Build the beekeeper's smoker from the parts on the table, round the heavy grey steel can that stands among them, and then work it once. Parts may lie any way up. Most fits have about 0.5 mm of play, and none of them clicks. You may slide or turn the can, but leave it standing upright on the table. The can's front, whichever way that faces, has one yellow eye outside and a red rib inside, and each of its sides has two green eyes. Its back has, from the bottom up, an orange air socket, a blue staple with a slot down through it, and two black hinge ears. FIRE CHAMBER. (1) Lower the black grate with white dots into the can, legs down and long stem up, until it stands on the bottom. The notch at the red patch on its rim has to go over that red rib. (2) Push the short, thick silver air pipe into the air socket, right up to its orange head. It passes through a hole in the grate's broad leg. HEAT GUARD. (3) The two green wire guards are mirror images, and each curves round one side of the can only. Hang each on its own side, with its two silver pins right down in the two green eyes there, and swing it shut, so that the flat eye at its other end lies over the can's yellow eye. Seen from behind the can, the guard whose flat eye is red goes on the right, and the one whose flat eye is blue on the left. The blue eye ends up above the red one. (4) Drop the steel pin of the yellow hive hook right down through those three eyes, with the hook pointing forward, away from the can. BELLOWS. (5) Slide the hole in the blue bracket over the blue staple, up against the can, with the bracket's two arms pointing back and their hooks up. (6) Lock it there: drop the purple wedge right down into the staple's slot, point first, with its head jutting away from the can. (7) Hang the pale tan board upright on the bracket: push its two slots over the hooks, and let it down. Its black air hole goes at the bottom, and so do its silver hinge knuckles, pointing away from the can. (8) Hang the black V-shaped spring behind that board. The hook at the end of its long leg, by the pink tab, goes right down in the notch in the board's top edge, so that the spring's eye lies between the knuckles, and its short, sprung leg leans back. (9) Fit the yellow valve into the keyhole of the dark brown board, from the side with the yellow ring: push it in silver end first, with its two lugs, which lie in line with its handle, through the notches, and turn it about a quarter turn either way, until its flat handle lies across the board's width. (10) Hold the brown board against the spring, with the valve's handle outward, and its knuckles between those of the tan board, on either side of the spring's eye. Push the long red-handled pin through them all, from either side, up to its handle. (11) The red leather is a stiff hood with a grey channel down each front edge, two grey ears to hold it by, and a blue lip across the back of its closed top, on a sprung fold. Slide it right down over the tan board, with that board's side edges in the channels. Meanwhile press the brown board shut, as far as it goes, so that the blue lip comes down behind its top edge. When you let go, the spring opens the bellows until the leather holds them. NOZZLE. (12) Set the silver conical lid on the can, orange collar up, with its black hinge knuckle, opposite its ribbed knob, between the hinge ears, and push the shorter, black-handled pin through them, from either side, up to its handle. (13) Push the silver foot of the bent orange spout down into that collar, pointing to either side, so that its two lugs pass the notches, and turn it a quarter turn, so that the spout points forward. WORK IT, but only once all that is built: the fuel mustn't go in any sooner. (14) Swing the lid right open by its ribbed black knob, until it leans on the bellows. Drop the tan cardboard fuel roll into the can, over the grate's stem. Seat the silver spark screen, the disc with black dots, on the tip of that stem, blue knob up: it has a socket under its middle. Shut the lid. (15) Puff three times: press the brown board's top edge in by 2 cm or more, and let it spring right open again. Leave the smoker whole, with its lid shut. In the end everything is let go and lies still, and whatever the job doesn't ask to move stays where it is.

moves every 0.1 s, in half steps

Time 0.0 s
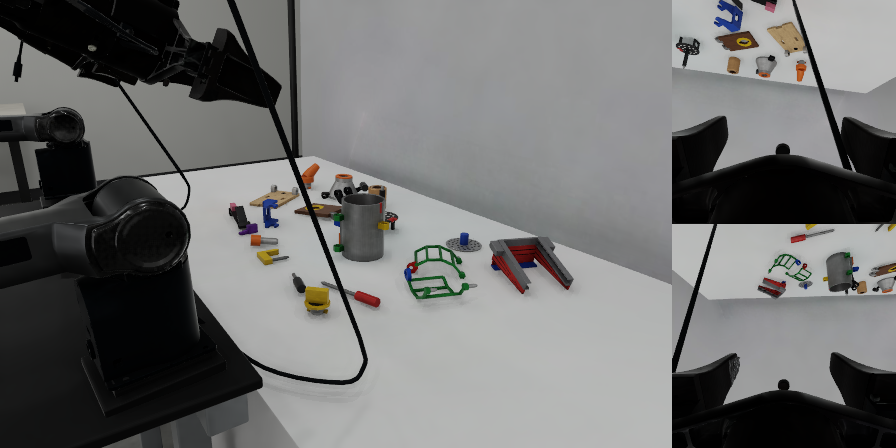C520 R481512369571542557440494580100 L401518498568556547439509578100

R512492504499502503500 L510486503499502503460
R526484507495504504500 L518470504498506505460
R550472513494508507500 L538450509497510510460
R566458518492512507500 L552436513497514510470
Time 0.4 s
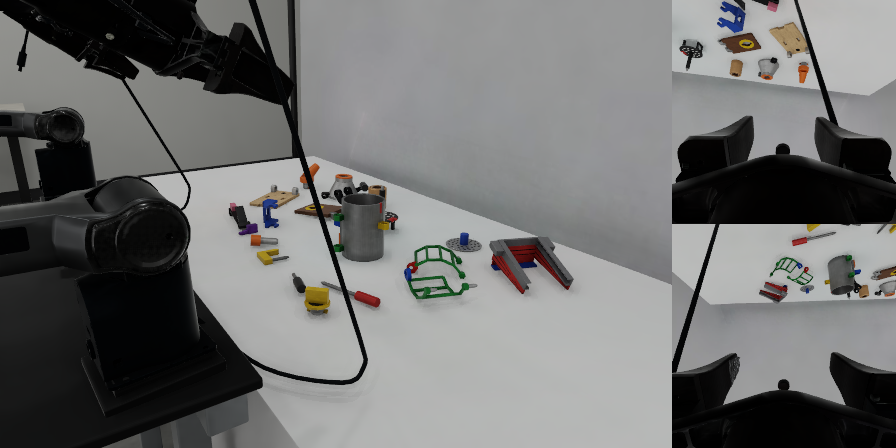C520 R485511371570547554441494581100 L404514498567560543441508580048

R578454520492514507500 L561430514498514511482
R584460520492514507500 L571432514499514509494
R589468520492514507500 L575438519501514508500
R591472520492514507500 L581444517499516509500
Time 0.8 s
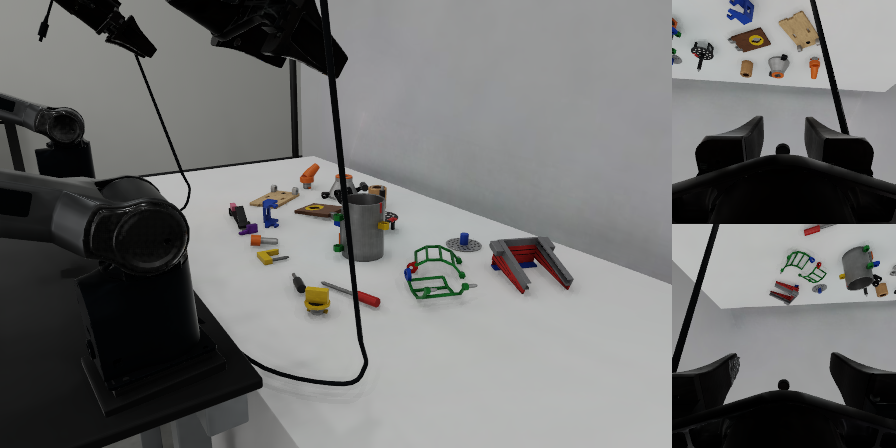C520 R495506374570553548447495584100 L413505501565565538445506584036

R571478514495510504500 L564456512498512505500
R573484513495510504500 L568464511498512505500
R577490516495508504500 L574468511498512507500
R586494519494508507500 L588466514498512507500
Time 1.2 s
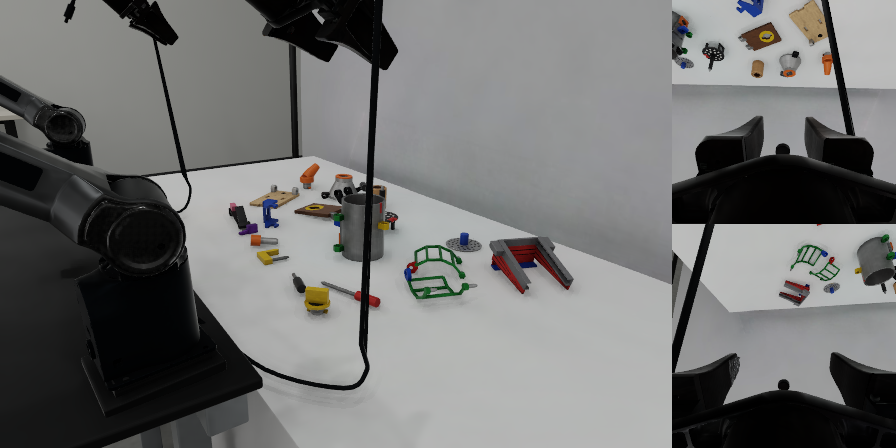C520 R509505377570559541452496588100 L425499502564570531452504588036

R569492515495508504500 L571472512500510504500
R573498511495508504500 L571478514500508504500
R578504509495508504500 L577484512500510506500
R590512511493508505500 L592486511500512506500
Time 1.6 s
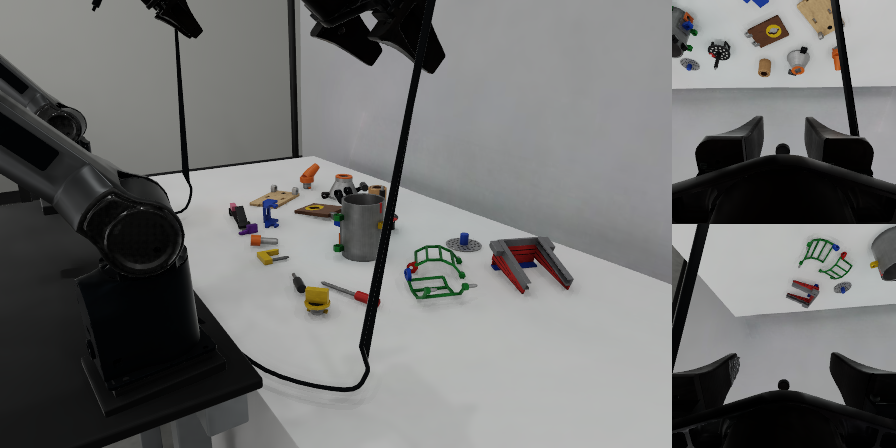C520 R520507379568564536456496590100 L436496505561574528456503590036

R572508510495506504500 L574488509501510504500
R569510508494506502500 L576492508501510504500
R570516506495506504500 L582498508500510504500
R581520504494508502500 L592500506500512506500
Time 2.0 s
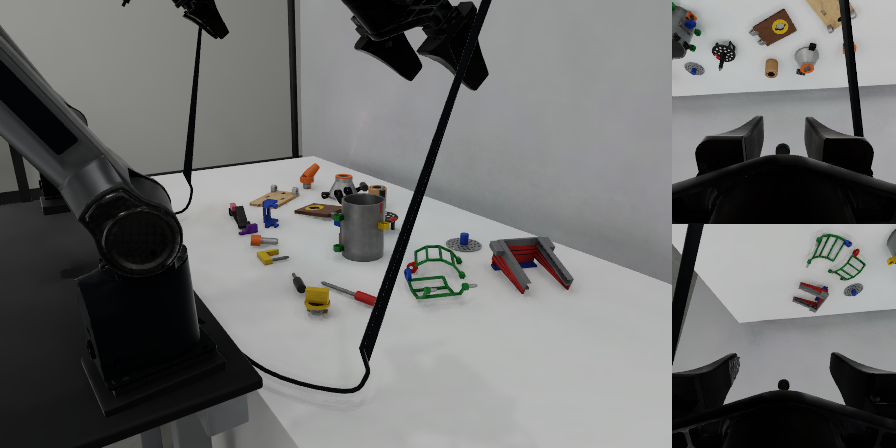C520 R531511381566568532459497591100 L448497506558578524460502592036

R565516502496506501500 L576500504500510504500
R549510501496504500500 L575506500499510503500
R540506500497504499500 L581510500499510503500
R540506500497504499500 L593516497500512504500
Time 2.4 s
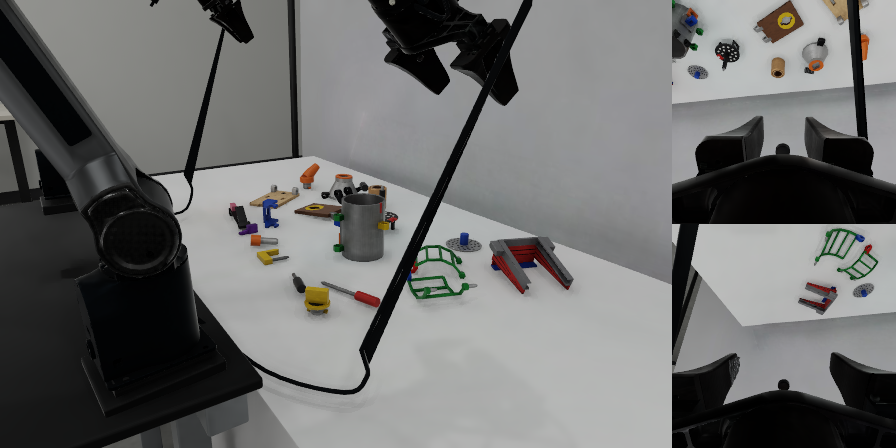C520 R538514382565570529460498592100 L460499507556580521464501593036

R533504498 L575512495499510503500
R522498496 L573518494499510503500
R516494496 L576522493499510503500
R511492496 L586528491497512503500
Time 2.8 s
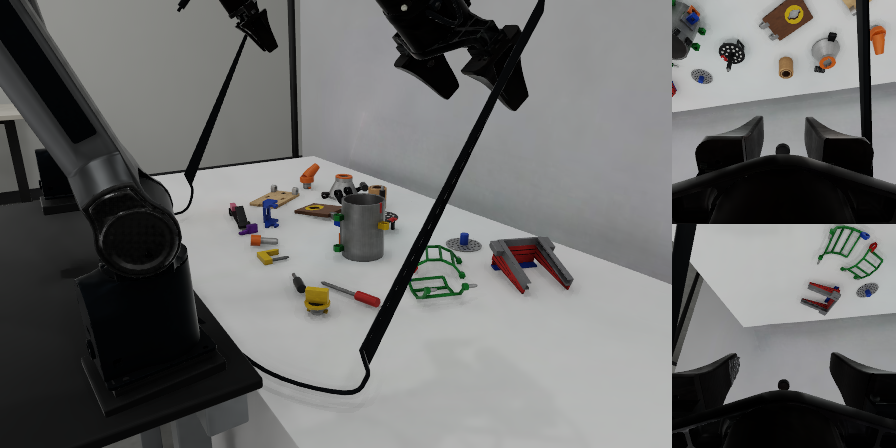C520 R540515382565571529461499592100 L471504507553583518468500595036

R511494496 L569522491499510503500
R511494496 L569526489499510503500
R509494497 L572530488499510503500
R506496498 L582538486499510503500
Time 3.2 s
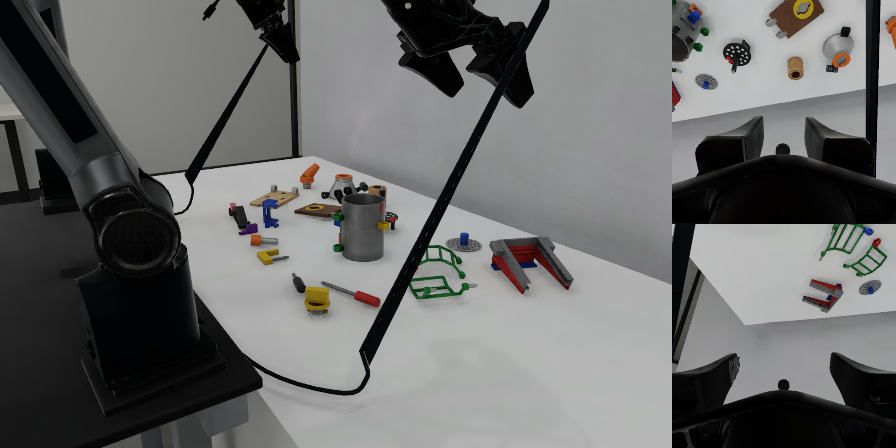C520 R541514382566570528462499592100 L482510506550585515473499596036

L566530488498508501500
L563534485498508501500
L565538484498510501500
L575546483497510503500
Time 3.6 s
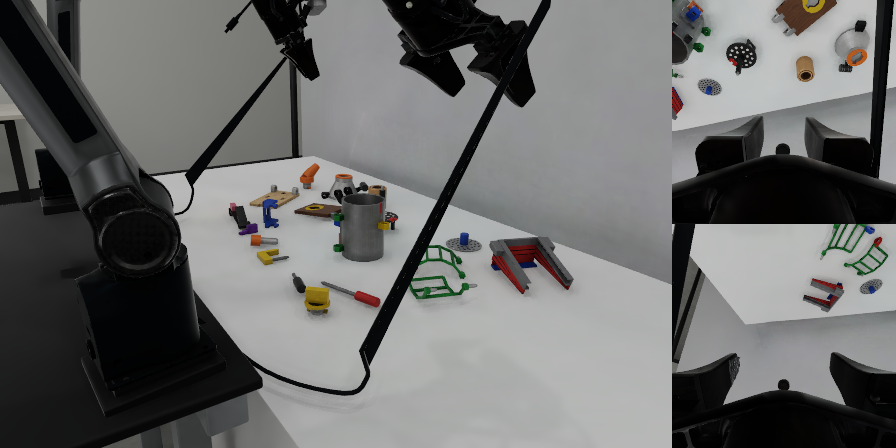C520 R541514382566570528462499592100 L491517505548587512476499597036

L560536484499508503500
L557540481499508503500
L556546479499510503500
L564554478497510503500
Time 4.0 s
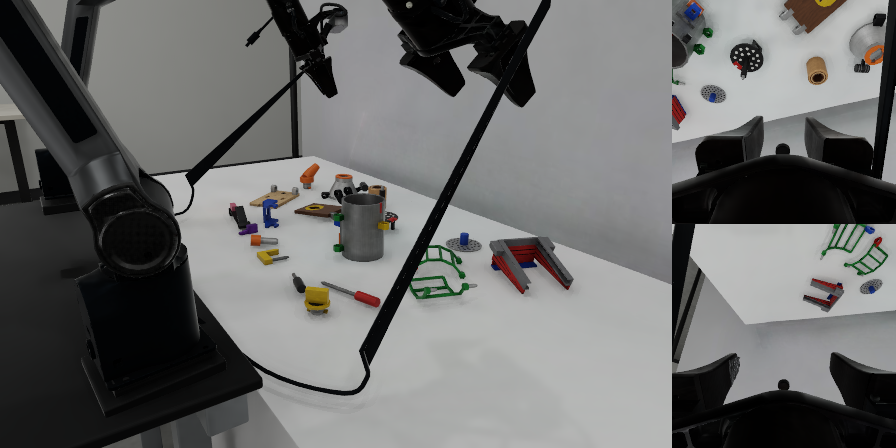C520 R541514382566570528462499592100 L500526503545589510480499598036

L552544480499508503500
L550546479498508501500
L551550477498508501500
L557558475498510501500
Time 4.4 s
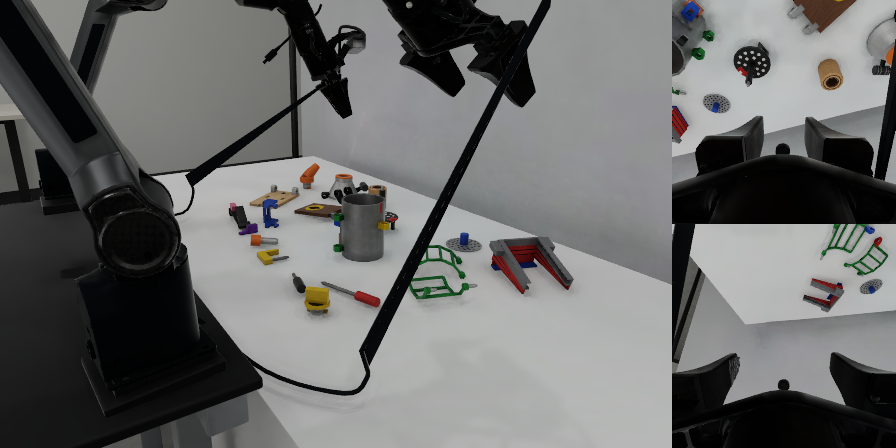C520 R541514382566570528462499592100 L507535501542591508484499599036

L547548476498508501500
L544552475499508503500
L543554473498508501500
L549564471499510503500
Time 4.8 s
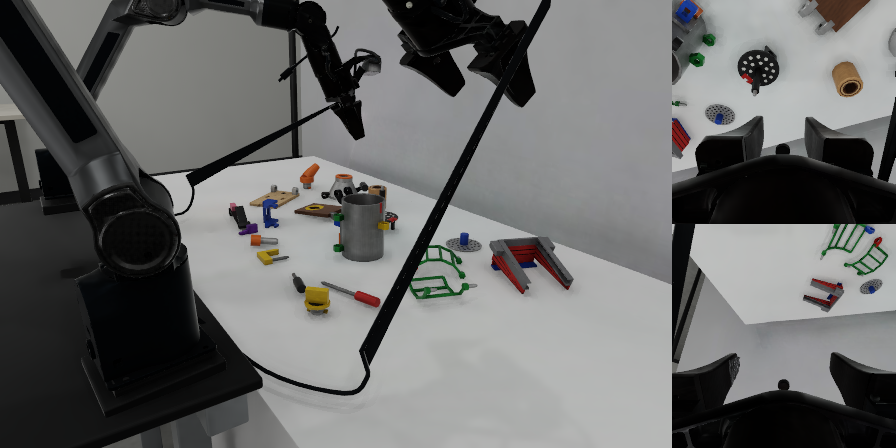C520 R541514382566570528462499592100 L513546498539592506488499599036

L538550475498508501500
L535552474498508501500
L533550475498506501500
L535548474498506501500
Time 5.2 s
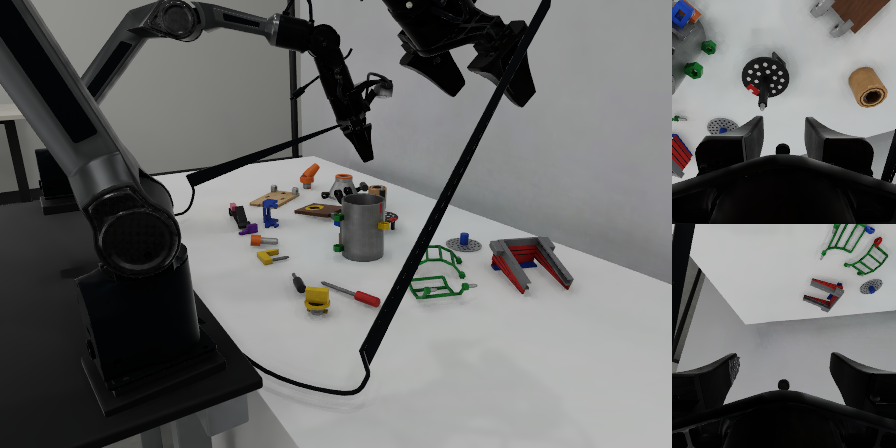C520 R541514382566570528462499592100 L518556495536593504491499600036

L531546474498506501500
L524538478498506501500
L518528480
L517520483
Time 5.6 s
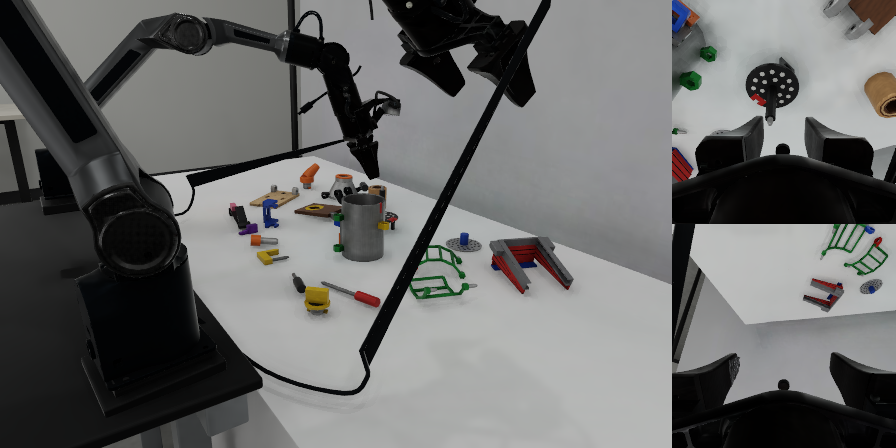C520 R541514382566570528462499592100 L520563493534594503493499600036

L515514484497504499500
L516512486
L514512486
L510508486
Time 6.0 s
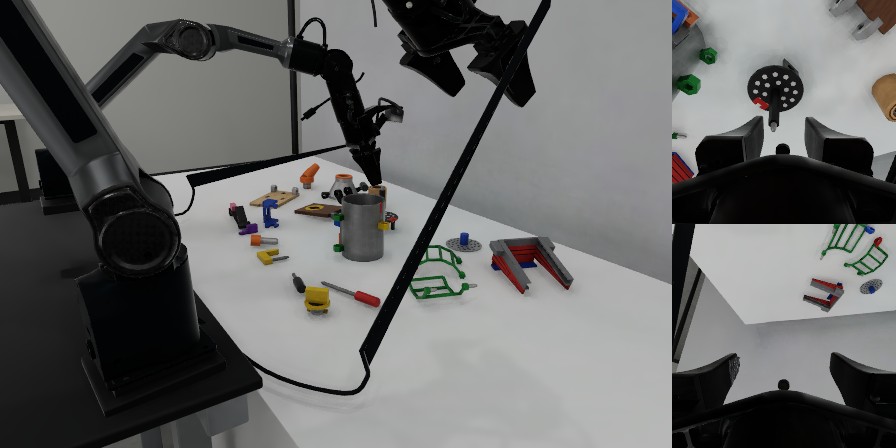C520 R541514382566570528462499592100 L521566492533594502494500600036

L510508486
L512508485499504496500
L512504487
L511502489
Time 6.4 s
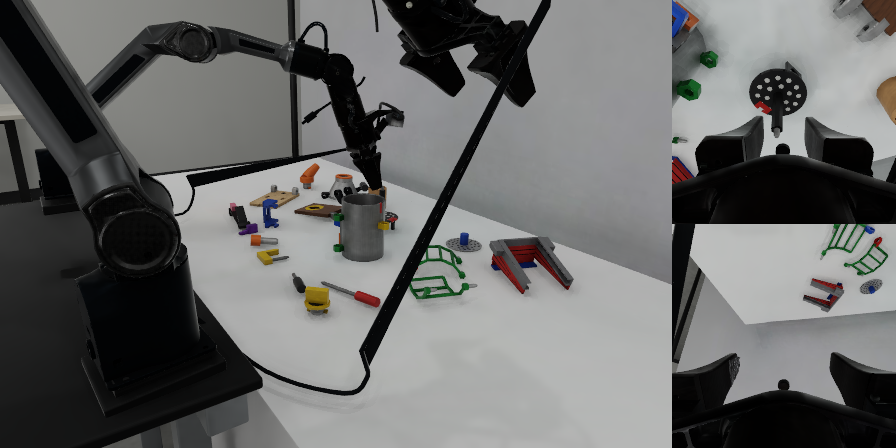C520 R541514382566570528462499592100 L521568491533594502495500600036

L509498490
L509496490
L510494492
L510494492
L508496493
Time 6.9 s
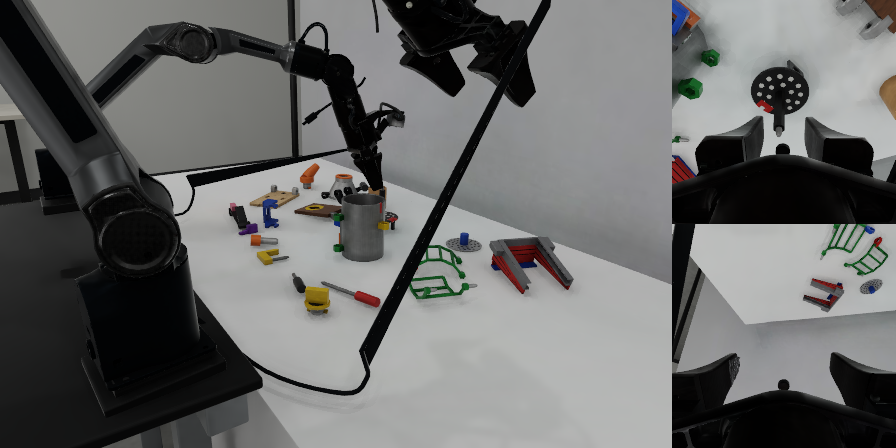C520 R541514382566570528462499592100 L522568490534594501495500600036

L506498493
L503500497
hold
hold
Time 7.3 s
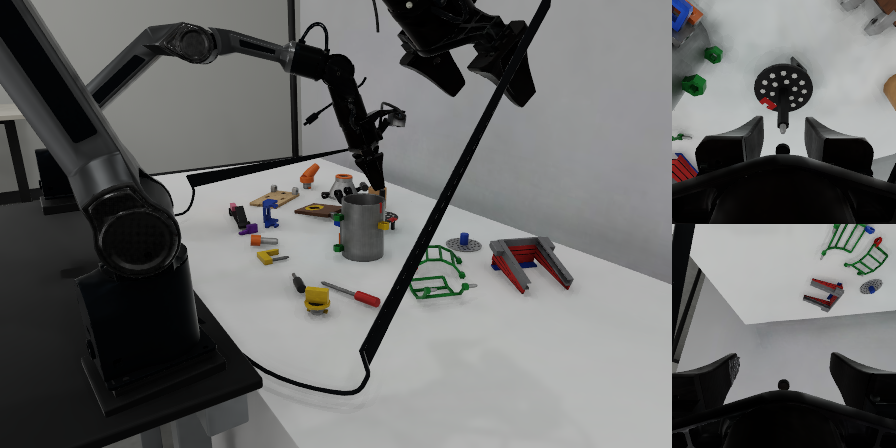C520 R541514382566570528462499592100 L523568490535594501496501600036

hold
L501506502
L503512503
L505518502
L505520502
L505518502
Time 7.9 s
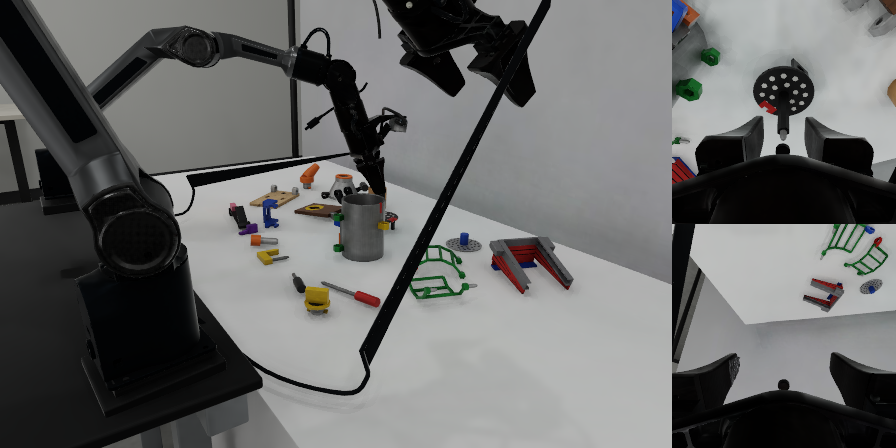C520 R541514382566570528462499592100 L523570490535594501496500600036

L505516502
L508514504
L508516504
L505512502
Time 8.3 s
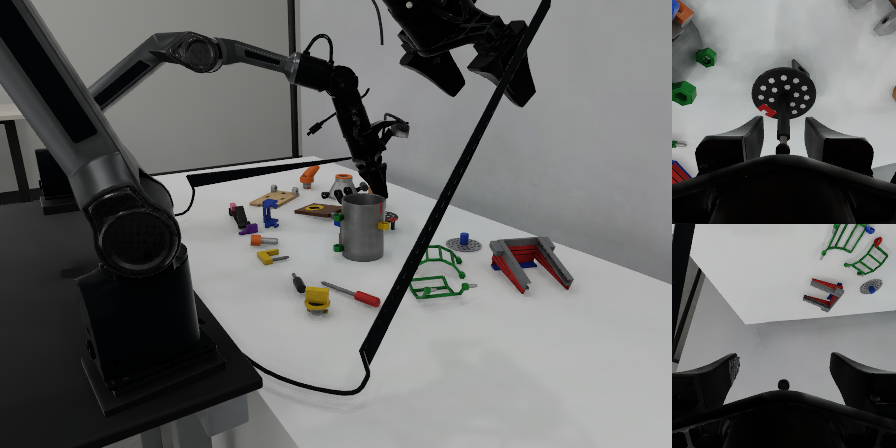C520 R541514382566570528462499592100 L524573490535594501496500600036

L501506504
hold
L501498504
hold
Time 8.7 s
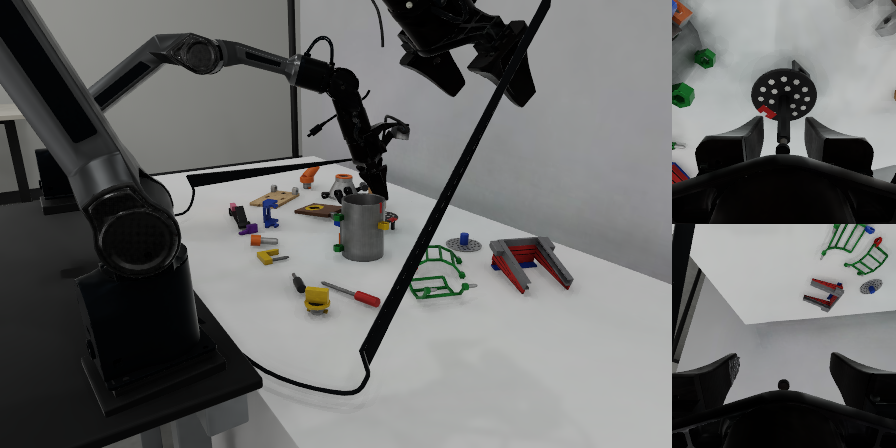C520 R541514382566570528462499592100 L525573490535594501496500600036

hold
hold
L497502503501500502465
L497500503501498502465
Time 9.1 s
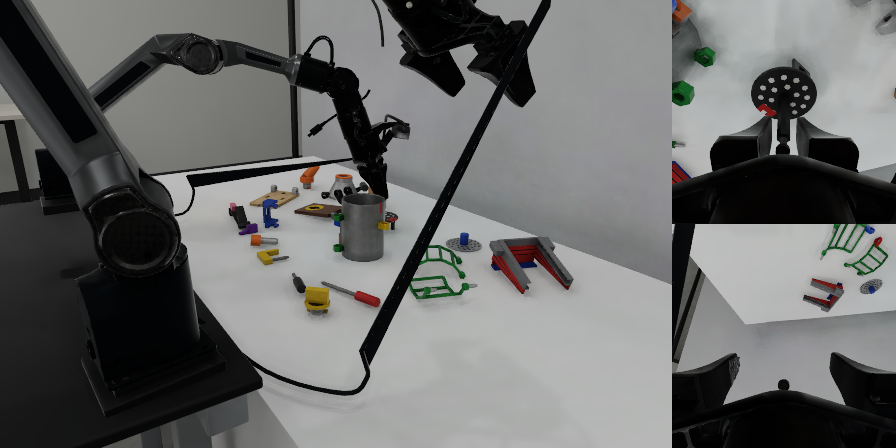C520 R541514382566570528462499592100 L525573490535594501496500600016

L499500503501500502479
L497502503501500502491
L496500501501500502491
L496502501499500503491
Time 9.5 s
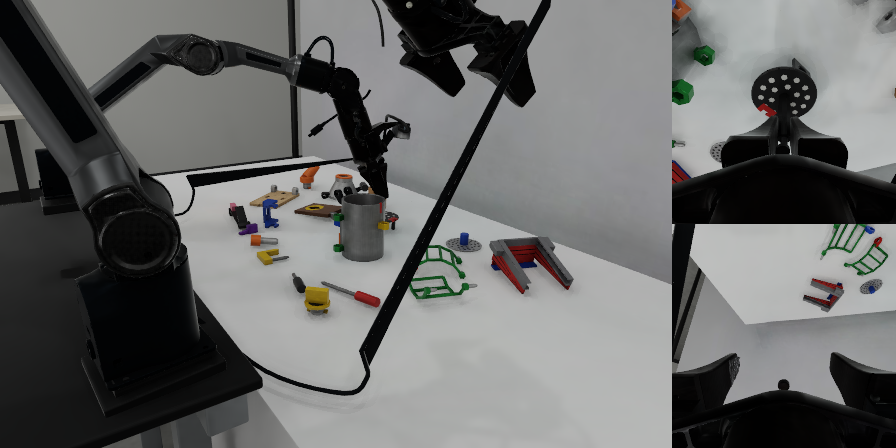C520 R541514382566570528462499592100 L525573490535594501496500600011

L496502501
L496502501
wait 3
L498492501
L498484501
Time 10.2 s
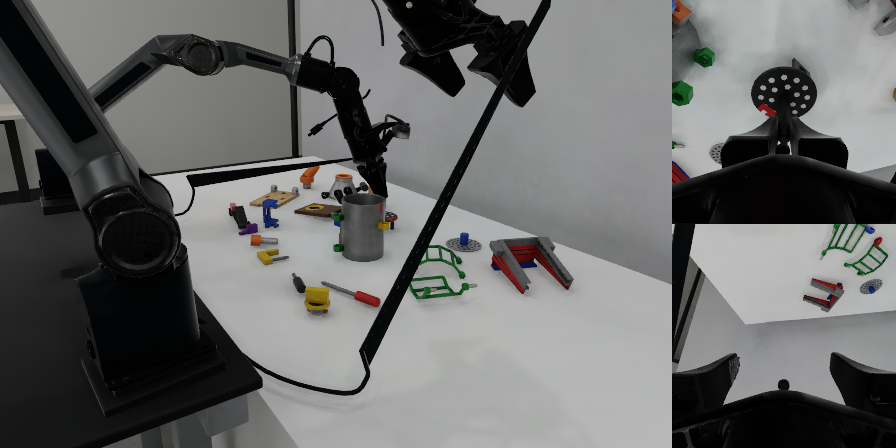C520 R541514382566570528462499592100 L524573490534594501496501600011

L500456500501500497490
L504428499502500493490
L508388499502500482490
L510360498503500473490
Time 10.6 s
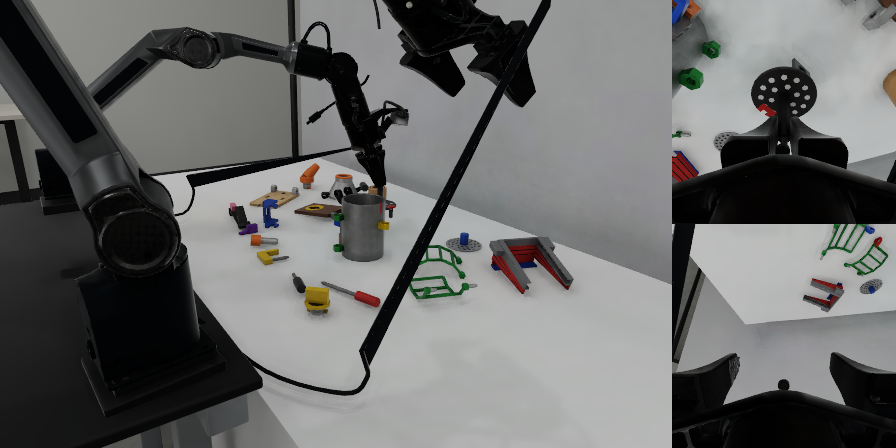C520 R541514382566570528462499592100 L524564490536593501496501600011

L504360483502500471490
L501372470502500471490
L495410442501500480490
L490438421500500487490
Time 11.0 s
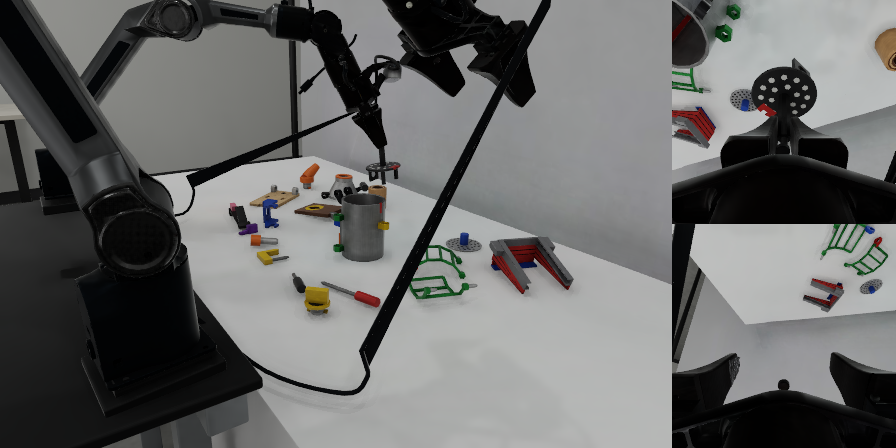C520 R541514382566570528462499592100 L523546486546589501496501600011

L488462423499500492490
L484472423
L480474422500498496490
L482476428
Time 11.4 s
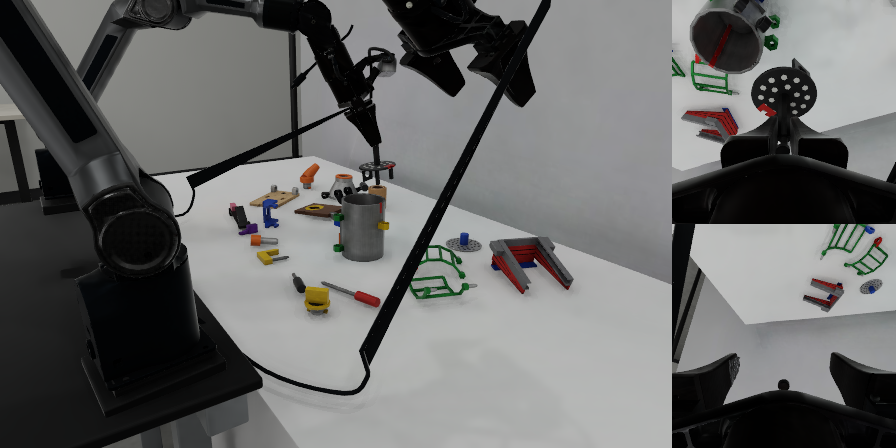C520 R541514382566570528462499592100 L519543474545589500496502600011

L482476430499500496490
L483478436
L483480444
L487482458
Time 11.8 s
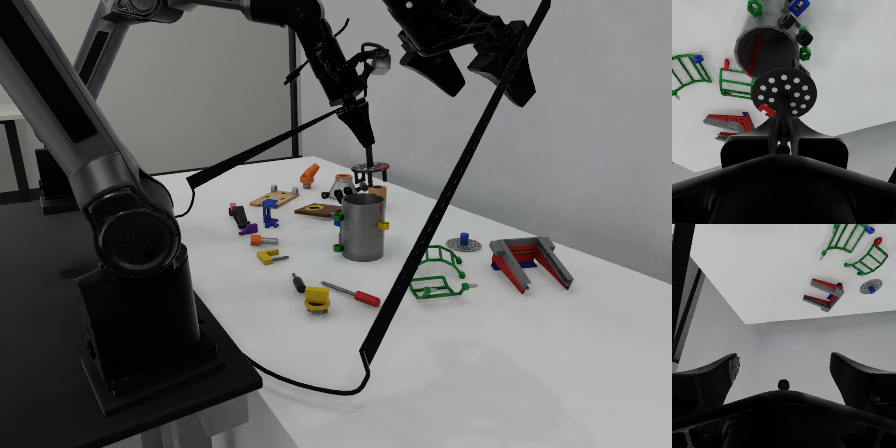C520 R541514382566570528462499592100 L516542465545590499496503600011

L489490466502500499490
L494496472501498504490
L493498477
L496506484503500507490
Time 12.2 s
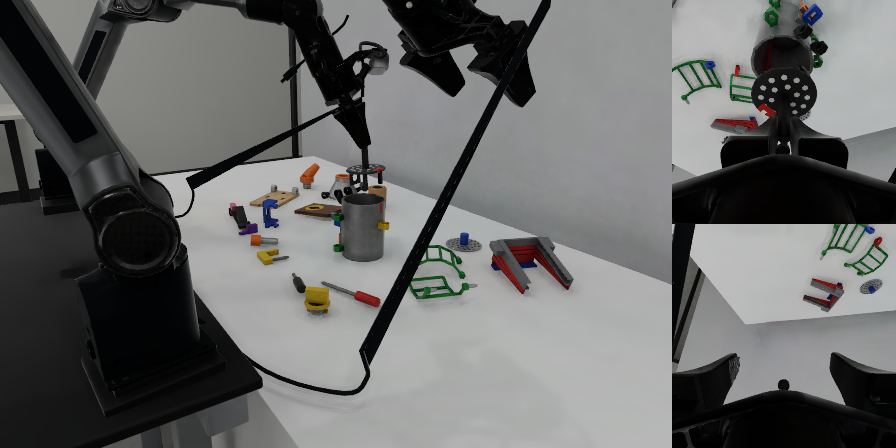C520 R541514382566570528462499592100 L514541460543591499495503600011

L500510489503500507490
L502514495503500509490
L500512496503500509490
L500510496503502507490
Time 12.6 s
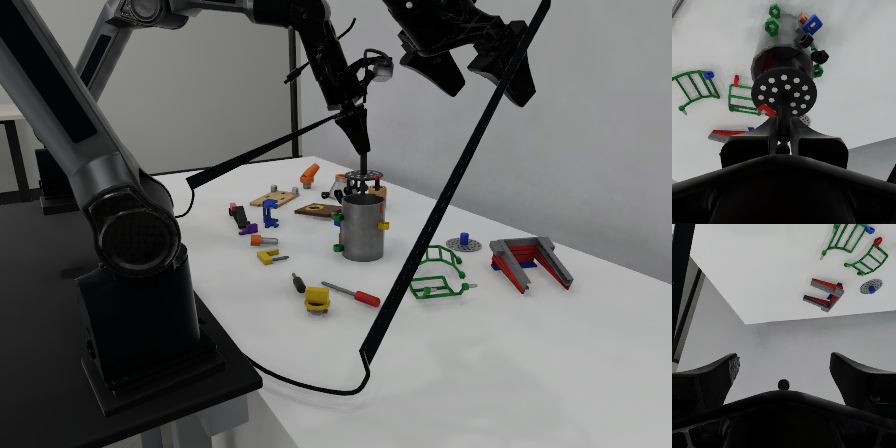C520 R541514382566570528462499592100 L513544460536593501495501600011

L500508496502502506490
L502504495
L502500495
L502498495
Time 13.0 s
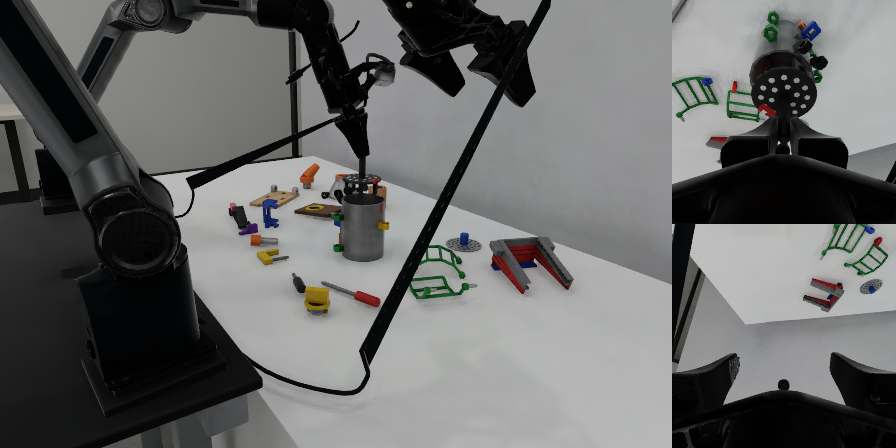C520 R541514382566570528462499592100 L513546460534594501495501600011

L502496495
L502496495
L502496495
L502496495
L502496495
L503496497
L503496497
L504496499
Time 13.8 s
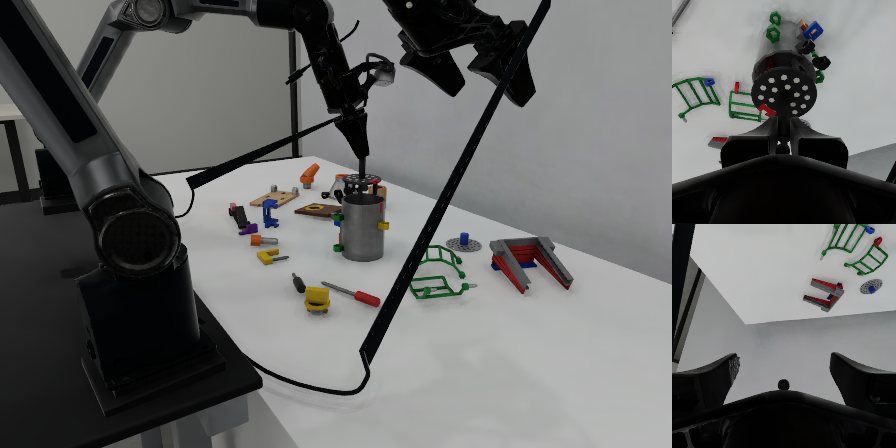C520 R541514382566570528462499592100 L513546459534594501495501600011

L503496501
L503498501
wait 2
L503506501
L505512502502498499490
L505520502
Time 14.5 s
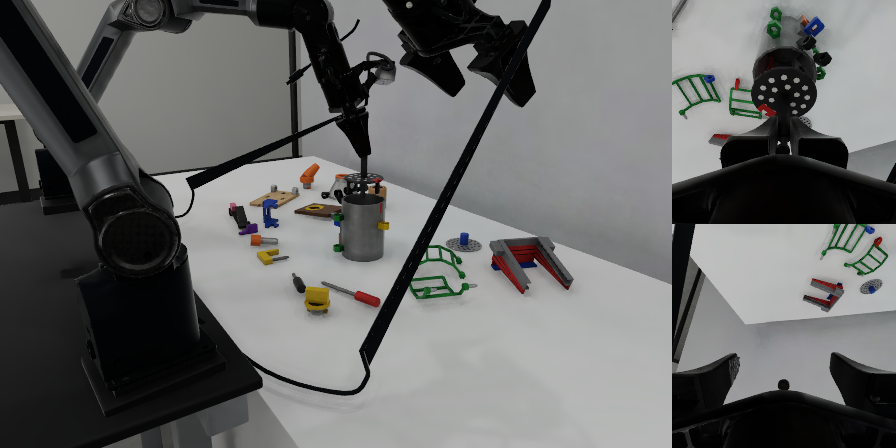C520 R541514382566570528462499592100 L514545459535594501495501600011

L503528503
L500526500
L496528501498498507490
L496528501497498510490
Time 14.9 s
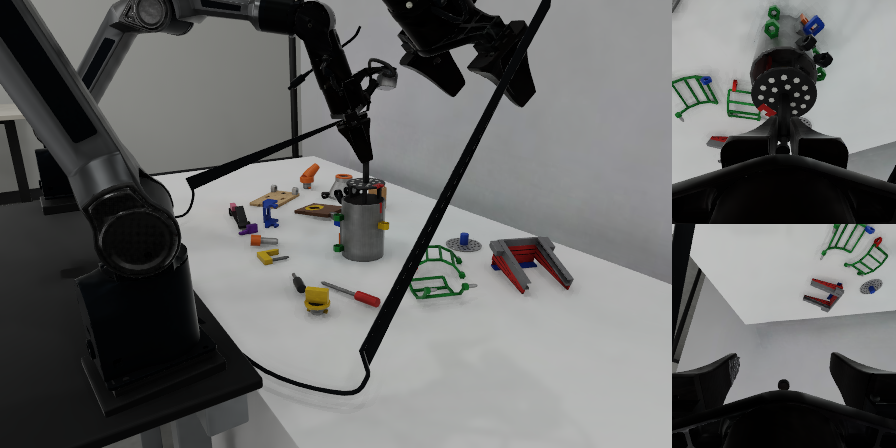C520 R541514382566570528462499592100 L515548459535594502496500600011

L496528501496498512490
L495526504496498512490
L493526505495498515490
L494520507496498512490
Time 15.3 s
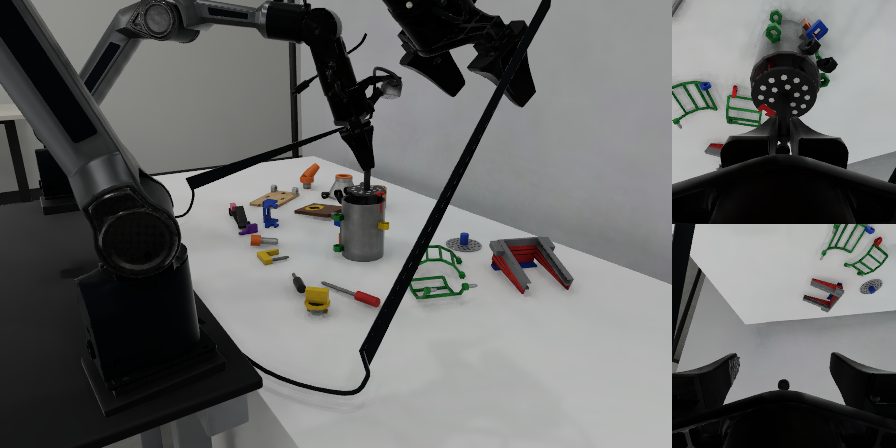C520 R541514382566570528462499592100 L515551459532595501495501600011

L491516505497498510490
L491510505498498507490
L493508503
L493508503
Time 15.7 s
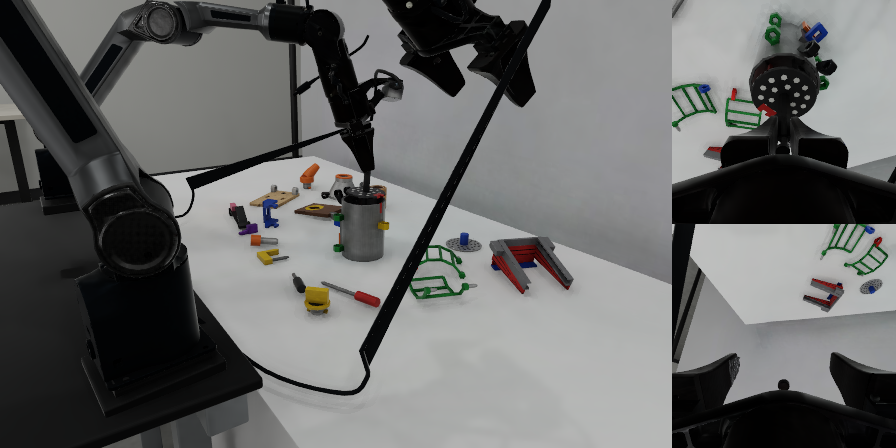C520 R541514382566570528462499592100 L515552459530595501495501600011

L493508503498500505490
L493508505
L495506504
L497504503
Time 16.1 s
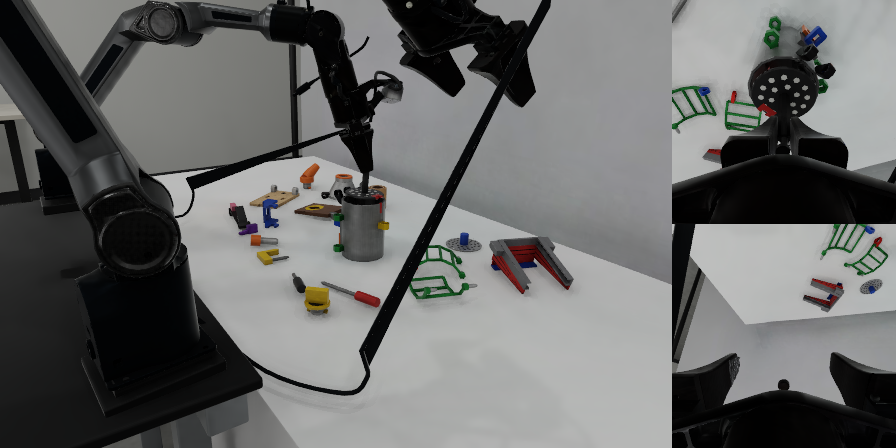C520 R541514382566570528462499592100 L515552460529596500495502600011

L496504501
L497504499
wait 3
L497506499
L497510499
L502512499
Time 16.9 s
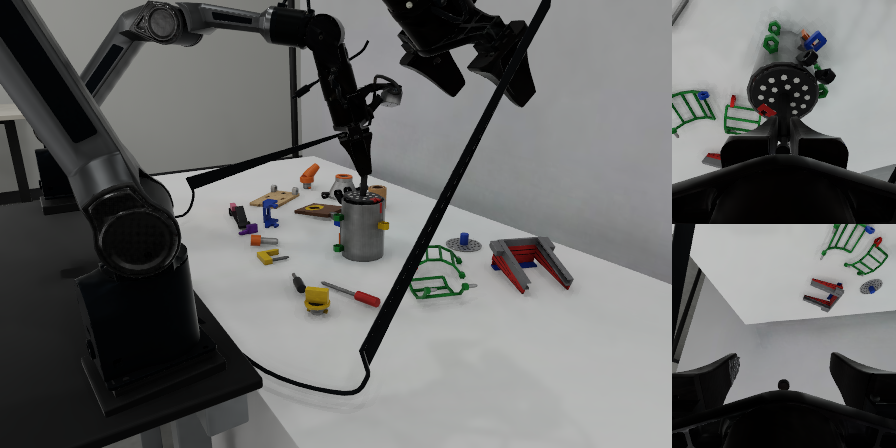C520 R541514382566570528462499592100 L514554460528596500495502600011

L503514501
L504510500
L502510499500498496490
L503512501502498493490
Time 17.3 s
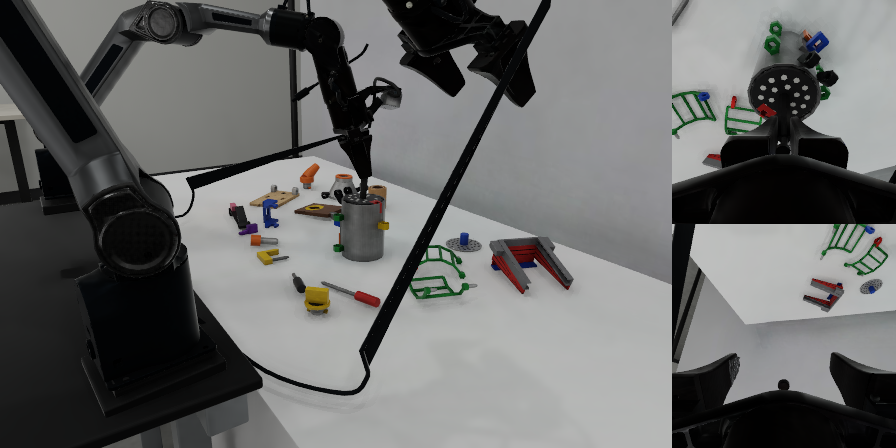C520 R541514382566570528462499592100 L514555459529596499495502600011

L501512502504498492490
L500500500500500500490
L500500500500500500490
L500494500
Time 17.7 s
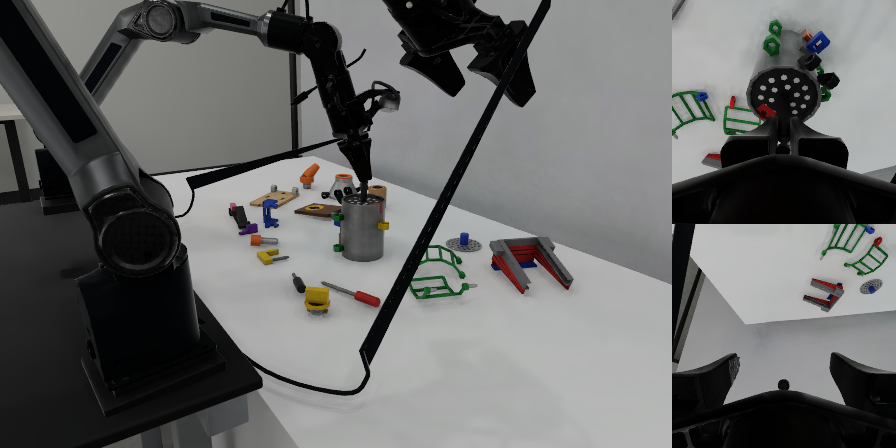C520 R541514382566570528462499592100 L514556459530595499495502600011

L501494502
L501496502
L501500502
L501506502
L501512502
L501516502
L501514502
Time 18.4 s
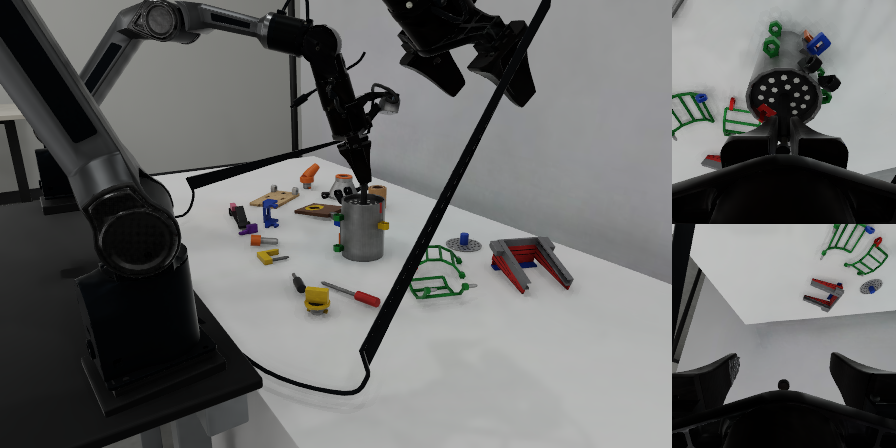C520 R541514382566570528462499592100 L514557459531595499495503600011

L501516502
L501518502
L501518502
L501520502
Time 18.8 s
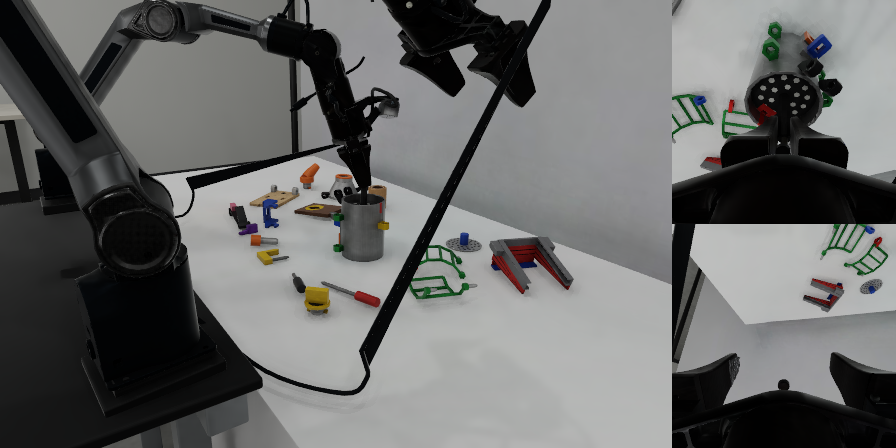C520 R541514382566570528462499592100 L514559459531595499495503600011

L501522502
L501520502
L500522500
L500524500
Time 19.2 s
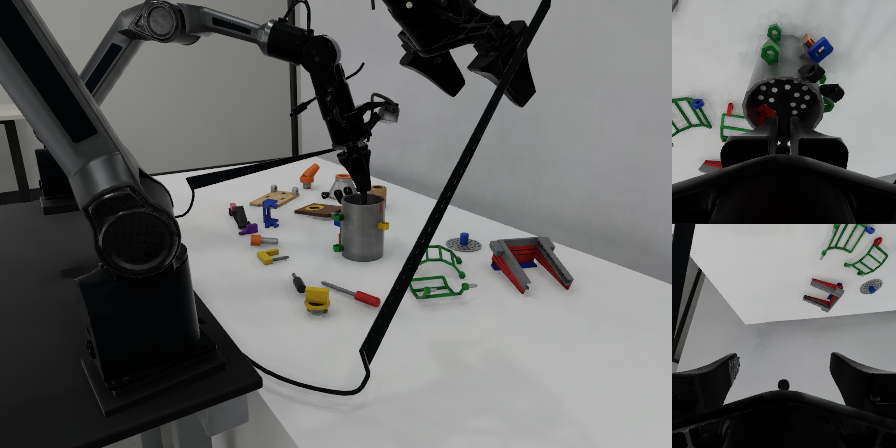C520 R541514382566570528462499592100 L514561459531595499495503600011

L501522502
L501522502
L501522502
L501520502
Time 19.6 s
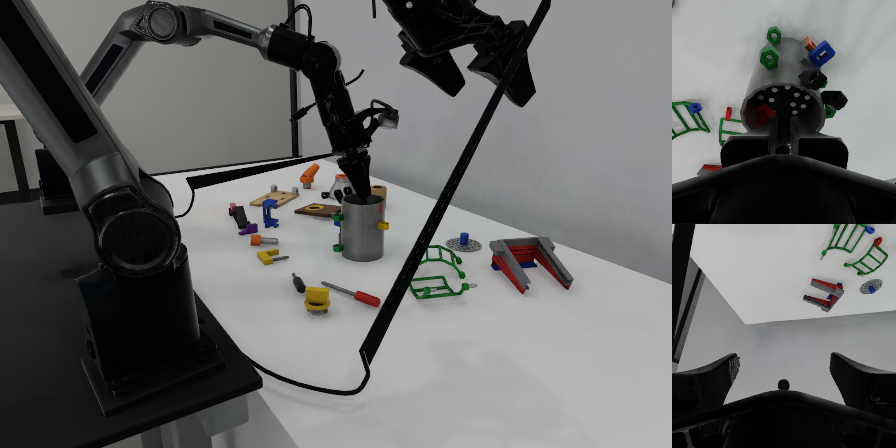C520 R541514382566570528462499592100 L514563459531595499495503600011

L501520502
L501522502
L501520502
L501522502
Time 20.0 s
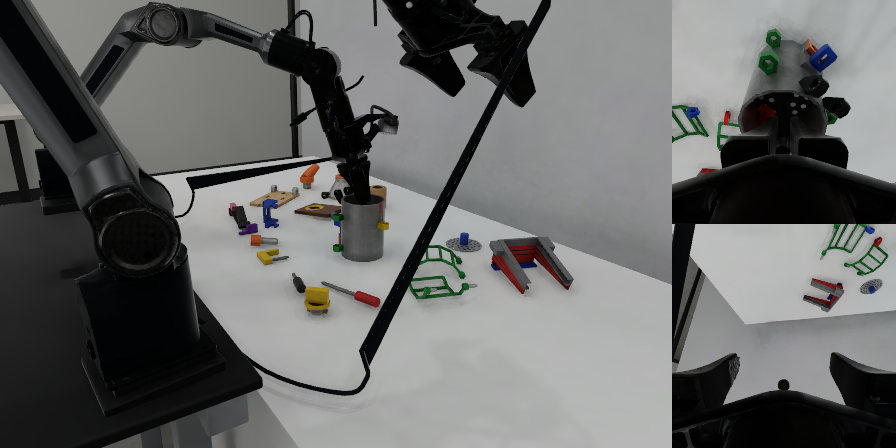C520 R541514382566570528462499592100 L514566459531595499495503600011

L501522502
L501520502
L501522502
L501522502
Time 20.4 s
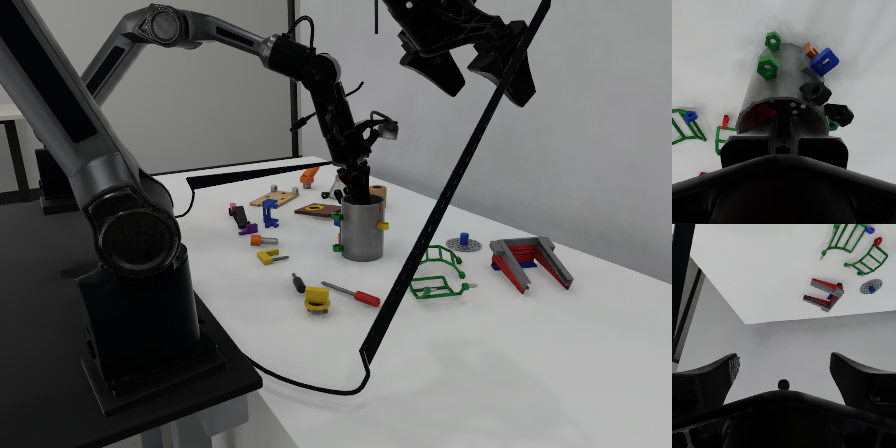C520 R541514382566570528462499592100 L514568459531595499495503600011

L501520502
L501520502
L501520502
L501516502
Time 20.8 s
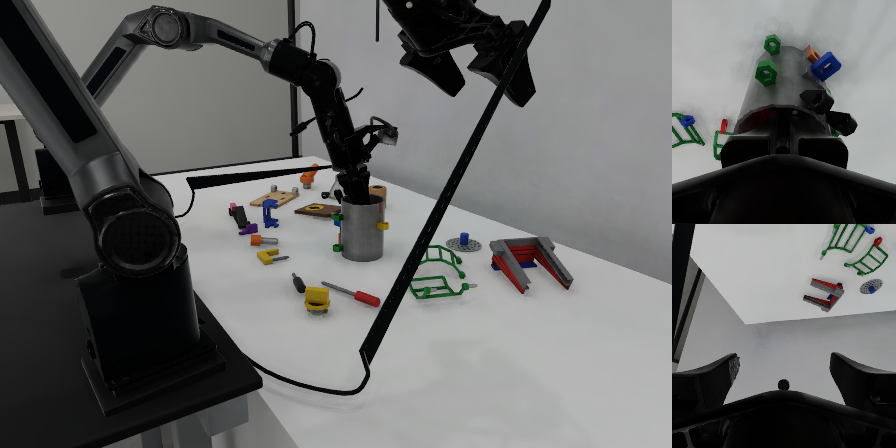C520 R541514382566570528462499592100 L514571459531595499495503600011

L503512501
L501508502
L501508502
L501506502
L501506502
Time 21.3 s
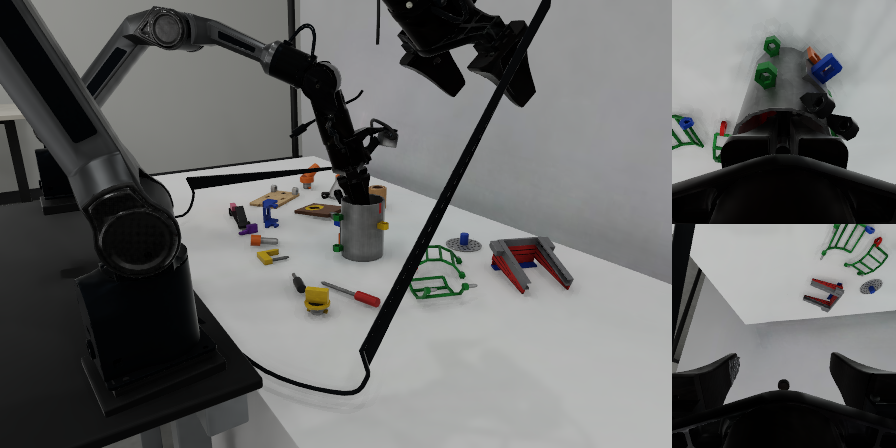C520 R541514382566570528462499592100 L514571459531595499495503600011

L501506502
hold
hold
L500502500500500500514
L500502500500500500512
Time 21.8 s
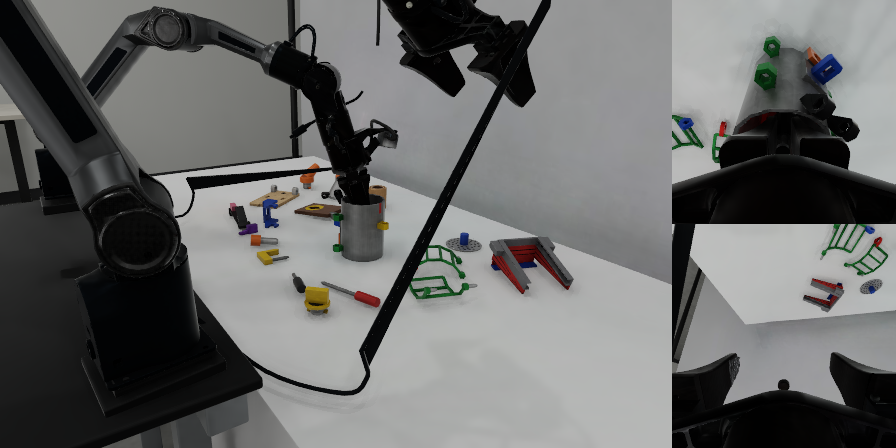C520 R541514382566570528462499592100 L514572459530595499495503600017

L500502500500500500509
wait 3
L500494500
L498488501
L494478500
L490466502
L487454500
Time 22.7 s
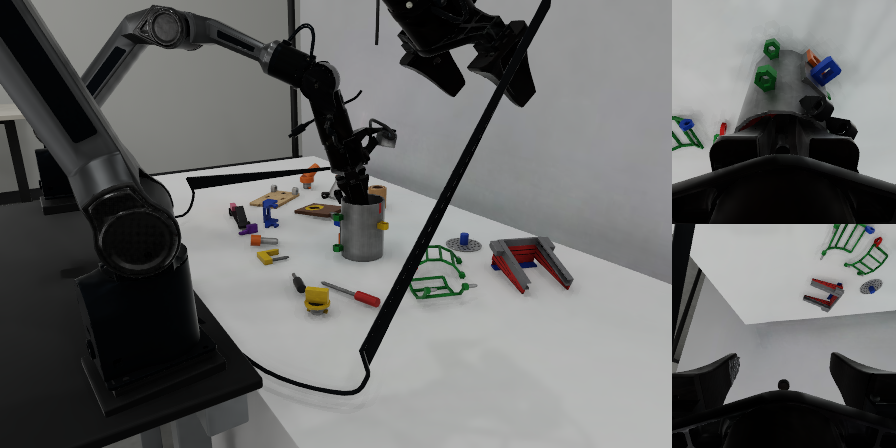C520 R541514382566570528462499592100 L513571459530595499495503600022

L485448501
L487450500502508499500
L489458500502516499500
L492472501503530501500
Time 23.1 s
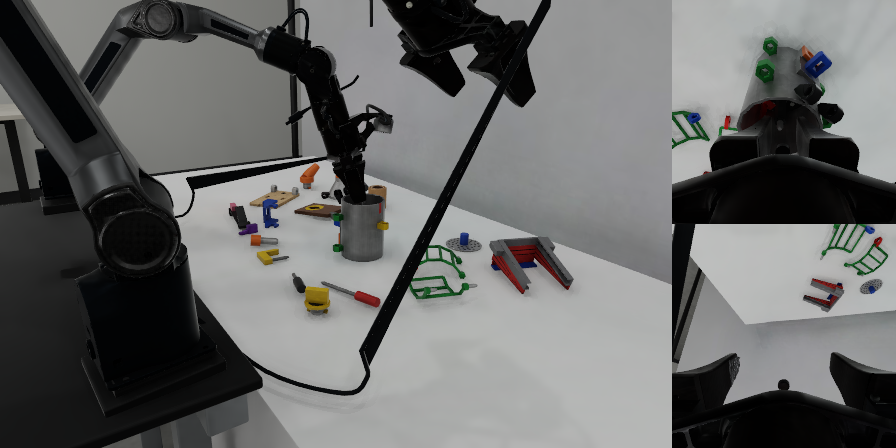C520 R541514382566570528462499592100 L512565460531595499497502600022

L494480502503540501500
L496486501501546502500
L499484498500550500500
L501482497499550498500
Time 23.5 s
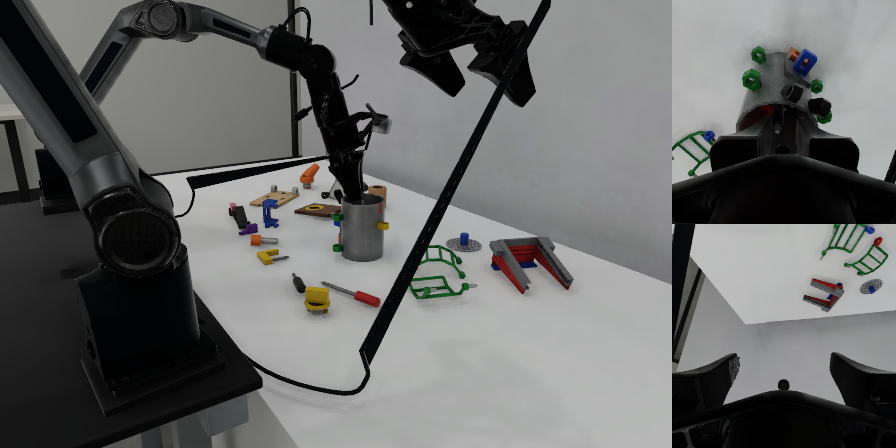C520 R541514382566570528462499592100 L511565461528596494520500598022

L503484497497550497500
L502486495496550495500
L502488495496552495500
L502488495497550493500
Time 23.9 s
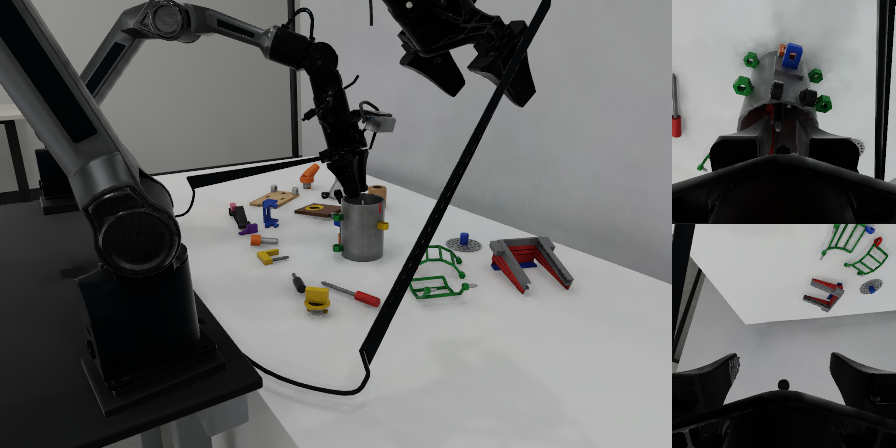C520 R541514382566570528462499592100 L511564462527595485549500587022

L502486493497548493500
L502486493495538493540
L502486493496530495540
L502486493497518497540
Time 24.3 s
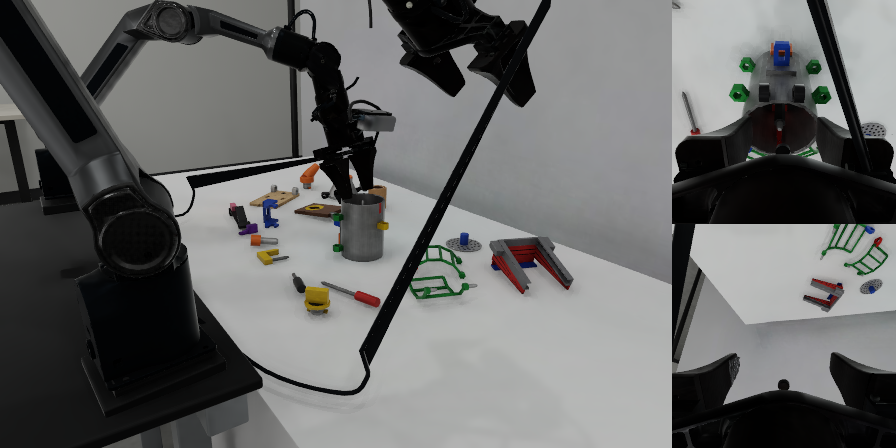C520 R541514382566570528462499592100 L511564462526594479565499576062

L501488491497510497540
L501488491496504500530
L501488491496502500513
L502488493
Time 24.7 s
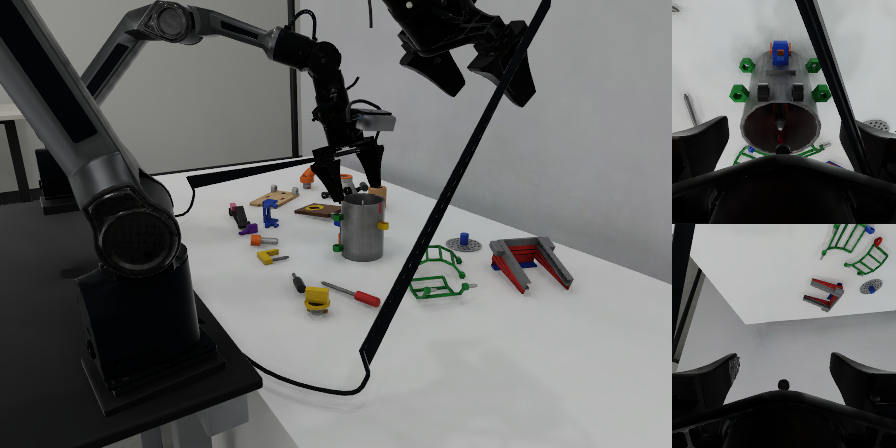C520 R541514382566570528462499592100 L511563462526594479567499574098

L502488493
L502490493
L500494496
L501496497
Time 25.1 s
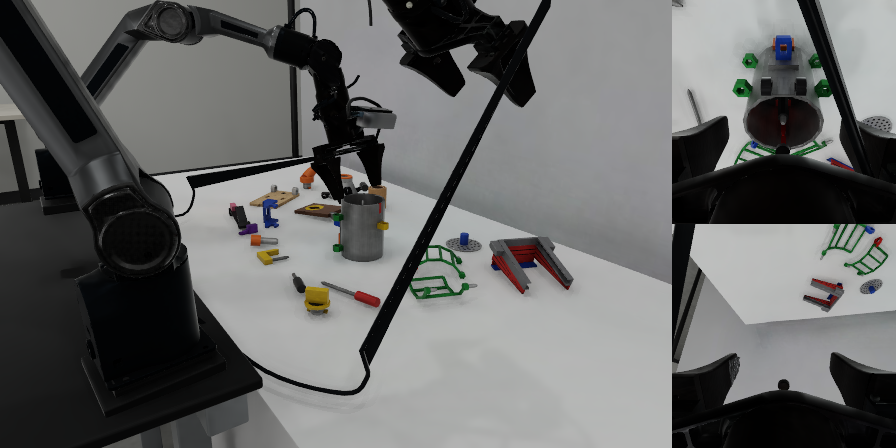C520 R541514382566570528462499592100 L511563461526594477567500574098

hold
hold
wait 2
L502506499
L502512499
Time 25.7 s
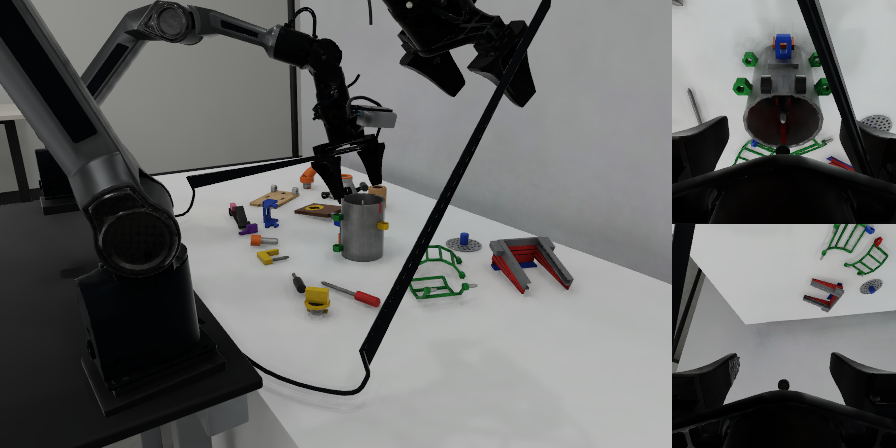C520 R541514382566570528462499592100 L511562461526594477567500574098

L507522497
L509530495
L511526494
L512522493
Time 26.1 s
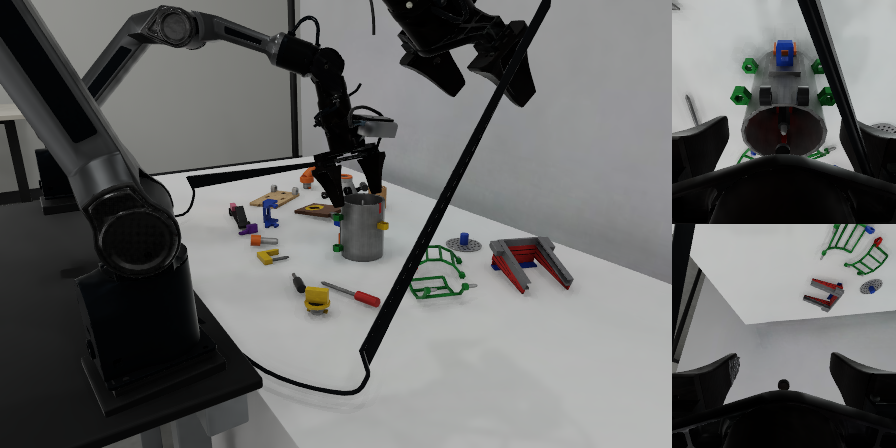C520 R541514382566570528462499592100 L511566460524594477567501574098

L512518493
L514516493
L514516491
L512512491
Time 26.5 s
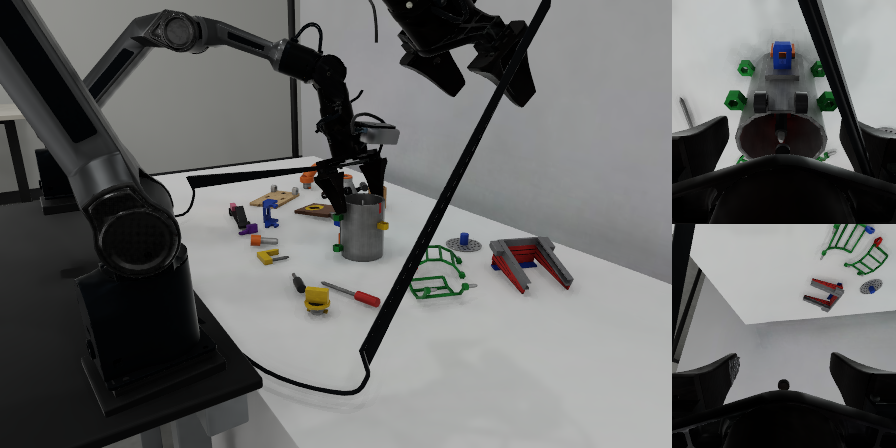C520 R541514382566570528462499592100 L512569460524594477567501574098

L511512489
L511514489
L511510489
L509506490
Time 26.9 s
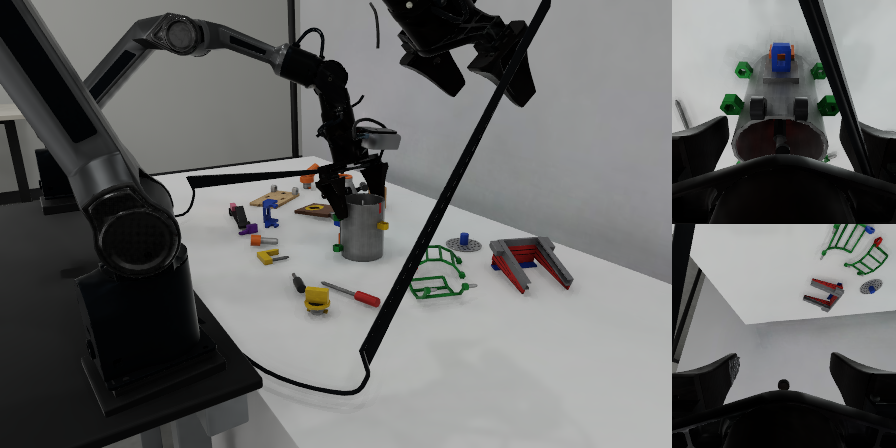C520 R541514382566570528462499592100 L513571460524594477567501574098

L507502491
L507498491
L507498491
L505500492
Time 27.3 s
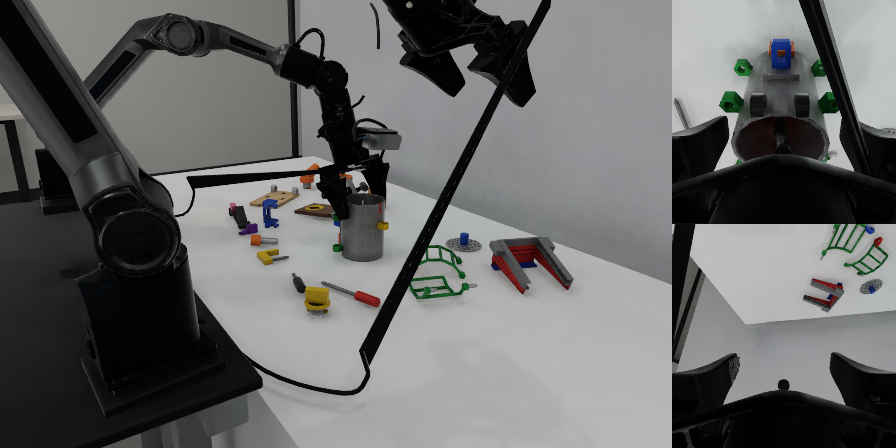C520 R541514382566570528462499592100 L514571459525594477567500574098

L502500495499500498460
L501502497500500500460
L500502500500500500460
L499502503500500500460
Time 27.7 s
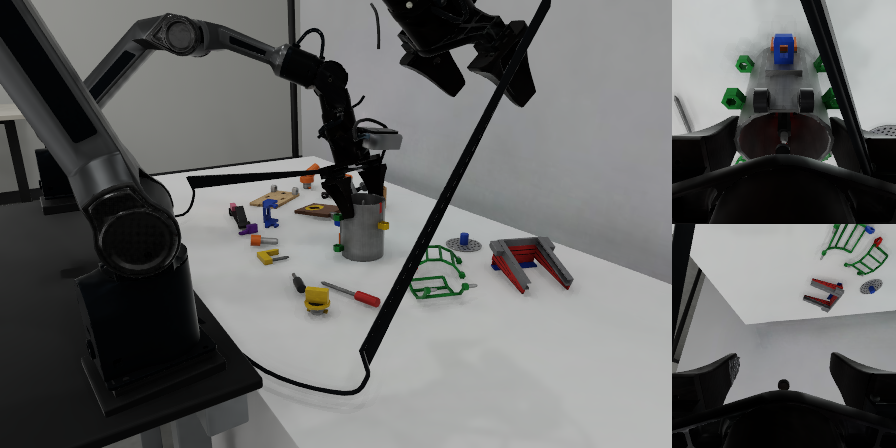C520 R541514382566570528462499592100 L514571458526594477567500574076

L499502503500500500460
L499502503500500500460
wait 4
L499494503
L501488502
L497482503500488500490
L496476506500480500490
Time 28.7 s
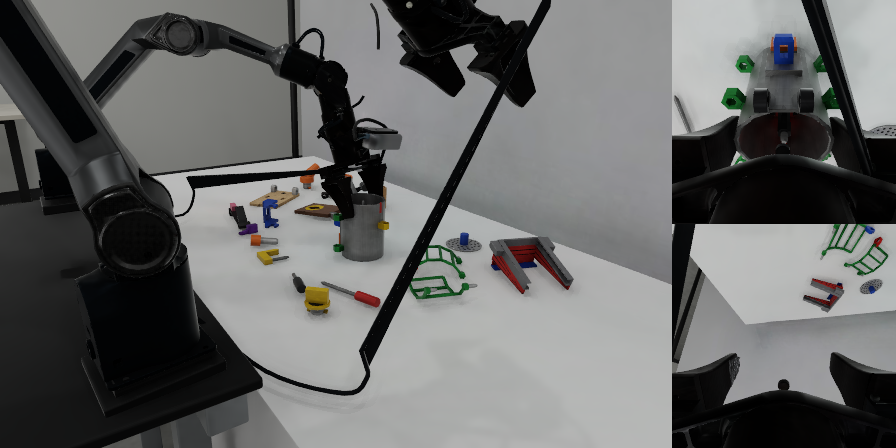C520 R541514382566570528462499592100 L514571459527594477566500575076

L491476510498464501490
L487478511498456501490
L486478514498450501490
L488478513498446501490
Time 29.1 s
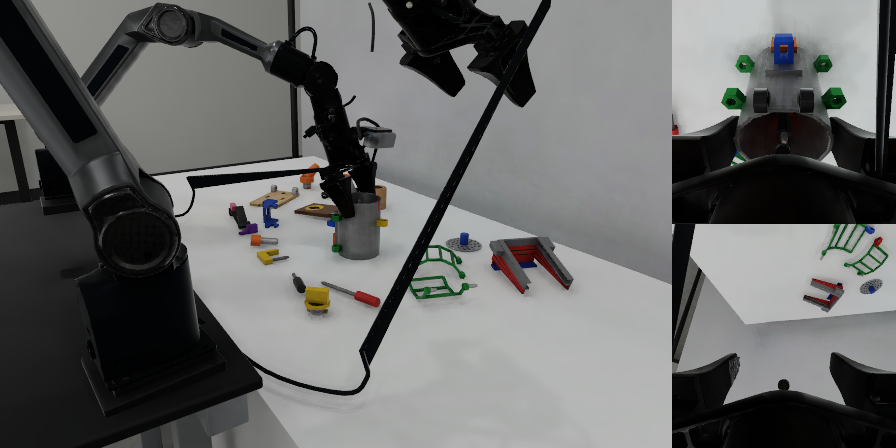C520 R541514382566570528462499592100 L512571461531594483548500588076

L488478513498444501490
L486476514498444501490
L485478516498442501490
L485478518500442500490
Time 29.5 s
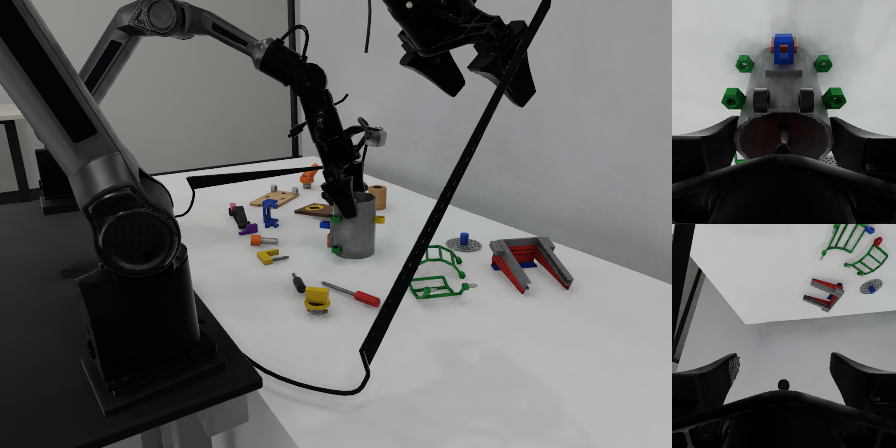C520 R541514382566570528462499592100 L510571462534594492521500598076

L486478520500442500490
L487478522499442498490
L485478523499444498490
L486478525499442498490
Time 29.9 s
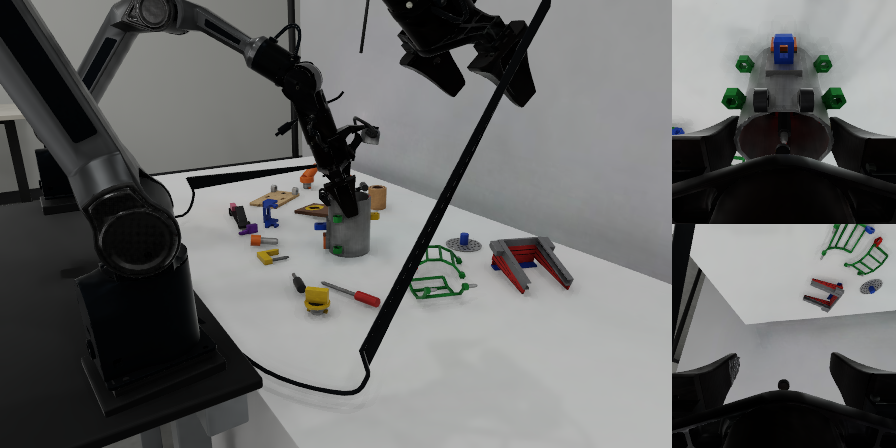C520 R541514382566570528462499592100 L508571464534594503493500600076

L485478523500442500490
L485478523500442500490
L482478521500444500490
L484478519500446500490
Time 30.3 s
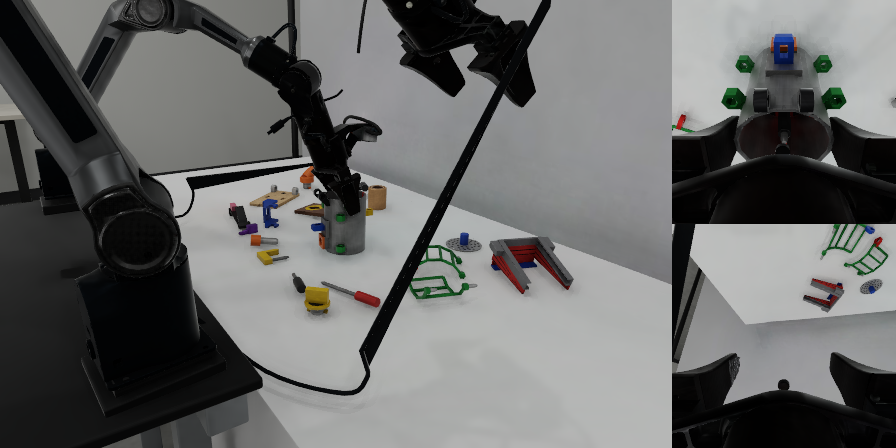C520 R541514382566570528462499592100 L506571467532594512465500593076

L485482516500452500490
L487484516502460499490
L492488512502474499490
L495494508502484499490
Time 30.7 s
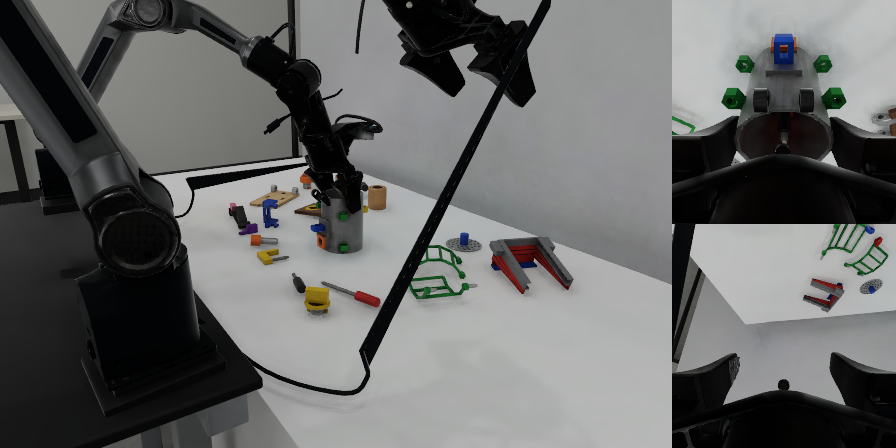C520 R541514382566570528462499592100 L505571468531594517449501586076

L496496506503490501490
L495498504503494501490
L493498505503494503490
L495498504503496503490
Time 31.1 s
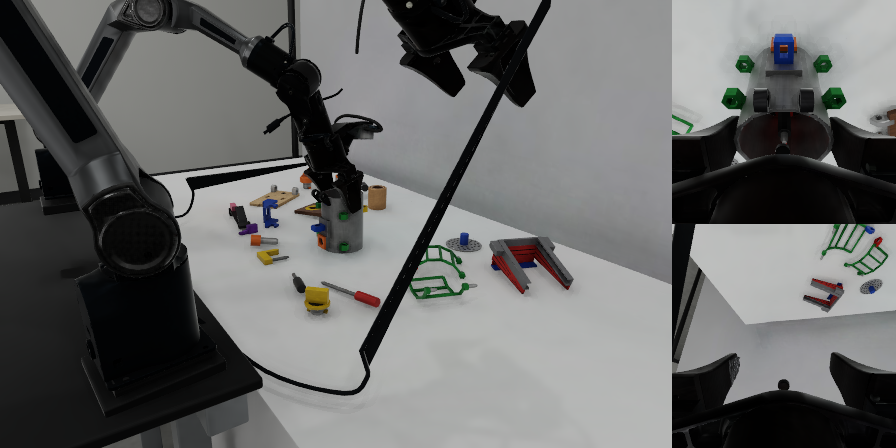C520 R541514382566570528462499592100 L505571469531594517448501585076

L495498504503496503490
L495498504503496503490
L493498505503496503490
L495496504
L497496503
L497498503
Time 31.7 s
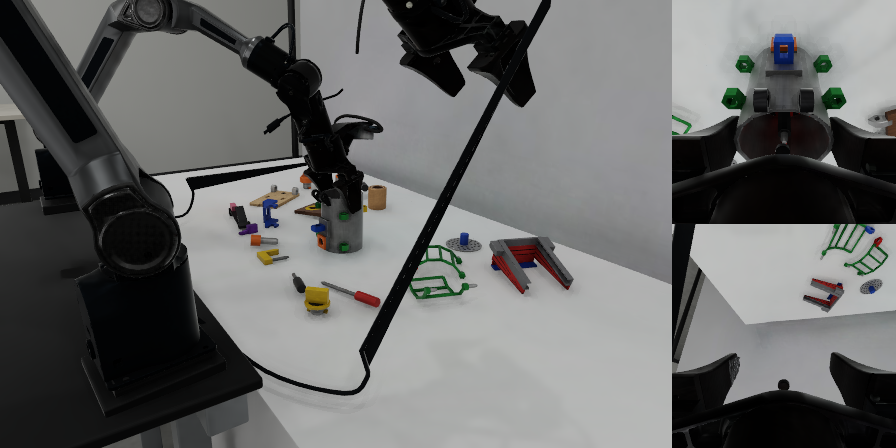C520 R541514382566570528462499592100 L505571469530594518446501584076

L497498503
L499496503
hold
hold
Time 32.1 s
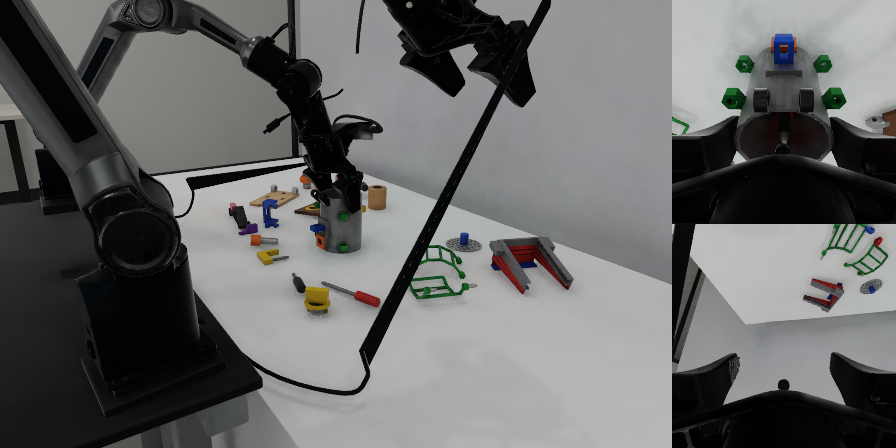C520 R541514382566570528462499592100 L504571469529594519446500584076

hold
hold
L501498502502500499518
L501498502502500499518
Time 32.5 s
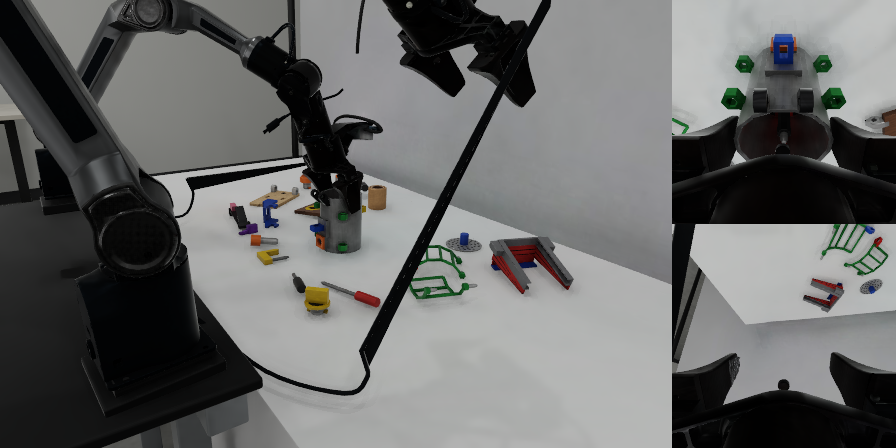C520 R541514382566570528462499592100 L504571469529594520446499584085

L500498500499500498515
L503498497
L505500496
L505502496
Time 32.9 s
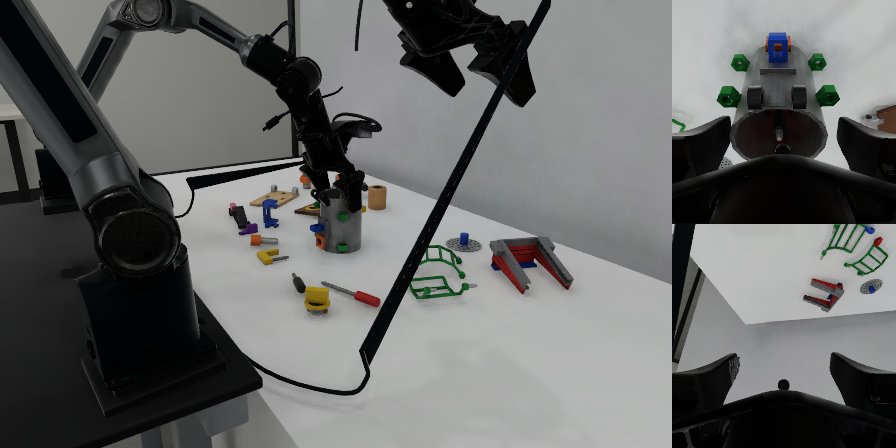C520 R541514382566570528462499592100 L504570470529594520446499584093

L503504497
L500498496
L497494497
L492480495
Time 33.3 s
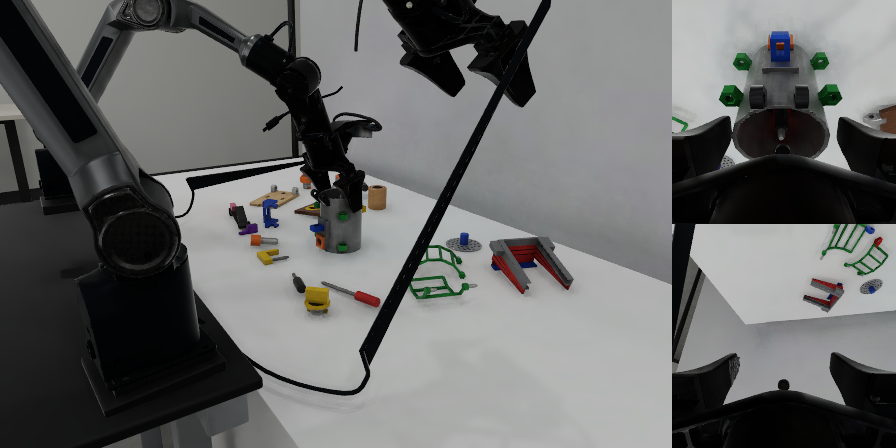C520 R541514382566570528462499592100 L504570469530593520446499584093

L488468492
L485460488
L481460488
L472462489501502504460
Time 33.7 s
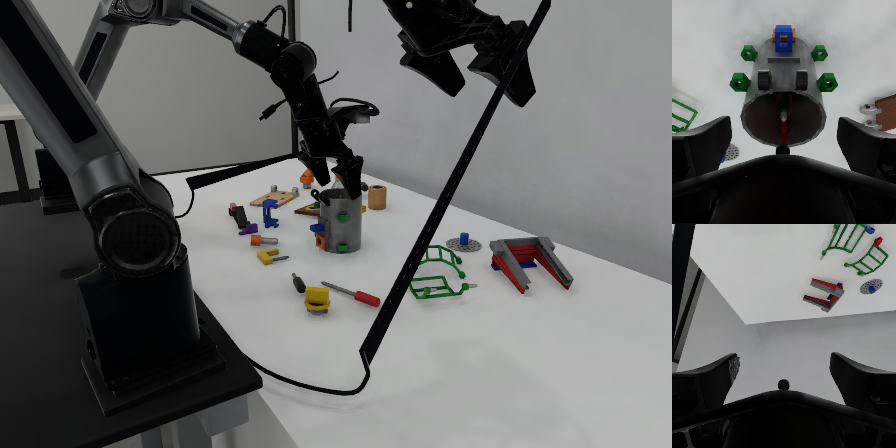C520 R541514382566570528462499592100 L503563468532593519446501584086

L467464493503506503460
L456466495504510500467
L445466497505514496486
L435464498508520493495
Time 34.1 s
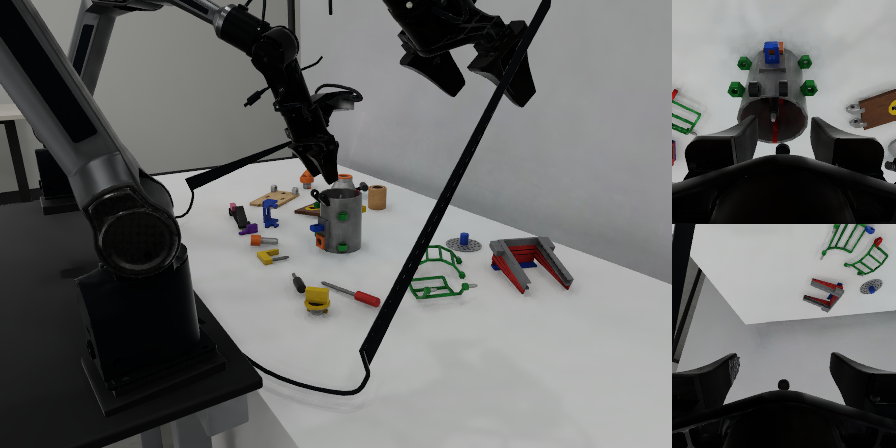C520 R541514382566570528462499592100 L495557468532593519449500586046

L432460500508524488500
L440464499508524488500
L435470498507524489500
L431474498507526489500
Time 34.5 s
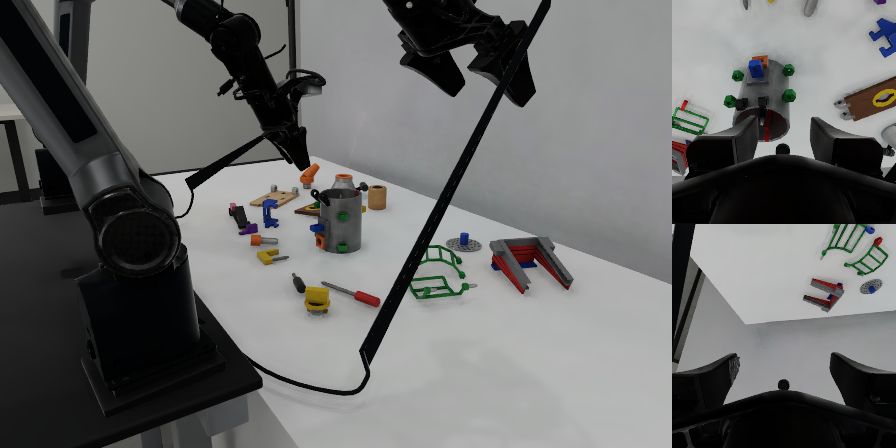C520 R541514382566570528462499592100 L484551468540590518459500591046

L423476499507528489500
L444482498505522492500
L442490498505522492500
L435494497505524490500
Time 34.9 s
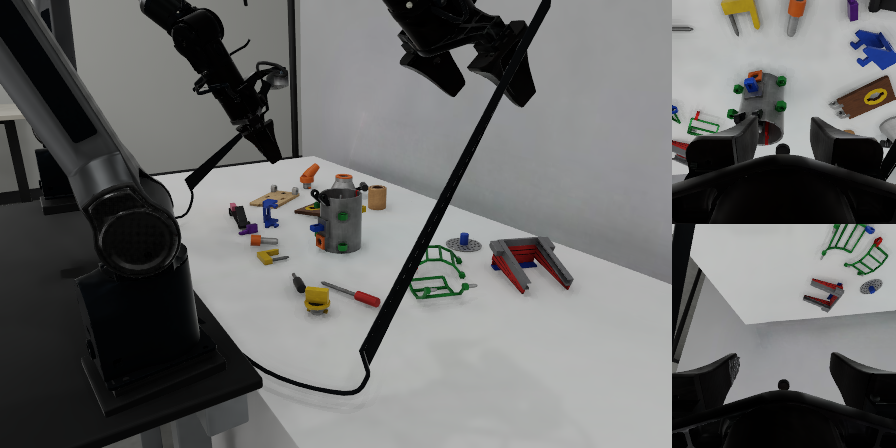C520 R541514382566570528462499592100 L472549468546588514469501595046

L422498497505526490500
L443498496504520492500
L446510486496516495500
L442520477489516498500
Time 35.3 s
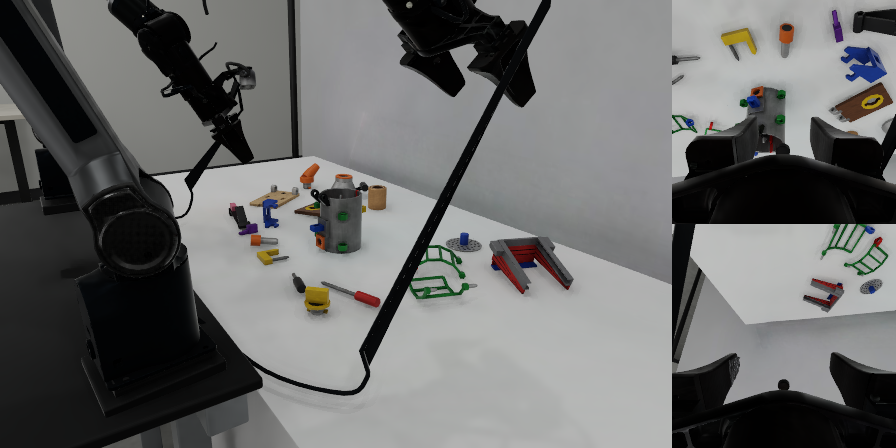C520 R541514382566570528462499592100 L462549468550586510477501597046

L454518479491512499500
L470530464481502505500
L486540450469494509500
L497556441467500510500
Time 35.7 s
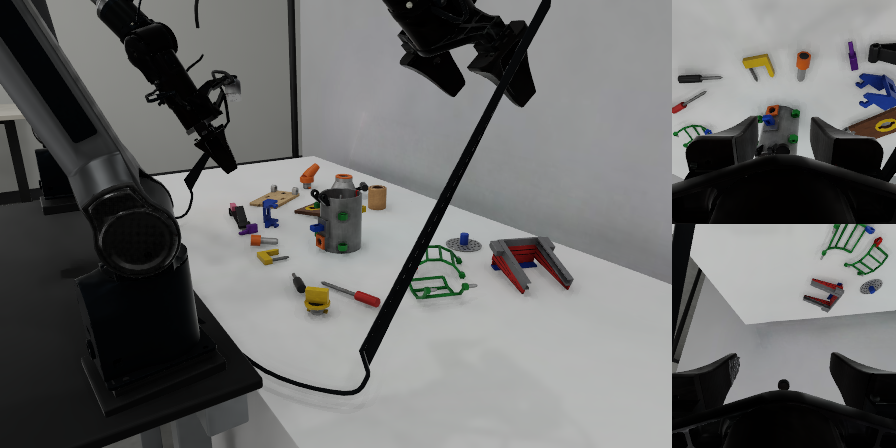C520 R541514382566570528462499592100 L456553462549587498480513597046

L504570443473508508500
L515572460492522501500
L523570475506532493500
L525566486515540488500
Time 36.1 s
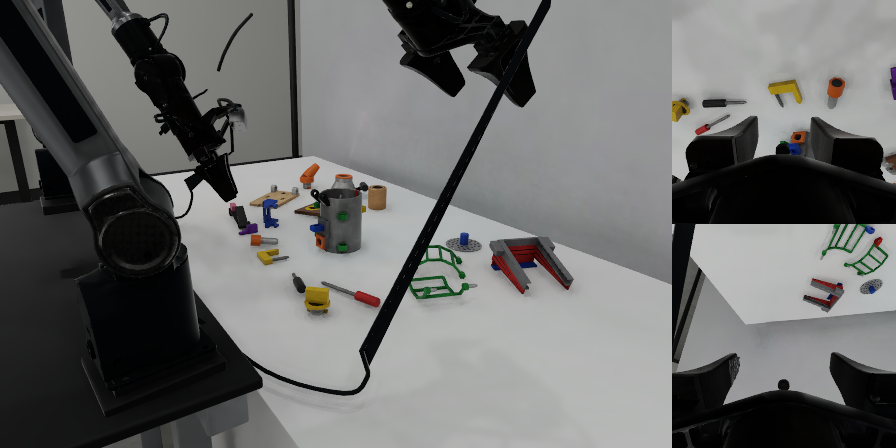C520 R541514382566570528462499592100 L457565455547587488491519598046

L522562492520544486500
L518562497520542486500
L515562501522538485500
L514558514517518489500
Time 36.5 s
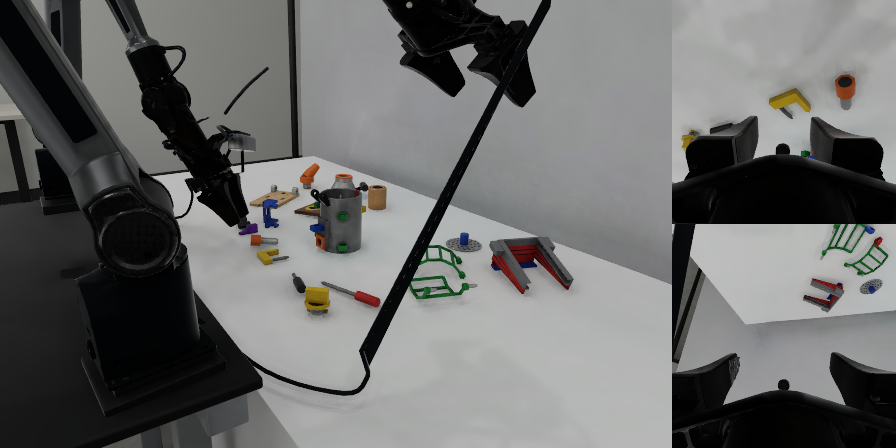C520 R541514382566570528462499592100 L460574454551585485515508599046

L514552525514502491500
L511542534509486495500
L507536542506476498500
L502530546504470500500
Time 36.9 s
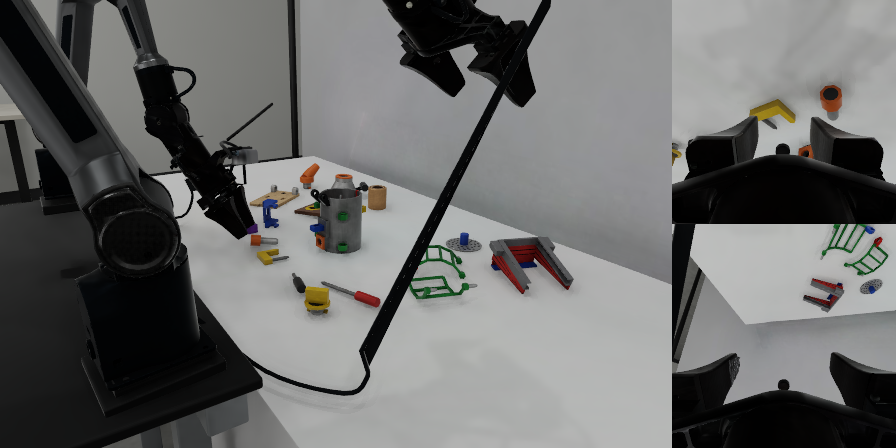C520 R541514382566570528462499592100 L462580458554583492509504600046

L497526544505470502500
L496522536505478502500
L495518532505482502500
L495516527503486503500
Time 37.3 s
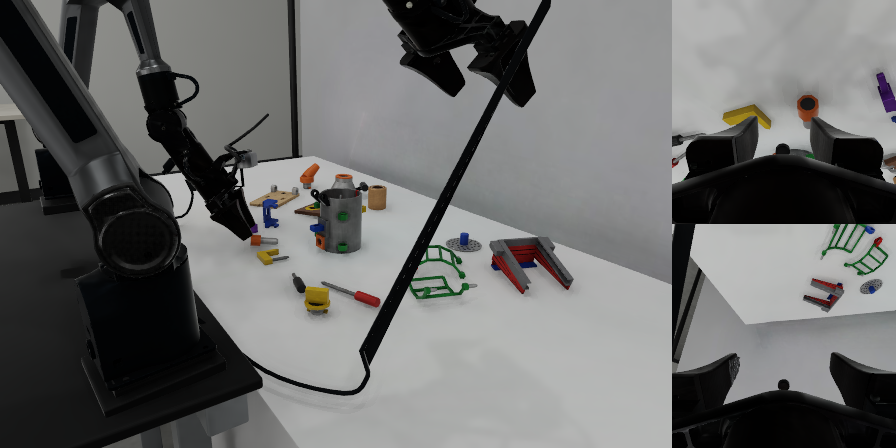C520 R541514382566570528462499592100 L462582463555584499497503600046

L493516526503486503500
L493516526503486503500
L493516522505488502500
L493514522505490502500
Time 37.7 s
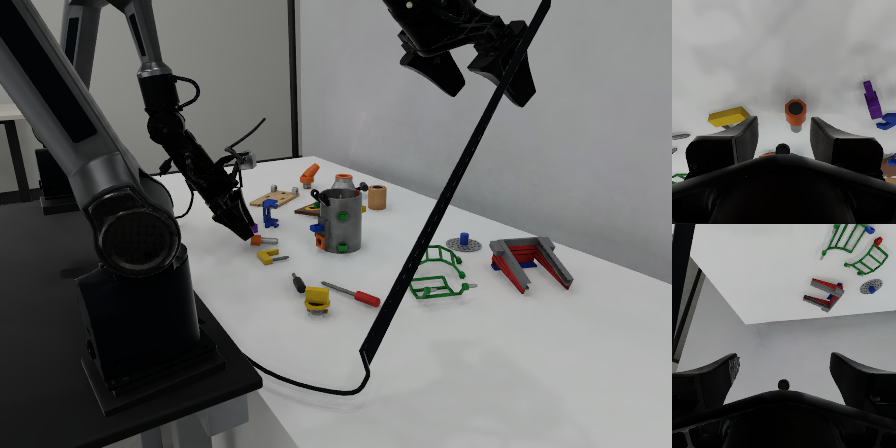C520 R541514382566570528462499592100 L461583466555584504490502600046

L493514522505490502500
L494512517503492503500
L494512513503494503500
L495510508
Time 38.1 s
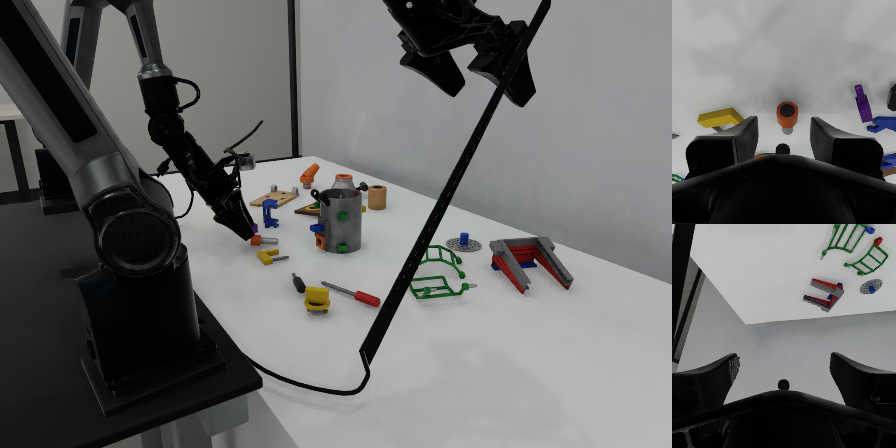C520 R541514382566570528462499592100 L461584468554584507486501599046

L495510508
L496508506
L496508506
L495506504
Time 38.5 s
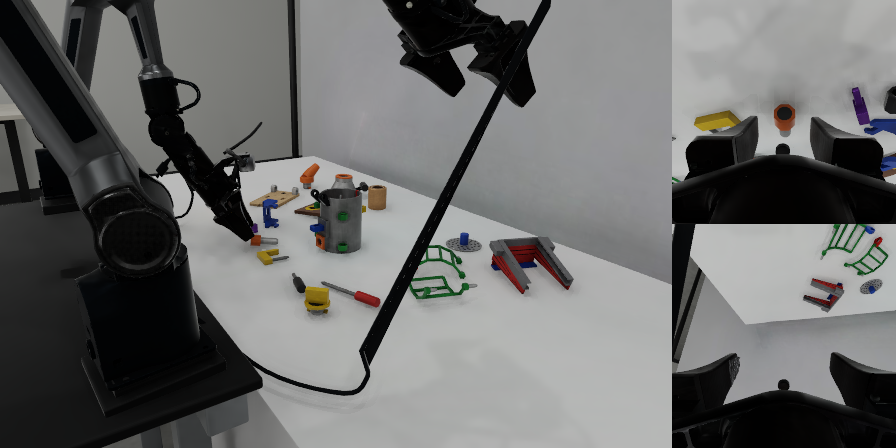C520 R541514382566570528462499592100 L461584468554584508486500599046

L497504503
hold
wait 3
L504504500
L507510502
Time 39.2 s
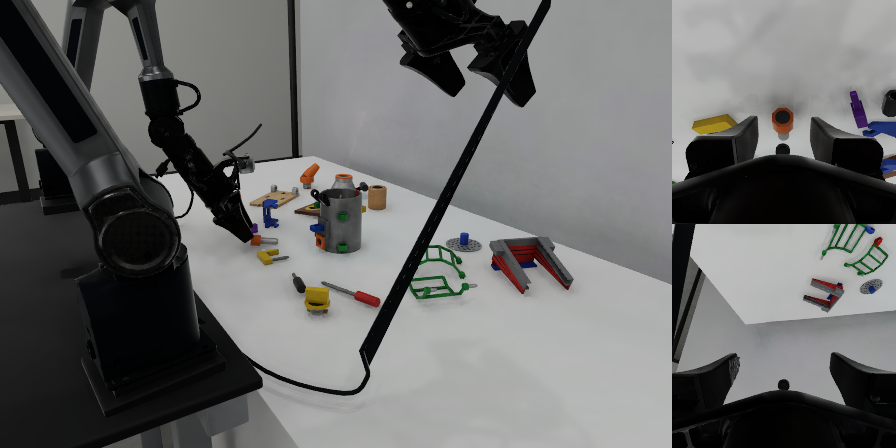C520 R541514382566570528462499592100 L460585469553584509486499599046

L511514502
L517512500
L523510498
L524508495
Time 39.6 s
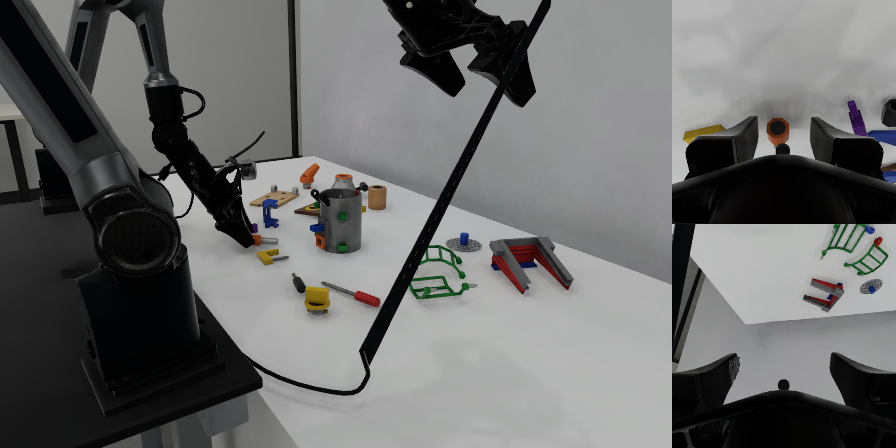C520 R541514382566570528462499592100 L461588470552585509485498599046

L522508496
L522508496
L518504496
L515500494
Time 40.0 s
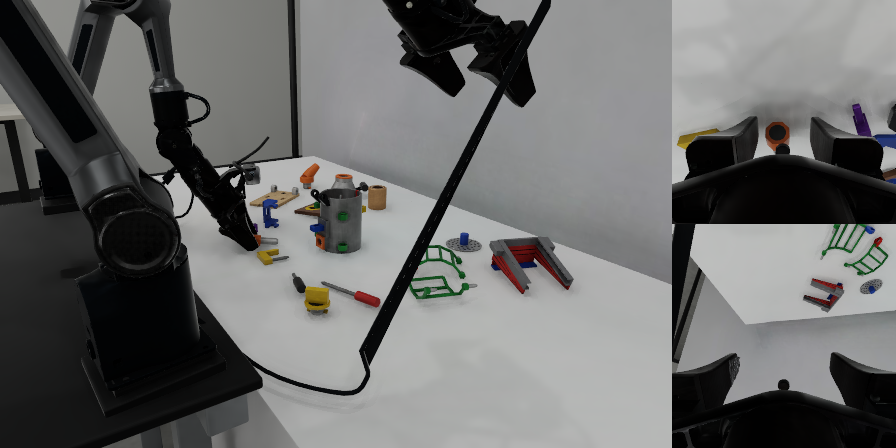C520 R541514382566570528462499592100 L462590470552585509485498599046

L513496495
L511496496
L511496494
L509496495
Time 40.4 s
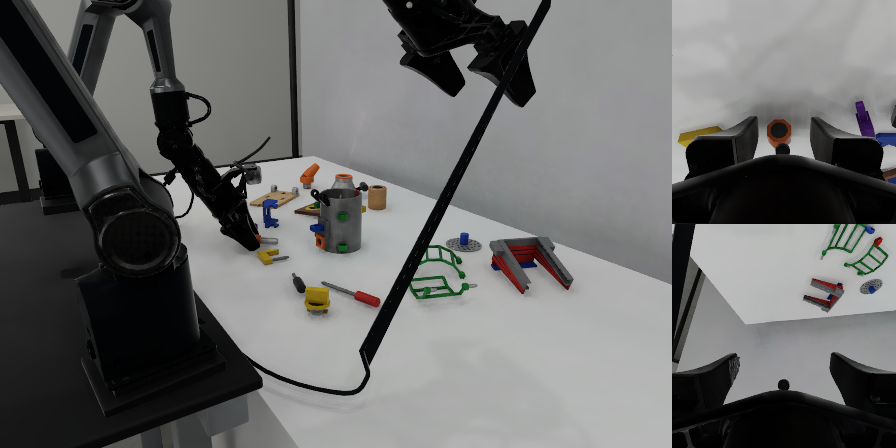C520 R541514382566570528462499592100 L463590470553584509485499599046

L506498498497500499460
L504498499498500501460
L502500499498500501470
L499500498500500500481
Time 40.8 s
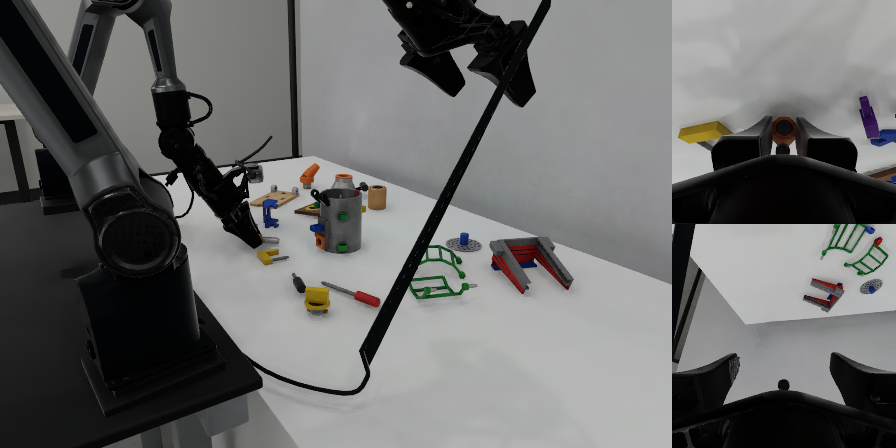C520 R541514382566570528462499592100 L464590469554584508485500599020

L497500499501500502481
L497500499501500502481
hold
hold
hold
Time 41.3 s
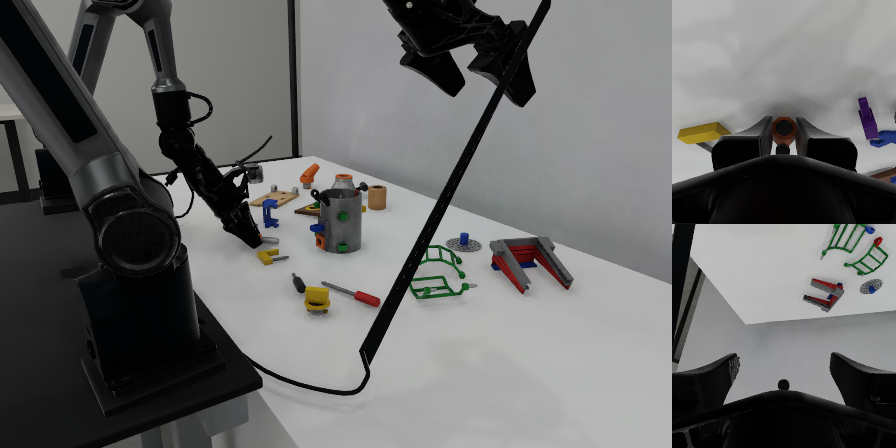C520 R541514382566570528462499592100 L464590470553584509485499599020

hold
L499492498
L499482498
L509462495497496497490
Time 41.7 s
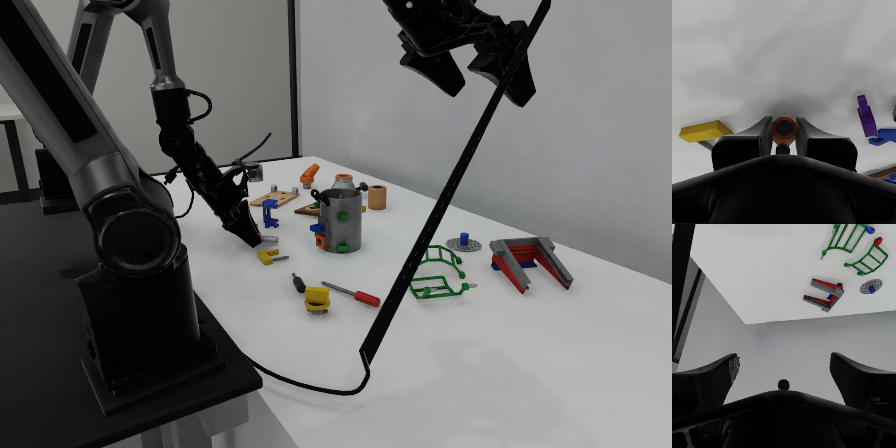C520 R541514382566570528462499592100 L464588469553585509485499599020

L520446490495490493490
L538438477491480486490
L551436466487472481490
L551452460484466480490
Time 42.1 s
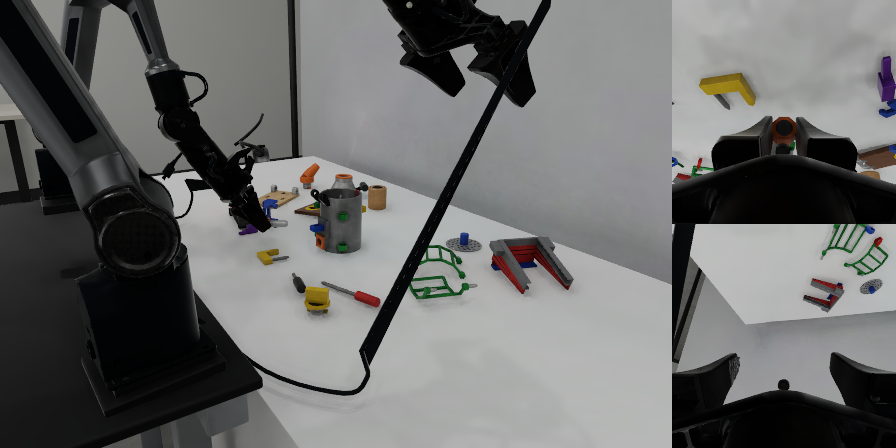C520 R541514382566570528462499592100 L470580465557581510474506596020

L546466457483464483490
L536490465486468486490
L531510474491472486490
L523524481494476489490
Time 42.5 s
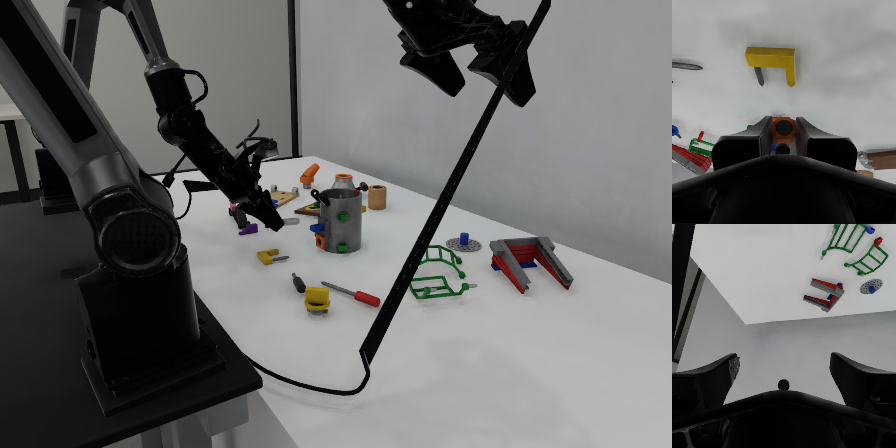C520 R541514382566570528462499592100 L475578458561578513460516590020

L521528482493478488490
L519528482491478488490
L519528482491478488490
L523524487493484488490
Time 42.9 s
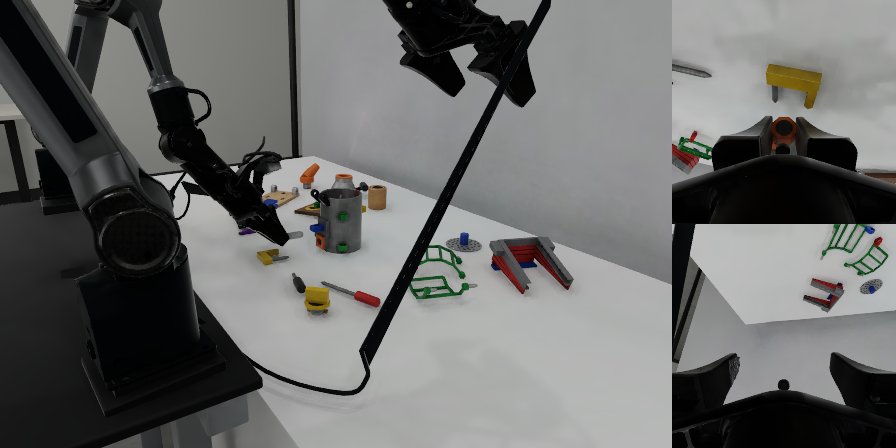C520 R541514382566570528462499592100 L478584455562577517451522584020

L525520493496488489490
L521512499498492490490
L520506503500496494490
L521504505502498495490
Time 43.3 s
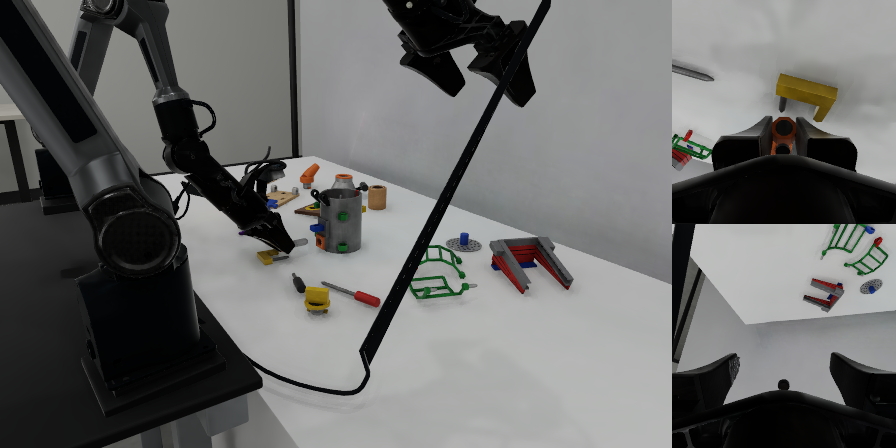C520 R541514382566570528462499592100 L480586454563575518447525581020

L522504507
L522506513
L521504516
L521504516
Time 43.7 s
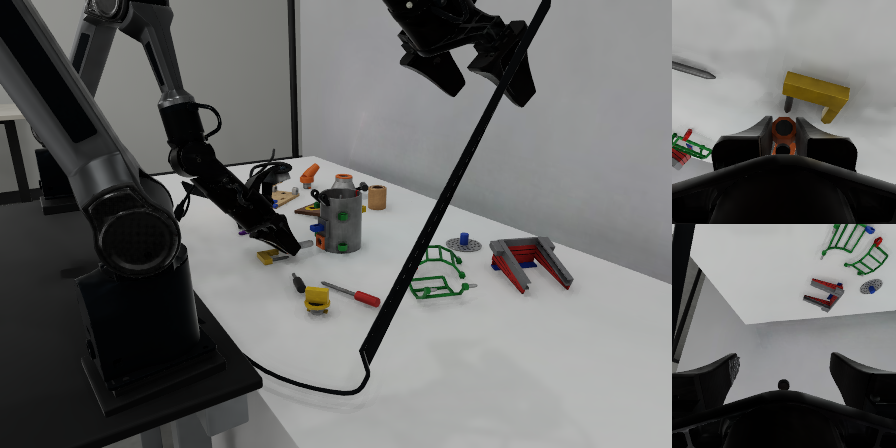C520 R541514382566570528462499592100 L483587454564575518447526581020

L515502512
L510502509
L507502506
L505502507
L505500507
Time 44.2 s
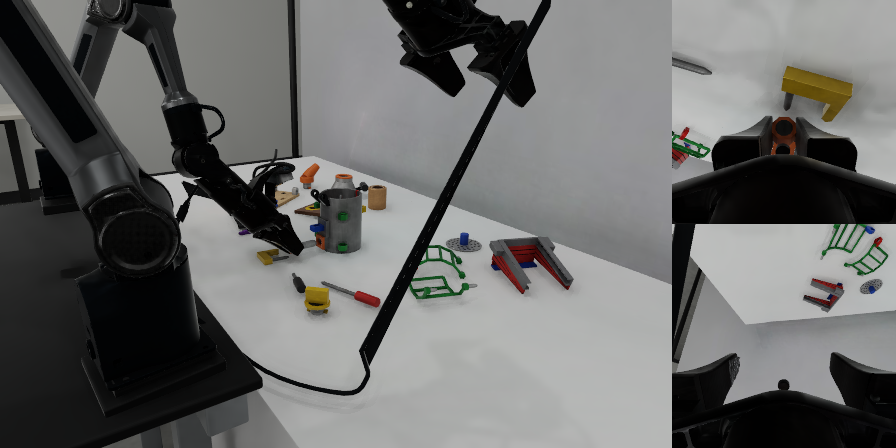C520 R541514382566570528462499592100 L484588455564575519447525581020

L505500507
L504500505
L503500503
L503498503
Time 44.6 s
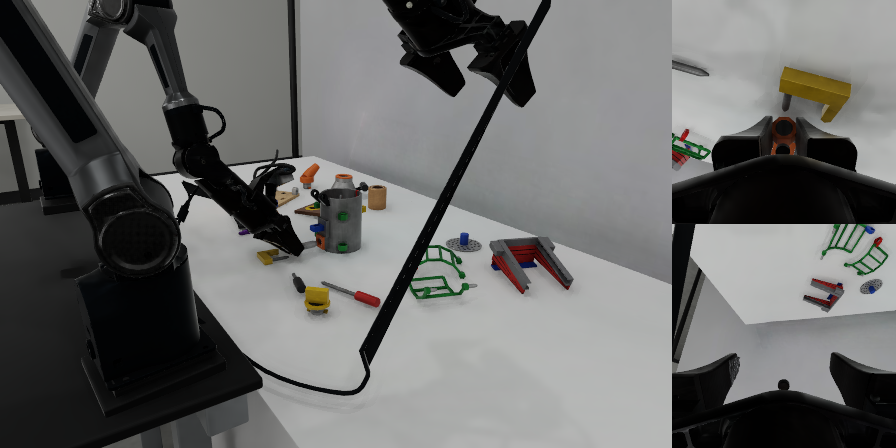C520 R541514382566570528462499592100 L484588455564575519447525581020

L503498503
L503498501
hold
hold
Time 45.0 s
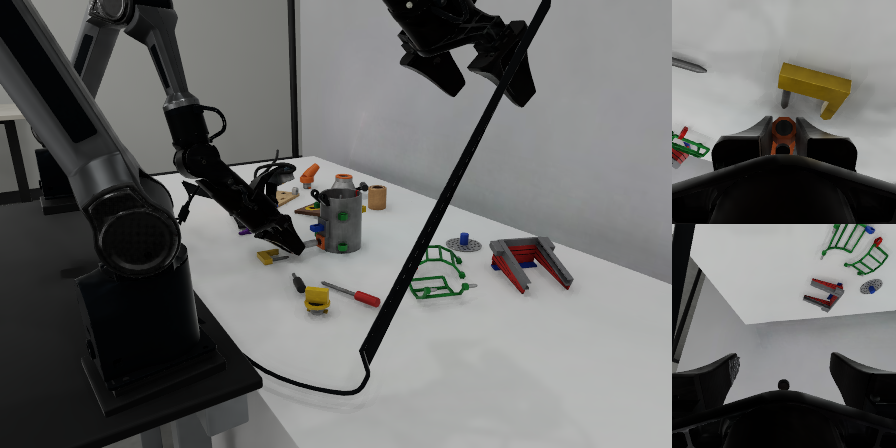C520 R541514382566570528462499592100 L484588456564574519447525581020

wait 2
L503500501497500499490
L506500504
L511500507
L512502510
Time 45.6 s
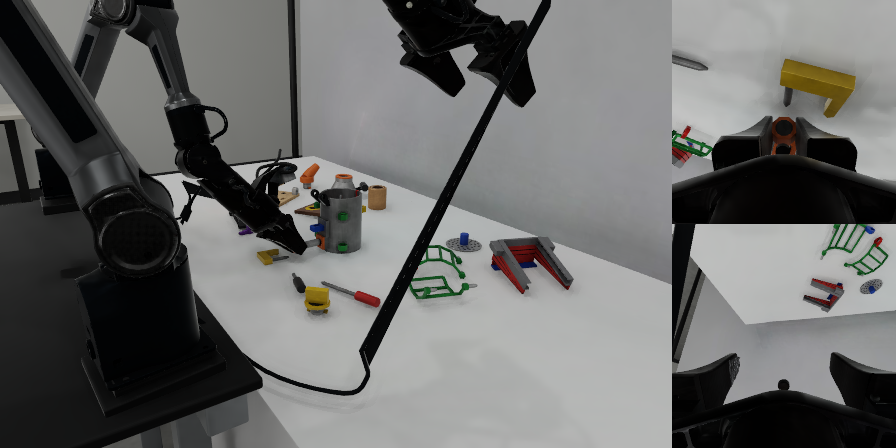C520 R541514382566570528462499592100 L485588456565573518449525582020

L514502510
L512502510
L508502505
L508500505
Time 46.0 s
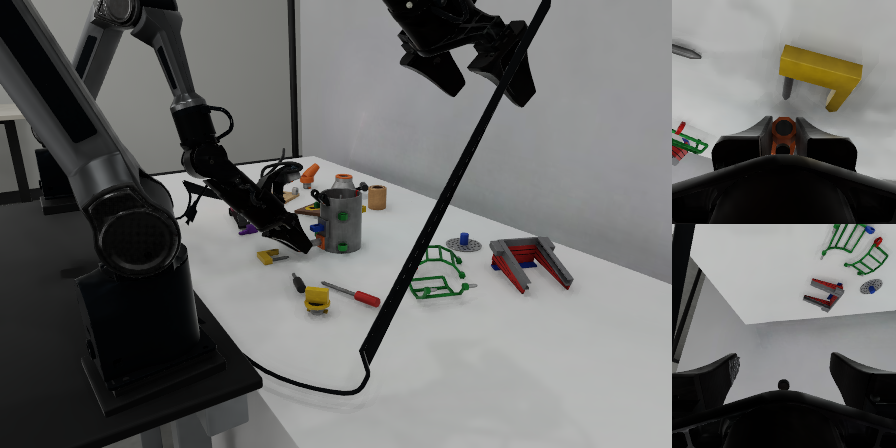C520 R541514382566570528462499592100 L487588458565573519448526581020

L508500505
L506502504
hold
hold
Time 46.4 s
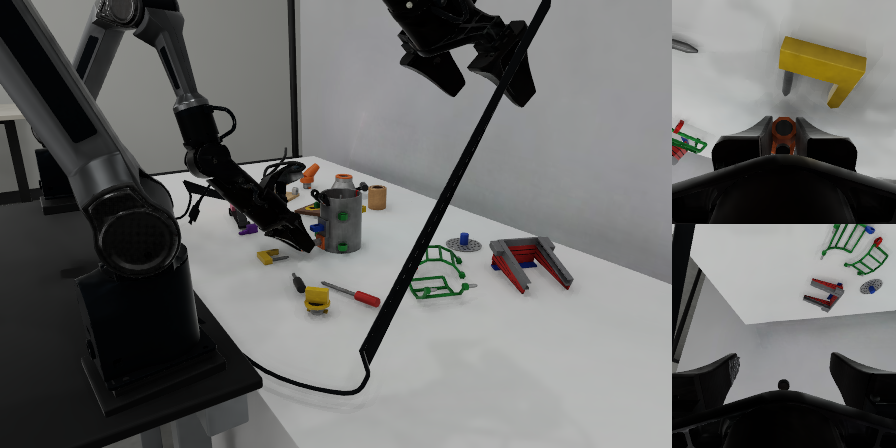C520 R541514382566570528462499592100 L488588458565573519448526581020

hold
hold
L503502501
L505500502
L508500505
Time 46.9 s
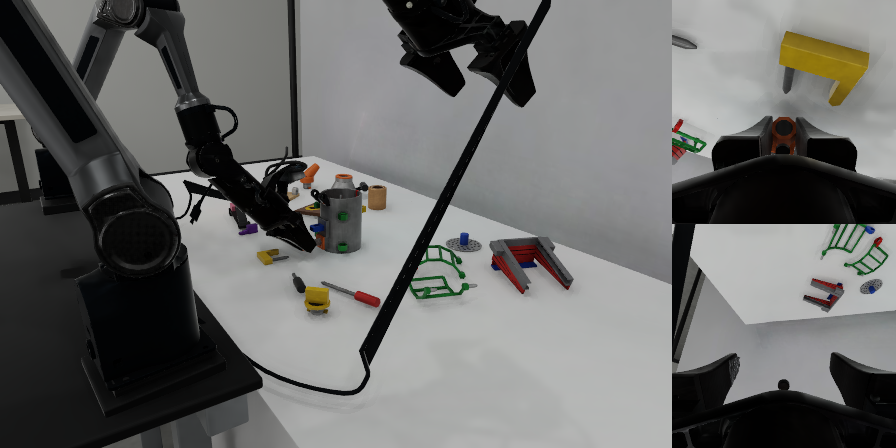C520 R541514382566570528462499592100 L489588459565574518448526581020

L511502507
L511502507
L511502507
L505502502
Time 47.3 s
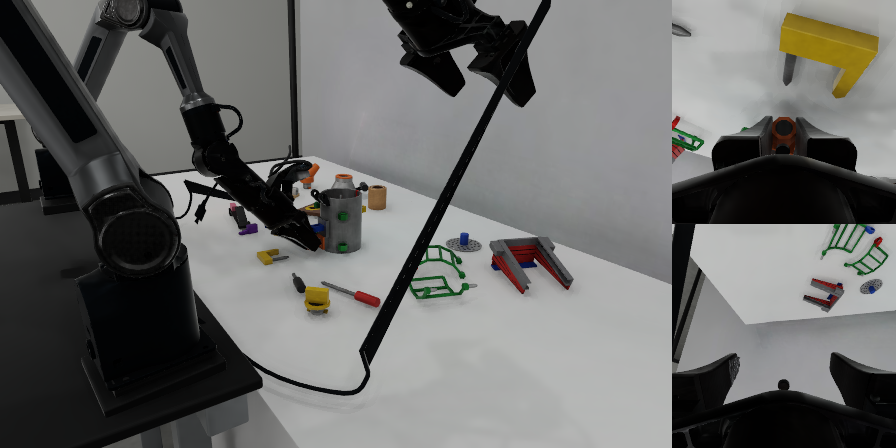C520 R541514382566570528462499592100 L491588460565574518448526581020

L503502501
hold
hold
L500502500500500500519
L499502498500500500519
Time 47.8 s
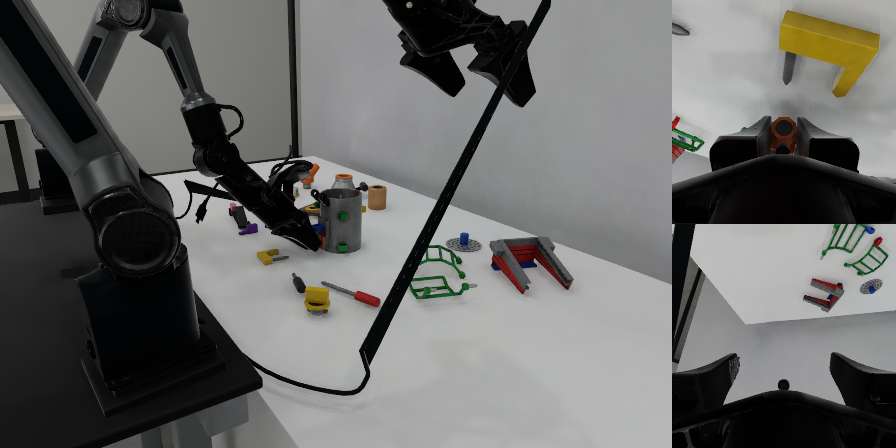C520 R541514382566570528462499592100 L491588460565574518448526581029

L499502498500500500515
L498500501
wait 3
L496496500
L493494498
L485484495
L476476494
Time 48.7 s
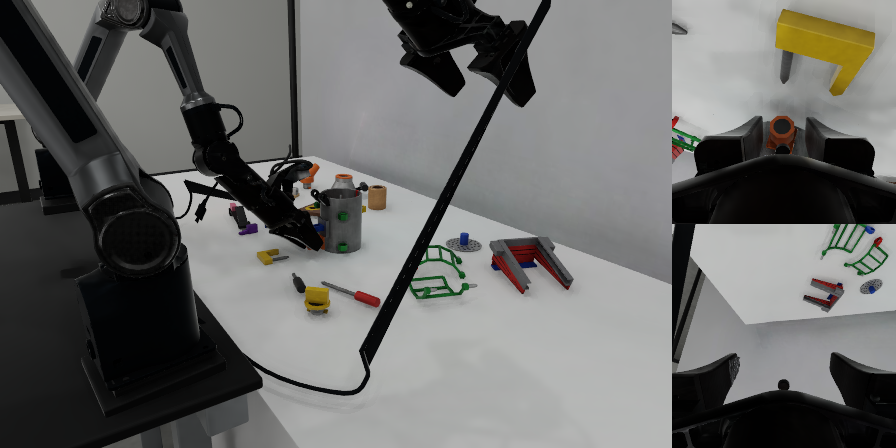C520 R541514382566570528462499592100 L490587460565574518448526581037

L473468491
L469466490
L471472490500500500463
L472476489499500503463
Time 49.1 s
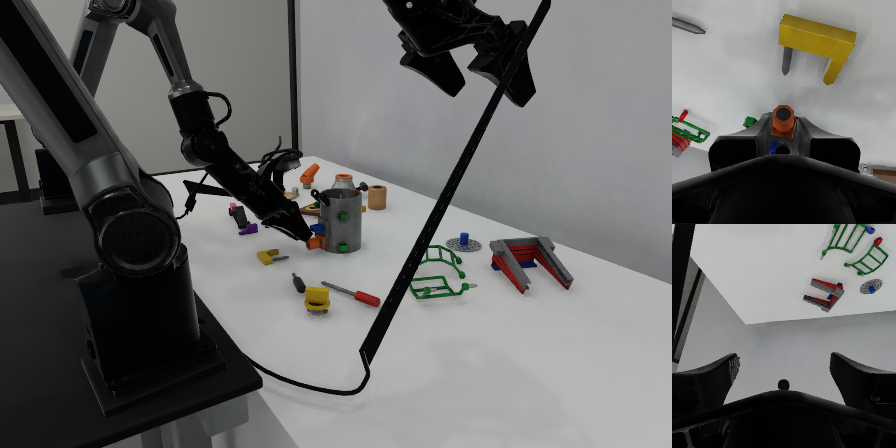C520 R541514382566570528462499592100 L487583459565574518448526581013

L479492489499502503478
L485506488497502503500
L489522487495504504500
L493532486494504507500
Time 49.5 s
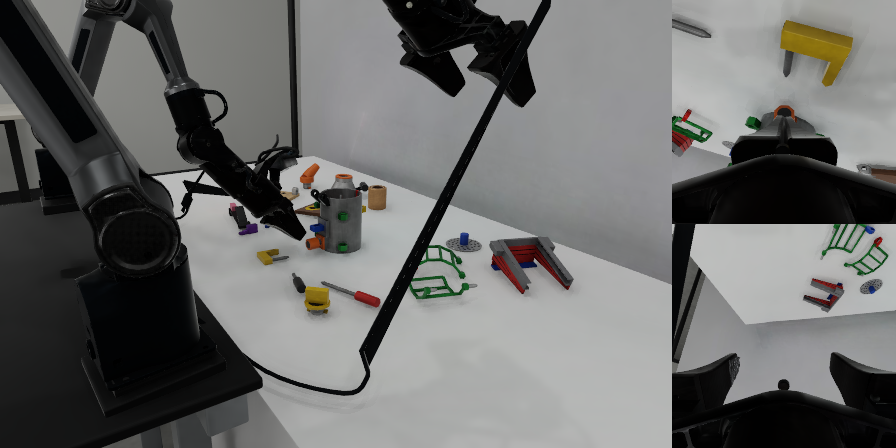C520 R541514382566570528462499592100 L486583458565574517448527581000

L498532490494504507500
L504526499496504506500
L514514503
L518506508
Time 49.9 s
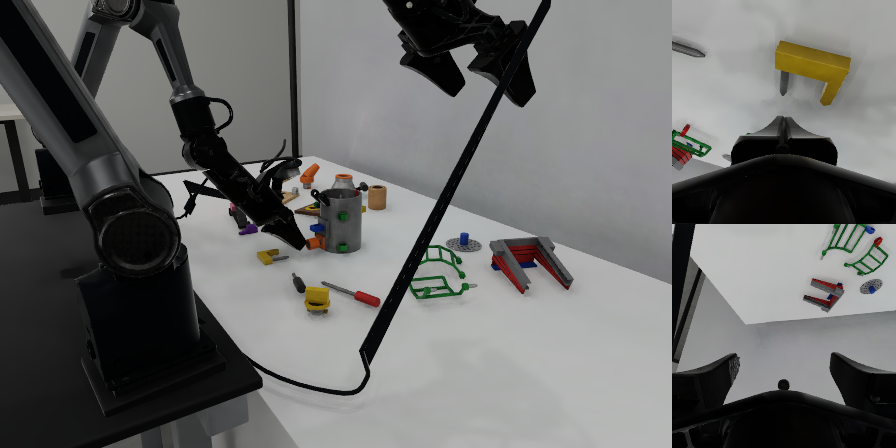C520 R541514382566570528462499592100 L486587458563576514450527582000

L515502505
L513502506
L513502506
L513502506
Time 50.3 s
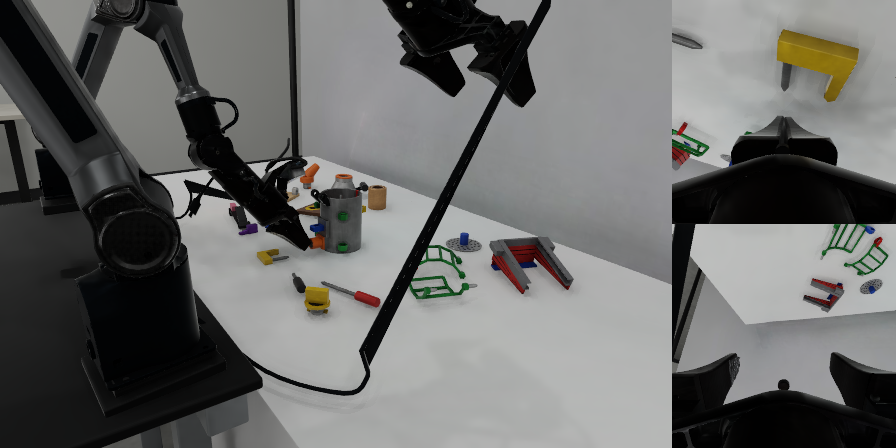C520 R541514382566570528462499592100 L488587458563577513449528582000

L514500508
L514496510
L514496510
L512494508
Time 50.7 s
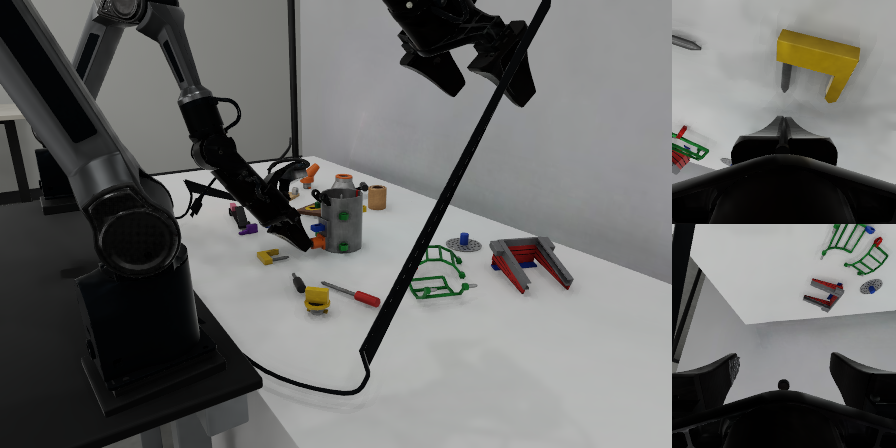C520 R541514382566570528462499592100 L488588458562577512450527582000

L512494508
L510494509
L510494509
L509494507
L508494505
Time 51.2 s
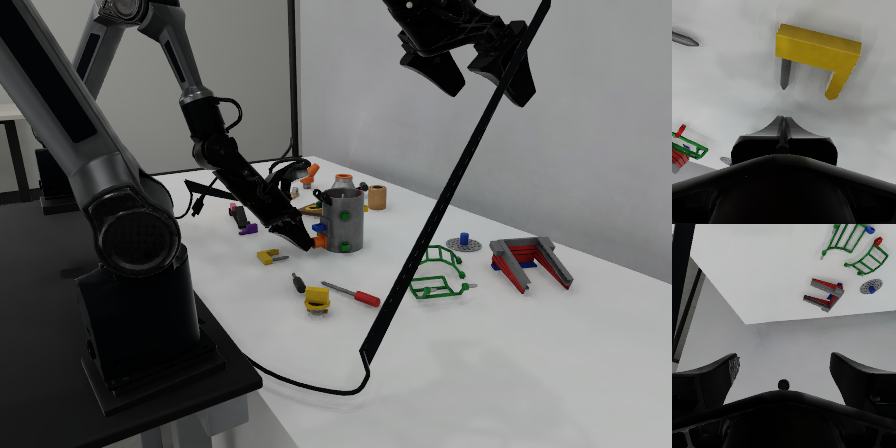C520 R541514382566570528462499592100 L489588459562577513450527582000

L506496504
L503496503
L503496501
L503496501
L503496501
L503496501
L503496501
hold
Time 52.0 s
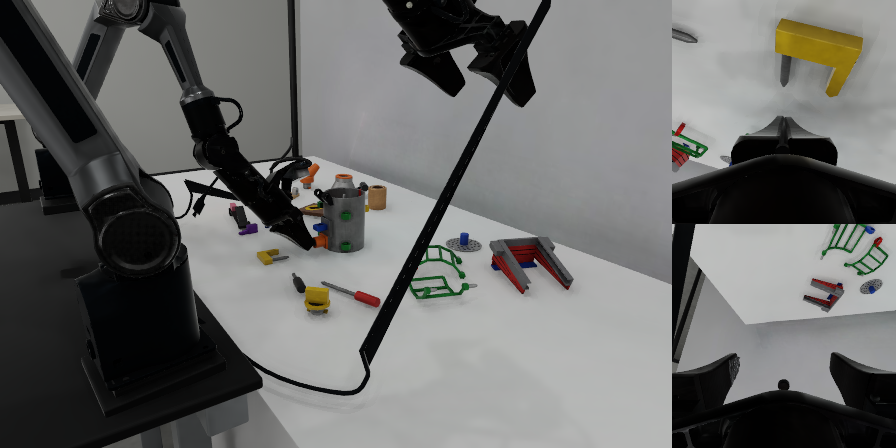C520 R541514382566570528462499592100 L489587459563577513450527582000

hold
hold
hold
R510504498495500498460 L497494499
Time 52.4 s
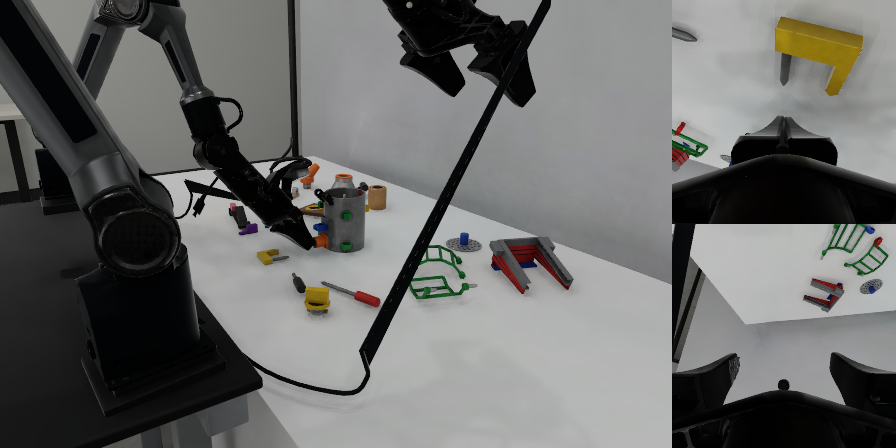C520 R541514382566570528462500592093 L489587459563577513450527582000

R521506499490498495460 L493490498
R544512498479494489460 L483476494
R562514500471490481473 L472464489
R572516510468484476486 L457450477499498498500
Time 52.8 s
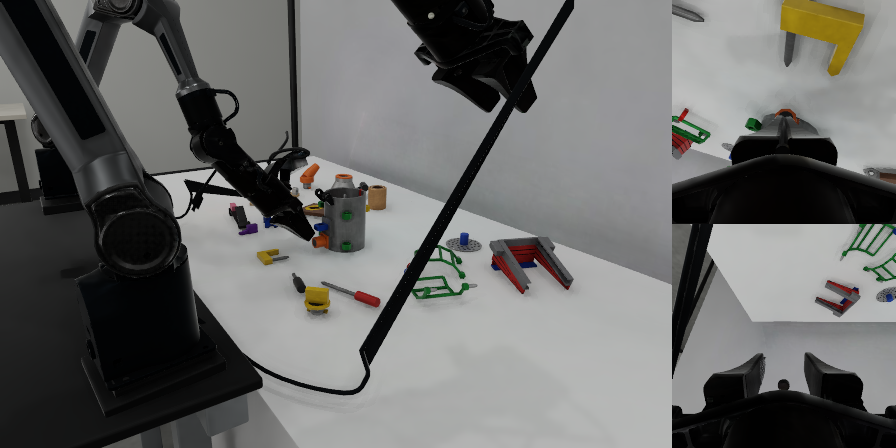C520 R548517380569569521459512591042 L489582460565574515449528581000

R573516518467482474500 L443450461
R554510518476484481500 L445470461500504504500
R547512527484484485500 L439474461498504507500
R544516539489482487500 L432470461498504507500
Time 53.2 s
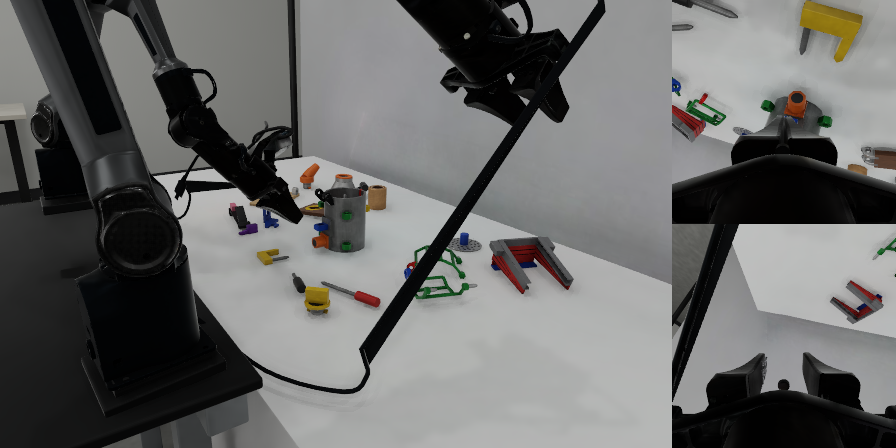C520 R557521383573565519454528584040 L484573456567572516449529581000

R546522549489480487500 L424462456496504508500
R543532559496480489500 L441458467493508505500
R540538566504482492500 L458456479493512503500
R536540574511482494500 L470456488492516501500
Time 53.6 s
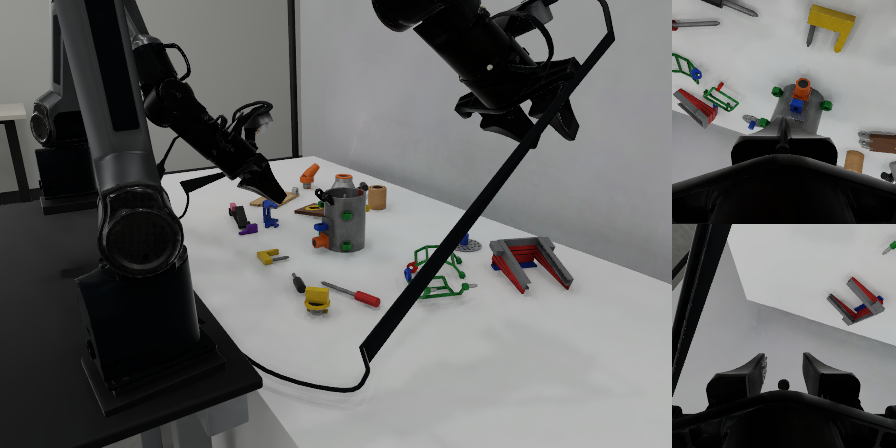C520 R564528391574563524447532578040 L478562453570570514451532581000

R525524555509488495500 L475478484493514505500
R518526555512490498500 L487480500489514504500
R518532559515490501500 L500474517487514500500
R520544571518488502500 L509462531484516497500
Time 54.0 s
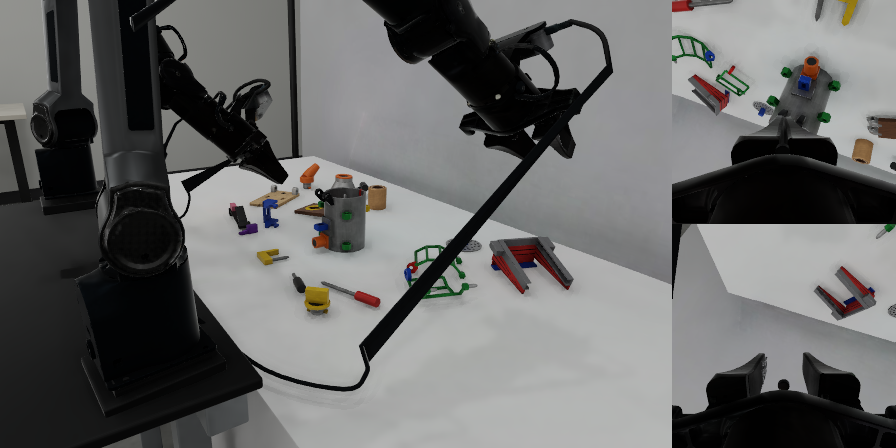C520 R567534400572561532442528577040 L480554457573568509455537581000

R515532556513490501500 L504476516487516500500
R510534556516490503500 L494480519484510504500
R508538561518490504500 L489480528481504505500
R508548572521488505500 L489472538475500503500
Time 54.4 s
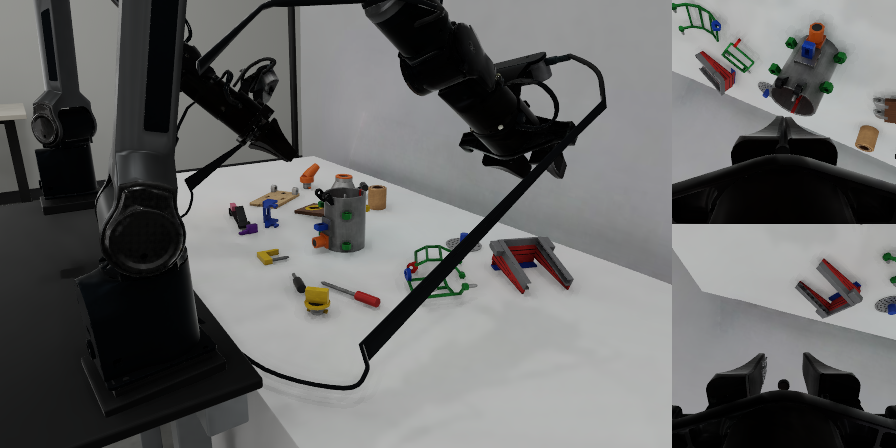C520 R569541407569560539439521576040 L482547463575565505457544579000

R503534554514490503500 L486484525481502505500
R499536554511486500500 L479486523479498506500
R494540558509482501500 L474482529476496505500
R491550567509476501500 L473476538470492505500
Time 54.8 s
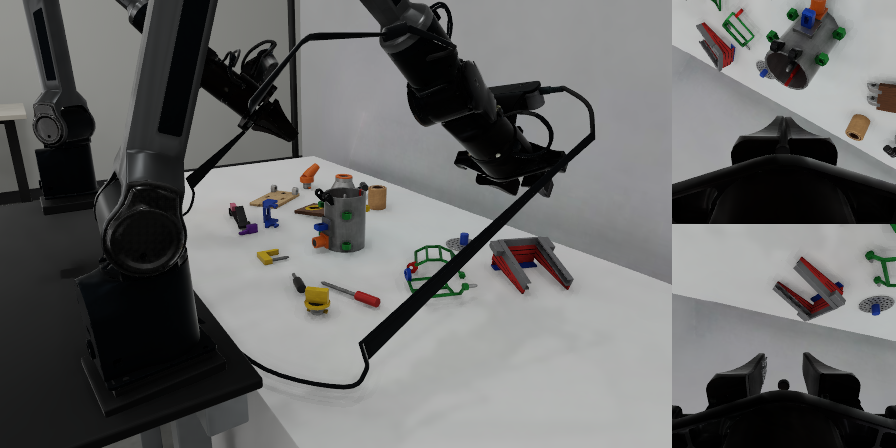C520 R569550417564559549432514572040 L482539474578563504453554571000

R482552566504472500500 L467472544469490503500
R476548562502470499500 L464472541468492501500
R472544557501470497500 L462468540468492499500
R480530544501476497500 L468484518475498503500
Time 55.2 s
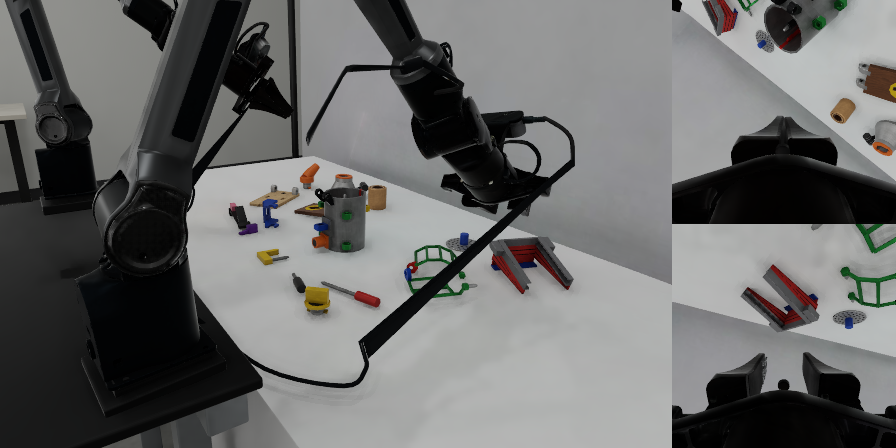C520 R565560425555560558422513561040 L479531486580560504449564557000

R476528539499476498500 L463486516482500503500
R472530538497474499500 L458484518484502504500
R465536543497470499500 L451478529485502501500
R470528535499478498500 L459488515489504504500
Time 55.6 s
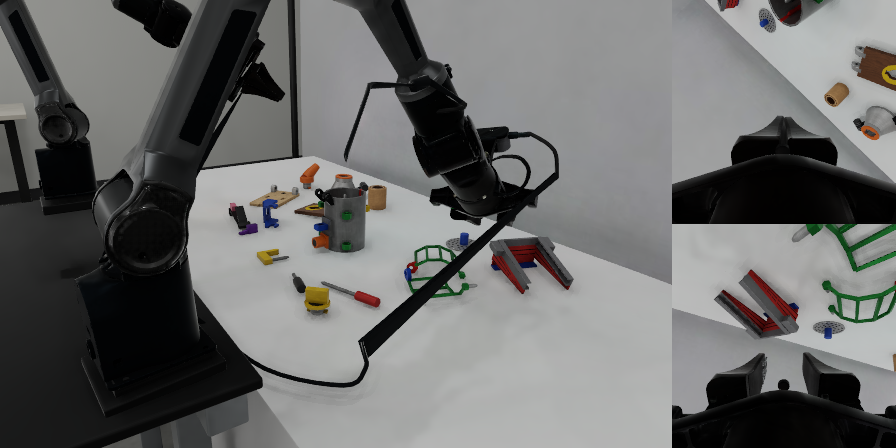C520 R561566430547561564414514550040 L475524495582557506448569550000

R471526530500478500500 L452496514496508508500
R470524528500478500500 L442500517504510511500
R464530530498476501500 L431500528510512515500
R471524526498482501500 L445508514506510515500
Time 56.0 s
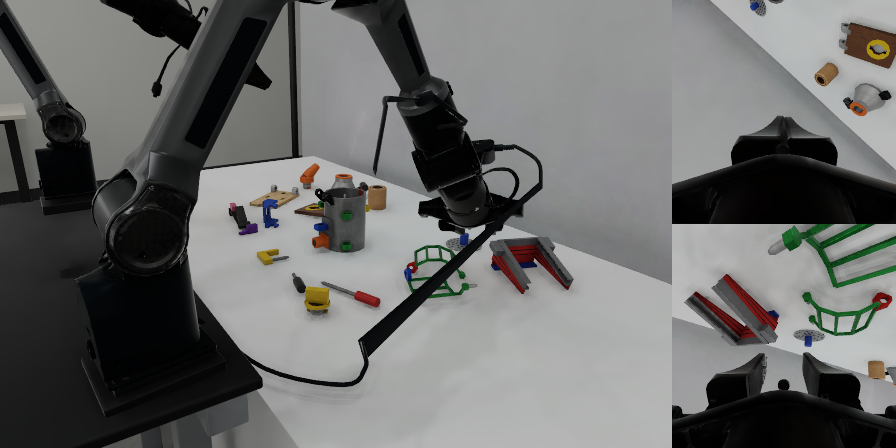C520 R557571434539562568409514540040 L467520503581557510447566554000

R474520522499484503500 L440516512507510519500
R475516520501484502500 L435518514510508522500
R474518521501482502500 L421520523516508526500
R477514517501486502500 L437522513511508524500
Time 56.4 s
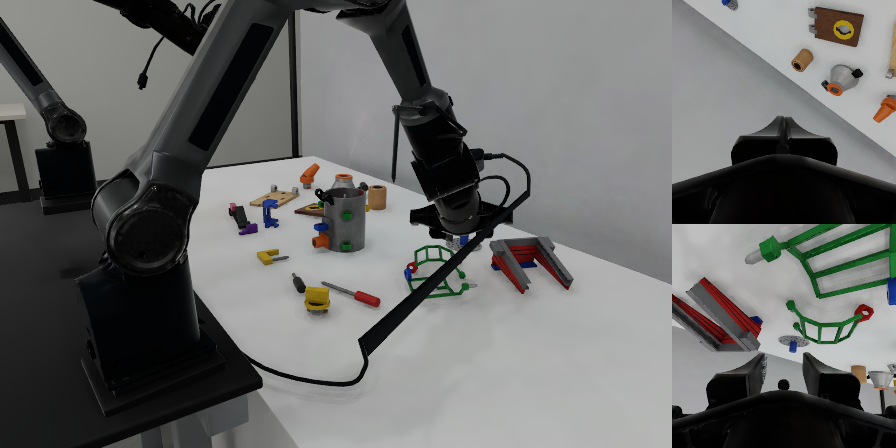C520 R553574436533563571406513532040 L458519510577561516443556560000

R478514515501488502500 L433526510510506526500
R478512515501488502500 L428528512508502527500
R477514517501486502500 L418528520511500530500
R481510513501490502500 L433528510505502526500
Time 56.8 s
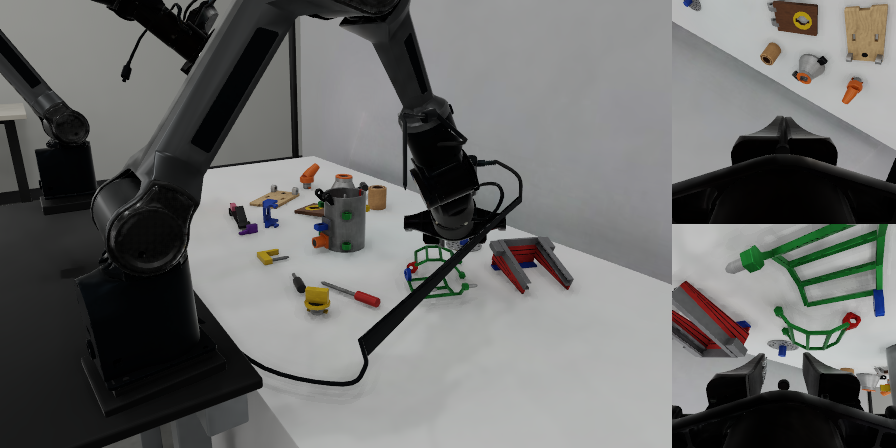C520 R550577437528563572404512527040 L448519517571566524437544564000

R480510514501490502500 L433532508504500528500
R479512512501490502500 L424532509505498530500
R475514514501488502500 L414530515508494533500
R481510511501490502500 L432528506503496526500
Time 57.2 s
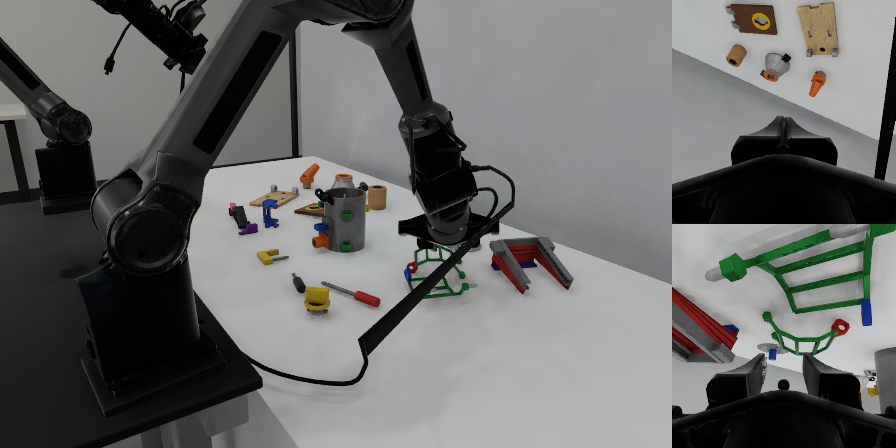C520 R547579438524564573403511522040 L437519522562571533430531564000

R481510511501490502500 L430530502500494528500
R479510512499488503500 L422530503500492530500
R477512513499488503500 L409530508502488533500
R481508511501490502500 L432528500499492526500
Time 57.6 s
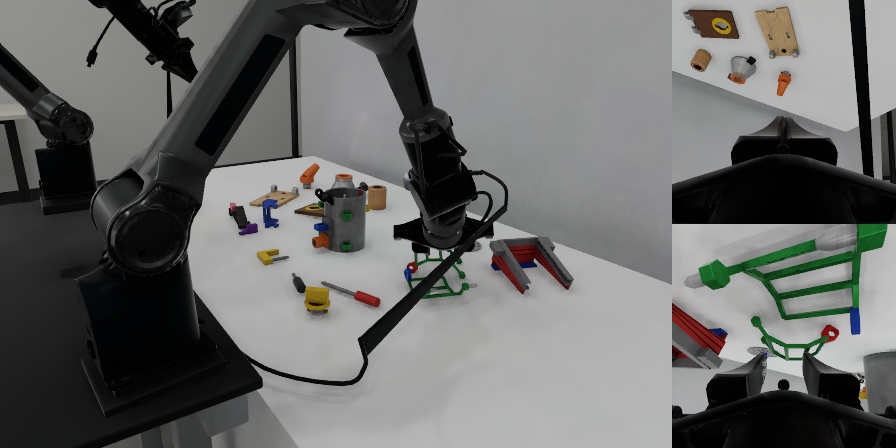C520 R544581439519565574402510517040 L426520526551575541423518561000

R486506507501494502500 L437528496496492525500
R490502508 L440528494494490524500
R489502506501496502500 L438528493494490524500
R489502506 L442528494493490522500
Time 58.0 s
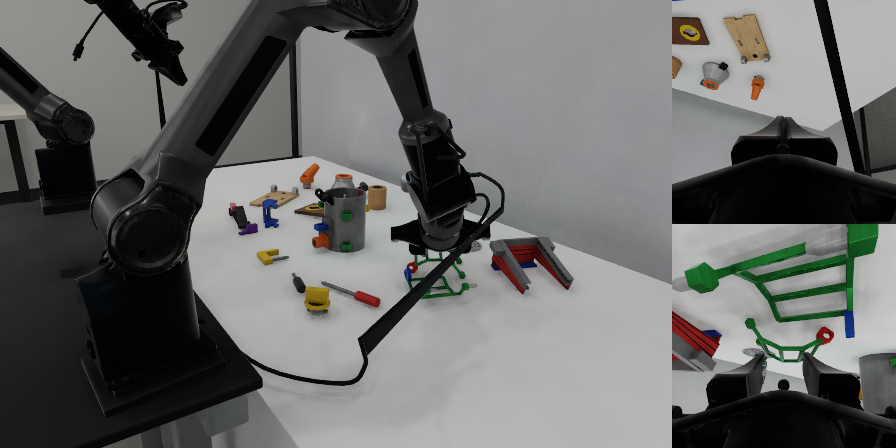C520 R543582440517565574402509515040 L418520528542578547419510557000

R491502505 L450526491494492519500
R491502505 L462524489493496515500
R494500507 L467526487490496514500
R494500507 L470528483490496514500
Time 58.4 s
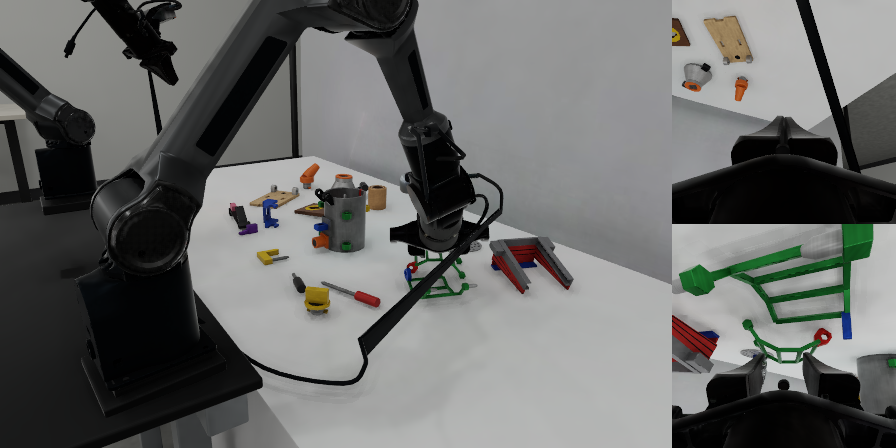C520 R543582440517565574401509515040 L414520530538578550416506554000

R494500507 L470526483490498514500
R495500504 L470526483490498514500
R497498503 L470526483490496514500
L475526484490498512500
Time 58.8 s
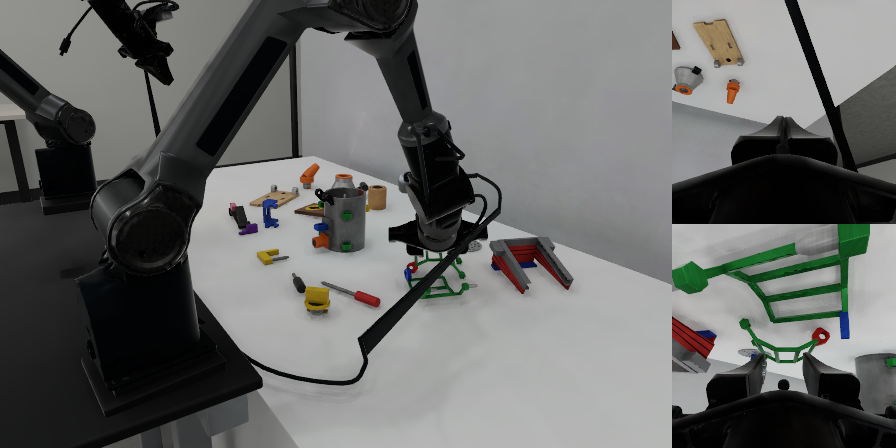C520 R542582440516564575401508514040 L410520530534579552415502553000

L480526482489498511500
L487526481488500509500
L489526481488500509500
L490526480488500509500
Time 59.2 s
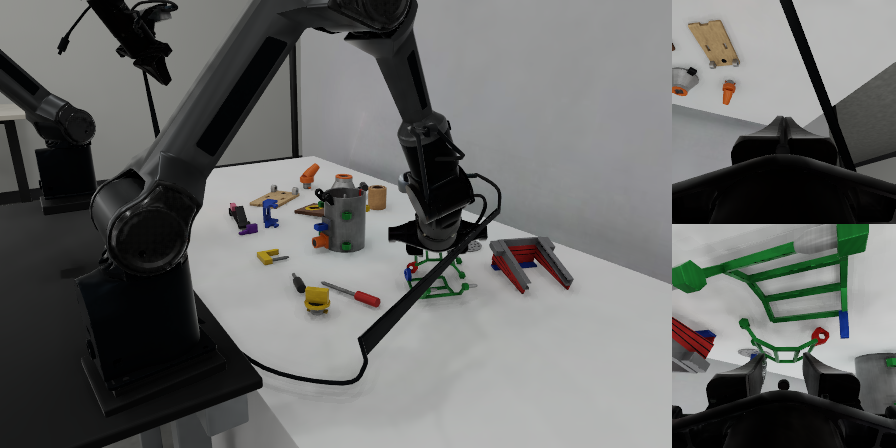C520 R542582440516564575401508514040 L409520530532579552414501552000

L490526480488500509500
L491522482489500506500
L496514489493502503500
L500508494
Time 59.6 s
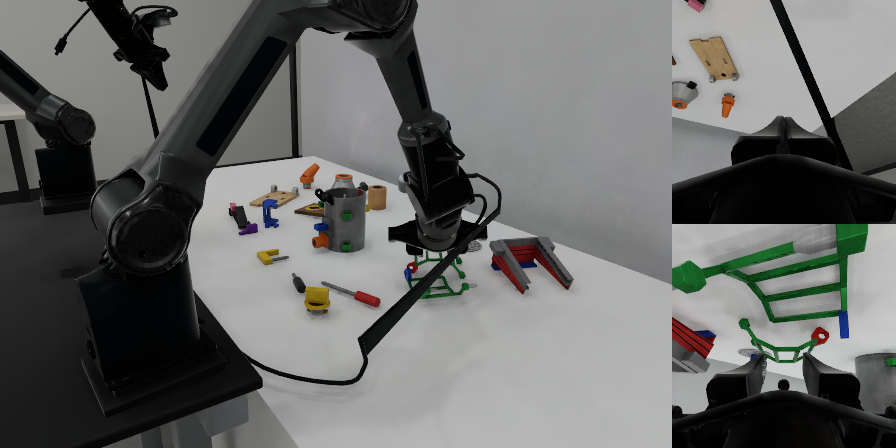C520 R542582440516564575401508514040 L408523528530582549414500552000

hold
hold
hold
hold
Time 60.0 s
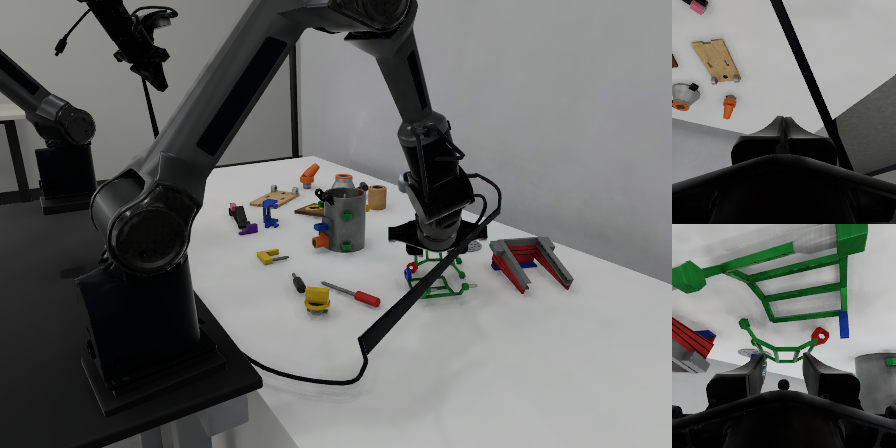C520 R542582440516564575401508514040 L408523528530583548415501552000

hold
hold
R500504504500498500500
R499508509
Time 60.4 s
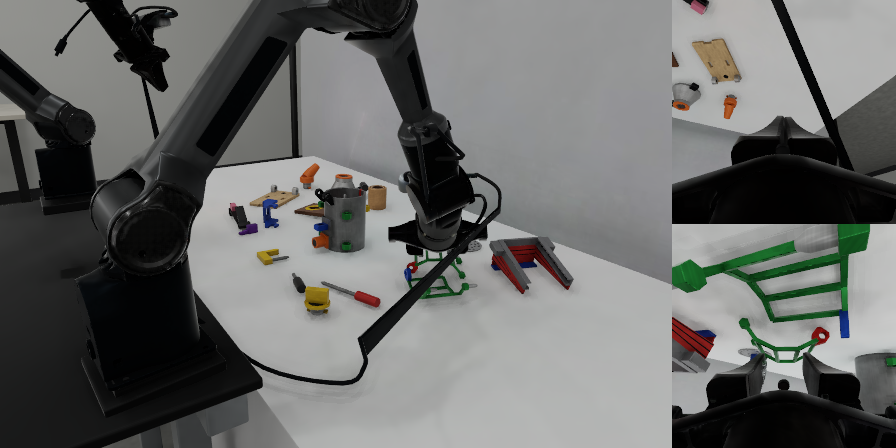C520 R542582441516564575401508514040 L408523528530583548415501552000

R499512515
R499514515
R501516515
R503514514
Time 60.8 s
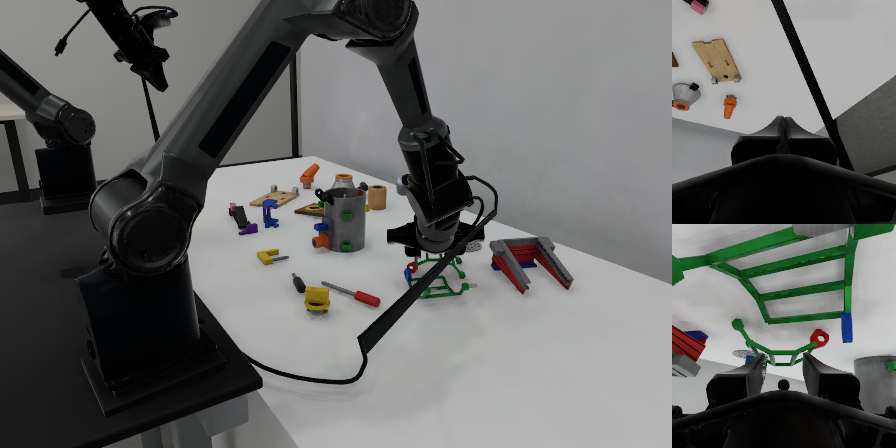C520 R542584443515564575401508512040 L408523528530583548415501552000

R505514513
R507514512
R507510508
R505508502
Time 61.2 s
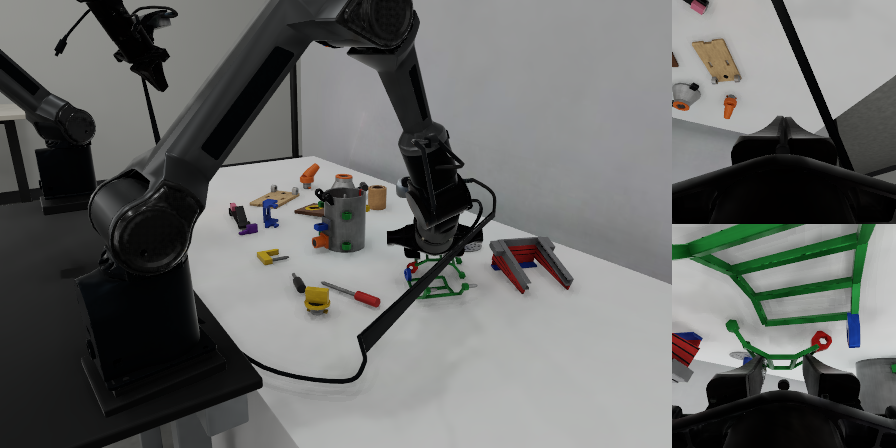C520 R542585445514564576401508512040 L408523528530583548415501552000

R506506498
R506506498
R506506498
R506506498
R503504497
R501504497500500500461
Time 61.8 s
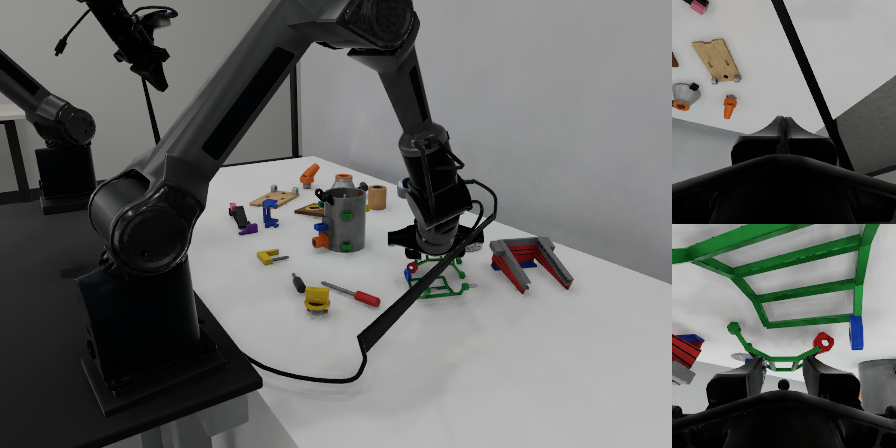C520 R542586445515564575401508513033 L408523528530583548415501552000

R500502500500500500461
R500502500500500500475
R500502500500500500475
R500502500500500500475
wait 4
R499492498
R499484498
R498454501502498499490
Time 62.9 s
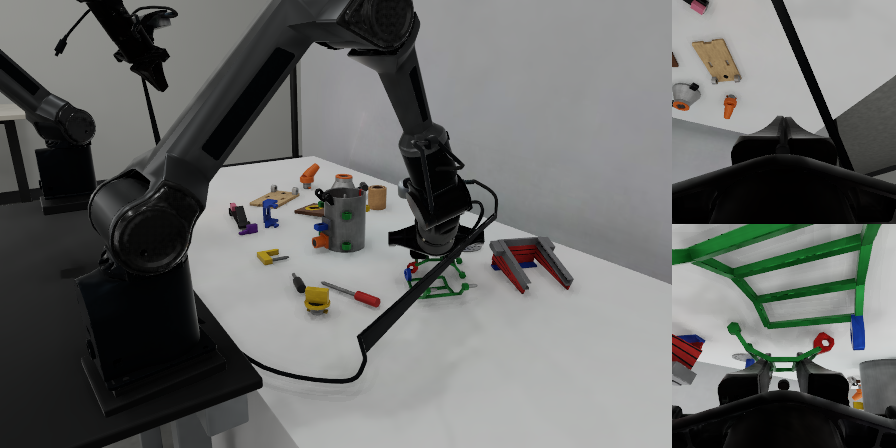C520 R543585445515564575401508514027 L408523528530583548415501552000

R499424503
R510398505505504496490
R519390506507512497490
R538410499509526501490
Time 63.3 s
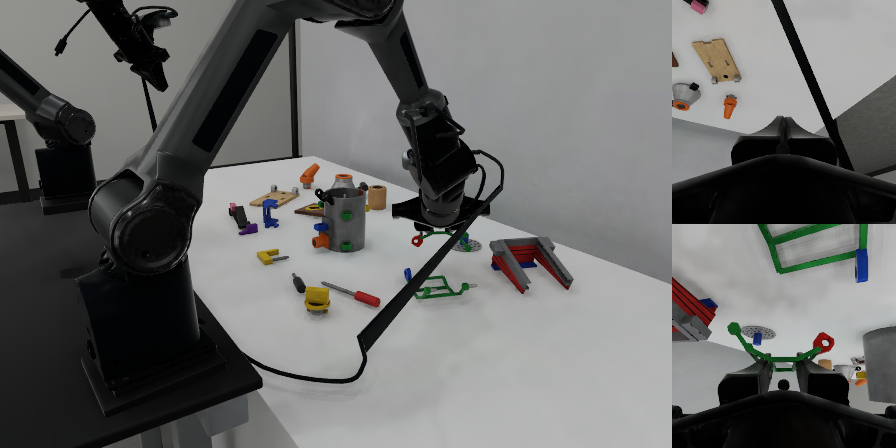C520 R545573446518562576402508517027 L408523528530583548415501552000

R550432492508536505490
R561450486509542507490
R567456486512548508490
R568456481514548510490
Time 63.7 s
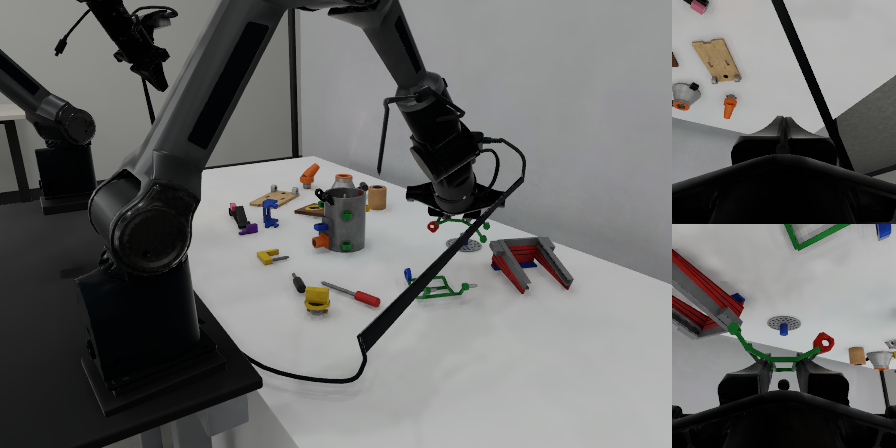C520 R553568444532561572408503538027 L408523528530583548415501552000

R568454477514550510490
R564456472513550512490
R564458465513550512490
R561462458509550512490
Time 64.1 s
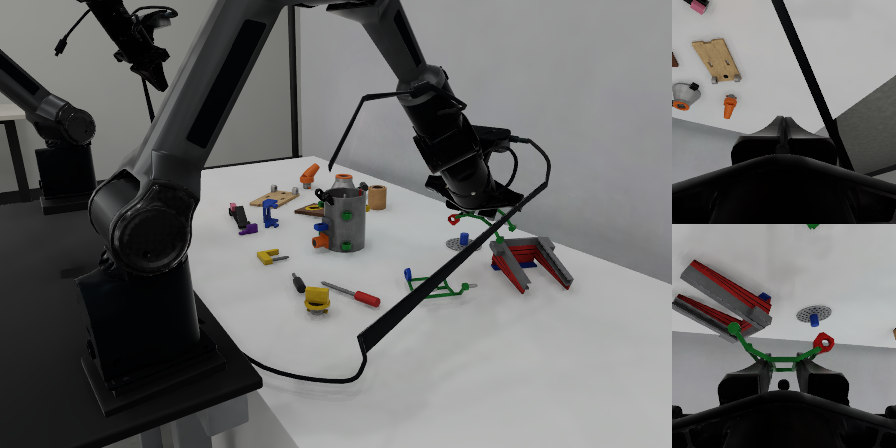C520 R562566440545561565421494561027 L408523528530583548415501552000

R560464448504550511490
R557468434495548510490
R555470424488548509490
R551470415484546508490
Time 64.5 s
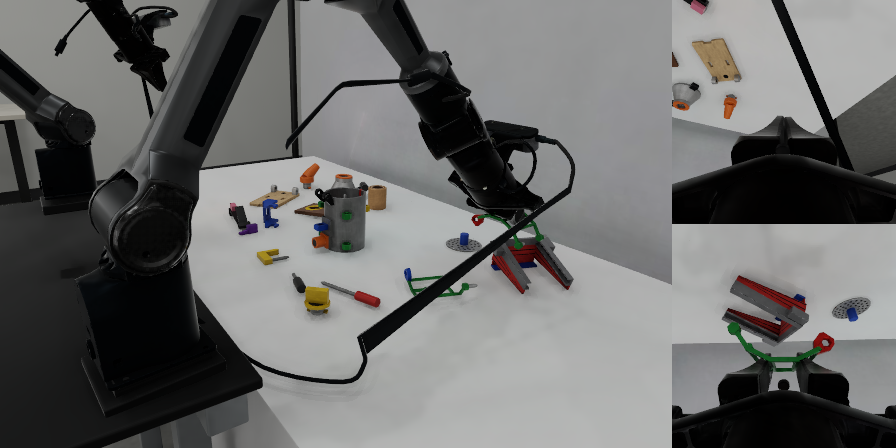C520 R570565430556568548439493579027 L408523528530583548415501552000

R545470409479546508490
R531470435486532503490
R524470438489532506490
R521468435489534506490
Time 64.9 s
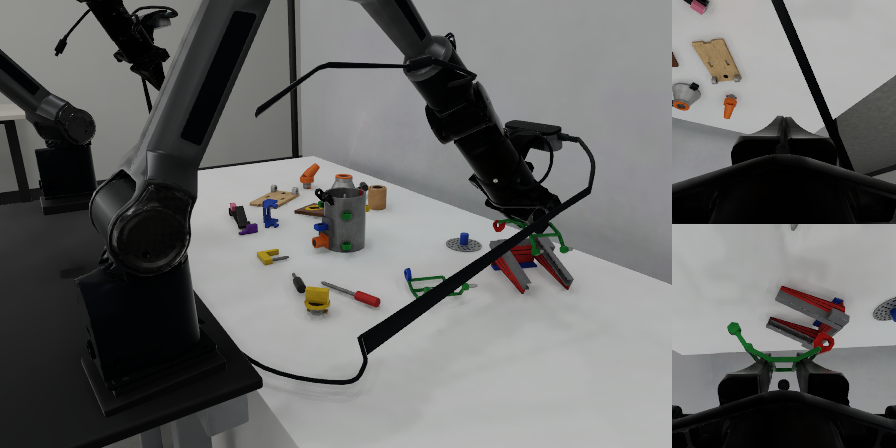C520 R573564420560574532454499589027 L408523528530583548415501552000

R513470433496540512490
R507470438503544514490
R498476454513546519490
R489478466518544519490
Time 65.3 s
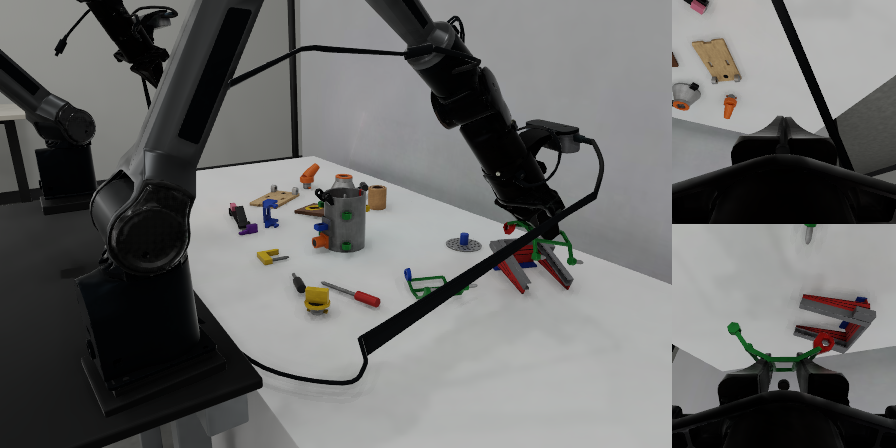C520 R574564411558580517474498597027 L408523528530583548415501552000

R485480476521542522490
R480482482523542521490
R476482488524540523490
R473482491524540525490
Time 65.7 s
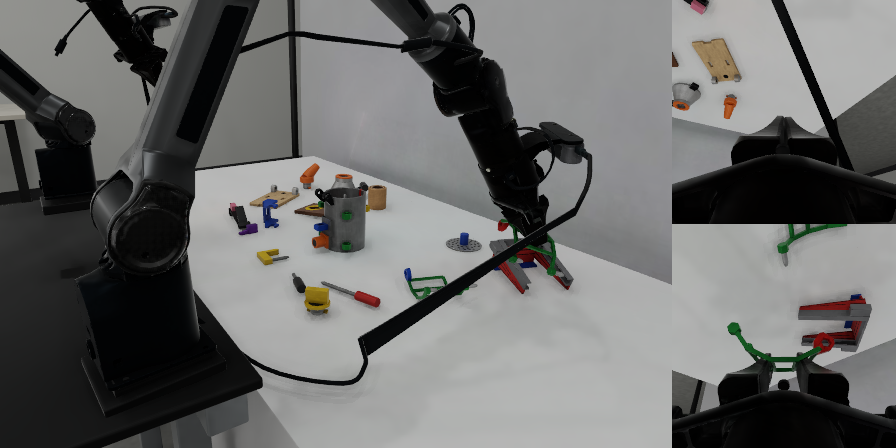C520 R569565408548587513500485599027 L408523528530583548415501552000

R471480496524538525490
R468480501525538527490
R464478507525536527490
R462476512528534528490
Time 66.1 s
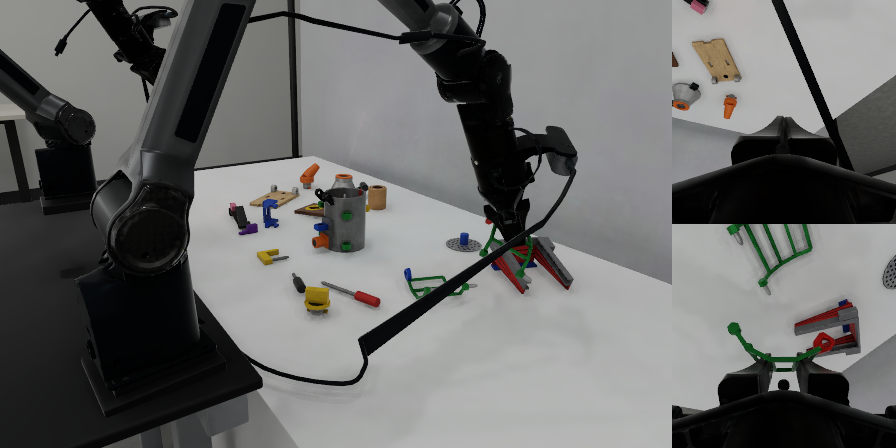C520 R562565409535592515523476594027 L408523528530583548415501552000

R459474517528532528490
R460472519528532530490
R459468526528530530490
R455466529529530532490
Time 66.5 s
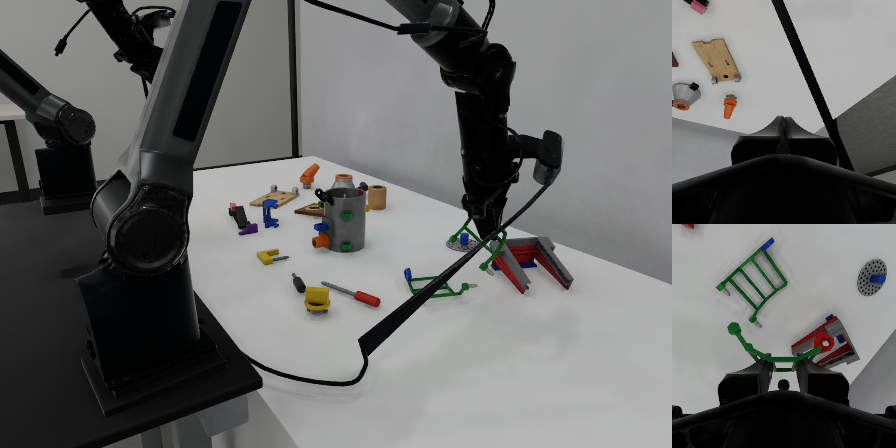C520 R554564414521595523543469585027 L408523528530583548415501552000

R455460534529528532490
R455456538532526533490
R455450540532524533490
R455446545532522533490
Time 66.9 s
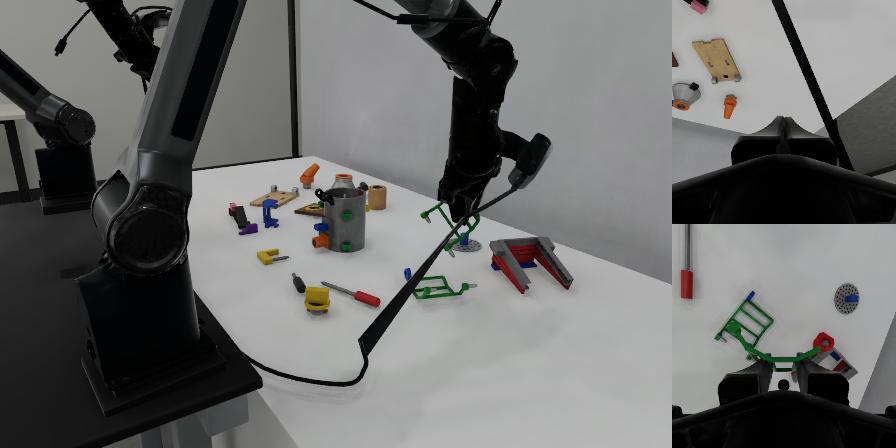C520 R546560420507593536560467573027 L408523528530583548415501552000

R455440546534520534490
R455436546534518534490
R456430548534516534490
R457424550536516534490
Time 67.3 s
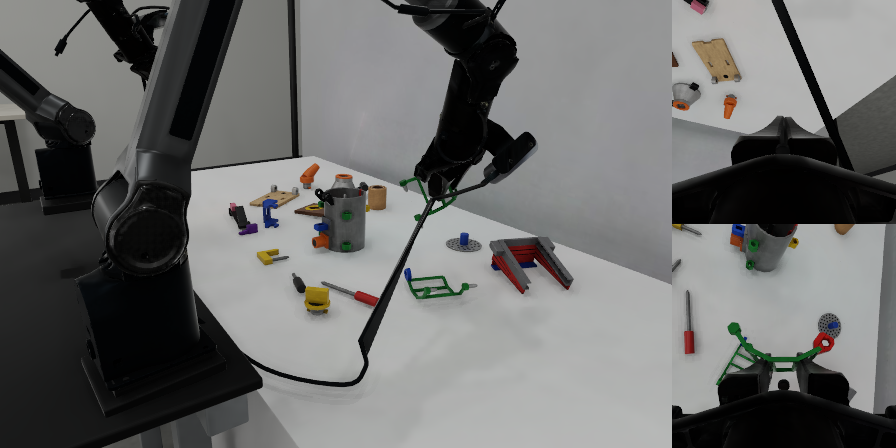C520 R539553429494586551573468561027 L408523528530583548415501552000

R457416550537514535490
R459412550537512535490
R464434552531510531490
R466458553524508530490
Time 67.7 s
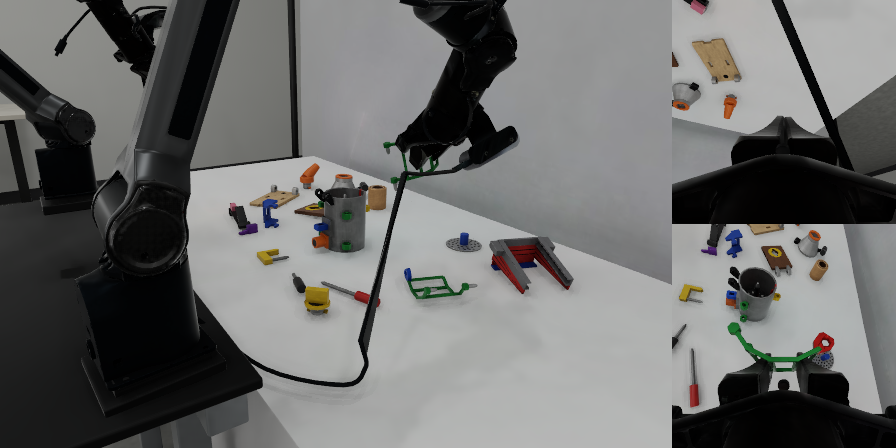C520 R534543437484573566582473550027 L408523528530583548415501552000

R472502551511506524490
R475540548499502522490
R476562545492500520490
R481570541488502515490
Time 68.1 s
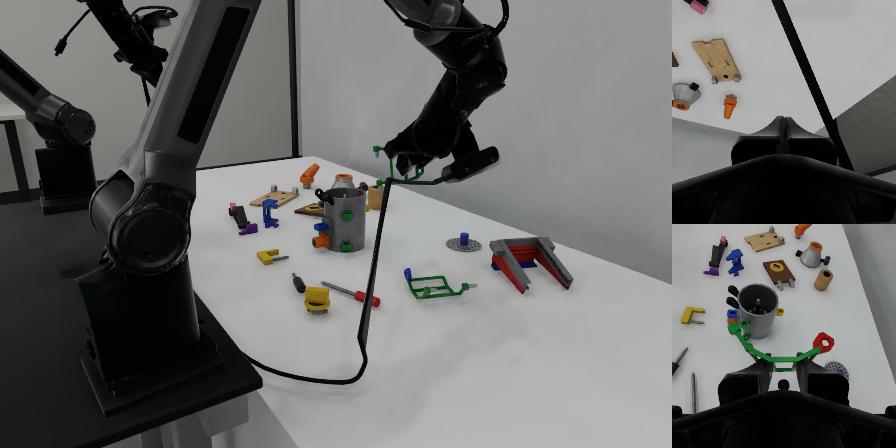C520 R529550445476571566585483550027 L408523528530583548415501552000

R482570539488504513490
R484570538489504511490
R481570535487502511490
R480570531488502509490
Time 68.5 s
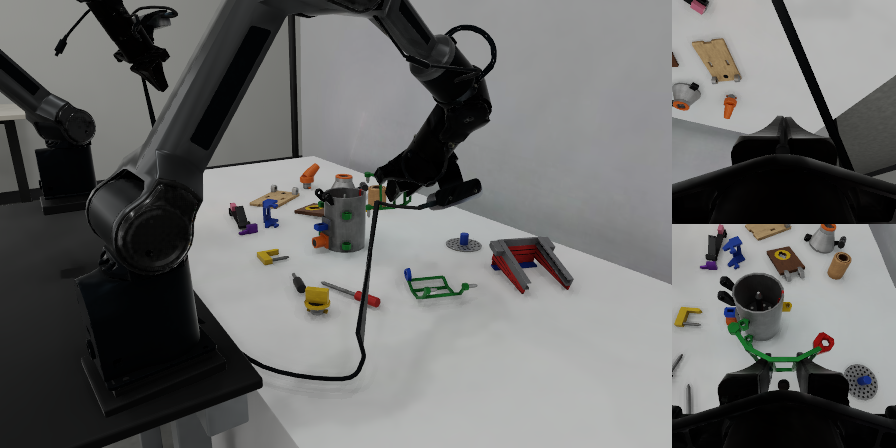C520 R526563451471573562586492550027 L408523528530583548415501552000

R485550523490502508490
R485542518491502505490
R487536516493500505490
R493526509494502502490
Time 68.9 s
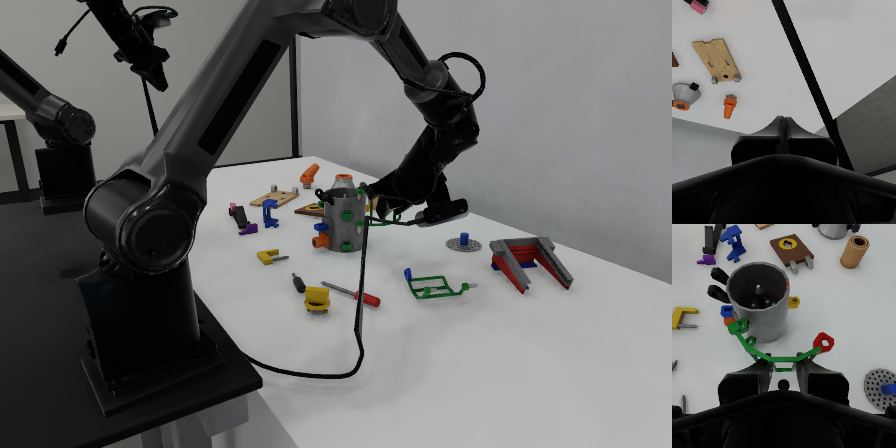C520 R523571454468575558587498550027 L408523528530583548415501552000

R489520511494500502490
R488514513
R490508512
R488504513
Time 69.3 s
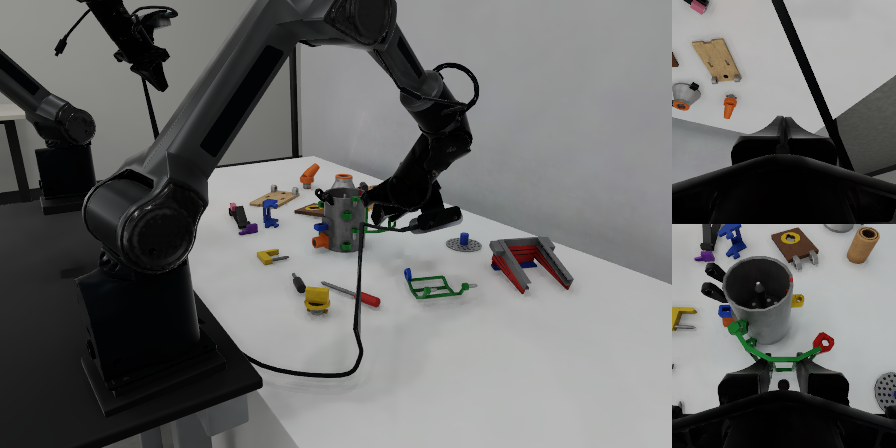C520 R521574456468576557586499550027 L408523528530583548415501552000

R488498513
R488496513
R488496513
R491494510
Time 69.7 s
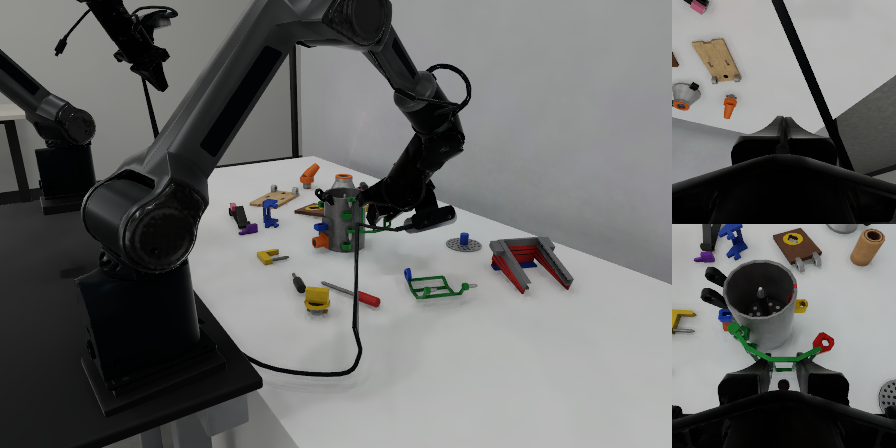C520 R519575458468576556586498551027 L408523528530583548415501552000

R490494508
R490494508
R494494507
R495494504
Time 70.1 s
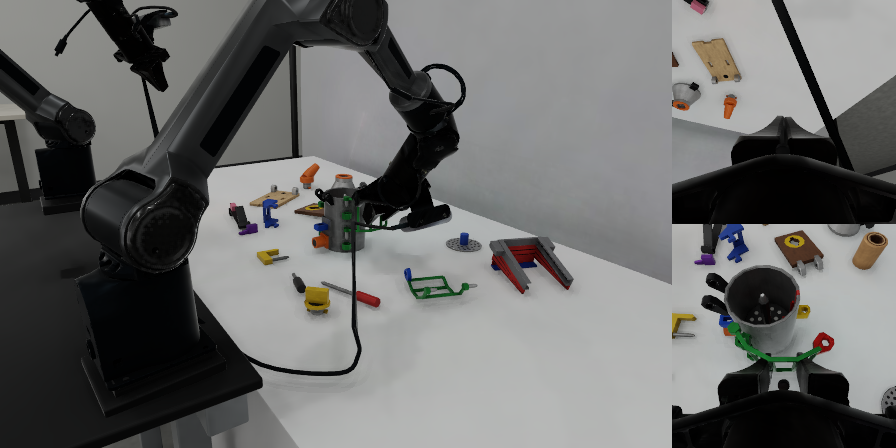C520 R517575459468576556586498551027 L408523528530583548415501552000

R496494501
R498494501
R498494501
R498494501
R500494500
R500494500
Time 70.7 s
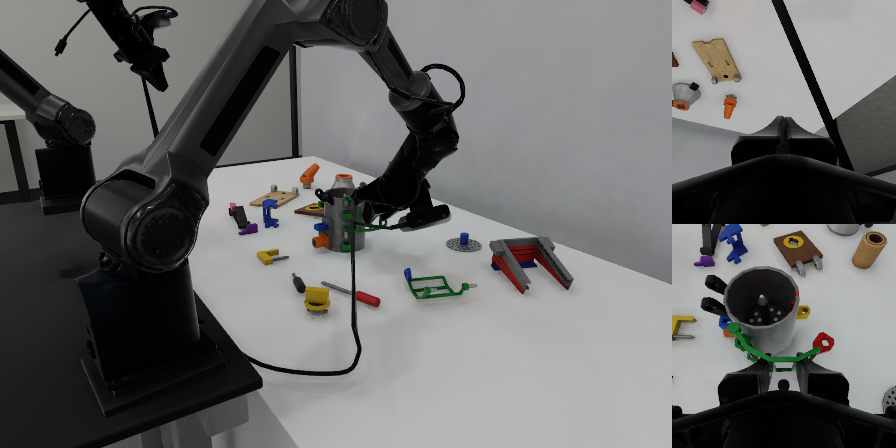C520 R517575459468576556586499550027 L408523528530583548415501552000

R500494500
R497496499
R500496500
R500496500
R500496500
R500496500
hold
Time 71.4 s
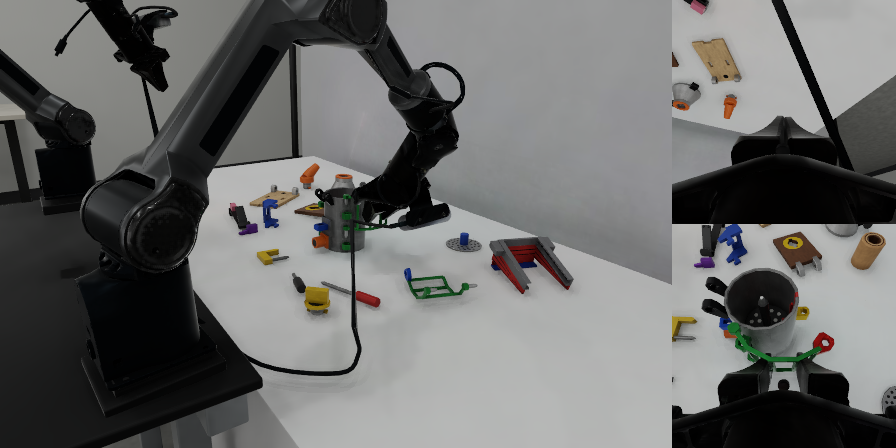C520 R517574459468576556587499550027 L408523528530583548415501552000

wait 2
R499504498498502501490
R500508496
R500512496
R503512497499502498490
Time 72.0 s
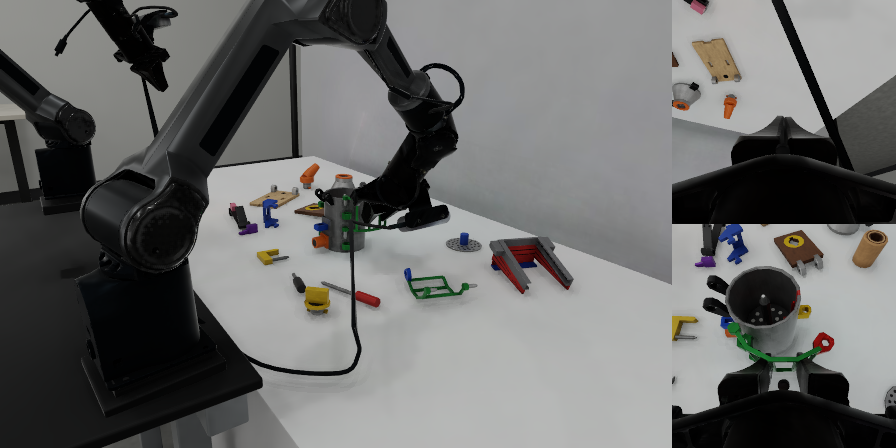C520 R517575459468576556587500550027 L408523528530583548415501552000

R505510496
R504508499
R504506499
R504504499
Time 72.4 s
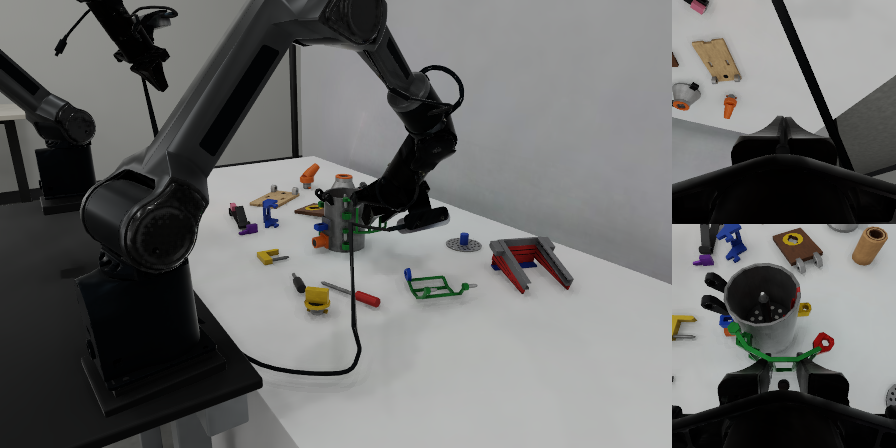C520 R517576459469577556587500549027 L408523528530583548415501552000

R504504499
R504504499
hold
hold
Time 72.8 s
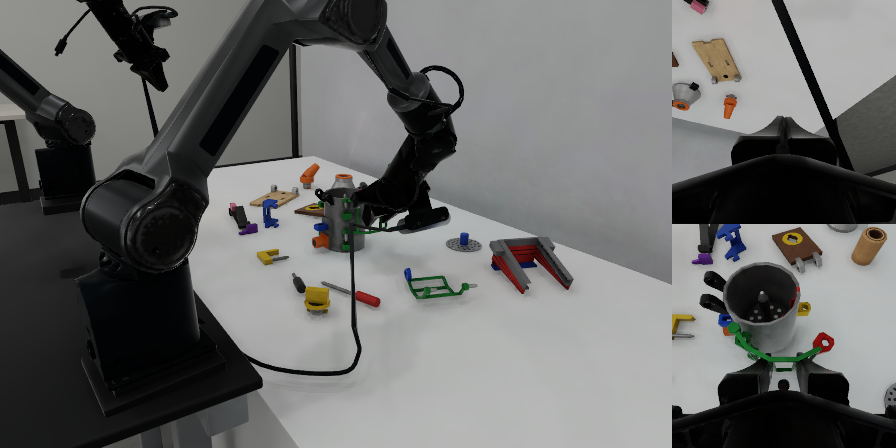C520 R517576459469577556587499549027 L408523528530583548415501552000

hold
R502506499
R502510499
R501516497
R501522497
R501522497
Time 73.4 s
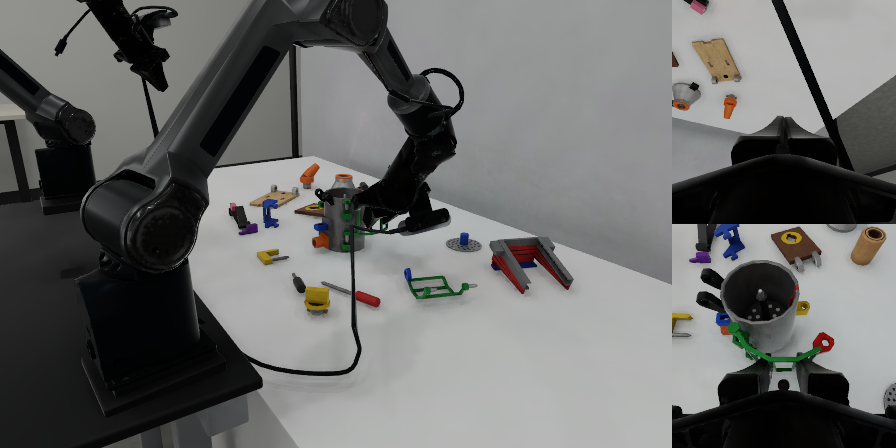C520 R518577459470576557587498549027 L408523528530583548415501552000

R499522498
R499522498
R499522498
R500500500500500500490
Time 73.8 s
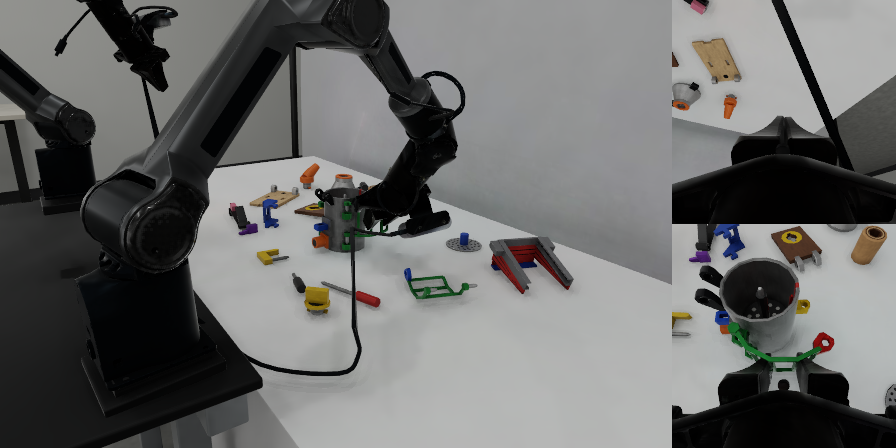C520 R518577459469576557587498549026 L408523528530583548415501552000

R500500500
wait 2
R497504499
R497506499498502501490
R496508500
R496506501496502501490
R498506505
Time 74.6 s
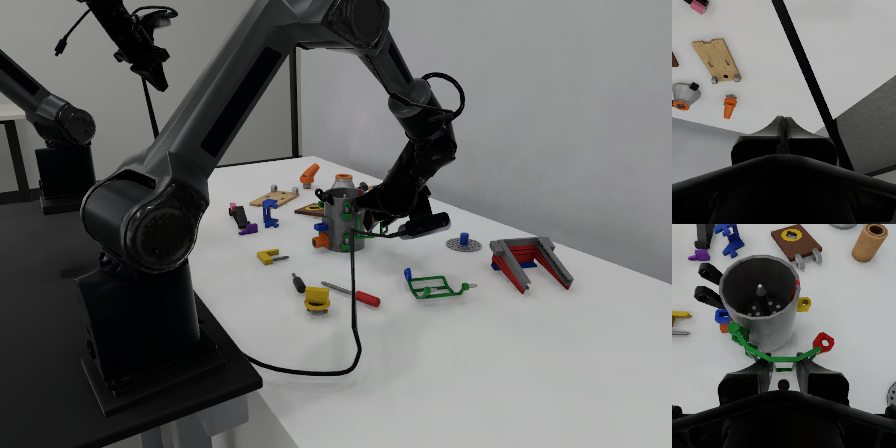C520 R518578458470576557587499549027 L408523528530583548415501552000

R500506506
R504506505
R506506504
R505506502
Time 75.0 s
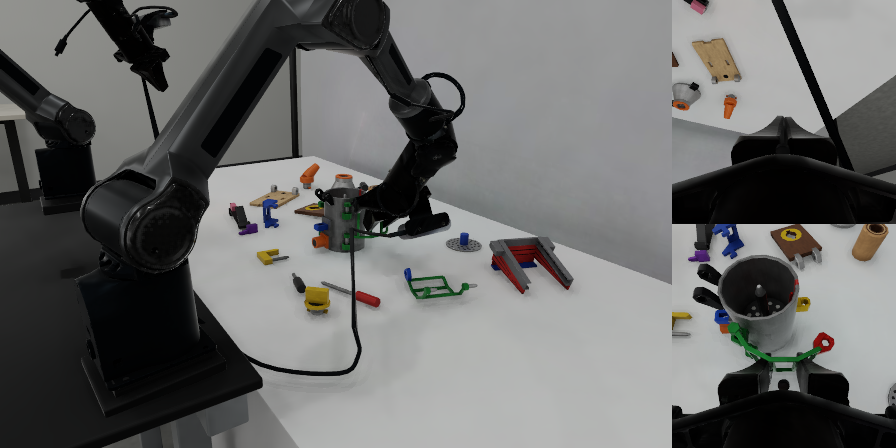C520 R518578459469576557587499549027 L408523528530583548415501552000

R506506498
R503506497
R500508496
R499508496
R497508497
R498508501
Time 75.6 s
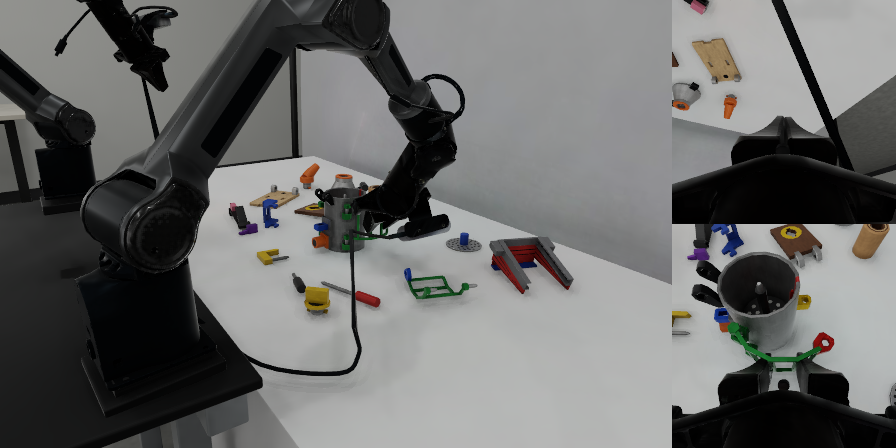C520 R518579458469577557588500548027 L408523528530583548415501552000

R499508503
R499510503
R501514502
R501518502
R501520502
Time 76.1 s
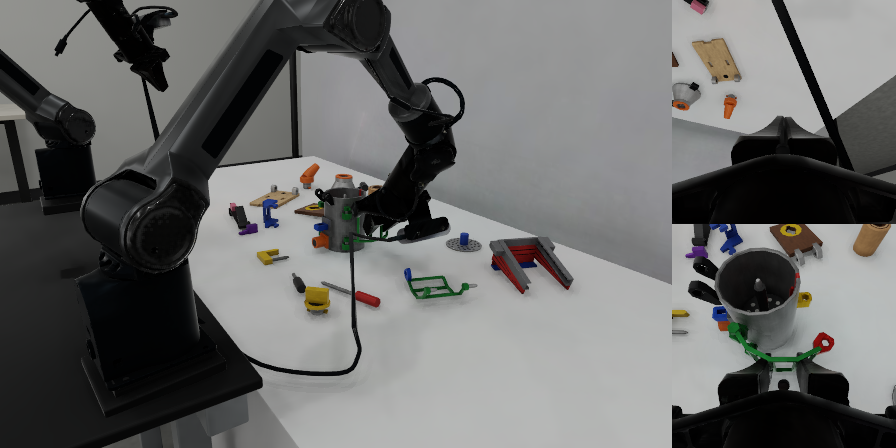C520 R518580458469577556588500548027 L408523528530583548415501552000

R501516502
R501510502
R501506502
R501506502
R501506502
R501506502
R499506503
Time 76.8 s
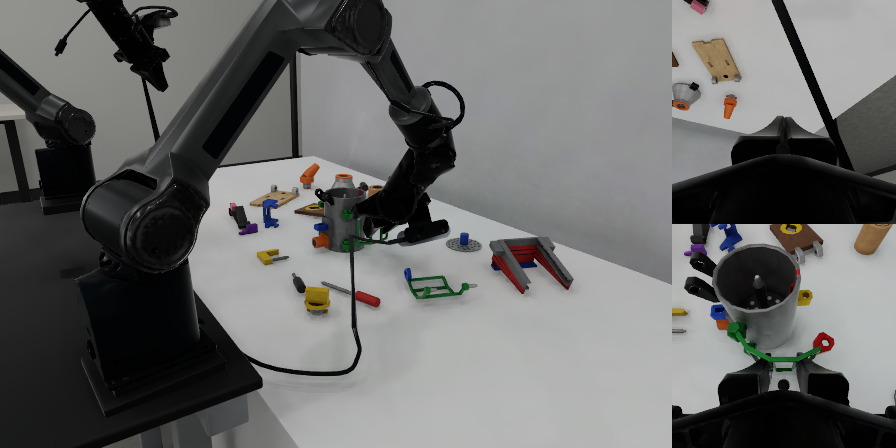C520 R518581458469577557588500548027 L408523528530583548415501552000

R501506502
R501506502
R501506502
R500504500
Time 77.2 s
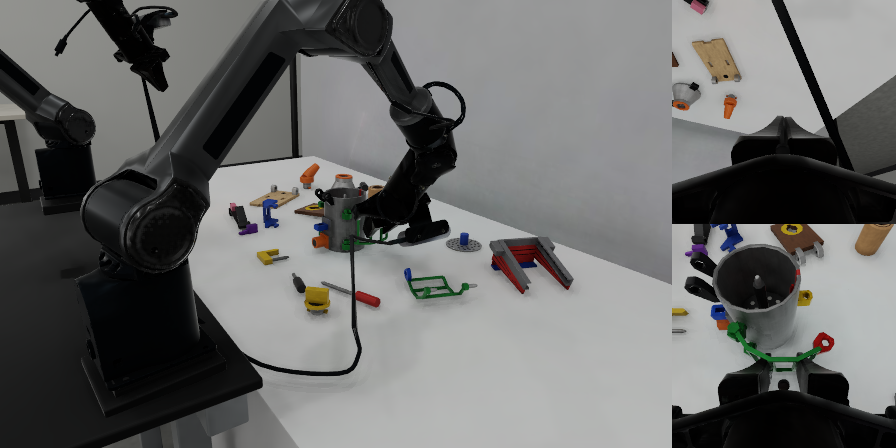C520 R518581458469576557587500549026 L408523528530583548415501552000

R498504501
R498504501500500500518
R499504498500500500518
R499504498500500500515
R496496500
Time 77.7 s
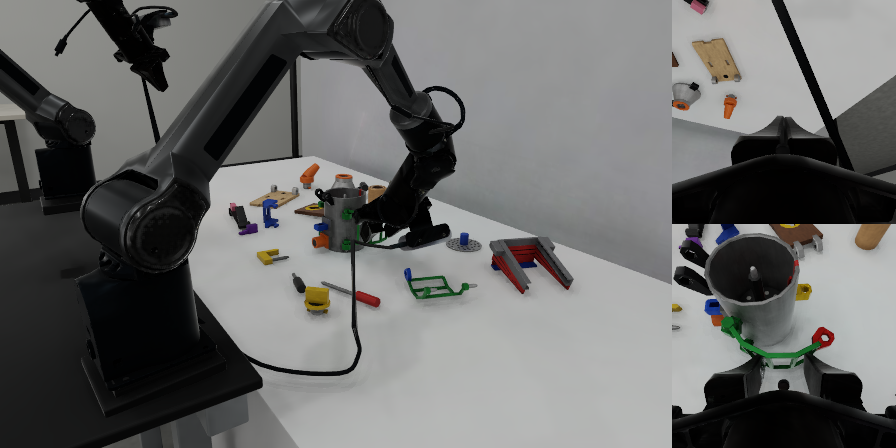C520 R518583458470577556588499548043 L408523528530583548415501552000

R494490502
R496492500
R496492500
R499488496
R500484494
R504476488
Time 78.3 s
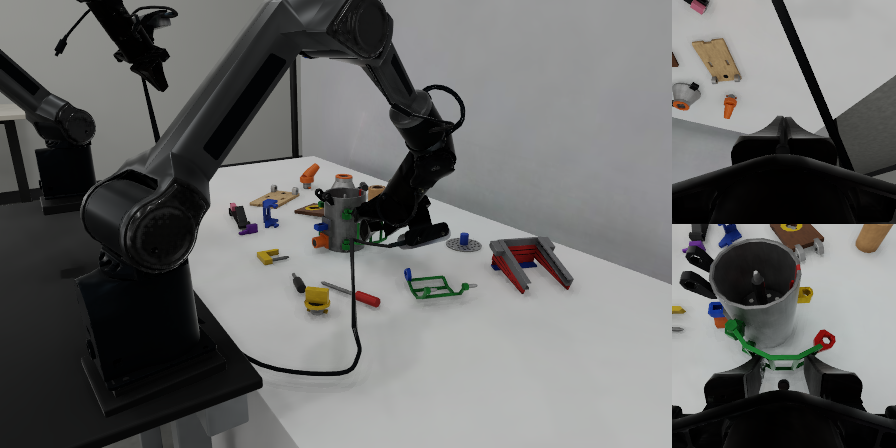C520 R518582458469577557587499549043 L408523528530583548415501552000

R509470479
R516466473
R520466467
R519464465499500498460
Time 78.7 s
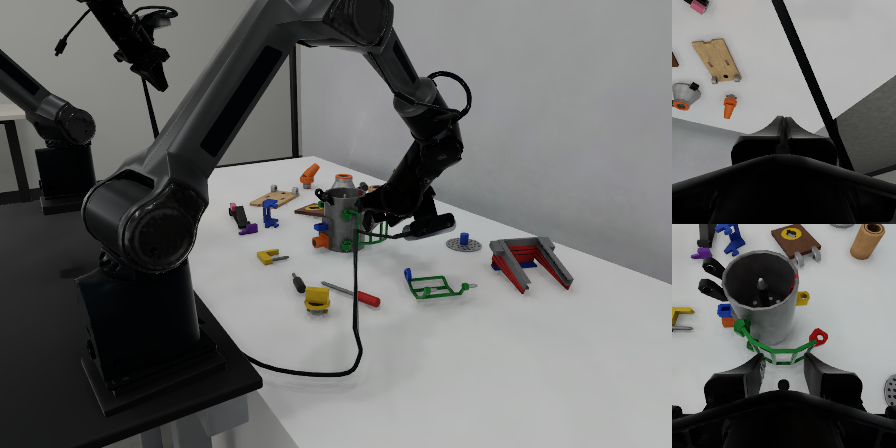C520 R519576455469576557587499549036 L408523528530583548415501552000

R516462464499498498460
R511454460503492490472
R507446455506486483492
R496454461510480475500
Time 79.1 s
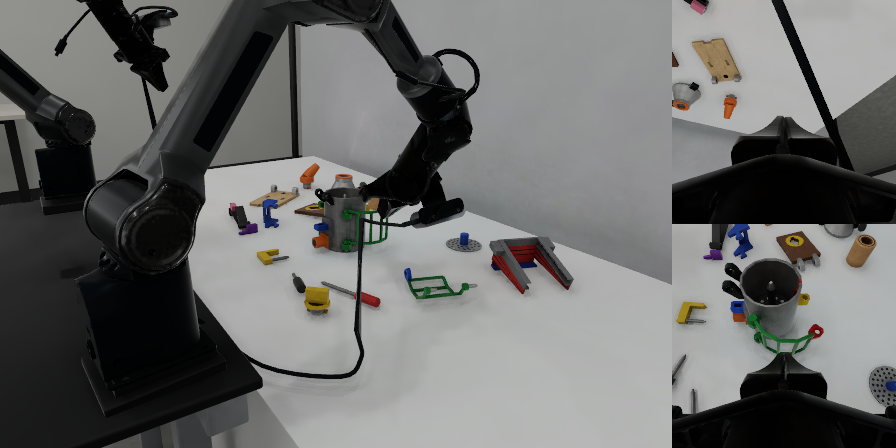C520 R520569450470576558585493552000 L408523528530583548415501552000

R488466468512478470500
R481496488509480473500
R482518504509484478500
R482528515506488481500
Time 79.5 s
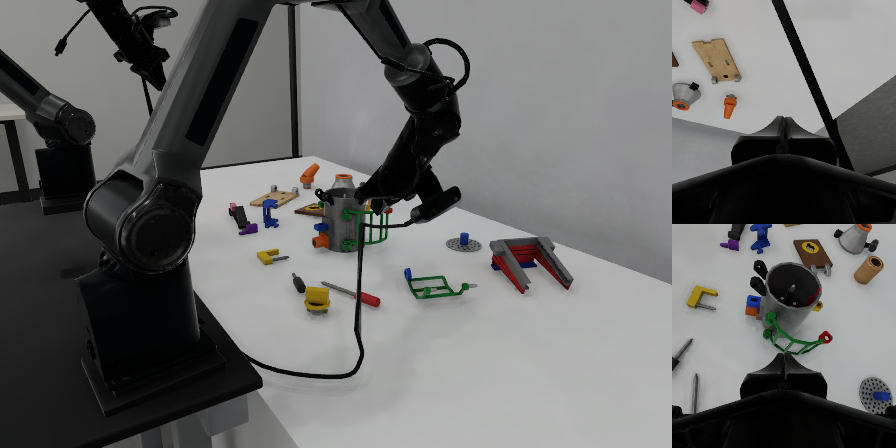C520 R517568448473576559577480561000 L408523528530583548415501552000

R479532518504490483500
R484534519503492486500
R486534520502494489500
R495528526499496492500
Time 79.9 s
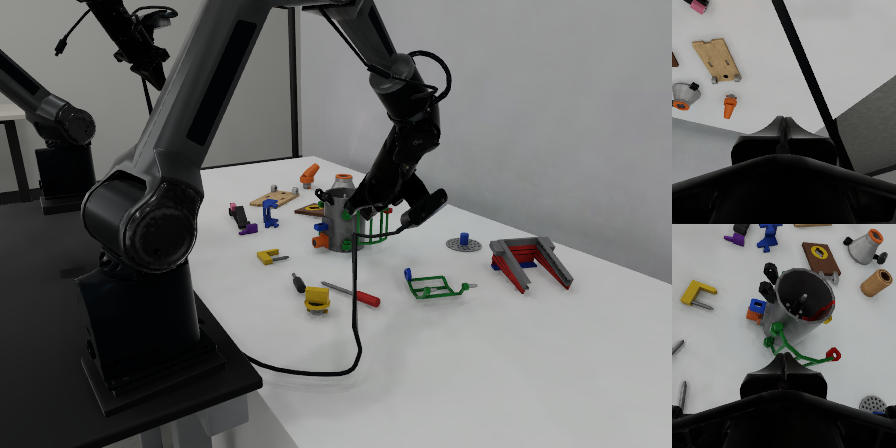C520 R513571452475576560571473565000 L408523528530583548415501552000

R502520529
R508512522
R514506520
R516506520
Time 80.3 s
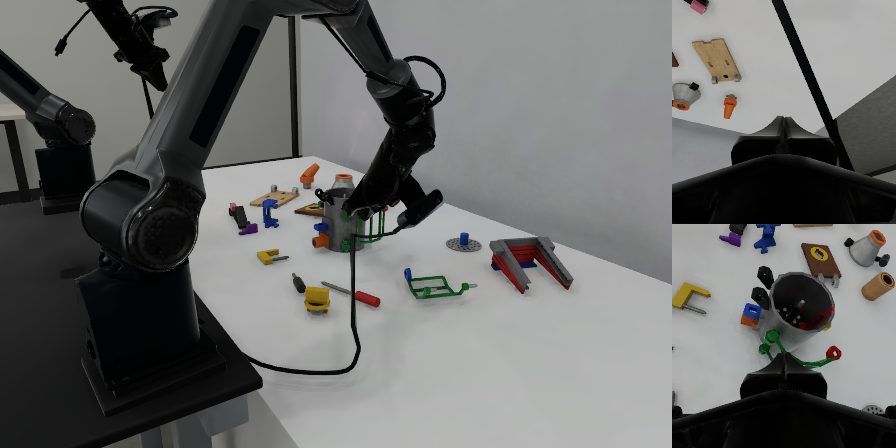C520 R513572455475576560571473565000 L408523528530583548415501552000

R516508520
R511508519
R506508517
R504506518
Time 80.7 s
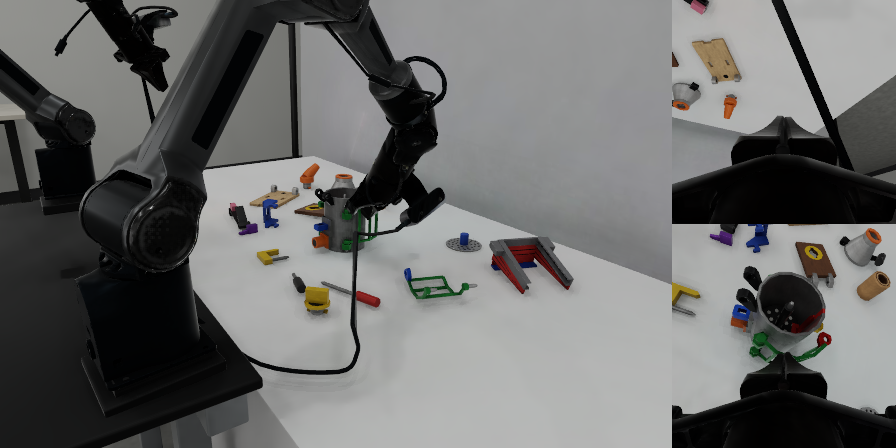C520 R514573458476576560571472564000 L408523528530583548415501552000

R504506516
R505506513
R505506507
R503506503
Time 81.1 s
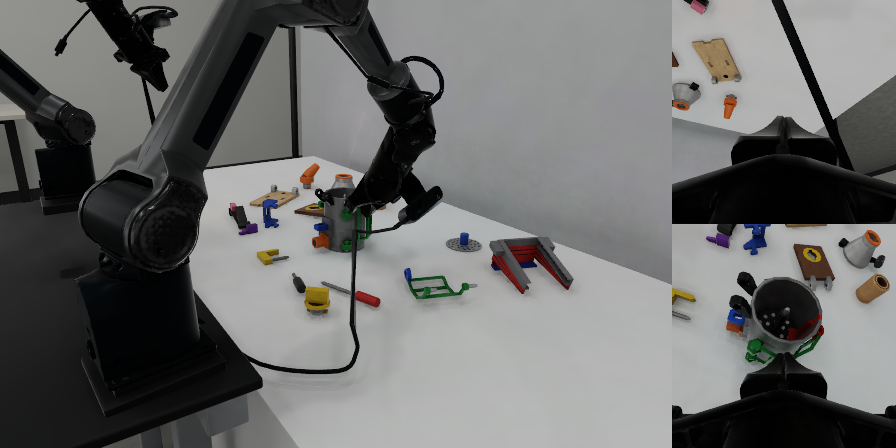C520 R514573460476577560571472565000 L408523528530583548415501552000

R504506500
R506506500
R506506500
R506506500
R504506500
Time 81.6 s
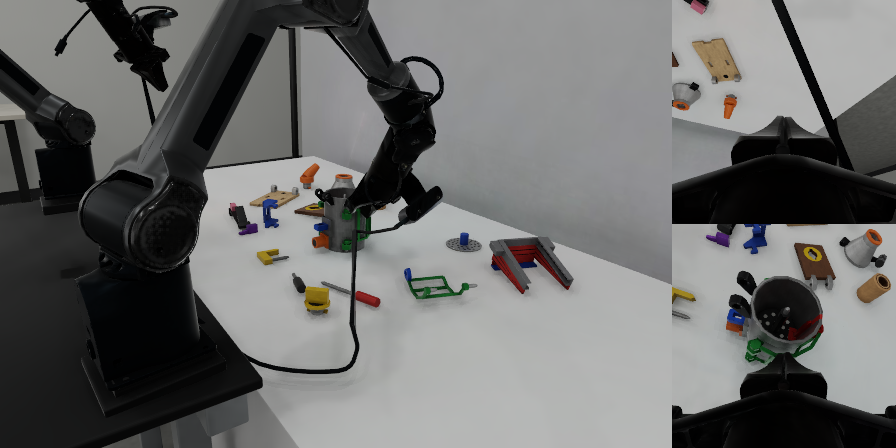C520 R514573461476577559571473565000 L408523528530583548415501552000

R504504500
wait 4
R502494495
R503490490
R506480483500496496500
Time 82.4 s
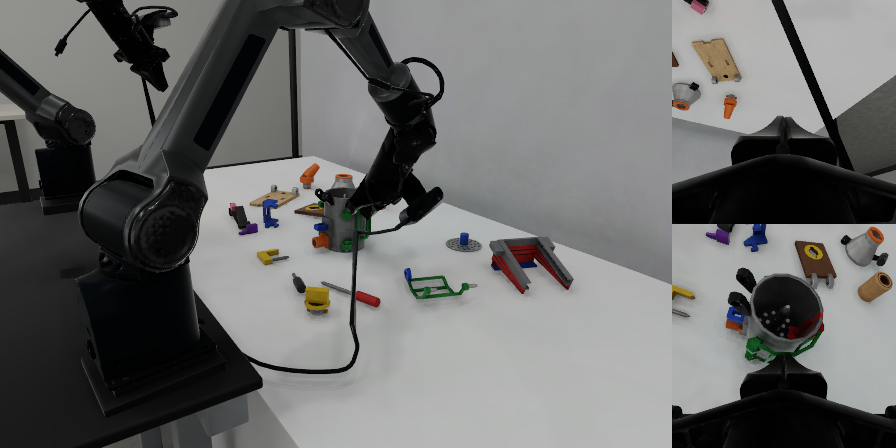C520 R514574460476577559571473565000 L408523528530583548415501552000

R508470476502490493500
R507468472501478487540
R502470471501468480540
R500474472502460476540
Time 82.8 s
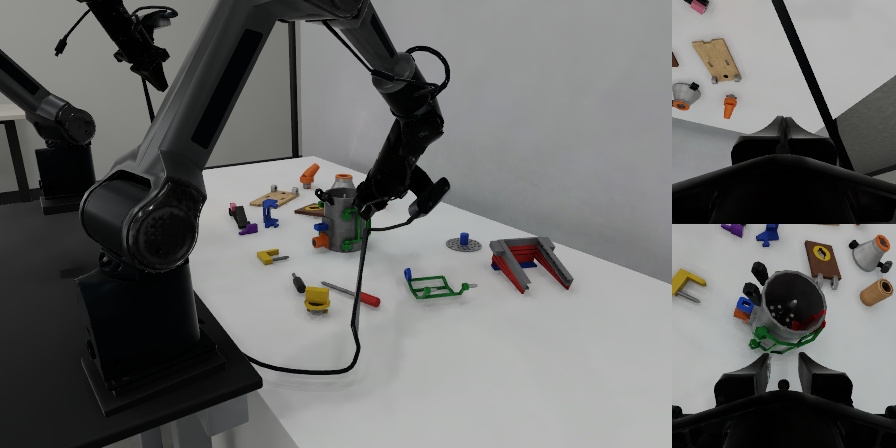C520 R515571457475579556561468572038 L408523528530583548415501552000

R501474474503456473540
R504472475502456471540
R506472476502456471527
R507474474502456471510
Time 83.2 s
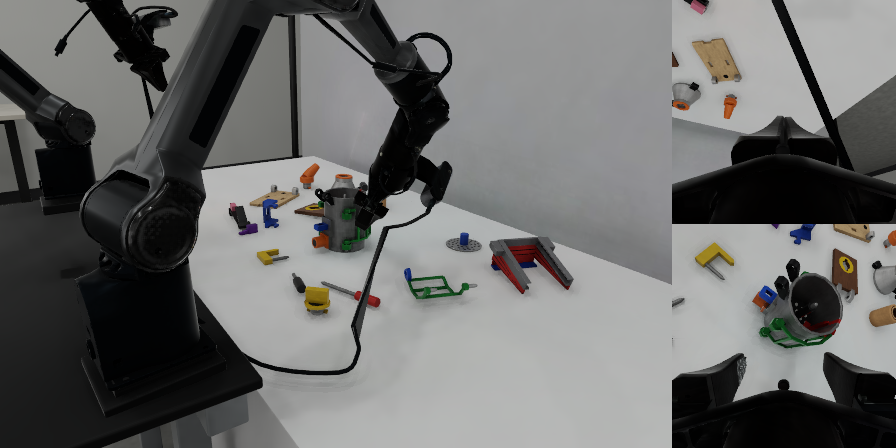C520 R516569453474583550537461584086 L408523528530583548415501552000

R509474473502454471500
R510474471500454472500
R510474471500454472500
R512474470500454472500
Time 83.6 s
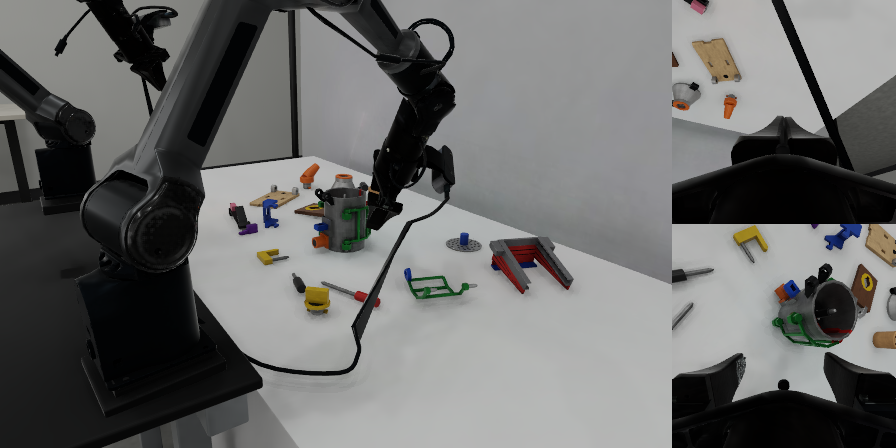C520 R517567449474586543510458590086 L408523528530583548415501552000

R513474467498454473500
R515474467498454473500
R516474464497454474500
R518474463497454474500
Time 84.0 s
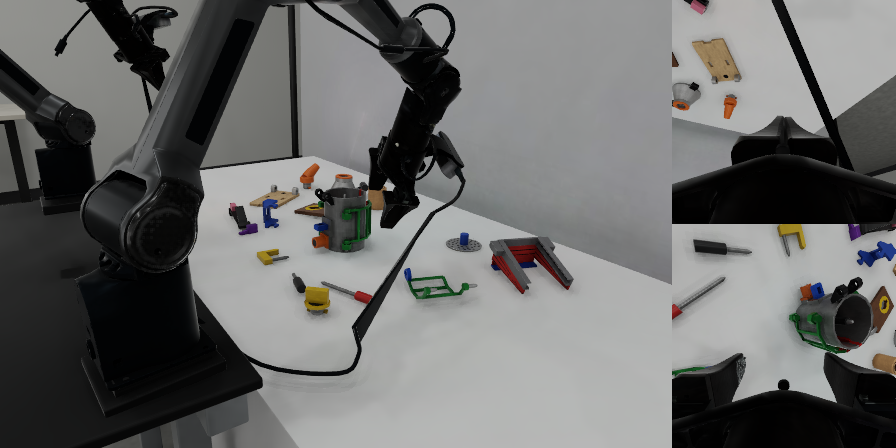C520 R519565444476590536482460590086 L408523528530583548415501552000

R520472463495454474500
R522474462495454474500
R523478459495454474500
R523490459493454475500
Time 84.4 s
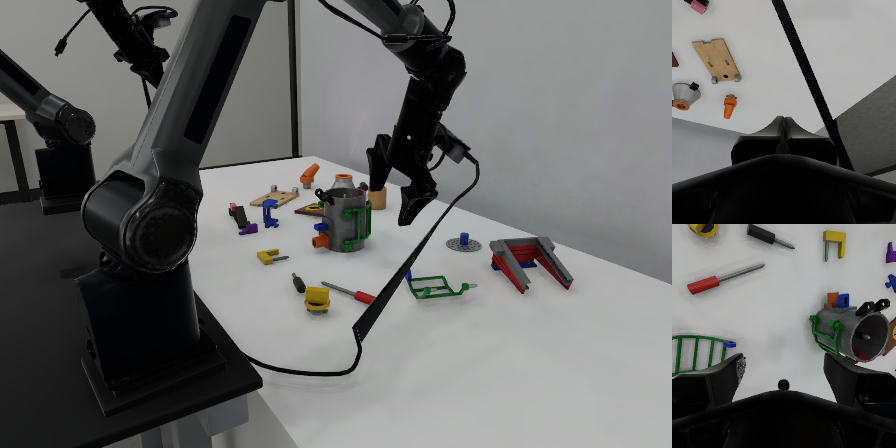C520 R522563439480594528459466584086 L408523528530583548415501552000

R524502461491454476500
R525514463492452478500
R525522465490452480500
R525528465491452482500
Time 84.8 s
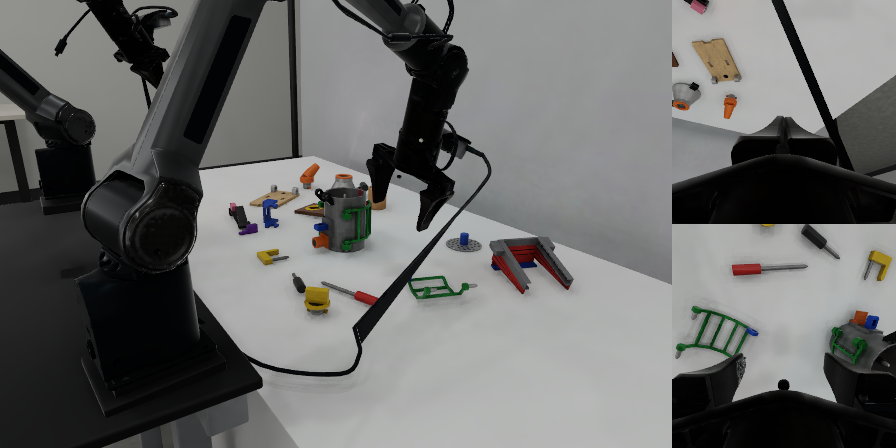C520 R526565433486597519432477570086 L408523528530583548415501552000

R525536463487452483500
R527536462487452483500
R527538462488452485500
R527536464488452485500
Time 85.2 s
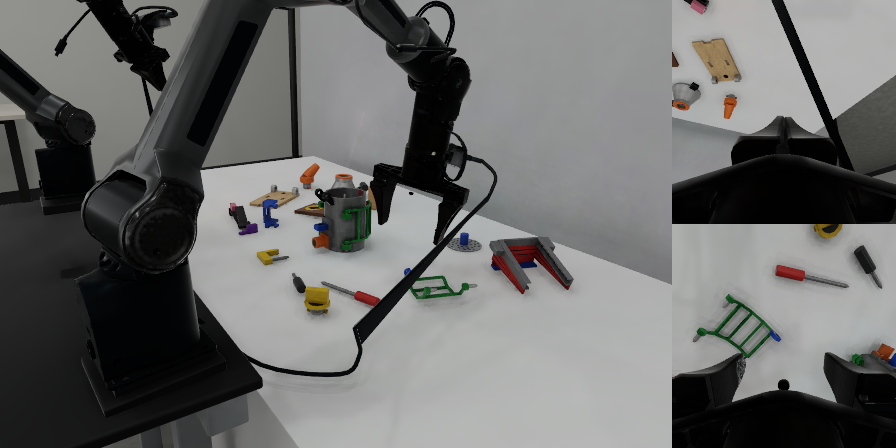C520 R530571428490599509415487551086 L408523528530583548415501552000

R525536463489452487500
R523536464487452488500
R522536462486450490500
R522536462486450490500
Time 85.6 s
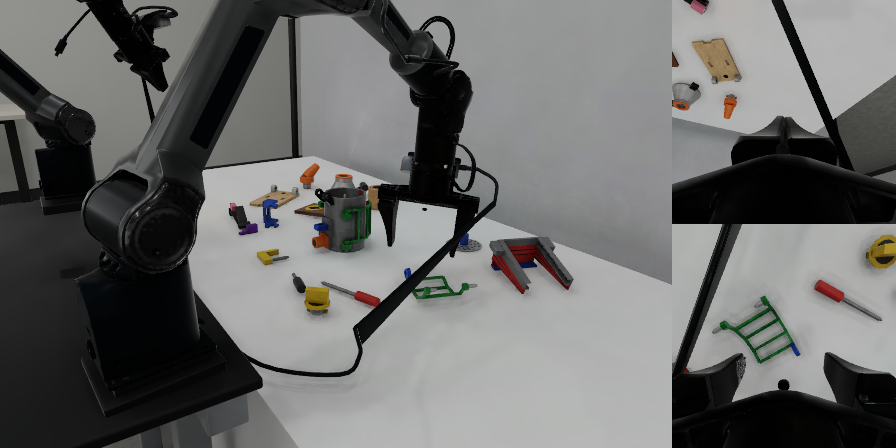C520 R534576423495600501404495527086 L408523528530583548415501552000

R521534460485450493500
R520532463486452492500
R517528466487456494500
R513522472490466497500
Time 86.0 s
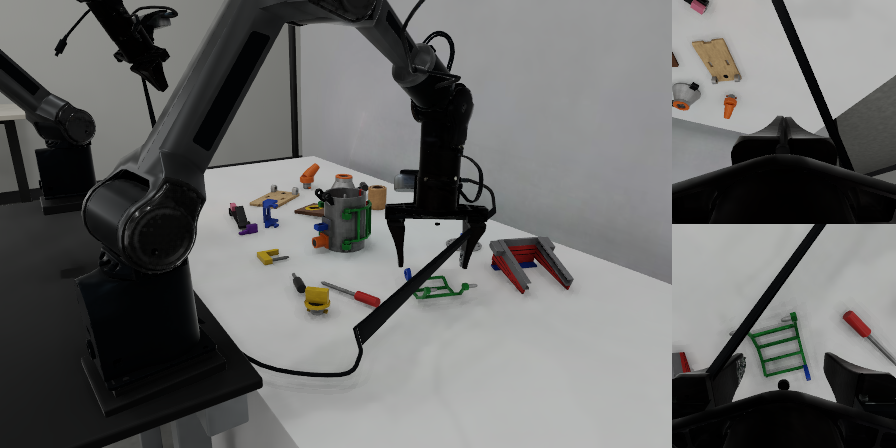C520 R537580418500600494400500502086 L408523528530583548415501552000

R510520475491472499500
R509518478491476499500
R509516479491476499500
R508516480491478499500
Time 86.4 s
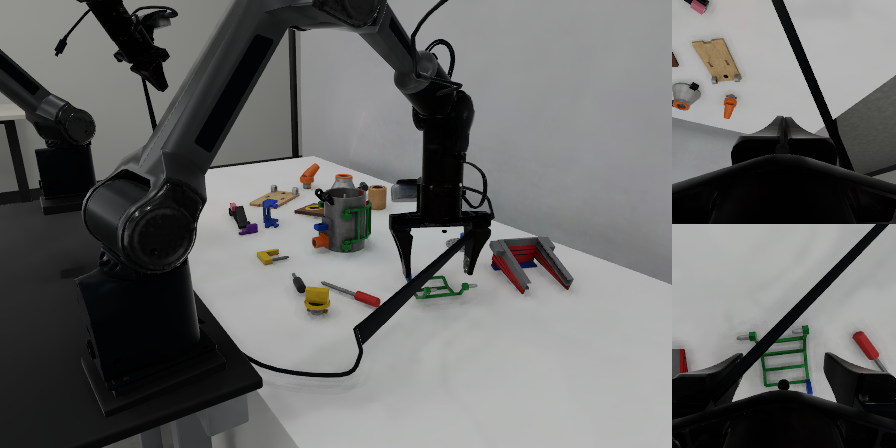C520 R539582416502599490401500489086 L408523528530583548415501552000

R504512483494484500500
R505510485496486500500
R505510485496484500500
R503510486496488500500
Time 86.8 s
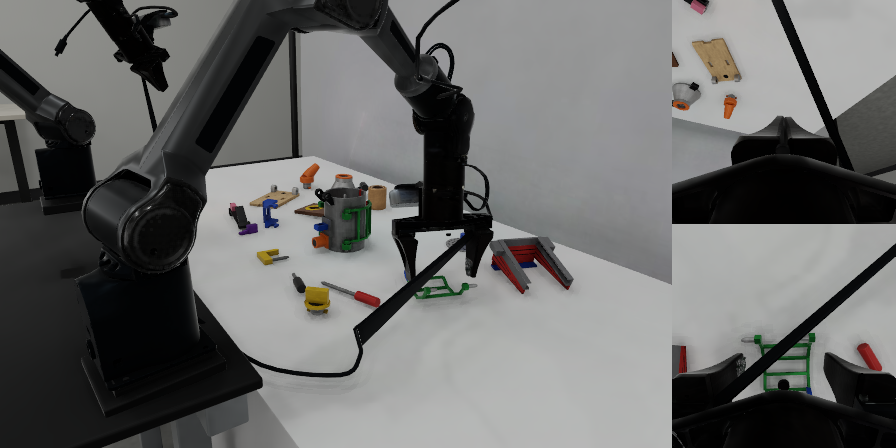C520 R540583415503599488402501481086 L408523528530583548415501552000

R501510487496492501500
R498508490
R498506490
R498504490
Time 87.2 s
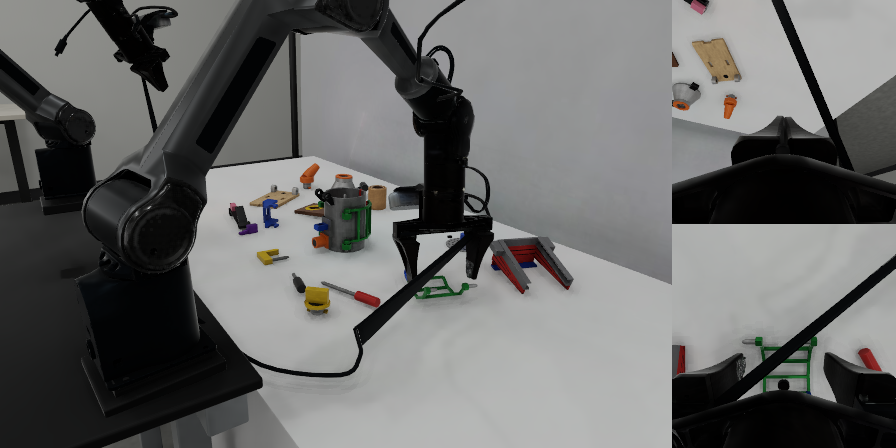C520 R540584415504599487402501479086 L408523528530583548415501552000

R499504492
R497504493
R498502494
R499502496
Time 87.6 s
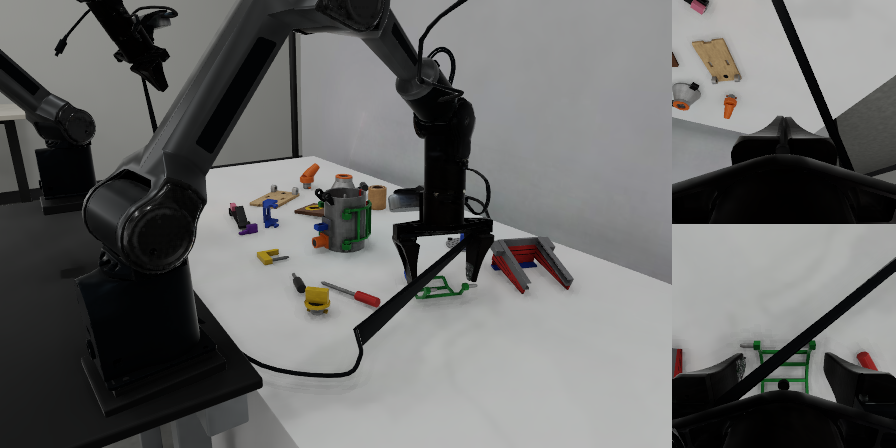C520 R540584413503599487402500478086 L408523528530583548415501552000

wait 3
R500506500
R500512500
R500518500
R499520498
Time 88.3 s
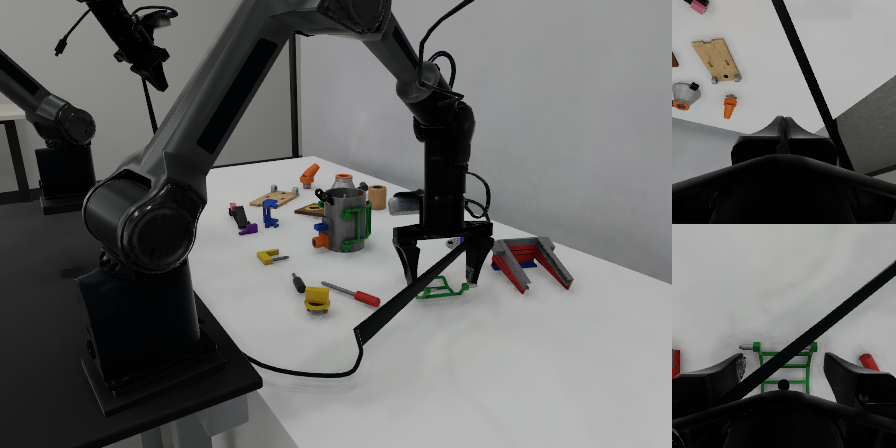C520 R540586413503599487402500478086 L408523528530583548415501552000

R499520498
R499518498
R499518498
R501518497
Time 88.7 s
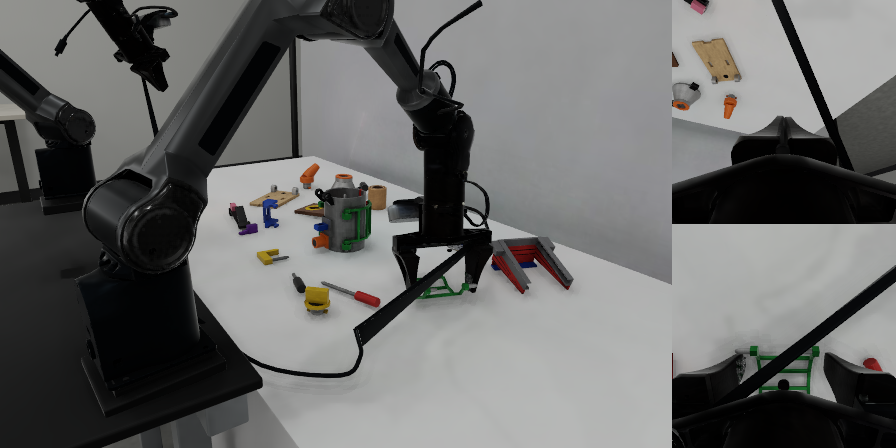C520 R540589413503599487403500478086 L408523528530583548415501552000

R499514498
R500508500
hold
hold
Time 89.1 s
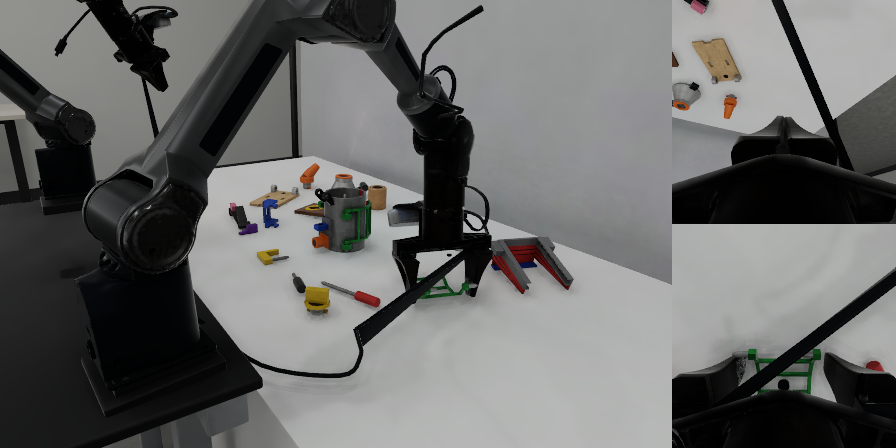C520 R540590413503599487403500477086 L408523528530583548415501552000

hold
hold
R500500500501502497460
R500500500501502497460
R500500500499500498460
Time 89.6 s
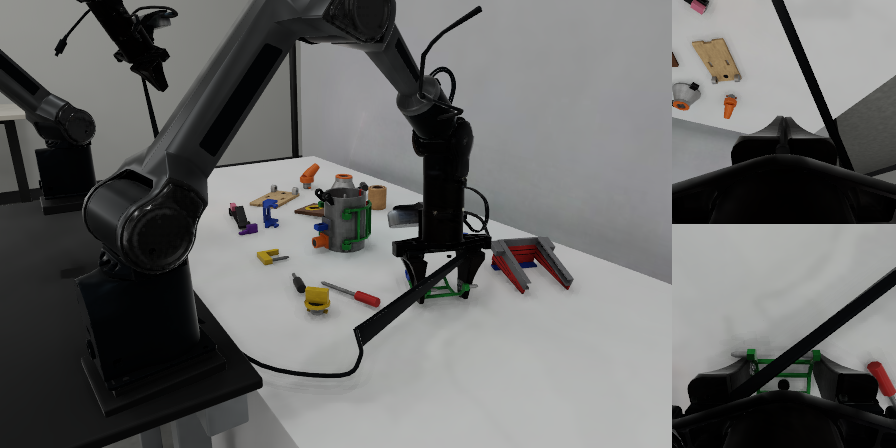C520 R540590413503599487402500478062 L408523528530583548415501552000

R500498500500500500460
R500498500500500500460
R501498502500500500460
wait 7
R501488502 L504498505505504502540
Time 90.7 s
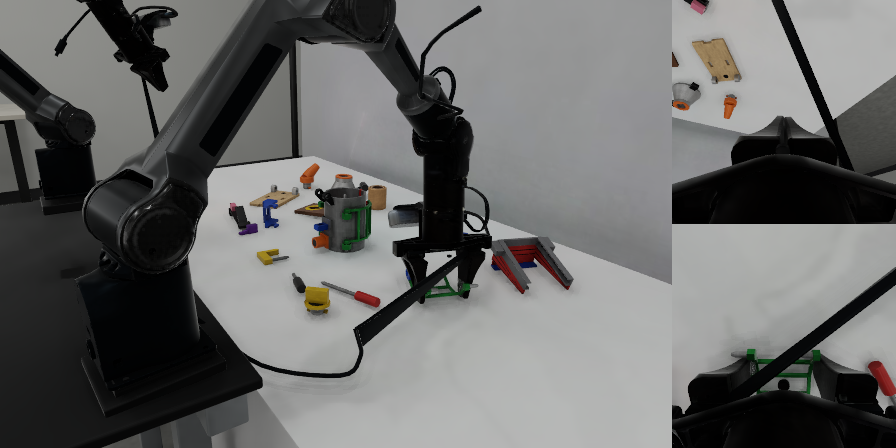C520 R540590413504599487402501478062 L408523528530582548415501552006

R499480503 L509498512508508505540
R483462513506500504490 L517498523517516511532
R467444525511502507490 L527498533525526514512
R446440539519504512490 L532498533527528516500
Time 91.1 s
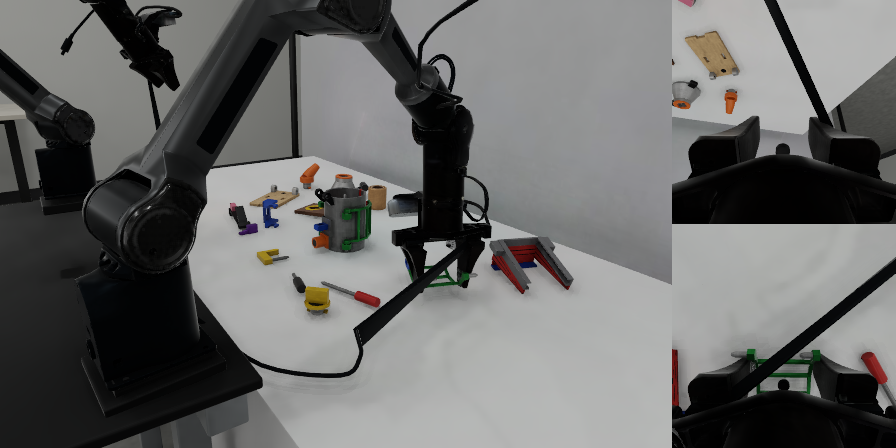C520 R539585415503599491402501479062 L411522531531579553419493559043

R428448546523504517490 L533500531525528514500
R418460548525504521490 L533498526524528512500
R418462548525504521490 L534498522522528513500
R418460548525504521490 L535498519522528513500
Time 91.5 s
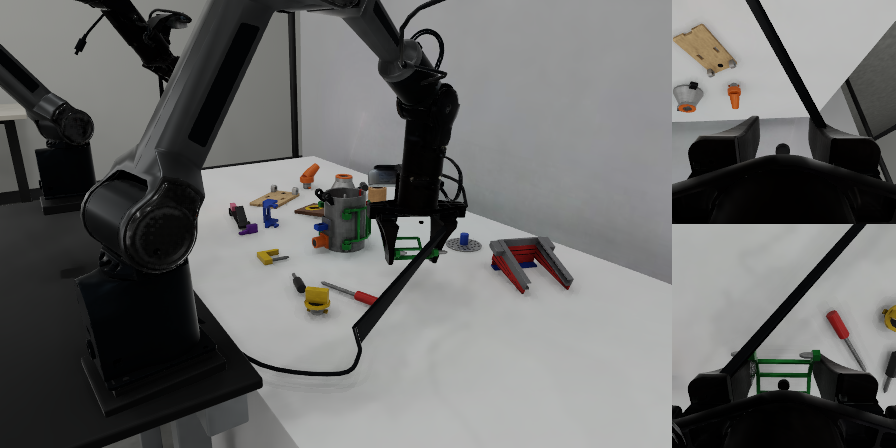C520 R528578423494600503402495482062 L416522535534575557430480568043

R420458549527504520490 L536498516522526513500
R441468537520504514490 L526500512516520509500
R441466537520504514490 L528498511515520507500
R437462538521504516490 L531498510516522509500
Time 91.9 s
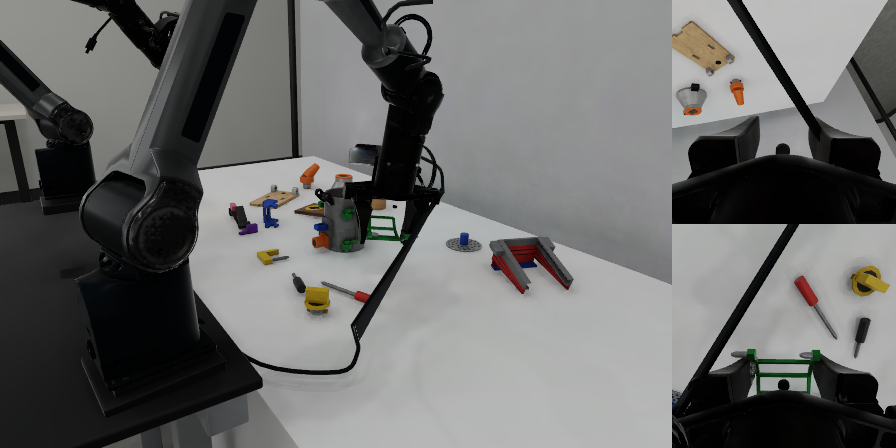C520 R518573429486598514402488484062 L420522537537571559439471573043

R429454544526504518490 L540498509519526510500
R444464534520504514490 L530500506515520507500
R442462534522504513490 L531500503515520507500
R441456537525506514490 L535500502515522507500
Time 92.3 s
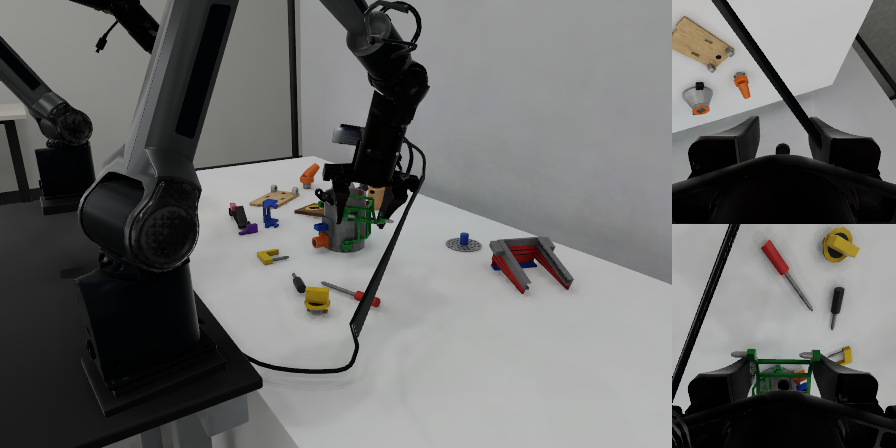C520 R510568434480595524403483484062 L424522538541568561447464576043

R432448542527506516490 L541498502518526508500
R449458534521504511490 L532498501515522507500
R446456533522504513490 L535500498515522507500
R442450532523506515490 L539500496515524507500
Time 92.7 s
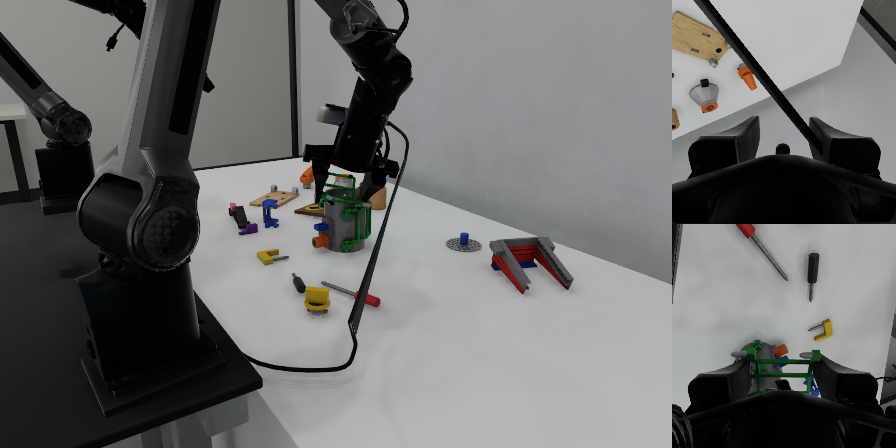C520 R500561441474589537404478485062 L430521538546564561458455579043

R434442535528508517490 L545500494518528508500
R452456526521506511490 L535500496515522505500
R450452527522506513490 L539500490514522503500
R448446528525506514490 L546500485514526503500
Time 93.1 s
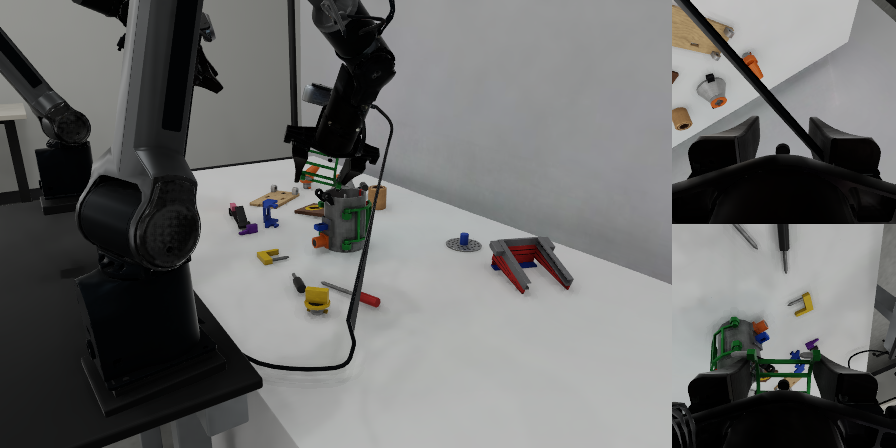C520 R492554445469582548405473486062 L436521537552561560469448580043

R441438531528508517490 L553500482517530504500
R436430530530508519490 L561500475518534502500
R436426528530510519490 L567502467517536500500
R444434523528508517490 L560502467515532499500
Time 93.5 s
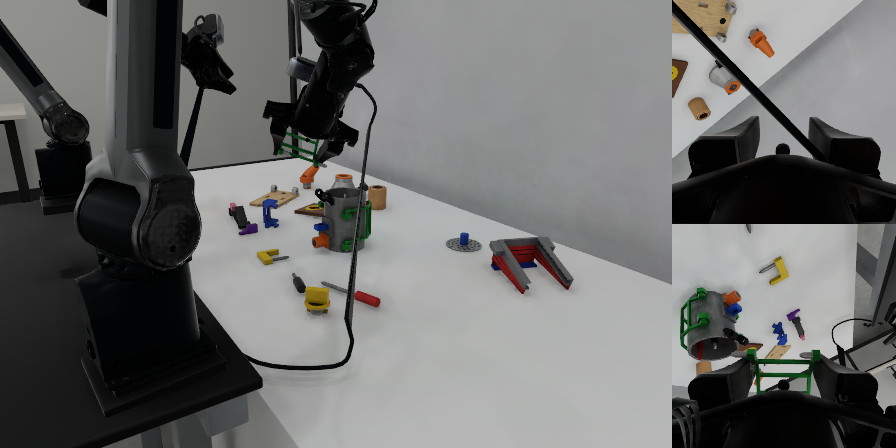C520 R483544450465572561407466487062 L445521534562556555483442579043

R458446518522508513490 L566502460514534497500
R469458514517506511490 L572502452513536495500
R478470508512504508490 L560502456511532496500
R487480505508502505490 L560502450512534493500
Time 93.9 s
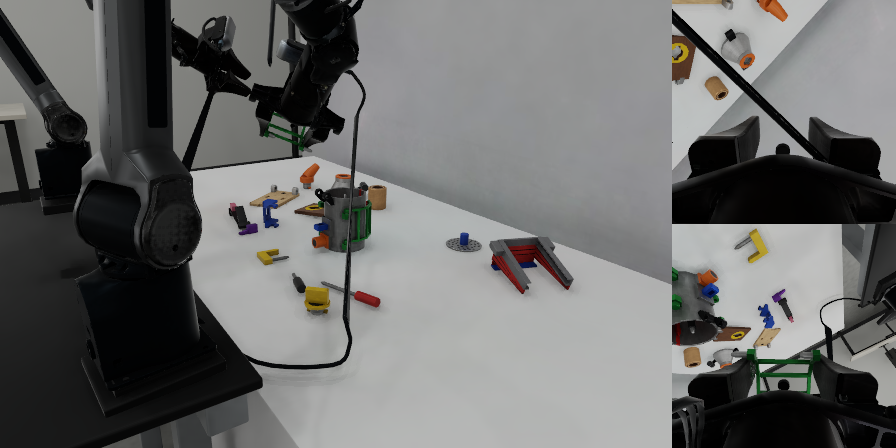C520 R479538452464565567408462487062 L455522527572552547495437577043

R492488501505502502490 L563502445512536493500
R494492500 L557502447510532492500
R494492500 L555500441512534491500
R494492500 L557500434512536491500
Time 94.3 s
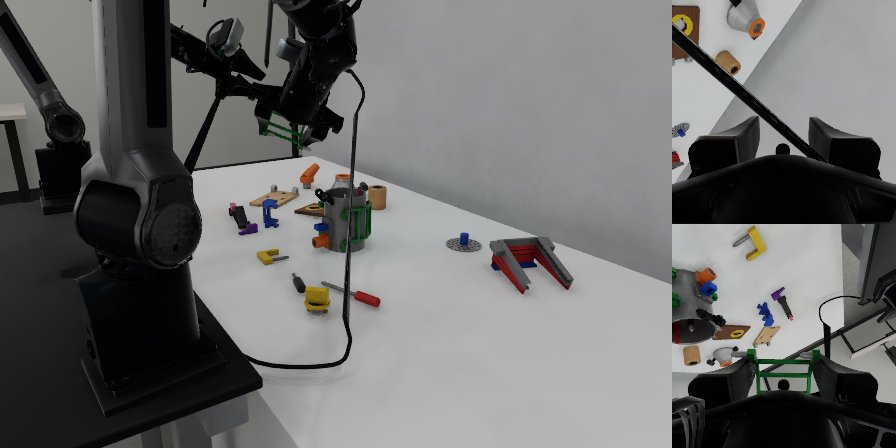C520 R479537453464564568408462487062 L464522519581546536506432573043

R493492498 L550502439510532492500
R496494500 L548502433510534492500
R497498499 L546502428514536491500
L538502437512530493500
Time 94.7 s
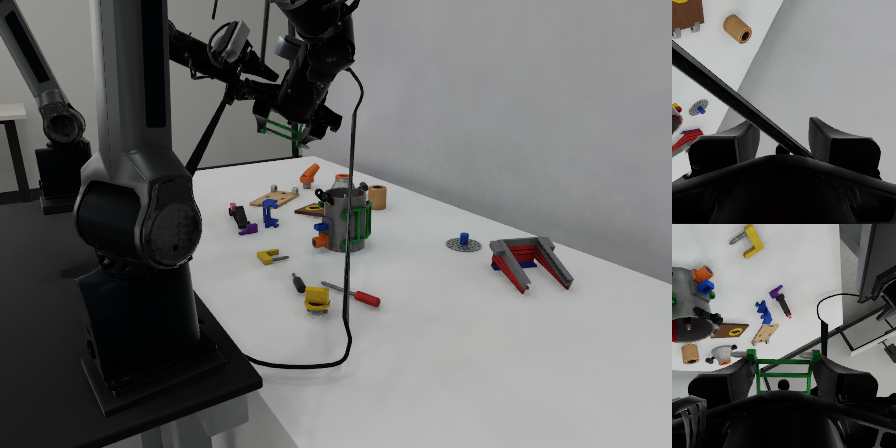C520 R478537452464563569408462487062 L471522509589540523516427566043

L536502431514534493500
L534502425514536493500
L526502439511530494500
L523504430515532494500
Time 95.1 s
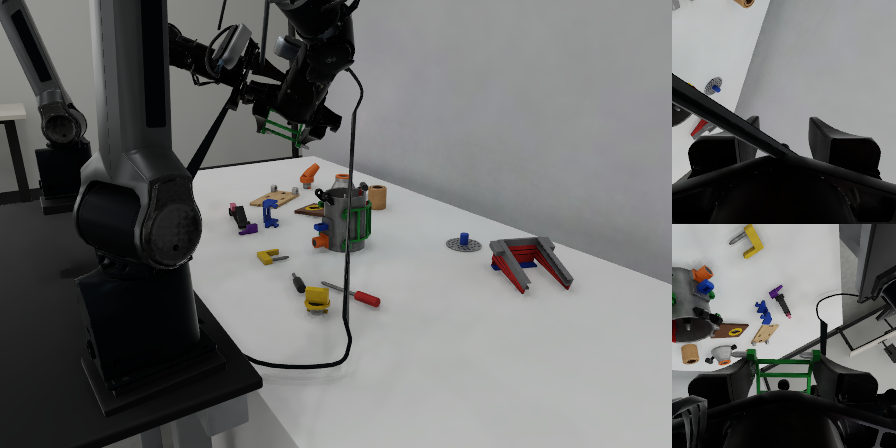C520 R478537452464563569408462487062 L476523500593536511523422558043

L522506421517536494500
L516506434513530495500
L514506429512532493500
L511508421514536493500
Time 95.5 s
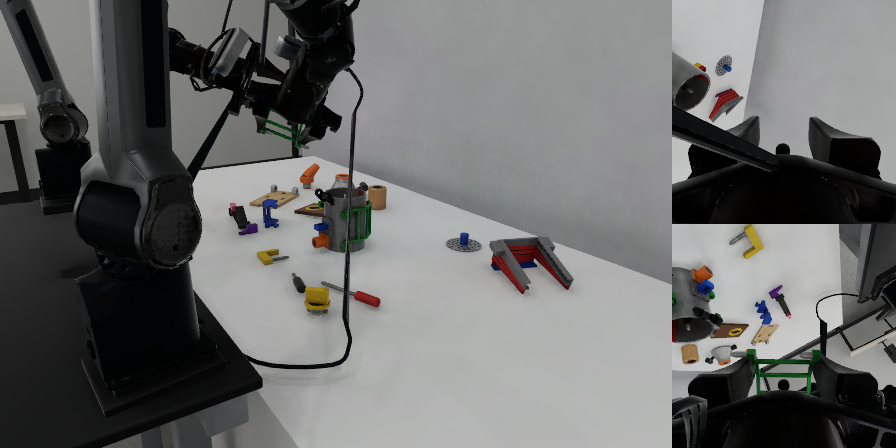C520 R478537452464563569408462487062 L479523489595532498529417547043

L509506433512530493500
L506508425512534493500
L503508422512534493500
L501508427511532494500
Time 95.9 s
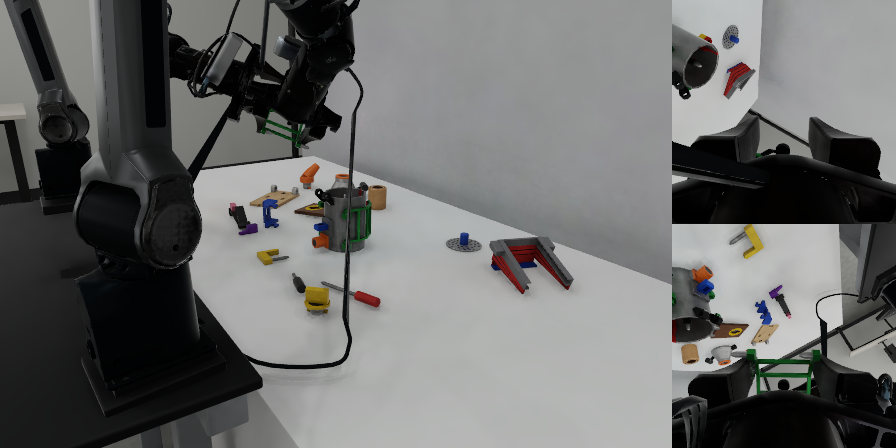C520 R478537452464563569408462487062 L480524480594530485533413537043

L496506433509528495500
L495506442507526495500
L495506446505522496500
L495506453505520496500
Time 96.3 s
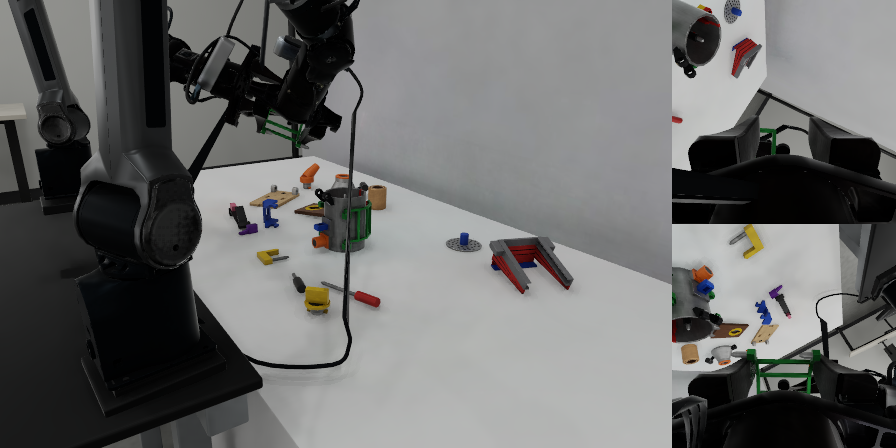C520 R478537452464563569408462487062 L480525471592527473535411528043

L496506461503516497500
L497506469504514499500
L496506472504512499500
L494506472502512499500
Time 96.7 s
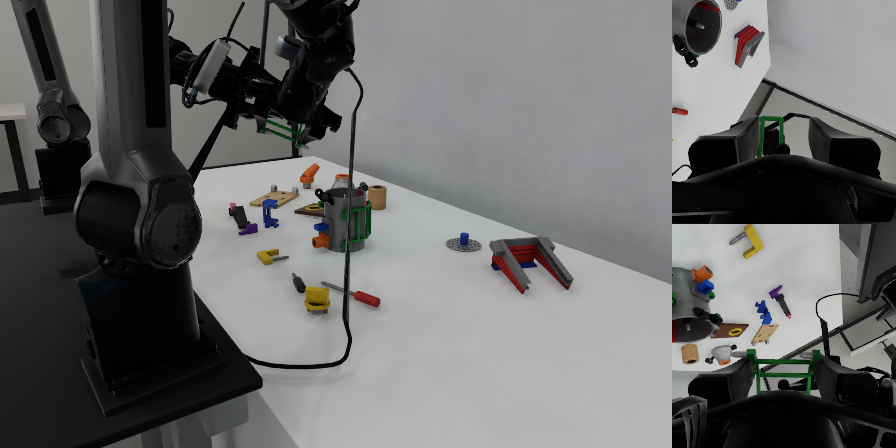C520 R478537452464563569408462487062 L479525467591527468535410525043

L496504472501512497500
L496504472501512497500
L495504476502510499500
L496504482502508499500
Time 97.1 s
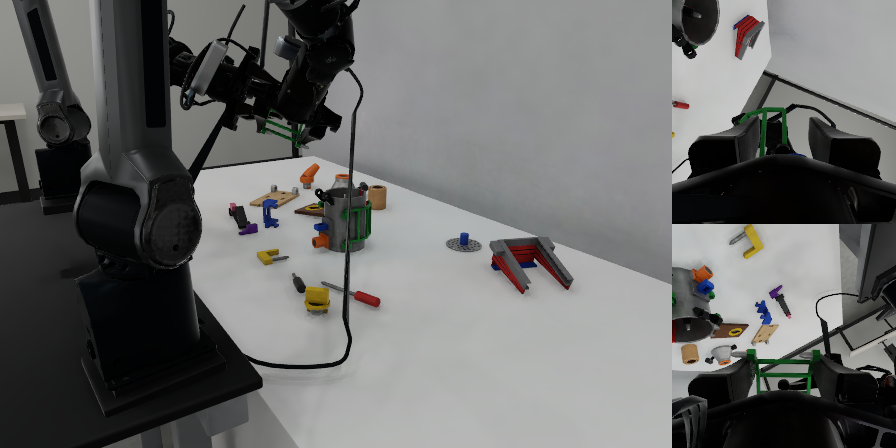C520 R478537452464563569408462487062 L479525465590526465535409523043

L495504487
L496504489
L497504491
L497504491
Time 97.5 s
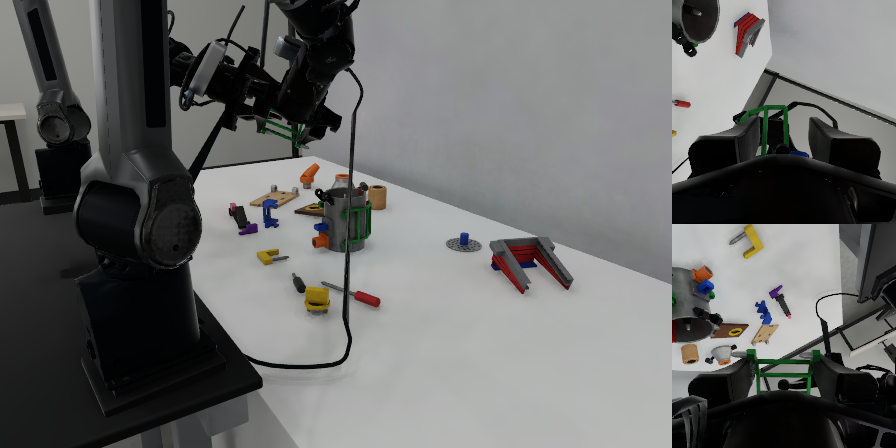C520 R478537452464563569408462487062 L479525464590526464535409522043

L499504492
L500502494
hold
hold
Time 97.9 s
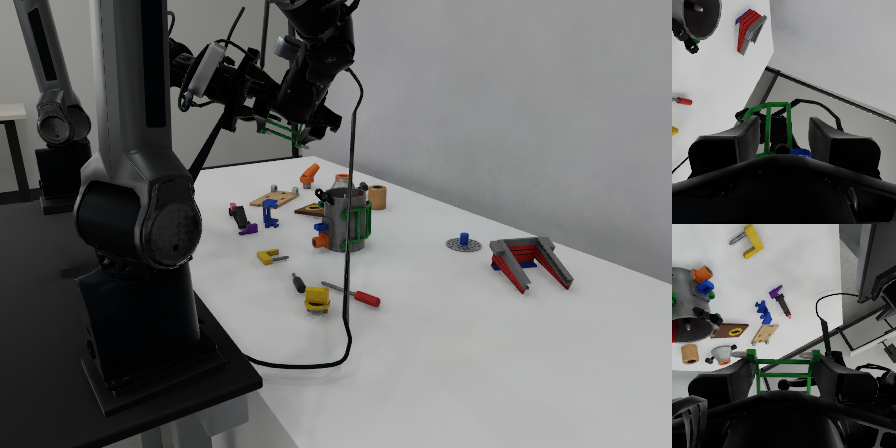C520 R478537452464563569408462487062 L479526463589526463535409521043

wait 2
L504502499
L505506496
L514508493
L521508492
L520502497
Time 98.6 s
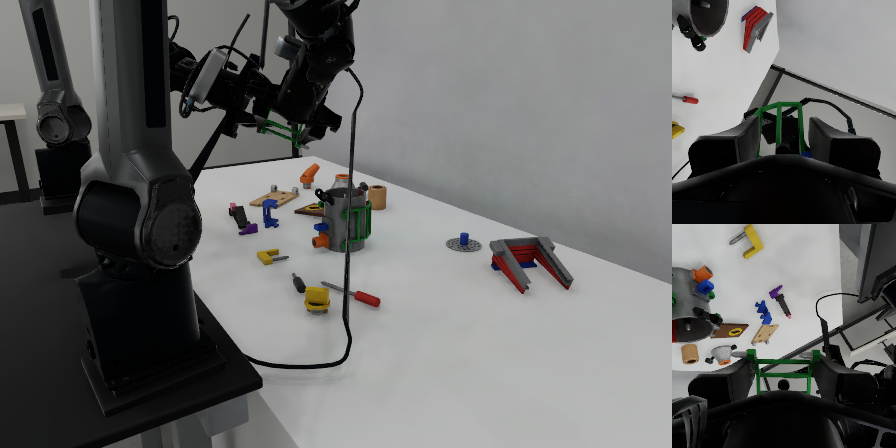C520 R478537452464563569408462487062 L480529461588528462537409520043

L523496500
L523492500
L525494499
L523494498
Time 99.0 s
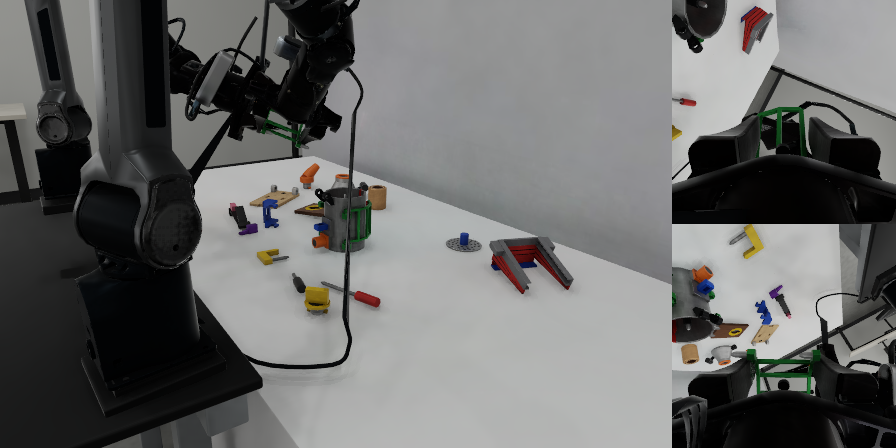C520 R478537452464563569408462487062 L482530460588528462537409520043

L521494499
L518492497
L516490498
L512490498
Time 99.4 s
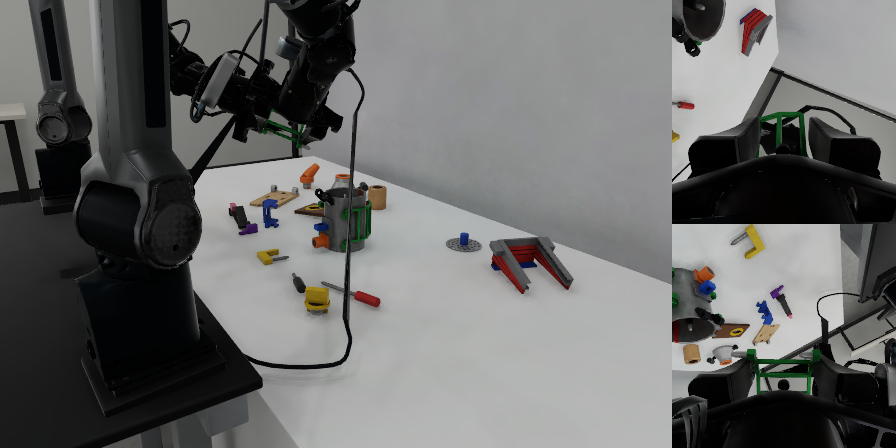C520 R479537452464563569408462487062 L484530460589527463537409520043

R496498501 L510490498
R496498501 L507488497
L507488497
L507488497
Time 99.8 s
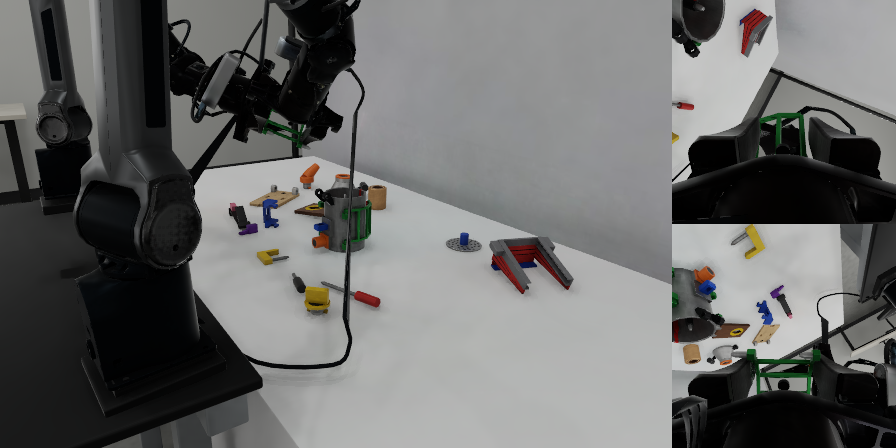C520 R479537452464563569408462487062 L484530460589528463537409521043

L506488498497500497460
L505490496497500497460
L503496501497500499472
L500500500497500499477
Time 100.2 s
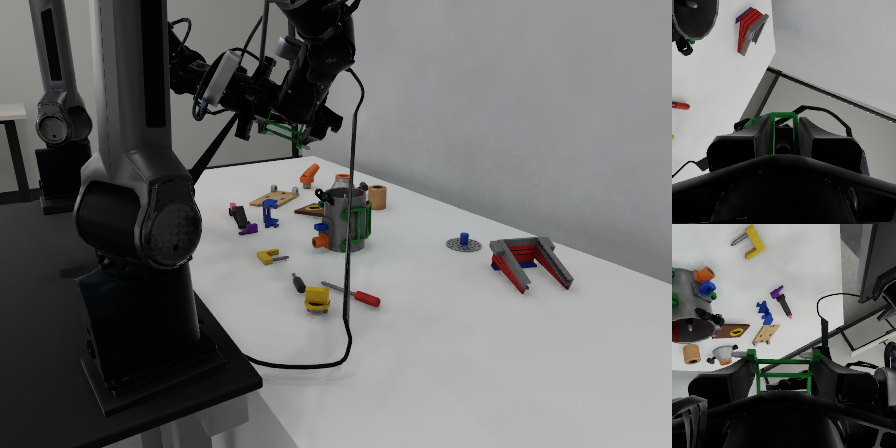C520 R479537452464563569408462487062 L485529460589526463536409521025

L500498500497500499477
L500500500498500501477
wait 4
R499498503500500500518
R499498503500500500518
R499498503500500500516
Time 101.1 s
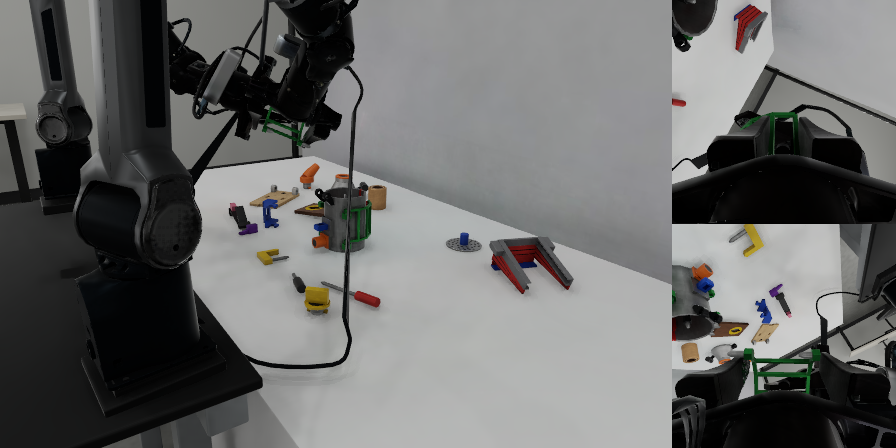C520 R478536453464563569408462486078 L485528459589525462536410524025

R501504497
R504506494 L499504503
R504506494 L499504503
R505506496 L499504503
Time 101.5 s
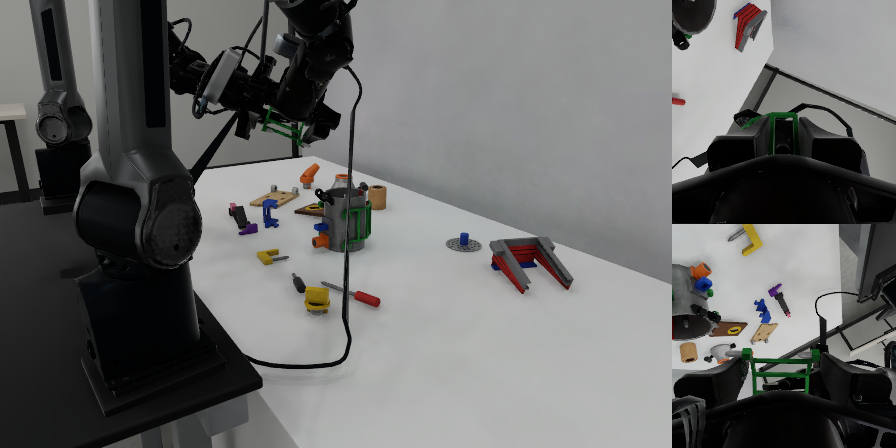C520 R478536453464563569408462486079 L485528459589525462536410523025

R507498489 L500504504
R508492482 L500504504
R514482469 L499502503
R517474460
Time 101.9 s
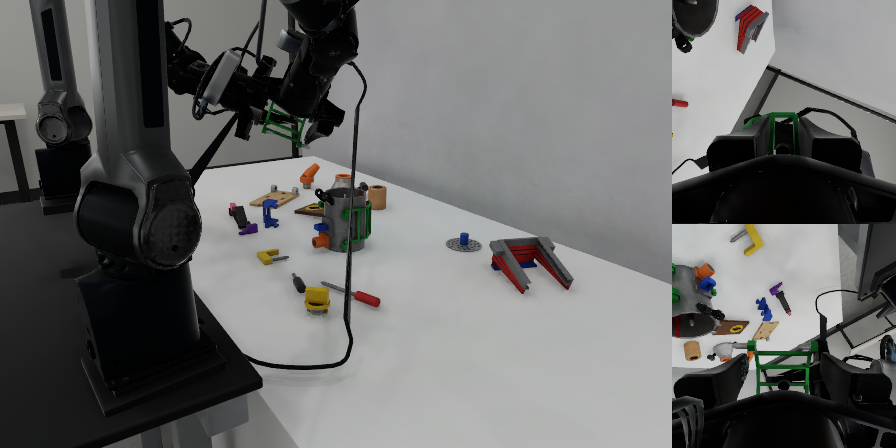C520 R480534451464562569409462487079 L485529459589526462536409522025

R516474462
R513480465
R507490478
R502498489
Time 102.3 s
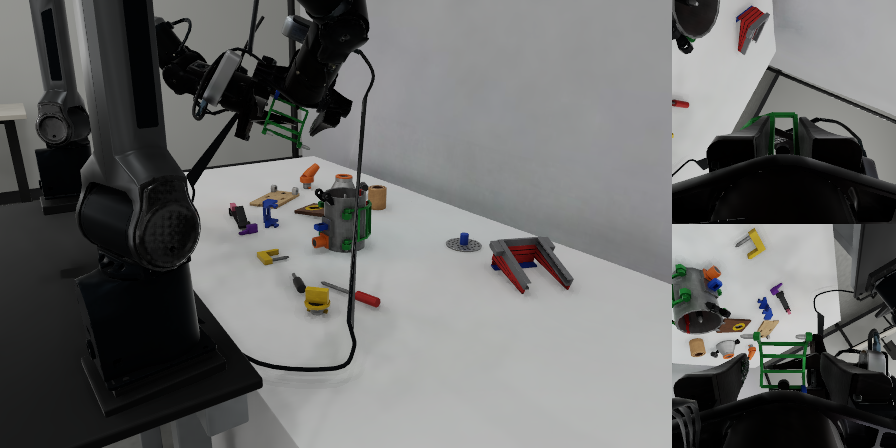C520 R482530446464562569409461487079 L485529460589526462536409522025

R500502494
R500502496
R500502496
R500502496
R500500496
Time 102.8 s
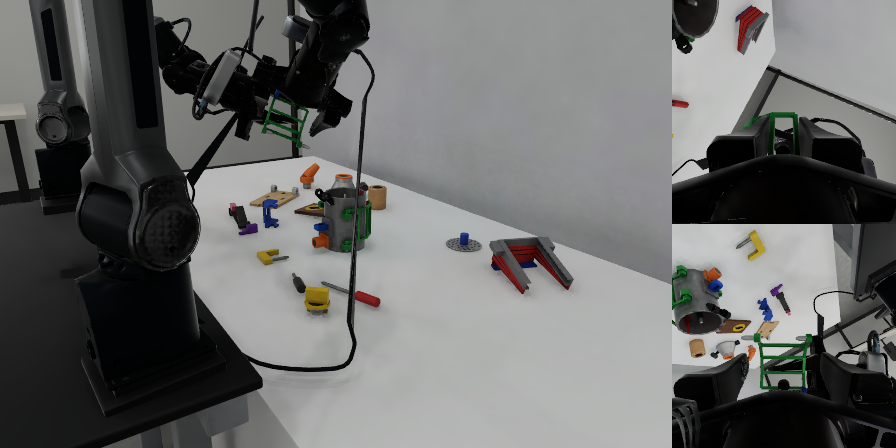C520 R482530446464563569409462487079 L485529460589526462536409522025

hold
hold
hold
hold
R512502491499502496500
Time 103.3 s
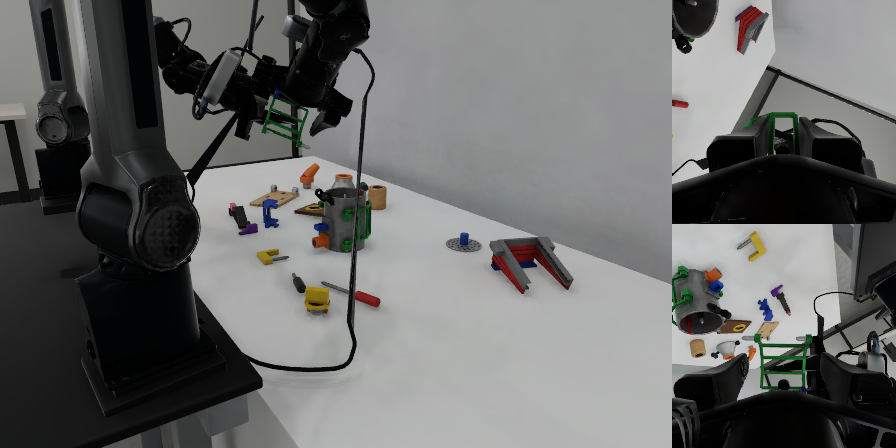C520 R482530446464563569408462487079 L485529460589526462536409522025

R523504483495506493500
R548506467491514486500 L500488500
R565508457487520481500 L502474499499500498490
R566508460489522481500 L502470499
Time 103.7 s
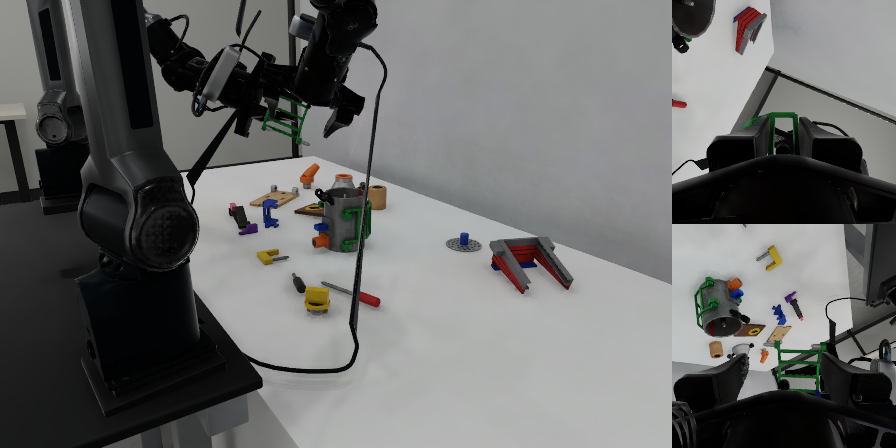C520 R488531440472569567406467494079 L485527460589526463536409522025

R569506457489522481500 L510462509497496499490
R571504455488524479500 L515460518496492500490
R572502452488524479500 L517460523496488501490
R575500449487526477500 L524478540495480504490
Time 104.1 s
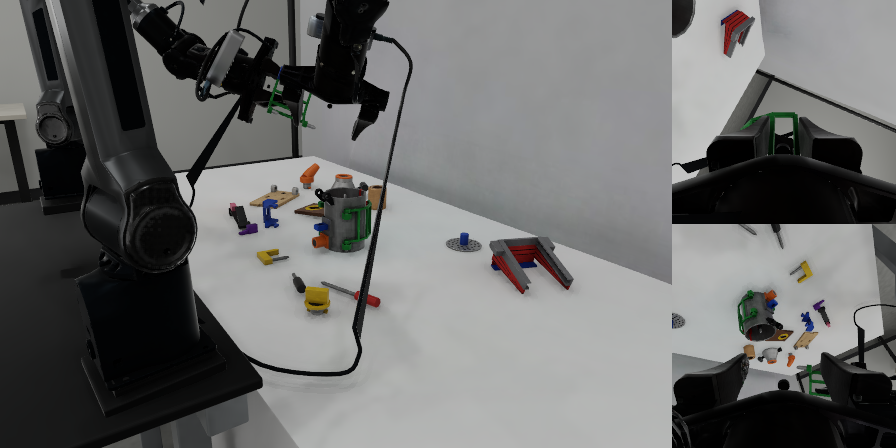C520 R499531432487575565403477507079 L487521462591525466534409524025

R576498446487526477500 L529496555495474508490
R572496447490526478500 L532508563493472509490
R571494444490526478500 L532518569492468512490
R570490442489526476500 L531528572490468514490
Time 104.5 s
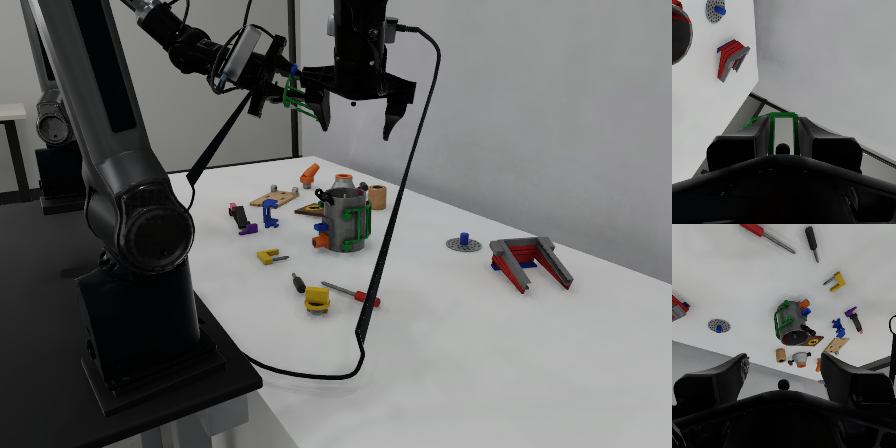C520 R508530424502580561403488519079 L491521470593528477534411531025

R568488443492526478500 L528530569490468514490
R568486441491526476500 L525536567491468516490
R569484438491526476500 L523540568492470518490
R565482440491526476500 L520540565492472518490
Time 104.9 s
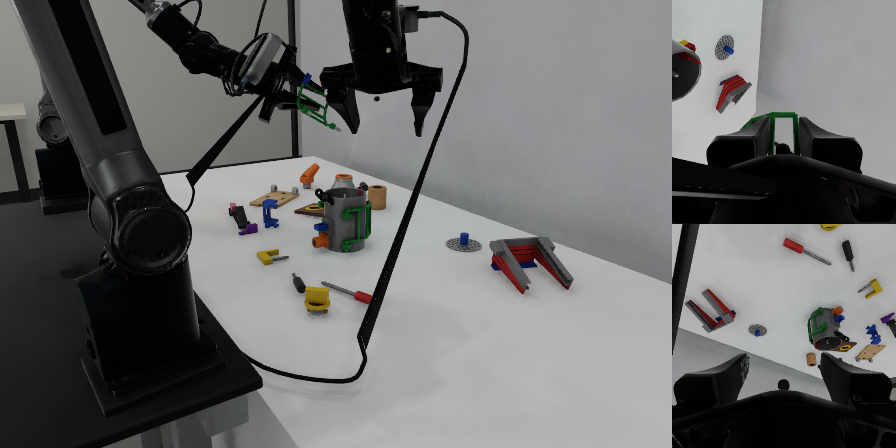C520 R519528413521582553406502534079 L495526481593536493535416541025

R564478438493526475500 L515548563495474521490
R561474435493526475500 L513556563498476522490
R558474438493524477500 L510558560498478524490
R557470436493526475500 L506562555504486528490
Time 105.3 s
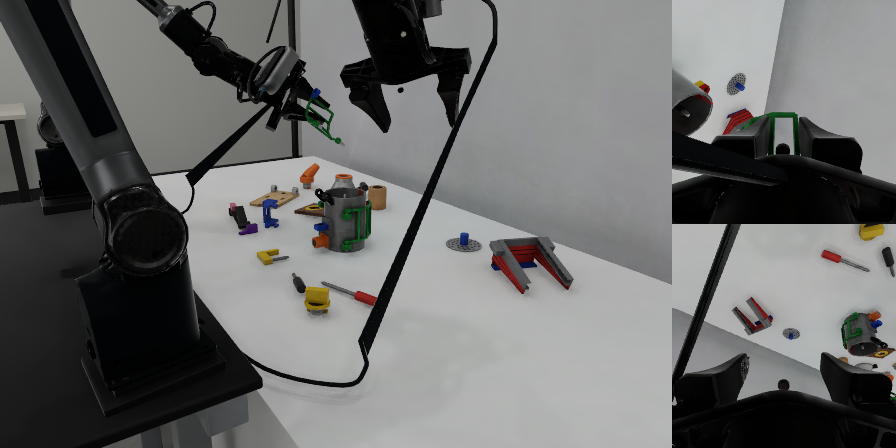C520 R528525402537581545412515545079 L496534491588547504540421547025

R556468432494526472500 L502566552509490531490
R552468434495524474500 L500564547511494530490
R550464432494524472500 L495570544514498533490
R547460431494524472500 L491572546513500536490
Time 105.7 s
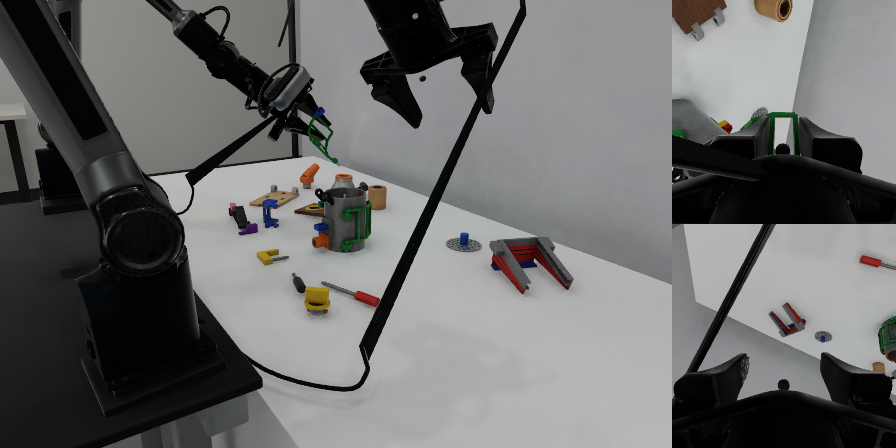C520 R535520391552577536422527556079 L496544498579560510551426543025

R542462440495520474500 L492564541512502532490
R536468453497516480500 L486568542511502534490
R527472464497514482500 L481574546512506538490
R521480477500510487500 L482562537510504533490
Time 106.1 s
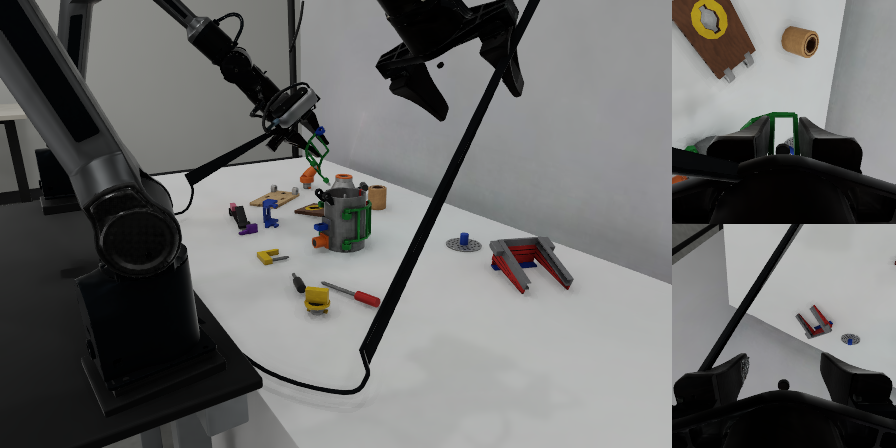C520 R539516383562573528430536561079 L493554505567573513565434537025

R517484487500506489500 L477566534502502535490
R512488498502502493500 L473572536497496537490
R509490501502500493500 L477556525496498529490
R510492503 L475556514484492527490
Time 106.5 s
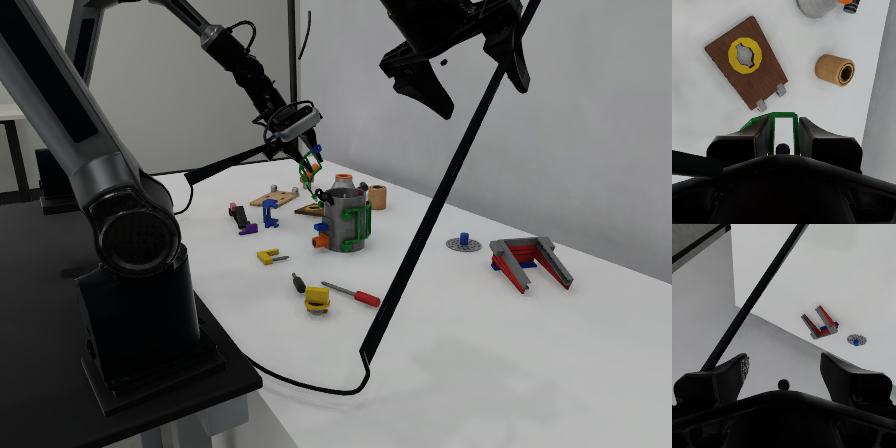C520 R540516381563572527431537562079 L490562509554583514575445537025

R510490503 L475556507476486526490
R510490503 L481556494467480525490
R507494502 L481554484460478524490
R504496500 L486546473456478519490
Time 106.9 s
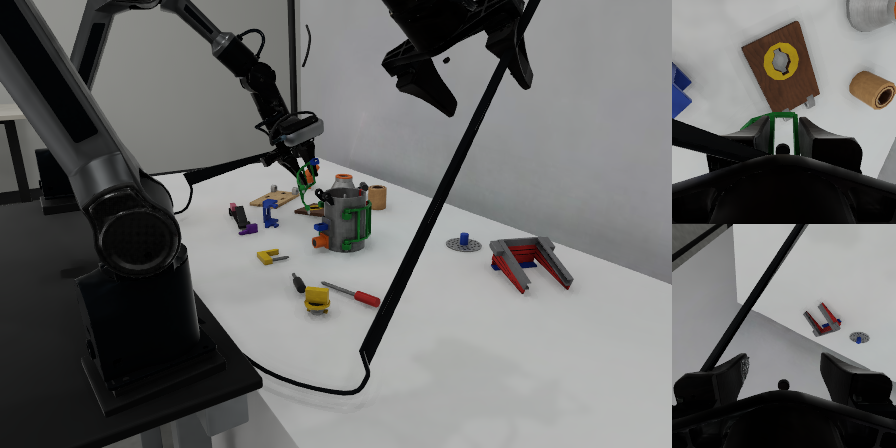C520 R541515382565571527432538563079 L487570509543590505576461551025

L492540467454480515490
L499532462454482513490
L504526458453484511490
L509518456452486507490
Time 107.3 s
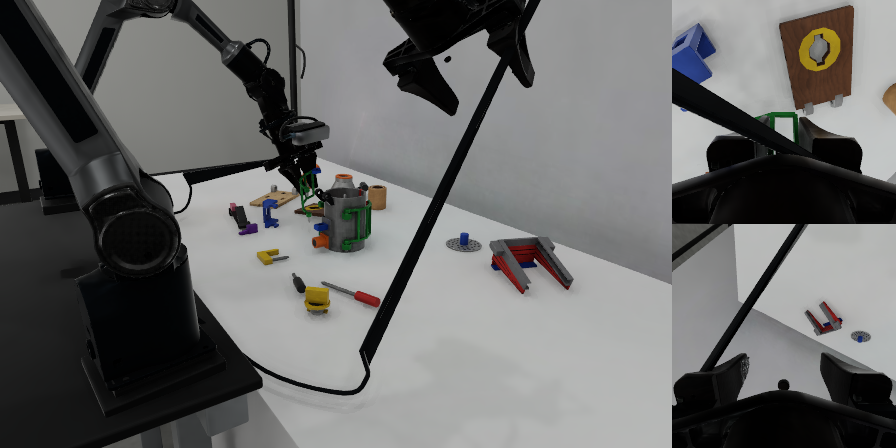C520 R541515382566570527432538563079 L487575503537592485570482569025

L512512457453488505490
L514506458460492502490
L516504462470494500490
L511504472481498501490
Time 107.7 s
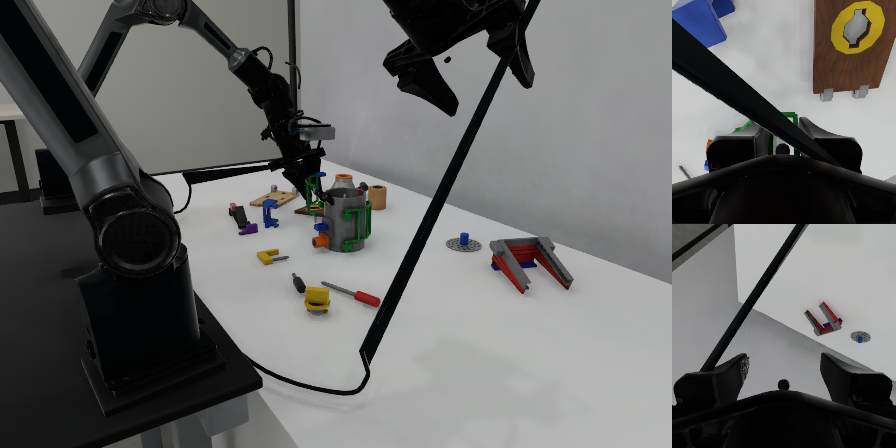C520 R541515382566570527432538563079 L490575498538588471566497575025

L511504477488500502490
L509504478493502503490
L510504475
L508504471
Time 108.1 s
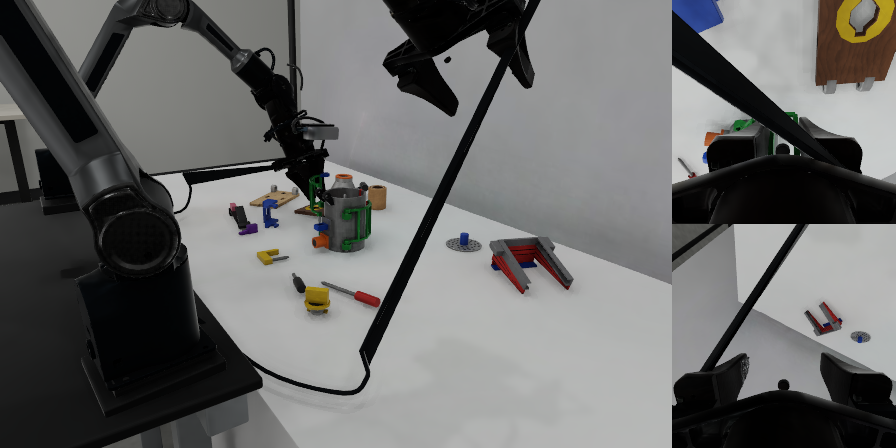C520 R541515382566570527432538563079 L492575496538587469566498575025

L506506476
L505506479
L505506479
L504506482
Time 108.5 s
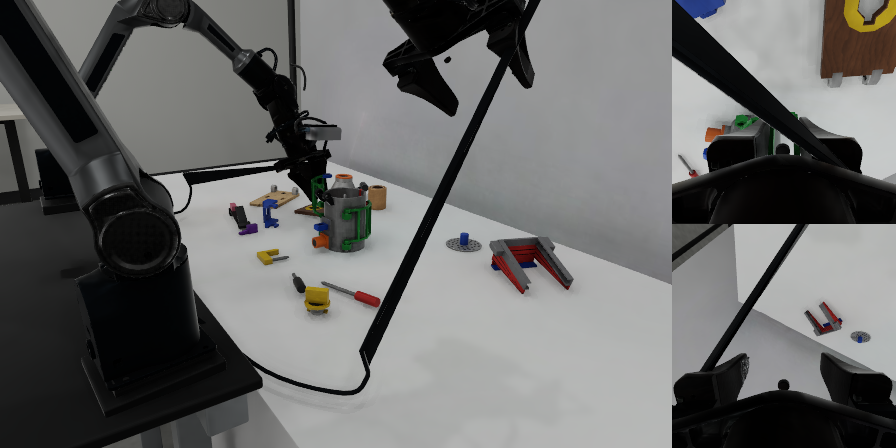C520 R541515382566570527432538563079 L493575494538587468566498575025

L503506484
L500506489
L499506492
L499506492
L499506492
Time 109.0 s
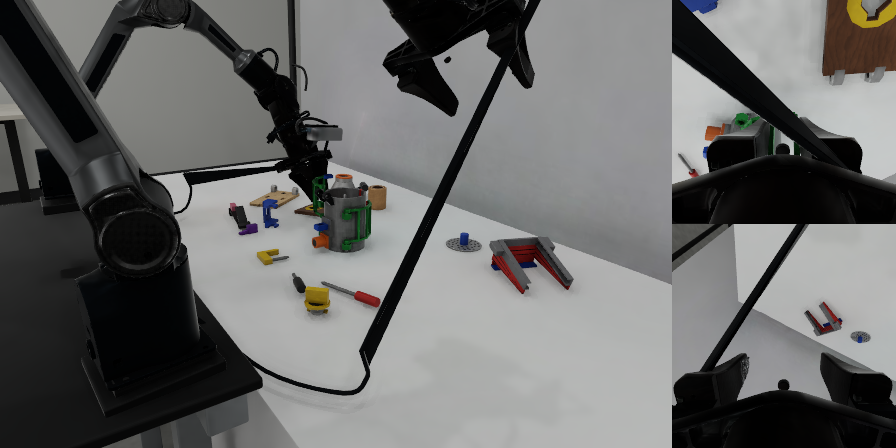C520 R541515382566570527432538563079 L493575493538587468566499575025

L497506493
L497504493
L499502496
hold
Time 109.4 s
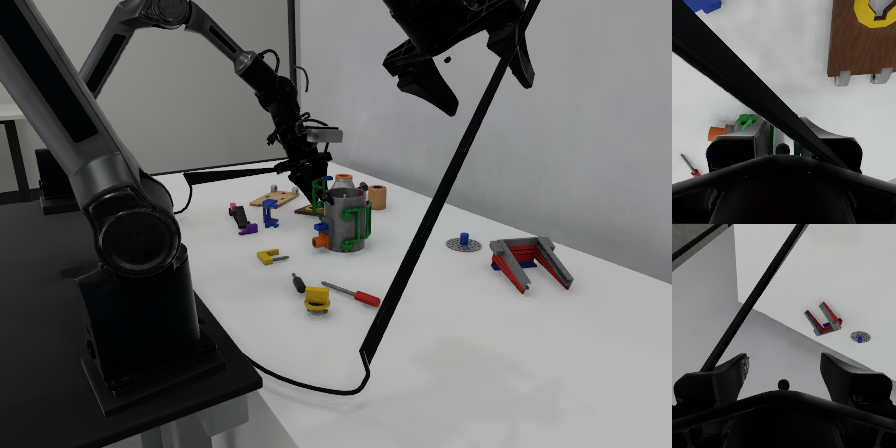C520 R541515382566570527432538563079 L493576493537587467567500575025

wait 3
L500502500500498500490
L499504498502496499490
L499504498
L500504500
hold
L500502504
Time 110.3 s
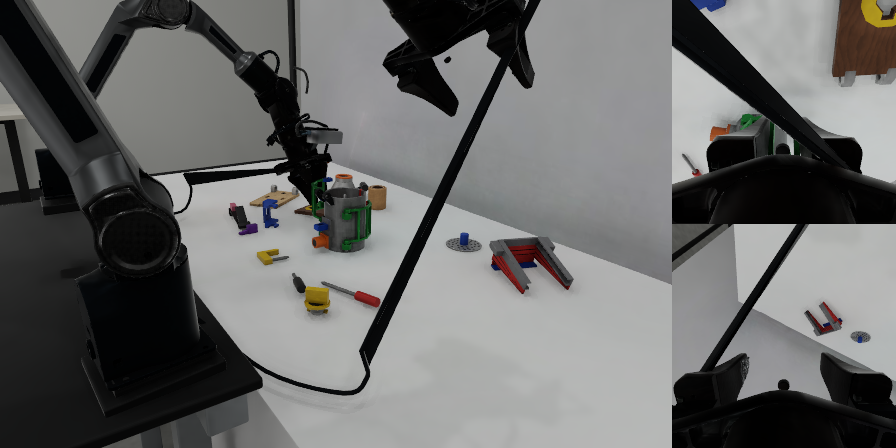C520 R541515382566570527432538563079 L493576492537587467566501575025

hold
hold
hold
hold
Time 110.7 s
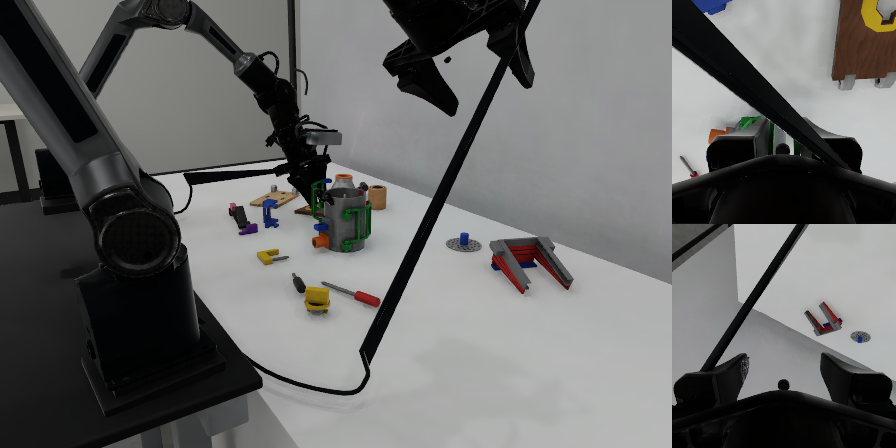C520 R541515382566570527432538563079 L493577492537587468565500576025

hold
L503500501
L503504501
L503508501
L503516501
L502516499
L500520500
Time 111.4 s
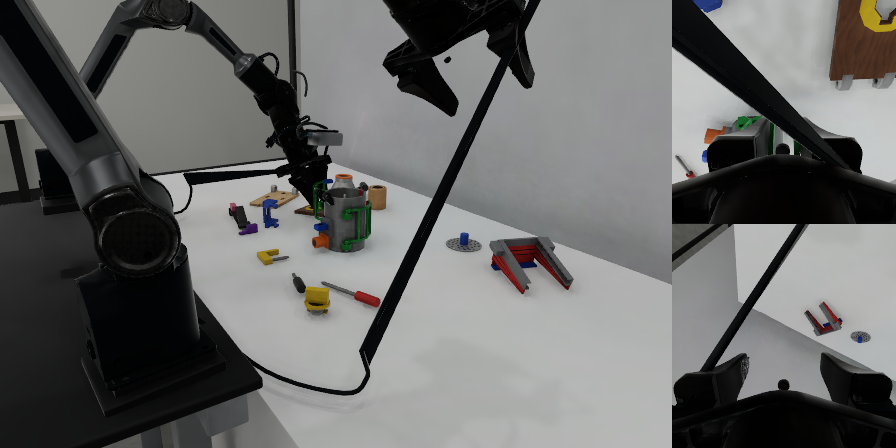C520 R541515382566570527432538563079 L493577492538587468564500576025

L499524498
L497522499
L498524501
L500522500
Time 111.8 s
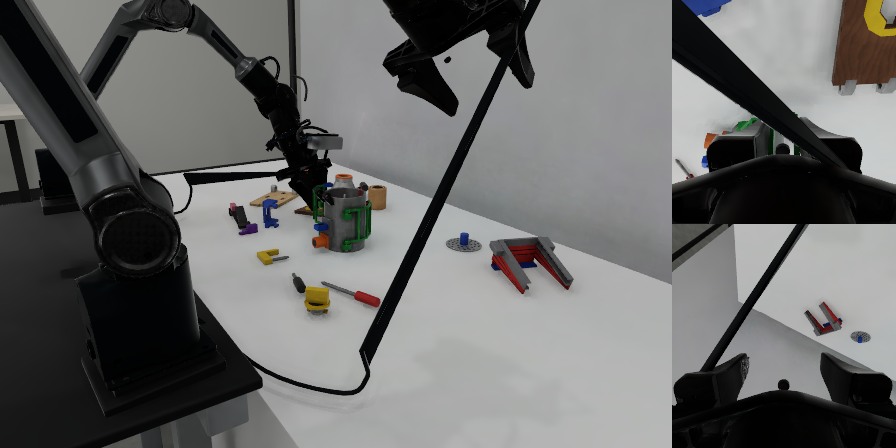C520 R541515382566570527432539563079 L493579492538587468565500576025

L500518500
L500514500
L500510500
L500510500
L500510500
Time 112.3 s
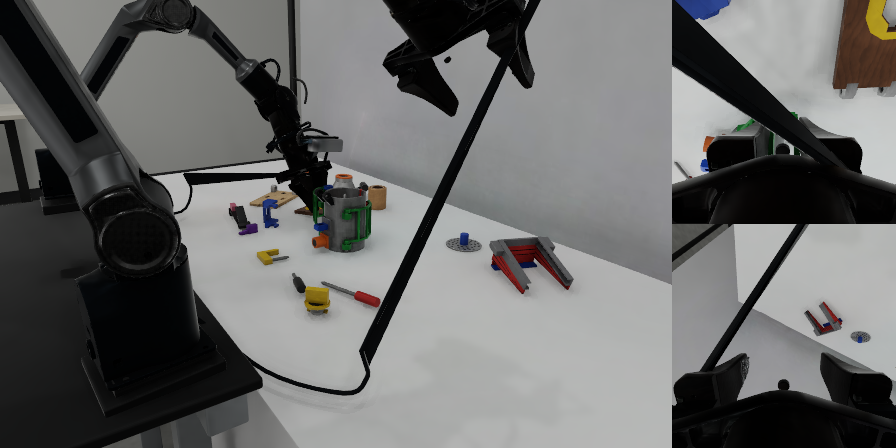C520 R541515382566570527432539563079 L493580492538587468565500576025

L500510500
L500508500
hold
hold
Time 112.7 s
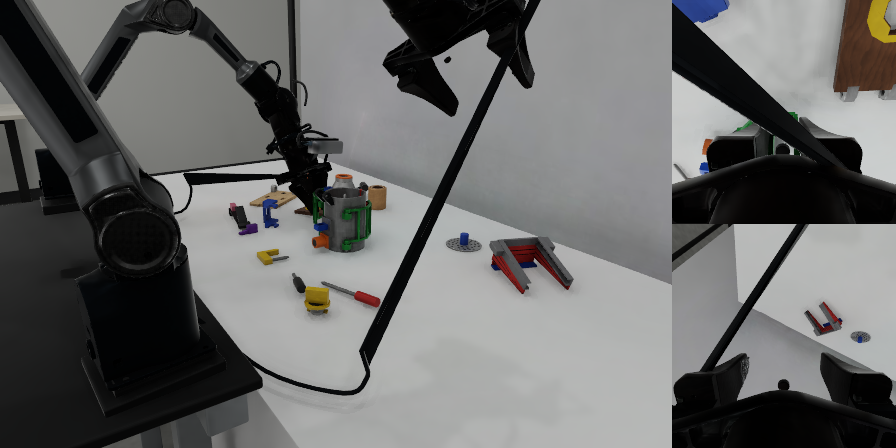C520 R541515382566570527432539563079 L493581492538587468565500576025

hold
L500502500500502500519
L500502500500502500519
L498500501500502500516
L501496502
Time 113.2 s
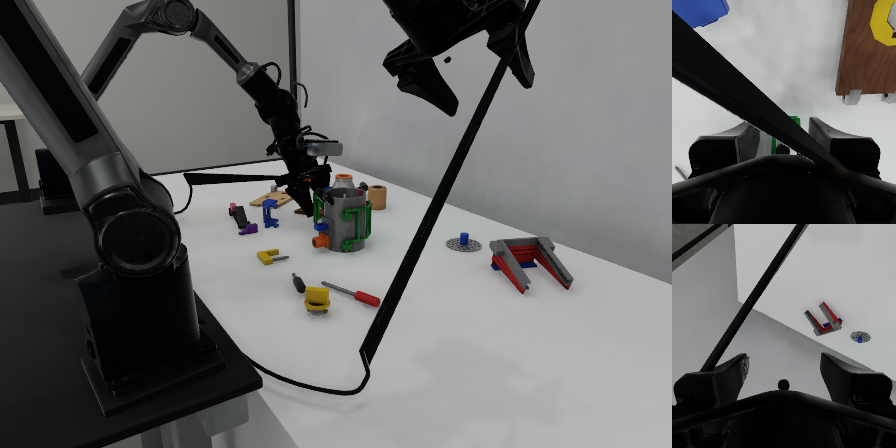C520 R541515382566570527432539563079 L493582492537587467566500575043

L503494503
L503494503
L501496504
L497492503
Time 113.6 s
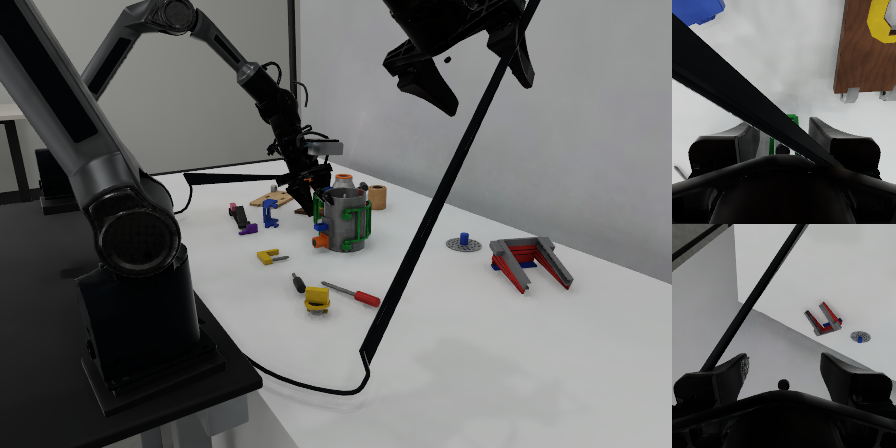C520 R541515382566570527432539563079 L493582492537587468566500575043

L496488506
L491478510
L483468513
L478462515
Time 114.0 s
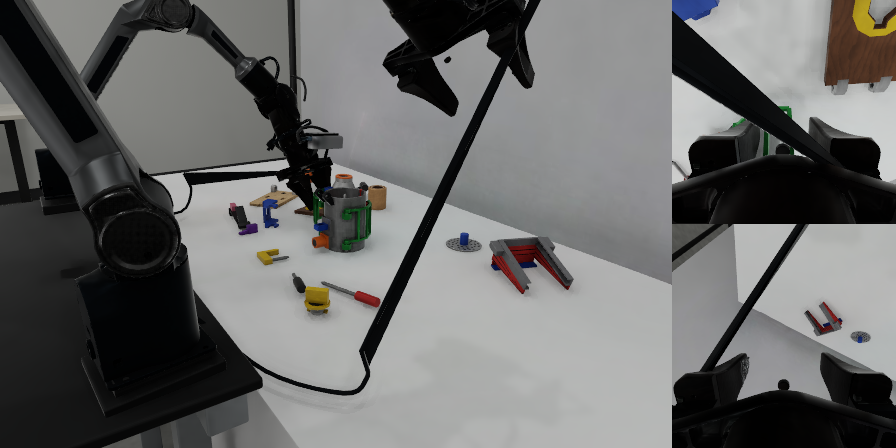C520 R541515382566570527432539563079 L494578494539586469565498576043

L473462512
L470464511498500505460
L467464510496498506460
L469462503490492508472
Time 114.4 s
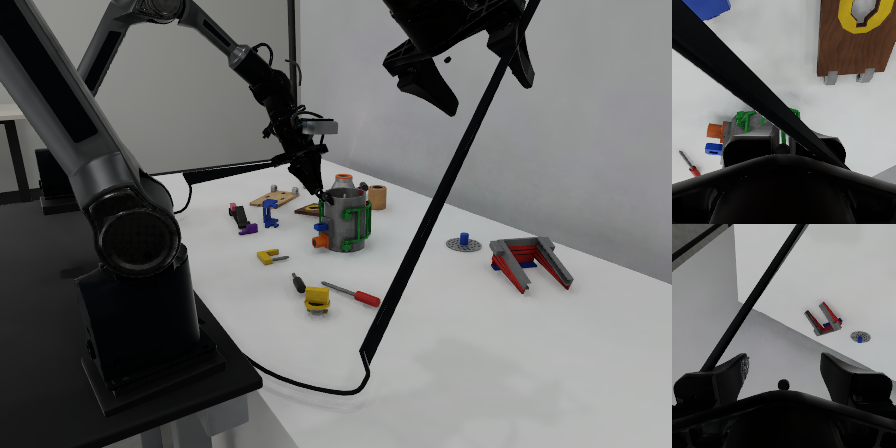C520 R541515382566570527432539563079 L492572496540586469565497576008

L473460495484486508493
L476460481474478512500
L479460474466472513500
L482476468463468514500
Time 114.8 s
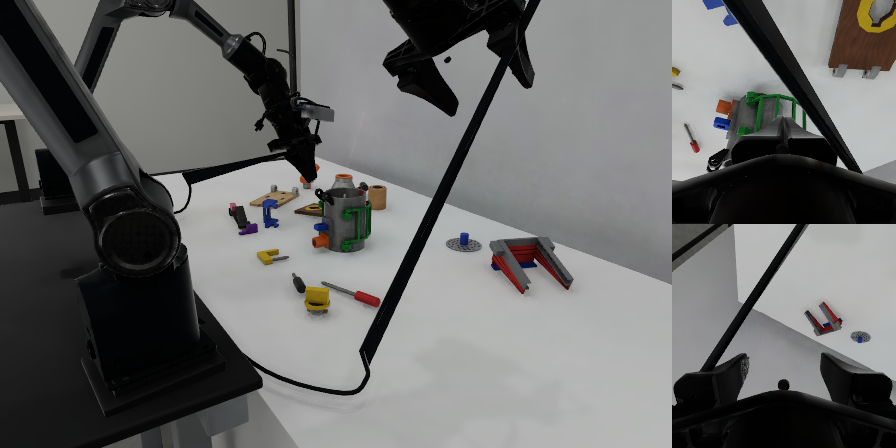C520 R541515382566570527432539563079 L489565494540584463556509583000

L484490468463470514500
L483514472466472513500
L485528476468474512500
L485540478471476513500
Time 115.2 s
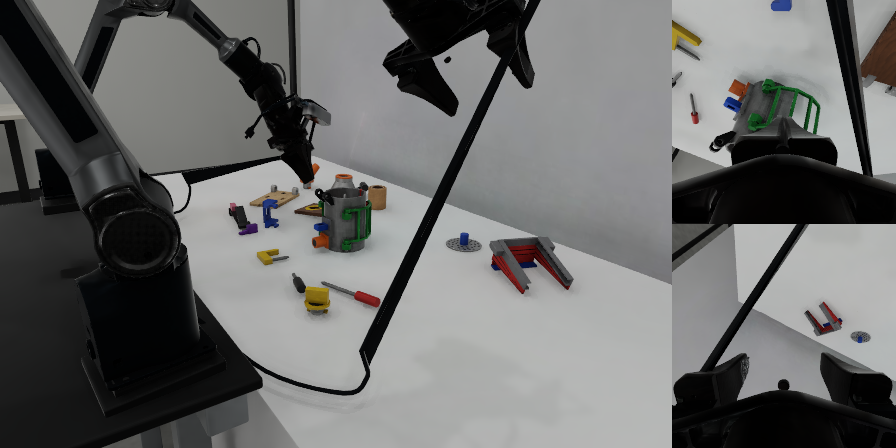C520 R541515382566570527432539563079 L488566490542579456542526587000

L489546483475476514500
L498540488481480511500
L507532491484482508500
L520520497489488506500
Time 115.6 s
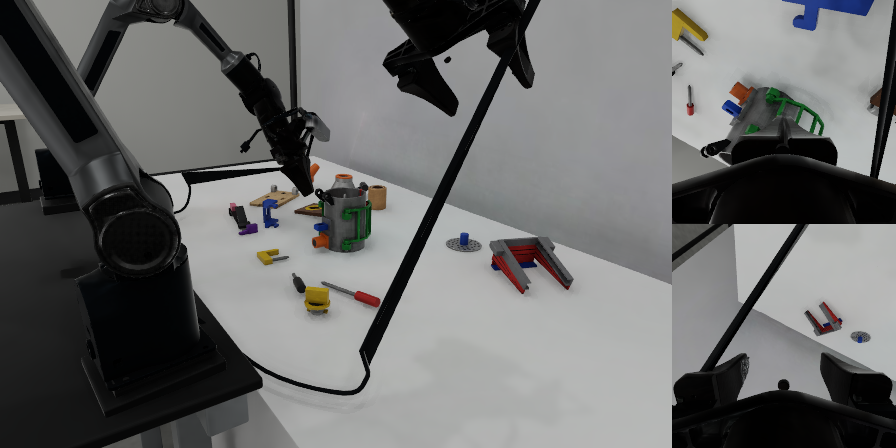C520 R541515382566570527432539563079 L488572488543577452532536587000

L531510503493492505500
L541502506
L539500502
L535502491
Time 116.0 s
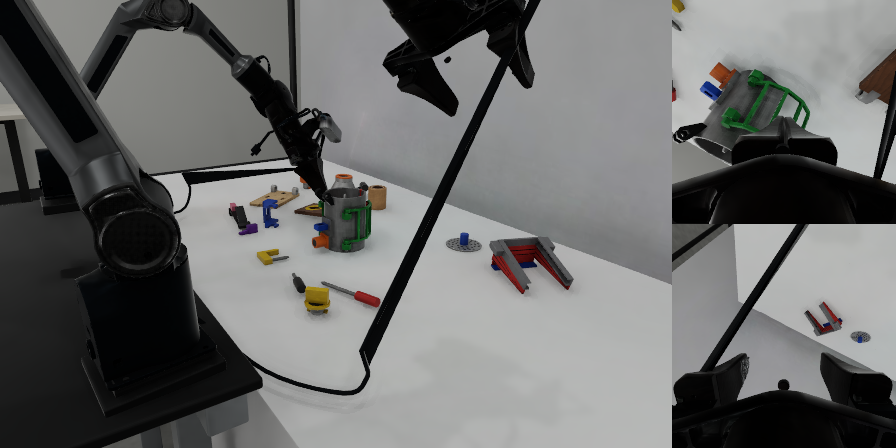C520 R541515382566570527432539563079 L495572491545576454528537589000

L533504486
L533504479497504503500
L532502477
L528502472
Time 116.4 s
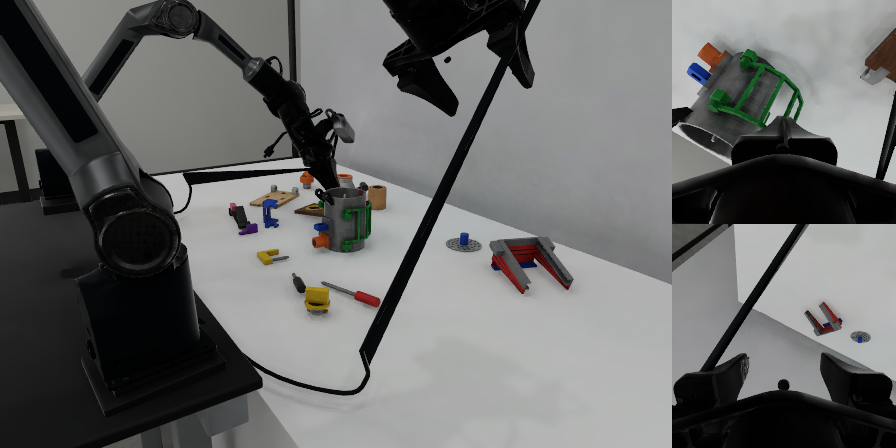C520 R541515382566570527432539563079 L502572490545576454529537589000

L524502472498504505500
L512504476498504505500
L506504476498504505500
L504504475
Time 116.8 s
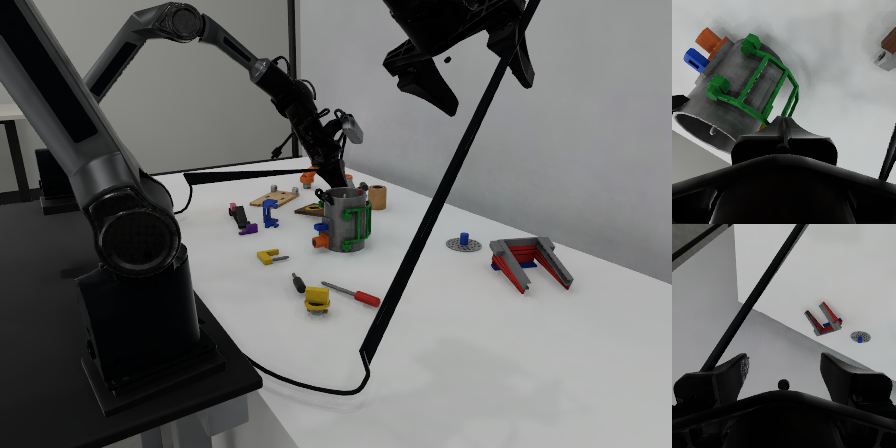C520 R541515382566570527432539563079 L506572487545576453529537588000

L502504476
L502504476
L502504478
L505504479
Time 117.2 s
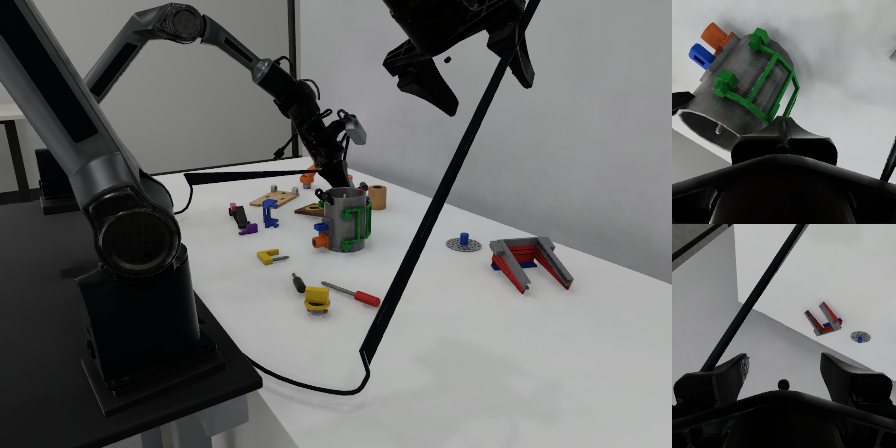C520 R541515382566570527432539563079 L507572484544576453529538588000

L502506482
L501506485
L501506487
L500504489
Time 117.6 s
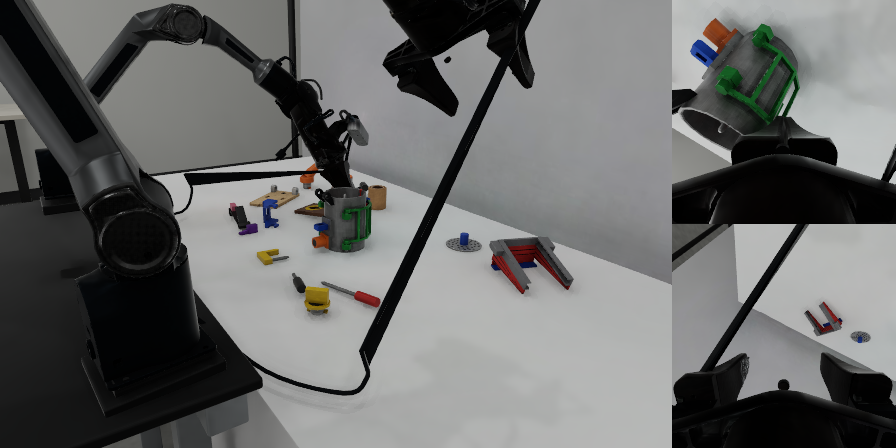C520 R541515382566570527432539563079 L508572483544576453529538588000

L498504490
L498504490
L498504490
L497504491
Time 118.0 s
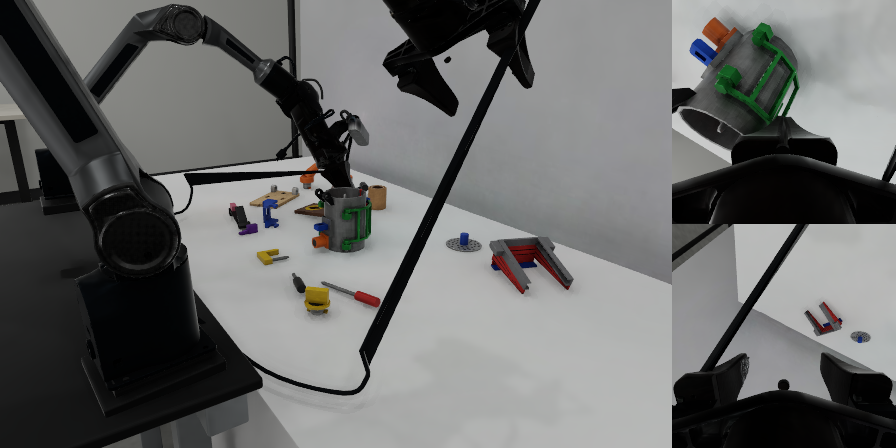C520 R541515382566570527432539563079 L508572483544576453529538588000

L497504491
L497504491
L497504491
L497504491
L497504491
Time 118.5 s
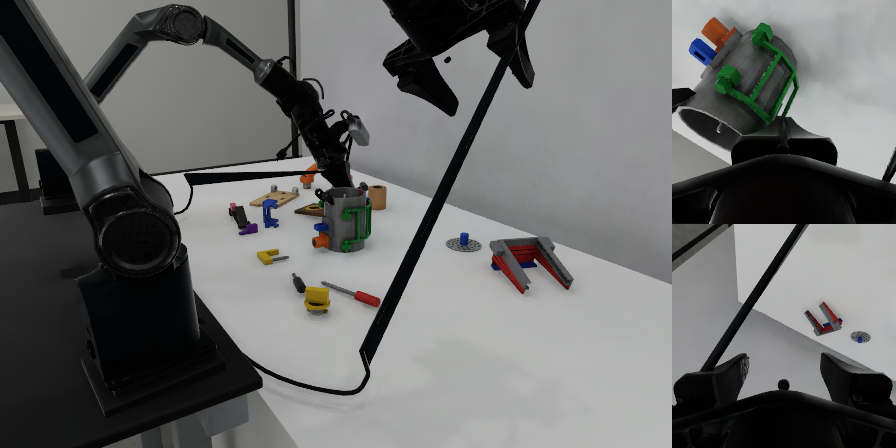C520 R541515382566570527432539563079 L509572482544577453528538588000

L497502493
L495502493
L496502495
L496502495
L496502495
L497502497
L497502497
L497500497
L497500497
L497500497
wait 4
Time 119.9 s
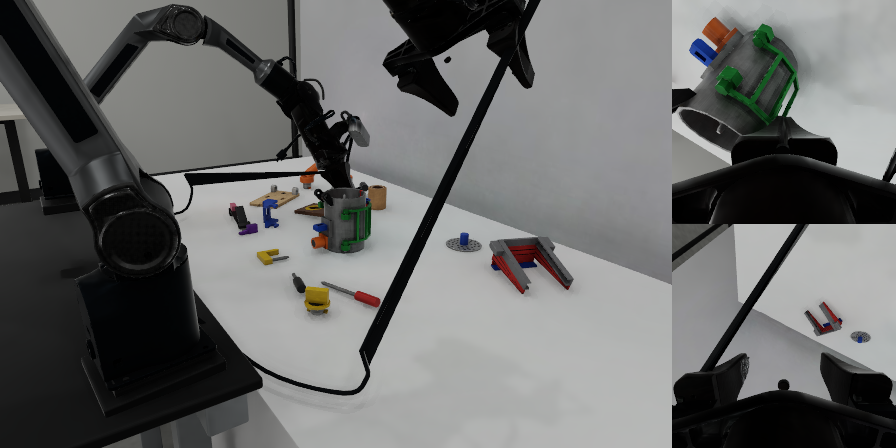C520 R541515382566570527432539563079 L508572482543577453529538588000

hold
hold
R498506518502500506486 L497496503
R496512536506500511486 L494492507
R490522559509502518492 L491486510
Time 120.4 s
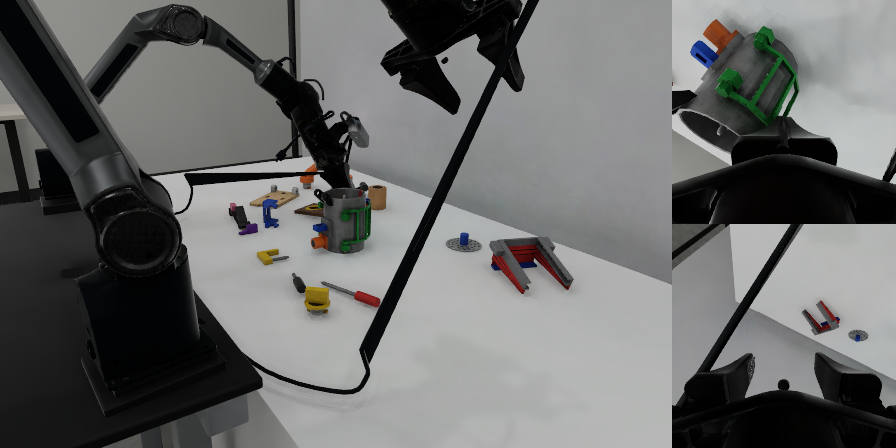C520 R541515384564571529432536563066 L508573481543577452529539588000

R486532576510502522500 L490478514
R484538583512504526500 L491472521
R480538584510506526500 L490466531503496497500
R478538583509506524500 L491460538504494494500
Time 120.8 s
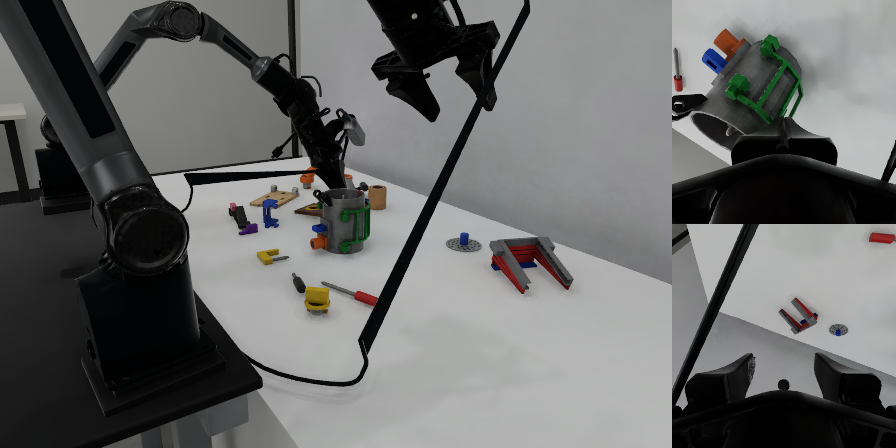C520 R537521397555577532429523566065 L505571481540577451530540587000

R475538582507506525500 L493458545506492493500
R481530563505504519500 L498464546506490493500
R476530562504506518500 L495460562511488494500
R471534566503506518500 L489454574512484493500
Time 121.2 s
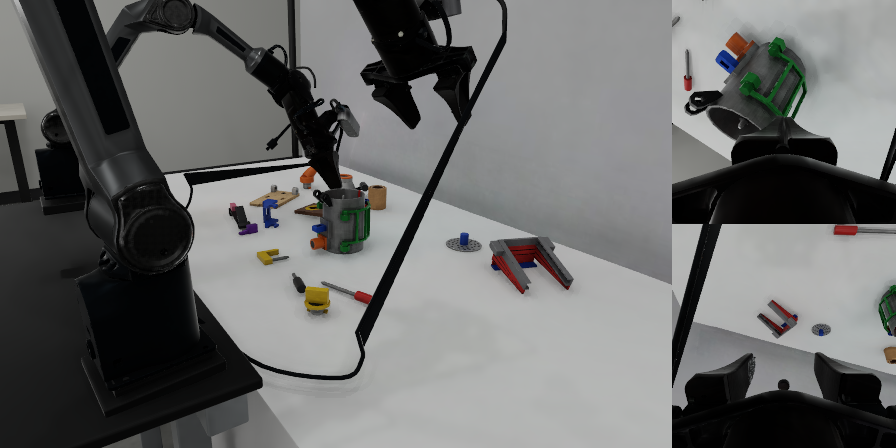C520 R533526408548581533429514569065 L501566483540577451531539587000

R466538575503508520500 L483446585515482494500
R472532557502506516500 L490454576512482493500
R469532554499506515500 L483452579514482493500
R462534559499506515500 L475448582517480494500
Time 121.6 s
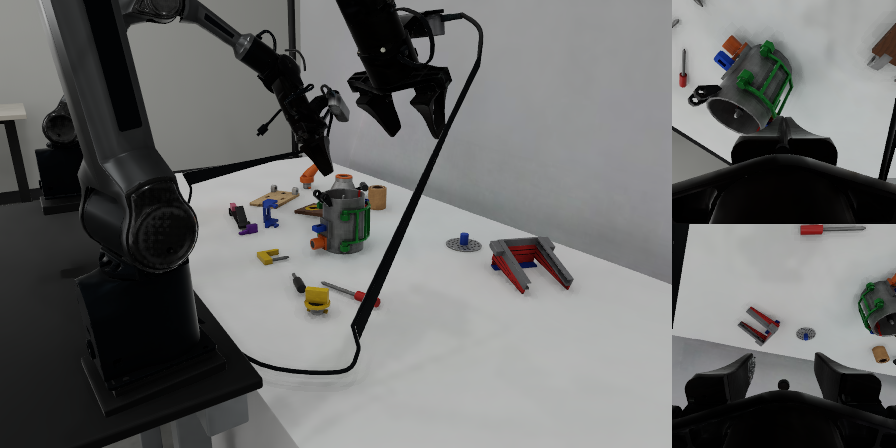C520 R528531417542585533430507571065 L497560489542579456527536590000

R457540567498508518500 L467442589519478493500
R465534554499508515500 L479450582516480492500
R461534551499508513500 L475450582516480492500
R456536553497508514500 L467450583517478494500
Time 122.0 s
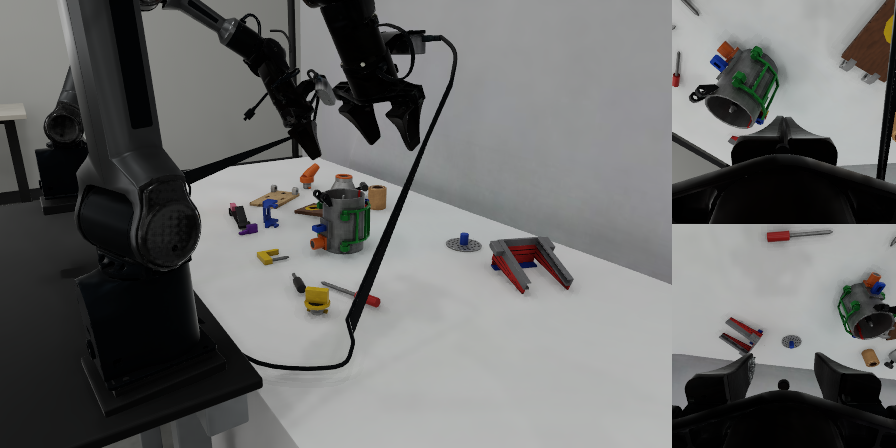C520 R521536426536588531433502574065 L491554497544581463522530593000

R450540559497510514500 L458444588519476495500
R458534548496508512500 L469452578517480494500
R457534544495508510500 L467452576517480494500
R450536544495510510500 L458452576517478494500
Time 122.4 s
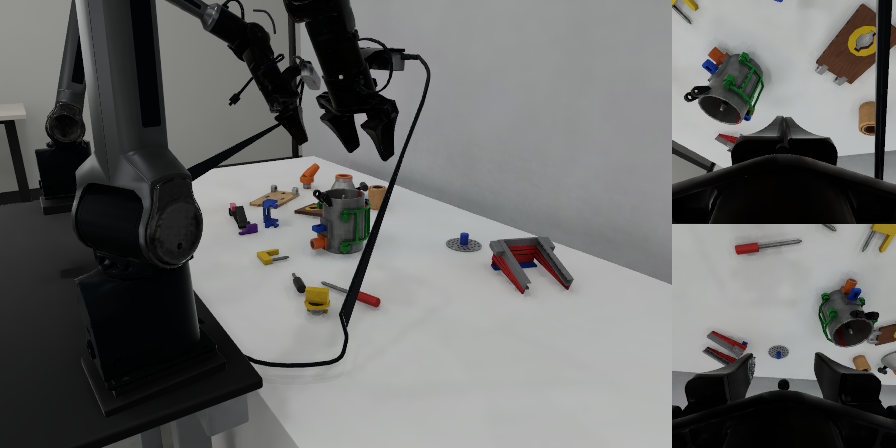C520 R513541434532590529436498577065 L484548504546584470517525595000

R442542550495510510500 L446448580519476495500
R451536540495508508500 L460454570517478494500
R450536538494508507500 L456456570519478495500
R446538537494510507500 L449454568519478495500
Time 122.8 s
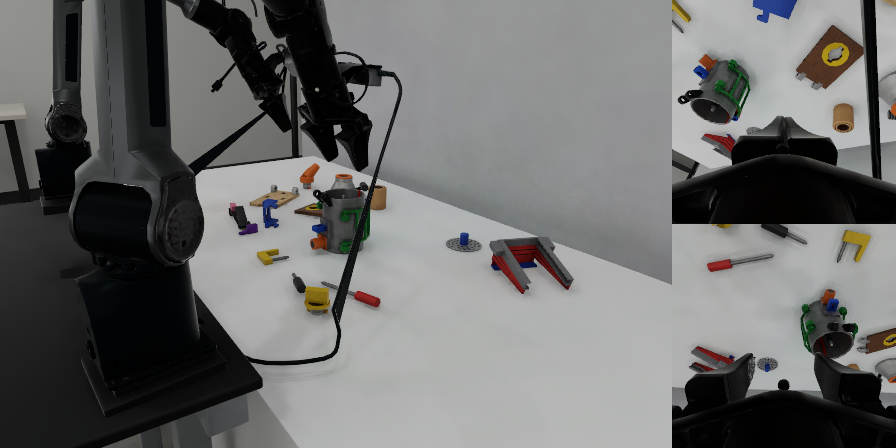C520 R505546441529592526439497579065 L475542510547586479510519598000

R436544541494512507500 L439452572521476494500
R448536532493510505500 L454458564517478494500
R447536528493510505500 L449460564519476495500
R442538528493510505500 L442458562519476495500
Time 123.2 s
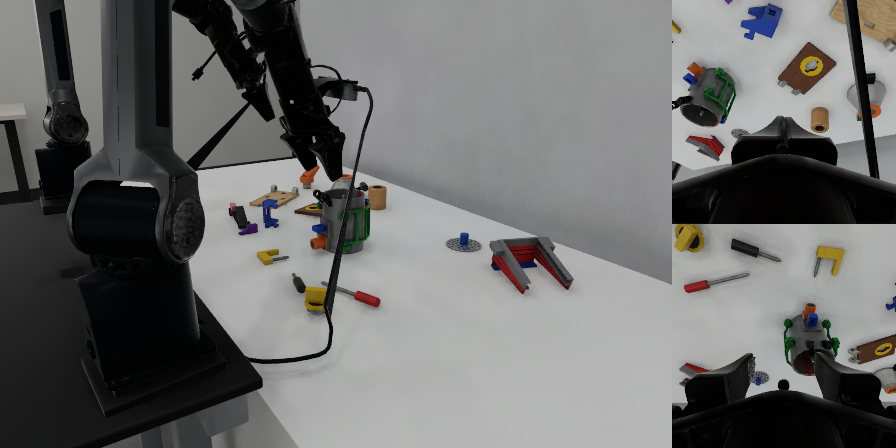C520 R495552446528593523443497582065 L466537515548587488503512599000

R433544531493510503500 L432456564522474496500
R445538525494508502500 L447460558519478495500
R444540521494510500500 L444462555519476495500
R441542520494510500500 L435462554522474496500
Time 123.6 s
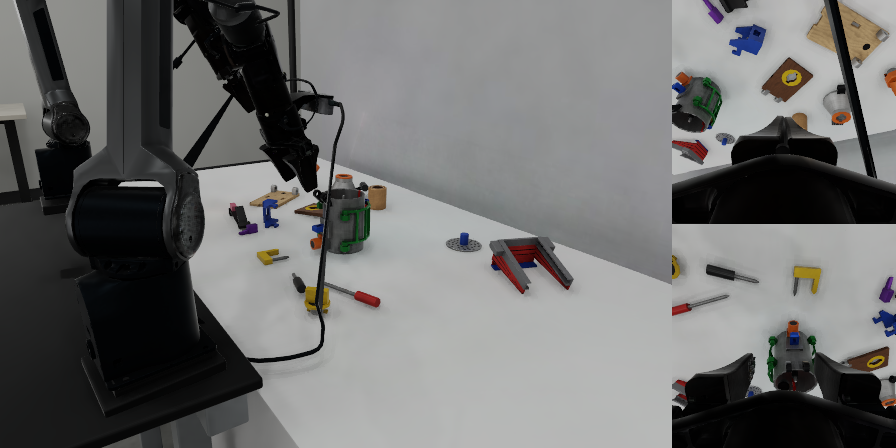C520 R486557450528594520447498585065 L456533519547588497495506600000

R431548521494512500500 L423460556524472495500
R446538516496508500500 L442466551520476497500
R460546513496508500500 L439466548522476496500
R472556510497508497500 L431466545522474496500
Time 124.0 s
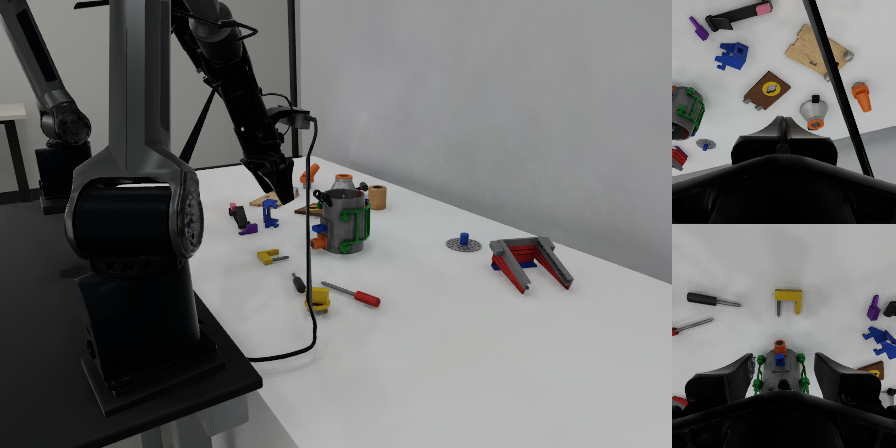C520 R477564453528594517451499587065 L445530522545589508487498599000

R472568510497506497500 L416466544525470497500
R476554511 L437470543522476496500
R486554507 L435472537522474496500
R494556502 L428472535525472497500
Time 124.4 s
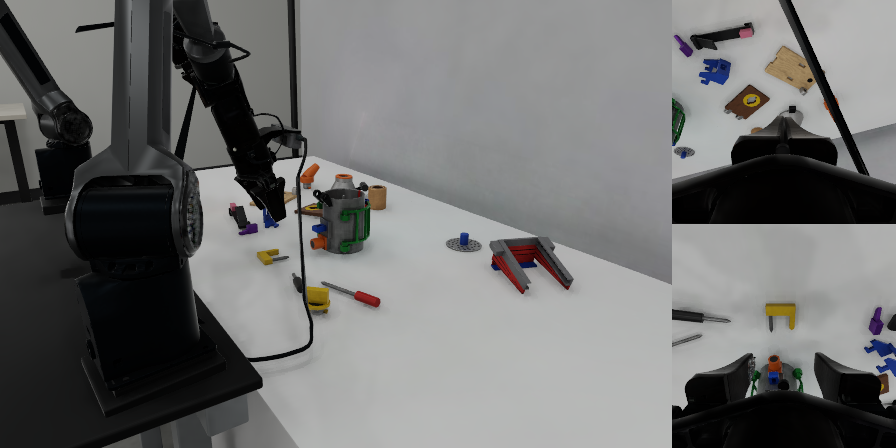C520 R474572455530594517453499588065 L433528524543588519477490597000

R498566501 L414470534526468497500
R499554496 L436472535522474496500
R498544494 L441474531522476496500
R496534495 L447476528522476496500
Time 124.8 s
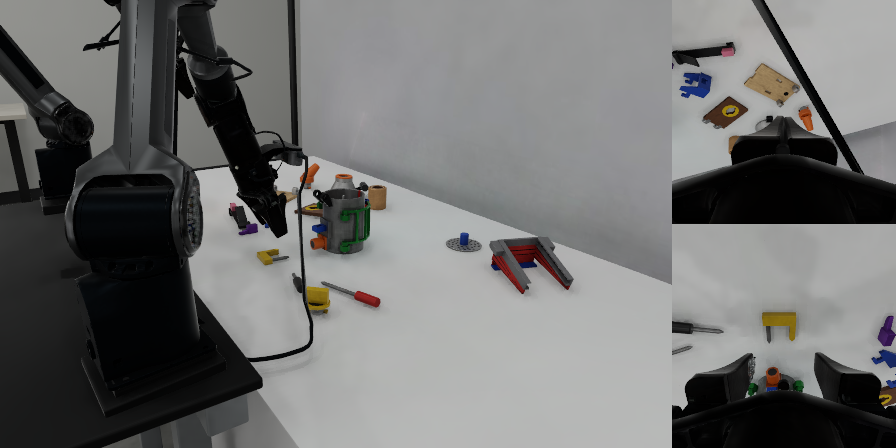C520 R474578455530594517453499588065 L422527525538587530468482593000

R496532495 L445478525522476496500
R495530493 L450478527520478497500
R497528493 L459478526518482497500
R497524493 L469478526518484496500
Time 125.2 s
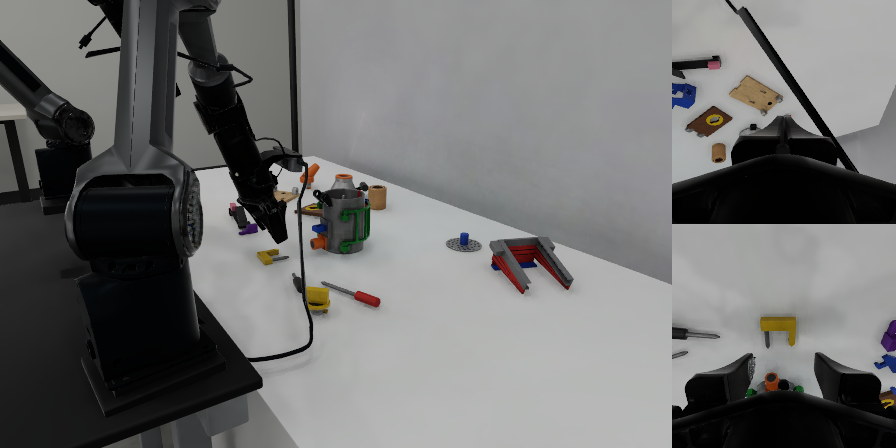C520 R474581455530594517453499588065 L415526525535586537462476589000

R497522493 L475478524515486494500
R497522493 L477478524515486494500
R497522491 L479478523515486494500
R497522491 L479478523516488496500
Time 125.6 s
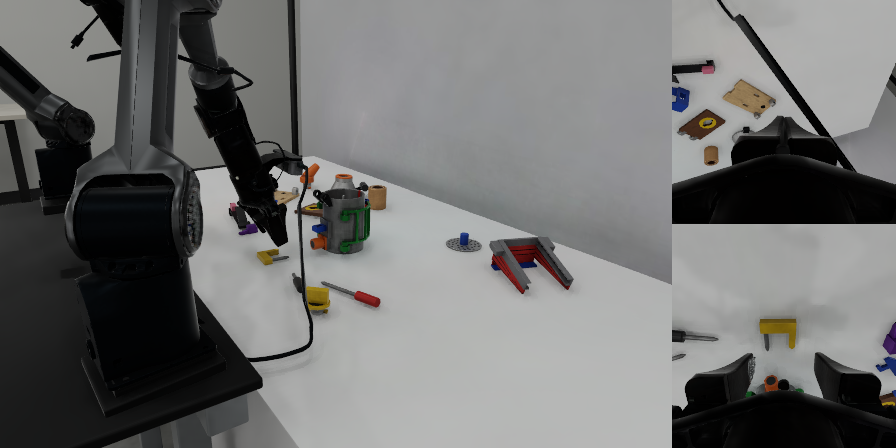C520 R474582455530594517453499588065 L412526524533585540459474588000

R497520491 L479480523516486496500
R497518493 L481480524515488494500
R497516493 L488480524513490495500
R497516493 L494478524512492493500
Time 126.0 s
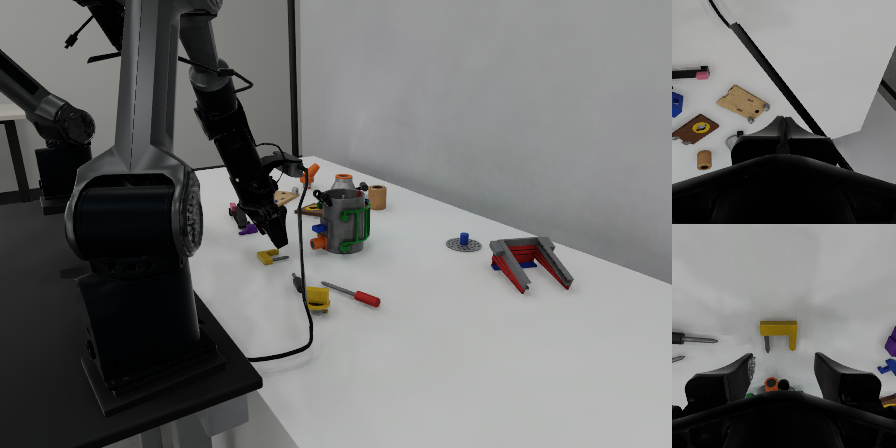C520 R474583455530594517453499588065 L409527525531585543457473586000

R497514493 L498476524512492493500
R497514493 L498476524512494493500
R497512493 L498476524512494493500
R498508494 L499478522511494494500
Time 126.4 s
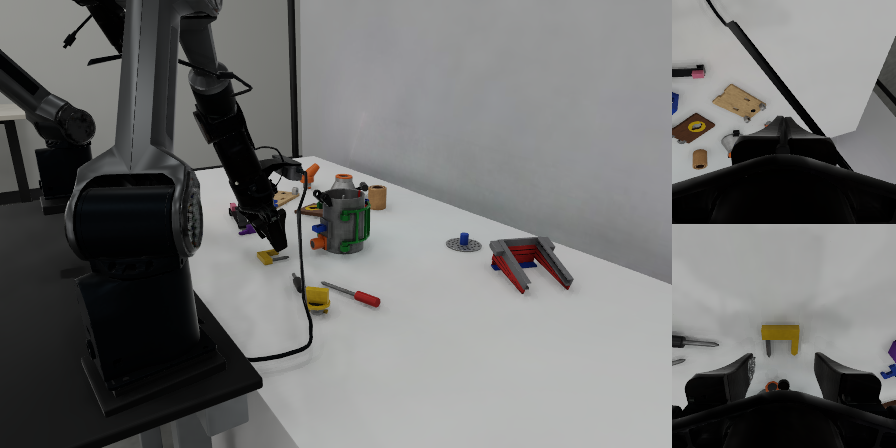C520 R474585454530594516453500588065 L409526526531584545455472585000

R499504496 L504482516509496495500
L504486511507498495500
L501490508
L501496504
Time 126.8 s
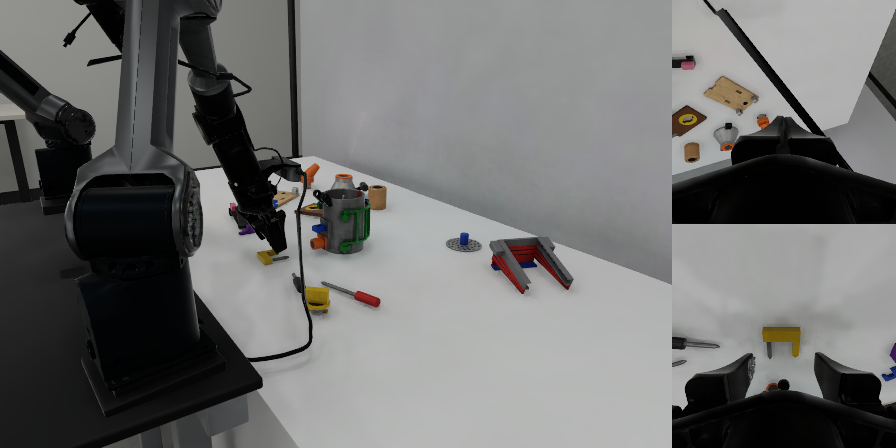C520 R474585454530594516453501588065 L409524527532582548453470583000

hold
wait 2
R501506502
R503510503
R504516505
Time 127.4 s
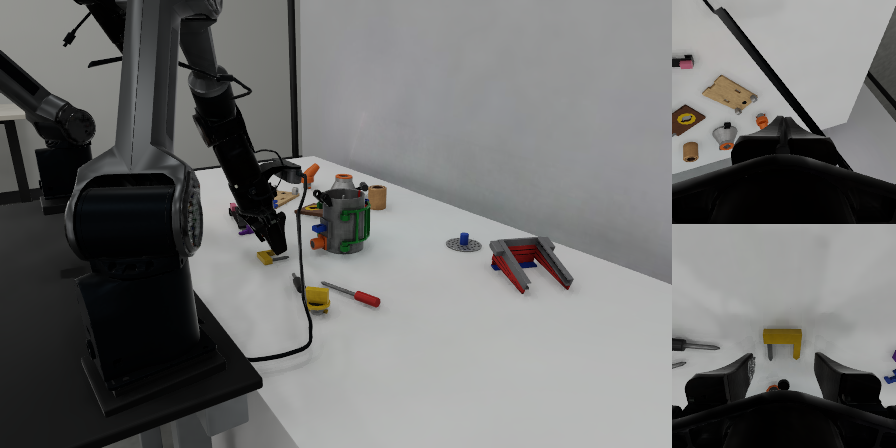C520 R474586454530594515453501588065 L409524528532582548453470583000

R505518507
R507516508
R507514508
R510512509
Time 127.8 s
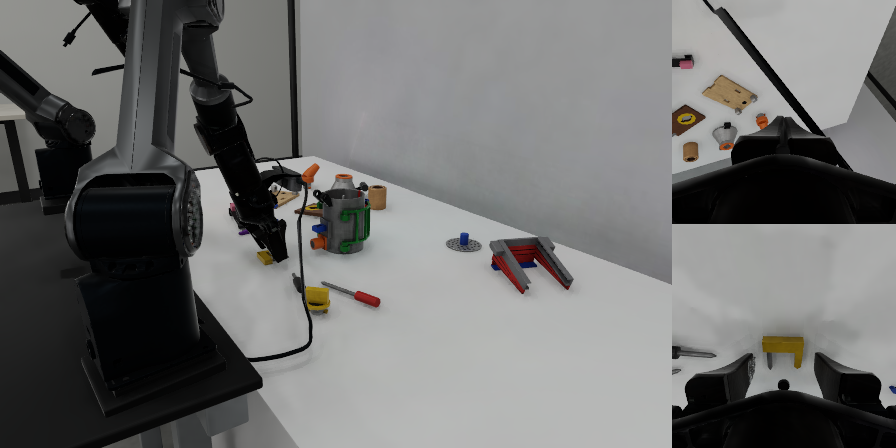C520 R474589454530594515452502588065 L409524528532582548453470583000

R511512511
R510506509
R508500510
R506496511
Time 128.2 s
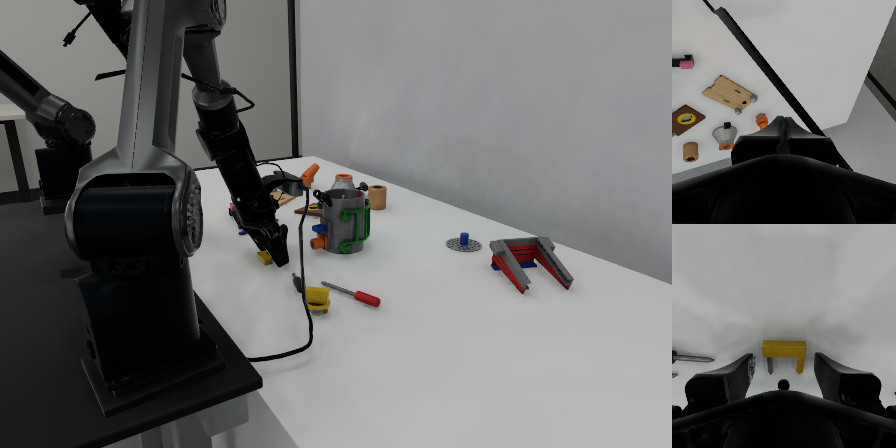C520 R474591454530594514452502588065 L409524528532582548453470583000

R506494511
R506494511
R506494511
R505496509
R504498505501502502460
R501498504500502500460
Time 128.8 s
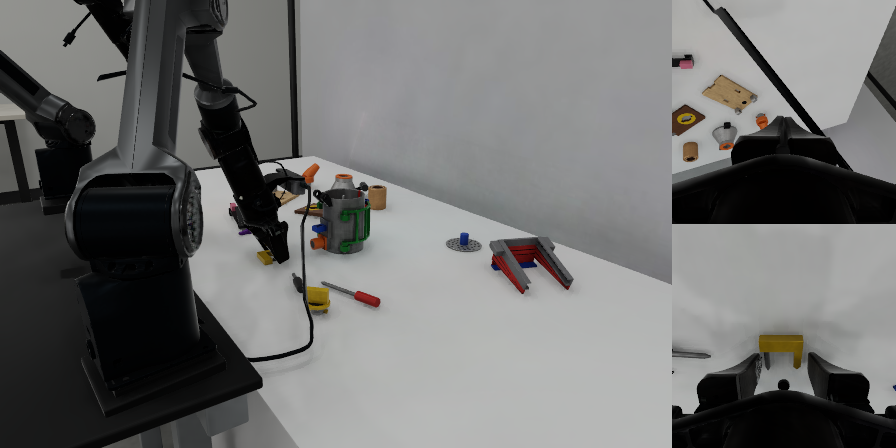C520 R475591455530594516453501588045 L409524528532582548453470583000

R500500500498500501460
R497500499498500501463
R497500499498500501463
R497500499500500500463
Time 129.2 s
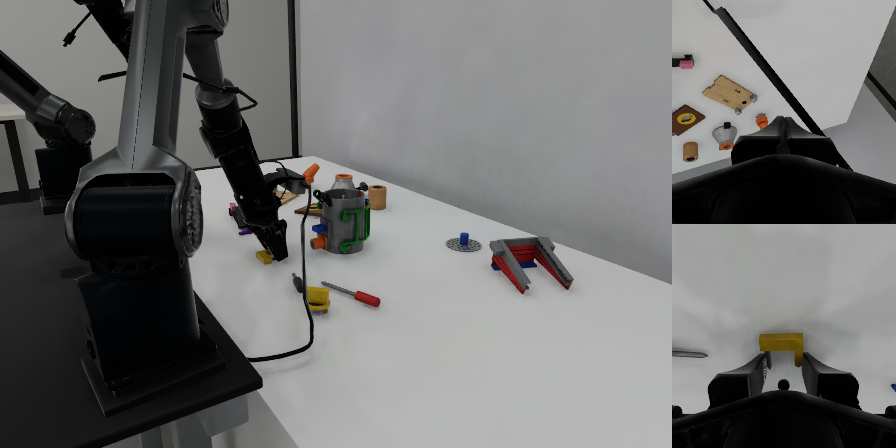C520 R475591456530594516453500588038 L409524528532582548453470583000

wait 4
R499492498
R499482498
R500466496497494499490
R502450495497488497490
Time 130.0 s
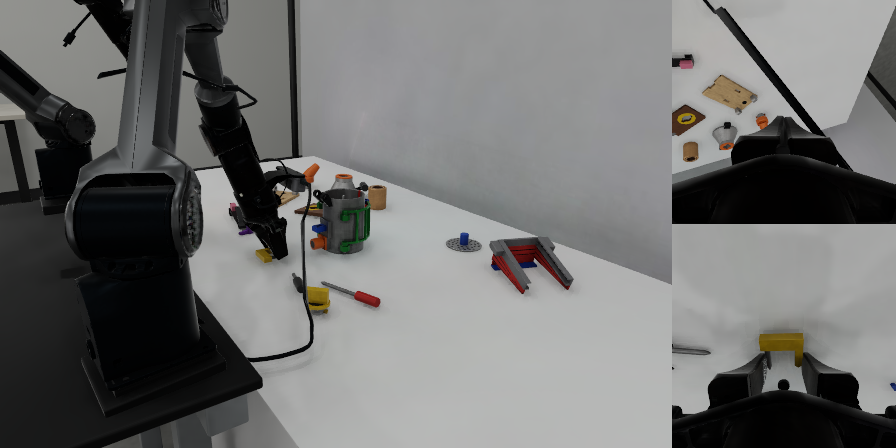C520 R475589455530594515452501587038 L409524528532582548453470583000

R505446492495474491490
R508452488493464488490
R511460483490458485490
R513464482489454481490
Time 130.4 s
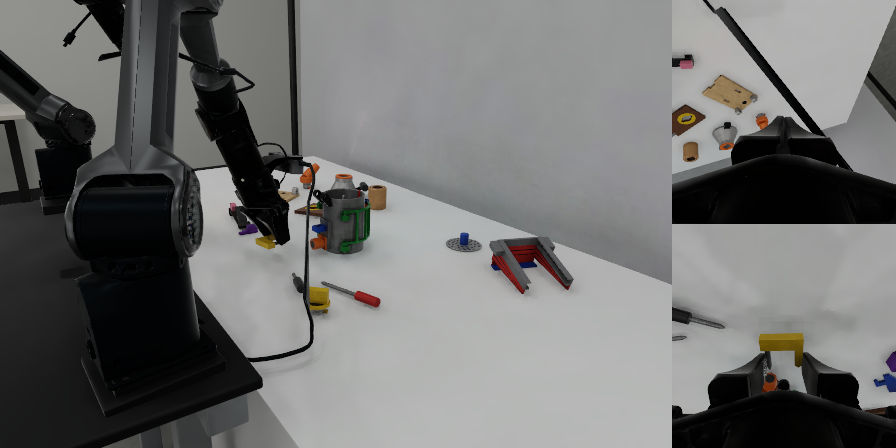C520 R476582454532593517437507577038 L409524528532582548453470583000

R512464485489452481490
R510464486489452481490
R510464488489452481490
R510464488489452481490
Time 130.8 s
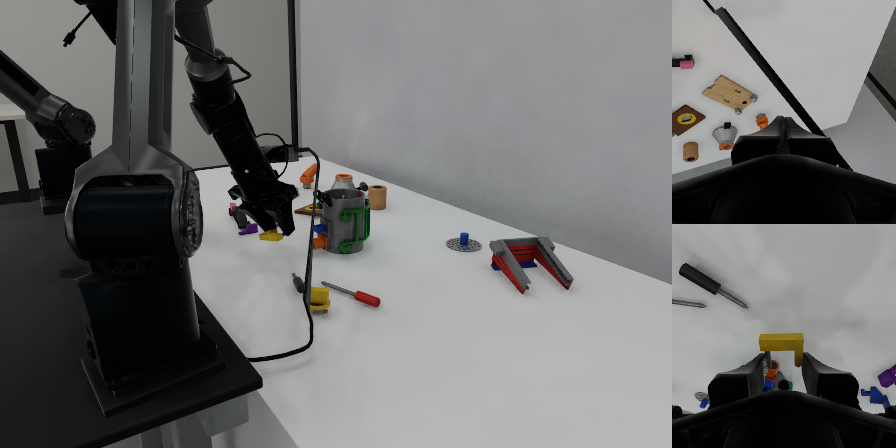C520 R478578451536591519421519558038 L409524528532582548453470583000

R508464488488450479490
R508464488490450478490
R508464488490450478490
R508464488489452481490
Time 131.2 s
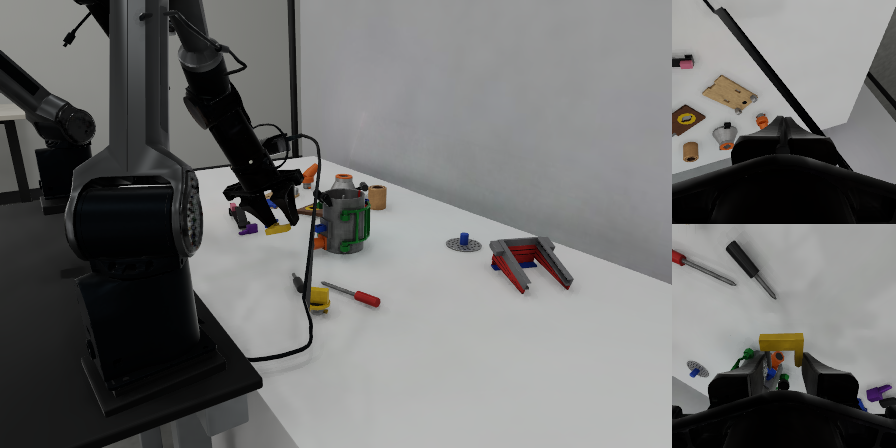C520 R480573448540589522412532534038 L409524528532582548453470583000

R507466489489452481490
R505466490488452479490
R505466490488452479490
R505468490488452479490
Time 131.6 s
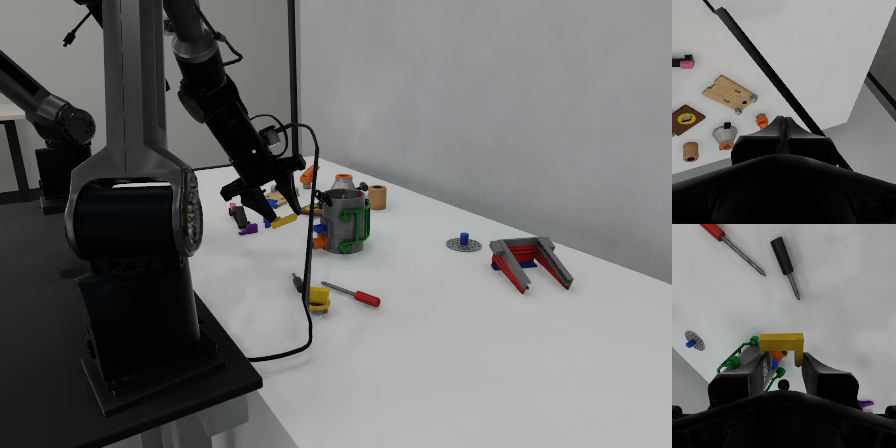C520 R481570446543587525410541512038 L409524528532582548453470583000

R505468490488452479490
R504468488488452479490
R504468488487452477490
R504468488487454477490
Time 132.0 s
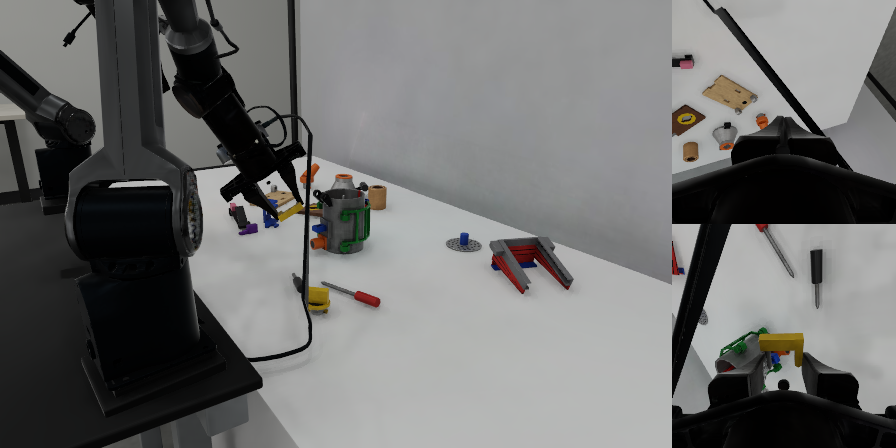C520 R482565443546584529416552483038 L409524528532582548453470583000

R503468490487454477490
R502470489487454477490
R502470489487454477490 L514498497497506499527
R502472489485454478490 L530496495495510498527
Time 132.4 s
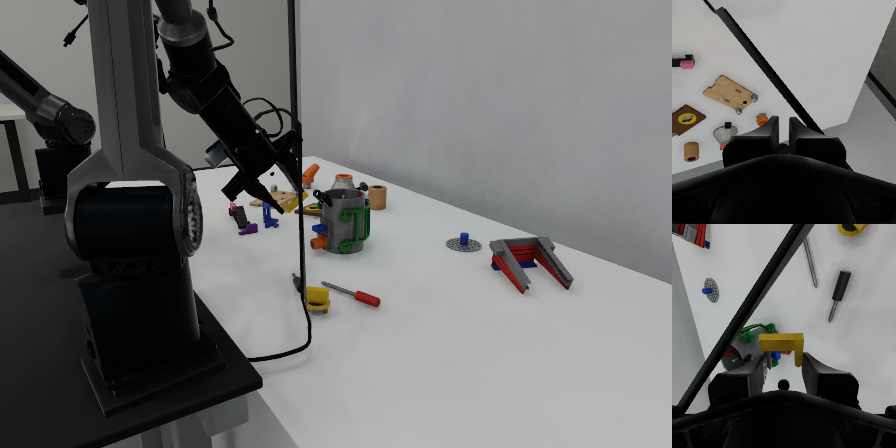C520 R483561441548581533430558459038 L410524527533582548454470583017

R502474489488458479490 L557494487492520495518
R501474491488460479490 L578490481488526492500
R500478494491466482490 L582492480488524492500
R500480494492470484490 L585492475486526492500
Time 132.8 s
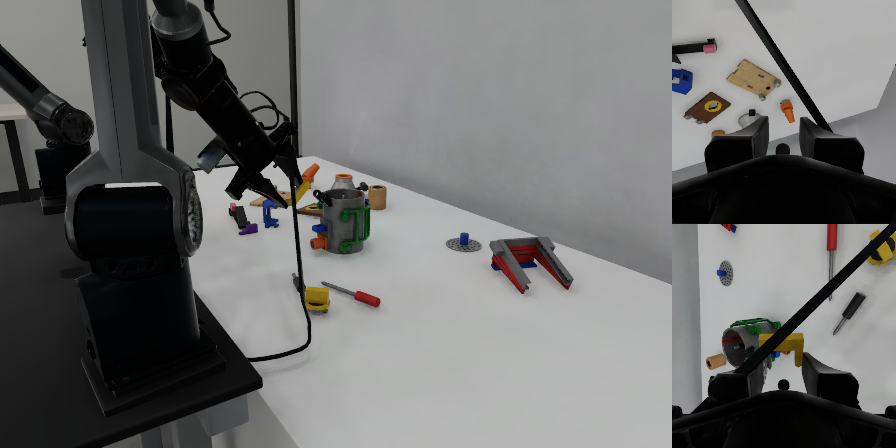C520 R484558439549579537446561442038 L420523524541583539465475590027

R500480494492472484490 L585492470486526490500
R499480492492470484490 L588490467485526488500
R498484494494478489490 L566494476489520493500
R498484494494478489490 L564492472491520493500
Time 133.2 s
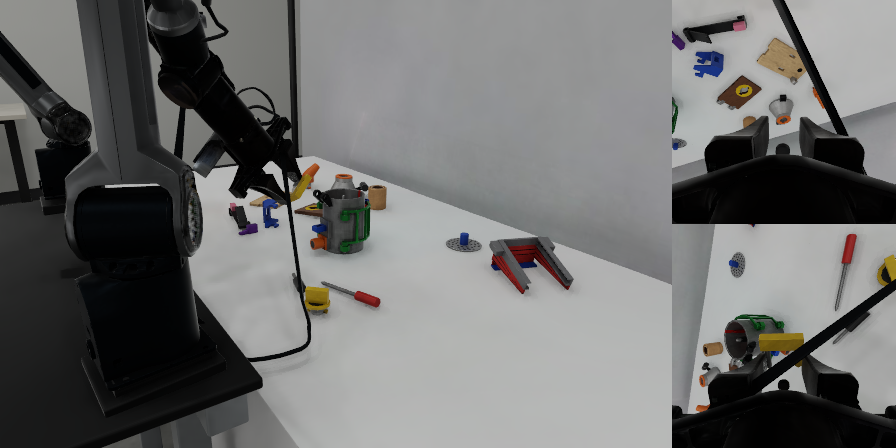C520 R484557438550577539458561433038 L431523520547584528475483595027

R498484494493476488490 L570492465489522493500
R499484492492474484490 L580492457486526492500
R499486496493478488490 L563492468489520493500
R499486496493478488490 L561494462491520493500
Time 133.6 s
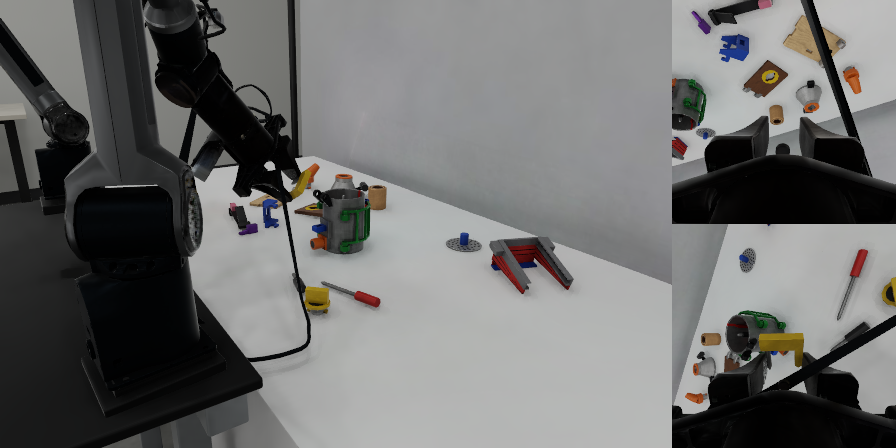C520 R484555437550576541470560426038 L441523515552584517485489598027

R500484494493476488490 L566494454489522493500
R499482492492474484490 L576494446487526494500
R500486494495480487490 L559494459490520495500
R500486494495478487490 L556496456490520495500
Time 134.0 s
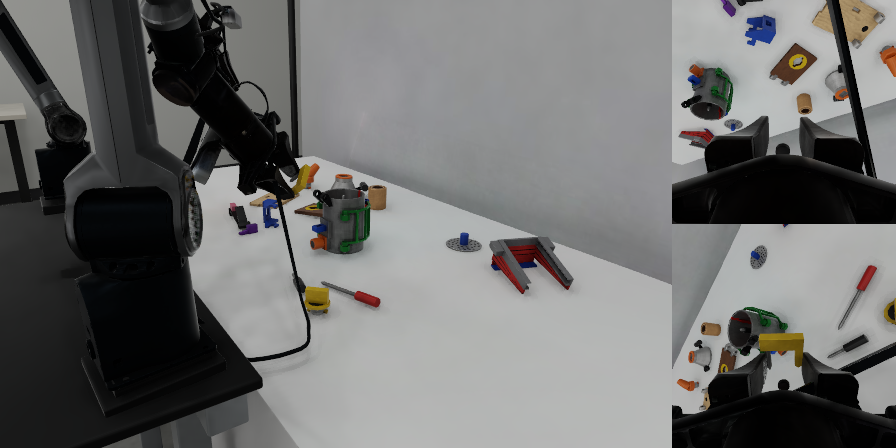C520 R484554436551574544483558420038 L452523507555583505498496600027

R499484492493478486490 L557496447490520495500
R499484492492474484490 L566496437487524494500
R498486494493480488490 L552496451490518495500
R498486494493478488490 L551496447490518495500
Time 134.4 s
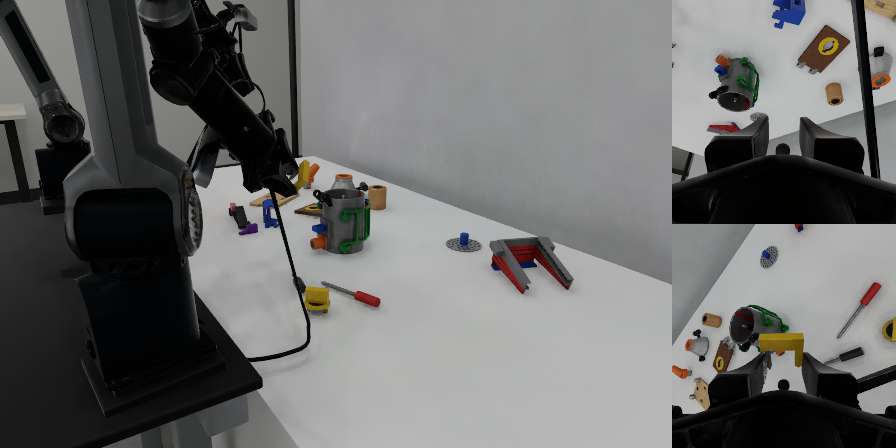C520 R484552434551573546496555417038 L460523498556583494509501600027

R497486493493476486490 L552498440488520496500
R497486491492474484490 L559498429488522496500
R497488493495480487490 L546498445490518497500
R498488494493480488490 L542498442490518497500
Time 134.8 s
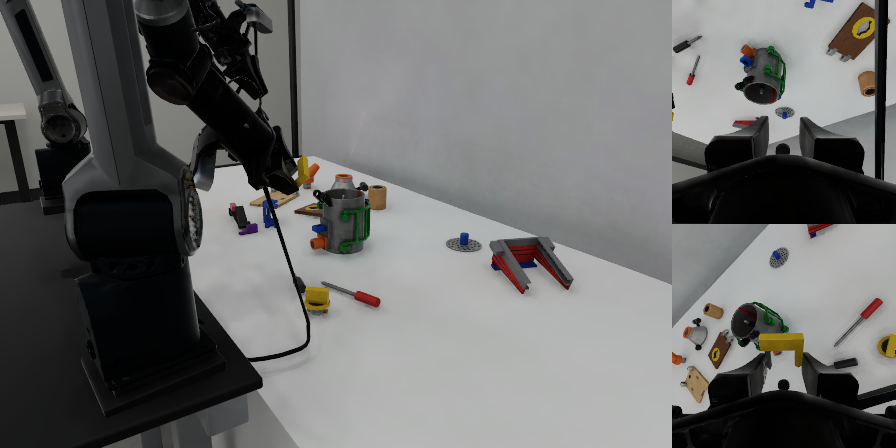C520 R484551433551571548510551414038 L467524488555582484519506598027

R498486494493478486490 L542498435489518498500
R497486493491472482490 L548500422487522499500
R497488493493478486490 L537498439490516497500
R497488493493478486490 L534500436490516497500
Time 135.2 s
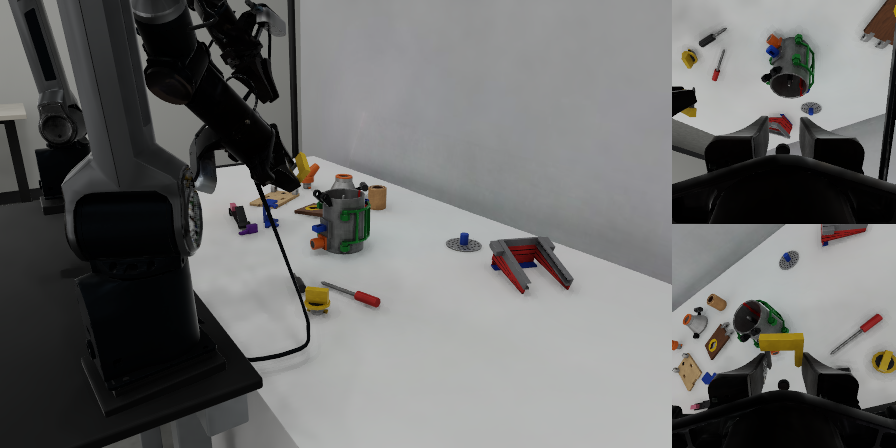C520 R484549432551570550523545414038 L473525478553581475528512595027

R495488493493478486490 L534500430489518498500
R497488491491474482490 L540502417487522499500
R495490493494480485490 L529500436489516498500
R497490493493480486490 L526500433491516499500
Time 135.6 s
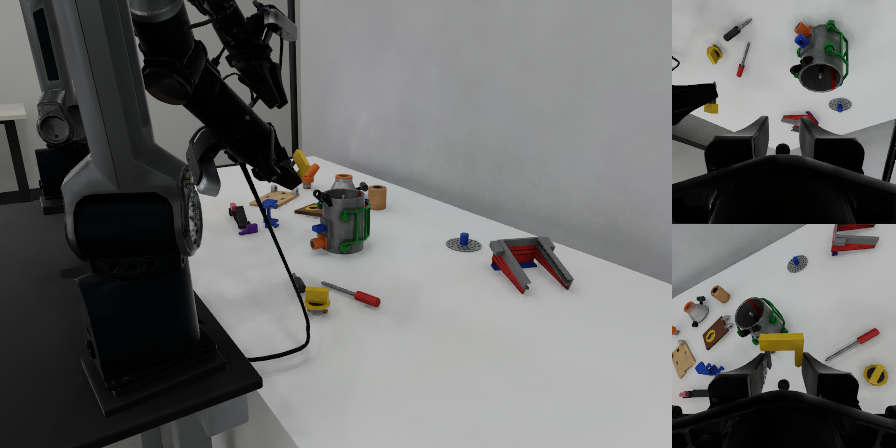C520 R484548430551568552536539415038 L477526467550579465537517592027

R497488493493478486490 L524502427491516499500
R497486491491474482490 L528502415489520500500
R497490493493480486490 L522502434489514500500
R497490493493480486490 L520502433489516500500
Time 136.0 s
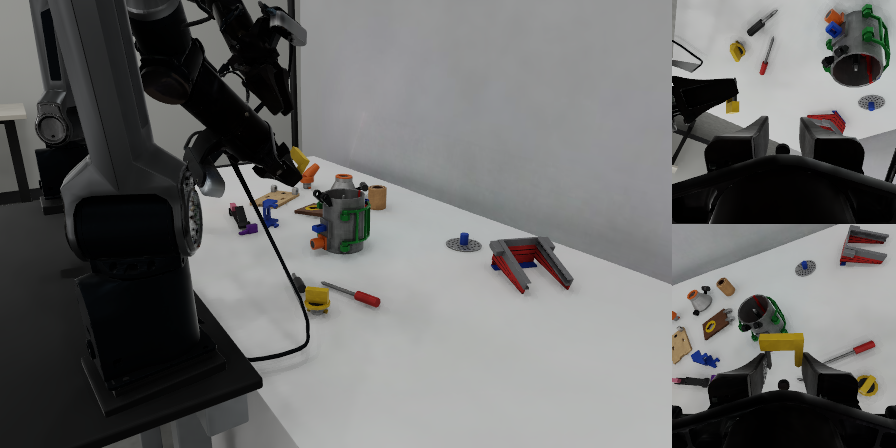C520 R484547429550567555547531418038 L480528456546578458544521587027

R497490493492478484490 L517504425489516500500
R497490491490476480490 L518504410487520500500
R497492493494480485490 L513502431491514499500
R497490493494480485490 L510502434491514499500
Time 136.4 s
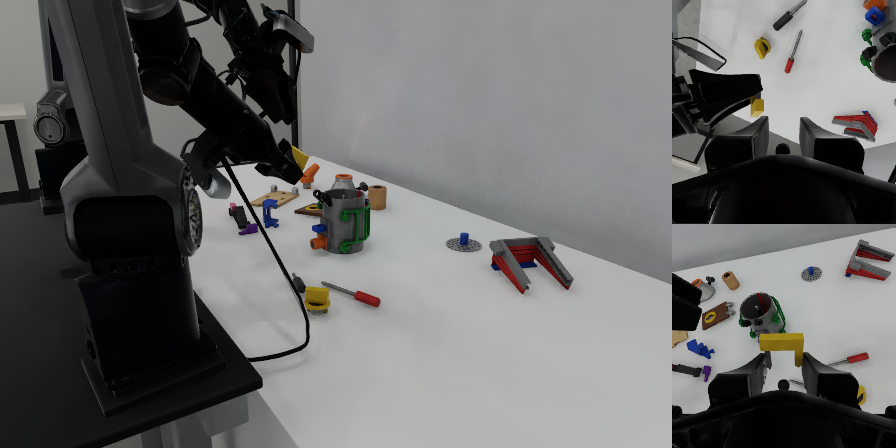C520 R484546428550565557558523422038 L482529444541577451551526582027

R497490493494482485490 L509502439491512499500
R495490493493482486490 L509502439492514501500
R496492495493484488490 L507500444492512501500
R498492494496486489490 L506498453494510500500
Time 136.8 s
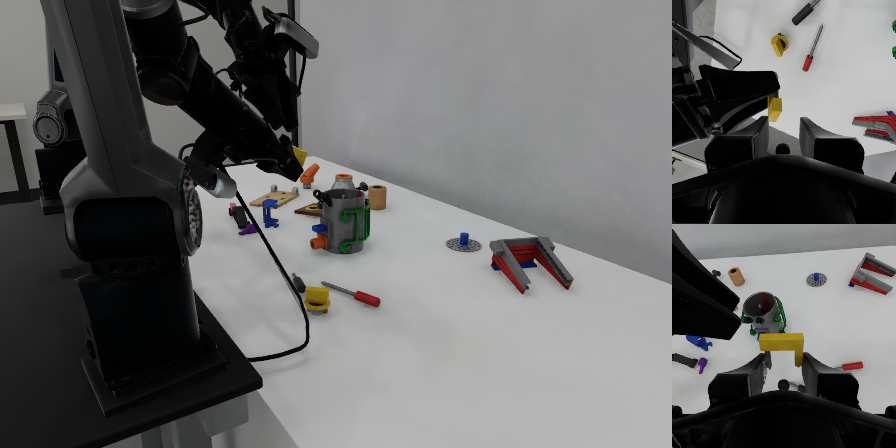C520 R484545427550564558565516426038 L483531436538576446555528579027

R498494494497490493490 L503498467496508500500
R496494495497488491490 L503498473496506500500
R496494495496486489490 L502498476496506500500
R496494495496484489490 L504496475496506500500
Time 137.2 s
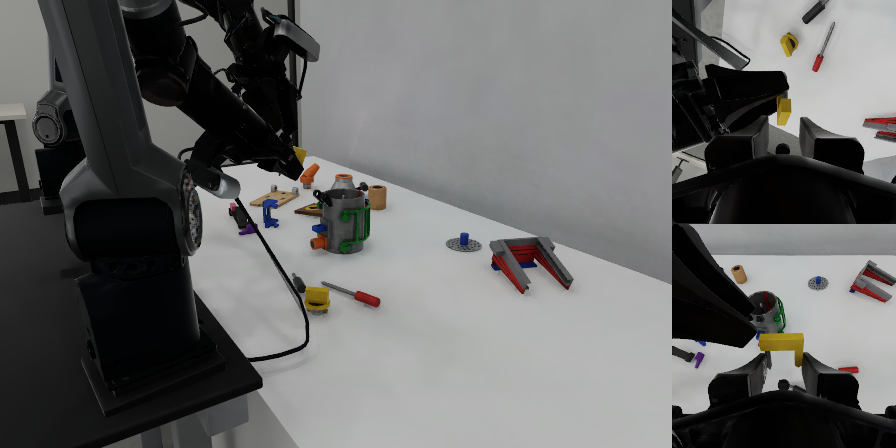C520 R484545426550563559570511429038 L483531432536575445557530577027

R498494494496484489490 L504496475495506498500
R496494495496486489490 L504496475495506498500
R496494495497488491490 L502496478496506500500
R498494494496488489490 L503496484
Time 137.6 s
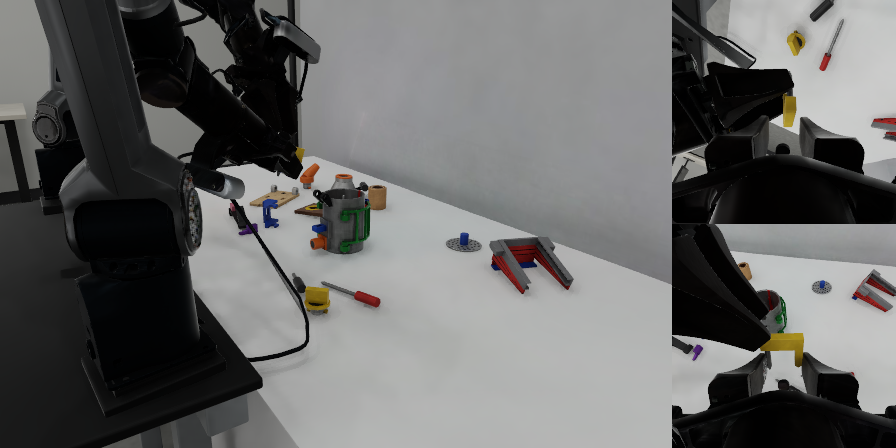C520 R483545425549563561575506434038 L483532429535575443558530575027

R498494494496486489490 L503494490
R498494494497490491490 L502494493
R499494496498492494490 L502494493
R497496499 L500496494
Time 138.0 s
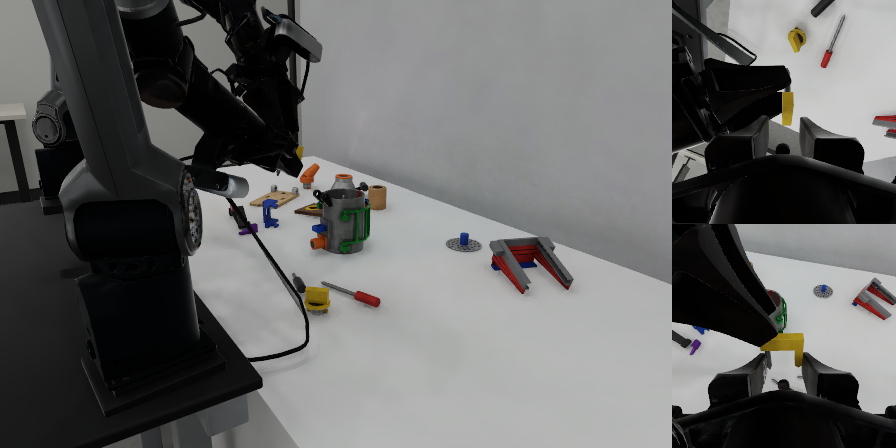C520 R483544425549562562578502437038 L484531429535574443559530575027

R497496499 L498498494
L497500497
hold
hold
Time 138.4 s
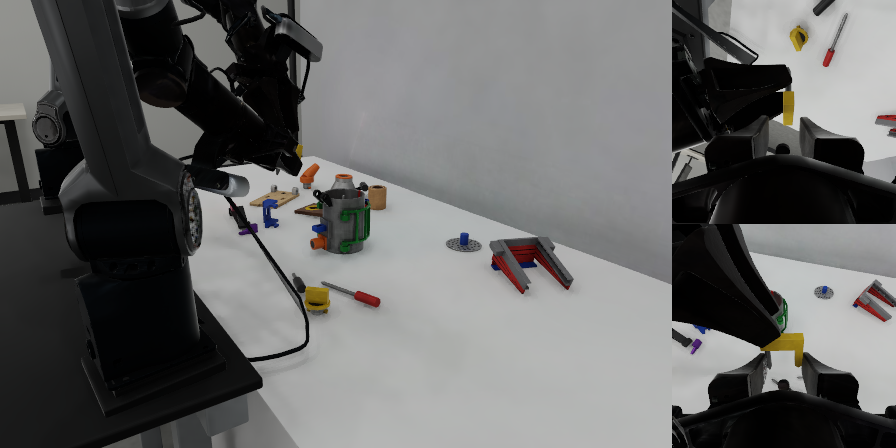C520 R483544425548562562578501438038 L483531428535574442559531574027

hold
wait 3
L503504497
L509510495
L511514489
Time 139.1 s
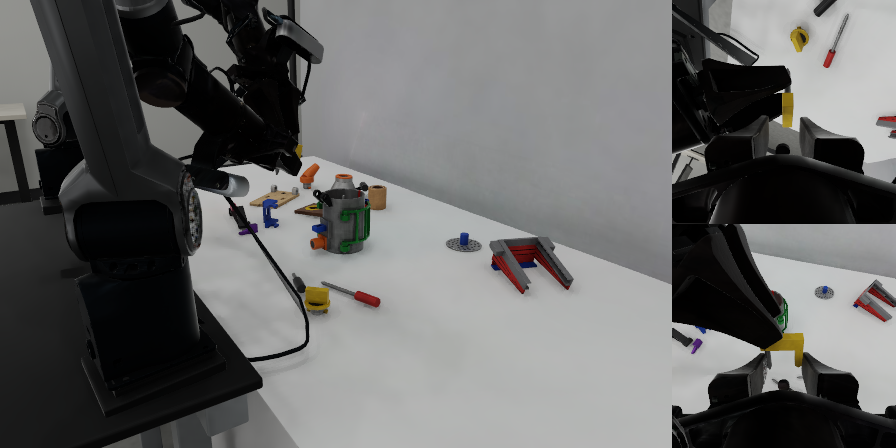C520 R483544425548561563579501438038 L484532428534574442559531574027

L510516488
L510514488
L514512491
L513506495
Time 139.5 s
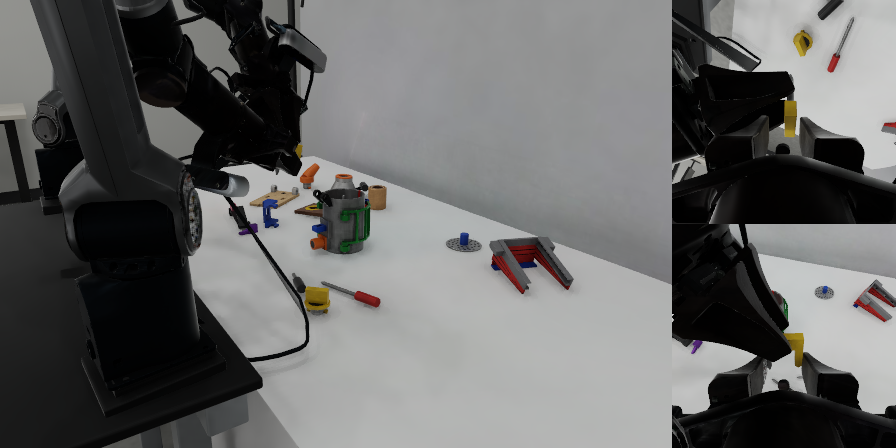C520 R483544425548561563579501438038 L484535426532574441560532573027

L513506495
L512506493
L512506493
L510504498
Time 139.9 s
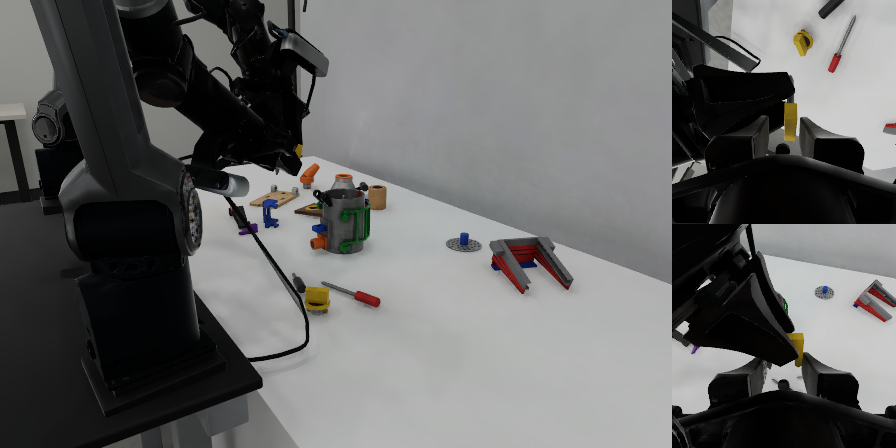C520 R483544425548561563579501438038 L485536425532574441560532573027

L509500501
L509498501
L507498502
L508498504
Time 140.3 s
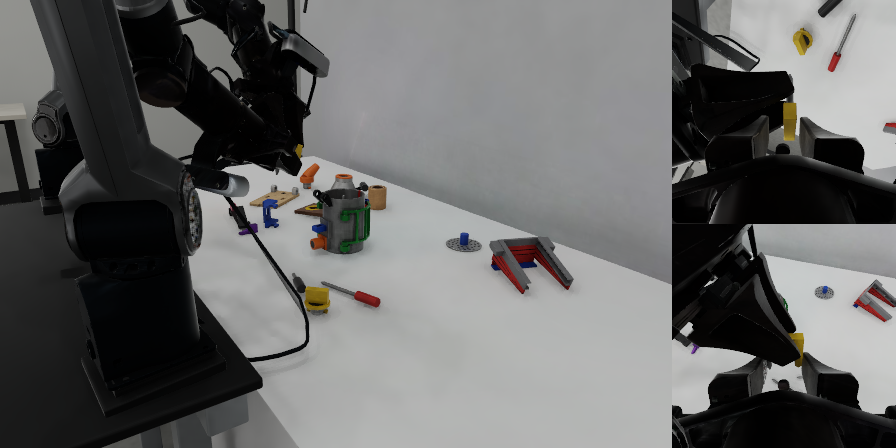C520 R483544425548561563579501438038 L485536424533574441560532574027

L505500502
L503500501499498498474
L503500501499500498474
L500502500499500498487
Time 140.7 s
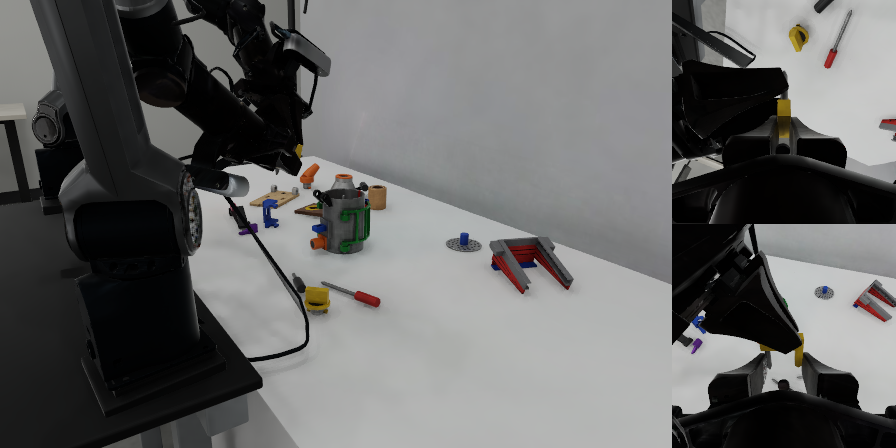C520 R483544424548561563579501438038 L487536425534574442559531574009

L497500497500502500492
L497500499500500500492
L497500499500500500492
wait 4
R501500502500500500519
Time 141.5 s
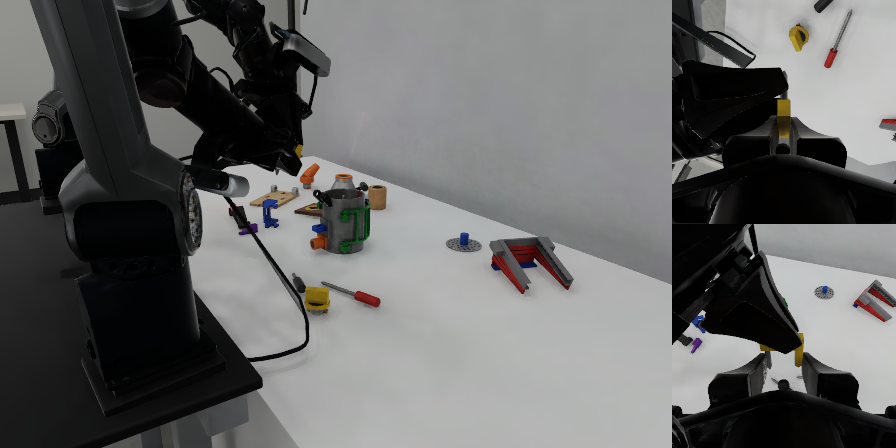C520 R483544424548562562579501438039 L487536425535573442559531574010

R500500500500500500519
R500500500500500500517
hold
L501498504
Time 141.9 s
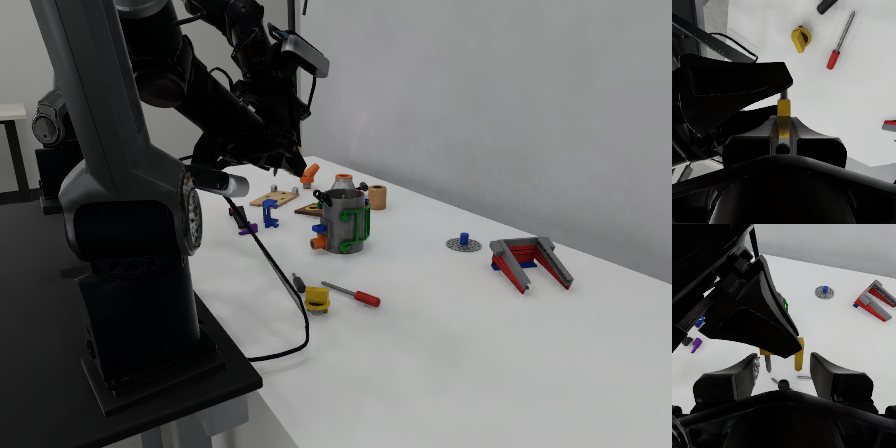C520 R483544424548562563579501438056 L486536424534574442560531574010

L501498504
L501498504
R493490492 L501498504
R485482482 L501498504
R480474475 L501500504
R484470470 L503500503
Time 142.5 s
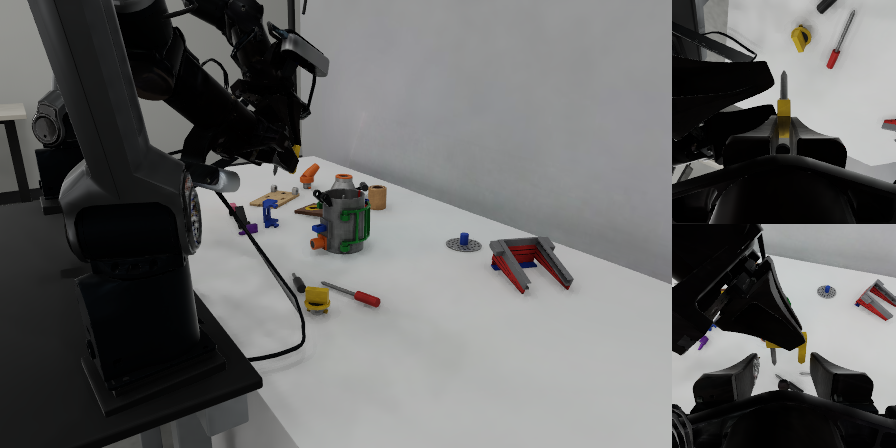C520 R480542423547562563579502439056 L486536424534574441560531574010

R493480475
R501490485
R504496492
R505496496
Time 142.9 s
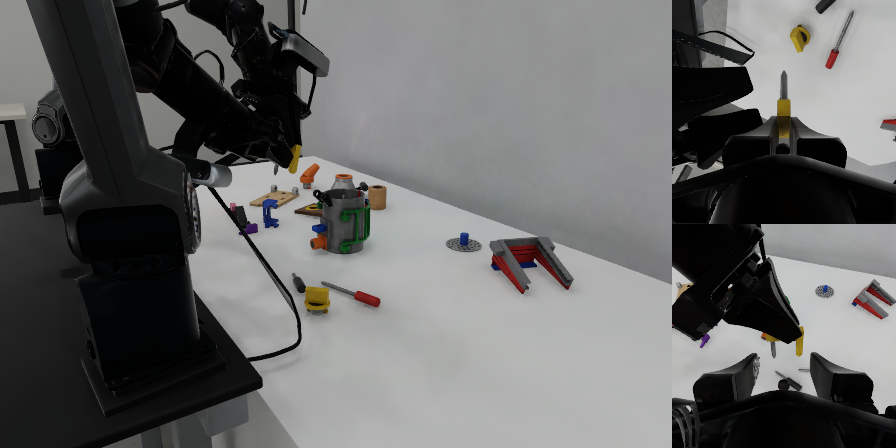C520 R479540420547562563579502439056 L486536425534574442559531574010

R505496496
R505496496
R503496497
hold
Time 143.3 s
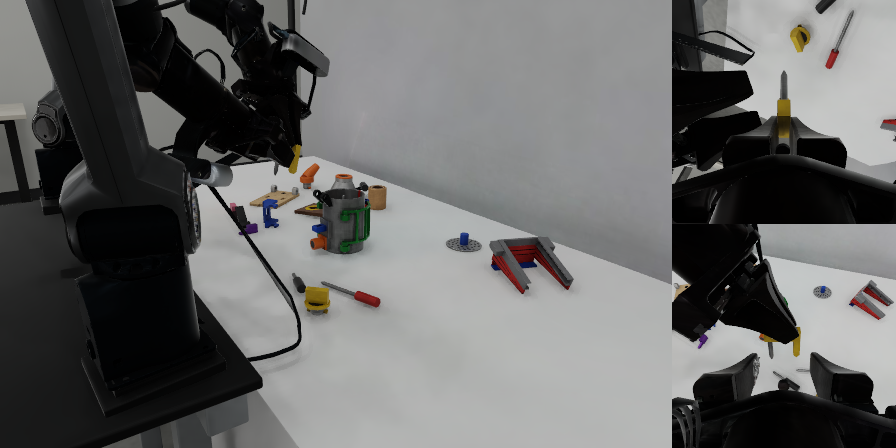C520 R479539420548562562579501438056 L486536425534574442559531574010

hold
hold
hold
R496482500504500499500 L505494509503496501492
R492464496506502498500 L510486515504492505492
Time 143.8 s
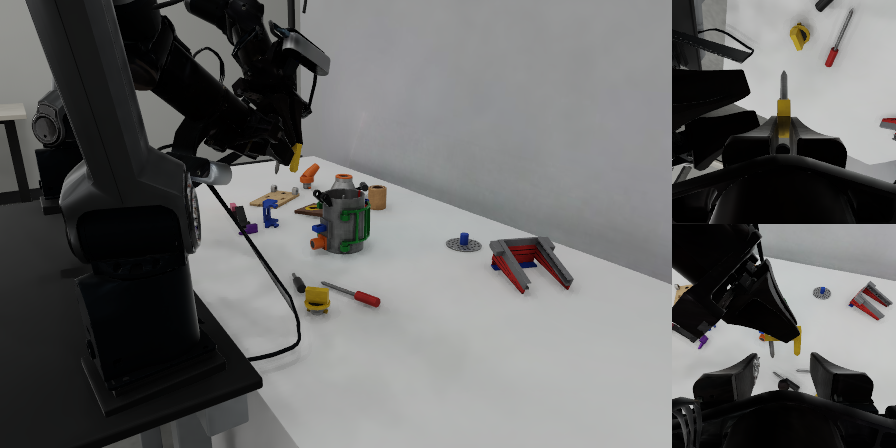C520 R479538420548561563579501438056 L487535425535573442559531575010

R484442487506502498500 L519478529509486507492
R479430478 L524472540514480508492
R476428470501502497500 L523472545514478510492
R478432459500506504500 L526466559516470509492
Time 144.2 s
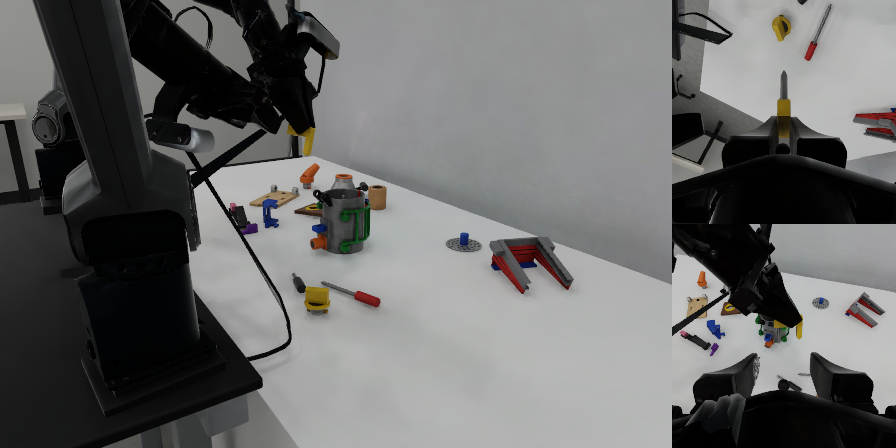C520 R475526417549558565578503438056 L492530430539578450549528583010

R479436450498508511500 L533456571518462508492
R495458459500518517500 L533454577519458506492
R510478471501524521500 L532452580518458504492
R515494484502522516500 L522466560514468503492
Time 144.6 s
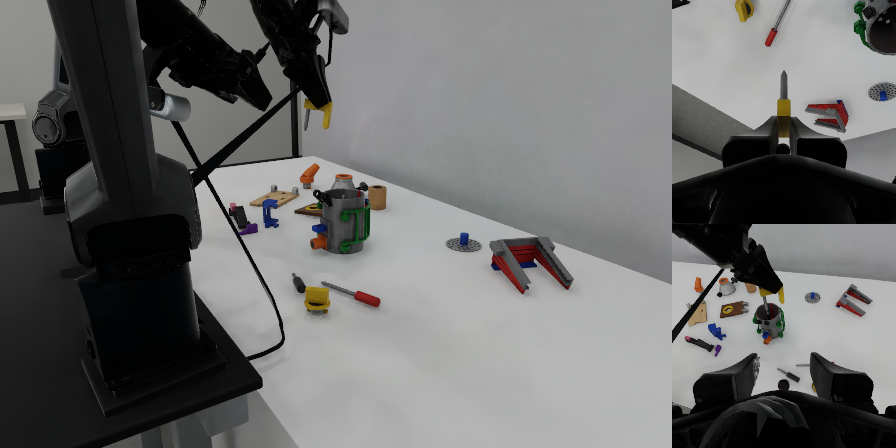C520 R474519411550562560572509431056 L498522442546582467529521593010

R522496490508526521500 L520466561513466501492
R529496491511532524500 L523468566513462500492
R523496493509528518500 L518478553511470500492
R524496495511528519500 L527504556511466500492
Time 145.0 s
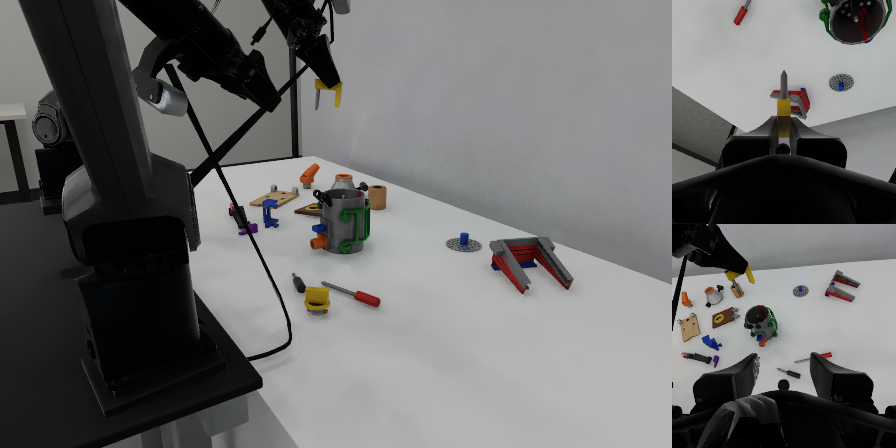C520 R478518409552565555560519422056 L501516450552583480511516598010

R528496494512532521500 L536526561511462502492
R522498496511526517500 L529530549510470503492
R520498497511526517500 L535540549511472500492
R520500497511526517500 L539546547510472498492
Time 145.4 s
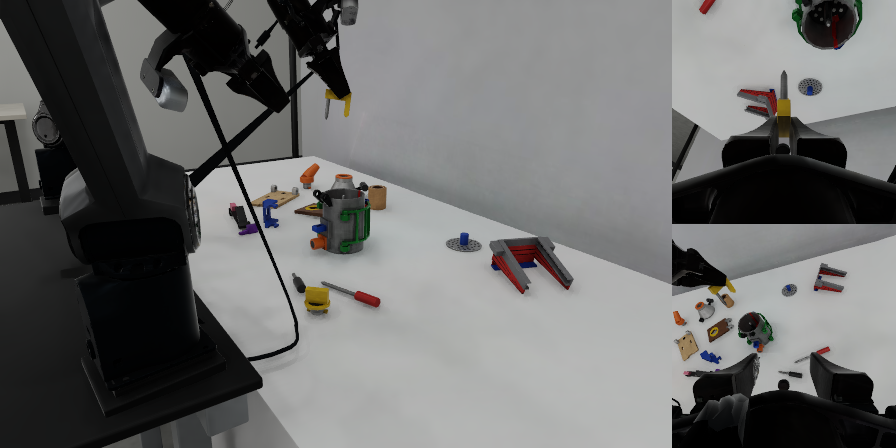C520 R482518407554567551545528415056 L506522458552585493494512599010

R522498496511528517500 L544552550509468497492
R523498498511528517500 L547558553511468496492
R523498498511528517500 L548560555512468493492
R525500497511528517500 L548560555512468493492
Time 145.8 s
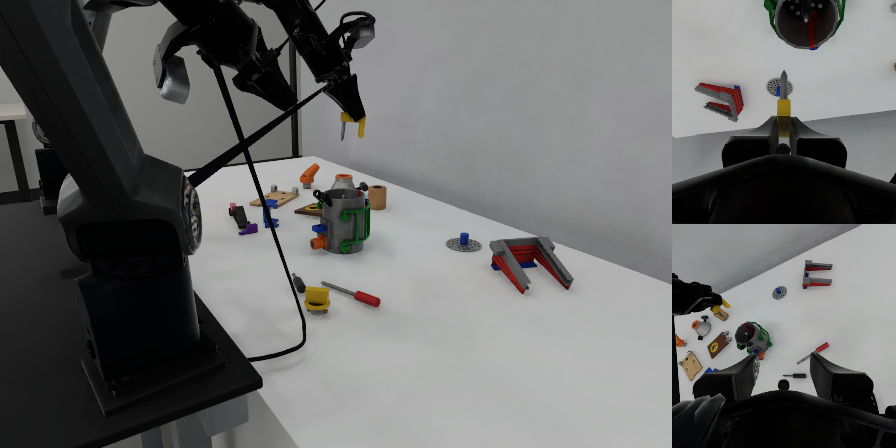C520 R486516406555569547529537412056 L512532466552585507476506597010

R523500498511528519500 L547560553512470491492
R523498498513528519500 L547562551511470489492
R522498501513528519500 L547562551513472489492
R514500503509520512500 L534540534509482490492
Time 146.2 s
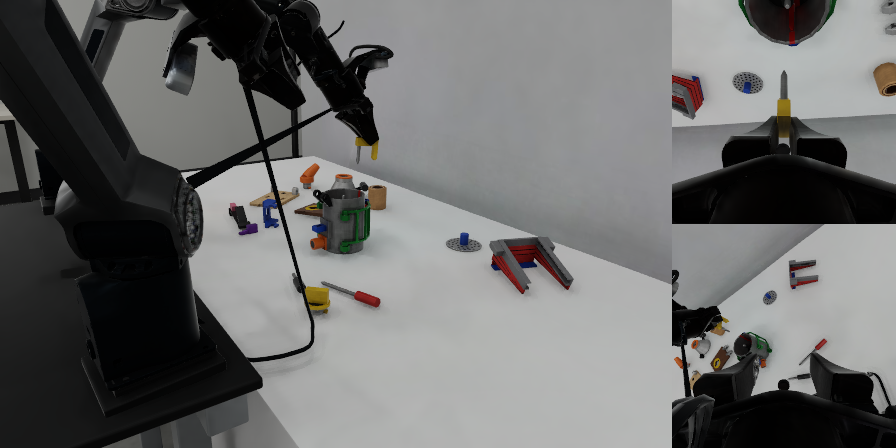C520 R489515404555571543512544411056 L518543474552583521460502592010

R516500503512522515500 L533540532508482488492
R523498500514528516500 L536546534508482486492
R522498501512526515500 L532538529507484489492
R522496502515528518500 L521538522505490492492
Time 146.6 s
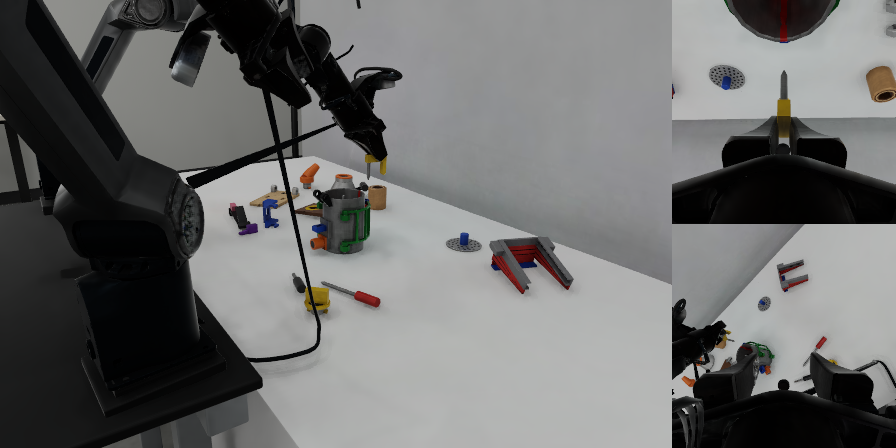C520 R492515403556573540497550414056 L522551478553580529451501587010

R526496501518534519500 L513532512505492492492
R533494496521540522500 L503528501504496492492
R535494496523542521500 L491532493505498496492
R535492496525540521500 L487530488
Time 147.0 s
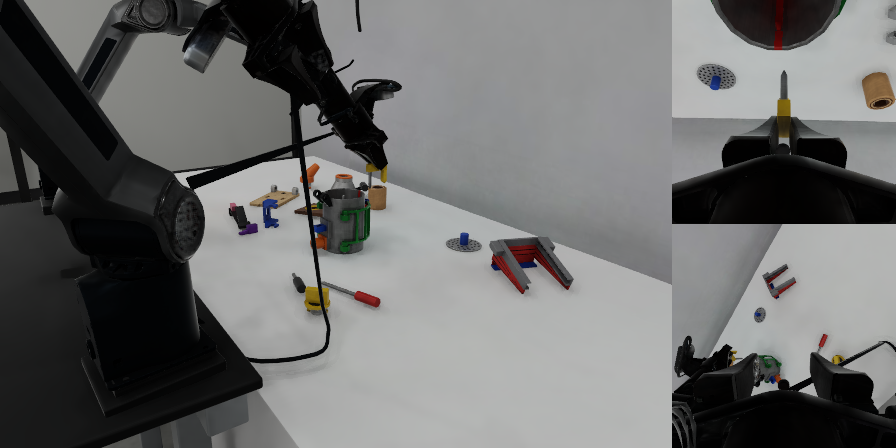C520 R497513400556575536474557422056 L522556480554578532447501585010

R535492496525540521500 L487522483
R535490498527540520500 L494510485502506499492
R537488497527542520500 L498504488502506499492
R537486497529542519500 L501498491504506499492
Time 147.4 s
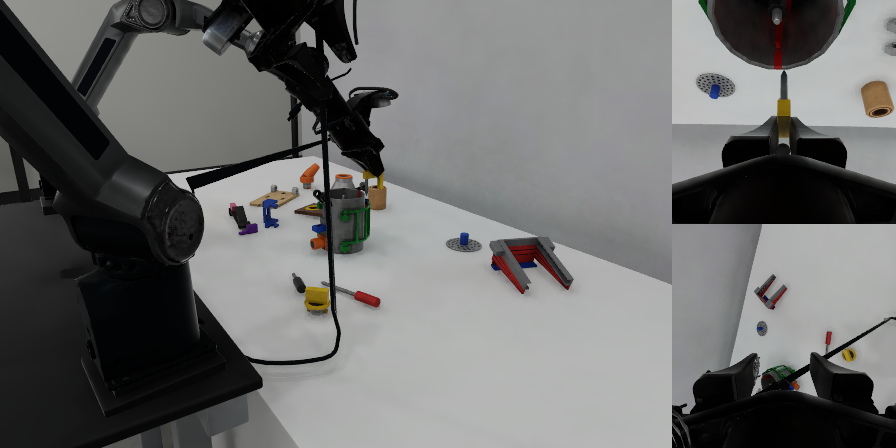C520 R502511398556576533454562436056 L521558479553578532447501585010

R538486494529542519500 L501496491
R538486494530540517500 L499496492
R540486492530540517500 L499498492
R540484492530542517500 L499498492
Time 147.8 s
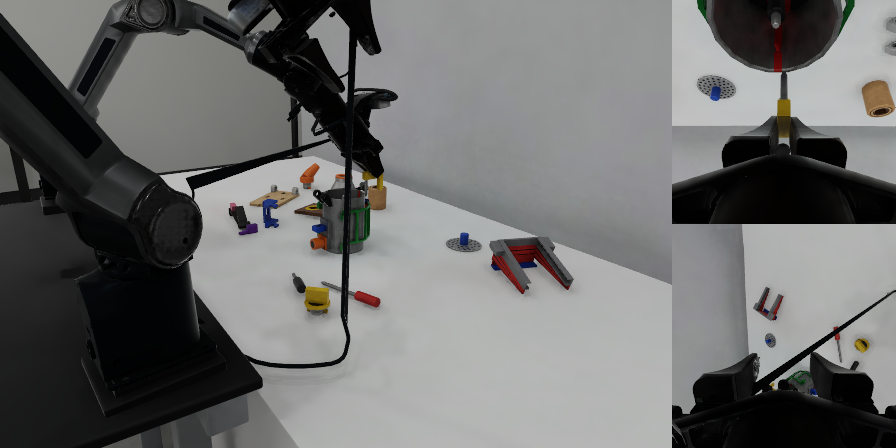C520 R508509395556577531434563460056 L521558479554578532449500586010

R541482491531542514500 L502494495
R543482488531542514500 L501494497
R545482488531542514500 L502496499
R544480486533542513500
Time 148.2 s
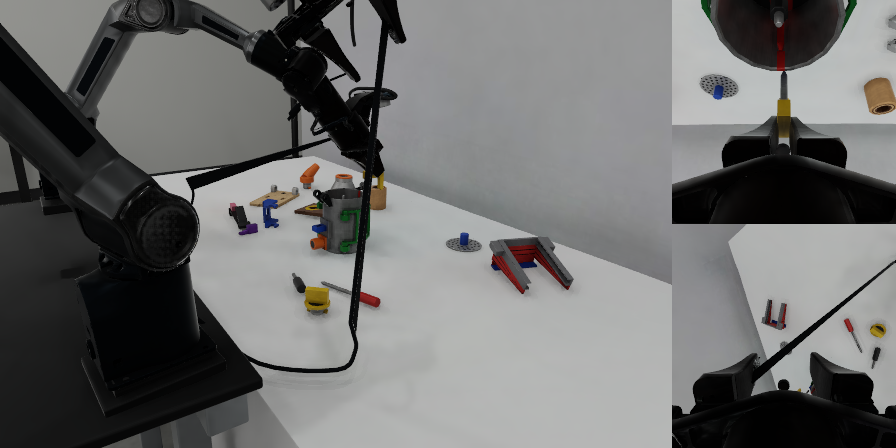C520 R513506391556577529422562487056 L521558478555577532449500586010

R544480486532540512500
R545478483531540510500
R546478481533542509500
R547476478533542509500
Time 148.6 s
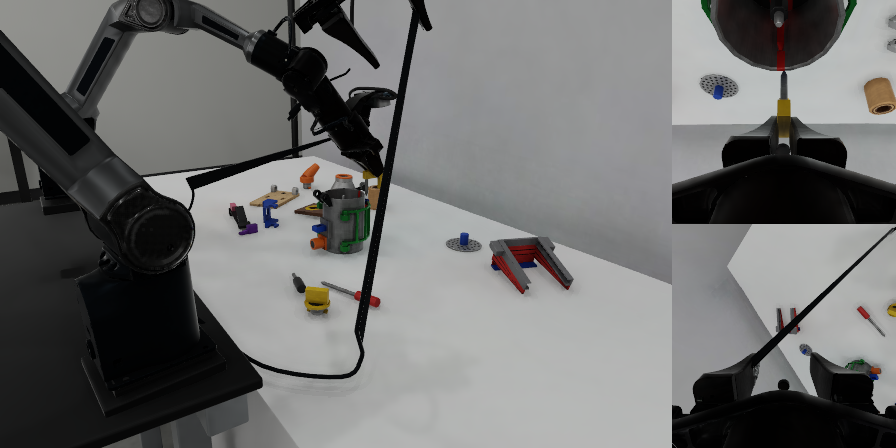C520 R519502387559576528419557514056 L521558478555577532449500586010

R547474478535542508500
R547474476534542506500
R548472474534542506500
R549474471534540505500
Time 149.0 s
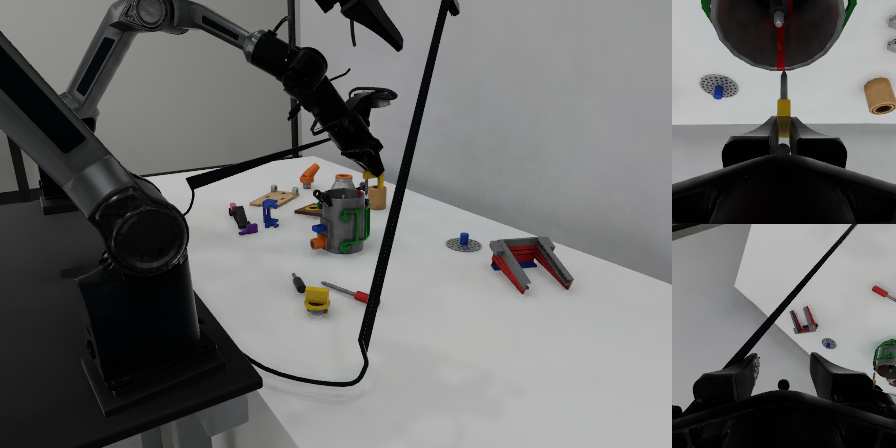C520 R525498382562574527423549541056 L521558478555577532449500586010

R551476470534540505500
R555506482529532502500
R564532493524526502500
R560556506515516501500
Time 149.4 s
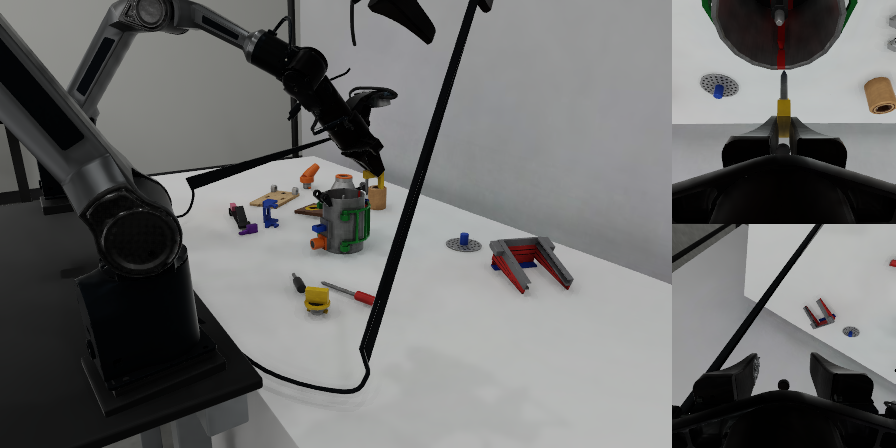C520 R532499378565571527431541559056 L521558478555577532449500586010

R551566511509510501500
R541560512504506500500
R536550510
R531540508
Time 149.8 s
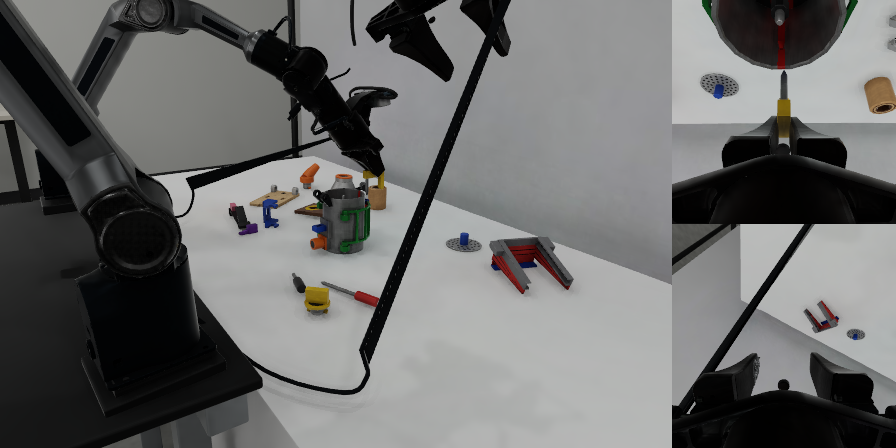C520 R537507380565571527432539562056 L521558478555577532449500586010

R524532506
R520528503
R518526502
R518526502
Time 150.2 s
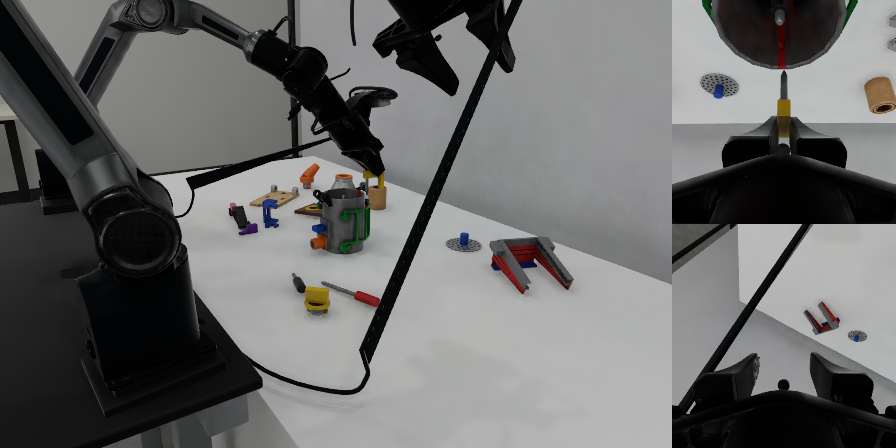C520 R539511381565571527432539562056 L521558478555577532449500586010

R518526502
R518526502
R516524503
R513518500
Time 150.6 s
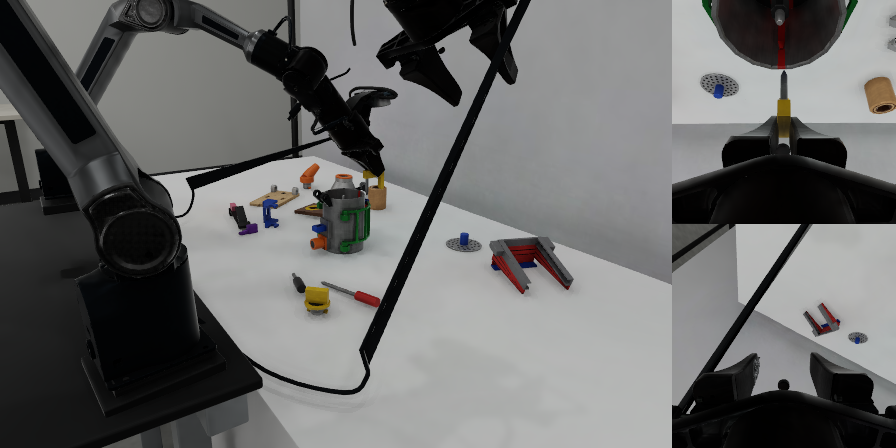C520 R540513381565571527432539562056 L521558478555577532449500586010

R513514500
R511510500
R510510498
R510510498
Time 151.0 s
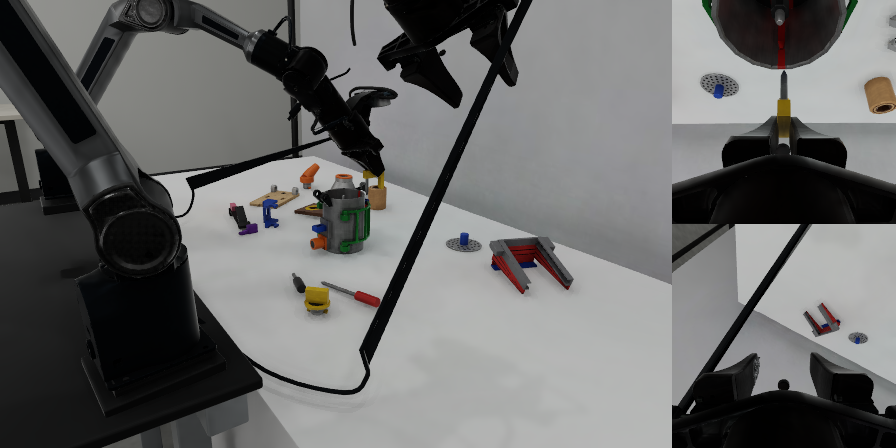C520 R540514381565571527432539562056 L521558478555577532449500586010

R510510498
R508508499
R506506498
hold
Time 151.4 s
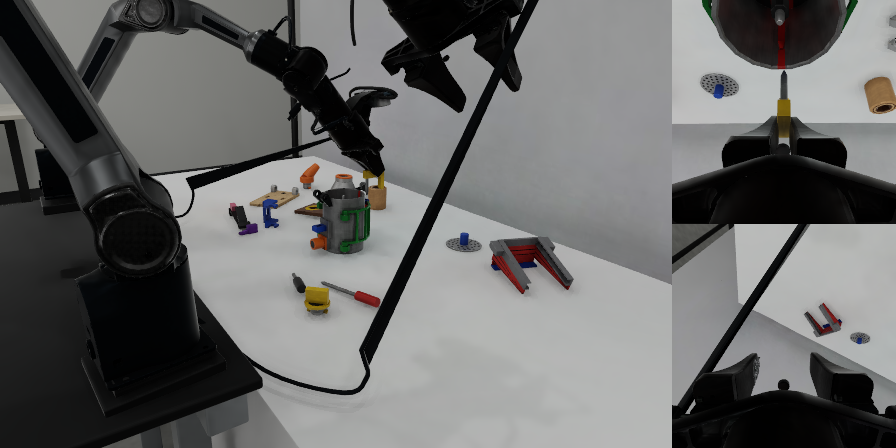C520 R541515381565571527432539563056 L521558478555577532449500586010

hold
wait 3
L497502499498498501492
L494506496
L493508494
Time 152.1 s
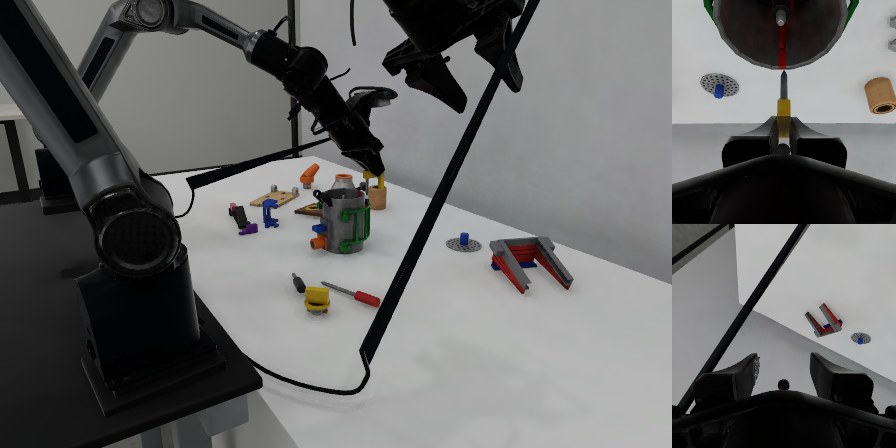C520 R541515381565571526433539563056 L521558478555577532449501586010

L491510493498496501492
L492510496
L493508498
L494508502
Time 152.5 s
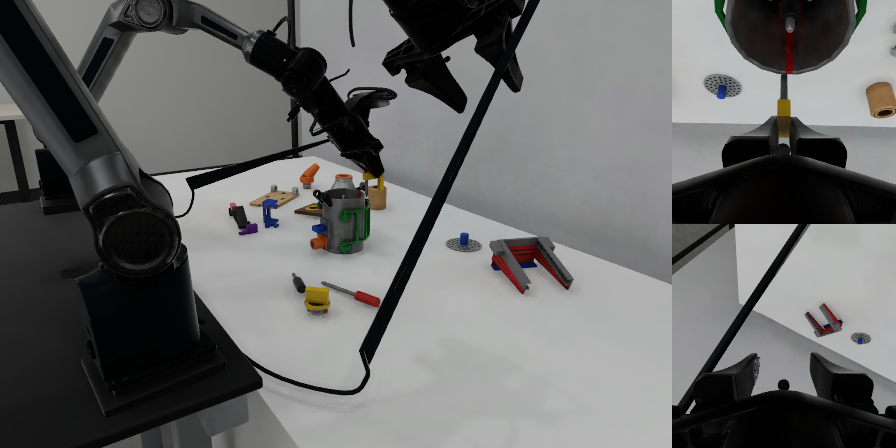C520 R541515381565571526433539563056 L521558477555577532448502585010

L495508504
L495508504
L495508504
L494506502
L496504501
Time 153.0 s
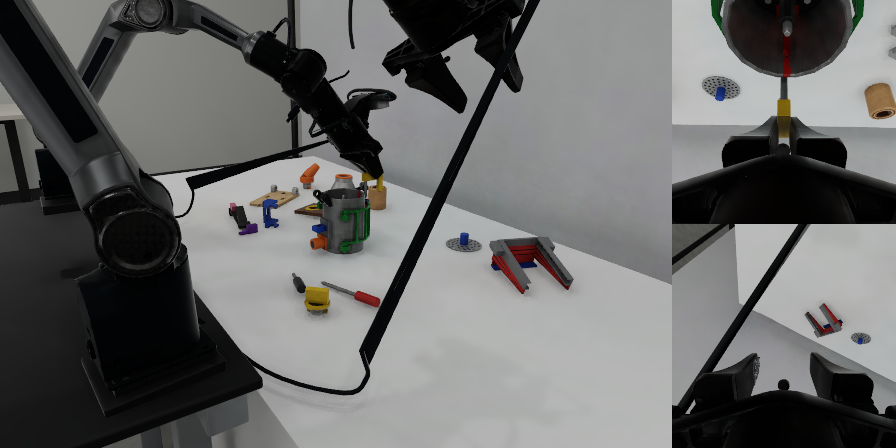C520 R541515381565571526433539563056 L520559477554577532448501585010

L497502503
hold
hold
hold
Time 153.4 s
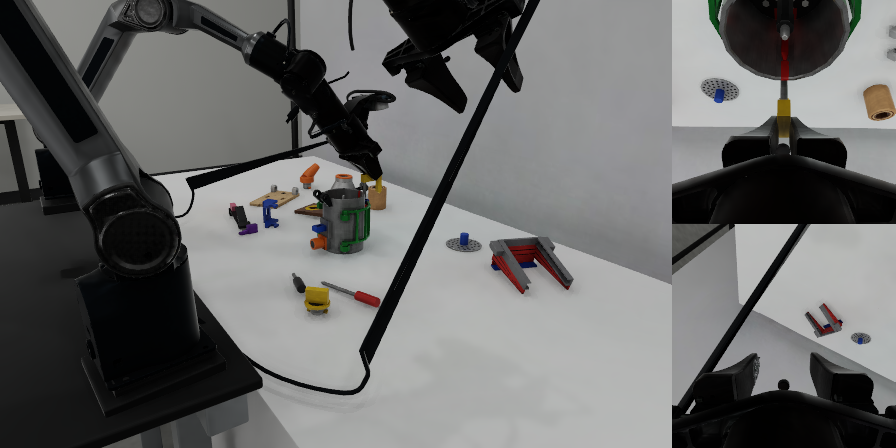C520 R541515381565571526433539563056 L520559477554578532448501585010

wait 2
L503502501
L503504501
L503510501
L502516499
L502512499
L504514499
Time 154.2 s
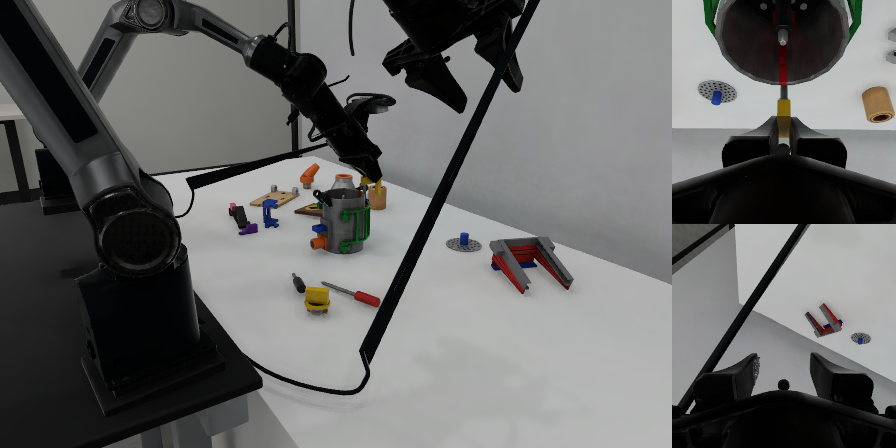C520 R541515381565571526433539563056 L520560477554578533447500585010

L503518497
L503516497
L501518497
L501520497
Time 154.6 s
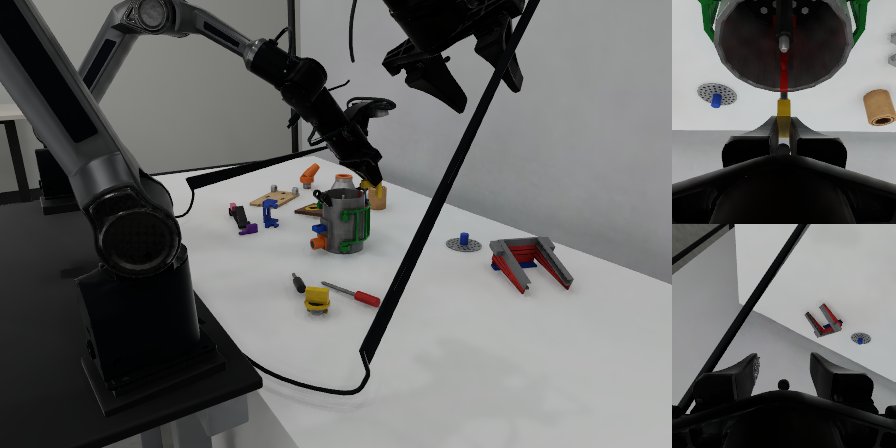C520 R541515381565571526433539563056 L520562477554577533447500585010

L501516497
L501518497
L501520497
L501518497
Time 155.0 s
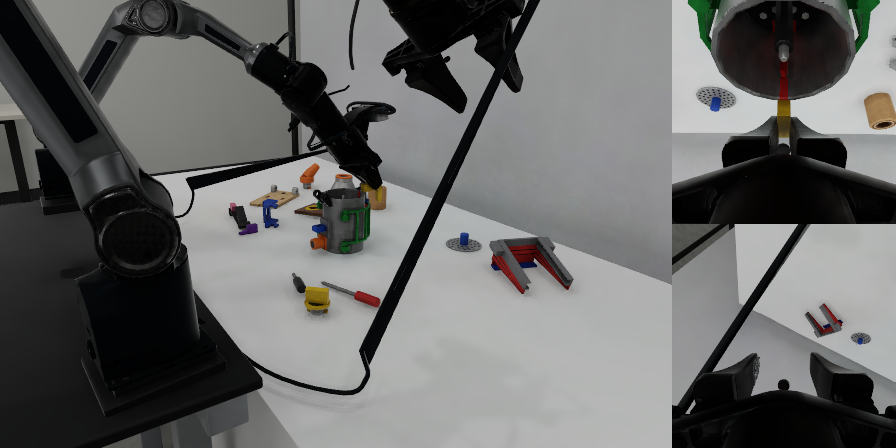C520 R541515381565571526433539563056 L520564477554577533447500585010

L501520497
L501520497
L501518497
L501518497
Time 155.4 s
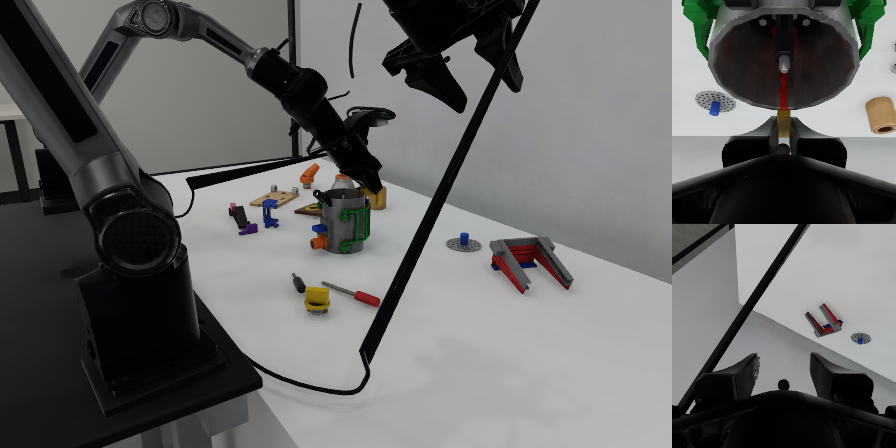C520 R541515381565571526433539563056 L520566477554577533447500585010

L501518497
L502514499
L501512497
L501508497
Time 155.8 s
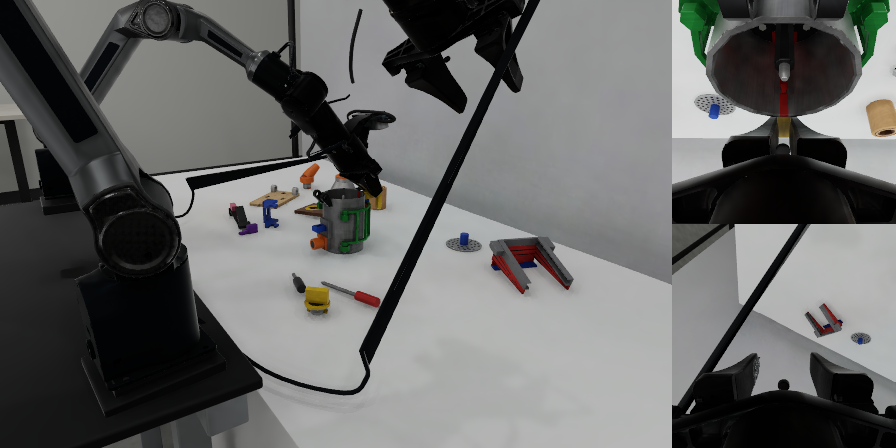C520 R541515381565571526433539563056 L520567477554577533447500585010

L501506497
L501506497
L502506499
L501506497
L501504497
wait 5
L499502498500500500519
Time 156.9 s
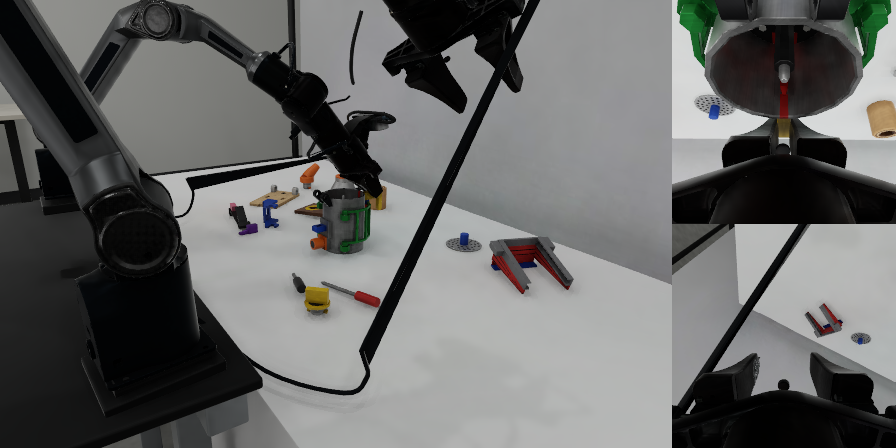C520 R541515381565571526433539563056 L520568477554577533447500585011

L499502498500500500519
L500502500500500500514
L499496503
L499492503
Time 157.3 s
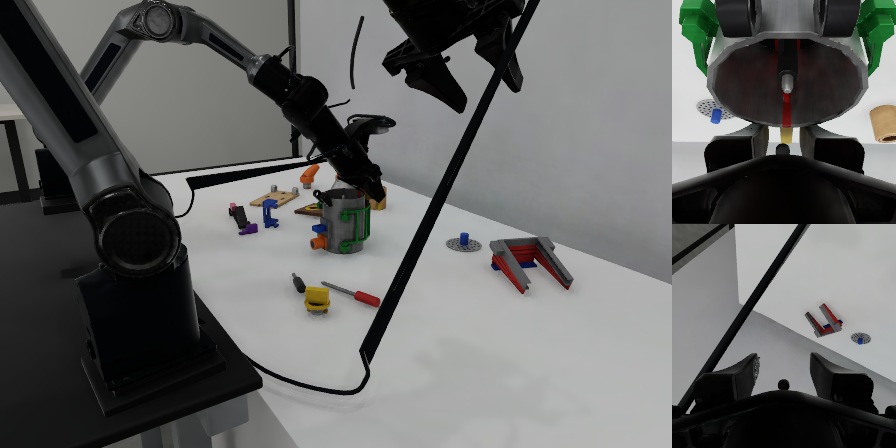C520 R541515381565571526433539563056 L520569477554578532448501585027

L499492503
L499492503
L494486500
L490478495
L479464489
L472454483
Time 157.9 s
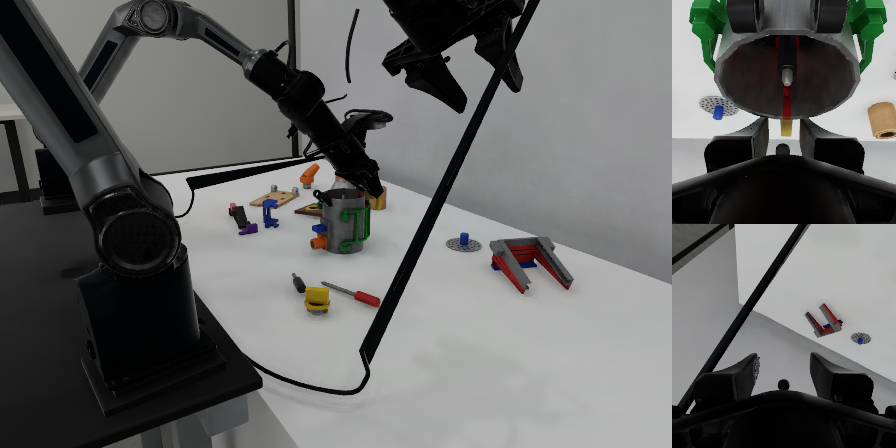C520 R541515381565571526433539563056 L519566475555578532448501585027

L465452487501500504540
L464456496502500506540
L459466515504504511532
L455474529507508519513
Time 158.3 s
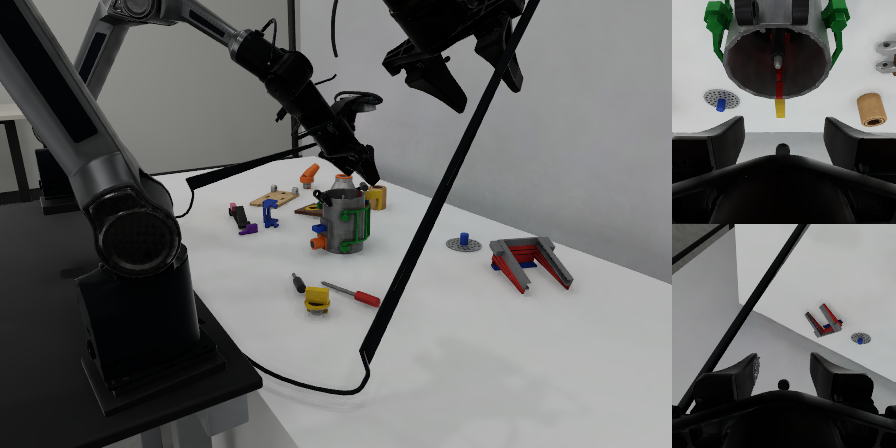C520 R541515381565571526433539563056 L513559475553578532450499586071

L445478546507514525500
L436478558505518530500
L452484548504512522500
L448484543503516525500
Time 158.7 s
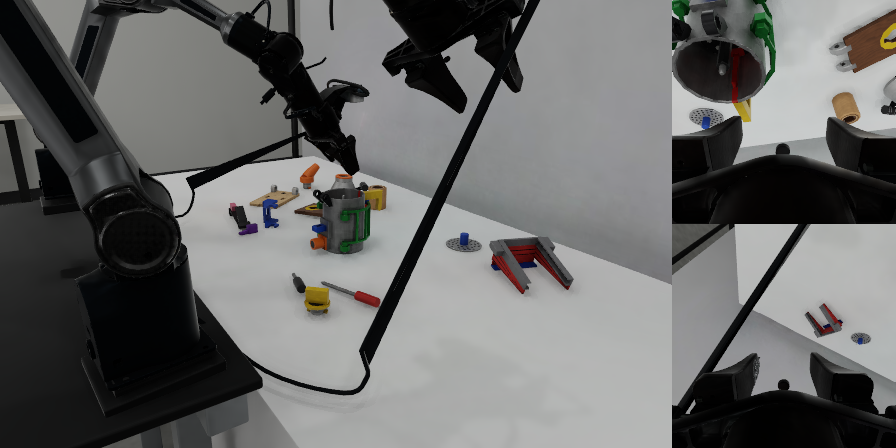C520 R541515381565571526433539563056 L505555483545584531457489590074

L437482538499520526500
L445484529498520524500
L438480529496524523500
L430478530494530524500
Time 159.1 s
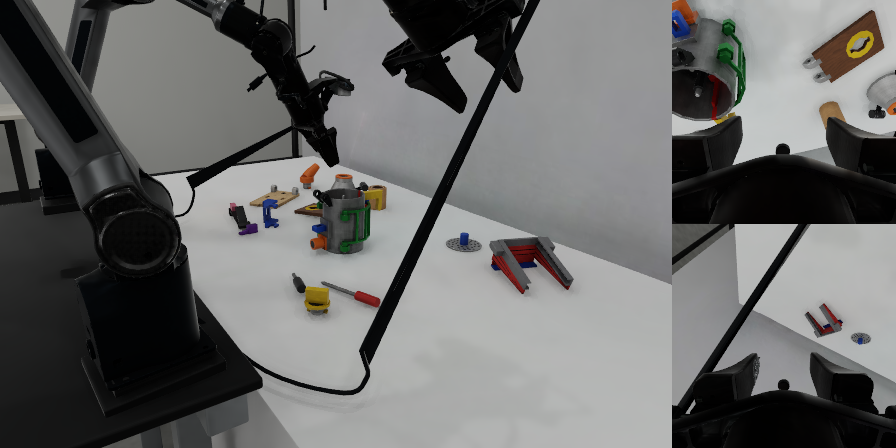C520 R541515381565571526433539563056 L497552487538589526468486594074

L445484518494526519500
L445488512489530517500
L440494510487534518500
L437518509485542516500
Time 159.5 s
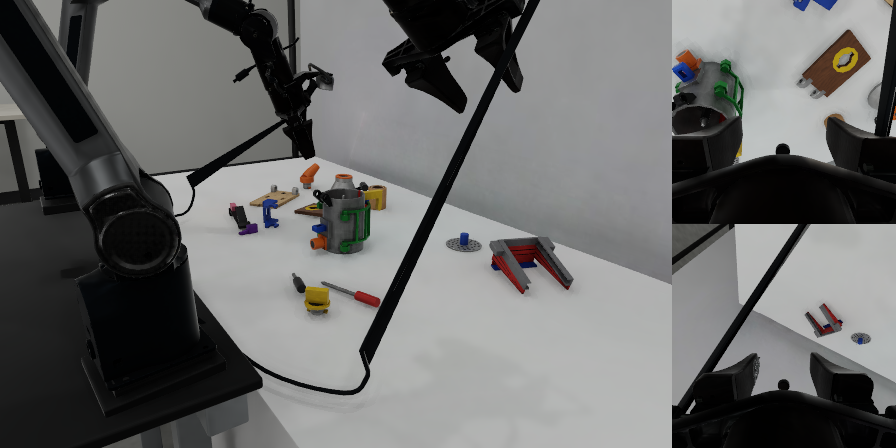C520 R541515381565571526433539563056 L486550490532594514489489599074

L441542509484544514500
L449564513484542508500
L461572515484540502500
L478550510488528496500
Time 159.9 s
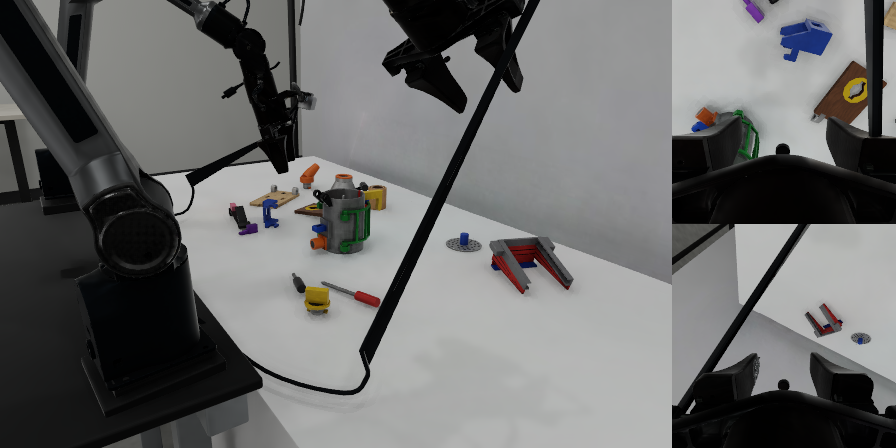C520 R541515381565571526433539563056 L477559492527596499512498599074

L480548514491524493500
L477552517493522492500
L478546517493520494500
L479542518496516495500
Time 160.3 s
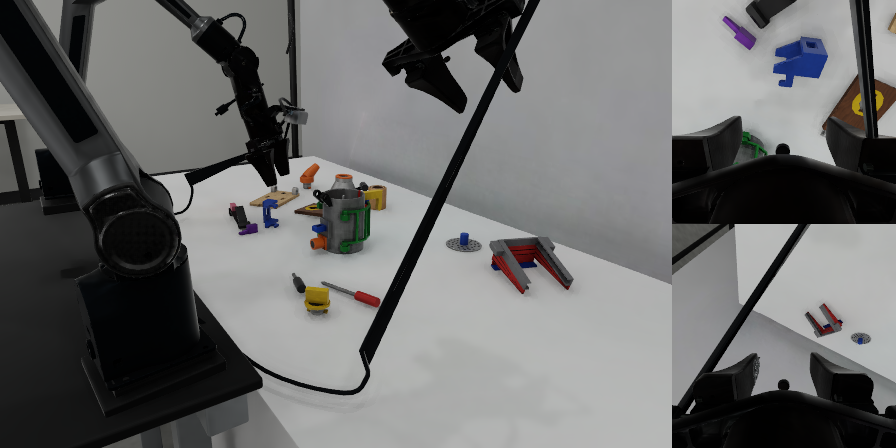C520 R541515381565571526433539563056 L472566495529595492524501597074

L483536517498512494500
L482534515498510494500
L488528513499506496500
L490522512499504496500
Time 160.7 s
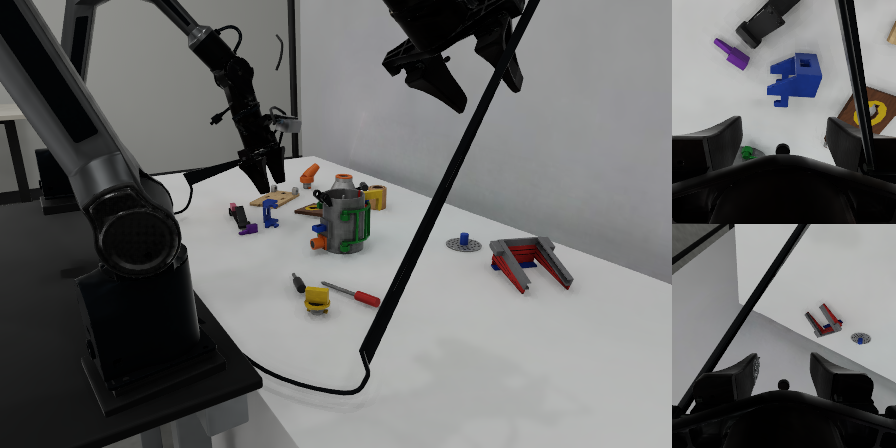C520 R541515381565571526433539563056 L469570496530595489530502596074

L492520512499504498500
L489518511
L489520511499502498500
L490518508
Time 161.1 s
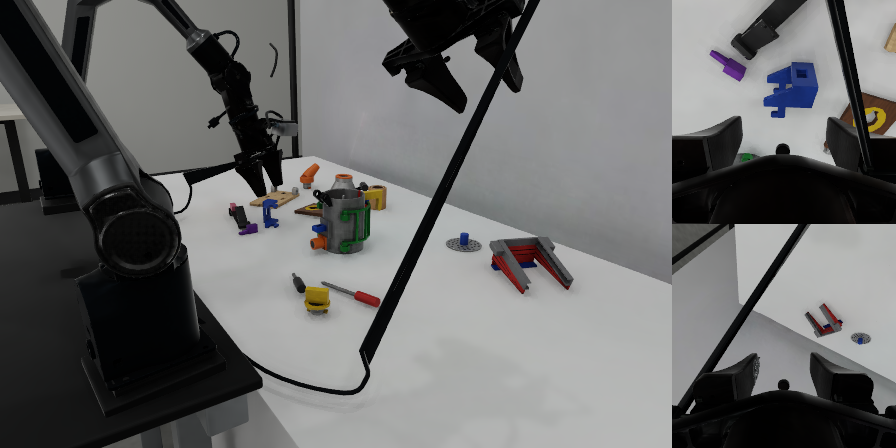C520 R541515381565571526433539563056 L467572498531594488532501595074

L491516510501502497500
L491516510
L495514508
L498510505
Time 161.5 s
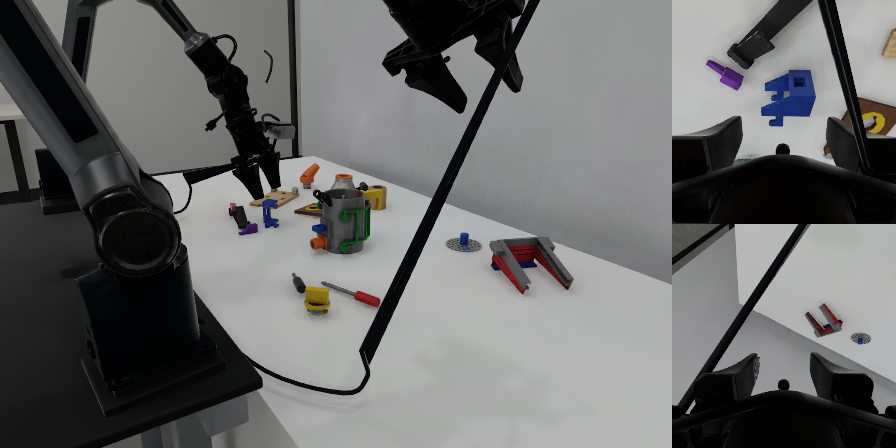C520 R541515381565571526433539563056 L466574499531594489533500594074

L499508503
L499506503
L499506503
L500506504
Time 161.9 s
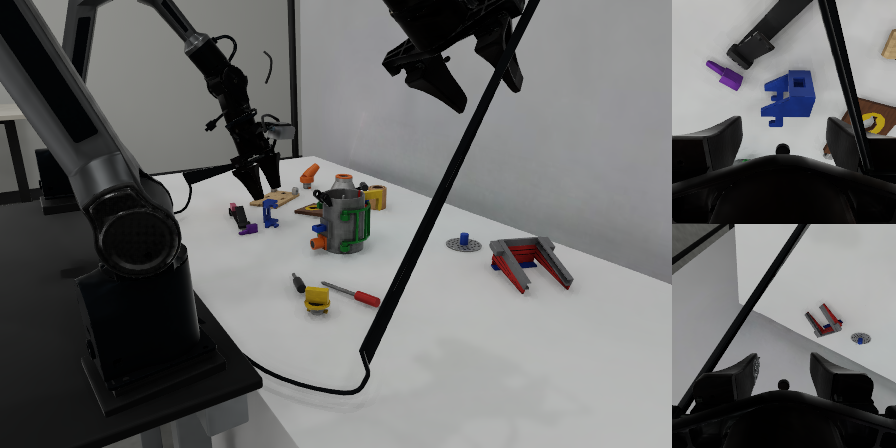C520 R541515381565571526433539563056 L466574499532594489533500594074

L499506503
L499504503
hold
hold
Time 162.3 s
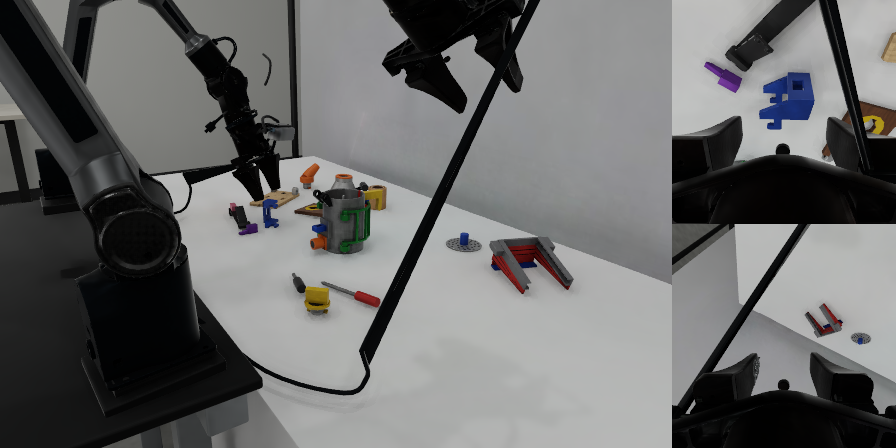C520 R541515381565571526433539563056 L466575499532594488533501595074

hold
L504506499
L506512500
L509518501
L511518500
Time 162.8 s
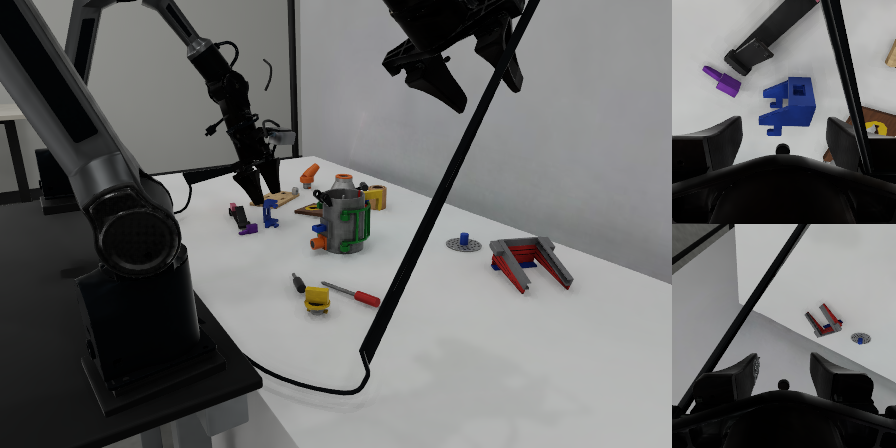C520 R541515381565571526433539563056 L466577499531594488532501595074

L513516500499502498500
L515512499
L515506499
L515504501
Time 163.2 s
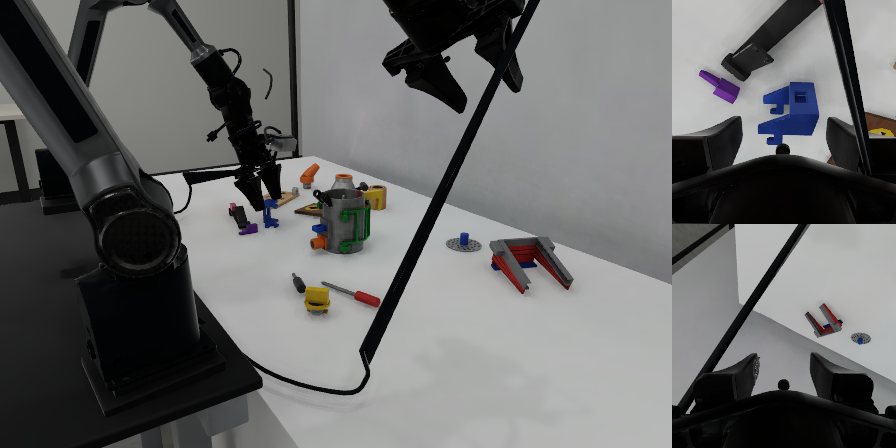C520 R541515381565571526433539563056 L466580499530594487533502595074

L515506501
L515506499
L513502500
L512496498
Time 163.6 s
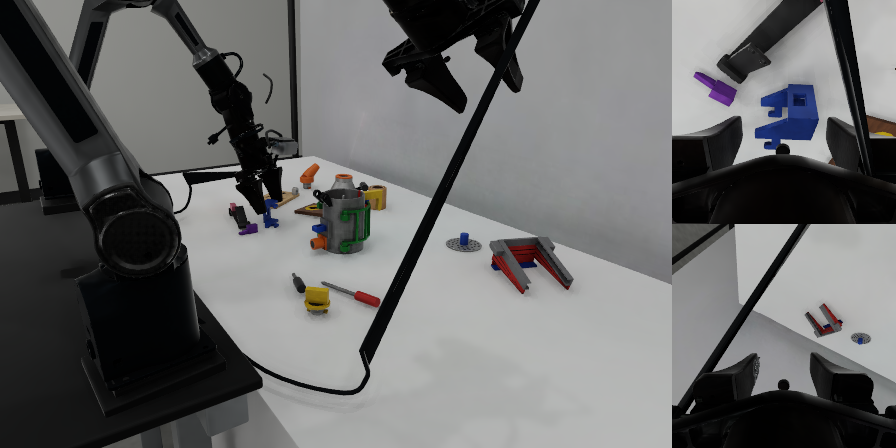C520 R541515381565571526433539563056 L467582499530594487532502595074

L510494498
L510494498
L510494498
L510494498
L506496498501502497460
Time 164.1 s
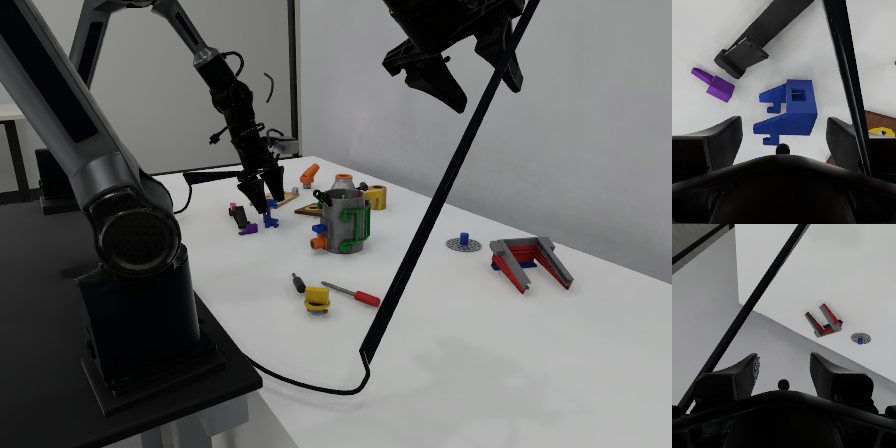C520 R541515381565571526433539563056 L468581499531594488533501594067

L504498499500500500460
L500500500500500500460
L500500500500500500460
L498500501500500500460
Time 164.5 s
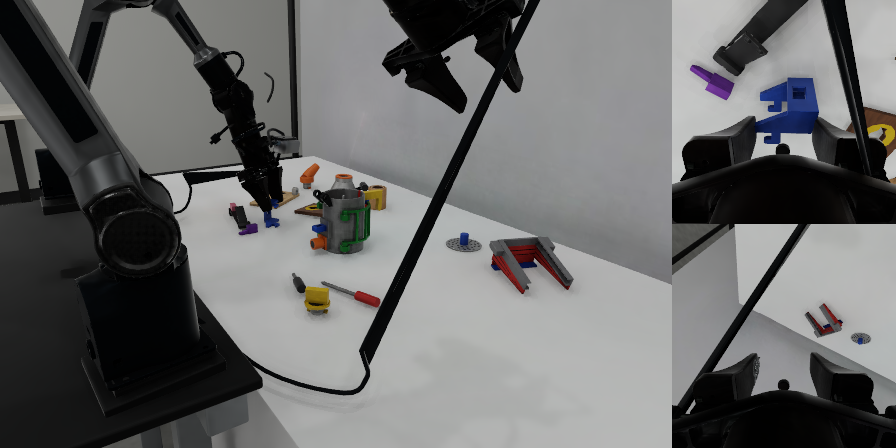C520 R541515381565571526433539563056 L469581499532594488533501594049

L498500501500500500460
hold
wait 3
R495498510505500502466 L498490501
R492498520509500507466 L500482500
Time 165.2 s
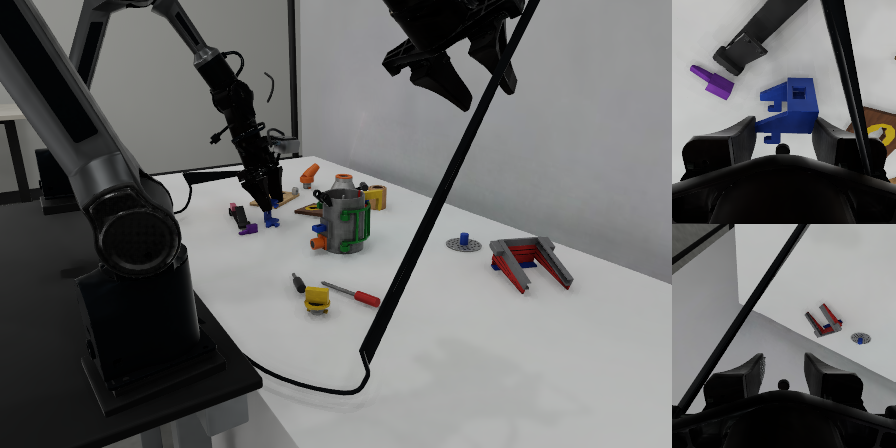C520 R541515381565571527433538563035 L469581499532594488533501594049

R484494542517500517479 L505456485495498498490
R476490560524502525500 L513434472490498495490
R470486569528502528500 L521426454482500492490
R469486567526502529500 L527426441479500489490
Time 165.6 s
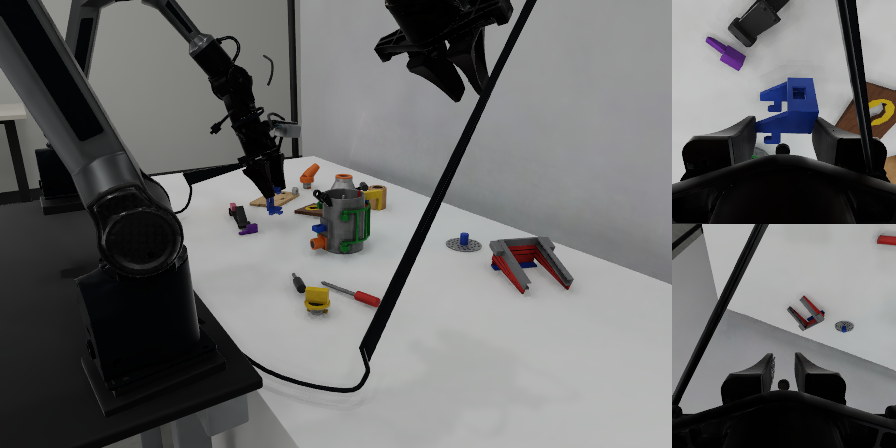C520 R538514388558575533430525567023 L470573496535593485532503595049

R468486563523502528500 L529430434474498488490
R476490545516502520500 L520448450480498492490
R474488544516500520500 L520446450481502490490
R471486547517500522500 L521442447479502489490
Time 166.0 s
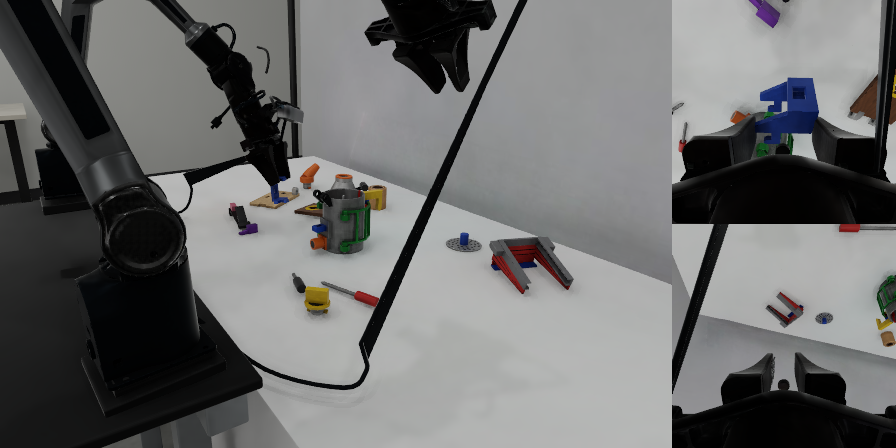C520 R534513397548578540428509569023 L474564488541588475531513594049

R465484556520498525500 L525432435475504486490
R470486545516498520500 L521442447481504488490
R468484546514498520500 L520438446481504488490
R465482549515498522500 L520434444478504487490
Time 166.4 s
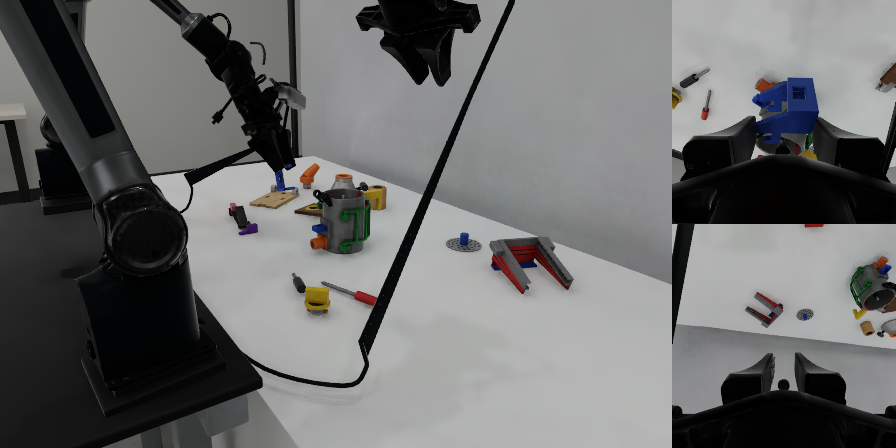C520 R530512403539580546428495569023 L478556480546582466532520593049

R459480556516498526500 L521424435475506486490
R465484545512498521500 L515438448481506488490
R461488544513496523500 L513436448480506486490
R458488548514496525500 L511430445477508485490
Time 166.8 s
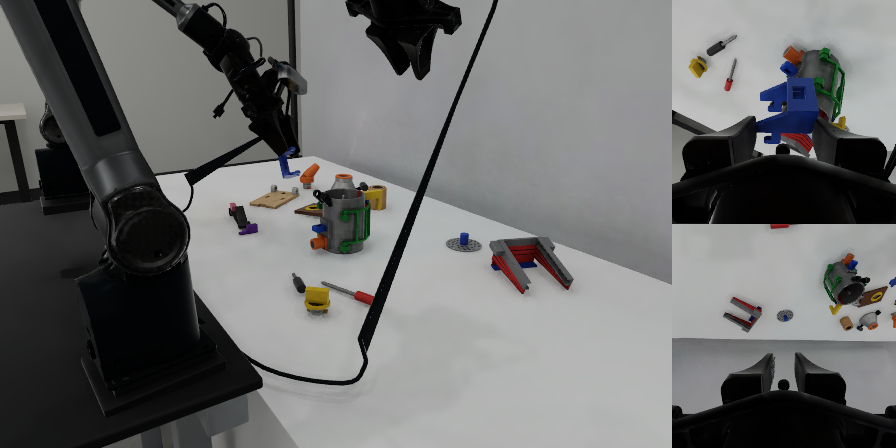C520 R524510410529581552429482568023 L481547472551575457534528590049

R452488554514494527500 L513420438475508484490
R461490544510496522500 L508432448480508486490
R457500546511494524500 L506430449480508486490
R453510552512494526500 L506426447479510484490
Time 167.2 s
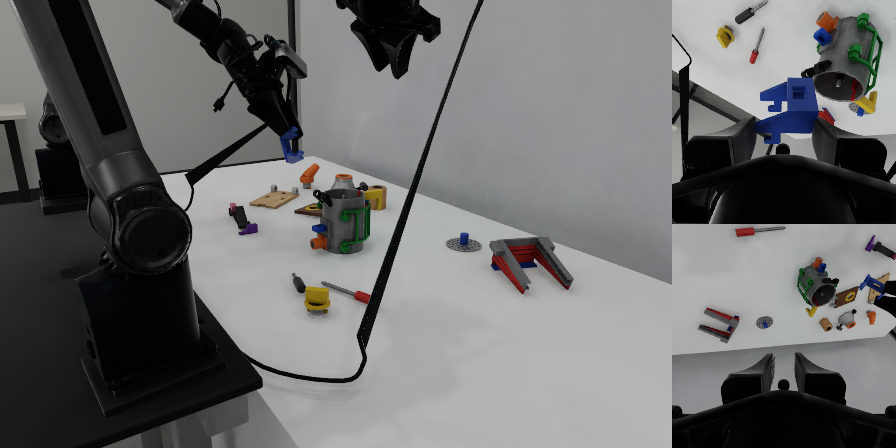C520 R519510417518581557431470565023 L482537465555566449538535586049

R449516557513494529500 L506416440477510483490
R442524562513494534500 L504424447479510484490
R436534564512494538500 L501436457482508487490
R442534556511494534500 L498450467488508490490
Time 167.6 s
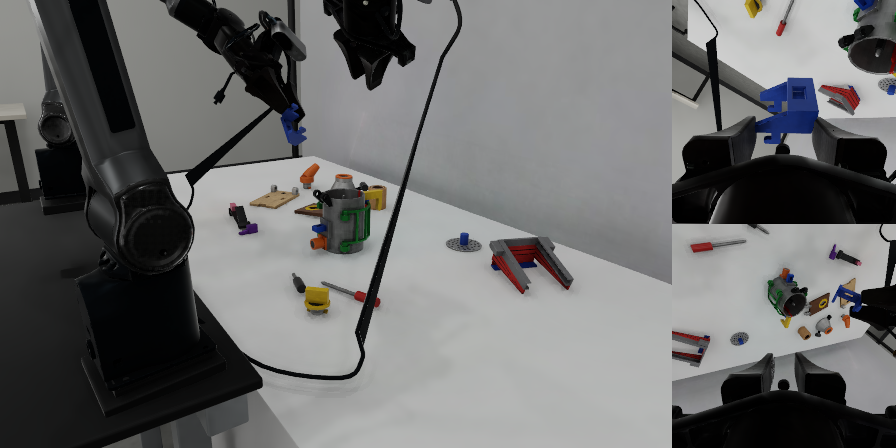C520 R512514426505579561435456562023 L484528459558557442543540581049

R439534555509496535500 L498466477493506492490
R440532557509498535500 L496476484496506495490
R446526550509498531500 L498482488497504497490
R442528550508500533500 L496484489497504497490
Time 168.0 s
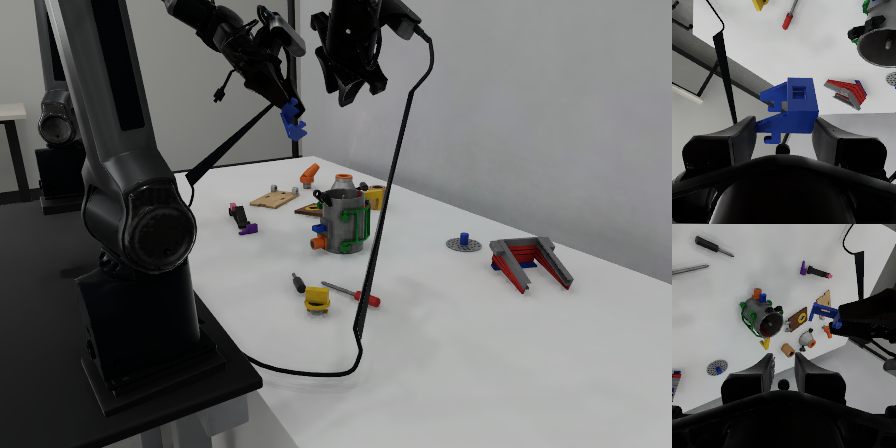C520 R501520435487575564444441558023 L484526457558555440544540580049

R439528548507500536500 L496484489497504497490
R444526544506502532500 L497484491497504497490
R450522538505502530500 L497488491
R456518531503502525500 L498492494
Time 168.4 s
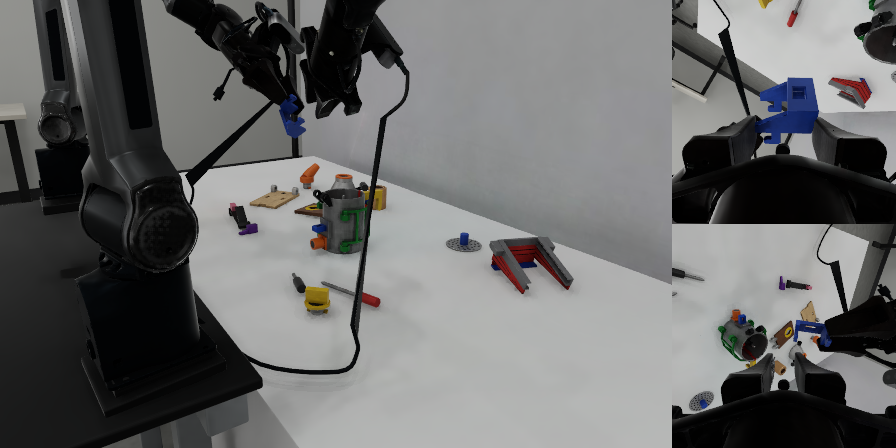C520 R493525441476571566455431557023 L483525456558554439546541579049

R461514527504502522500 L499496498
R468512523503502518500 L500498500
R473510519502502516500
R478506515502500512500
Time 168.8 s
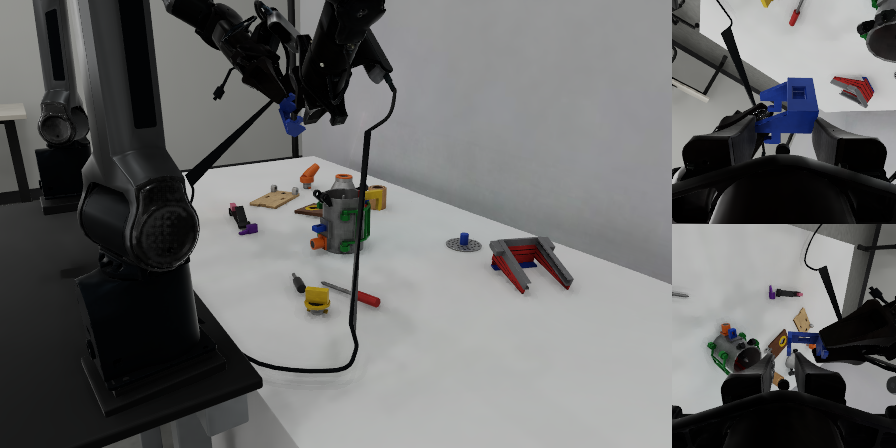C520 R489528444470568567462427557023 L483524456558553438546541579049

R479506512502500510500
R479504512502500510500
R479506512500500511500
R479506512500500511500
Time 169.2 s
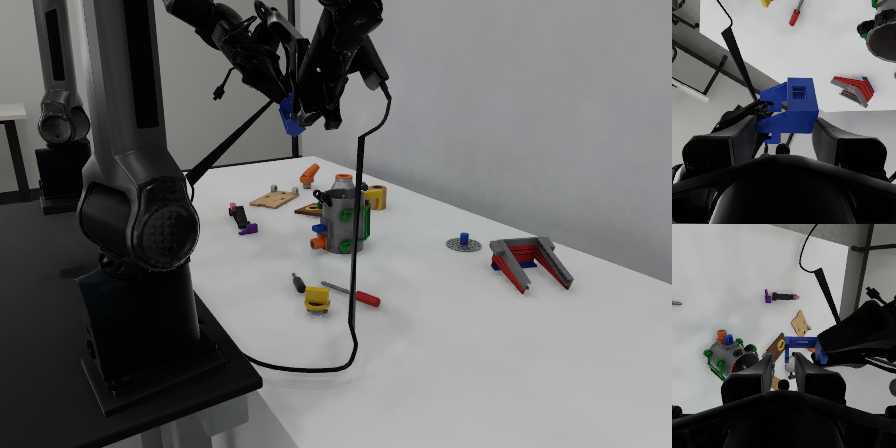C520 R488529446468567567465426557023 L483524456558553438546541579049

R482504509501500508500
R487500505502500506500
R488498502
R490498502
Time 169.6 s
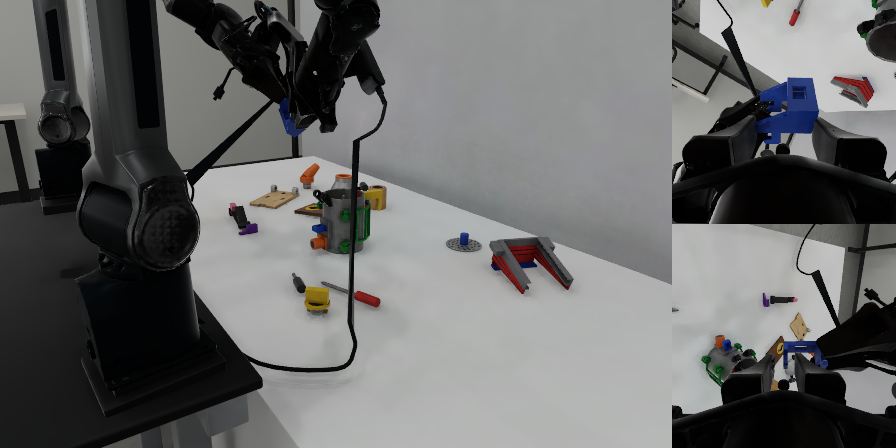C520 R486530446467566567468425558023 L483524456558553438546541579049

R493496503
R493496503
R494496502
R496498501
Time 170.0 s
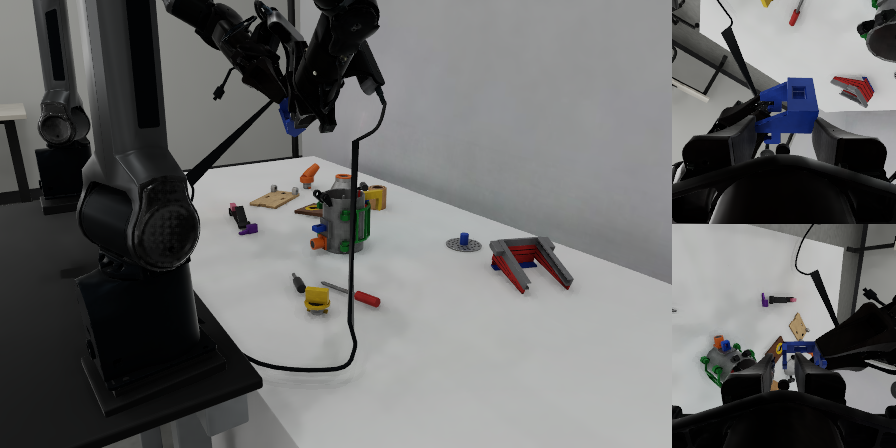C520 R486529447467565568468424557023 L483524456558553438546541579049

R496498500
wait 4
R498504505
R495508510
R494512513
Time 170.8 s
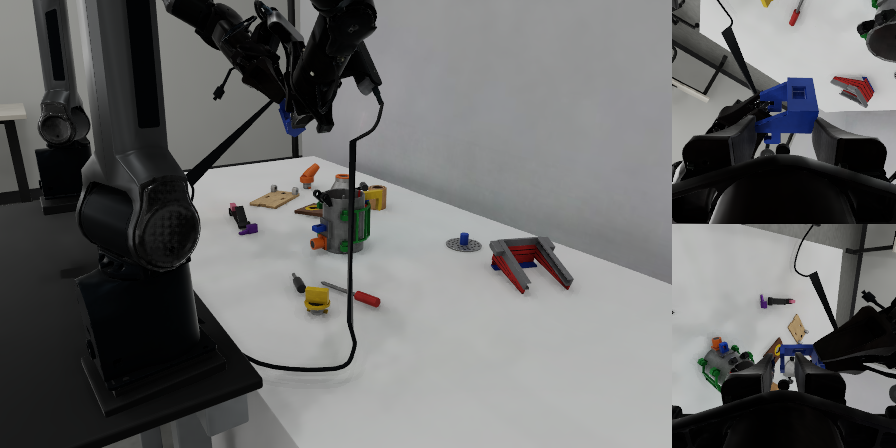C520 R485529447466565568468424557023 L483524456558553438546541579049

R495516515
R495520515
R497520514
R497516510496500501500
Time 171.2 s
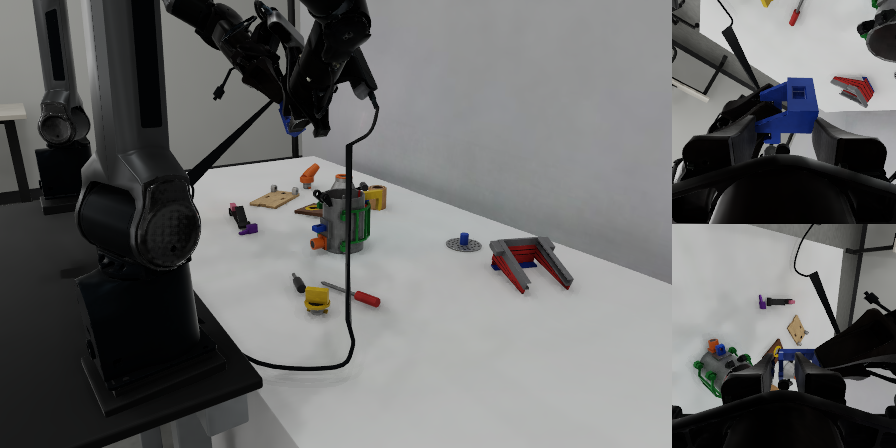C520 R483531449466565568468424557023 L483524456558553438546541579049

R497516510
R498516511
R500512511
R503508509
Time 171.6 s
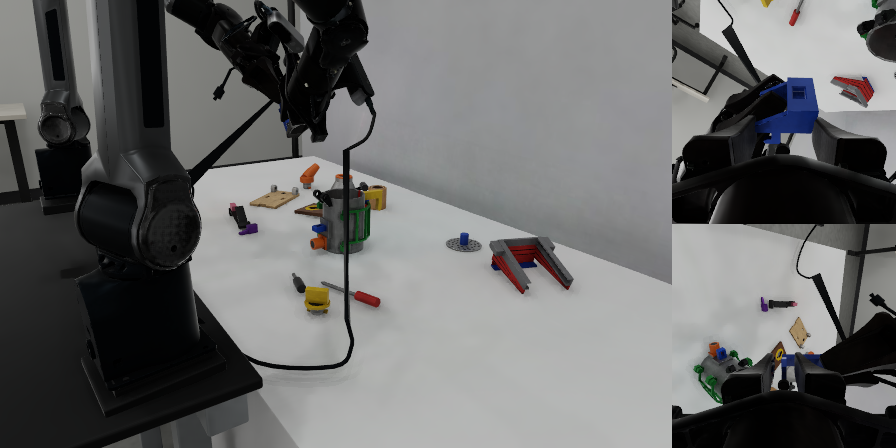C520 R482534450465566567468425557023 L483524456558553438546541579049

R503502507
R504502505
R504500505
R504500505
R504500505
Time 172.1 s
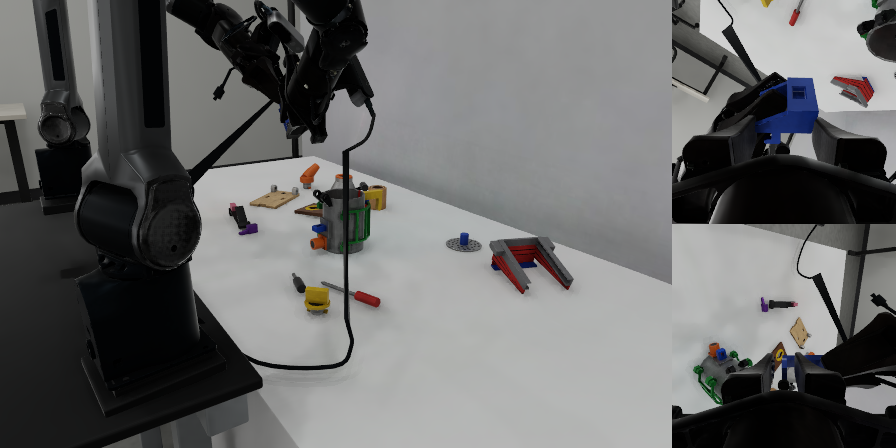C520 R482534451465566567468425558023 L483524456558553438546541579049

R503498503502502499478
R503498501502502499478
R501498502500500500491
hold
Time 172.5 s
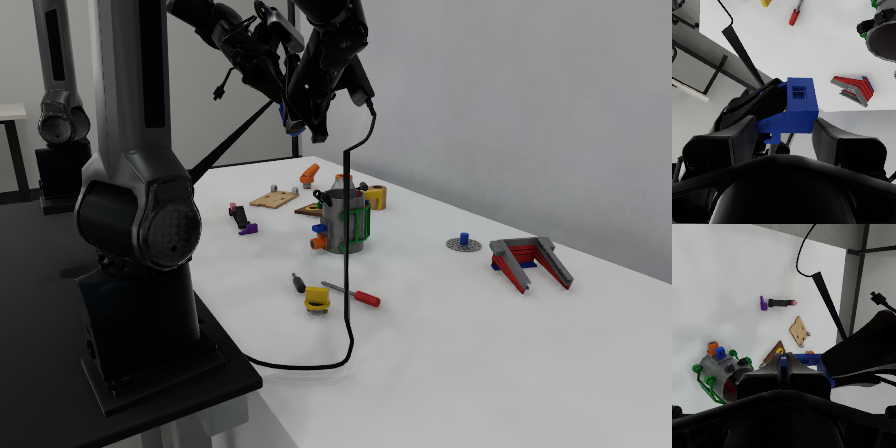C520 R483534451466566567468425557005 L483524456558553438546541579049

hold
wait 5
L499502498501500502518
L499502498501500502518
L499502498500500500515
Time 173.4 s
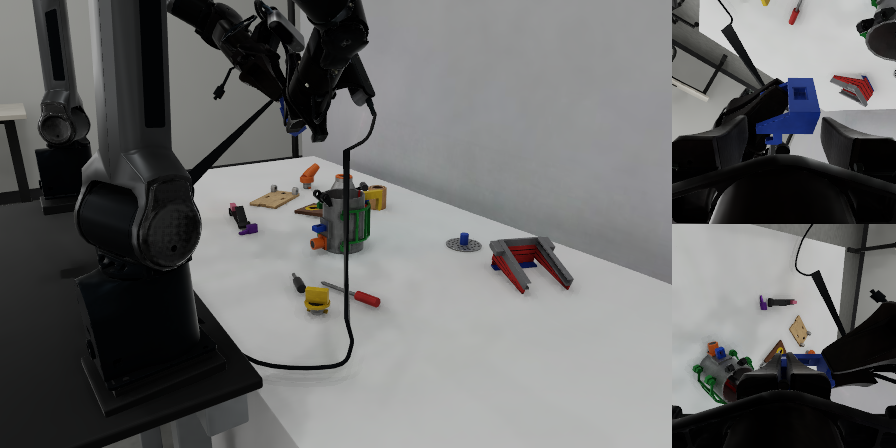C520 R483534451466566567469425558005 L483524456558553438546541579064

hold
hold
hold
hold
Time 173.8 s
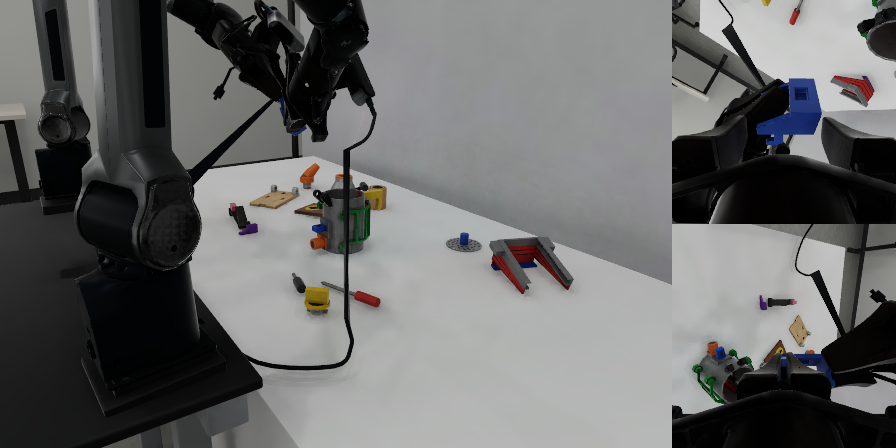C520 R483534452466566567469425558005 L483524456558553438546541579065

L491494510
L484486519
L476480528
L469480531
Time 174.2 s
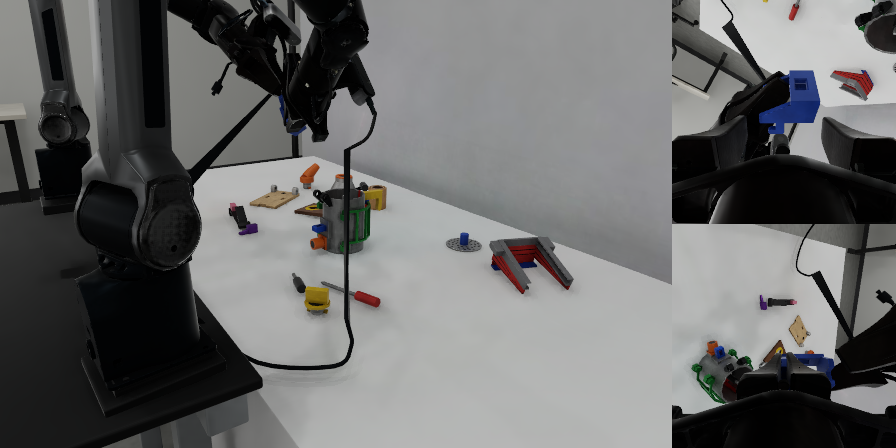C520 R483534452466566567468425558005 L482521457559552439547540579065

L474490522
L483498511
L489504504
L493506503
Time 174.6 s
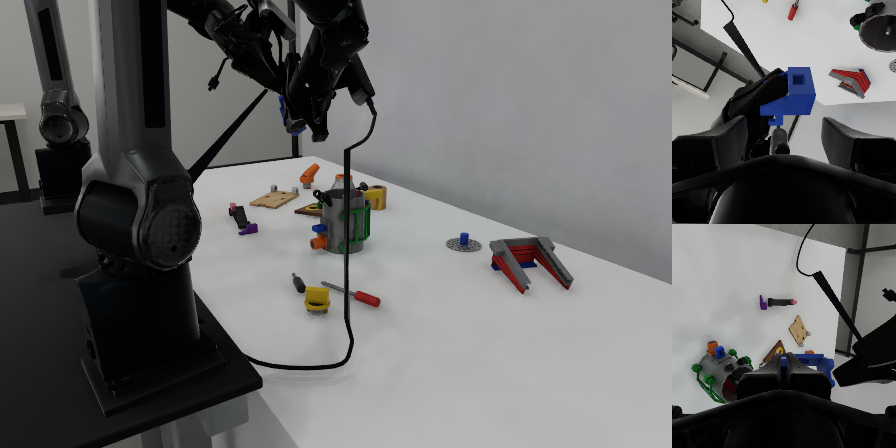C520 R483534452466566567468425558005 L480519460559552439547539579065

L493506503
L493506503
L494506502
L496504501
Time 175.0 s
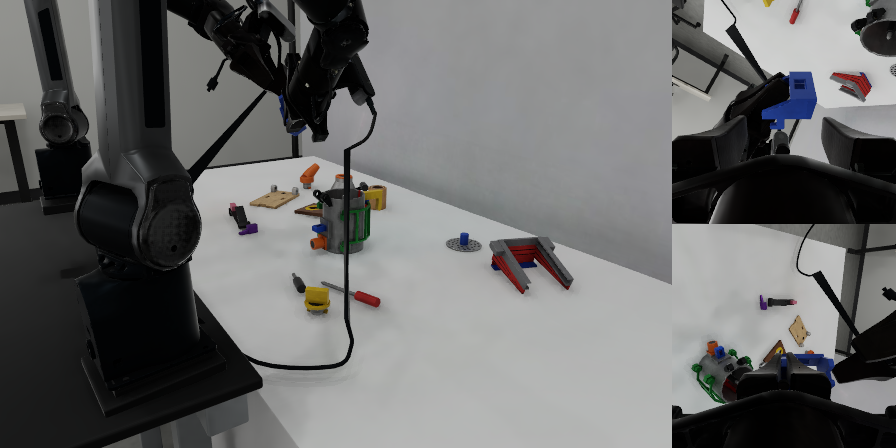C520 R483534452466566567468425558005 L479520460558553438547540579065

hold
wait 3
R490488491 L493500515503498503500
R481476484 L486502531508494504500
R465456470502500499497 L475504552513488506500
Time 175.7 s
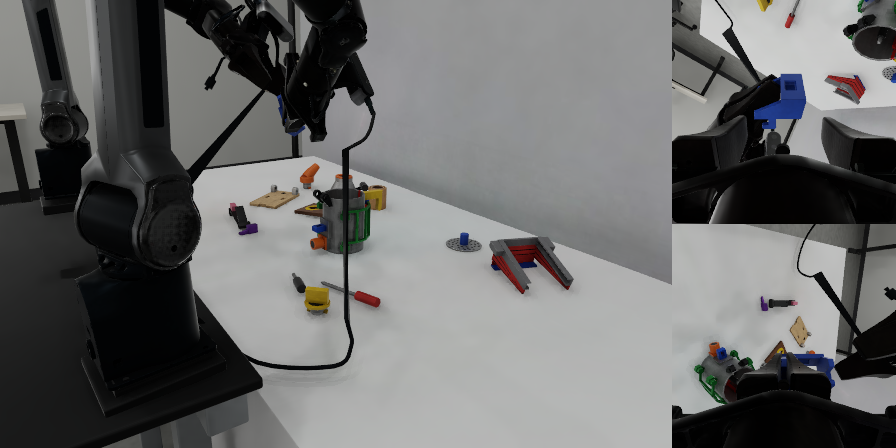C520 R482533450466566567468425558005 L478520463559555441545539580065

R456440461 L467508566517484506500
R447432456504500499497 L463508572520482508500
R448442453501498497497 L458510576521480509500
R452454452500496496497 L457510578521478509500
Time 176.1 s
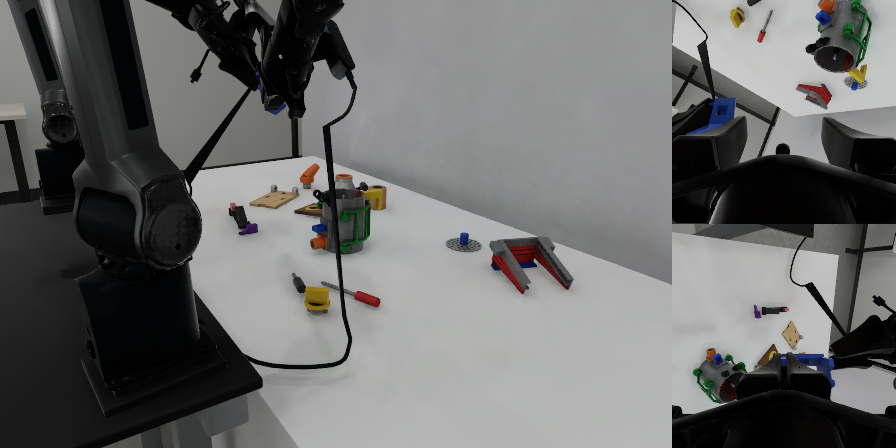C520 R475523444468566568467425557005 L471521474561563452535532588065

R455464453498496494497 L455512581521476509500
R468476465498496494497 L470510556515484507500
R480498475495492491497 L467508555515482507500
R488516479491488486497 L461508561517480506500
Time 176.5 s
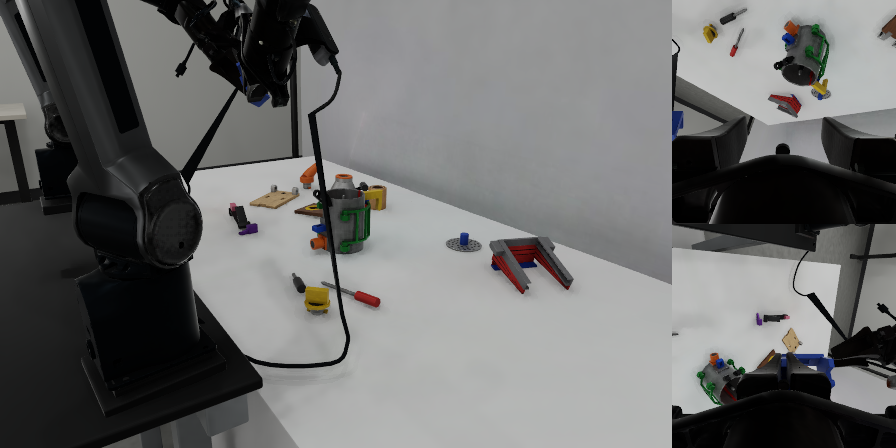C520 R470521440468567567463426557005 L465522483562569463526526593065

R490526478489486483497 L454508571520476508500
R492534479486482480497 L449508575521476509500
R496540482485478478497 L446508573521474509500
R501542485485478476497 L447508571521474509500
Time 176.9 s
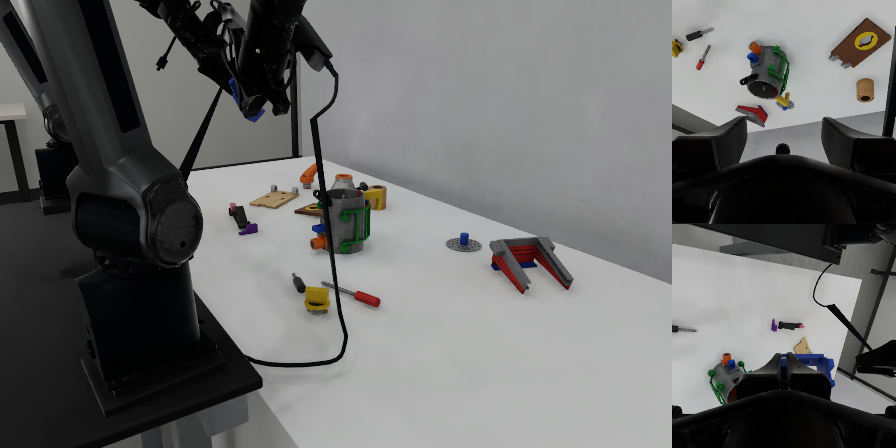C520 R469526436469575559451435558005 L456523494562575478513517598065

R504544488485476476497 L442508568521474509500
R506544487486476475497 L440506567521474509500
R509538490489478476497 L445504563521474509500
R512536491489476476497 L442504562521474509500
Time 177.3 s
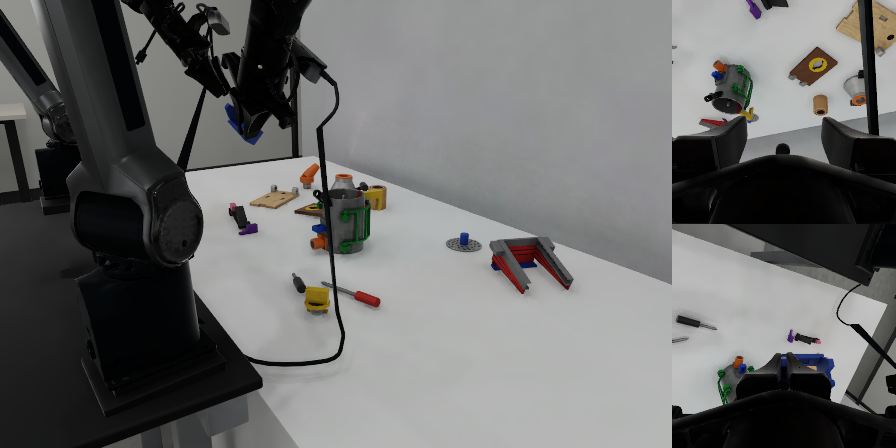C520 R468533434472583548436446555005 L446524504559580495499507600065

R514538491488476474497 L438504562521472509500
R512534493489478476497 L441502558520474508500
R515532494488476474497 L438500557521472509500
R518532496488474474497 L436498556522470509500
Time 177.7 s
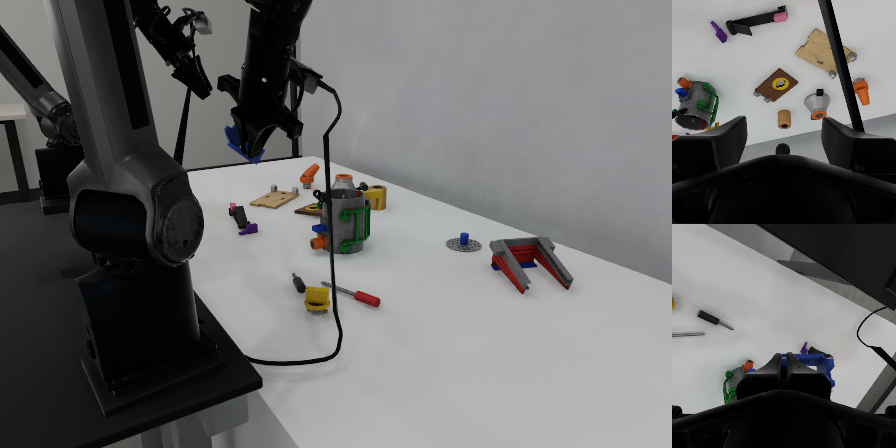C520 R470541431477590536422460548005 L434525513553584513483496598065

R518528496492476478497 L440498552520474508500
R518528496491476476497 L438496551520472508500
R518528496491474476497 L433494550522472509500
R518524497492476478497 L440494544520474508500
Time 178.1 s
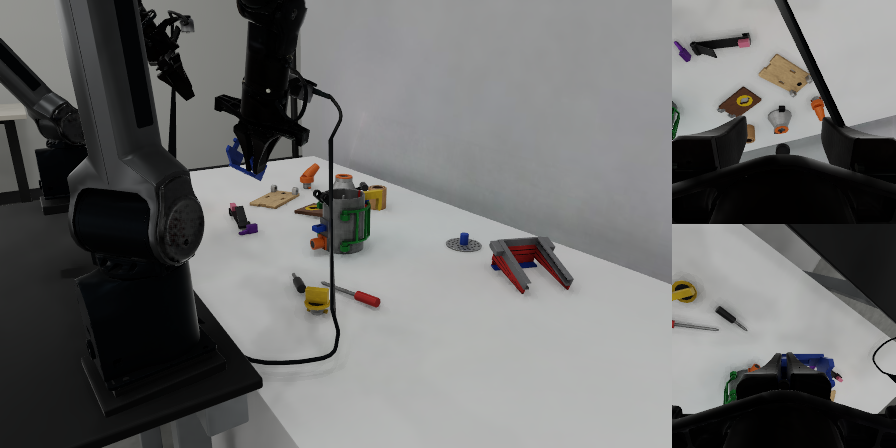C520 R472547429483595527412473538005 L423525520544585528469485594065

R520526497491472476497 L435492543522472507500
R523528498490470474497 L431490545522470509500
R520520501492476479497 L447490537519476506500
R522522501492474478497 L460490530517482504500
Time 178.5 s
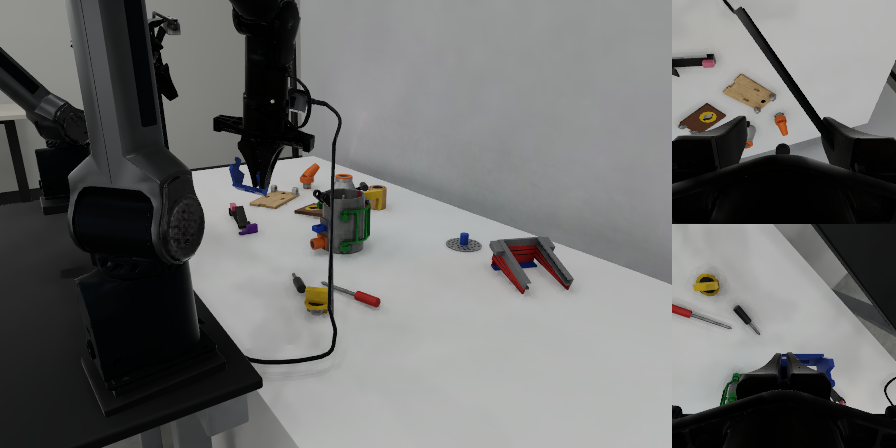C520 R474552427490598519405485526005 L412525525534584541458474587065

R522522502490470474497 L469490526513486501500
R526526501487462471497 L480490520511490500500
R529528502486460469497 L493492515508496499500
R529526504487458471497 L502492512507498497500
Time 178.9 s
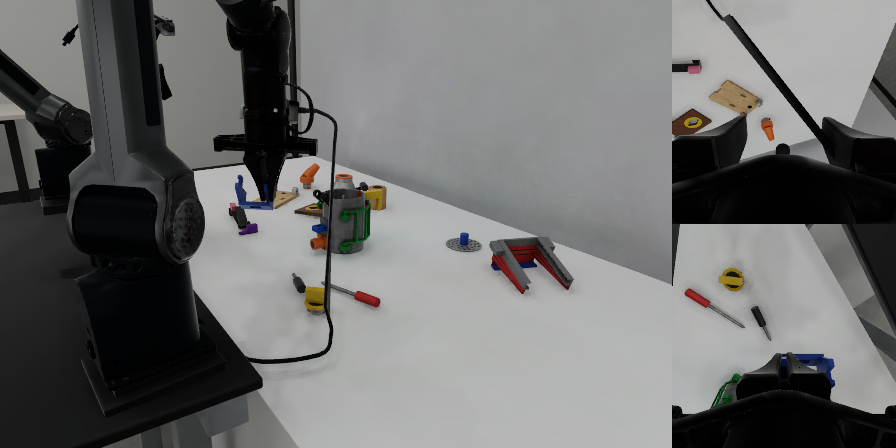C520 R477557426500600510400500506005 L409524526531584545454471584065

R531524503487458471497 L504494511506500498500
R531520508487458471497 L504494511506500498500
R529520510487458471497 L504492511506500498500
R528518513488458473497 L503494509
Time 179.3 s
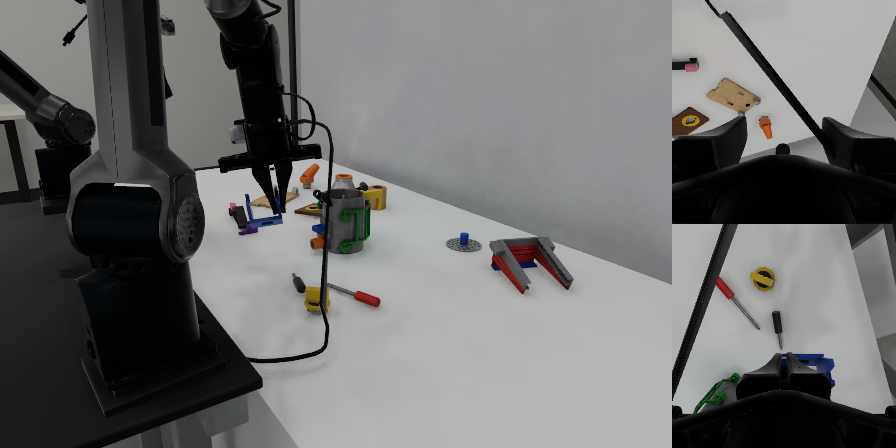C520 R480561425513599502403514482005 L409524527532583547454471584065

R527516516488458473497 L503496507
R528514517490458472497 L501498504
R527512520490458472497
R525512523488456474497
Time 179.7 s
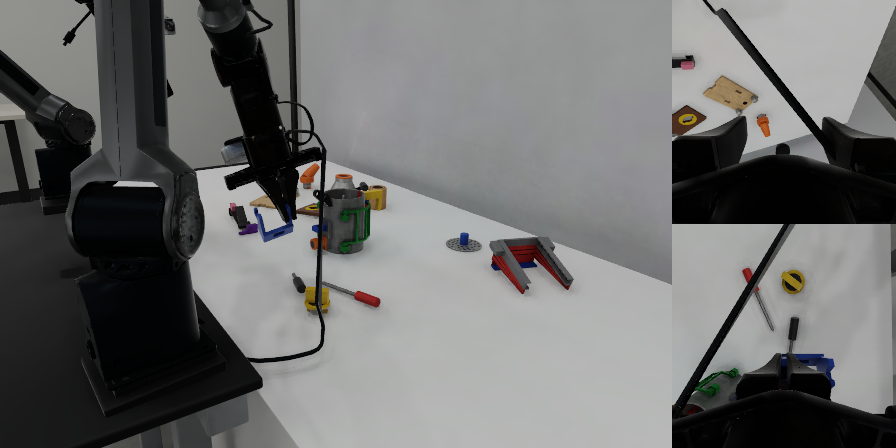C520 R484565427527596499412524458005 L409523527532582548454470583065

R524510523488456474497
R522508526488456474497
R519508529488456474497
R518508532488456474497
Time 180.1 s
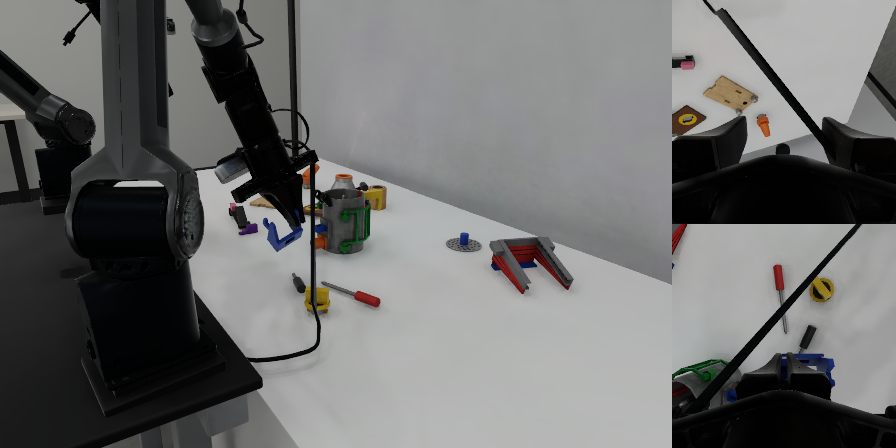C520 R487567429539592499429529436005 L409523527532582548454470583065

R516506532486456475497
R515506535487456477497
R511504536489456476497
R510504539489456476497
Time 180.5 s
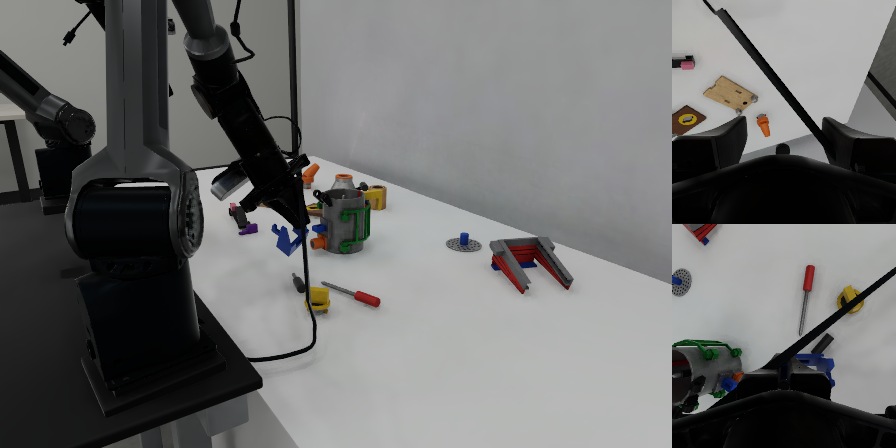C520 R488569434549587503450531419005 L409523527532582548454470583065

R508504540489456476497
R505504541486456475497
R503504542487456477497
R500502545487454477497
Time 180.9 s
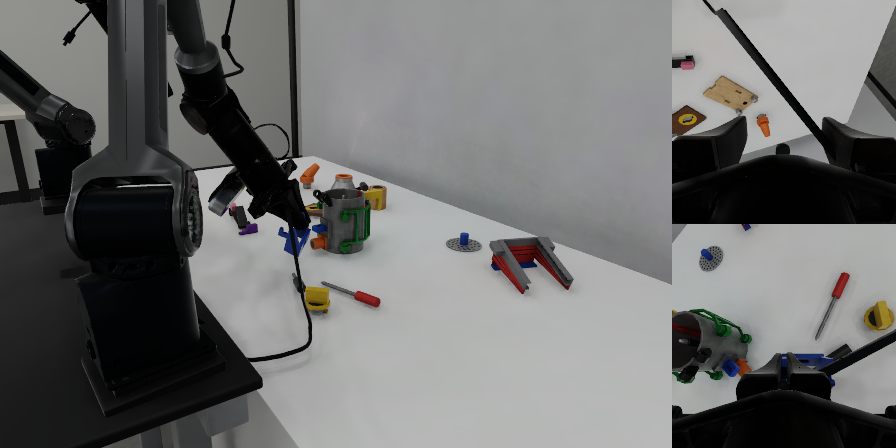C520 R488571438557582508473528408005 L409523527532582548454470583065

R498502546487454477497
R494502547489454476497
R491504546489456476497
R488504547489456476497
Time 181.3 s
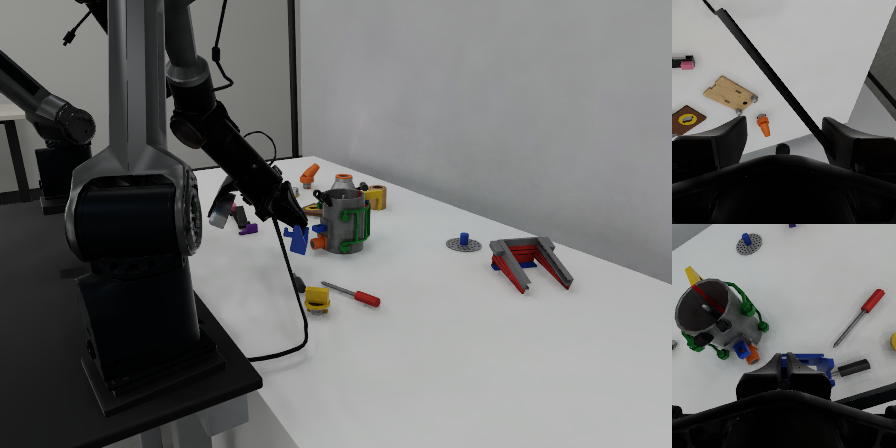C520 R487573445563575518503521402005 L409523527532582548454470583065

R484504549487456477497
R482504549487454477497
R478504549487454477497
R475506548489454476497
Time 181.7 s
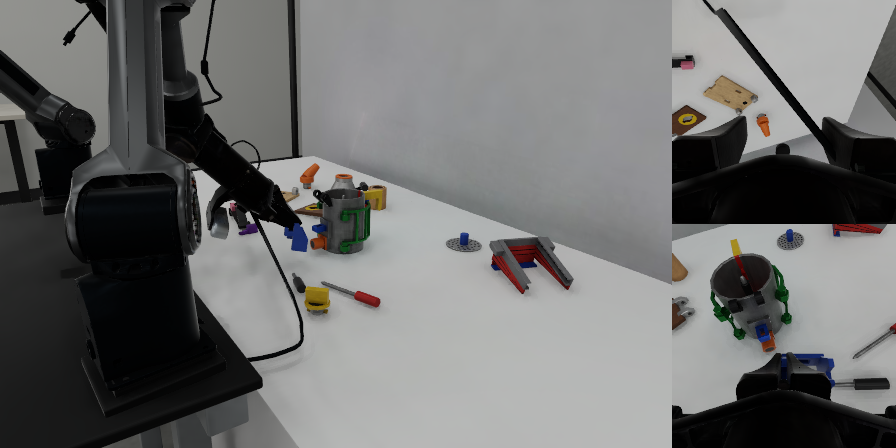C520 R484575450565571527526512404005 L409523527532582548454469583065

R475506548490456478497
R482502537494470485497
R489500534495474487497
R494498534495478487497
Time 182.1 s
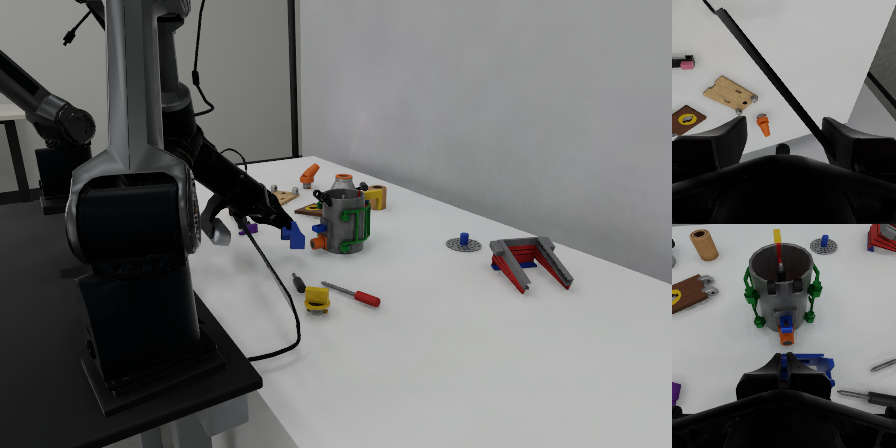C520 R480577456565567536547502412005 L409523527532582548454469583065

R496496529498482490497
R505494526500488494497
R510492522502494495497
R517494522
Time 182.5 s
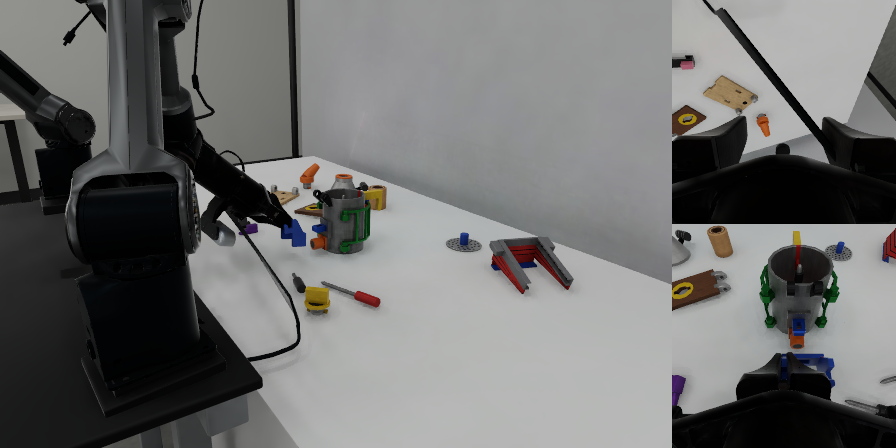C520 R480578458564566539552499415005 L409523527532582548454469583065

R522494519
R523492517
R523492517
R516492515
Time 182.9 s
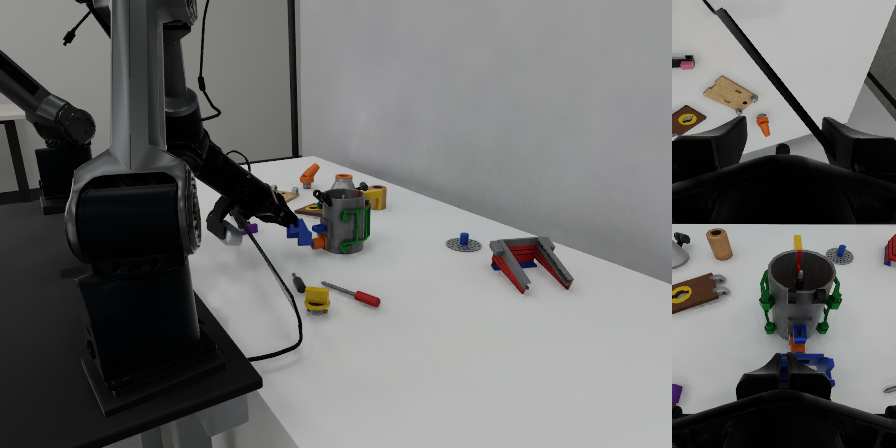C520 R482578460565565539553499415005 L409523527532582548454469583065

R511492513
R508492510
R507492508
R507492508
R507492508
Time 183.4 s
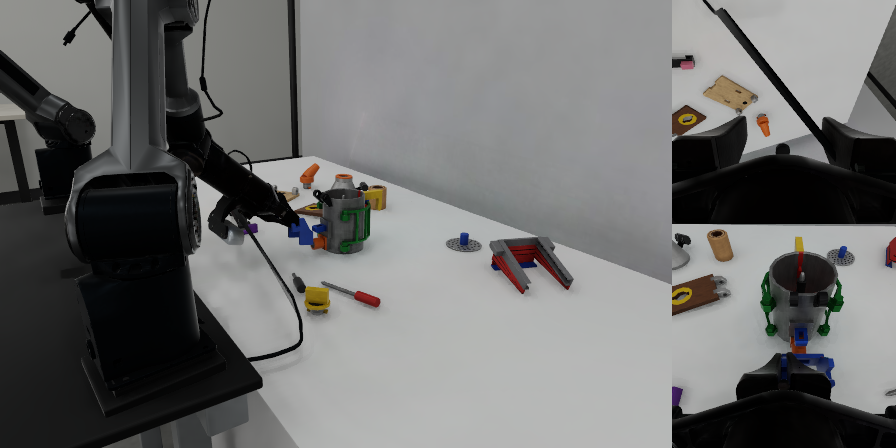C520 R483578461565565540553499415005 L409523527532582548454469583065

R507492506
R505494502
R504496500
hold
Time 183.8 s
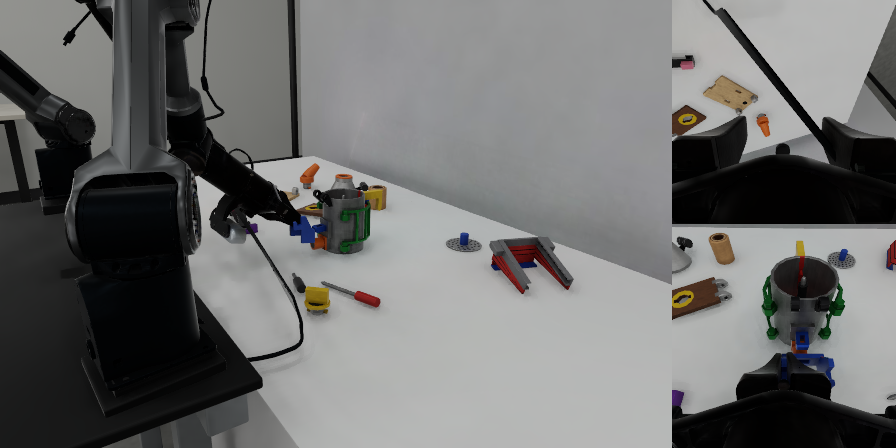C520 R484577461565564540553499415005 L409523527532582548454469583065

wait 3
R503498503
R508498505
R511498507
R514500508
R514504510
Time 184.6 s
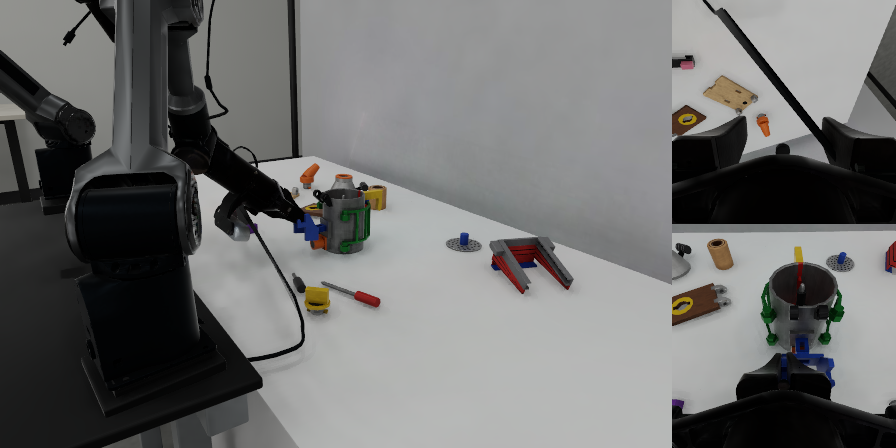C520 R486576463566564540552501414005 L409523527532582548454469583065

R514504510
R514506510
R514502510
R513502512
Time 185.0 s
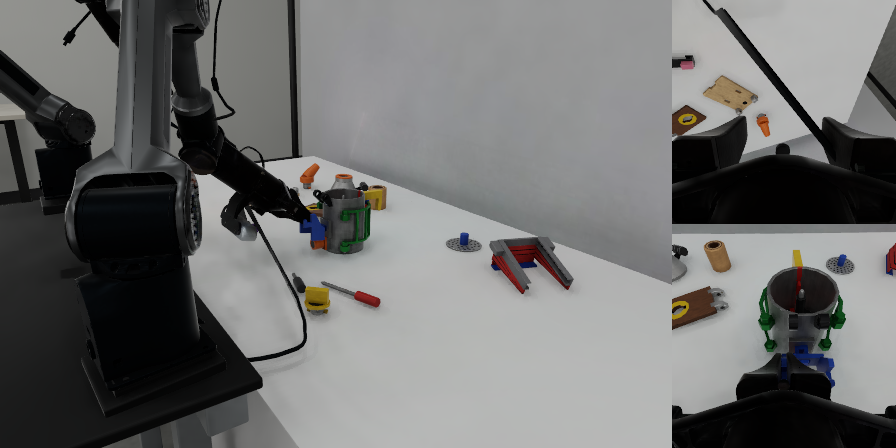C520 R488577464566564540552500414005 L409523527532582548454469583065

R513502512499496498497
R512502510
R511502511
R505502509
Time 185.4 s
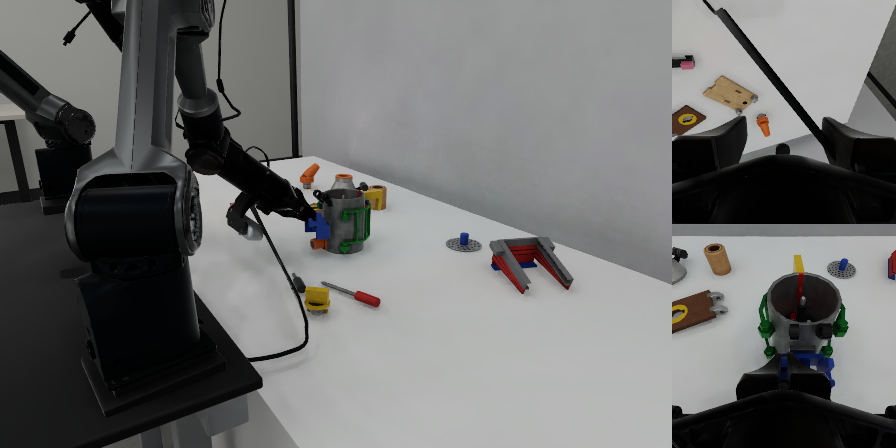C520 R490577465566563540552500415005 L409523527532582548454469583065

R502502506
R499502503
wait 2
R499502503
hold
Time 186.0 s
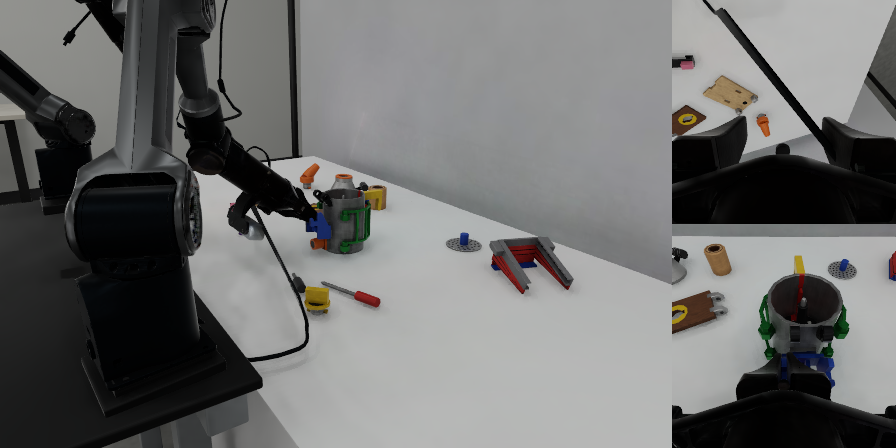C520 R490577465566563540552500415005 L409523527532582548454469583065

hold
R499502503499498503514
R499502503499498503507
hold
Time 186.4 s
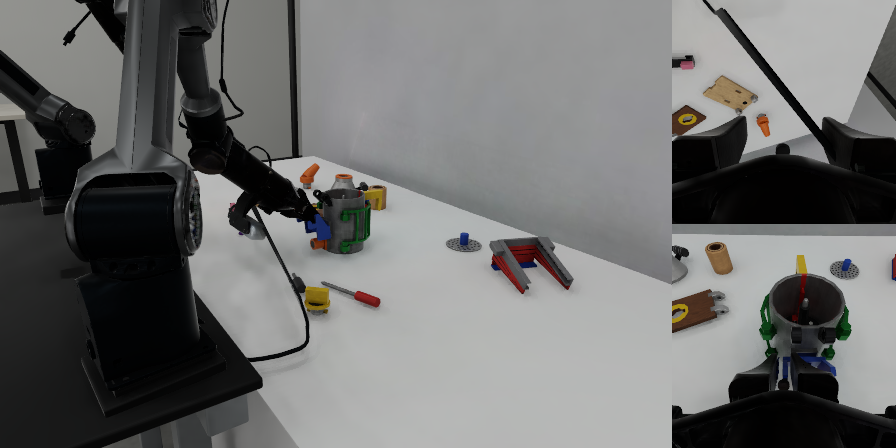C520 R491577466565564541553499416013 L409523527532582548454469583065

hold
hold
hold
hold
R494496496 L513506501494500500460
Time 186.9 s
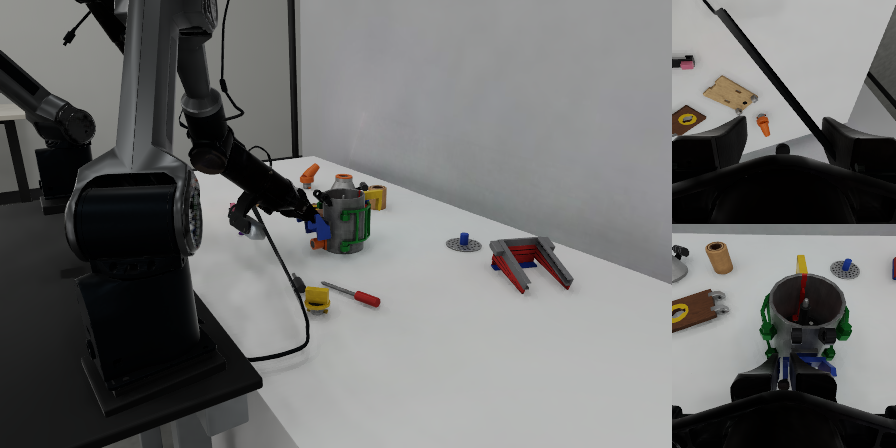C520 R491577466565564541554499416012 L409523527532582548454469583059

R492492495 L526512501489500500460
R483486489 L548526497477500500467
R477480485 L566538493467500502487
R479480484 L559534493470498500500
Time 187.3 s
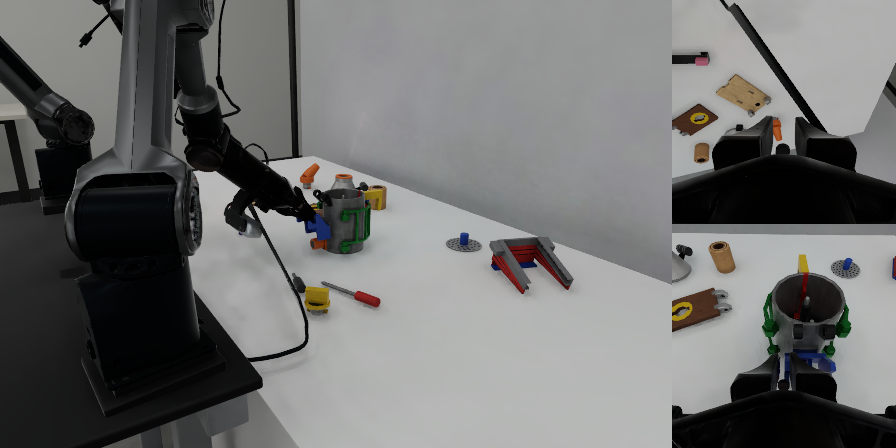C520 R489576465564565541554500416012 L416527528531587538455479587019

R481478484 L561538486469496503500
R480476482 L565544480467496504500
R480476482 L570546476465496504500
R485476482501504497500 L570550470466496506500
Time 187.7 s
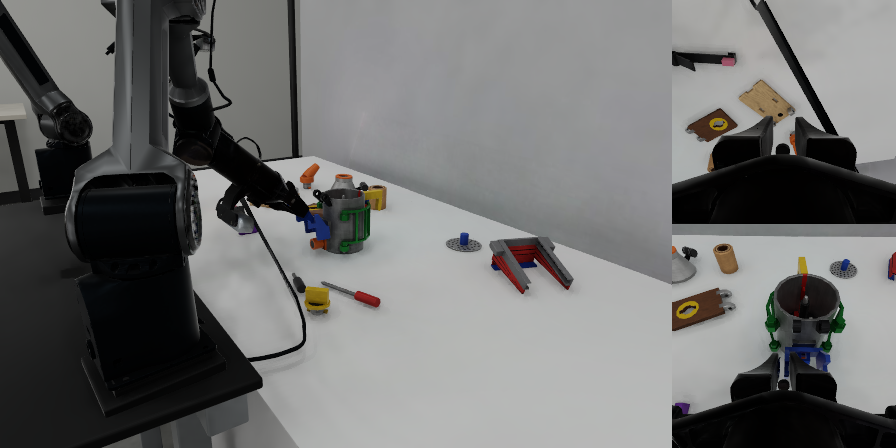C520 R486573464564565541554500416012 L425533526528593525455490589019

R487476483 L568552464467494510500
R489474483502504499500 L568556460468494512500
R494480485 L548540469476494509500
R503478484503508501500 L544542464478494510500
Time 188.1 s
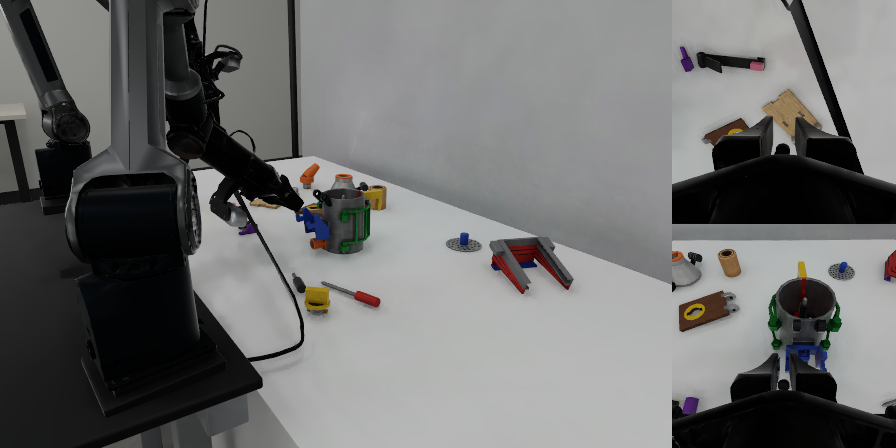C520 R484570463564564542553501416012 L436542522521597510454501589019

R511476483504510500500 L547546459477494513500
R515472484504512500500 L552556451474494516500
R513476484504512500500 L540544459479494512500
R520474484505514502500 L535544455481494513500
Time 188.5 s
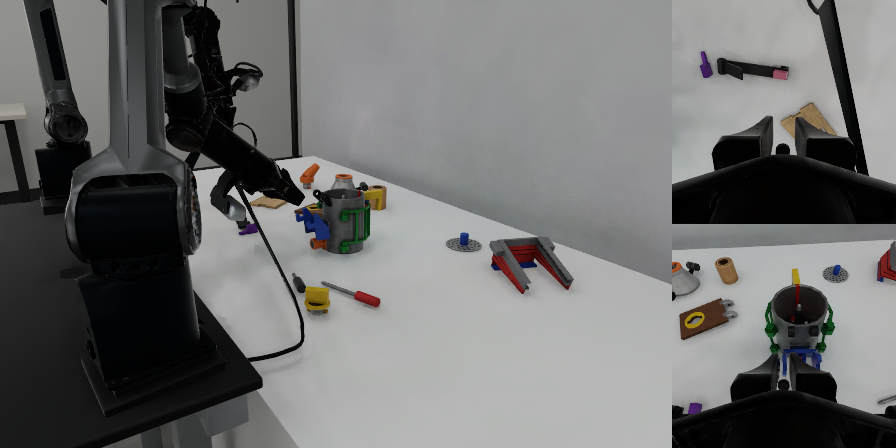C520 R484567462565564541550504414012 L443550516513599500452506587019

R525466482508518504500 L537550450480494516500
R530460483510520503500 L540558442480494520500
R526466484509516501500 L531546450483494517500
R526462484510518503500 L524546449485494516500
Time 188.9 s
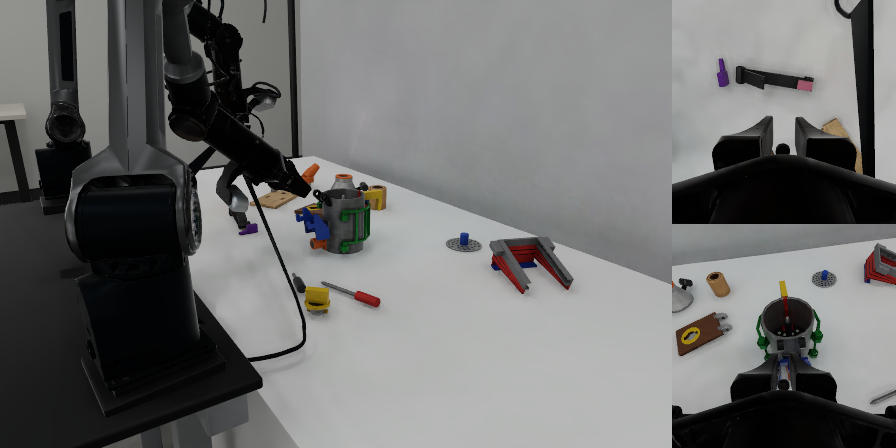C520 R487563461567563539544507411012 L449557511505600493450508586019

R530454483513520506500 L524550444485494518500
R535446479515526507500 L525560435485494523500
R530456483513522506500 L518546446487494518500
R533450479515524507500 L514546446490494519500
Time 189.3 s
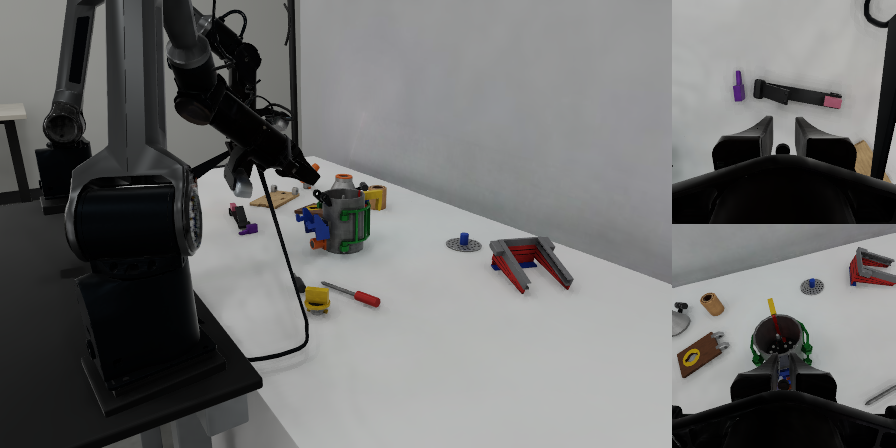C520 R492556459569563536534515407012 L453567502494599487447508585019

R537442473518528508500 L513550442491492521500
R537438473518528508500 L510552441491494521500
R541432466521532509500 L506550442491494521500
R541428461523534511500 L501544446492494520500
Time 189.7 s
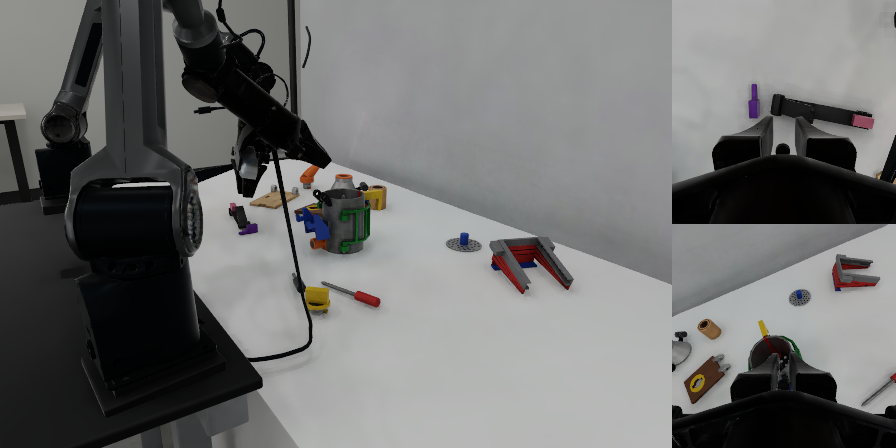C520 R498547455571563532521525405012 L455575495485597483445505583019

R534440466519530510500 L501532457494494517500
R535438461521530511500 L498528460495496515500
R533436456522532513500 L496526461495496515500
R528446460519528512500 L494522466496496512500
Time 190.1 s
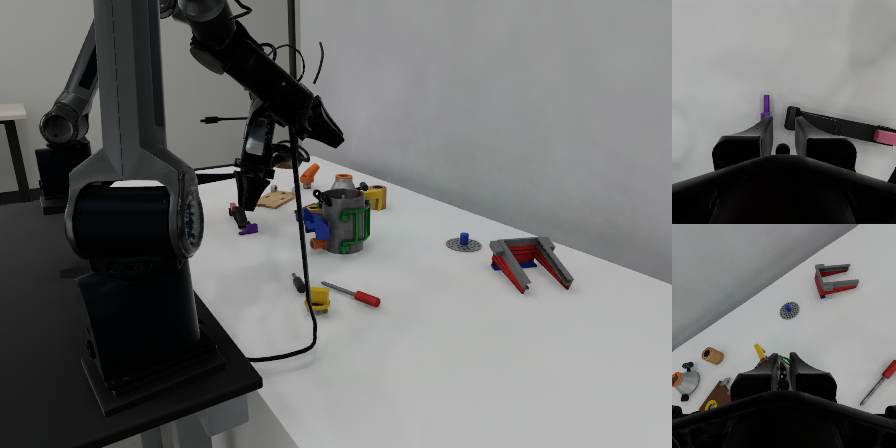C520 R503538450572564528505535407012 L456580490478596482444503583019

R528442455522530513500 L492522467496496512500
R527440452525532514500 L492522467496496512500
R523448457522528513500 L494516472497496510500
R521444454522528513500 L493512475497496510500
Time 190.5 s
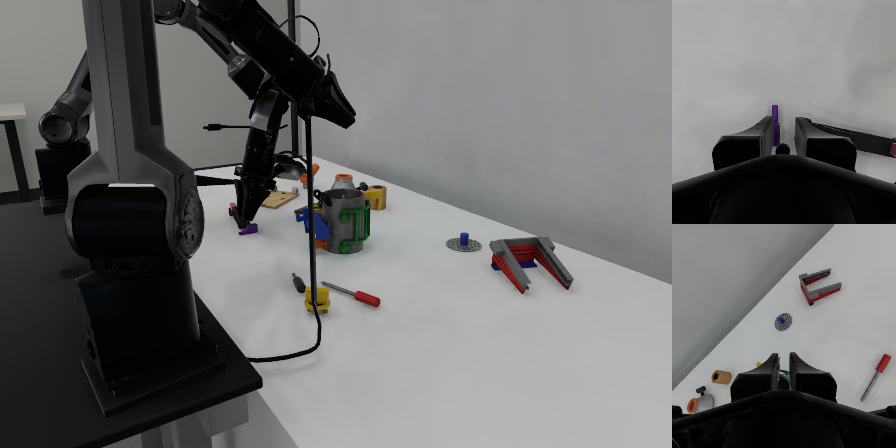C520 R507530444571565525491544411012 L456583487474595481443501582019

R521442447523530517500 L493510477496496508500
R517450455520526514500 L493506481496498508500
R513446450523526515500 L494502483498498505500
R511444445525528516500 L493500488
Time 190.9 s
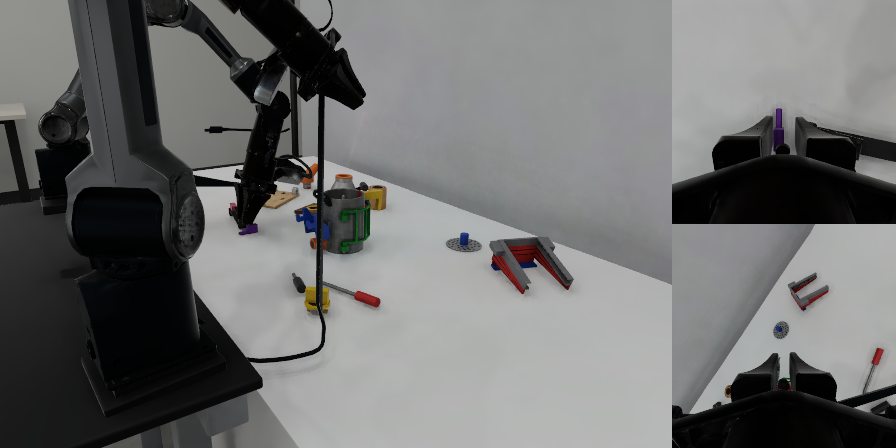C520 R510522437570568523476552418012 L456585486472594481443500582019

R510454453523524515500 L493500488
R508450448523526517500 L494500489
R504448443526528518500 L494500489
R501456451523522515500 L494500489
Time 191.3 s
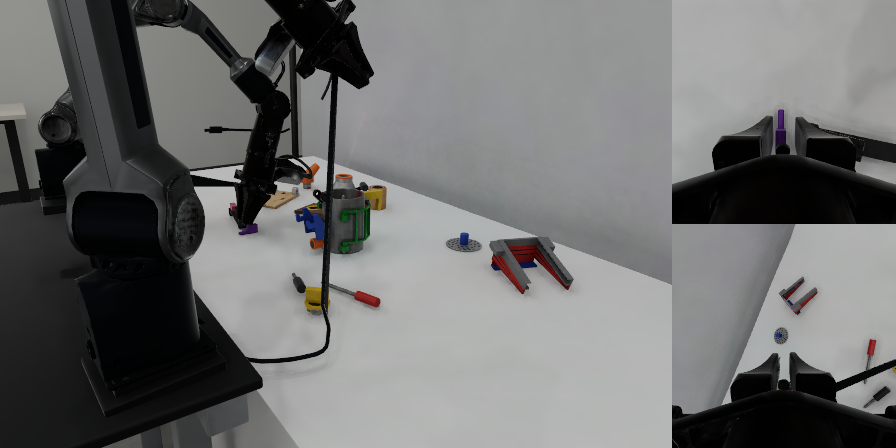C520 R512513428567571522459559430012 L456585485472594481442500582019

R501454446525524516500 L493500494
R501452440529526519500 L494500496
R509464439534532523500 L495500498
R516476441535534525500 L496500500
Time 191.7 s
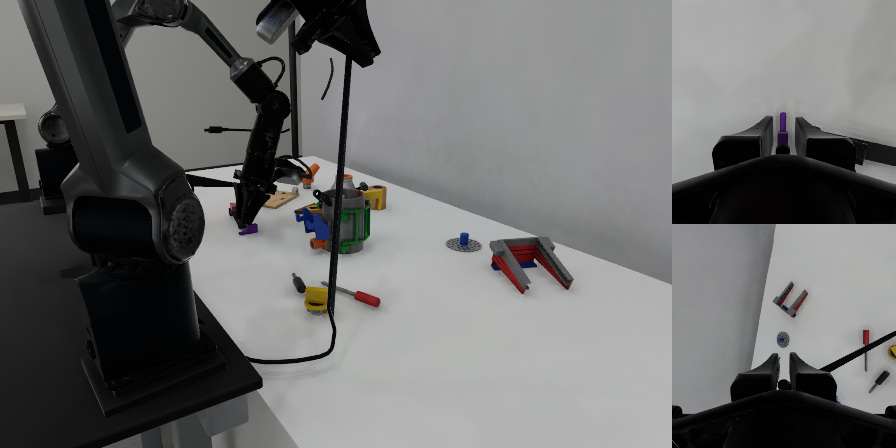C520 R513506419563574522444563446012 L455585484472594480442500581019

R528500449532534524500 L496500500
R535518455532534524500
R538526460534534522500
R539528462536534521500
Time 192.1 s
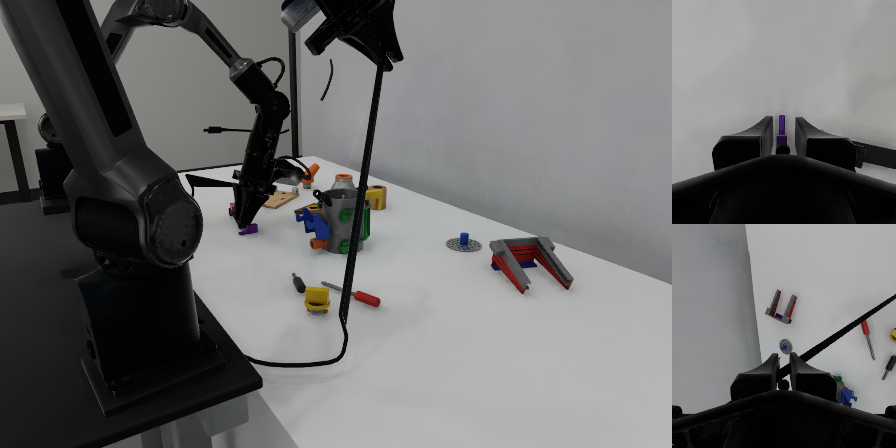C520 R520509410558578522428562469012 L455585484471594480442500581019

R539522462537536518500
R537518463536536516500
R537514461537536514500
R536512459537536514500
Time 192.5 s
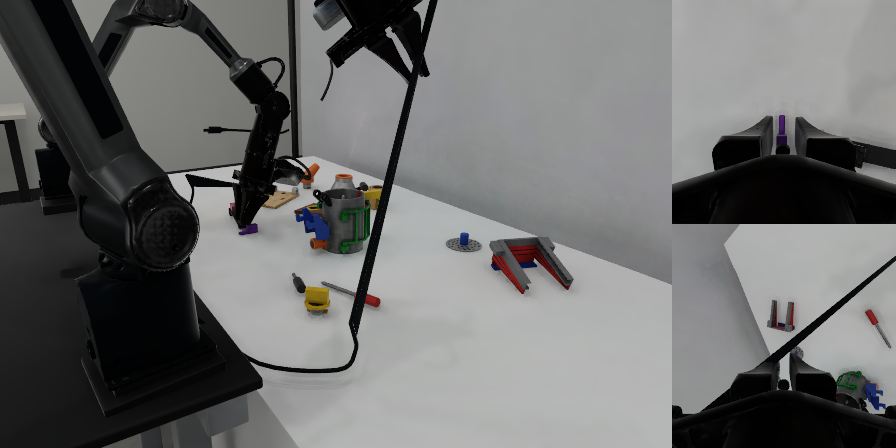C520 R527512403556579524419559495012 L455585484471594480442500581019

R535510457538538511500
R535508457538538509500
R535506457539538507500
R535504455538538505500
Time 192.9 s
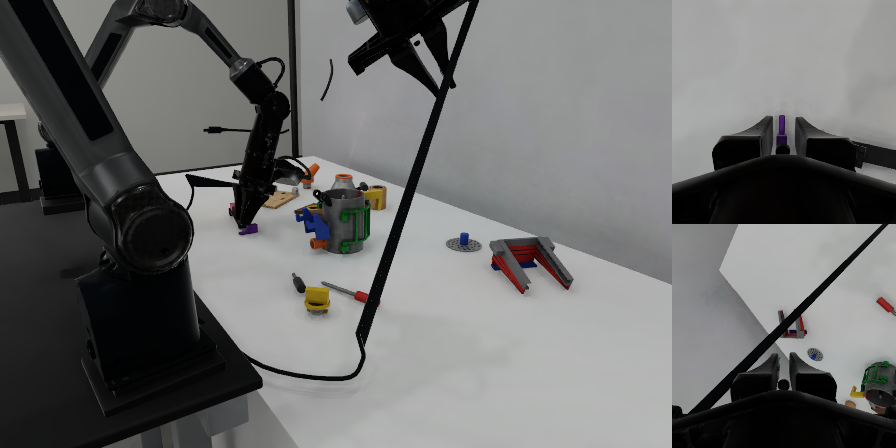C520 R533514395557578526418553522012 L455585484471594480442500581019

R532502454538538505500
R529500457535536502500
R522498468529528502500
R518496474523524500500
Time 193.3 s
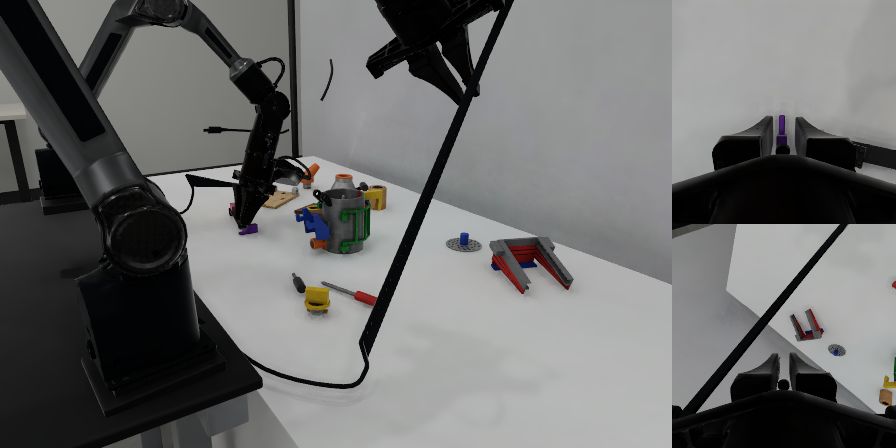C520 R538515388561575527423546544012 L455585484471594480442500581019

R513496478521520499500
R511496479519518499500
R510496481516516498500
R509496484515514499500
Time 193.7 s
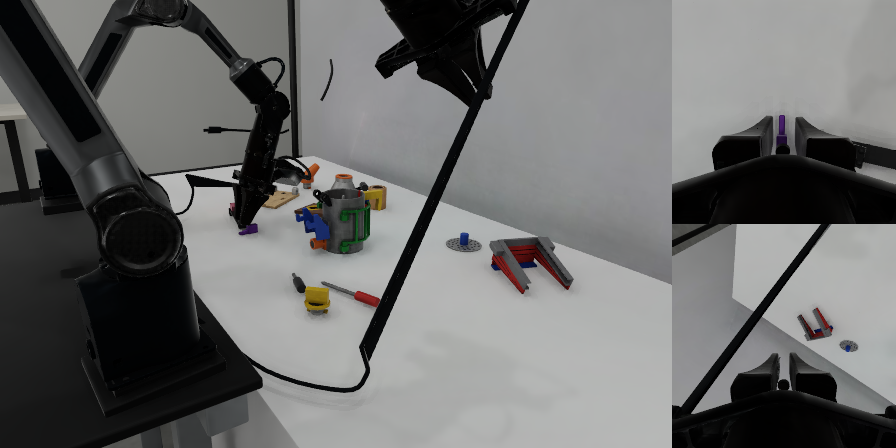C520 R539515384563573527427543553012 L455585484471594480442500581019

R505496490513510500500
R505496492513510500500
R505496490512510498500
R506496487512512498500
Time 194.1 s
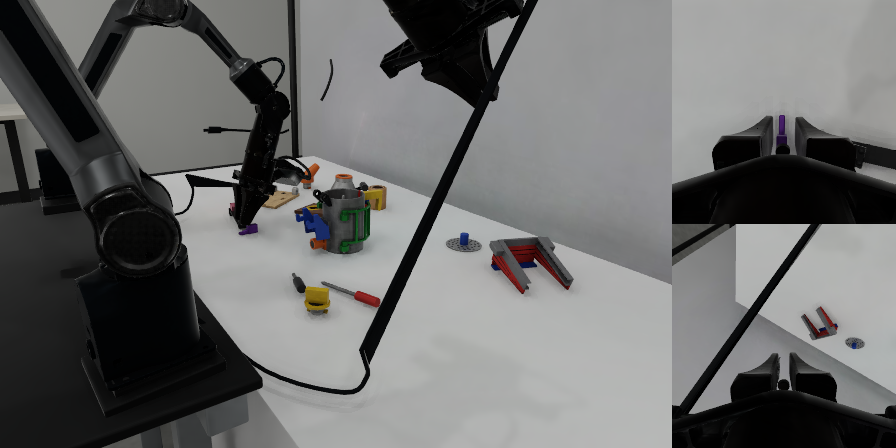C520 R541515382564572527430541559012 L455585484471594480442500581019

R505494492510508498500
R503494497508506499500
R500494500506504498500
R501494502
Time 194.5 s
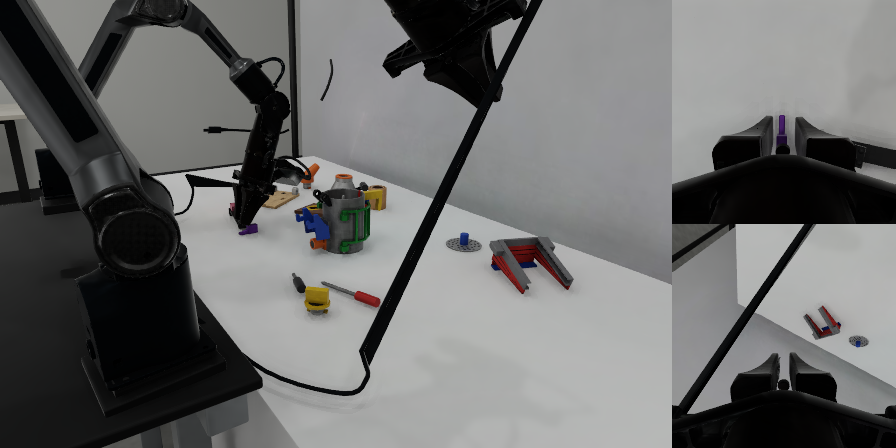C520 R541515381564572526431539561012 L455585484471594480442500581019

R501494502
R501494502
R499496503
hold
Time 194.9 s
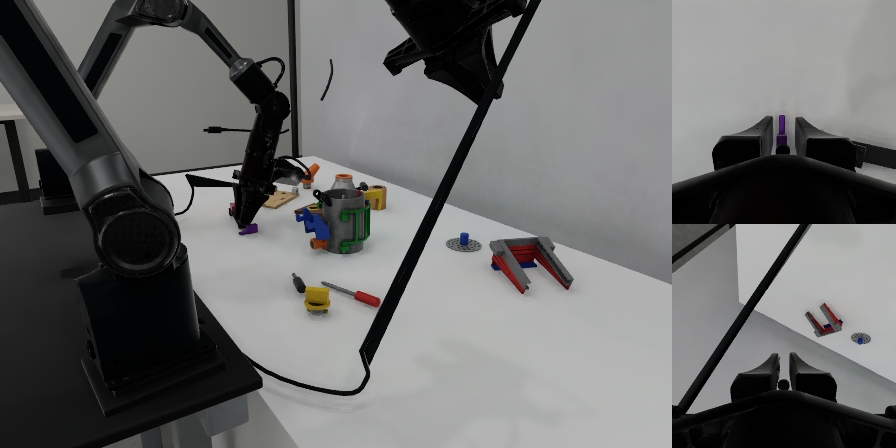C520 R541515381565571527432539563012 L455585484471594480442500581019

hold
hold
hold
L499506498
L499512498
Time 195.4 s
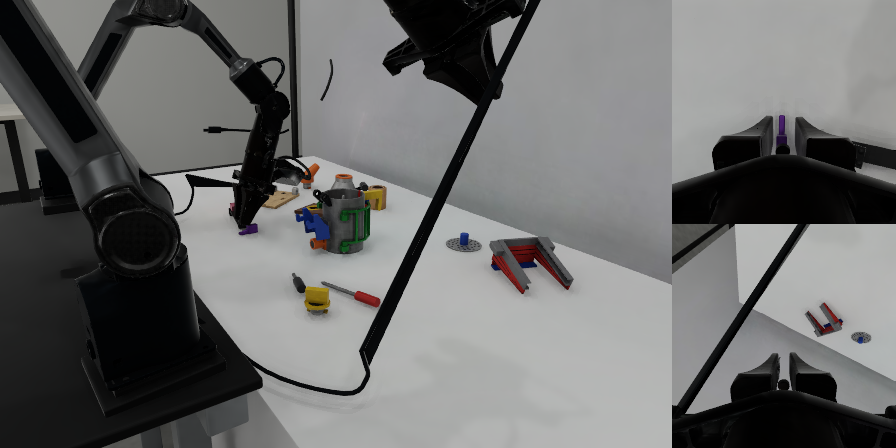C520 R541515381566571527433538563012 L455585484471594480442500581019

L497520497
L499524496
L499528496
L498528494
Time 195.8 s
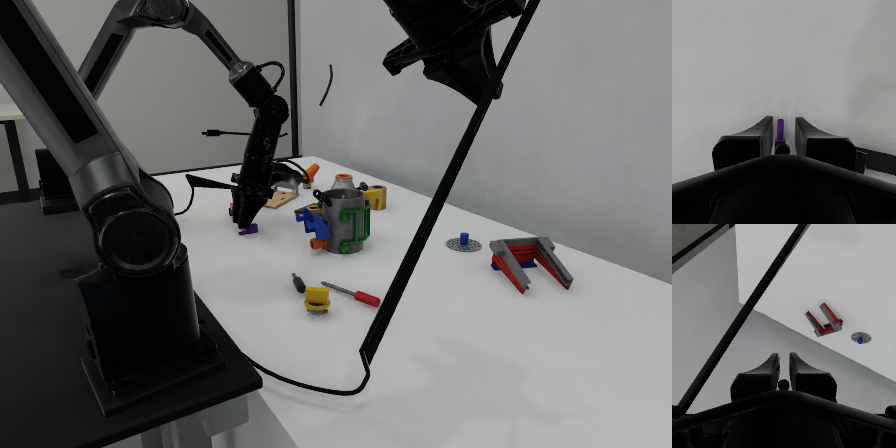C520 R541515381566571527433539563012 L454587484471593480442499581019

L498526494
L498526494
L500522496
L501518497
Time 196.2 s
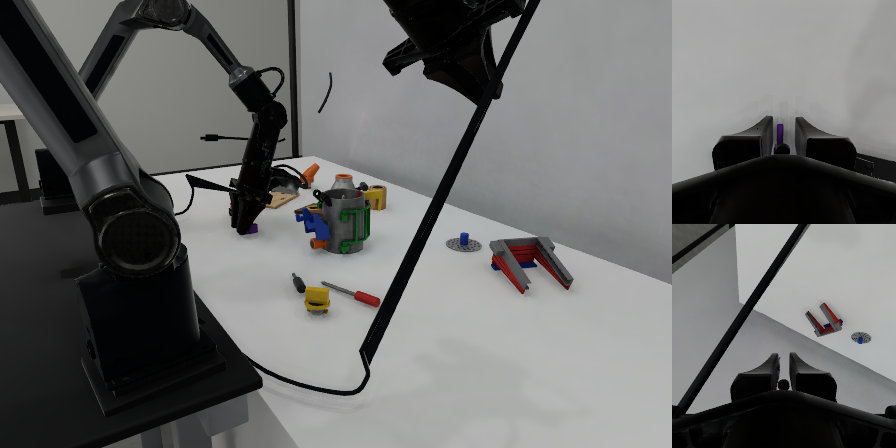C520 R541515381566571527433539563012 L453589483471593480441499581019

L501512497
L501510497
L503510497
L504510499
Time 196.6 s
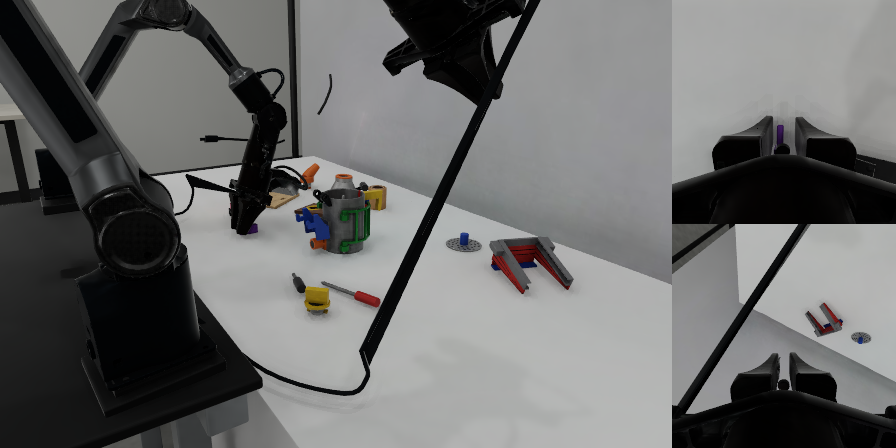C520 R541515381566571527433539563012 L453590483471594480441499581019

L504508499
L502504499500500500481
L502502499500500500482
L501504502500500500493
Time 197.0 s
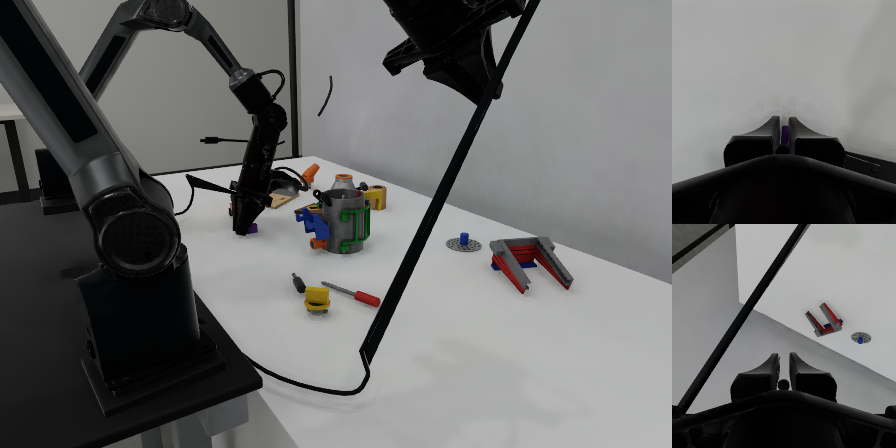C520 R541515381566571527433539563012 L453590483471594480442500581008

L501502502500500500494
L501502502500500500494
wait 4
L501494502
L501486502
L500468489502494499494
L498450477502488499494
L493440453503476497494
L487440430505466496494
L486454439503470497494
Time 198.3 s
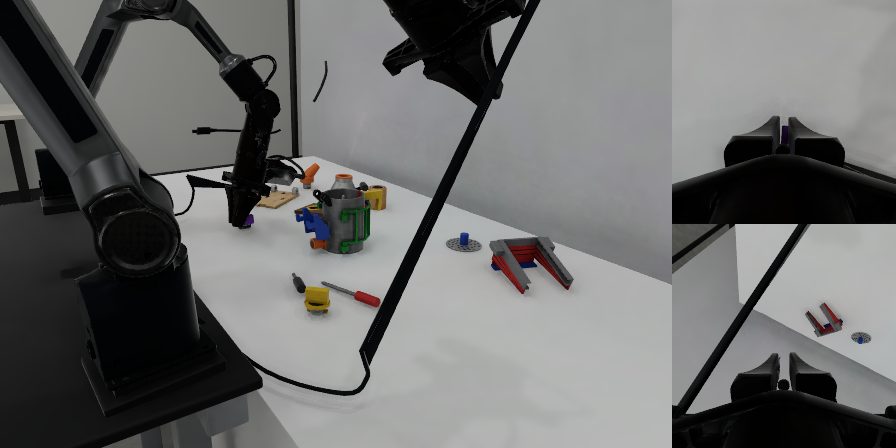C520 R541515381566571527433539563012 L452583476475595479433499574008

L486460435502466495494
L483460432502460493494
L487464441502464495494
L481464437500462496494
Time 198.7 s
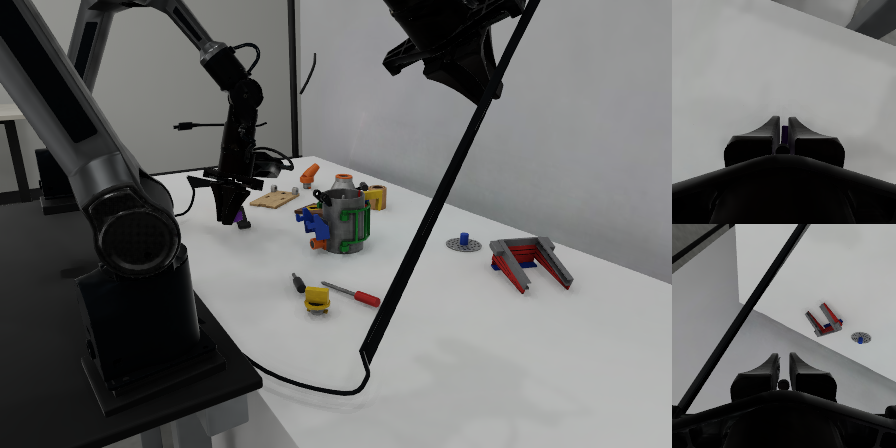C520 R541515381566571527433539563012 L450579466481595477421499561008

L477462434500458494494
L480468446500466496494
L477468444499462496494
L474468441497456497494
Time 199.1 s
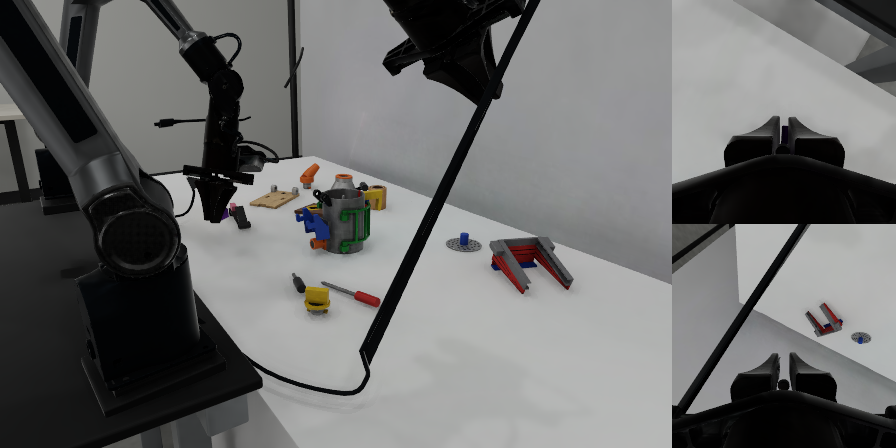C520 R541515381566571527433539563012 L446575457487596475411500545007

L485478437495450498494
L504488437495446498494
L528504445495446498494
L544514447495446498494
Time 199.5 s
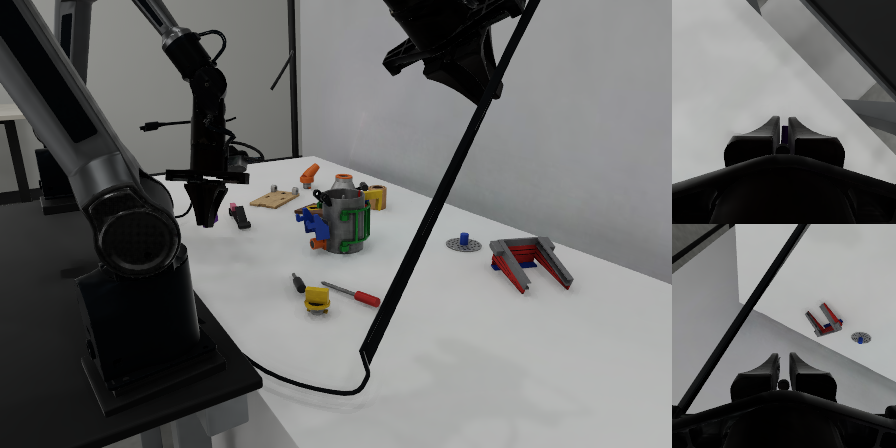C520 R541515381566571527433539563012 L447575448495596471402501519007

L551524453494446500494
L555528454494446500494
L556526456493446498494
L552526457493448498494
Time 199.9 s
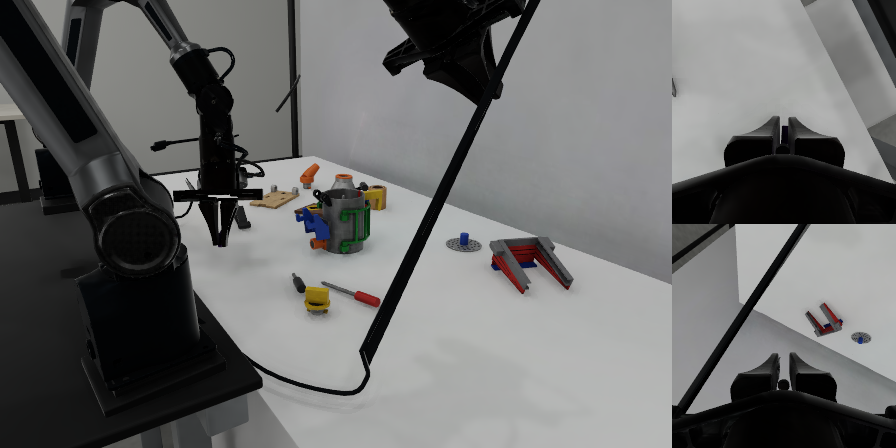C520 R541515381566571527433539563012 L454581441503595469400500490007

L538514469494462500494
L531512474494468500494
L528510477496470500494
L526508478496474500494
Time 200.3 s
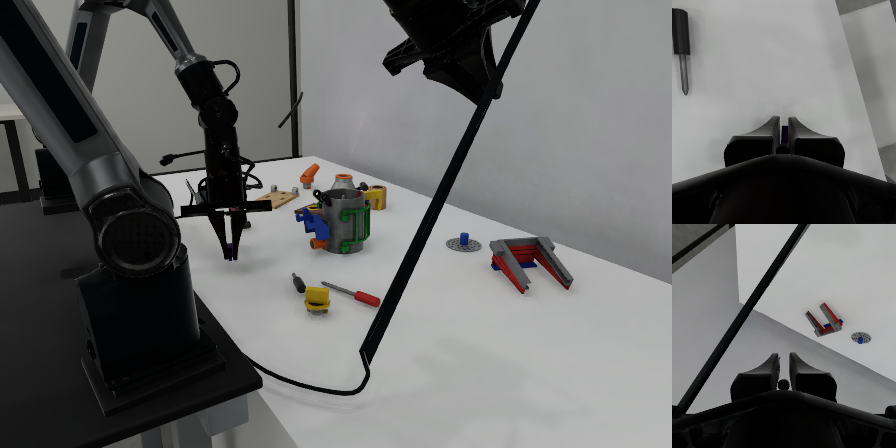C520 R541515381566571527433539563012 L458585438507595469403499475007

L523508481497478499494
L518508485497482499495
L514506486497486499495
L511506489497490497496
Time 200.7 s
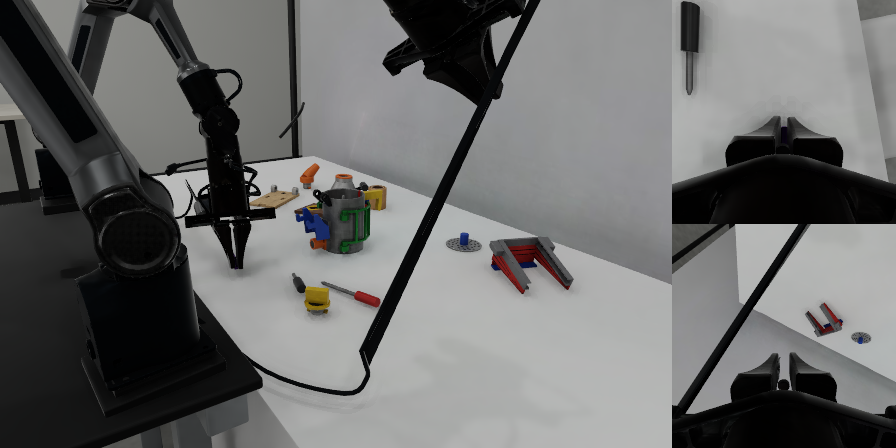C520 R541515381566571527433539563012 L460588436510595469407499464006

L509506490497494497496
L508506493
L504504494
L502504495
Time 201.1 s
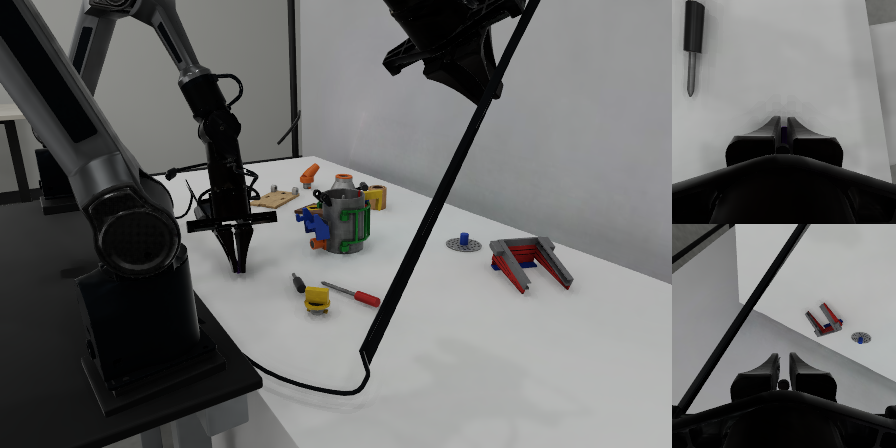C520 R541515381566571527433539563012 L461589436512594469407499462006

L502504495
L501502497
hold
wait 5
L499504498500500500518
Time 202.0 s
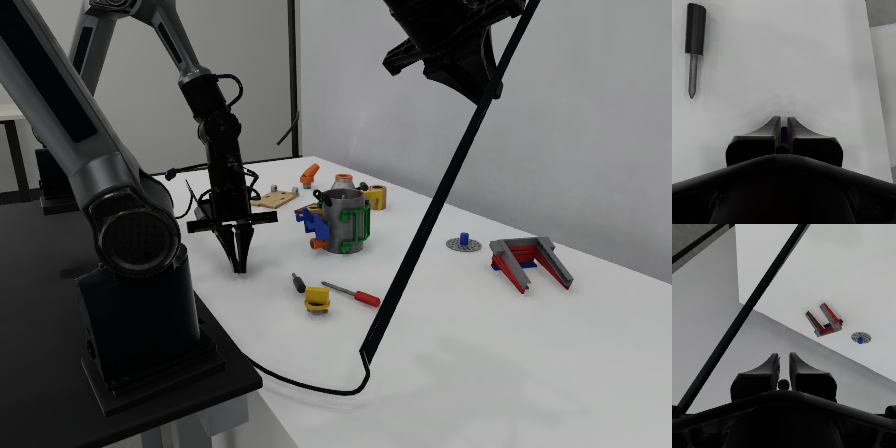C520 R541515381566571527433539563012 L462590435512594468407499462008

L499504498500500500518
L499500498500502500513
hold
hold
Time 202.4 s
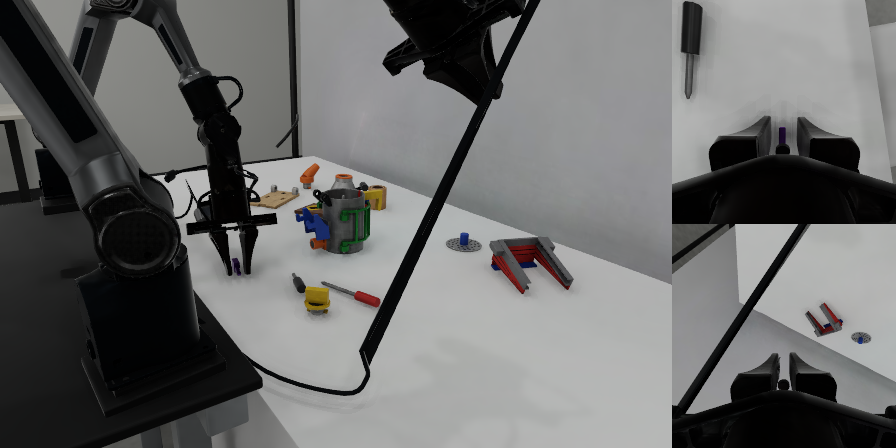C520 R541515381566571527433539563012 L461590435512594468407499462023

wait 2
L501490504
L500482506
L496464512
L496446517
L493426522497498499513
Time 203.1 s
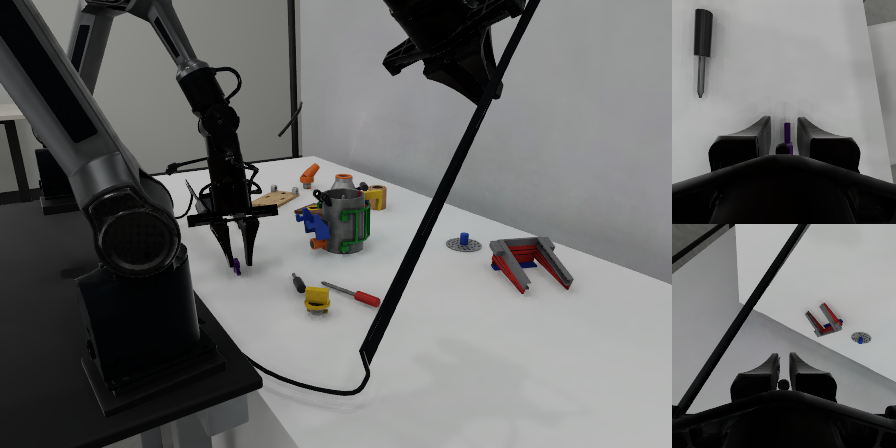C520 R541515381566571527433539563012 L462585437514594469407502463026

L488416526498498501513
L488424536504506499506
L490436547509512495500
L493468556517522489500
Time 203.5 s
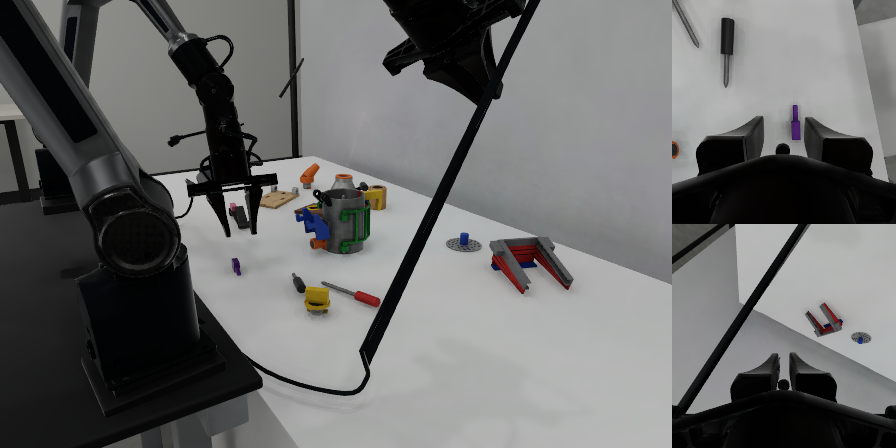C520 R541515381566571527433539563012 L462575441516594470406505466035

L497494561525528486500
L500510562529534485500
L505514560530538483500
L513510557528540479500
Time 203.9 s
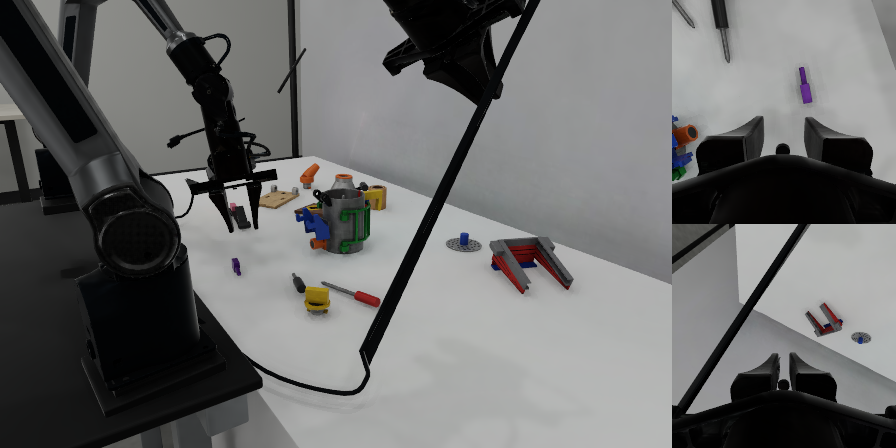C520 R541515381566571527433539563012 L462576451519596481402516487035

L515510556526542479500
L516512554526542479500
L516514554526542479500
L516516554526540478500
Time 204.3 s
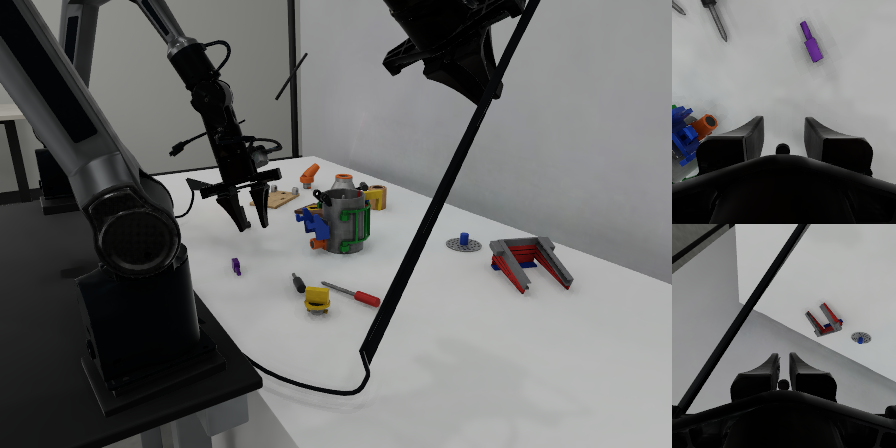C520 R541515381566571527433539563012 L465579459526596489405528512035

L518516553525540476500
L518514553524540474500
L518514553524540472500
L516510554526538473500
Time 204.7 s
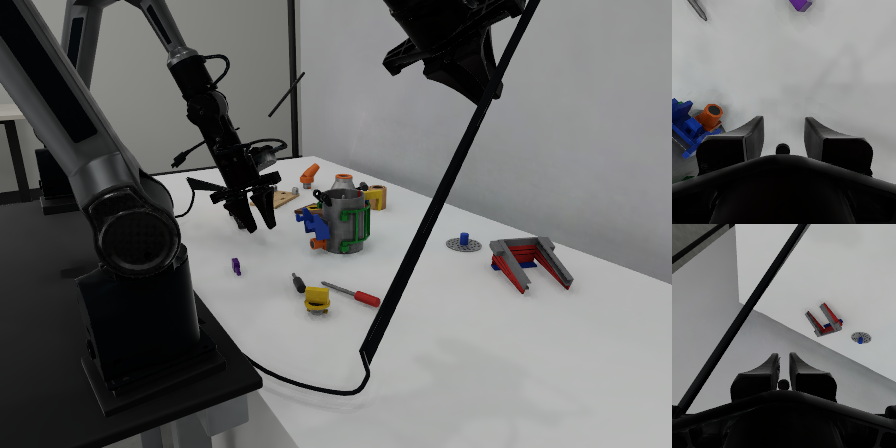C520 R541515381566571527433539563012 L468581466536593494413536533035

L513508553528538472500
L511504547529538474500
L508502544530536476500
L507498531526538479500
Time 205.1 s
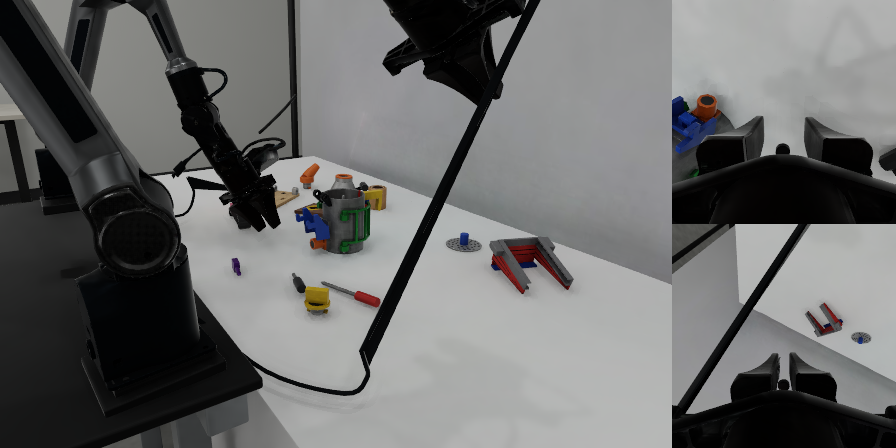C520 R541515381566571527433539563012 L470583474549587499430540559035

L507496523527540481500
L503494509524544485500
L501494502524546485500
L500492496522546485500
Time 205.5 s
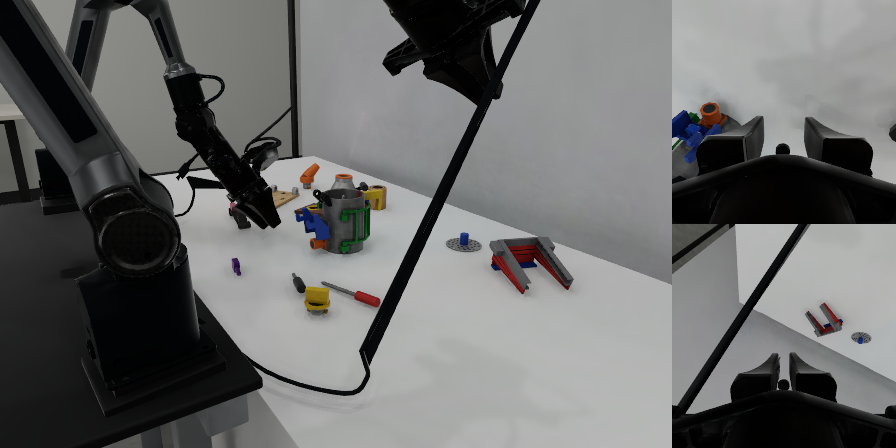C520 R541515381566571527433539563012 L470583475555583497449537578035

L498492490520548486500
L497492486519548487500
L496494482519548487500
L492494478516548486500
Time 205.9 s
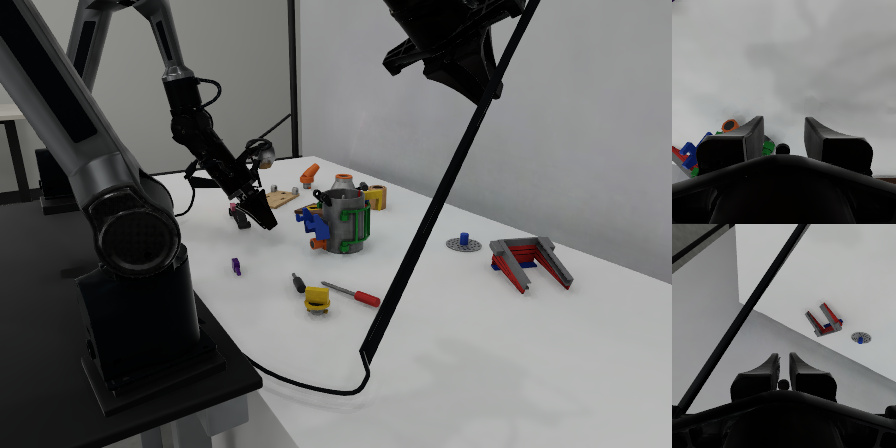C520 R541515381566571527433539563012 L470583473559580490474531592035

L491492476516548486500
L487492471514548486500
L484490470513548484500
L481490466512548485500
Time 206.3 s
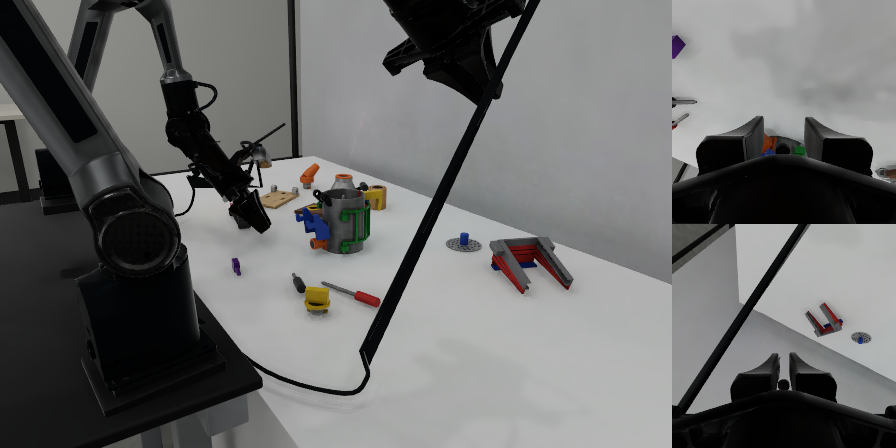C520 R541515381566571527433539563012 L469582468561577481498525597035

L478490463511550483500
L475490460509550484500
L472490459508550482500
L469488456506548483500
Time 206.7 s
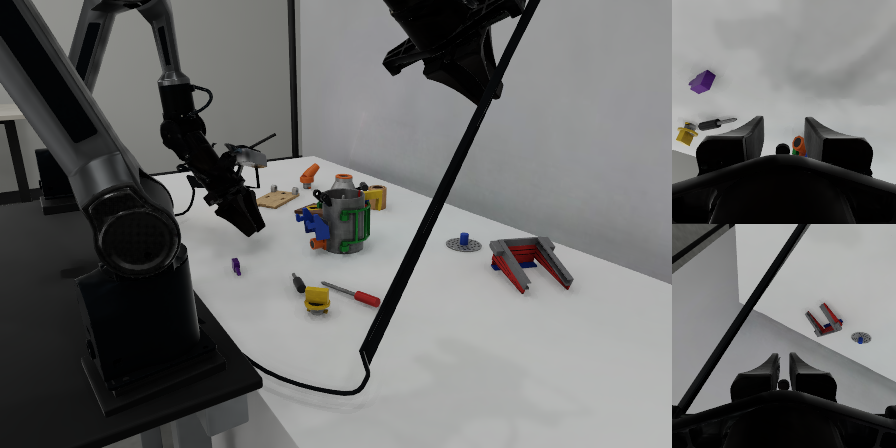C520 R541515381566571527433539563012 L465581461560573466530519594035

L466486455504548482500
L461484453502550482500
L457482452502550482500
L452480452499550481500
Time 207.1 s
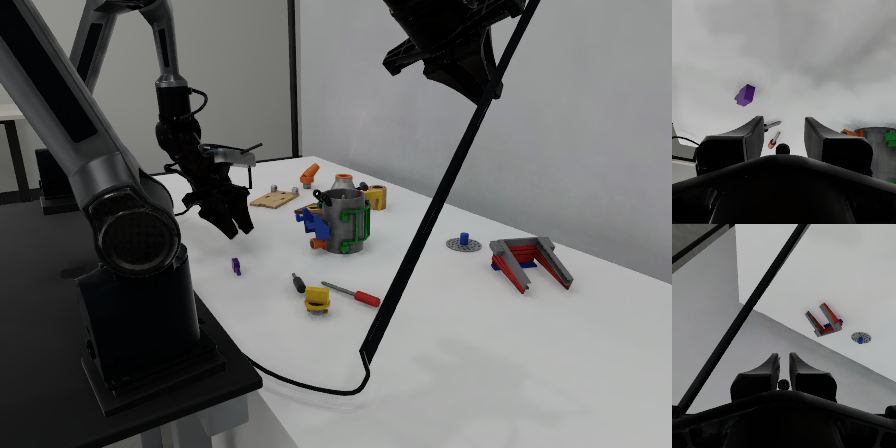C520 R541515381566571527433539563012 L459579454555568451556513582035

L448480453497548482500
L446476452495548481500
L441474451492548479500
L437472451490548480500
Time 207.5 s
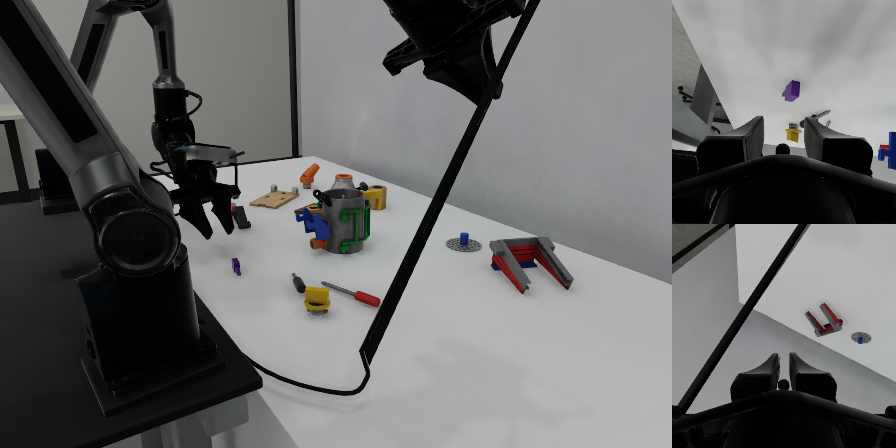C520 R541515381566571527433539563012 L452577447548562438574509566035

L433470452490548480500
L440474458489544481500
L449478466487540481500
L487498483489528487500
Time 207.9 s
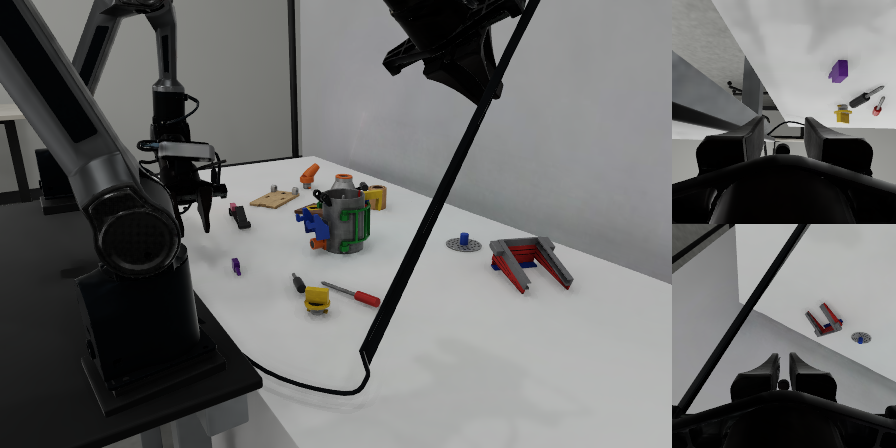C520 R541515381566571527433539563012 L443573440535553423590503543035

L522516501492518490500
L548530514495510493500
L553530521498504494500
L538522516
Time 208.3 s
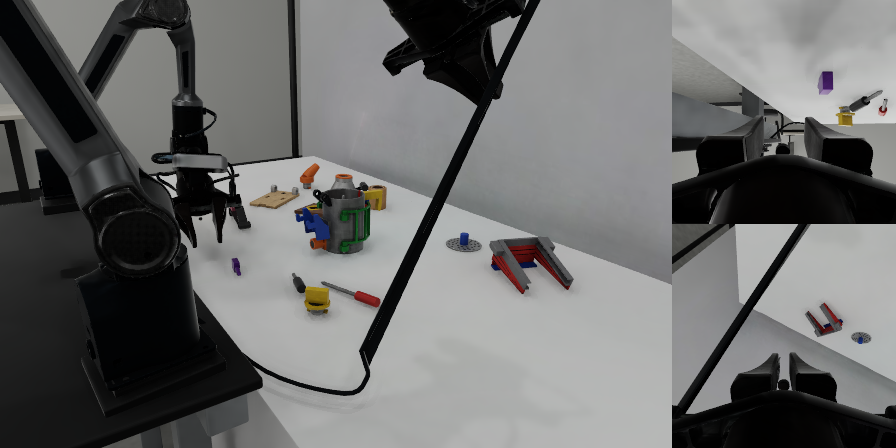C520 R541515381566571527433539563012 L448578441532550420593500537035

L529518515
L526516512
L524514512
L521512511
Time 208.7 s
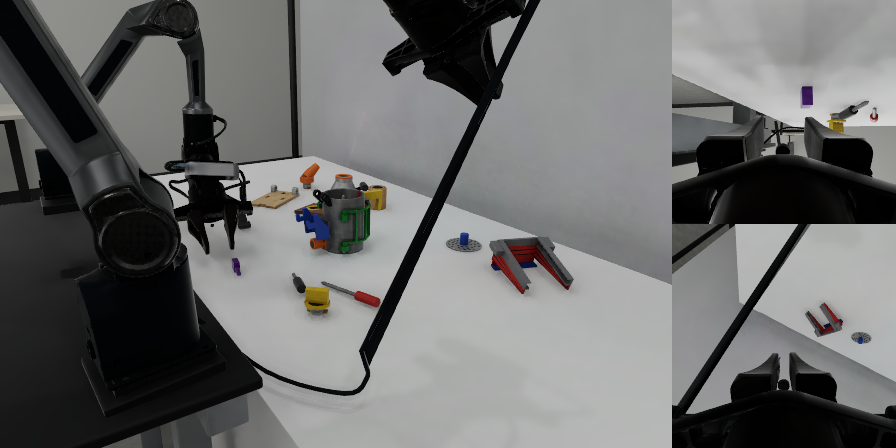C520 R541515381566571527433539563012 L452582443532550419593500537035

L517510511
L514510510
L514508510
L512504508
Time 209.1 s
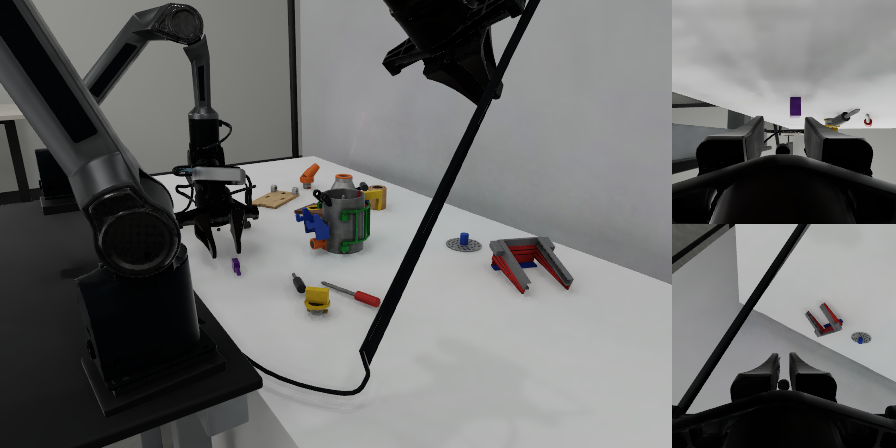C520 R541515381566571527433539563012 L455584444532550419593500537035

L510504509
L510506509
L507504508
L506500504
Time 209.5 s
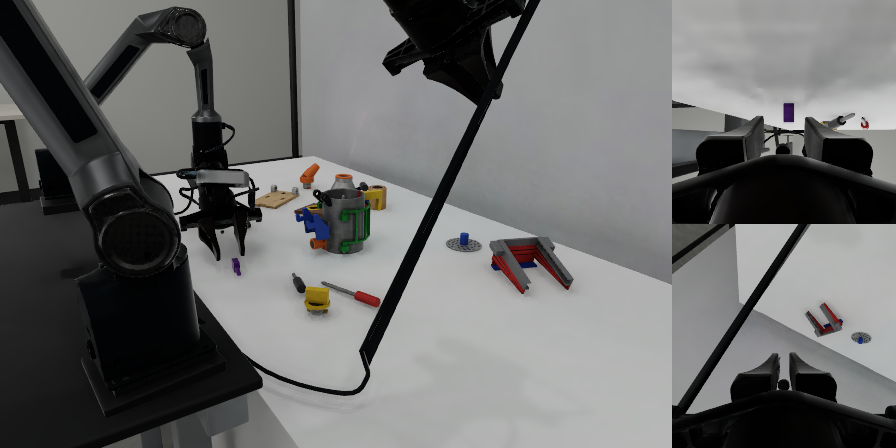C520 R541515381566571527433539563012 L456586445532550419593500537035

L503496503
L503496503
L501496504
L501496504
L501496504
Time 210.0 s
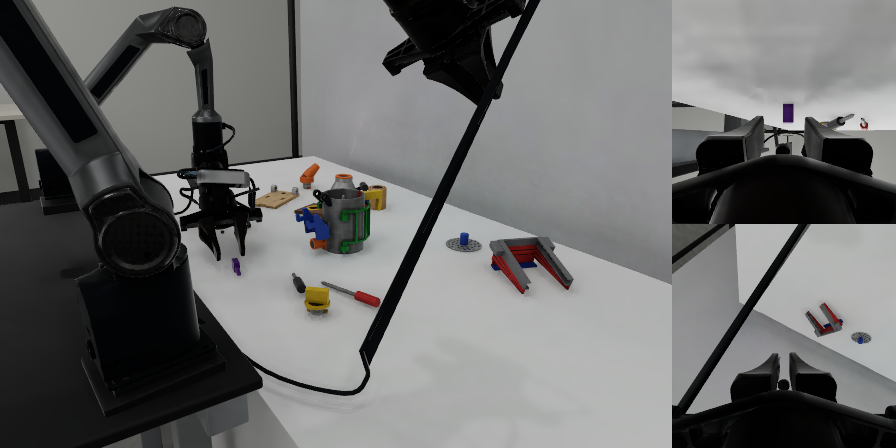C520 R541515381566571527433539563012 L456586445532550419593501537035

L503496501
L503496501
L503496501
L503496501
hold
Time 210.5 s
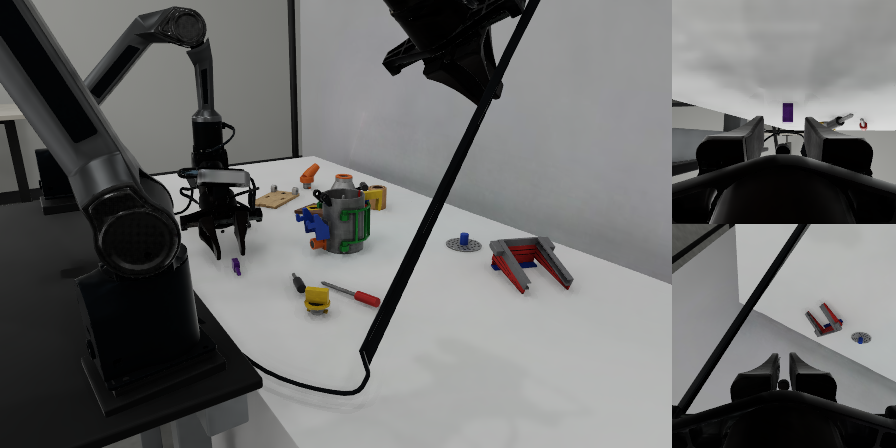C520 R541515381566571527433539563012 L456585445532550419593501537035

hold
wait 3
L502502495
L505506490
L507508485
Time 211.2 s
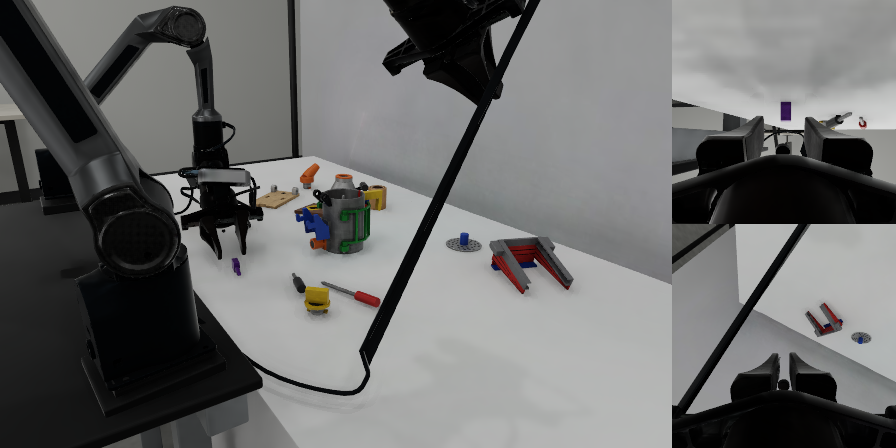C520 R541515381566571527433539563012 L457585445532549419593500537035

L508510480
L508514480
L506514481
L506516481
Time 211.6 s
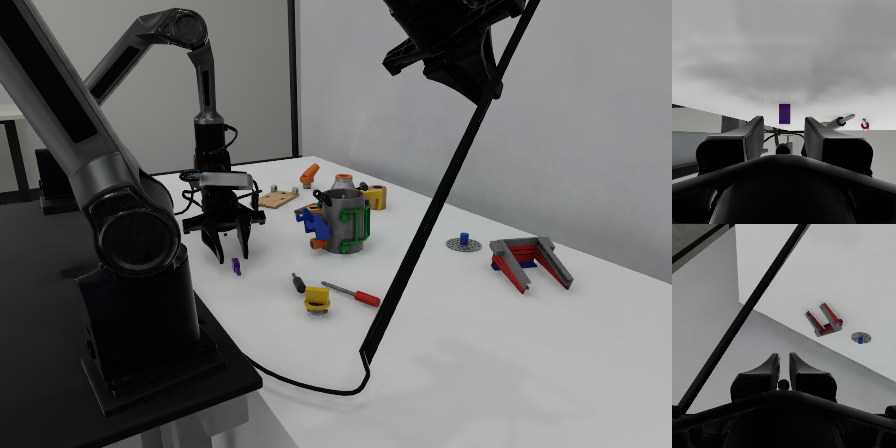C520 R541515381566571527433539563012 L458586443532550419593500537035

L506514481
L503512486
L501508491
L500506494
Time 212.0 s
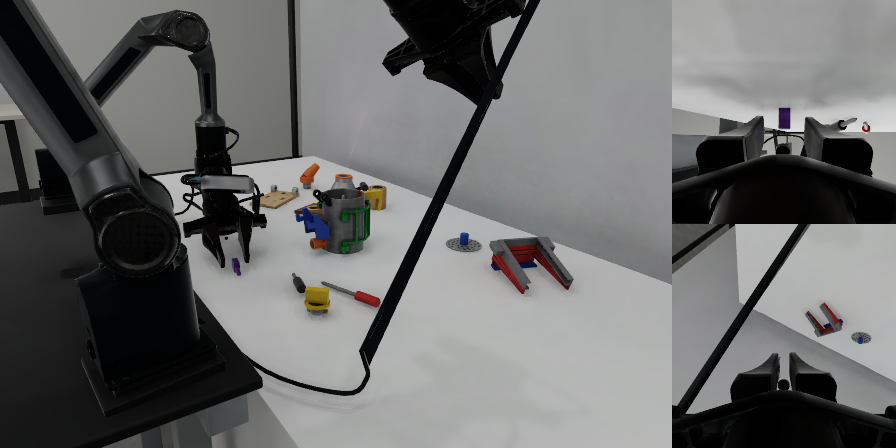C520 R541515381566571527433539563012 L459587441532550419593501537035

L500506494
L500506494
L500506494
L500504496
L499502498500500500465
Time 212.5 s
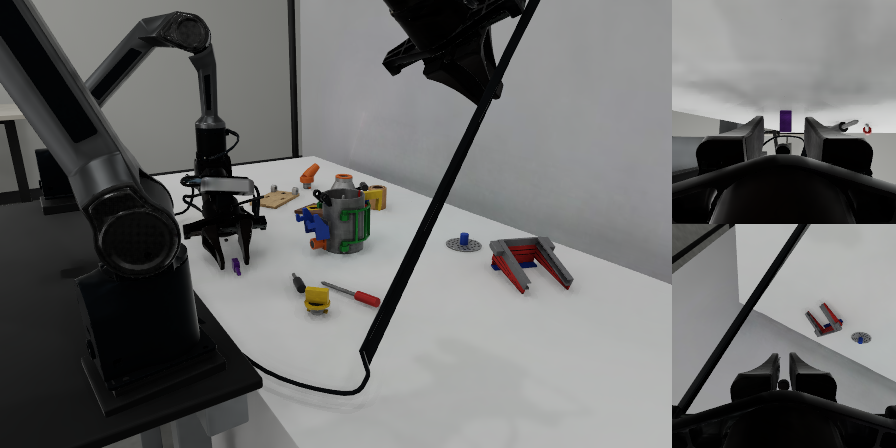C520 R541515381566571527433539563012 L459588441532550419593501537028

L499502498500500500465
L499500498500500500480
L499500498500500500492
L498500501500500500492
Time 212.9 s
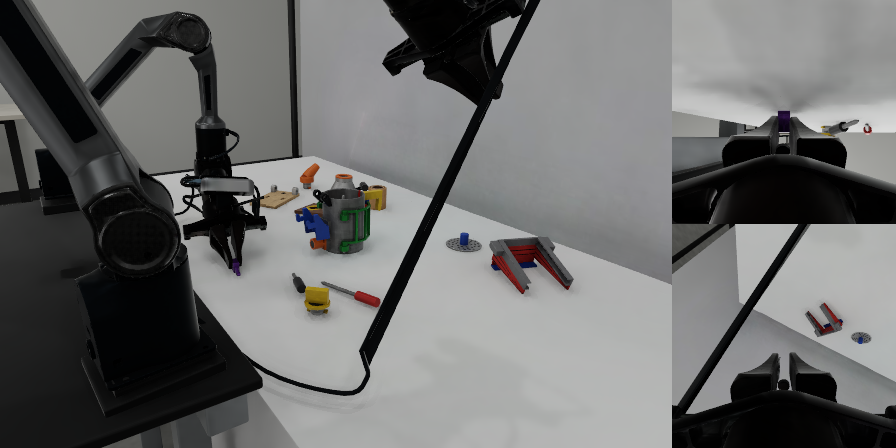C520 R541515381566571527433539563012 L459588441532550419593500537009

L498500501500500500492
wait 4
L500492500
L500482500
L491456493
L479432482
L449416466
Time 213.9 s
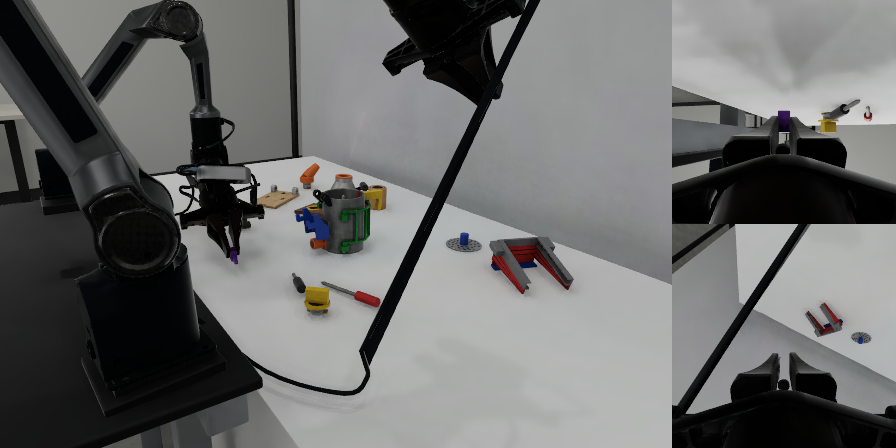C520 R541515381566571527433539563012 L457581439533549419593499537009

L427410453499502503492
L426424457504500499492
L435440464507500495492
L474476486519502487492
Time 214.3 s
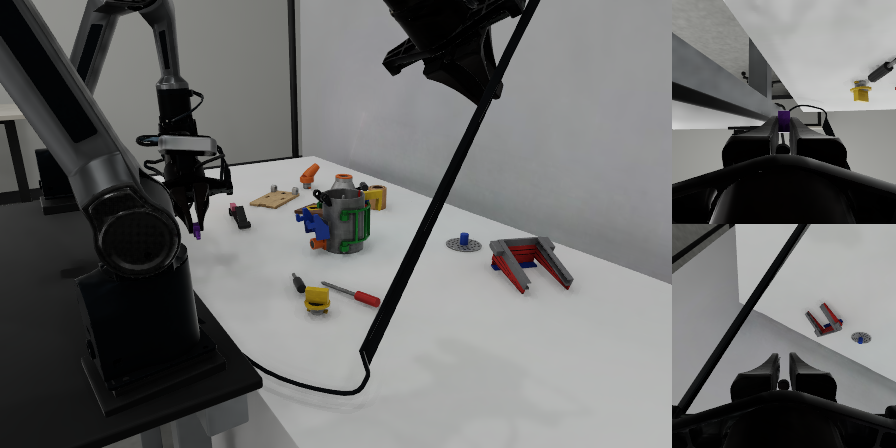C520 R541515381566571527433539563012 L446568432532549419593498536010

L503506503531506480492
L530526519540508475492
L543534524543510473492
L553532527545510472492
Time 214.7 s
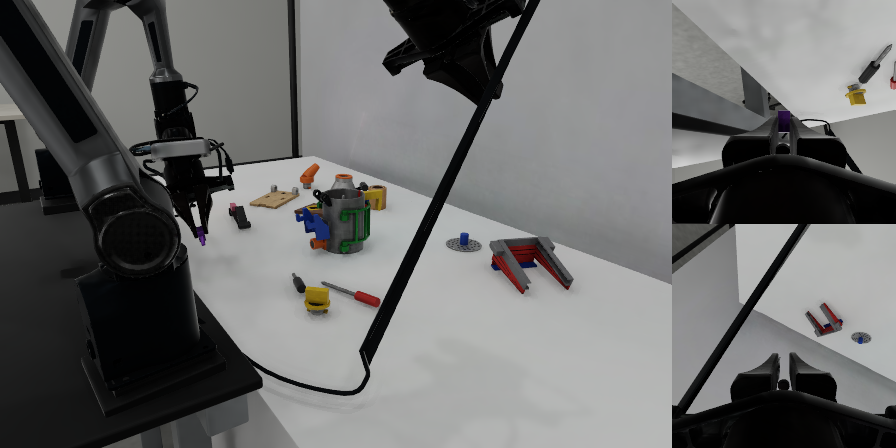C520 R541515381566571527433539563012 L449572433535559427594480529010

L555530528547510472492
L555526528548512474492
L556522530548512474492
L556516530547512476492
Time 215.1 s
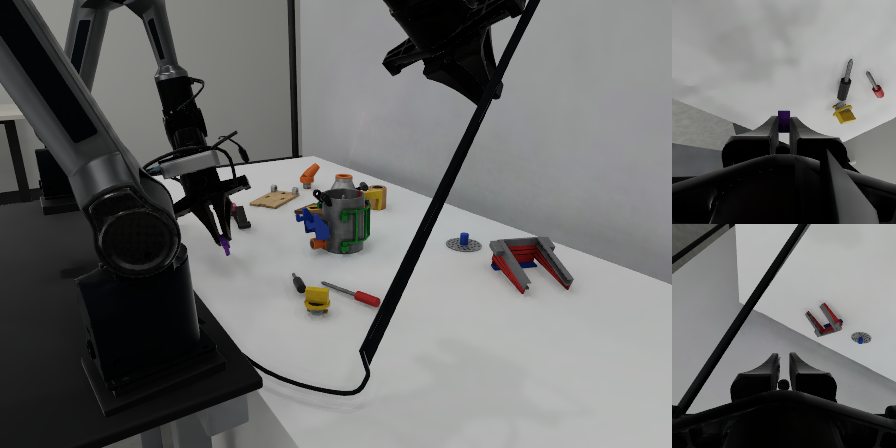C520 R541515381566571527433539563012 L456577437539570441591461514010

L557514532547512476492
L554510531547512478492
L554506531548514480492
L550504531547516483492
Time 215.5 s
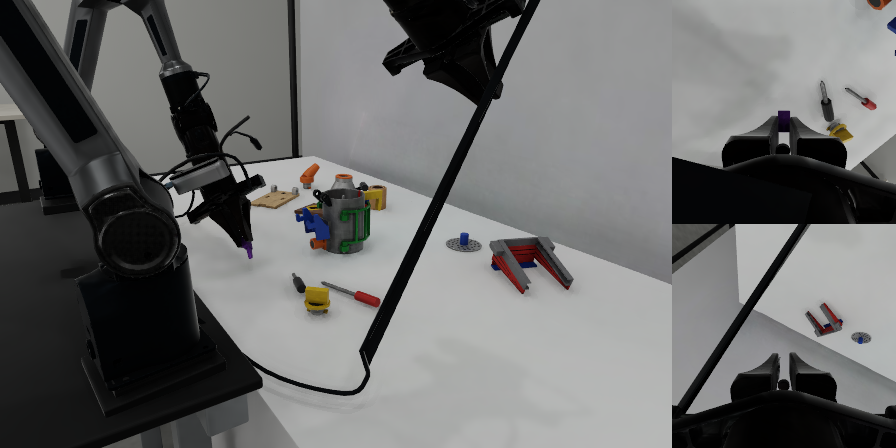C520 R541515381566571527433539563012 L464579441543578455586450495010

L547500529547518483492
L540496528548520484492
L537496525548522484492
L534492523546522487492
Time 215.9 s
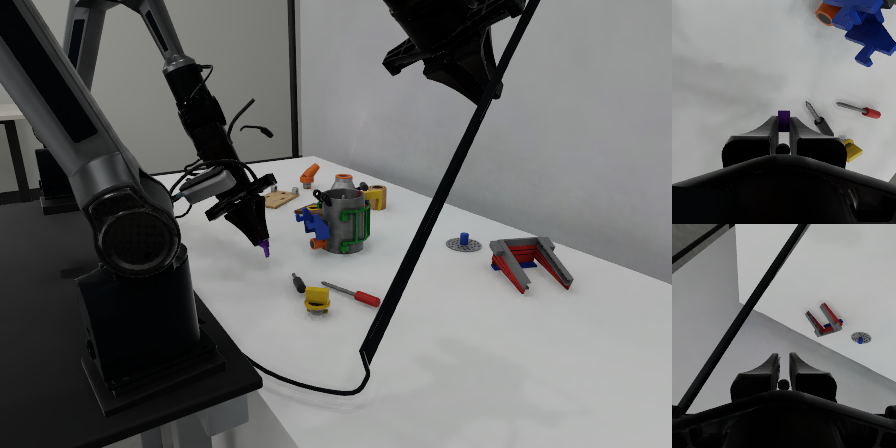C520 R541515381566571527433539563012 L470580445545584469580447471010

L534488523546522487492
L533484526545522490492
L533482526548524491492
L532478524550524490492
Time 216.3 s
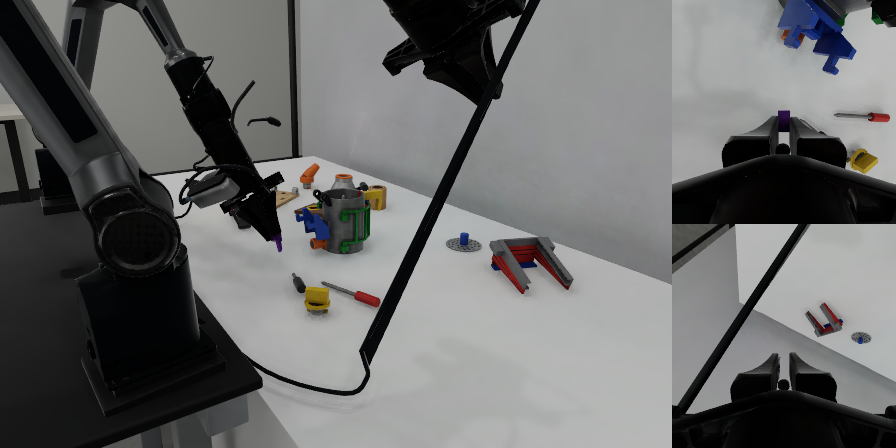C520 R541515381566571527433539563012 L475578447547587483571452449010

L532474524550524492492
L529468526549520494492
L527464526550520496492
L520460525551516500492
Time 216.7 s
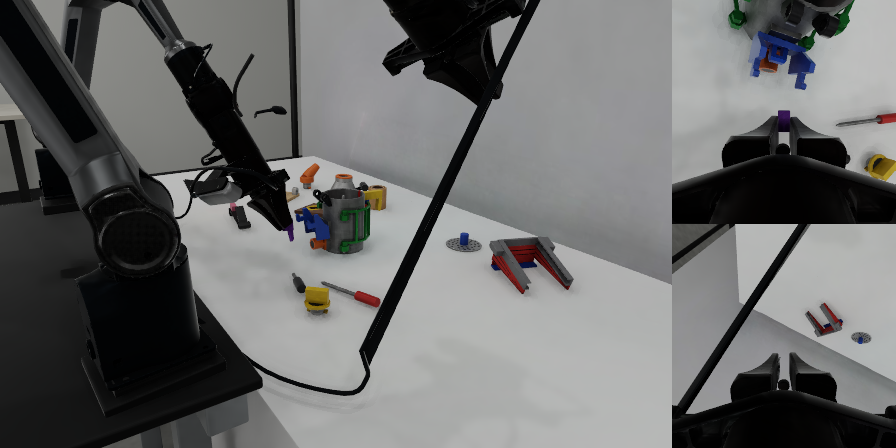C520 R541515381566571527433539563012 L480574450548588498560465428010

L515454522551514505492
L505452519550512509492
L497450516549512512492
L500460517541510512492
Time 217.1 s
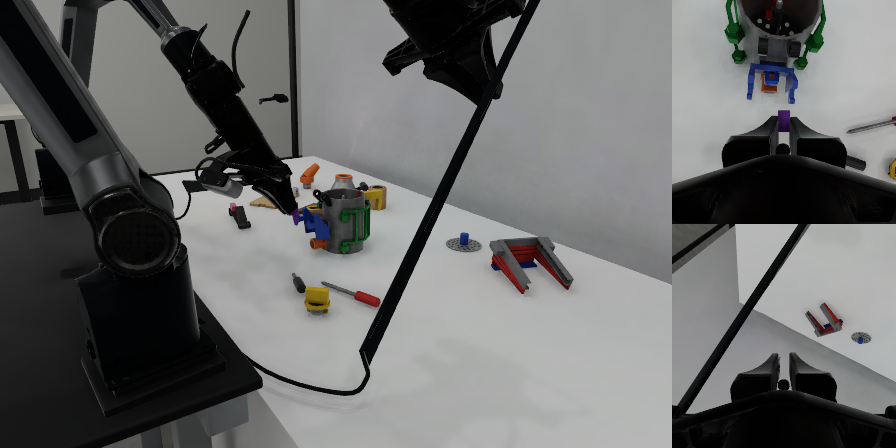C520 R541515381566571527433539563012 L481568451546587516554487417010

L506472521533508513492
L519490527521502509492
L526504531513500506492
L532510533508498504492
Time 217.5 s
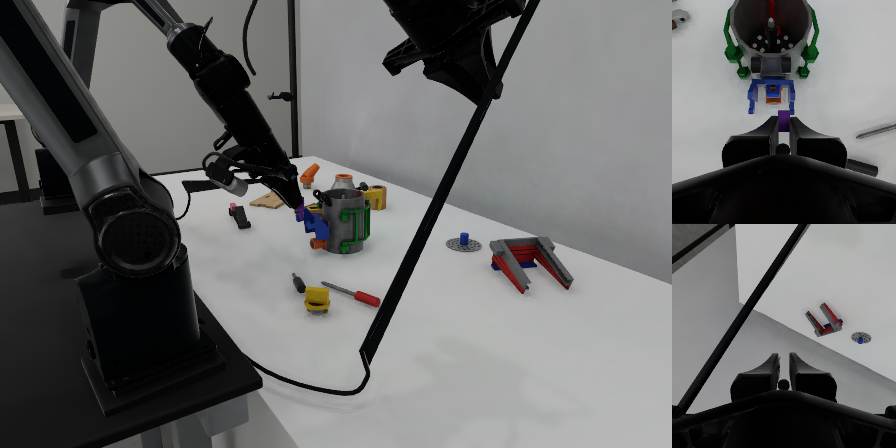C520 R541515381566571527433539563012 L484567453543587523551497414010

L530510536505496502492
L526506529
L523502521
L519500516
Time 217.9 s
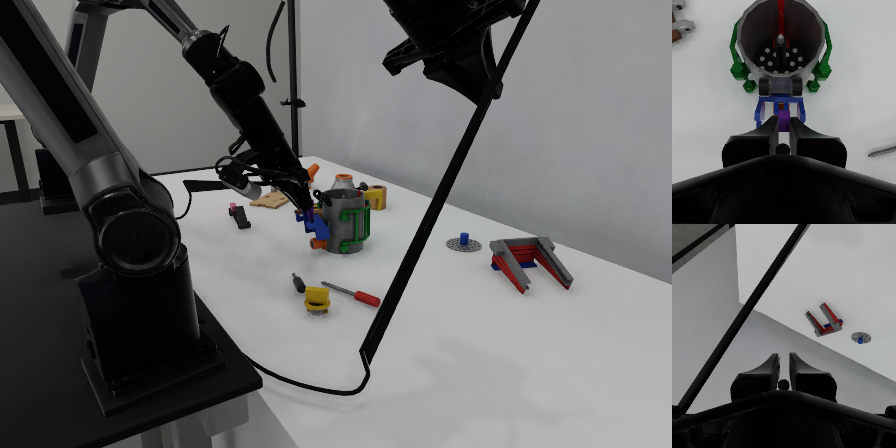C520 R541515381566571527433539563012 L488569457542588525552499414010

L519500516
L519500516
L516498513
L516498513
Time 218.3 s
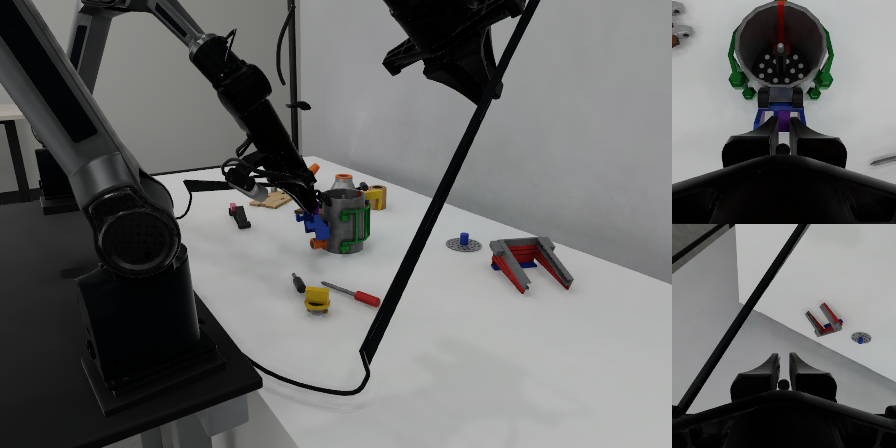C520 R541515381566571527433539563012 L490570458542588525552500414010

L516498513
L513496512
L509494512
L505494509
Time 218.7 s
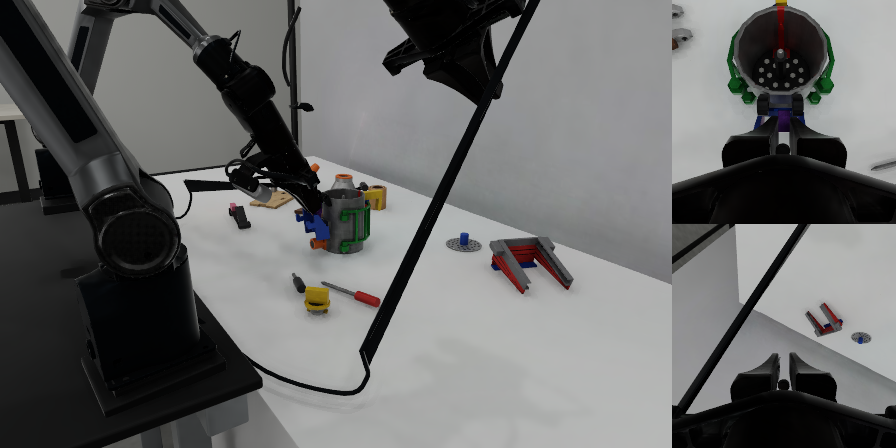C520 R541515381566571527433539563012 L491571459542588525552500414010

L505494507
L505492507
L505492507
L503494507
L502496506
L500498504
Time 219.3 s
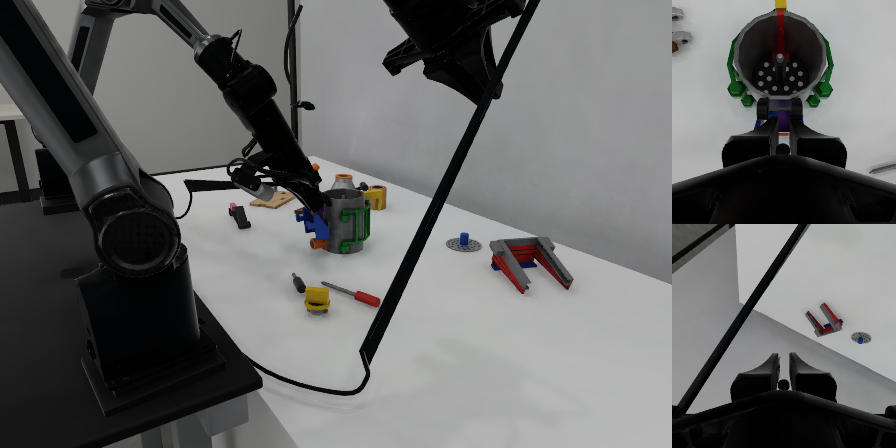C520 R541515381566571527433539563011 L492570459542587525552499415010

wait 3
L497500503
L494502502
L493504503501502502492
L491508503
L491510503
L494510502
L498506501
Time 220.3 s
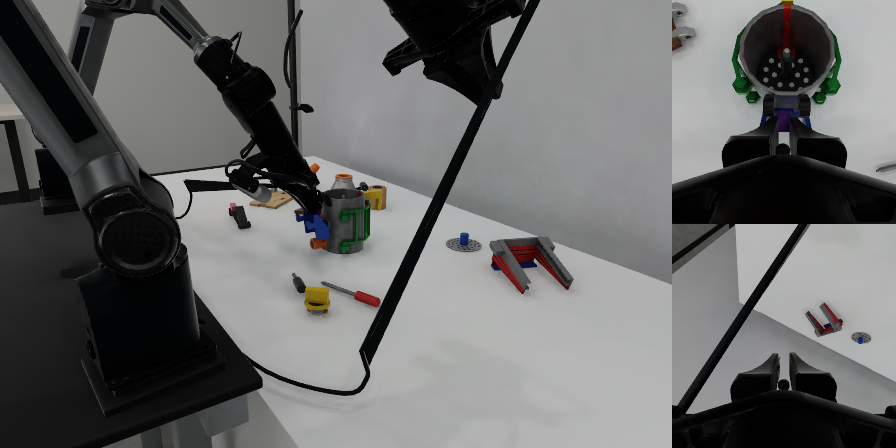C520 R541515381566571527433539563011 L491571460541588525552500415010

L500504500
L497504499
L497504499
hold
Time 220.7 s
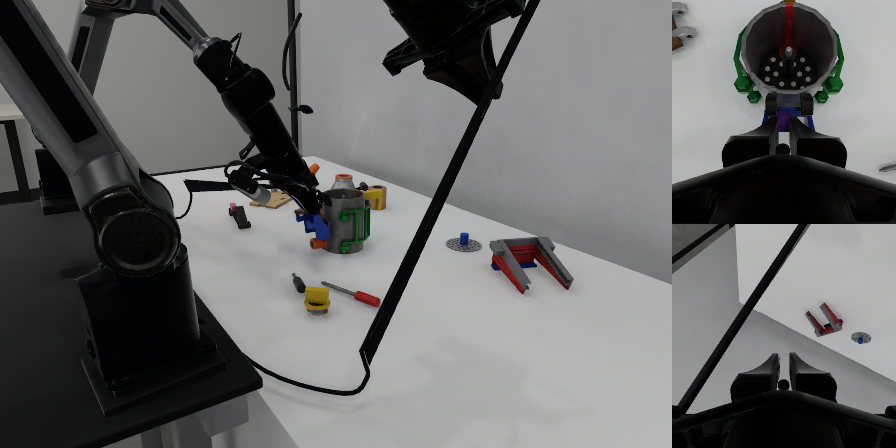C520 R541515381566571527433539563011 L490572460541588525552501415010

hold
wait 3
L502502499
L502504499
L504506499
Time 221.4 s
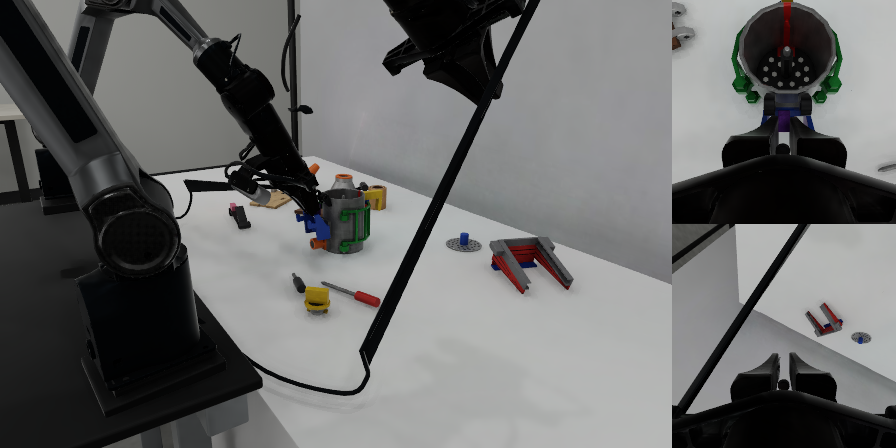C520 R541515381566571527433539563011 L491572460541588525551500414010

L504508499
L503508497
L504508494
L505508496
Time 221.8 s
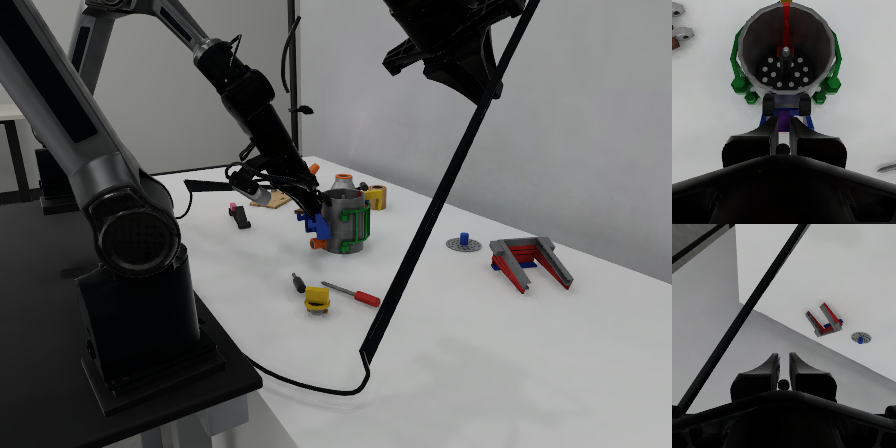C520 R541515381566571527433539563011 L491572460541588525551500414010

L502510499
L500512500
L501512502
L498514501
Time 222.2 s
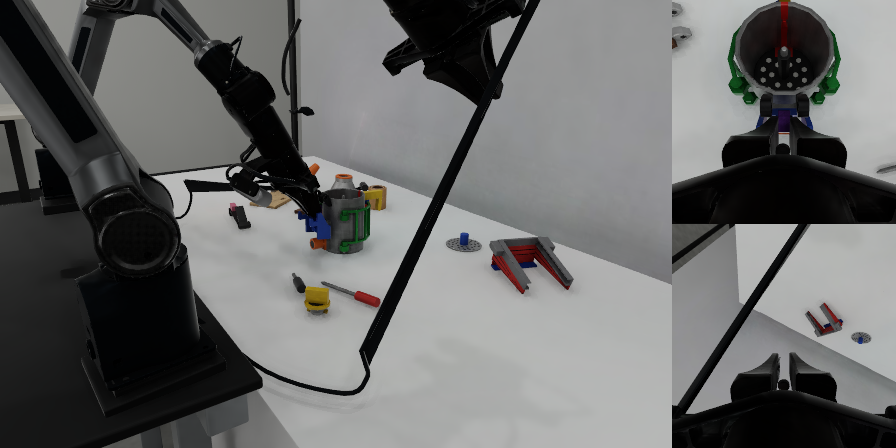C520 R541515381566571527433539563011 L491573460542587525551500414010

L500516500
L501518502
L501520502
L501520502
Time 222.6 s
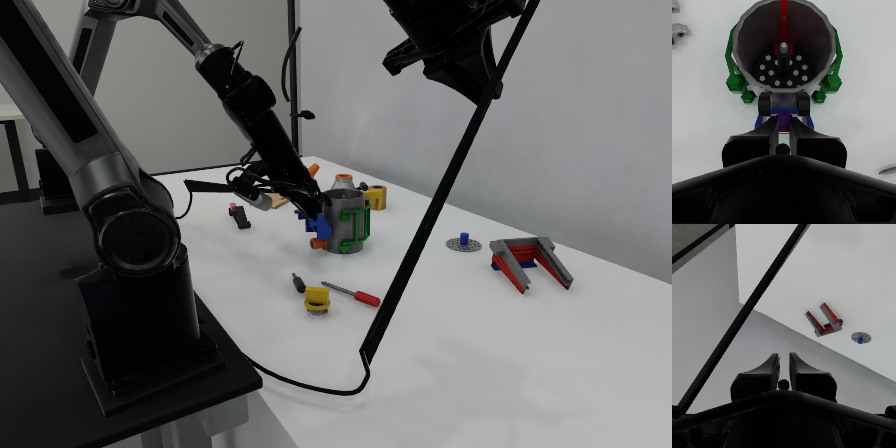C520 R541515381566571527433539563011 L491574460542588525551500414010

L501520502
L501520502
L501520502
L501516502
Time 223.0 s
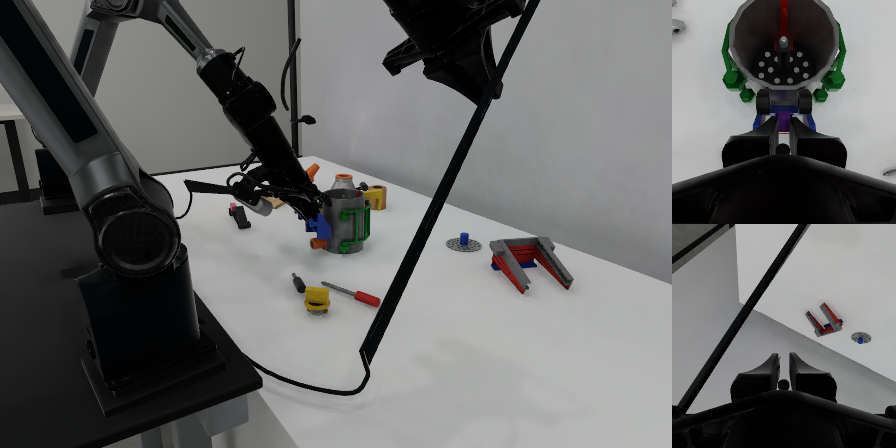C520 R541515381566571527433539563011 L491576460542588525551500414010

L501512502
L501508502
L501508502
L501508502
L500506500
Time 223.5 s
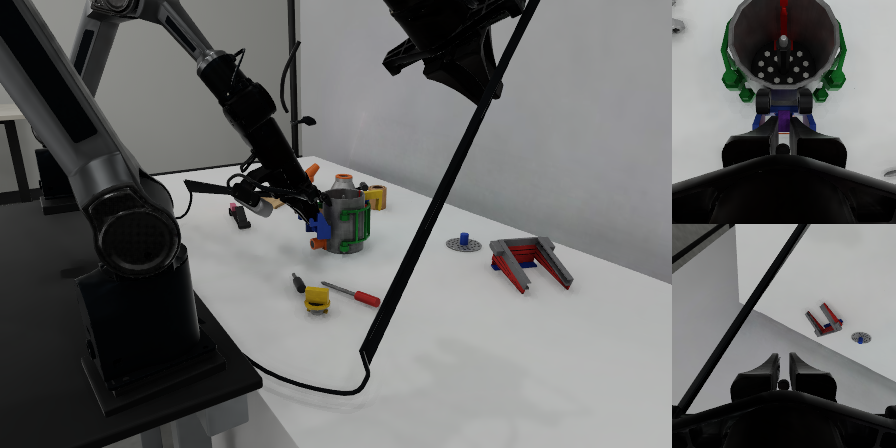C520 R541515381566571527433539563011 L491577460542587525551500414010

L500506500
L500506500
L500506500500500500514
L500506500500500500507
L500506500
hold
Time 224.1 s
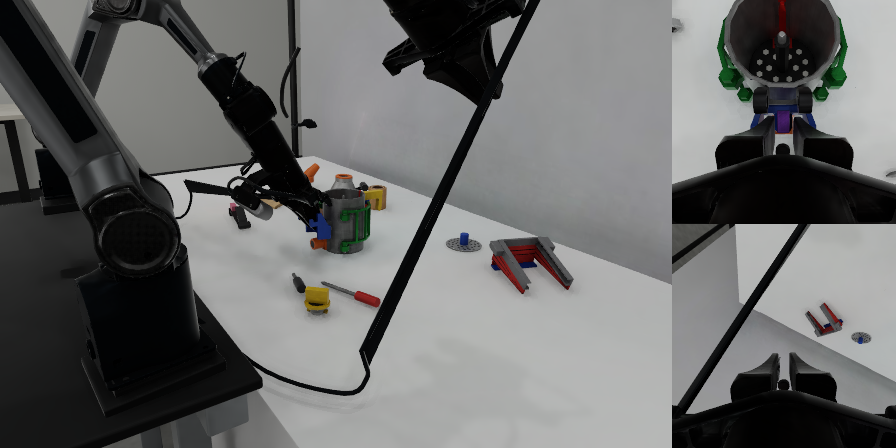C520 R541515381566571527433539563011 L491578460542587525551500414016

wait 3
L495488498
L490480495
L481460490
L475442486
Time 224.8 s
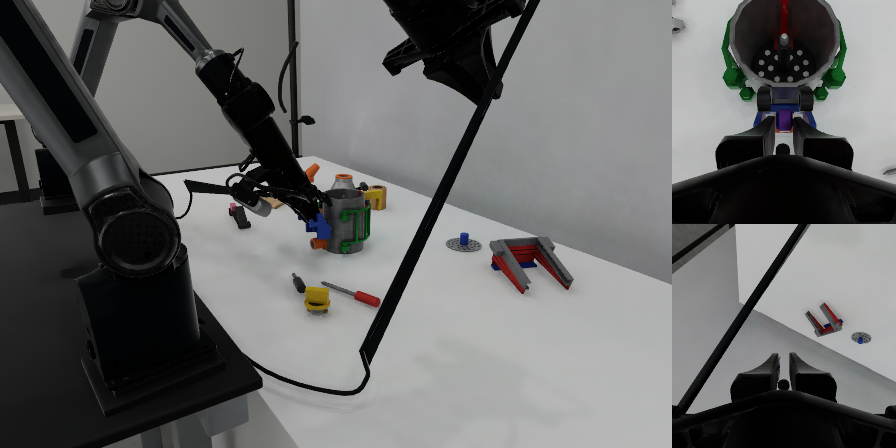C520 R541515381566571527433539563011 L490575459542587524551499414016

L471416479502500499540
L468400478502500499540
L464382477502500499540
L461370476500500500540
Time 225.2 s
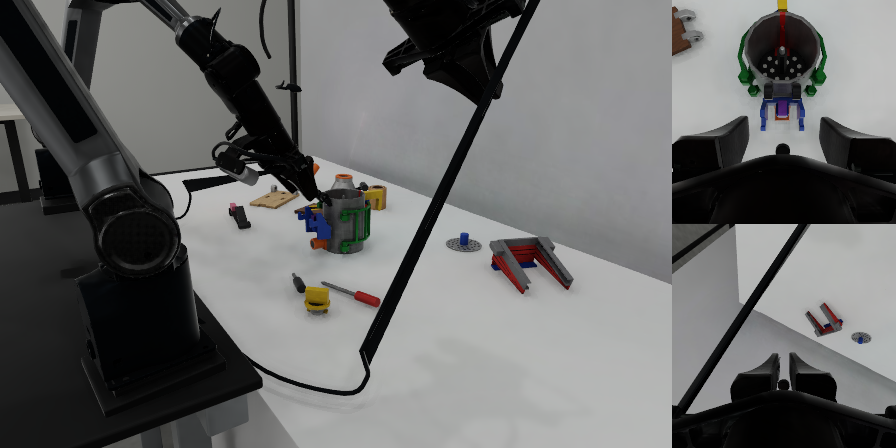C520 R541515381566571527433539563011 L486560456543587525552499414070

L462388472492496501535
L463412469484492502518
L470460464474486503505
L475492462465482504500
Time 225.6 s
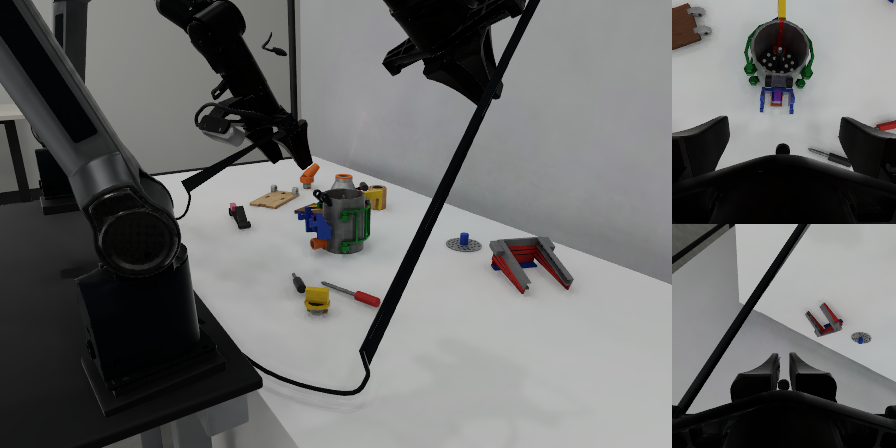C520 R541515381566571527433539563011 L482549452541589520556492418097

L483510459458478503500
L487514460456474502500
L494514462455470500500
L497510463455468500500
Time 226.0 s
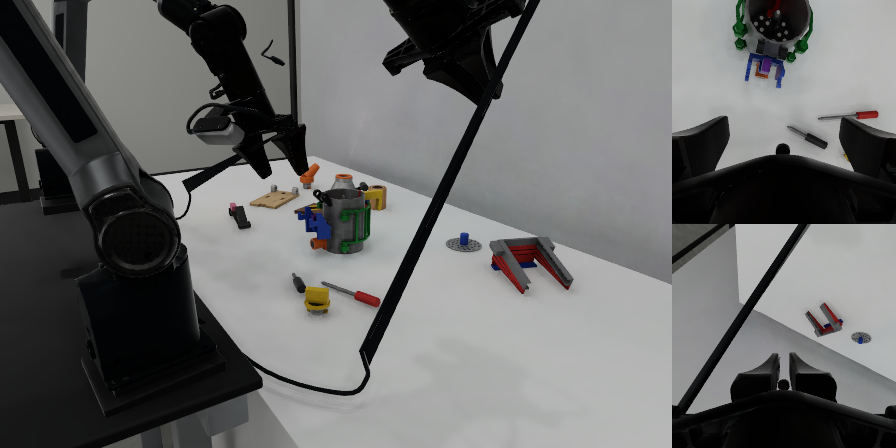C520 R541515381566571527433539563011 L480552447538592506567477430097

L500506466454466498500
L501504468454466498500
L504500471456464497500
L508496471456464497500
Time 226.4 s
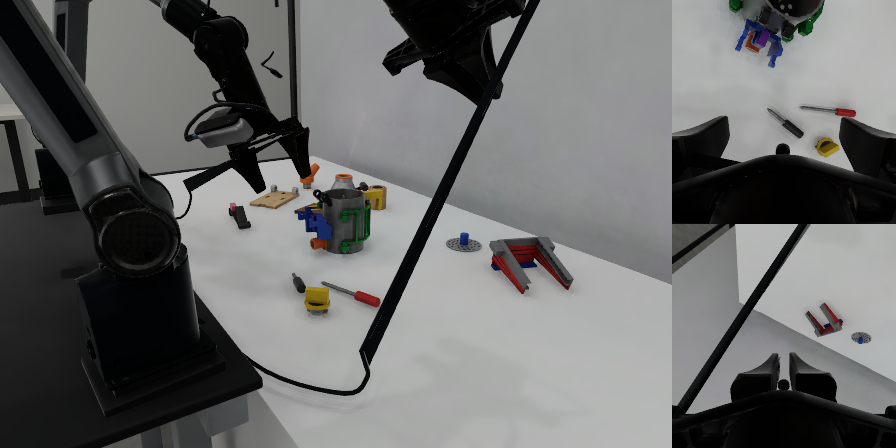C520 R541515381566571527433539563011 L480555443538592492579464450097

L512492474458464496500
L513490478458462496500
L515488482461462498500
L517486483461460498500
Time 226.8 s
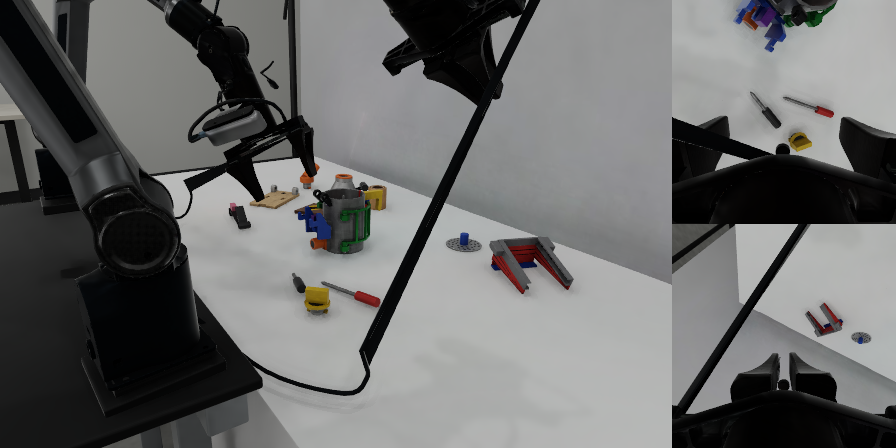C520 R541515381566571527433539563011 L481555440541590482586456475097

L519484489460460496500
L521484492460458496500
L522482496462458495500
L526480501464458494500
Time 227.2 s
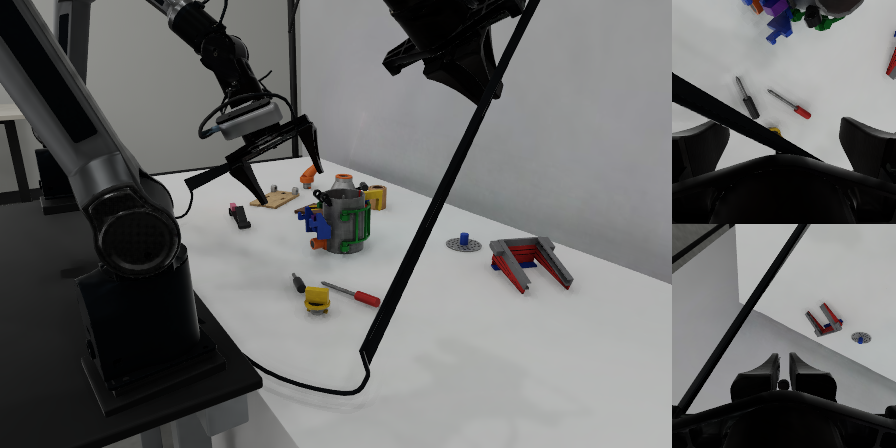C520 R541515381566571527433539563011 L484555439546585475588453503097

L528480507466456494500
L529478515466456494500
L531480527469454490500
L532480535472454489500
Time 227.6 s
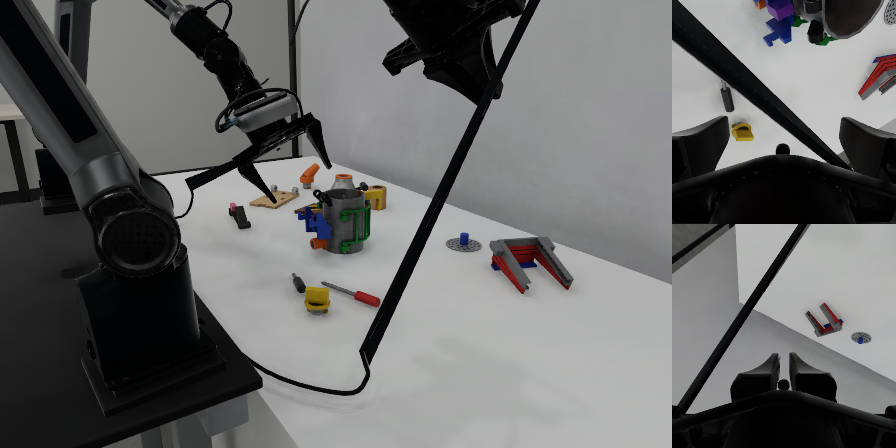C520 R541515381566571527433539563011 L488554442554580474583454530097

L536480551475452486500
L538478563479452482500
L538476573479452478500
L538474578481452477500
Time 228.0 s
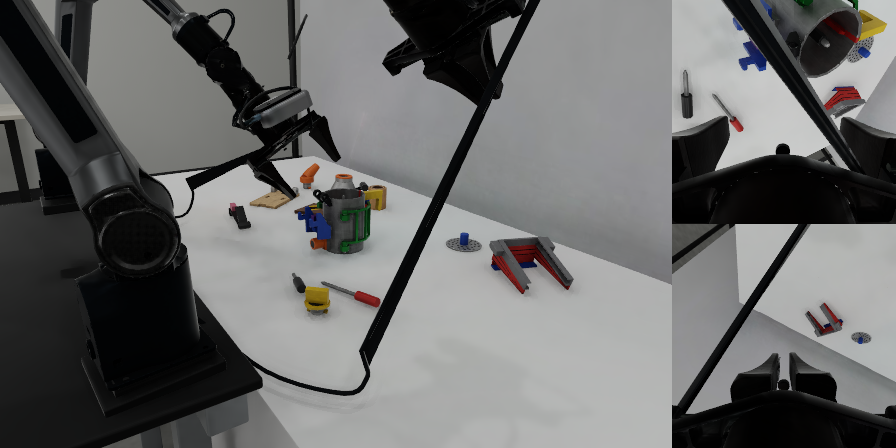C520 R541515381566571527433539563011 L494554452565573482569452554097

L533472582482452475500
L529472583482452475500
L523470583482454475500
L519470580482456475500
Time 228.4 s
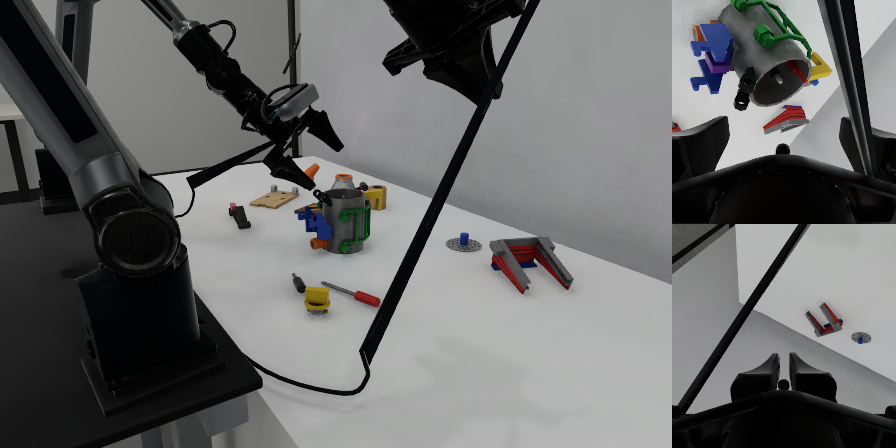C520 R541515381566571527433539563011 L497553465575566493549452572097

L513470576483456477500
L508472574481456477500
L504474573478454481500
L499476573476452481500
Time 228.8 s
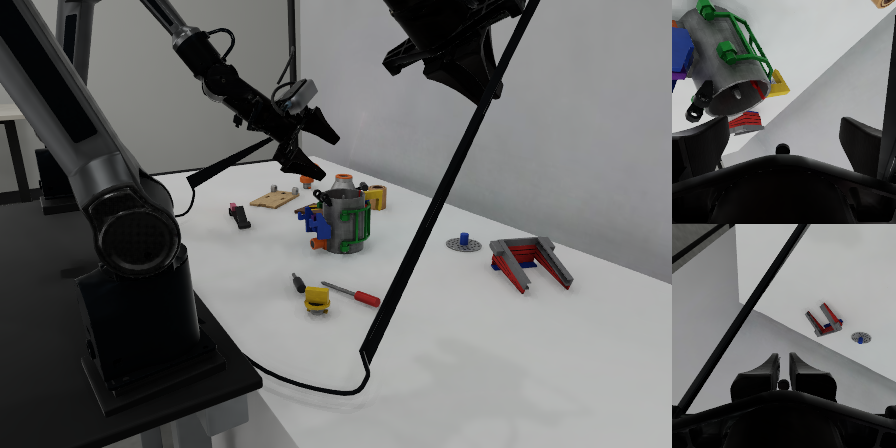C520 R541515381566571527433539563011 L499551478581558507524456587097

L493480573477452483500
L489482574477452483500
L485484574477452483500
L481484575477452485500
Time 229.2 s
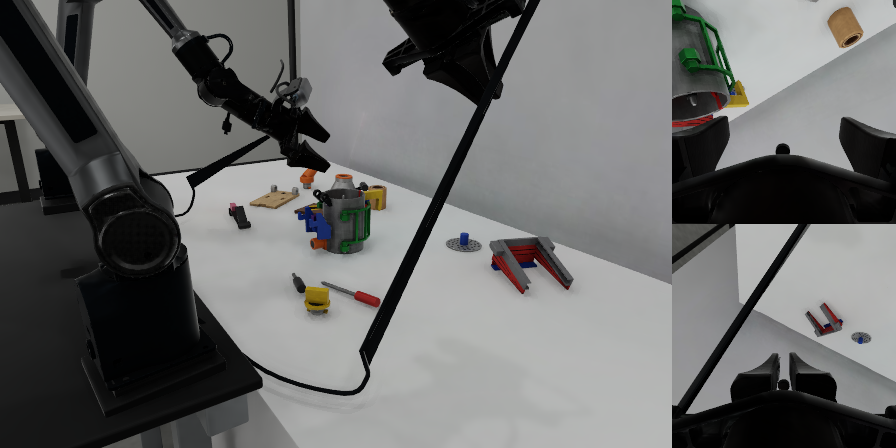C520 R541515381566571527433539563011 L497551489581554522498466594097

L475486577479450484500
L471486577481450484500
L467488576483450483500
L463490578484450485500
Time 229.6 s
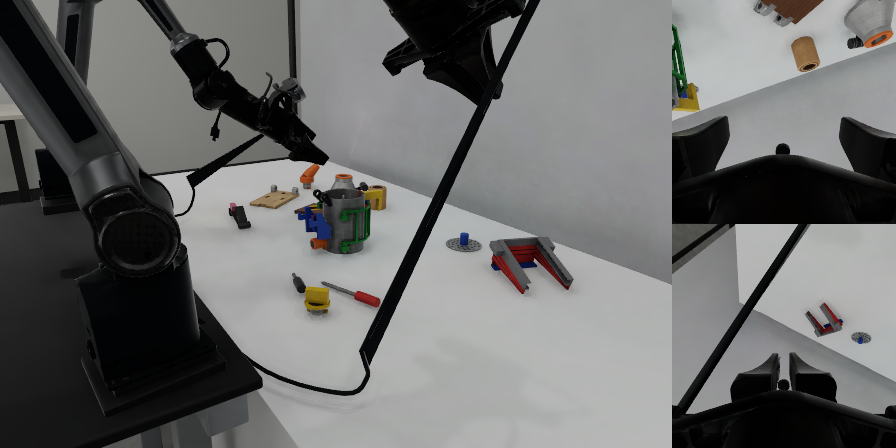C520 R541515381566571527433539563011 L492551501577553537472476593097

L457490578484448485500
L452492578486448484500
L447492575486448484500
L442494575488448485500
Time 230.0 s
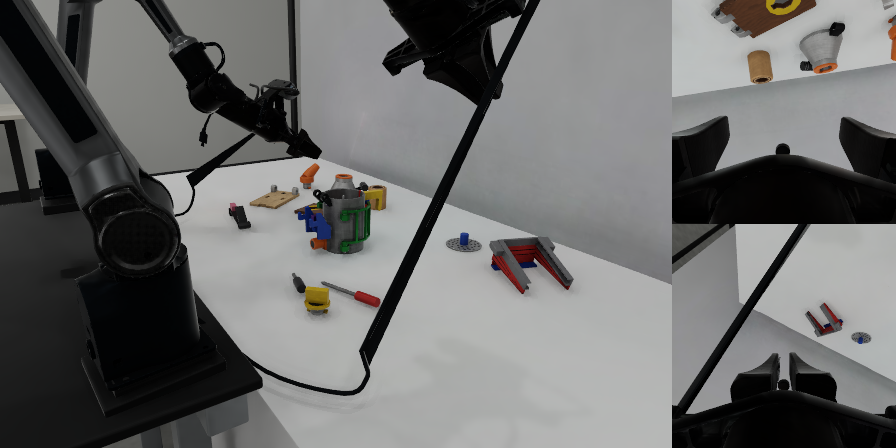C520 R541515381566571527433539563011 L485552512567552553446485583097

L437496572491448486500
L432496570491446486500
L428496565493446486500
L423498563493448488500
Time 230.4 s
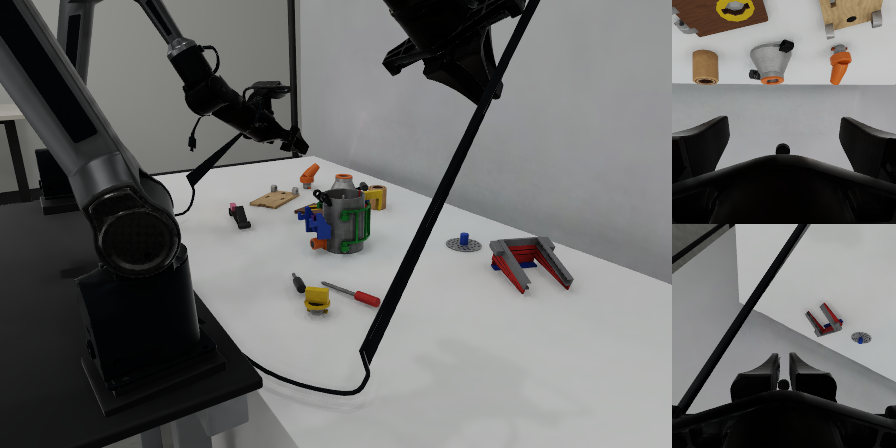C520 R541515381566571527433539563011 L474553523553552567425492565097

L446494544497464491500
L445496542497464491500
L438500545498460490500
L443524547501460491500
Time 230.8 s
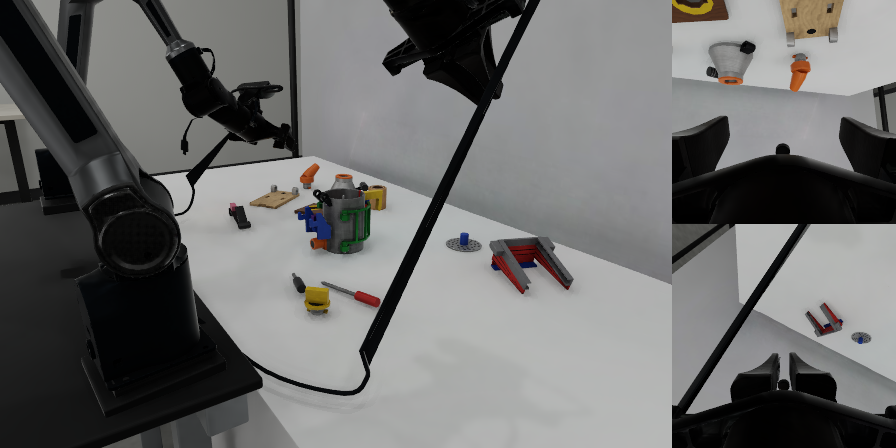C520 R541515381566571527433539563011 L467554529543551575415496552097

L456548548502466495500
L474544533503478497500
L492552524503490497500
L508558521505496496500
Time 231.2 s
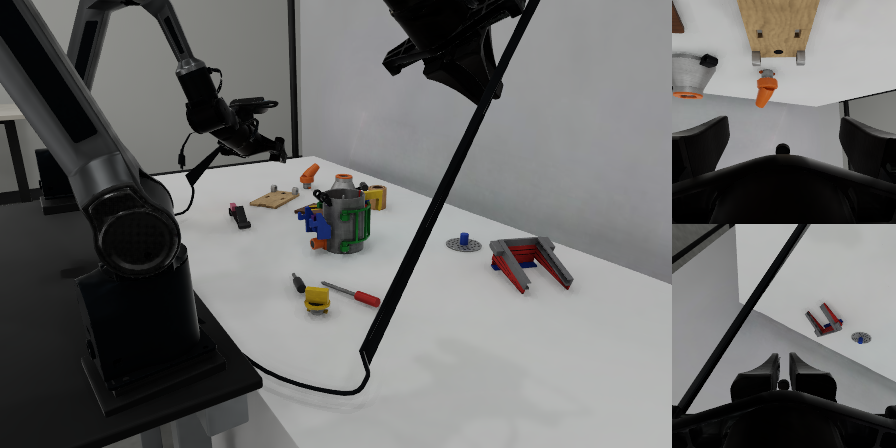C520 R541515381566571527433539563011 L460564535530551581407496537097

L514570520505498496500
L515568518
L514558516504502494500
L513542512502502495500
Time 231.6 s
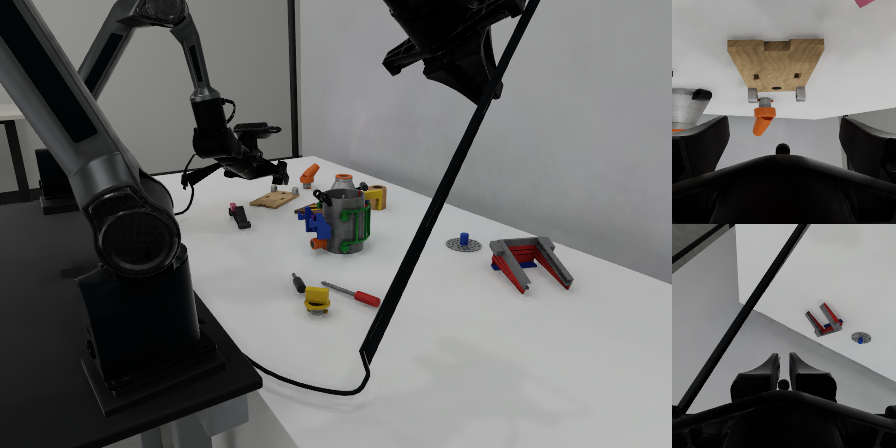C520 R541515381566571527433539563011 L461577538530551581407496537097

L512534508502502495500
L511526507502502495500
L508518505502502495500
L508514505
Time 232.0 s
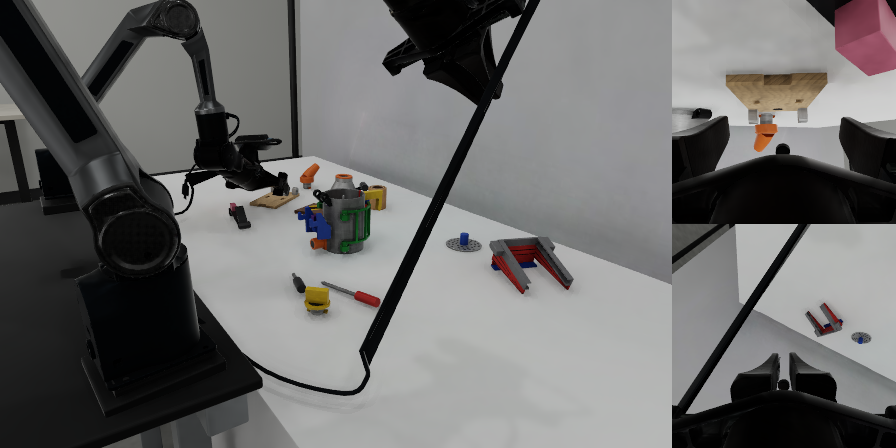C520 R541515381566571527433539563011 L461582538530551580407496537097

L508510505
L508510505
L508508505
L508504504502500495500
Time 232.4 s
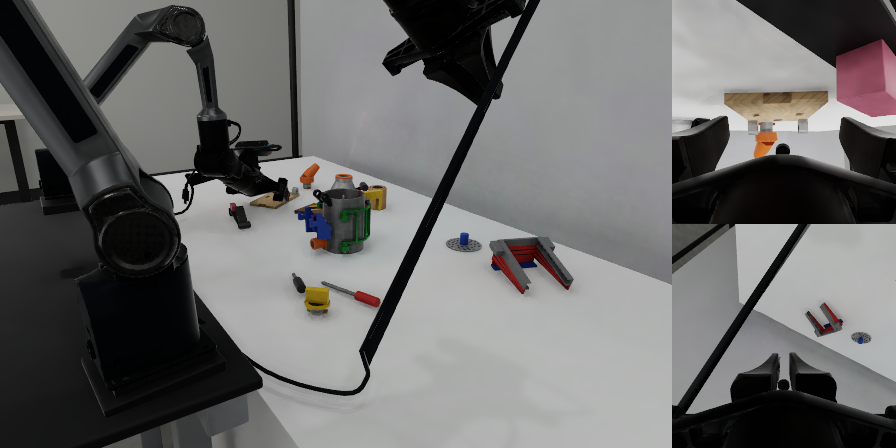C520 R541515381566571527433539563011 L461586538531552580407497538097

L508502504
L508504504
L508500504
L508496504
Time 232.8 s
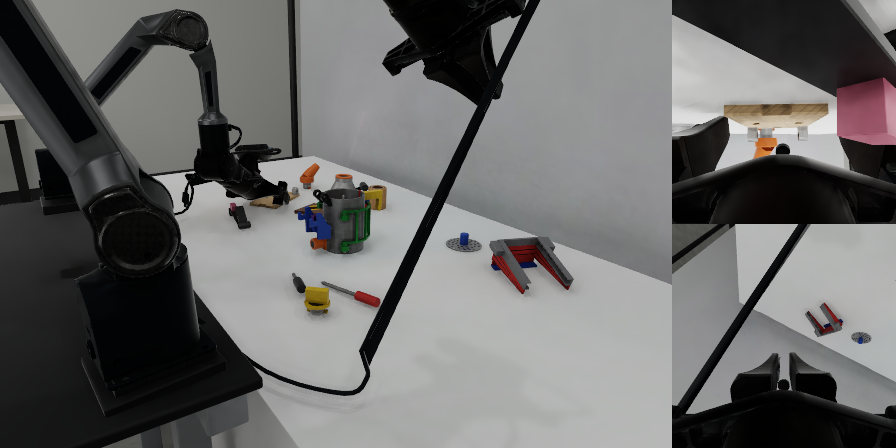C520 R541515381566571527433539563011 L461588538531552580407497538097

L508492504
L508490505
L506492504
L503494503
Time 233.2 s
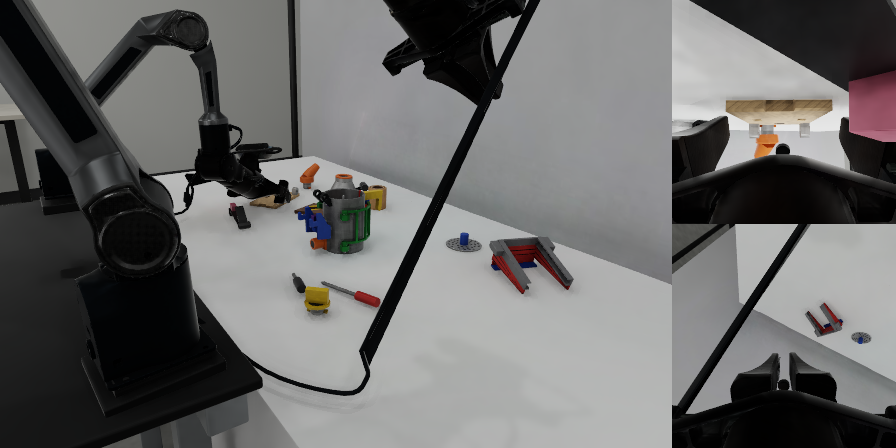C520 R541515381566571527433539563011 L461587539532550580407498538097

hold
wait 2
L504500505499502498500
L508502510
L509506514
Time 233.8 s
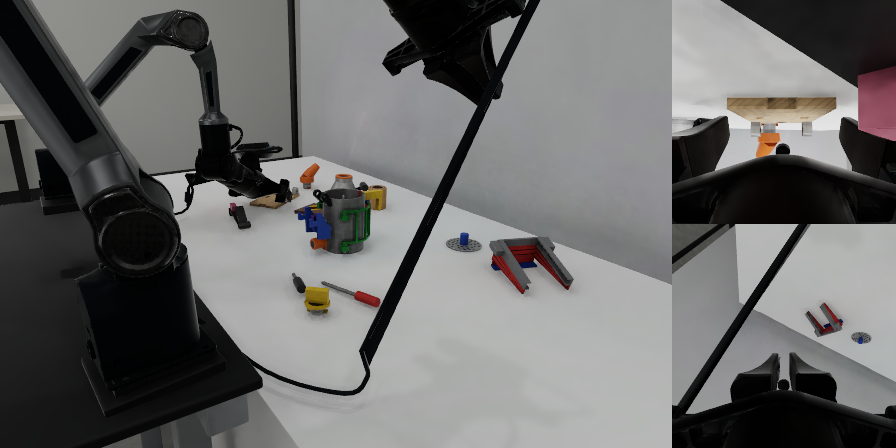C520 R541515381566571527433539563011 L462587540533550580408499538097

L508510516
L506514515
L506514511
L506514511
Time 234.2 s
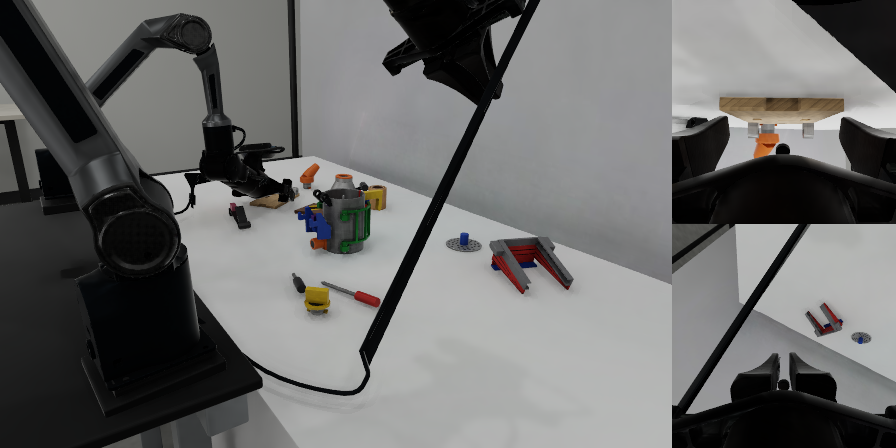C520 R541515381566571527433539563011 L464588543533549581407500538097

L506516511
L502514506
L500512500495502504500
L499512496495502504500
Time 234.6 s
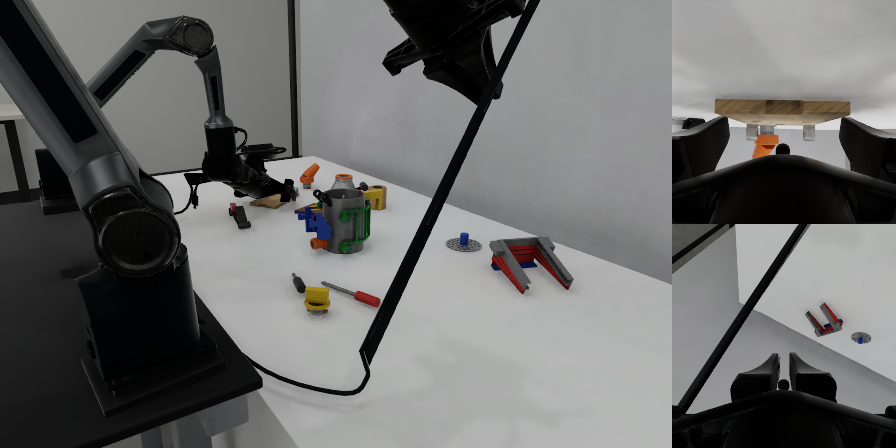C520 R541515381566571527433539563011 L464588545533549581407501538097

L499512496495502504500
L499508496
L498508494
L499508496
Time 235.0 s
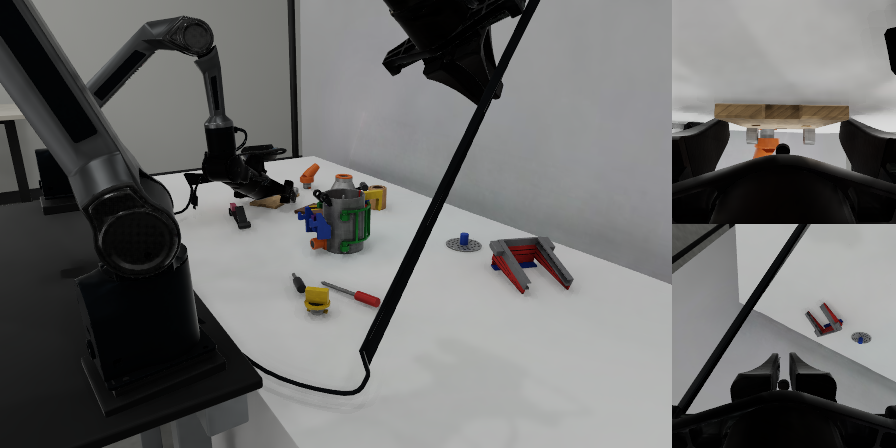C520 R541515381566571527433539563011 L464589544533550580407501538097

L499504498499502503460
L499502498501500502460
L499500498501500502460
L497500499500500500460
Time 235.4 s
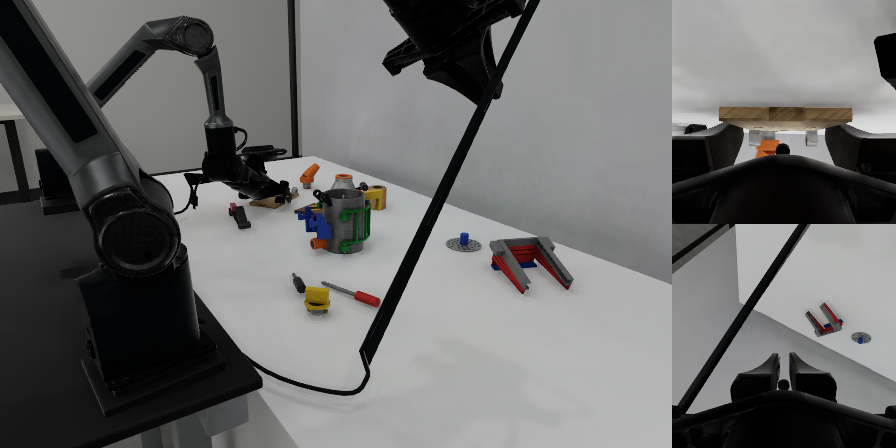C520 R541515381566571527433539563011 L464589544533551580408500539072

L499500498500500500460
L499500498500500500460
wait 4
L500492500
L500484500
L502452499
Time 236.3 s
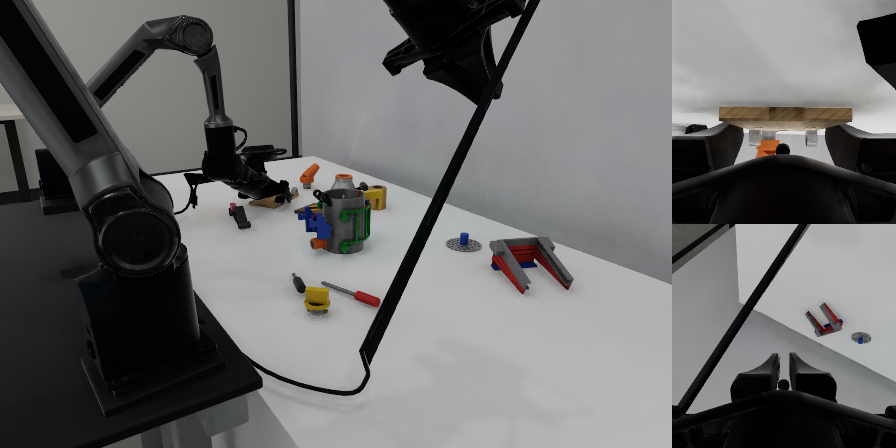C520 R541515381566571527433539563011 L464589544533551579408500539072

L502422499503498501490
L501386497506496500490
L500368494508496499490
L493358486
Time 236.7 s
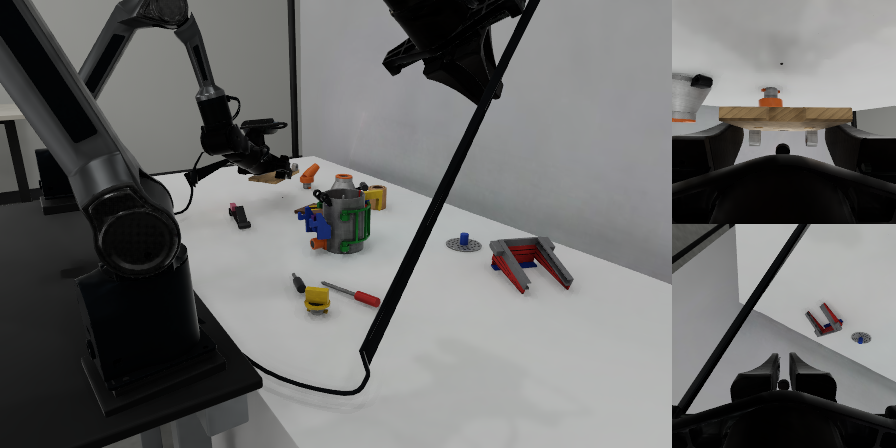C520 R541515381566571527433539563011 L465571543533549581408499538072

L489356481
L495374470497506499490
L503394463497514499490
L530430455499526503490
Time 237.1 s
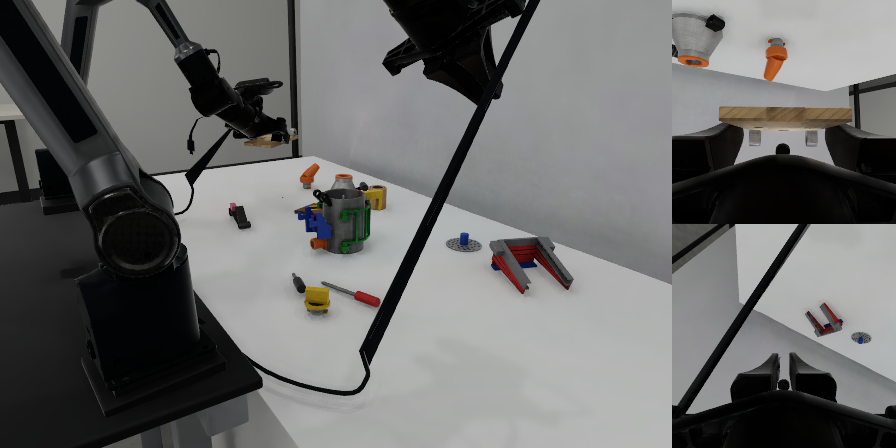C520 R541515381566571527433539563011 L465552539535548580408500540072

L551456449502536506490
L566476443505544509490
L576478442508548505490
L557476459509536501490
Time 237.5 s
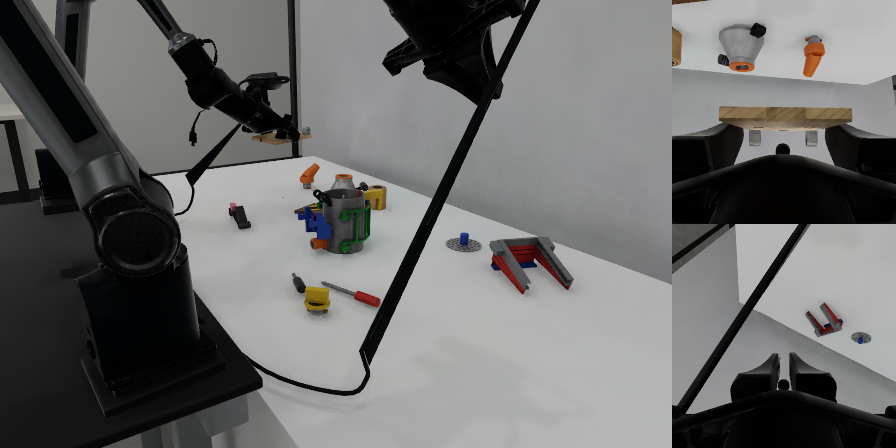C520 R541515381566571527433539563011 L473549530550550571421494561072

L559474457509536501490
L560476450510540503490
L568474436512546504490
L570474429515550505490
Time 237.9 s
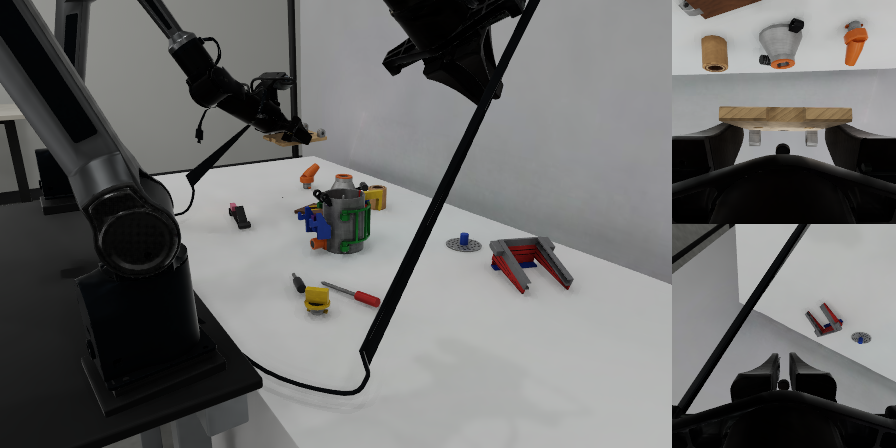C520 R541515381566571527433539563011 L482548522563549560436488576072

L566474426515550505490
L561476424515550507490
L554480422515550507490
L550480422517548506490
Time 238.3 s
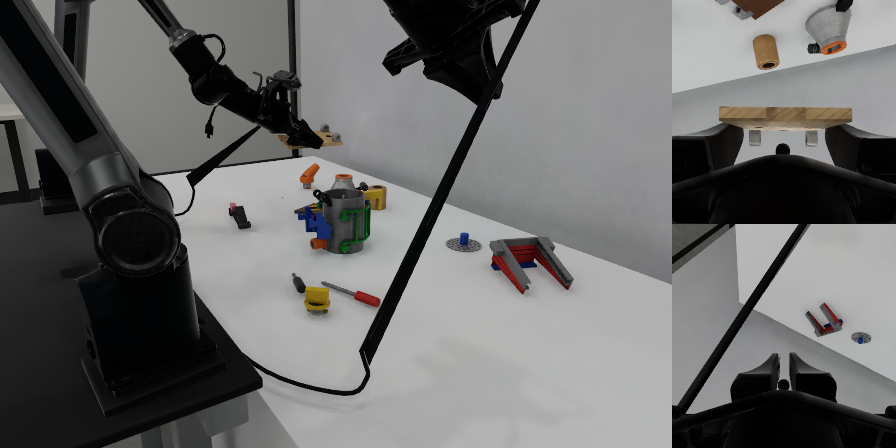C520 R541515381566571527433539563011 L490547509574550545460479589072

L545482421517548506490
L543482420519548506490
L536486420520548508490
L532488420520548508490
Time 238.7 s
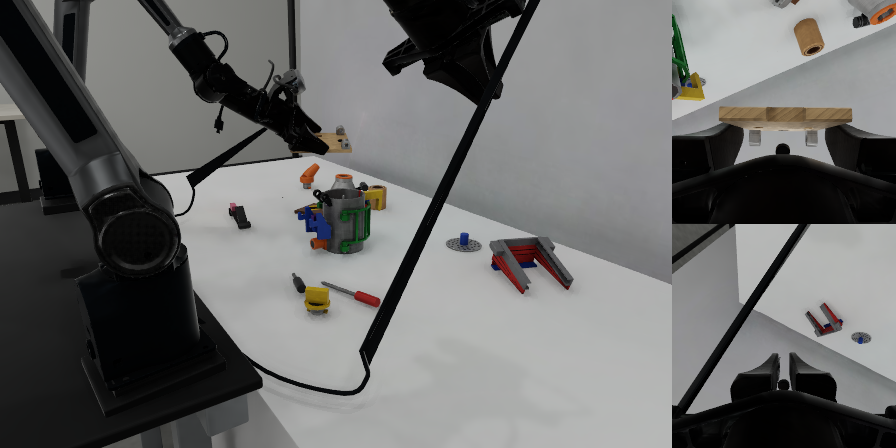C520 R541515381566571527433539563011 L495547497581551529486469594072

L526490420521546509490
L522492421521546509490
L517494421521546509490
L513496420521546509490
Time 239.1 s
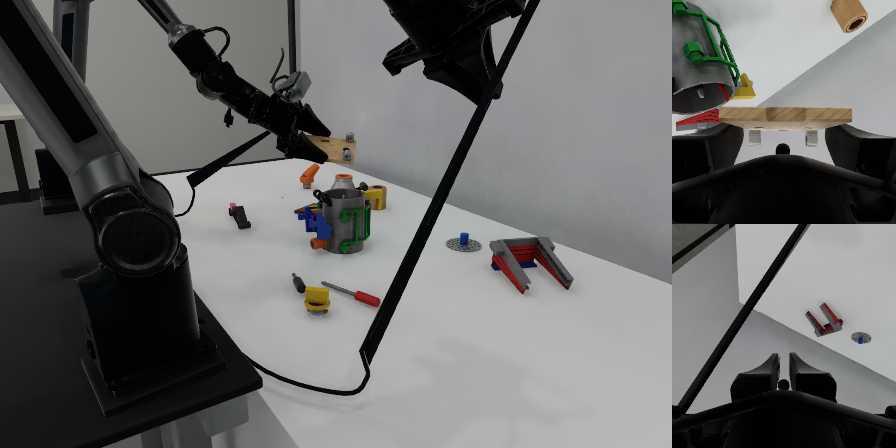C520 R541515381566571527433539563011 L497548484583555513512460591072

L509500420519544510490
L504504419519542512490
L498506420516540513490
L491510418513538517490
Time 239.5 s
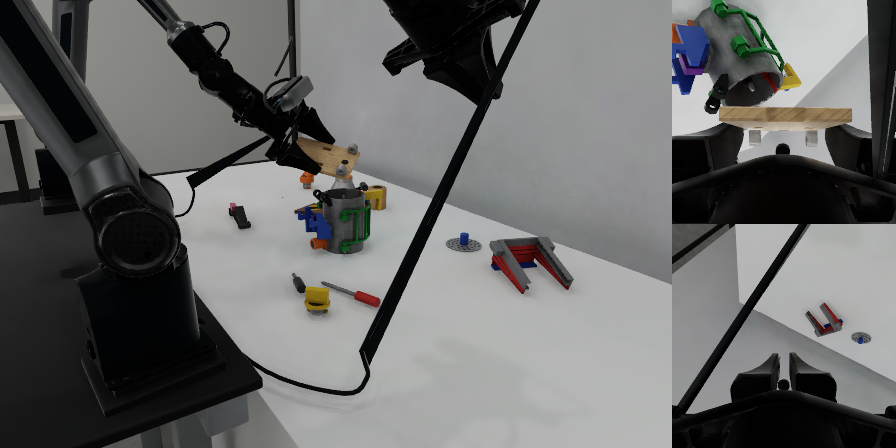C520 R541515381566571527433539563011 L496550471579561499536454581072

L484514416509536518490
L481514413509536518490
L488506440507526512490
L485506442507526512490
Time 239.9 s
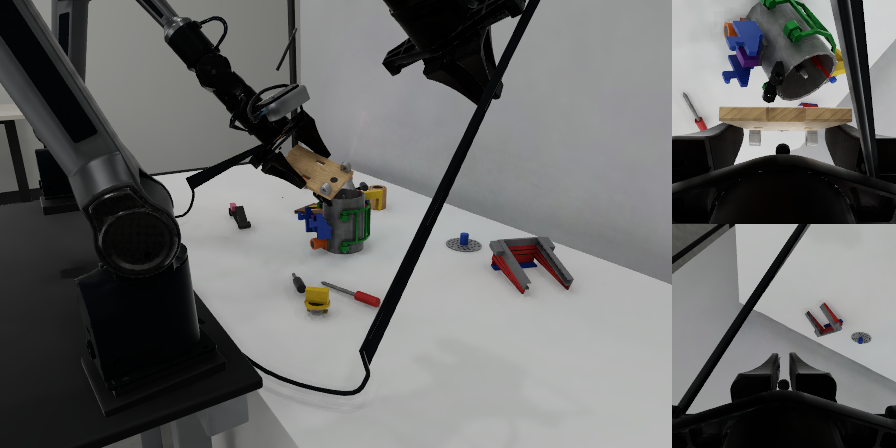C520 R541515381566571527433539563011 L492553459571569488555456571072

L478508436507530514490
L481506443507526512490
L474508437507530514490
L469508435507532514490
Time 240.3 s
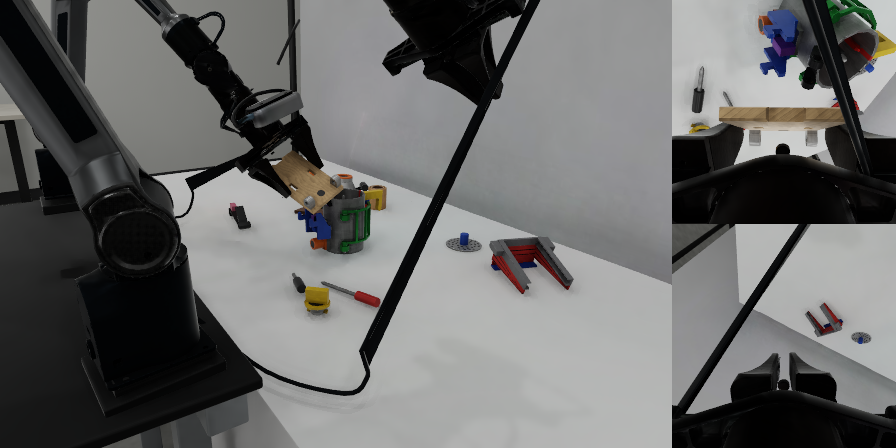C520 R541515381566571527433539563011 L487556449562576480569458559072

L476504447506526511490
L472504448509530512490
L469504450511532511490
L465504451519540510490
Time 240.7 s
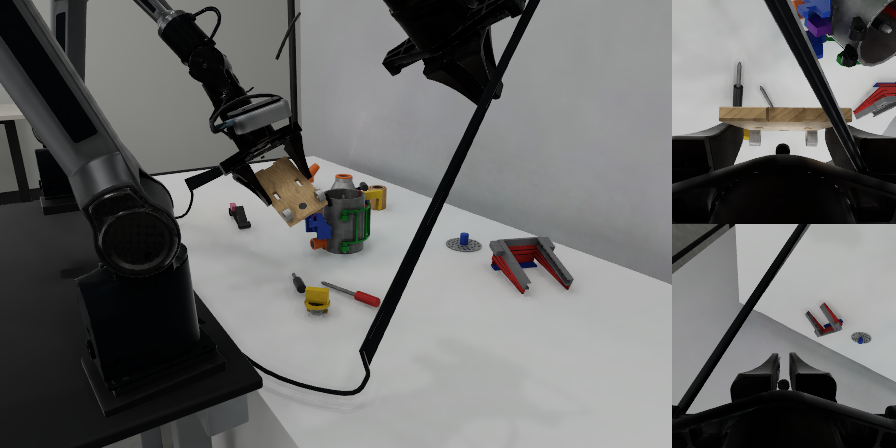C520 R541515381566571527433539563011 L482557441552581474581461543072

L465506458522544509490
L470506471526544505490
L473506480527542503490
L476506488530542501490
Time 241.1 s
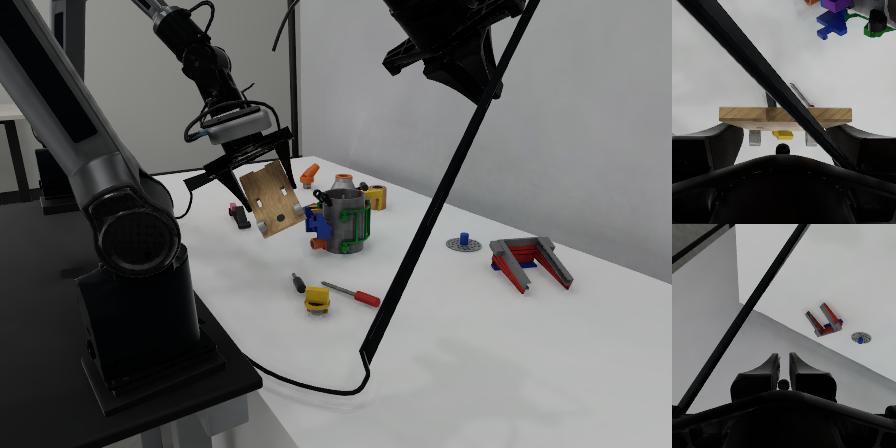C520 R541515381566571527433539563011 L475559436543587474590461517072

L478504493530540501490
L480504499532540501490
L481502501532540501490
L484502504534540500490
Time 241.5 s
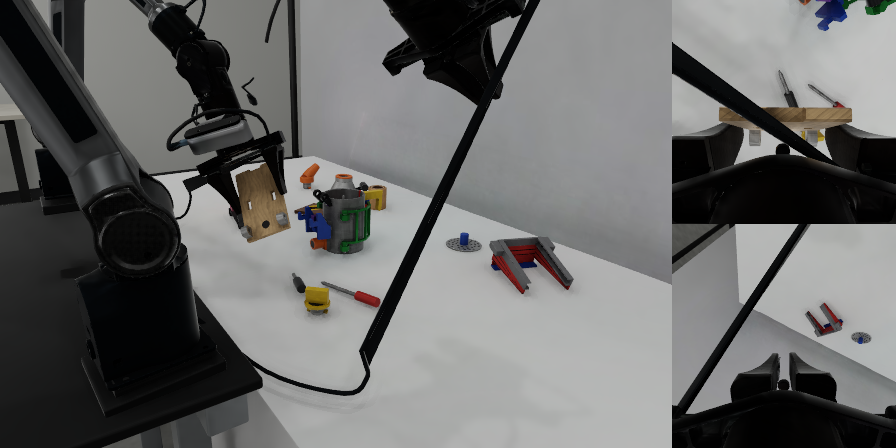C520 R541515381566571527433539563011 L471560436537591481591461489072

L486500507534538500490
L490498512535538498490
L490498514535538498490
L494494517535538498490
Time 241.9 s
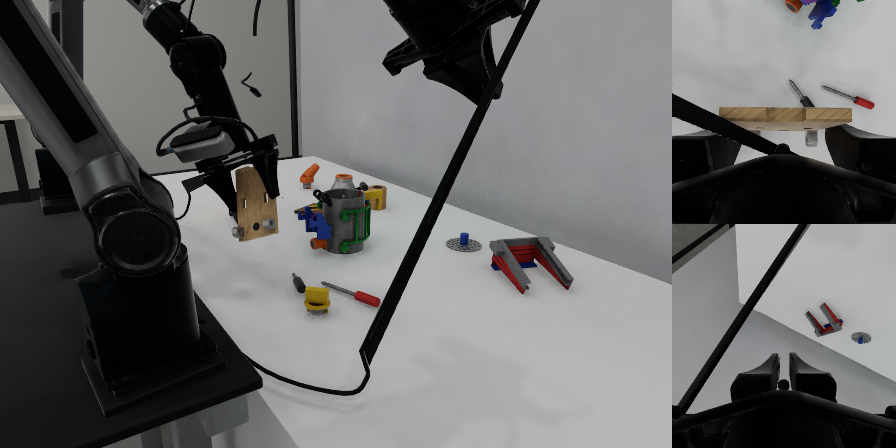C520 R541515381566571527433539563011 L469561438534594490586465463072

L496492518537536497490
L501488521539534496490
L502486523539534496490
L507482525539534496490
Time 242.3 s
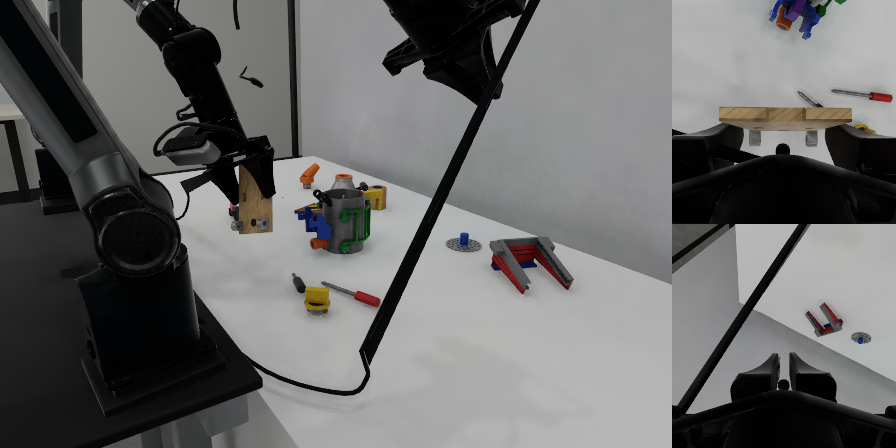C520 R541515381566571527433539563011 L468560441534594501578473443072

L508480527541532495490
L512474527543532495490
L514472527542532493490
L519474527542528493490
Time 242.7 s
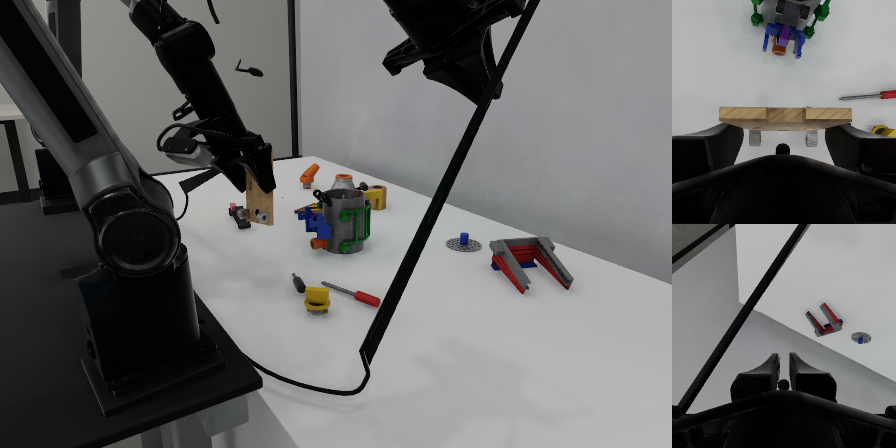C520 R541515381566571527433539563011 L469557445539591515563486423072

L523476528541528491490
L534508528533520492490
L540538528527514492490
L541564525515506494490
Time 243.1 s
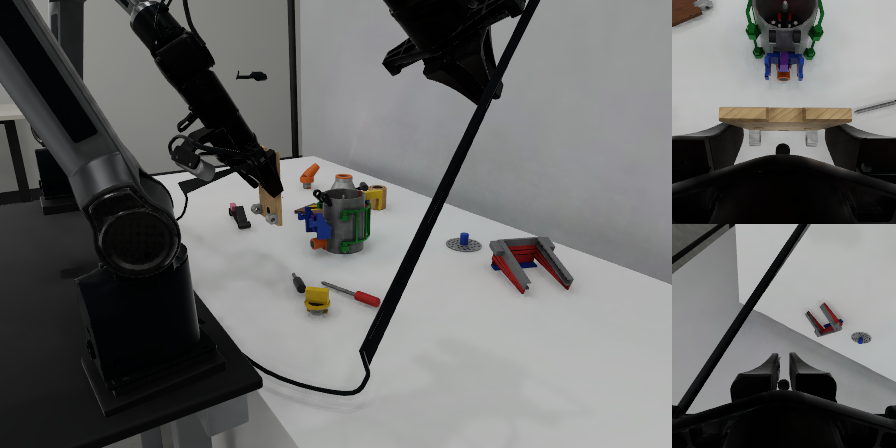C520 R541515381566571527433539563011 L473558448543586526553499415072

L537572520507502495490
L528560517
L518550515
L514542514498498501490
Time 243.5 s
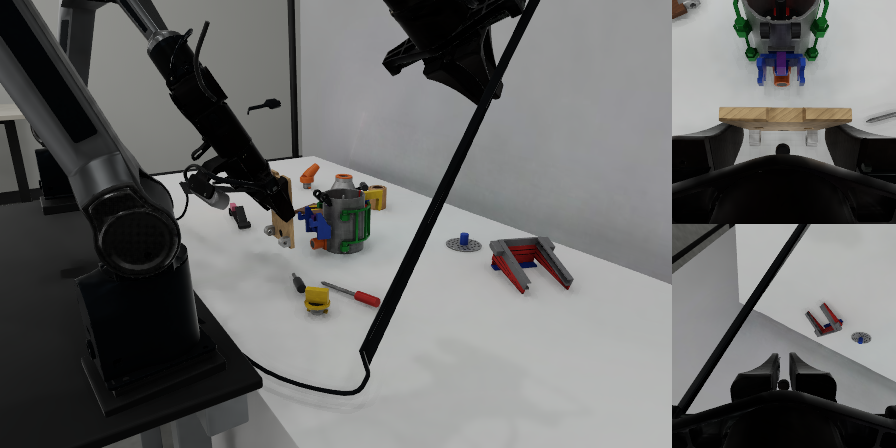C520 R541515381566571527433539563011 L477569450545585527552500414072

L511530511
L513524512
L516520515
L516514513
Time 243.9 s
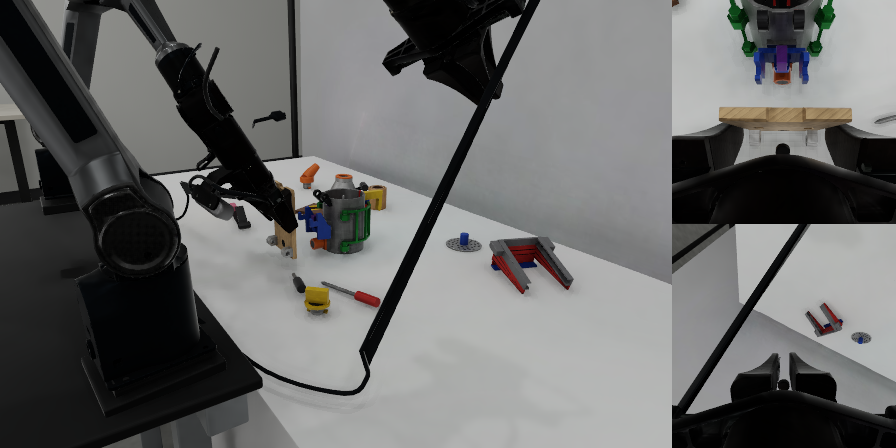C520 R541515381566571527433539563011 L478574451544586527551500414072

L520506514
L522500513
L526496512
L526496512
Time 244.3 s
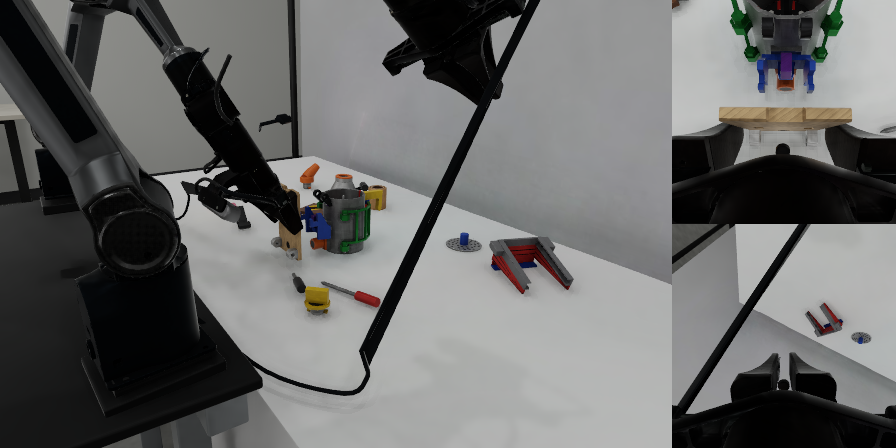C520 R541515381566571527433539563011 L480576453543586527553500415072

L521496509
L519496510
L521496509
L518494508
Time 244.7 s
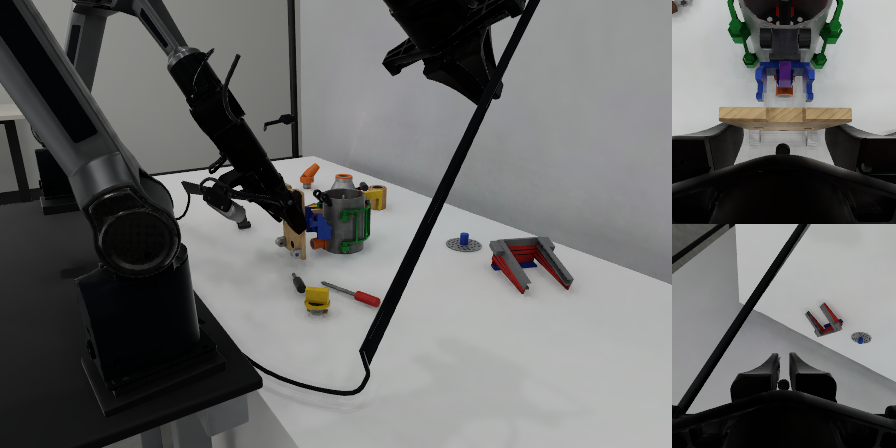C520 R541515381566571527433539563011 L482576454544586527552500415072

L515494505
L510496505
L510496505
L508496504
L508496504
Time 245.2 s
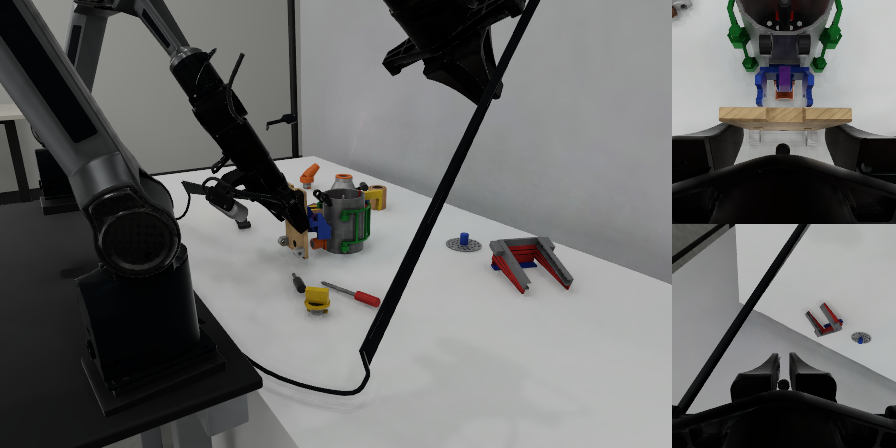C520 R541515381566571527433539563011 L483575455544586527552500415072

L508496504
L505498502
hold
hold
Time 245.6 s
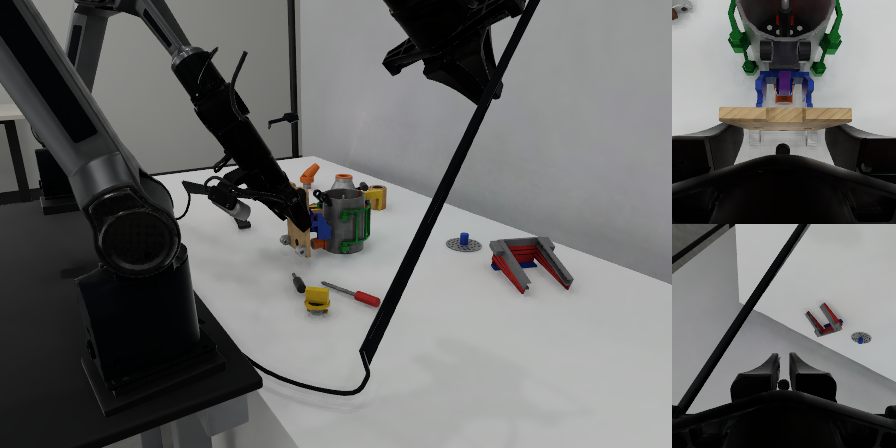C520 R541515381566571527433539563011 L483575455544586527553499415072

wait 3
L504500500
L508502504501502497490
L508502504
L503502503
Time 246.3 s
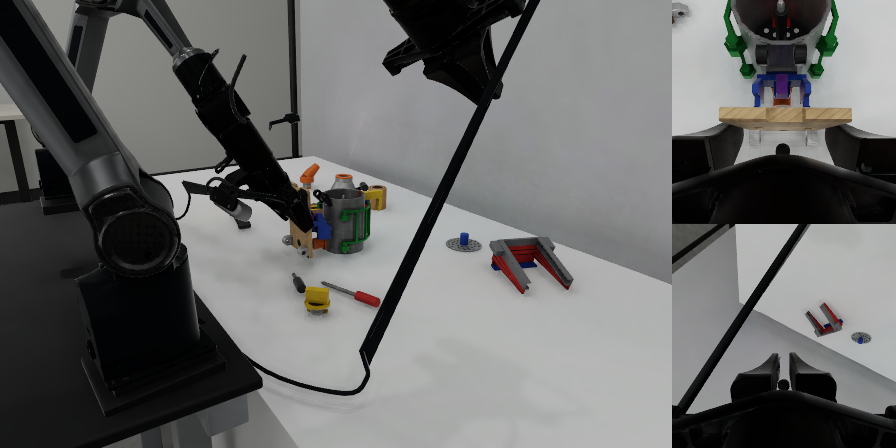C520 R541515381566571527433539563011 L484575455545585527551500414072

hold
hold
hold
hold
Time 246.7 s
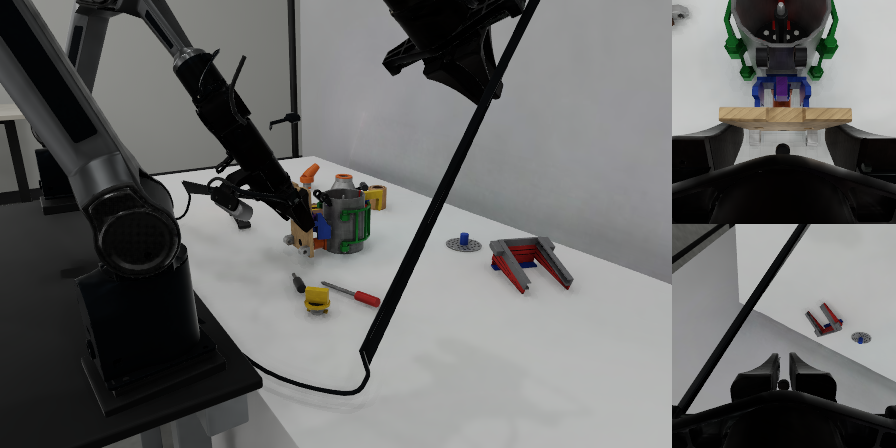C520 R541515381566571527433539563011 L485575455546585527551499414072

hold
hold
hold
hold
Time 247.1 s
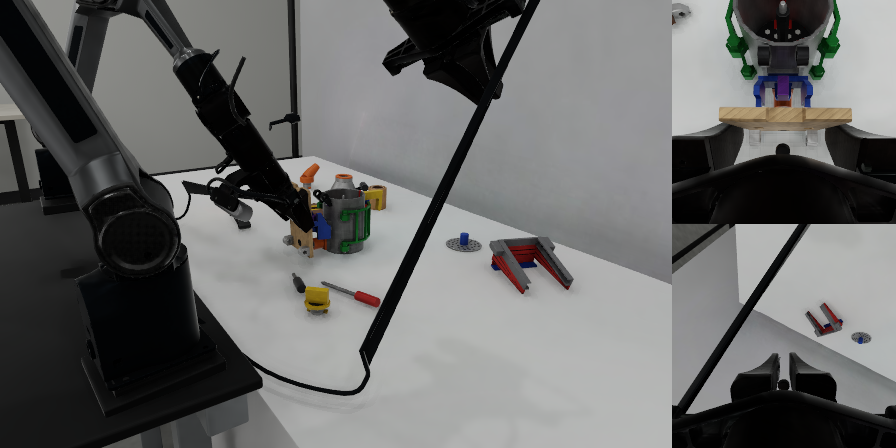C520 R541515381566571527433539563011 L484575455546585527552499414072

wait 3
L505500502
L508500504
L513498506
L517498506
L521496505
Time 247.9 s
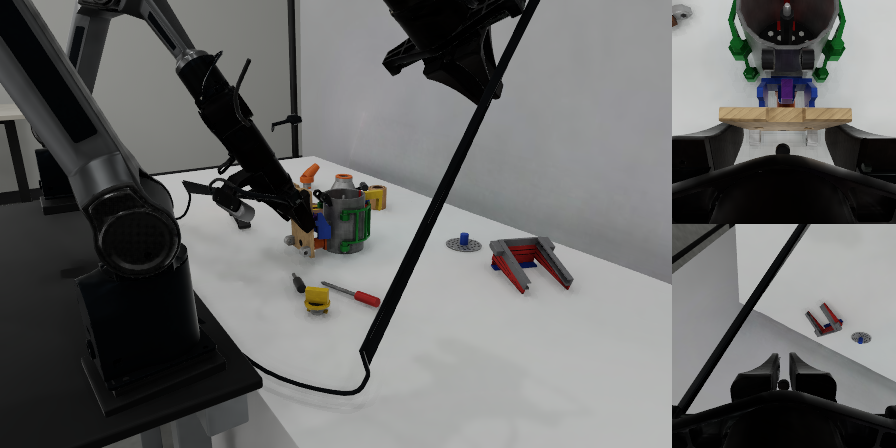C520 R541515381566571527433539563011 L485576457545585527552500414072

L521496505
L524494506
L521494509
L500500500
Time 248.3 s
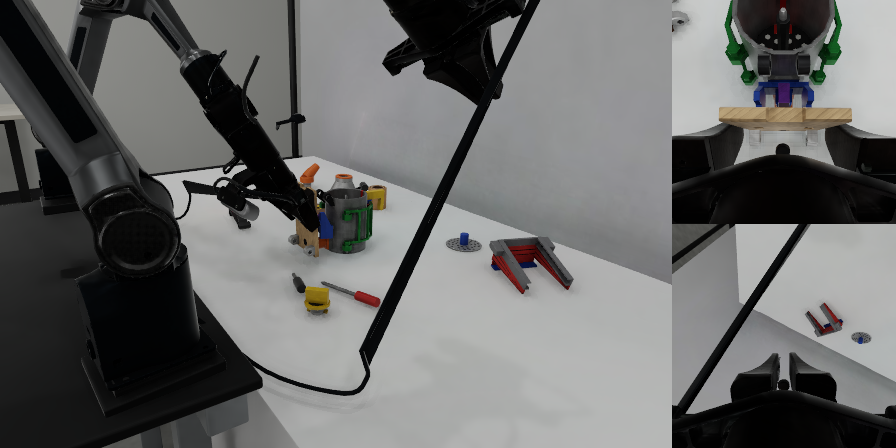C520 R541515381566571527433539563011 L487576457545585527551500414072

L500500500
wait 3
L503500501
L508500504
L511500507
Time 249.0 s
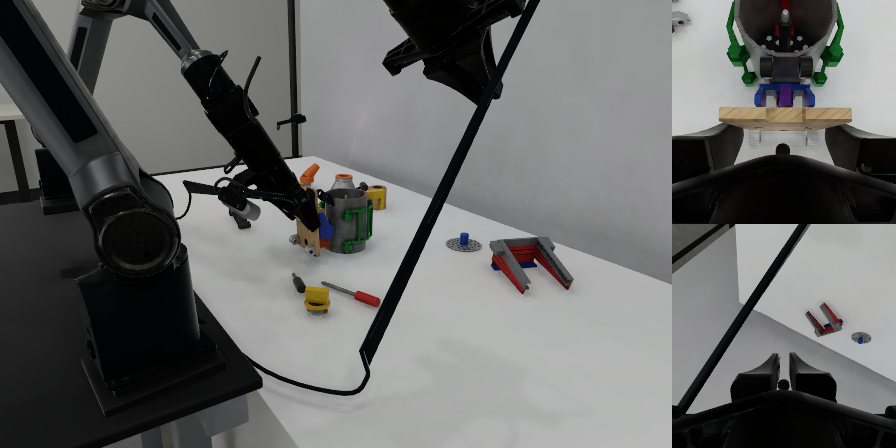C520 R541515381566571527433539563011 L487576457545585527552499414072

L515500507
L513498506
L508498504
L504500500
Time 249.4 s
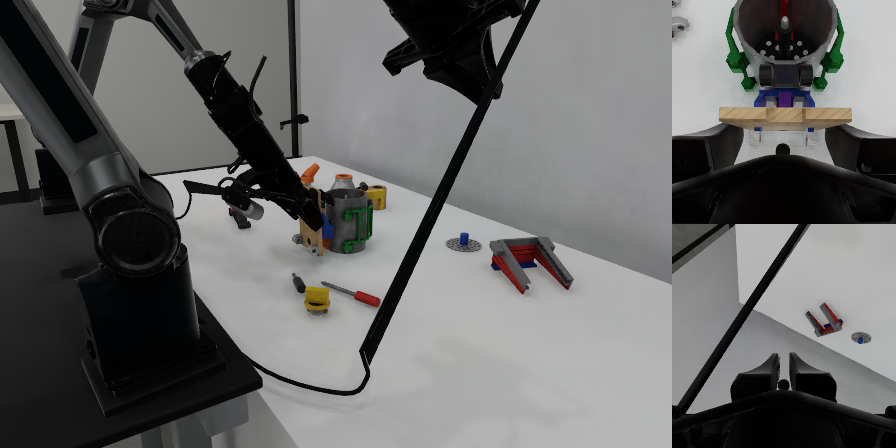C520 R541515381566571527433539563011 L488576458546585527551499414072

L504500500
L504500500
L504498500
L504498499
hold
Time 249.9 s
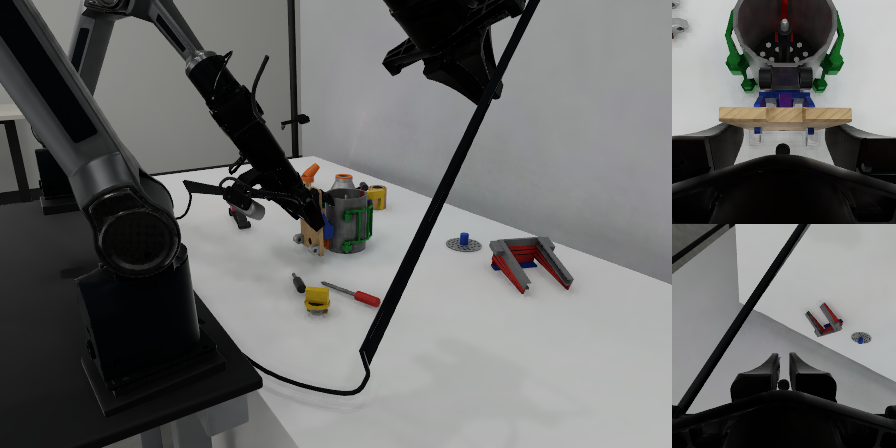C520 R541515381566571527433539563011 L489576459546585527551499414072

hold
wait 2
L500504500
L500508500
L500510500
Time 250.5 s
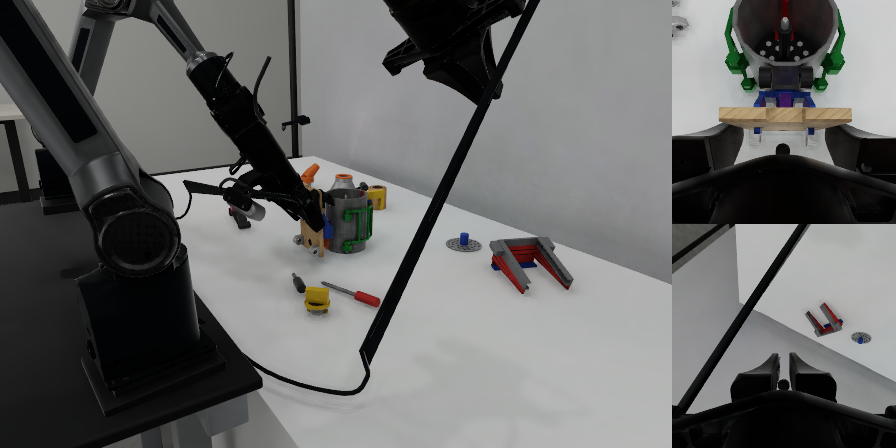C520 R541515381566571527433539563011 L489577458545585527552499414072

L499512498501500502490
L499508498
L497506499
hold
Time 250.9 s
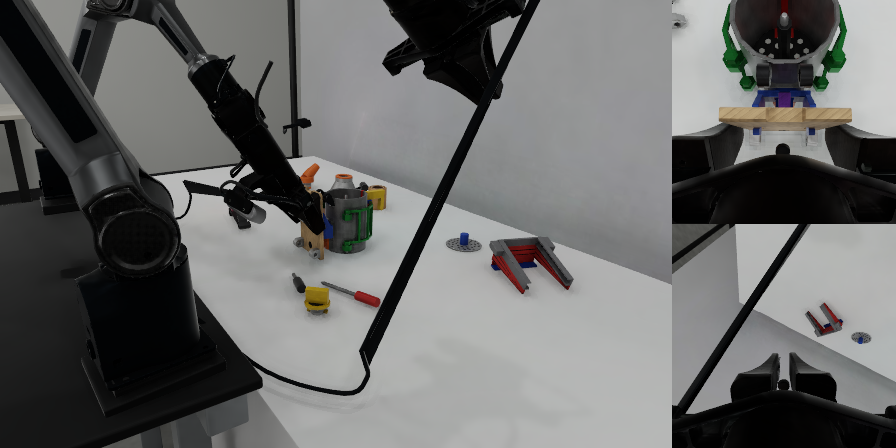C520 R541515381566571527433539563011 L489578458545585527552500414072

hold
hold
L497502499500500500518
L497502499500500500518
L497502499500500500516
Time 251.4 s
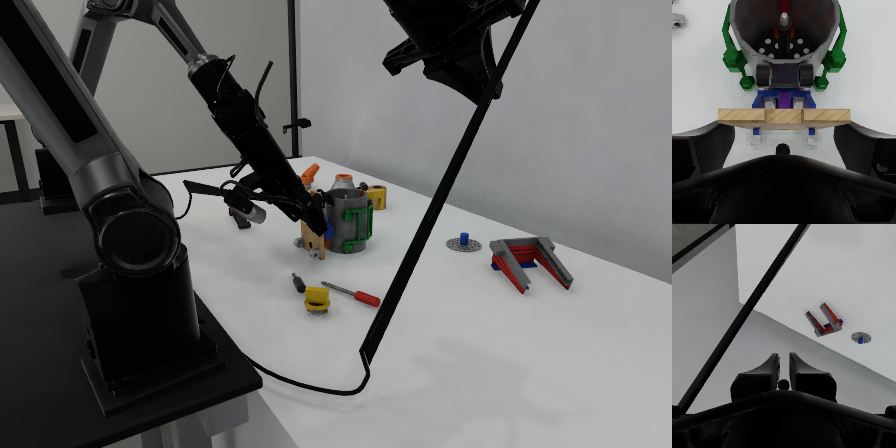C520 R541515381566571527433539563011 L489578458545585527552500414088

hold
hold
hold
hold
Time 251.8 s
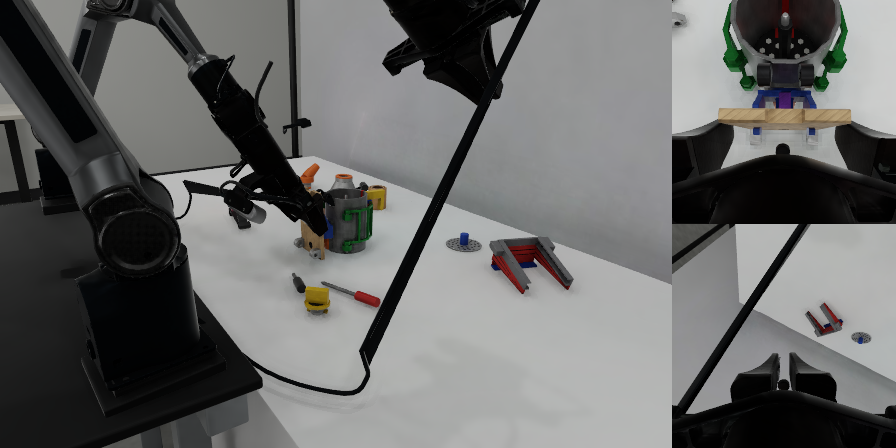C520 R541515381566571527433539563011 L489578458545585527552500415089

L497496497
L494492496
L489480493
L484468491
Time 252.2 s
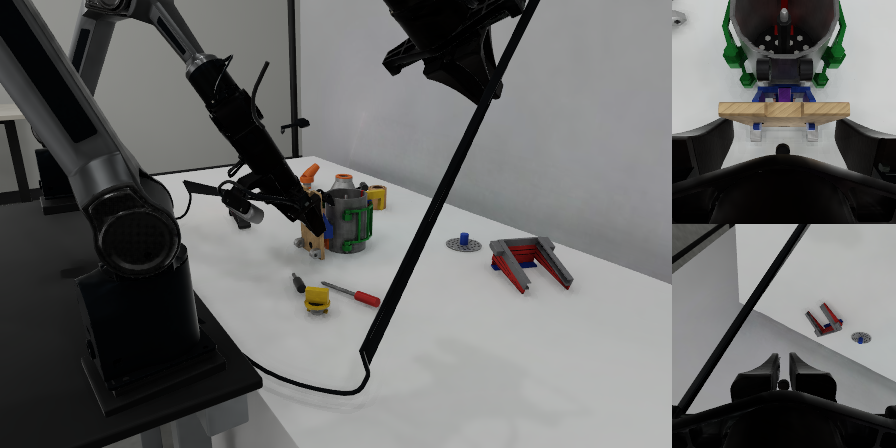C520 R541515381566571527433539563011 L488577458545585527552500414089

L481458490
L477456489
L477456489
L476456492
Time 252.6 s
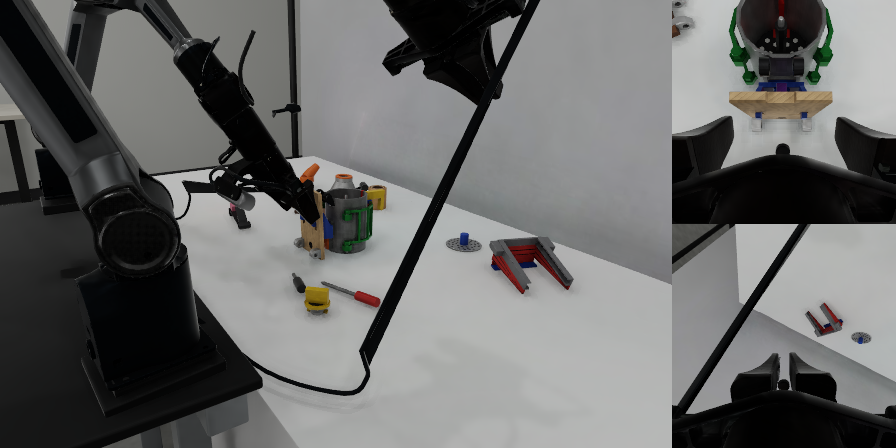C520 R541515381566571527433539563011 L486571456546585526551499414089

L480454492501498502460
L483454494502498499460
L485444493502498499461
L486434490502498499481
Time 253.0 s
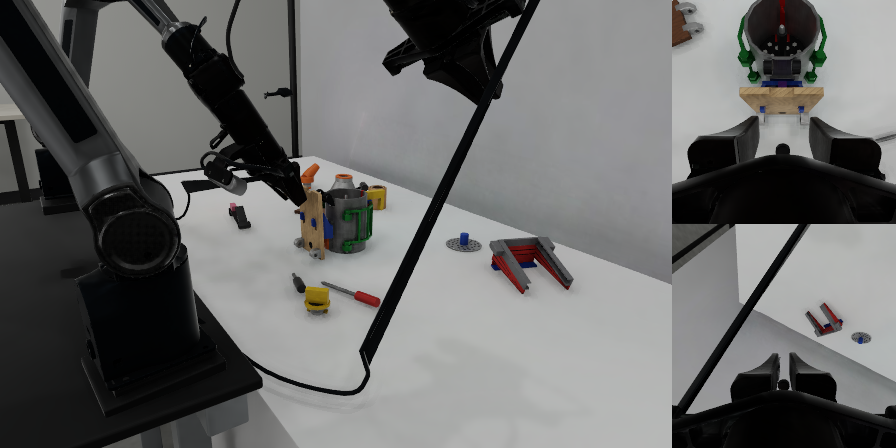C520 R541515381566571527433539563011 L483563454546585528552500414041

L478410487500498500493
L470390483
L469398490493492498500
L468418499487484500500
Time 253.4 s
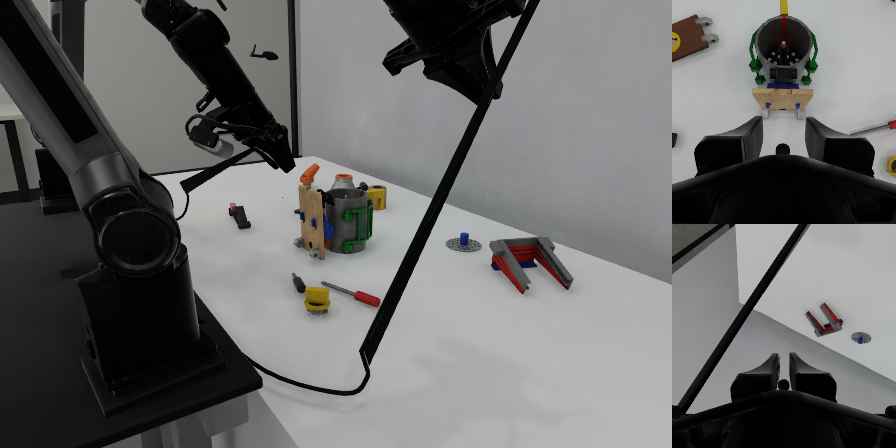C520 R541515381566571527433539563011 L479548452546584527554498416037

L477460517484472502500
L483490530480462503500
L489508538477456502500
L493512543477450500500
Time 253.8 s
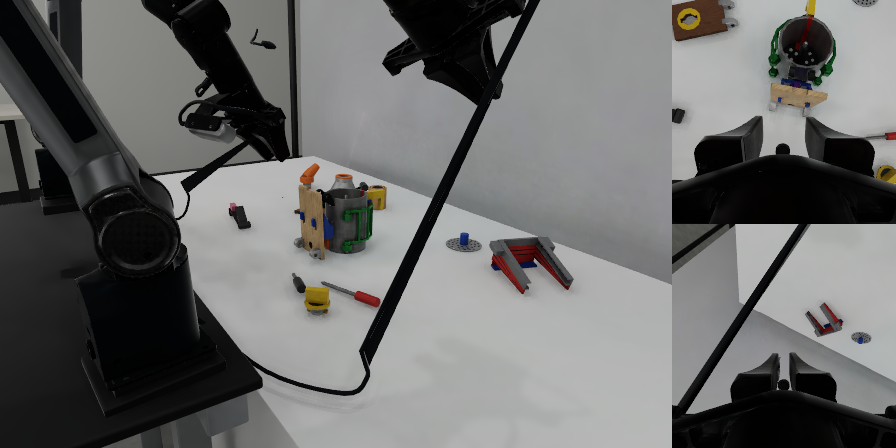C520 R541515381566571527433539563011 L476547456540587527568491427037

L491516544477448500500
L488518543477448500500
L486520544477448502500
L486520542477448502500
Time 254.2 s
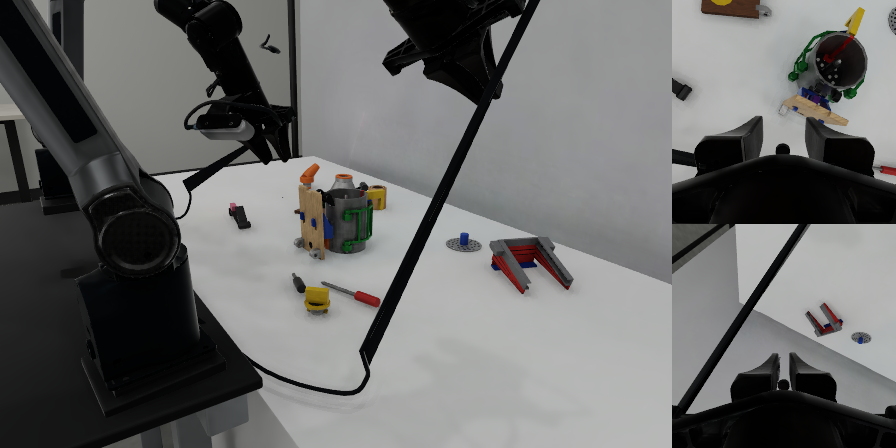C520 R541515381566571527433539563011 L475549463533590527585484449037

L485520540479448501500
L483522540479448501500
L482522539479448501500
L484522538479448501500
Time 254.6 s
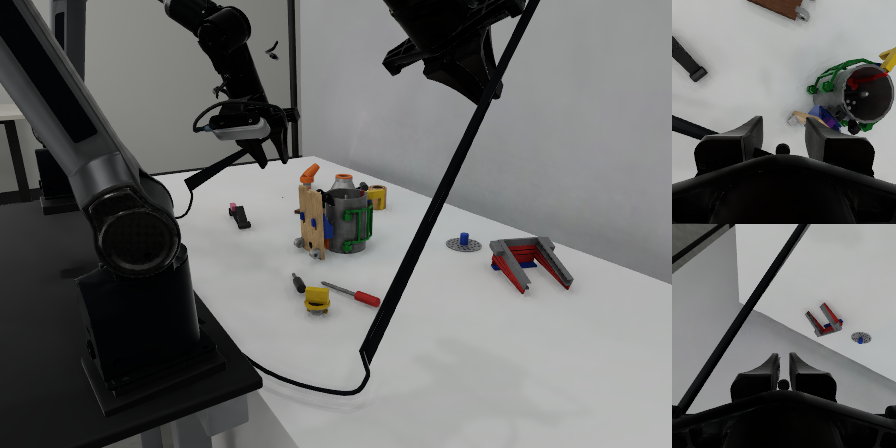C520 R541515381566571527433539563011 L473552469526593526595480476037

L485522535478448499500
L485522533480448499500
L484522532481448501500
L486520531481448501500
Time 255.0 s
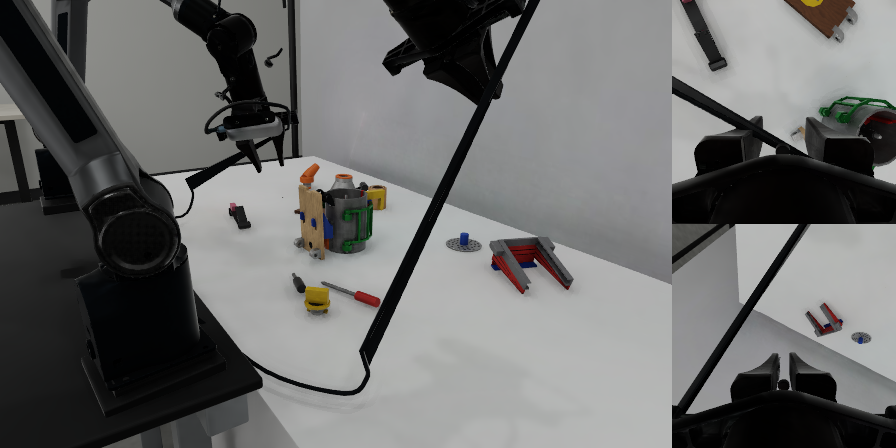C520 R541515381566571527433539563011 L471555475519595524598479505037

L486520531480448499500
L483520530481446501500
L483520530481446501500
L486518526482446498500
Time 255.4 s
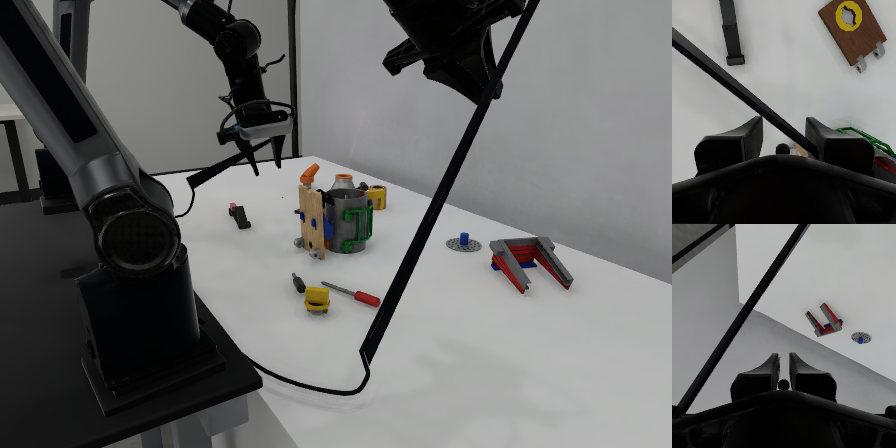C520 R541515381566571527433539563011 L468558480513597521592480533037

L484518527483446500500
L484518527483446500500
L486518525482448498500
L486518525483448500500
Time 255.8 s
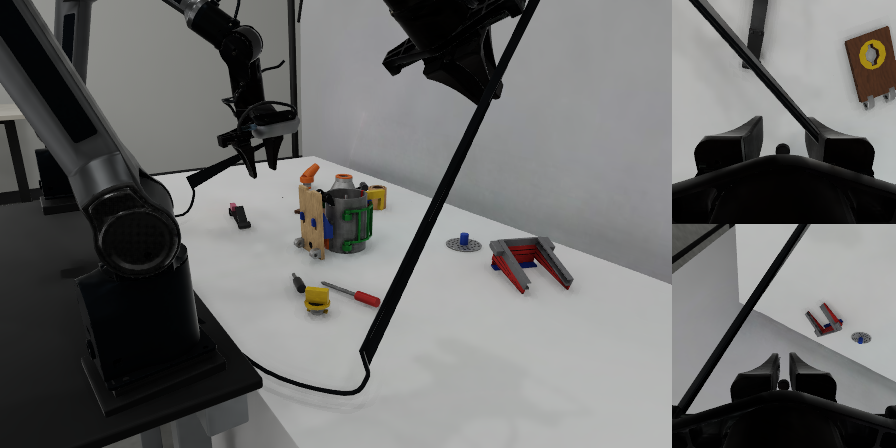C520 R541515381566571527433539563011 L466560485508598517579484559037

L486516525485446499500
L488514524484446497500
L485516523485446499500
L487516522485446499500
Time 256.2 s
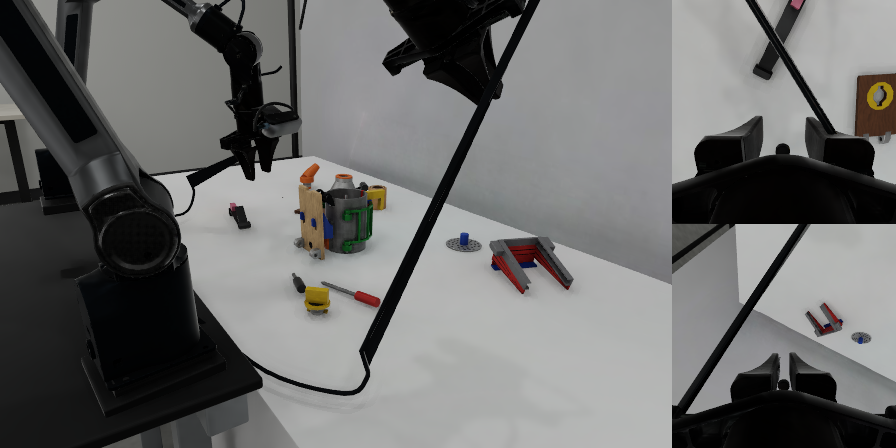C520 R541515381566571527433539563011 L463562489503599512559488580037

L489514521485446499500
L489514521485446499500
L486514520485446499500
L486514520487446499500
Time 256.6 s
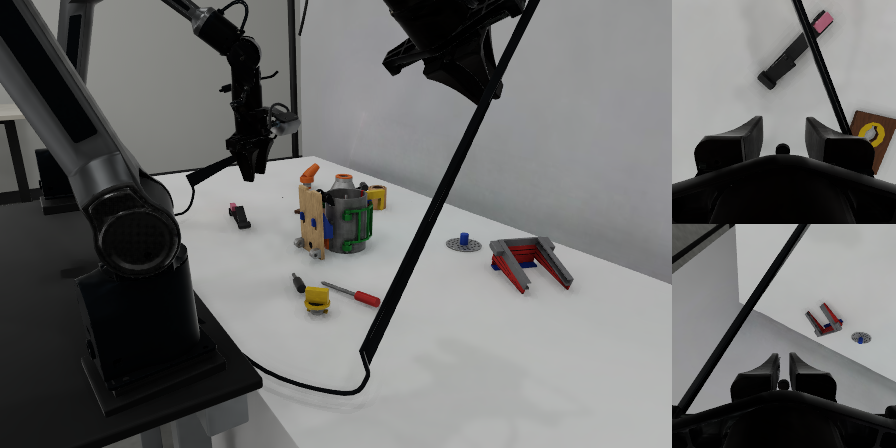C520 R541515381566571527433539563011 L461564493500600507538493592037

L486514520487446499500
L488512519487446499500
L490512519487444499500
L490512519487444499500
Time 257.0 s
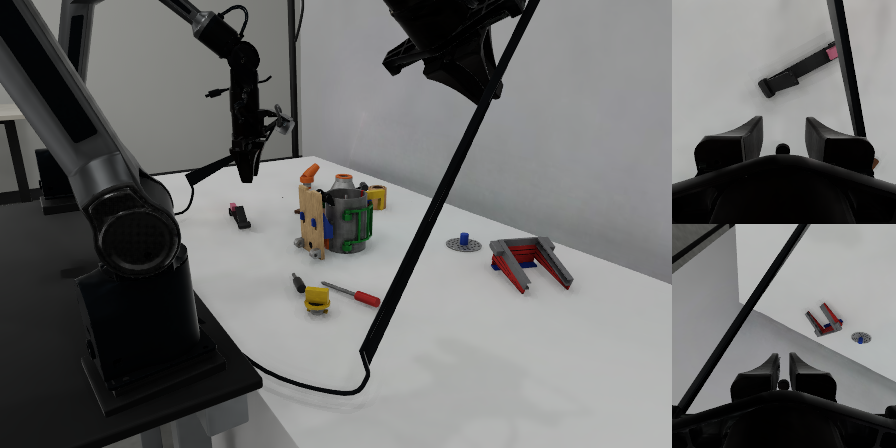C520 R541515381566571527433539563011 L457566497498600501506499600037

L490512519487444500500
L489510517487446500500
L489510517487446500500
L487510518487446500500
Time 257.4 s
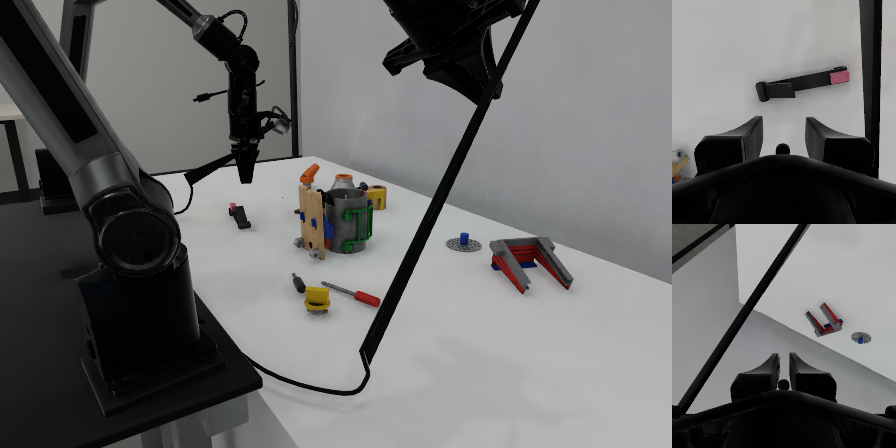C520 R541515381566571527433539563011 L455567500497600495478504597037

L489510517487446500500
L489510517487446500500
L491508516487446500500
L491508516488444502500
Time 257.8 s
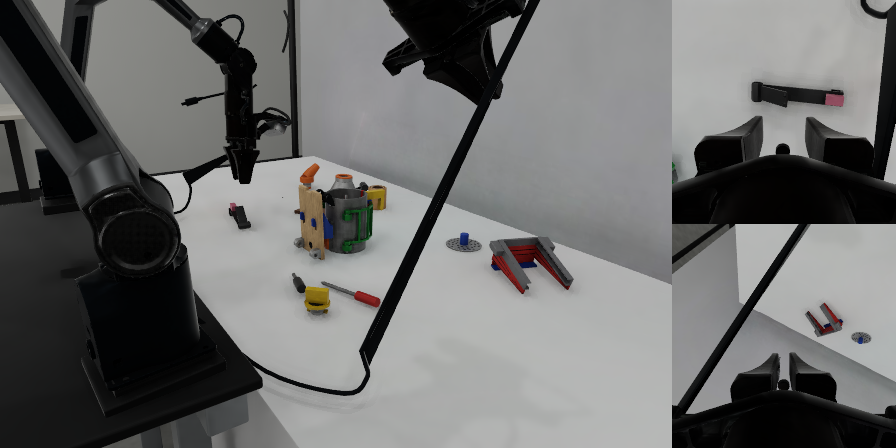C520 R541515381566571527433539563011 L452569503498599489451508587037

L491508516488444502500
L491508516488444502500
L489508517488446502500
L491508516488446502500
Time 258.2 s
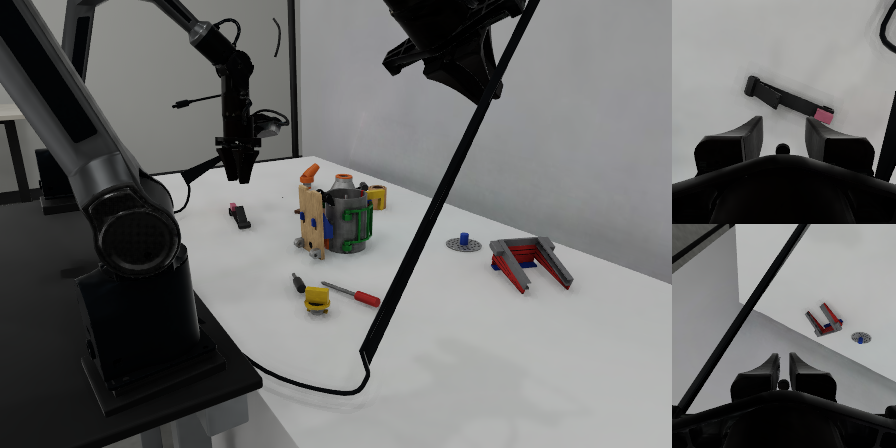C520 R541515381566571527433539563011 L450570505499599484428511569037

L491508516488446502500
L491508516486444503500
L491506516486444503500
L494506517488444502500
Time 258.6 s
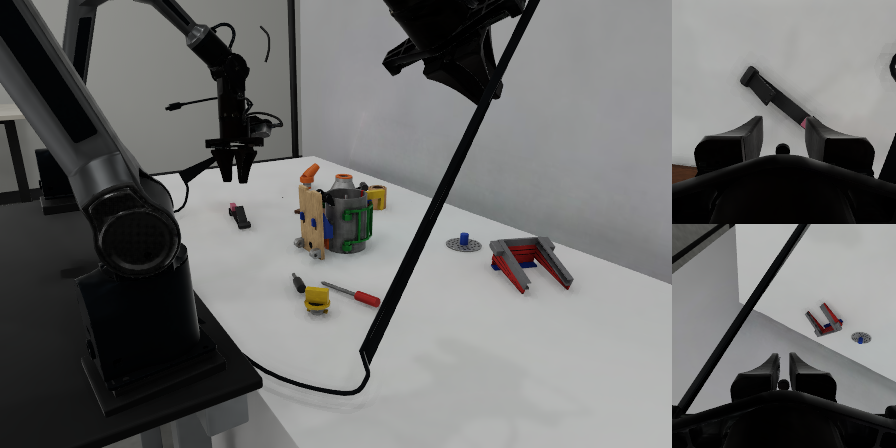C520 R541515381566571527433539563011 L448570508501598478413512549037

L493506515488446502500
L493506515488446502500
L493506515486446503500
L494506517486446503500
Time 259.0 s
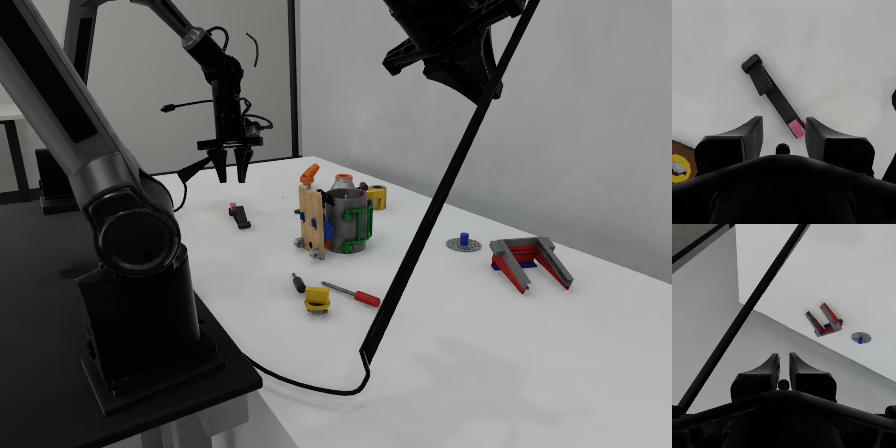C520 R541515381566571527433539563011 L445571510505596473402511518037

L494504517486446503500
L494504517487446505500
L496504512491462503500
L498504511490462502500
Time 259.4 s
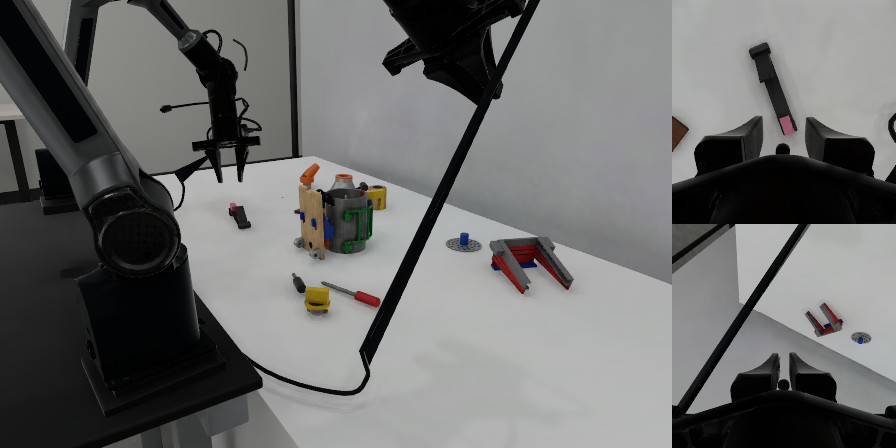C520 R541515381566571527433539563011 L444572513509595470400508495037

L497502514490460502500
L498502511490464502500
L497504514490464502500
L497508514490462502500
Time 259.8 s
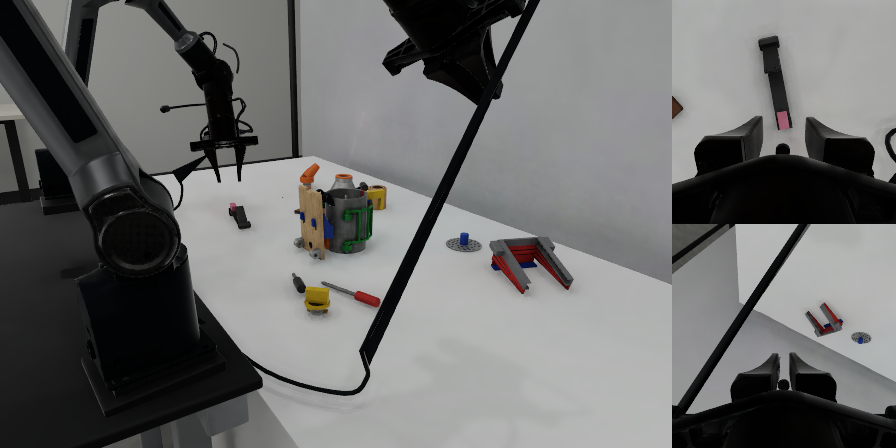C520 R541515381566571527433539563011 L443572514513594467403505476037

L500508511492468501500
L501506508494478502500
L502502506497488499500
L503500503499494498500
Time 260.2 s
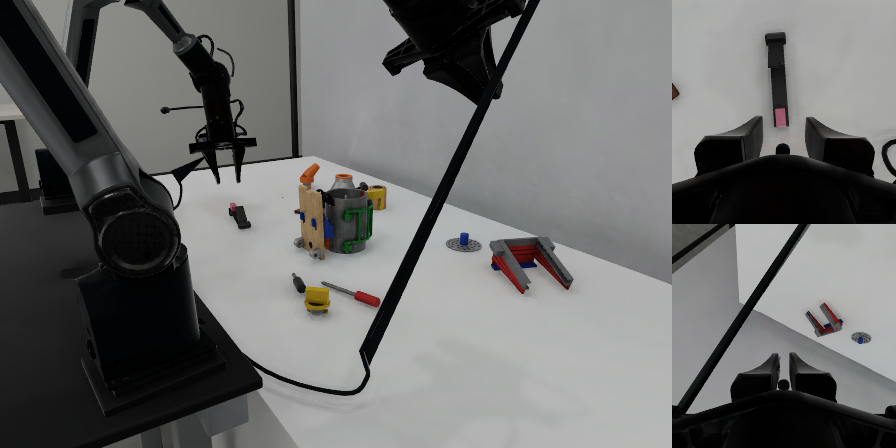C520 R541515381566571527433539563011 L442573515515593466406503466037

L506500504
L506500504
L503500503
hold
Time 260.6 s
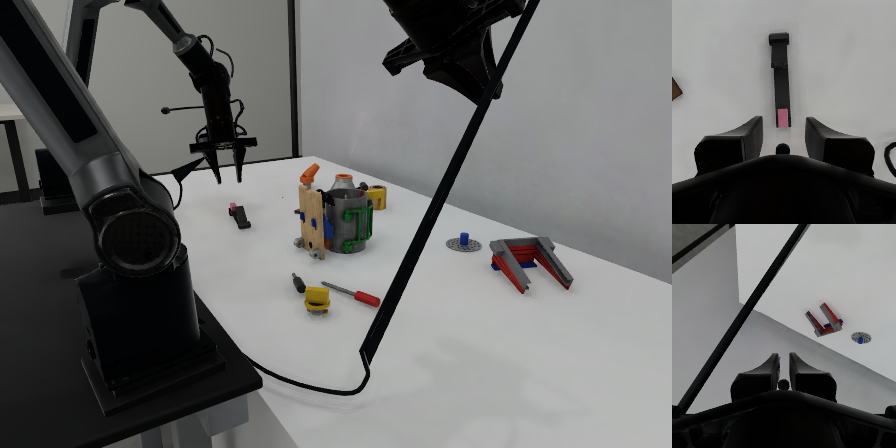C520 R541515381566571527433539563011 L443573515516593467406504465037

hold
hold
hold
hold
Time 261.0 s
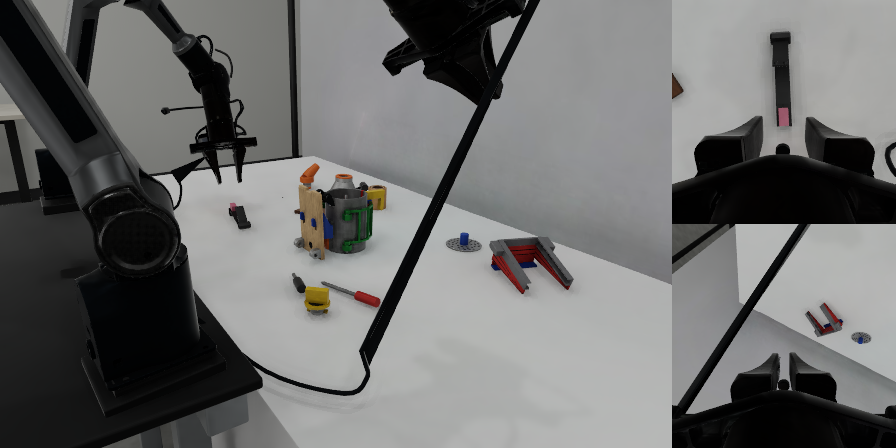C520 R541515381566571527433539563011 L443573516517593467407504464037

L499514503498494501500
L499524503496490501500
L499522503496490501500
L499522503
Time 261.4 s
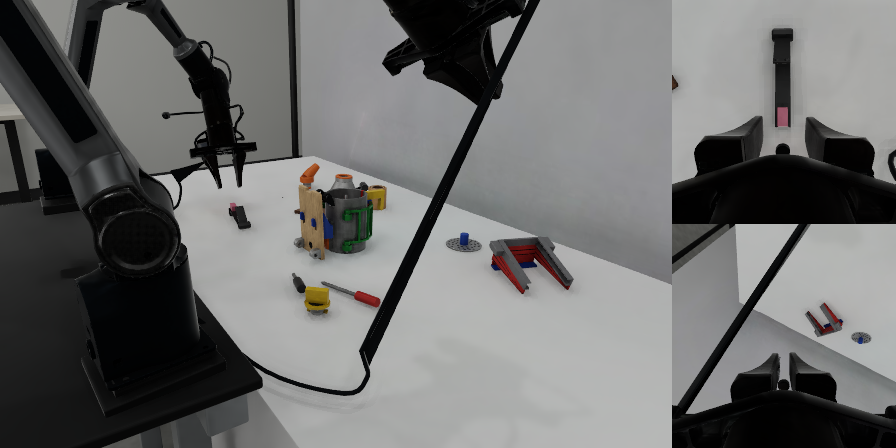C520 R541515381566571527433539563011 L443576516518592466408503460037

L501518502
L500520500
L499520498
L499516498
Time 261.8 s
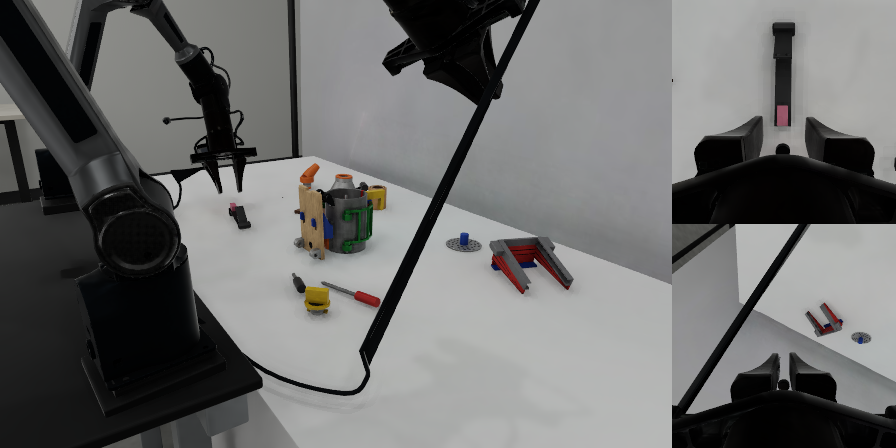C520 R541515381566571527433539563011 L443579516518592466409502459037

L500514500
L500514500
L500512500
L500506500
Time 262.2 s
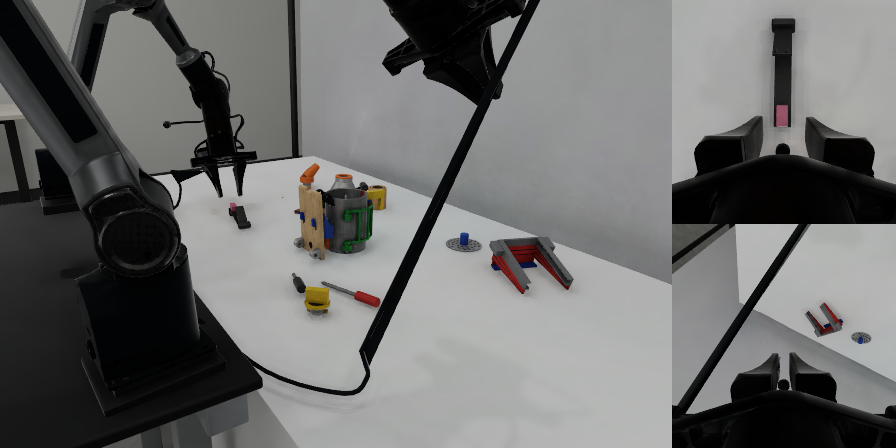C520 R541515381566571527433539563011 L442581516518592466409503459037

hold
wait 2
L501508497
L503514497
L504520494
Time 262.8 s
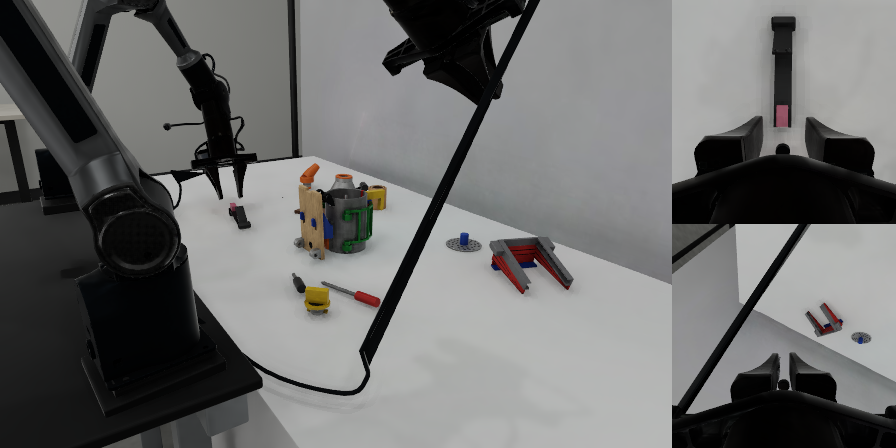C520 R541515381566571527433539563011 L443582516518592466409503459037

L505520492
L507518489
L507516489
L505512492
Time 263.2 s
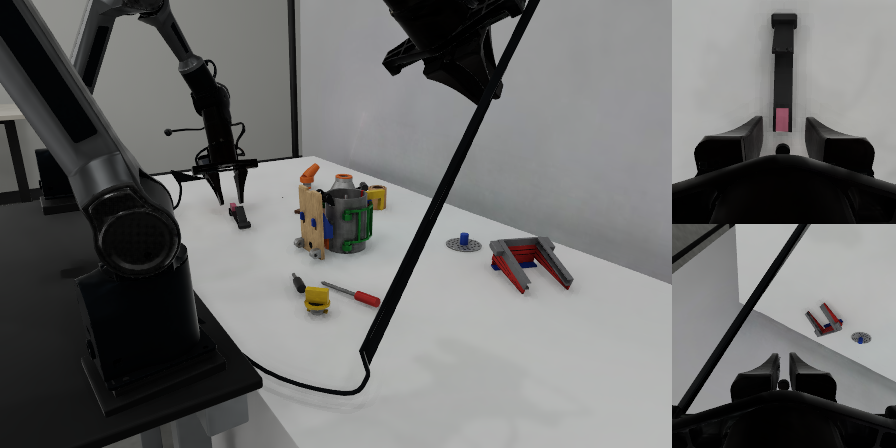C520 R541515381566571527433539563011 L443585515518592466409503458037

L505512492
L505514492
L505512490
L505506492
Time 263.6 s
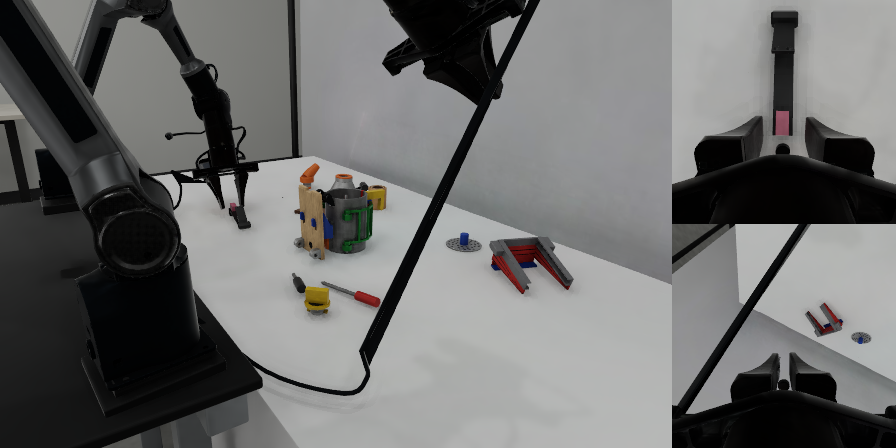C520 R541515381566571527433539563011 L443587515518592466409503458037

L504502492
L502500495
L502500495
L502500495
L503500497
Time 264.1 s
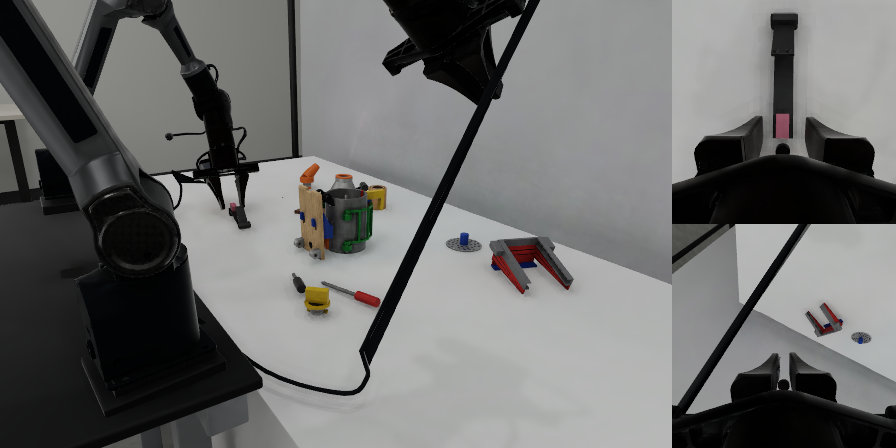C520 R541515381566571527433539563011 L444587514518592466409503459037

L501500497498502501464
L499500498498502501464
L500500500500502500478
L500500500500502500484
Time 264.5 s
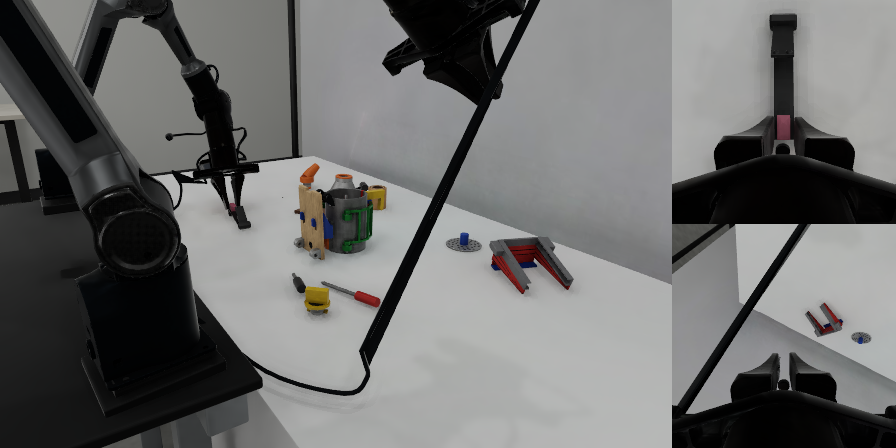C520 R541515381566571527433539563011 L444587514518592466409503459017

L500500500500502500484
L500500500500502500484
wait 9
L500500500500500500521
L500500500500500500521
L500500500500500500516
hold
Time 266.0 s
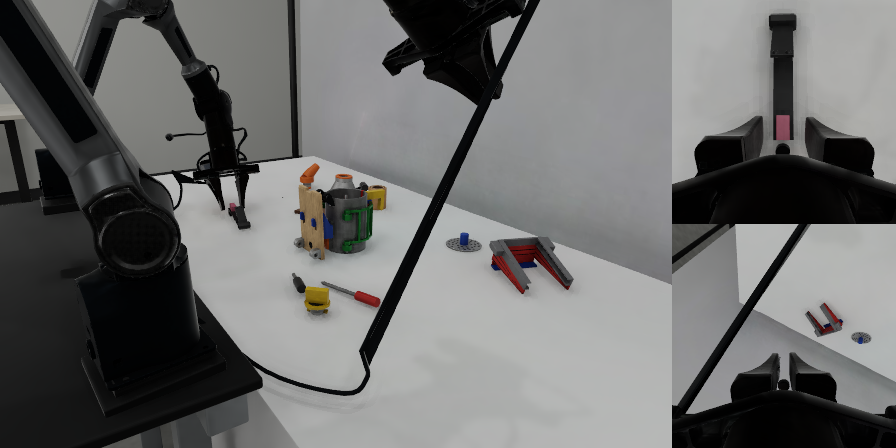C520 R541515381566571527433539563011 L444588514517592466408502460037

hold
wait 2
L500486504
L497474510
L494464513
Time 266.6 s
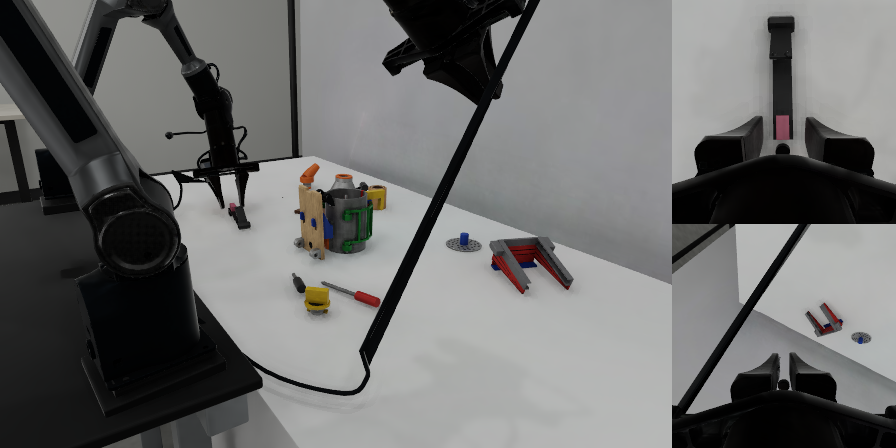C520 R541515381566571527433539563011 L444586514517592465408502462037

L494460517
L495472515
L495484510
L498492507
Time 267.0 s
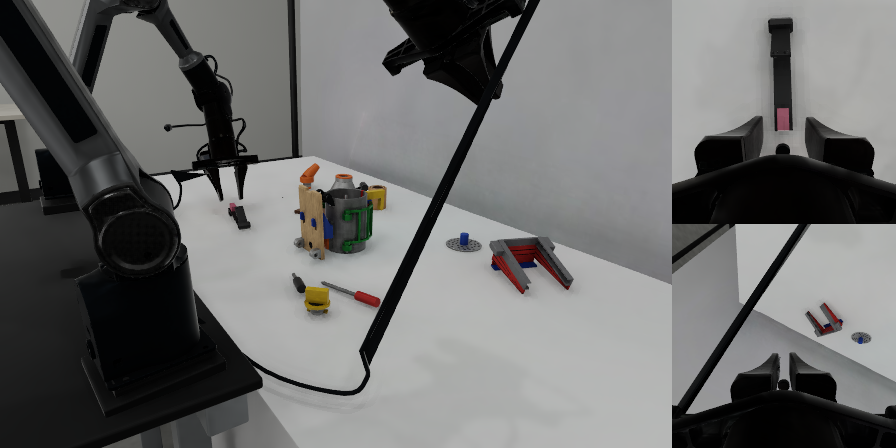C520 R541515381566571527433539563011 L443582515517592465407502462037

L498492505
L498492505
L498494505
L500496504
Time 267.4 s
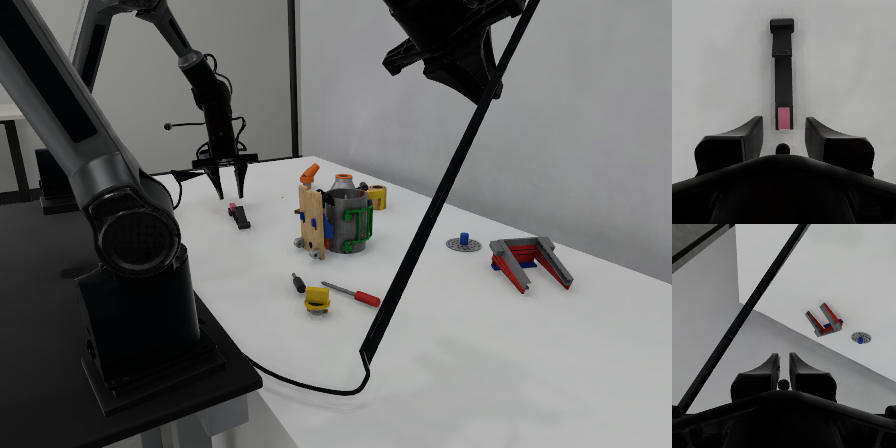C520 R541515381566571527433539563011 L443582516517592466408503461037

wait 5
L501506497
L502510495
L504518492
L503522490
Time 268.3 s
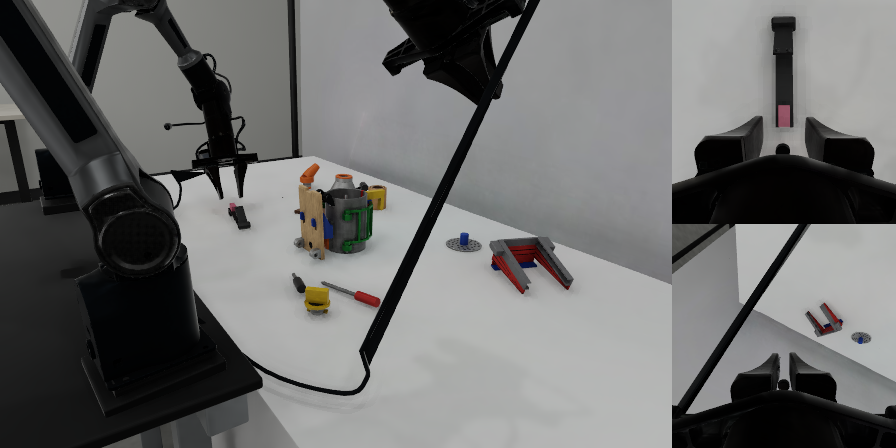C520 R541515381566571527433539563011 L443582516517592466408503460037

L504526488
L505526485
L505526485
L506528487
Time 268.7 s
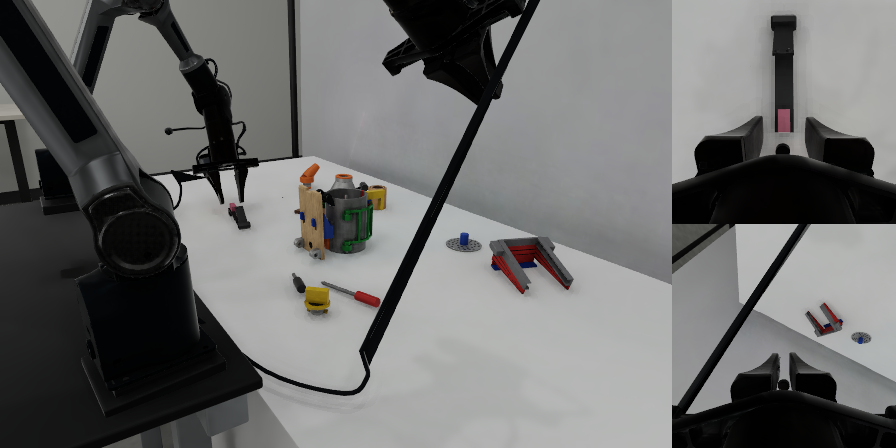C520 R541515381566571527433539563011 L443585515517592466408503460037

L504522488
L503518490
L501512491
L502512493
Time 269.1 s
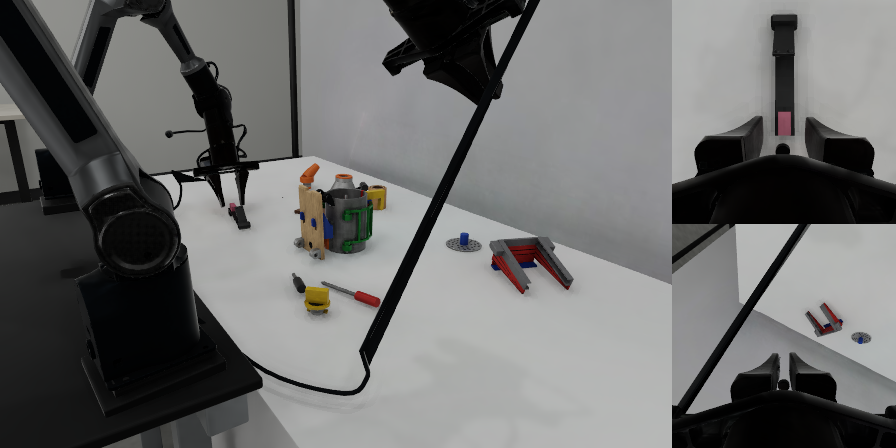C520 R541515381566571527433539563011 L444586515518592466408503460037

L502510493
L502510493
L500508494
L500506496500500500464
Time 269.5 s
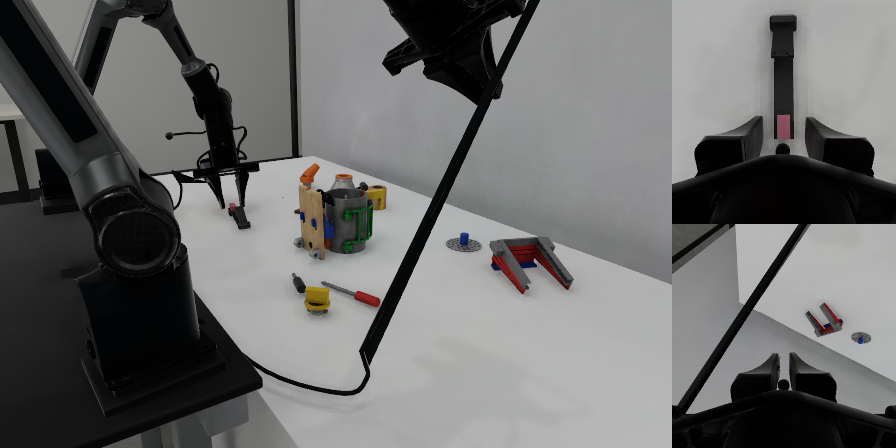C520 R541515381566571527433539563011 L444587514517592466408503460030

L499504498500500500464
L500502500500498500478
L500500500501500502484
L500500500501500502484
L500500500500500500484
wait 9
L498500501500498500521
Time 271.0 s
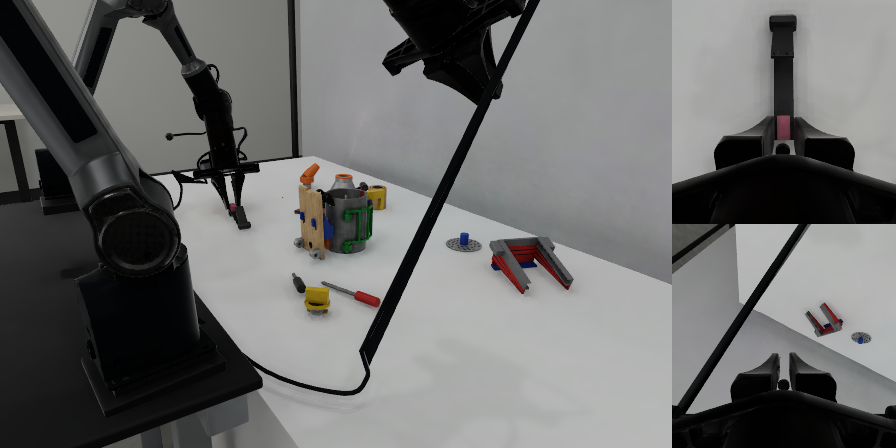C520 R541515381566571527433539563011 L444587514518592466408503460017

L498500501500498500521
L498500501500500500517
hold
hold
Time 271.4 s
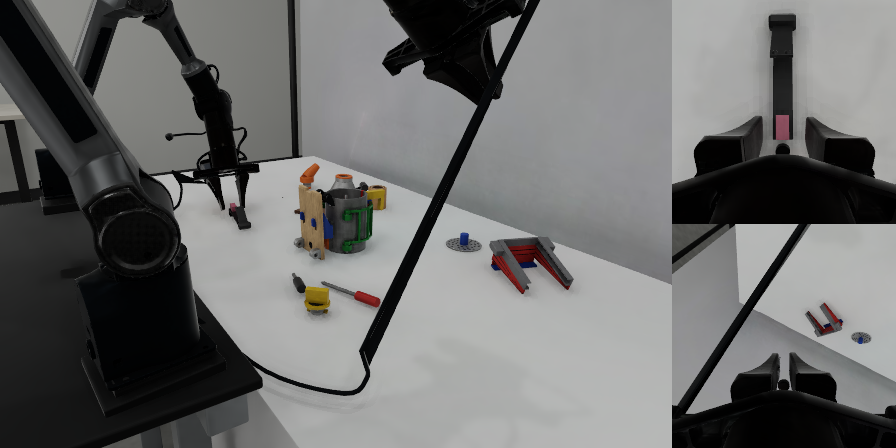C520 R541515381566571527433539563011 L444587514518592466408503460037

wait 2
L497488503
L496476508
L495466510
L494458513
L498468511
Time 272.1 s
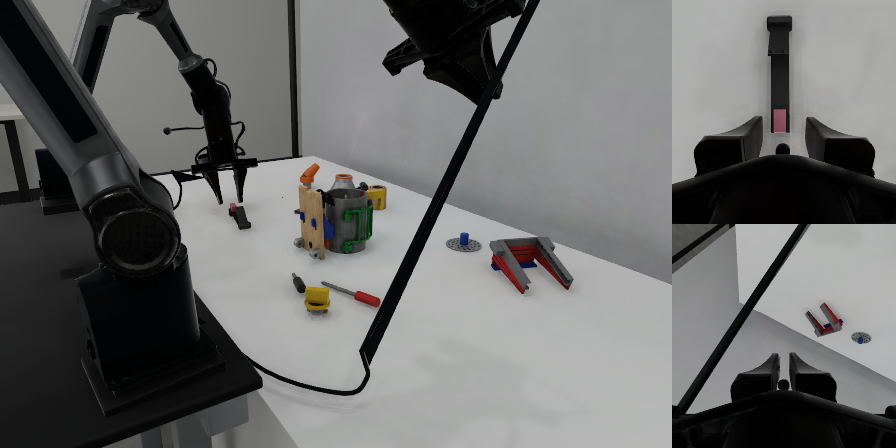C520 R541515381566571527433539563011 L443584515517592466408502460037

L501478508
L504488505
L506490504
L506490504
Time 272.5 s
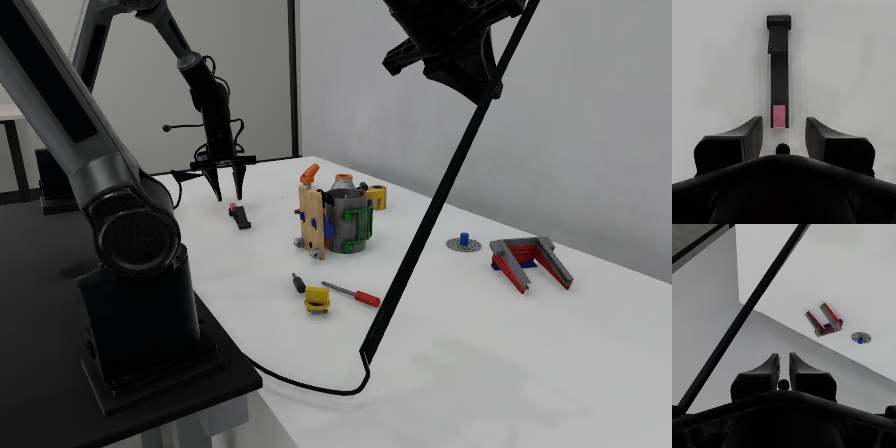C520 R541515381566571527433539563011 L442583515517592466408502460037

L506490504
L503492503
L503494501
hold
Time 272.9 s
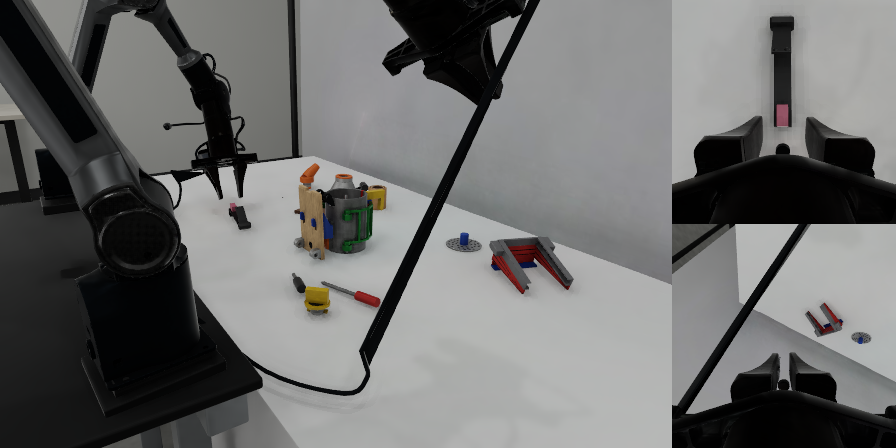C520 R541515381566571527433539563011 L443582516518592466408503460037

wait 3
L503506497
L504510494
L505518492
L505522490
L505526490
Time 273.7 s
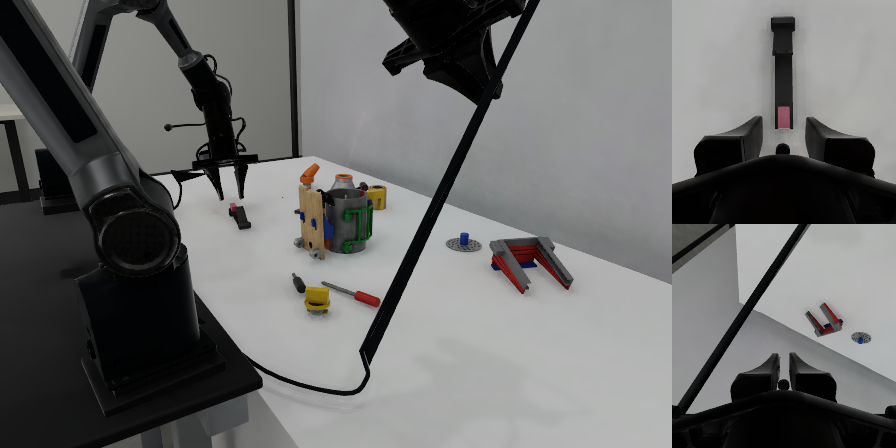C520 R541515381566571527433539563011 L443583515517592466408503460037

L504526488
L503528486
L503528486
L500522489
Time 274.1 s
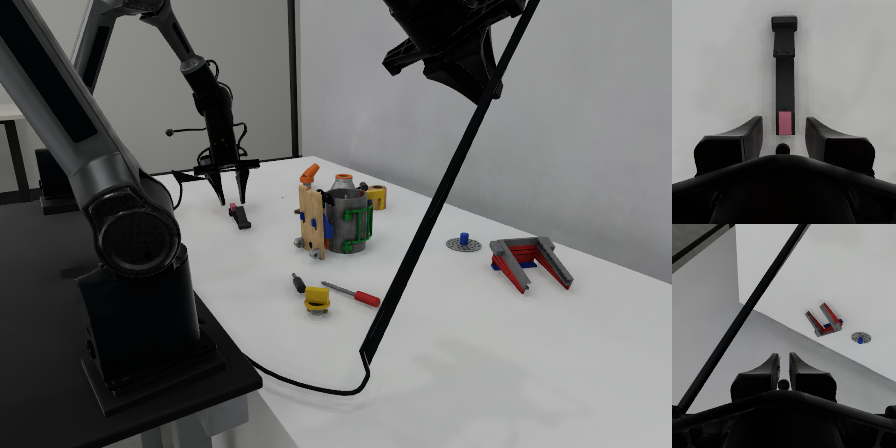C520 R541515381566571527433539563011 L444585514518592466408503460037

L499516492
L499512492
L499512492
L497512493
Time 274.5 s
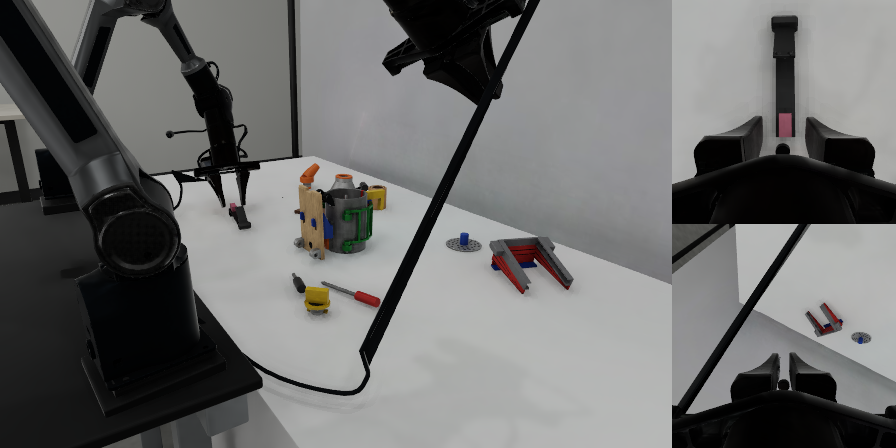C520 R541515381566571527433539563011 L444586514518592466408503460037

L498510494
L499506496
L500502500500498500463
L500500500501498502463
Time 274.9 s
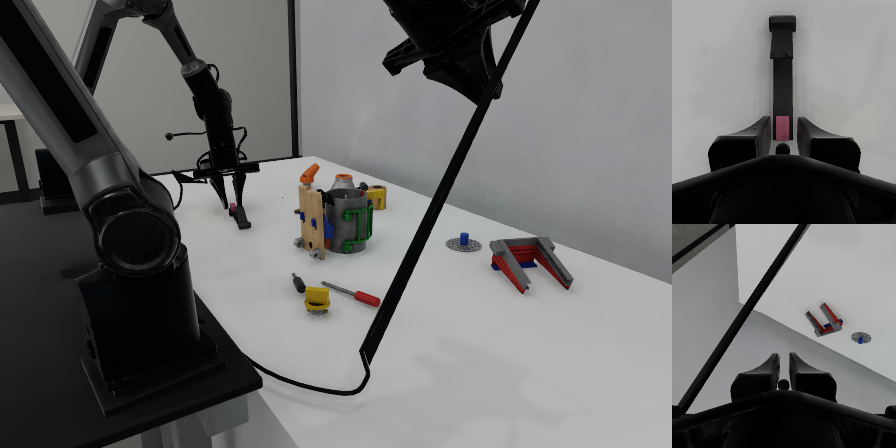C520 R541515381566571527433539563011 L444587513518592466408503460020

L500500500501498502478
L500500500500500500484
L498500501500500500484
L499500503500500500484
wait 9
L500500500500500500521
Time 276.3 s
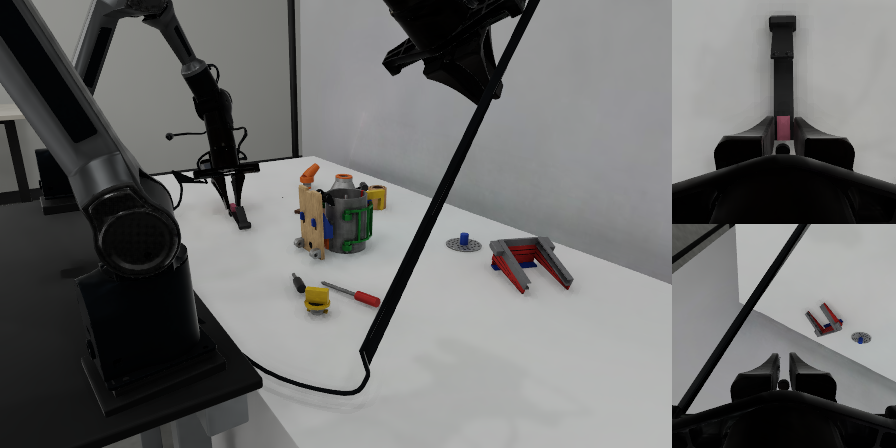C520 R541515381566571527433539563011 L444587513518592466409503460019

L500500500500500500521
L500500500500500500516
hold
hold
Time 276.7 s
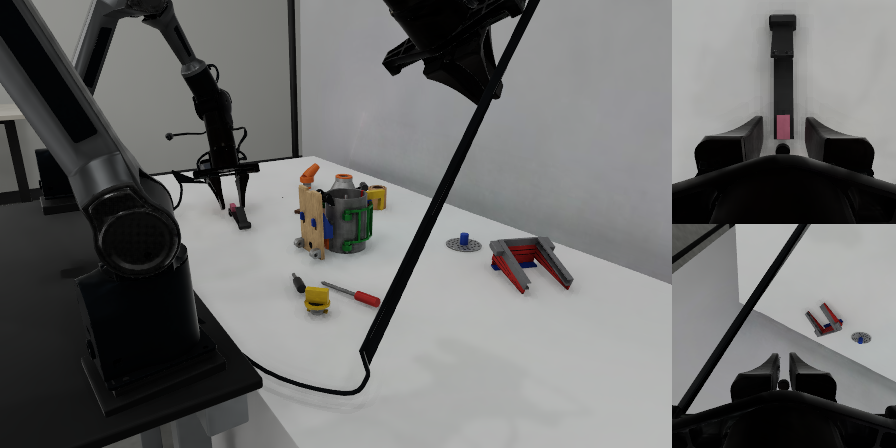C520 R541515381566571527433539563011 L444587513518592466409502459037

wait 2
L499488503
L496476508
L493466511
L495458515
L498468511
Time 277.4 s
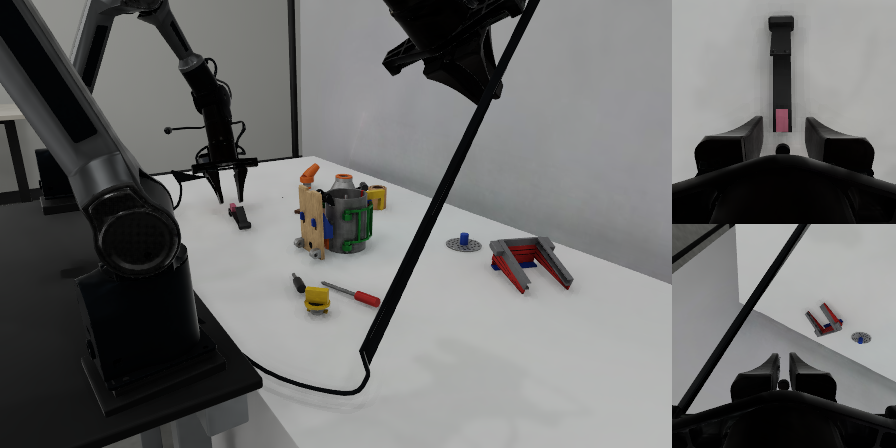C520 R541515381566571527433539563011 L443583515517592466408502460037

L500480506
L501488502
L503490501
L503490501
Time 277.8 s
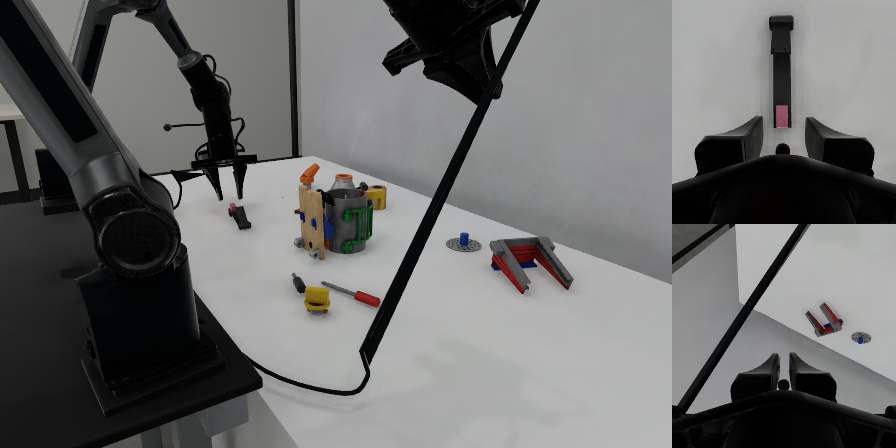C520 R541515381566571527433539563011 L443582515517592466409502460037

L503492501
L503496501
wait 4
L500506496
L502510493
L503516490
L504522488
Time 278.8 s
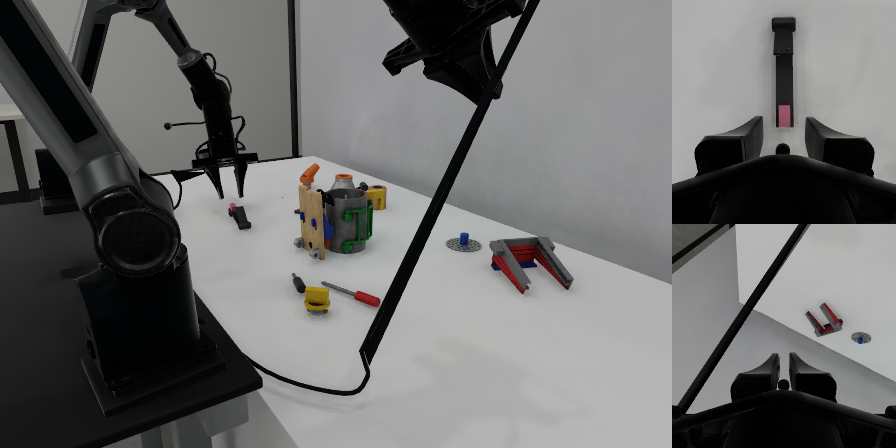C520 R541515381566571527433539563011 L443582516518592466409503460037

L504526488
L503528486
L503528486
L503528486
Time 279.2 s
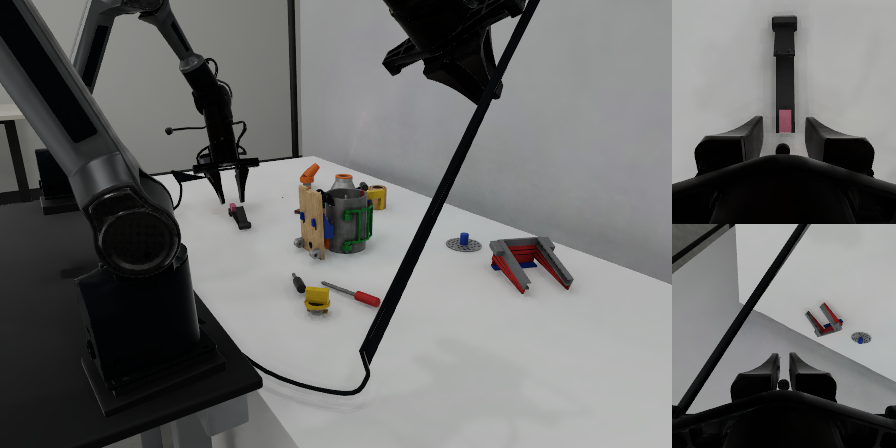C520 R541515381566571527433539563011 L444584515518592466409503459037

L502522489
L500518489
L499512492
L499512492
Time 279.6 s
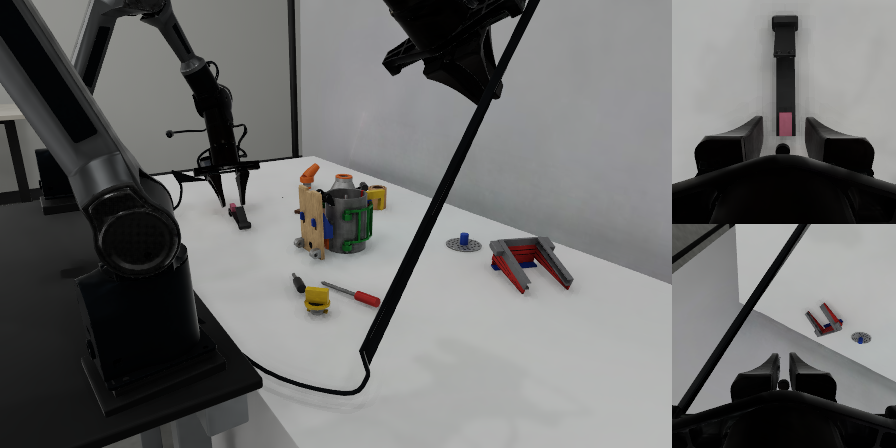C520 R541515381566571527433539563011 L444586514518592466409503459037

L499512492
L499510492
L497508493
L499506496500498500464
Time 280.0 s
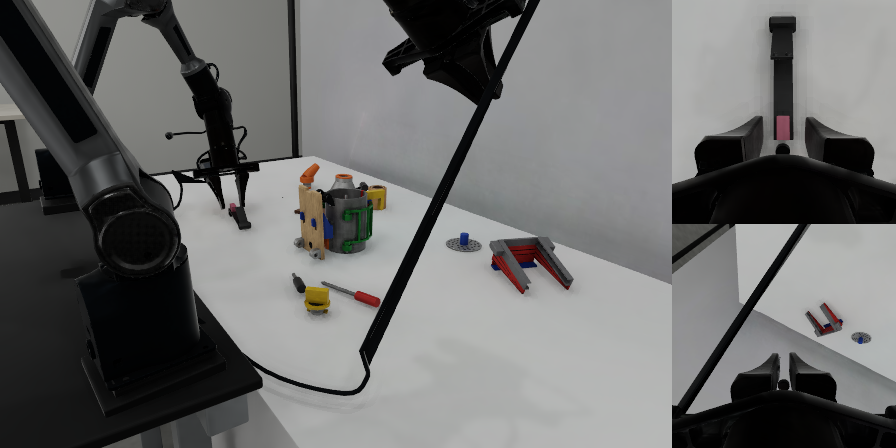C520 R541515381566571527433539563011 L444587513518592466409502459030

L499504498500498500464
L500502500500498500478
L500500500501500502487
L500500500501500502488
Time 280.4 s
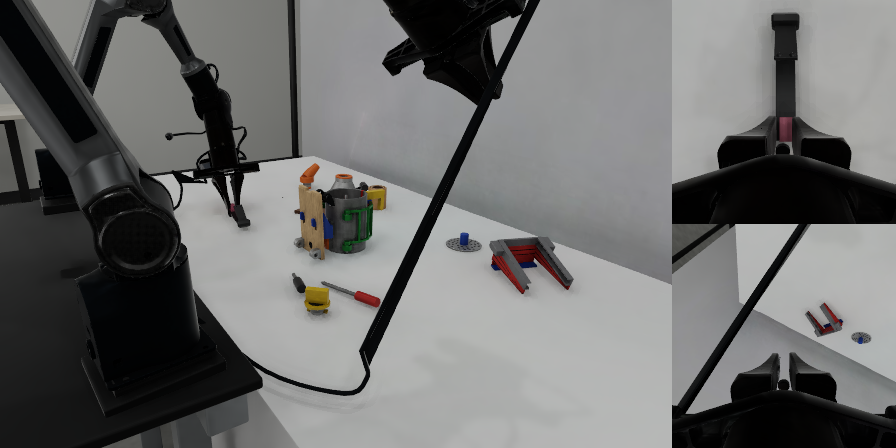C520 R541515381566571527433539563011 L444587513518592466409503459014

L500500500500500500488
L498500501
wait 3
L498492501
L498482501
L509460501504506500490
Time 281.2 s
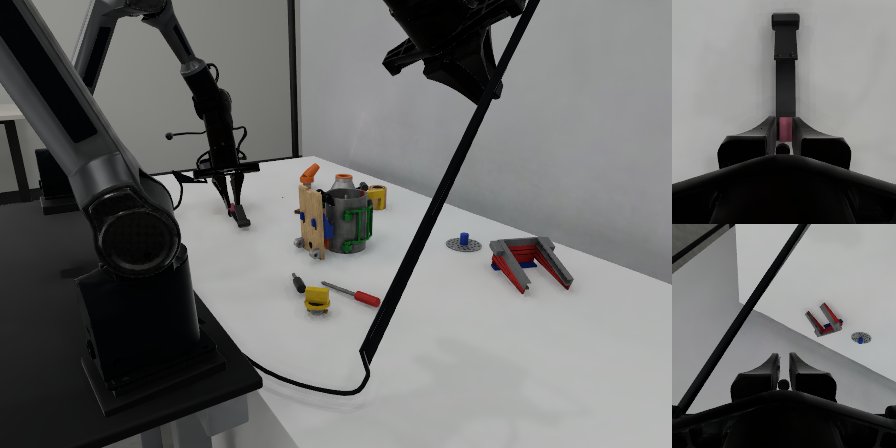C520 R541515381566571527433539563011 L444587513518592466409503459014

L519440499510512498490
L541424495517524494490
L559420493524530491490
L572416488530534489490
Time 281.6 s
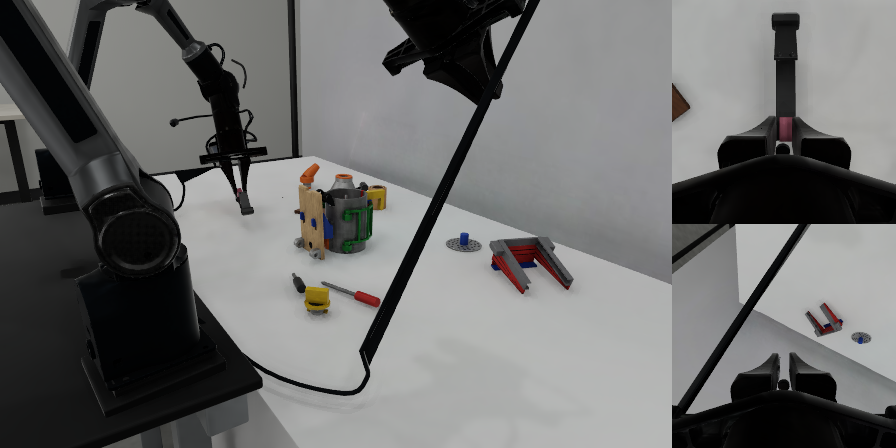C520 R541515381566571527433539563011 L450577512517595474405509471014

L575412485533536486490
L575406478534536483490
L574402477534534483490
L574394468535532480490
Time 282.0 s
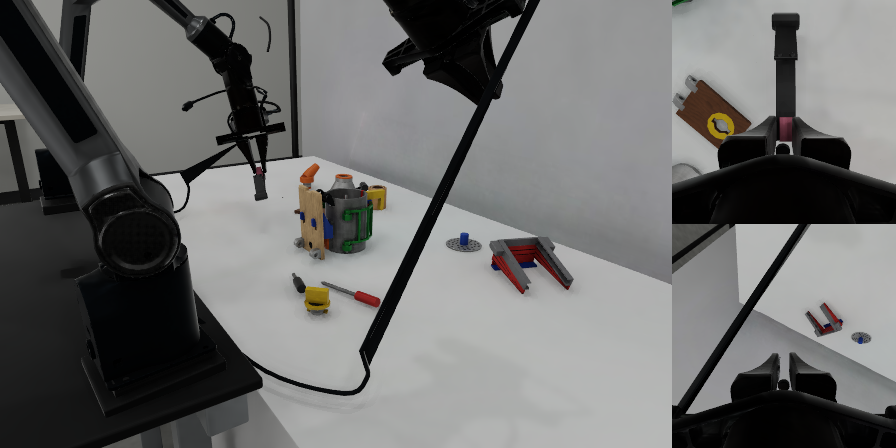C520 R541515381566571527433539563011 L463564508521597488402520493014

L574388464535530479490
L571380456533530475490
L570374453533528473490
L563366447531526469490
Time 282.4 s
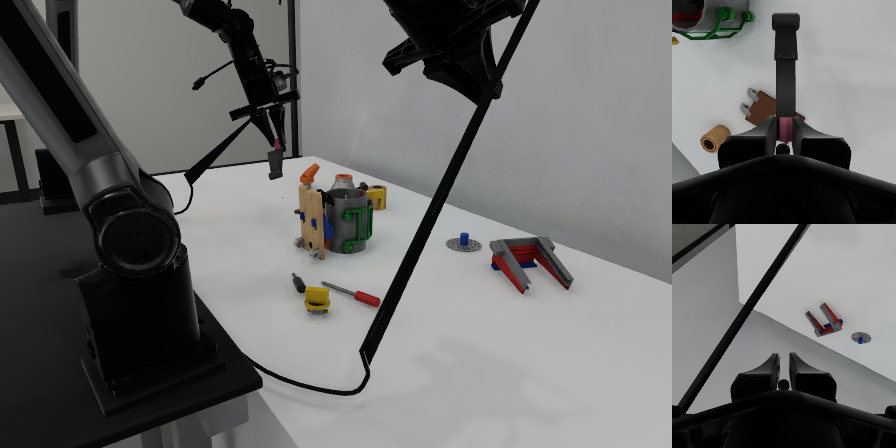C520 R541515381566571527433539563011 L472549502530595499405530512014

L558362444531524467490
L550362439528524466490
L544362435525522465490
L538392430514522469490
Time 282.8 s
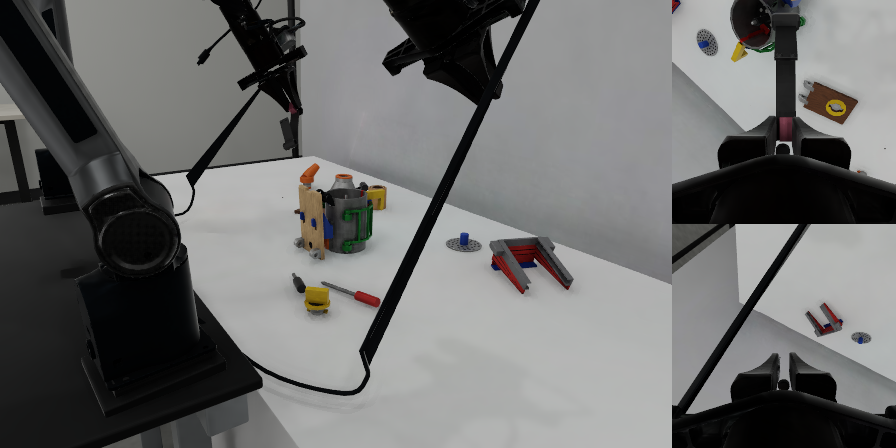C520 R541515381566571527433539563011 L482528490549587508416544532014

L535422427505522473490
L531448435498520477490
L534464430492520478490
L536472420485522478490
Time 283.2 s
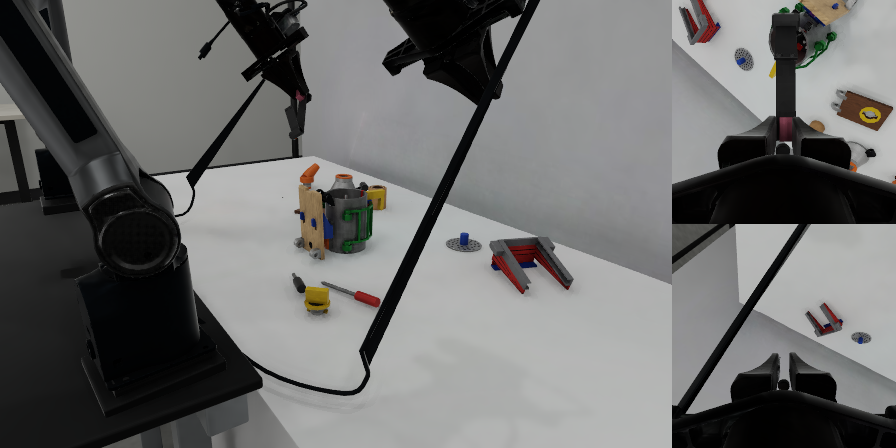C520 R541515381566571527433539563011 L487522479557582501425552540014

L539482411482524479490
L529488434487518483490
L529494434487516483490
L531494429485516482490
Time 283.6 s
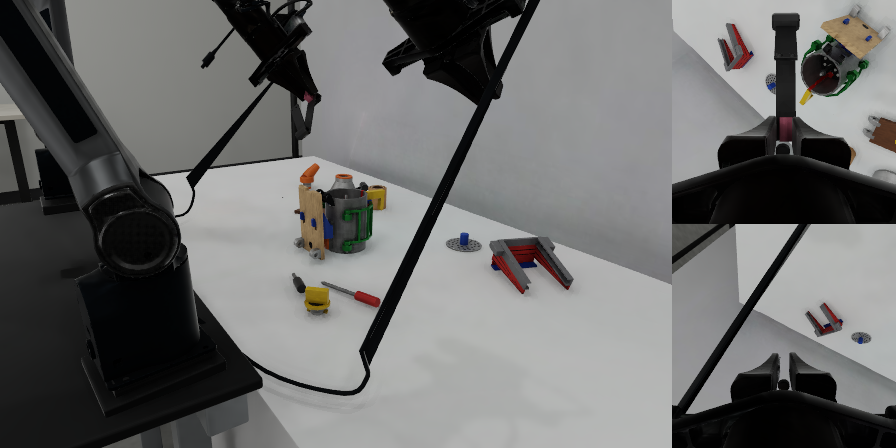C520 R541515381566571527433539563011 L491522468563577489433561543014

L536494414482518479490
L528492432485514482490
L529492434490514478490
L534492430493514475490
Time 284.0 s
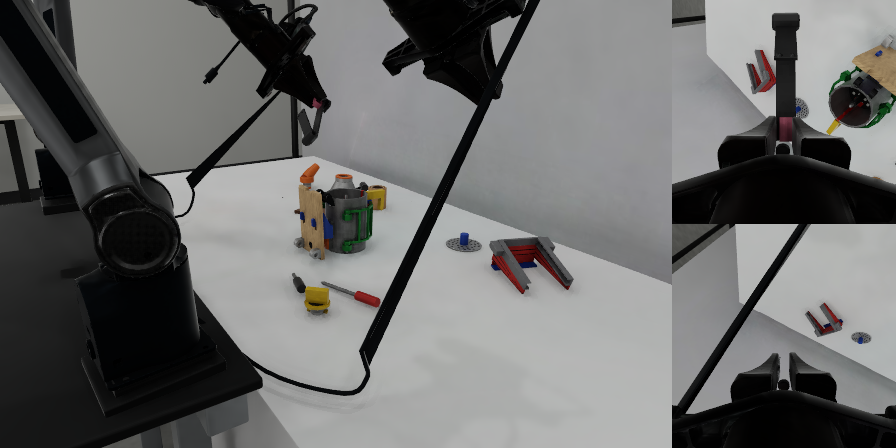C520 R541515381566571527433539563011 L495524456568570478442569543014

L536494425494514472490
L536500431504516471490
L535502440515516467490
L532504454528518466490
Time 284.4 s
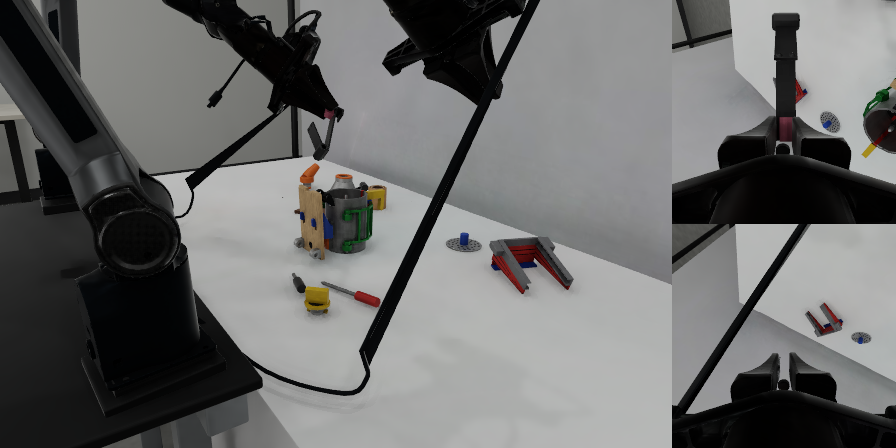C520 R541515381566571527433539563011 L500527445574561473457575550014

L527504462536518465490
L522502468539518466490
L520500469541518466490
L516500468543518467490
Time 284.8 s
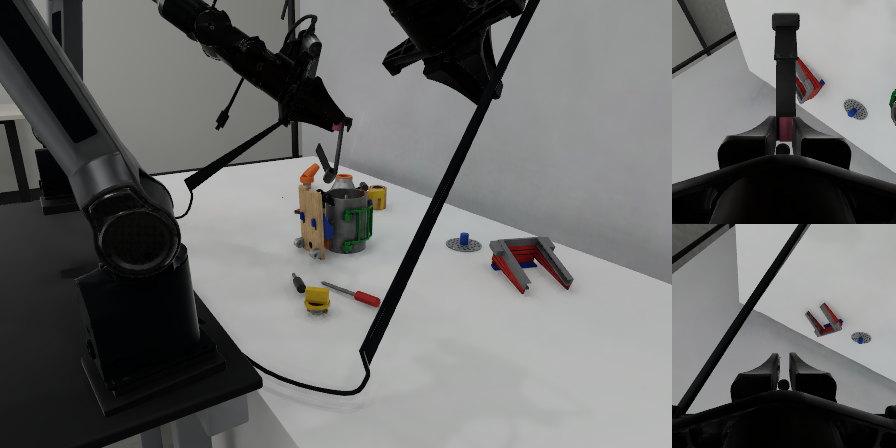C520 R541515381566571527433539563011 L503530439580554476474568568014

L513498467543518467490
L509506473542508469490
L507514478541500472490
L497530497537486480490
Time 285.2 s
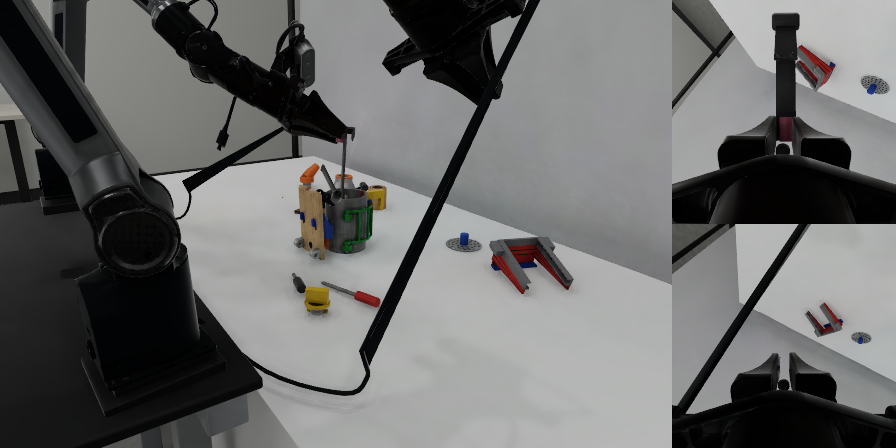C520 R541515381566571527433539563011 L503533435586548481488555583014

L488542515533474486490
L477548534532466494490
L470550545534464500490
L467544549532466505490
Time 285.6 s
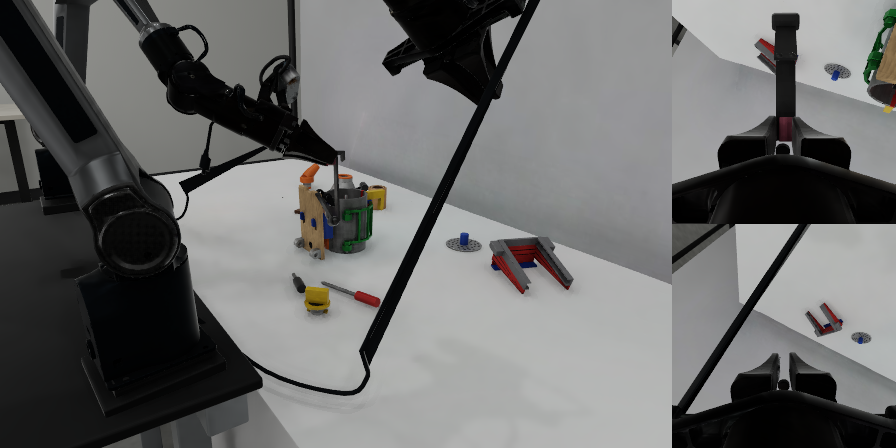C520 R541515381566571527433539563011 L499544439588547505475537589014

L464538547528470507490
L468526540524476506490
L469520533522482507490
L473518529520484508490
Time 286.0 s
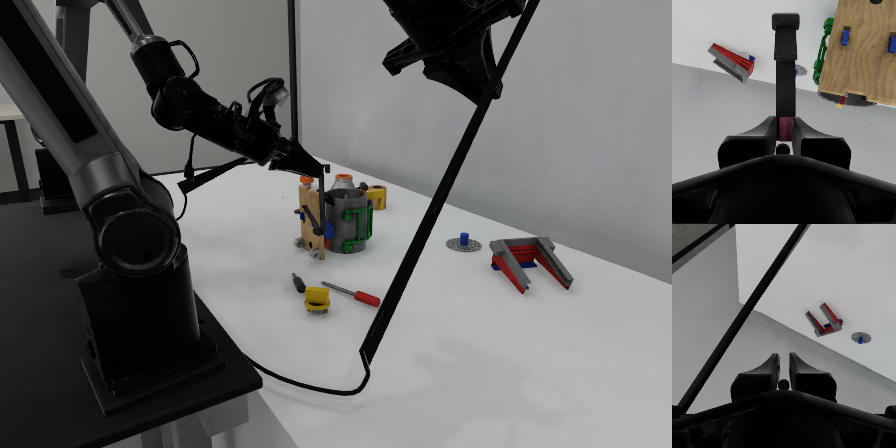C520 R541515381566571527433539563011 L494550445584549522463525589014

L472516528520486508490
L469516526518486508490
L467516527518486508490
L466516528519486510490
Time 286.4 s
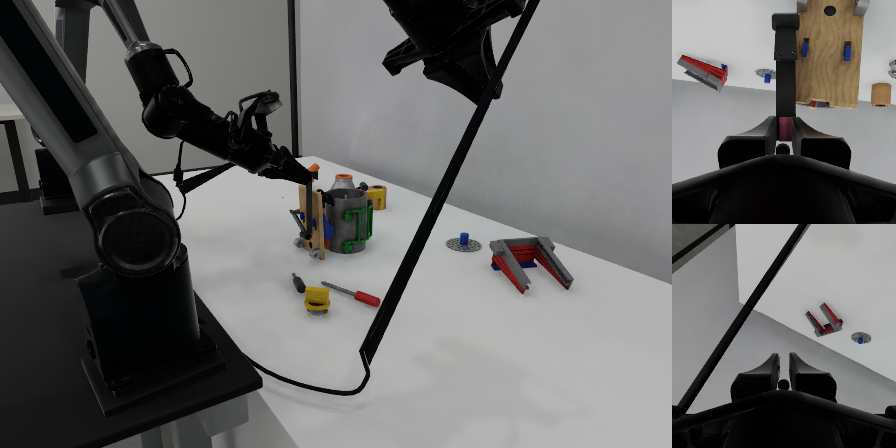C520 R541515381566571527433539563011 L488554450579551534454512588014

L467516527521486509490
L477508519515490507490
L485506518513492506490
L490506519510494505490
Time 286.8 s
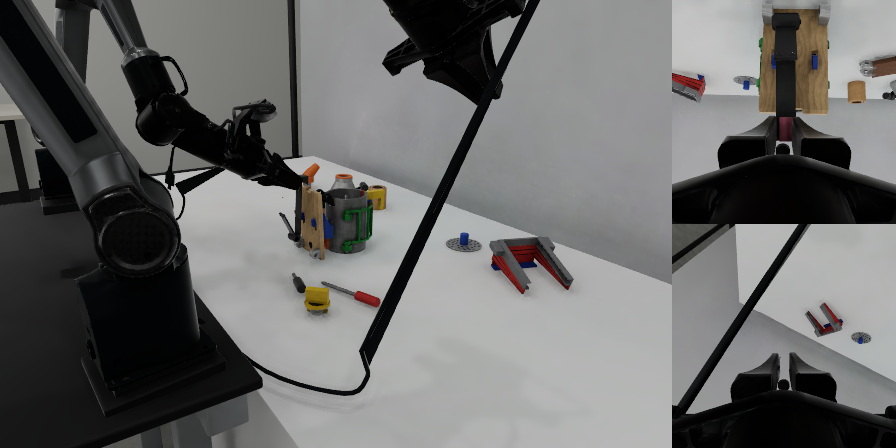C520 R541515381566571527433539563011 L485556453575551542450503586014

L495504515508494504490
L502504512505496502490
L509502512
L515498512
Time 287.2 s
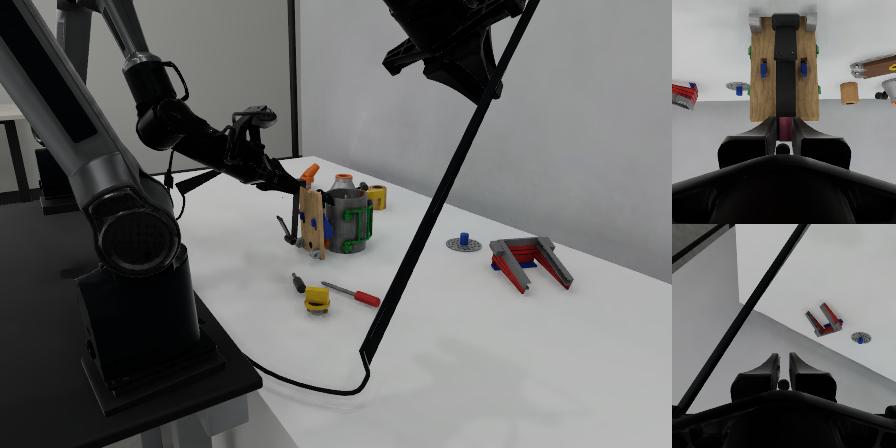C520 R541515381566571527433539563011 L484559455573552545448498586014

L519496512
L523496511
L526496505
L522494501
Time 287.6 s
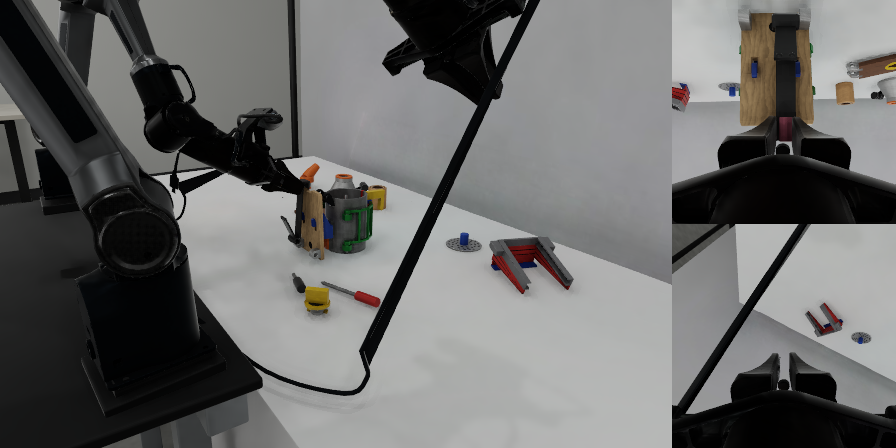C520 R541515381566571527433539563011 L485560457572552547447497585014

L518492496
L512492493
L512492493
L512492493
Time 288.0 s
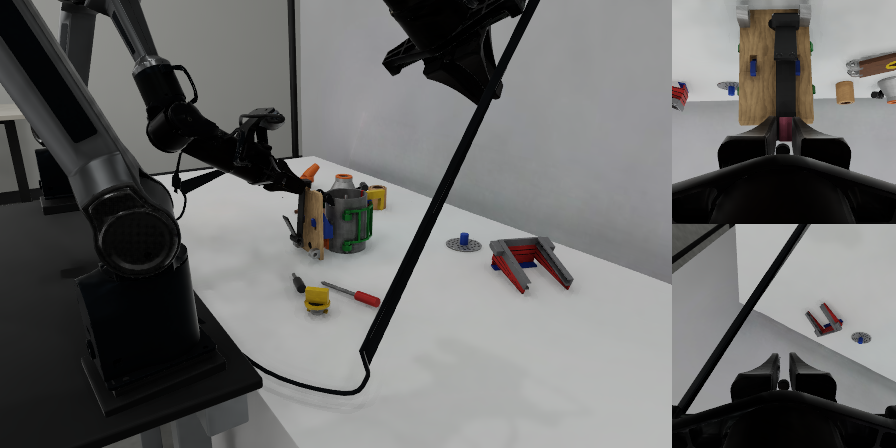C520 R541515381566571527433539563011 L486559458572552547447497585014

L512492493
L509494495
L505496496
L504496499
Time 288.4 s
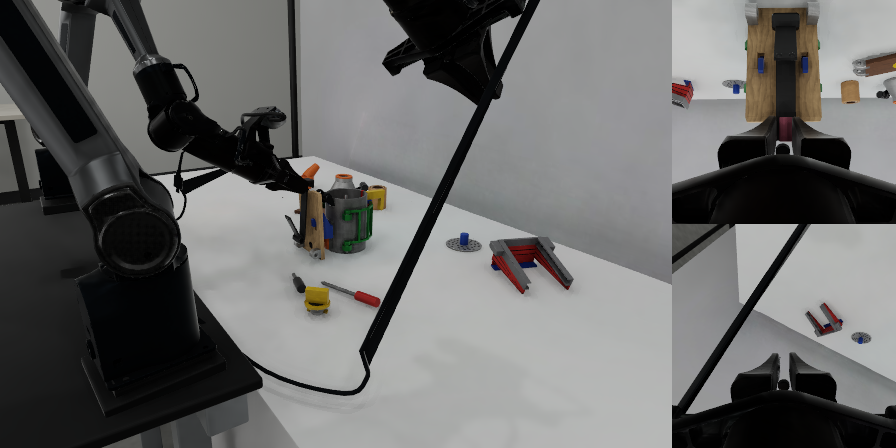C520 R541515381566571527433539563011 L487559457573552545448499585014

hold
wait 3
L500500500501500497490
L501500502500500496490
L501502504502502493490
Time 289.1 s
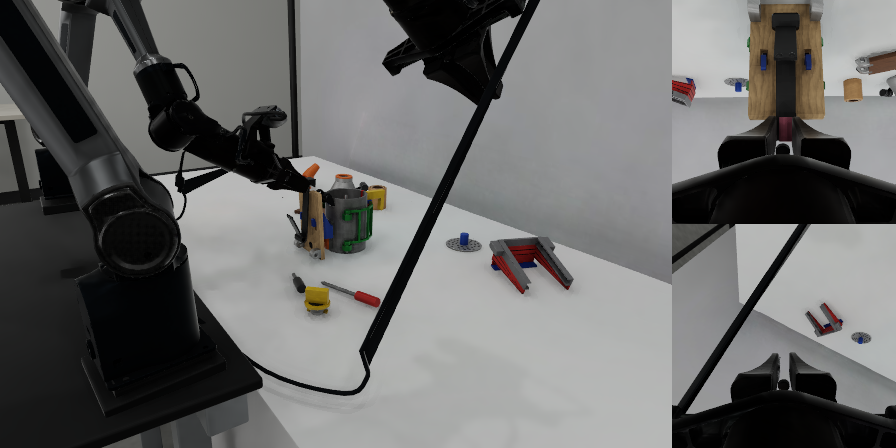C520 R541515381566571527433539563011 L488558456573551545449499586014

L500504506501500491490
L498504507502500495490
L496502508
L495502508
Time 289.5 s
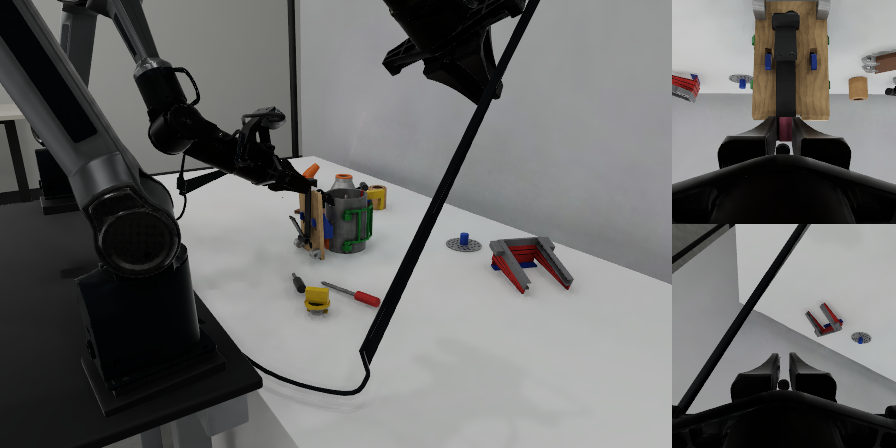C520 R541515381566571527433539563011 L488559456576549543450501587014

L495502508
L495502510
L496502508
L498500505
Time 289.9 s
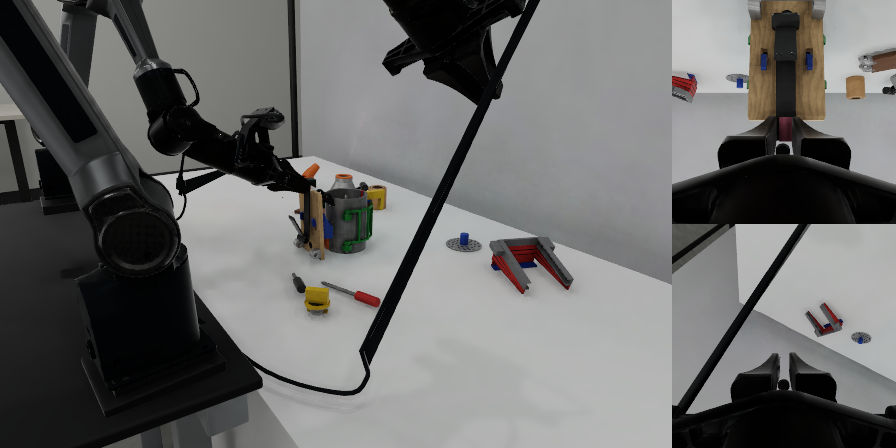C520 R541515381566571527433539563011 L488559457576548544449500586014

hold
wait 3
L500504500
L500510500499500498490
L500514500500500496490
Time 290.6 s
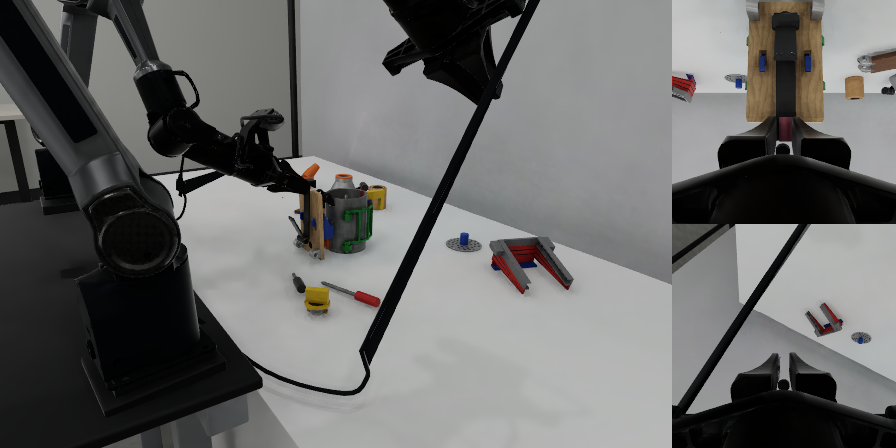C520 R541515381566571527433539563011 L488560457576548545449500586014

L500518500
L500514500
L500512500501500497490
L502514499502500495490
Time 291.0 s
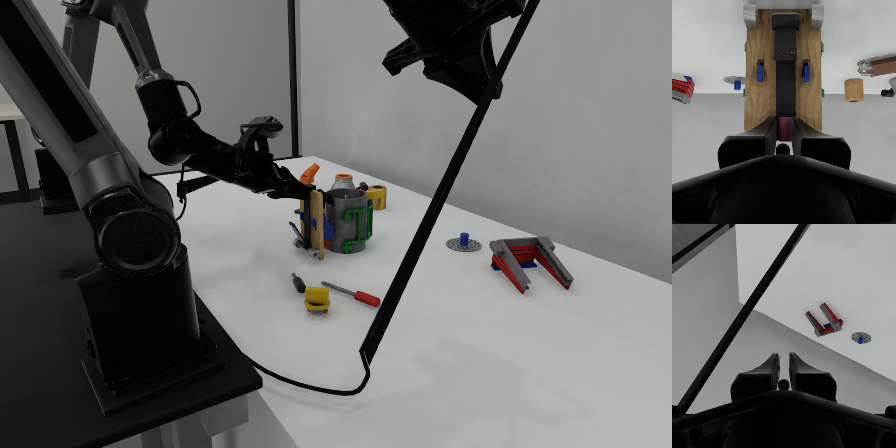C520 R541515381566571527433539563011 L488562457576546545449500586014

L502512499
L501512497
L499516498
L500500500
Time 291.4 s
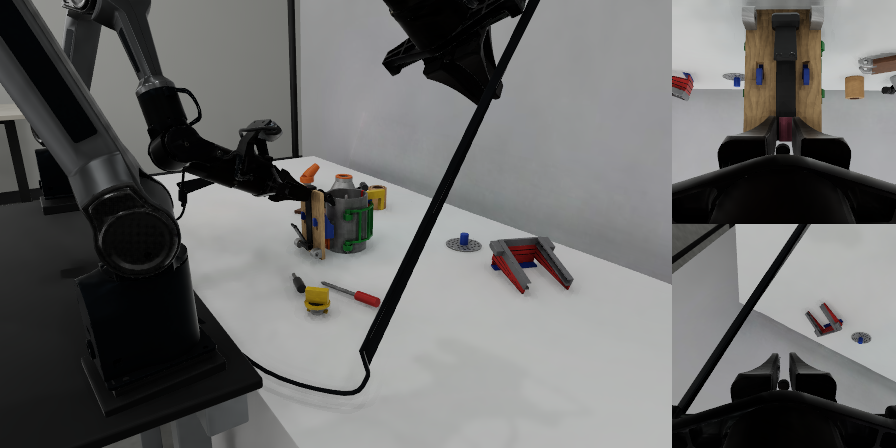C520 R541515381566571527433539563011 L488563457578543546449501586014

L500500500500500500490
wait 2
L501502497
L501504497
L503504497
L504504494499498503490
L504506494
L505506496
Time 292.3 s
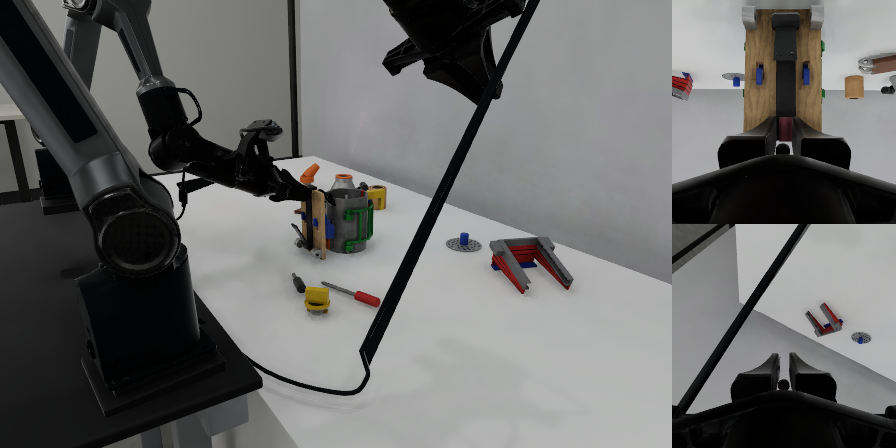C520 R541515381566571527433539563011 L488563457577544546448501586014

L503508497
L502510499
L500510500
L500512500
L501514497
L500516496
L500516496
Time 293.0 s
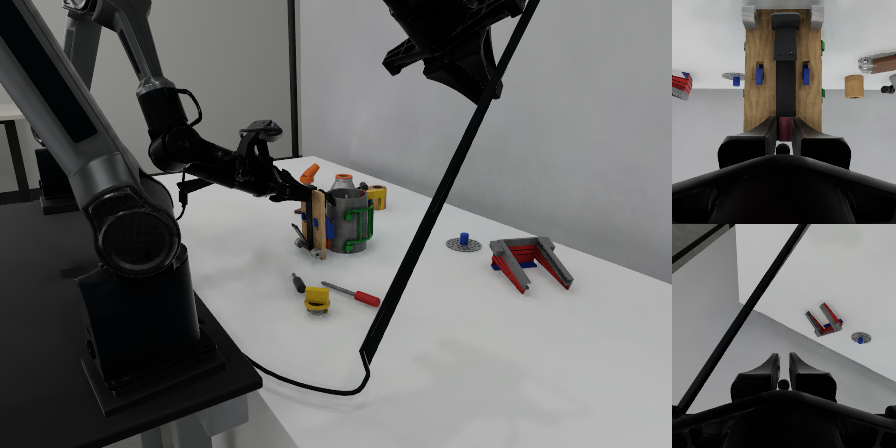C520 R541515381566571527433539563011 L488563457577543547448500586014

L501514497
L501514497
L501514497
L501514497
L501514497
L501514497
L499514498
L501512497
L499510498500500504490
L499508498
L501506497500498506490
L501504497502498506490
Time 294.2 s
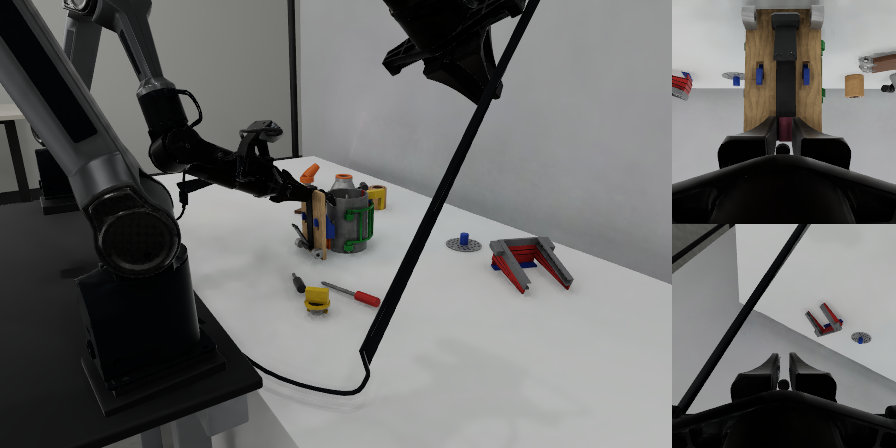C520 R541515381566571527433539563011 L488563457577543547448500585014

L499502498502498506490
L500502500503498507490
L499502498505498507490
L501502497505498507490
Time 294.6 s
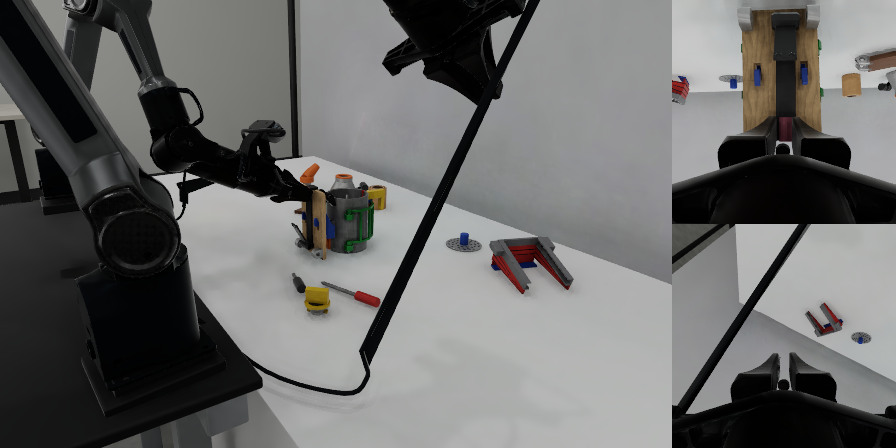C520 R541515381566571527433539563011 L489563457575544549447496585014

L501504497505498507490
L499504498506500504490
L499506498506500504490
L501506497
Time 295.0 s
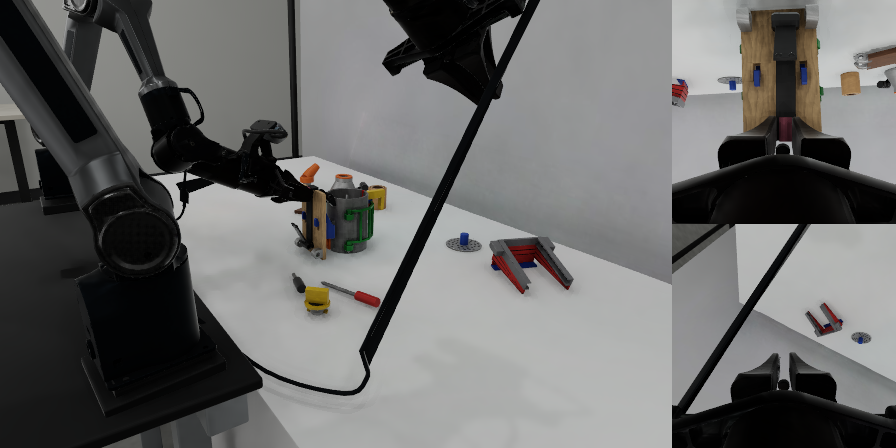C520 R541515381566571527433539563011 L489563457575544550447494585014

L502508495
L500508496499498503490
L500510496496500501490
L499510498494500500490
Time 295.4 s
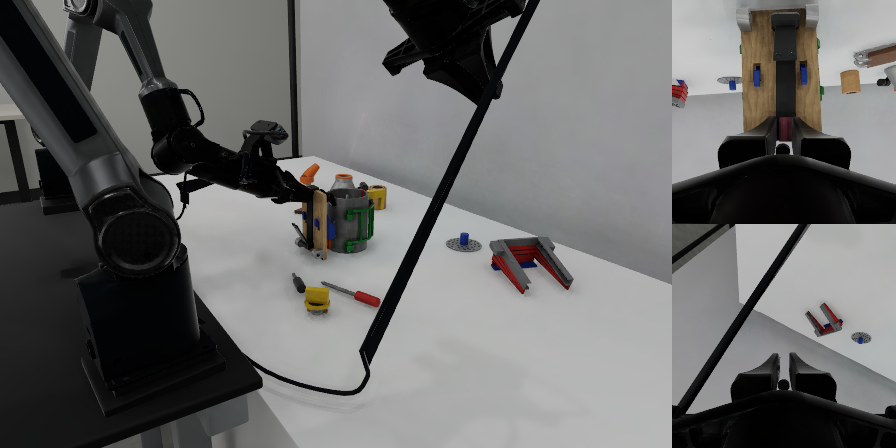C520 R541515381566571527433539563011 L489563457575543550447493585014

L499512498491500499490
L499512498490500497490
L497514499490502497490
L497514499491502499490
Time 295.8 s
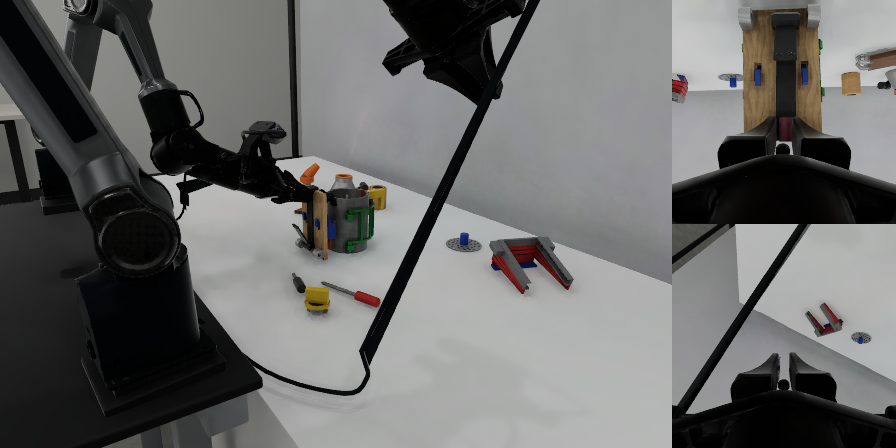C520 R541515381566571527433539563011 L489563457576543550446497584014

L497514499489502500490
L497514499492502501490
L497514499493502503490
L497514499493500505490
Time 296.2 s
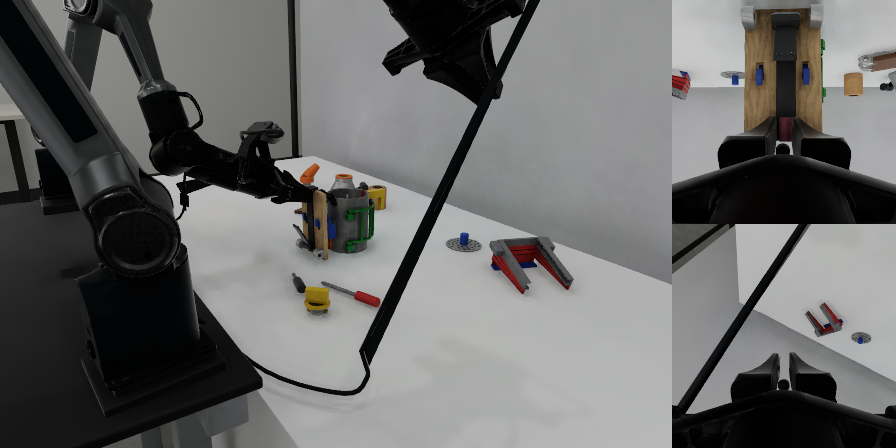C520 R541515381566571527433539563011 L489563457577542548447499585014

L498514501495500504490
L498514501495500504490
L497514499495500504490
L498514501495500504490
L498514501495500504490
L500512500495500504490
L500510500495500504490
L500506500495500504490
L500504500495500504490
L502500499495500504490
L502498499493498505490
L501498497495498504490
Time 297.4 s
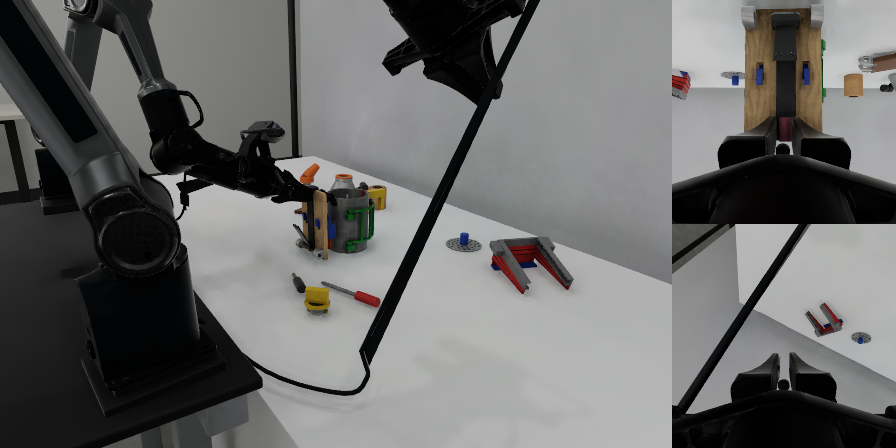C520 R541515381566571527433539563011 L489563457577543548447500585014

L503496497495498504490
L502496495
L502498495
L502498495
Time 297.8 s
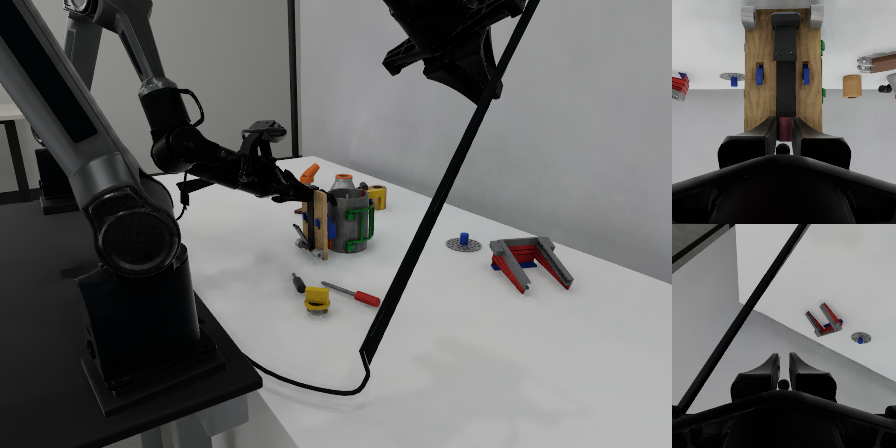C520 R541515381566571527433539563011 L489563457576543549446499584014

L502498495
L500498496
L500498496
L501498497
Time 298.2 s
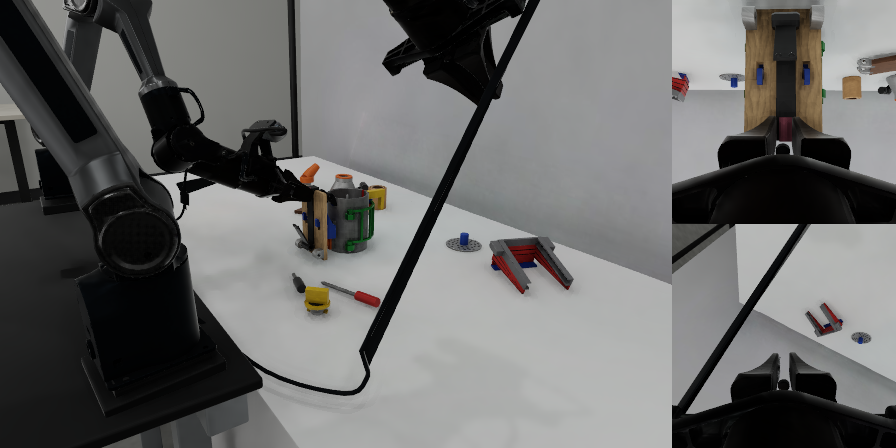C520 R541515381566571527433539563011 L489563457575544549446500584014

L501498497
hold
hold
hold
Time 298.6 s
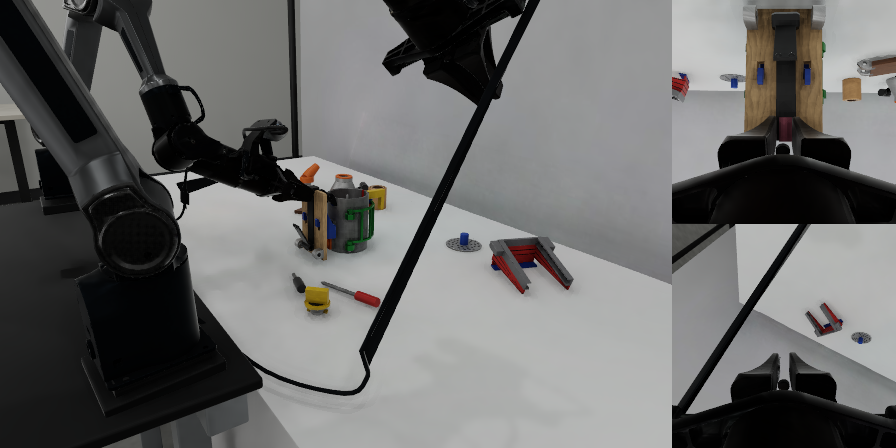C520 R541515381566571527433539563011 L489563457575545548446501584014

hold
L502500499
L502502499
L500506500
L500508500
L500510500
L500512500
L500514500
L499516498
L500514500
L500500500
L500500500500500500490
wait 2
L500502500503500501490
L500500500503500503490
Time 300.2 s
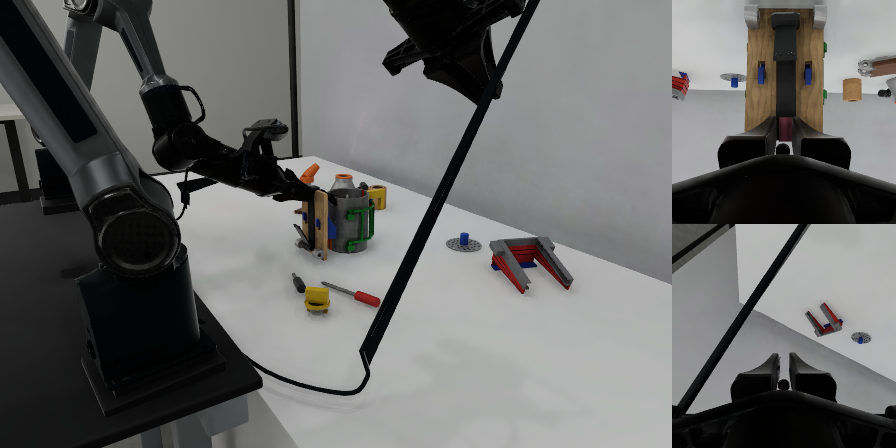C520 R541515381566571527433539563011 L489562457575545548445501584014

L498500501506500504490
L499500503508500504490
L499498503508500505490
L499498503508500505490
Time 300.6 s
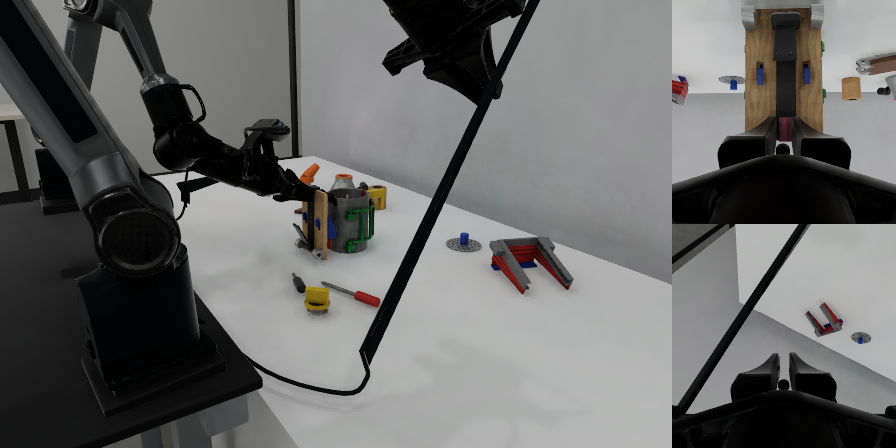C520 R541515381566571527433539563011 L489562457574546549446498584014

L497500503510500505490
L497500503510498505490
L497500503510498503490
L497500503510498503490
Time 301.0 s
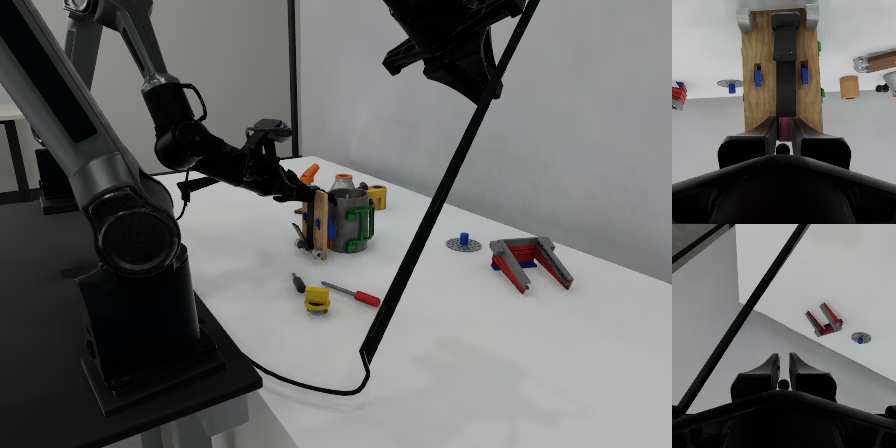C520 R541515381566571527433539563011 L490563457573546550446494584014

L496500501510498503490
L498500501510500503490
L498496501508498499490
L500496500507498497490
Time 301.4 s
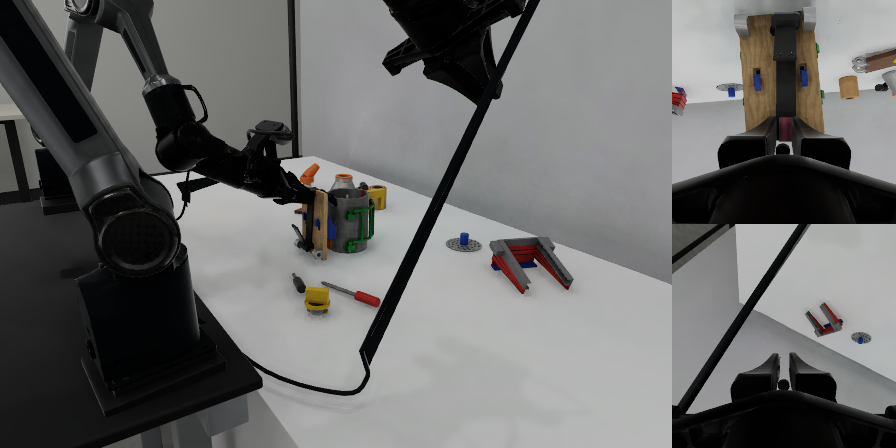C520 R541515381566571527433539563011 L490563456572547551446491584014

L500496500506498498490
L500496500
L498498501
L498498501503500497490
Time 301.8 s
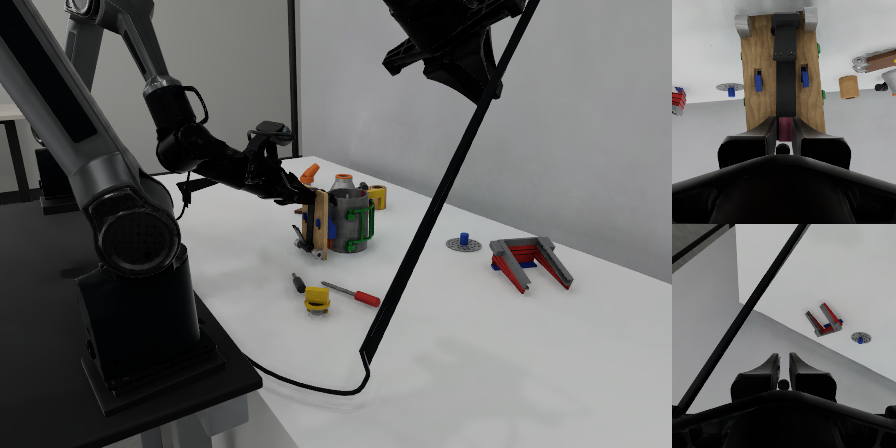C520 R541515381566571527433539563011 L490564456572547552446491584014

L498500501500500496490
hold
L498502501498500494490
L498502501498502494490
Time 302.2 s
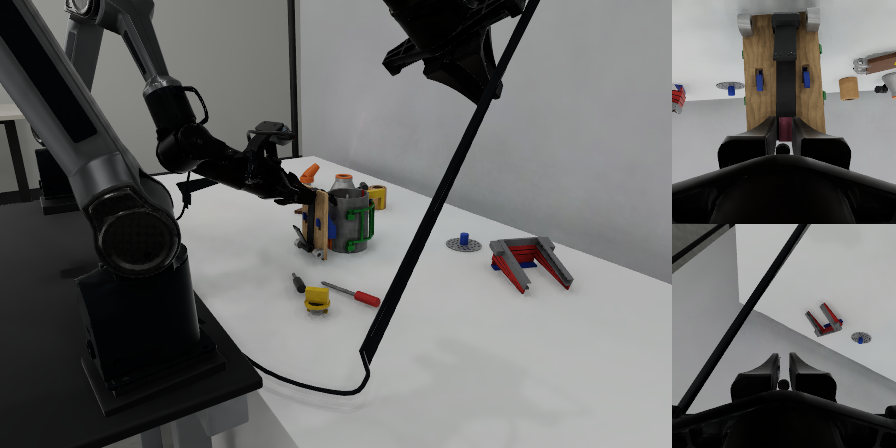C520 R541515381566571527433539563011 L490564456572546551445494583014

L496504501497502493490
L496504501498502494490
L496504501496502495490
L496506501496502495490
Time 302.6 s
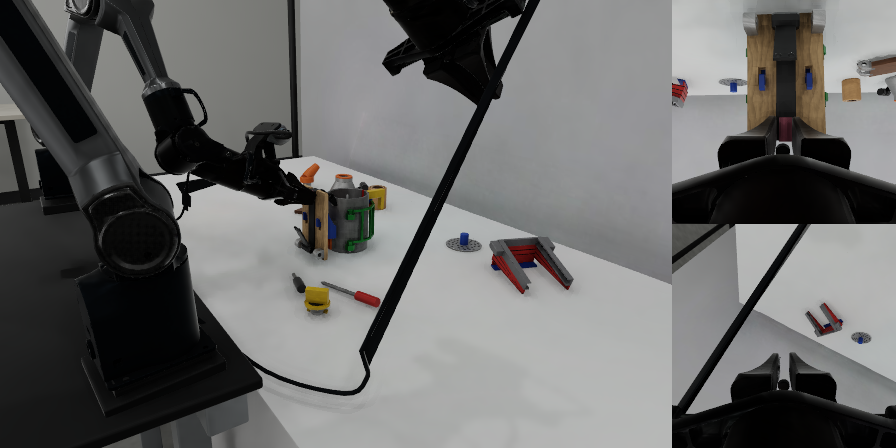C520 R541515381566571527433539563011 L490564456574545550445498584014

L496506501496500495490
L497506503494500496490
L497506503
L497506503
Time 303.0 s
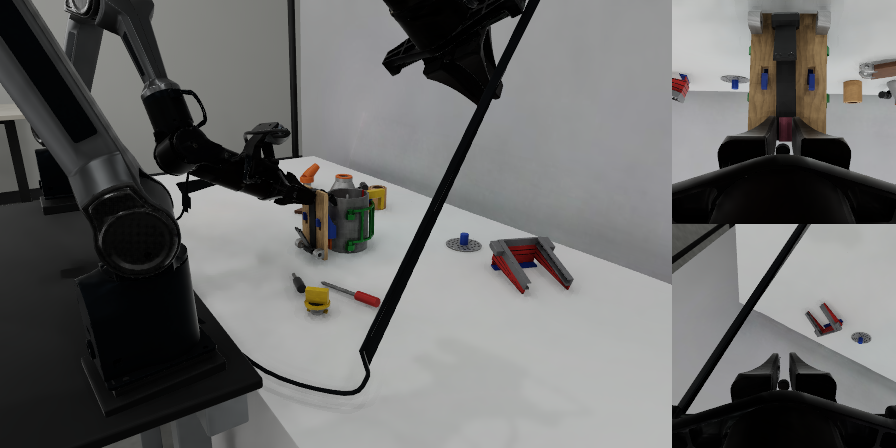C520 R541515381566571527433539563011 L490564456575545549445501583014

L496506501
L496506501
L498506501
L498506501
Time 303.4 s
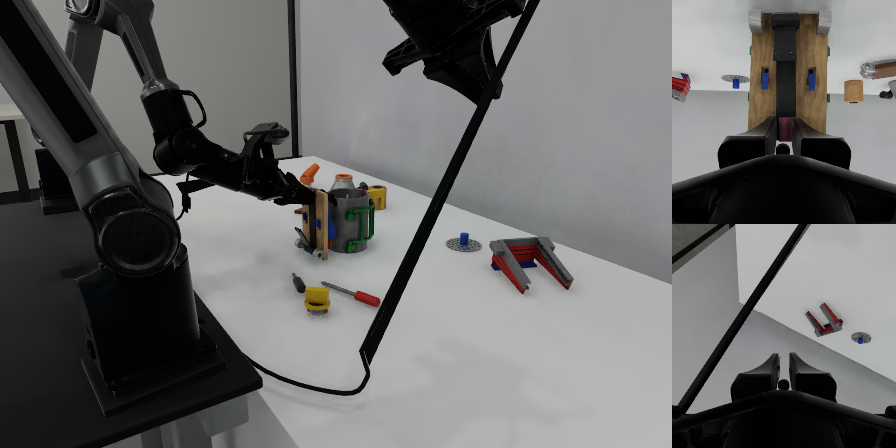C520 R541515381566571527433539563011 L490564456575544548445502584014

L498506501
L498506501
L498504501
L498504501501500502516
L498504501501500502516
L498504501501500502512
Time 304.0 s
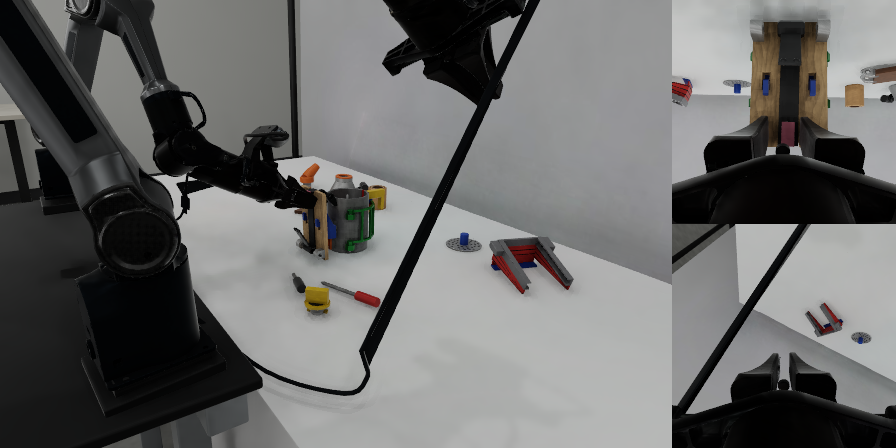C520 R541515381566571527433539563011 L489565456575546547446501584028

L501496502
L501490504
L501490504
L496488500
L487484494
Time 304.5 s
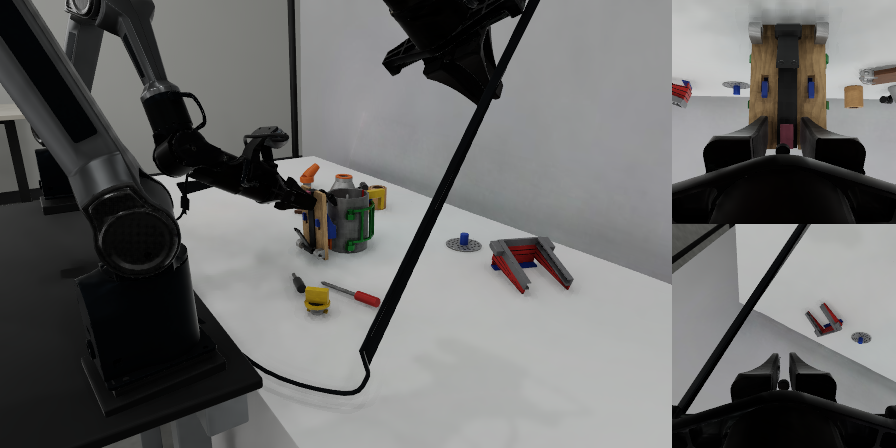C520 R541515381566571527433539563011 L489566456575546547446501584028

L479470489
L471456481
L478440481500502496540
L488432485500502496540
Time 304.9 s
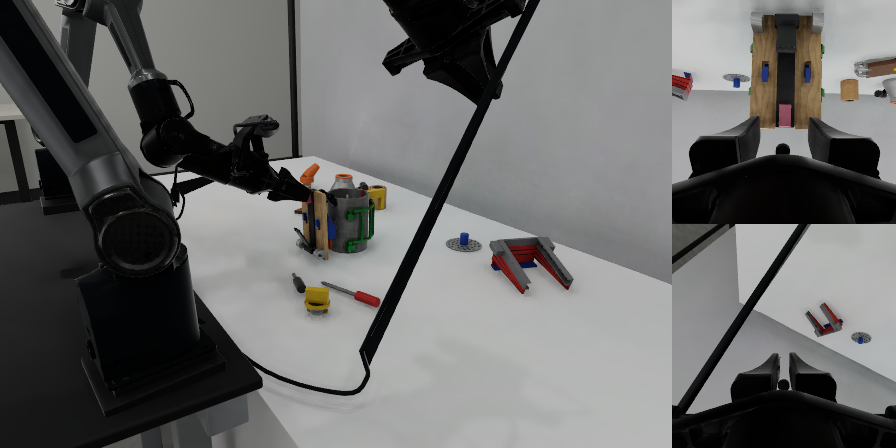C520 R541515381566571527433539563011 L486560454575546548445502584052

L507438491500506496540
L521444492499510498532
L549460488498520501520
L575470485495530504507
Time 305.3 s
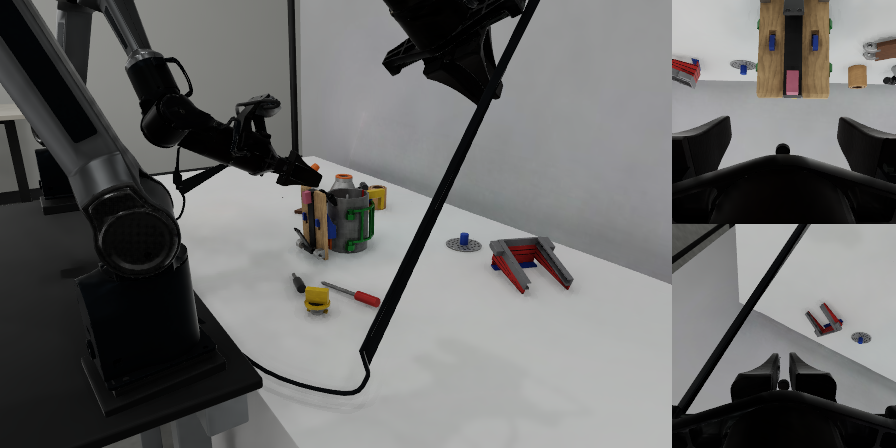C520 R541515381566571527433539563011 L489553453577546544449502586094

L592476485495540504500
L597474485498546505500
L574476485499538503500
L571472491503542503500
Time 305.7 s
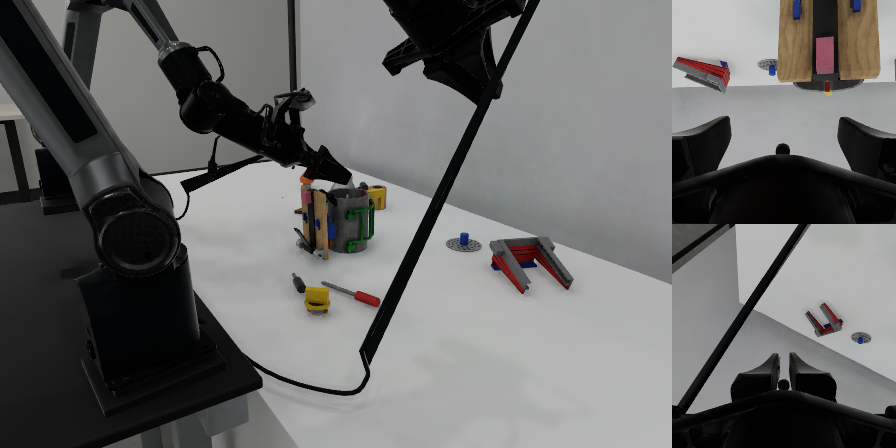C520 R541515381566571527433539563011 L502552454582550528466502594094

L576470497508546504500
L579468511511552507500
L577468529511552507500
L560472546506546511500
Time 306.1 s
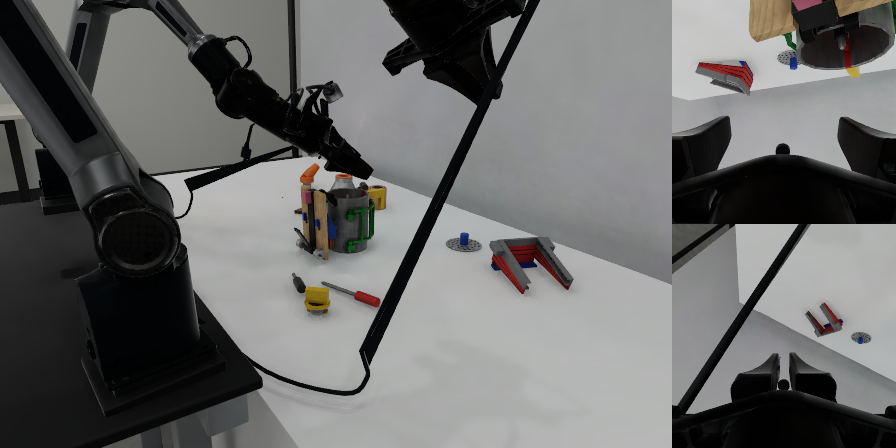C520 R541515381566571527433539563011 L514550458584554509490498599094

L546474555500540513500
L531478550498532511500
L520474554497530510500
L512470560496532508500
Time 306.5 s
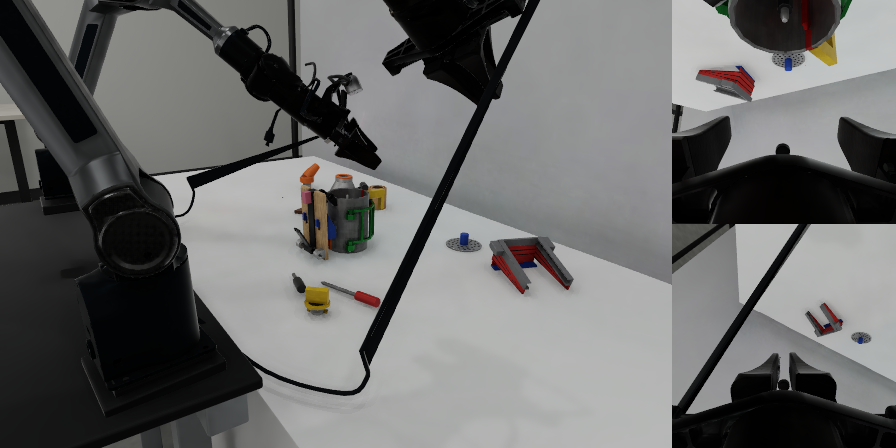C520 R541515381566571527433539563011 L519549469579561495506500600094

L507470559496532508500
L498468565502534506500
L490470570507534506500
L485476552513532506500
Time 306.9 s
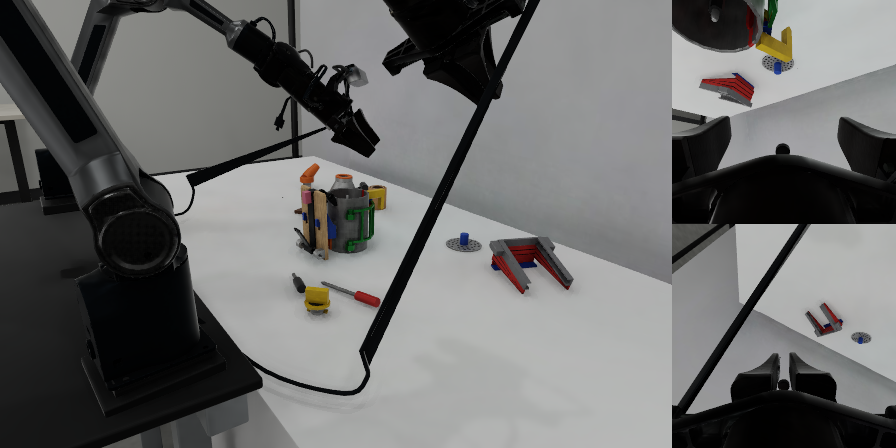C520 R541515381566571527433539563011 L519547482574565484521501598094

L477482553515532507500
L470488556519534510500
L468488552519532510500
L461492557519530512500
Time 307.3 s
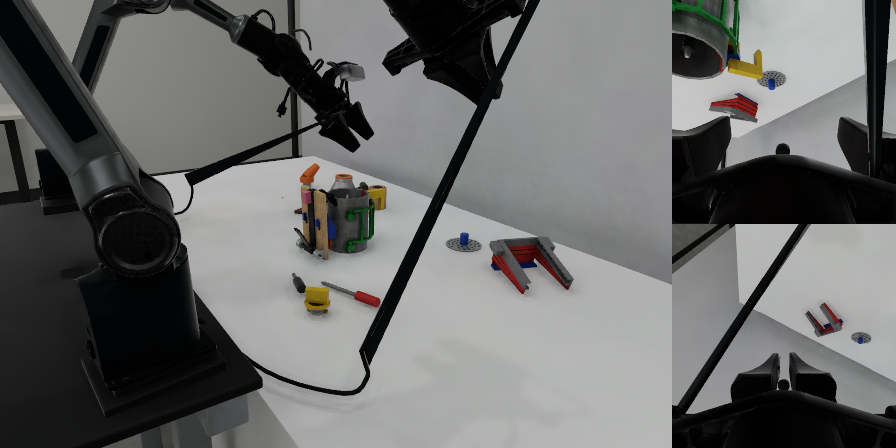C520 R541515381566571527433539563011 L514546492567571478536495593094

L455496562519528512500
L449498564520528514500
L445498565518526515500
L443496566516524515500
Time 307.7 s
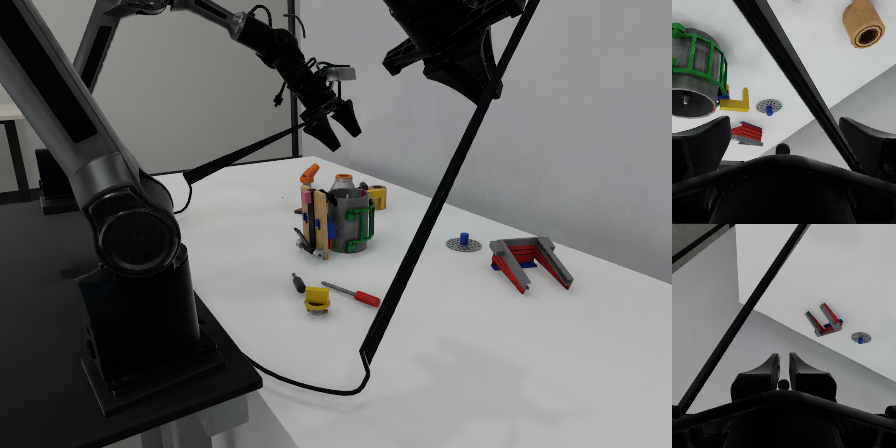C520 R541515381566571527433539563011 L506548504559578478547490587094

L441496565517524517500
L455494545511518513500
L460510541509516514500
L462528540508516516500
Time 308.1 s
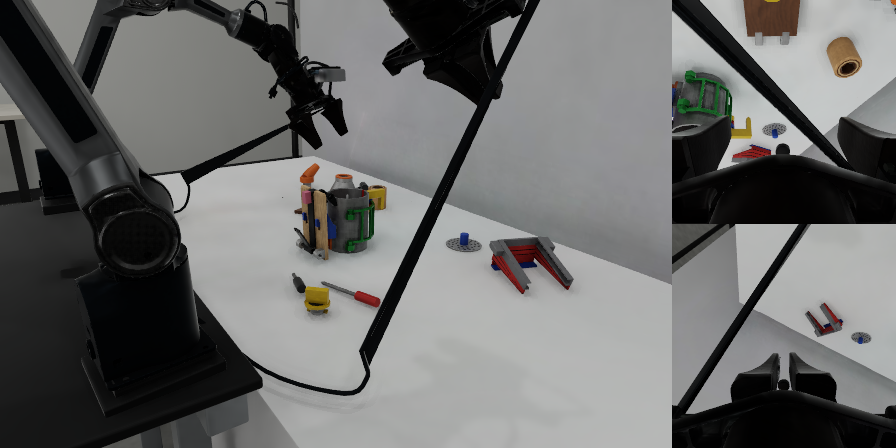C520 R541515381566571527433539563011 L499549513550584478555489582094

L468528533507514514500
L480550520503510514500
L494566507500508513500
L504580499498506511500
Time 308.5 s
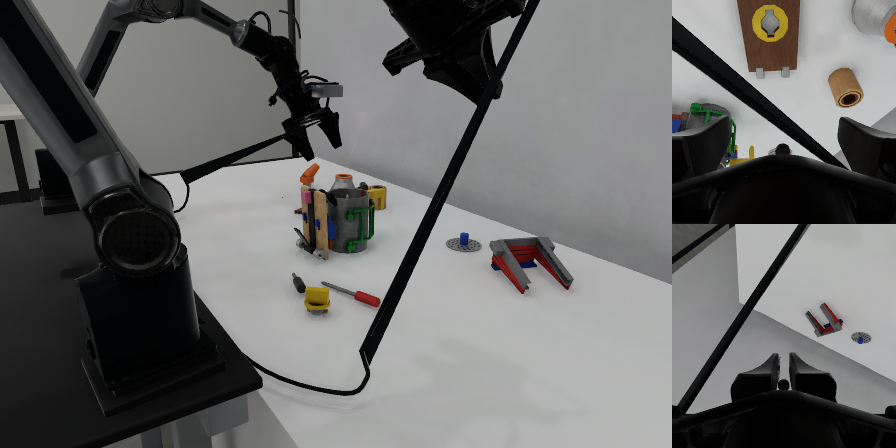C520 R541515381566571527433539563011 L495559517542588477559493580094

L507586495497504510500
L509582497498504507500
L513572495500504504500
L512544493
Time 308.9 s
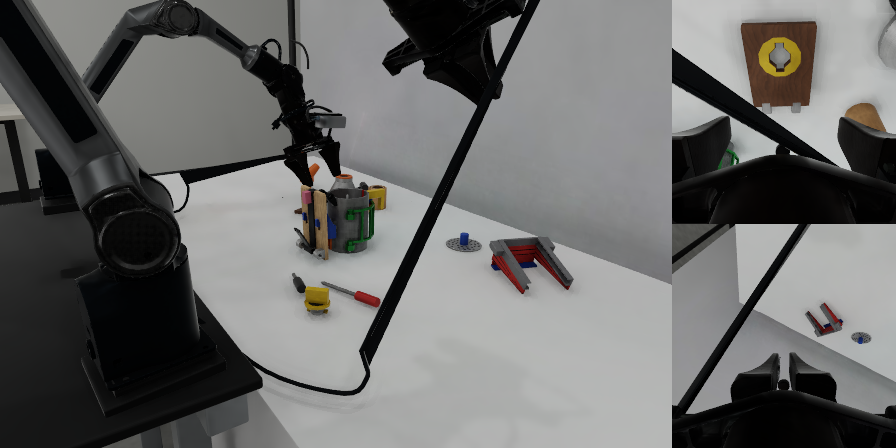C520 R541515381566571527433539563011 L494573516536590475561498580094

L512532493501502502500
L514526491
L513528489500502500500
L511522489
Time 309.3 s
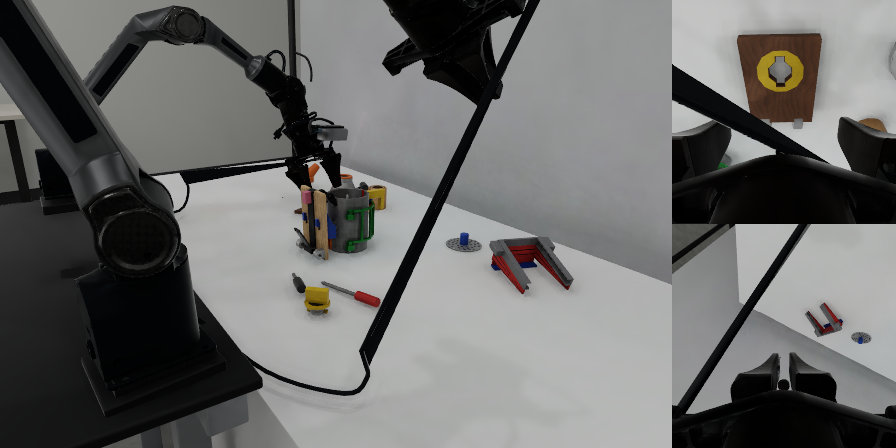C520 R541515381566571527433539563011 L495579516535590475560499580094

L509518490
L509514490500502500500
L509512490
L509512490
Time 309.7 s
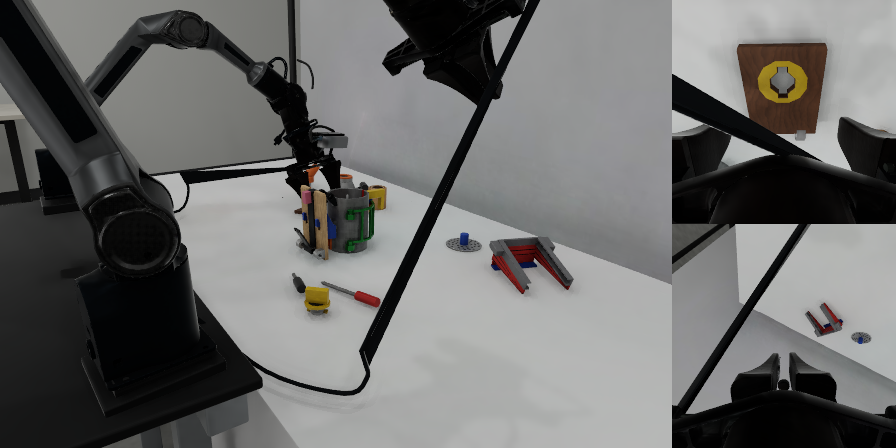C520 R541515381566571527433539563011 L495583516533591475560500580094

L509508490
L509506490499502498500
L509508490
L508504488
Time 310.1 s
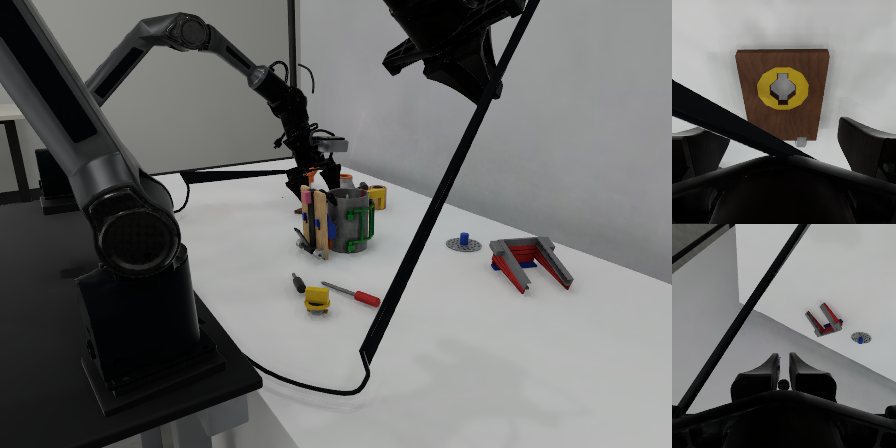C520 R541515381566571527433539563011 L495584516533591475560500580094

L509500490
L509496490
L509496490
L509496490
L509496490
L508496493
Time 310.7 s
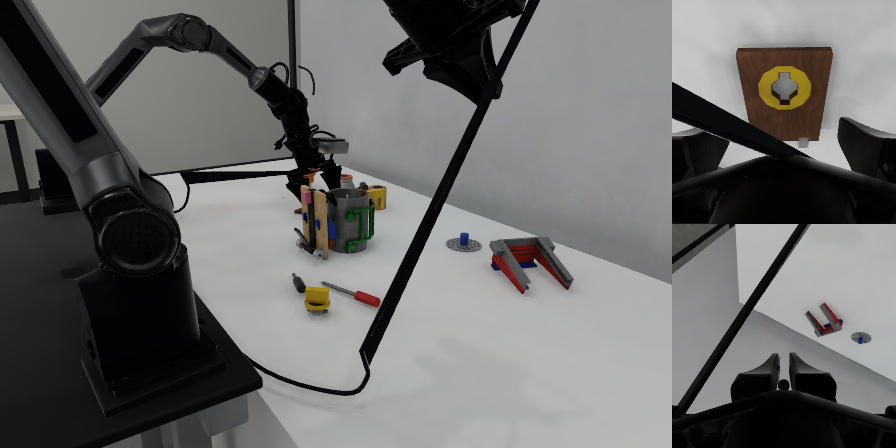C520 R541515381566571527433539563011 L495585515533591474561500579094

L507496495
L504496499
hold
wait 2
L504504499499502503500
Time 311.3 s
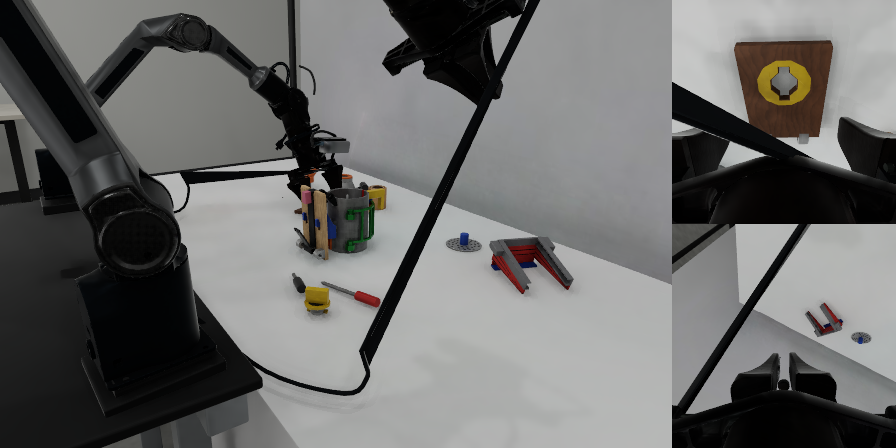C520 R541515381566571527433539563011 L496585515534590474561500579094

L508510499
L509516497
L504520492
L500522489
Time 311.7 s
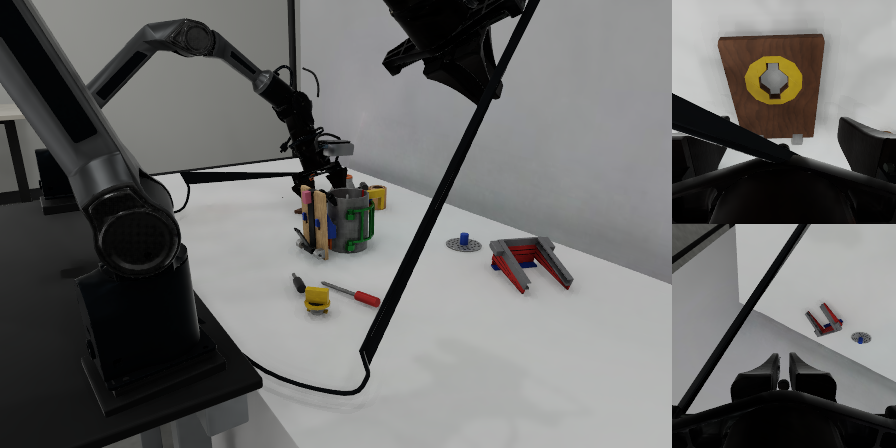C520 R541515381566571527433539563011 L498587515534590474562499579094

L499520492
L502518493
L502518495
L503512497
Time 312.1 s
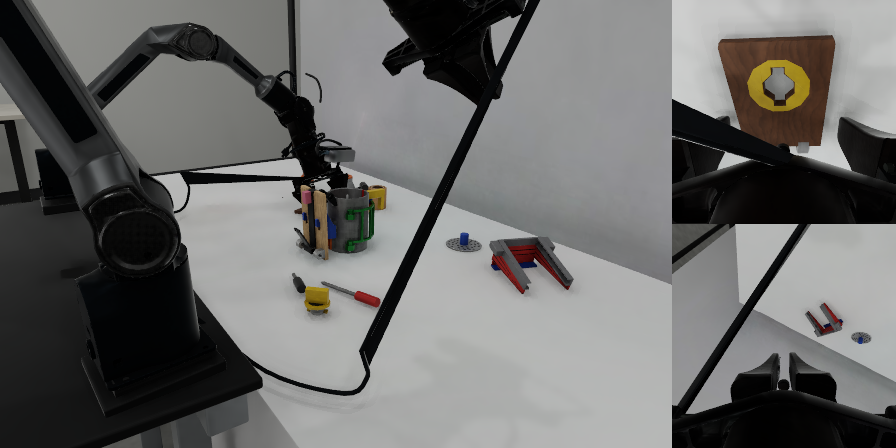C520 R541515381566571527433539563011 L498590513533591473562500578094

L502508499
L500504500
hold
hold
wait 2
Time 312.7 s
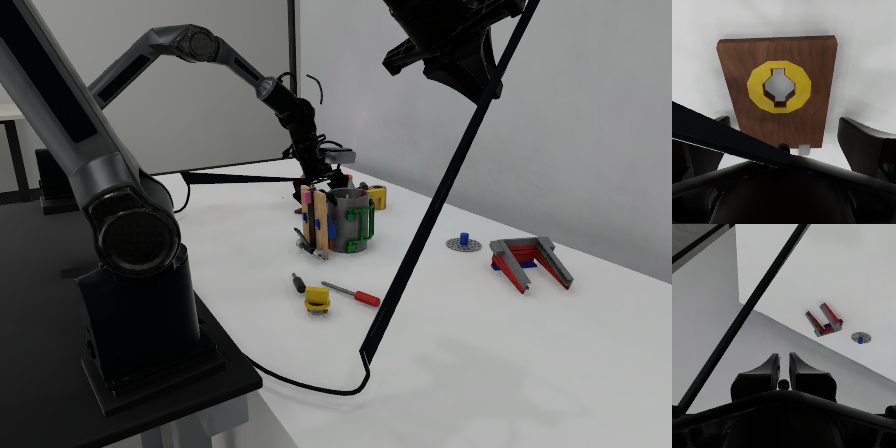C520 R541515381566571527433539563011 L499590513533591473562501578094

L498502501498498501460
L498502501500498500460
L498502501500498500460
L498502501498498501460
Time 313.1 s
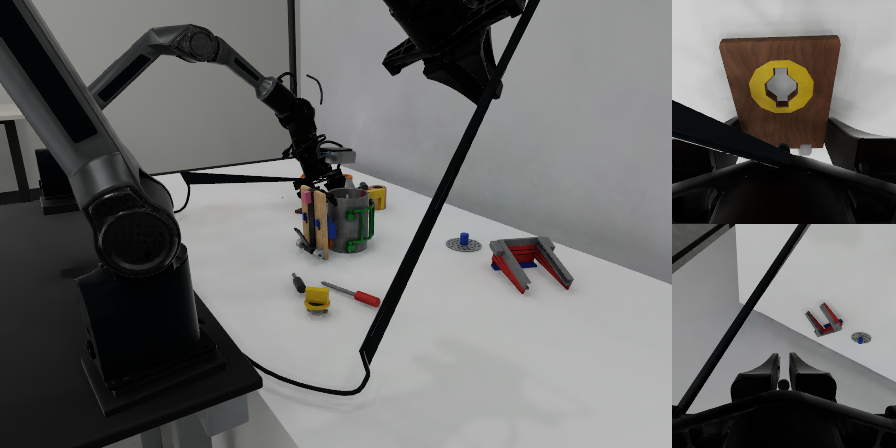C520 R541515381566571527433539563011 L499590513533591473562500579070

L497502499498500501460
L497502499500500500460
hold
hold
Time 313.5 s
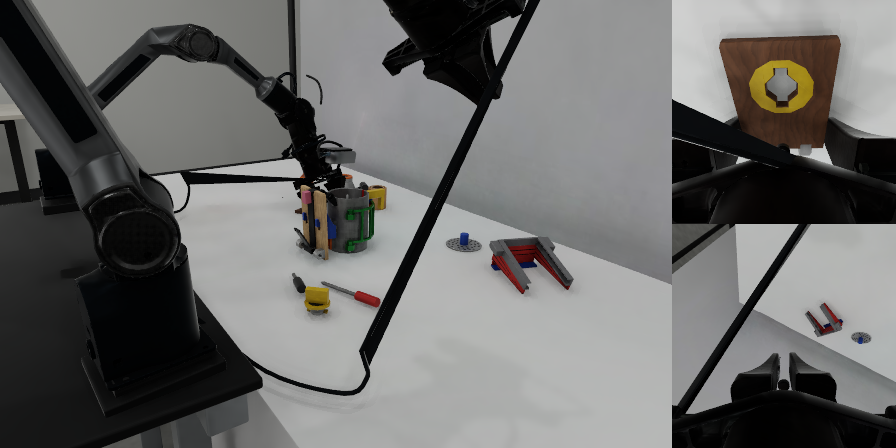C520 R541515381566571527433539563011 L499590513533591474562500579069

hold
hold
R494496507497494499514 L497492499
R488490515497488497514 L497484499
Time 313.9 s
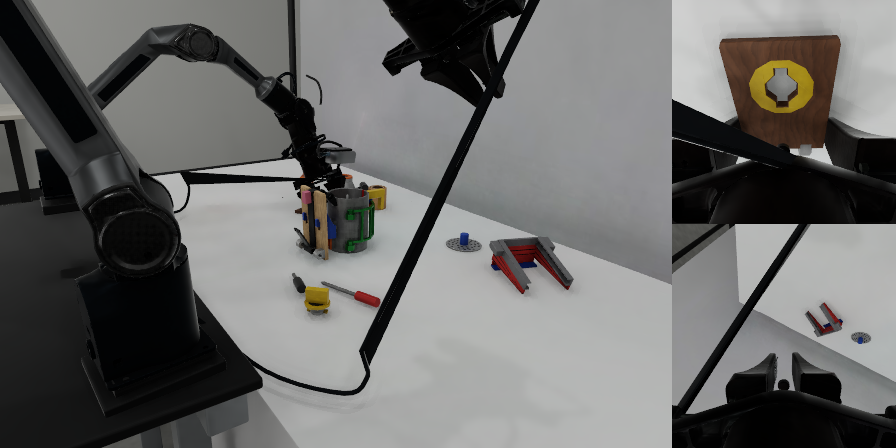C520 R541515381566571527433539563017 L499590513533591474561500579069

R471478532491478493508 L496462495497494503490
R455466546486468490500 L497442491495488504490
R445456553482462487500 L493428481489476506490
R442452550481458484500 L488426474486468507490
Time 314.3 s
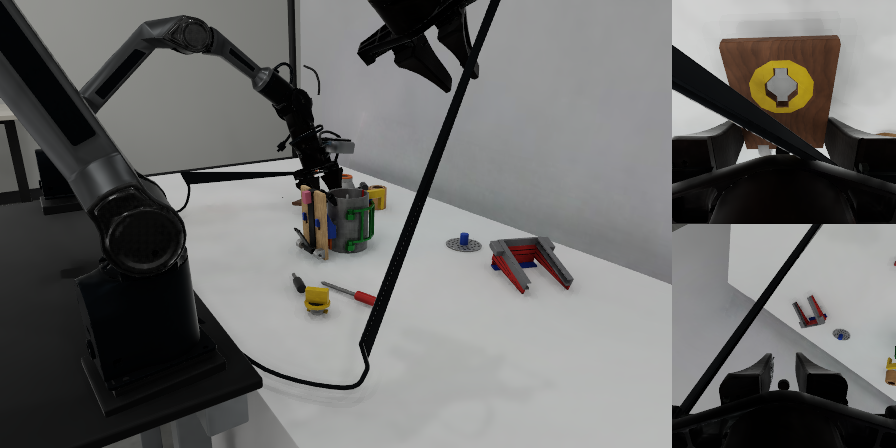C520 R534510389563569534424546547025 L498583512534590473553505585069

R459466532485470488500 L490448478488476507490
R455466529484470487500 L488450473486474509490
R448464532484468487500 L486446469483468511490
R436456535482462481500 L481438460479460512490
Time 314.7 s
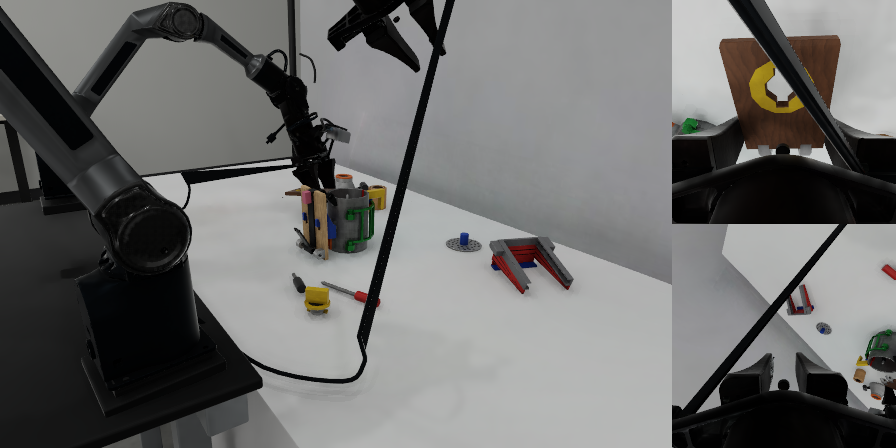C520 R526505395561568540421554528025 L495577508533590472537515592069

R432452534482458479500 L478434459479458512490
R429452528482458479500 L476436458477456513490
R428454525482458479500 L474438459477456513490
R428454518483458477500 L472442459477456513490
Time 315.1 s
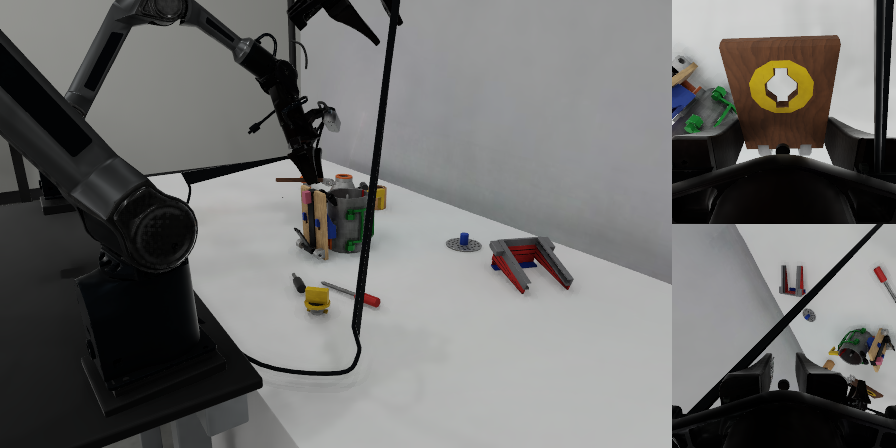C520 R514498401557566549424565503025 L490569502533589470512527595069

R426454513483460477500 L471442457478456515490
R426456506485460476500 L469444458478458515490
R426456502485460476500 L467444457478458515490
R434466505484460474500 L464446456478458515490
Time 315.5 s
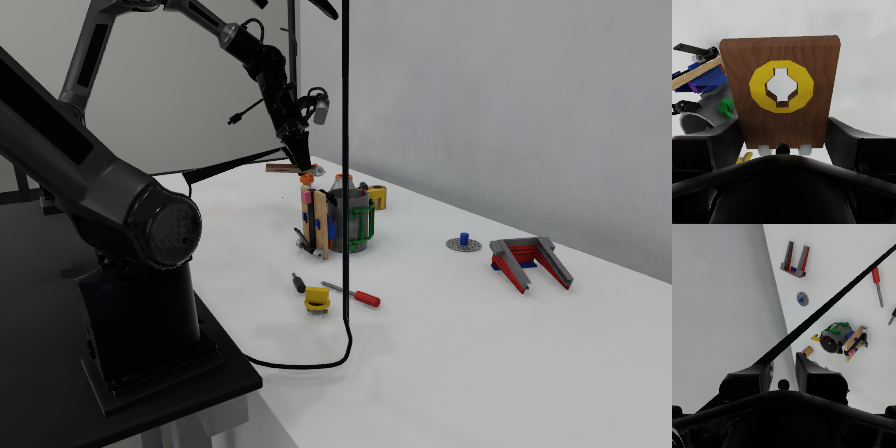C520 R503492404553563556433572483025 L486562497533589469488537592069

R441476509484460474500 L462448456476458515490
R454504526483460477500 L462452456476458515490
R464526541479462478500 L461454457476458515490
R470548552479462478500 L461456457478458517490
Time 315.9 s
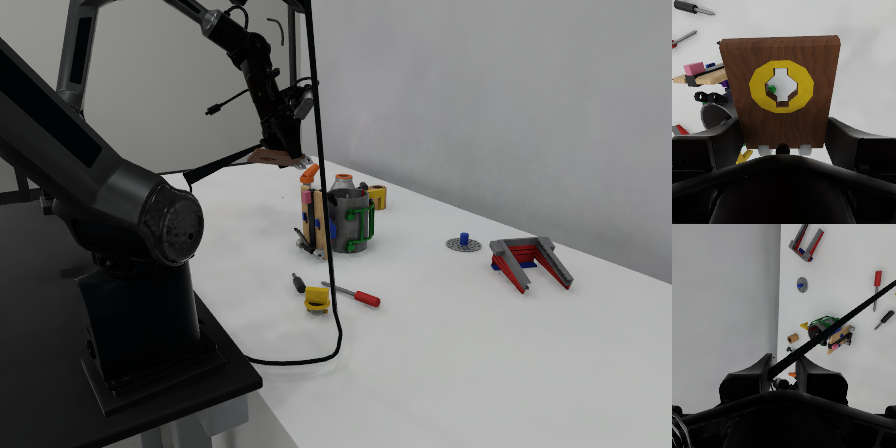C520 R493491408547562563451578461025 L478555490533588466459546579069

R473560559479462478500 L461458457478460517490
R485548546484472485500 L474468469485472512490
R481550546484472485500 L479474467483474513490
R475554548483470483500 L483480461481470513490
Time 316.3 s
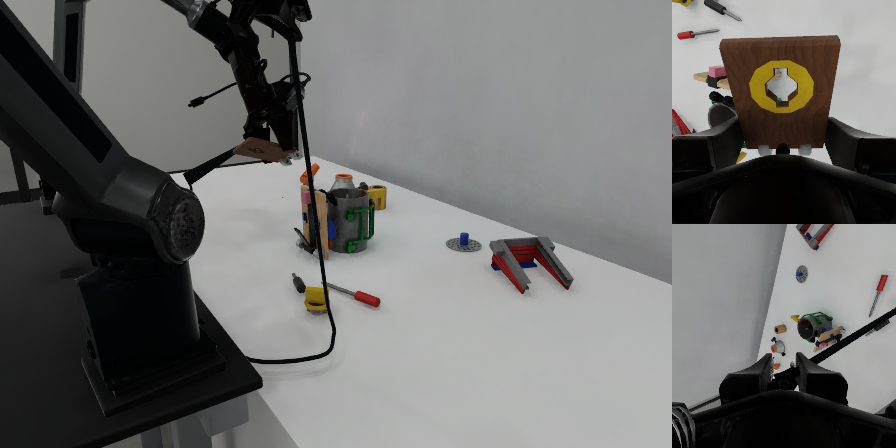C520 R489498415541563566466577446025 L474552485532587464442549565069

R478546538486474486500 L487482466485476510490
R473550538486472486500 L494486462485474512490
R468560540484468485500 L500490460483472513490
R471548532486474486500 L501490468486476509490
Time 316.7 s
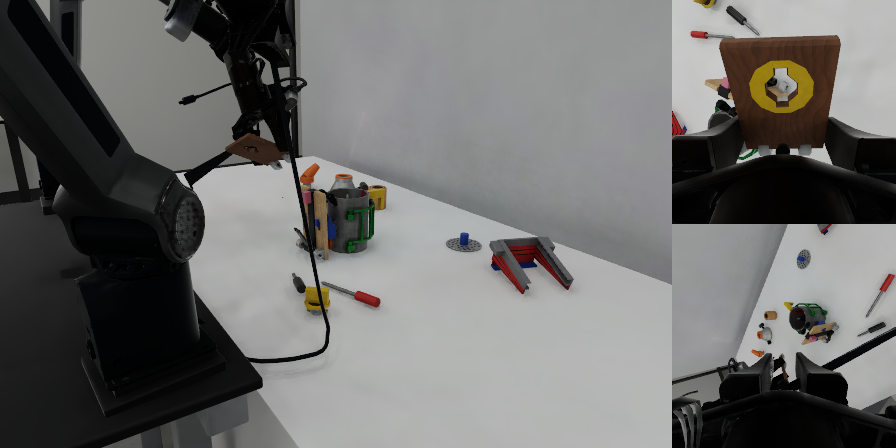C520 R485505421536565567480575437025 L472551479530587461430548553069

R469552531486472486500 L502492465486472509490
R463558533486468484500 L503492463485468512490
R471548526488474485500 L506490470488474509490
R464554524488470485500 L503490467487472511490
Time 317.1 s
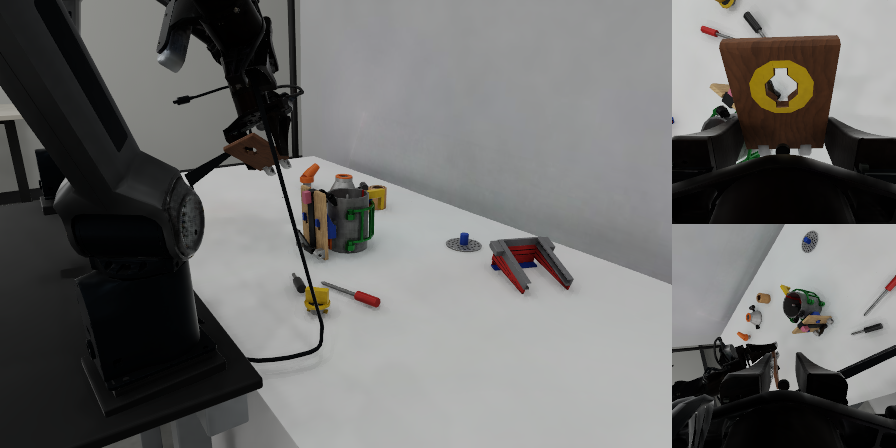C520 R478514426529568568498571430025 L471552472529586458418545535069

R458558524487468483500 L501490463485470512490
R466548519489474487500 L501490470489476511490
R461554517488470485500 L501492468487474511490
R455560517488466485500 L501492463486470514490
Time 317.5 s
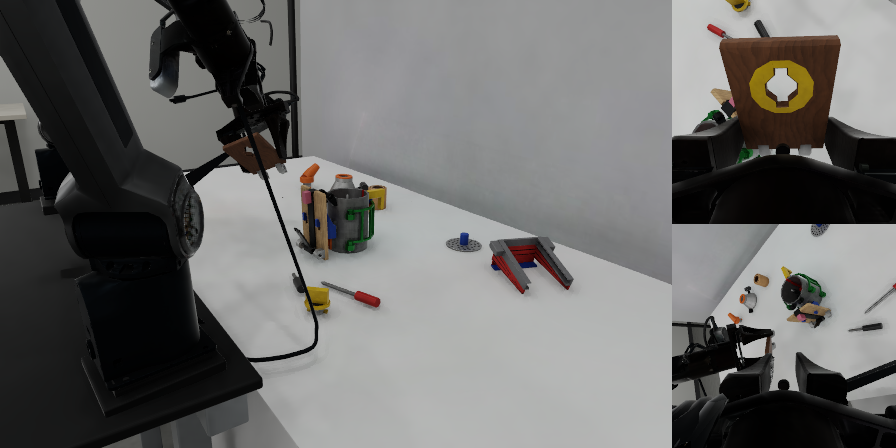C520 R472521429523569568514567427025 L470552467528585456410540519069

R463550514489472487500 L502492471489474511490
R459554511489470487500 L500492466486472514490
R454556509490468485500 L499490462484468514490
R457554505491468486500 L494492455481462518490
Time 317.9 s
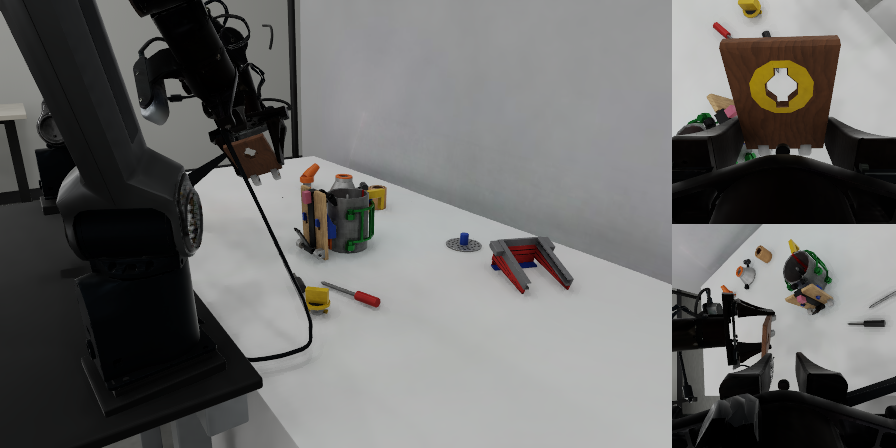C520 R464529430516572568531562428025 L468553461527585454405531500069

R465546502491474488500 L493492452480460520490
R481528501495484491500 L493492452481460522490
R492518501497494497500 L493492452481460522490
R498512501 L491492454482460521490
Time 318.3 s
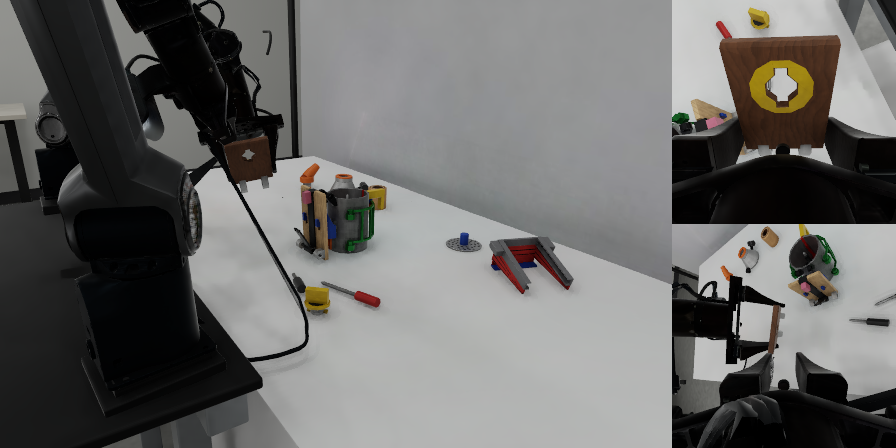C520 R461533431513572568540559430025 L466554453526583451404516476069

R500512500 L492492460484464521490
R501512497 L495492470488472515490
R499510498 L497492475490476512490
R499508498 L498492477491480510490
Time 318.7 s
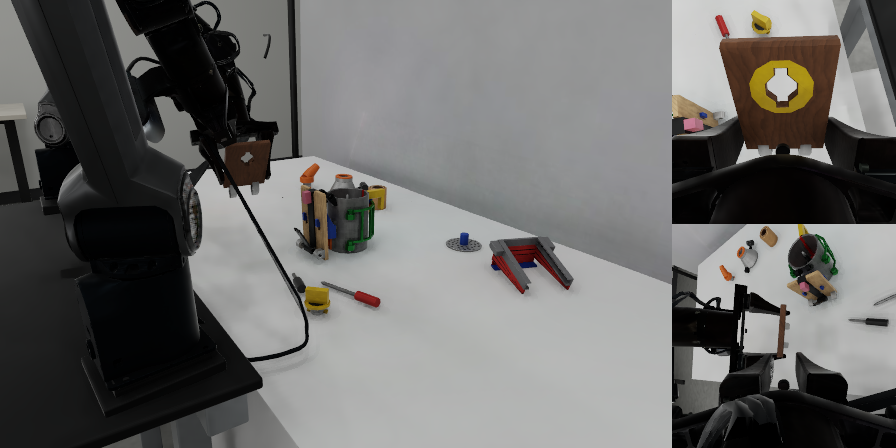C520 R461533430513572568540559430025 L464554448525583450408504460069

R500506500 L499490479493482509490
L497490480492484507490
L499490485493488505490
L499490485493488505490
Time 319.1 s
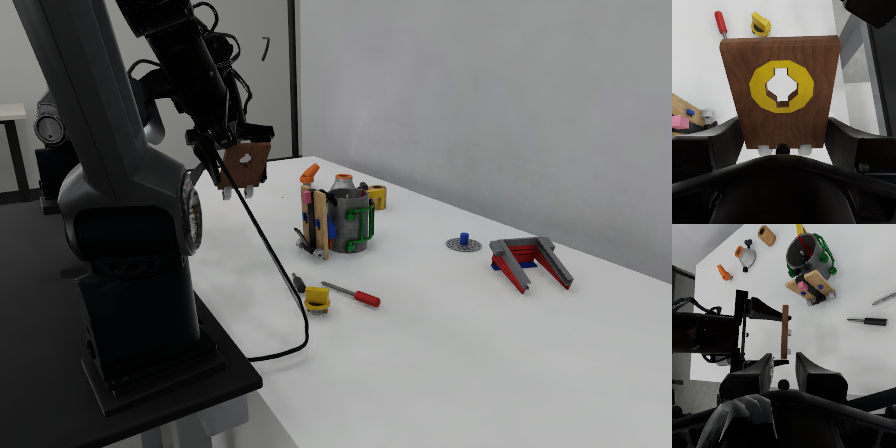C520 R461534430513573567540558429025 L463554446524583449412497452069

L501490485494488507490
L501490487497490503490
L504490492
L505490496
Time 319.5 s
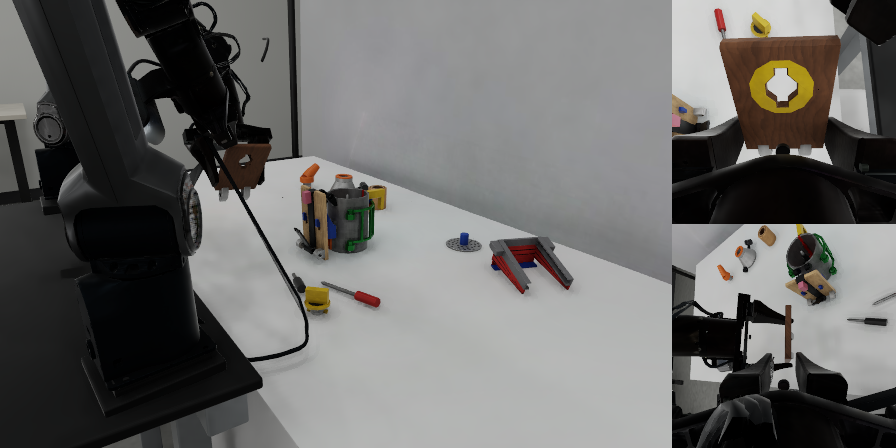C520 R461534430513573567540558429025 L462554444524582449415493448069

L504490499
L504490499
L504490499
L504492499
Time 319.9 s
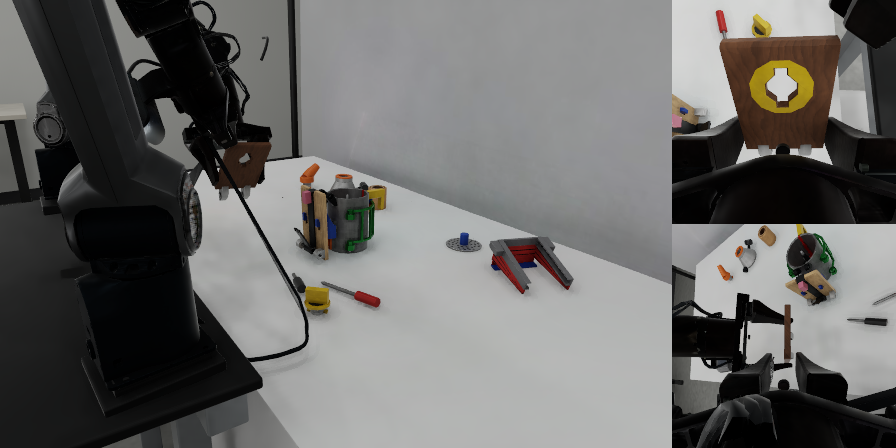C520 R461534430513573567540558429025 L462554444525582449415493448069

L504494500
L504496500
L504496500
L504498500
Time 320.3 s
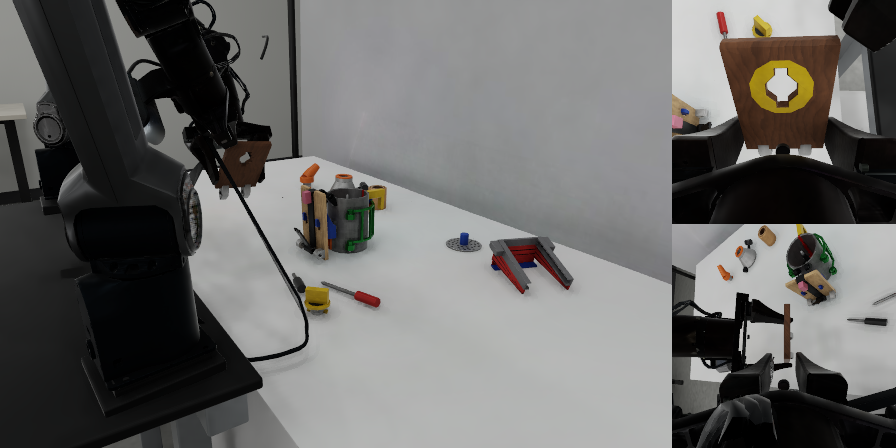C520 R461534430513573567540558429025 L462553444525582449415493448069

hold
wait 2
R501502502
R501506504
R503514509499498503500
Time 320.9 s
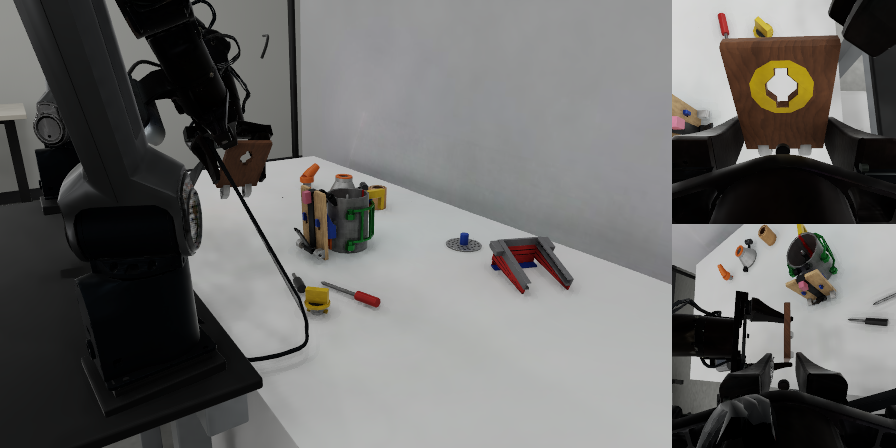C520 R461534431513573567540558429025 L463553444525582449415494448069

R505520513
R507516512
R504514511
R504512511
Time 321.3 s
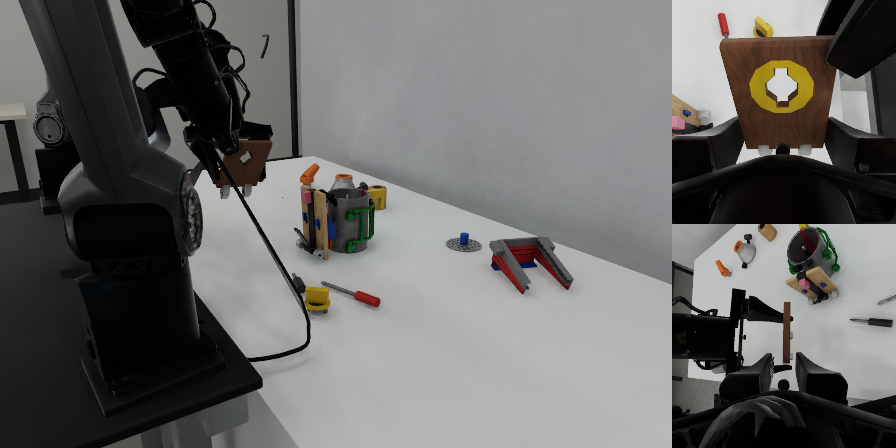C520 R461537433511573567541558430025 L463553444525582449415494448069

R506512511
R506512511
R507510508
R507510508
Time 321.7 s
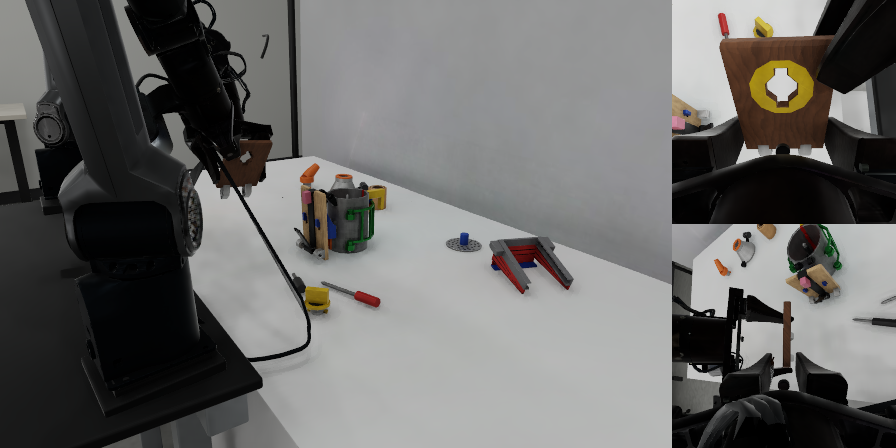C520 R461539435511573567541558430025 L463553444525582449415494448069

R507506506
R506502504
R506500500
R506500500
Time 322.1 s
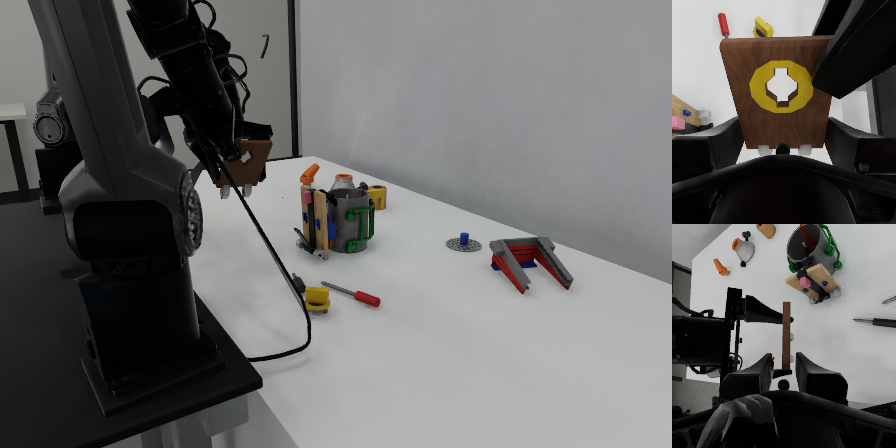C520 R461540435511574567540558430025 L463553444526582449415494448069

R506498500
R504498500
R504500500500502500475
R502500499500502500475
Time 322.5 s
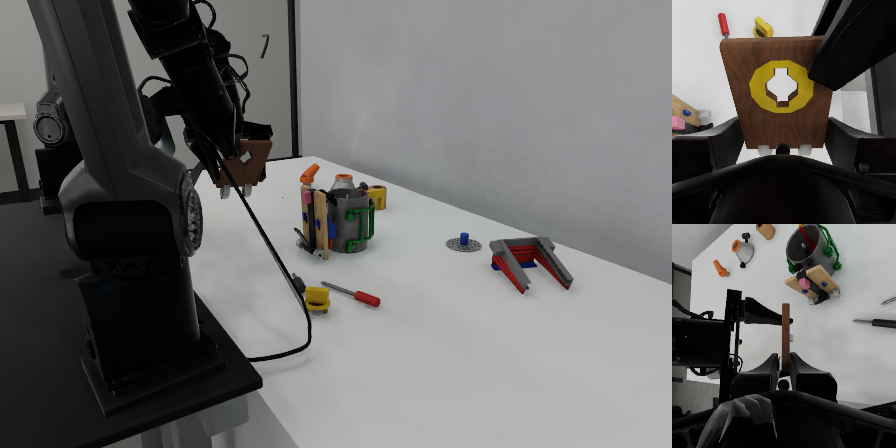C520 R462540435511574567540558429010 L463553444526582449415494448069

R502500499500502500489
R501498502502500499493
R498498501501500502493
R498498501501500502493
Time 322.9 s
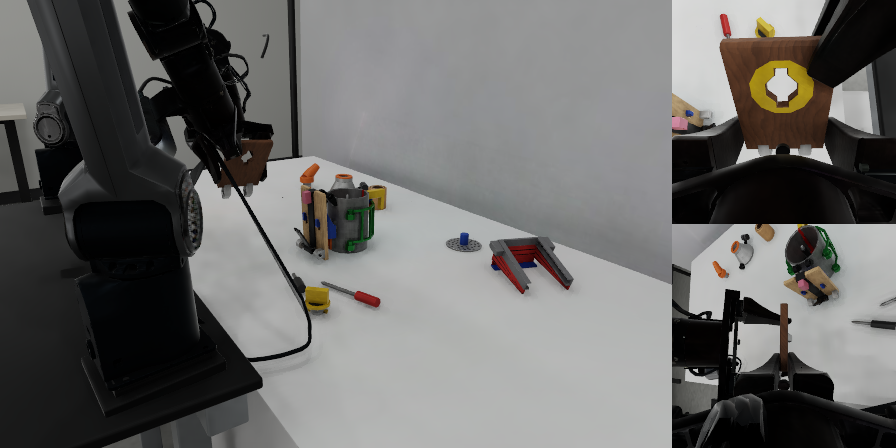C520 R462540435512574567540558429008 L463553444526582449415495448069

hold
hold
hold
hold
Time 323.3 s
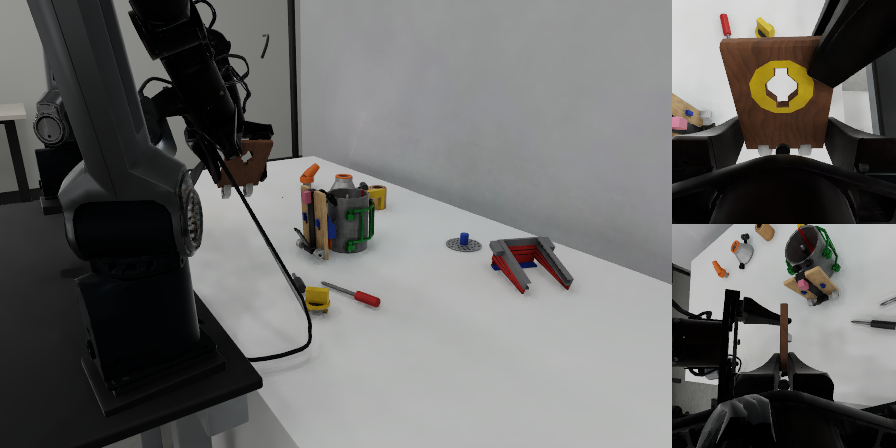C520 R462540435512574567540558429008 L463553444526582449415494448069

L498500501500500500518
L498500501500500500518
L498500501500500500515
hold
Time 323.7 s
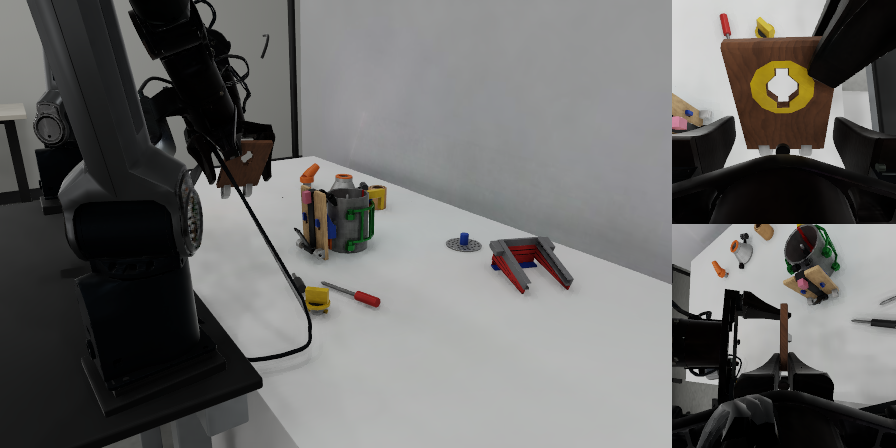C520 R462540435511574567540558429008 L463553444526582449415494448086

hold
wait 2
L495488508
L491476516
L489466521
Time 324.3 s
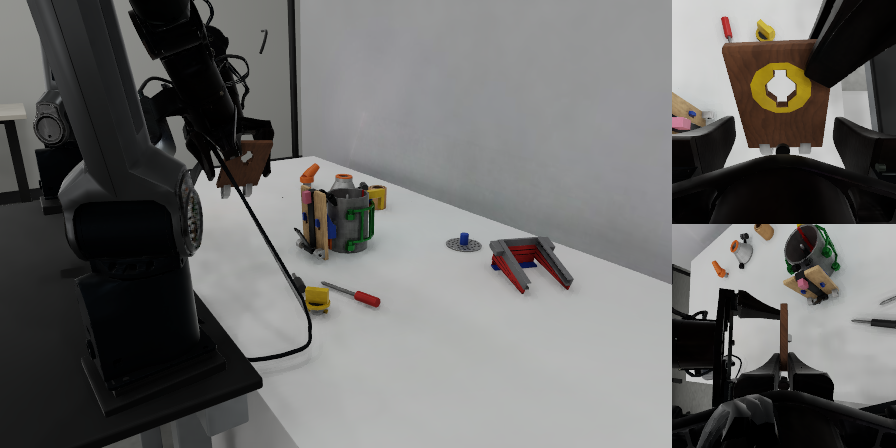C520 R462540435511574567540558429008 L463551445527582449415496448086

L486464525
L490474519
L495484510
L500492506
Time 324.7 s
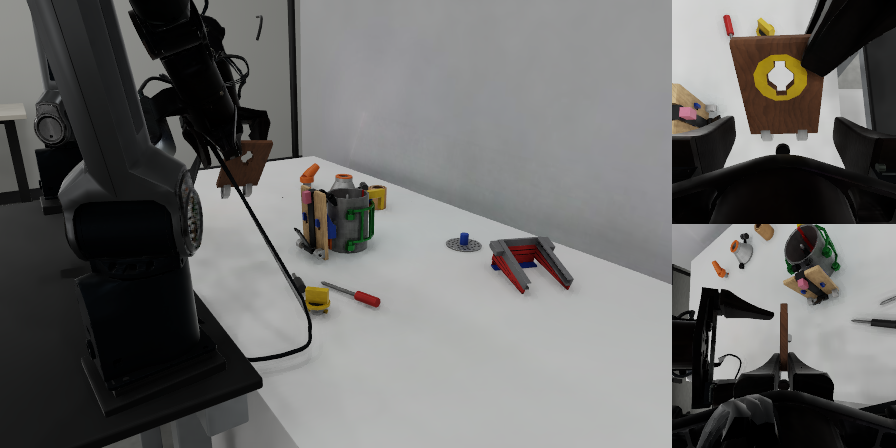C520 R462540435511574567540558429008 L461548447526582449415495448086

L501494504
L501494504
L501494502
L501494502
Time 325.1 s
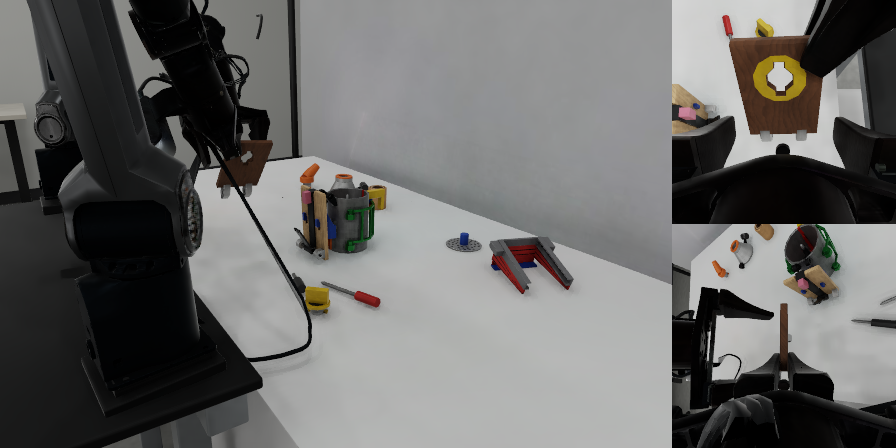C520 R462540435511574567540558429008 L461547447526582449415495448086

L501496502
hold
hold
hold
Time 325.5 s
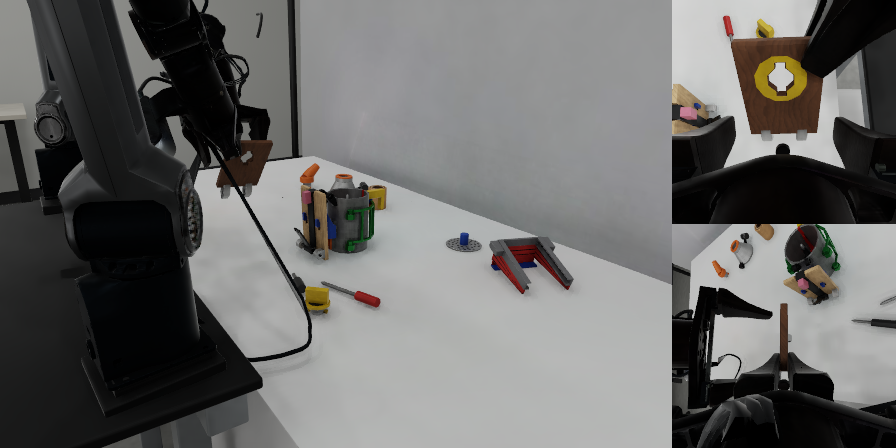C520 R462540435511574567540558429008 L461547447526582449415495448086

R506498500501506502493 L499484509500500500460
R512498498500512506493 L496470517499500498460
R523498493501524515493 L490450529500504494460
R533498490499534520493 L486440537503508490473
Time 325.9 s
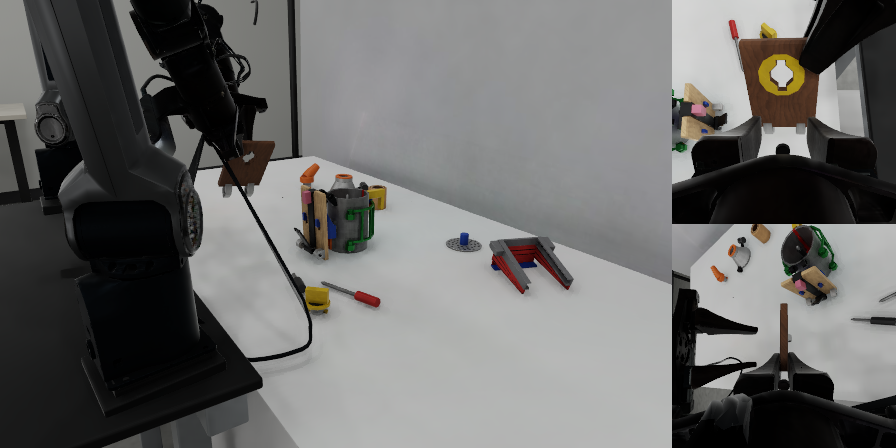C520 R463540435513574566533560427008 L460541451527581449415496448035

R540496487499542526493 L490452531509520484486
R541496485498546529493 L496468523514530480500
R541496483500546530493 L501486515517536477500
R536498482501548532493 L503492509518540474500
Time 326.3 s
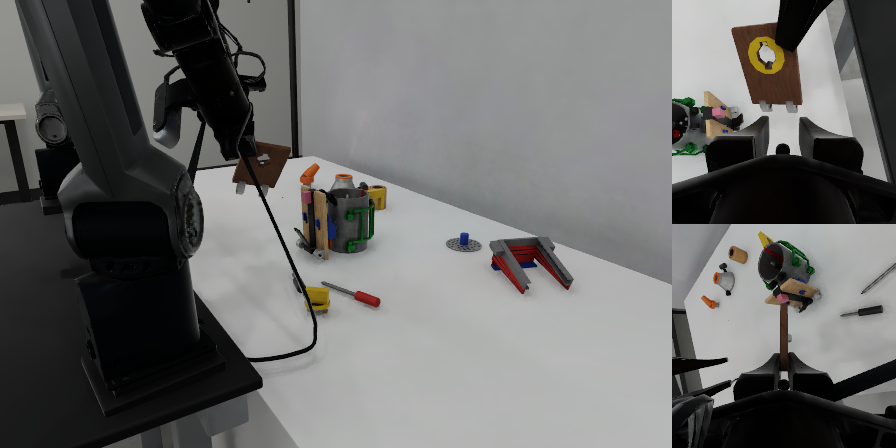C520 R468540433516575564511563423008 L460536455529581450409506458026

R534498481501548532493 L505494509519540471500
R531498480500548534493 L508492510519542471500
R529498481502546533493 L510492509519542471500
R525498482502546533493 L510492509519542471500
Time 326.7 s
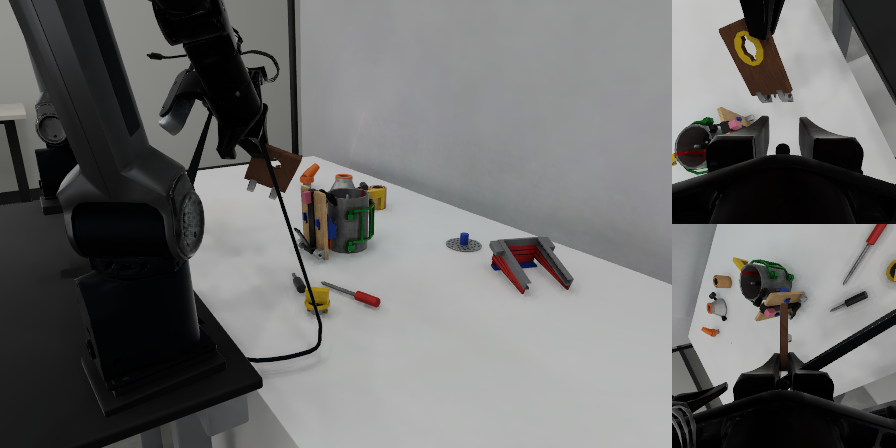C520 R473540431519578560479562425008 L461534456530582451405525483026

R523498481502546533493 L510492509521542471500
R521498482502546535493 L510494509521542471500
R521498482502546535493 L510492509521540471500
R519496482502546535493 L510492509522540473500
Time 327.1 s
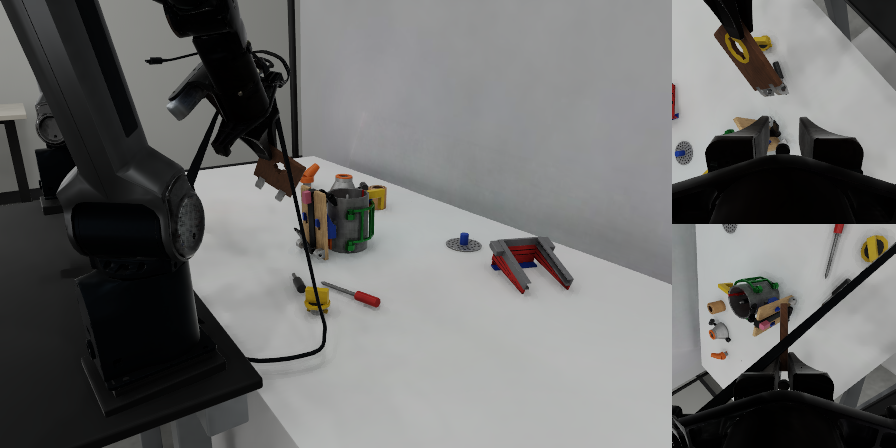C520 R477539428519581556451557434008 L462533457532582453408539507026

R517496483504544535493 L510490509522540473500
R515496484504544535493 L510490509522542473500
R513496484504544535493 L510490509521542471500
R513496482504544535493 L510490509521542471500
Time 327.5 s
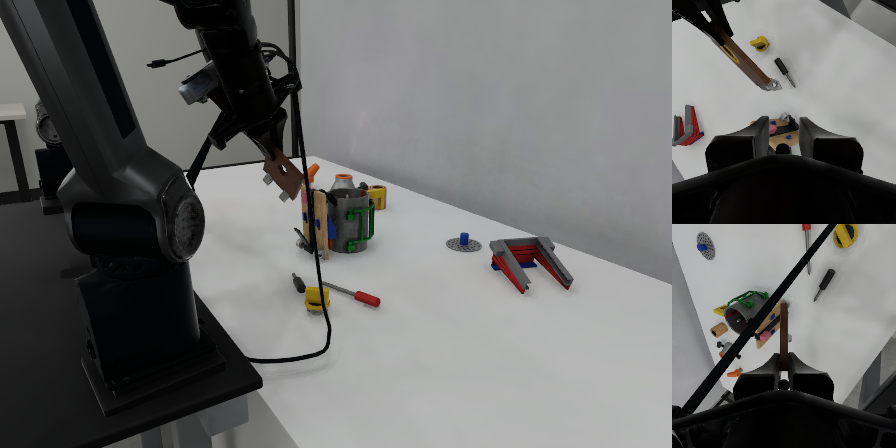C520 R479539426517582554429548449008 L464532459533583455419550531026

R511494483504544535493 L510490509521542471500
R512494485505544537493 L511488507522542473500
R510492486505544537493 L511488507522542473500
R508492486505544537493 L511488507522542473500
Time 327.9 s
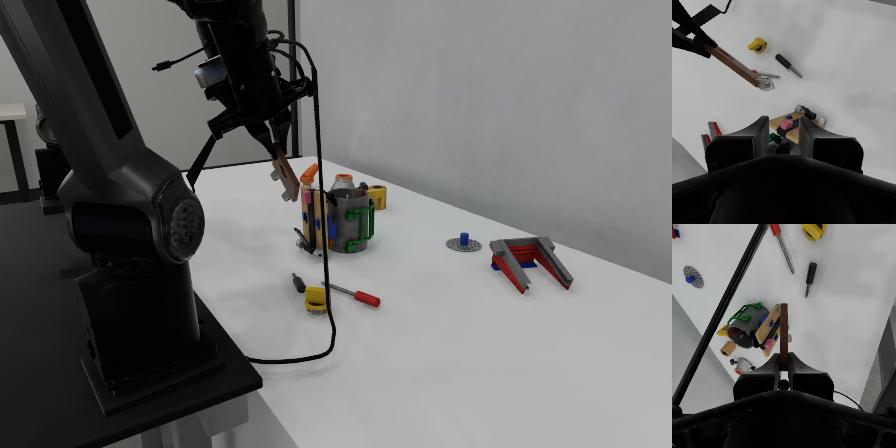C520 R480538424515584553412535469008 L465530460535583456436556553026

R506490487505544537493 L509490507522542473500
R506490487505544537493 L509490507522542473500
R505490490505542537493 L510488509524542472500
R505490490505542537493 L512488508524542472500
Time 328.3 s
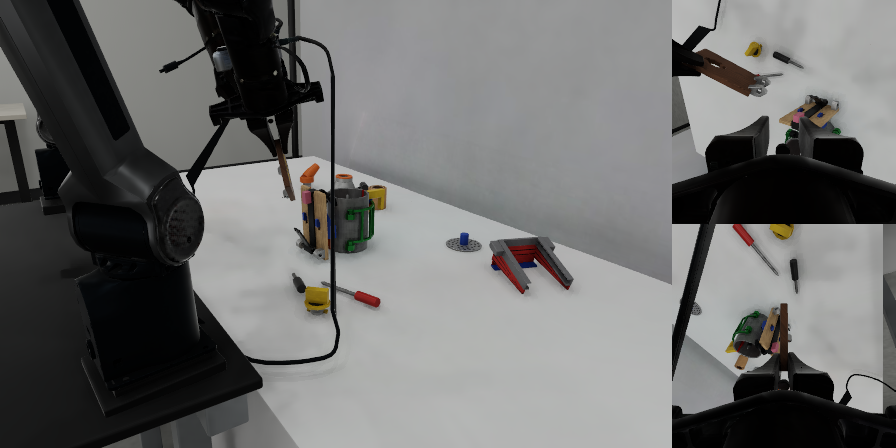C520 R481537423511585552402519491008 L466528461537582457458556571026

R503488490508542538493 L511486507524540472500
R501486491508542538493 L511488507524540472500
R502486493508540538493 L508488505524542472500
R500484494508540538493 L509486507524542472500
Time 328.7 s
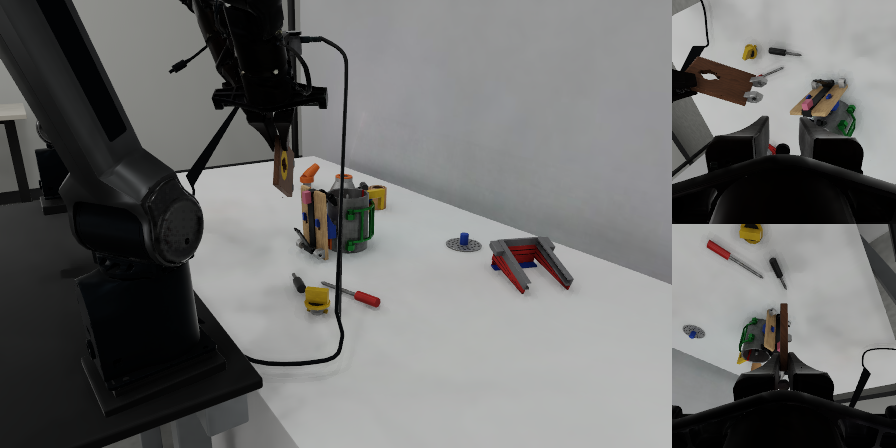C520 R482535422507584554401500514008 L467527462539582458483551584026

R500484494508540538493 L509486507524542474500
R498482494508540540493 L511486507524540474500
R499480496508538540493 L508486505524540474500
R499480496508538540493 L508488505523542475500
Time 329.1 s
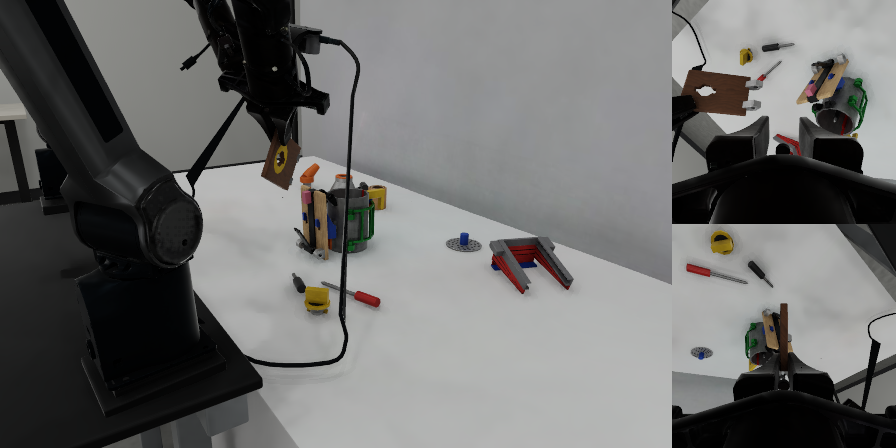C520 R482533422503583556408480534008 L468525463541582459508541591026

R499478498508538540493 L508486505524542474500
R499476498508538540493 L508486505524542474500
R497474499509538541493 L508488505524540474500
R497474499511536541493 L508488505524540474500
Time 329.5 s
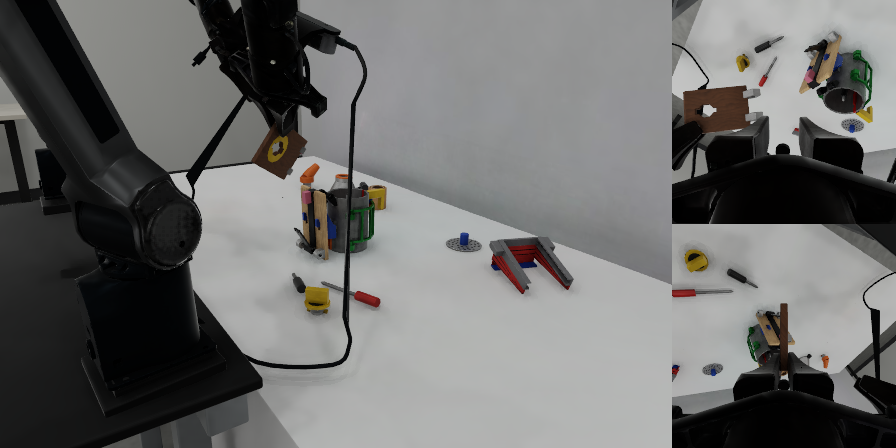C520 R483530422499580560423461551008 L469523463543581460533527590026

R496472501511536541493 L508488504524542474500
R496472501511534541493 L508486505524542474500
R499468503512534543493 L506486504525542476500
R499468503512534543493 L506486504525540476500
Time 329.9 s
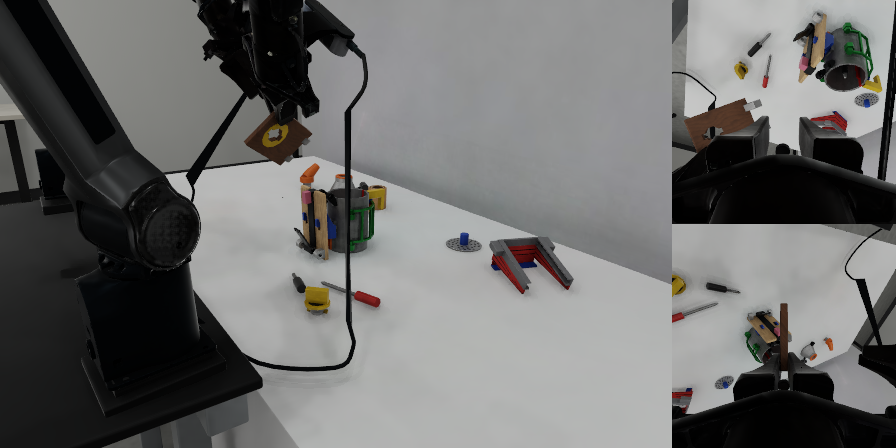C520 R483526423496576564441446560008 L470521464544581460553513584026

R497464503512532543493 L506488504525540476500
R497464503512532543493 L506488504525540476500
R499462503514530544493 L506486504525540476500
R499460503514530544493 L504486505525540476500
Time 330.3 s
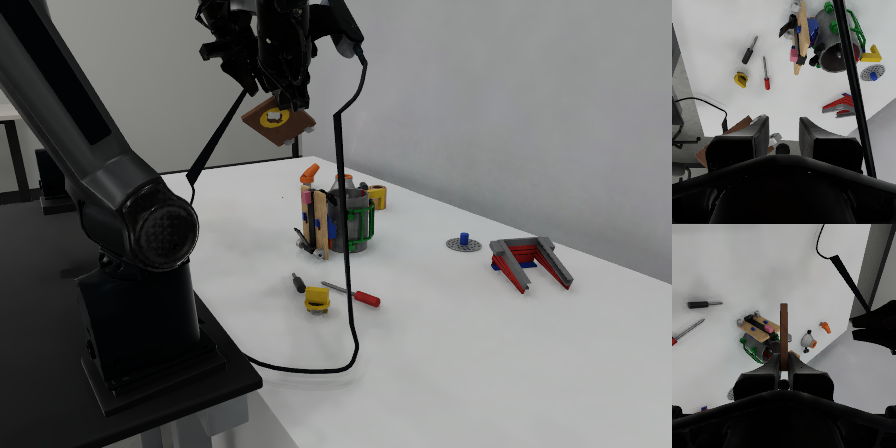C520 R484520423492570571470431565008 L470520465546580461572493569026

R500458504514530544493 L506490504526540478500
R498454505514530544493 L507494502526540478500
R500452504515528546493 L518514491521532482500
R500452504517526545493 L530536483516524486500
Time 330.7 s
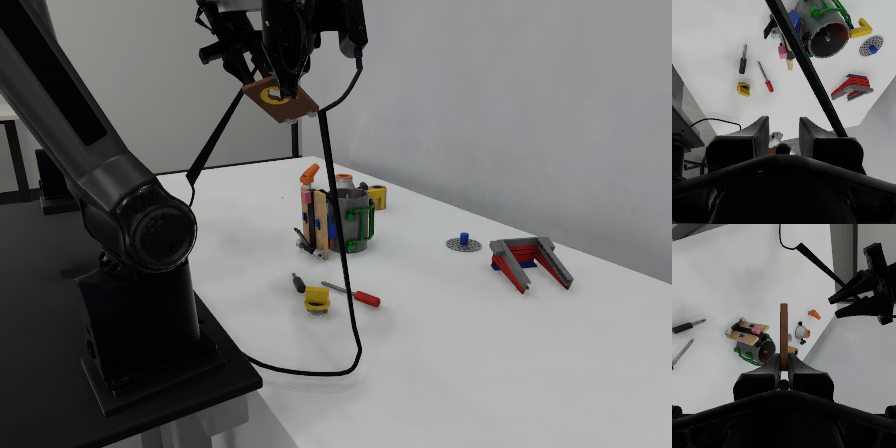C520 R485514425490563577498422563008 L471519465547580462582476552026

R501450502517526545493 L537548478509514490500
R501448502519524544493 L536554476505508496500
R503444501519524546493 L523540481
R503442501519522546493 L514522486
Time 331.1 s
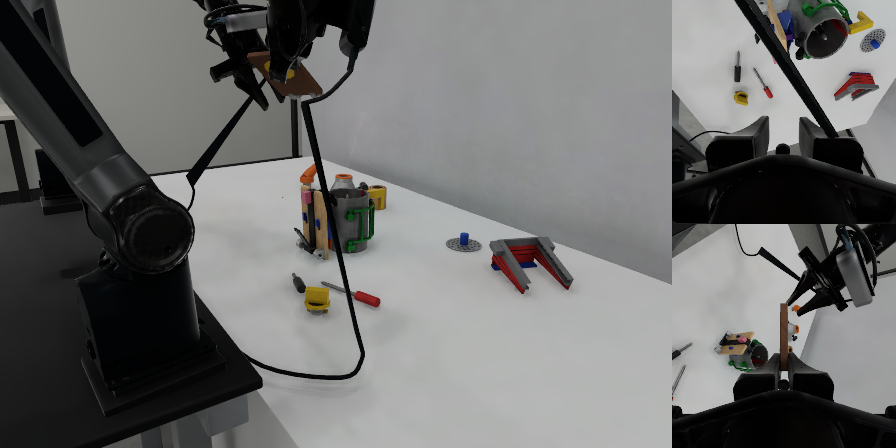C520 R486507425490553584525420554008 L475525463547580463584473547026

R503440501522522547493 L508512488
R502440499522520547493 L507510491
R501436497522518547493 L507510489
R501434497524516547493 L505510492
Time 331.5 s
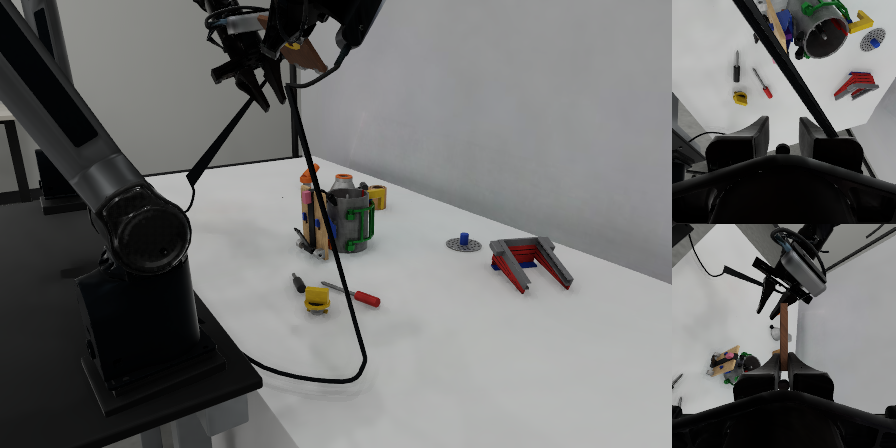C520 R489498425491541591550424540008 L476526463547580463584472547026

R503434497524516547493 L504508492
R503436497524514547493 L502504495
R501464508510510543493
R499492520498506541493
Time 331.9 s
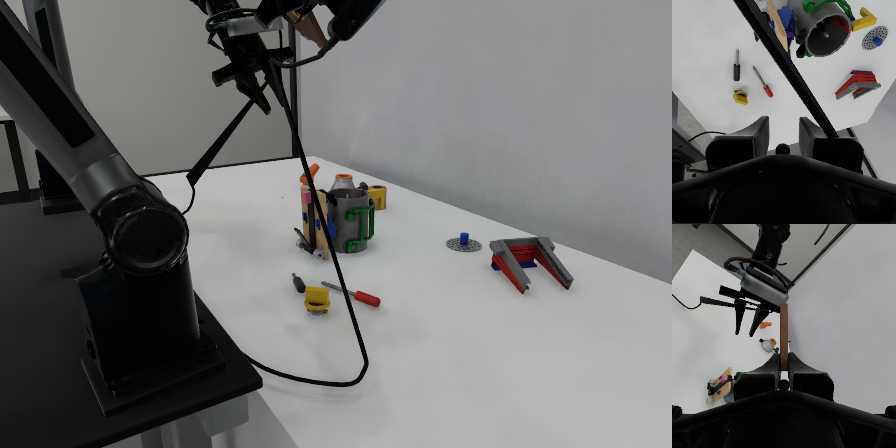C520 R490490426492531595570434528008 L476526462547580462584472547026

R495530534484502536493
R495562543473500531493
R498568539472498523493
R496572540471500519493
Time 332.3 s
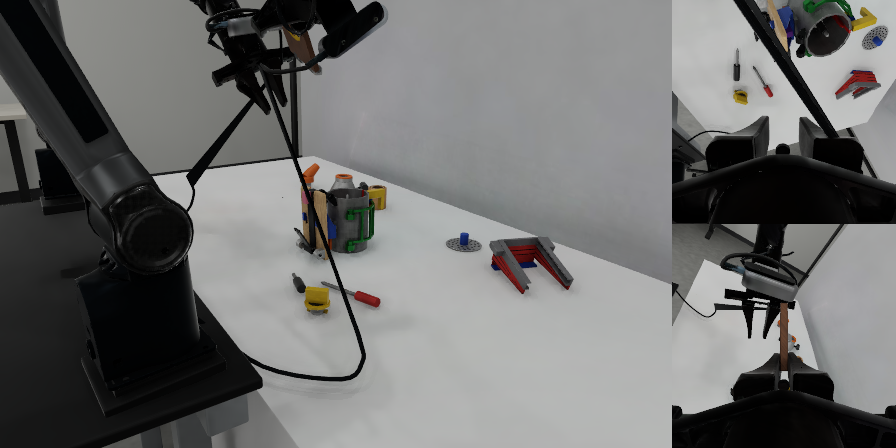C520 R489498432486541590579449535008 L476526462547580462584472547026

R492574541470498517493
R491576544470500516493
R488576541471500513493
R486568537474500512493
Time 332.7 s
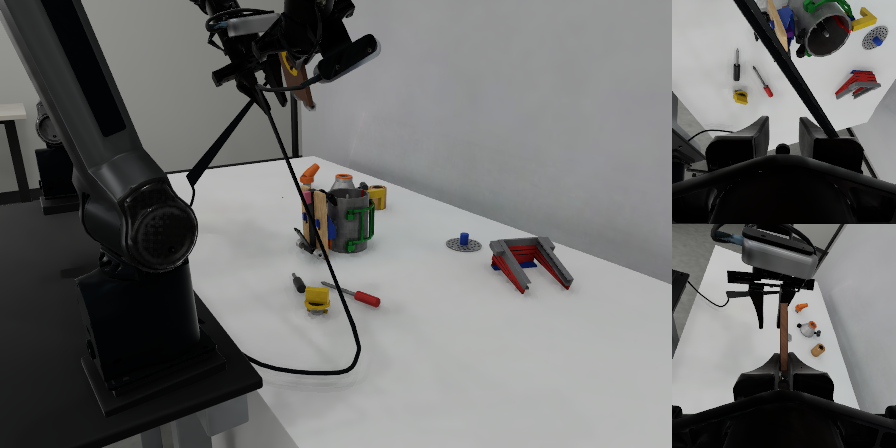C520 R487509438483554583582461542008 L476526462547580462584472547026

R488558530478500508493
R488548526481500507493
R491540521483500506493
R494530513487500505493
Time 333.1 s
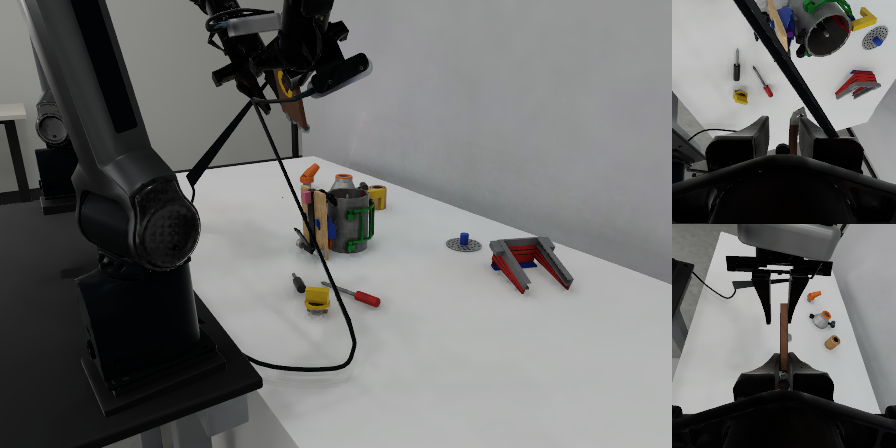C520 R485516442481561577582467546008 L476526462547580462584472547026

R495526510489500506493
R495522508491500505493
R493522511493500503493
R493522509493500503493
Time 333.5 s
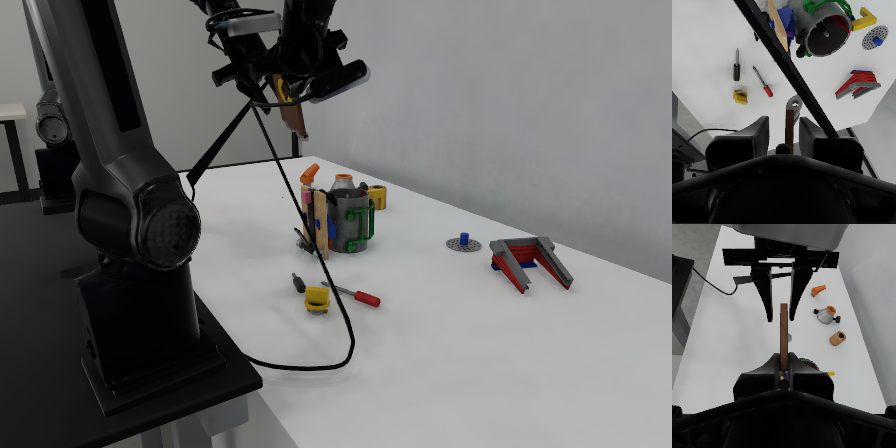C520 R484519444481564575583469547008 L476526462547580462584472547026

R493522509493500503493
R495522508491500503493
R496518506493500505493
R497512503
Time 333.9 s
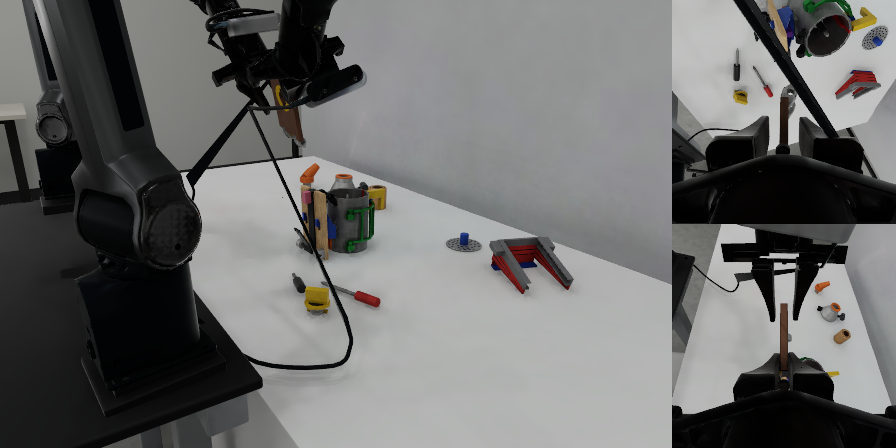C520 R483521445481566573583471547008 L476526462547580462584472547026

R498508501
R498508501
R498508501
R498508501
R498506501
hold
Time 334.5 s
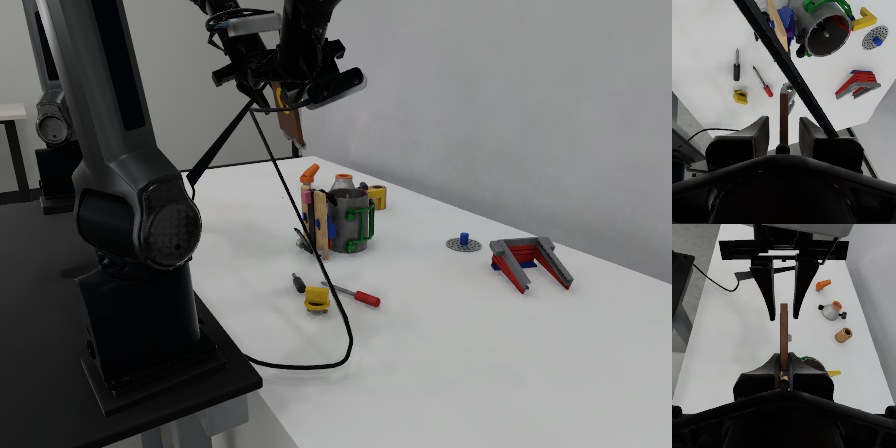C520 R484522445481566573583472547008 L476526462547580462584472547026

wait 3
L503506497
L506510493
L510516492
L512520491
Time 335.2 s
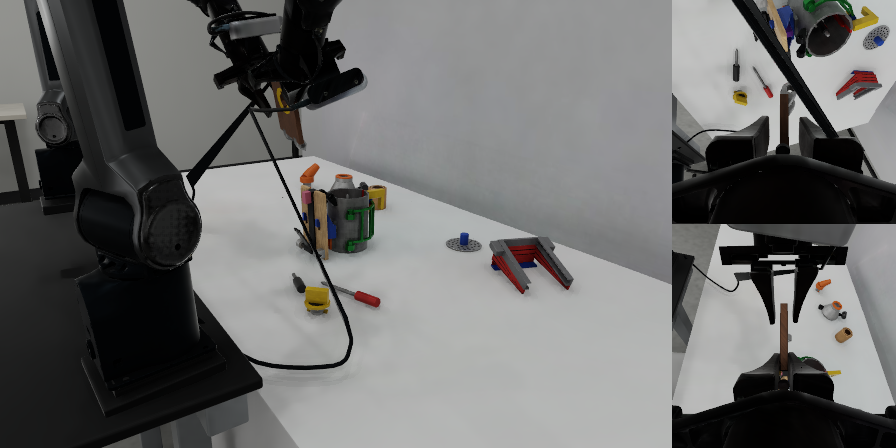C520 R484522445481566573584472547008 L477528461547580462584472546026

L512520491
L510518492
L506512493
L506512493
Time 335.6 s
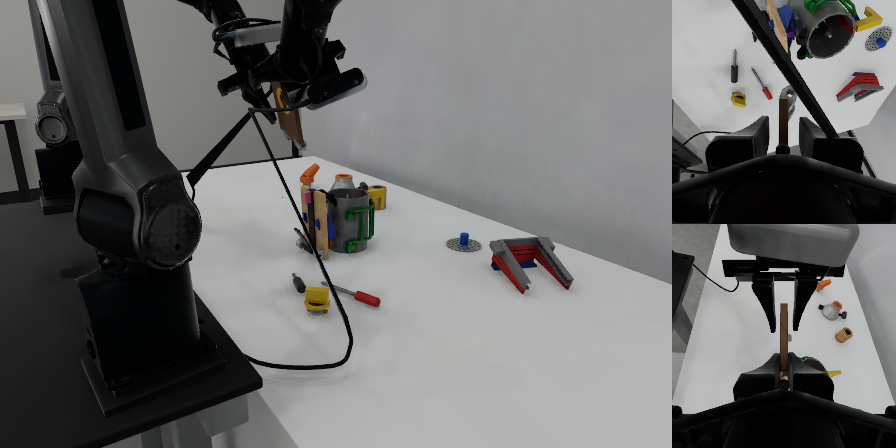C520 R484522445481566573584472547008 L479530460547580462584473547026

L508514493
L506512493
L504508494
L501504497
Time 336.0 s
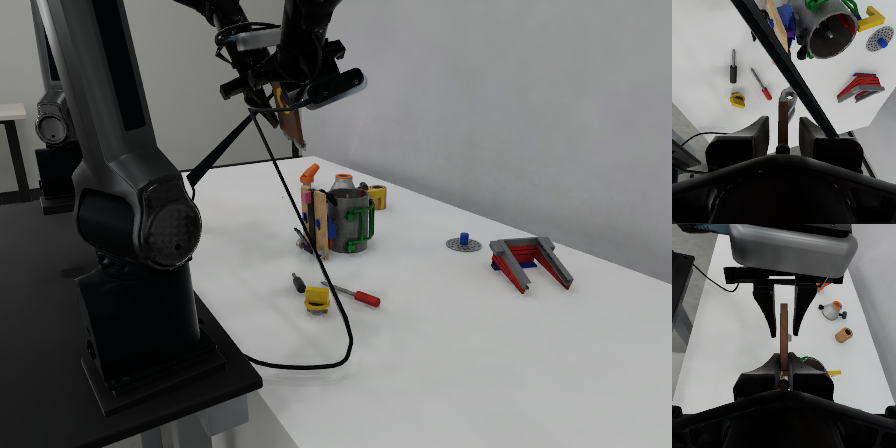C520 R484522445481566573584472547008 L480532459547580462584473547026

hold
hold
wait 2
L499502498502500499475
L499502498502500499475
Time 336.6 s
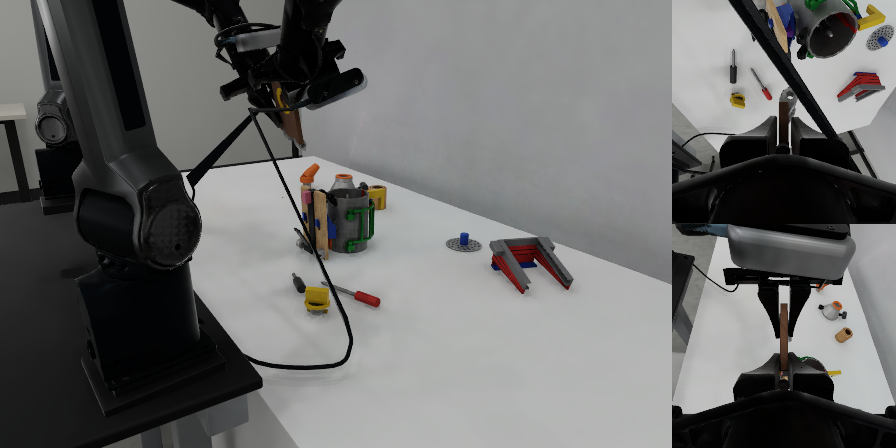C520 R484522445481566573584472547008 L480532459547580462584472547012

L500500500500500500488
L500500500500500500493
L500500500500500500493
L500500500500500500493
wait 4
R500500500500500500518
R500500500500500500518
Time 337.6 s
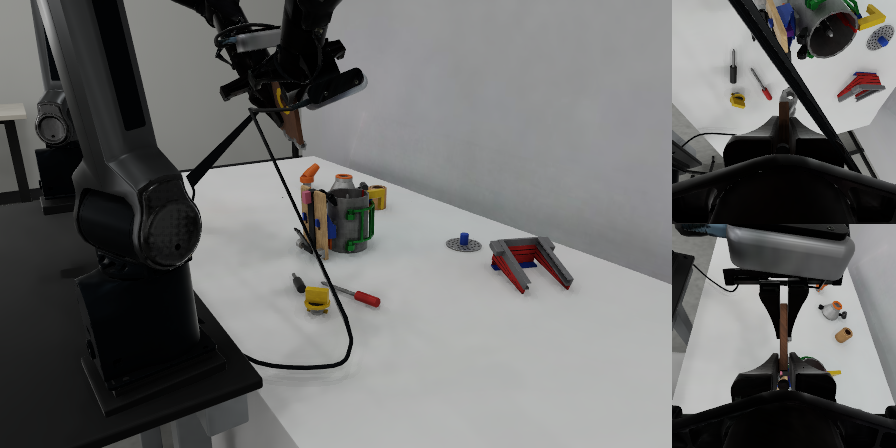C520 R484522445481566573584472547011 L480532459547580462584472547008

R500500500500500500514
hold
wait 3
R502496493
R503490486
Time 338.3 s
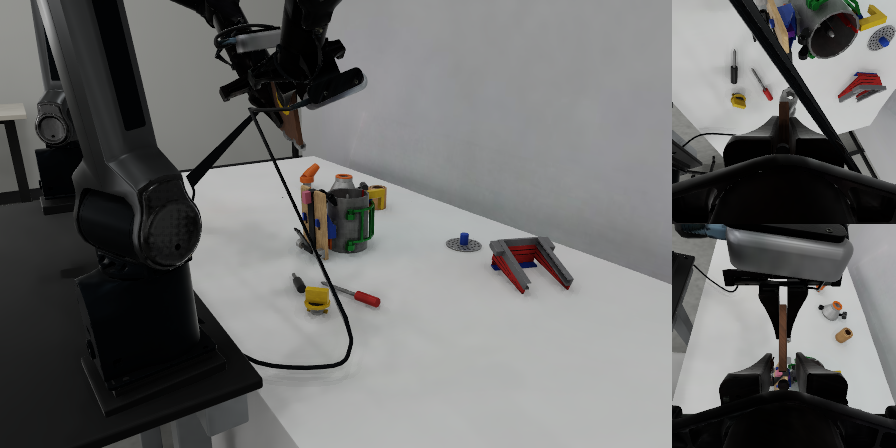C520 R484522445480566572584473548025 L480532459547580462584473547008

R505478474
R510468464
R510464464
R510468471
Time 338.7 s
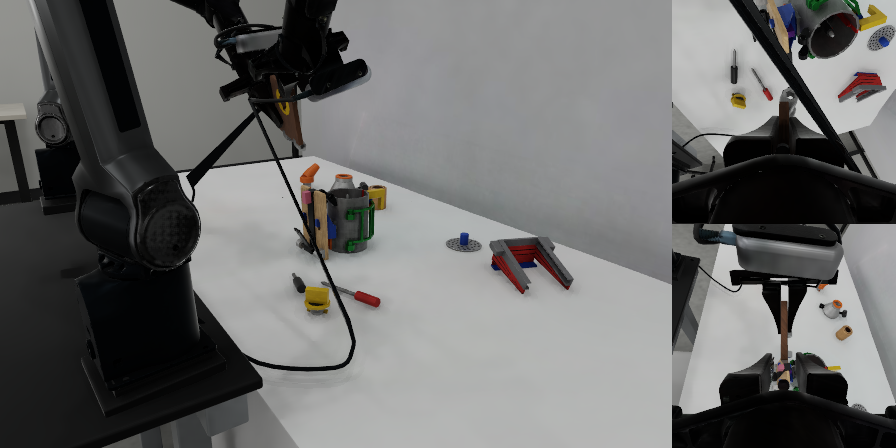C520 R485519441480566572584474548025 L480532459547580462584473547008

R506478481
R504486488
R504490492
R504492494
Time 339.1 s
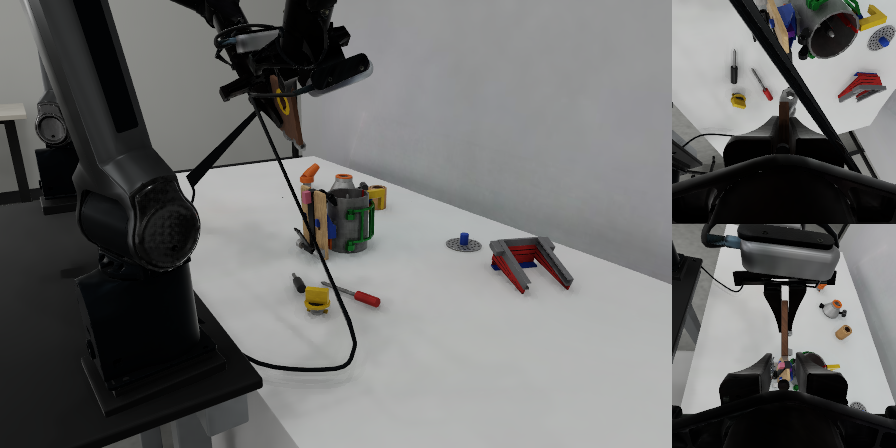C520 R485517440479566572584474548025 L480532459547580462584473547008

R503492497
R503492497
R503494497
R503496497
hold
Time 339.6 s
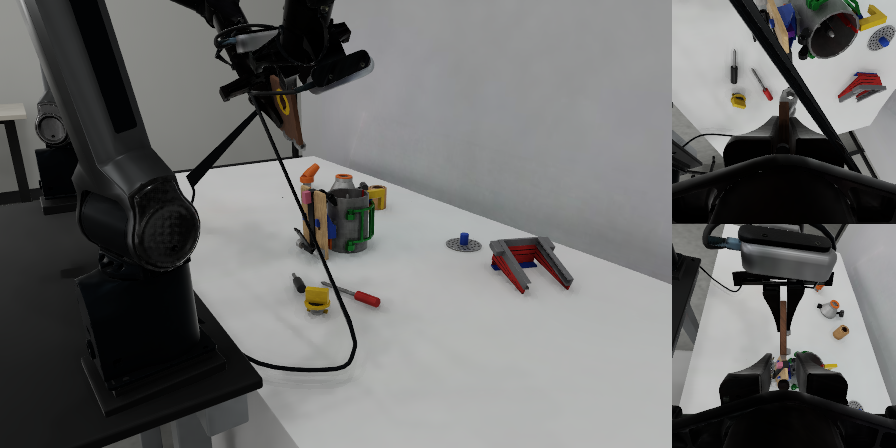C520 R485517439480566572584473547025 L480532459547580462584473547008

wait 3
L497502499497496503493
L494506496494492507493
L486512492484484514493
L480520486475478520493
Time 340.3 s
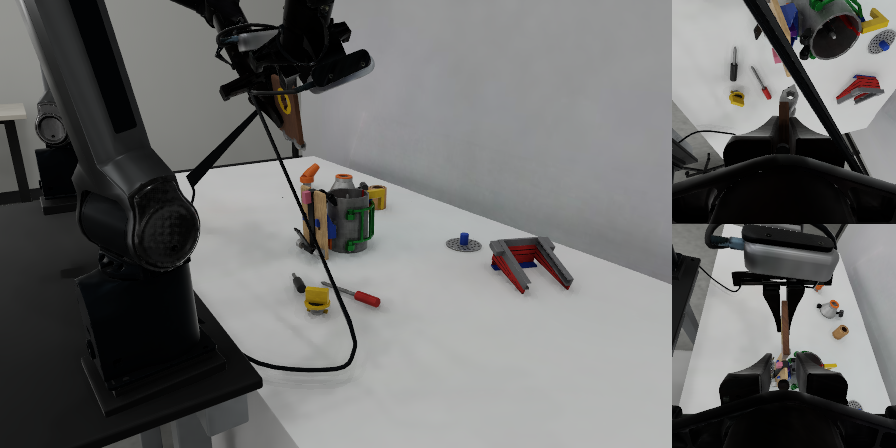C520 R485516439481566573584473547025 L480532459547580462583475550008

R503514497496498495510 L472526483467474527493
R507530495491496493510 L468530482465470532493
R510558488483494489506 L468528482467472532493
R511582483476492488500 L468526484469474531493
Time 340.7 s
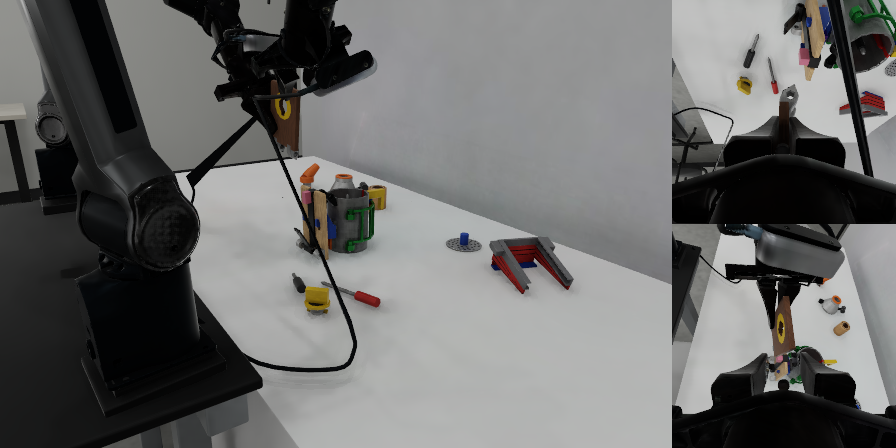C520 R486520437482570569581471550035 L477535456544578456575496566008

R511586483476492488500 L472522487474480527493
R514590480474490486500 L474520486476480526493
R513592478473488484500 L473520484476480526493
R512590476474488486500 L473518484476480526493
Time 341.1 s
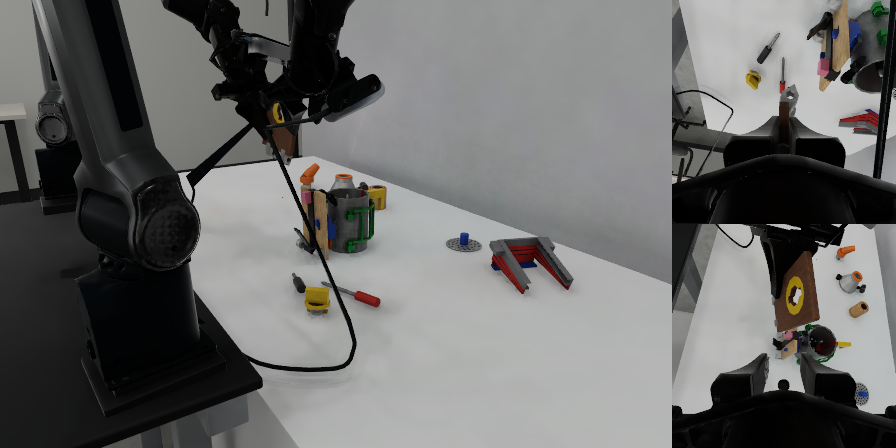C520 R489532434484580558576472558035 L474537454541577451566512574008

R511594472473486484500 L473518484474480527493
R512596468470484483500 L471518485472478528493
R510586471475486486500 L474516486476482526493
R509586467473482484500 L473516484476480526493
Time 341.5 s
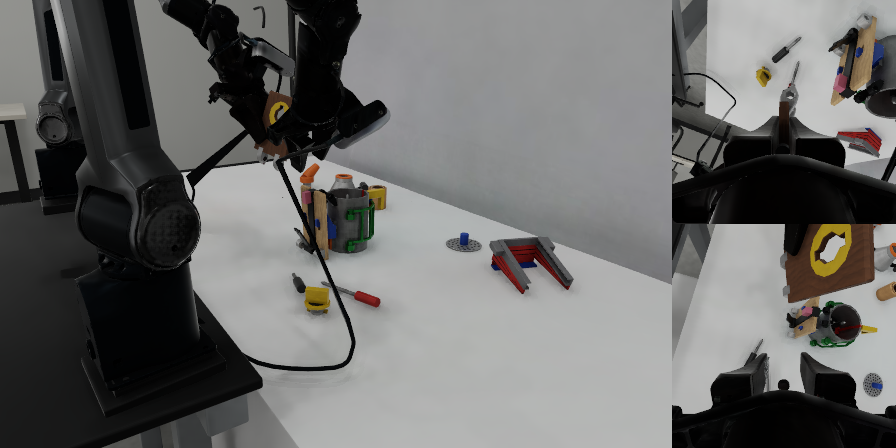C520 R491544429487588546569475568035 L472538453538575447555528579008

R508588465473480484500 L472516483474480529493
R507574467476482488500 L475514484477482525493
R506578464475478486500 L473512484474480527493
R504582460473476484500 L473512484473478529493
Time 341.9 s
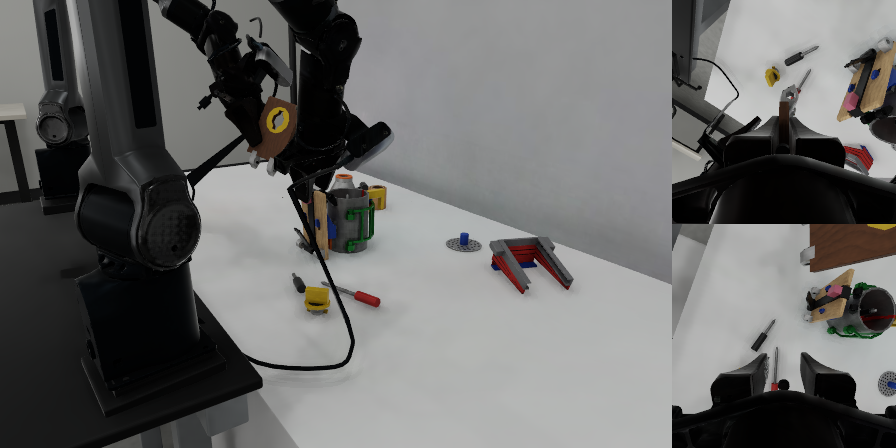C520 R492555423490594534560479577035 L470540451536573442542543580008

R503568467478480487500 L475510486476484526493
R502570461476476488500 L475510484474482527493
R502574454474470488500 L474510482471478530493
R502580448472466487500 L471510481468474533493
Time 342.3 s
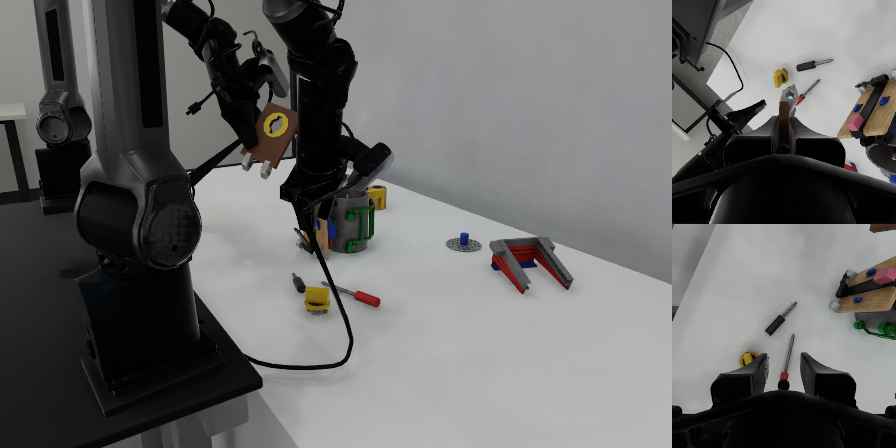C520 R493565417494598521548485586035 L468541449535570438525557578008

R502576448474466486500 L474508482468476533493
R499558462479474491500 L477506485476482526493
R499548468483476494500 L477506485476484526493
R497542474485478495500 L478506487476484526493
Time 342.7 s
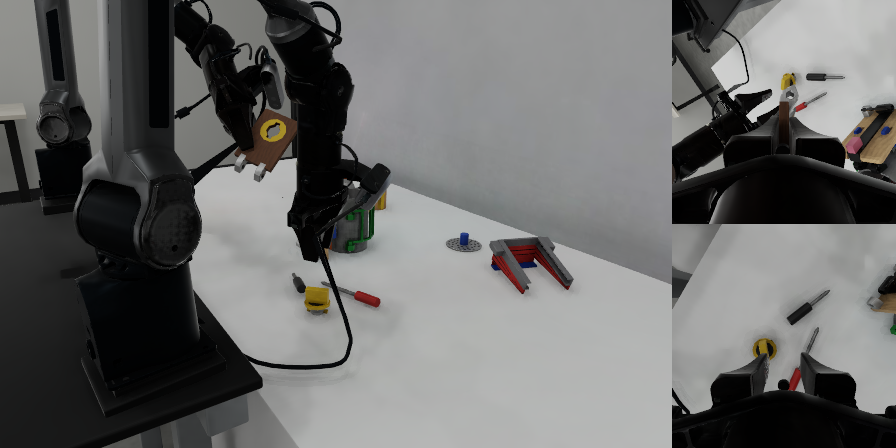C520 R494572411497599510535492593035 L466541448534567434508568573008

R496540472485480495500 L477504485475484524493
R494532479490486497500 L481504488481490518493
R493528481491488499500 L482502487483492517493
R494526483491488499500 L483502489483492517493
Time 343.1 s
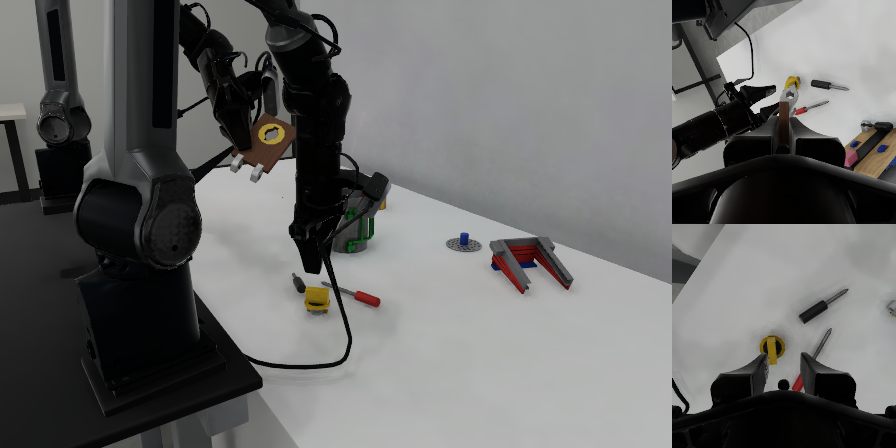C520 R495576409499600506528495596035 L466541447535564431496574567008

R493528481491486499500 L481502488480490520493
R493528481491486499500 L481502488480488520493
R493528481491486499500 L480502486475484524493
R491526482491488499500 L479500484471480530493
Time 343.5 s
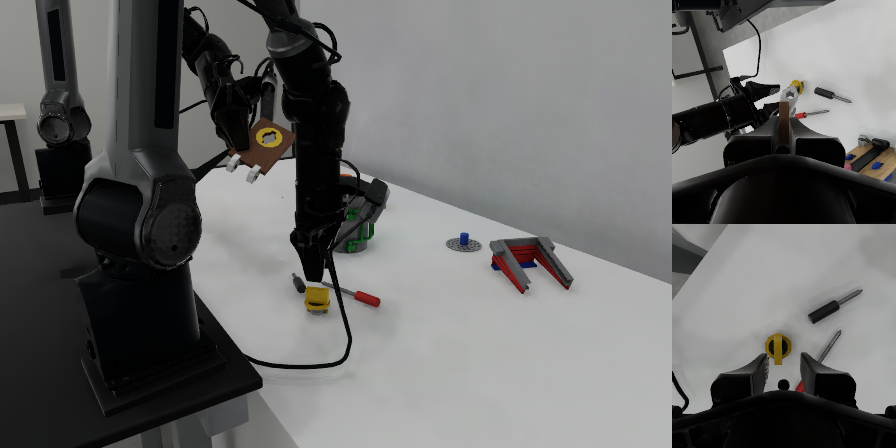C520 R495578407500600502523498597035 L464542446535561429483579559008

R493522486493492498500 L480500486474484527493
R492516490494494500500 L482498487476488522493
R493514492 L484500491484494514493
R493514492 L486500490488498509493
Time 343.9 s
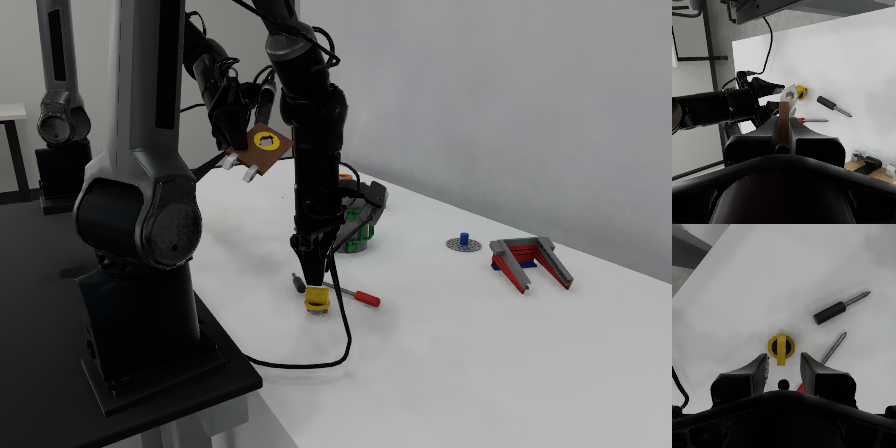C520 R495579406501600501520499598035 L464541445535558426472582551008

R493512494 L486500492492502507493
R493510494 L486500492493502505493
R494506496 L486500492493502505493
R497504497 L486500492495504504493
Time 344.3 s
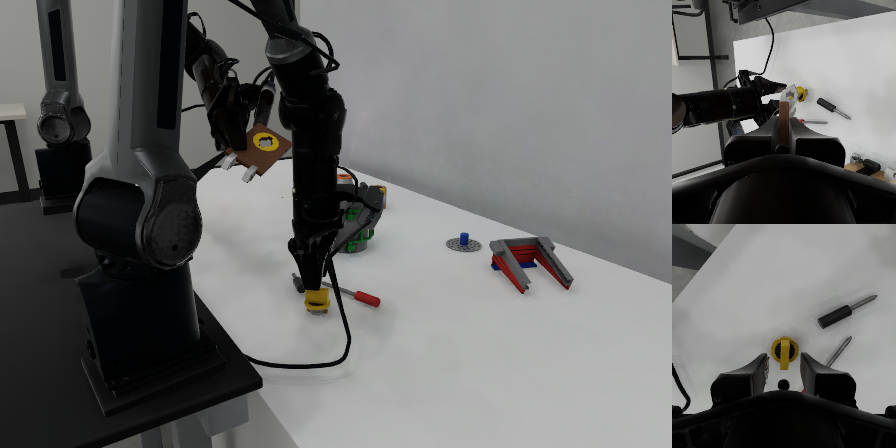C520 R494580405500600499519501598035 L464542445535557426470582549008

L489500493495502504493
L492500496
L495502498
hold
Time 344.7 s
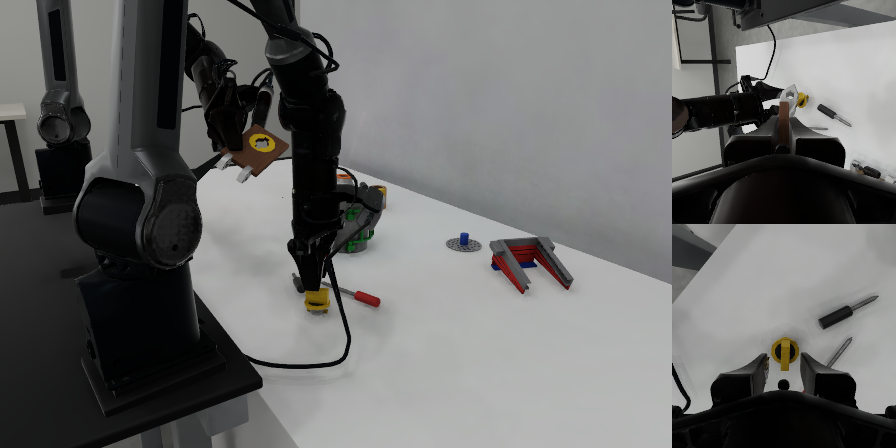C520 R494580405500600499519501598035 L462542444533556424470582548008

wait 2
R503506501
R503512501502502499500
R503518503
R503518501
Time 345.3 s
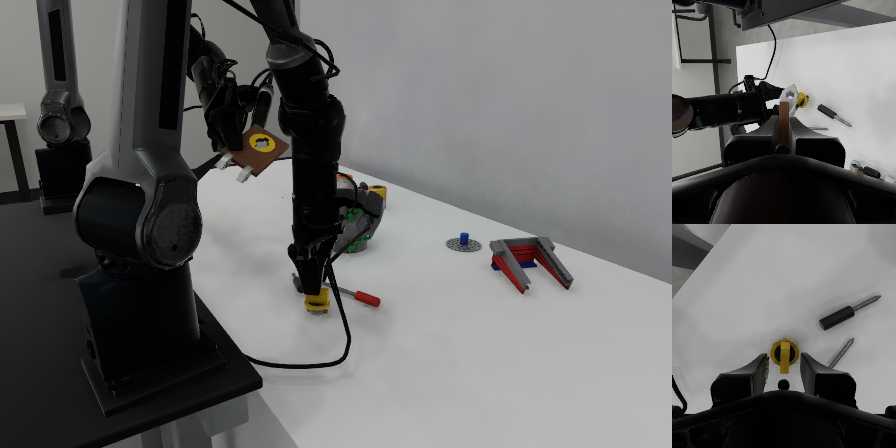C520 R494582405500600500519500598035 L462542444534556424470582548008

R503518501
R503516501
R503516501
R503516501
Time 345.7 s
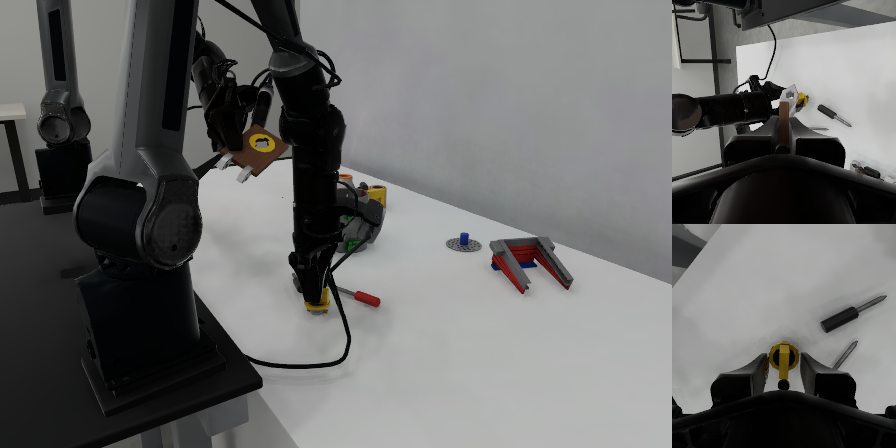C520 R494585405500600500519500598035 L462542444533556424470582548008

R500512500
R500506500
hold
hold
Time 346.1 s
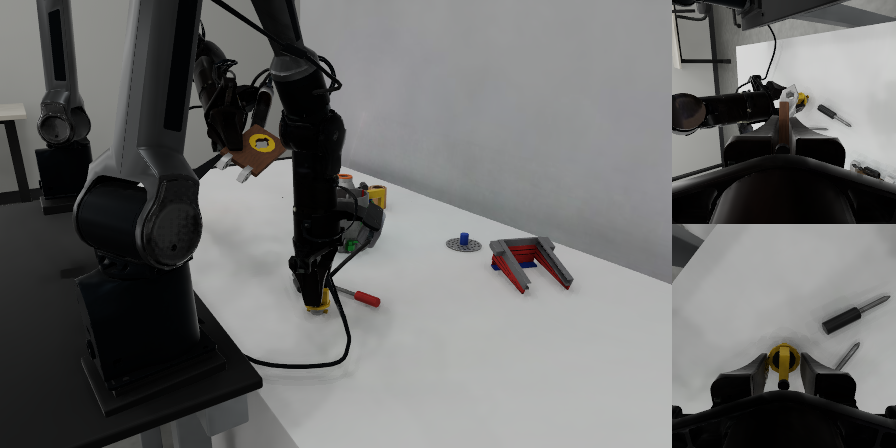C520 R494586405500600500519500598035 L462542444533556424470582548008

hold
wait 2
R500500500500500500465
R500500500500500500465
R500500500501500502480
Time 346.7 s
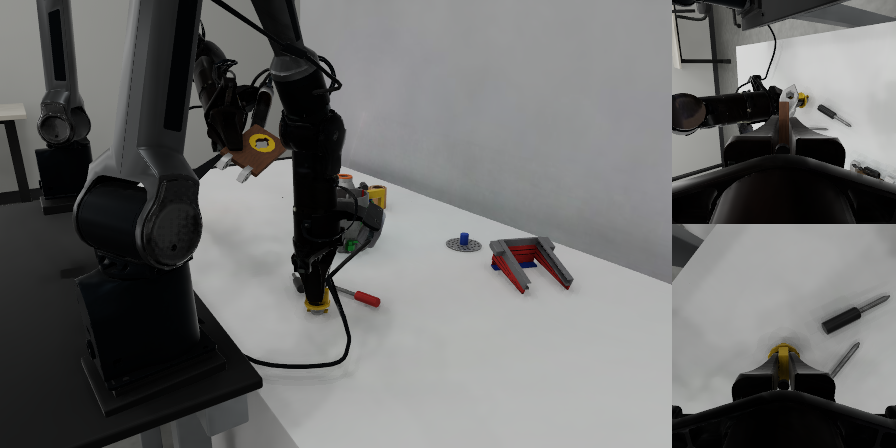C520 R494586405500600500519500598010 L462542444533556424470582548008

R500500500501500502492
R500500500500500500492
R502500499500500500492
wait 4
R500492500
R500484500
R503458507503496501492
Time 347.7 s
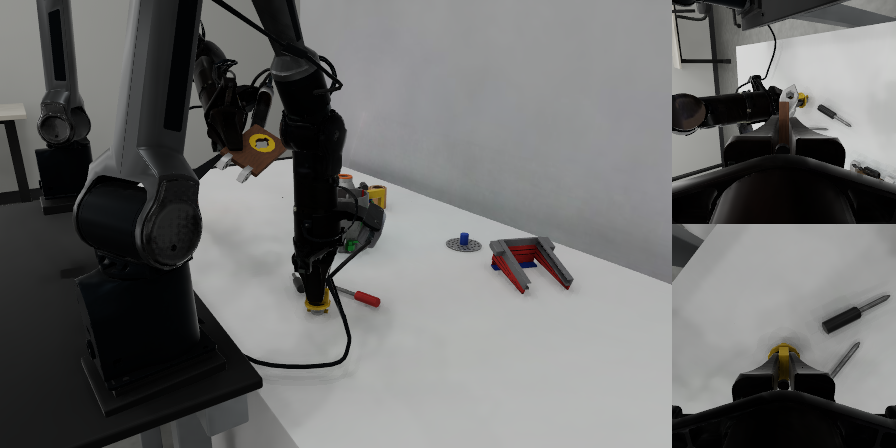C520 R494586405500600500519500598010 L462542444533556424470582548008

R504434518507490502492
R506408534514480503492
R507394548521472505492
R504386552526464505492
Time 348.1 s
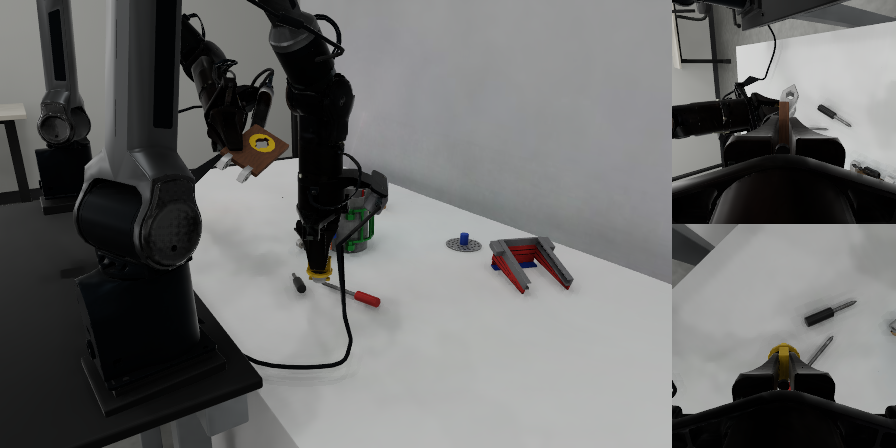C520 R495573410497600506509494599010 L462542444533556424470582548008

R500384551527462505492
R494386547529460504492
R490388542529460504492
R486388537530458501492
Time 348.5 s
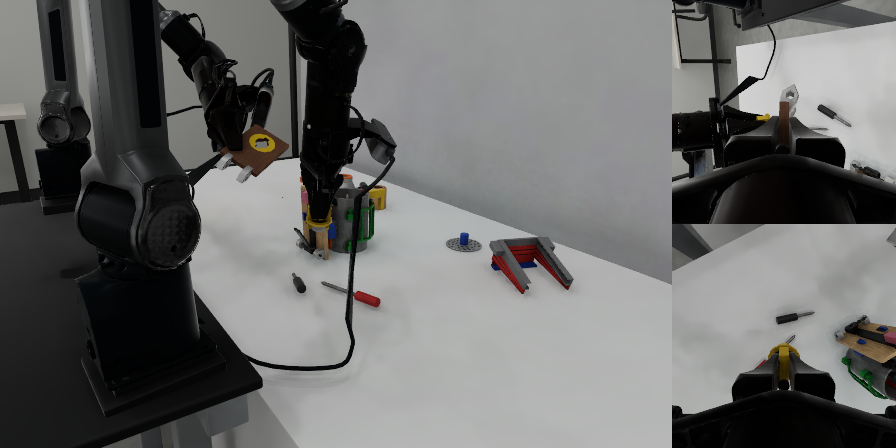C520 R495557417491598520489479597010 L462542444534556424470582548008

R483388534532458499492
R480392533531458497492
R480398531531458497492
R475418535529458498492
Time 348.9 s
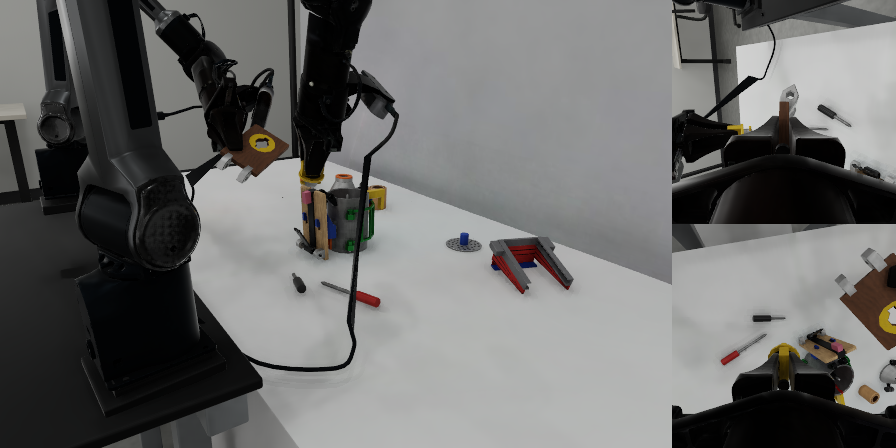C520 R492544421485594530470467589010 L462542444534556424470582548008

R472434538530458500492
R467450544528456500492
R469460548530456500492
R467466549530456500492
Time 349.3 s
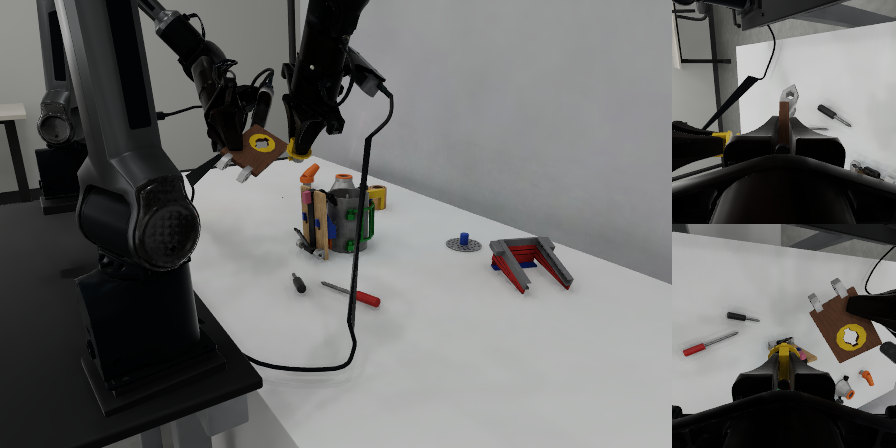C520 R487536428475588540450453573010 L462542444534556424470582548008

R465474549528456500492
R464472552529456498492
R464472552529456498492
R464470552531458497492
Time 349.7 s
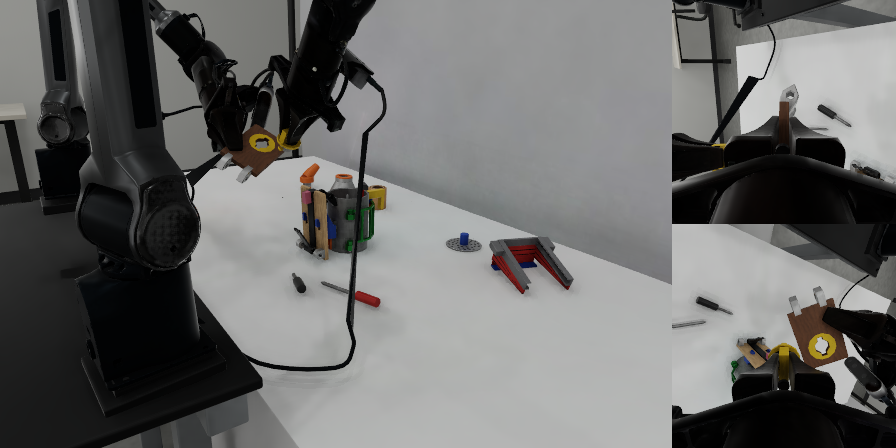C520 R483534435466582546436444552010 L462542444534556424470582548008

R463468550533458498492
R463470550533460496492
R465472545531464497492
R475476535525474497492
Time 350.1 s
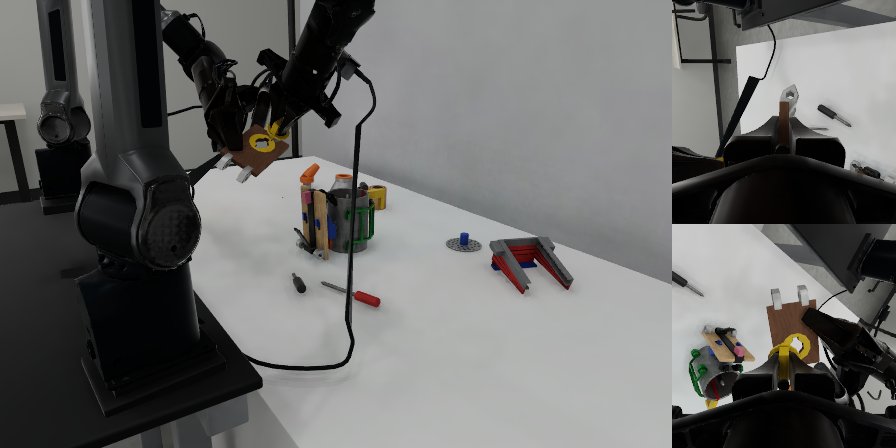C520 R479532442457575550427439530010 L462542444534556424470582548008

R476486528516482498492
R479492525513488500492
R481494522510492498492
R483494523510494498492
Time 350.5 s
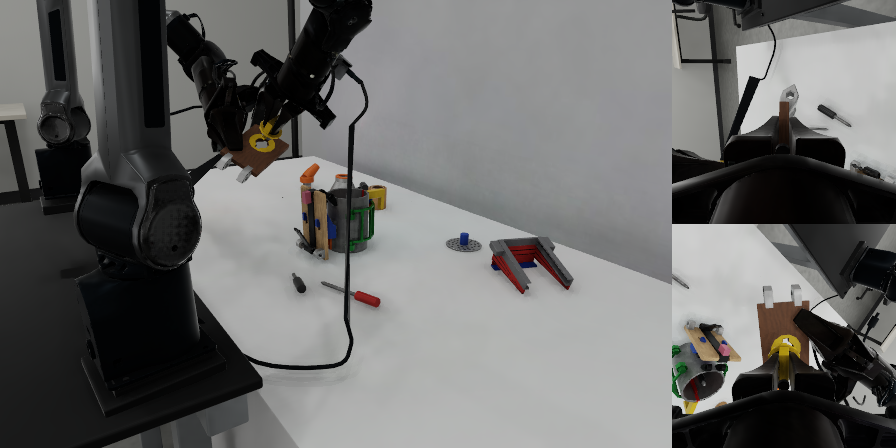C520 R476532444454573551426437522010 L462542444534556424470582548008

R486494520508494499492
R487498518506496498492
R489502517
R489500517
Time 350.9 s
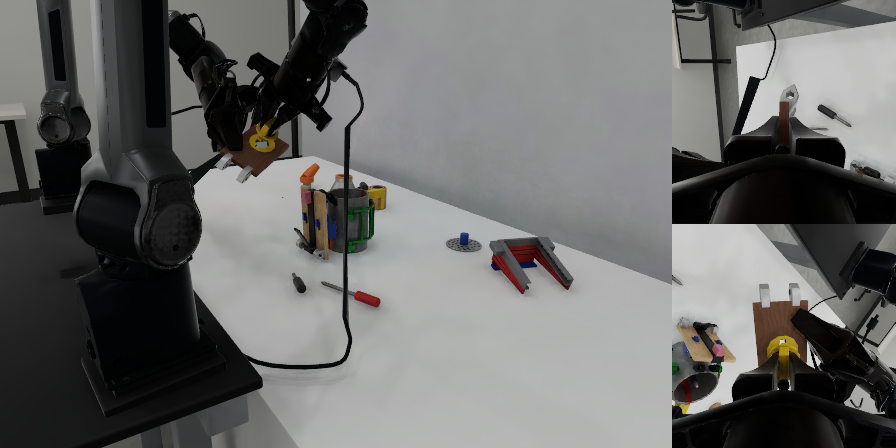C520 R474533446453572551425437521010 L462542444534556424470582548008

R492498514
R493494509
R494494507
R496492506
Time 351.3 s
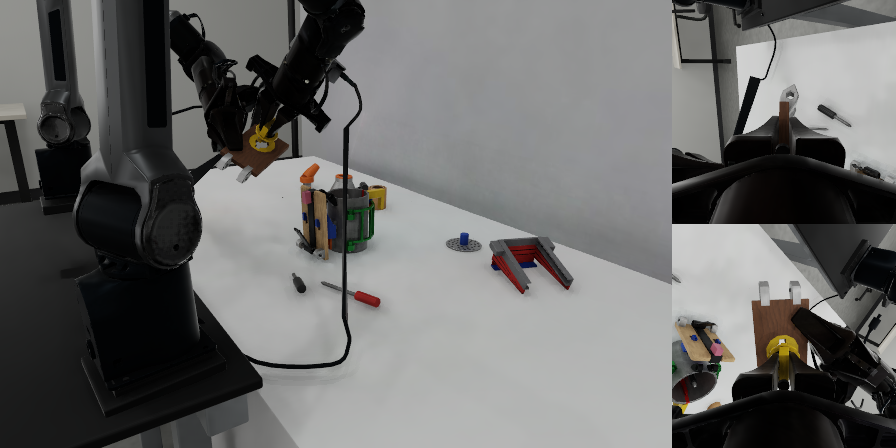C520 R474534447454572551425437520010 L462542444534556424470582548008

R494492507
R493492505
R495494504
R497494503
R499496503
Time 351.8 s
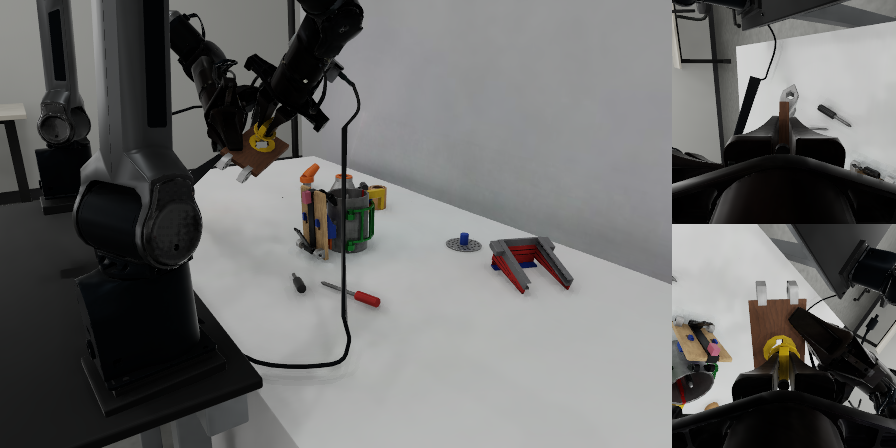C520 R473533447453572552425437519010 L462542444534556424470582548008

R501496502
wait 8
R498502501
R494506502502500499492
R493512505
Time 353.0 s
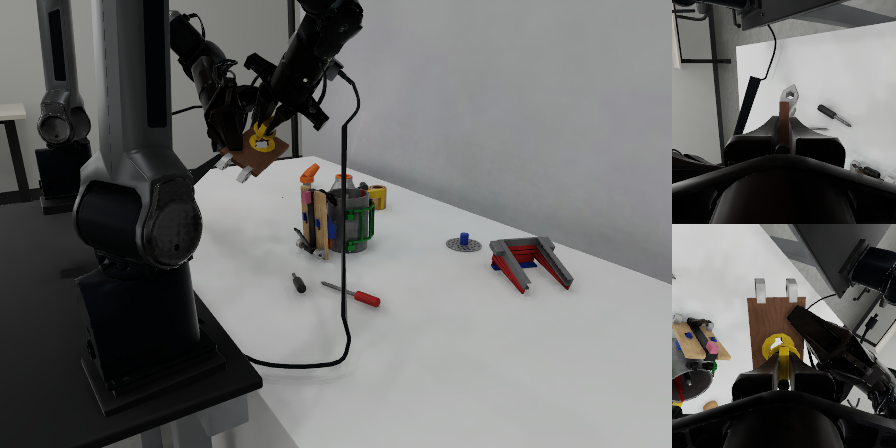C520 R473533448454571553424437518010 L462542444534556424469582548008

R489516506
R490516502
R494520500
R499526498
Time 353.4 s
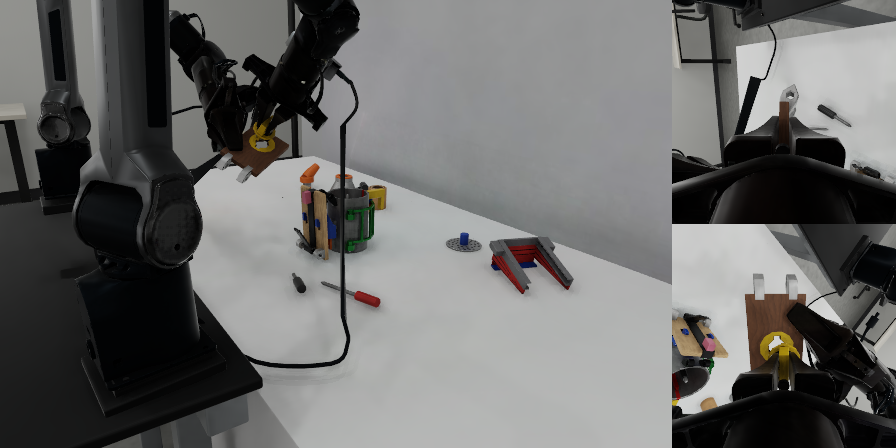C520 R473534449454571554424438517010 L462542444534556424469582548008

R500524496
R502522493496500501492
R505520492496502500492
R506518493492504496492
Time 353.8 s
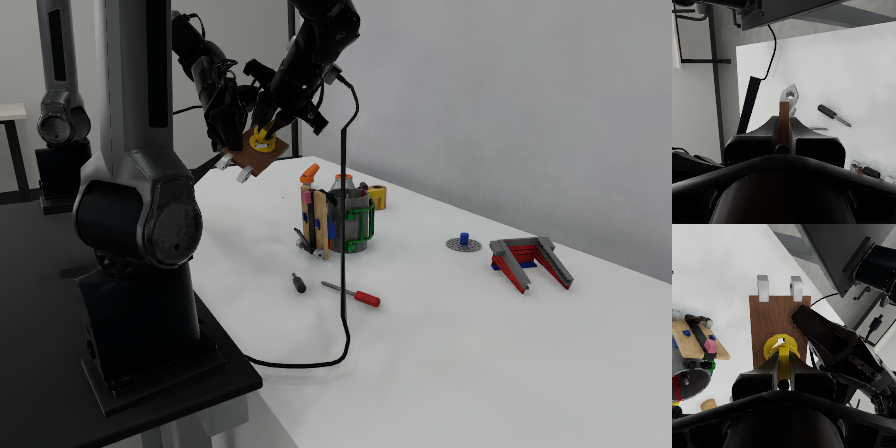C520 R473535449454571554423438517010 L462542444534556424469582548008

R502516495491506493492
R500514494490506491492
R499510496489506489492
R497506497491504486492
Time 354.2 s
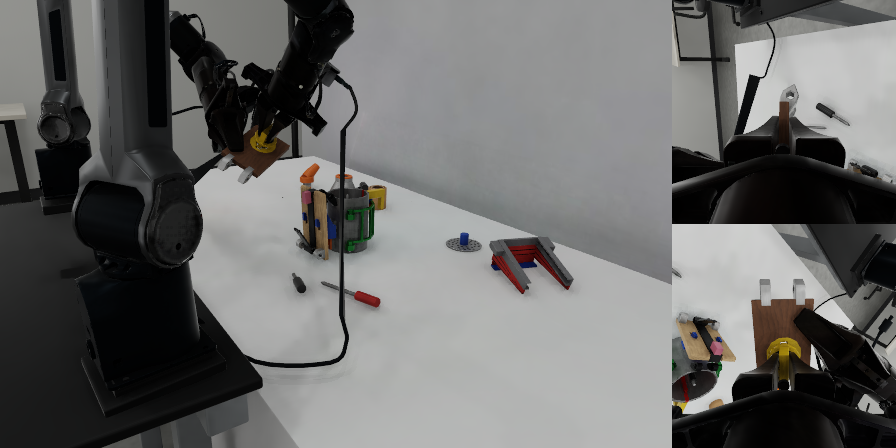C520 R473537449459575552422442522010 L462542445534557425469582548008

R497504497491504486492 L499496498
R496502500493504486492
R494502500493506486492
R494504502493506488492
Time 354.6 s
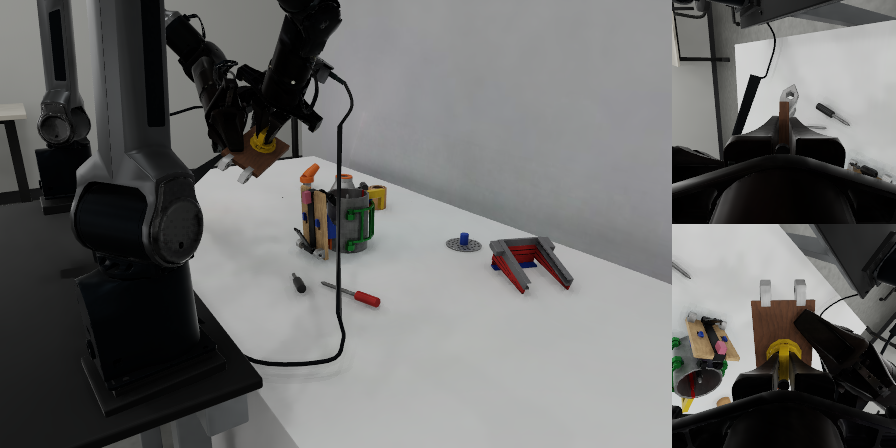C520 R472537450465580550418448526010 L462542445534556425469582548008

R493504503493506488492
R493506505495502491492
R495508504498502494492
R497506503
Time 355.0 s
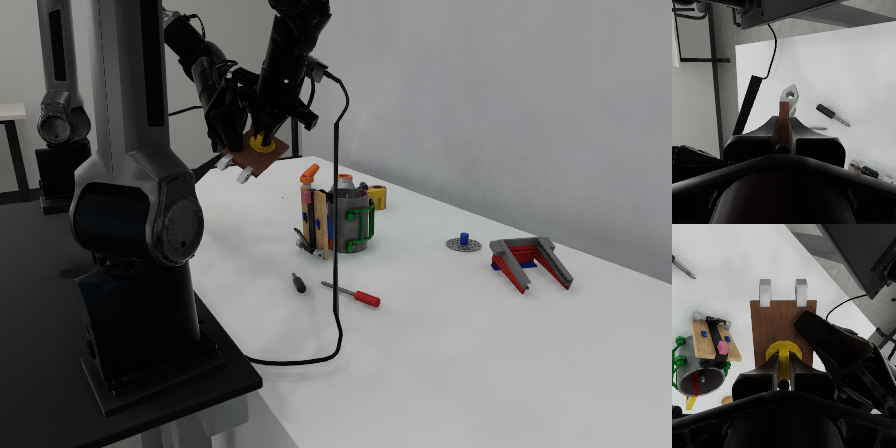C520 R472538450469582548417452528010 L462542444534556425469582547008

R498504501
R498504501
R498504501
R498504501
R498504501
R497504499
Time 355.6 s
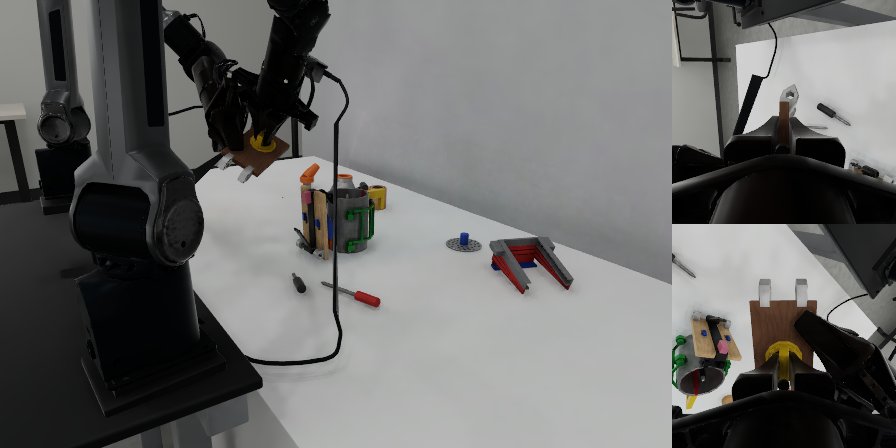C520 R472538451470582549417453528010 L462542445534556425469582547008

R497504499
hold
hold
R498502501495506504492
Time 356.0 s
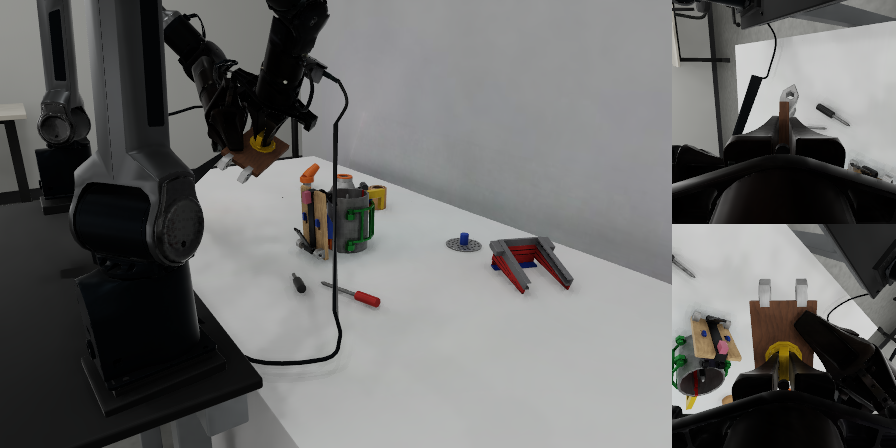C520 R471538451470582549417453529010 L462542445534556425469582548008

R497502503495514508492
R497502503491524516492
R497500503488532519492
R497500503486538525492
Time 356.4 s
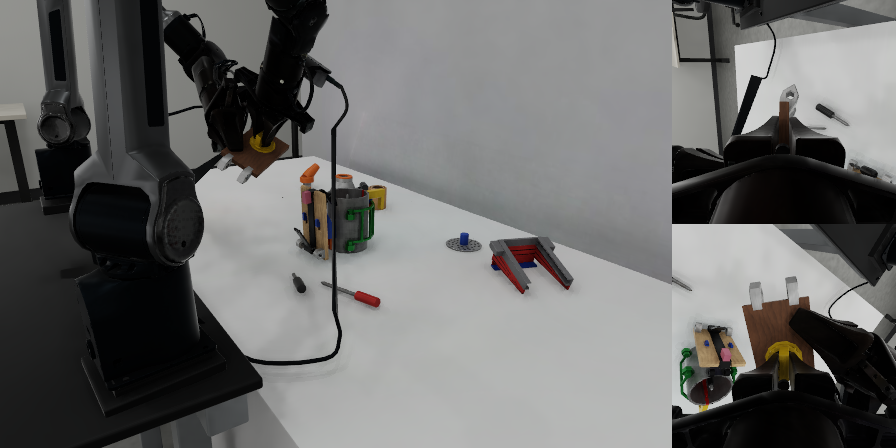C520 R471538451471582548425449542010 L462542445533557425469582548008

R497500503484540525492
R499500503484540527492
R499500503484540527492
R499500503484540527492
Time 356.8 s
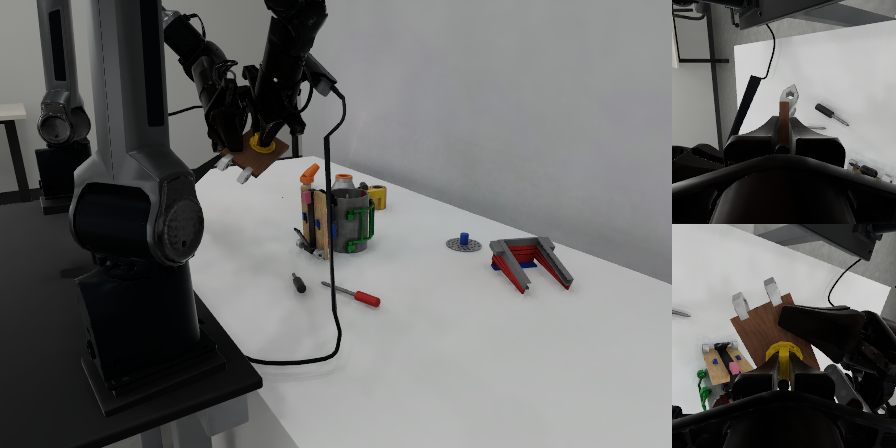C520 R471538451471583548444444561010 L462542445533557425469582548008

R497500503484540527492
R499500503484540527492
R497500503484540527492
R498500505484540527492
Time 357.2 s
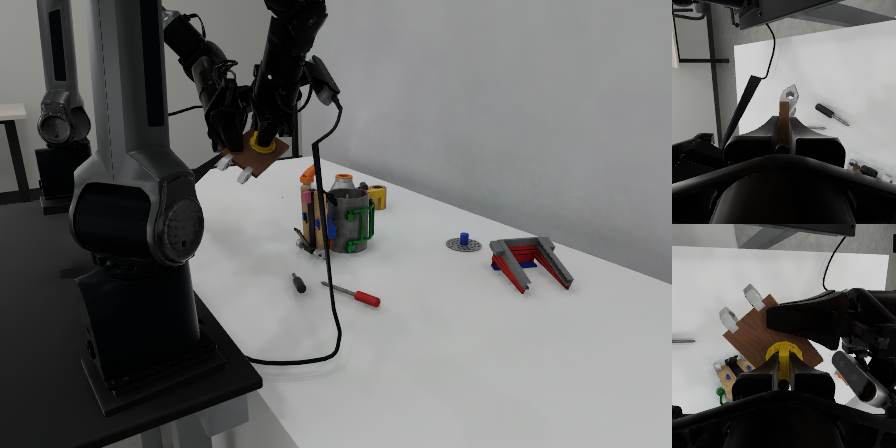C520 R471538451471583548464444575010 L462542445533557425469582548008

R500500504484540527492
R498498505484540527492
R497500503484540527492
R497500503484540527492
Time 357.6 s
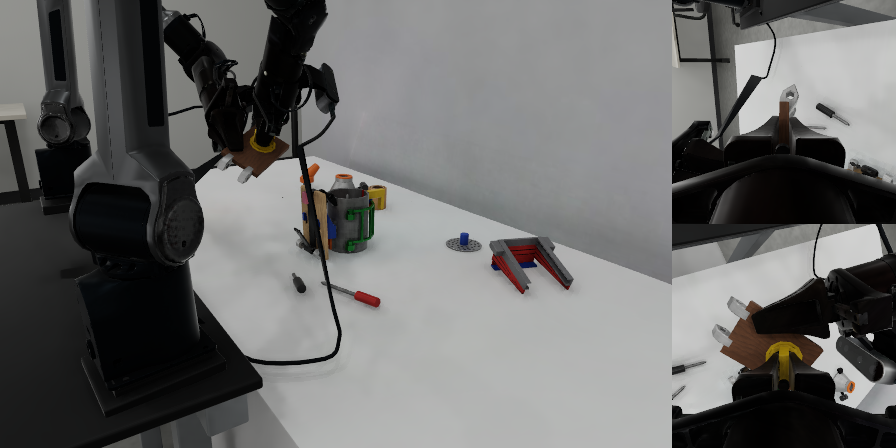C520 R471538451471583548493448585010 L462542445534557425469582548008

R498500505484540527492
R498500505484540527492
R498500505483540528492
R497500503483540528492
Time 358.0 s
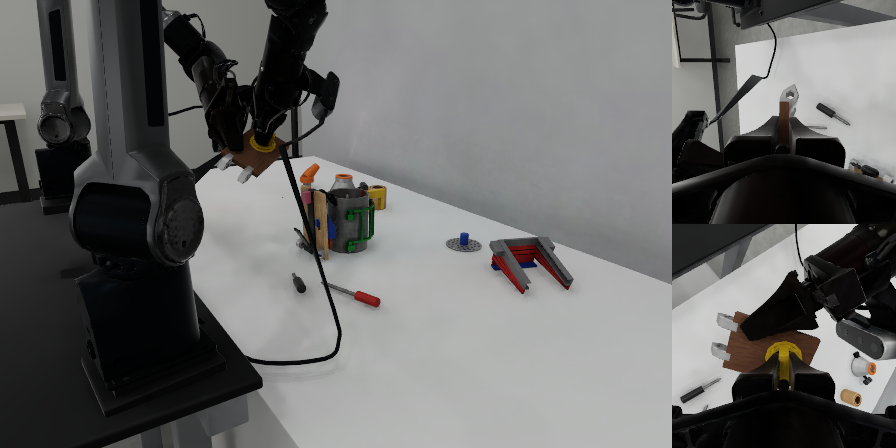C520 R471538451471583548519456588010 L462542445534556425469582548008

R498500505483540528492
R498502505486538525492
R498502505488534524492
R498502505491522516492
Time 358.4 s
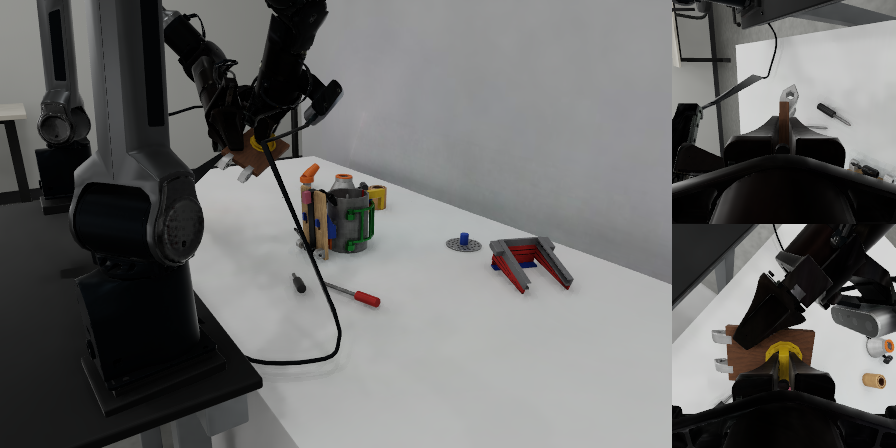C520 R471538451471583548539465585010 L462542445534556425469582548008

R498502505495512510492
R498502505498504505492
R496502506
R496502506
R498502505
R497502503
R497502503
R497502503
R497500503
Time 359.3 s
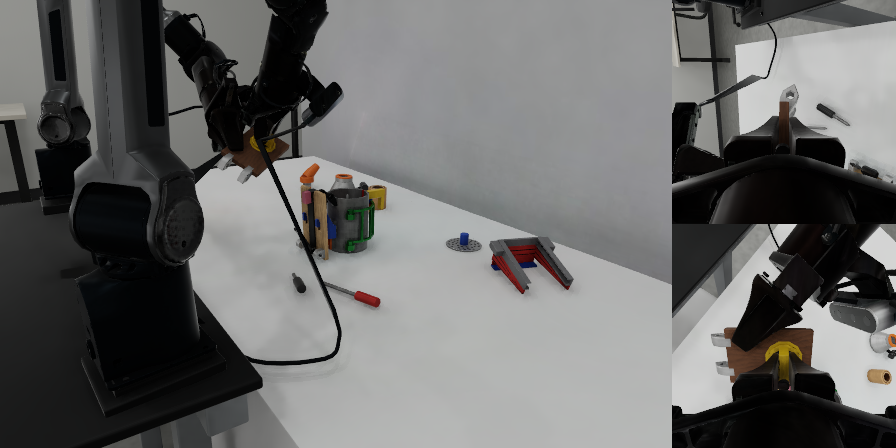C520 R471538451470583548544468584010 L462542445534556425469582548008

R497500503499502503519
R497500503499502503519
R499500503499500503514
L502502506
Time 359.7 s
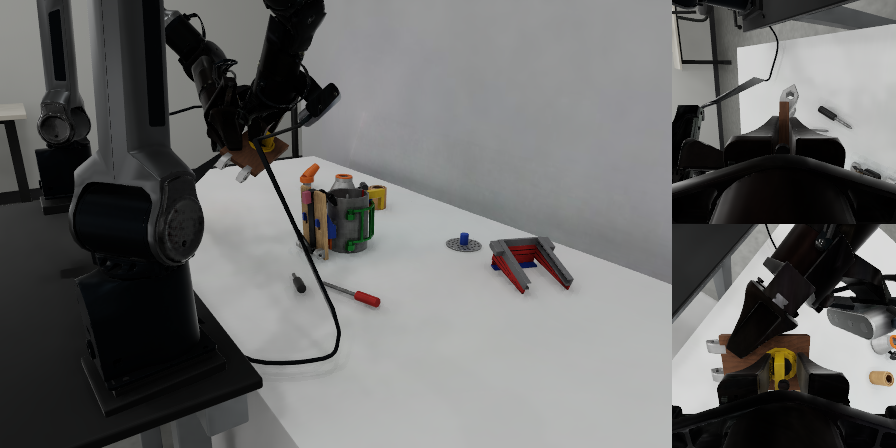C520 R470538452470583548546469583027 L462541444533556424469583547008

R505500496 L502504506
R505502496 L502502506
R503502497 L502502506
R507486489502500499506 L502502506
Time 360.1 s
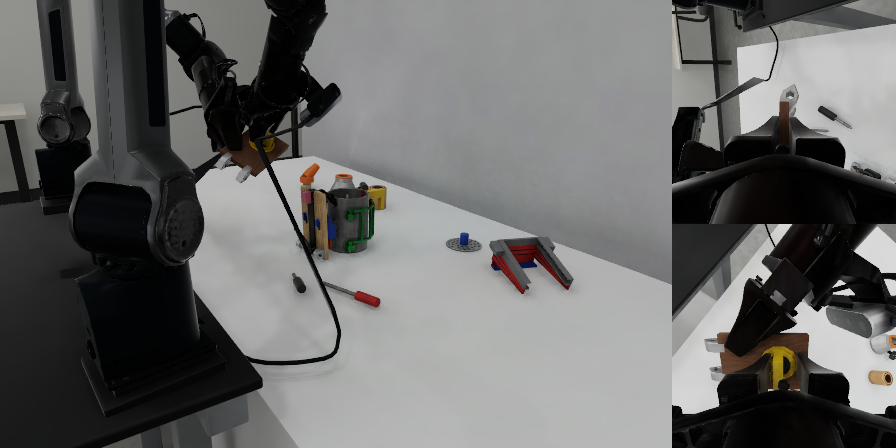C520 R471538452470583548546469583028 L462541444533556424469583547008

R511470483502500499506 L502502506
R528458472501502497500 L501502504
R540450464500504496500
R555480465498508494500
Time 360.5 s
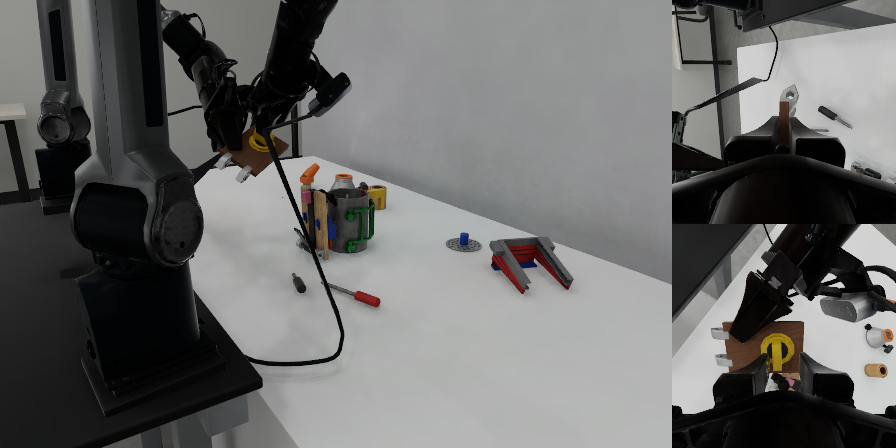C520 R475533449470582548547469583033 L462541444533556424469583547008

R563516468492512495500
R560538473490512495500
R560556471487510494500
R559570469485510495500
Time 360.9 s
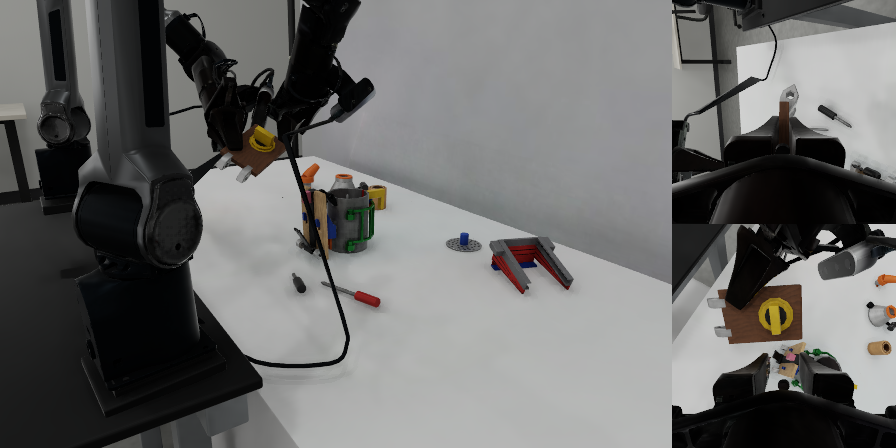C520 R483536445474584547551471581033 L462541444533556424469582548008

R559574469485510495500
R544558475488508496500
R543556471488508496500 L500492500
R545560466488508496500 L500482500
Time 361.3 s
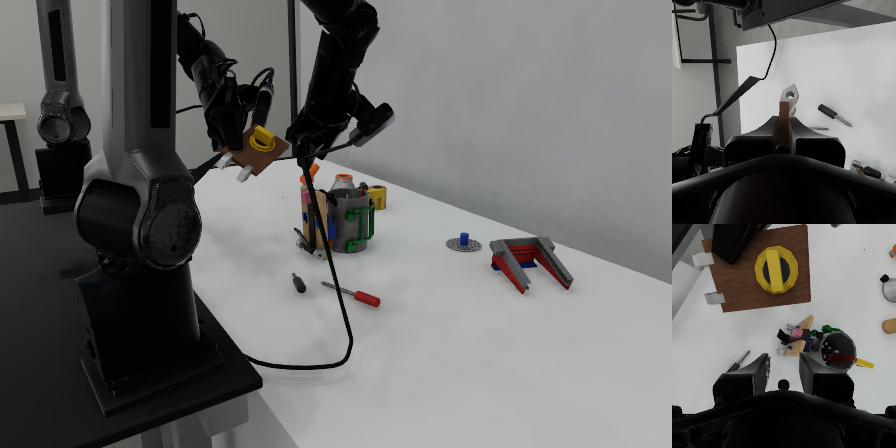C520 R492547441477588542556477580033 L462541444534556424470583548008

R552570461486510497500 L503472501
R541558468489508498500 L501476502
R538558465487506499500 L497482503503504501493
R538560458487506499500 L492484507507504502493
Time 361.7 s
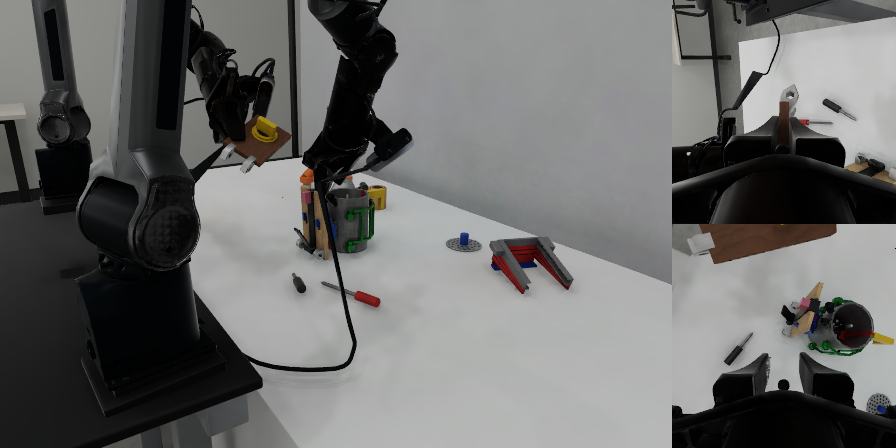C520 R499556436478590538560482578033 L463538445535557426470582549008

R544570452484508497500 L489484511509506501493
R534556460487506499500 L490486508507504502493
R531556457487506499500 L488510513514506503493
R531558450487506499500 L484530521521506505493
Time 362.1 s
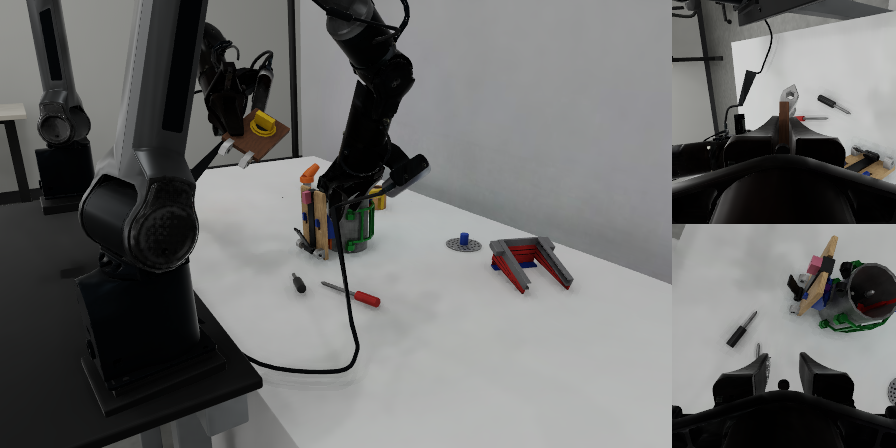C520 R504564430480592532563487576033 L462537447534561428471579554008

R534568442485506499500 L483544530527506505493
R525554452487504500500 L488536526522504502493
R522554451487504500500 L487544533527504503493
R521556447487504500500 L480556539532506505493
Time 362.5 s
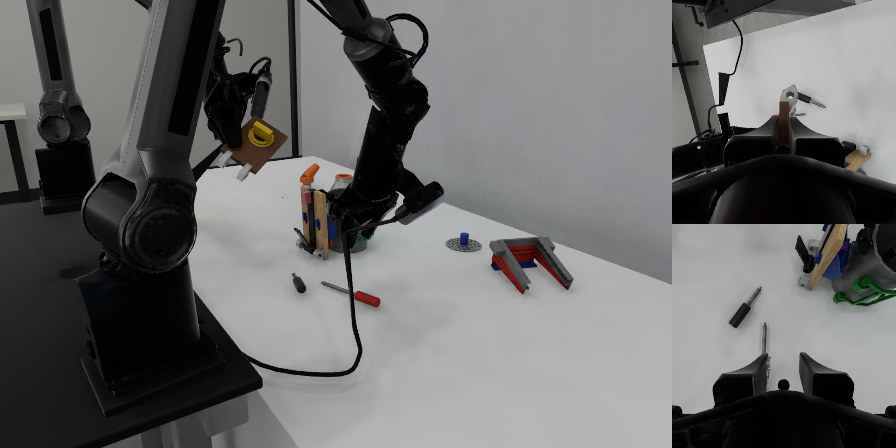C520 R509573423480594528566492574033 L460542452531570436473571565008

R518552451487504500500 L480554539531506503493
R514548452489504500500 L480558548536508504493
R511544455489502500500 L478564555541510502493
R506532466492502501500 L484550542530508501493
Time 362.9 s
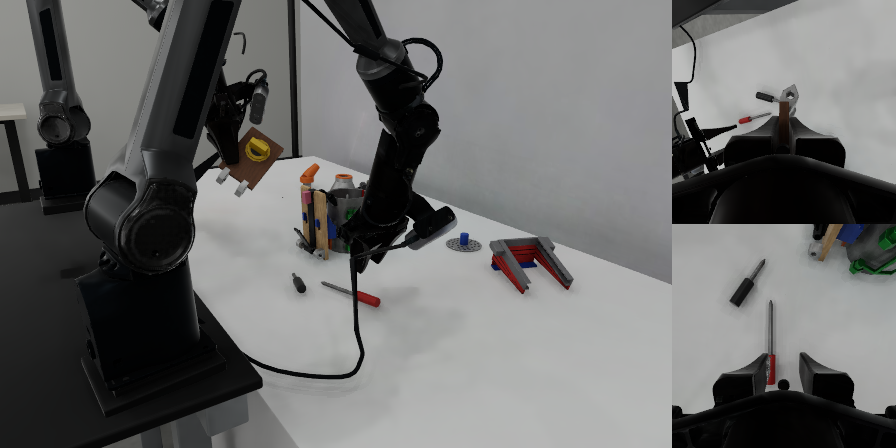C520 R512580417480595524569496573033 L457550459528581449476557578008

R505528466492500501500 L483550547534510500493
R503528467492500501500 L484552555538514499493
R503526469494500500500 L484556566544518498493
R500524472494500500500 L485556569548520497493
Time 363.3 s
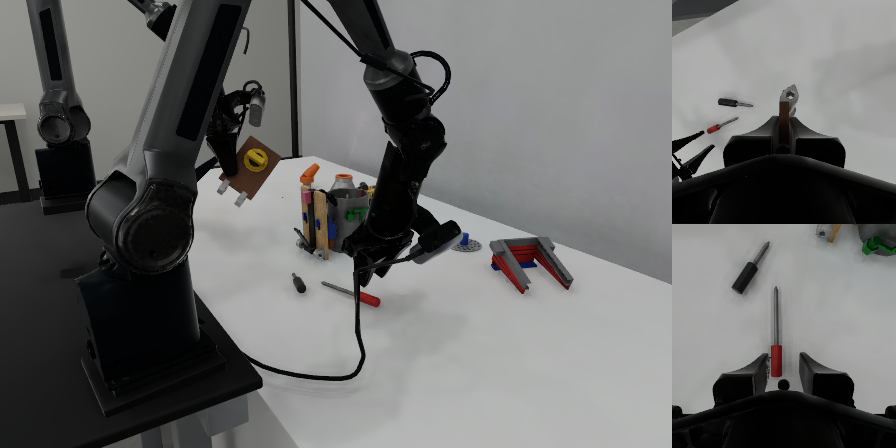C520 R513583414479595522570499572033 L455557467527589464484541590008

R499516479 L488550571547522495493
R497510486 L492546569547524493493
R496508489 L494540564544526492493
R496506489 L500536562543528490493
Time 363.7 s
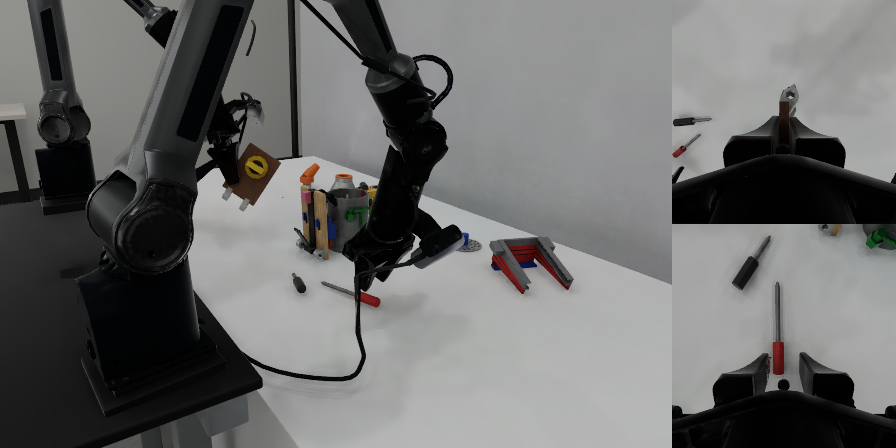C520 R513584413480595522570499571033 L454563477528595483497519598008

R496506489 L505530558543530488493
R496506489 L508524555541530489493
R497506493 L513520546539532485493
R498502494 L517516541537532484493
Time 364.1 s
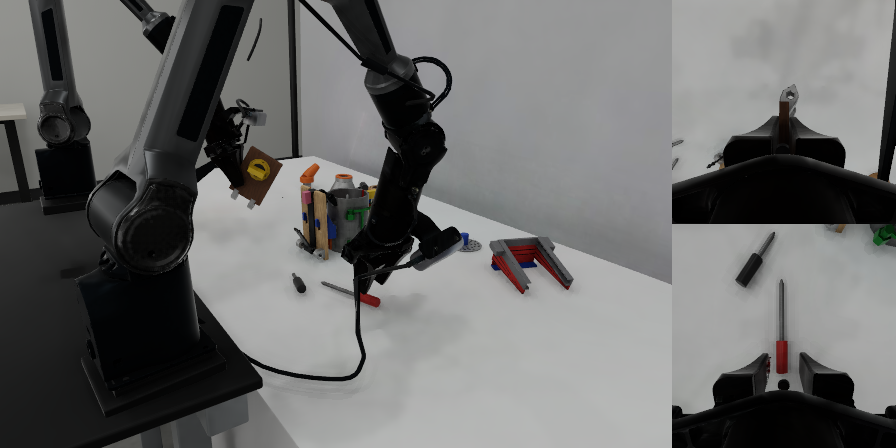C520 R513585412479596520569500572033 L455565485532595496512500599008

L528512528531528475493
L536508521527524469493
L544500509520518461493
L549494501514512456493
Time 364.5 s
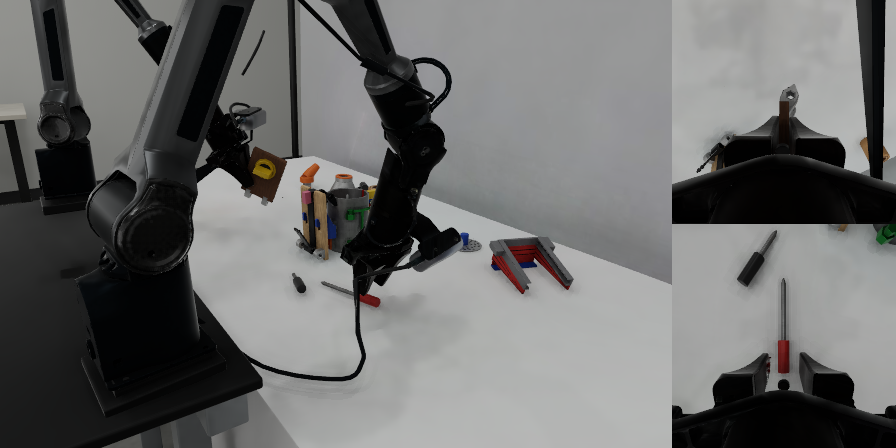C520 R513585411479596520569500572033 L459566489546589505523482596008

L546486491511516455493
L541482483511520455493
L531482469512530464493
L526482460512536470493
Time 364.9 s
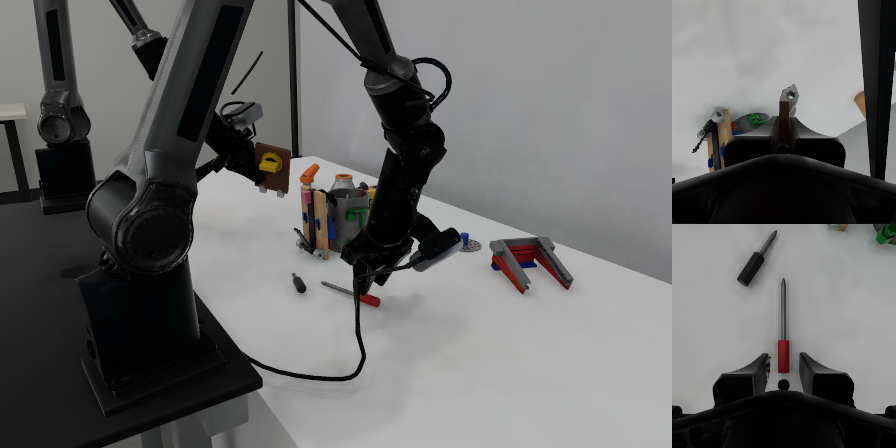C520 R513585411479596520569500572033 L465564489565575506526470592008

L518486451512542476493
L513488442513546478493
L505490434510548481493
L501490427508550482493
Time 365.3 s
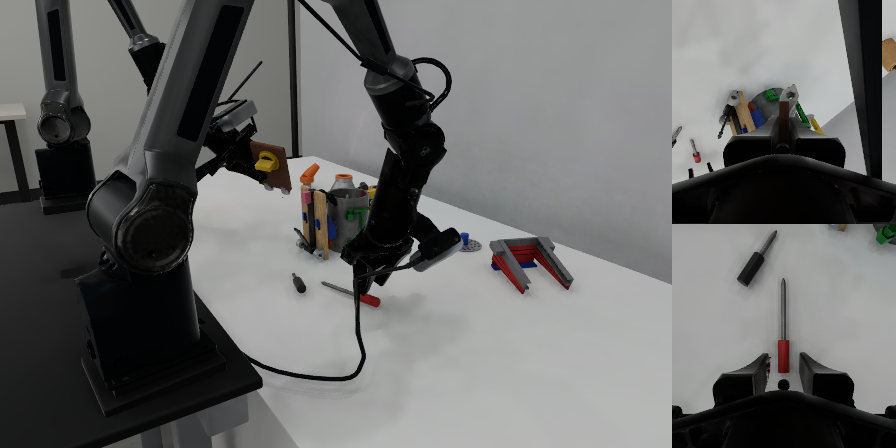C520 R513585411479596520569500572033 L467561482574567496541459582008

L494490421506552483493
L488490417503552484493
L478492412501552485493
L473492410497552486493
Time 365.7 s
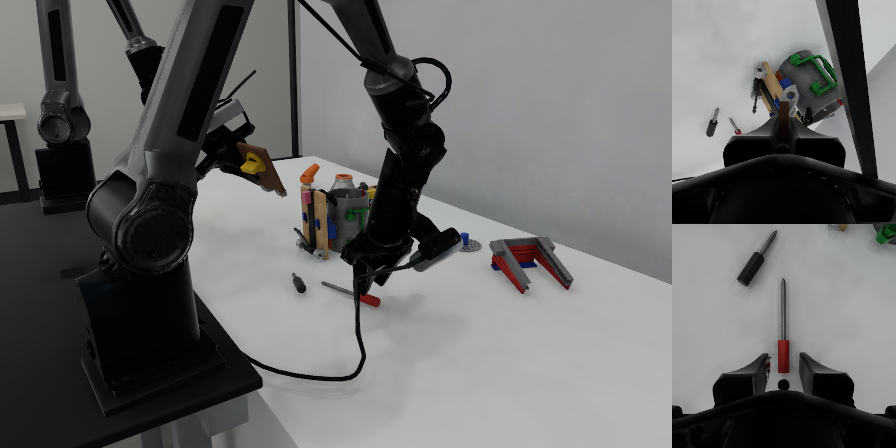C520 R513585411479596520569500572033 L466559470576560476559451564008

L473498410495548487493
L477504410491546488493
L498528420491536493493
L516548428492526495493
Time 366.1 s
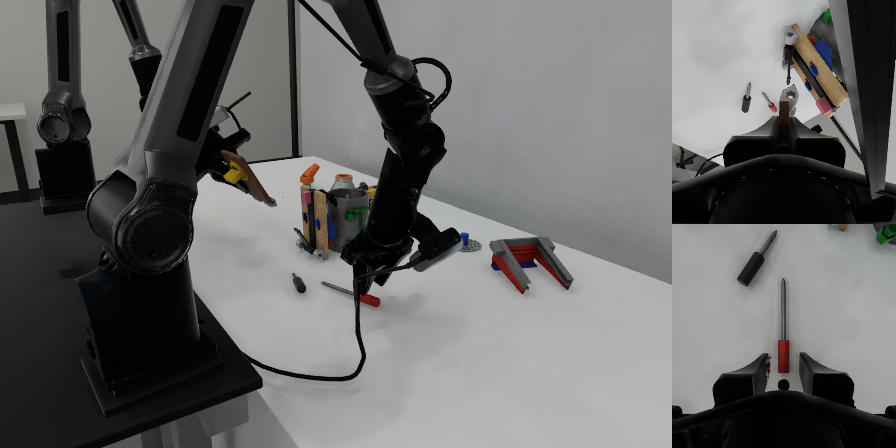C520 R513585411479596520569500572033 L463560460573556460568449552008

L524544444492516496493
L533544462494506496493
L534544472496502495493
L531546475
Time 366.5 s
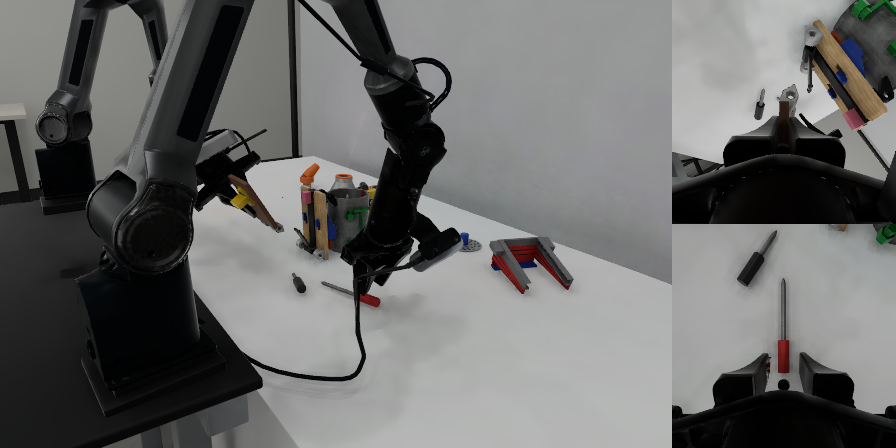C520 R513585411479596520569500572033 L468571453570556456571449547008

L524534478
L522526485
L520520490
L518518491
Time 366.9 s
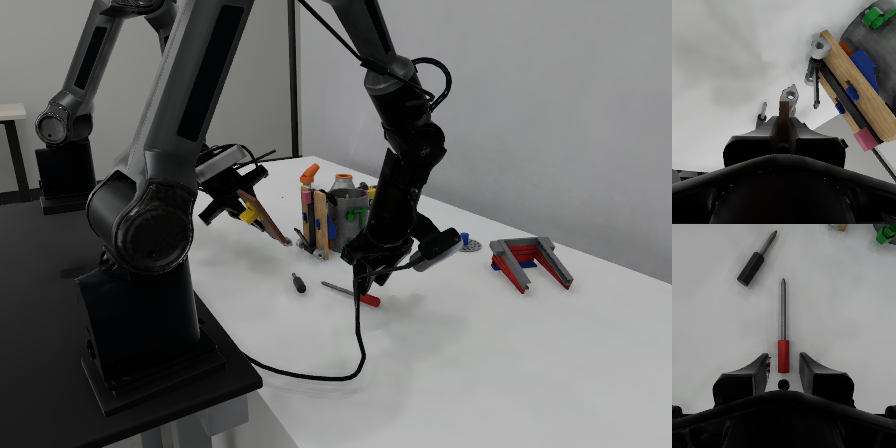C520 R513585411479596520569500572033 L471576452570556455571448547008

L515514494
L513512495
L511508496
L512508498
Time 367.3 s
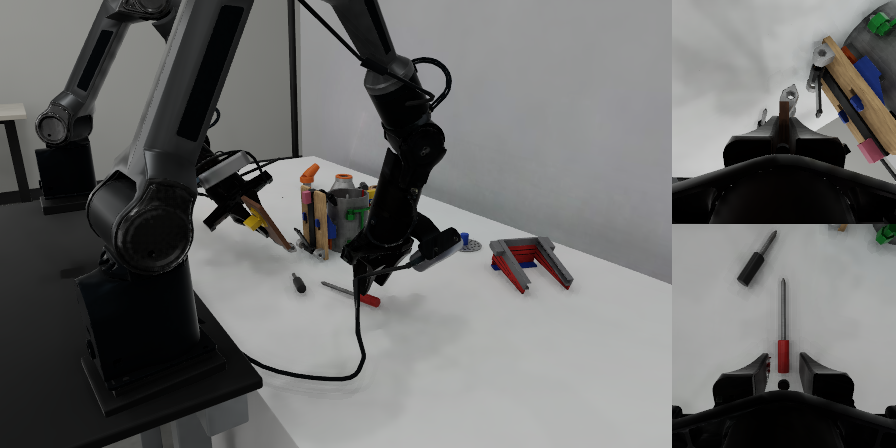C520 R513585411479596520569500572033 L472578452570556455572448547008

L513506500
L513506500
L509502497
L504500494
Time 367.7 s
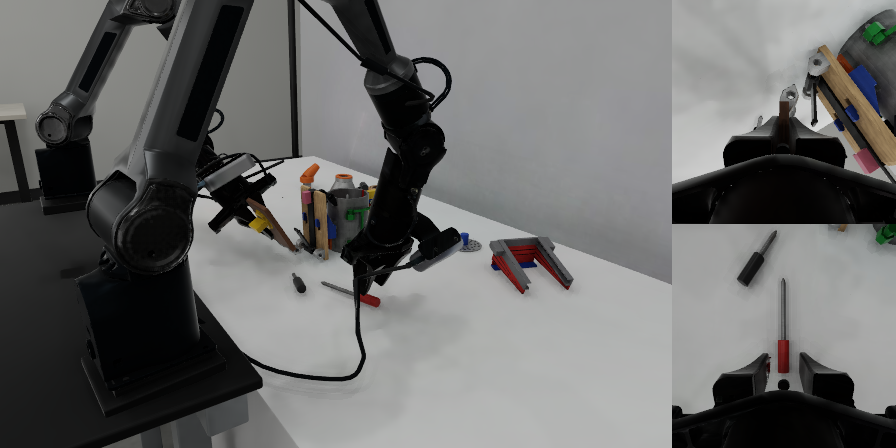C520 R513585411479596520569500572033 L474580454571556456571448548008

L502498493
L499498492
L501498491
L501498491
L500498494
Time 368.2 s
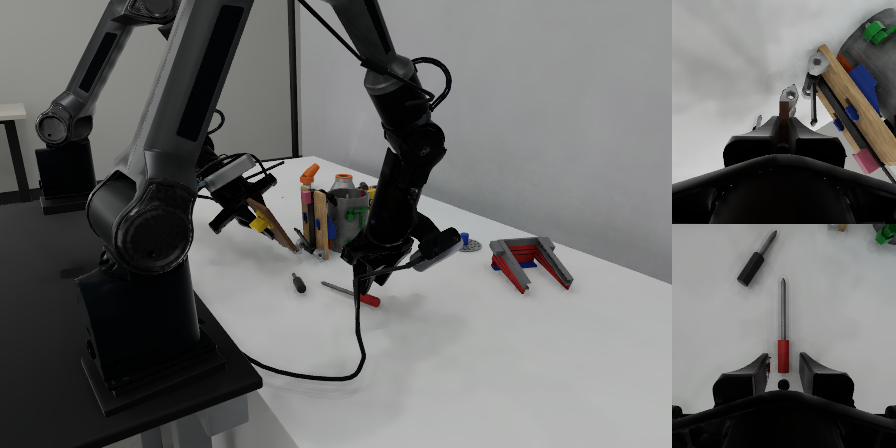C520 R513585411479596520569500572033 L474580453571555455571448548008

L500498494
hold
hold
hold
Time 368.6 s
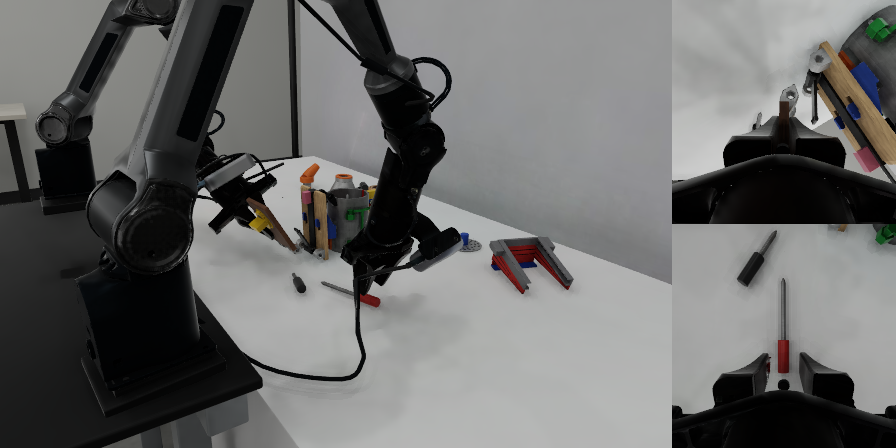C520 R513585411479596520569500572033 L474579453571554455571448549008

hold
R501506502
R499512503
R498520505
R495524504
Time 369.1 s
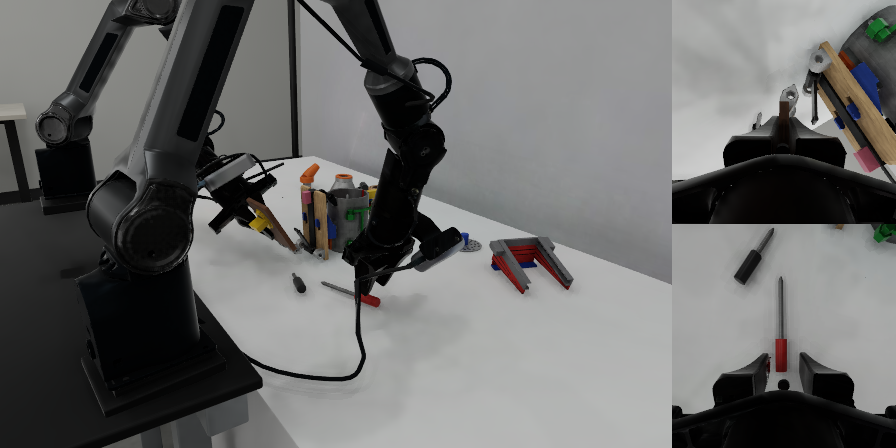C520 R514585411481596520569499572033 L474579453571554455571448549008

R491528505
R489528504
R489528504
R489528506
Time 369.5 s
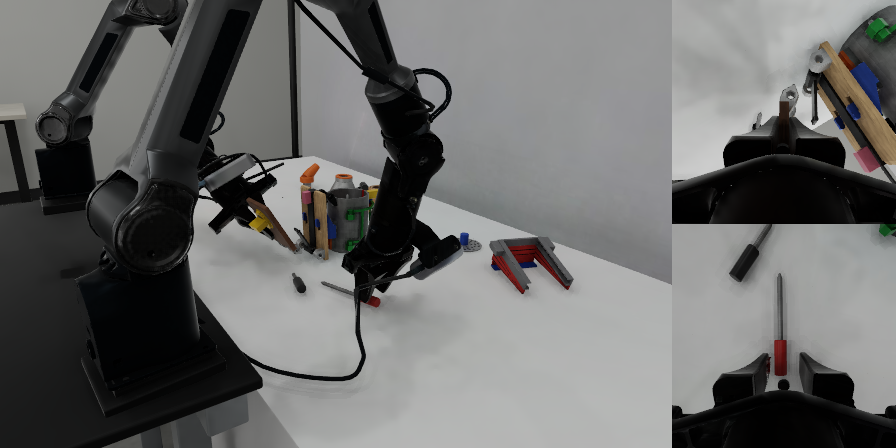C520 R513588412481596520570499572033 L474579453571554455571448549008

R489522504
R491516503
R491512503
R492512501
R490512502
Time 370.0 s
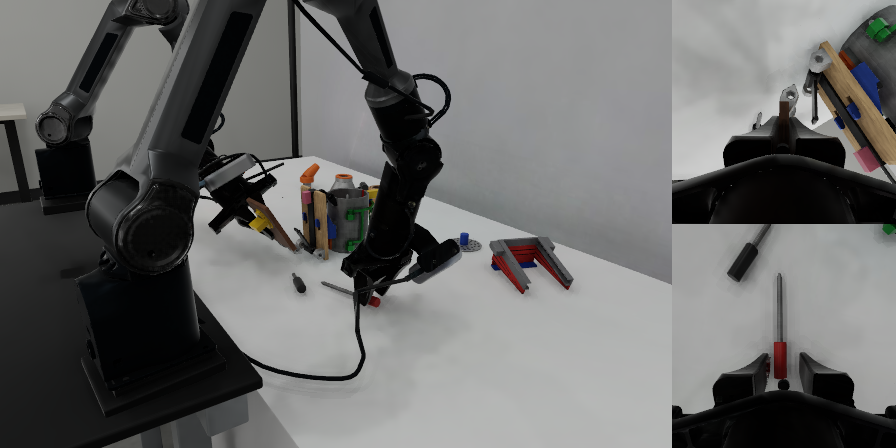C520 R513589412481596520570499572033 L474579453571554455571448549008

R492512501
R492508501
R496504501499498503468
R498502501500500500468
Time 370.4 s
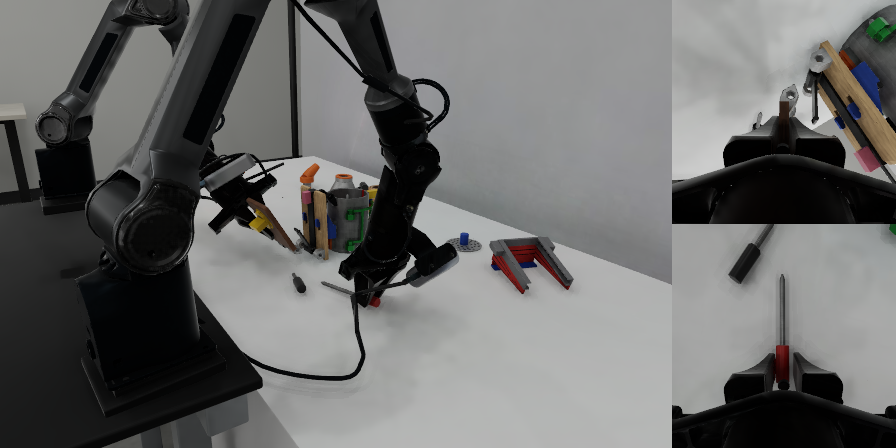C520 R512591412480596520569500572016 L474579453571554454571448549008

R500500500500500500482
R500500500500500500488
R500500500500500500488
R500500500500500500488
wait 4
R499494503 L501500502502498499493
R500486504 L503502501
R498478518501506502490 L503502501503496501493
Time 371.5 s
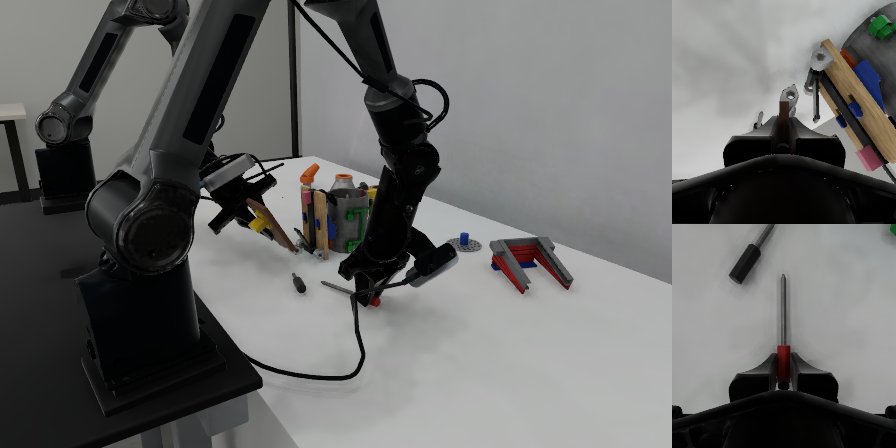C520 R512591412479596520569500572013 L474579452571554454571448548008

R496470529503510501490 L506504504504494500493
R498472548505520502490 L509504507504492500493
R501476555507524502490 L508504510504490500493
R502482546507522502490 L505506509504492500493
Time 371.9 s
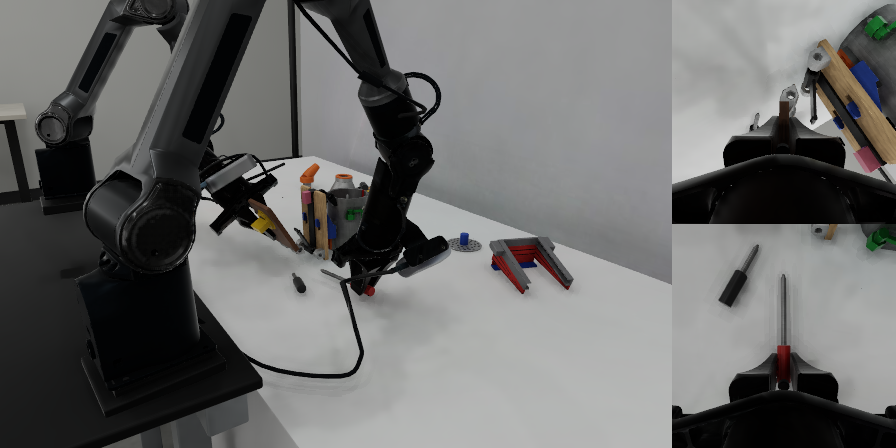C520 R510589418479595522575501566013 L475579452572554457569447550008

R501488542505520502490 L505506507504494500493
R501492538504516500490 L505506507504494500493
R505496537504516500490 L505506507504494500493
R504498528504512500490 L503506507503494501493
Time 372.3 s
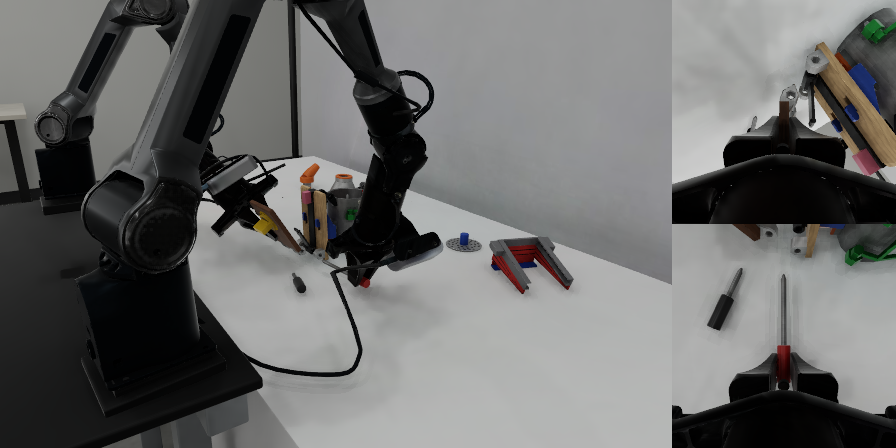C520 R509588423480595525580501561013 L476580452573555459568447550008

R505500524502510499490 L503506507503494501493
R502500523502506499490 L505504507503494501493
R502500523502506499490 L505504507504496500493
R501500521 L505504507504496500493
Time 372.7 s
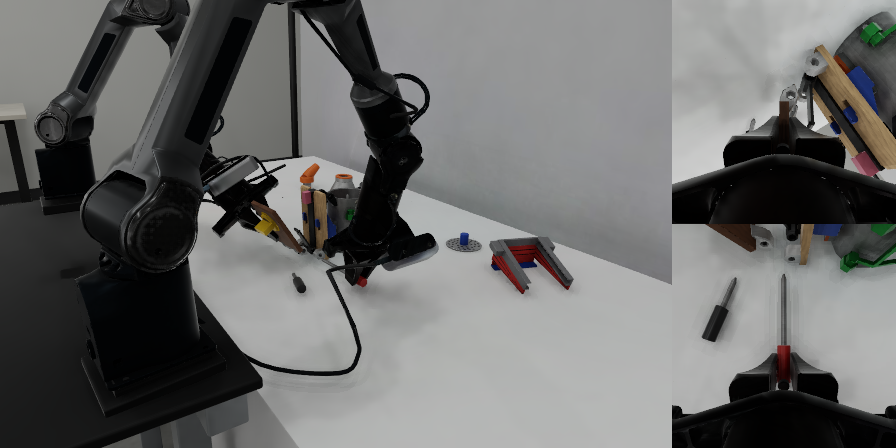C520 R508589426480595526581501558013 L476580453574555461567446551008

R503500518 L505504507504496500493
R503500518 L503506507503496503493
R506498515 L502506506
R507496512 L500506506
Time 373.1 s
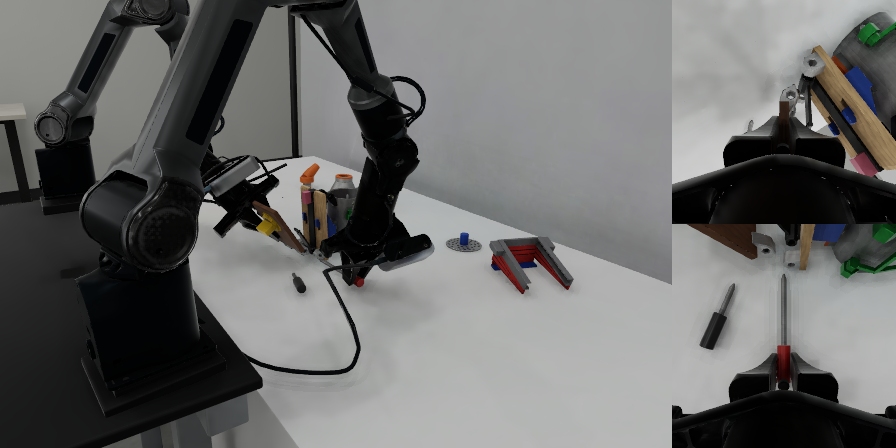C520 R507590427480595526581502558014 L477580453574555462566446551008

R508494510 L500504506
R509494507 L500504506
R509494507 L501502504
R509494507
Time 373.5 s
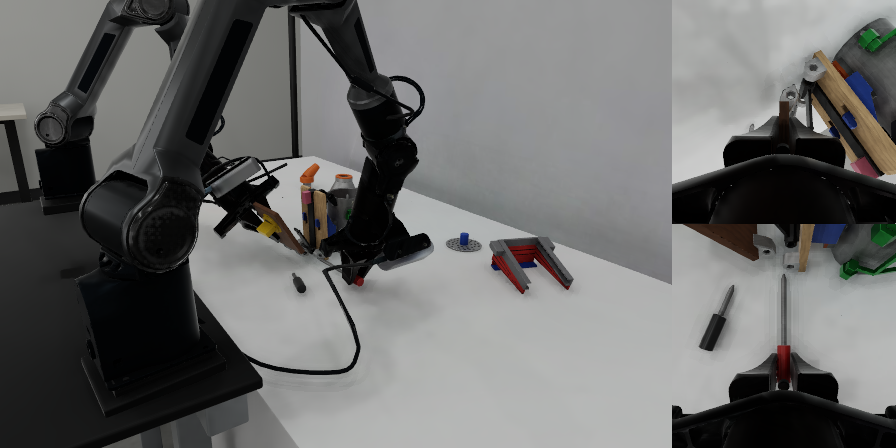C520 R507590428480594526582501558014 L477581453574556463567446552008

R507496506
R506498504
hold
hold
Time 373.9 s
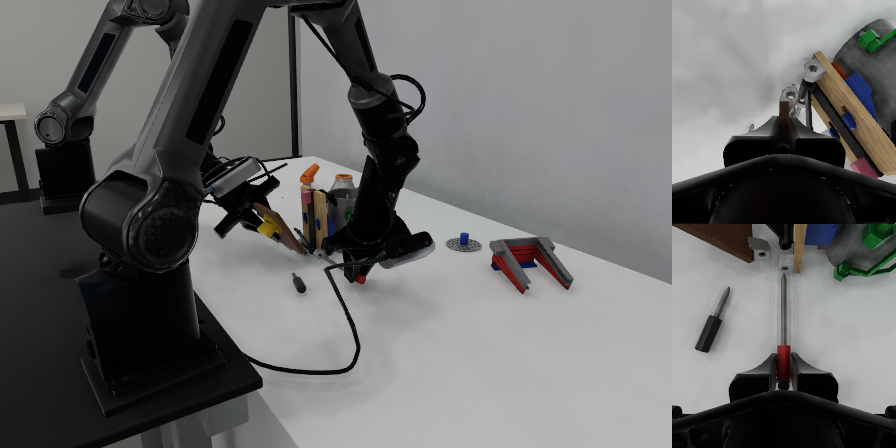C520 R508589428481594527582500557014 L477581453574556463567446552008

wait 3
L501498502
L503500503
L507500506
L509500507501498497493
L508502505
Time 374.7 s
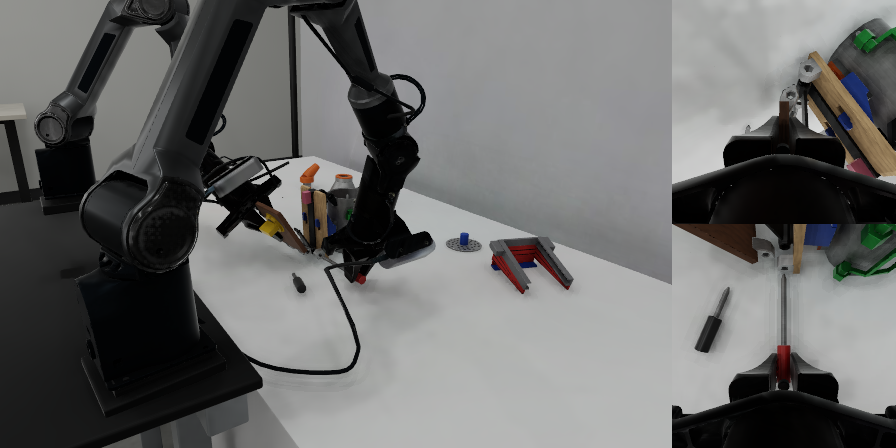C520 R508589428481594527582500557014 L478581454575556464566446552008

L508504504
L510506503500502500493
L508506504498504501493
L508504505497506499493
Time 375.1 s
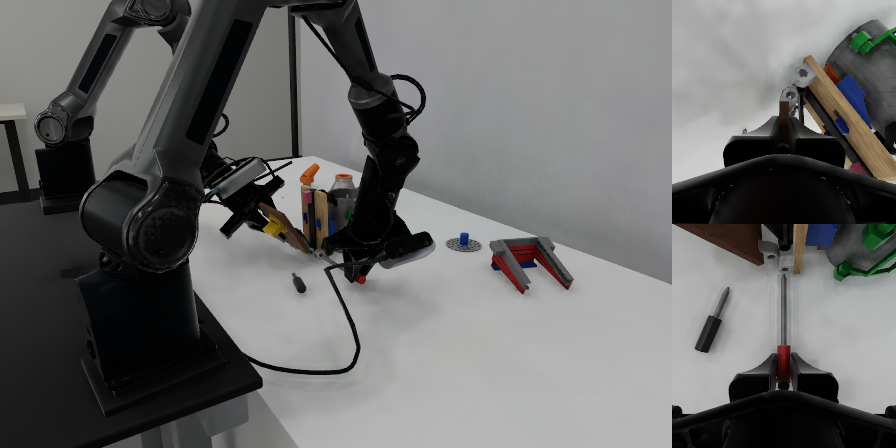C520 R508589428481594527582500557014 L479581454575556464566445551008

L506504504497508499493
L503504503497508499493
L502504499496508500493
L501506502496508500493
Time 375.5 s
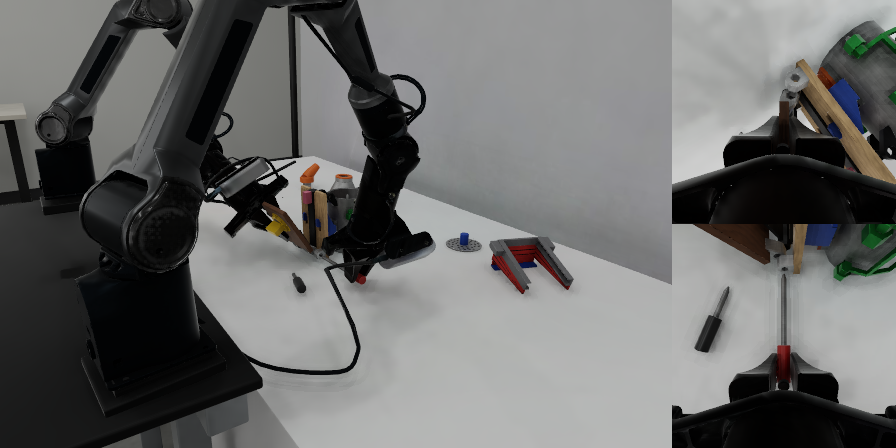C520 R508589428481594527582500557014 L481581456574555461567445549008

L501506502496508500493
L501504502496508500493
L503502503496508500493
L503504503496506500493
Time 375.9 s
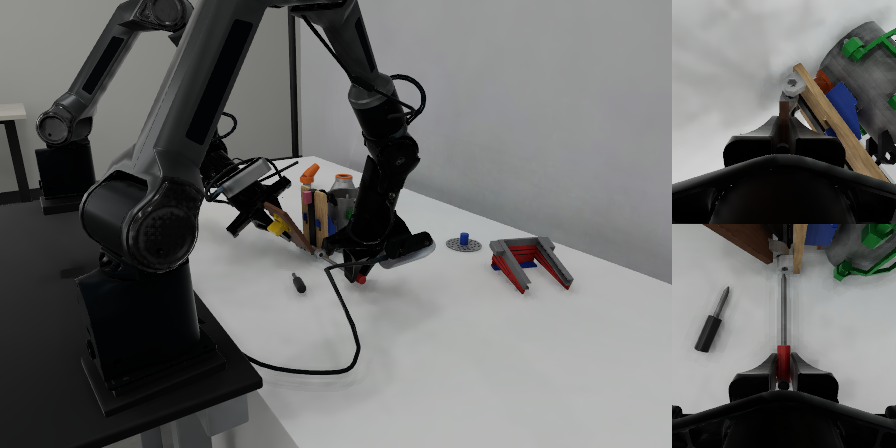C520 R508589428481594527582500557014 L482582457573554458569445547008

L503504503496506500493
L503506503
L503506501
L503504501
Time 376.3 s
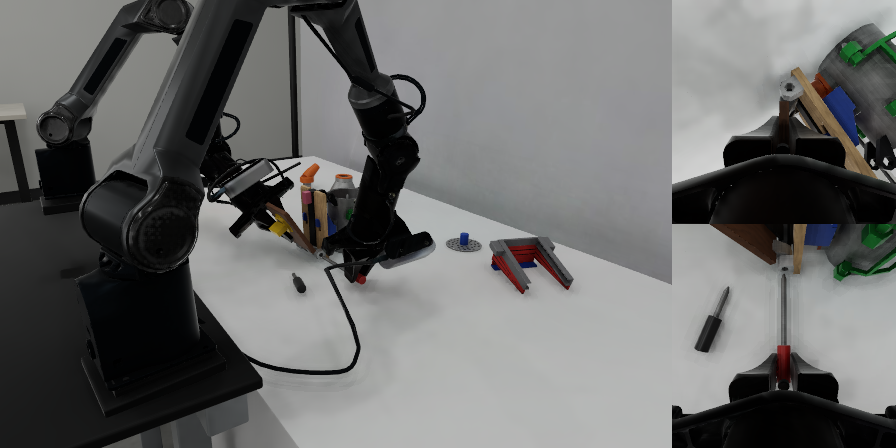C520 R508589428481594527582500557014 L482582457572554456569445546008

hold
hold
hold
hold
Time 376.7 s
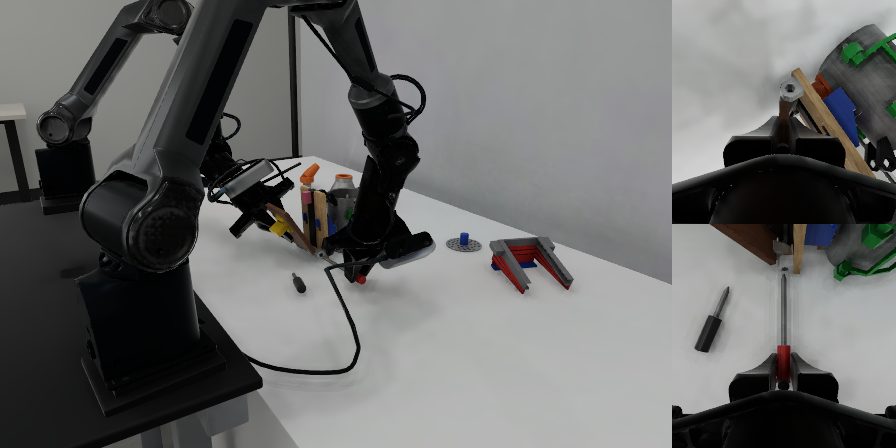C520 R508589428481594527582500557014 L482583457572554455570445547008

hold
hold
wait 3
R499498503
R498498505
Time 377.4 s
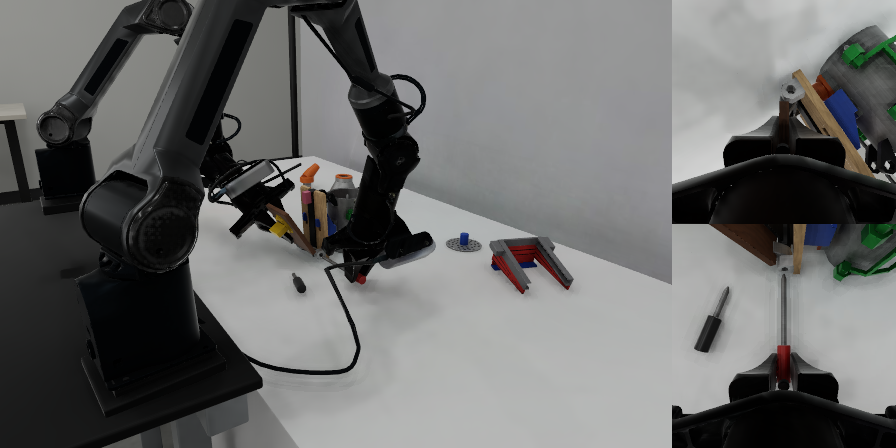C520 R508589428481594527582500557014 L482583457571554455570446547008

R495500508
R490500512
R487500516
R485500518
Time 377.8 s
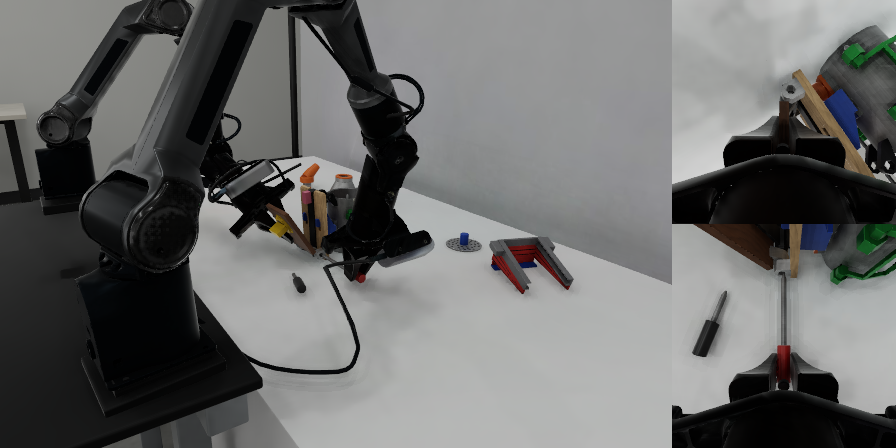C520 R508589430481594527583500556014 L482583457571554455570446547008

R488500513
R488500513
R488500515
R490500512
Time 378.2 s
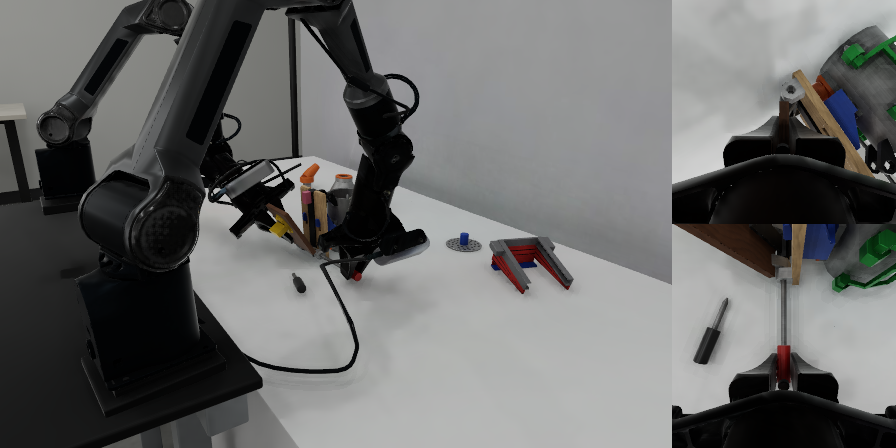C520 R506589431481594527582501557014 L482583457571554455570446547008

R488500515
R487500516
R490500512
R490500512
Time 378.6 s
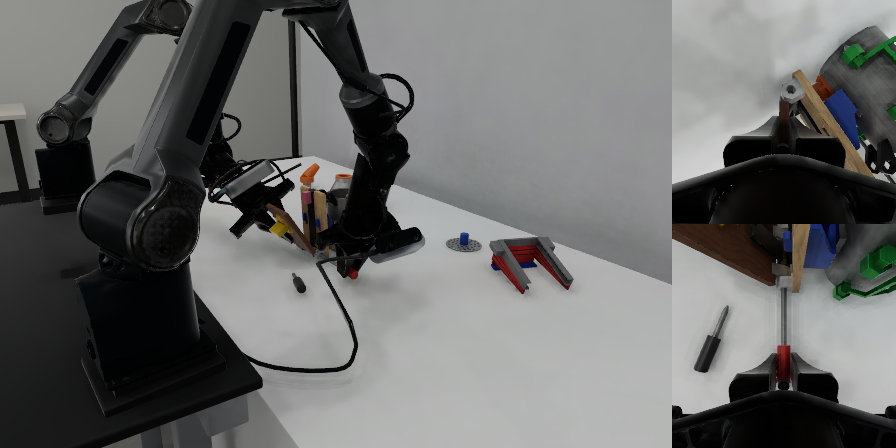C520 R505589433481594527582501557014 L482583457572554455570446547008

R489500517
R490500514
R500500500
R500500500
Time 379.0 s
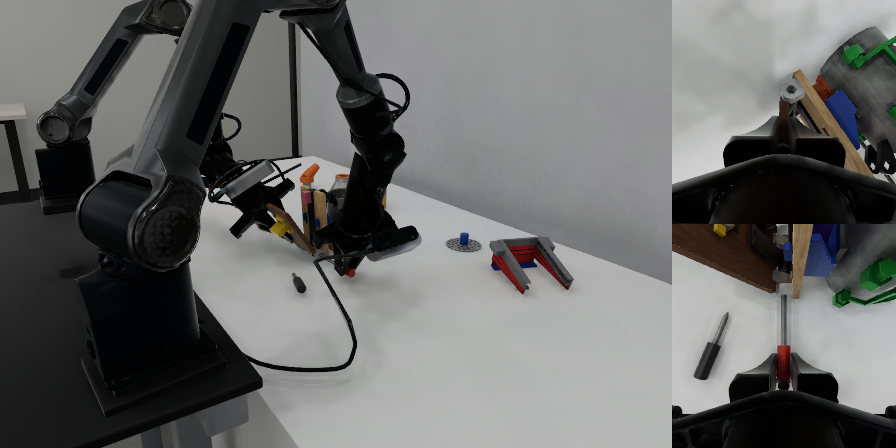C520 R504589434481594527582501557014 L482583458572554455570446547008

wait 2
R500500500
R496500501500502500490 L502500499
R493500505
R490500508
R487500511
R486500514
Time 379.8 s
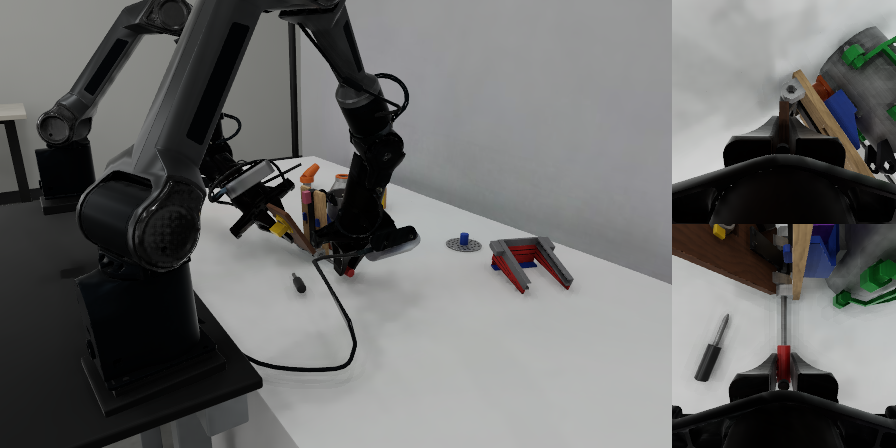C520 R504589435481594527583501556014 L482583458572553455570446547008

R485500518
R485500518
R485500518
R485500518
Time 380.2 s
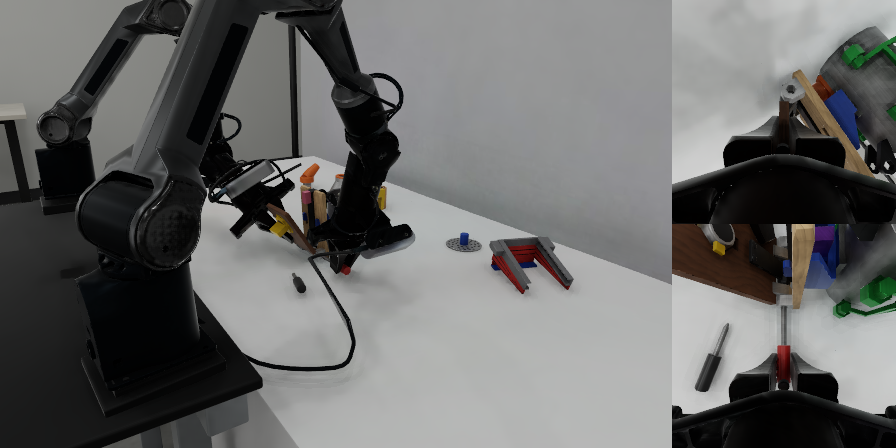C520 R502589437481594527583501556014 L482583458572553455570446547008

R485500518
R485500518
R485500518
R487500518
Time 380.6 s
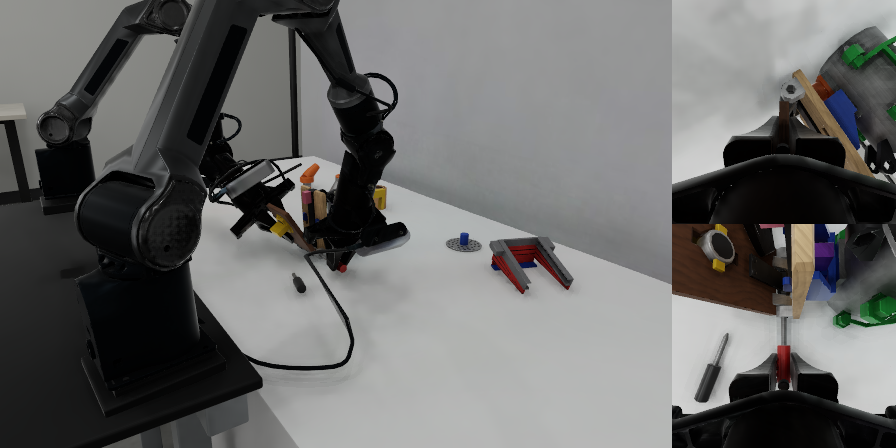C520 R501589439481594527583501556014 L482583458572553455570446547008

R487500516
R487500516
R487500518
R485500518
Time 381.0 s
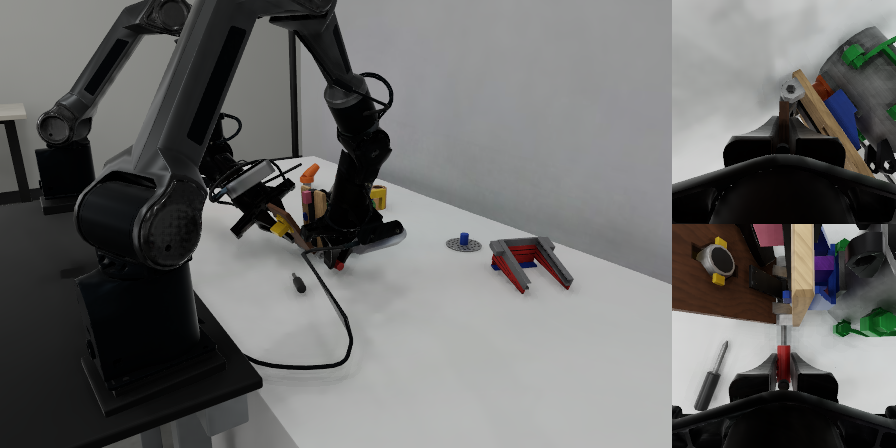C520 R499589441481594527583501556014 L483583458572553455570446547008

R485500518
R485500518
R485500518
R485500518
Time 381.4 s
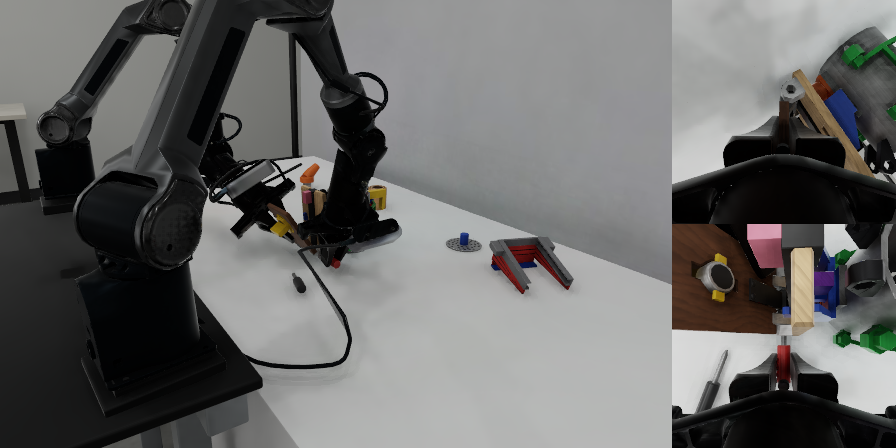C520 R498589444481594527583501556014 L483583458572553455570446547008

R485500518
R487500516
R489498511
R492500507
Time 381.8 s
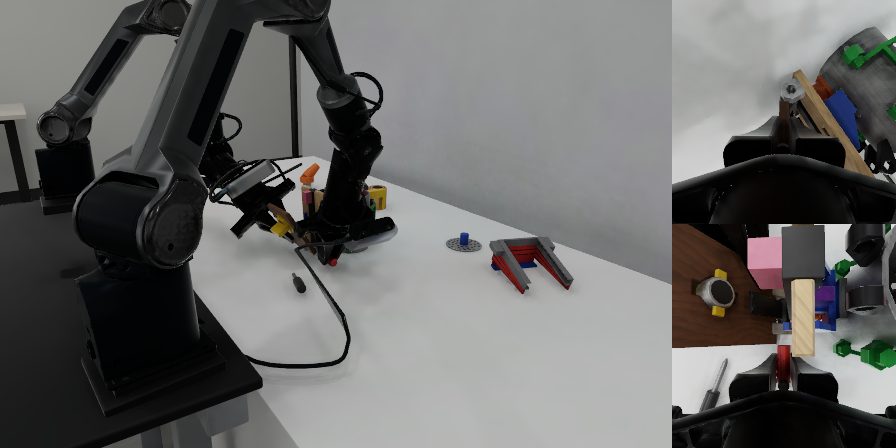C520 R497589445481594527583501555014 L483583458572553455570446547008

R493500505
R495500504
R495500504
R495500504
R495500504
R495500504
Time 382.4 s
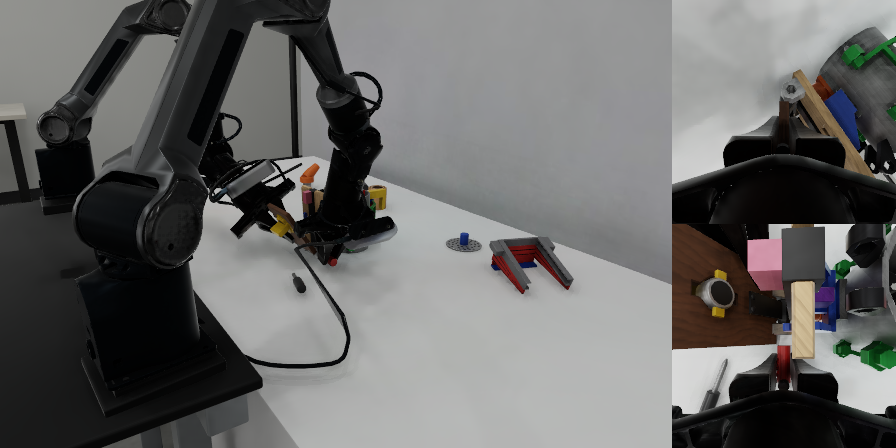C520 R497589445481595527583501556014 L483583458572553455570446547008

R495500504
R494500502
R494500502
R494500502
R500500500
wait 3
R500500500500500500519 L500500500500500500518
R500500500500500500519 L500500500500500500518
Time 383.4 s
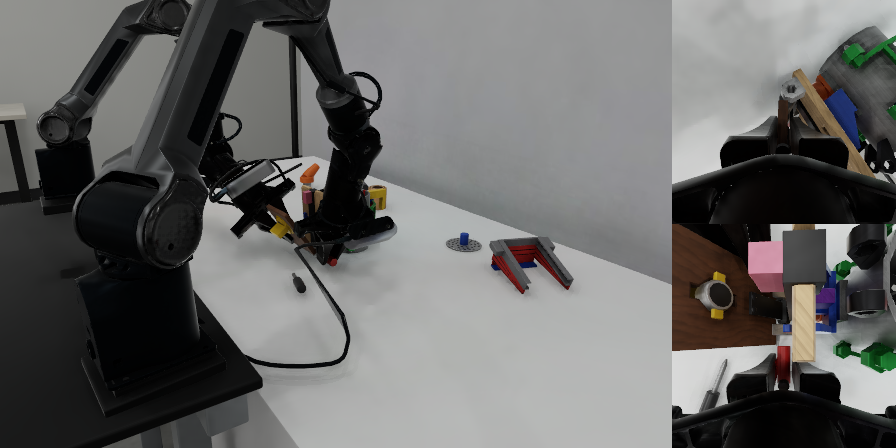C520 R496589446481595526583501556023 L483583457572553455569445547018

R500500500500500500515 L501500502500500500514
R505500496 L498506505
R506500493 L496506508
R506500493 L496506508
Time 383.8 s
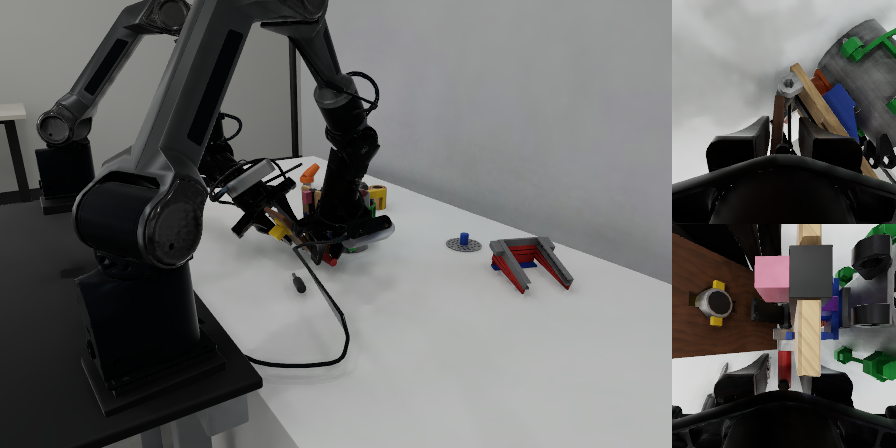C520 R496589446481595526582501557031 L483582457572552454569445547025

R507500495 L496506506
R504492494 L491502510
R504486492 L485498512
R509470490 L476492515
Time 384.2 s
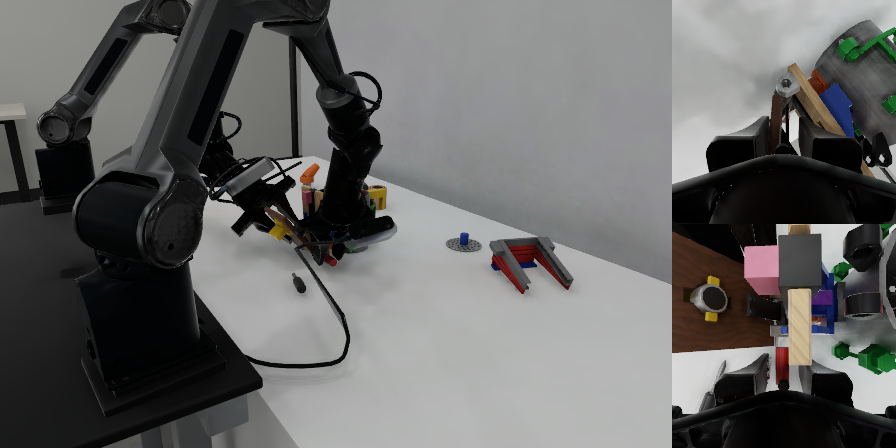C520 R497589446481594527583501555031 L483581458572552455569445547025

R514454486501498497500 L466486519
R529448485504492494512 L460484519
R542450487505486490512 L458482520
R558456485507478485506 L465482521501498502500
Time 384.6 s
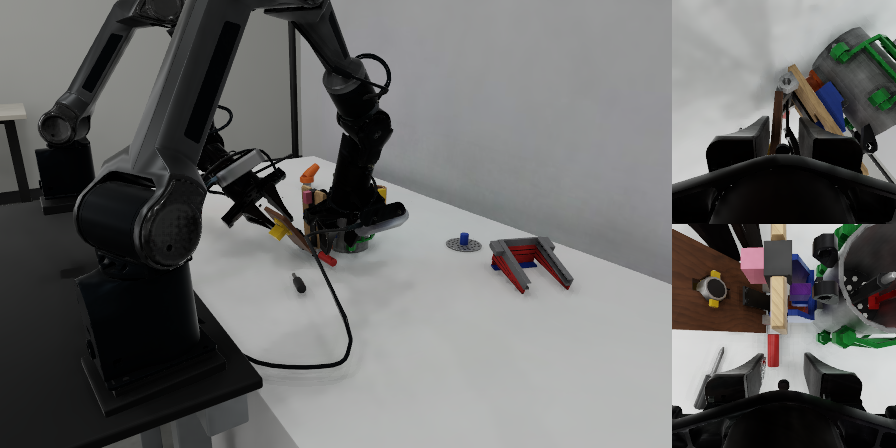C520 R502583444483594529582498557043 L478578462572553456569445547025

R574456487510472481500 L474484522501496502500
R557464494509476484500 L482490515
R560464490508476482500 L494498524500490506500
R563462487508474480500 L503502531501484508500
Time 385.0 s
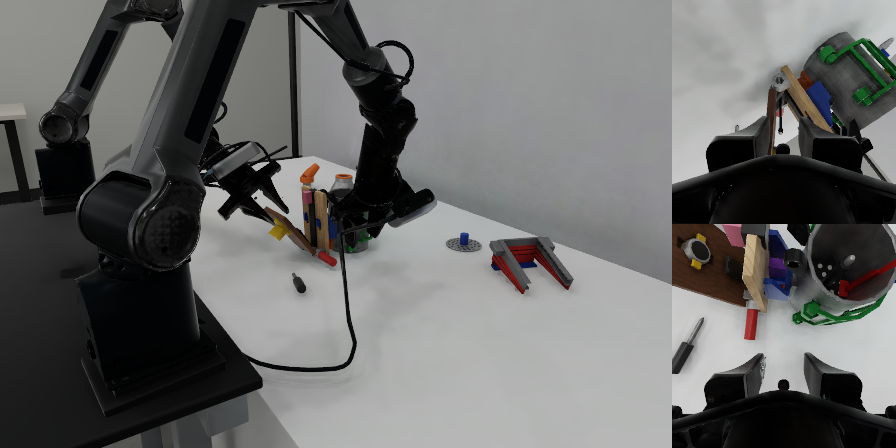C520 R513579443487594532575488565043 L476576465573553458568445548025

R569460485507472478500 L507506536502482510500
R576456480506472476500 L513506546502474510500
R577454478506472476500 L520506554500470511500
R578454475505472474500 L525504561500466511500
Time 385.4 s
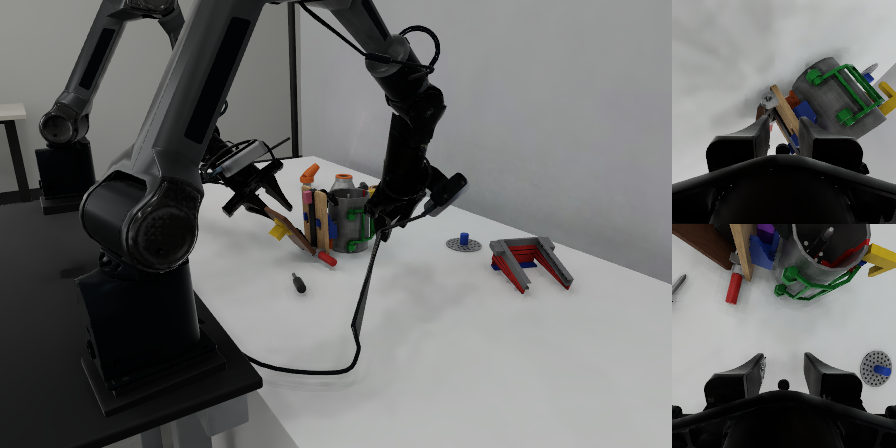C520 R525574440493594534565478573043 L478577471575557467565447555025

R579454471504472475500 L524502564498464511500
R577454467503472473500 L522500564498462511500
R577454465501470474500 L520500565498462511500
R579460466499468468500 L518498572494456513500
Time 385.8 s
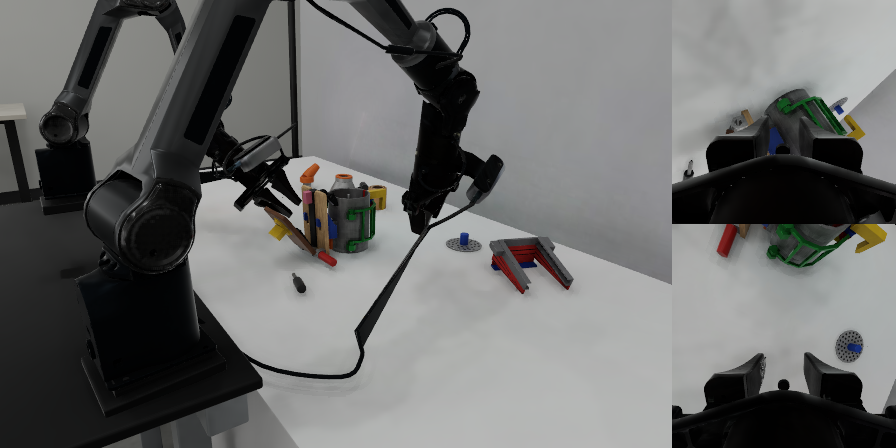C520 R538569435500593536551469580043 L482576480576562481557450566025

R584464469499464464500 L519496578492450514500
R575484483497462463500 L516494582488446513500
R568500498496460461500 L511494581488446513500
R559516510494460462500 L505492575483446513500
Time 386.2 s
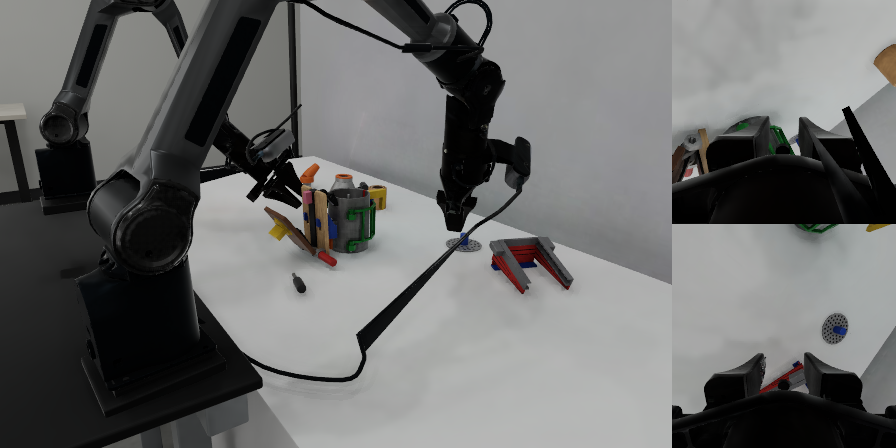C520 R549567432510593536529463588043 L484575492575566498541456580025

R554526514492460462500 L502492570481446511500
R552526515492460460500 L498490563479448512500
R553522516492462460500 L496488559478448510500
R552518519492462460500 L494482551475450514500
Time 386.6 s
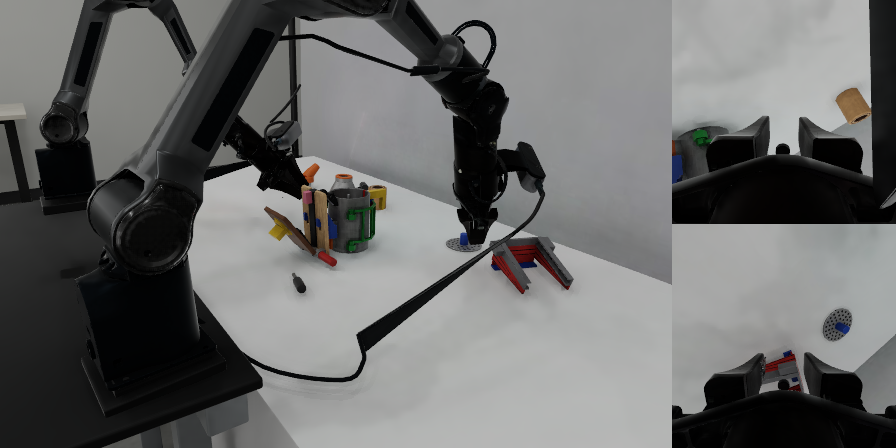C520 R557572434519591536504463593043 L484573502569571511520466592025

R548516520492462462500 L490478548473452514500
R537512518493470469500 L486468542471454519500
R527506516493476477500 L480460537470456522500
R517500511496484484500 L477454530470456522500
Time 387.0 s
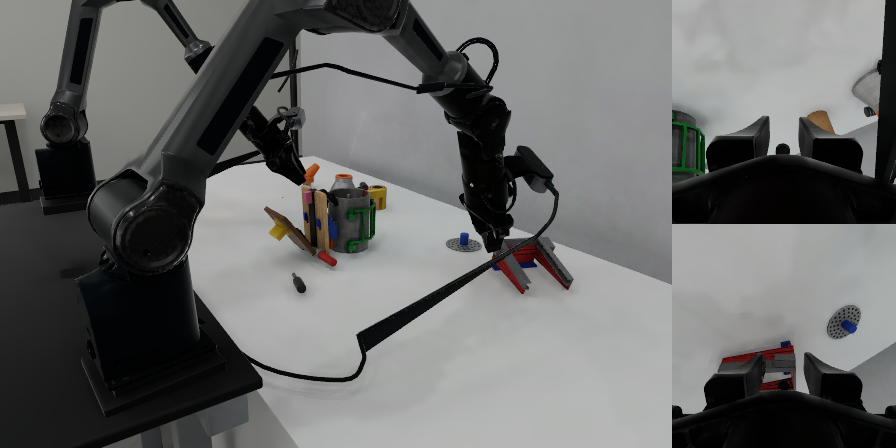C520 R562576435526590536487466593043 L483568508559579516500480598025

R511494511498490490500 L472452523470458522500
R505492509499494492500 L474458510466458517500
R505492509500494494500 L475462501464460513500
R505494507500496494500 L481468488460460508500
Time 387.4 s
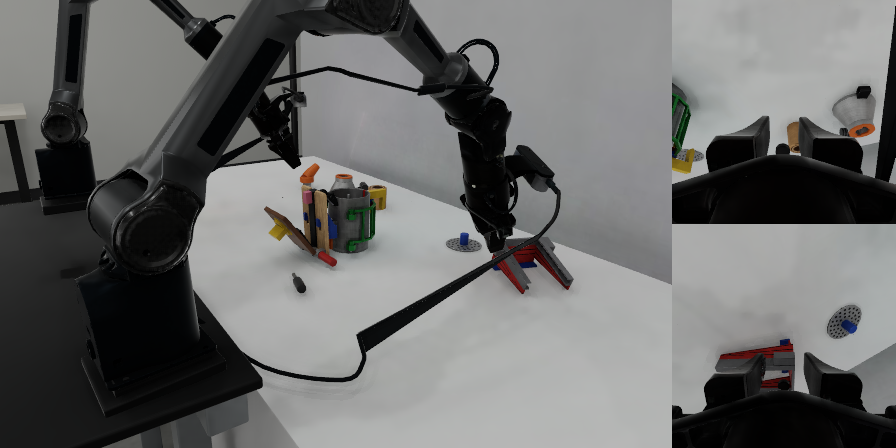C520 R563576436527589536485467593043 L480560510548587514480495598025

R503494507498496494500 L486468480459460505500
R503494507 L491466469456462503500
R502496506 L493464464456464502500
L495458459453466500500
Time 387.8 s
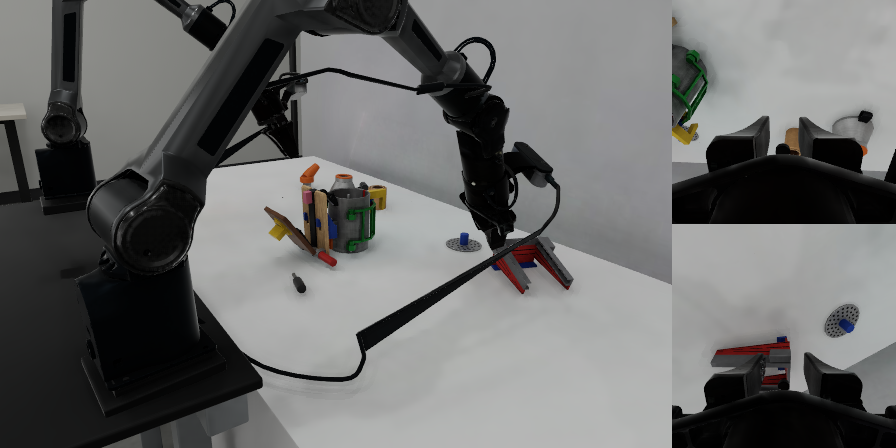C520 R563575437528589536482468593043 L478555506545589504461515591025

L498456454451468501500
L500448449451472499500
L502444444449474500500
L503438439448478498500
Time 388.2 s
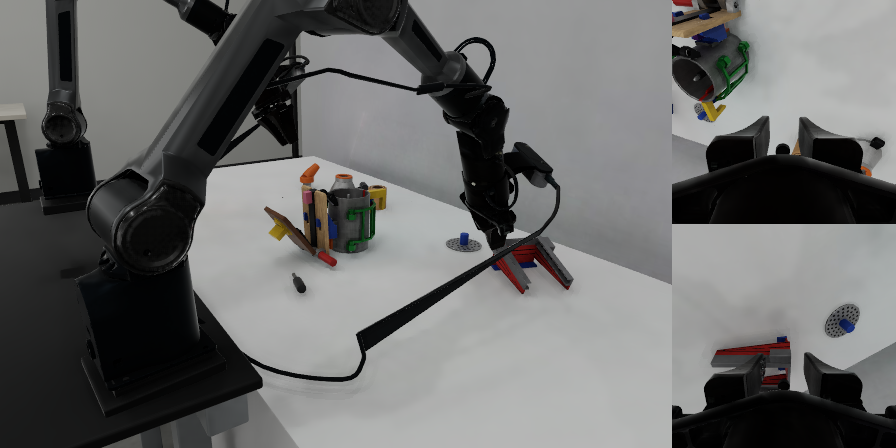C520 R563575437528589536482468593043 L479547499545588489448536577025

L504434437446480499500
L503428435448484498500
L504426437450486497500
L503440450461490498500
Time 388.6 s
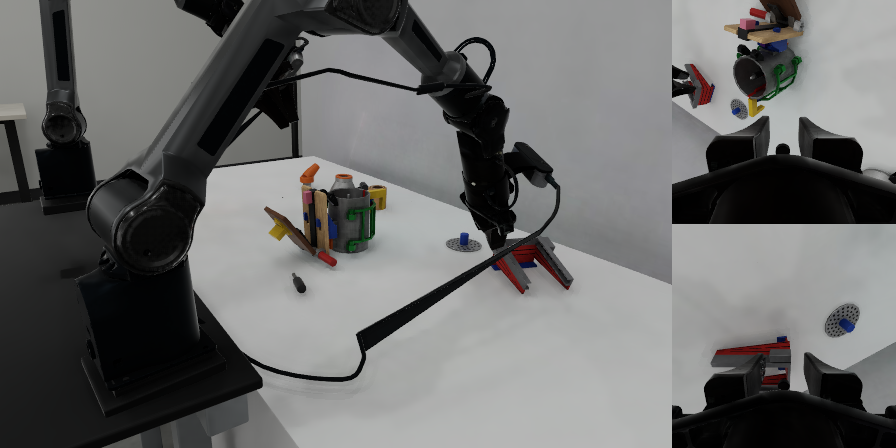C520 R564575437529589536482468593043 L479536490548583471442555560025

L503448456467492497500
L501454463471496498500
L500456466473496497500
L501460470476498498500
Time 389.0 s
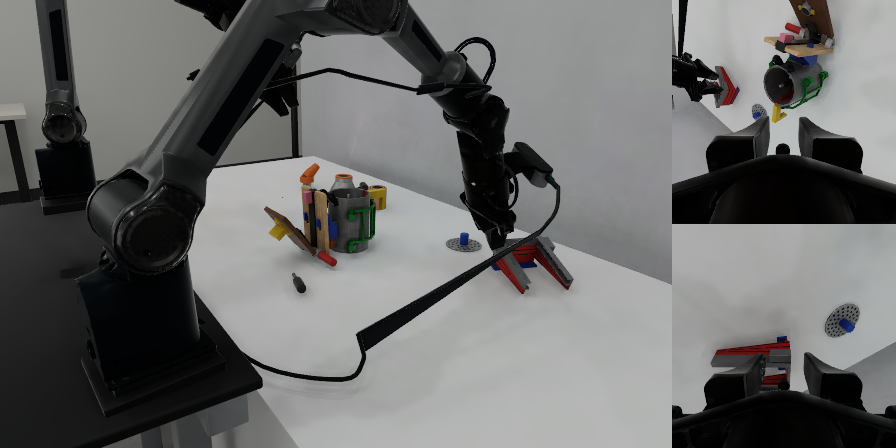C520 R564575437529589536482468593043 L480530485551578462441563550025

L501466474480498499500
L501474480485498499500
L500478483487500499500
L500478483487500499500
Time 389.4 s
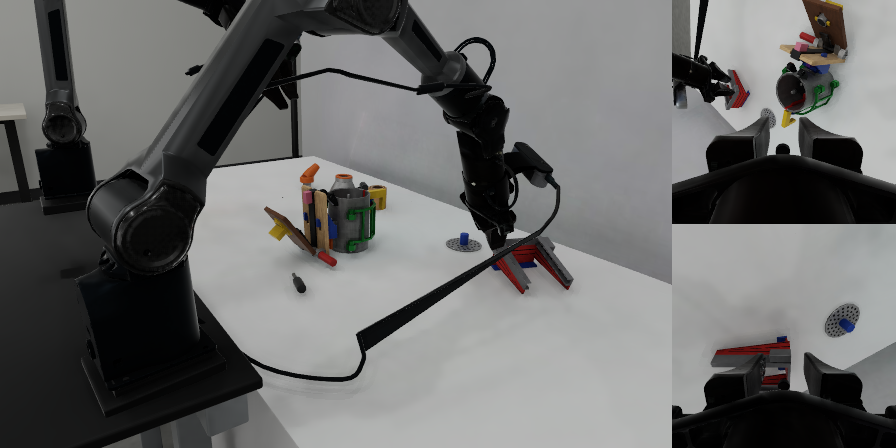C520 R564575437529589536482468593043 L480526483551575458441566546025

L500476483487500499500
L500474483489500498500
L501476485489500498500
L500482487490500497500
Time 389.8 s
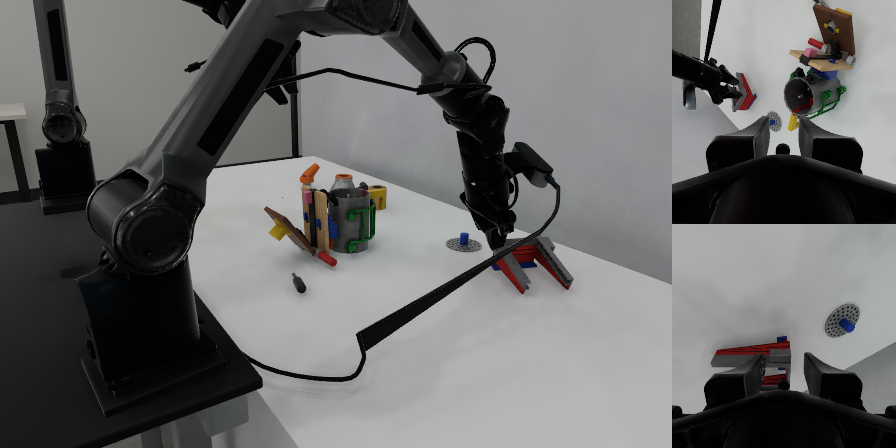C520 R564575437529589536482468593043 L480524481552573455441568543025

L500486489491500499500
L499490492494500500500
L500492494
L500492494
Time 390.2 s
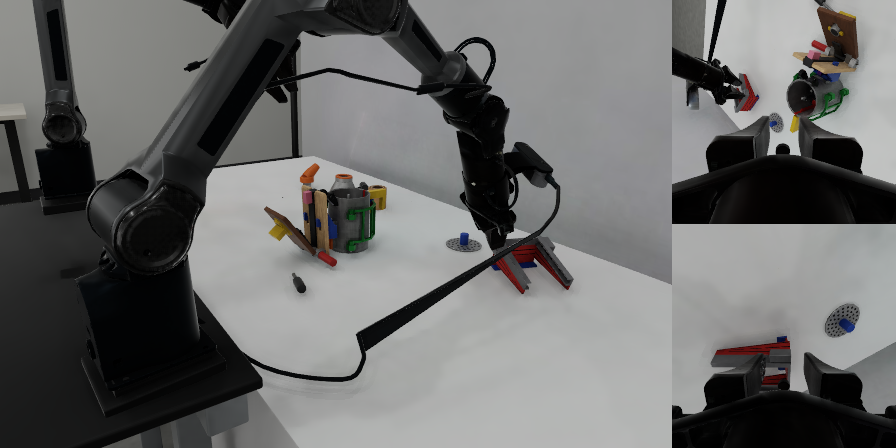C520 R564575437529589536482468593043 L480523481552572454441569542025

L500492494
L500494496
L501496497
hold
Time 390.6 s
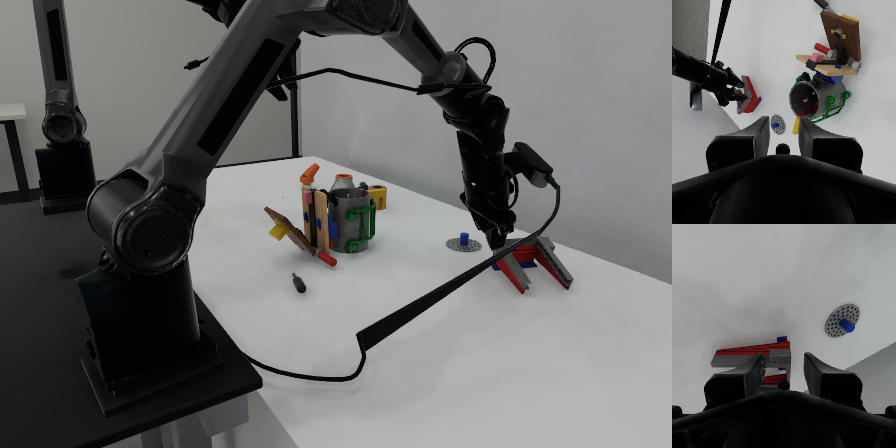C520 R563575437528589536482468593043 L480522480552571453441570541025

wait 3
R501506502
R502512506503500501500
R505518507
R508518510
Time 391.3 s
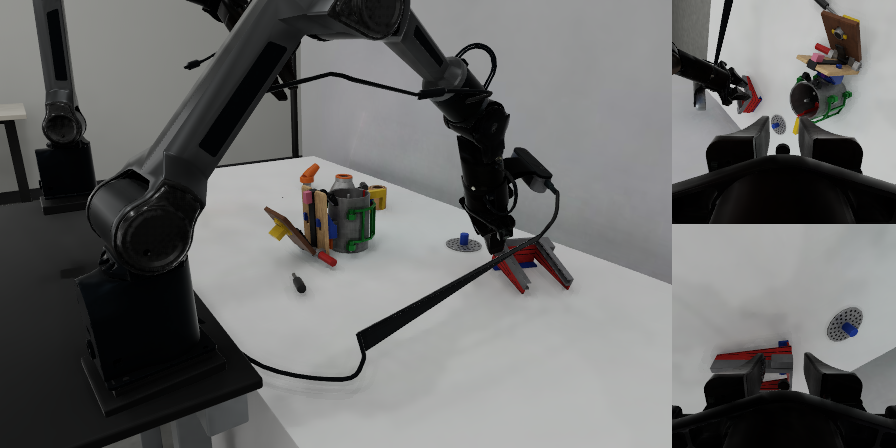C520 R563578437527589536482468593043 L480522480552571453441570541025

R509514512
R511512513
R510506509
R510506509
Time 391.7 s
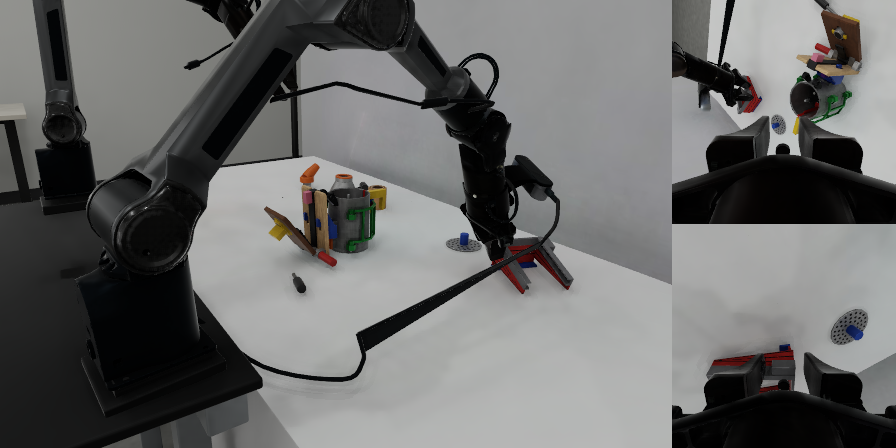C520 R564580437527590536482468593043 L480522480552571453441570541025

R509508512
R509506512
R507502508
R505498507
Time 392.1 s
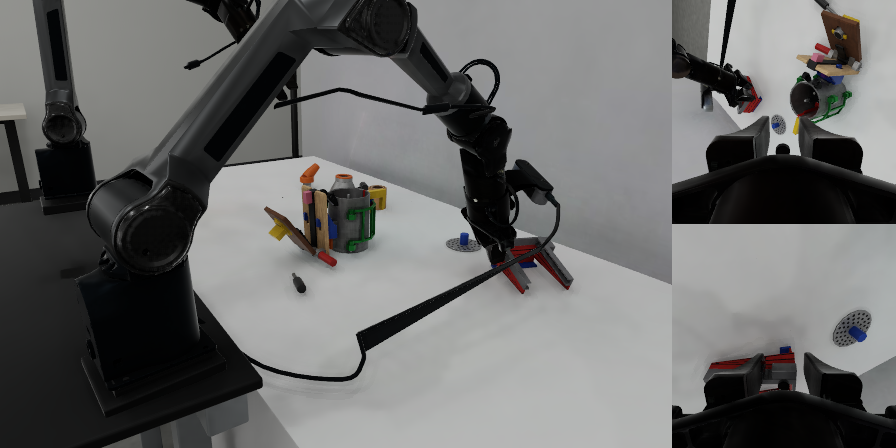C520 R565582438527590535482468593043 L480522480552571453441570541025

R505494507
R505494507
R505494507
R504496505
R501496504501500497460
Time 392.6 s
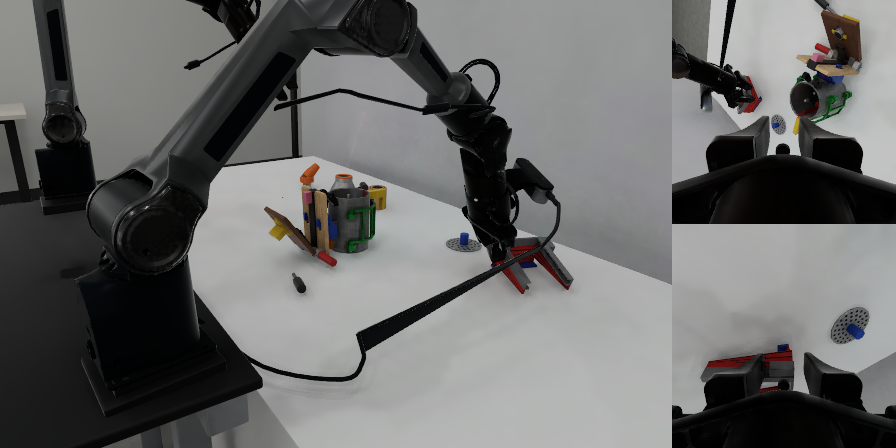C520 R565581439528589537483467593036 L480522480552571453441570541025

R501498502500500500460
R500500500500500500472
R499500498500500500475
R499500498500500500475
R499500498500500500475
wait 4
R499490498
R499482498
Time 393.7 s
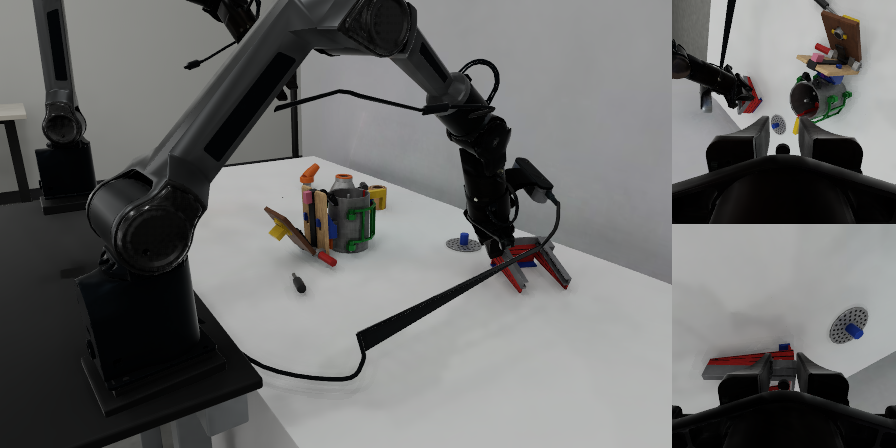C520 R565581439528589537482467593026 L480522480552571453441570541025

R485458495499492503490
R471436492498486505490
R444418487499474509490
R427412480500464513490
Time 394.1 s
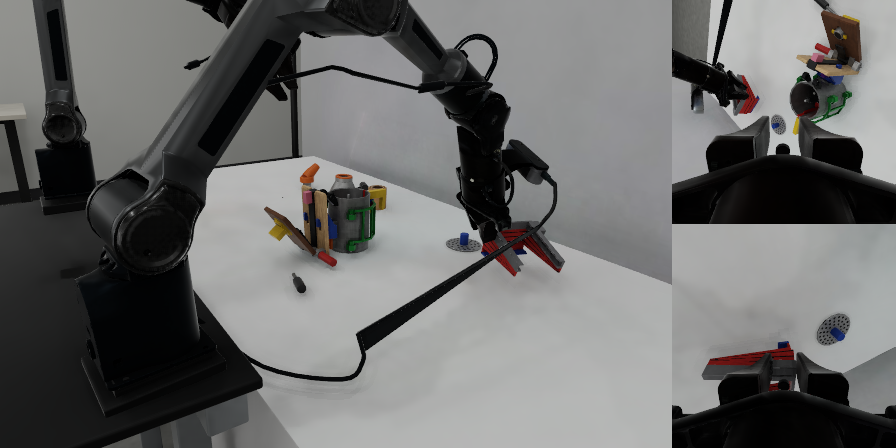C520 R561574438524589538477467592026 L480522480552571453441570541025

R411414478503458514490
R406416477506454515490
R403418481509454514490
R402418483513452512490
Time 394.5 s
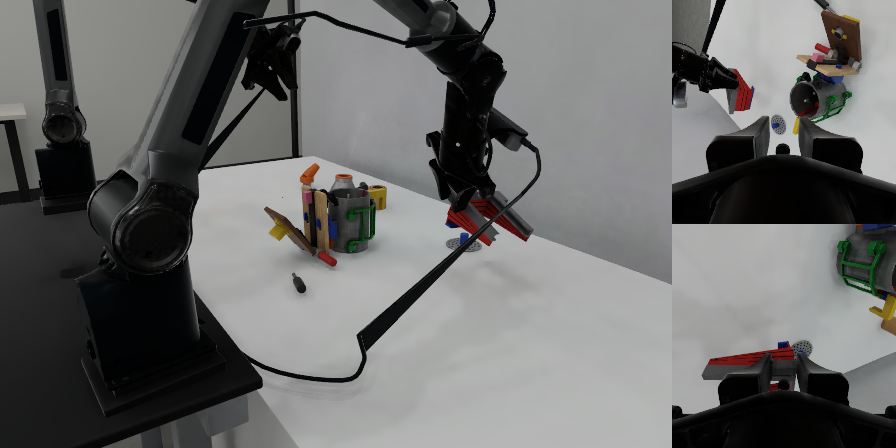C520 R545559436505589545456461581026 L480522480552571453441570541025

R401420486516454509490
R400422490520454508490
R405438503522458507490
R408454517522462507490
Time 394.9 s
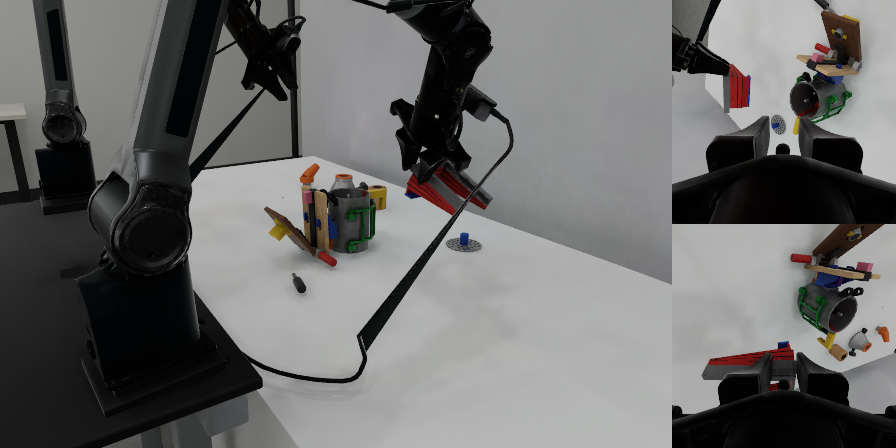C520 R530548435490584554440452563026 L480522480552571453441570541025

R418468522517468506490
R417476529517470504490
R413480535517472504490
R408482539518472504490
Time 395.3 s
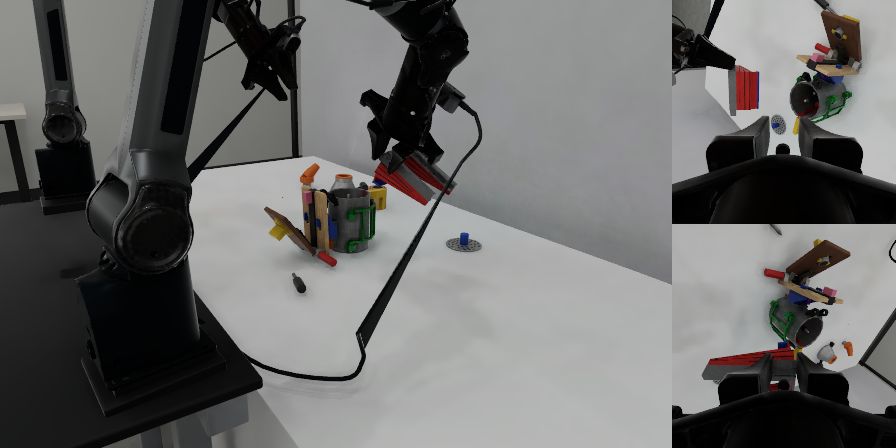C520 R518545440480578559432446549026 L480522480552571453441570541025

R432486530514478503490
R433484527516480503490
R429482527518478504490
R415482530520476503490
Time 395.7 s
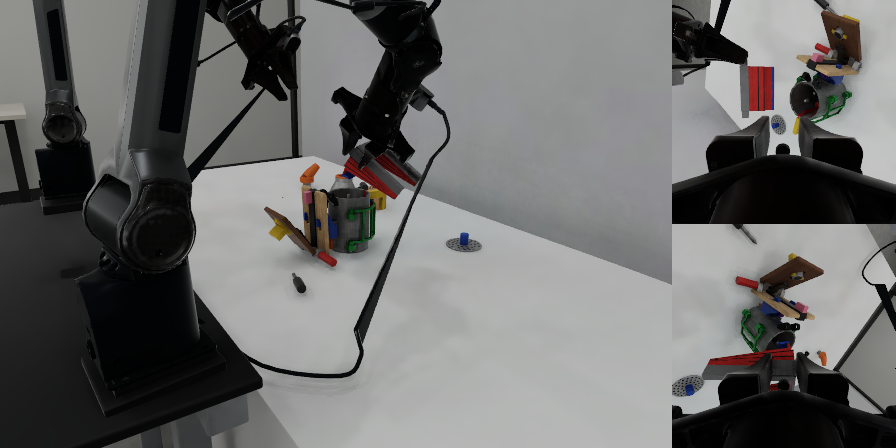C520 R507544444472573562428441536026 L480522480552571453441570541025

R433482525516480503490
R431482521518482502490
R427480521520480501490
R418480522522478501490
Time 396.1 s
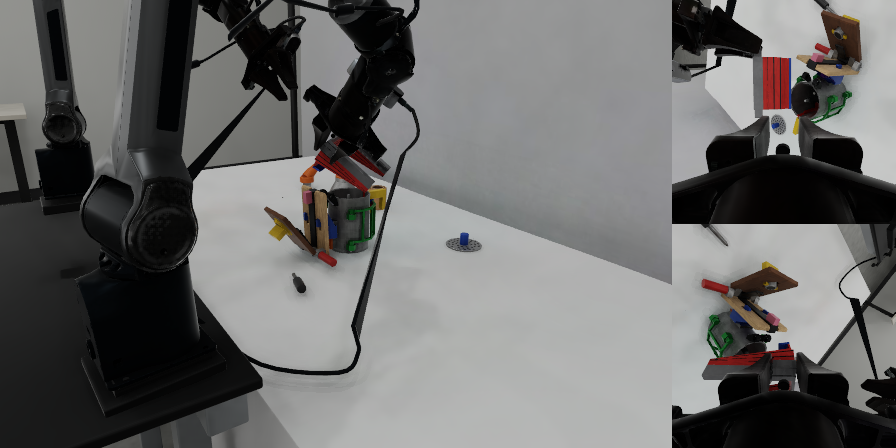C520 R495543448464567565425438523026 L480522480552571453441570541025

R436482517517484500490
R444482515515486501490
R448482511513488501490
R452484509513488501490
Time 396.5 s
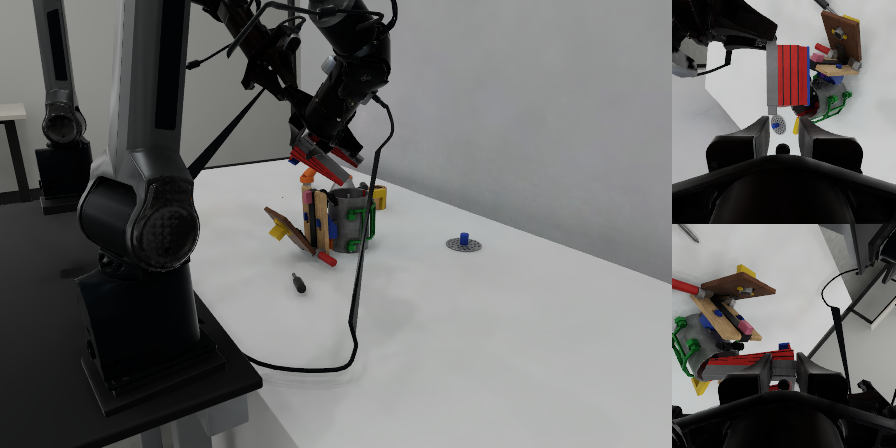C520 R486542450459562567424437513026 L480522480552571453441570541025

R456484508513490501490
R462486506511490502490
R470486505509492501490
R476486505509494501490
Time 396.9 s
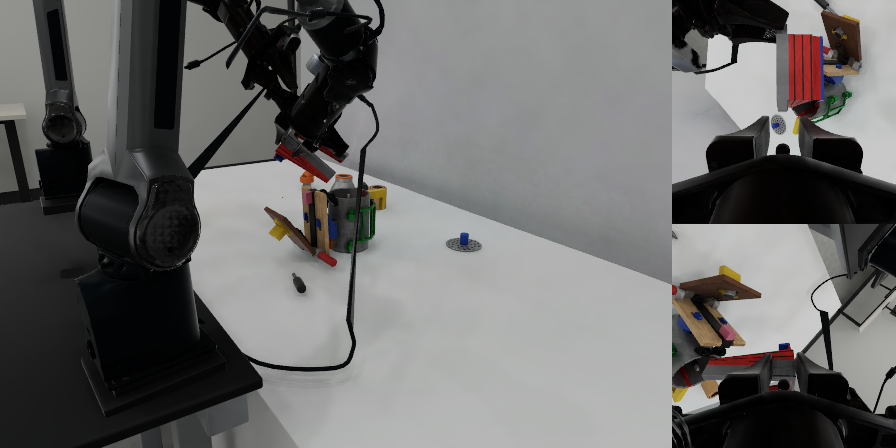C520 R481541451456559568423436506026 L480522480552571453441570541025

R475486503507494502490
R475486503507494502490
R475488503507494502490
R475488503507494502490
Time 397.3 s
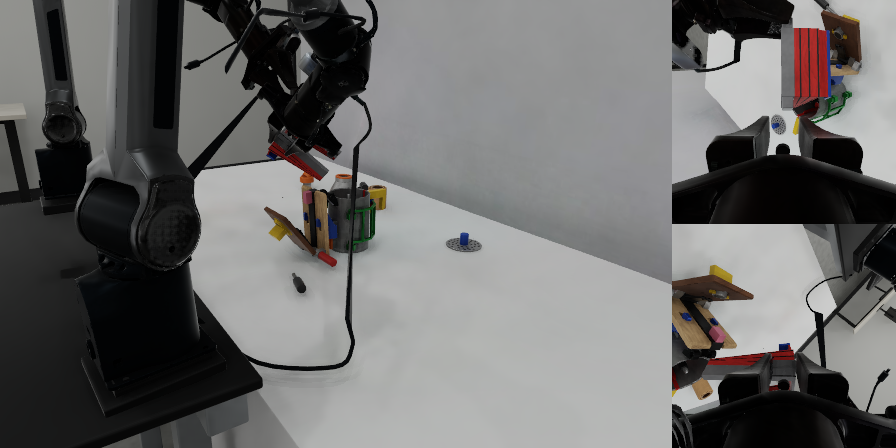C520 R478541452455558568423436503026 L480522480552571453441570541025

R482488503507496502490
R487488500
R494488500
R494490500
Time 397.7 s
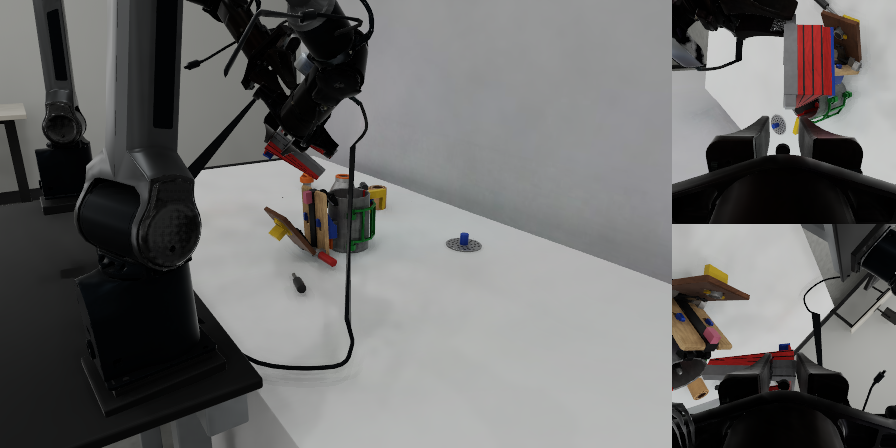C520 R477541452455557569423436501026 L480522480552571453441570541025

R494490500
R494490500
R496490500
R495494498
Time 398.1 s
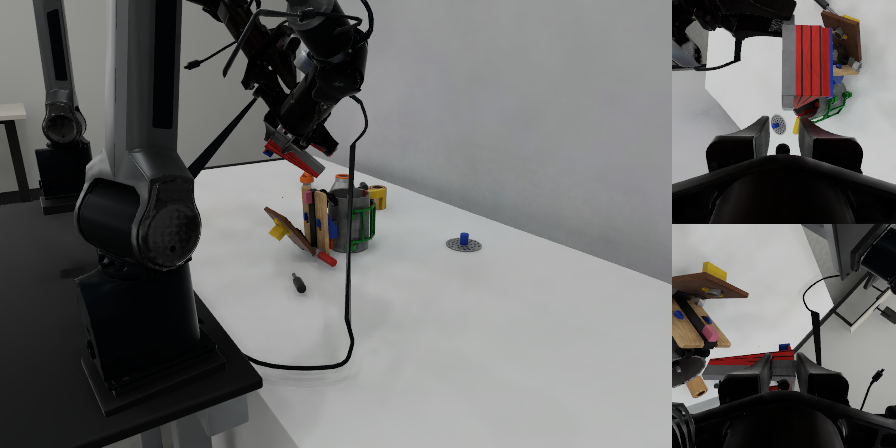C520 R477540452455556569423436501026 L480522480552571453441570541025

R495496498
R496498500
hold
hold
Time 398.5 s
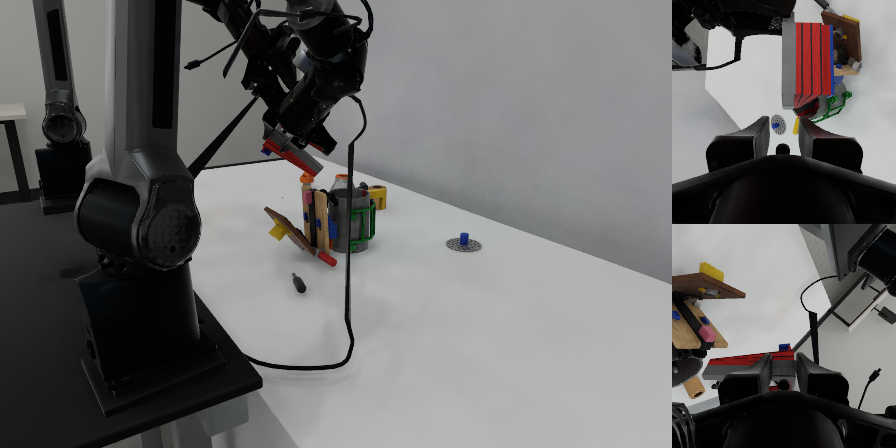C520 R476539452454555569423436500026 L480522480552571453441570541025

hold
L501504497
L502508495
L507518491
L511526483503502501500
L516532479
L516532479
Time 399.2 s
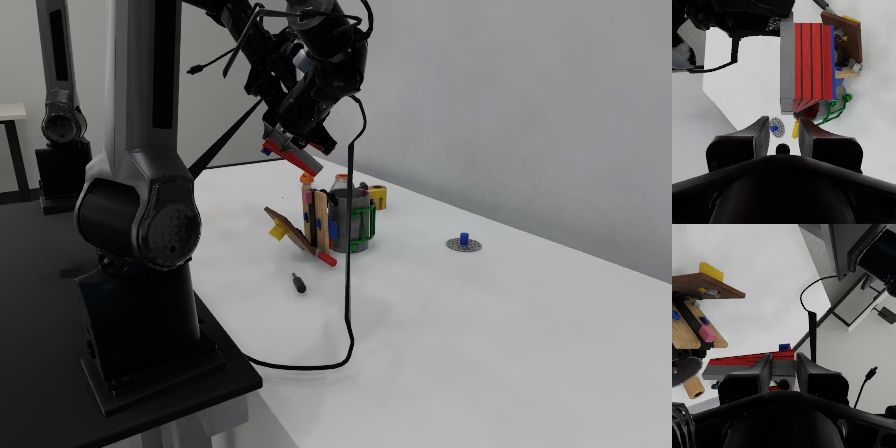C520 R476539452454555569423436500026 L482525478551572453441569541025

L513528484
L512524485
L512520485
L510518486
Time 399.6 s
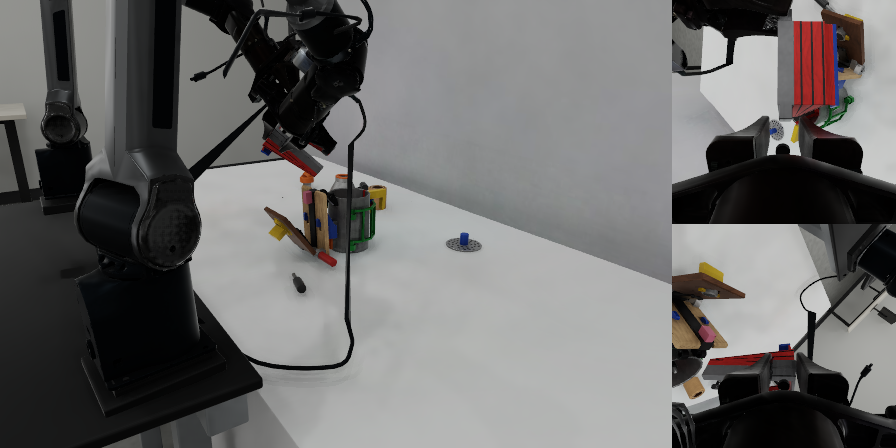C520 R476539452454555569423436500026 L484529476551572453441569541025

L510518486
L508518488
L508518488
L505514490
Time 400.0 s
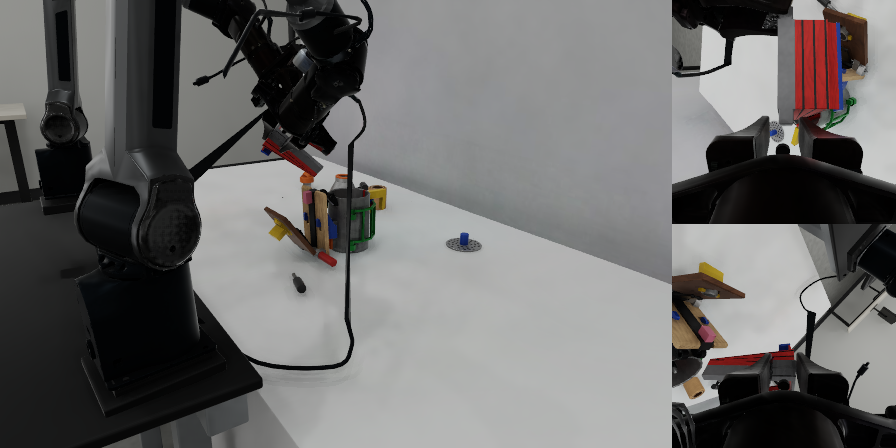C520 R476539452454555569423436500026 L485530475551572453441569541025

L504510492
L500506494
L500506494
L500506496
L500506496
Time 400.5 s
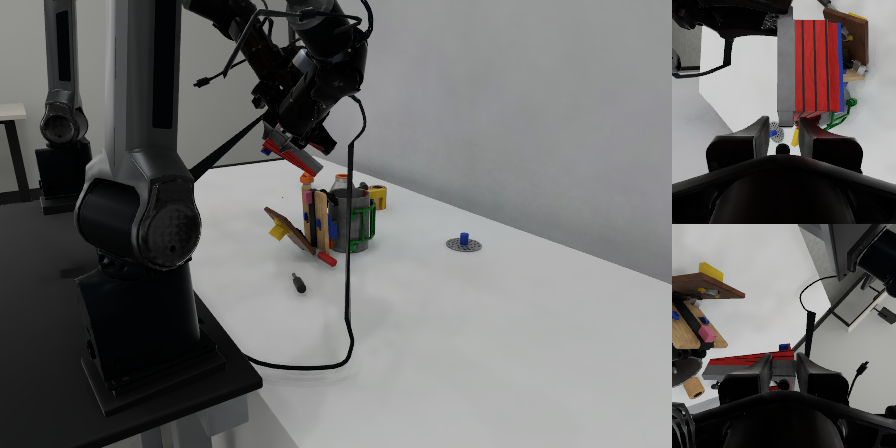C520 R476539452454555569423436500026 L486531475551572453441569542025

L499504496502500499475
L499504496500500500475
L499502498500500500489
L499500498500500500490
L499500498500500500490
L499500498500500500490
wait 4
R502498499500500500518
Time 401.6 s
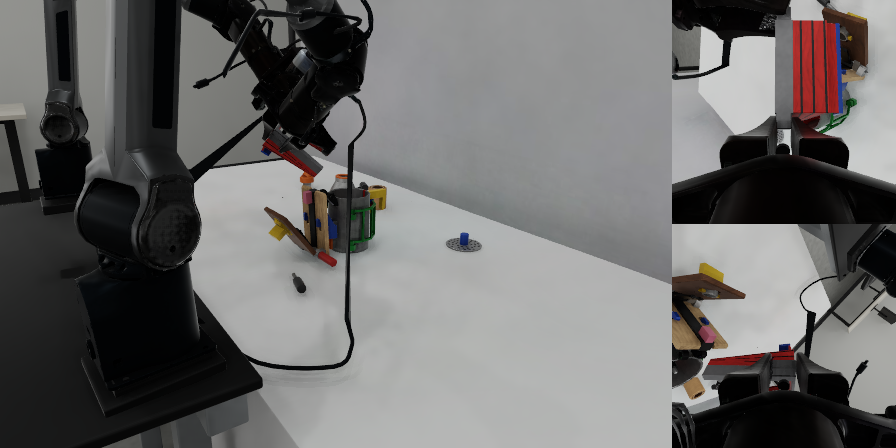C520 R476539452454555569423436500026 L485532475551572454441569542012

R500498500500500500518
R500498500500500500515
hold
hold
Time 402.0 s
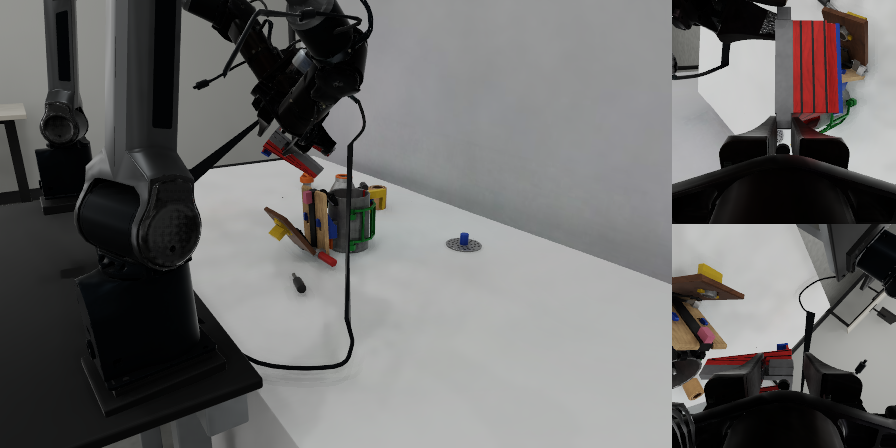C520 R476539452453555569424435500043 L486532474552572454441569542012

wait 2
R506494493 L501496502
R510490488
R518482468
R524478450
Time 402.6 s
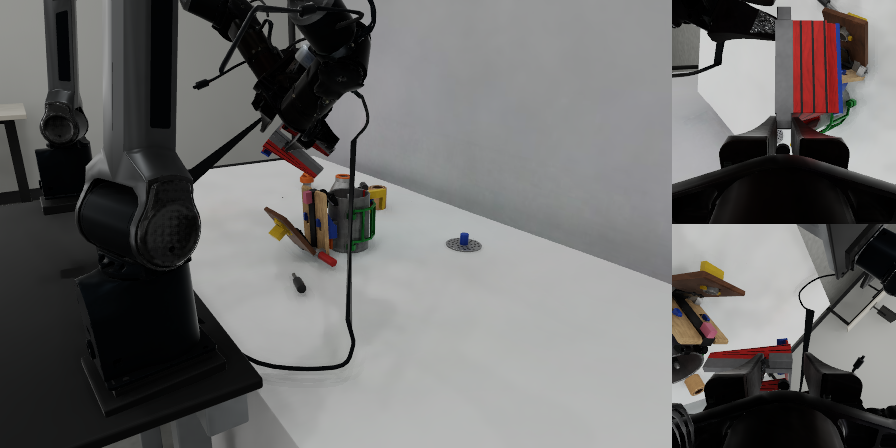C520 R478536450454555570423436500043 L485532474551572454440569541012

R520488427
R509504409 L501498504
R499514422494498502500 L501498504
R492524422492496501500
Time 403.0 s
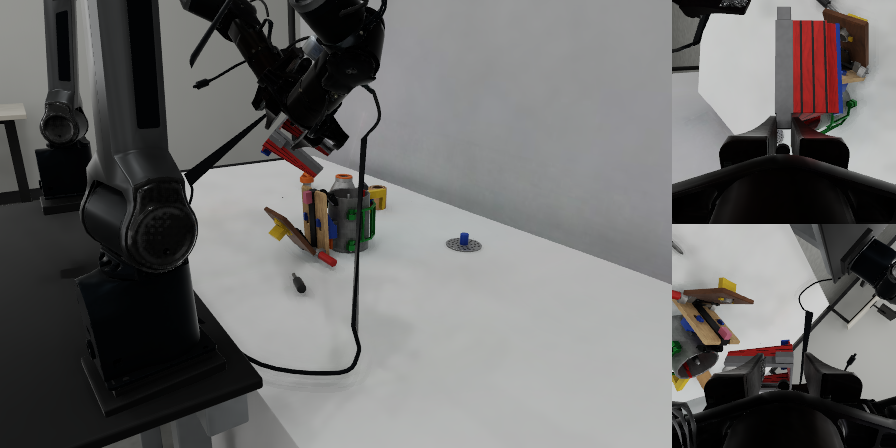C520 R480535439455555570424435501043 L486532474551572454441569541012

R489530419490498502500
R488528432490498502500
R478540446480500503500
R471550455469502503500
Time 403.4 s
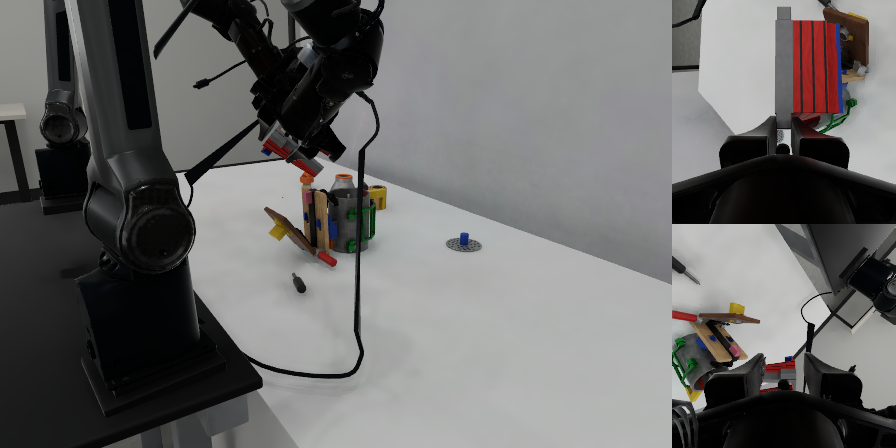C520 R479538429455559567424435505043 L486532475552572454441569541012

R465564458458506503460 L500500500499496503490
R463574463451510501460 L499502498496494506490
R465576464450516497472 L498502494490486514490
R470574464450518493492 L498502490485480523490
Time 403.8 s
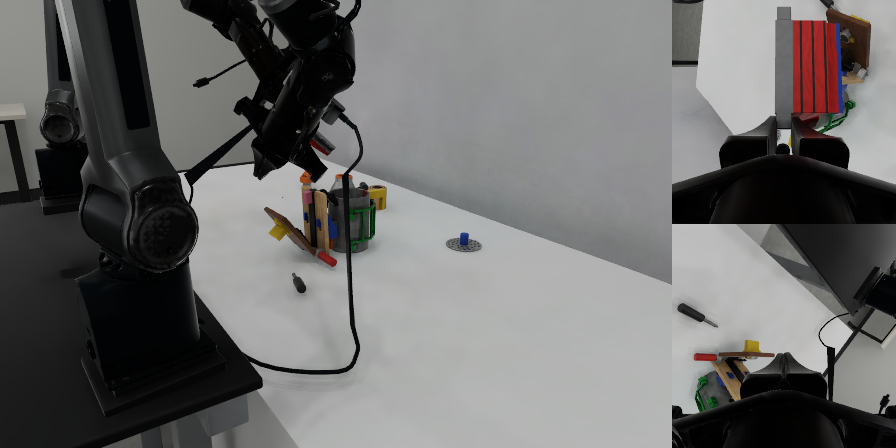C520 R473548425458573554425439525000 L486531475551573454436568536012

R476572464455522487500 L497504486483474528490
R480570465458524484500 L496508482480472533490
R484564470463528480500 L494510483480470533490
R488558474468530476500 L494510485480470533490
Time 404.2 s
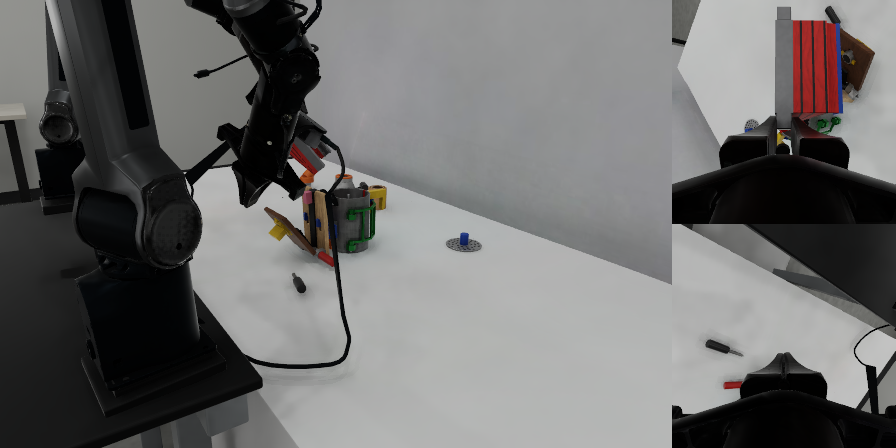C520 R469557420470586540425453546000 L485531473547575454422560517012

R492546484479532472500 L494510485482470532490
R492536490490532472500 L494508485483468534490
R490524508501530474500 L494508485483468534490
R485518518511528479500 L495510487485466533490
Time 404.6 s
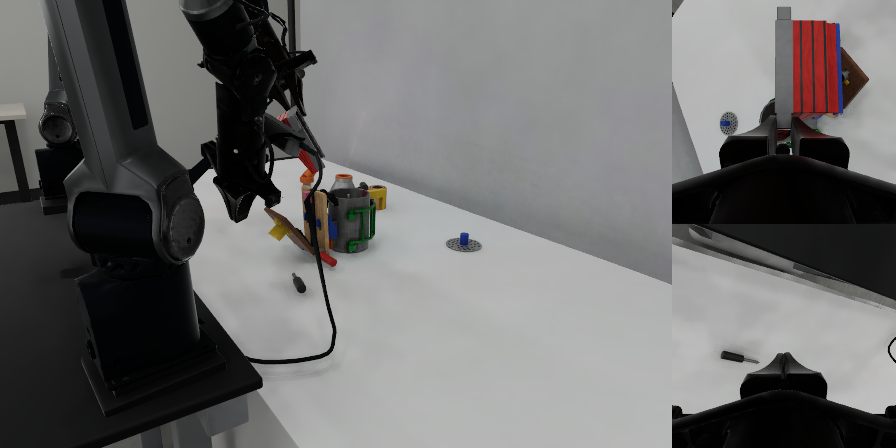C520 R466562420489592539428466561000 L485531472542579455411546497012

R484520542518518480500 L495510487486466531490
R483524562525508480500 L495510487486466531490
R490522553518502485500 L496508489489476523490
R490532553516496481500 L497508491491478521490
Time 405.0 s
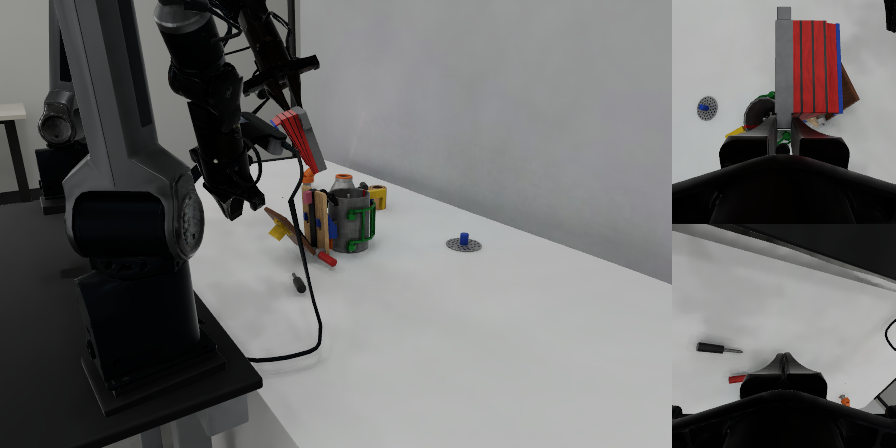C520 R462564429499587549428465560000 L485532471539581456408532478012

R488540560518490479500 L497508491492478520490
R489540562518488479500 L497508491492478520490
R489540568521494477500 L497506491491474522490
R490542572524500478500 L497506491490470525490
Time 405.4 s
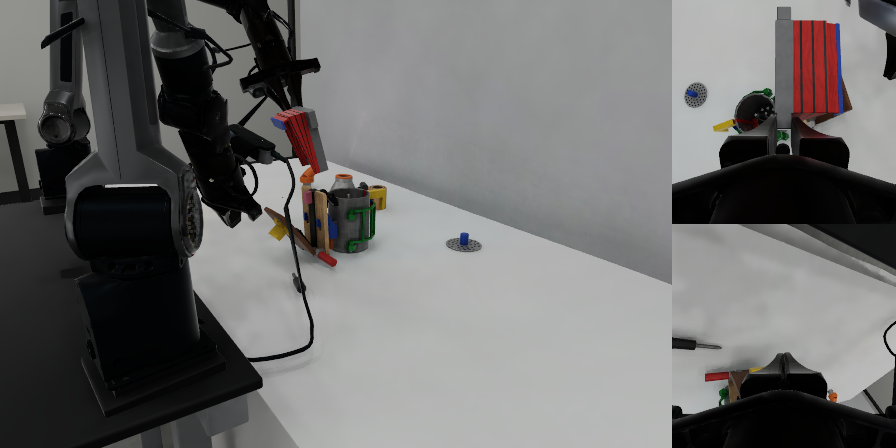C520 R460570439506582557422468554000 L484532470536583458409522465012

R502546561524514478500 L497508491491466527490
R516548548523528481500 L497512491491464527490
R532544529519538482500 L497520493493472522490
R539538513515538482500 L497526493496480517490
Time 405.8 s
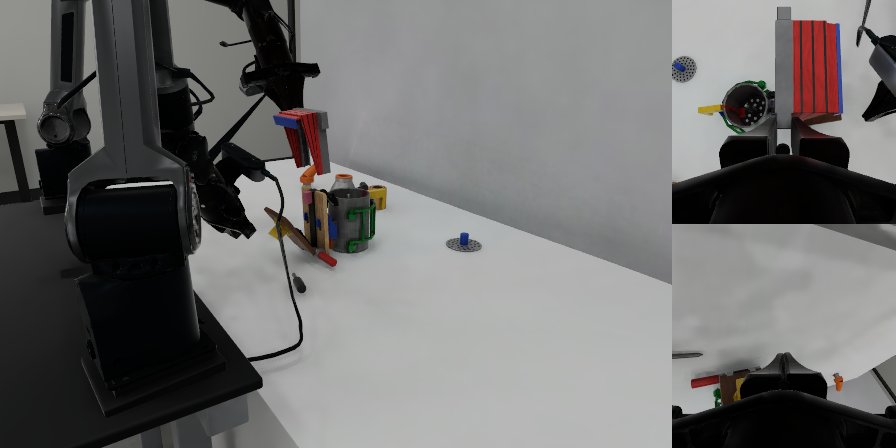C520 R461578446521574564428468561000 L484533470533585460415509448012

R536528504511530483500 L498526494498488511490
R533522496507524485500 L498524494498494507490
R528518494504518483500 L498522494500496506490
R526516490503514484500 L498522494
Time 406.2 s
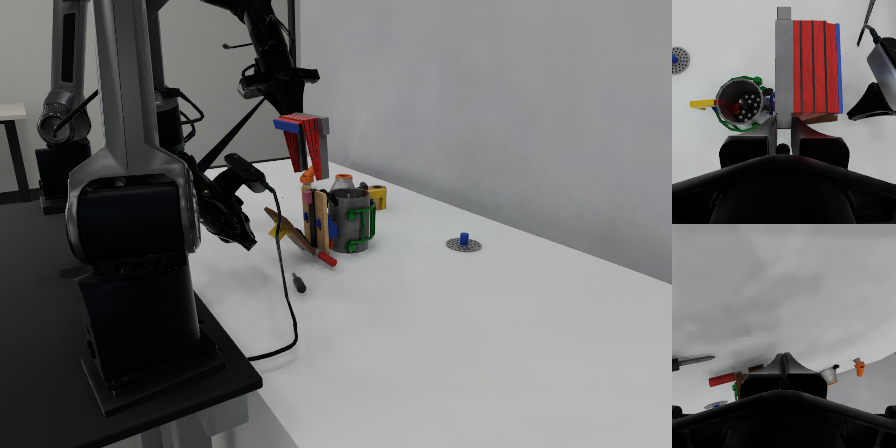C520 R465581447535569563435469569000 L484534469531586460416505446012

R524516491503512484500 L500520496
R522514492501512487500 L499520496
R520512490501510487500 L499518496
R522512490501510487500 L499516496
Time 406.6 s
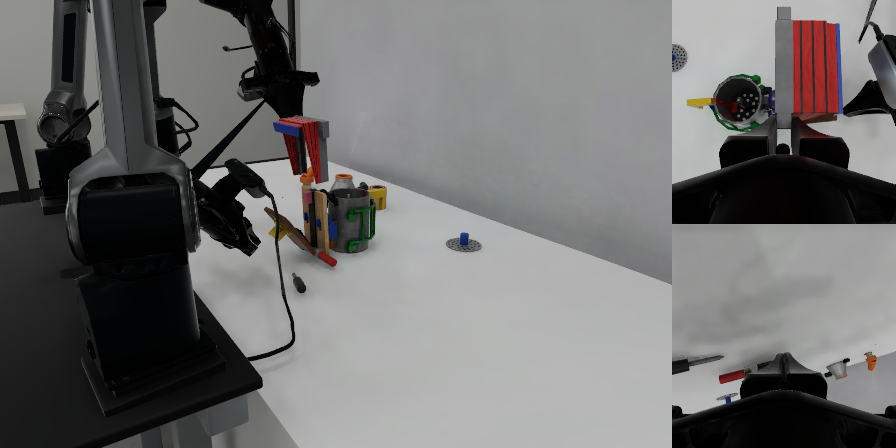C520 R467582446541567562438471573000 L483535469531586460416505445012

R519510489501508487500 L501512497
R514508493500504489500 L501512497
R509504495500502494500 L501510497
R507504497 L499506498
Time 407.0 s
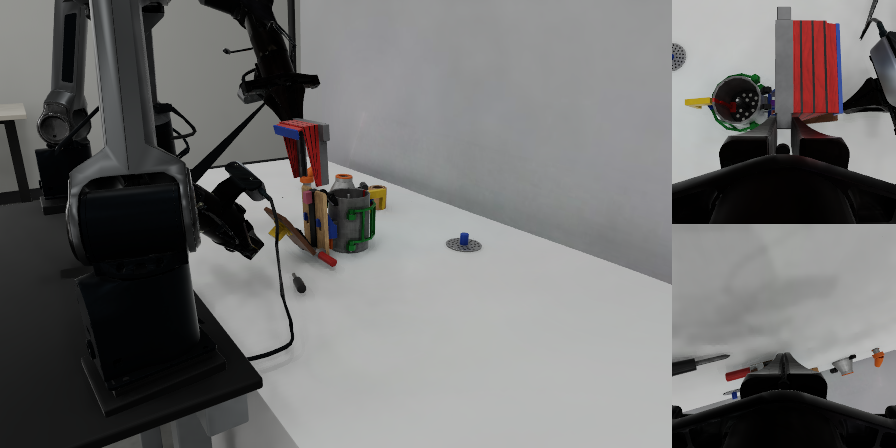C520 R468583445545565561440472575000 L484537469531586460417505445012

R507504495
R507504495
R507504495
R505504496
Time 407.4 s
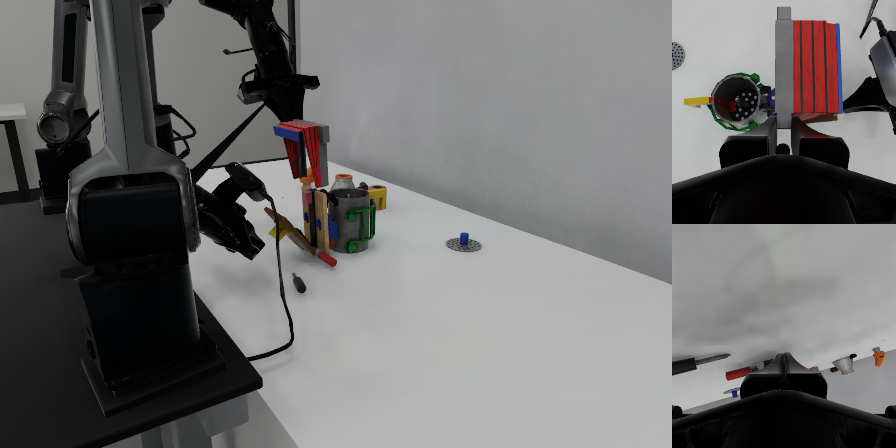C520 R469583445546564561440472575000 L483537469531587460417504445012

R503502497
R503502497
hold
R501502497
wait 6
L500504500
L502508499
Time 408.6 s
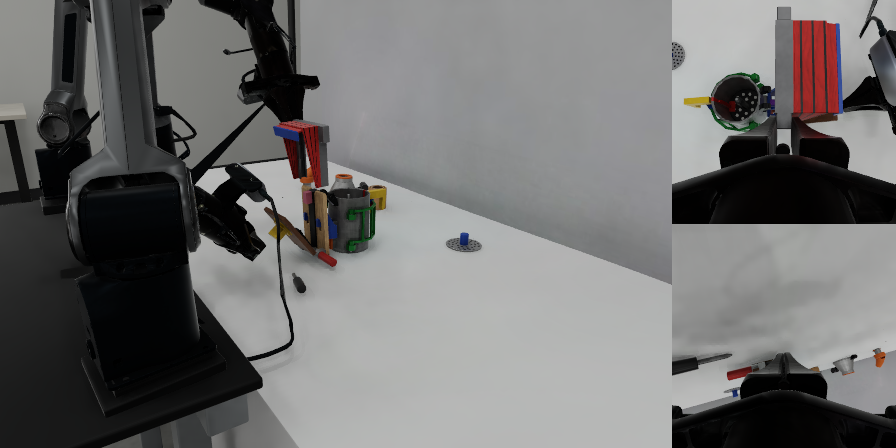C520 R469583445547564561439473575000 L483537469531587460417504445012

L502514499
L502516499
L502518499
L502516499
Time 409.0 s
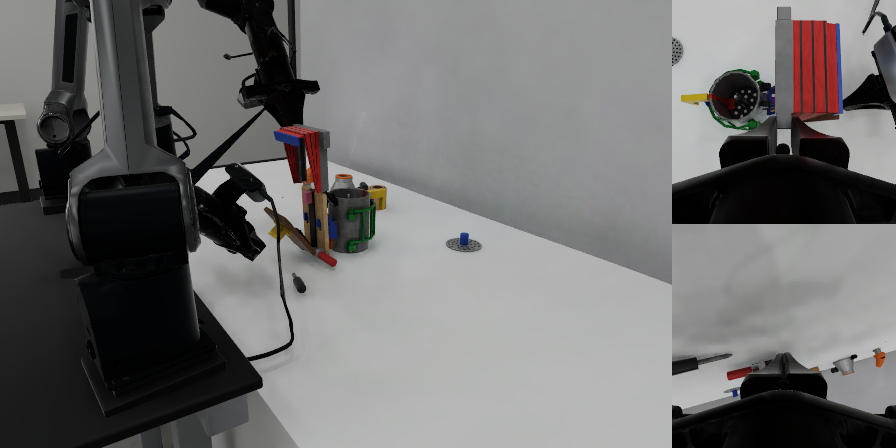C520 R469583445547564561439473575000 L483539469530587461417504444012

L502516499
L503516497
L503516497
L501520497
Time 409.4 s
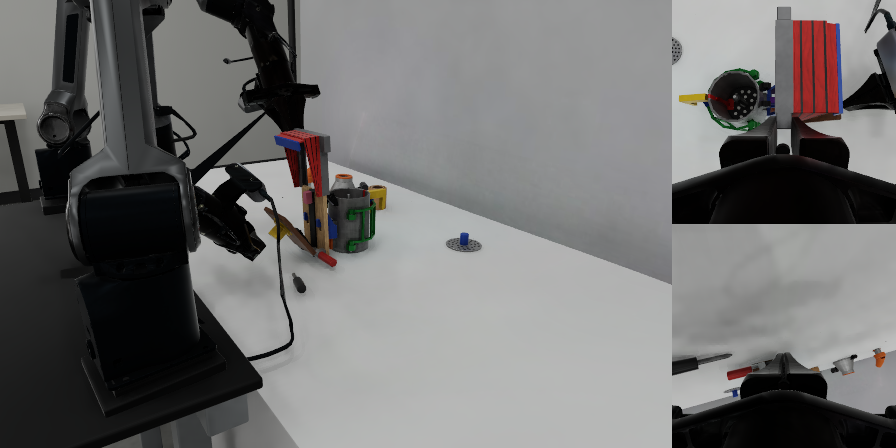C520 R469583445547564561439473575000 L484541469531587461417504444012

L502518499
L503518501
L503518501
L502516499
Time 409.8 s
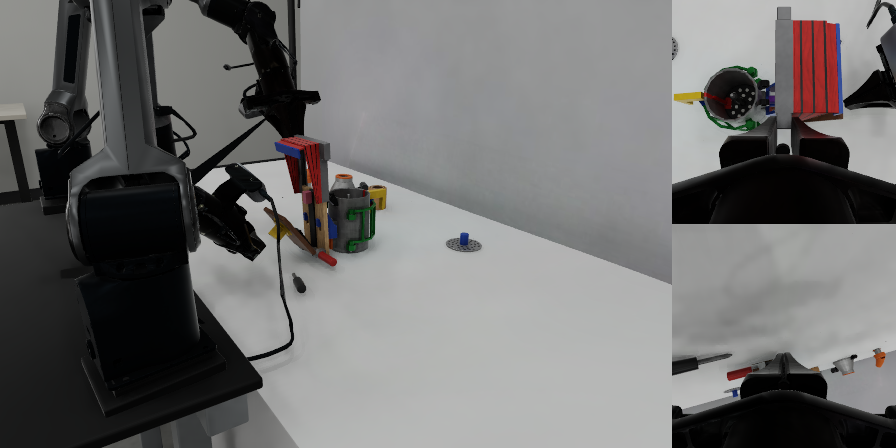C520 R469583445547564561439473575000 L484544469530587461417504445012

L502518499
L503518501
L503516501
L502516499
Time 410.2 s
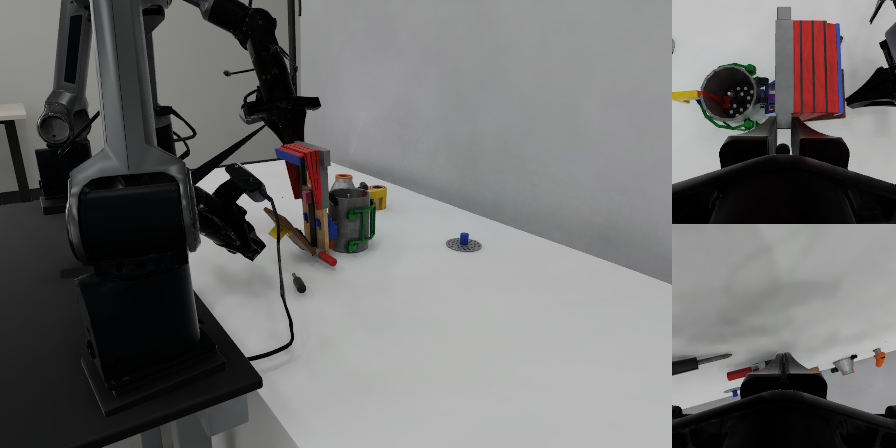C520 R469583445547564561439473575000 L484547469530587461417505445012

L503516501
L503516501
L503516501
L503518501
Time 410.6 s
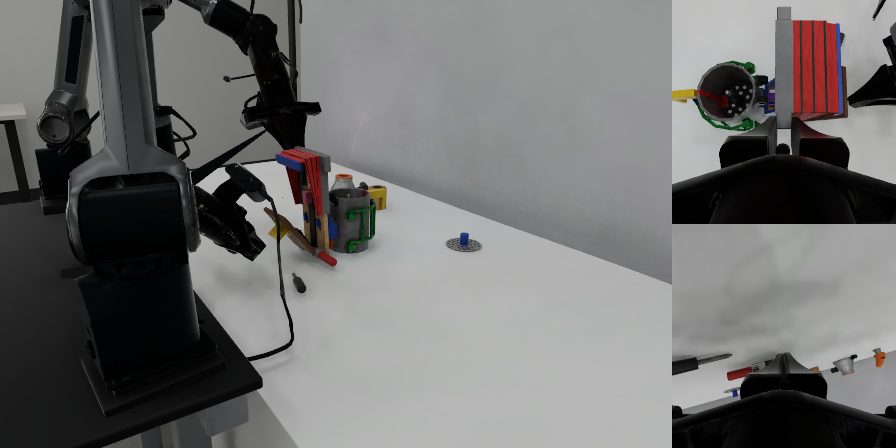C520 R469583445547564561439473575000 L484549469530587461417505445012

L503516501
L501516502
L501518502
L501516502
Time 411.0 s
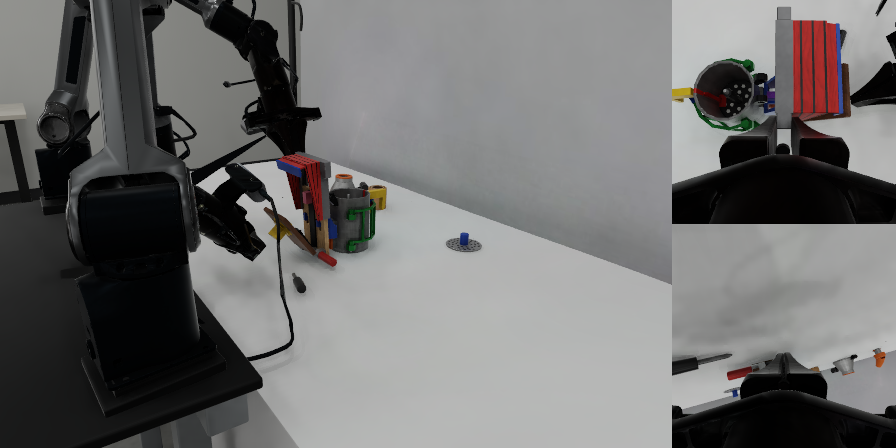C520 R469583445547564561439473575000 L484551469531587461417505445012

L501518502
L501518502
L501516502
L501518502
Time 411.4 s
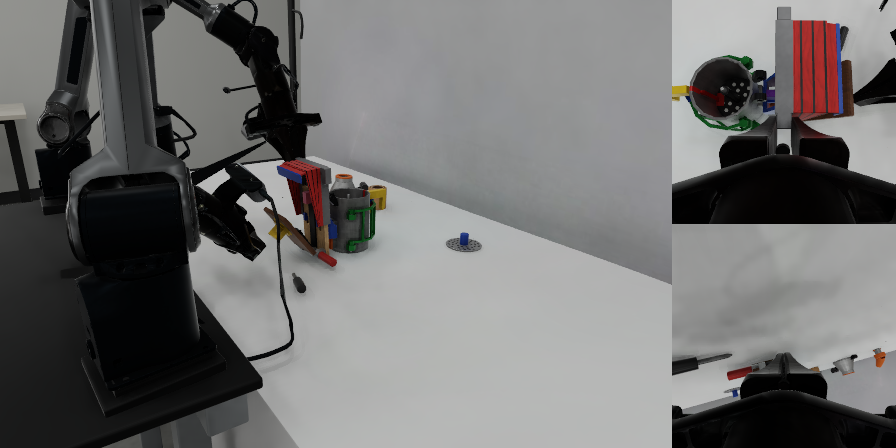C520 R469583445547564561439473575000 L484554469531587461417505445012

L501518502
L501516502
L501516502
L501518502
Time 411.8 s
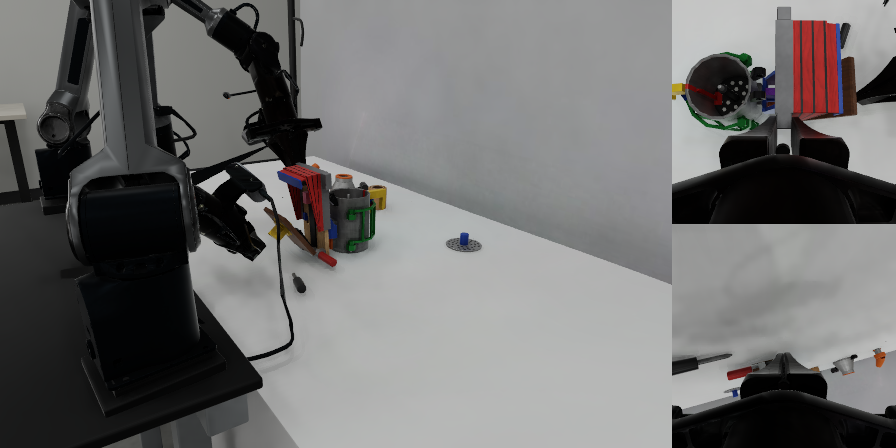C520 R469583445547564561439473575000 L484556469531587461417505445012

L501514502
L501508502
hold
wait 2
R504502500
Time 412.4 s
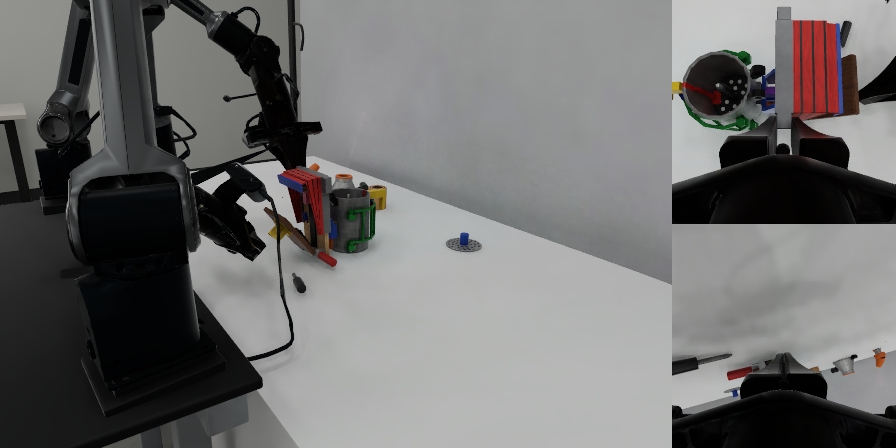C520 R469583445547564561439473575000 L484558469531587461417505445012

R508504504
R516506509
R522506513
R522494519
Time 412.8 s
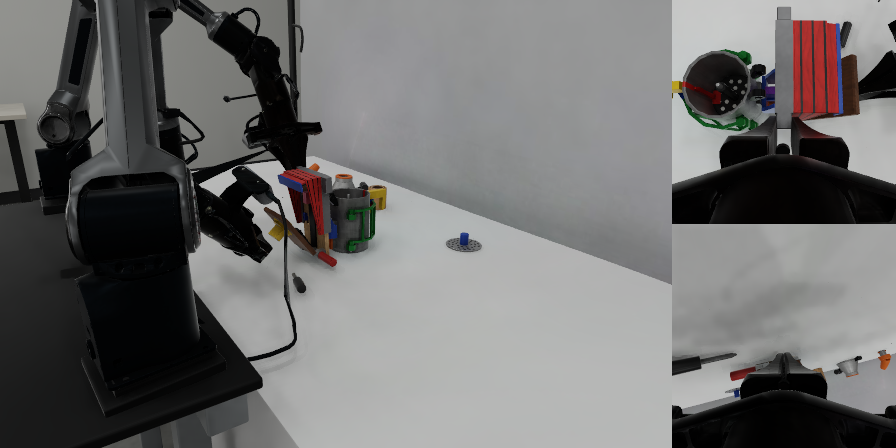C520 R473584445548565560439475575000 L484558469531587461417504445012

R519482523
R515470522
R511460524
R510452526
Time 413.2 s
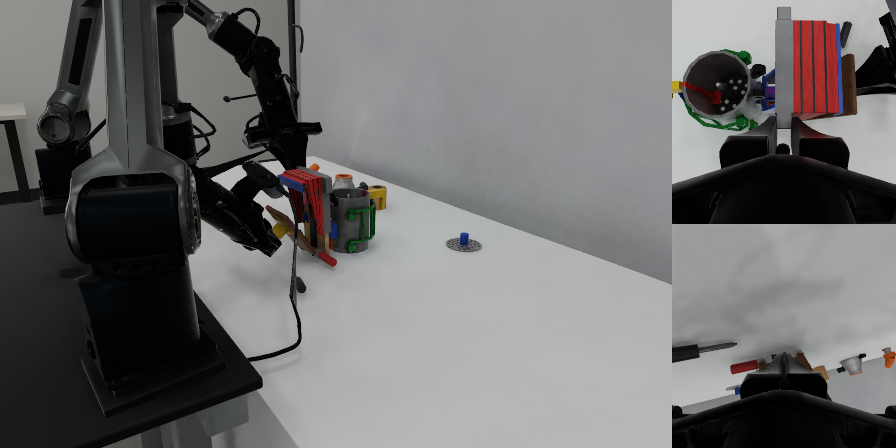C520 R476583446548565559440476576000 L484558469531587461417504445012

R512450527
R514452527
R519452527506502500500
R516458526506502500500
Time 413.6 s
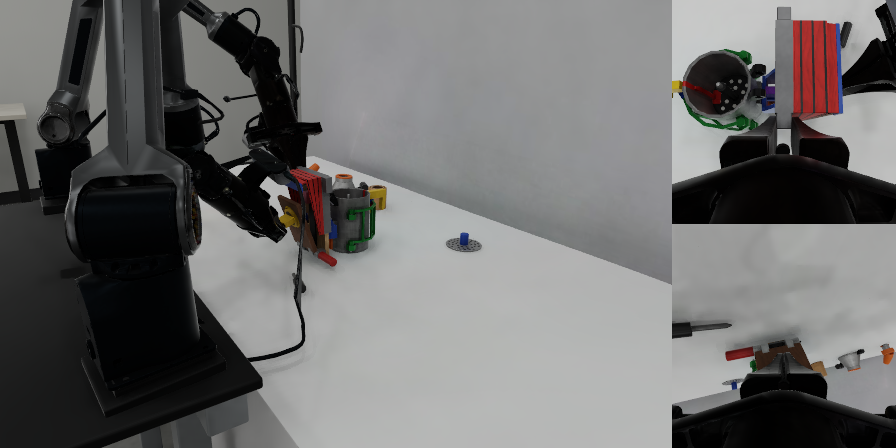C520 R478578448547566559439477575000 L484558469531587461417504445012

R513462523506502500500
R508470521507500502500
R503474518509500501500
R502476516509502501500
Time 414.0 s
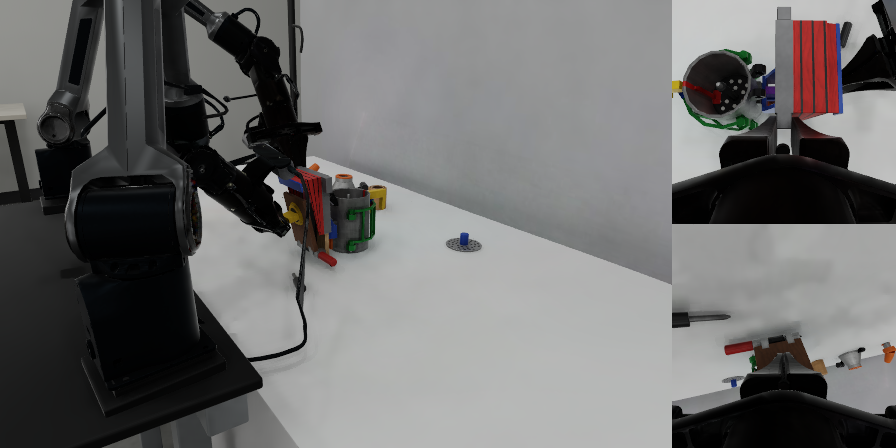C520 R480577449547567558439477576000 L484558469531587461417504445012

R500476517509502501500
R500476517509502501500
R500476517509502501500
R501478515508502499500
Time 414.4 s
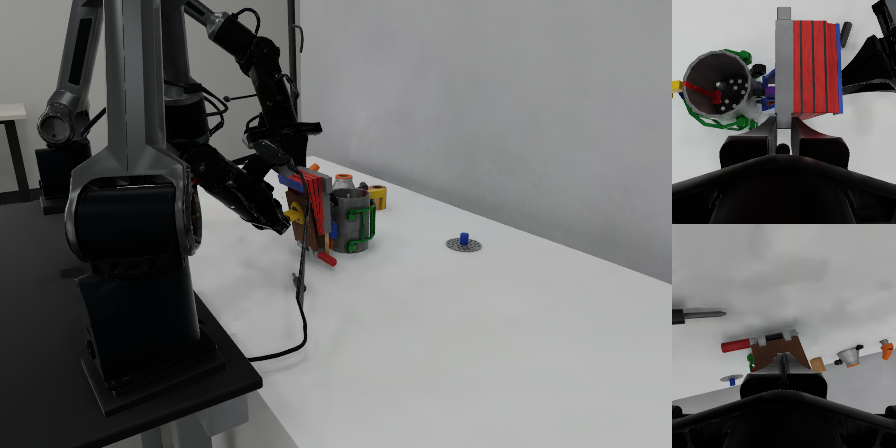C520 R479576450547566559439476575000 L484558469531587461417504445012

R502484510
R502490506
R501494504
R501494504
R501494504
R501496504
R501496504
R501496504
R501496504
R501496504
R501496502
R501496502
R501496502
hold
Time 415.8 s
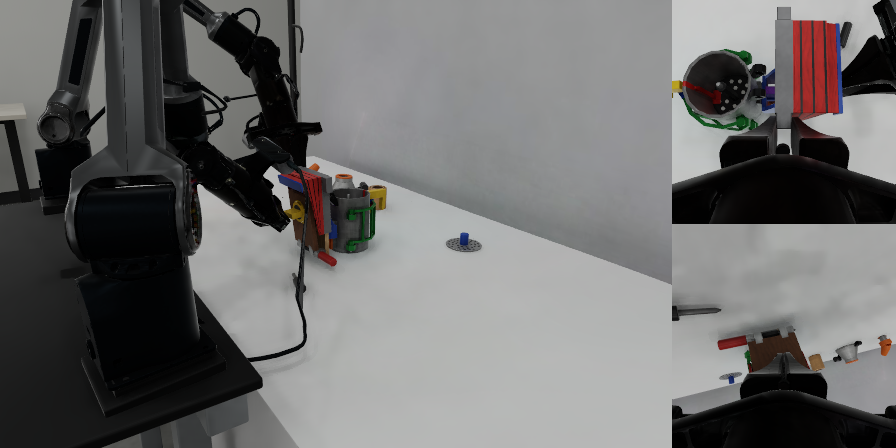C520 R479574451547565560439474575000 L484558469531587460417504445012

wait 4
L500504500
L500508500
L500514500
L500520500
L499520498
L499524498
L499530498
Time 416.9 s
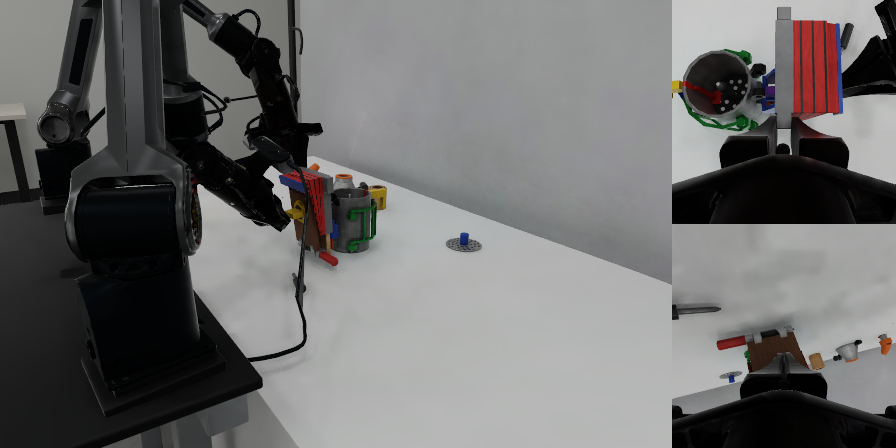C520 R480574451547564560439474575000 L485558469531586460417504444012

L497528499
L497530499
L497532499
L497528497
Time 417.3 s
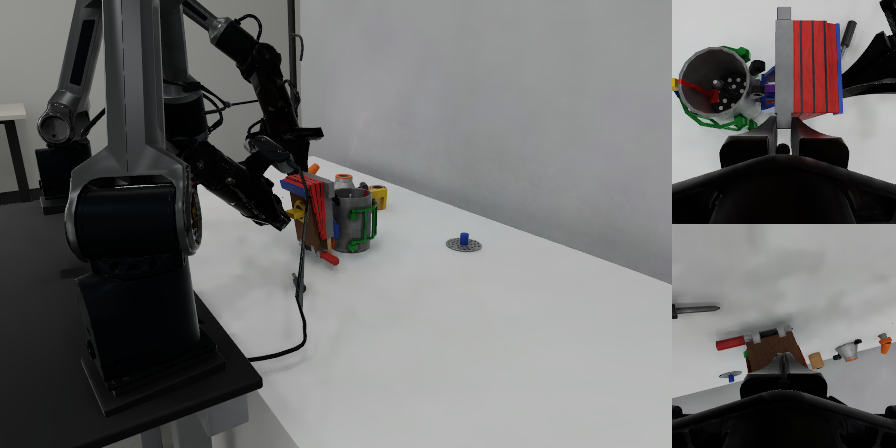C520 R480574451548564560439474575000 L485560469532586460417504444012

L497530497
L495530498
L495526498
L495526498
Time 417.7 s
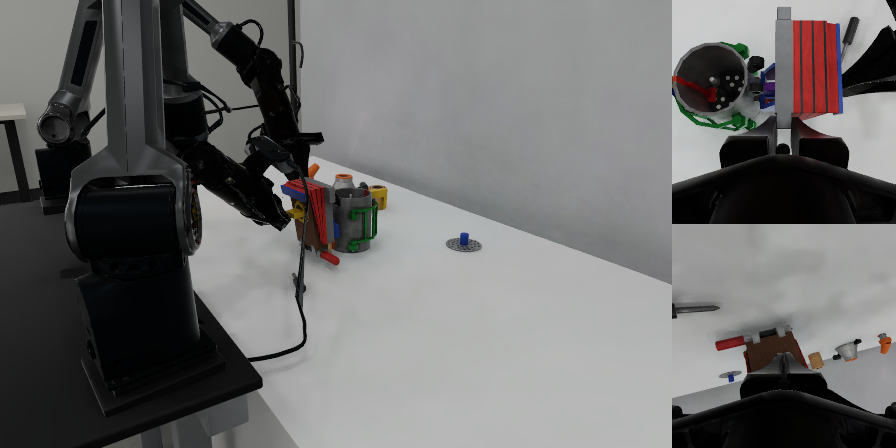C520 R480574451548564560439474575000 L485563469532586460417504444012

L495526498
L495524498
L495520498
L495516498
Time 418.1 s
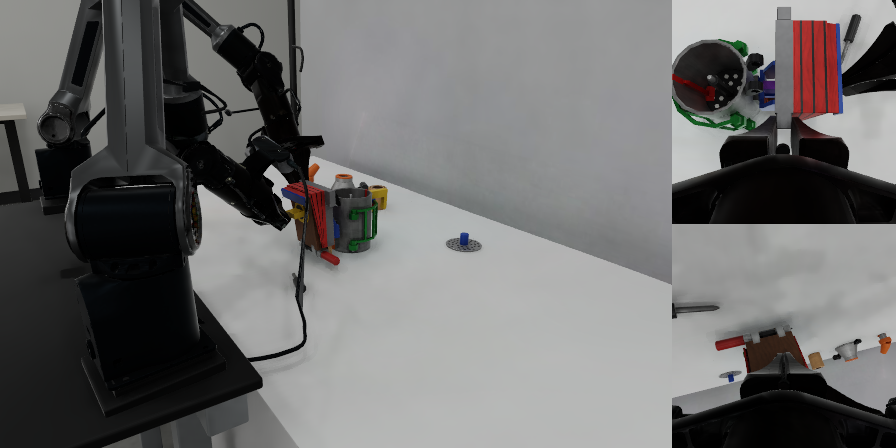C520 R480574451548564560439474575000 L485564469532586460417504444012

L495514498
L495514498
L495514498
L495512498
R501506497 L495508498
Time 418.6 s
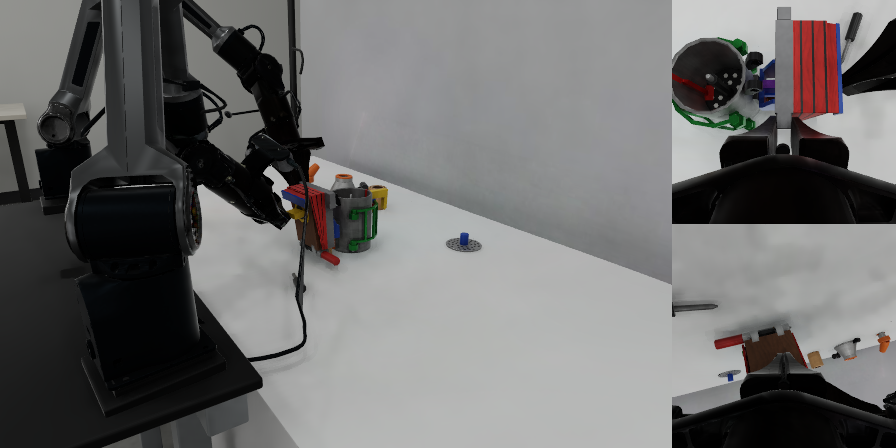C520 R479573451548564561439474575000 L486565469532586460417505444012

R501506497 L495506498
R501506497 L495506498
R501506497 L495506498
R501506497 L495506498
R501506497 L495506498
R501506497 L495506498
R501504497 L495506498
R501504497 L495506498
R501504497 L495506498
R501504497 L495506498
R501504497 L495506498
R499504498 L495506498
R499504498 L495506498
R499504498 L495506498
L495506498
L493506498
L493506498
L495506498500502504519
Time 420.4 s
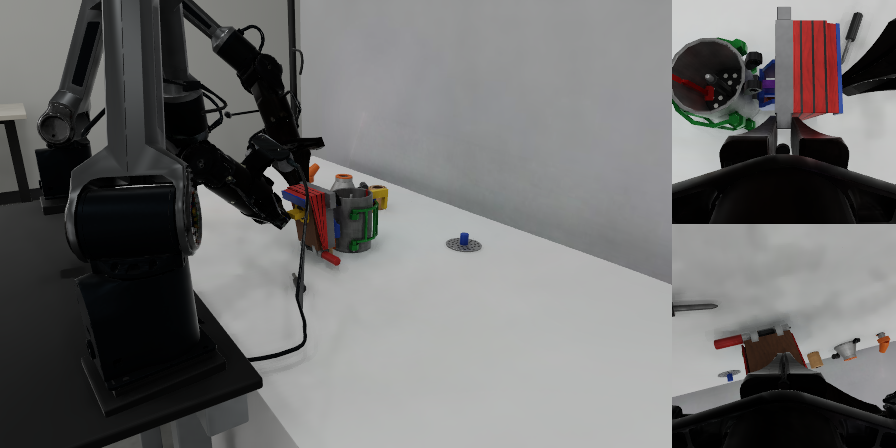C520 R480573451547564561439474575000 L486565469532586460417505444013

L495506498500502504519
L495504498500502504514
L499494503
L503488503
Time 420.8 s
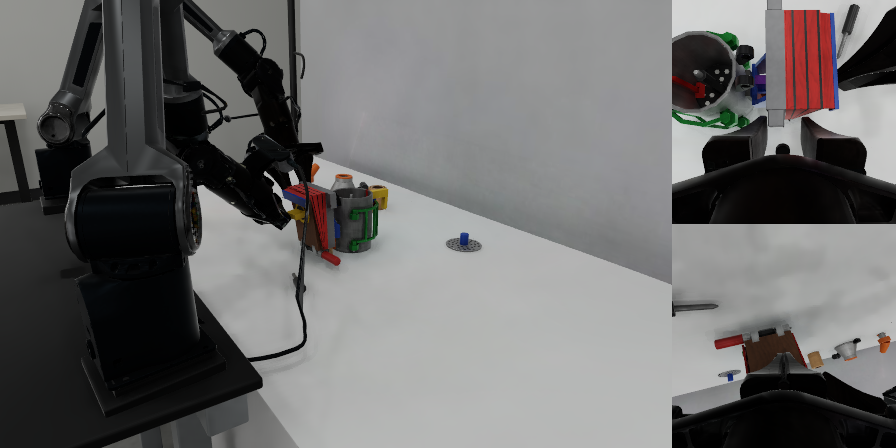C520 R480573451548564561439474575000 L485567469530587461416504445029

L503488503
R497504497 L504490500499498498471
R493508494 L505490502499498498471
R486516490 L502492499499500498485
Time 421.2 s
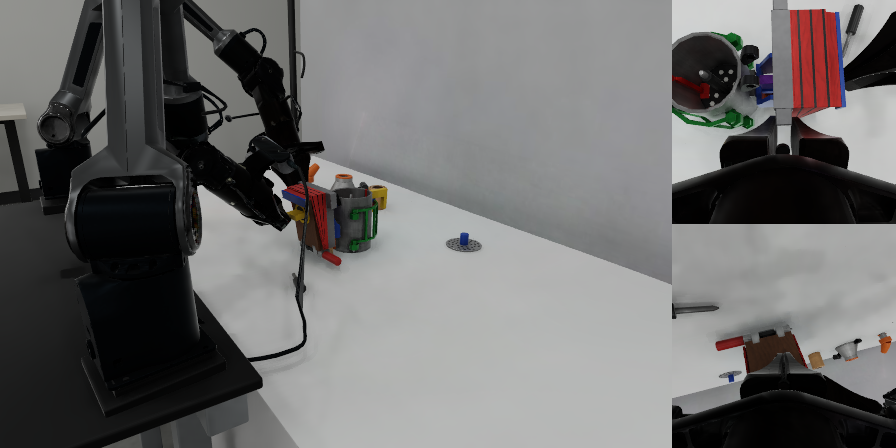C520 R480574451548564560440474575000 L485567470531587461417505445012

R480526486 L497492497498500501490
R473532480 L497494497498500501490
R469534475498496501500 L499496498498500501490
R472524470498500507500 L499496498499500498519
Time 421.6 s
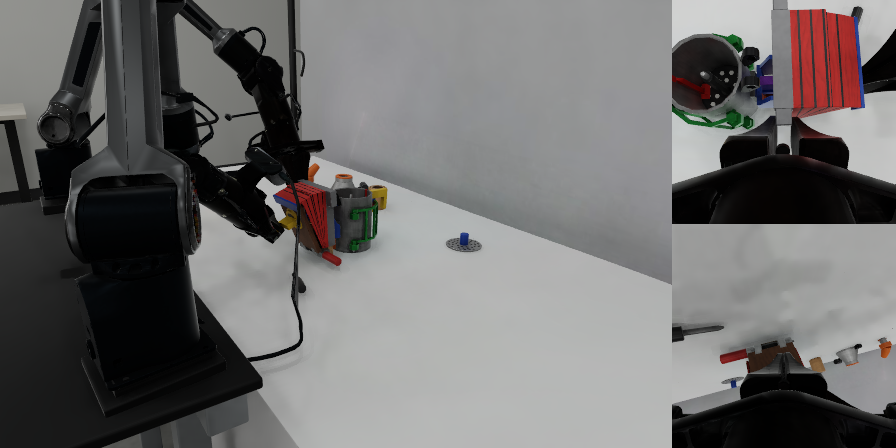C520 R476578449548564560440473576000 L485566470531587461417505445013

R475514467500504511500 L502496499499500498519
R483502466502510523500 L502496499499500498514
R489490466506516532500 L504502500
R491480465506522540500 L502498506
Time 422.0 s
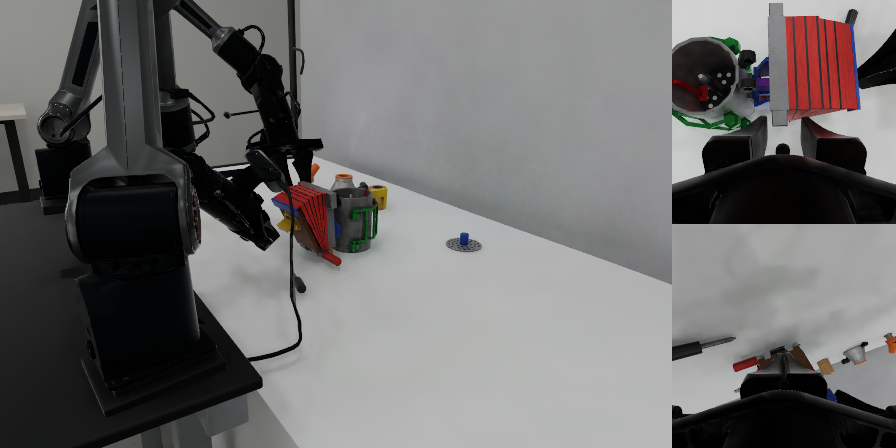C520 R475578445545567559450465579000 L485565469530587460416504445029

R493478464506522545500 L499492509500498500500
R490480461504522545500 L496478517502500499500
R489480459504524545500 L493468526504502499500
R485480459504522545500 L503464542510510492500
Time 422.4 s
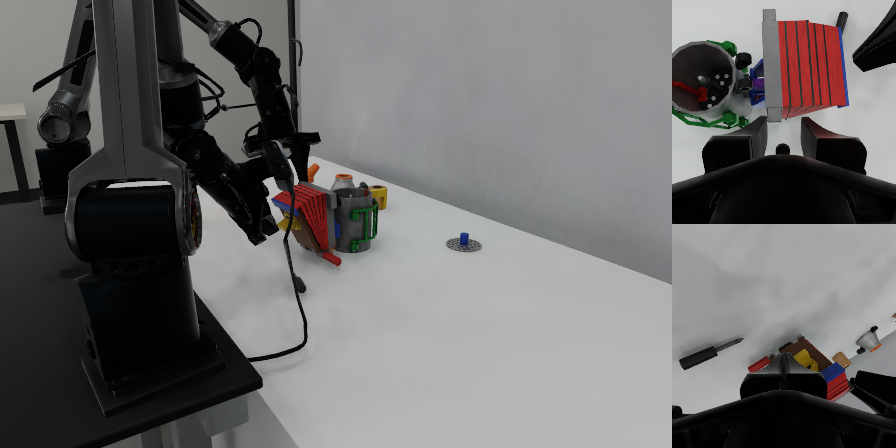C520 R475573441537573557471451582000 L483562470529587459415504448029

R484480457505524547500 L515464552515516484500
R481478454505524547539 L526468563521526477500
R477478455507522547539 L531472567525532476500
R478484457505522547528 L532474569527536475538
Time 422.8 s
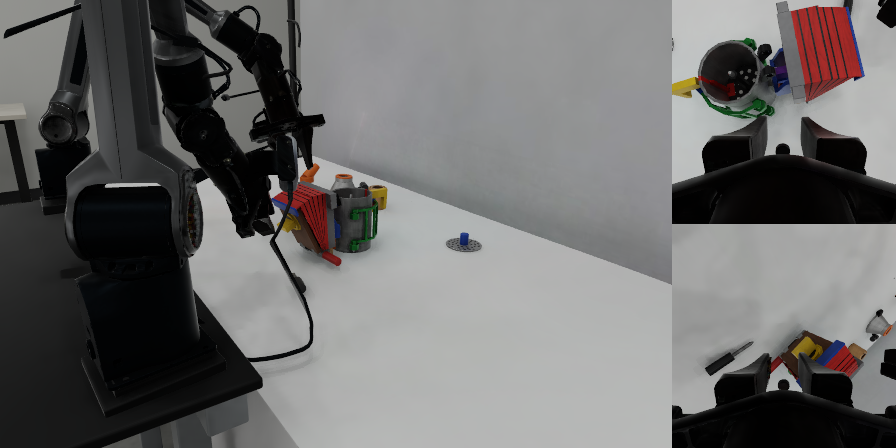C520 R474569435528578556496443582034 L486556478532587463410516460036

R482490458503524548508 L532476569529536474538
R490504463499526543500 L528480571530538476523
R500516466494528541500 L527482571530538476500
R505526468491530538500 L525484574530538478500
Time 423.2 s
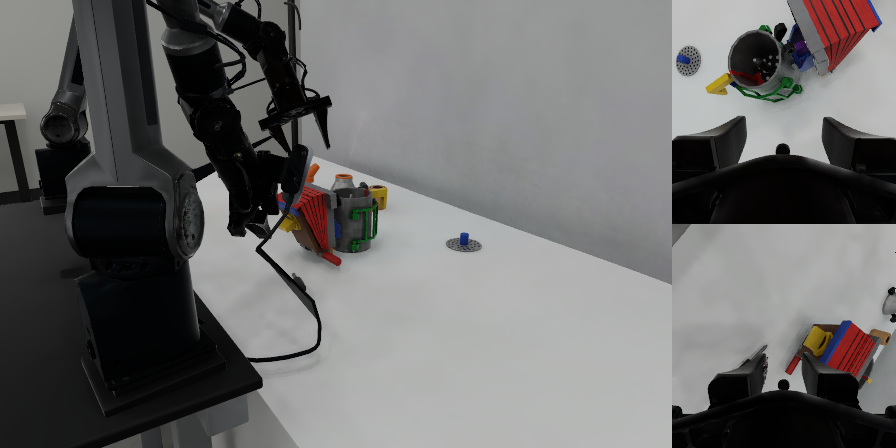C520 R476569431520583553523444580038 L490551488536587467407533483066

R508528469491532538500 L525484574533536479500
R507528474491534540500 L523484574534536481500
R508530476491534540500 L520482576534536481500
R506528476493534539500 L519482578534536483500
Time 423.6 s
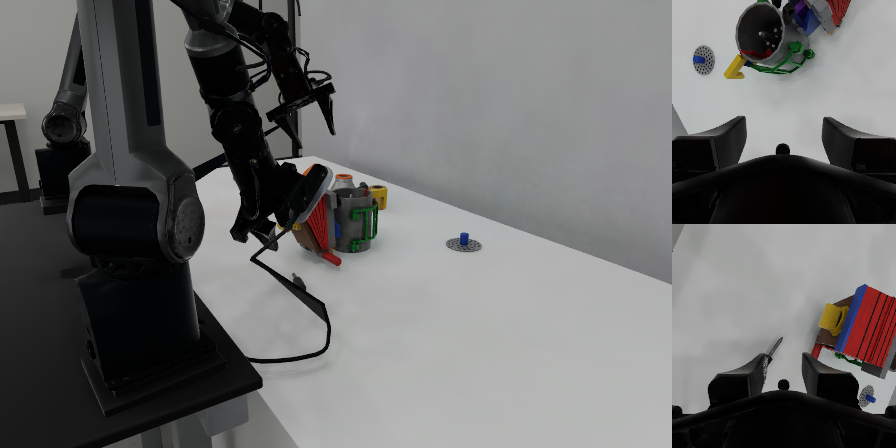C520 R479572427515587547545452575038 L492547497539588473409542505066

R504526477493536539500 L517482579534536483500
R502524478493536539500 L517486579535536485500
R501524478494536541500 L517490579535538485500
R501522478493534539500 L523508579535538485500
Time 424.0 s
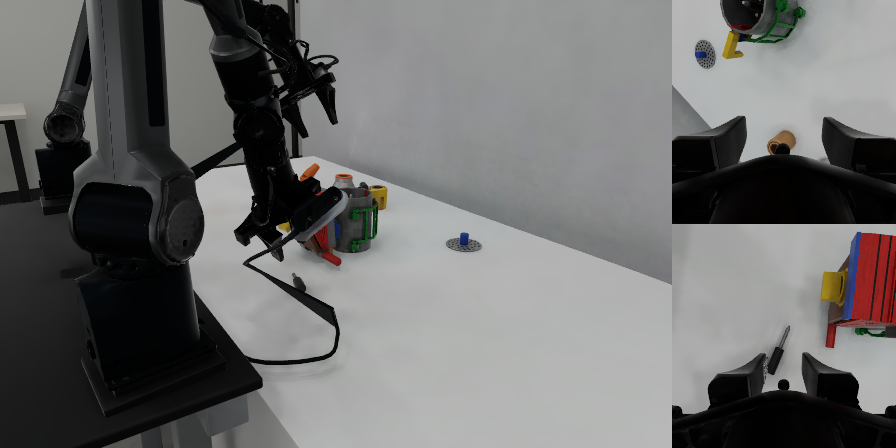C520 R484576423508591541571466561038 L494543509541589480418546534066

R498520477493532539500 L527524578536538487500
R497518480495534538500 L530540574536538487500
R495516481495534538500 L532548575537538486500
R493514481498534539500 L534552579537536486500
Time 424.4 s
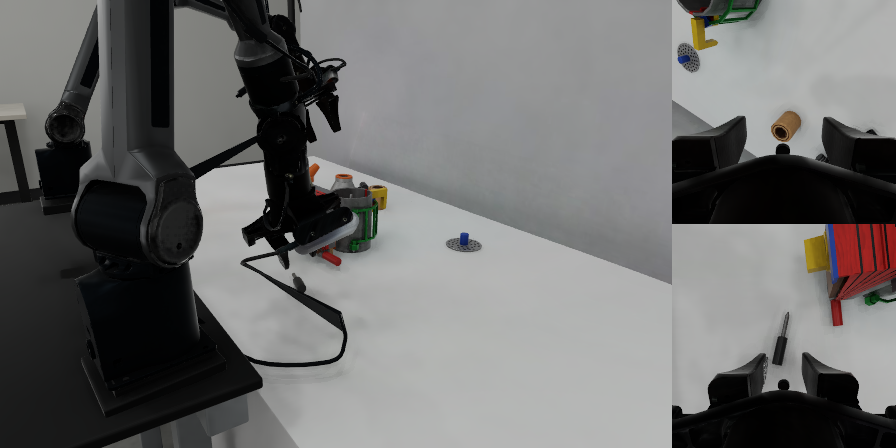C520 R487578420501592538587480545038 L496549519542589484431543558066

R492512484498536539500 L537550582539536485500
R492514490498532535500 L534550581540536487500
R492516495499528532500 L533550582540536487500
R492524501500516523500 L528552581538536488500
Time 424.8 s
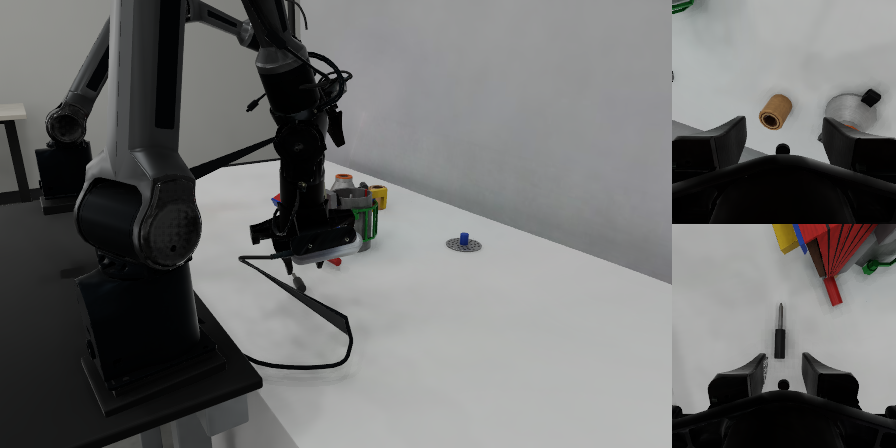C520 R489581418495593537596494528038 L500557529543590490448534578066

R491530503500508517500 L526552580539536490500
R489526506502500512500 L523552579539536490500
R488520507501498508500 L520550578539536490500
R487510505503496507500 L518534559529524491500
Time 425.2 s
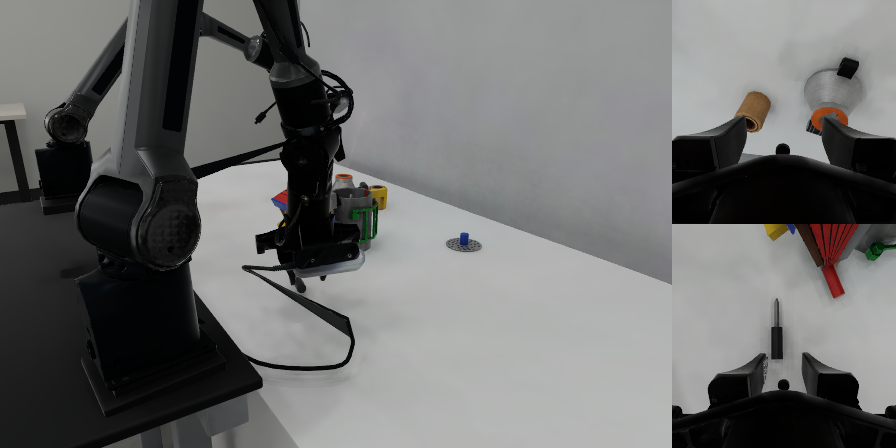C520 R490585418493593537597498525038 L501565538545589495467522592066

R485504506502498506500 L516530554527520492500
R484500504502496506500 L514528550525518493500
R484498504502498506500 L514528550525520493500
R484498504502496506500 L511526547523516493500
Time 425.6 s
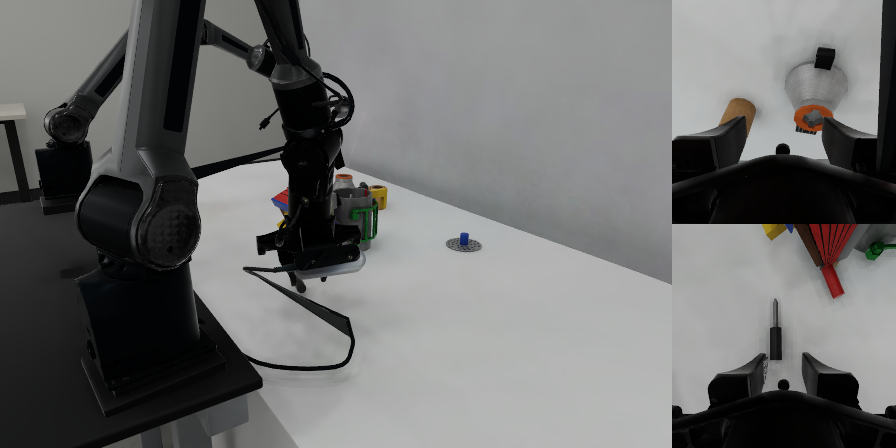C520 R490585419493592537597498525038 L502570543546589498478513597066

R484500502502496506500 L510522543519512495500
R484500502502496506500 L510518539518510496500
R485500501 L511516536518508496500
R489500500 L510514533515508494500
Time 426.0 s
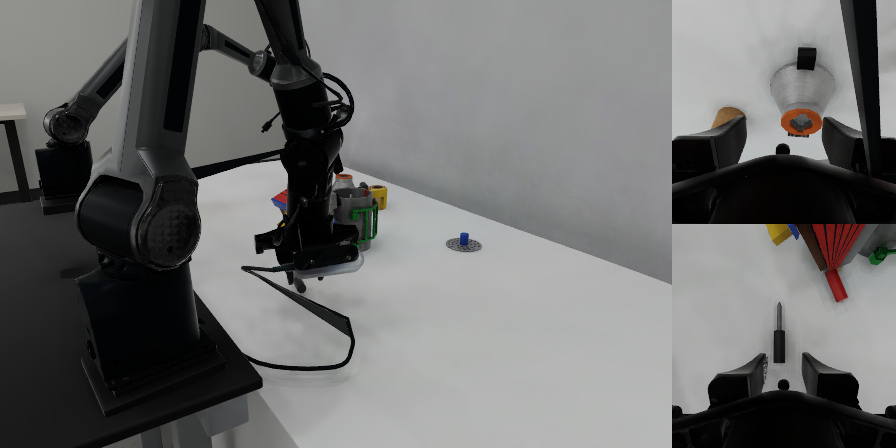C520 R489585419491592538597499526038 L502573545545589500485507599066

R493502498 L510514533515506494500
R495502498 L508514533515506494500
R497502497 L509512531513504495500
L510508526511502494500
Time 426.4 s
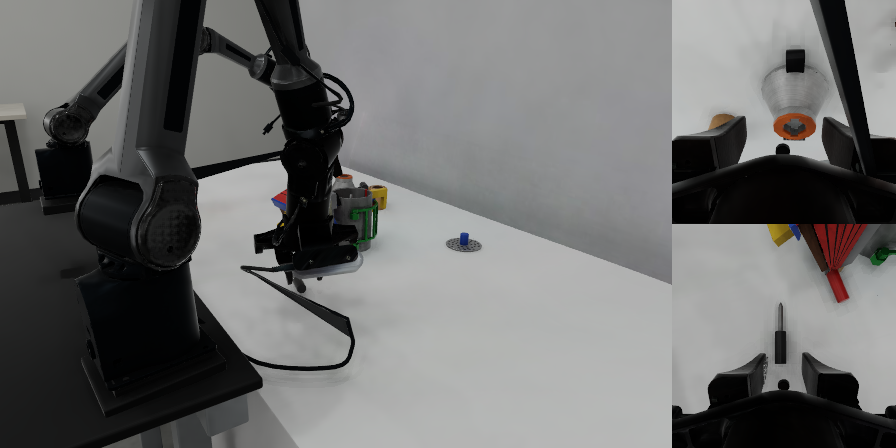C520 R489585419490592538597499526038 L502575547546589501490504599066

L511504524509500495500
L510502522507498495500
L510502520506498493500
L507502519507498495500
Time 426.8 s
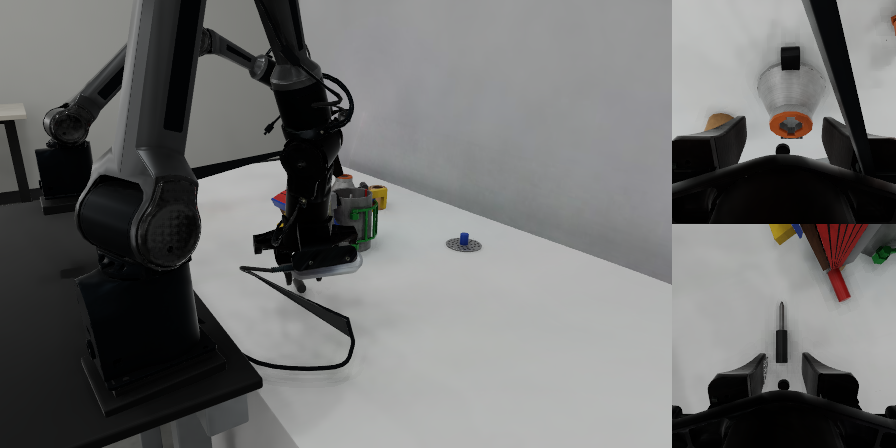C520 R488585419490592538597500526038 L503575548547588503490502599066

L506504515505498496500
L503502509
L501502504
hold
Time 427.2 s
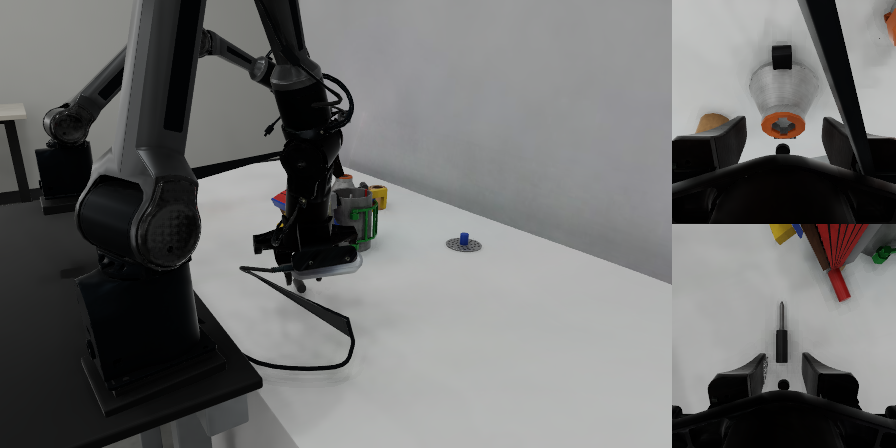C520 R488585419490592538597500526038 L503575550547588504489501599066

hold
hold
hold
R499504503 L504502500
R496510506 L509508501500498500500
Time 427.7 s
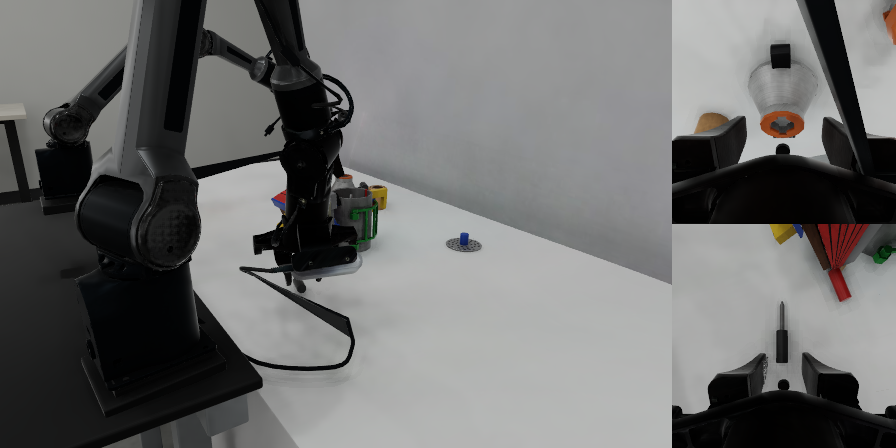C520 R488586419490592538597500526038 L503575550548588505490500599066

R496516508 L511512500
R499518509 L510516498
R501516508 L512516498
R503516509 L512514498
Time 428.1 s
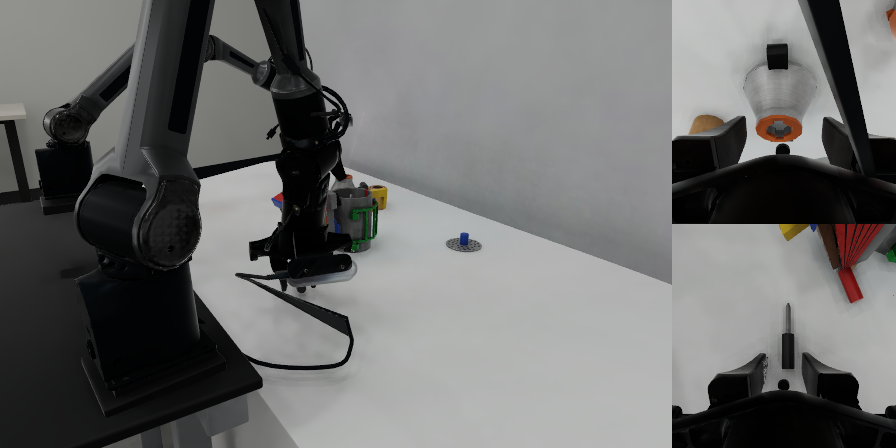C520 R486589420488592538596502526038 L505578551548588505489501599066

R506514511 L513514495
R508516510 L513514495
R510510509 L510512492
R512504508 L508506493
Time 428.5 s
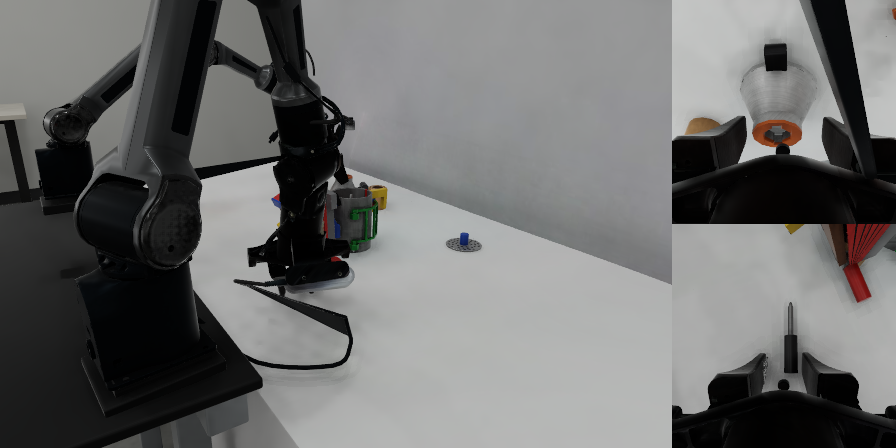C520 R485591420488592538596502526038 L506580551548588505489501599066

R514500508 L504502492
R513500506 L506500493
R510500505 L504500494
R505500502 L504500494
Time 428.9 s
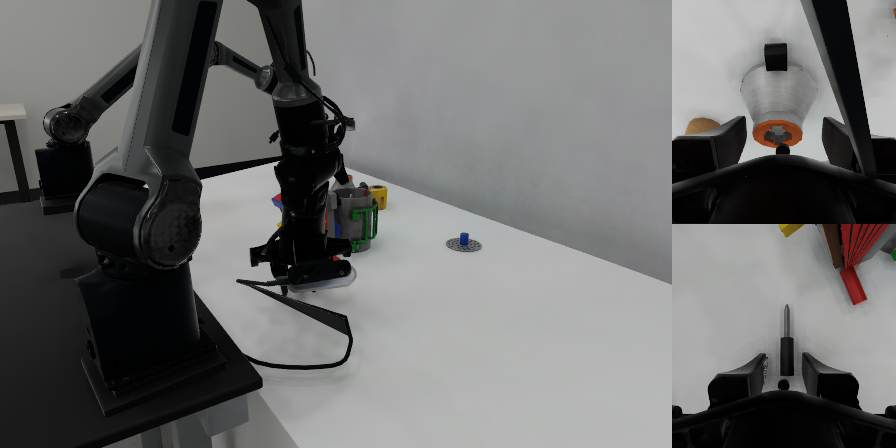C520 R486591421489592538596501526038 L506580551548588505489501599066

R504500500 L504500492
R504500500497502499462 L502500495500500500460
R504500500497502499462 L501500497500500500460
R502500499500502500476 L500500500500500500460
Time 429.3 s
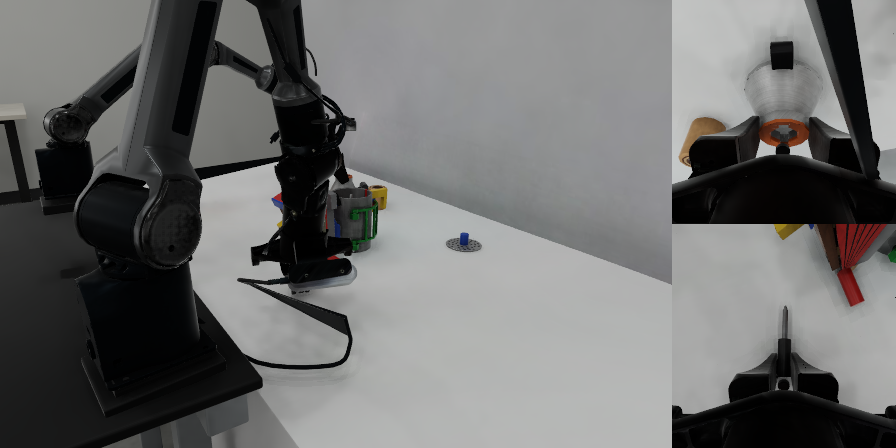C520 R487591422490592538597500526014 L506580550548588505489500599042

R501500497500500500488 L498500501500498500460
R499500496500500500488 L498500501500498500460
R499500496498500501488 L498500501500500500460
hold
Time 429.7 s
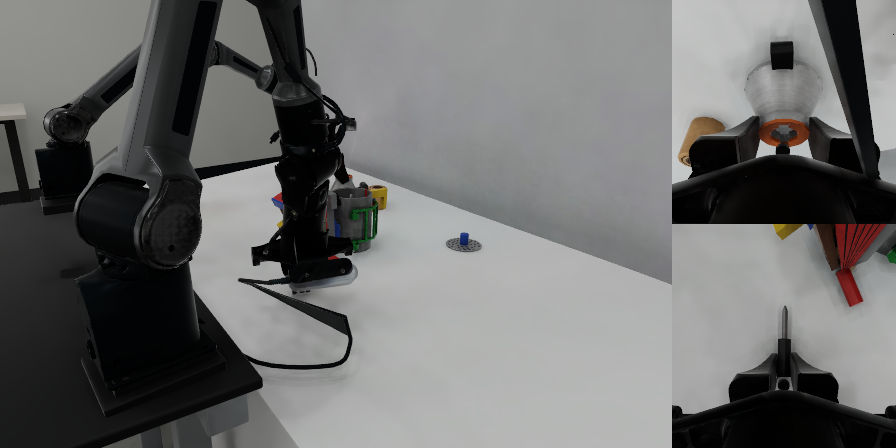C520 R487591422490592538597500526014 L506580550548588505488501599042

hold
hold
hold
R499494498 L500492500
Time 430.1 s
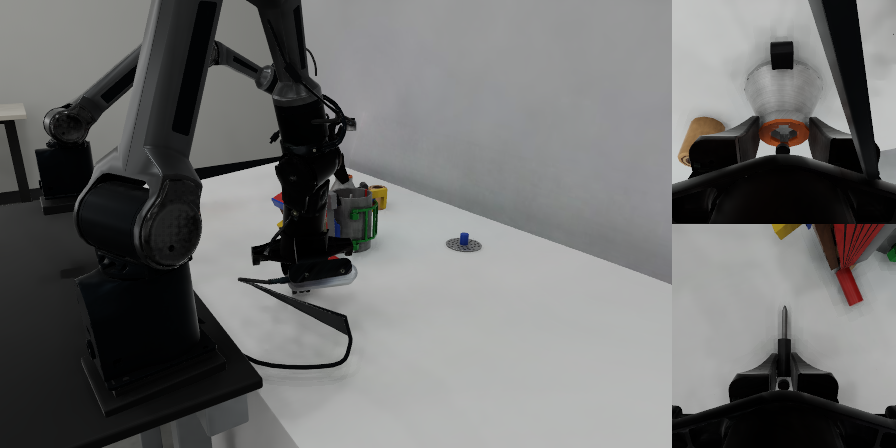C520 R487591422490592538597500525014 L506580550548588505488500599042

R499486498 L500484500
R501464497502500499490 L505458490500498500490
R504444499 L511434479500496500490
R509424495506502500490 L526406456500492500490
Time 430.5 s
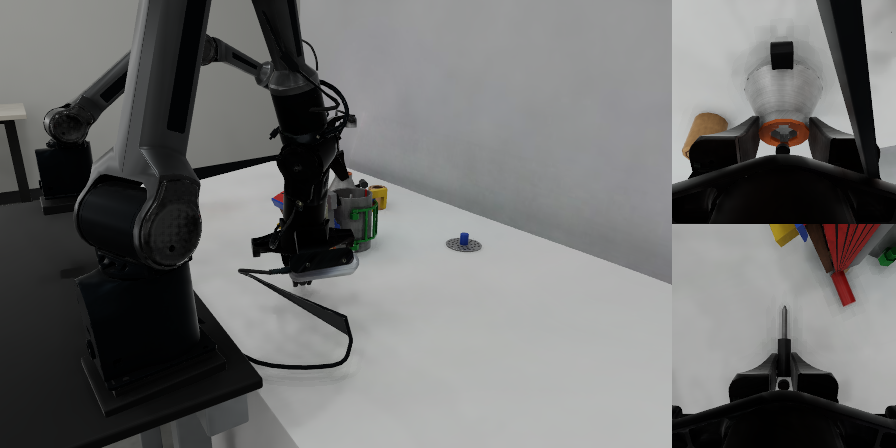C520 R488586421491592537597499526014 L506576549546588506487500599042

R508414488505500502490 L540386436499488498490
R517424494506496504490 L541388432500486496490
R525440504506492504490 L536396437500484494490
R535450515506488504490 L531404446500484494490
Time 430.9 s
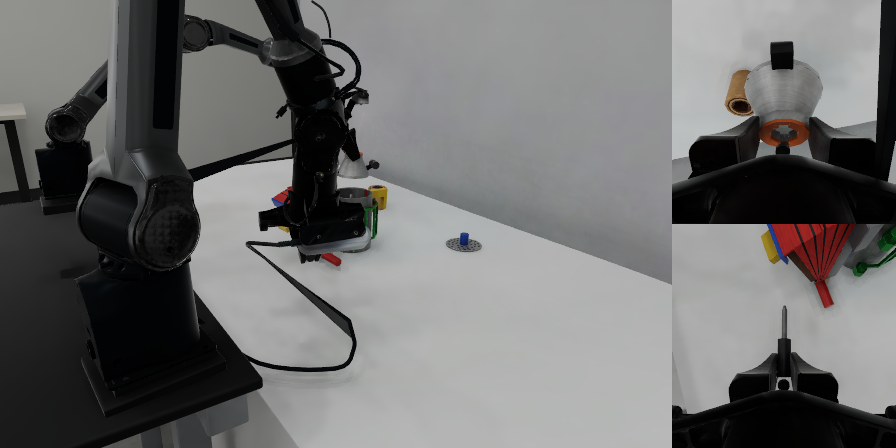C520 R491576419489592539596499527014 L512562538546588509480500598042

R527462516507490502490 L520432467500488496490
R540466521508486504490 L515434465500488496490
R557468526508482505490 L516428458500486496490
R571468531510476505490 L516420447500484496490
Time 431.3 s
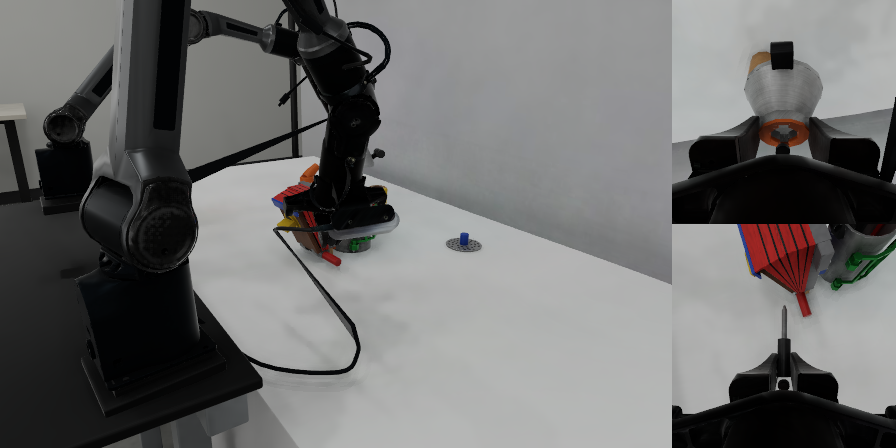C520 R498572422487590541595500532014 L514555533546588512474501597042

R577474518508474505490 L516430434500486496490
R576478508507474506490 L513442427500486496490
R577478501507474506490 L510454424499486498490
R551484498504480505490 L504468447500490500490
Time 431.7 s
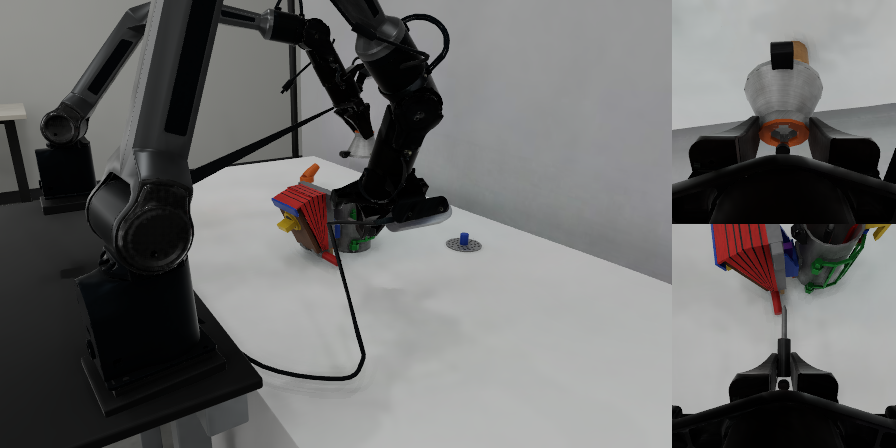C520 R514569424479588542590500544013 L517547520546588515467501594042

R548484491503480503490 L500478442498490501490
R552486485503480503490 L495484436499488503490
R564484478503480503490 L494486421497486503490
R547486483503484503490 L498484439498490501490
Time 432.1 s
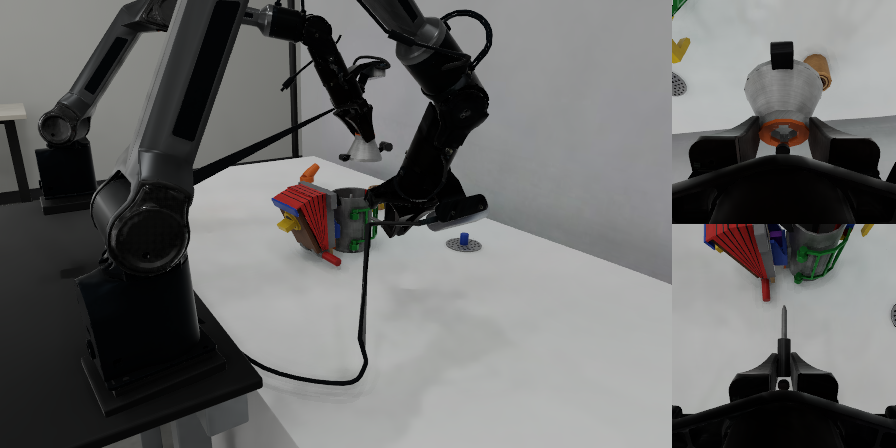C520 R523567422475588541586500552013 L517547509543589517462501592042

R531488486501488504490 L496482437500490500490
R520488490501490504490 L491482435502488499490
R522488490501490502490 L488482423502486499490
R516490492503492501490 L491482441500490500490
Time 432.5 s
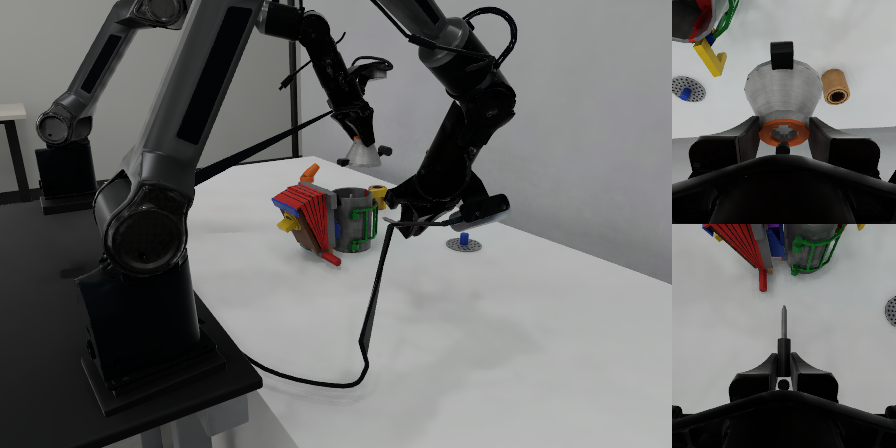C520 R528567419473587540583501555013 L516547497541589519457501590042

R507492497503494501490 L490480440501490497490
R500492500 L485478437501488497490
R499492503 L481478426503484497490
R499492503 L487480443503488497490
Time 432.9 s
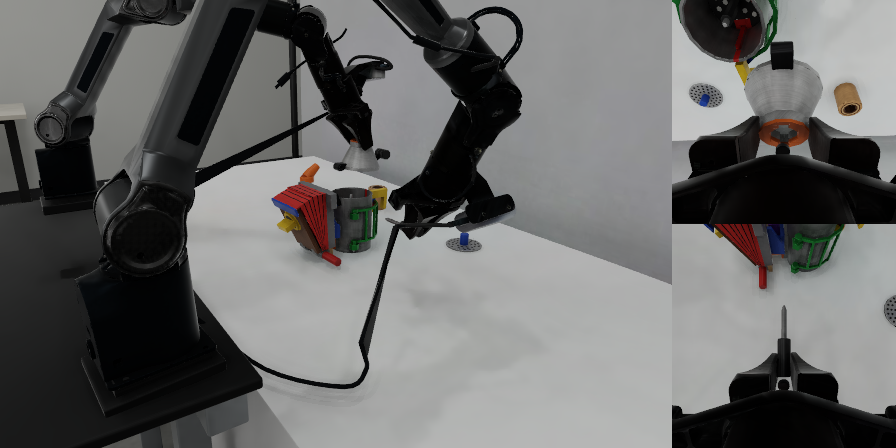C520 R529567419472587540583500556014 L514547486540589522452500588042

R499492503 L485478442502488495490
R499492503 L482478445502488495490
R499496503 L481478443502488495490
L485480454502490495490
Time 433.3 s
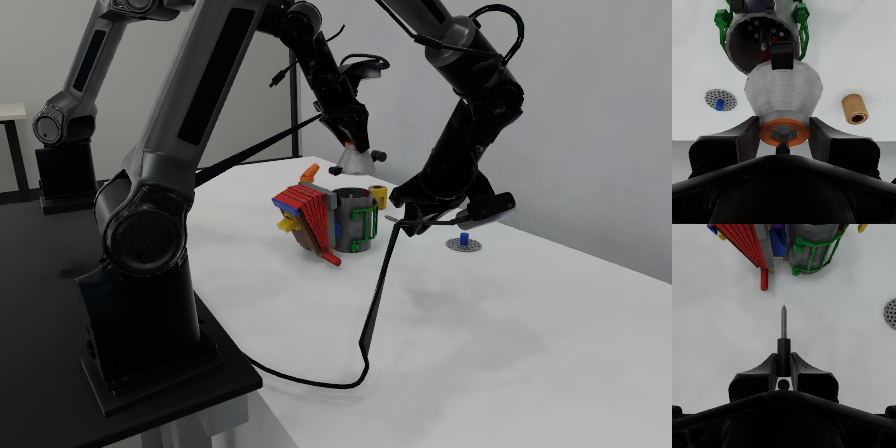C520 R528566419471587540582501557014 L511546476540588524448500585042

L487486464502492495490
L488490474502492495490
L490492478503492497490
L496488484502496495490
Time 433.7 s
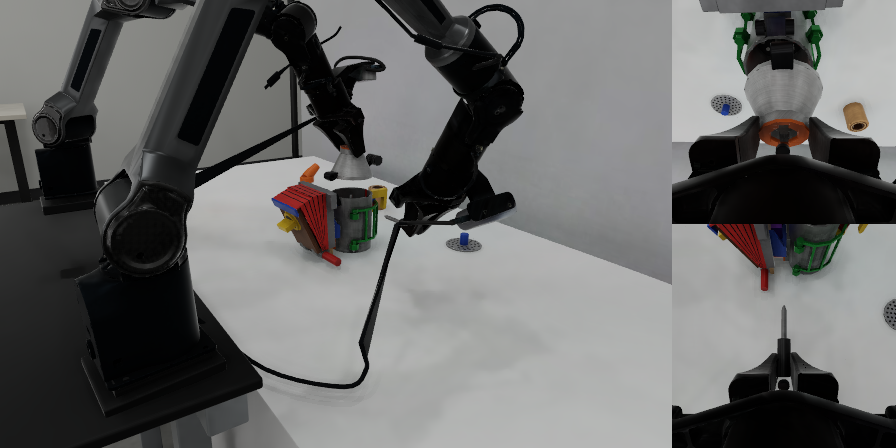C520 R528566419471587540582501557014 L509547471540588526445500584042

L498492490
L500498496
L503500497
L505500496
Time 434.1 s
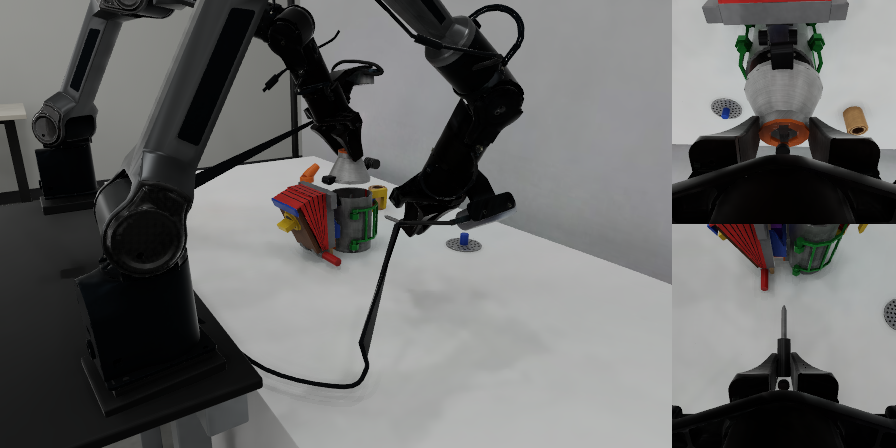C520 R528566419471587540582501557014 L508548470539588527444500583042

L505502496
L505502496
L506498498
L506494498
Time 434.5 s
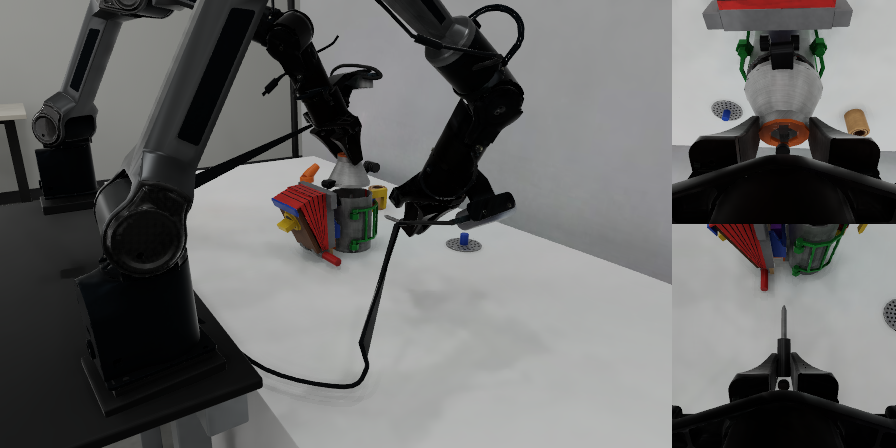C520 R528566419471587540582501557014 L508550470540588527444500583042

L506494500
L506492500
L506492500
L506492500
L506494498
L506494498
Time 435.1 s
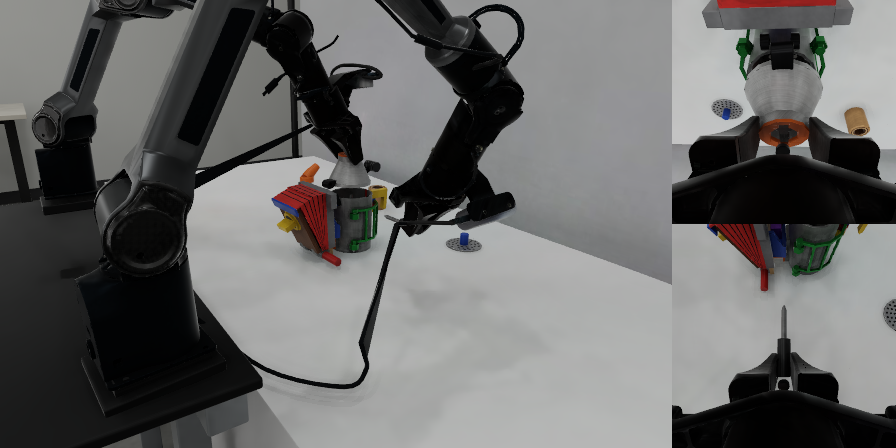C520 R528566419471587540582501557014 L508550469541587527444500583042

L504494499
L504496500
L503498501
hold
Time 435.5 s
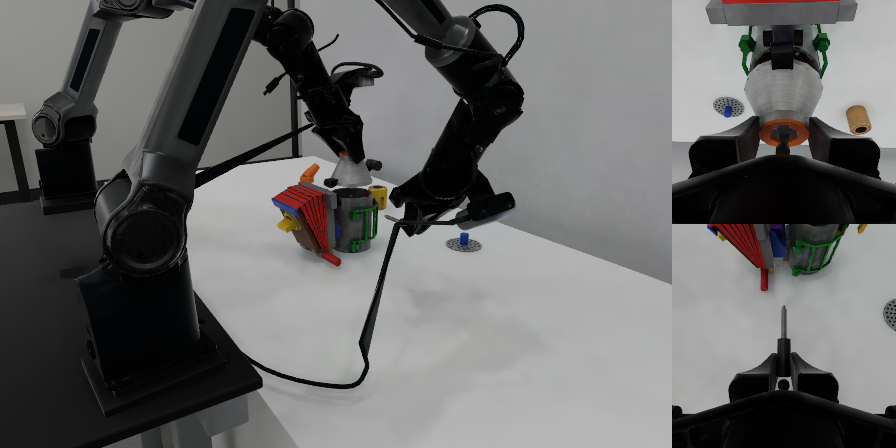C520 R528566419471587540582501557014 L509549469541587527444501583042

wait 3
L498502501503498501490
L500502500503498503490
L500502500507498506490
L497504499507500508490
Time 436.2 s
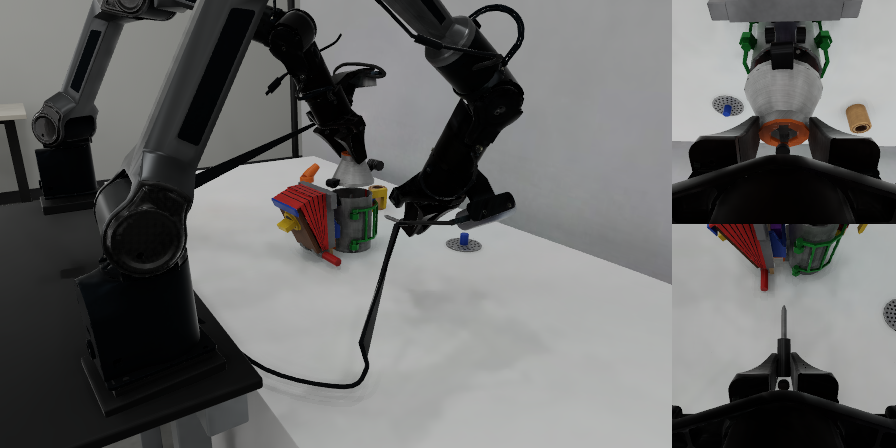C520 R528566419471587540582501557014 L509549469541587528444500583042

L496506500509500507490
L496506500509500507490
L496504501509500507490
L496504501510500509490
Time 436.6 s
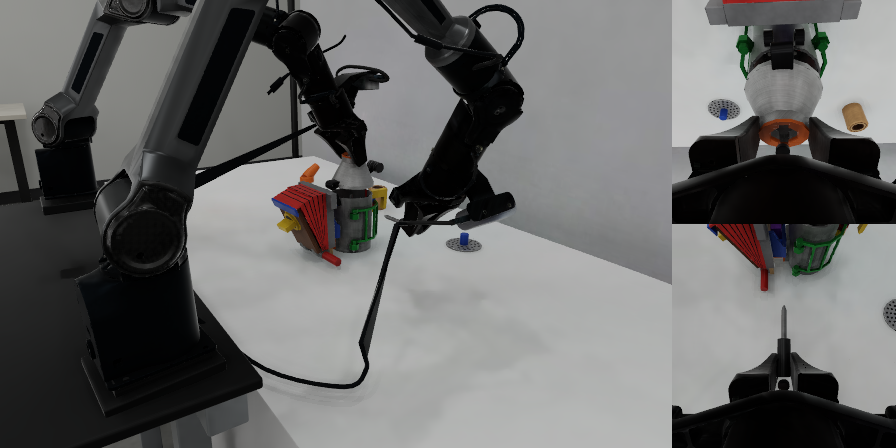C520 R528566419471587540582501557014 L510550469538587532444494582042

L496504501507500508490
L496506501507500508490
L494508502507500506490
L494508500504500505490
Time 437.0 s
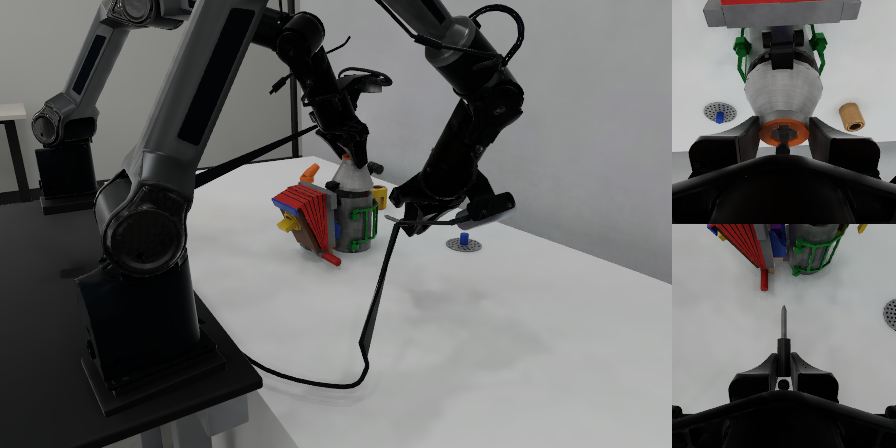C520 R528566419471587540582501557014 L510551469536587534443491582042

L496506500
L497504499
L497506499
L497506499500502500490
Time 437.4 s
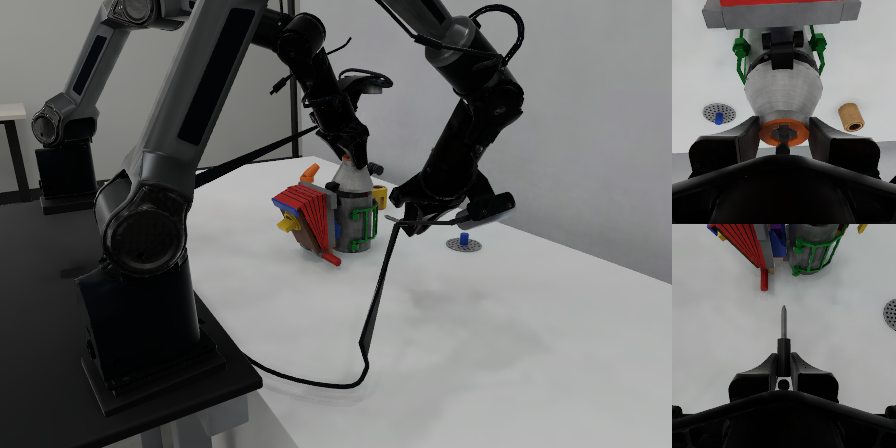C520 R528566419471587540582501557014 L510551469535587535443490582042

L496508500497502499490
L496512500495502498490
L496512500492500496490
L497506503492500495490
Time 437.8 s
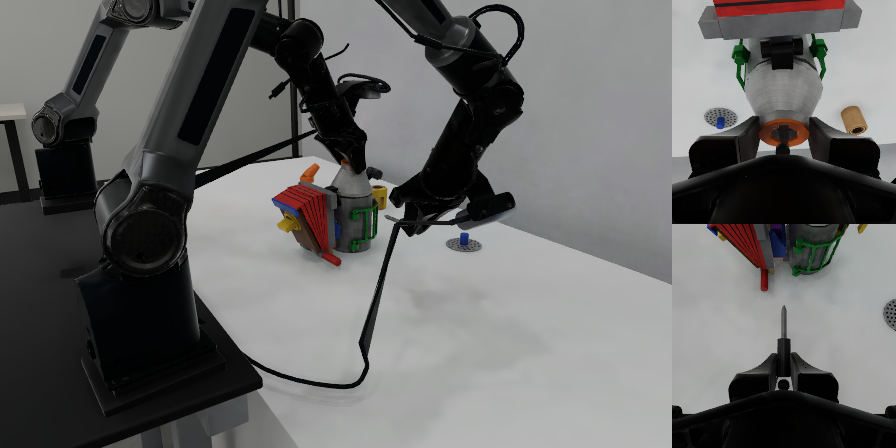C520 R528566419471587540582501557014 L509553468536587534445491583042

L498502505491498493490
L496504506489498493490
L496504506489498493490
L495506504489498493490
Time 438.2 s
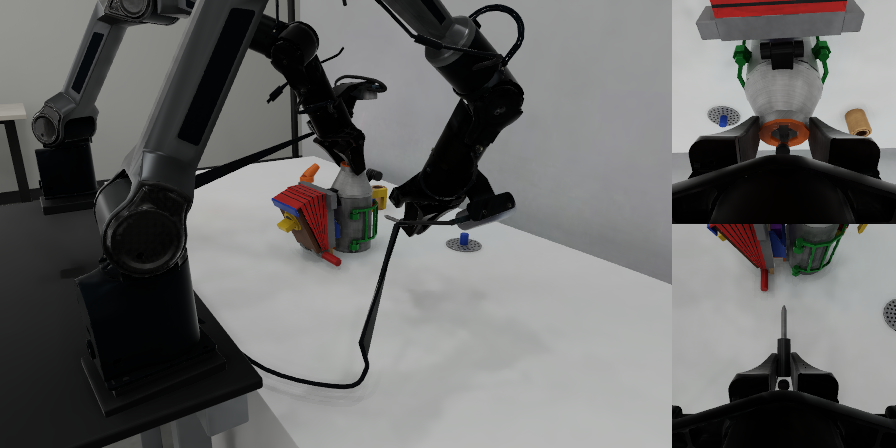C520 R528566419471587540582501557014 L509554469539587530445496583042

L497506503492498496490
L497506503495498498490
L497506503
L496504501
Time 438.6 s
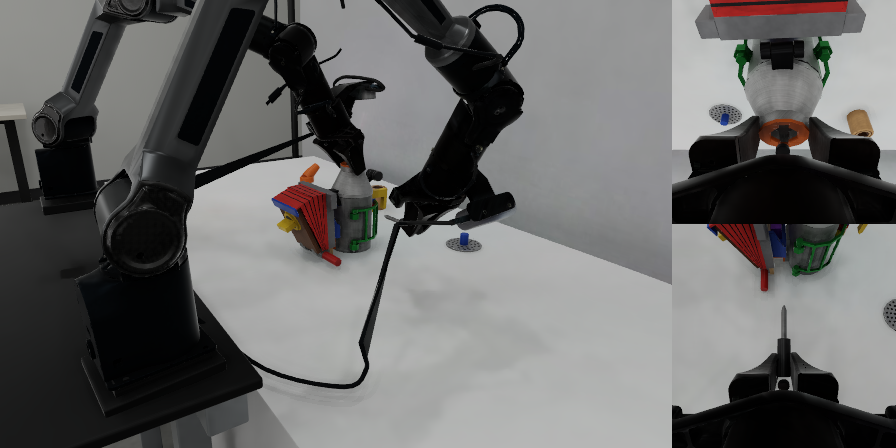C520 R528566419471587540582501557014 L509554469541587529445498583042

L496504501
L496504501
L496504501
L496504501
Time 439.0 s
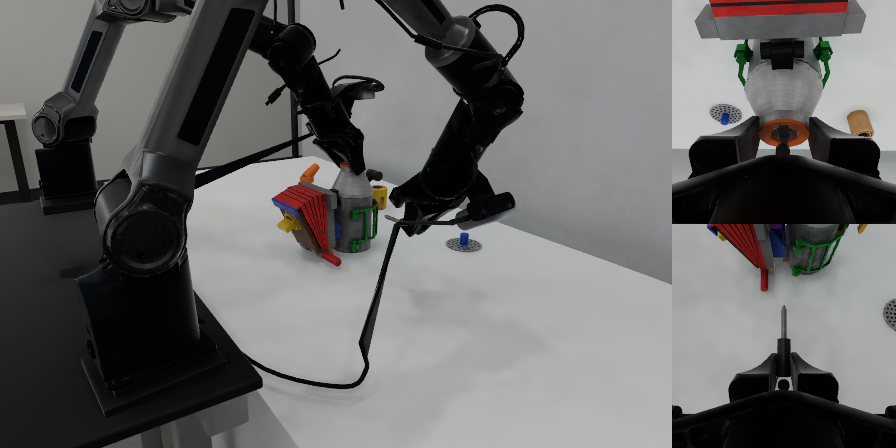C520 R528566419471587540582501557014 L509554469541586529445499583042

L498504501
L498504501
L498504501
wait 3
L498502501499498503517
L498502501499498503517
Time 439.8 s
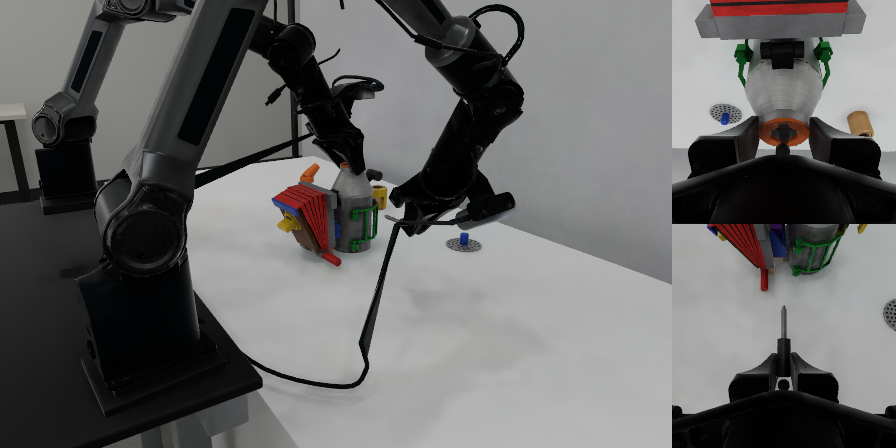C520 R528566419471587540582501557014 L509554469541587528444499583043

L498502501498498501515
hold
hold
hold
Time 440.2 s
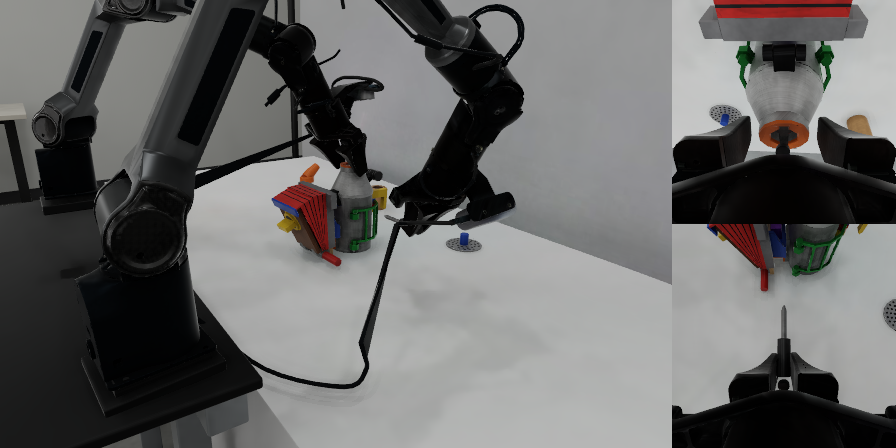C520 R528566419471587540582501557014 L509554469541587527443501582058

hold
L497494499
L494486496
L486470492
L481456488
L479448495500504500500
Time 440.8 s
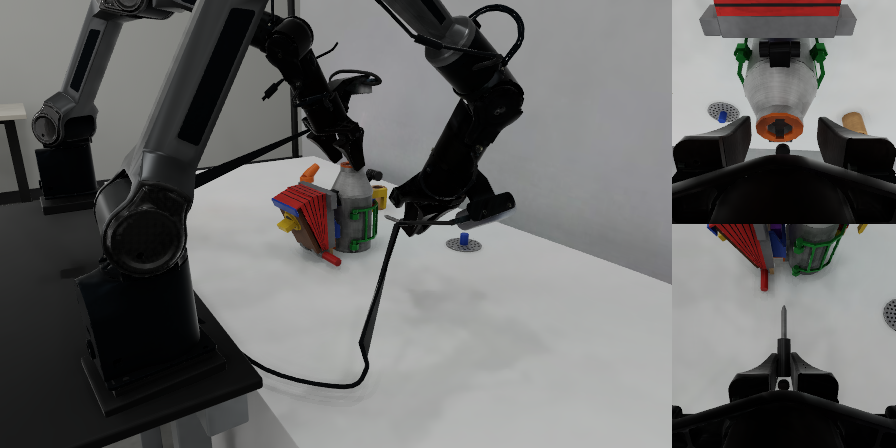C520 R528566419471587540582501557014 L507551469540587528442500582058

L481452505
R496500506 L480460533498504505500
R490500512 L480464556495504508500
R484500525 L480464573493504509500
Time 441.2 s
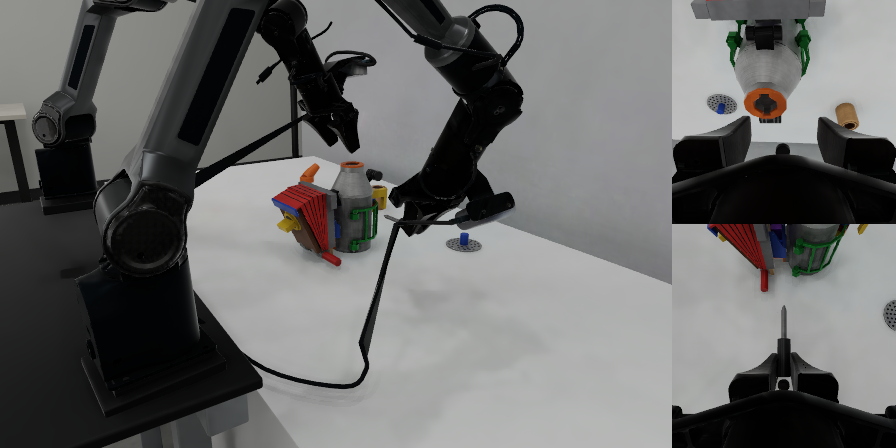C520 R528566419471587540582501557014 L505545472540588527444500583058

R477500534 L479462580492506507500
R475500537 L482460573493506503500
R473500538 L481456569492508501500
R473502538 L478456566492510501500
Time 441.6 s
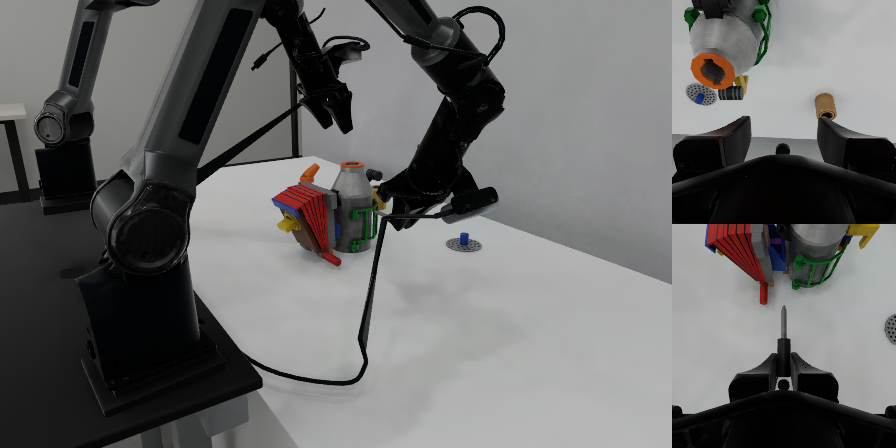C520 R524566426471587540582500558014 L502538488537590522445502584058

R472502538 L476456567492510501500
R478502527 L480464550494508500500
R478502527 L482462549494510496500
R476502532 L481456552493512494500
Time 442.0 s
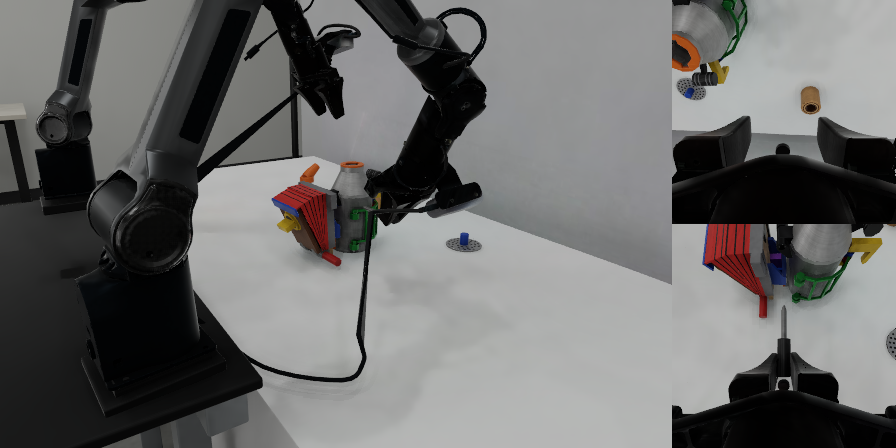C520 R521566431471587540581500558014 L499534497537591518448504585058

R473502538500500500490 L476450562493512492500
R479502529 L481462546495510493500
R478502532 L491484550495510493500
R478500538 L500502558497512491500
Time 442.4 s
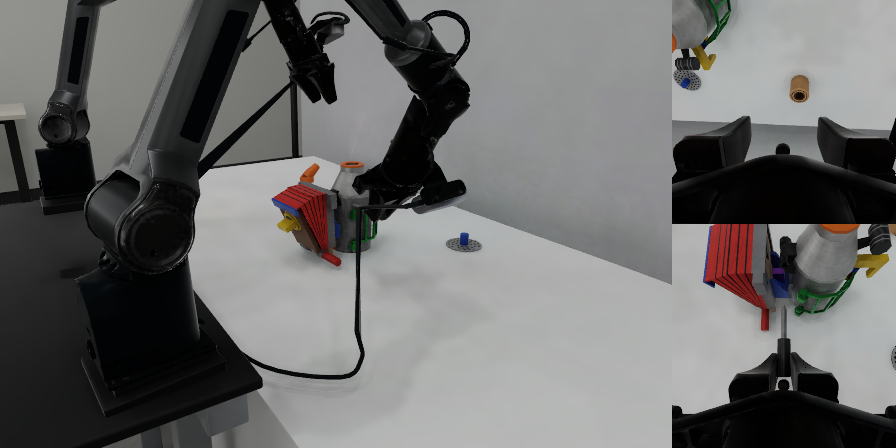C520 R517566435470587540581501559014 L496528507540590514451509587058

R481500535 L504508552497510491500
R484500532 L513526553498508488500
R486500525 L519546551498506490500
R489500523 L524560553498506490500
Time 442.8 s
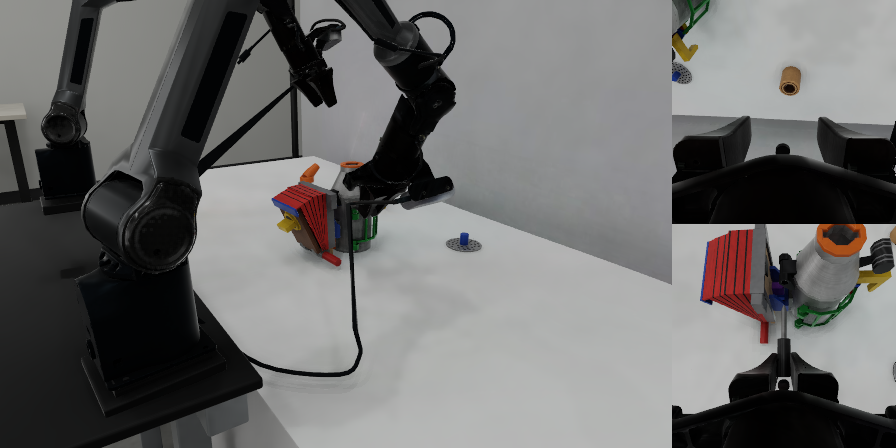C520 R513566440470587540581501559014 L497532518545589510456512589058

R492500518 L520550542499504492500
R494500517 L517548545499502492500
R494500517 L514548548501500491500
R492500518 L513554559502500489500
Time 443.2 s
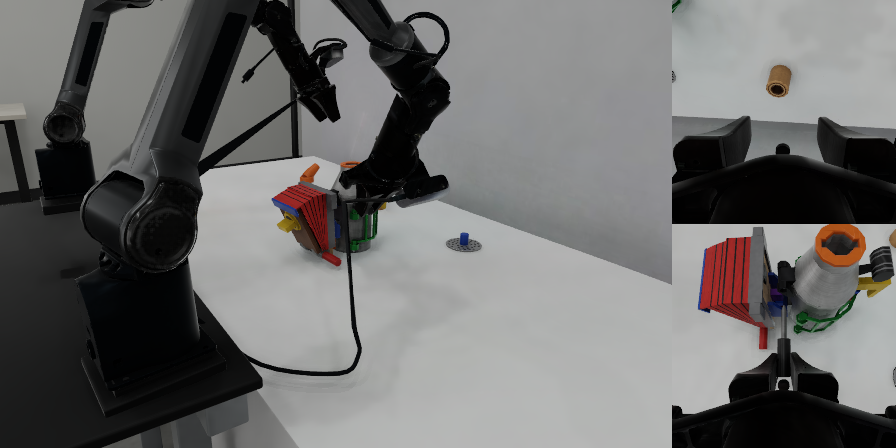C520 R512566443471587540581501558014 L498541526548587509457514589058

R495500515 L511546547501498491500
R496500512 L506546551503498490500
R497500510 L501546555504496492500
R497500510 L500552562505496490500
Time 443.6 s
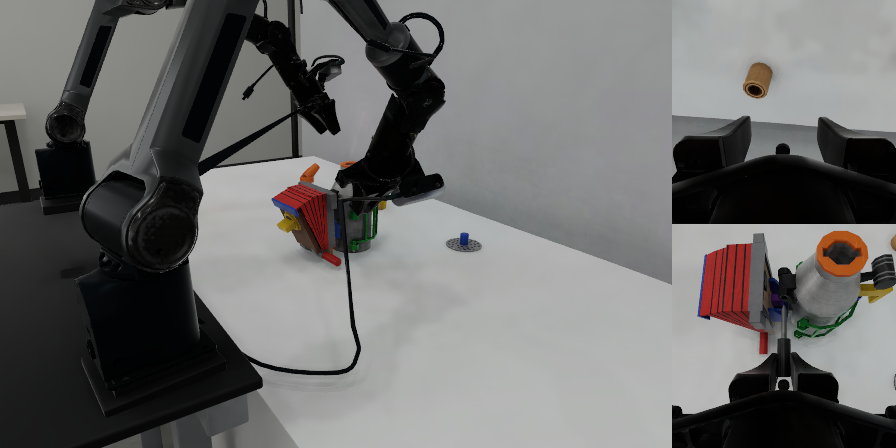C520 R511566444471587540581501559014 L498548533550586511456515589058

R498500507 L500544551504496492500
R500500506 L494544553506494493500
R502500506 L489544557506494493500
R501500504 L488550564508492493500
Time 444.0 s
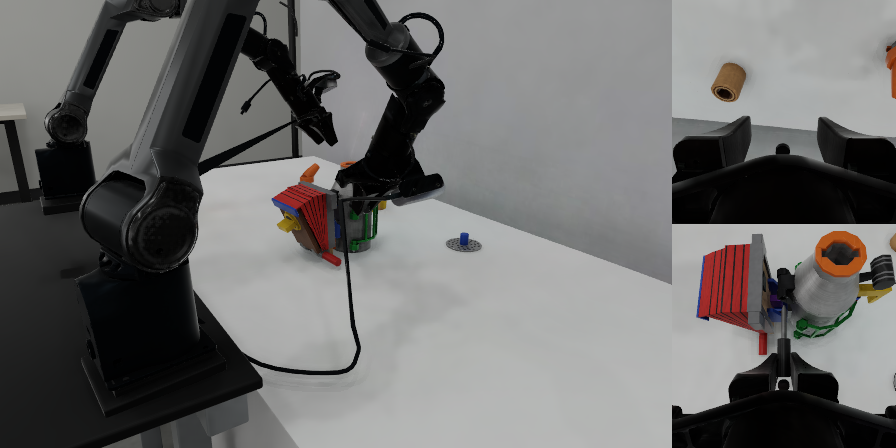C520 R511566444471587540581501558014 L496557544552584515453513587058

R500500504 L489542551506494493500
L484542553507492495500
L479544557509492495500
L476548562509490497500
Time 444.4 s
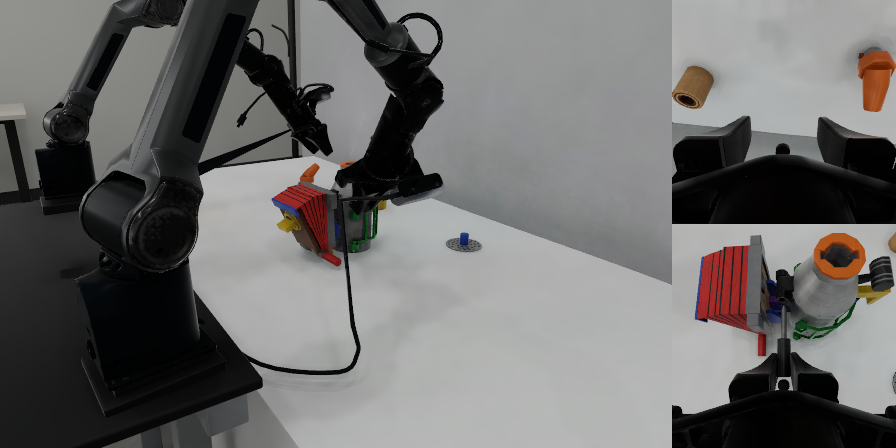C520 R511566445471587540581500558014 L493564553552583519450511586058

L471552566509490497500
L467550566510490498500
L476534545508492499500
L478528538508494499500
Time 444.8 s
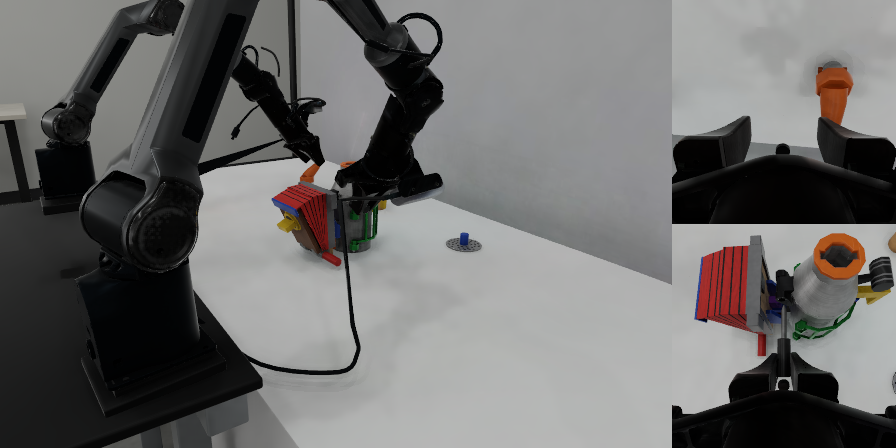C520 R511566445471587540581500558014 L488572562551582525446508584058

L480526533508494499500
L484520525506496500500
L482520526506494500500
L481520524507496502500
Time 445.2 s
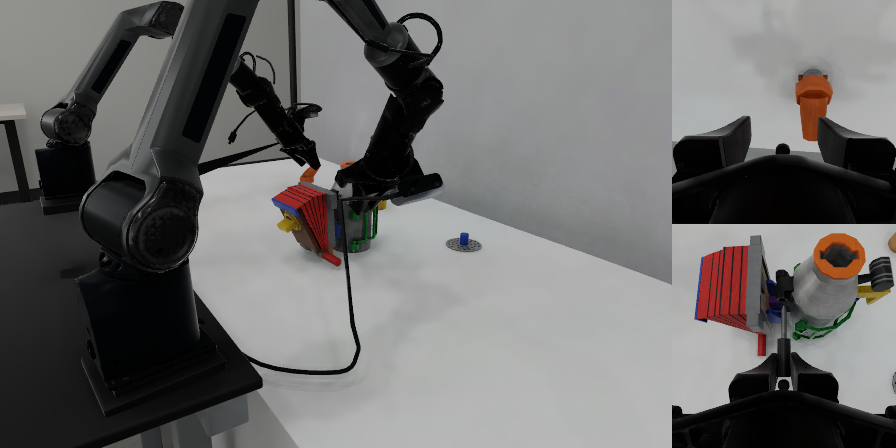C520 R511566445471587540581500558014 L485575566550582528444505583058

L484518521506496500500
L485516518504496500500
L487514518504498500500
L487512518504498500500
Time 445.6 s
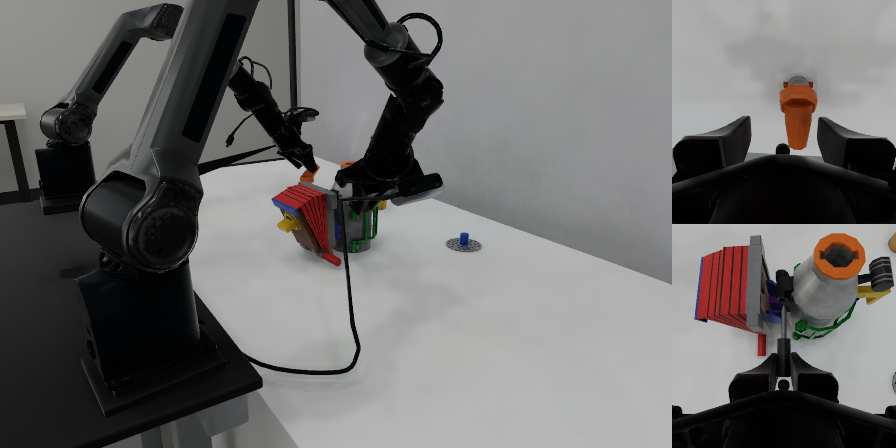C520 R511566445471587540581500558014 L483577568549582530444503583058

L487512516504498500500
L492510512
L492510512504496500500
L490512512
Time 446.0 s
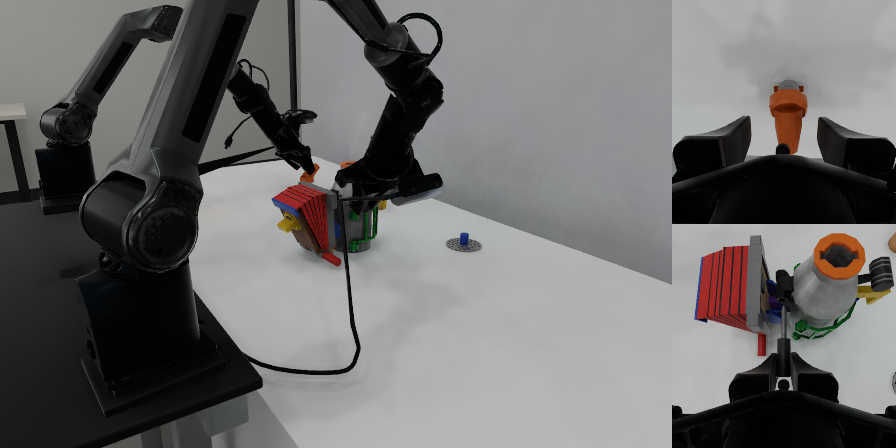C520 R511566445471587540581500558014 L481579570549581532443502582058

L491508510
L492506507
L496504506
L499504503
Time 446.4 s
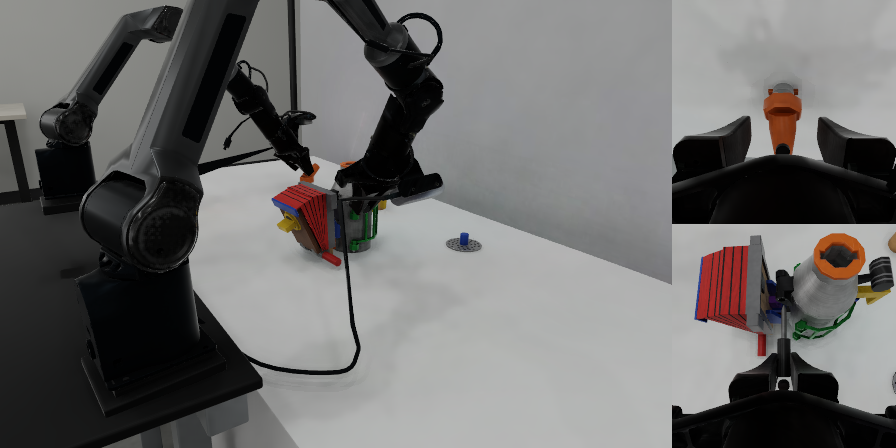C520 R511566445471587540581500558014 L480579571548581532443502582058

L499502503
L499502503
hold
hold
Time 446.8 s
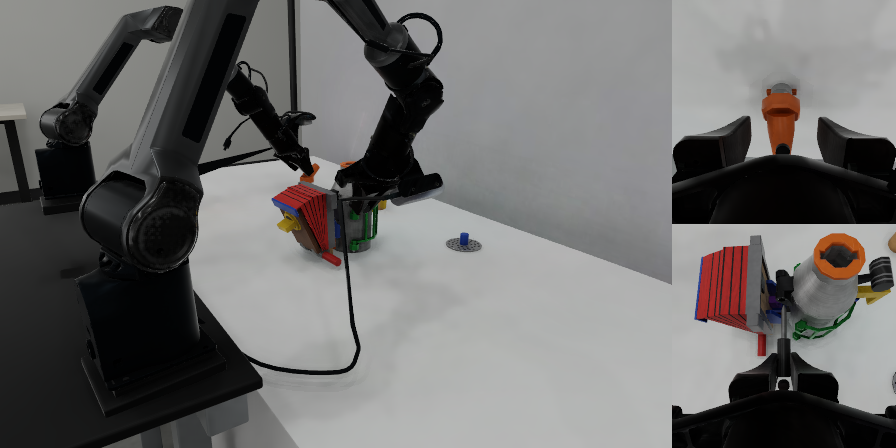C520 R511566445471587540581500558014 L480579571548581533442501582058

hold
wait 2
R499500503
R498500505
R496498508
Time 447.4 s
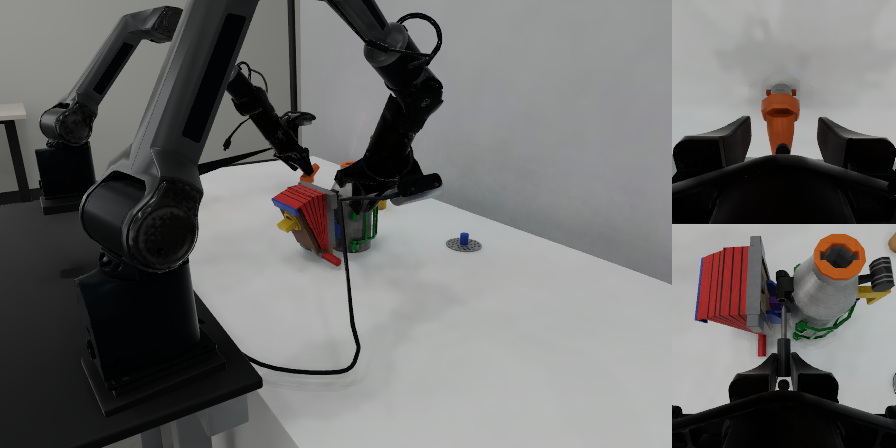C520 R511566445471587540582500558014 L480579571548581533442501582058

R493498511
R492498514
R493498515
R494498517
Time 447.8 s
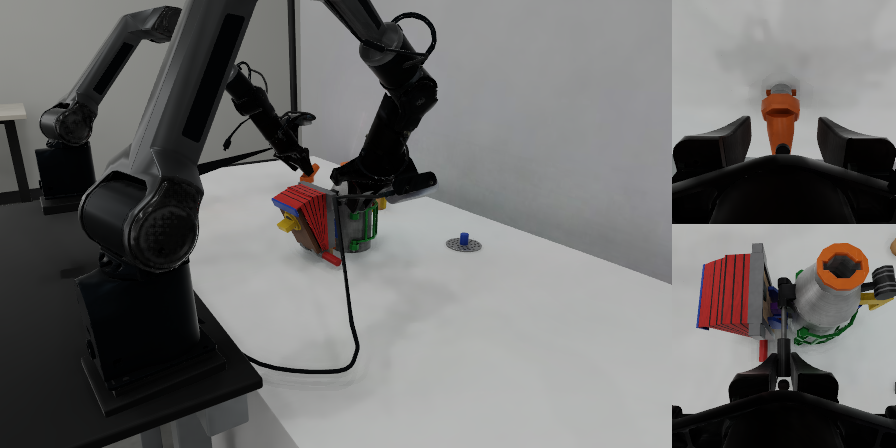C520 R509566447471587540581501558014 L480580571548581533442501582058

R494500517
R494502517
R496500517
R496500517
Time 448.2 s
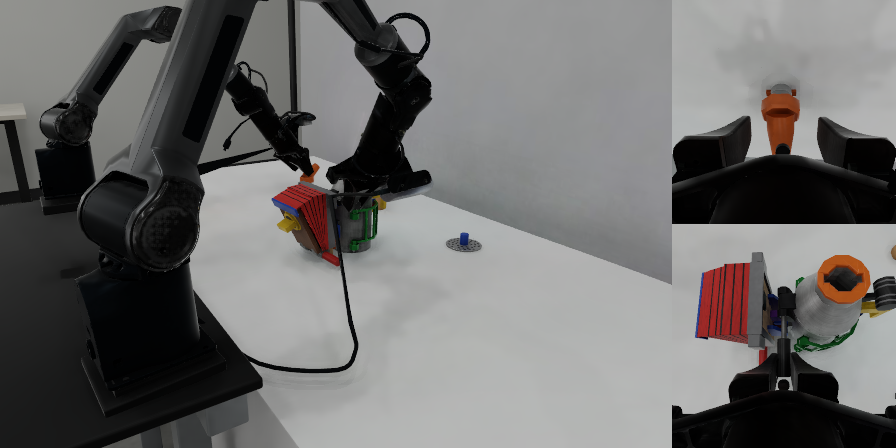C520 R507566449471587540581501558014 L480580571548581533442501582058

R494500517
R494500517
R494500517
R494500517
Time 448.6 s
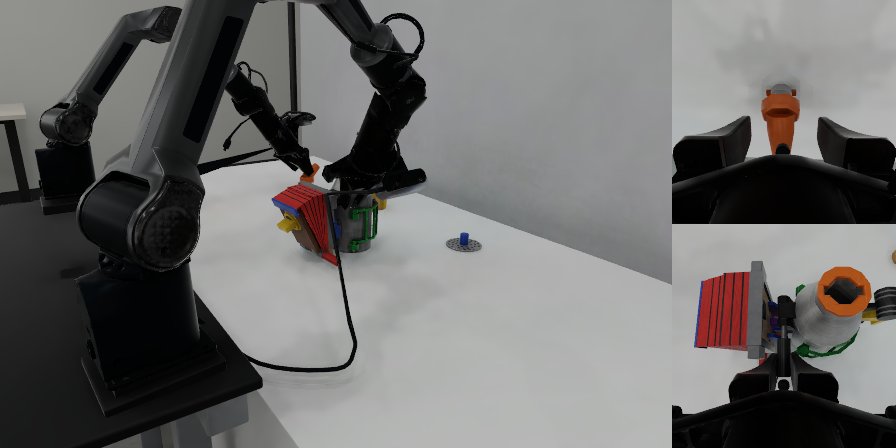C520 R506566451471587540581501558014 L480580571548581533442501582058

R494500517
R493500515
R495500515
R495500515
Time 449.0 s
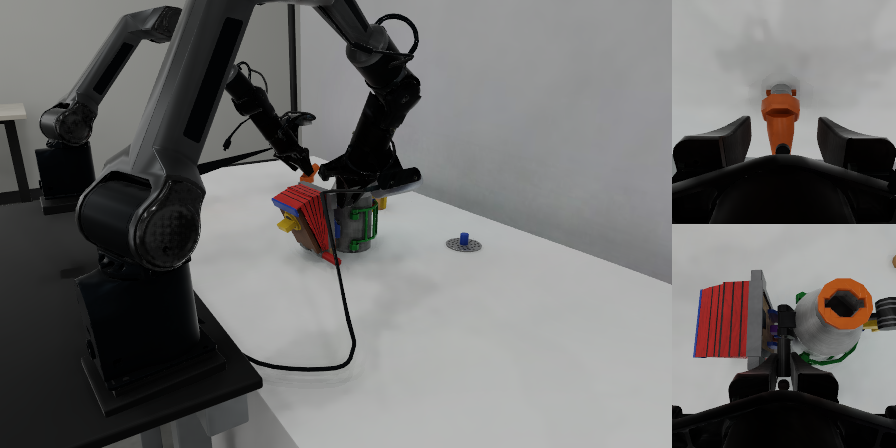C520 R504566453471587540581501558014 L480580571548581533442501582058

R497500514
R498500511
R501500508
R501500508
R498500507
R498500507
R498500507
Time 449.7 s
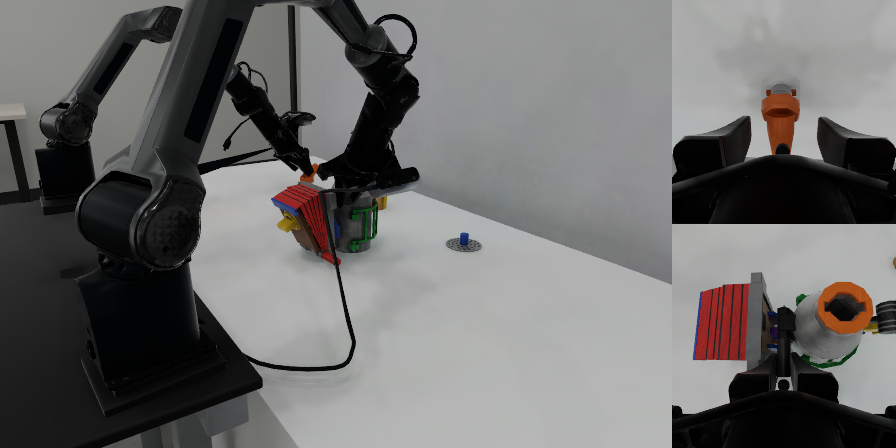C520 R504566454471587539582501558014 L480580571548581533442501582058

R500500506
R500500500
R500500500
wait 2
R500500500500500500514
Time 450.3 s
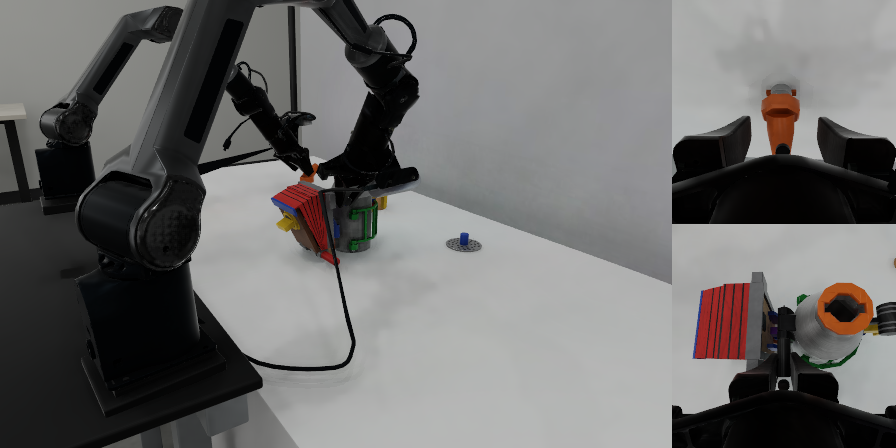C520 R504566454471587539581501558014 L480580571548581533442501582058

R500500500500500500506
hold
R503500497
R504500494
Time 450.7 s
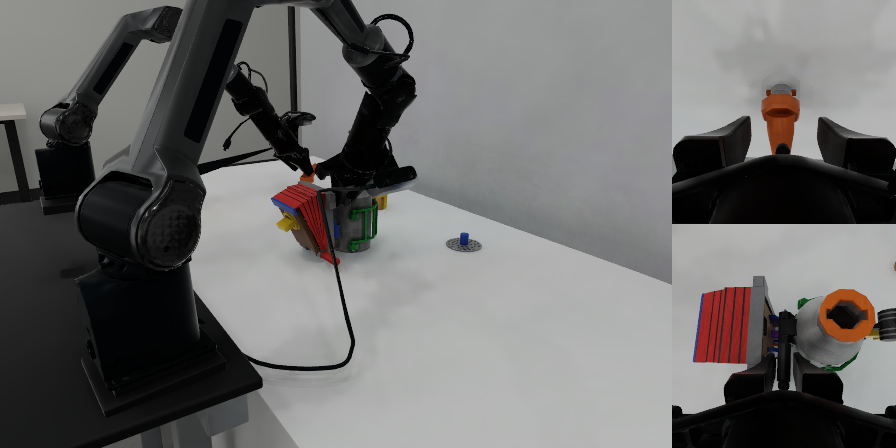C520 R503566455471587539581501559019 L480580571548581533442501582058

R504500494
R505500496
R506494493 L503506501501498502500
R505490492 L506510504501494502500
R513478482 L512518508503494501500
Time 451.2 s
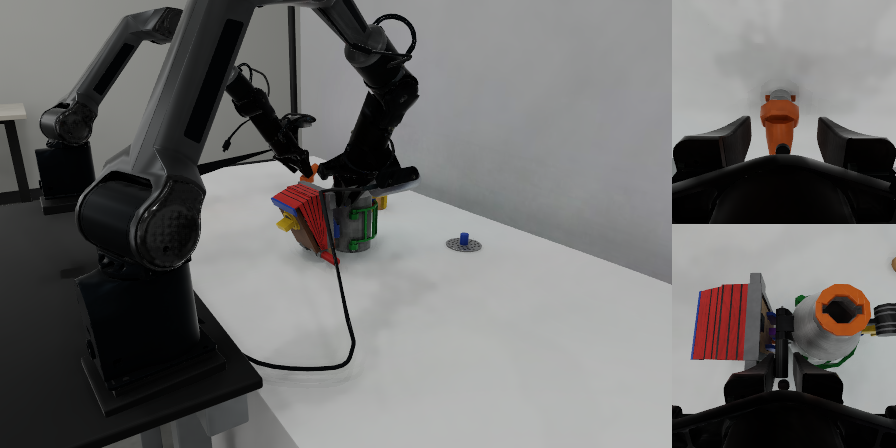C520 R504566454471587540582501558019 L480582571547582533441501580058

R518464474 L521520511
R533460456 L522516513
R549460441 L521510511
R539472451 L517502511
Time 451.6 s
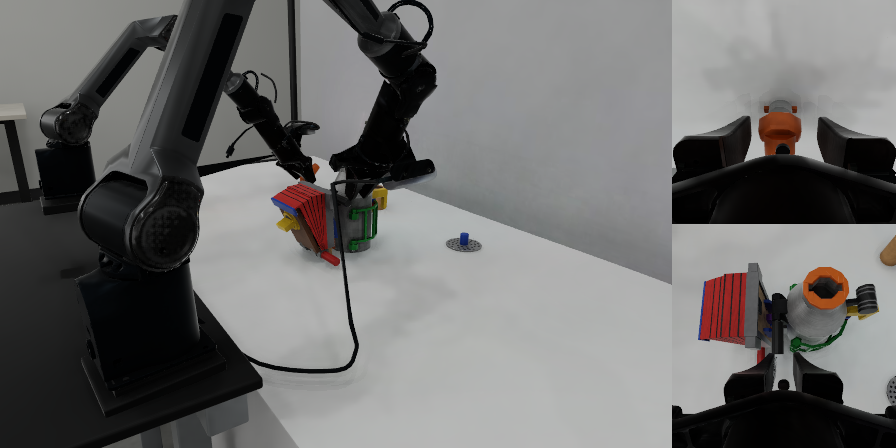C520 R510561449471587541583501556019 L482586572546582534440501580058

R544484452502496495500 L512494508
R549490450504494492500 L511490507
R553494446504494492500 L508490505
R559498442504494492500 L508490505
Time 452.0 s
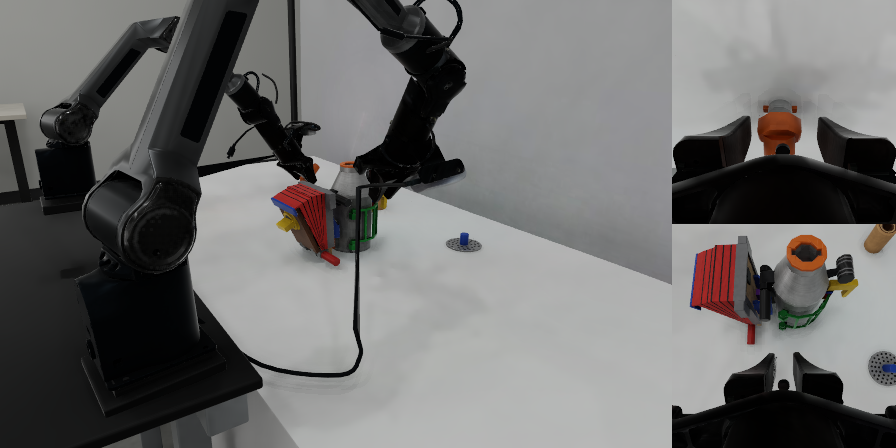C520 R520560442474586543583497556019 L482586572546582534439500580058

R559504440504494492500 L508490504
R557506442504494492500 L508492504
R551508447504494492500 L505494502
R540510453502494495500 L503496501
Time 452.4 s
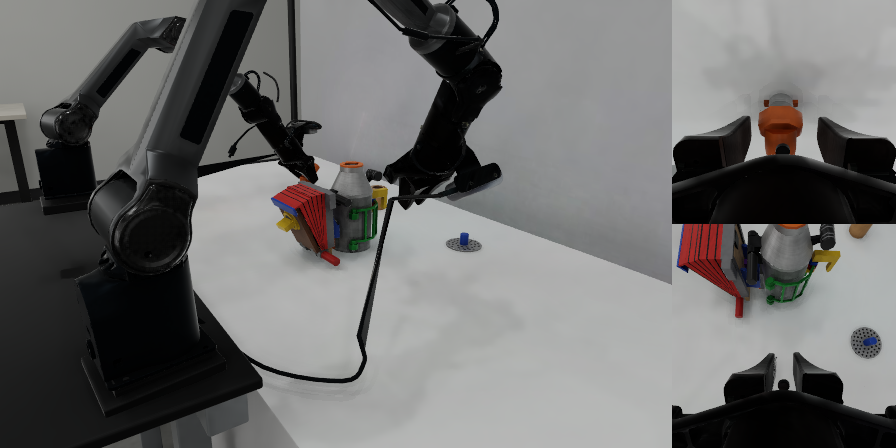C520 R529560435478586546583492556019 L483585573546581535440500580058

R530510461501494497500
R522510468501496497500
R516508475
R512506481
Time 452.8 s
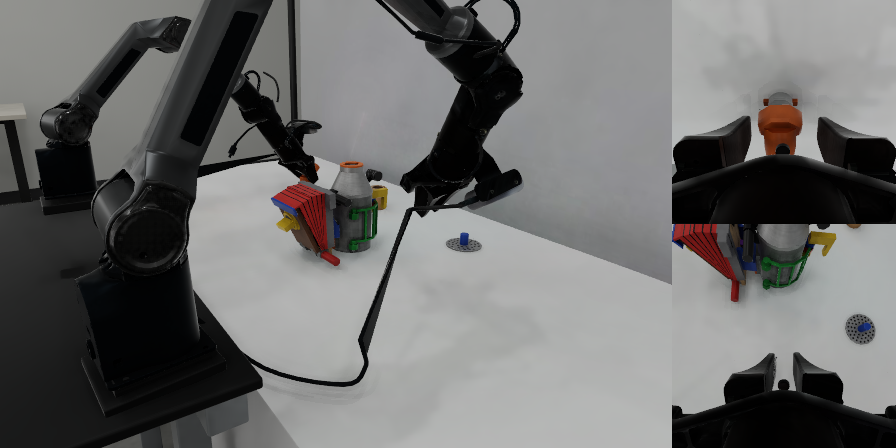C520 R535562429480586547582489556019 L483585573547581535440500580058

R509506484502496499500
R508504486
R508504486
R508504486
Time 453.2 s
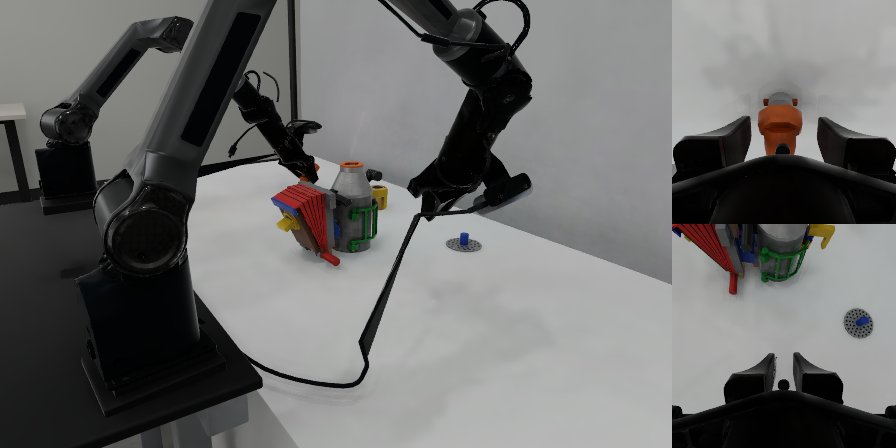C520 R537562427480586548582488556019 L483585573547581535440500580058

R508502486502496499500
R503500490 L500500500500500500460
R499500496 L500500500500498500460
R496500500 L500500500500498500460
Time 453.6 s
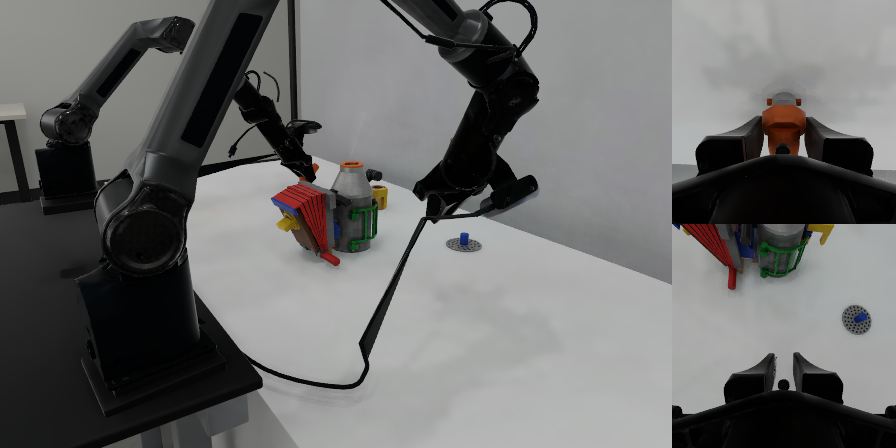C520 R539562425481586548581487556019 L483585573546581535440500580036

R494500500 L500500500500500500466
R494500500 L500500500500500500466
R493500498 L500500500500500500466
R494500500
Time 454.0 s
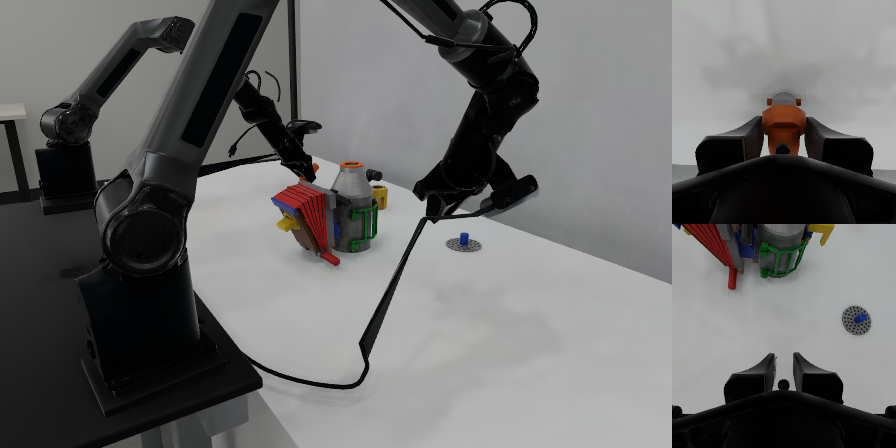C520 R538562425481586548581486557019 L483585573546581536440499580036

R496500500
R496500500
hold
hold
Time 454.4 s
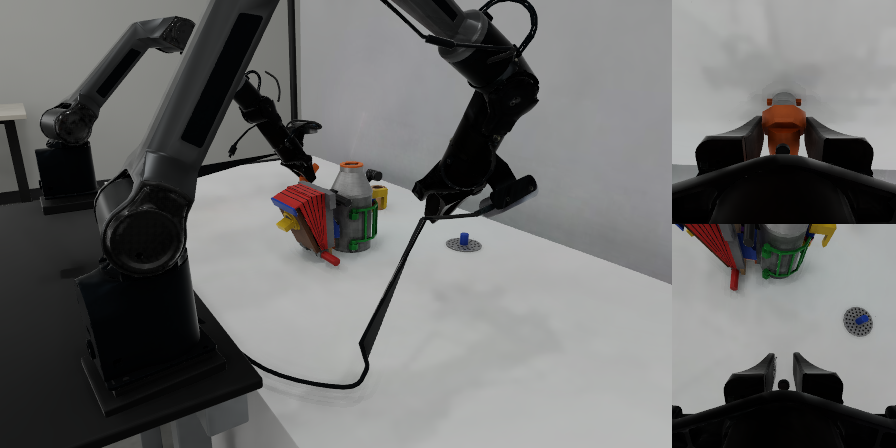C520 R538562425480585548581487557019 L483585573546581536440499580036

hold
L500490500
L500482500
L512458485498508501490
L524436472498514501490
L545420443497528503490
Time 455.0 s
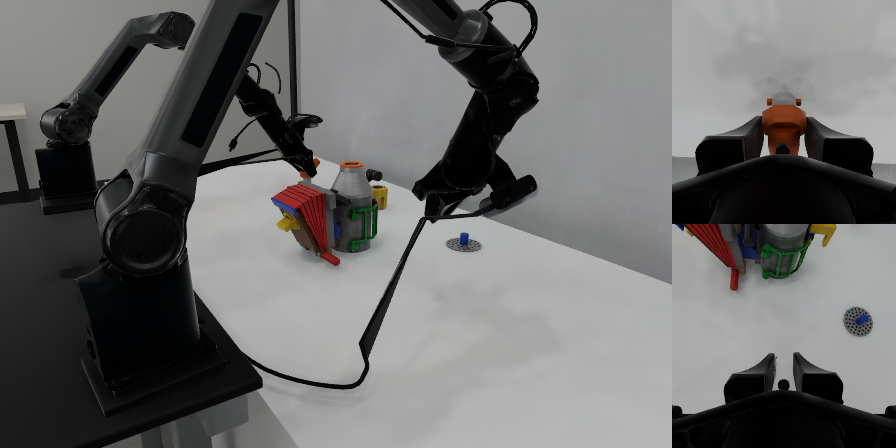C520 R538562425480585548581487557019 L485580570547582533442501582036

L563412423497538503490
L569408406497548503490
L569408398497552503490
L562408392494550502490
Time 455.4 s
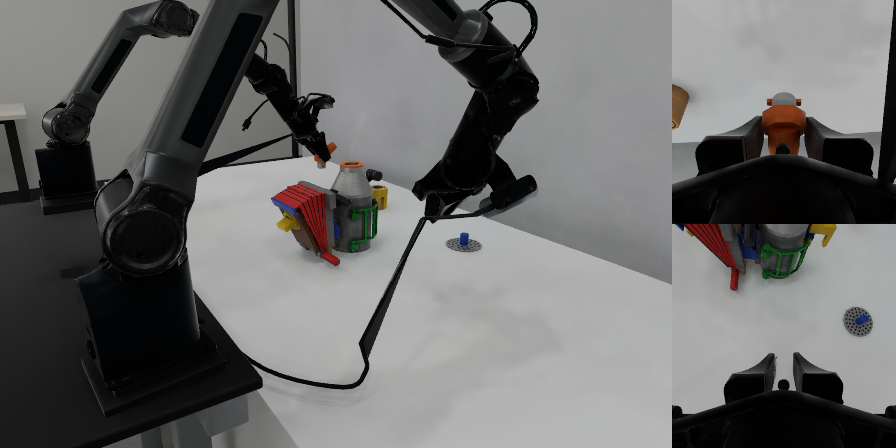C520 R538562425480585548581487557019 L495566556552583519464501593036

L557408389494550502490
L547406384496550500490
L540406383496552500490
L533410381497552497490
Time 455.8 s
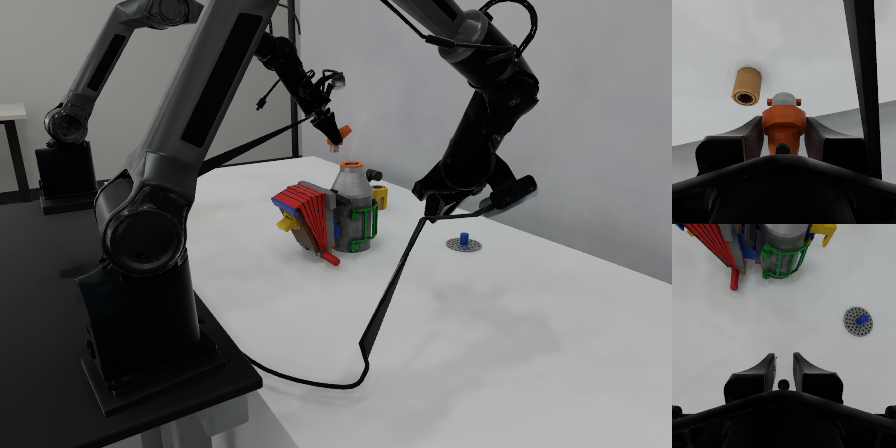C520 R538562425480585548581487557019 L503553539555583503491503600036

L528416381497552497490
L522438387497548497490
L518456395496546495490
L514472416494536496490
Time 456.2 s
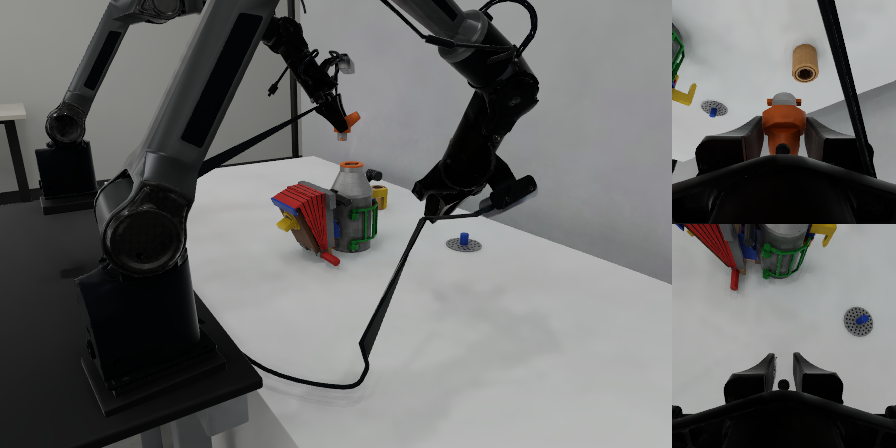C520 R538562425480585548581487557019 L507544522555582487517504599036

L512480419494536496490
L513482414496538495490
L510486424496534495490
L510488417495536493490
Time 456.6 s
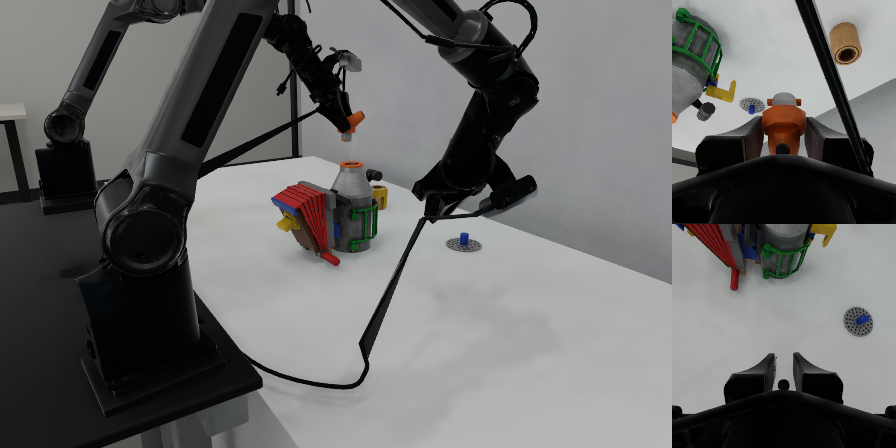C520 R538562425480585548581487557019 L509543510554581476535505594036

L508488414495538491490
L506490423493534494490
L503492416493536494490
L501492410493538494490
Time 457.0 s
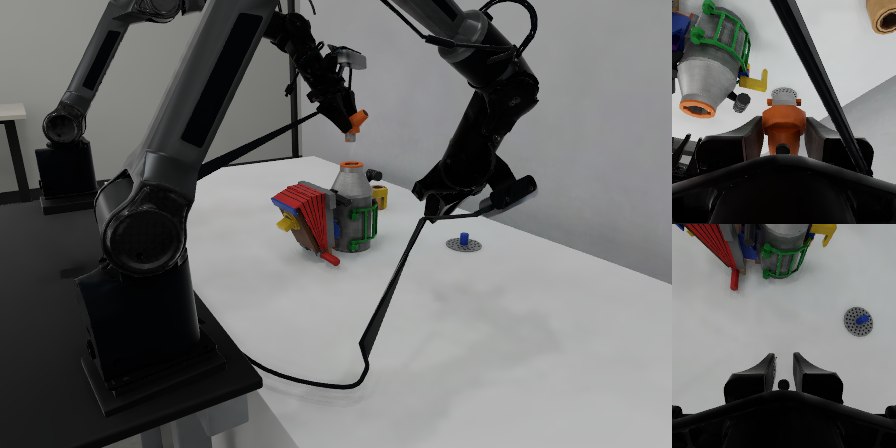C520 R538562425480585548581487557019 L510541498552578466551504586036

L500492421493534494490
L496490416491536493490
L495490412491538493490
L495490423493534492490
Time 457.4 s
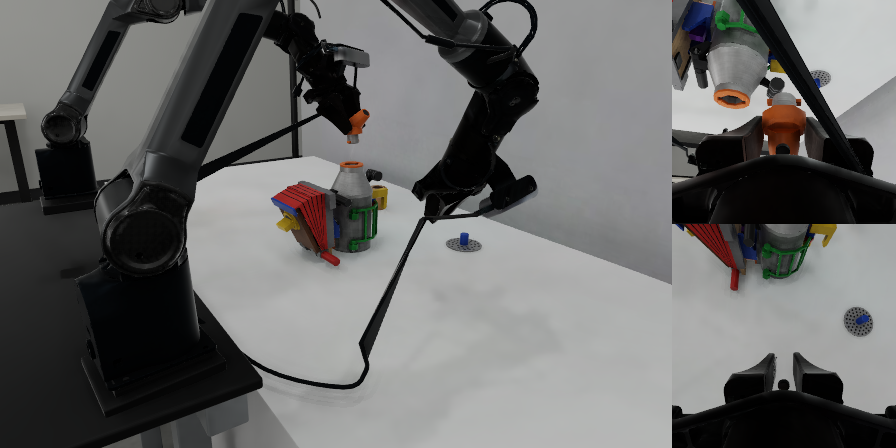C520 R538562425480585548581487557019 L510540486549575455566502575036

L492490420493534492490
L491486424492532490490
L491488429491532493490
L491496435492528495490
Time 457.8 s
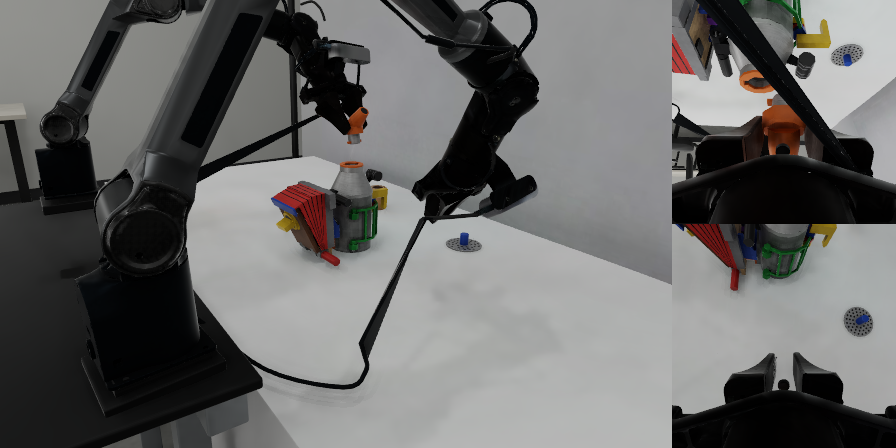C520 R538562425480585548581487557019 L510538476545571446577499564036

L490502444492524496490
L493502453492518496490
L494508466493512498490
L495514474494508500490
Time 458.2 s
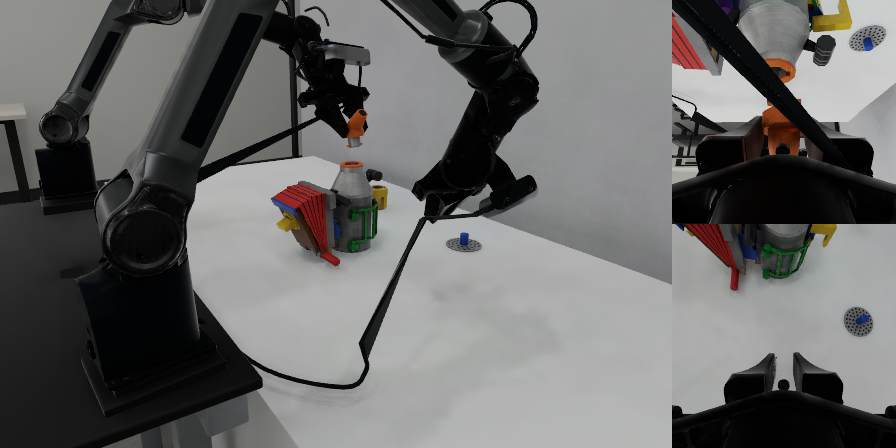C520 R538562425480585548581487557019 L510538470543569441582498557036

L495520481494506502490
L498520484496504501490
L498514488
L500512489
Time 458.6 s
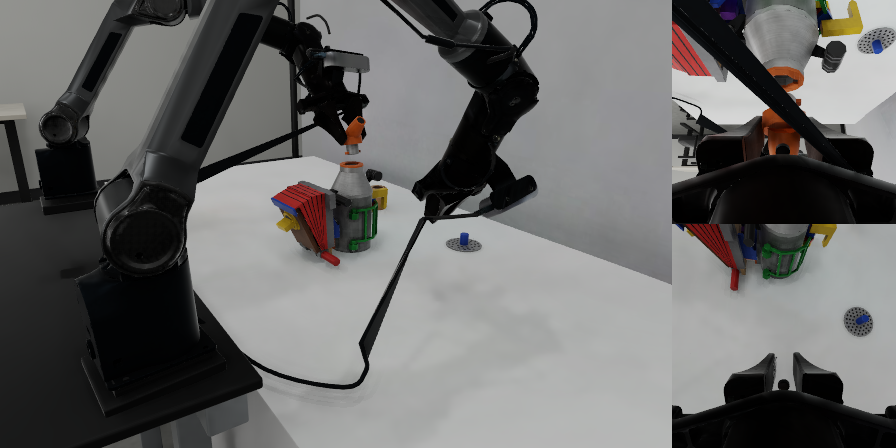C520 R538562425480585548581487557019 L509541469541569440583499556036

L500514489
L501510491
L499508492
L499504492
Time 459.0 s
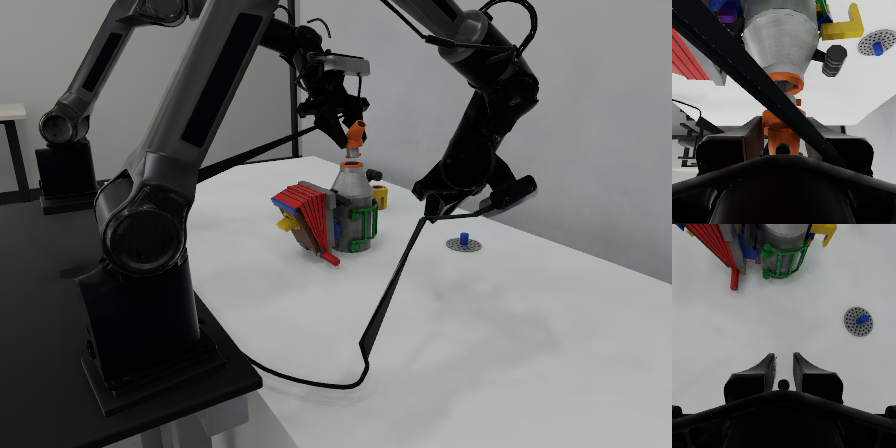C520 R538562425480585548581487557019 L509542469541569440583498556036

L499502492
L499500492
L499500492
L497500493
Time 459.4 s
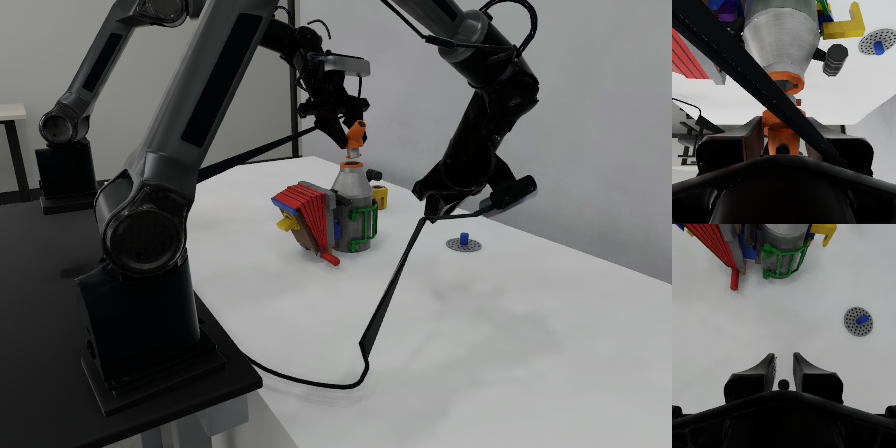C520 R538562425480585548581487557019 L509543468542568440583499556036

L498500494
hold
hold
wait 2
L497506499
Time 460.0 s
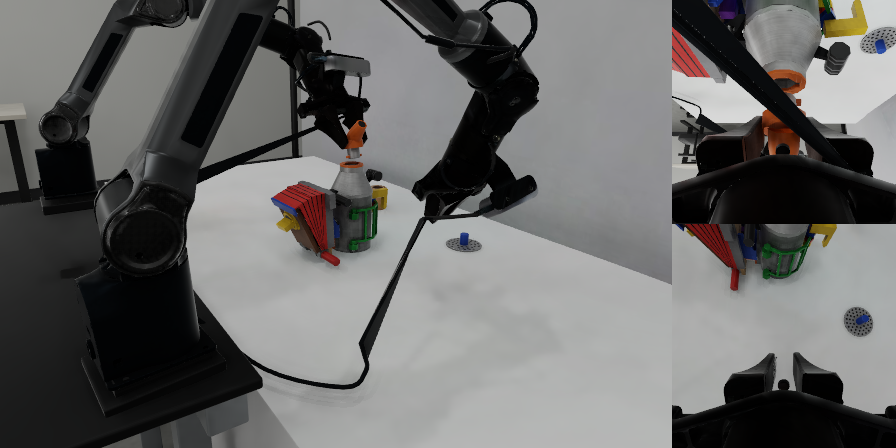C520 R538562425480585548581487557019 L509543468541568439583499556036

L499510498498500501490
L500514500
L503516501
L501512504
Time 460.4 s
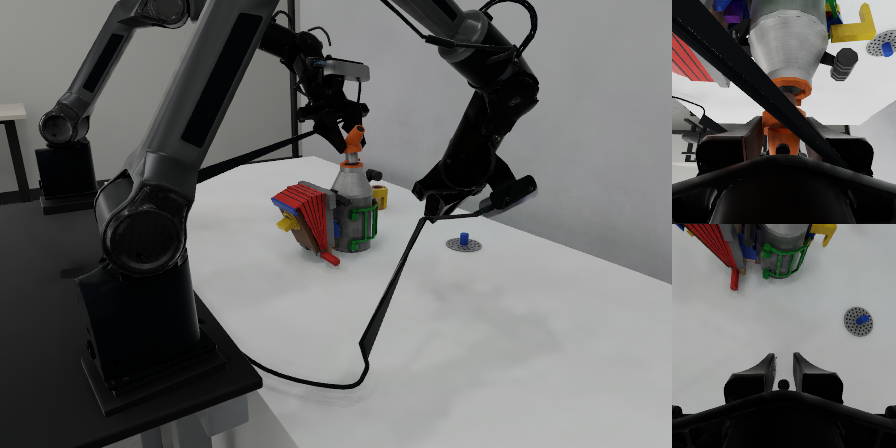C520 R538562425480585548581487557019 L509545467540568438583501555036

L502510506
L501512508
L499510513
L494512519
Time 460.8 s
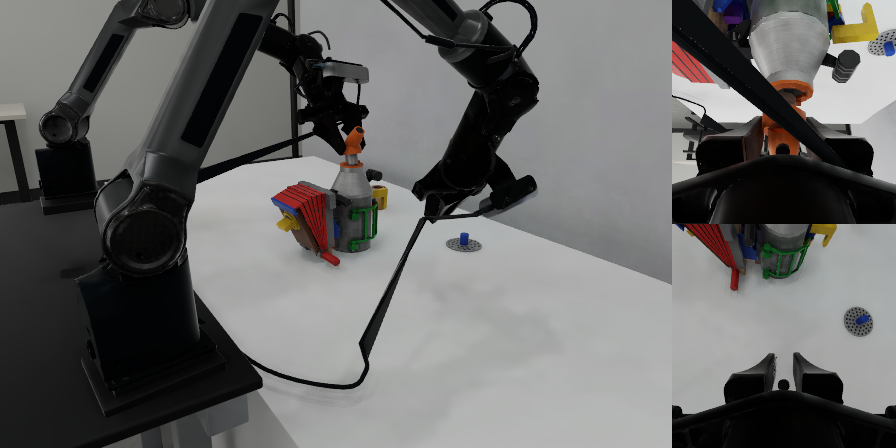C520 R538562425480585548581487557019 L509545467541567437584501555036

L494512519505498502490
L494512519508498505490
L496512518514498508490
L498514518516498509490
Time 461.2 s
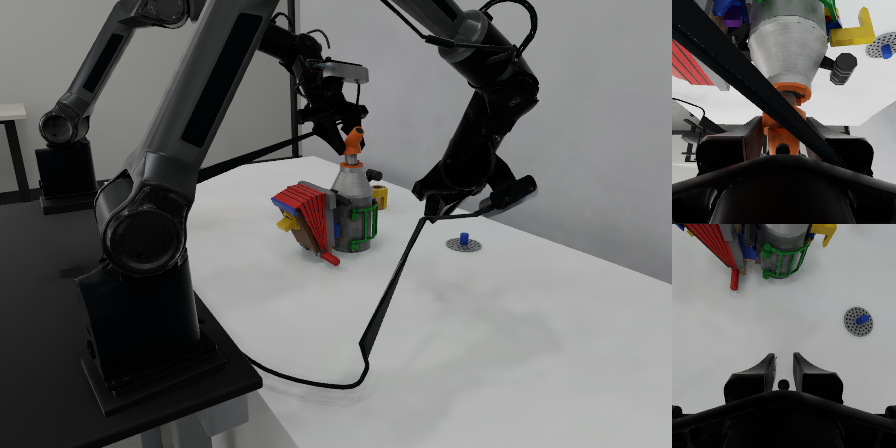C520 R538562425480585548581487557019 L508545468540568439583500555036

L499514513519498510490
L500512506517498511490
L503510501516498509490
L503510501514500510490
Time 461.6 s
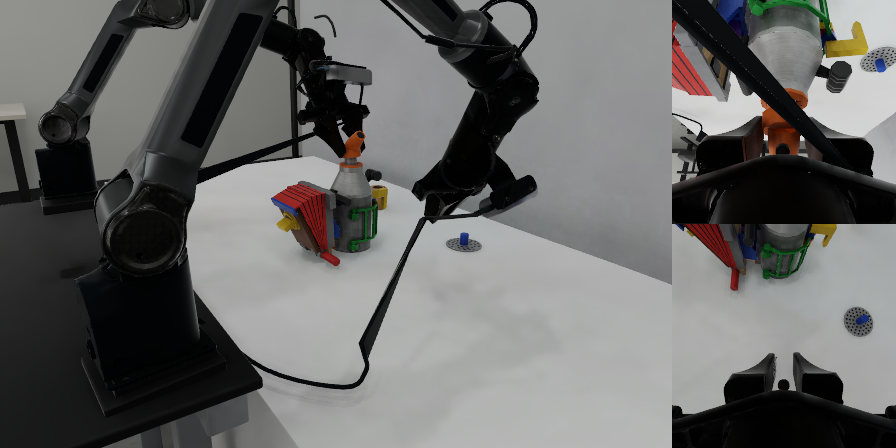C520 R538562425480585548581487557019 L509547468537575445583499556036

L503508501514500510490
L504508499514500510490
L504510499512500508490
L502512499508500505490
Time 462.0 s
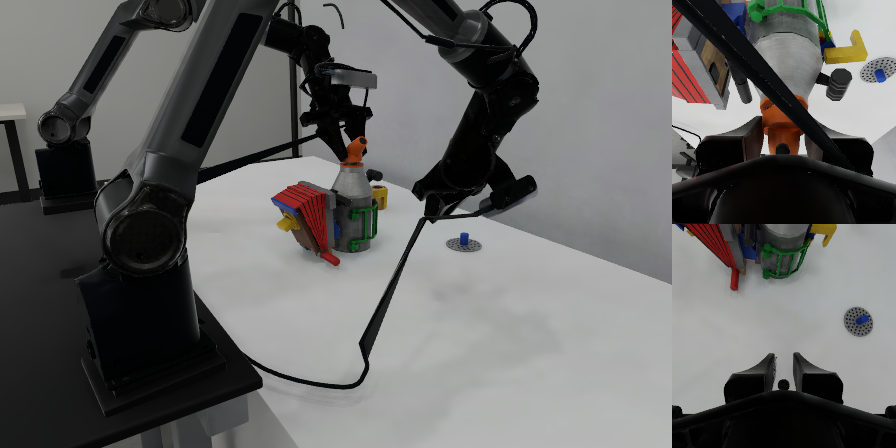C520 R538562425480585548581487557019 L509549468534580450583500555036

L501512502506500504490
L501512502
L501508502
L501506502
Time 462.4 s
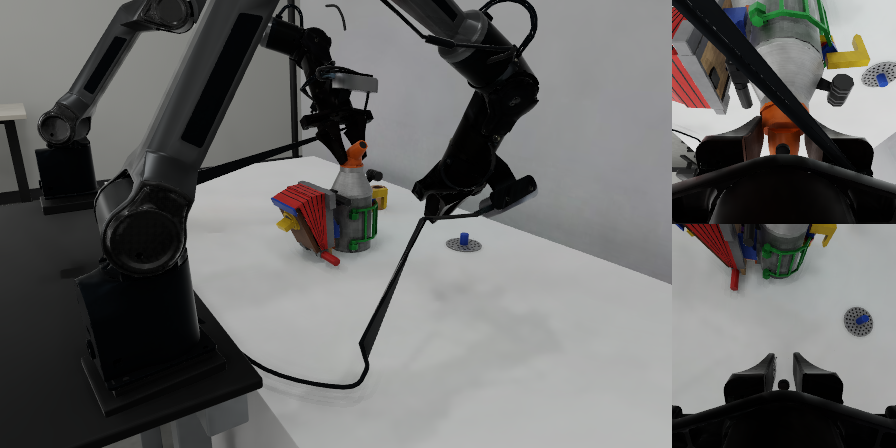C520 R538562425480585548581487557019 L509550468533580450583500555036

L501504502
L501504502
L501504502
hold
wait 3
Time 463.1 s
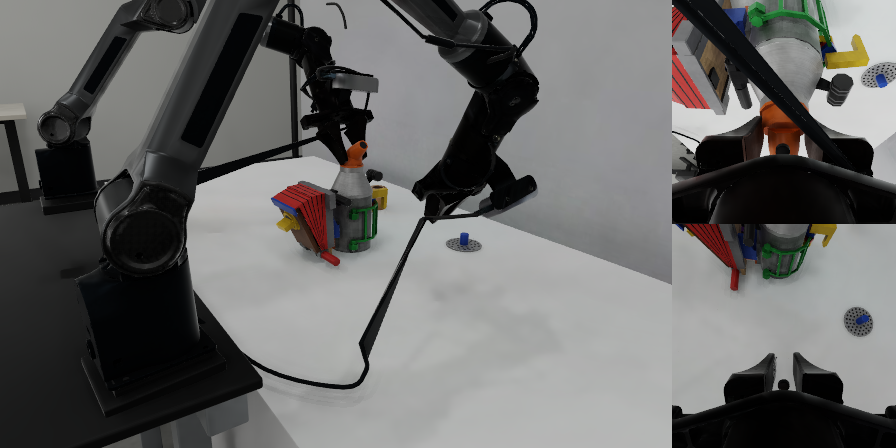C520 R538562425480585548581487557019 L509550468533581451583500555036

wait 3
L500502500500496500490
L500504500500492500490
L498504501500484500490
L500504500500476500490
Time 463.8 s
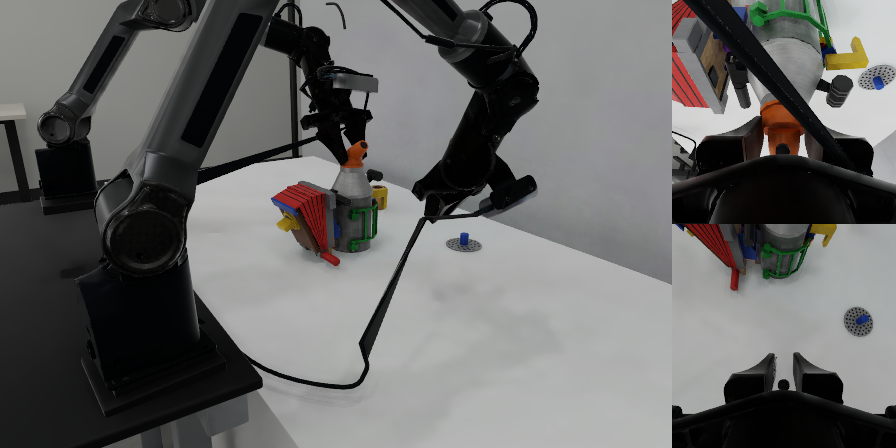C520 R538562425480585548581487557019 L509550468535581453581500559036

L501504502500470500490
L501504502498468501490
L501504502500466500490
L501504502500466500490
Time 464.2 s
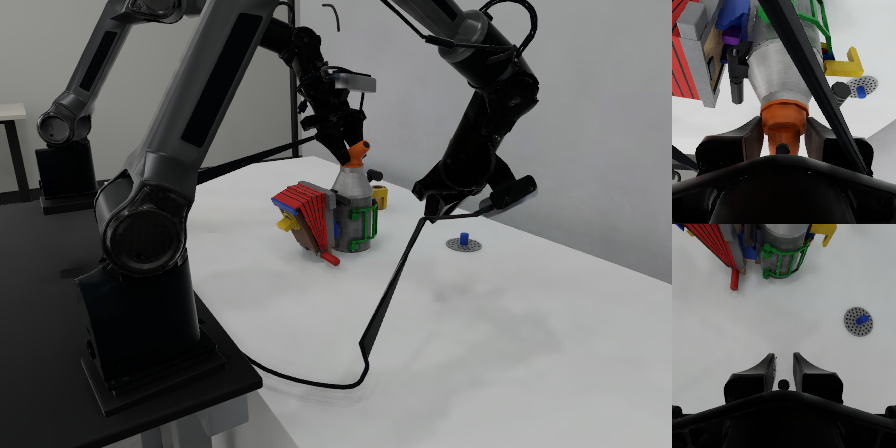C520 R538562425480585548581487557019 L509550468541581458571500570036

L501504502500466500490
L501504502500466500490
L501504502500468500490
L501504502500468500490
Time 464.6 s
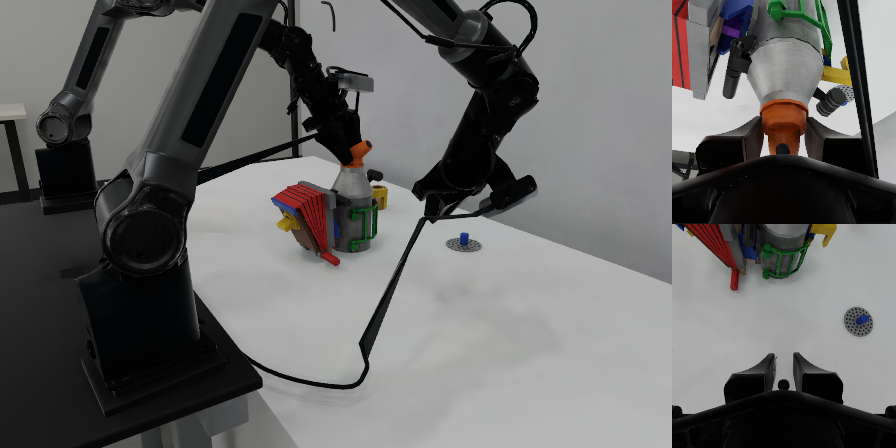C520 R538562425480585548581487557019 L510550468549581467555500583036

L499504503500468500490
L499504503500466500490
L499504503500466500490
L499504503500466500490
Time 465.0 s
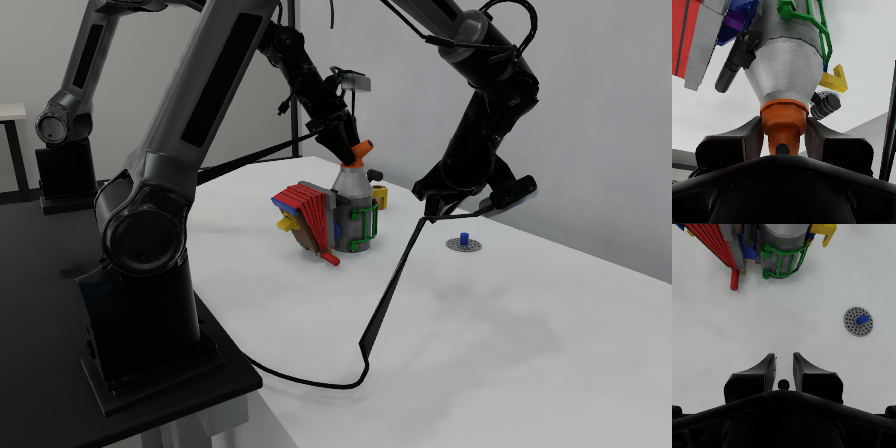C520 R538562425480585548581487557019 L510550468553581477540500592036

L499504503499466498490
L499502503499466498490
L499504503499468498490
L498504501500468500490
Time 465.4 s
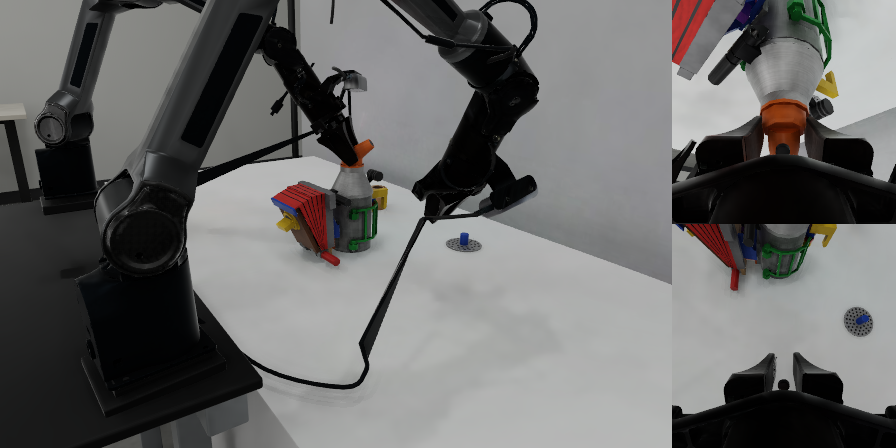C520 R538562425480585548581487557019 L510550469557581487522500597036

L498502501500468500490
L498502501498468501490
L498504501497468499490
L498504501497468499490
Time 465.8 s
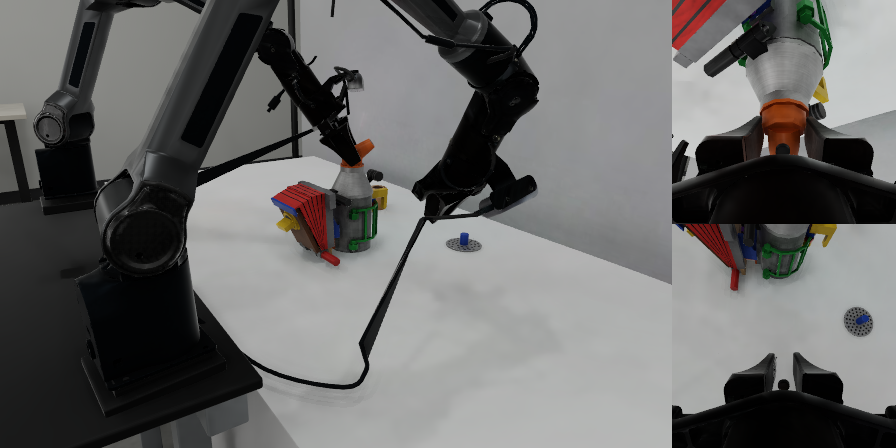C520 R538562425480585548581487557019 L510550469558582496507500600036

L498504501499468498490
L498504501499468498490
L498504501500468500490
L498504501498468501490
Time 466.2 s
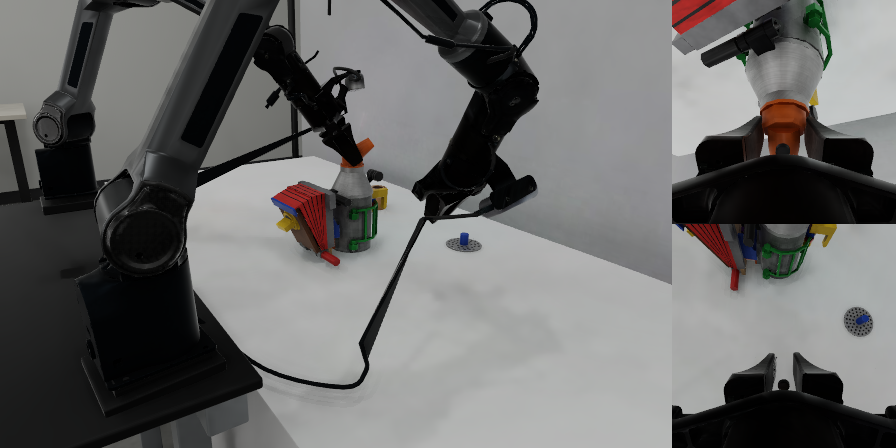C520 R538562425480585548581487557019 L510550469558581508487499599036

L498504501498468501490
L496504501498468501490
L497504499499468503490
L497504499499468503490
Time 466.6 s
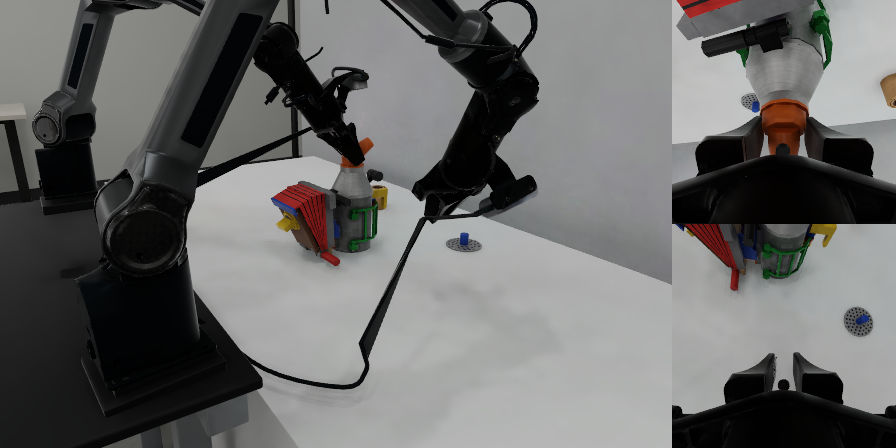C520 R538562425480585548581487557019 L510550470555581518469500595036

L496504501501468502490
L496504500500468500490
L496504500498468501490
L496504501498468501490
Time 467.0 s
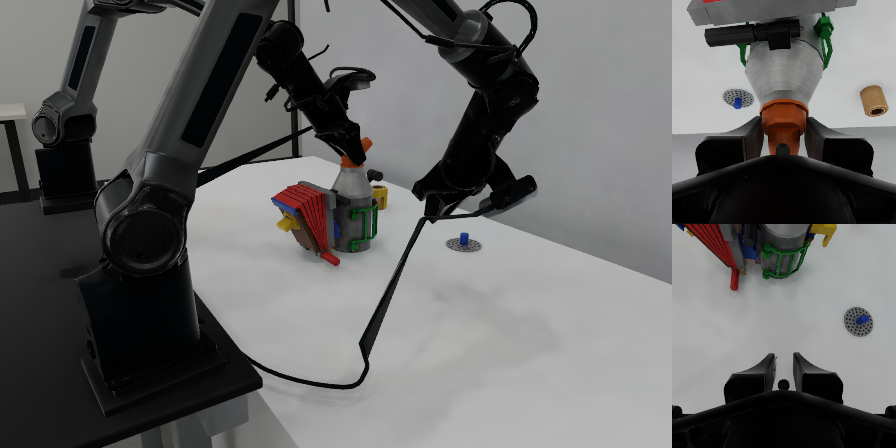C520 R538562425480585548581487557019 L510550470551581528453499588036

L496504500499474503490
L496504500501480502490
L497504499501490502490
L497504499
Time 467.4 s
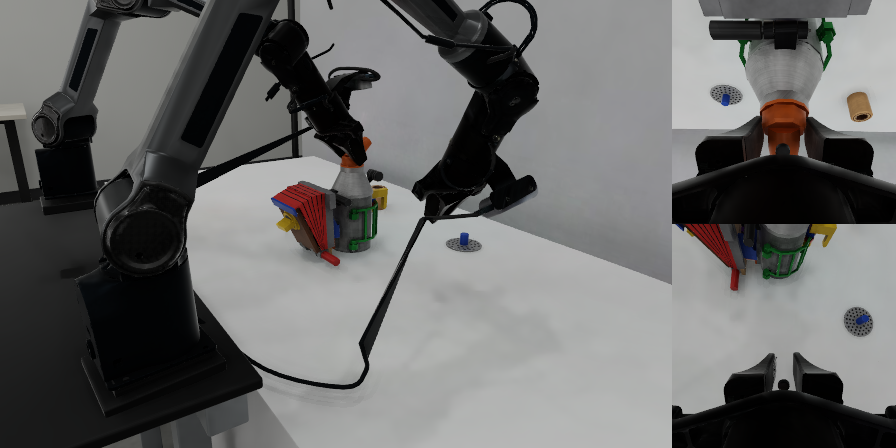C520 R538562425480585548581487557019 L510550470548581533444499583036

L497504499
L497504499
L497504499
L497504499
L497504499
L497504499
L497504499
L497504499
L497504499
L497504499
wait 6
L497502499500500500518
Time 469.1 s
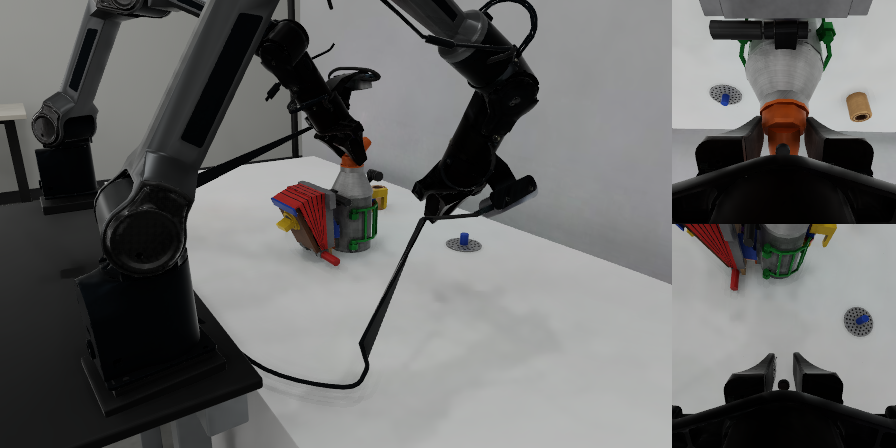C520 R538562425480585548581487557019 L510550470548581533444499583036

L497502499500500500518
L499502498500500500516
L506488504
L509478507498498494500
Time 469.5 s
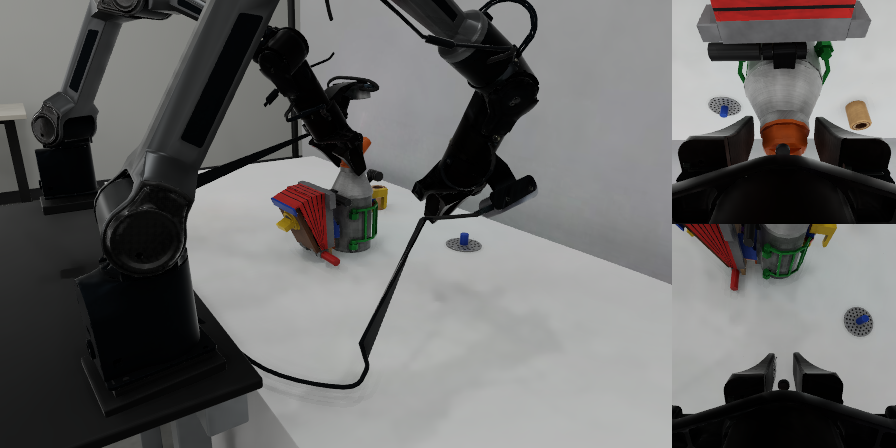C520 R538562425480585548581487557019 L509554469546582534445497583053

L509478507498498494500
L509478507498498494500
R497500516503500501508 L503474503
R495498532507500502508 L495472498
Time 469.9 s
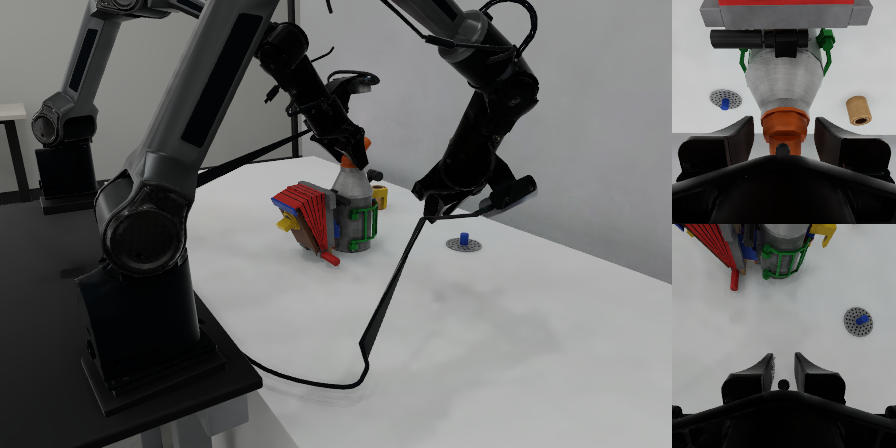C520 R538562426480585548581487557024 L509551469548581533444499583053

R487494558512498504505 L487468494
R485490580518498504500 L484464491
R487488586520498501500 L482466487500502500500
R486488588520496503500 L492466496499506498514
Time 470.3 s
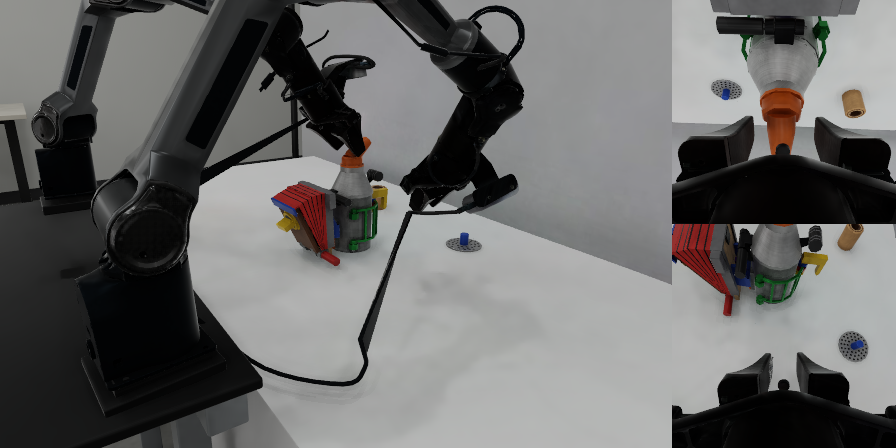C520 R534562437476580555581485557027 L508545469548581533443501582056

R486486588520496503500 L500466506499510496514
R485486591522498502500 L507468514499512496507
R490488564515498501500 L507480512499510498500
R486488565517498500500 L515476524498510494500
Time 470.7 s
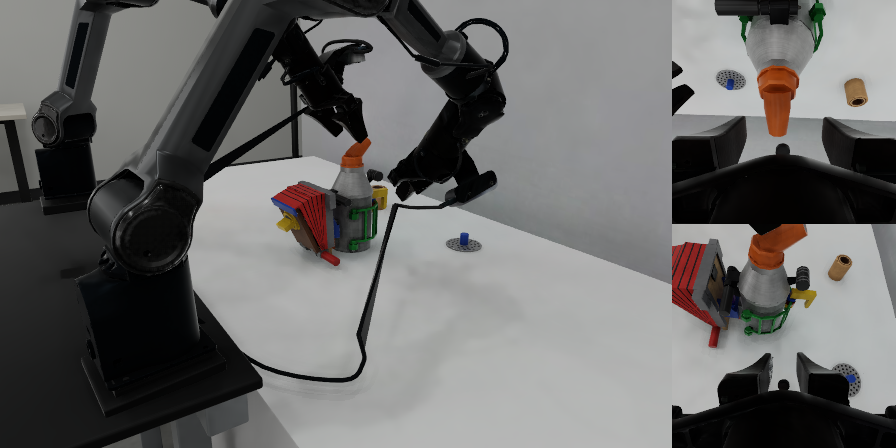C520 R530560449472574561580483557027 L508539471551581531446502584067

R484486572518498502500 L523466532498512490500
R487488569518500502500 L526462529498514490500
R485488563516500503500 L530452540499516485500
R487488556513500501500 L533446548500516483500
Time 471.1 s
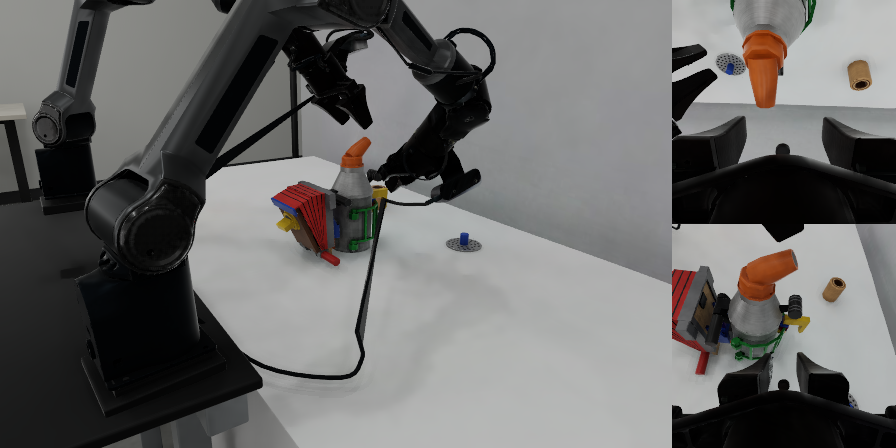C520 R526559459469568567580481557027 L511534478556578527451505587067

R491490546513500500500 L531450542501514485500
R495490543511500500500 L537476548501516487500
R494490541511500500500 L542502555500518489500
R497492531508500499500 L534510539501514491500
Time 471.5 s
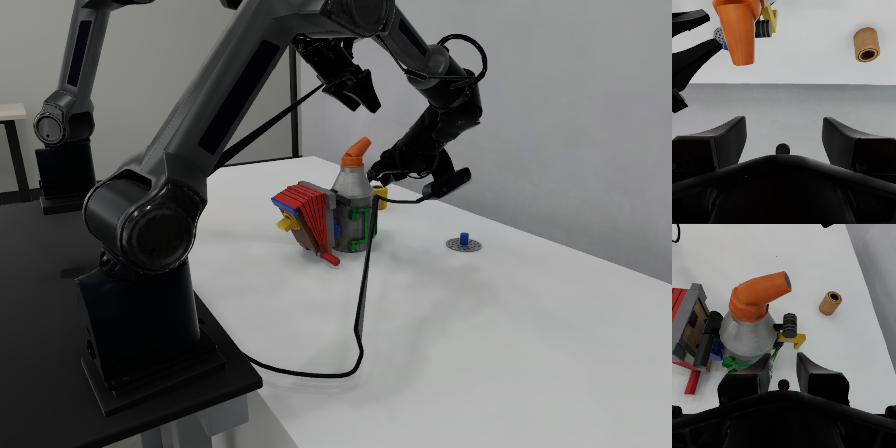C520 R524558465468564570580480556027 L516530487563575522458508590067

R497492527508500499500 L532536533499512496500
R497492527508500499500 L530558529498510501500
R498492529508500499500 L533570531499512503500
R499494526507500497500 L532576539498510501500
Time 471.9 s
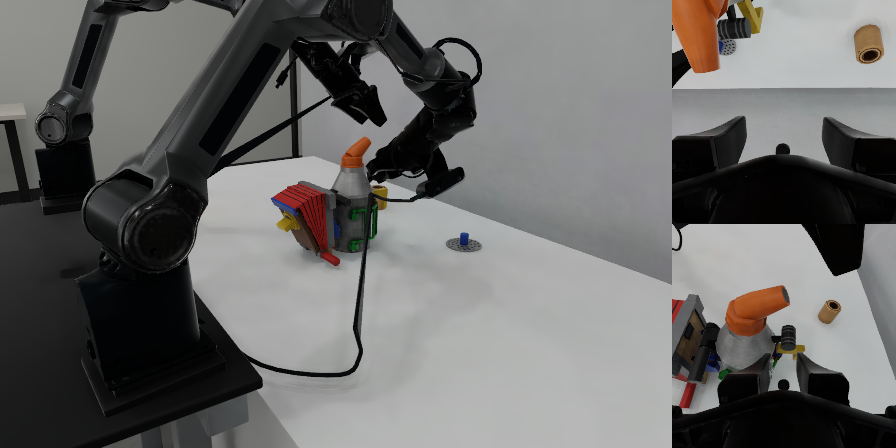C520 R522557468467562571580479556027 L520538493563575519462509592067

R499494522506500498500 L531574544497508499500
R502494516 L526558535499506498500
R505494513 L523558538
R506496511 L522558541500504496500
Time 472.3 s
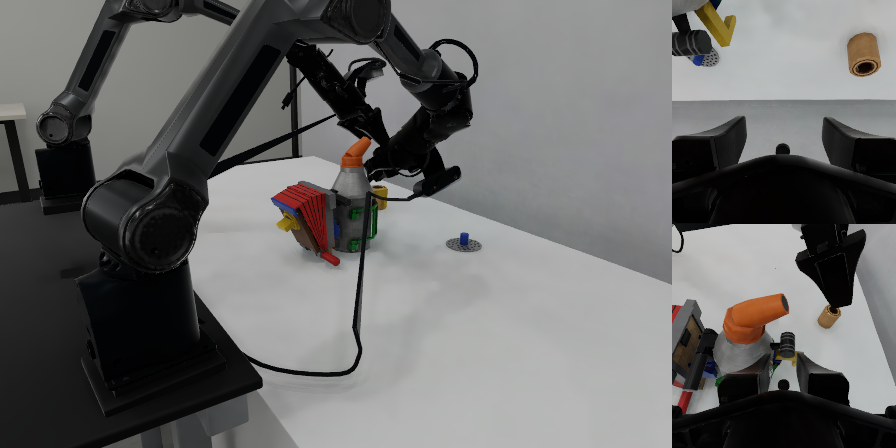C520 R521557470466561572580478556027 L523548500562576517463510593067

R507496508 L521550539500504494500
R507496506 L517556545500504496500
R507496506 L511560553
R506496504 L510564556503502497500
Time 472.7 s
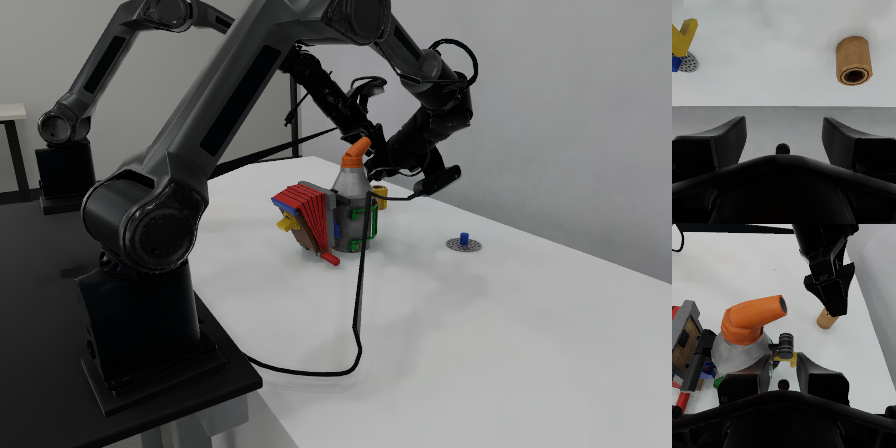C520 R521557470467561572580478556027 L524557508563576516464510593067

R506498504 L510566560505502496500
L508562561509502495500
L507548548507502497500
L505540541507502497500
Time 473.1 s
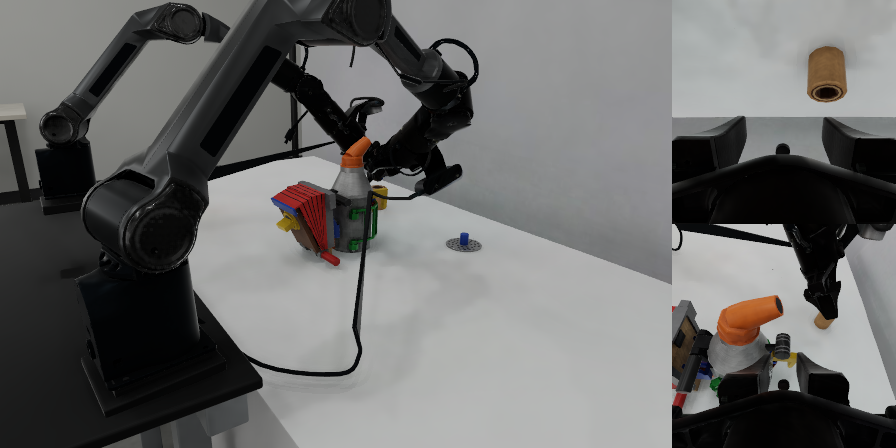C520 R522557471467560573580477555027 L524567517563575518465508593067

L503536537507502497500
L505524526507502495500
L503524526507502497500
L503522525507502497500
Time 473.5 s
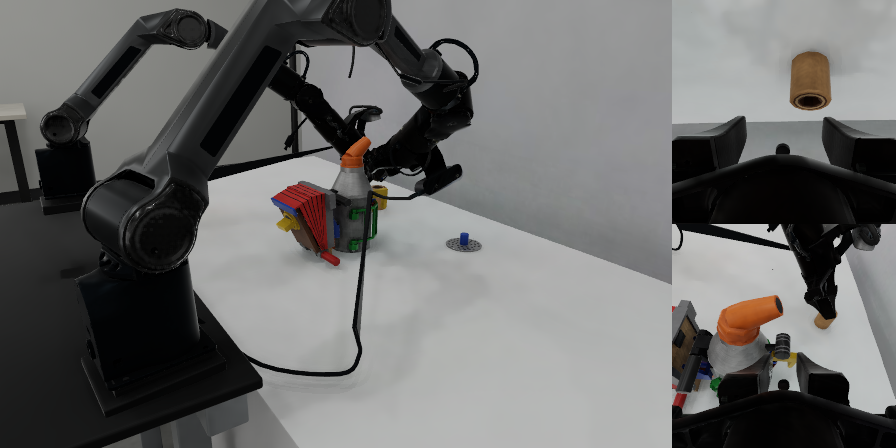C520 R522557471467560573580477555027 L524570521564574520465505593067

L502520523506504498500
L501520521507504497500
L501518519506502498500
L502516516506502498500
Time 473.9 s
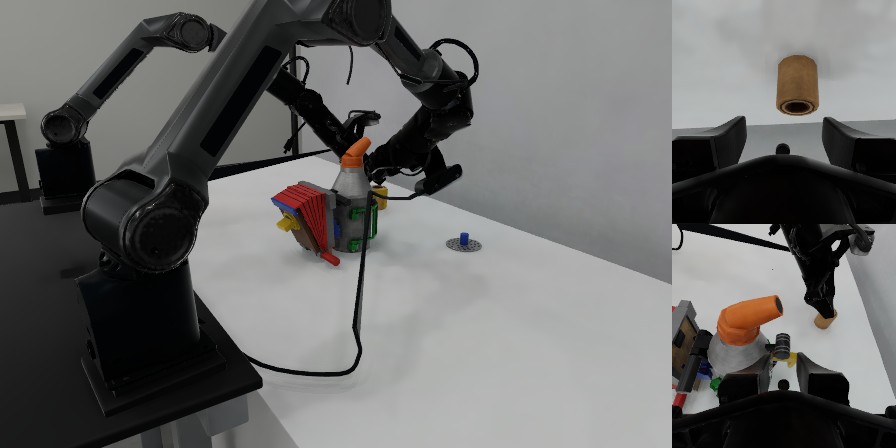C520 R522557471467560573580477555027 L524573524564574521466503594067

L500518517
L500516513
L501514515506502498500
L503514514
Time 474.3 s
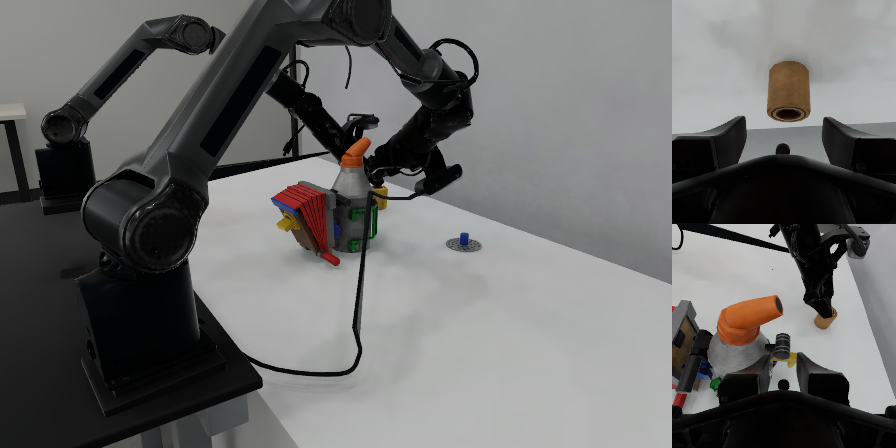C520 R522557471467560573580477555027 L523575526564574521467502594067

L503512509
L503510507
L504506505
L503504503
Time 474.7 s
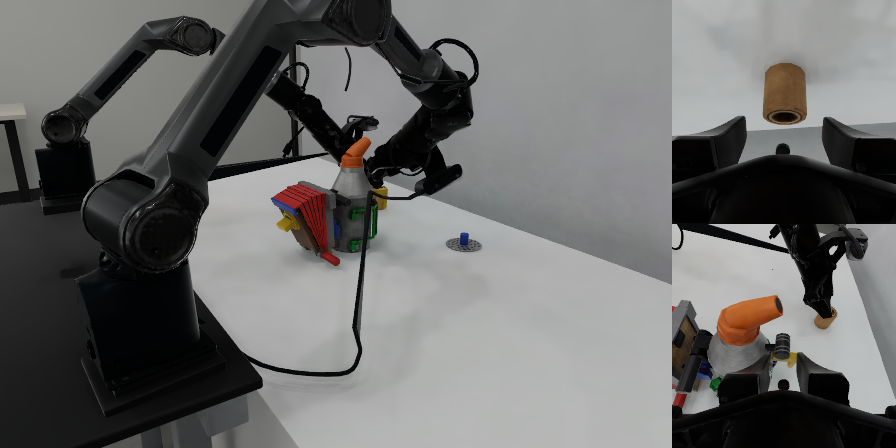C520 R522557471467560573580477555027 L523575527564574522467501594067

L503504503
L503504503
L503504503
L501504502
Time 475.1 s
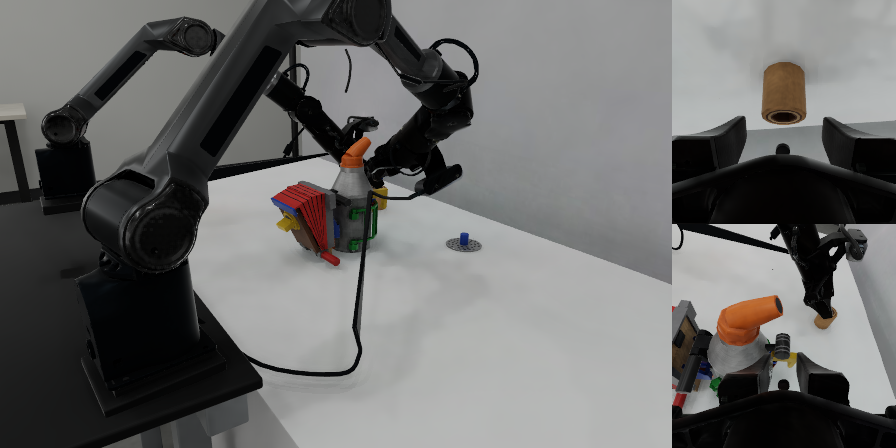C520 R522557471467560573580477555027 L523576527565573522468500595067

hold
hold
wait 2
R497504503 L504504500
R495510508 L507508502
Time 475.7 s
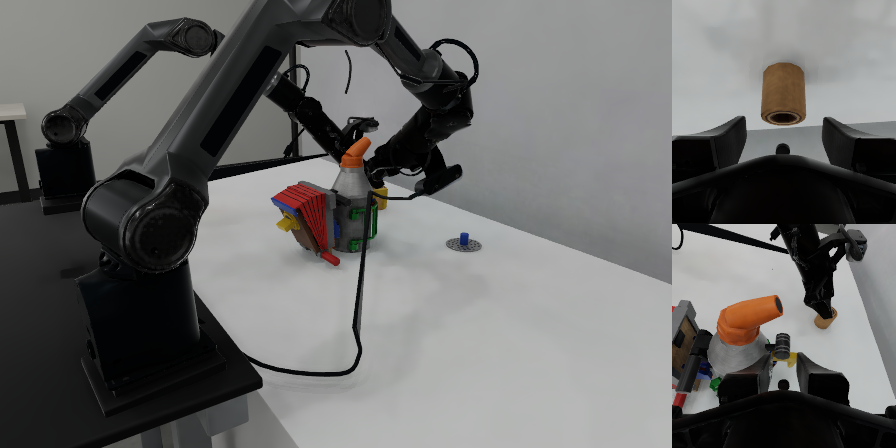C520 R522557471467560573580477555027 L524576527565573522467500595067

R494514513502500499500 L511514502
R493514515 L512514504
R493512515 L512514504
R494508513 L510514503
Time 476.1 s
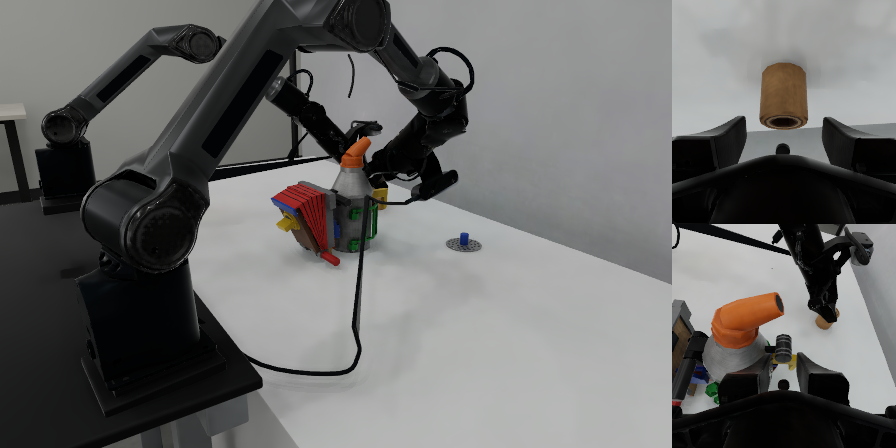C520 R521559473467560573581478555027 L526578528566572522467500595067

R496508512 L508514504
R497508514 L507516502
R497506510 L503512501
R498502505 L499508498
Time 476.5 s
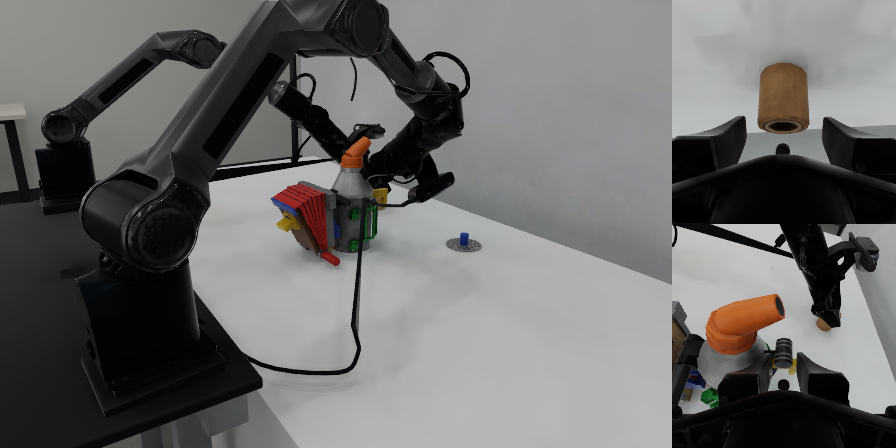C520 R520561475467560573580477555027 L527580529566572523467500595067

L497506499
L497504499
L496504500
L495504498
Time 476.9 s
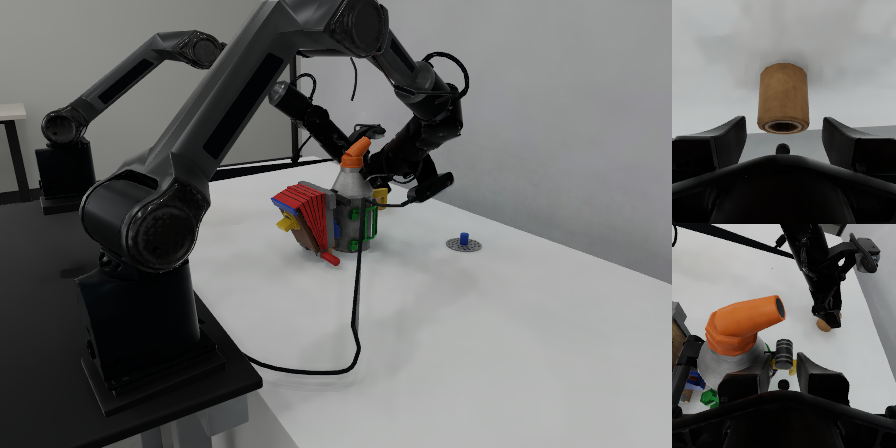C520 R520561475467560573580477555027 L528580529566572522467500595067

R500500500501500497473 L495504498500500504460
R500500500501500497474 L497502499501500502460
R502500499500500500482 L500500500501500502460
R502500499500500500483 L502500499503500501460
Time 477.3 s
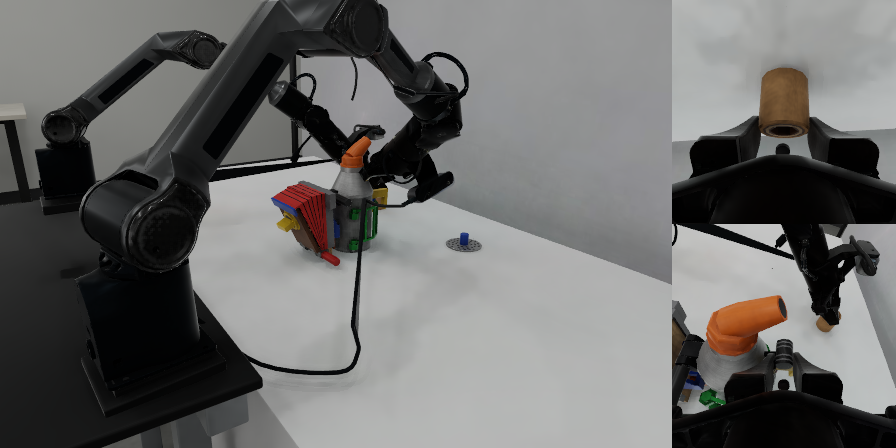C520 R520561475467560573580476555019 L527580529565573522467500594041

R502500499500500500483 L502500499500500500460
L501500497500500500460
hold
hold
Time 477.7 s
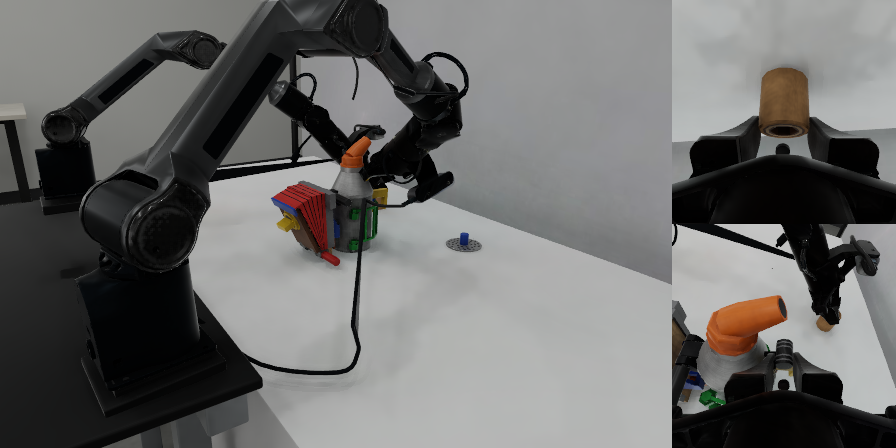C520 R520561475467560573580476555019 L527580529564573523467500594041

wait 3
R499494498 L501490497
R497486497 L501482497
R493472494 L494470496503506503490
R488456490 L490458495505510507490
R480444486 L481460488507520514490
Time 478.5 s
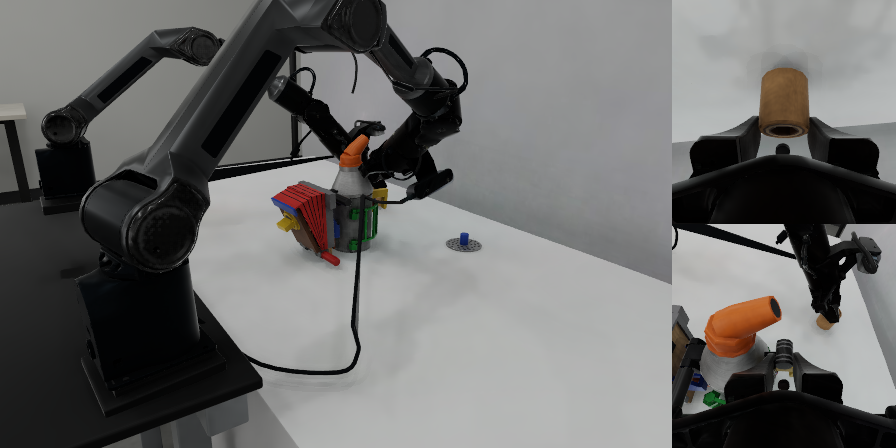C520 R519558475468560573580477555019 L526577528563575522471497596041

R474438482 L471472481508526521490
R466438478 L464484471505534524490
R464442477 L459490464503538525490
R460448474 L457488458498542522490
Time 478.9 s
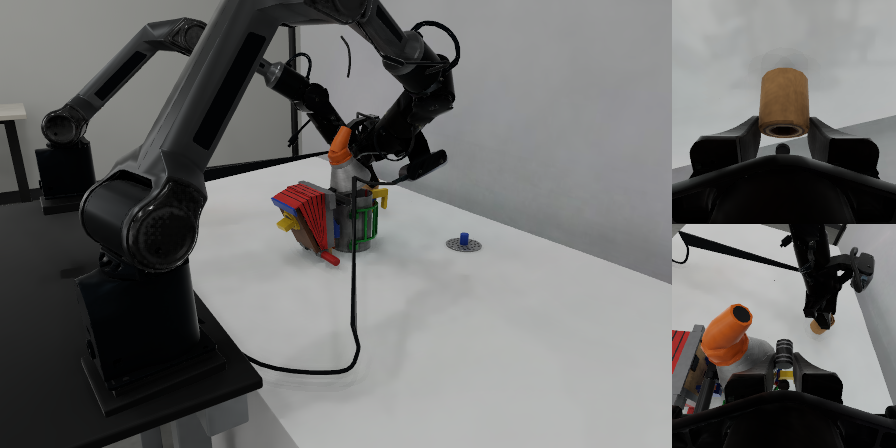C520 R515550472468560574581476554019 L522574523557581512490492599041

R457452471 L458486456497544520490
R454458468 L459480453493544515490
R454464468 L462478450492544514490
R453474466 L465472447492546507490
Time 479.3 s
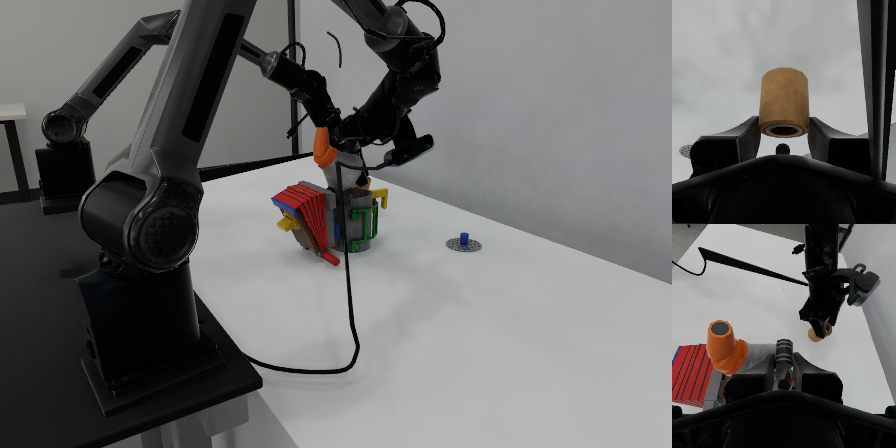C520 R508543467467560573580477555019 L517571515551586496516495599041

R453478466 L467470446491546505490
R453486464 L468464444489546500490
R454490464499500498490 L468462444489546498490
R457496465 L470458443487546494490
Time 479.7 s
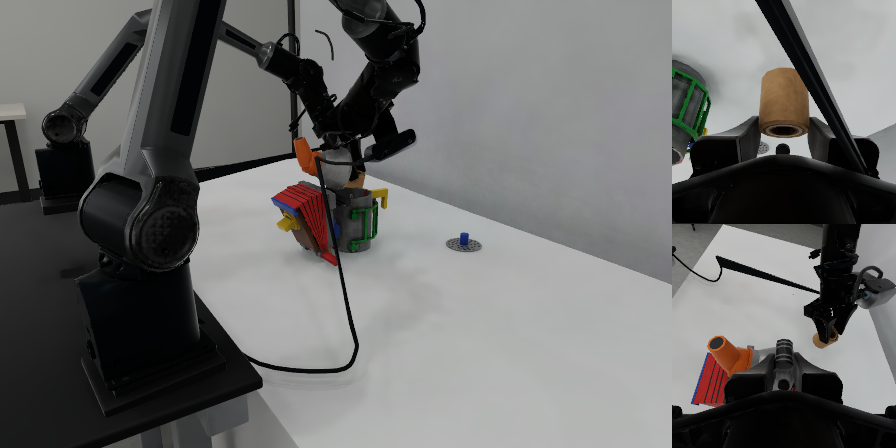C520 R501541463466559573580477555019 L513567506548586481538499592041

R458500467 L470454443486546492490
R469502475 L473452446486544490490
R481500484 L476454451487540488490
R492498490 L479462461489530489490
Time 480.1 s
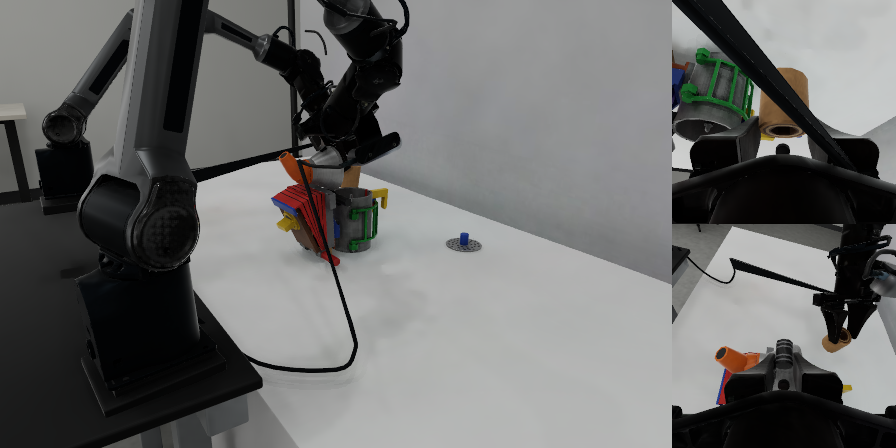C520 R494541458465560572580478556019 L510559497546581462562502579041

R498496494 L483466470490524491490
R500496496 L483470477491520493490
R502496495 L483474478491516493490
R504496494 L487474483493514492490
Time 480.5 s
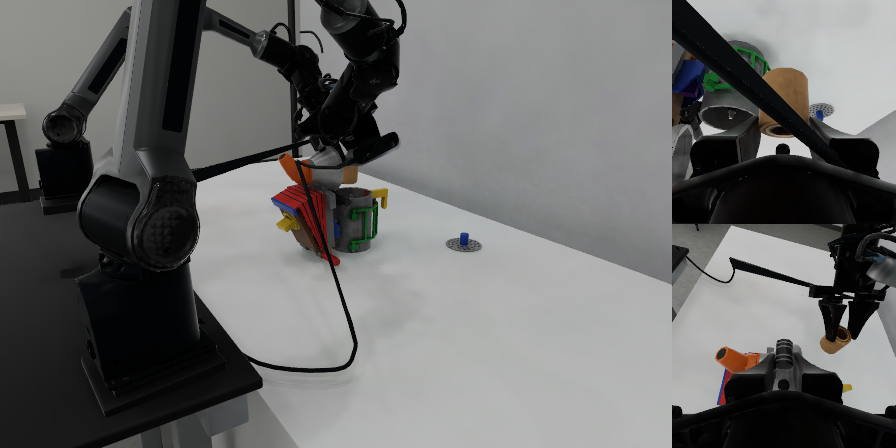C520 R494541458466560573580478556019 L508555493545577455570501571041

R505496496 L488476485493512494490
R506498498 L489482489494508496490
R506498498 L488484492494508496490
R504498499 L488482492494508496490
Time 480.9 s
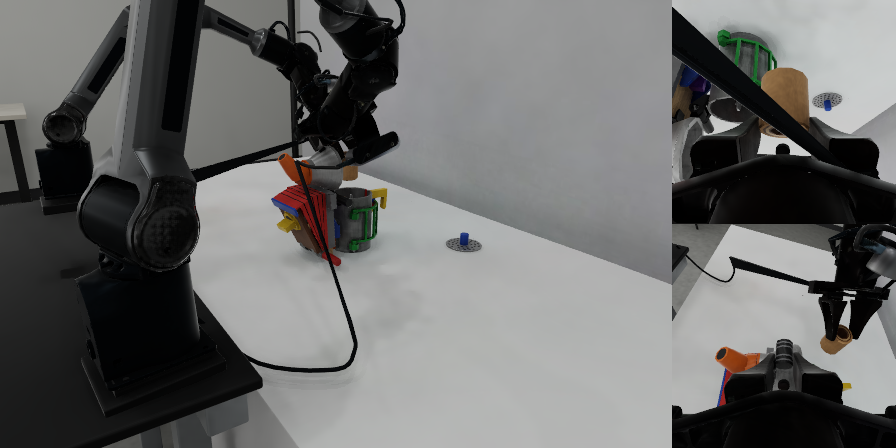C520 R494541458466560573580477556019 L508553491545575451574499567041

R504498499 L488482490494508496490
L488486492495506498490
L490490495
L490492497
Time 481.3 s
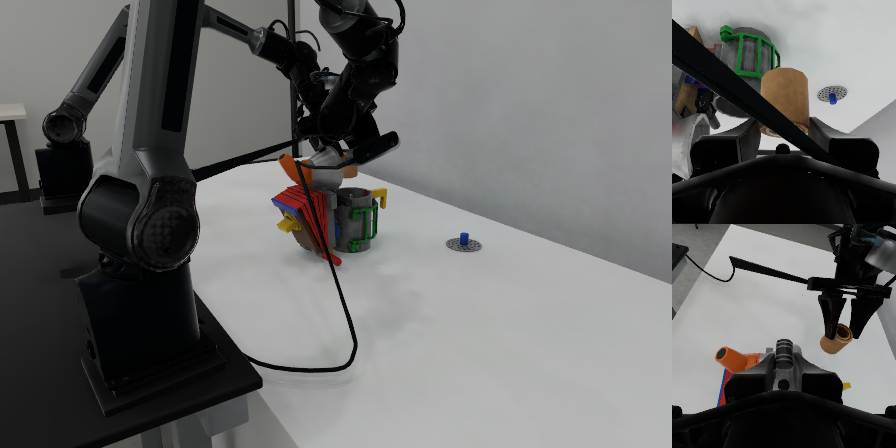C520 R494541458467560573580477556019 L508552490545574450576498565041

L491494499
L491494499
L494494500
L496496500
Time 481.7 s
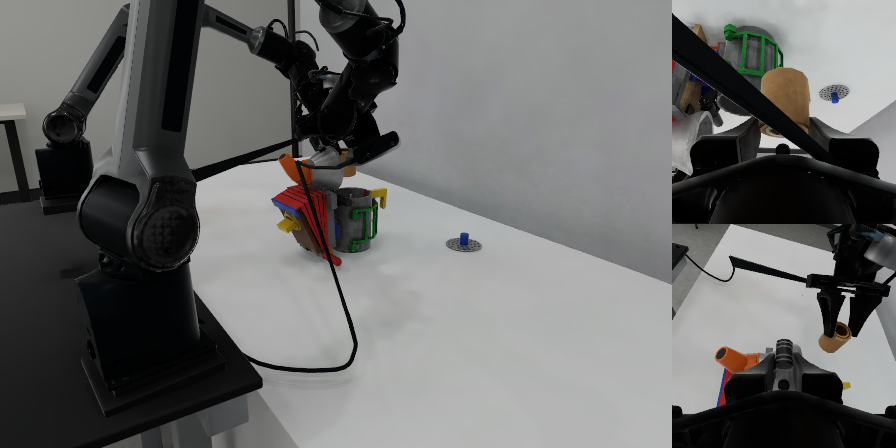C520 R494541458467560573580477556019 L507551490544573448576500565041

hold
hold
hold
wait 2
R500498500500500500514
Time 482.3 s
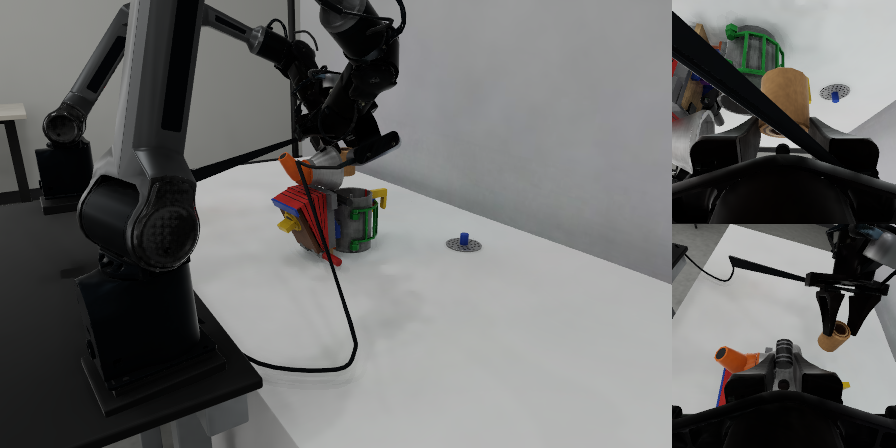C520 R494541458467560573580477556019 L506551490544573448576500565041

R500498500500500500510
R498498501500500500508
R489504504
R484506504
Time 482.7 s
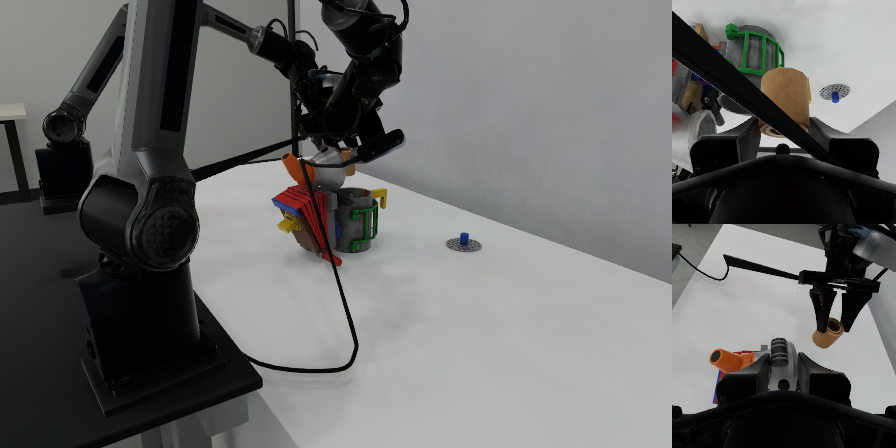C520 R496540457469560574581476554029 L506551490544573448576500565041

R486504503
R491500499
R495496493
R502488482499496498500
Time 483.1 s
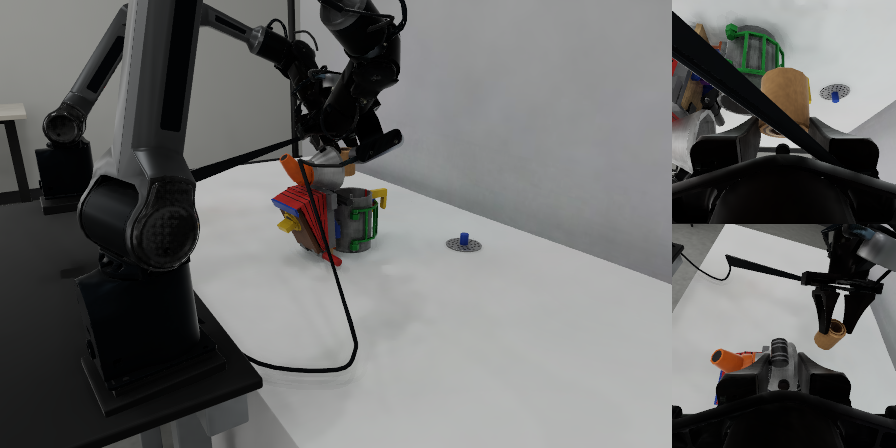C520 R496540457468560573580476554029 L506551490544573448576500565041

R509478473
R516476475501492487507
R518478480502488476507
R520482490503482463500
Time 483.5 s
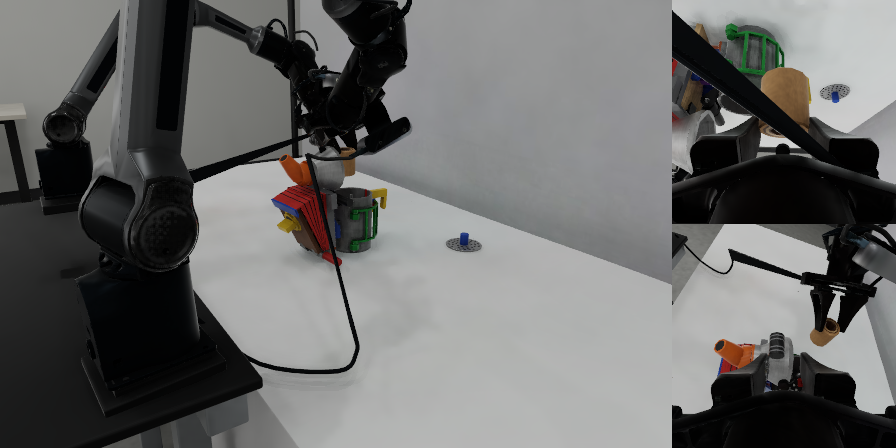C520 R498537454470562572576469557035 L506551490544573448576500565041

R522482496503478456500
R526482501503478452500
R527482503503478450500
R527480505503478450500 L504500492500502500490
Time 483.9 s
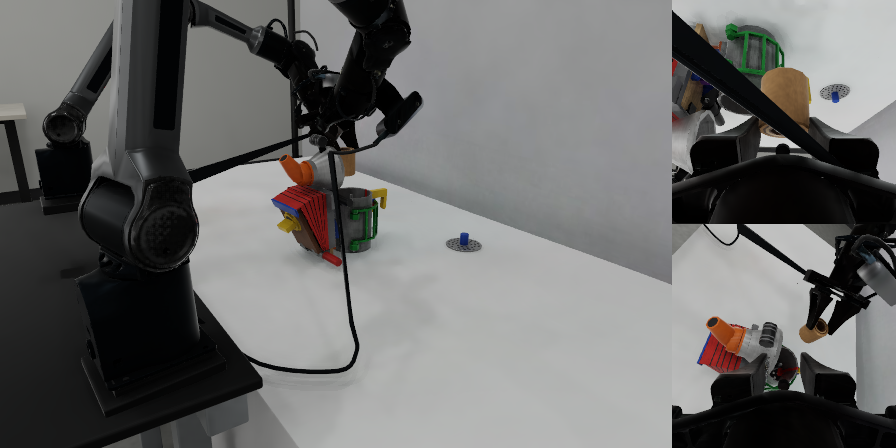C520 R502534454478567570559452565035 L506551490544573448576500565041

R528478507503478450500 L504502483500504500490
R537490508500478449500 L509502467500508500490
R546502509498478449500 L512502451500512500490
R559526508492480450500 L513502444500514500490
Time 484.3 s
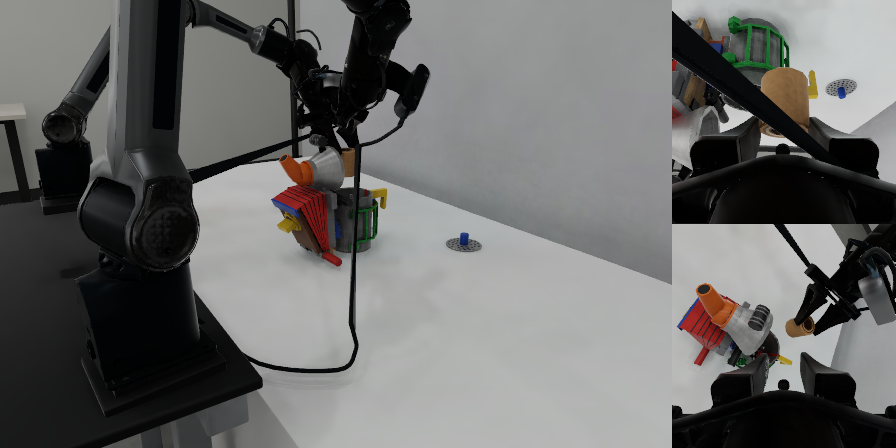C520 R508532455488572569536439570035 L507551485543573447578500562041

R567548509488482451500 L511506445500514500490
R551548506487488466500 L509506460501510502490
R553554506486488467500 L508508465501510502490
R559556508487486464500 L508506463501510502490
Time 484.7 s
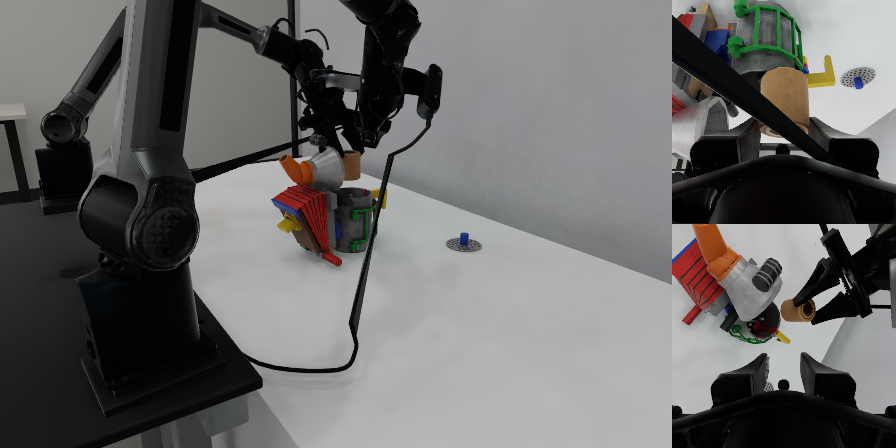C520 R516538456497576564521437575035 L508551480540573444582499558041

R548544508489488470500 L506508470501508502490
R551548506487484466500 L505508466501508502490
R560550507486482463500 L506508464501508502490
R570558510483478455500 L506508459501510502490
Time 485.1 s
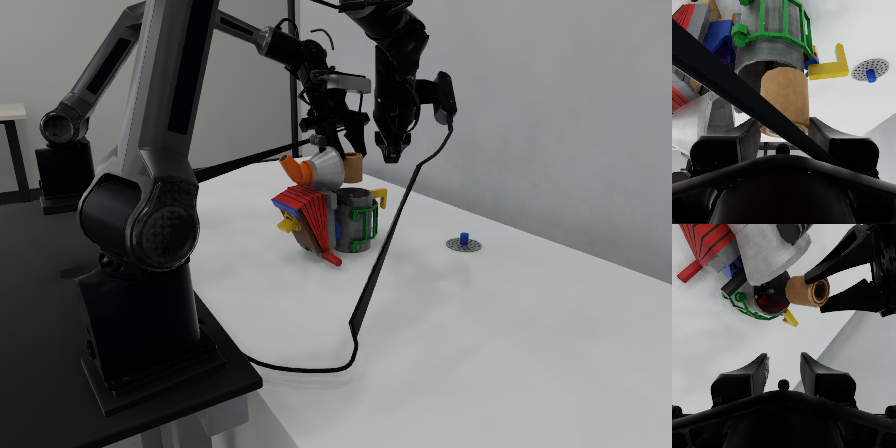C520 R524545457506580560504440580035 L509551475538572442584499554041

R574560509483476453500 L507508455501512502490
R574560509481476454500 L505510462501510502490
R570556510481474454500 L501510470501508502490
R569552513481474454500 L502508482
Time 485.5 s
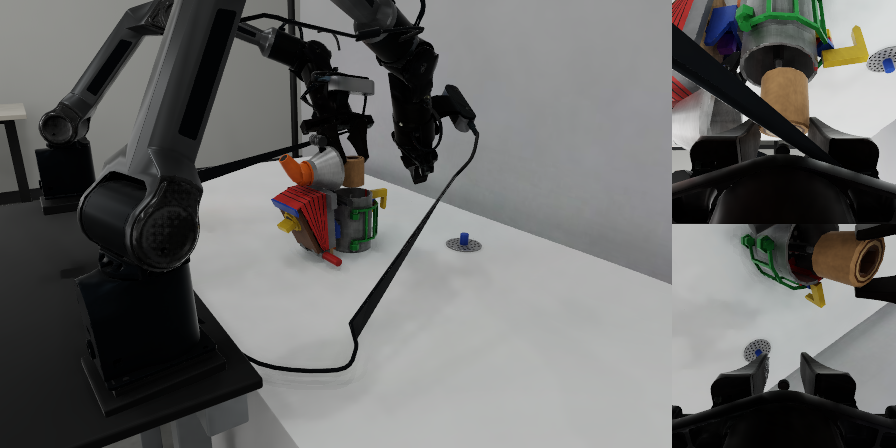C520 R537555458520582553477451584035 L510551469535572440587500550041

R567552513481472456500 L503508490
R563550515483470455500 L502506495
R561548516483470455500 L502506495
R559548516483468455500 L502506495
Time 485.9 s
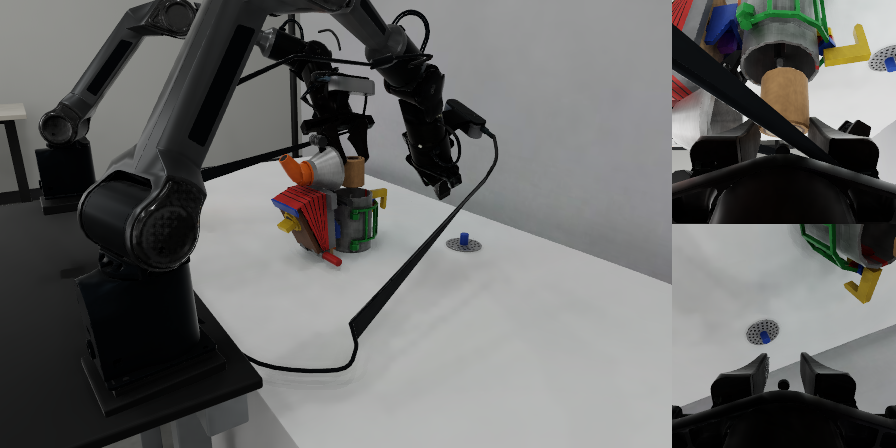C520 R547563460531581550455466583035 L510551468534572440587500549041

R558546519482468458500 L502506495
R556548524484468457500 L500506496
R552550525487470458500 L499506498
R539538520491478469500
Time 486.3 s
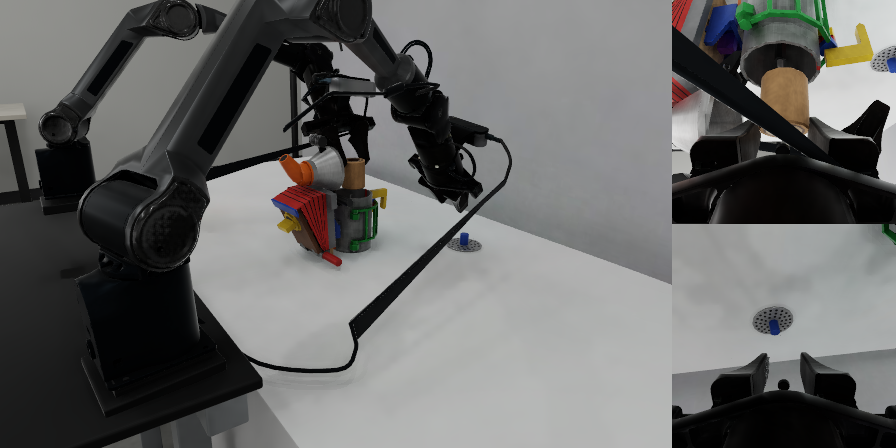C520 R555570464539578549436484575035 L510552468534573440587500549041

R530534519493482475500
R527528520494484479500
R525526521497484480500
R519522516498488484500
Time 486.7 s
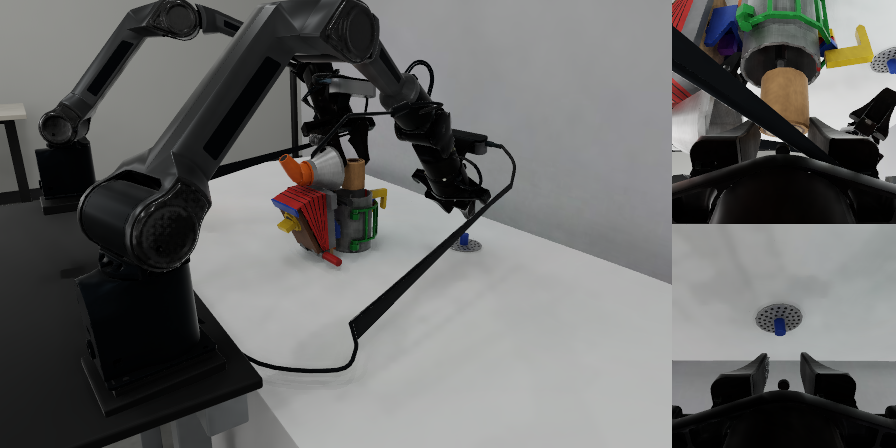C520 R559575466543575551429493570035 L510552468533573440587500549041

R516522513498490488500
R513518512500492489500
R513518512500492489500
R512518510500492489500
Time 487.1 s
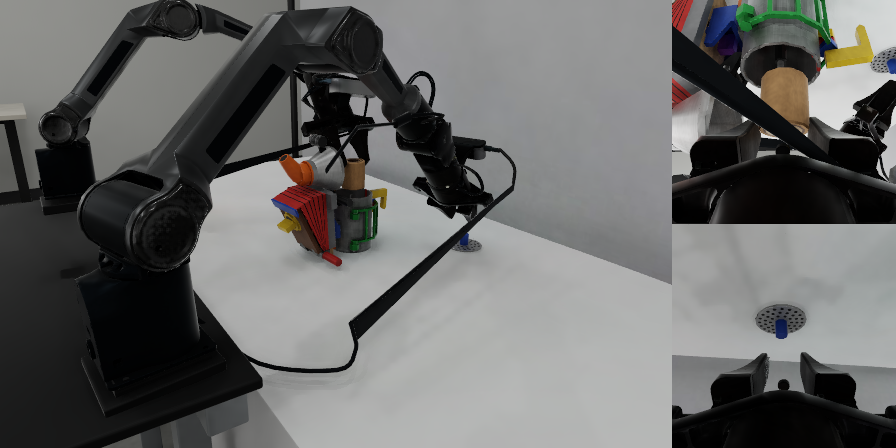C520 R560577468544573552426497567035 L510552468533573440587500549041

R512516508499494492500
R512516508500496494500
R512514508502496493500
R508510505502498495500
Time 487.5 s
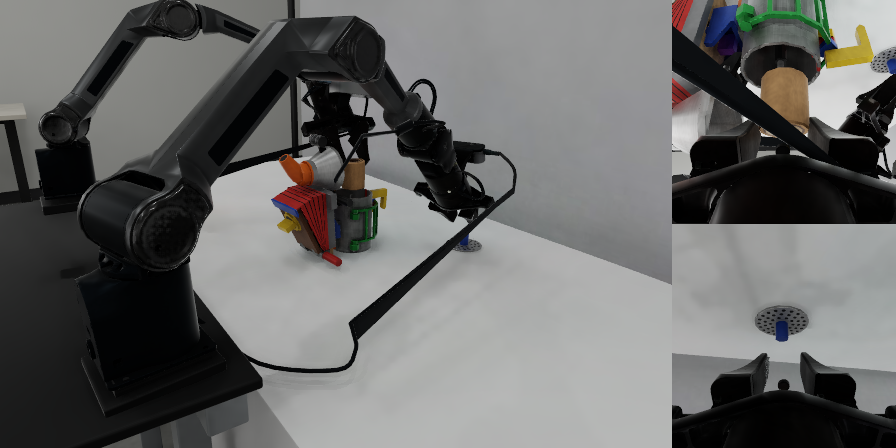C520 R561579469545572553424500565035 L510552468533573440587500549041

R508508504
R507506502
R504506500
R504506500
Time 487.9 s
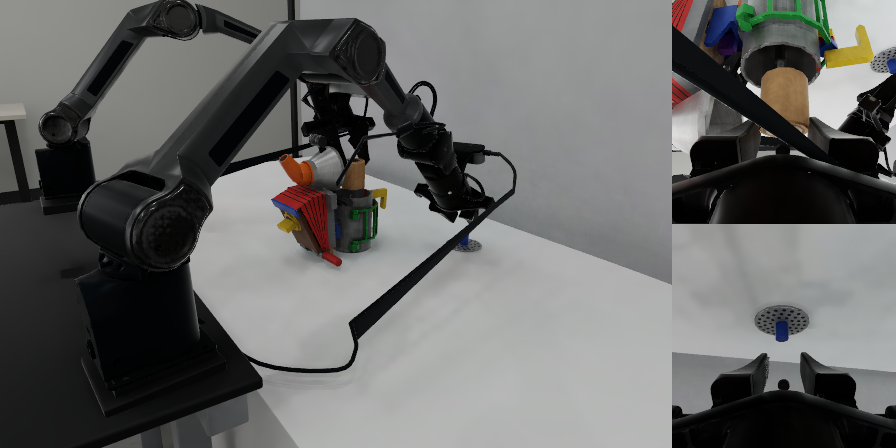C520 R562579470545571554424500565035 L510552468533573440587500549041

R504506499
R504506499
R504504499
hold
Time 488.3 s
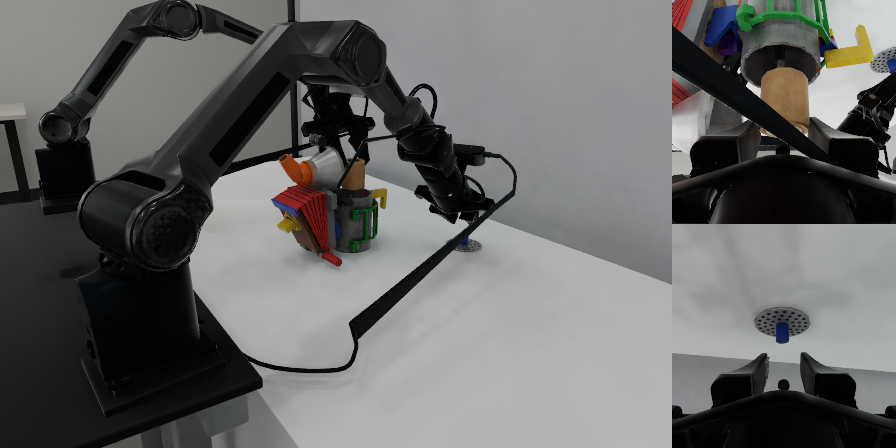C520 R562580470546571554424500565035 L510552468533573440587500549041

hold
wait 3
R501500502 L500506500
R501504502 L499512498
R501508502 L499516498
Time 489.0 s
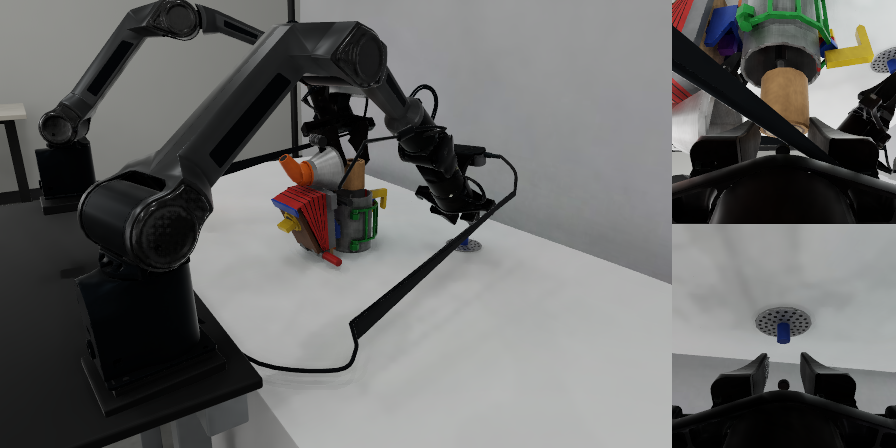C520 R562580470546571554424500565035 L510552468533573440587500549041

R498514501 L497522499
R499516503 L499522498
R499516503 L502522499
R501516504 L504522499
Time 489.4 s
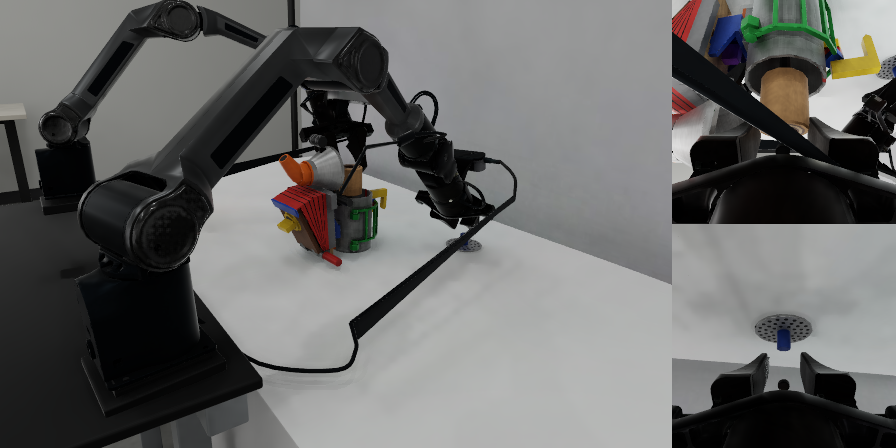C520 R562583470546571554424500565035 L509555468532573440588501548041

R501514504 L504520499
R501514504 L504520499
R501514504 L504522499
R500514504 L504520499
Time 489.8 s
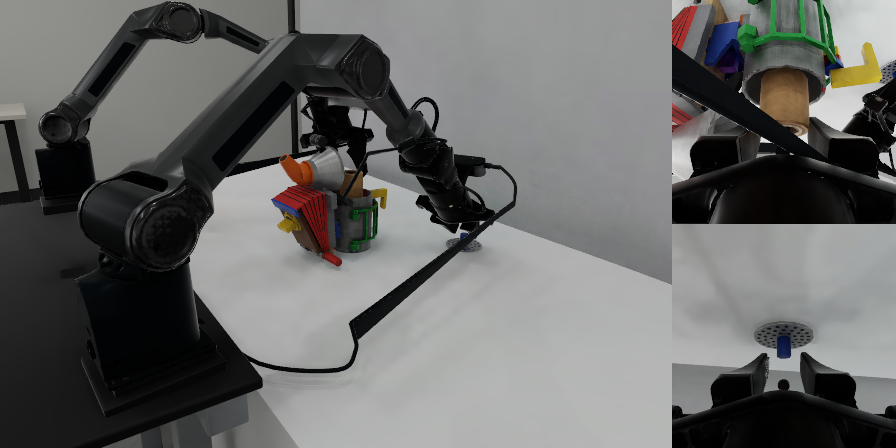C520 R563585470546571554424500565035 L509558468532573440588500548041

R499512503 L504520500
R499508503 L504522500
R499506503 L503520501
R499504503 L503520501
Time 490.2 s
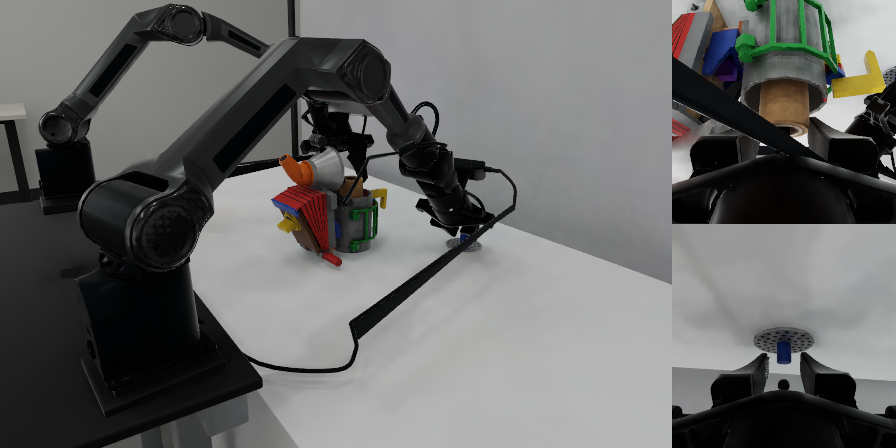C520 R563586470546571554424500565035 L509560468532573440588500548041

L503520501
L503516501
L503512501
R498500501497498499465 L503506503
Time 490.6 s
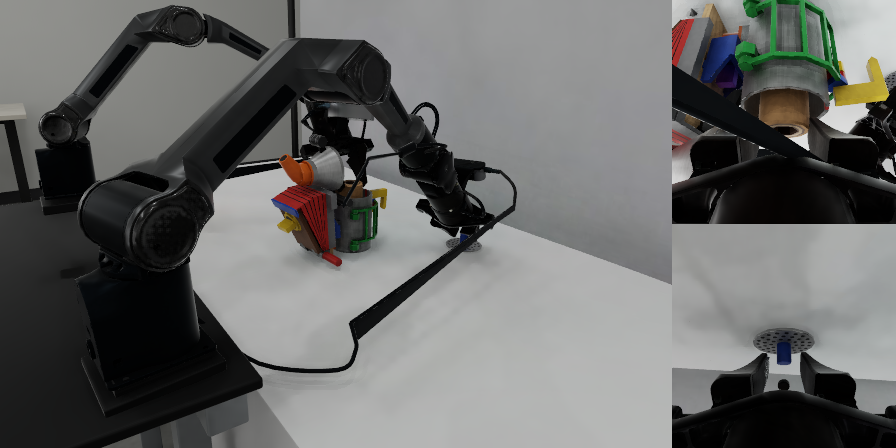C520 R563587470546571554424500565035 L509562467532573440588500548041

R498500501497498499465 L503504503
R498500501497498499480 L503504503
R496502501498500501487 L503504503
R496502501498500501487 L501504502
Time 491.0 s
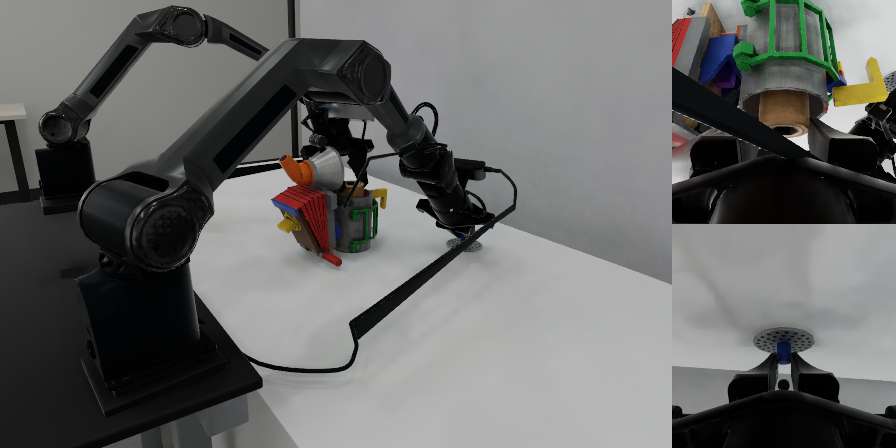C520 R563586470546571554424501565015 L509562467533573440588500548041

R496500501498500501487
hold
hold
hold
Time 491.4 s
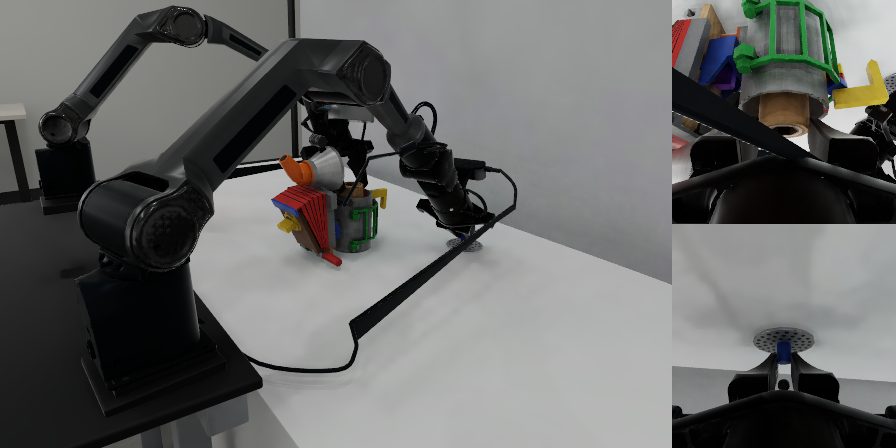C520 R563586470546571553424501565015 L509563468533573440587500549041

hold
hold
hold
L500498500500500500514
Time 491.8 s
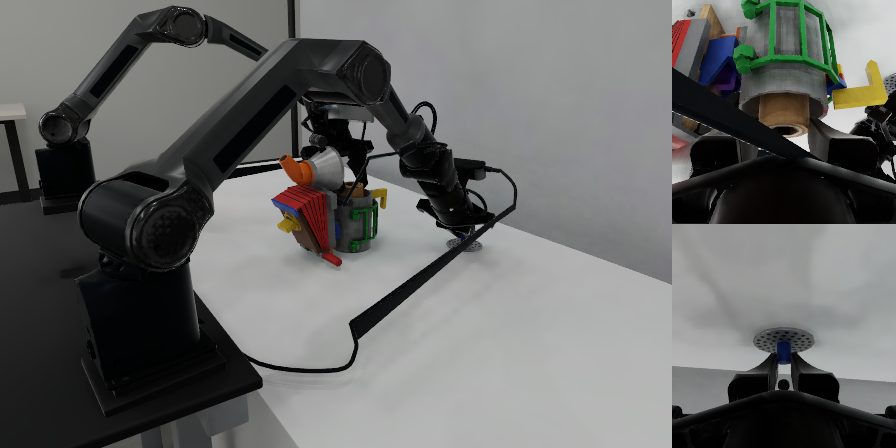C520 R563586470546571553424501565015 L509563468533573440587500549042

L500498500500500500507
L500498500500500500505
hold
hold
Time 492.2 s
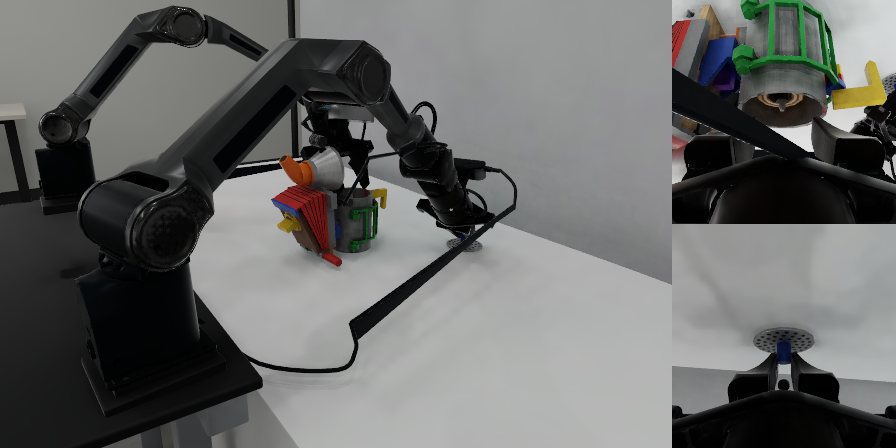C520 R563586470546571553424501565015 L509563468533573440587500549048

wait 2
R499494498 L501492502
R499484498 L500486504
R498472494497496499490 L499468513
R497460491492492496490 L498452522501498497500
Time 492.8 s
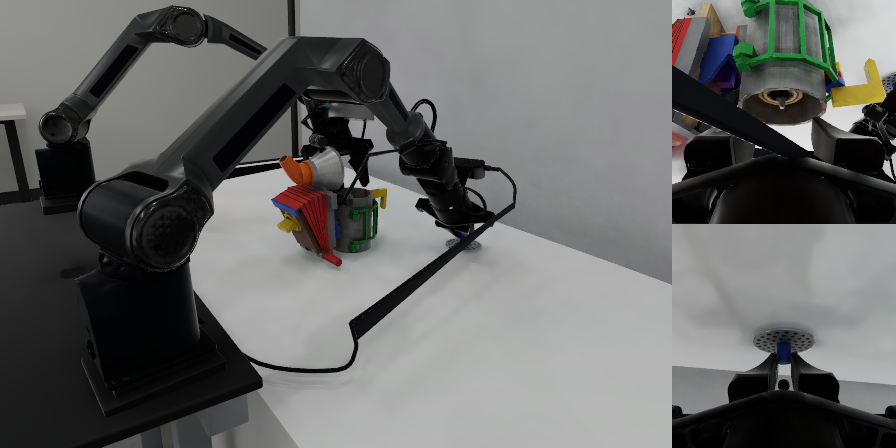C520 R562586470545572552423502564015 L509561468533572440587501549048

R496460482485484493490 L504436539504494494500
R493466475478478491490 L508428550507492491500
R486476467472472493490 L501422555509490490483
R479484461471470498490 L490420553509490490483
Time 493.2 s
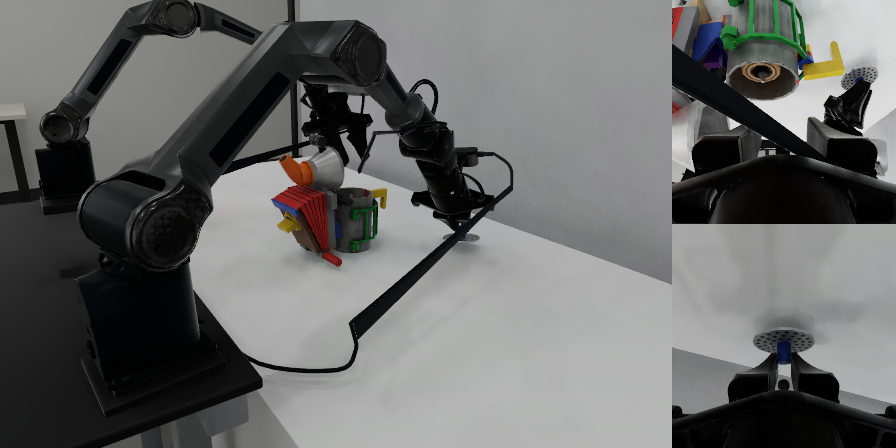C520 R560582467542577549416511553015 L510552475539572443585496553040

R487488466481480501490 L488442536506494493491
R483486472486480503490 L465450521503496497500
R478482476489480506490 L446456509502498499500
R472480476490478508490 L437454509
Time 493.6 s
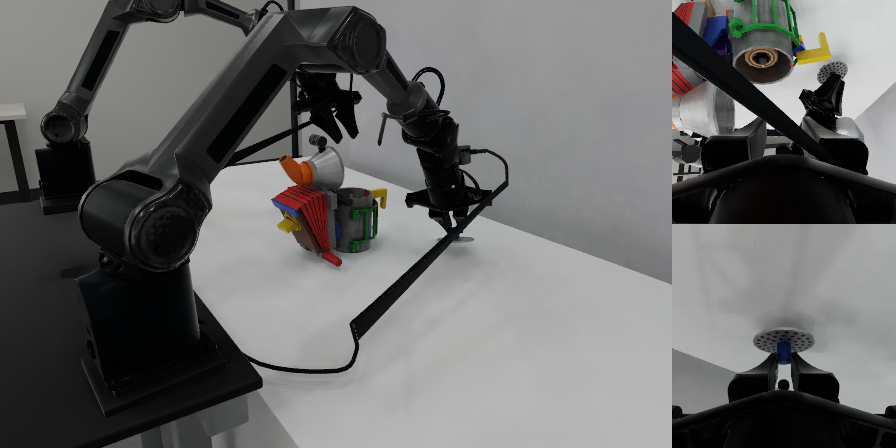C520 R555581463532583545408515537015 L505541479544572446582491556031

R465476481493476509490 L434448501502498495500
R462474484496474512490 L430450494502498493500
R461472487498474511490 L427454489502500493500
R458468490502472512490 L435460475502498493500
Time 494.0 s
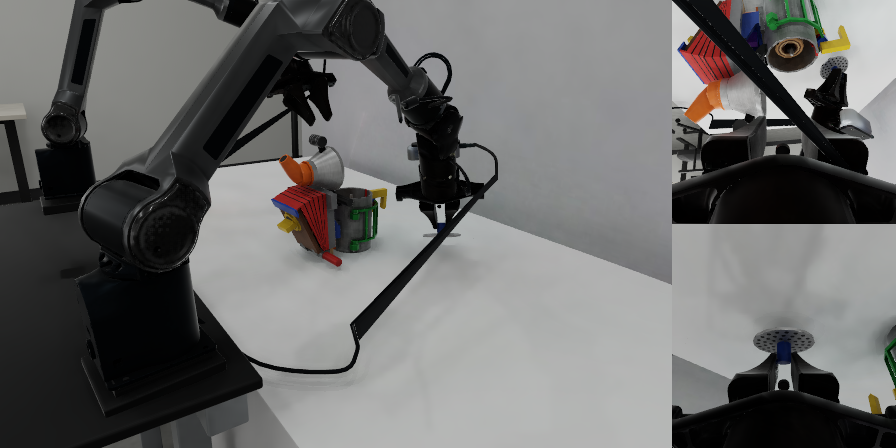C520 R548578461519587546403510522015 L493533478545571446582490556031

R455464493504470511490 L437464464501496491500
R460466496506474511490 L449474461501496491500
R454458498511470511490 L459480460501498491500
R447450501515466512490 L468486461502498493500
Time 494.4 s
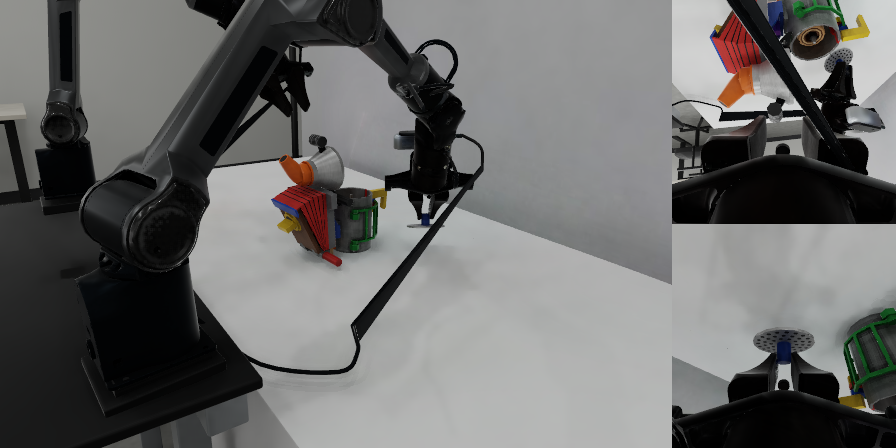C520 R540573461505586550400503505015 L484529472549570448581487558031

R444444504519462510490 L481492473
R445440508521462509490 L493494486
R452440509522466507490 L500496496
R456442508524470506490 L503498497
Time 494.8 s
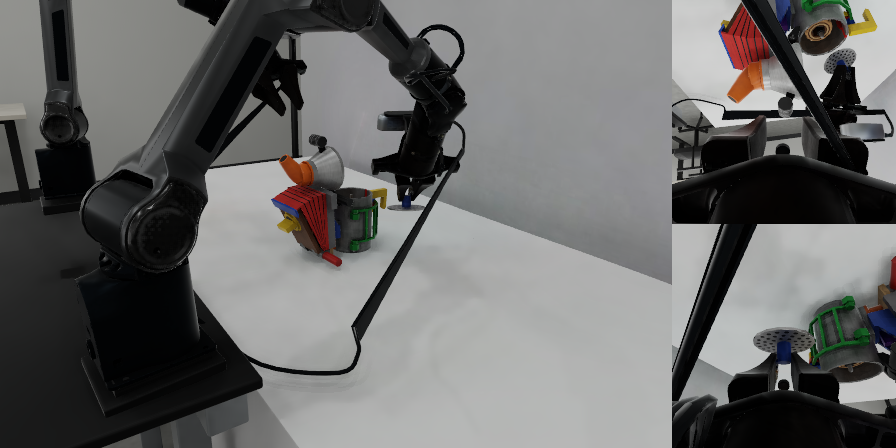C520 R531564463490581558401499483015 L482528470550569448580485558031

R459444509525472504490 L503498497
R457446510525470504490
R451458516521468505490
R446470520518468504490
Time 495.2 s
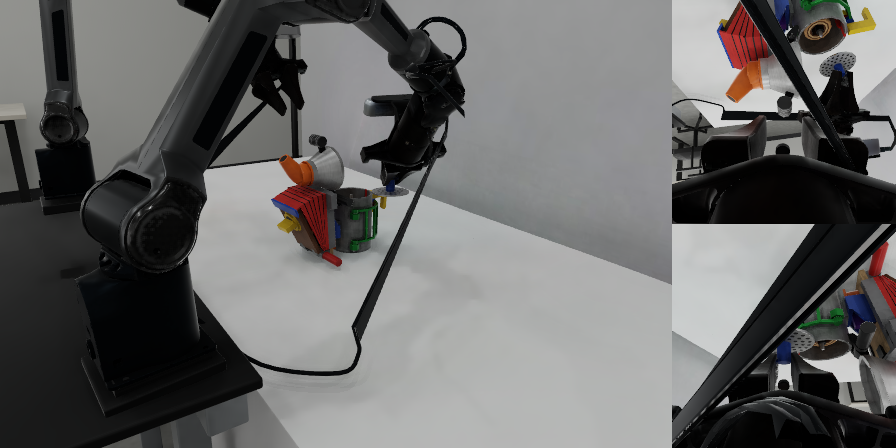C520 R523558464477574564406500466015 L483528470551569448580485558031

R446482522515470505490
R448492526512472504490
R463496520508480505490
R468502516506482504490
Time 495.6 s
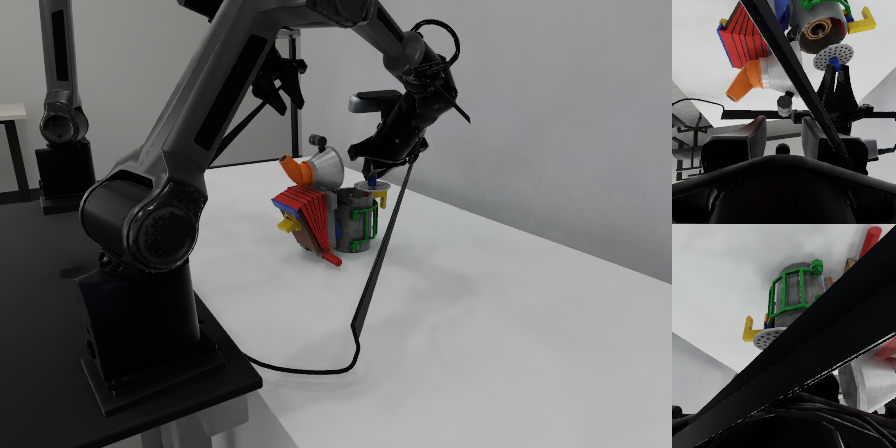C520 R516557467468571563411501454015 L483528470551569448580484558031

R470502516506484504490
R475500514506486504490
R476500511506488504490
R478498510506490504490
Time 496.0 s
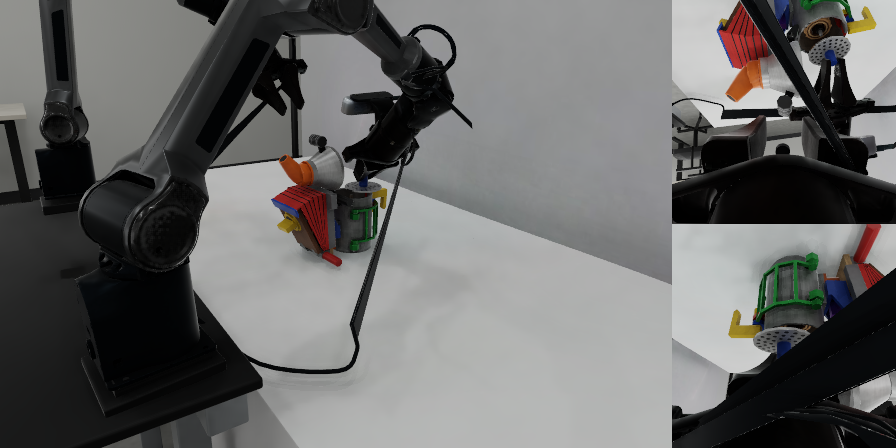C520 R512558469462569561416501446015 L483528470551569448580484558031

R480498510506490504490
R481498511507490506490
R486498509506494504490
R488498509506494504490
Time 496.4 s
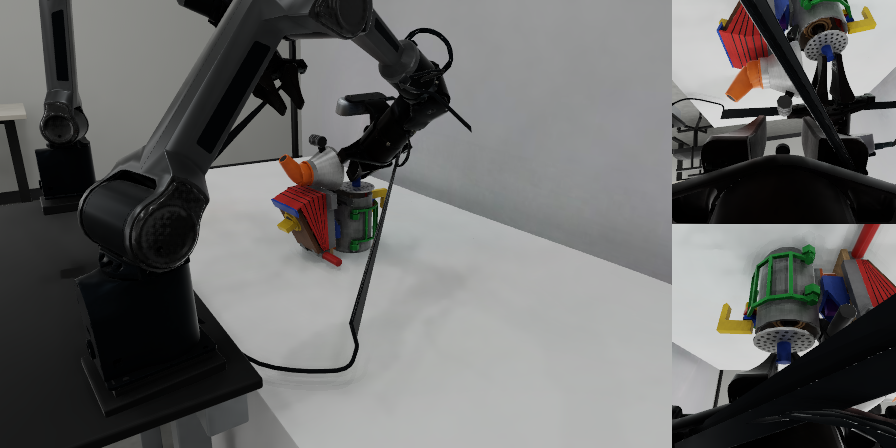C520 R509558470458568560419501442015 L483528470551569448580484558031

R486498509506494504490
R489498506504496505490
R493498505
R498496505
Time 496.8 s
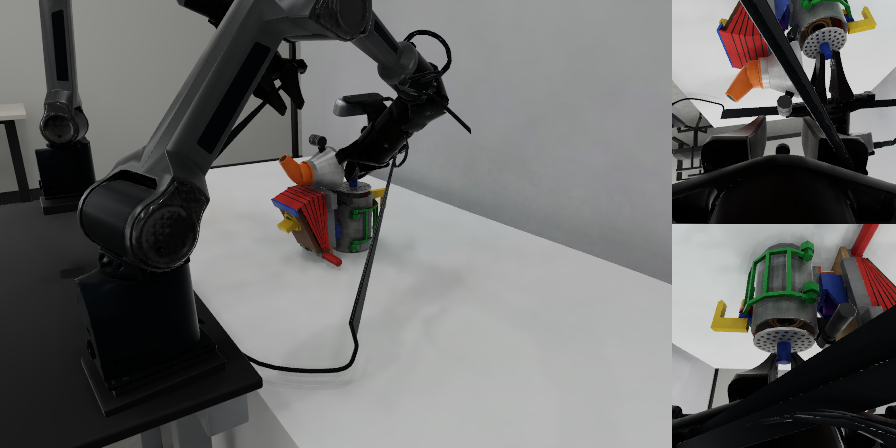C520 R507558470456568559420501440015 L483528470551569448580484558031

R498496505
R500498504
hold
hold
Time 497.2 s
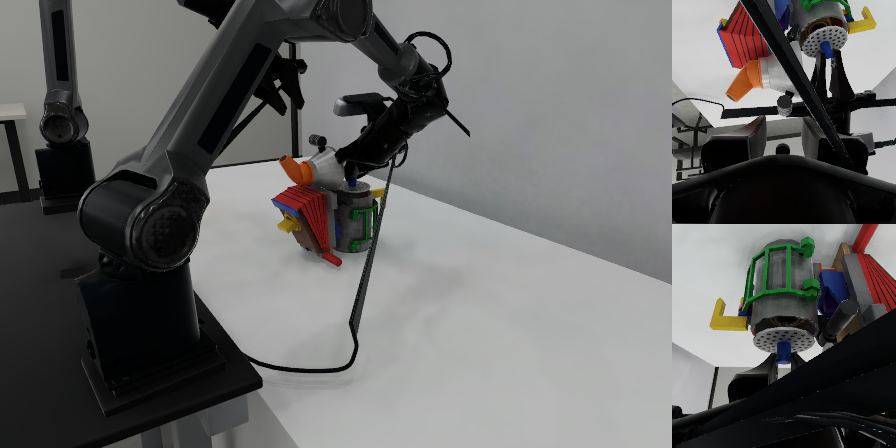C520 R507558471455567560420501440015 L483528470551569448580484558031

hold
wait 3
R500502500
R500508500
R500512500
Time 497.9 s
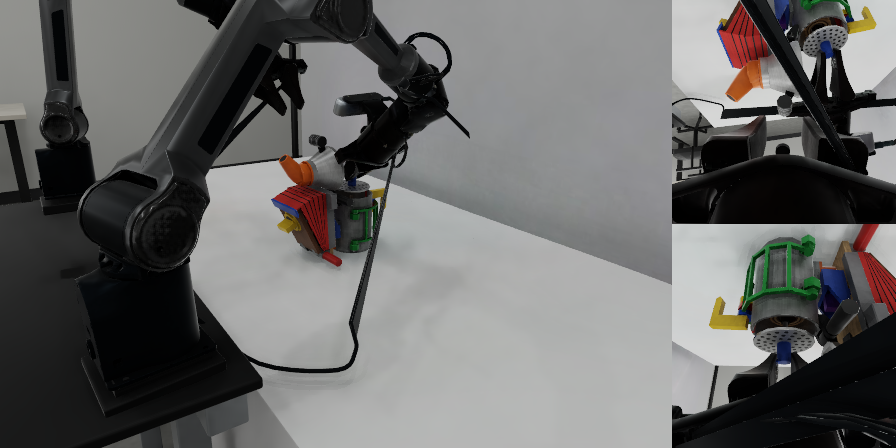C520 R507558471455566560420501439015 L483528470551569448580484558031

R498516501
R500520500
R501522497
R501522497
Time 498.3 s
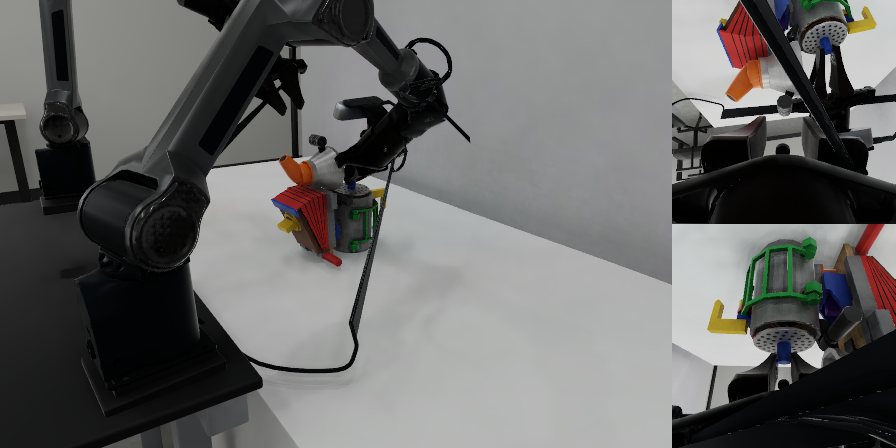C520 R507559471454566560421501439015 L483528470551569448580484558031

R503522497495502498490
R503520497494502496490
R501520497492502495490
R499518498492502495490
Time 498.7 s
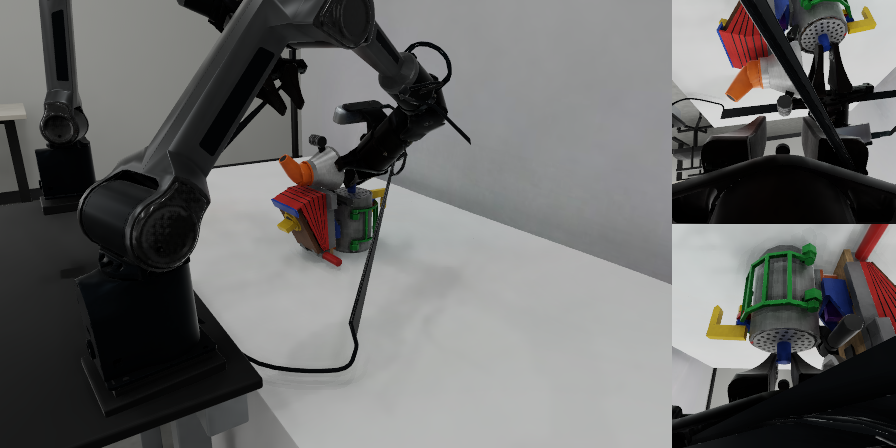C520 R507561471455567559421501439015 L483528470551569448580484558031

R500520500491502493490
R501518502491502493490
R501516502491502493490
R503512501493502494490
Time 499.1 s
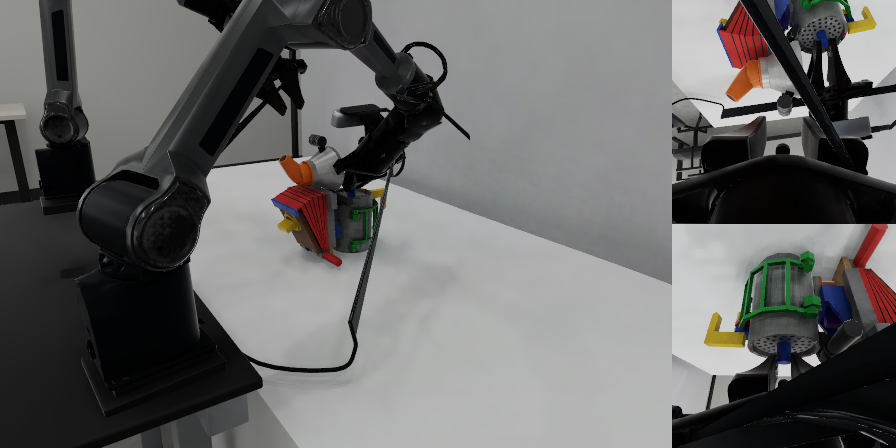C520 R507563471457570557421500439015 L483528470551569448580484558031

R502508499496502495490
R502506499
R502506499
R502506499
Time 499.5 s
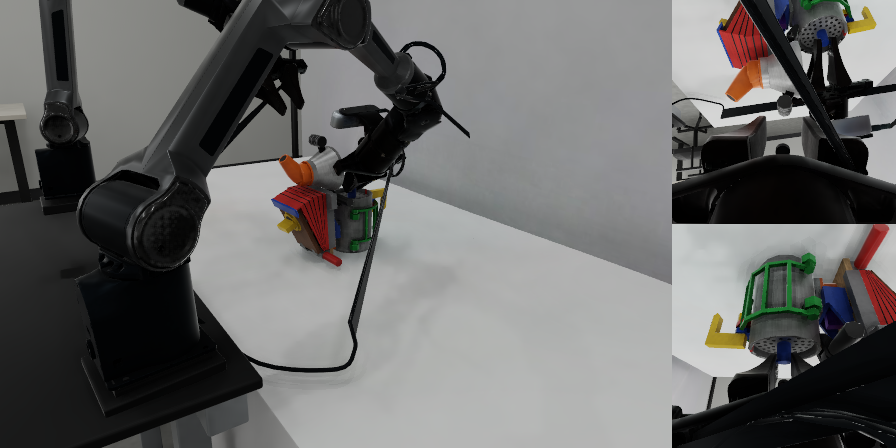C520 R507563471457570557421501439015 L483528470551569448580484558031

R500504500
hold
hold
hold
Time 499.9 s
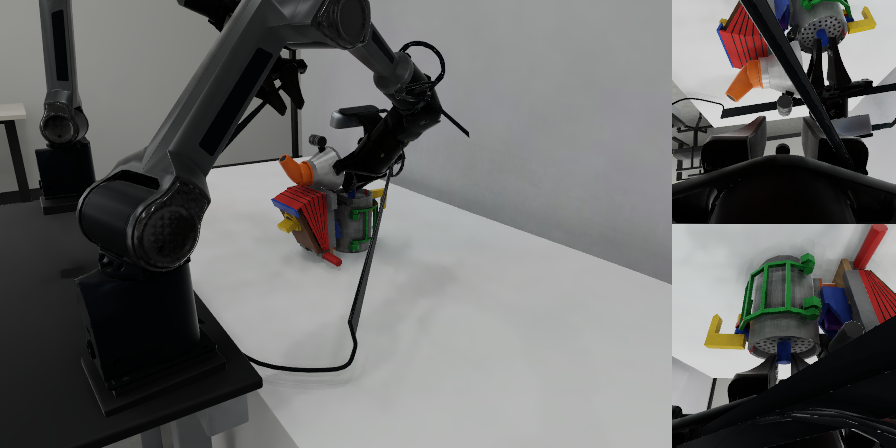C520 R507564471458571556420501440015 L483528470551569448580484558031

hold
hold
hold
R499502498498500501514
R499502498498500501510
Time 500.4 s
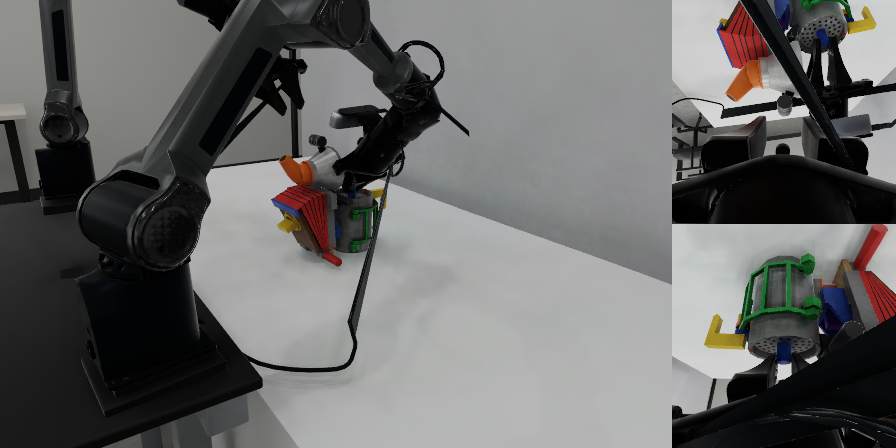C520 R507564471459572556420501440020 L483528470551569448580484558031

R499502498498500501507
hold
R496498501
R496498501
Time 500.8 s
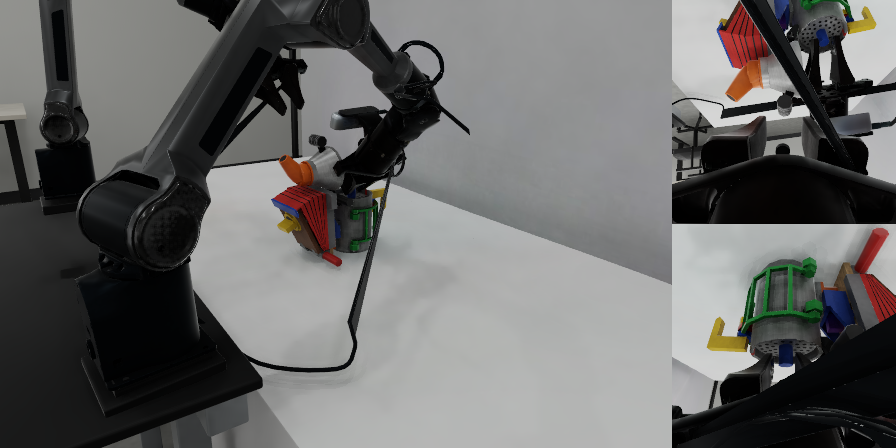C520 R507564471459572556420501440024 L483528470551569448580484558031

R497494499
R501488497
R506478493
R511468489
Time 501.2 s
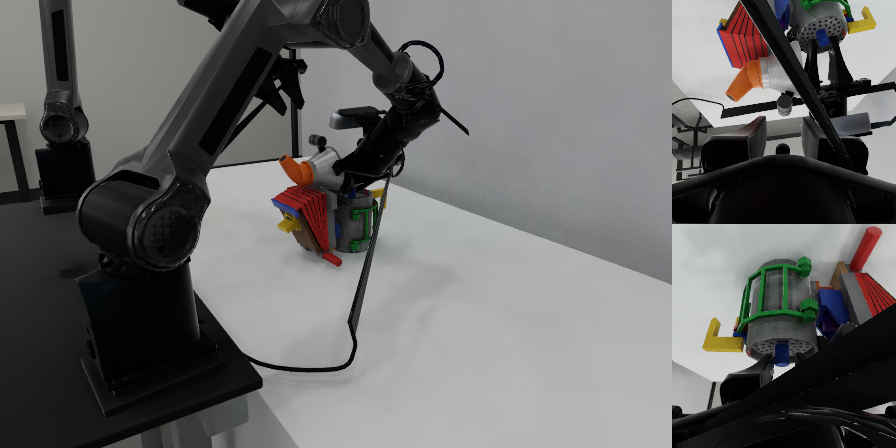C520 R506564470458572555420499440024 L483528470551569448580484558031

R520464480499502498500
R526462473496506495500
R531470463493510494500 L505506496
R529482453487512494500 L509512490
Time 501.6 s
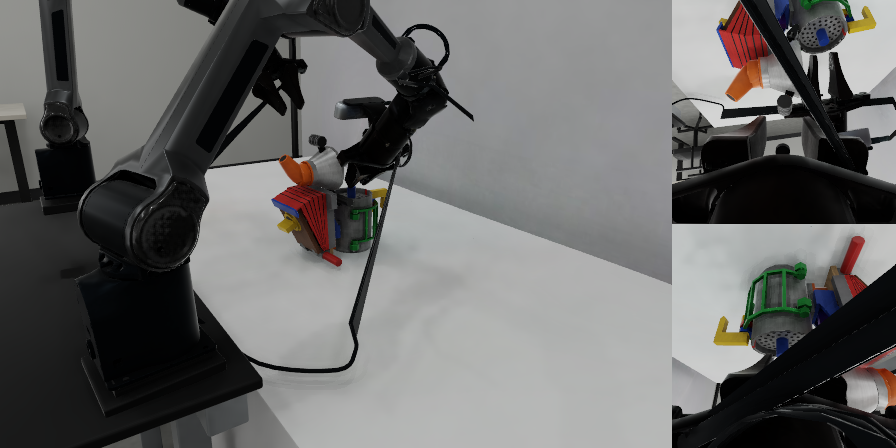C520 R509560467460574554419499441024 L483528469551569448580484558031

R530492448485512495500 L519524482
R532496448485514493500 L528536477
R533494441484516491500 L529544474
R535494434483518489500 L528544477
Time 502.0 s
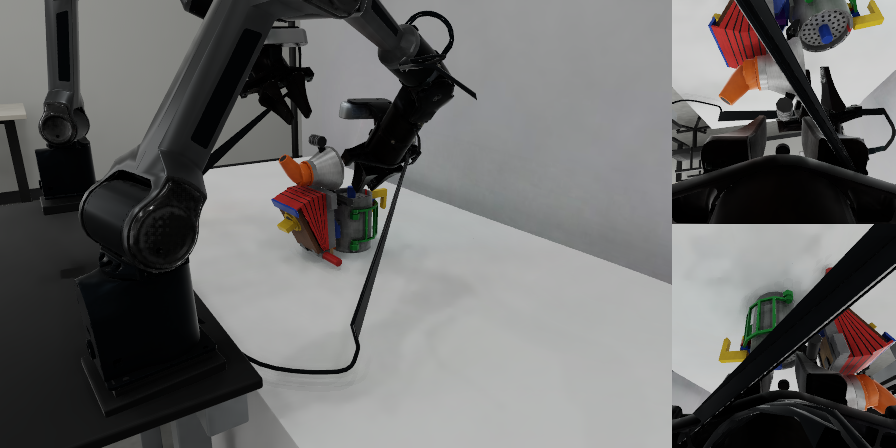C520 R513560457465580548415495447024 L486532465551569448580484558031

R535494434483518489500 L520534484
R533494439486518490500 L514524491
R530492448488516490500 L509518495
R525492459490512491500 L506514498
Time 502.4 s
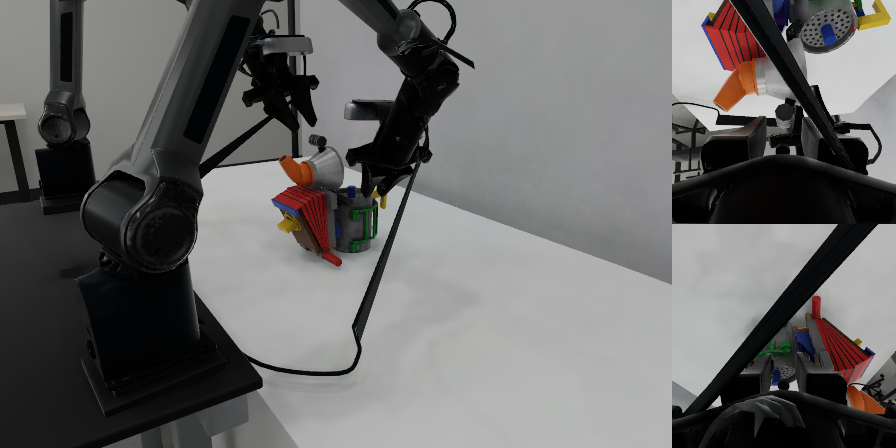C520 R516560447472586543411494455024 L488534463551569448580484558031

R522492468493510492500 L506512498
R518494479496508495500 L504512499
R516494481498506494500 L502510499
R517494483498506494500 L502508499
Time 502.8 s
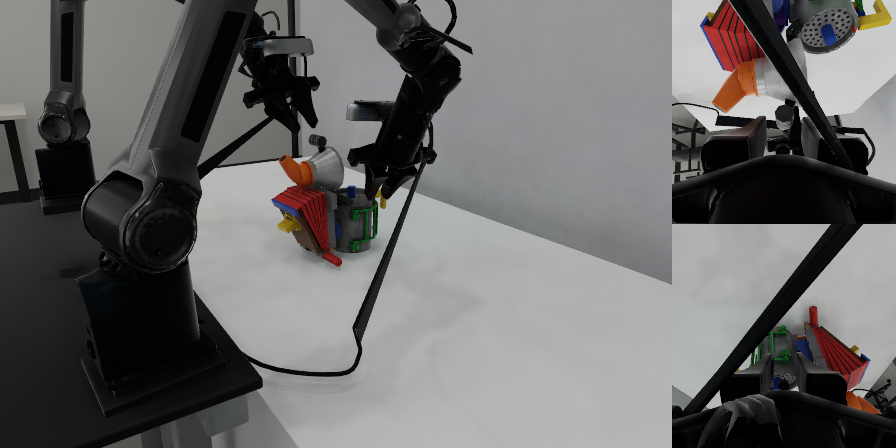C520 R517560444474588541410493457024 L489535463551569449580484558031

R516492481498506494500 L502508499
R516492481496508495500 L502508499
R516492479496508495500 L502506499
R515492484498506494500 L500502500
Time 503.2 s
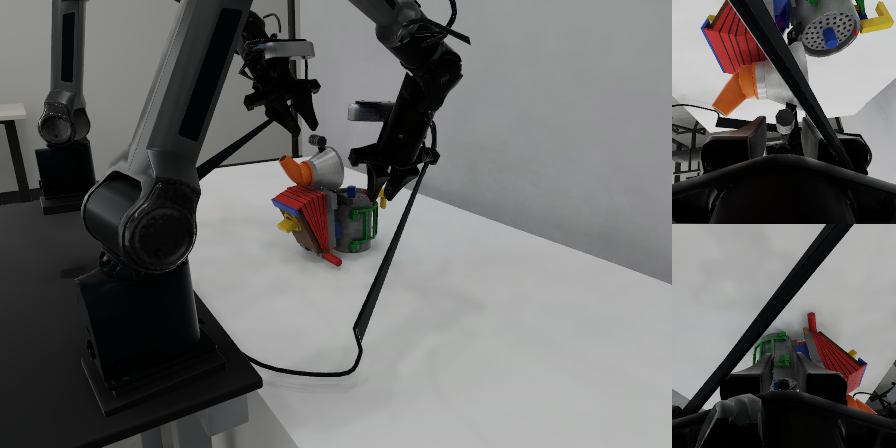C520 R518560441476589539409493460024 L489536463551569448580485558031

R515492490500504494500
R513494495500504496500
R511494496
R510492498
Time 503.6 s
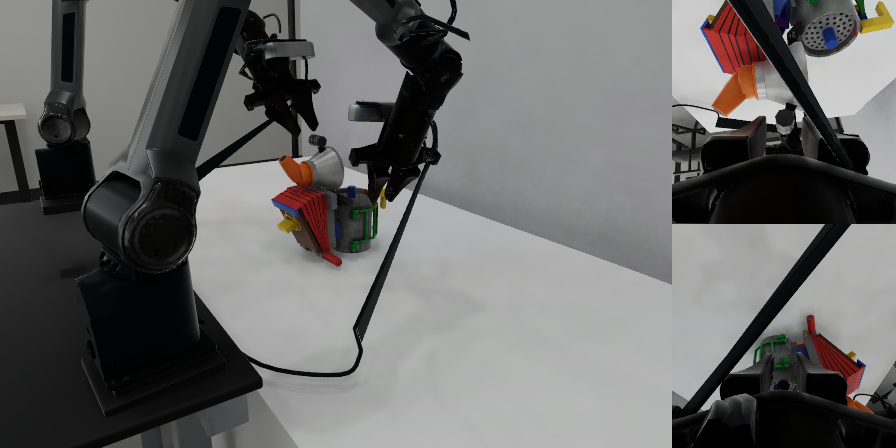C520 R518560440477589538408493460024 L489536463551569448580485558031

R510492498
R508494499
R506496500
R504498499
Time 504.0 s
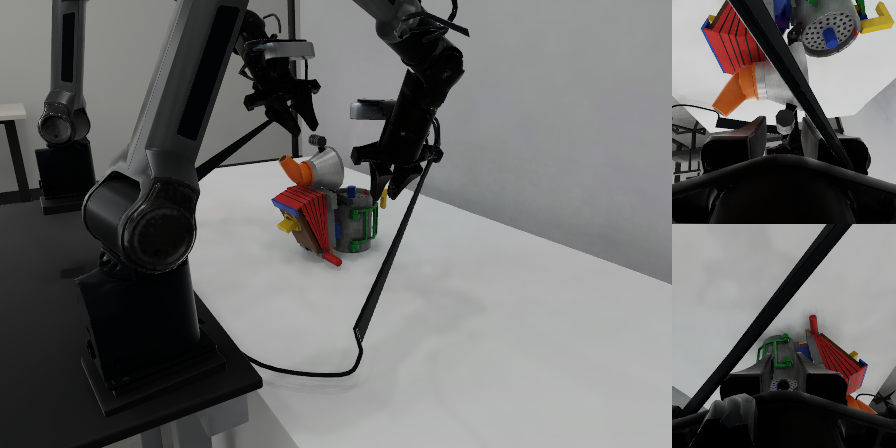C520 R519559440478590539408494461024 L489536463551569448580485558031

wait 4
L505502496
L508506493
L512510487
L515512488
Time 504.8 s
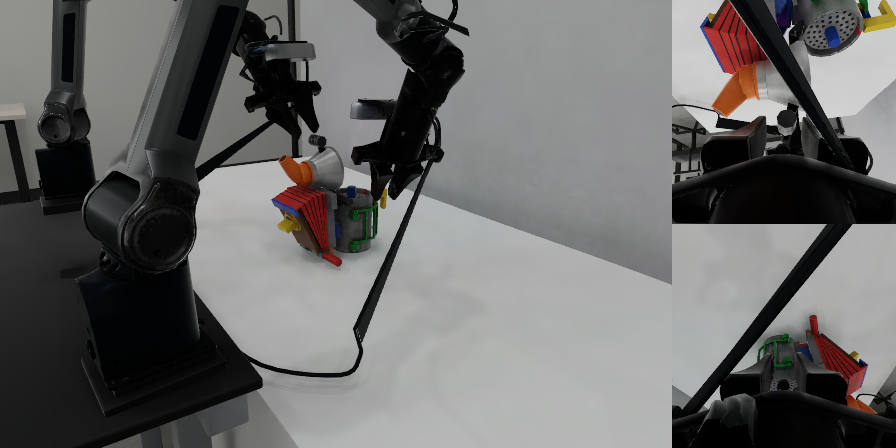C520 R519559440478590539408494462024 L489537462551569448580485558031

L515512488
L515510490
L516510492
L516510492
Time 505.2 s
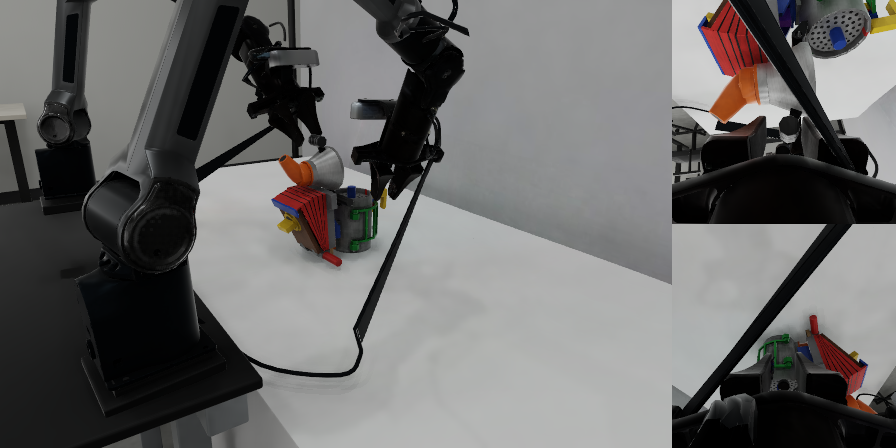C520 R519559440478590539408494462024 L491540460550569448580485558031

L515506494
L512500498
L508498499
L508496499
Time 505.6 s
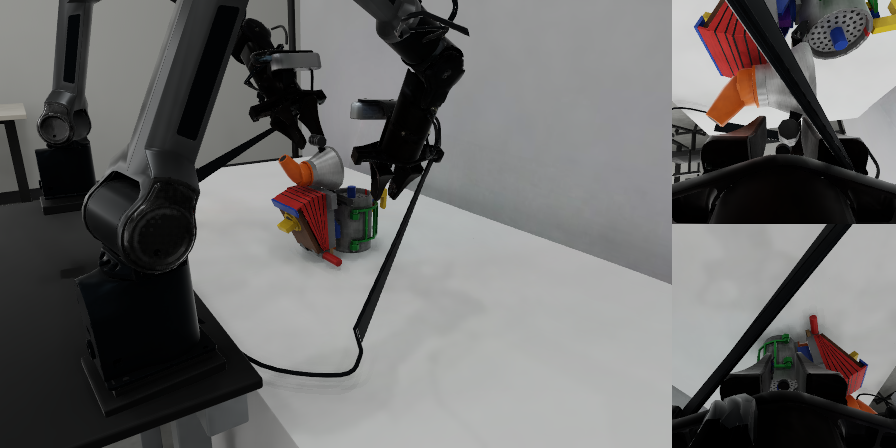C520 R519559440478590539408494462024 L491540459550569448580485558031

L506496500
L506496500499500498470
L504498500499500498470
L503500501499500498482
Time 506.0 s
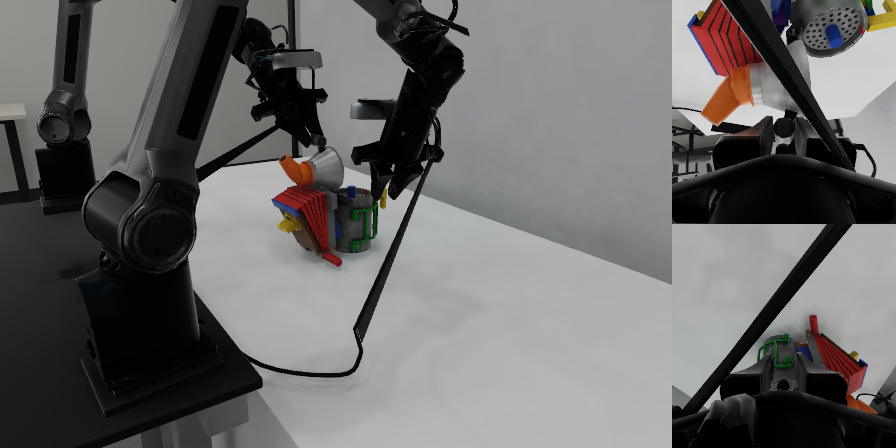C520 R519559440478590539408494462024 L492540460551569449580484558019

L502500499498500501482
L502500499498500501482
hold
hold
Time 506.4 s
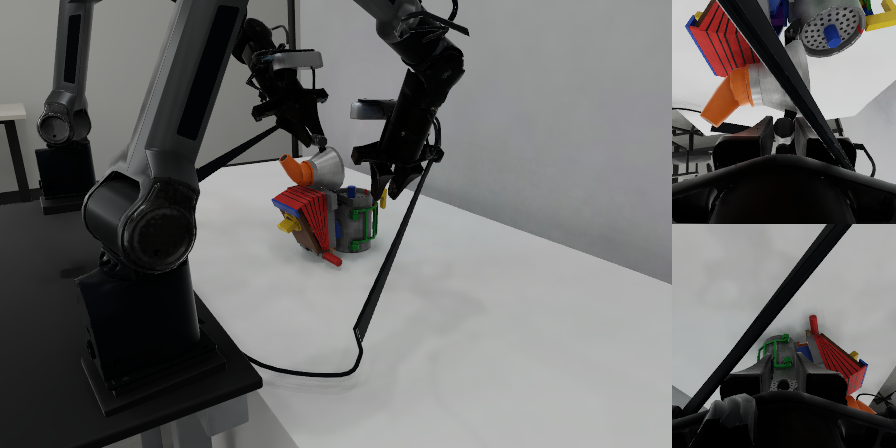C520 R519559440478590539408494462024 L493540460551569449580484558019

hold
hold
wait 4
R493504494495500498477 L503498503
R486510486492500495477 L509498507
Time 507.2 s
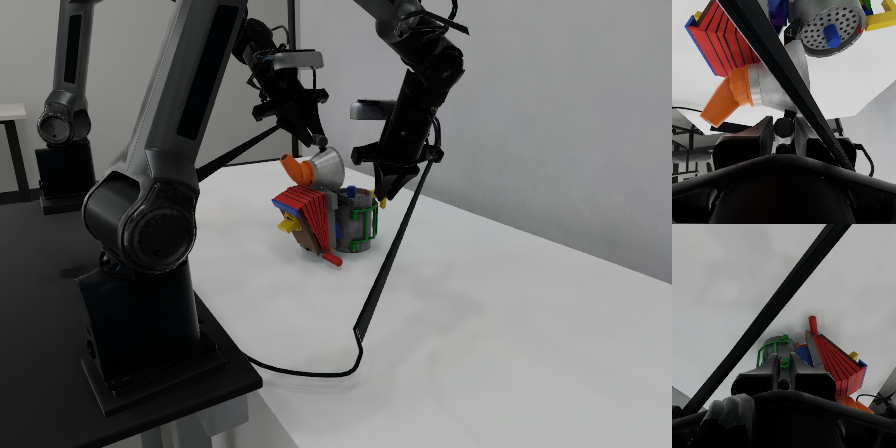C520 R519559439479590538408494462005 L493540460551569448580484558019

R470518471481502490490 L524496519
R457526458471504485500 L536496527
R448528447466504478500 L542498533
R449528438465504475500 L543504535
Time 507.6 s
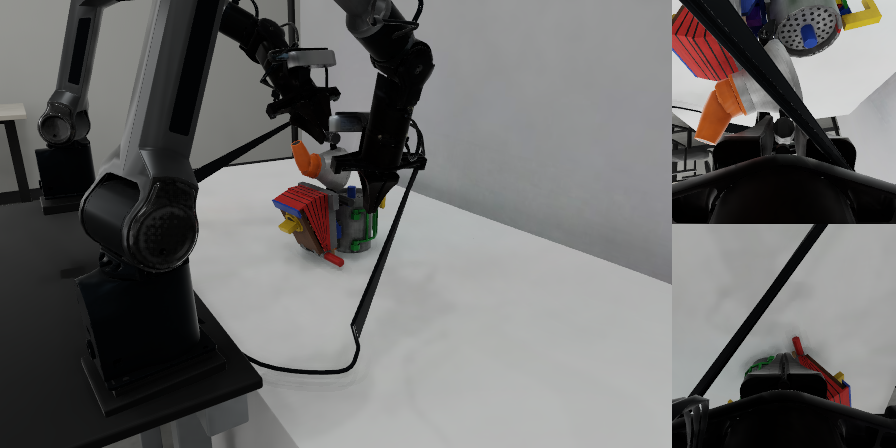C520 R512563431487596524407497464000 L499539464552568448580484558019

R452524435469502469500 L543510535
R457520435472502464500 L543514535
R454522451477500462500 L540520534
R451524467482498462500 L540524534
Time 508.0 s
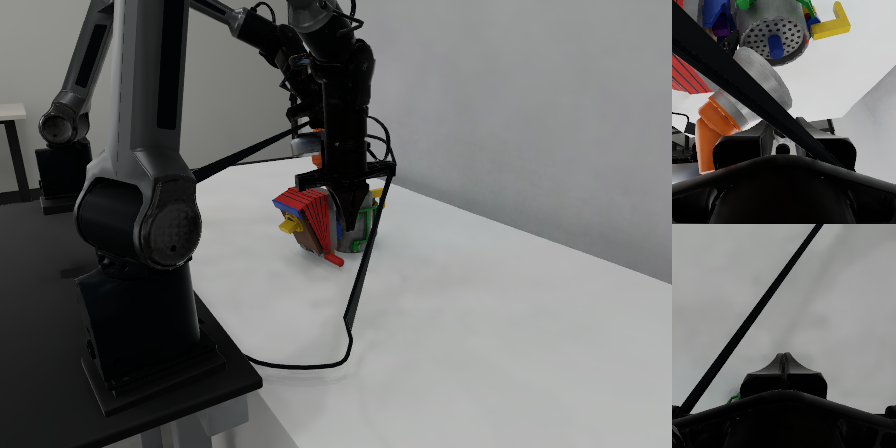C520 R504566420506600507407508464000 L507542470552568448580484558019

R440528493489494466500 L537530531
R433532508494492468500 L535534530
R454522513500494477500 L520524520
R451520518506492481500 L517524517
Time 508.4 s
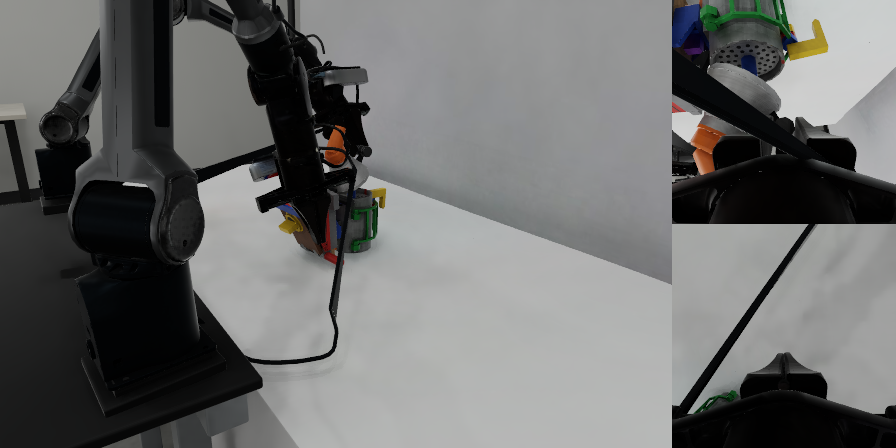C520 R495571420523597503411522459000 L513548474551568448580485559019

R444522521508488482500 L517528517
R447520518507490485500 L514526514
R441520524510488486500 L514528514
R436522530510486488500 L512530515
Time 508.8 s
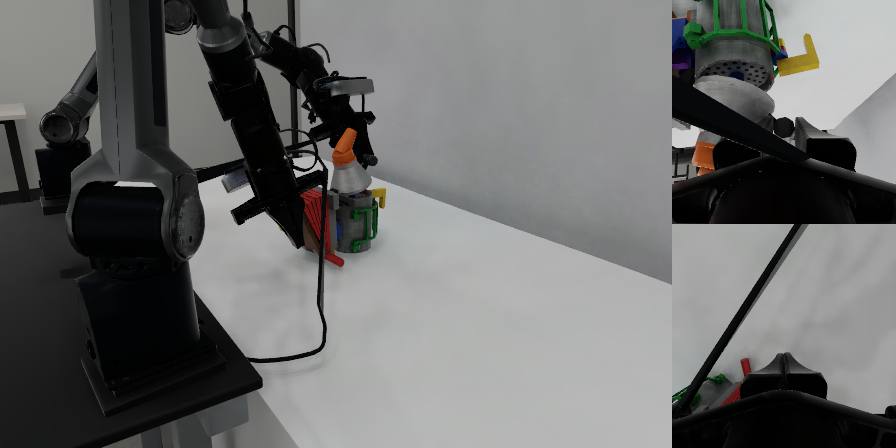C520 R486573423531595510417532455000 L515552476551569448580485559019

R451520523508488493500 L508522510
R460524536506486493500 L505518509
R469526548506486493500 L505518509
R472526562507486495500 L505520509
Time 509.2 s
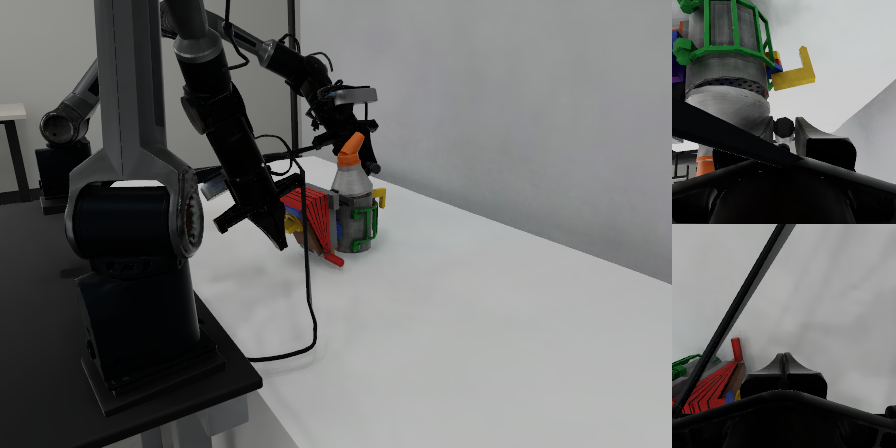C520 R480576428534593516422537450000 L517556477551568448580486559019

R476520569509488497500 L503518507
R483516562507490497500 L503514507
R487516550505492496500 L500508506
R488516541503492497500 L500504504
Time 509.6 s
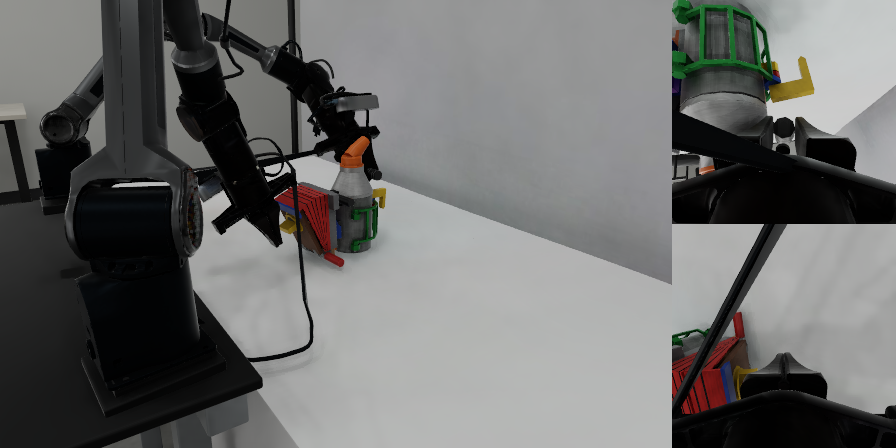C520 R477578436535591521425541448000 L517559478551568448580486559019

R488514536504492499500 L500502504
R490514531502494499500 L500502504
R492512529502494499500 L498502505
R491510522 L498500505
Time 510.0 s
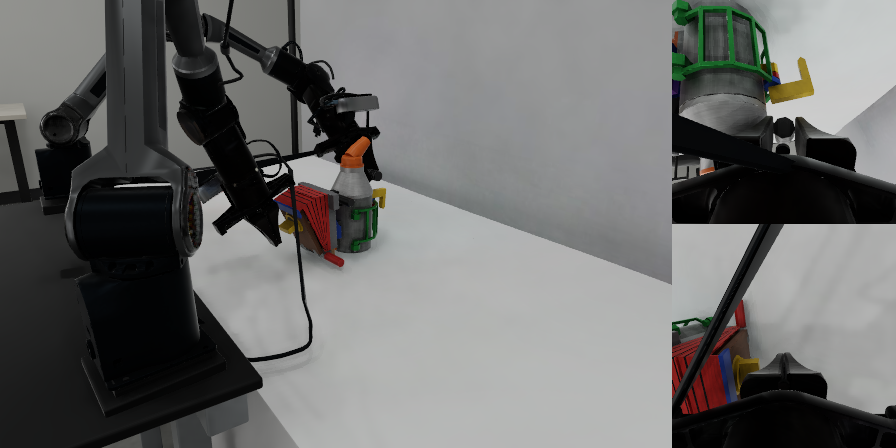C520 R476579441535591524426542447000 L518559478551568448580486558019

R491510521 L498500505
R489510523502496499500 L498500505
R489512523502494499500 L498500505
R491510516 L498500505
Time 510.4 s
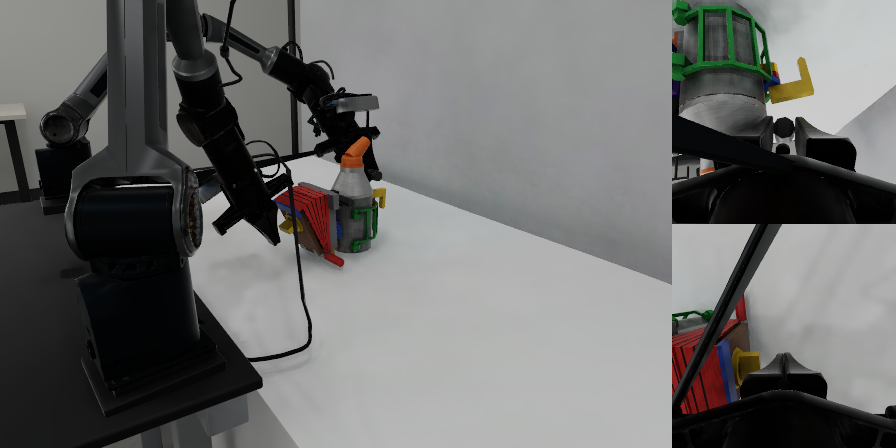C520 R475580443534591525427543446000 L518559478551568448580485558019

R493508511 L498500505
R495508508 L500500504
R495508508 L500500504
R495508508 L499500503
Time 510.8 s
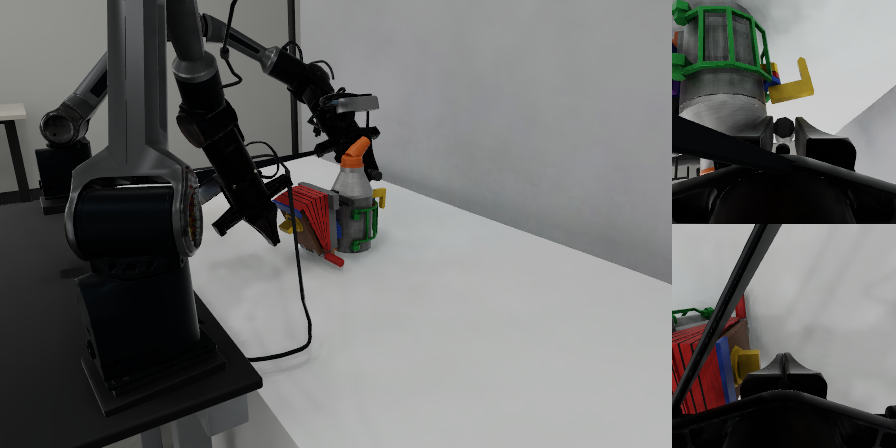C520 R475580444534590525428543445000 L518559478551568448580485558019

R496506506 L499500503
R498502505
hold
hold
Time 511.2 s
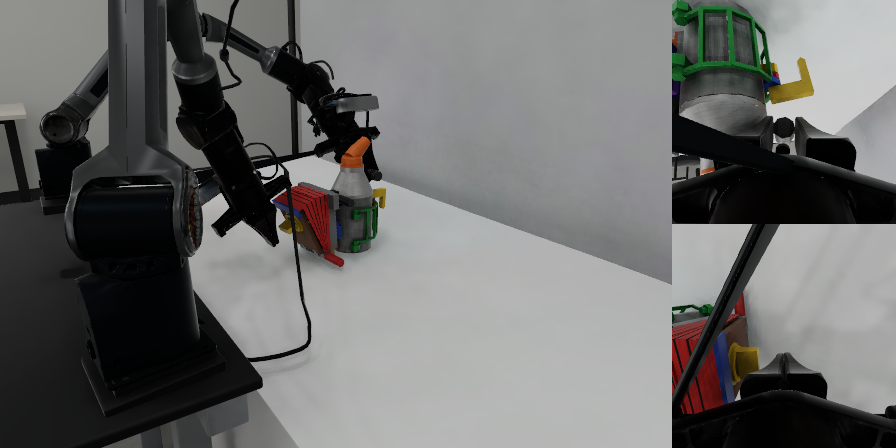C520 R475581444534590526428543445000 L517559478551568448580485559019

hold
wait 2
L499500503502500499514
L499500503502500499507
hold
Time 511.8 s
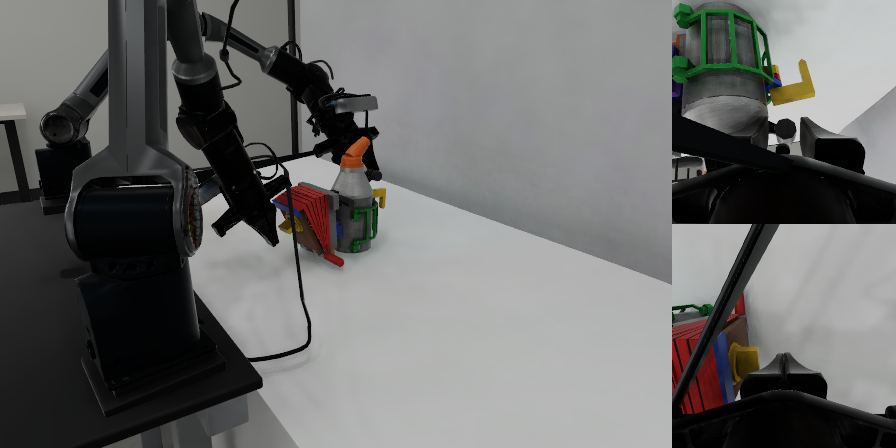C520 R475581444534590526428543445000 L517560478551569448580485558028

hold
L504498500
L504498500
hold
L499494503
L498492505
L490484512
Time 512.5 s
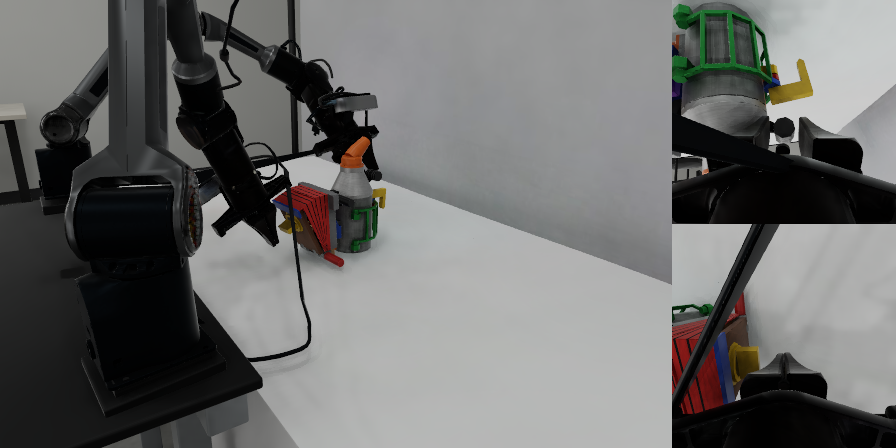C520 R475581444534590526428543445000 L517559479551569449580484558025

L483478517
L478474521500498500500
L474474522499498503500
R508500499500498500500 L469474526500494504525
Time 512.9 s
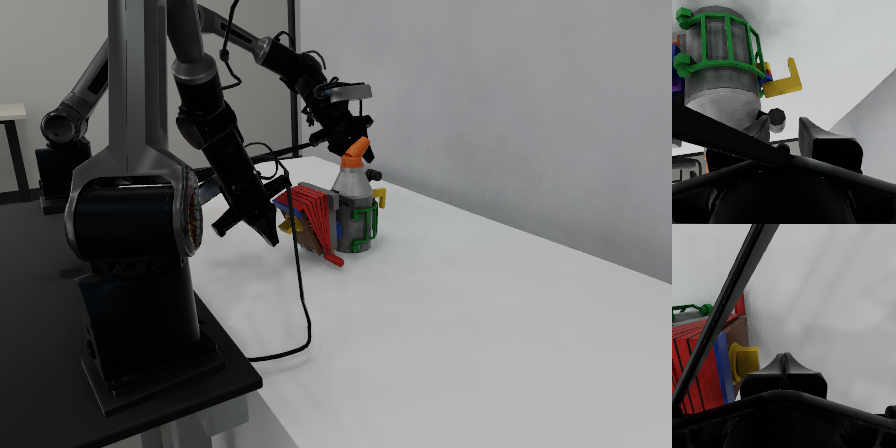C520 R475581444534590526428543445000 L515554483554569451578483560031

R518500502500496500500 L467476532501492508525
R523494504 L458470541502486510514
R524488508 L451466550502482512500
R518486508 L456470542500484511500
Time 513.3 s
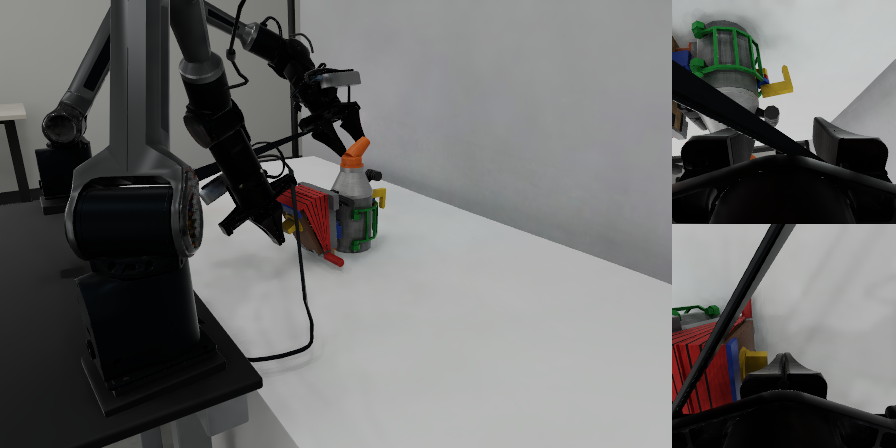C520 R477580445534591526430543443000 L509548491555571457573483566050

R517482511 L453470545500482511500
R516480509 L447470546500480511500
R519476510 L439468548500478513500
R515478505 L456478536500484511500
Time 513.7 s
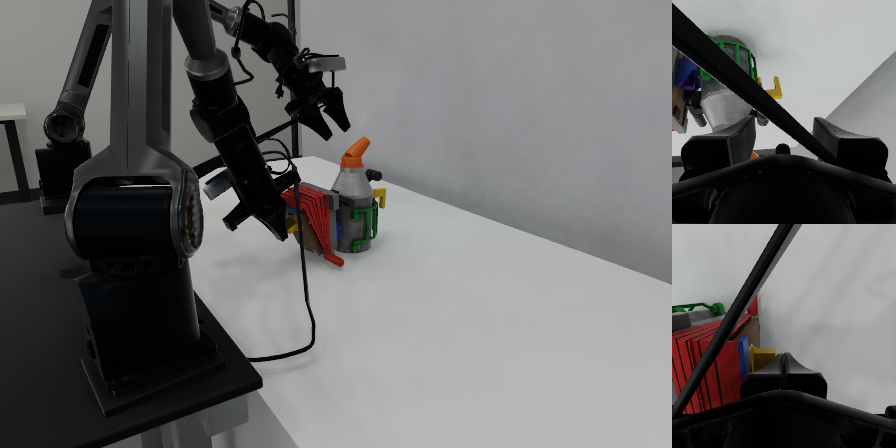C520 R478579447532591526429542443000 L503543499557574464567485573050

R518474508 L453478535502482510500
R522470513504502499500 L443478536500480511500
R527466516 L432474542500476511500
R522470513 L451478533501482508500
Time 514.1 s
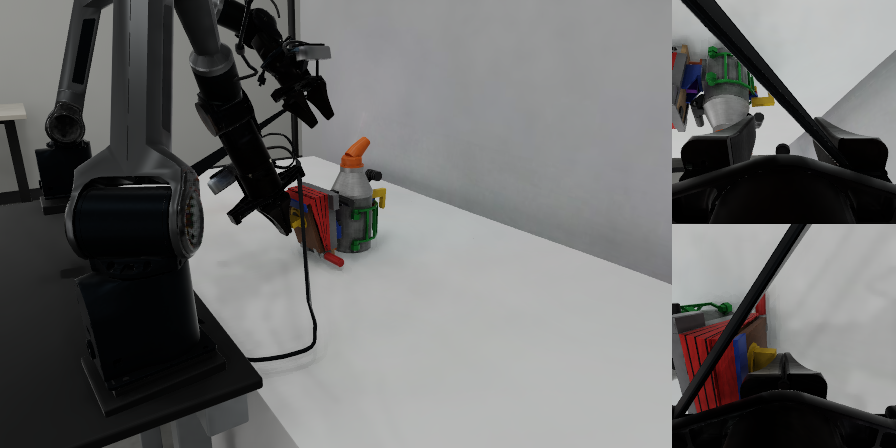C520 R480577448532591526429541443000 L494537506558577472558485580050

R518476508 L447480535501480508500
R512482504 L440480535502478510500
R510484503 L429478539502474510500
R511484502 L445484529501480508500
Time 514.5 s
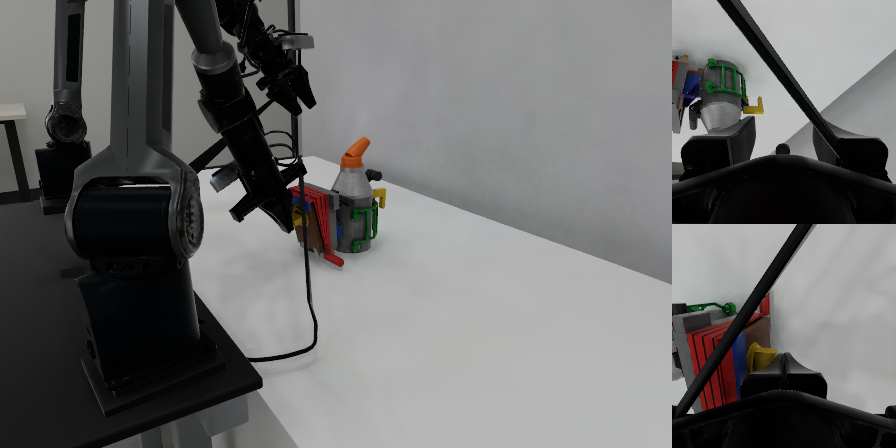C520 R481576449532591526429541443000 L486533512558579480550485586050

R510484503 L442486528501478508500
R510486503 L433486527499476509500
R505492502 L422484531502472510500
R503496501 L441488526501478508500
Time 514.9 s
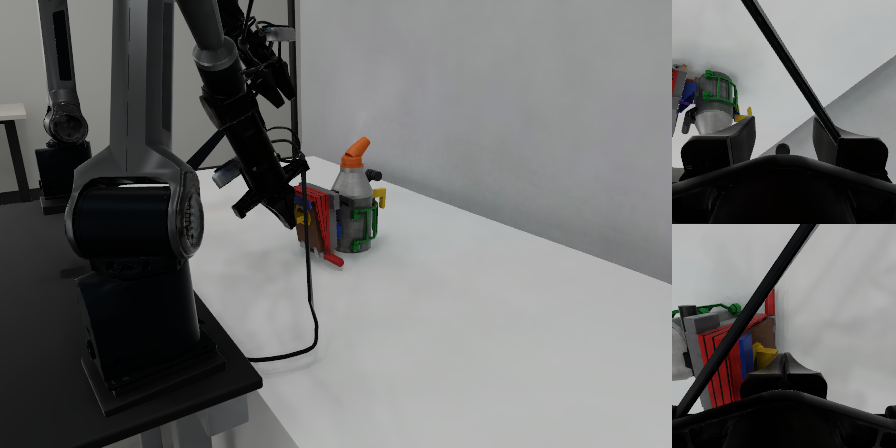C520 R482575449533591527429542444000 L474529518558581491537484592050

L438490523501478508500
L431490521501476508500
L419488524501470508500
L441492518500478506500
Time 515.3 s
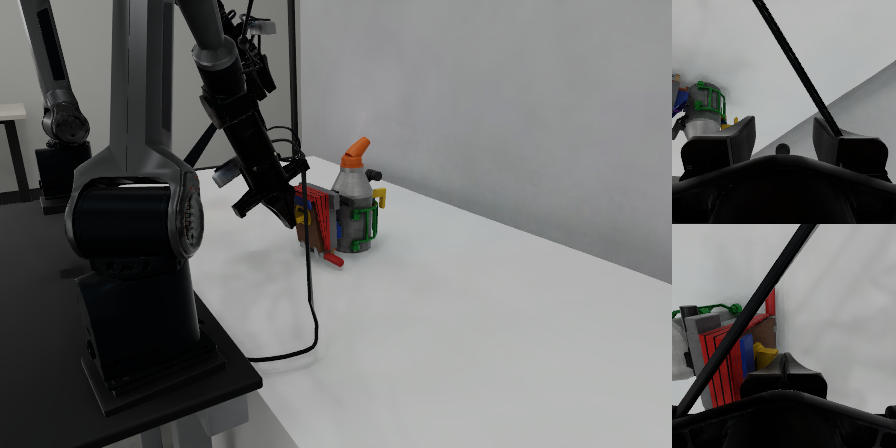C520 R482574449533591527429542444000 L465526522556583499526483595050

R497504497 L438494517500476506500
R491510493 L429496516500474506500
R488514490 L417494518501470508500
R483522483 L411496518503466507500
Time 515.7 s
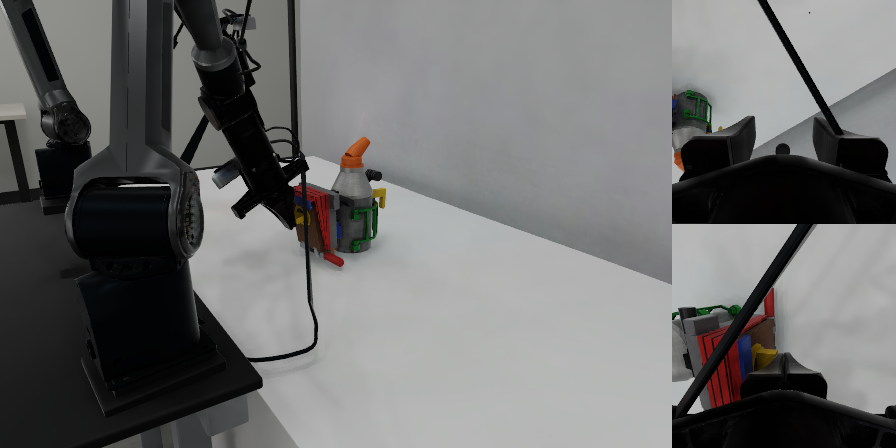C520 R482575448534590527429543444000 L453523525554584510511481598050

R479528482 L409498515503466507500
R477530483 L414500511502466506500
R477532483 L414500511504466505500
R477534483 L412502509504464505500
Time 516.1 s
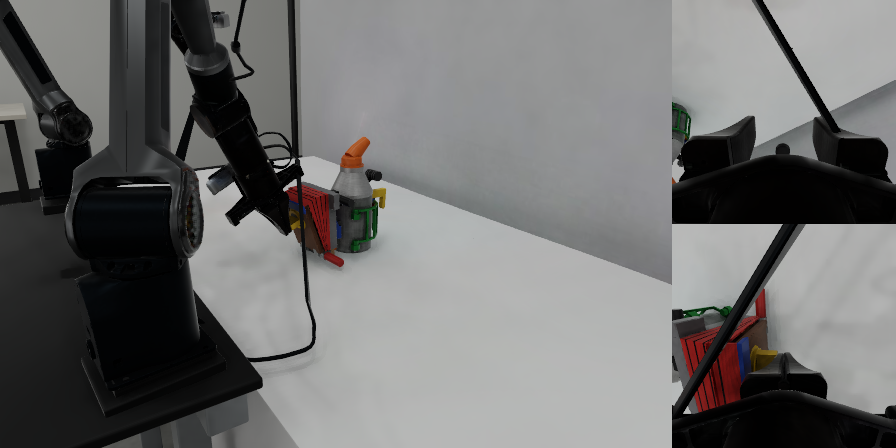C520 R480577447535590527429544445000 L439522528549584523493478597050

R477532483 L419502507504466505500
R482528485 L419506505503466503500
R485524488 L417508501503464503500
R488522490 L423508501503468503500
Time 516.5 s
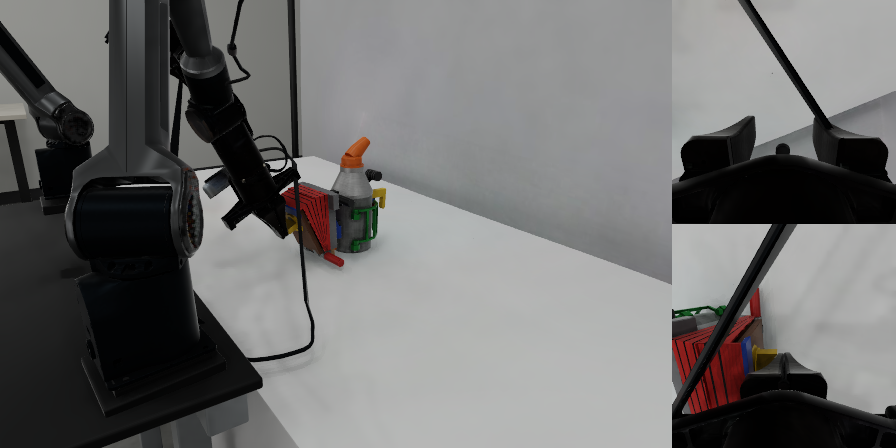C520 R479578446535589528429545446000 L426522528543583535475474593050

R488522490 L432508500503470503500
R489522489496496501500 L442510498503474503500
R490520491 L452510497501478502500
R495514491 L458510496501482502500
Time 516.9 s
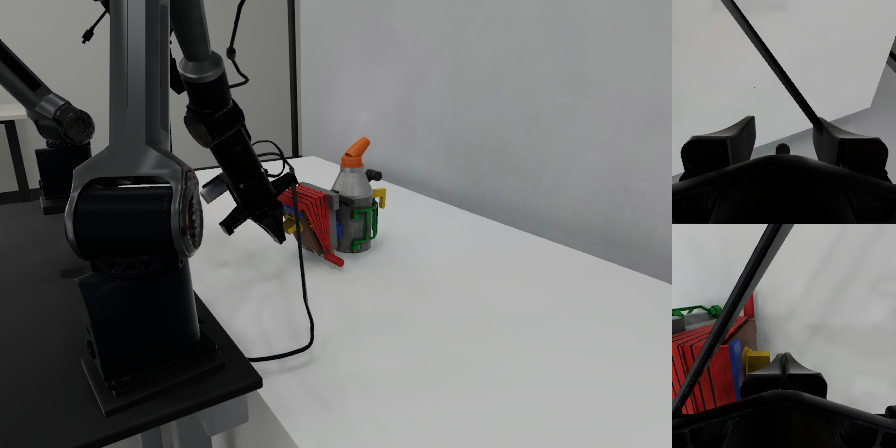C520 R477580445534590528429544444000 L417522528537582543463471588050

R497506497 L467508497501484502500
L473508497501488502500
L478508498499490503500
L480508499498490501500
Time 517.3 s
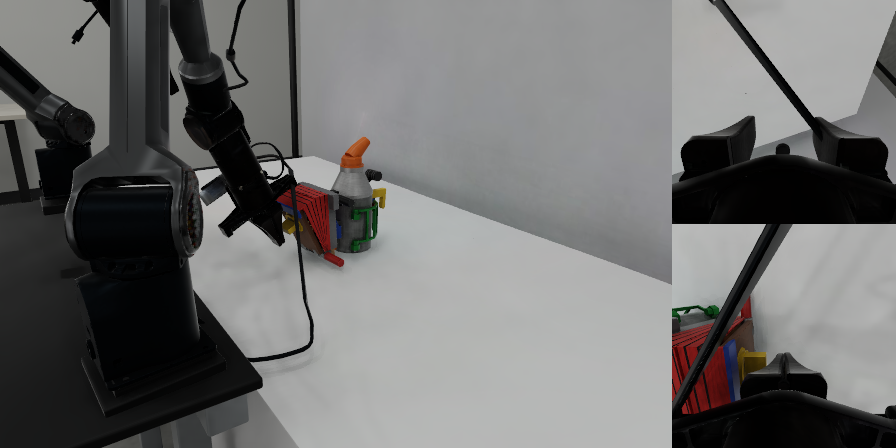C520 R477581445534590527430543444000 L413522528535582546459469586050

L480508497498490501500
L478510498499490503500
L482508498499492503500
L489508498499494503500
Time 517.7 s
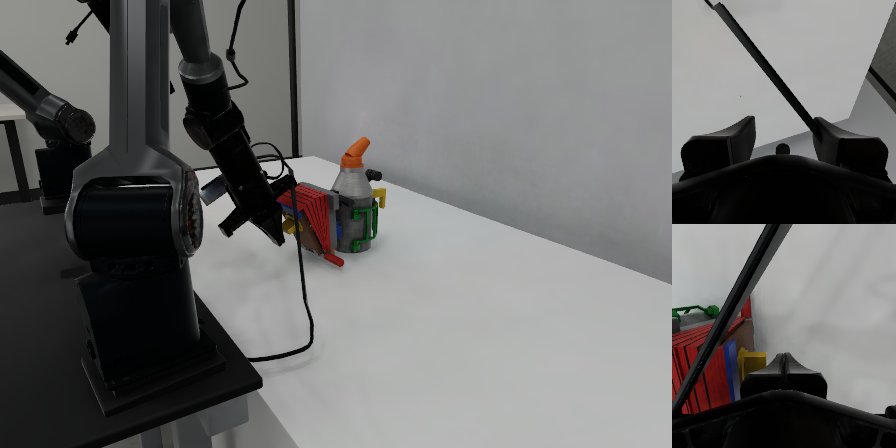C520 R477581445534590527430543444000 L410523528533581548455469583050

L493506498
L496506500
L497506499
L497506499
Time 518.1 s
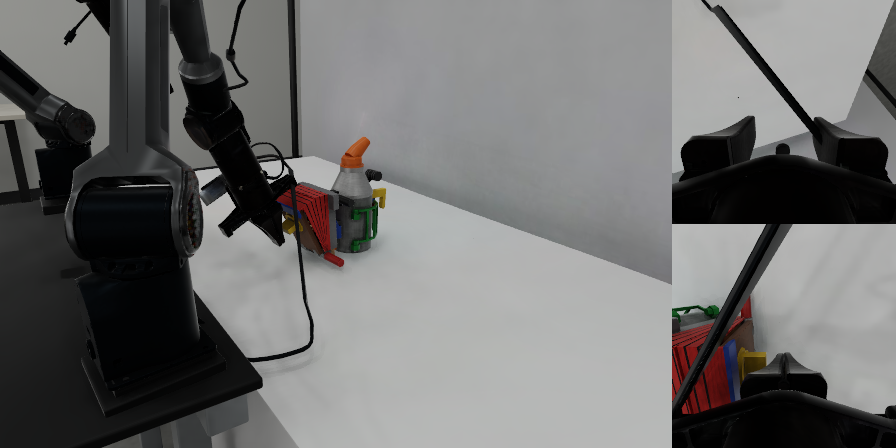C520 R477581445534590527430543444000 L410523528532581549453469583050

L497506499
L499504498
hold
hold
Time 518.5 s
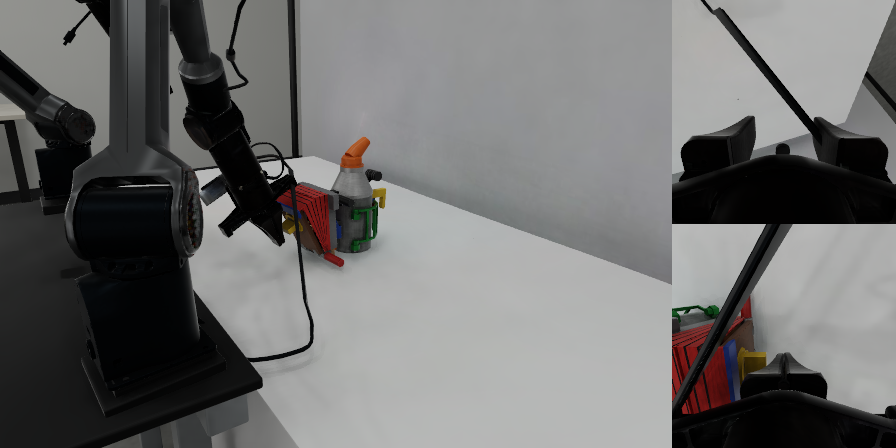C520 R477581445534590527430543444000 L409523528531582549453469583050

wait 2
R505496502
R508492505
R514484510
R520474514
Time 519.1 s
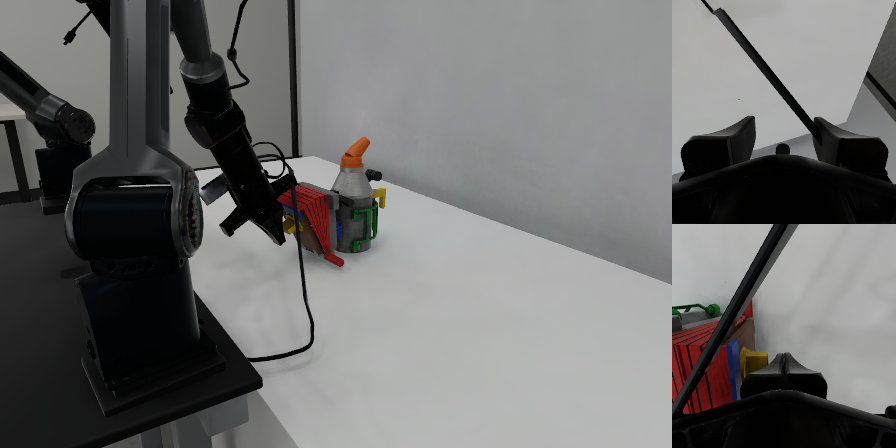C520 R478580445533590527430543443000 L409523527532582548453469583050

R523468517
R524464519
R523464517
R524464519
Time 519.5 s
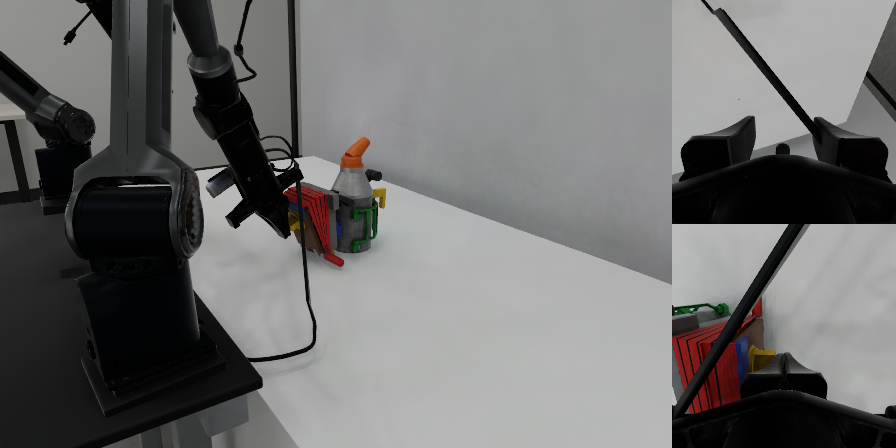C520 R480578447532591526430542442000 L409523527532582548453469583050

R521470516
R515476512
R512480508
R511480507
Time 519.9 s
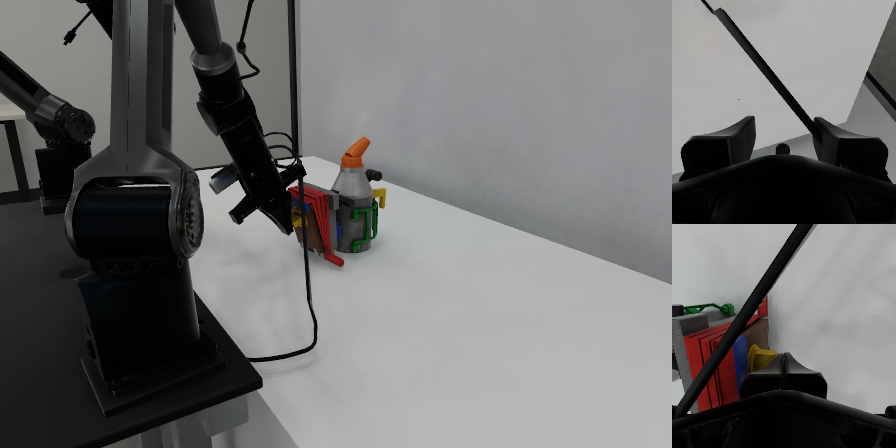C520 R481577448532591526430542442000 L409523527532582548453469583050

R512480508
R511480507
R509484507
R504490505
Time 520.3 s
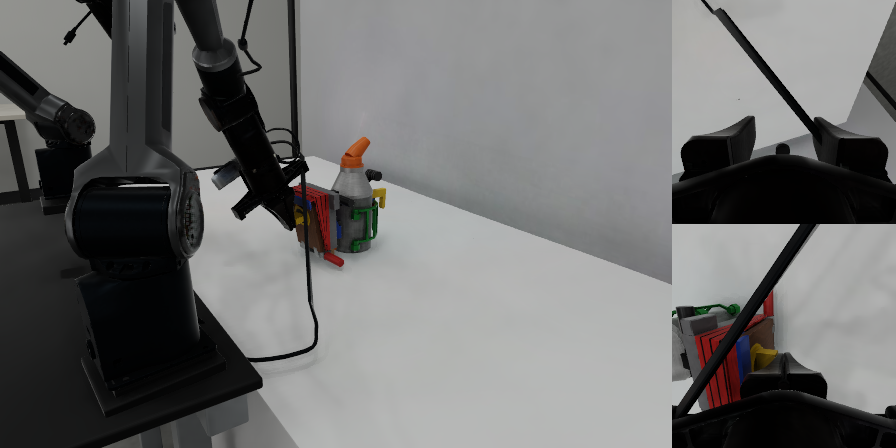C520 R482575448533590527429543443000 L409523527532582548453469583050

R501494504
hold
hold
hold
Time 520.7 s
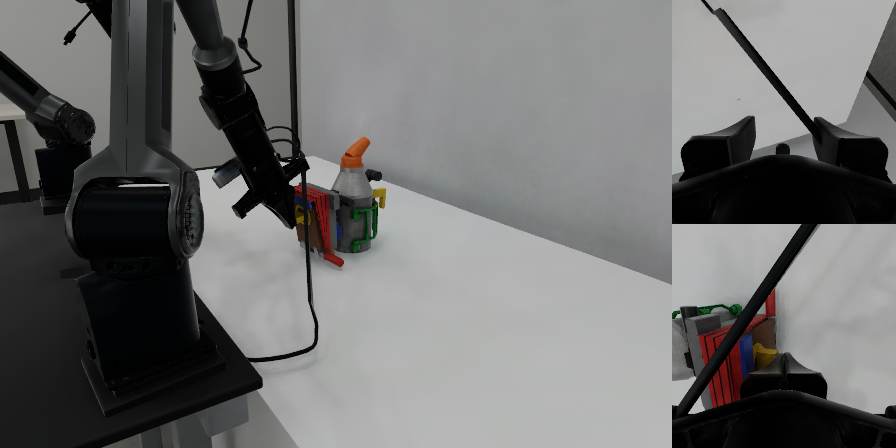C520 R482574449533590527429543444000 L409523527532582548453469583050

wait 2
R493508494
R489516489
R484524485
R480528482
R481528484
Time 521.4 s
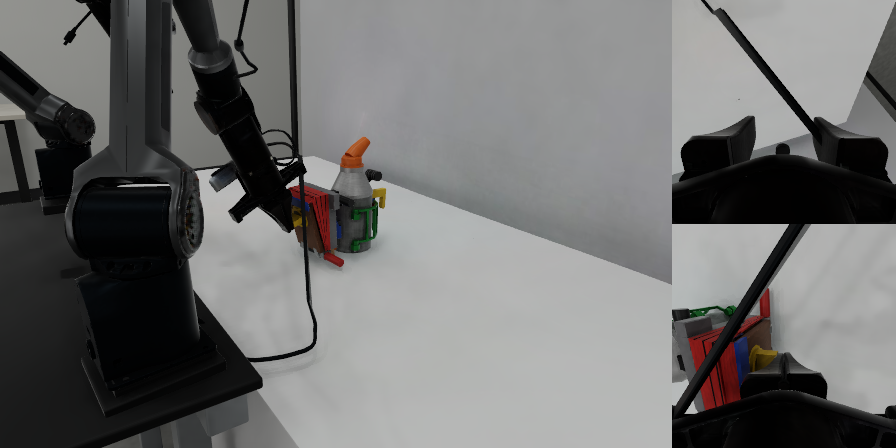C520 R481576447534590528429544445000 L409523527532582548453469583050

R482528485
R482528485
R482530485
R481530484
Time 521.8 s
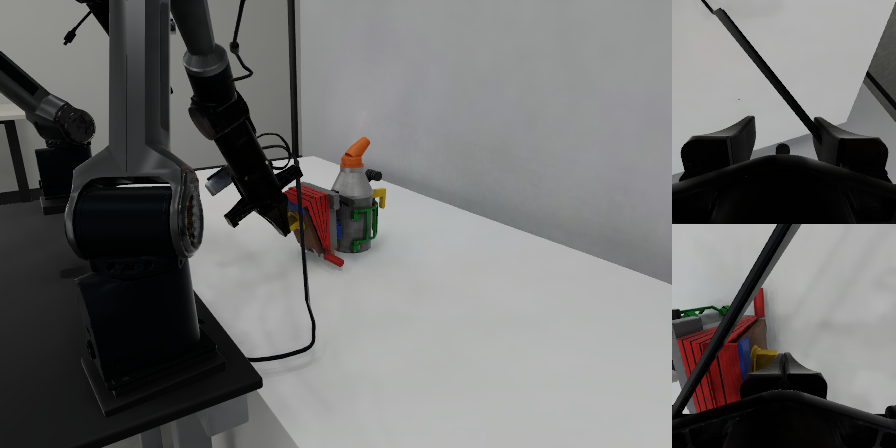C520 R479577446534589528429545446000 L409523527532582548453469583050

R481532484494496500500
R484528487494496500500
R489524487494496500500
R491522486
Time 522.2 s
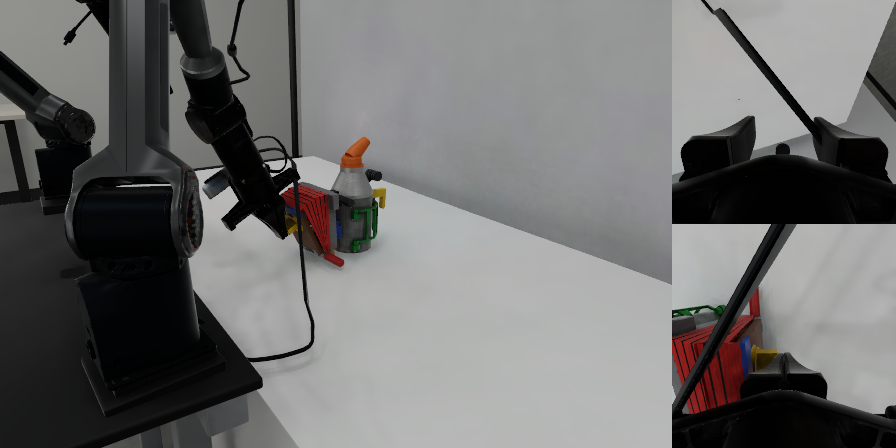C520 R478578446535589528429545446000 L409523527532582548453469583050

R491522488
R491522488
R491522488
R491518488
R493512492
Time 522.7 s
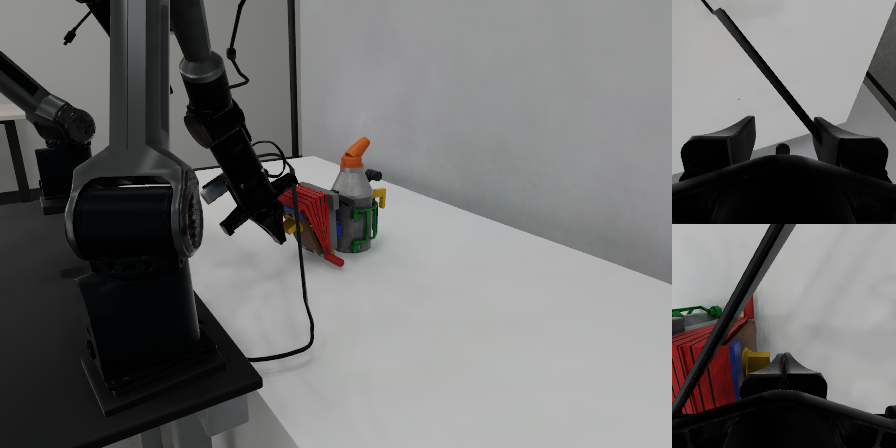C520 R478580445534590527430543444000 L409523527532582548453469583050

R496506495
hold
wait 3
R504494505
R509490507
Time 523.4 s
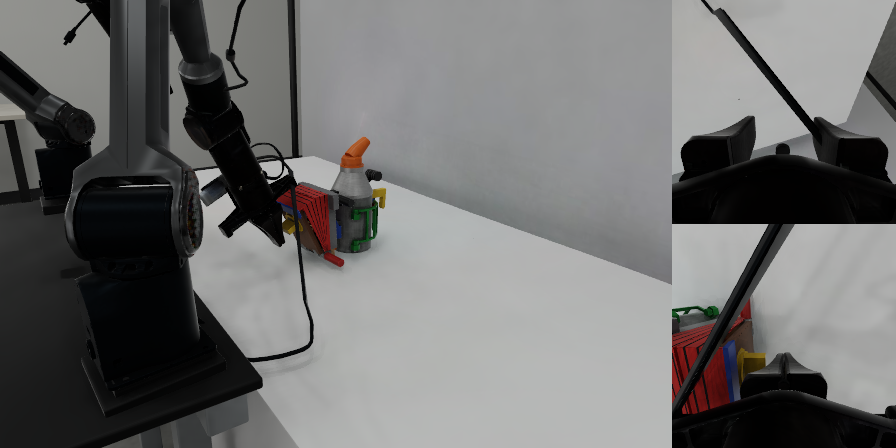C520 R477581444534590527430543443000 L409523527532582548453469583050

R515482512
R519474516
R522468519
R525464521
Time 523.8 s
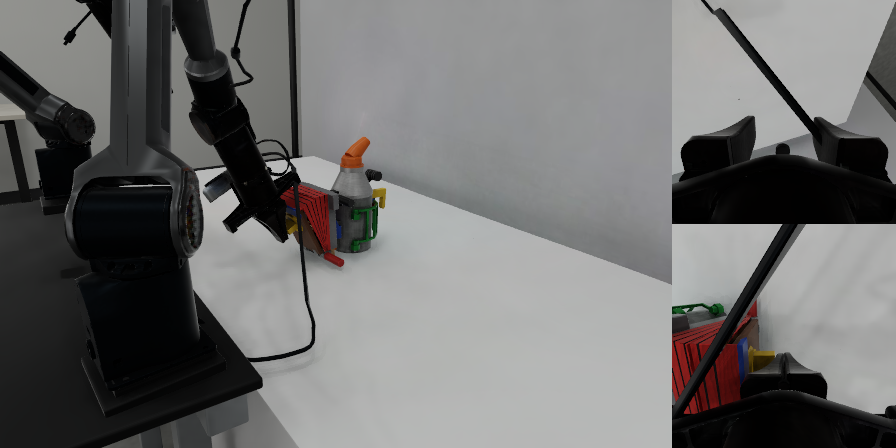C520 R479579446533591526430542442000 L409523527532582548453469583050

R524462519
R525462521
R519468516506504500500
R516474513506504500500
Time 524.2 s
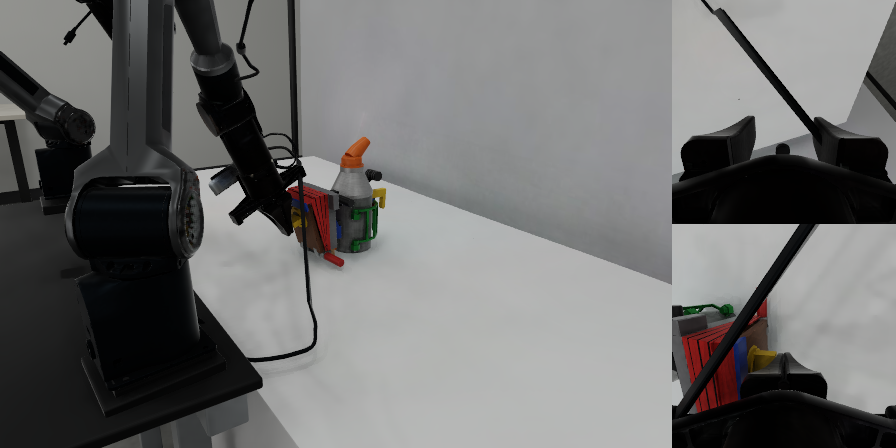C520 R481577447533591526430542442000 L409523527532582548453469583050

R512478510506504500500
R512480508
R512480508
R512480508
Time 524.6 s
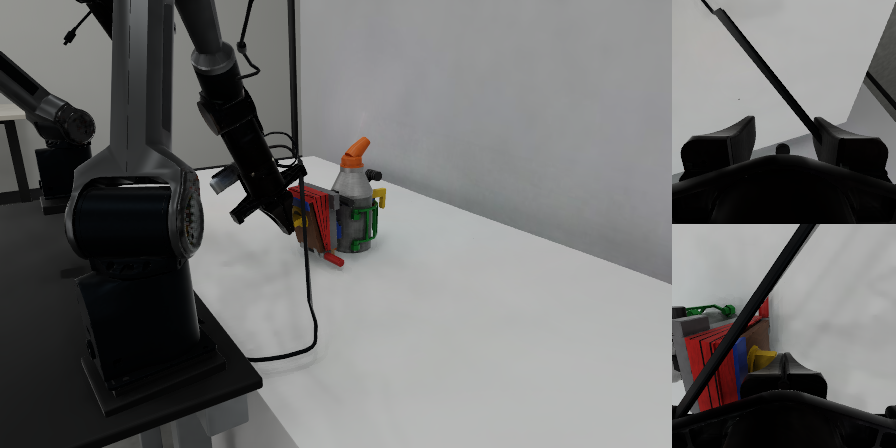C520 R481576448533591526430542442000 L409523527532582548453469583050

R509482507
R505488507
R501492504
R499496503
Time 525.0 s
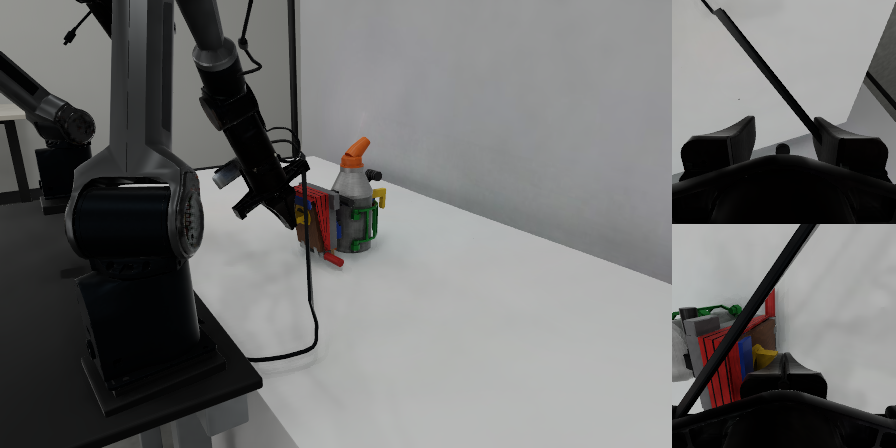C520 R482575449533590527429543444000 L409523527532582548453469583050

hold
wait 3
R497504497
R494508496
R485518488
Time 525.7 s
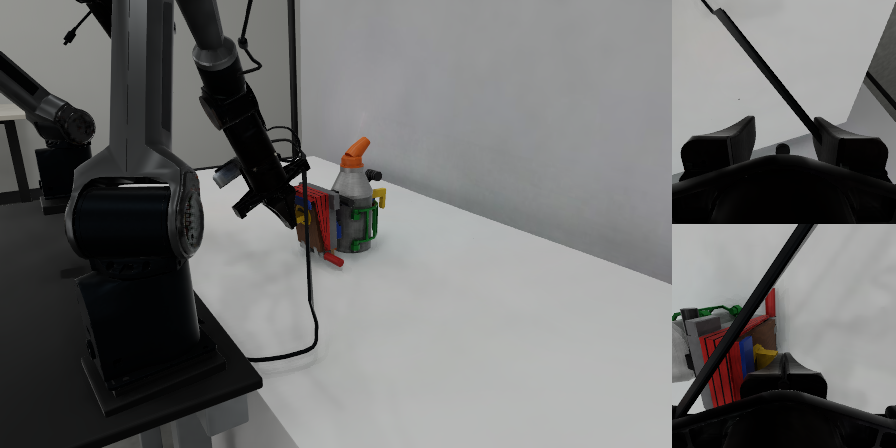C520 R482575449534590527429543445000 L409523527532582548453469583050

R479526482
R474534476
R471538474
R470532464
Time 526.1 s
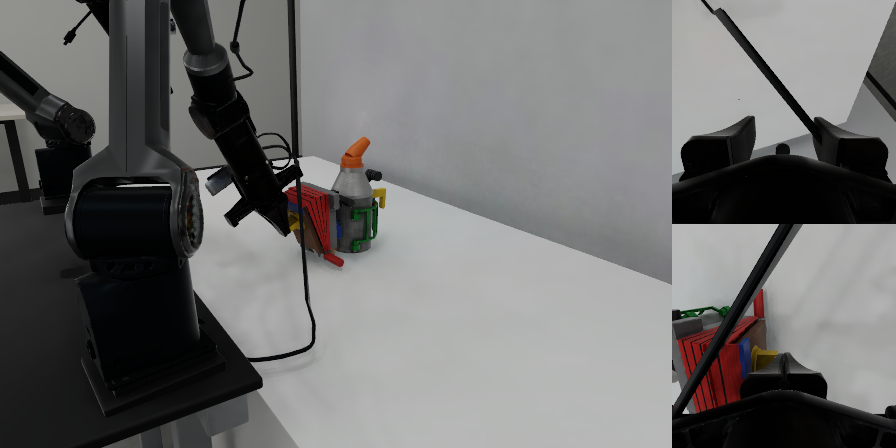C520 R479577446534590528429544446000 L409523527532582548453469583050

R466526455
R476510443499504503500
R484494440501512504500
R502480437507524508500
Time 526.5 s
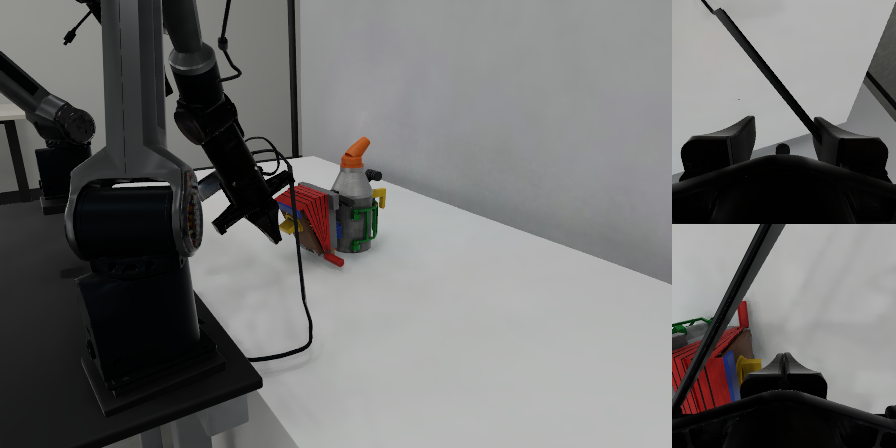C520 R477577438535590528426544450000 L409523527532582548453469583050

R516472434512534508500
R525468429514540510540
R530468427514544510540
R530472425514544510540
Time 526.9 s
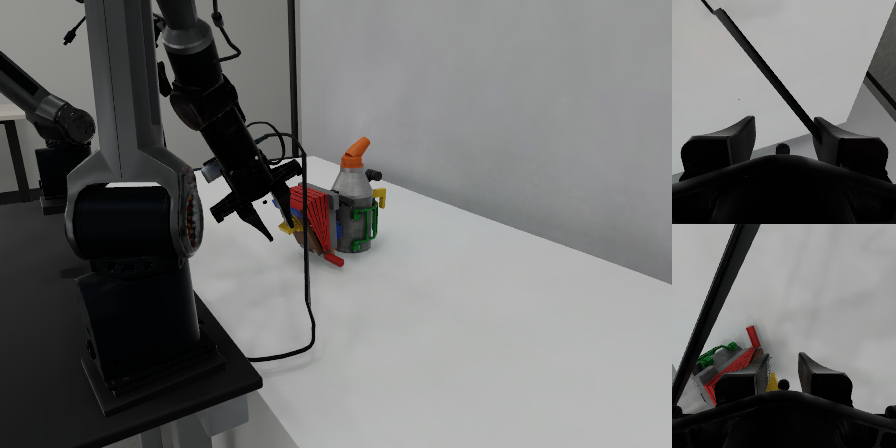C520 R480569429536589529415544472037 L409523527532582548453469583050

R529476423512544510520
R536478431512546510506
R543476439512548510500
R558472455515548512500
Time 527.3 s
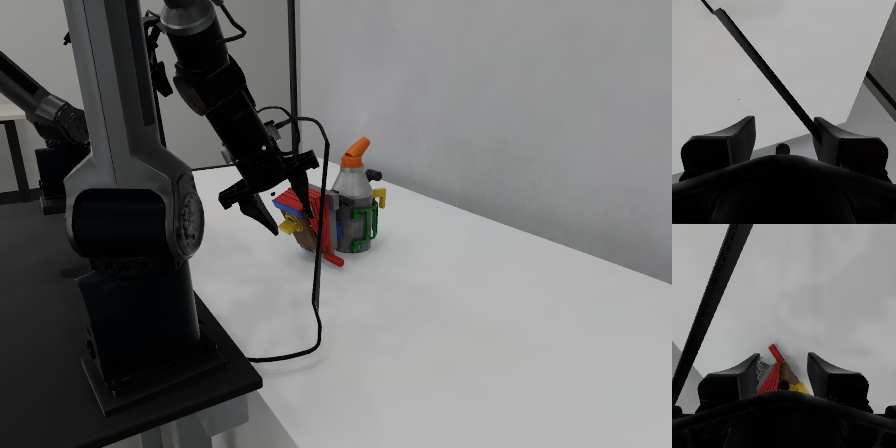C520 R487563421539587529409541498050 L409523527532582548453469583050

R566470465515546512500
R572468469515546512500
R574462475514544510500
R574456475516542509500
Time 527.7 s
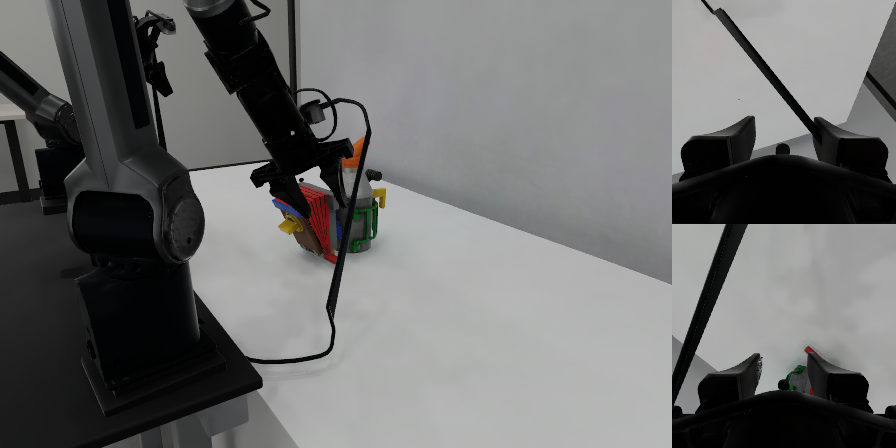C520 R500556417542587527410535527050 L409523527532582548453469583050

R573454473518542508500
R573454466520542508500
R572452465522542507500
R570450459522540507500
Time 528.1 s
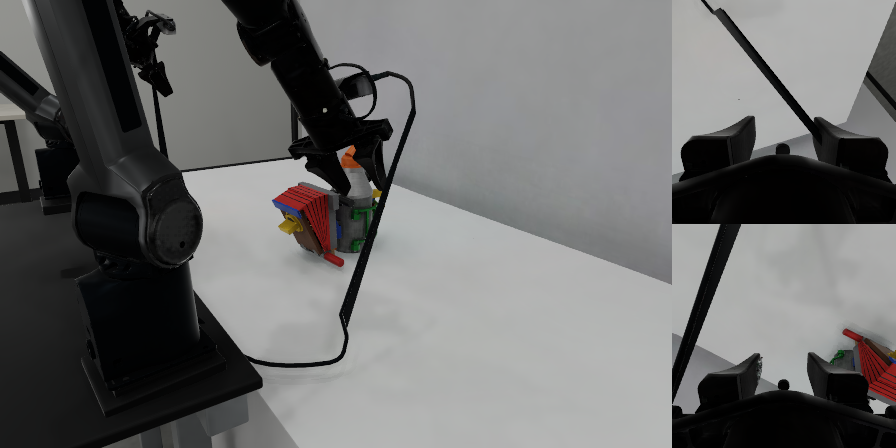C520 R511548412545585527418528550050 L409523527532582548453469583050

R569448455522540507500
R567446451524540506500
R566444448526540505500
R564440444527538503500
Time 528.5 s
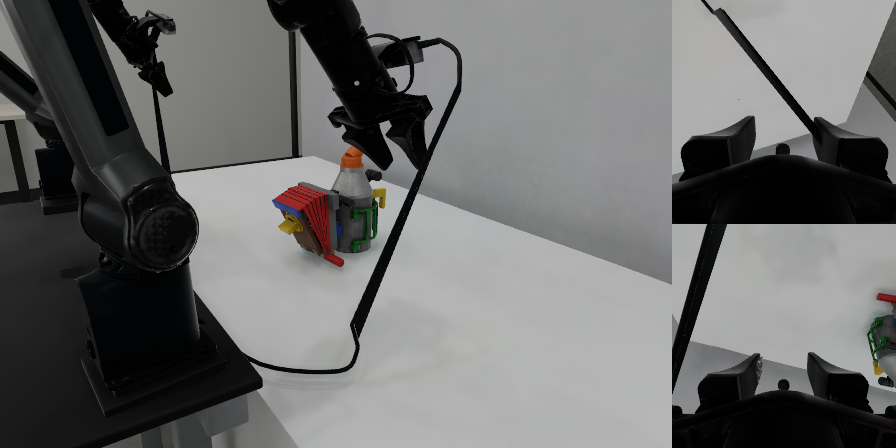C520 R525537403550582527435516574050 L409523527532582548453469583050

R563436440526538501500
R559432435527536498500
R557430430528536496500
R552428427528534494500
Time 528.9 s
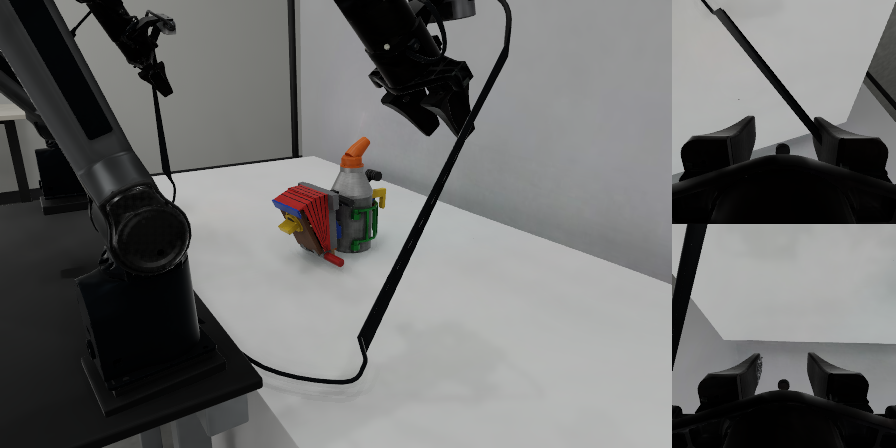C520 R535524392558576528453504588050 L409523527532582548453469583050

R547428427527534492500
R534444442521526494500
R523458459518518496500
R512482481508508499500
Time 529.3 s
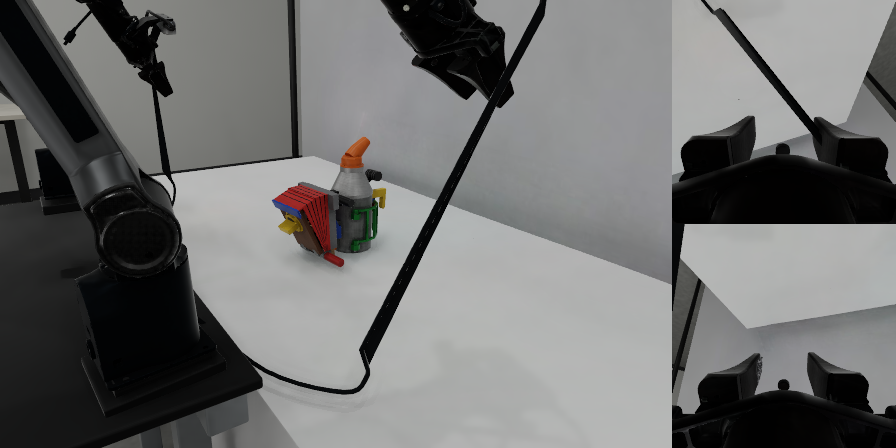C520 R541514382566570527467494594050 L409523527532582548453469583050

R506496493
R503504501
R501506502
R501506502
R501504504
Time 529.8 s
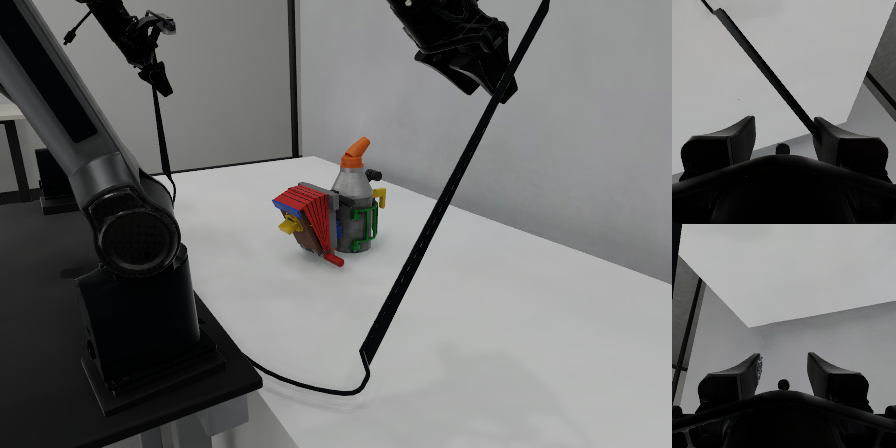C520 R541514381566570528468493594050 L409523527532582548453469583050

R501504502
R501504502
R501504502
R501504502
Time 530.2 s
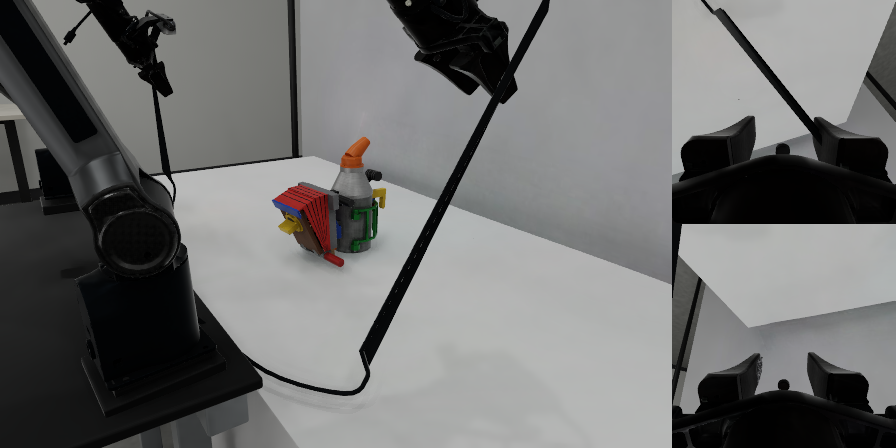C520 R541514381566570528468493594050 L409523527532582548453469583050

R501504502
R501504502
hold
R501504502
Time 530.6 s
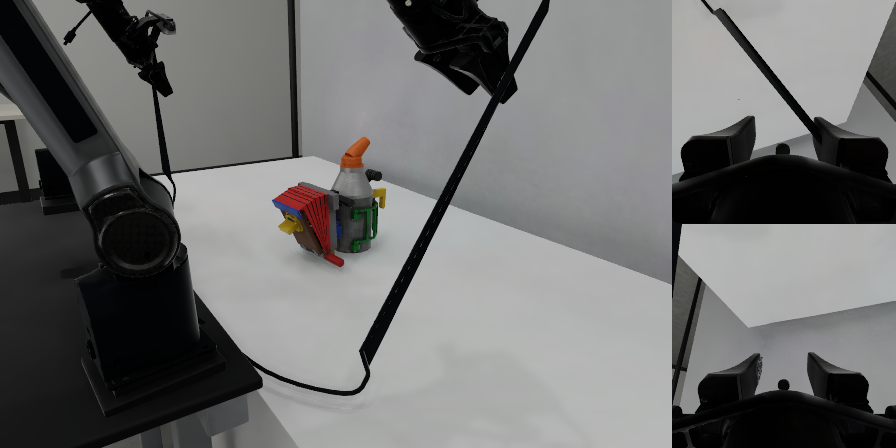C520 R541514381566570528468493594050 L409523527532582548453469583050

hold
hold
hold
hold
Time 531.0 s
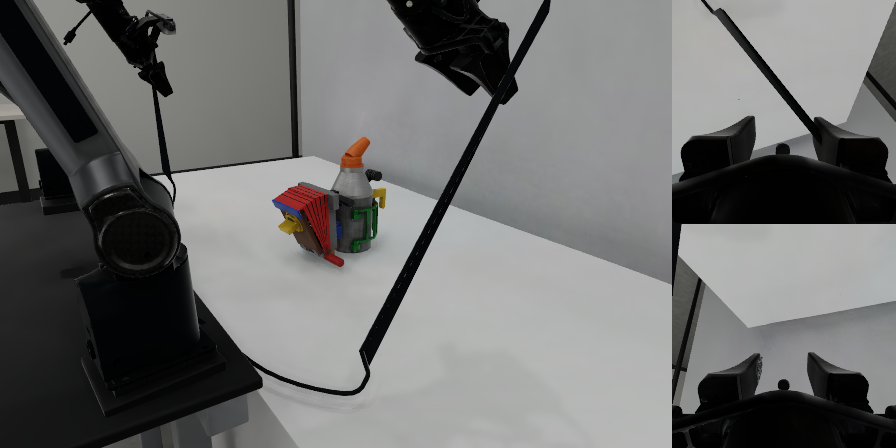C520 R542514381566570528468493594050 L409523527532582548453469583050

hold
hold
hold
hold
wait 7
done
